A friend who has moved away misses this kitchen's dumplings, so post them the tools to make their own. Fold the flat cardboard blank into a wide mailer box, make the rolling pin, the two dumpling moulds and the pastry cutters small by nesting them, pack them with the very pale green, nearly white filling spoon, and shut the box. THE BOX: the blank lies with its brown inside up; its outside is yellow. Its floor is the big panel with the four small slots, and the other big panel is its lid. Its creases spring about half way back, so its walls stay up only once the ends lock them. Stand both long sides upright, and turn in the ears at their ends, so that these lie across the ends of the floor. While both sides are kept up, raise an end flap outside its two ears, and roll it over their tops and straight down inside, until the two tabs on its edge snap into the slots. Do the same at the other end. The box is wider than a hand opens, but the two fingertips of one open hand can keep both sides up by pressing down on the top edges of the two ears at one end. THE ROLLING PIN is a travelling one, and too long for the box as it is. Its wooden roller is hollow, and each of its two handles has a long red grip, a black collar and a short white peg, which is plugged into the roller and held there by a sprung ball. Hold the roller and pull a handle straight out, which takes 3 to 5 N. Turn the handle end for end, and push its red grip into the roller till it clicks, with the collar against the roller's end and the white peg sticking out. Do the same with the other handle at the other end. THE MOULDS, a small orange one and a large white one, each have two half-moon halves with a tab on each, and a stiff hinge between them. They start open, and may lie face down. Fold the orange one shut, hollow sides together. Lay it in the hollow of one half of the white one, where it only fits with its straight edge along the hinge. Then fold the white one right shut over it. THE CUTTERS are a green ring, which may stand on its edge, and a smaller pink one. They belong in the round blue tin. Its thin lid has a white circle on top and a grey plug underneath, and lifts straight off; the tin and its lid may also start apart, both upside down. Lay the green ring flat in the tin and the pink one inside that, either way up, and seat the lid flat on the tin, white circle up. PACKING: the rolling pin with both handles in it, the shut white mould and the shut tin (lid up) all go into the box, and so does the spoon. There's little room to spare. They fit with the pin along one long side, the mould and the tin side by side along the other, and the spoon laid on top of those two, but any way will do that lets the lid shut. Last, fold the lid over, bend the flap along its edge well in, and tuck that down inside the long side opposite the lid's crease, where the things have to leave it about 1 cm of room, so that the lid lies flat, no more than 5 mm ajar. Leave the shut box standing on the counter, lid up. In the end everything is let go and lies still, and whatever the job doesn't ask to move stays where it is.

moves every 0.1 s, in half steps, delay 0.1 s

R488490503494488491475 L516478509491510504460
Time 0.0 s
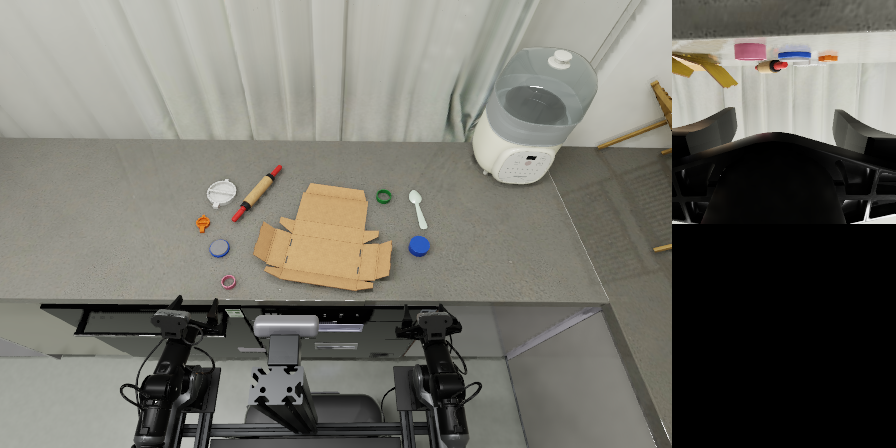C557 R563728334492538592400499492085 L418721336512523597401499512085

R475478506486476483474 L535456519483520508460
R467470509485470477487 L550440532478528511460
R468464513486470474500 L558436542478532511460
R476472511489476476500 L552452540481526508462
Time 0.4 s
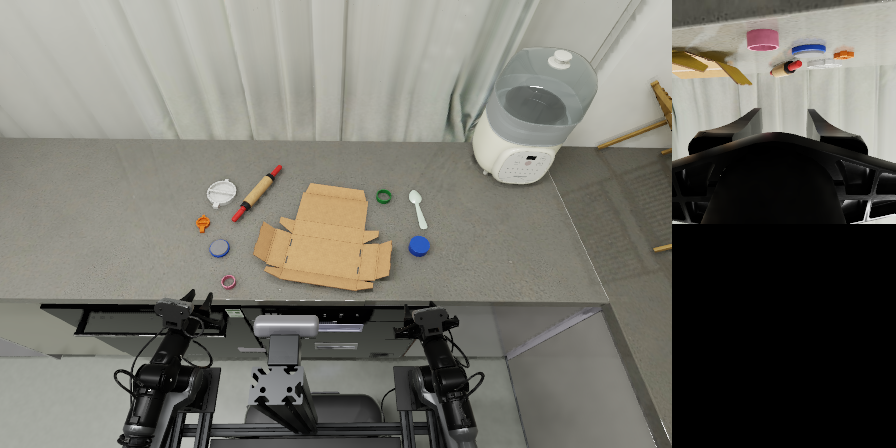C557 R559726335484545588402504480060 L422715339520532593403495523030

R476476513490476475500 L553460544481526506479
R474478514490476475500 L556464549481526506500
R474478514491476477500 L558466551481526506500
R472478514493476477500 L563470554483528506500
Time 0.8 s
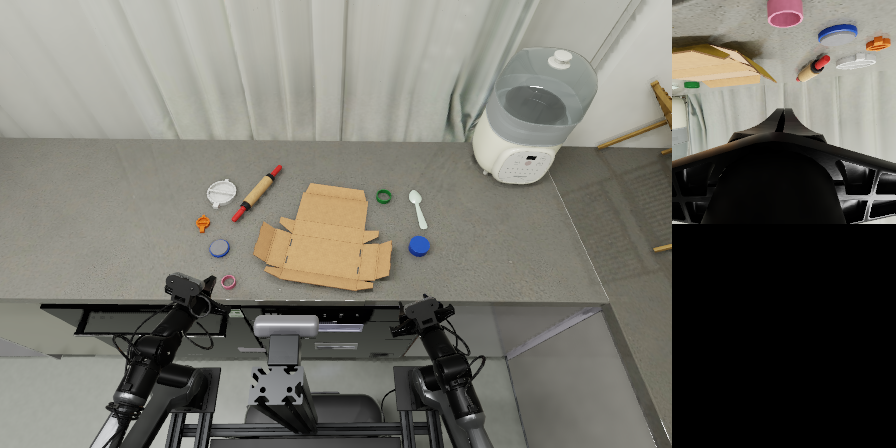C557 R555722336478552582407513466060 L430708346530542586407493536000

R471480517493476477500 L568476557483528506500
R469482517492476475500 L573478560483530506500
R480486513496484480500 L554484541488522503500
R478486513496484482500 L558488538488520501500
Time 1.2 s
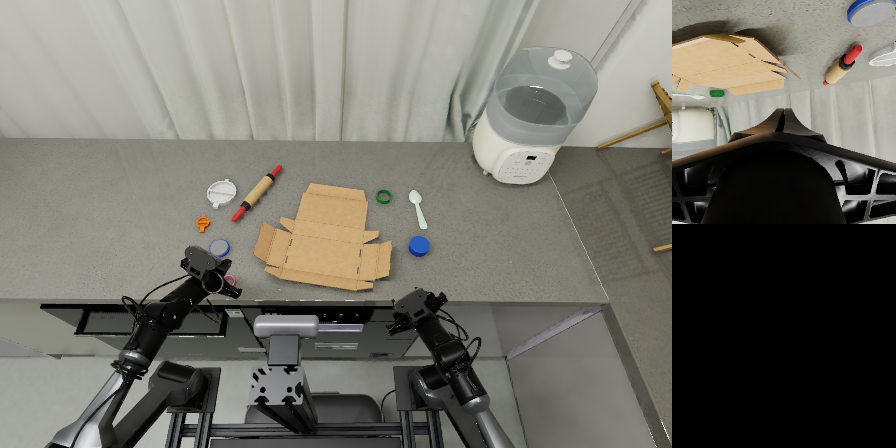C557 R550720338472558576415522453060 L439705355539551577413492549000

R477486515496484480500 L566492541488522501500
R469484517495480479500 L576490549486526501500
R479488515498486482500 L561492536490520500500
R478490513498484482500 L565496533490522500500
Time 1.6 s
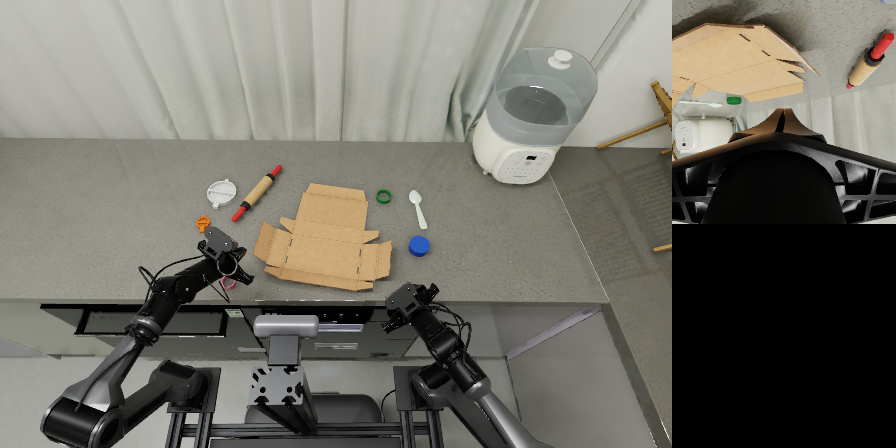C557 R545718340470562572421527444060 L446705362544556570419493558000

R474490514498482480500 L571496534490524500500
R467488518499478476500 L582498539488526501500
R476490513500484480500 L565496525489520498500
R474492514502484479500 L566498520491520496500
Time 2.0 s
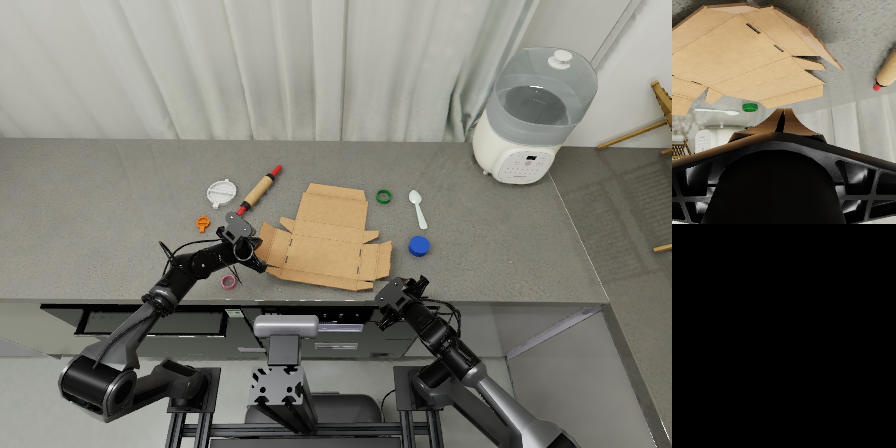C557 R539717342468567567431532435060 L457707371550562560426494567000

R470494513502482479500 L573500523491522496500
R462494514501478477500 L586502528489526498500
R476492511502484481500 L567496516491520496500
R472492512504482481500 L568498510491522496500
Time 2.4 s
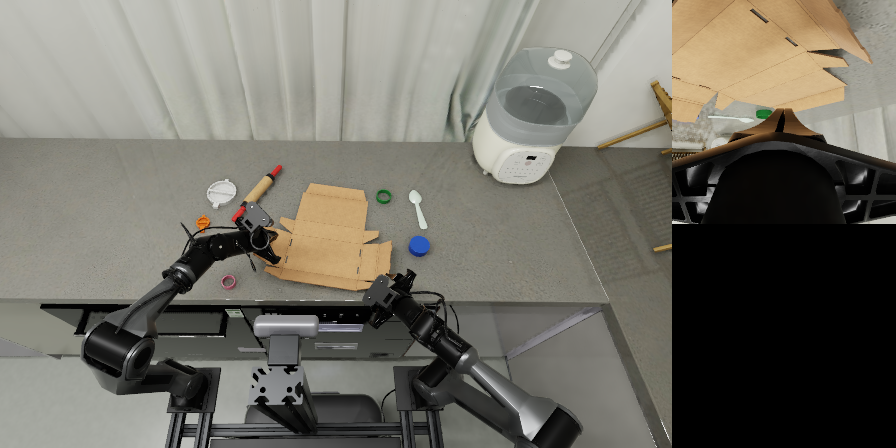C557 R533717344467570563441537428060 L466711377554566552433496574000

R466494512503480477500 L574500510493524495500
R456494514505476474500 L587502514491526496500
R443496512506472472500 L590506509490526494500
R441500511508470470500 L585504504490524494500
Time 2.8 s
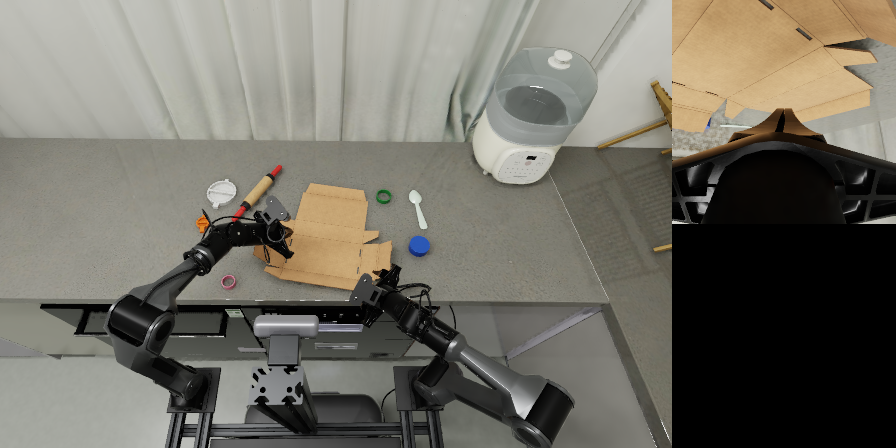C557 R525718345465573559454542421060 L476716383557569544441498581000

R455498510507476474500 L567494496494520493500
R465498508507482478500 L550482487496516491500
R470494505508484482500 L539472483496514491500
R474494504508484482500 L535466482496512491500
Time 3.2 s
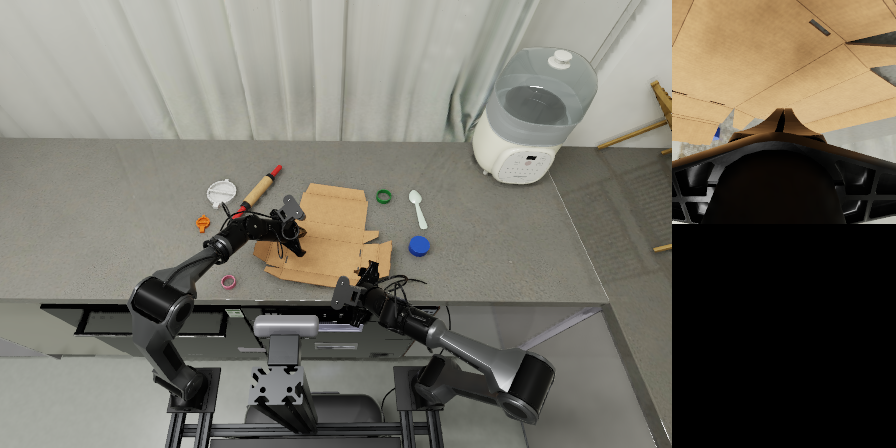C557 R515720346466577554472546416060 L484722386559572537447500585000

R480494504509488484500 L533462481498510490500
R487492505509490486500 L530462477498510490500
R499488506508496488500 L525460476498510490500
R502486508508498490500 L521456475498508490500
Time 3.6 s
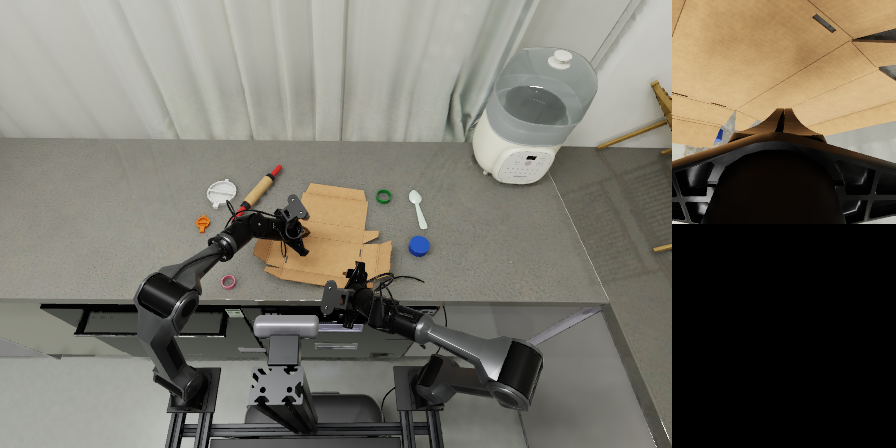C557 R509722345466578552482548414060 L486724387560572535449501586000

R502488508508498490500 L519456475498508490500
R501488506508496490500 L519454473498506490500
R501488506508496490500 L519454473498506490500
R501488506508496490500 L516460478500506492500
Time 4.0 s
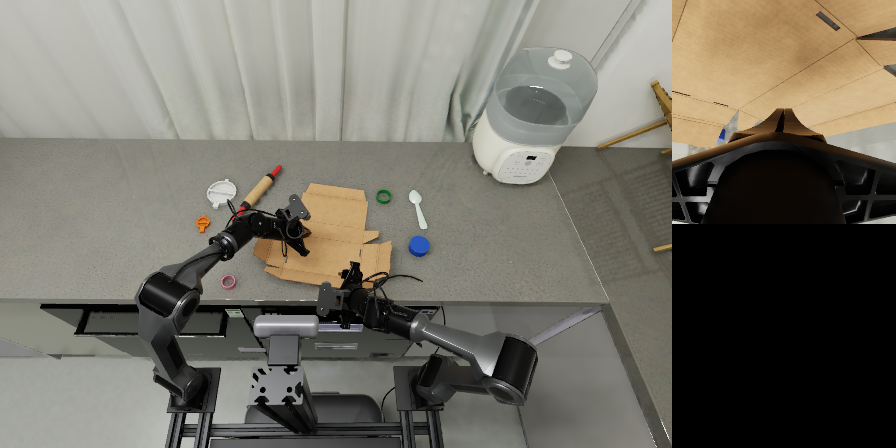C557 R507722345466579551485549414060 L487723386561572533450502587000

R506486507508498490500 L509468486501504494500
R510484508508500492500 L505482493
R514482509509500494500 L502494498
R516482509509502494500
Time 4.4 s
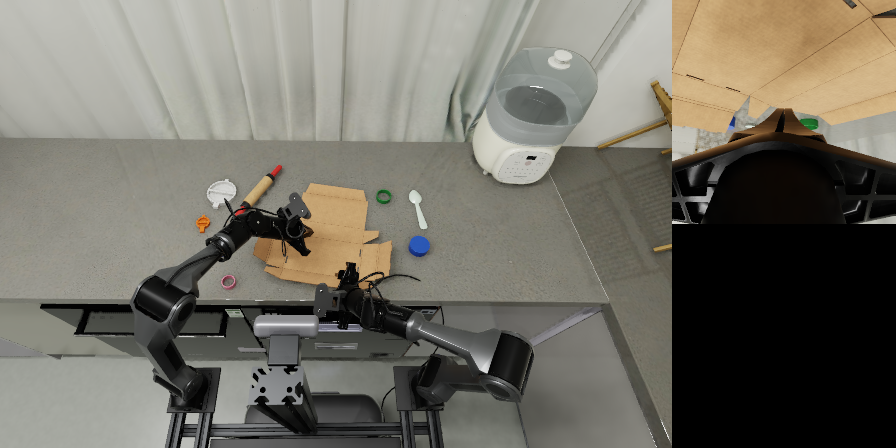C557 R505723345466579550488550414060 L488718384564570532452504588000

R516482509507502494500
R516482509507502494500
R516486507505502495500
R513488503
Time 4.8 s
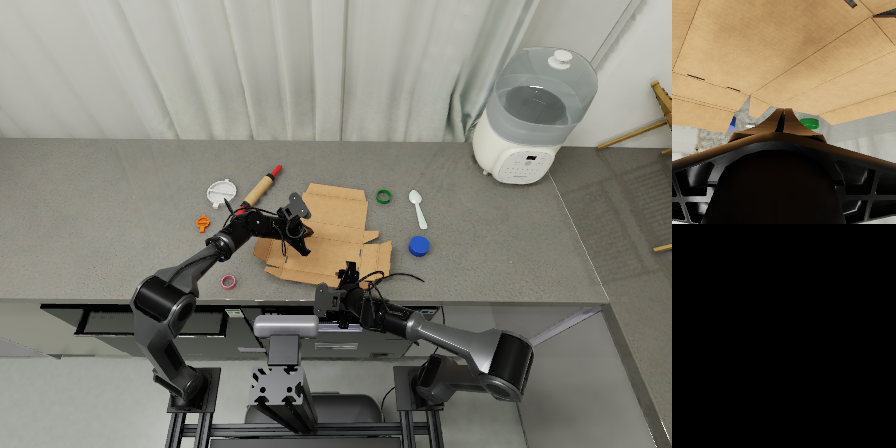C557 R506722345467579551489551415060 L488718384564570532452504588000

R507490503
R502492502
R500496502
hold
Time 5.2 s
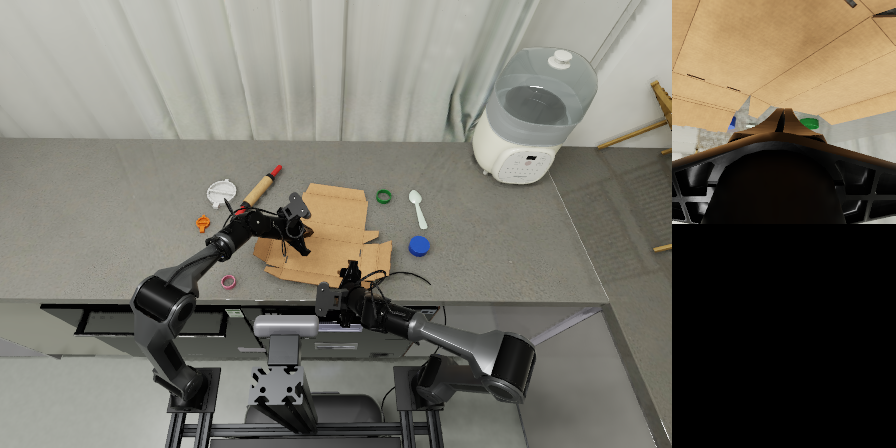C557 R507721346468579553489552415060 L488718384564570532452504588000

hold
hold
L502528500498500502500
L504554499495500507500
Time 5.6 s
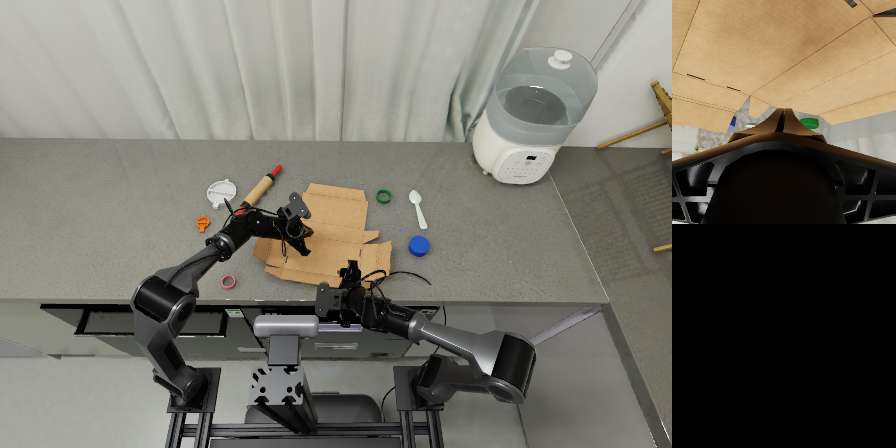C557 R507721346468579553489552416060 L488718384564570532452504588000

L502552500495500507500
R501518504 L502564500493498508500
R502532508 L500562500495500507500
R502538510 L500556500497500507500
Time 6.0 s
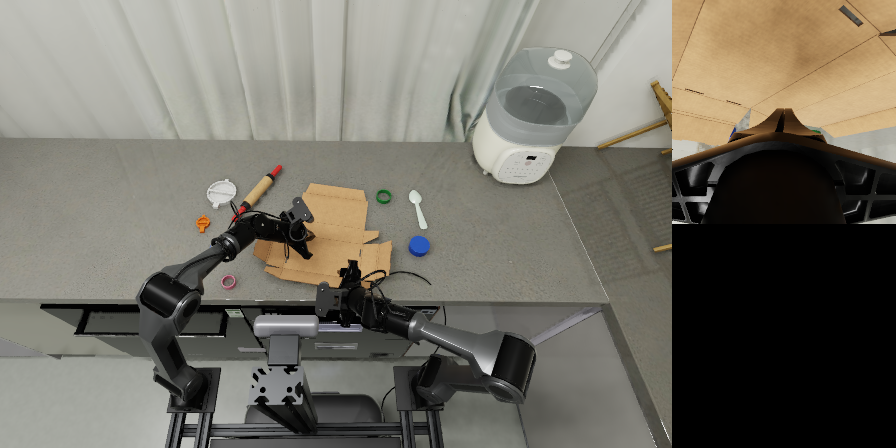C557 R507721346468578553489553416060 L490725384562572530453504588000

R500544510 L498552498495500507500
R500544508 L498544498497498507500
R501536504 L497534497497498505500
R502526502 L497530497
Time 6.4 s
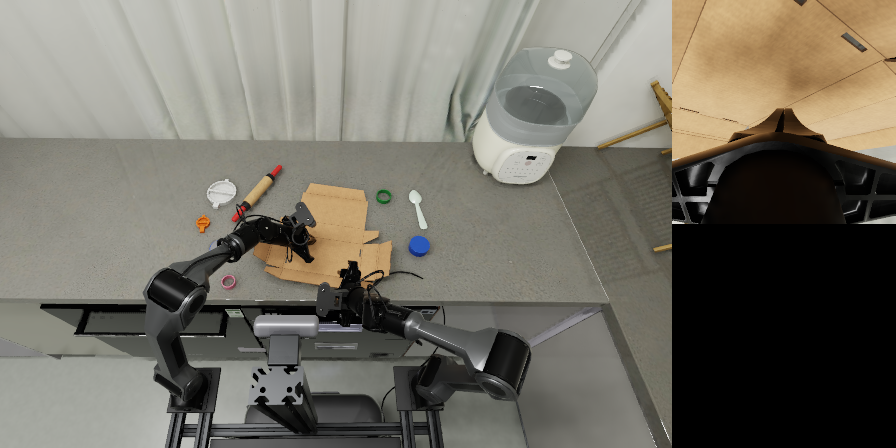C557 R507725348467578554489554416060 L490731384561574529453504588000

R502518500 L495530497497500505500
R504516499 L495530497
R504516499 L495532495497500505500
R504516499 L495532495497500505500
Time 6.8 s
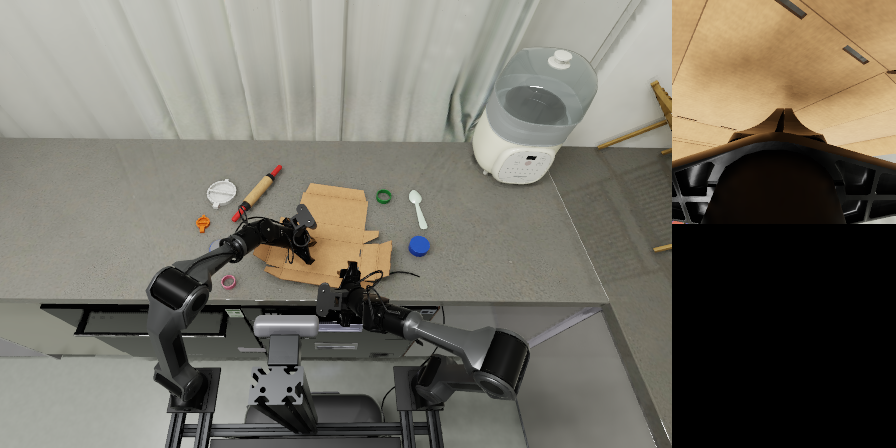C557 R507726348467578554489554416060 L490734385560575529452504588000

R502514498 L497530495497500505500
R502508498 L497524495
R502504500 L495518495
L495516495
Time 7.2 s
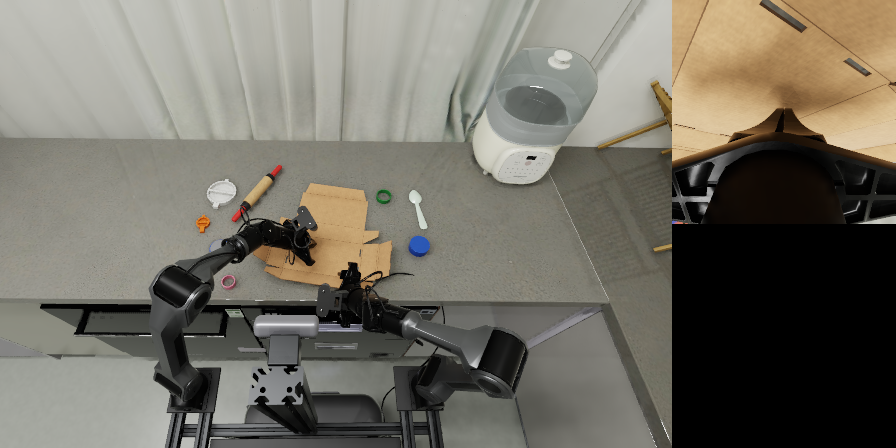C557 R507728348468578553489553416060 L490736385559575528452505588000

L495514495
L495514495
L495514495
L495512495
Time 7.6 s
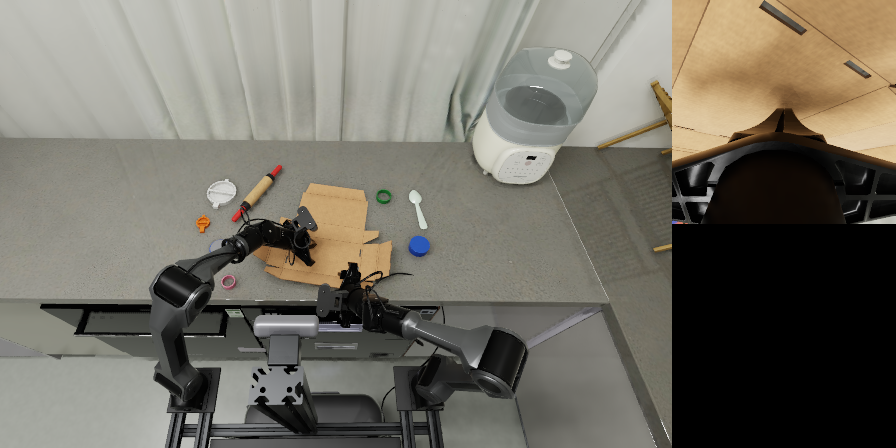C557 R507728348468578553489552416060 L490737384559576528452505588000

L497508497
L498504498
hold
hold
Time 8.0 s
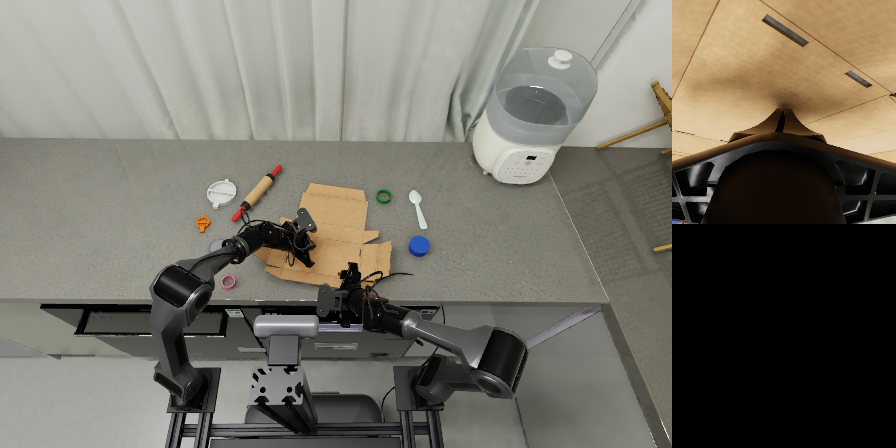C557 R508728348468578553489552416060 L490738384559576528452505588000

L500504500
L500510500
L500512500
L500516500
L500516498
L499514496
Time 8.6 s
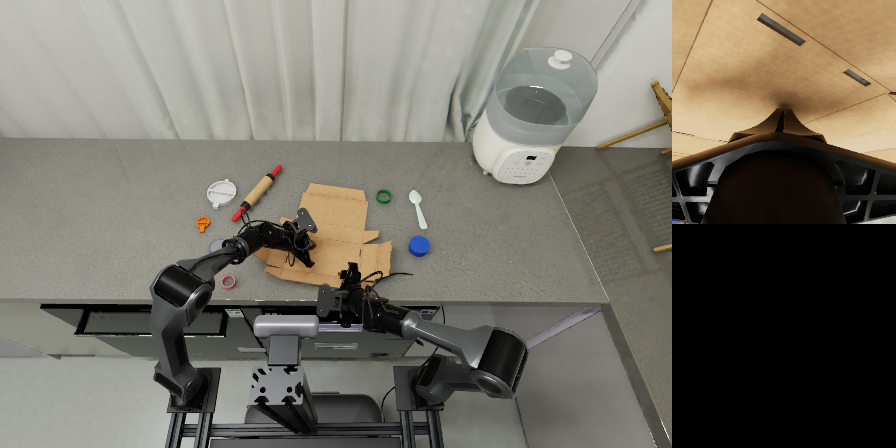C557 R508728348468578553489553416060 L490738384559576529453503588000

L497514497
L497516495
L499516494
L499516494
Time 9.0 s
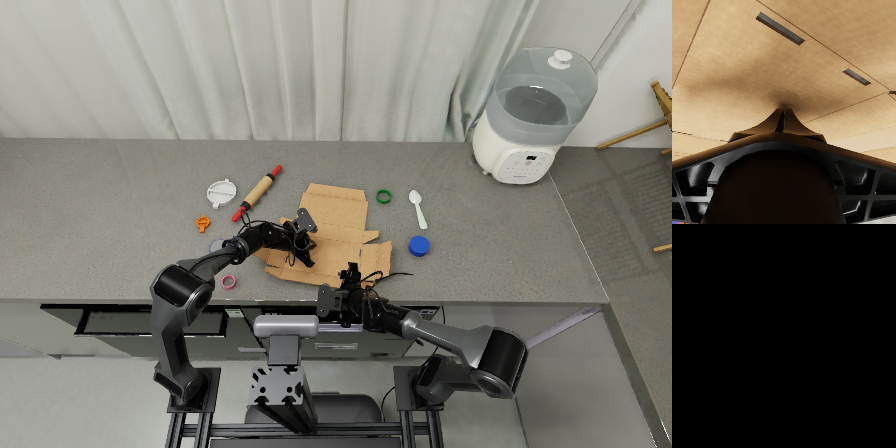C557 R508728348468578553489553416060 L490738385559575529452503588000

L497514495
L497514495
L499512494
L499512496
L499512496
L497510497
L499510496
L499510496
L497510497
L499510496
L499510496
L499510496
L497510497
L497510497
R495518507 L499510496
R492532512 L499508496
R493532514 L497510497
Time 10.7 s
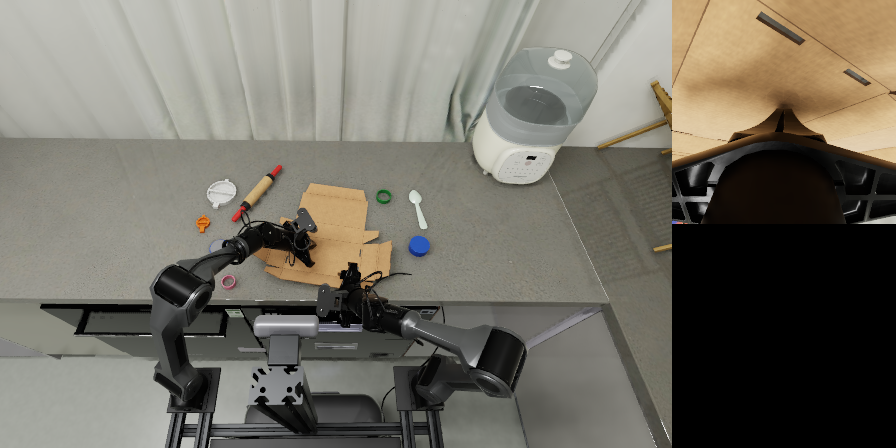C557 R507730348468579553489552415060 L490738385559575529452503588000

R495528515 L499510496
R500522516 L499510496
R501518516 L499510496
R502510510 L497510497
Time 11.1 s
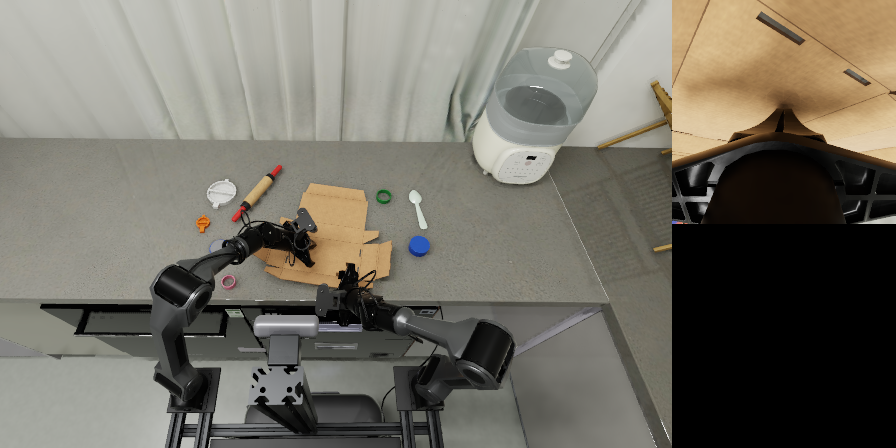C557 R506734351467579553489552415060 L490738385559575529452503588000

R503504505 L497510497
R506504509 L499510496
R509504512 L499510496
R510504516 L499510496
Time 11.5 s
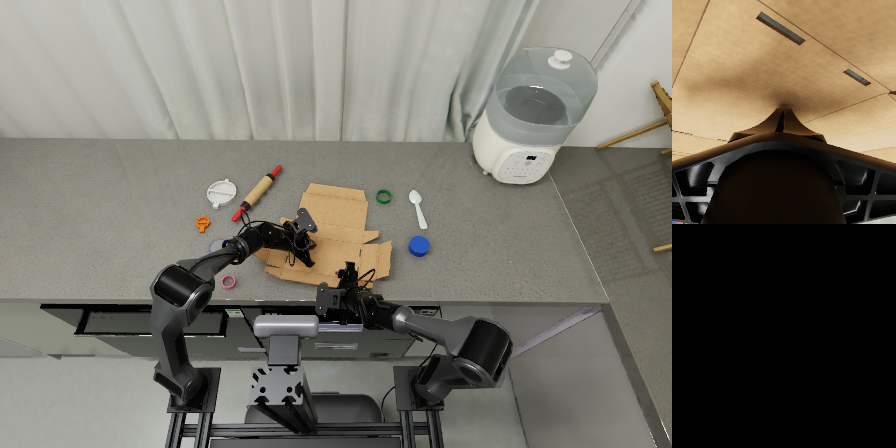C557 R506735352466578553489552416060 L490738385559575529452503588000

R509504521 L497508497
R509504523 L497510497
R510504516 L499510496
R508504508 L499510496
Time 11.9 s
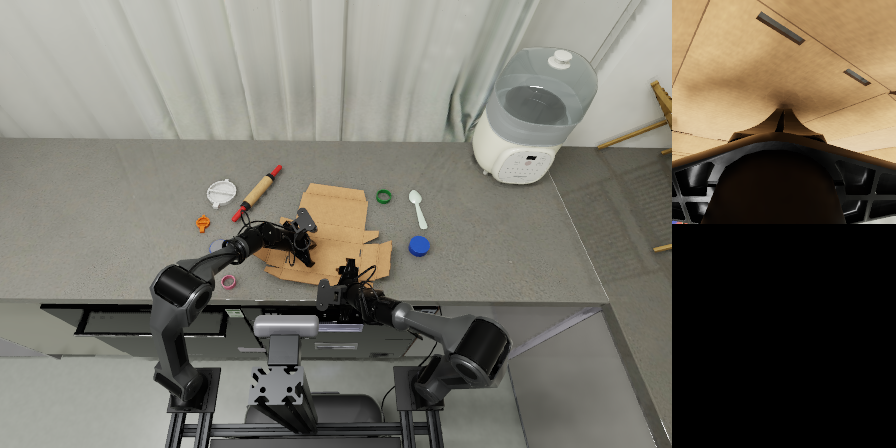C557 R506735355466578553490553416060 L490738385559575529452503588000

R507504505 L497510497
R507504505 L499508496
R507504505 L499510496
R507504503 L497510497
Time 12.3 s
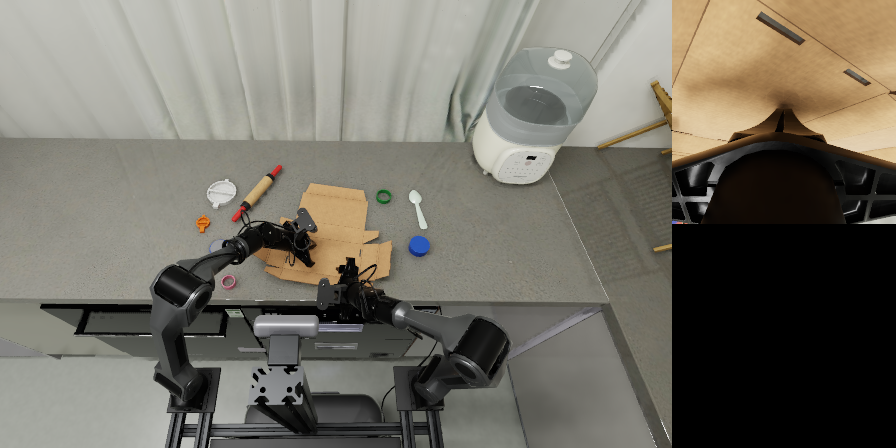C557 R507735355466578553490553416060 L490738385559575529452503588000

R507504503 L499510496
R507504503 L499510496
R506502501 L499510496
R504502501 L497510497
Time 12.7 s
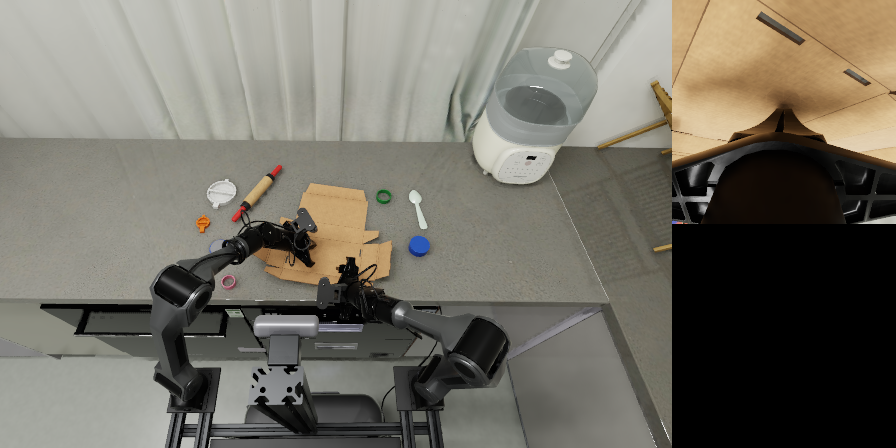C557 R507735355466578553489553416060 L490738385559575529452503588000

R504502499 L499510496
L499510496
L497508497
L499508496
R502502500500500500460 L499510496
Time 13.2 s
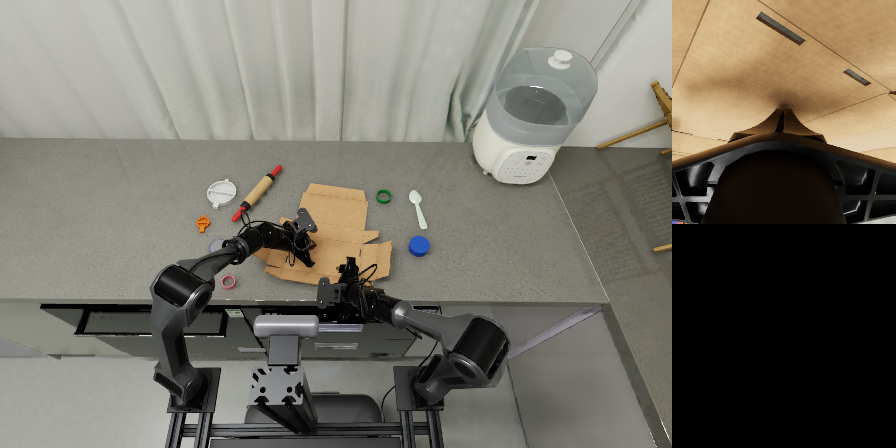C557 R507735355466578553489552416060 L490738385559575529452503588000

R502502500500500500460 L499510496
R498498498500500502460 L497510497
R492490502503498503474 L497510497
R490488502503498505488 L499510494
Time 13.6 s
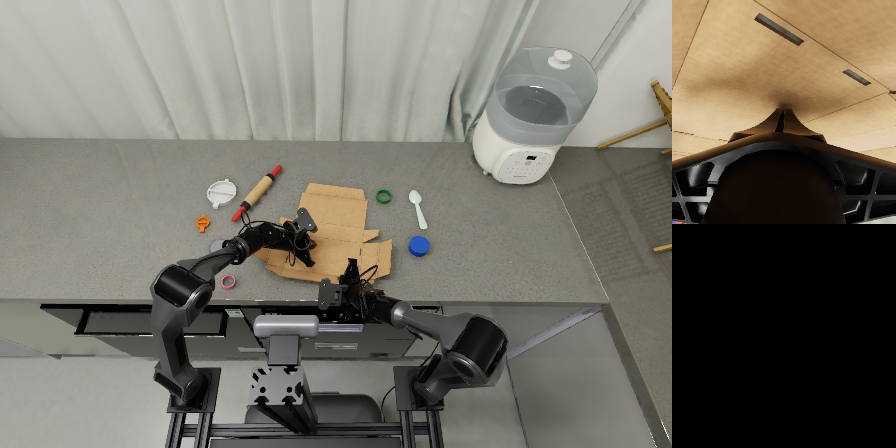C557 R509736356469579553490553416008 L490738385559575530452503587000

R493498495 L497510495
R493500495 L497510495
R495500495 L497508495
R495500495 L497508495
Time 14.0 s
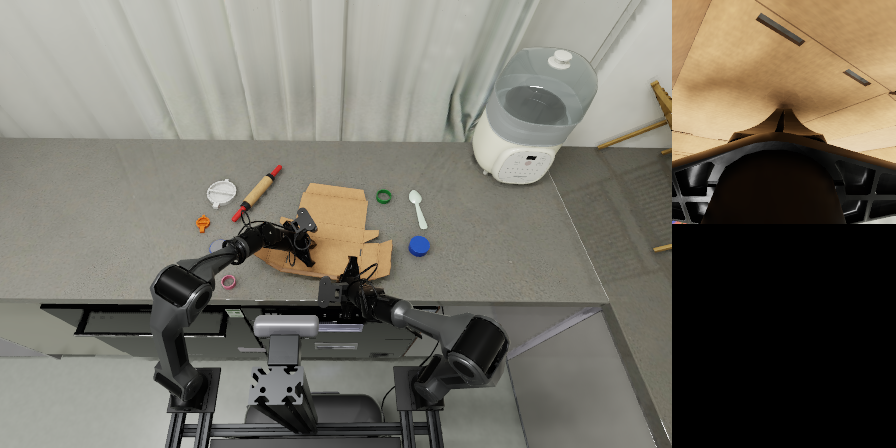C557 R509735356469578554489553416003 L490738385559575530452503587000

R495500495 L497508495
R495500495 L499508494
R495500495 L497508495
R495500495 L497508495
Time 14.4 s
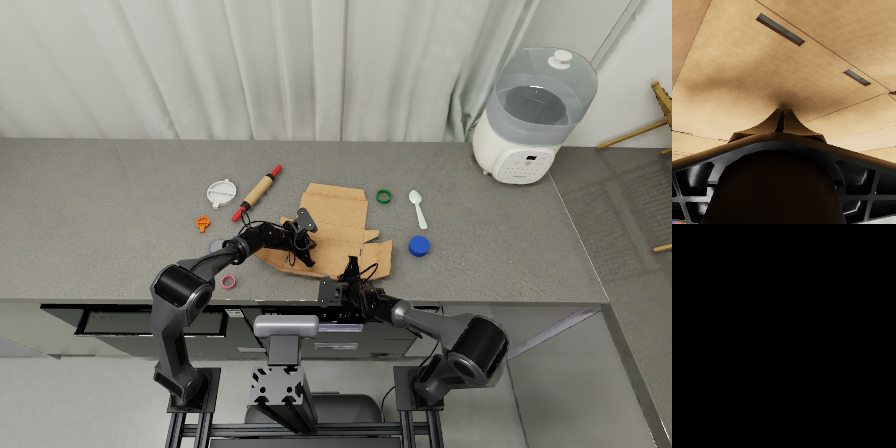C557 R509735356469578554488553416003 L490738385559575530452503588000

R495500495 L499508494
R495500495 L499508494
R495500495 L497508495
R495500495 L497508495
R495500497 L497508495
R495500497 L497508495
R497500497 L497508495
R495500497 L497508495
R495500497 L497508495
R497500497 L497508497
R497500497 L497508497
L497508497
L497508497
L497508497
L497508497
L483482489
L471456482
L467454483
R501502506 L462432484
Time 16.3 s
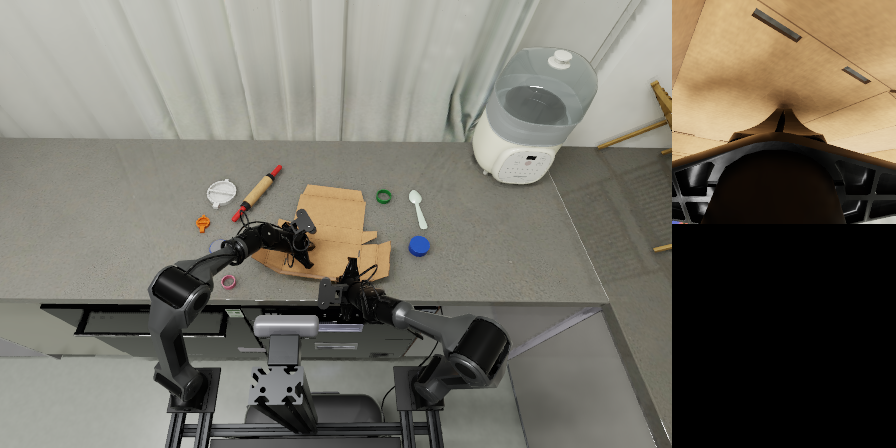C557 R507735355466578553489553416003 L488738382558577527453505588000

R508502508 L459408489
R508502508 L455386491507498496500
R508502508 L469398501511498495500
R508502508 L459410507511496495540
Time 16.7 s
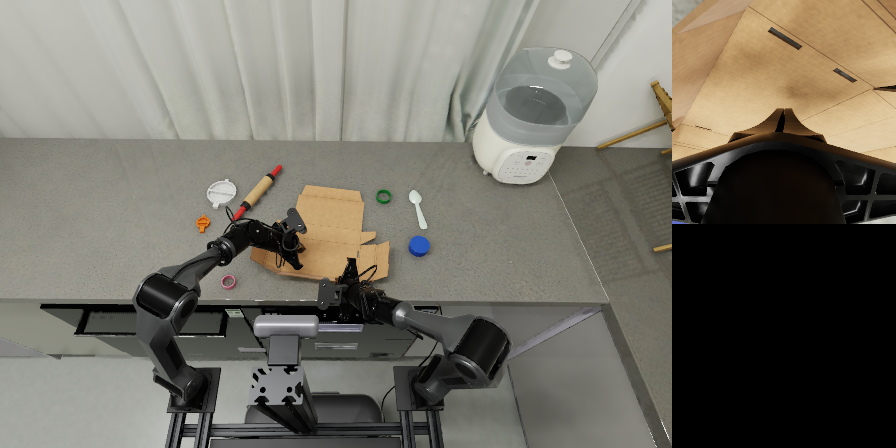C557 R507735355466578553489553416003 L481731378557579523453507588000

R506502507 L444414514513494495540
R506502507 L430410515513492495540
R506500507 L444424514514494497533
R506500507 L443434500512498497519
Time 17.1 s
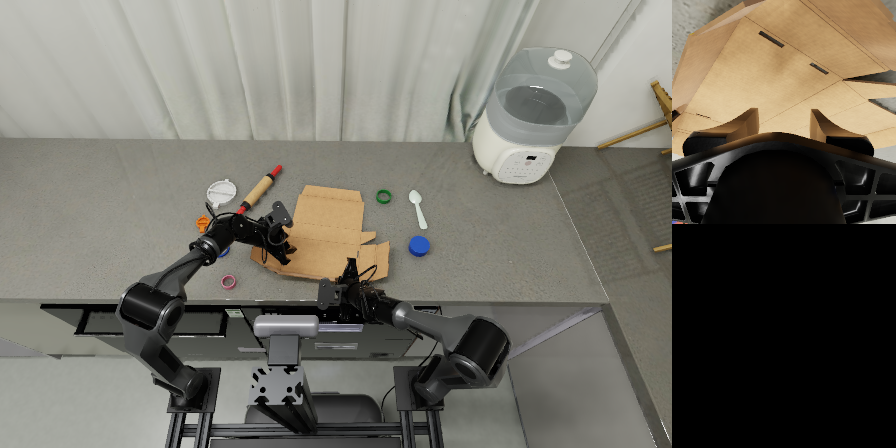C557 R507735355466578553489552416003 L472723379556579526451506587051

R506500507 L436442488510498500507
R505500505 L424442480510500500500
R505500503 L444446490510498498500
R506494507492502500498 L457456473508504498500
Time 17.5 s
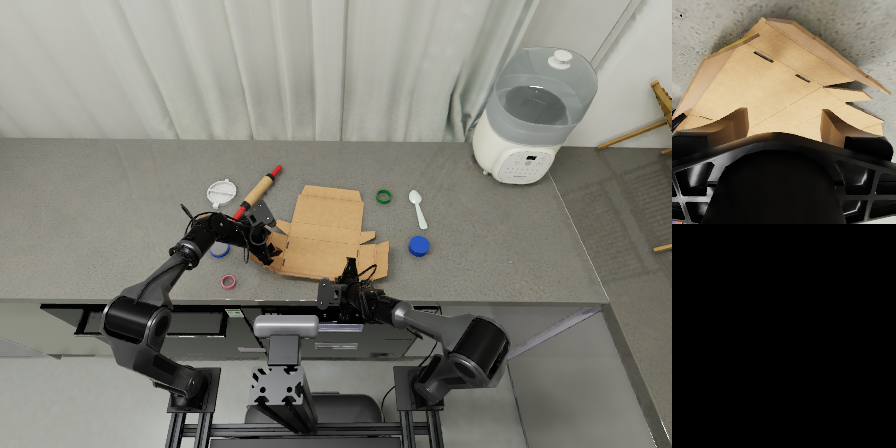C557 R507735355466578553489553416003 L461719376554580527450505586064

R506490511484502501498 L465466452504506499500
R507484513476500503498 L463472432502510500500
R506488509482500504498 L476470454504508499500
R506488507480496504498 L478474458504506499500
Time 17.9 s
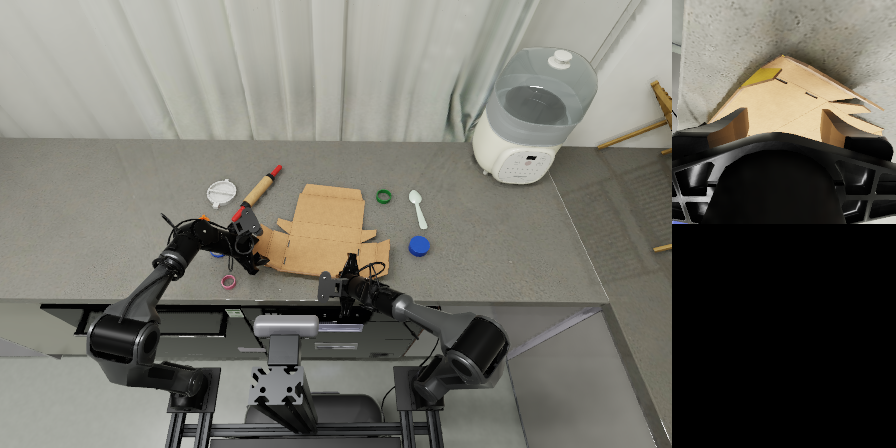C557 R508734357466582546488545411003 L454718367554581524453505588064

R504490509479496505498 L480476457503504497500
R504488509479494505498 L479480453503504497500
R501490504485496505498 L488480472
R501490506481494506498 L491480479503504497500
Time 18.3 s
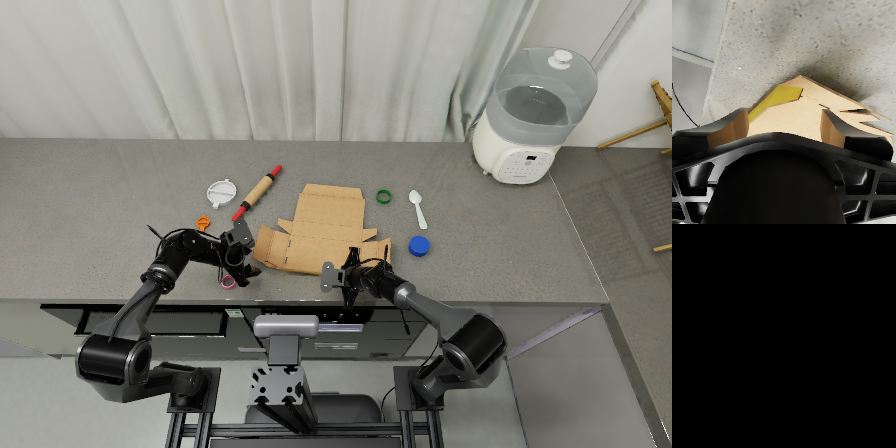C557 R509734358465587535489533406003 L451717359554581522456505590064

R502490508477492505498 L492480481
R501490506477492505498 L492482481
R499492504471490506498 L498482490
R499492504464488506498 L502482500
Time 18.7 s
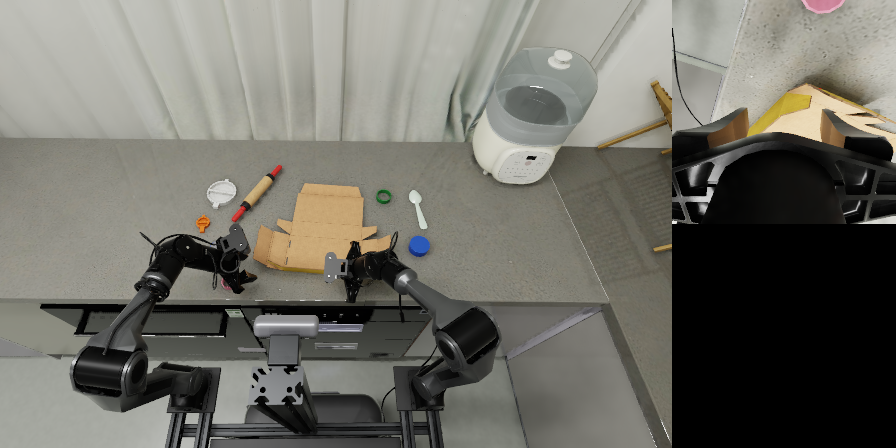C557 R510733360463590523492521403003 L449717355554582521457504590064

R499492504459486507498 L503482505
R500492500457486508498 L503482505
R499498494466484505498 L503482505
R500502490479482505498 L505482505
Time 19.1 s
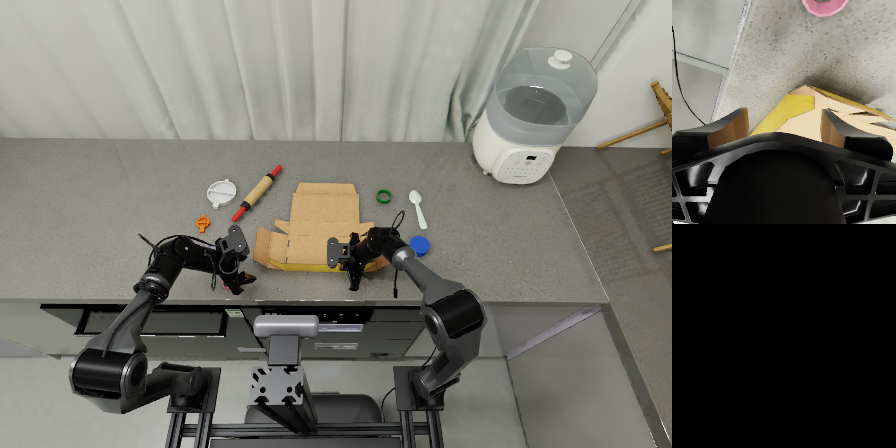C557 R510733363461592503498502400003 L448717354554582521457504590064

R499502484487484505498 L506484507
R498500480491488504498 L503488505
R496498474490492502498 L503492503
R496498472490492502498 L500496502
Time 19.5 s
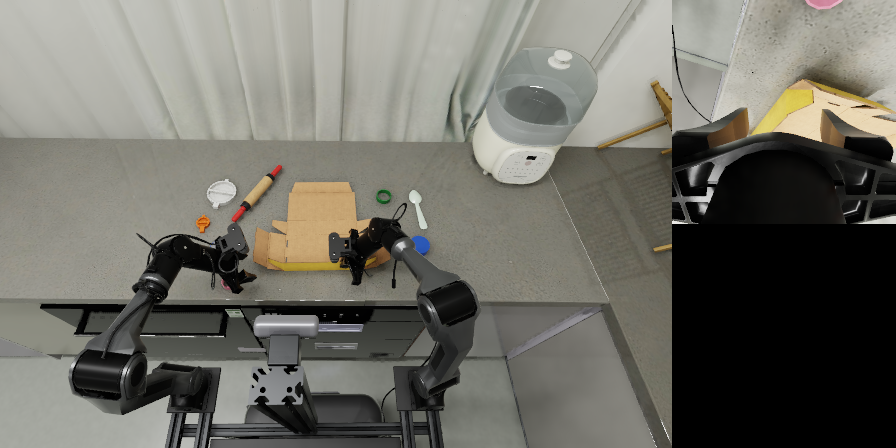C557 R510734365460592498502498400003 L449715355555581522457504590064

R498498472490494502498
R498498472492494502498
R496498474492494502498
R498496480495496503498
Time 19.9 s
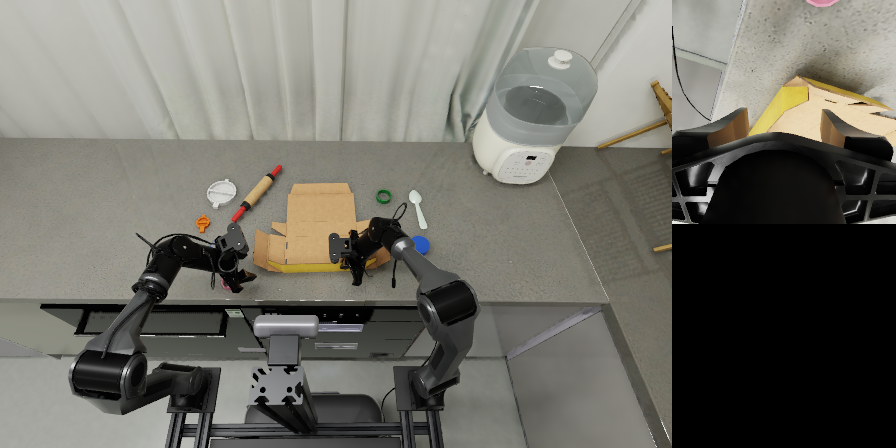C557 R511734364460592495504496400003 L449715355555581522457504590064

R499496486
R498496490
R497496495
R496496499
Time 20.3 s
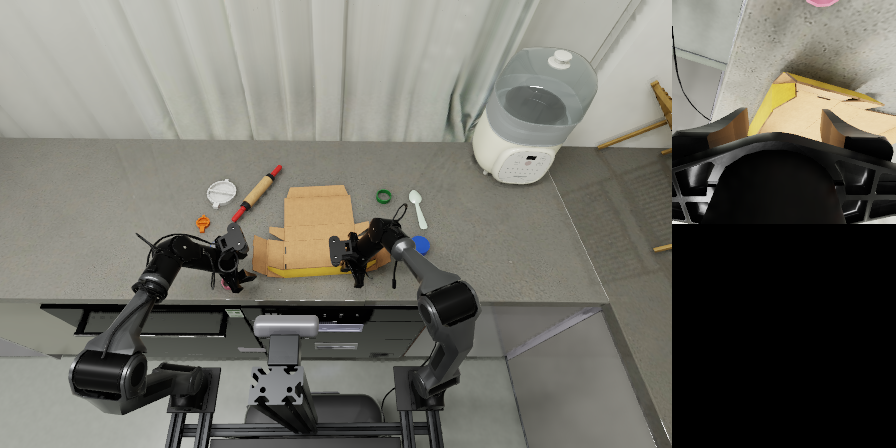C557 R511734362460591493508495400003 L449715355555581522457504590064

R496498501
R497498503
R498498502
R498498502
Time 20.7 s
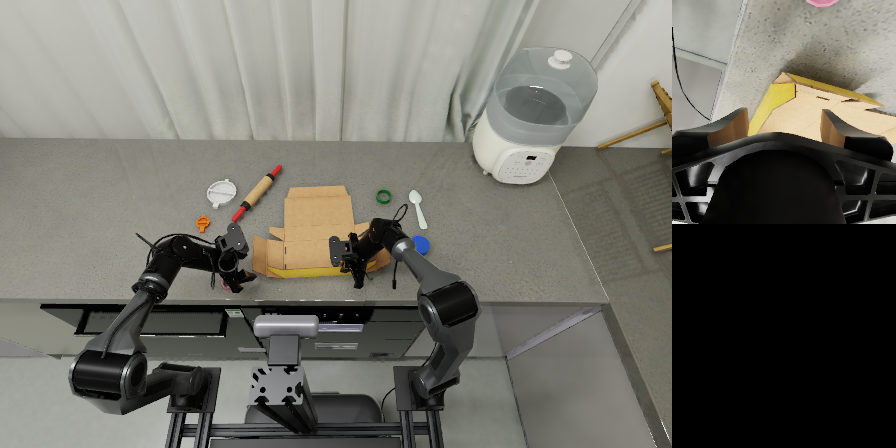C557 R511734362460591492507494400003 L449715355555581522457504590064

R498498502
R499498504
R499498504
R499498504
hold
L515508511495512507500
L530514524491522514500
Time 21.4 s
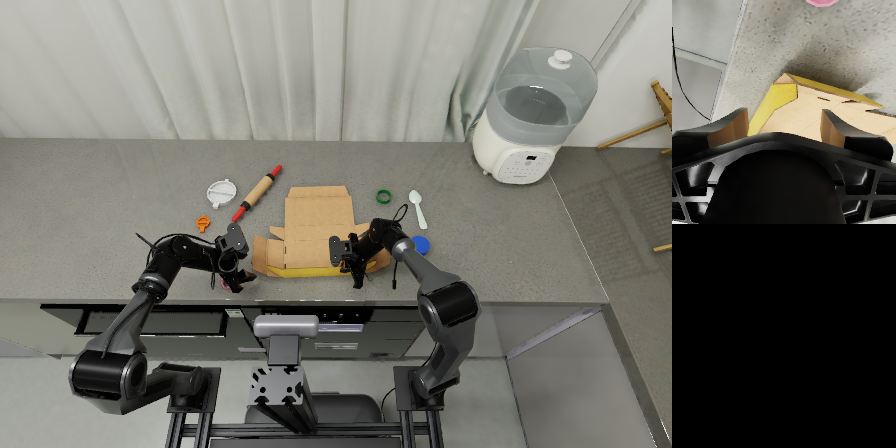C557 R510734362459591492506494400003 L449715355555581522457504590064

L542524532489530523500
L546532531488532527500
L541538528492530528500
L534542525493528526500
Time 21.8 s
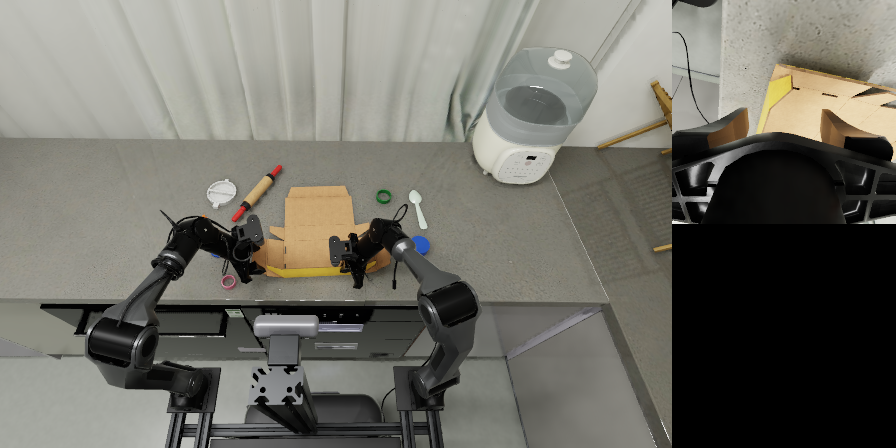C557 R510734362459591492506494400003 L456717361549586510472505596064

L520554518496518519500
L508564510499508513500
L499558504502502508500
L497550503503502505500
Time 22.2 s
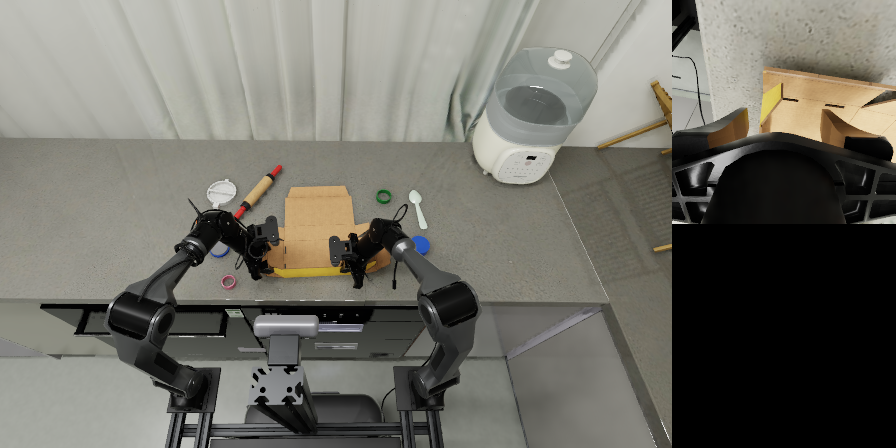C557 R510734362459591492506494400002 L460724364543590503480507598064

L497532515
L500516529
L504504538
L509496543
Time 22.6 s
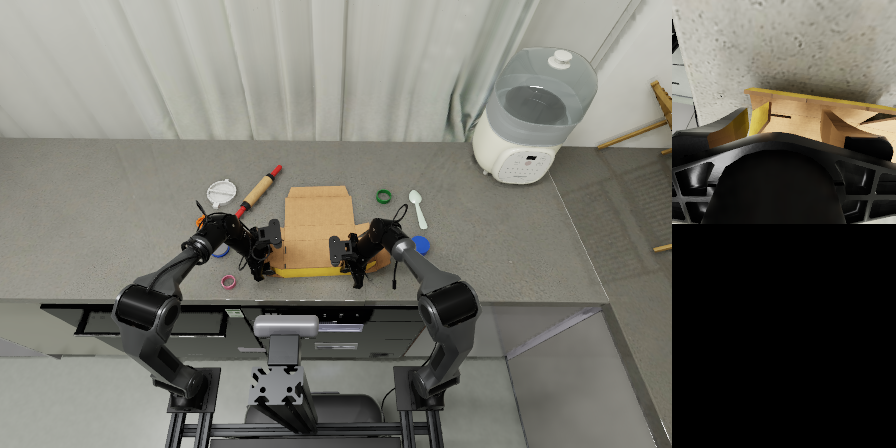C557 R510734362459591492506494400002 L460731367542591502481506598064

L514494536
L517492531
L503468524
L490444512
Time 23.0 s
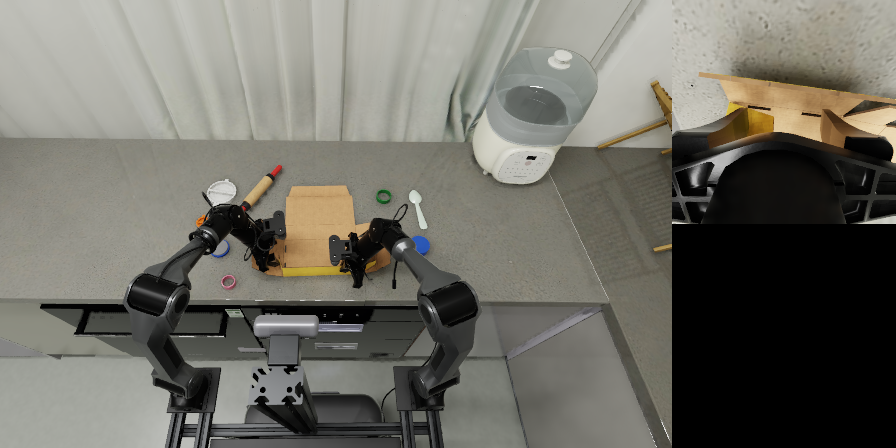C557 R510733362459591492504494400002 L463731374542591503481506598064

L484444512503490503500
L479458515503480503500
L480474523503466503500
L480482531505458503500
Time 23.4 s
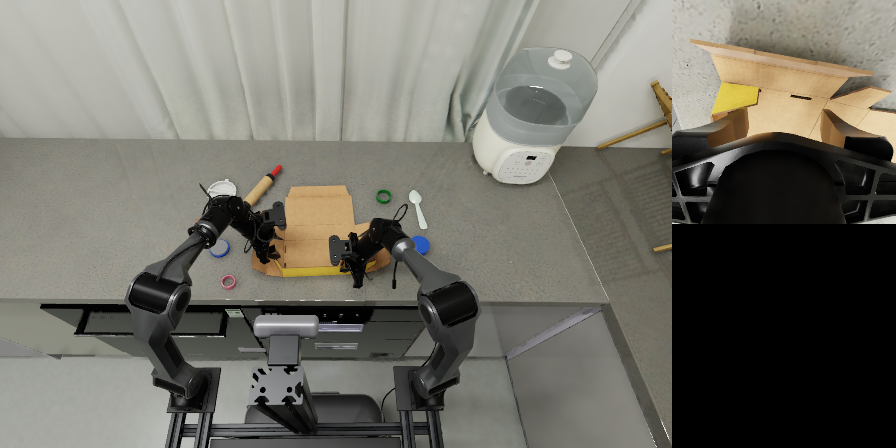C557 R510733362459591492505494400002 L463726377542591504475508597064

L482484539507452503500
L483486545509450502500
L484486547509450502500
L486488548509450502500
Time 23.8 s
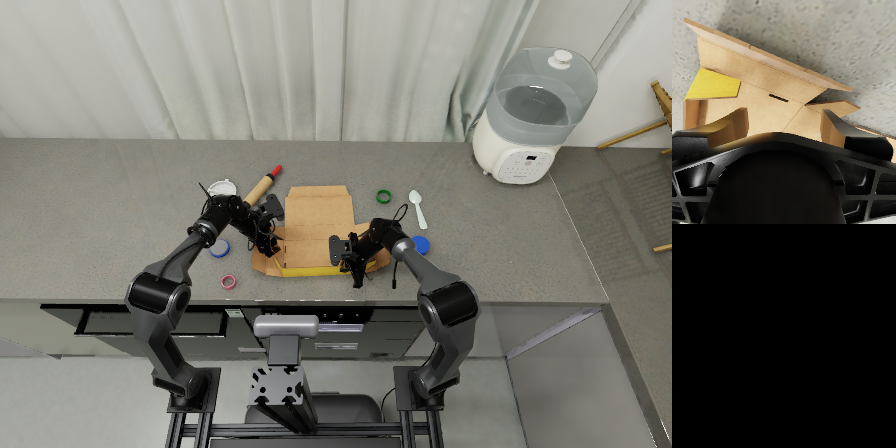C557 R510733362459591492505494400002 L461725382539591513451509587064

L488488548507450503500
L488488548509450502500
L489488541509450502500
L488488538511452504500
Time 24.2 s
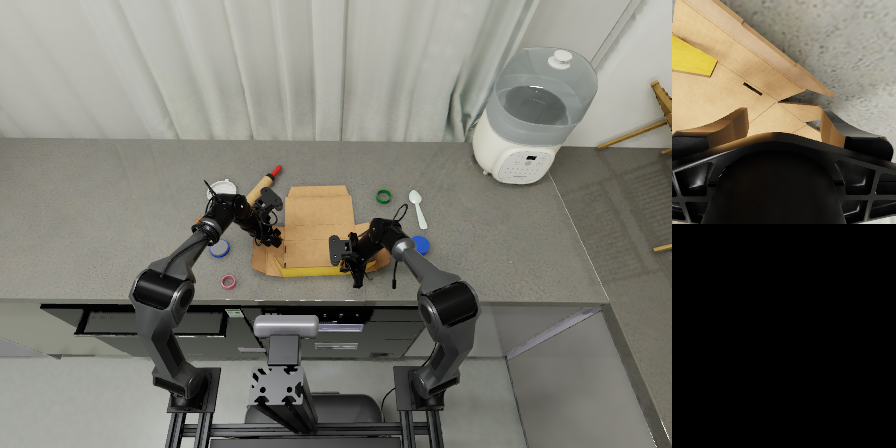C557 R510733362459591492505494400002 L459727388534592521429510570064

L490502537511466504500
L491518541513478503500
L493526534515490505500
L495526526515496505500
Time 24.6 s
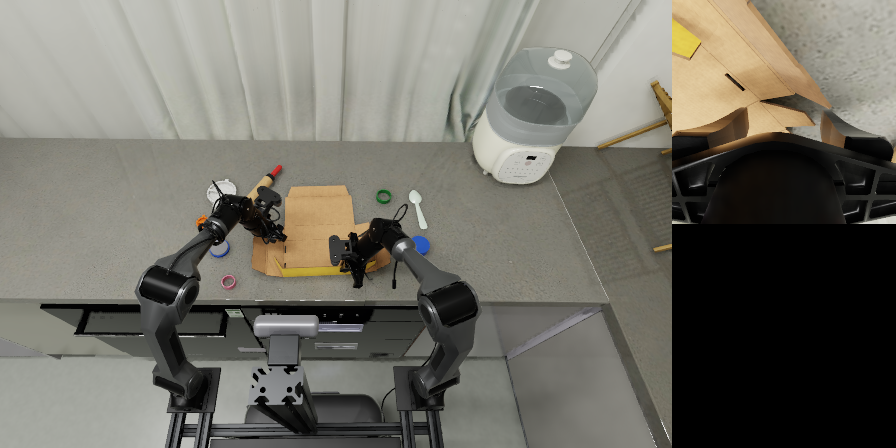C557 R510733362459591492505494400002 L459731392529592527417510555064

L495522515513500505500
L496518511513502505500
L508504510513502505500
L521494510513502503500
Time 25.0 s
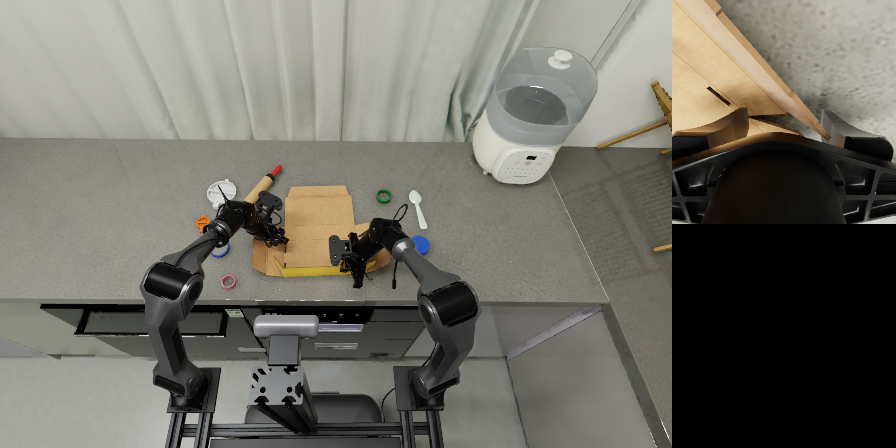C557 R510733362459591492505494400003 L459737393528592528416510553064

L531484510511504504500
L535478511511504506500
L534470513511504506500
L537464510511504504500
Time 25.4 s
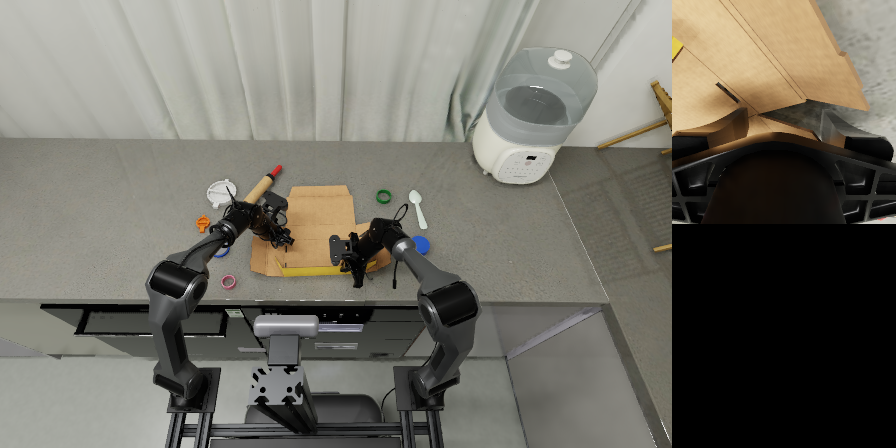C557 R511734362459591493504494400003 L463739394527592529415509552064

L541460507511506504500
R497500497 L544458505511506504500
R497500497 L534464505513522503500
L510470510515536501500
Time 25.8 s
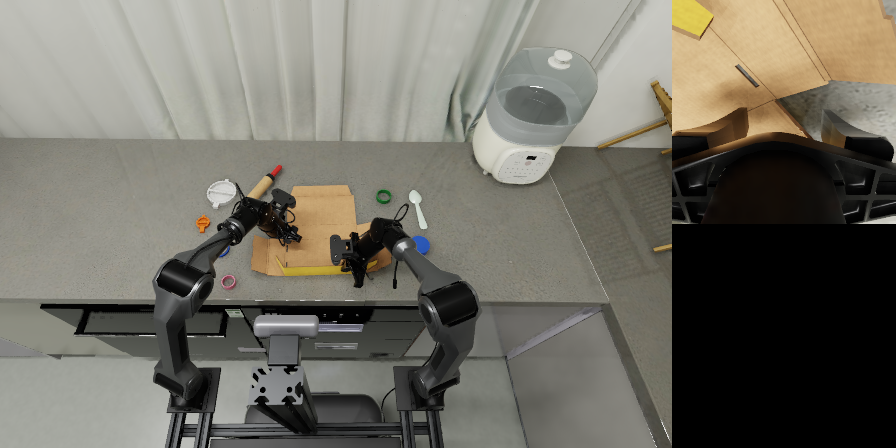C557 R511734362460591493504494400003 L469736394528592528416509553064

L493470516516548500500
L490470519516552500500
L488468521516552500500
L488470519516552500500
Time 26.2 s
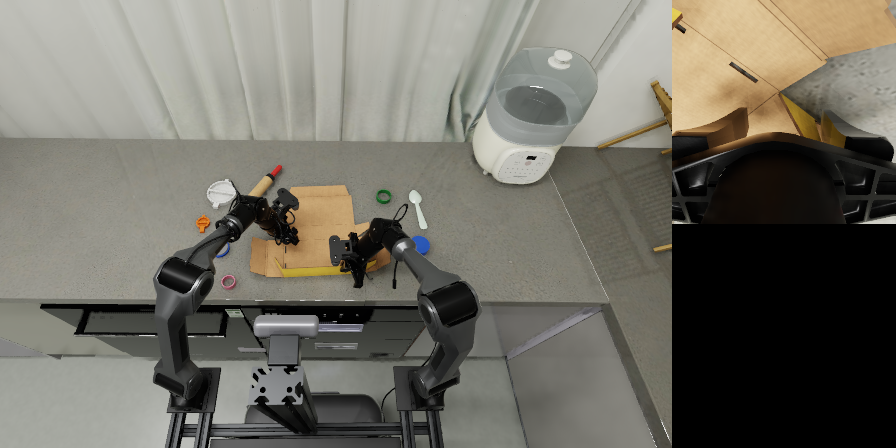C557 R510734362459591492506494400003 L469737395535591522431510572064

L491470514515536501500
L493472508513518501500
L495470505511506502500
L497470505510502500500
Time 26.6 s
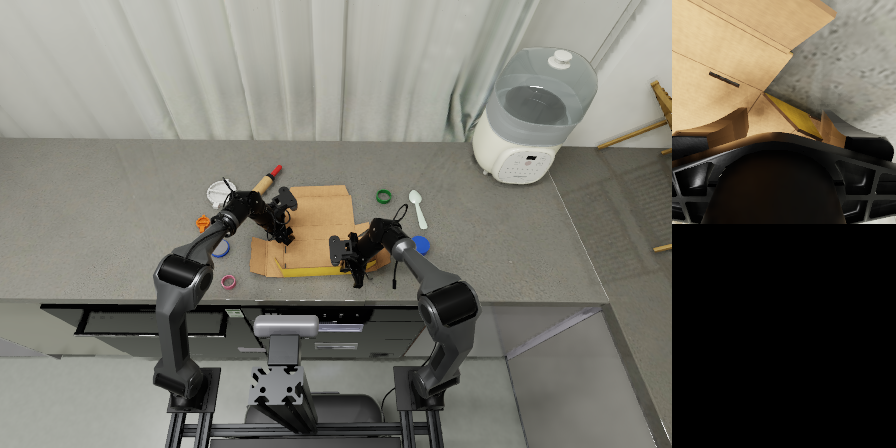C557 R510734362459591493506495400003 L468737396540590517445508583064

L495470495511510502500
L494470483509518502500
L492470475507524505500
L491470467505526505500
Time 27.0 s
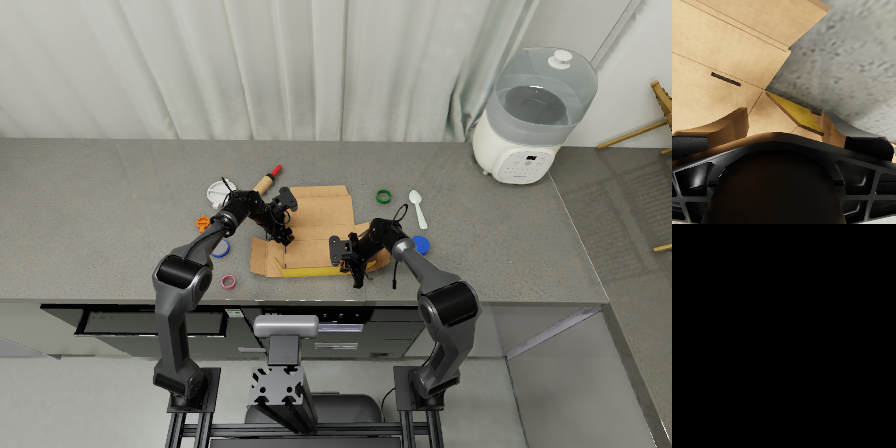C557 R510734362459591492506494400003 L469735395540590516450507586064

L489466468504526507500
L490464465500526508500
L490464463498526511500
L492464463501528512500
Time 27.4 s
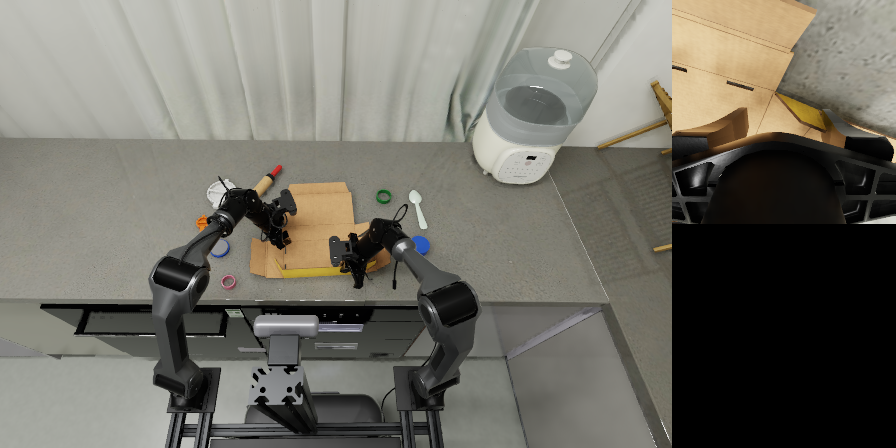C557 R510734362459591492507494400003 L468733392540591511462506592064

L491464459503530512500
R499498504 L492466457505532511500
R499498504 L492470455506532511500
R499498504 L494476452509532512500
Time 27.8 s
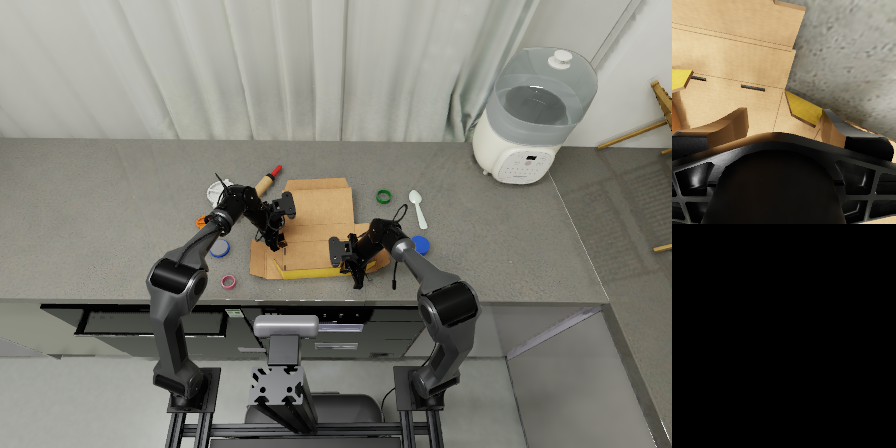C557 R510734361459591491507494400003 L466729388537593506475504597064

R501500504 L493484450508532510500
R501498504 L493490448506532511500
L493496450504530509500
L494502452502526508500
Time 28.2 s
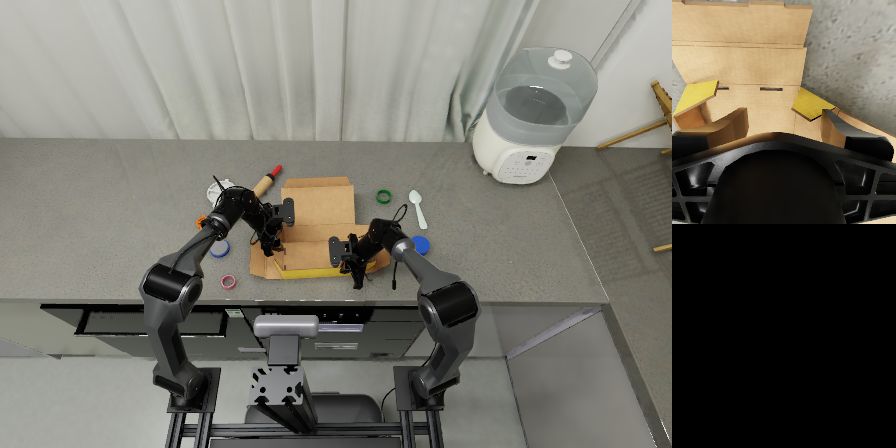C557 R510734361459591491507493400003 L466727383536593505489499599064

L495504460499520506500
L496508464495512507500
L499510466493506508500
L500512461492504508500
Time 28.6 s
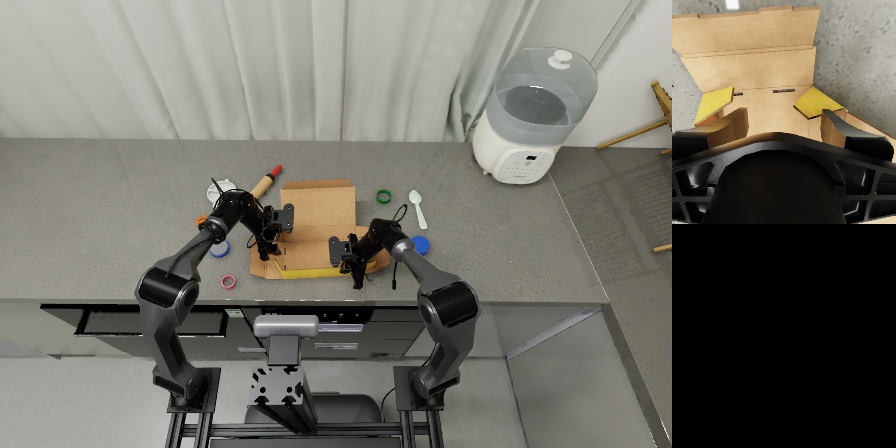C557 R510734361459591491507493400003 L465726380535594504499497600064

L500512461490504508500
L500514461488504501500
L499514459486504493500
L498514464487504495500
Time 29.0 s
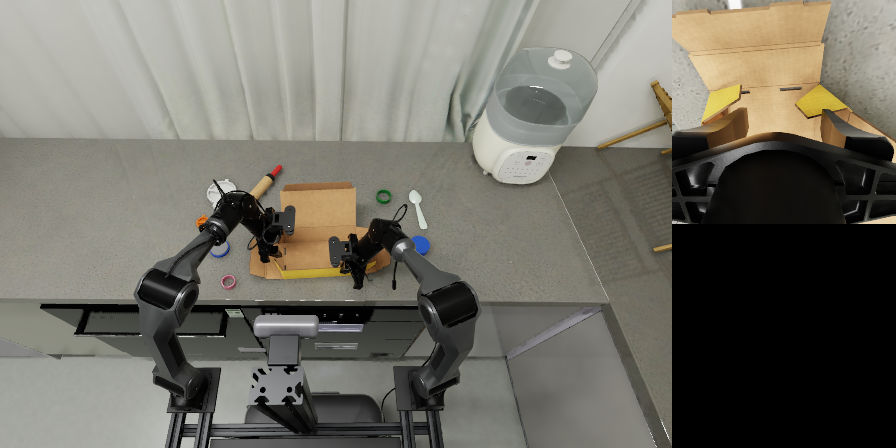C557 R510734361460591491506493400003 L466726378534594503500497600064

L495514470489504498500
L495514477492502502500
L495514477493502504500
L495514477493502504500
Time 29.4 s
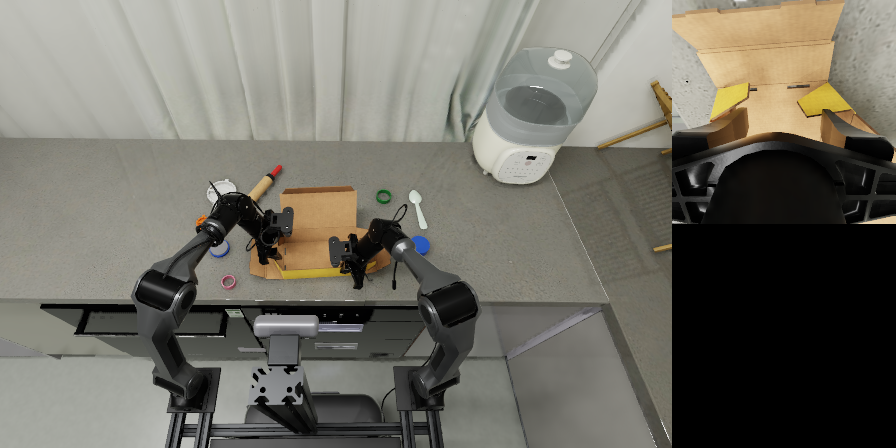C557 R510734361460591491506493400003 L466726376538592500501499600064

L495514479493502504500
L496512482493502504500
L497510486495502503500
L500508490
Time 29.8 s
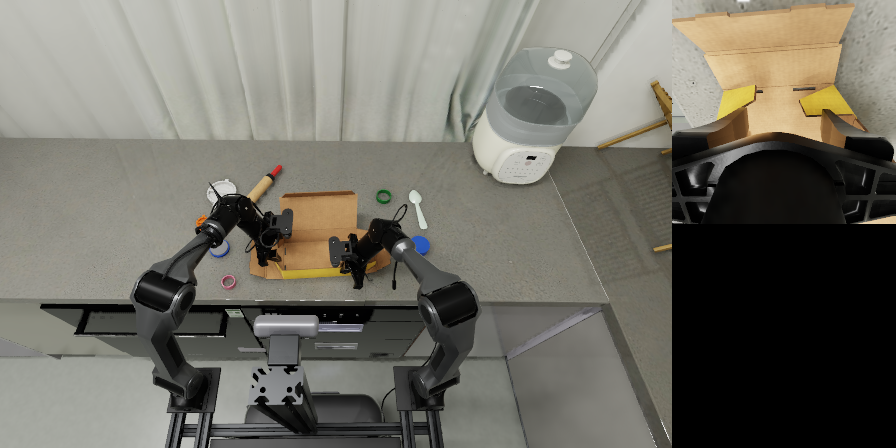C557 R510734361460591491506493400003 L466727374538593499501501600064

L499506494
hold
hold
hold
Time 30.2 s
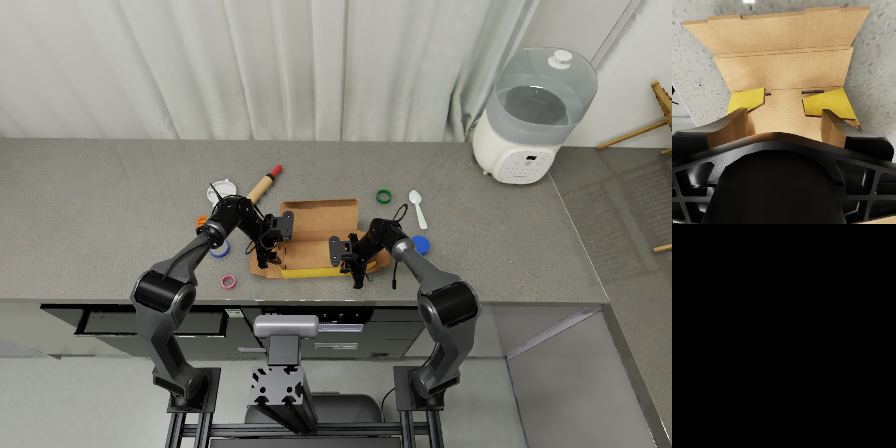C557 R510734361460591492506493400003 L466727373537593497502503600064

hold
L500500498
L499500496
L501504496500500498500
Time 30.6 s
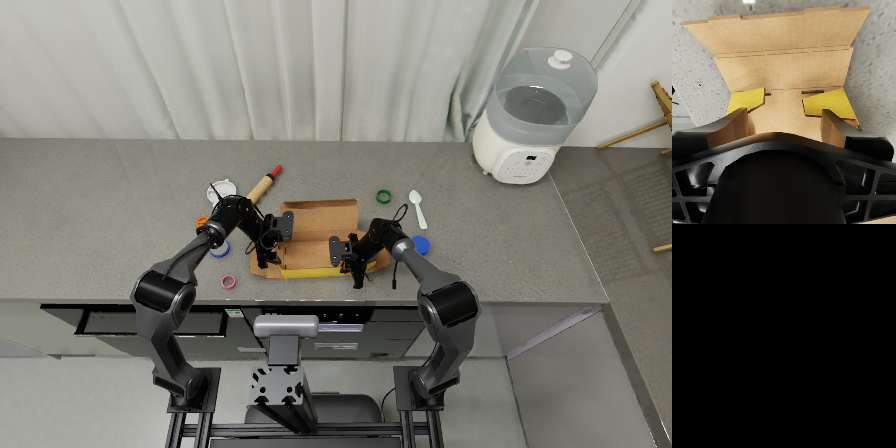C557 R510734361460591492506493400003 L466727373537593497502503600064

L503508497499500496500
L511506502499500488500
L517502504500498480500
L520500506501498477500
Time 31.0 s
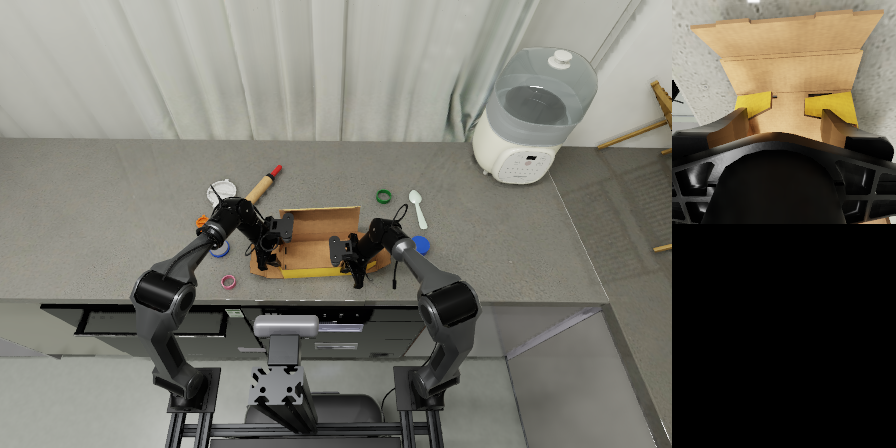C557 R511734361460591492506493400003 L466728371539592494503505600064

L523498509503498475500
L525498511503498475500
L523500509503498477500
L517500511503496485500
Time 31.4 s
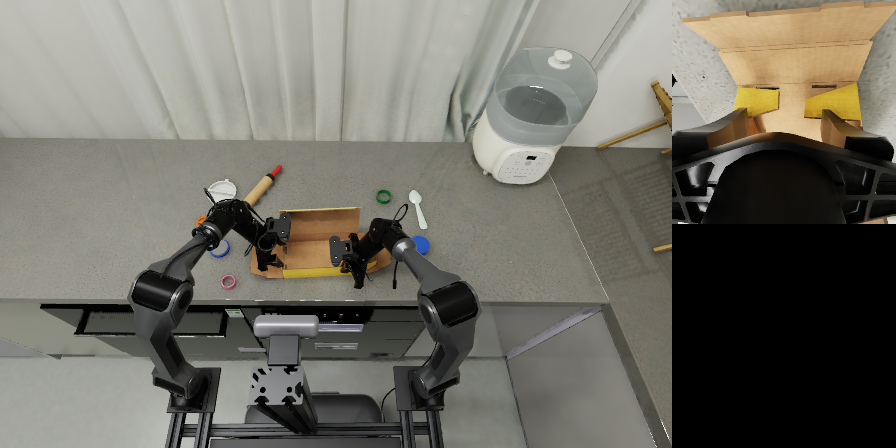C557 R511734362460591492506493400003 L468728371549587493504506600064

L512500510502496491500
L510500508503496493500
L510500508503496493500
L510502508503496495500
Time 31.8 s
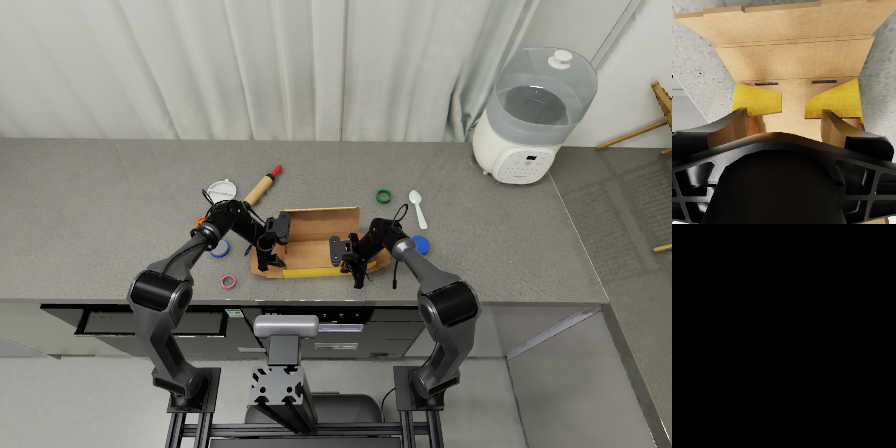C557 R511734362460591492506493400003 L469728371552585494504505600064

L508502508
L506502507
L506500507
L506500507
L506502507
L506502507
L506502507
L506502507
L506500507
L506502507
L506502507
L506500507502498498505
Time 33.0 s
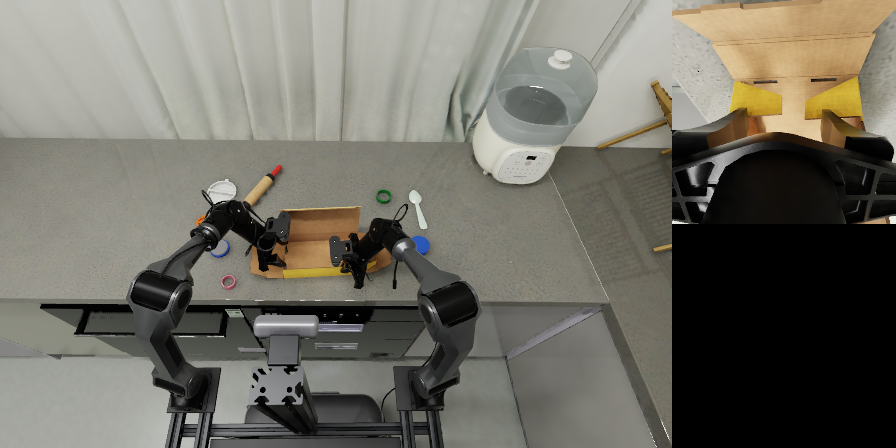C557 R511734362460591492506493400003 L469728372553585494504505600064

L506500507502498498505
L505502505
L505502503
L505502503
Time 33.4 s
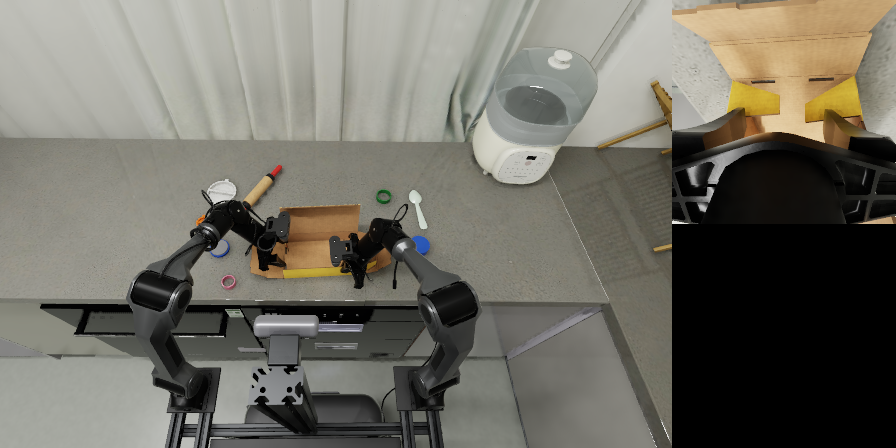C557 R511734362460591492506493400003 L469728372553585495503504600068

L505502503
R500500500500500500528 L505502503
R500500500500500500528 L505502503
R500502500500500498519 L505502503
L505502503
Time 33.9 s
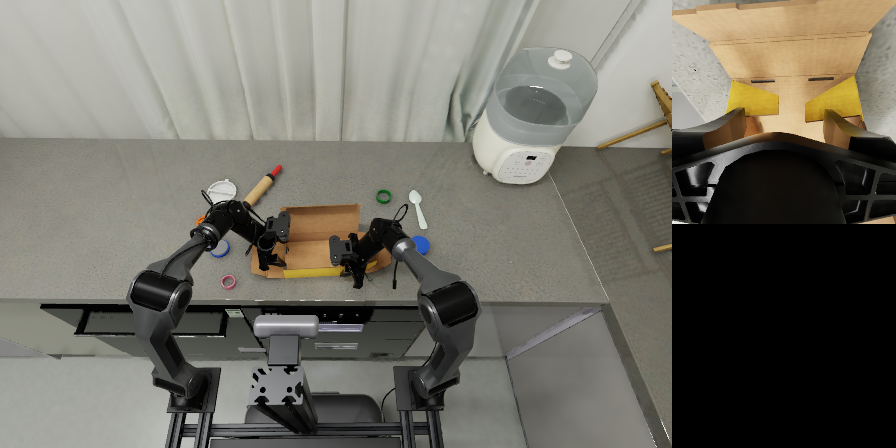C557 R510733361459591492505493400028 L469728372553584495503504600069

hold
R502502502
R504502501
R504502501
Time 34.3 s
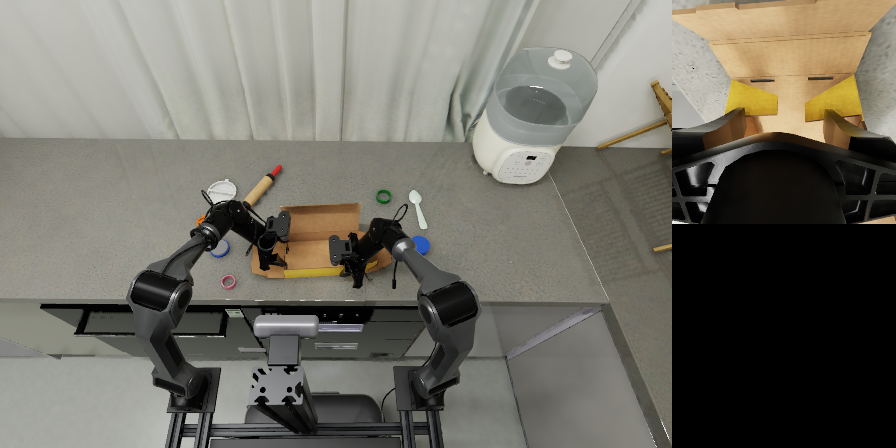C557 R510733362459591492505493400029 L470728372554584495503504600069

R502504500
hold
hold
hold
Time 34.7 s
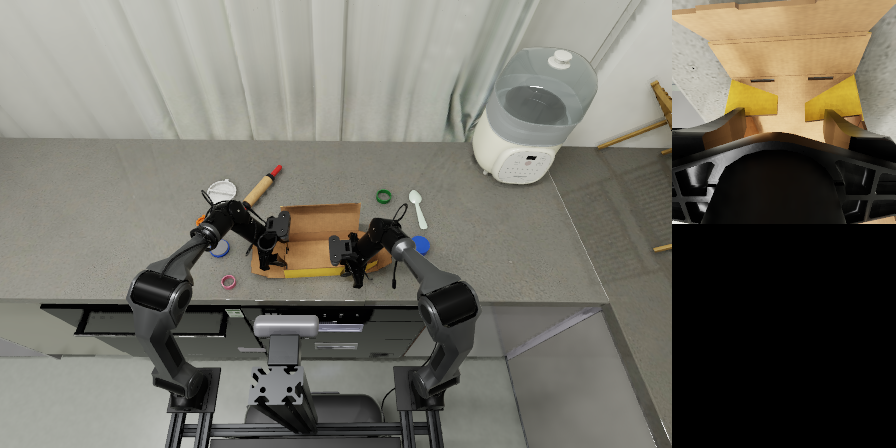C557 R510733362460591492505494400029 L470728372554584495503504600069

hold
R508474500 L500502500
R516448500 L500504500
R536444506503498503540 L500504500
R556448510506498507540
R574466519510496510526
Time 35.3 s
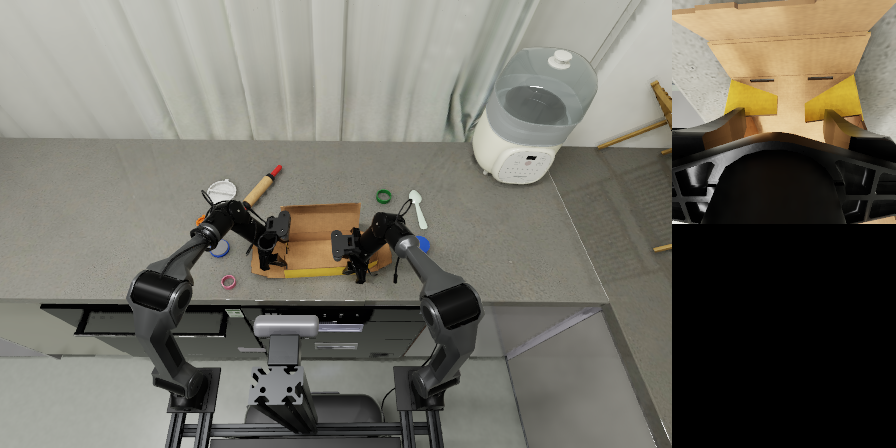C557 R513728363459591493505495400053 L470728372554584495502504600069

R579476524513494512507
R564484519509494512500
R556490512507494513500
R551492509507494515500
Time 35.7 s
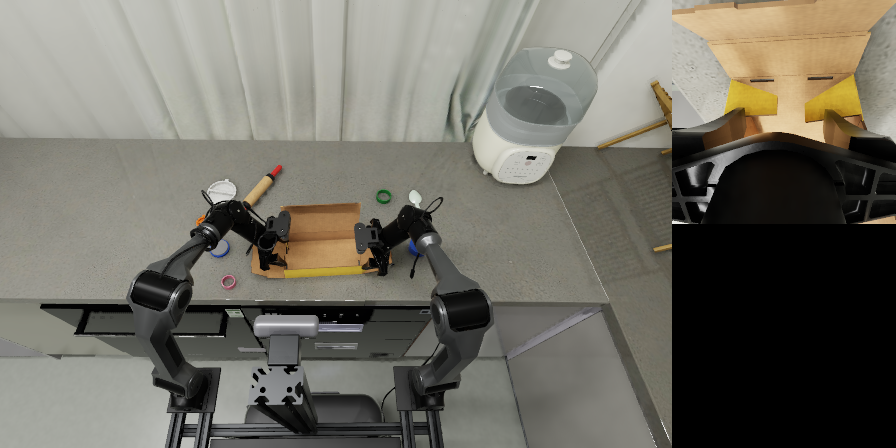C557 R526724369456590499507503400069 L470728372554584495502504600069

R540514505498494509500
R525534503487496505500
R510544498480498502500
R501544496480498500500
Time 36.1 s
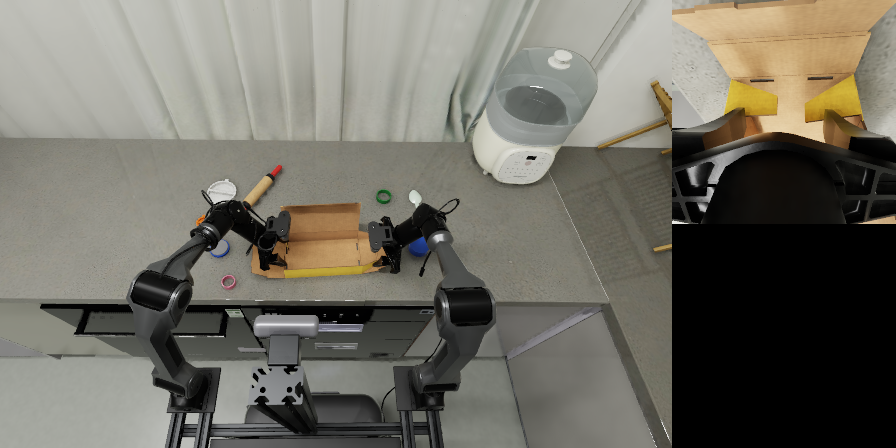C557 R533727372454589499509503400069 L470728372554584495502504600069

R495526505488498501480
R491510514494498501480
R483500518497498503480
R477498517497500505489
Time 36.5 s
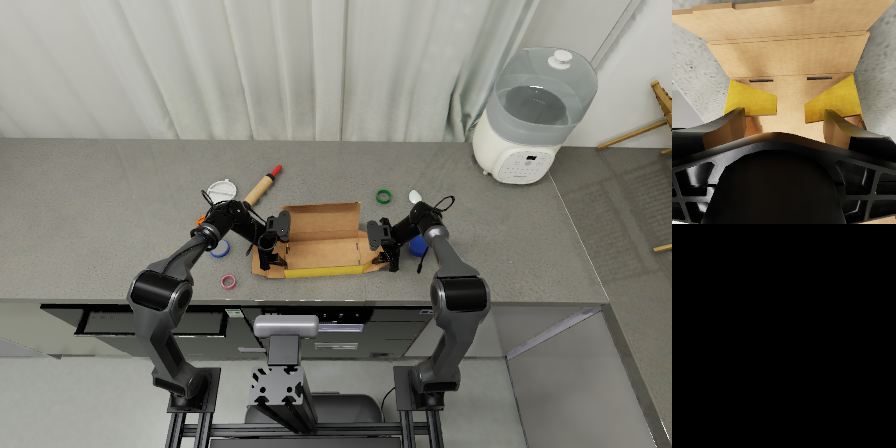C557 R533731374454589495509499400048 L470728373554584496502504600069

R474498512495500505495 L500504498
R471498508495500503500 L499502496
R487472505506500507500 L499502496
R502450502514498509500
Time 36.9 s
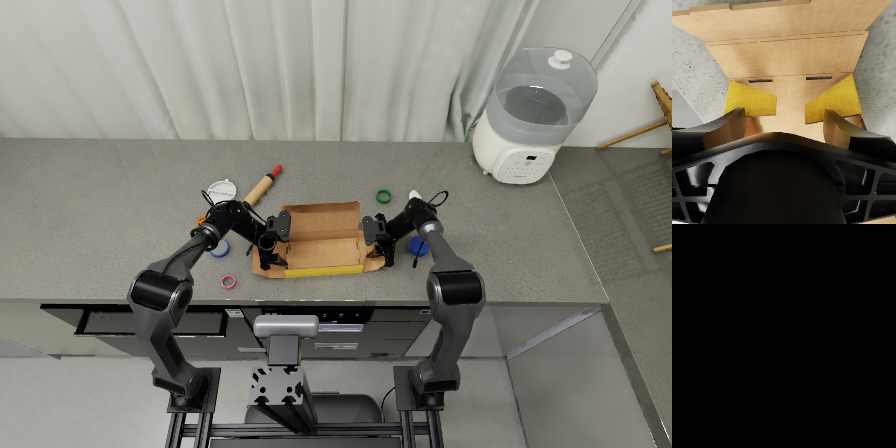C557 R530732378454589495509499400040 L470728373554584496502503600069

R512448516519498510510 L500502498
R513452530519500510510
R509466549516500509505
R506474564514500509500
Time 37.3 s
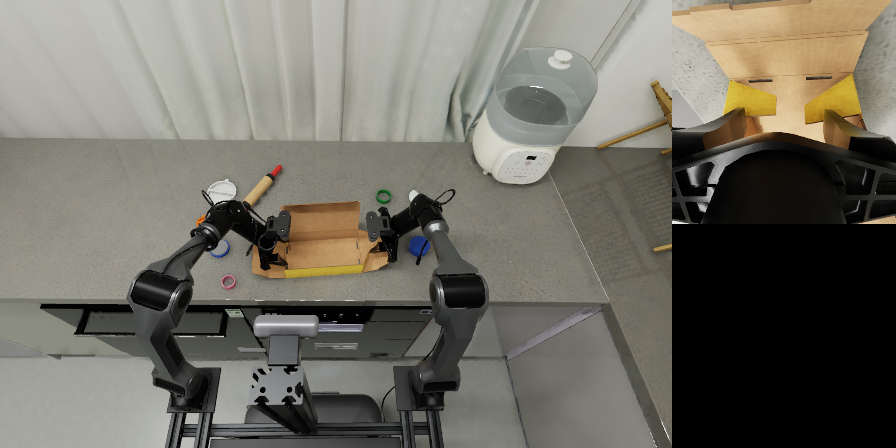C557 R532726382452588503509508401049 L470728373554584496502503600069

R503500559506500507500
R499522543497500505500
R494530520493500504500
R493530506490500502500
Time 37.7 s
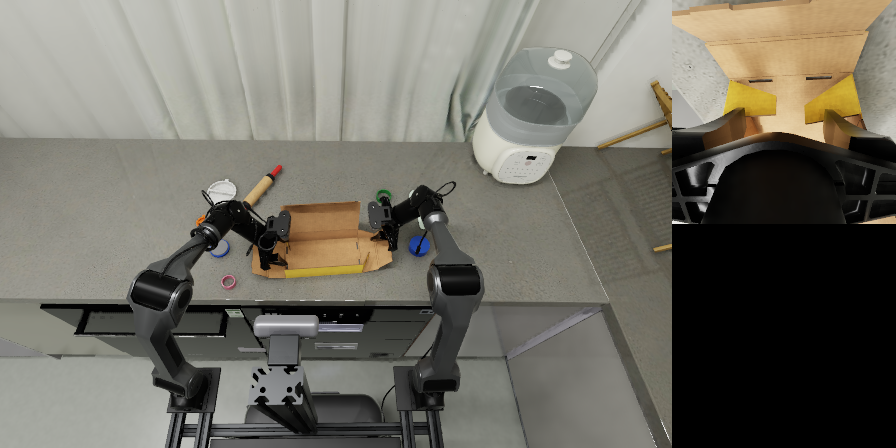C557 R533727391451587506509512401049 L470728373554584496502503600069

R493514487490500502490
R492500475492500502490
R490492463492500500490
R488490456490500500494
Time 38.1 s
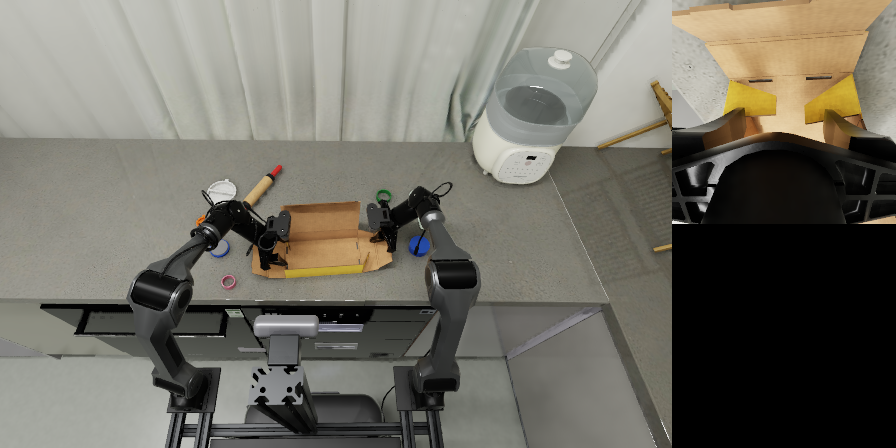C557 R533733391452588502509507401039 L470728373554584496502503600069

R482486455490500500500
R478484456490498502500
R476486456492498502500
R474486459492498502500
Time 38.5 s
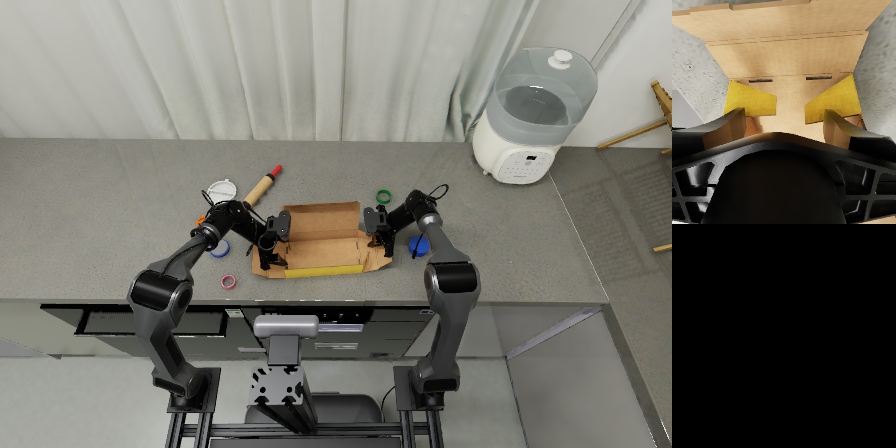C557 R531733386453588498508503400035 L470728373554584496502503600069

R493458467503498505500
R511432477516498509500
R515432482519498510500
R526436486517504511477
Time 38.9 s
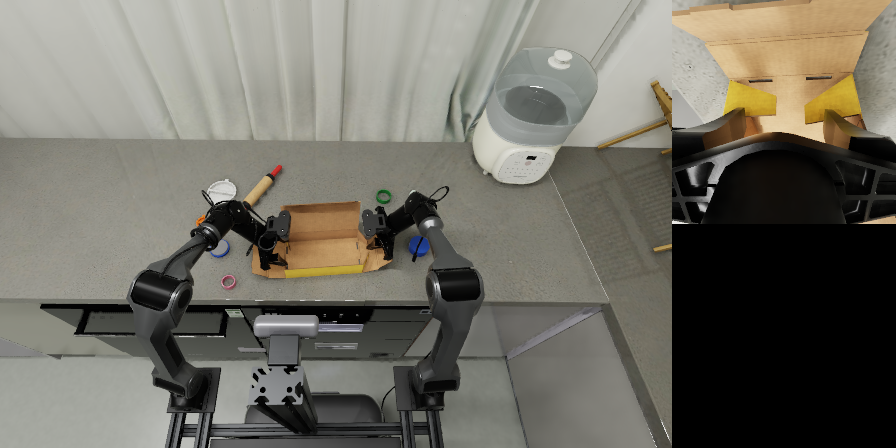C557 R530728383453588501509506401035 L470728373554584496502503600069

R531446485511512512477
R528460486501526512488
R520474487492538512500
R512484491487546513500
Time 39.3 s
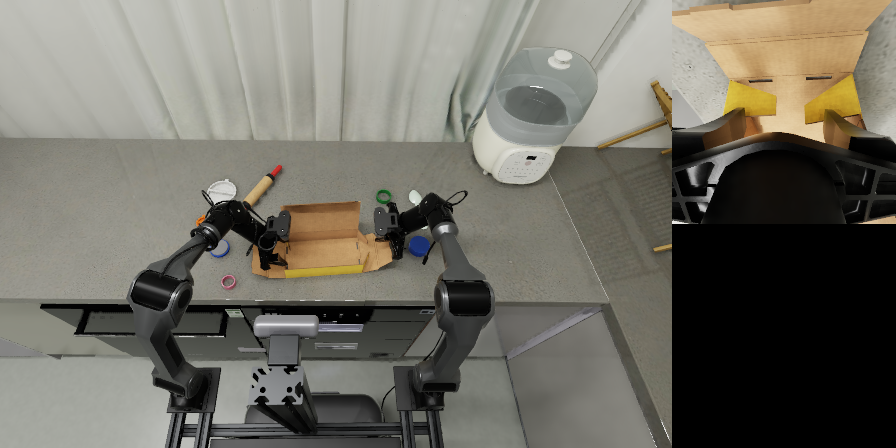C557 R535722382451586509504512401013 L470728373554584496502503600069

R511490495485550514500
R516492497485550514500
R518494496485550514500
R520494496485552514500
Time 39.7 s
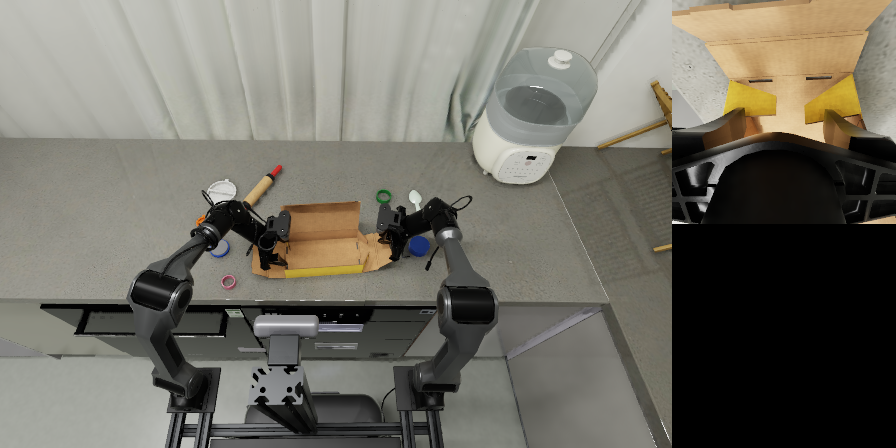C557 R538721380450586514476502403013 L470728373554584496502503600069

R520494496485552514500
R522496497485552516500
R524496497485550516500
R524498497487550513500
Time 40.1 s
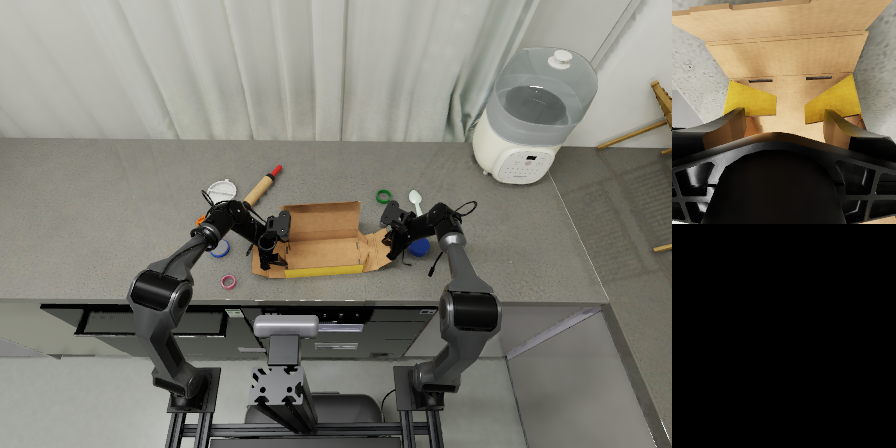C557 R541722380451585519451491413013 L470728373554584496502503600069

R522496497487552515500
R522496497487552515500
R524498499487552515500
R524498499489550515500
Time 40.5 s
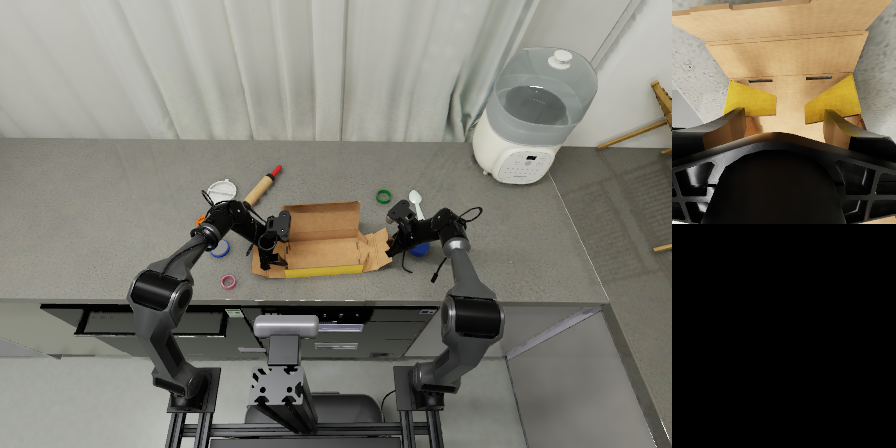C557 R545722379452584524433482428013 L470728373554584496502503600069

R526498498489550515500
R527498500489550515500
R527498500489552515500
R519498502494536510500
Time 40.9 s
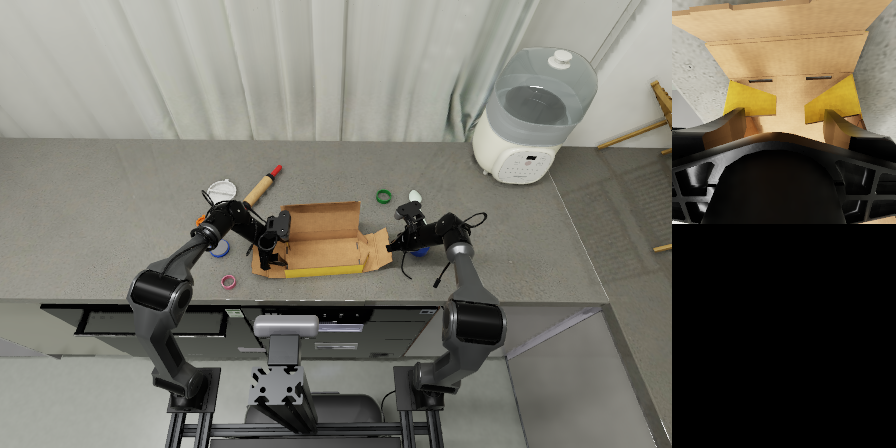C557 R549723378454583531416470454013 L470728373554584496502503600069

R518498500496532509500 L500502498
R521500502496532509500
R523500501496532509500
R523498501496534509500
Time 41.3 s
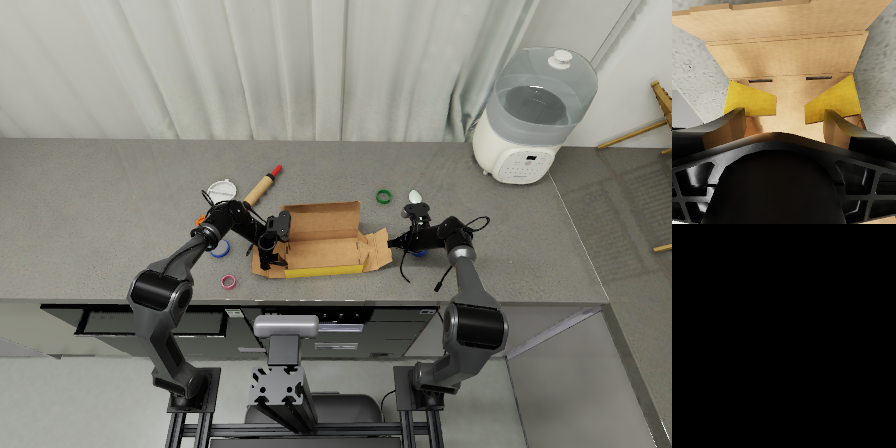C557 R551723378455583534411464471013 L470728373554584496502503600069

R523498501496536509500
R521498502498534509500
R517498502499524506500
R513498503502512502500
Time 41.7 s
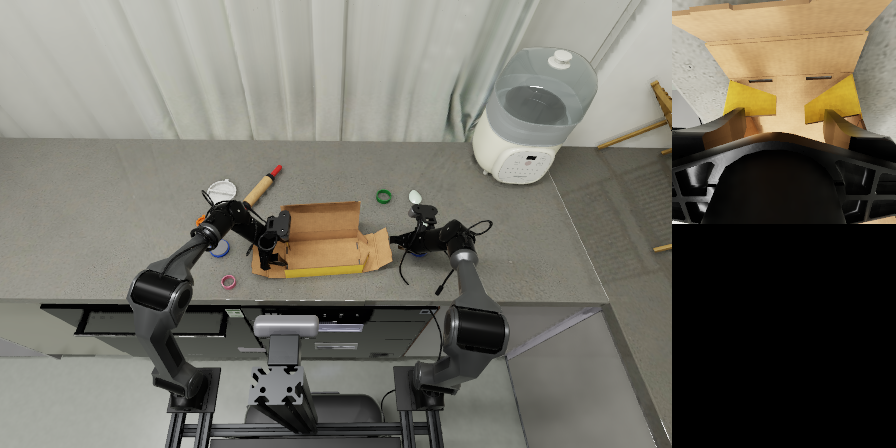C557 R553723377458582538410459488013 L470728373554584496502503600069

R509496504504506499500
R509496504504504499500
R507496505
R507498505
R507498505
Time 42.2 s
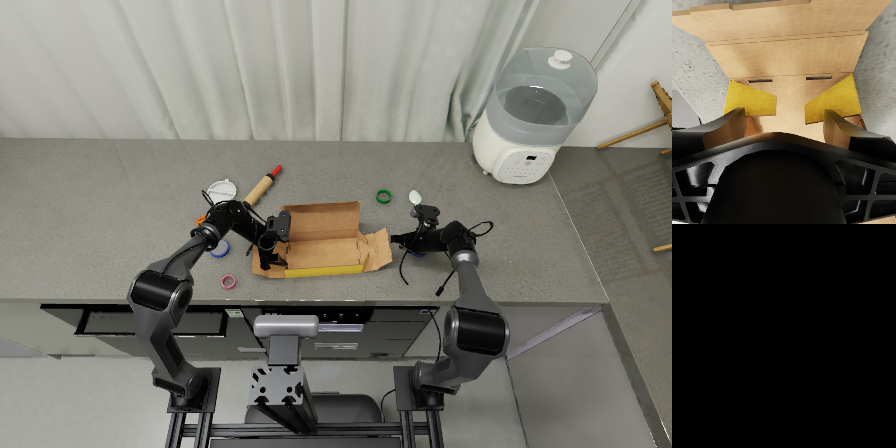C557 R554723378458582540409459491012 L470728373554584496502503600069

R505498503
hold
hold
hold
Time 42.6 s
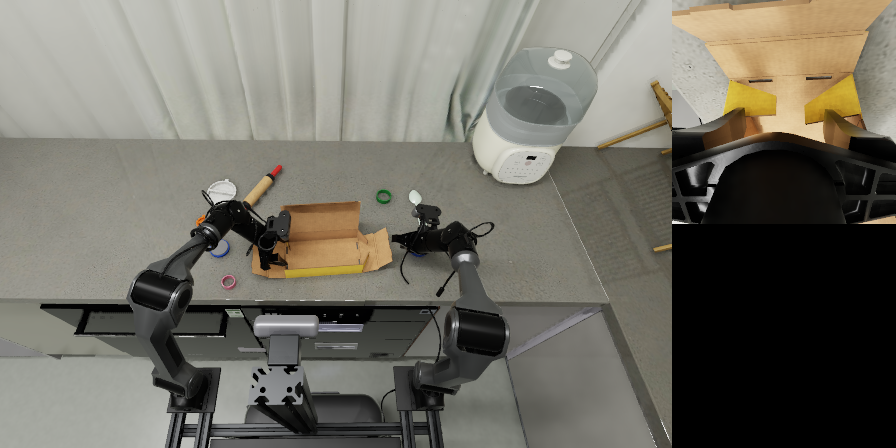C557 R555723378459582541409459491012 L470728373554584496502503600069

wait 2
R498516500
R497534503500500498500
R497546503
R495552503499500496500
R491558504
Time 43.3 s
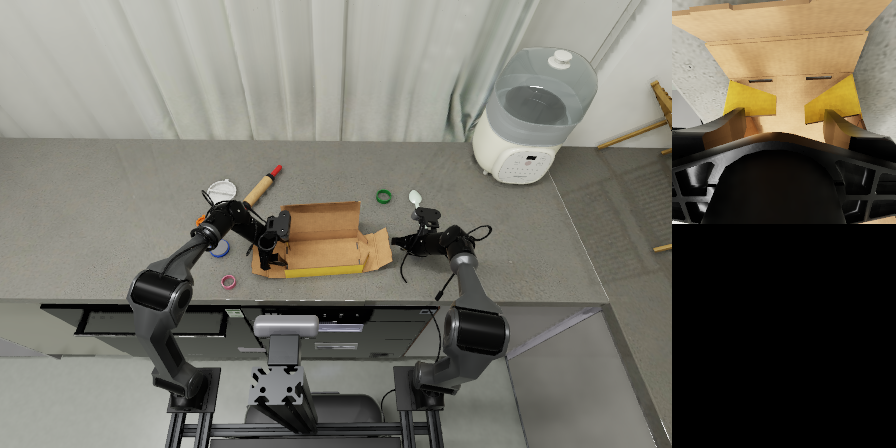C557 R555726378461582542409460492012 L470728373554584496502503600069

R491558504
R491552504498498498500
R492544502
R492530500
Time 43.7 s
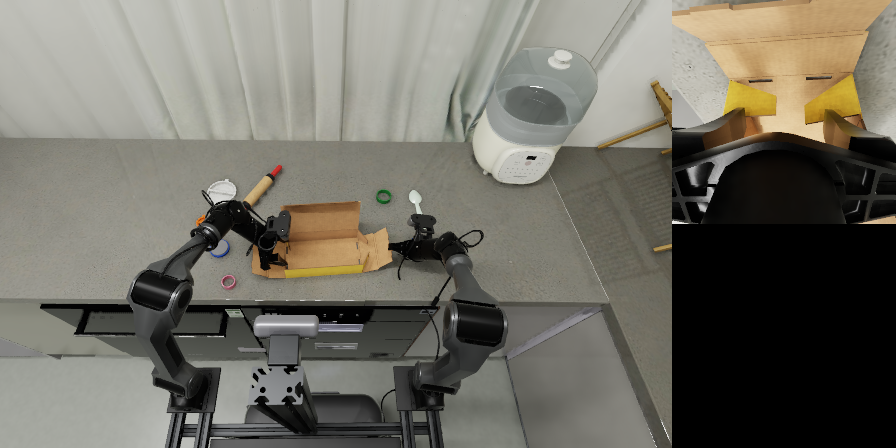C557 R555735378462582543408462492012 L470728373554584496502503600069

R494518499
R477512497497496505500
R460510495496496509500
R447510493495496513500
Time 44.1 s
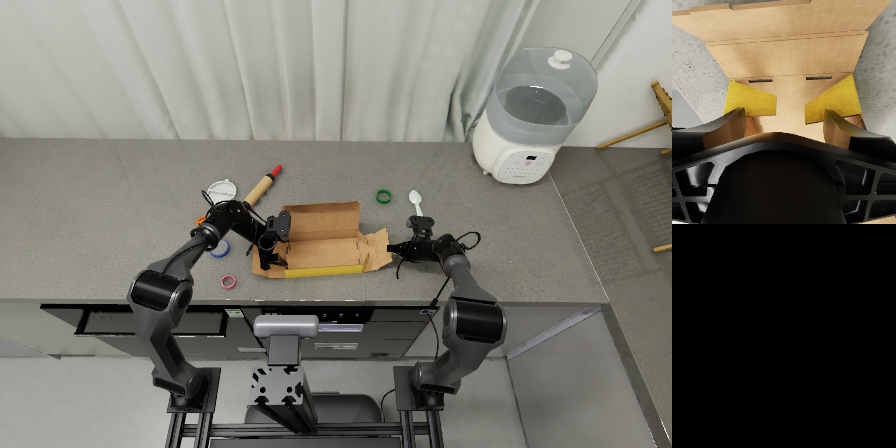C557 R554736379462582543408461491012 L470728373554584496502503600069

R443508492493498516500
R443508492494498518500
R443508492494498518500
R441508491494498518500
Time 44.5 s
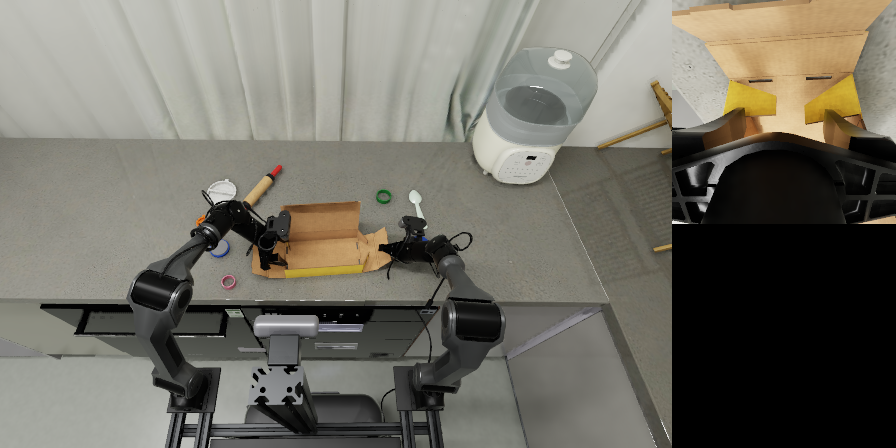C557 R546736378455579543411454492012 L470728373554584496502503600069

R438506489494496518500
R440500487493494522505 L500502498
R442496486493494526505
R446484485491494535514
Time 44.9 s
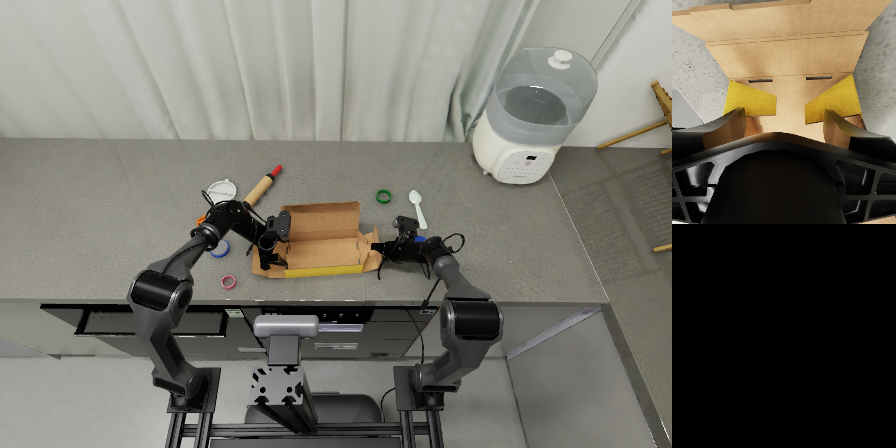C557 R539735378450575543415448492014 L470728373554584496502503600069

R443474484489490543511
R440468480488488548516
R438462479488486550511
R434458480489484543512
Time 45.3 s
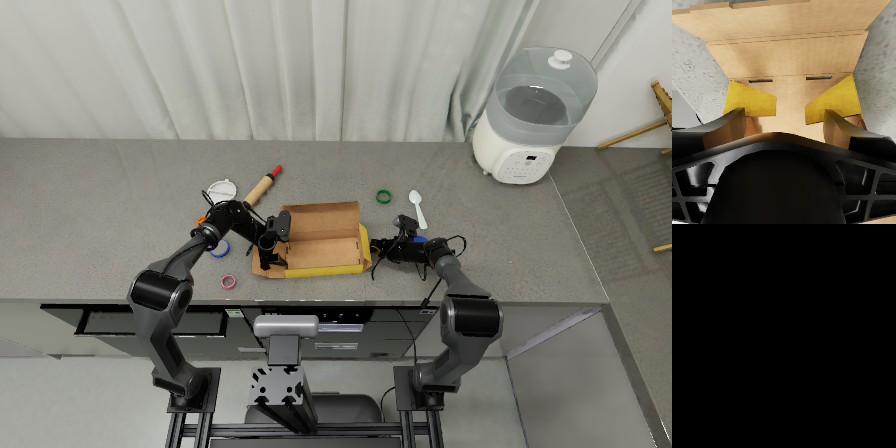C557 R534732379438565543426433495034 L470728373554584496502503600069

R430456481490484537507
R437464483493486524500
R445474481495488513500
R451482482495490507500
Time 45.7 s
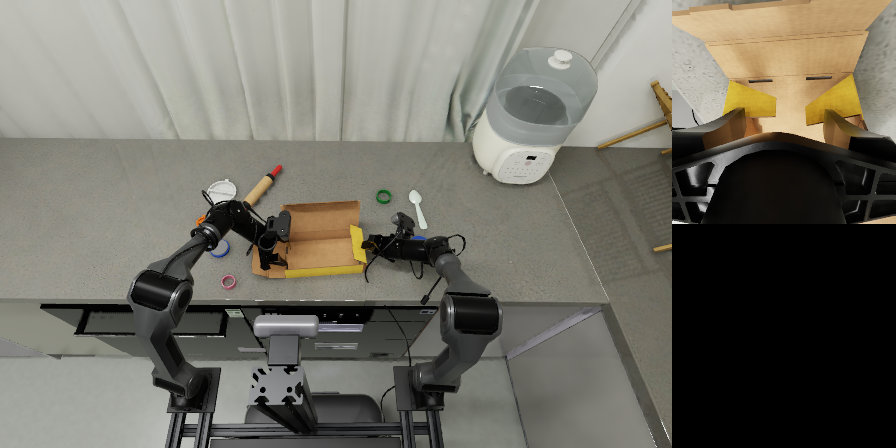C557 R528728378429558540435424495043 L470728373554584496502503600069

R455482483497492503500
R464482485499492504500
R472484486499490504500
R478488484499490504500
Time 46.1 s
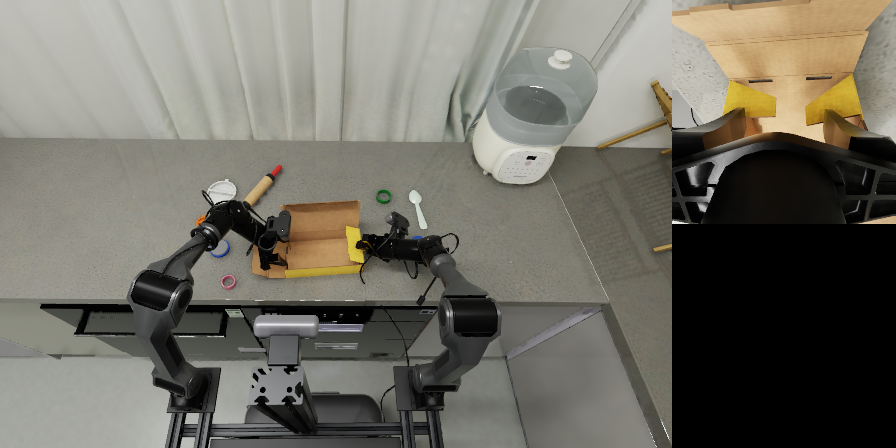C557 R525727378430559540434425496043 L470728373554584496502503600069

R479488486497490507500
R479488486497490507500
R478490484497490507500
R481490486497490505500
R485494487499492504500
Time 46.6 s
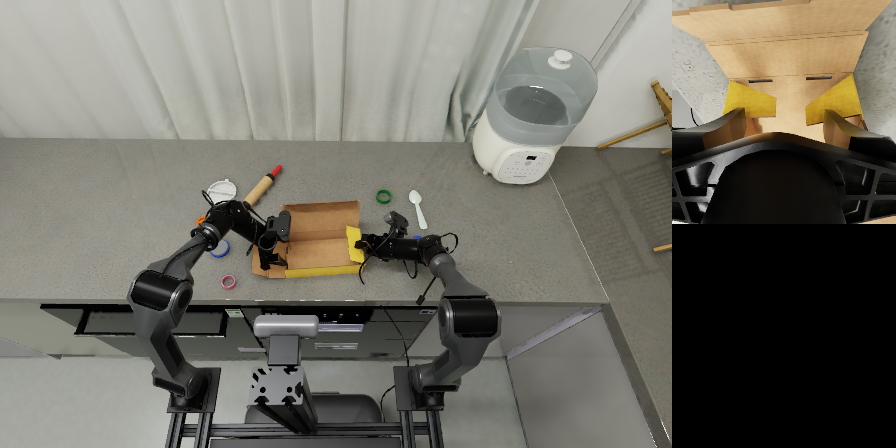C557 R524727377429559539435424495043 L470728373554584496502503600069

R492496492
R497498497
R497498497
R497498497
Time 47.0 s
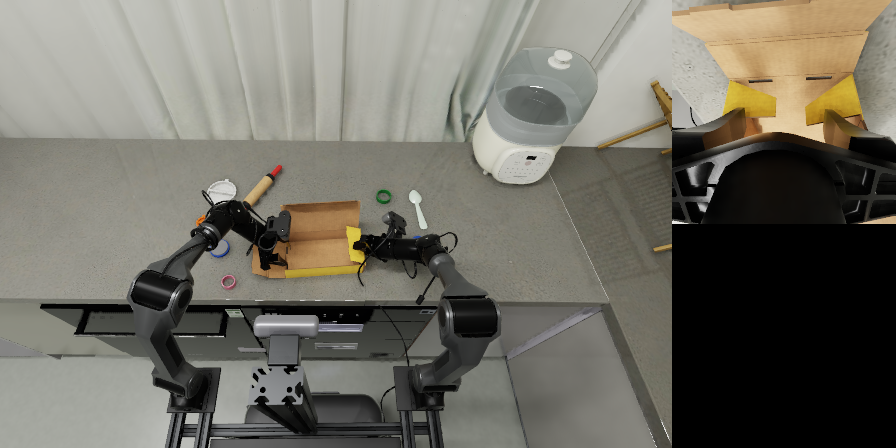C557 R522726377428558537435424493043 L470728373554584496502503600069

R497498497
L499502496
hold
hold
hold
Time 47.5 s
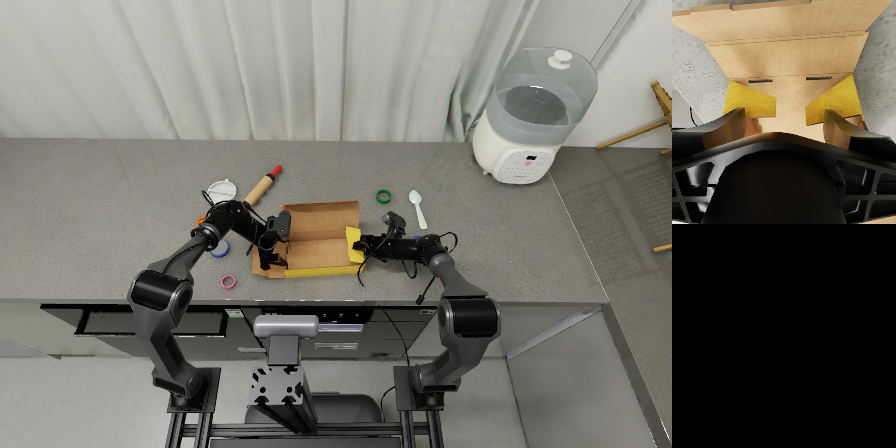C557 R522726376427558537436424493043 L470728373554584496502503600069

hold
R500504500501502485490
R500508502503504469490
R501510504505506456495
R499510506507504449500
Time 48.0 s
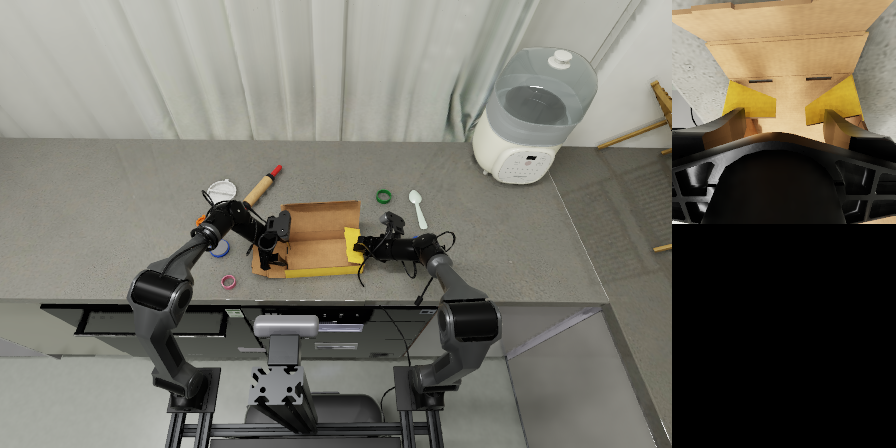C557 R522726376433564538429430493035 L470728373554584496502503600069

R498508511509504449500
R499508513511504448500
R501510514510504455493
R501512516511504459493
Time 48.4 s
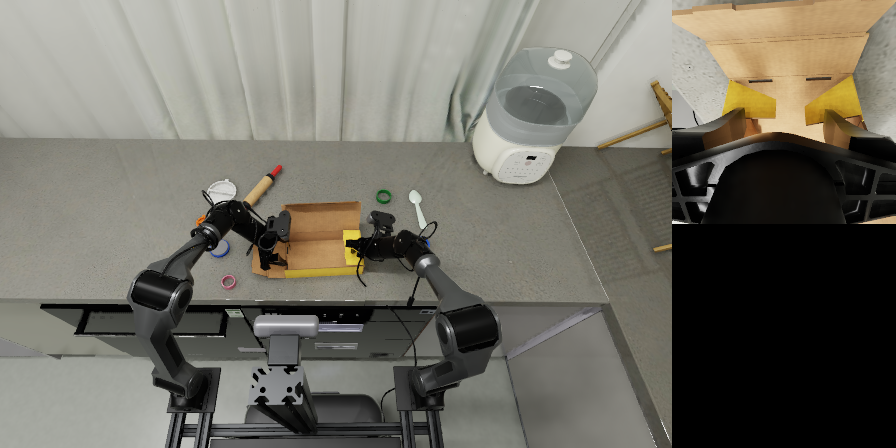C557 R522727375451579538413451492033 L470728373554584496502503600069

R500514516512504462500
R496514517512502462500
R496516519512500462500
R495518524512498462500
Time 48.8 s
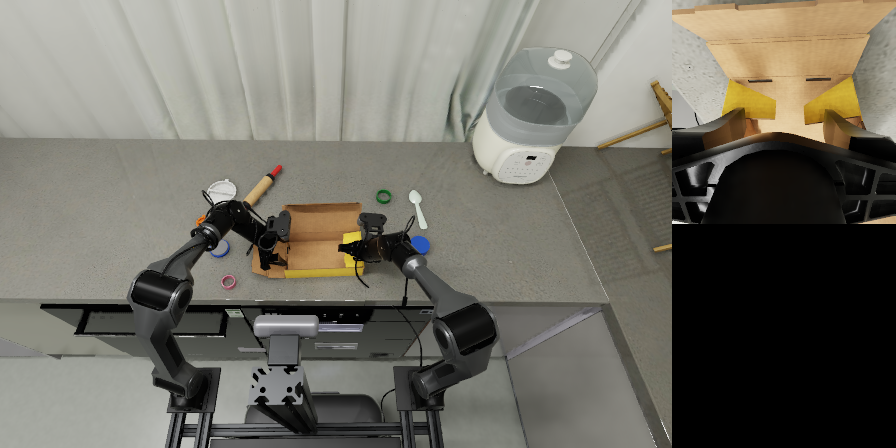C557 R522729373469587539405469492029 L470728373554584496502503600069

R497522525513498466491
R500524529514498470491
R498522529513496477495
R492518530513494485500
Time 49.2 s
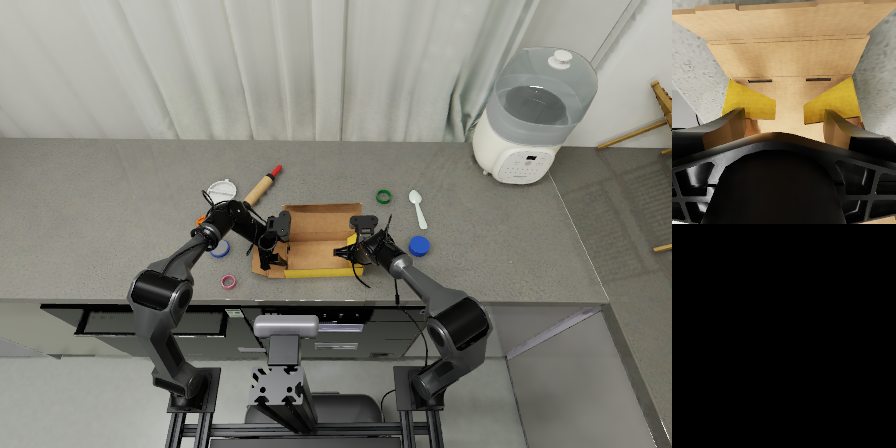C557 R523731372484591539401485493021 L470728373554584496502503600069

R492510530515492493500
R497504533516492497486
R502504536516492499486
R498506535517492494494
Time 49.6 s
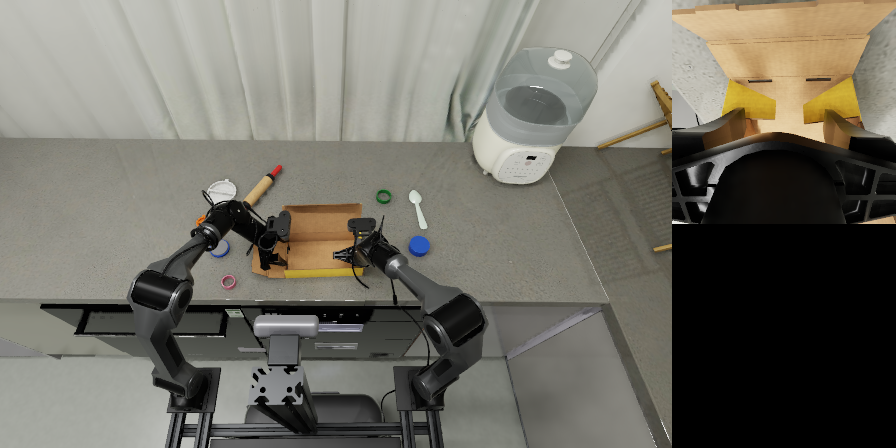C557 R524733372490592537401491495012 L470728373554584496502503600069

R491508535518490488500
R491506535516490490500
R491506535517490492500
R491506535515490495500
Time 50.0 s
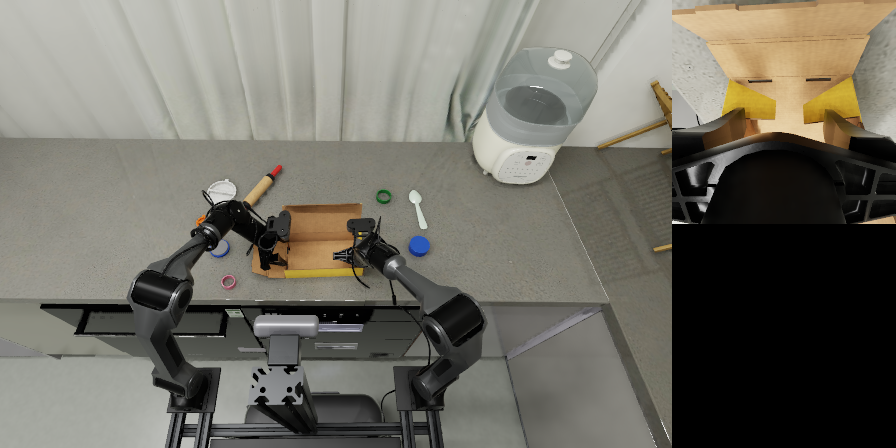C557 R525733372493592538400494495010 L470728373554584496502503600069

R491506535516490497500
R491506535514490497500
R489506535514490497500
R489506533514490497500
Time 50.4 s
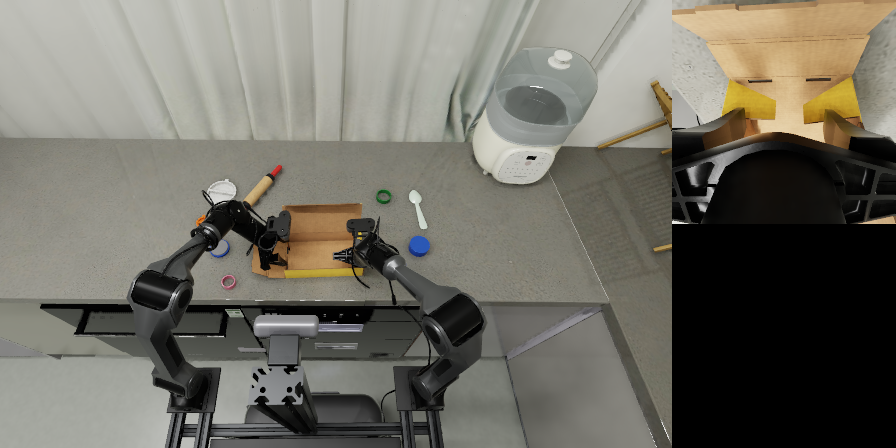C557 R525733372494592538400495495010 L470728373554584496502503600069

R491506533514490497500
R491506533514490497500
R489506533514490499500
R491506533514490499500
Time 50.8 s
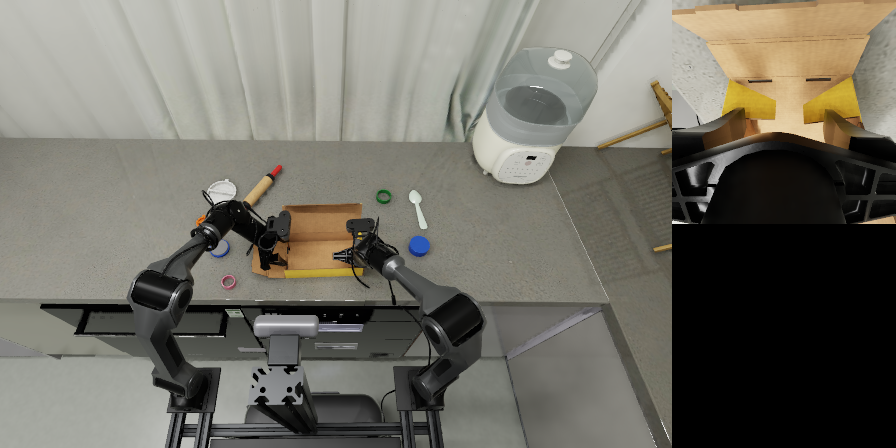C557 R525733372494592539400496495009 L470728373554584496502503600069

R491506533512490499500
R489504533512490499500
R488504529513490501500
R488504529513492501500
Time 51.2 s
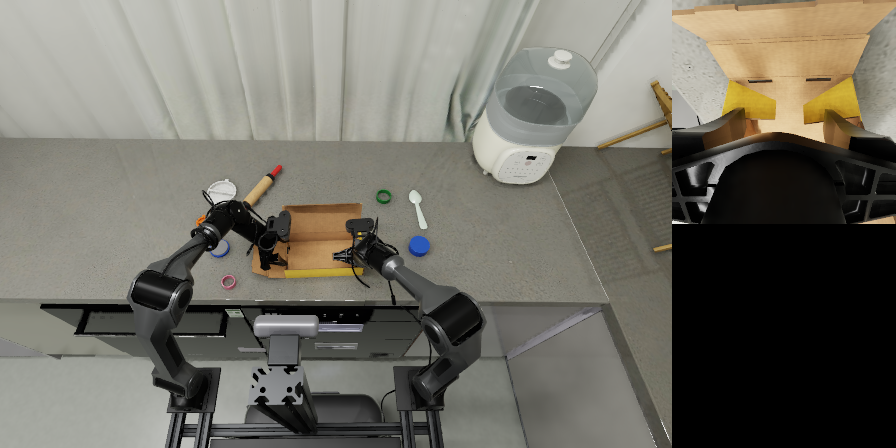C557 R525733372495592539400497494009 L470728373554584496502503600069

R488504527511492502500
R488504527511492502500
R488504527511492502500
R488504527511492502500
R488504527511492502500
R488504527511492502500
R488504527511492502500
R488504527511492502500
R488504527511492502500
R488504521511492502500
R489504515511492502500
R490504510511492502500 L484474500504500499500
R493504506511492502500 L471448496507500496500
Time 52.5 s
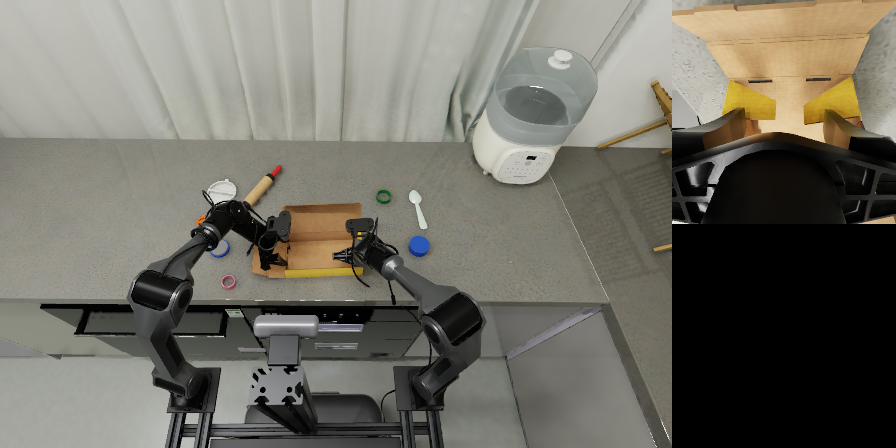C557 R525733372495592540400497494009 L470728373554584496502503600069

R493504506509492502500 L471450496505500497500
R493504506509494502500 L463444498505492497460
R493504506506494501500 L457438501507484494460
R493504506506494501500 L462444504503472495460
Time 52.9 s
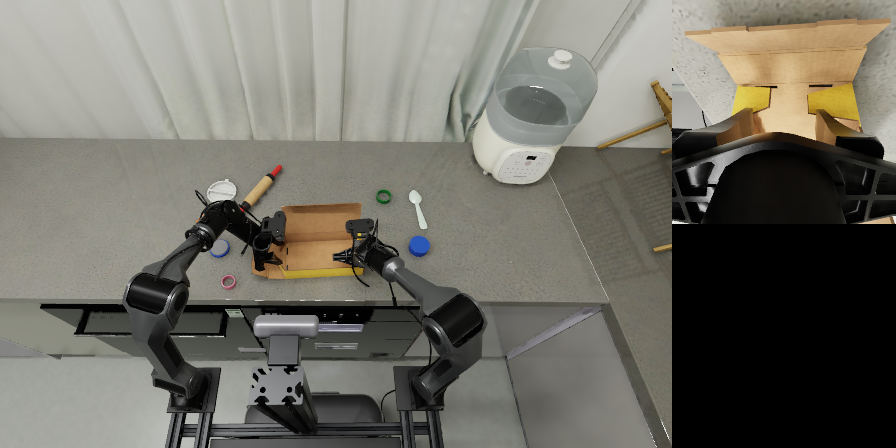C557 R525733372494591541400497493009 L467727371553585495502505600055

R493504506506494501500 L470454505497460497477
R493504506506494501500 L475462508495454497490
R495504505504496501500 L478466511496450499500
R495504505 L475466516498448498500
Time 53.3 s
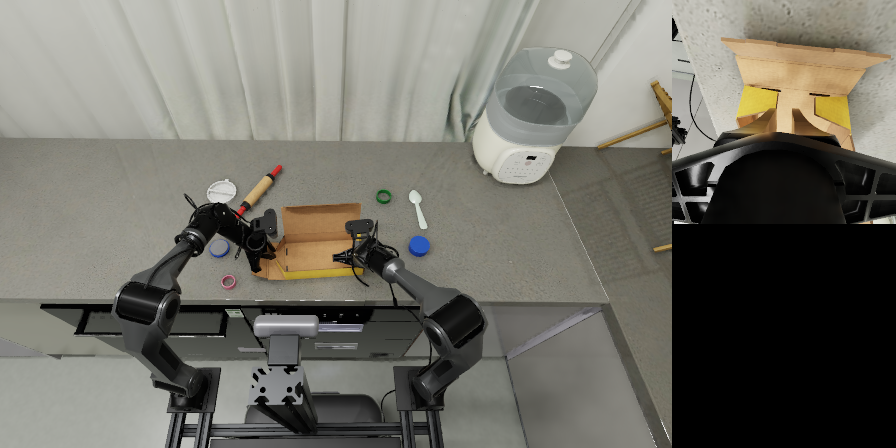C557 R525733373494590542400497491009 L462724369553585499486510599013

R495504505 L473468516499448496500
R495504505 L471470517499448496500
R495504505 L469470517501448494500
R495504505 L467470519501448494500
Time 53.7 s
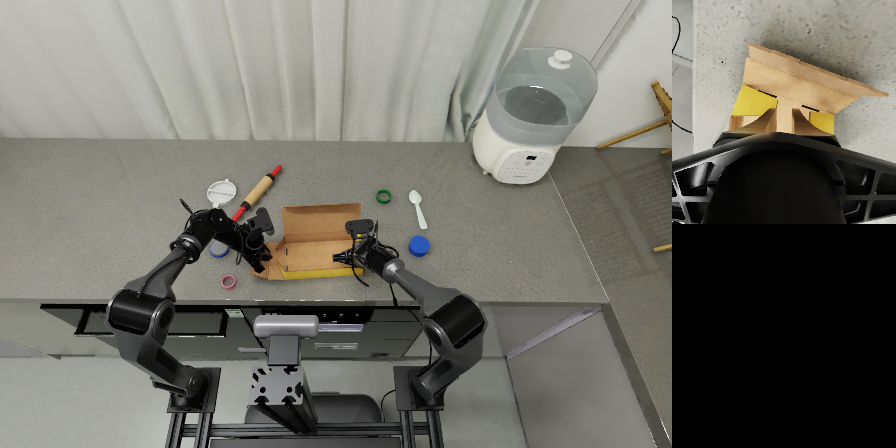C557 R525733373494590543400497491009 L459724368550586507458517589013

R495504505 L465468520503446493500
R495504505 L465468520503446493500
R495504505 L466470522503446493500
R495504505 L466470522505448493500
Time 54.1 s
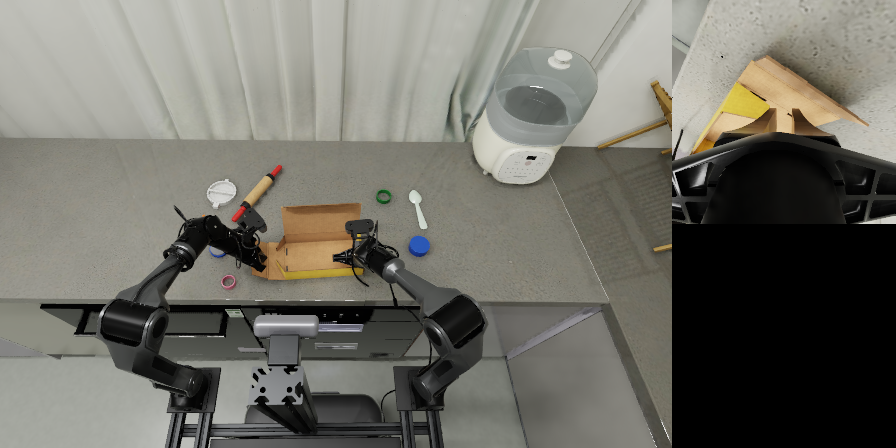C557 R525733373494590543400497491009 L455724367548586515436522574013

R495504505 L464472524505448493500
R495504505 L464470524507448492500
R495504505 L462470525507446492500
R495504505 L462470525506446490500
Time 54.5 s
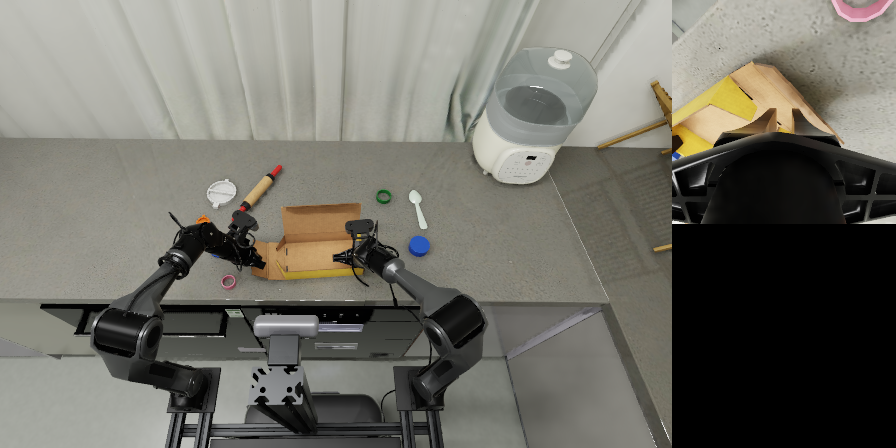C557 R525733373494590543400497491009 L451725367544587523420526554013

R495504505 L460470525508446490500
R495504505 L461472527508448490500
R495504505 L461472527510448490500
R495504505 L470470529513462493500
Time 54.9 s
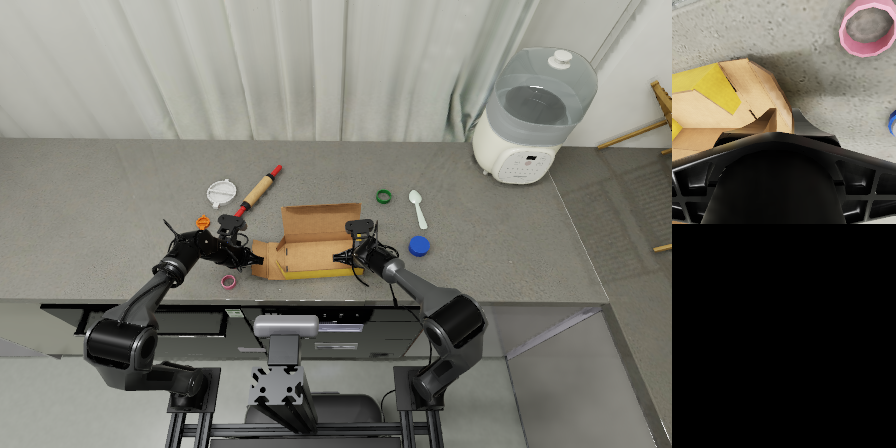C557 R525733373494590543400497491009 L447725366540586531410532529013

R495504505 L470470529513466493500
R495504505 L472468529513468493500
R495504505 L470470529513466493500
R495504505 L468470530515464493500
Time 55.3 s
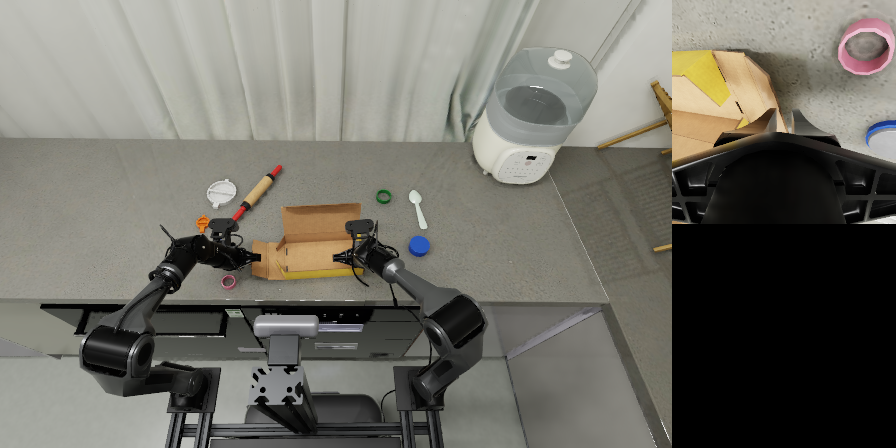C557 R525733373494590543400497491009 L444725365537586536407535513013

R495504505 L468470532515464493500
R495504505 L468468532515466493500
R495504505 L474468532515476495500
R495504505 L478468531516484499500
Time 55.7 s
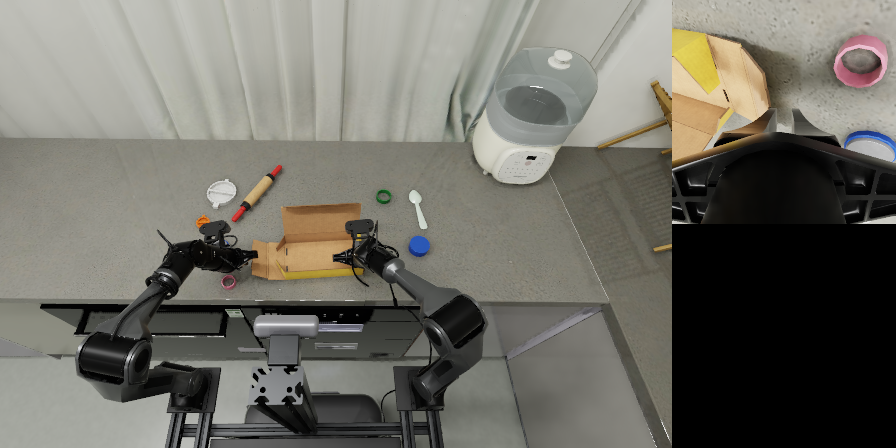C557 R525733373494590543400497491009 L441726365534585540408539496013

R495504505 L483468533516492500500
R495504505 L485468532517494502500
R495504505 L485468532517494502500
R495504505 L485468532517494502500
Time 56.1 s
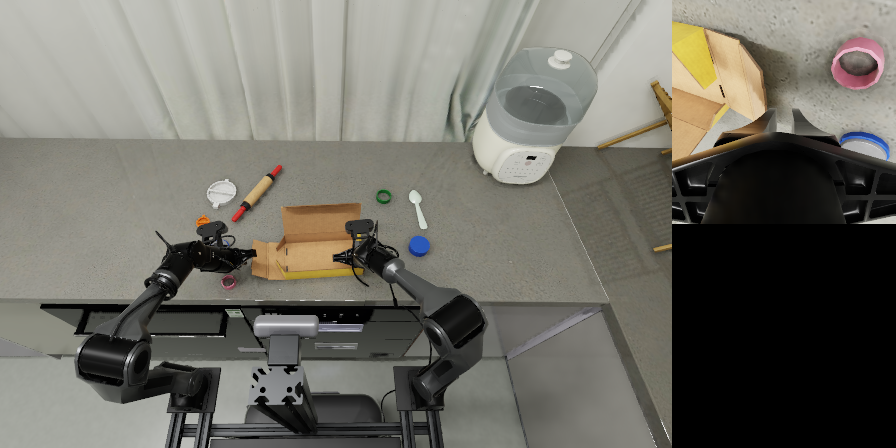C557 R525733373494590543400497491009 L441726365533585542408540493013

R495504505 L488470529515496501500
R495504505 L493476522510498500500
R495504505 L497484513508500500500
R495504505 L499492506
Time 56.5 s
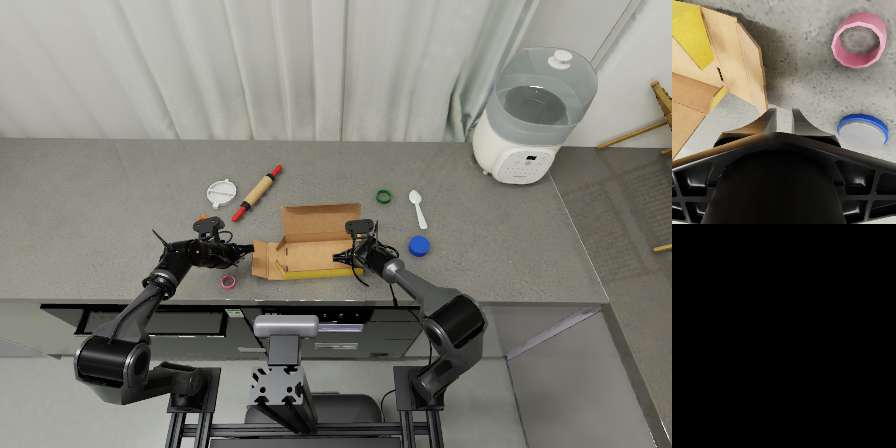C557 R525733373494590543400497491009 L439723369532582547408539493013

R495504505 L501496504
R495504505
R495504505
R495504505
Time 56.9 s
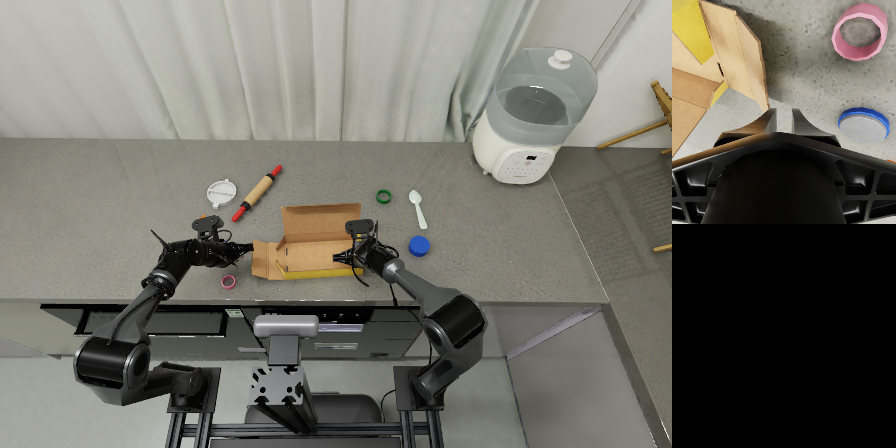C557 R525733373494590543400497491009 L439722369532582548408539494013

R495504505 L502518498
R495504505 L502534498498498502500
R495504505 L503550493
R495504505 L504560489
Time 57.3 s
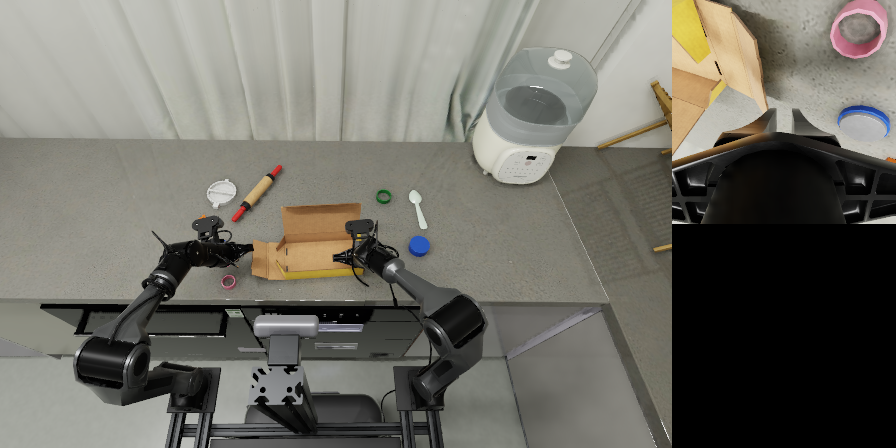C557 R525733373494590543400497491009 L438723370531581550408539495013

R495504505 L504564489495498503500
R495504505 L506564489495500503500
R495504505 L506556489
R495504505 L504550489495500503500
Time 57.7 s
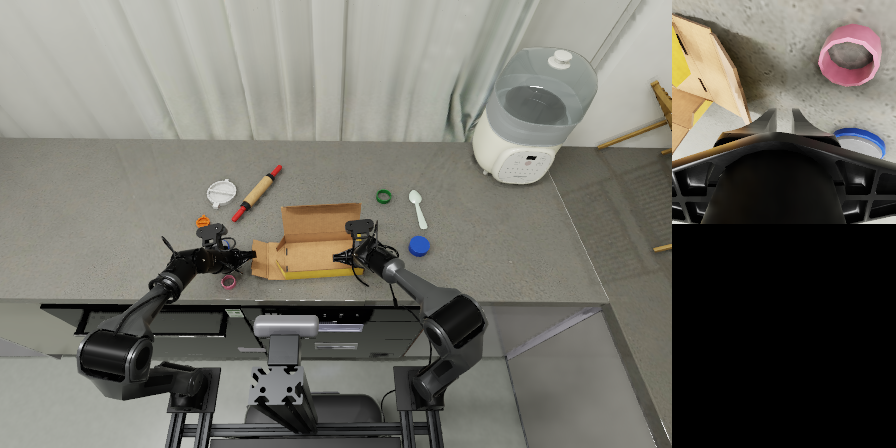C557 R525733373494590543400497491009 L438731369529582550407537494013

R495504505 L504536491
R495504505 L504524491
R495504505 L521516491497500495500
R495504505 L537514492496500491500
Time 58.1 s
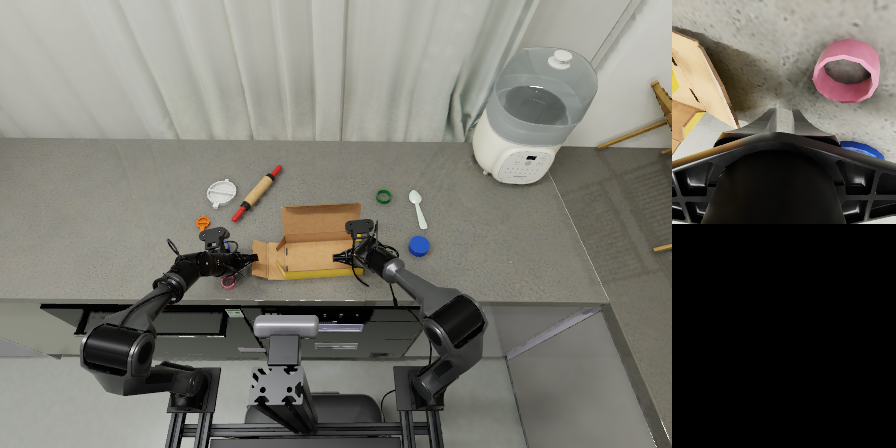C557 R525733373494590543400497491009 L439735369529582550407536494013

R495504505 L550514493495500487500
R495504505 L552514493495500485500
R495504505 L552512495497498484500
R495504505 L554510496499500484500
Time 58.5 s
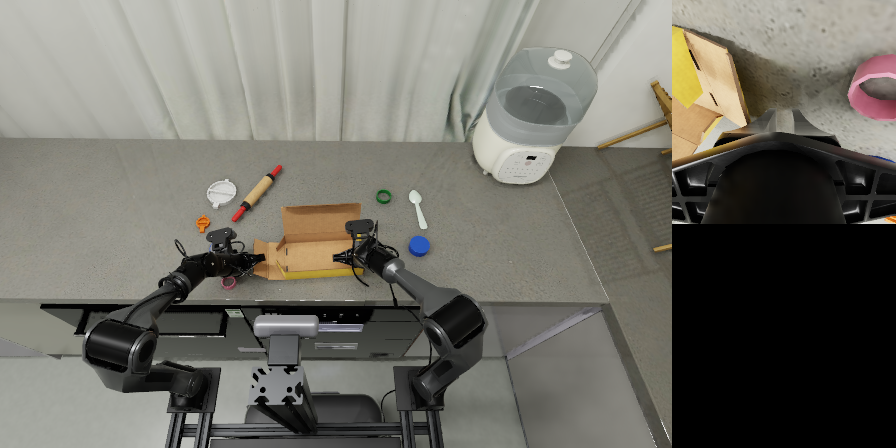C557 R525733373494590543400497491009 L446735369534580550410542494013

R495504505 L556508496496500482500
R495504505 L556506494496500482500
R495504505 L554502494496500480506
R495504505 L552494495497502476506
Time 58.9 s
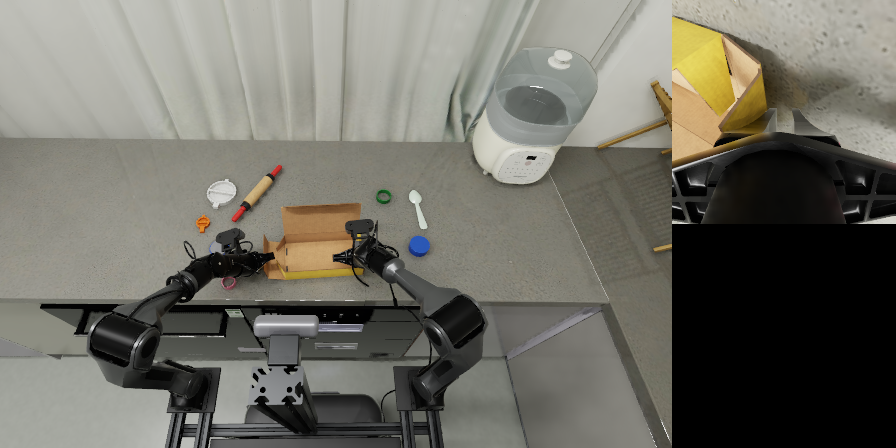C557 R525733373494590543400497491009 L454735370541576550414551494014

R495504505 L550482493497504468513
R495504505 L547470492497506460510
R495502505 L547466490492510455515
R495504505 L550464485487514452511
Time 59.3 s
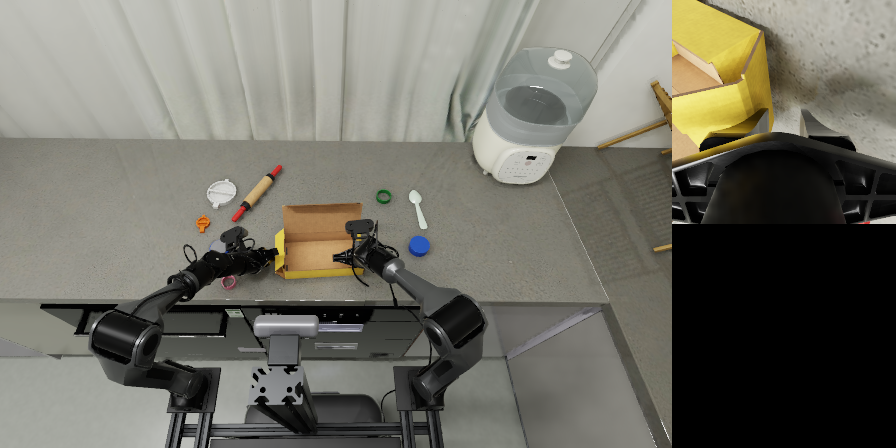C557 R525733373494590543400497492009 L460731372552568552423563495029

R495504505 L557464481487518458512
R495504505 L567460481486520462507
R495504505 L564464482490516475500
R495504505 L555474480493510485500
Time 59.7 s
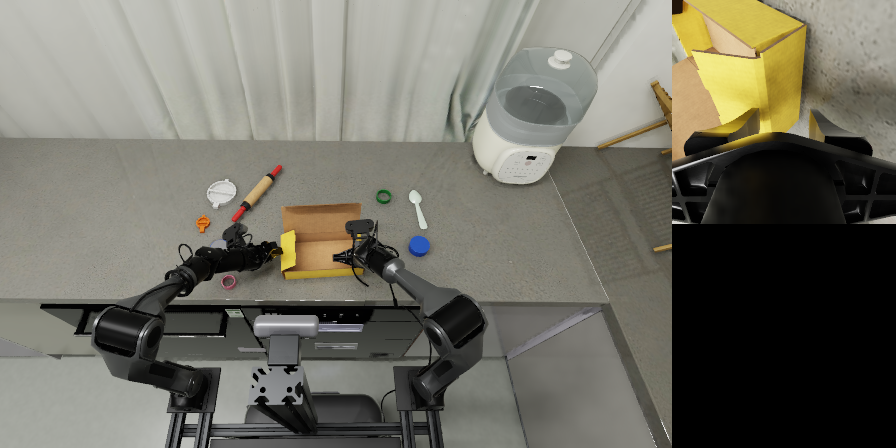C557 R525733373494590543400497492009 L464727373563560549433574495043

R495502505 L548484475492506493500
R495504505 L542490476495504497500
R495504505 L534490478495506497500
R495502505 L528490477495506495500
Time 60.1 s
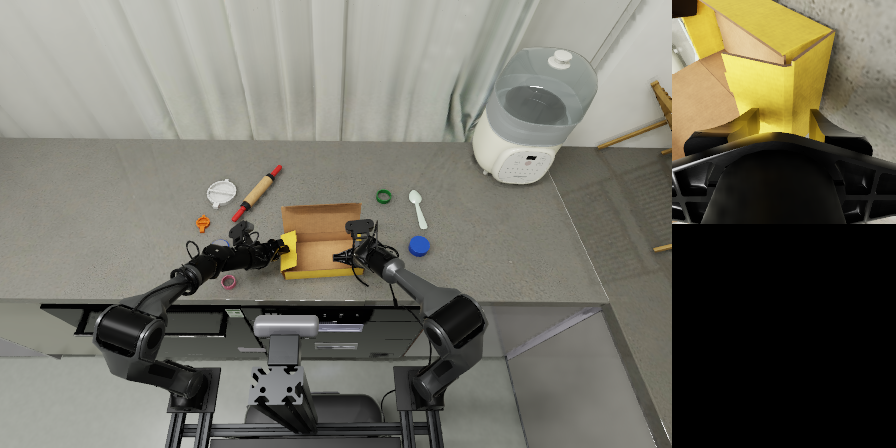C557 R525733373494590543400497492009 L468726373563560549433574494043

R495504505 L522490479494508493500
R495504505 L520492477494508493500
R495502505 L520490479496508493500
R495504505 L520490479496508493500
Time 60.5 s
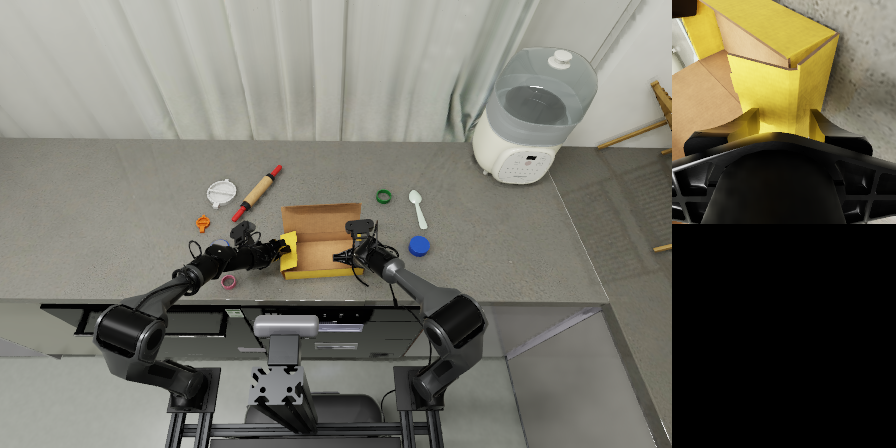C557 R525733373494590543400497492009 L469725373562561549433574494043

R495504505 L518492480494508493500
R495504505 L515496484495506495500
R495502505 L513498485495506495500
R495502505 L508498490497504497500
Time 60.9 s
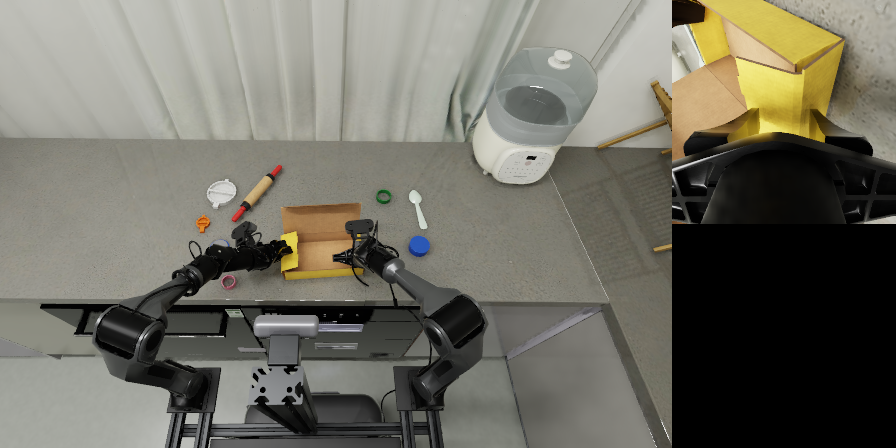C557 R525734373494590543400497491009 L470725371564560548434575494044

R495504505 L507498494
R495504505 L503498497
R495502505
R495502505
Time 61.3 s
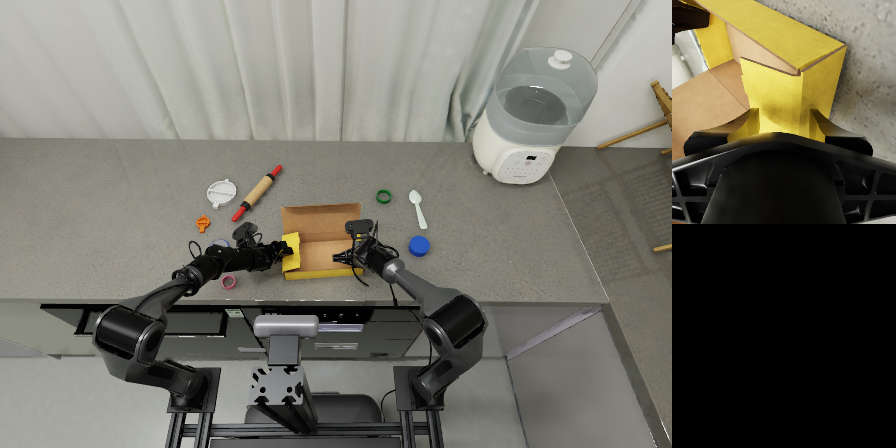C557 R525734373494590543400497491009 L471725371565560546435575494044

R495504505 L502502500501498516490
R495504505 L500506502501496533490
R495502505 L499508506504494544495
R495502505 L500506508504494548500
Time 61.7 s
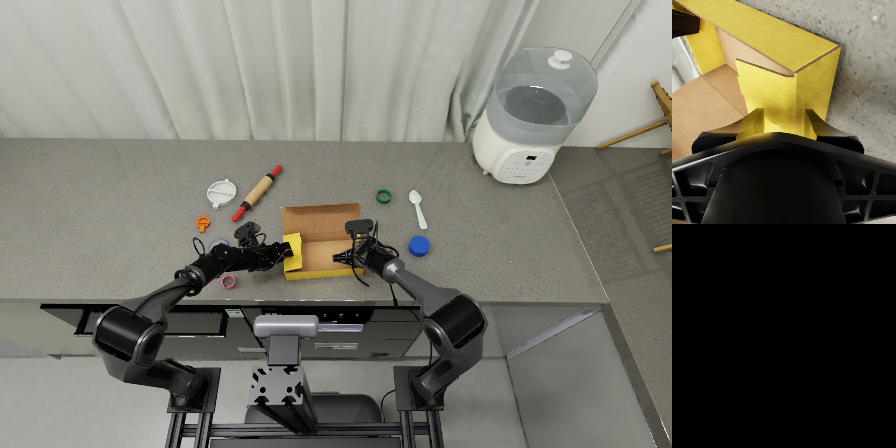C557 R525734373494590543401498490009 L472725370559567546427568495035

R495502503 L500506510507492550500
R495502503 L499508515509490549500
R495502505 L496510521509492543493
R495502505 L495510526511496539493
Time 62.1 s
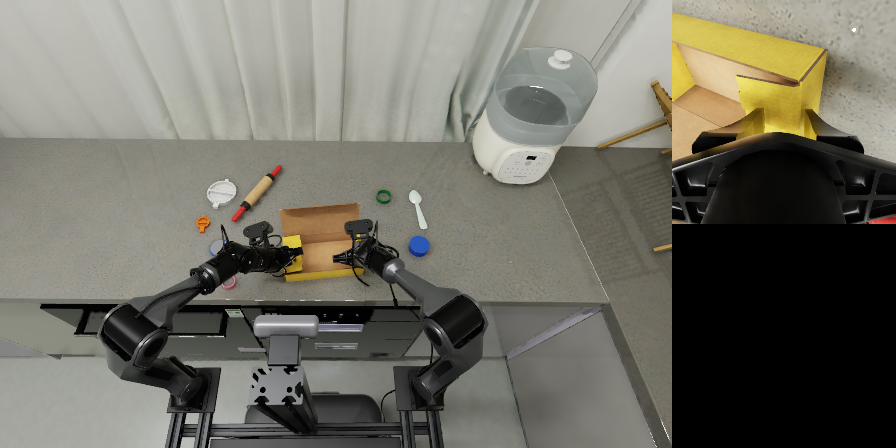C557 R525734373494590543401499489009 L472726367538582544411546492033

R495502503 L496512528510500535500
R495502503 L498512527512500534500
R495502503 L498514527510502535500
R495502505 L498514527510502535500
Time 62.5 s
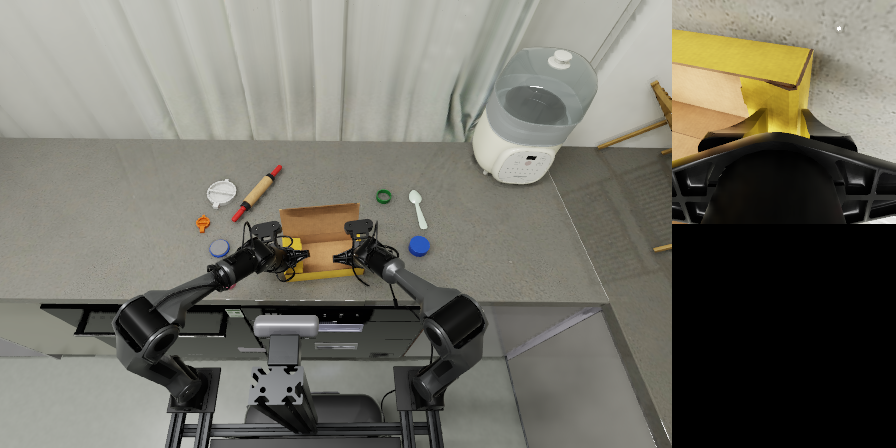C557 R525734373494590543401499489009 L472728367520588543404527490028

R495502505 L495516526509504533492
R495502505 L491518526510504528492
R495502503 L491518526510504525495
R495502503 L496516528509506514500
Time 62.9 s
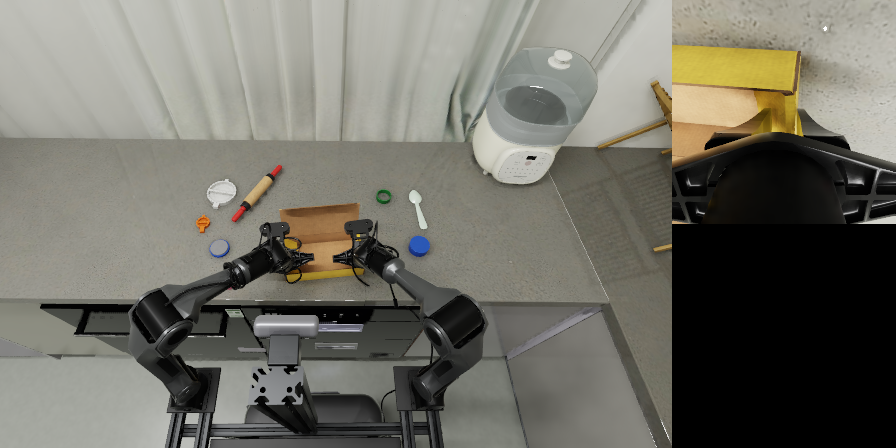C557 R525734373494590543401499489009 L472730367505590542401511490021

R495502503 L498510527510506508500
R495502503 L491508526511506506487
R495502505 L487508525511506504487
R497502503 L491510526510506508493
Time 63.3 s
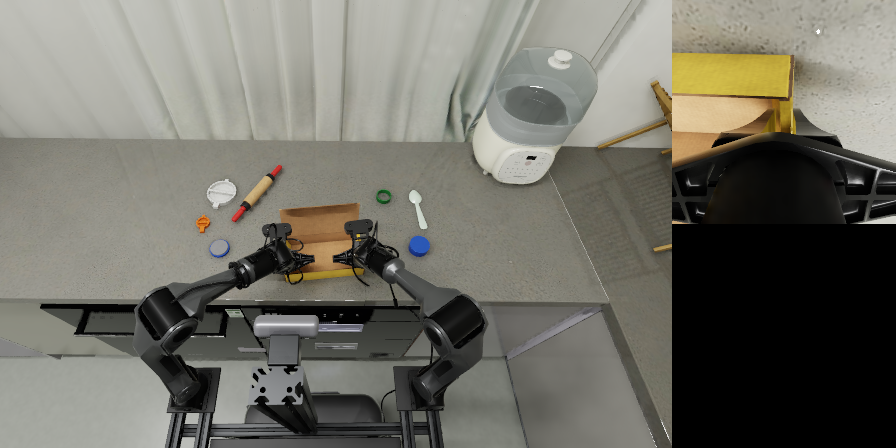C557 R525734373494590543401498489009 L471731367501591542401506490012

R495502503 L498512527511506512500
R495502503 L498510527511506512500
R495502505 L498510527510508510500
R497502503 L498510527510508508500
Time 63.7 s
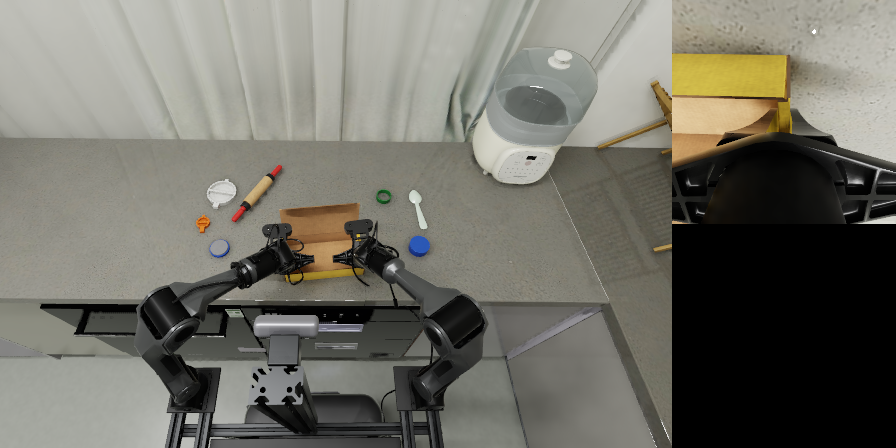C557 R525734373494590543401498489009 L470731367498591542401503489010

R495502503 L498510527510508506500
R495502503 L498510527510508506500
R495502503 L498510527510508506500
R495502503 L499508525509508504500
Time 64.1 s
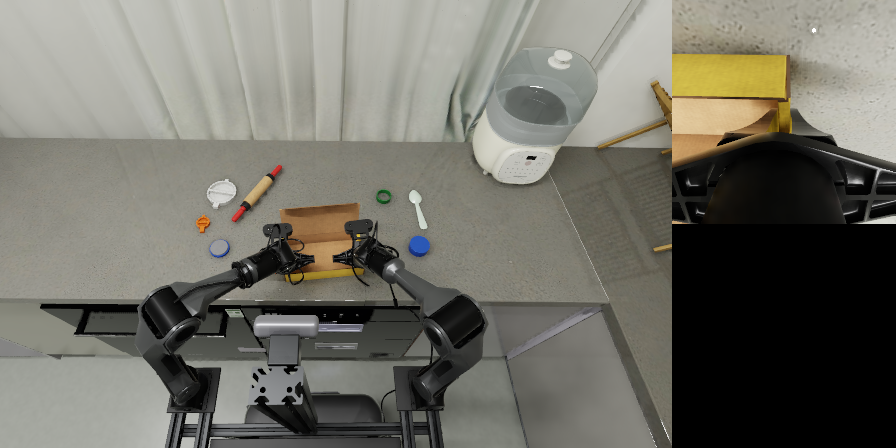C557 R525734373494590543401498489009 L470732367497591542401502489009

R497502503 L498508521507506503500
R497502503 L500508516506504501500
R497502503 L500508516506504501500
R497502503 L501508514504504501500
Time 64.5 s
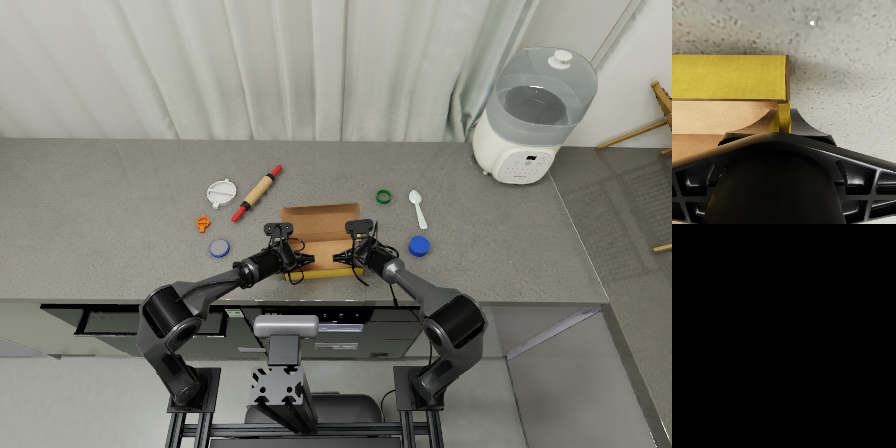C557 R525734373494590543400498491009 L470732368496590544400501491009

R497502503 L500508510
R497502503 L500506508
R496502501 L501506506
R496502501 L501506506
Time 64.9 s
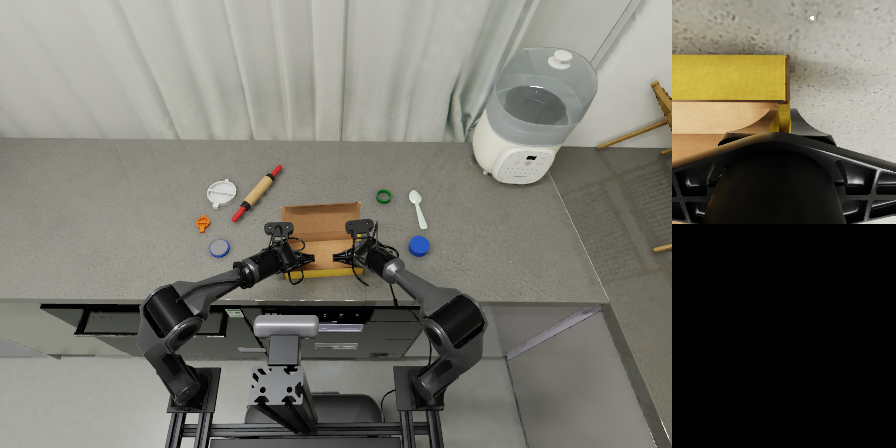C557 R525734373494590543400497491009 L470732369496589545400500491009

R496502501 L501506506
R496502501 L499506506
R496502501 L501506506
R497502503 L501506506
R496502501 L501506506
R496502501 L501506506
R496502501 L501506506
R497502503500498500521 L499506506502502500522
R497502503500498500521 L499506506502502500522
R497496503502498500513 L497502505502500500513
R499480506 L495488503
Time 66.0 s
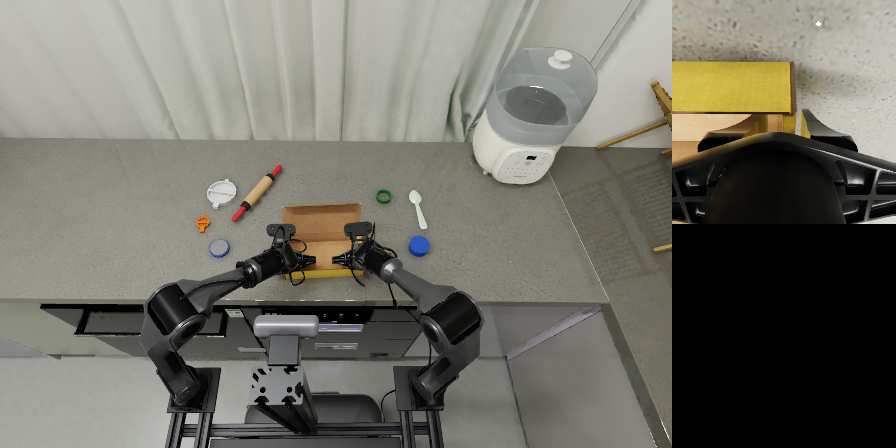C557 R524737372494591541400497491028 L471735369497590544400500493029

R501480506 L494486501
R501482506 L494486501
R501482506 L496488501
R501484506 L496492499
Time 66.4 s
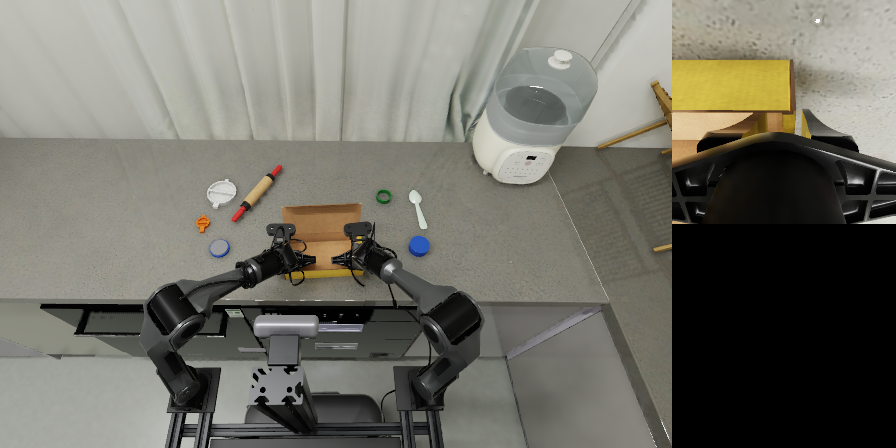C557 R524737372493591541400497491029 L471734370497589545400500493030

R503490503 L498494498
R504496501
hold
hold
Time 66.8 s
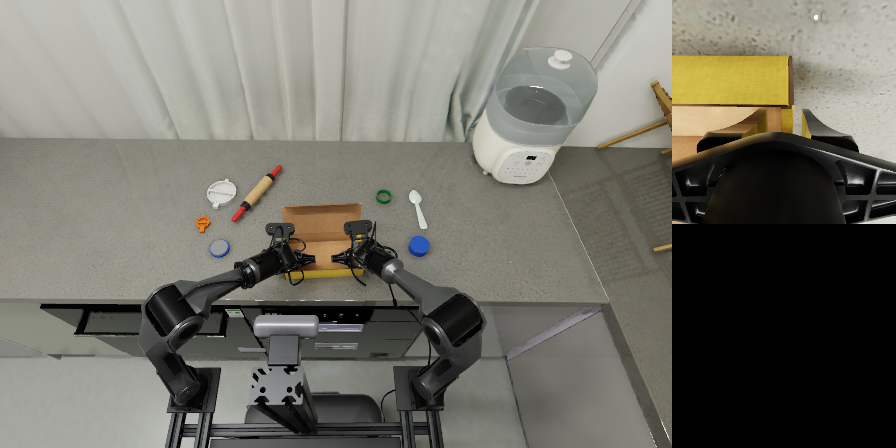C557 R524735373493590543401497490029 L470733370497589546400501493030

hold
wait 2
R505472493 L497470495
R510444488 L493440487503500497500
R518414480 L482414483
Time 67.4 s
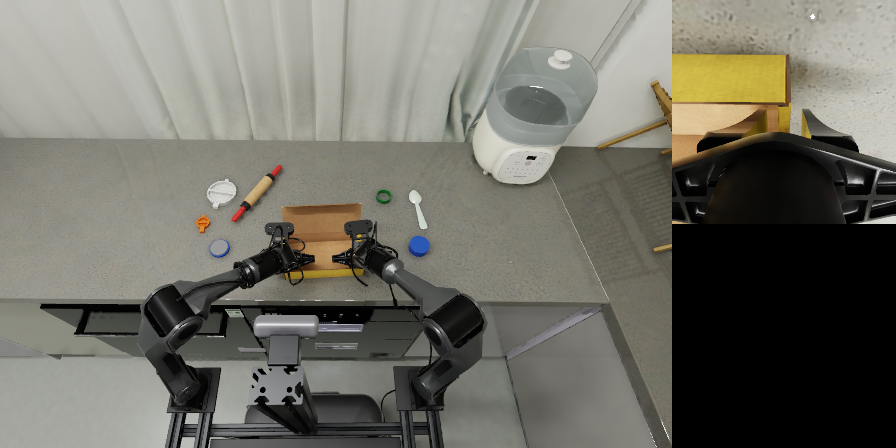C557 R524734373494590543401498490029 L470733370497589546400500492030

R523400472 L475402481503502495500
R534422470500494508500 L464436494502506489512
R543450470501486512500 L455470510502510483512
R545476474503482514500 L444504527506512480507
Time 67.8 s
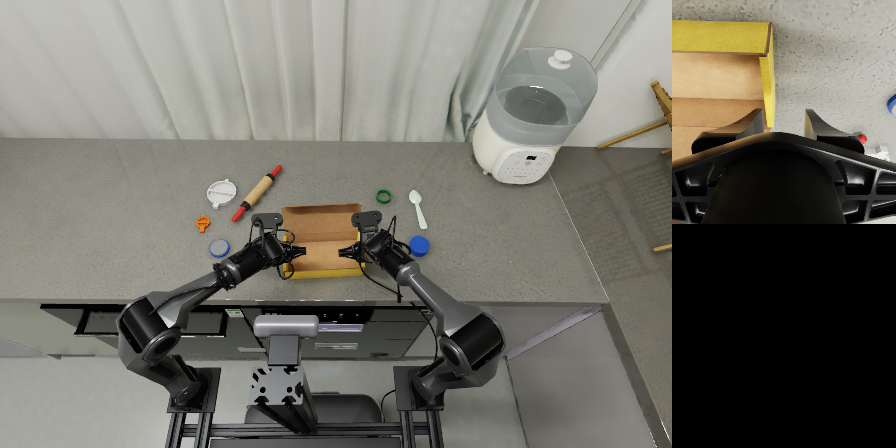C557 R529717369491589545401497487029 L464717368500587549400504492038

R541494474505482511500 L442522535510512479500
R533498481509484512500 L445524541512512479500
R530496485513488513500 L446522545516510480500
R530496489515490513500 L447520547520508481500
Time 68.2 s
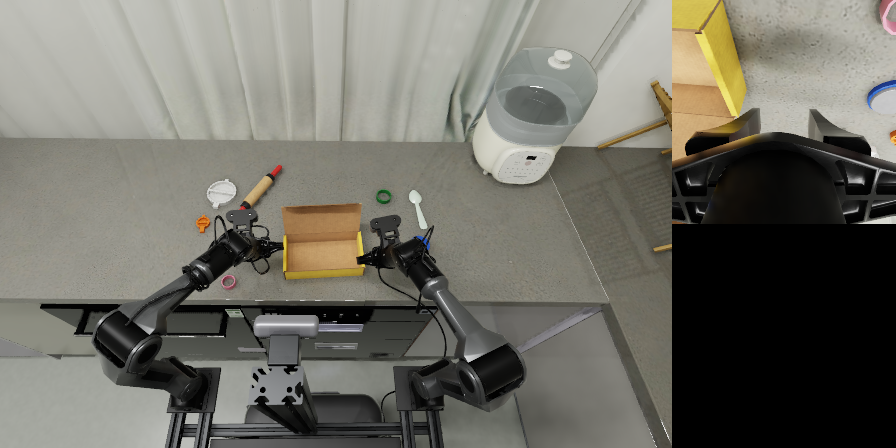C557 R538714363483587546403493478029 L451719372509585551401513495042

R531494491517492513500 L445518549525506482500
R529494492521494512500 L446514551528502486500
R527494494523496509500 L445512555530500489500
R528494496524498509500 L443510558533498491500
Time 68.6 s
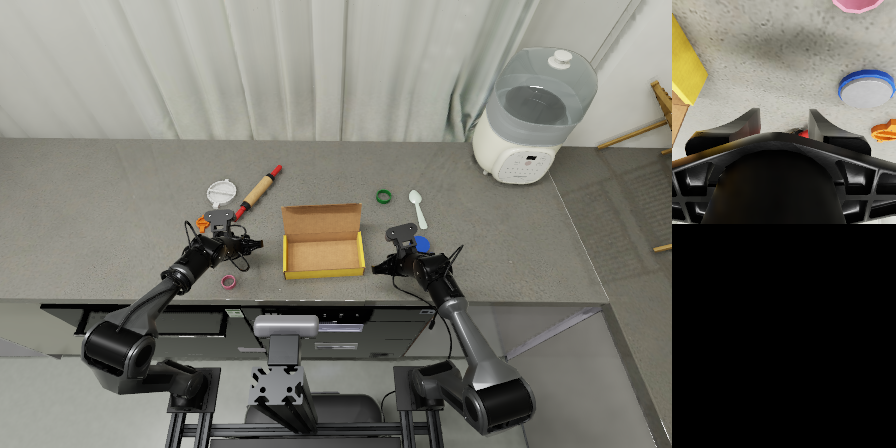C557 R545712359478582553404493471029 L438723378513580559402518498042

R513496505518500508500 L467502546527500492500
R508496508514500509500 L465500547527498494500
R506496511514502509500 L456502551530496497500
R510496510514504509500 L439506558535492500500
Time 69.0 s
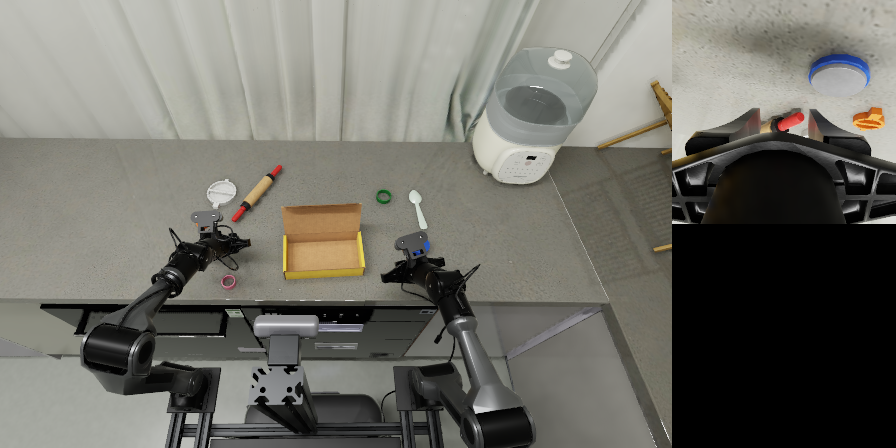C557 R549711357477578559405495468029 L430725382513574566402518499042

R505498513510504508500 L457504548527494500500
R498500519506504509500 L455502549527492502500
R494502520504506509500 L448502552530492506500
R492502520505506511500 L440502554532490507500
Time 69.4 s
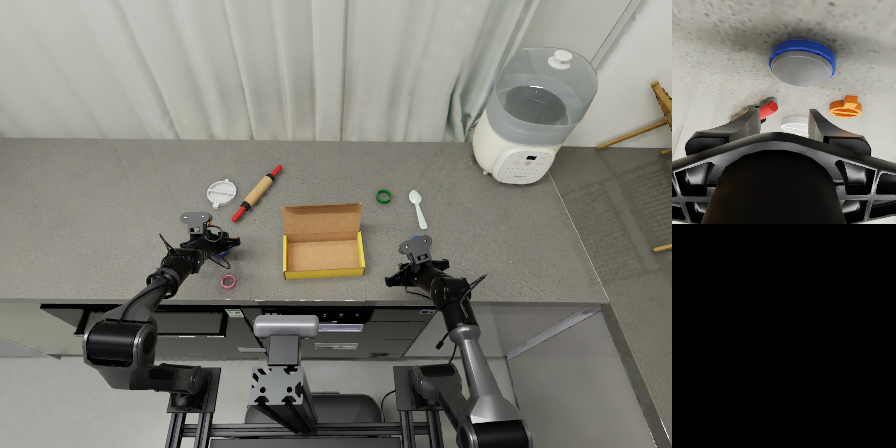C557 R551710356477575562406498467029 L420727387509567574401514499042

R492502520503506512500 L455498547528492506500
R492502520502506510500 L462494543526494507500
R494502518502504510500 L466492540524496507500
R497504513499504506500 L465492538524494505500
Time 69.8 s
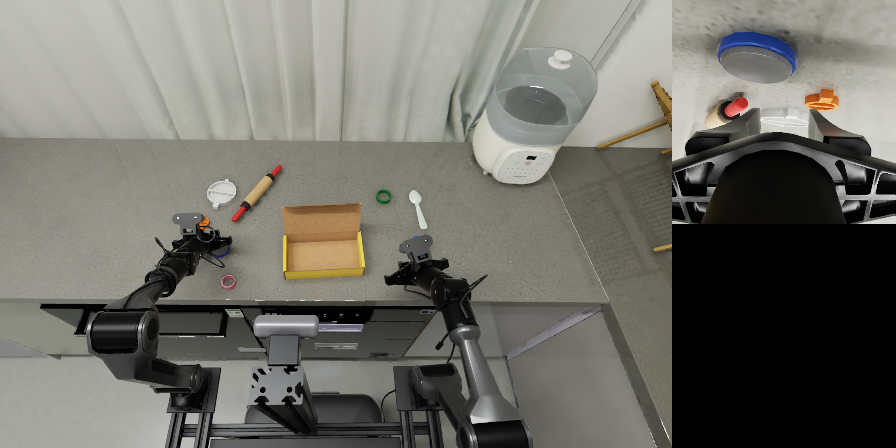C557 R551709357476573564405496468029 L412730391503561579400509497042

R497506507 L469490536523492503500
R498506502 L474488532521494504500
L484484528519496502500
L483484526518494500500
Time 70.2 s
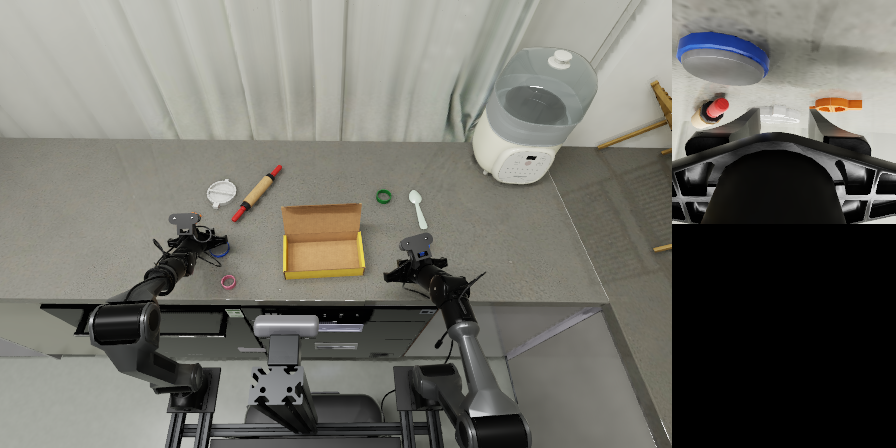C557 R550710358475573564405494470029 L408731394500558582400506496042

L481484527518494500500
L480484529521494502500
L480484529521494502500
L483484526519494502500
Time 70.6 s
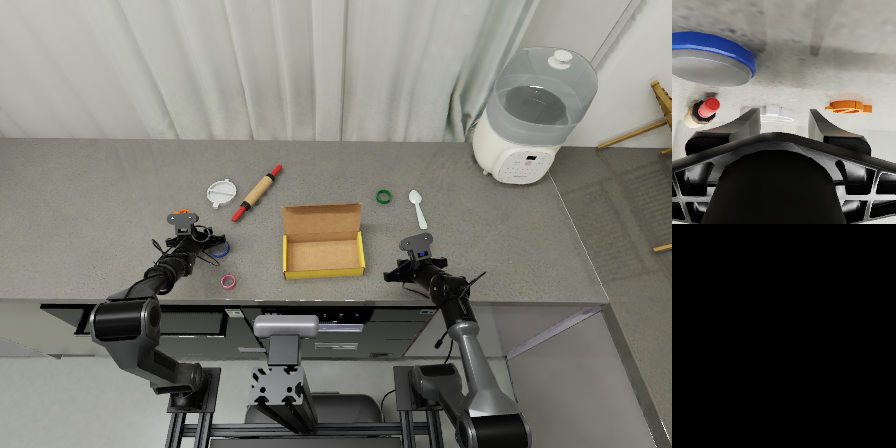C557 R550710358475573564405493470029 L406732395499556583400504496042

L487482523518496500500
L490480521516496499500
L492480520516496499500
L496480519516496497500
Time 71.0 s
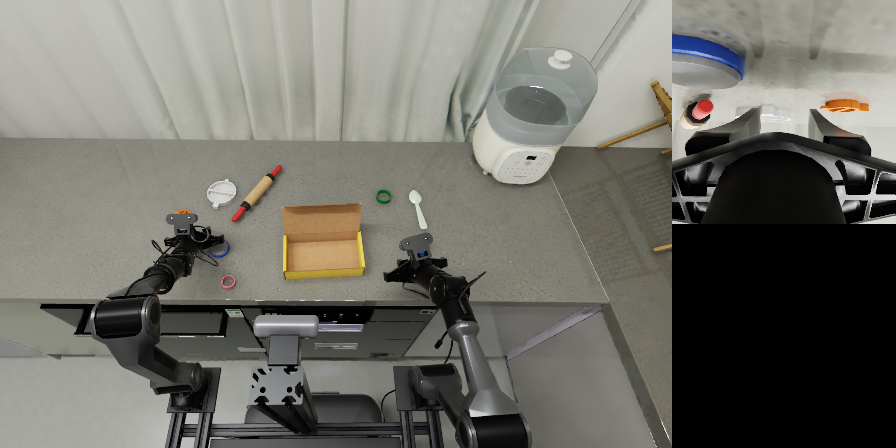C557 R550710358475573564405494470029 L404732395498555583400503496042

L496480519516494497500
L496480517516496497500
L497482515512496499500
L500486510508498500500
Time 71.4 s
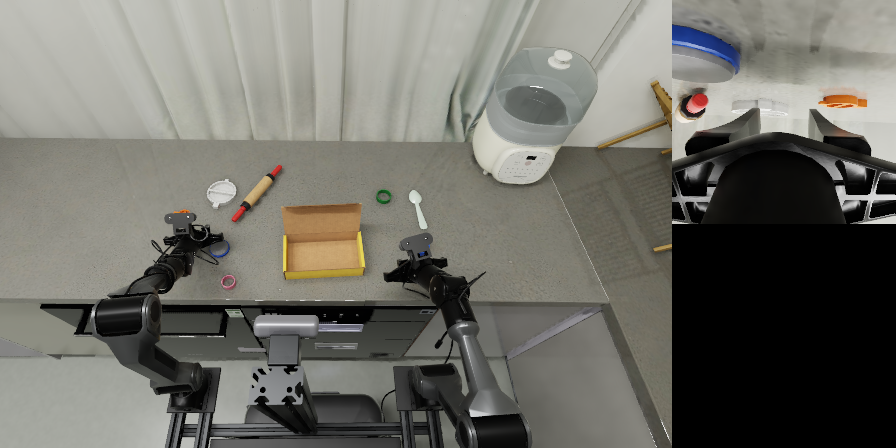C557 R550710358475573564405494470029 L404731397497552585400504494042

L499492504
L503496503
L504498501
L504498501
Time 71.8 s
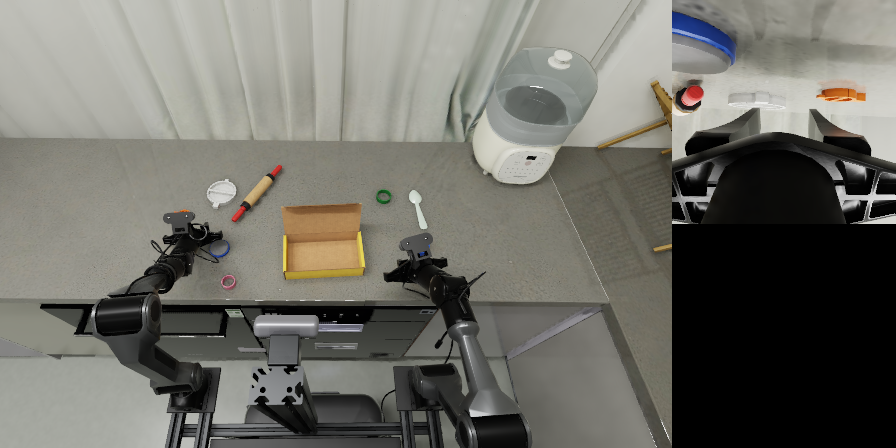C557 R550710358475573564405494470029 L403730398496550587400504493042

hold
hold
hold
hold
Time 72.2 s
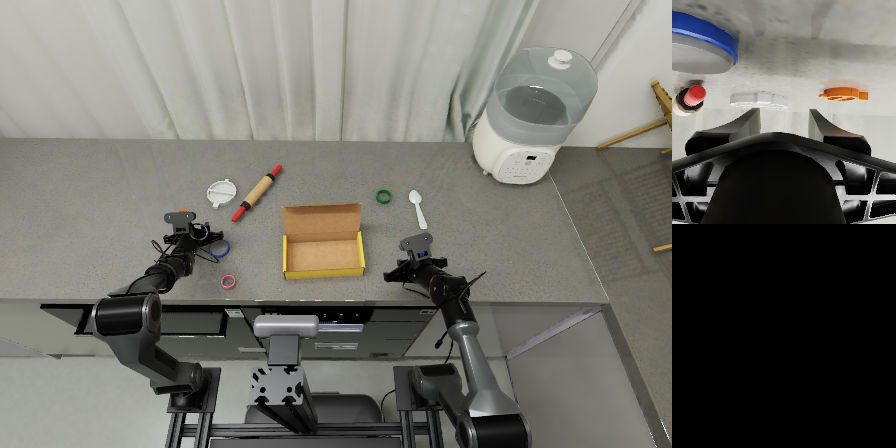C557 R550710358475573564405494470029 L403730398496550587400504494042

L487498507487502505540
L474496512474502510540
L461494517462504513525
L456496514456506514506
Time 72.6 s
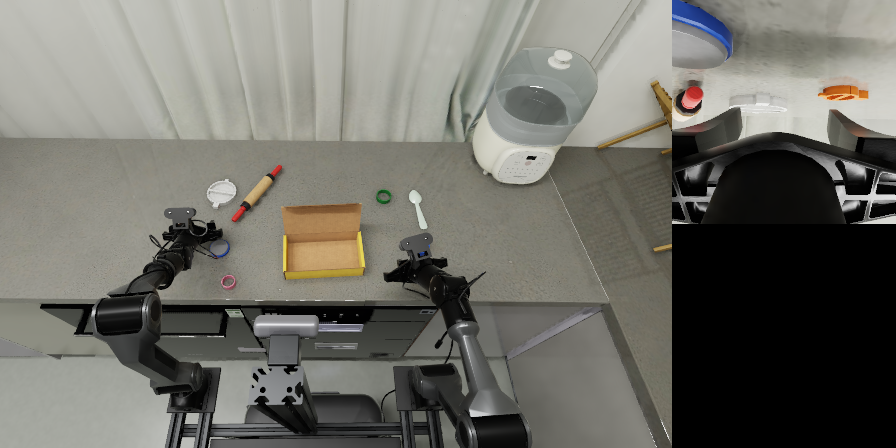C557 R550710358475573564405494470029 L402729400496556583400501495078

L455500510451508511500
L454502506451510509500
L456500504450514505500
L460500503452514498500
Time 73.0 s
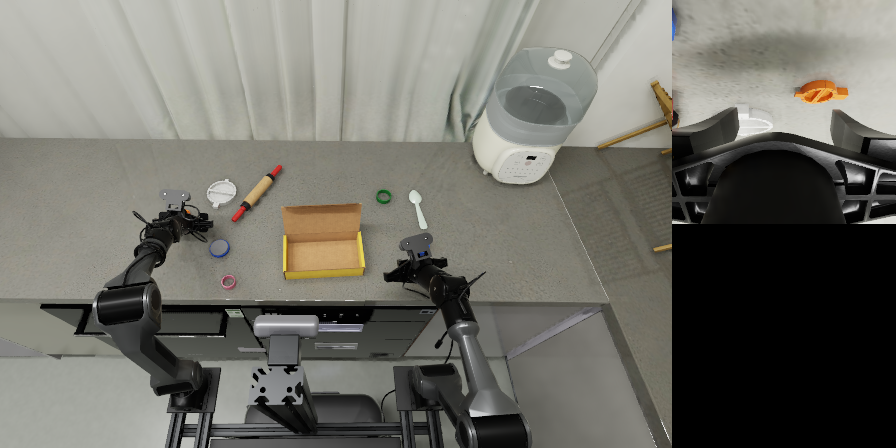C557 R550710358475573564405494470029 L395728403496573568400493501081

L472500496465510498500
L477500491470512494500
L479496490472512492500
L482494492474512491500
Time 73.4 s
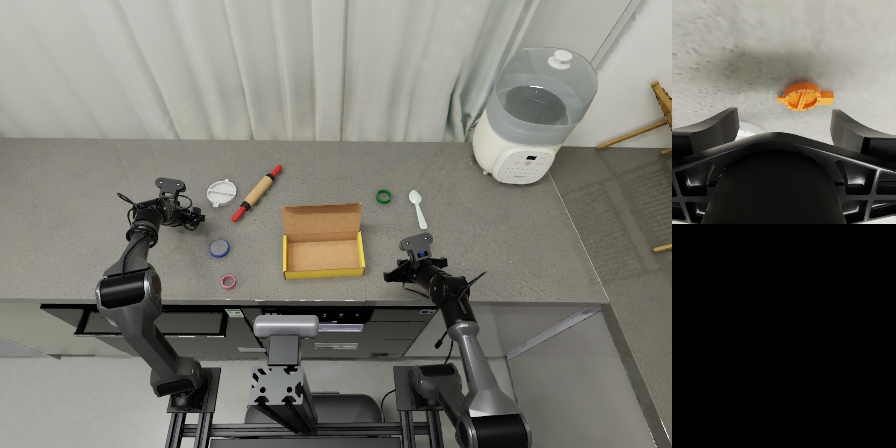C557 R550710358475573564405494470029 L391729406499583555401494508081

L485494487477510491500
L488494484479510490500
L491492486479512490500
L491490486479512490500
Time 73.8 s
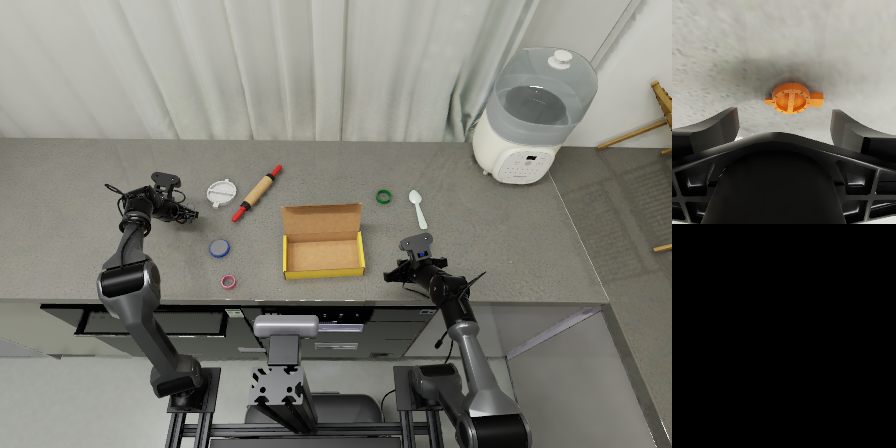C557 R550710358475573564405494470029 L387729407505588546401498515081

L492488483479512490500
L498488480483508489500
L503488477488504490500
L507488476492502492500
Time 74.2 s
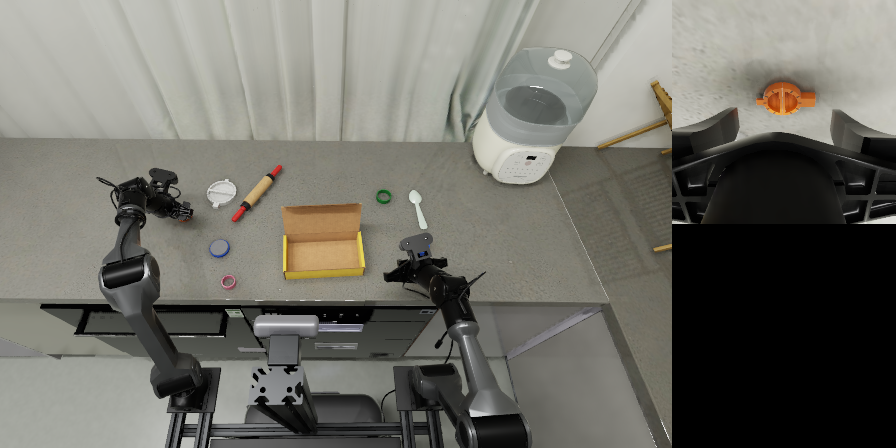C557 R550710358475573564405494470029 L384729408510592539402501522081

L509488477492500493500
L509488477494500493500
L509486477494500493500
L508488480495500495500
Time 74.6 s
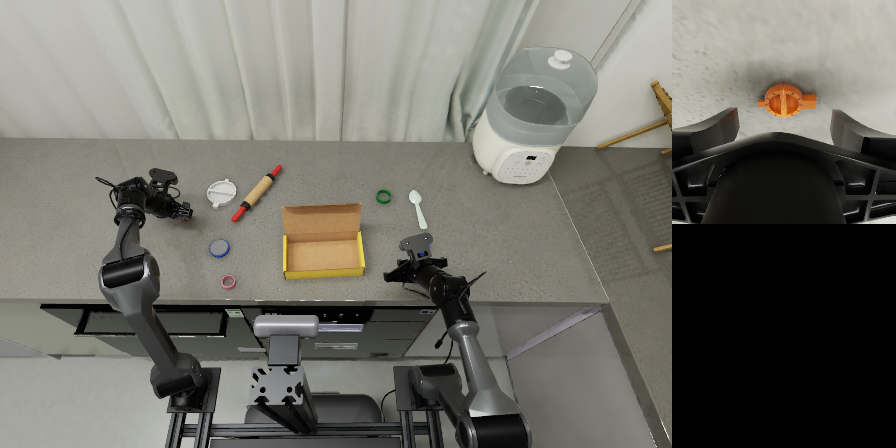C557 R550710358475573564405494470029 L384729408511592538403502522081

L505490485
L504492491
L501496496
hold
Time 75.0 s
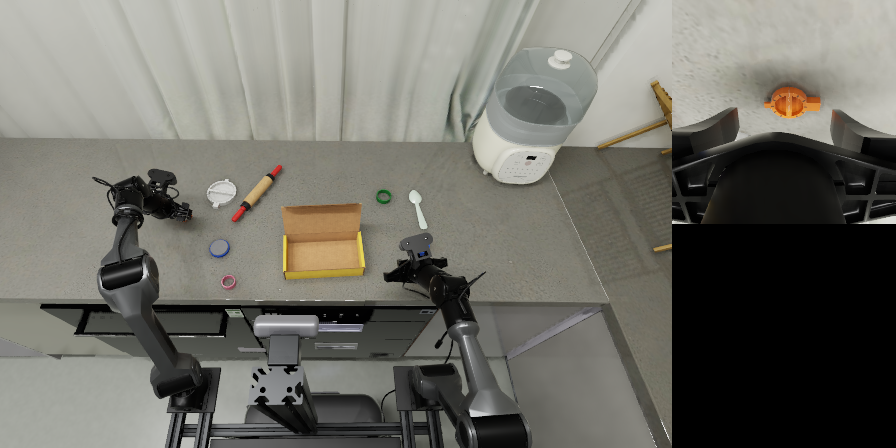C557 R550710358475573564405494470029 L385727406513592536403505522081

hold
hold
L500512518
L501522534500498500500
L501522533
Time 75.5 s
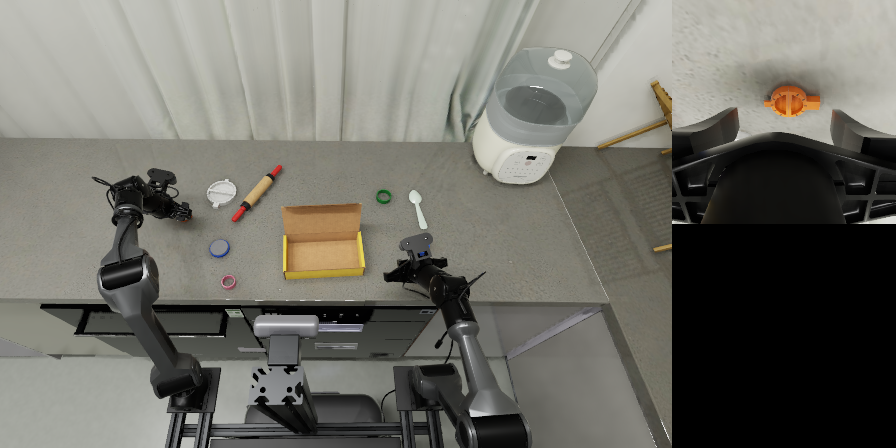C557 R550710358475573564405494470029 L385727407513592537403505522081

L505530532
L505528532
L506522529500498500500
L505524521
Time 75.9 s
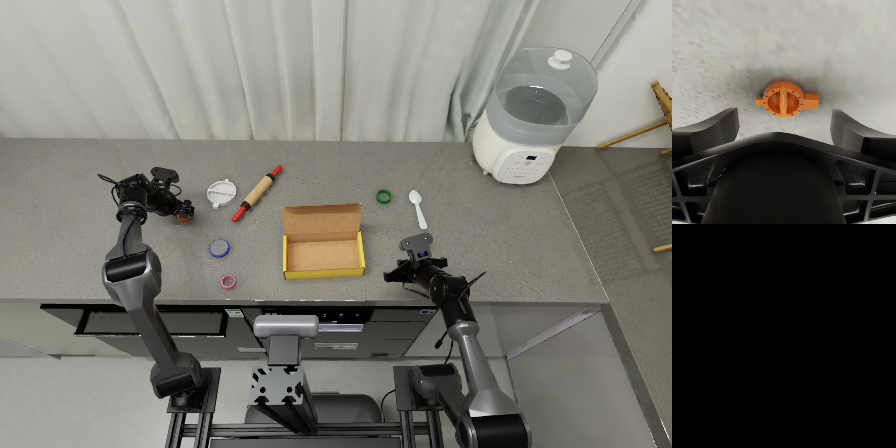C557 R550710358475573564405494470029 L385732411513592536402506521081

L503524516
L503522514
L503518514
L505520511
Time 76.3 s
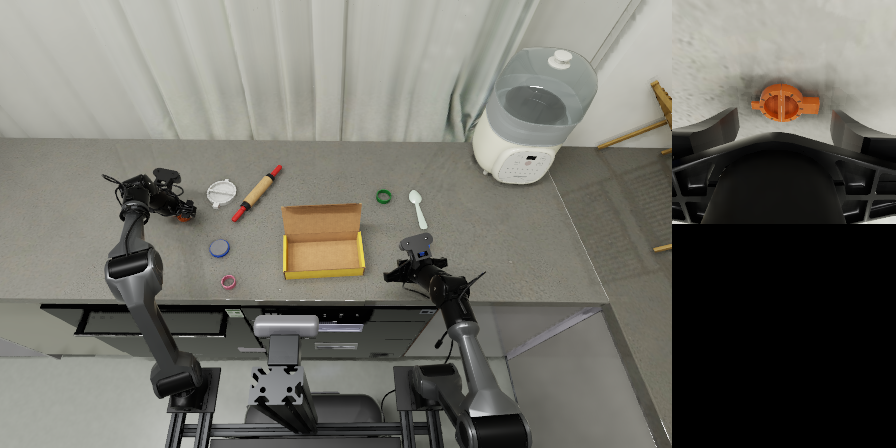C557 R550710358475573564405494470029 L385734413513592536402506520082

L504524507
L506526507
L506524507
L505518505
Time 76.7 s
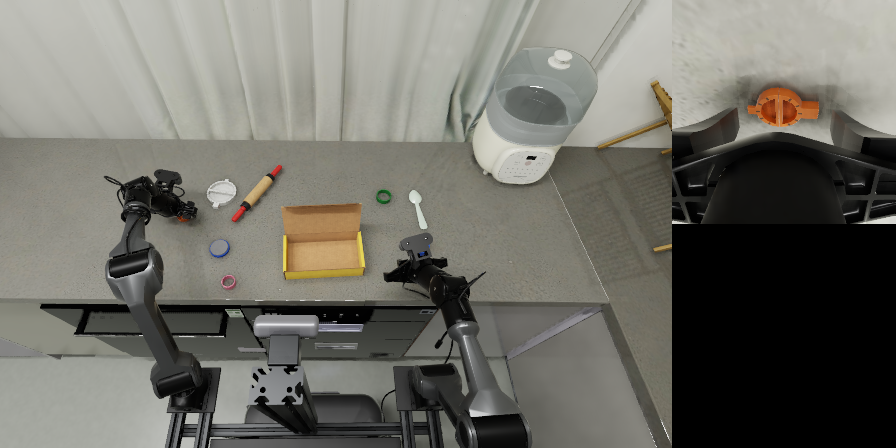C557 R550710358475573564405494470029 L384737413513592536402506520082

L505512505
L505510505
L505508505
L505508505
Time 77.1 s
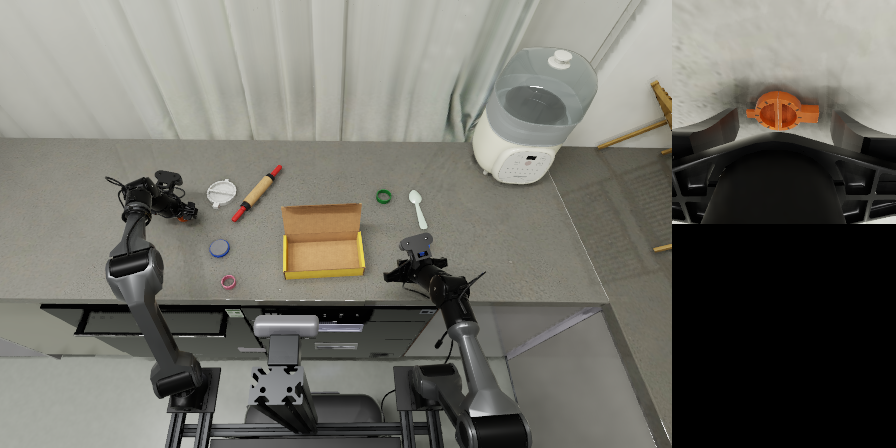C557 R550710358475573564405494470029 L384738413513592536402506520082

L505508505
L504506501
hold
hold
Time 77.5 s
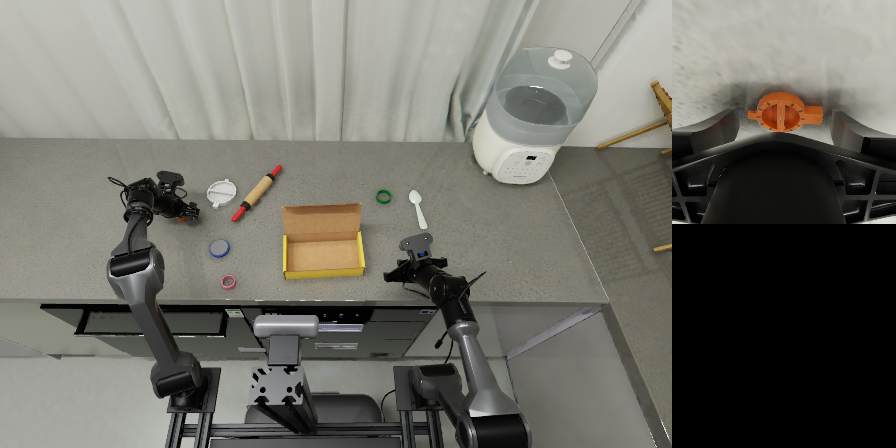C557 R550710358475573564405494470029 L385739414513592536402506520082

hold
L500498500500500502495
L500498500500500502495
L500498500500500500492
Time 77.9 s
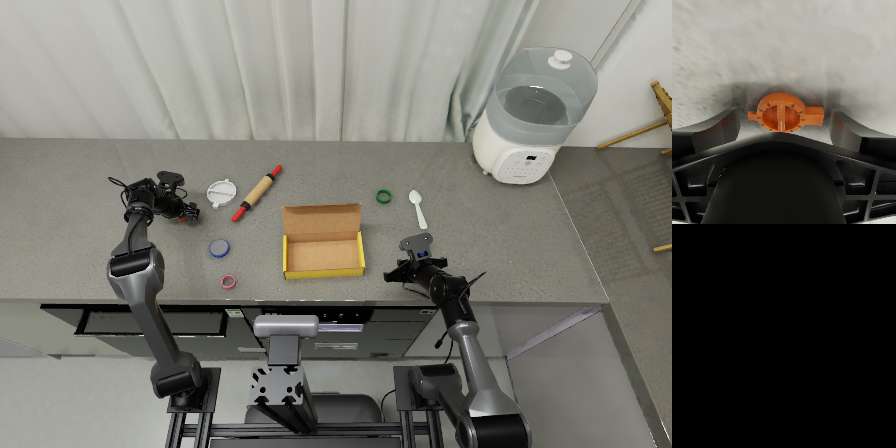C557 R550710358475573564405494470029 L385739414513592536402506520080

L498498498500500500492
L498498498500500500492
L498498498500500500492
L498498498500500500492
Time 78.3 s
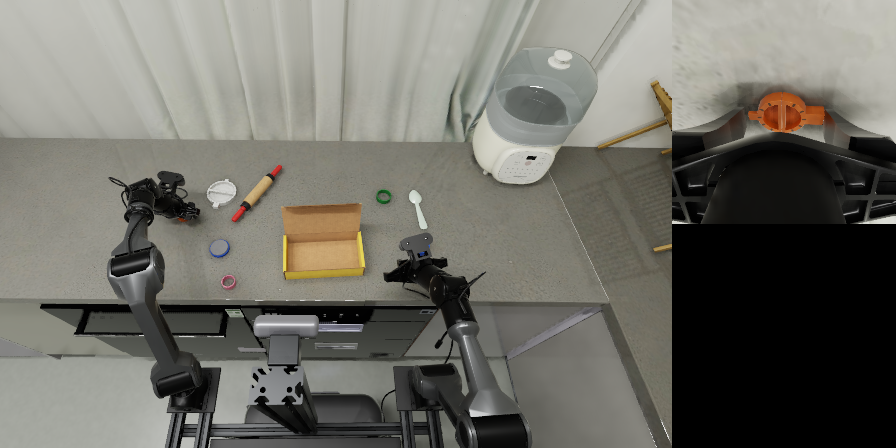C557 R550710358475573564405494470029 L386739414513592537402505520067

L498498498500500500492
L498498498500500500492
L498498498500500500495
L498500498500500500495
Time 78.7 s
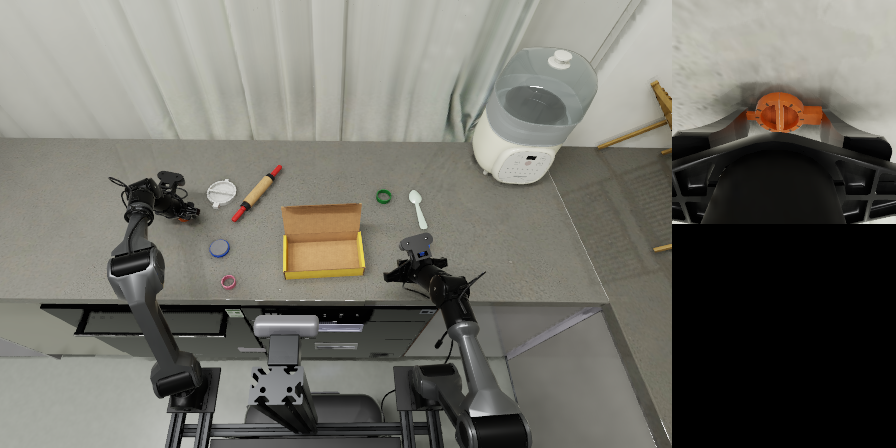C557 R550710358475573564405494470029 L386739414513592537402505520062

L498500500500500500506
L498498500
L498498500
L500500500
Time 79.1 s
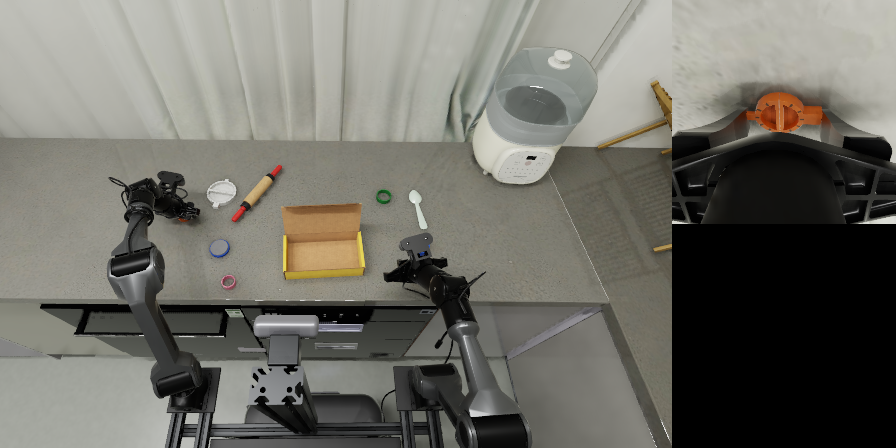C557 R550710358475573564405494470029 L386739414513592537402505520062

L504478489500494500500
L507458478500488500500
L508462472500476500500
L510476471500464498500
L515494468500456498500
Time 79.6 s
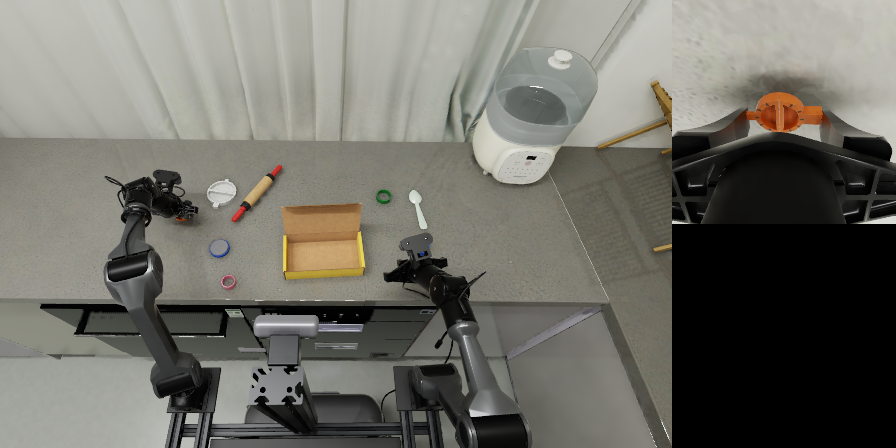C557 R550710358475573564405494470029 L386734411510592537401506512062

L517502466500452500500
L517500466502452500500
L517500466502452502500
L515500466502452502500
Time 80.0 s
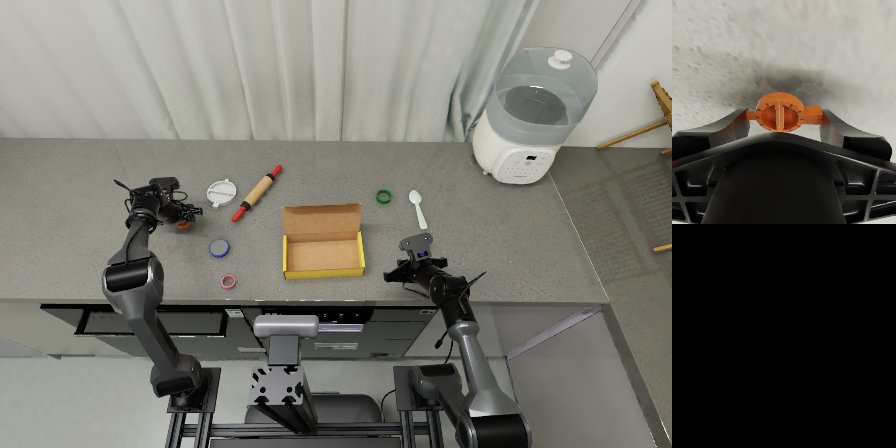C557 R550710358475573564405494470029 L389733404501593537401507486062

L515502464502452502500
L513504464502452502500
L511506465500452502500
L511508465500452502500
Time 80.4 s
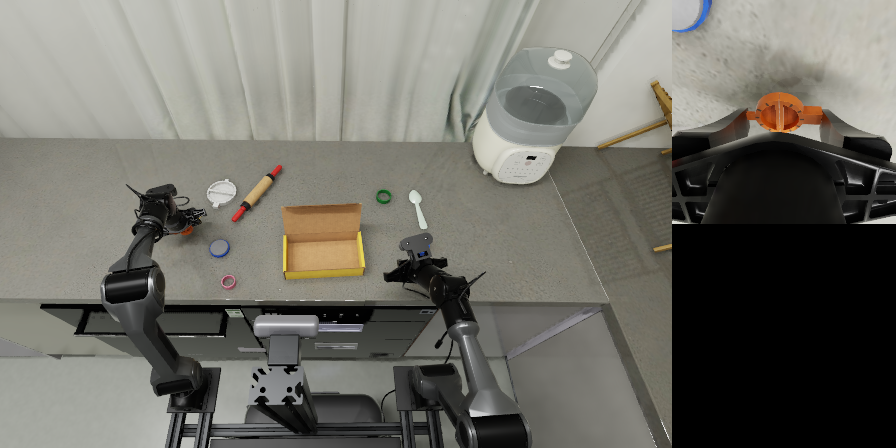C557 R550710358475573564405494470029 L392732396491593536409507459062

L510510463499452504500
L511512459499452504500
L510514455497452503500
L510516453495452503500
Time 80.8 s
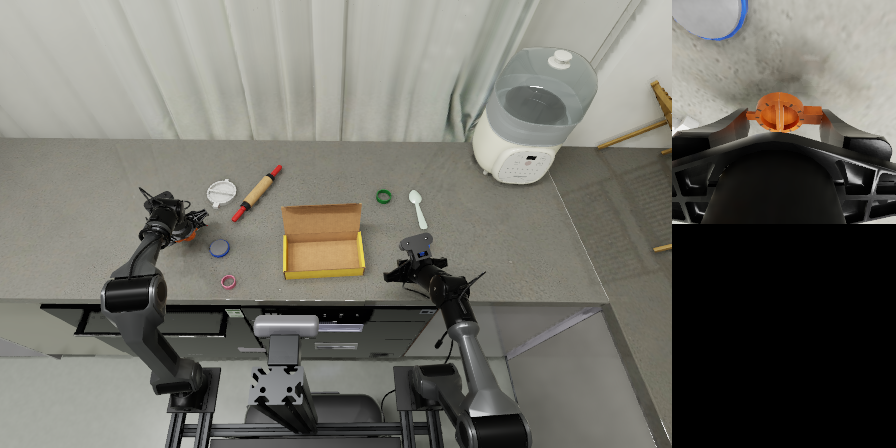C557 R550710358475573564405494470029 L394731390482592534424509436062

L510518451493452504500
L509520449493452506500
L507520447491452506500
L505520448491452506500
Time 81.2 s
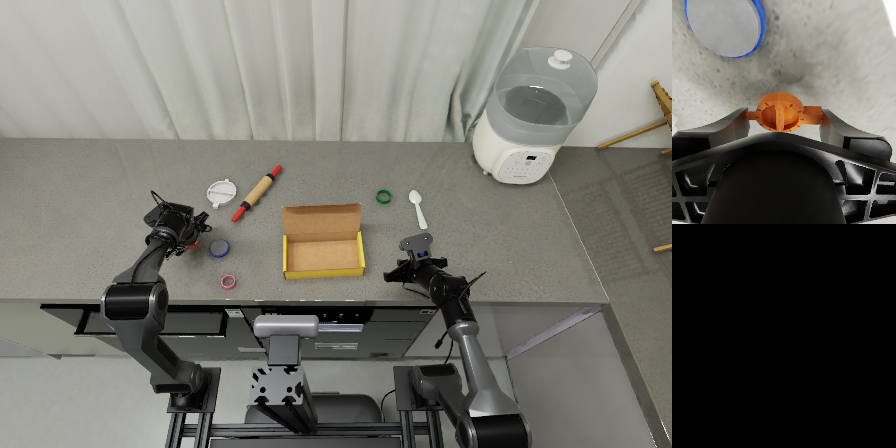C557 R550710358475573564405494470029 L398731383476593528445511417062

L504520446489454506500
L504522444490454508500
L504522444488454509500
L501522447488454509500
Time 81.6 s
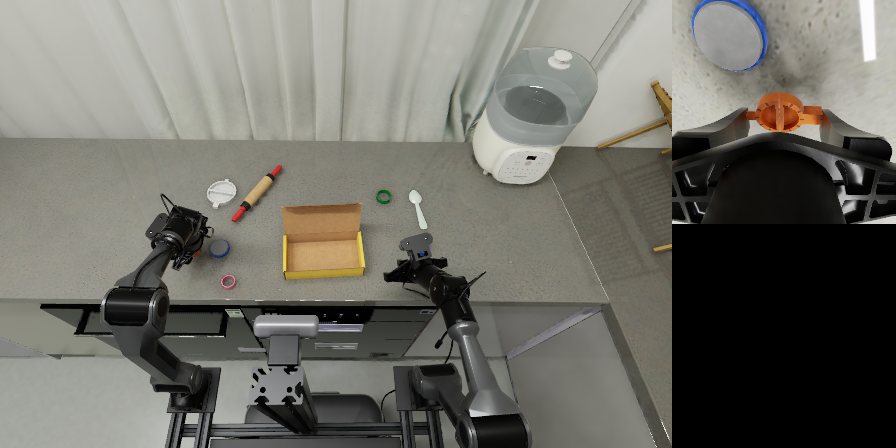C557 R550710358475573564405494470029 L401732376471593521469512406062

L497522451488454509500
L494528456488466511500
L491530461486476511500
L490532465486486511500
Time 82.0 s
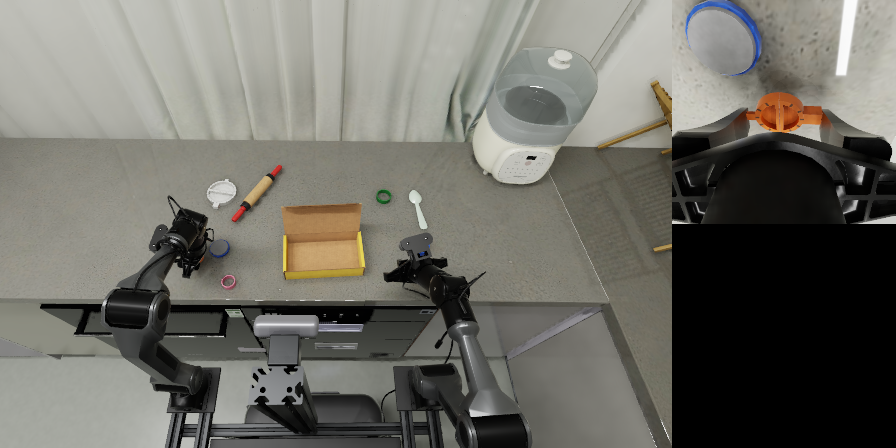C557 R550710358475573564405494470029 L403733371469594514493512401062

L487530470484490512500
L486526474486494511500
L485526479486496511500
L485532481486500511500
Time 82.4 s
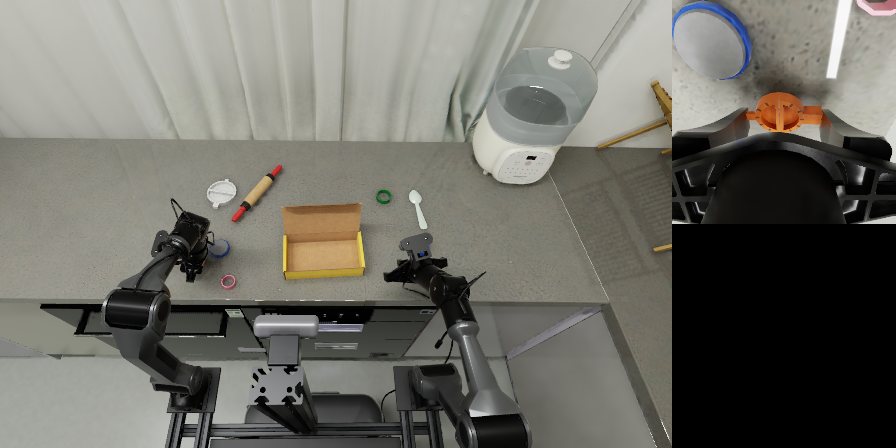C557 R550710358475573564405494470029 L404735369468594511499512401062

L486534483486500511500
L486532485487502513500
L485526487487502513500
L485524487487502513500
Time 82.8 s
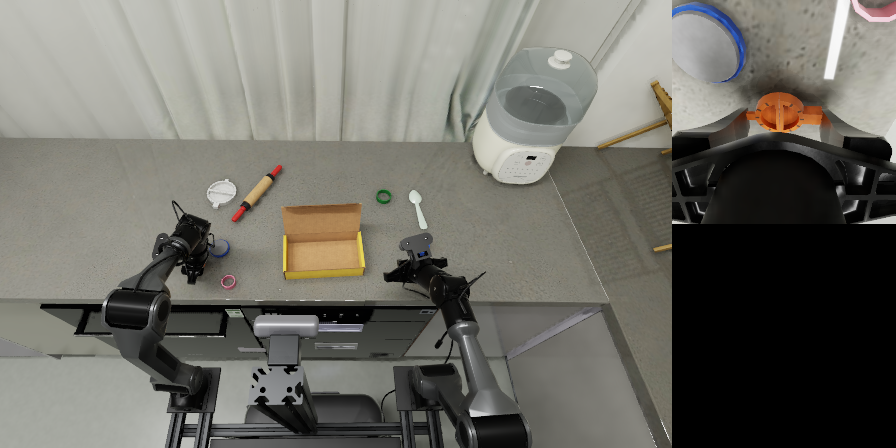C557 R550710358475573564405494470029 L404736368468594511501512401062

L485524487486502511500
L485524487486504511500
L485524487484504512500
L487520487488502509500
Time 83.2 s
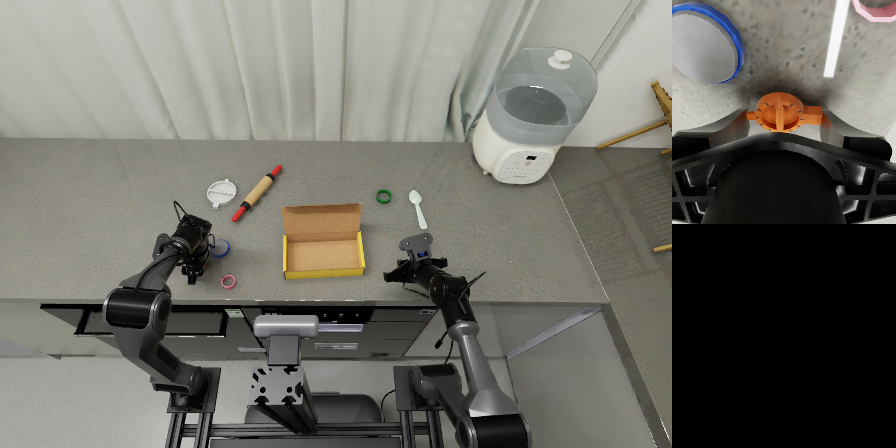C557 R550710358475573564405494470029 L403737368467594510500511401062

L490512490491500506500
L494504491495500503500
L496502493
L498502492
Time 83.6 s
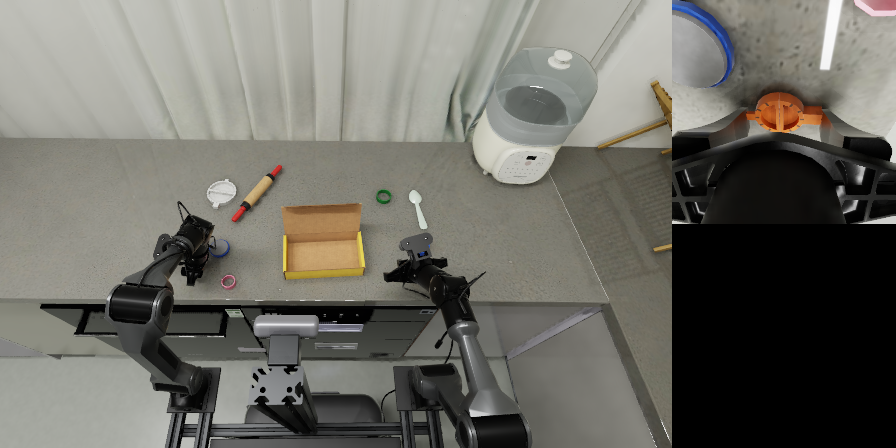C557 R550710358475573564405494470029 L402739367464593508499508400062

L499502494
hold
L500502498498500500514
L500502498498500500514
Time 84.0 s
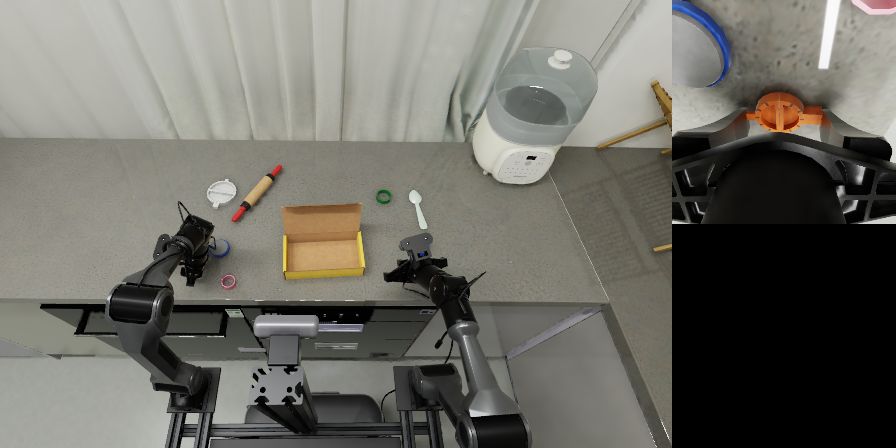C557 R550710358475573564405494470029 L402739367464593507499507400065

L500500498498500500509
hold
hold
hold
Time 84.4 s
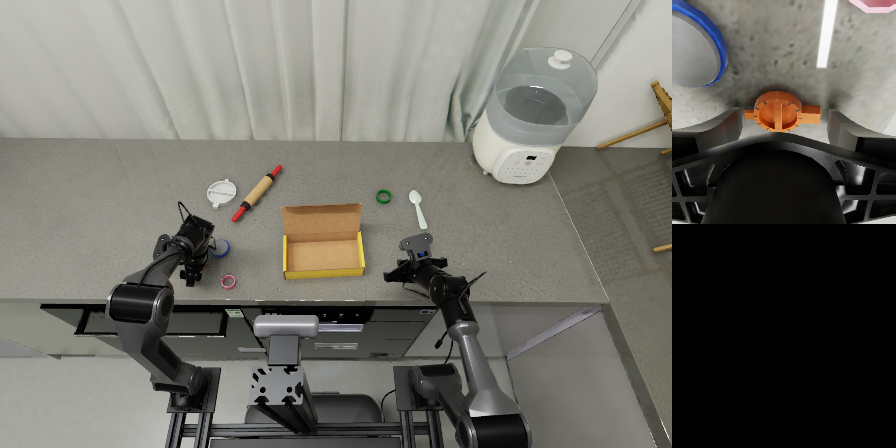C557 R550710358475573564405494470029 L402739366463593506499506400076

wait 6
L508480498506500501500
L515460495513500501500
L513462495517516494500
L507468496520528487500
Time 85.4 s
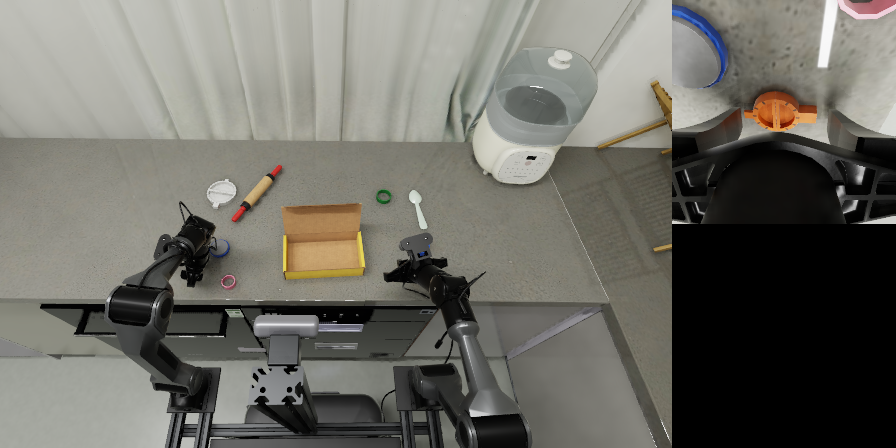C557 R550710358475573564405494470029 L403737366463593508498508400076

L504480501519540485500
L504488507523546485500
L505488511526546486500
L505488515528548490500
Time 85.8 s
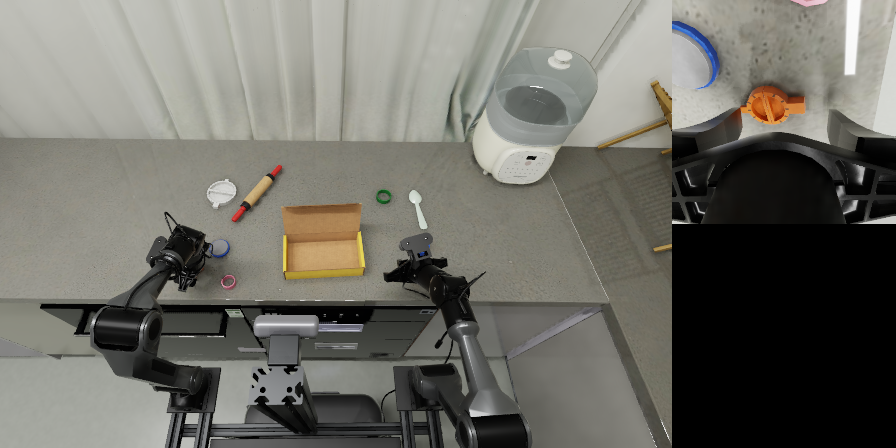C557 R550710358475573564405494470029 L404734363472594520479515403076

L505486515531546493495
L506484519534546495495
L506482519536546498492
L507480521539546502492
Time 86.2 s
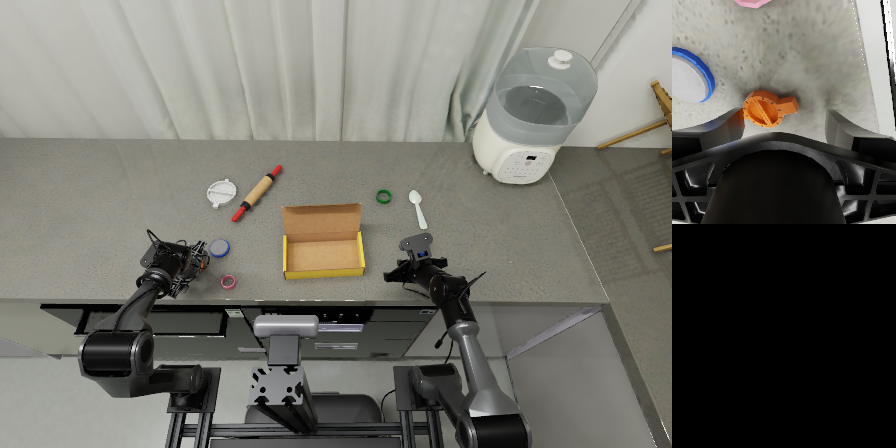C557 R550710358475573564405494470029 L403734361481593533459523412072

L505478521541544507492
L504476526543540509492
L502474528544538513492
L502470528545538517492
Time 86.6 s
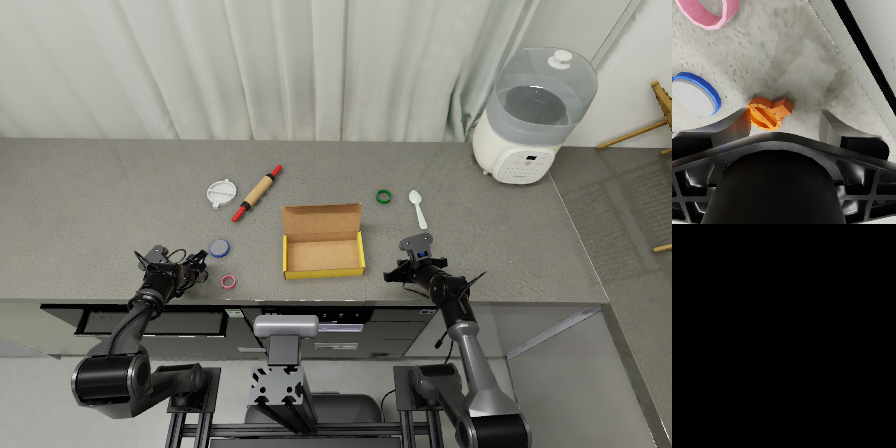C557 R550710358475573564405494470029 L404735359490587549436532430058

L500468529546536521492
L498466529546534523492
L497464531547530527492
L495460532545528529495
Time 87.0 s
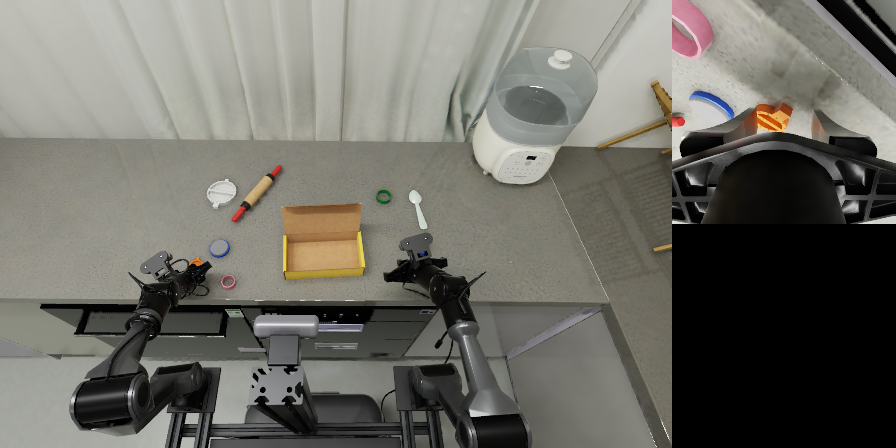C557 R550710358475573564405494470029 L405735357494579562419533451046

L493458532546526531500
L492456530545528535500
L492456530545526537500
L490454529545526539500
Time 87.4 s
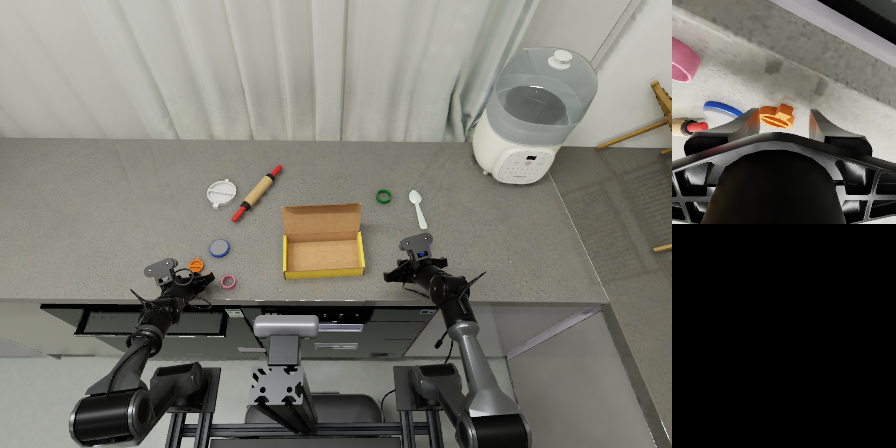C557 R551710358475573564405494470029 L405735355494570572408524469043

L492450530544524540500
L492448528544524542500
L492448530537514529500
L491450533532504515500
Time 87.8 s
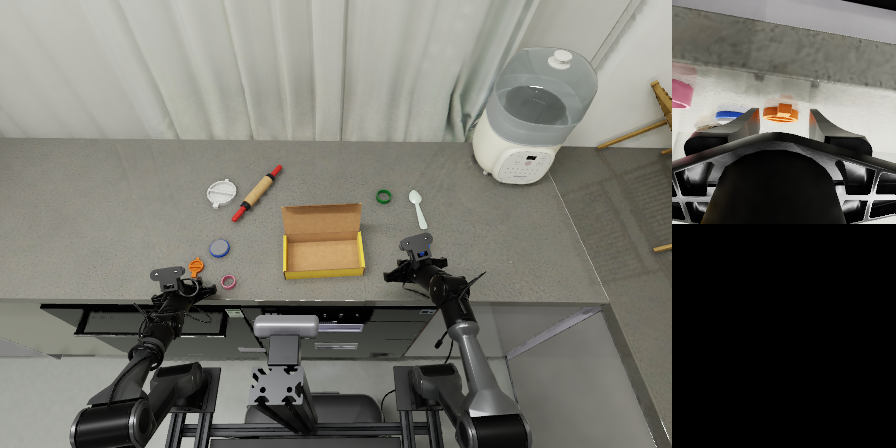C557 R551710358475573564405494470029 L405735354494561579401507487043

L489450535528498504500
L491452535527496502500
L491452535527496500500
L491452535527496500500
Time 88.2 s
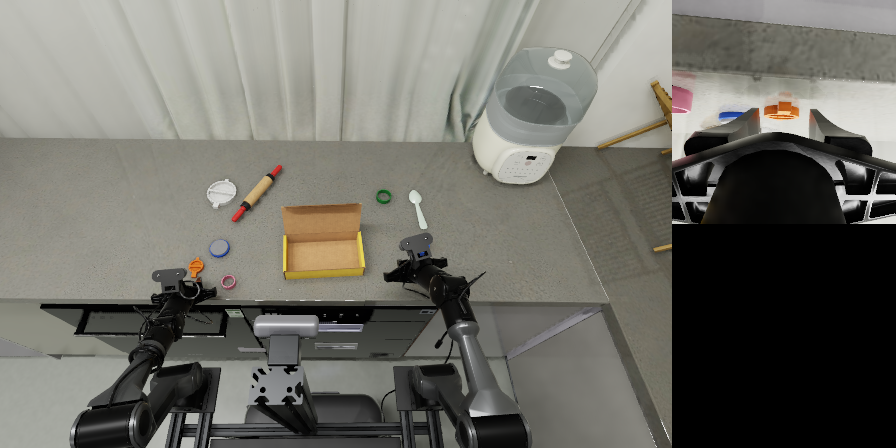C557 R551710358475573564405494470029 L405734355494559581401503490043

L492456530525496501500
L493464526520496500500
L494472520516498500500
L495478515511498502500
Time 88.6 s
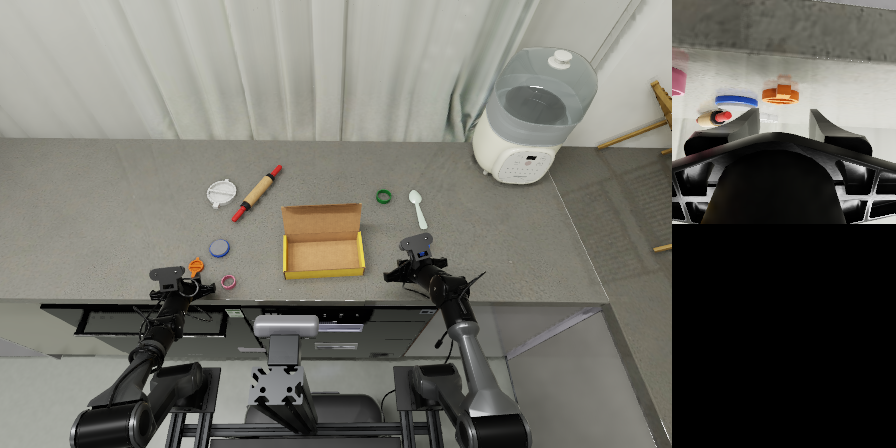C557 R551710358475573564405494470029 L404731357493553585401504489043

L498486511507500503500
L499492504
hold
hold
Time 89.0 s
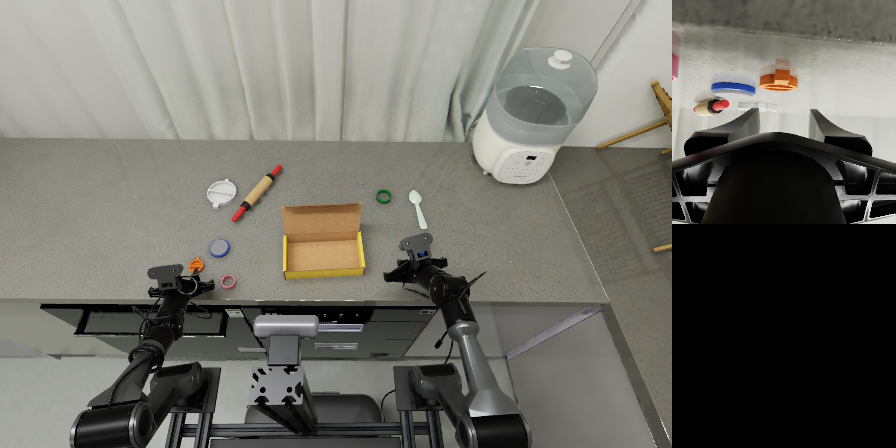C557 R551710358475573564405494470029 L403729358492549587401504488043

hold
L502510508500508500500
L504514509500510500500
L507522515500516498500
L508522510498514498500
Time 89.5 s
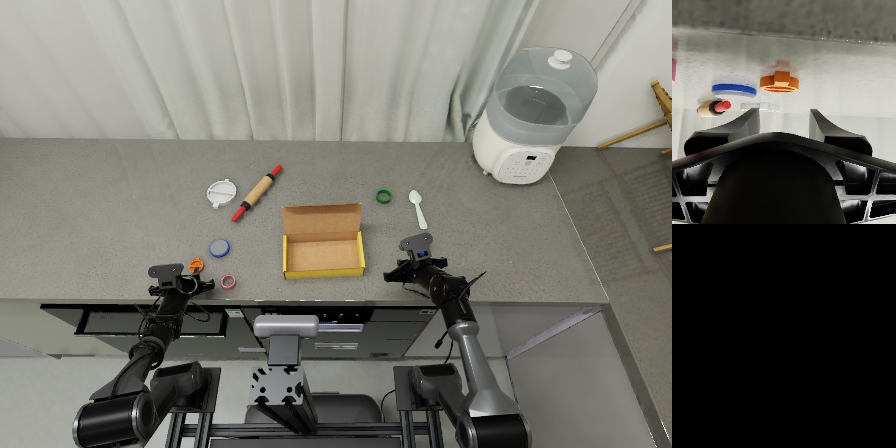C557 R551710358475573564405494470029 L404730360494549587400503492043

L505526505500508498500
L502526502
L498526498
L495522495
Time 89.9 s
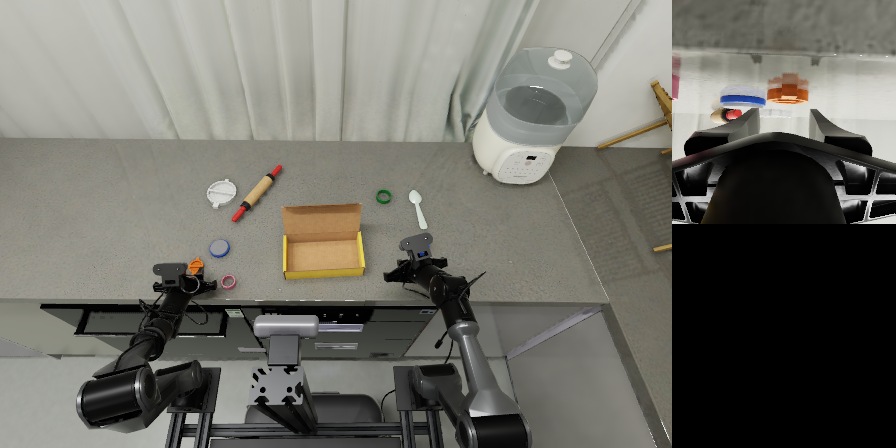C557 R551710358475573564405494470029 L405733362500549587400503498043

L494522493
L494522493
L496524493
L494520493
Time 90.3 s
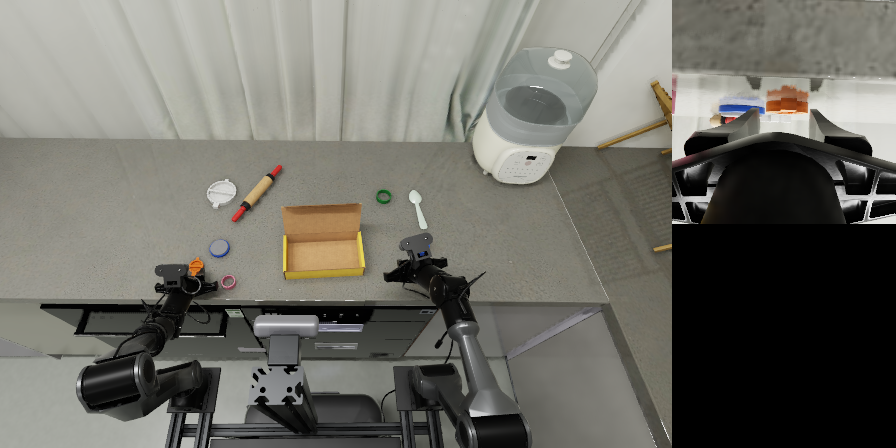C557 R551710358475573564405494470029 L405736363500549587400504498043

L494514491
L494508491
L496506491
L496506491
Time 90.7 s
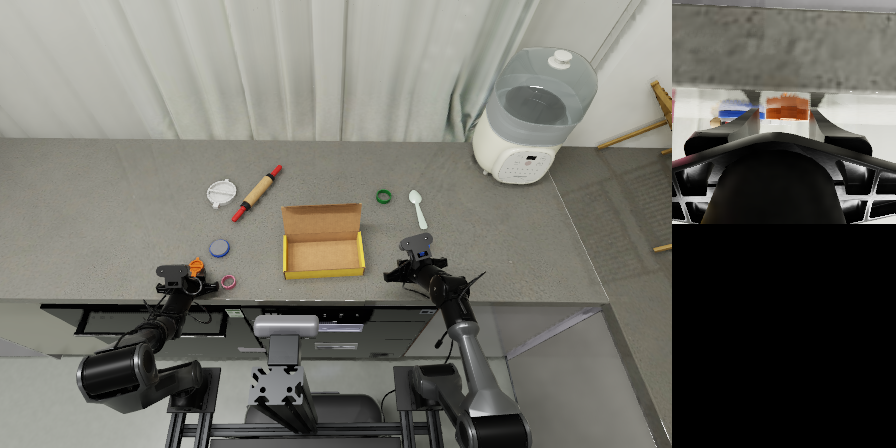C557 R551710358475573564405494470029 L405737363500549587400504498043

L494506489
L496506491
L498506492
L500506492
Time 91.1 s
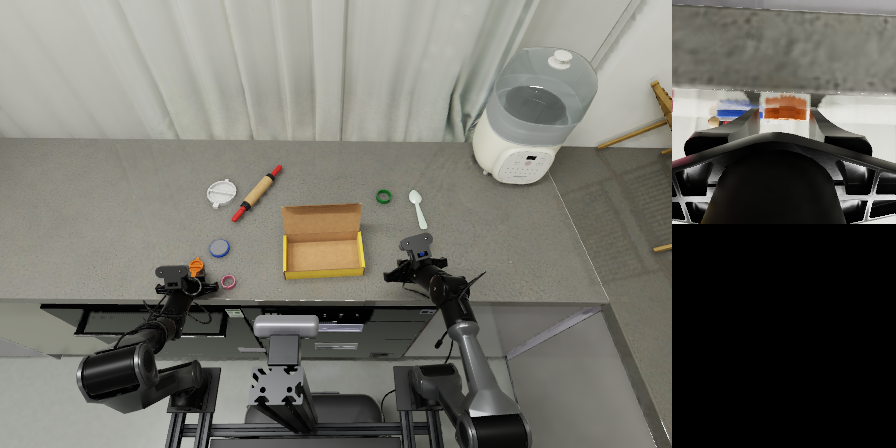C557 R551710358475573564405494470029 L405737363500548588400504498043

L499506494
L499506494
L499506496
L499506496
L499504496
L500504498
L502504498
L502504498
L500504498
L500504498
L502504498
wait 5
L500502498498500500460
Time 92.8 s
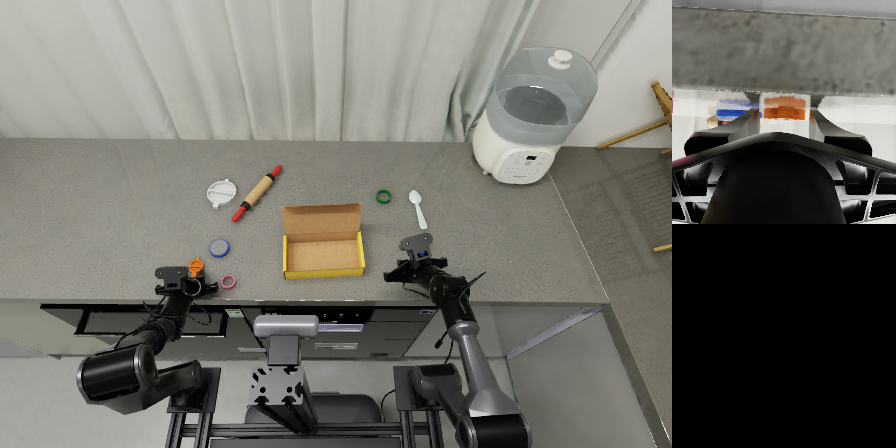C557 R551710358475573564405494470029 L404737362499548588400504497043

L500502498498500500460
L502502500500500500473
L502502502500502500489
L502502502500502500489
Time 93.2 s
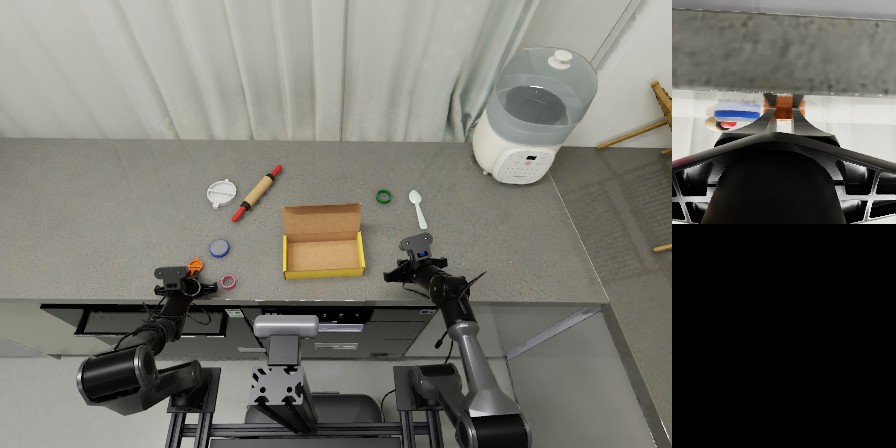C557 R551710358475573564405494470029 L404737362498549587400504496012

L502502502500502498489
hold
hold
hold
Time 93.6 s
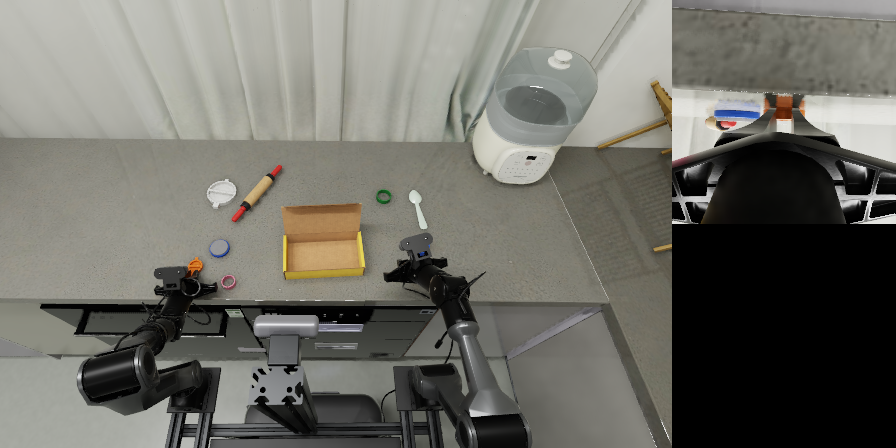C557 R551710358475573564405494470029 L404737362499548587400504496012

hold
L501484504498492500490
L500472508494484499490
L498474509481486498490
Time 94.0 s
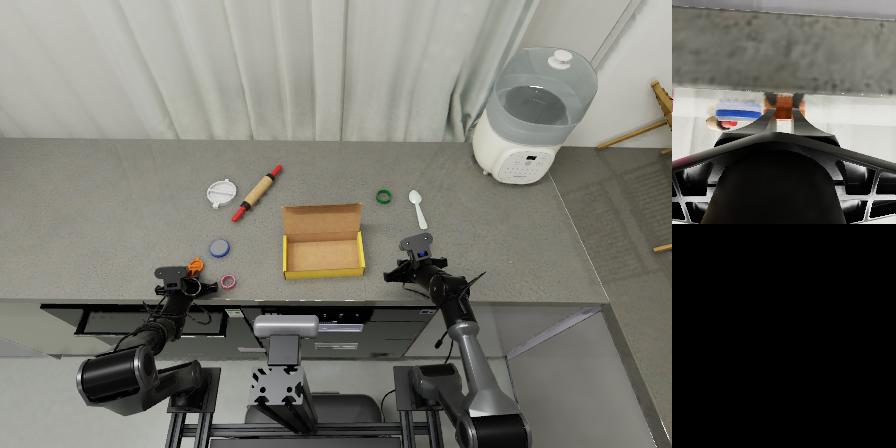C557 R551710358475573564405494470029 L405737362498550587400504495012

L495472513476490495490
L498470517472496494490
L498468519468500495490
L500466520466500495490
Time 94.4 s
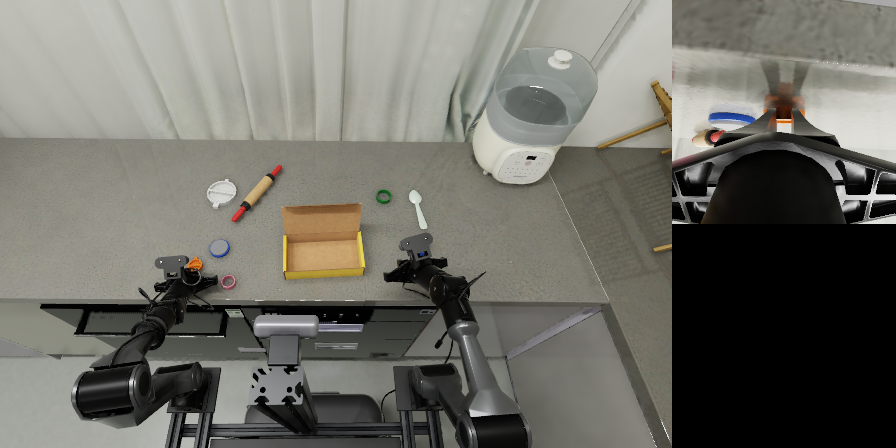C557 R551710358475573564405494470029 L404736363495564576401505489012

L500464520464502496490
L500466520464500496490
L500468518462502496490
L500474516462502496490
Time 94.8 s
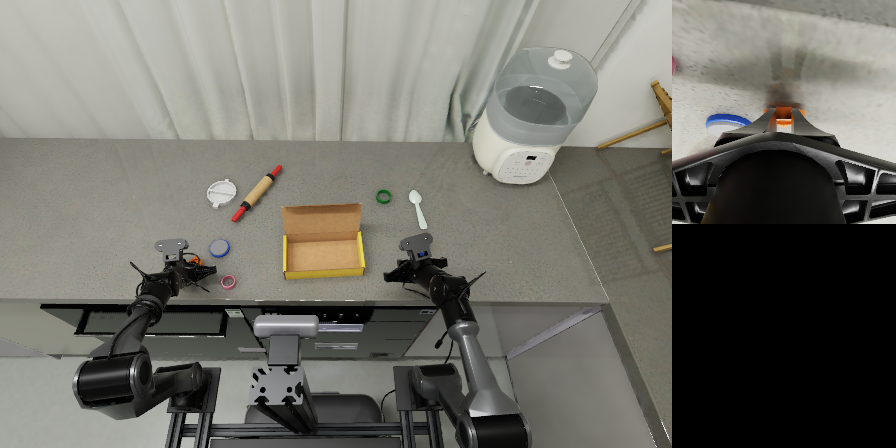C557 R551710358475573564405494470029 L404734364497581558401506487012

L501478514462502496490
L501480512462502496490
L502480508460504495490
L503482503460504495490
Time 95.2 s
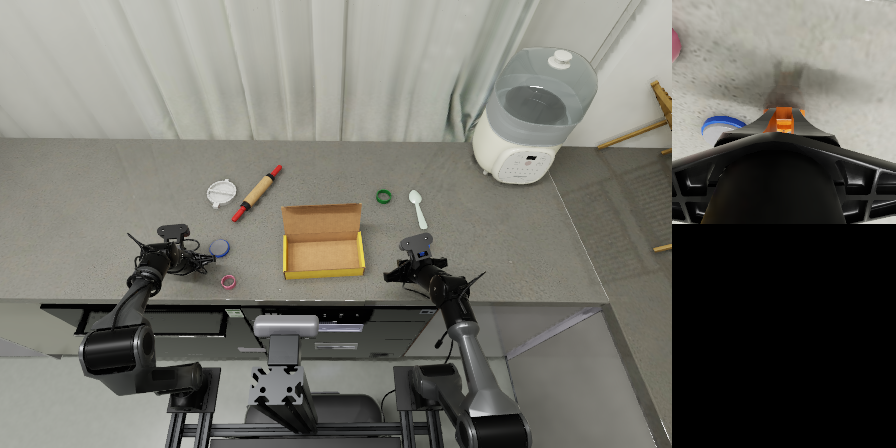C557 R551710358475573564405494470029 L403734366499592540401506486012

L504484499457504493490
L503492495466502495490
L505498493472502496490
L505502487481502496490
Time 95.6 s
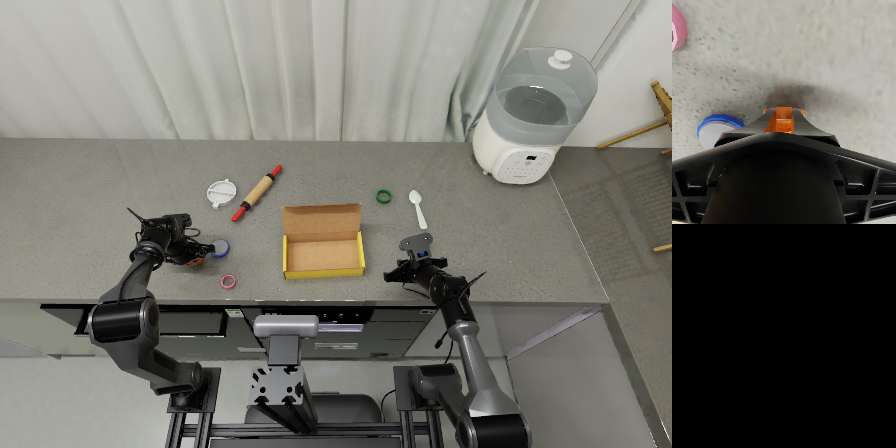C557 R551710358475573564405494470029 L403733369502598518401505485012

L506504482487502497490
L507506478489502498490
L507510474489502498490
L508512472487502497490
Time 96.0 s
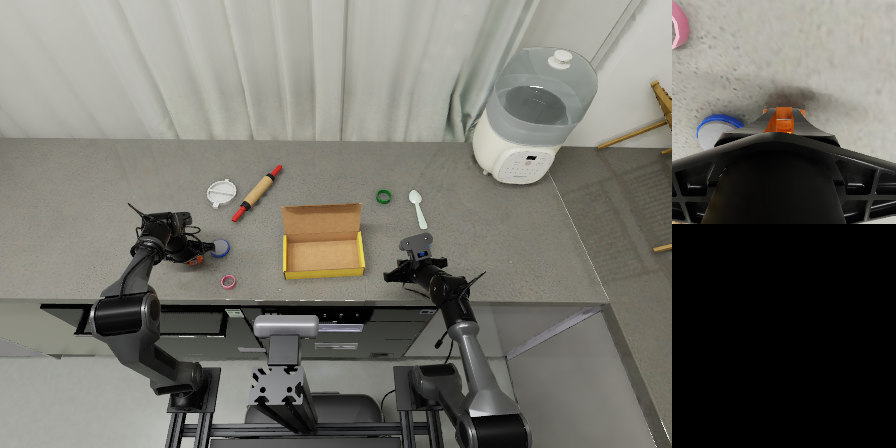C557 R551710358475573564405494470029 L403733369503599515401505485012

L508516470487502497490
L508514470487502497490
L508514470487502497490
L508514470487502497490
L508514470487502497490
L508514470487502497490
L508514470487502497490
L508514470487502497490
L508514470487502497490
L508514470487502497490
L508514470487502497490
L508514470487502497490
L508514470487502497490
L508514470487502497490
L508514470487502497490
L508514470487502497490
L508514470487502497490
L508514470487502497490
L509518465483502496490
L510522461479502496490
L510520461479502496490
L508520463481502496490
L508520463481502496490
L508520463481502496490
L508520463483502496490
L508520463483502496490
L508520463483502496490
L508520463483502496490
L508520463483502496490
L508520463483502496490
L508520463483502496490
L508520463483502496490
L508520463483502496490
L508520463483502496490
L508520463483502496490
L500500500500500500490
hold
L501502494
L501502494
L501504494
L501502494
L501502494
L501504494
L503504493
L500486490498498498490
L497470486497496497490
L497472484498480490490
L499474484499468486490
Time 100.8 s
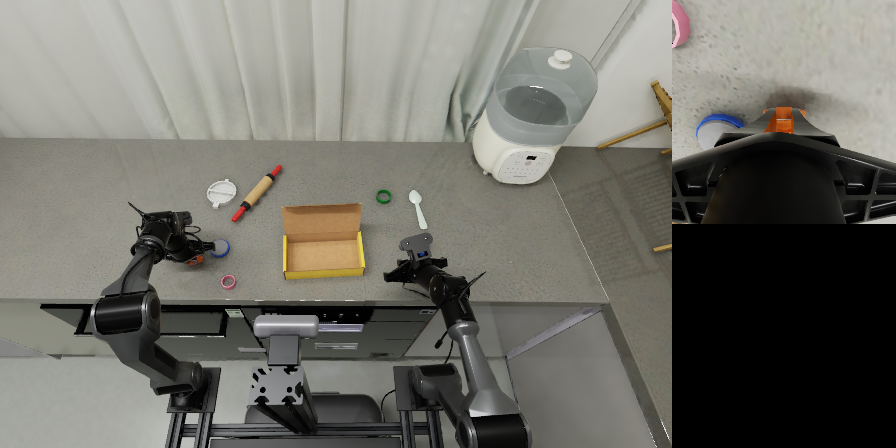C557 R551710358475573564405494470029 L403733369503599514401505484012

L501472485500456482490
L503472485500454480490
L504474481499454478490
L506474480499454478490
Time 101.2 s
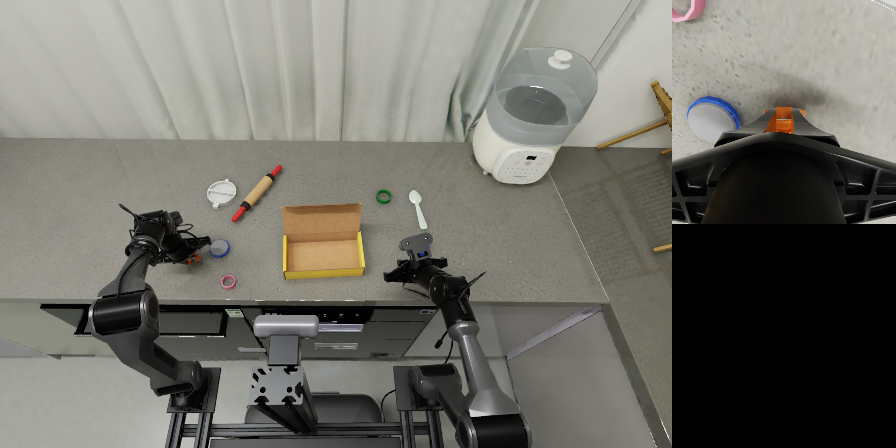C557 R551710358475573564405494470029 L402733370507598516409513462012

L505474476499454476490
L505474474497454476490
L506474472497454476490
L508474472497454476490
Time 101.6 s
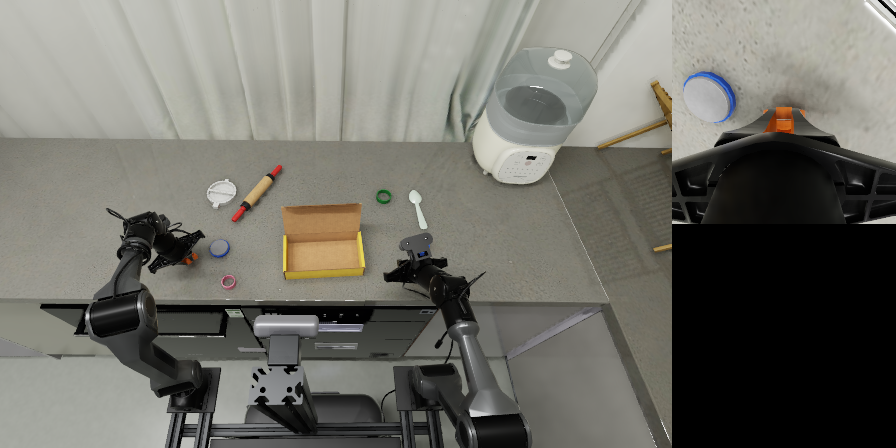C557 R551710358475573564405494470029 L400732369513597519423522440012

L510474471496454474490
L512474473496454474490
L513474475496456474490
L513474475496456474490
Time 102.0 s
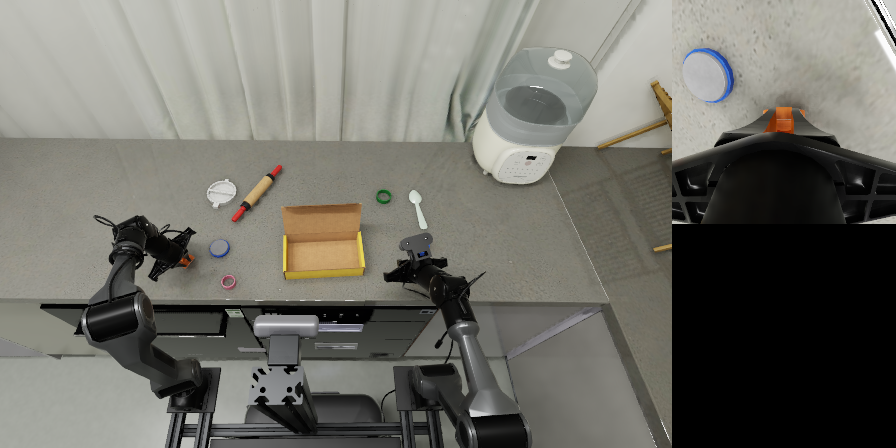C557 R551710358475573564405494470029 L399732368517596521442527423012

L515474476496456472490
L515474476496456472490
L516474478496456472490
L516472478495456470490
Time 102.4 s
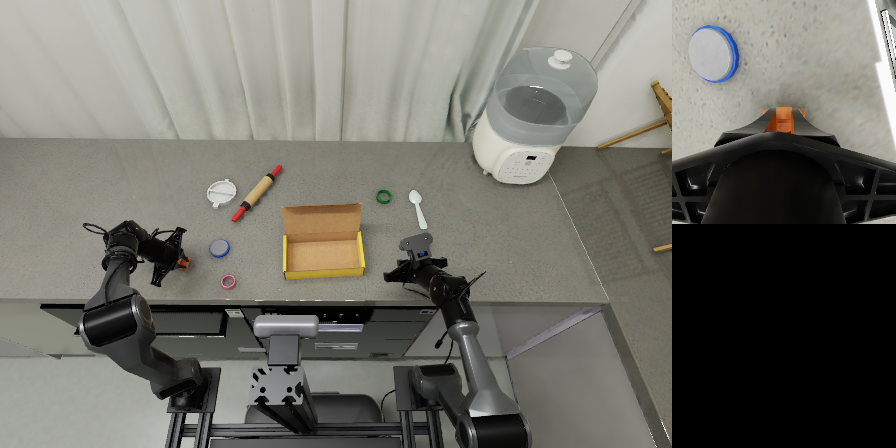C557 R551710358475573564405494470029 L398731366521594525470531410012

L516472478495456470490
L518472480495458470490
L520472479495458470490
L520472481495458468490
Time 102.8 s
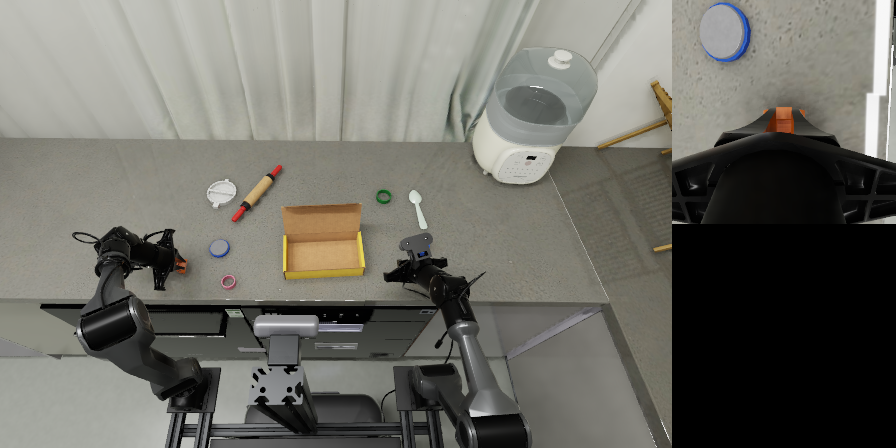C557 R551710358475573564405494470029 L397731365524593528494530405012

L520470481495458468490
L521470483497458468490
L521470483497460468490
L521468485497460466490
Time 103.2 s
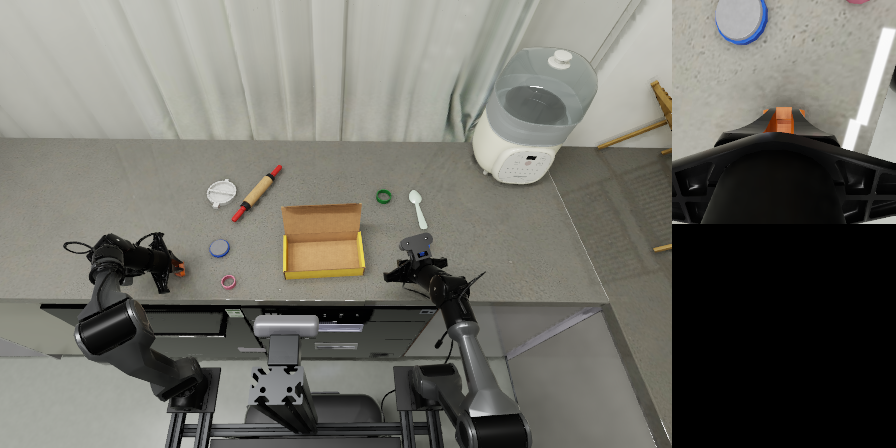C557 R551710358475573564405494470029 L395731363528591532525525406012

L522468487497460466490
L522466487499460466490
L524466487499460466490
L524464489499460466490
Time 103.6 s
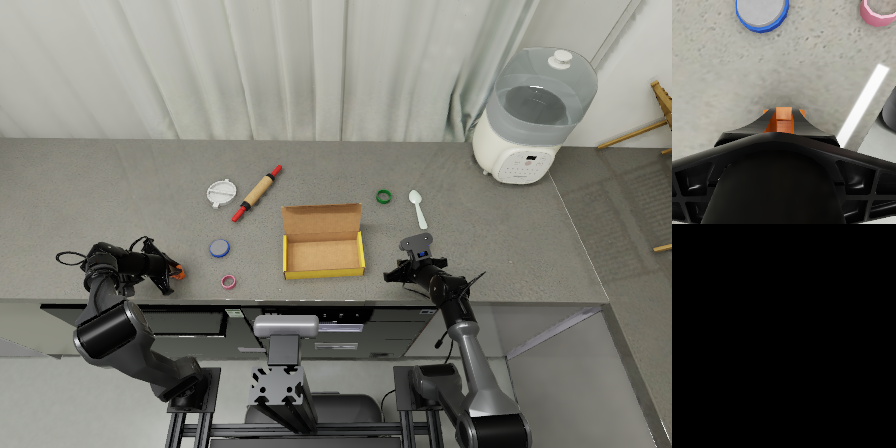C557 R551710358475573564405494470029 L394731362530589535547518414012

L525464490500460463490
L523462493500460463490
L524462497504474471490
L527464500506488480490
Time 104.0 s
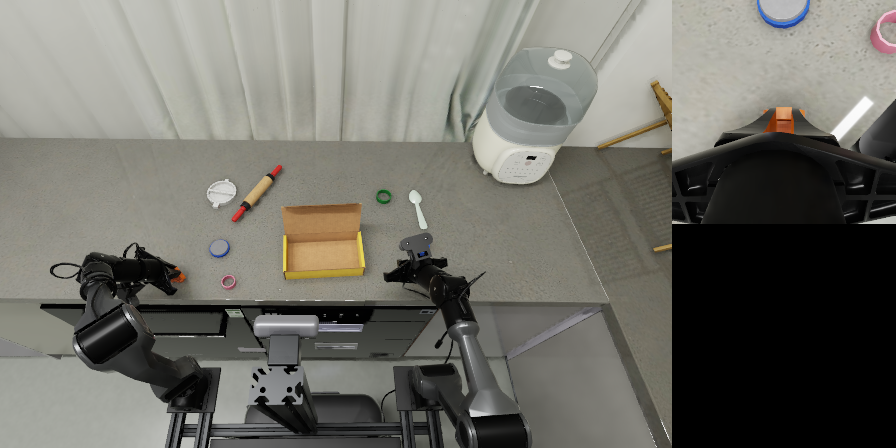C557 R551710358475573564405494470030 L394731360533586539568507427012

L529464502507498486490
L529464502508500488490
L529464502508500488490
L527466502508502488490
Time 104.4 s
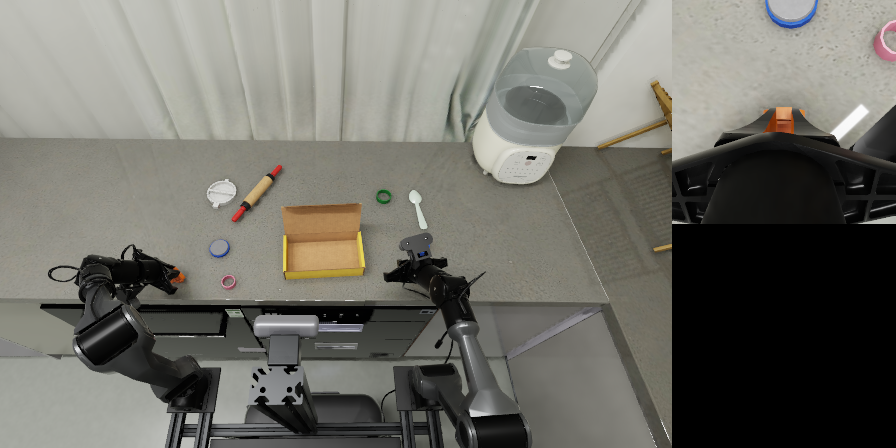C557 R551710358475573564405494470030 L393730359533585541573504432012

L527472500506504489490
L520482498502504491490
L510490498
L504494499
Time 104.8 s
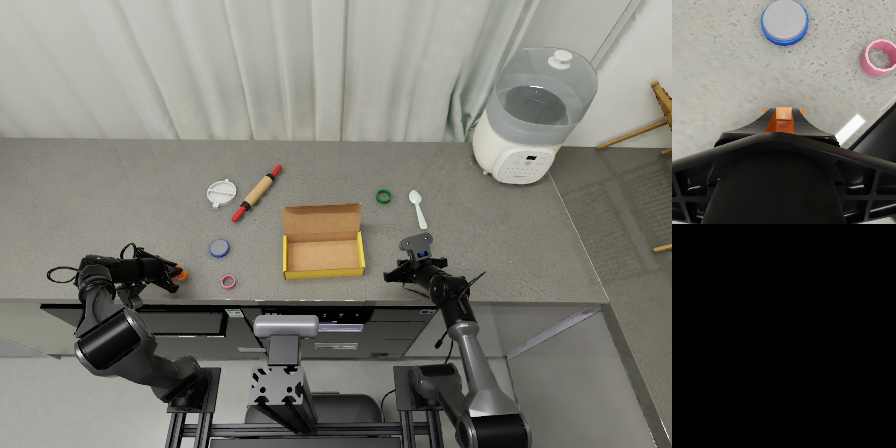C557 R551710358475573564405494470030 L397727359537582543573502432012

hold
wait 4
L500508510502498502490
L504516518504498501490
L507522521
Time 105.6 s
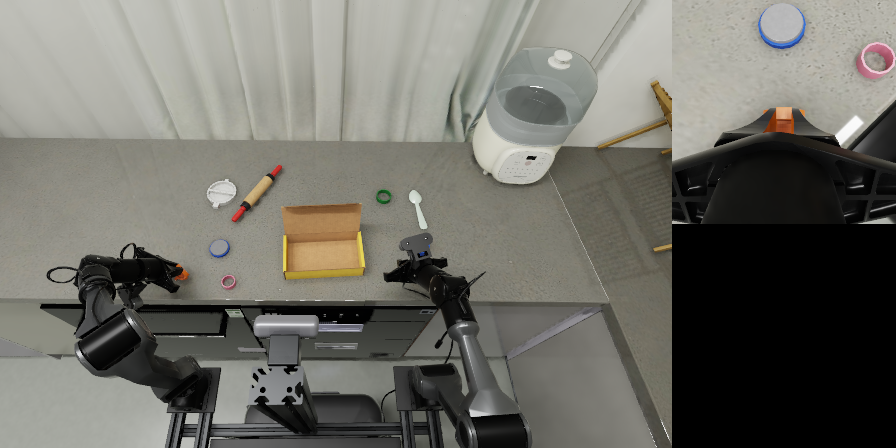C557 R551710358475573564405494470030 L397726360538582543573502432012

L512530518
L514534515
L515534513
L513530513
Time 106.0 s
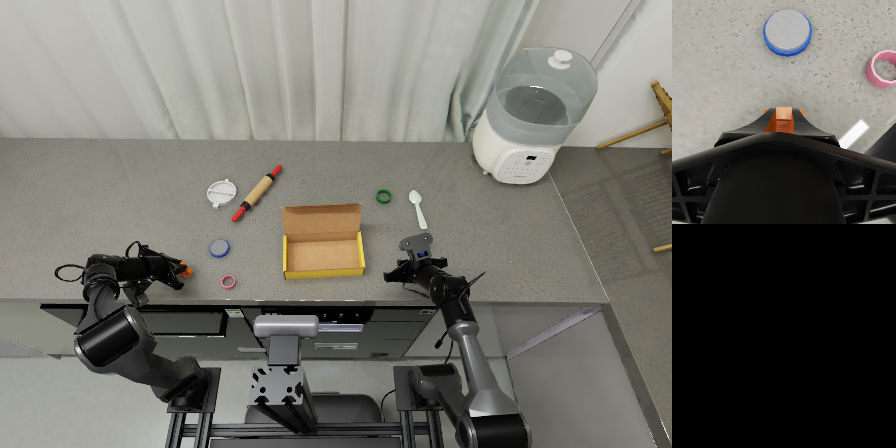C557 R551710358475573564405494470030 L399729363537581545574504432012

L513528512
L510524506
L509524504
L510524506
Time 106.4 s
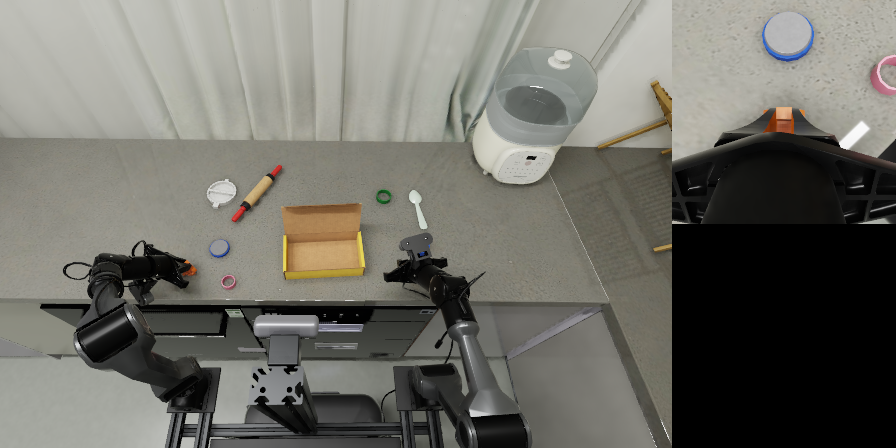C557 R551710358475573564405494470030 L400731365537581545574504432012

L509522504
L509524504
L509526502
L506526501
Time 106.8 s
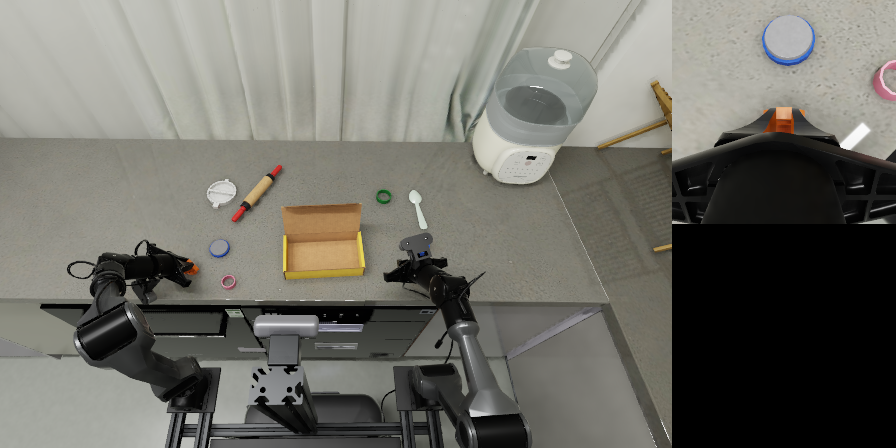C557 R551710358475573564405494470030 L401732366537580546574504433012

L503524497
L501522494
L501522494
L501522494
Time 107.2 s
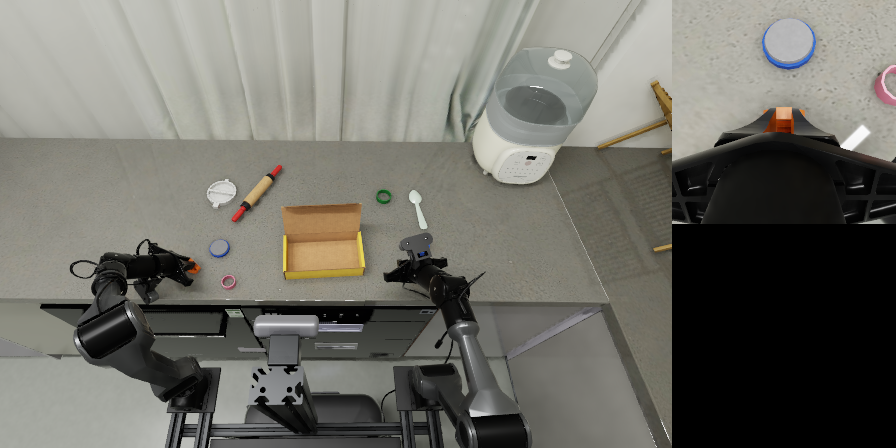C557 R551710358475573564405494470030 L402733367538580546574504433012

L501518494
L501514494
L501514494
L501514494
L501514494
L501514494
L501514494
L499514494
L501514494
L501514494
L501514494
L501520496
L503524497
L502524498
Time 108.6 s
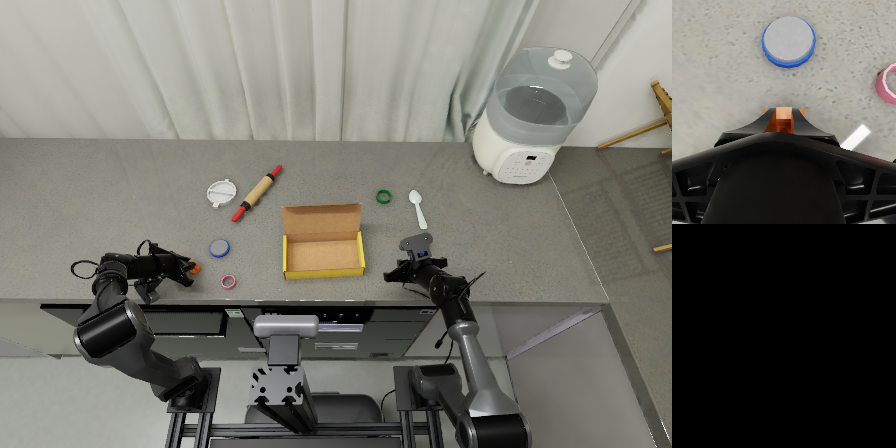C557 R551710358475573564405494470030 L402733367538580546574504433012

L503524495
L503522493
L503522493
L503522493
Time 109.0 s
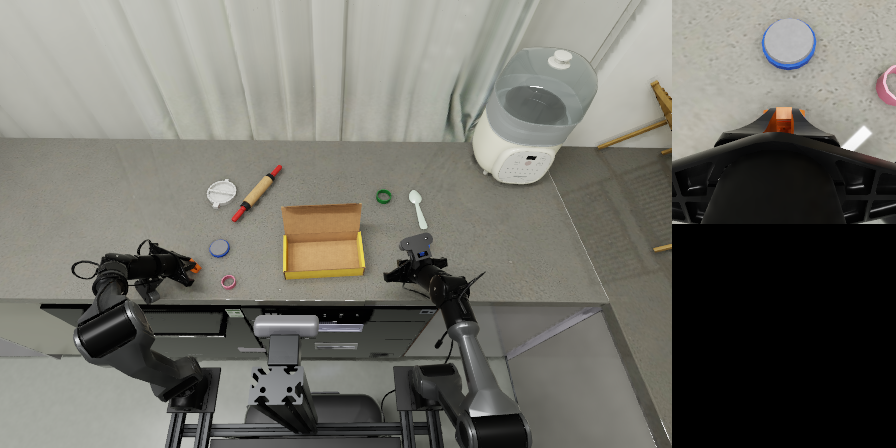C557 R551710358475573564405494470030 L402733367538580547574505433012

L503524493
L503524493
L503522493
L503522493
L503522493
L503524493
L503522493
L503522493
L503524493
L503522493
L500516492500502498490
L500508492505502493490
L498504490511500485490
L495498489518500478490
L497480488509502486490
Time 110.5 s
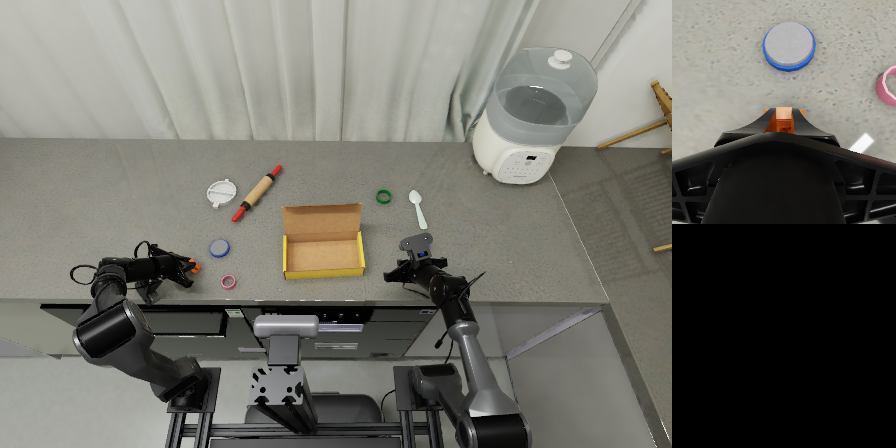C557 R551710358475573564405494470030 L402733367541576551574505433012

L497464488501502496490
L500462490498508509490
L503462493500516518490
L505470497506524527490
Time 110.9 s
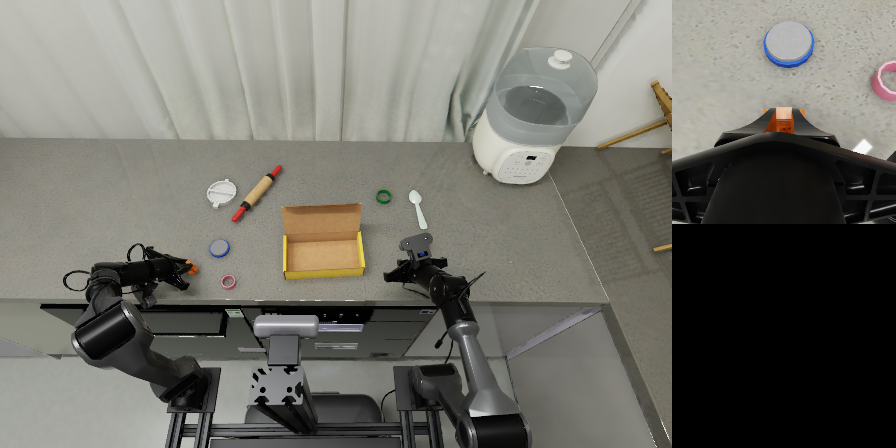C557 R551710358475573564405494470030 L401732365541575551573506432012

L506476499509528531490
L502482502514530534490
L497484507517530539490
L493484508517530541490
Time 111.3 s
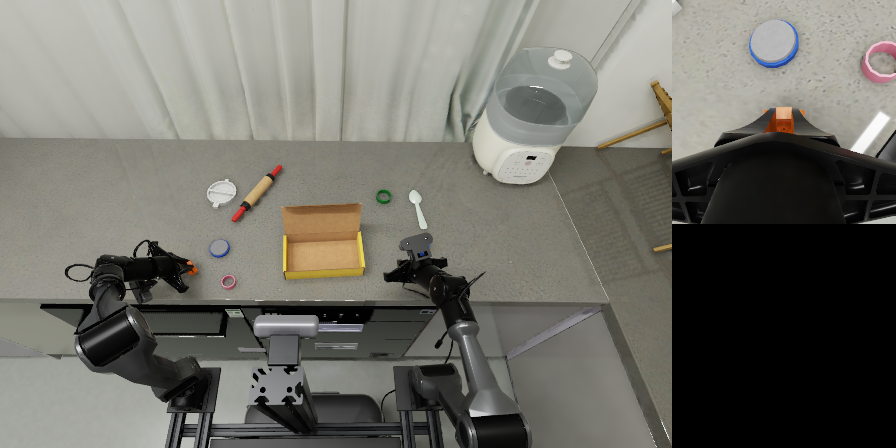C557 R551710358475573564405494470030 L402730364537580547560518422012

L493484508517530541490
L493486508517530539490
L492488508517532539490
L492490508517532539490
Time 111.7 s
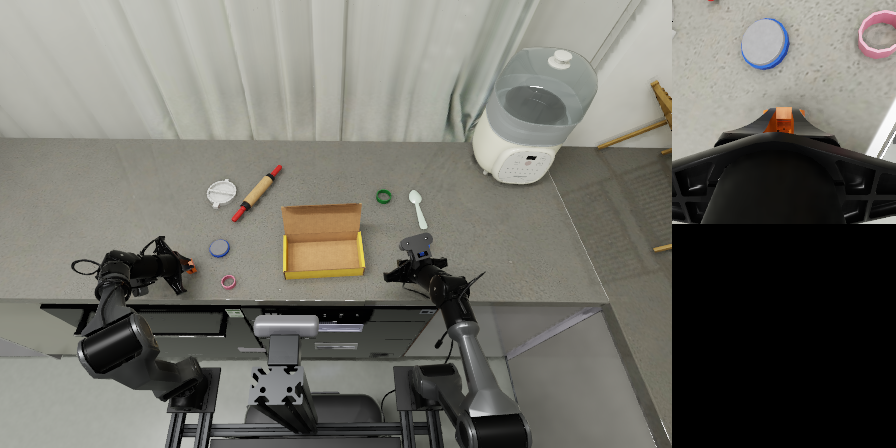C557 R551710358475573564405494470030 L402730365530583547544532416012

L491492506515532542490
L491492506515532542490
L489492506515532542490
L488492509517532541490
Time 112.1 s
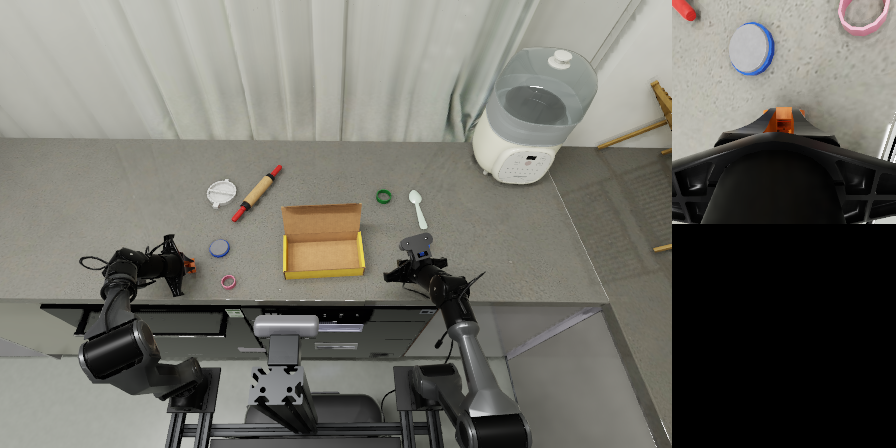C557 R551710358475573564405494470030 L403730364524585547517544412012

L486490511518532543490
L486490511518534543490
L485488514518534543490
L483488514518534543490
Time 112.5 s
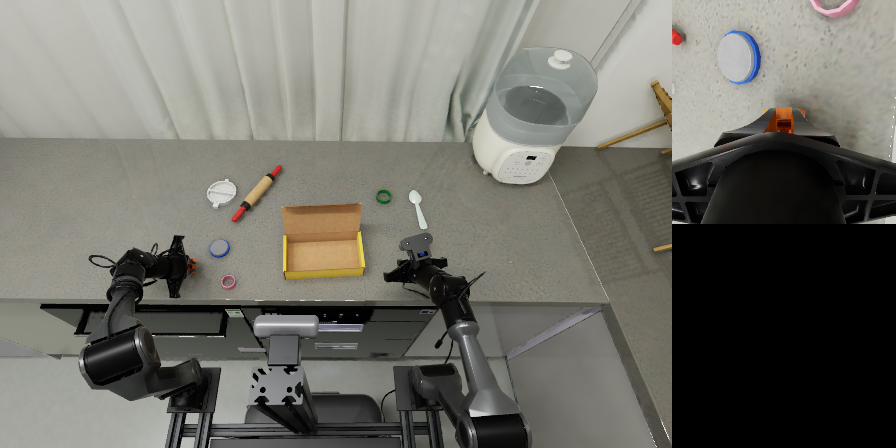C557 R551710358475573564405494470030 L404731364517586548492550414012

L483488514518534543490
L481486516518534543490
L481486516520534543490
L482484518520534545490
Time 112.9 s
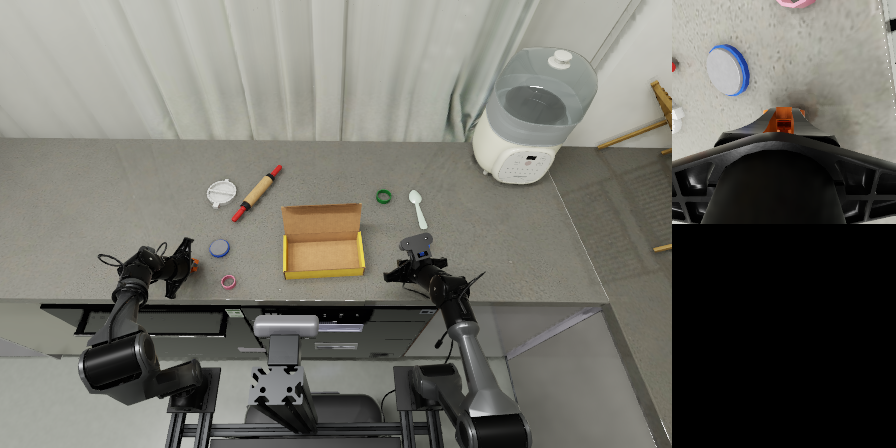C557 R551710358475573564405494470030 L405732364512586549467550420012

L482484518520536545490
L480482521520536545490
L480482523520536545490
L480482523522536544490
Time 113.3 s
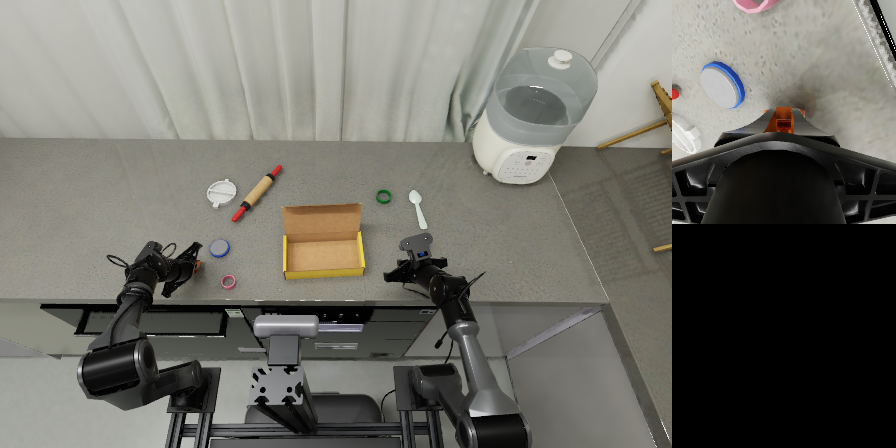C557 R551710358475573564405494470030 L405733363507586551443546431012

L480482523522538544490
L480482523522538544490
L481480525520538545490
L481480525520538545490
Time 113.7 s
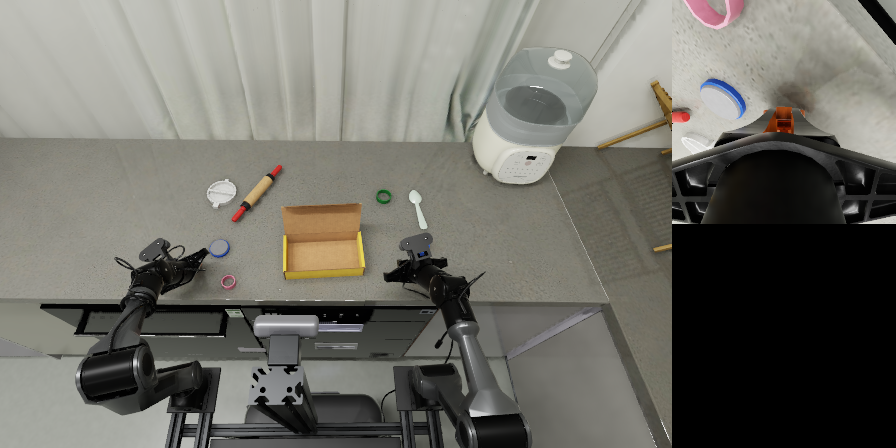C557 R551710358475573564405494470030 L405733363504584554424537447012

L483480526520538545490
L483480526522538544490
L485478526522540544490
L486478528524540544490
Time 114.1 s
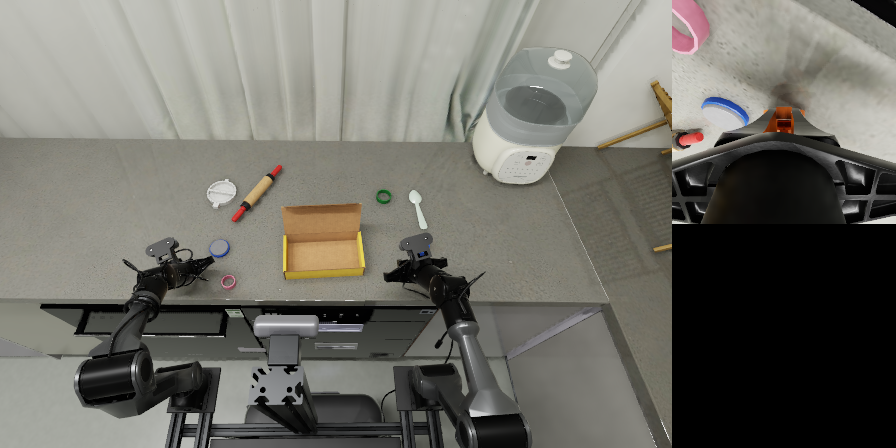C557 R551710358475573564405494470030 L405734363500582557409524465012

L486478528524538544490
L488480529537528537490
L490484529547518528490
L492486528554512521490
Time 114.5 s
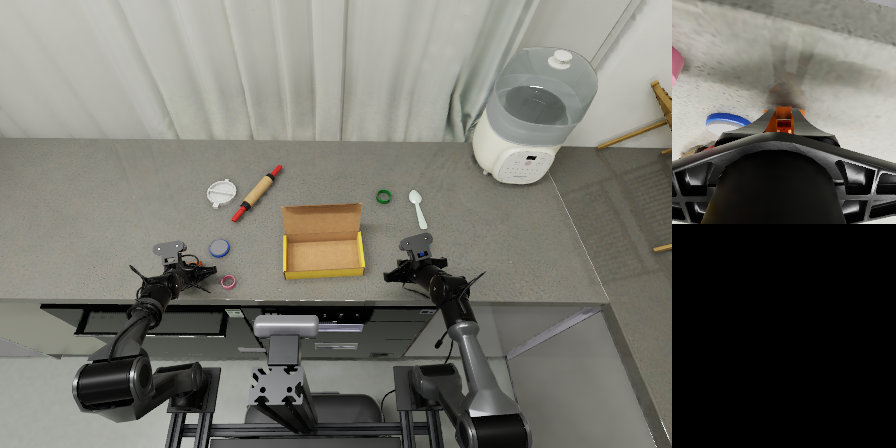C557 R551710358475573564405494470030 L404735363497577564402510483012

L493488526555508519490
L495490522551506515490
L496492519549504516490
L496494519535502511490
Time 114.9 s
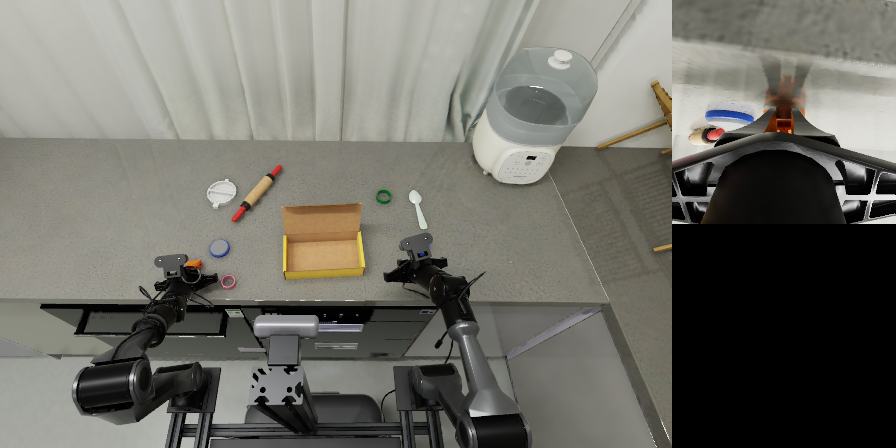C557 R551710358475573564405494470030 L404737364494560580401506488012

L498494519524502509490
L500498516515504505490
L501500512509504504490
L503498512507504505490
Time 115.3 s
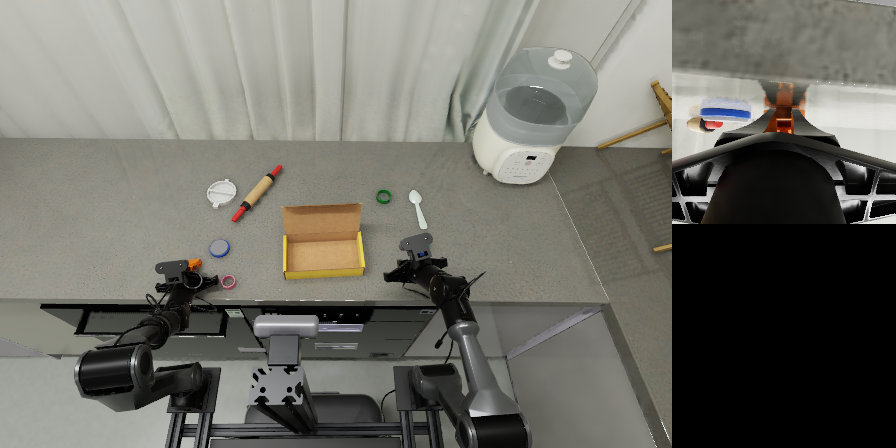C557 R551710358475573564405494470030 L403737365492551586401505487012

L504498509505504503490
L504498507505506503490
L504498507505504503490
L504496507505504503490
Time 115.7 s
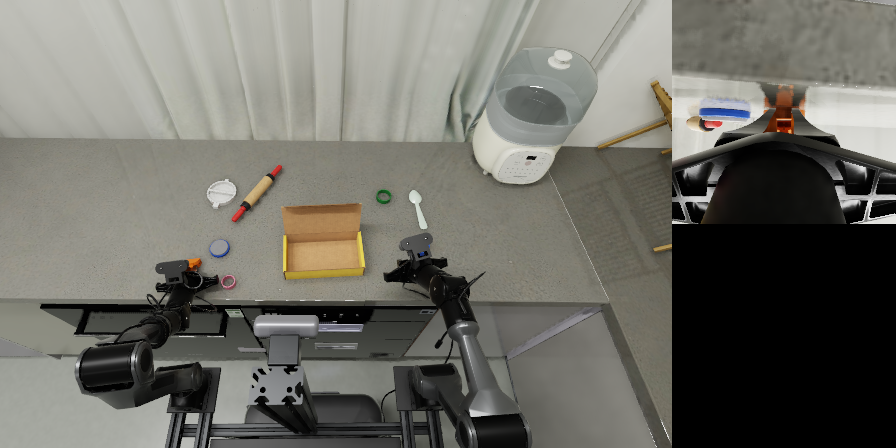C557 R551710358475573564405494470030 L403737366491550586401504488012

L504494507504504501490
L503496505
L503498503
L503498503
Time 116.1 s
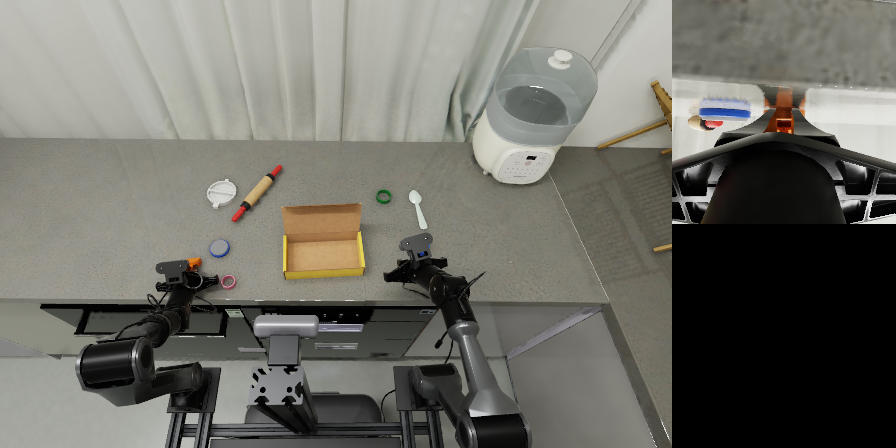C557 R551710358475573564405494470030 L403737366492549587401504489012

L502498502502500500521
L502498502500500500521
L500498502500500500515
hold
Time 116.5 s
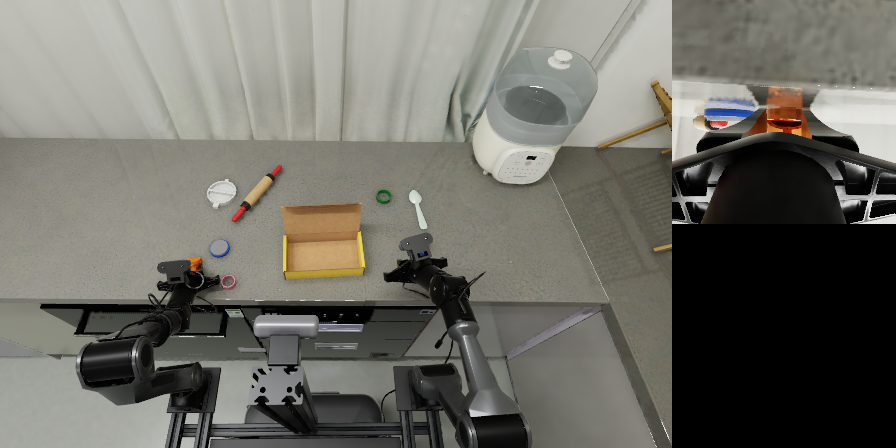C557 R551710358475573564405494470030 L404737366493548587401504490030

L496500499
L496500499
hold
L496500499
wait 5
L499472496
L500446490
L501442496489500498500
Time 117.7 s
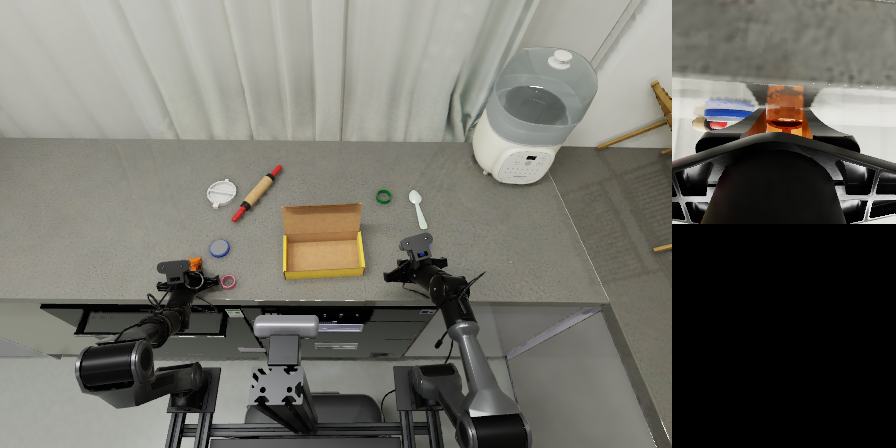C557 R551710358475573564405494470030 L404737365493551586401504489031

L503440512485502497500
L502442526481504498500
L500448529477504499500
L498454527473504500469
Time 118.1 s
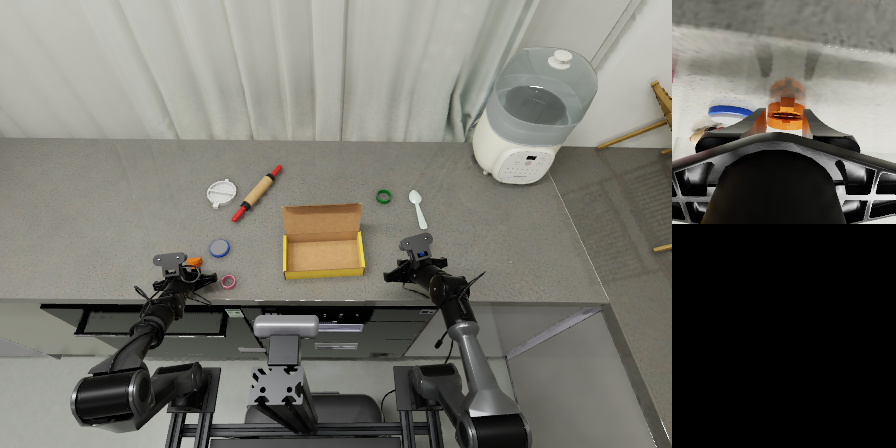C557 R551710358475573564405494470030 L404734363495566575401507488031

L496458528469504501469
L495464526465504500483
L497468525465504500500
L496470521465504500500
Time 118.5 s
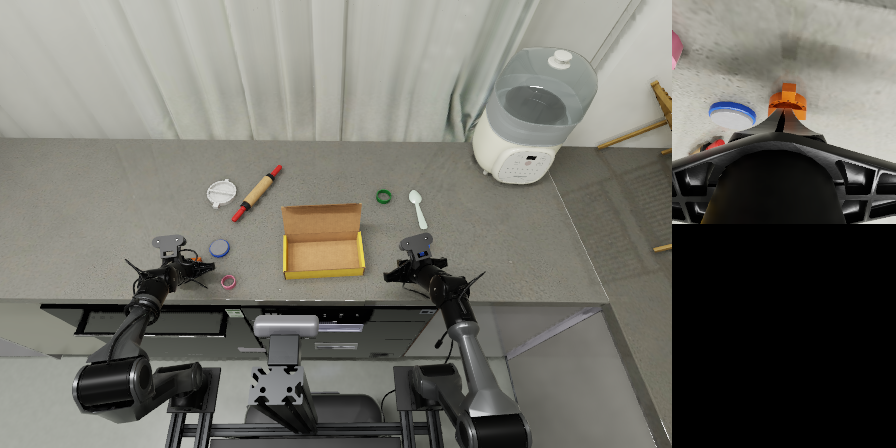C557 R551710358475573564405494470030 L404731365498582558401507487000

L496472519465504500500
L496472517463504498500
L497472515463504498500
L496476511476504501500
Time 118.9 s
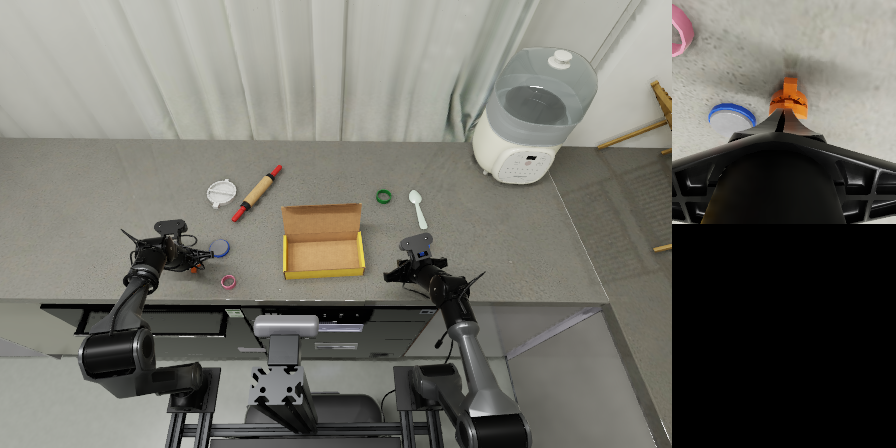C557 R551710358475573564405494470030 L404729367501593536401507485000

L497480507490504502500
L497482505
L497480505505504505500
L495478507507504505500
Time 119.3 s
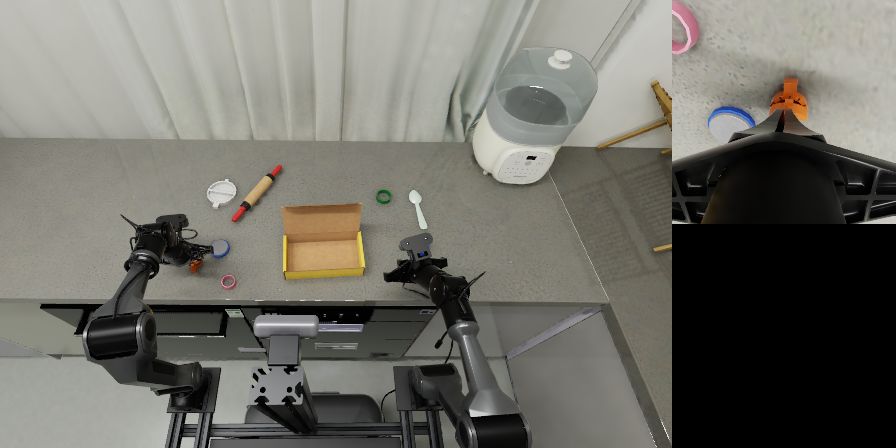C557 R551710358475573564405494470030 L404729367503596526401507485000

L495478507507504505500
L497482505505504505500
L498486502505502503500
L498490502
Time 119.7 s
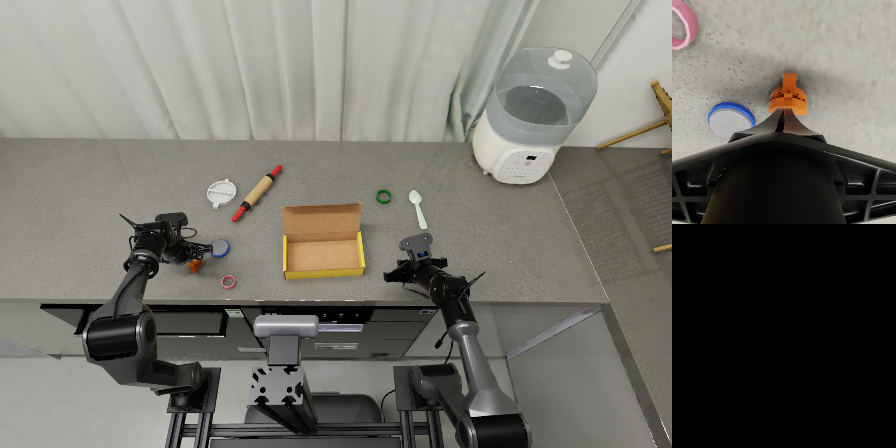C557 R551710358475573564405494470030 L403728368502596528401506486000

L502494502
hold
hold
hold
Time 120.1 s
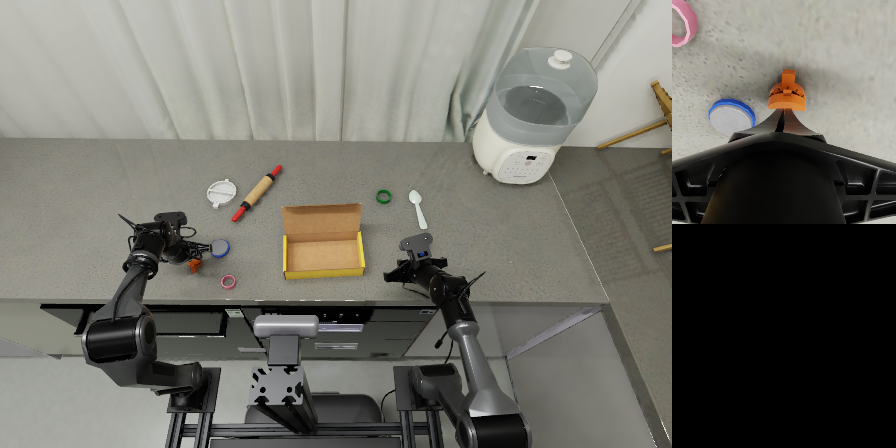C557 R551710358475573564405494470030 L403726368502596529401506486000

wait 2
L499516504
L498528509500502500500
L498528509
L497534507
L497536505
L497530503
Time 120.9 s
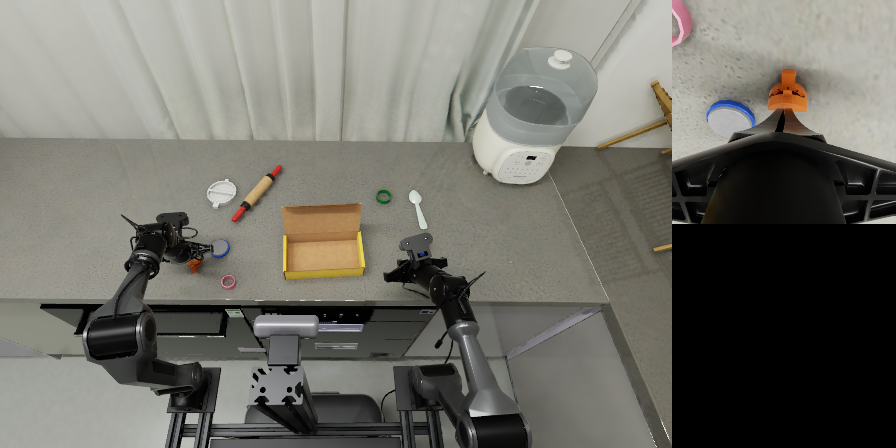C557 R551710358475573564405494470030 L403729369502595530401505488000

L498530500
L498528498
L498528498
L498528498
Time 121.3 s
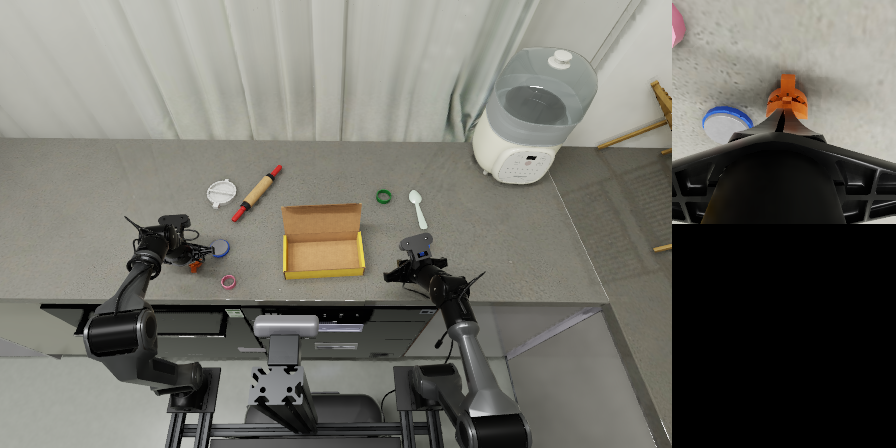C557 R551710358475573564405494470030 L403731369502595530401505488000

L498530500
L498528500
L498524498
L498518498
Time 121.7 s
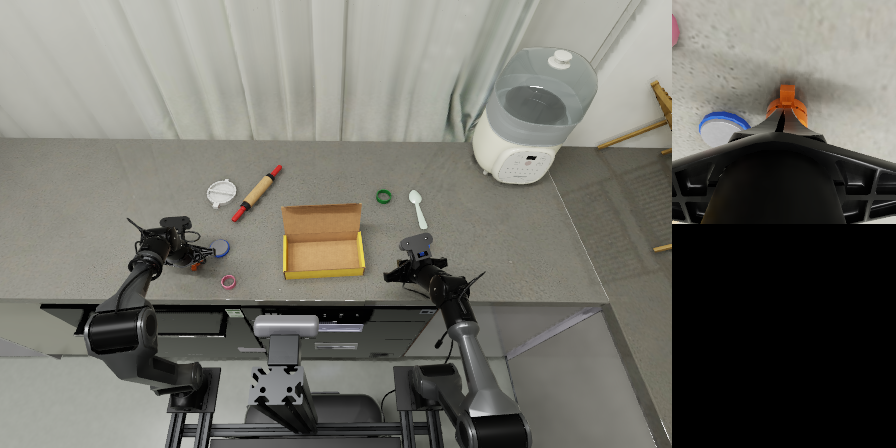C557 R551710358475573564405494470030 L403734370502595530401505488000

L498516498
L498514498
L498514498
L498512498
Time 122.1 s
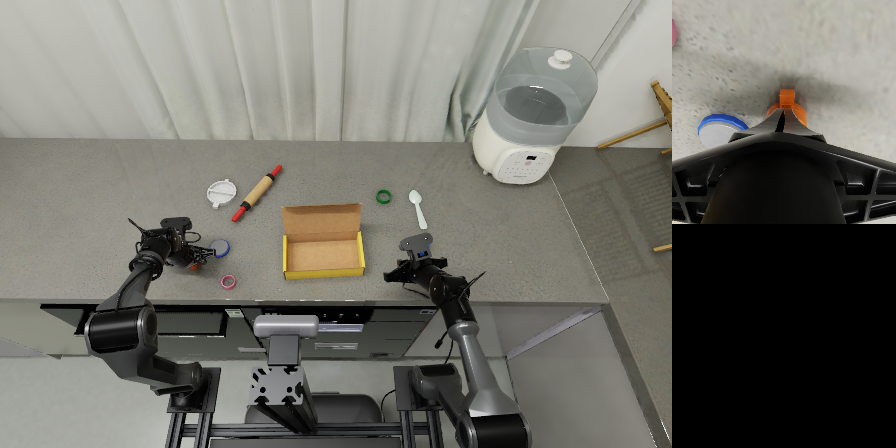C557 R551710358475573564405494470030 L403735370502595530401505488000

L497510497
L499510494
L499508496
L499508496
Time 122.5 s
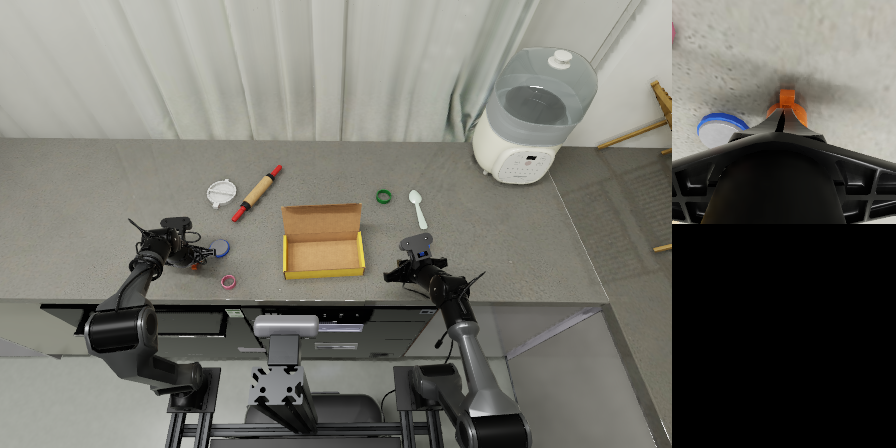C557 R551710358475573564405494470030 L403735370501595531401505488000

L501508496
L501508496
L499506496
L499506496
L501508496
L501508496
L501508496
L499506496
L502478498
L502450500
L503446516506502501540
L504446536519502502540
L506458564534504505537
L509462588544504505517
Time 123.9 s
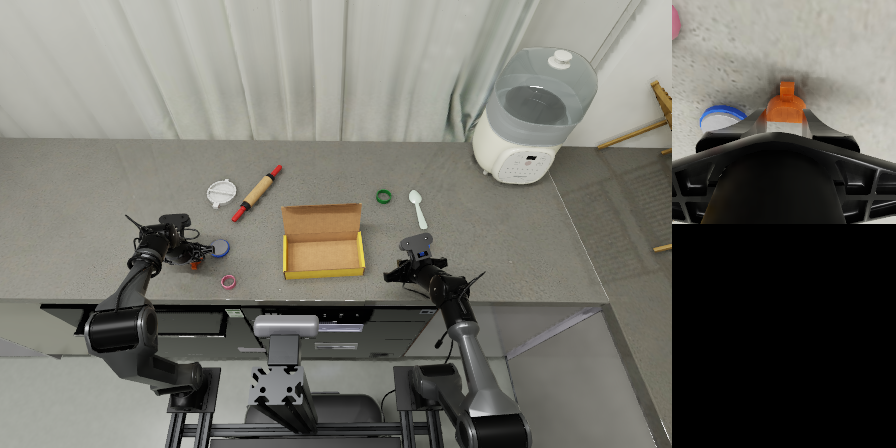C557 R551710358475573564405494470030 L403732371501595531401505488037

L509466580540504504505
L512472581540504504500
L513474587542504503500
L513474579538504504500
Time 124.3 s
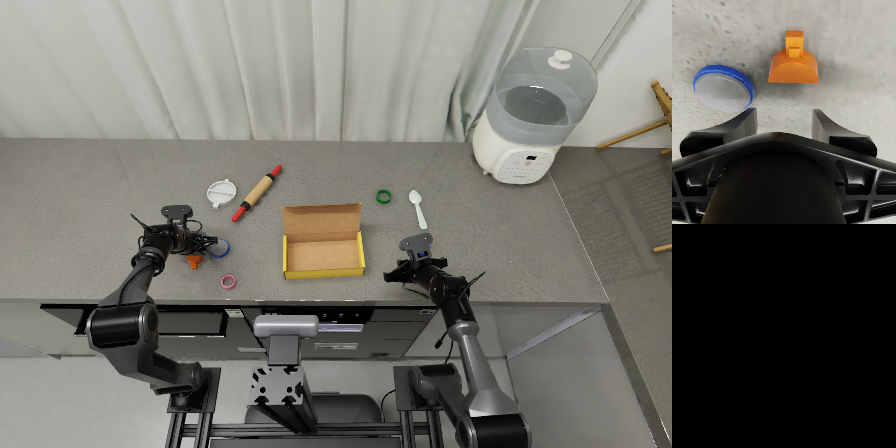C557 R551710358475573564405494470030 L403731383500588547400505491048

L513468587542504503500
L515466595546504502500
L513462587544504503500
L512458592546504502500
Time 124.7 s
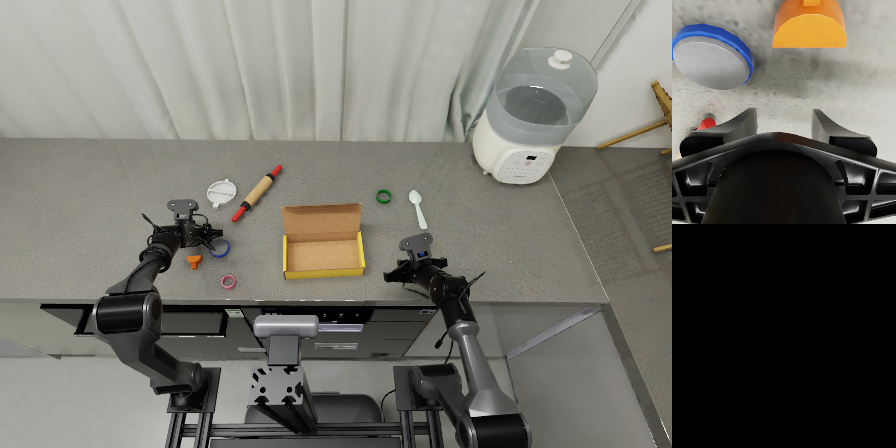C557 R551710358475573564405494470030 L405733394500580561400504494048

L514452593548502502500
L514450593548502502500
L515442587545502500500
L513436579543504501500
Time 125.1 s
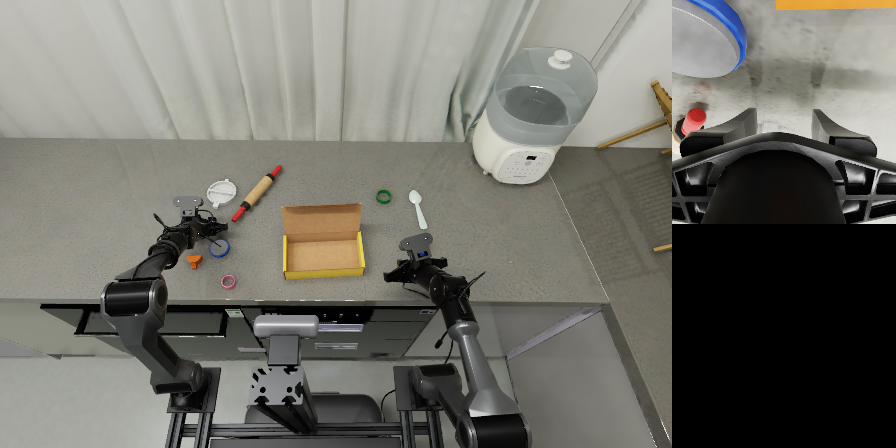C557 R551710358475573564405494470030 L406736405500570571400504495048

L512428573541504501500
L513424567539502502500
L511422559537502502500
L511422549533502501500
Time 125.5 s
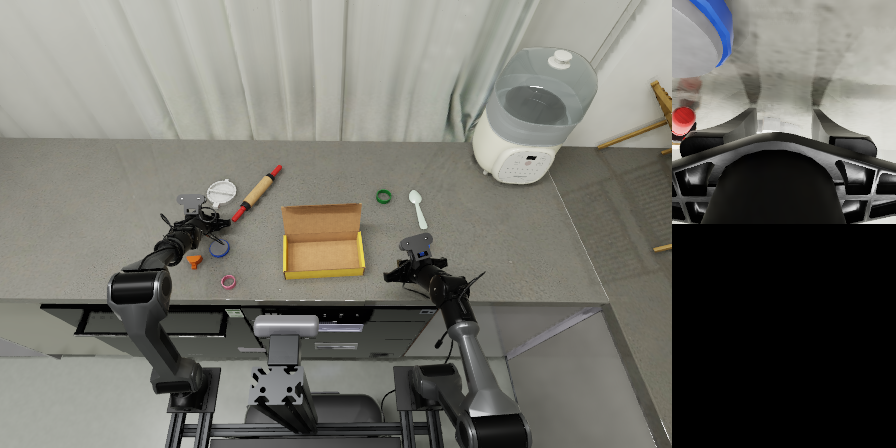C557 R551710358475573564405494470030 L406738411500564577400504497048

L510420547533502501500
L510420547531502501500
L511420549533502501500
L511420549533502501500
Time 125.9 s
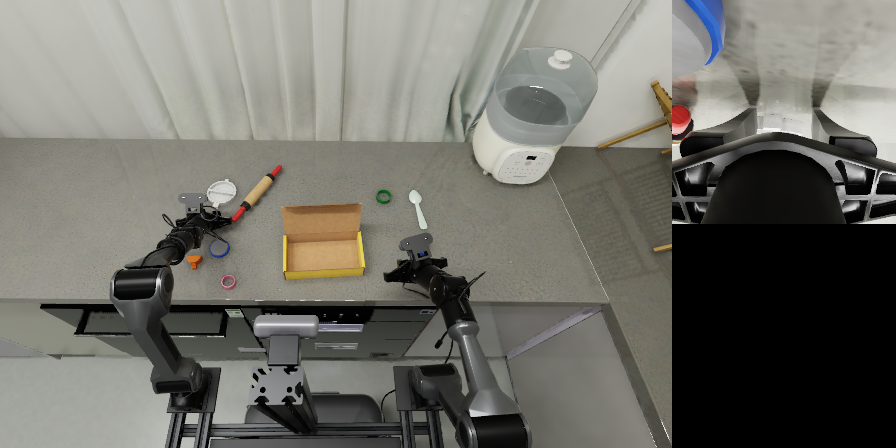C557 R551710358475573564405494470030 L407738414500561580400504498048

L510420545531500501500
L509420539529500500500
L507420533527500500500
L506420529527500500500
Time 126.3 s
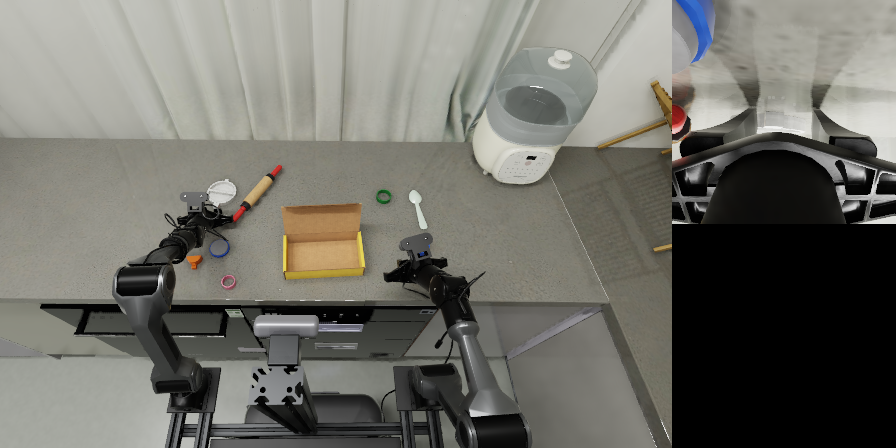C557 R551710358475573564405494470030 L407738416500558581400503498048

L506420529525500501500
L506420529524500499500
L506428525522502499500
L503446516516500500500
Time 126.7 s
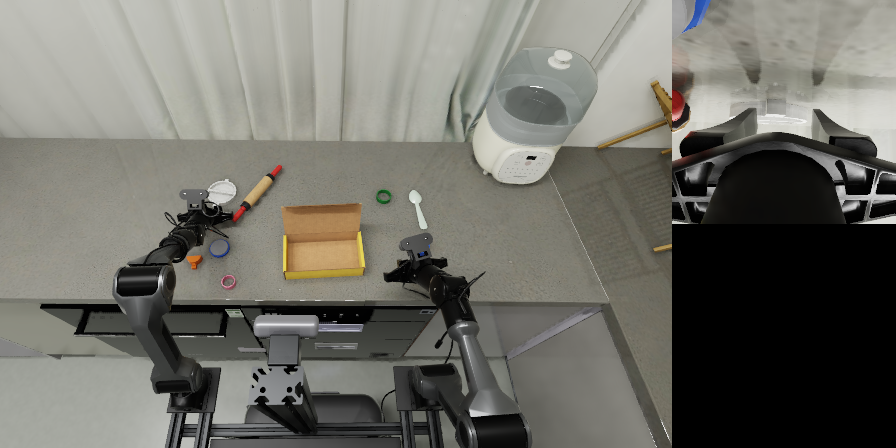C557 R551710358475573564405494470030 L407734419500554584400504498048

L504468507510502500500
L502486502
L500496500
hold
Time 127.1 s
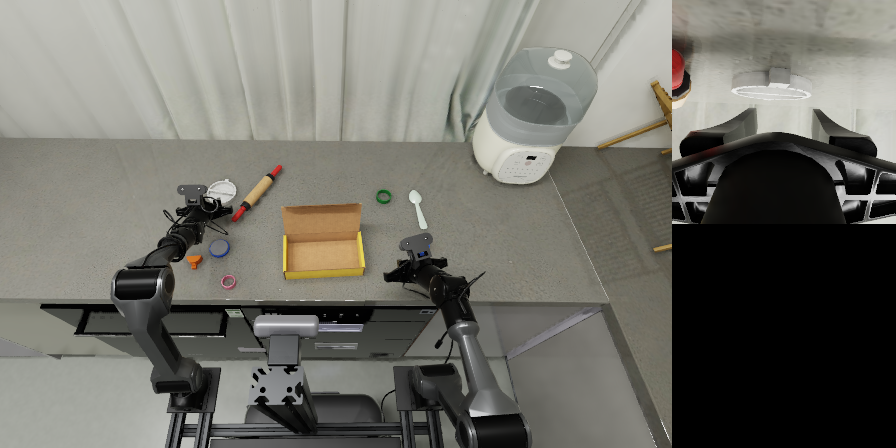C557 R551710358475573564405494470030 L408728420501549587400504499048

hold
hold
L499506506500508502500
L499512506498514500500
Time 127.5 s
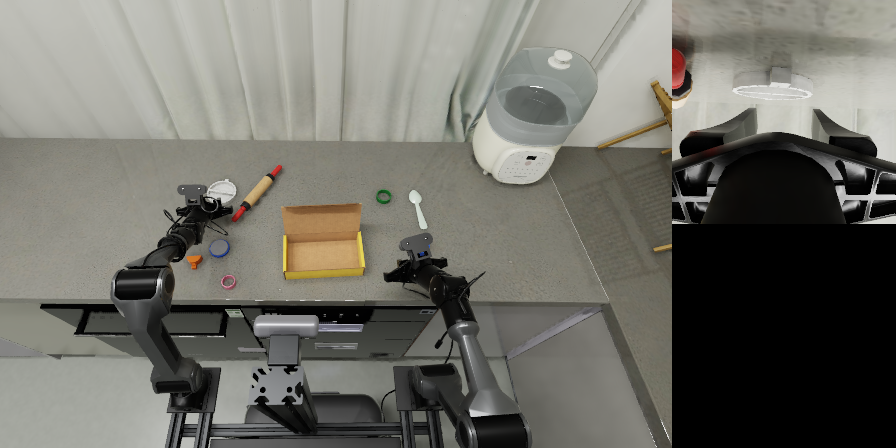C557 R551710358475573564405494470030 L408728420502549587400504499048

L503520512498528500500
L502534510496524501500
L502542508496516501500
L499540506496508499500
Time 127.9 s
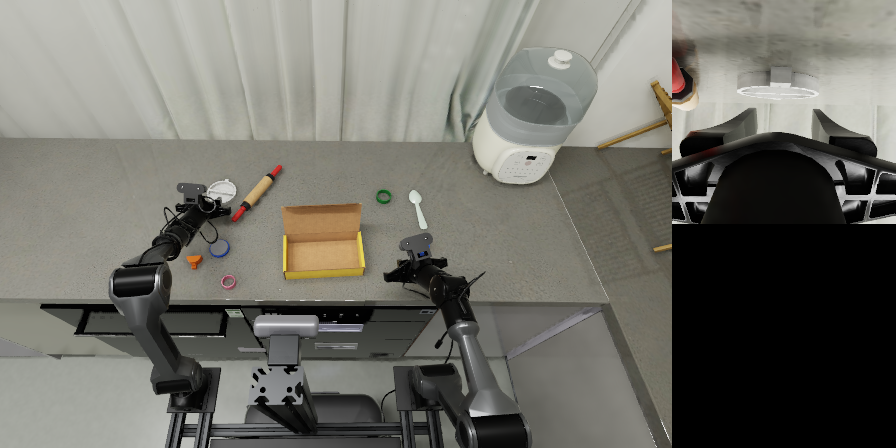C557 R551710358475573564405494470030 L409730422512548587401503512048

L495532505
L493528504
L490528502
L490528502
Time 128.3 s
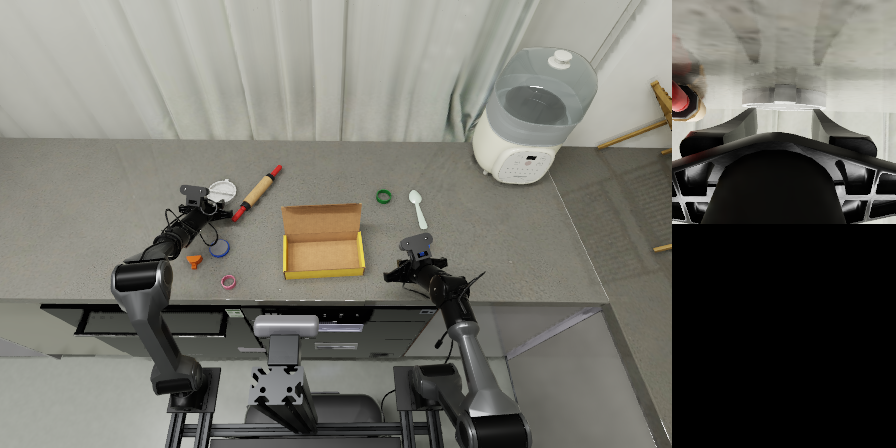C557 R551710358475573564405494470030 L410733423515548587401503516048

L488528503498494500500
L488524503498494498500
L490518500496494499500
L491516498496496499500
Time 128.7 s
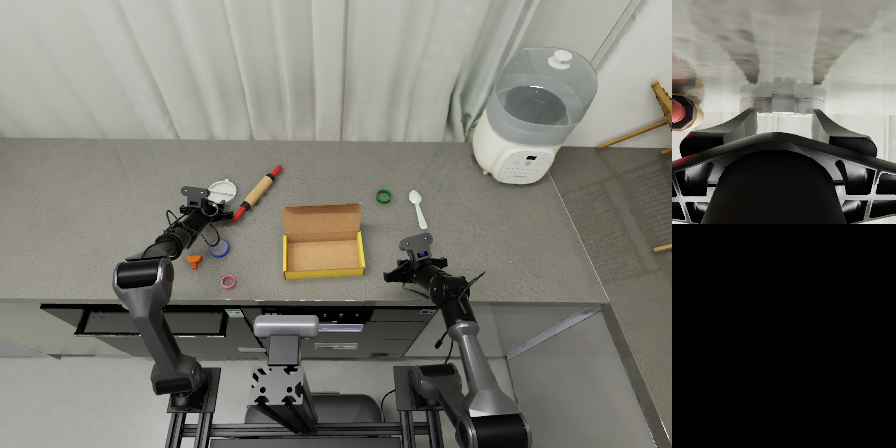C557 R551710358475573564405494470030 L410735424515547587401503516048

L491514498496496499500
L491514498496496499500
L491514498496494499500
L493512497496496499500
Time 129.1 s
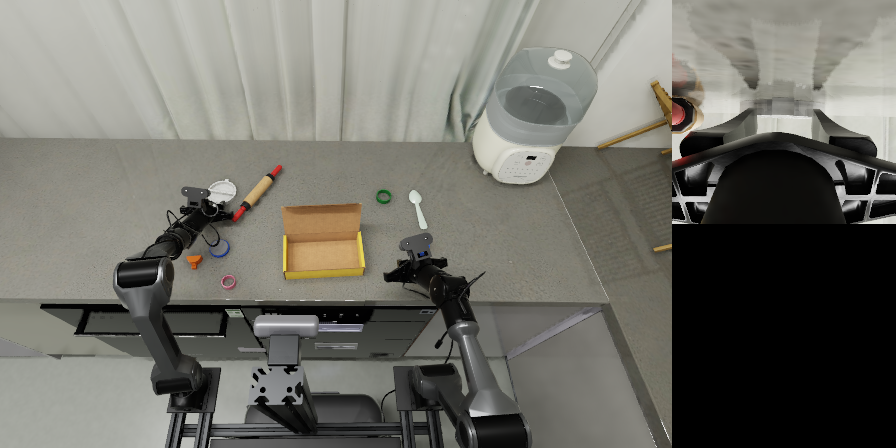C557 R551710358475573564405494470030 L410736424515548587401503515048

L493508497
L495506497
L498504498
hold
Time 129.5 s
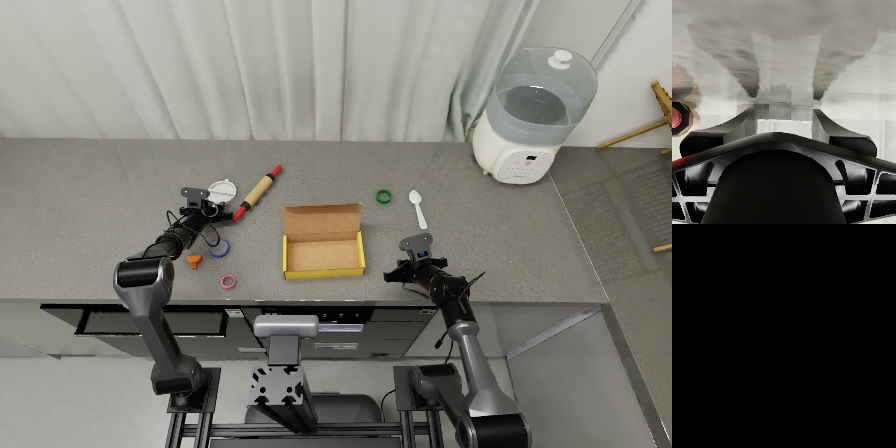C557 R551710358475573564405494470030 L409737424514549586401504514048

hold
hold
L500500500500500500460
L500500500500500500460
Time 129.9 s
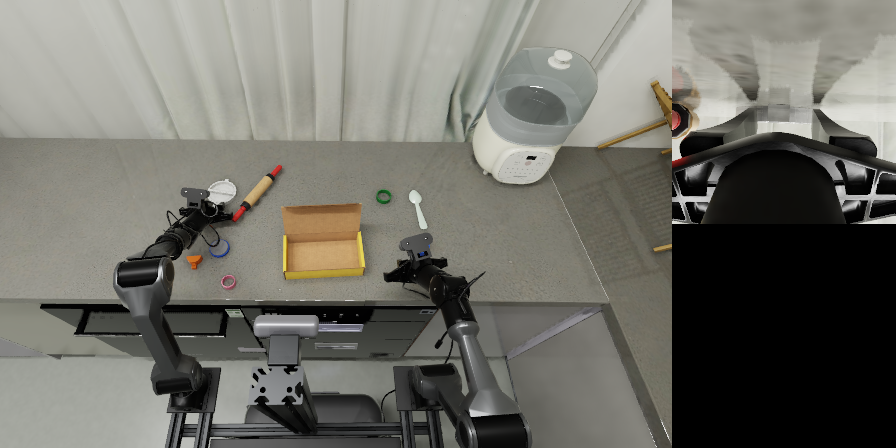C557 R551710358475573564405494470030 L409737423514549586401504514041

L500500500500500500467
L500500500500500500482
L500500500500500500483
L500500500500500500483
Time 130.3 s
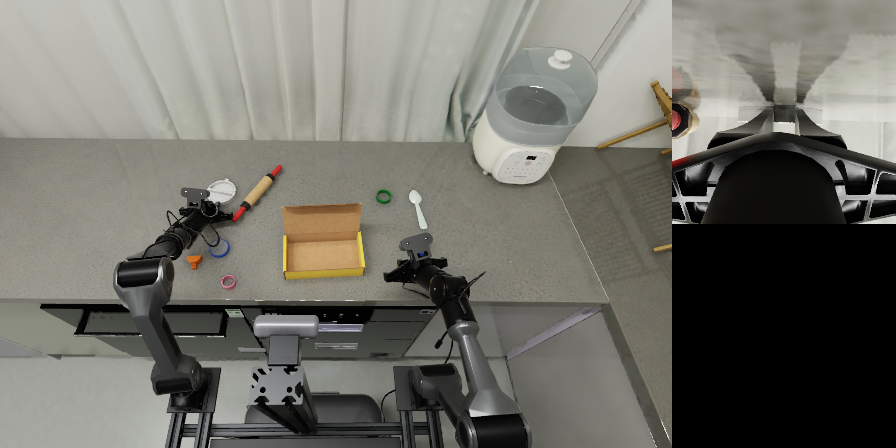C557 R551710358475573564405494470030 L409737423514549586401504514018

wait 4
L499468496500490500490
L500436492502482500490
L492416471500474498490
L486406456500474498490
L478434435489480498490
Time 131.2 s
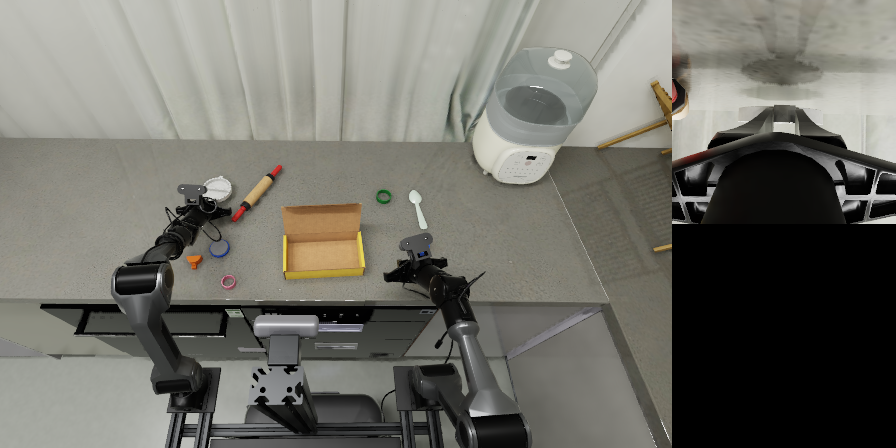C557 R551710358475573564405494470030 L407729421504550586400504503018

L474470420480488500490
L480494429478494501490
L476502428478496501490
L471500424480494500490
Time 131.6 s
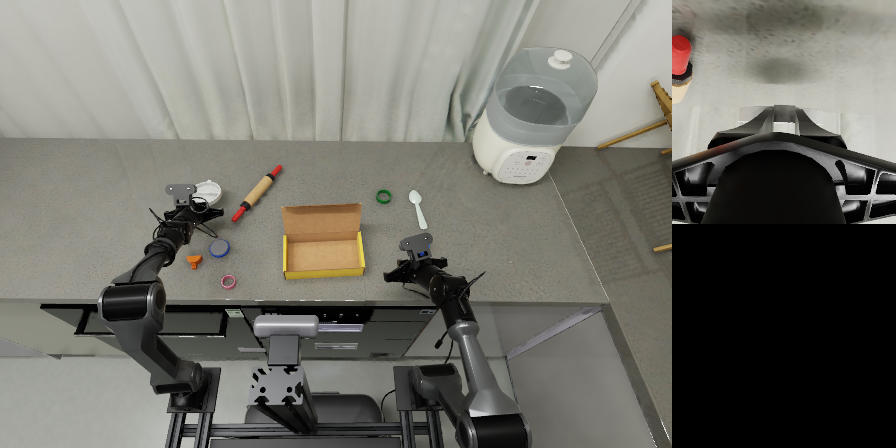C557 R551710358475573564405494470030 L403722410498558581400504494018

L467502417480492500490
L465502416480490500490
L465506414479490498490
L465508414479490498490
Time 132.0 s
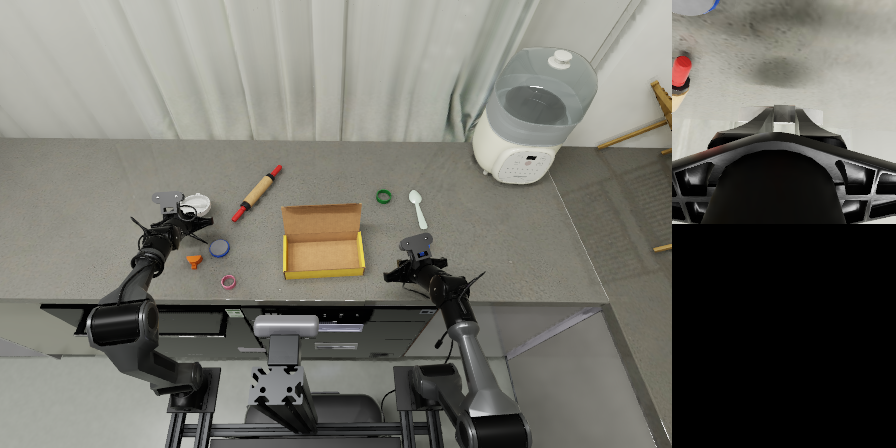C557 R551710358475573564405494470030 L398720397494566575401504488018

L476512440484494500490
L478514439484494500490
L475516432481492498490
L470516419479490496490
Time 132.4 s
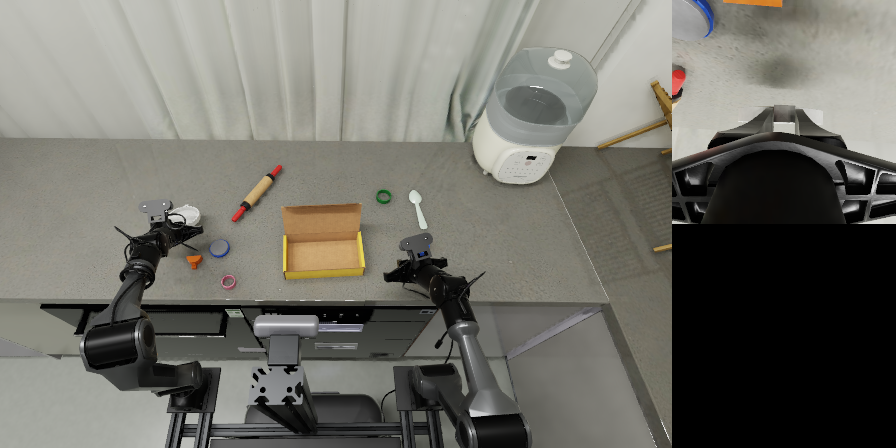C557 R551710358475573564405494470030 L393718386491571570402504483018

L479518441481494498490
L480520439481492496490
L477522431480490494490
L471522416478486493490
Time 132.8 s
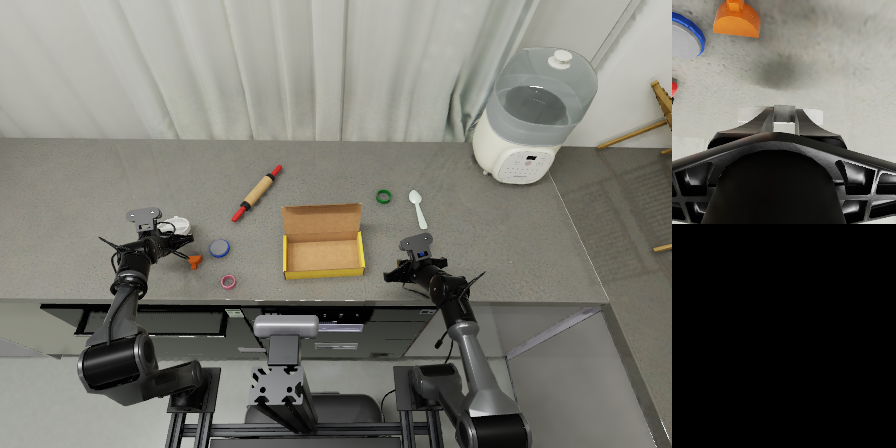C557 R551710358475573564405494470030 L389717376488576564403504477018

L480524439480490494490
L482524436480490492490
L479526433478488493490
L475526426477486491490
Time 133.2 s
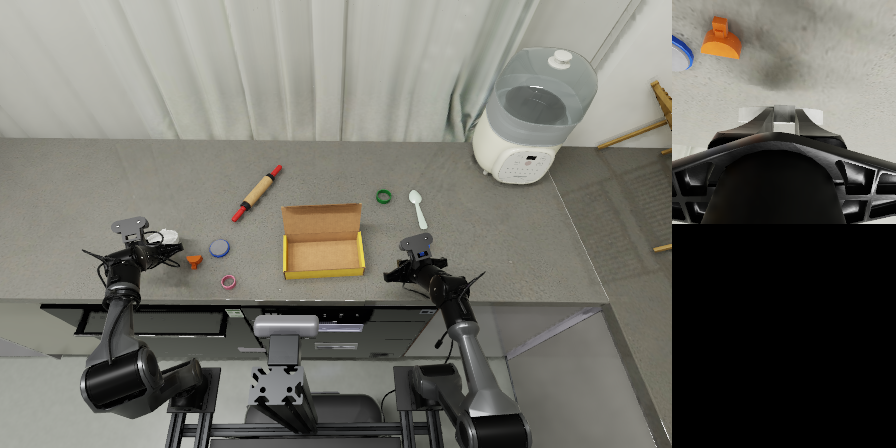C557 R551710358475573564405494470030 L385715367485579559405504470018

L485528442480488492490
L489530449482490492490
L490530455481492490490
L488530456481492490490
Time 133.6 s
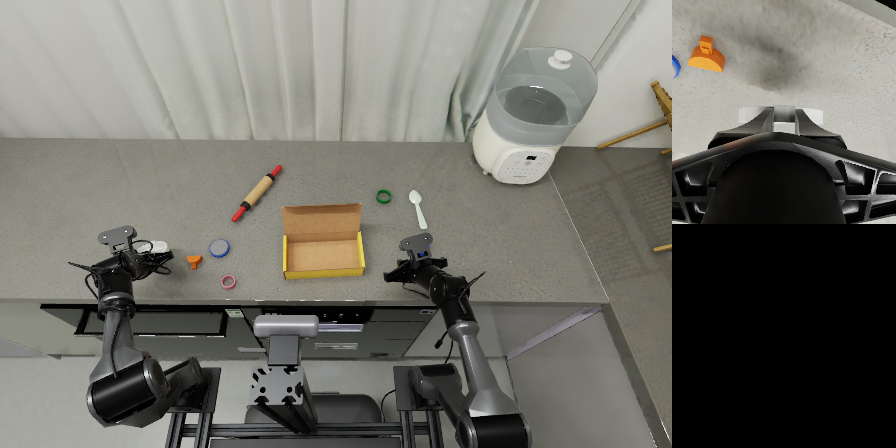C557 R551710358475573564405494470030 L381714358482582554407504463018

L493530461481492490490
L497528468486494491490
L500528480486496493490
L500530482486498493490
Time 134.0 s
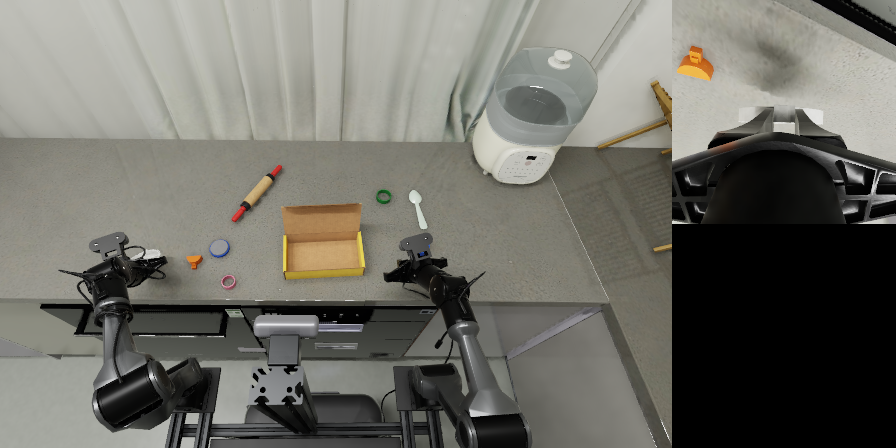C557 R551710358475573564405494470030 L378714352480584550410504457018

L500530480486496491490
L497530476486496491490
L497530476486496491490
L500528480486498491490
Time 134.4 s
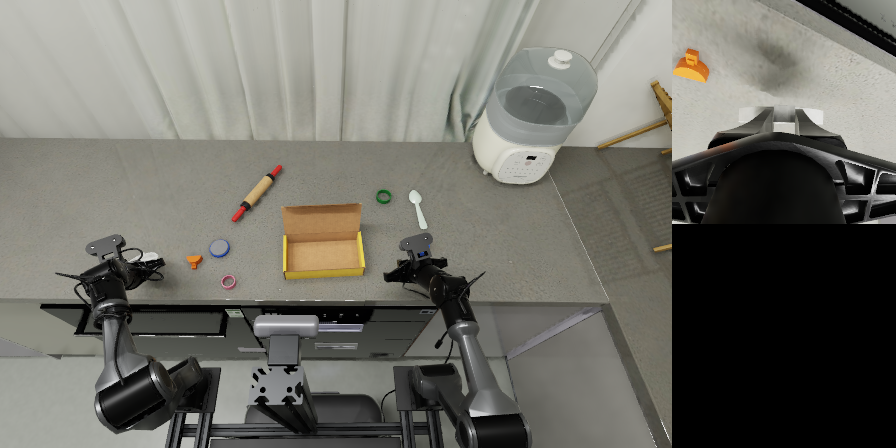C557 R551710358475573564405494470030 L377714350480585548411505454018

L503530485488500490490
L506528490488500492490
L505528495490502492490
L507528494490502492490
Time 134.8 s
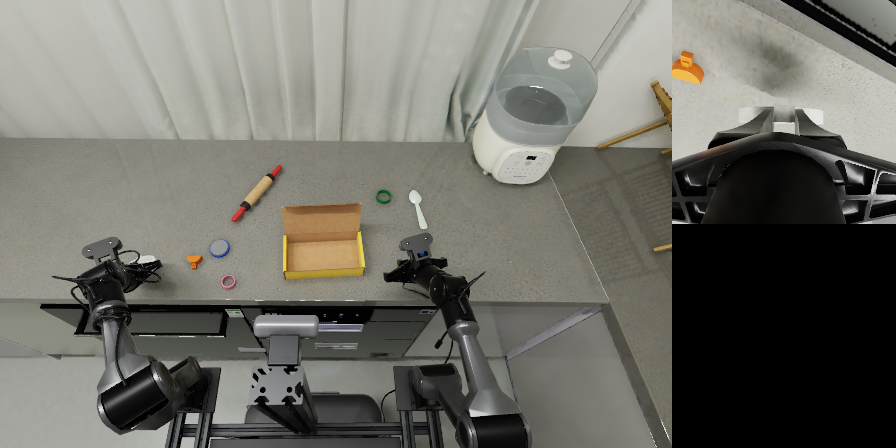C557 R551710358475573564405494470030 L376714348479586547412505453018

L507530494488502492490
L507530494488502492490
L505528497490500492490
L503522497492500493490
L503514497495500497490
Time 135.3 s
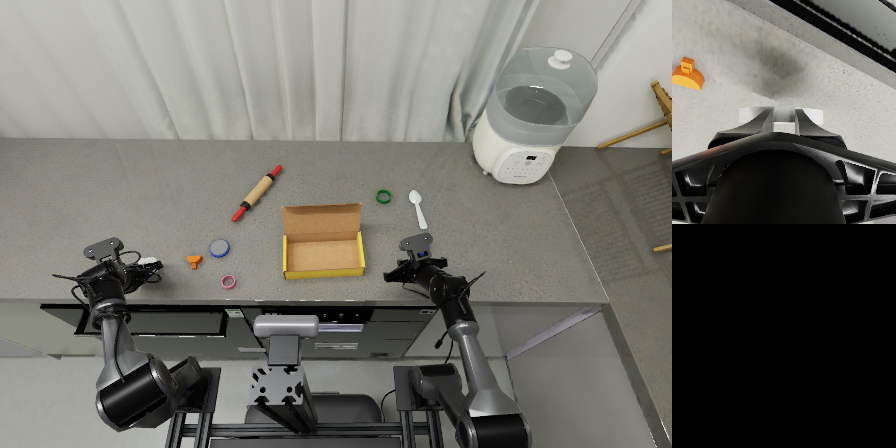C557 R551710358475573564405494470030 L377716348481587545412505453018

L503508497
L502504500
hold
hold
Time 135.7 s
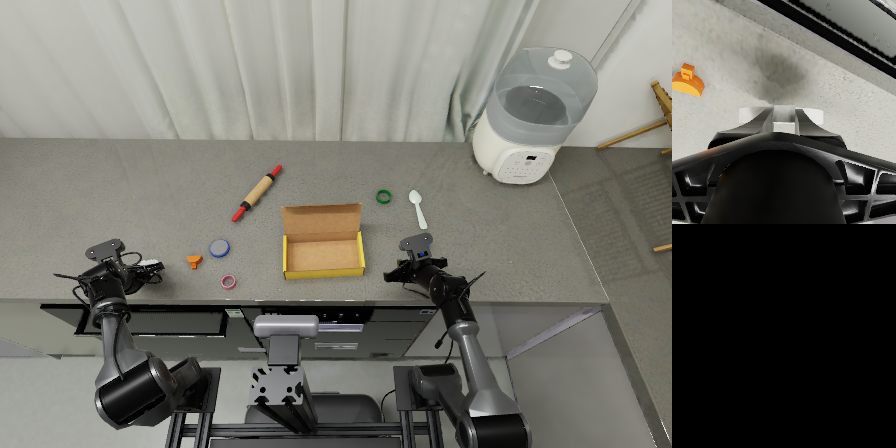C557 R551710358475573564405494470030 L377717347482588543412505453018

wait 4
L507506492495486503490
L515512484490472508490
L519520473485460507490
L517522464483454506490
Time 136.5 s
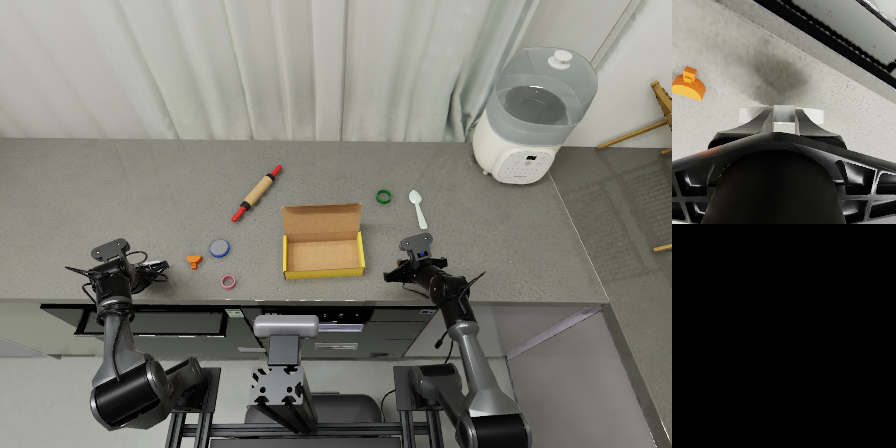C557 R551710358475573564405494470030 L380719347478590539416503446018

L515518468484452501490
L516514472485450497490
L515512484486450493490
L511506494486450493490
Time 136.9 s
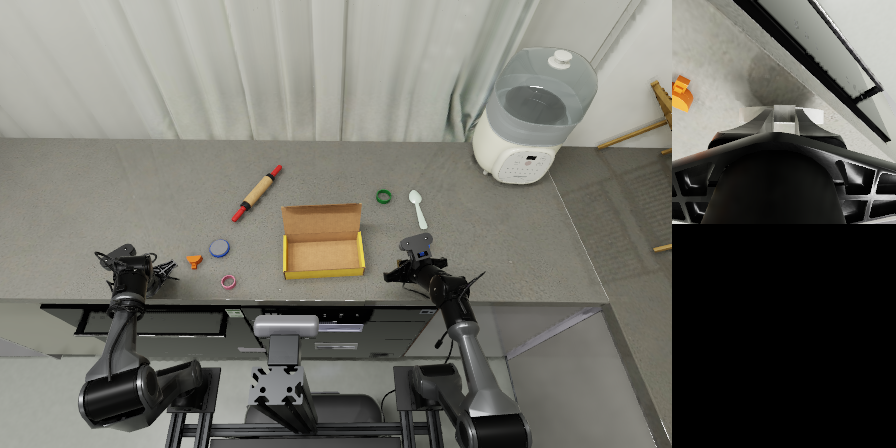C557 R551710358475573564405494470030 L384722344472592526432500426018

L509502502491450496490
L509504504493452497490
L507504505500452498490
L505502505502452500490
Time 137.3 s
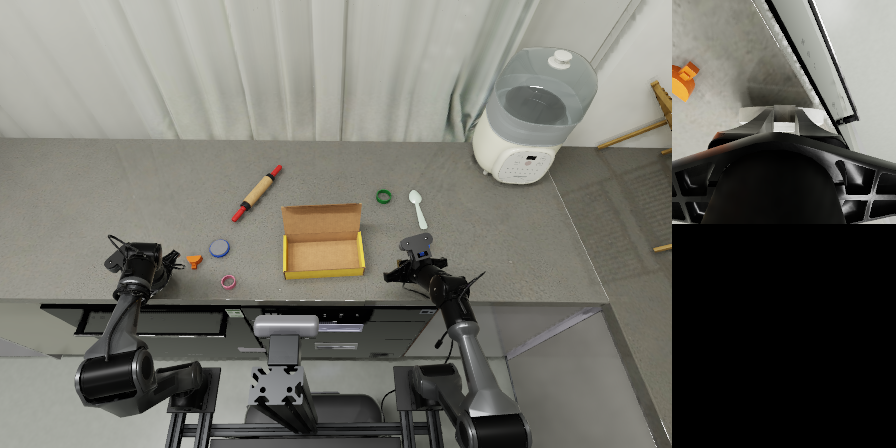C557 R551710358475573564405494470030 L388724346472594517455502411018

L503500505505452497490
L502498508505452497490
L500498508505452495490
L500498510507452492490
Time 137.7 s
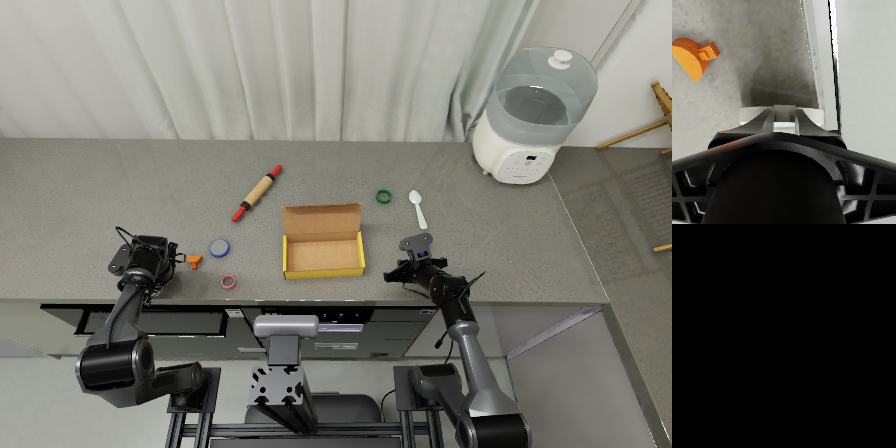C557 R551710358475573564405494470030 L390724350471595516480510403018

L500496510506452489490
L498496511507452486490
L494494510507454484490
L492492510504454483490
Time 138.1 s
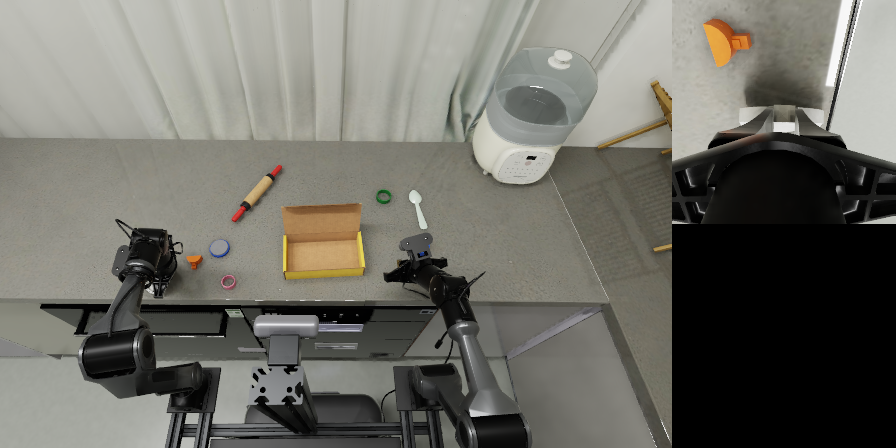C557 R551710358475573564405494470030 L391724355475596515506517402018

L490492510506454482490
L488492511506454480490
L488492509506454480490
L488492511505456478490
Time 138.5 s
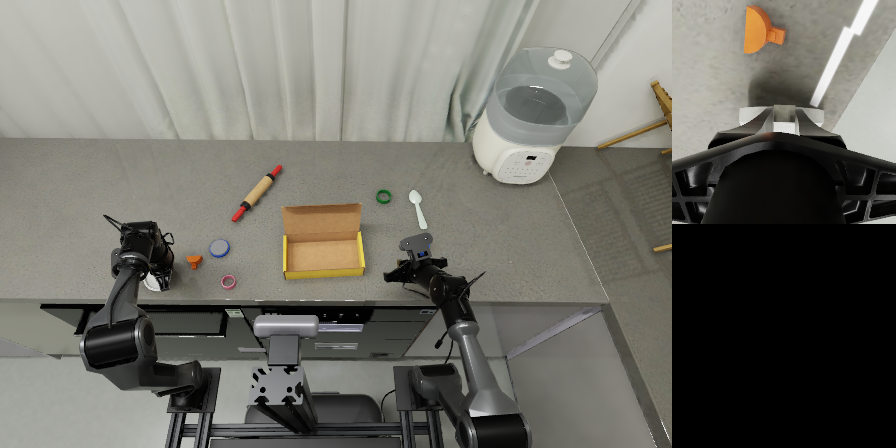C557 R551710358475573564405494470030 L390724359480597516529521406018

L486492509507458474490
L485492507508462470490
L484490503509466465490
L484490501510468463490
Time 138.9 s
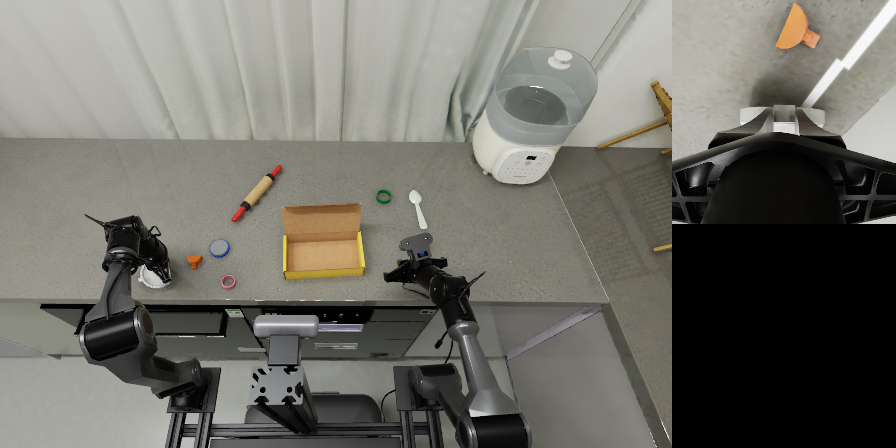C557 R551710358475573564405494470030 L386723363490598518555521419018

L486492501514470460490
L486492501516472460490
L488494503516474462490
L489494505516472462490
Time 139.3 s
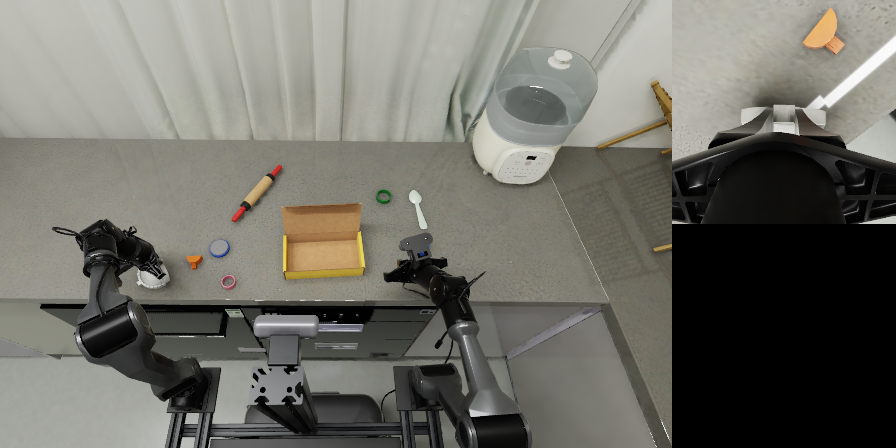C557 R551710358475573564405494470030 L381723364505597526573514433018

L489494505516472460490
L489496505516472460490
L490496502520472459490
L490498502522474458490
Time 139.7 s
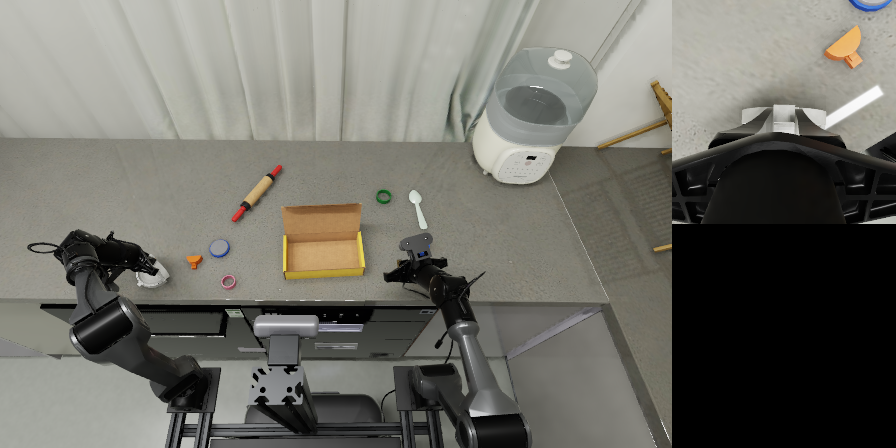C557 R551710358475573564405494470030 L377723365515593534584506446018

L493498497524474460490
L495498497528474461490
L498500492533474466490
L500504490536472469490
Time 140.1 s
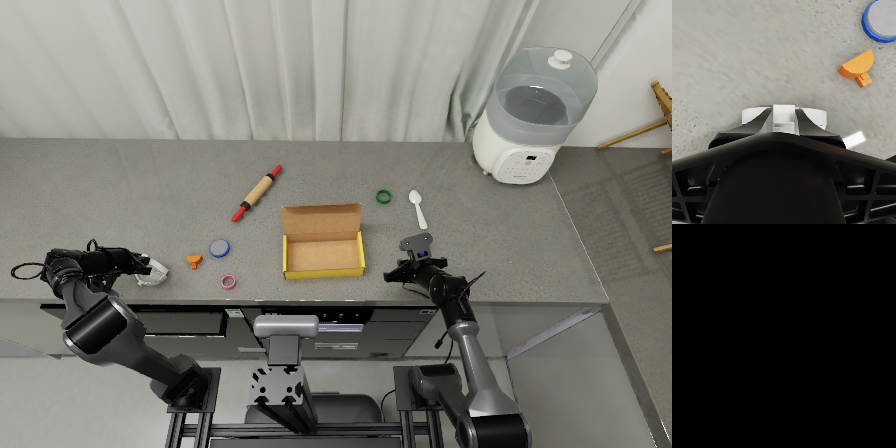C557 R551710358475573564405494470030 L373723365525583551592496461018

L504504491526480478490
L504506491525482482490
L501508487525480482490
L501510487525480482490
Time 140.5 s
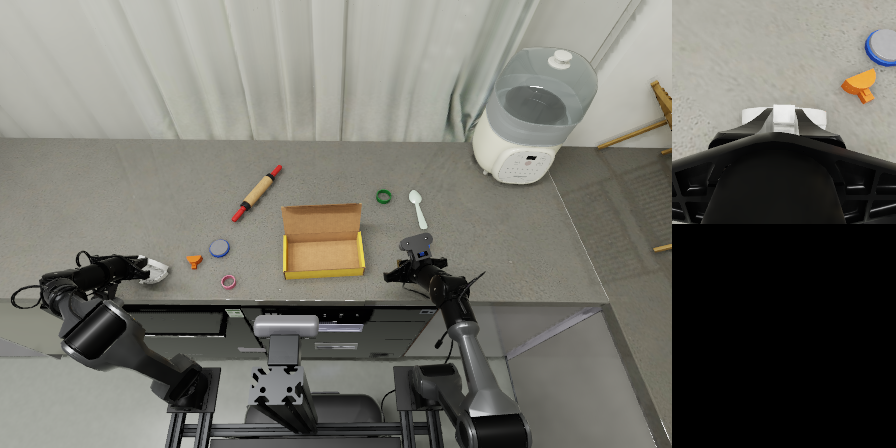C557 R551710358475573564405494470030 L372724364525571565595495469018

L499510486527478484490
L497512484529476483490
L497512484527476484490
L497510488517480486490
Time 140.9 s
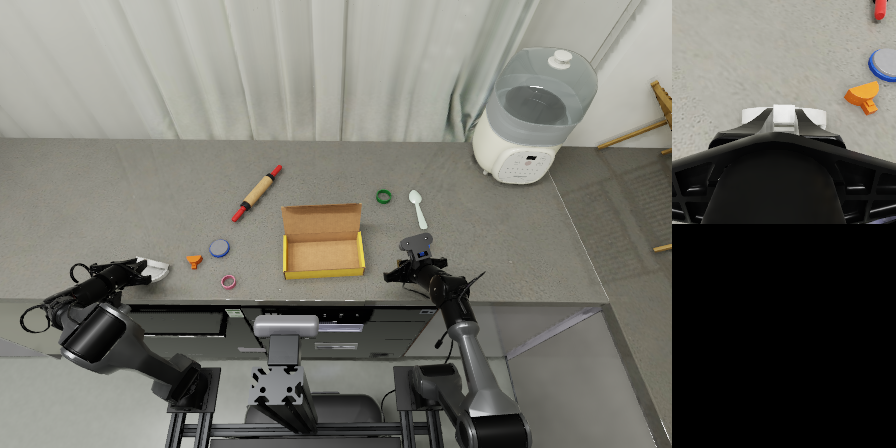C557 R551710358475573564405494470030 L372724363521559578597496477018

L500508492508486488490
L500506492501490487490
L500506492501492487490
L500506492501490487490
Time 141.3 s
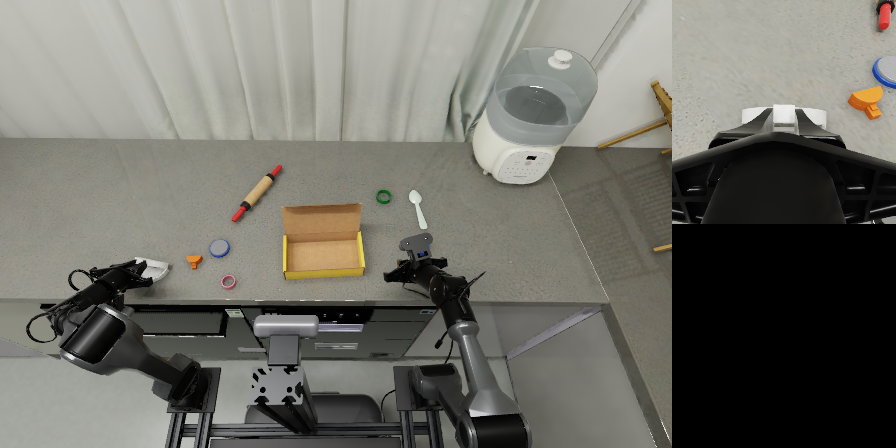C557 R551710358475573564405494470030 L371724363519555581598496479018

L500506492501490487490
L501506494501492487490
L501506494499492488490
L503506493499492488490
L501506494501492485490
L501506494501492485490
L503506493501492487490
L501506494499492488490
L503506493501492487490
L503506493501492487490
L504506491503480485490
L506504490507468484490
L506504489509458484490
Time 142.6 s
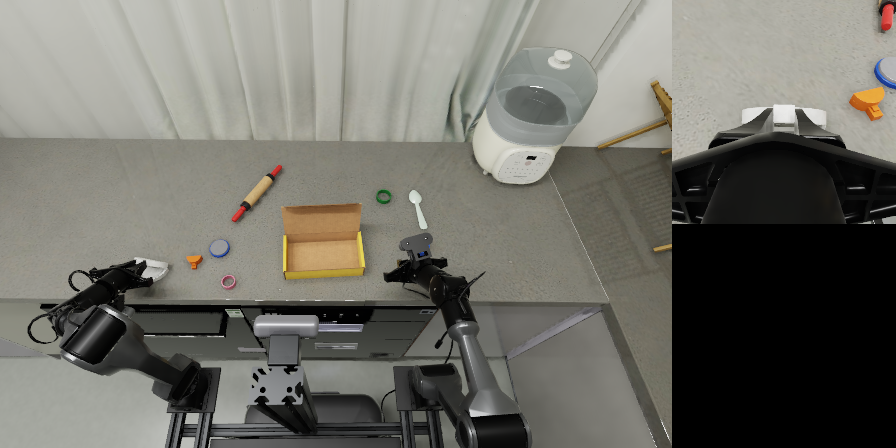C557 R551710358475573564405494470030 L371725362516555582598497483018

L510502490513456483490
L510502492509470486490
L511504494507482486490
L512502497505492487490
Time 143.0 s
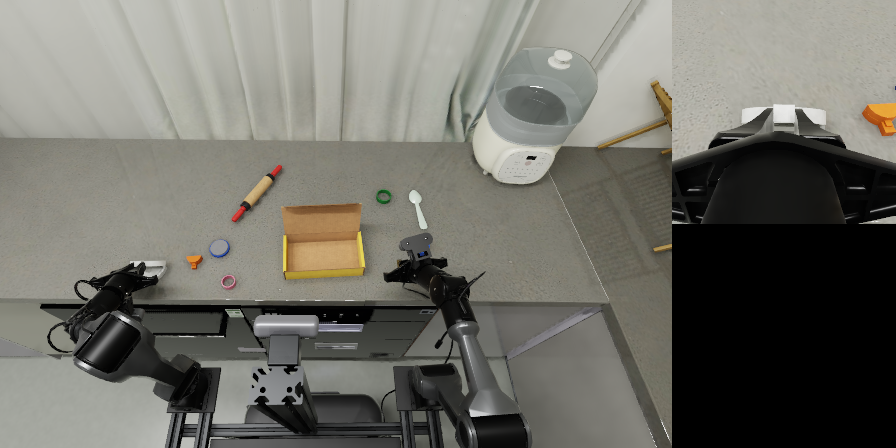C557 R551710358475573564405494470030 L370725361501552586600496501018

L512502497505496485490
L512502497505496485490
L512502497505496485490
L512502497505496487490
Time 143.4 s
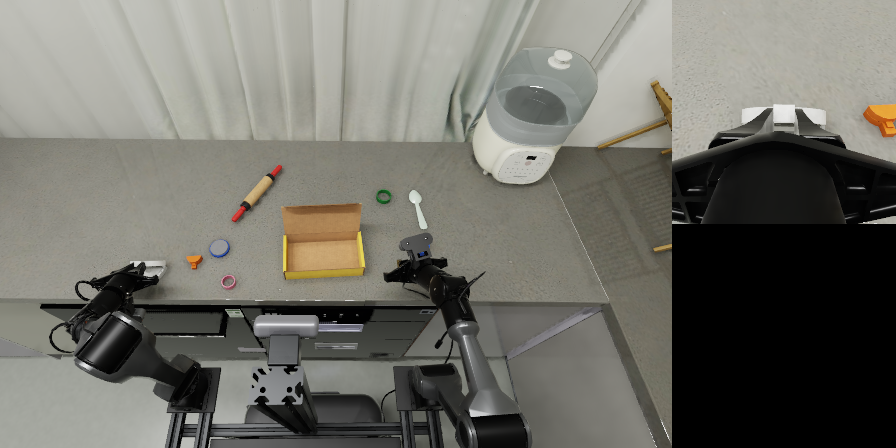C557 R551710358475573564405494470030 L370725361499551586600496503018

L514502497504498489490
L514502499502500491490
L512502499501502494490
L512502499501504494490
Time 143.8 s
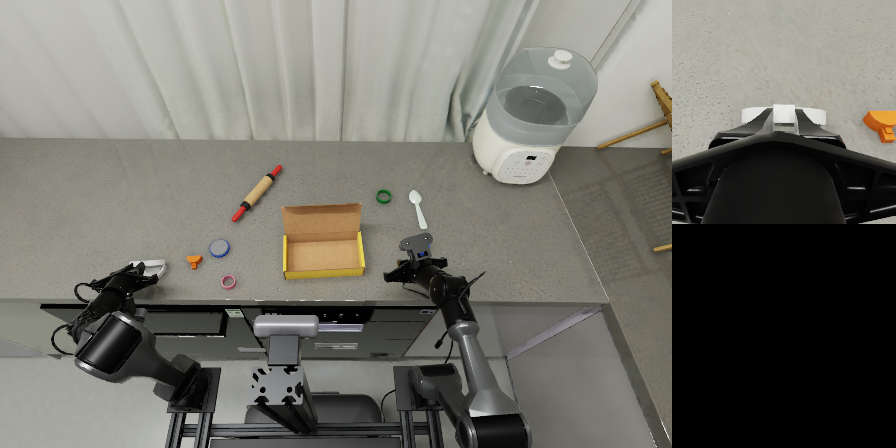C557 R551710358475573564405494470030 L370725361498550587600493506018

L514504499501504494490
L512504499
L510504500
L510502500
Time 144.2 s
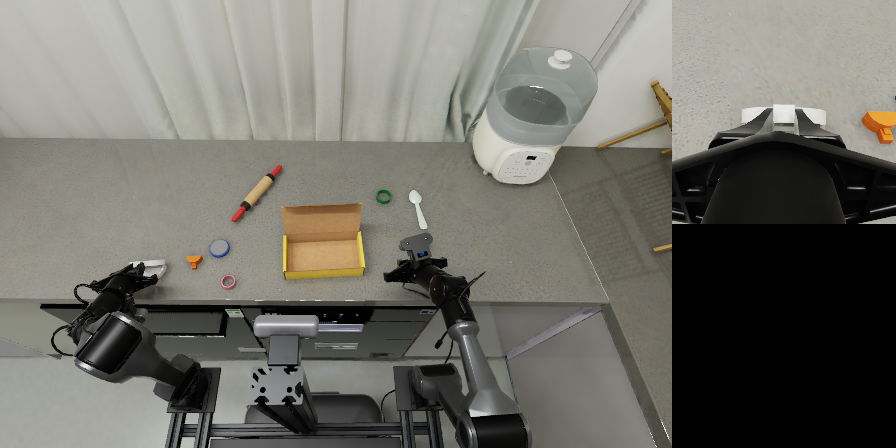C557 R551710358475573564405494470030 L370724361498549587599492506018

L508502500
L508502500
L508502500
L507502503
L507502503
L506502501
L506502501
L507502503
L507502503
L507502503
L506502501500502498523
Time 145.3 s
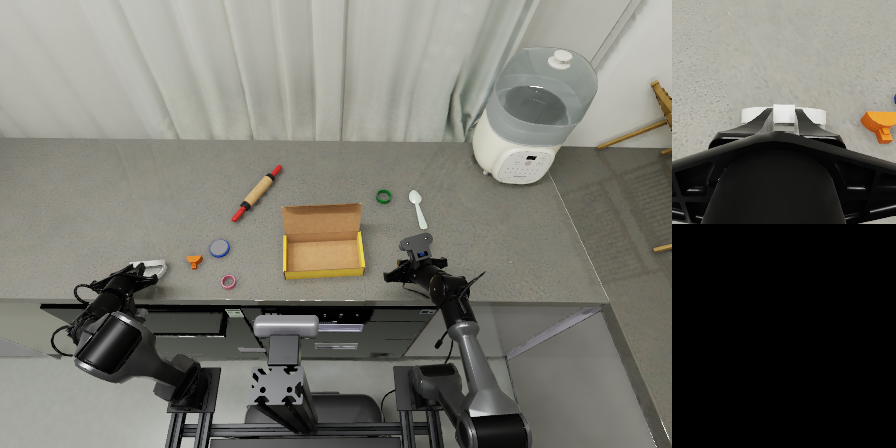C557 R551710358475573564405494470030 L370724360499549587599491506018

L507502503500502498523
L505500503500504502518
L488472513507502513500
L485466514509502514500
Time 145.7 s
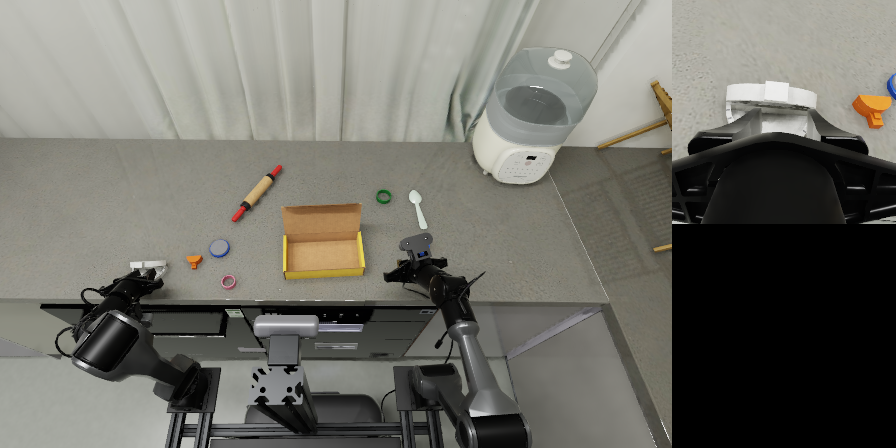C557 R551710358475573564405494470030 L373730359503554584599485506039

L486470511509502512500
L488476509508500508500
L493482506505500505500
L497488503
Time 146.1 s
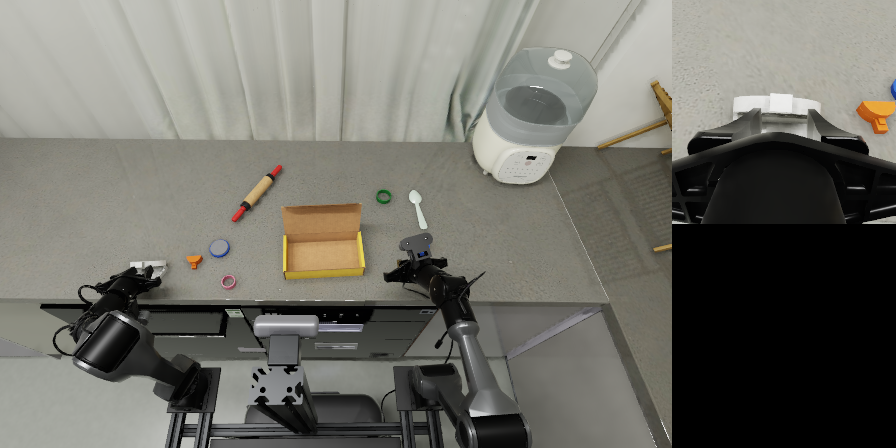C557 R551710358475573564405494470030 L372727360501552585599489505040

L500492502
hold
hold
hold
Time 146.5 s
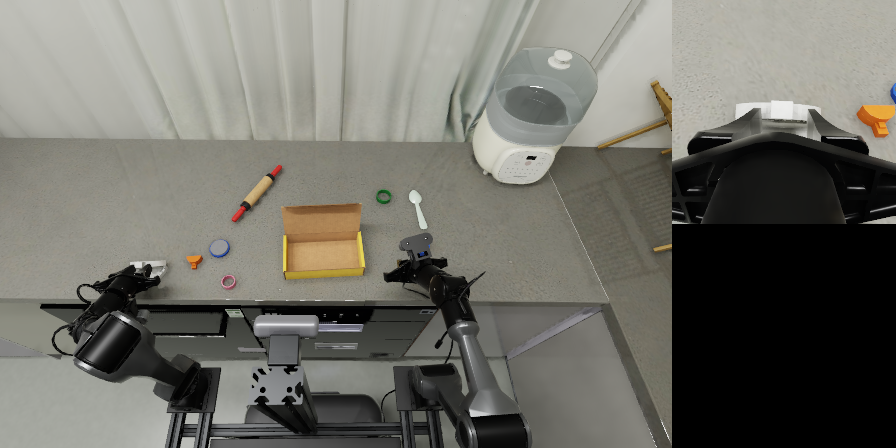C557 R551710358475573564405494470030 L372726360501551586599491505040

hold
L499490478
L496478456
L497478449
L500484455
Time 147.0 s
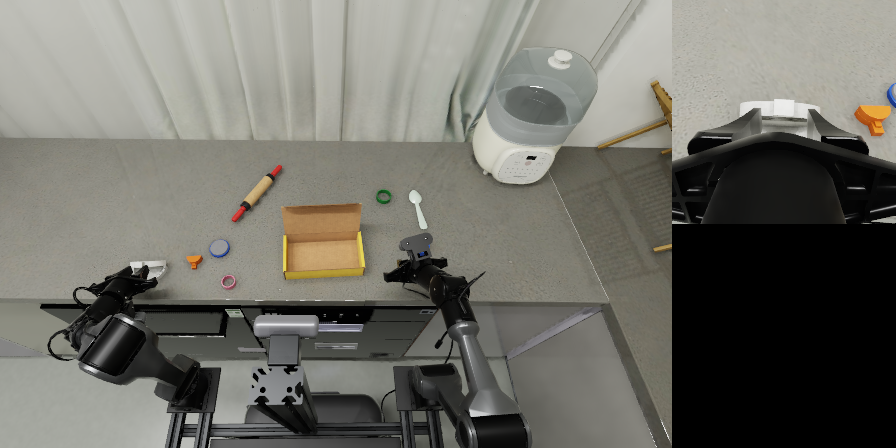C557 R551710358475573564405494470030 L371723357500550587599490505040

L502494471497520533500
L501500485499538568500
L498506492499554597500
L497506495499558607500
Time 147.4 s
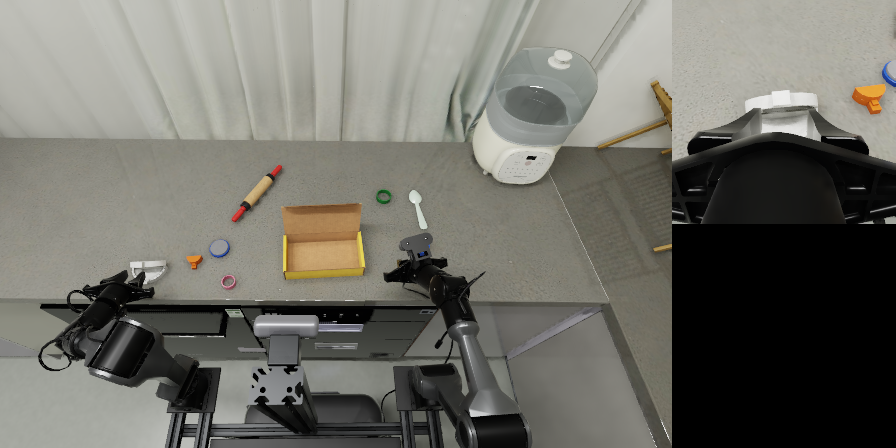C557 R551710358475573564405494470030 L371721353501550587599511493040

L497508497498560611500
L497508497498560611500
L498508498496560611500
L493510497496558613500
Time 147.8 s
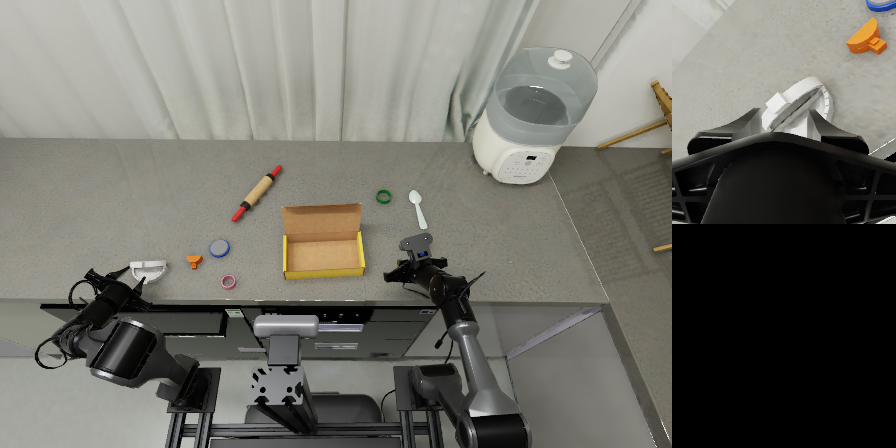C557 R551710358475573564405494470030 L372720353502549587569562463040

L491512496496556613500
L489512496497556615500
L489512496497558615500
L489514496496558613500
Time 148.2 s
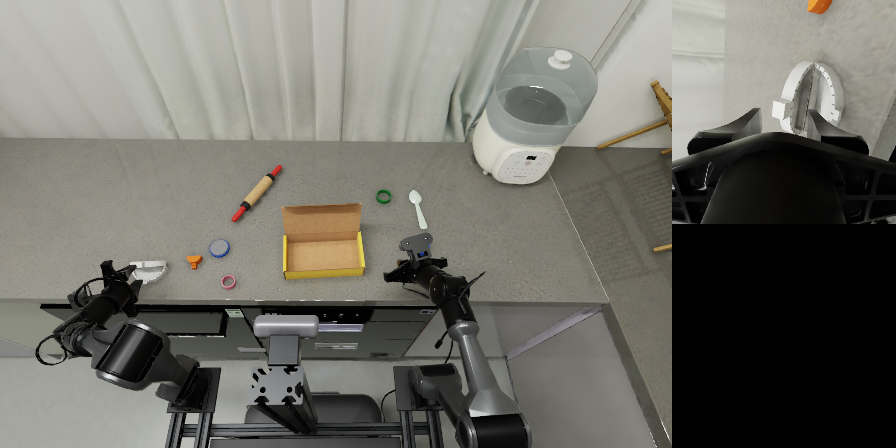C557 R551710358475573564405494470030 L373719353502549587506587451040

L505520497486548585500
L520524498476536559500
L531526499470528539500
L527524500469524536500
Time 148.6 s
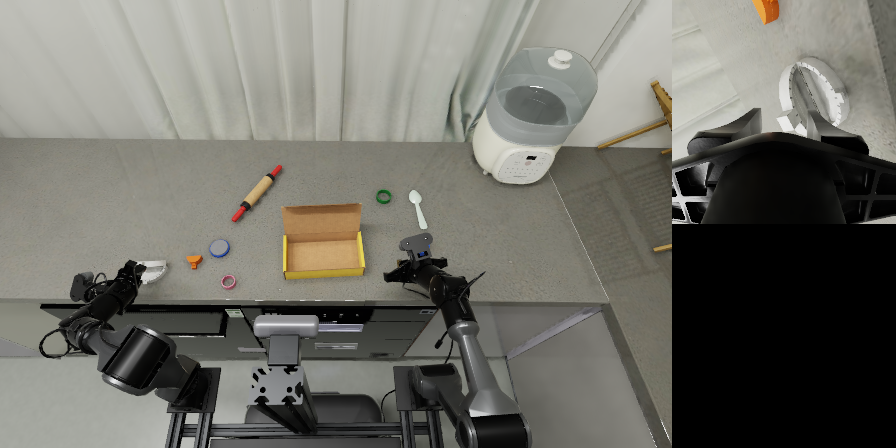C557 R551710358475573564405494470030 L377720354506554584456577453040

L523520501471522537500
L519518502472520539500
L515516505476520540500
L510516508478520542500
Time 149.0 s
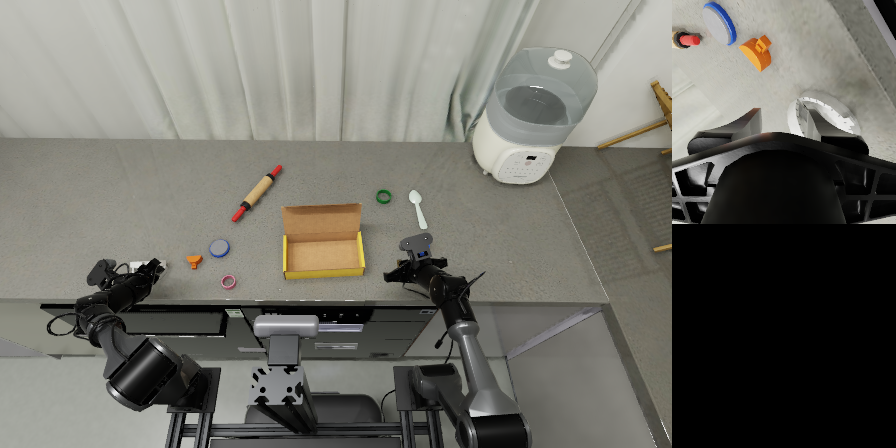C557 R551710358475573564405494470030 L387722354512567573437562453040

L505514515483520545500
L502510520488520546500
L498506527492520549500
L495502534497522550500
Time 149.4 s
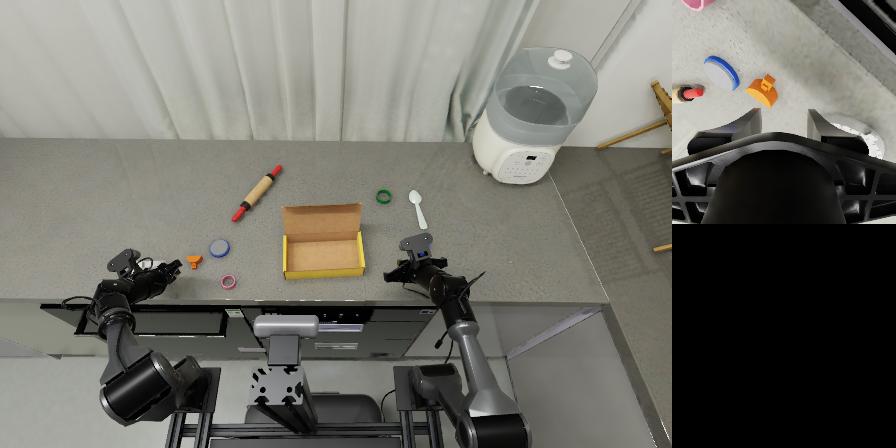C557 R551710358475573564405494470030 L395725354514577562421546460040

L495500542501522551500
L493496551505524552500
L482494547509514541500
L478492550514512538500
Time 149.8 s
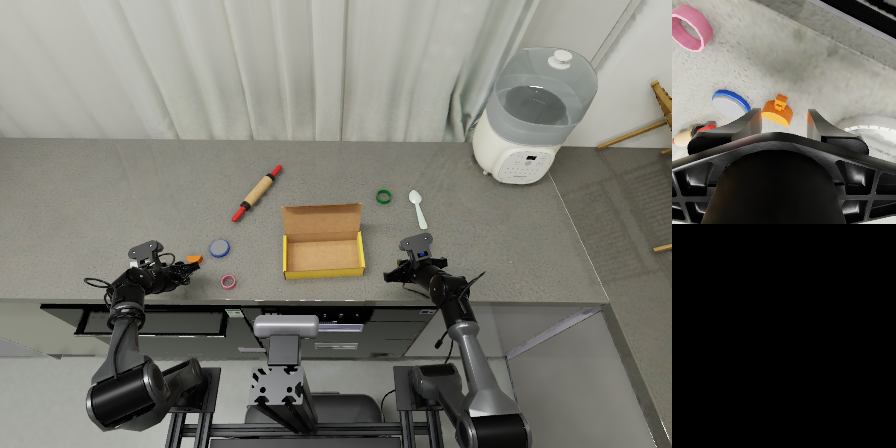C557 R551710358475573564405494470030 L401726356510583555408529473040

L481490551516512535500
L481488555518512535500
L481486553519512533500
L479484554521510530500
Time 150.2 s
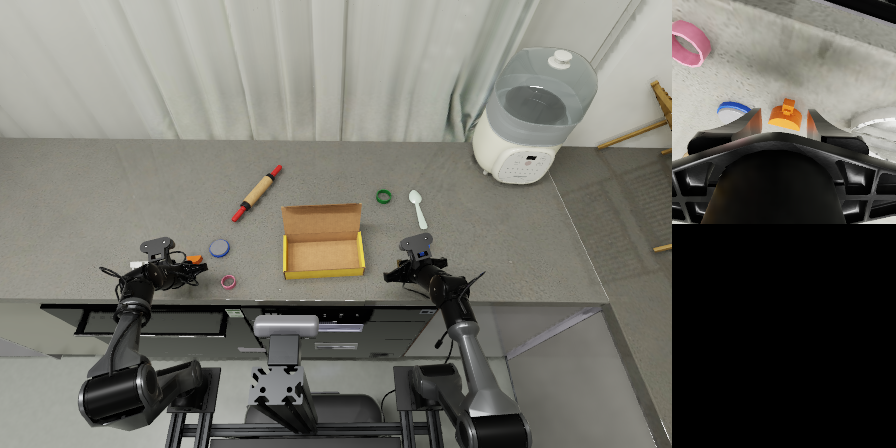C557 R551710358475573564405494470030 L404728358507585553404520480040

L481482555523510530500
L481482555523510528500
L484480557524510527500
L483480555524510525500
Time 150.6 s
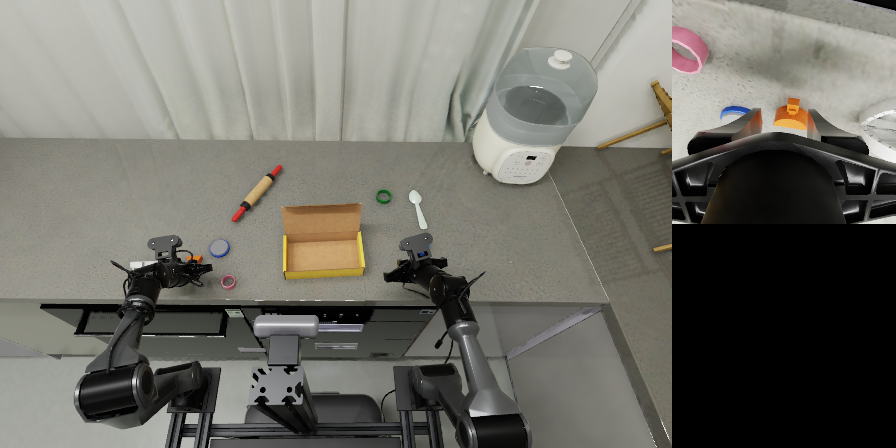C557 R551710358475573564405494470030 L405729360504585553402513486040

L481478551523508522500
L478478548522506518500
L479476546524506515500
L480476547524506515500
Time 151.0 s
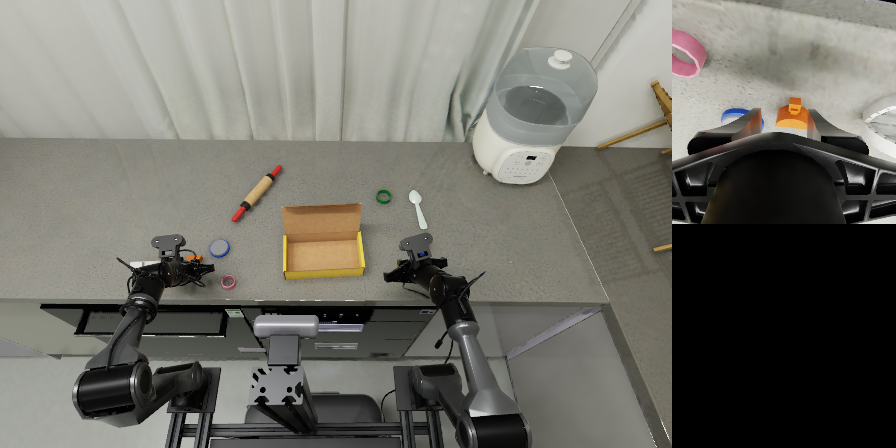C557 R551710358475573564405494470030 L406729360502585553401510488040

L478476548524504515500
L481476543521504514500
L483476536521502512500
L490478531518502508500
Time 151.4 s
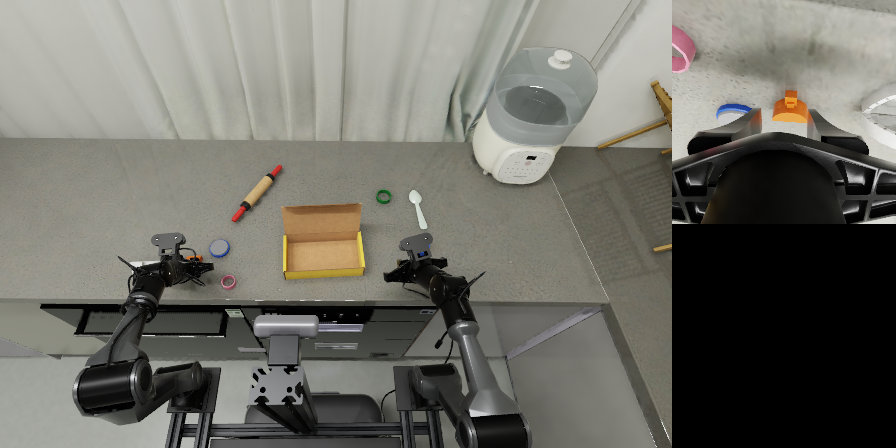C557 R551710358475573564405494470030 L404729363500583556401507490040

L493484524513500505500
L497488515509500502500
L498492509
L499494506
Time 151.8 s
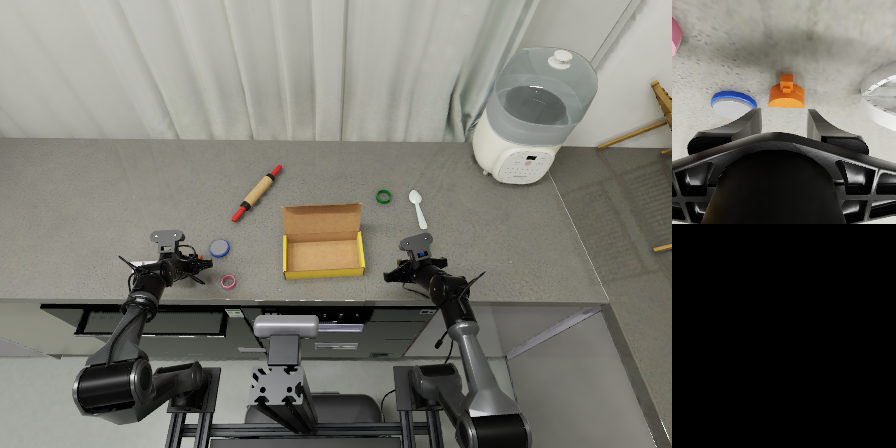C557 R551710358475573564405494470030 L403727366498580560401505491040

L501496504
L500498502
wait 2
L497518505
L496534509500502500500
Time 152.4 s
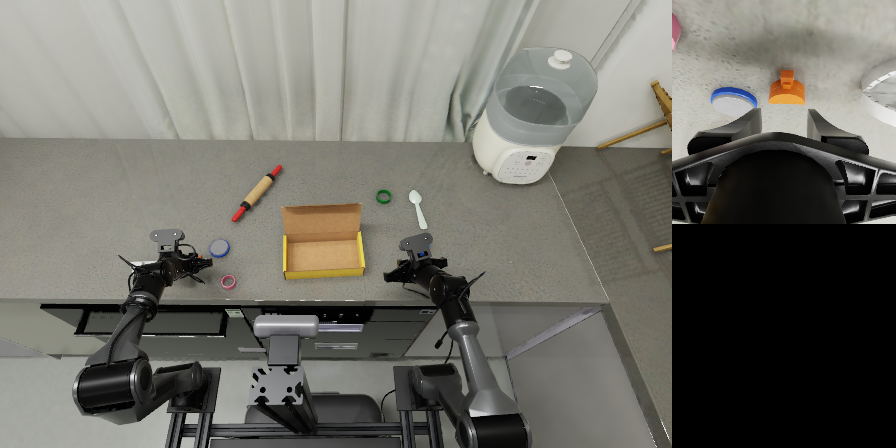C557 R551710358475573564405494470030 L403726366498579561401505491040

L495534507
L496538501
L497536497
L497534495
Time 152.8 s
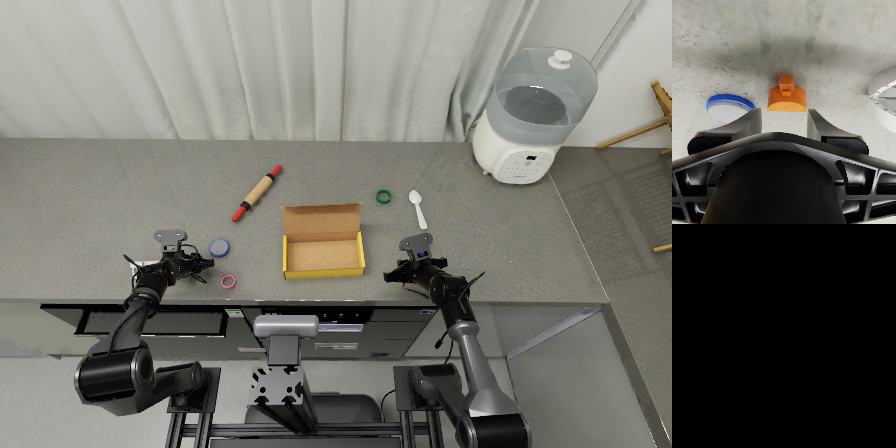C557 R551710358475573564405494470030 L403731369499579562400504493040

L499528494
L499524494
L499524494
L499524494
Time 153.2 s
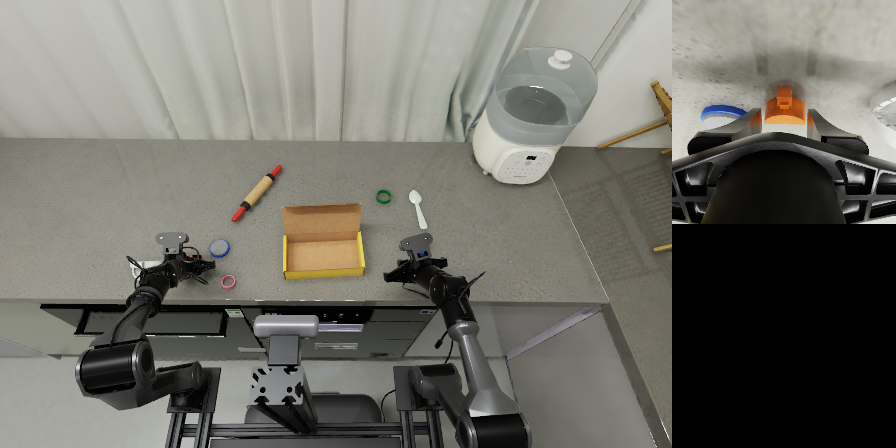C557 R551710358475573564405494470030 L403734369498579562400504492040

L498526492
L498522492
L498516492
L498510492
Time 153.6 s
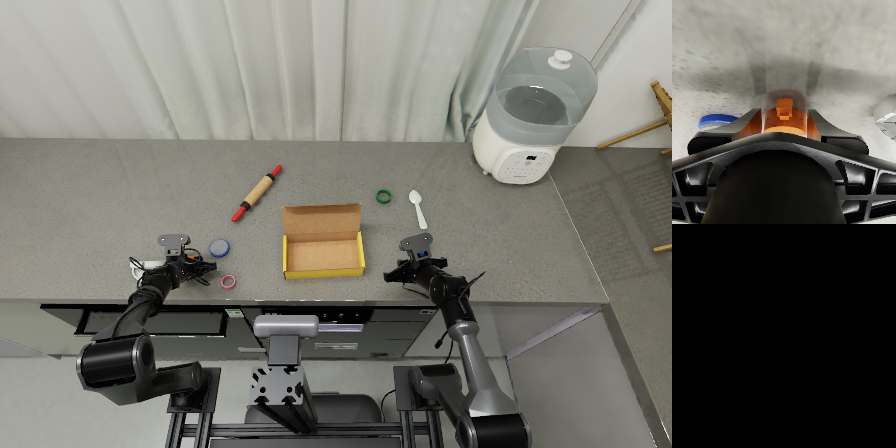C557 R551710358475573564405494470030 L403737369499579562400504493040

L498508490
L498508490
L498508490
L498506492
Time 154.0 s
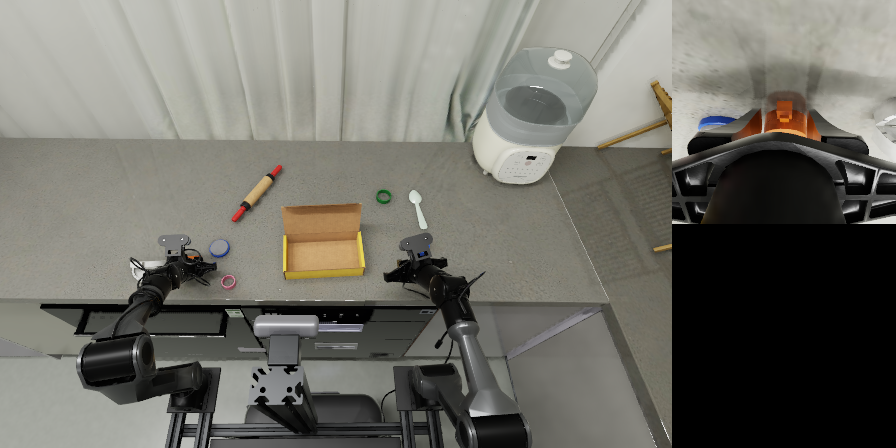C557 R551710358475573564405494470030 L403737369499579561400504493040

L499502494
hold
hold
L500498500500502500460
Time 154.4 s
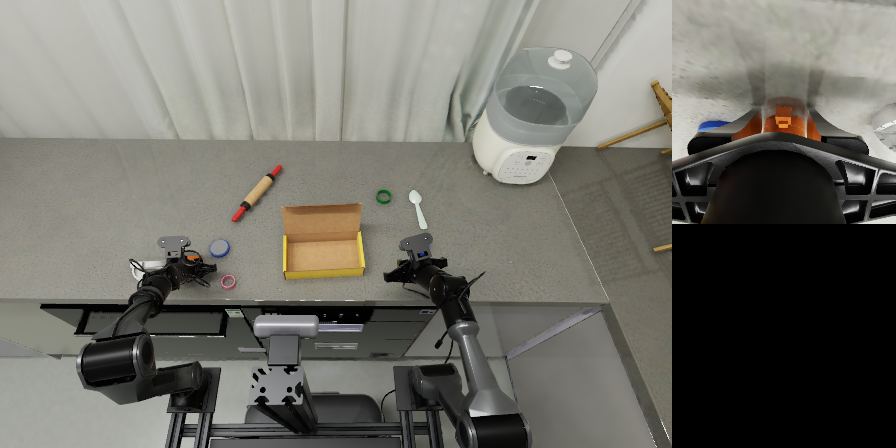C557 R551710358475573564405494470030 L403738368499579561400505492040

L500498500500502500460
L502500500500500500476
hold
hold
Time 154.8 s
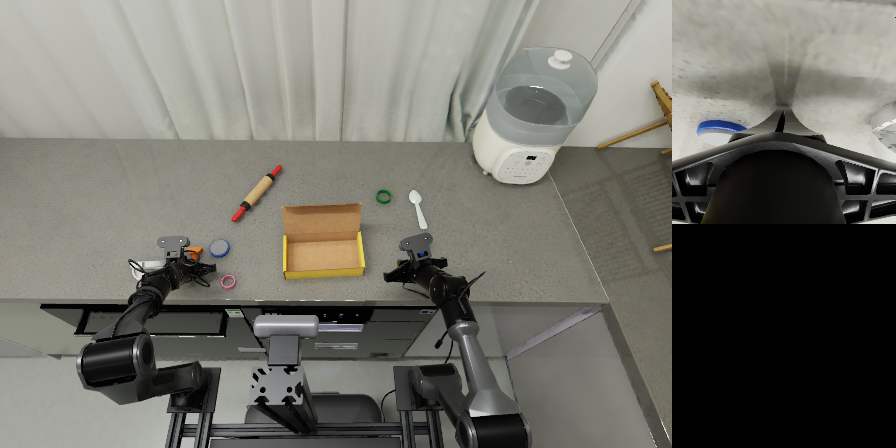C557 R551710358475573564405494470030 L402738368499579561400505492000

hold
hold
hold
hold
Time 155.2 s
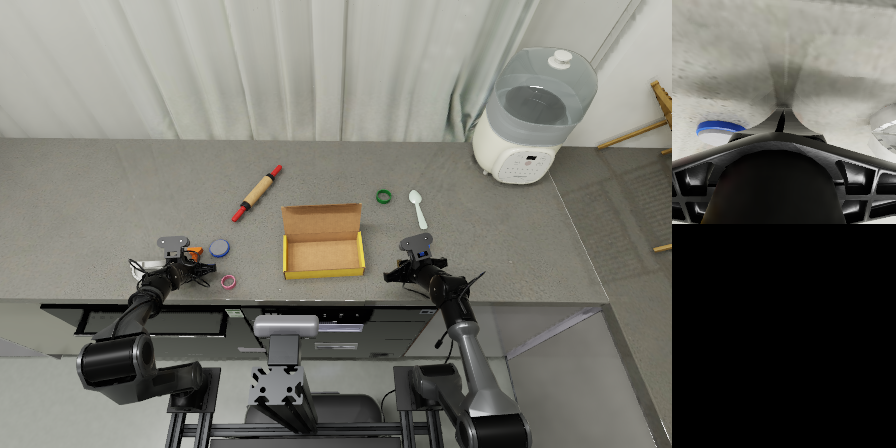C557 R551710358475573564405494470030 L402738368499579561400505492000

hold
hold
L500494500500500500534
L500488502500500500534
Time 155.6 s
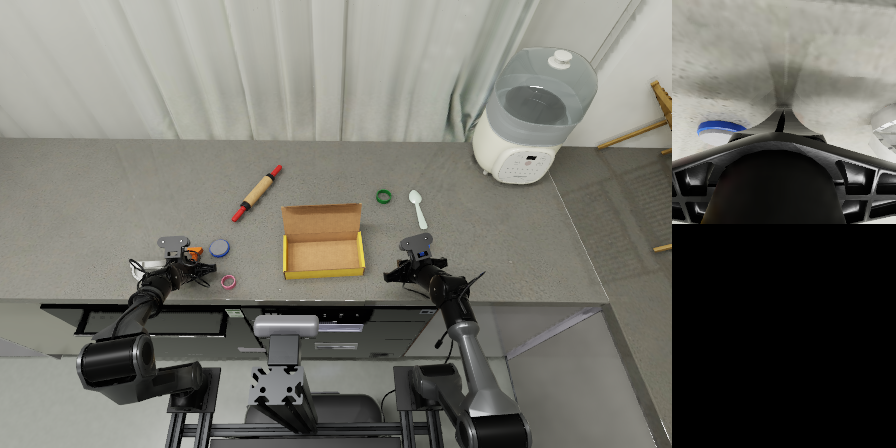C557 R551710358475573564405494470030 L403738368499579561400505492005

L499488513500502500524
L497490523500504500505
L495492524
L495498524
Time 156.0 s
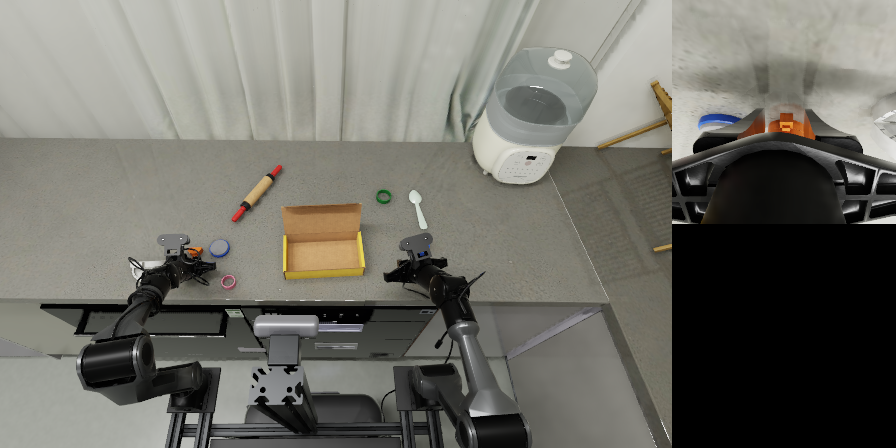C557 R551710358475573564405494470030 L403737369499579561400504493034

L495502522500502498500
L493502524
L493500522500502498500
L492504520
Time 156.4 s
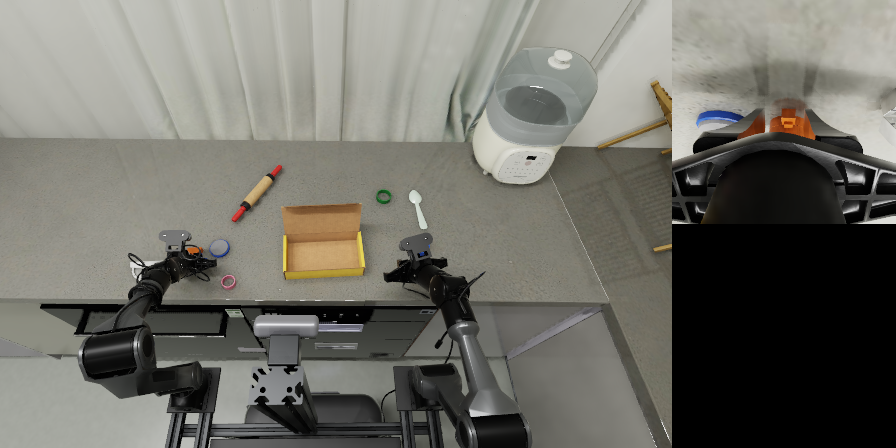C557 R551710358475573564405494470030 L403737373501579561400504496034

L494508518
L495512515
L493504514
L494502511
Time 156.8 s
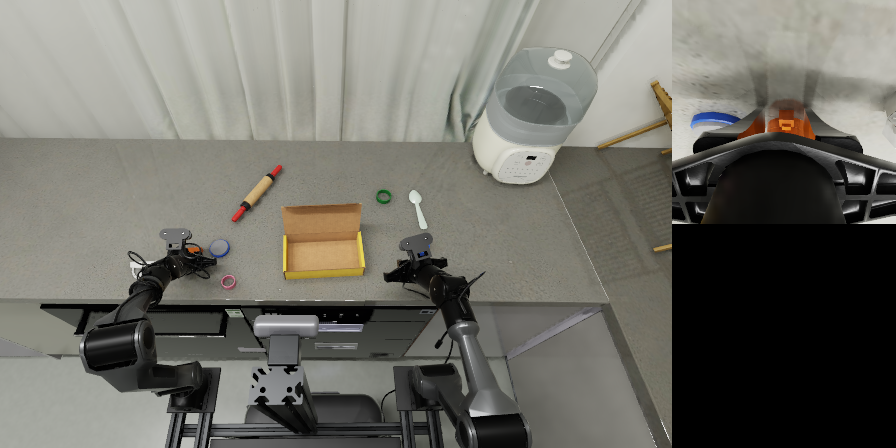C557 R551710358475573564405494470030 L402738374501579561400504497034

L495502507
L495502505
L495502505
L495502505
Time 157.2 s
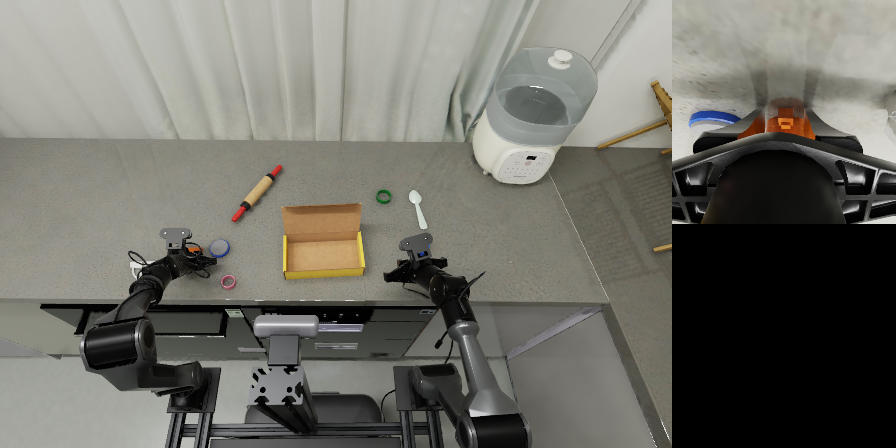C557 R551710358475573564405494470030 L402738375501579561400504497034

L497502503
hold
hold
hold
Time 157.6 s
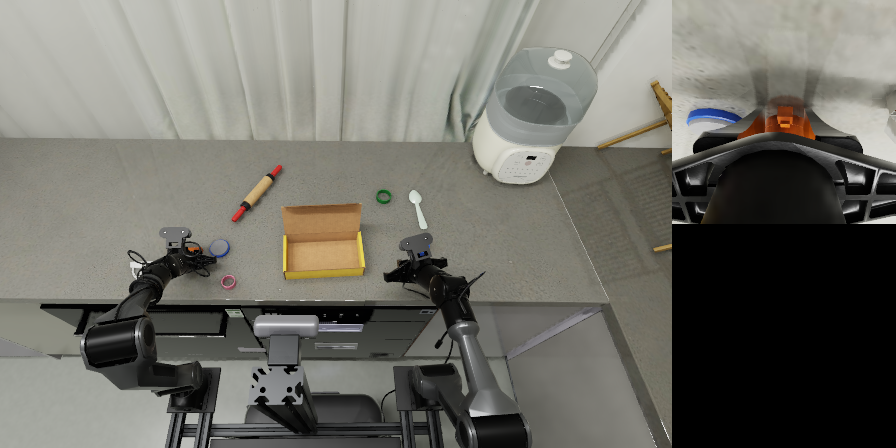C557 R551710358475573564405494470030 L402738376501579562400505496034

L499502496
L501502494
L501502494498500500482
L501502494498500500482
L501502494498500500491
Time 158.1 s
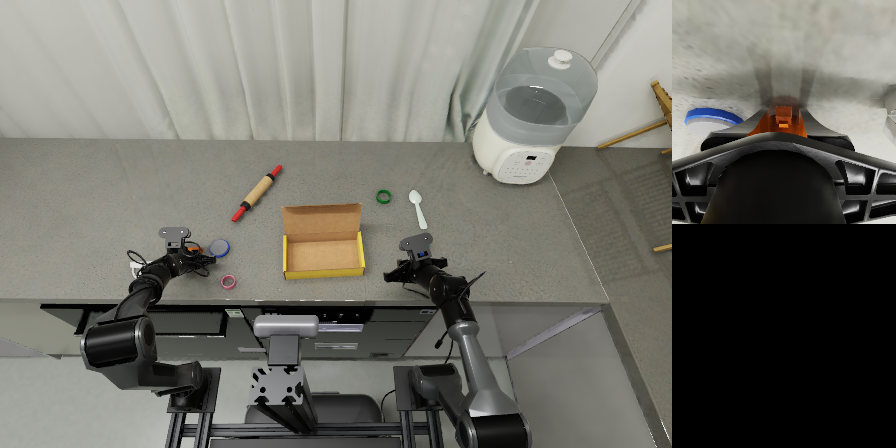C557 R551710358475573564405494470030 L401738376501579562400505496021

L503502493
L503502493
L503502495
L503502495
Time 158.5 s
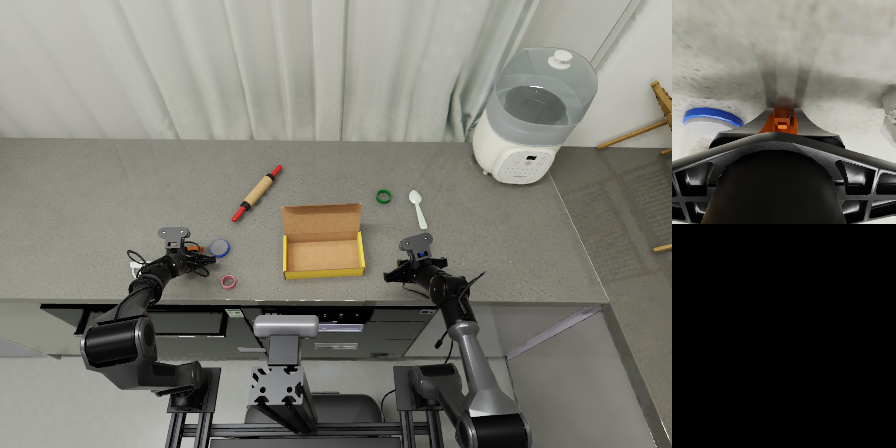C557 R551710358475573564405494470030 L401738376501579562400505495017

L503502495
L503502495500502500493
L503502495500502498493
L503502497
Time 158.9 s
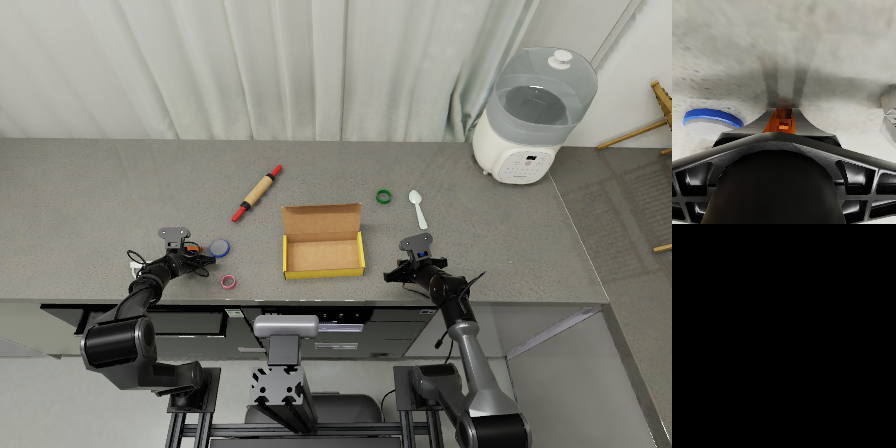C557 R551710358475573564405494470030 L401738375501579562400504496013

hold
hold
hold
hold
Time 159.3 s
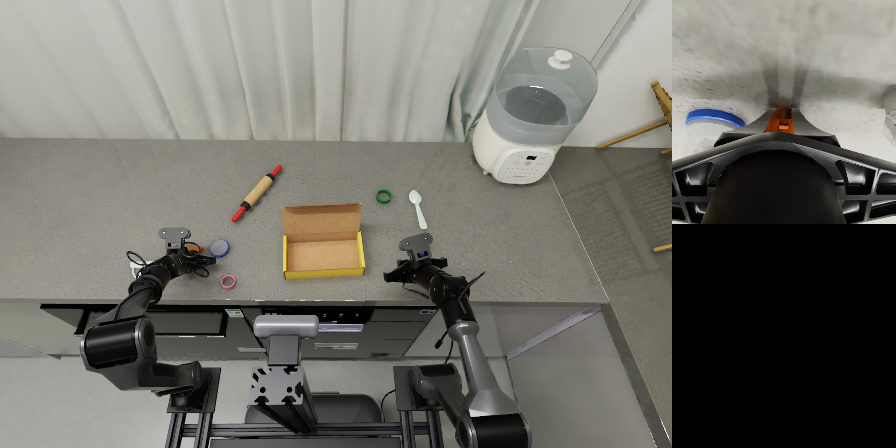C557 R551710358475573564405494470030 L401738375501579562400505496012

hold
hold
hold
hold
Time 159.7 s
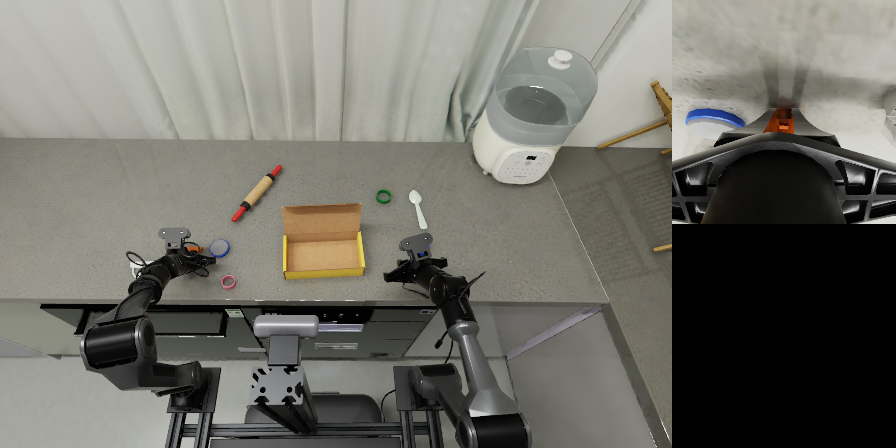C557 R551710358475573564405494470030 L401738375501579562400505496012

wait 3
L499478486
L500456473
L490450455496500501500
L476450448499498504500
L464464438497498505500
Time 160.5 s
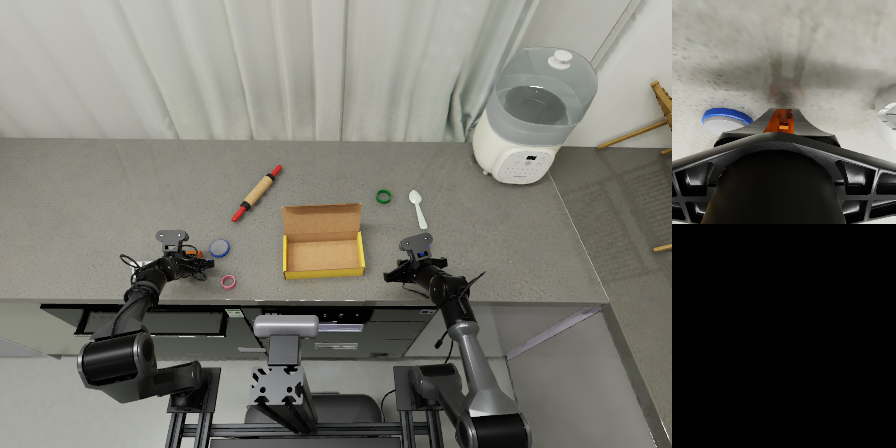C557 R551710358475573564405494470030 L402734369503581559400507496012

L461476433495500503500
L461484435493502504500
L463484434492502502500
L462486431492502502500
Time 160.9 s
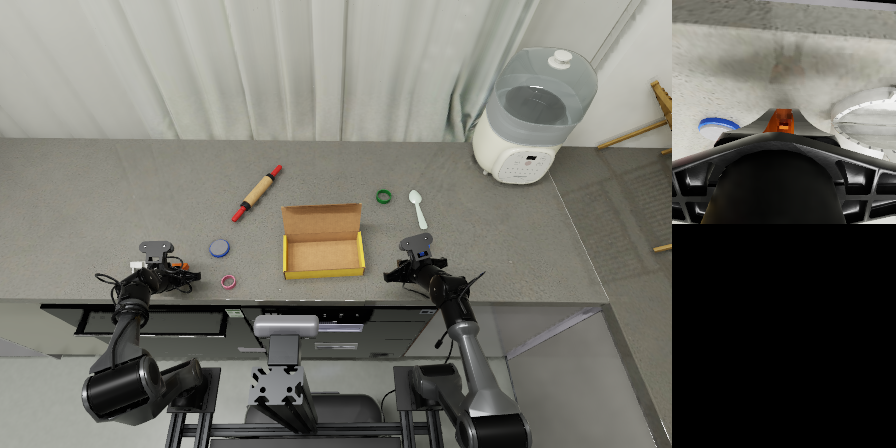C557 R551710358475573564405494470030 L396731356502584554400505495012

L464488430492502502500
L452490441492502500500
L442492449494502499500
L442494462
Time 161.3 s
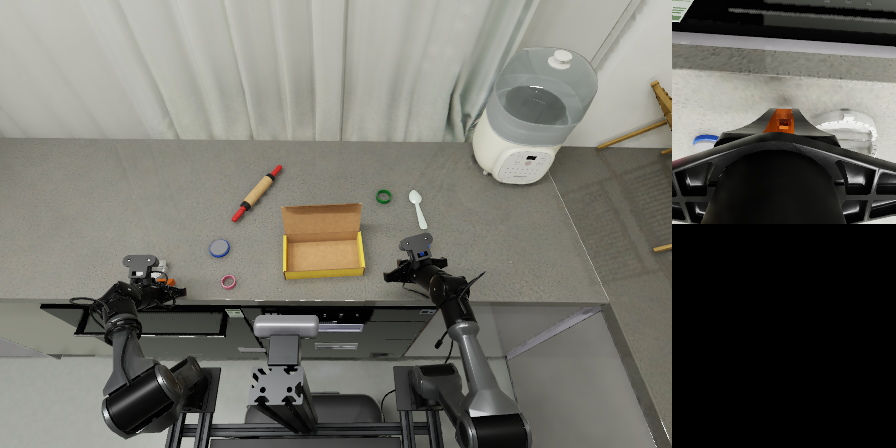C557 R551710358475573564405494470030 L389730344501587549400504495012

L437490485
L441492503
L445494512
L462494514
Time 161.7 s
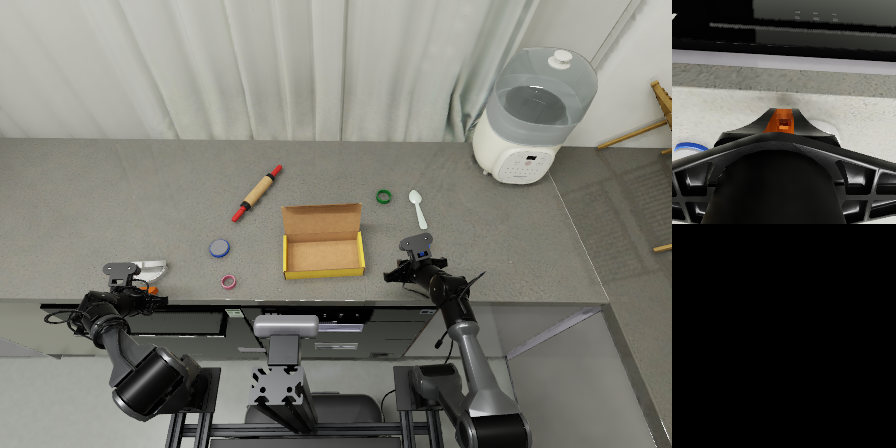C557 R551710358475573564405494470030 L379729339500587548400503496012

L470496515
L473496518
L475496518
L479494517
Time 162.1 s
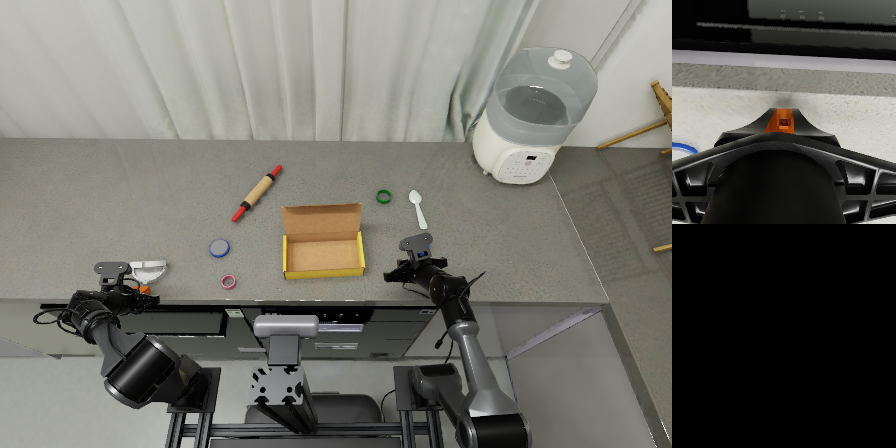C557 R551710358475573564405494470030 L374730340501588548400503496012

L486494519
L491496524
L494498528
L495498532
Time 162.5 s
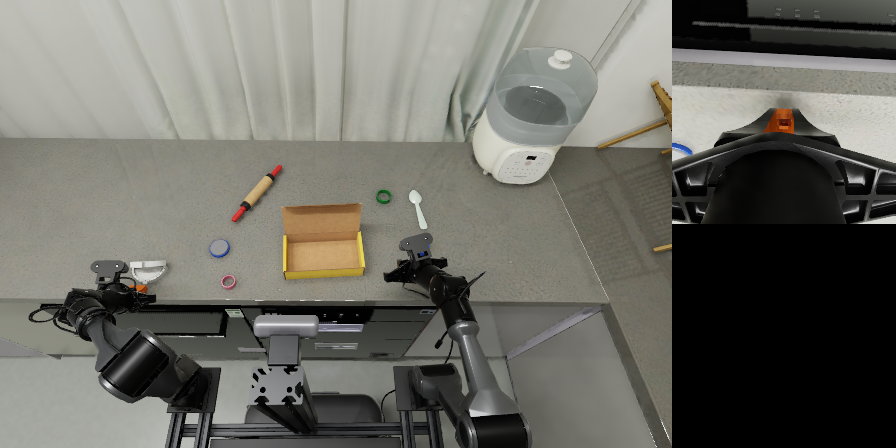C557 R551710358475573564405494470030 L372730341502588548400504497012

L494494528
L495492524
L496492519
L496492517
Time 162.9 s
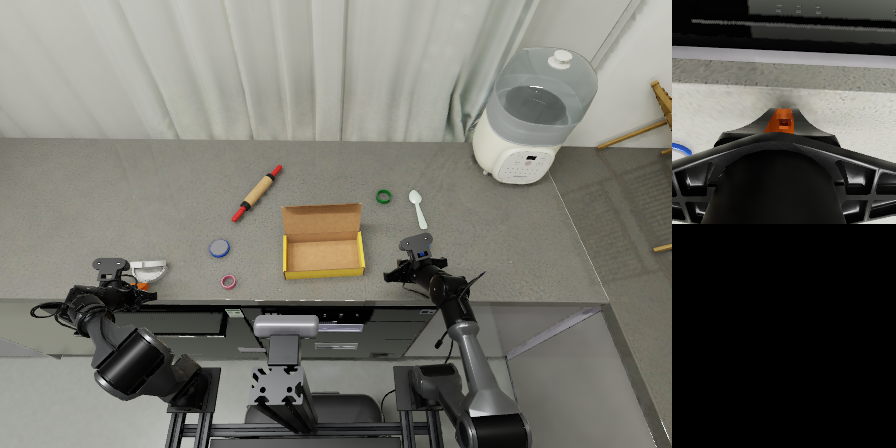C557 R551710358475573564405494470030 L372731343502588548400504497012

L493492516
L495492515
L497492513
L498494509
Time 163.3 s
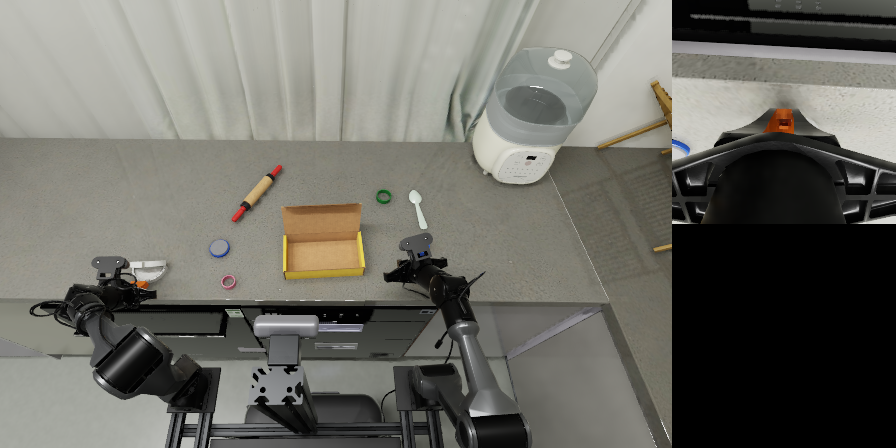C557 R551710358475573564405494470030 L372730344502587549400504497012

L499498504
hold
hold
hold
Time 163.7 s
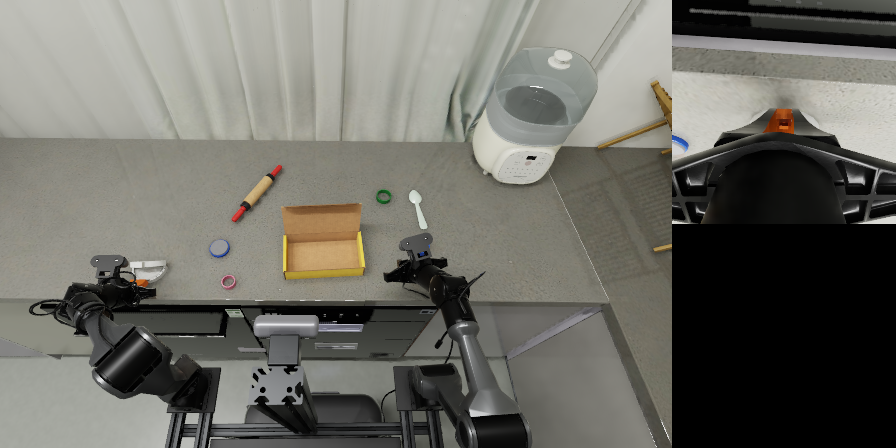C557 R551710358475573564405494470030 L372730345502587549400505496012

L500506516502500502500
L497514533506500501500
L497516542508498500500
L497516542508498500500
L498514537506500501500
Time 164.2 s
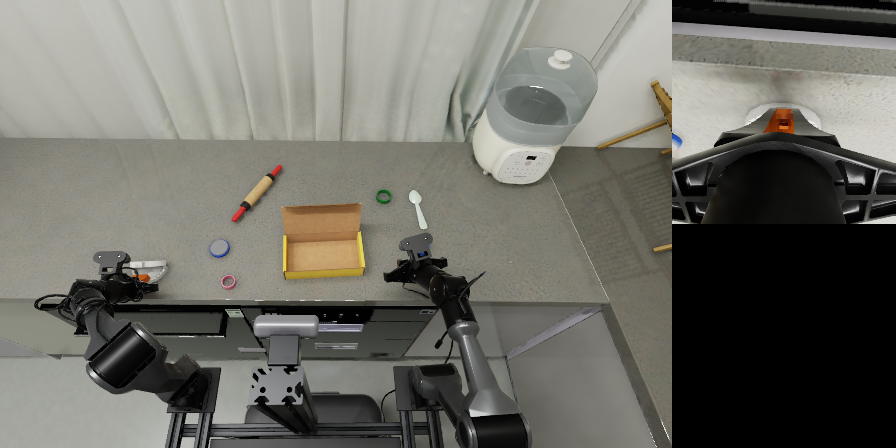C557 R551710358475573564405494470030 L371732350502585552400505495012

L499512533
L500510529
L497506525
L496500517
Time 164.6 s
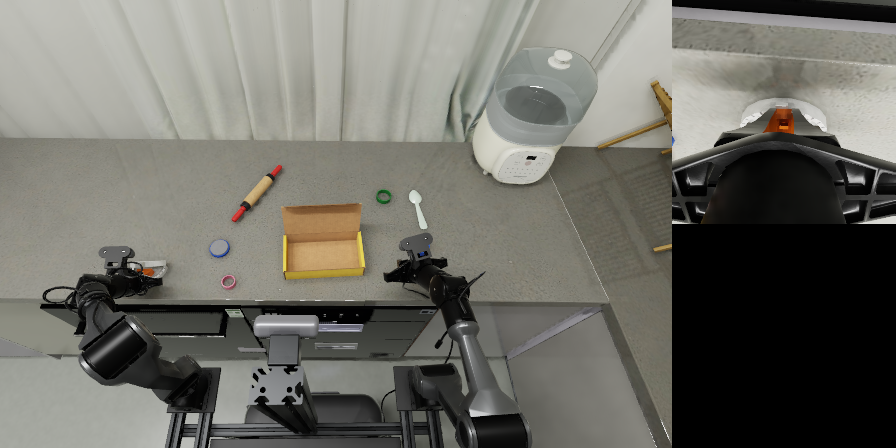C557 R551710358475573564405494470030 L371734356503584554400506496012

L497500513
L499502513
L498502511
L498502511
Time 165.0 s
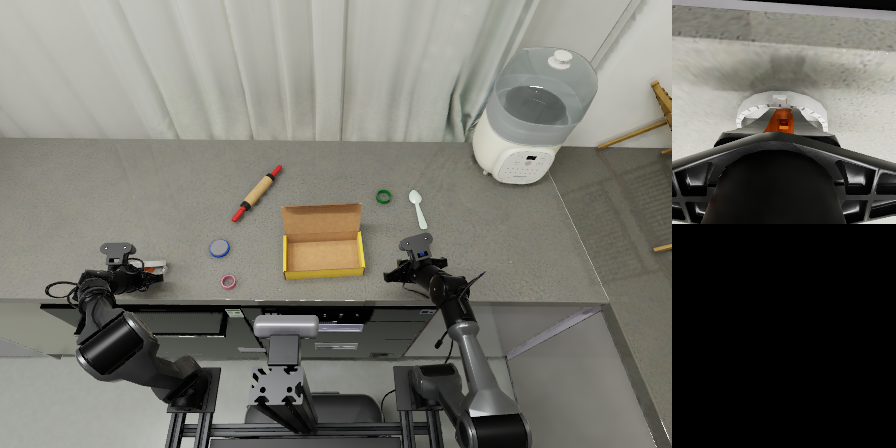C557 R551710358475573564405494470030 L371735358502584554400505496012

L500504510
L502504508
L501504504
L502508500
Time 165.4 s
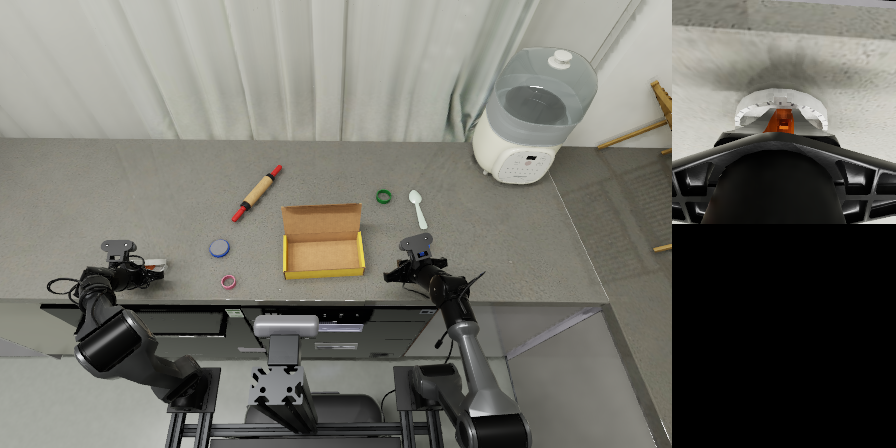C557 R551710358475573564405494470030 L371735360502584554400505496012

L502512498
L501510496
L503510495
L503510493
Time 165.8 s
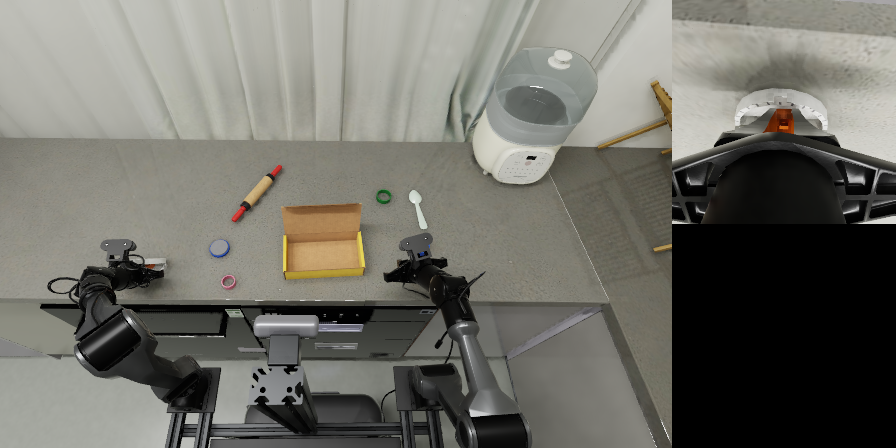C557 R551710358475573564405494470030 L370735361501583555400505495012

L503510493
L503510493
L503510493
L503510493
L503508493
L503508493
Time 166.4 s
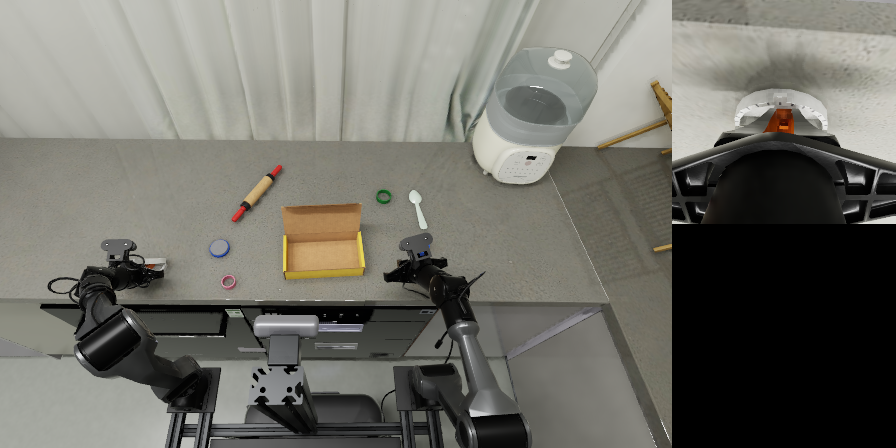C557 R551710358475573564405494470030 L370735361501583555400505496012

L503508493
L503508495
L503508495
L503508493
L503508493
L503508495
L503508495
L503506493
L505504493
L503504493
L503504495
L503504495
L503504493
L503504493
L503504495
L505504495
L503504493
L503504495
L503504495
L503504493
L505504493
L503504495
L503504495500500500511
L503504493500500500511
L503504493498500498507
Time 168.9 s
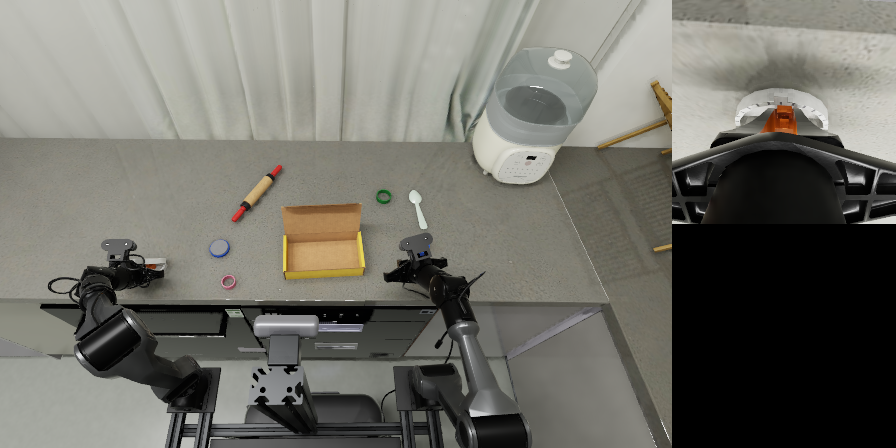C557 R551710358475573564405494470030 L371735361502583555400504496019

L500504492
L500504492
L501504494
L501504494
L501504494
L500492484
L503482475
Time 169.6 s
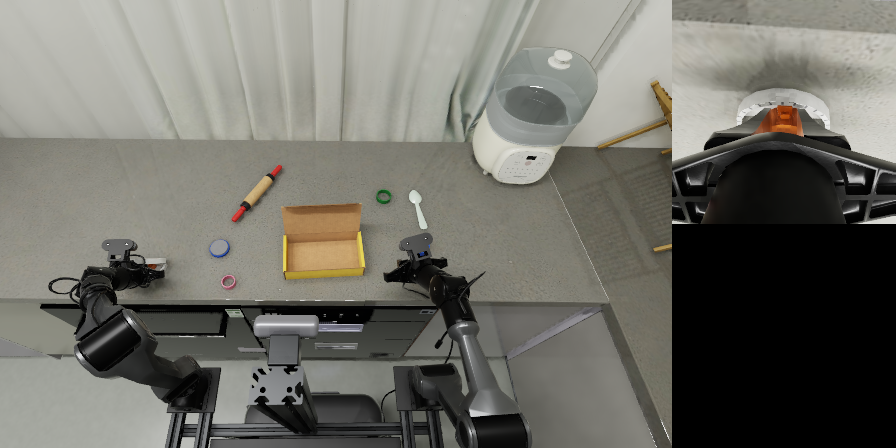C557 R551710358475573564405494470030 L371735361502583556400504496022

L504466462
L507448459
L506424472
L501408485507502503500
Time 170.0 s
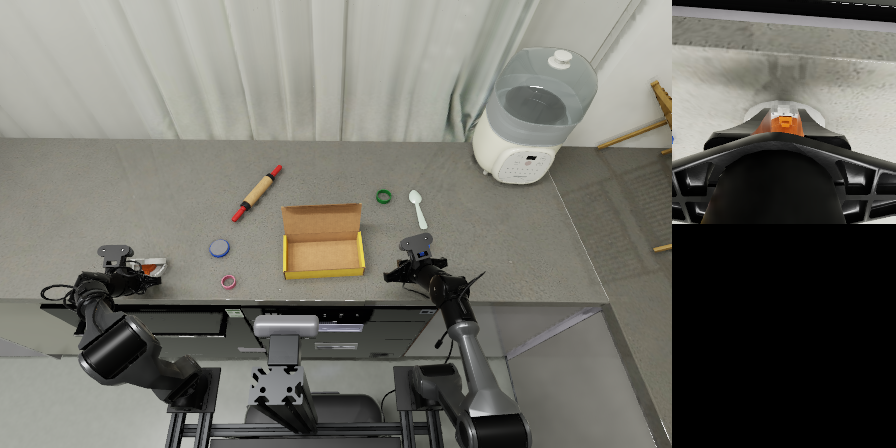C557 R551710358475573564405494470030 L371733354503585552400506496022

L498410500507500505500
L497418507507500505500
L498440509507500503500
L500456510507502503500
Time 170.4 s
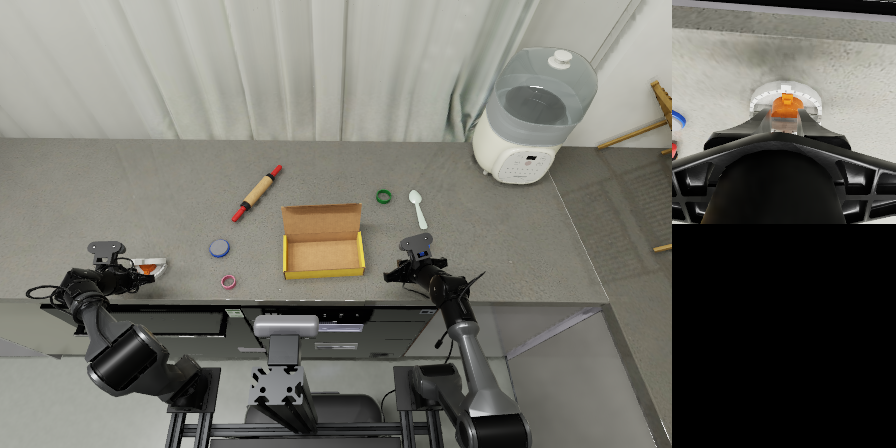C557 R551710358475573564405494470030 L371723352503585552400506495022

L498466511507502503500
L496470511509500504500
L497470513509500504500
L495470513509500504500
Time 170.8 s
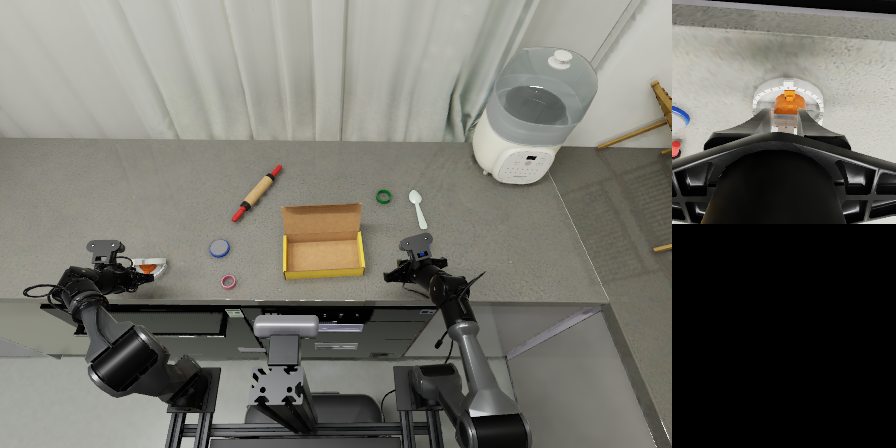C557 R551710358475573564405494470030 L372722352503586552400506496022

L496474511507500503500
L500482508
L501490506
L501496504
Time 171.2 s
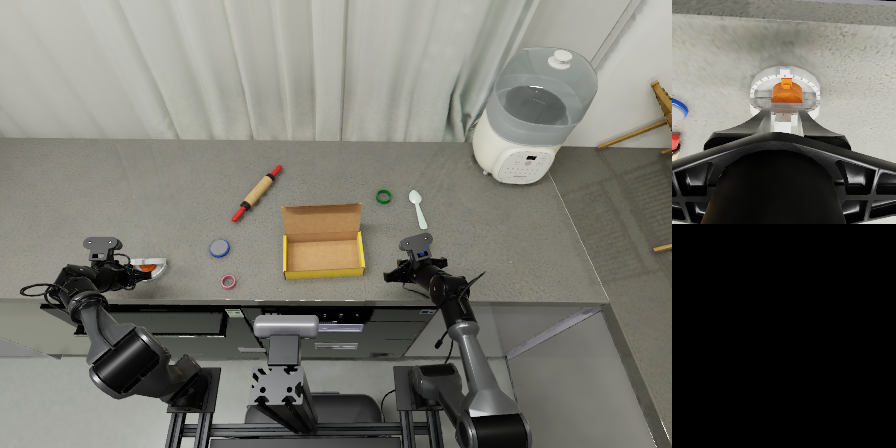C557 R551710358475573564405494470030 L371719353502584554400504496022

hold
hold
hold
hold
L501498514488500501477
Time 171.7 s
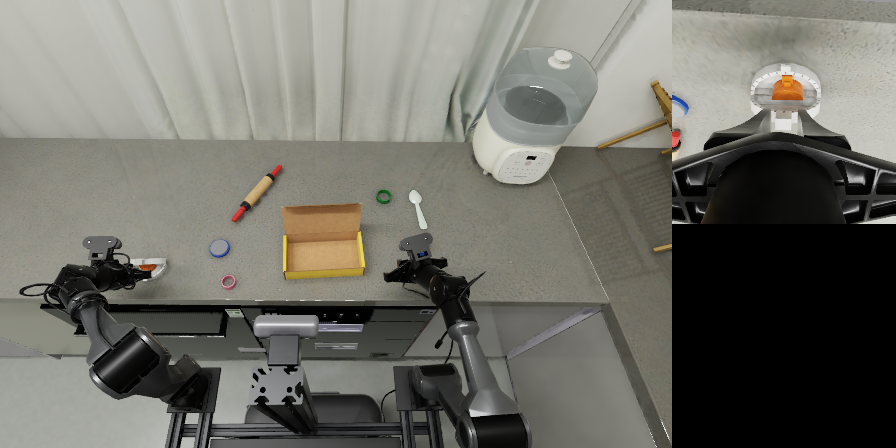C557 R551710358475573564405494470030 L371718353502584554400505496022

L501496531474502502477
L500496539464502502491
L498502537458502503500
L496508529462502502500
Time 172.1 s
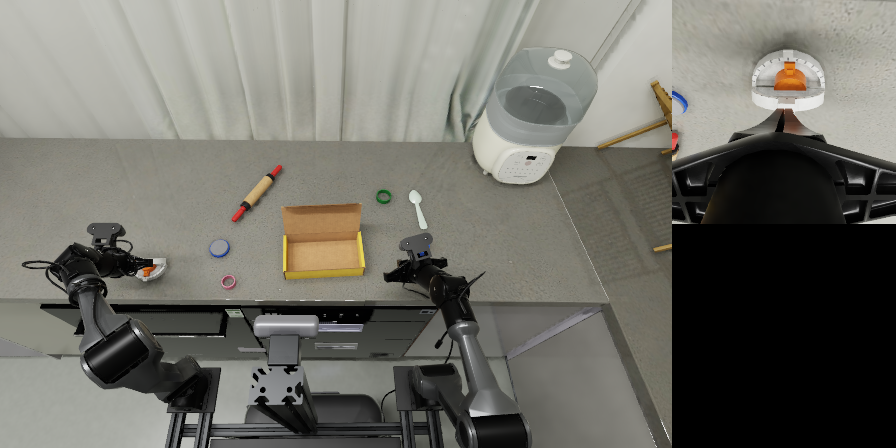C557 R551710358475573564405494470030 L371716359503590544400504497000

L495510526466502503500
L496516517476502501500
L495520513482500502500
L493516504488500503500
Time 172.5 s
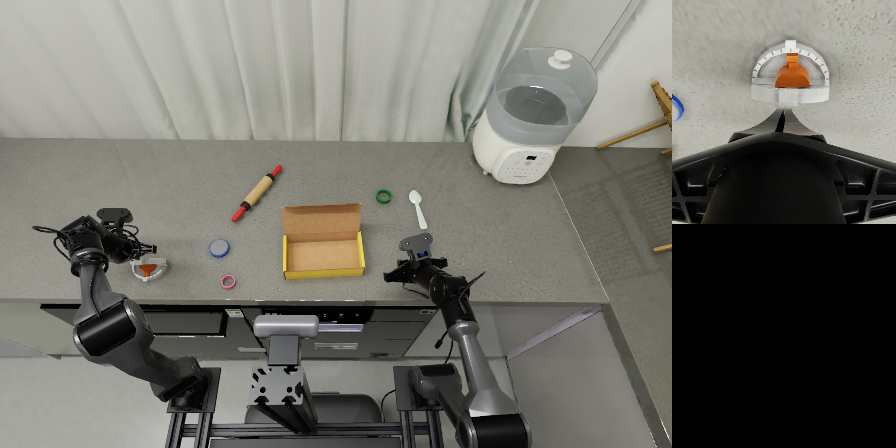C557 R551710358475573564405494470030 L372717365504595531400505497000

L493508497493502504500
L492512492493502506500
L493520487493502504500
L493524477493502504500
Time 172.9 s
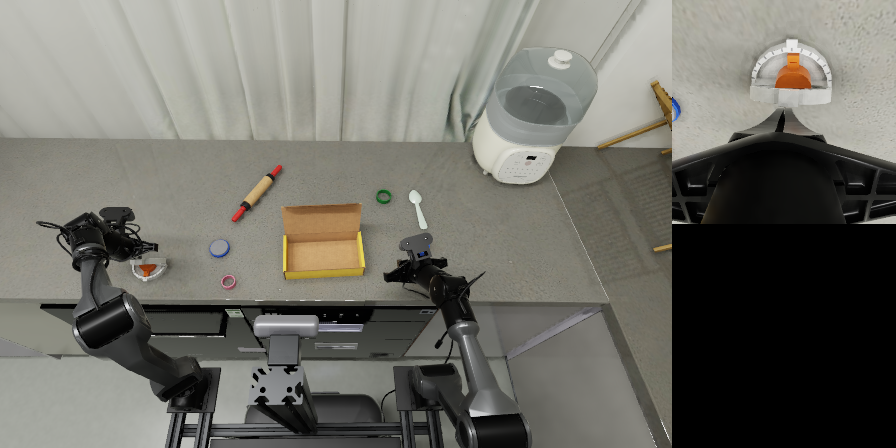C557 R551710358475573564405494470030 L372720366506596528400507496000

L493524469493502506500
L492526463495502505500
L493528461495502505500
L491534469495504505500
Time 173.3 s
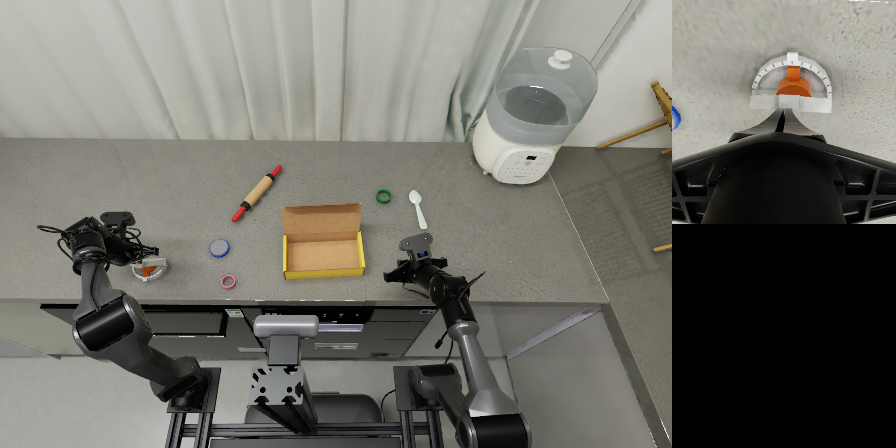C557 R551710358475573564405494470030 L372722363506596526400507495000

L491534479497504507500
L492534490497504507500
L492534493497502507500
L492524493497502505500
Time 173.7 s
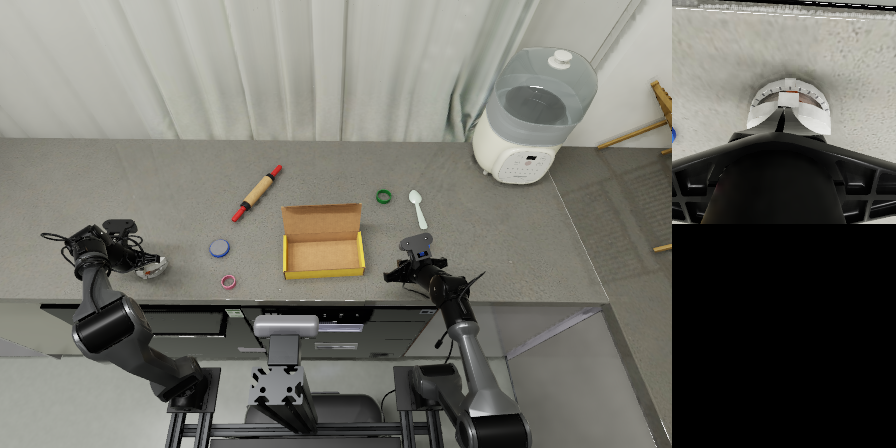C557 R551710358475573564405494470030 L372727361506597526400507496000

L494526493497504505500
L496526493497504505500
L496528493497504505500
L496528493497504503500
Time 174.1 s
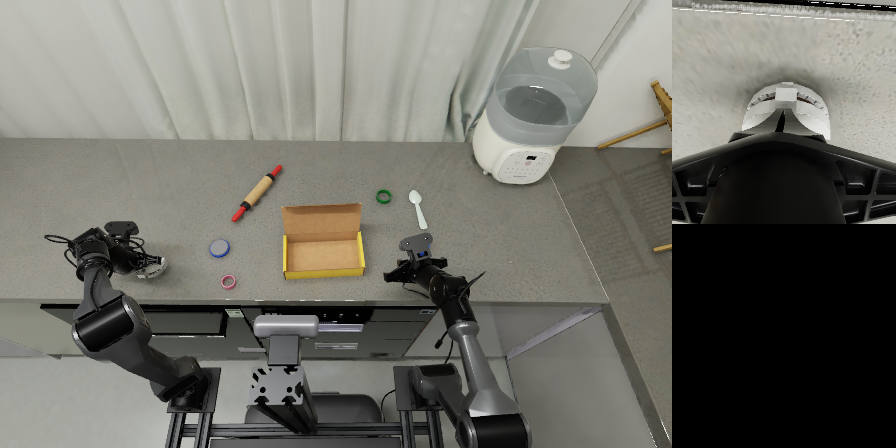C557 R551710358475573564405494470030 L371729361505596526400506495000

L497526495497504503500
L499526494497504503500
L498520492497504503500
L498514490497504505500
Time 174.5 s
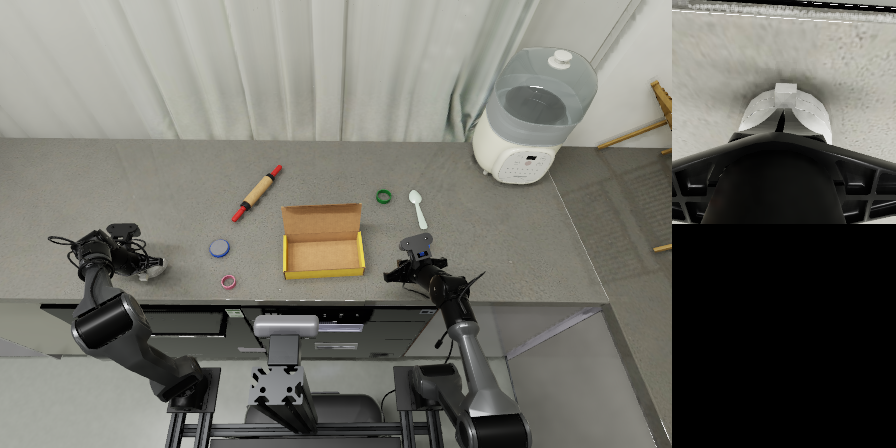C557 R551710358475573564405494470030 L371732362505596526400506495000

L498514490497504505500
L498514490497504503500
L498514490497504503500
L498514490497504503500
L498512490
L498512492
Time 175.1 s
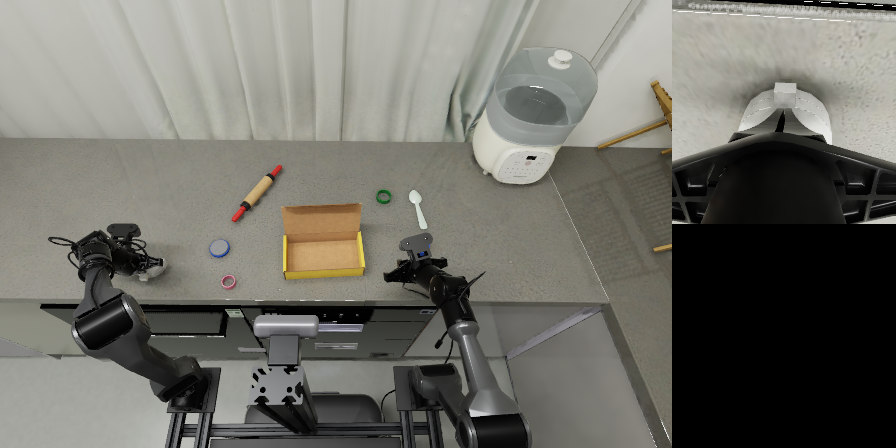C557 R551710358475573564405494470030 L371732362504596527400506496000

L498512492
L498512492
L498512492
L498512492
L498512492
L498512492
L498512492
L498512492
L498512492
L499492486
L499472478
L500470471505502497540
L501468469517504494540
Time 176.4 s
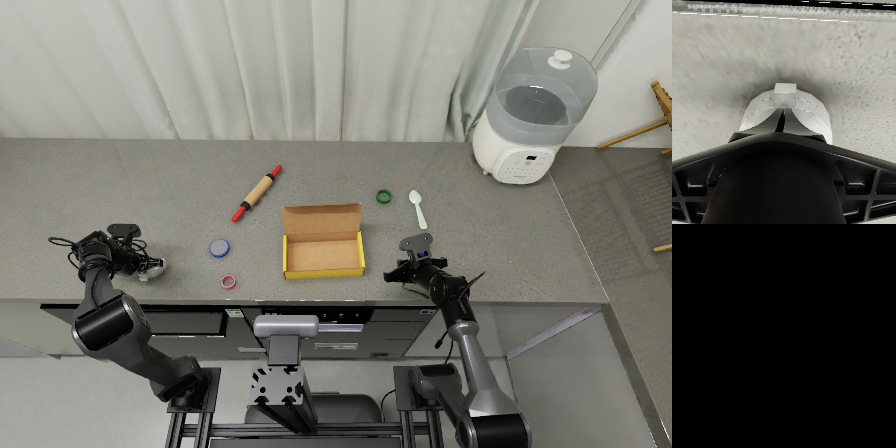C557 R551710358475573564405494470030 L371731361505596526400506497005

L499472469529504494535
L502476473538504494515
L501480485530504497500
L500480490529502500500
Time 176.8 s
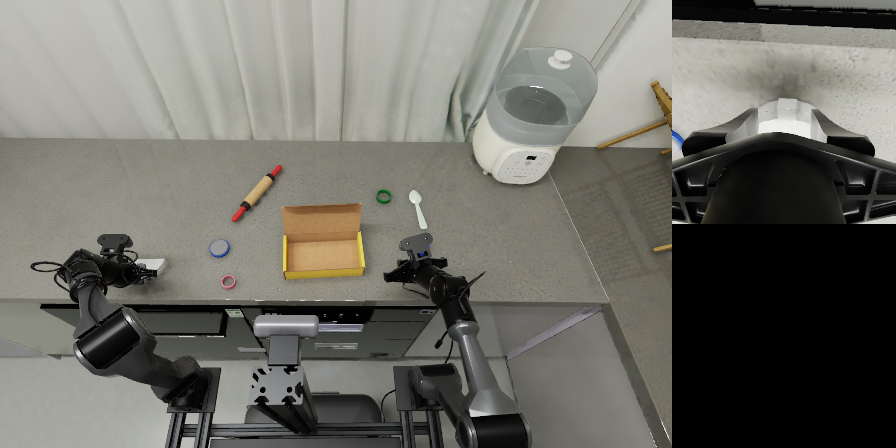C557 R551710358475573564405494470030 L371729354509592538400510500046

L500480492527500502500
L500482490527498502500
L499482496521498502500
L499482496521496504500
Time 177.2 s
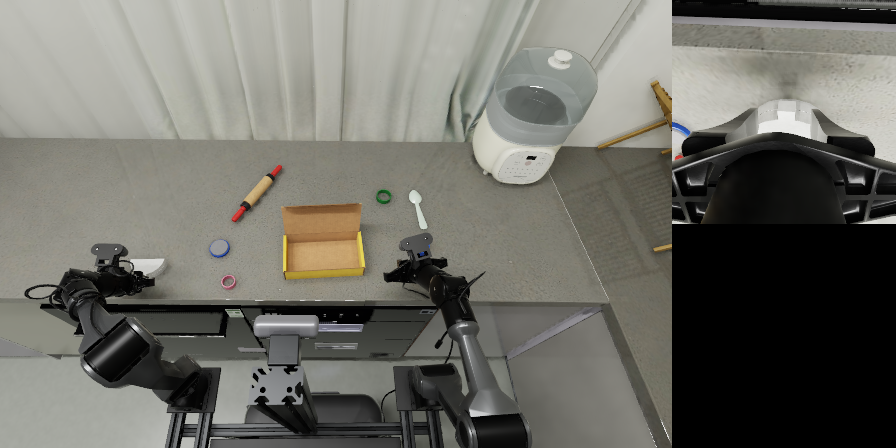C557 R551710358475573564405494470030 L371728351508586550400509501046

L501482496521496504500
L501484494524496505500
L499484496519496504500
L500486502515496501500
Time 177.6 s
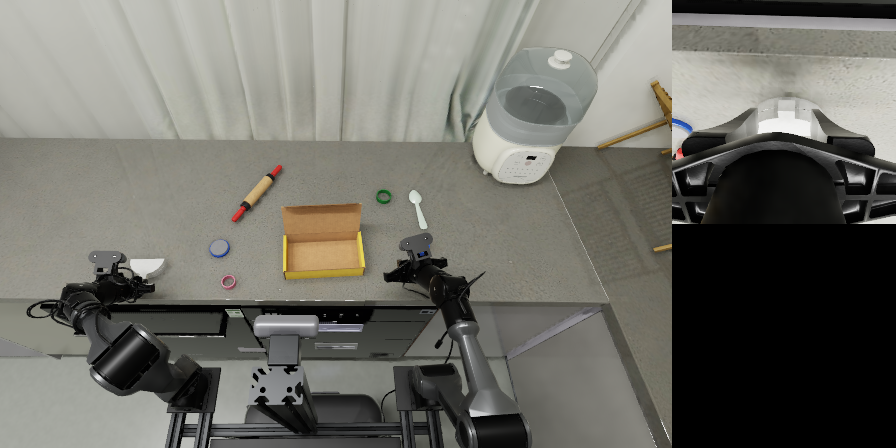C557 R551710358475573564405494470030 L371727349504582558400505500046

L499486506508498498500
L502488508505498497500
L502488508505498497500
L502488508505498497500
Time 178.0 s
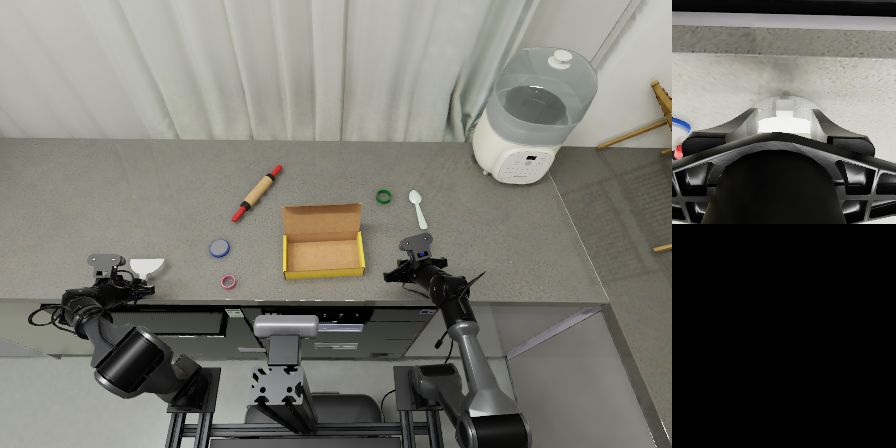C557 R551710358475573564405494470030 L371727349503580560400503500046

L502488508505498497500
L502490508
L501492506
L501494504
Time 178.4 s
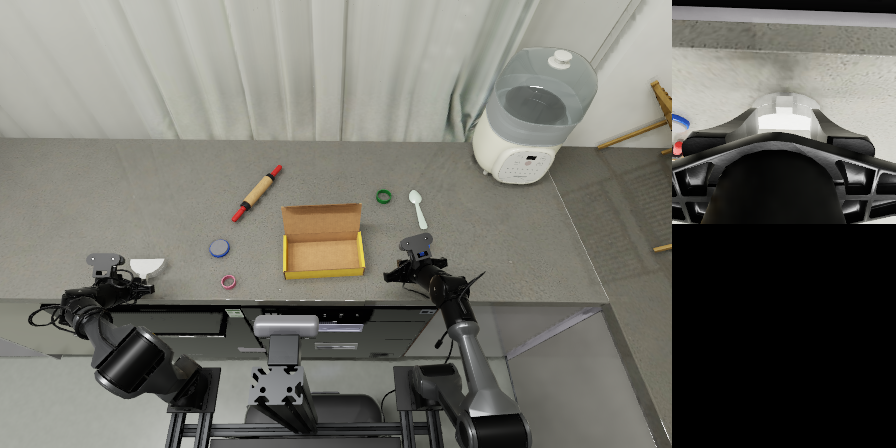C557 R551710358475573564405494470030 L371726349502579561400504499046

L498494502
L498496502
hold
hold
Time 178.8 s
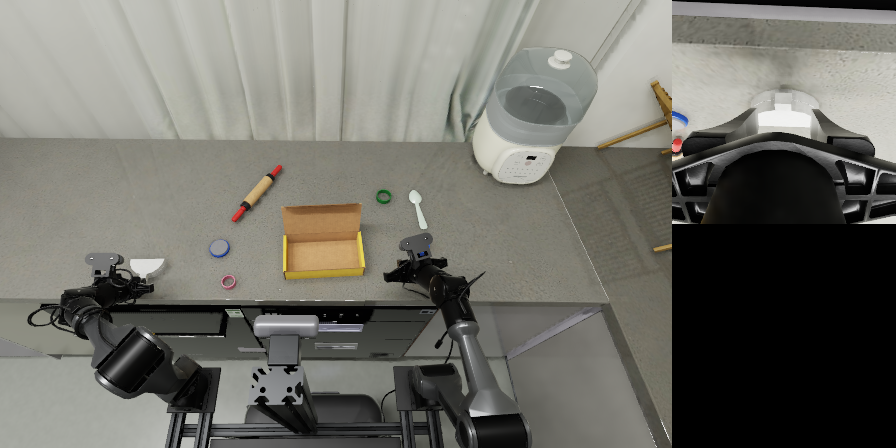C557 R551710358475573564405494470030 L371726349502579562400504498046

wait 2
L501516512
L498530521500502500500
L499534523
L498538521
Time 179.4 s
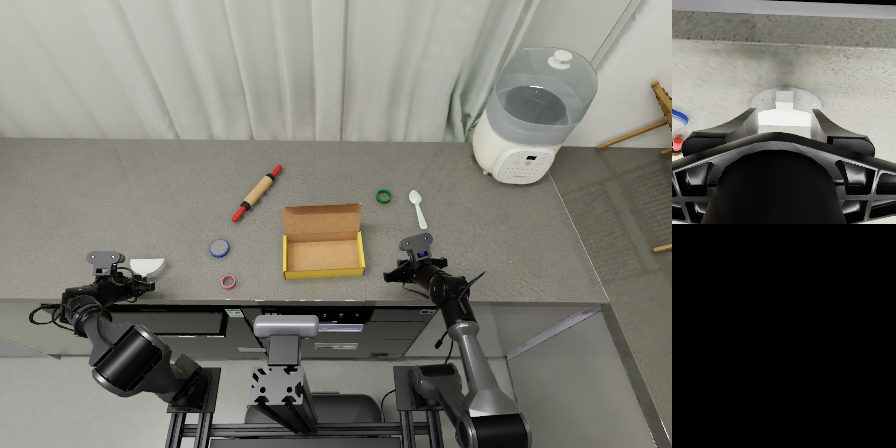C557 R551710358475573564405494470030 L371727352503578562400505499046

L500536516
L501534514
L503530512
L503524505
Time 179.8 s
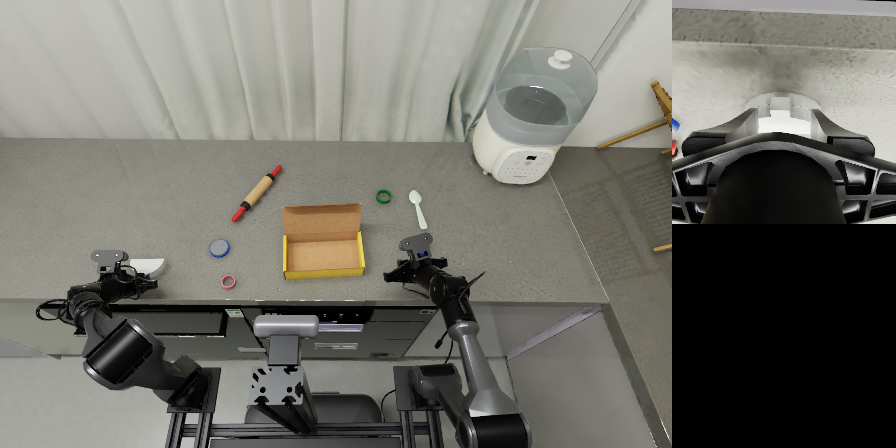C557 R551710358475573564405494470030 L370731355503578563400505499046

L503524505
L505524505496504501500
L506526507
L505526505
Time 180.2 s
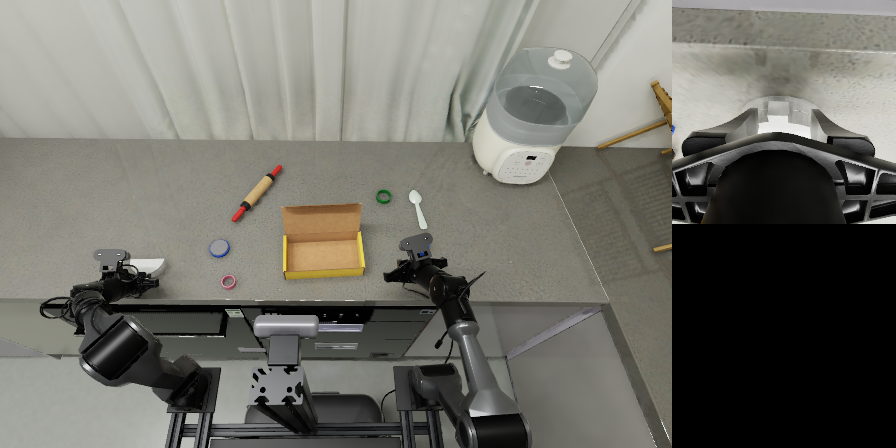C557 R551710358475573564405494470030 L370732356503578563400505499046

L505520503
L506516499
L505512497
L507512496
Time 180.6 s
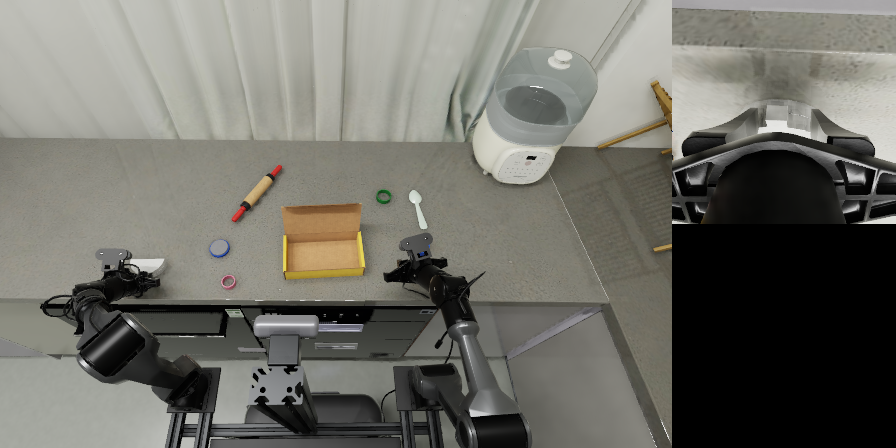C557 R551710358475573564405494470030 L370734357503578563400504500046

L507512496
L507512496
L505510497
L503506497
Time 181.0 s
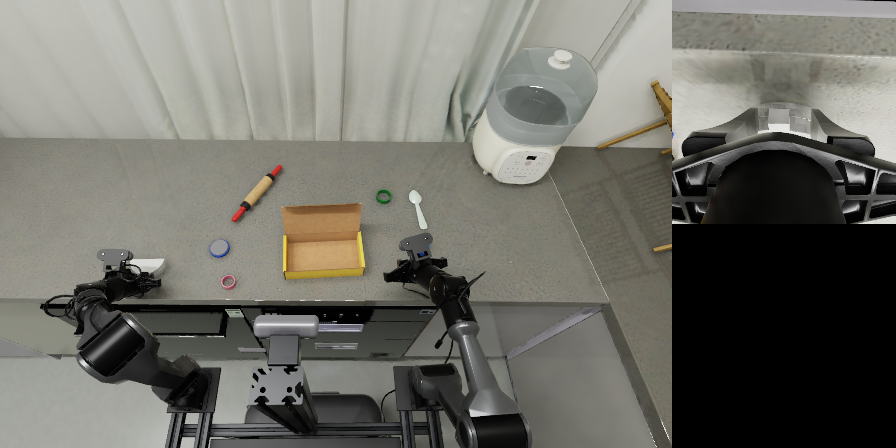C557 R551710358475573564405494470030 L370735357504578562400505500046

hold
hold
L500502498500500500460
L500500498500500500460
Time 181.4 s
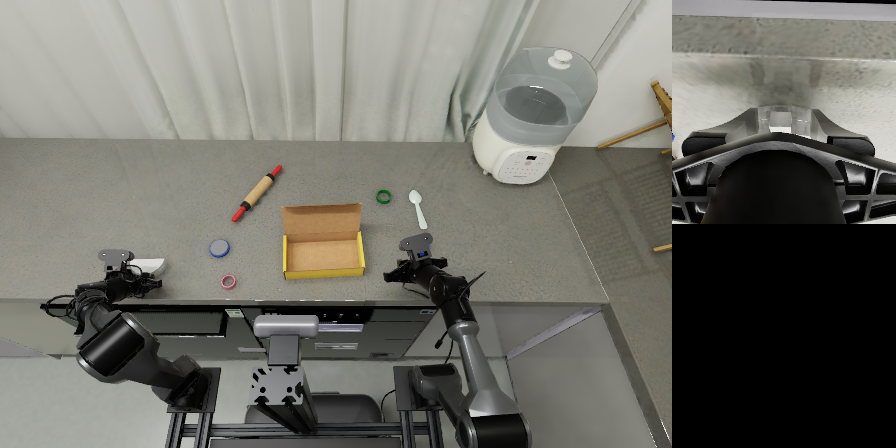C557 R551710358475573564405494470030 L370735357504579562400505500039

L500500500500500500469
L498500500500500500483
L498500500500500500483
L500500500500500500483
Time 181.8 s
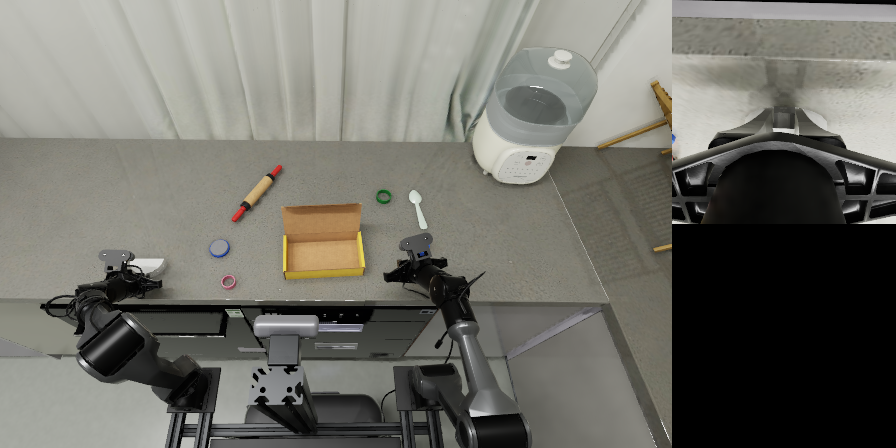C557 R551710358475573564405494470030 L371736357504579562400504501018

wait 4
L500466500
L500432500
L516398500
L535376502
L562408503
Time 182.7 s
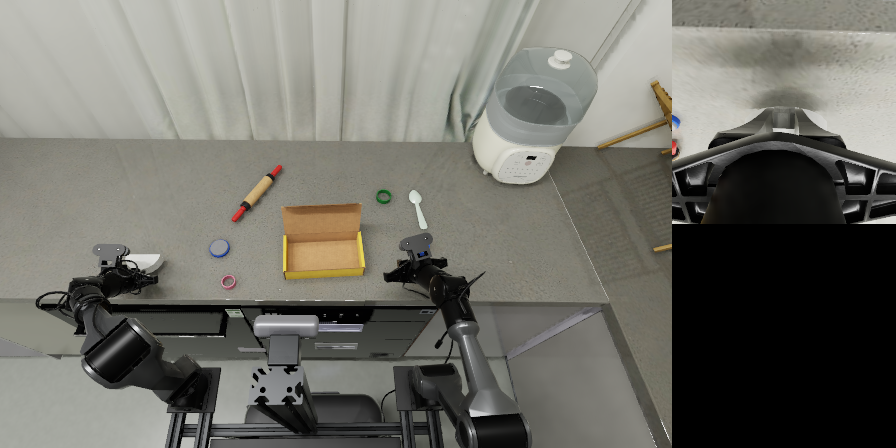C557 R551710358475573564405494470030 L371726357504579561400504501018

L578444501502498500490
L580470503
L580482503502494500490
L577488506502492502490
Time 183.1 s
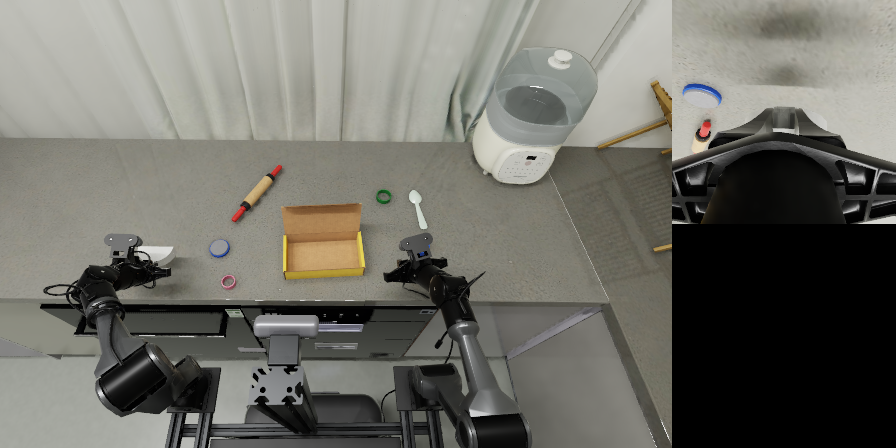C557 R551710358475573564405494470030 L385718357507580560400506503018

L573488506505492503490
L543488509507492505490
L543486511507492505490
L550486514508494507490
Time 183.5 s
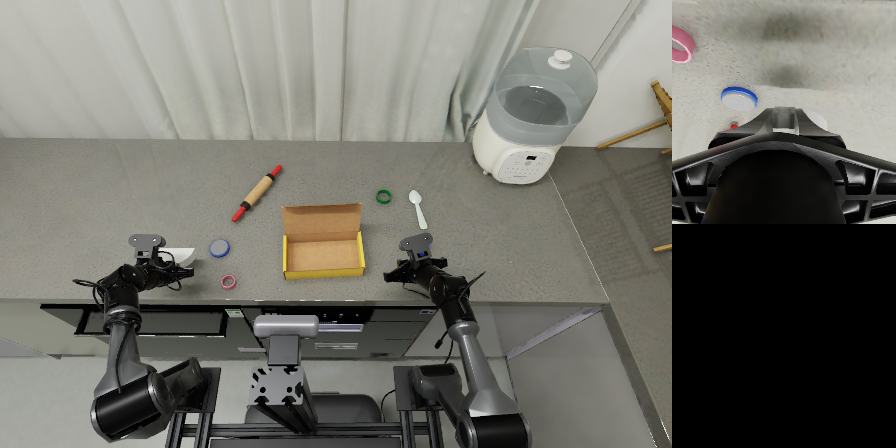C557 R551710358475573564405494470030 L399717356507581558400508502018

L565484516510492506490
L540484516510492506490
L543482519511492506490
L554482523511496506490
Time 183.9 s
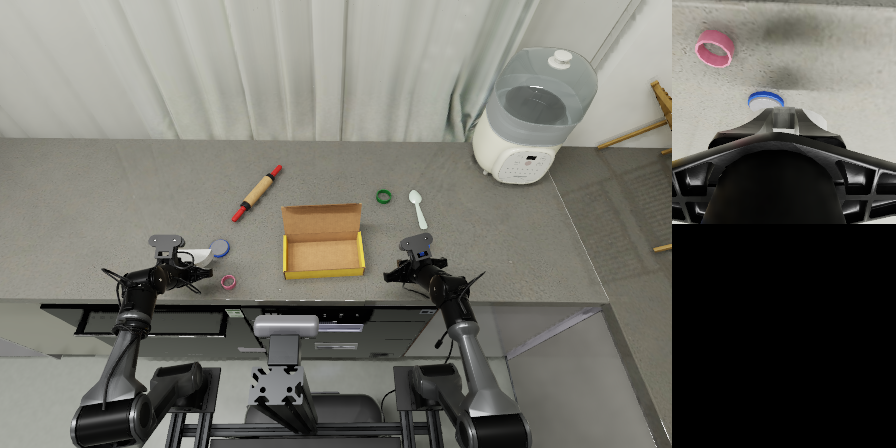C557 R551710358475573564405494470030 L409718355506582557400508500018

L569480524513496505490
L546480525513496505490
L549480526513498505490
L559482528511500506490
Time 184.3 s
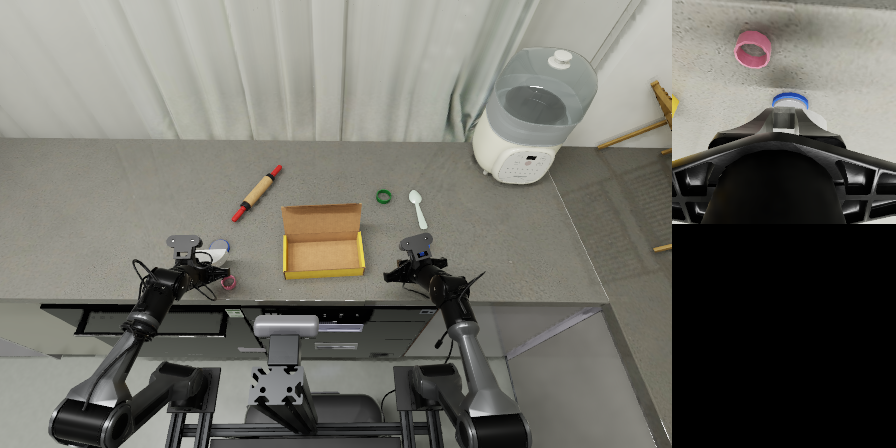C557 R551710358475573564405494470030 L421718355505582557400508498018

L574480531511500506490
L552478532511500506490
L554476533513500505490
L563478533513502505490
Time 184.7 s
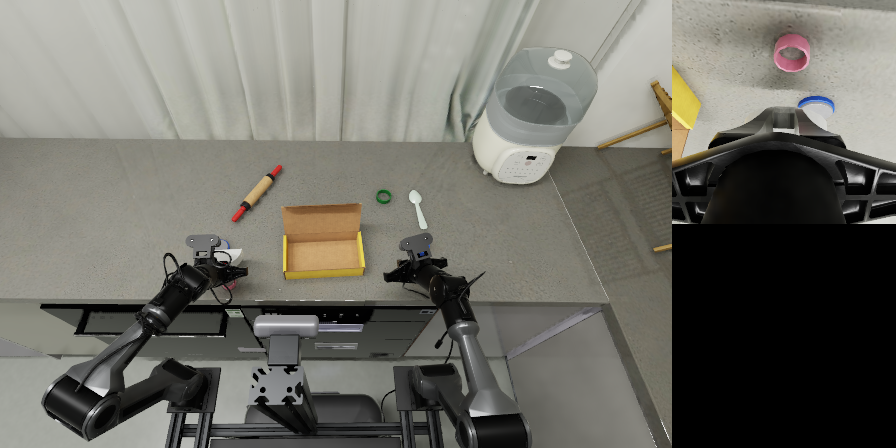C557 R551710358475573564405494470030 L432718355504583556400508496018

L577478534513500505490
L554478533513502505490
L555478535514502507490
L563478535514502507490
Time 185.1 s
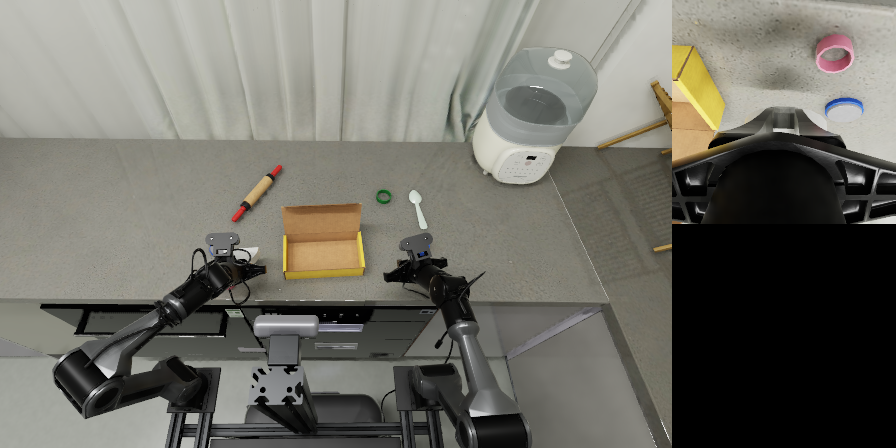C557 R551710358475573564405494470030 L443718357504583556400508495018

L578476536514502507490
L554476533513502505490
L555476535515502505490
L561476536516502507490
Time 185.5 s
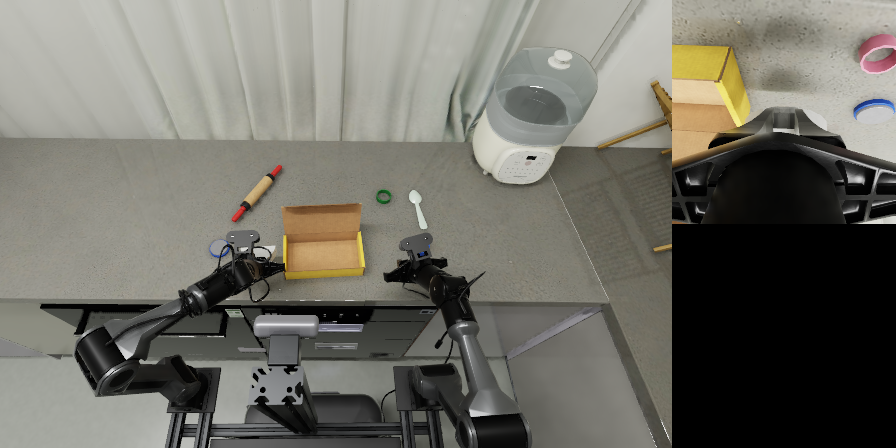C557 R551710358475573564405494470030 L454718358503583555400507495018

L576476539516502507490
L580476540515502505490
L578476540515502505490
L572474539517502504490
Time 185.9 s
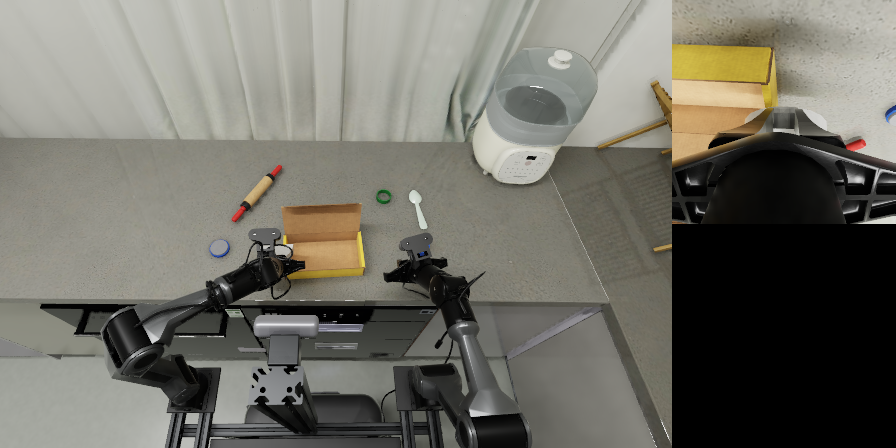C557 R551710358475573564405494470030 L467720361502584554400506494018

L547470535517502504490
L536468533517502504490
L530466534517502504490
L530466534517502504490
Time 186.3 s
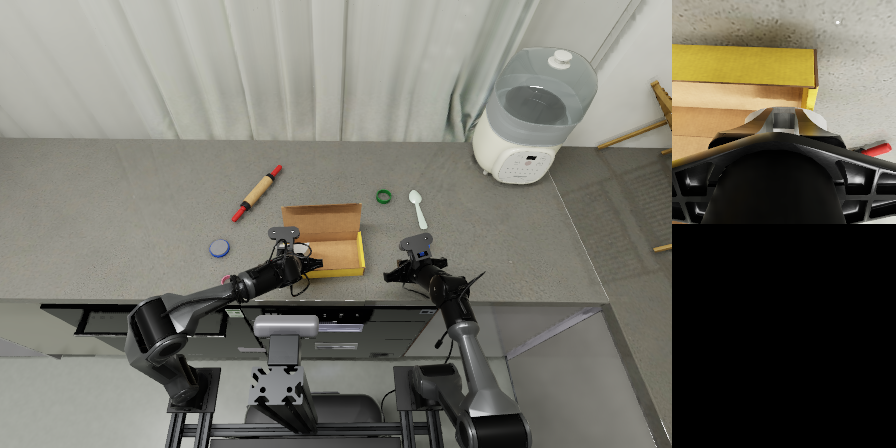C557 R551710358475573564405494470030 L477721363502584554400506494018

L525464531519502504490
L519462531519502502490
L510462526519504502490
L508462527517504502490
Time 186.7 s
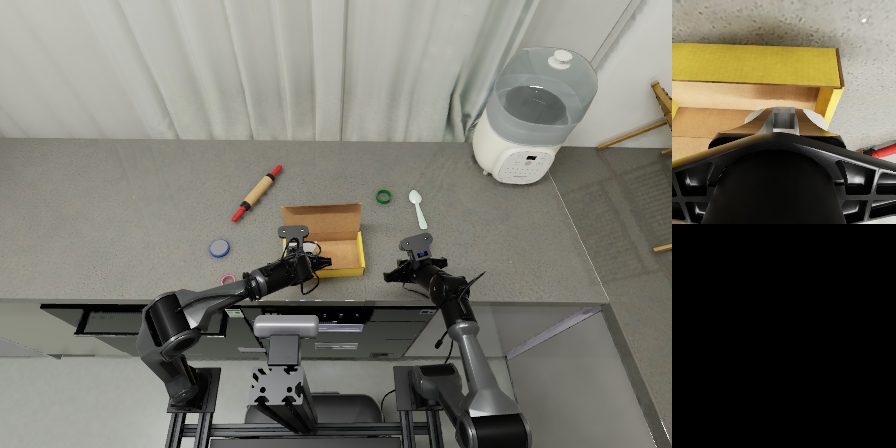C557 R551710358475573564405494470030 L482722364501584554400505493018

L510464526517504502490
L512464528517504502490
L512464526517504502490
L510460526519504502490
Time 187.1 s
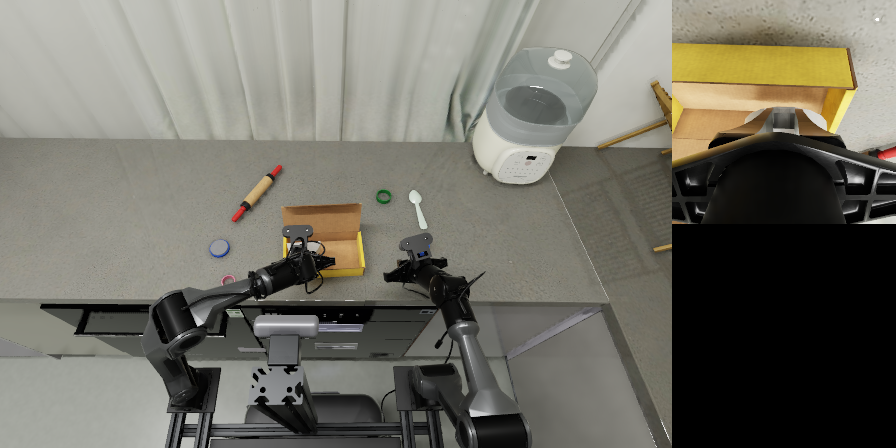C557 R551710358475573564405494470030 L484722364501584554400505494018

L503458524519502502490
L499456523519502502490
L495456524518502500490
L493454524518502500490
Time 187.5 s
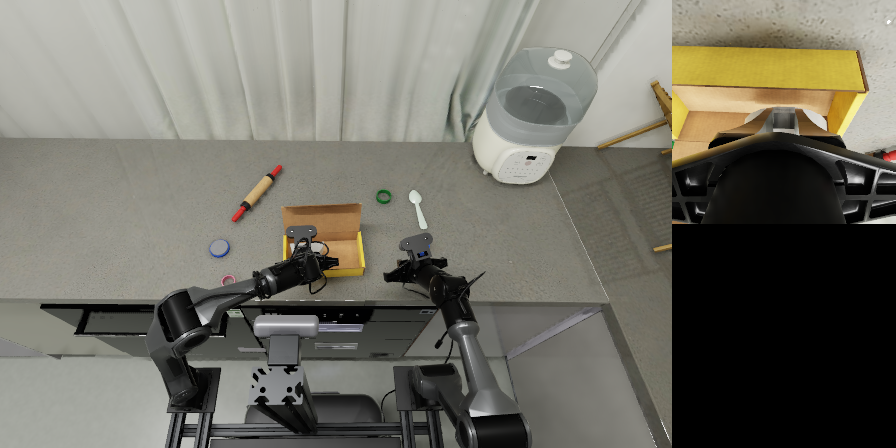C557 R551710358475573564405494470030 L487723365501584554400505494018

L493454524519502502490
L493454524519502502490
L493458522516502500490
L494466518513502501490
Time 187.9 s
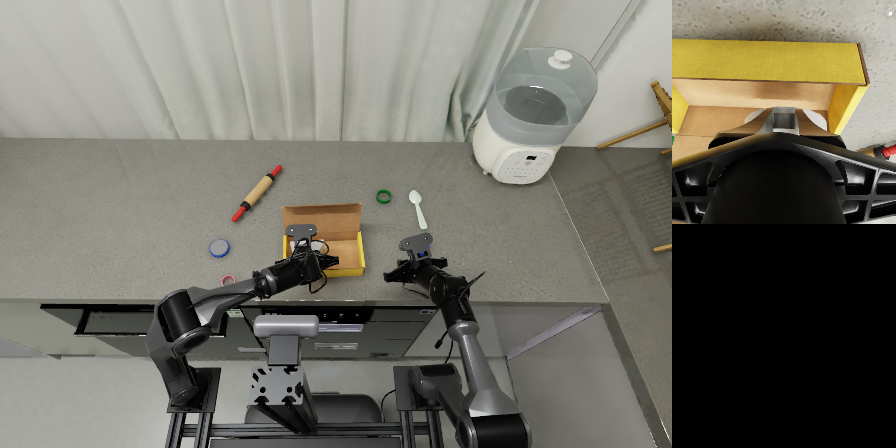C557 R551710358475573564405494470030 L487721366501582557400505494018

L494478511509502502490
L495488507
L499496504
hold
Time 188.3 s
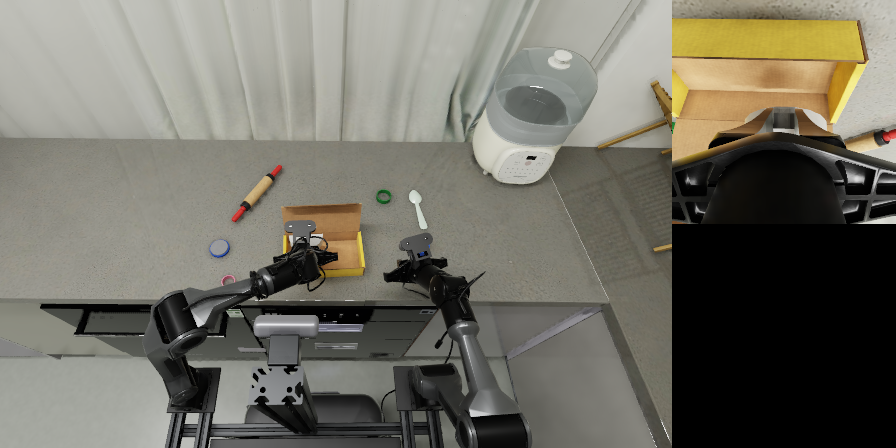C557 R551710358475573564405494470030 L486718367501580560400505495018

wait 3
L499520513500496500490
L499538525500492498490
L499556531500492498490
L499564531500492498490
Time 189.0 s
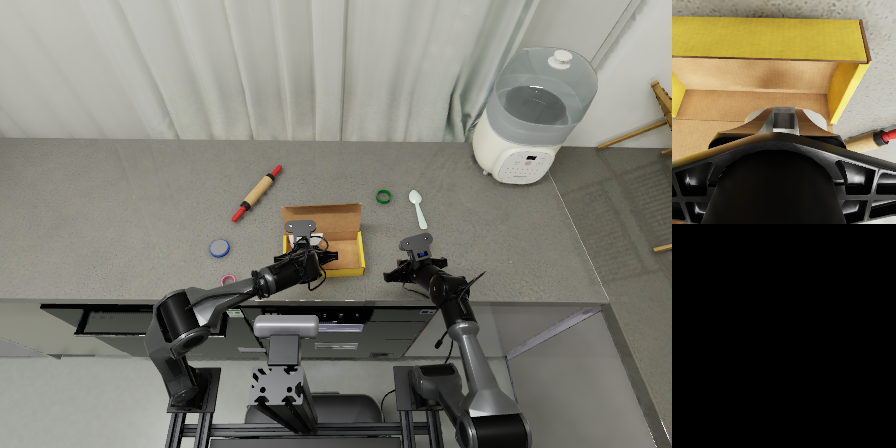C557 R551710358475573564405494470030 L486720369500579561400505493018

L498550521
L497546515
L496542509
L495540507
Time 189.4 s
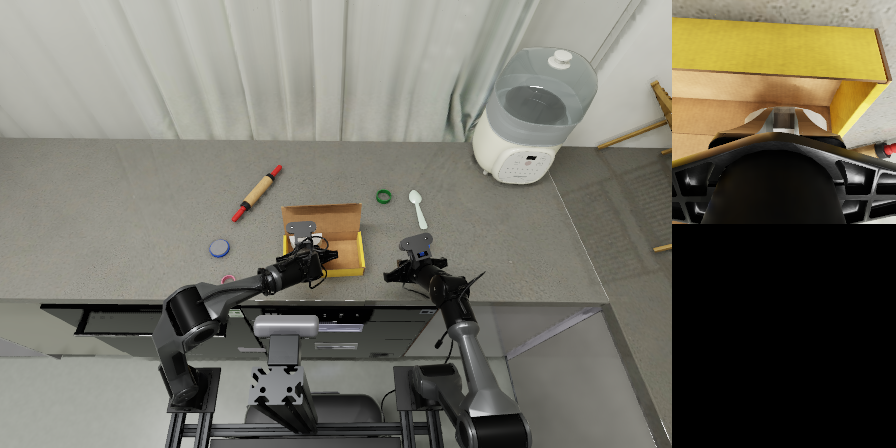C557 R551710358475573564405494470030 L486727373498579561401505491018

L495532505
L495528505
L495528503
L495528503
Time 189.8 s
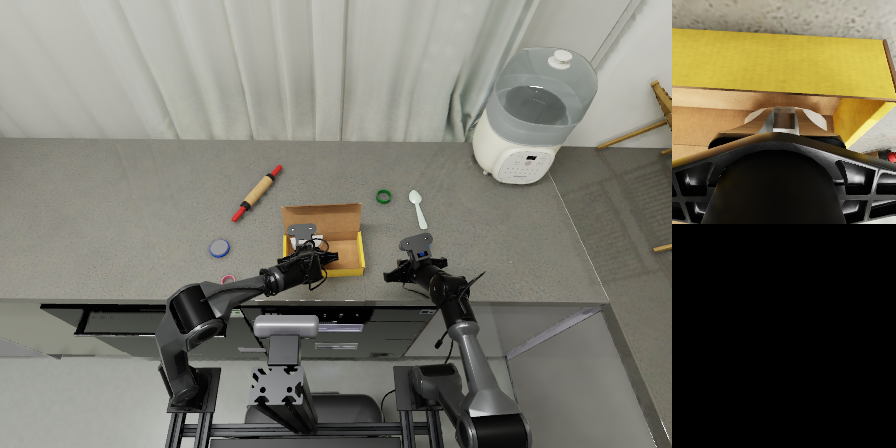C557 R551710358475573564405494470030 L486730373499579561401506491018

L494530501
L494530501
L492528502
L492522502
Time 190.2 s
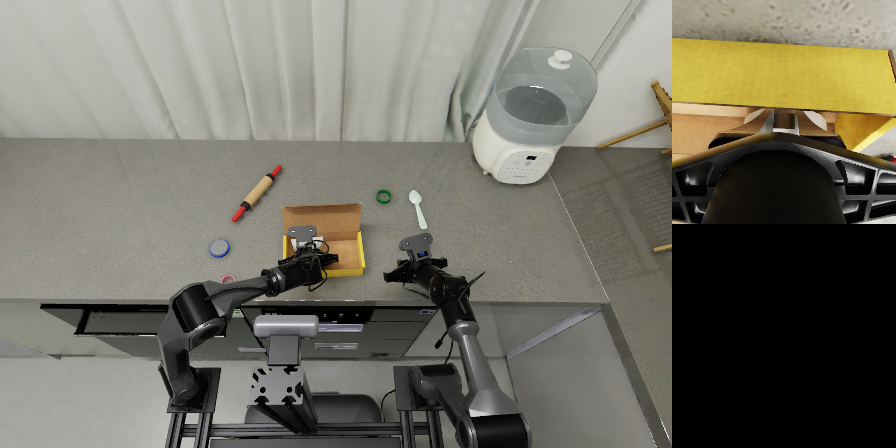C557 R551710358475573564405494470030 L486732373499579561401506491018

L492518500
L492514500
L492512500
L492512500
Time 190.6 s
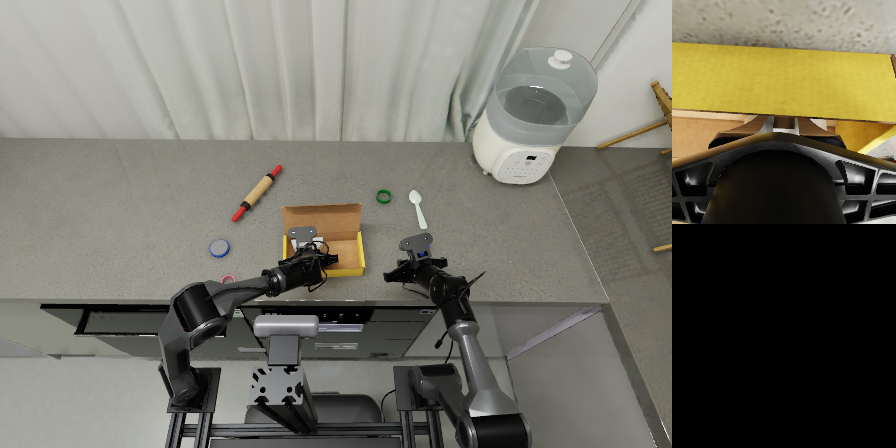C557 R551710358475573564405494470030 L486734374499579561401506491018

L492512500
L494510499
L498508498
L500504498
L500504498
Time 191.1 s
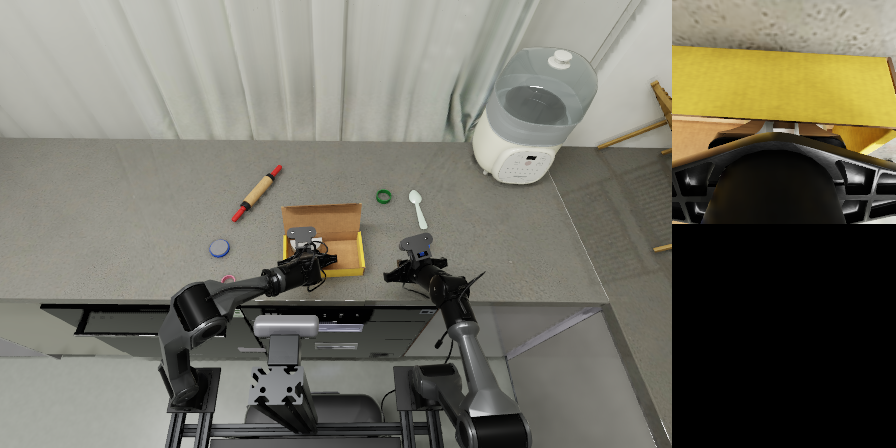C557 R551710358475573564405494470030 L486735374499579561401505491018

L500504498
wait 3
L500502498498500500515
L500502498498500500515
L500502498498500502513
hold
hold
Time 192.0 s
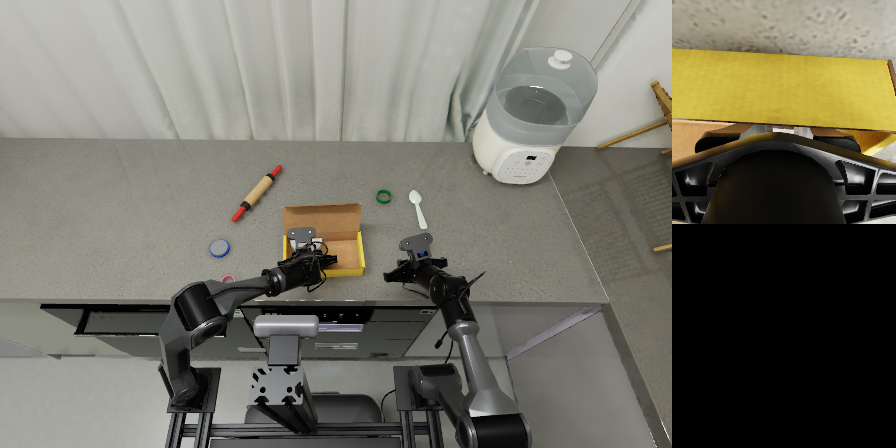C557 R551710358475573564405494470030 L486735374498579561401505491032

hold
L500496502
L500496502
L500496502
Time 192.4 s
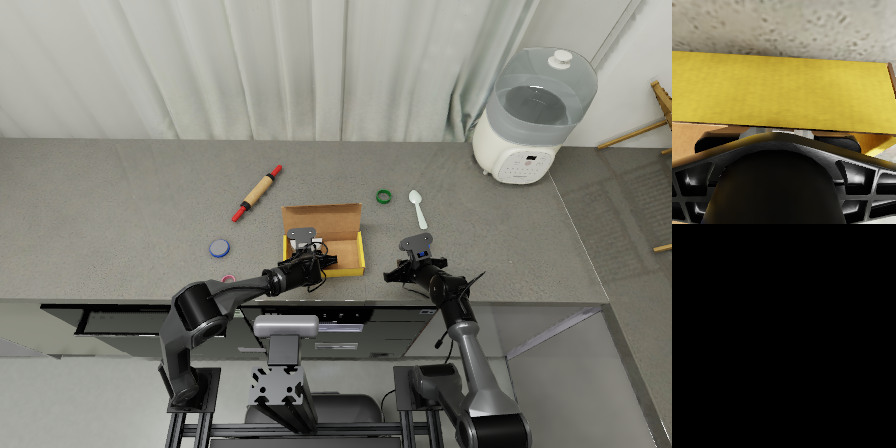C557 R551710358475573564405494470030 L486736374498580560401505491032

L498496502
hold
hold
hold
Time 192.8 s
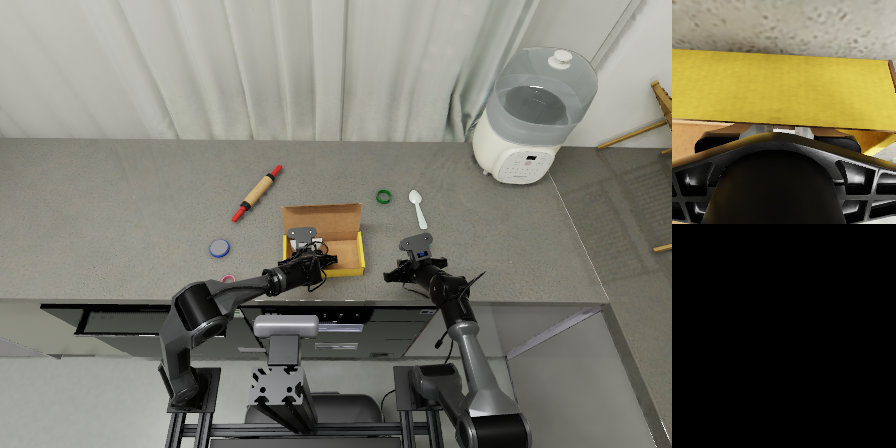C557 R551710358475573564405494470030 L486735374498580560401505491032

L501468494
L499436486
L493406479
L488388474
L464414475494508501534
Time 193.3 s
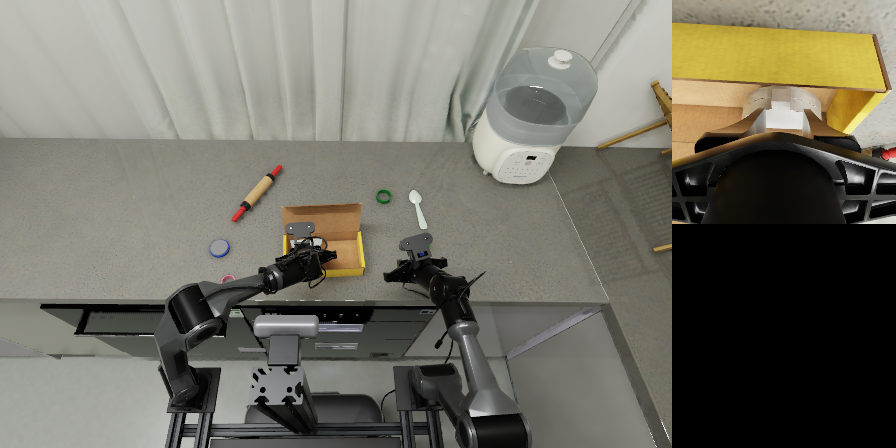C557 R551710358475573564405494470030 L484726373497580560401504489032

L440444480487514505534
L452476488489514505520
L441496493487512505500
L431506493486512503500
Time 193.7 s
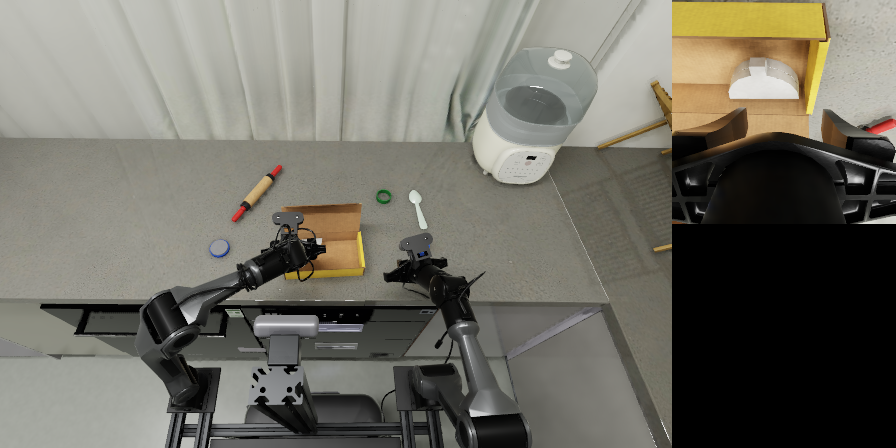C557 R551710358475573564405494470030 L477715370498583556400502494065

L423506492484514503500
L448504497490512500500
L453504500491510498500
L445508502491510496500
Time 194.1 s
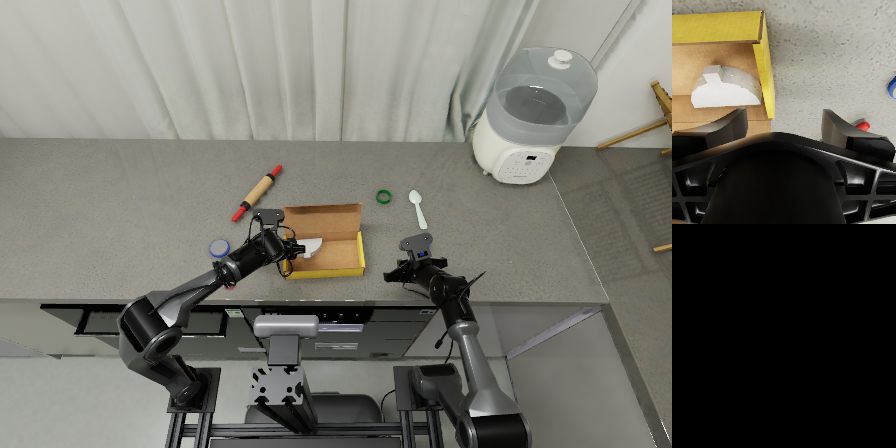C557 R551710358475573564405494470030 L464715369498587549400499498065

L429508503490510494500
L454508504495508495500
L461510519496508493500
L461512535496510491500
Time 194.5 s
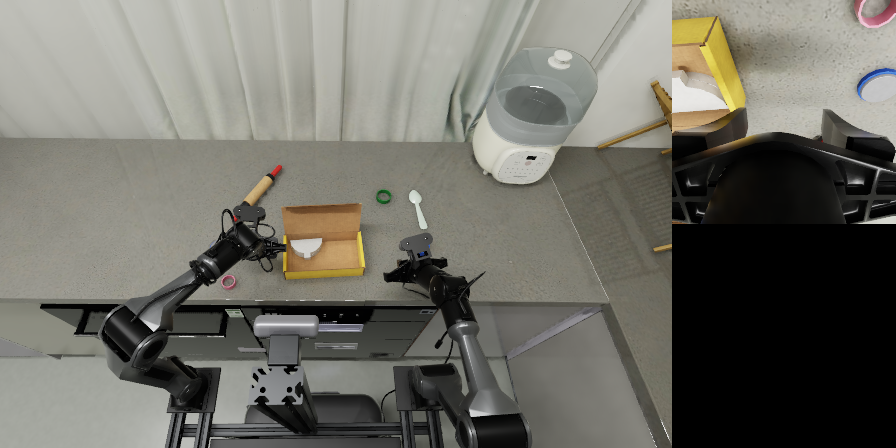C557 R551710358475573564405494470030 L452714369499590544400499501066

L454514543494510491500
L462514560495516489500
L476514577499520488500
L496512573503520487500
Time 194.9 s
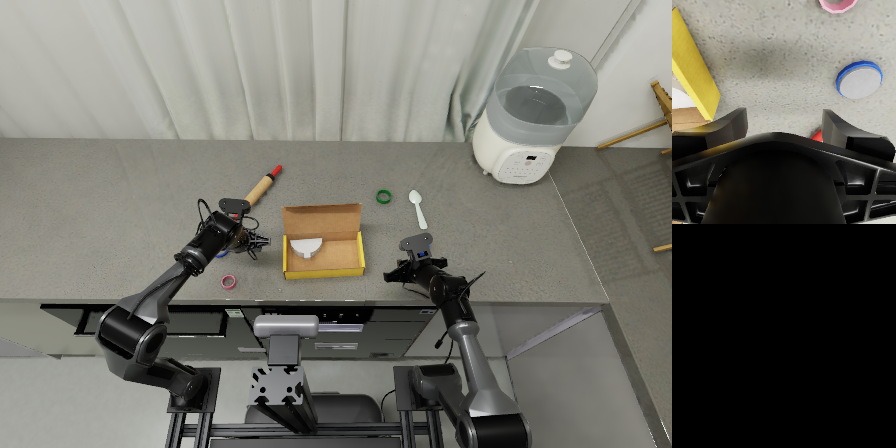C557 R551710358475573564405494470030 L443715373502592540400501504066

L505512579505520487500
L511512588509520486500
L511510598511522485500
L511510604513522485500
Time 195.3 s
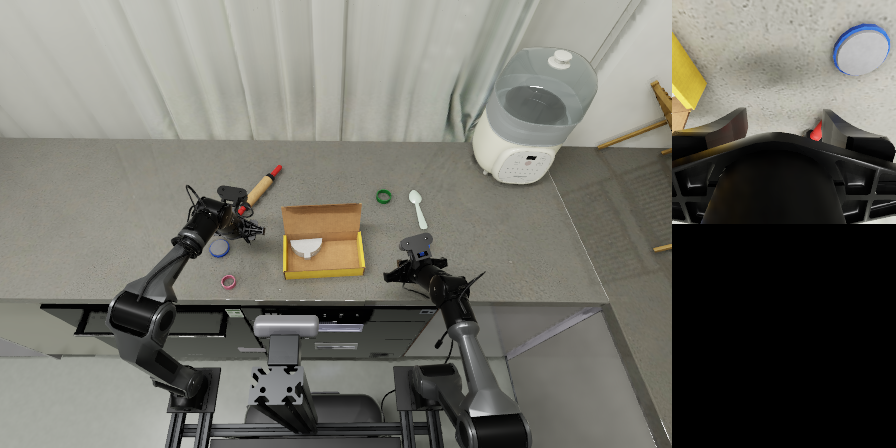C557 R551710358475573564405494470030 L439718386510592537402504517066

L511506606517522484500
L511504606519522485500
L515496577517514486500
L515492579522516487500
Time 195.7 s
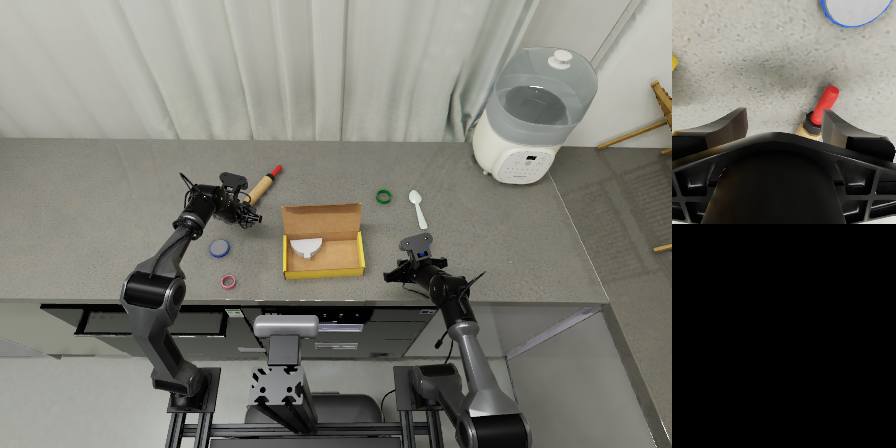C557 R551710358475573564405494470030 L437722400518591538405506529066

L515490585523516485500
L513488595526518486500
L512486575524512487500
L513482567524510487500
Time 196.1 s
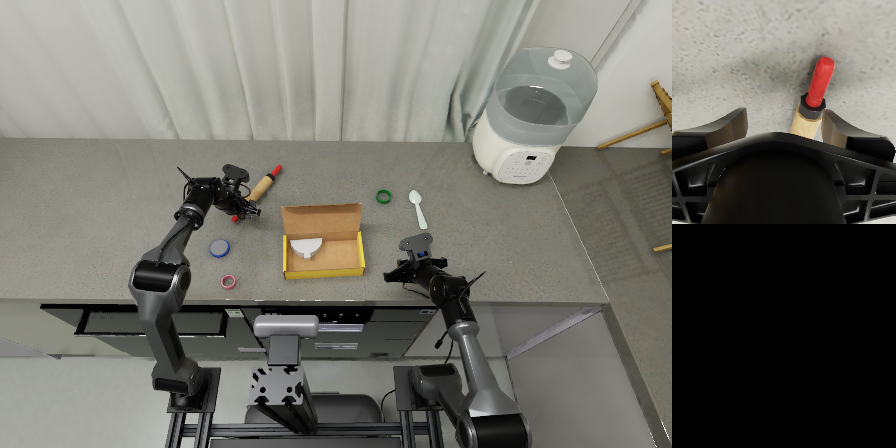C557 R551710358475573564405494470030 L437724410524589540409506540066

L516476562524508487500
L516472562524506487500
L514472556522504487500
L515470550521502485500
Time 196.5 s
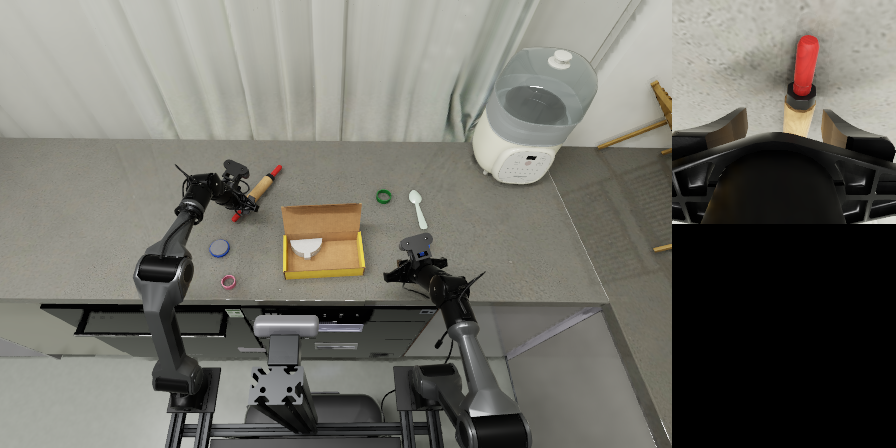C557 R551710358475573564405494470030 L436726416527587541412505547066

L517468539519500485500
L516466537519498485500
L514464538519498485500
L515464542522500487500
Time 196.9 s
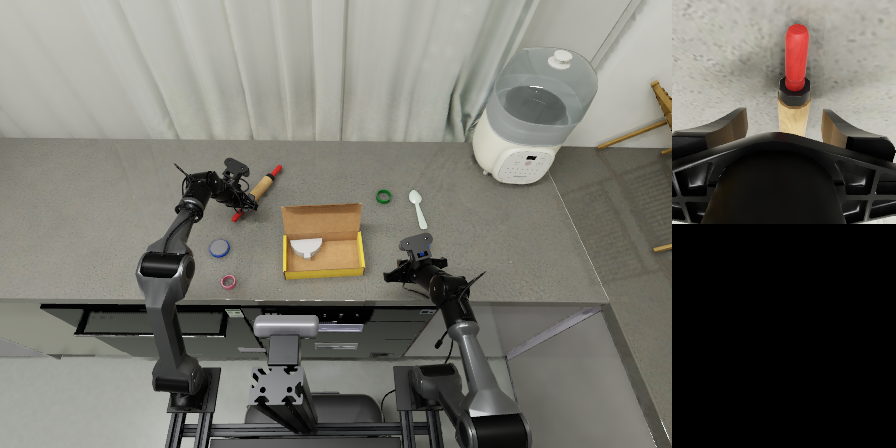C557 R551710358475573564405494470030 L436727419529586542413505550066

L515464542522500487500
L515462540522498487500
L516460533519496485500
L516460527517494486500
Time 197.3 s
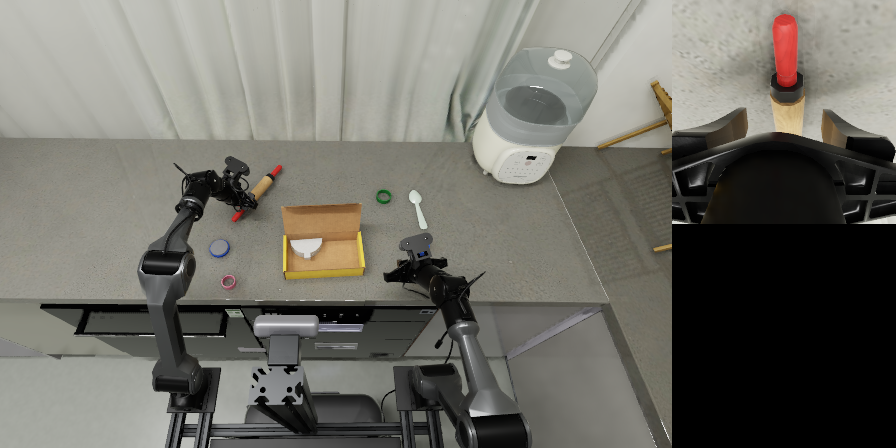C557 R551710358475573564405494470030 L435728422530585543415503552066

L518458525517494486500
L516458525515494486500
L516458525515494486500
L515464521513494487500
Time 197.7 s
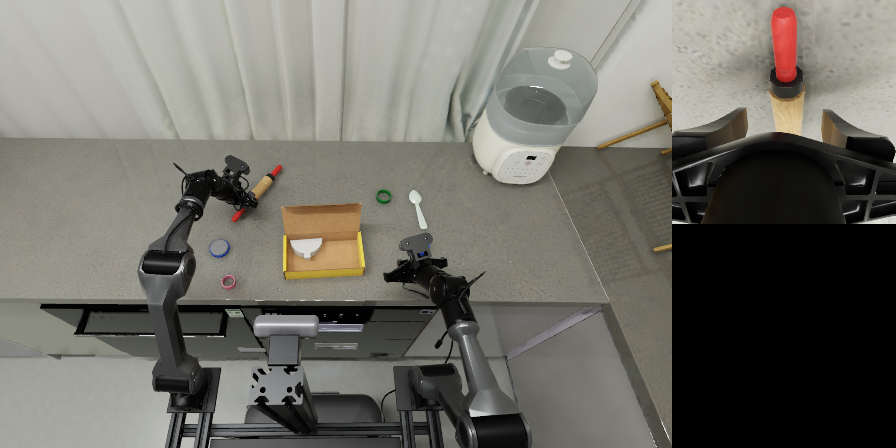C557 R551710358475573564405494470030 L436727423531584545415504552066

L509476512510496492500
L506482507507498494500
L500490502
hold
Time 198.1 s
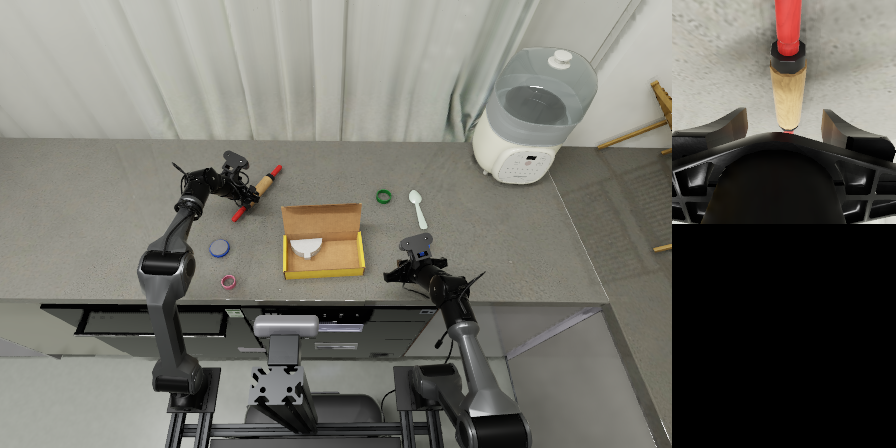C557 R551710358475573564405494470030 L438723426534579550414505550066

L499502496
L499504496
hold
hold
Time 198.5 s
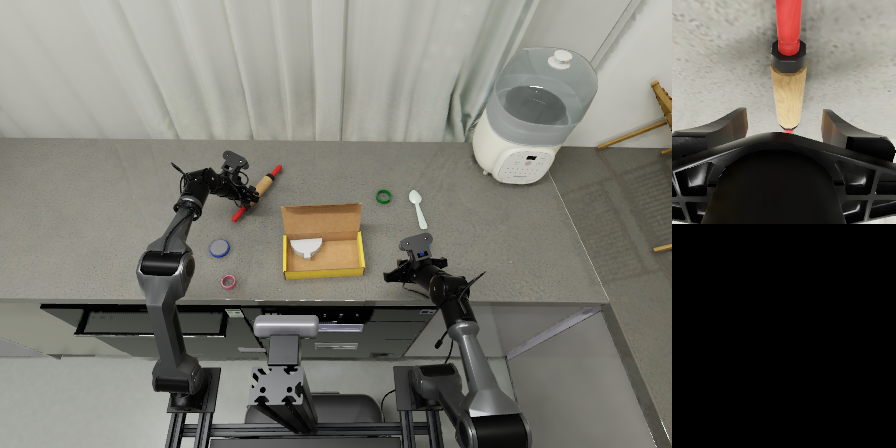C557 R551710358475573564405494470030 L437723425534579550414505551066

hold
hold
L503522505
L504538509
L504540509
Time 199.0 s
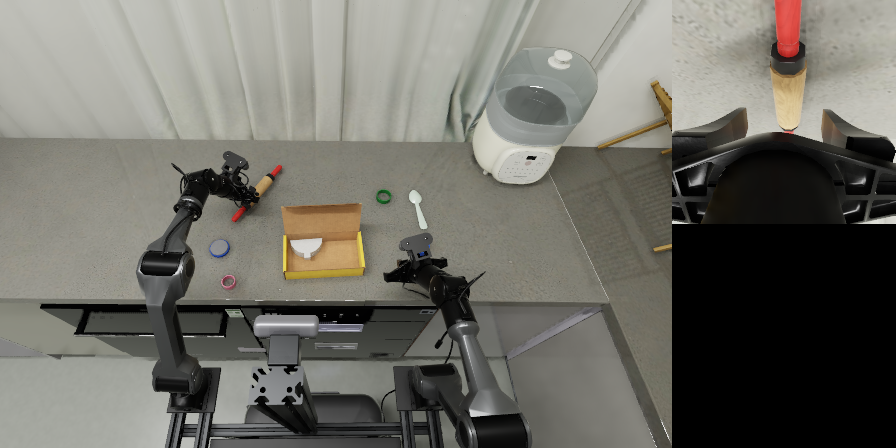C557 R551710358475573564405494470030 L437724425534579550414505551066

L506548507
L505546505
L507542505
L507538503
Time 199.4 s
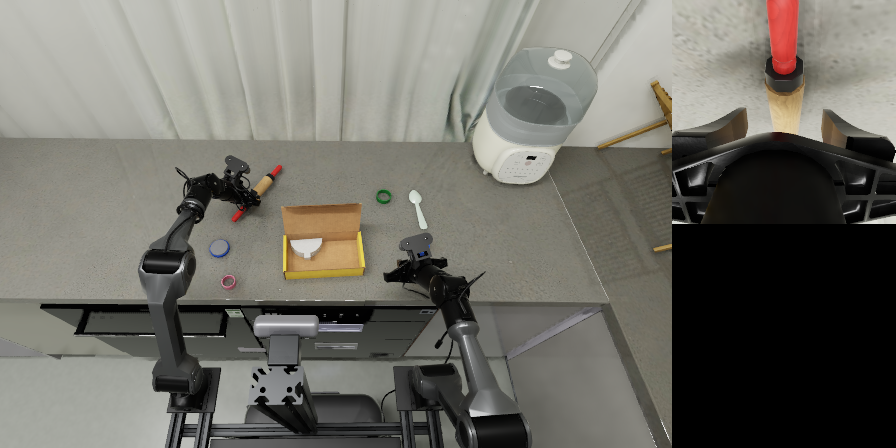C557 R551710358475573564405494470030 L437730427534579551414505550066

L507532503
L507530503
L506530501
L508530500
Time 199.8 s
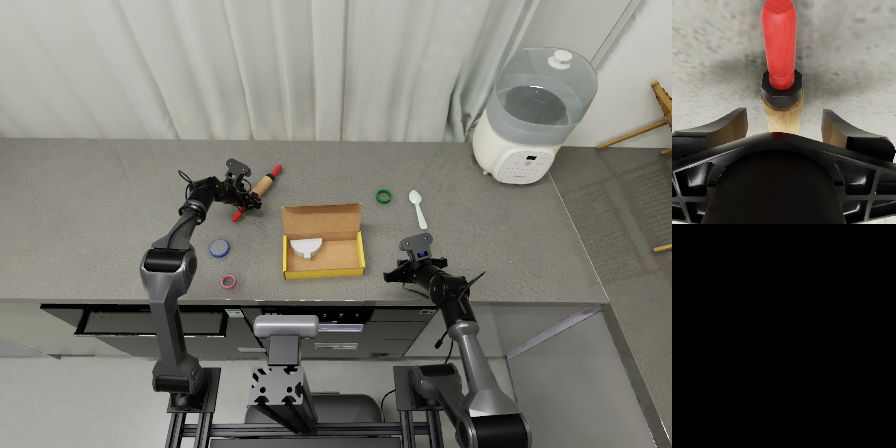C557 R551710358475573564405494470030 L437733427534579551414505550066

L508528500
L508522498
L508516498
L508512498
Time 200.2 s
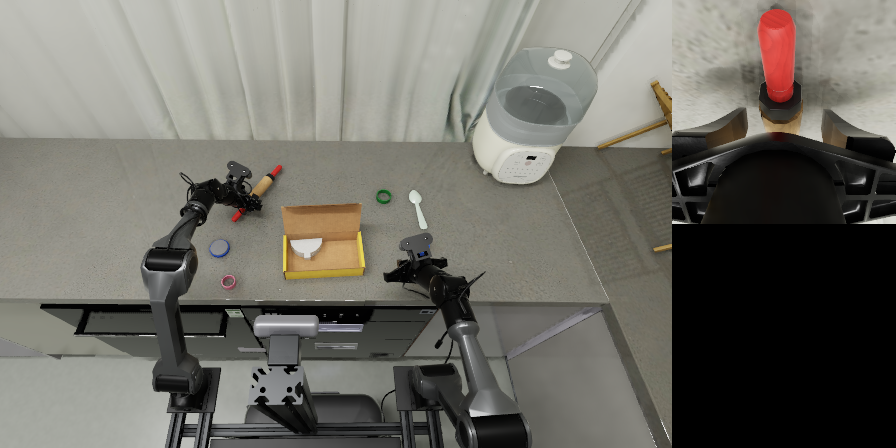C557 R551710358475573564405494470030 L437736427534579551414505550066

L508510498
L508510498
L508510498
L506510499
L506506499
hold
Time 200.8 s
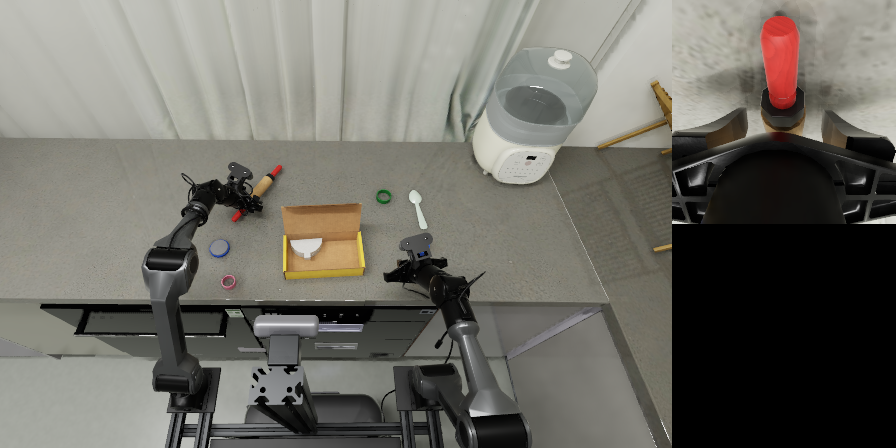C557 R551710358475573564405494470030 L438737427534579551414505550066

hold
hold
L500498500500500500460
L500498500500498500460
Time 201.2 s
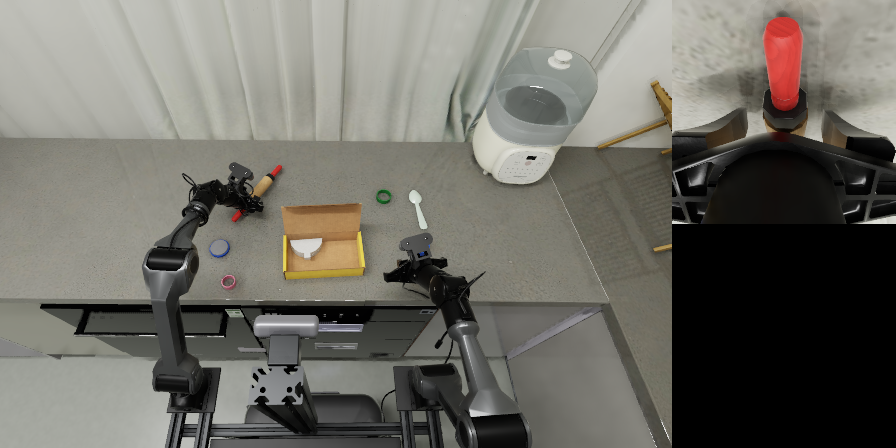C557 R551710358475573564405494470030 L438737427534579550414505551058

L500498500500498500460
L500498500500500500467
L500498500500500500467
L500498500500500500467
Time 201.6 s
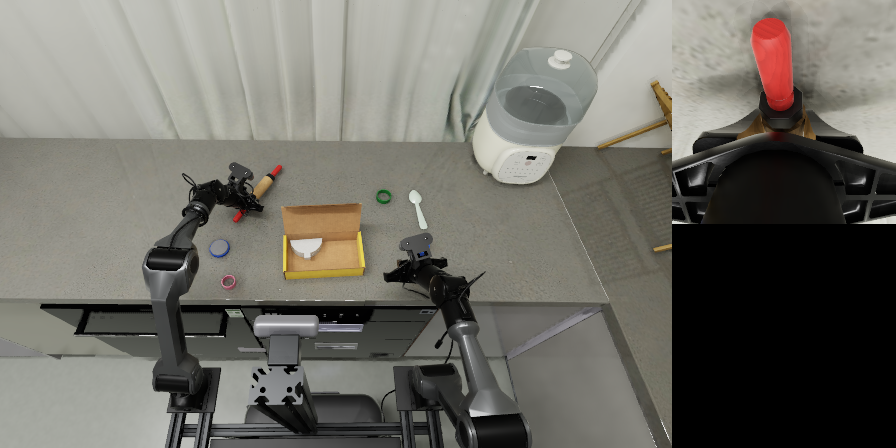C557 R551710358475573564405494470030 L438737427534579550414505551034

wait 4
L500470498
L500440498
L500438498
L499422488
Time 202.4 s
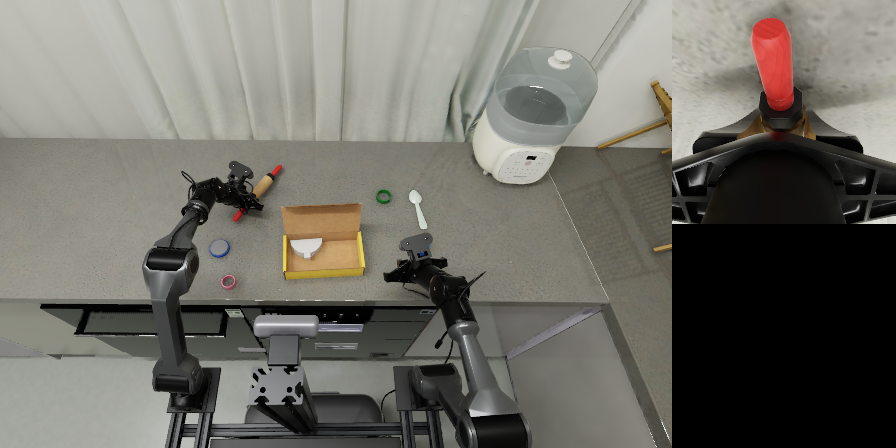C557 R551710358475573564405494470030 L439735427535580549414506551034

L499412478
L498410472
L497428451497500497490
L499450431488502490490
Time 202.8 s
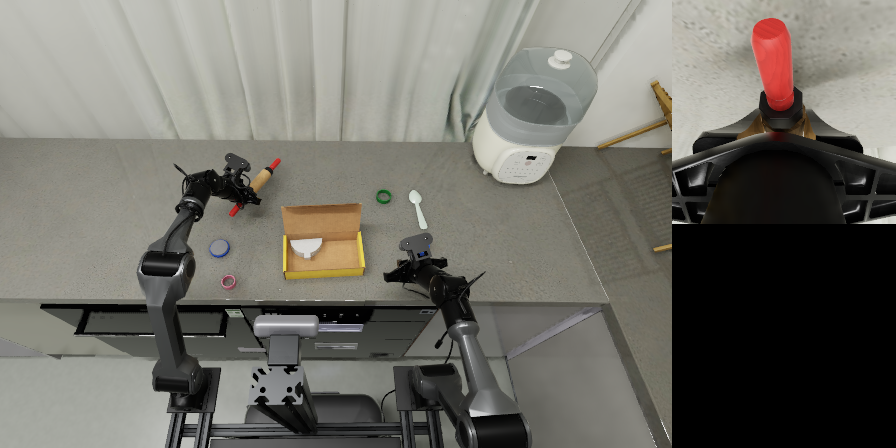C557 R551710358475573564405494470030 L439723423535580549414507551034

L498474435486502491490
L496490427485500489490
L495496421487498487490
L495498413487498487490
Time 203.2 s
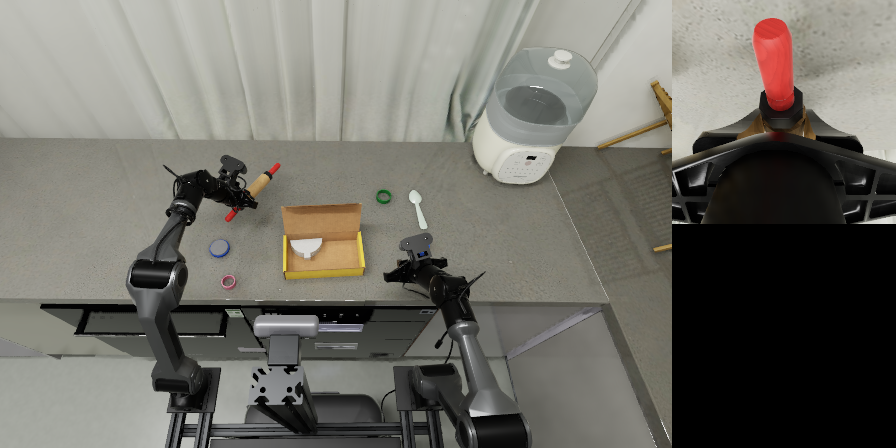C557 R551710358475573564405494470030 L440718414538582543415512551034

L497496439492500490490
L499498439492500490490
L501502428491500488490
L501506414488498484490
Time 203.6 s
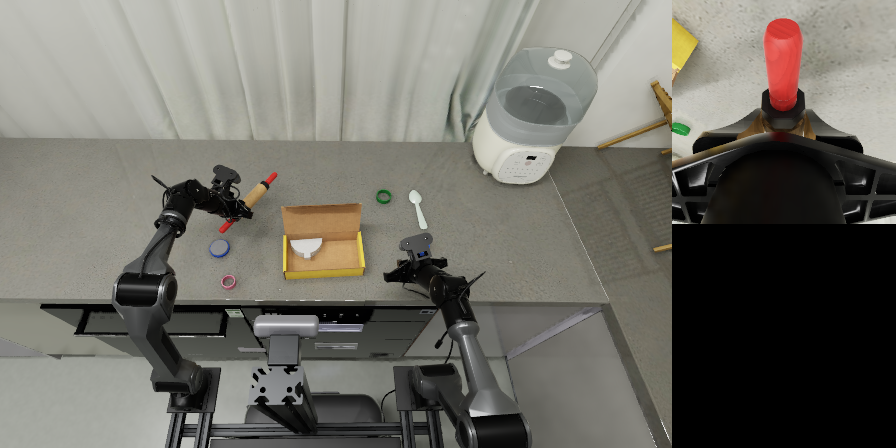C557 R551710358475573564405494470030 L439715400542582540415519549034

L501506438491498488490
L501506440491498488490
L501508430491498486490
L502510416488498484490
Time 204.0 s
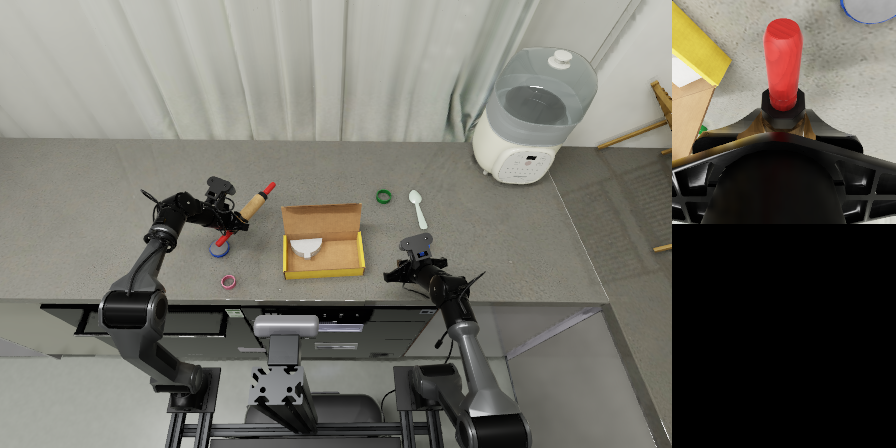C557 R551710358475573564405494470030 L439714389546580539416525548034

L503512438489498488490
R490496502498506509516 L503512438491498486490
R481492506493512516516 L503514428490496484490
R474490510491516523508 L506516415490496482490
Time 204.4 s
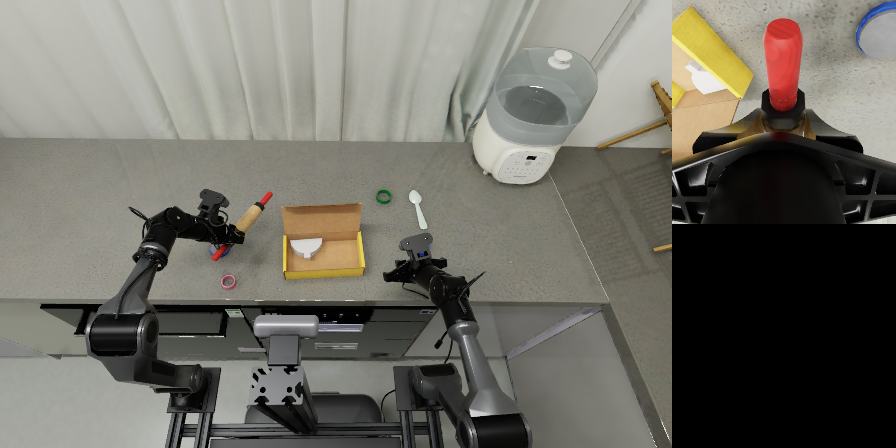C557 R550710358474573564405491472041 L438712377549578539416529546034

R481492508493512516500 L507516439491498486490
R481494506491512516500 L507516439493498485490
R477494507489514517500 L507516429492496483490
R471492508488516519500 L508516414494494481490
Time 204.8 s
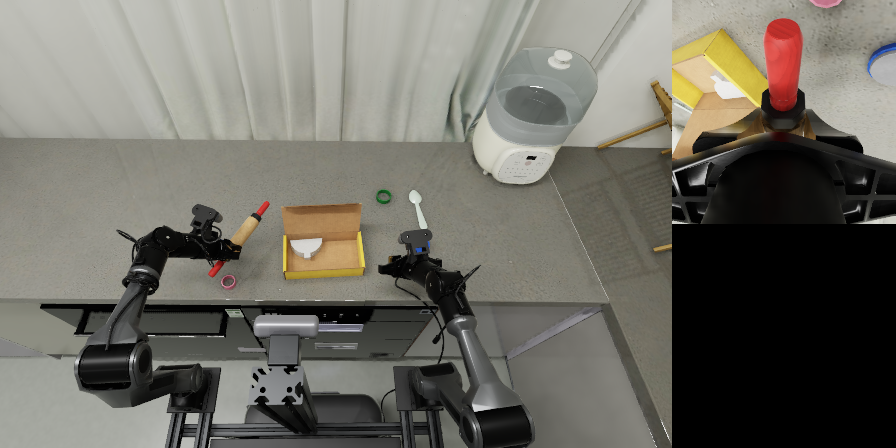C557 R547709360472572563404481479045 L438711368551575541417532545034

R481494506491512514500 L509518439492496483490
R483494506491514514500 L522518442494500481490
R479492507491516516500 L533518437495502477490
R473488508488518519500 L541516425496502474490
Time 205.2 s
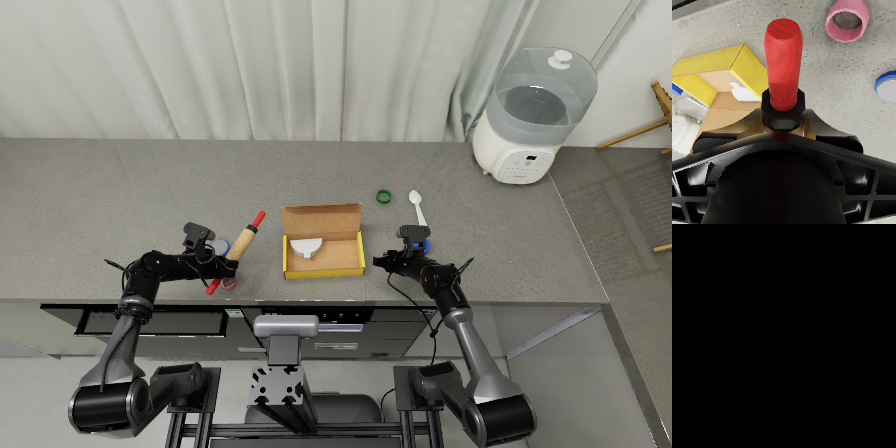C557 R542708361470573561405469490045 L439709355554570546417535544034

R470488511486522521500 L563518441490514474490
R468486511485524524500 L581518460484526475490
R475488508488520519500 L575520479481528478490
R475488508488522519500 L583522494475530479490
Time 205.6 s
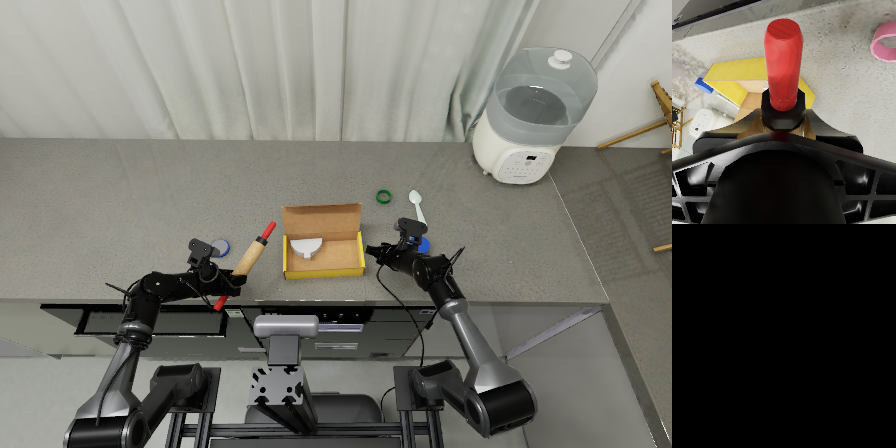C557 R537707363468573560409458503045 L445709346562564546423540549034

R473488508488524519500 L589526505469534480490
R477488507491520516500 L580524511472530484490
R479488507491520514500 L583520514474528483490
R479488509491520514500 L589518515474530483490
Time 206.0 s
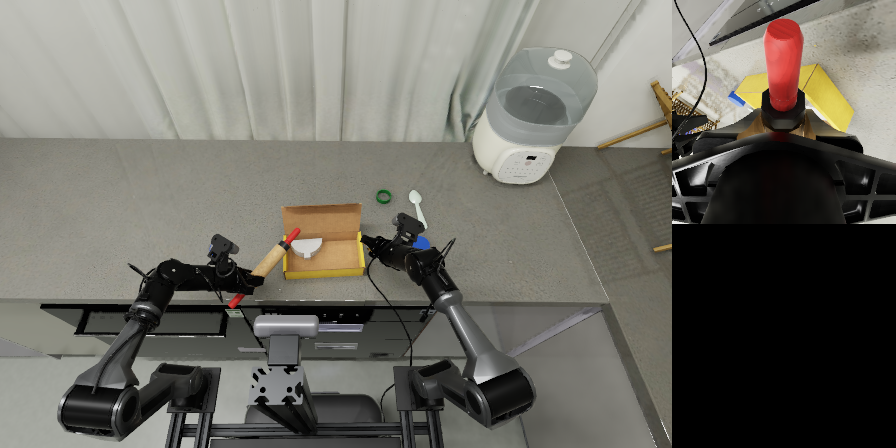C557 R532705364467574559417447520045 L458710346572563529435548559034

R477486509489522515500 L596516518474530483490
R479486509491522514500 L598516517476528483490
R479486507491522514500 L598516517478526482490
R481486506493522514500 L593516514480524482490
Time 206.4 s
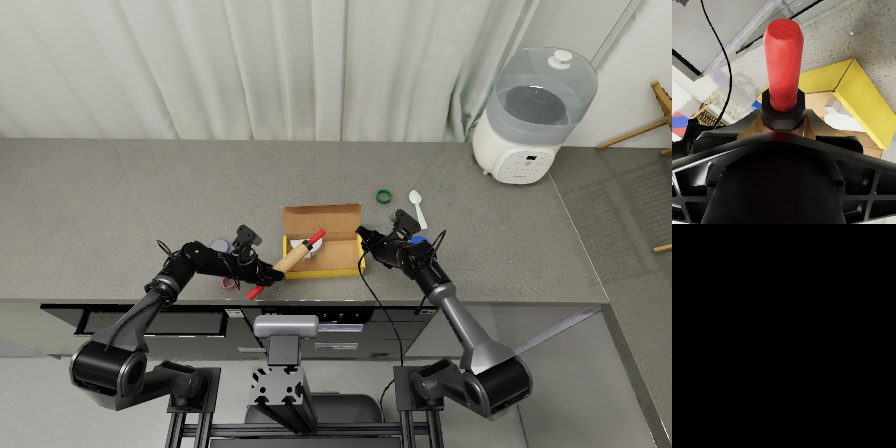C557 R527704366467575558427441534045 L471711349578561514446555564034

R489488505496516509500 L572514509481518486490
R491486504496514509500 L560512503483516487490
R491486506495514507500 L554512502485514487490
R489486505495514507500 L553510501485514487490
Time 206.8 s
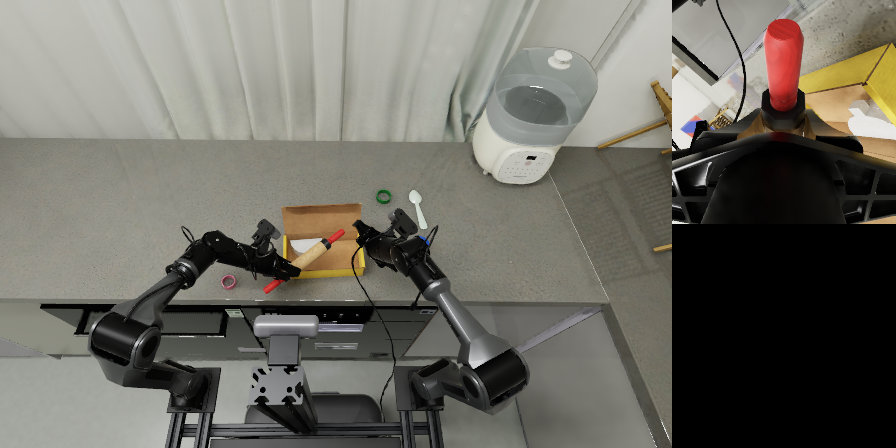C557 R524704367467575558436438545045 L481712352581558506454559566034

R491486504497512505500 L547510498485512487490
R495486503499510504500 L540508495485512489490
R500488502500506500500 L531508493485510489490
R500488502500508502500 L529506494485508489490
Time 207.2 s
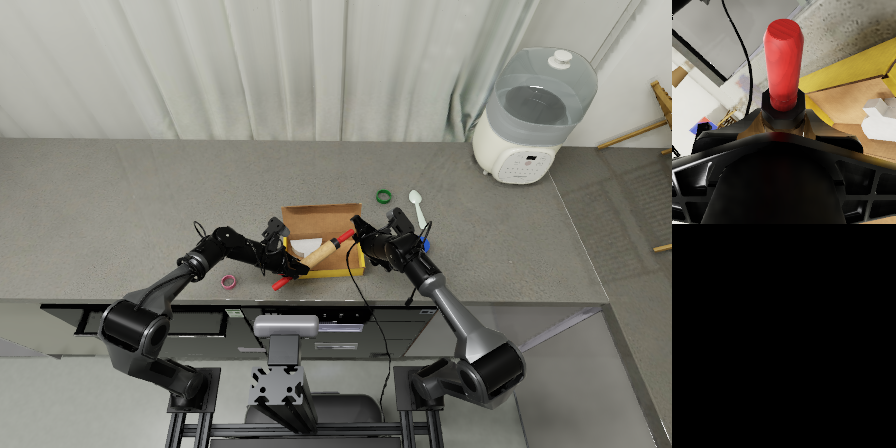C557 R521703368468575557443436552045 L486713354583556502457560568034

R497486503498508502500 L529506492485508489490
R495486503499512504500 L531504491485510489490
R493484504499512504500 L533504491488510490490
R497486503499510504500 L528504490488510490490
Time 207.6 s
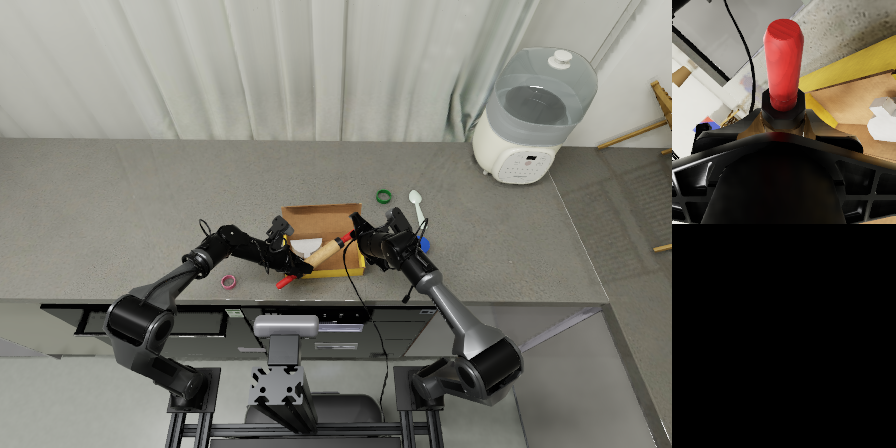C557 R519702368468576557449435557045 L488713355583555500459561568034

R502486502 L524504489486508491490
R506488501 L518504488486506491490
R508488498503500495500 L515504486486506491490
R508488498505498495500 L513504487486506491490
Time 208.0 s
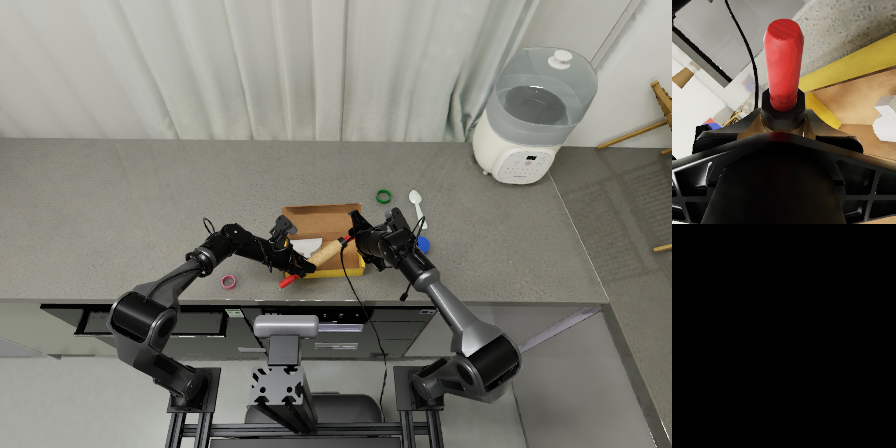C557 R518702369469576557454435560045 L490713355584555499460561568034

R508490498505498495500 L513504487486506491490
R508490498505498495500 L512502487488506492490
R506490499 L506500489493506495490
R503490497 L502498491
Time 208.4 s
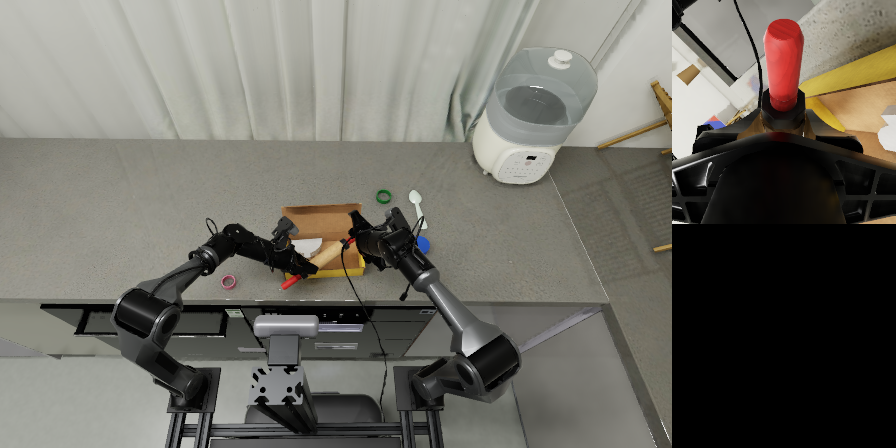C557 R519702369470576558452436560045 L492714354585552496463566566034

R502492498 L501498496
R502494498
hold
hold
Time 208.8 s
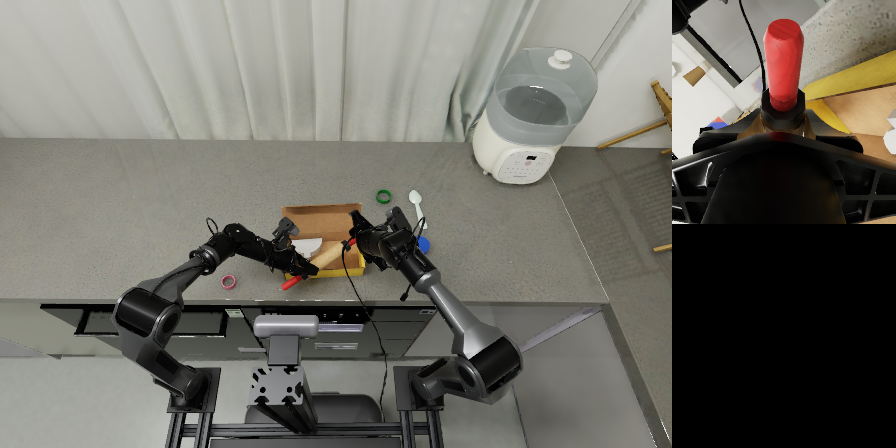C557 R519701369470575558451435559045 L492714354585552494464567566034

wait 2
R494520511498500502500
R490536519
R488536519
R486542521497500505500
R486540521495502505500
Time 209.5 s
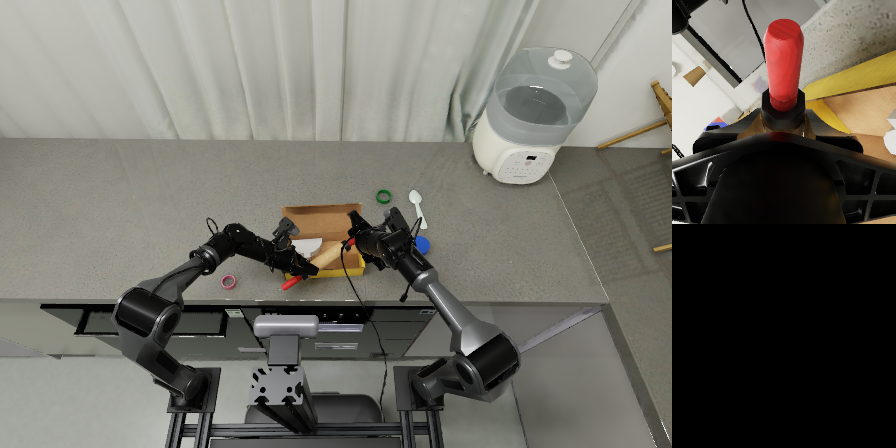C557 R519703370470575559451435558045 L492714354585552494464567566034

R488538521495502505500
R490536519497502505500
R493528514
R492524512
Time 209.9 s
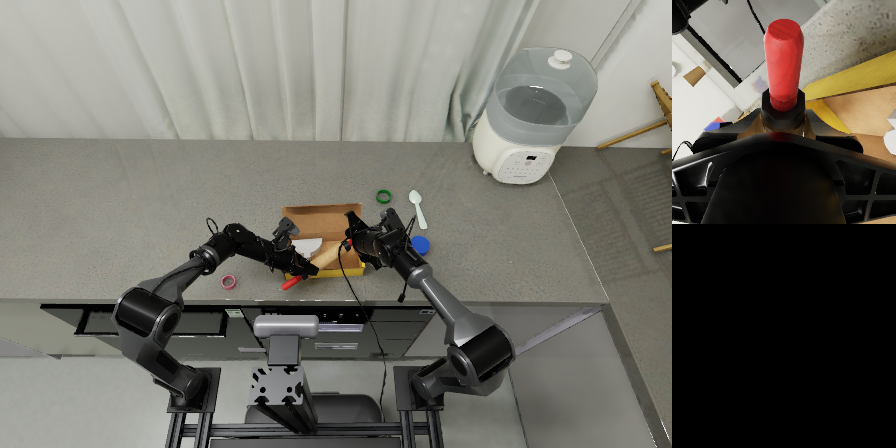C557 R517707372469575558452435559045 L492714354585552494464567566034

R494524511
R492526512497502505500
R493526514497502505500
R494524511
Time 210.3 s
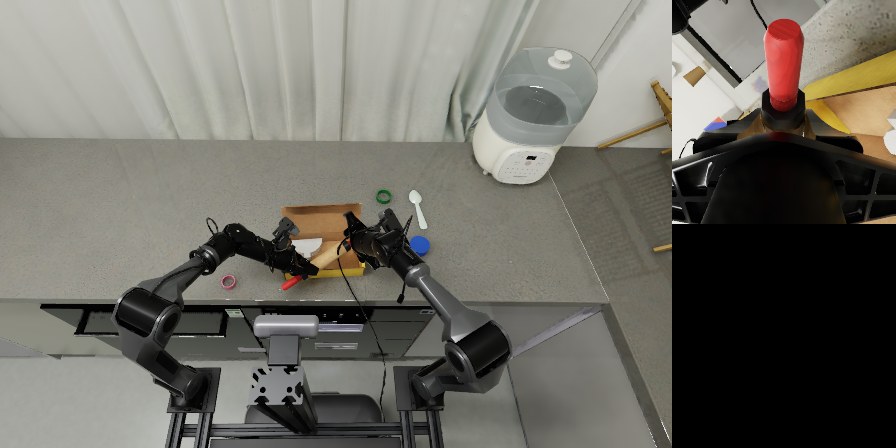C557 R516710374468575558452435559045 L492714354585552494464567566034

R498518509
R499514506
R499510504
R499510504
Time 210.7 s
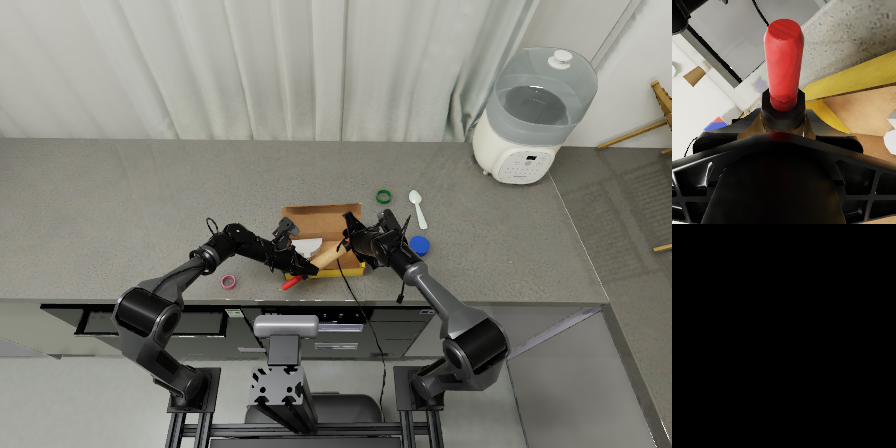C557 R516712375468575557453435559045 L492714354585552494464567566034

R499510504
R499510504
R498508502
R498506502
R500502500
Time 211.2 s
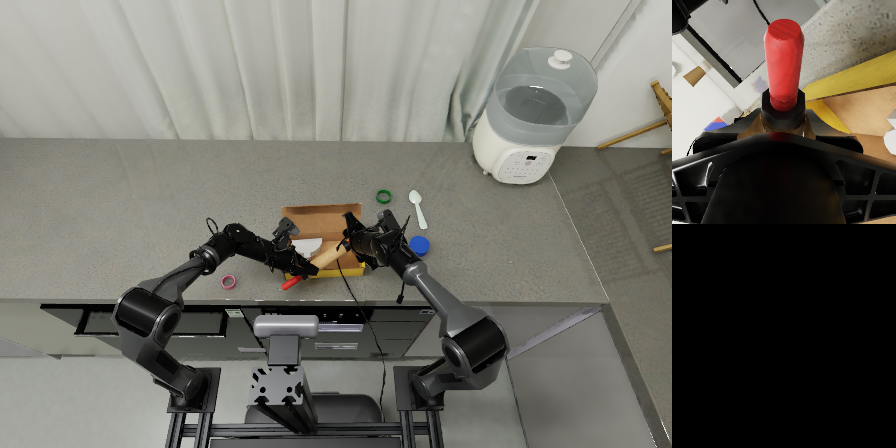C557 R515713375467575557454435560045 L492714354585552494464567566034

hold
R500500500498500500495
R500500500500500500495
R500498500500500500492
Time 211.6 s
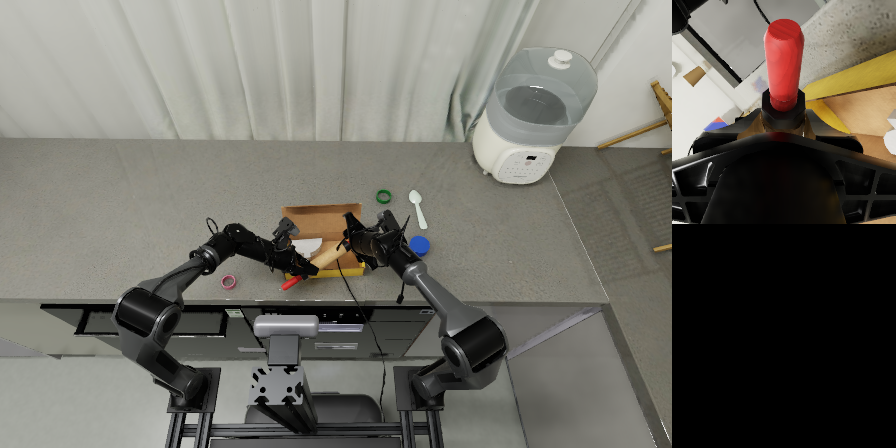C557 R515713375467575557454435560042 L492714354585552494464567566034

R500498500500500500492
R500498500500500500492
R500498500500500500492
R500498500500500500492
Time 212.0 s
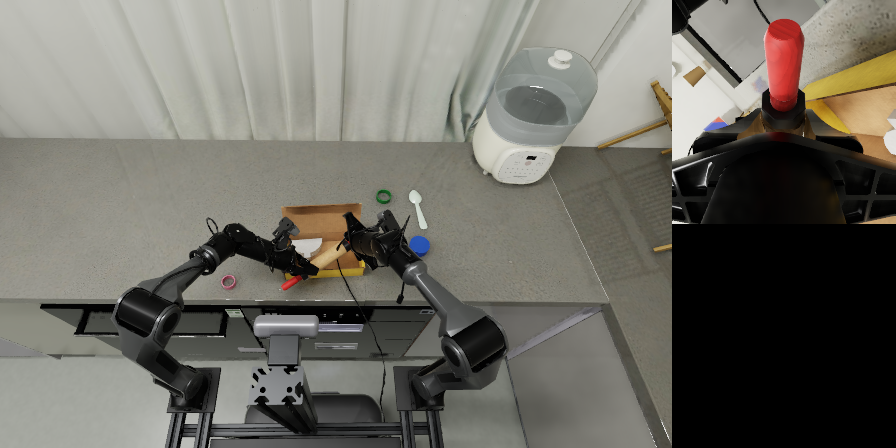C557 R515713375467575557454435560031 L492714354585552494464567565034

R500498500500500500492
R500498500500500500492
R500498500500500500492
R498498500500500500492
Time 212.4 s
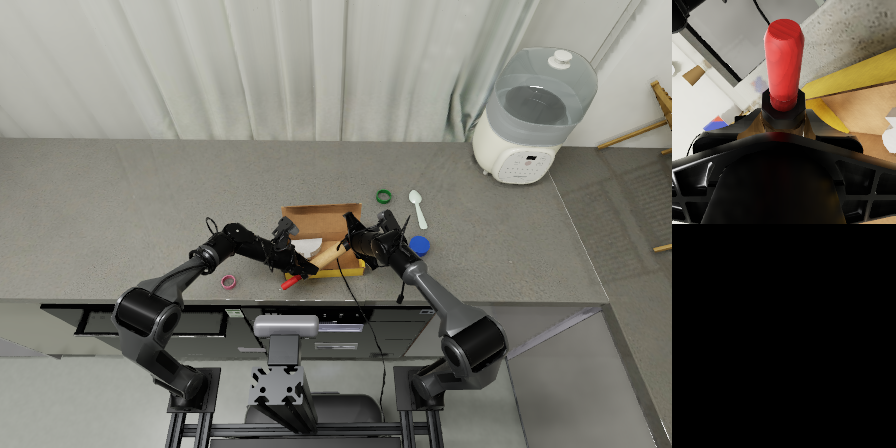C557 R516713375468575557454435560019 L492714354585552494464567565034

R498500498500500500492
R498500498500500500495
R500500500500500500495
R500500500500500500506
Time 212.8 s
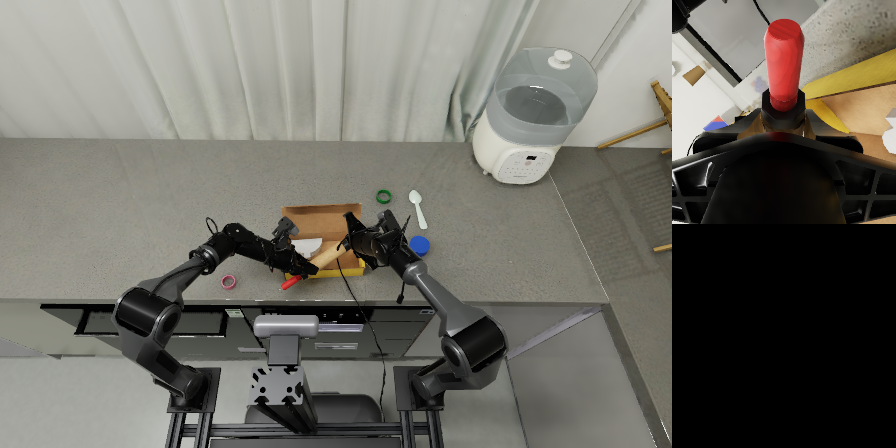C557 R516713375468575557454435560018 L492714354585552494464567565034

hold
hold
hold
R514496509
R529494518502500498500
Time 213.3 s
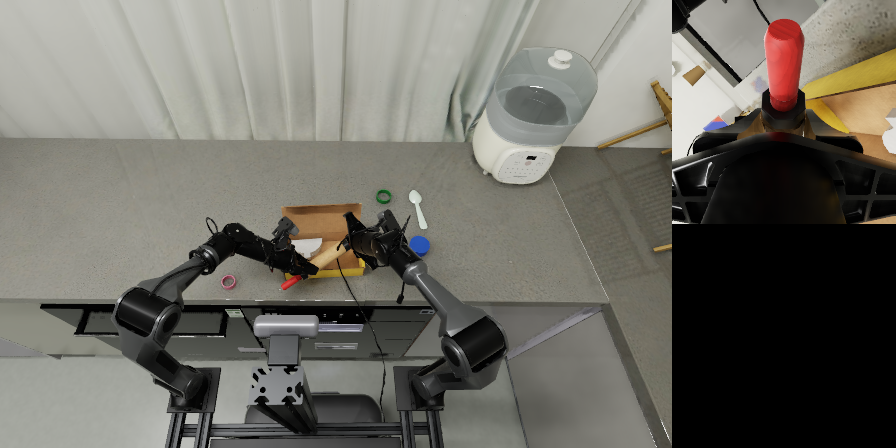C557 R516713375468575557454435560018 L492714354585552494464567565034

R539492526503500495500
R549492534505502495500
R549492534505502495500 L496502499
R539494526 L498502498
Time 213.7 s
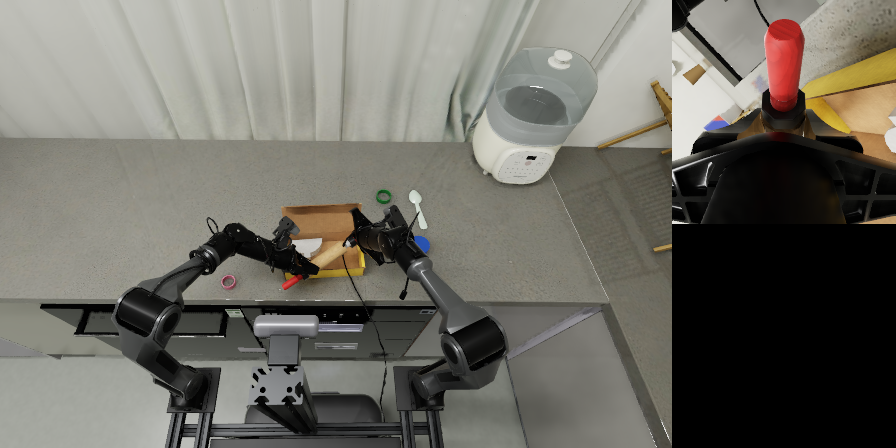C557 R520712378468576557453435560018 L492713354586551494464567565034

R519496514516466470500 L498502498
R508498507529434445500 L496502501
R502500502539408424500
R500500502543398415500
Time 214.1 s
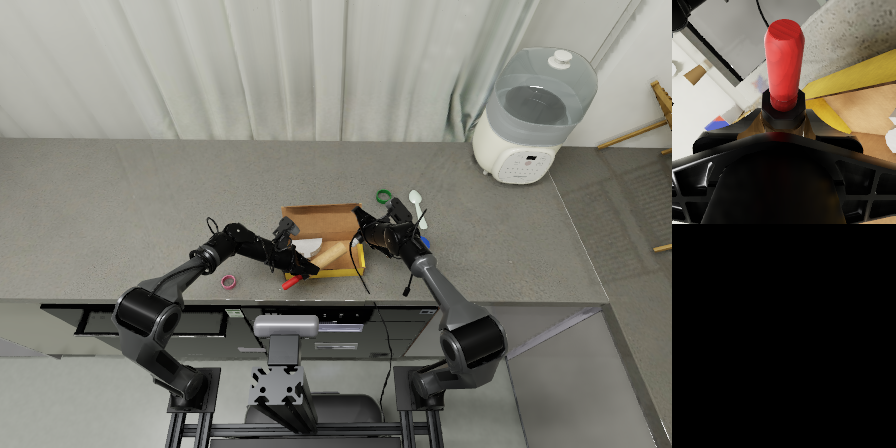C557 R525711381470575558432440542018 L492713354586551494465567565034

R500498502547396414500
R500498502547396414500
R500496502549396415500
R500490502549396415500
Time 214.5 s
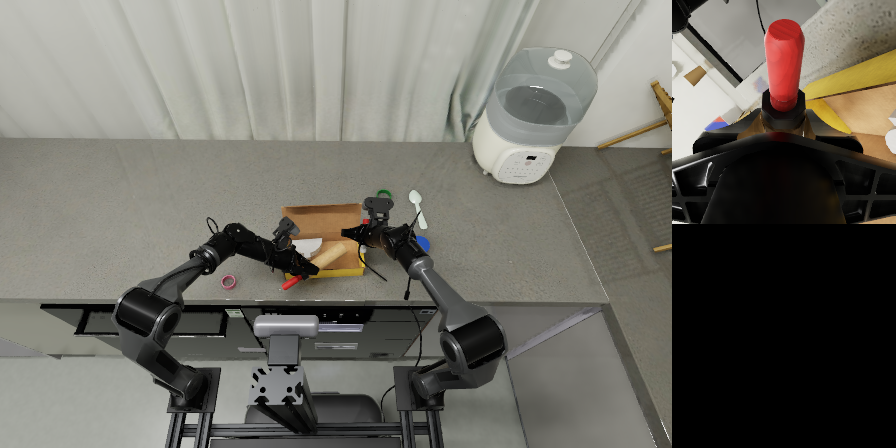C557 R524713381470577556405476482018 L492713354586551494465567566034

R500488502549394417500
R500488502549394417500
R498488500549396417500
R498488500548398420500
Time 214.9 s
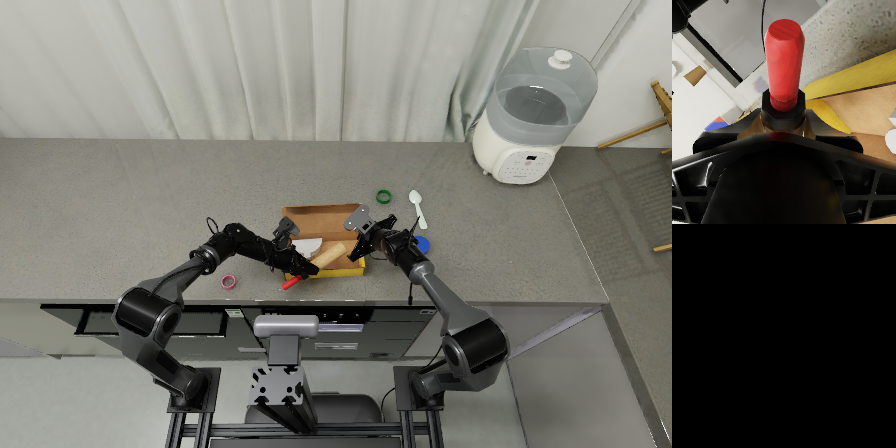C557 R524713381470577556435527429018 L492713354586551494465567566034

R500488502548400422500
R500488502548398422500
R500492498547424443500
R501496494545448463500
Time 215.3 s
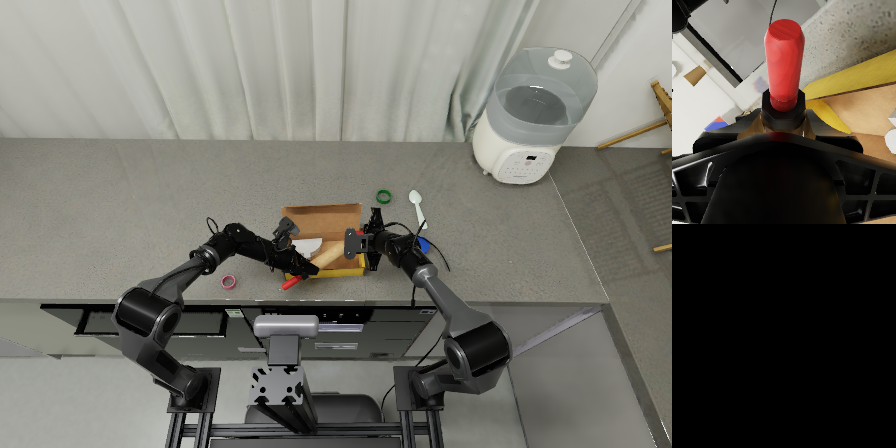C557 R524713381470577556504560420018 L492713354586551494465567566034

R495494495528468477500
R491488498514478481500
R485484499502482483500
R487486497499486488500
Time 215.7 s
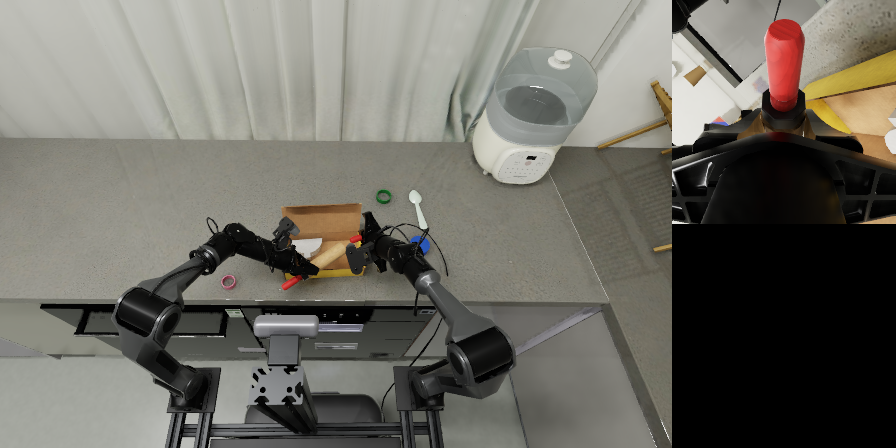C557 R524714380469574560529567432018 L492713354586551494465567565034

R486496493492486483500
R486506491487484478500
R488508490485484477500
R492508492488490484500
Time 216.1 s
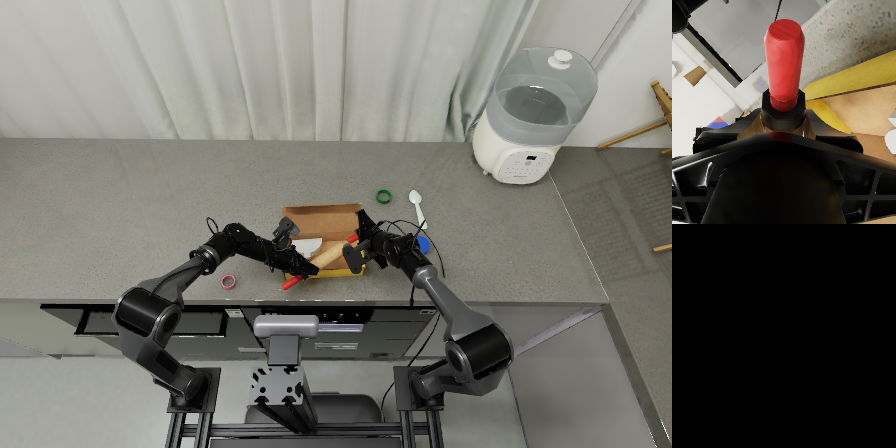C557 R521711379472579555543561434018 L492714354586551494465567565034

R497506495492496493500
R499504496
R500504498
R500504498
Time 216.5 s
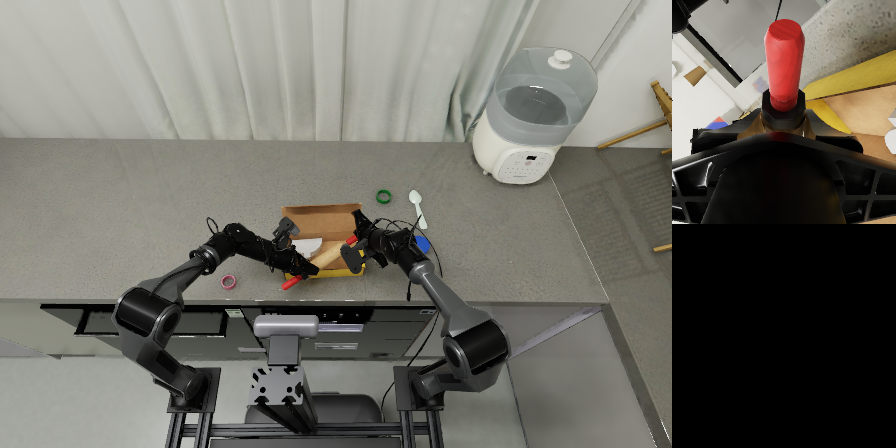C557 R521712378474582551548557433018 L492714354586551494465567565034

R498504498
R498504498
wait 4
R493502495497496497500
R484502491496492491500
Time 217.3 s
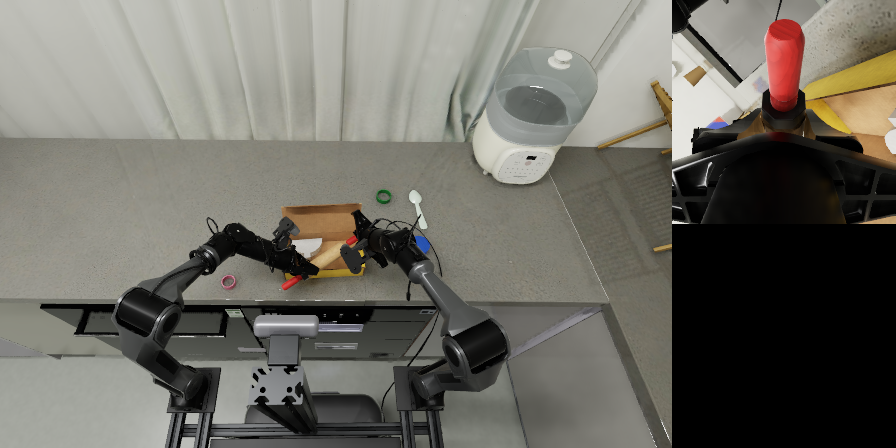C557 R521712378474582550549556433018 L492714354586551494465567565034

R481504490496494493500
R483504489497498495500
R492502493
R492502493
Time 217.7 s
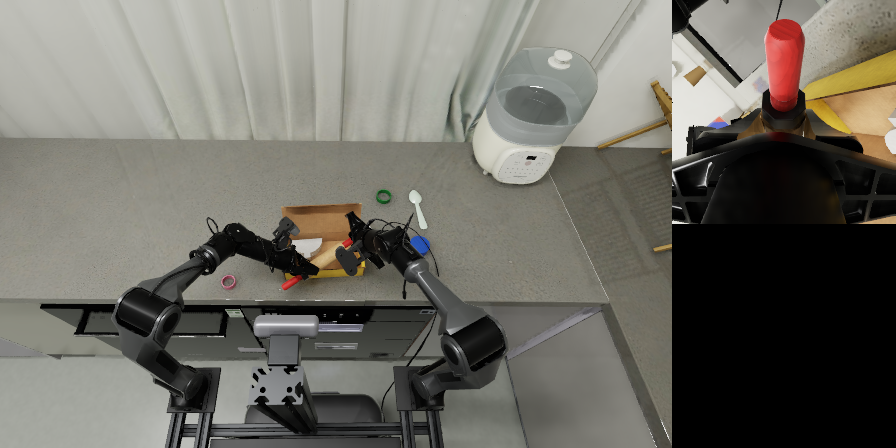C557 R517713376475584548552553433018 L492714354586551494465567565034

R492500492
R492502492
R490502490
R488502490
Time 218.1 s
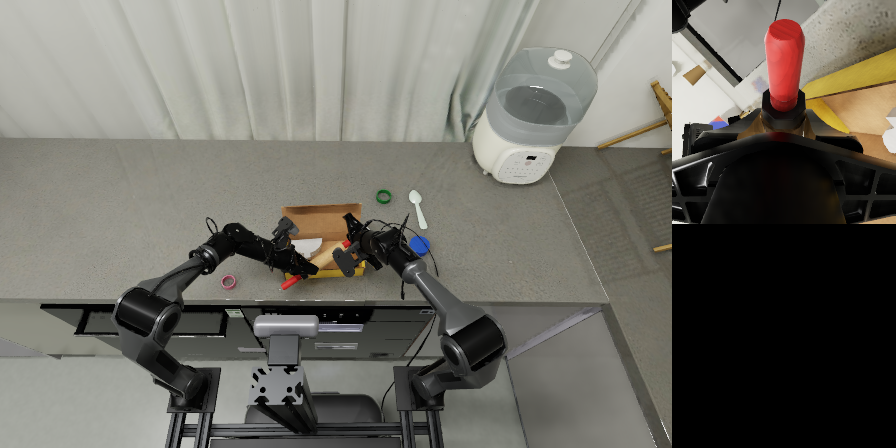C557 R516713375476585547553552433018 L492714354586551494464567565034

R490500492
R492500493
hold
hold
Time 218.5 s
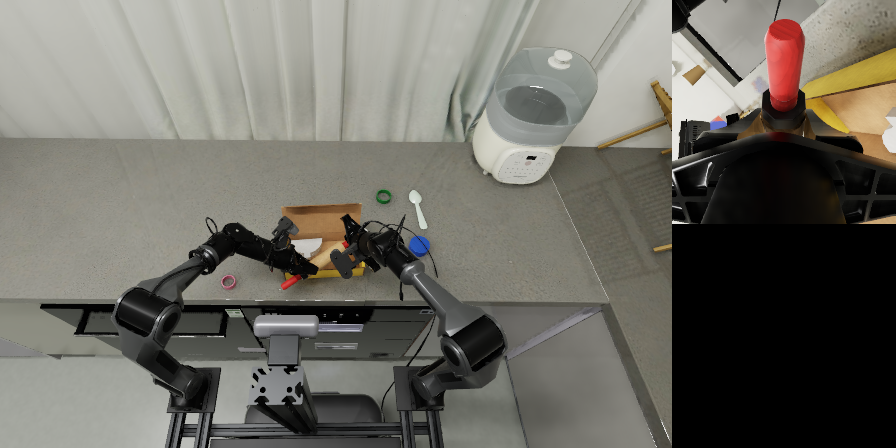C557 R515713374476585547553552433018 L492713354586551494464567565034

hold
R493500495
R490500492
R488500490
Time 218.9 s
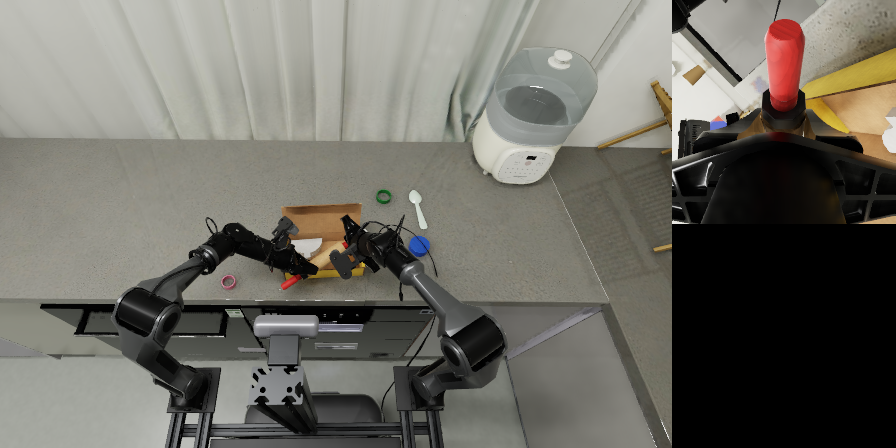C557 R515714374476585547552552432018 L492714354586551494464567565034

R483500489
R481498488
R481498488
R486496491
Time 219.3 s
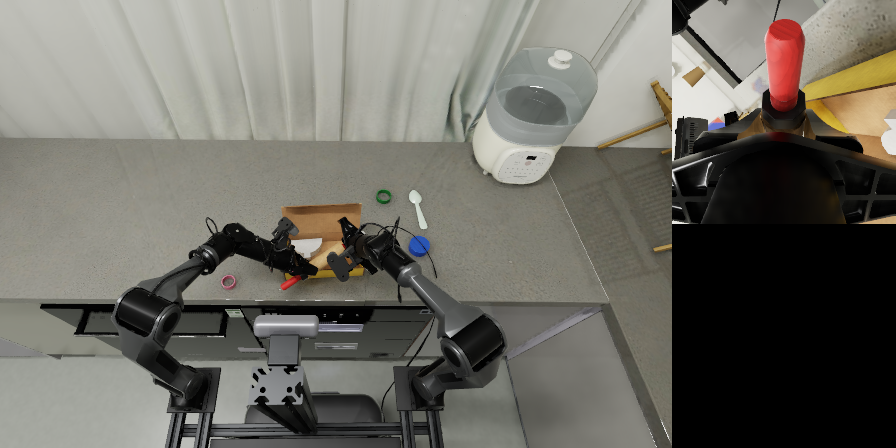C557 R513714373477585547553551432018 L491714354585552494464567565034

R493496495
R496496499
R496494499
R496494499
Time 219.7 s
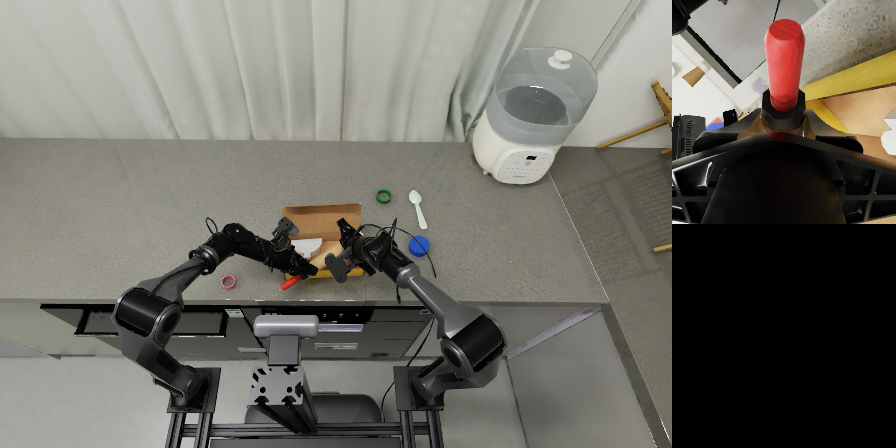C557 R512714372477585547553551432018 L491714354585552494464567565034

R496494499
R496496499
R498496500
R498496500
R498496500
R498496500
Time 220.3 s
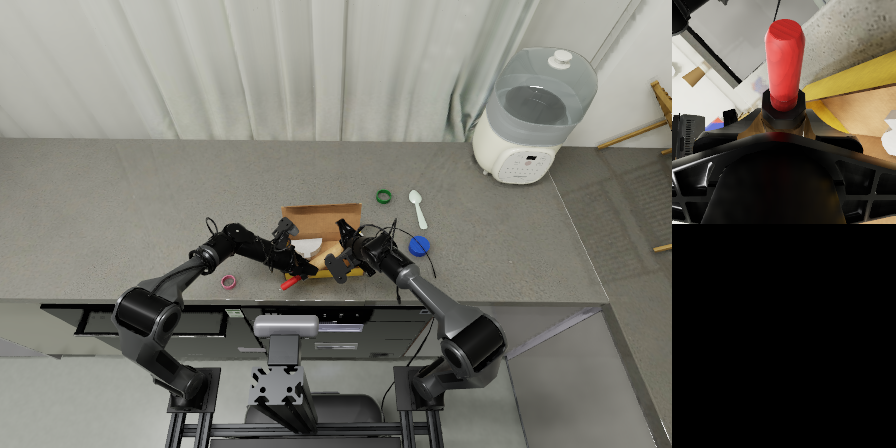C557 R512714372477585547553552432018 L491714354585552494464567565034

R498496500
R498496500
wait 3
R498498500500498502529
R498498500500498502529
R500502500500498500517
R505508497 L497500503
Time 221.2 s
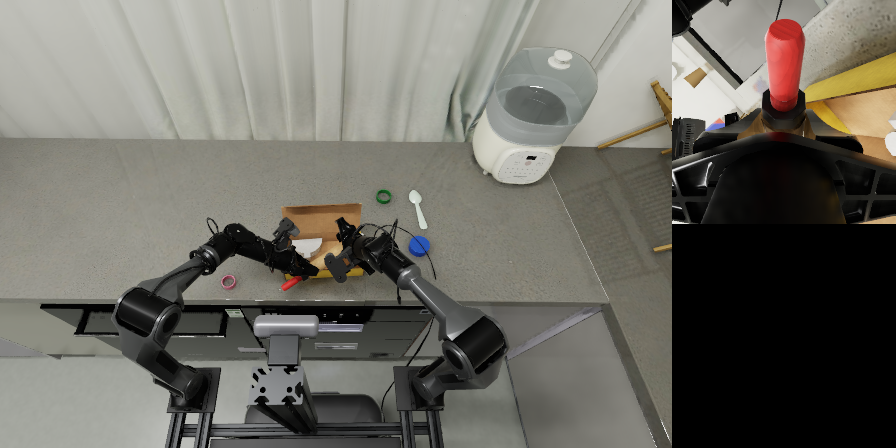C557 R511713372475583549553554435044 L492714353585552493465567566034

R505508497 L497500503
R505508497 L498500502
R506508499 L498500502
R506508499
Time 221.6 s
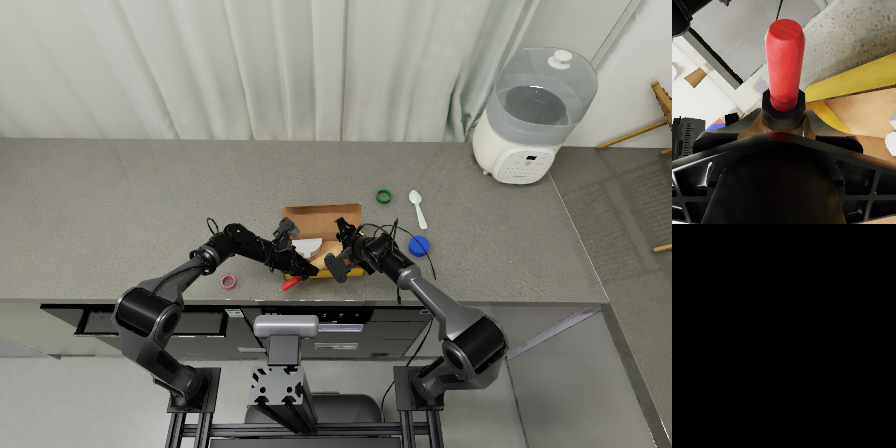C557 R511713372475583549553554435045 L492714353585552493465567566034

R503508497
R521504510
R533502519
R529500520
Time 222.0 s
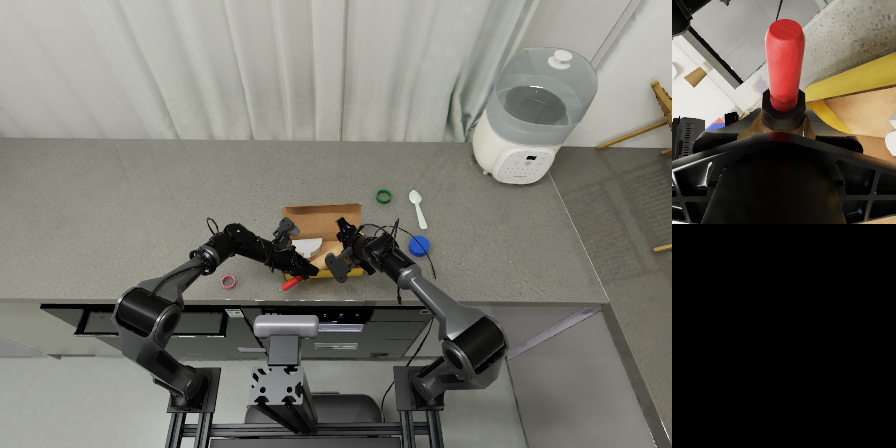C557 R512713373474584548552554434045 L492714353585552493465567565034

R529498522
R525498521
R526496523
R521496522
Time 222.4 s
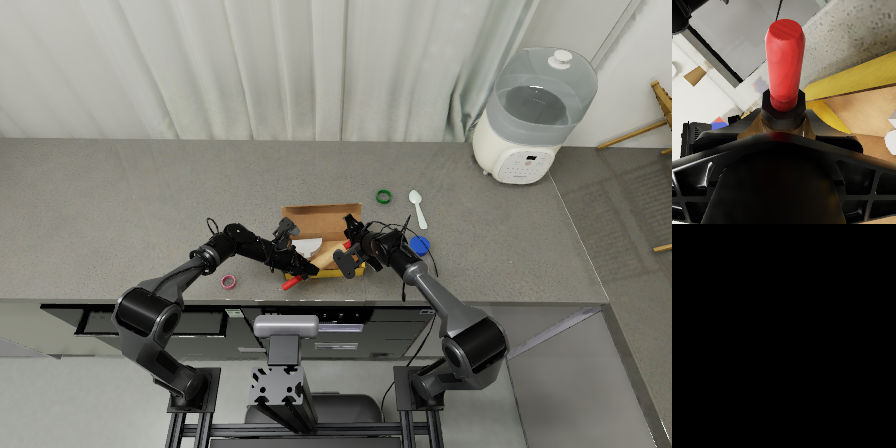C557 R517713375474584547553553434045 L492714353586551494465567565034

R516498517
R514498515
R514498515
R516498517
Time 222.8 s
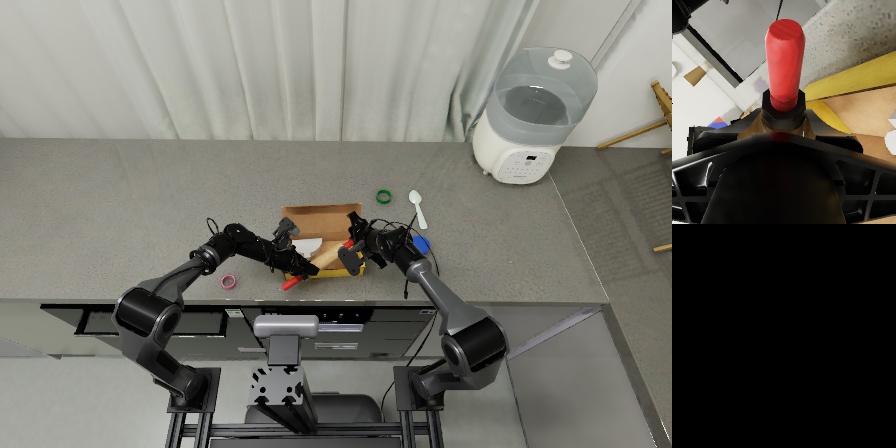C557 R519713377474584547553553434045 L492714353586551494465567565034

R516498517
R511498514
R505498511
R502498508
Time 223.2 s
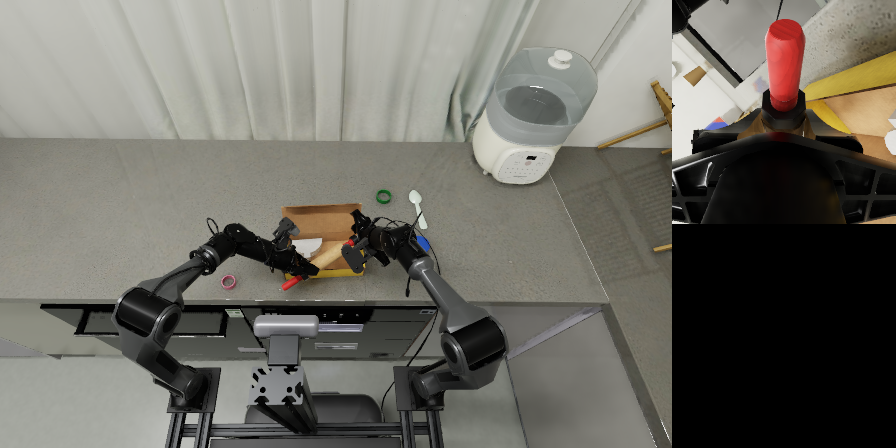C557 R521712378474584547553553434045 L492714353586551494465567565034

R502500508
R501500506
R503500505
R503500505
R501500504
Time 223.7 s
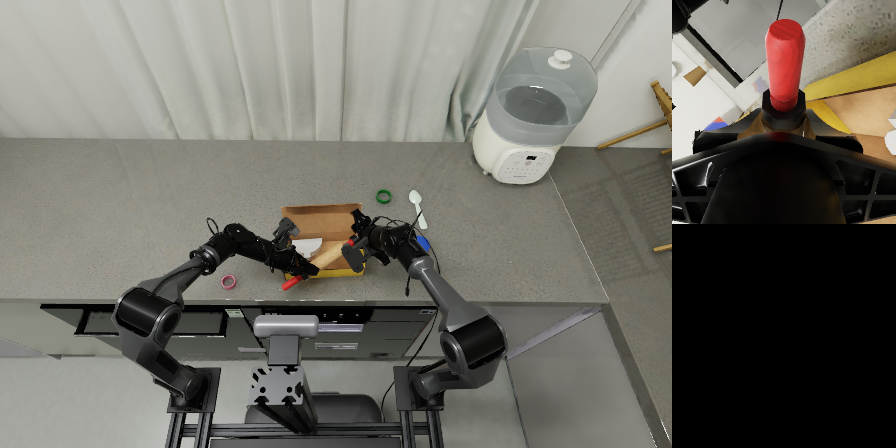C557 R521713379475584547553553434045 L492714353586551494465567565034

hold
hold
R500500500500502498495
R500498500500502498495
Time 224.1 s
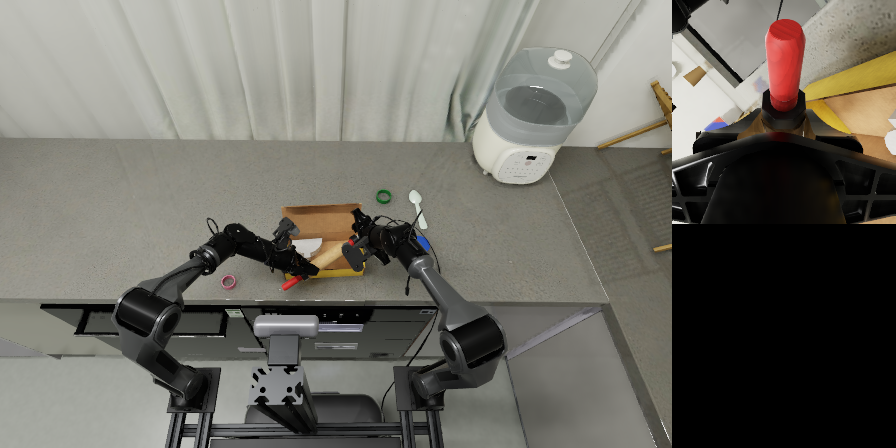C557 R521713379475584547553553434045 L492714353586551494465567565034

R500500500500500500491
R502500500502500498491
R500500500502500498491
R500500498502500500491
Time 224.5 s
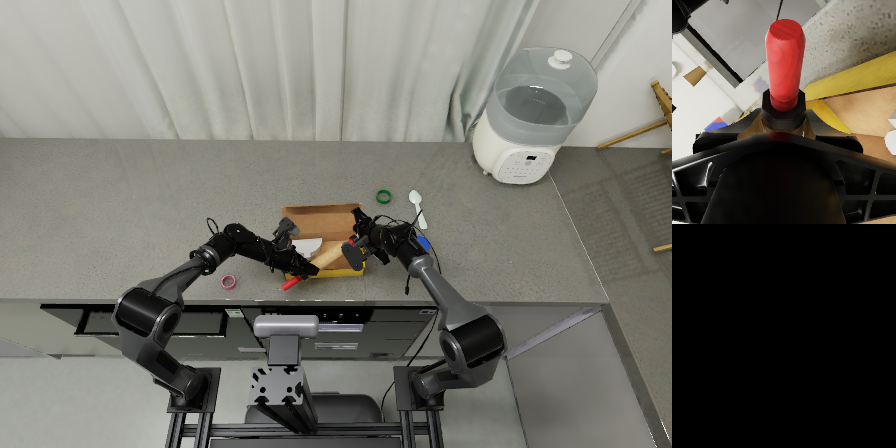C557 R521712379475584547552553433034 L492714353586551494465567565034

R500500500500500500491
R500500500500500500491
R500500500500500500491
R500500500500500500491
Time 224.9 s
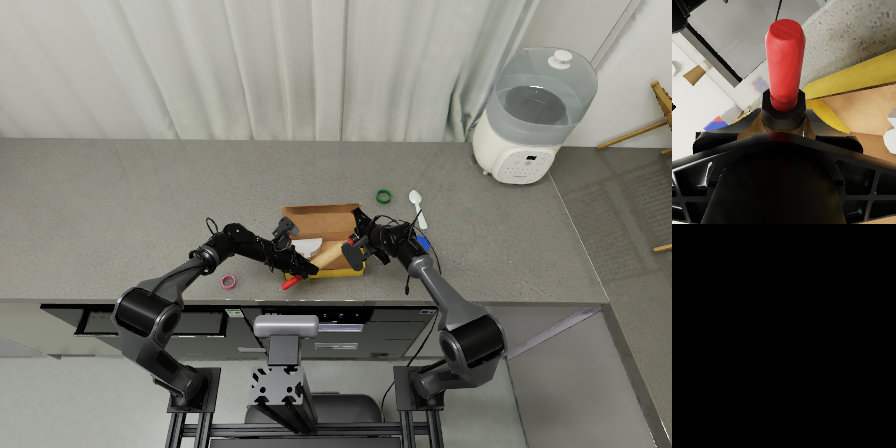C557 R522712379475584547552553433019 L492713354586551494464567565034

R500500500500500500492
R500500500500500500495
R500500500500500500495
R500500500500500500505
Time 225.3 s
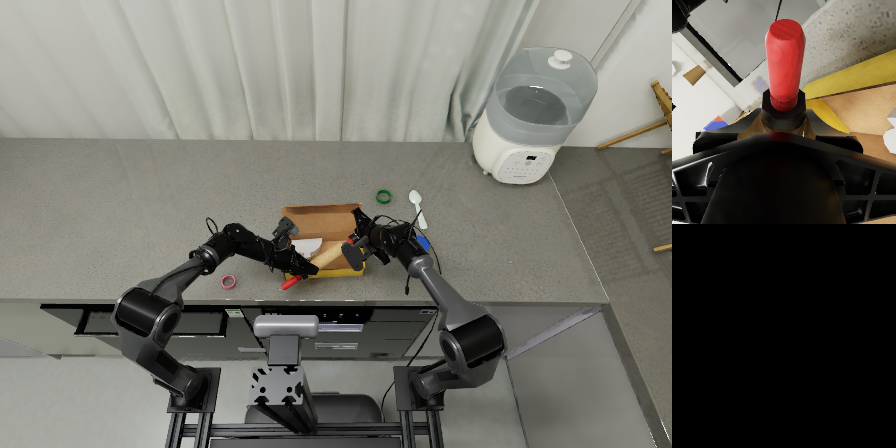C557 R522712379475585547552553433017 L492713354586551494464567565034

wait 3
R492502493
R483502487
R476502483
R471502480
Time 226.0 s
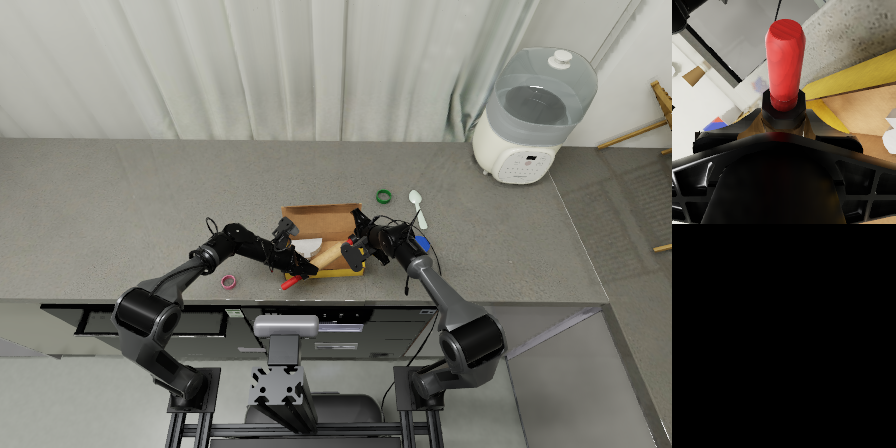C557 R521713379477585548552552433017 L492714354585552494464567565034

R476500483
R478498484
R479496486
R478496484
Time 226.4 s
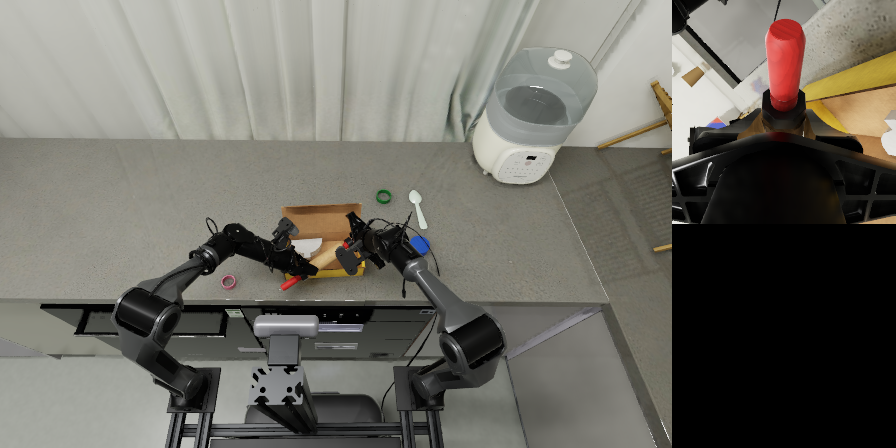C557 R519714377477585547553551432017 L491714354585552494464567565034

R483494489
R483494489
R481494490
R479494486
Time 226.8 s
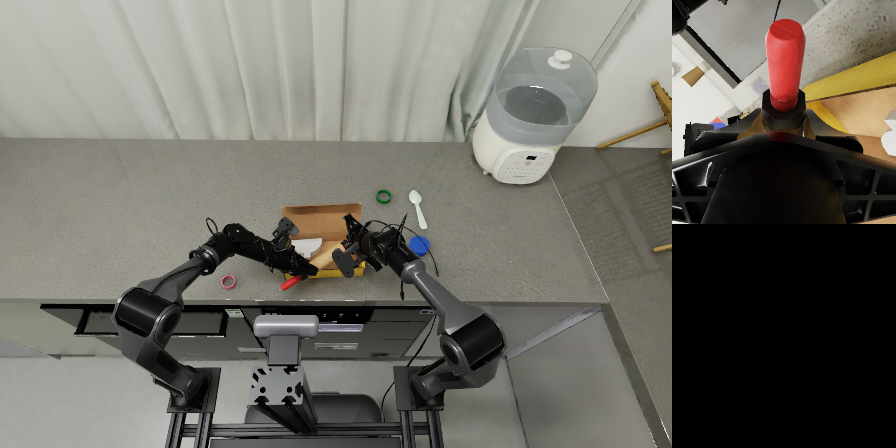C557 R517714375477585547553551432017 L491714354585552494464567565034

R481494488
R486494493
R489494494
R489494494
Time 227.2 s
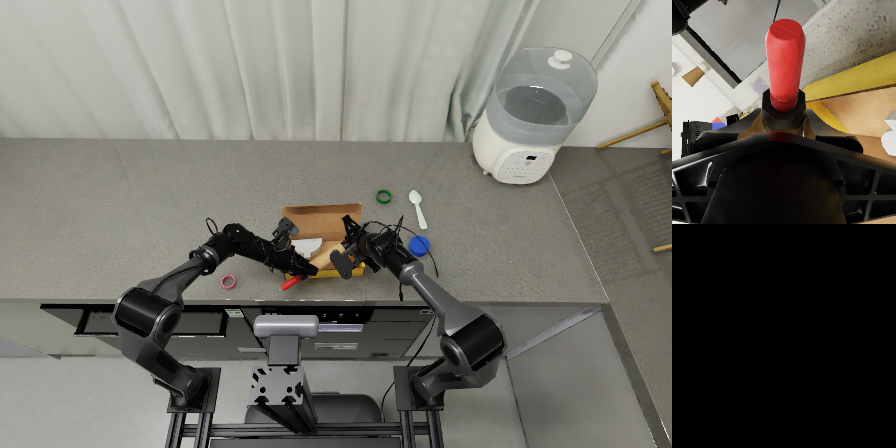C557 R516714374478585547553551432017 L491714354585552494464567565034

R489494494
R489494494503496503500
R489494494
R489494494
R489496496
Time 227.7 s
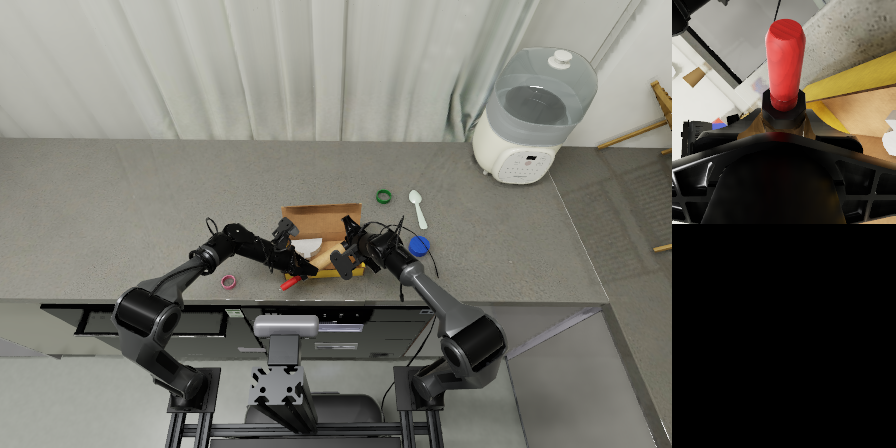C557 R516714374478585548552552432017 L492714353585552494464567566034

R489496498
R491496498
R491496498
R491496498
R491496498
R491496498
R491496498
R491496498
R491496498
R491496498
R496496501
R501496504
R504496507
R508494508
R508496507
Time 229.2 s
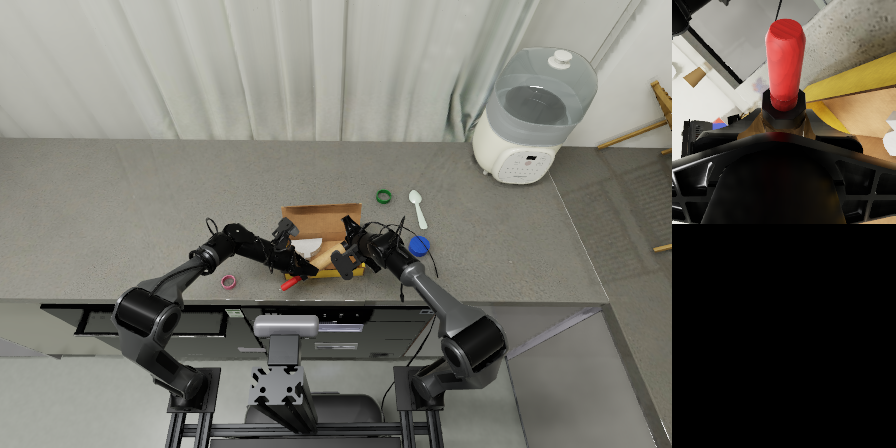C557 R516714374477585548553552433017 L492714353585552493464567565034

R506496507
R506496507
R508496507
R506496507
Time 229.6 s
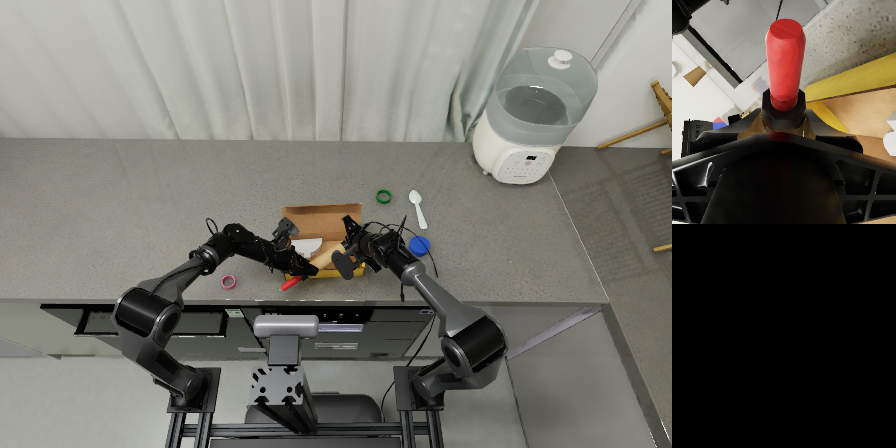C557 R516714374476585547554552434017 L492714353585552493464567565034

R508496507
R505496505
R505496505
R505498505
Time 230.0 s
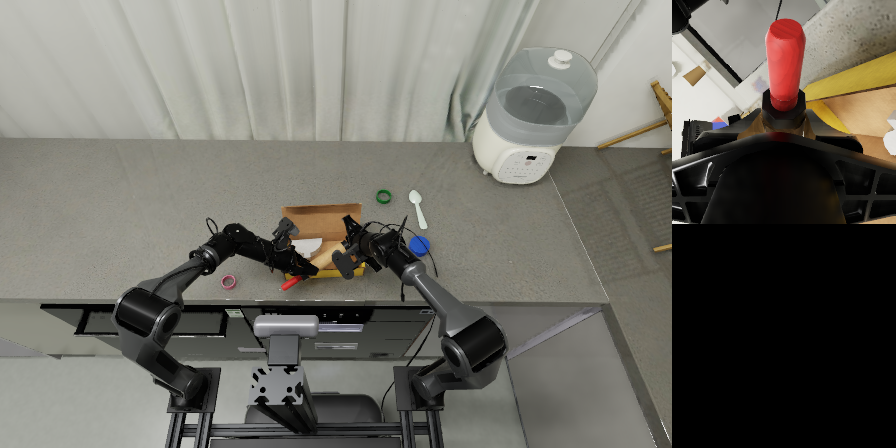C557 R516714375476585547554553434017 L492714353585552494464567565034

R505498503
R504500501
hold
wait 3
R502500502500502500529
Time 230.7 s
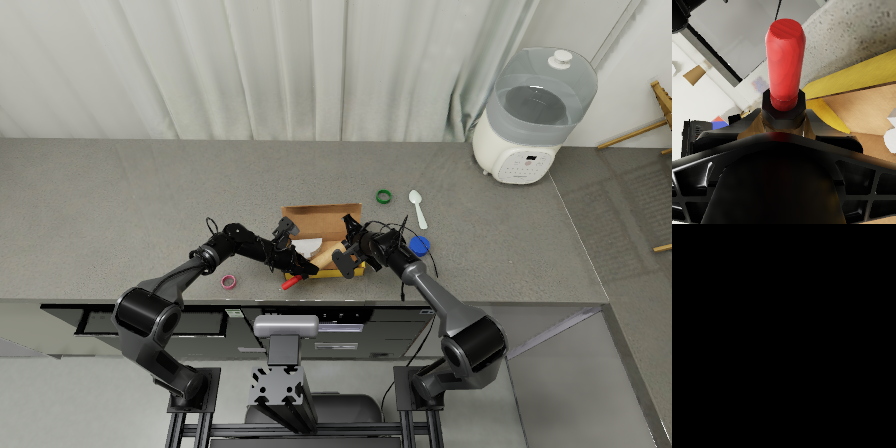C557 R516713375475584548554553434017 L492713354586551494464567565034

R502500502500502500529
R502502502500502500518
R504504499 L496502501
R504502499 L496502501
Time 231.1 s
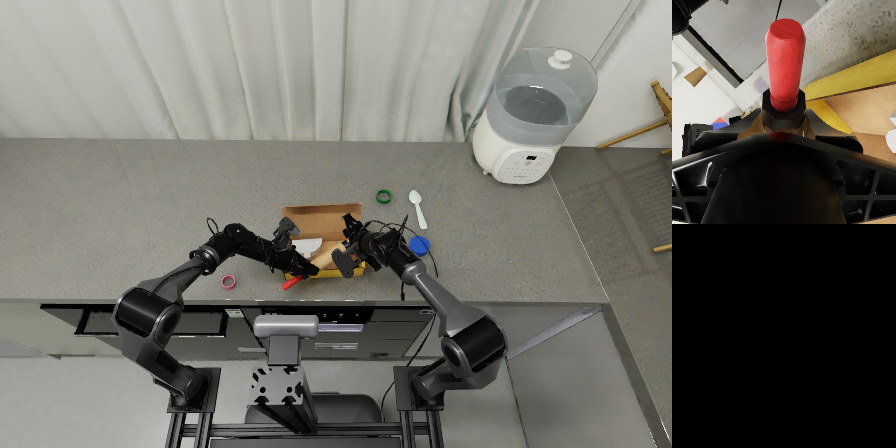C557 R516713375475584548552553433045 L492713353586551494465566566034

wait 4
R513478487
R527456472
R523460472
R520464461493498504512
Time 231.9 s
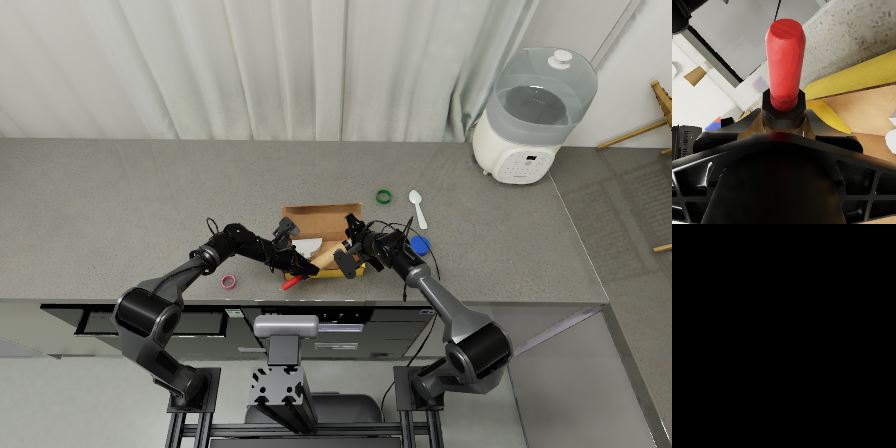C557 R517709373475583549552554434045 L492713353586551494465567566034

R515468448486496509512
R507476429478496521507 L504502491513506503490
R499486420473496528500 L509504484524512505490
R495498440478496523500 L508502488524512505490
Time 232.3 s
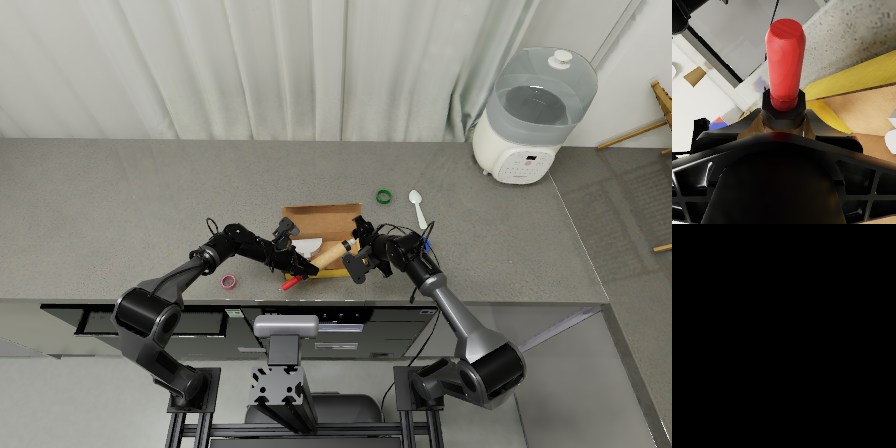C557 R520702365468584545548555432057 L492714353585552494465565567034

R491508442478496521500 L509502486526514505490
R490510447480496519500 L508500488526514505490
R488510447480496519500 L508502488528512504490
R489510457481496516500 L506502490524510505490
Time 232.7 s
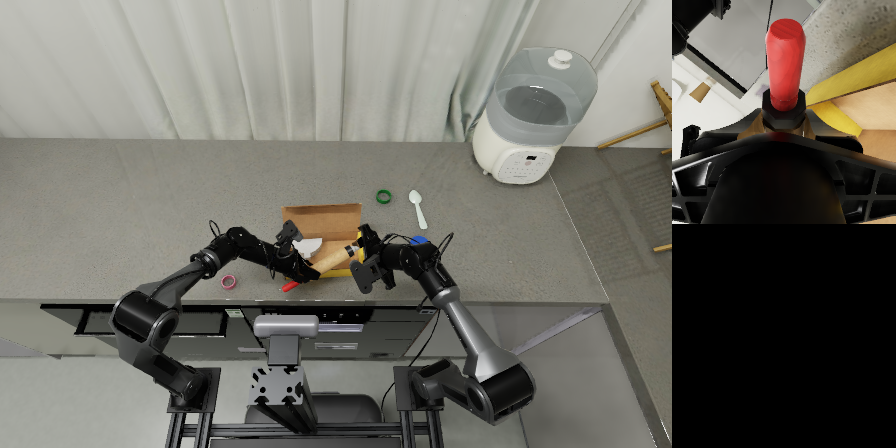C557 R520701357459583539543555429057 L493714351584554494468558575034

R490510463483496514500 L508502490526512505490
R489512468483496514500 L508502490526512505490
R489512468483496514500 L508502490526512505490
R488512472484496512500 L507502492524510505490
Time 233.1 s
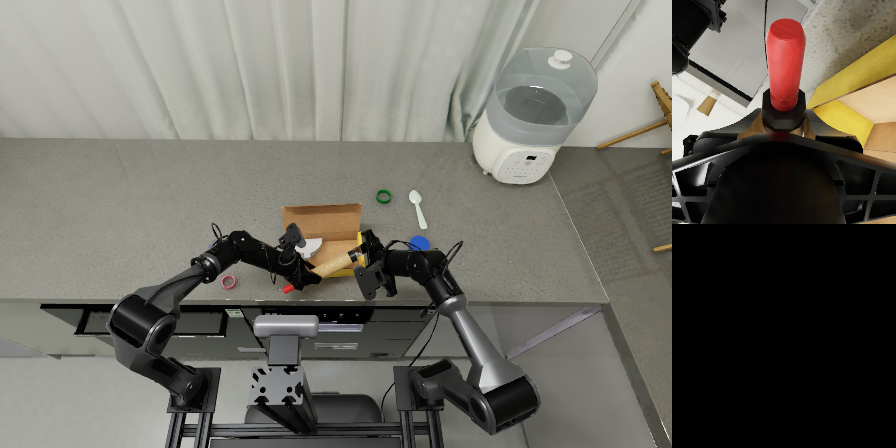C557 R520700352453581536540555427057 L494714348583556494473547584034

R487512478486496509500 L508502492526512507490
R488512484487496507500 L508502492530514506490
R489514488487498505500 L508502492530514506490
R489514488487498505500 L505502497523510503490
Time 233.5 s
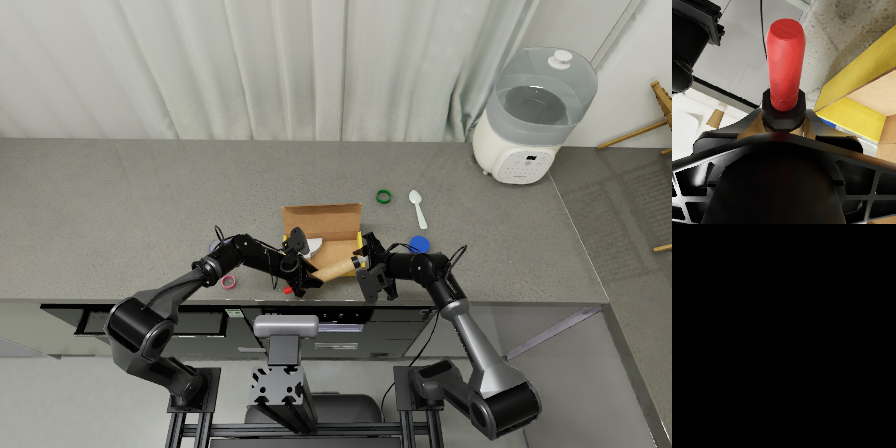C557 R519700350450580535538556427057 L495714346581558495479537590034

R489514488487498505500 L502502502515504503490
R490514490487498505500 L501502506509500502490
R490512492488498503500 L502500508507500503490
R493510495492498502500 L502500508507500503490
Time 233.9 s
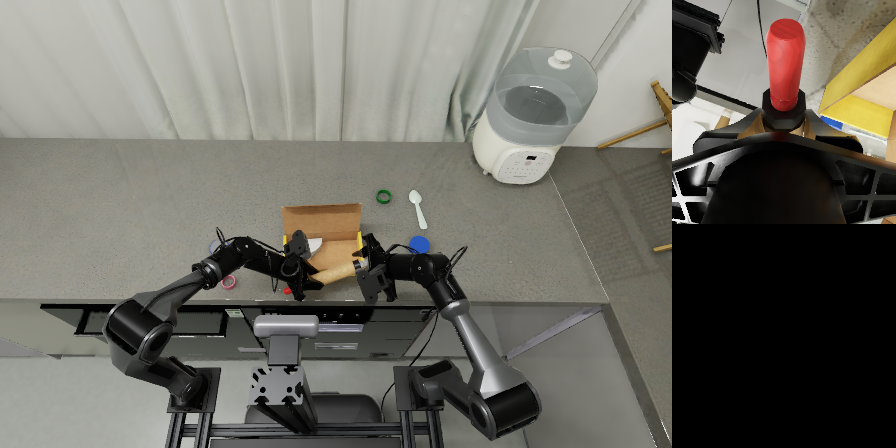C557 R519700349449580532538555425057 L496715345581559495482533593034

R496508499494498501500 L502500508507498503490
R496506501 L504498507506498501490
R498504500 L503498505
L501496504
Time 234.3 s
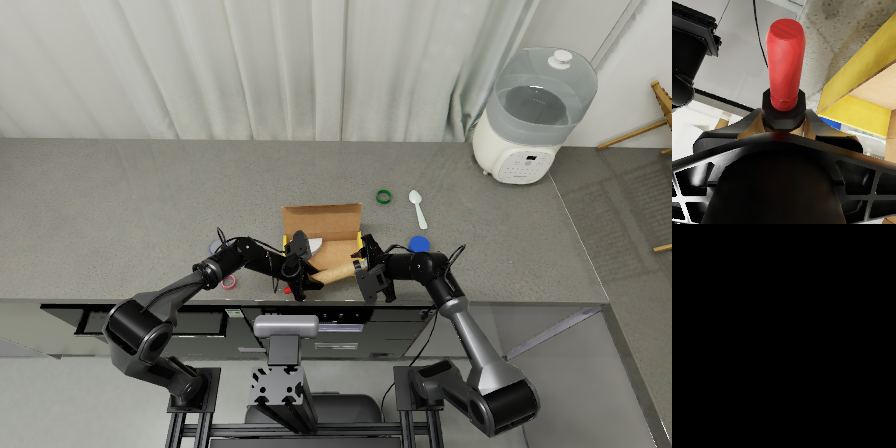C557 R518701348448580530538553424057 L496715346580560496482530594034

hold
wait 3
R491516506
R482528512
R483526514
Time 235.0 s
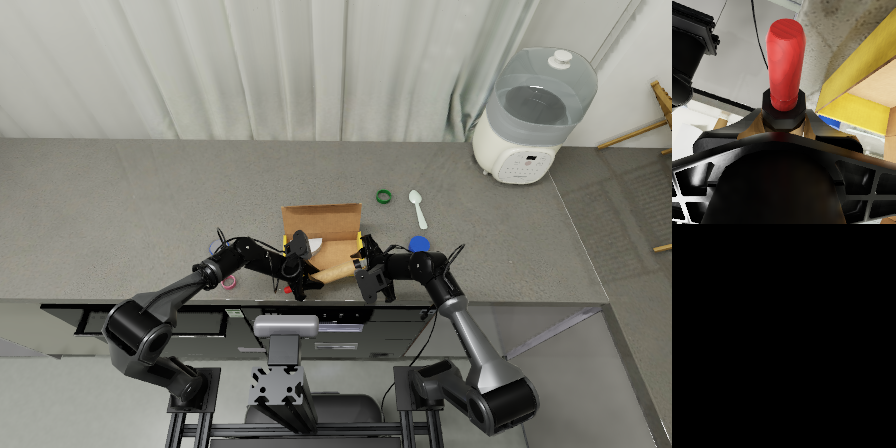C557 R518702348448580529538552424057 L496715346580560497481530594034

R481524516
R481520515
R483520514
R484516512
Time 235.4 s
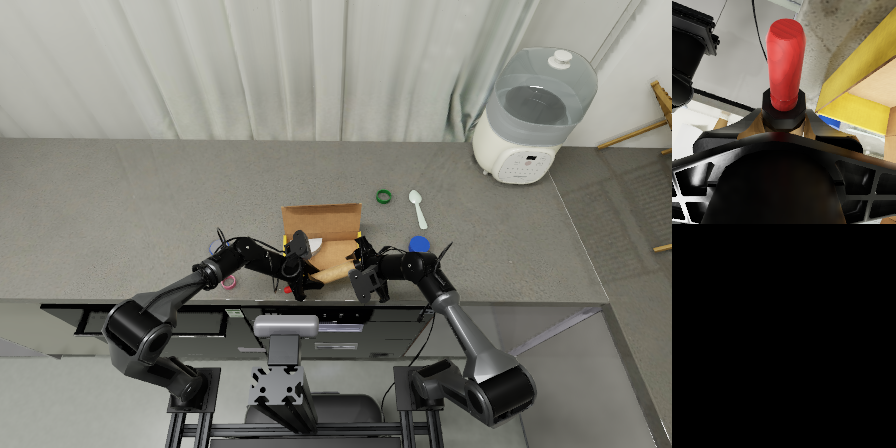C557 R515707350449581528538551423057 L496715346580560497481529594034

R488510509
R490506508
R490508508
R490508508
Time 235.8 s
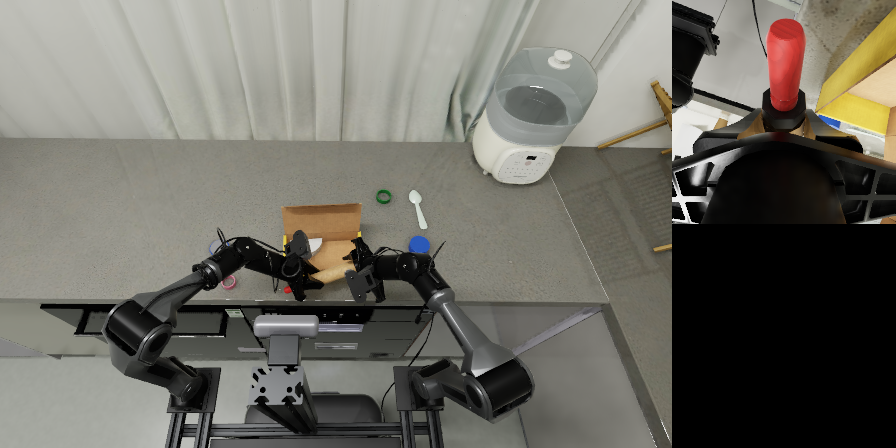C557 R513710351448581528538551423057 L496715346580560497481529594034

R488510509
R492504508
R495500505
R497496505
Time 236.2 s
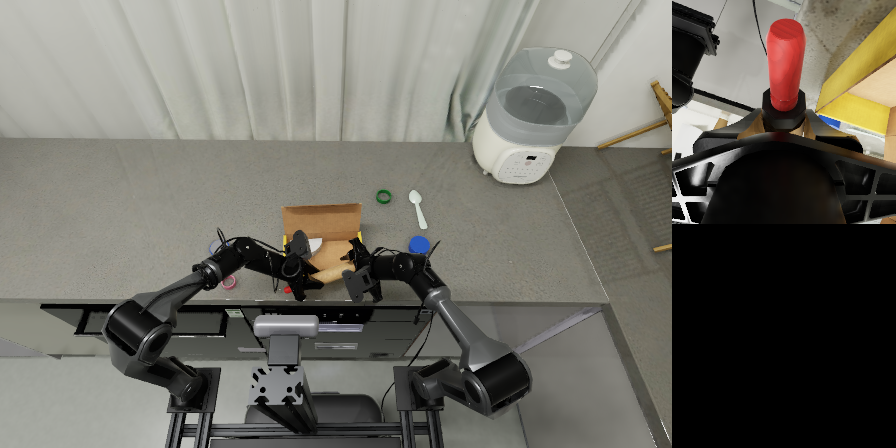C557 R512712352448581528538551423057 L496715346580560497481529594034

R498494502
R498494502
R498494502
R498494502
R498496500
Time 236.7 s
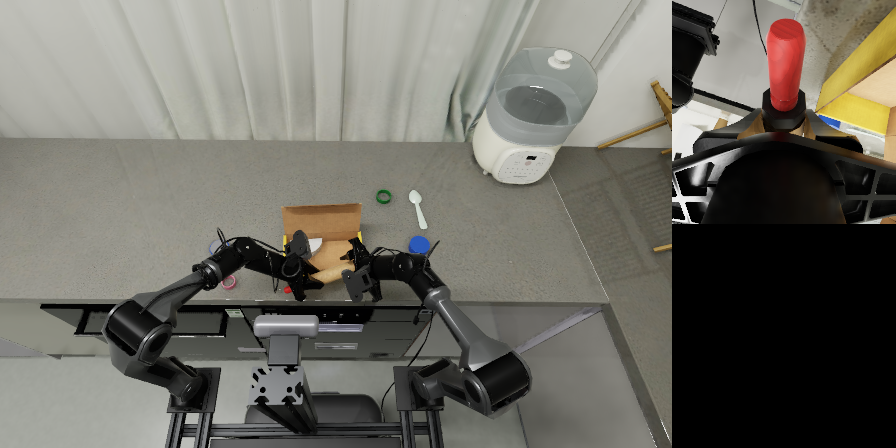C557 R512712352448581528538551423057 L496715346580560497481529594034

hold
R500498500502500500460
R502498500502500500460
R502498500500500500460
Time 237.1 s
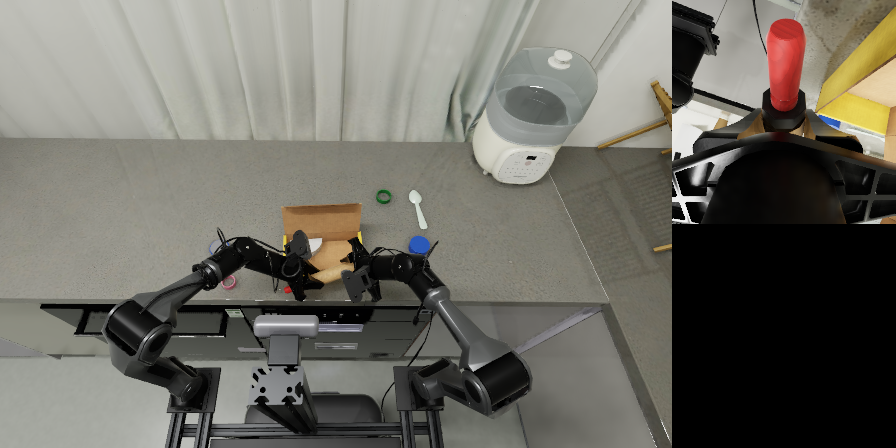C557 R511712352448580529538552424039 L496715346580560497481529594034

R502498500500500500466
R502498500500500500466
R502498500500500500466
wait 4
L500500500500500500525
L500500500500500500525
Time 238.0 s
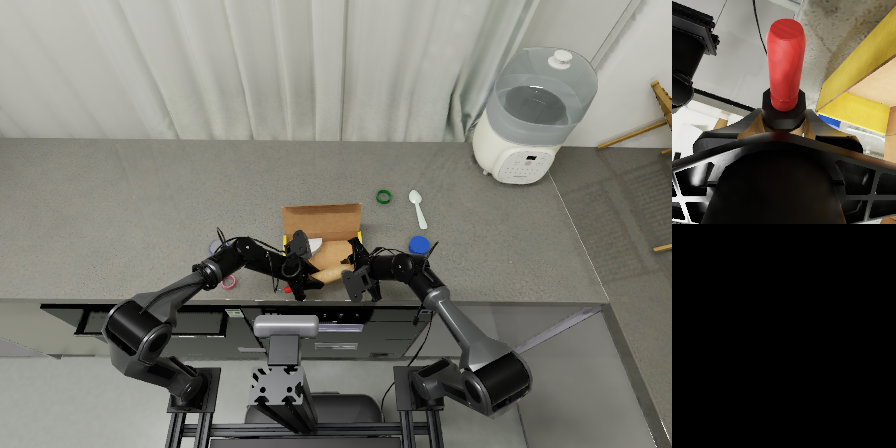C557 R511712352448580529538552424035 L496715346580560497481529594036

L500502500500500500520
L500504498
L500506498
L500506498
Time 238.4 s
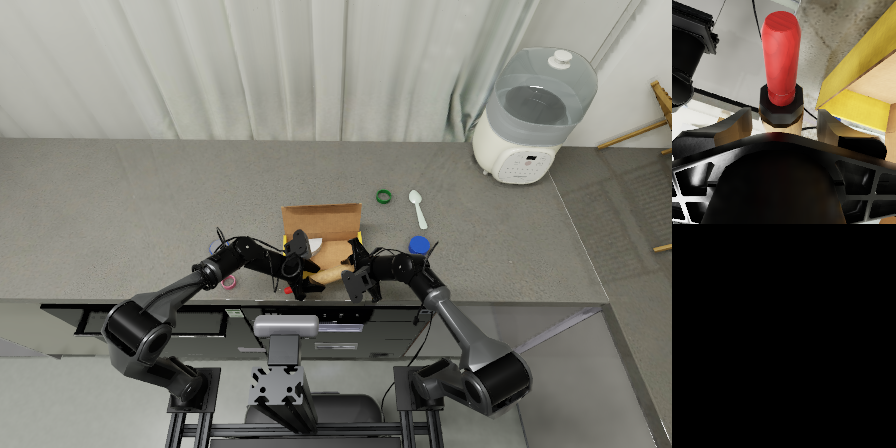C557 R511712352448581529539552424035 L496714346580560497482529594057

L500504498
L500504498
L500504498
L475486497
L452466498
L452466496
L442470496501502506493
L432474499506502509493
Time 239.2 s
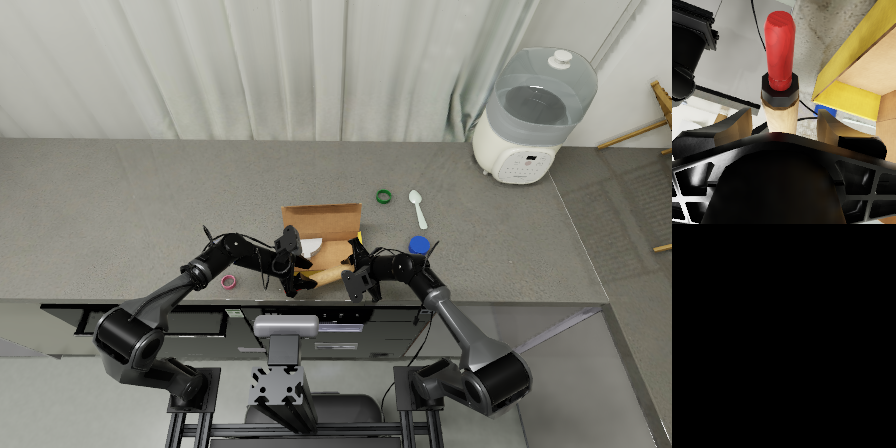C557 R512712352448581529538552424035 L491710347581559499481528594057

L444480498506502507500
R482500500487506507490 L459488501515504513500
R463502498474512514490 L474498502525508519500
R449504499464516520490 L464500506532510526500
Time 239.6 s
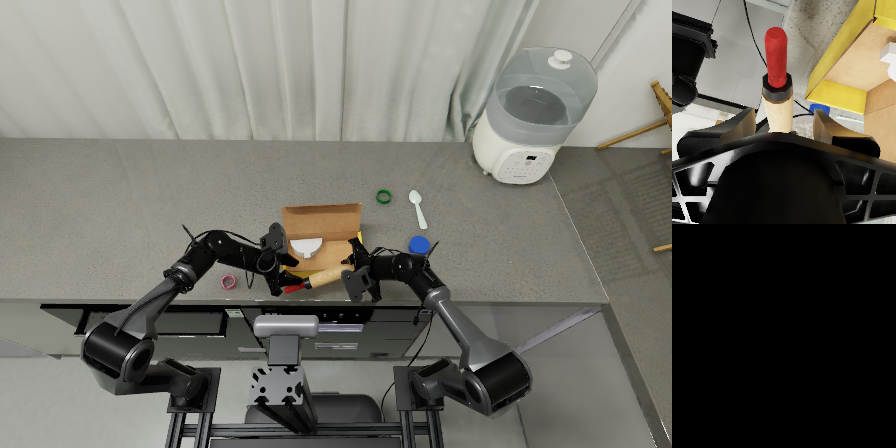C557 R511712352448581528536551422035 L482706347578563502481521596051

R438506497458518522490 L456500512537508529500
R438506495456520522490 L447498518539508530500
R435504494453520521490 L444498523542506532500
R437504491453520521490 L442498523542506532500
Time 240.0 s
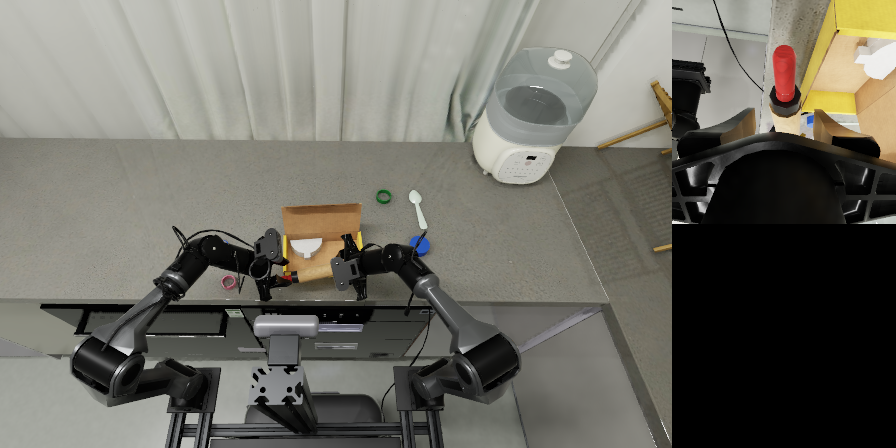C557 R503713353442580518523536410035 L474705346568573509486501599051

R436502489453518519490 L442498527542506532500
R436502488453518519490 L441502527540506534500
R436500488453518519490 L439506528538506535500
R435500486451518517490 L437506528539506537500
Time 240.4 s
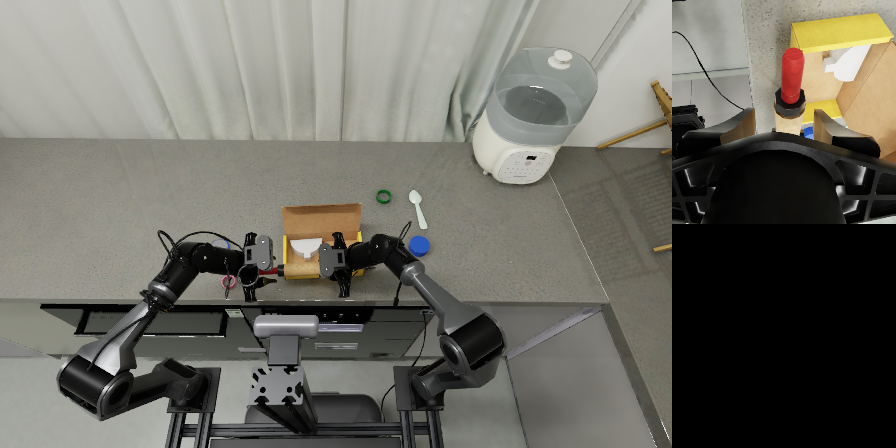C557 R494714353437578507509516402035 L465704347557579522493478597051

R435498484451518517490 L437504530541506536500
R435494484450518515490 L436502533541506538500
R435492482450516515490 L436500537541506538500
R434490480450516515490 L434498537540506540500
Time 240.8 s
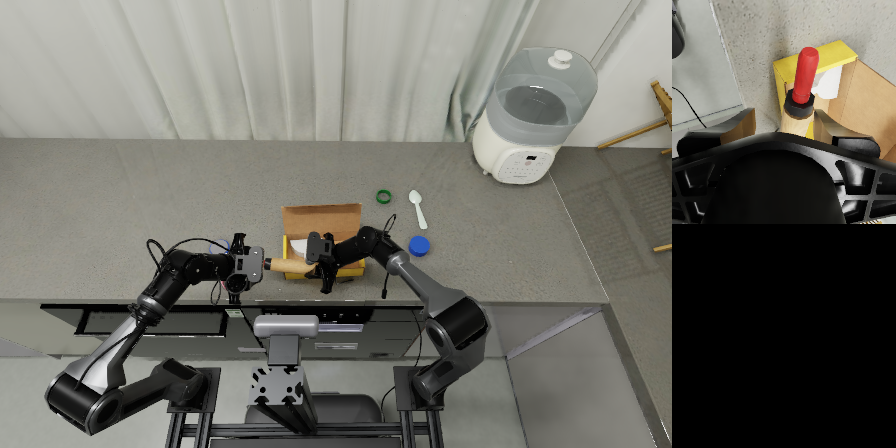C557 R485716354433574497495492400035 L455704348544583534504461592051

R436490479452514515490 L437496539539506538500
R452488478464508512490 L454496535531504528500
R458484477468506511490 L459496536528504527500
R462482476472504510490 L463496537526502525500
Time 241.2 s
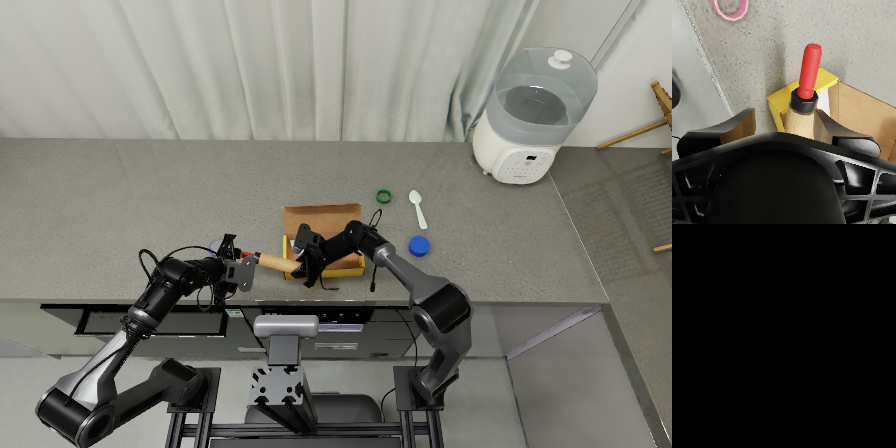C557 R477717354429569490485471406035 L447703349532584544515449585051

R462480476472504510490 L463496537526502525500
R466478475474502510490 L469494536524504523500
R474478475481500508490 L479494533520502518500
R476476475483498508490 L483494533518502517500
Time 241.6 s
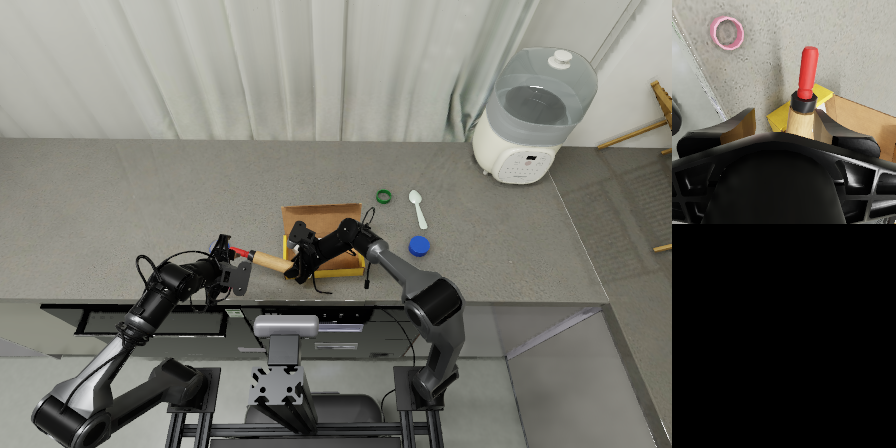C557 R473718354427567486480460411035 L442703350525583550521445581051

R476476475484498510490 L481494533518502517500
R472476475482498510490 L479494533520502516500
R472474473480498511490 L477494534520502518500
R474474473481498508490 L479494535520502518500
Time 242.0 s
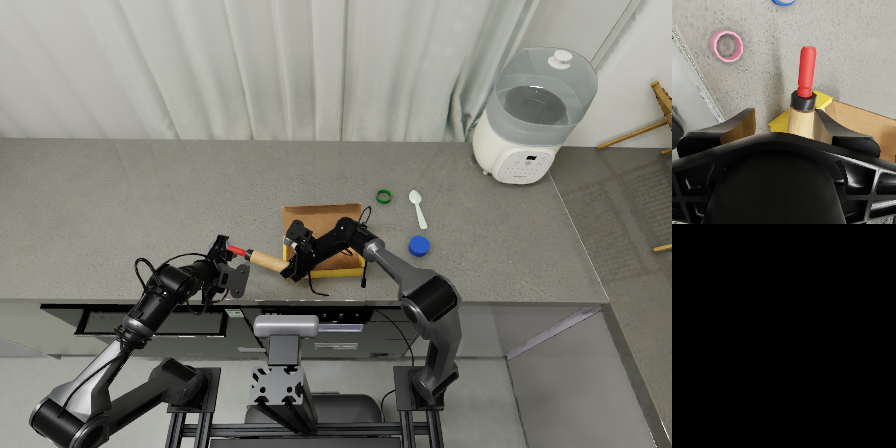C557 R471719355426565484477454414035 L439703350522582552525443579051

R479472472486496509490 L485494534518502515500
R486472472492494508490 L493492532515502511500
R488470474493492508490 L497492531512502510500
R490470474493492508490 L497492531512502508500
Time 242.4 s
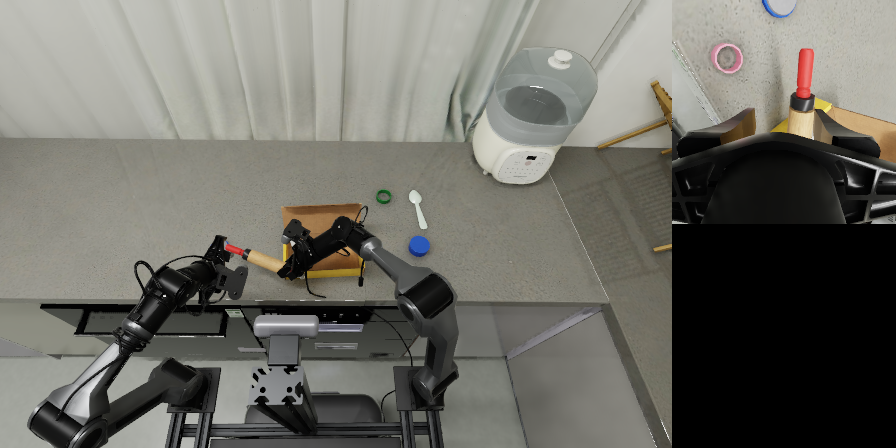C557 R469719354425564483476450417035 L438703351519582554527442577051

R490472474495492507490 L497492531512502508500
R492472473495492507490 L496494528510502508500
R493476477497494507490 L496496521508500507500
R495478485499496506490 L497498513
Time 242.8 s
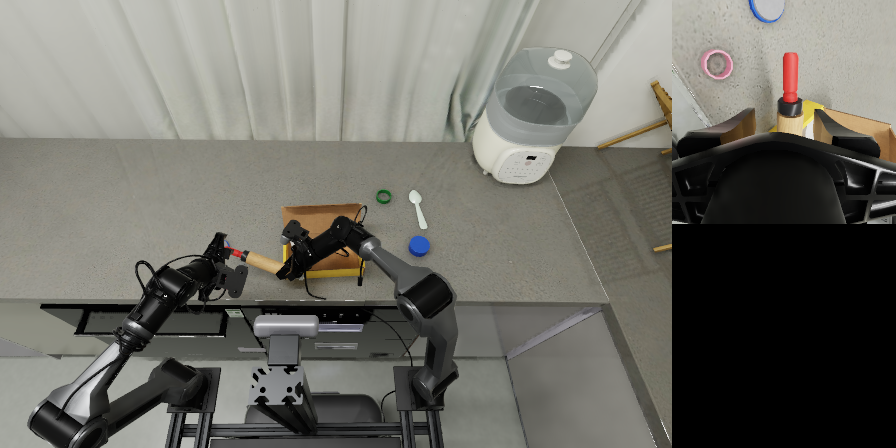C557 R468718353425563480477448418035 L437702353518580558529439574051

R496482493 L499498506
R499490496
R500496498
hold
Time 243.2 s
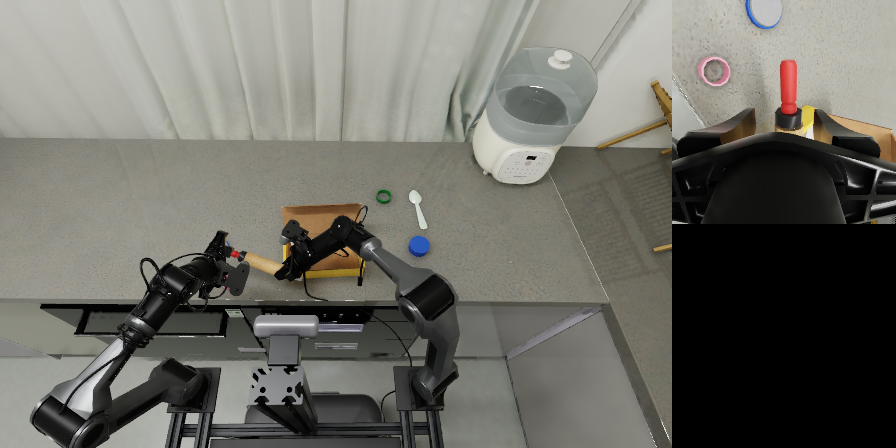C557 R468715351424561479480447418035 L437703355516580558530440574051

hold
hold
hold
L505514513500500498500
L508528525499502496500
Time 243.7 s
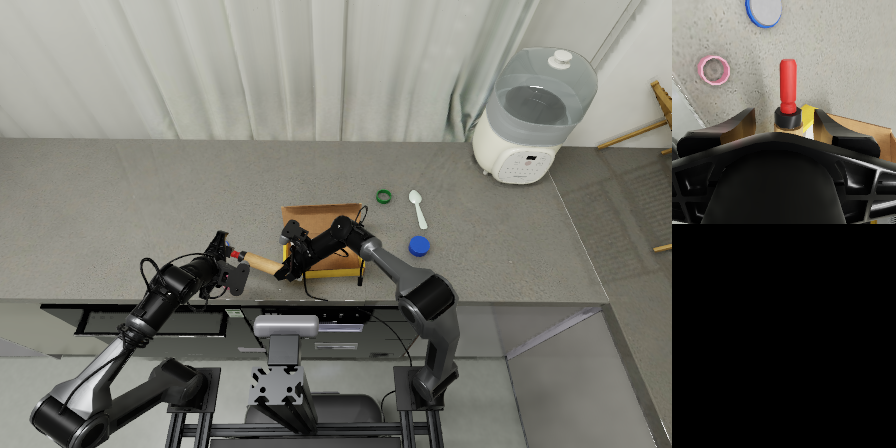C557 R468715351424561479480447418035 L437702355516579559530439574051

L508530525
L507536521
L506536517497500497500
L506534517
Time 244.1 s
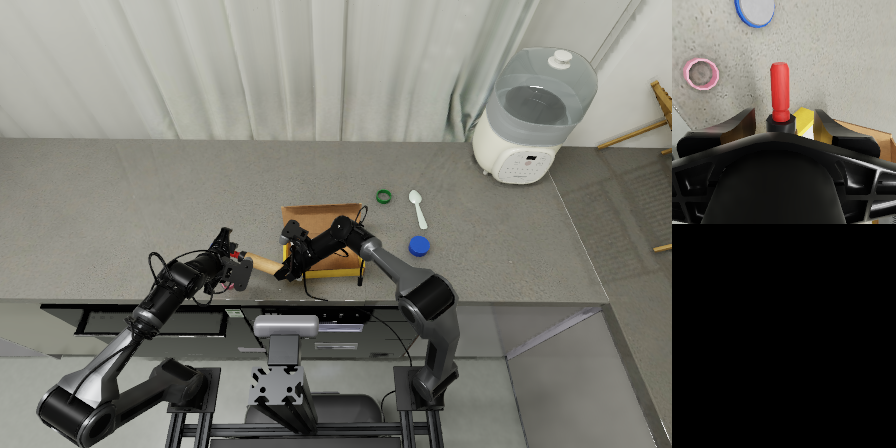C557 R468715351424561479480447418035 L438705359517579559530439573051

L503530514
L502522508497500497500
L501520506
L501520506
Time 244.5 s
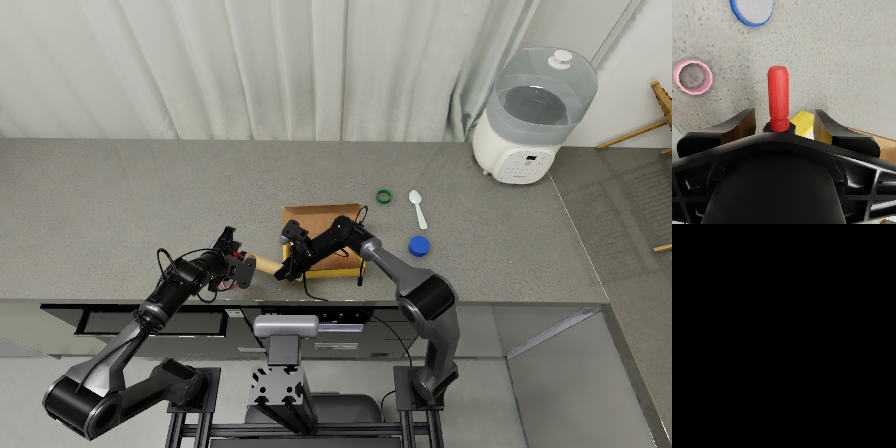C557 R468715351424561479480447418035 L440709362518579559530438573051

L501522506
L501522506497500497500
L501520504
L500514500
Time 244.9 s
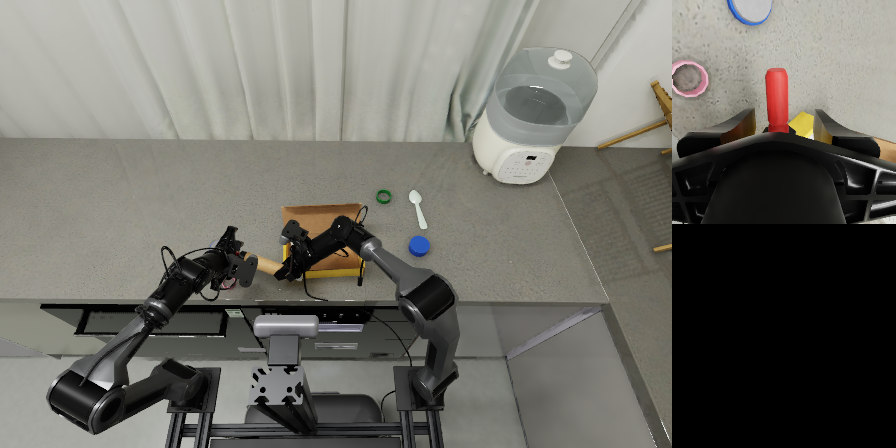C557 R468715351424561479480447418035 L440711364519579559530438573051

L499510496
L499508494
L497508495
L497508495
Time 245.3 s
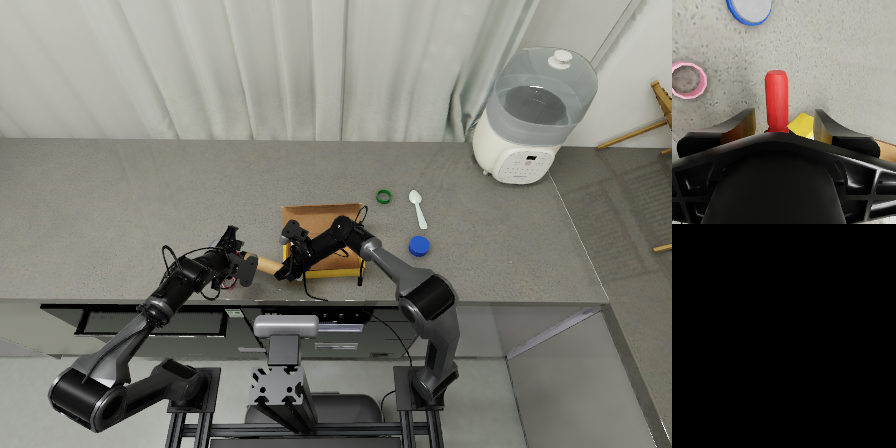C557 R468715351424561479480447418035 L440712364519579558530438573051

L499506496
hold
hold
L500498498500500498495
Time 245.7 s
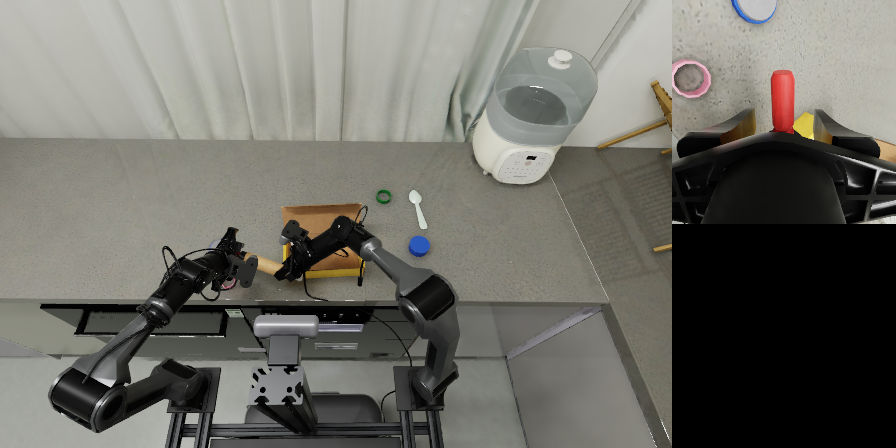C557 R468715351424561479480447418035 L440713364520579558529439574051

L500498500500500498495
L500498500500500500492
L500498500500500500492
L498498500500500500492
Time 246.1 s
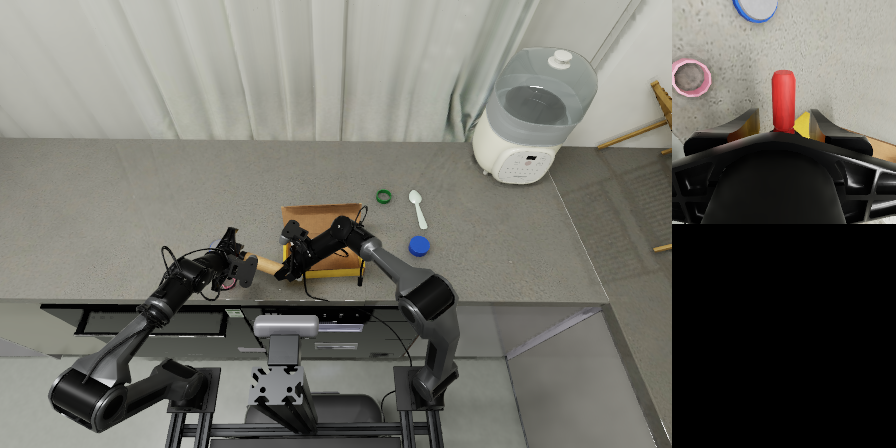C557 R468715351424561479480447418035 L440713364520579557529439574042

L498498500500500500492
L500498500500500500492
L500498500500500500492
L500498500500500500492
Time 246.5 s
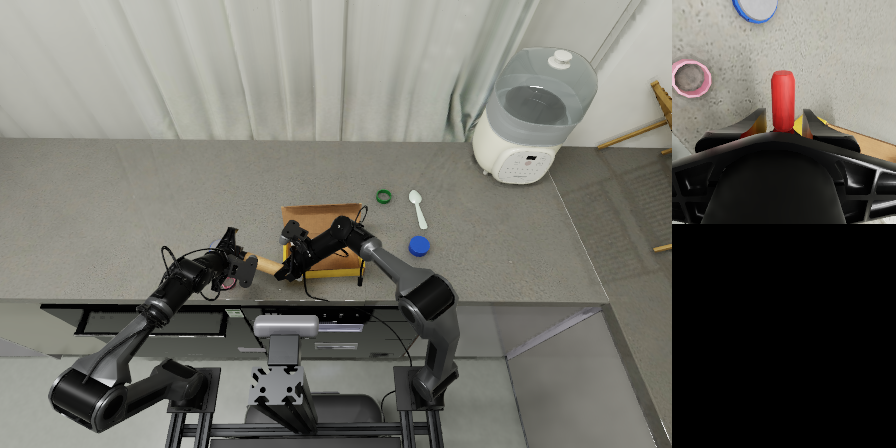C557 R468715351424561479480447418035 L440713364520579557529439574031

L500498500500500500492
L500498500500500500495
L500498500500500500495
L500498500500500500506
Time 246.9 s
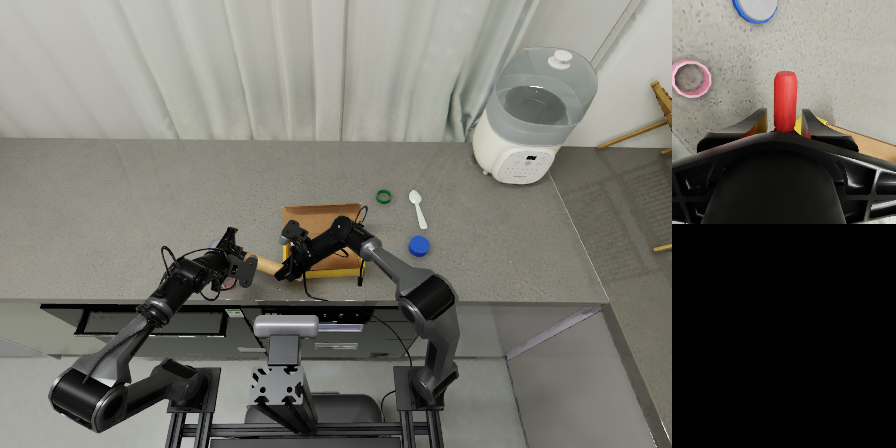C557 R468715351424561479480447418035 L440713364520579557529439574029

hold
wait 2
L500500500500500500514
L500500500500500500509
hold
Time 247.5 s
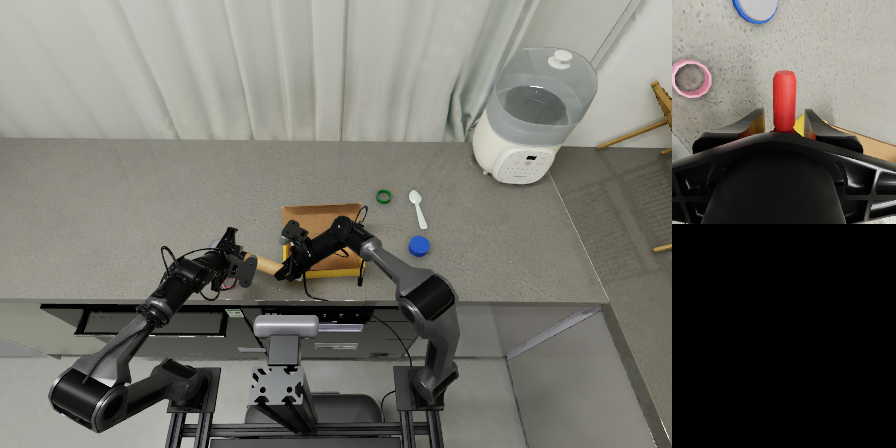C557 R468715351424561479480447418035 L440713364520579557529439574037

hold
hold
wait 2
L496498501
L492498502
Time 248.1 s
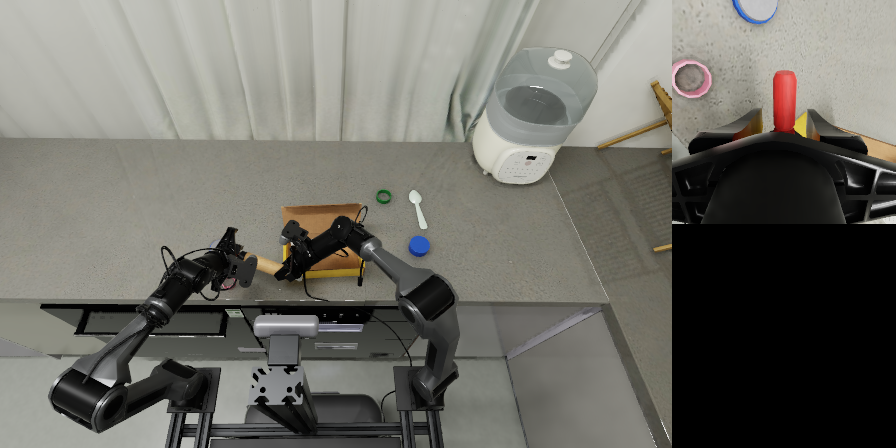C557 R468715351424561479480447418035 L440713364520579557529439574038

L492498502
L496500501
hold
hold
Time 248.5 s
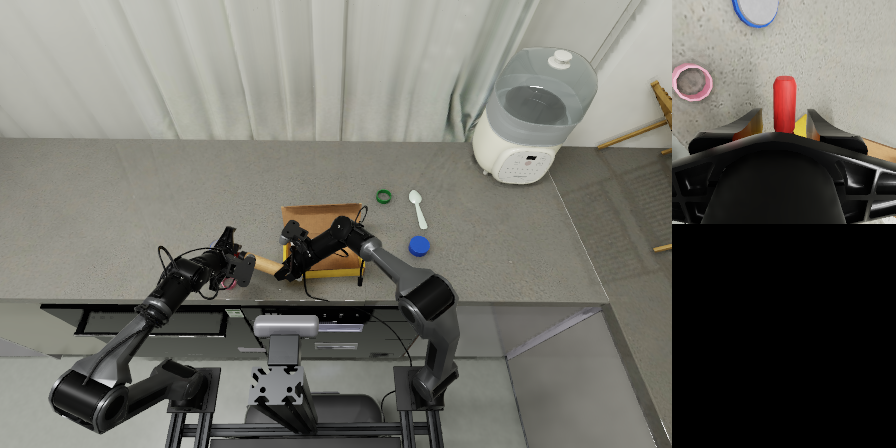C557 R468715351424561479480447418035 L439713364520579557529439574038

L500500500500500500495
L500500500500500500495
L500500500500500500492
L500500500500500500492
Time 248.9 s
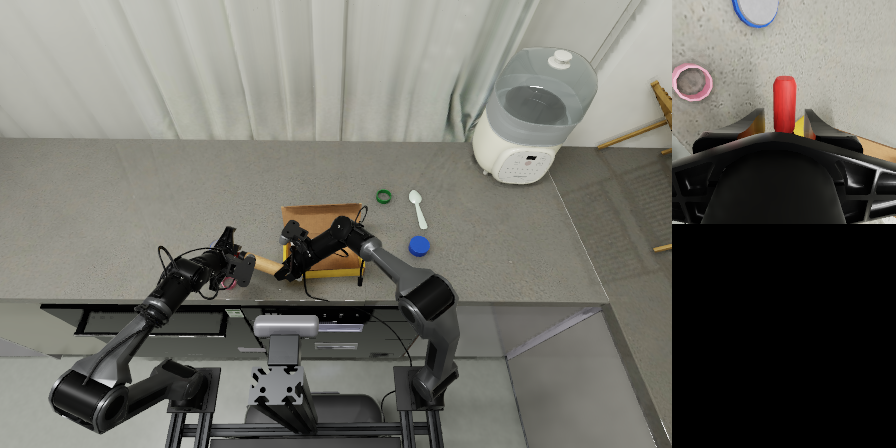C557 R468715351424561479480447418035 L439713364520579557529439574034

L500500500500500500492
L500500500500500500492
L500500500500500500492
L500500500500500500492
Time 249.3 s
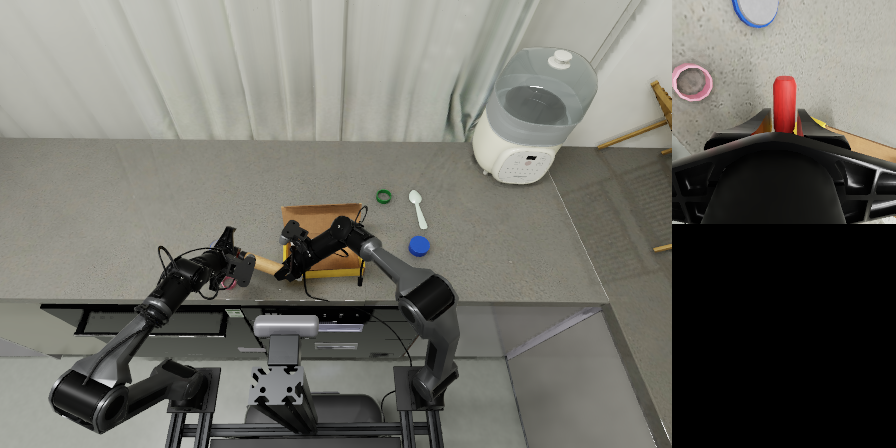C557 R468715351424561479480447418035 L439713364520579557529439574020

L500500500500500500492
L500500500500500500492
L500500500500500500495
L500500502500500500495
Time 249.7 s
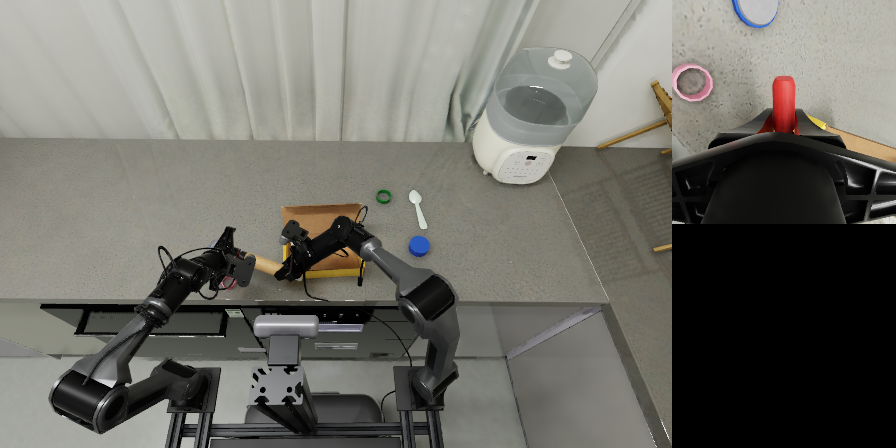C557 R468715351424561479480447418035 L439713364520579557529439574018

L500500500500500500506
hold
hold
hold
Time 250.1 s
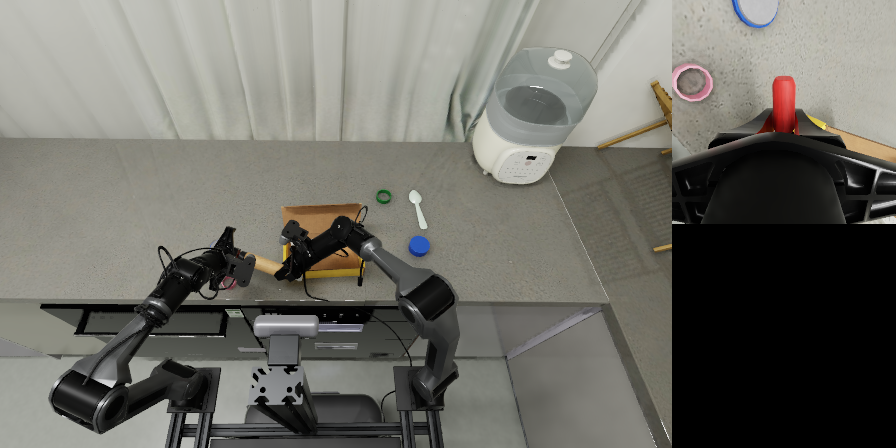C557 R468715351424561479480447418035 L439713364520579557529439574018

L485498505
L470496511501500504500
L458494515
R503500497 L449494517503498505500
R509504496 L444496516502496508500
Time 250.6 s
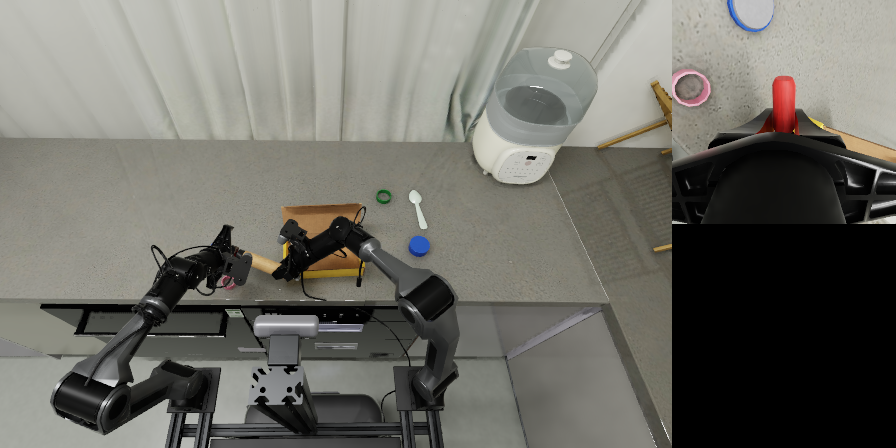C557 R466715352422560481479447418035 L438712365522579557530439573018

R513508493499494496490 L440500515500494510500
R517510492497492497490 L446504514492458481500
R521512491497492495490 L451506511482422455500
R523512491499492494490 L454506512475390432500
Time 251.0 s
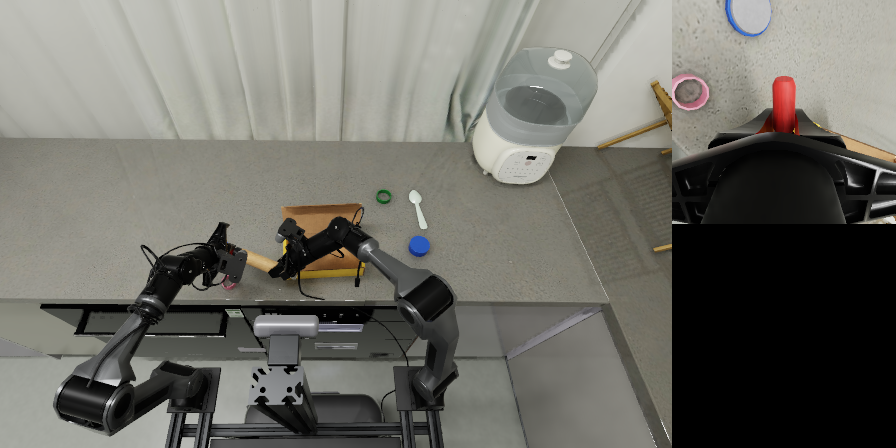C557 R464713352421559482479447418035 L436711366524579557529438573018

R524516489498490492490 L458502515474374420500
R525522482496490491490 L464492524476364411506
R523526476494490489490 L466480532481356406500
R522530471489490488490 L469472537484348399506
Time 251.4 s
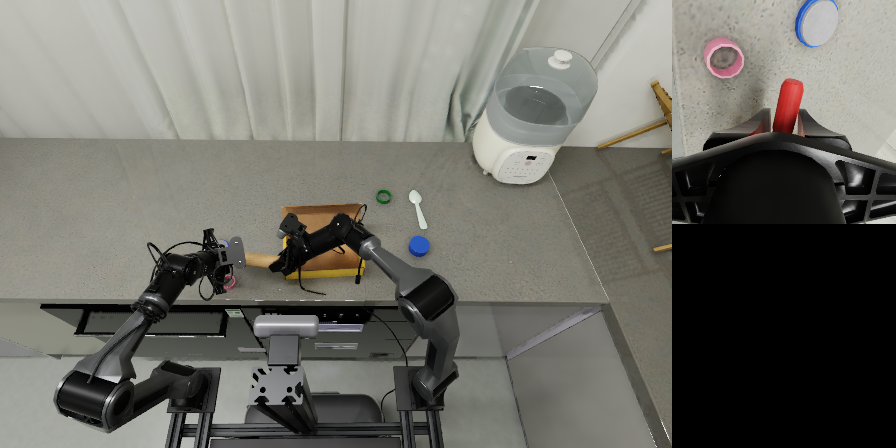C557 R464711356419557486480451415035 L434716361520585549472457586024

R521534465485490487490 L469462546487336392500
R522540458478492484490 L468456550487320384506
R521544456476492485490 L468454552482300371506
R523546454476492485490 L469454554476274354506
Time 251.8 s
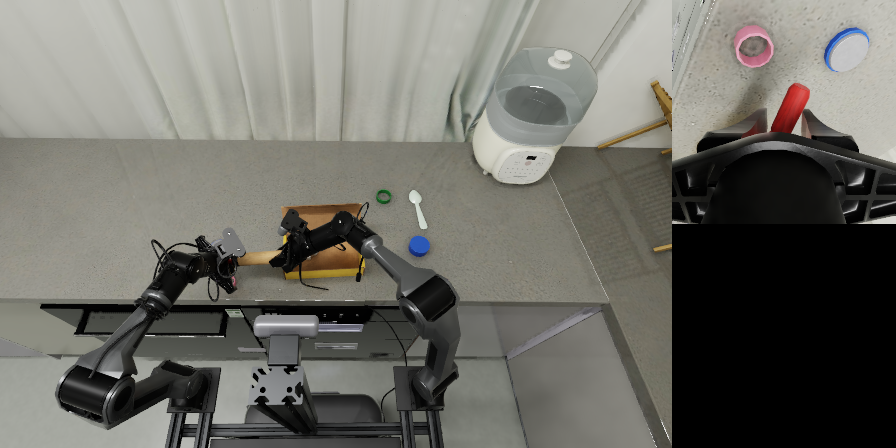C557 R464709358418557489481455413034 L434718360519587546441473576031

R523548454476492483490 L469452554470246337506
R522548452476492483490 L469450556464218317500
R520550453474492483490 L470448558458188298506
R520550453474492483490 L470446560449158280500
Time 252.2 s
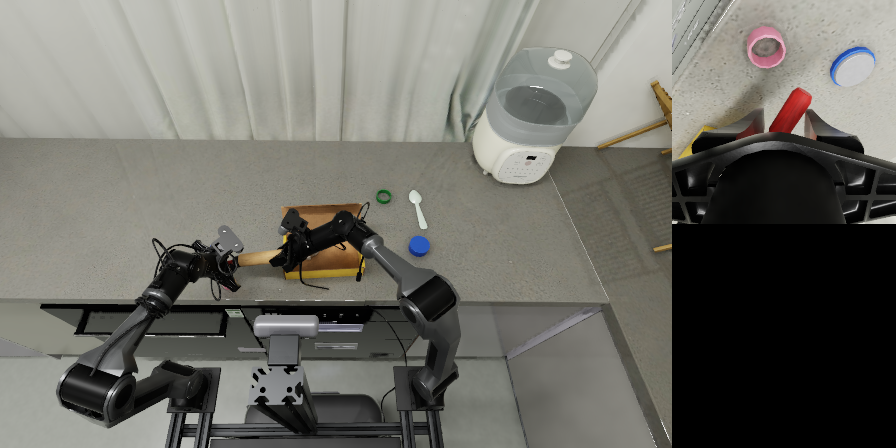C557 R465708358418556489481456412034 L434719359518588544430480569035

R520550453474492483490 L471446562441126259506
R520550451474492483490 L478446558447132258500
R520552451474492483490 L486446556453138258506
R520552451471492482490 L492444557459144259500
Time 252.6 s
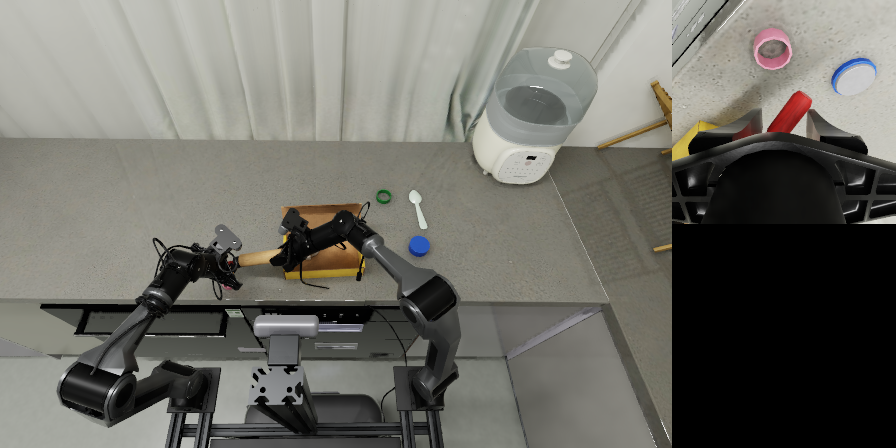C557 R465708358418556489482456412034 L433719358518589543424485563039

R520552451471494482490 L498444556463148258500
R519552449471494482490 L498444556464150260506
R519554449471492482490 L503444553467154259500
R519554449471492482490 L509444551471156259500
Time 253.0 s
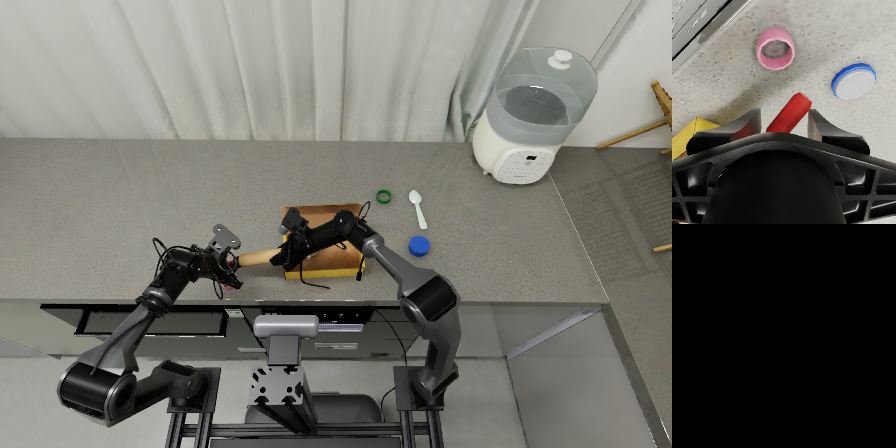C557 R465708359418556490482457412034 L433719358517589543420487559041

R519554449471492482490 L515444550475162258506
R519554449471492482490 L515444550476162260500
R519556447471492482490 L515444550476164260500
R519556447471492482490 L517444549478170263506
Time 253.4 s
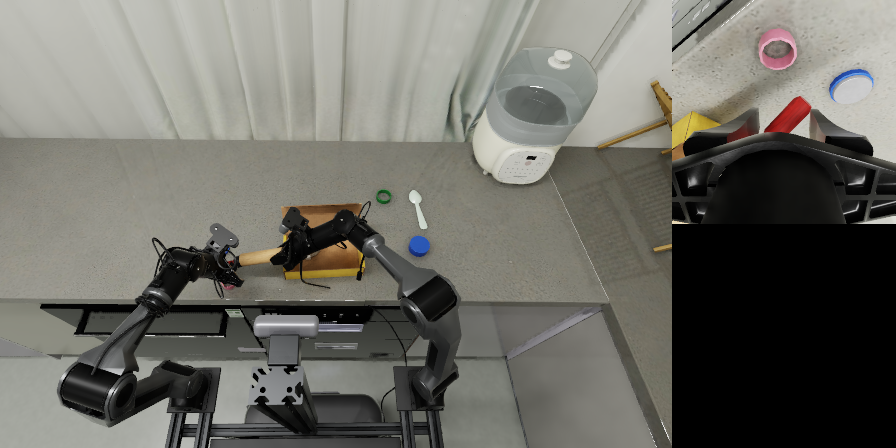C557 R465707359418556490481456412034 L433719358517588543416490554044

R517556445473490481490 L519444549480180271500
R514556444476488483490 L523444548484196280500
R511554440478484484490 L527450541492240307506
R505538450487482488490 L525462529496298343492
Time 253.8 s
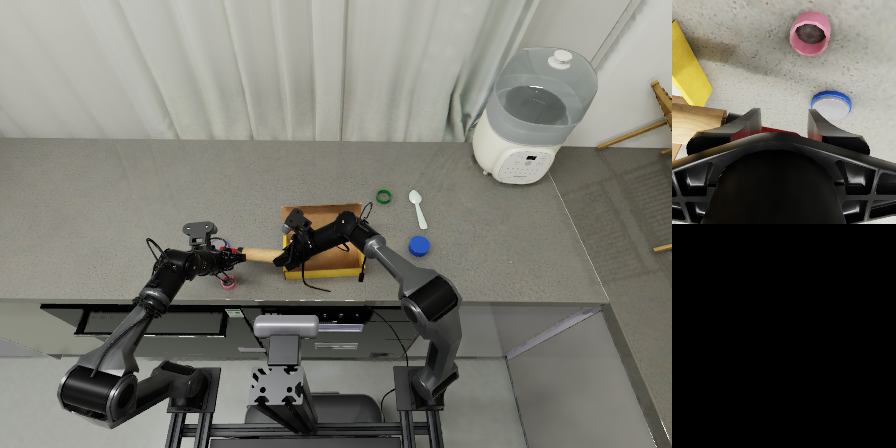C557 R467711358419558489475450417034 L432716362517583554406530484041

R500522455494480493490 L518470527502354387495
R502514461497480495490 L506468529508404426492
R497504466498482498490 L505468530515454464492
R493484508505500505490 L501488514508490492492
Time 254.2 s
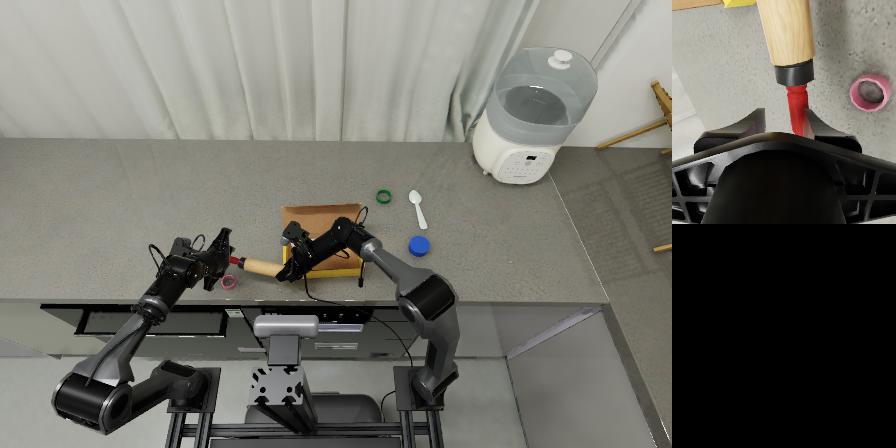C557 R469717350425563477479445419034 L434713364514576564469565430031

R492478518506504509490 L501492512508500500492
R495478540508516507490 L499496506505504503492
R497480544506518507490 L499498504503504503492
R498484537505516505490 L499500504503504503492
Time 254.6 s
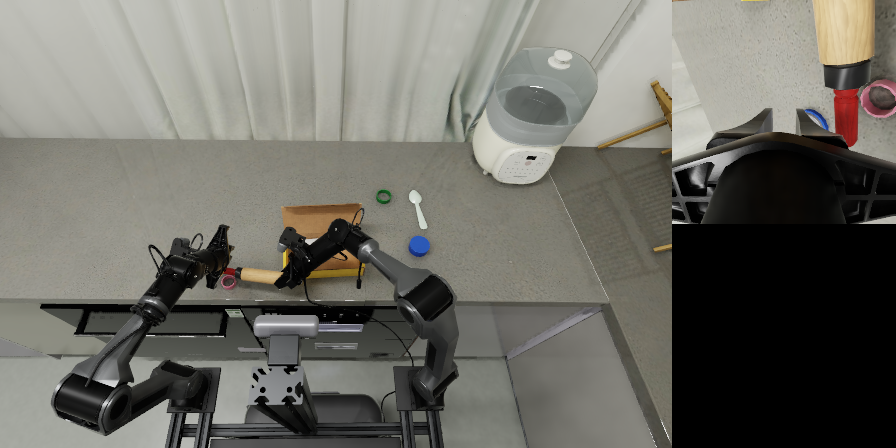C557 R468717347426562473484446418034 L435711366514573567474568431018

R499488525503510503490 L498500502503502503493
R500492510500506502490 L498502502500502502494
R501494504 L498502500500500502495
L500504498500500502495
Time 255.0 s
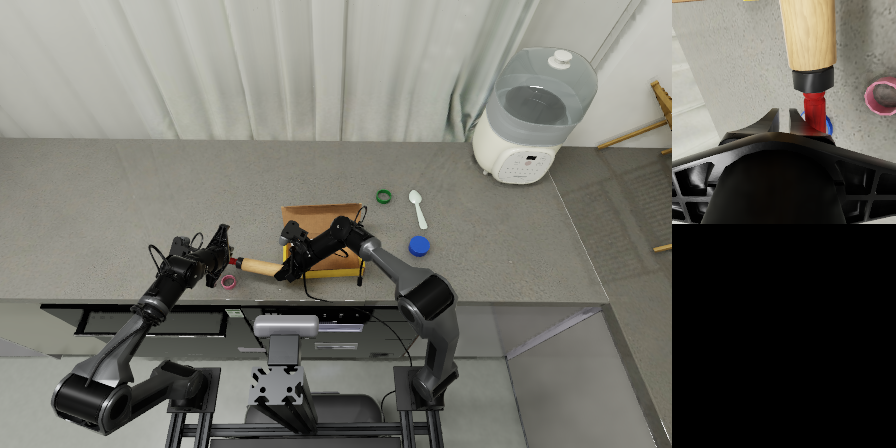C557 R467716351424561478481447418034 L435711366514572568472568433008

hold
hold
L502504498
hold
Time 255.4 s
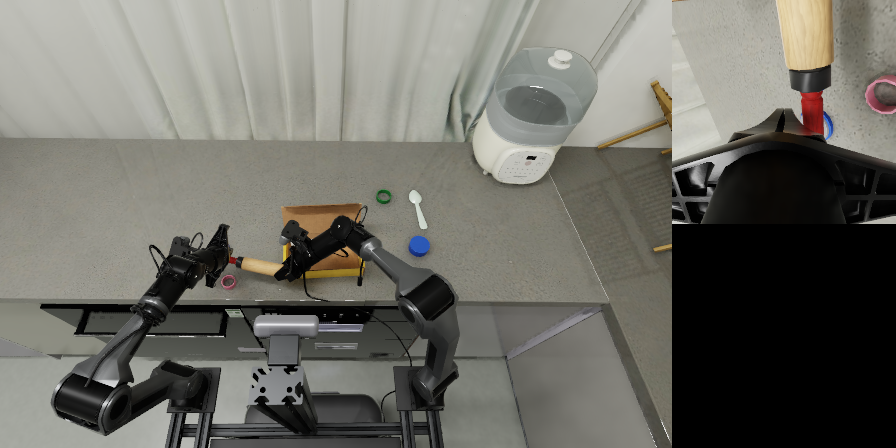C557 R467715351424561478480446418034 L434711367514572568472569433000

hold
hold
hold
hold
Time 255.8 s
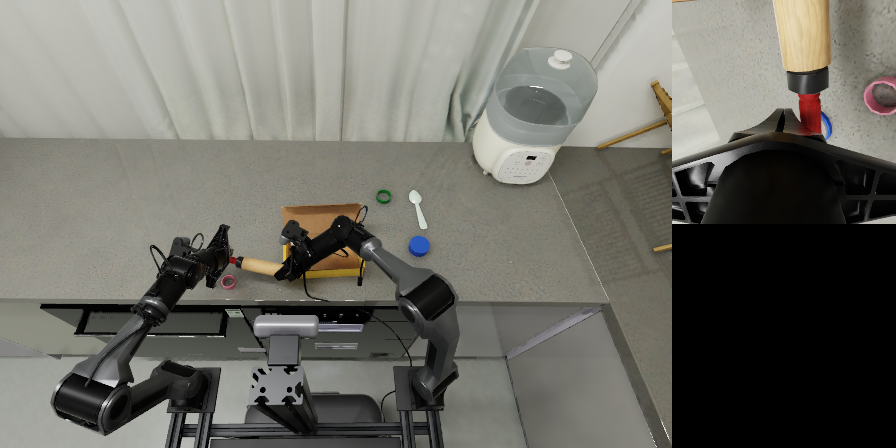C557 R468715351424561478480446418034 L434711366514572568472568433000

L497482488
L497464476
L504456460498500500540
L512454452498500498540
L512466461498500500533
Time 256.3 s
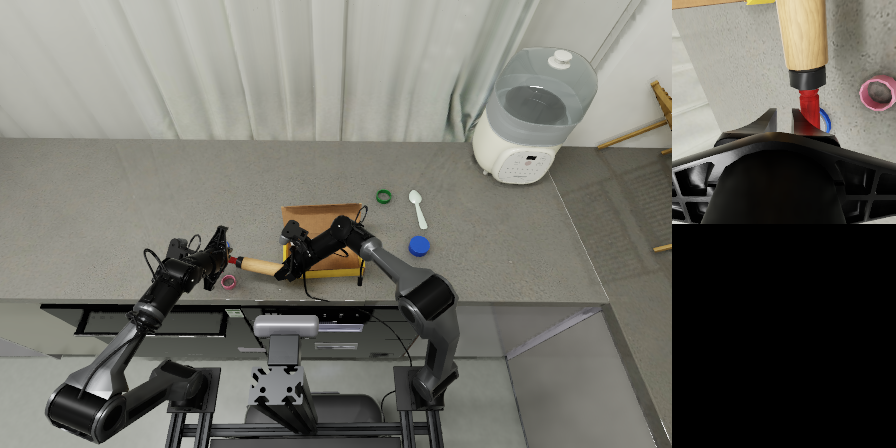C557 R468715351424561478480446418034 L435707362514572568472569433022

L506478472498498500514
L504486481
L503488485
L500490490
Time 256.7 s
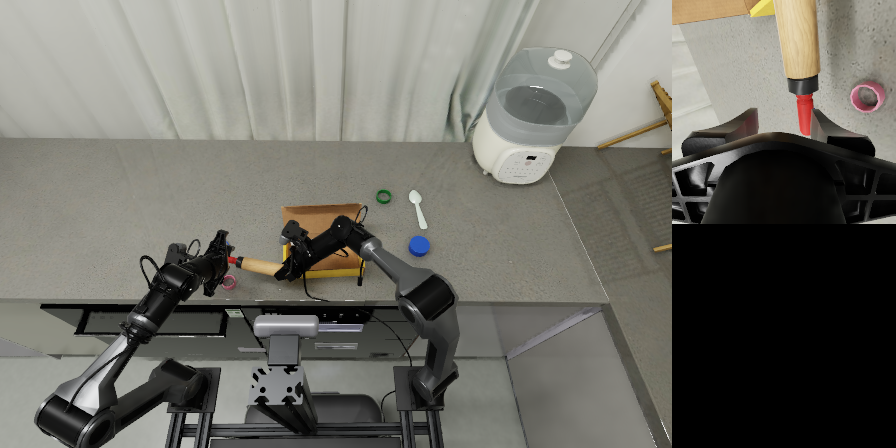C557 R468715351424561478480446418034 L437703357515572568472569433046

L499492494
L498494498
L496496499
L496496501
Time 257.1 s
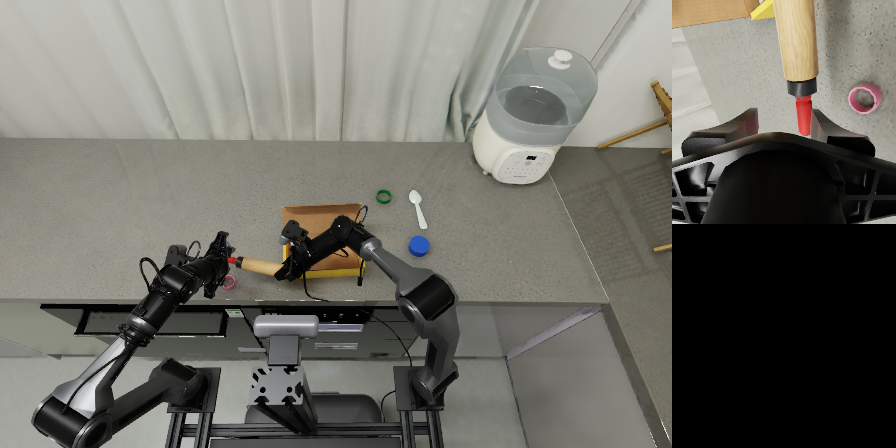C557 R468715351424561478480446418034 L437703356515572568473569433046

L496496501
L496498501
hold
hold
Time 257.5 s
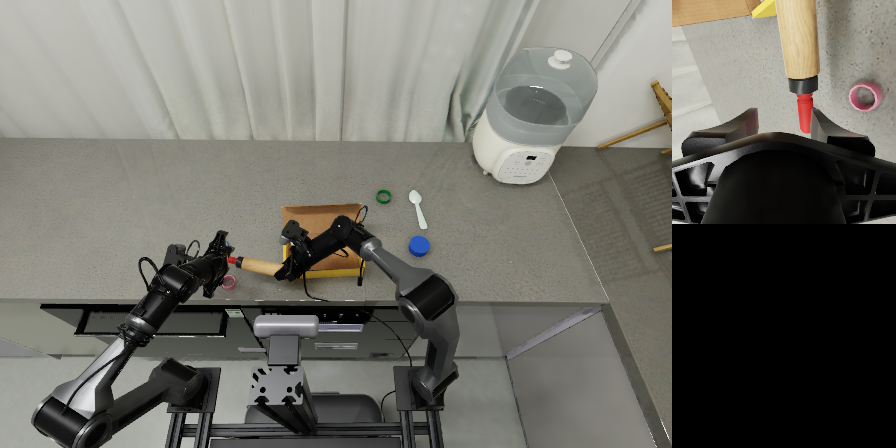C557 R468715351424561478480446418034 L437702356514572568472569433046

hold
L499520504498496490500
L498540509496492480500
L499554513496490474500
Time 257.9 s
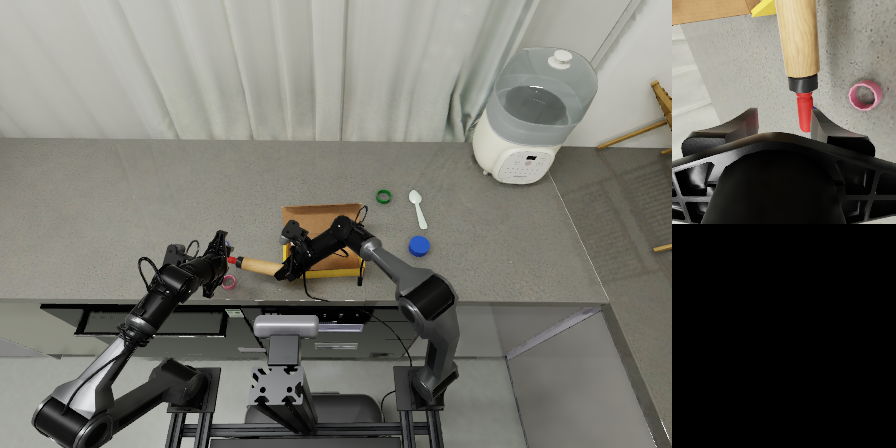C557 R468715351424561478480446418034 L436703357514572568474569432046

L505556513496490472500
L507540513499492478500
L510530516501494485500
L510526518500496492500
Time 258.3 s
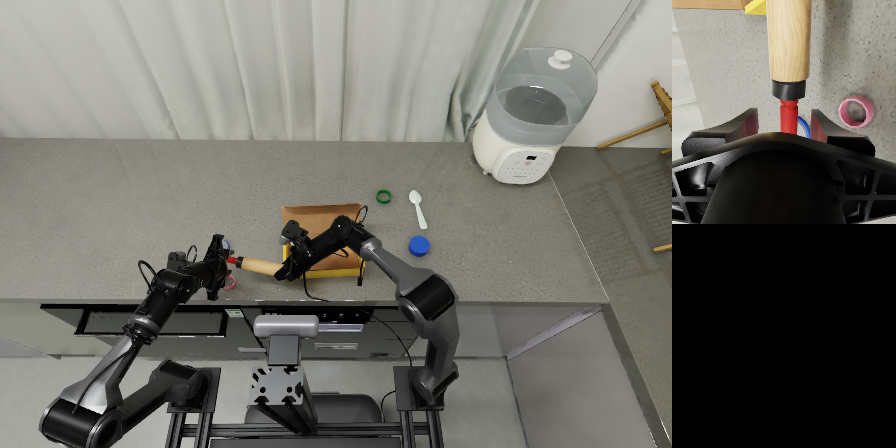C557 R468715351424561478480446418034 L436710358519572567485570430046

L508524519501498494500
L507522515501498494500
L506516509501498494500
L506514509499498494500
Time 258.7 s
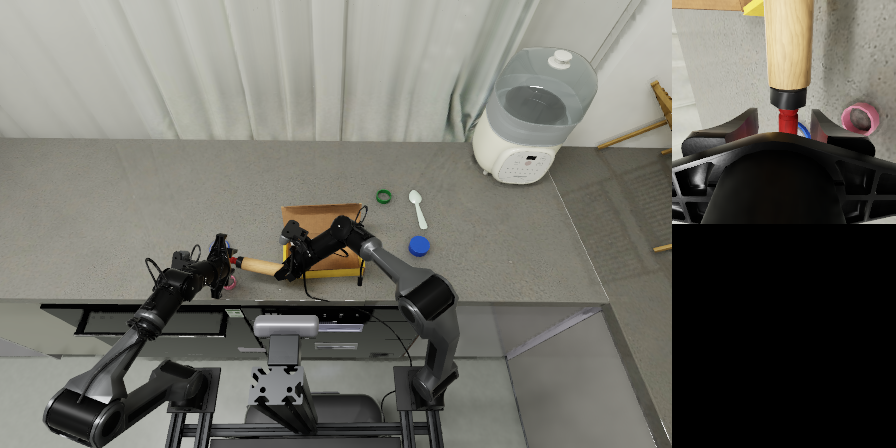C557 R468715351424561478480446418034 L437713361519571568486570430046

L506516511
L507518513
L506514511501498494500
L506510507501498494500
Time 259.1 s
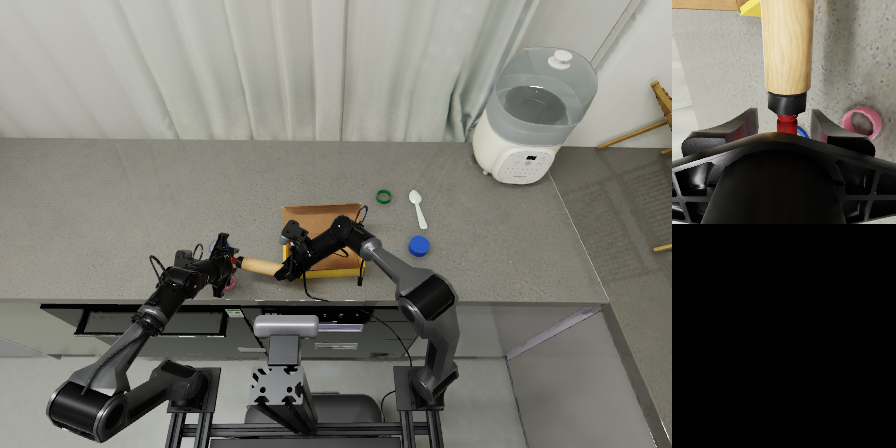C557 R468715351424561478480446418034 L437715362520572567486570430046

L505508503501498496500
L502506502
L502504500501496496500
L502506500501496494500
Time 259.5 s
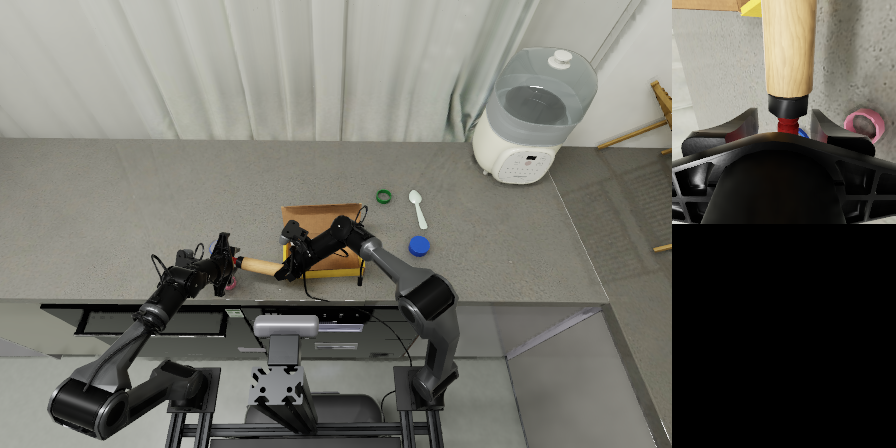C557 R468715351424561478480446418034 L438716363520571567486570430046

L502506500501496494500
hold
hold
hold
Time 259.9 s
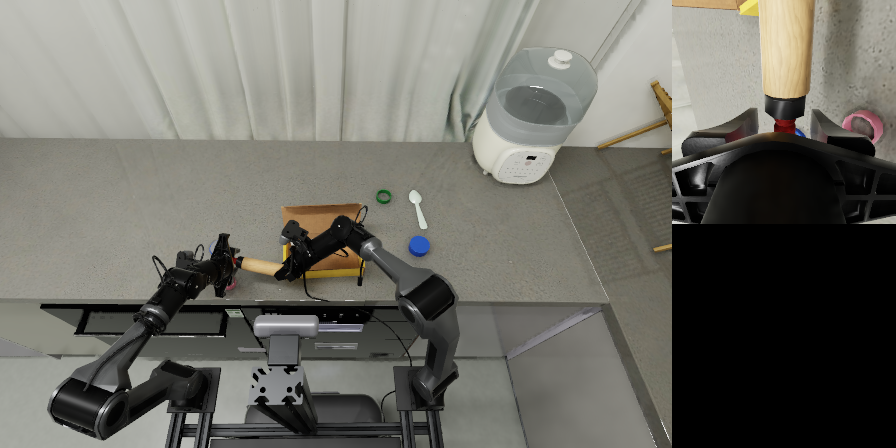C557 R468715351424561478480446418034 L438717363520571567488570430046

hold
hold
hold
L500498500500500500494
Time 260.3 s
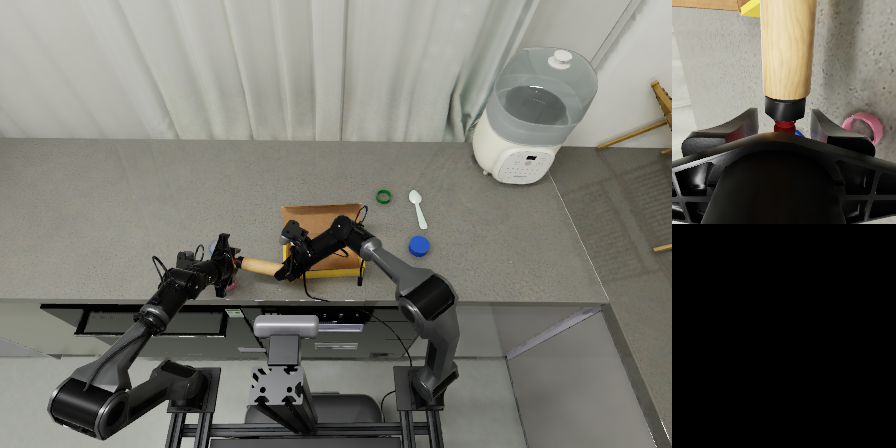C557 R468715351424561478480446418034 L438717363520571567489570430046

L500498500500500500494
L500498500500500500487
L500498500500500500487
L500498500500500500487
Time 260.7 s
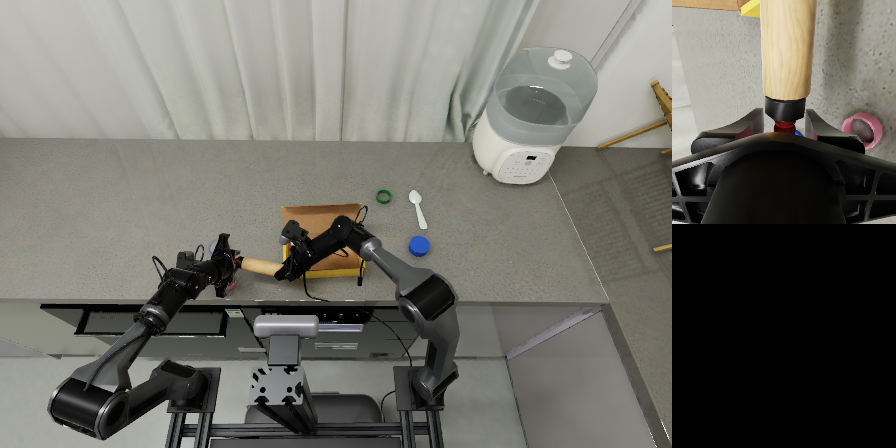C557 R468715351424561478480446418034 L438717363520571567489570430033

L500498500500500500487
R497502497 L500498500500500500487
R497502497 L500498500500500500488
L500498500500500500490
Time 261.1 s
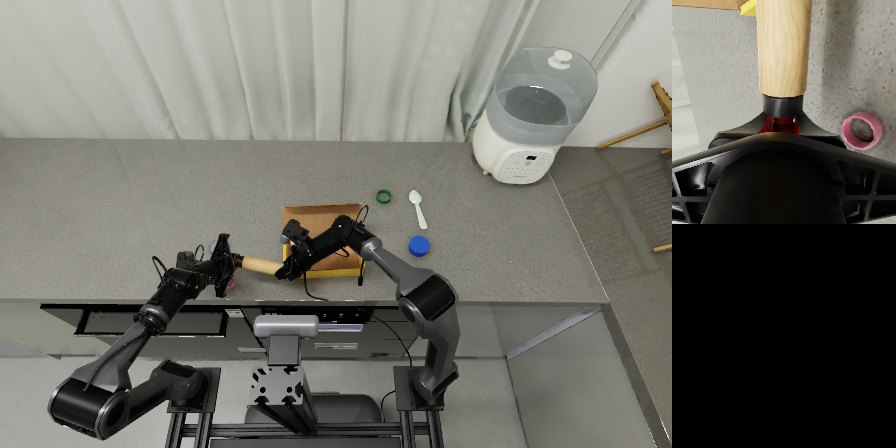C557 R468715351424561479480446418034 L438717363520571567489570430018

L500498500500500500494
L500498500500500500494
L500498500500500500494
hold
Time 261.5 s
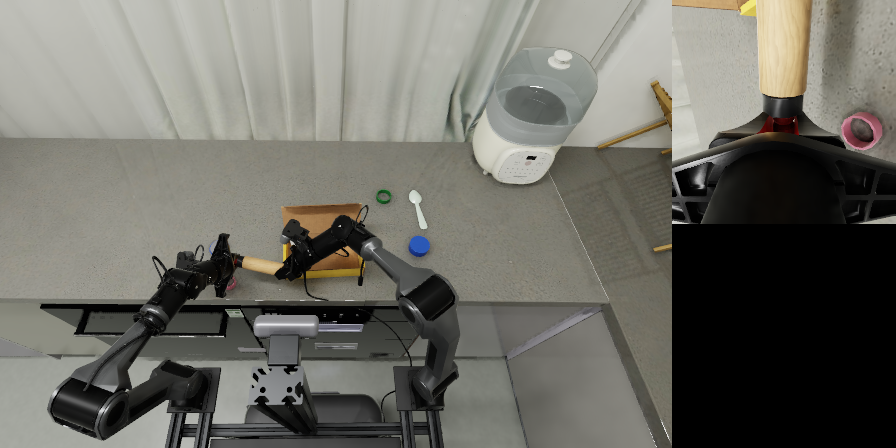C557 R468715351424561479480446418034 L438717363520571567489570430017

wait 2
L483500506500500502490
L467500509501500504490
L469500509
R503502495 L463500510
R507502496 L459500511501498506490
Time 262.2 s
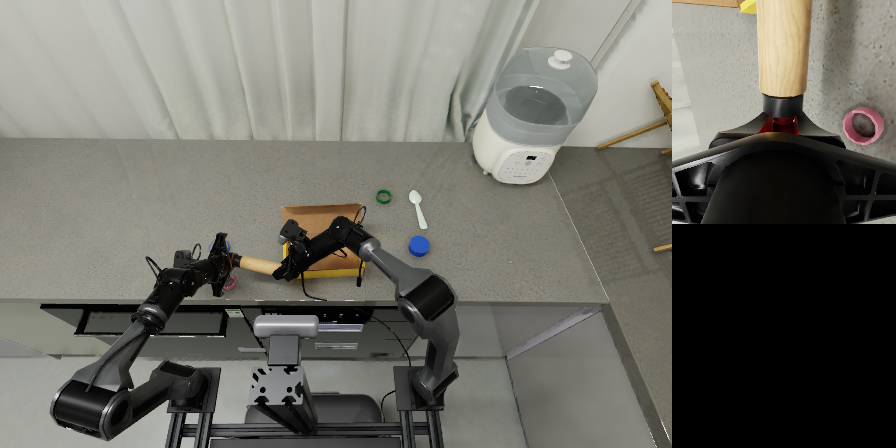C557 R466715351423560480480447418034 L436716363522571567487570430017

R510502498 L456502514503496505490
R514502499 L456502514504494507490
R516504499 L454502514504494507490
R520504498501496496490 L452504515504492507490
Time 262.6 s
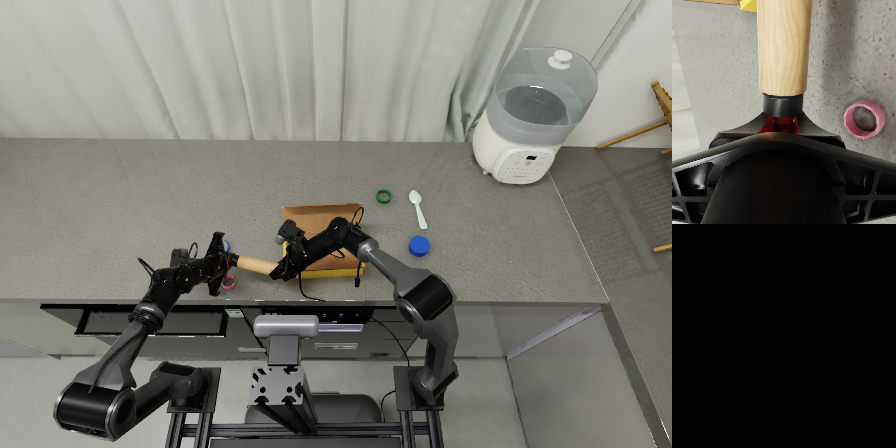C557 R464715351422560480479446418034 L435716363524571566486570429017

R522504497501494496490 L449504517504492509490
R524504499501494496490 L447504518504492509490
R526504498501494496490 L447502520504492509490
R529504500501494496490 L449504519504490509490
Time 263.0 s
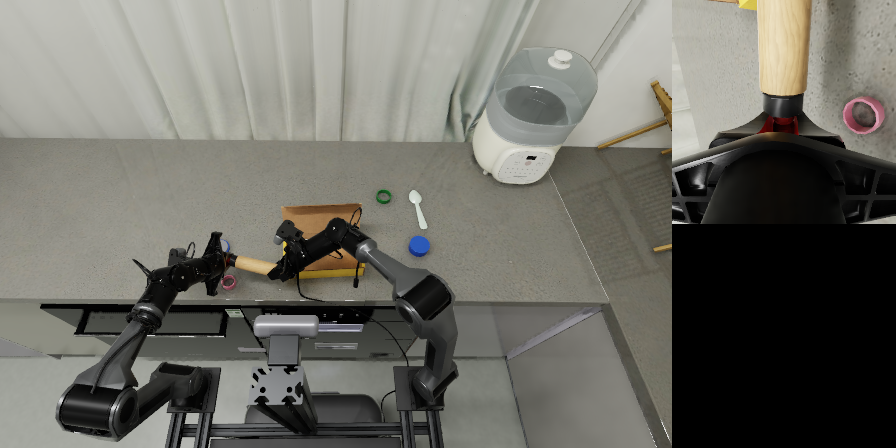C557 R463715351422559481479446419034 L434716363525572565486569429017

R531506499501494496490 L451504519506490511490
R531506499501494494490 L453506521506488511490
R531506501501494494490 L453506521506488511490
R531506501501494494490 L453504521506488511490
R531506499501494494490 L453506521506488511490
R533506499501494494490 L453506521506488511490
R533506499501494494490 L453504521506490511490
R533506499501494494490 L453506521506490511490
R533506499501494494490 L453506521506490511490
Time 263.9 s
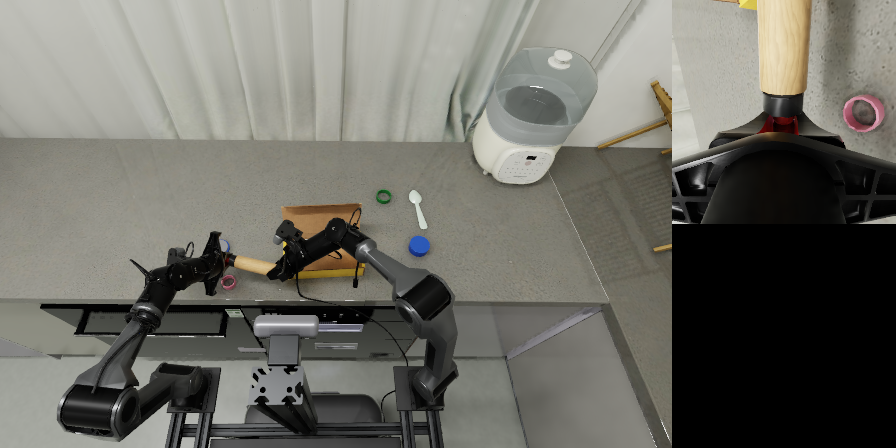C557 R463714351421559481480445419034 L433716363525572565486569429017

R533506499501494494490 L453506519506490511490
R533506499501494494490 L453506519505490511490
R533508499501494494490 L453506521505488511490
R533508499501494494490 L500500500500500500490
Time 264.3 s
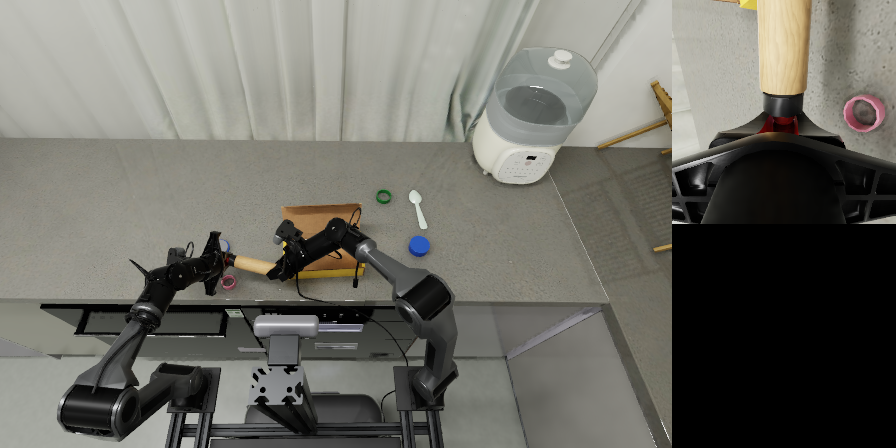C557 R463714351421558481480446419034 L433716363526571565486569429017

R533508499501494494490
R533506499501494494490 L495502503
R529508500503494493490 L491500504
R527508502503496495490 L489500505
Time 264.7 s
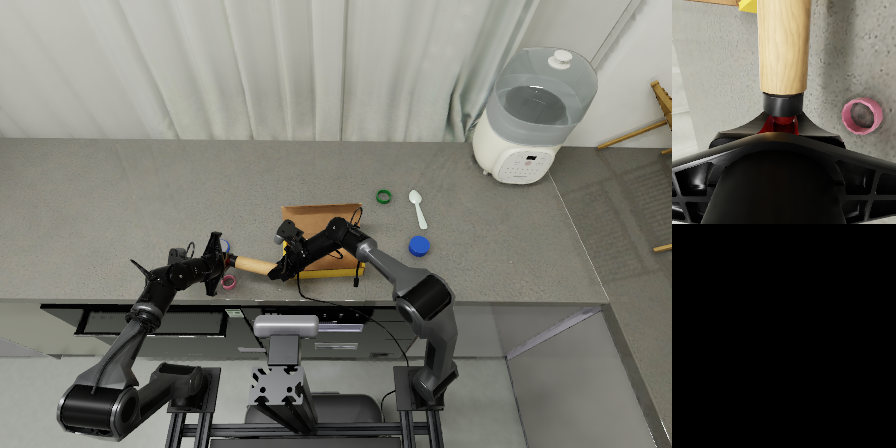C557 R464714351421558479480445419034 L434716363526572564486569429017

R527506502503496495490 L487500507
R527506502503496495490 L489500506
R527506502503496495490 L487500507
R527506502503496495490 L487500507
R527508502503496495490 L487500507503498503514
R527508502503496495490 L487500507503498503514
R525506501503496495490 L487500505503498503510
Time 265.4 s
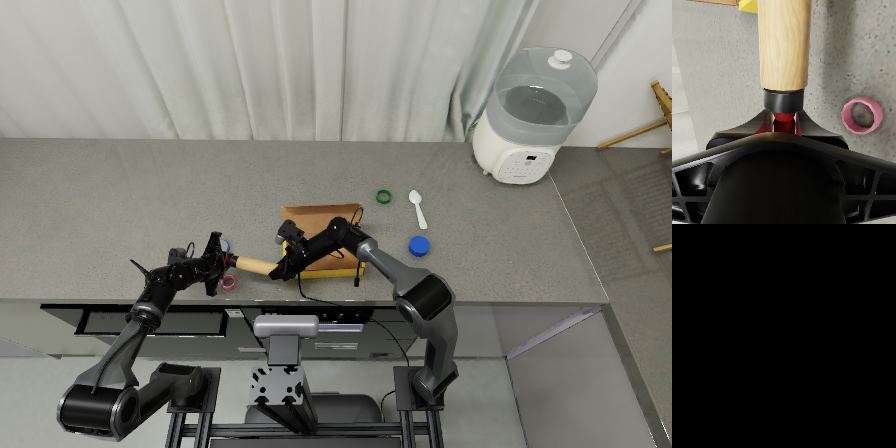C557 R465715351422559479480445419034 L433716363525572565486569429024

R506500501 L498502502
R496496499 L504502499
R494498499 L504502499
R494498499 L503502497
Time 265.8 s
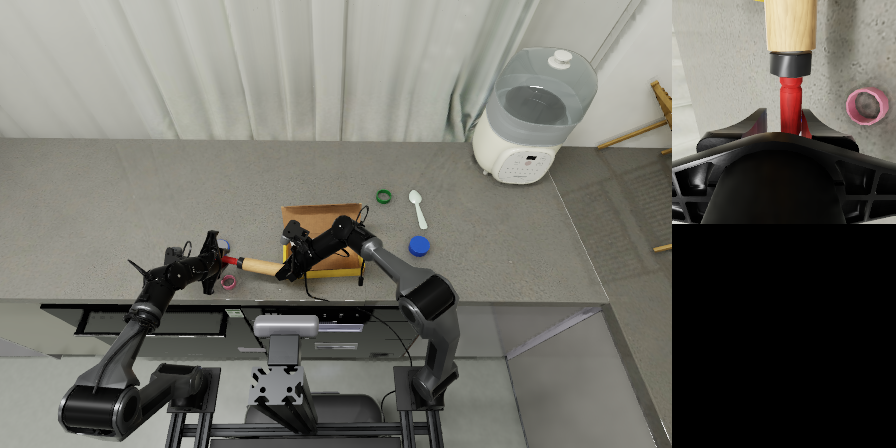C557 R468715351424561478481447418034 L431715364524571566486570430030

R496498501 L503504497
R496498501 L503504497
R496500501 L503502497
R496500501 L503502497
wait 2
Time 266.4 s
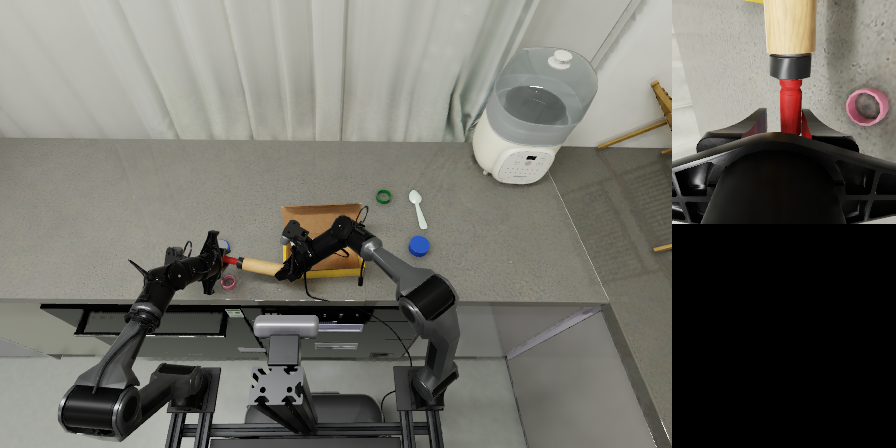C557 R468715351424561478481447418034 L432715364524571566485570430030

hold
hold
hold
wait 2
L510502498500498500510
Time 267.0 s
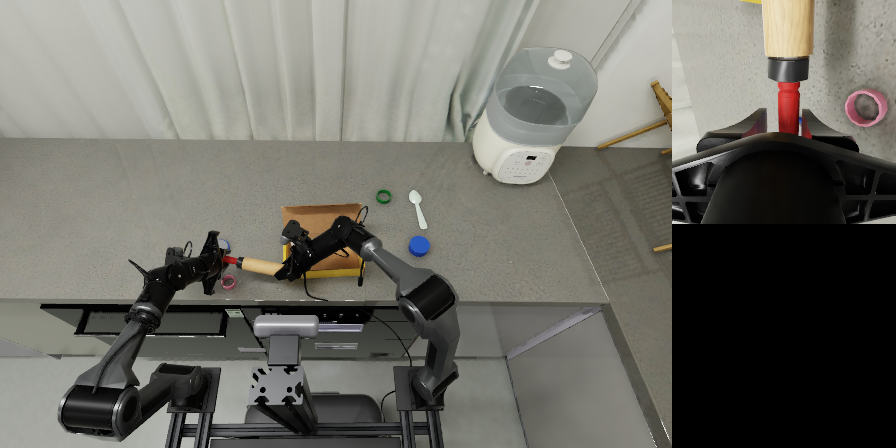C557 R468715351424561479480447418034 L432716364524571566486570430030

L518504496500494500510
L520504496500492500505
L512502499502494500500
L510498500504494501500
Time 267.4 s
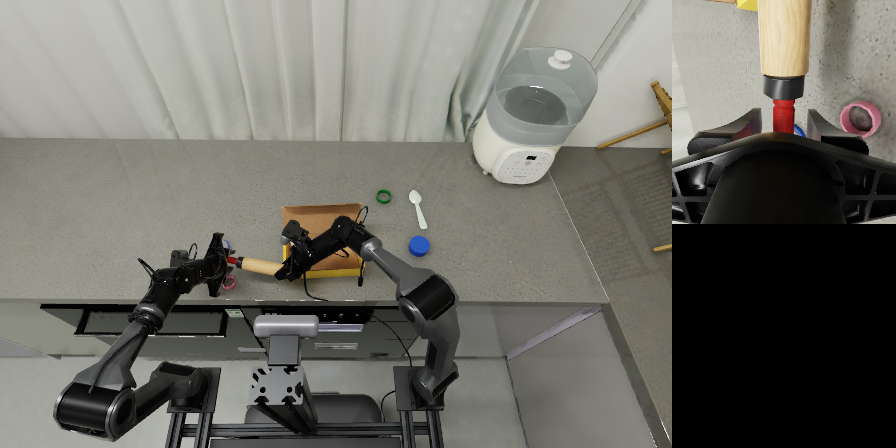C557 R468715351423561479480447418034 L435717363523572565488569428040

L510498500504496501500
L512498499504494501500
L513498501505496503500
L507496503
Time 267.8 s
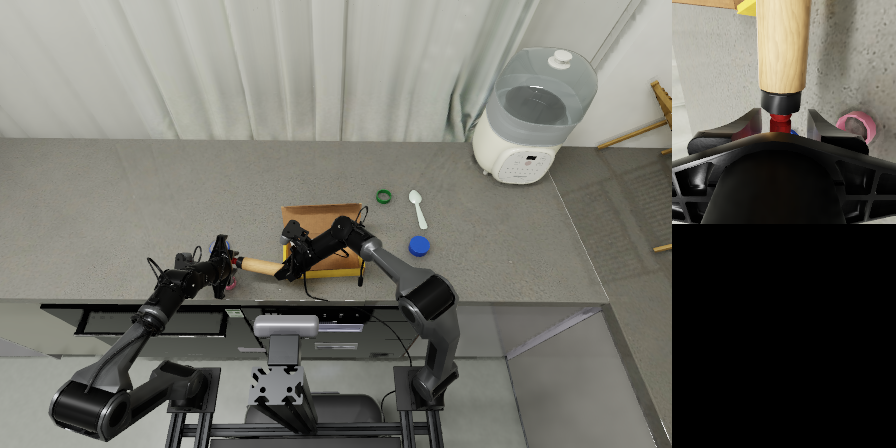C557 R468715351423561479480447418034 L437717362522572566490569428040

L499496504
L497496505
L497494505
L497494505
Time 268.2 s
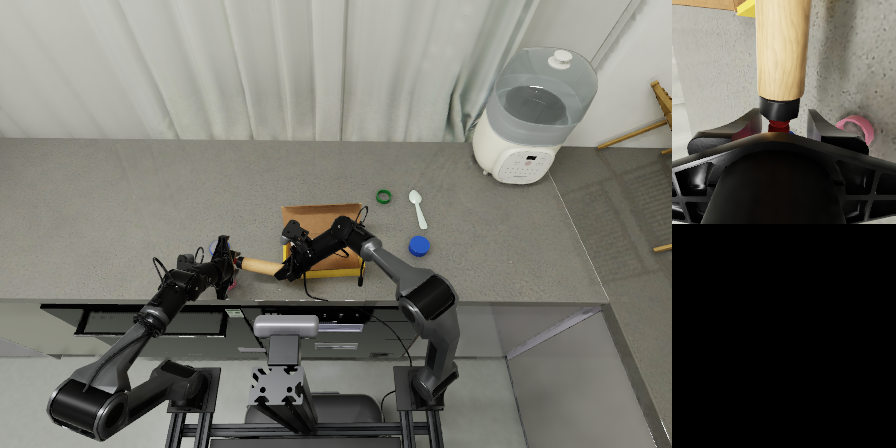C557 R468715351423561479480447418034 L438718362520572566491569428040

L497494505
L497494505
L498496502
hold
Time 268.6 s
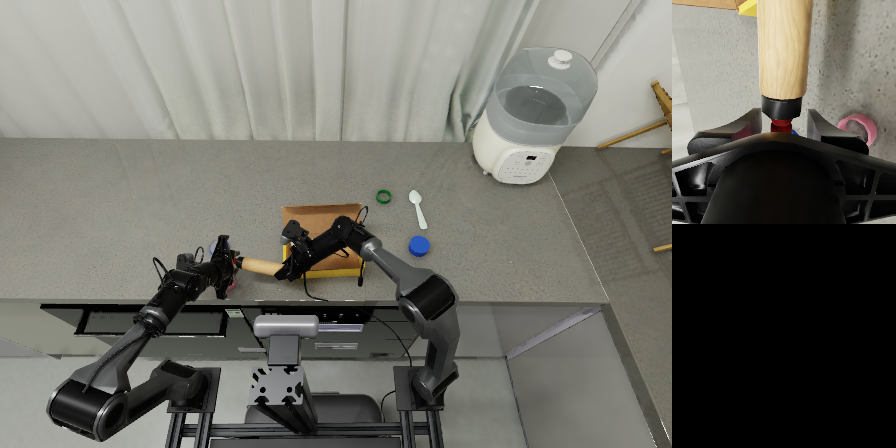C557 R468715351423561479480447418034 L438717362520571567490570429040

L500498502500500500495
L500500502500500500495
L500500500500500500490
L500500500500500500490
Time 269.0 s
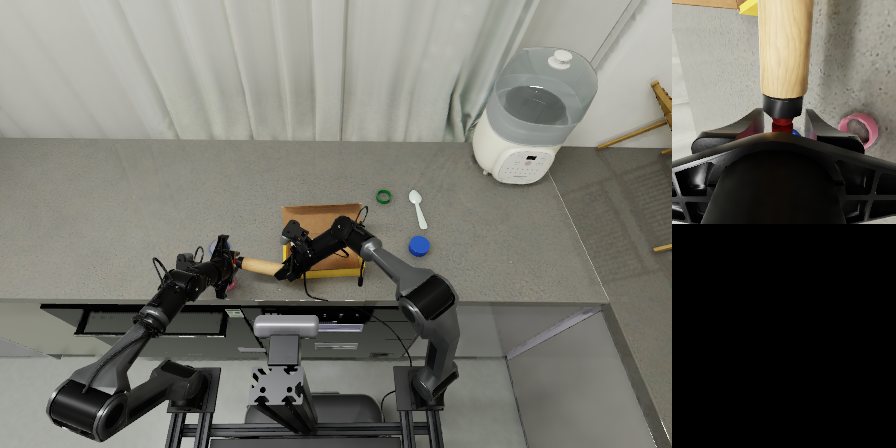C557 R468715351423561479480447418034 L438717362520571568490570429034

L500500500500500500490
L500500500500500500490
L500500500500500500490
L500500500500500500490
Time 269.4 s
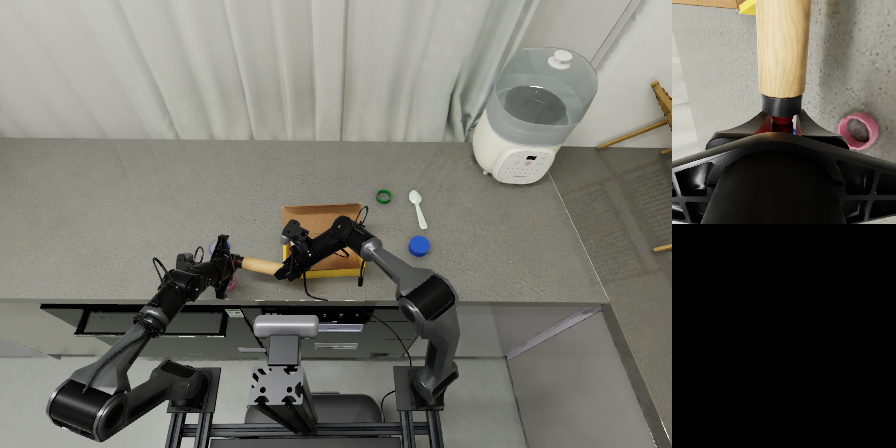C557 R468715351423561479480447418034 L438717362520571568490570429019

L500500500500500500491
L500500500500500498495
L500500500500500500495
L500500500500500500495
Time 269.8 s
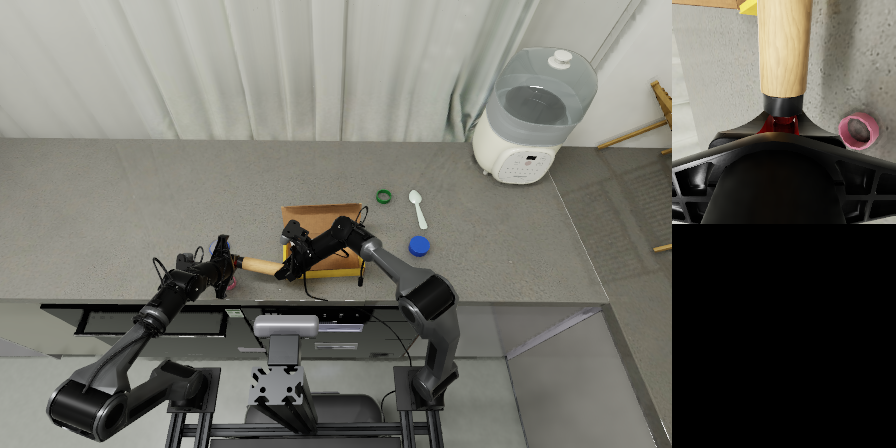C557 R468715351423561479480447418034 L438717362520571568490570430017

L500500500500498500505
hold
hold
L497496503501500504500
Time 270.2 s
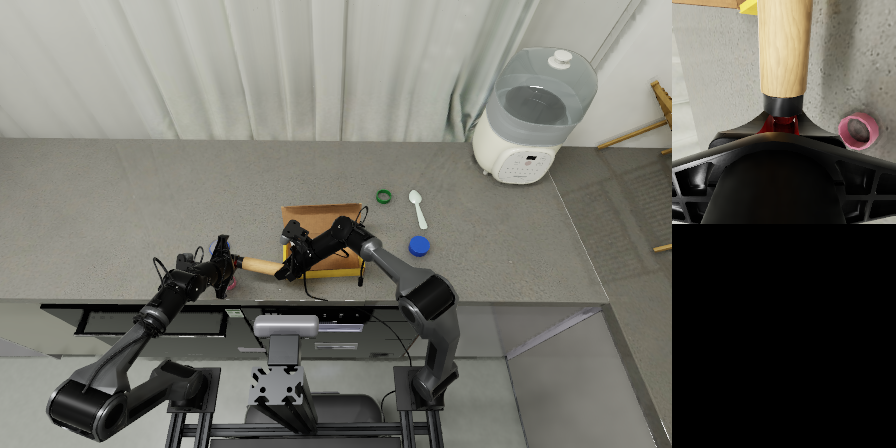C557 R468715351423561479480447418034 L438717362519571568490570429018

L491494504502500510500
L485492505503500512500
L479490509503500512500
L474488510501500512500
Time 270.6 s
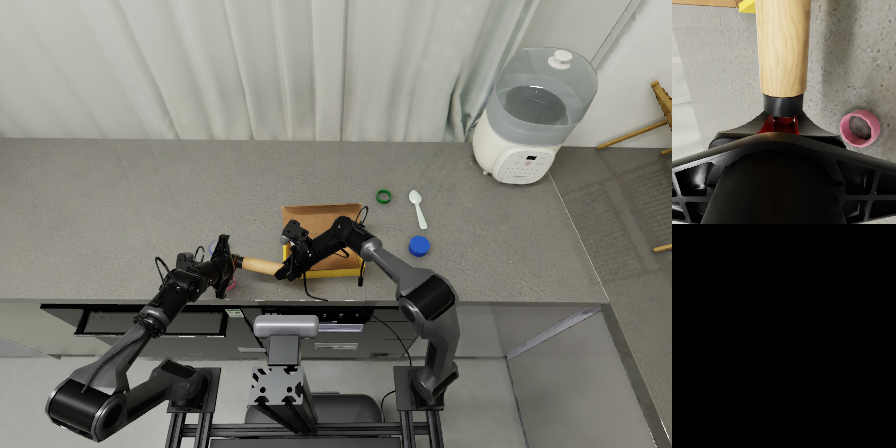C557 R468715351423561479480447418034 L437717362518571568488570430018

L470488513501500512500
L474490510502500510500
L478490511502500510500
L480488511502500508500
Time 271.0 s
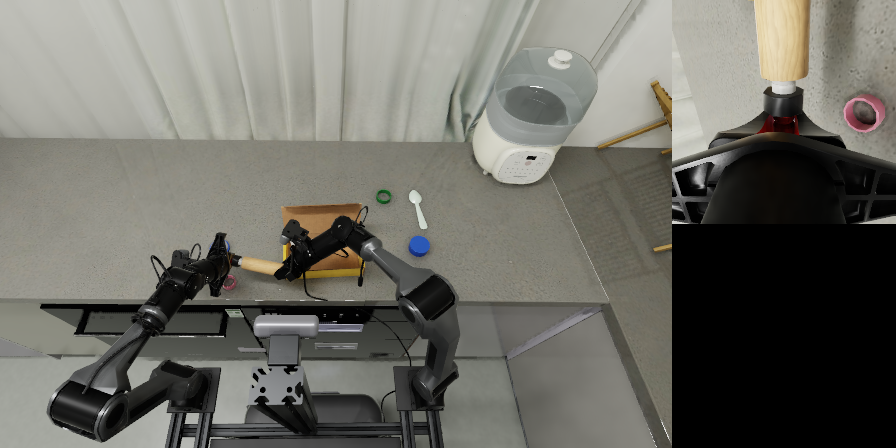C557 R467715351423560479480447418034 L434716363515572568484570430018

L480488511502500508500
L478488513504500509500
L480488513504502507500
L482490510502502508500
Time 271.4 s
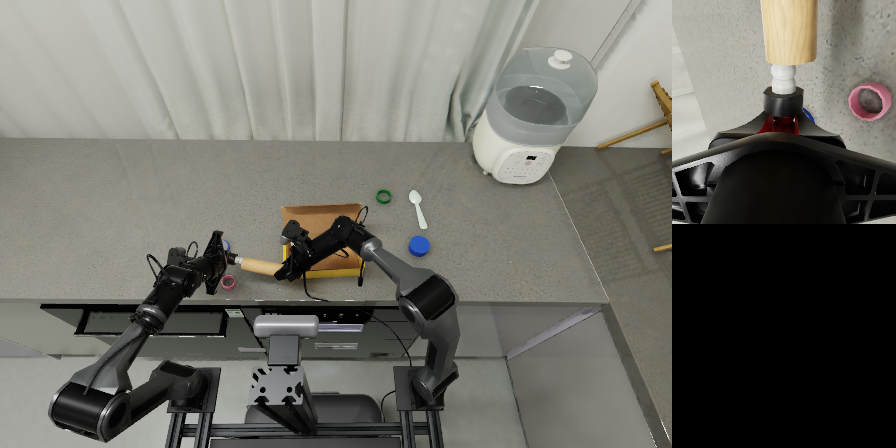C557 R467715351423560478481446418034 L432715364513571569483570431018

R501500504 L487492507501502506500
R501500504 L493496504
R501500504 L497498503
L497498503
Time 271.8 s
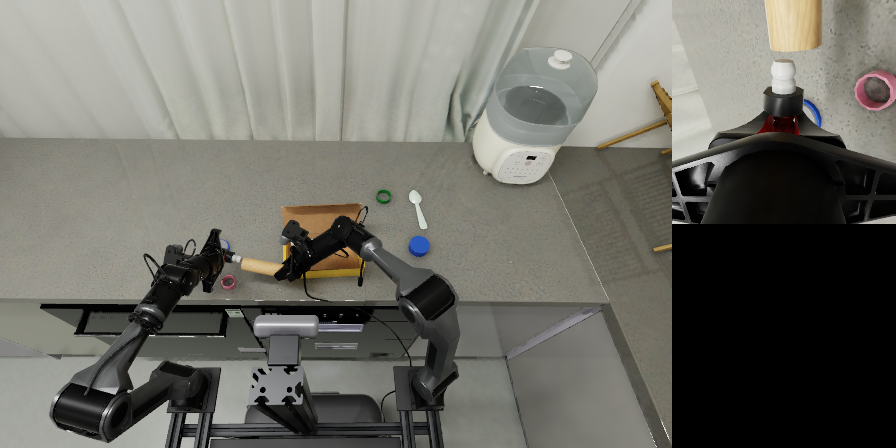C557 R467715351423560478481446418034 L430714365512571570480571432018

L497498503
hold
hold
hold
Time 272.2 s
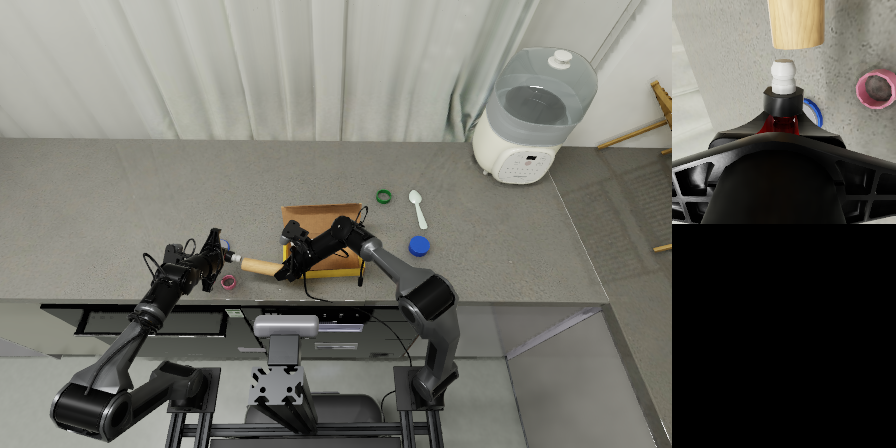C557 R468715351423561478481446418034 L430713365511571570479570432018

hold
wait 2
L493510497498498492500
L489518496497498486500
L489522494497498484500
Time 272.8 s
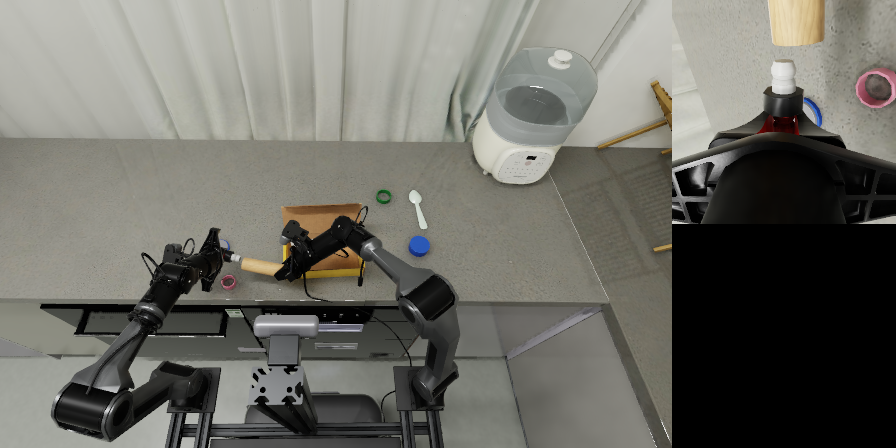C557 R468715351423561478481446418034 L429713365512571569480570432018

L491524496499498484500
L495516497507530521500
L500510498515562558500
L502506498520584584500
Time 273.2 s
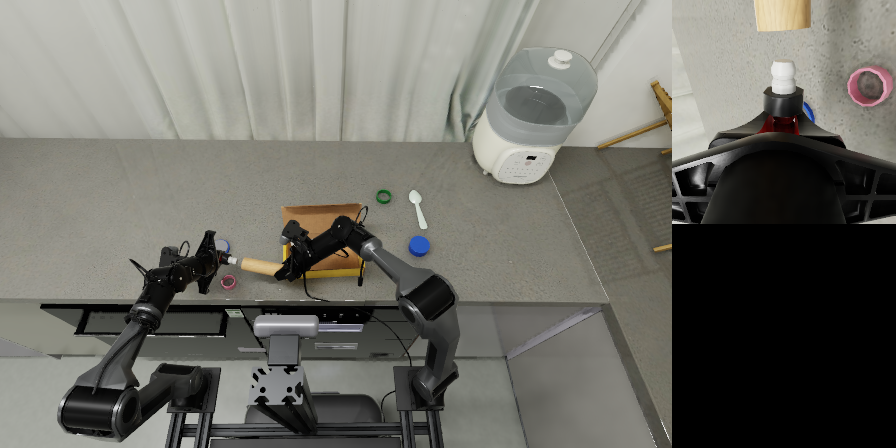C557 R468715351423561478481446418034 L427716365517571568476570433018

L502506500525594595500
L500504500525596597500
L502504500526598599500
L502504500526596599500
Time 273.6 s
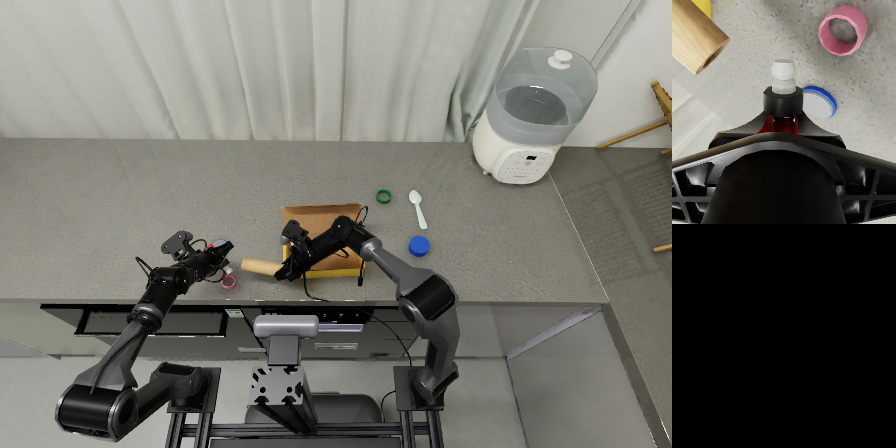C557 R468715351423561478481446418034 L427716365517571568424553463018

L502502500526598599500
L502500500528598598500
L502498500528598598500
L504496499530598598500
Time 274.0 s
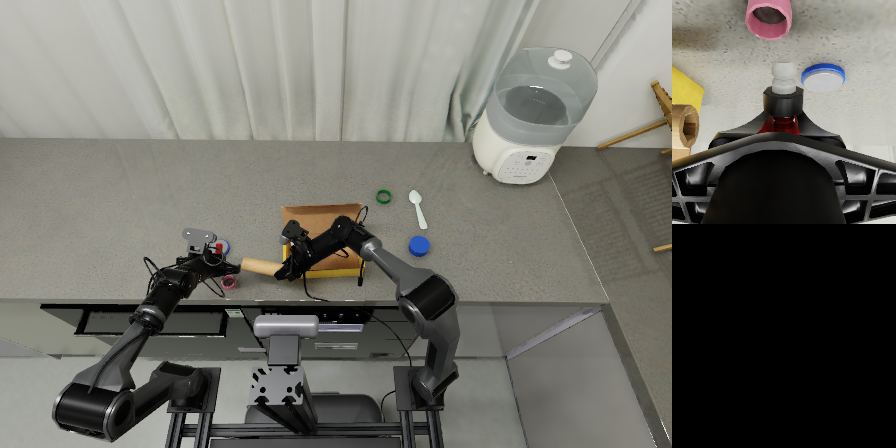C557 R468715351423561478481446418034 L427718364516572567403499525018

L502494500530598598500
L504494501530600598500
L504494501530600598500
L504496501529598596500
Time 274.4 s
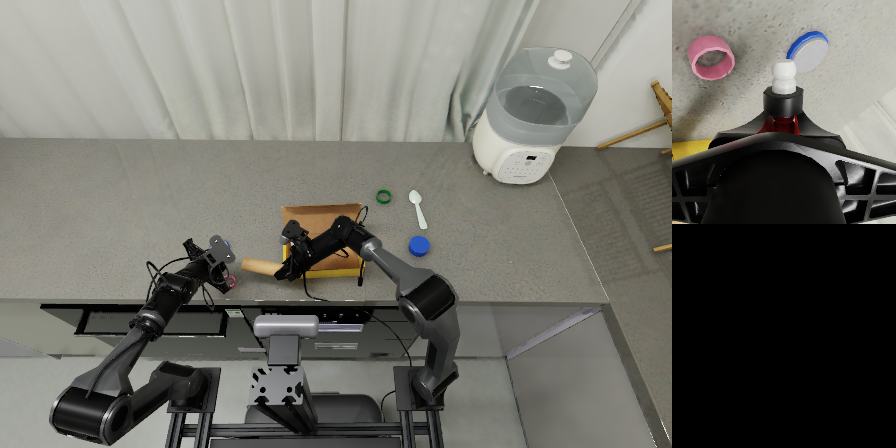C557 R468715351423561478481446418034 L427718364516572567447449567018

L504494501529596594500
L512494499517566558500
L520494496504536526500
L523494495496514501500
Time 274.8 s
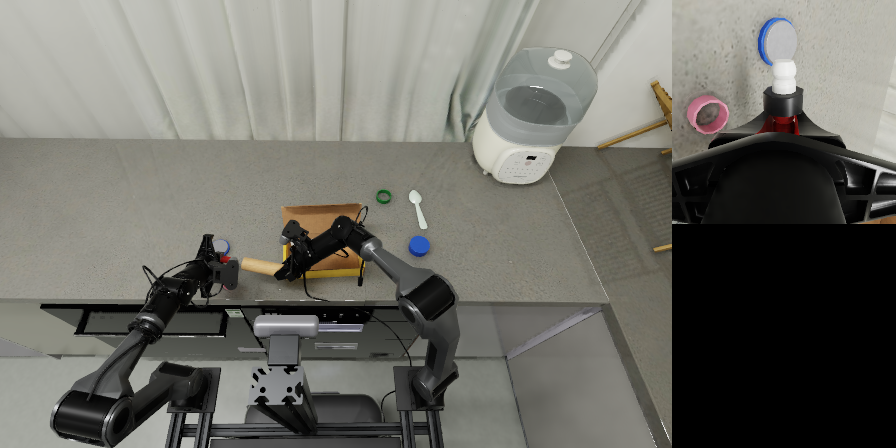C557 R468715351423561479481446418034 L428718364517573567512431572018

L525494494492506493500
L521496495494502493500
L521498495492502493500
L521500495492500493500
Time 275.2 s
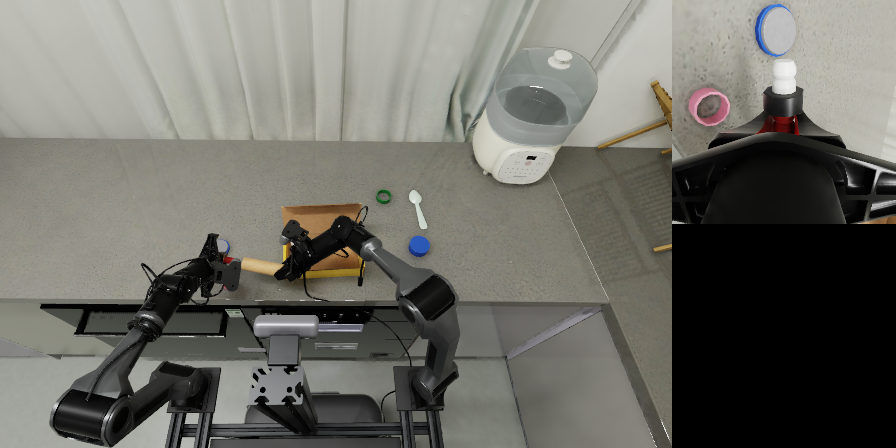C557 R468715351423561479481446418034 L430718363520575564516434573018

L521500495490502494500
L520500496492500493500
L512500497495500495500
L510500498497498495500
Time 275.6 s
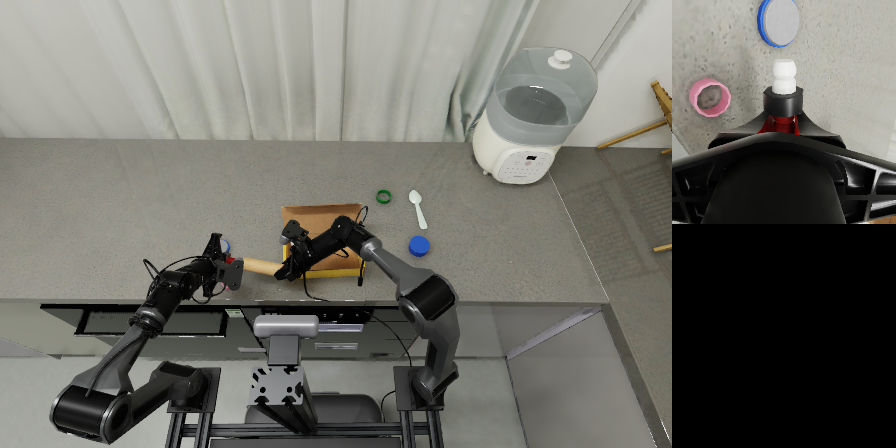C557 R468715351423561479481446418034 L432717362521577560517436575018

L508500498499498494500
L508500498499498494500
L508500498499498494500
L508500498499498494500
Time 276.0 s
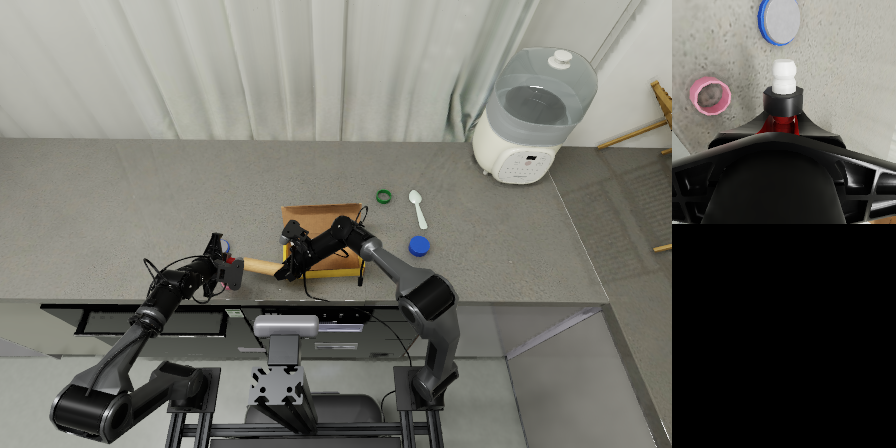C557 R468715351423561479481446418034 L433717362522577560517437575018

L506500499
hold
hold
hold
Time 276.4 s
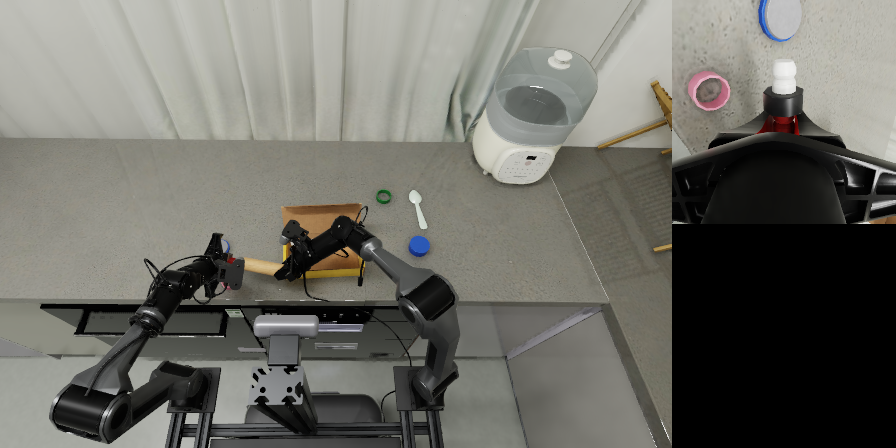C557 R468715351423561479481446418034 L433717362523577560515437576018

hold
L506498501
L515496501
L518496498
L516496499
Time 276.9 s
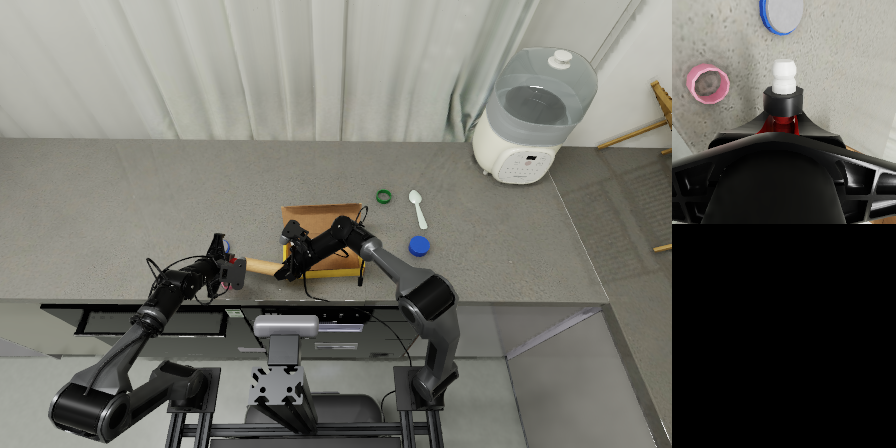C557 R468715351423561479481446418034 L435717362524577559514437576018

L508498500
L506496501
L508496500
L506496501
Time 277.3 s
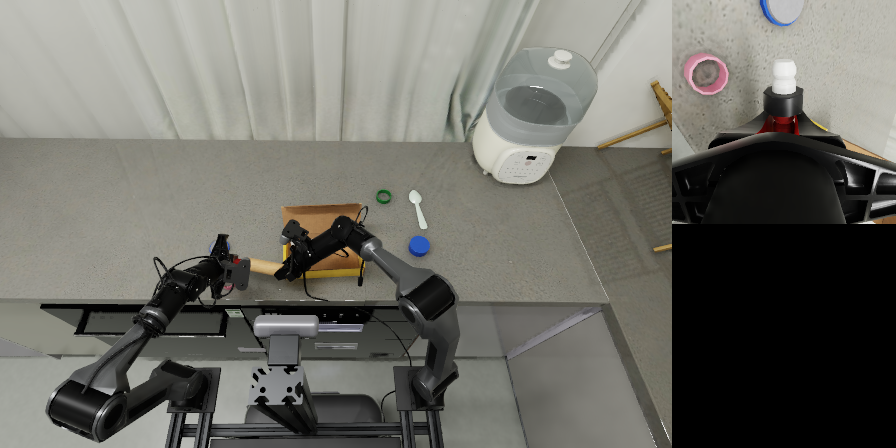C557 R468715351423561479480446418034 L438717361524577559513437577018

L508496500
L510496500
L508496500
L506496501
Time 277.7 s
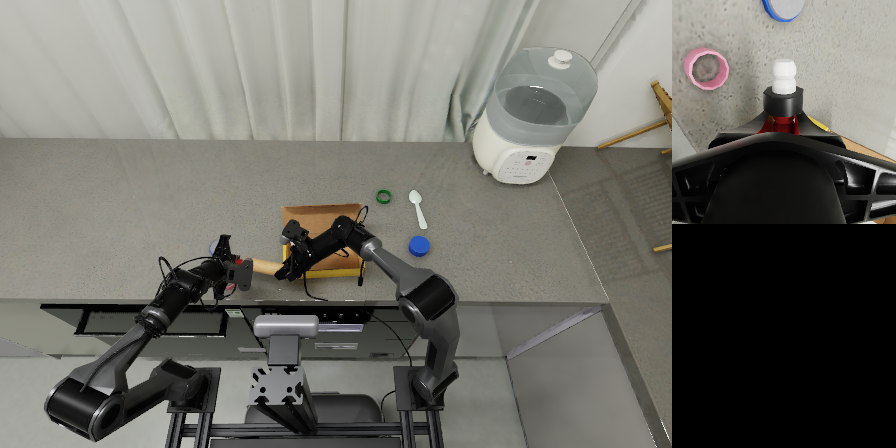C557 R468715351424561479480447418034 L439717361523577559513437577018

L504494501
L505494503503504503500
L505494503503504503500
L505494503503504503500
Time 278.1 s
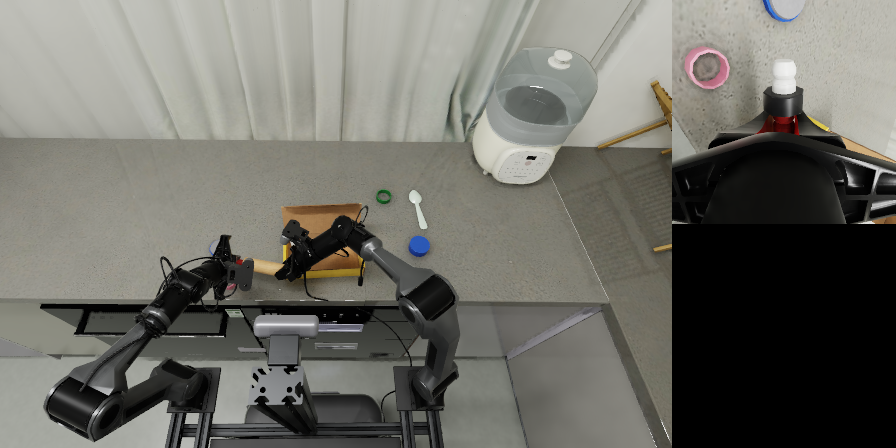C557 R468715351424561479480447418034 L439717361522578559513438577018

L504496501
L502496502
hold
hold
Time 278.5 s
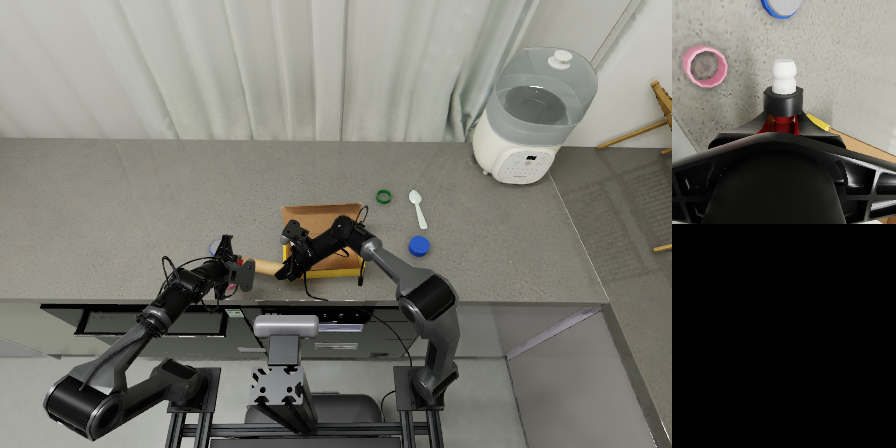C557 R468715351424561479480447418034 L440717361522578559515437576018

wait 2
L504498499
L510498498
L510498498
L512500497
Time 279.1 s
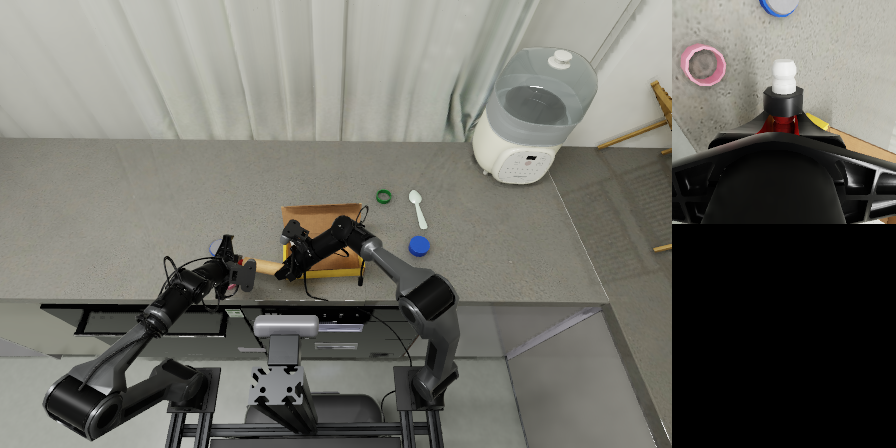C557 R468715351423561479480447418034 L440717361522577560516437576018

L516500497
L512500497
L506500499
hold
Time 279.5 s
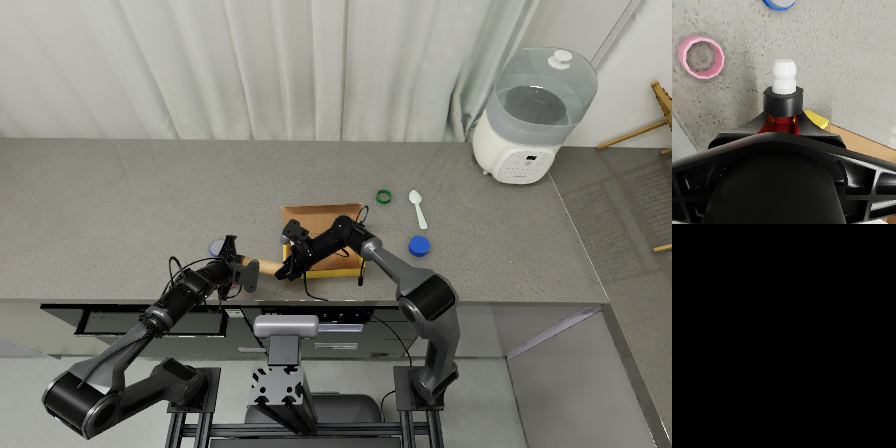C557 R468715351423561479480447418034 L442717360522577560515437576018

hold
hold
L504500499500502498529
L502500500500502498529
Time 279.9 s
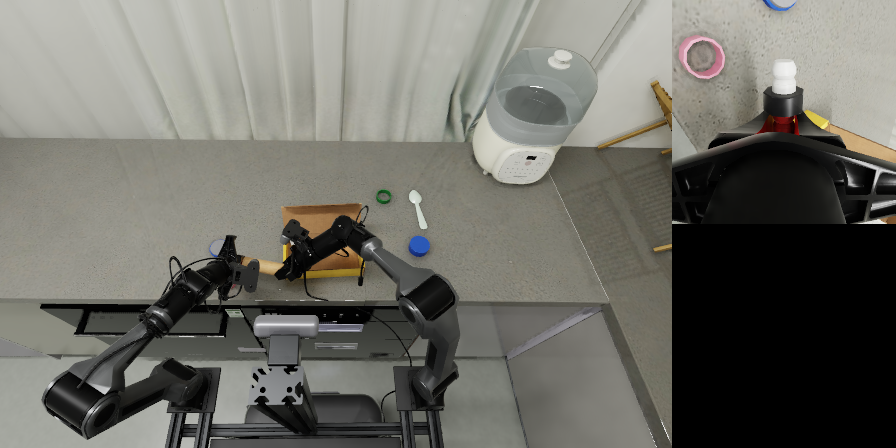C557 R468715351423561479480447418034 L442717360522577560515437576023

L502500500500502500518
L496504499
L494504499
L494504499
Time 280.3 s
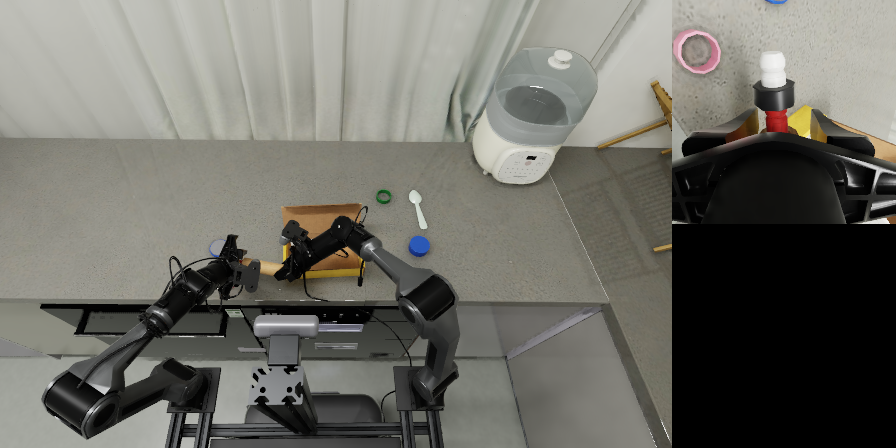C557 R467715351423561478481447418034 L443716360523577560516436575046

L494504499
L494504499
L496504499
L476506503
L459506509
L465506508
L470504505
L474504504
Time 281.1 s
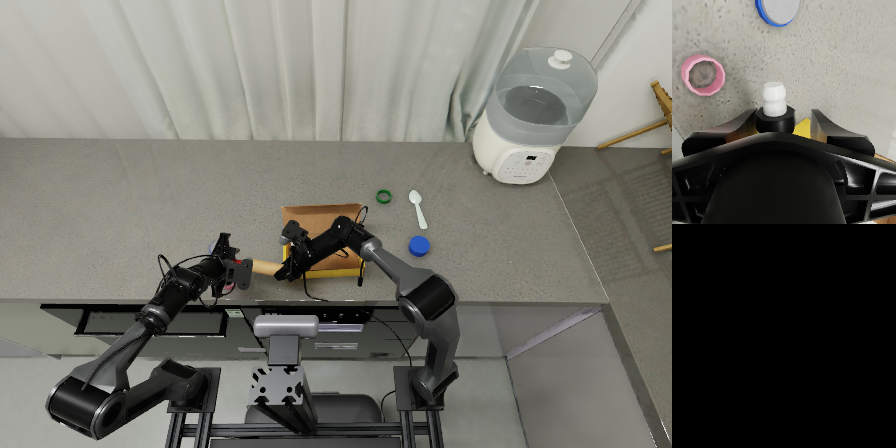C557 R467715351423561478481447418034 L438717362522578559516437576046

L474504504
L478502503
L486500501
L490500500
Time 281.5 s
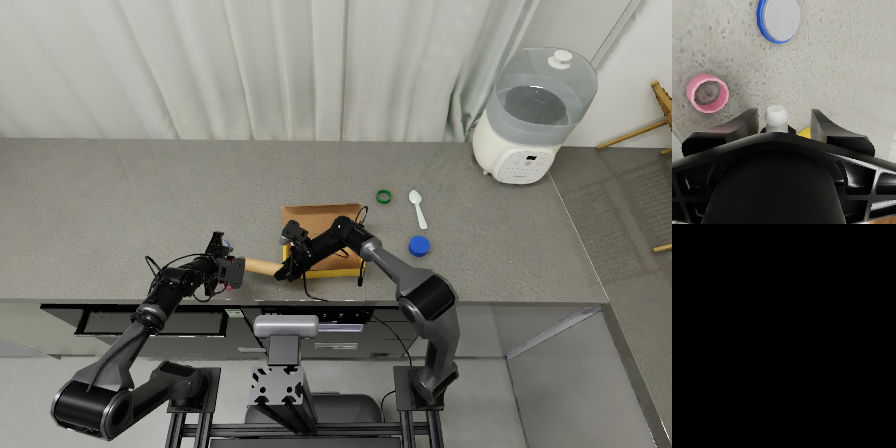C557 R467715351423561478481447418034 L433717363522578559517438576046

L490502500
L488502501
L486504501
L492504500
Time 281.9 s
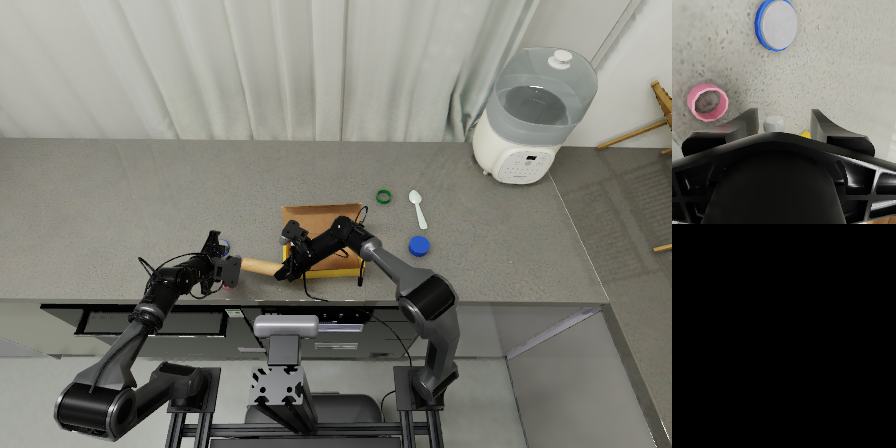C557 R467715351423561478481447418034 L431717364522577560518437575046

L497504497
L503506495
L505506495
L505506495
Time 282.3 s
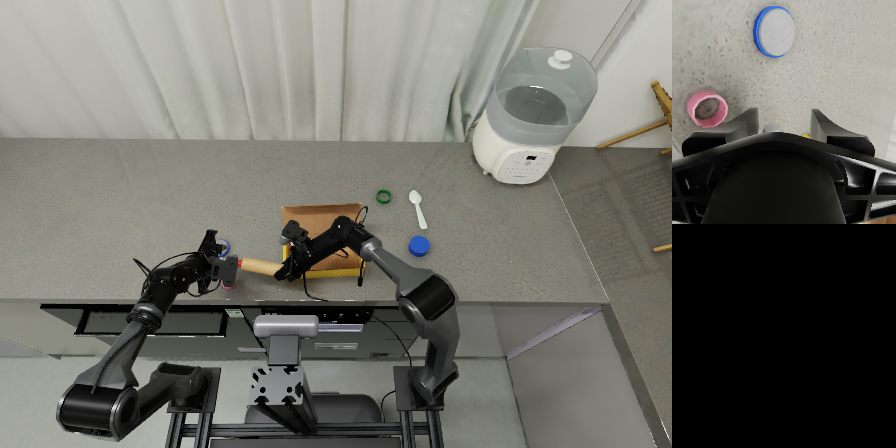C557 R467715351423561478481447418034 L429717364522577560518436575046

L505506495
L505506495
L503504495
hold
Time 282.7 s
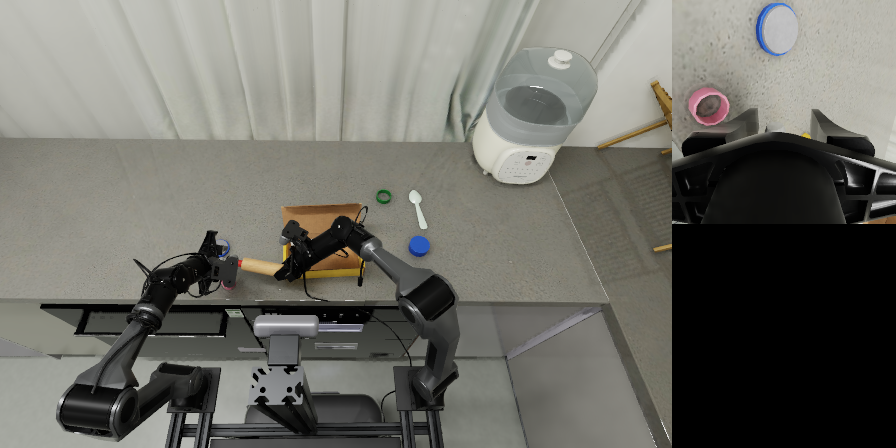C557 R467715351423561478481447418034 L430718364523577559516437576046

hold
L500498500500498500495
L500498500502498500495
L500498500502500500491
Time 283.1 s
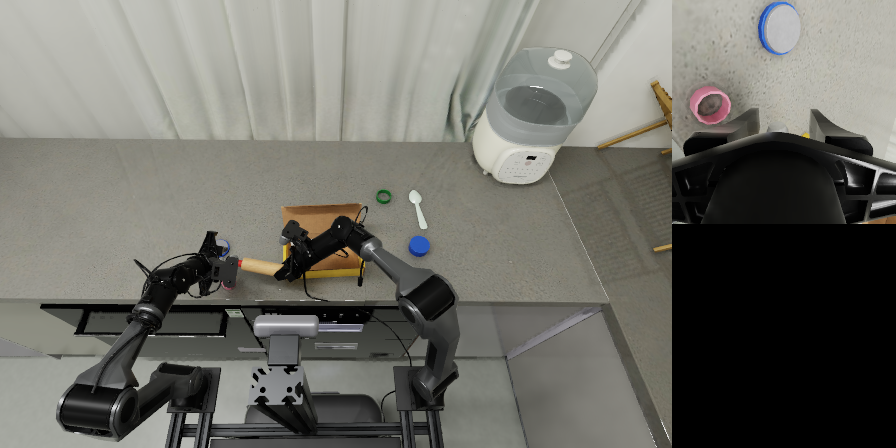C557 R467715351423561478481447418034 L430718364523577559515437576043

L500498500502500502491
L500496502502502502491
L500496502502500502491
L500498502502500502491
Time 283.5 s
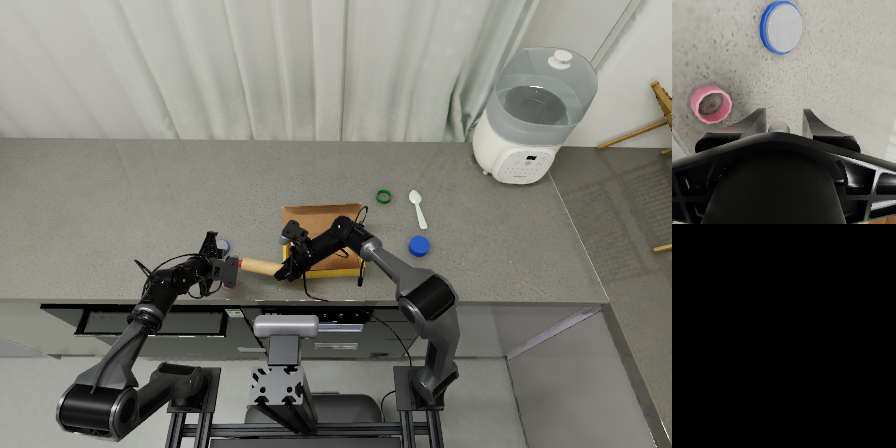C557 R467715351423561478481447418034 L430718363523577559515437576029

L500498500500500502491
L498498500500500500491
L500498500500500500491
L500498500500500500492
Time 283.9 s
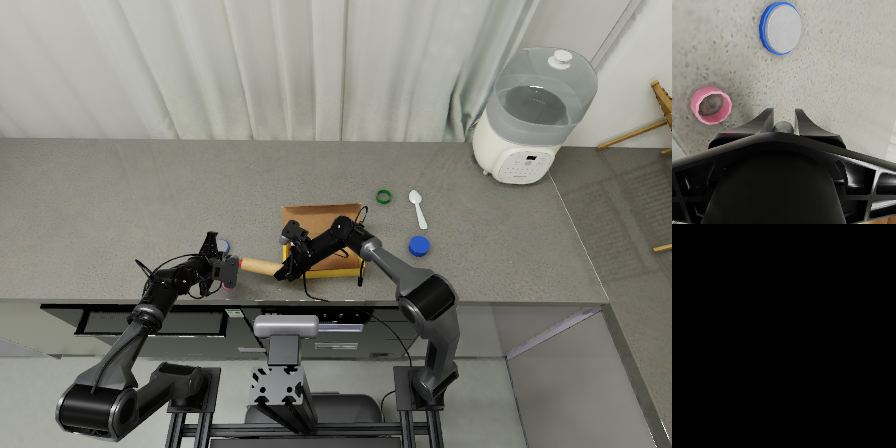C557 R467715351423561478481446418034 L430718364523577559516437576017

L500498500500500500492
L500498500500500500495
L500498500500500500505
hold
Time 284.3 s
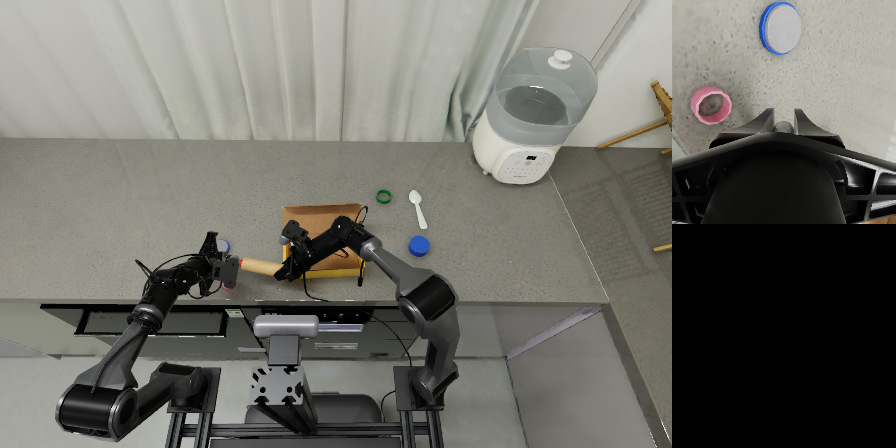C557 R467715351423561479481446418034 L430718364523577559516437576017

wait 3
L508496498
L514494497
L521494495
L529496494
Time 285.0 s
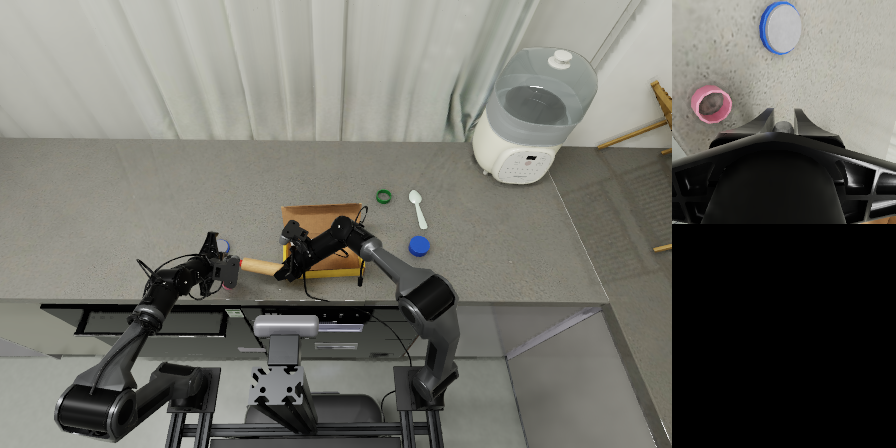C557 R467715351423561478481446418034 L430718363522577560515437576017

L533496493500502498500
L534496495
L534496495
L532496495502502498500
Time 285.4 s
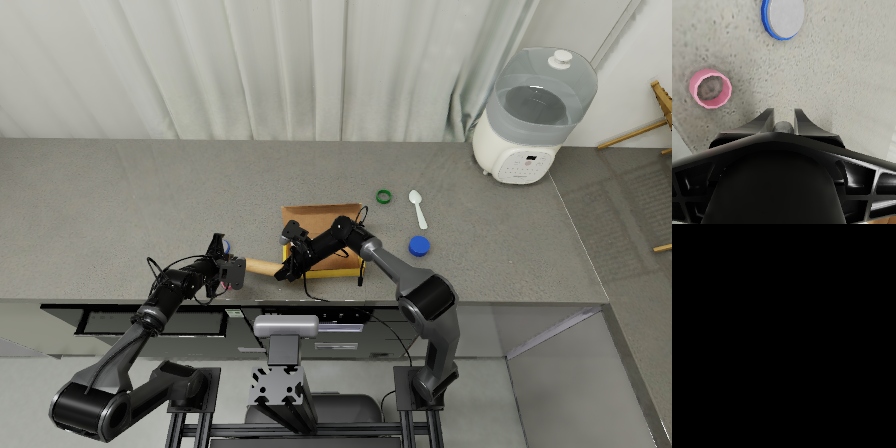C557 R468715351424561478481446418034 L435718362522578559515438577017

L524496497
L520498498
L518500498502502498500
L520500498
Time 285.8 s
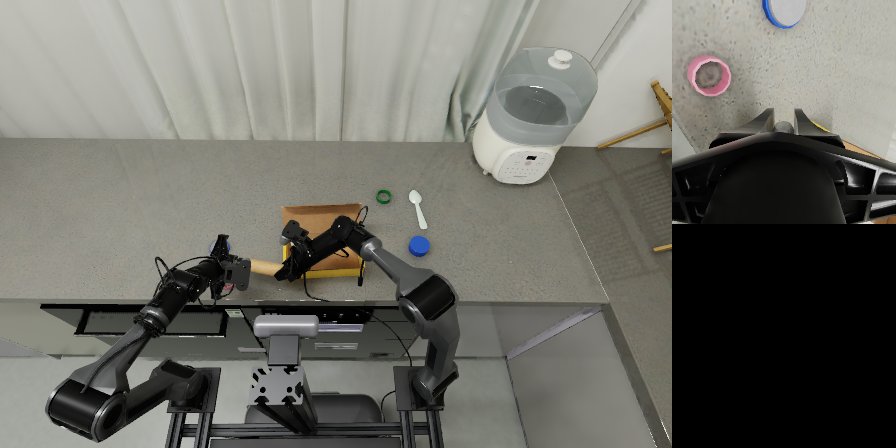C557 R468715351424561478481446418034 L437718361522578559514438577017

L524502497
L527504494501504496500
L527504494503504493500
L526504496503504493500
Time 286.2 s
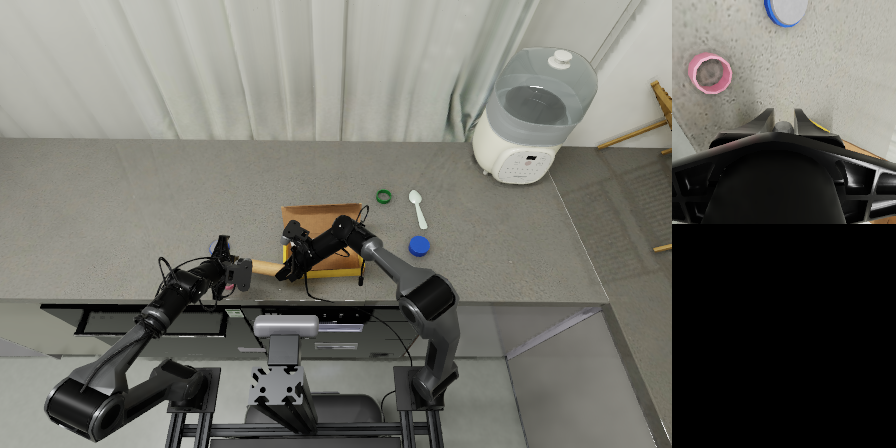C557 R468715351424561477481446418034 L438718361521578559513438577017

R497498503 L524500499503506495500
R495496503 L525498501503506497500
R495496503 L523496501503506497500
R493496504 L523496501503506495500
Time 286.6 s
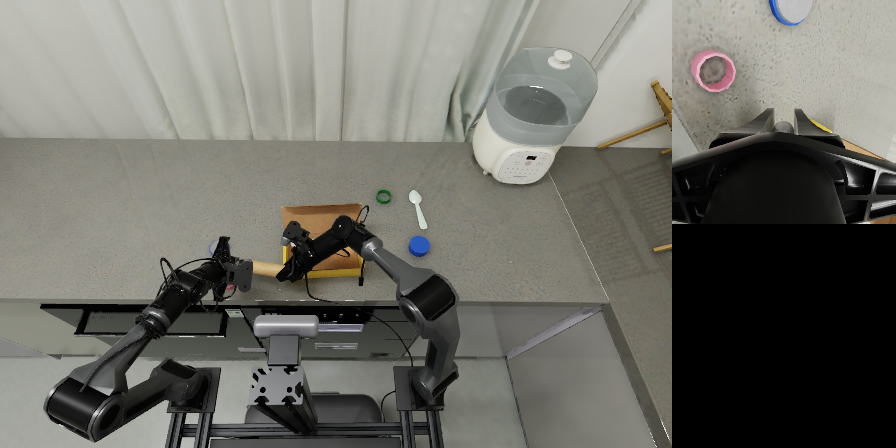C557 R469716350425562477481446418034 L438719360521578559512438578017

R493496504 L523496501503506495500
R495496503 L522498499503506497500
R495496503 L522496499503506495500
R493496504 L523496501503506495500
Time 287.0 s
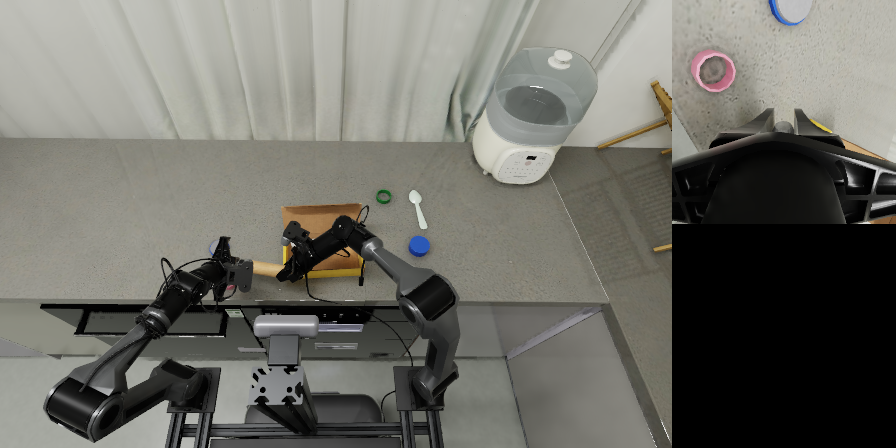C557 R469716350425562477481446418034 L438719360521578559512438578017

R493496504 L521496502503506497500
R493496504 L521496502503506497500
R493496504 L521496502503506495500
R493496504 L521496502503506495500
R493496504 L521496502503506497500
R493496504 L521496502503506495500
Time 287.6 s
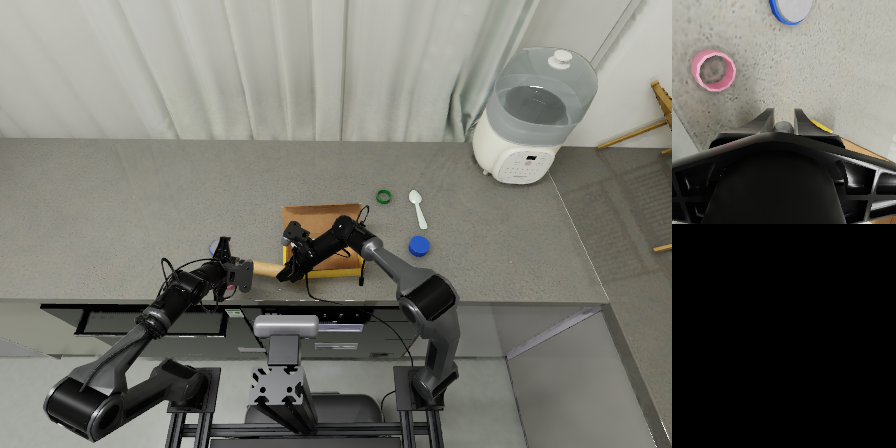C557 R469716350425562477481446418034 L438719360521578559512438578017

R493496504 L521496502503506495500
R493496504 L521496502503506497500
R493496504 L524498499503506495500
R493496504 L528500498503504493500
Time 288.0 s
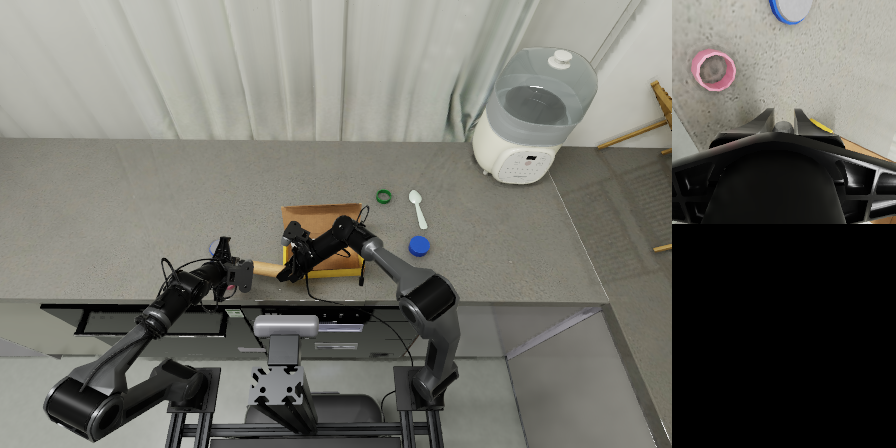C557 R469716350425562477481446418034 L438719360521578559512438578017

R493496504 L532502497503506493500
R491494506 L536500496504506491500
R489494506 L534498499505506493500
R487492507 L531496501505506493500
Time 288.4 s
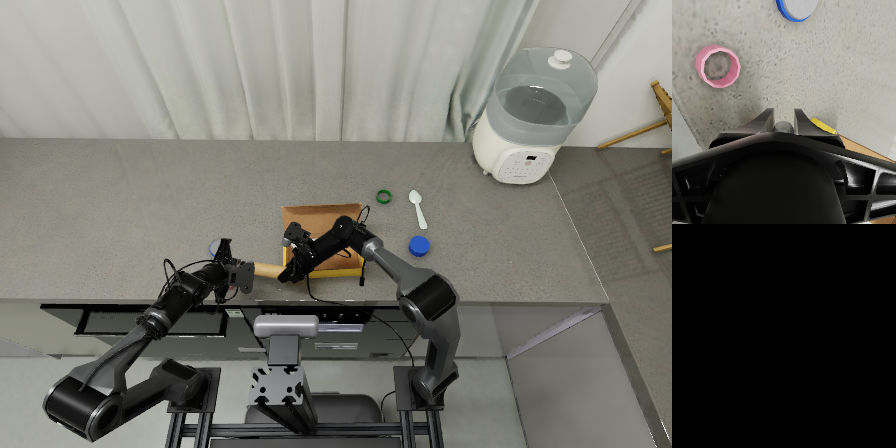C557 R470716350426562476482446418034 L439720359522579558511439578017

R486490509503504503490 L529494502505508495500
R486490509503506503490 L529494502505508495500
R485490507501506504490 L529494502505508495500
R485490507503504505490 L529492502505508495500
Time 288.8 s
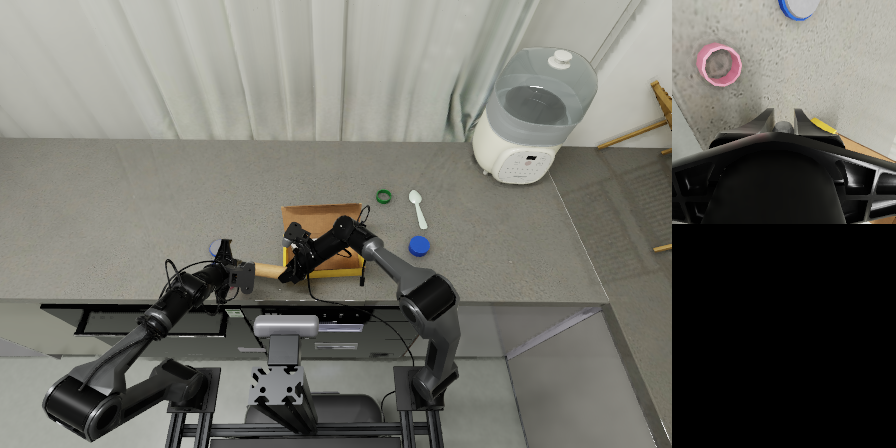C557 R470717350426563476482446418034 L439720359521579558510439579017

R483490508503504505490 L527492502505508495500
R483490508503504505490 L529492502505508495500
R483490508501506504490 L529494502505508495500
R486490509501506504490 L527494502505508495500
R483490508501506506490 L527492502505508495500
R483490508503504505490 L528492504505508495500
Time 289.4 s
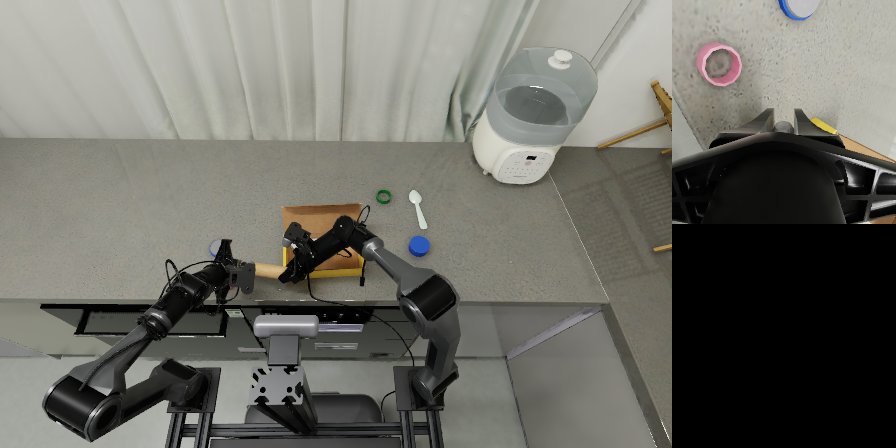C557 R470717350426563476482446418034 L439720359521579558510439579017

R484490510503504505490 L528492504505508495500
R484490510501506504490 L527492502505508495500
R483490508501506504490 L527492502505508495500
R483490508501506506490 L520490506505508497500
R483490508503504505490 L510486510506508499500
R484490510503504505490 L503484514506508501500
R486490509501506506490 L497480515507508503500
R485490507501504504490 L499482513507506503500
R491494506 L496484511505506503500
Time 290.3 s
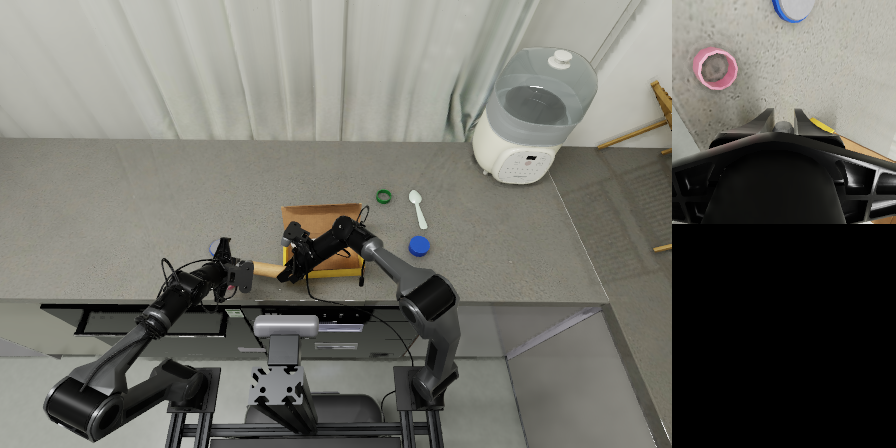C557 R469716350425562477481446418034 L438719360522578558513438578017

R495496503 L496486509505504503500
L493488508503504503500
L490492508
R502504498 L487492507501504504500
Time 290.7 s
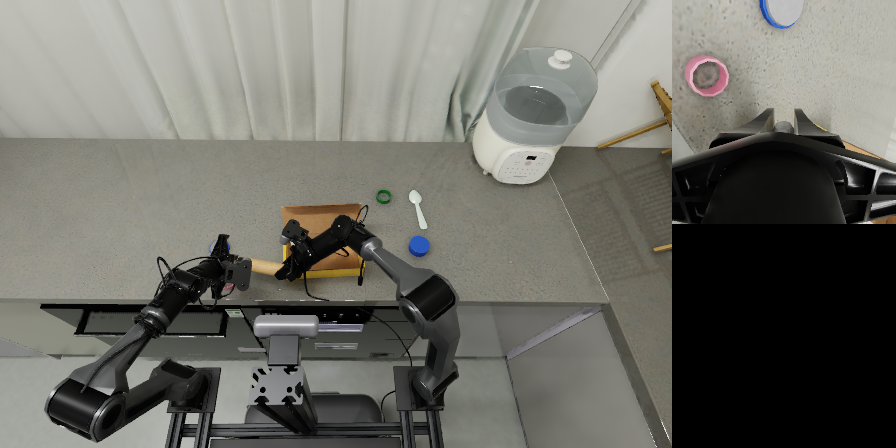C557 R468715351424561479481447418034 L437717361522577560514437576017

R503506497 L487492507
R505506497 L489494505
R507508496 L491496504
R507508496 L493498504
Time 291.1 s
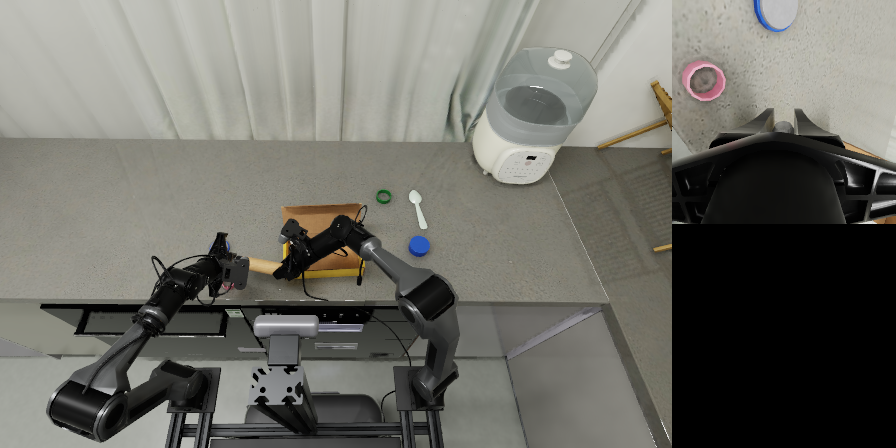C557 R467714351423560479481446418034 L436716362523577560516437576017

R508508498 L493498504
R508508498 L493498504
R505506497 L493498504
R505506497 L495498503
R506506499 L497498503
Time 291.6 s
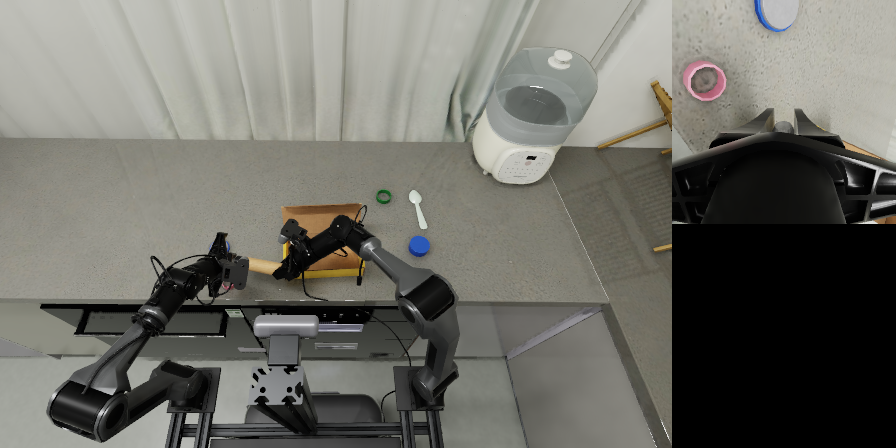C557 R467714351423560479481446418034 L436716362523577559516437576017

R506506499 L497498503
R506506499 L497498503
R504506499 L497498503
R504504499 L497498503
R504504499
R503504497
R503504497
R504504499
R504504499
R503504497
R503504497
R503502497
R503502497
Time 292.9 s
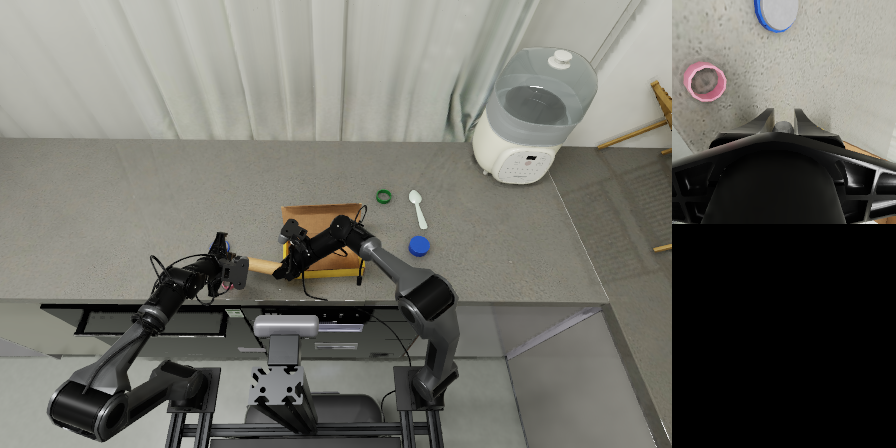C557 R467714351423560479481447418034 L436716362522578559517437576017

R502502498
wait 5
L497498503500500502500
L493496504
L489496505501500504500
L487494505
L493494504
L495494503
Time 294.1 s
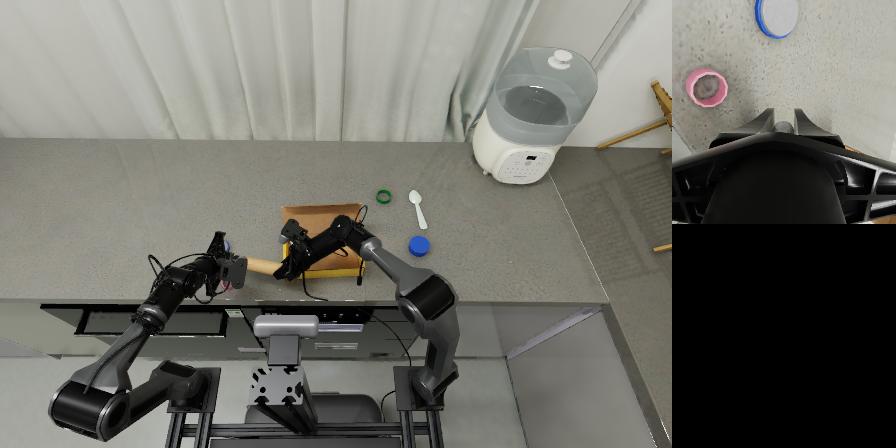C557 R467714351423560479481447418034 L434716362521578559518438576017

L497494503
L499494504
L499494504
L497494503
L498494502
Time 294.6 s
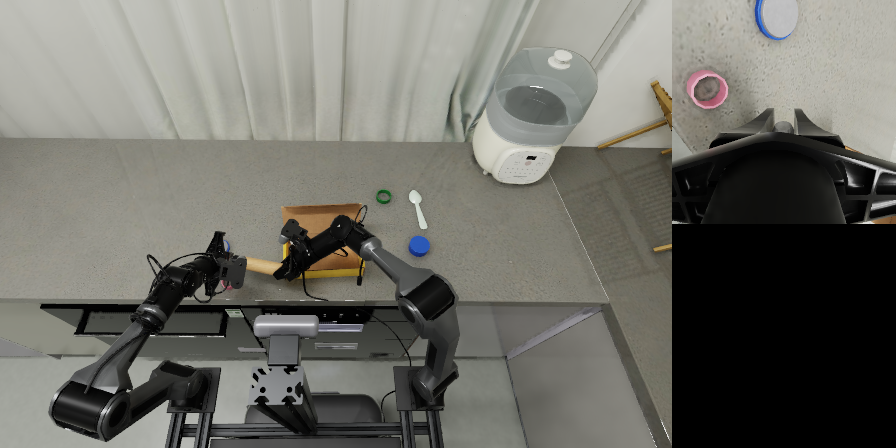C557 R467714351423560479481447418034 L434716362521578558518438576017

L498496502
L498496502
L500496502
hold
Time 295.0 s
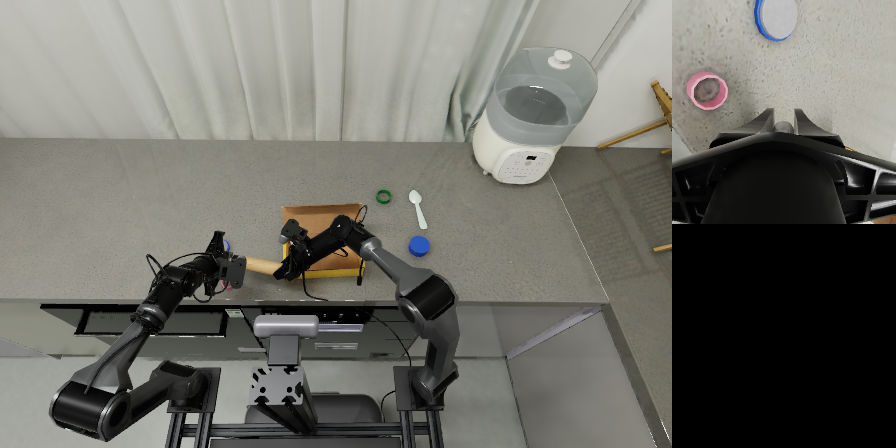C557 R467714351423560479481447418034 L434716363521578559519438576017

L508498498
L516500497501498494500
L523502493500498492500
L529504492500500492500
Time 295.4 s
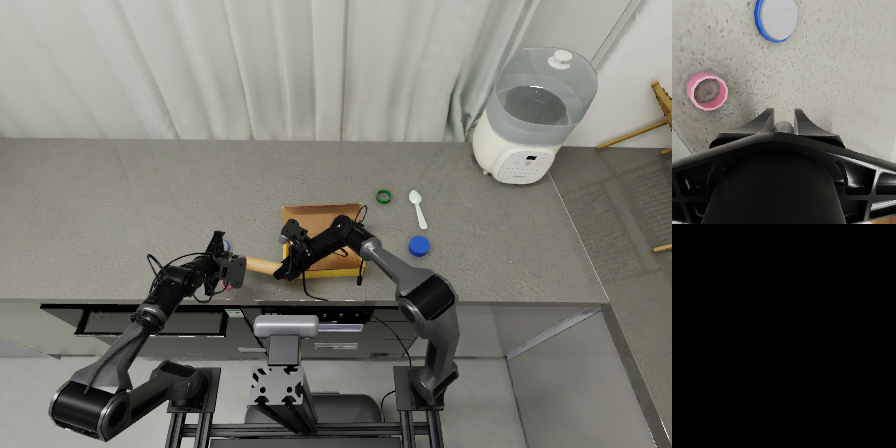C557 R467714351423560479481446418034 L434716363520578559518438576017

L532504489500500492500
L536504488500500490500
R497498503 L533502491500500492500
R495498503 L535502490502502491500
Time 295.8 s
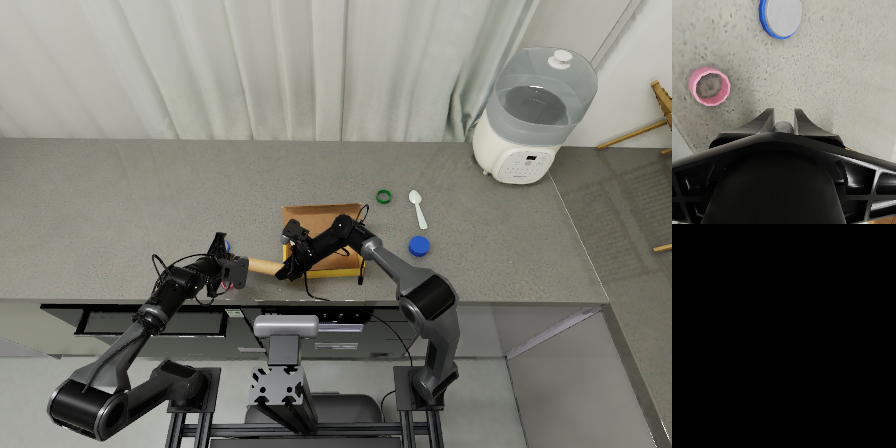C557 R468715351424561478481447417034 L435717362519579559516439577017

R493496504 L539504489502502489500
R492496502 L541504489501504487500
R491494504 L544502488501504487500
R491494504 L548502487501506485500
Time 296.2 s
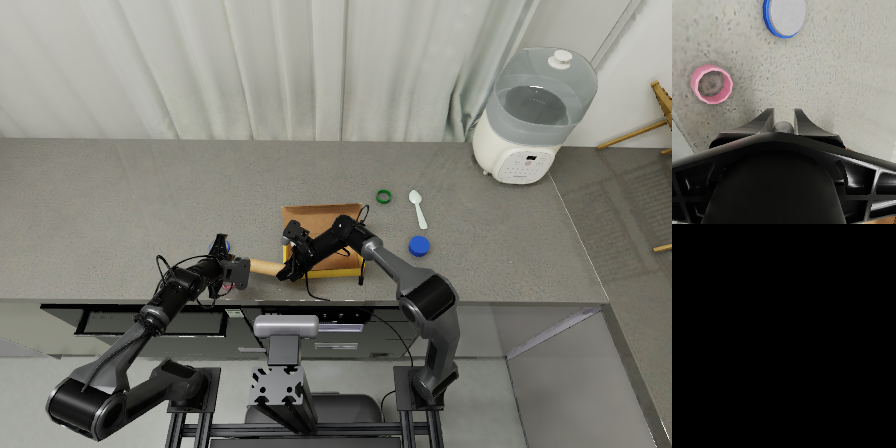C557 R469716351425562477481447417034 L435718361518579559515439578017

R491492504 L548502487501506485500
R491492504 L546500488501508487500
R491492504 L539502489501504487500
R495494505 L530504489500504490500
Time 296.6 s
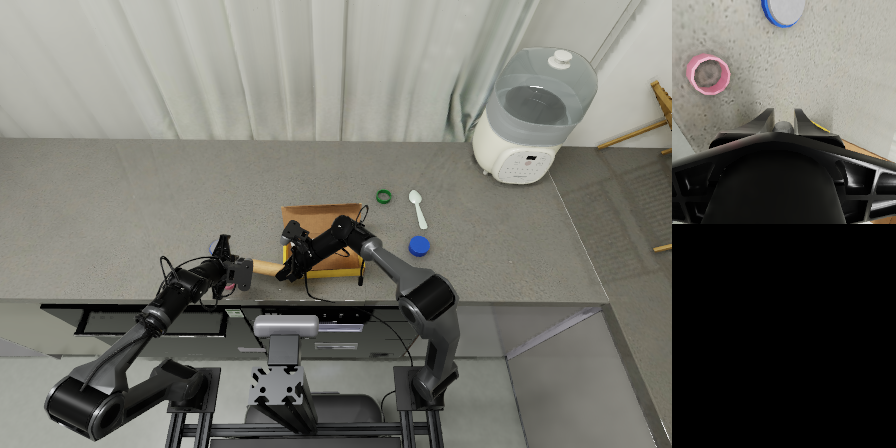C557 R468715351425562478480446418034 L438718361521578559515438577017

R495494505 L530502489500504490500
R495494505 L530502489500504490500
R495494503 L530502489500504490500
R497494503 L528502490500504490500
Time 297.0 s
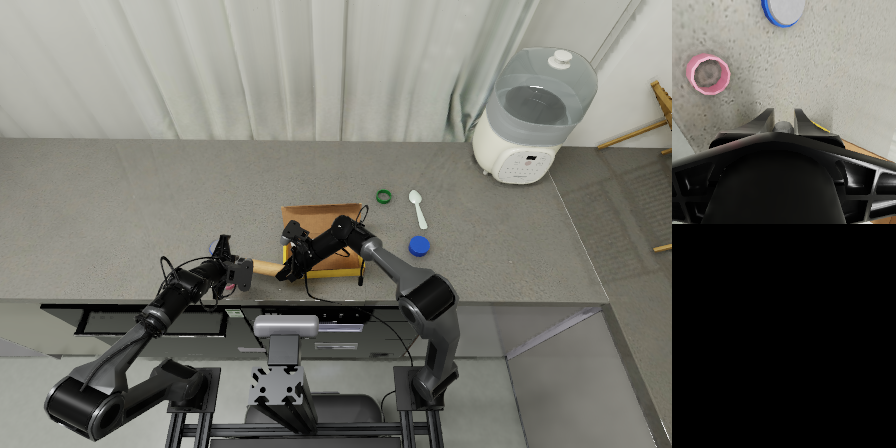C557 R468716351425562477480446418034 L438718361521578559514438577017

R495494503 L528502490498504492500
R495494503 L528502490498504492500
R495494503 L528502490498504492500
R495494503 L526502490498504492500
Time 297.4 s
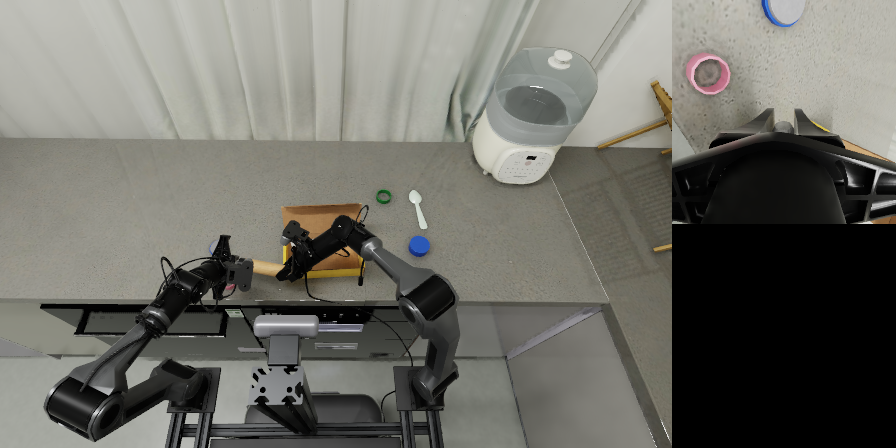C557 R469716350425562477480446418034 L438718361521578560514437577017

R495494503 L526502490498504492500
R495494503 L528502490498504492500
R495494503 L526502490498504492500
R493494504 L525500492500504492500
R493494504 L523500493501504494500
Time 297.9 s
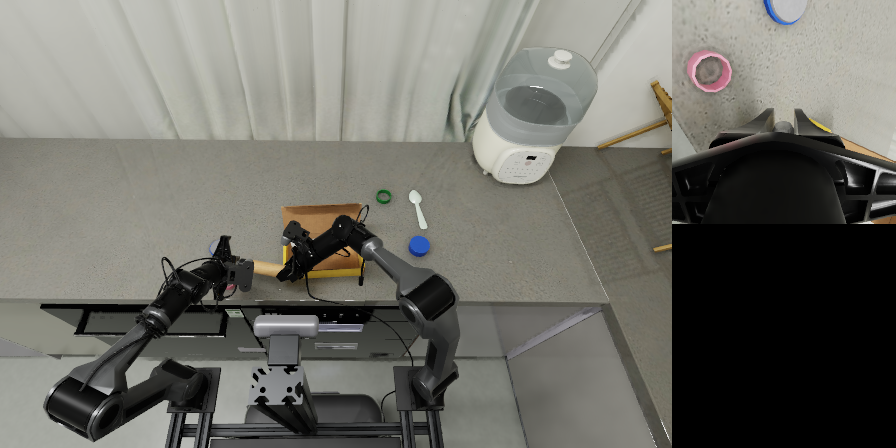C557 R469716350425562477481446418034 L438718361521578559514438577017

R493494504 L523500493501504494500
R491492506 L523498495501504494500
R491492506503502505490 L521496495501504494500
R491492506503502505490 L521496495501504494500
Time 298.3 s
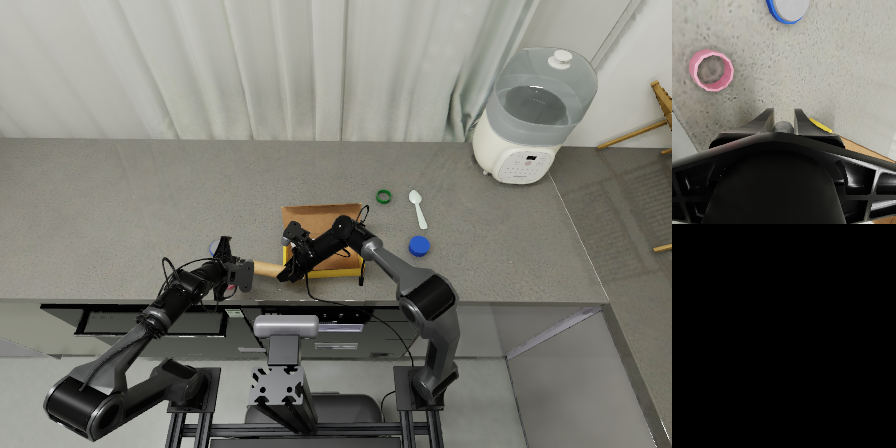C557 R469716350425562476481446418034 L439719360521578559514438577017

R491492506503502503490 L521496495501504494500
R491490506503502503490 L521496495501504494500
R491490506503502503490 L521496495501504494500
R491490506503504503490 L521496495501504494500
R491490506503502505490 L521496495501504494500
R491492506503502505490 L516494499501504496500
R491492506503502503490 L508492500
R491490506503502503490 L508492500
R491490506503502505490 L505490503502504498500
R492492508503502505490 L501488504502504500500
R493492508 L501488504
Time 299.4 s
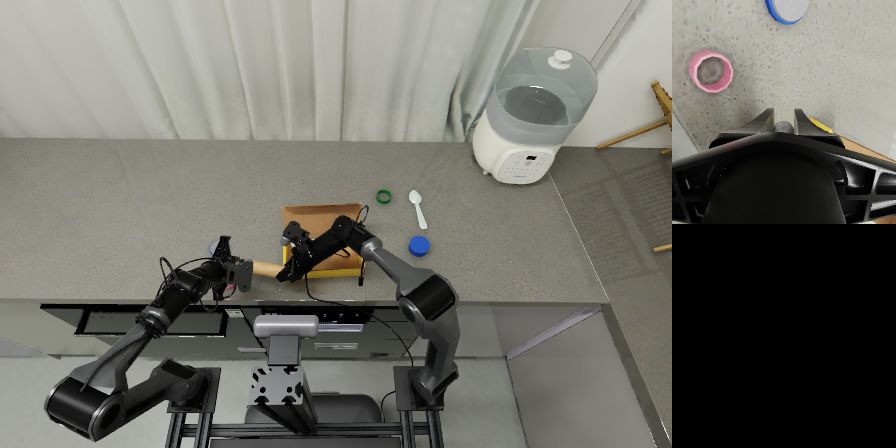C557 R469716350425562477480446418034 L438718361522578559514438577017

R497494503 L498490502500502500500
L496492501
L496494499500500500500
hold
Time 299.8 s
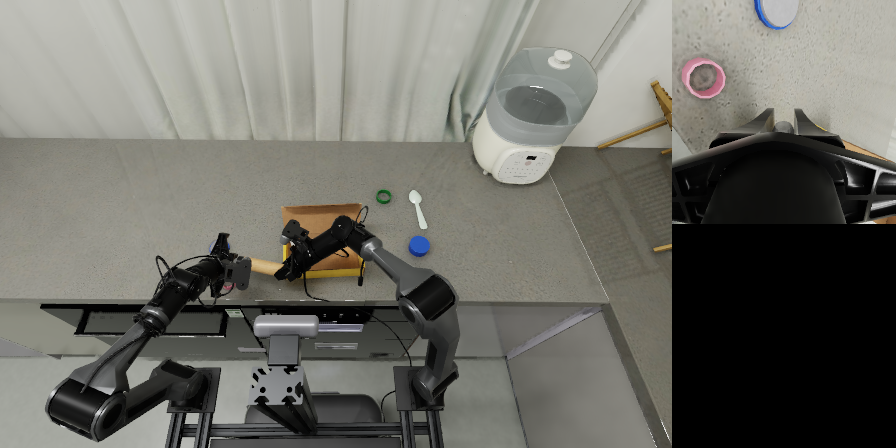C557 R468715351423560479481446418034 L437716362522577560516437576017

R504502499 L501500496
R503502497 L501500496
R504502499 L501500496
L501500496
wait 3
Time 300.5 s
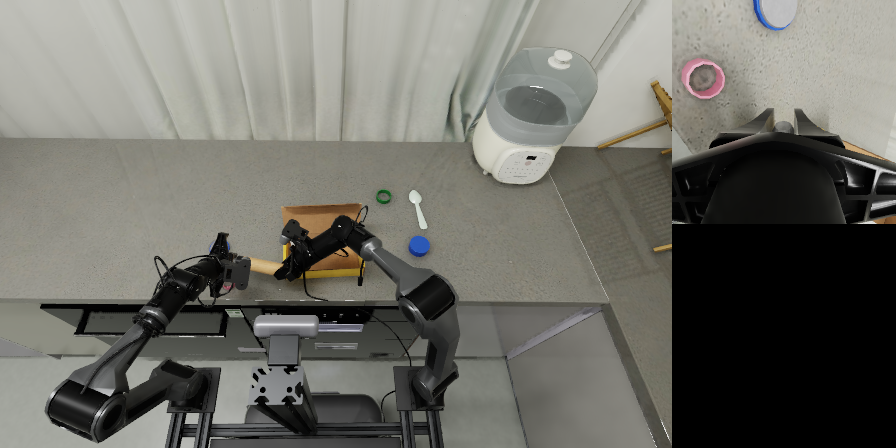C557 R467715351423560479481446418034 L437716362522577560516437576017

hold
hold
hold
L502502500500502500524
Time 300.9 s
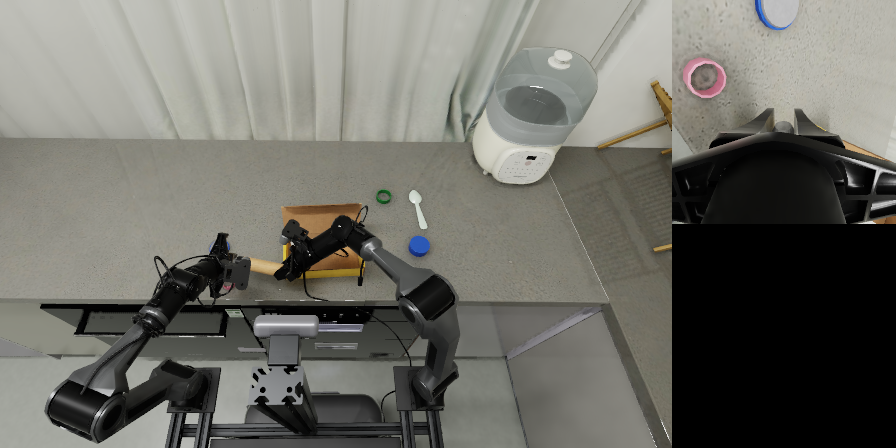C557 R467715351423560478481446418034 L437716362522577560516437576017

L500502500500502500524
L498504500498502502514
L494512499497502507500
L492512500497502505500
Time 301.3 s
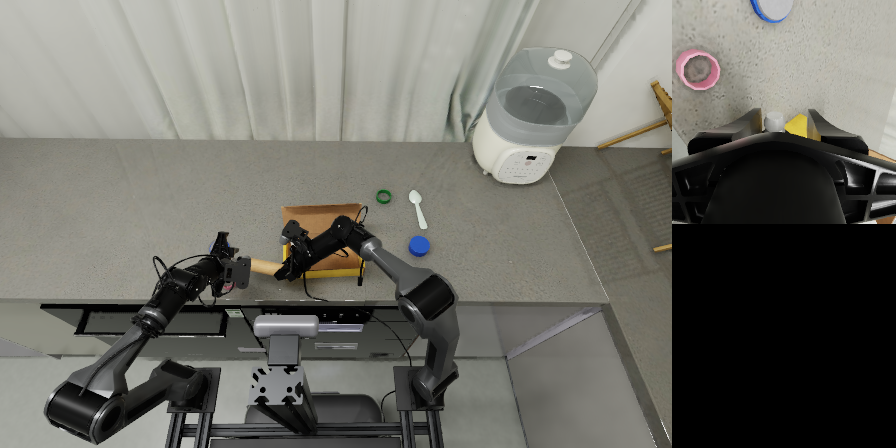C557 R467715351423561478481446418034 L438715362524576561514436575039

L492510500
L494510499
L496510499
L496508499
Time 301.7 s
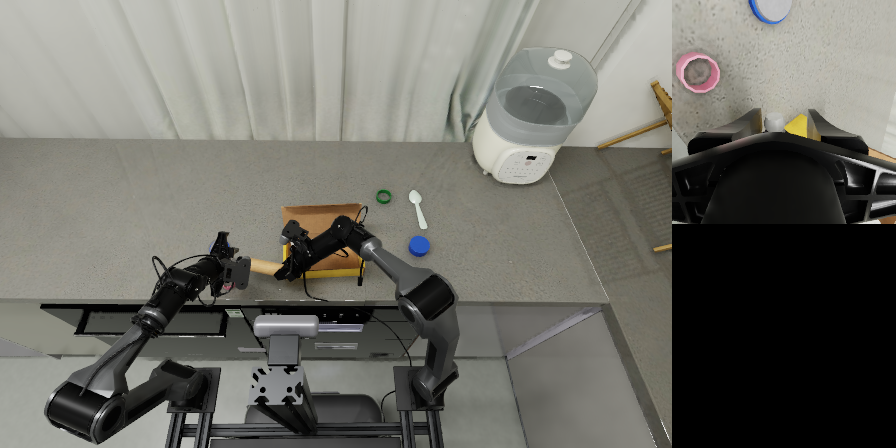C557 R467715351423561478481446418034 L438715362524576560516436575039

L484492485
L476474473
L471462463
L473454463
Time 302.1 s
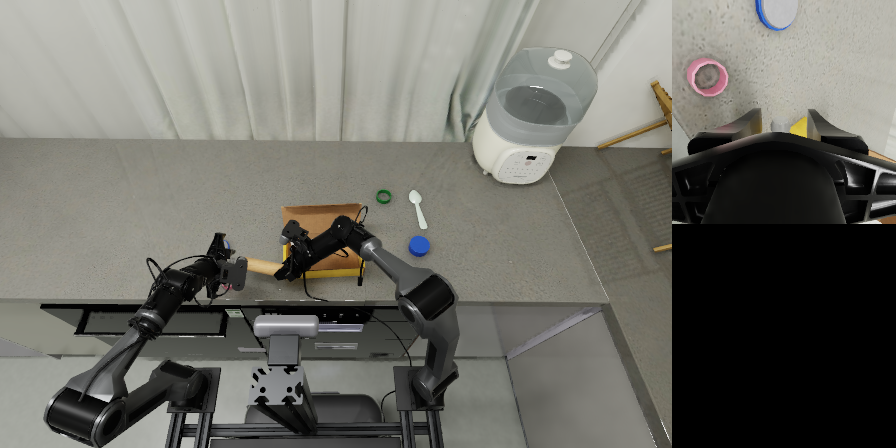C557 R467715351423561478481446418034 L435714360523577559516437576039

L479460468
L486468474
L494482483
L500490490
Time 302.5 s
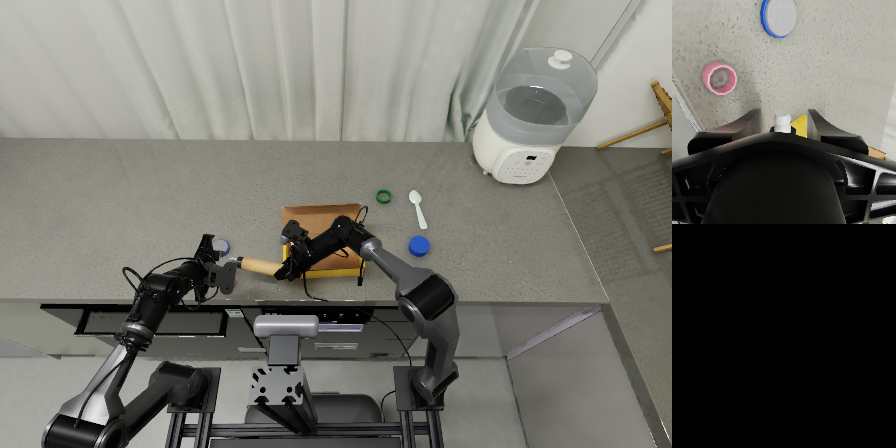C557 R467715351423561478481446418034 L431708355522577560516437576039

L501494496
L502494498
L503496497
L503496497
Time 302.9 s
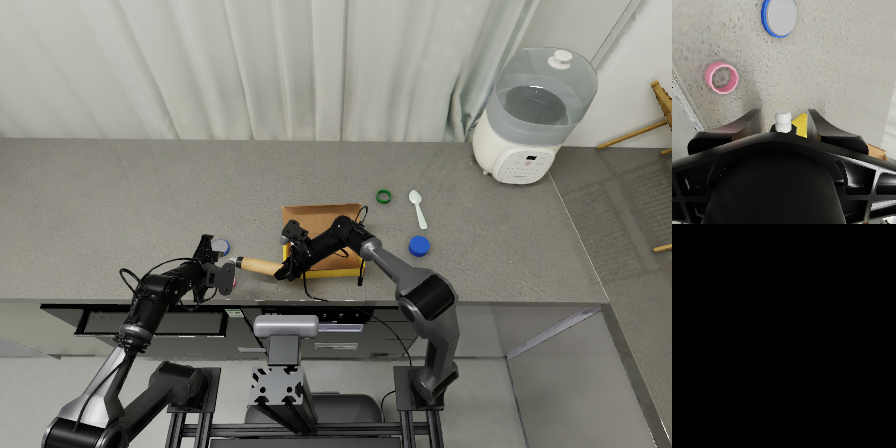C557 R467715351423561478481446418034 L431707355523577560516437576039

L502496498
hold
hold
hold
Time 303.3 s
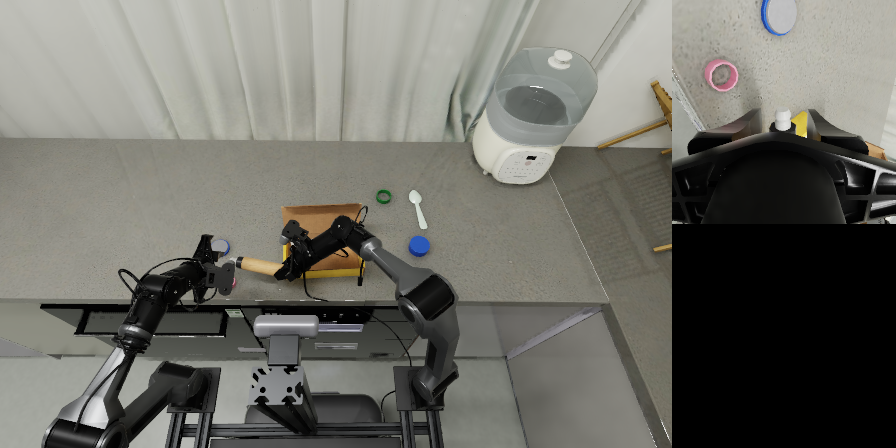C557 R467715351423561478481446418034 L431707355523577559516437576039

hold
R525504511512494499490
R552508523524488499490
R575510533534484499490
R586512536536480498490
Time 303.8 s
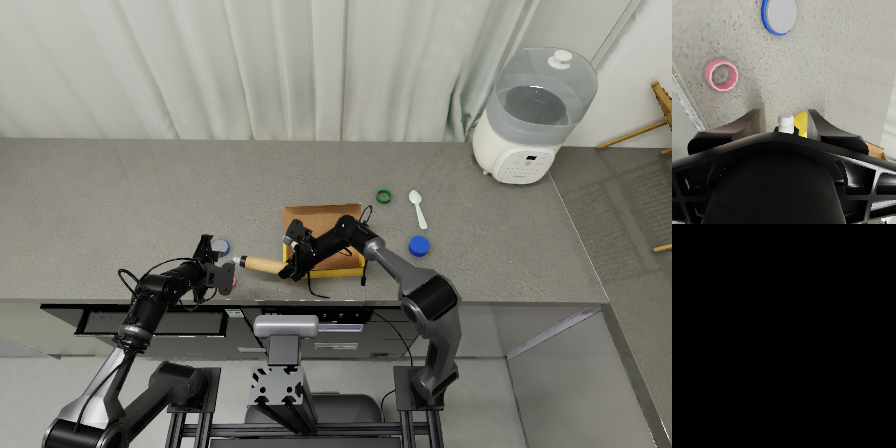C557 R472716353424562481484453414034 L431707355523577559516437576039

R565512525528484498490
R564512521526482498490
R571514523528482498490
R562514519522484497490
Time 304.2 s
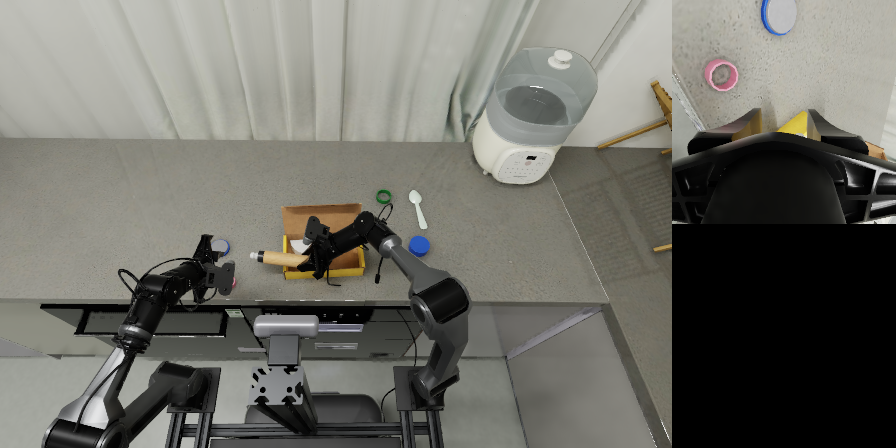C557 R483716359425565486491469405034 L431707355523577559516437576039

R566514520524484497490
R565516518524482497490
R561516515522484497490
R554514513518484496490
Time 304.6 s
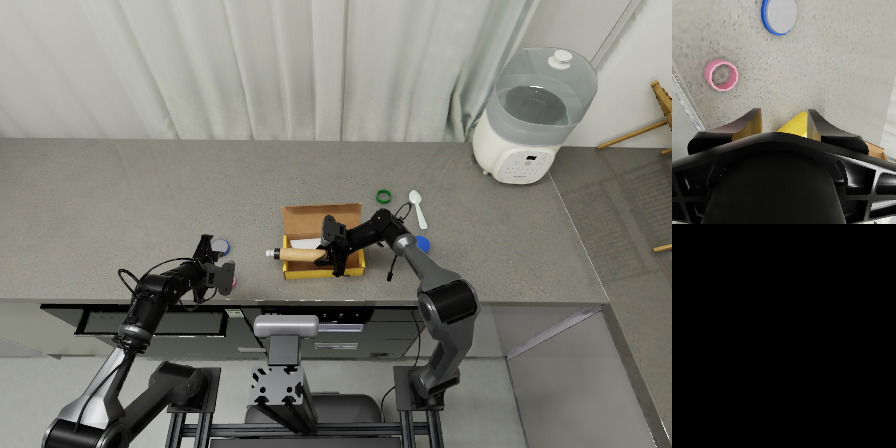C557 R493717364427567491498485401034 L431707355523577559516437576039

R545514509514486497490
R538514506509488496490
R533514501507490496490
R526512498503492497490
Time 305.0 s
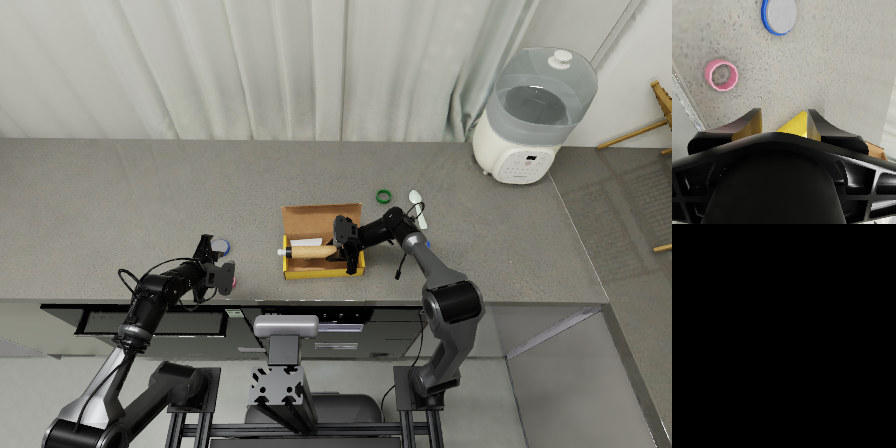C557 R500718367428569495504497400034 L431707355523577559516437576039

R519512494500494498490
R517512494498494498490
R517512494498494498490
R520512496500492498490
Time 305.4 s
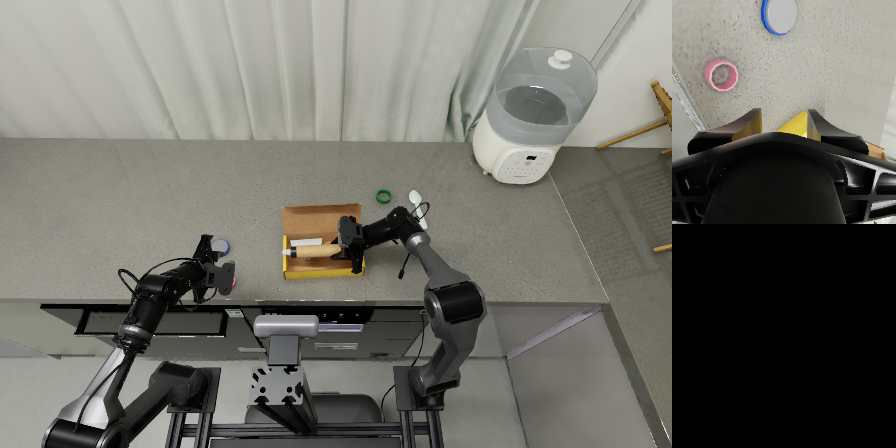C557 R503718369428570496506501400034 L431707355523577559516437576039

R520512496500492498490
R517512494498494498490
R510512492496496499490
R506512490494496499490
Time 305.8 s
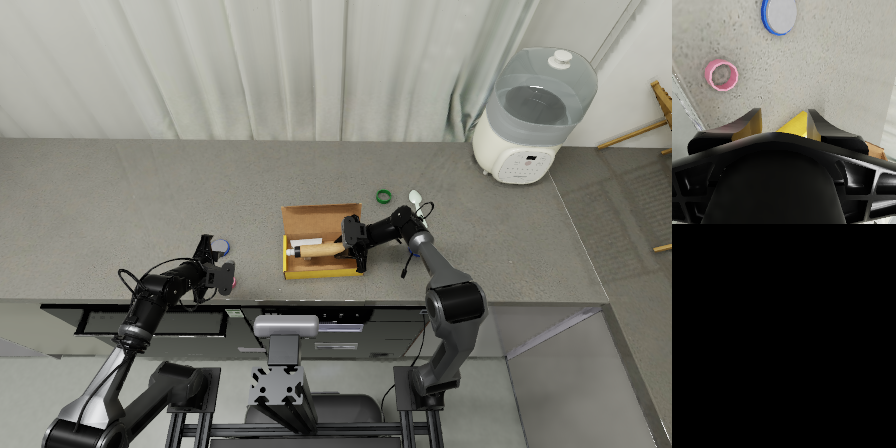C557 R505718370429570497509505400034 L431707355523577559516437576039

R504512489494496499490
R504512489492498500490
R504512489492498500490
R504510489492498500490
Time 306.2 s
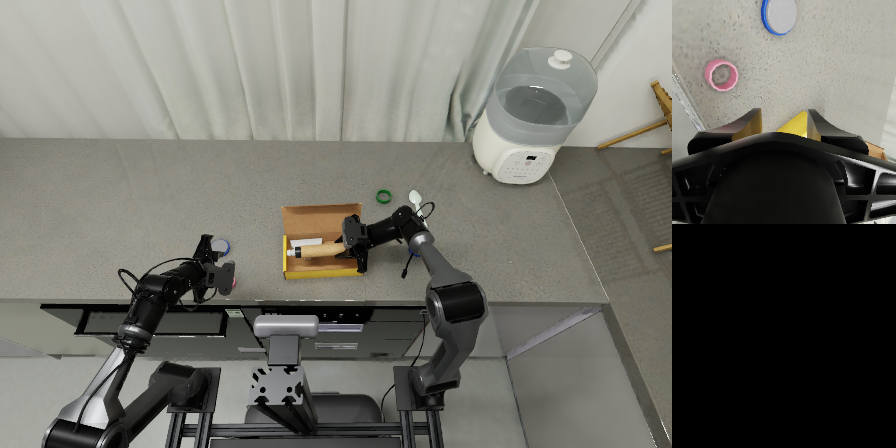C557 R506719369429570497509505401034 L431707355523577559516437576039

R503508493
R501508496
R500508498
R500506500
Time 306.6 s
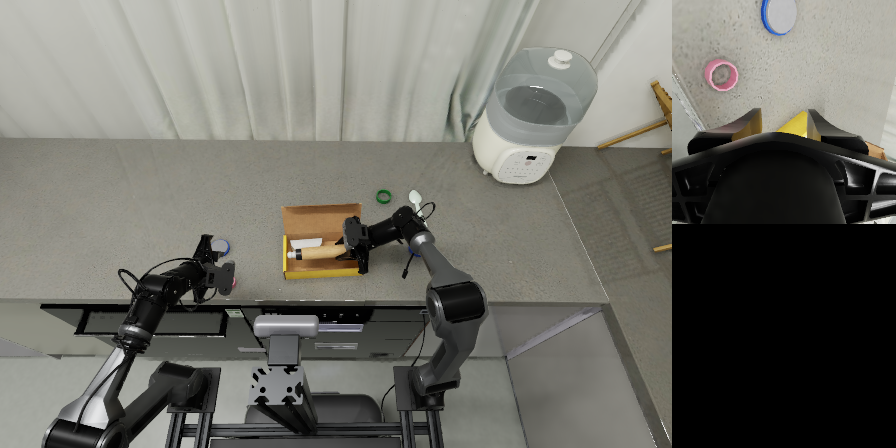C557 R506719368429570495510503401034 L431707355523577559516437576039

R500504500
hold
hold
hold
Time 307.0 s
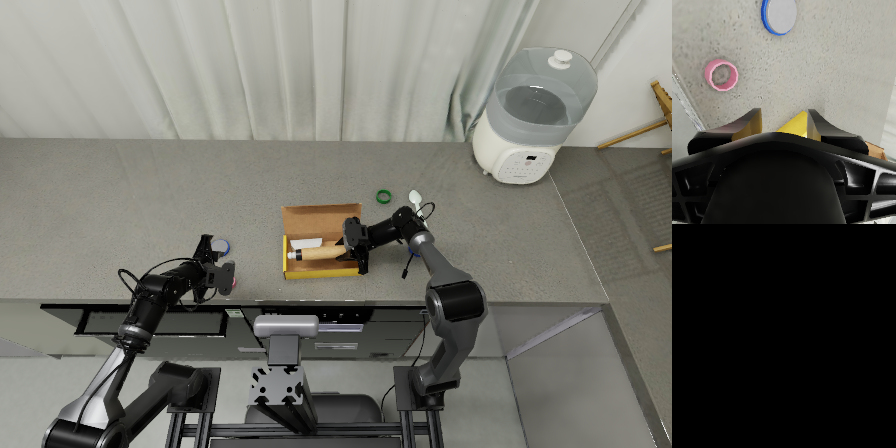C557 R506720368429570494510502401034 L431707355523577559516437576039

R500520500496500493490
R500538502493500485490
R500534502495500485490
R497532505495500485490
R496528509495502487490
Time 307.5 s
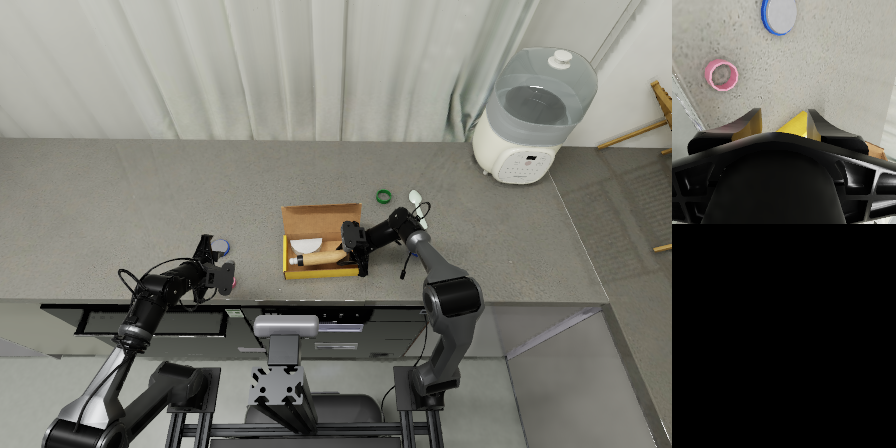C557 R507725367434574490511496401034 L431707355523577559516437576039

R496522511497502488490
R498522511498502490490
R498518511500502492490
R496516511503502493490
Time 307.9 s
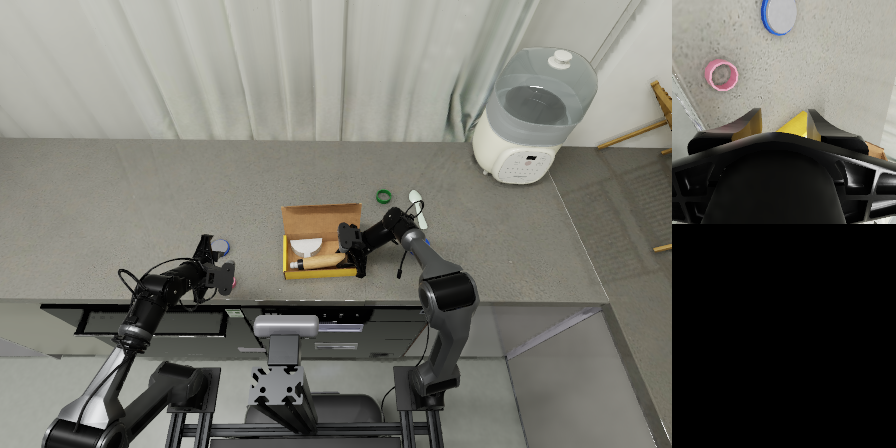C557 R507730367438577486510490401034 L431707355523577559516437576039

R496510511505500495490
R496510511505500495490
R498510511505500495490
R498512509505500495490
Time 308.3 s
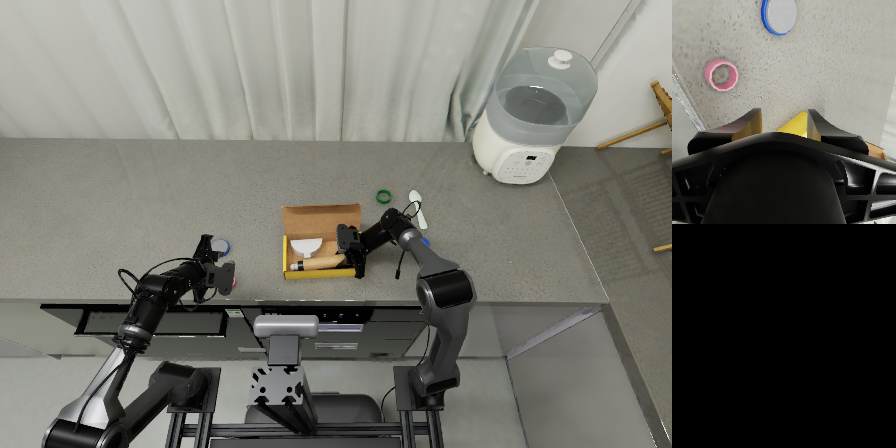C557 R507732367439578486509489401034 L431707355523577559516437576039

R498508509507500496490
R498504509508500498490
R497502507506500499490
R497500505
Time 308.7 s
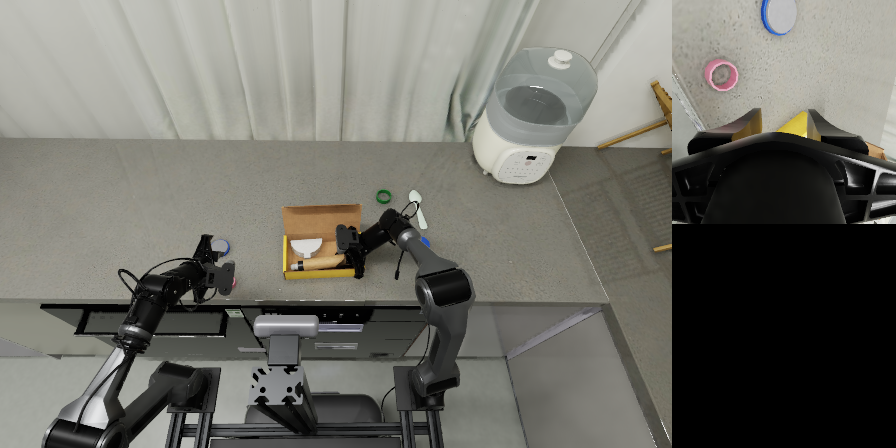C557 R507734368440579486508489401034 L431707355523577559516437576039

R497500505
R497500505
R498498502
hold
hold
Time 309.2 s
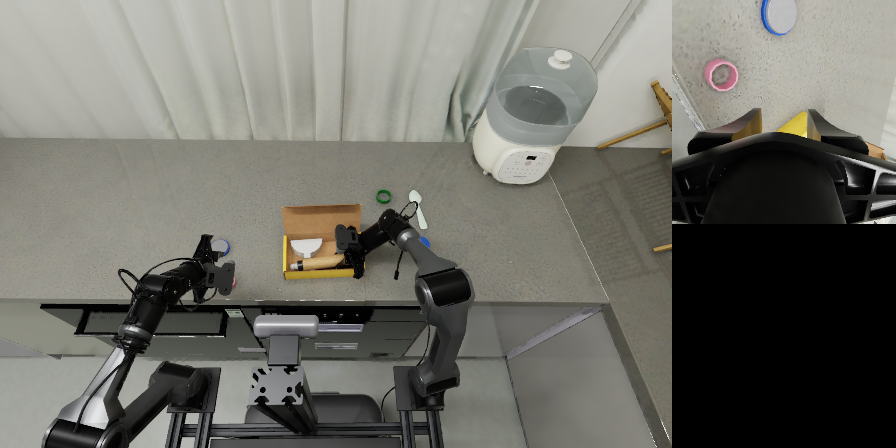C557 R507734369441579487508490401034 L431707355523577559516437576039

hold
hold
R500498500502498500514 L506498501495490489540
R500498500502498500506 L515496503491480477540
L517494504486472466531
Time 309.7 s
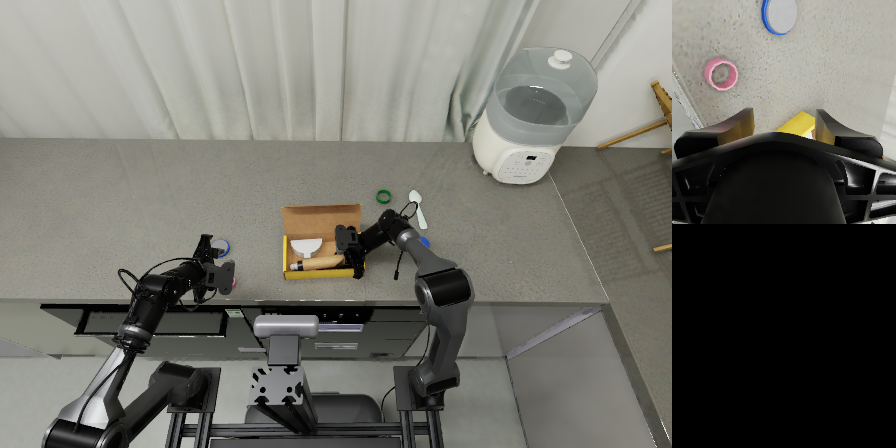C557 R506734369441580487508491401038 L431706355524577560512437576063

L524496505484472463512
R502472502505500503500 L524498505481472461500
R502444502512500508500 L524500505479470462500
R506422501517500511500 L524500505479470462500
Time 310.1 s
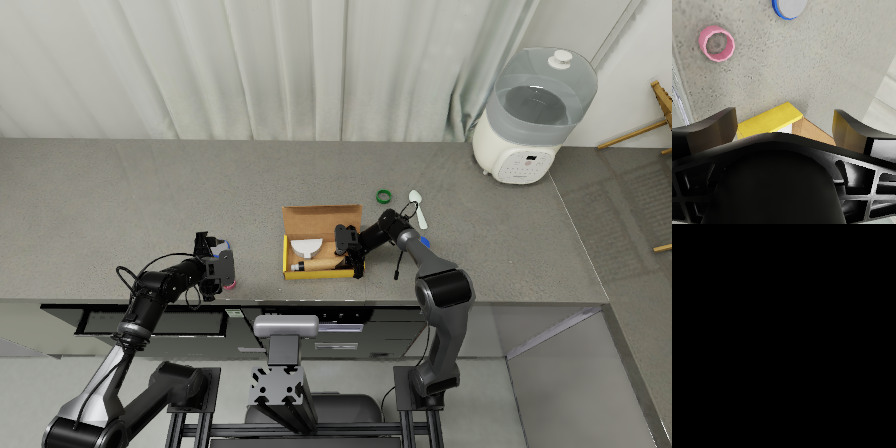C557 R506732369440579489509493401040 L435704355529575559488442580085

R510414500517500513500 L522500505479470462500
R521434502510512508500 L524500505479470462500
R528454504502526502500 L524498505479470462500
R540476504497538497500 L524498505477470462500
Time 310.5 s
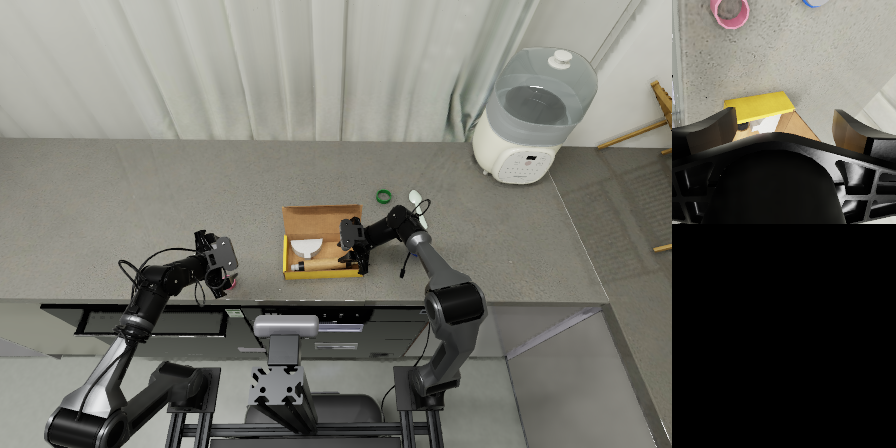C557 R508720368437578497508503400040 L438703356535575556464455582085

R552492503494548491500 L523498503477470462500
R561498509494552491540 L523498503477470462500
R566500512496554491540 L521498504477470462500
R567500514498556492531 L523498503475472462500
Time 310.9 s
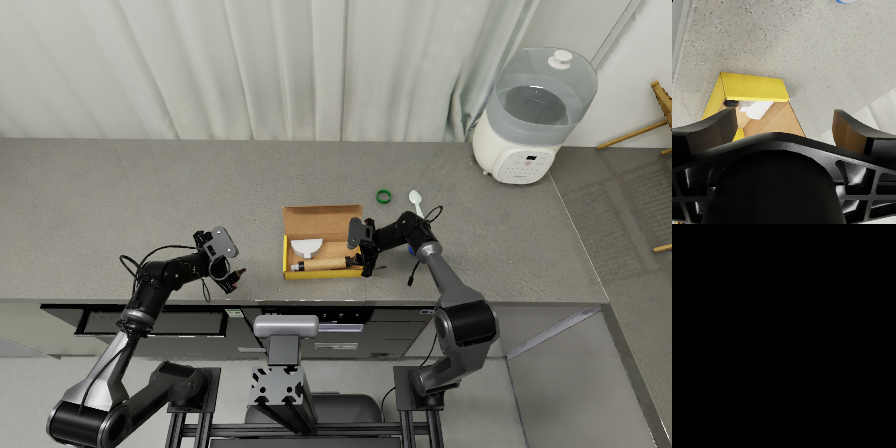C557 R515717367441580508487500401063 L441702357540573555443473578085

R569500516501556494512 L523498503475472462500
R570500519501556496500 L523496503473472463500
R570502521501556496500 L523496503473472463500
R573504525503556497500 L525496503473472463500
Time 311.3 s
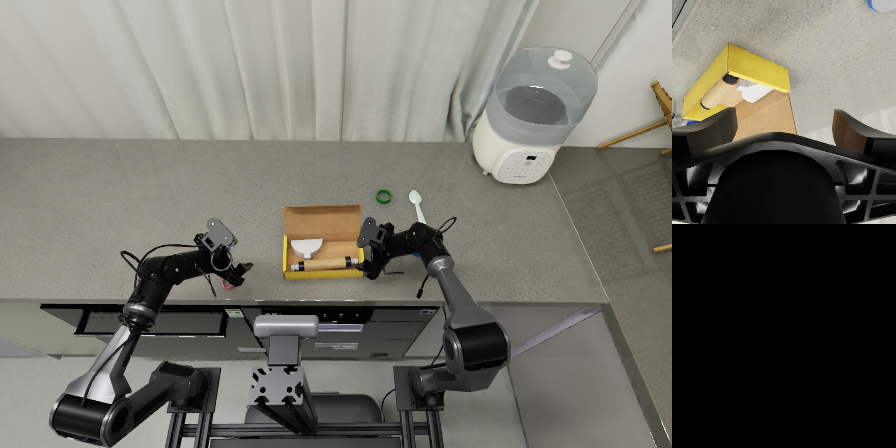C557 R524716366447582521464500407084 L444701358545572553430492571085

R573506527503558497500 L525496503473472463500
R574508531505558497500 L525496501471472463500
R573508533506558499500 L525496501471472463500
R576510537506556499500 L527496500469474464500
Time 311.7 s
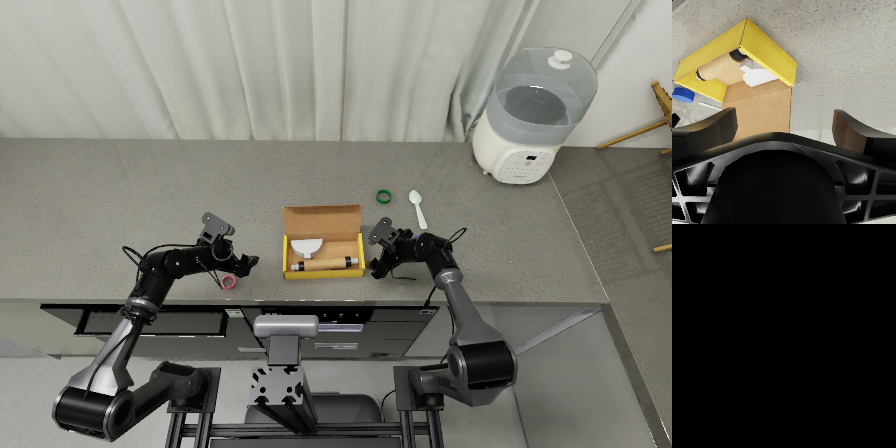C557 R535716366457583535436499423084 L448700359550569552419517556085

R576510539508556500500 L527494500469474464500
R577512542508556500500 L526494498469474464500
R577512544508556500500 L526494498469474464500
R578514546510554500500 L526494498469476464500
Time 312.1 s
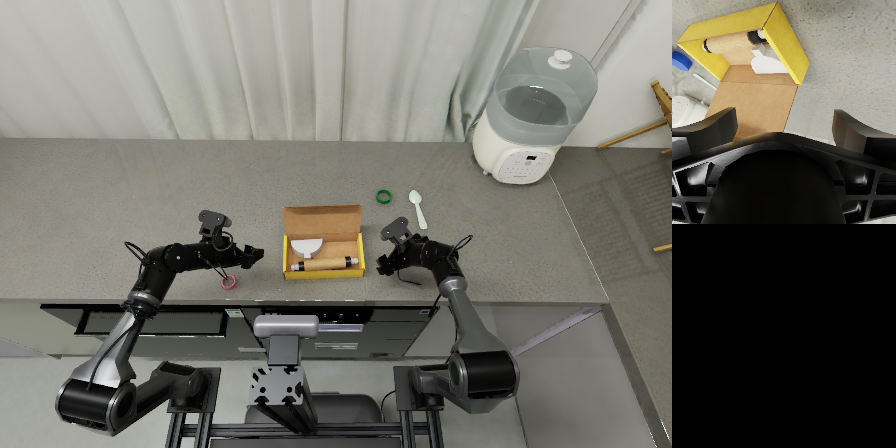C557 R545718368467583544417498444084 L451699360554567550416539538085

R580514548511554502500 L526492498468476464500
R581514550513554501500 L528492496468476464500
R579514550513552501500 L528492496468478466500
R561512546512536497500 L521496493476486475500
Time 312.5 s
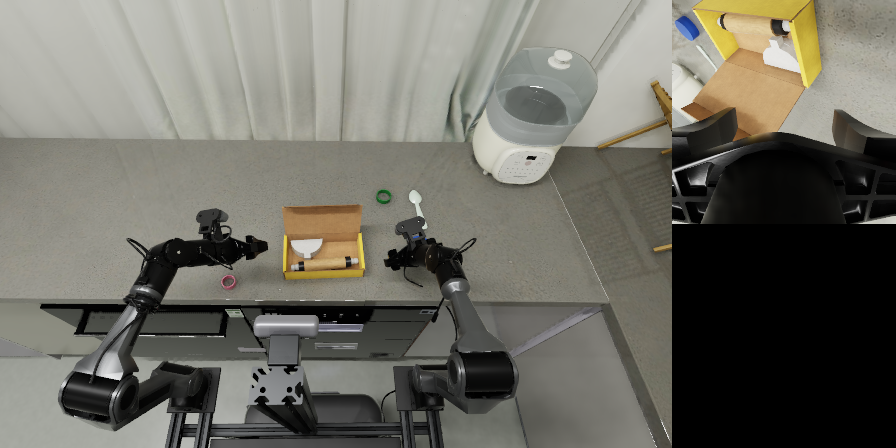C557 R554720371479583552405495469084 L454698361558565549420558518085

R557512543512530497500 L519496494479488478500
R554512541512526497500 L519496492479490480500
R552512542512526497500 L519494492481492480500
R548510541511524495500 L518494490482494482500
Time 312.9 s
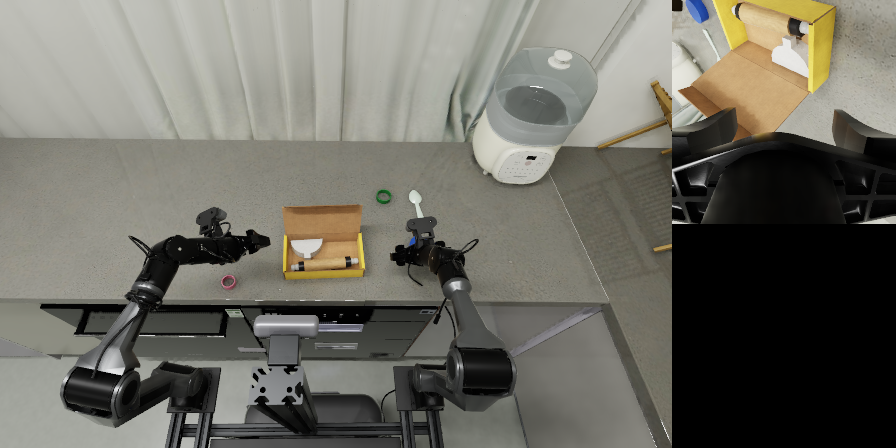C557 R561722373485582556401492485084 L456697362560564548426567504085

R539506538511518494500 L516496490487496487500
R537504537511514494500 L516496490487496487500
R536504535511512495500 L516496490484494485500
R537504537511512495500 L519494492484494483500
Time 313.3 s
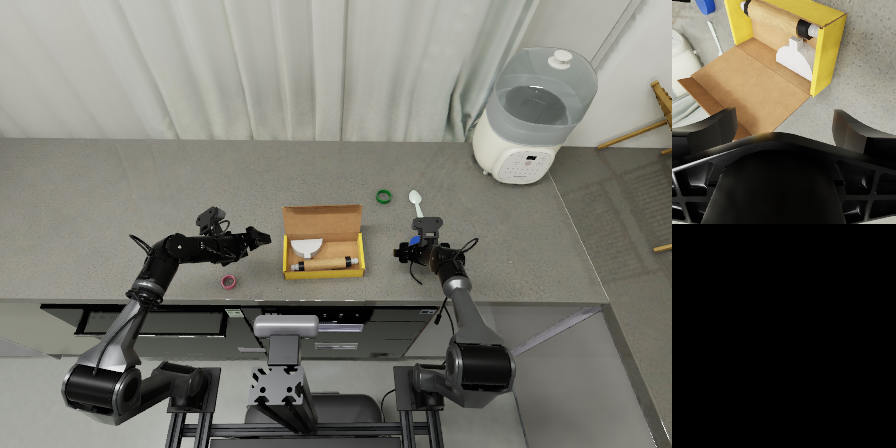C557 R564723374490581557401491495084 L456697362562563547430571496085

R537504537511514495500 L518494490482494483500
R534502535511512494500 L520494489484496483500
R530500534511510494500 L518496488487498487500
R526500533512504491500 L513496487492502490500
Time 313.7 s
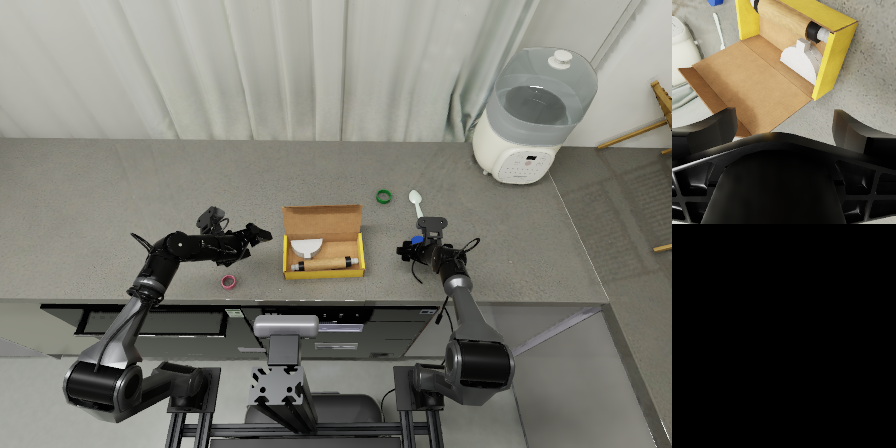C557 R567724375492581558401489502084 L457697363563562547435575488085

R521498532512502491500 L512496487494504493500
R521498532510500492500 L512496487495504495500
R519498531510500492500 L512498487495506495500
R519496531510500492500 L512498487495504495500
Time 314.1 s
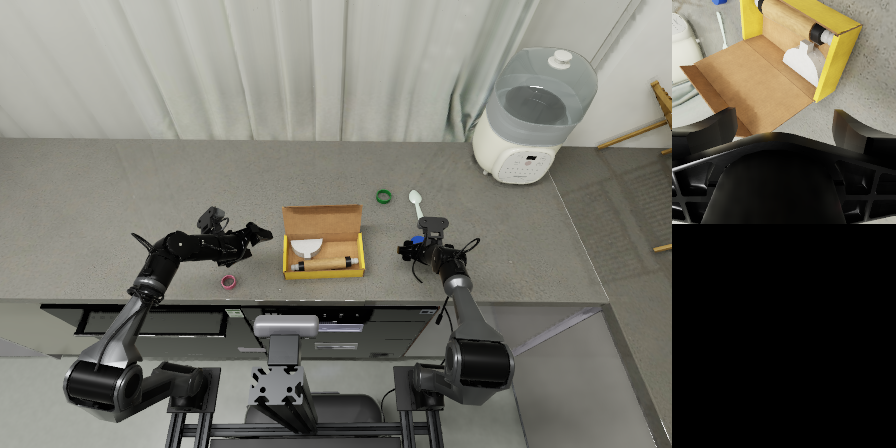C557 R568725375493581558401489503084 L458696363563562547436576486085

R516494527510500492500 L508498488497504497500
R511490522509500494500 L505498493
R507490515507500496500 L503500495
R502492510 L501500496
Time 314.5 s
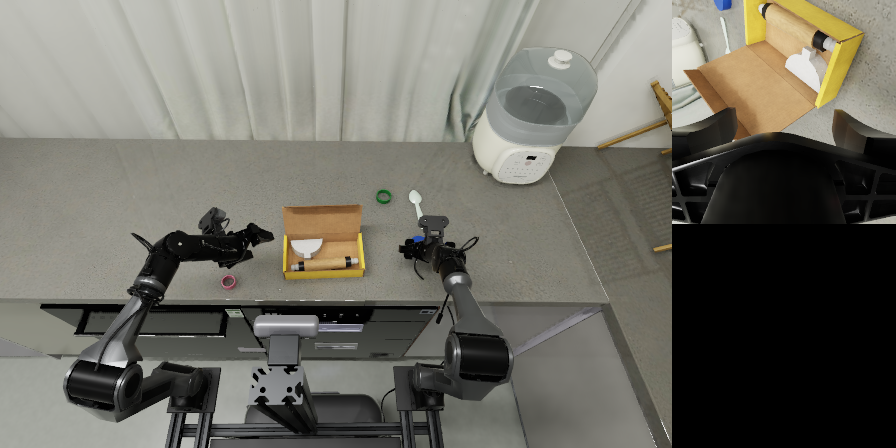C557 R570725378496580560400493502084 L459696362565561545437577486085

R501494506
R500496502
hold
hold
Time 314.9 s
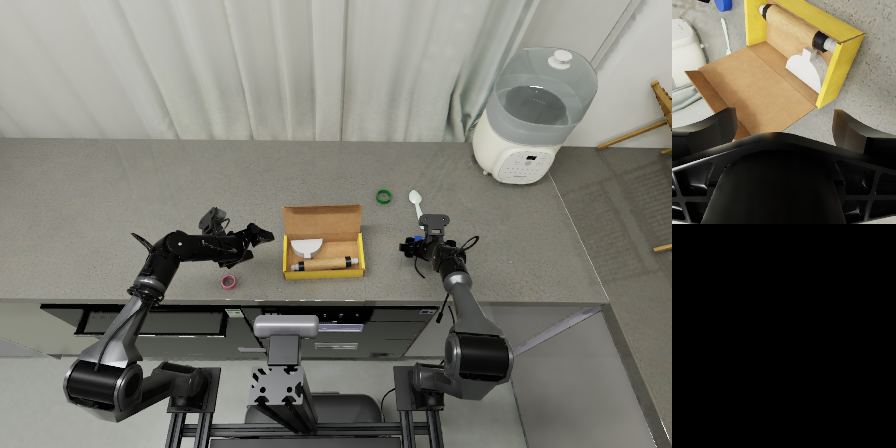C557 R570725379496579562400493502084 L459696362565561545437577486085

hold
R498514521
R497526542
R496524538
R495528534
R494530530
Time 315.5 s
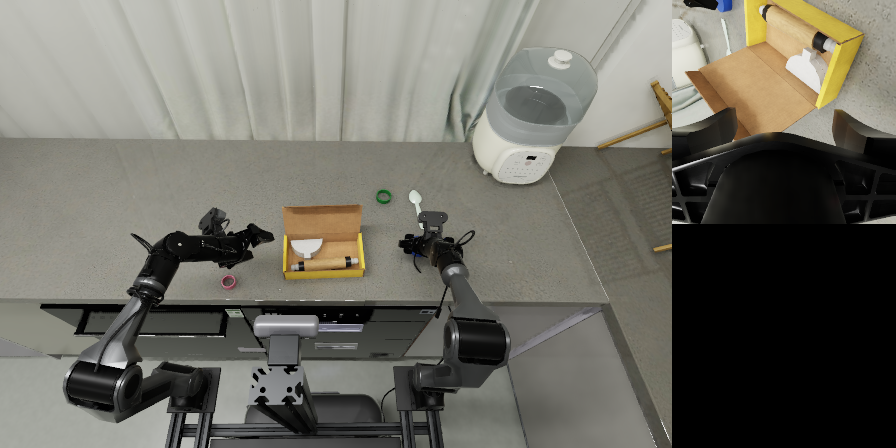C557 R571728383497579561400493504084 L459696362565561545437577486085

R493524524
R493522516
R494520510
R495520505
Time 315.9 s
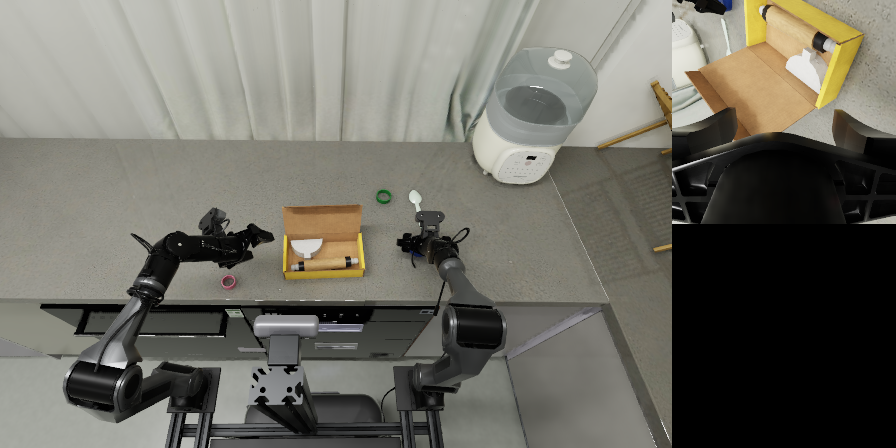C557 R571733387497579561400493504084 L459696361565561545437577486085

R494522501
R493516497
R493514495
R493514495
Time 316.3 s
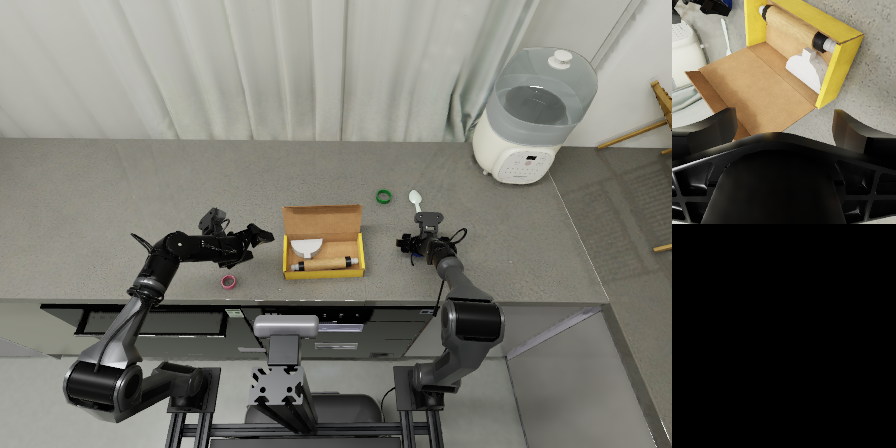C557 R571736388497579562400493504084 L459696361565561545437577486085

R493518495
R493520495
R492514493
R490508494
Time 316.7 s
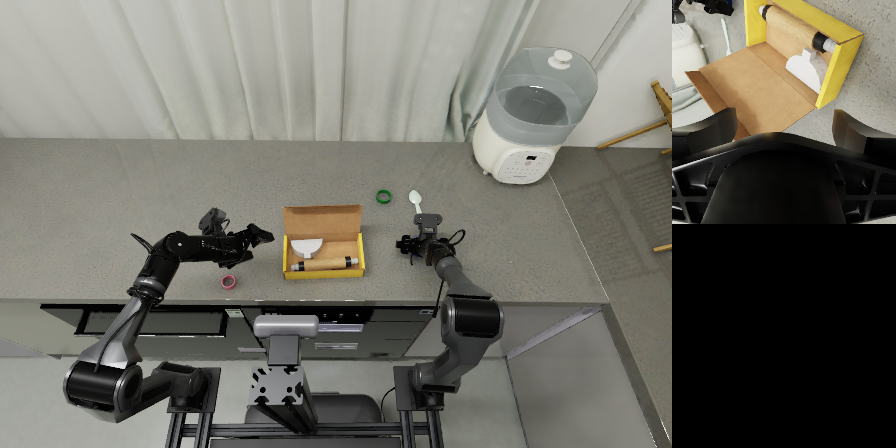C557 R571738389497579562400494504084 L459696361565561545437577486085

R492504493
R492504493
R492502493
R492504492
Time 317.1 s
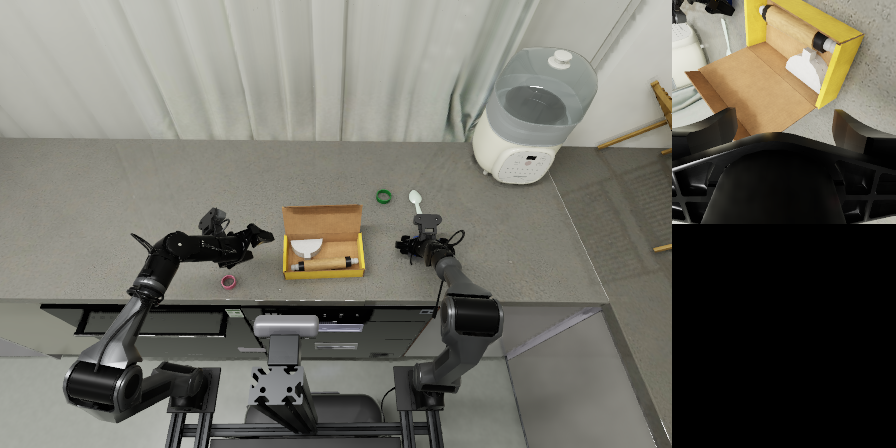C557 R571739389497578562400494503084 L459696361565561545437577486085

R492504493
R494502493
R494504493
R496504493
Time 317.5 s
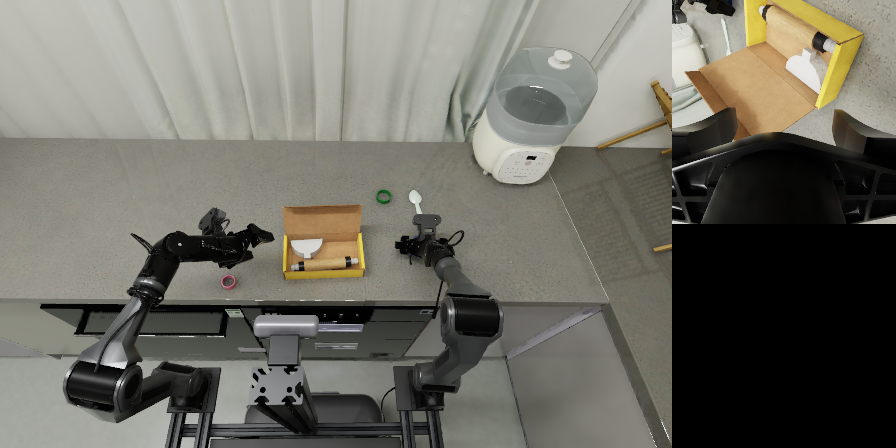C557 R570739389497578563400494503084 L459696361565561545437577486085

R497502495
R499502496
R501502496
R501502496
R501502496
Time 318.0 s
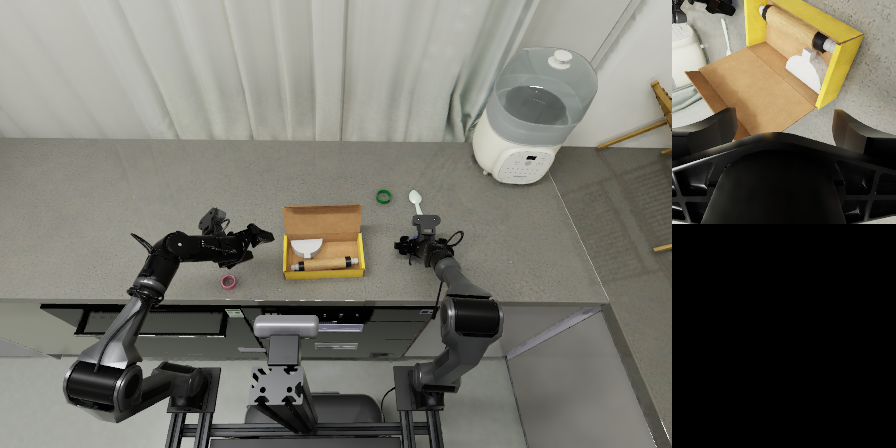C557 R570739388497578563400494502084 L459696361565561545437577486085

hold
hold
R502502498500500500491
R502502498500500500491
R500502500500500500482
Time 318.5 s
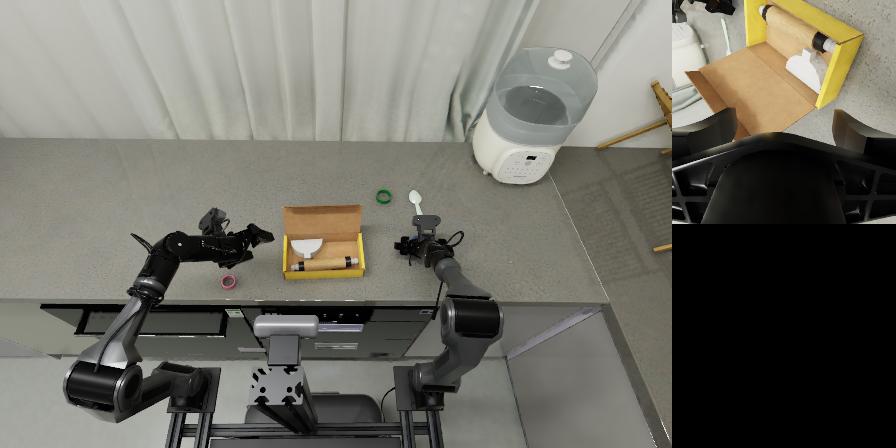C557 R570739388497578562400494502079 L459696361565561545437577486085

R500502502500500500482
R500502502500500500482
R500502502500500500482
R500502502500500500482
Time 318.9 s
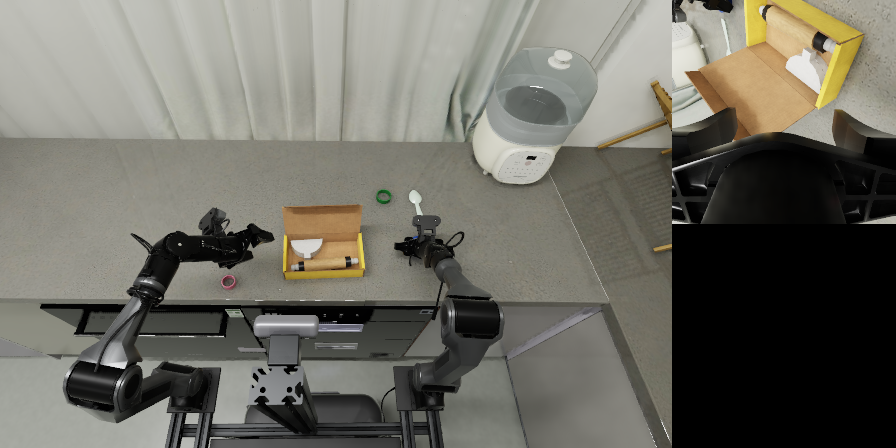C557 R570739388497578562400494502060 L459696361565561545437577486085

R500500502500500500491
R500500502500500500491
R500500502500500500491
hold
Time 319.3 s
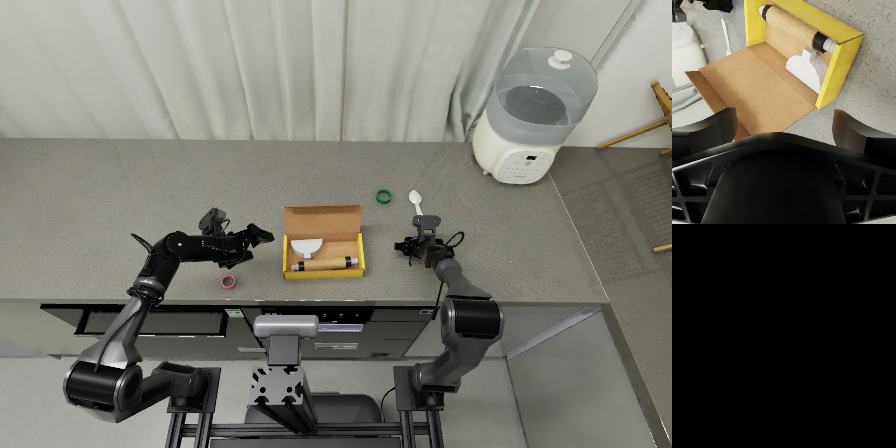C557 R570739388497578562400494502060 L459696361565561545437577486085

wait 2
R500470500 L507498503490494492500
R500440500 L511496504482488483500
R500436500 L513496503480486482500
R486416503508496498490 L513496505477484480500
R472404504512494499490 L514496507475484481500
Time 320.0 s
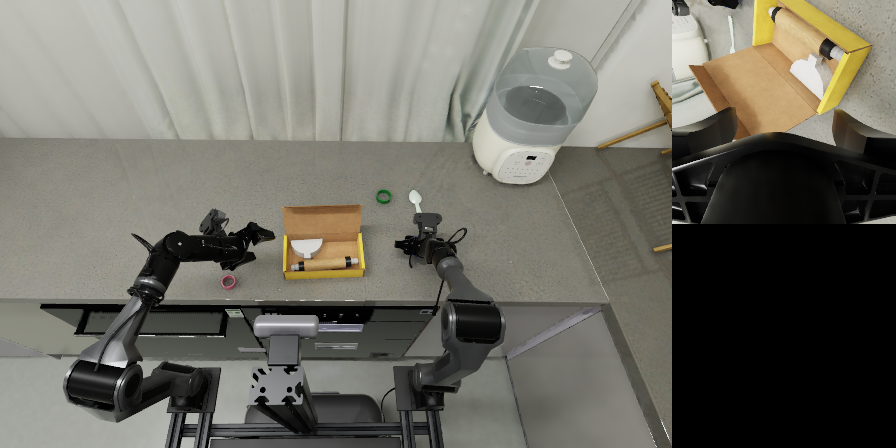C557 R569735386495581559400491504060 L460696361567560544444580477085

R468408503512492499490 L514496507475486481500
R461422500513500512490 L518492506472484477500
R457438499511506524490 L520488508468482474500
R442444496511508532490 L518488508468480474500
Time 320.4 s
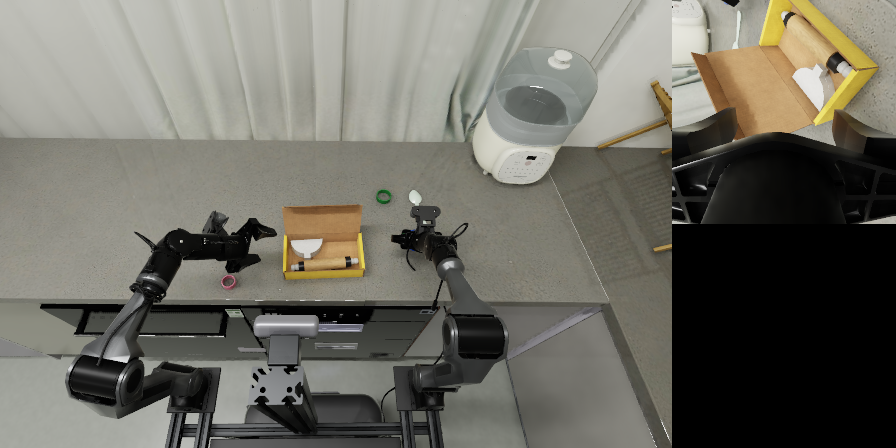C557 R565726386493580560401490501060 L462696362569559542453581464085

R427440496512506536490 L518490506468482476500
R425440496512504534490 L515490505473486479500
R423440492510504535490 L517490504473486479500
R421440493510504537490 L517488504472486477500
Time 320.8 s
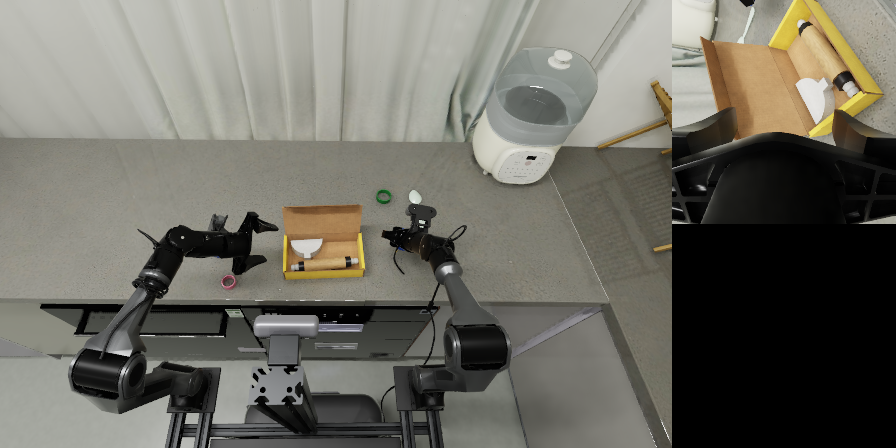C557 R553721383479576561405469506060 L464695363572557541469578446085

R427442494509502533490 L517490504473488479500
R425440492508502535490 L519488502473488479500
R422440491504500536490 L519488502471488478500
R426442492503500534490 L519488502473490479500
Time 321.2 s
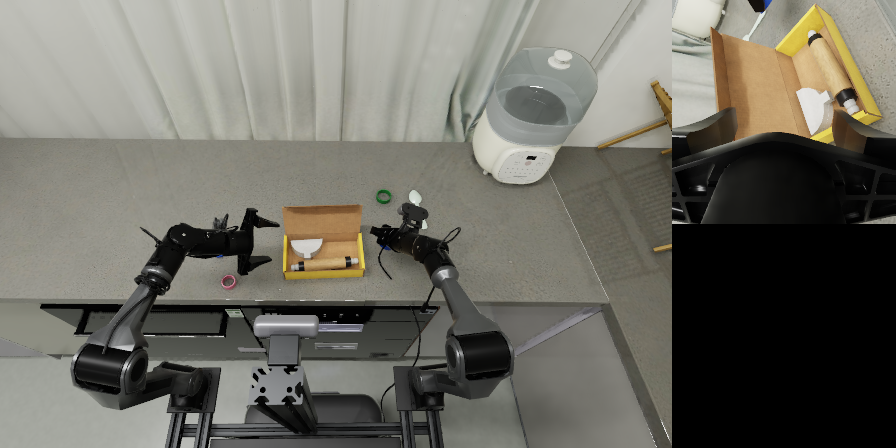C557 R540716381467572562412453508060 L466694364574555539481572434085

R425440492501500534490 L518488500471490480500
R420440491500500537490 L520488500469490478500
R426442492501500534490 L518488498471490480500
R424442488500498537490 L520486498471492480500
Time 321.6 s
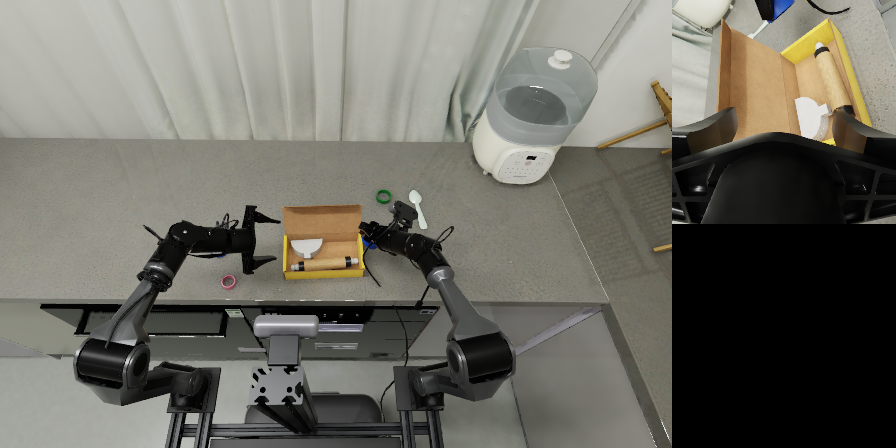C557 R528711379455567559422438510060 L468693365576553538494564423085

R421440487498496537490 L522486499469492478500
R428442487497496533490 L522486497471492480500
R423440486494496536490 L521486495469492478500
R421442485490496537490 L523486495466492477500
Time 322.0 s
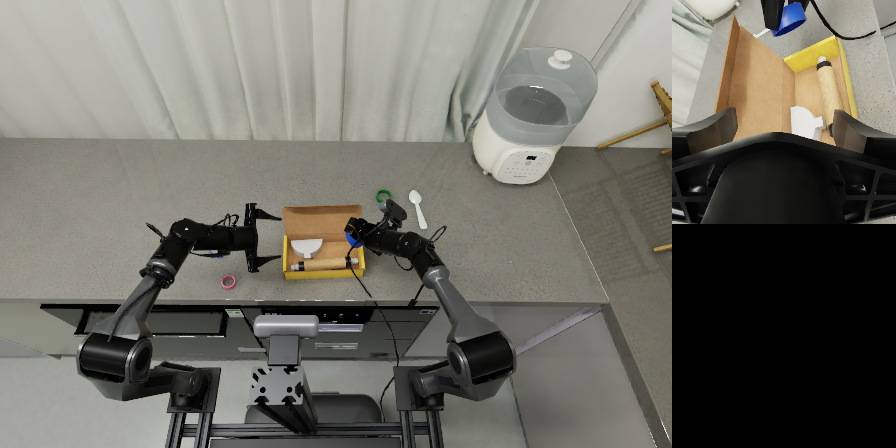C557 R517705376444560557434426512060 L470693366578552536505552415085

R428448487491496533490 L523486495469494480500
R425452486487494536490 L523484495469494478500
R423452484487494536490 L525482492469494478500
R427452483487494534490 L523482491469496478500
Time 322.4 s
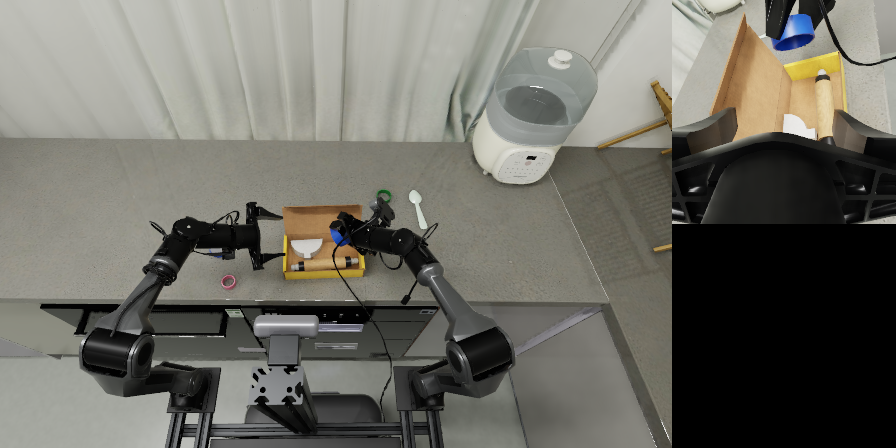C557 R505700374433554552447417517060 L472692367580550534515539409085

R433452484488494529490 L523482491471496480500
R442456486489492525490 L523484491473498481500
R450460486491492523490 L520484489476500483500
R456462487492494520490 L518484490478500484500
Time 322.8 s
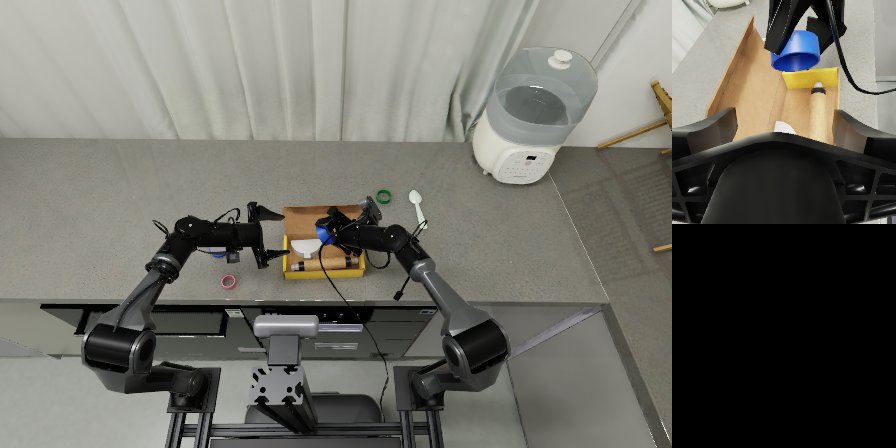C557 R496696373426548547457413523060 L474692367582548533523525406085

R462464486494494520490 L518484488481502486500
R473466488497494515490 L515484486485504489500
R475468489499494513490 L517482486485504487500
R475466489499494513490 L518482488481502486500
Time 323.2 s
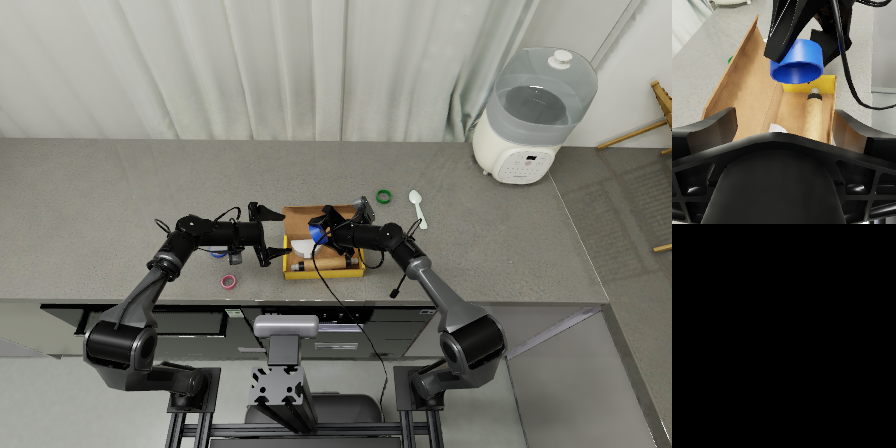C557 R492695372423546545462411526060 L474692368582547531526518405085

R473466488497494513490 L520482487478502484500
R473466488497494515490 L520482487478500482500
R474466485497494515490 L519482485478502482500
R479468486499494513490 L517482486482504485500
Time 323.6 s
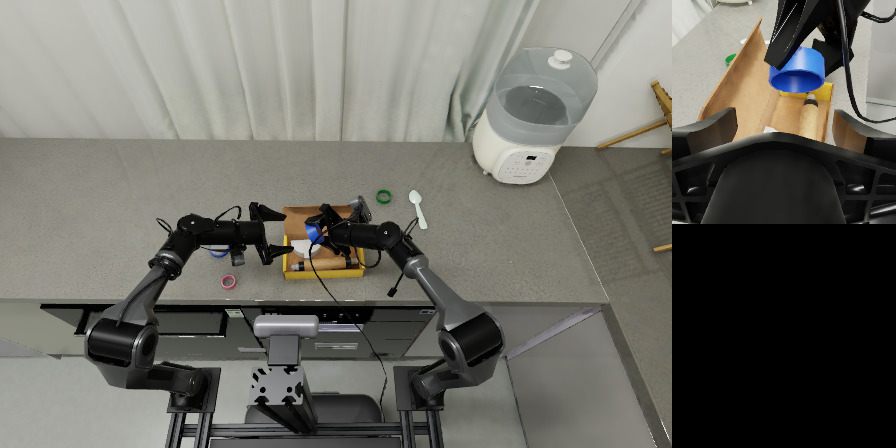C557 R489694372421544543465411528060 L475691368584546530530509405085

R483470489500494510490 L515486484488506490500
R487470488502494508490 L513486485492506492500
R489470488502494508490 L513484483494506491500
R489470488502494508490 L513484483494506493500
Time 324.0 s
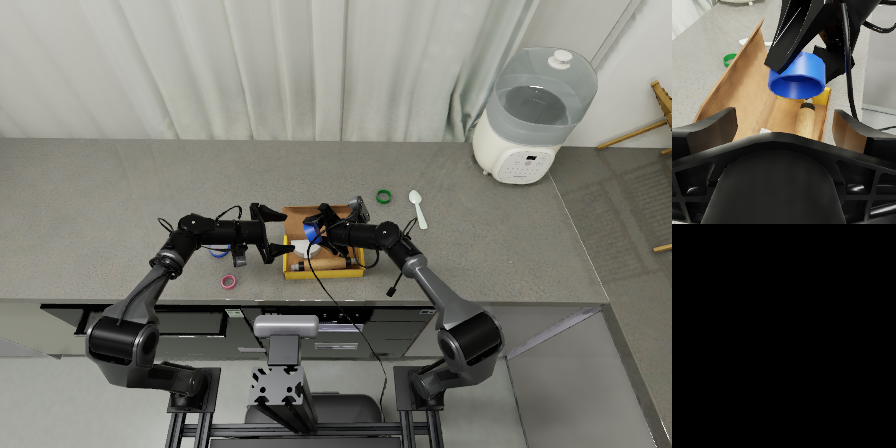C557 R488694372421543543467410529060 L476691368584545529531504405085

R489472488502494508490 L511486485494506493500
R492476492503496505490 L506490490497504497500
R494482493 L503494495
R497488495
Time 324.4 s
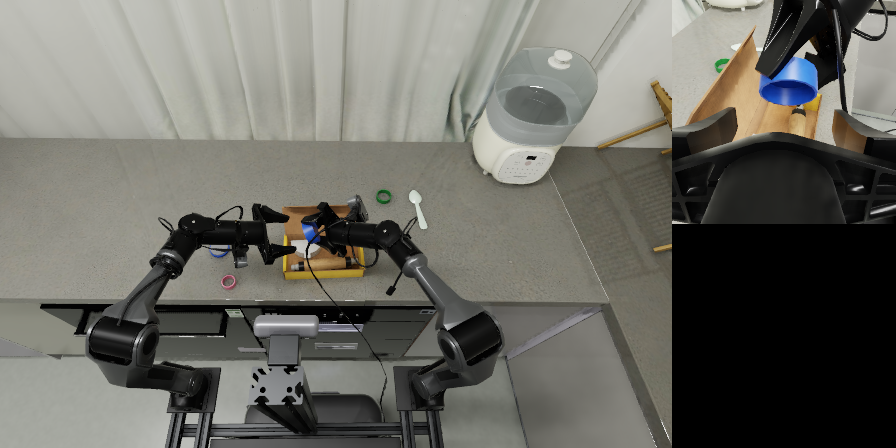C557 R487692371419542541468410529060 L478690366586543526529501404085

R499490496
R502492498
R502494498
R502498500
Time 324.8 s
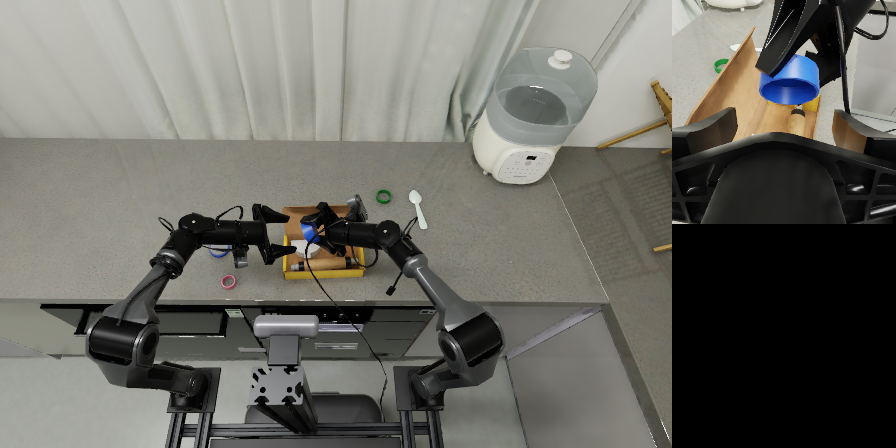C557 R487691371419541541469409527060 L478690366586543526529501404085

hold
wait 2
L520500506
L535500509
L536502513
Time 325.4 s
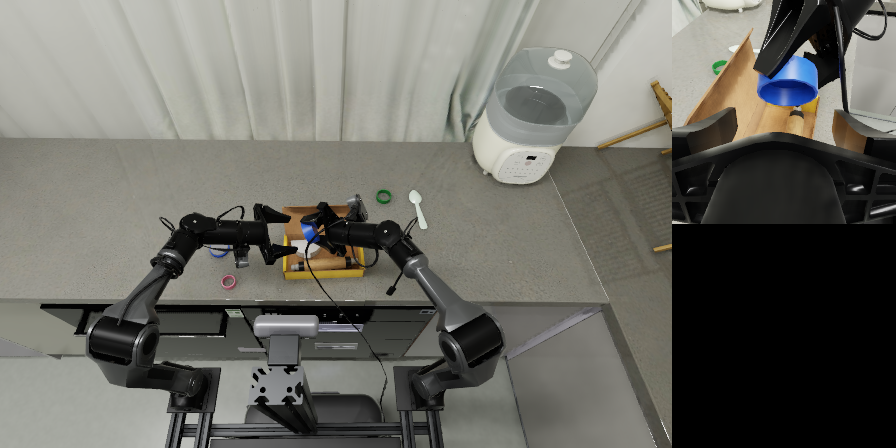C557 R487690370418540541469409527060 L479689366587543525527501404085

L530504516
L524504517
L522502518
L518502515
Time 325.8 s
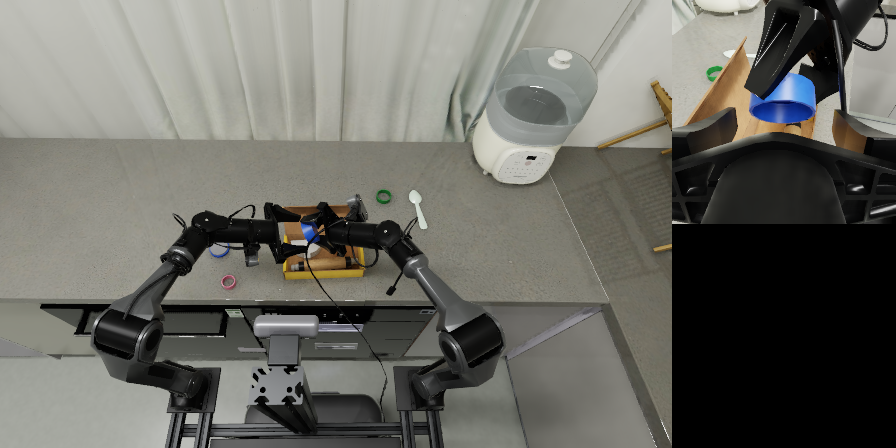C557 R487690370418540541469409527060 L485689366587543524527501404085

L516502515
L513502513
L513500513
L513500513
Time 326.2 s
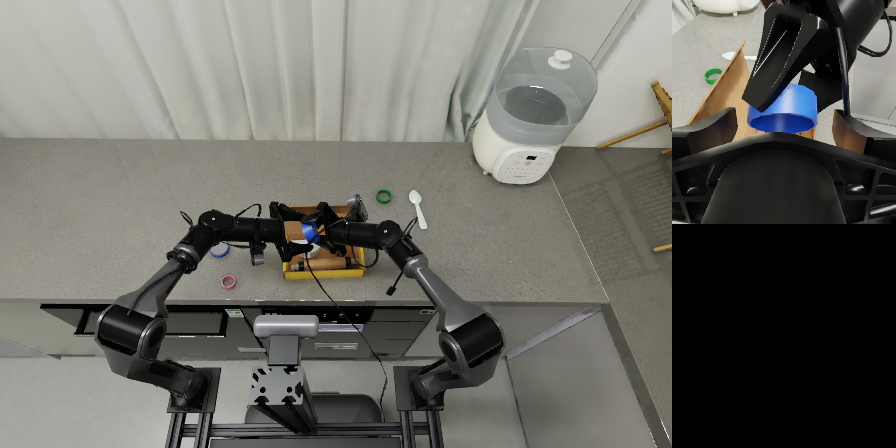C557 R487690370418540541469409527060 L488689367587543524527500404085

L509500512
L503500512
L498500511
L498500511
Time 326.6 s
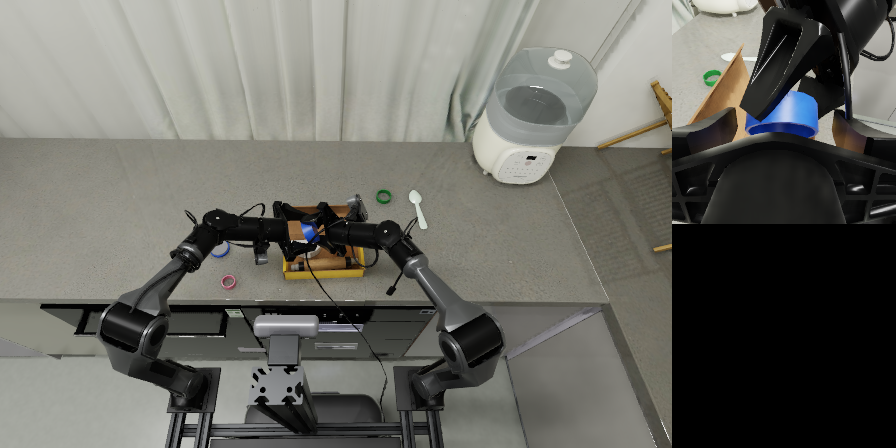C557 R487690370418540541469409527060 L490690368587543524527500404085

L498500509
L499500504
hold
hold
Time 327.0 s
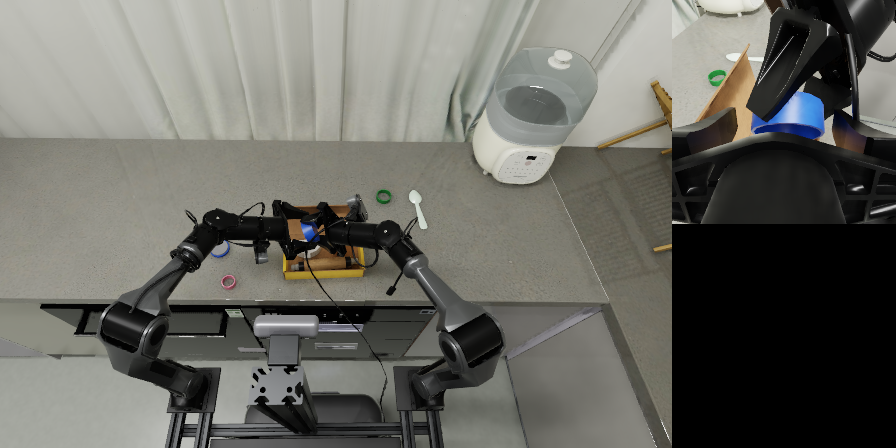C557 R487690370418540541469409527060 L490690369586543526528501404085

hold
L500500500500500500491
L500500500500500500491
L500500500500500500482
L500500500500500500482
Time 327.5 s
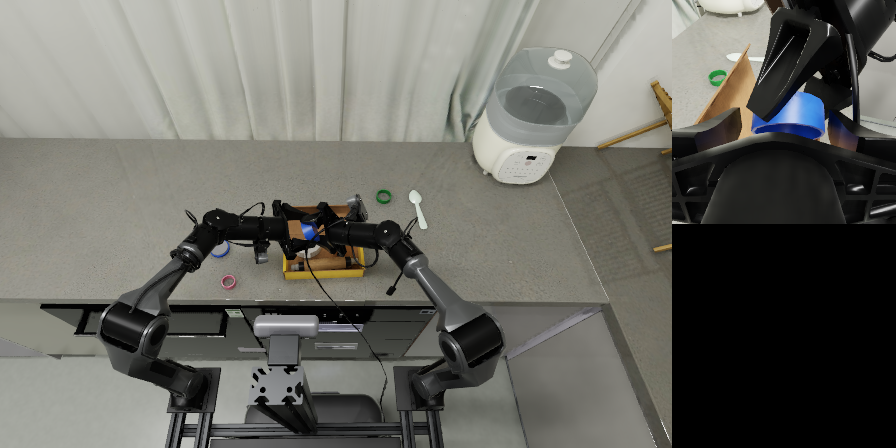C557 R487690370418540541469409527060 L490690369586543526528501404073

L500500500500500500482
L497500503500500500482
L497500503500500500482
L497500503500500500491
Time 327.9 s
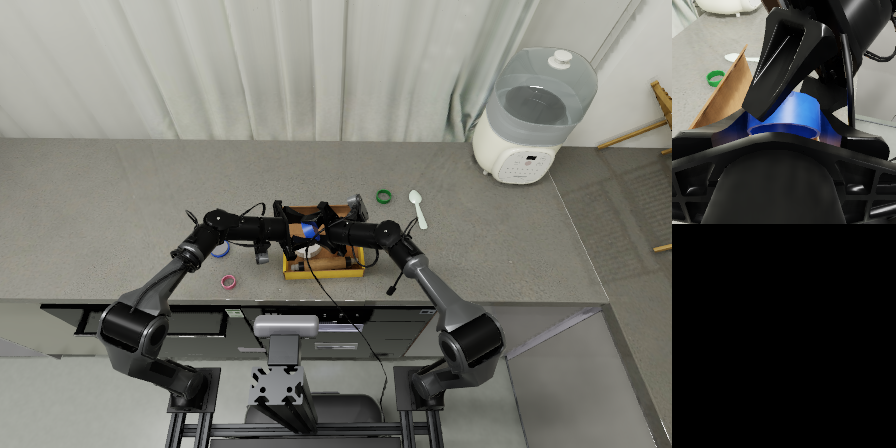C557 R487690371419540542469409527060 L490690369587543526528501404060

L498500500500500500491
L498500500500500500491
hold
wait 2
R498500498498498500521
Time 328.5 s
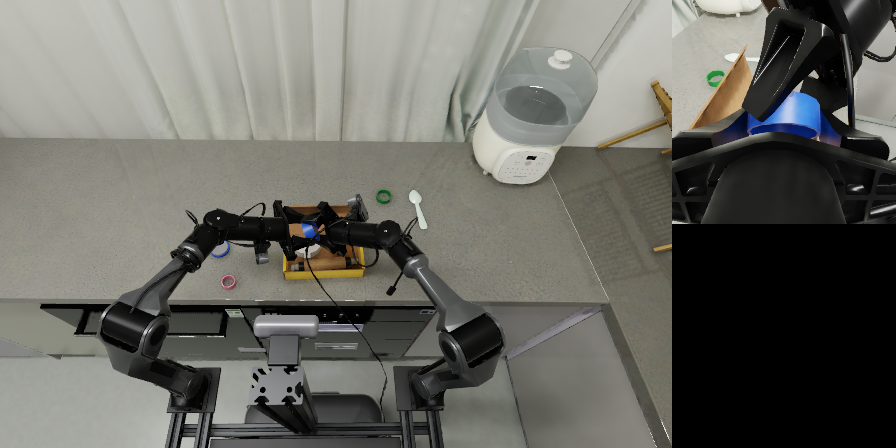C557 R487690371419540542469409527060 L490690369587543526528501404060

R498500498498500500521
R500500500498500500513
L503500497
L503500497
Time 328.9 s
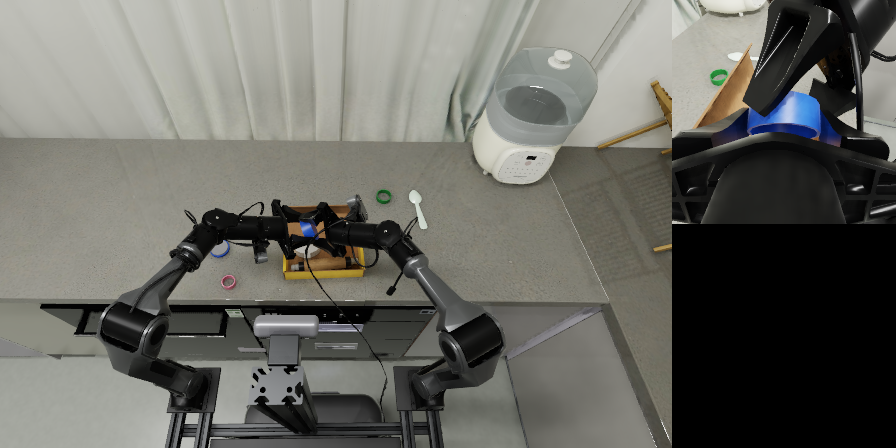C557 R487690370418541541469409528079 L489690369586543526529501404060

L503500495
L503500495
L503500495
R527488500 L503500497
R554476496 L502500498
R556476496
R567484498505504495500
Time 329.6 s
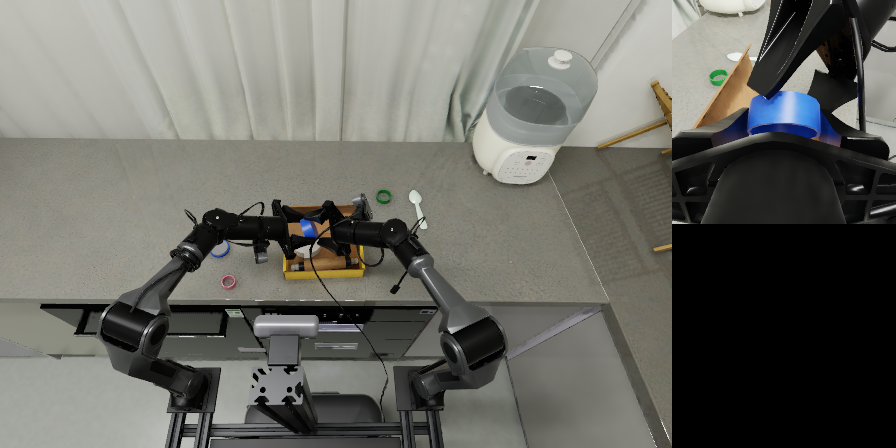C557 R491688370418540541470409529079 L490690369586543526529501404060

R576498502506508490500
R562506503504508489500
R565520506510510481500 L505508495510508510490
R570532511518512471500 L509518494519514522490
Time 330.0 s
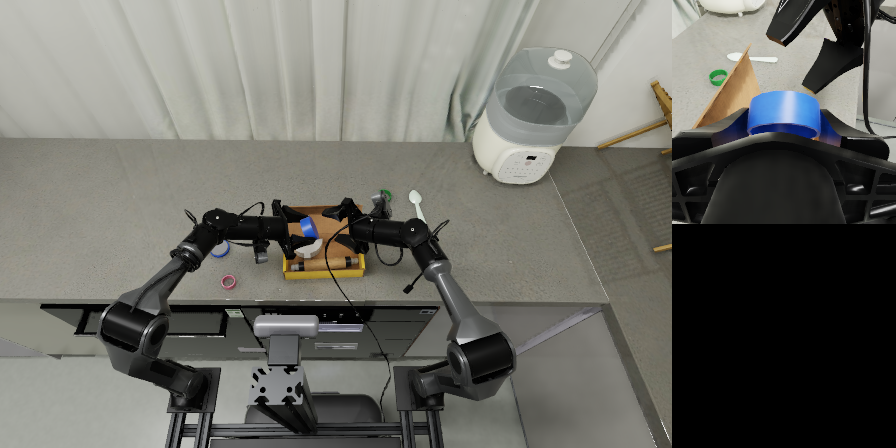C557 R502685370421541545468409527079 L490690369586543526528501404060

R585540516519516467500 L511524494524518527490
R591542523521520465500 L509528494525518529490
R581536523518520469500 L505524497522514526490
R581536525516520470500 L504524499522514524490
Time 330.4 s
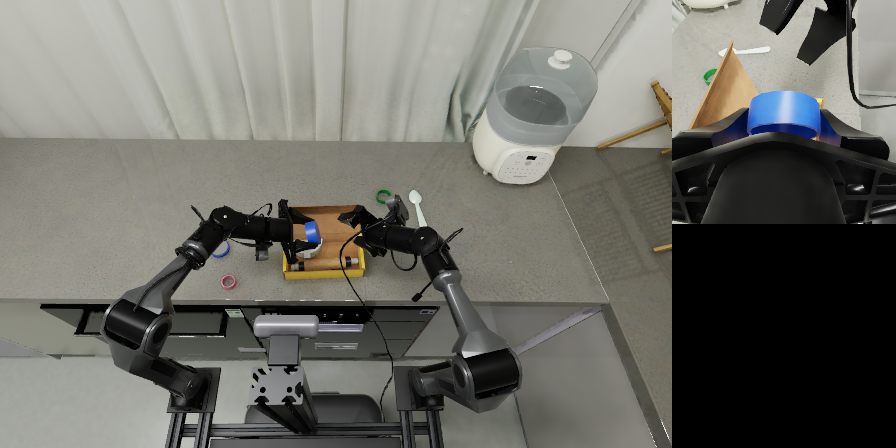C557 R514690371431549554455413521079 L492692368583551523518515403060

R586536528517520467500 L504524501524514525490
R582534527516518470500 L503522503524512523490
R586536528515518468500 L503522503524514523490
R592536529515518466500 L501522506526514525490
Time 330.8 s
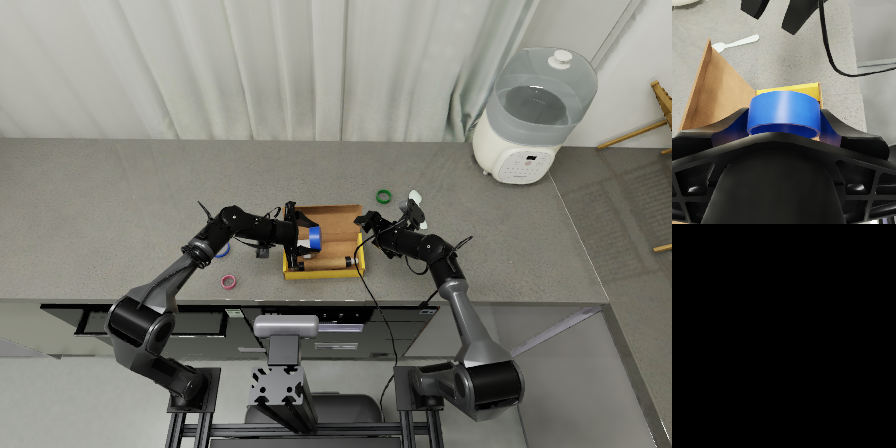C557 R525694373443554562444419518079 L493696366578558521506526404060

R586534528515518466500 L501518506526512523490
R585536534514516462500 L501520506526514525490
R589538542515514458500 L504522507530516526490
R574532539512510462500 L501518512526512523490
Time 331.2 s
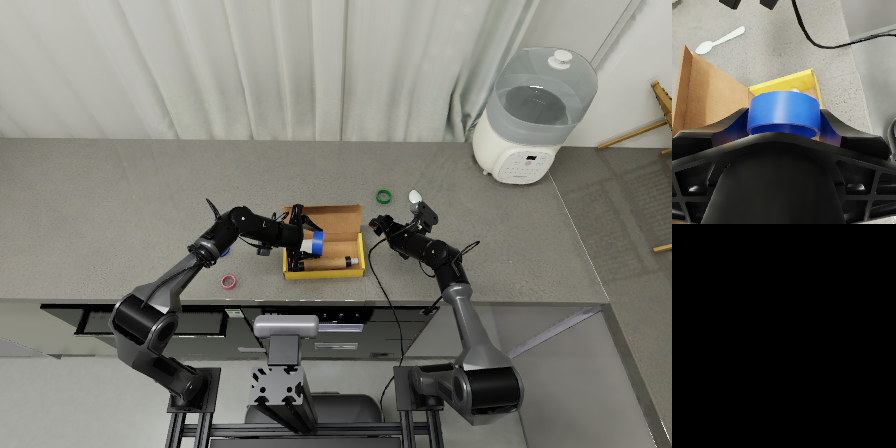C557 R536699375456558569433428518079 L495699364573565519493535407060

R567538553510506461500 L501518512528512523490
R564548566509502457500 L501518512530514524490
R555542564508502461500 L501514514529512520490
R543536576510496461500 L500514516529512522490
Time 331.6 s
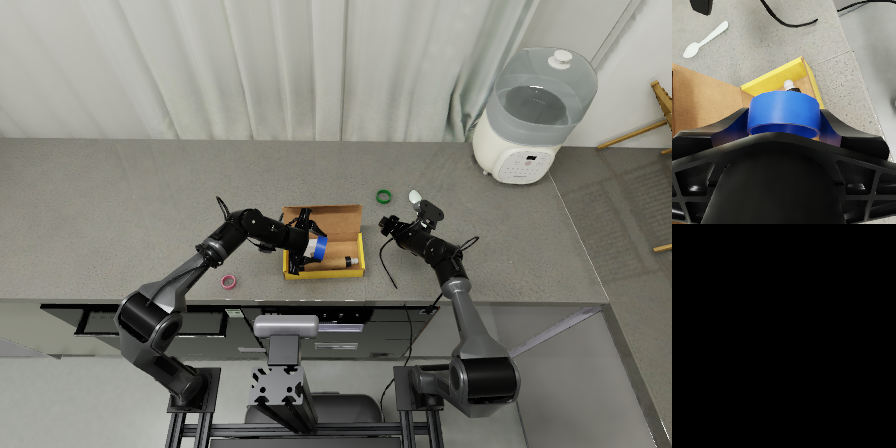C557 R545705380467563570421441516079 L496702363567572518479542412060

R532532587512492461500 L500514518531514522490
R525528585512490462500 L500510520531512522490
R515528589514488462500 L500510520533514521490
R508526592516484462500 L501510522536516523490
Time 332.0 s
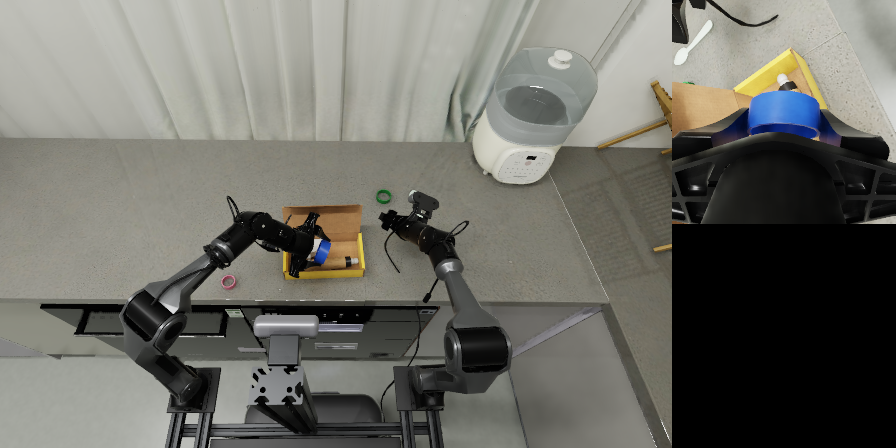C557 R548711389474567569413453513079 L497705362562576519468547418060

R505520587517484466500 L499508525533514519490
R503518589517482464500 L500506527535514521490
R502516594515480464500 L500506529537516520490
R501512590515480466500 L500504529537516520490
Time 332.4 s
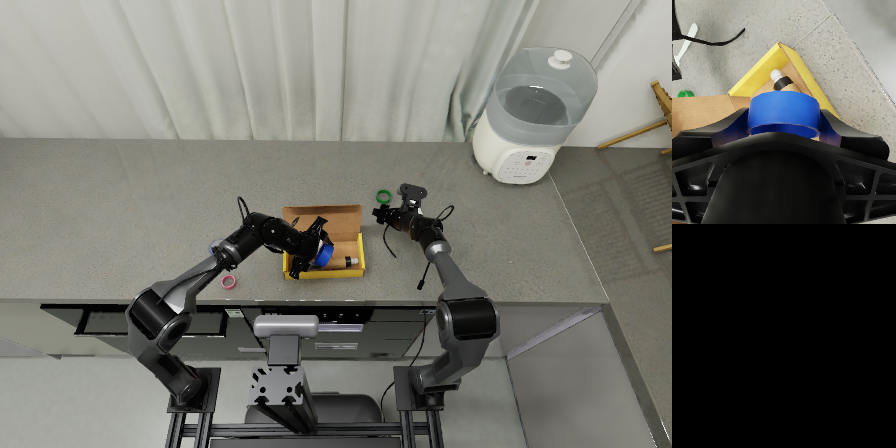C557 R547717400477570568406465504079 L498707361556580521455551426060

R501512590521480465500 L503504532540518522490
R498512593527478463500 L503504534542520525490
R500500574527484472500 L501500534537514519490
R499490562527486476500 L502500536539516520490
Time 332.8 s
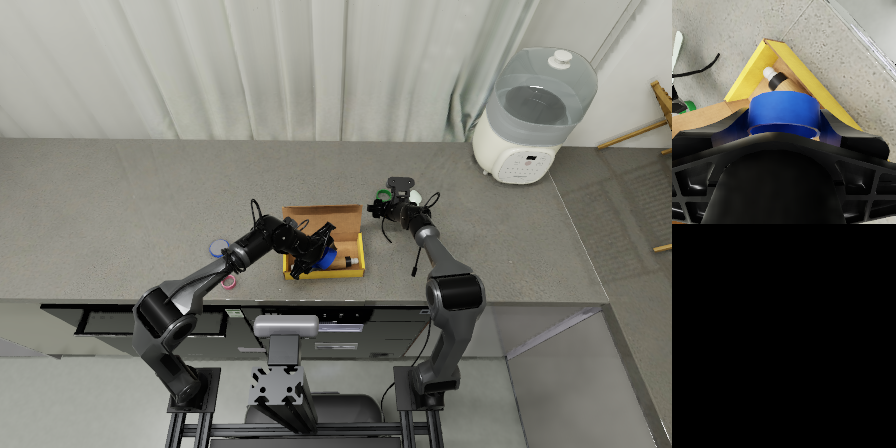C557 R546725413481572567402482492079 L500711361548584525440552439060

R500480555528488479500 L505500540544520523490
R500472547527490484500 L510500545549526526490
R501468534524494489500 L510500547551528528490
R502464526521494493500 L511496551553528527490
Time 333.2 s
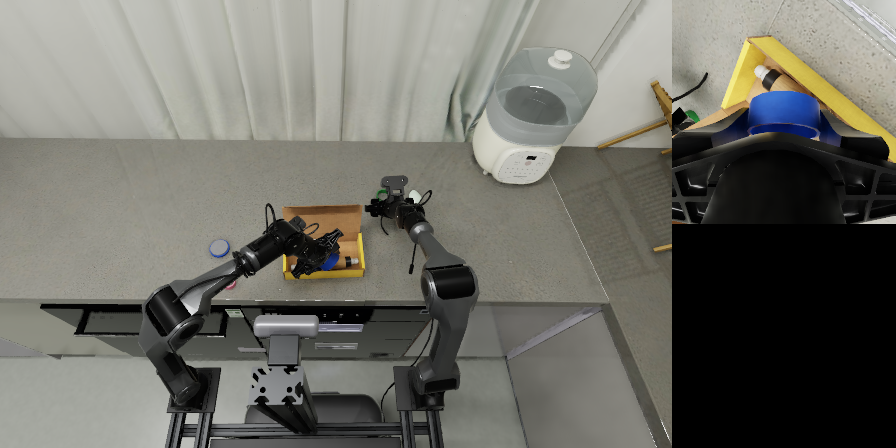C557 R546729418483571569401490487079 L501715362540587530427550453060

R501462522519496494500 L512492555555528527490
R501462522519496494500 L513488559555530527490
R500464520520498496500 L516486562555530527490
R502468518516498497500 L516482562555530529490
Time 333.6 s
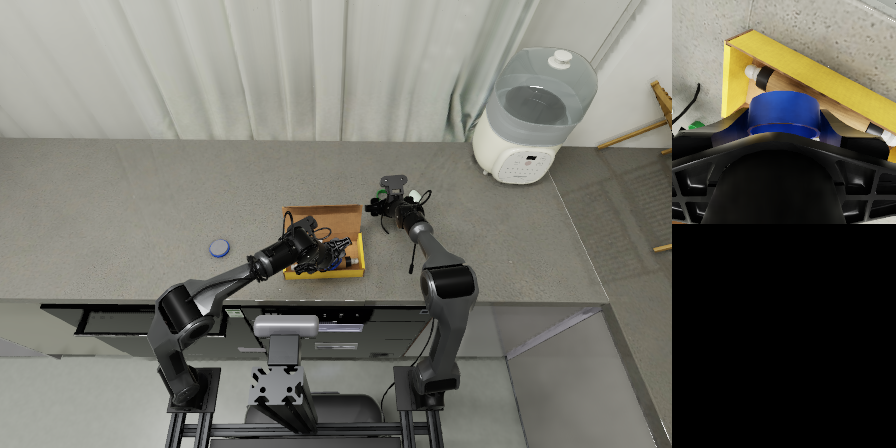C557 R546728419484569570401492485079 L503719364531587538414543472060

R501474512512498497500 L518480562557532528490
R499482506508498498500 L518476562557534528490
R501486504 L518474562555534529490
R500488502 L516466554547526518490
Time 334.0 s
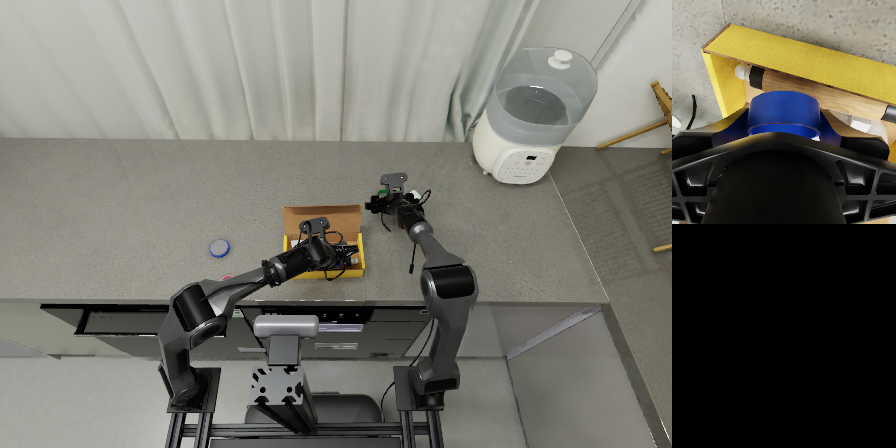C557 R546726421484566573401493484079 L504722368524585547406533488060

R500492500 L516464552545526517490
L515460550542526515490
L515460550543528517490
L517460549543528519490
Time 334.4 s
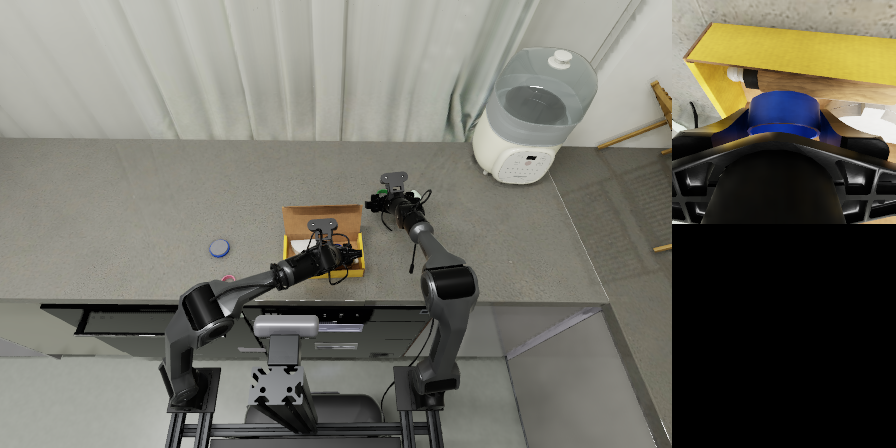C557 R546724422484565574402494484079 L506725371519582555402522502060

L517460549545528519490
L519460547545528519490
L516456544538524514490
L512454536533520509490
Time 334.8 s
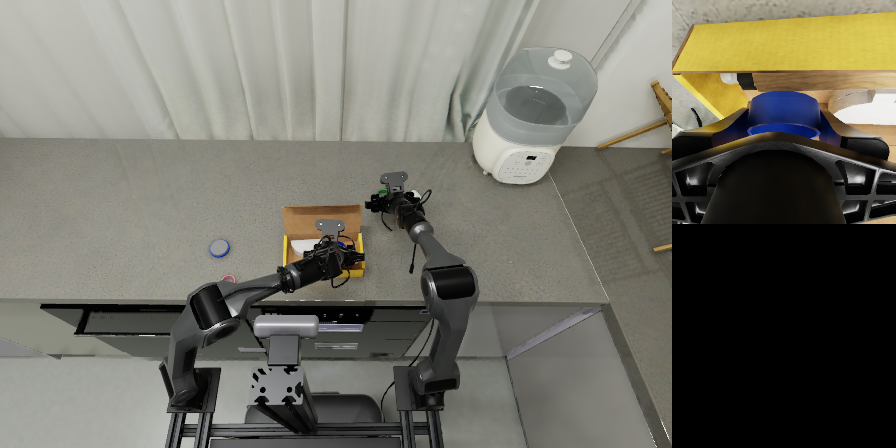C557 R546724422484565574402494484079 L507726374517578561401512512060

L509452533528516504490
L509448531527514502490
L509450531525514503490
L509450531525514501490
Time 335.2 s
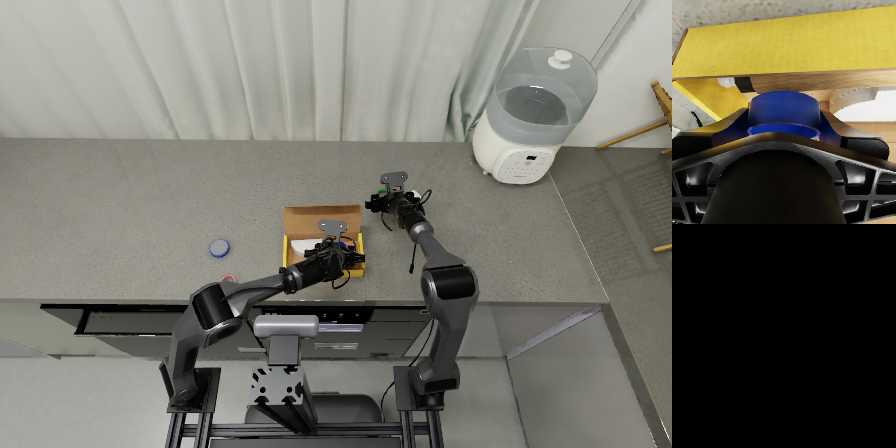C557 R546724422484565574402494484079 L507727375516577562401509514060

L506454527523512501490
L503460522519510502490
L498470517515506503490
L497482513511504504490
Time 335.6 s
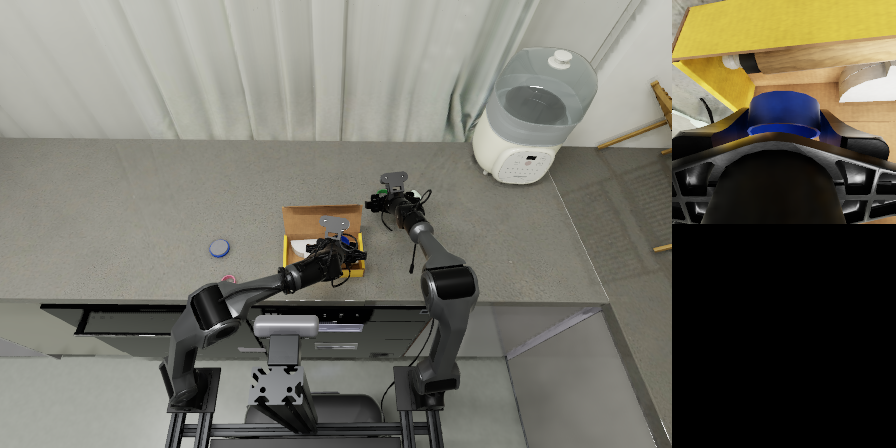C557 R546724422484565574402494484079 L509723377520573566402509520060

L495492507507500503490
L497498503
hold
L498504498
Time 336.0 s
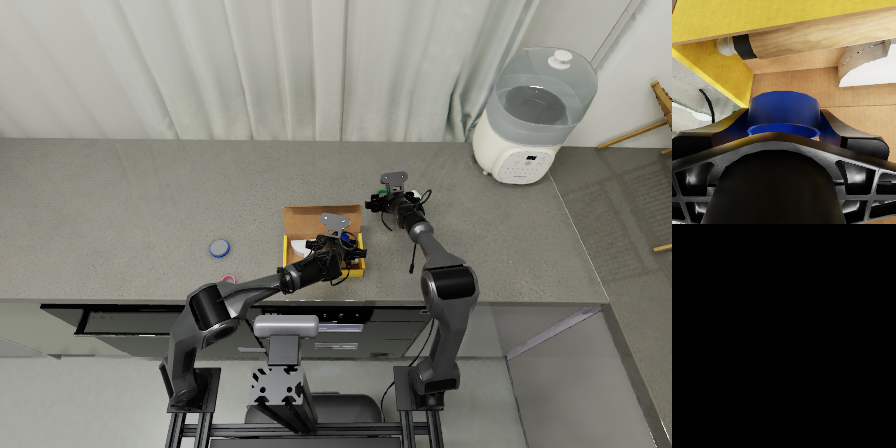C557 R546724422484565574402494484079 L509720379520570569403506522060

L498504498
L498504498
hold
hold
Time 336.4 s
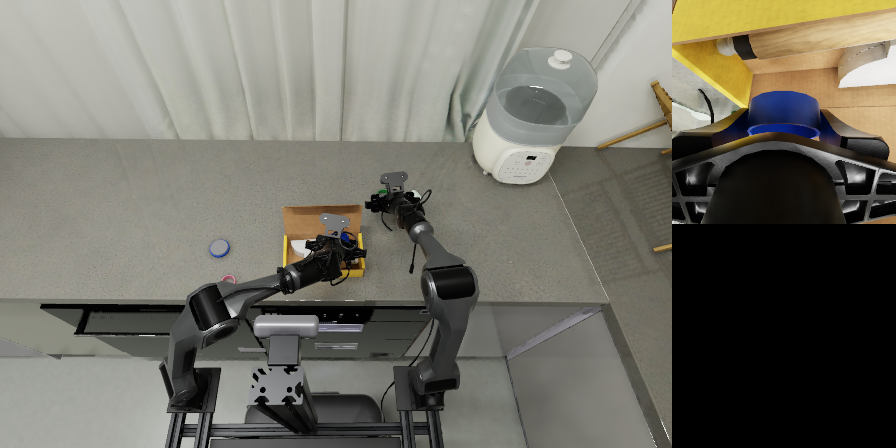C557 R546724422484565574402494484079 L509720379520570569403507521060

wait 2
R500510527 L498518511
R498518554 L501534522
R497530568496500501500 L500548527
R497544562492500500500 L500556527
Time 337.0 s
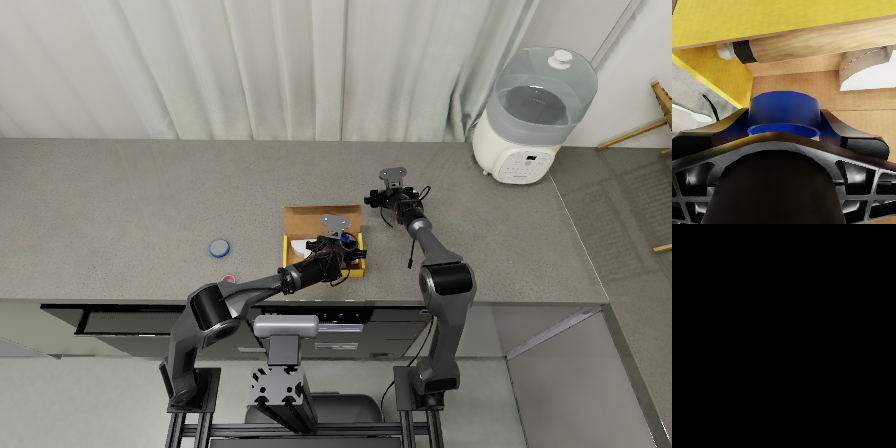C557 R546723427483563576402495483079 L509722379520569569403507522060

R500540539492500500500 L496544521
R505542521494502501500 L498540517
R505542513 L499536515
R506540511 L499534513
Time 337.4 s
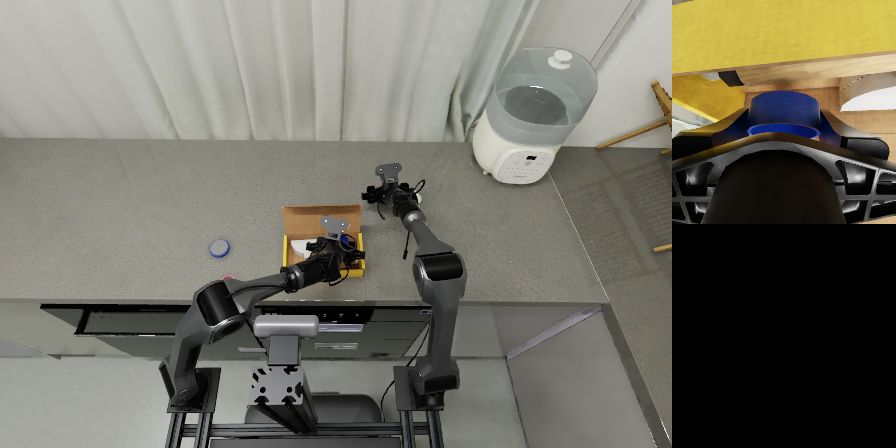C557 R544730433483566573402495482079 L509729382520569569403507522060

R506534511 L498532509
R506526509 L495526507
R506524507 L495522507
R505524505 L495520507
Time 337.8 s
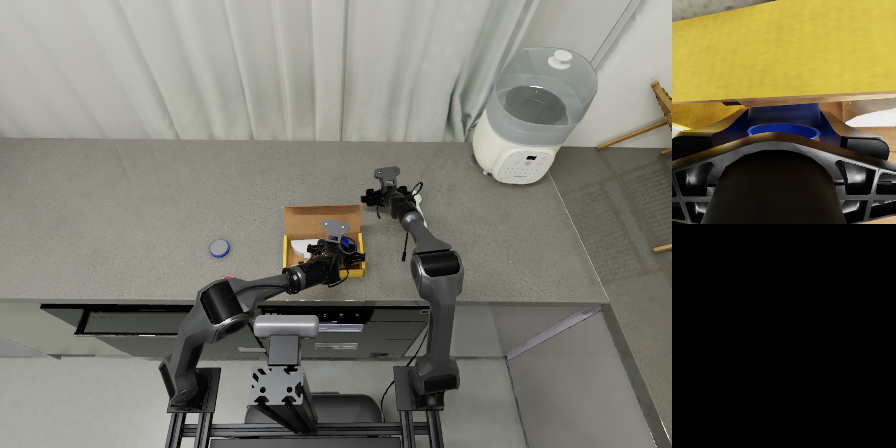C557 R544735435483566573402494482079 L509733382521569569403507522060

R507520503 L495516507
R506516501 L495518507
R506512501 L493522508
R506508499 L493522506
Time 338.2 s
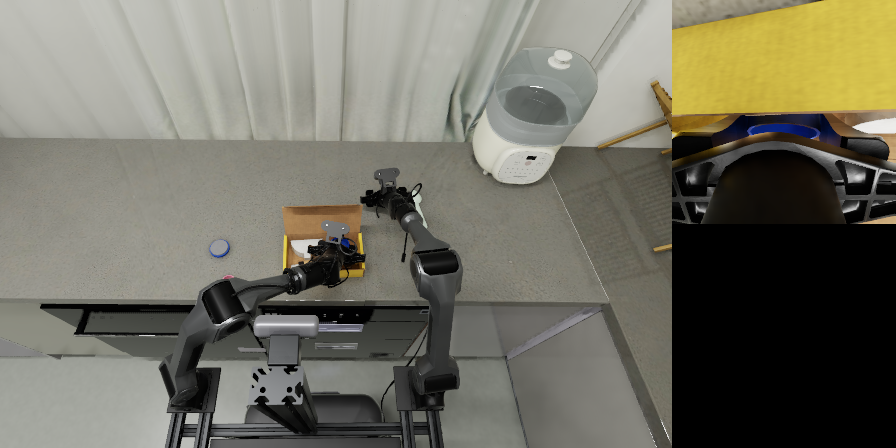C557 R544736435483566573402494482079 L510734382521569569403507523060

R506508499 L493518506
R506508499 L493514506
R506508499 L493512506
R506506499 L491512506
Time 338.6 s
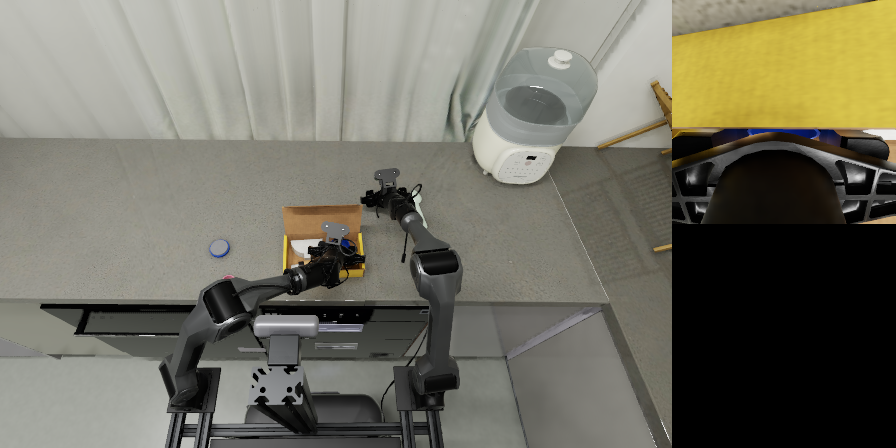C557 R545737435483566573402494482079 L510735383521569569403507523060

R504504499 L491512506
L491512506
L493510504
L494508501
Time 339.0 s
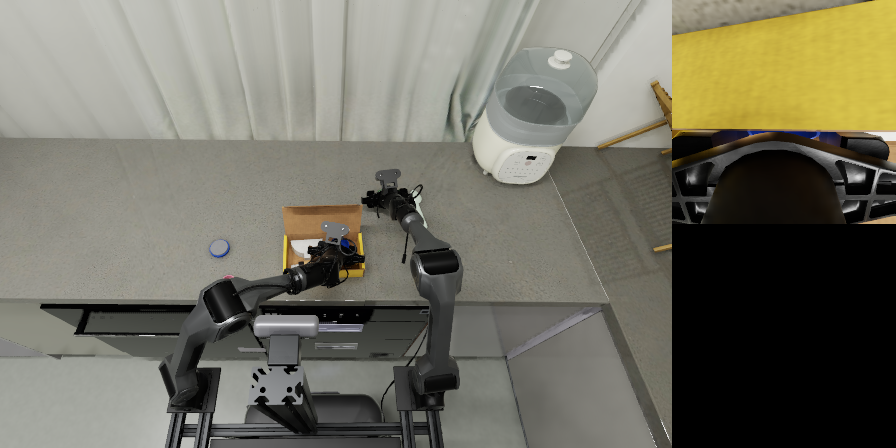C557 R545737435483566573402494483079 L510736383521569569403507522060

L496508501
L496506501
L496506501
L496506501
L496506501
L498504500
L498504500
L498504500
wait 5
R500500500500500500495 L500502500498500502514
R500500500500500500495 L500502500498500502511
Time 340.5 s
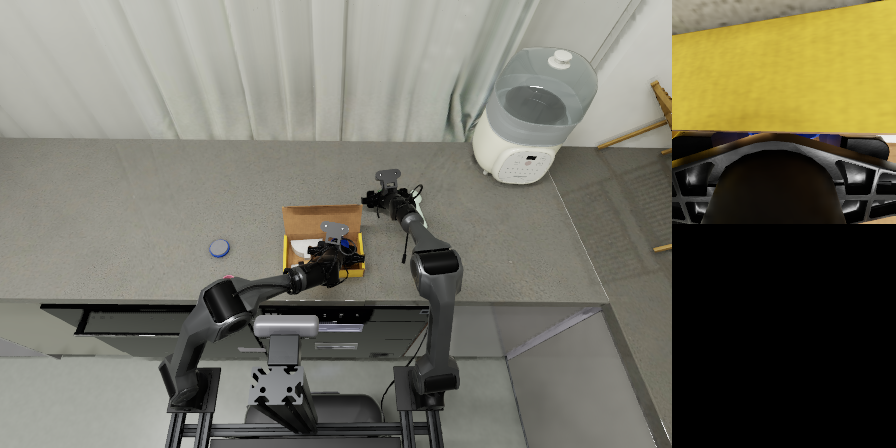C557 R545737435483566573402494483078 L510736383521569569403508522061

R500500500500500500492 L500502500500502502507
R500500500500500500492 L503496495
R500500500500500500492 L505494493
R500500500500500500492 L505494493
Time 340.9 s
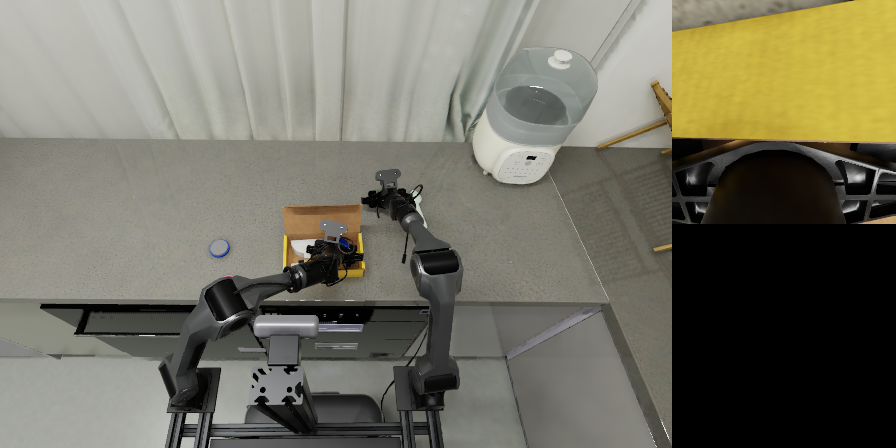C557 R545737435483566573402494483069 L508737384520570569402507521070

R500500500500500500492 L505496493
R500500500500500500492 L503496493
R500500500500500500492 L503496493
R500500500500500500492 L503496495
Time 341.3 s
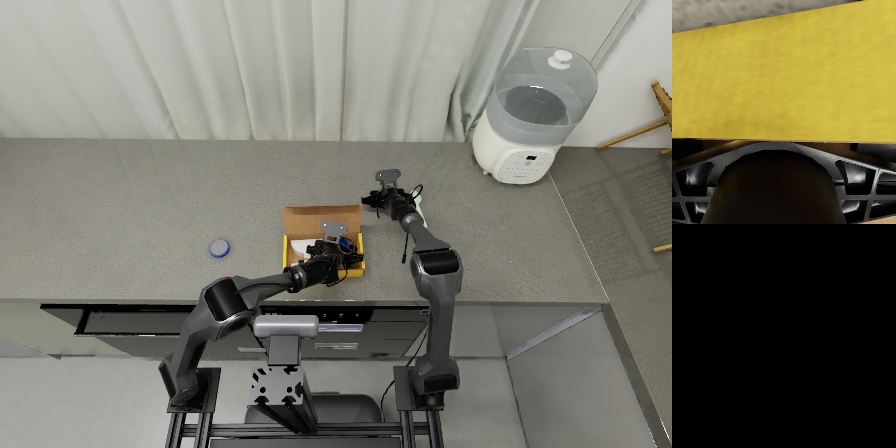C557 R545737435483566573402494483058 L509737384520570569403507521070

R500500500500500500492 L502496498
R500500500500500500492
R500500500500500500492
R500500500500500500495
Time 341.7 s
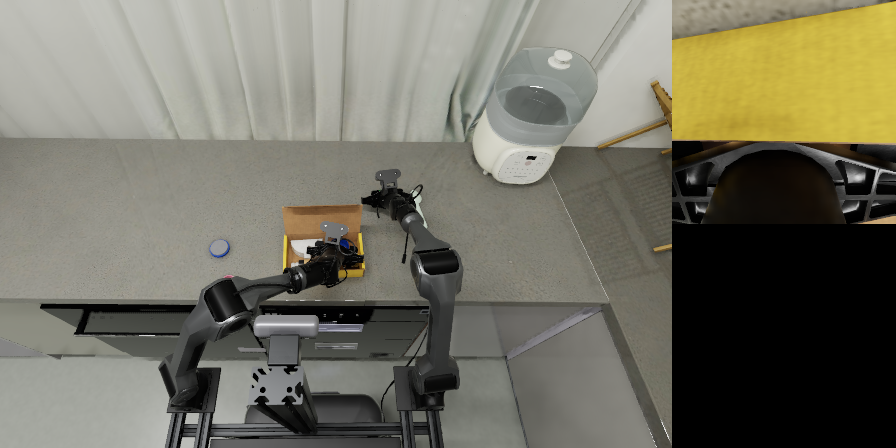C557 R545737435483566573402494483050 L509737383520570569403506522070

R500500500500500500495
R500500500500500500506
hold
hold
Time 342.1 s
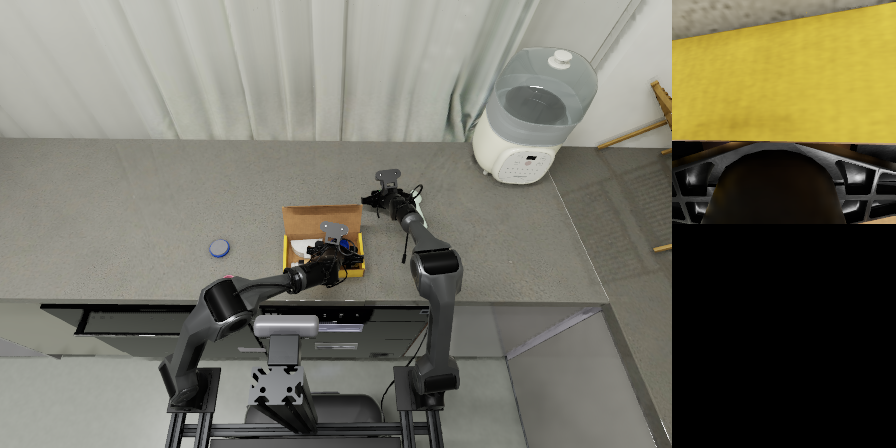C557 R545737435483566573402494483050 L509737383520570569403506522070

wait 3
R500466500 L501474496
R500432498 L500448490
R501406475 L496426482
R504386454 L496408480
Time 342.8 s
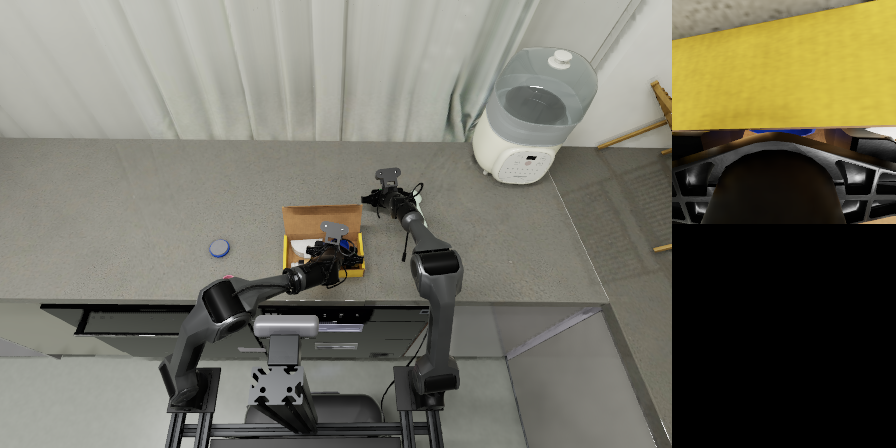C557 R545735434483567572402493483050 L508734382519570568403505523070

R505410431502498498500 L483420477497502497495
R506450417497498497500 L470440474496506499495
R506484408493496497500 L461456472492510502500
R506498407493496497500 L446472469492512502500
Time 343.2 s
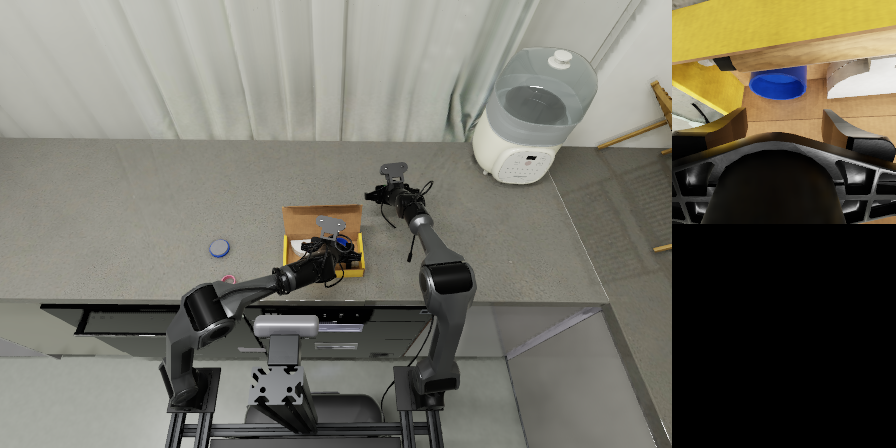C557 R546720424483566573402493483050 L505723377521571567403505525066

R504496409495496497500 L433480466492514502500
R503492413498496498500 L427482465492516502500
R500492445 L459488480495512497500
R500496445 L463490480497512495500
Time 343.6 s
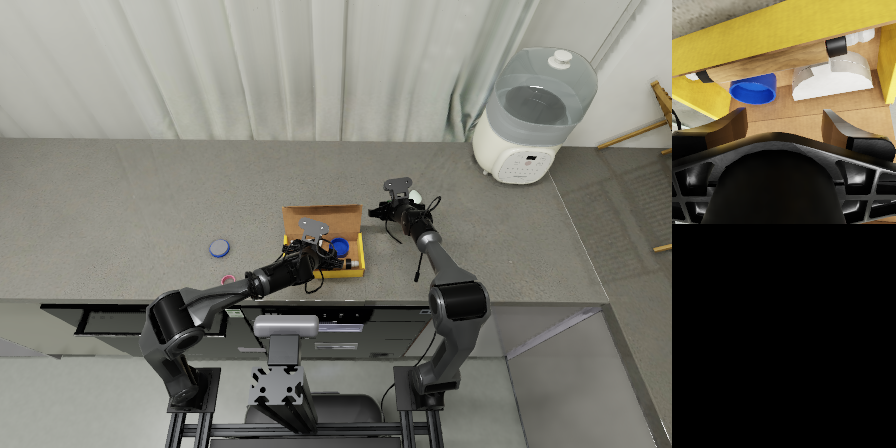C557 R547719409482568571402494481050 L493719370522575562405502532066

R500500434496498501500 L456492475497512495500
R500504418 L444492467495514495500
R499506441 L463494481497510495500
R497508441494496499500 L462500484496508493500
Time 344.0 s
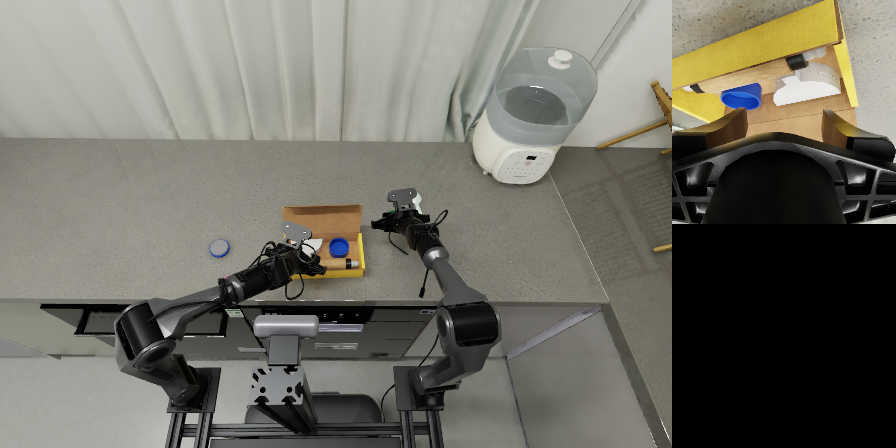C557 R548717398482568571402494481050 L483716365526576559407502537066

R496510433494496499500 L455506483498508492500
R494512417491496498500 L443508476498508492500
R493518438489496498500 L466506487498506492500
R475522444487496499500 L465510491498504492500
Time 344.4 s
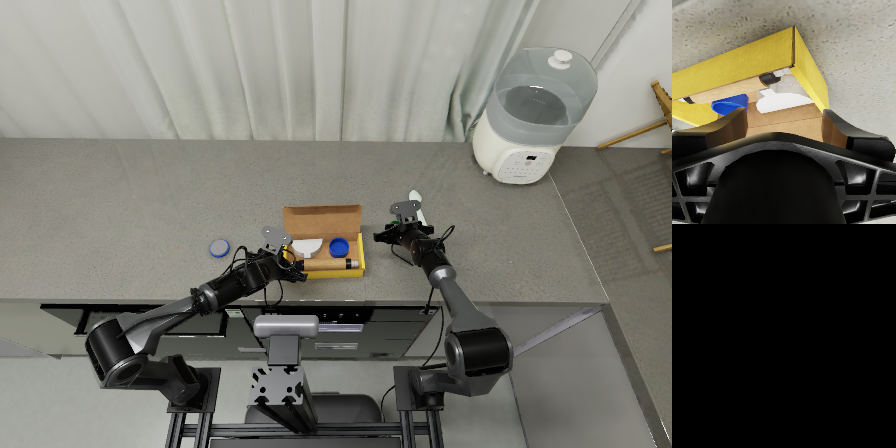C557 R548714387481567572402494479050 L472715360528576558409503540066

R459526444487496499500 L459516491498504492500
R447528434485496499500 L444522488498502492500
R463530455487498497500 L468518495498502492500
R454532475487498497500 L469520497500500492500
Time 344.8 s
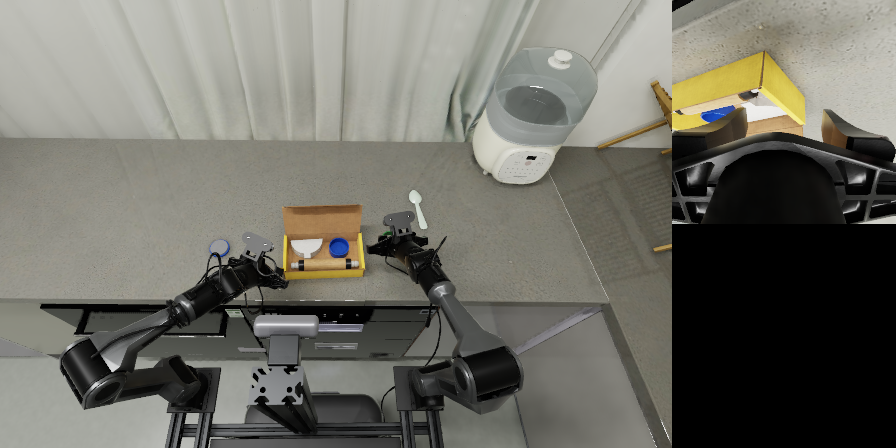C557 R542714378478568570403492477050 L461717356529577557409503542066

R439536491487496495500 L461522498502496489500
R421538495487496495500 L446526498502494489500
R443538500488498492500 L468522503500494490500
R442538509488500492500 L468520503502492491500
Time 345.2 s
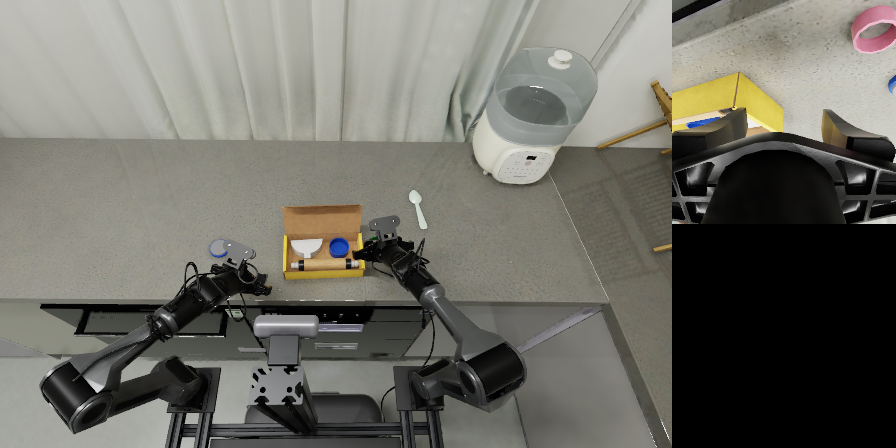C557 R531714375475569568404490475050 L450720353528576559408503540066

R437538512490500490500 L460522505504490491500
R429538514490500490500 L452524504504488491500
R449536511491500488500 L469518509502490491500
R461534511491500488500 L478514511504490489500
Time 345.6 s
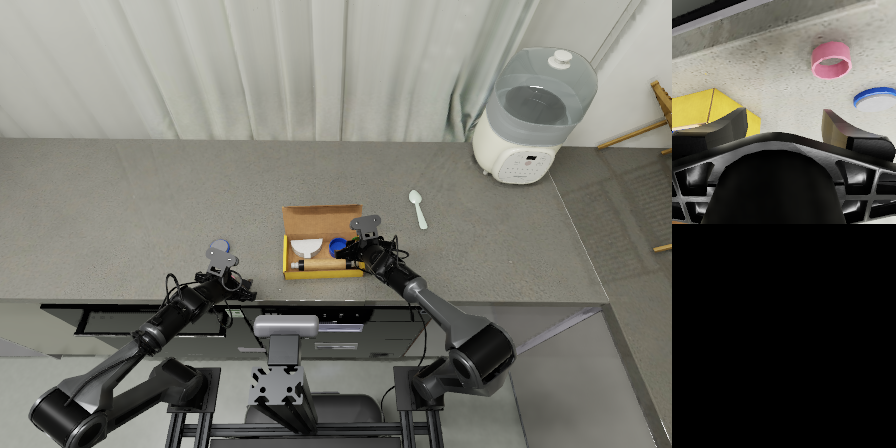C557 R520716376473570567404488474050 L440723350525575561406502535066

R470532511491500486500 L482512512504490489500
R472532510493502485500 L483512514504490491500
R475530508493500485500 L487510515504490491500
R483530508495502487500 L492508518504490491500
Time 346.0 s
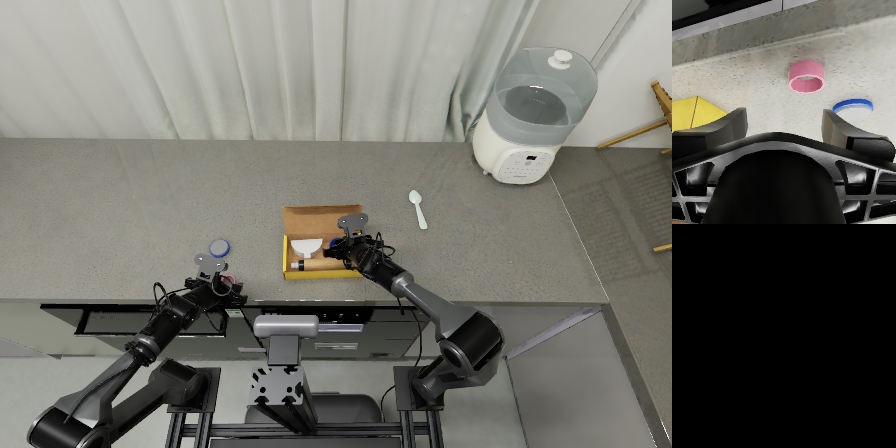C557 R513717377473571565404487474050 L434725349522574564405502531066

R495528507495502485500 L500506520504492489500
R497528507495502485500 L502504520502494489500
R497526507495502485500 L502504520502494489500
R495526507495500485500 L500504520502494489500
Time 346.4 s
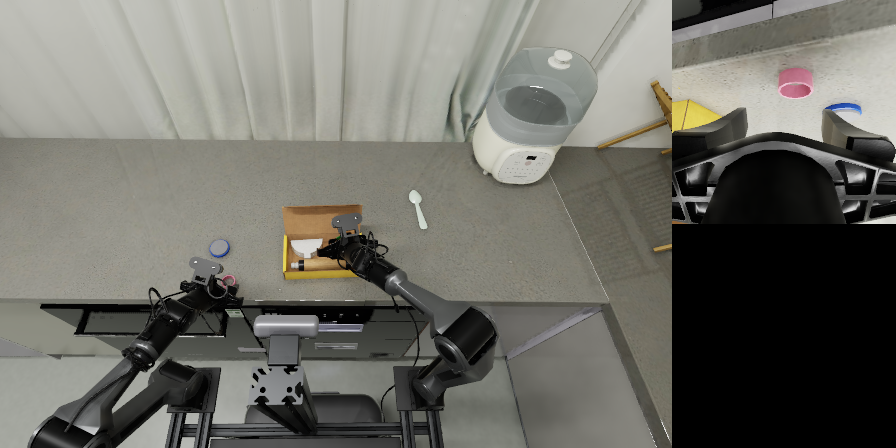C557 R509718377472571565404487474050 L431726348521573565404501529066

R495526507497500484500 L498504521504492491500
R495526507497502484500 L500504520504492491500
R501528506497502484500 L505502521504492489500
R507526505497502484500 L508500525502494489500
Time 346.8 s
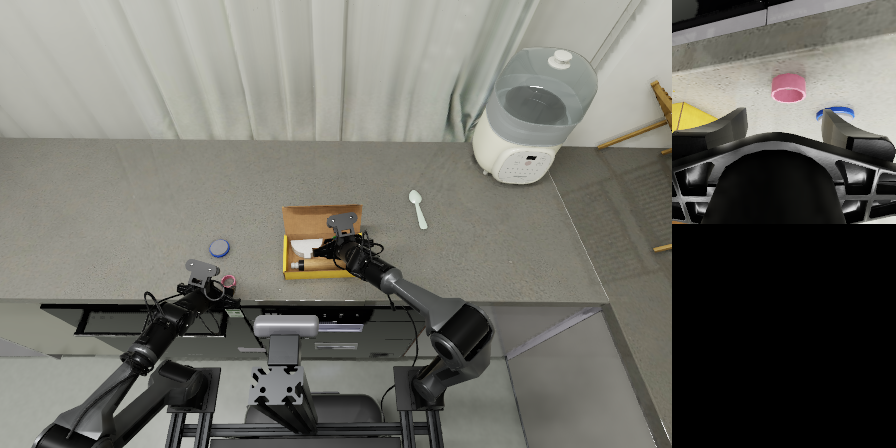C557 R507718378472571564405487473050 L429726347520573566404501528066

R511524504497502484500 L510498526502496491500
R513522505497502484500 L512498526502496491500
R513522505497502484500 L514498526502496489500
R513522505497502484500 L514498526502496489500
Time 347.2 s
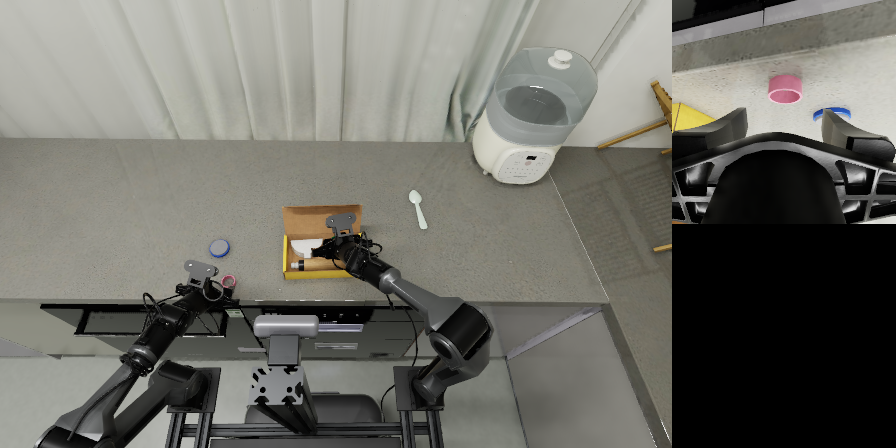C557 R506719378473572564404487473050 L428726347520572566404501527066

R511520504497502488500 L513496522502496491500
R507512503498500492500 L508496517501498496500
R504504501 L505496513
L504496507
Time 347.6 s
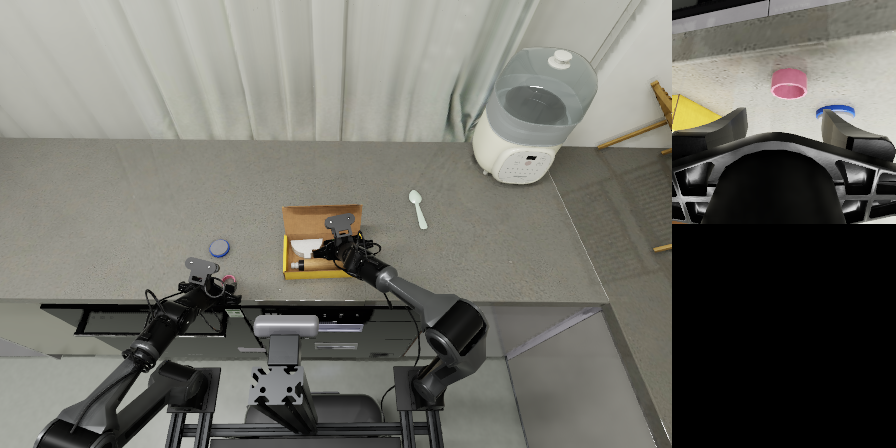C557 R507721378477574563404492474050 L430726350521571567403504526066

L501498504
hold
hold
hold
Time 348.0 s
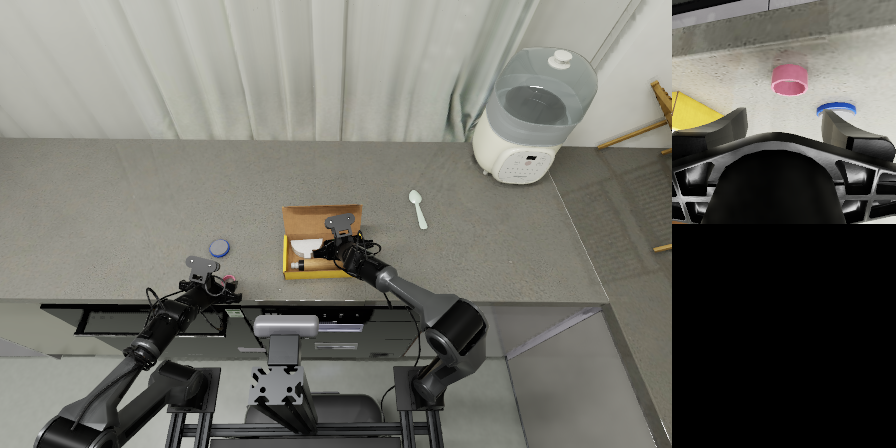C557 R508721378477574563404492474050 L430726350521571567403505526066

R498520511496500499500 L502512518
R497538523491500498500 L502524536
R498534521491500498500 L501520533
R498532519492500502500 L503524522
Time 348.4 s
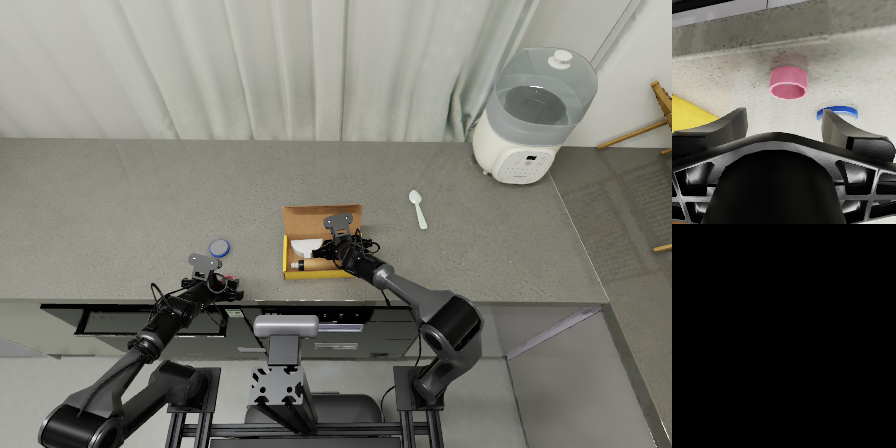C557 R508725380479576561404494474050 L430729353521572566403505525066

R495524515495500503500 L502530510
R493518514497500505500 L501532506
R494516511 L500536498
R493512508 L497532497
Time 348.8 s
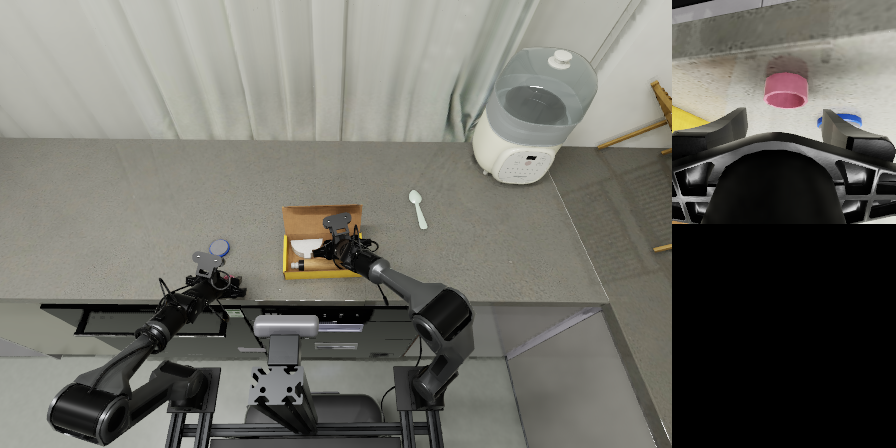C557 R508730382480579558404495474050 L431733357521571567403505525066

R495510507499502506500 L497528497
R497508505 L497524495
R499506504 L499516494
R498506502 L496510493
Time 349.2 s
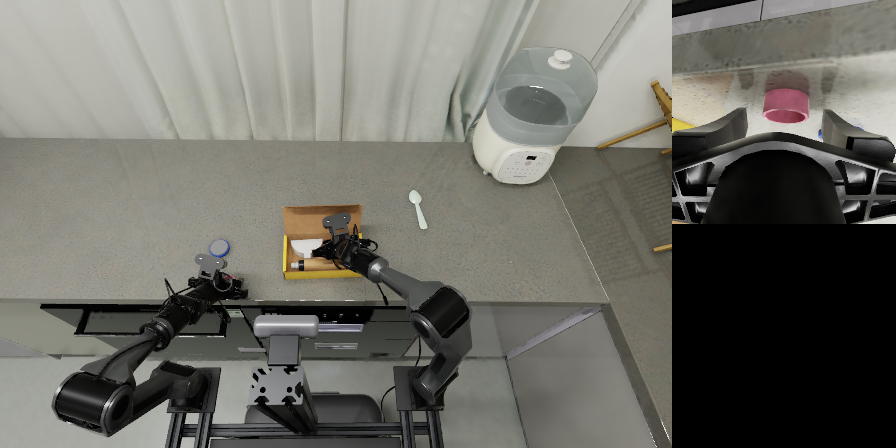C557 R507731383479579558404494473050 L431736357522571567403506525066

R497506505 L496508493
R497508507 L496506493
R496510509503500503500 L498506490
R496510511 L496508491
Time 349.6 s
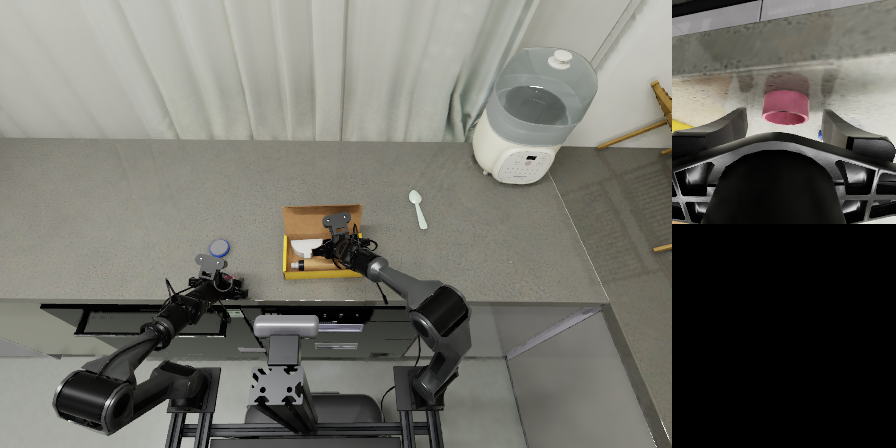C557 R507731384479578558404494474050 L431737357522571567403505525066

R497510505505500503500 L496506493
R500510498 L499502496
R501504496503502505500
R501504494
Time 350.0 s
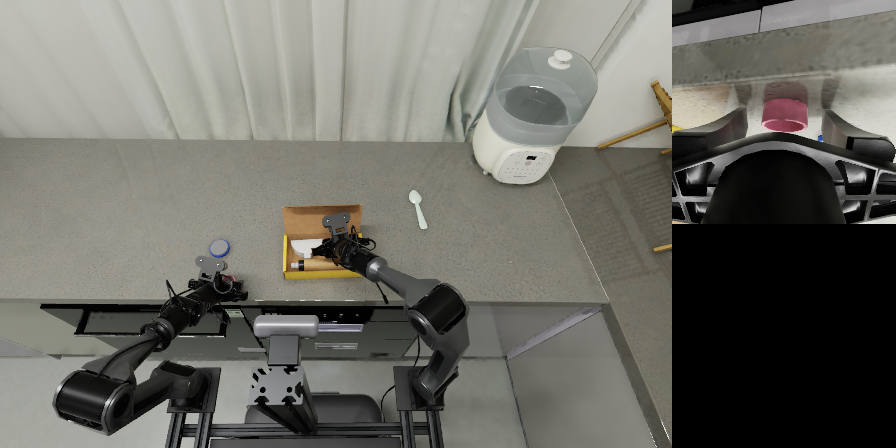C557 R507732385479577560404494474050 L431738356521572566403505526066

R501504494
R501504494
R500504492
R498504492
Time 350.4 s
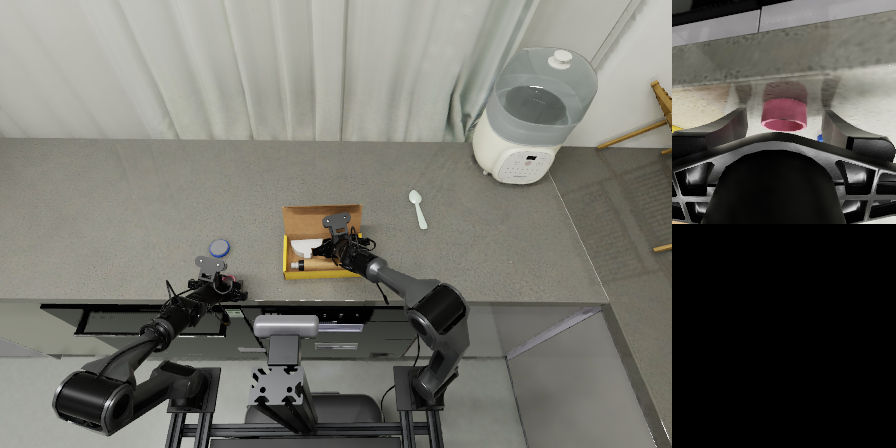C557 R507732385479576561404494474050 L431738356521572566403505525066

R499504494
R501504496
R501504496
R501504496
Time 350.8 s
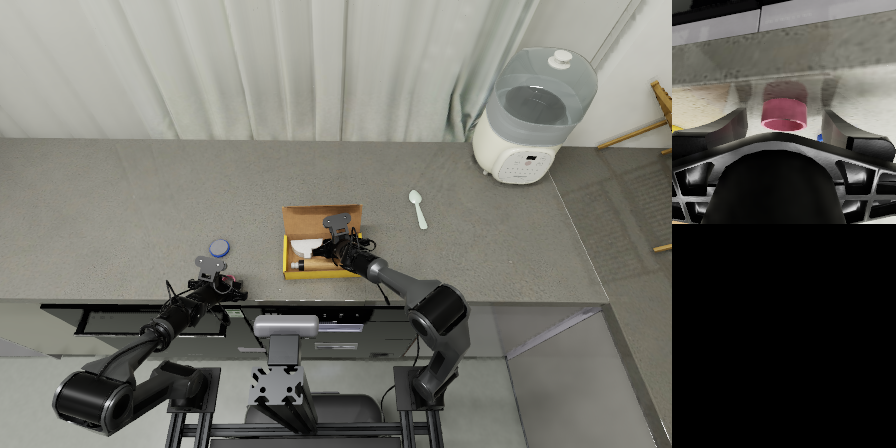C557 R507732385478576561404493473050 L431738356521572567403505525066

R503504497
R503504497
R503504497
R502504498
hold
R502504500
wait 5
R506502499
R508502500
R506502499
R504502499
R504502499
R504502499
R504502499
R504502499
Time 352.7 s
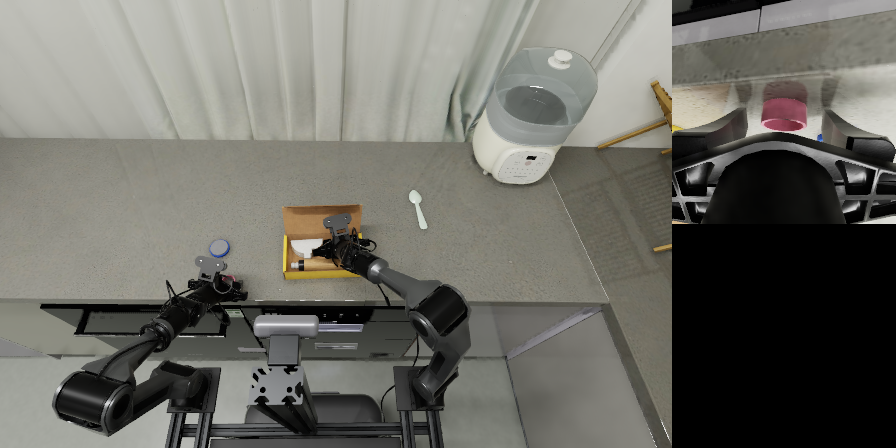C557 R507732385477576561404492473050 L431738356521572567403505525066

R504502499
hold
hold
R502500500500500498514 L500500500500500500495
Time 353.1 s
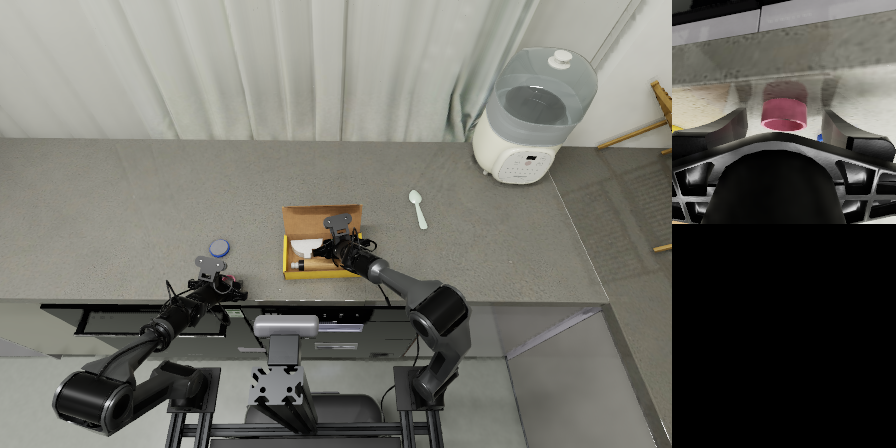C557 R507732384477576561404492473050 L431738356521572567403505525066

R502500500500500498510 L500500500500500500495
R502502500500500498505 L500500500502500500492
L500500500502500500492
L500500500500500500492
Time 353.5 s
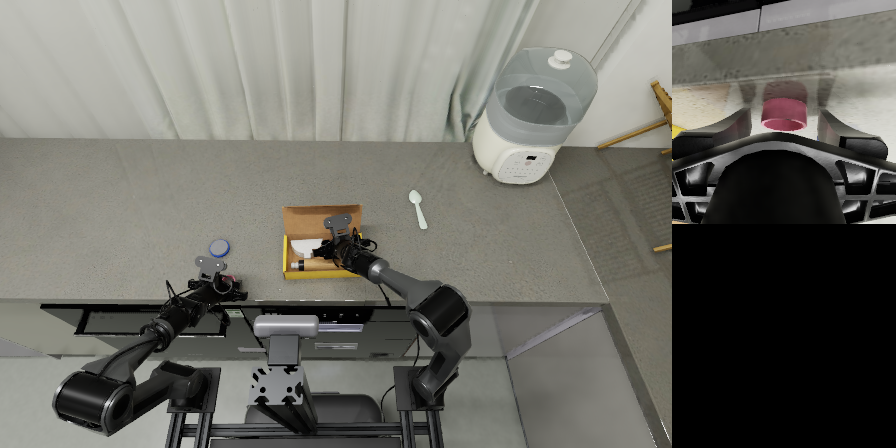C557 R507732384477576561404493473060 L431738356521571567403505525058

L500500500500498500492
L500500500500498500492
L500500500500500500492
L500500500500500500492
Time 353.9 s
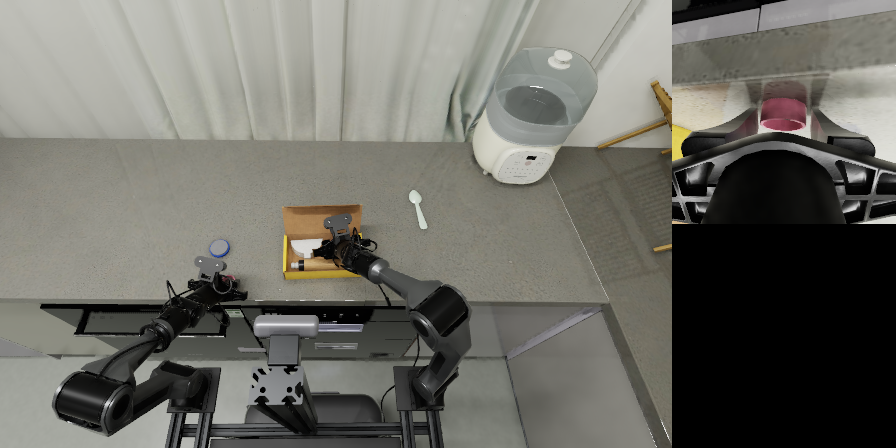C557 R507732384477576561404493473060 L430738356521571567403505525045

L500500500500500500492
L502500500500500500492
L502500500500500500492
L500500500500500500495
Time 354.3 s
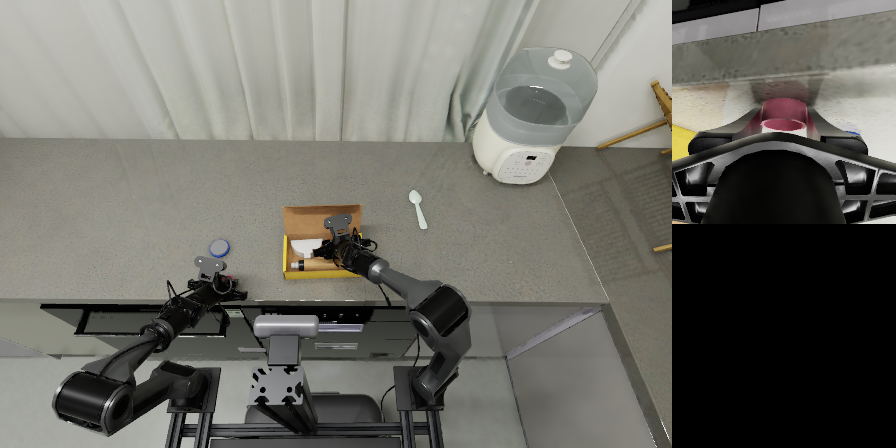C557 R507732384478576561404493473060 L430738356521571567403505525039

L500500500500500500495
L500500500500500500506
hold
hold
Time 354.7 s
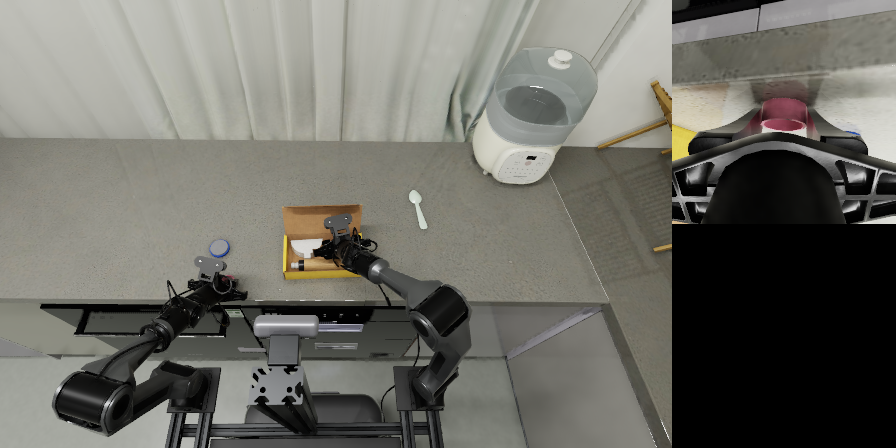C557 R507732384478576561404493474060 L430738356521571567403505524039

hold
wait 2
R500474492 L500464500
R502448481 L500430498
R510428473 L518406500498506500500
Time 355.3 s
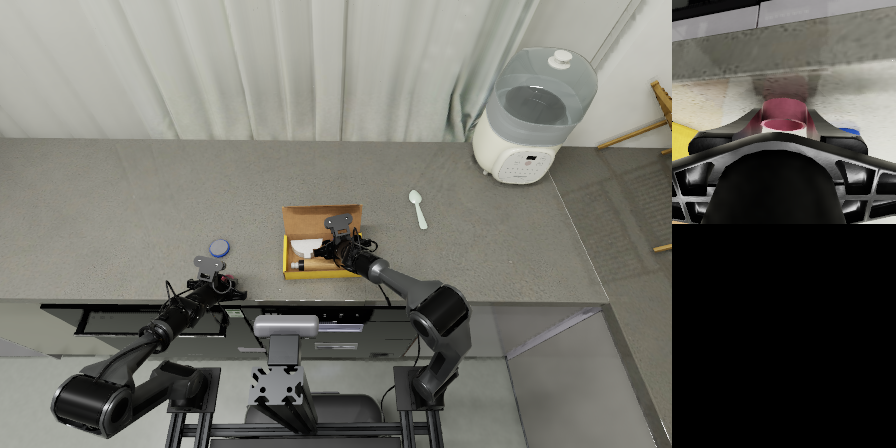C557 R509732384479577560403493475060 L430735356520571568403505524039

R510406469505496503500 L537402500496510499500
R514412479508500510500 L561430499489514498500
R513426487506508517500 L576458500485516499500
R511444495506510517500 L568480501485512499500
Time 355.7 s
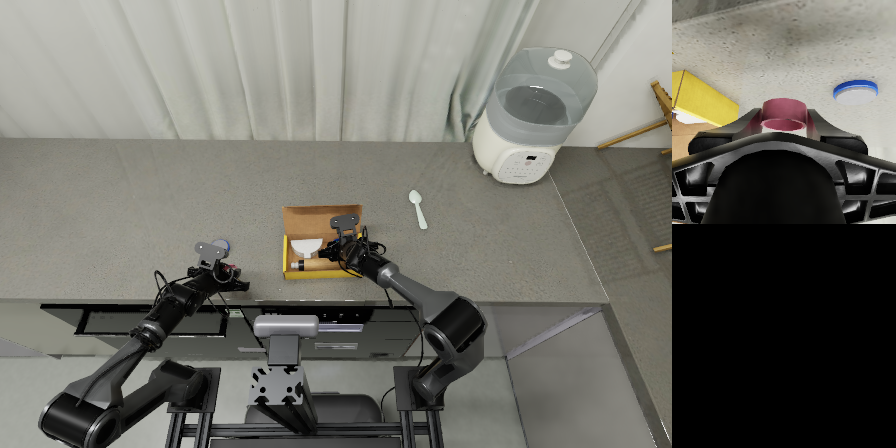C557 R512724377481579558403492479060 L437721357525571565405506531039

R521456493503514516500 L568490503486512501500
R531460491502516518500 L573490506486510503500
R539458489502518520500 L581488507487510505500
R527462494504512518500 L559490506491508504500
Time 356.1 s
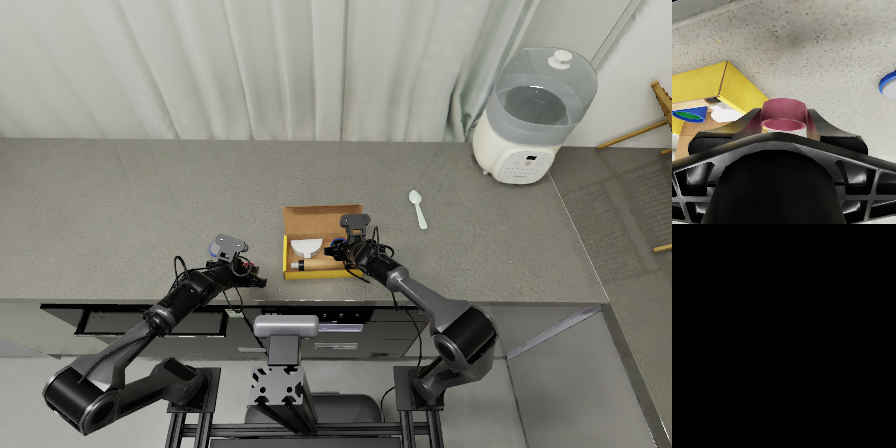C557 R517721374481579558402484490060 L450718357531576558408509537039

R525462494506514517520 L559490506493504506500
R529462494506516519520 L565490508493502506500
R535460492505518521510 L578488509493500506500
R524464497506512517500 L553490509495500505500
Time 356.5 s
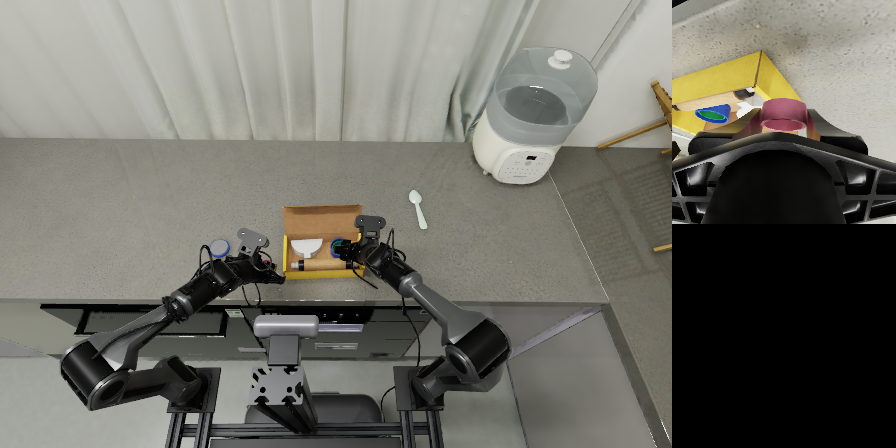C557 R523718371482579558403476502079 L462717358532578554409509540039

R524466497508512517500 L552494513495496507500
R528466496508514517500 L557494518496494509500
R534464495506518519500 L570492521498492509500
R522466499508514517500 L547492516499494506500
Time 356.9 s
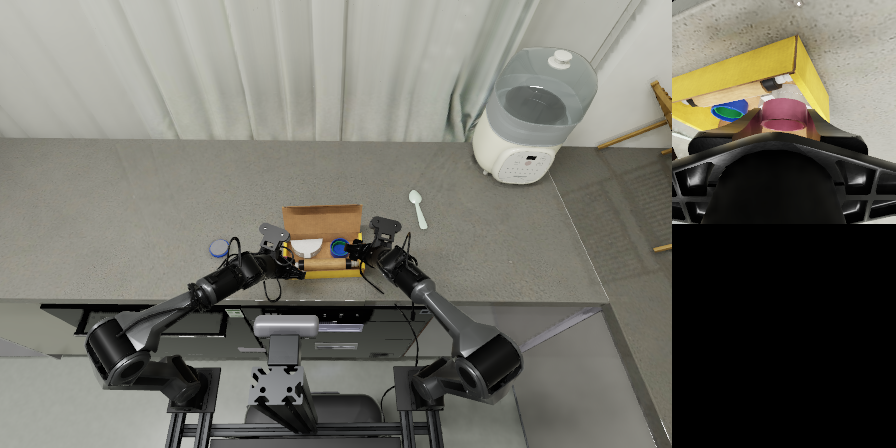C557 R529716368482579559406469513079 L474716361530580551408509539039

R522468499508514517500 L546494521501490506500
R526468498508516517500 L549494528502488508500
R532466497508518519500 L561494534504484507500
R521470502509512514500 L539490526504488507500
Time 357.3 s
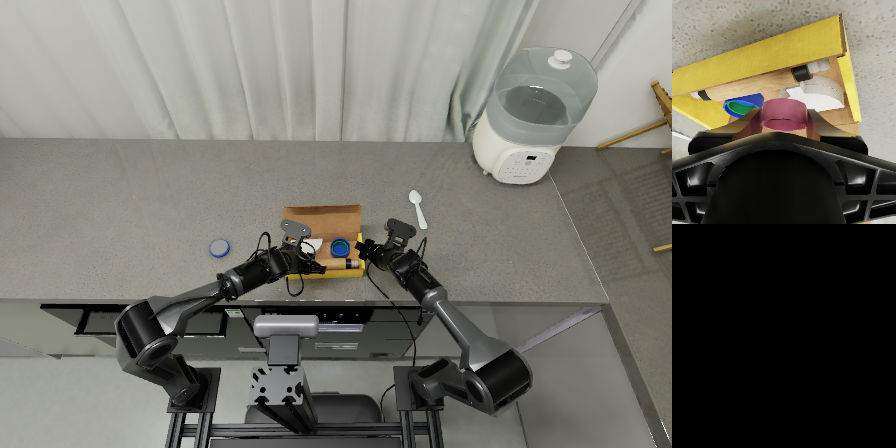C557 R535714365483578560411462524079 L486718364526581552407508535039

R521470502510514516500 L535490529505484505500
R527470500510516518500 L538488535507480505500
R531468499510518518500 L545488539509478504500
R519472504511512514500 L527484529509484504500
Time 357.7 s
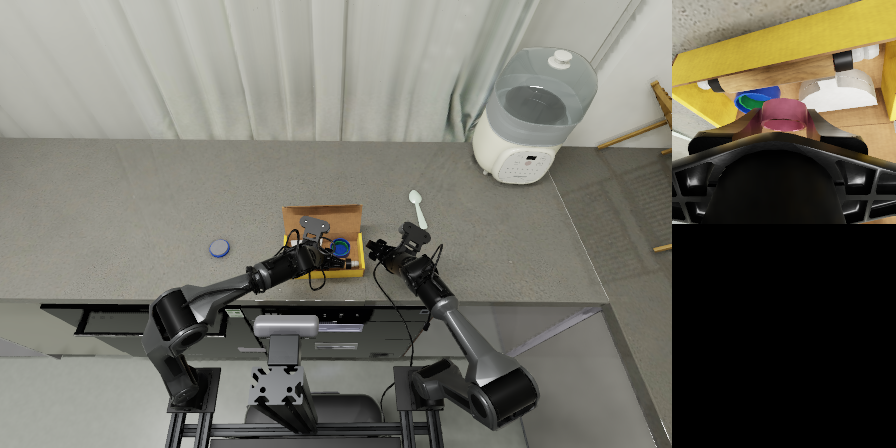C557 R541712362483576562418454534079 L497721369522581554404507528039

R519472504511512512500 L518480527511484504500
R520472506511514514500 L512472526511484502500
R520472506511514514500 L510468525511484502500
R516472507511512512500 L505468521511486502500
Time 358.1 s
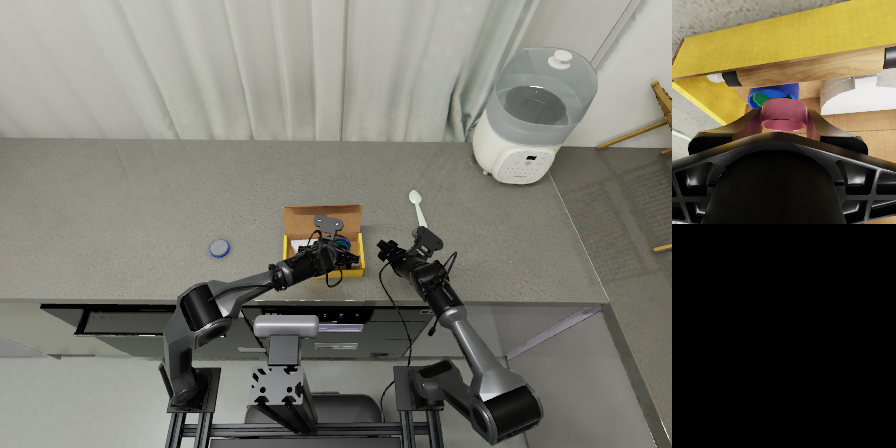C557 R546710360485575565425449541079 L505724373518580557403507522039

R512474510510510510500 L498466519511488502500
R505476513510504506500 L489462515511490504500
R505478515511504506500 L487458513511492504500
R507478515511504506500 L487458513511492504500
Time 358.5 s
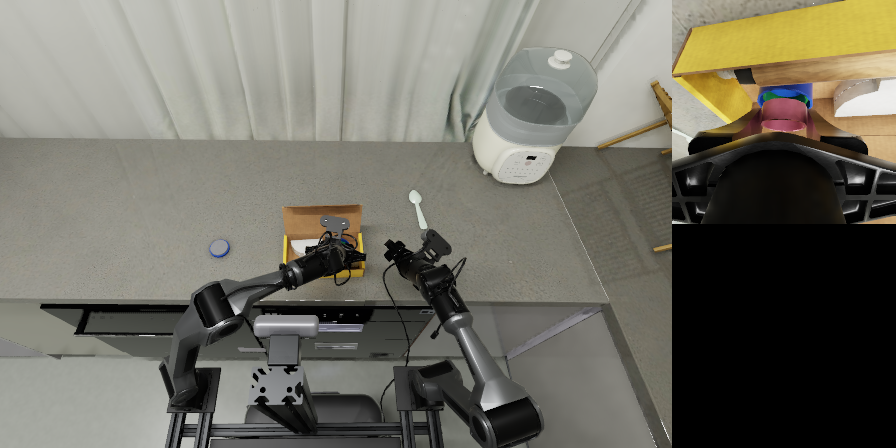C557 R548709359486574566430446546079 L508725375517579558402508518039

R509476512512506508500 L489458515511490502500
R509474514512506508500 L489458515511490502500
R507476515512506508500 L487456515511490502500
R503478516511504506500 L480454513509492504500
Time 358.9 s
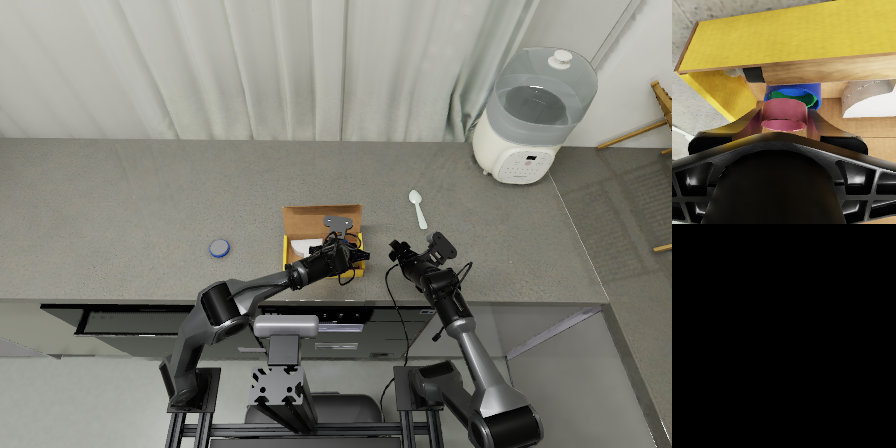C557 R551708357487573567434443549079 L511726376516578560402508516039

R498480519511500502500 L477452509509494504500
R496480519511498502500 L473452508509494504500
R496480521510496500500 L473452506509496504500
R496480521510496500500 L473452506509496504500
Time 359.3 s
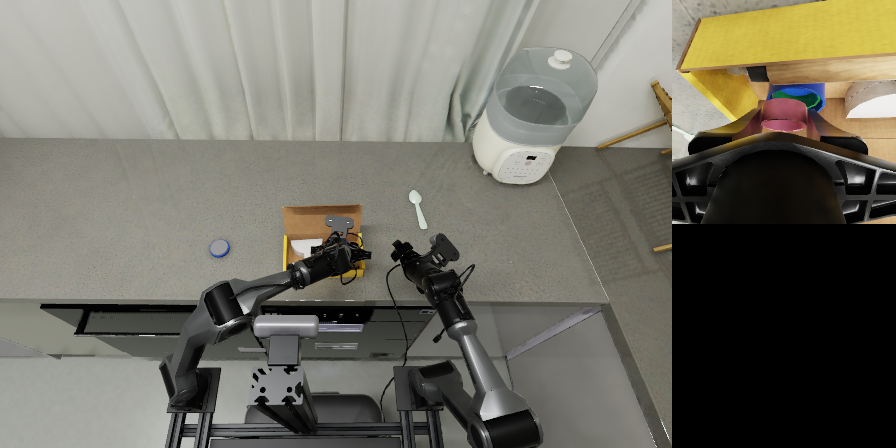C557 R551708357487573567437442551079 L512727377516578560401508515039

R495480522510496500500 L473452506509496504500
R494482520510496500500 L477456505507496503500
R496482517508498500500 L484468503504496501500
R497488513506498501500 L492482502
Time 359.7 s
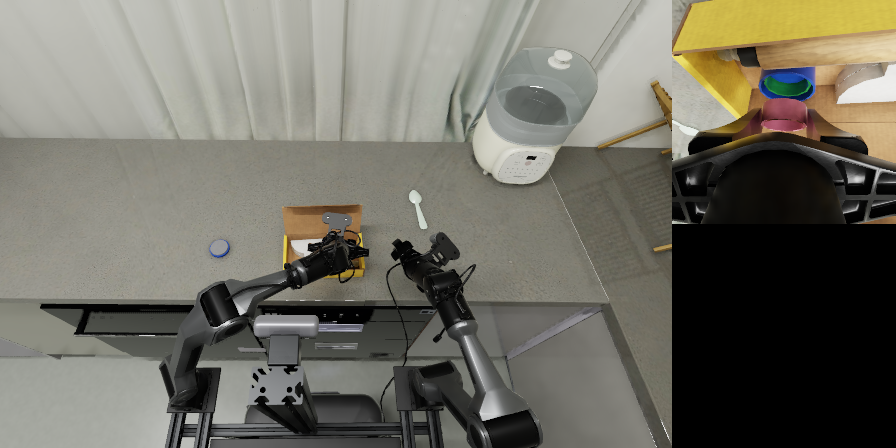C557 R551707358487571569436441549079 L509722377514577563401506514039

R498496509 L497494503
R499500504
hold
hold
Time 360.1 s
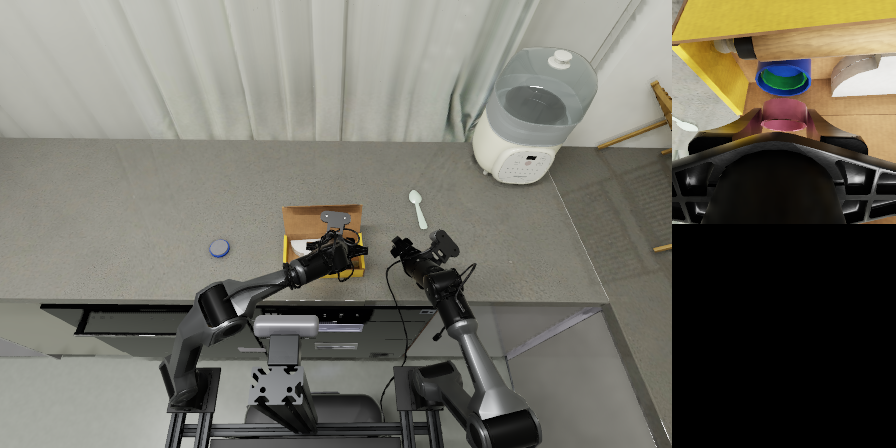C557 R551706359486569571436439547079 L508721377513577563401506513039

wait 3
L504518509496500501500
L508534517492502502500
L507532515492502502500
L505540513488502503500
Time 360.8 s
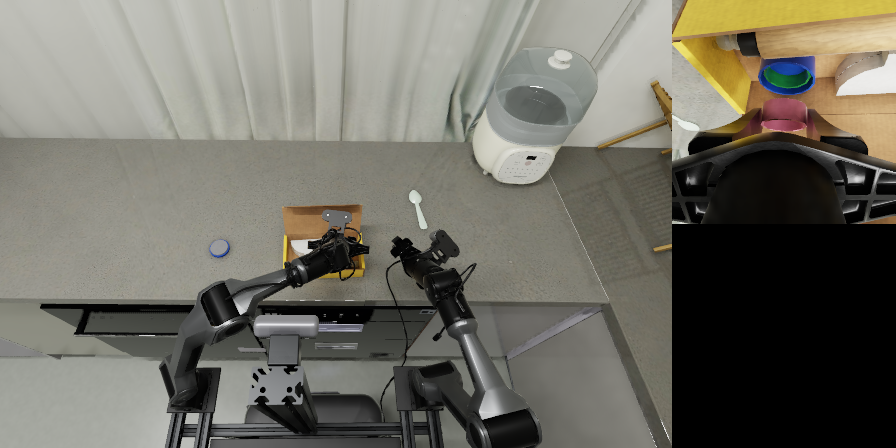C557 R551706359486569571436439547079 L509721378513576563401506513039

L509538512488502501500
L508528508492502500500
L505528505494500499500
L503528503
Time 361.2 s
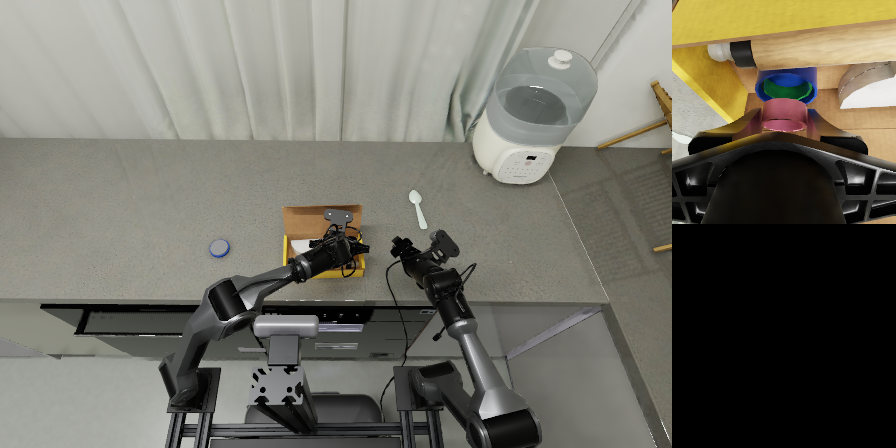C557 R551706359486569571436439547079 L510726381512580559401505513039

L504522501
L506522501
L505526503
L502526502
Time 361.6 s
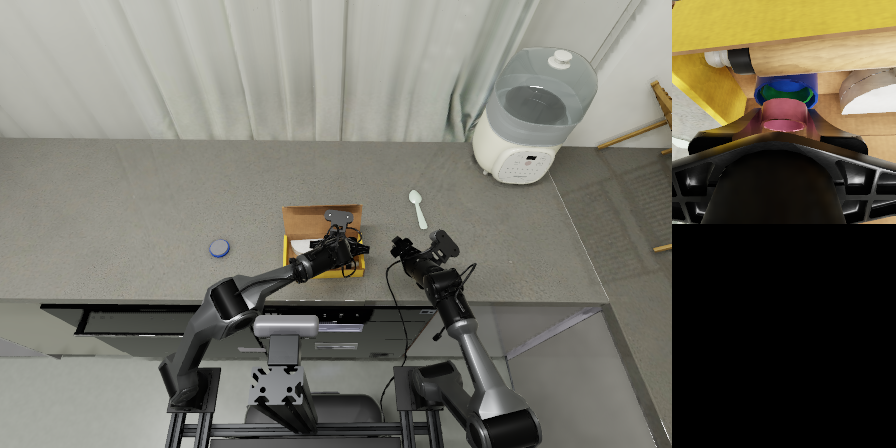C557 R551706359486569571436439547079 L510728381512580559401505513039

L502522502
L500518500
L501518504500500500500
L502518510502500500500
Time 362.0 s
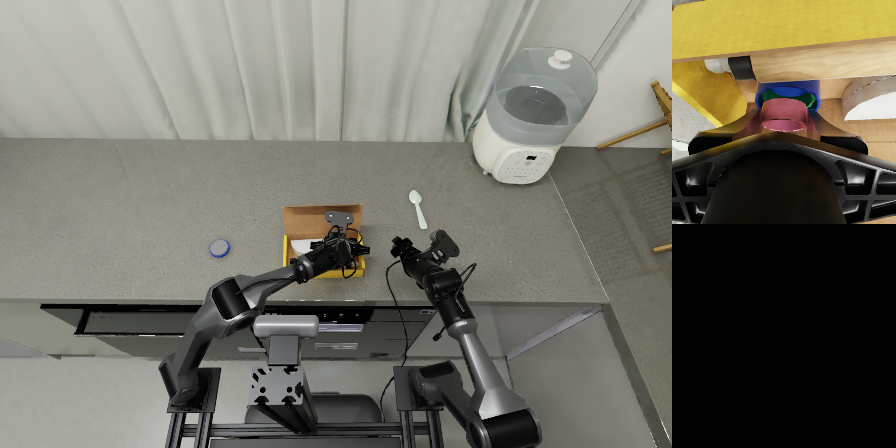C557 R551706359486569571436439547079 L510730381512580559401506513039

L501518506504500499500
L498518502
L498516498
L498510500
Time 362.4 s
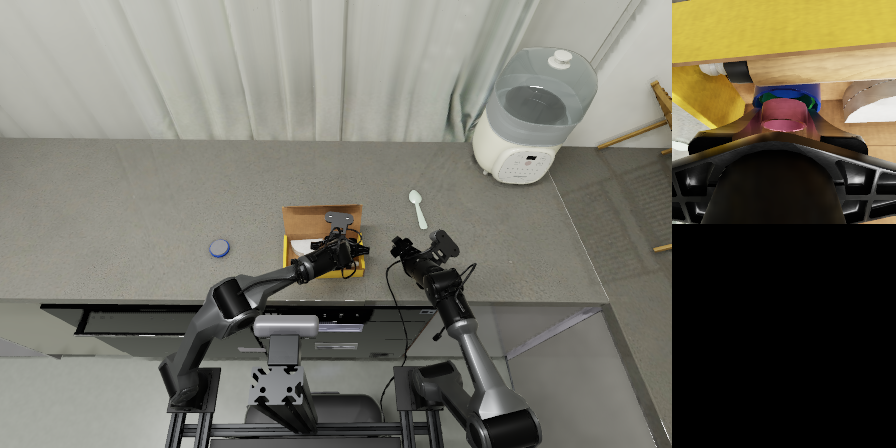C557 R551706359486569571436439547079 L510731383512579560401505513039

L500508500
L500506500
L500506500
L500506500
L500504498
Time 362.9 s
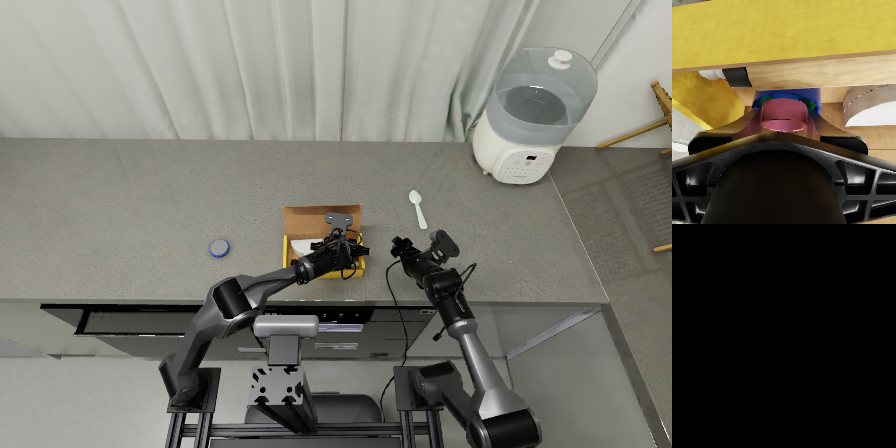C557 R551706359486569571436439547079 L510732382512579560401505513039

hold
hold
hold
hold
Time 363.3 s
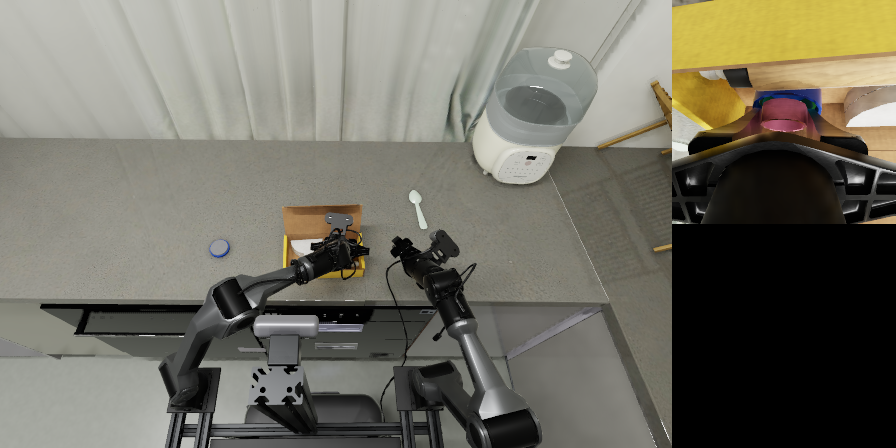C557 R551706359486569571436439547079 L511732382513579561401506513039

hold
L498502500500500500514
L498502500500500500505
hold
hold
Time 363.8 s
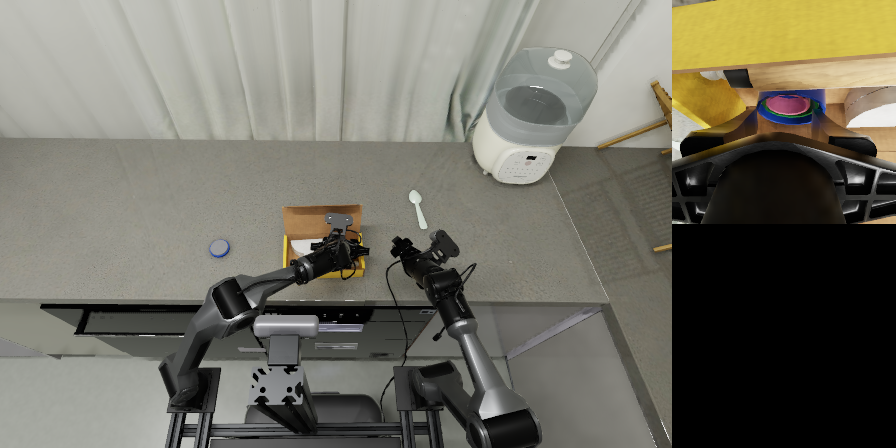C557 R551706359486569571436439547079 L511732382513578561401507514046

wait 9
L497482497
L497464495
L498442480
L501420467
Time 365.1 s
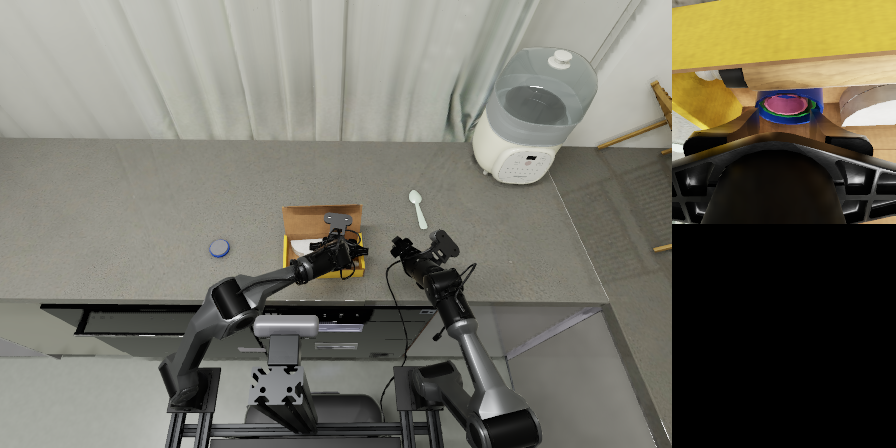C557 R551706359486569571436439547079 L510732382512579560401505513044

L489420459499508496500
L474434457497514497500
L452458459494518499500
L437480465492518502500
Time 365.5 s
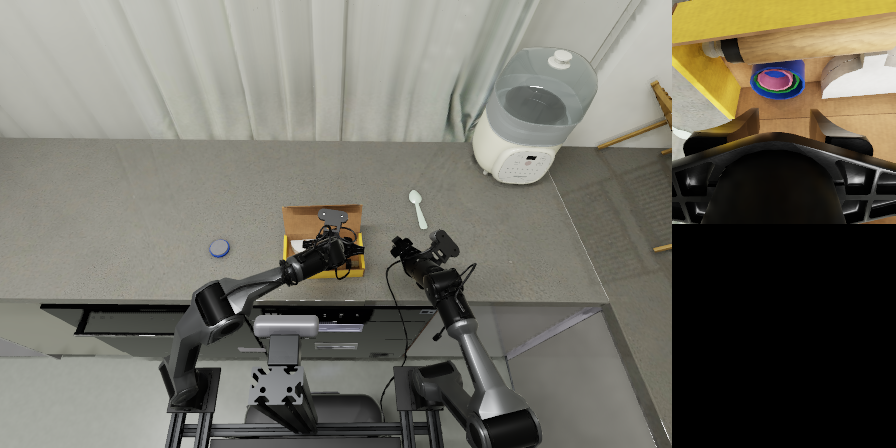C557 R551706359486569571436439547079 L504720376512580559401503515044

L437488473494518499500
L436490479495518497500
L438490479496516493500
L438492479496516493500
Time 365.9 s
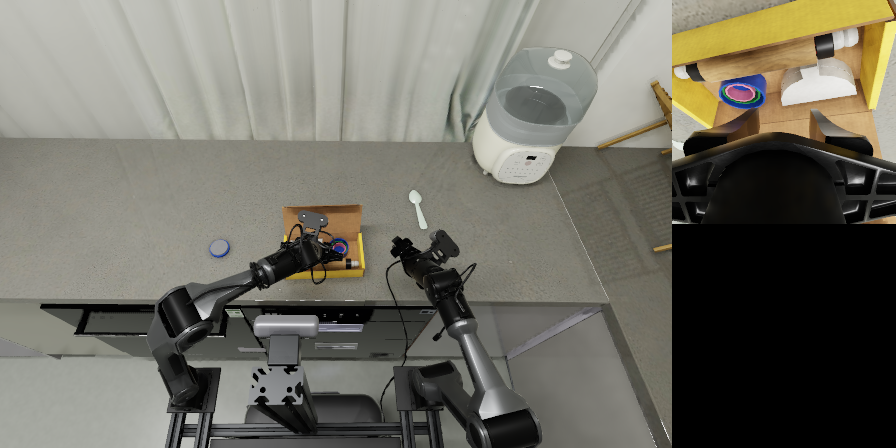C557 R551706359486569571436439547079 L490718371514583555403501523044

L437496483498512492539
L436502488500510492539
L437506491500508490525
L438508497502506489506
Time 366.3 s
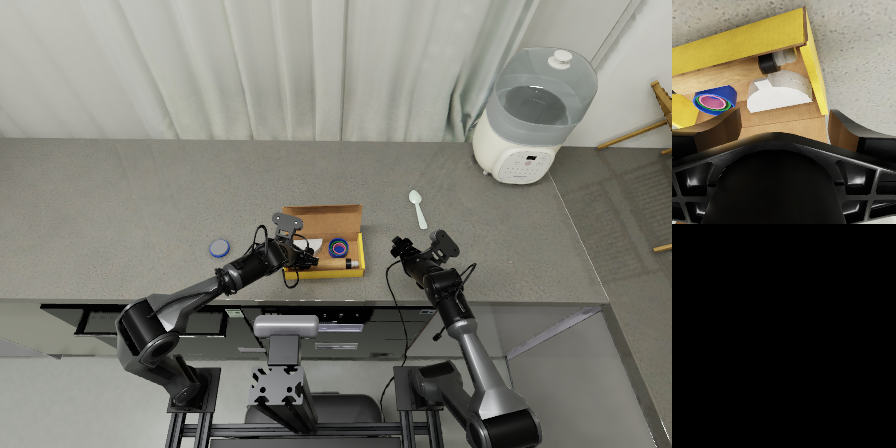C557 R551706359486569571436439547079 L475716367517583553404502527080

L439512503502504489500
L440514507504504489500
L471512508502504489500
L472514514502500489500
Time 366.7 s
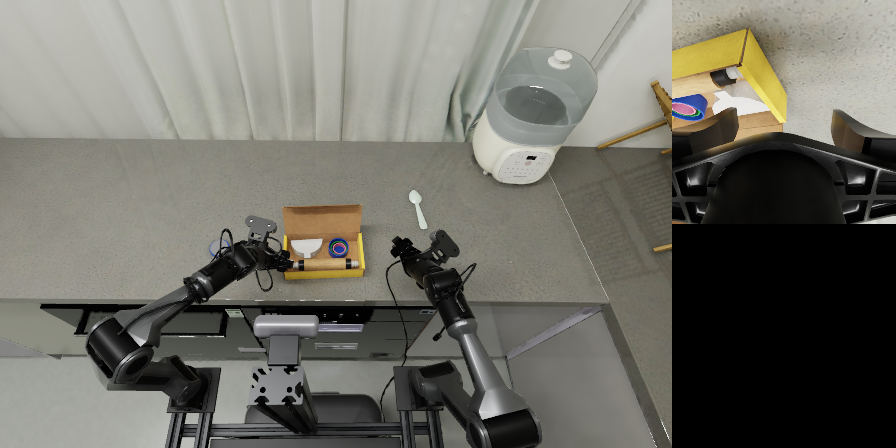C557 R551706359486569571436439547079 L460717366519582554404504528083

L464516520504498489500
L448520526506494489500
L470516523504496489500
L471516525506496490500
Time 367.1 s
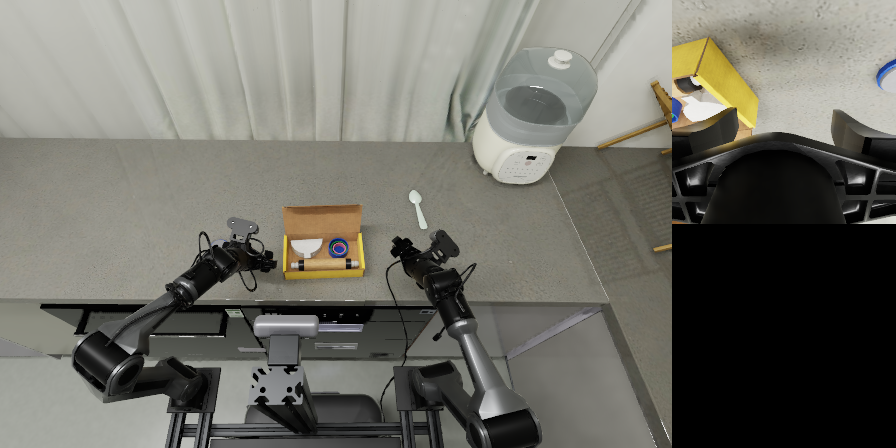C557 R551706359486569571436439547079 L451719367518581555403505526083

L461516529506494490500
L446520532508490490500
L468514530506492490500
L468514530508490490500
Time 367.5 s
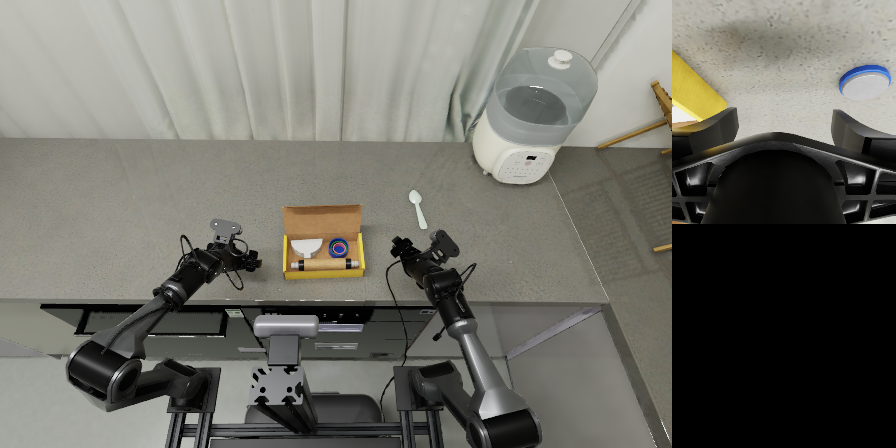C557 R551706359486569571436439547079 L439722369515580558402504520083

L460514533508488490500
L452516535508488492500
L470512531508490492500
L476508532508492492500
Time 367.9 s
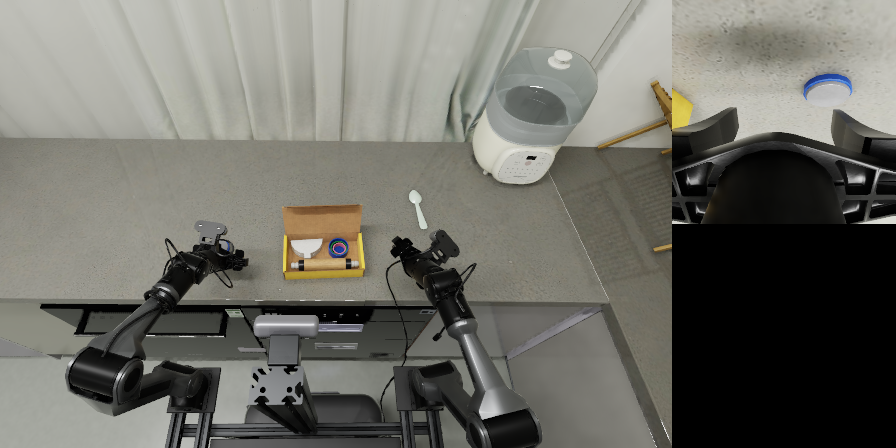C557 R551706359486569571436439547079 L429724370511579560401503514083

L481506533508492490500
L481506533508492492500
L485506532508492492500
L490506531508494492500
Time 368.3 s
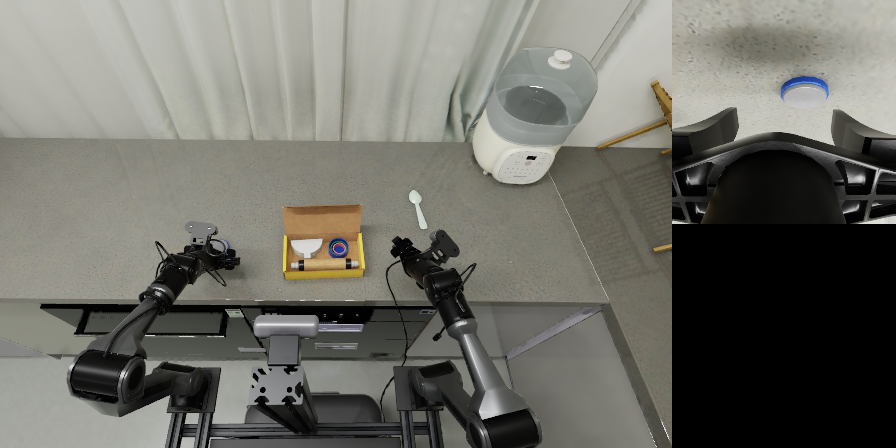C557 R551706359486569571436439547079 L423725371508578562401502511083

L498504529508496490500
L502504528508496490500
L500504529506494490500
L497504531507494492500
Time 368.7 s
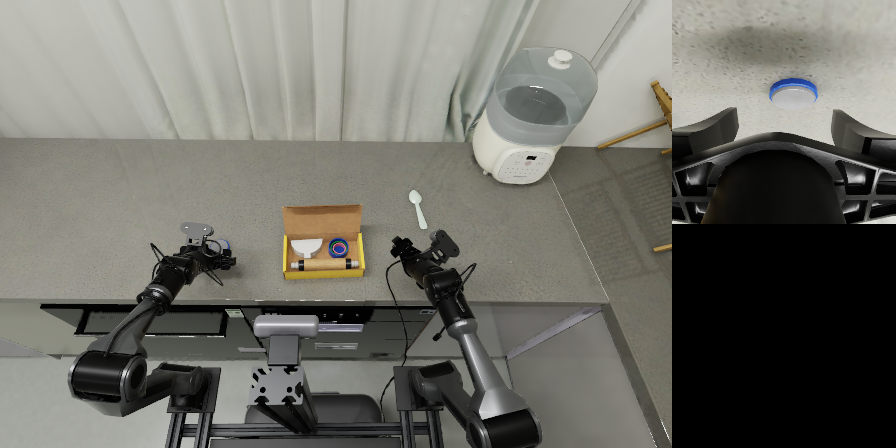C557 R551706359486569571436439547079 L420726371507578563400502510083

L497504531508494492500
L499504531508494492500
L505504530506496490500
L508504529506496490500
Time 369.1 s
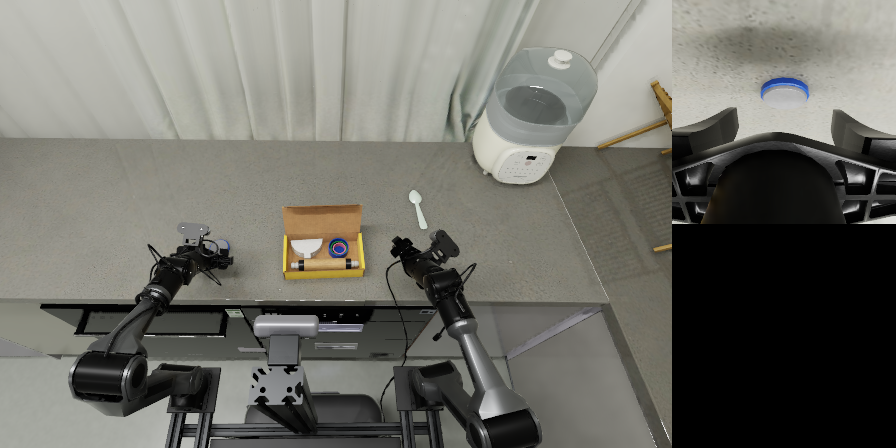C557 R551706359486569571436439547079 L418726372506577564400501507083

L510504528506498490500
L510504528506496490500
L510504528506496490500
L510502525505496493500
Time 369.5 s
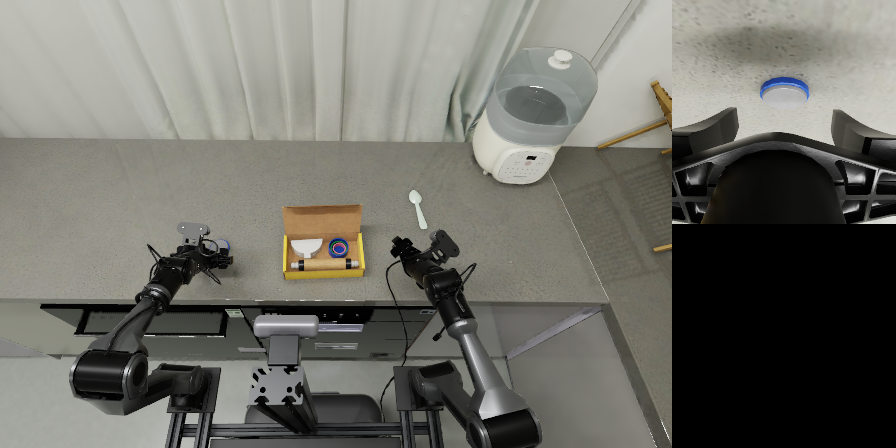C557 R551706359486569571436439547079 L418726372506577564400502508083

L506498517503498495500
L503494512
L502492508
L501494504
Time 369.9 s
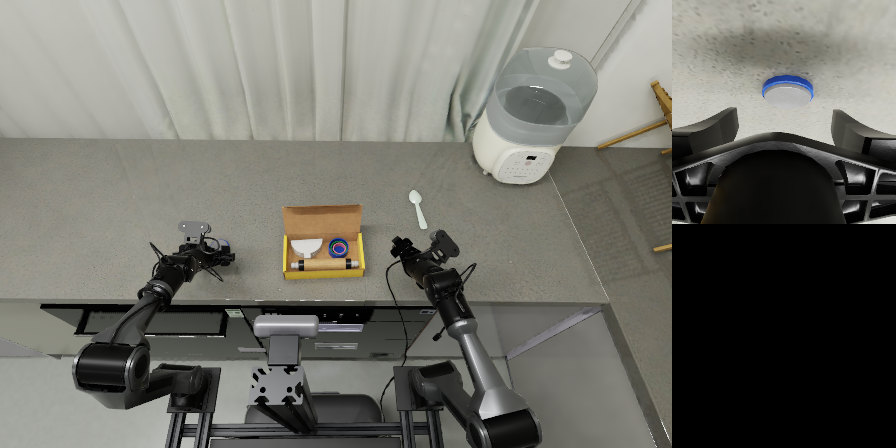C557 R551706359486569571436439547079 L419727375508576565400505506083

hold
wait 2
L499506525
L498514548
L499514543
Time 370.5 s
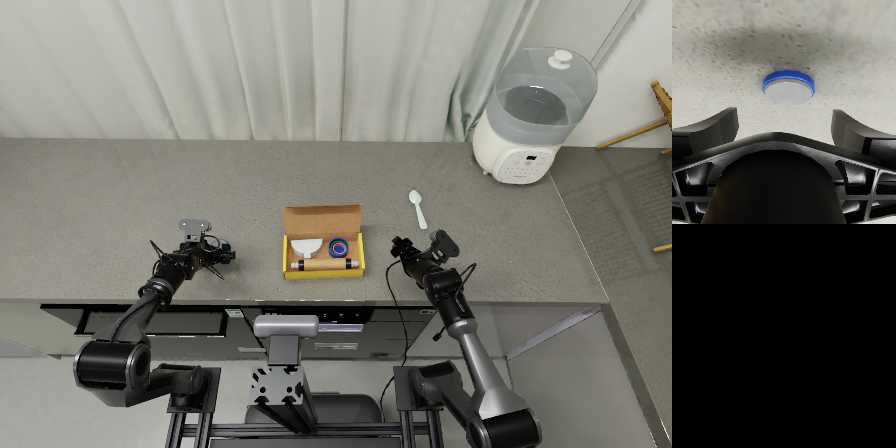C557 R551706359486569571436439547079 L419727376508576565400505506083

L500520535
L500524527
L500518520
L501518512
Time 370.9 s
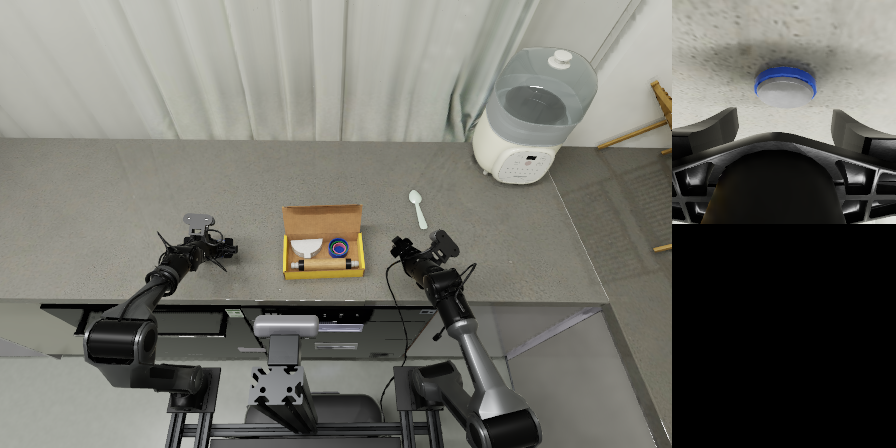C557 R551706359486569571436439547079 L419732383508576564400505506083

L499516506
L501518504
L500518500
L499520494
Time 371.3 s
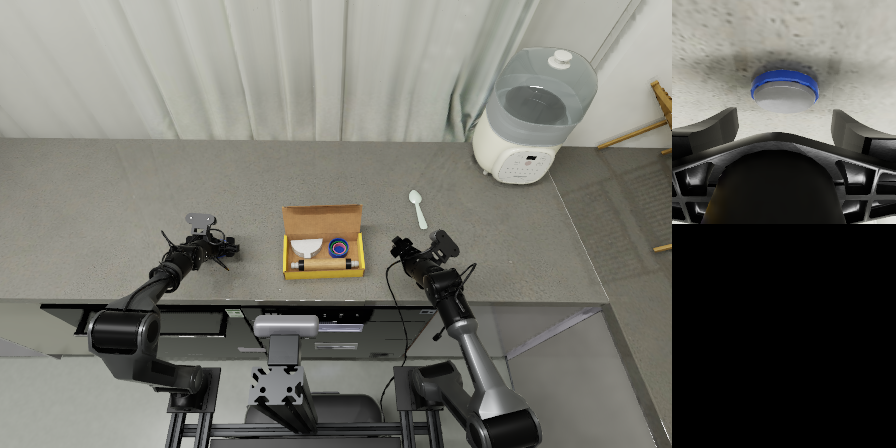C557 R551706359486569571436439547079 L419734385508575565400505507083

L499520494
L499520494
L499520494
L500514492
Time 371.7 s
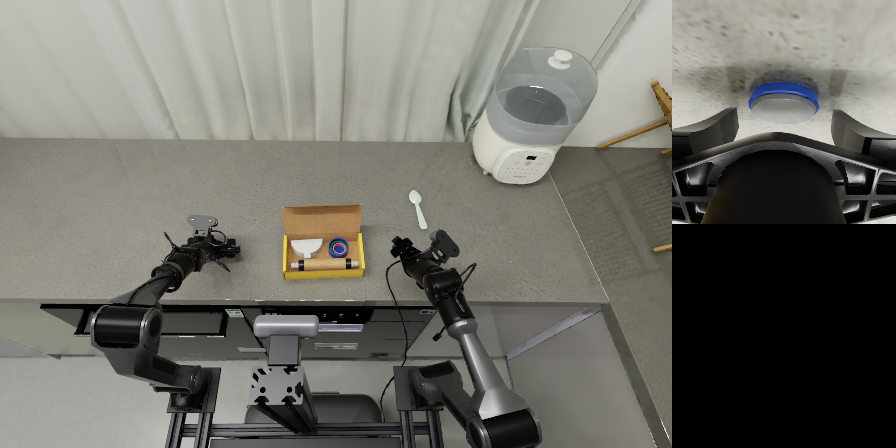C557 R551706359486569571436439547079 L419737386508575565400505507083

L500510492
L498504492
L500504492
L500504490
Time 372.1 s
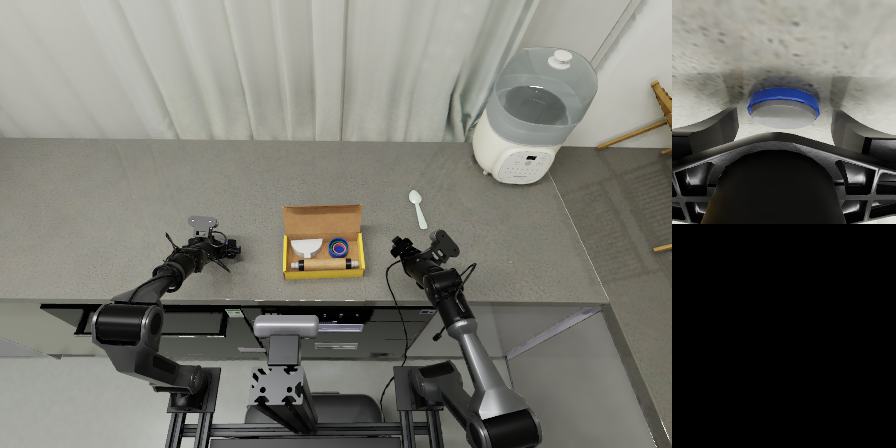C557 R551706359486569571436439547079 L419738386508575565400505506083

L500504490
L500504490
L500504490
L500504492
L501504494
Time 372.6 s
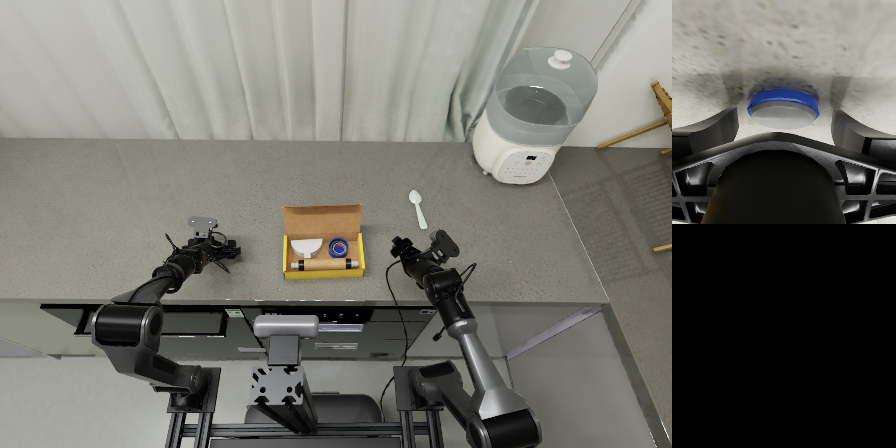C557 R551706359486569571436439547079 L419738386508575566400505507083

L499504496
L499504496
L499502496
L499502496
L499502496
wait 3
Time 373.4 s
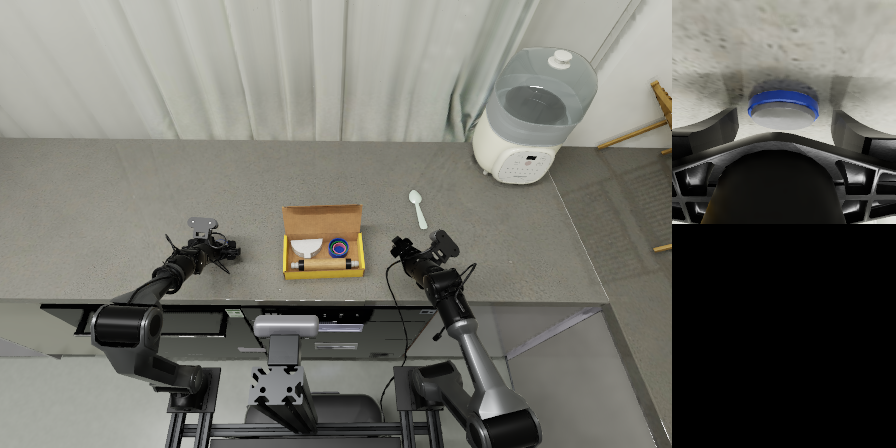C557 R551706359486569571436439547079 L419738385508575566400505507083

hold
L500502500500498500494
L500502500500498500494
L500502500500500500488
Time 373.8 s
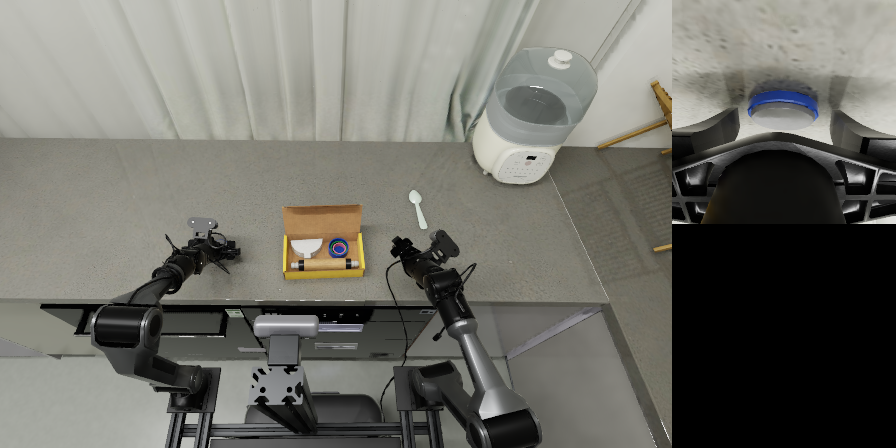C557 R551706359486569571436439547079 L418738385508575566400505506079

L502502500500502500488
L502502502500502500488
L502502502502500500488
L502500502502500500488
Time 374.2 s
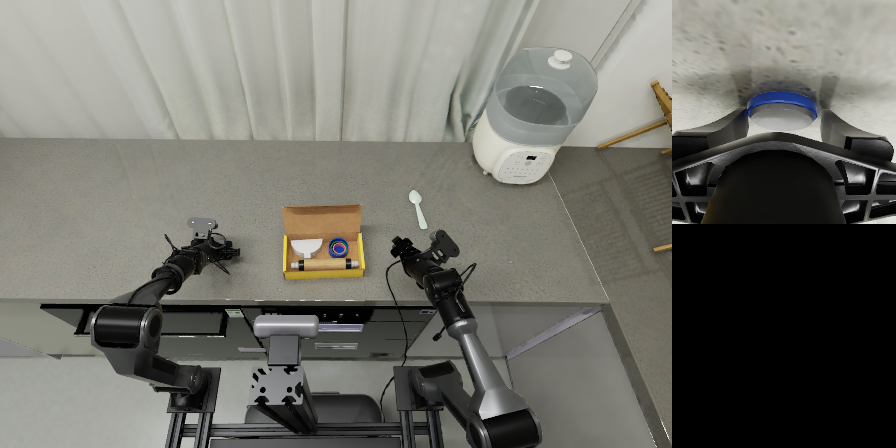C557 R551706359486569571436439547079 L418738385508575566400505506062

L502500502500500500488
L502502502500500500488
L502500502500500500494
L502500502500500500494
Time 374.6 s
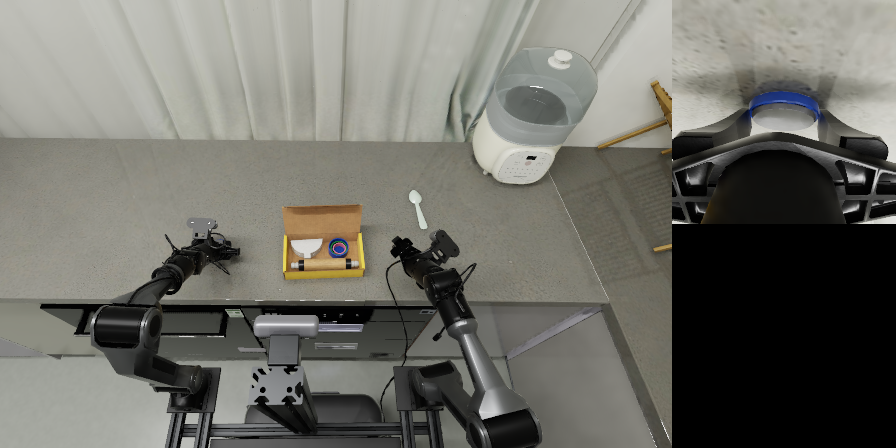C557 R551706359486569571436439547079 L418738385508575566400505506059

L502500502500502500494
L502500502500502500504
hold
hold
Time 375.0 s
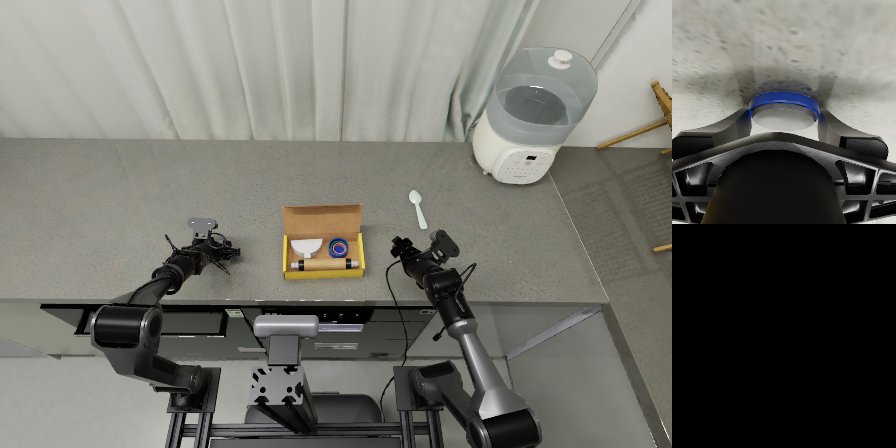C557 R551706359486569571436439547079 L419738385508575566400505506059

hold
hold
R484498501497504513500 L500470500
R467496501491508524500 L500440500
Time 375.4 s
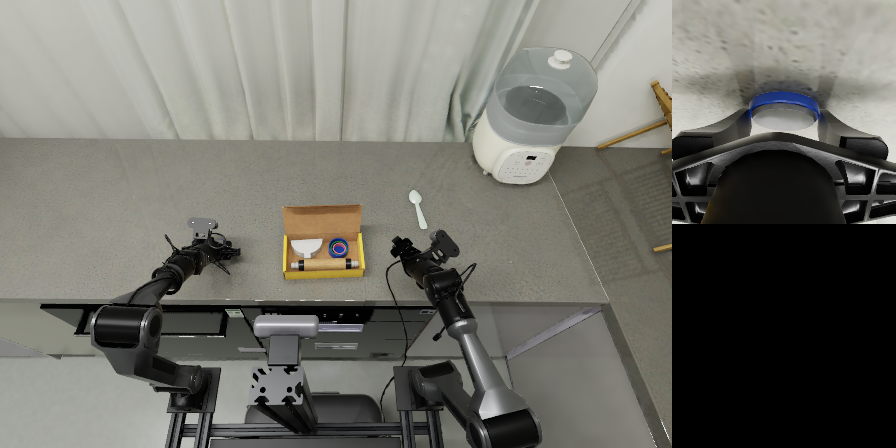C557 R551706359486570571436439547079 L419738385508575566400505506059

R467496501491508526500 L500438500
R463496500490508529500 L512416499506502499500
R458496497488508529500 L524402499511504495500
R460496496488508527500 L526408496511504494500
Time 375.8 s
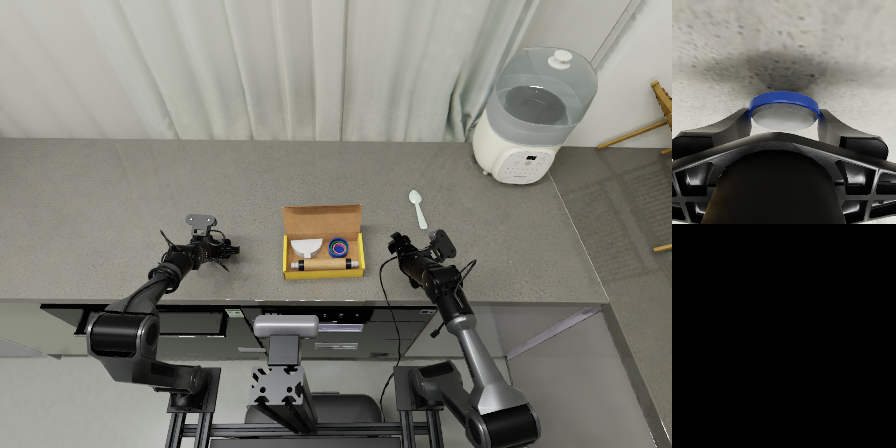C557 R546705360480570569448433553079 L420732383509578562400506506059

R454494496485508532500 L528424496508496482500
R448494497481510537500 L531442493504486471500
R440494497478512542500 L546446486502486461500
R438494495477512544500 L561442478500486455500
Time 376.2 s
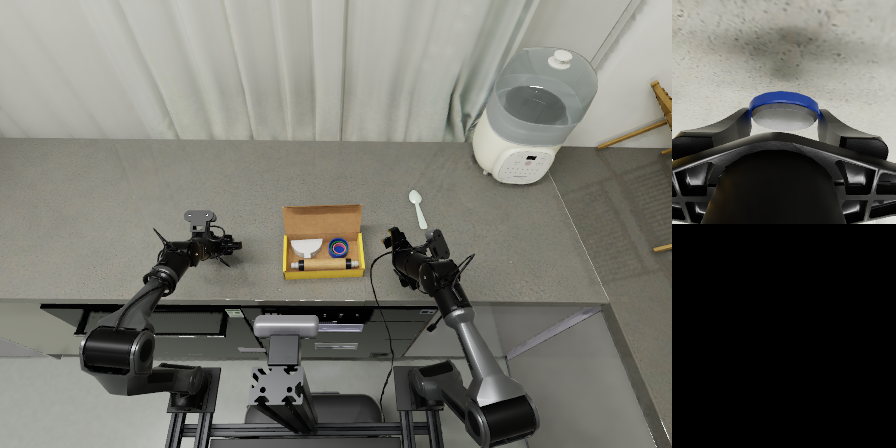C557 R540704360473571565464430561079 L425725380515577562401517503059

R437492493475512544500 L570440474500488453500
R437492491475510544500 L572440474500490453500
R434490490473510543500 L570442472496490452500
R434490488473510543500 L568444473494490452500
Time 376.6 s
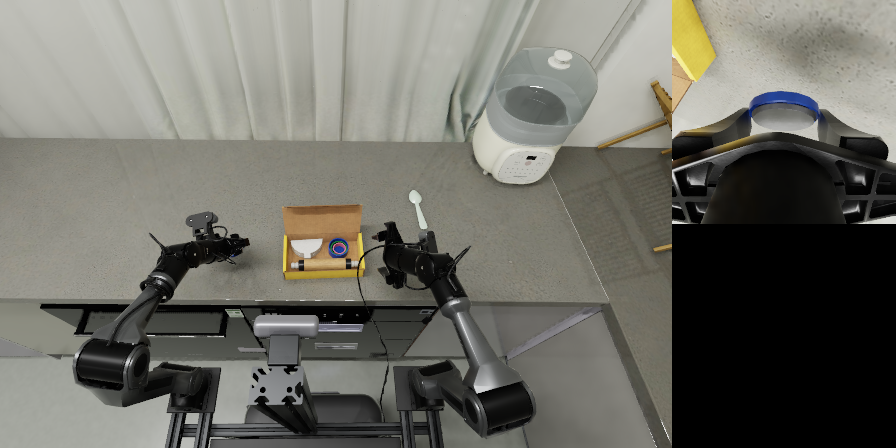C557 R531703361462571560485431571079 L436719375529574560408540495059

R434490488471510543500 L566448475491490451500
R433490486469508544500 L567450477489492451500
R433488486466508542500 L567450479487494452500
R433486484466506542500 L569448479485496452500
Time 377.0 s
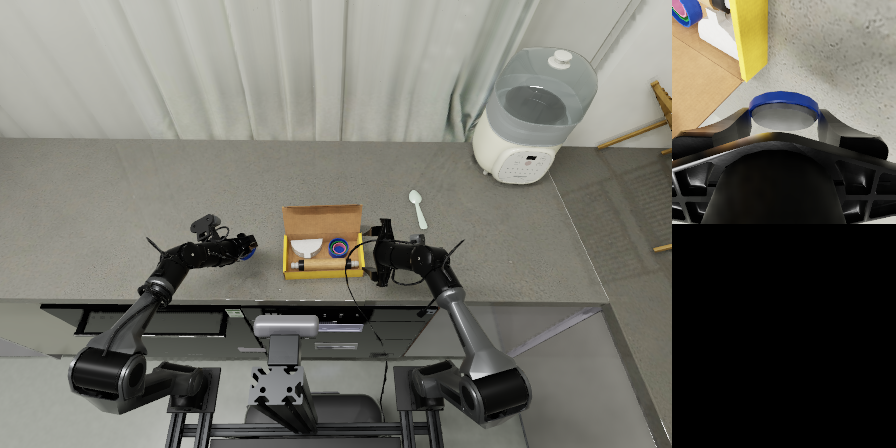C557 R523703362452569554505441581079 L446715370544570556421560486059

R431484483464506543500 L578444481485498450500
R430484481464506543500 L586442481483502451500
R430482479462506543500 L592442482481504449500
R429480477462504543500 L595444483477506450500
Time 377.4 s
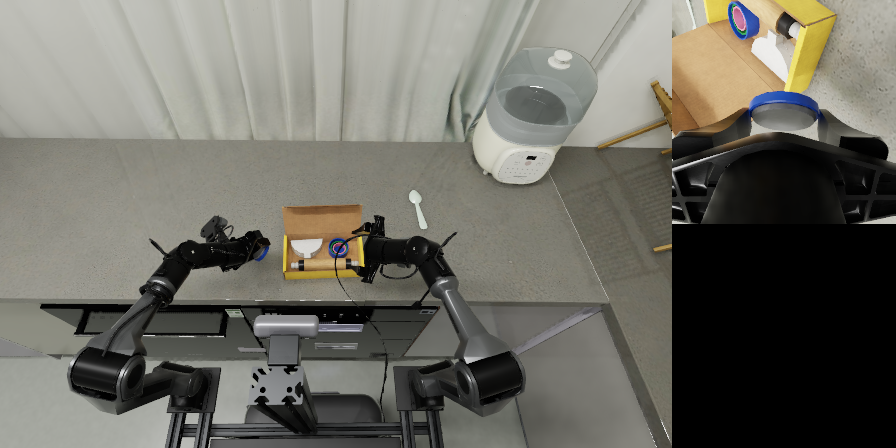C557 R515702362443567547521457588079 L457709367558563551438575478059

R429478475460504542500 L591448486475508450500
R430476472462502539500 L584450490476508454500
R445478471470498531500 L563456490482506463500
R450476470474496530500 L555456490482506467500
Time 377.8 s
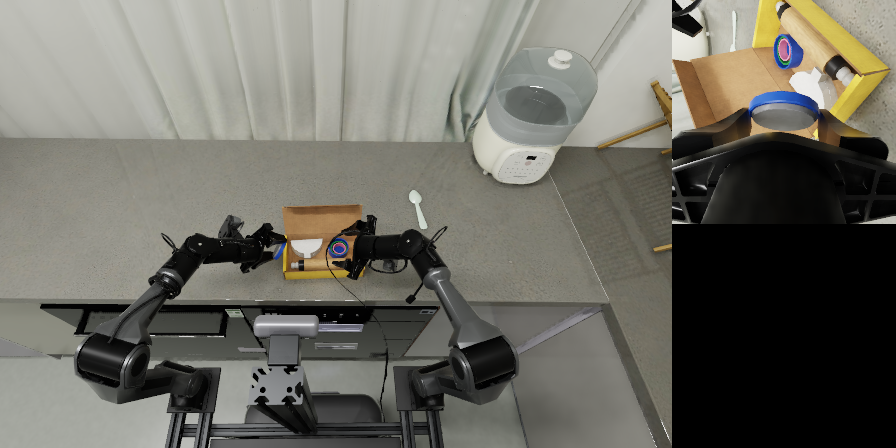C557 R506702363435564540533477591079 L469705366571555543454583469059

R454476469475496528500 L550456487485508469500
R454474469475496528500 L550456487485508470500
R458474468477494526500 L546456486488508472500
R462474467480492523500 L538458486490508475500
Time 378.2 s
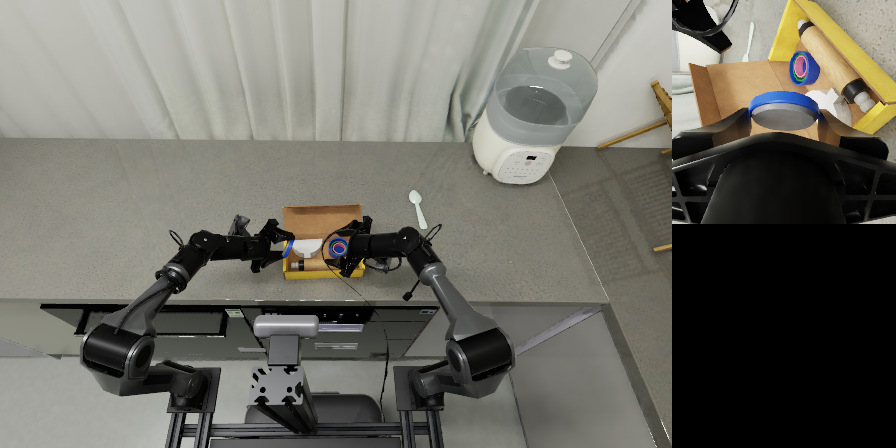C557 R502702363431562537538488592079 L475704367576551539463585462059

R464472465482492522500 L533458484491508477500
R462472465480492523500 L533458484491510477500
R460470466480492523500 L535458482491510477500
R460470466478492523500 L535456482491510477500
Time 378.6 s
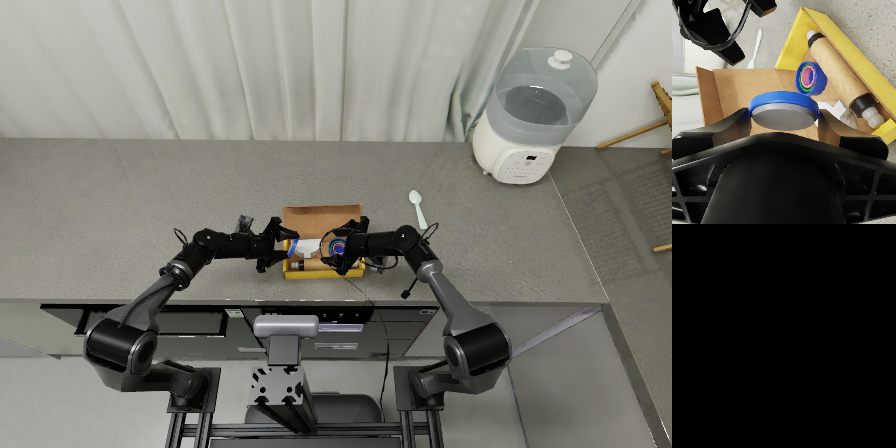C557 R500702364428560535541496591079 L478703367579549537467585459059

R463470463480492523500 L533456482493508477500
R469470462484490520500 L525458482496508480500
R473470463489490517500 L521460483496508482500
R475470462491488516500 L517462484499510486500
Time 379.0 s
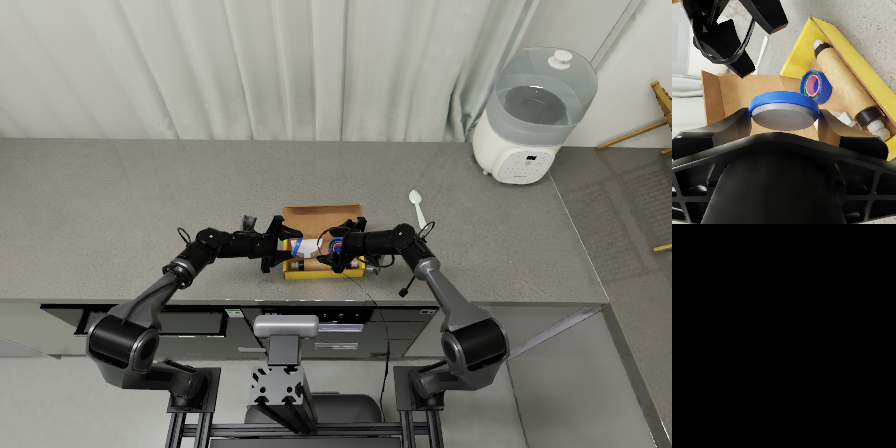C557 R498702364426559533542502591079 L480702367581546536471585456059

R477470462491488514500 L517462482499510486500
R477470462491488514500 L517460482499510486500
R481474467492490512500 L517460482499508486500
R487480476496494509500 L513466485499508488500
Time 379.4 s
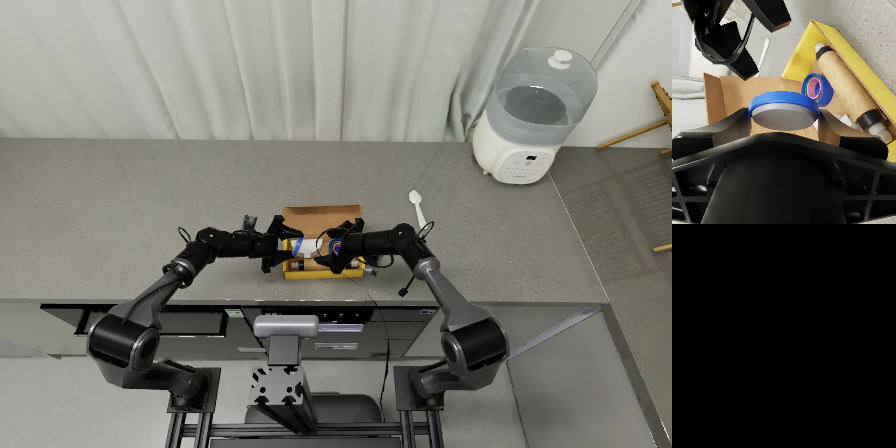C557 R496701362424558530540506591079 L481701366582545534472585456059

R495484485499496506500 L508476488500504492500
R498490490 L505484493501504494500
R501498496 L502490498
R502502498 L500496498
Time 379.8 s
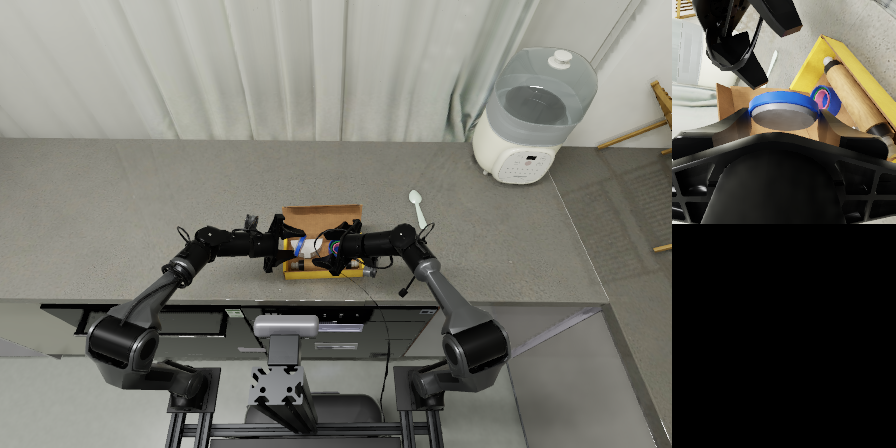C557 R495698360421555527538509592079 L483698365585542532474586456059

hold
hold
R500504500
hold
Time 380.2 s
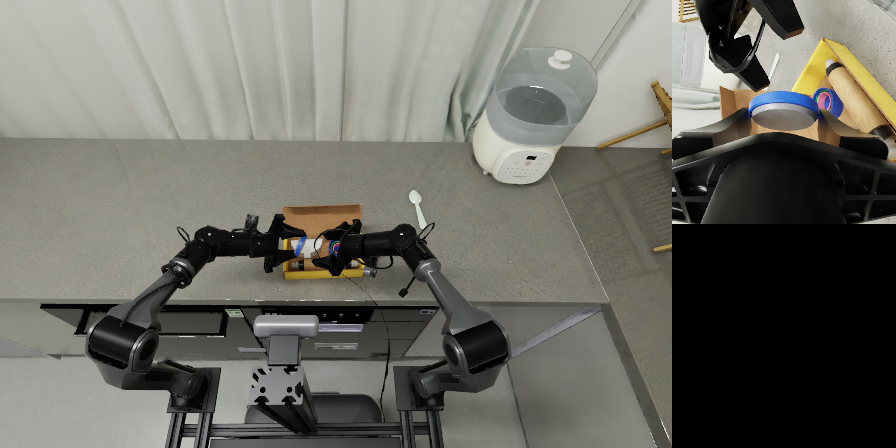C557 R495698359421555527537508592079 L483698364586541532474586457059

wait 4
R483504506500504498500
R467504509497506497500
R461506511497506497500
R465508520499506496500
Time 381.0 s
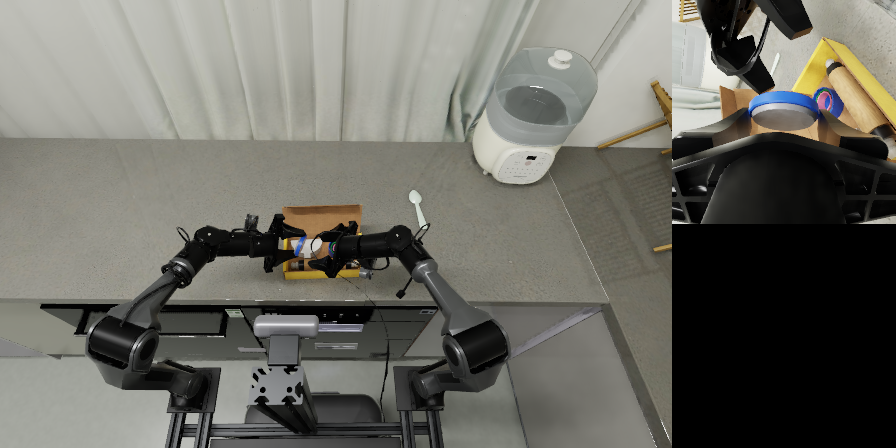C557 R491698358421555526537510592079 L483698364586541532474587457059

R472510521501506496500
R478508519501506496500
R483506518
R485504518
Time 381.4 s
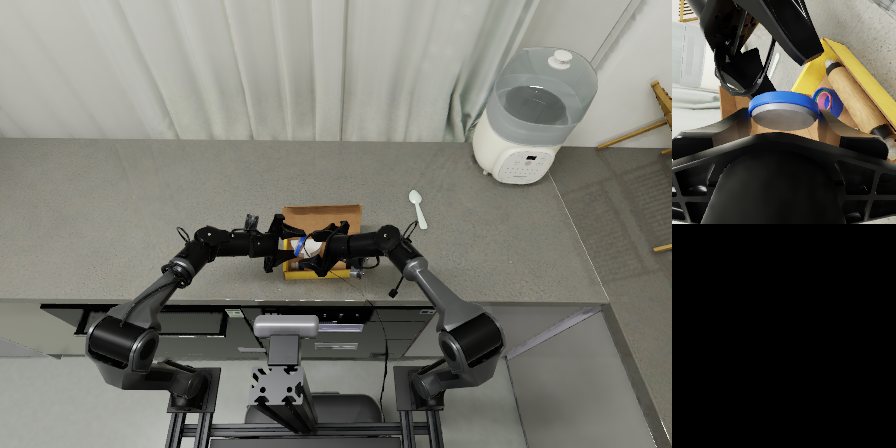C557 R486699359422556527539511592079 L483698364586541532474586457059

R486504519
R486504519
R486504519
R491504516
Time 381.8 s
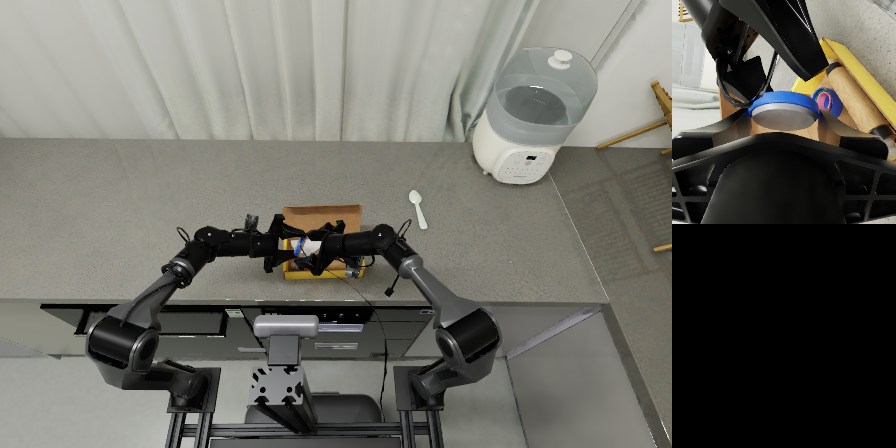C557 R484700360422557527539511591079 L483698364586541532474586457059

R495502515
R499500515
R501498514
R501498512
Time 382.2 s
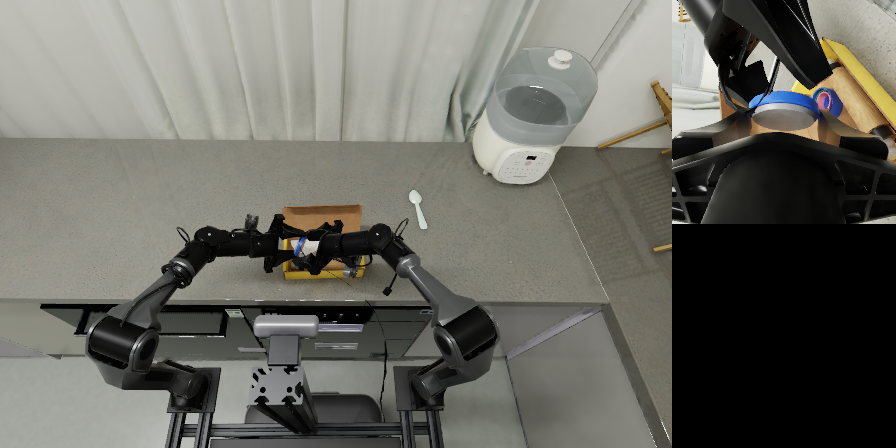C557 R483700361422557527539511591079 L483698364586541532474586457059

R501500512
R500500510
R501500506
hold
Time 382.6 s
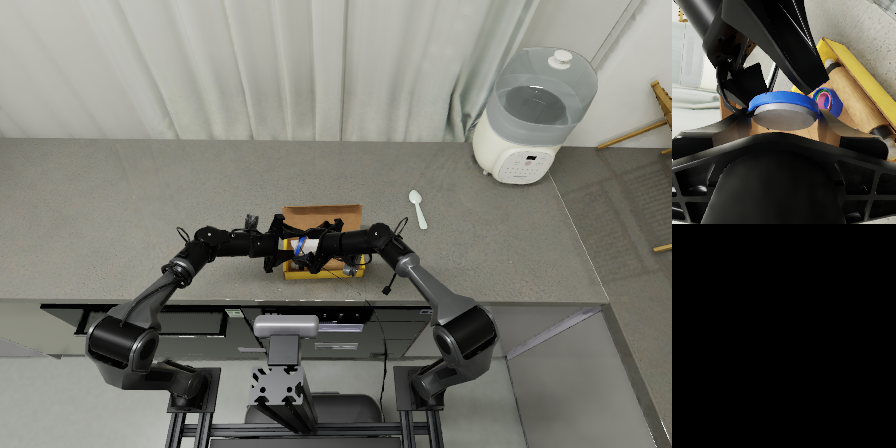C557 R483700362423557528540509591079 L483698364586541532474586457059

hold
hold
R500500502500500502494
R500500500500500502494
R500500500500500500488
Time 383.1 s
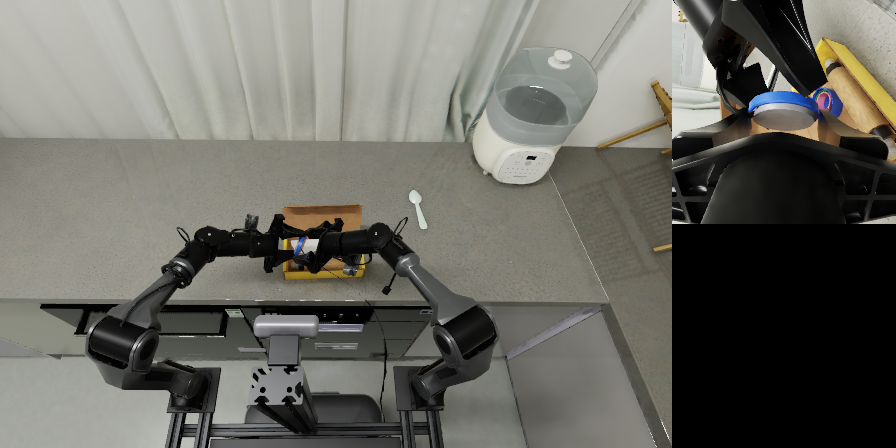C557 R483700362423557529540509591076 L483698364586541532474586457059

R500500500500500500488
R500500500498500500488
R500500500498500500488
R500500500498500500488
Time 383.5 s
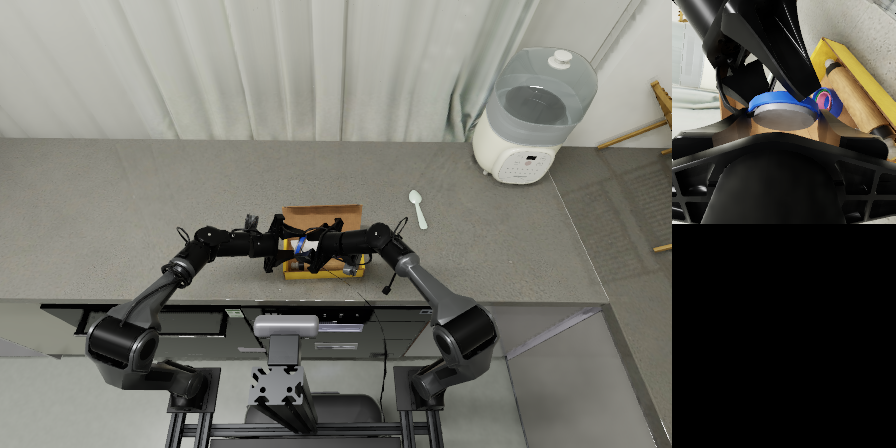C557 R483700362423557529540508591061 L483698364586541532474586457059

R498500498500500500488
R498500498500500500494
R500500500498500500494
R500500500498500500494
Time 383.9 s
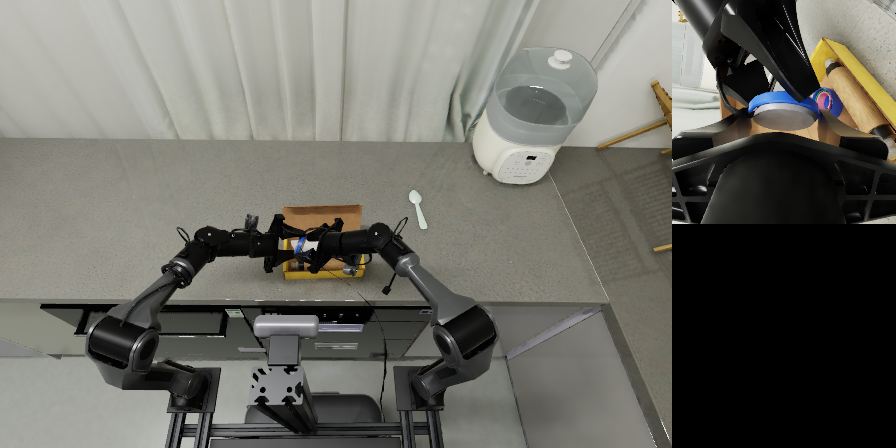C557 R483700362423557529540508591059 L483698364586541532474586457059

R500500500500500500504
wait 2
L500500500500500500522
L500500502500498500522
L500500502500498500513
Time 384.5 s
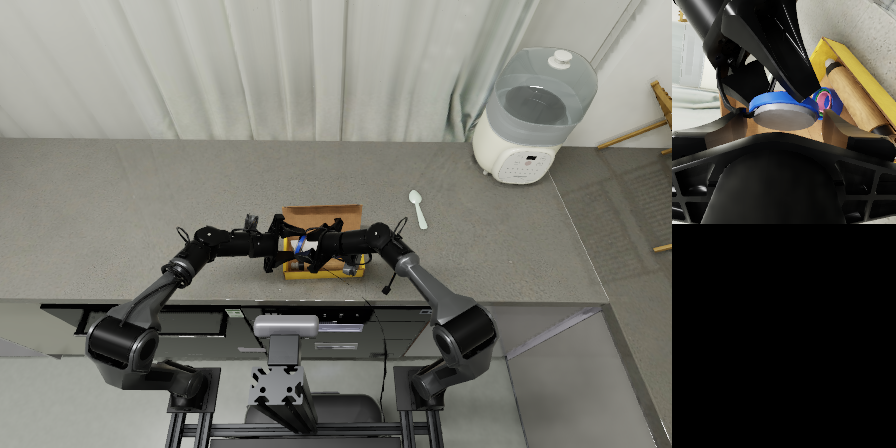C557 R483700362423557529540509591059 L483698364586541532475587457073

hold
hold
hold
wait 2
L471492500
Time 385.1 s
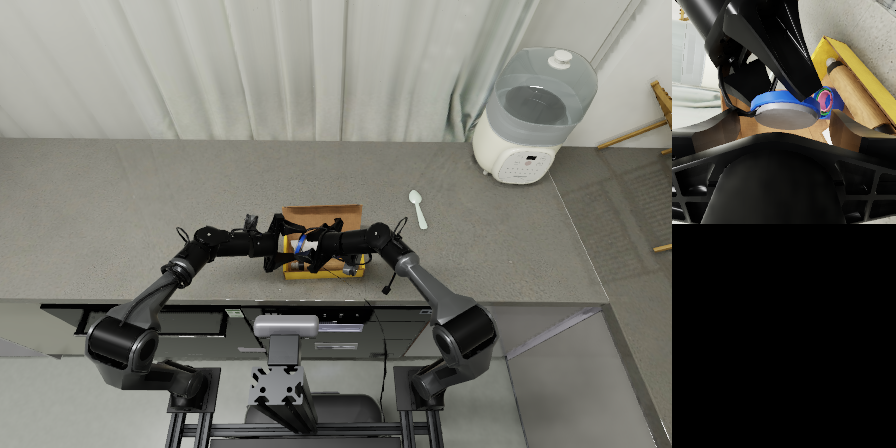C557 R483700362423557529540509591059 L483698365585541532475587457079

L443484500
L443484500
L441492493506506509500
L440498489512506516500
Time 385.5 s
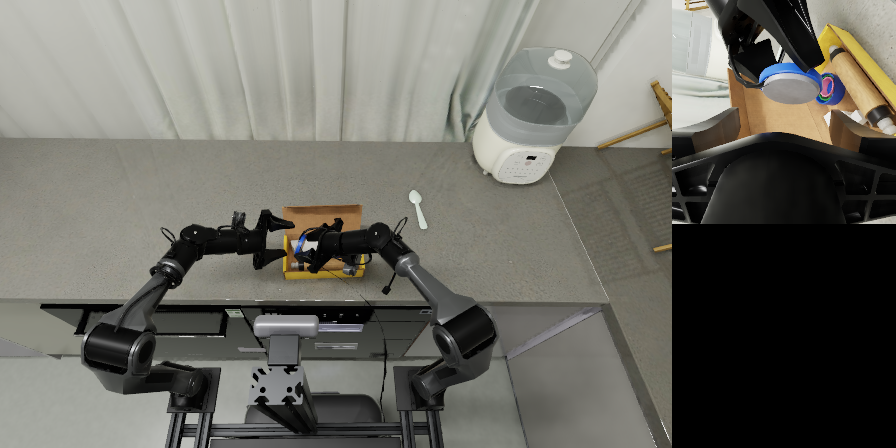C557 R483700362423557529540509591059 L475695366585540535477587456079

R506506501510494492500 L450500486522512526500
R511512504522488481500 L463502490527516531500
R515516505533482472500 L467506491531518536500
R518516508538480469500 L462508494533518538500
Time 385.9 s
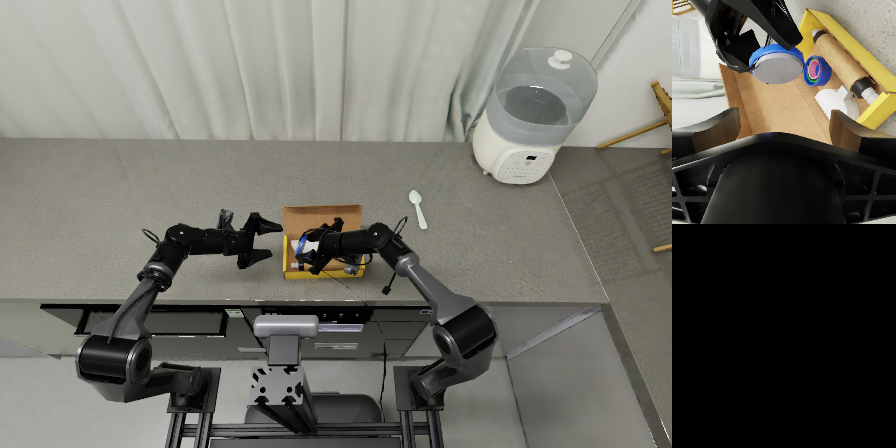C557 R484702362425560529537502593059 L467695364581547536464587466079

R519514510538478469500 L456508495533516540500
R519514512540478469500 L452510498533516540500
R519512512540478469500 L451508499531516540494
R521512512540478469500 L451510501531516540494
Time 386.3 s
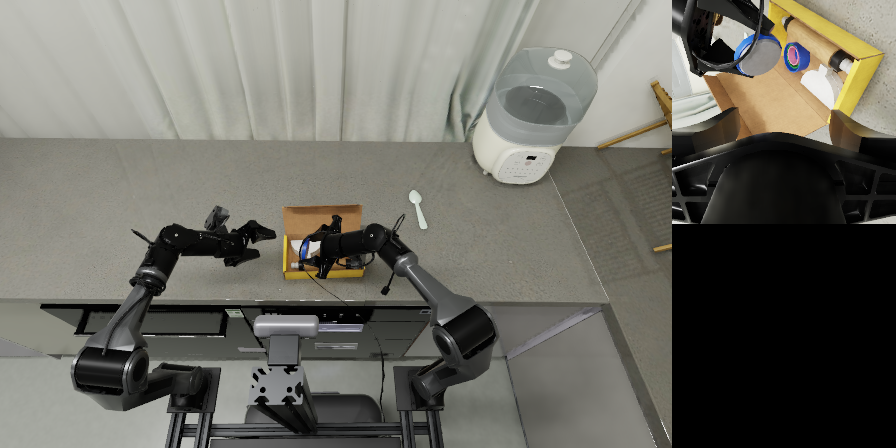C557 R487705362431566530522480595059 L461696362574556537445582485078

R522510516540478469500 L449510503530516543488
R523508520542478468500 L447510503530516543488
R521506522542478468500 L446510506530514545488
R522504524544478468500 L444510508528514545488
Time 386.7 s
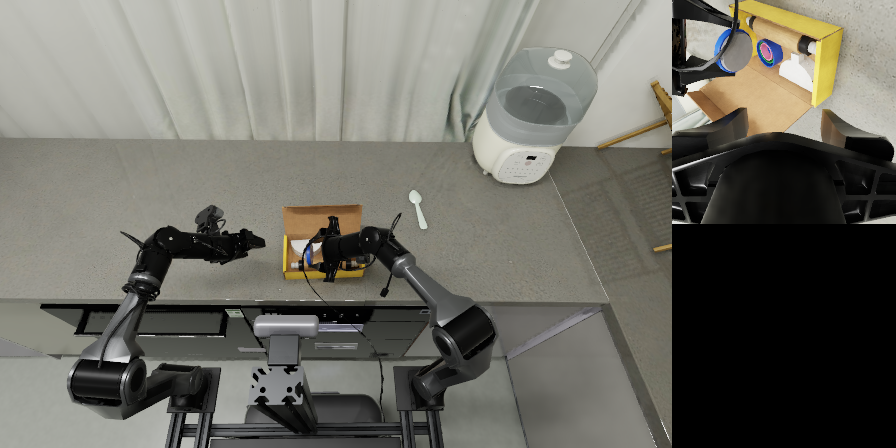C557 R490709362438572532504463593059 L454697360566565539429571503062

R522504526544476468500 L442510509528516545488
R523502528544476468500 L441510511527516547488
R523502530544474468500 L443508512524516546489
R521500530544474468500 L446508514524514544494
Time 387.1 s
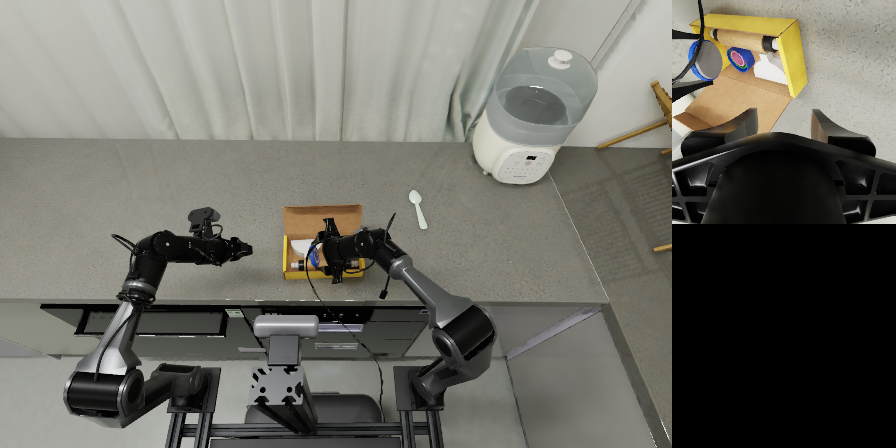C557 R493712363446576535483449584059 L447698358555573541417553518044

R521500532544472468500 L461504517517508531500
R519500533544472468500 L475502518513504520500
R520498535544472466500 L486502519508502510500
R519500533544472466500 L488500521508500508500
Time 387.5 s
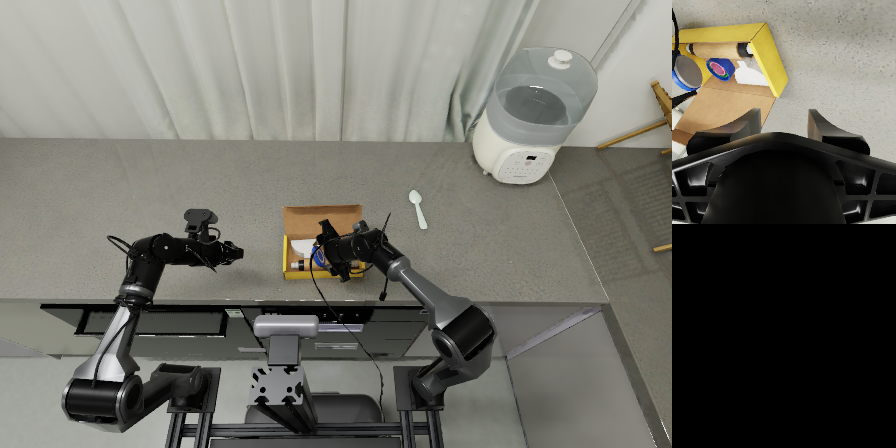C557 R495714364452579539462441571059 L442699357548576543412541525041

R520500535544470466500 L488502521506500509500
R518500535544468466500 L488500521506498507500
R518500535541468464500 L490500519506498507500
R516502535541468464500 L493502516505500505500
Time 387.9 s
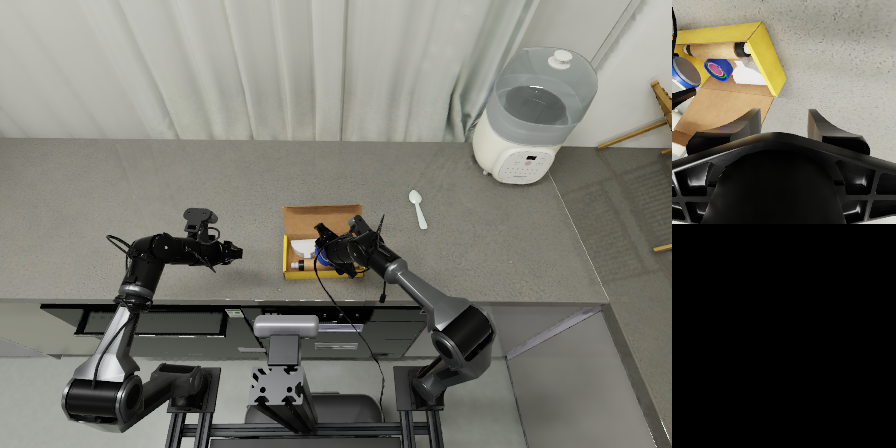C557 R498715366458580543444440557059 L442698358547577543412539526041

R516502537541468462500 L497502513
R517504539541466462500 L500502508
R517504539539466463500
R517502539539464463500
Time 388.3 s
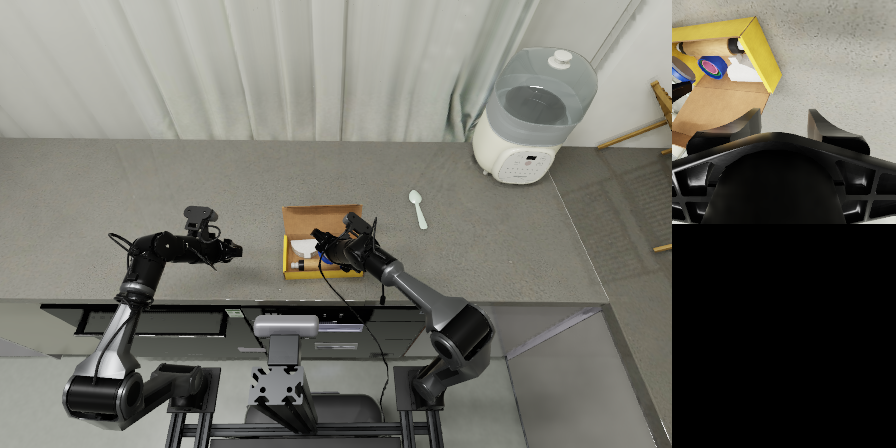C557 R501717368465581548424446535059 L441699360545577545411537527041

R515502540538464461500
R514500538538462461500
R513500538538462459500
R513500538536462459500
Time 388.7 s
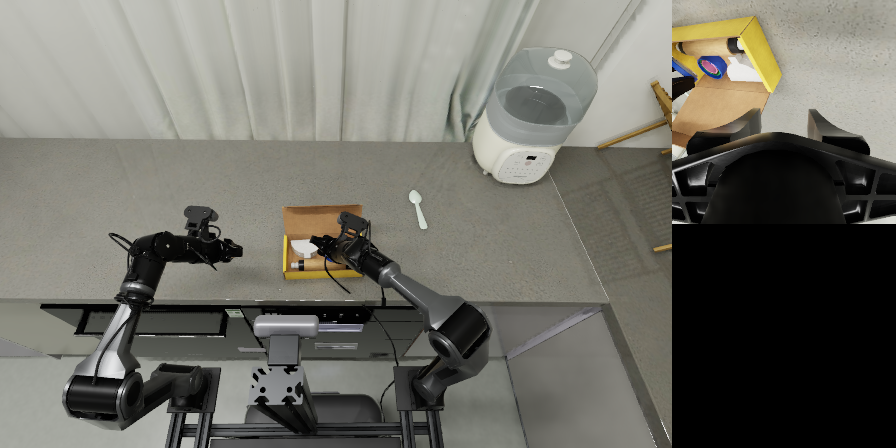C557 R504720371472580552410459516059 L441699360545577545411537527041

R507494533528470471500
R506494529527472474500
R506494529527472472500
R506494529527472472500
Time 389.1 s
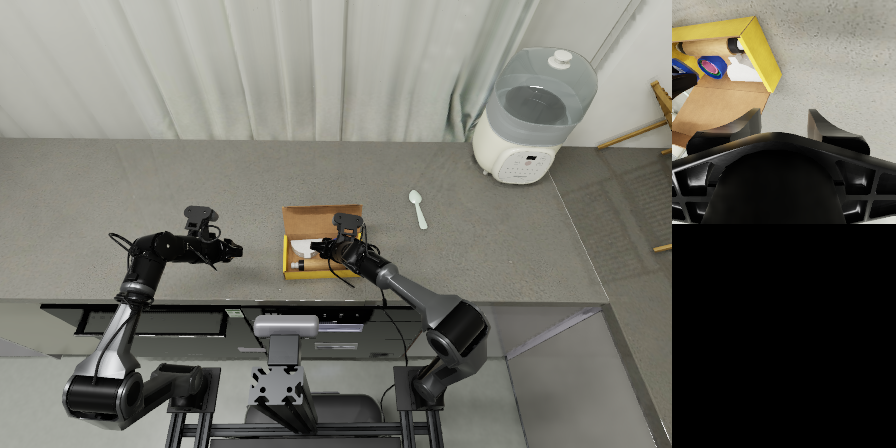C557 R506721373476580555404471501059 L441699360545577545411537527041

R506494529528470471500
R506496529528468469500
R505496530527470472500
R499492525522476479500
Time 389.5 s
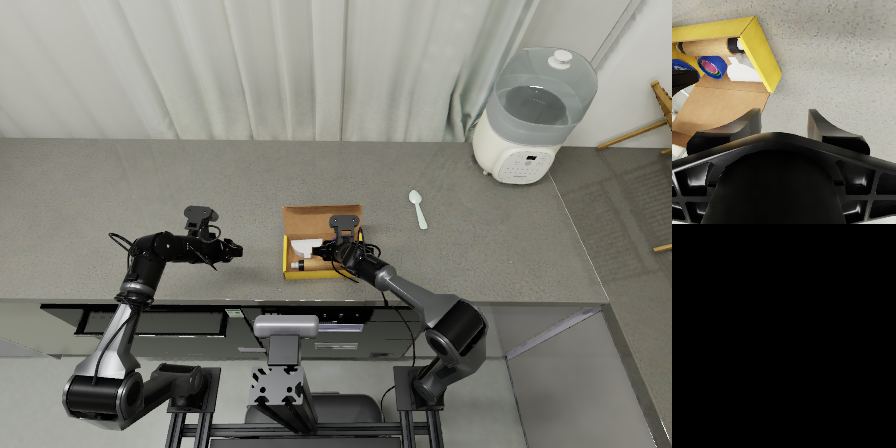C557 R508722375480579558402484488059 L441699360545577545411537527041

R496488521517482486500
R494486518514486491500
R494488518515488493500
R496488517513488493500
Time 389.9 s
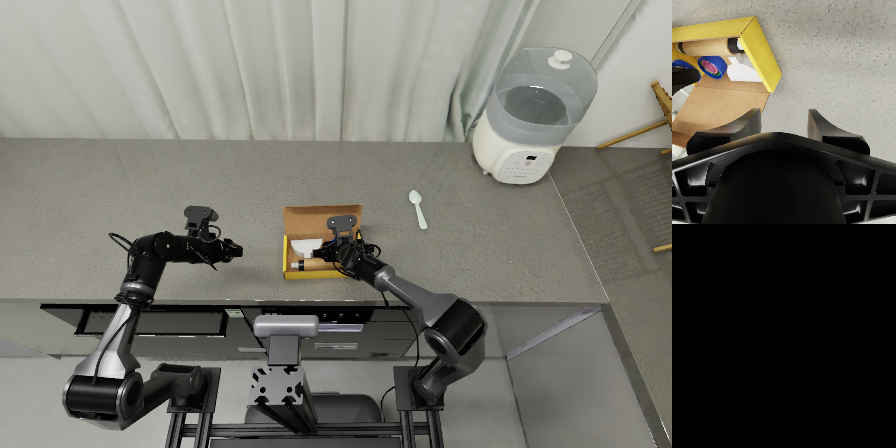C557 R509723376481578559402489483059 L441699360545577545411537527041

R496486517513490495500
R497488515511490495500
R499492513509494494500
R502496508505496495500
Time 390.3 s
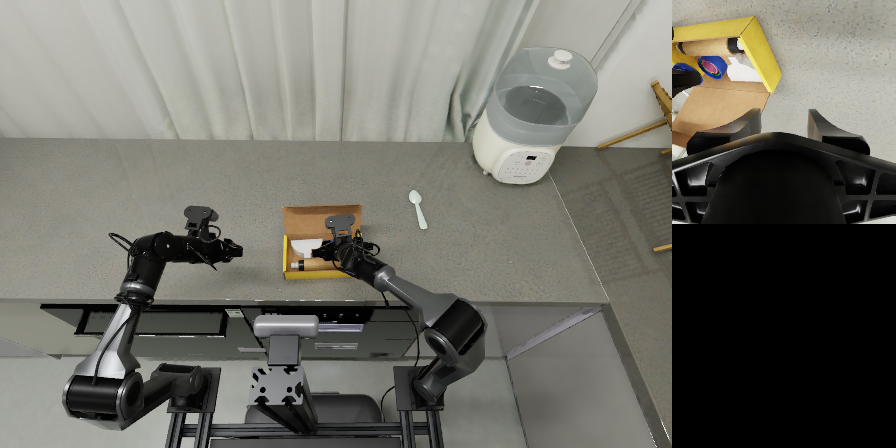C557 R508722377480576562403491479059 L441699360545577545411537527041

R503498503
hold
hold
R498514511502500502500
R498526519
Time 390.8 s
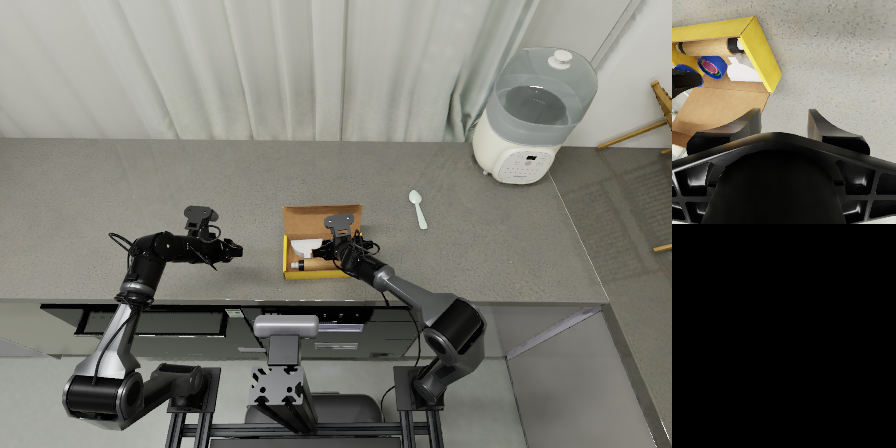C557 R508721378480575563403493478059 L441699360545577545411537527041

R496528517
R502530518502502502500
R504524518
R503522516
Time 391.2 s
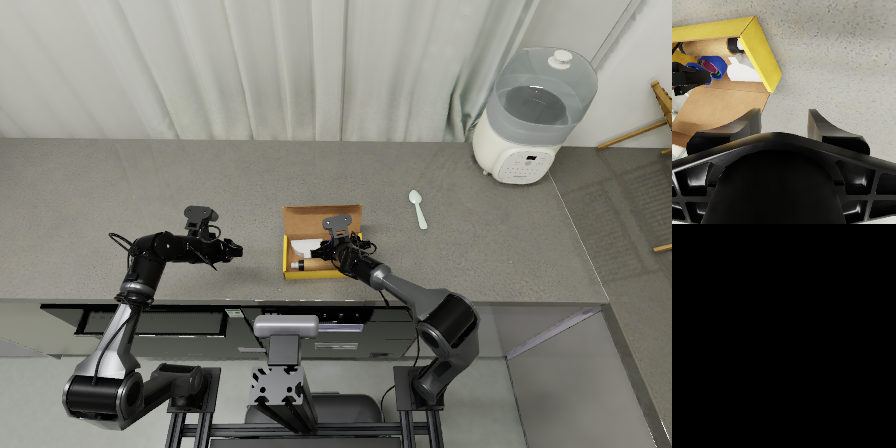C557 R507726381479574564403493476059 L441699360545577545411537527041

R503516512
R504516509
R506516507
R507512505
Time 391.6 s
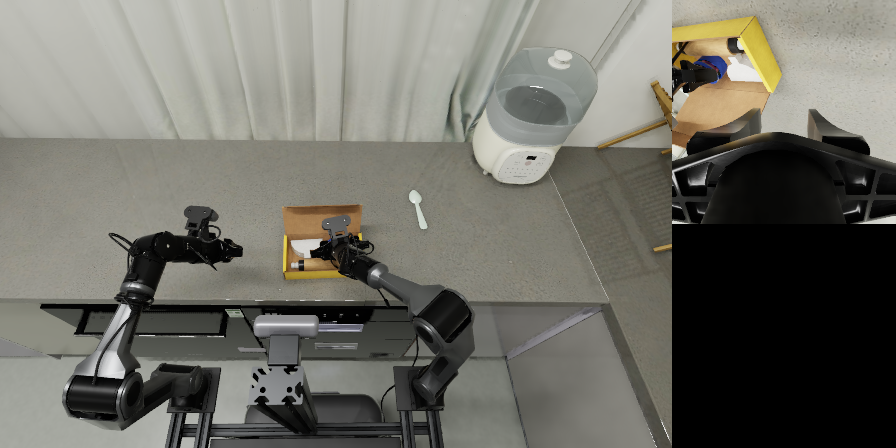C557 R506729382479574564403493475059 L441699360545577545411537527041

R507512503
R509514502
R509510502
R509506502
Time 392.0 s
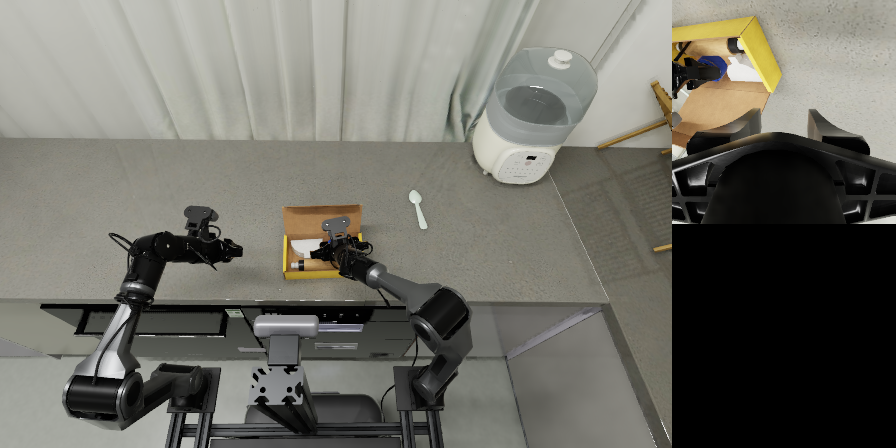C557 R506731383478574564403493475059 L441699360545577545411537527041

R510506500
R510506500
R510506500
R510506500
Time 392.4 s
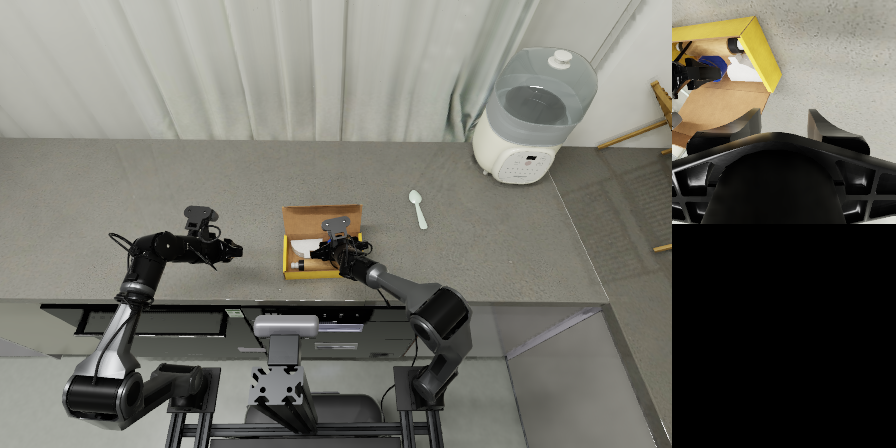C557 R506731383478573565403493475059 L441699360545577545411537527041

R510506500
R510506500
R508506498
R508504498
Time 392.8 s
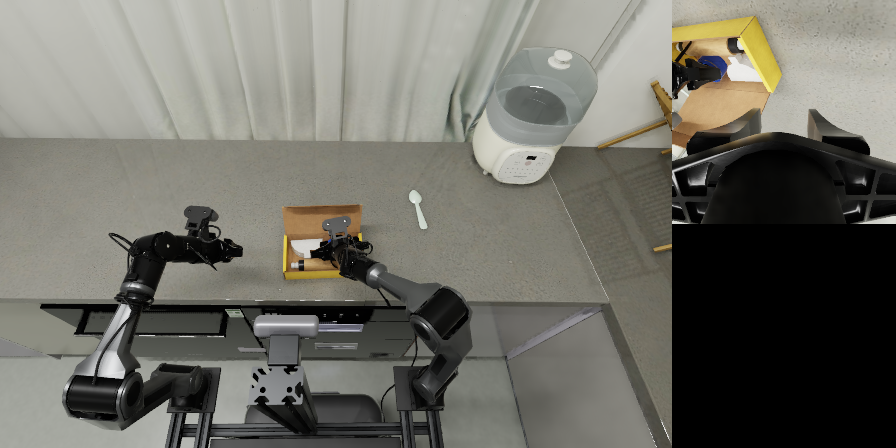C557 R506731383478573565403492476059 L441699360545577545411537527041

R506504499
R506504499
R506504499
R506504499
R506504499
R504504499
R504502499
R504502499
R503502497
R502502498
hold
R504498499
R506494499
R504494499
R502496500
R501496504
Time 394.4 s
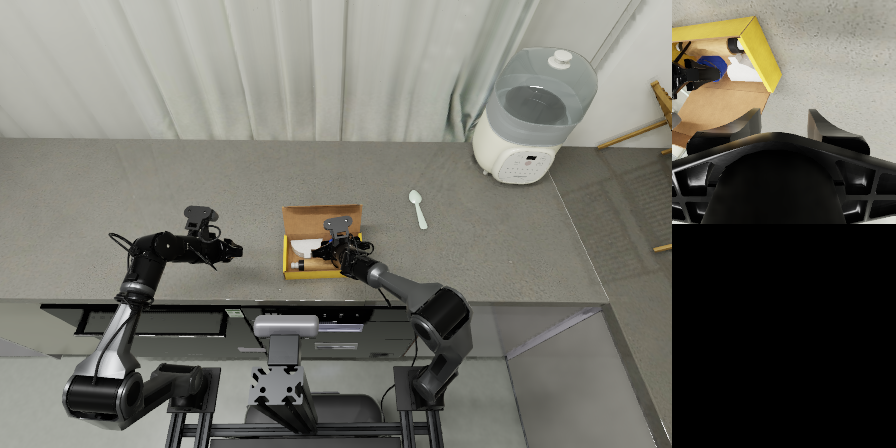C557 R507731383478573564403491477059 L441699360545577545411537527041

R502496508503498497500
R502496508
R499496506
R497500505506498499500
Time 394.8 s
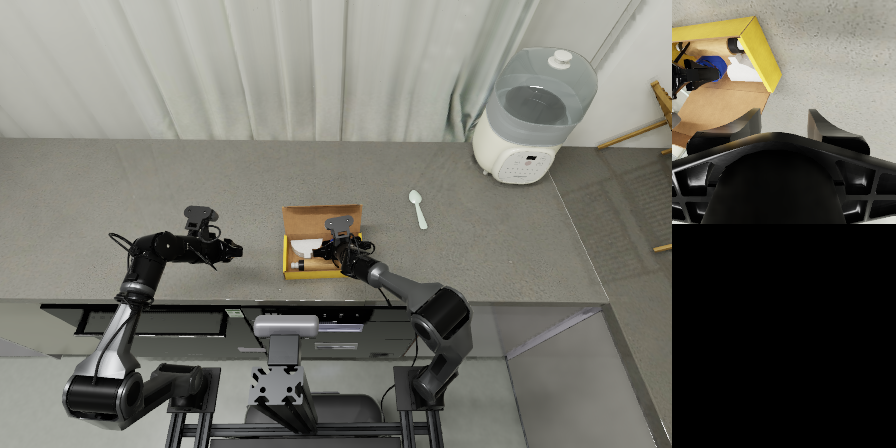C557 R508731384479574564403492478059 L441699360545577545411537527041

R491498504511496502500
R489498505509496502500
R488496503506496501500
R488496501504494501500
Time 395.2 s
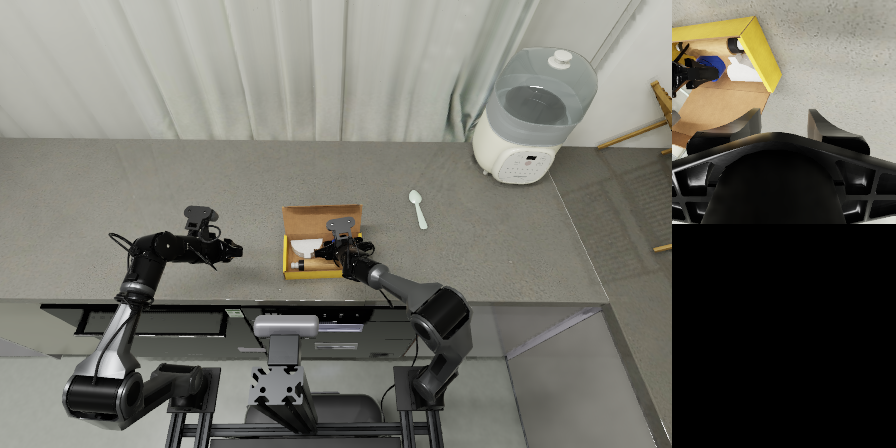C557 R509732384481572567402493479059 L441699360545577545411537527041

R488498501
R488496501502494502500
R488498501
R487498499
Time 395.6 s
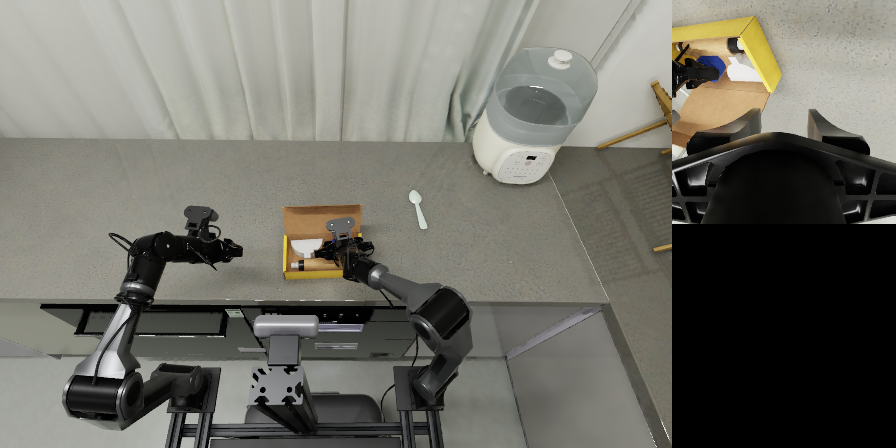C557 R509732384481572567403494479059 L441699360545577545411537527041

R490498500
R490498500
R492498500
R494498501
R496498501
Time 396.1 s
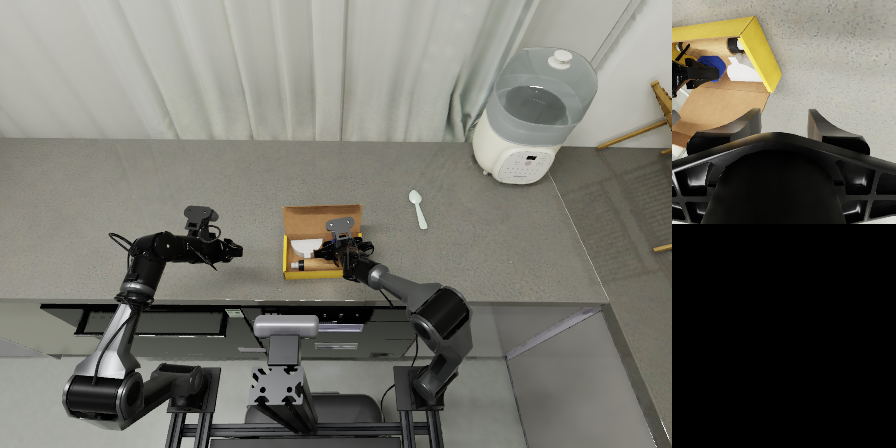C557 R509732384480571567403493478059 L441699360545577545411537527041

R496498501
hold
hold
R498498500500500500514
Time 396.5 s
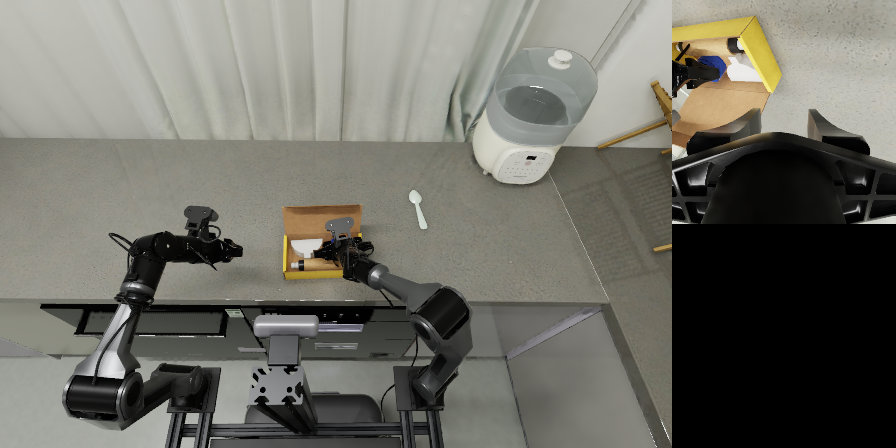C557 R508732384479571567403493477059 L441699360545577545411537527041

R498498500500500500510
R500498500500500500505
R504494501
R502490502
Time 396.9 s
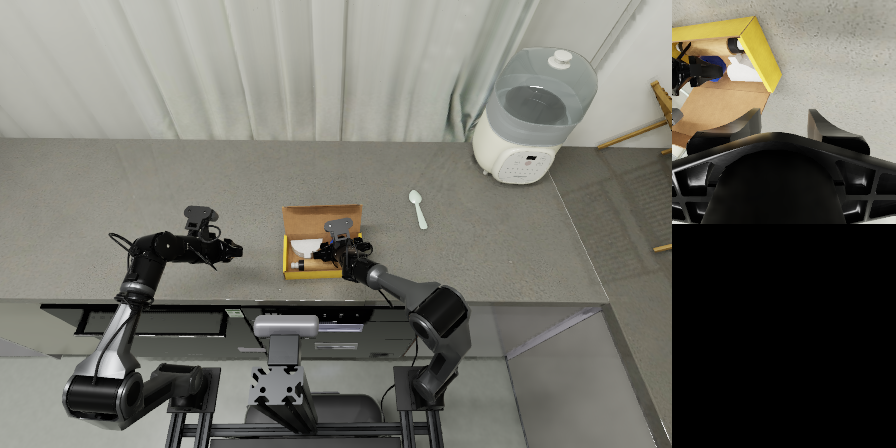C557 R508733384479572566403493476069 L441699360545577545411537527041

R502492502
R503490503
R503492503
R502472502
R502452498
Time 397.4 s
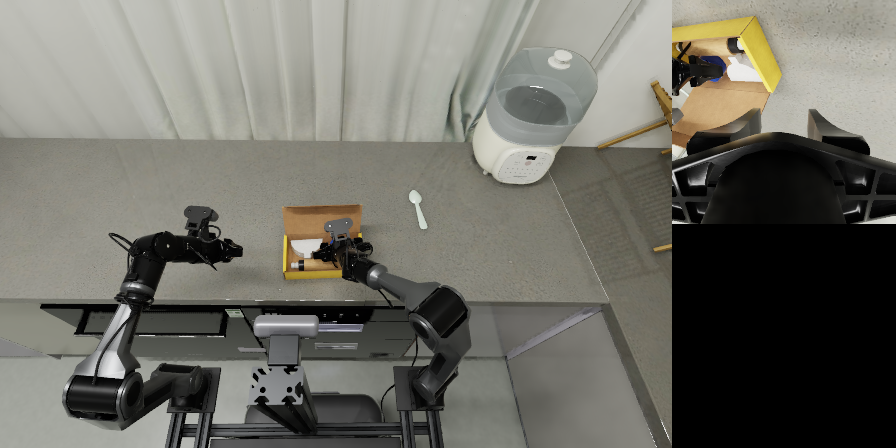C557 R508733384479572566403493476069 L441699360545577545411537527041

R506432480
R509422465
R533438464498502498500
R555456471497504495500
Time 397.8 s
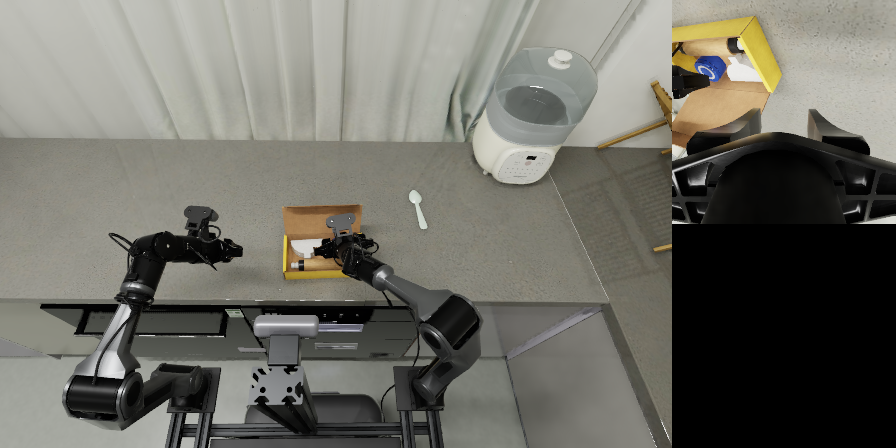C557 R509724382480572566403494478069 L441699360545577545411537527041

R574478484494508493500
R588496491492510492500
R593504494490510492500
R567506498493506495500
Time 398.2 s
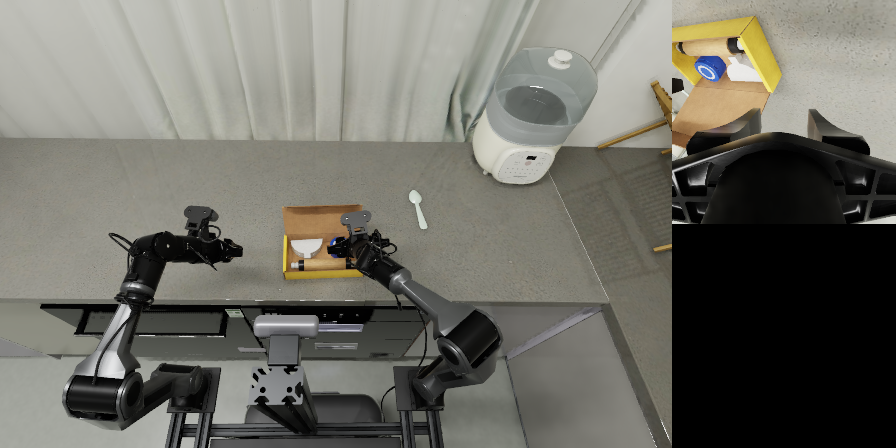C557 R521717378485574565402496483069 L441699360545577545411537527041

R565506498495506497500
R570506501495508497500
R582504500493510497500
R564506502493508497500
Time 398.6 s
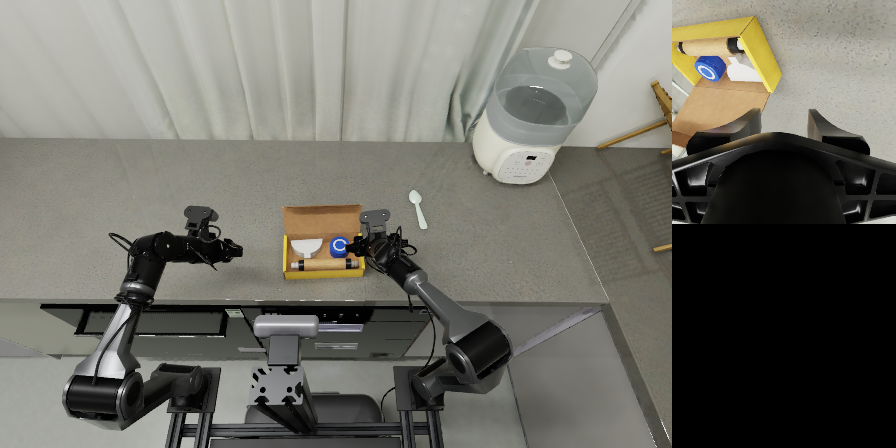C557 R533716377491577563401498488069 L441699360545577545411537527041

R562510511493508497500
R566512522493510497500
R576512530491512498500
R557510528494508499500
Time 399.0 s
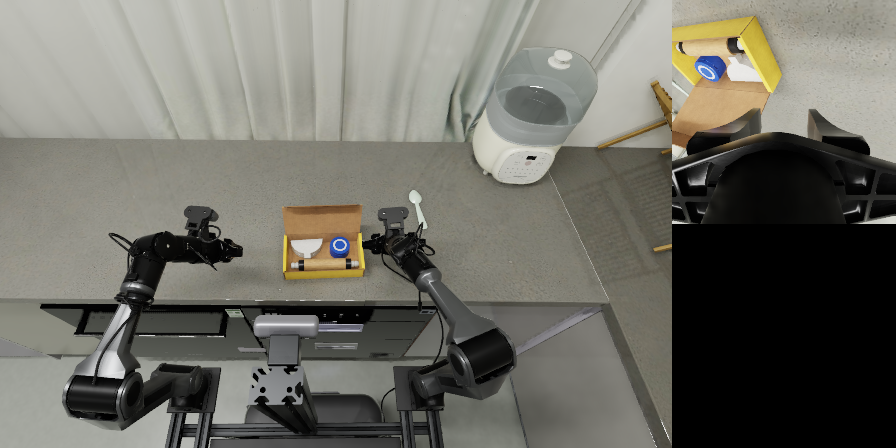C557 R546716378496580560400499495069 L441699360545577545411537527041

R548514543492504502494
R545520558490504502494
R550524571490504502488
R538522559493502504488
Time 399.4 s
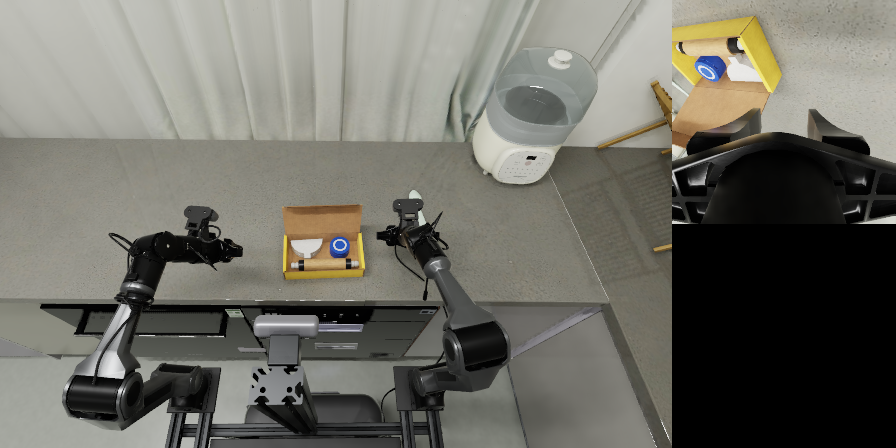C557 R555717384499583556400499499061 L441699360545577545411537527041

R532522563495498505488
R532522573497498505492
R535522584499496504500
R527518568
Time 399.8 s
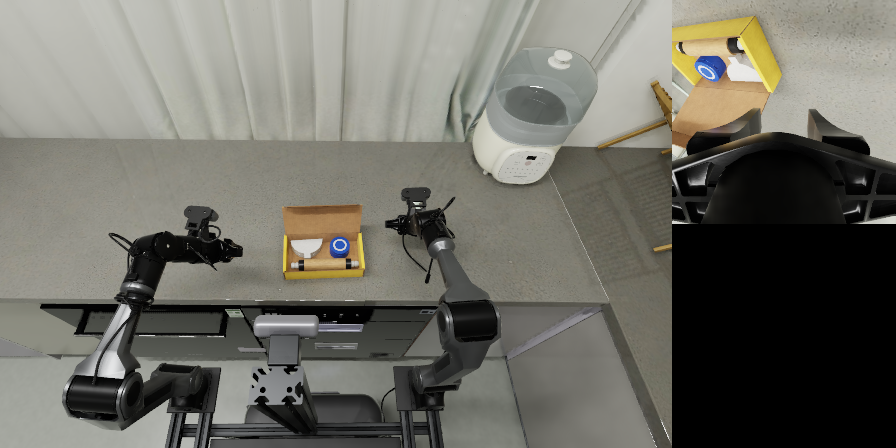C557 R562720394498585552400499499047 L441699360545577545411537527041

R527516568501496506500
R529514574504496507500
R532514581506496509500
R524510562506496507500
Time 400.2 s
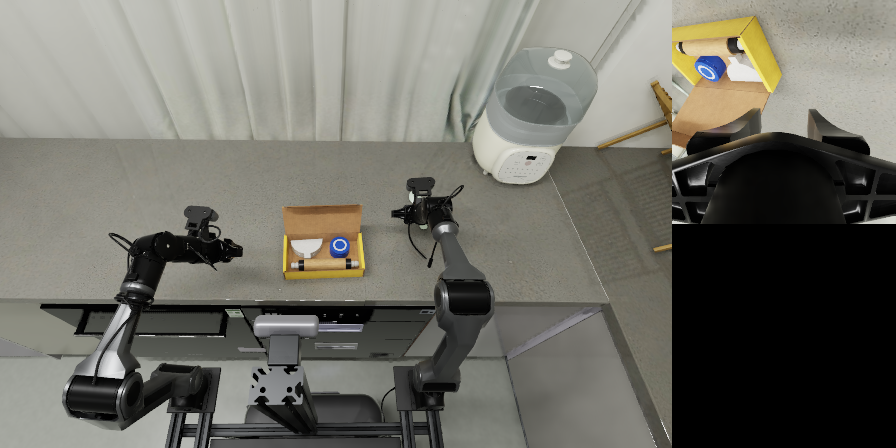C557 R567723404496586550400498496046 L441699360545577545411537527041

R520508555508496507500
R517502549508496507500
R517498549510498506500
R514496544510498506500
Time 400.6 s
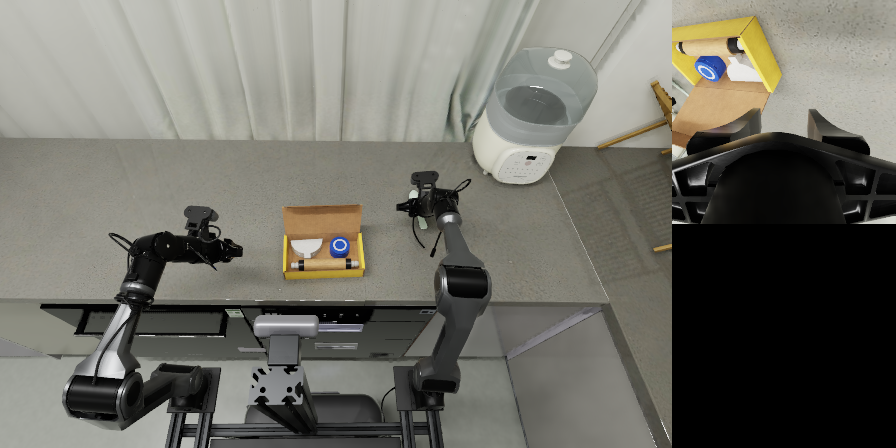C557 R571726412493586550400496492046 L441699360545577545411537527041

R512494536510500506500
R506492527510500506500
R506490525510502506500
R506488525510502506500
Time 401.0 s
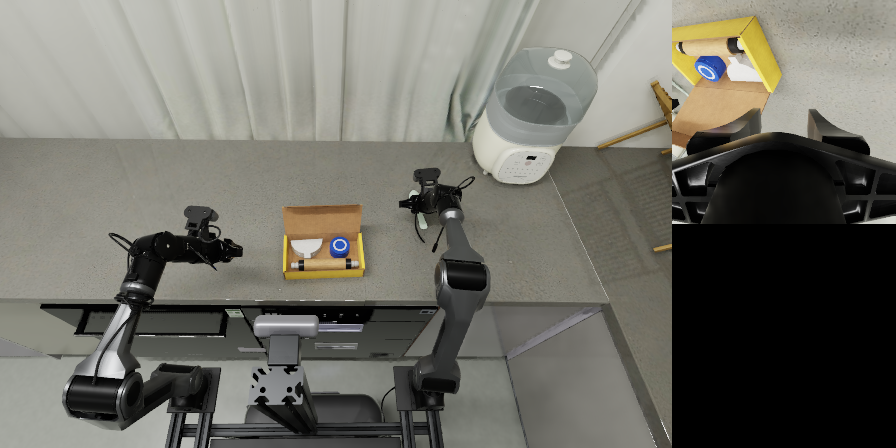C557 R573727416492586550401496491046 L441699360545577545411537527041

R506488527510502506500
R506488527510500506500
R506488527510500506500
R505486521510502506500
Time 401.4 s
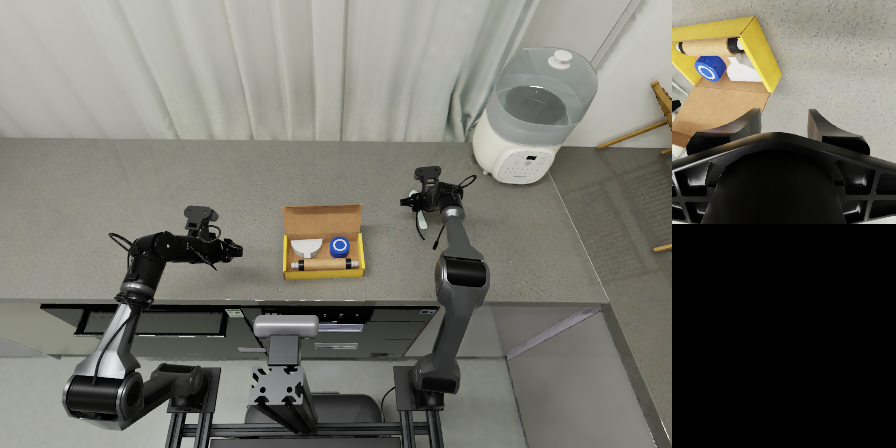C557 R574728418491586550401496489046 L441699360545577545411537527041

R501484516510504506500
R499482513510504506500
R499482513510504506500
R499482513510504506500
R499482513510504506500
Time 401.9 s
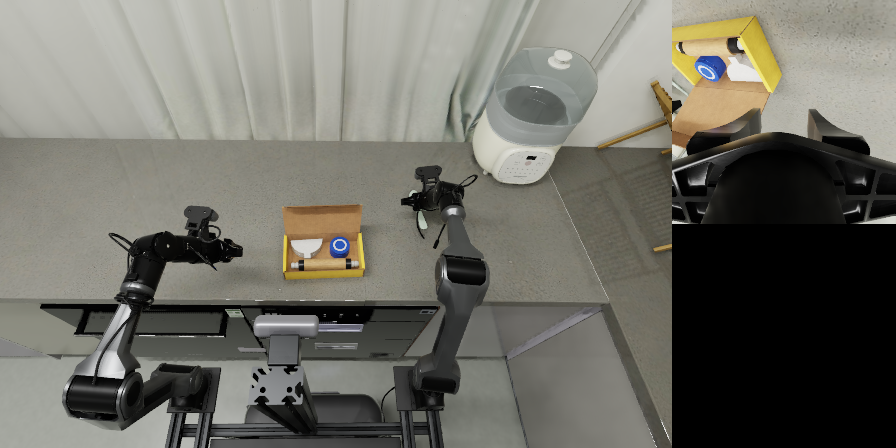C557 R575729419490586550401495489046 L441699360545577545411537527041

R501484512509502504500
R500484510509502502500
R502486508506502501500
R501490504
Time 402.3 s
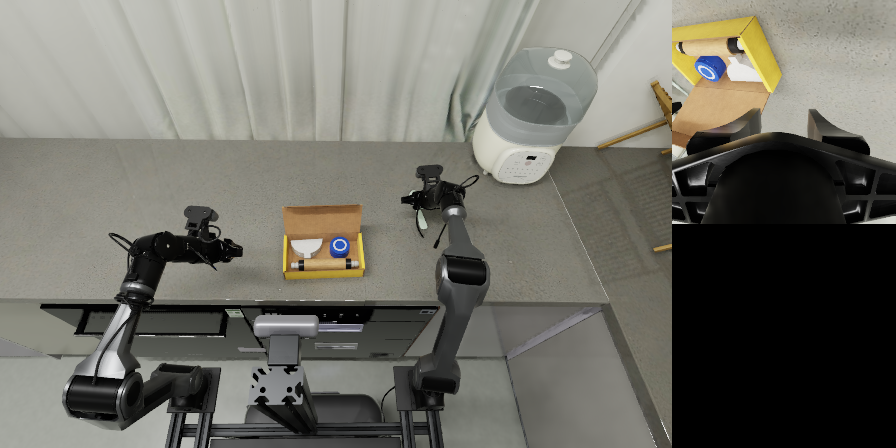C557 R574728420488585552401493490046 L441699360545577545411537527041

R500492502
R500494500
R500494500
R500496500
hold
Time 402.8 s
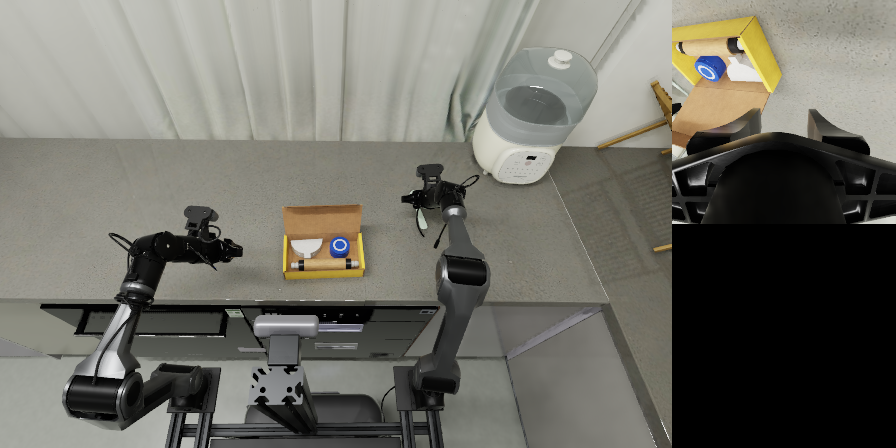C557 R575727421489584554401493490046 L441699360545577545411537527041

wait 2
R499516504
R500532508
R500544508
R497556505
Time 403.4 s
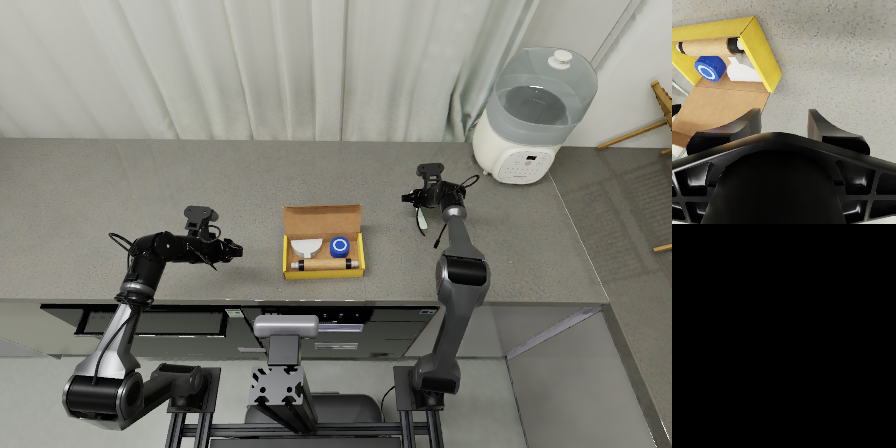C557 R575727422489583555401494490046 L441699360545577545411537527041

R496550501
R496546499
R496540499
R494540499
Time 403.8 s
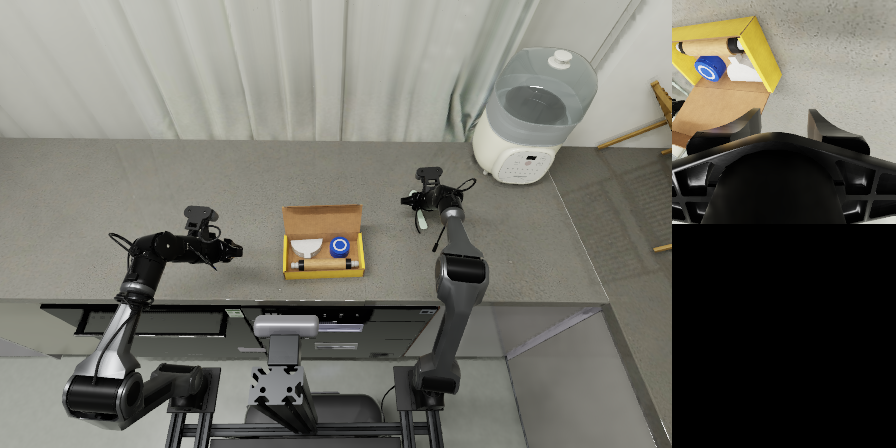C557 R575732422490582556401493491046 L441699360545577545411537527041

R494538499
R496538499
R496538499
R494538499
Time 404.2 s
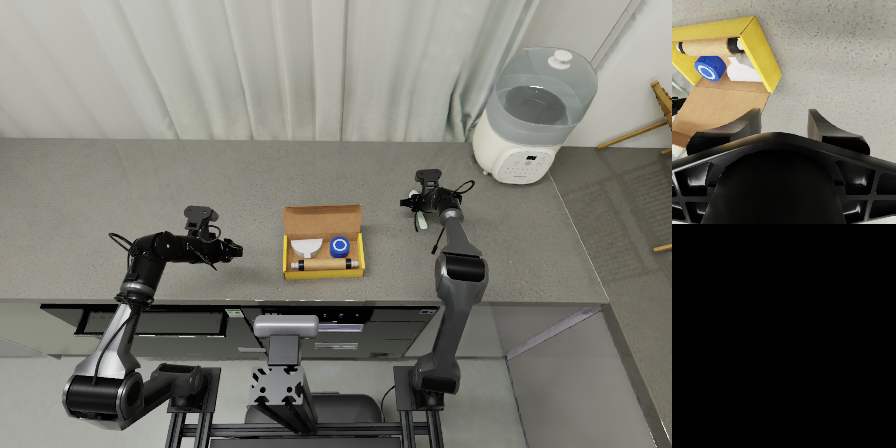C557 R575734423490582556401493491046 L441699360545577545411537527041

R493534497
R493530495
R493524495
R493522495
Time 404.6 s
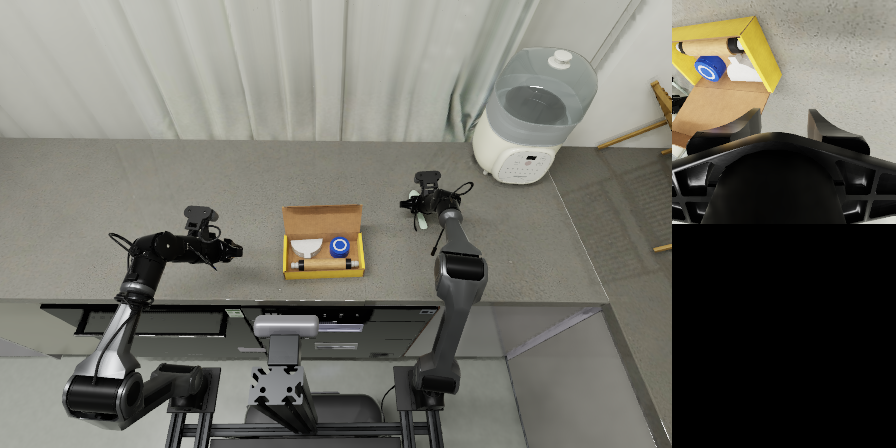C557 R575736423490582556401493491046 L441699360545577545411537527041

R495522495
R495522495
R495518497
R498512498
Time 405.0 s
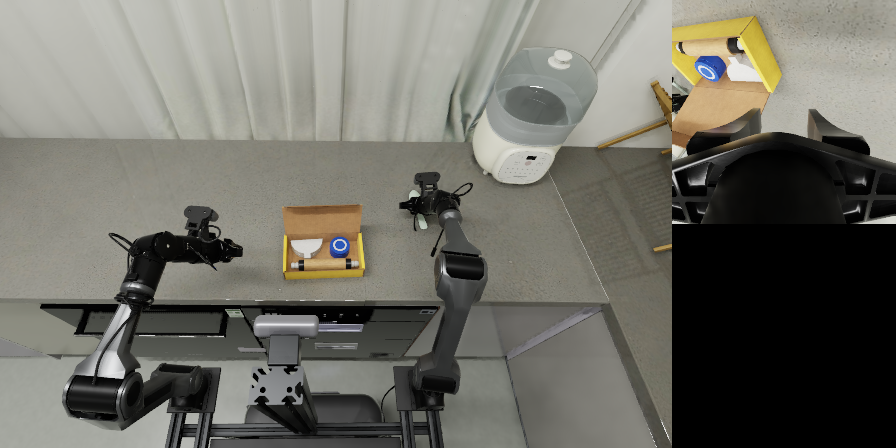C557 R575738423489583555401493491046 L441699360545577545411537527041

R498504498
hold
R498500500500498500495
R498500500500498500495
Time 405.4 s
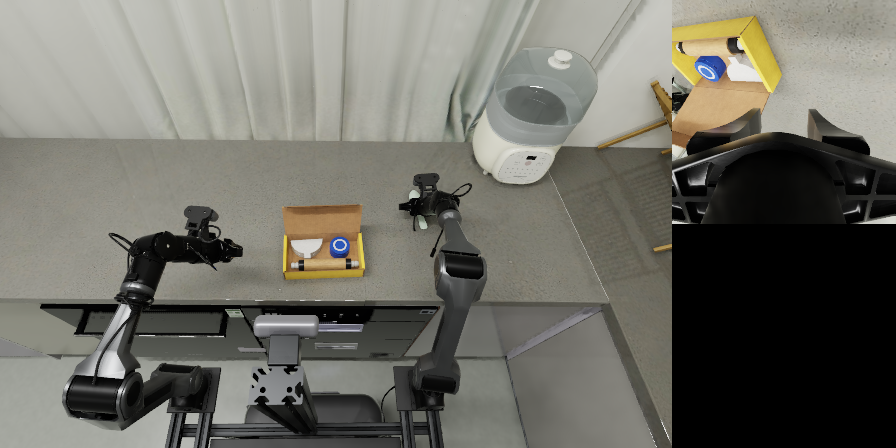C557 R575739422489584554401493490045 L441699360545577545411537527041

R500498500500500500490
R500500500500500500490
R500500500500500500490
R500500500500500500490
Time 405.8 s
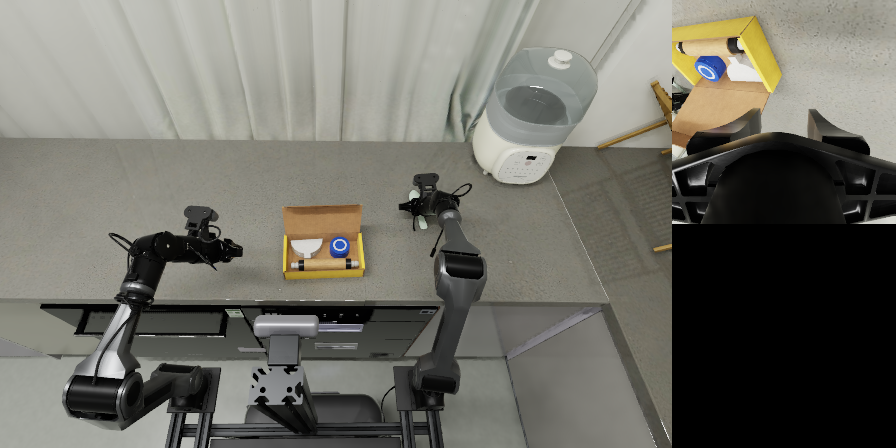C557 R575739422489583554401493490034 L441699360545577545411537527041

R500500500500500500490
R500500500500500500490
R500500500500500500490
R500500500500500500490
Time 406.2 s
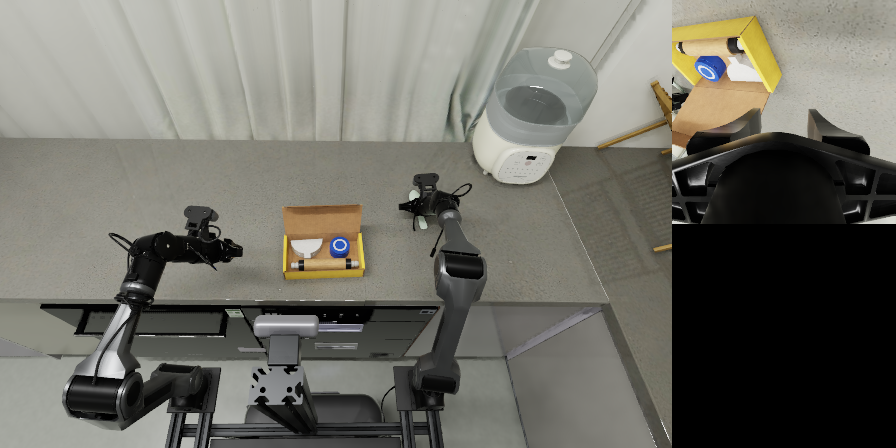C557 R575739422489583554401493490018 L441699360545577545411537527041

R500500500500500500492
R500500500500500500493
R500500500500500500495
R500500500500500500495
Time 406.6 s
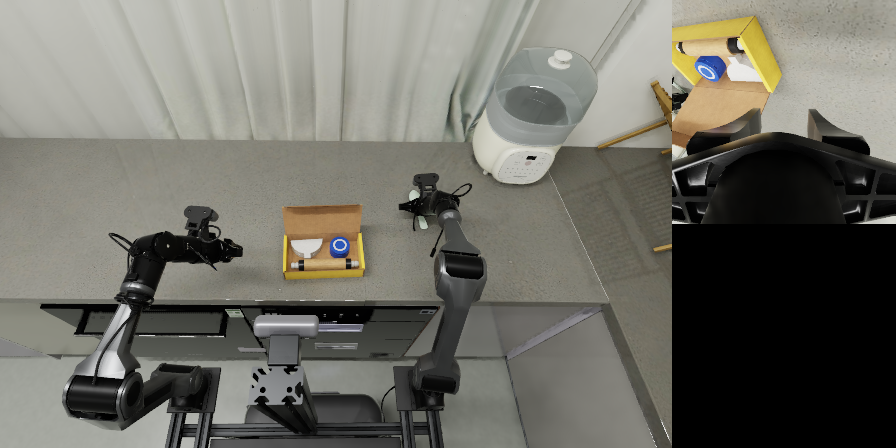C557 R575739422489583554401493490014 L441699360545577545411537527041

R500500500500500500505
hold
hold
hold
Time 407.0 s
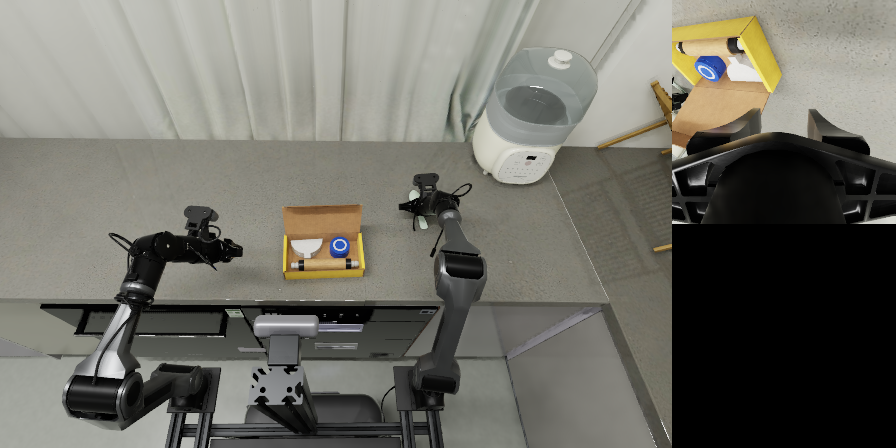C557 R575739422489583554401493490014 L441699360545577545411537527041

R500464498
R499428496
R495398477498498500500
R490378455498498498500
R485406432497490497500
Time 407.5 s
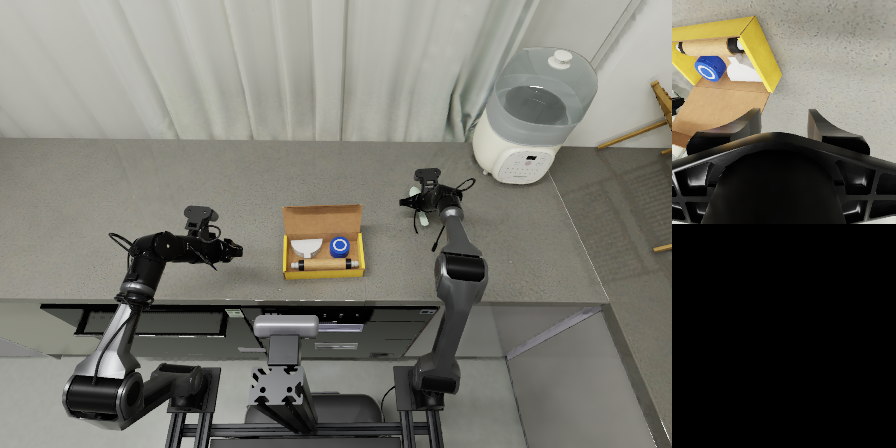C557 R574731421487584553401492489014 L441699360545577545411537527041

R482440418495486495500
R478472411492480493500
R481492433493484495500
R479494433493486497500
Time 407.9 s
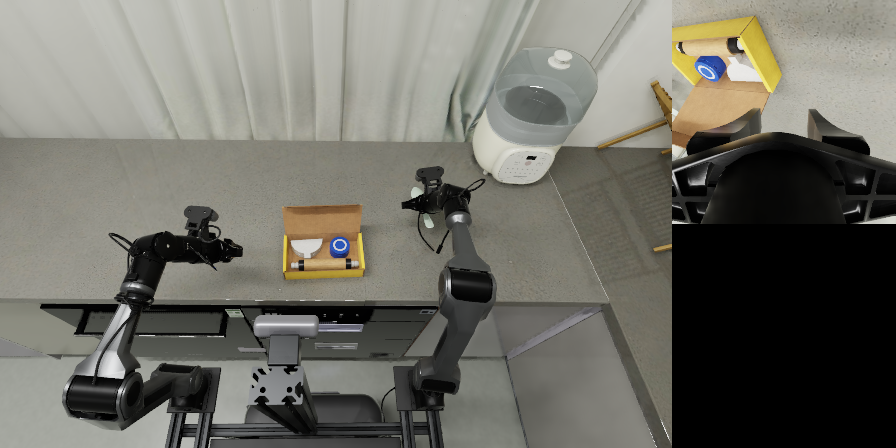C557 R572720411487585551401494484014 L441699360545577545411537527041

R476494428496486499500
R473494416496484499500
R478496435496486499500
R472498437498484498500
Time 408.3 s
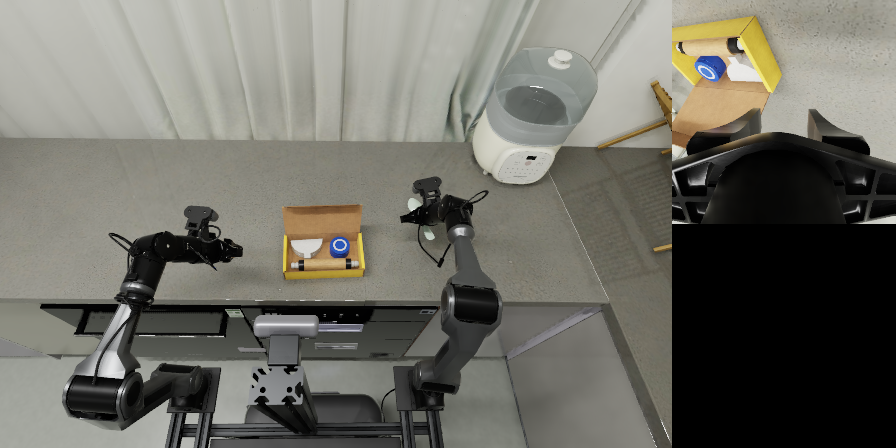C557 R568717398484586549403496475014 L441699360545577545411537527041

R466500432498480498500
R460502421498476498500
R469504441498480498500
R458508448498478498500
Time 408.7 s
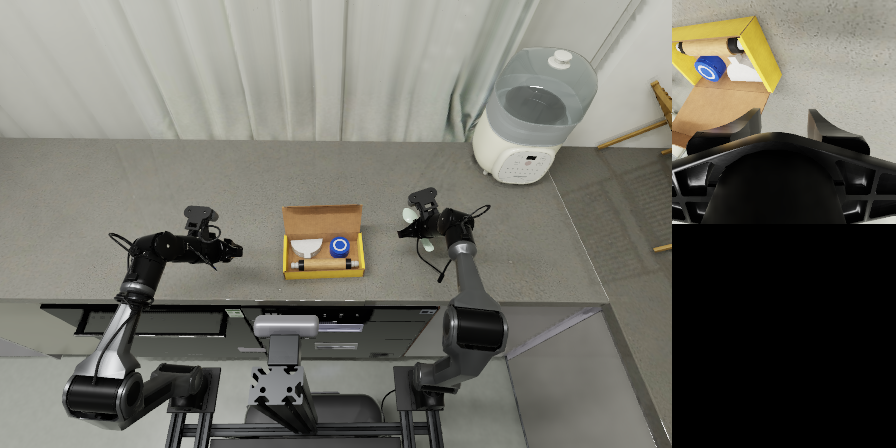C557 R564715388481585548406498467014 L441699360545577545411537527041

R443512447498474498500
R432514443498468498500
R422516452498464498500
R418518461496462499500
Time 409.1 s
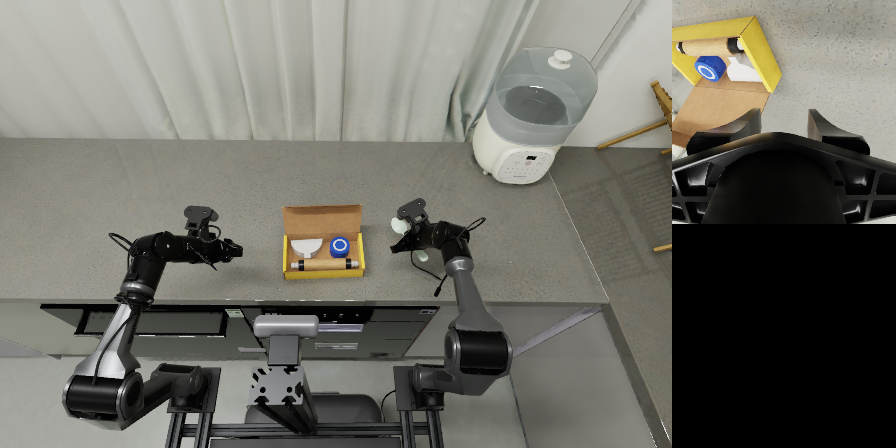C557 R556714379476585547412501453014 L441699360545577545411537527041

R428520471494468501500
R425522478494468501500
R419524477494464499500
R430522481494468499500
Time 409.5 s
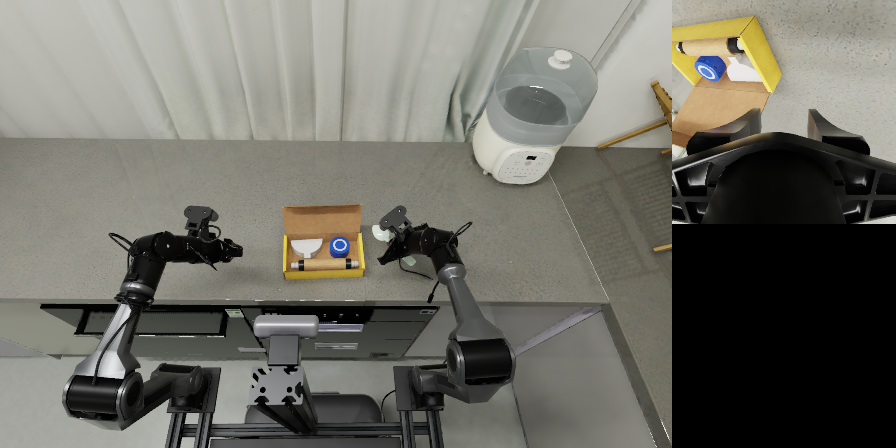C557 R544713374468584544422503437014 L441699360545577545411537527041

R427524485494468499500
R421526487494466499500
R430526491492470500500
R424528498494468499500
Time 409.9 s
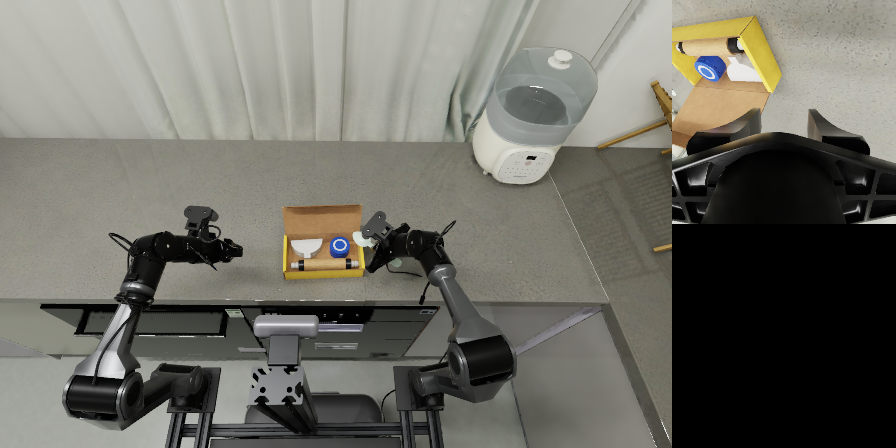C557 R530714370460584537438505422015 L441699360545577545411537527041

R419528504494466499500
R425528504494470499500
R421528505494468499500
R416528508496468499500
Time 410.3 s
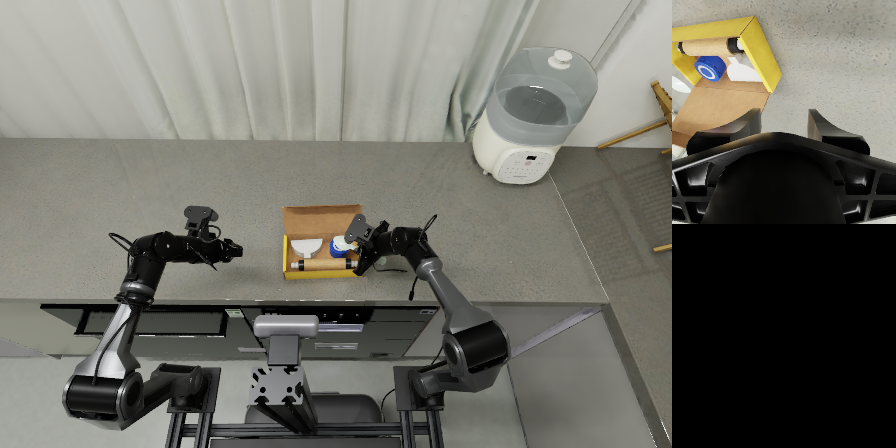C557 R519715369455584530454507412015 L441699360545577545411537527041

R416528508496468501500
R424526507496472501500
R436524506494478501500
R446522506494482501500
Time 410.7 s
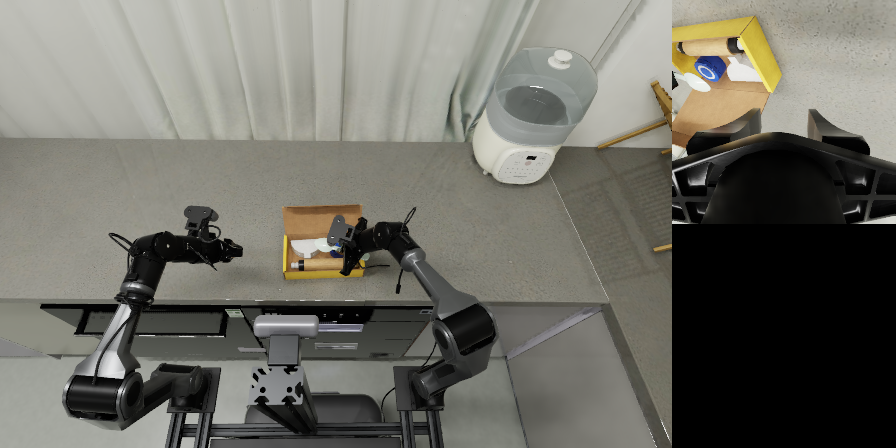C557 R507717370451584523470509405015 L441699360545577545411537527041

R456520504494486501500
R463520500494488501500
R473518498494492501500
R477518499494494501500
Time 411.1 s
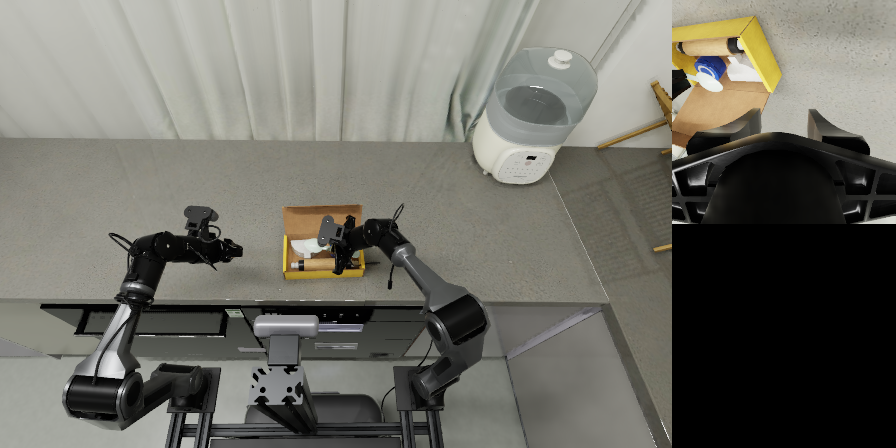C557 R501718371449584520477510403015 L441699360545577545411537527041

R478516501494494501500
R476516501494494501500
R473516500494494501500
R473516500494494501500
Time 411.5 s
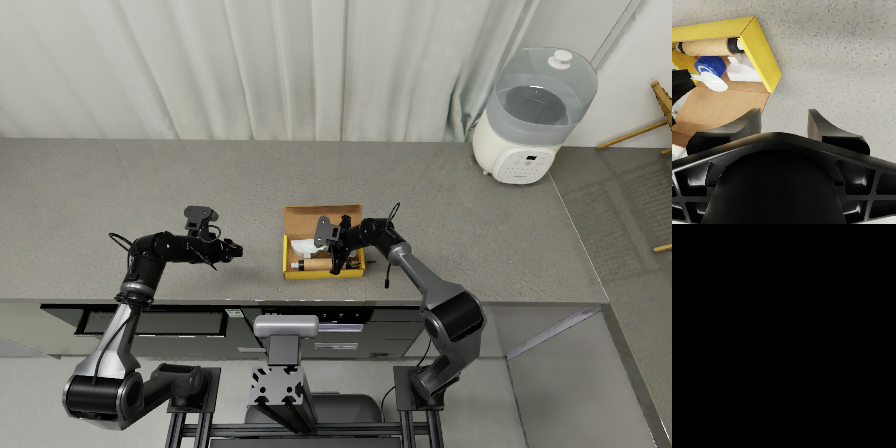C557 R498718371449584519481510402015 L441699360545577545411537527041

R479516498492496502500
R487514499492498502500
R491514498492498502500
R491514498492498500500
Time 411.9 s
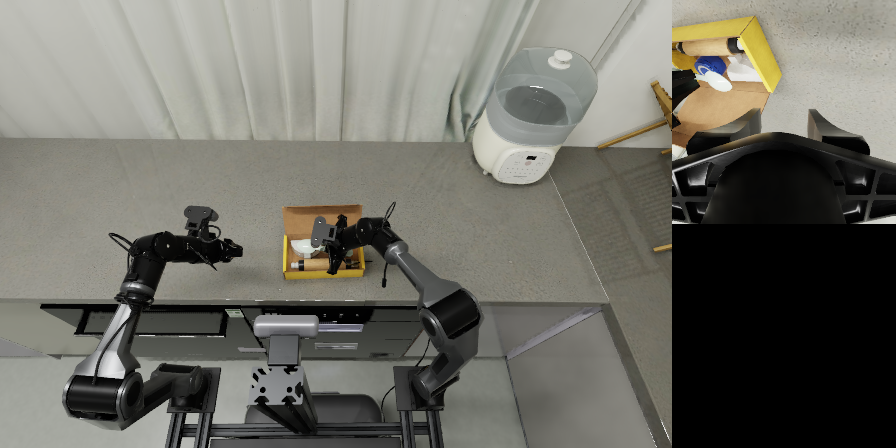C557 R496719372448584518482511402015 L441699360545577545411537527041

R493514497492500500500
R493514497492500500500
R495514495492500500500
R497508495494500501500
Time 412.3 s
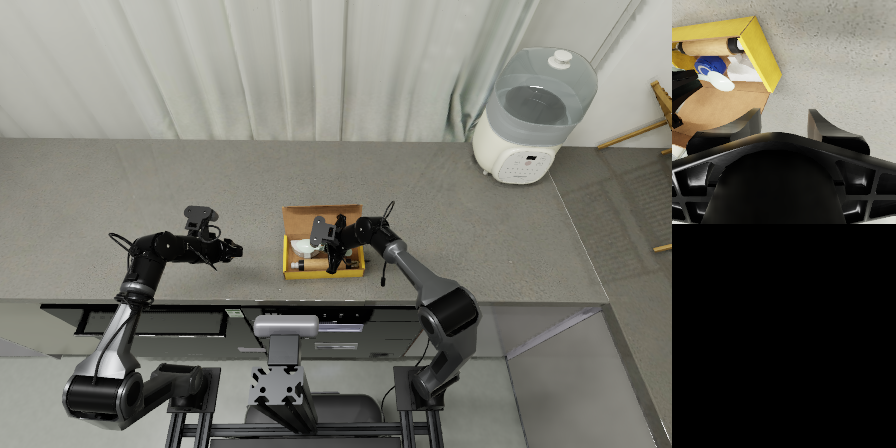C557 R496719372448584518483510402015 L441699360545577545411537527041

R499504494
R499500496
hold
hold
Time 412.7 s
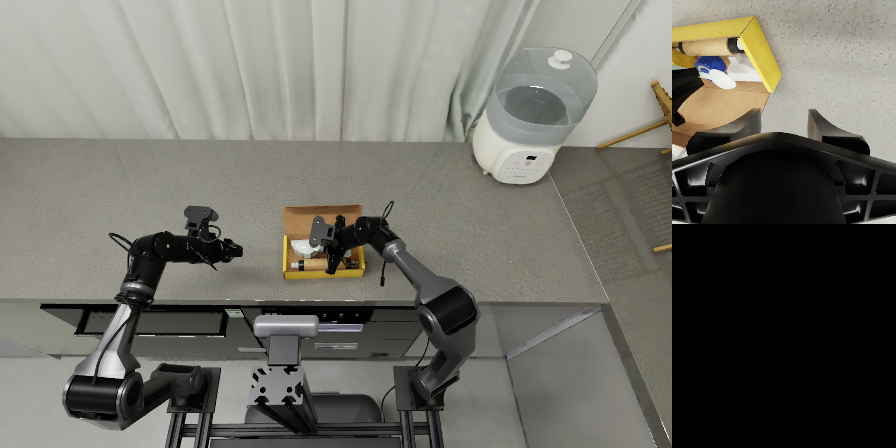C557 R495720372448584516483508402015 L441699360545577545411537527041

hold
hold
R500514510499498496500
R500524520
R498524521
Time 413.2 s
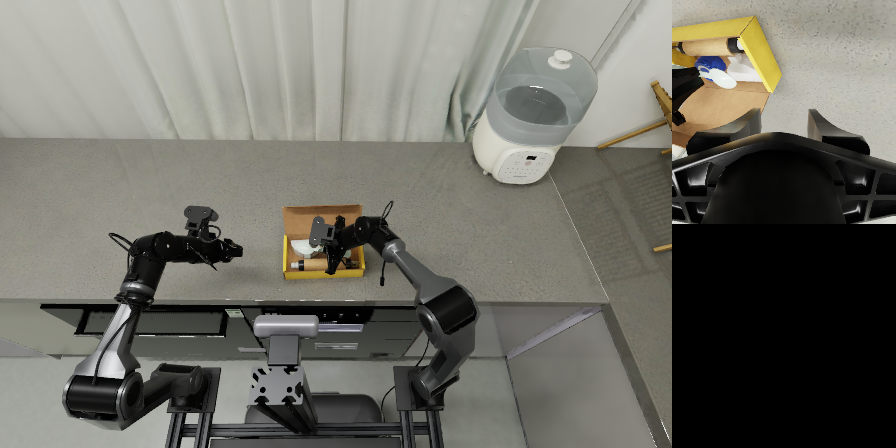C557 R495721372448584515483507402015 L441699360545577545411537527041

R498522521501496496500
R501518522503498495500
R501512522
R502512518
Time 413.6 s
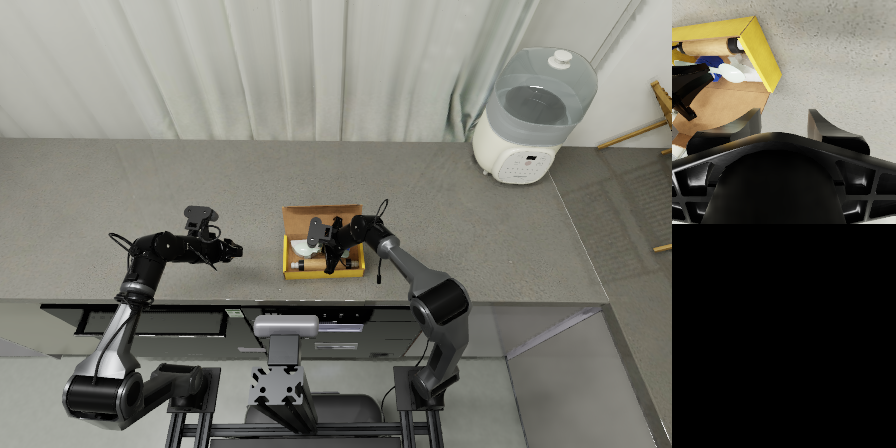C557 R494725373450585513485506401015 L441699360545577545411537527041

R504512518
R504510518
R505512515
R505514513
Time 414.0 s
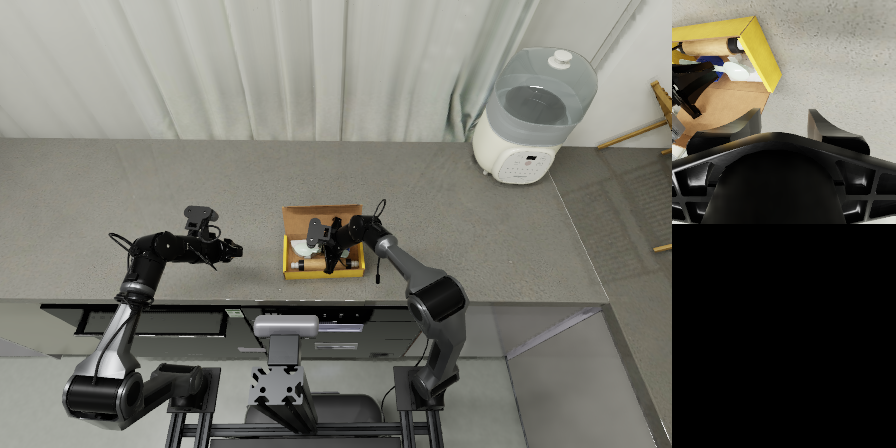C557 R494728375450586512485506401015 L441699360545577545411537527041

R505516511
R506512509
R506506507
R506502507
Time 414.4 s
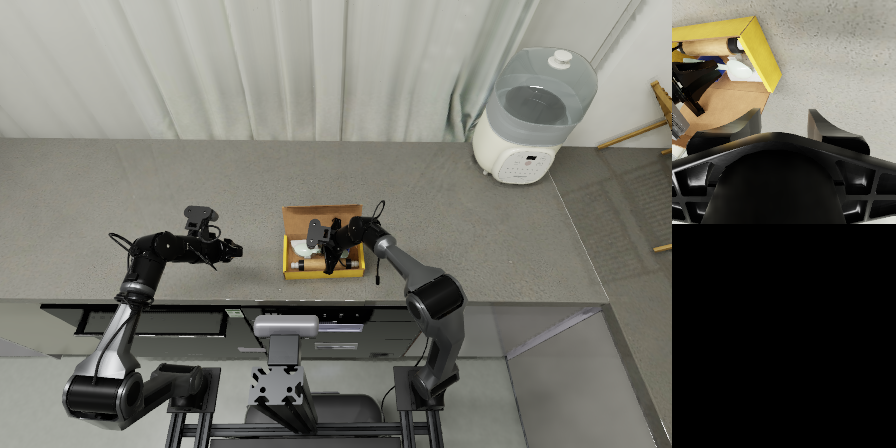C557 R494730375450586513486507401015 L441699360545577545411537527041

R506500507
R506500507
R506500507
R506502507
R505500505
R503500503
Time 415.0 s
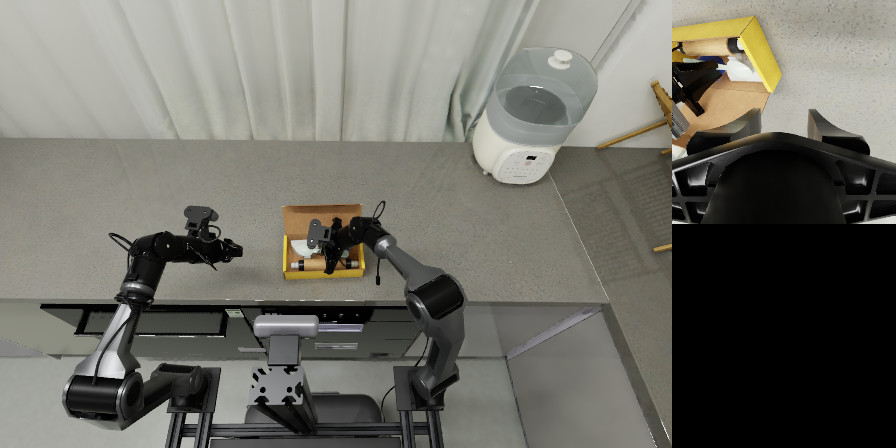C557 R494730376450586514485507401015 L441699360545577545411537527041

hold
hold
R500498500500500500514
R500498500500500500512
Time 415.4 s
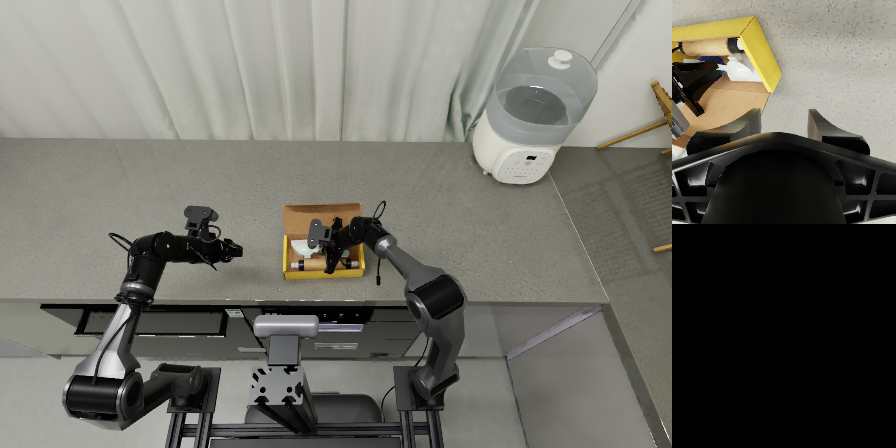C557 R494730376451586514485508401017 L441699360545577545411537527041

R500498500500500500507
hold
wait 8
R501472487
R503446475
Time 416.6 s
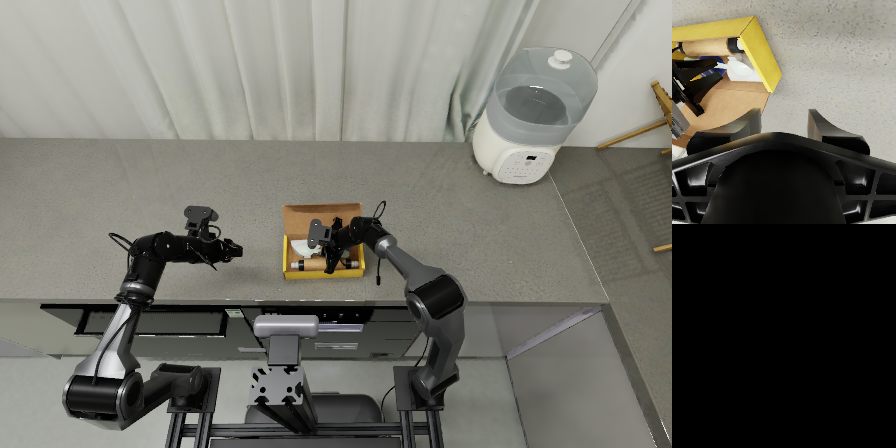C557 R494730376450586514485507401026 L441699360545577545411537527041

R503448475
R518448471498502500500
R534452468496506501500
R538466469491518504500 L516492500504512507494
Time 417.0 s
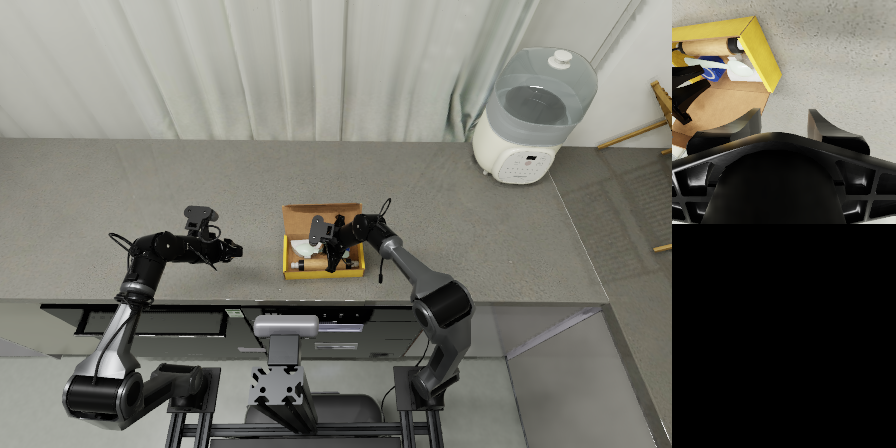C557 R496722373450585515483507402026 L441699360545577545411537527041

R542484476485530507500 L533486503509526514494
R549498481482538510500 L544480505513534522488
R558504483482542512500 L548480506516538525488
R562500484485542514514 L548482506516538527492
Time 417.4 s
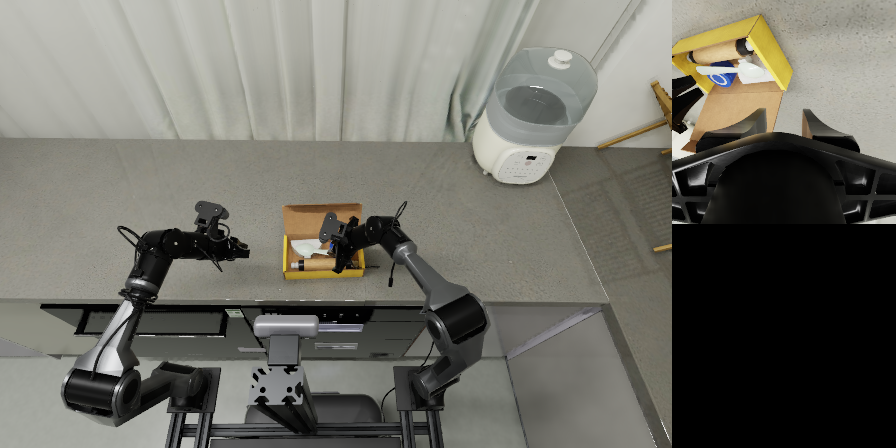C557 R504718370449584518467500405026 L447696361546577543413529541028

R561498487485544518514 L548482504516538527500
R557498489487544517507 L550480505518538527500
R557498489487546517500 L550478505520538526500
R556500492487546517500 L551476509522538526500
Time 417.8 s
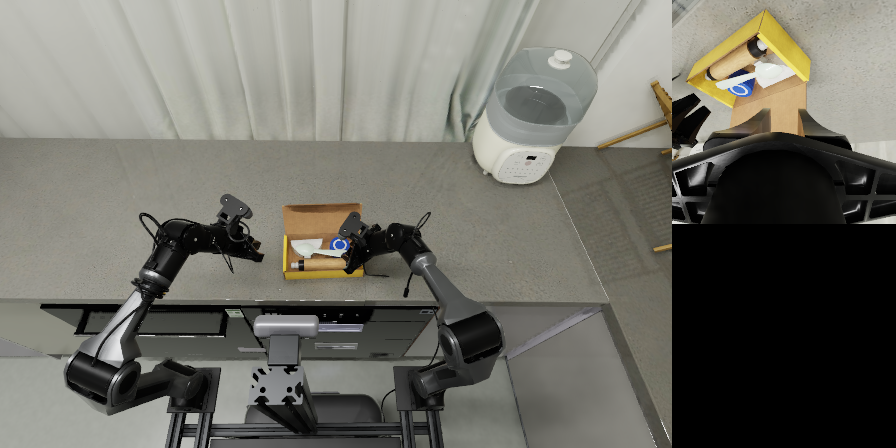C557 R514716368448582525446491416039 L456693361545579541422513561023

R558502491488546519500 L552476513523536528500
R556502492490544519500 L555476517524534527500
R556504492490544519500 L555474519524534527500
R554504494492544518500 L554474523527532529500
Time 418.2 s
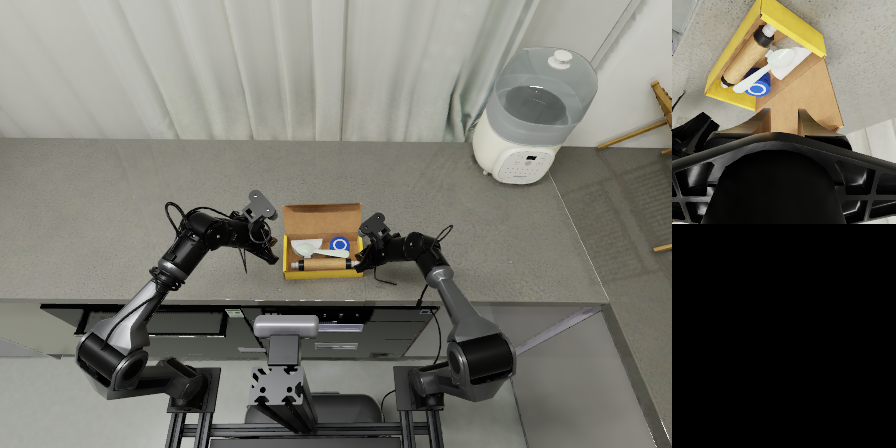C557 R525714366448578534428481433039 L467690363543581540437496577023

R554504494492546520500 L553474525529532530500
R554504494492546520500 L552474530533530530500
R554504494492546520500 L550474534533528530500
R554506496492546520500 L552472540536526531500
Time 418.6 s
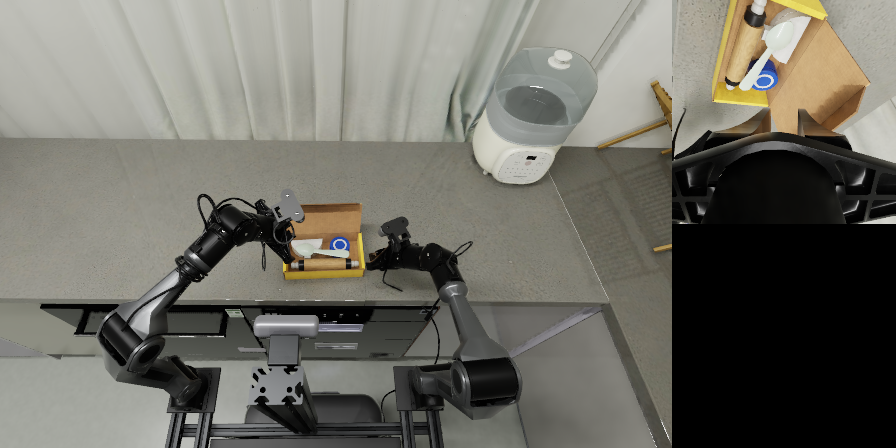C557 R534713364450574545416472454039 L479688366540582542455478587023

R554508496494546520500 L553470544537524531500
R554508496494546520500 L554468548539522530500
R551508497496542519500 L549464547539518528500
R537508500497532515500 L531464538533512521500
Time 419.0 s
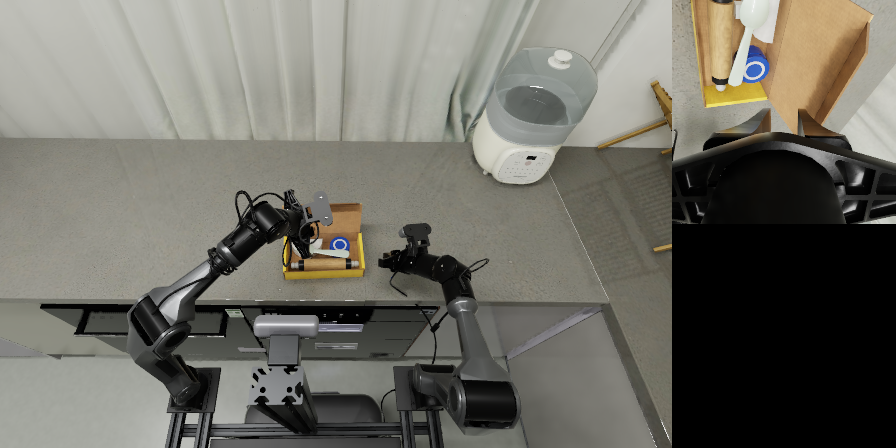C557 R543712363456570556410463476039 L491688373534581548475459588023

R531510501497526513500 L519462533531508518500
R528510504497524513500 L513458530530506514500
R526512505496522511500 L510454528529504512500
R522512505496520511500 L506452525527504510500
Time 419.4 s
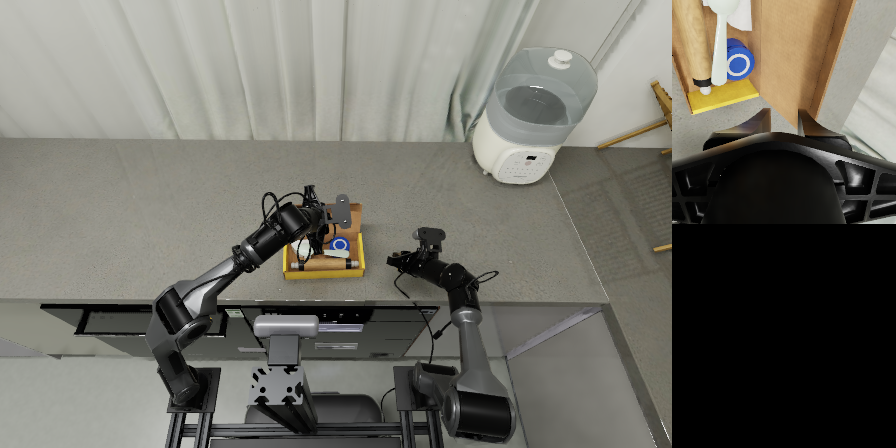C557 R549711362460567563410457489039 L499689377530579553486449585023

R519514504496516509500 L499452523524502507500
R511514506495512507500 L489452517519500504500
R511514506495510507500 L487452515519498504500
R515514505495512507500 L487450515521498504500
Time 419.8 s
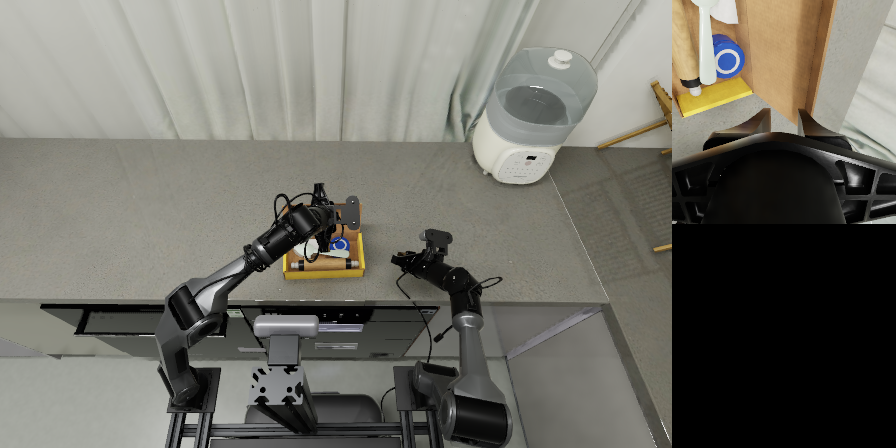C557 R551710361463566566411454495039 L503689379529578556491444583023

R519514504495514507500 L489448517522500505500
R517514504496516509500 L489448517522500505500
R515514505496514509500 L487446517521498504500
R511514506495510507500 L483448514519498502500
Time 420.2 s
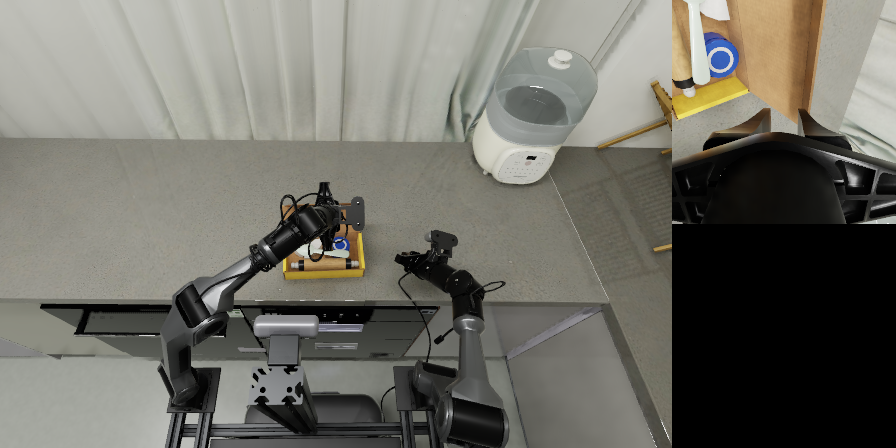C557 R554710361465565568412452501039 L505689380528577557495441581023

R508514507497506505500 L478446511518496500500
R504516507497504503500 L475446510516496499500
R502516508 L473446508516496499500
R502516508 L473446508516496499500
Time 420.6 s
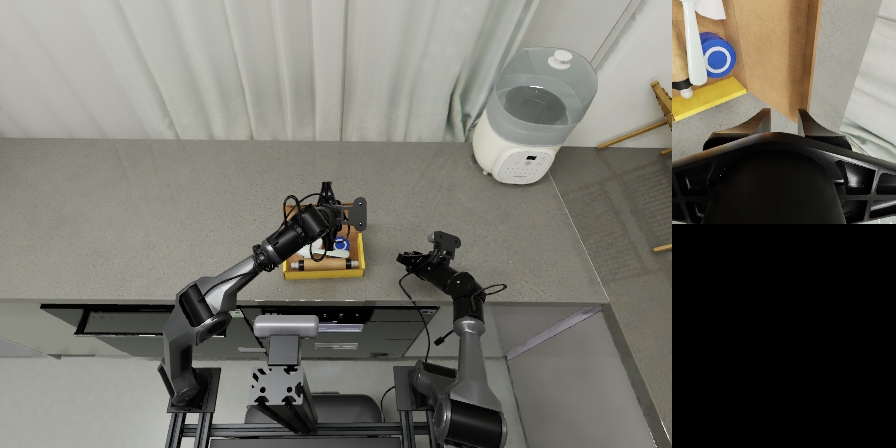C557 R555710361467564569413451503039 L506689381528576558496440580023

R502516508 L473446508516496499500
R499516506 L477452507514496499500
R499514504 L482464504510496498500
R498510502 L492480502506498499500
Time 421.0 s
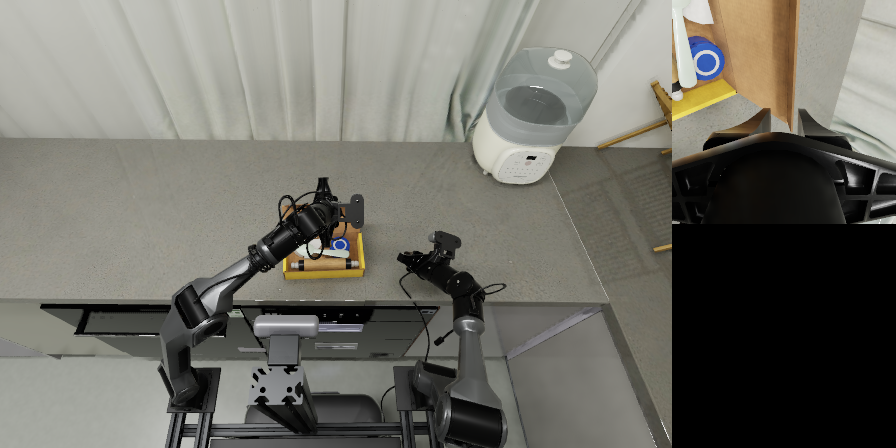C557 R556711362467564570413451505039 L503684382527573562495436577023

R498506502 L498494500
hold
hold
hold
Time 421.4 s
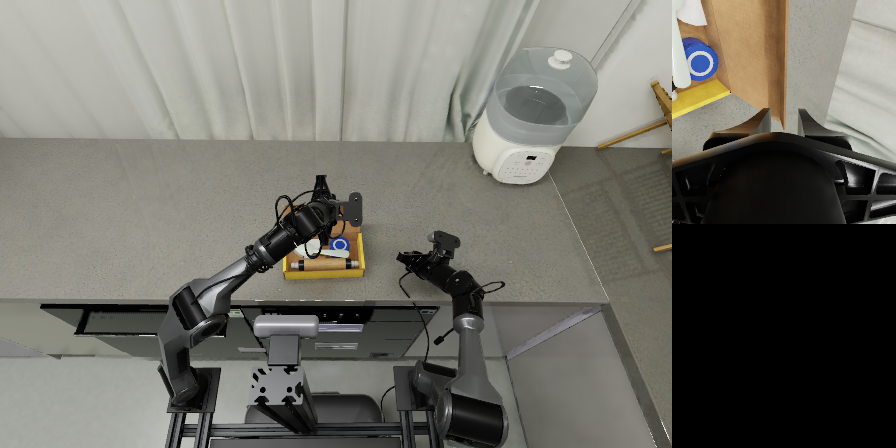C557 R555712362467565569413450505039 L503683382527572564494435576023

hold
R489500506493504514500 L501502531500500498500
R479502515488508529500 L499502560499502494500
R480500513489508525500 L498504554
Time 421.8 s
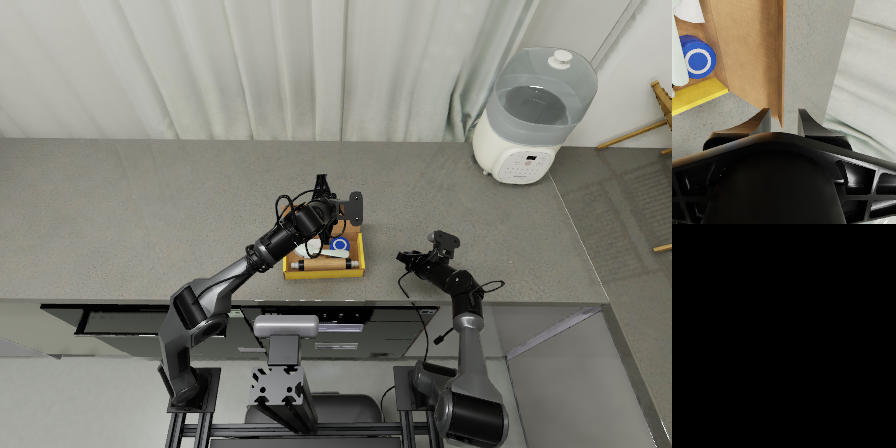C557 R555713362466565568415447508039 L503682383528571564494434575023

R475496516488508529500 L496510556
R469496517485508534500 L502510557497502497500
R464498520482510541500 L505520552
R459498519481510543500 L502536547494504499500
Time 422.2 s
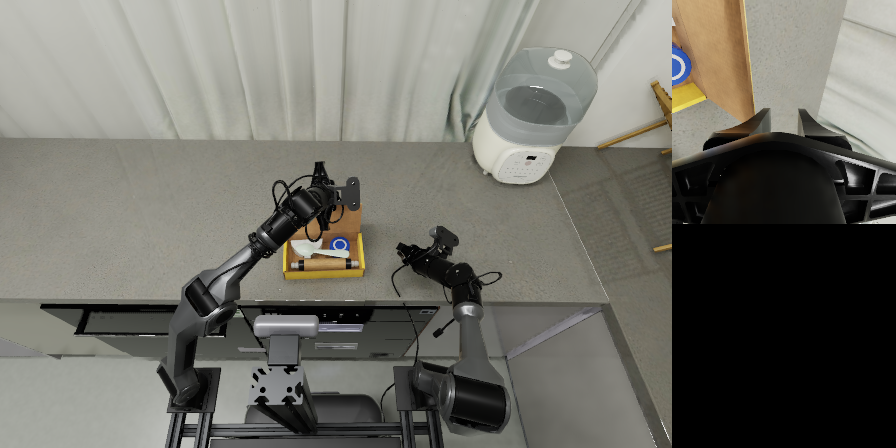C557 R552714366460564566426435518039 L502682393529571564492435575023

R457496520479510544500 L501540516493502504500
R455494518479510546500 L506532490493504504500
R454492516479508546500 L509526457492504502500
R452492517477508546500 L512520436492502502500
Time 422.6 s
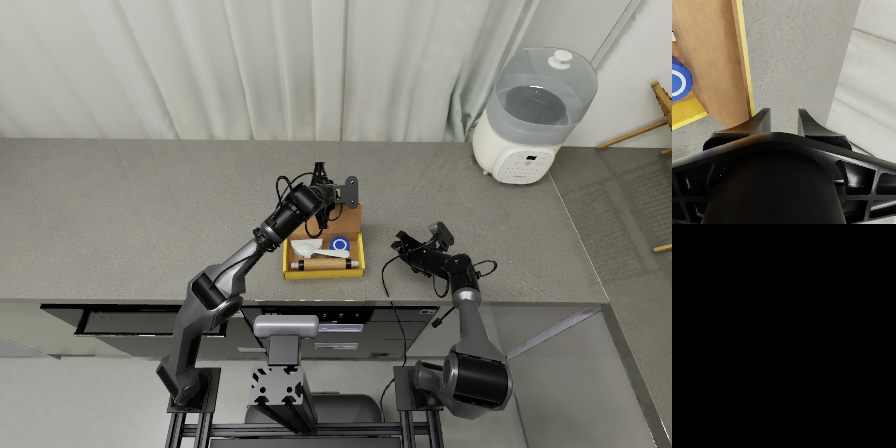C557 R547715370453561564445423533039 L501689396526575561494438578023

R450490515477506546500 L512514424
R450488513477506546500 L511516420497502497500
R449486511477506546500 L509526422490508490500
R449482511479504544500 L509530430484512483500
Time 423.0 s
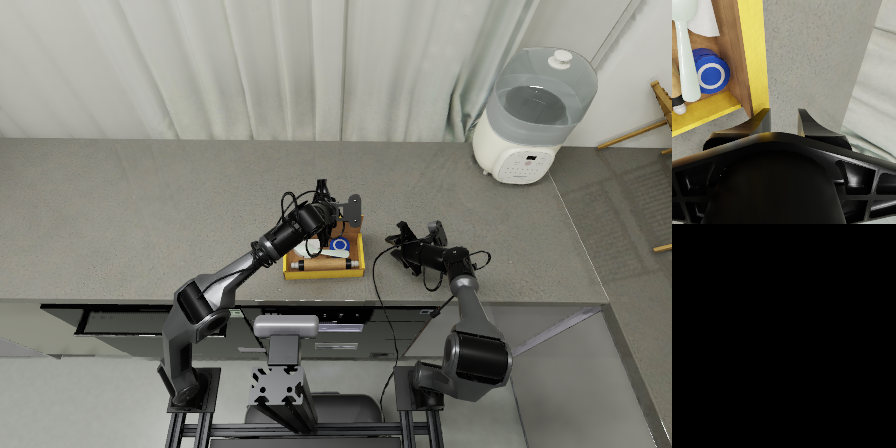C557 R543717375446558561467419548039 L502692383526577558496440580023

R458480503485500534500 L508526451486510485500
R459478499488498529500 L511530459484510483500
R460476496491496526500 L511532465484510485500
R460476496491494526500 L511534467482510485500
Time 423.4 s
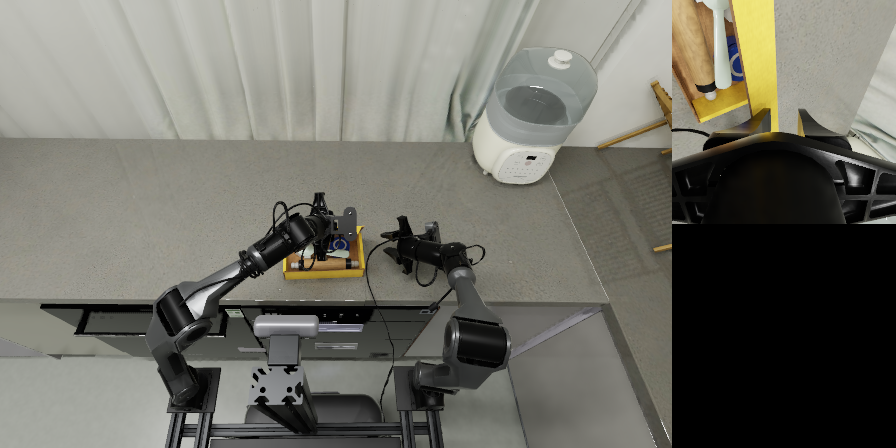C557 R540719378442556560484421558039 L503695375535578552496446584023

R464474494493492524500 L510532471485508487500
R465472491496492521500 L507526478488506490500
R465472489496492521500 L507524484488506490500
R463470490496492521500 L507524486488504492500
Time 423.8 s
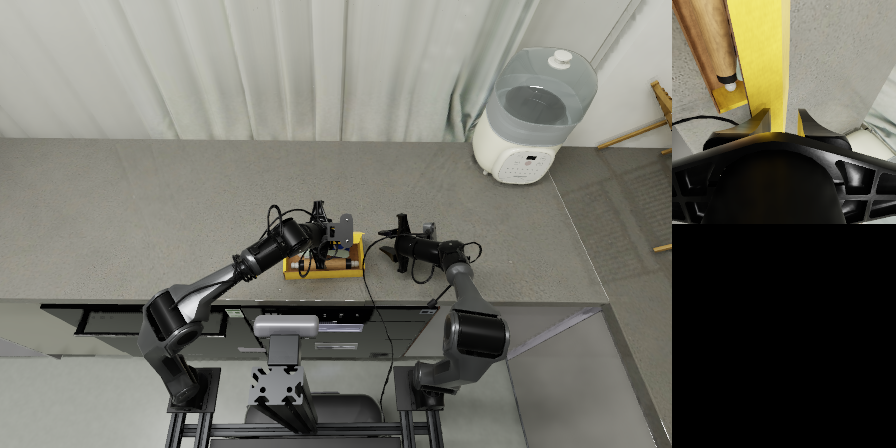C557 R538719380440554559493423563039 L503698371541579547496451587023

R463470490495492524500 L509526486488504490500
R463470492495490524500 L507526486490504490500
R463468490495490524500 L507526486490504490500
R466466487498488519500 L508522490490504494500
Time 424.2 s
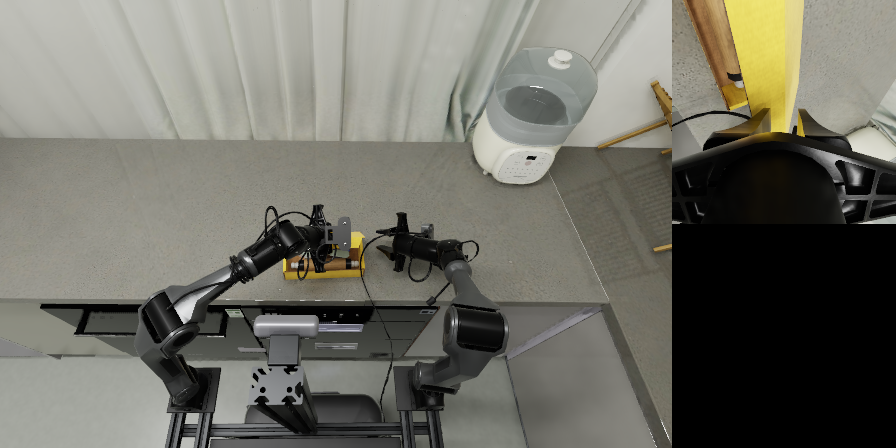C557 R536720381438553558499425567039 L503700369543579543496453588023

R468466485501488516500 L507516494493502495500
R471464482505486513500 L505514497493502495500
R471464482506486511500 L506514499493500495500
R473466479506486511500 L506512499493500495500
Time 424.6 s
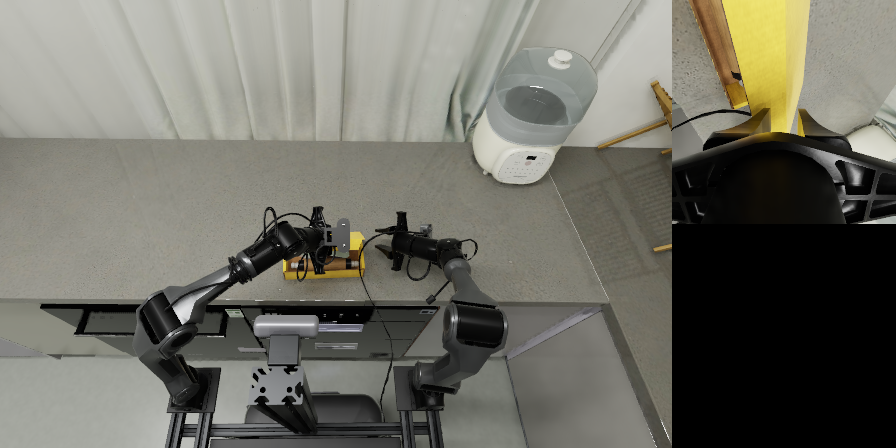C557 R535720382437552558504428569039 L503701368545579542497455589023

R473466479506486509500 L505512497495500497500
R475468481506486509500 L506512499
R480474484506488507500 L504510499
R487482488503492503500 L502506500
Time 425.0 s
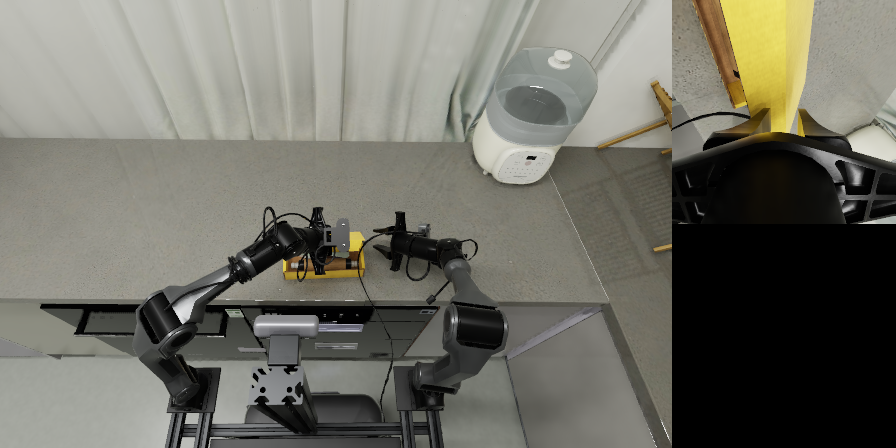C557 R533718381433549556503427568039 L504701367546579541496456590023

R495488495 L502506500
R498494498 L502504500
hold
hold
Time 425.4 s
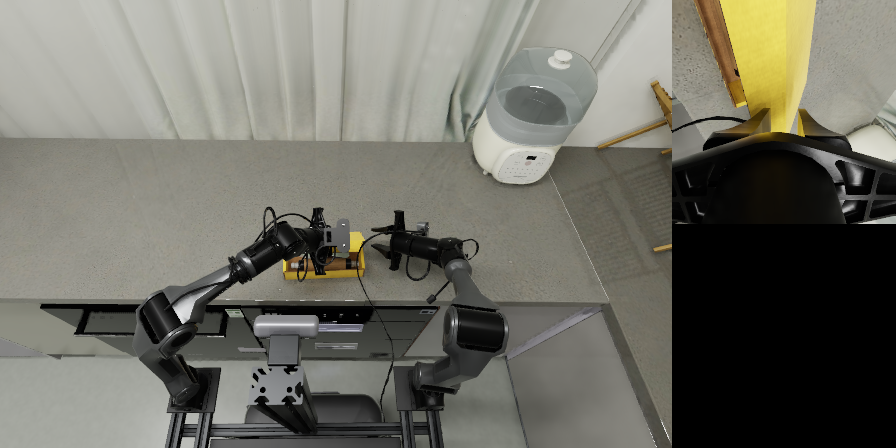C557 R532716380431547555503426567039 L504702367547579540496456590023

hold
hold
hold
hold
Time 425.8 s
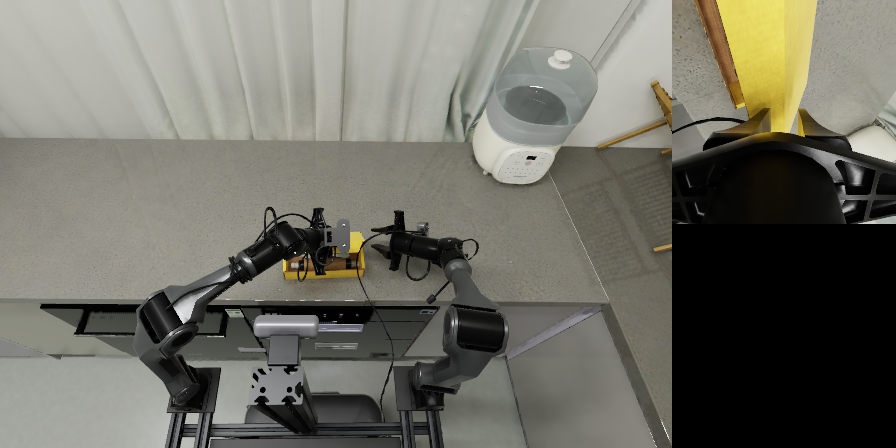C557 R532716380431548555503426567039 L504702367546579540496457590023

hold
R484500500
R467500499498502500500
R469500501
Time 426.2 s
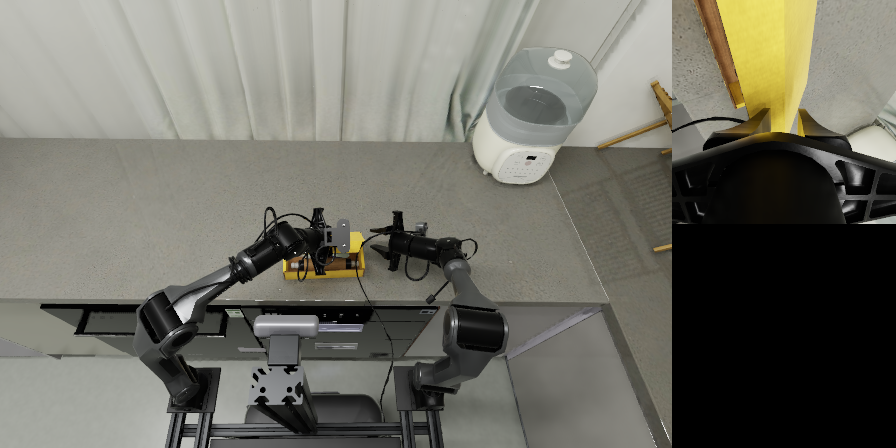C557 R530716379431548554502426568039 L504702367546579540496457590023

R474500504
R477500505500506500500
R481502506500506500500
R483502506500506502500
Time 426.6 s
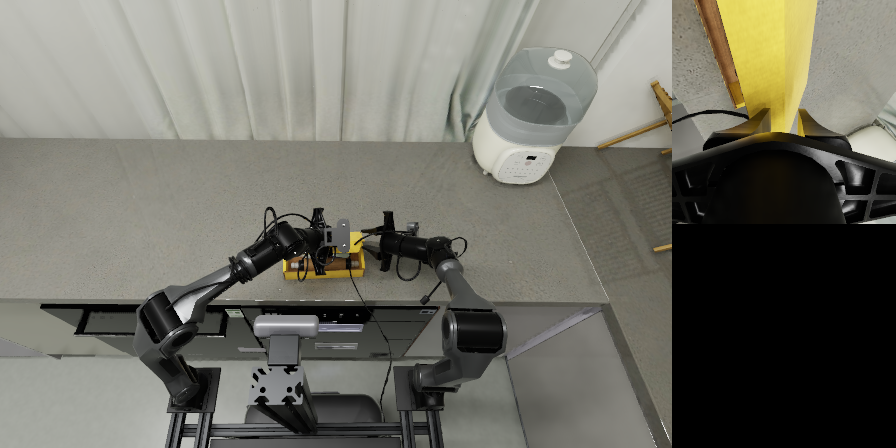C557 R525715379430548553501427568039 L504702367546579540496457590023

R487502505498506502500
R487504505498506500500
R489504505498506500500
R489504505500506500500
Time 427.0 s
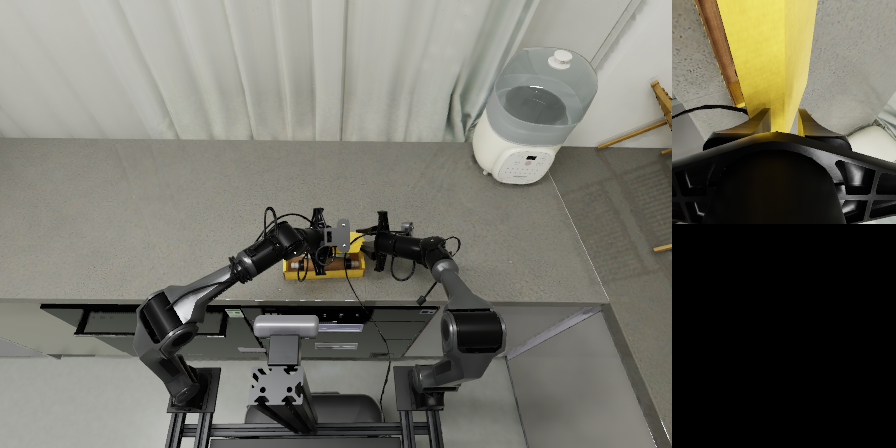C557 R521715379430548553501427568039 L504702367546579540496457590023

R493504506500506500500
R499504506500506500500
R503504505500506498500
R506506507500506498500
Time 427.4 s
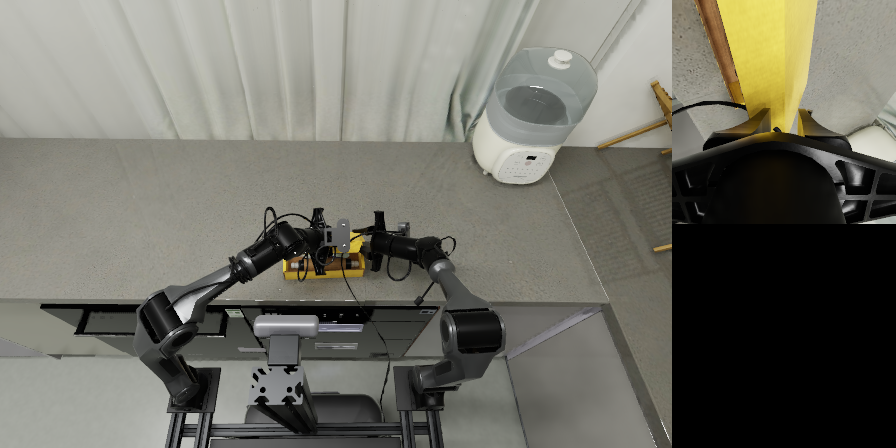C557 R519715379430548553501427568039 L504702367546579540496457590023

R507506505500506498500
R507504505
R505504505
R503502503
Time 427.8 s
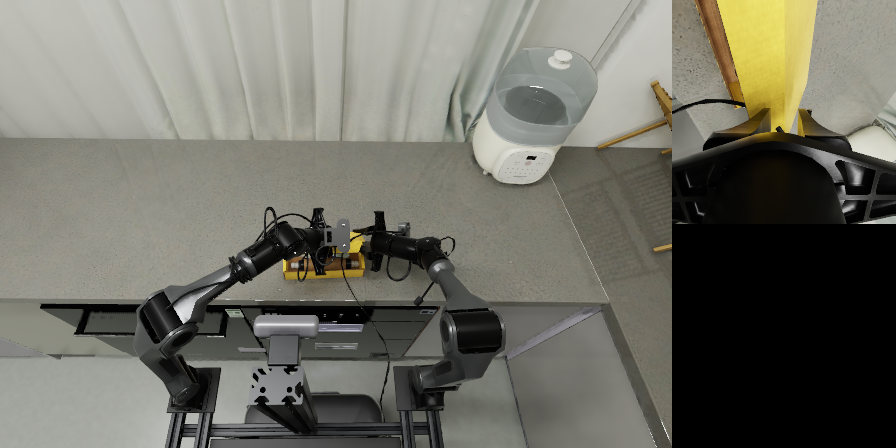C557 R519716379431548554502427568039 L504702367546579540496457590023

hold
hold
hold
R500500500500500500460
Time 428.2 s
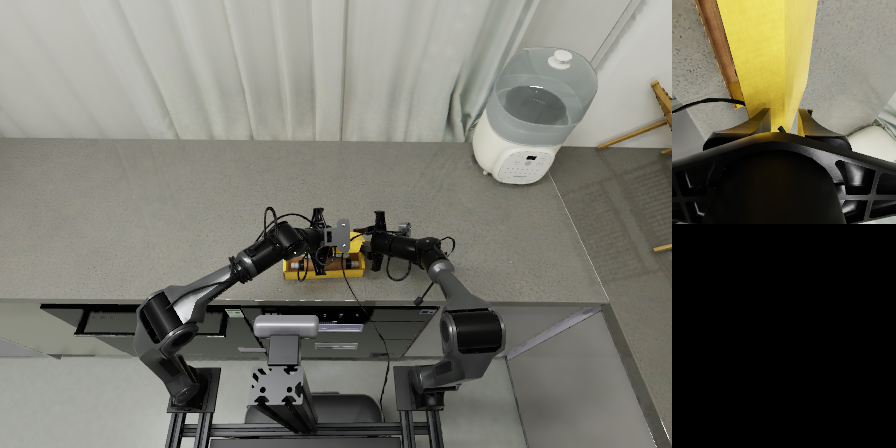C557 R519716379432549555503427568039 L504702367546579540496457590023

R500500500500500500460
R500500500500500500476
hold
hold
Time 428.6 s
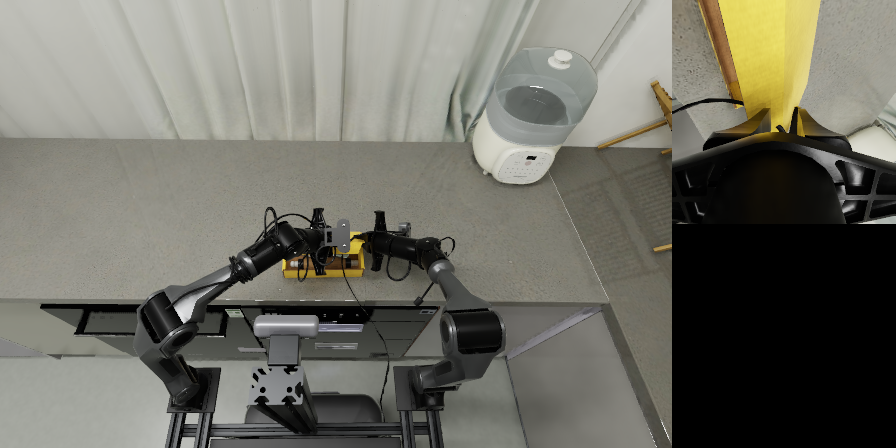C557 R519716379432549555502426568003 L504702367546579540496457590023

hold
hold
L498494502496502499533
L499488504491502496533
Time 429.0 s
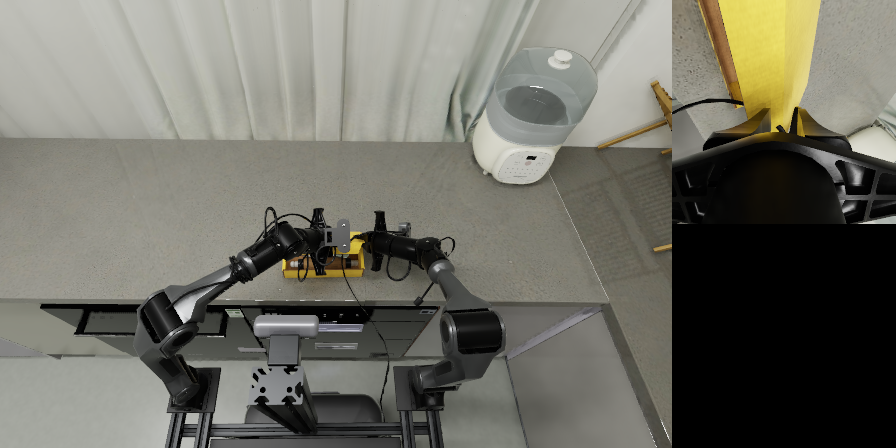C557 R519716379432549555502426568003 L504702367546579540496457590023

L499484504489504496520
L500486500487504497500
L502486498489504496500
L501490496491504498500
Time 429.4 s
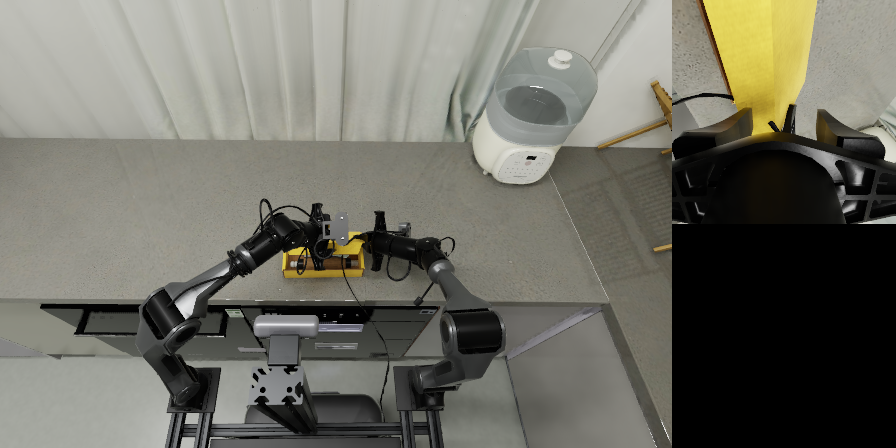C557 R519716379432549555502426568003 L504700369548580537496461592056

L503494495496504499500
L503498495
L505498495
L505498493
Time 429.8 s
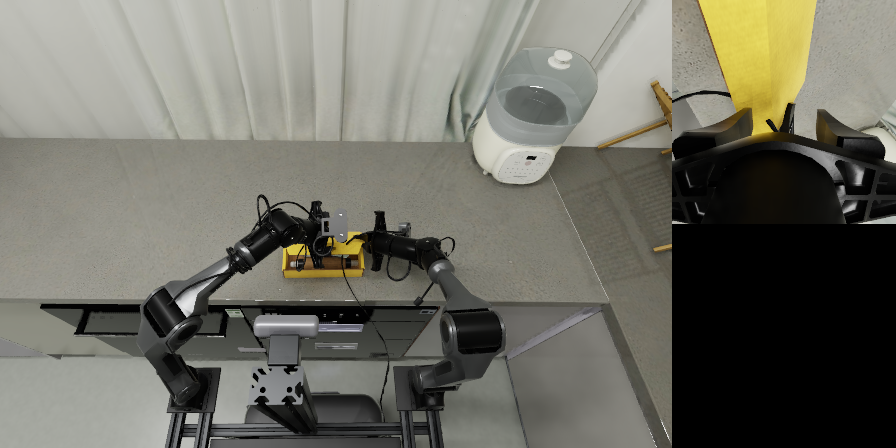C557 R519716379432549555502426568003 L503699369548581534496463593056

L505498493
L503498495
L501498496
L502498498
hold
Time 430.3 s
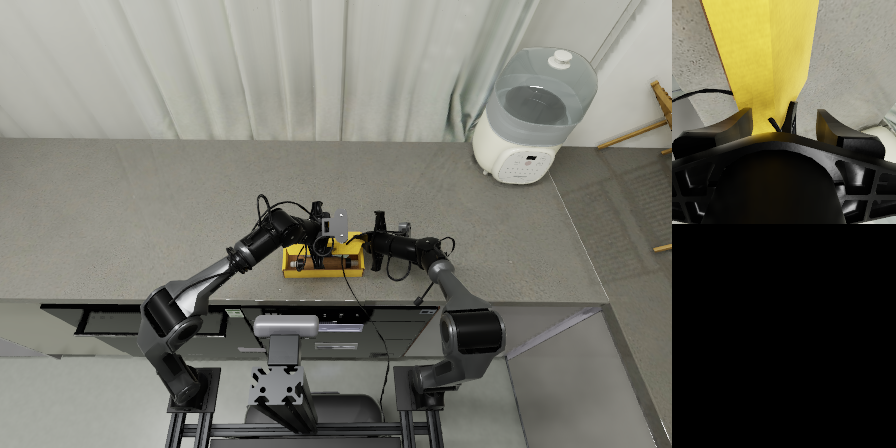C557 R519716379432549555502426568003 L504699369549581533497464593056

hold
L500508498
L500518498500502500500
L500524498
L500524498500504500500
L500524502493504497500
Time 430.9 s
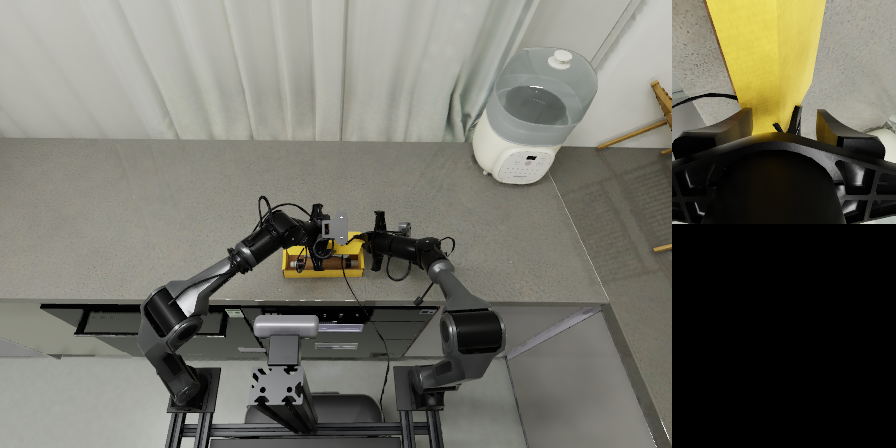C557 R519716379432549555502426568003 L504701368549581532497465593056

L499530506485502497500
L500536508482502500500
L498540511484500501500
L498534509488500503500
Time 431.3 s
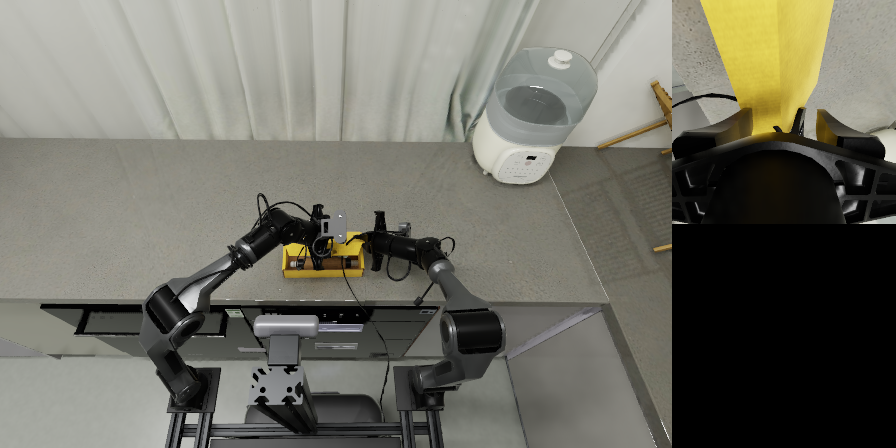C557 R519716379432549555502426568003 L504703369551581528498469595056

L496528511490500502494
L496528511492500502494
L497528513493500504500
L495524515497500503493
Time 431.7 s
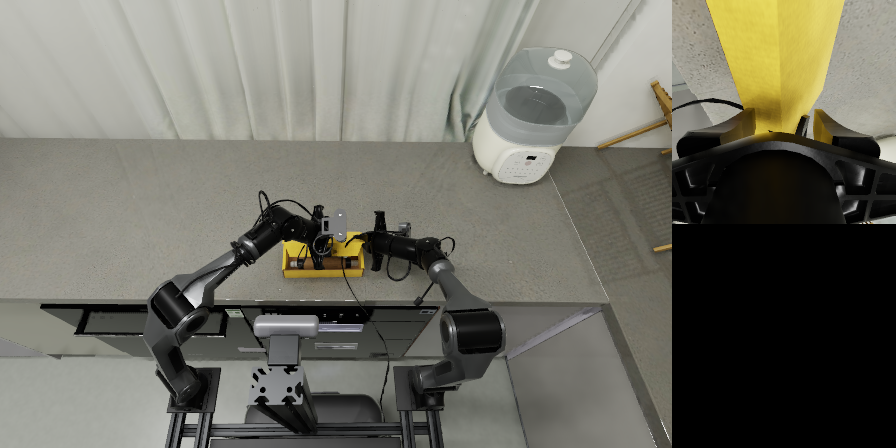C557 R519716379432549555502426568003 L504707370552583523499474597051

L495524513497498503493
L497520513500498502488
L495520513502498502491
L495518513
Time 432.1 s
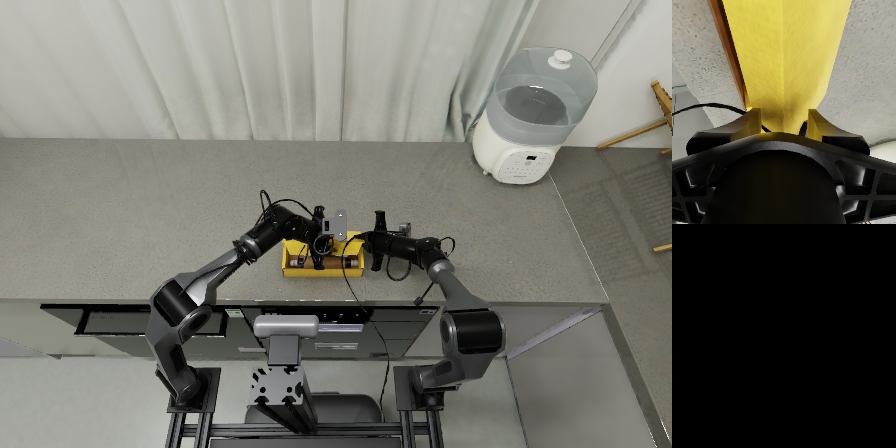C557 R520716380432549555503427568003 L505708370551583521500476597039

L495516513
L495514513
L495514513
L495516513
L495516513
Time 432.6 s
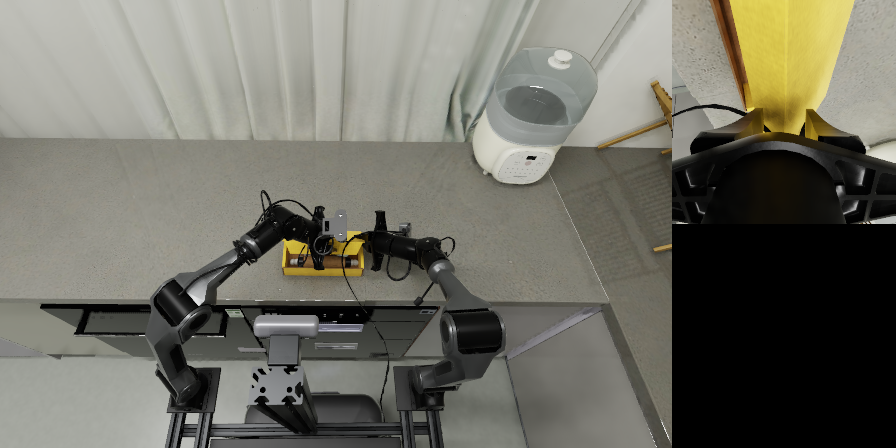C557 R520716380433549555503427568003 L505709370551583521500475597037

L494514511
L494510510
L495508505
L495506503
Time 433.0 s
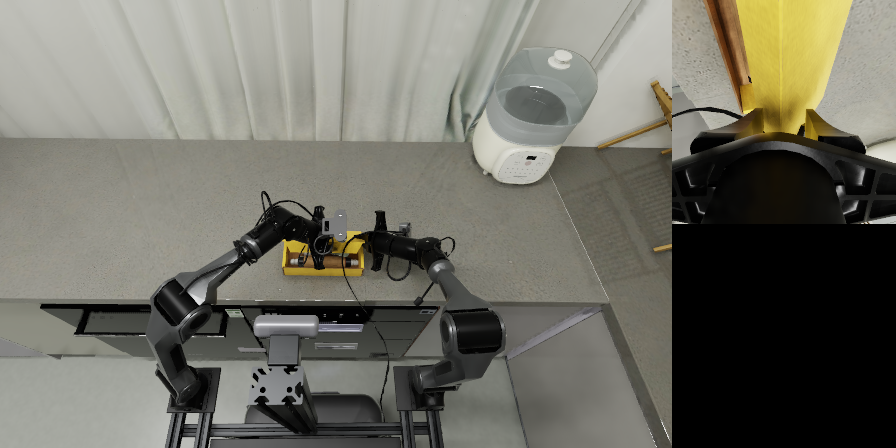C557 R520716380433549555503427568003 L505709371551583523499474597037

L496506501
L496504501
L496504501
L496504501
L496504501
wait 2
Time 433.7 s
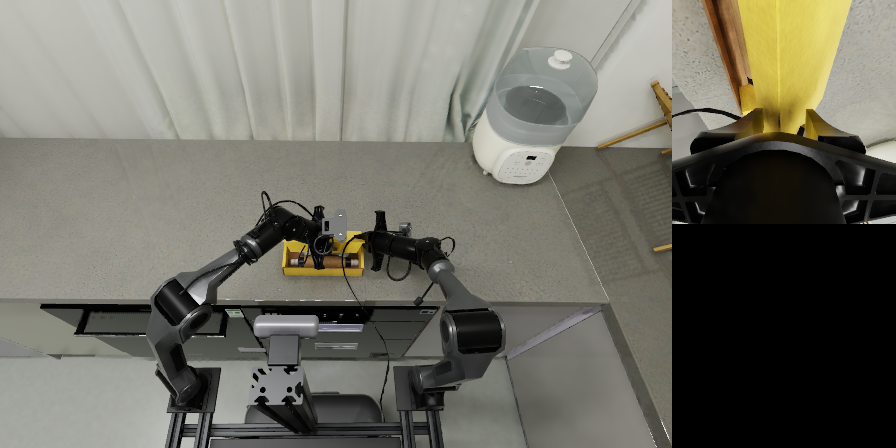C557 R520716380433549555503427568003 L505710371551583523499474597037

hold
hold
hold
hold
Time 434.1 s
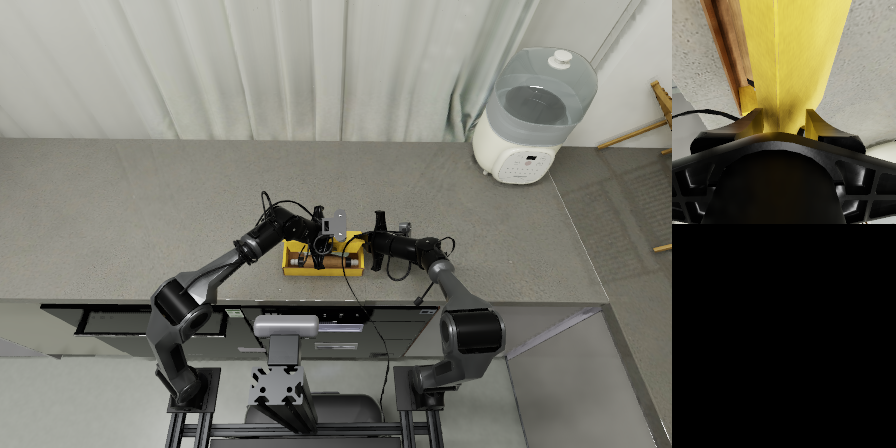C557 R520716380432549555502426568003 L504710372551583523498475597036

L502496498
L503492495
L503494495
L503496493502502500484
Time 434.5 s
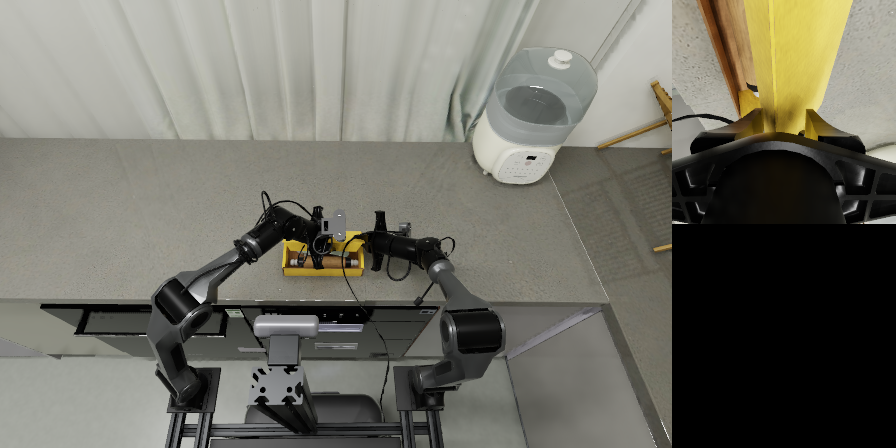C557 R520716380432549555502426568003 L504711372550583523498475597036

L502498491502504500484
L502498491502504498492
L501498487
L501498487
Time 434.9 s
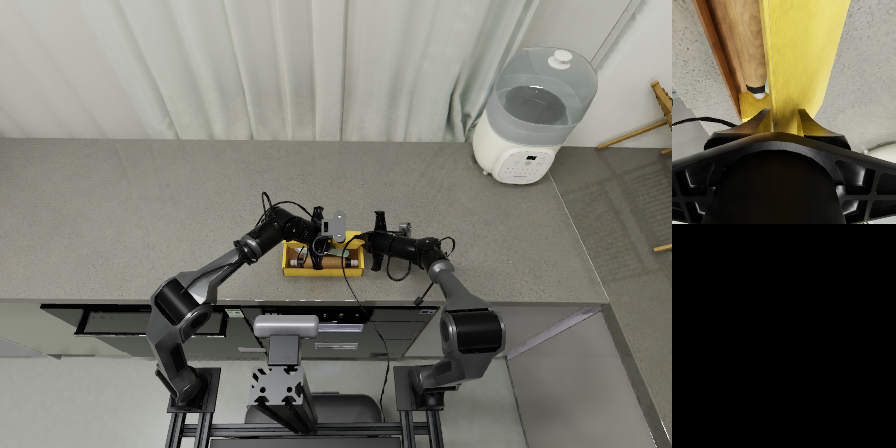C557 R520716380432549555502426568003 L504711372550583523500473596022

L504498489
L504498489
L504498489
L504498489
L502498491
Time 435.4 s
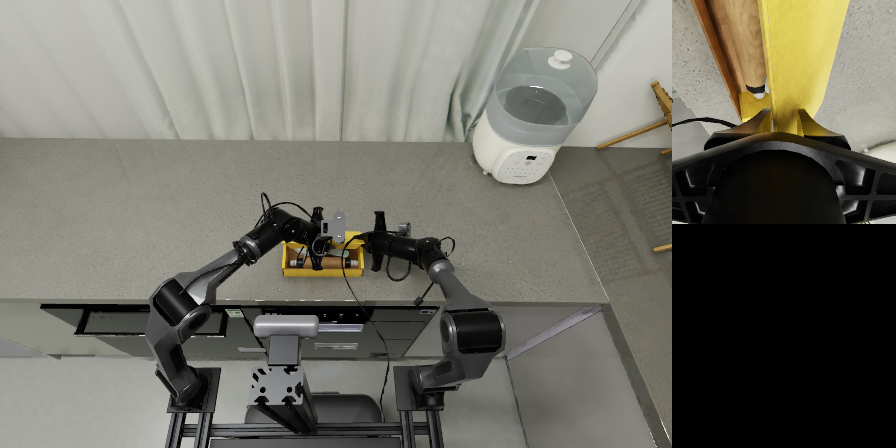C557 R519716379432549555502426568003 L503711372551583523500473596022

L502498491
L503498493
L503498493
L503498495
L503500495
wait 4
R502500502500502500528
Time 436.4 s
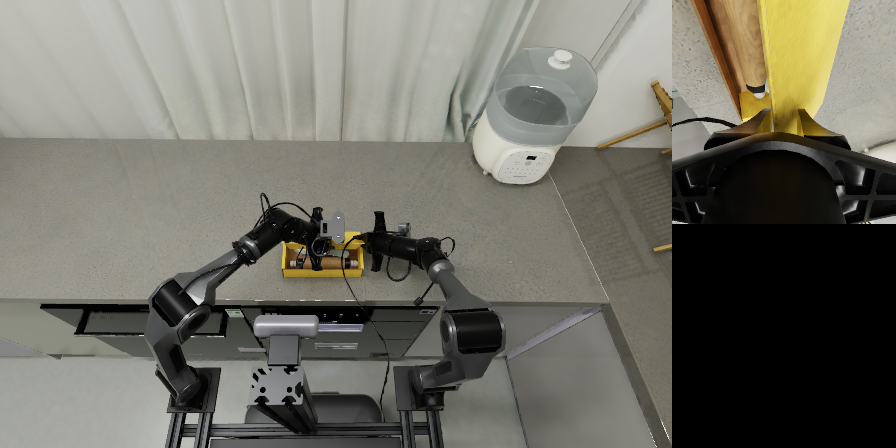C557 R519716379432549554502427568003 L503711371551583523500473596022

R502500502500502500528
R502500502502500500519
R505502503
R504504501505498495500
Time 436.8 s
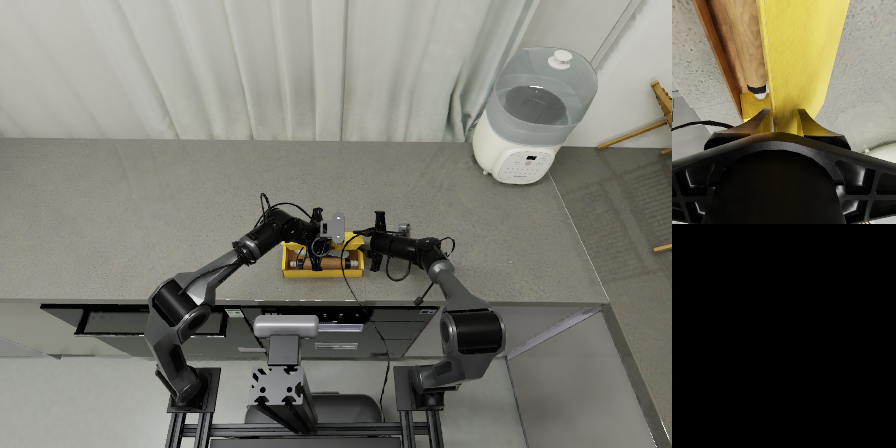C557 R519715379431548555505428569029 L503712371551583523500474596022

R502504502
R502504502
R502504502
R502504502
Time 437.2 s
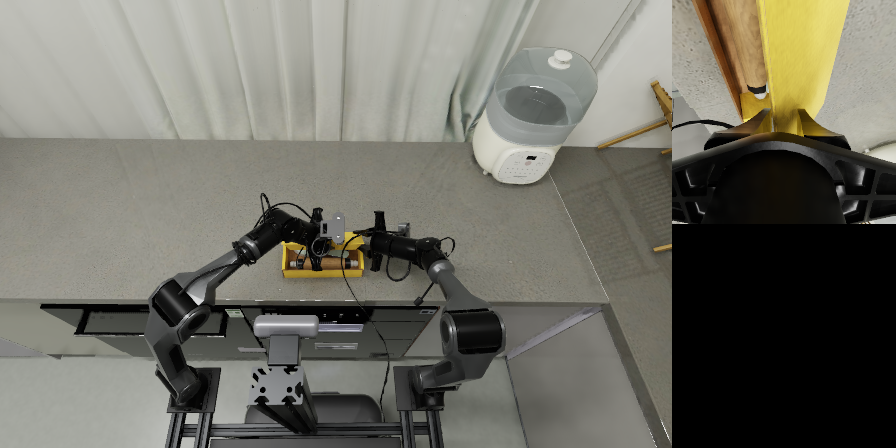C557 R519715379431548554503427568029 L503712371551583523500474596022

R533504501502504500500
R564506500502506500500
R567504498502506500500
R569500487507502494500
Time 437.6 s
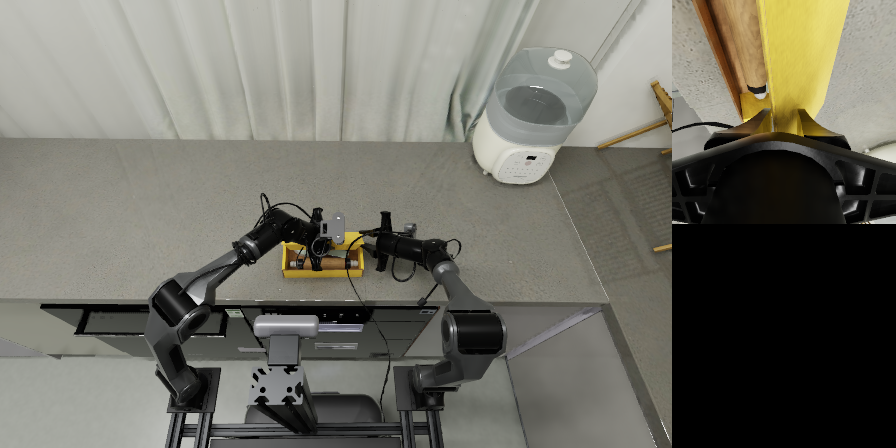C557 R525716380433548557504426567029 L503712371551583523500474596022

R571498476510498490500
R551500479508496490500
R529500481510488481500
R515502482514482472500
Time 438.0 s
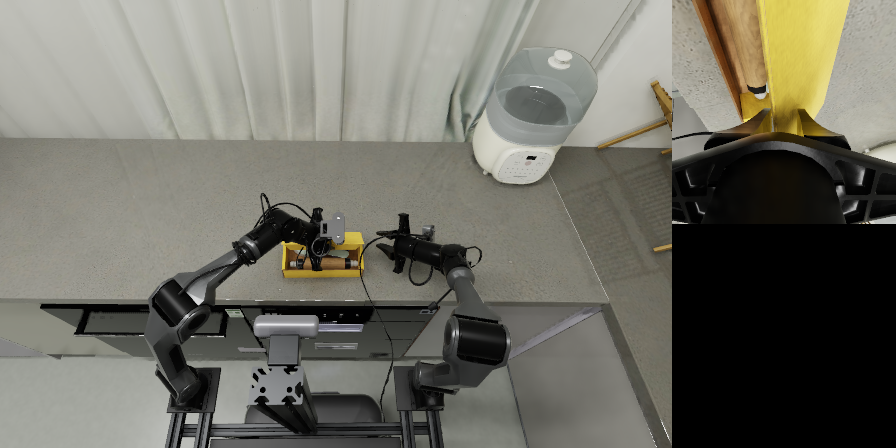C557 R535715379436547561503422563029 L503712371551583523500474596022

R514500481519478465500 L501510494510500500500
R517498482522478462500 L501520485518498500500
R523496483522478460500 L502530483527498500500
R527496484522480458500 L503532487531498499500
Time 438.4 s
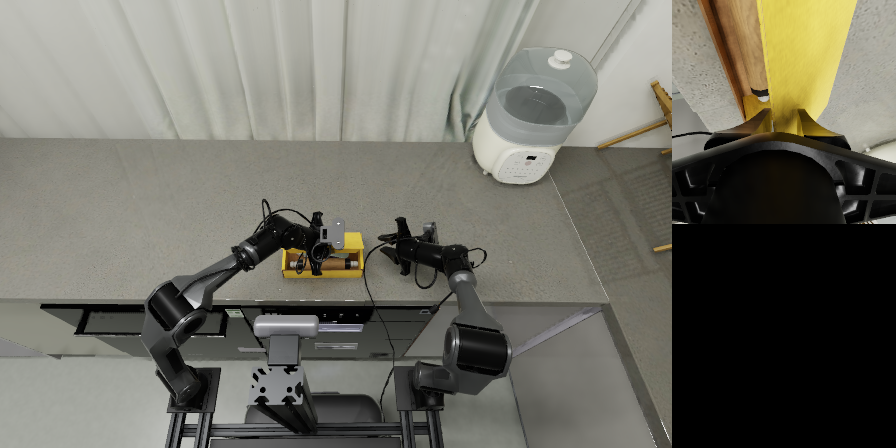C557 R537715375438552558480418553029 L503714369551582526500470595022

R531496485521482456500 L504534491533498499500
R534496486523482456500 L505536493533498499500
R535498490523484456500 L503536495533500499500
R537498492523484456500 L503534497531500499500
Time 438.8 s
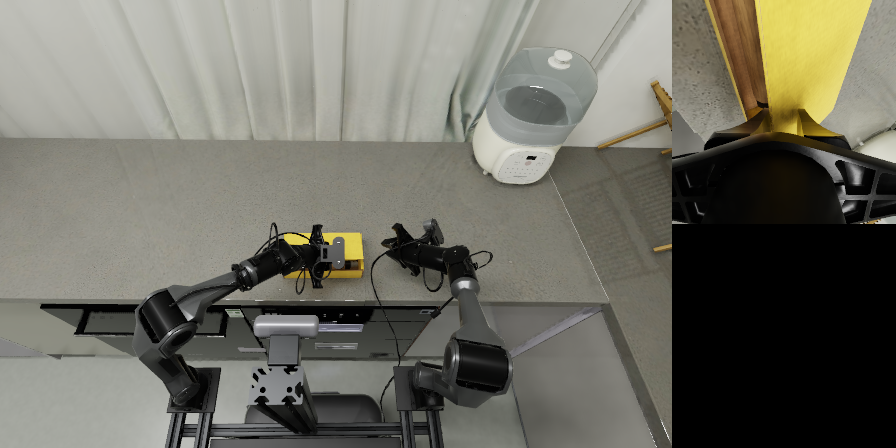C557 R540713370442558557456419538029 L503720365550577539499455589022

R539498493523486456500 L502522502520502500500
R539500493523486454500 L503512503513502501500
R542500495523486454500 L502506508506502501500
R542502495521486454500 L501504506
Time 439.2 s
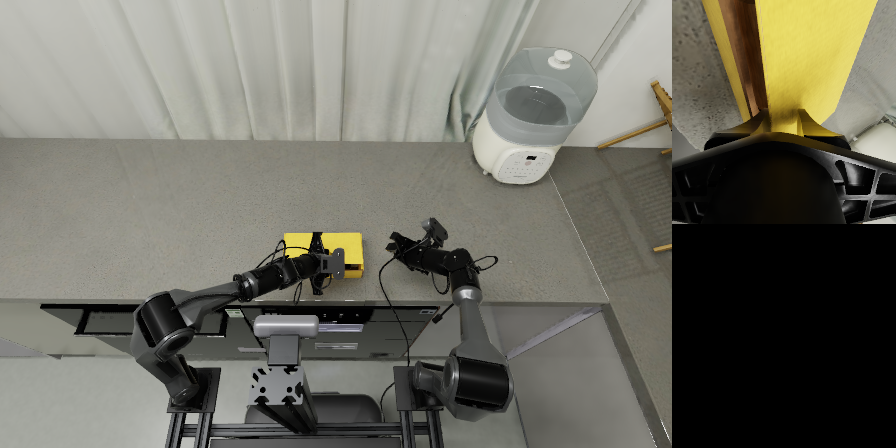C557 R543711367448563557435427521029 L503722365550573546499447585022

R542502495521486454500 L501504506
R542502495520486453500 L502504508
R542502497520486453500 L503504505
R543502499520486453500 L503502505
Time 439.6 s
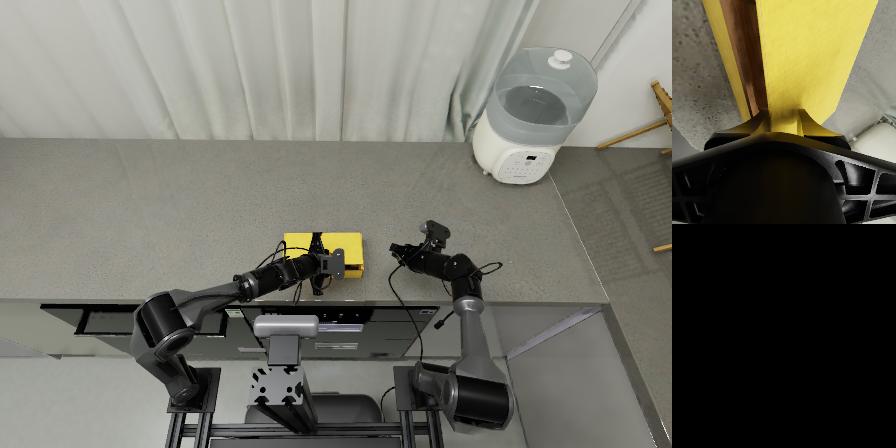C557 R547710363455568558418443504029 L503723365550573547498447585022

R543500499520486453500 L501502506
R545498500520486453500 L501502506
R537500508517494466500 L503500503
R536500513515496468500
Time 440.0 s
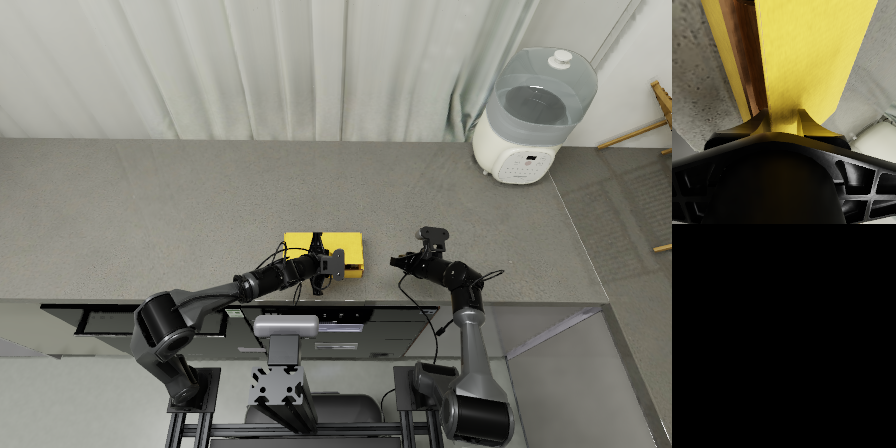C557 R551709359464572559408463489029 L503723365550573547499446584022

R534498513516496470500
R536496515516496470500
R533496517515498476500
R531496520515500476500
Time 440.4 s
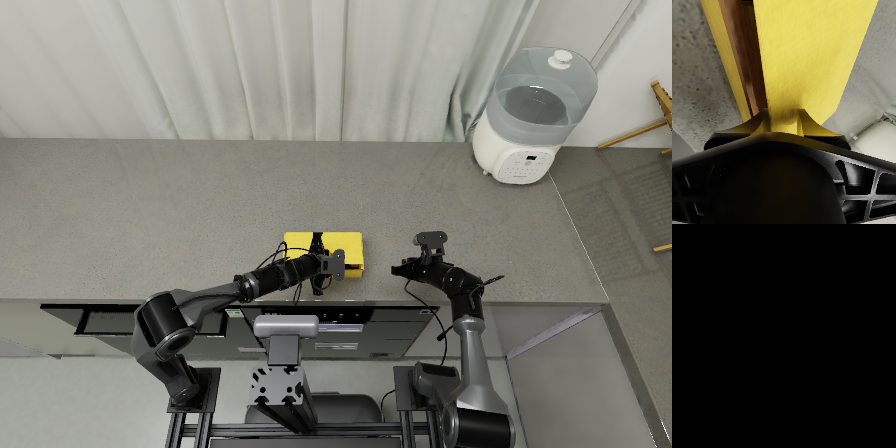C557 R553709356469574560405476480029 L503723365550573547500446584022

R533496519515498474500
R535494519516498472500
R533494519515498474500
R528494525513502483500
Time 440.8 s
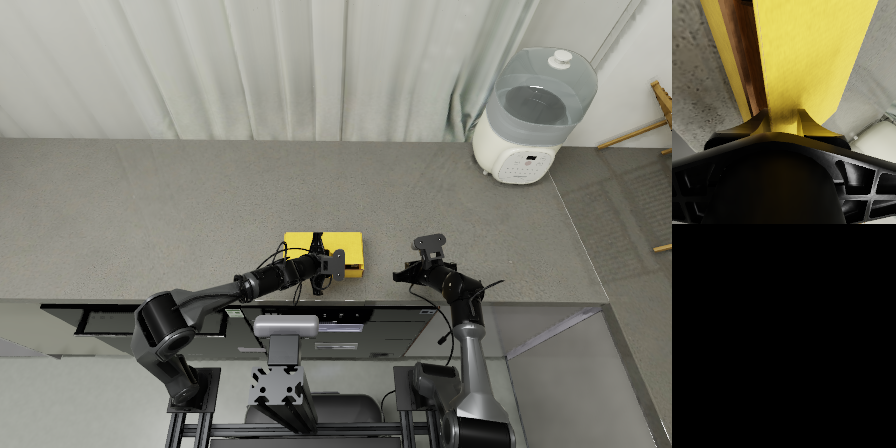C557 R555709355473575561404486474029 L503723365550573547500446584022

R523496528512504489500
R521496530510506492500
R521496530511508494500
R521494530511508494500
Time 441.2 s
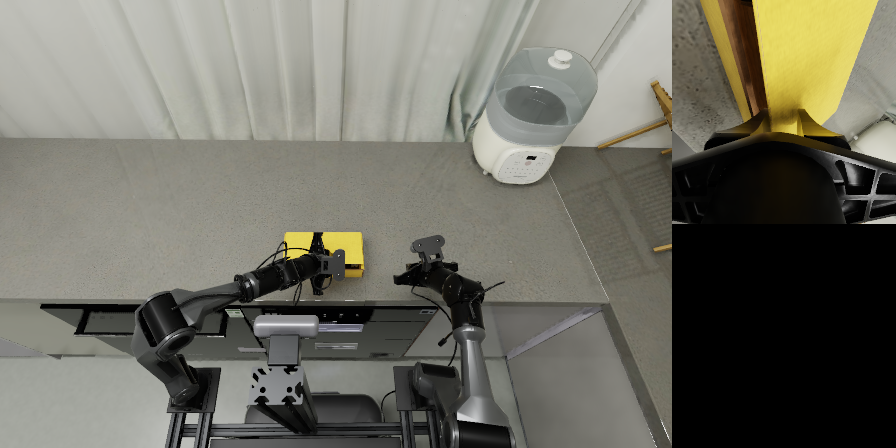C557 R556709354475575561404490472029 L504723365550573547500446584022

R518496527509508496500
R513498522505506497500
R509500514
R506500509
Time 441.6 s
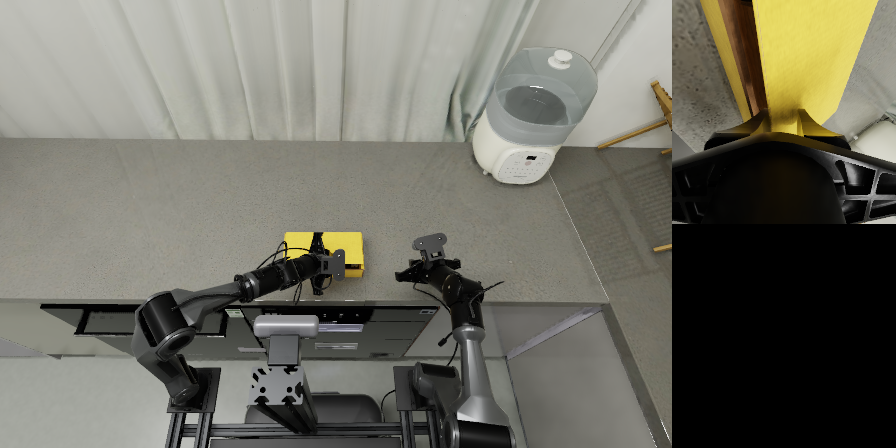C557 R558707357478573565404494474029 L504723365550573547500446584022

R503498505
hold
hold
hold
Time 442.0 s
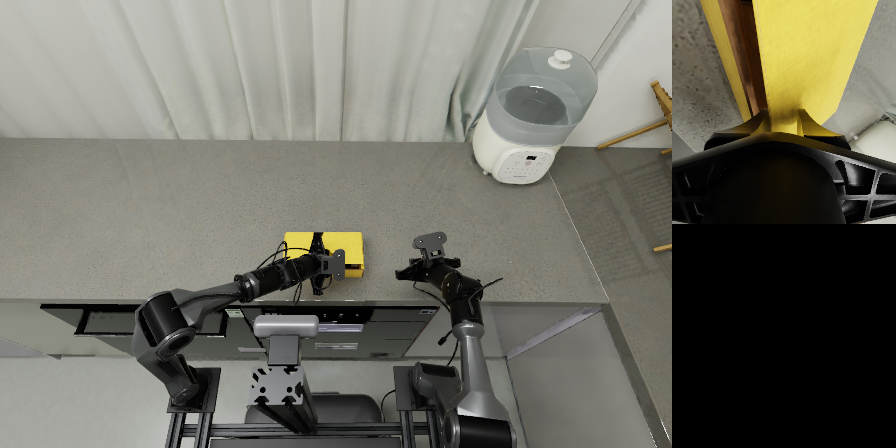C557 R558708358478573565403494475029 L504723365550573547500446584022

L500498500490500500500
L500498500482500500500
L499498496471500500500
L498502492464500502500
L497506486462500504500
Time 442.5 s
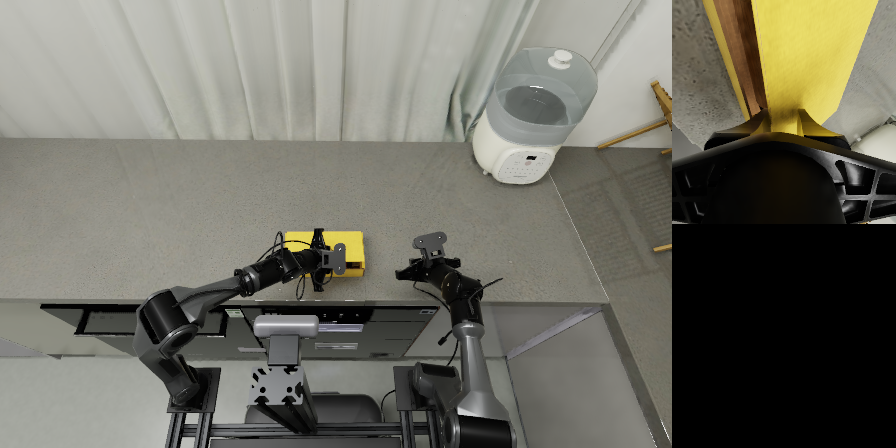C557 R558708358478573565403494475029 L504721366551576541500453588022

L496512482460500505500
L495518477461498507507
L496524472461498509507
L495524468465500508512
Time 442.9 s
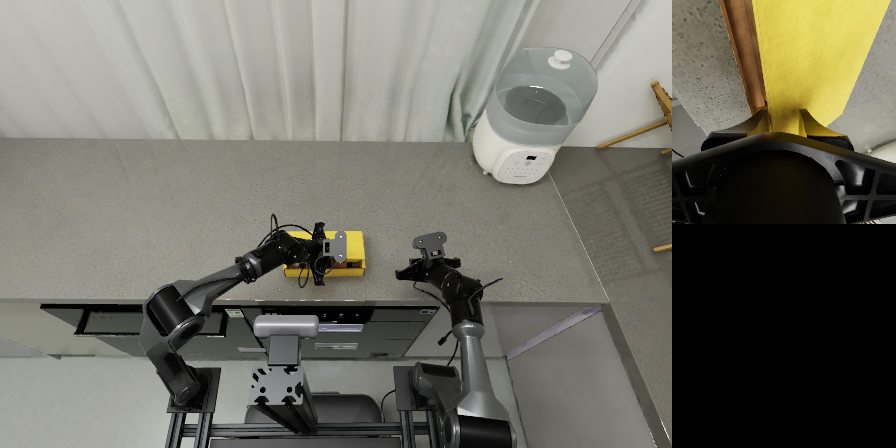C557 R558708358478573565403494475029 L504720366549582528500468595027

L495514468471500506508
L495508468475500506514
L495508468479500507511
L495510470483500506515
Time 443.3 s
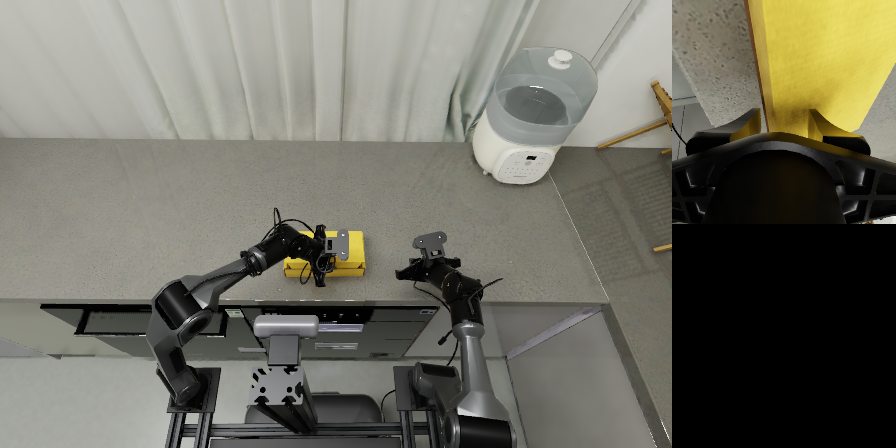C557 R558708358478573565403494475029 L504722364546587518500479598044

L496512472484498503510
L496514474486498501506
L497518476486500501500
L497522476486500501500
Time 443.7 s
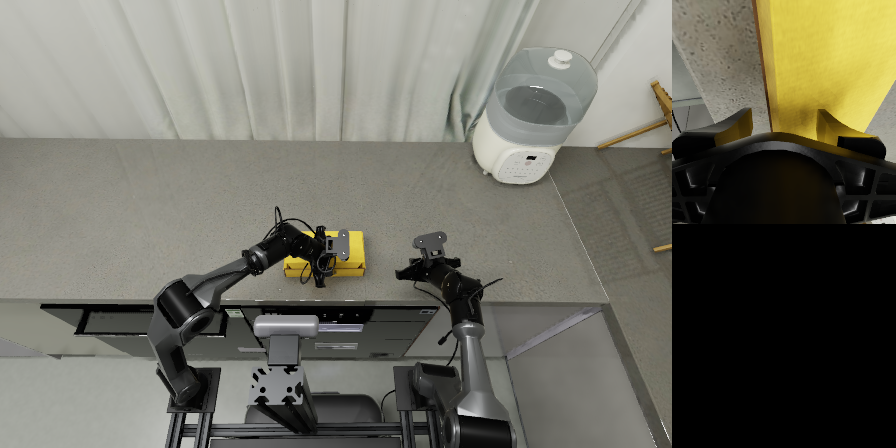C557 R558708358478573565403494475029 L504723363545588516500482598057

L497526476488500501500
L497524476488500503500
L497526476490500502500
L495526477490500502500
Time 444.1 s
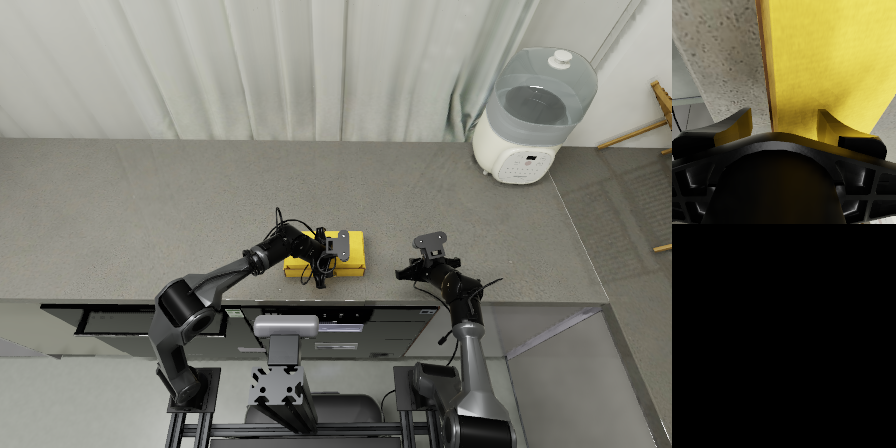C557 R558708358478573565403494475029 L504725363545588515499484599057

L497524476490502502500
L497522476490502502500
L497518476490502502500
L497516476490502502500
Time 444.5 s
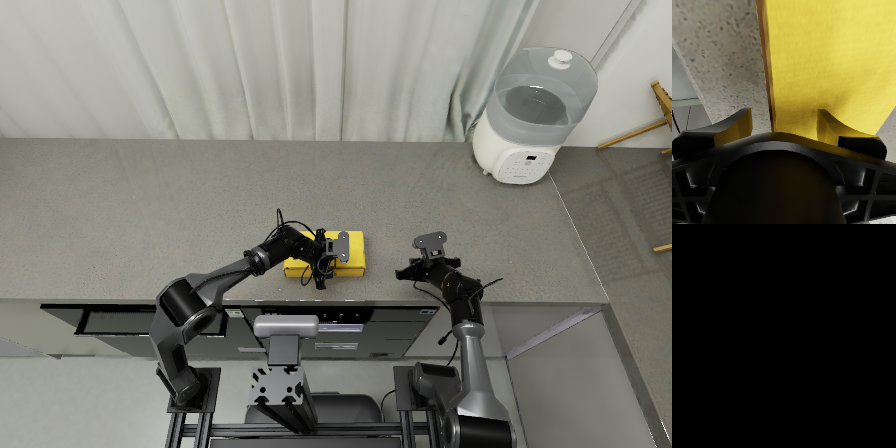C557 R558708358478573565403494475029 L504726363545588515499484599057

L497514476490500500500
L497514476490500500500
L497512476490500502500
L497512476490502502500
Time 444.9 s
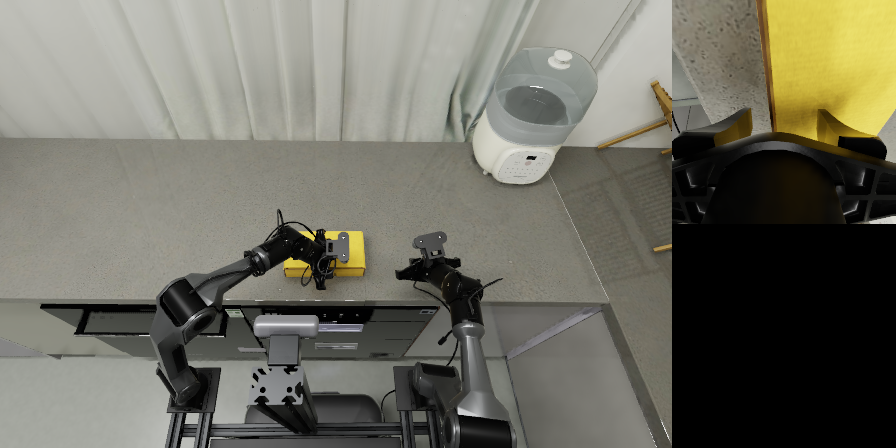C557 R558708358478573565403494475029 L504727363545588515499484599057

L496510480492502502500
L496508482494502501500
L497508484494502501500
L495508487
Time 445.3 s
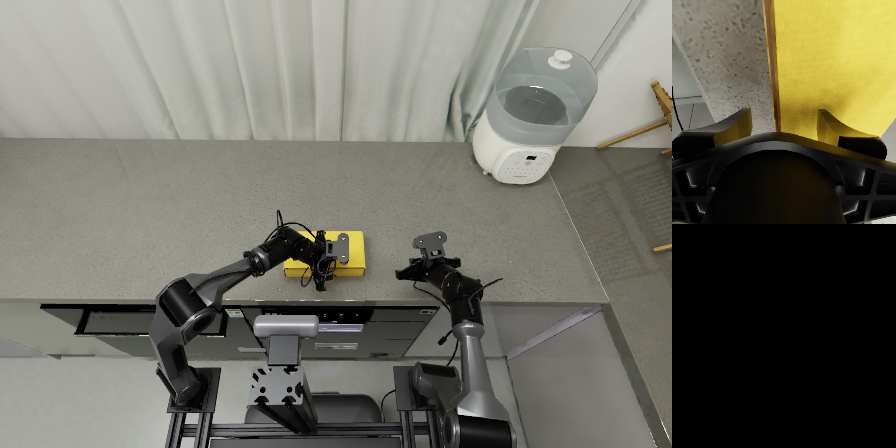C557 R558708358478573565403494475029 L504727361546588513499485599057

L496508491
L496506493
L497506495
L497506495
L497506495
L497506497
L497504497
L497504497
L498504498
L500504498
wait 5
L498468498
L497434497
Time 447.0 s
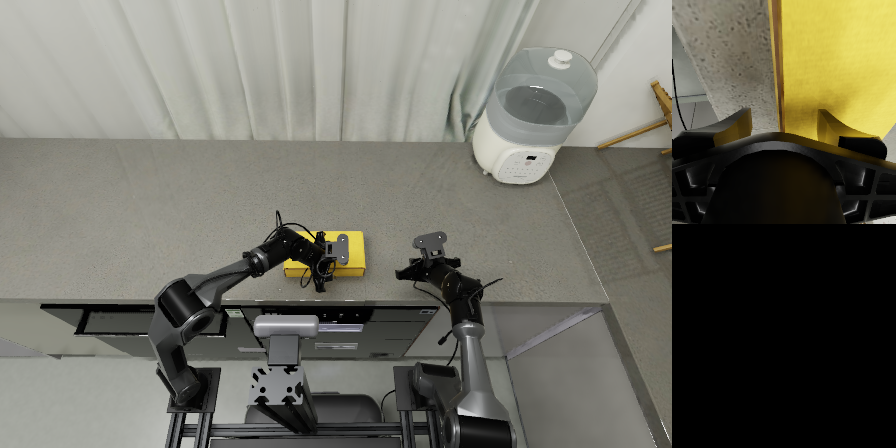C557 R558708358478573565403494475029 L504727360546588512500487599058

L481412498500496500500
L469394509507494496500
L454402524512478489500
L441418529513464485500
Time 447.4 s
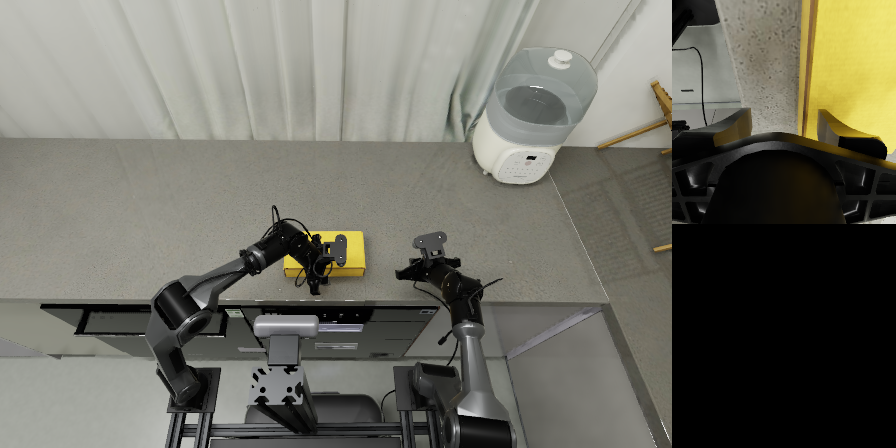C557 R558708358478573565403494475029 L499722355540592504500496600058

L427440532513456483500
L421454530511456485500
L436458535515464484500
L438456536517462484500
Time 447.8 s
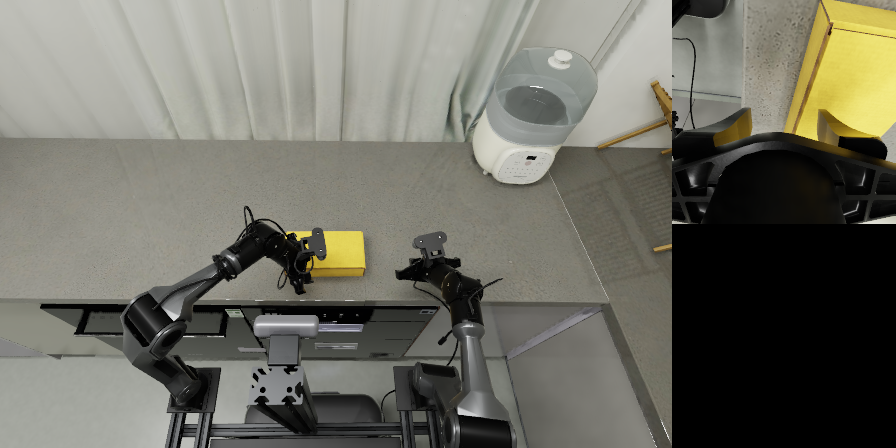C557 R558708358478573565403494475029 L488717354539592509482499598058

L432458537518460482500
L445460537519466484500
L441460540521464483500
L435462539521460483500
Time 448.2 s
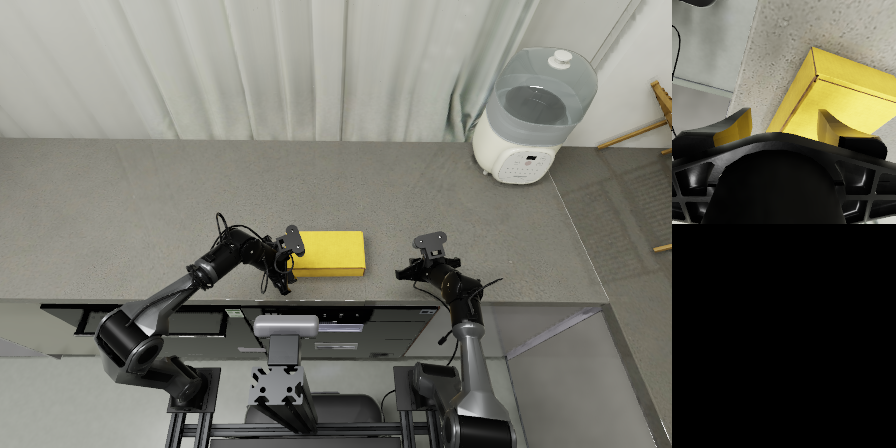C557 R558708358478573565403494475029 L474715353540590517461500592058

L447464540521468485500
L444462541521466485500
L435462541523462485500
L451466539522468487500
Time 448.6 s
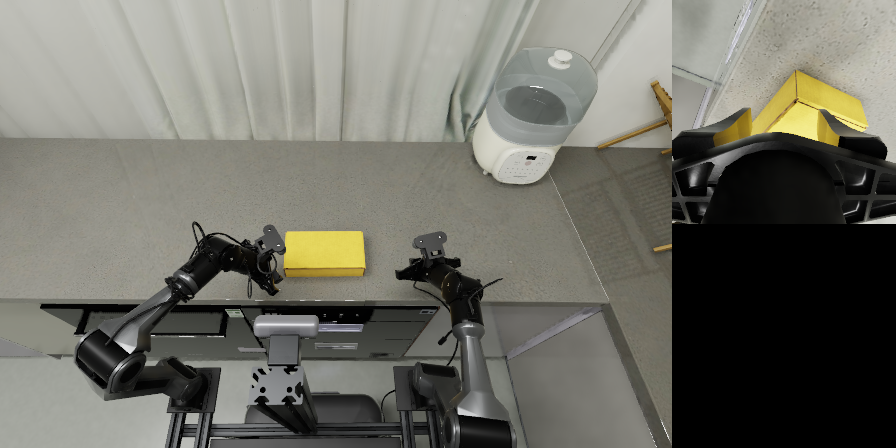C557 R558708358479573565403494475029 L465714352540589524447501585058

L445464541524464487500
L436464543523460485500
L421464542525454484500
L417464543527452484500
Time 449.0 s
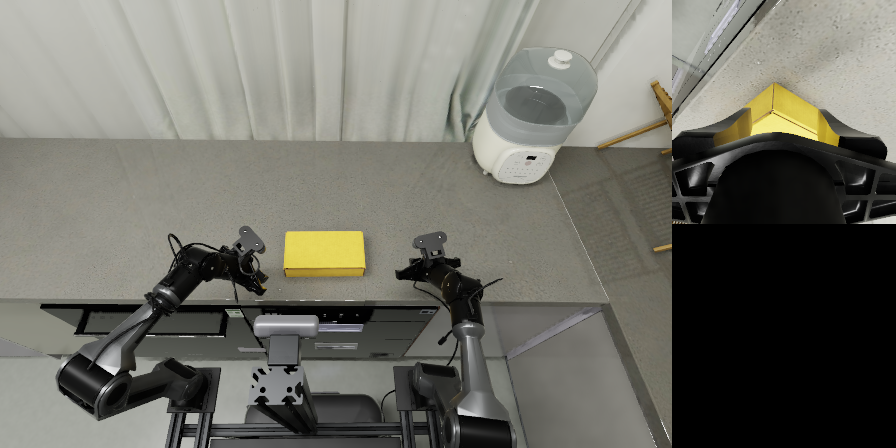C557 R558708358479573565403494475029 L453713352538586535429502571058

L419462542529452483500
L426462543530454485500
L446464545526466490500
L453464545525470492500
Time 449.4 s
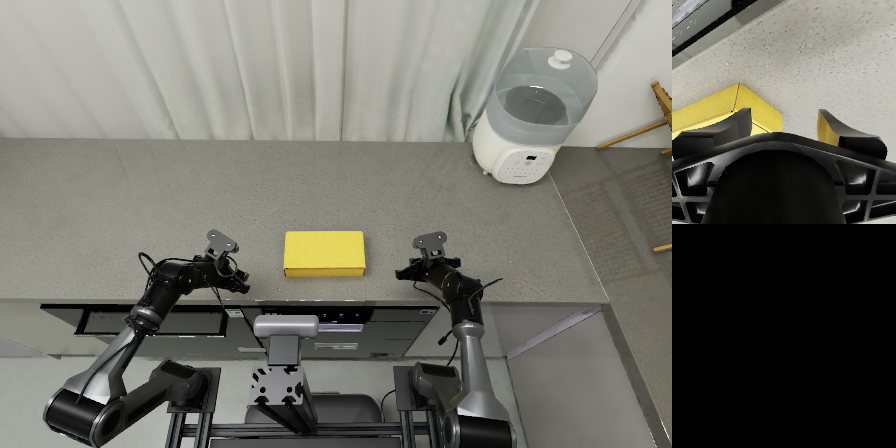C557 R558708358479573565403494475029 L441712351533581547414505551058

L455464545525474494500
L457464544526474496500
L460464544526478496500
L469464544524482499500
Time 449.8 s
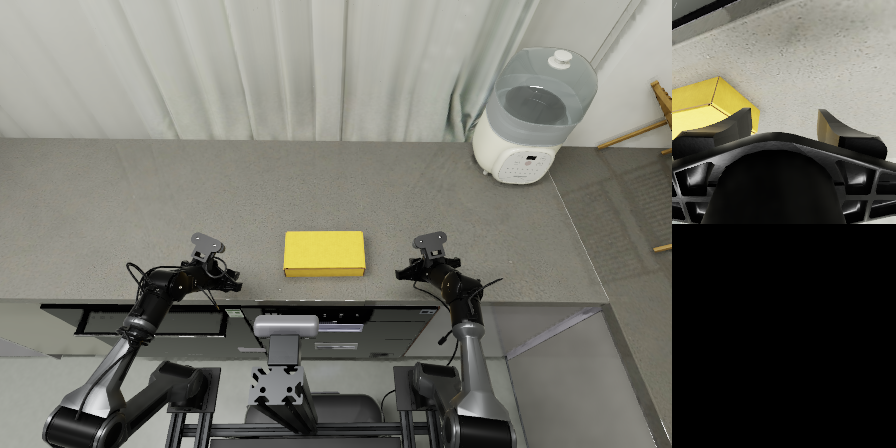C557 R558708358479573565403494475029 L435712351529579554408507539058

L471464545524486499500
L473464547522486499500
L473464545522486499500
L475464544522486499500
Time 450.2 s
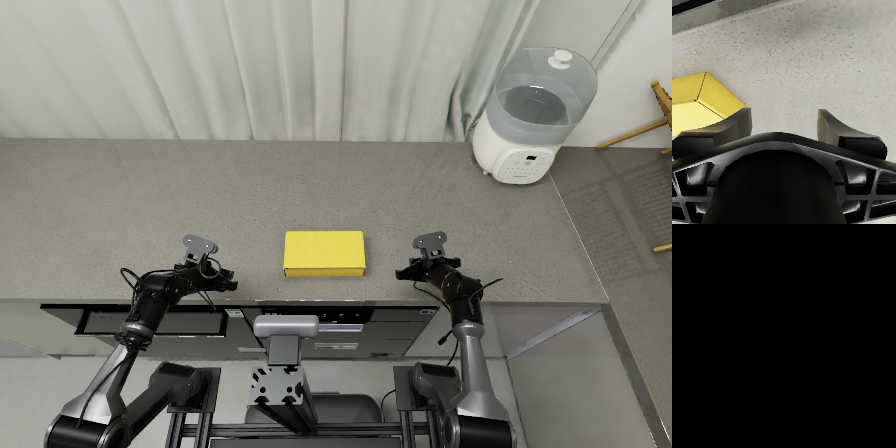C557 R558708358479573565403494475029 L431712351526578557406507533058

L475464544524486499500
L479464546522490499500
L483464545523492501500
L489464543521494502500
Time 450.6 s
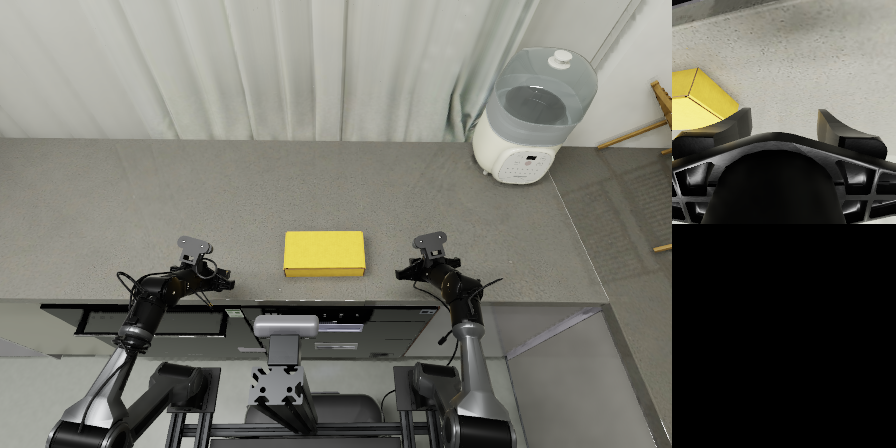C557 R558708358479573565403494475029 L429712351524577559405508529058

L491464545521496502500
L491464545521498502500
L491464545521498504500
L495468540519498504500
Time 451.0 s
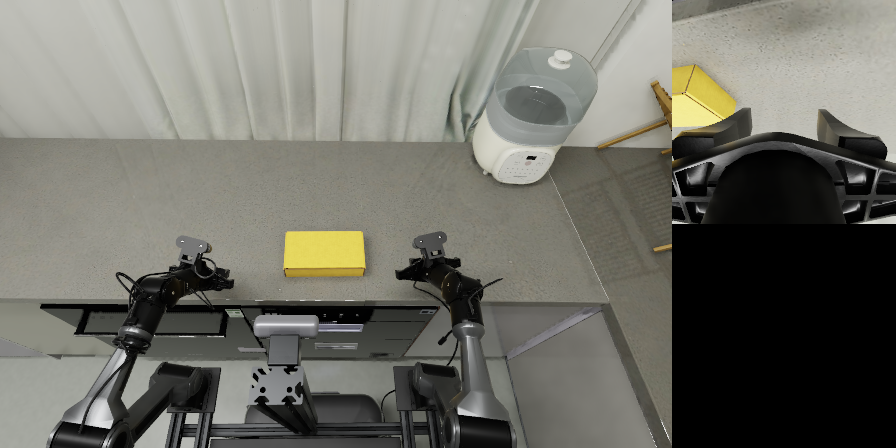C557 R558708358479573565403494475029 L429711352524576560404508528058

L495472532515498501500
L496482521511498502500
L498492511
L499496506
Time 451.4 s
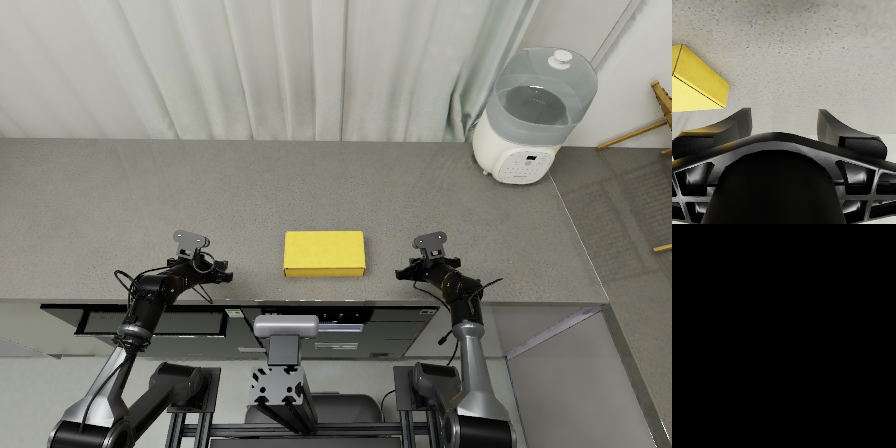C557 R558708358479573565403494475029 L428707356523572566404505527058

hold
hold
hold
hold
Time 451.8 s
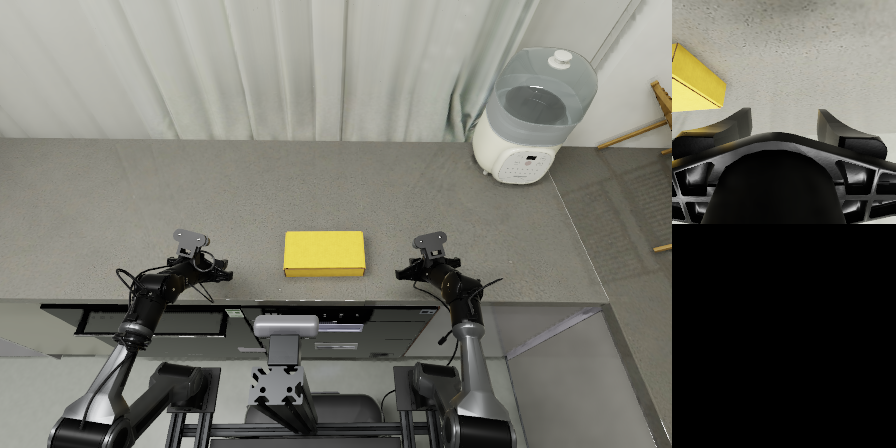C557 R558708358479573565403494475029 L428708357522572566404505527058

hold
hold
hold
hold
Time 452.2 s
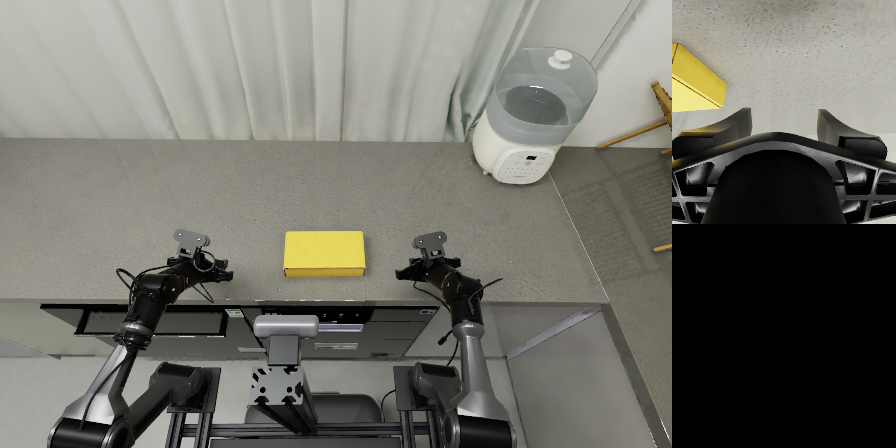C557 R558708358479573565403494475029 L428708357522572566404505527058

hold
hold
hold
hold
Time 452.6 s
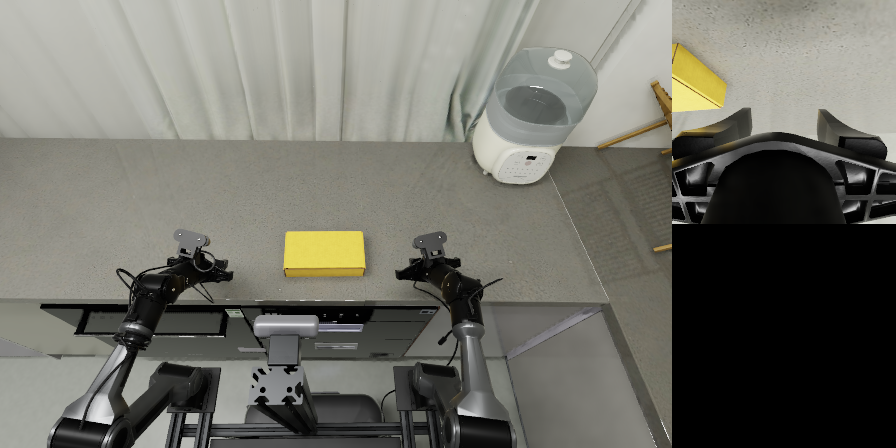C557 R558708358479573565403494475029 L428708357522572566404505527058

hold
hold
hold
hold
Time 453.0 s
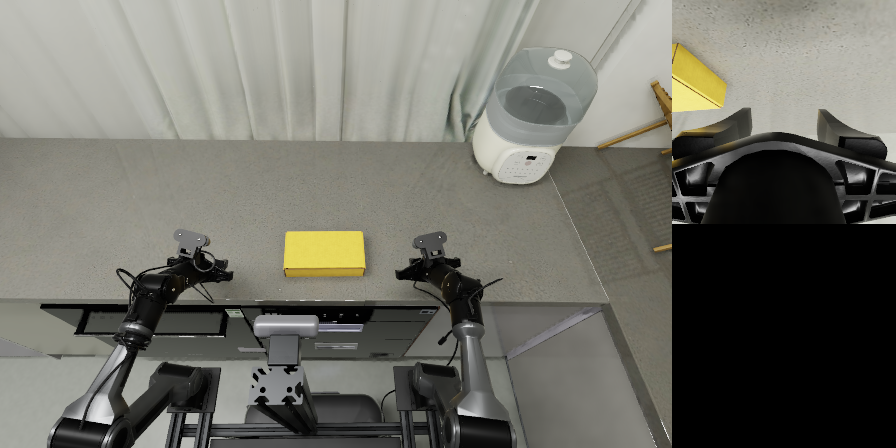C557 R558708358479573565403494475029 L428708357522572566404505527058

done
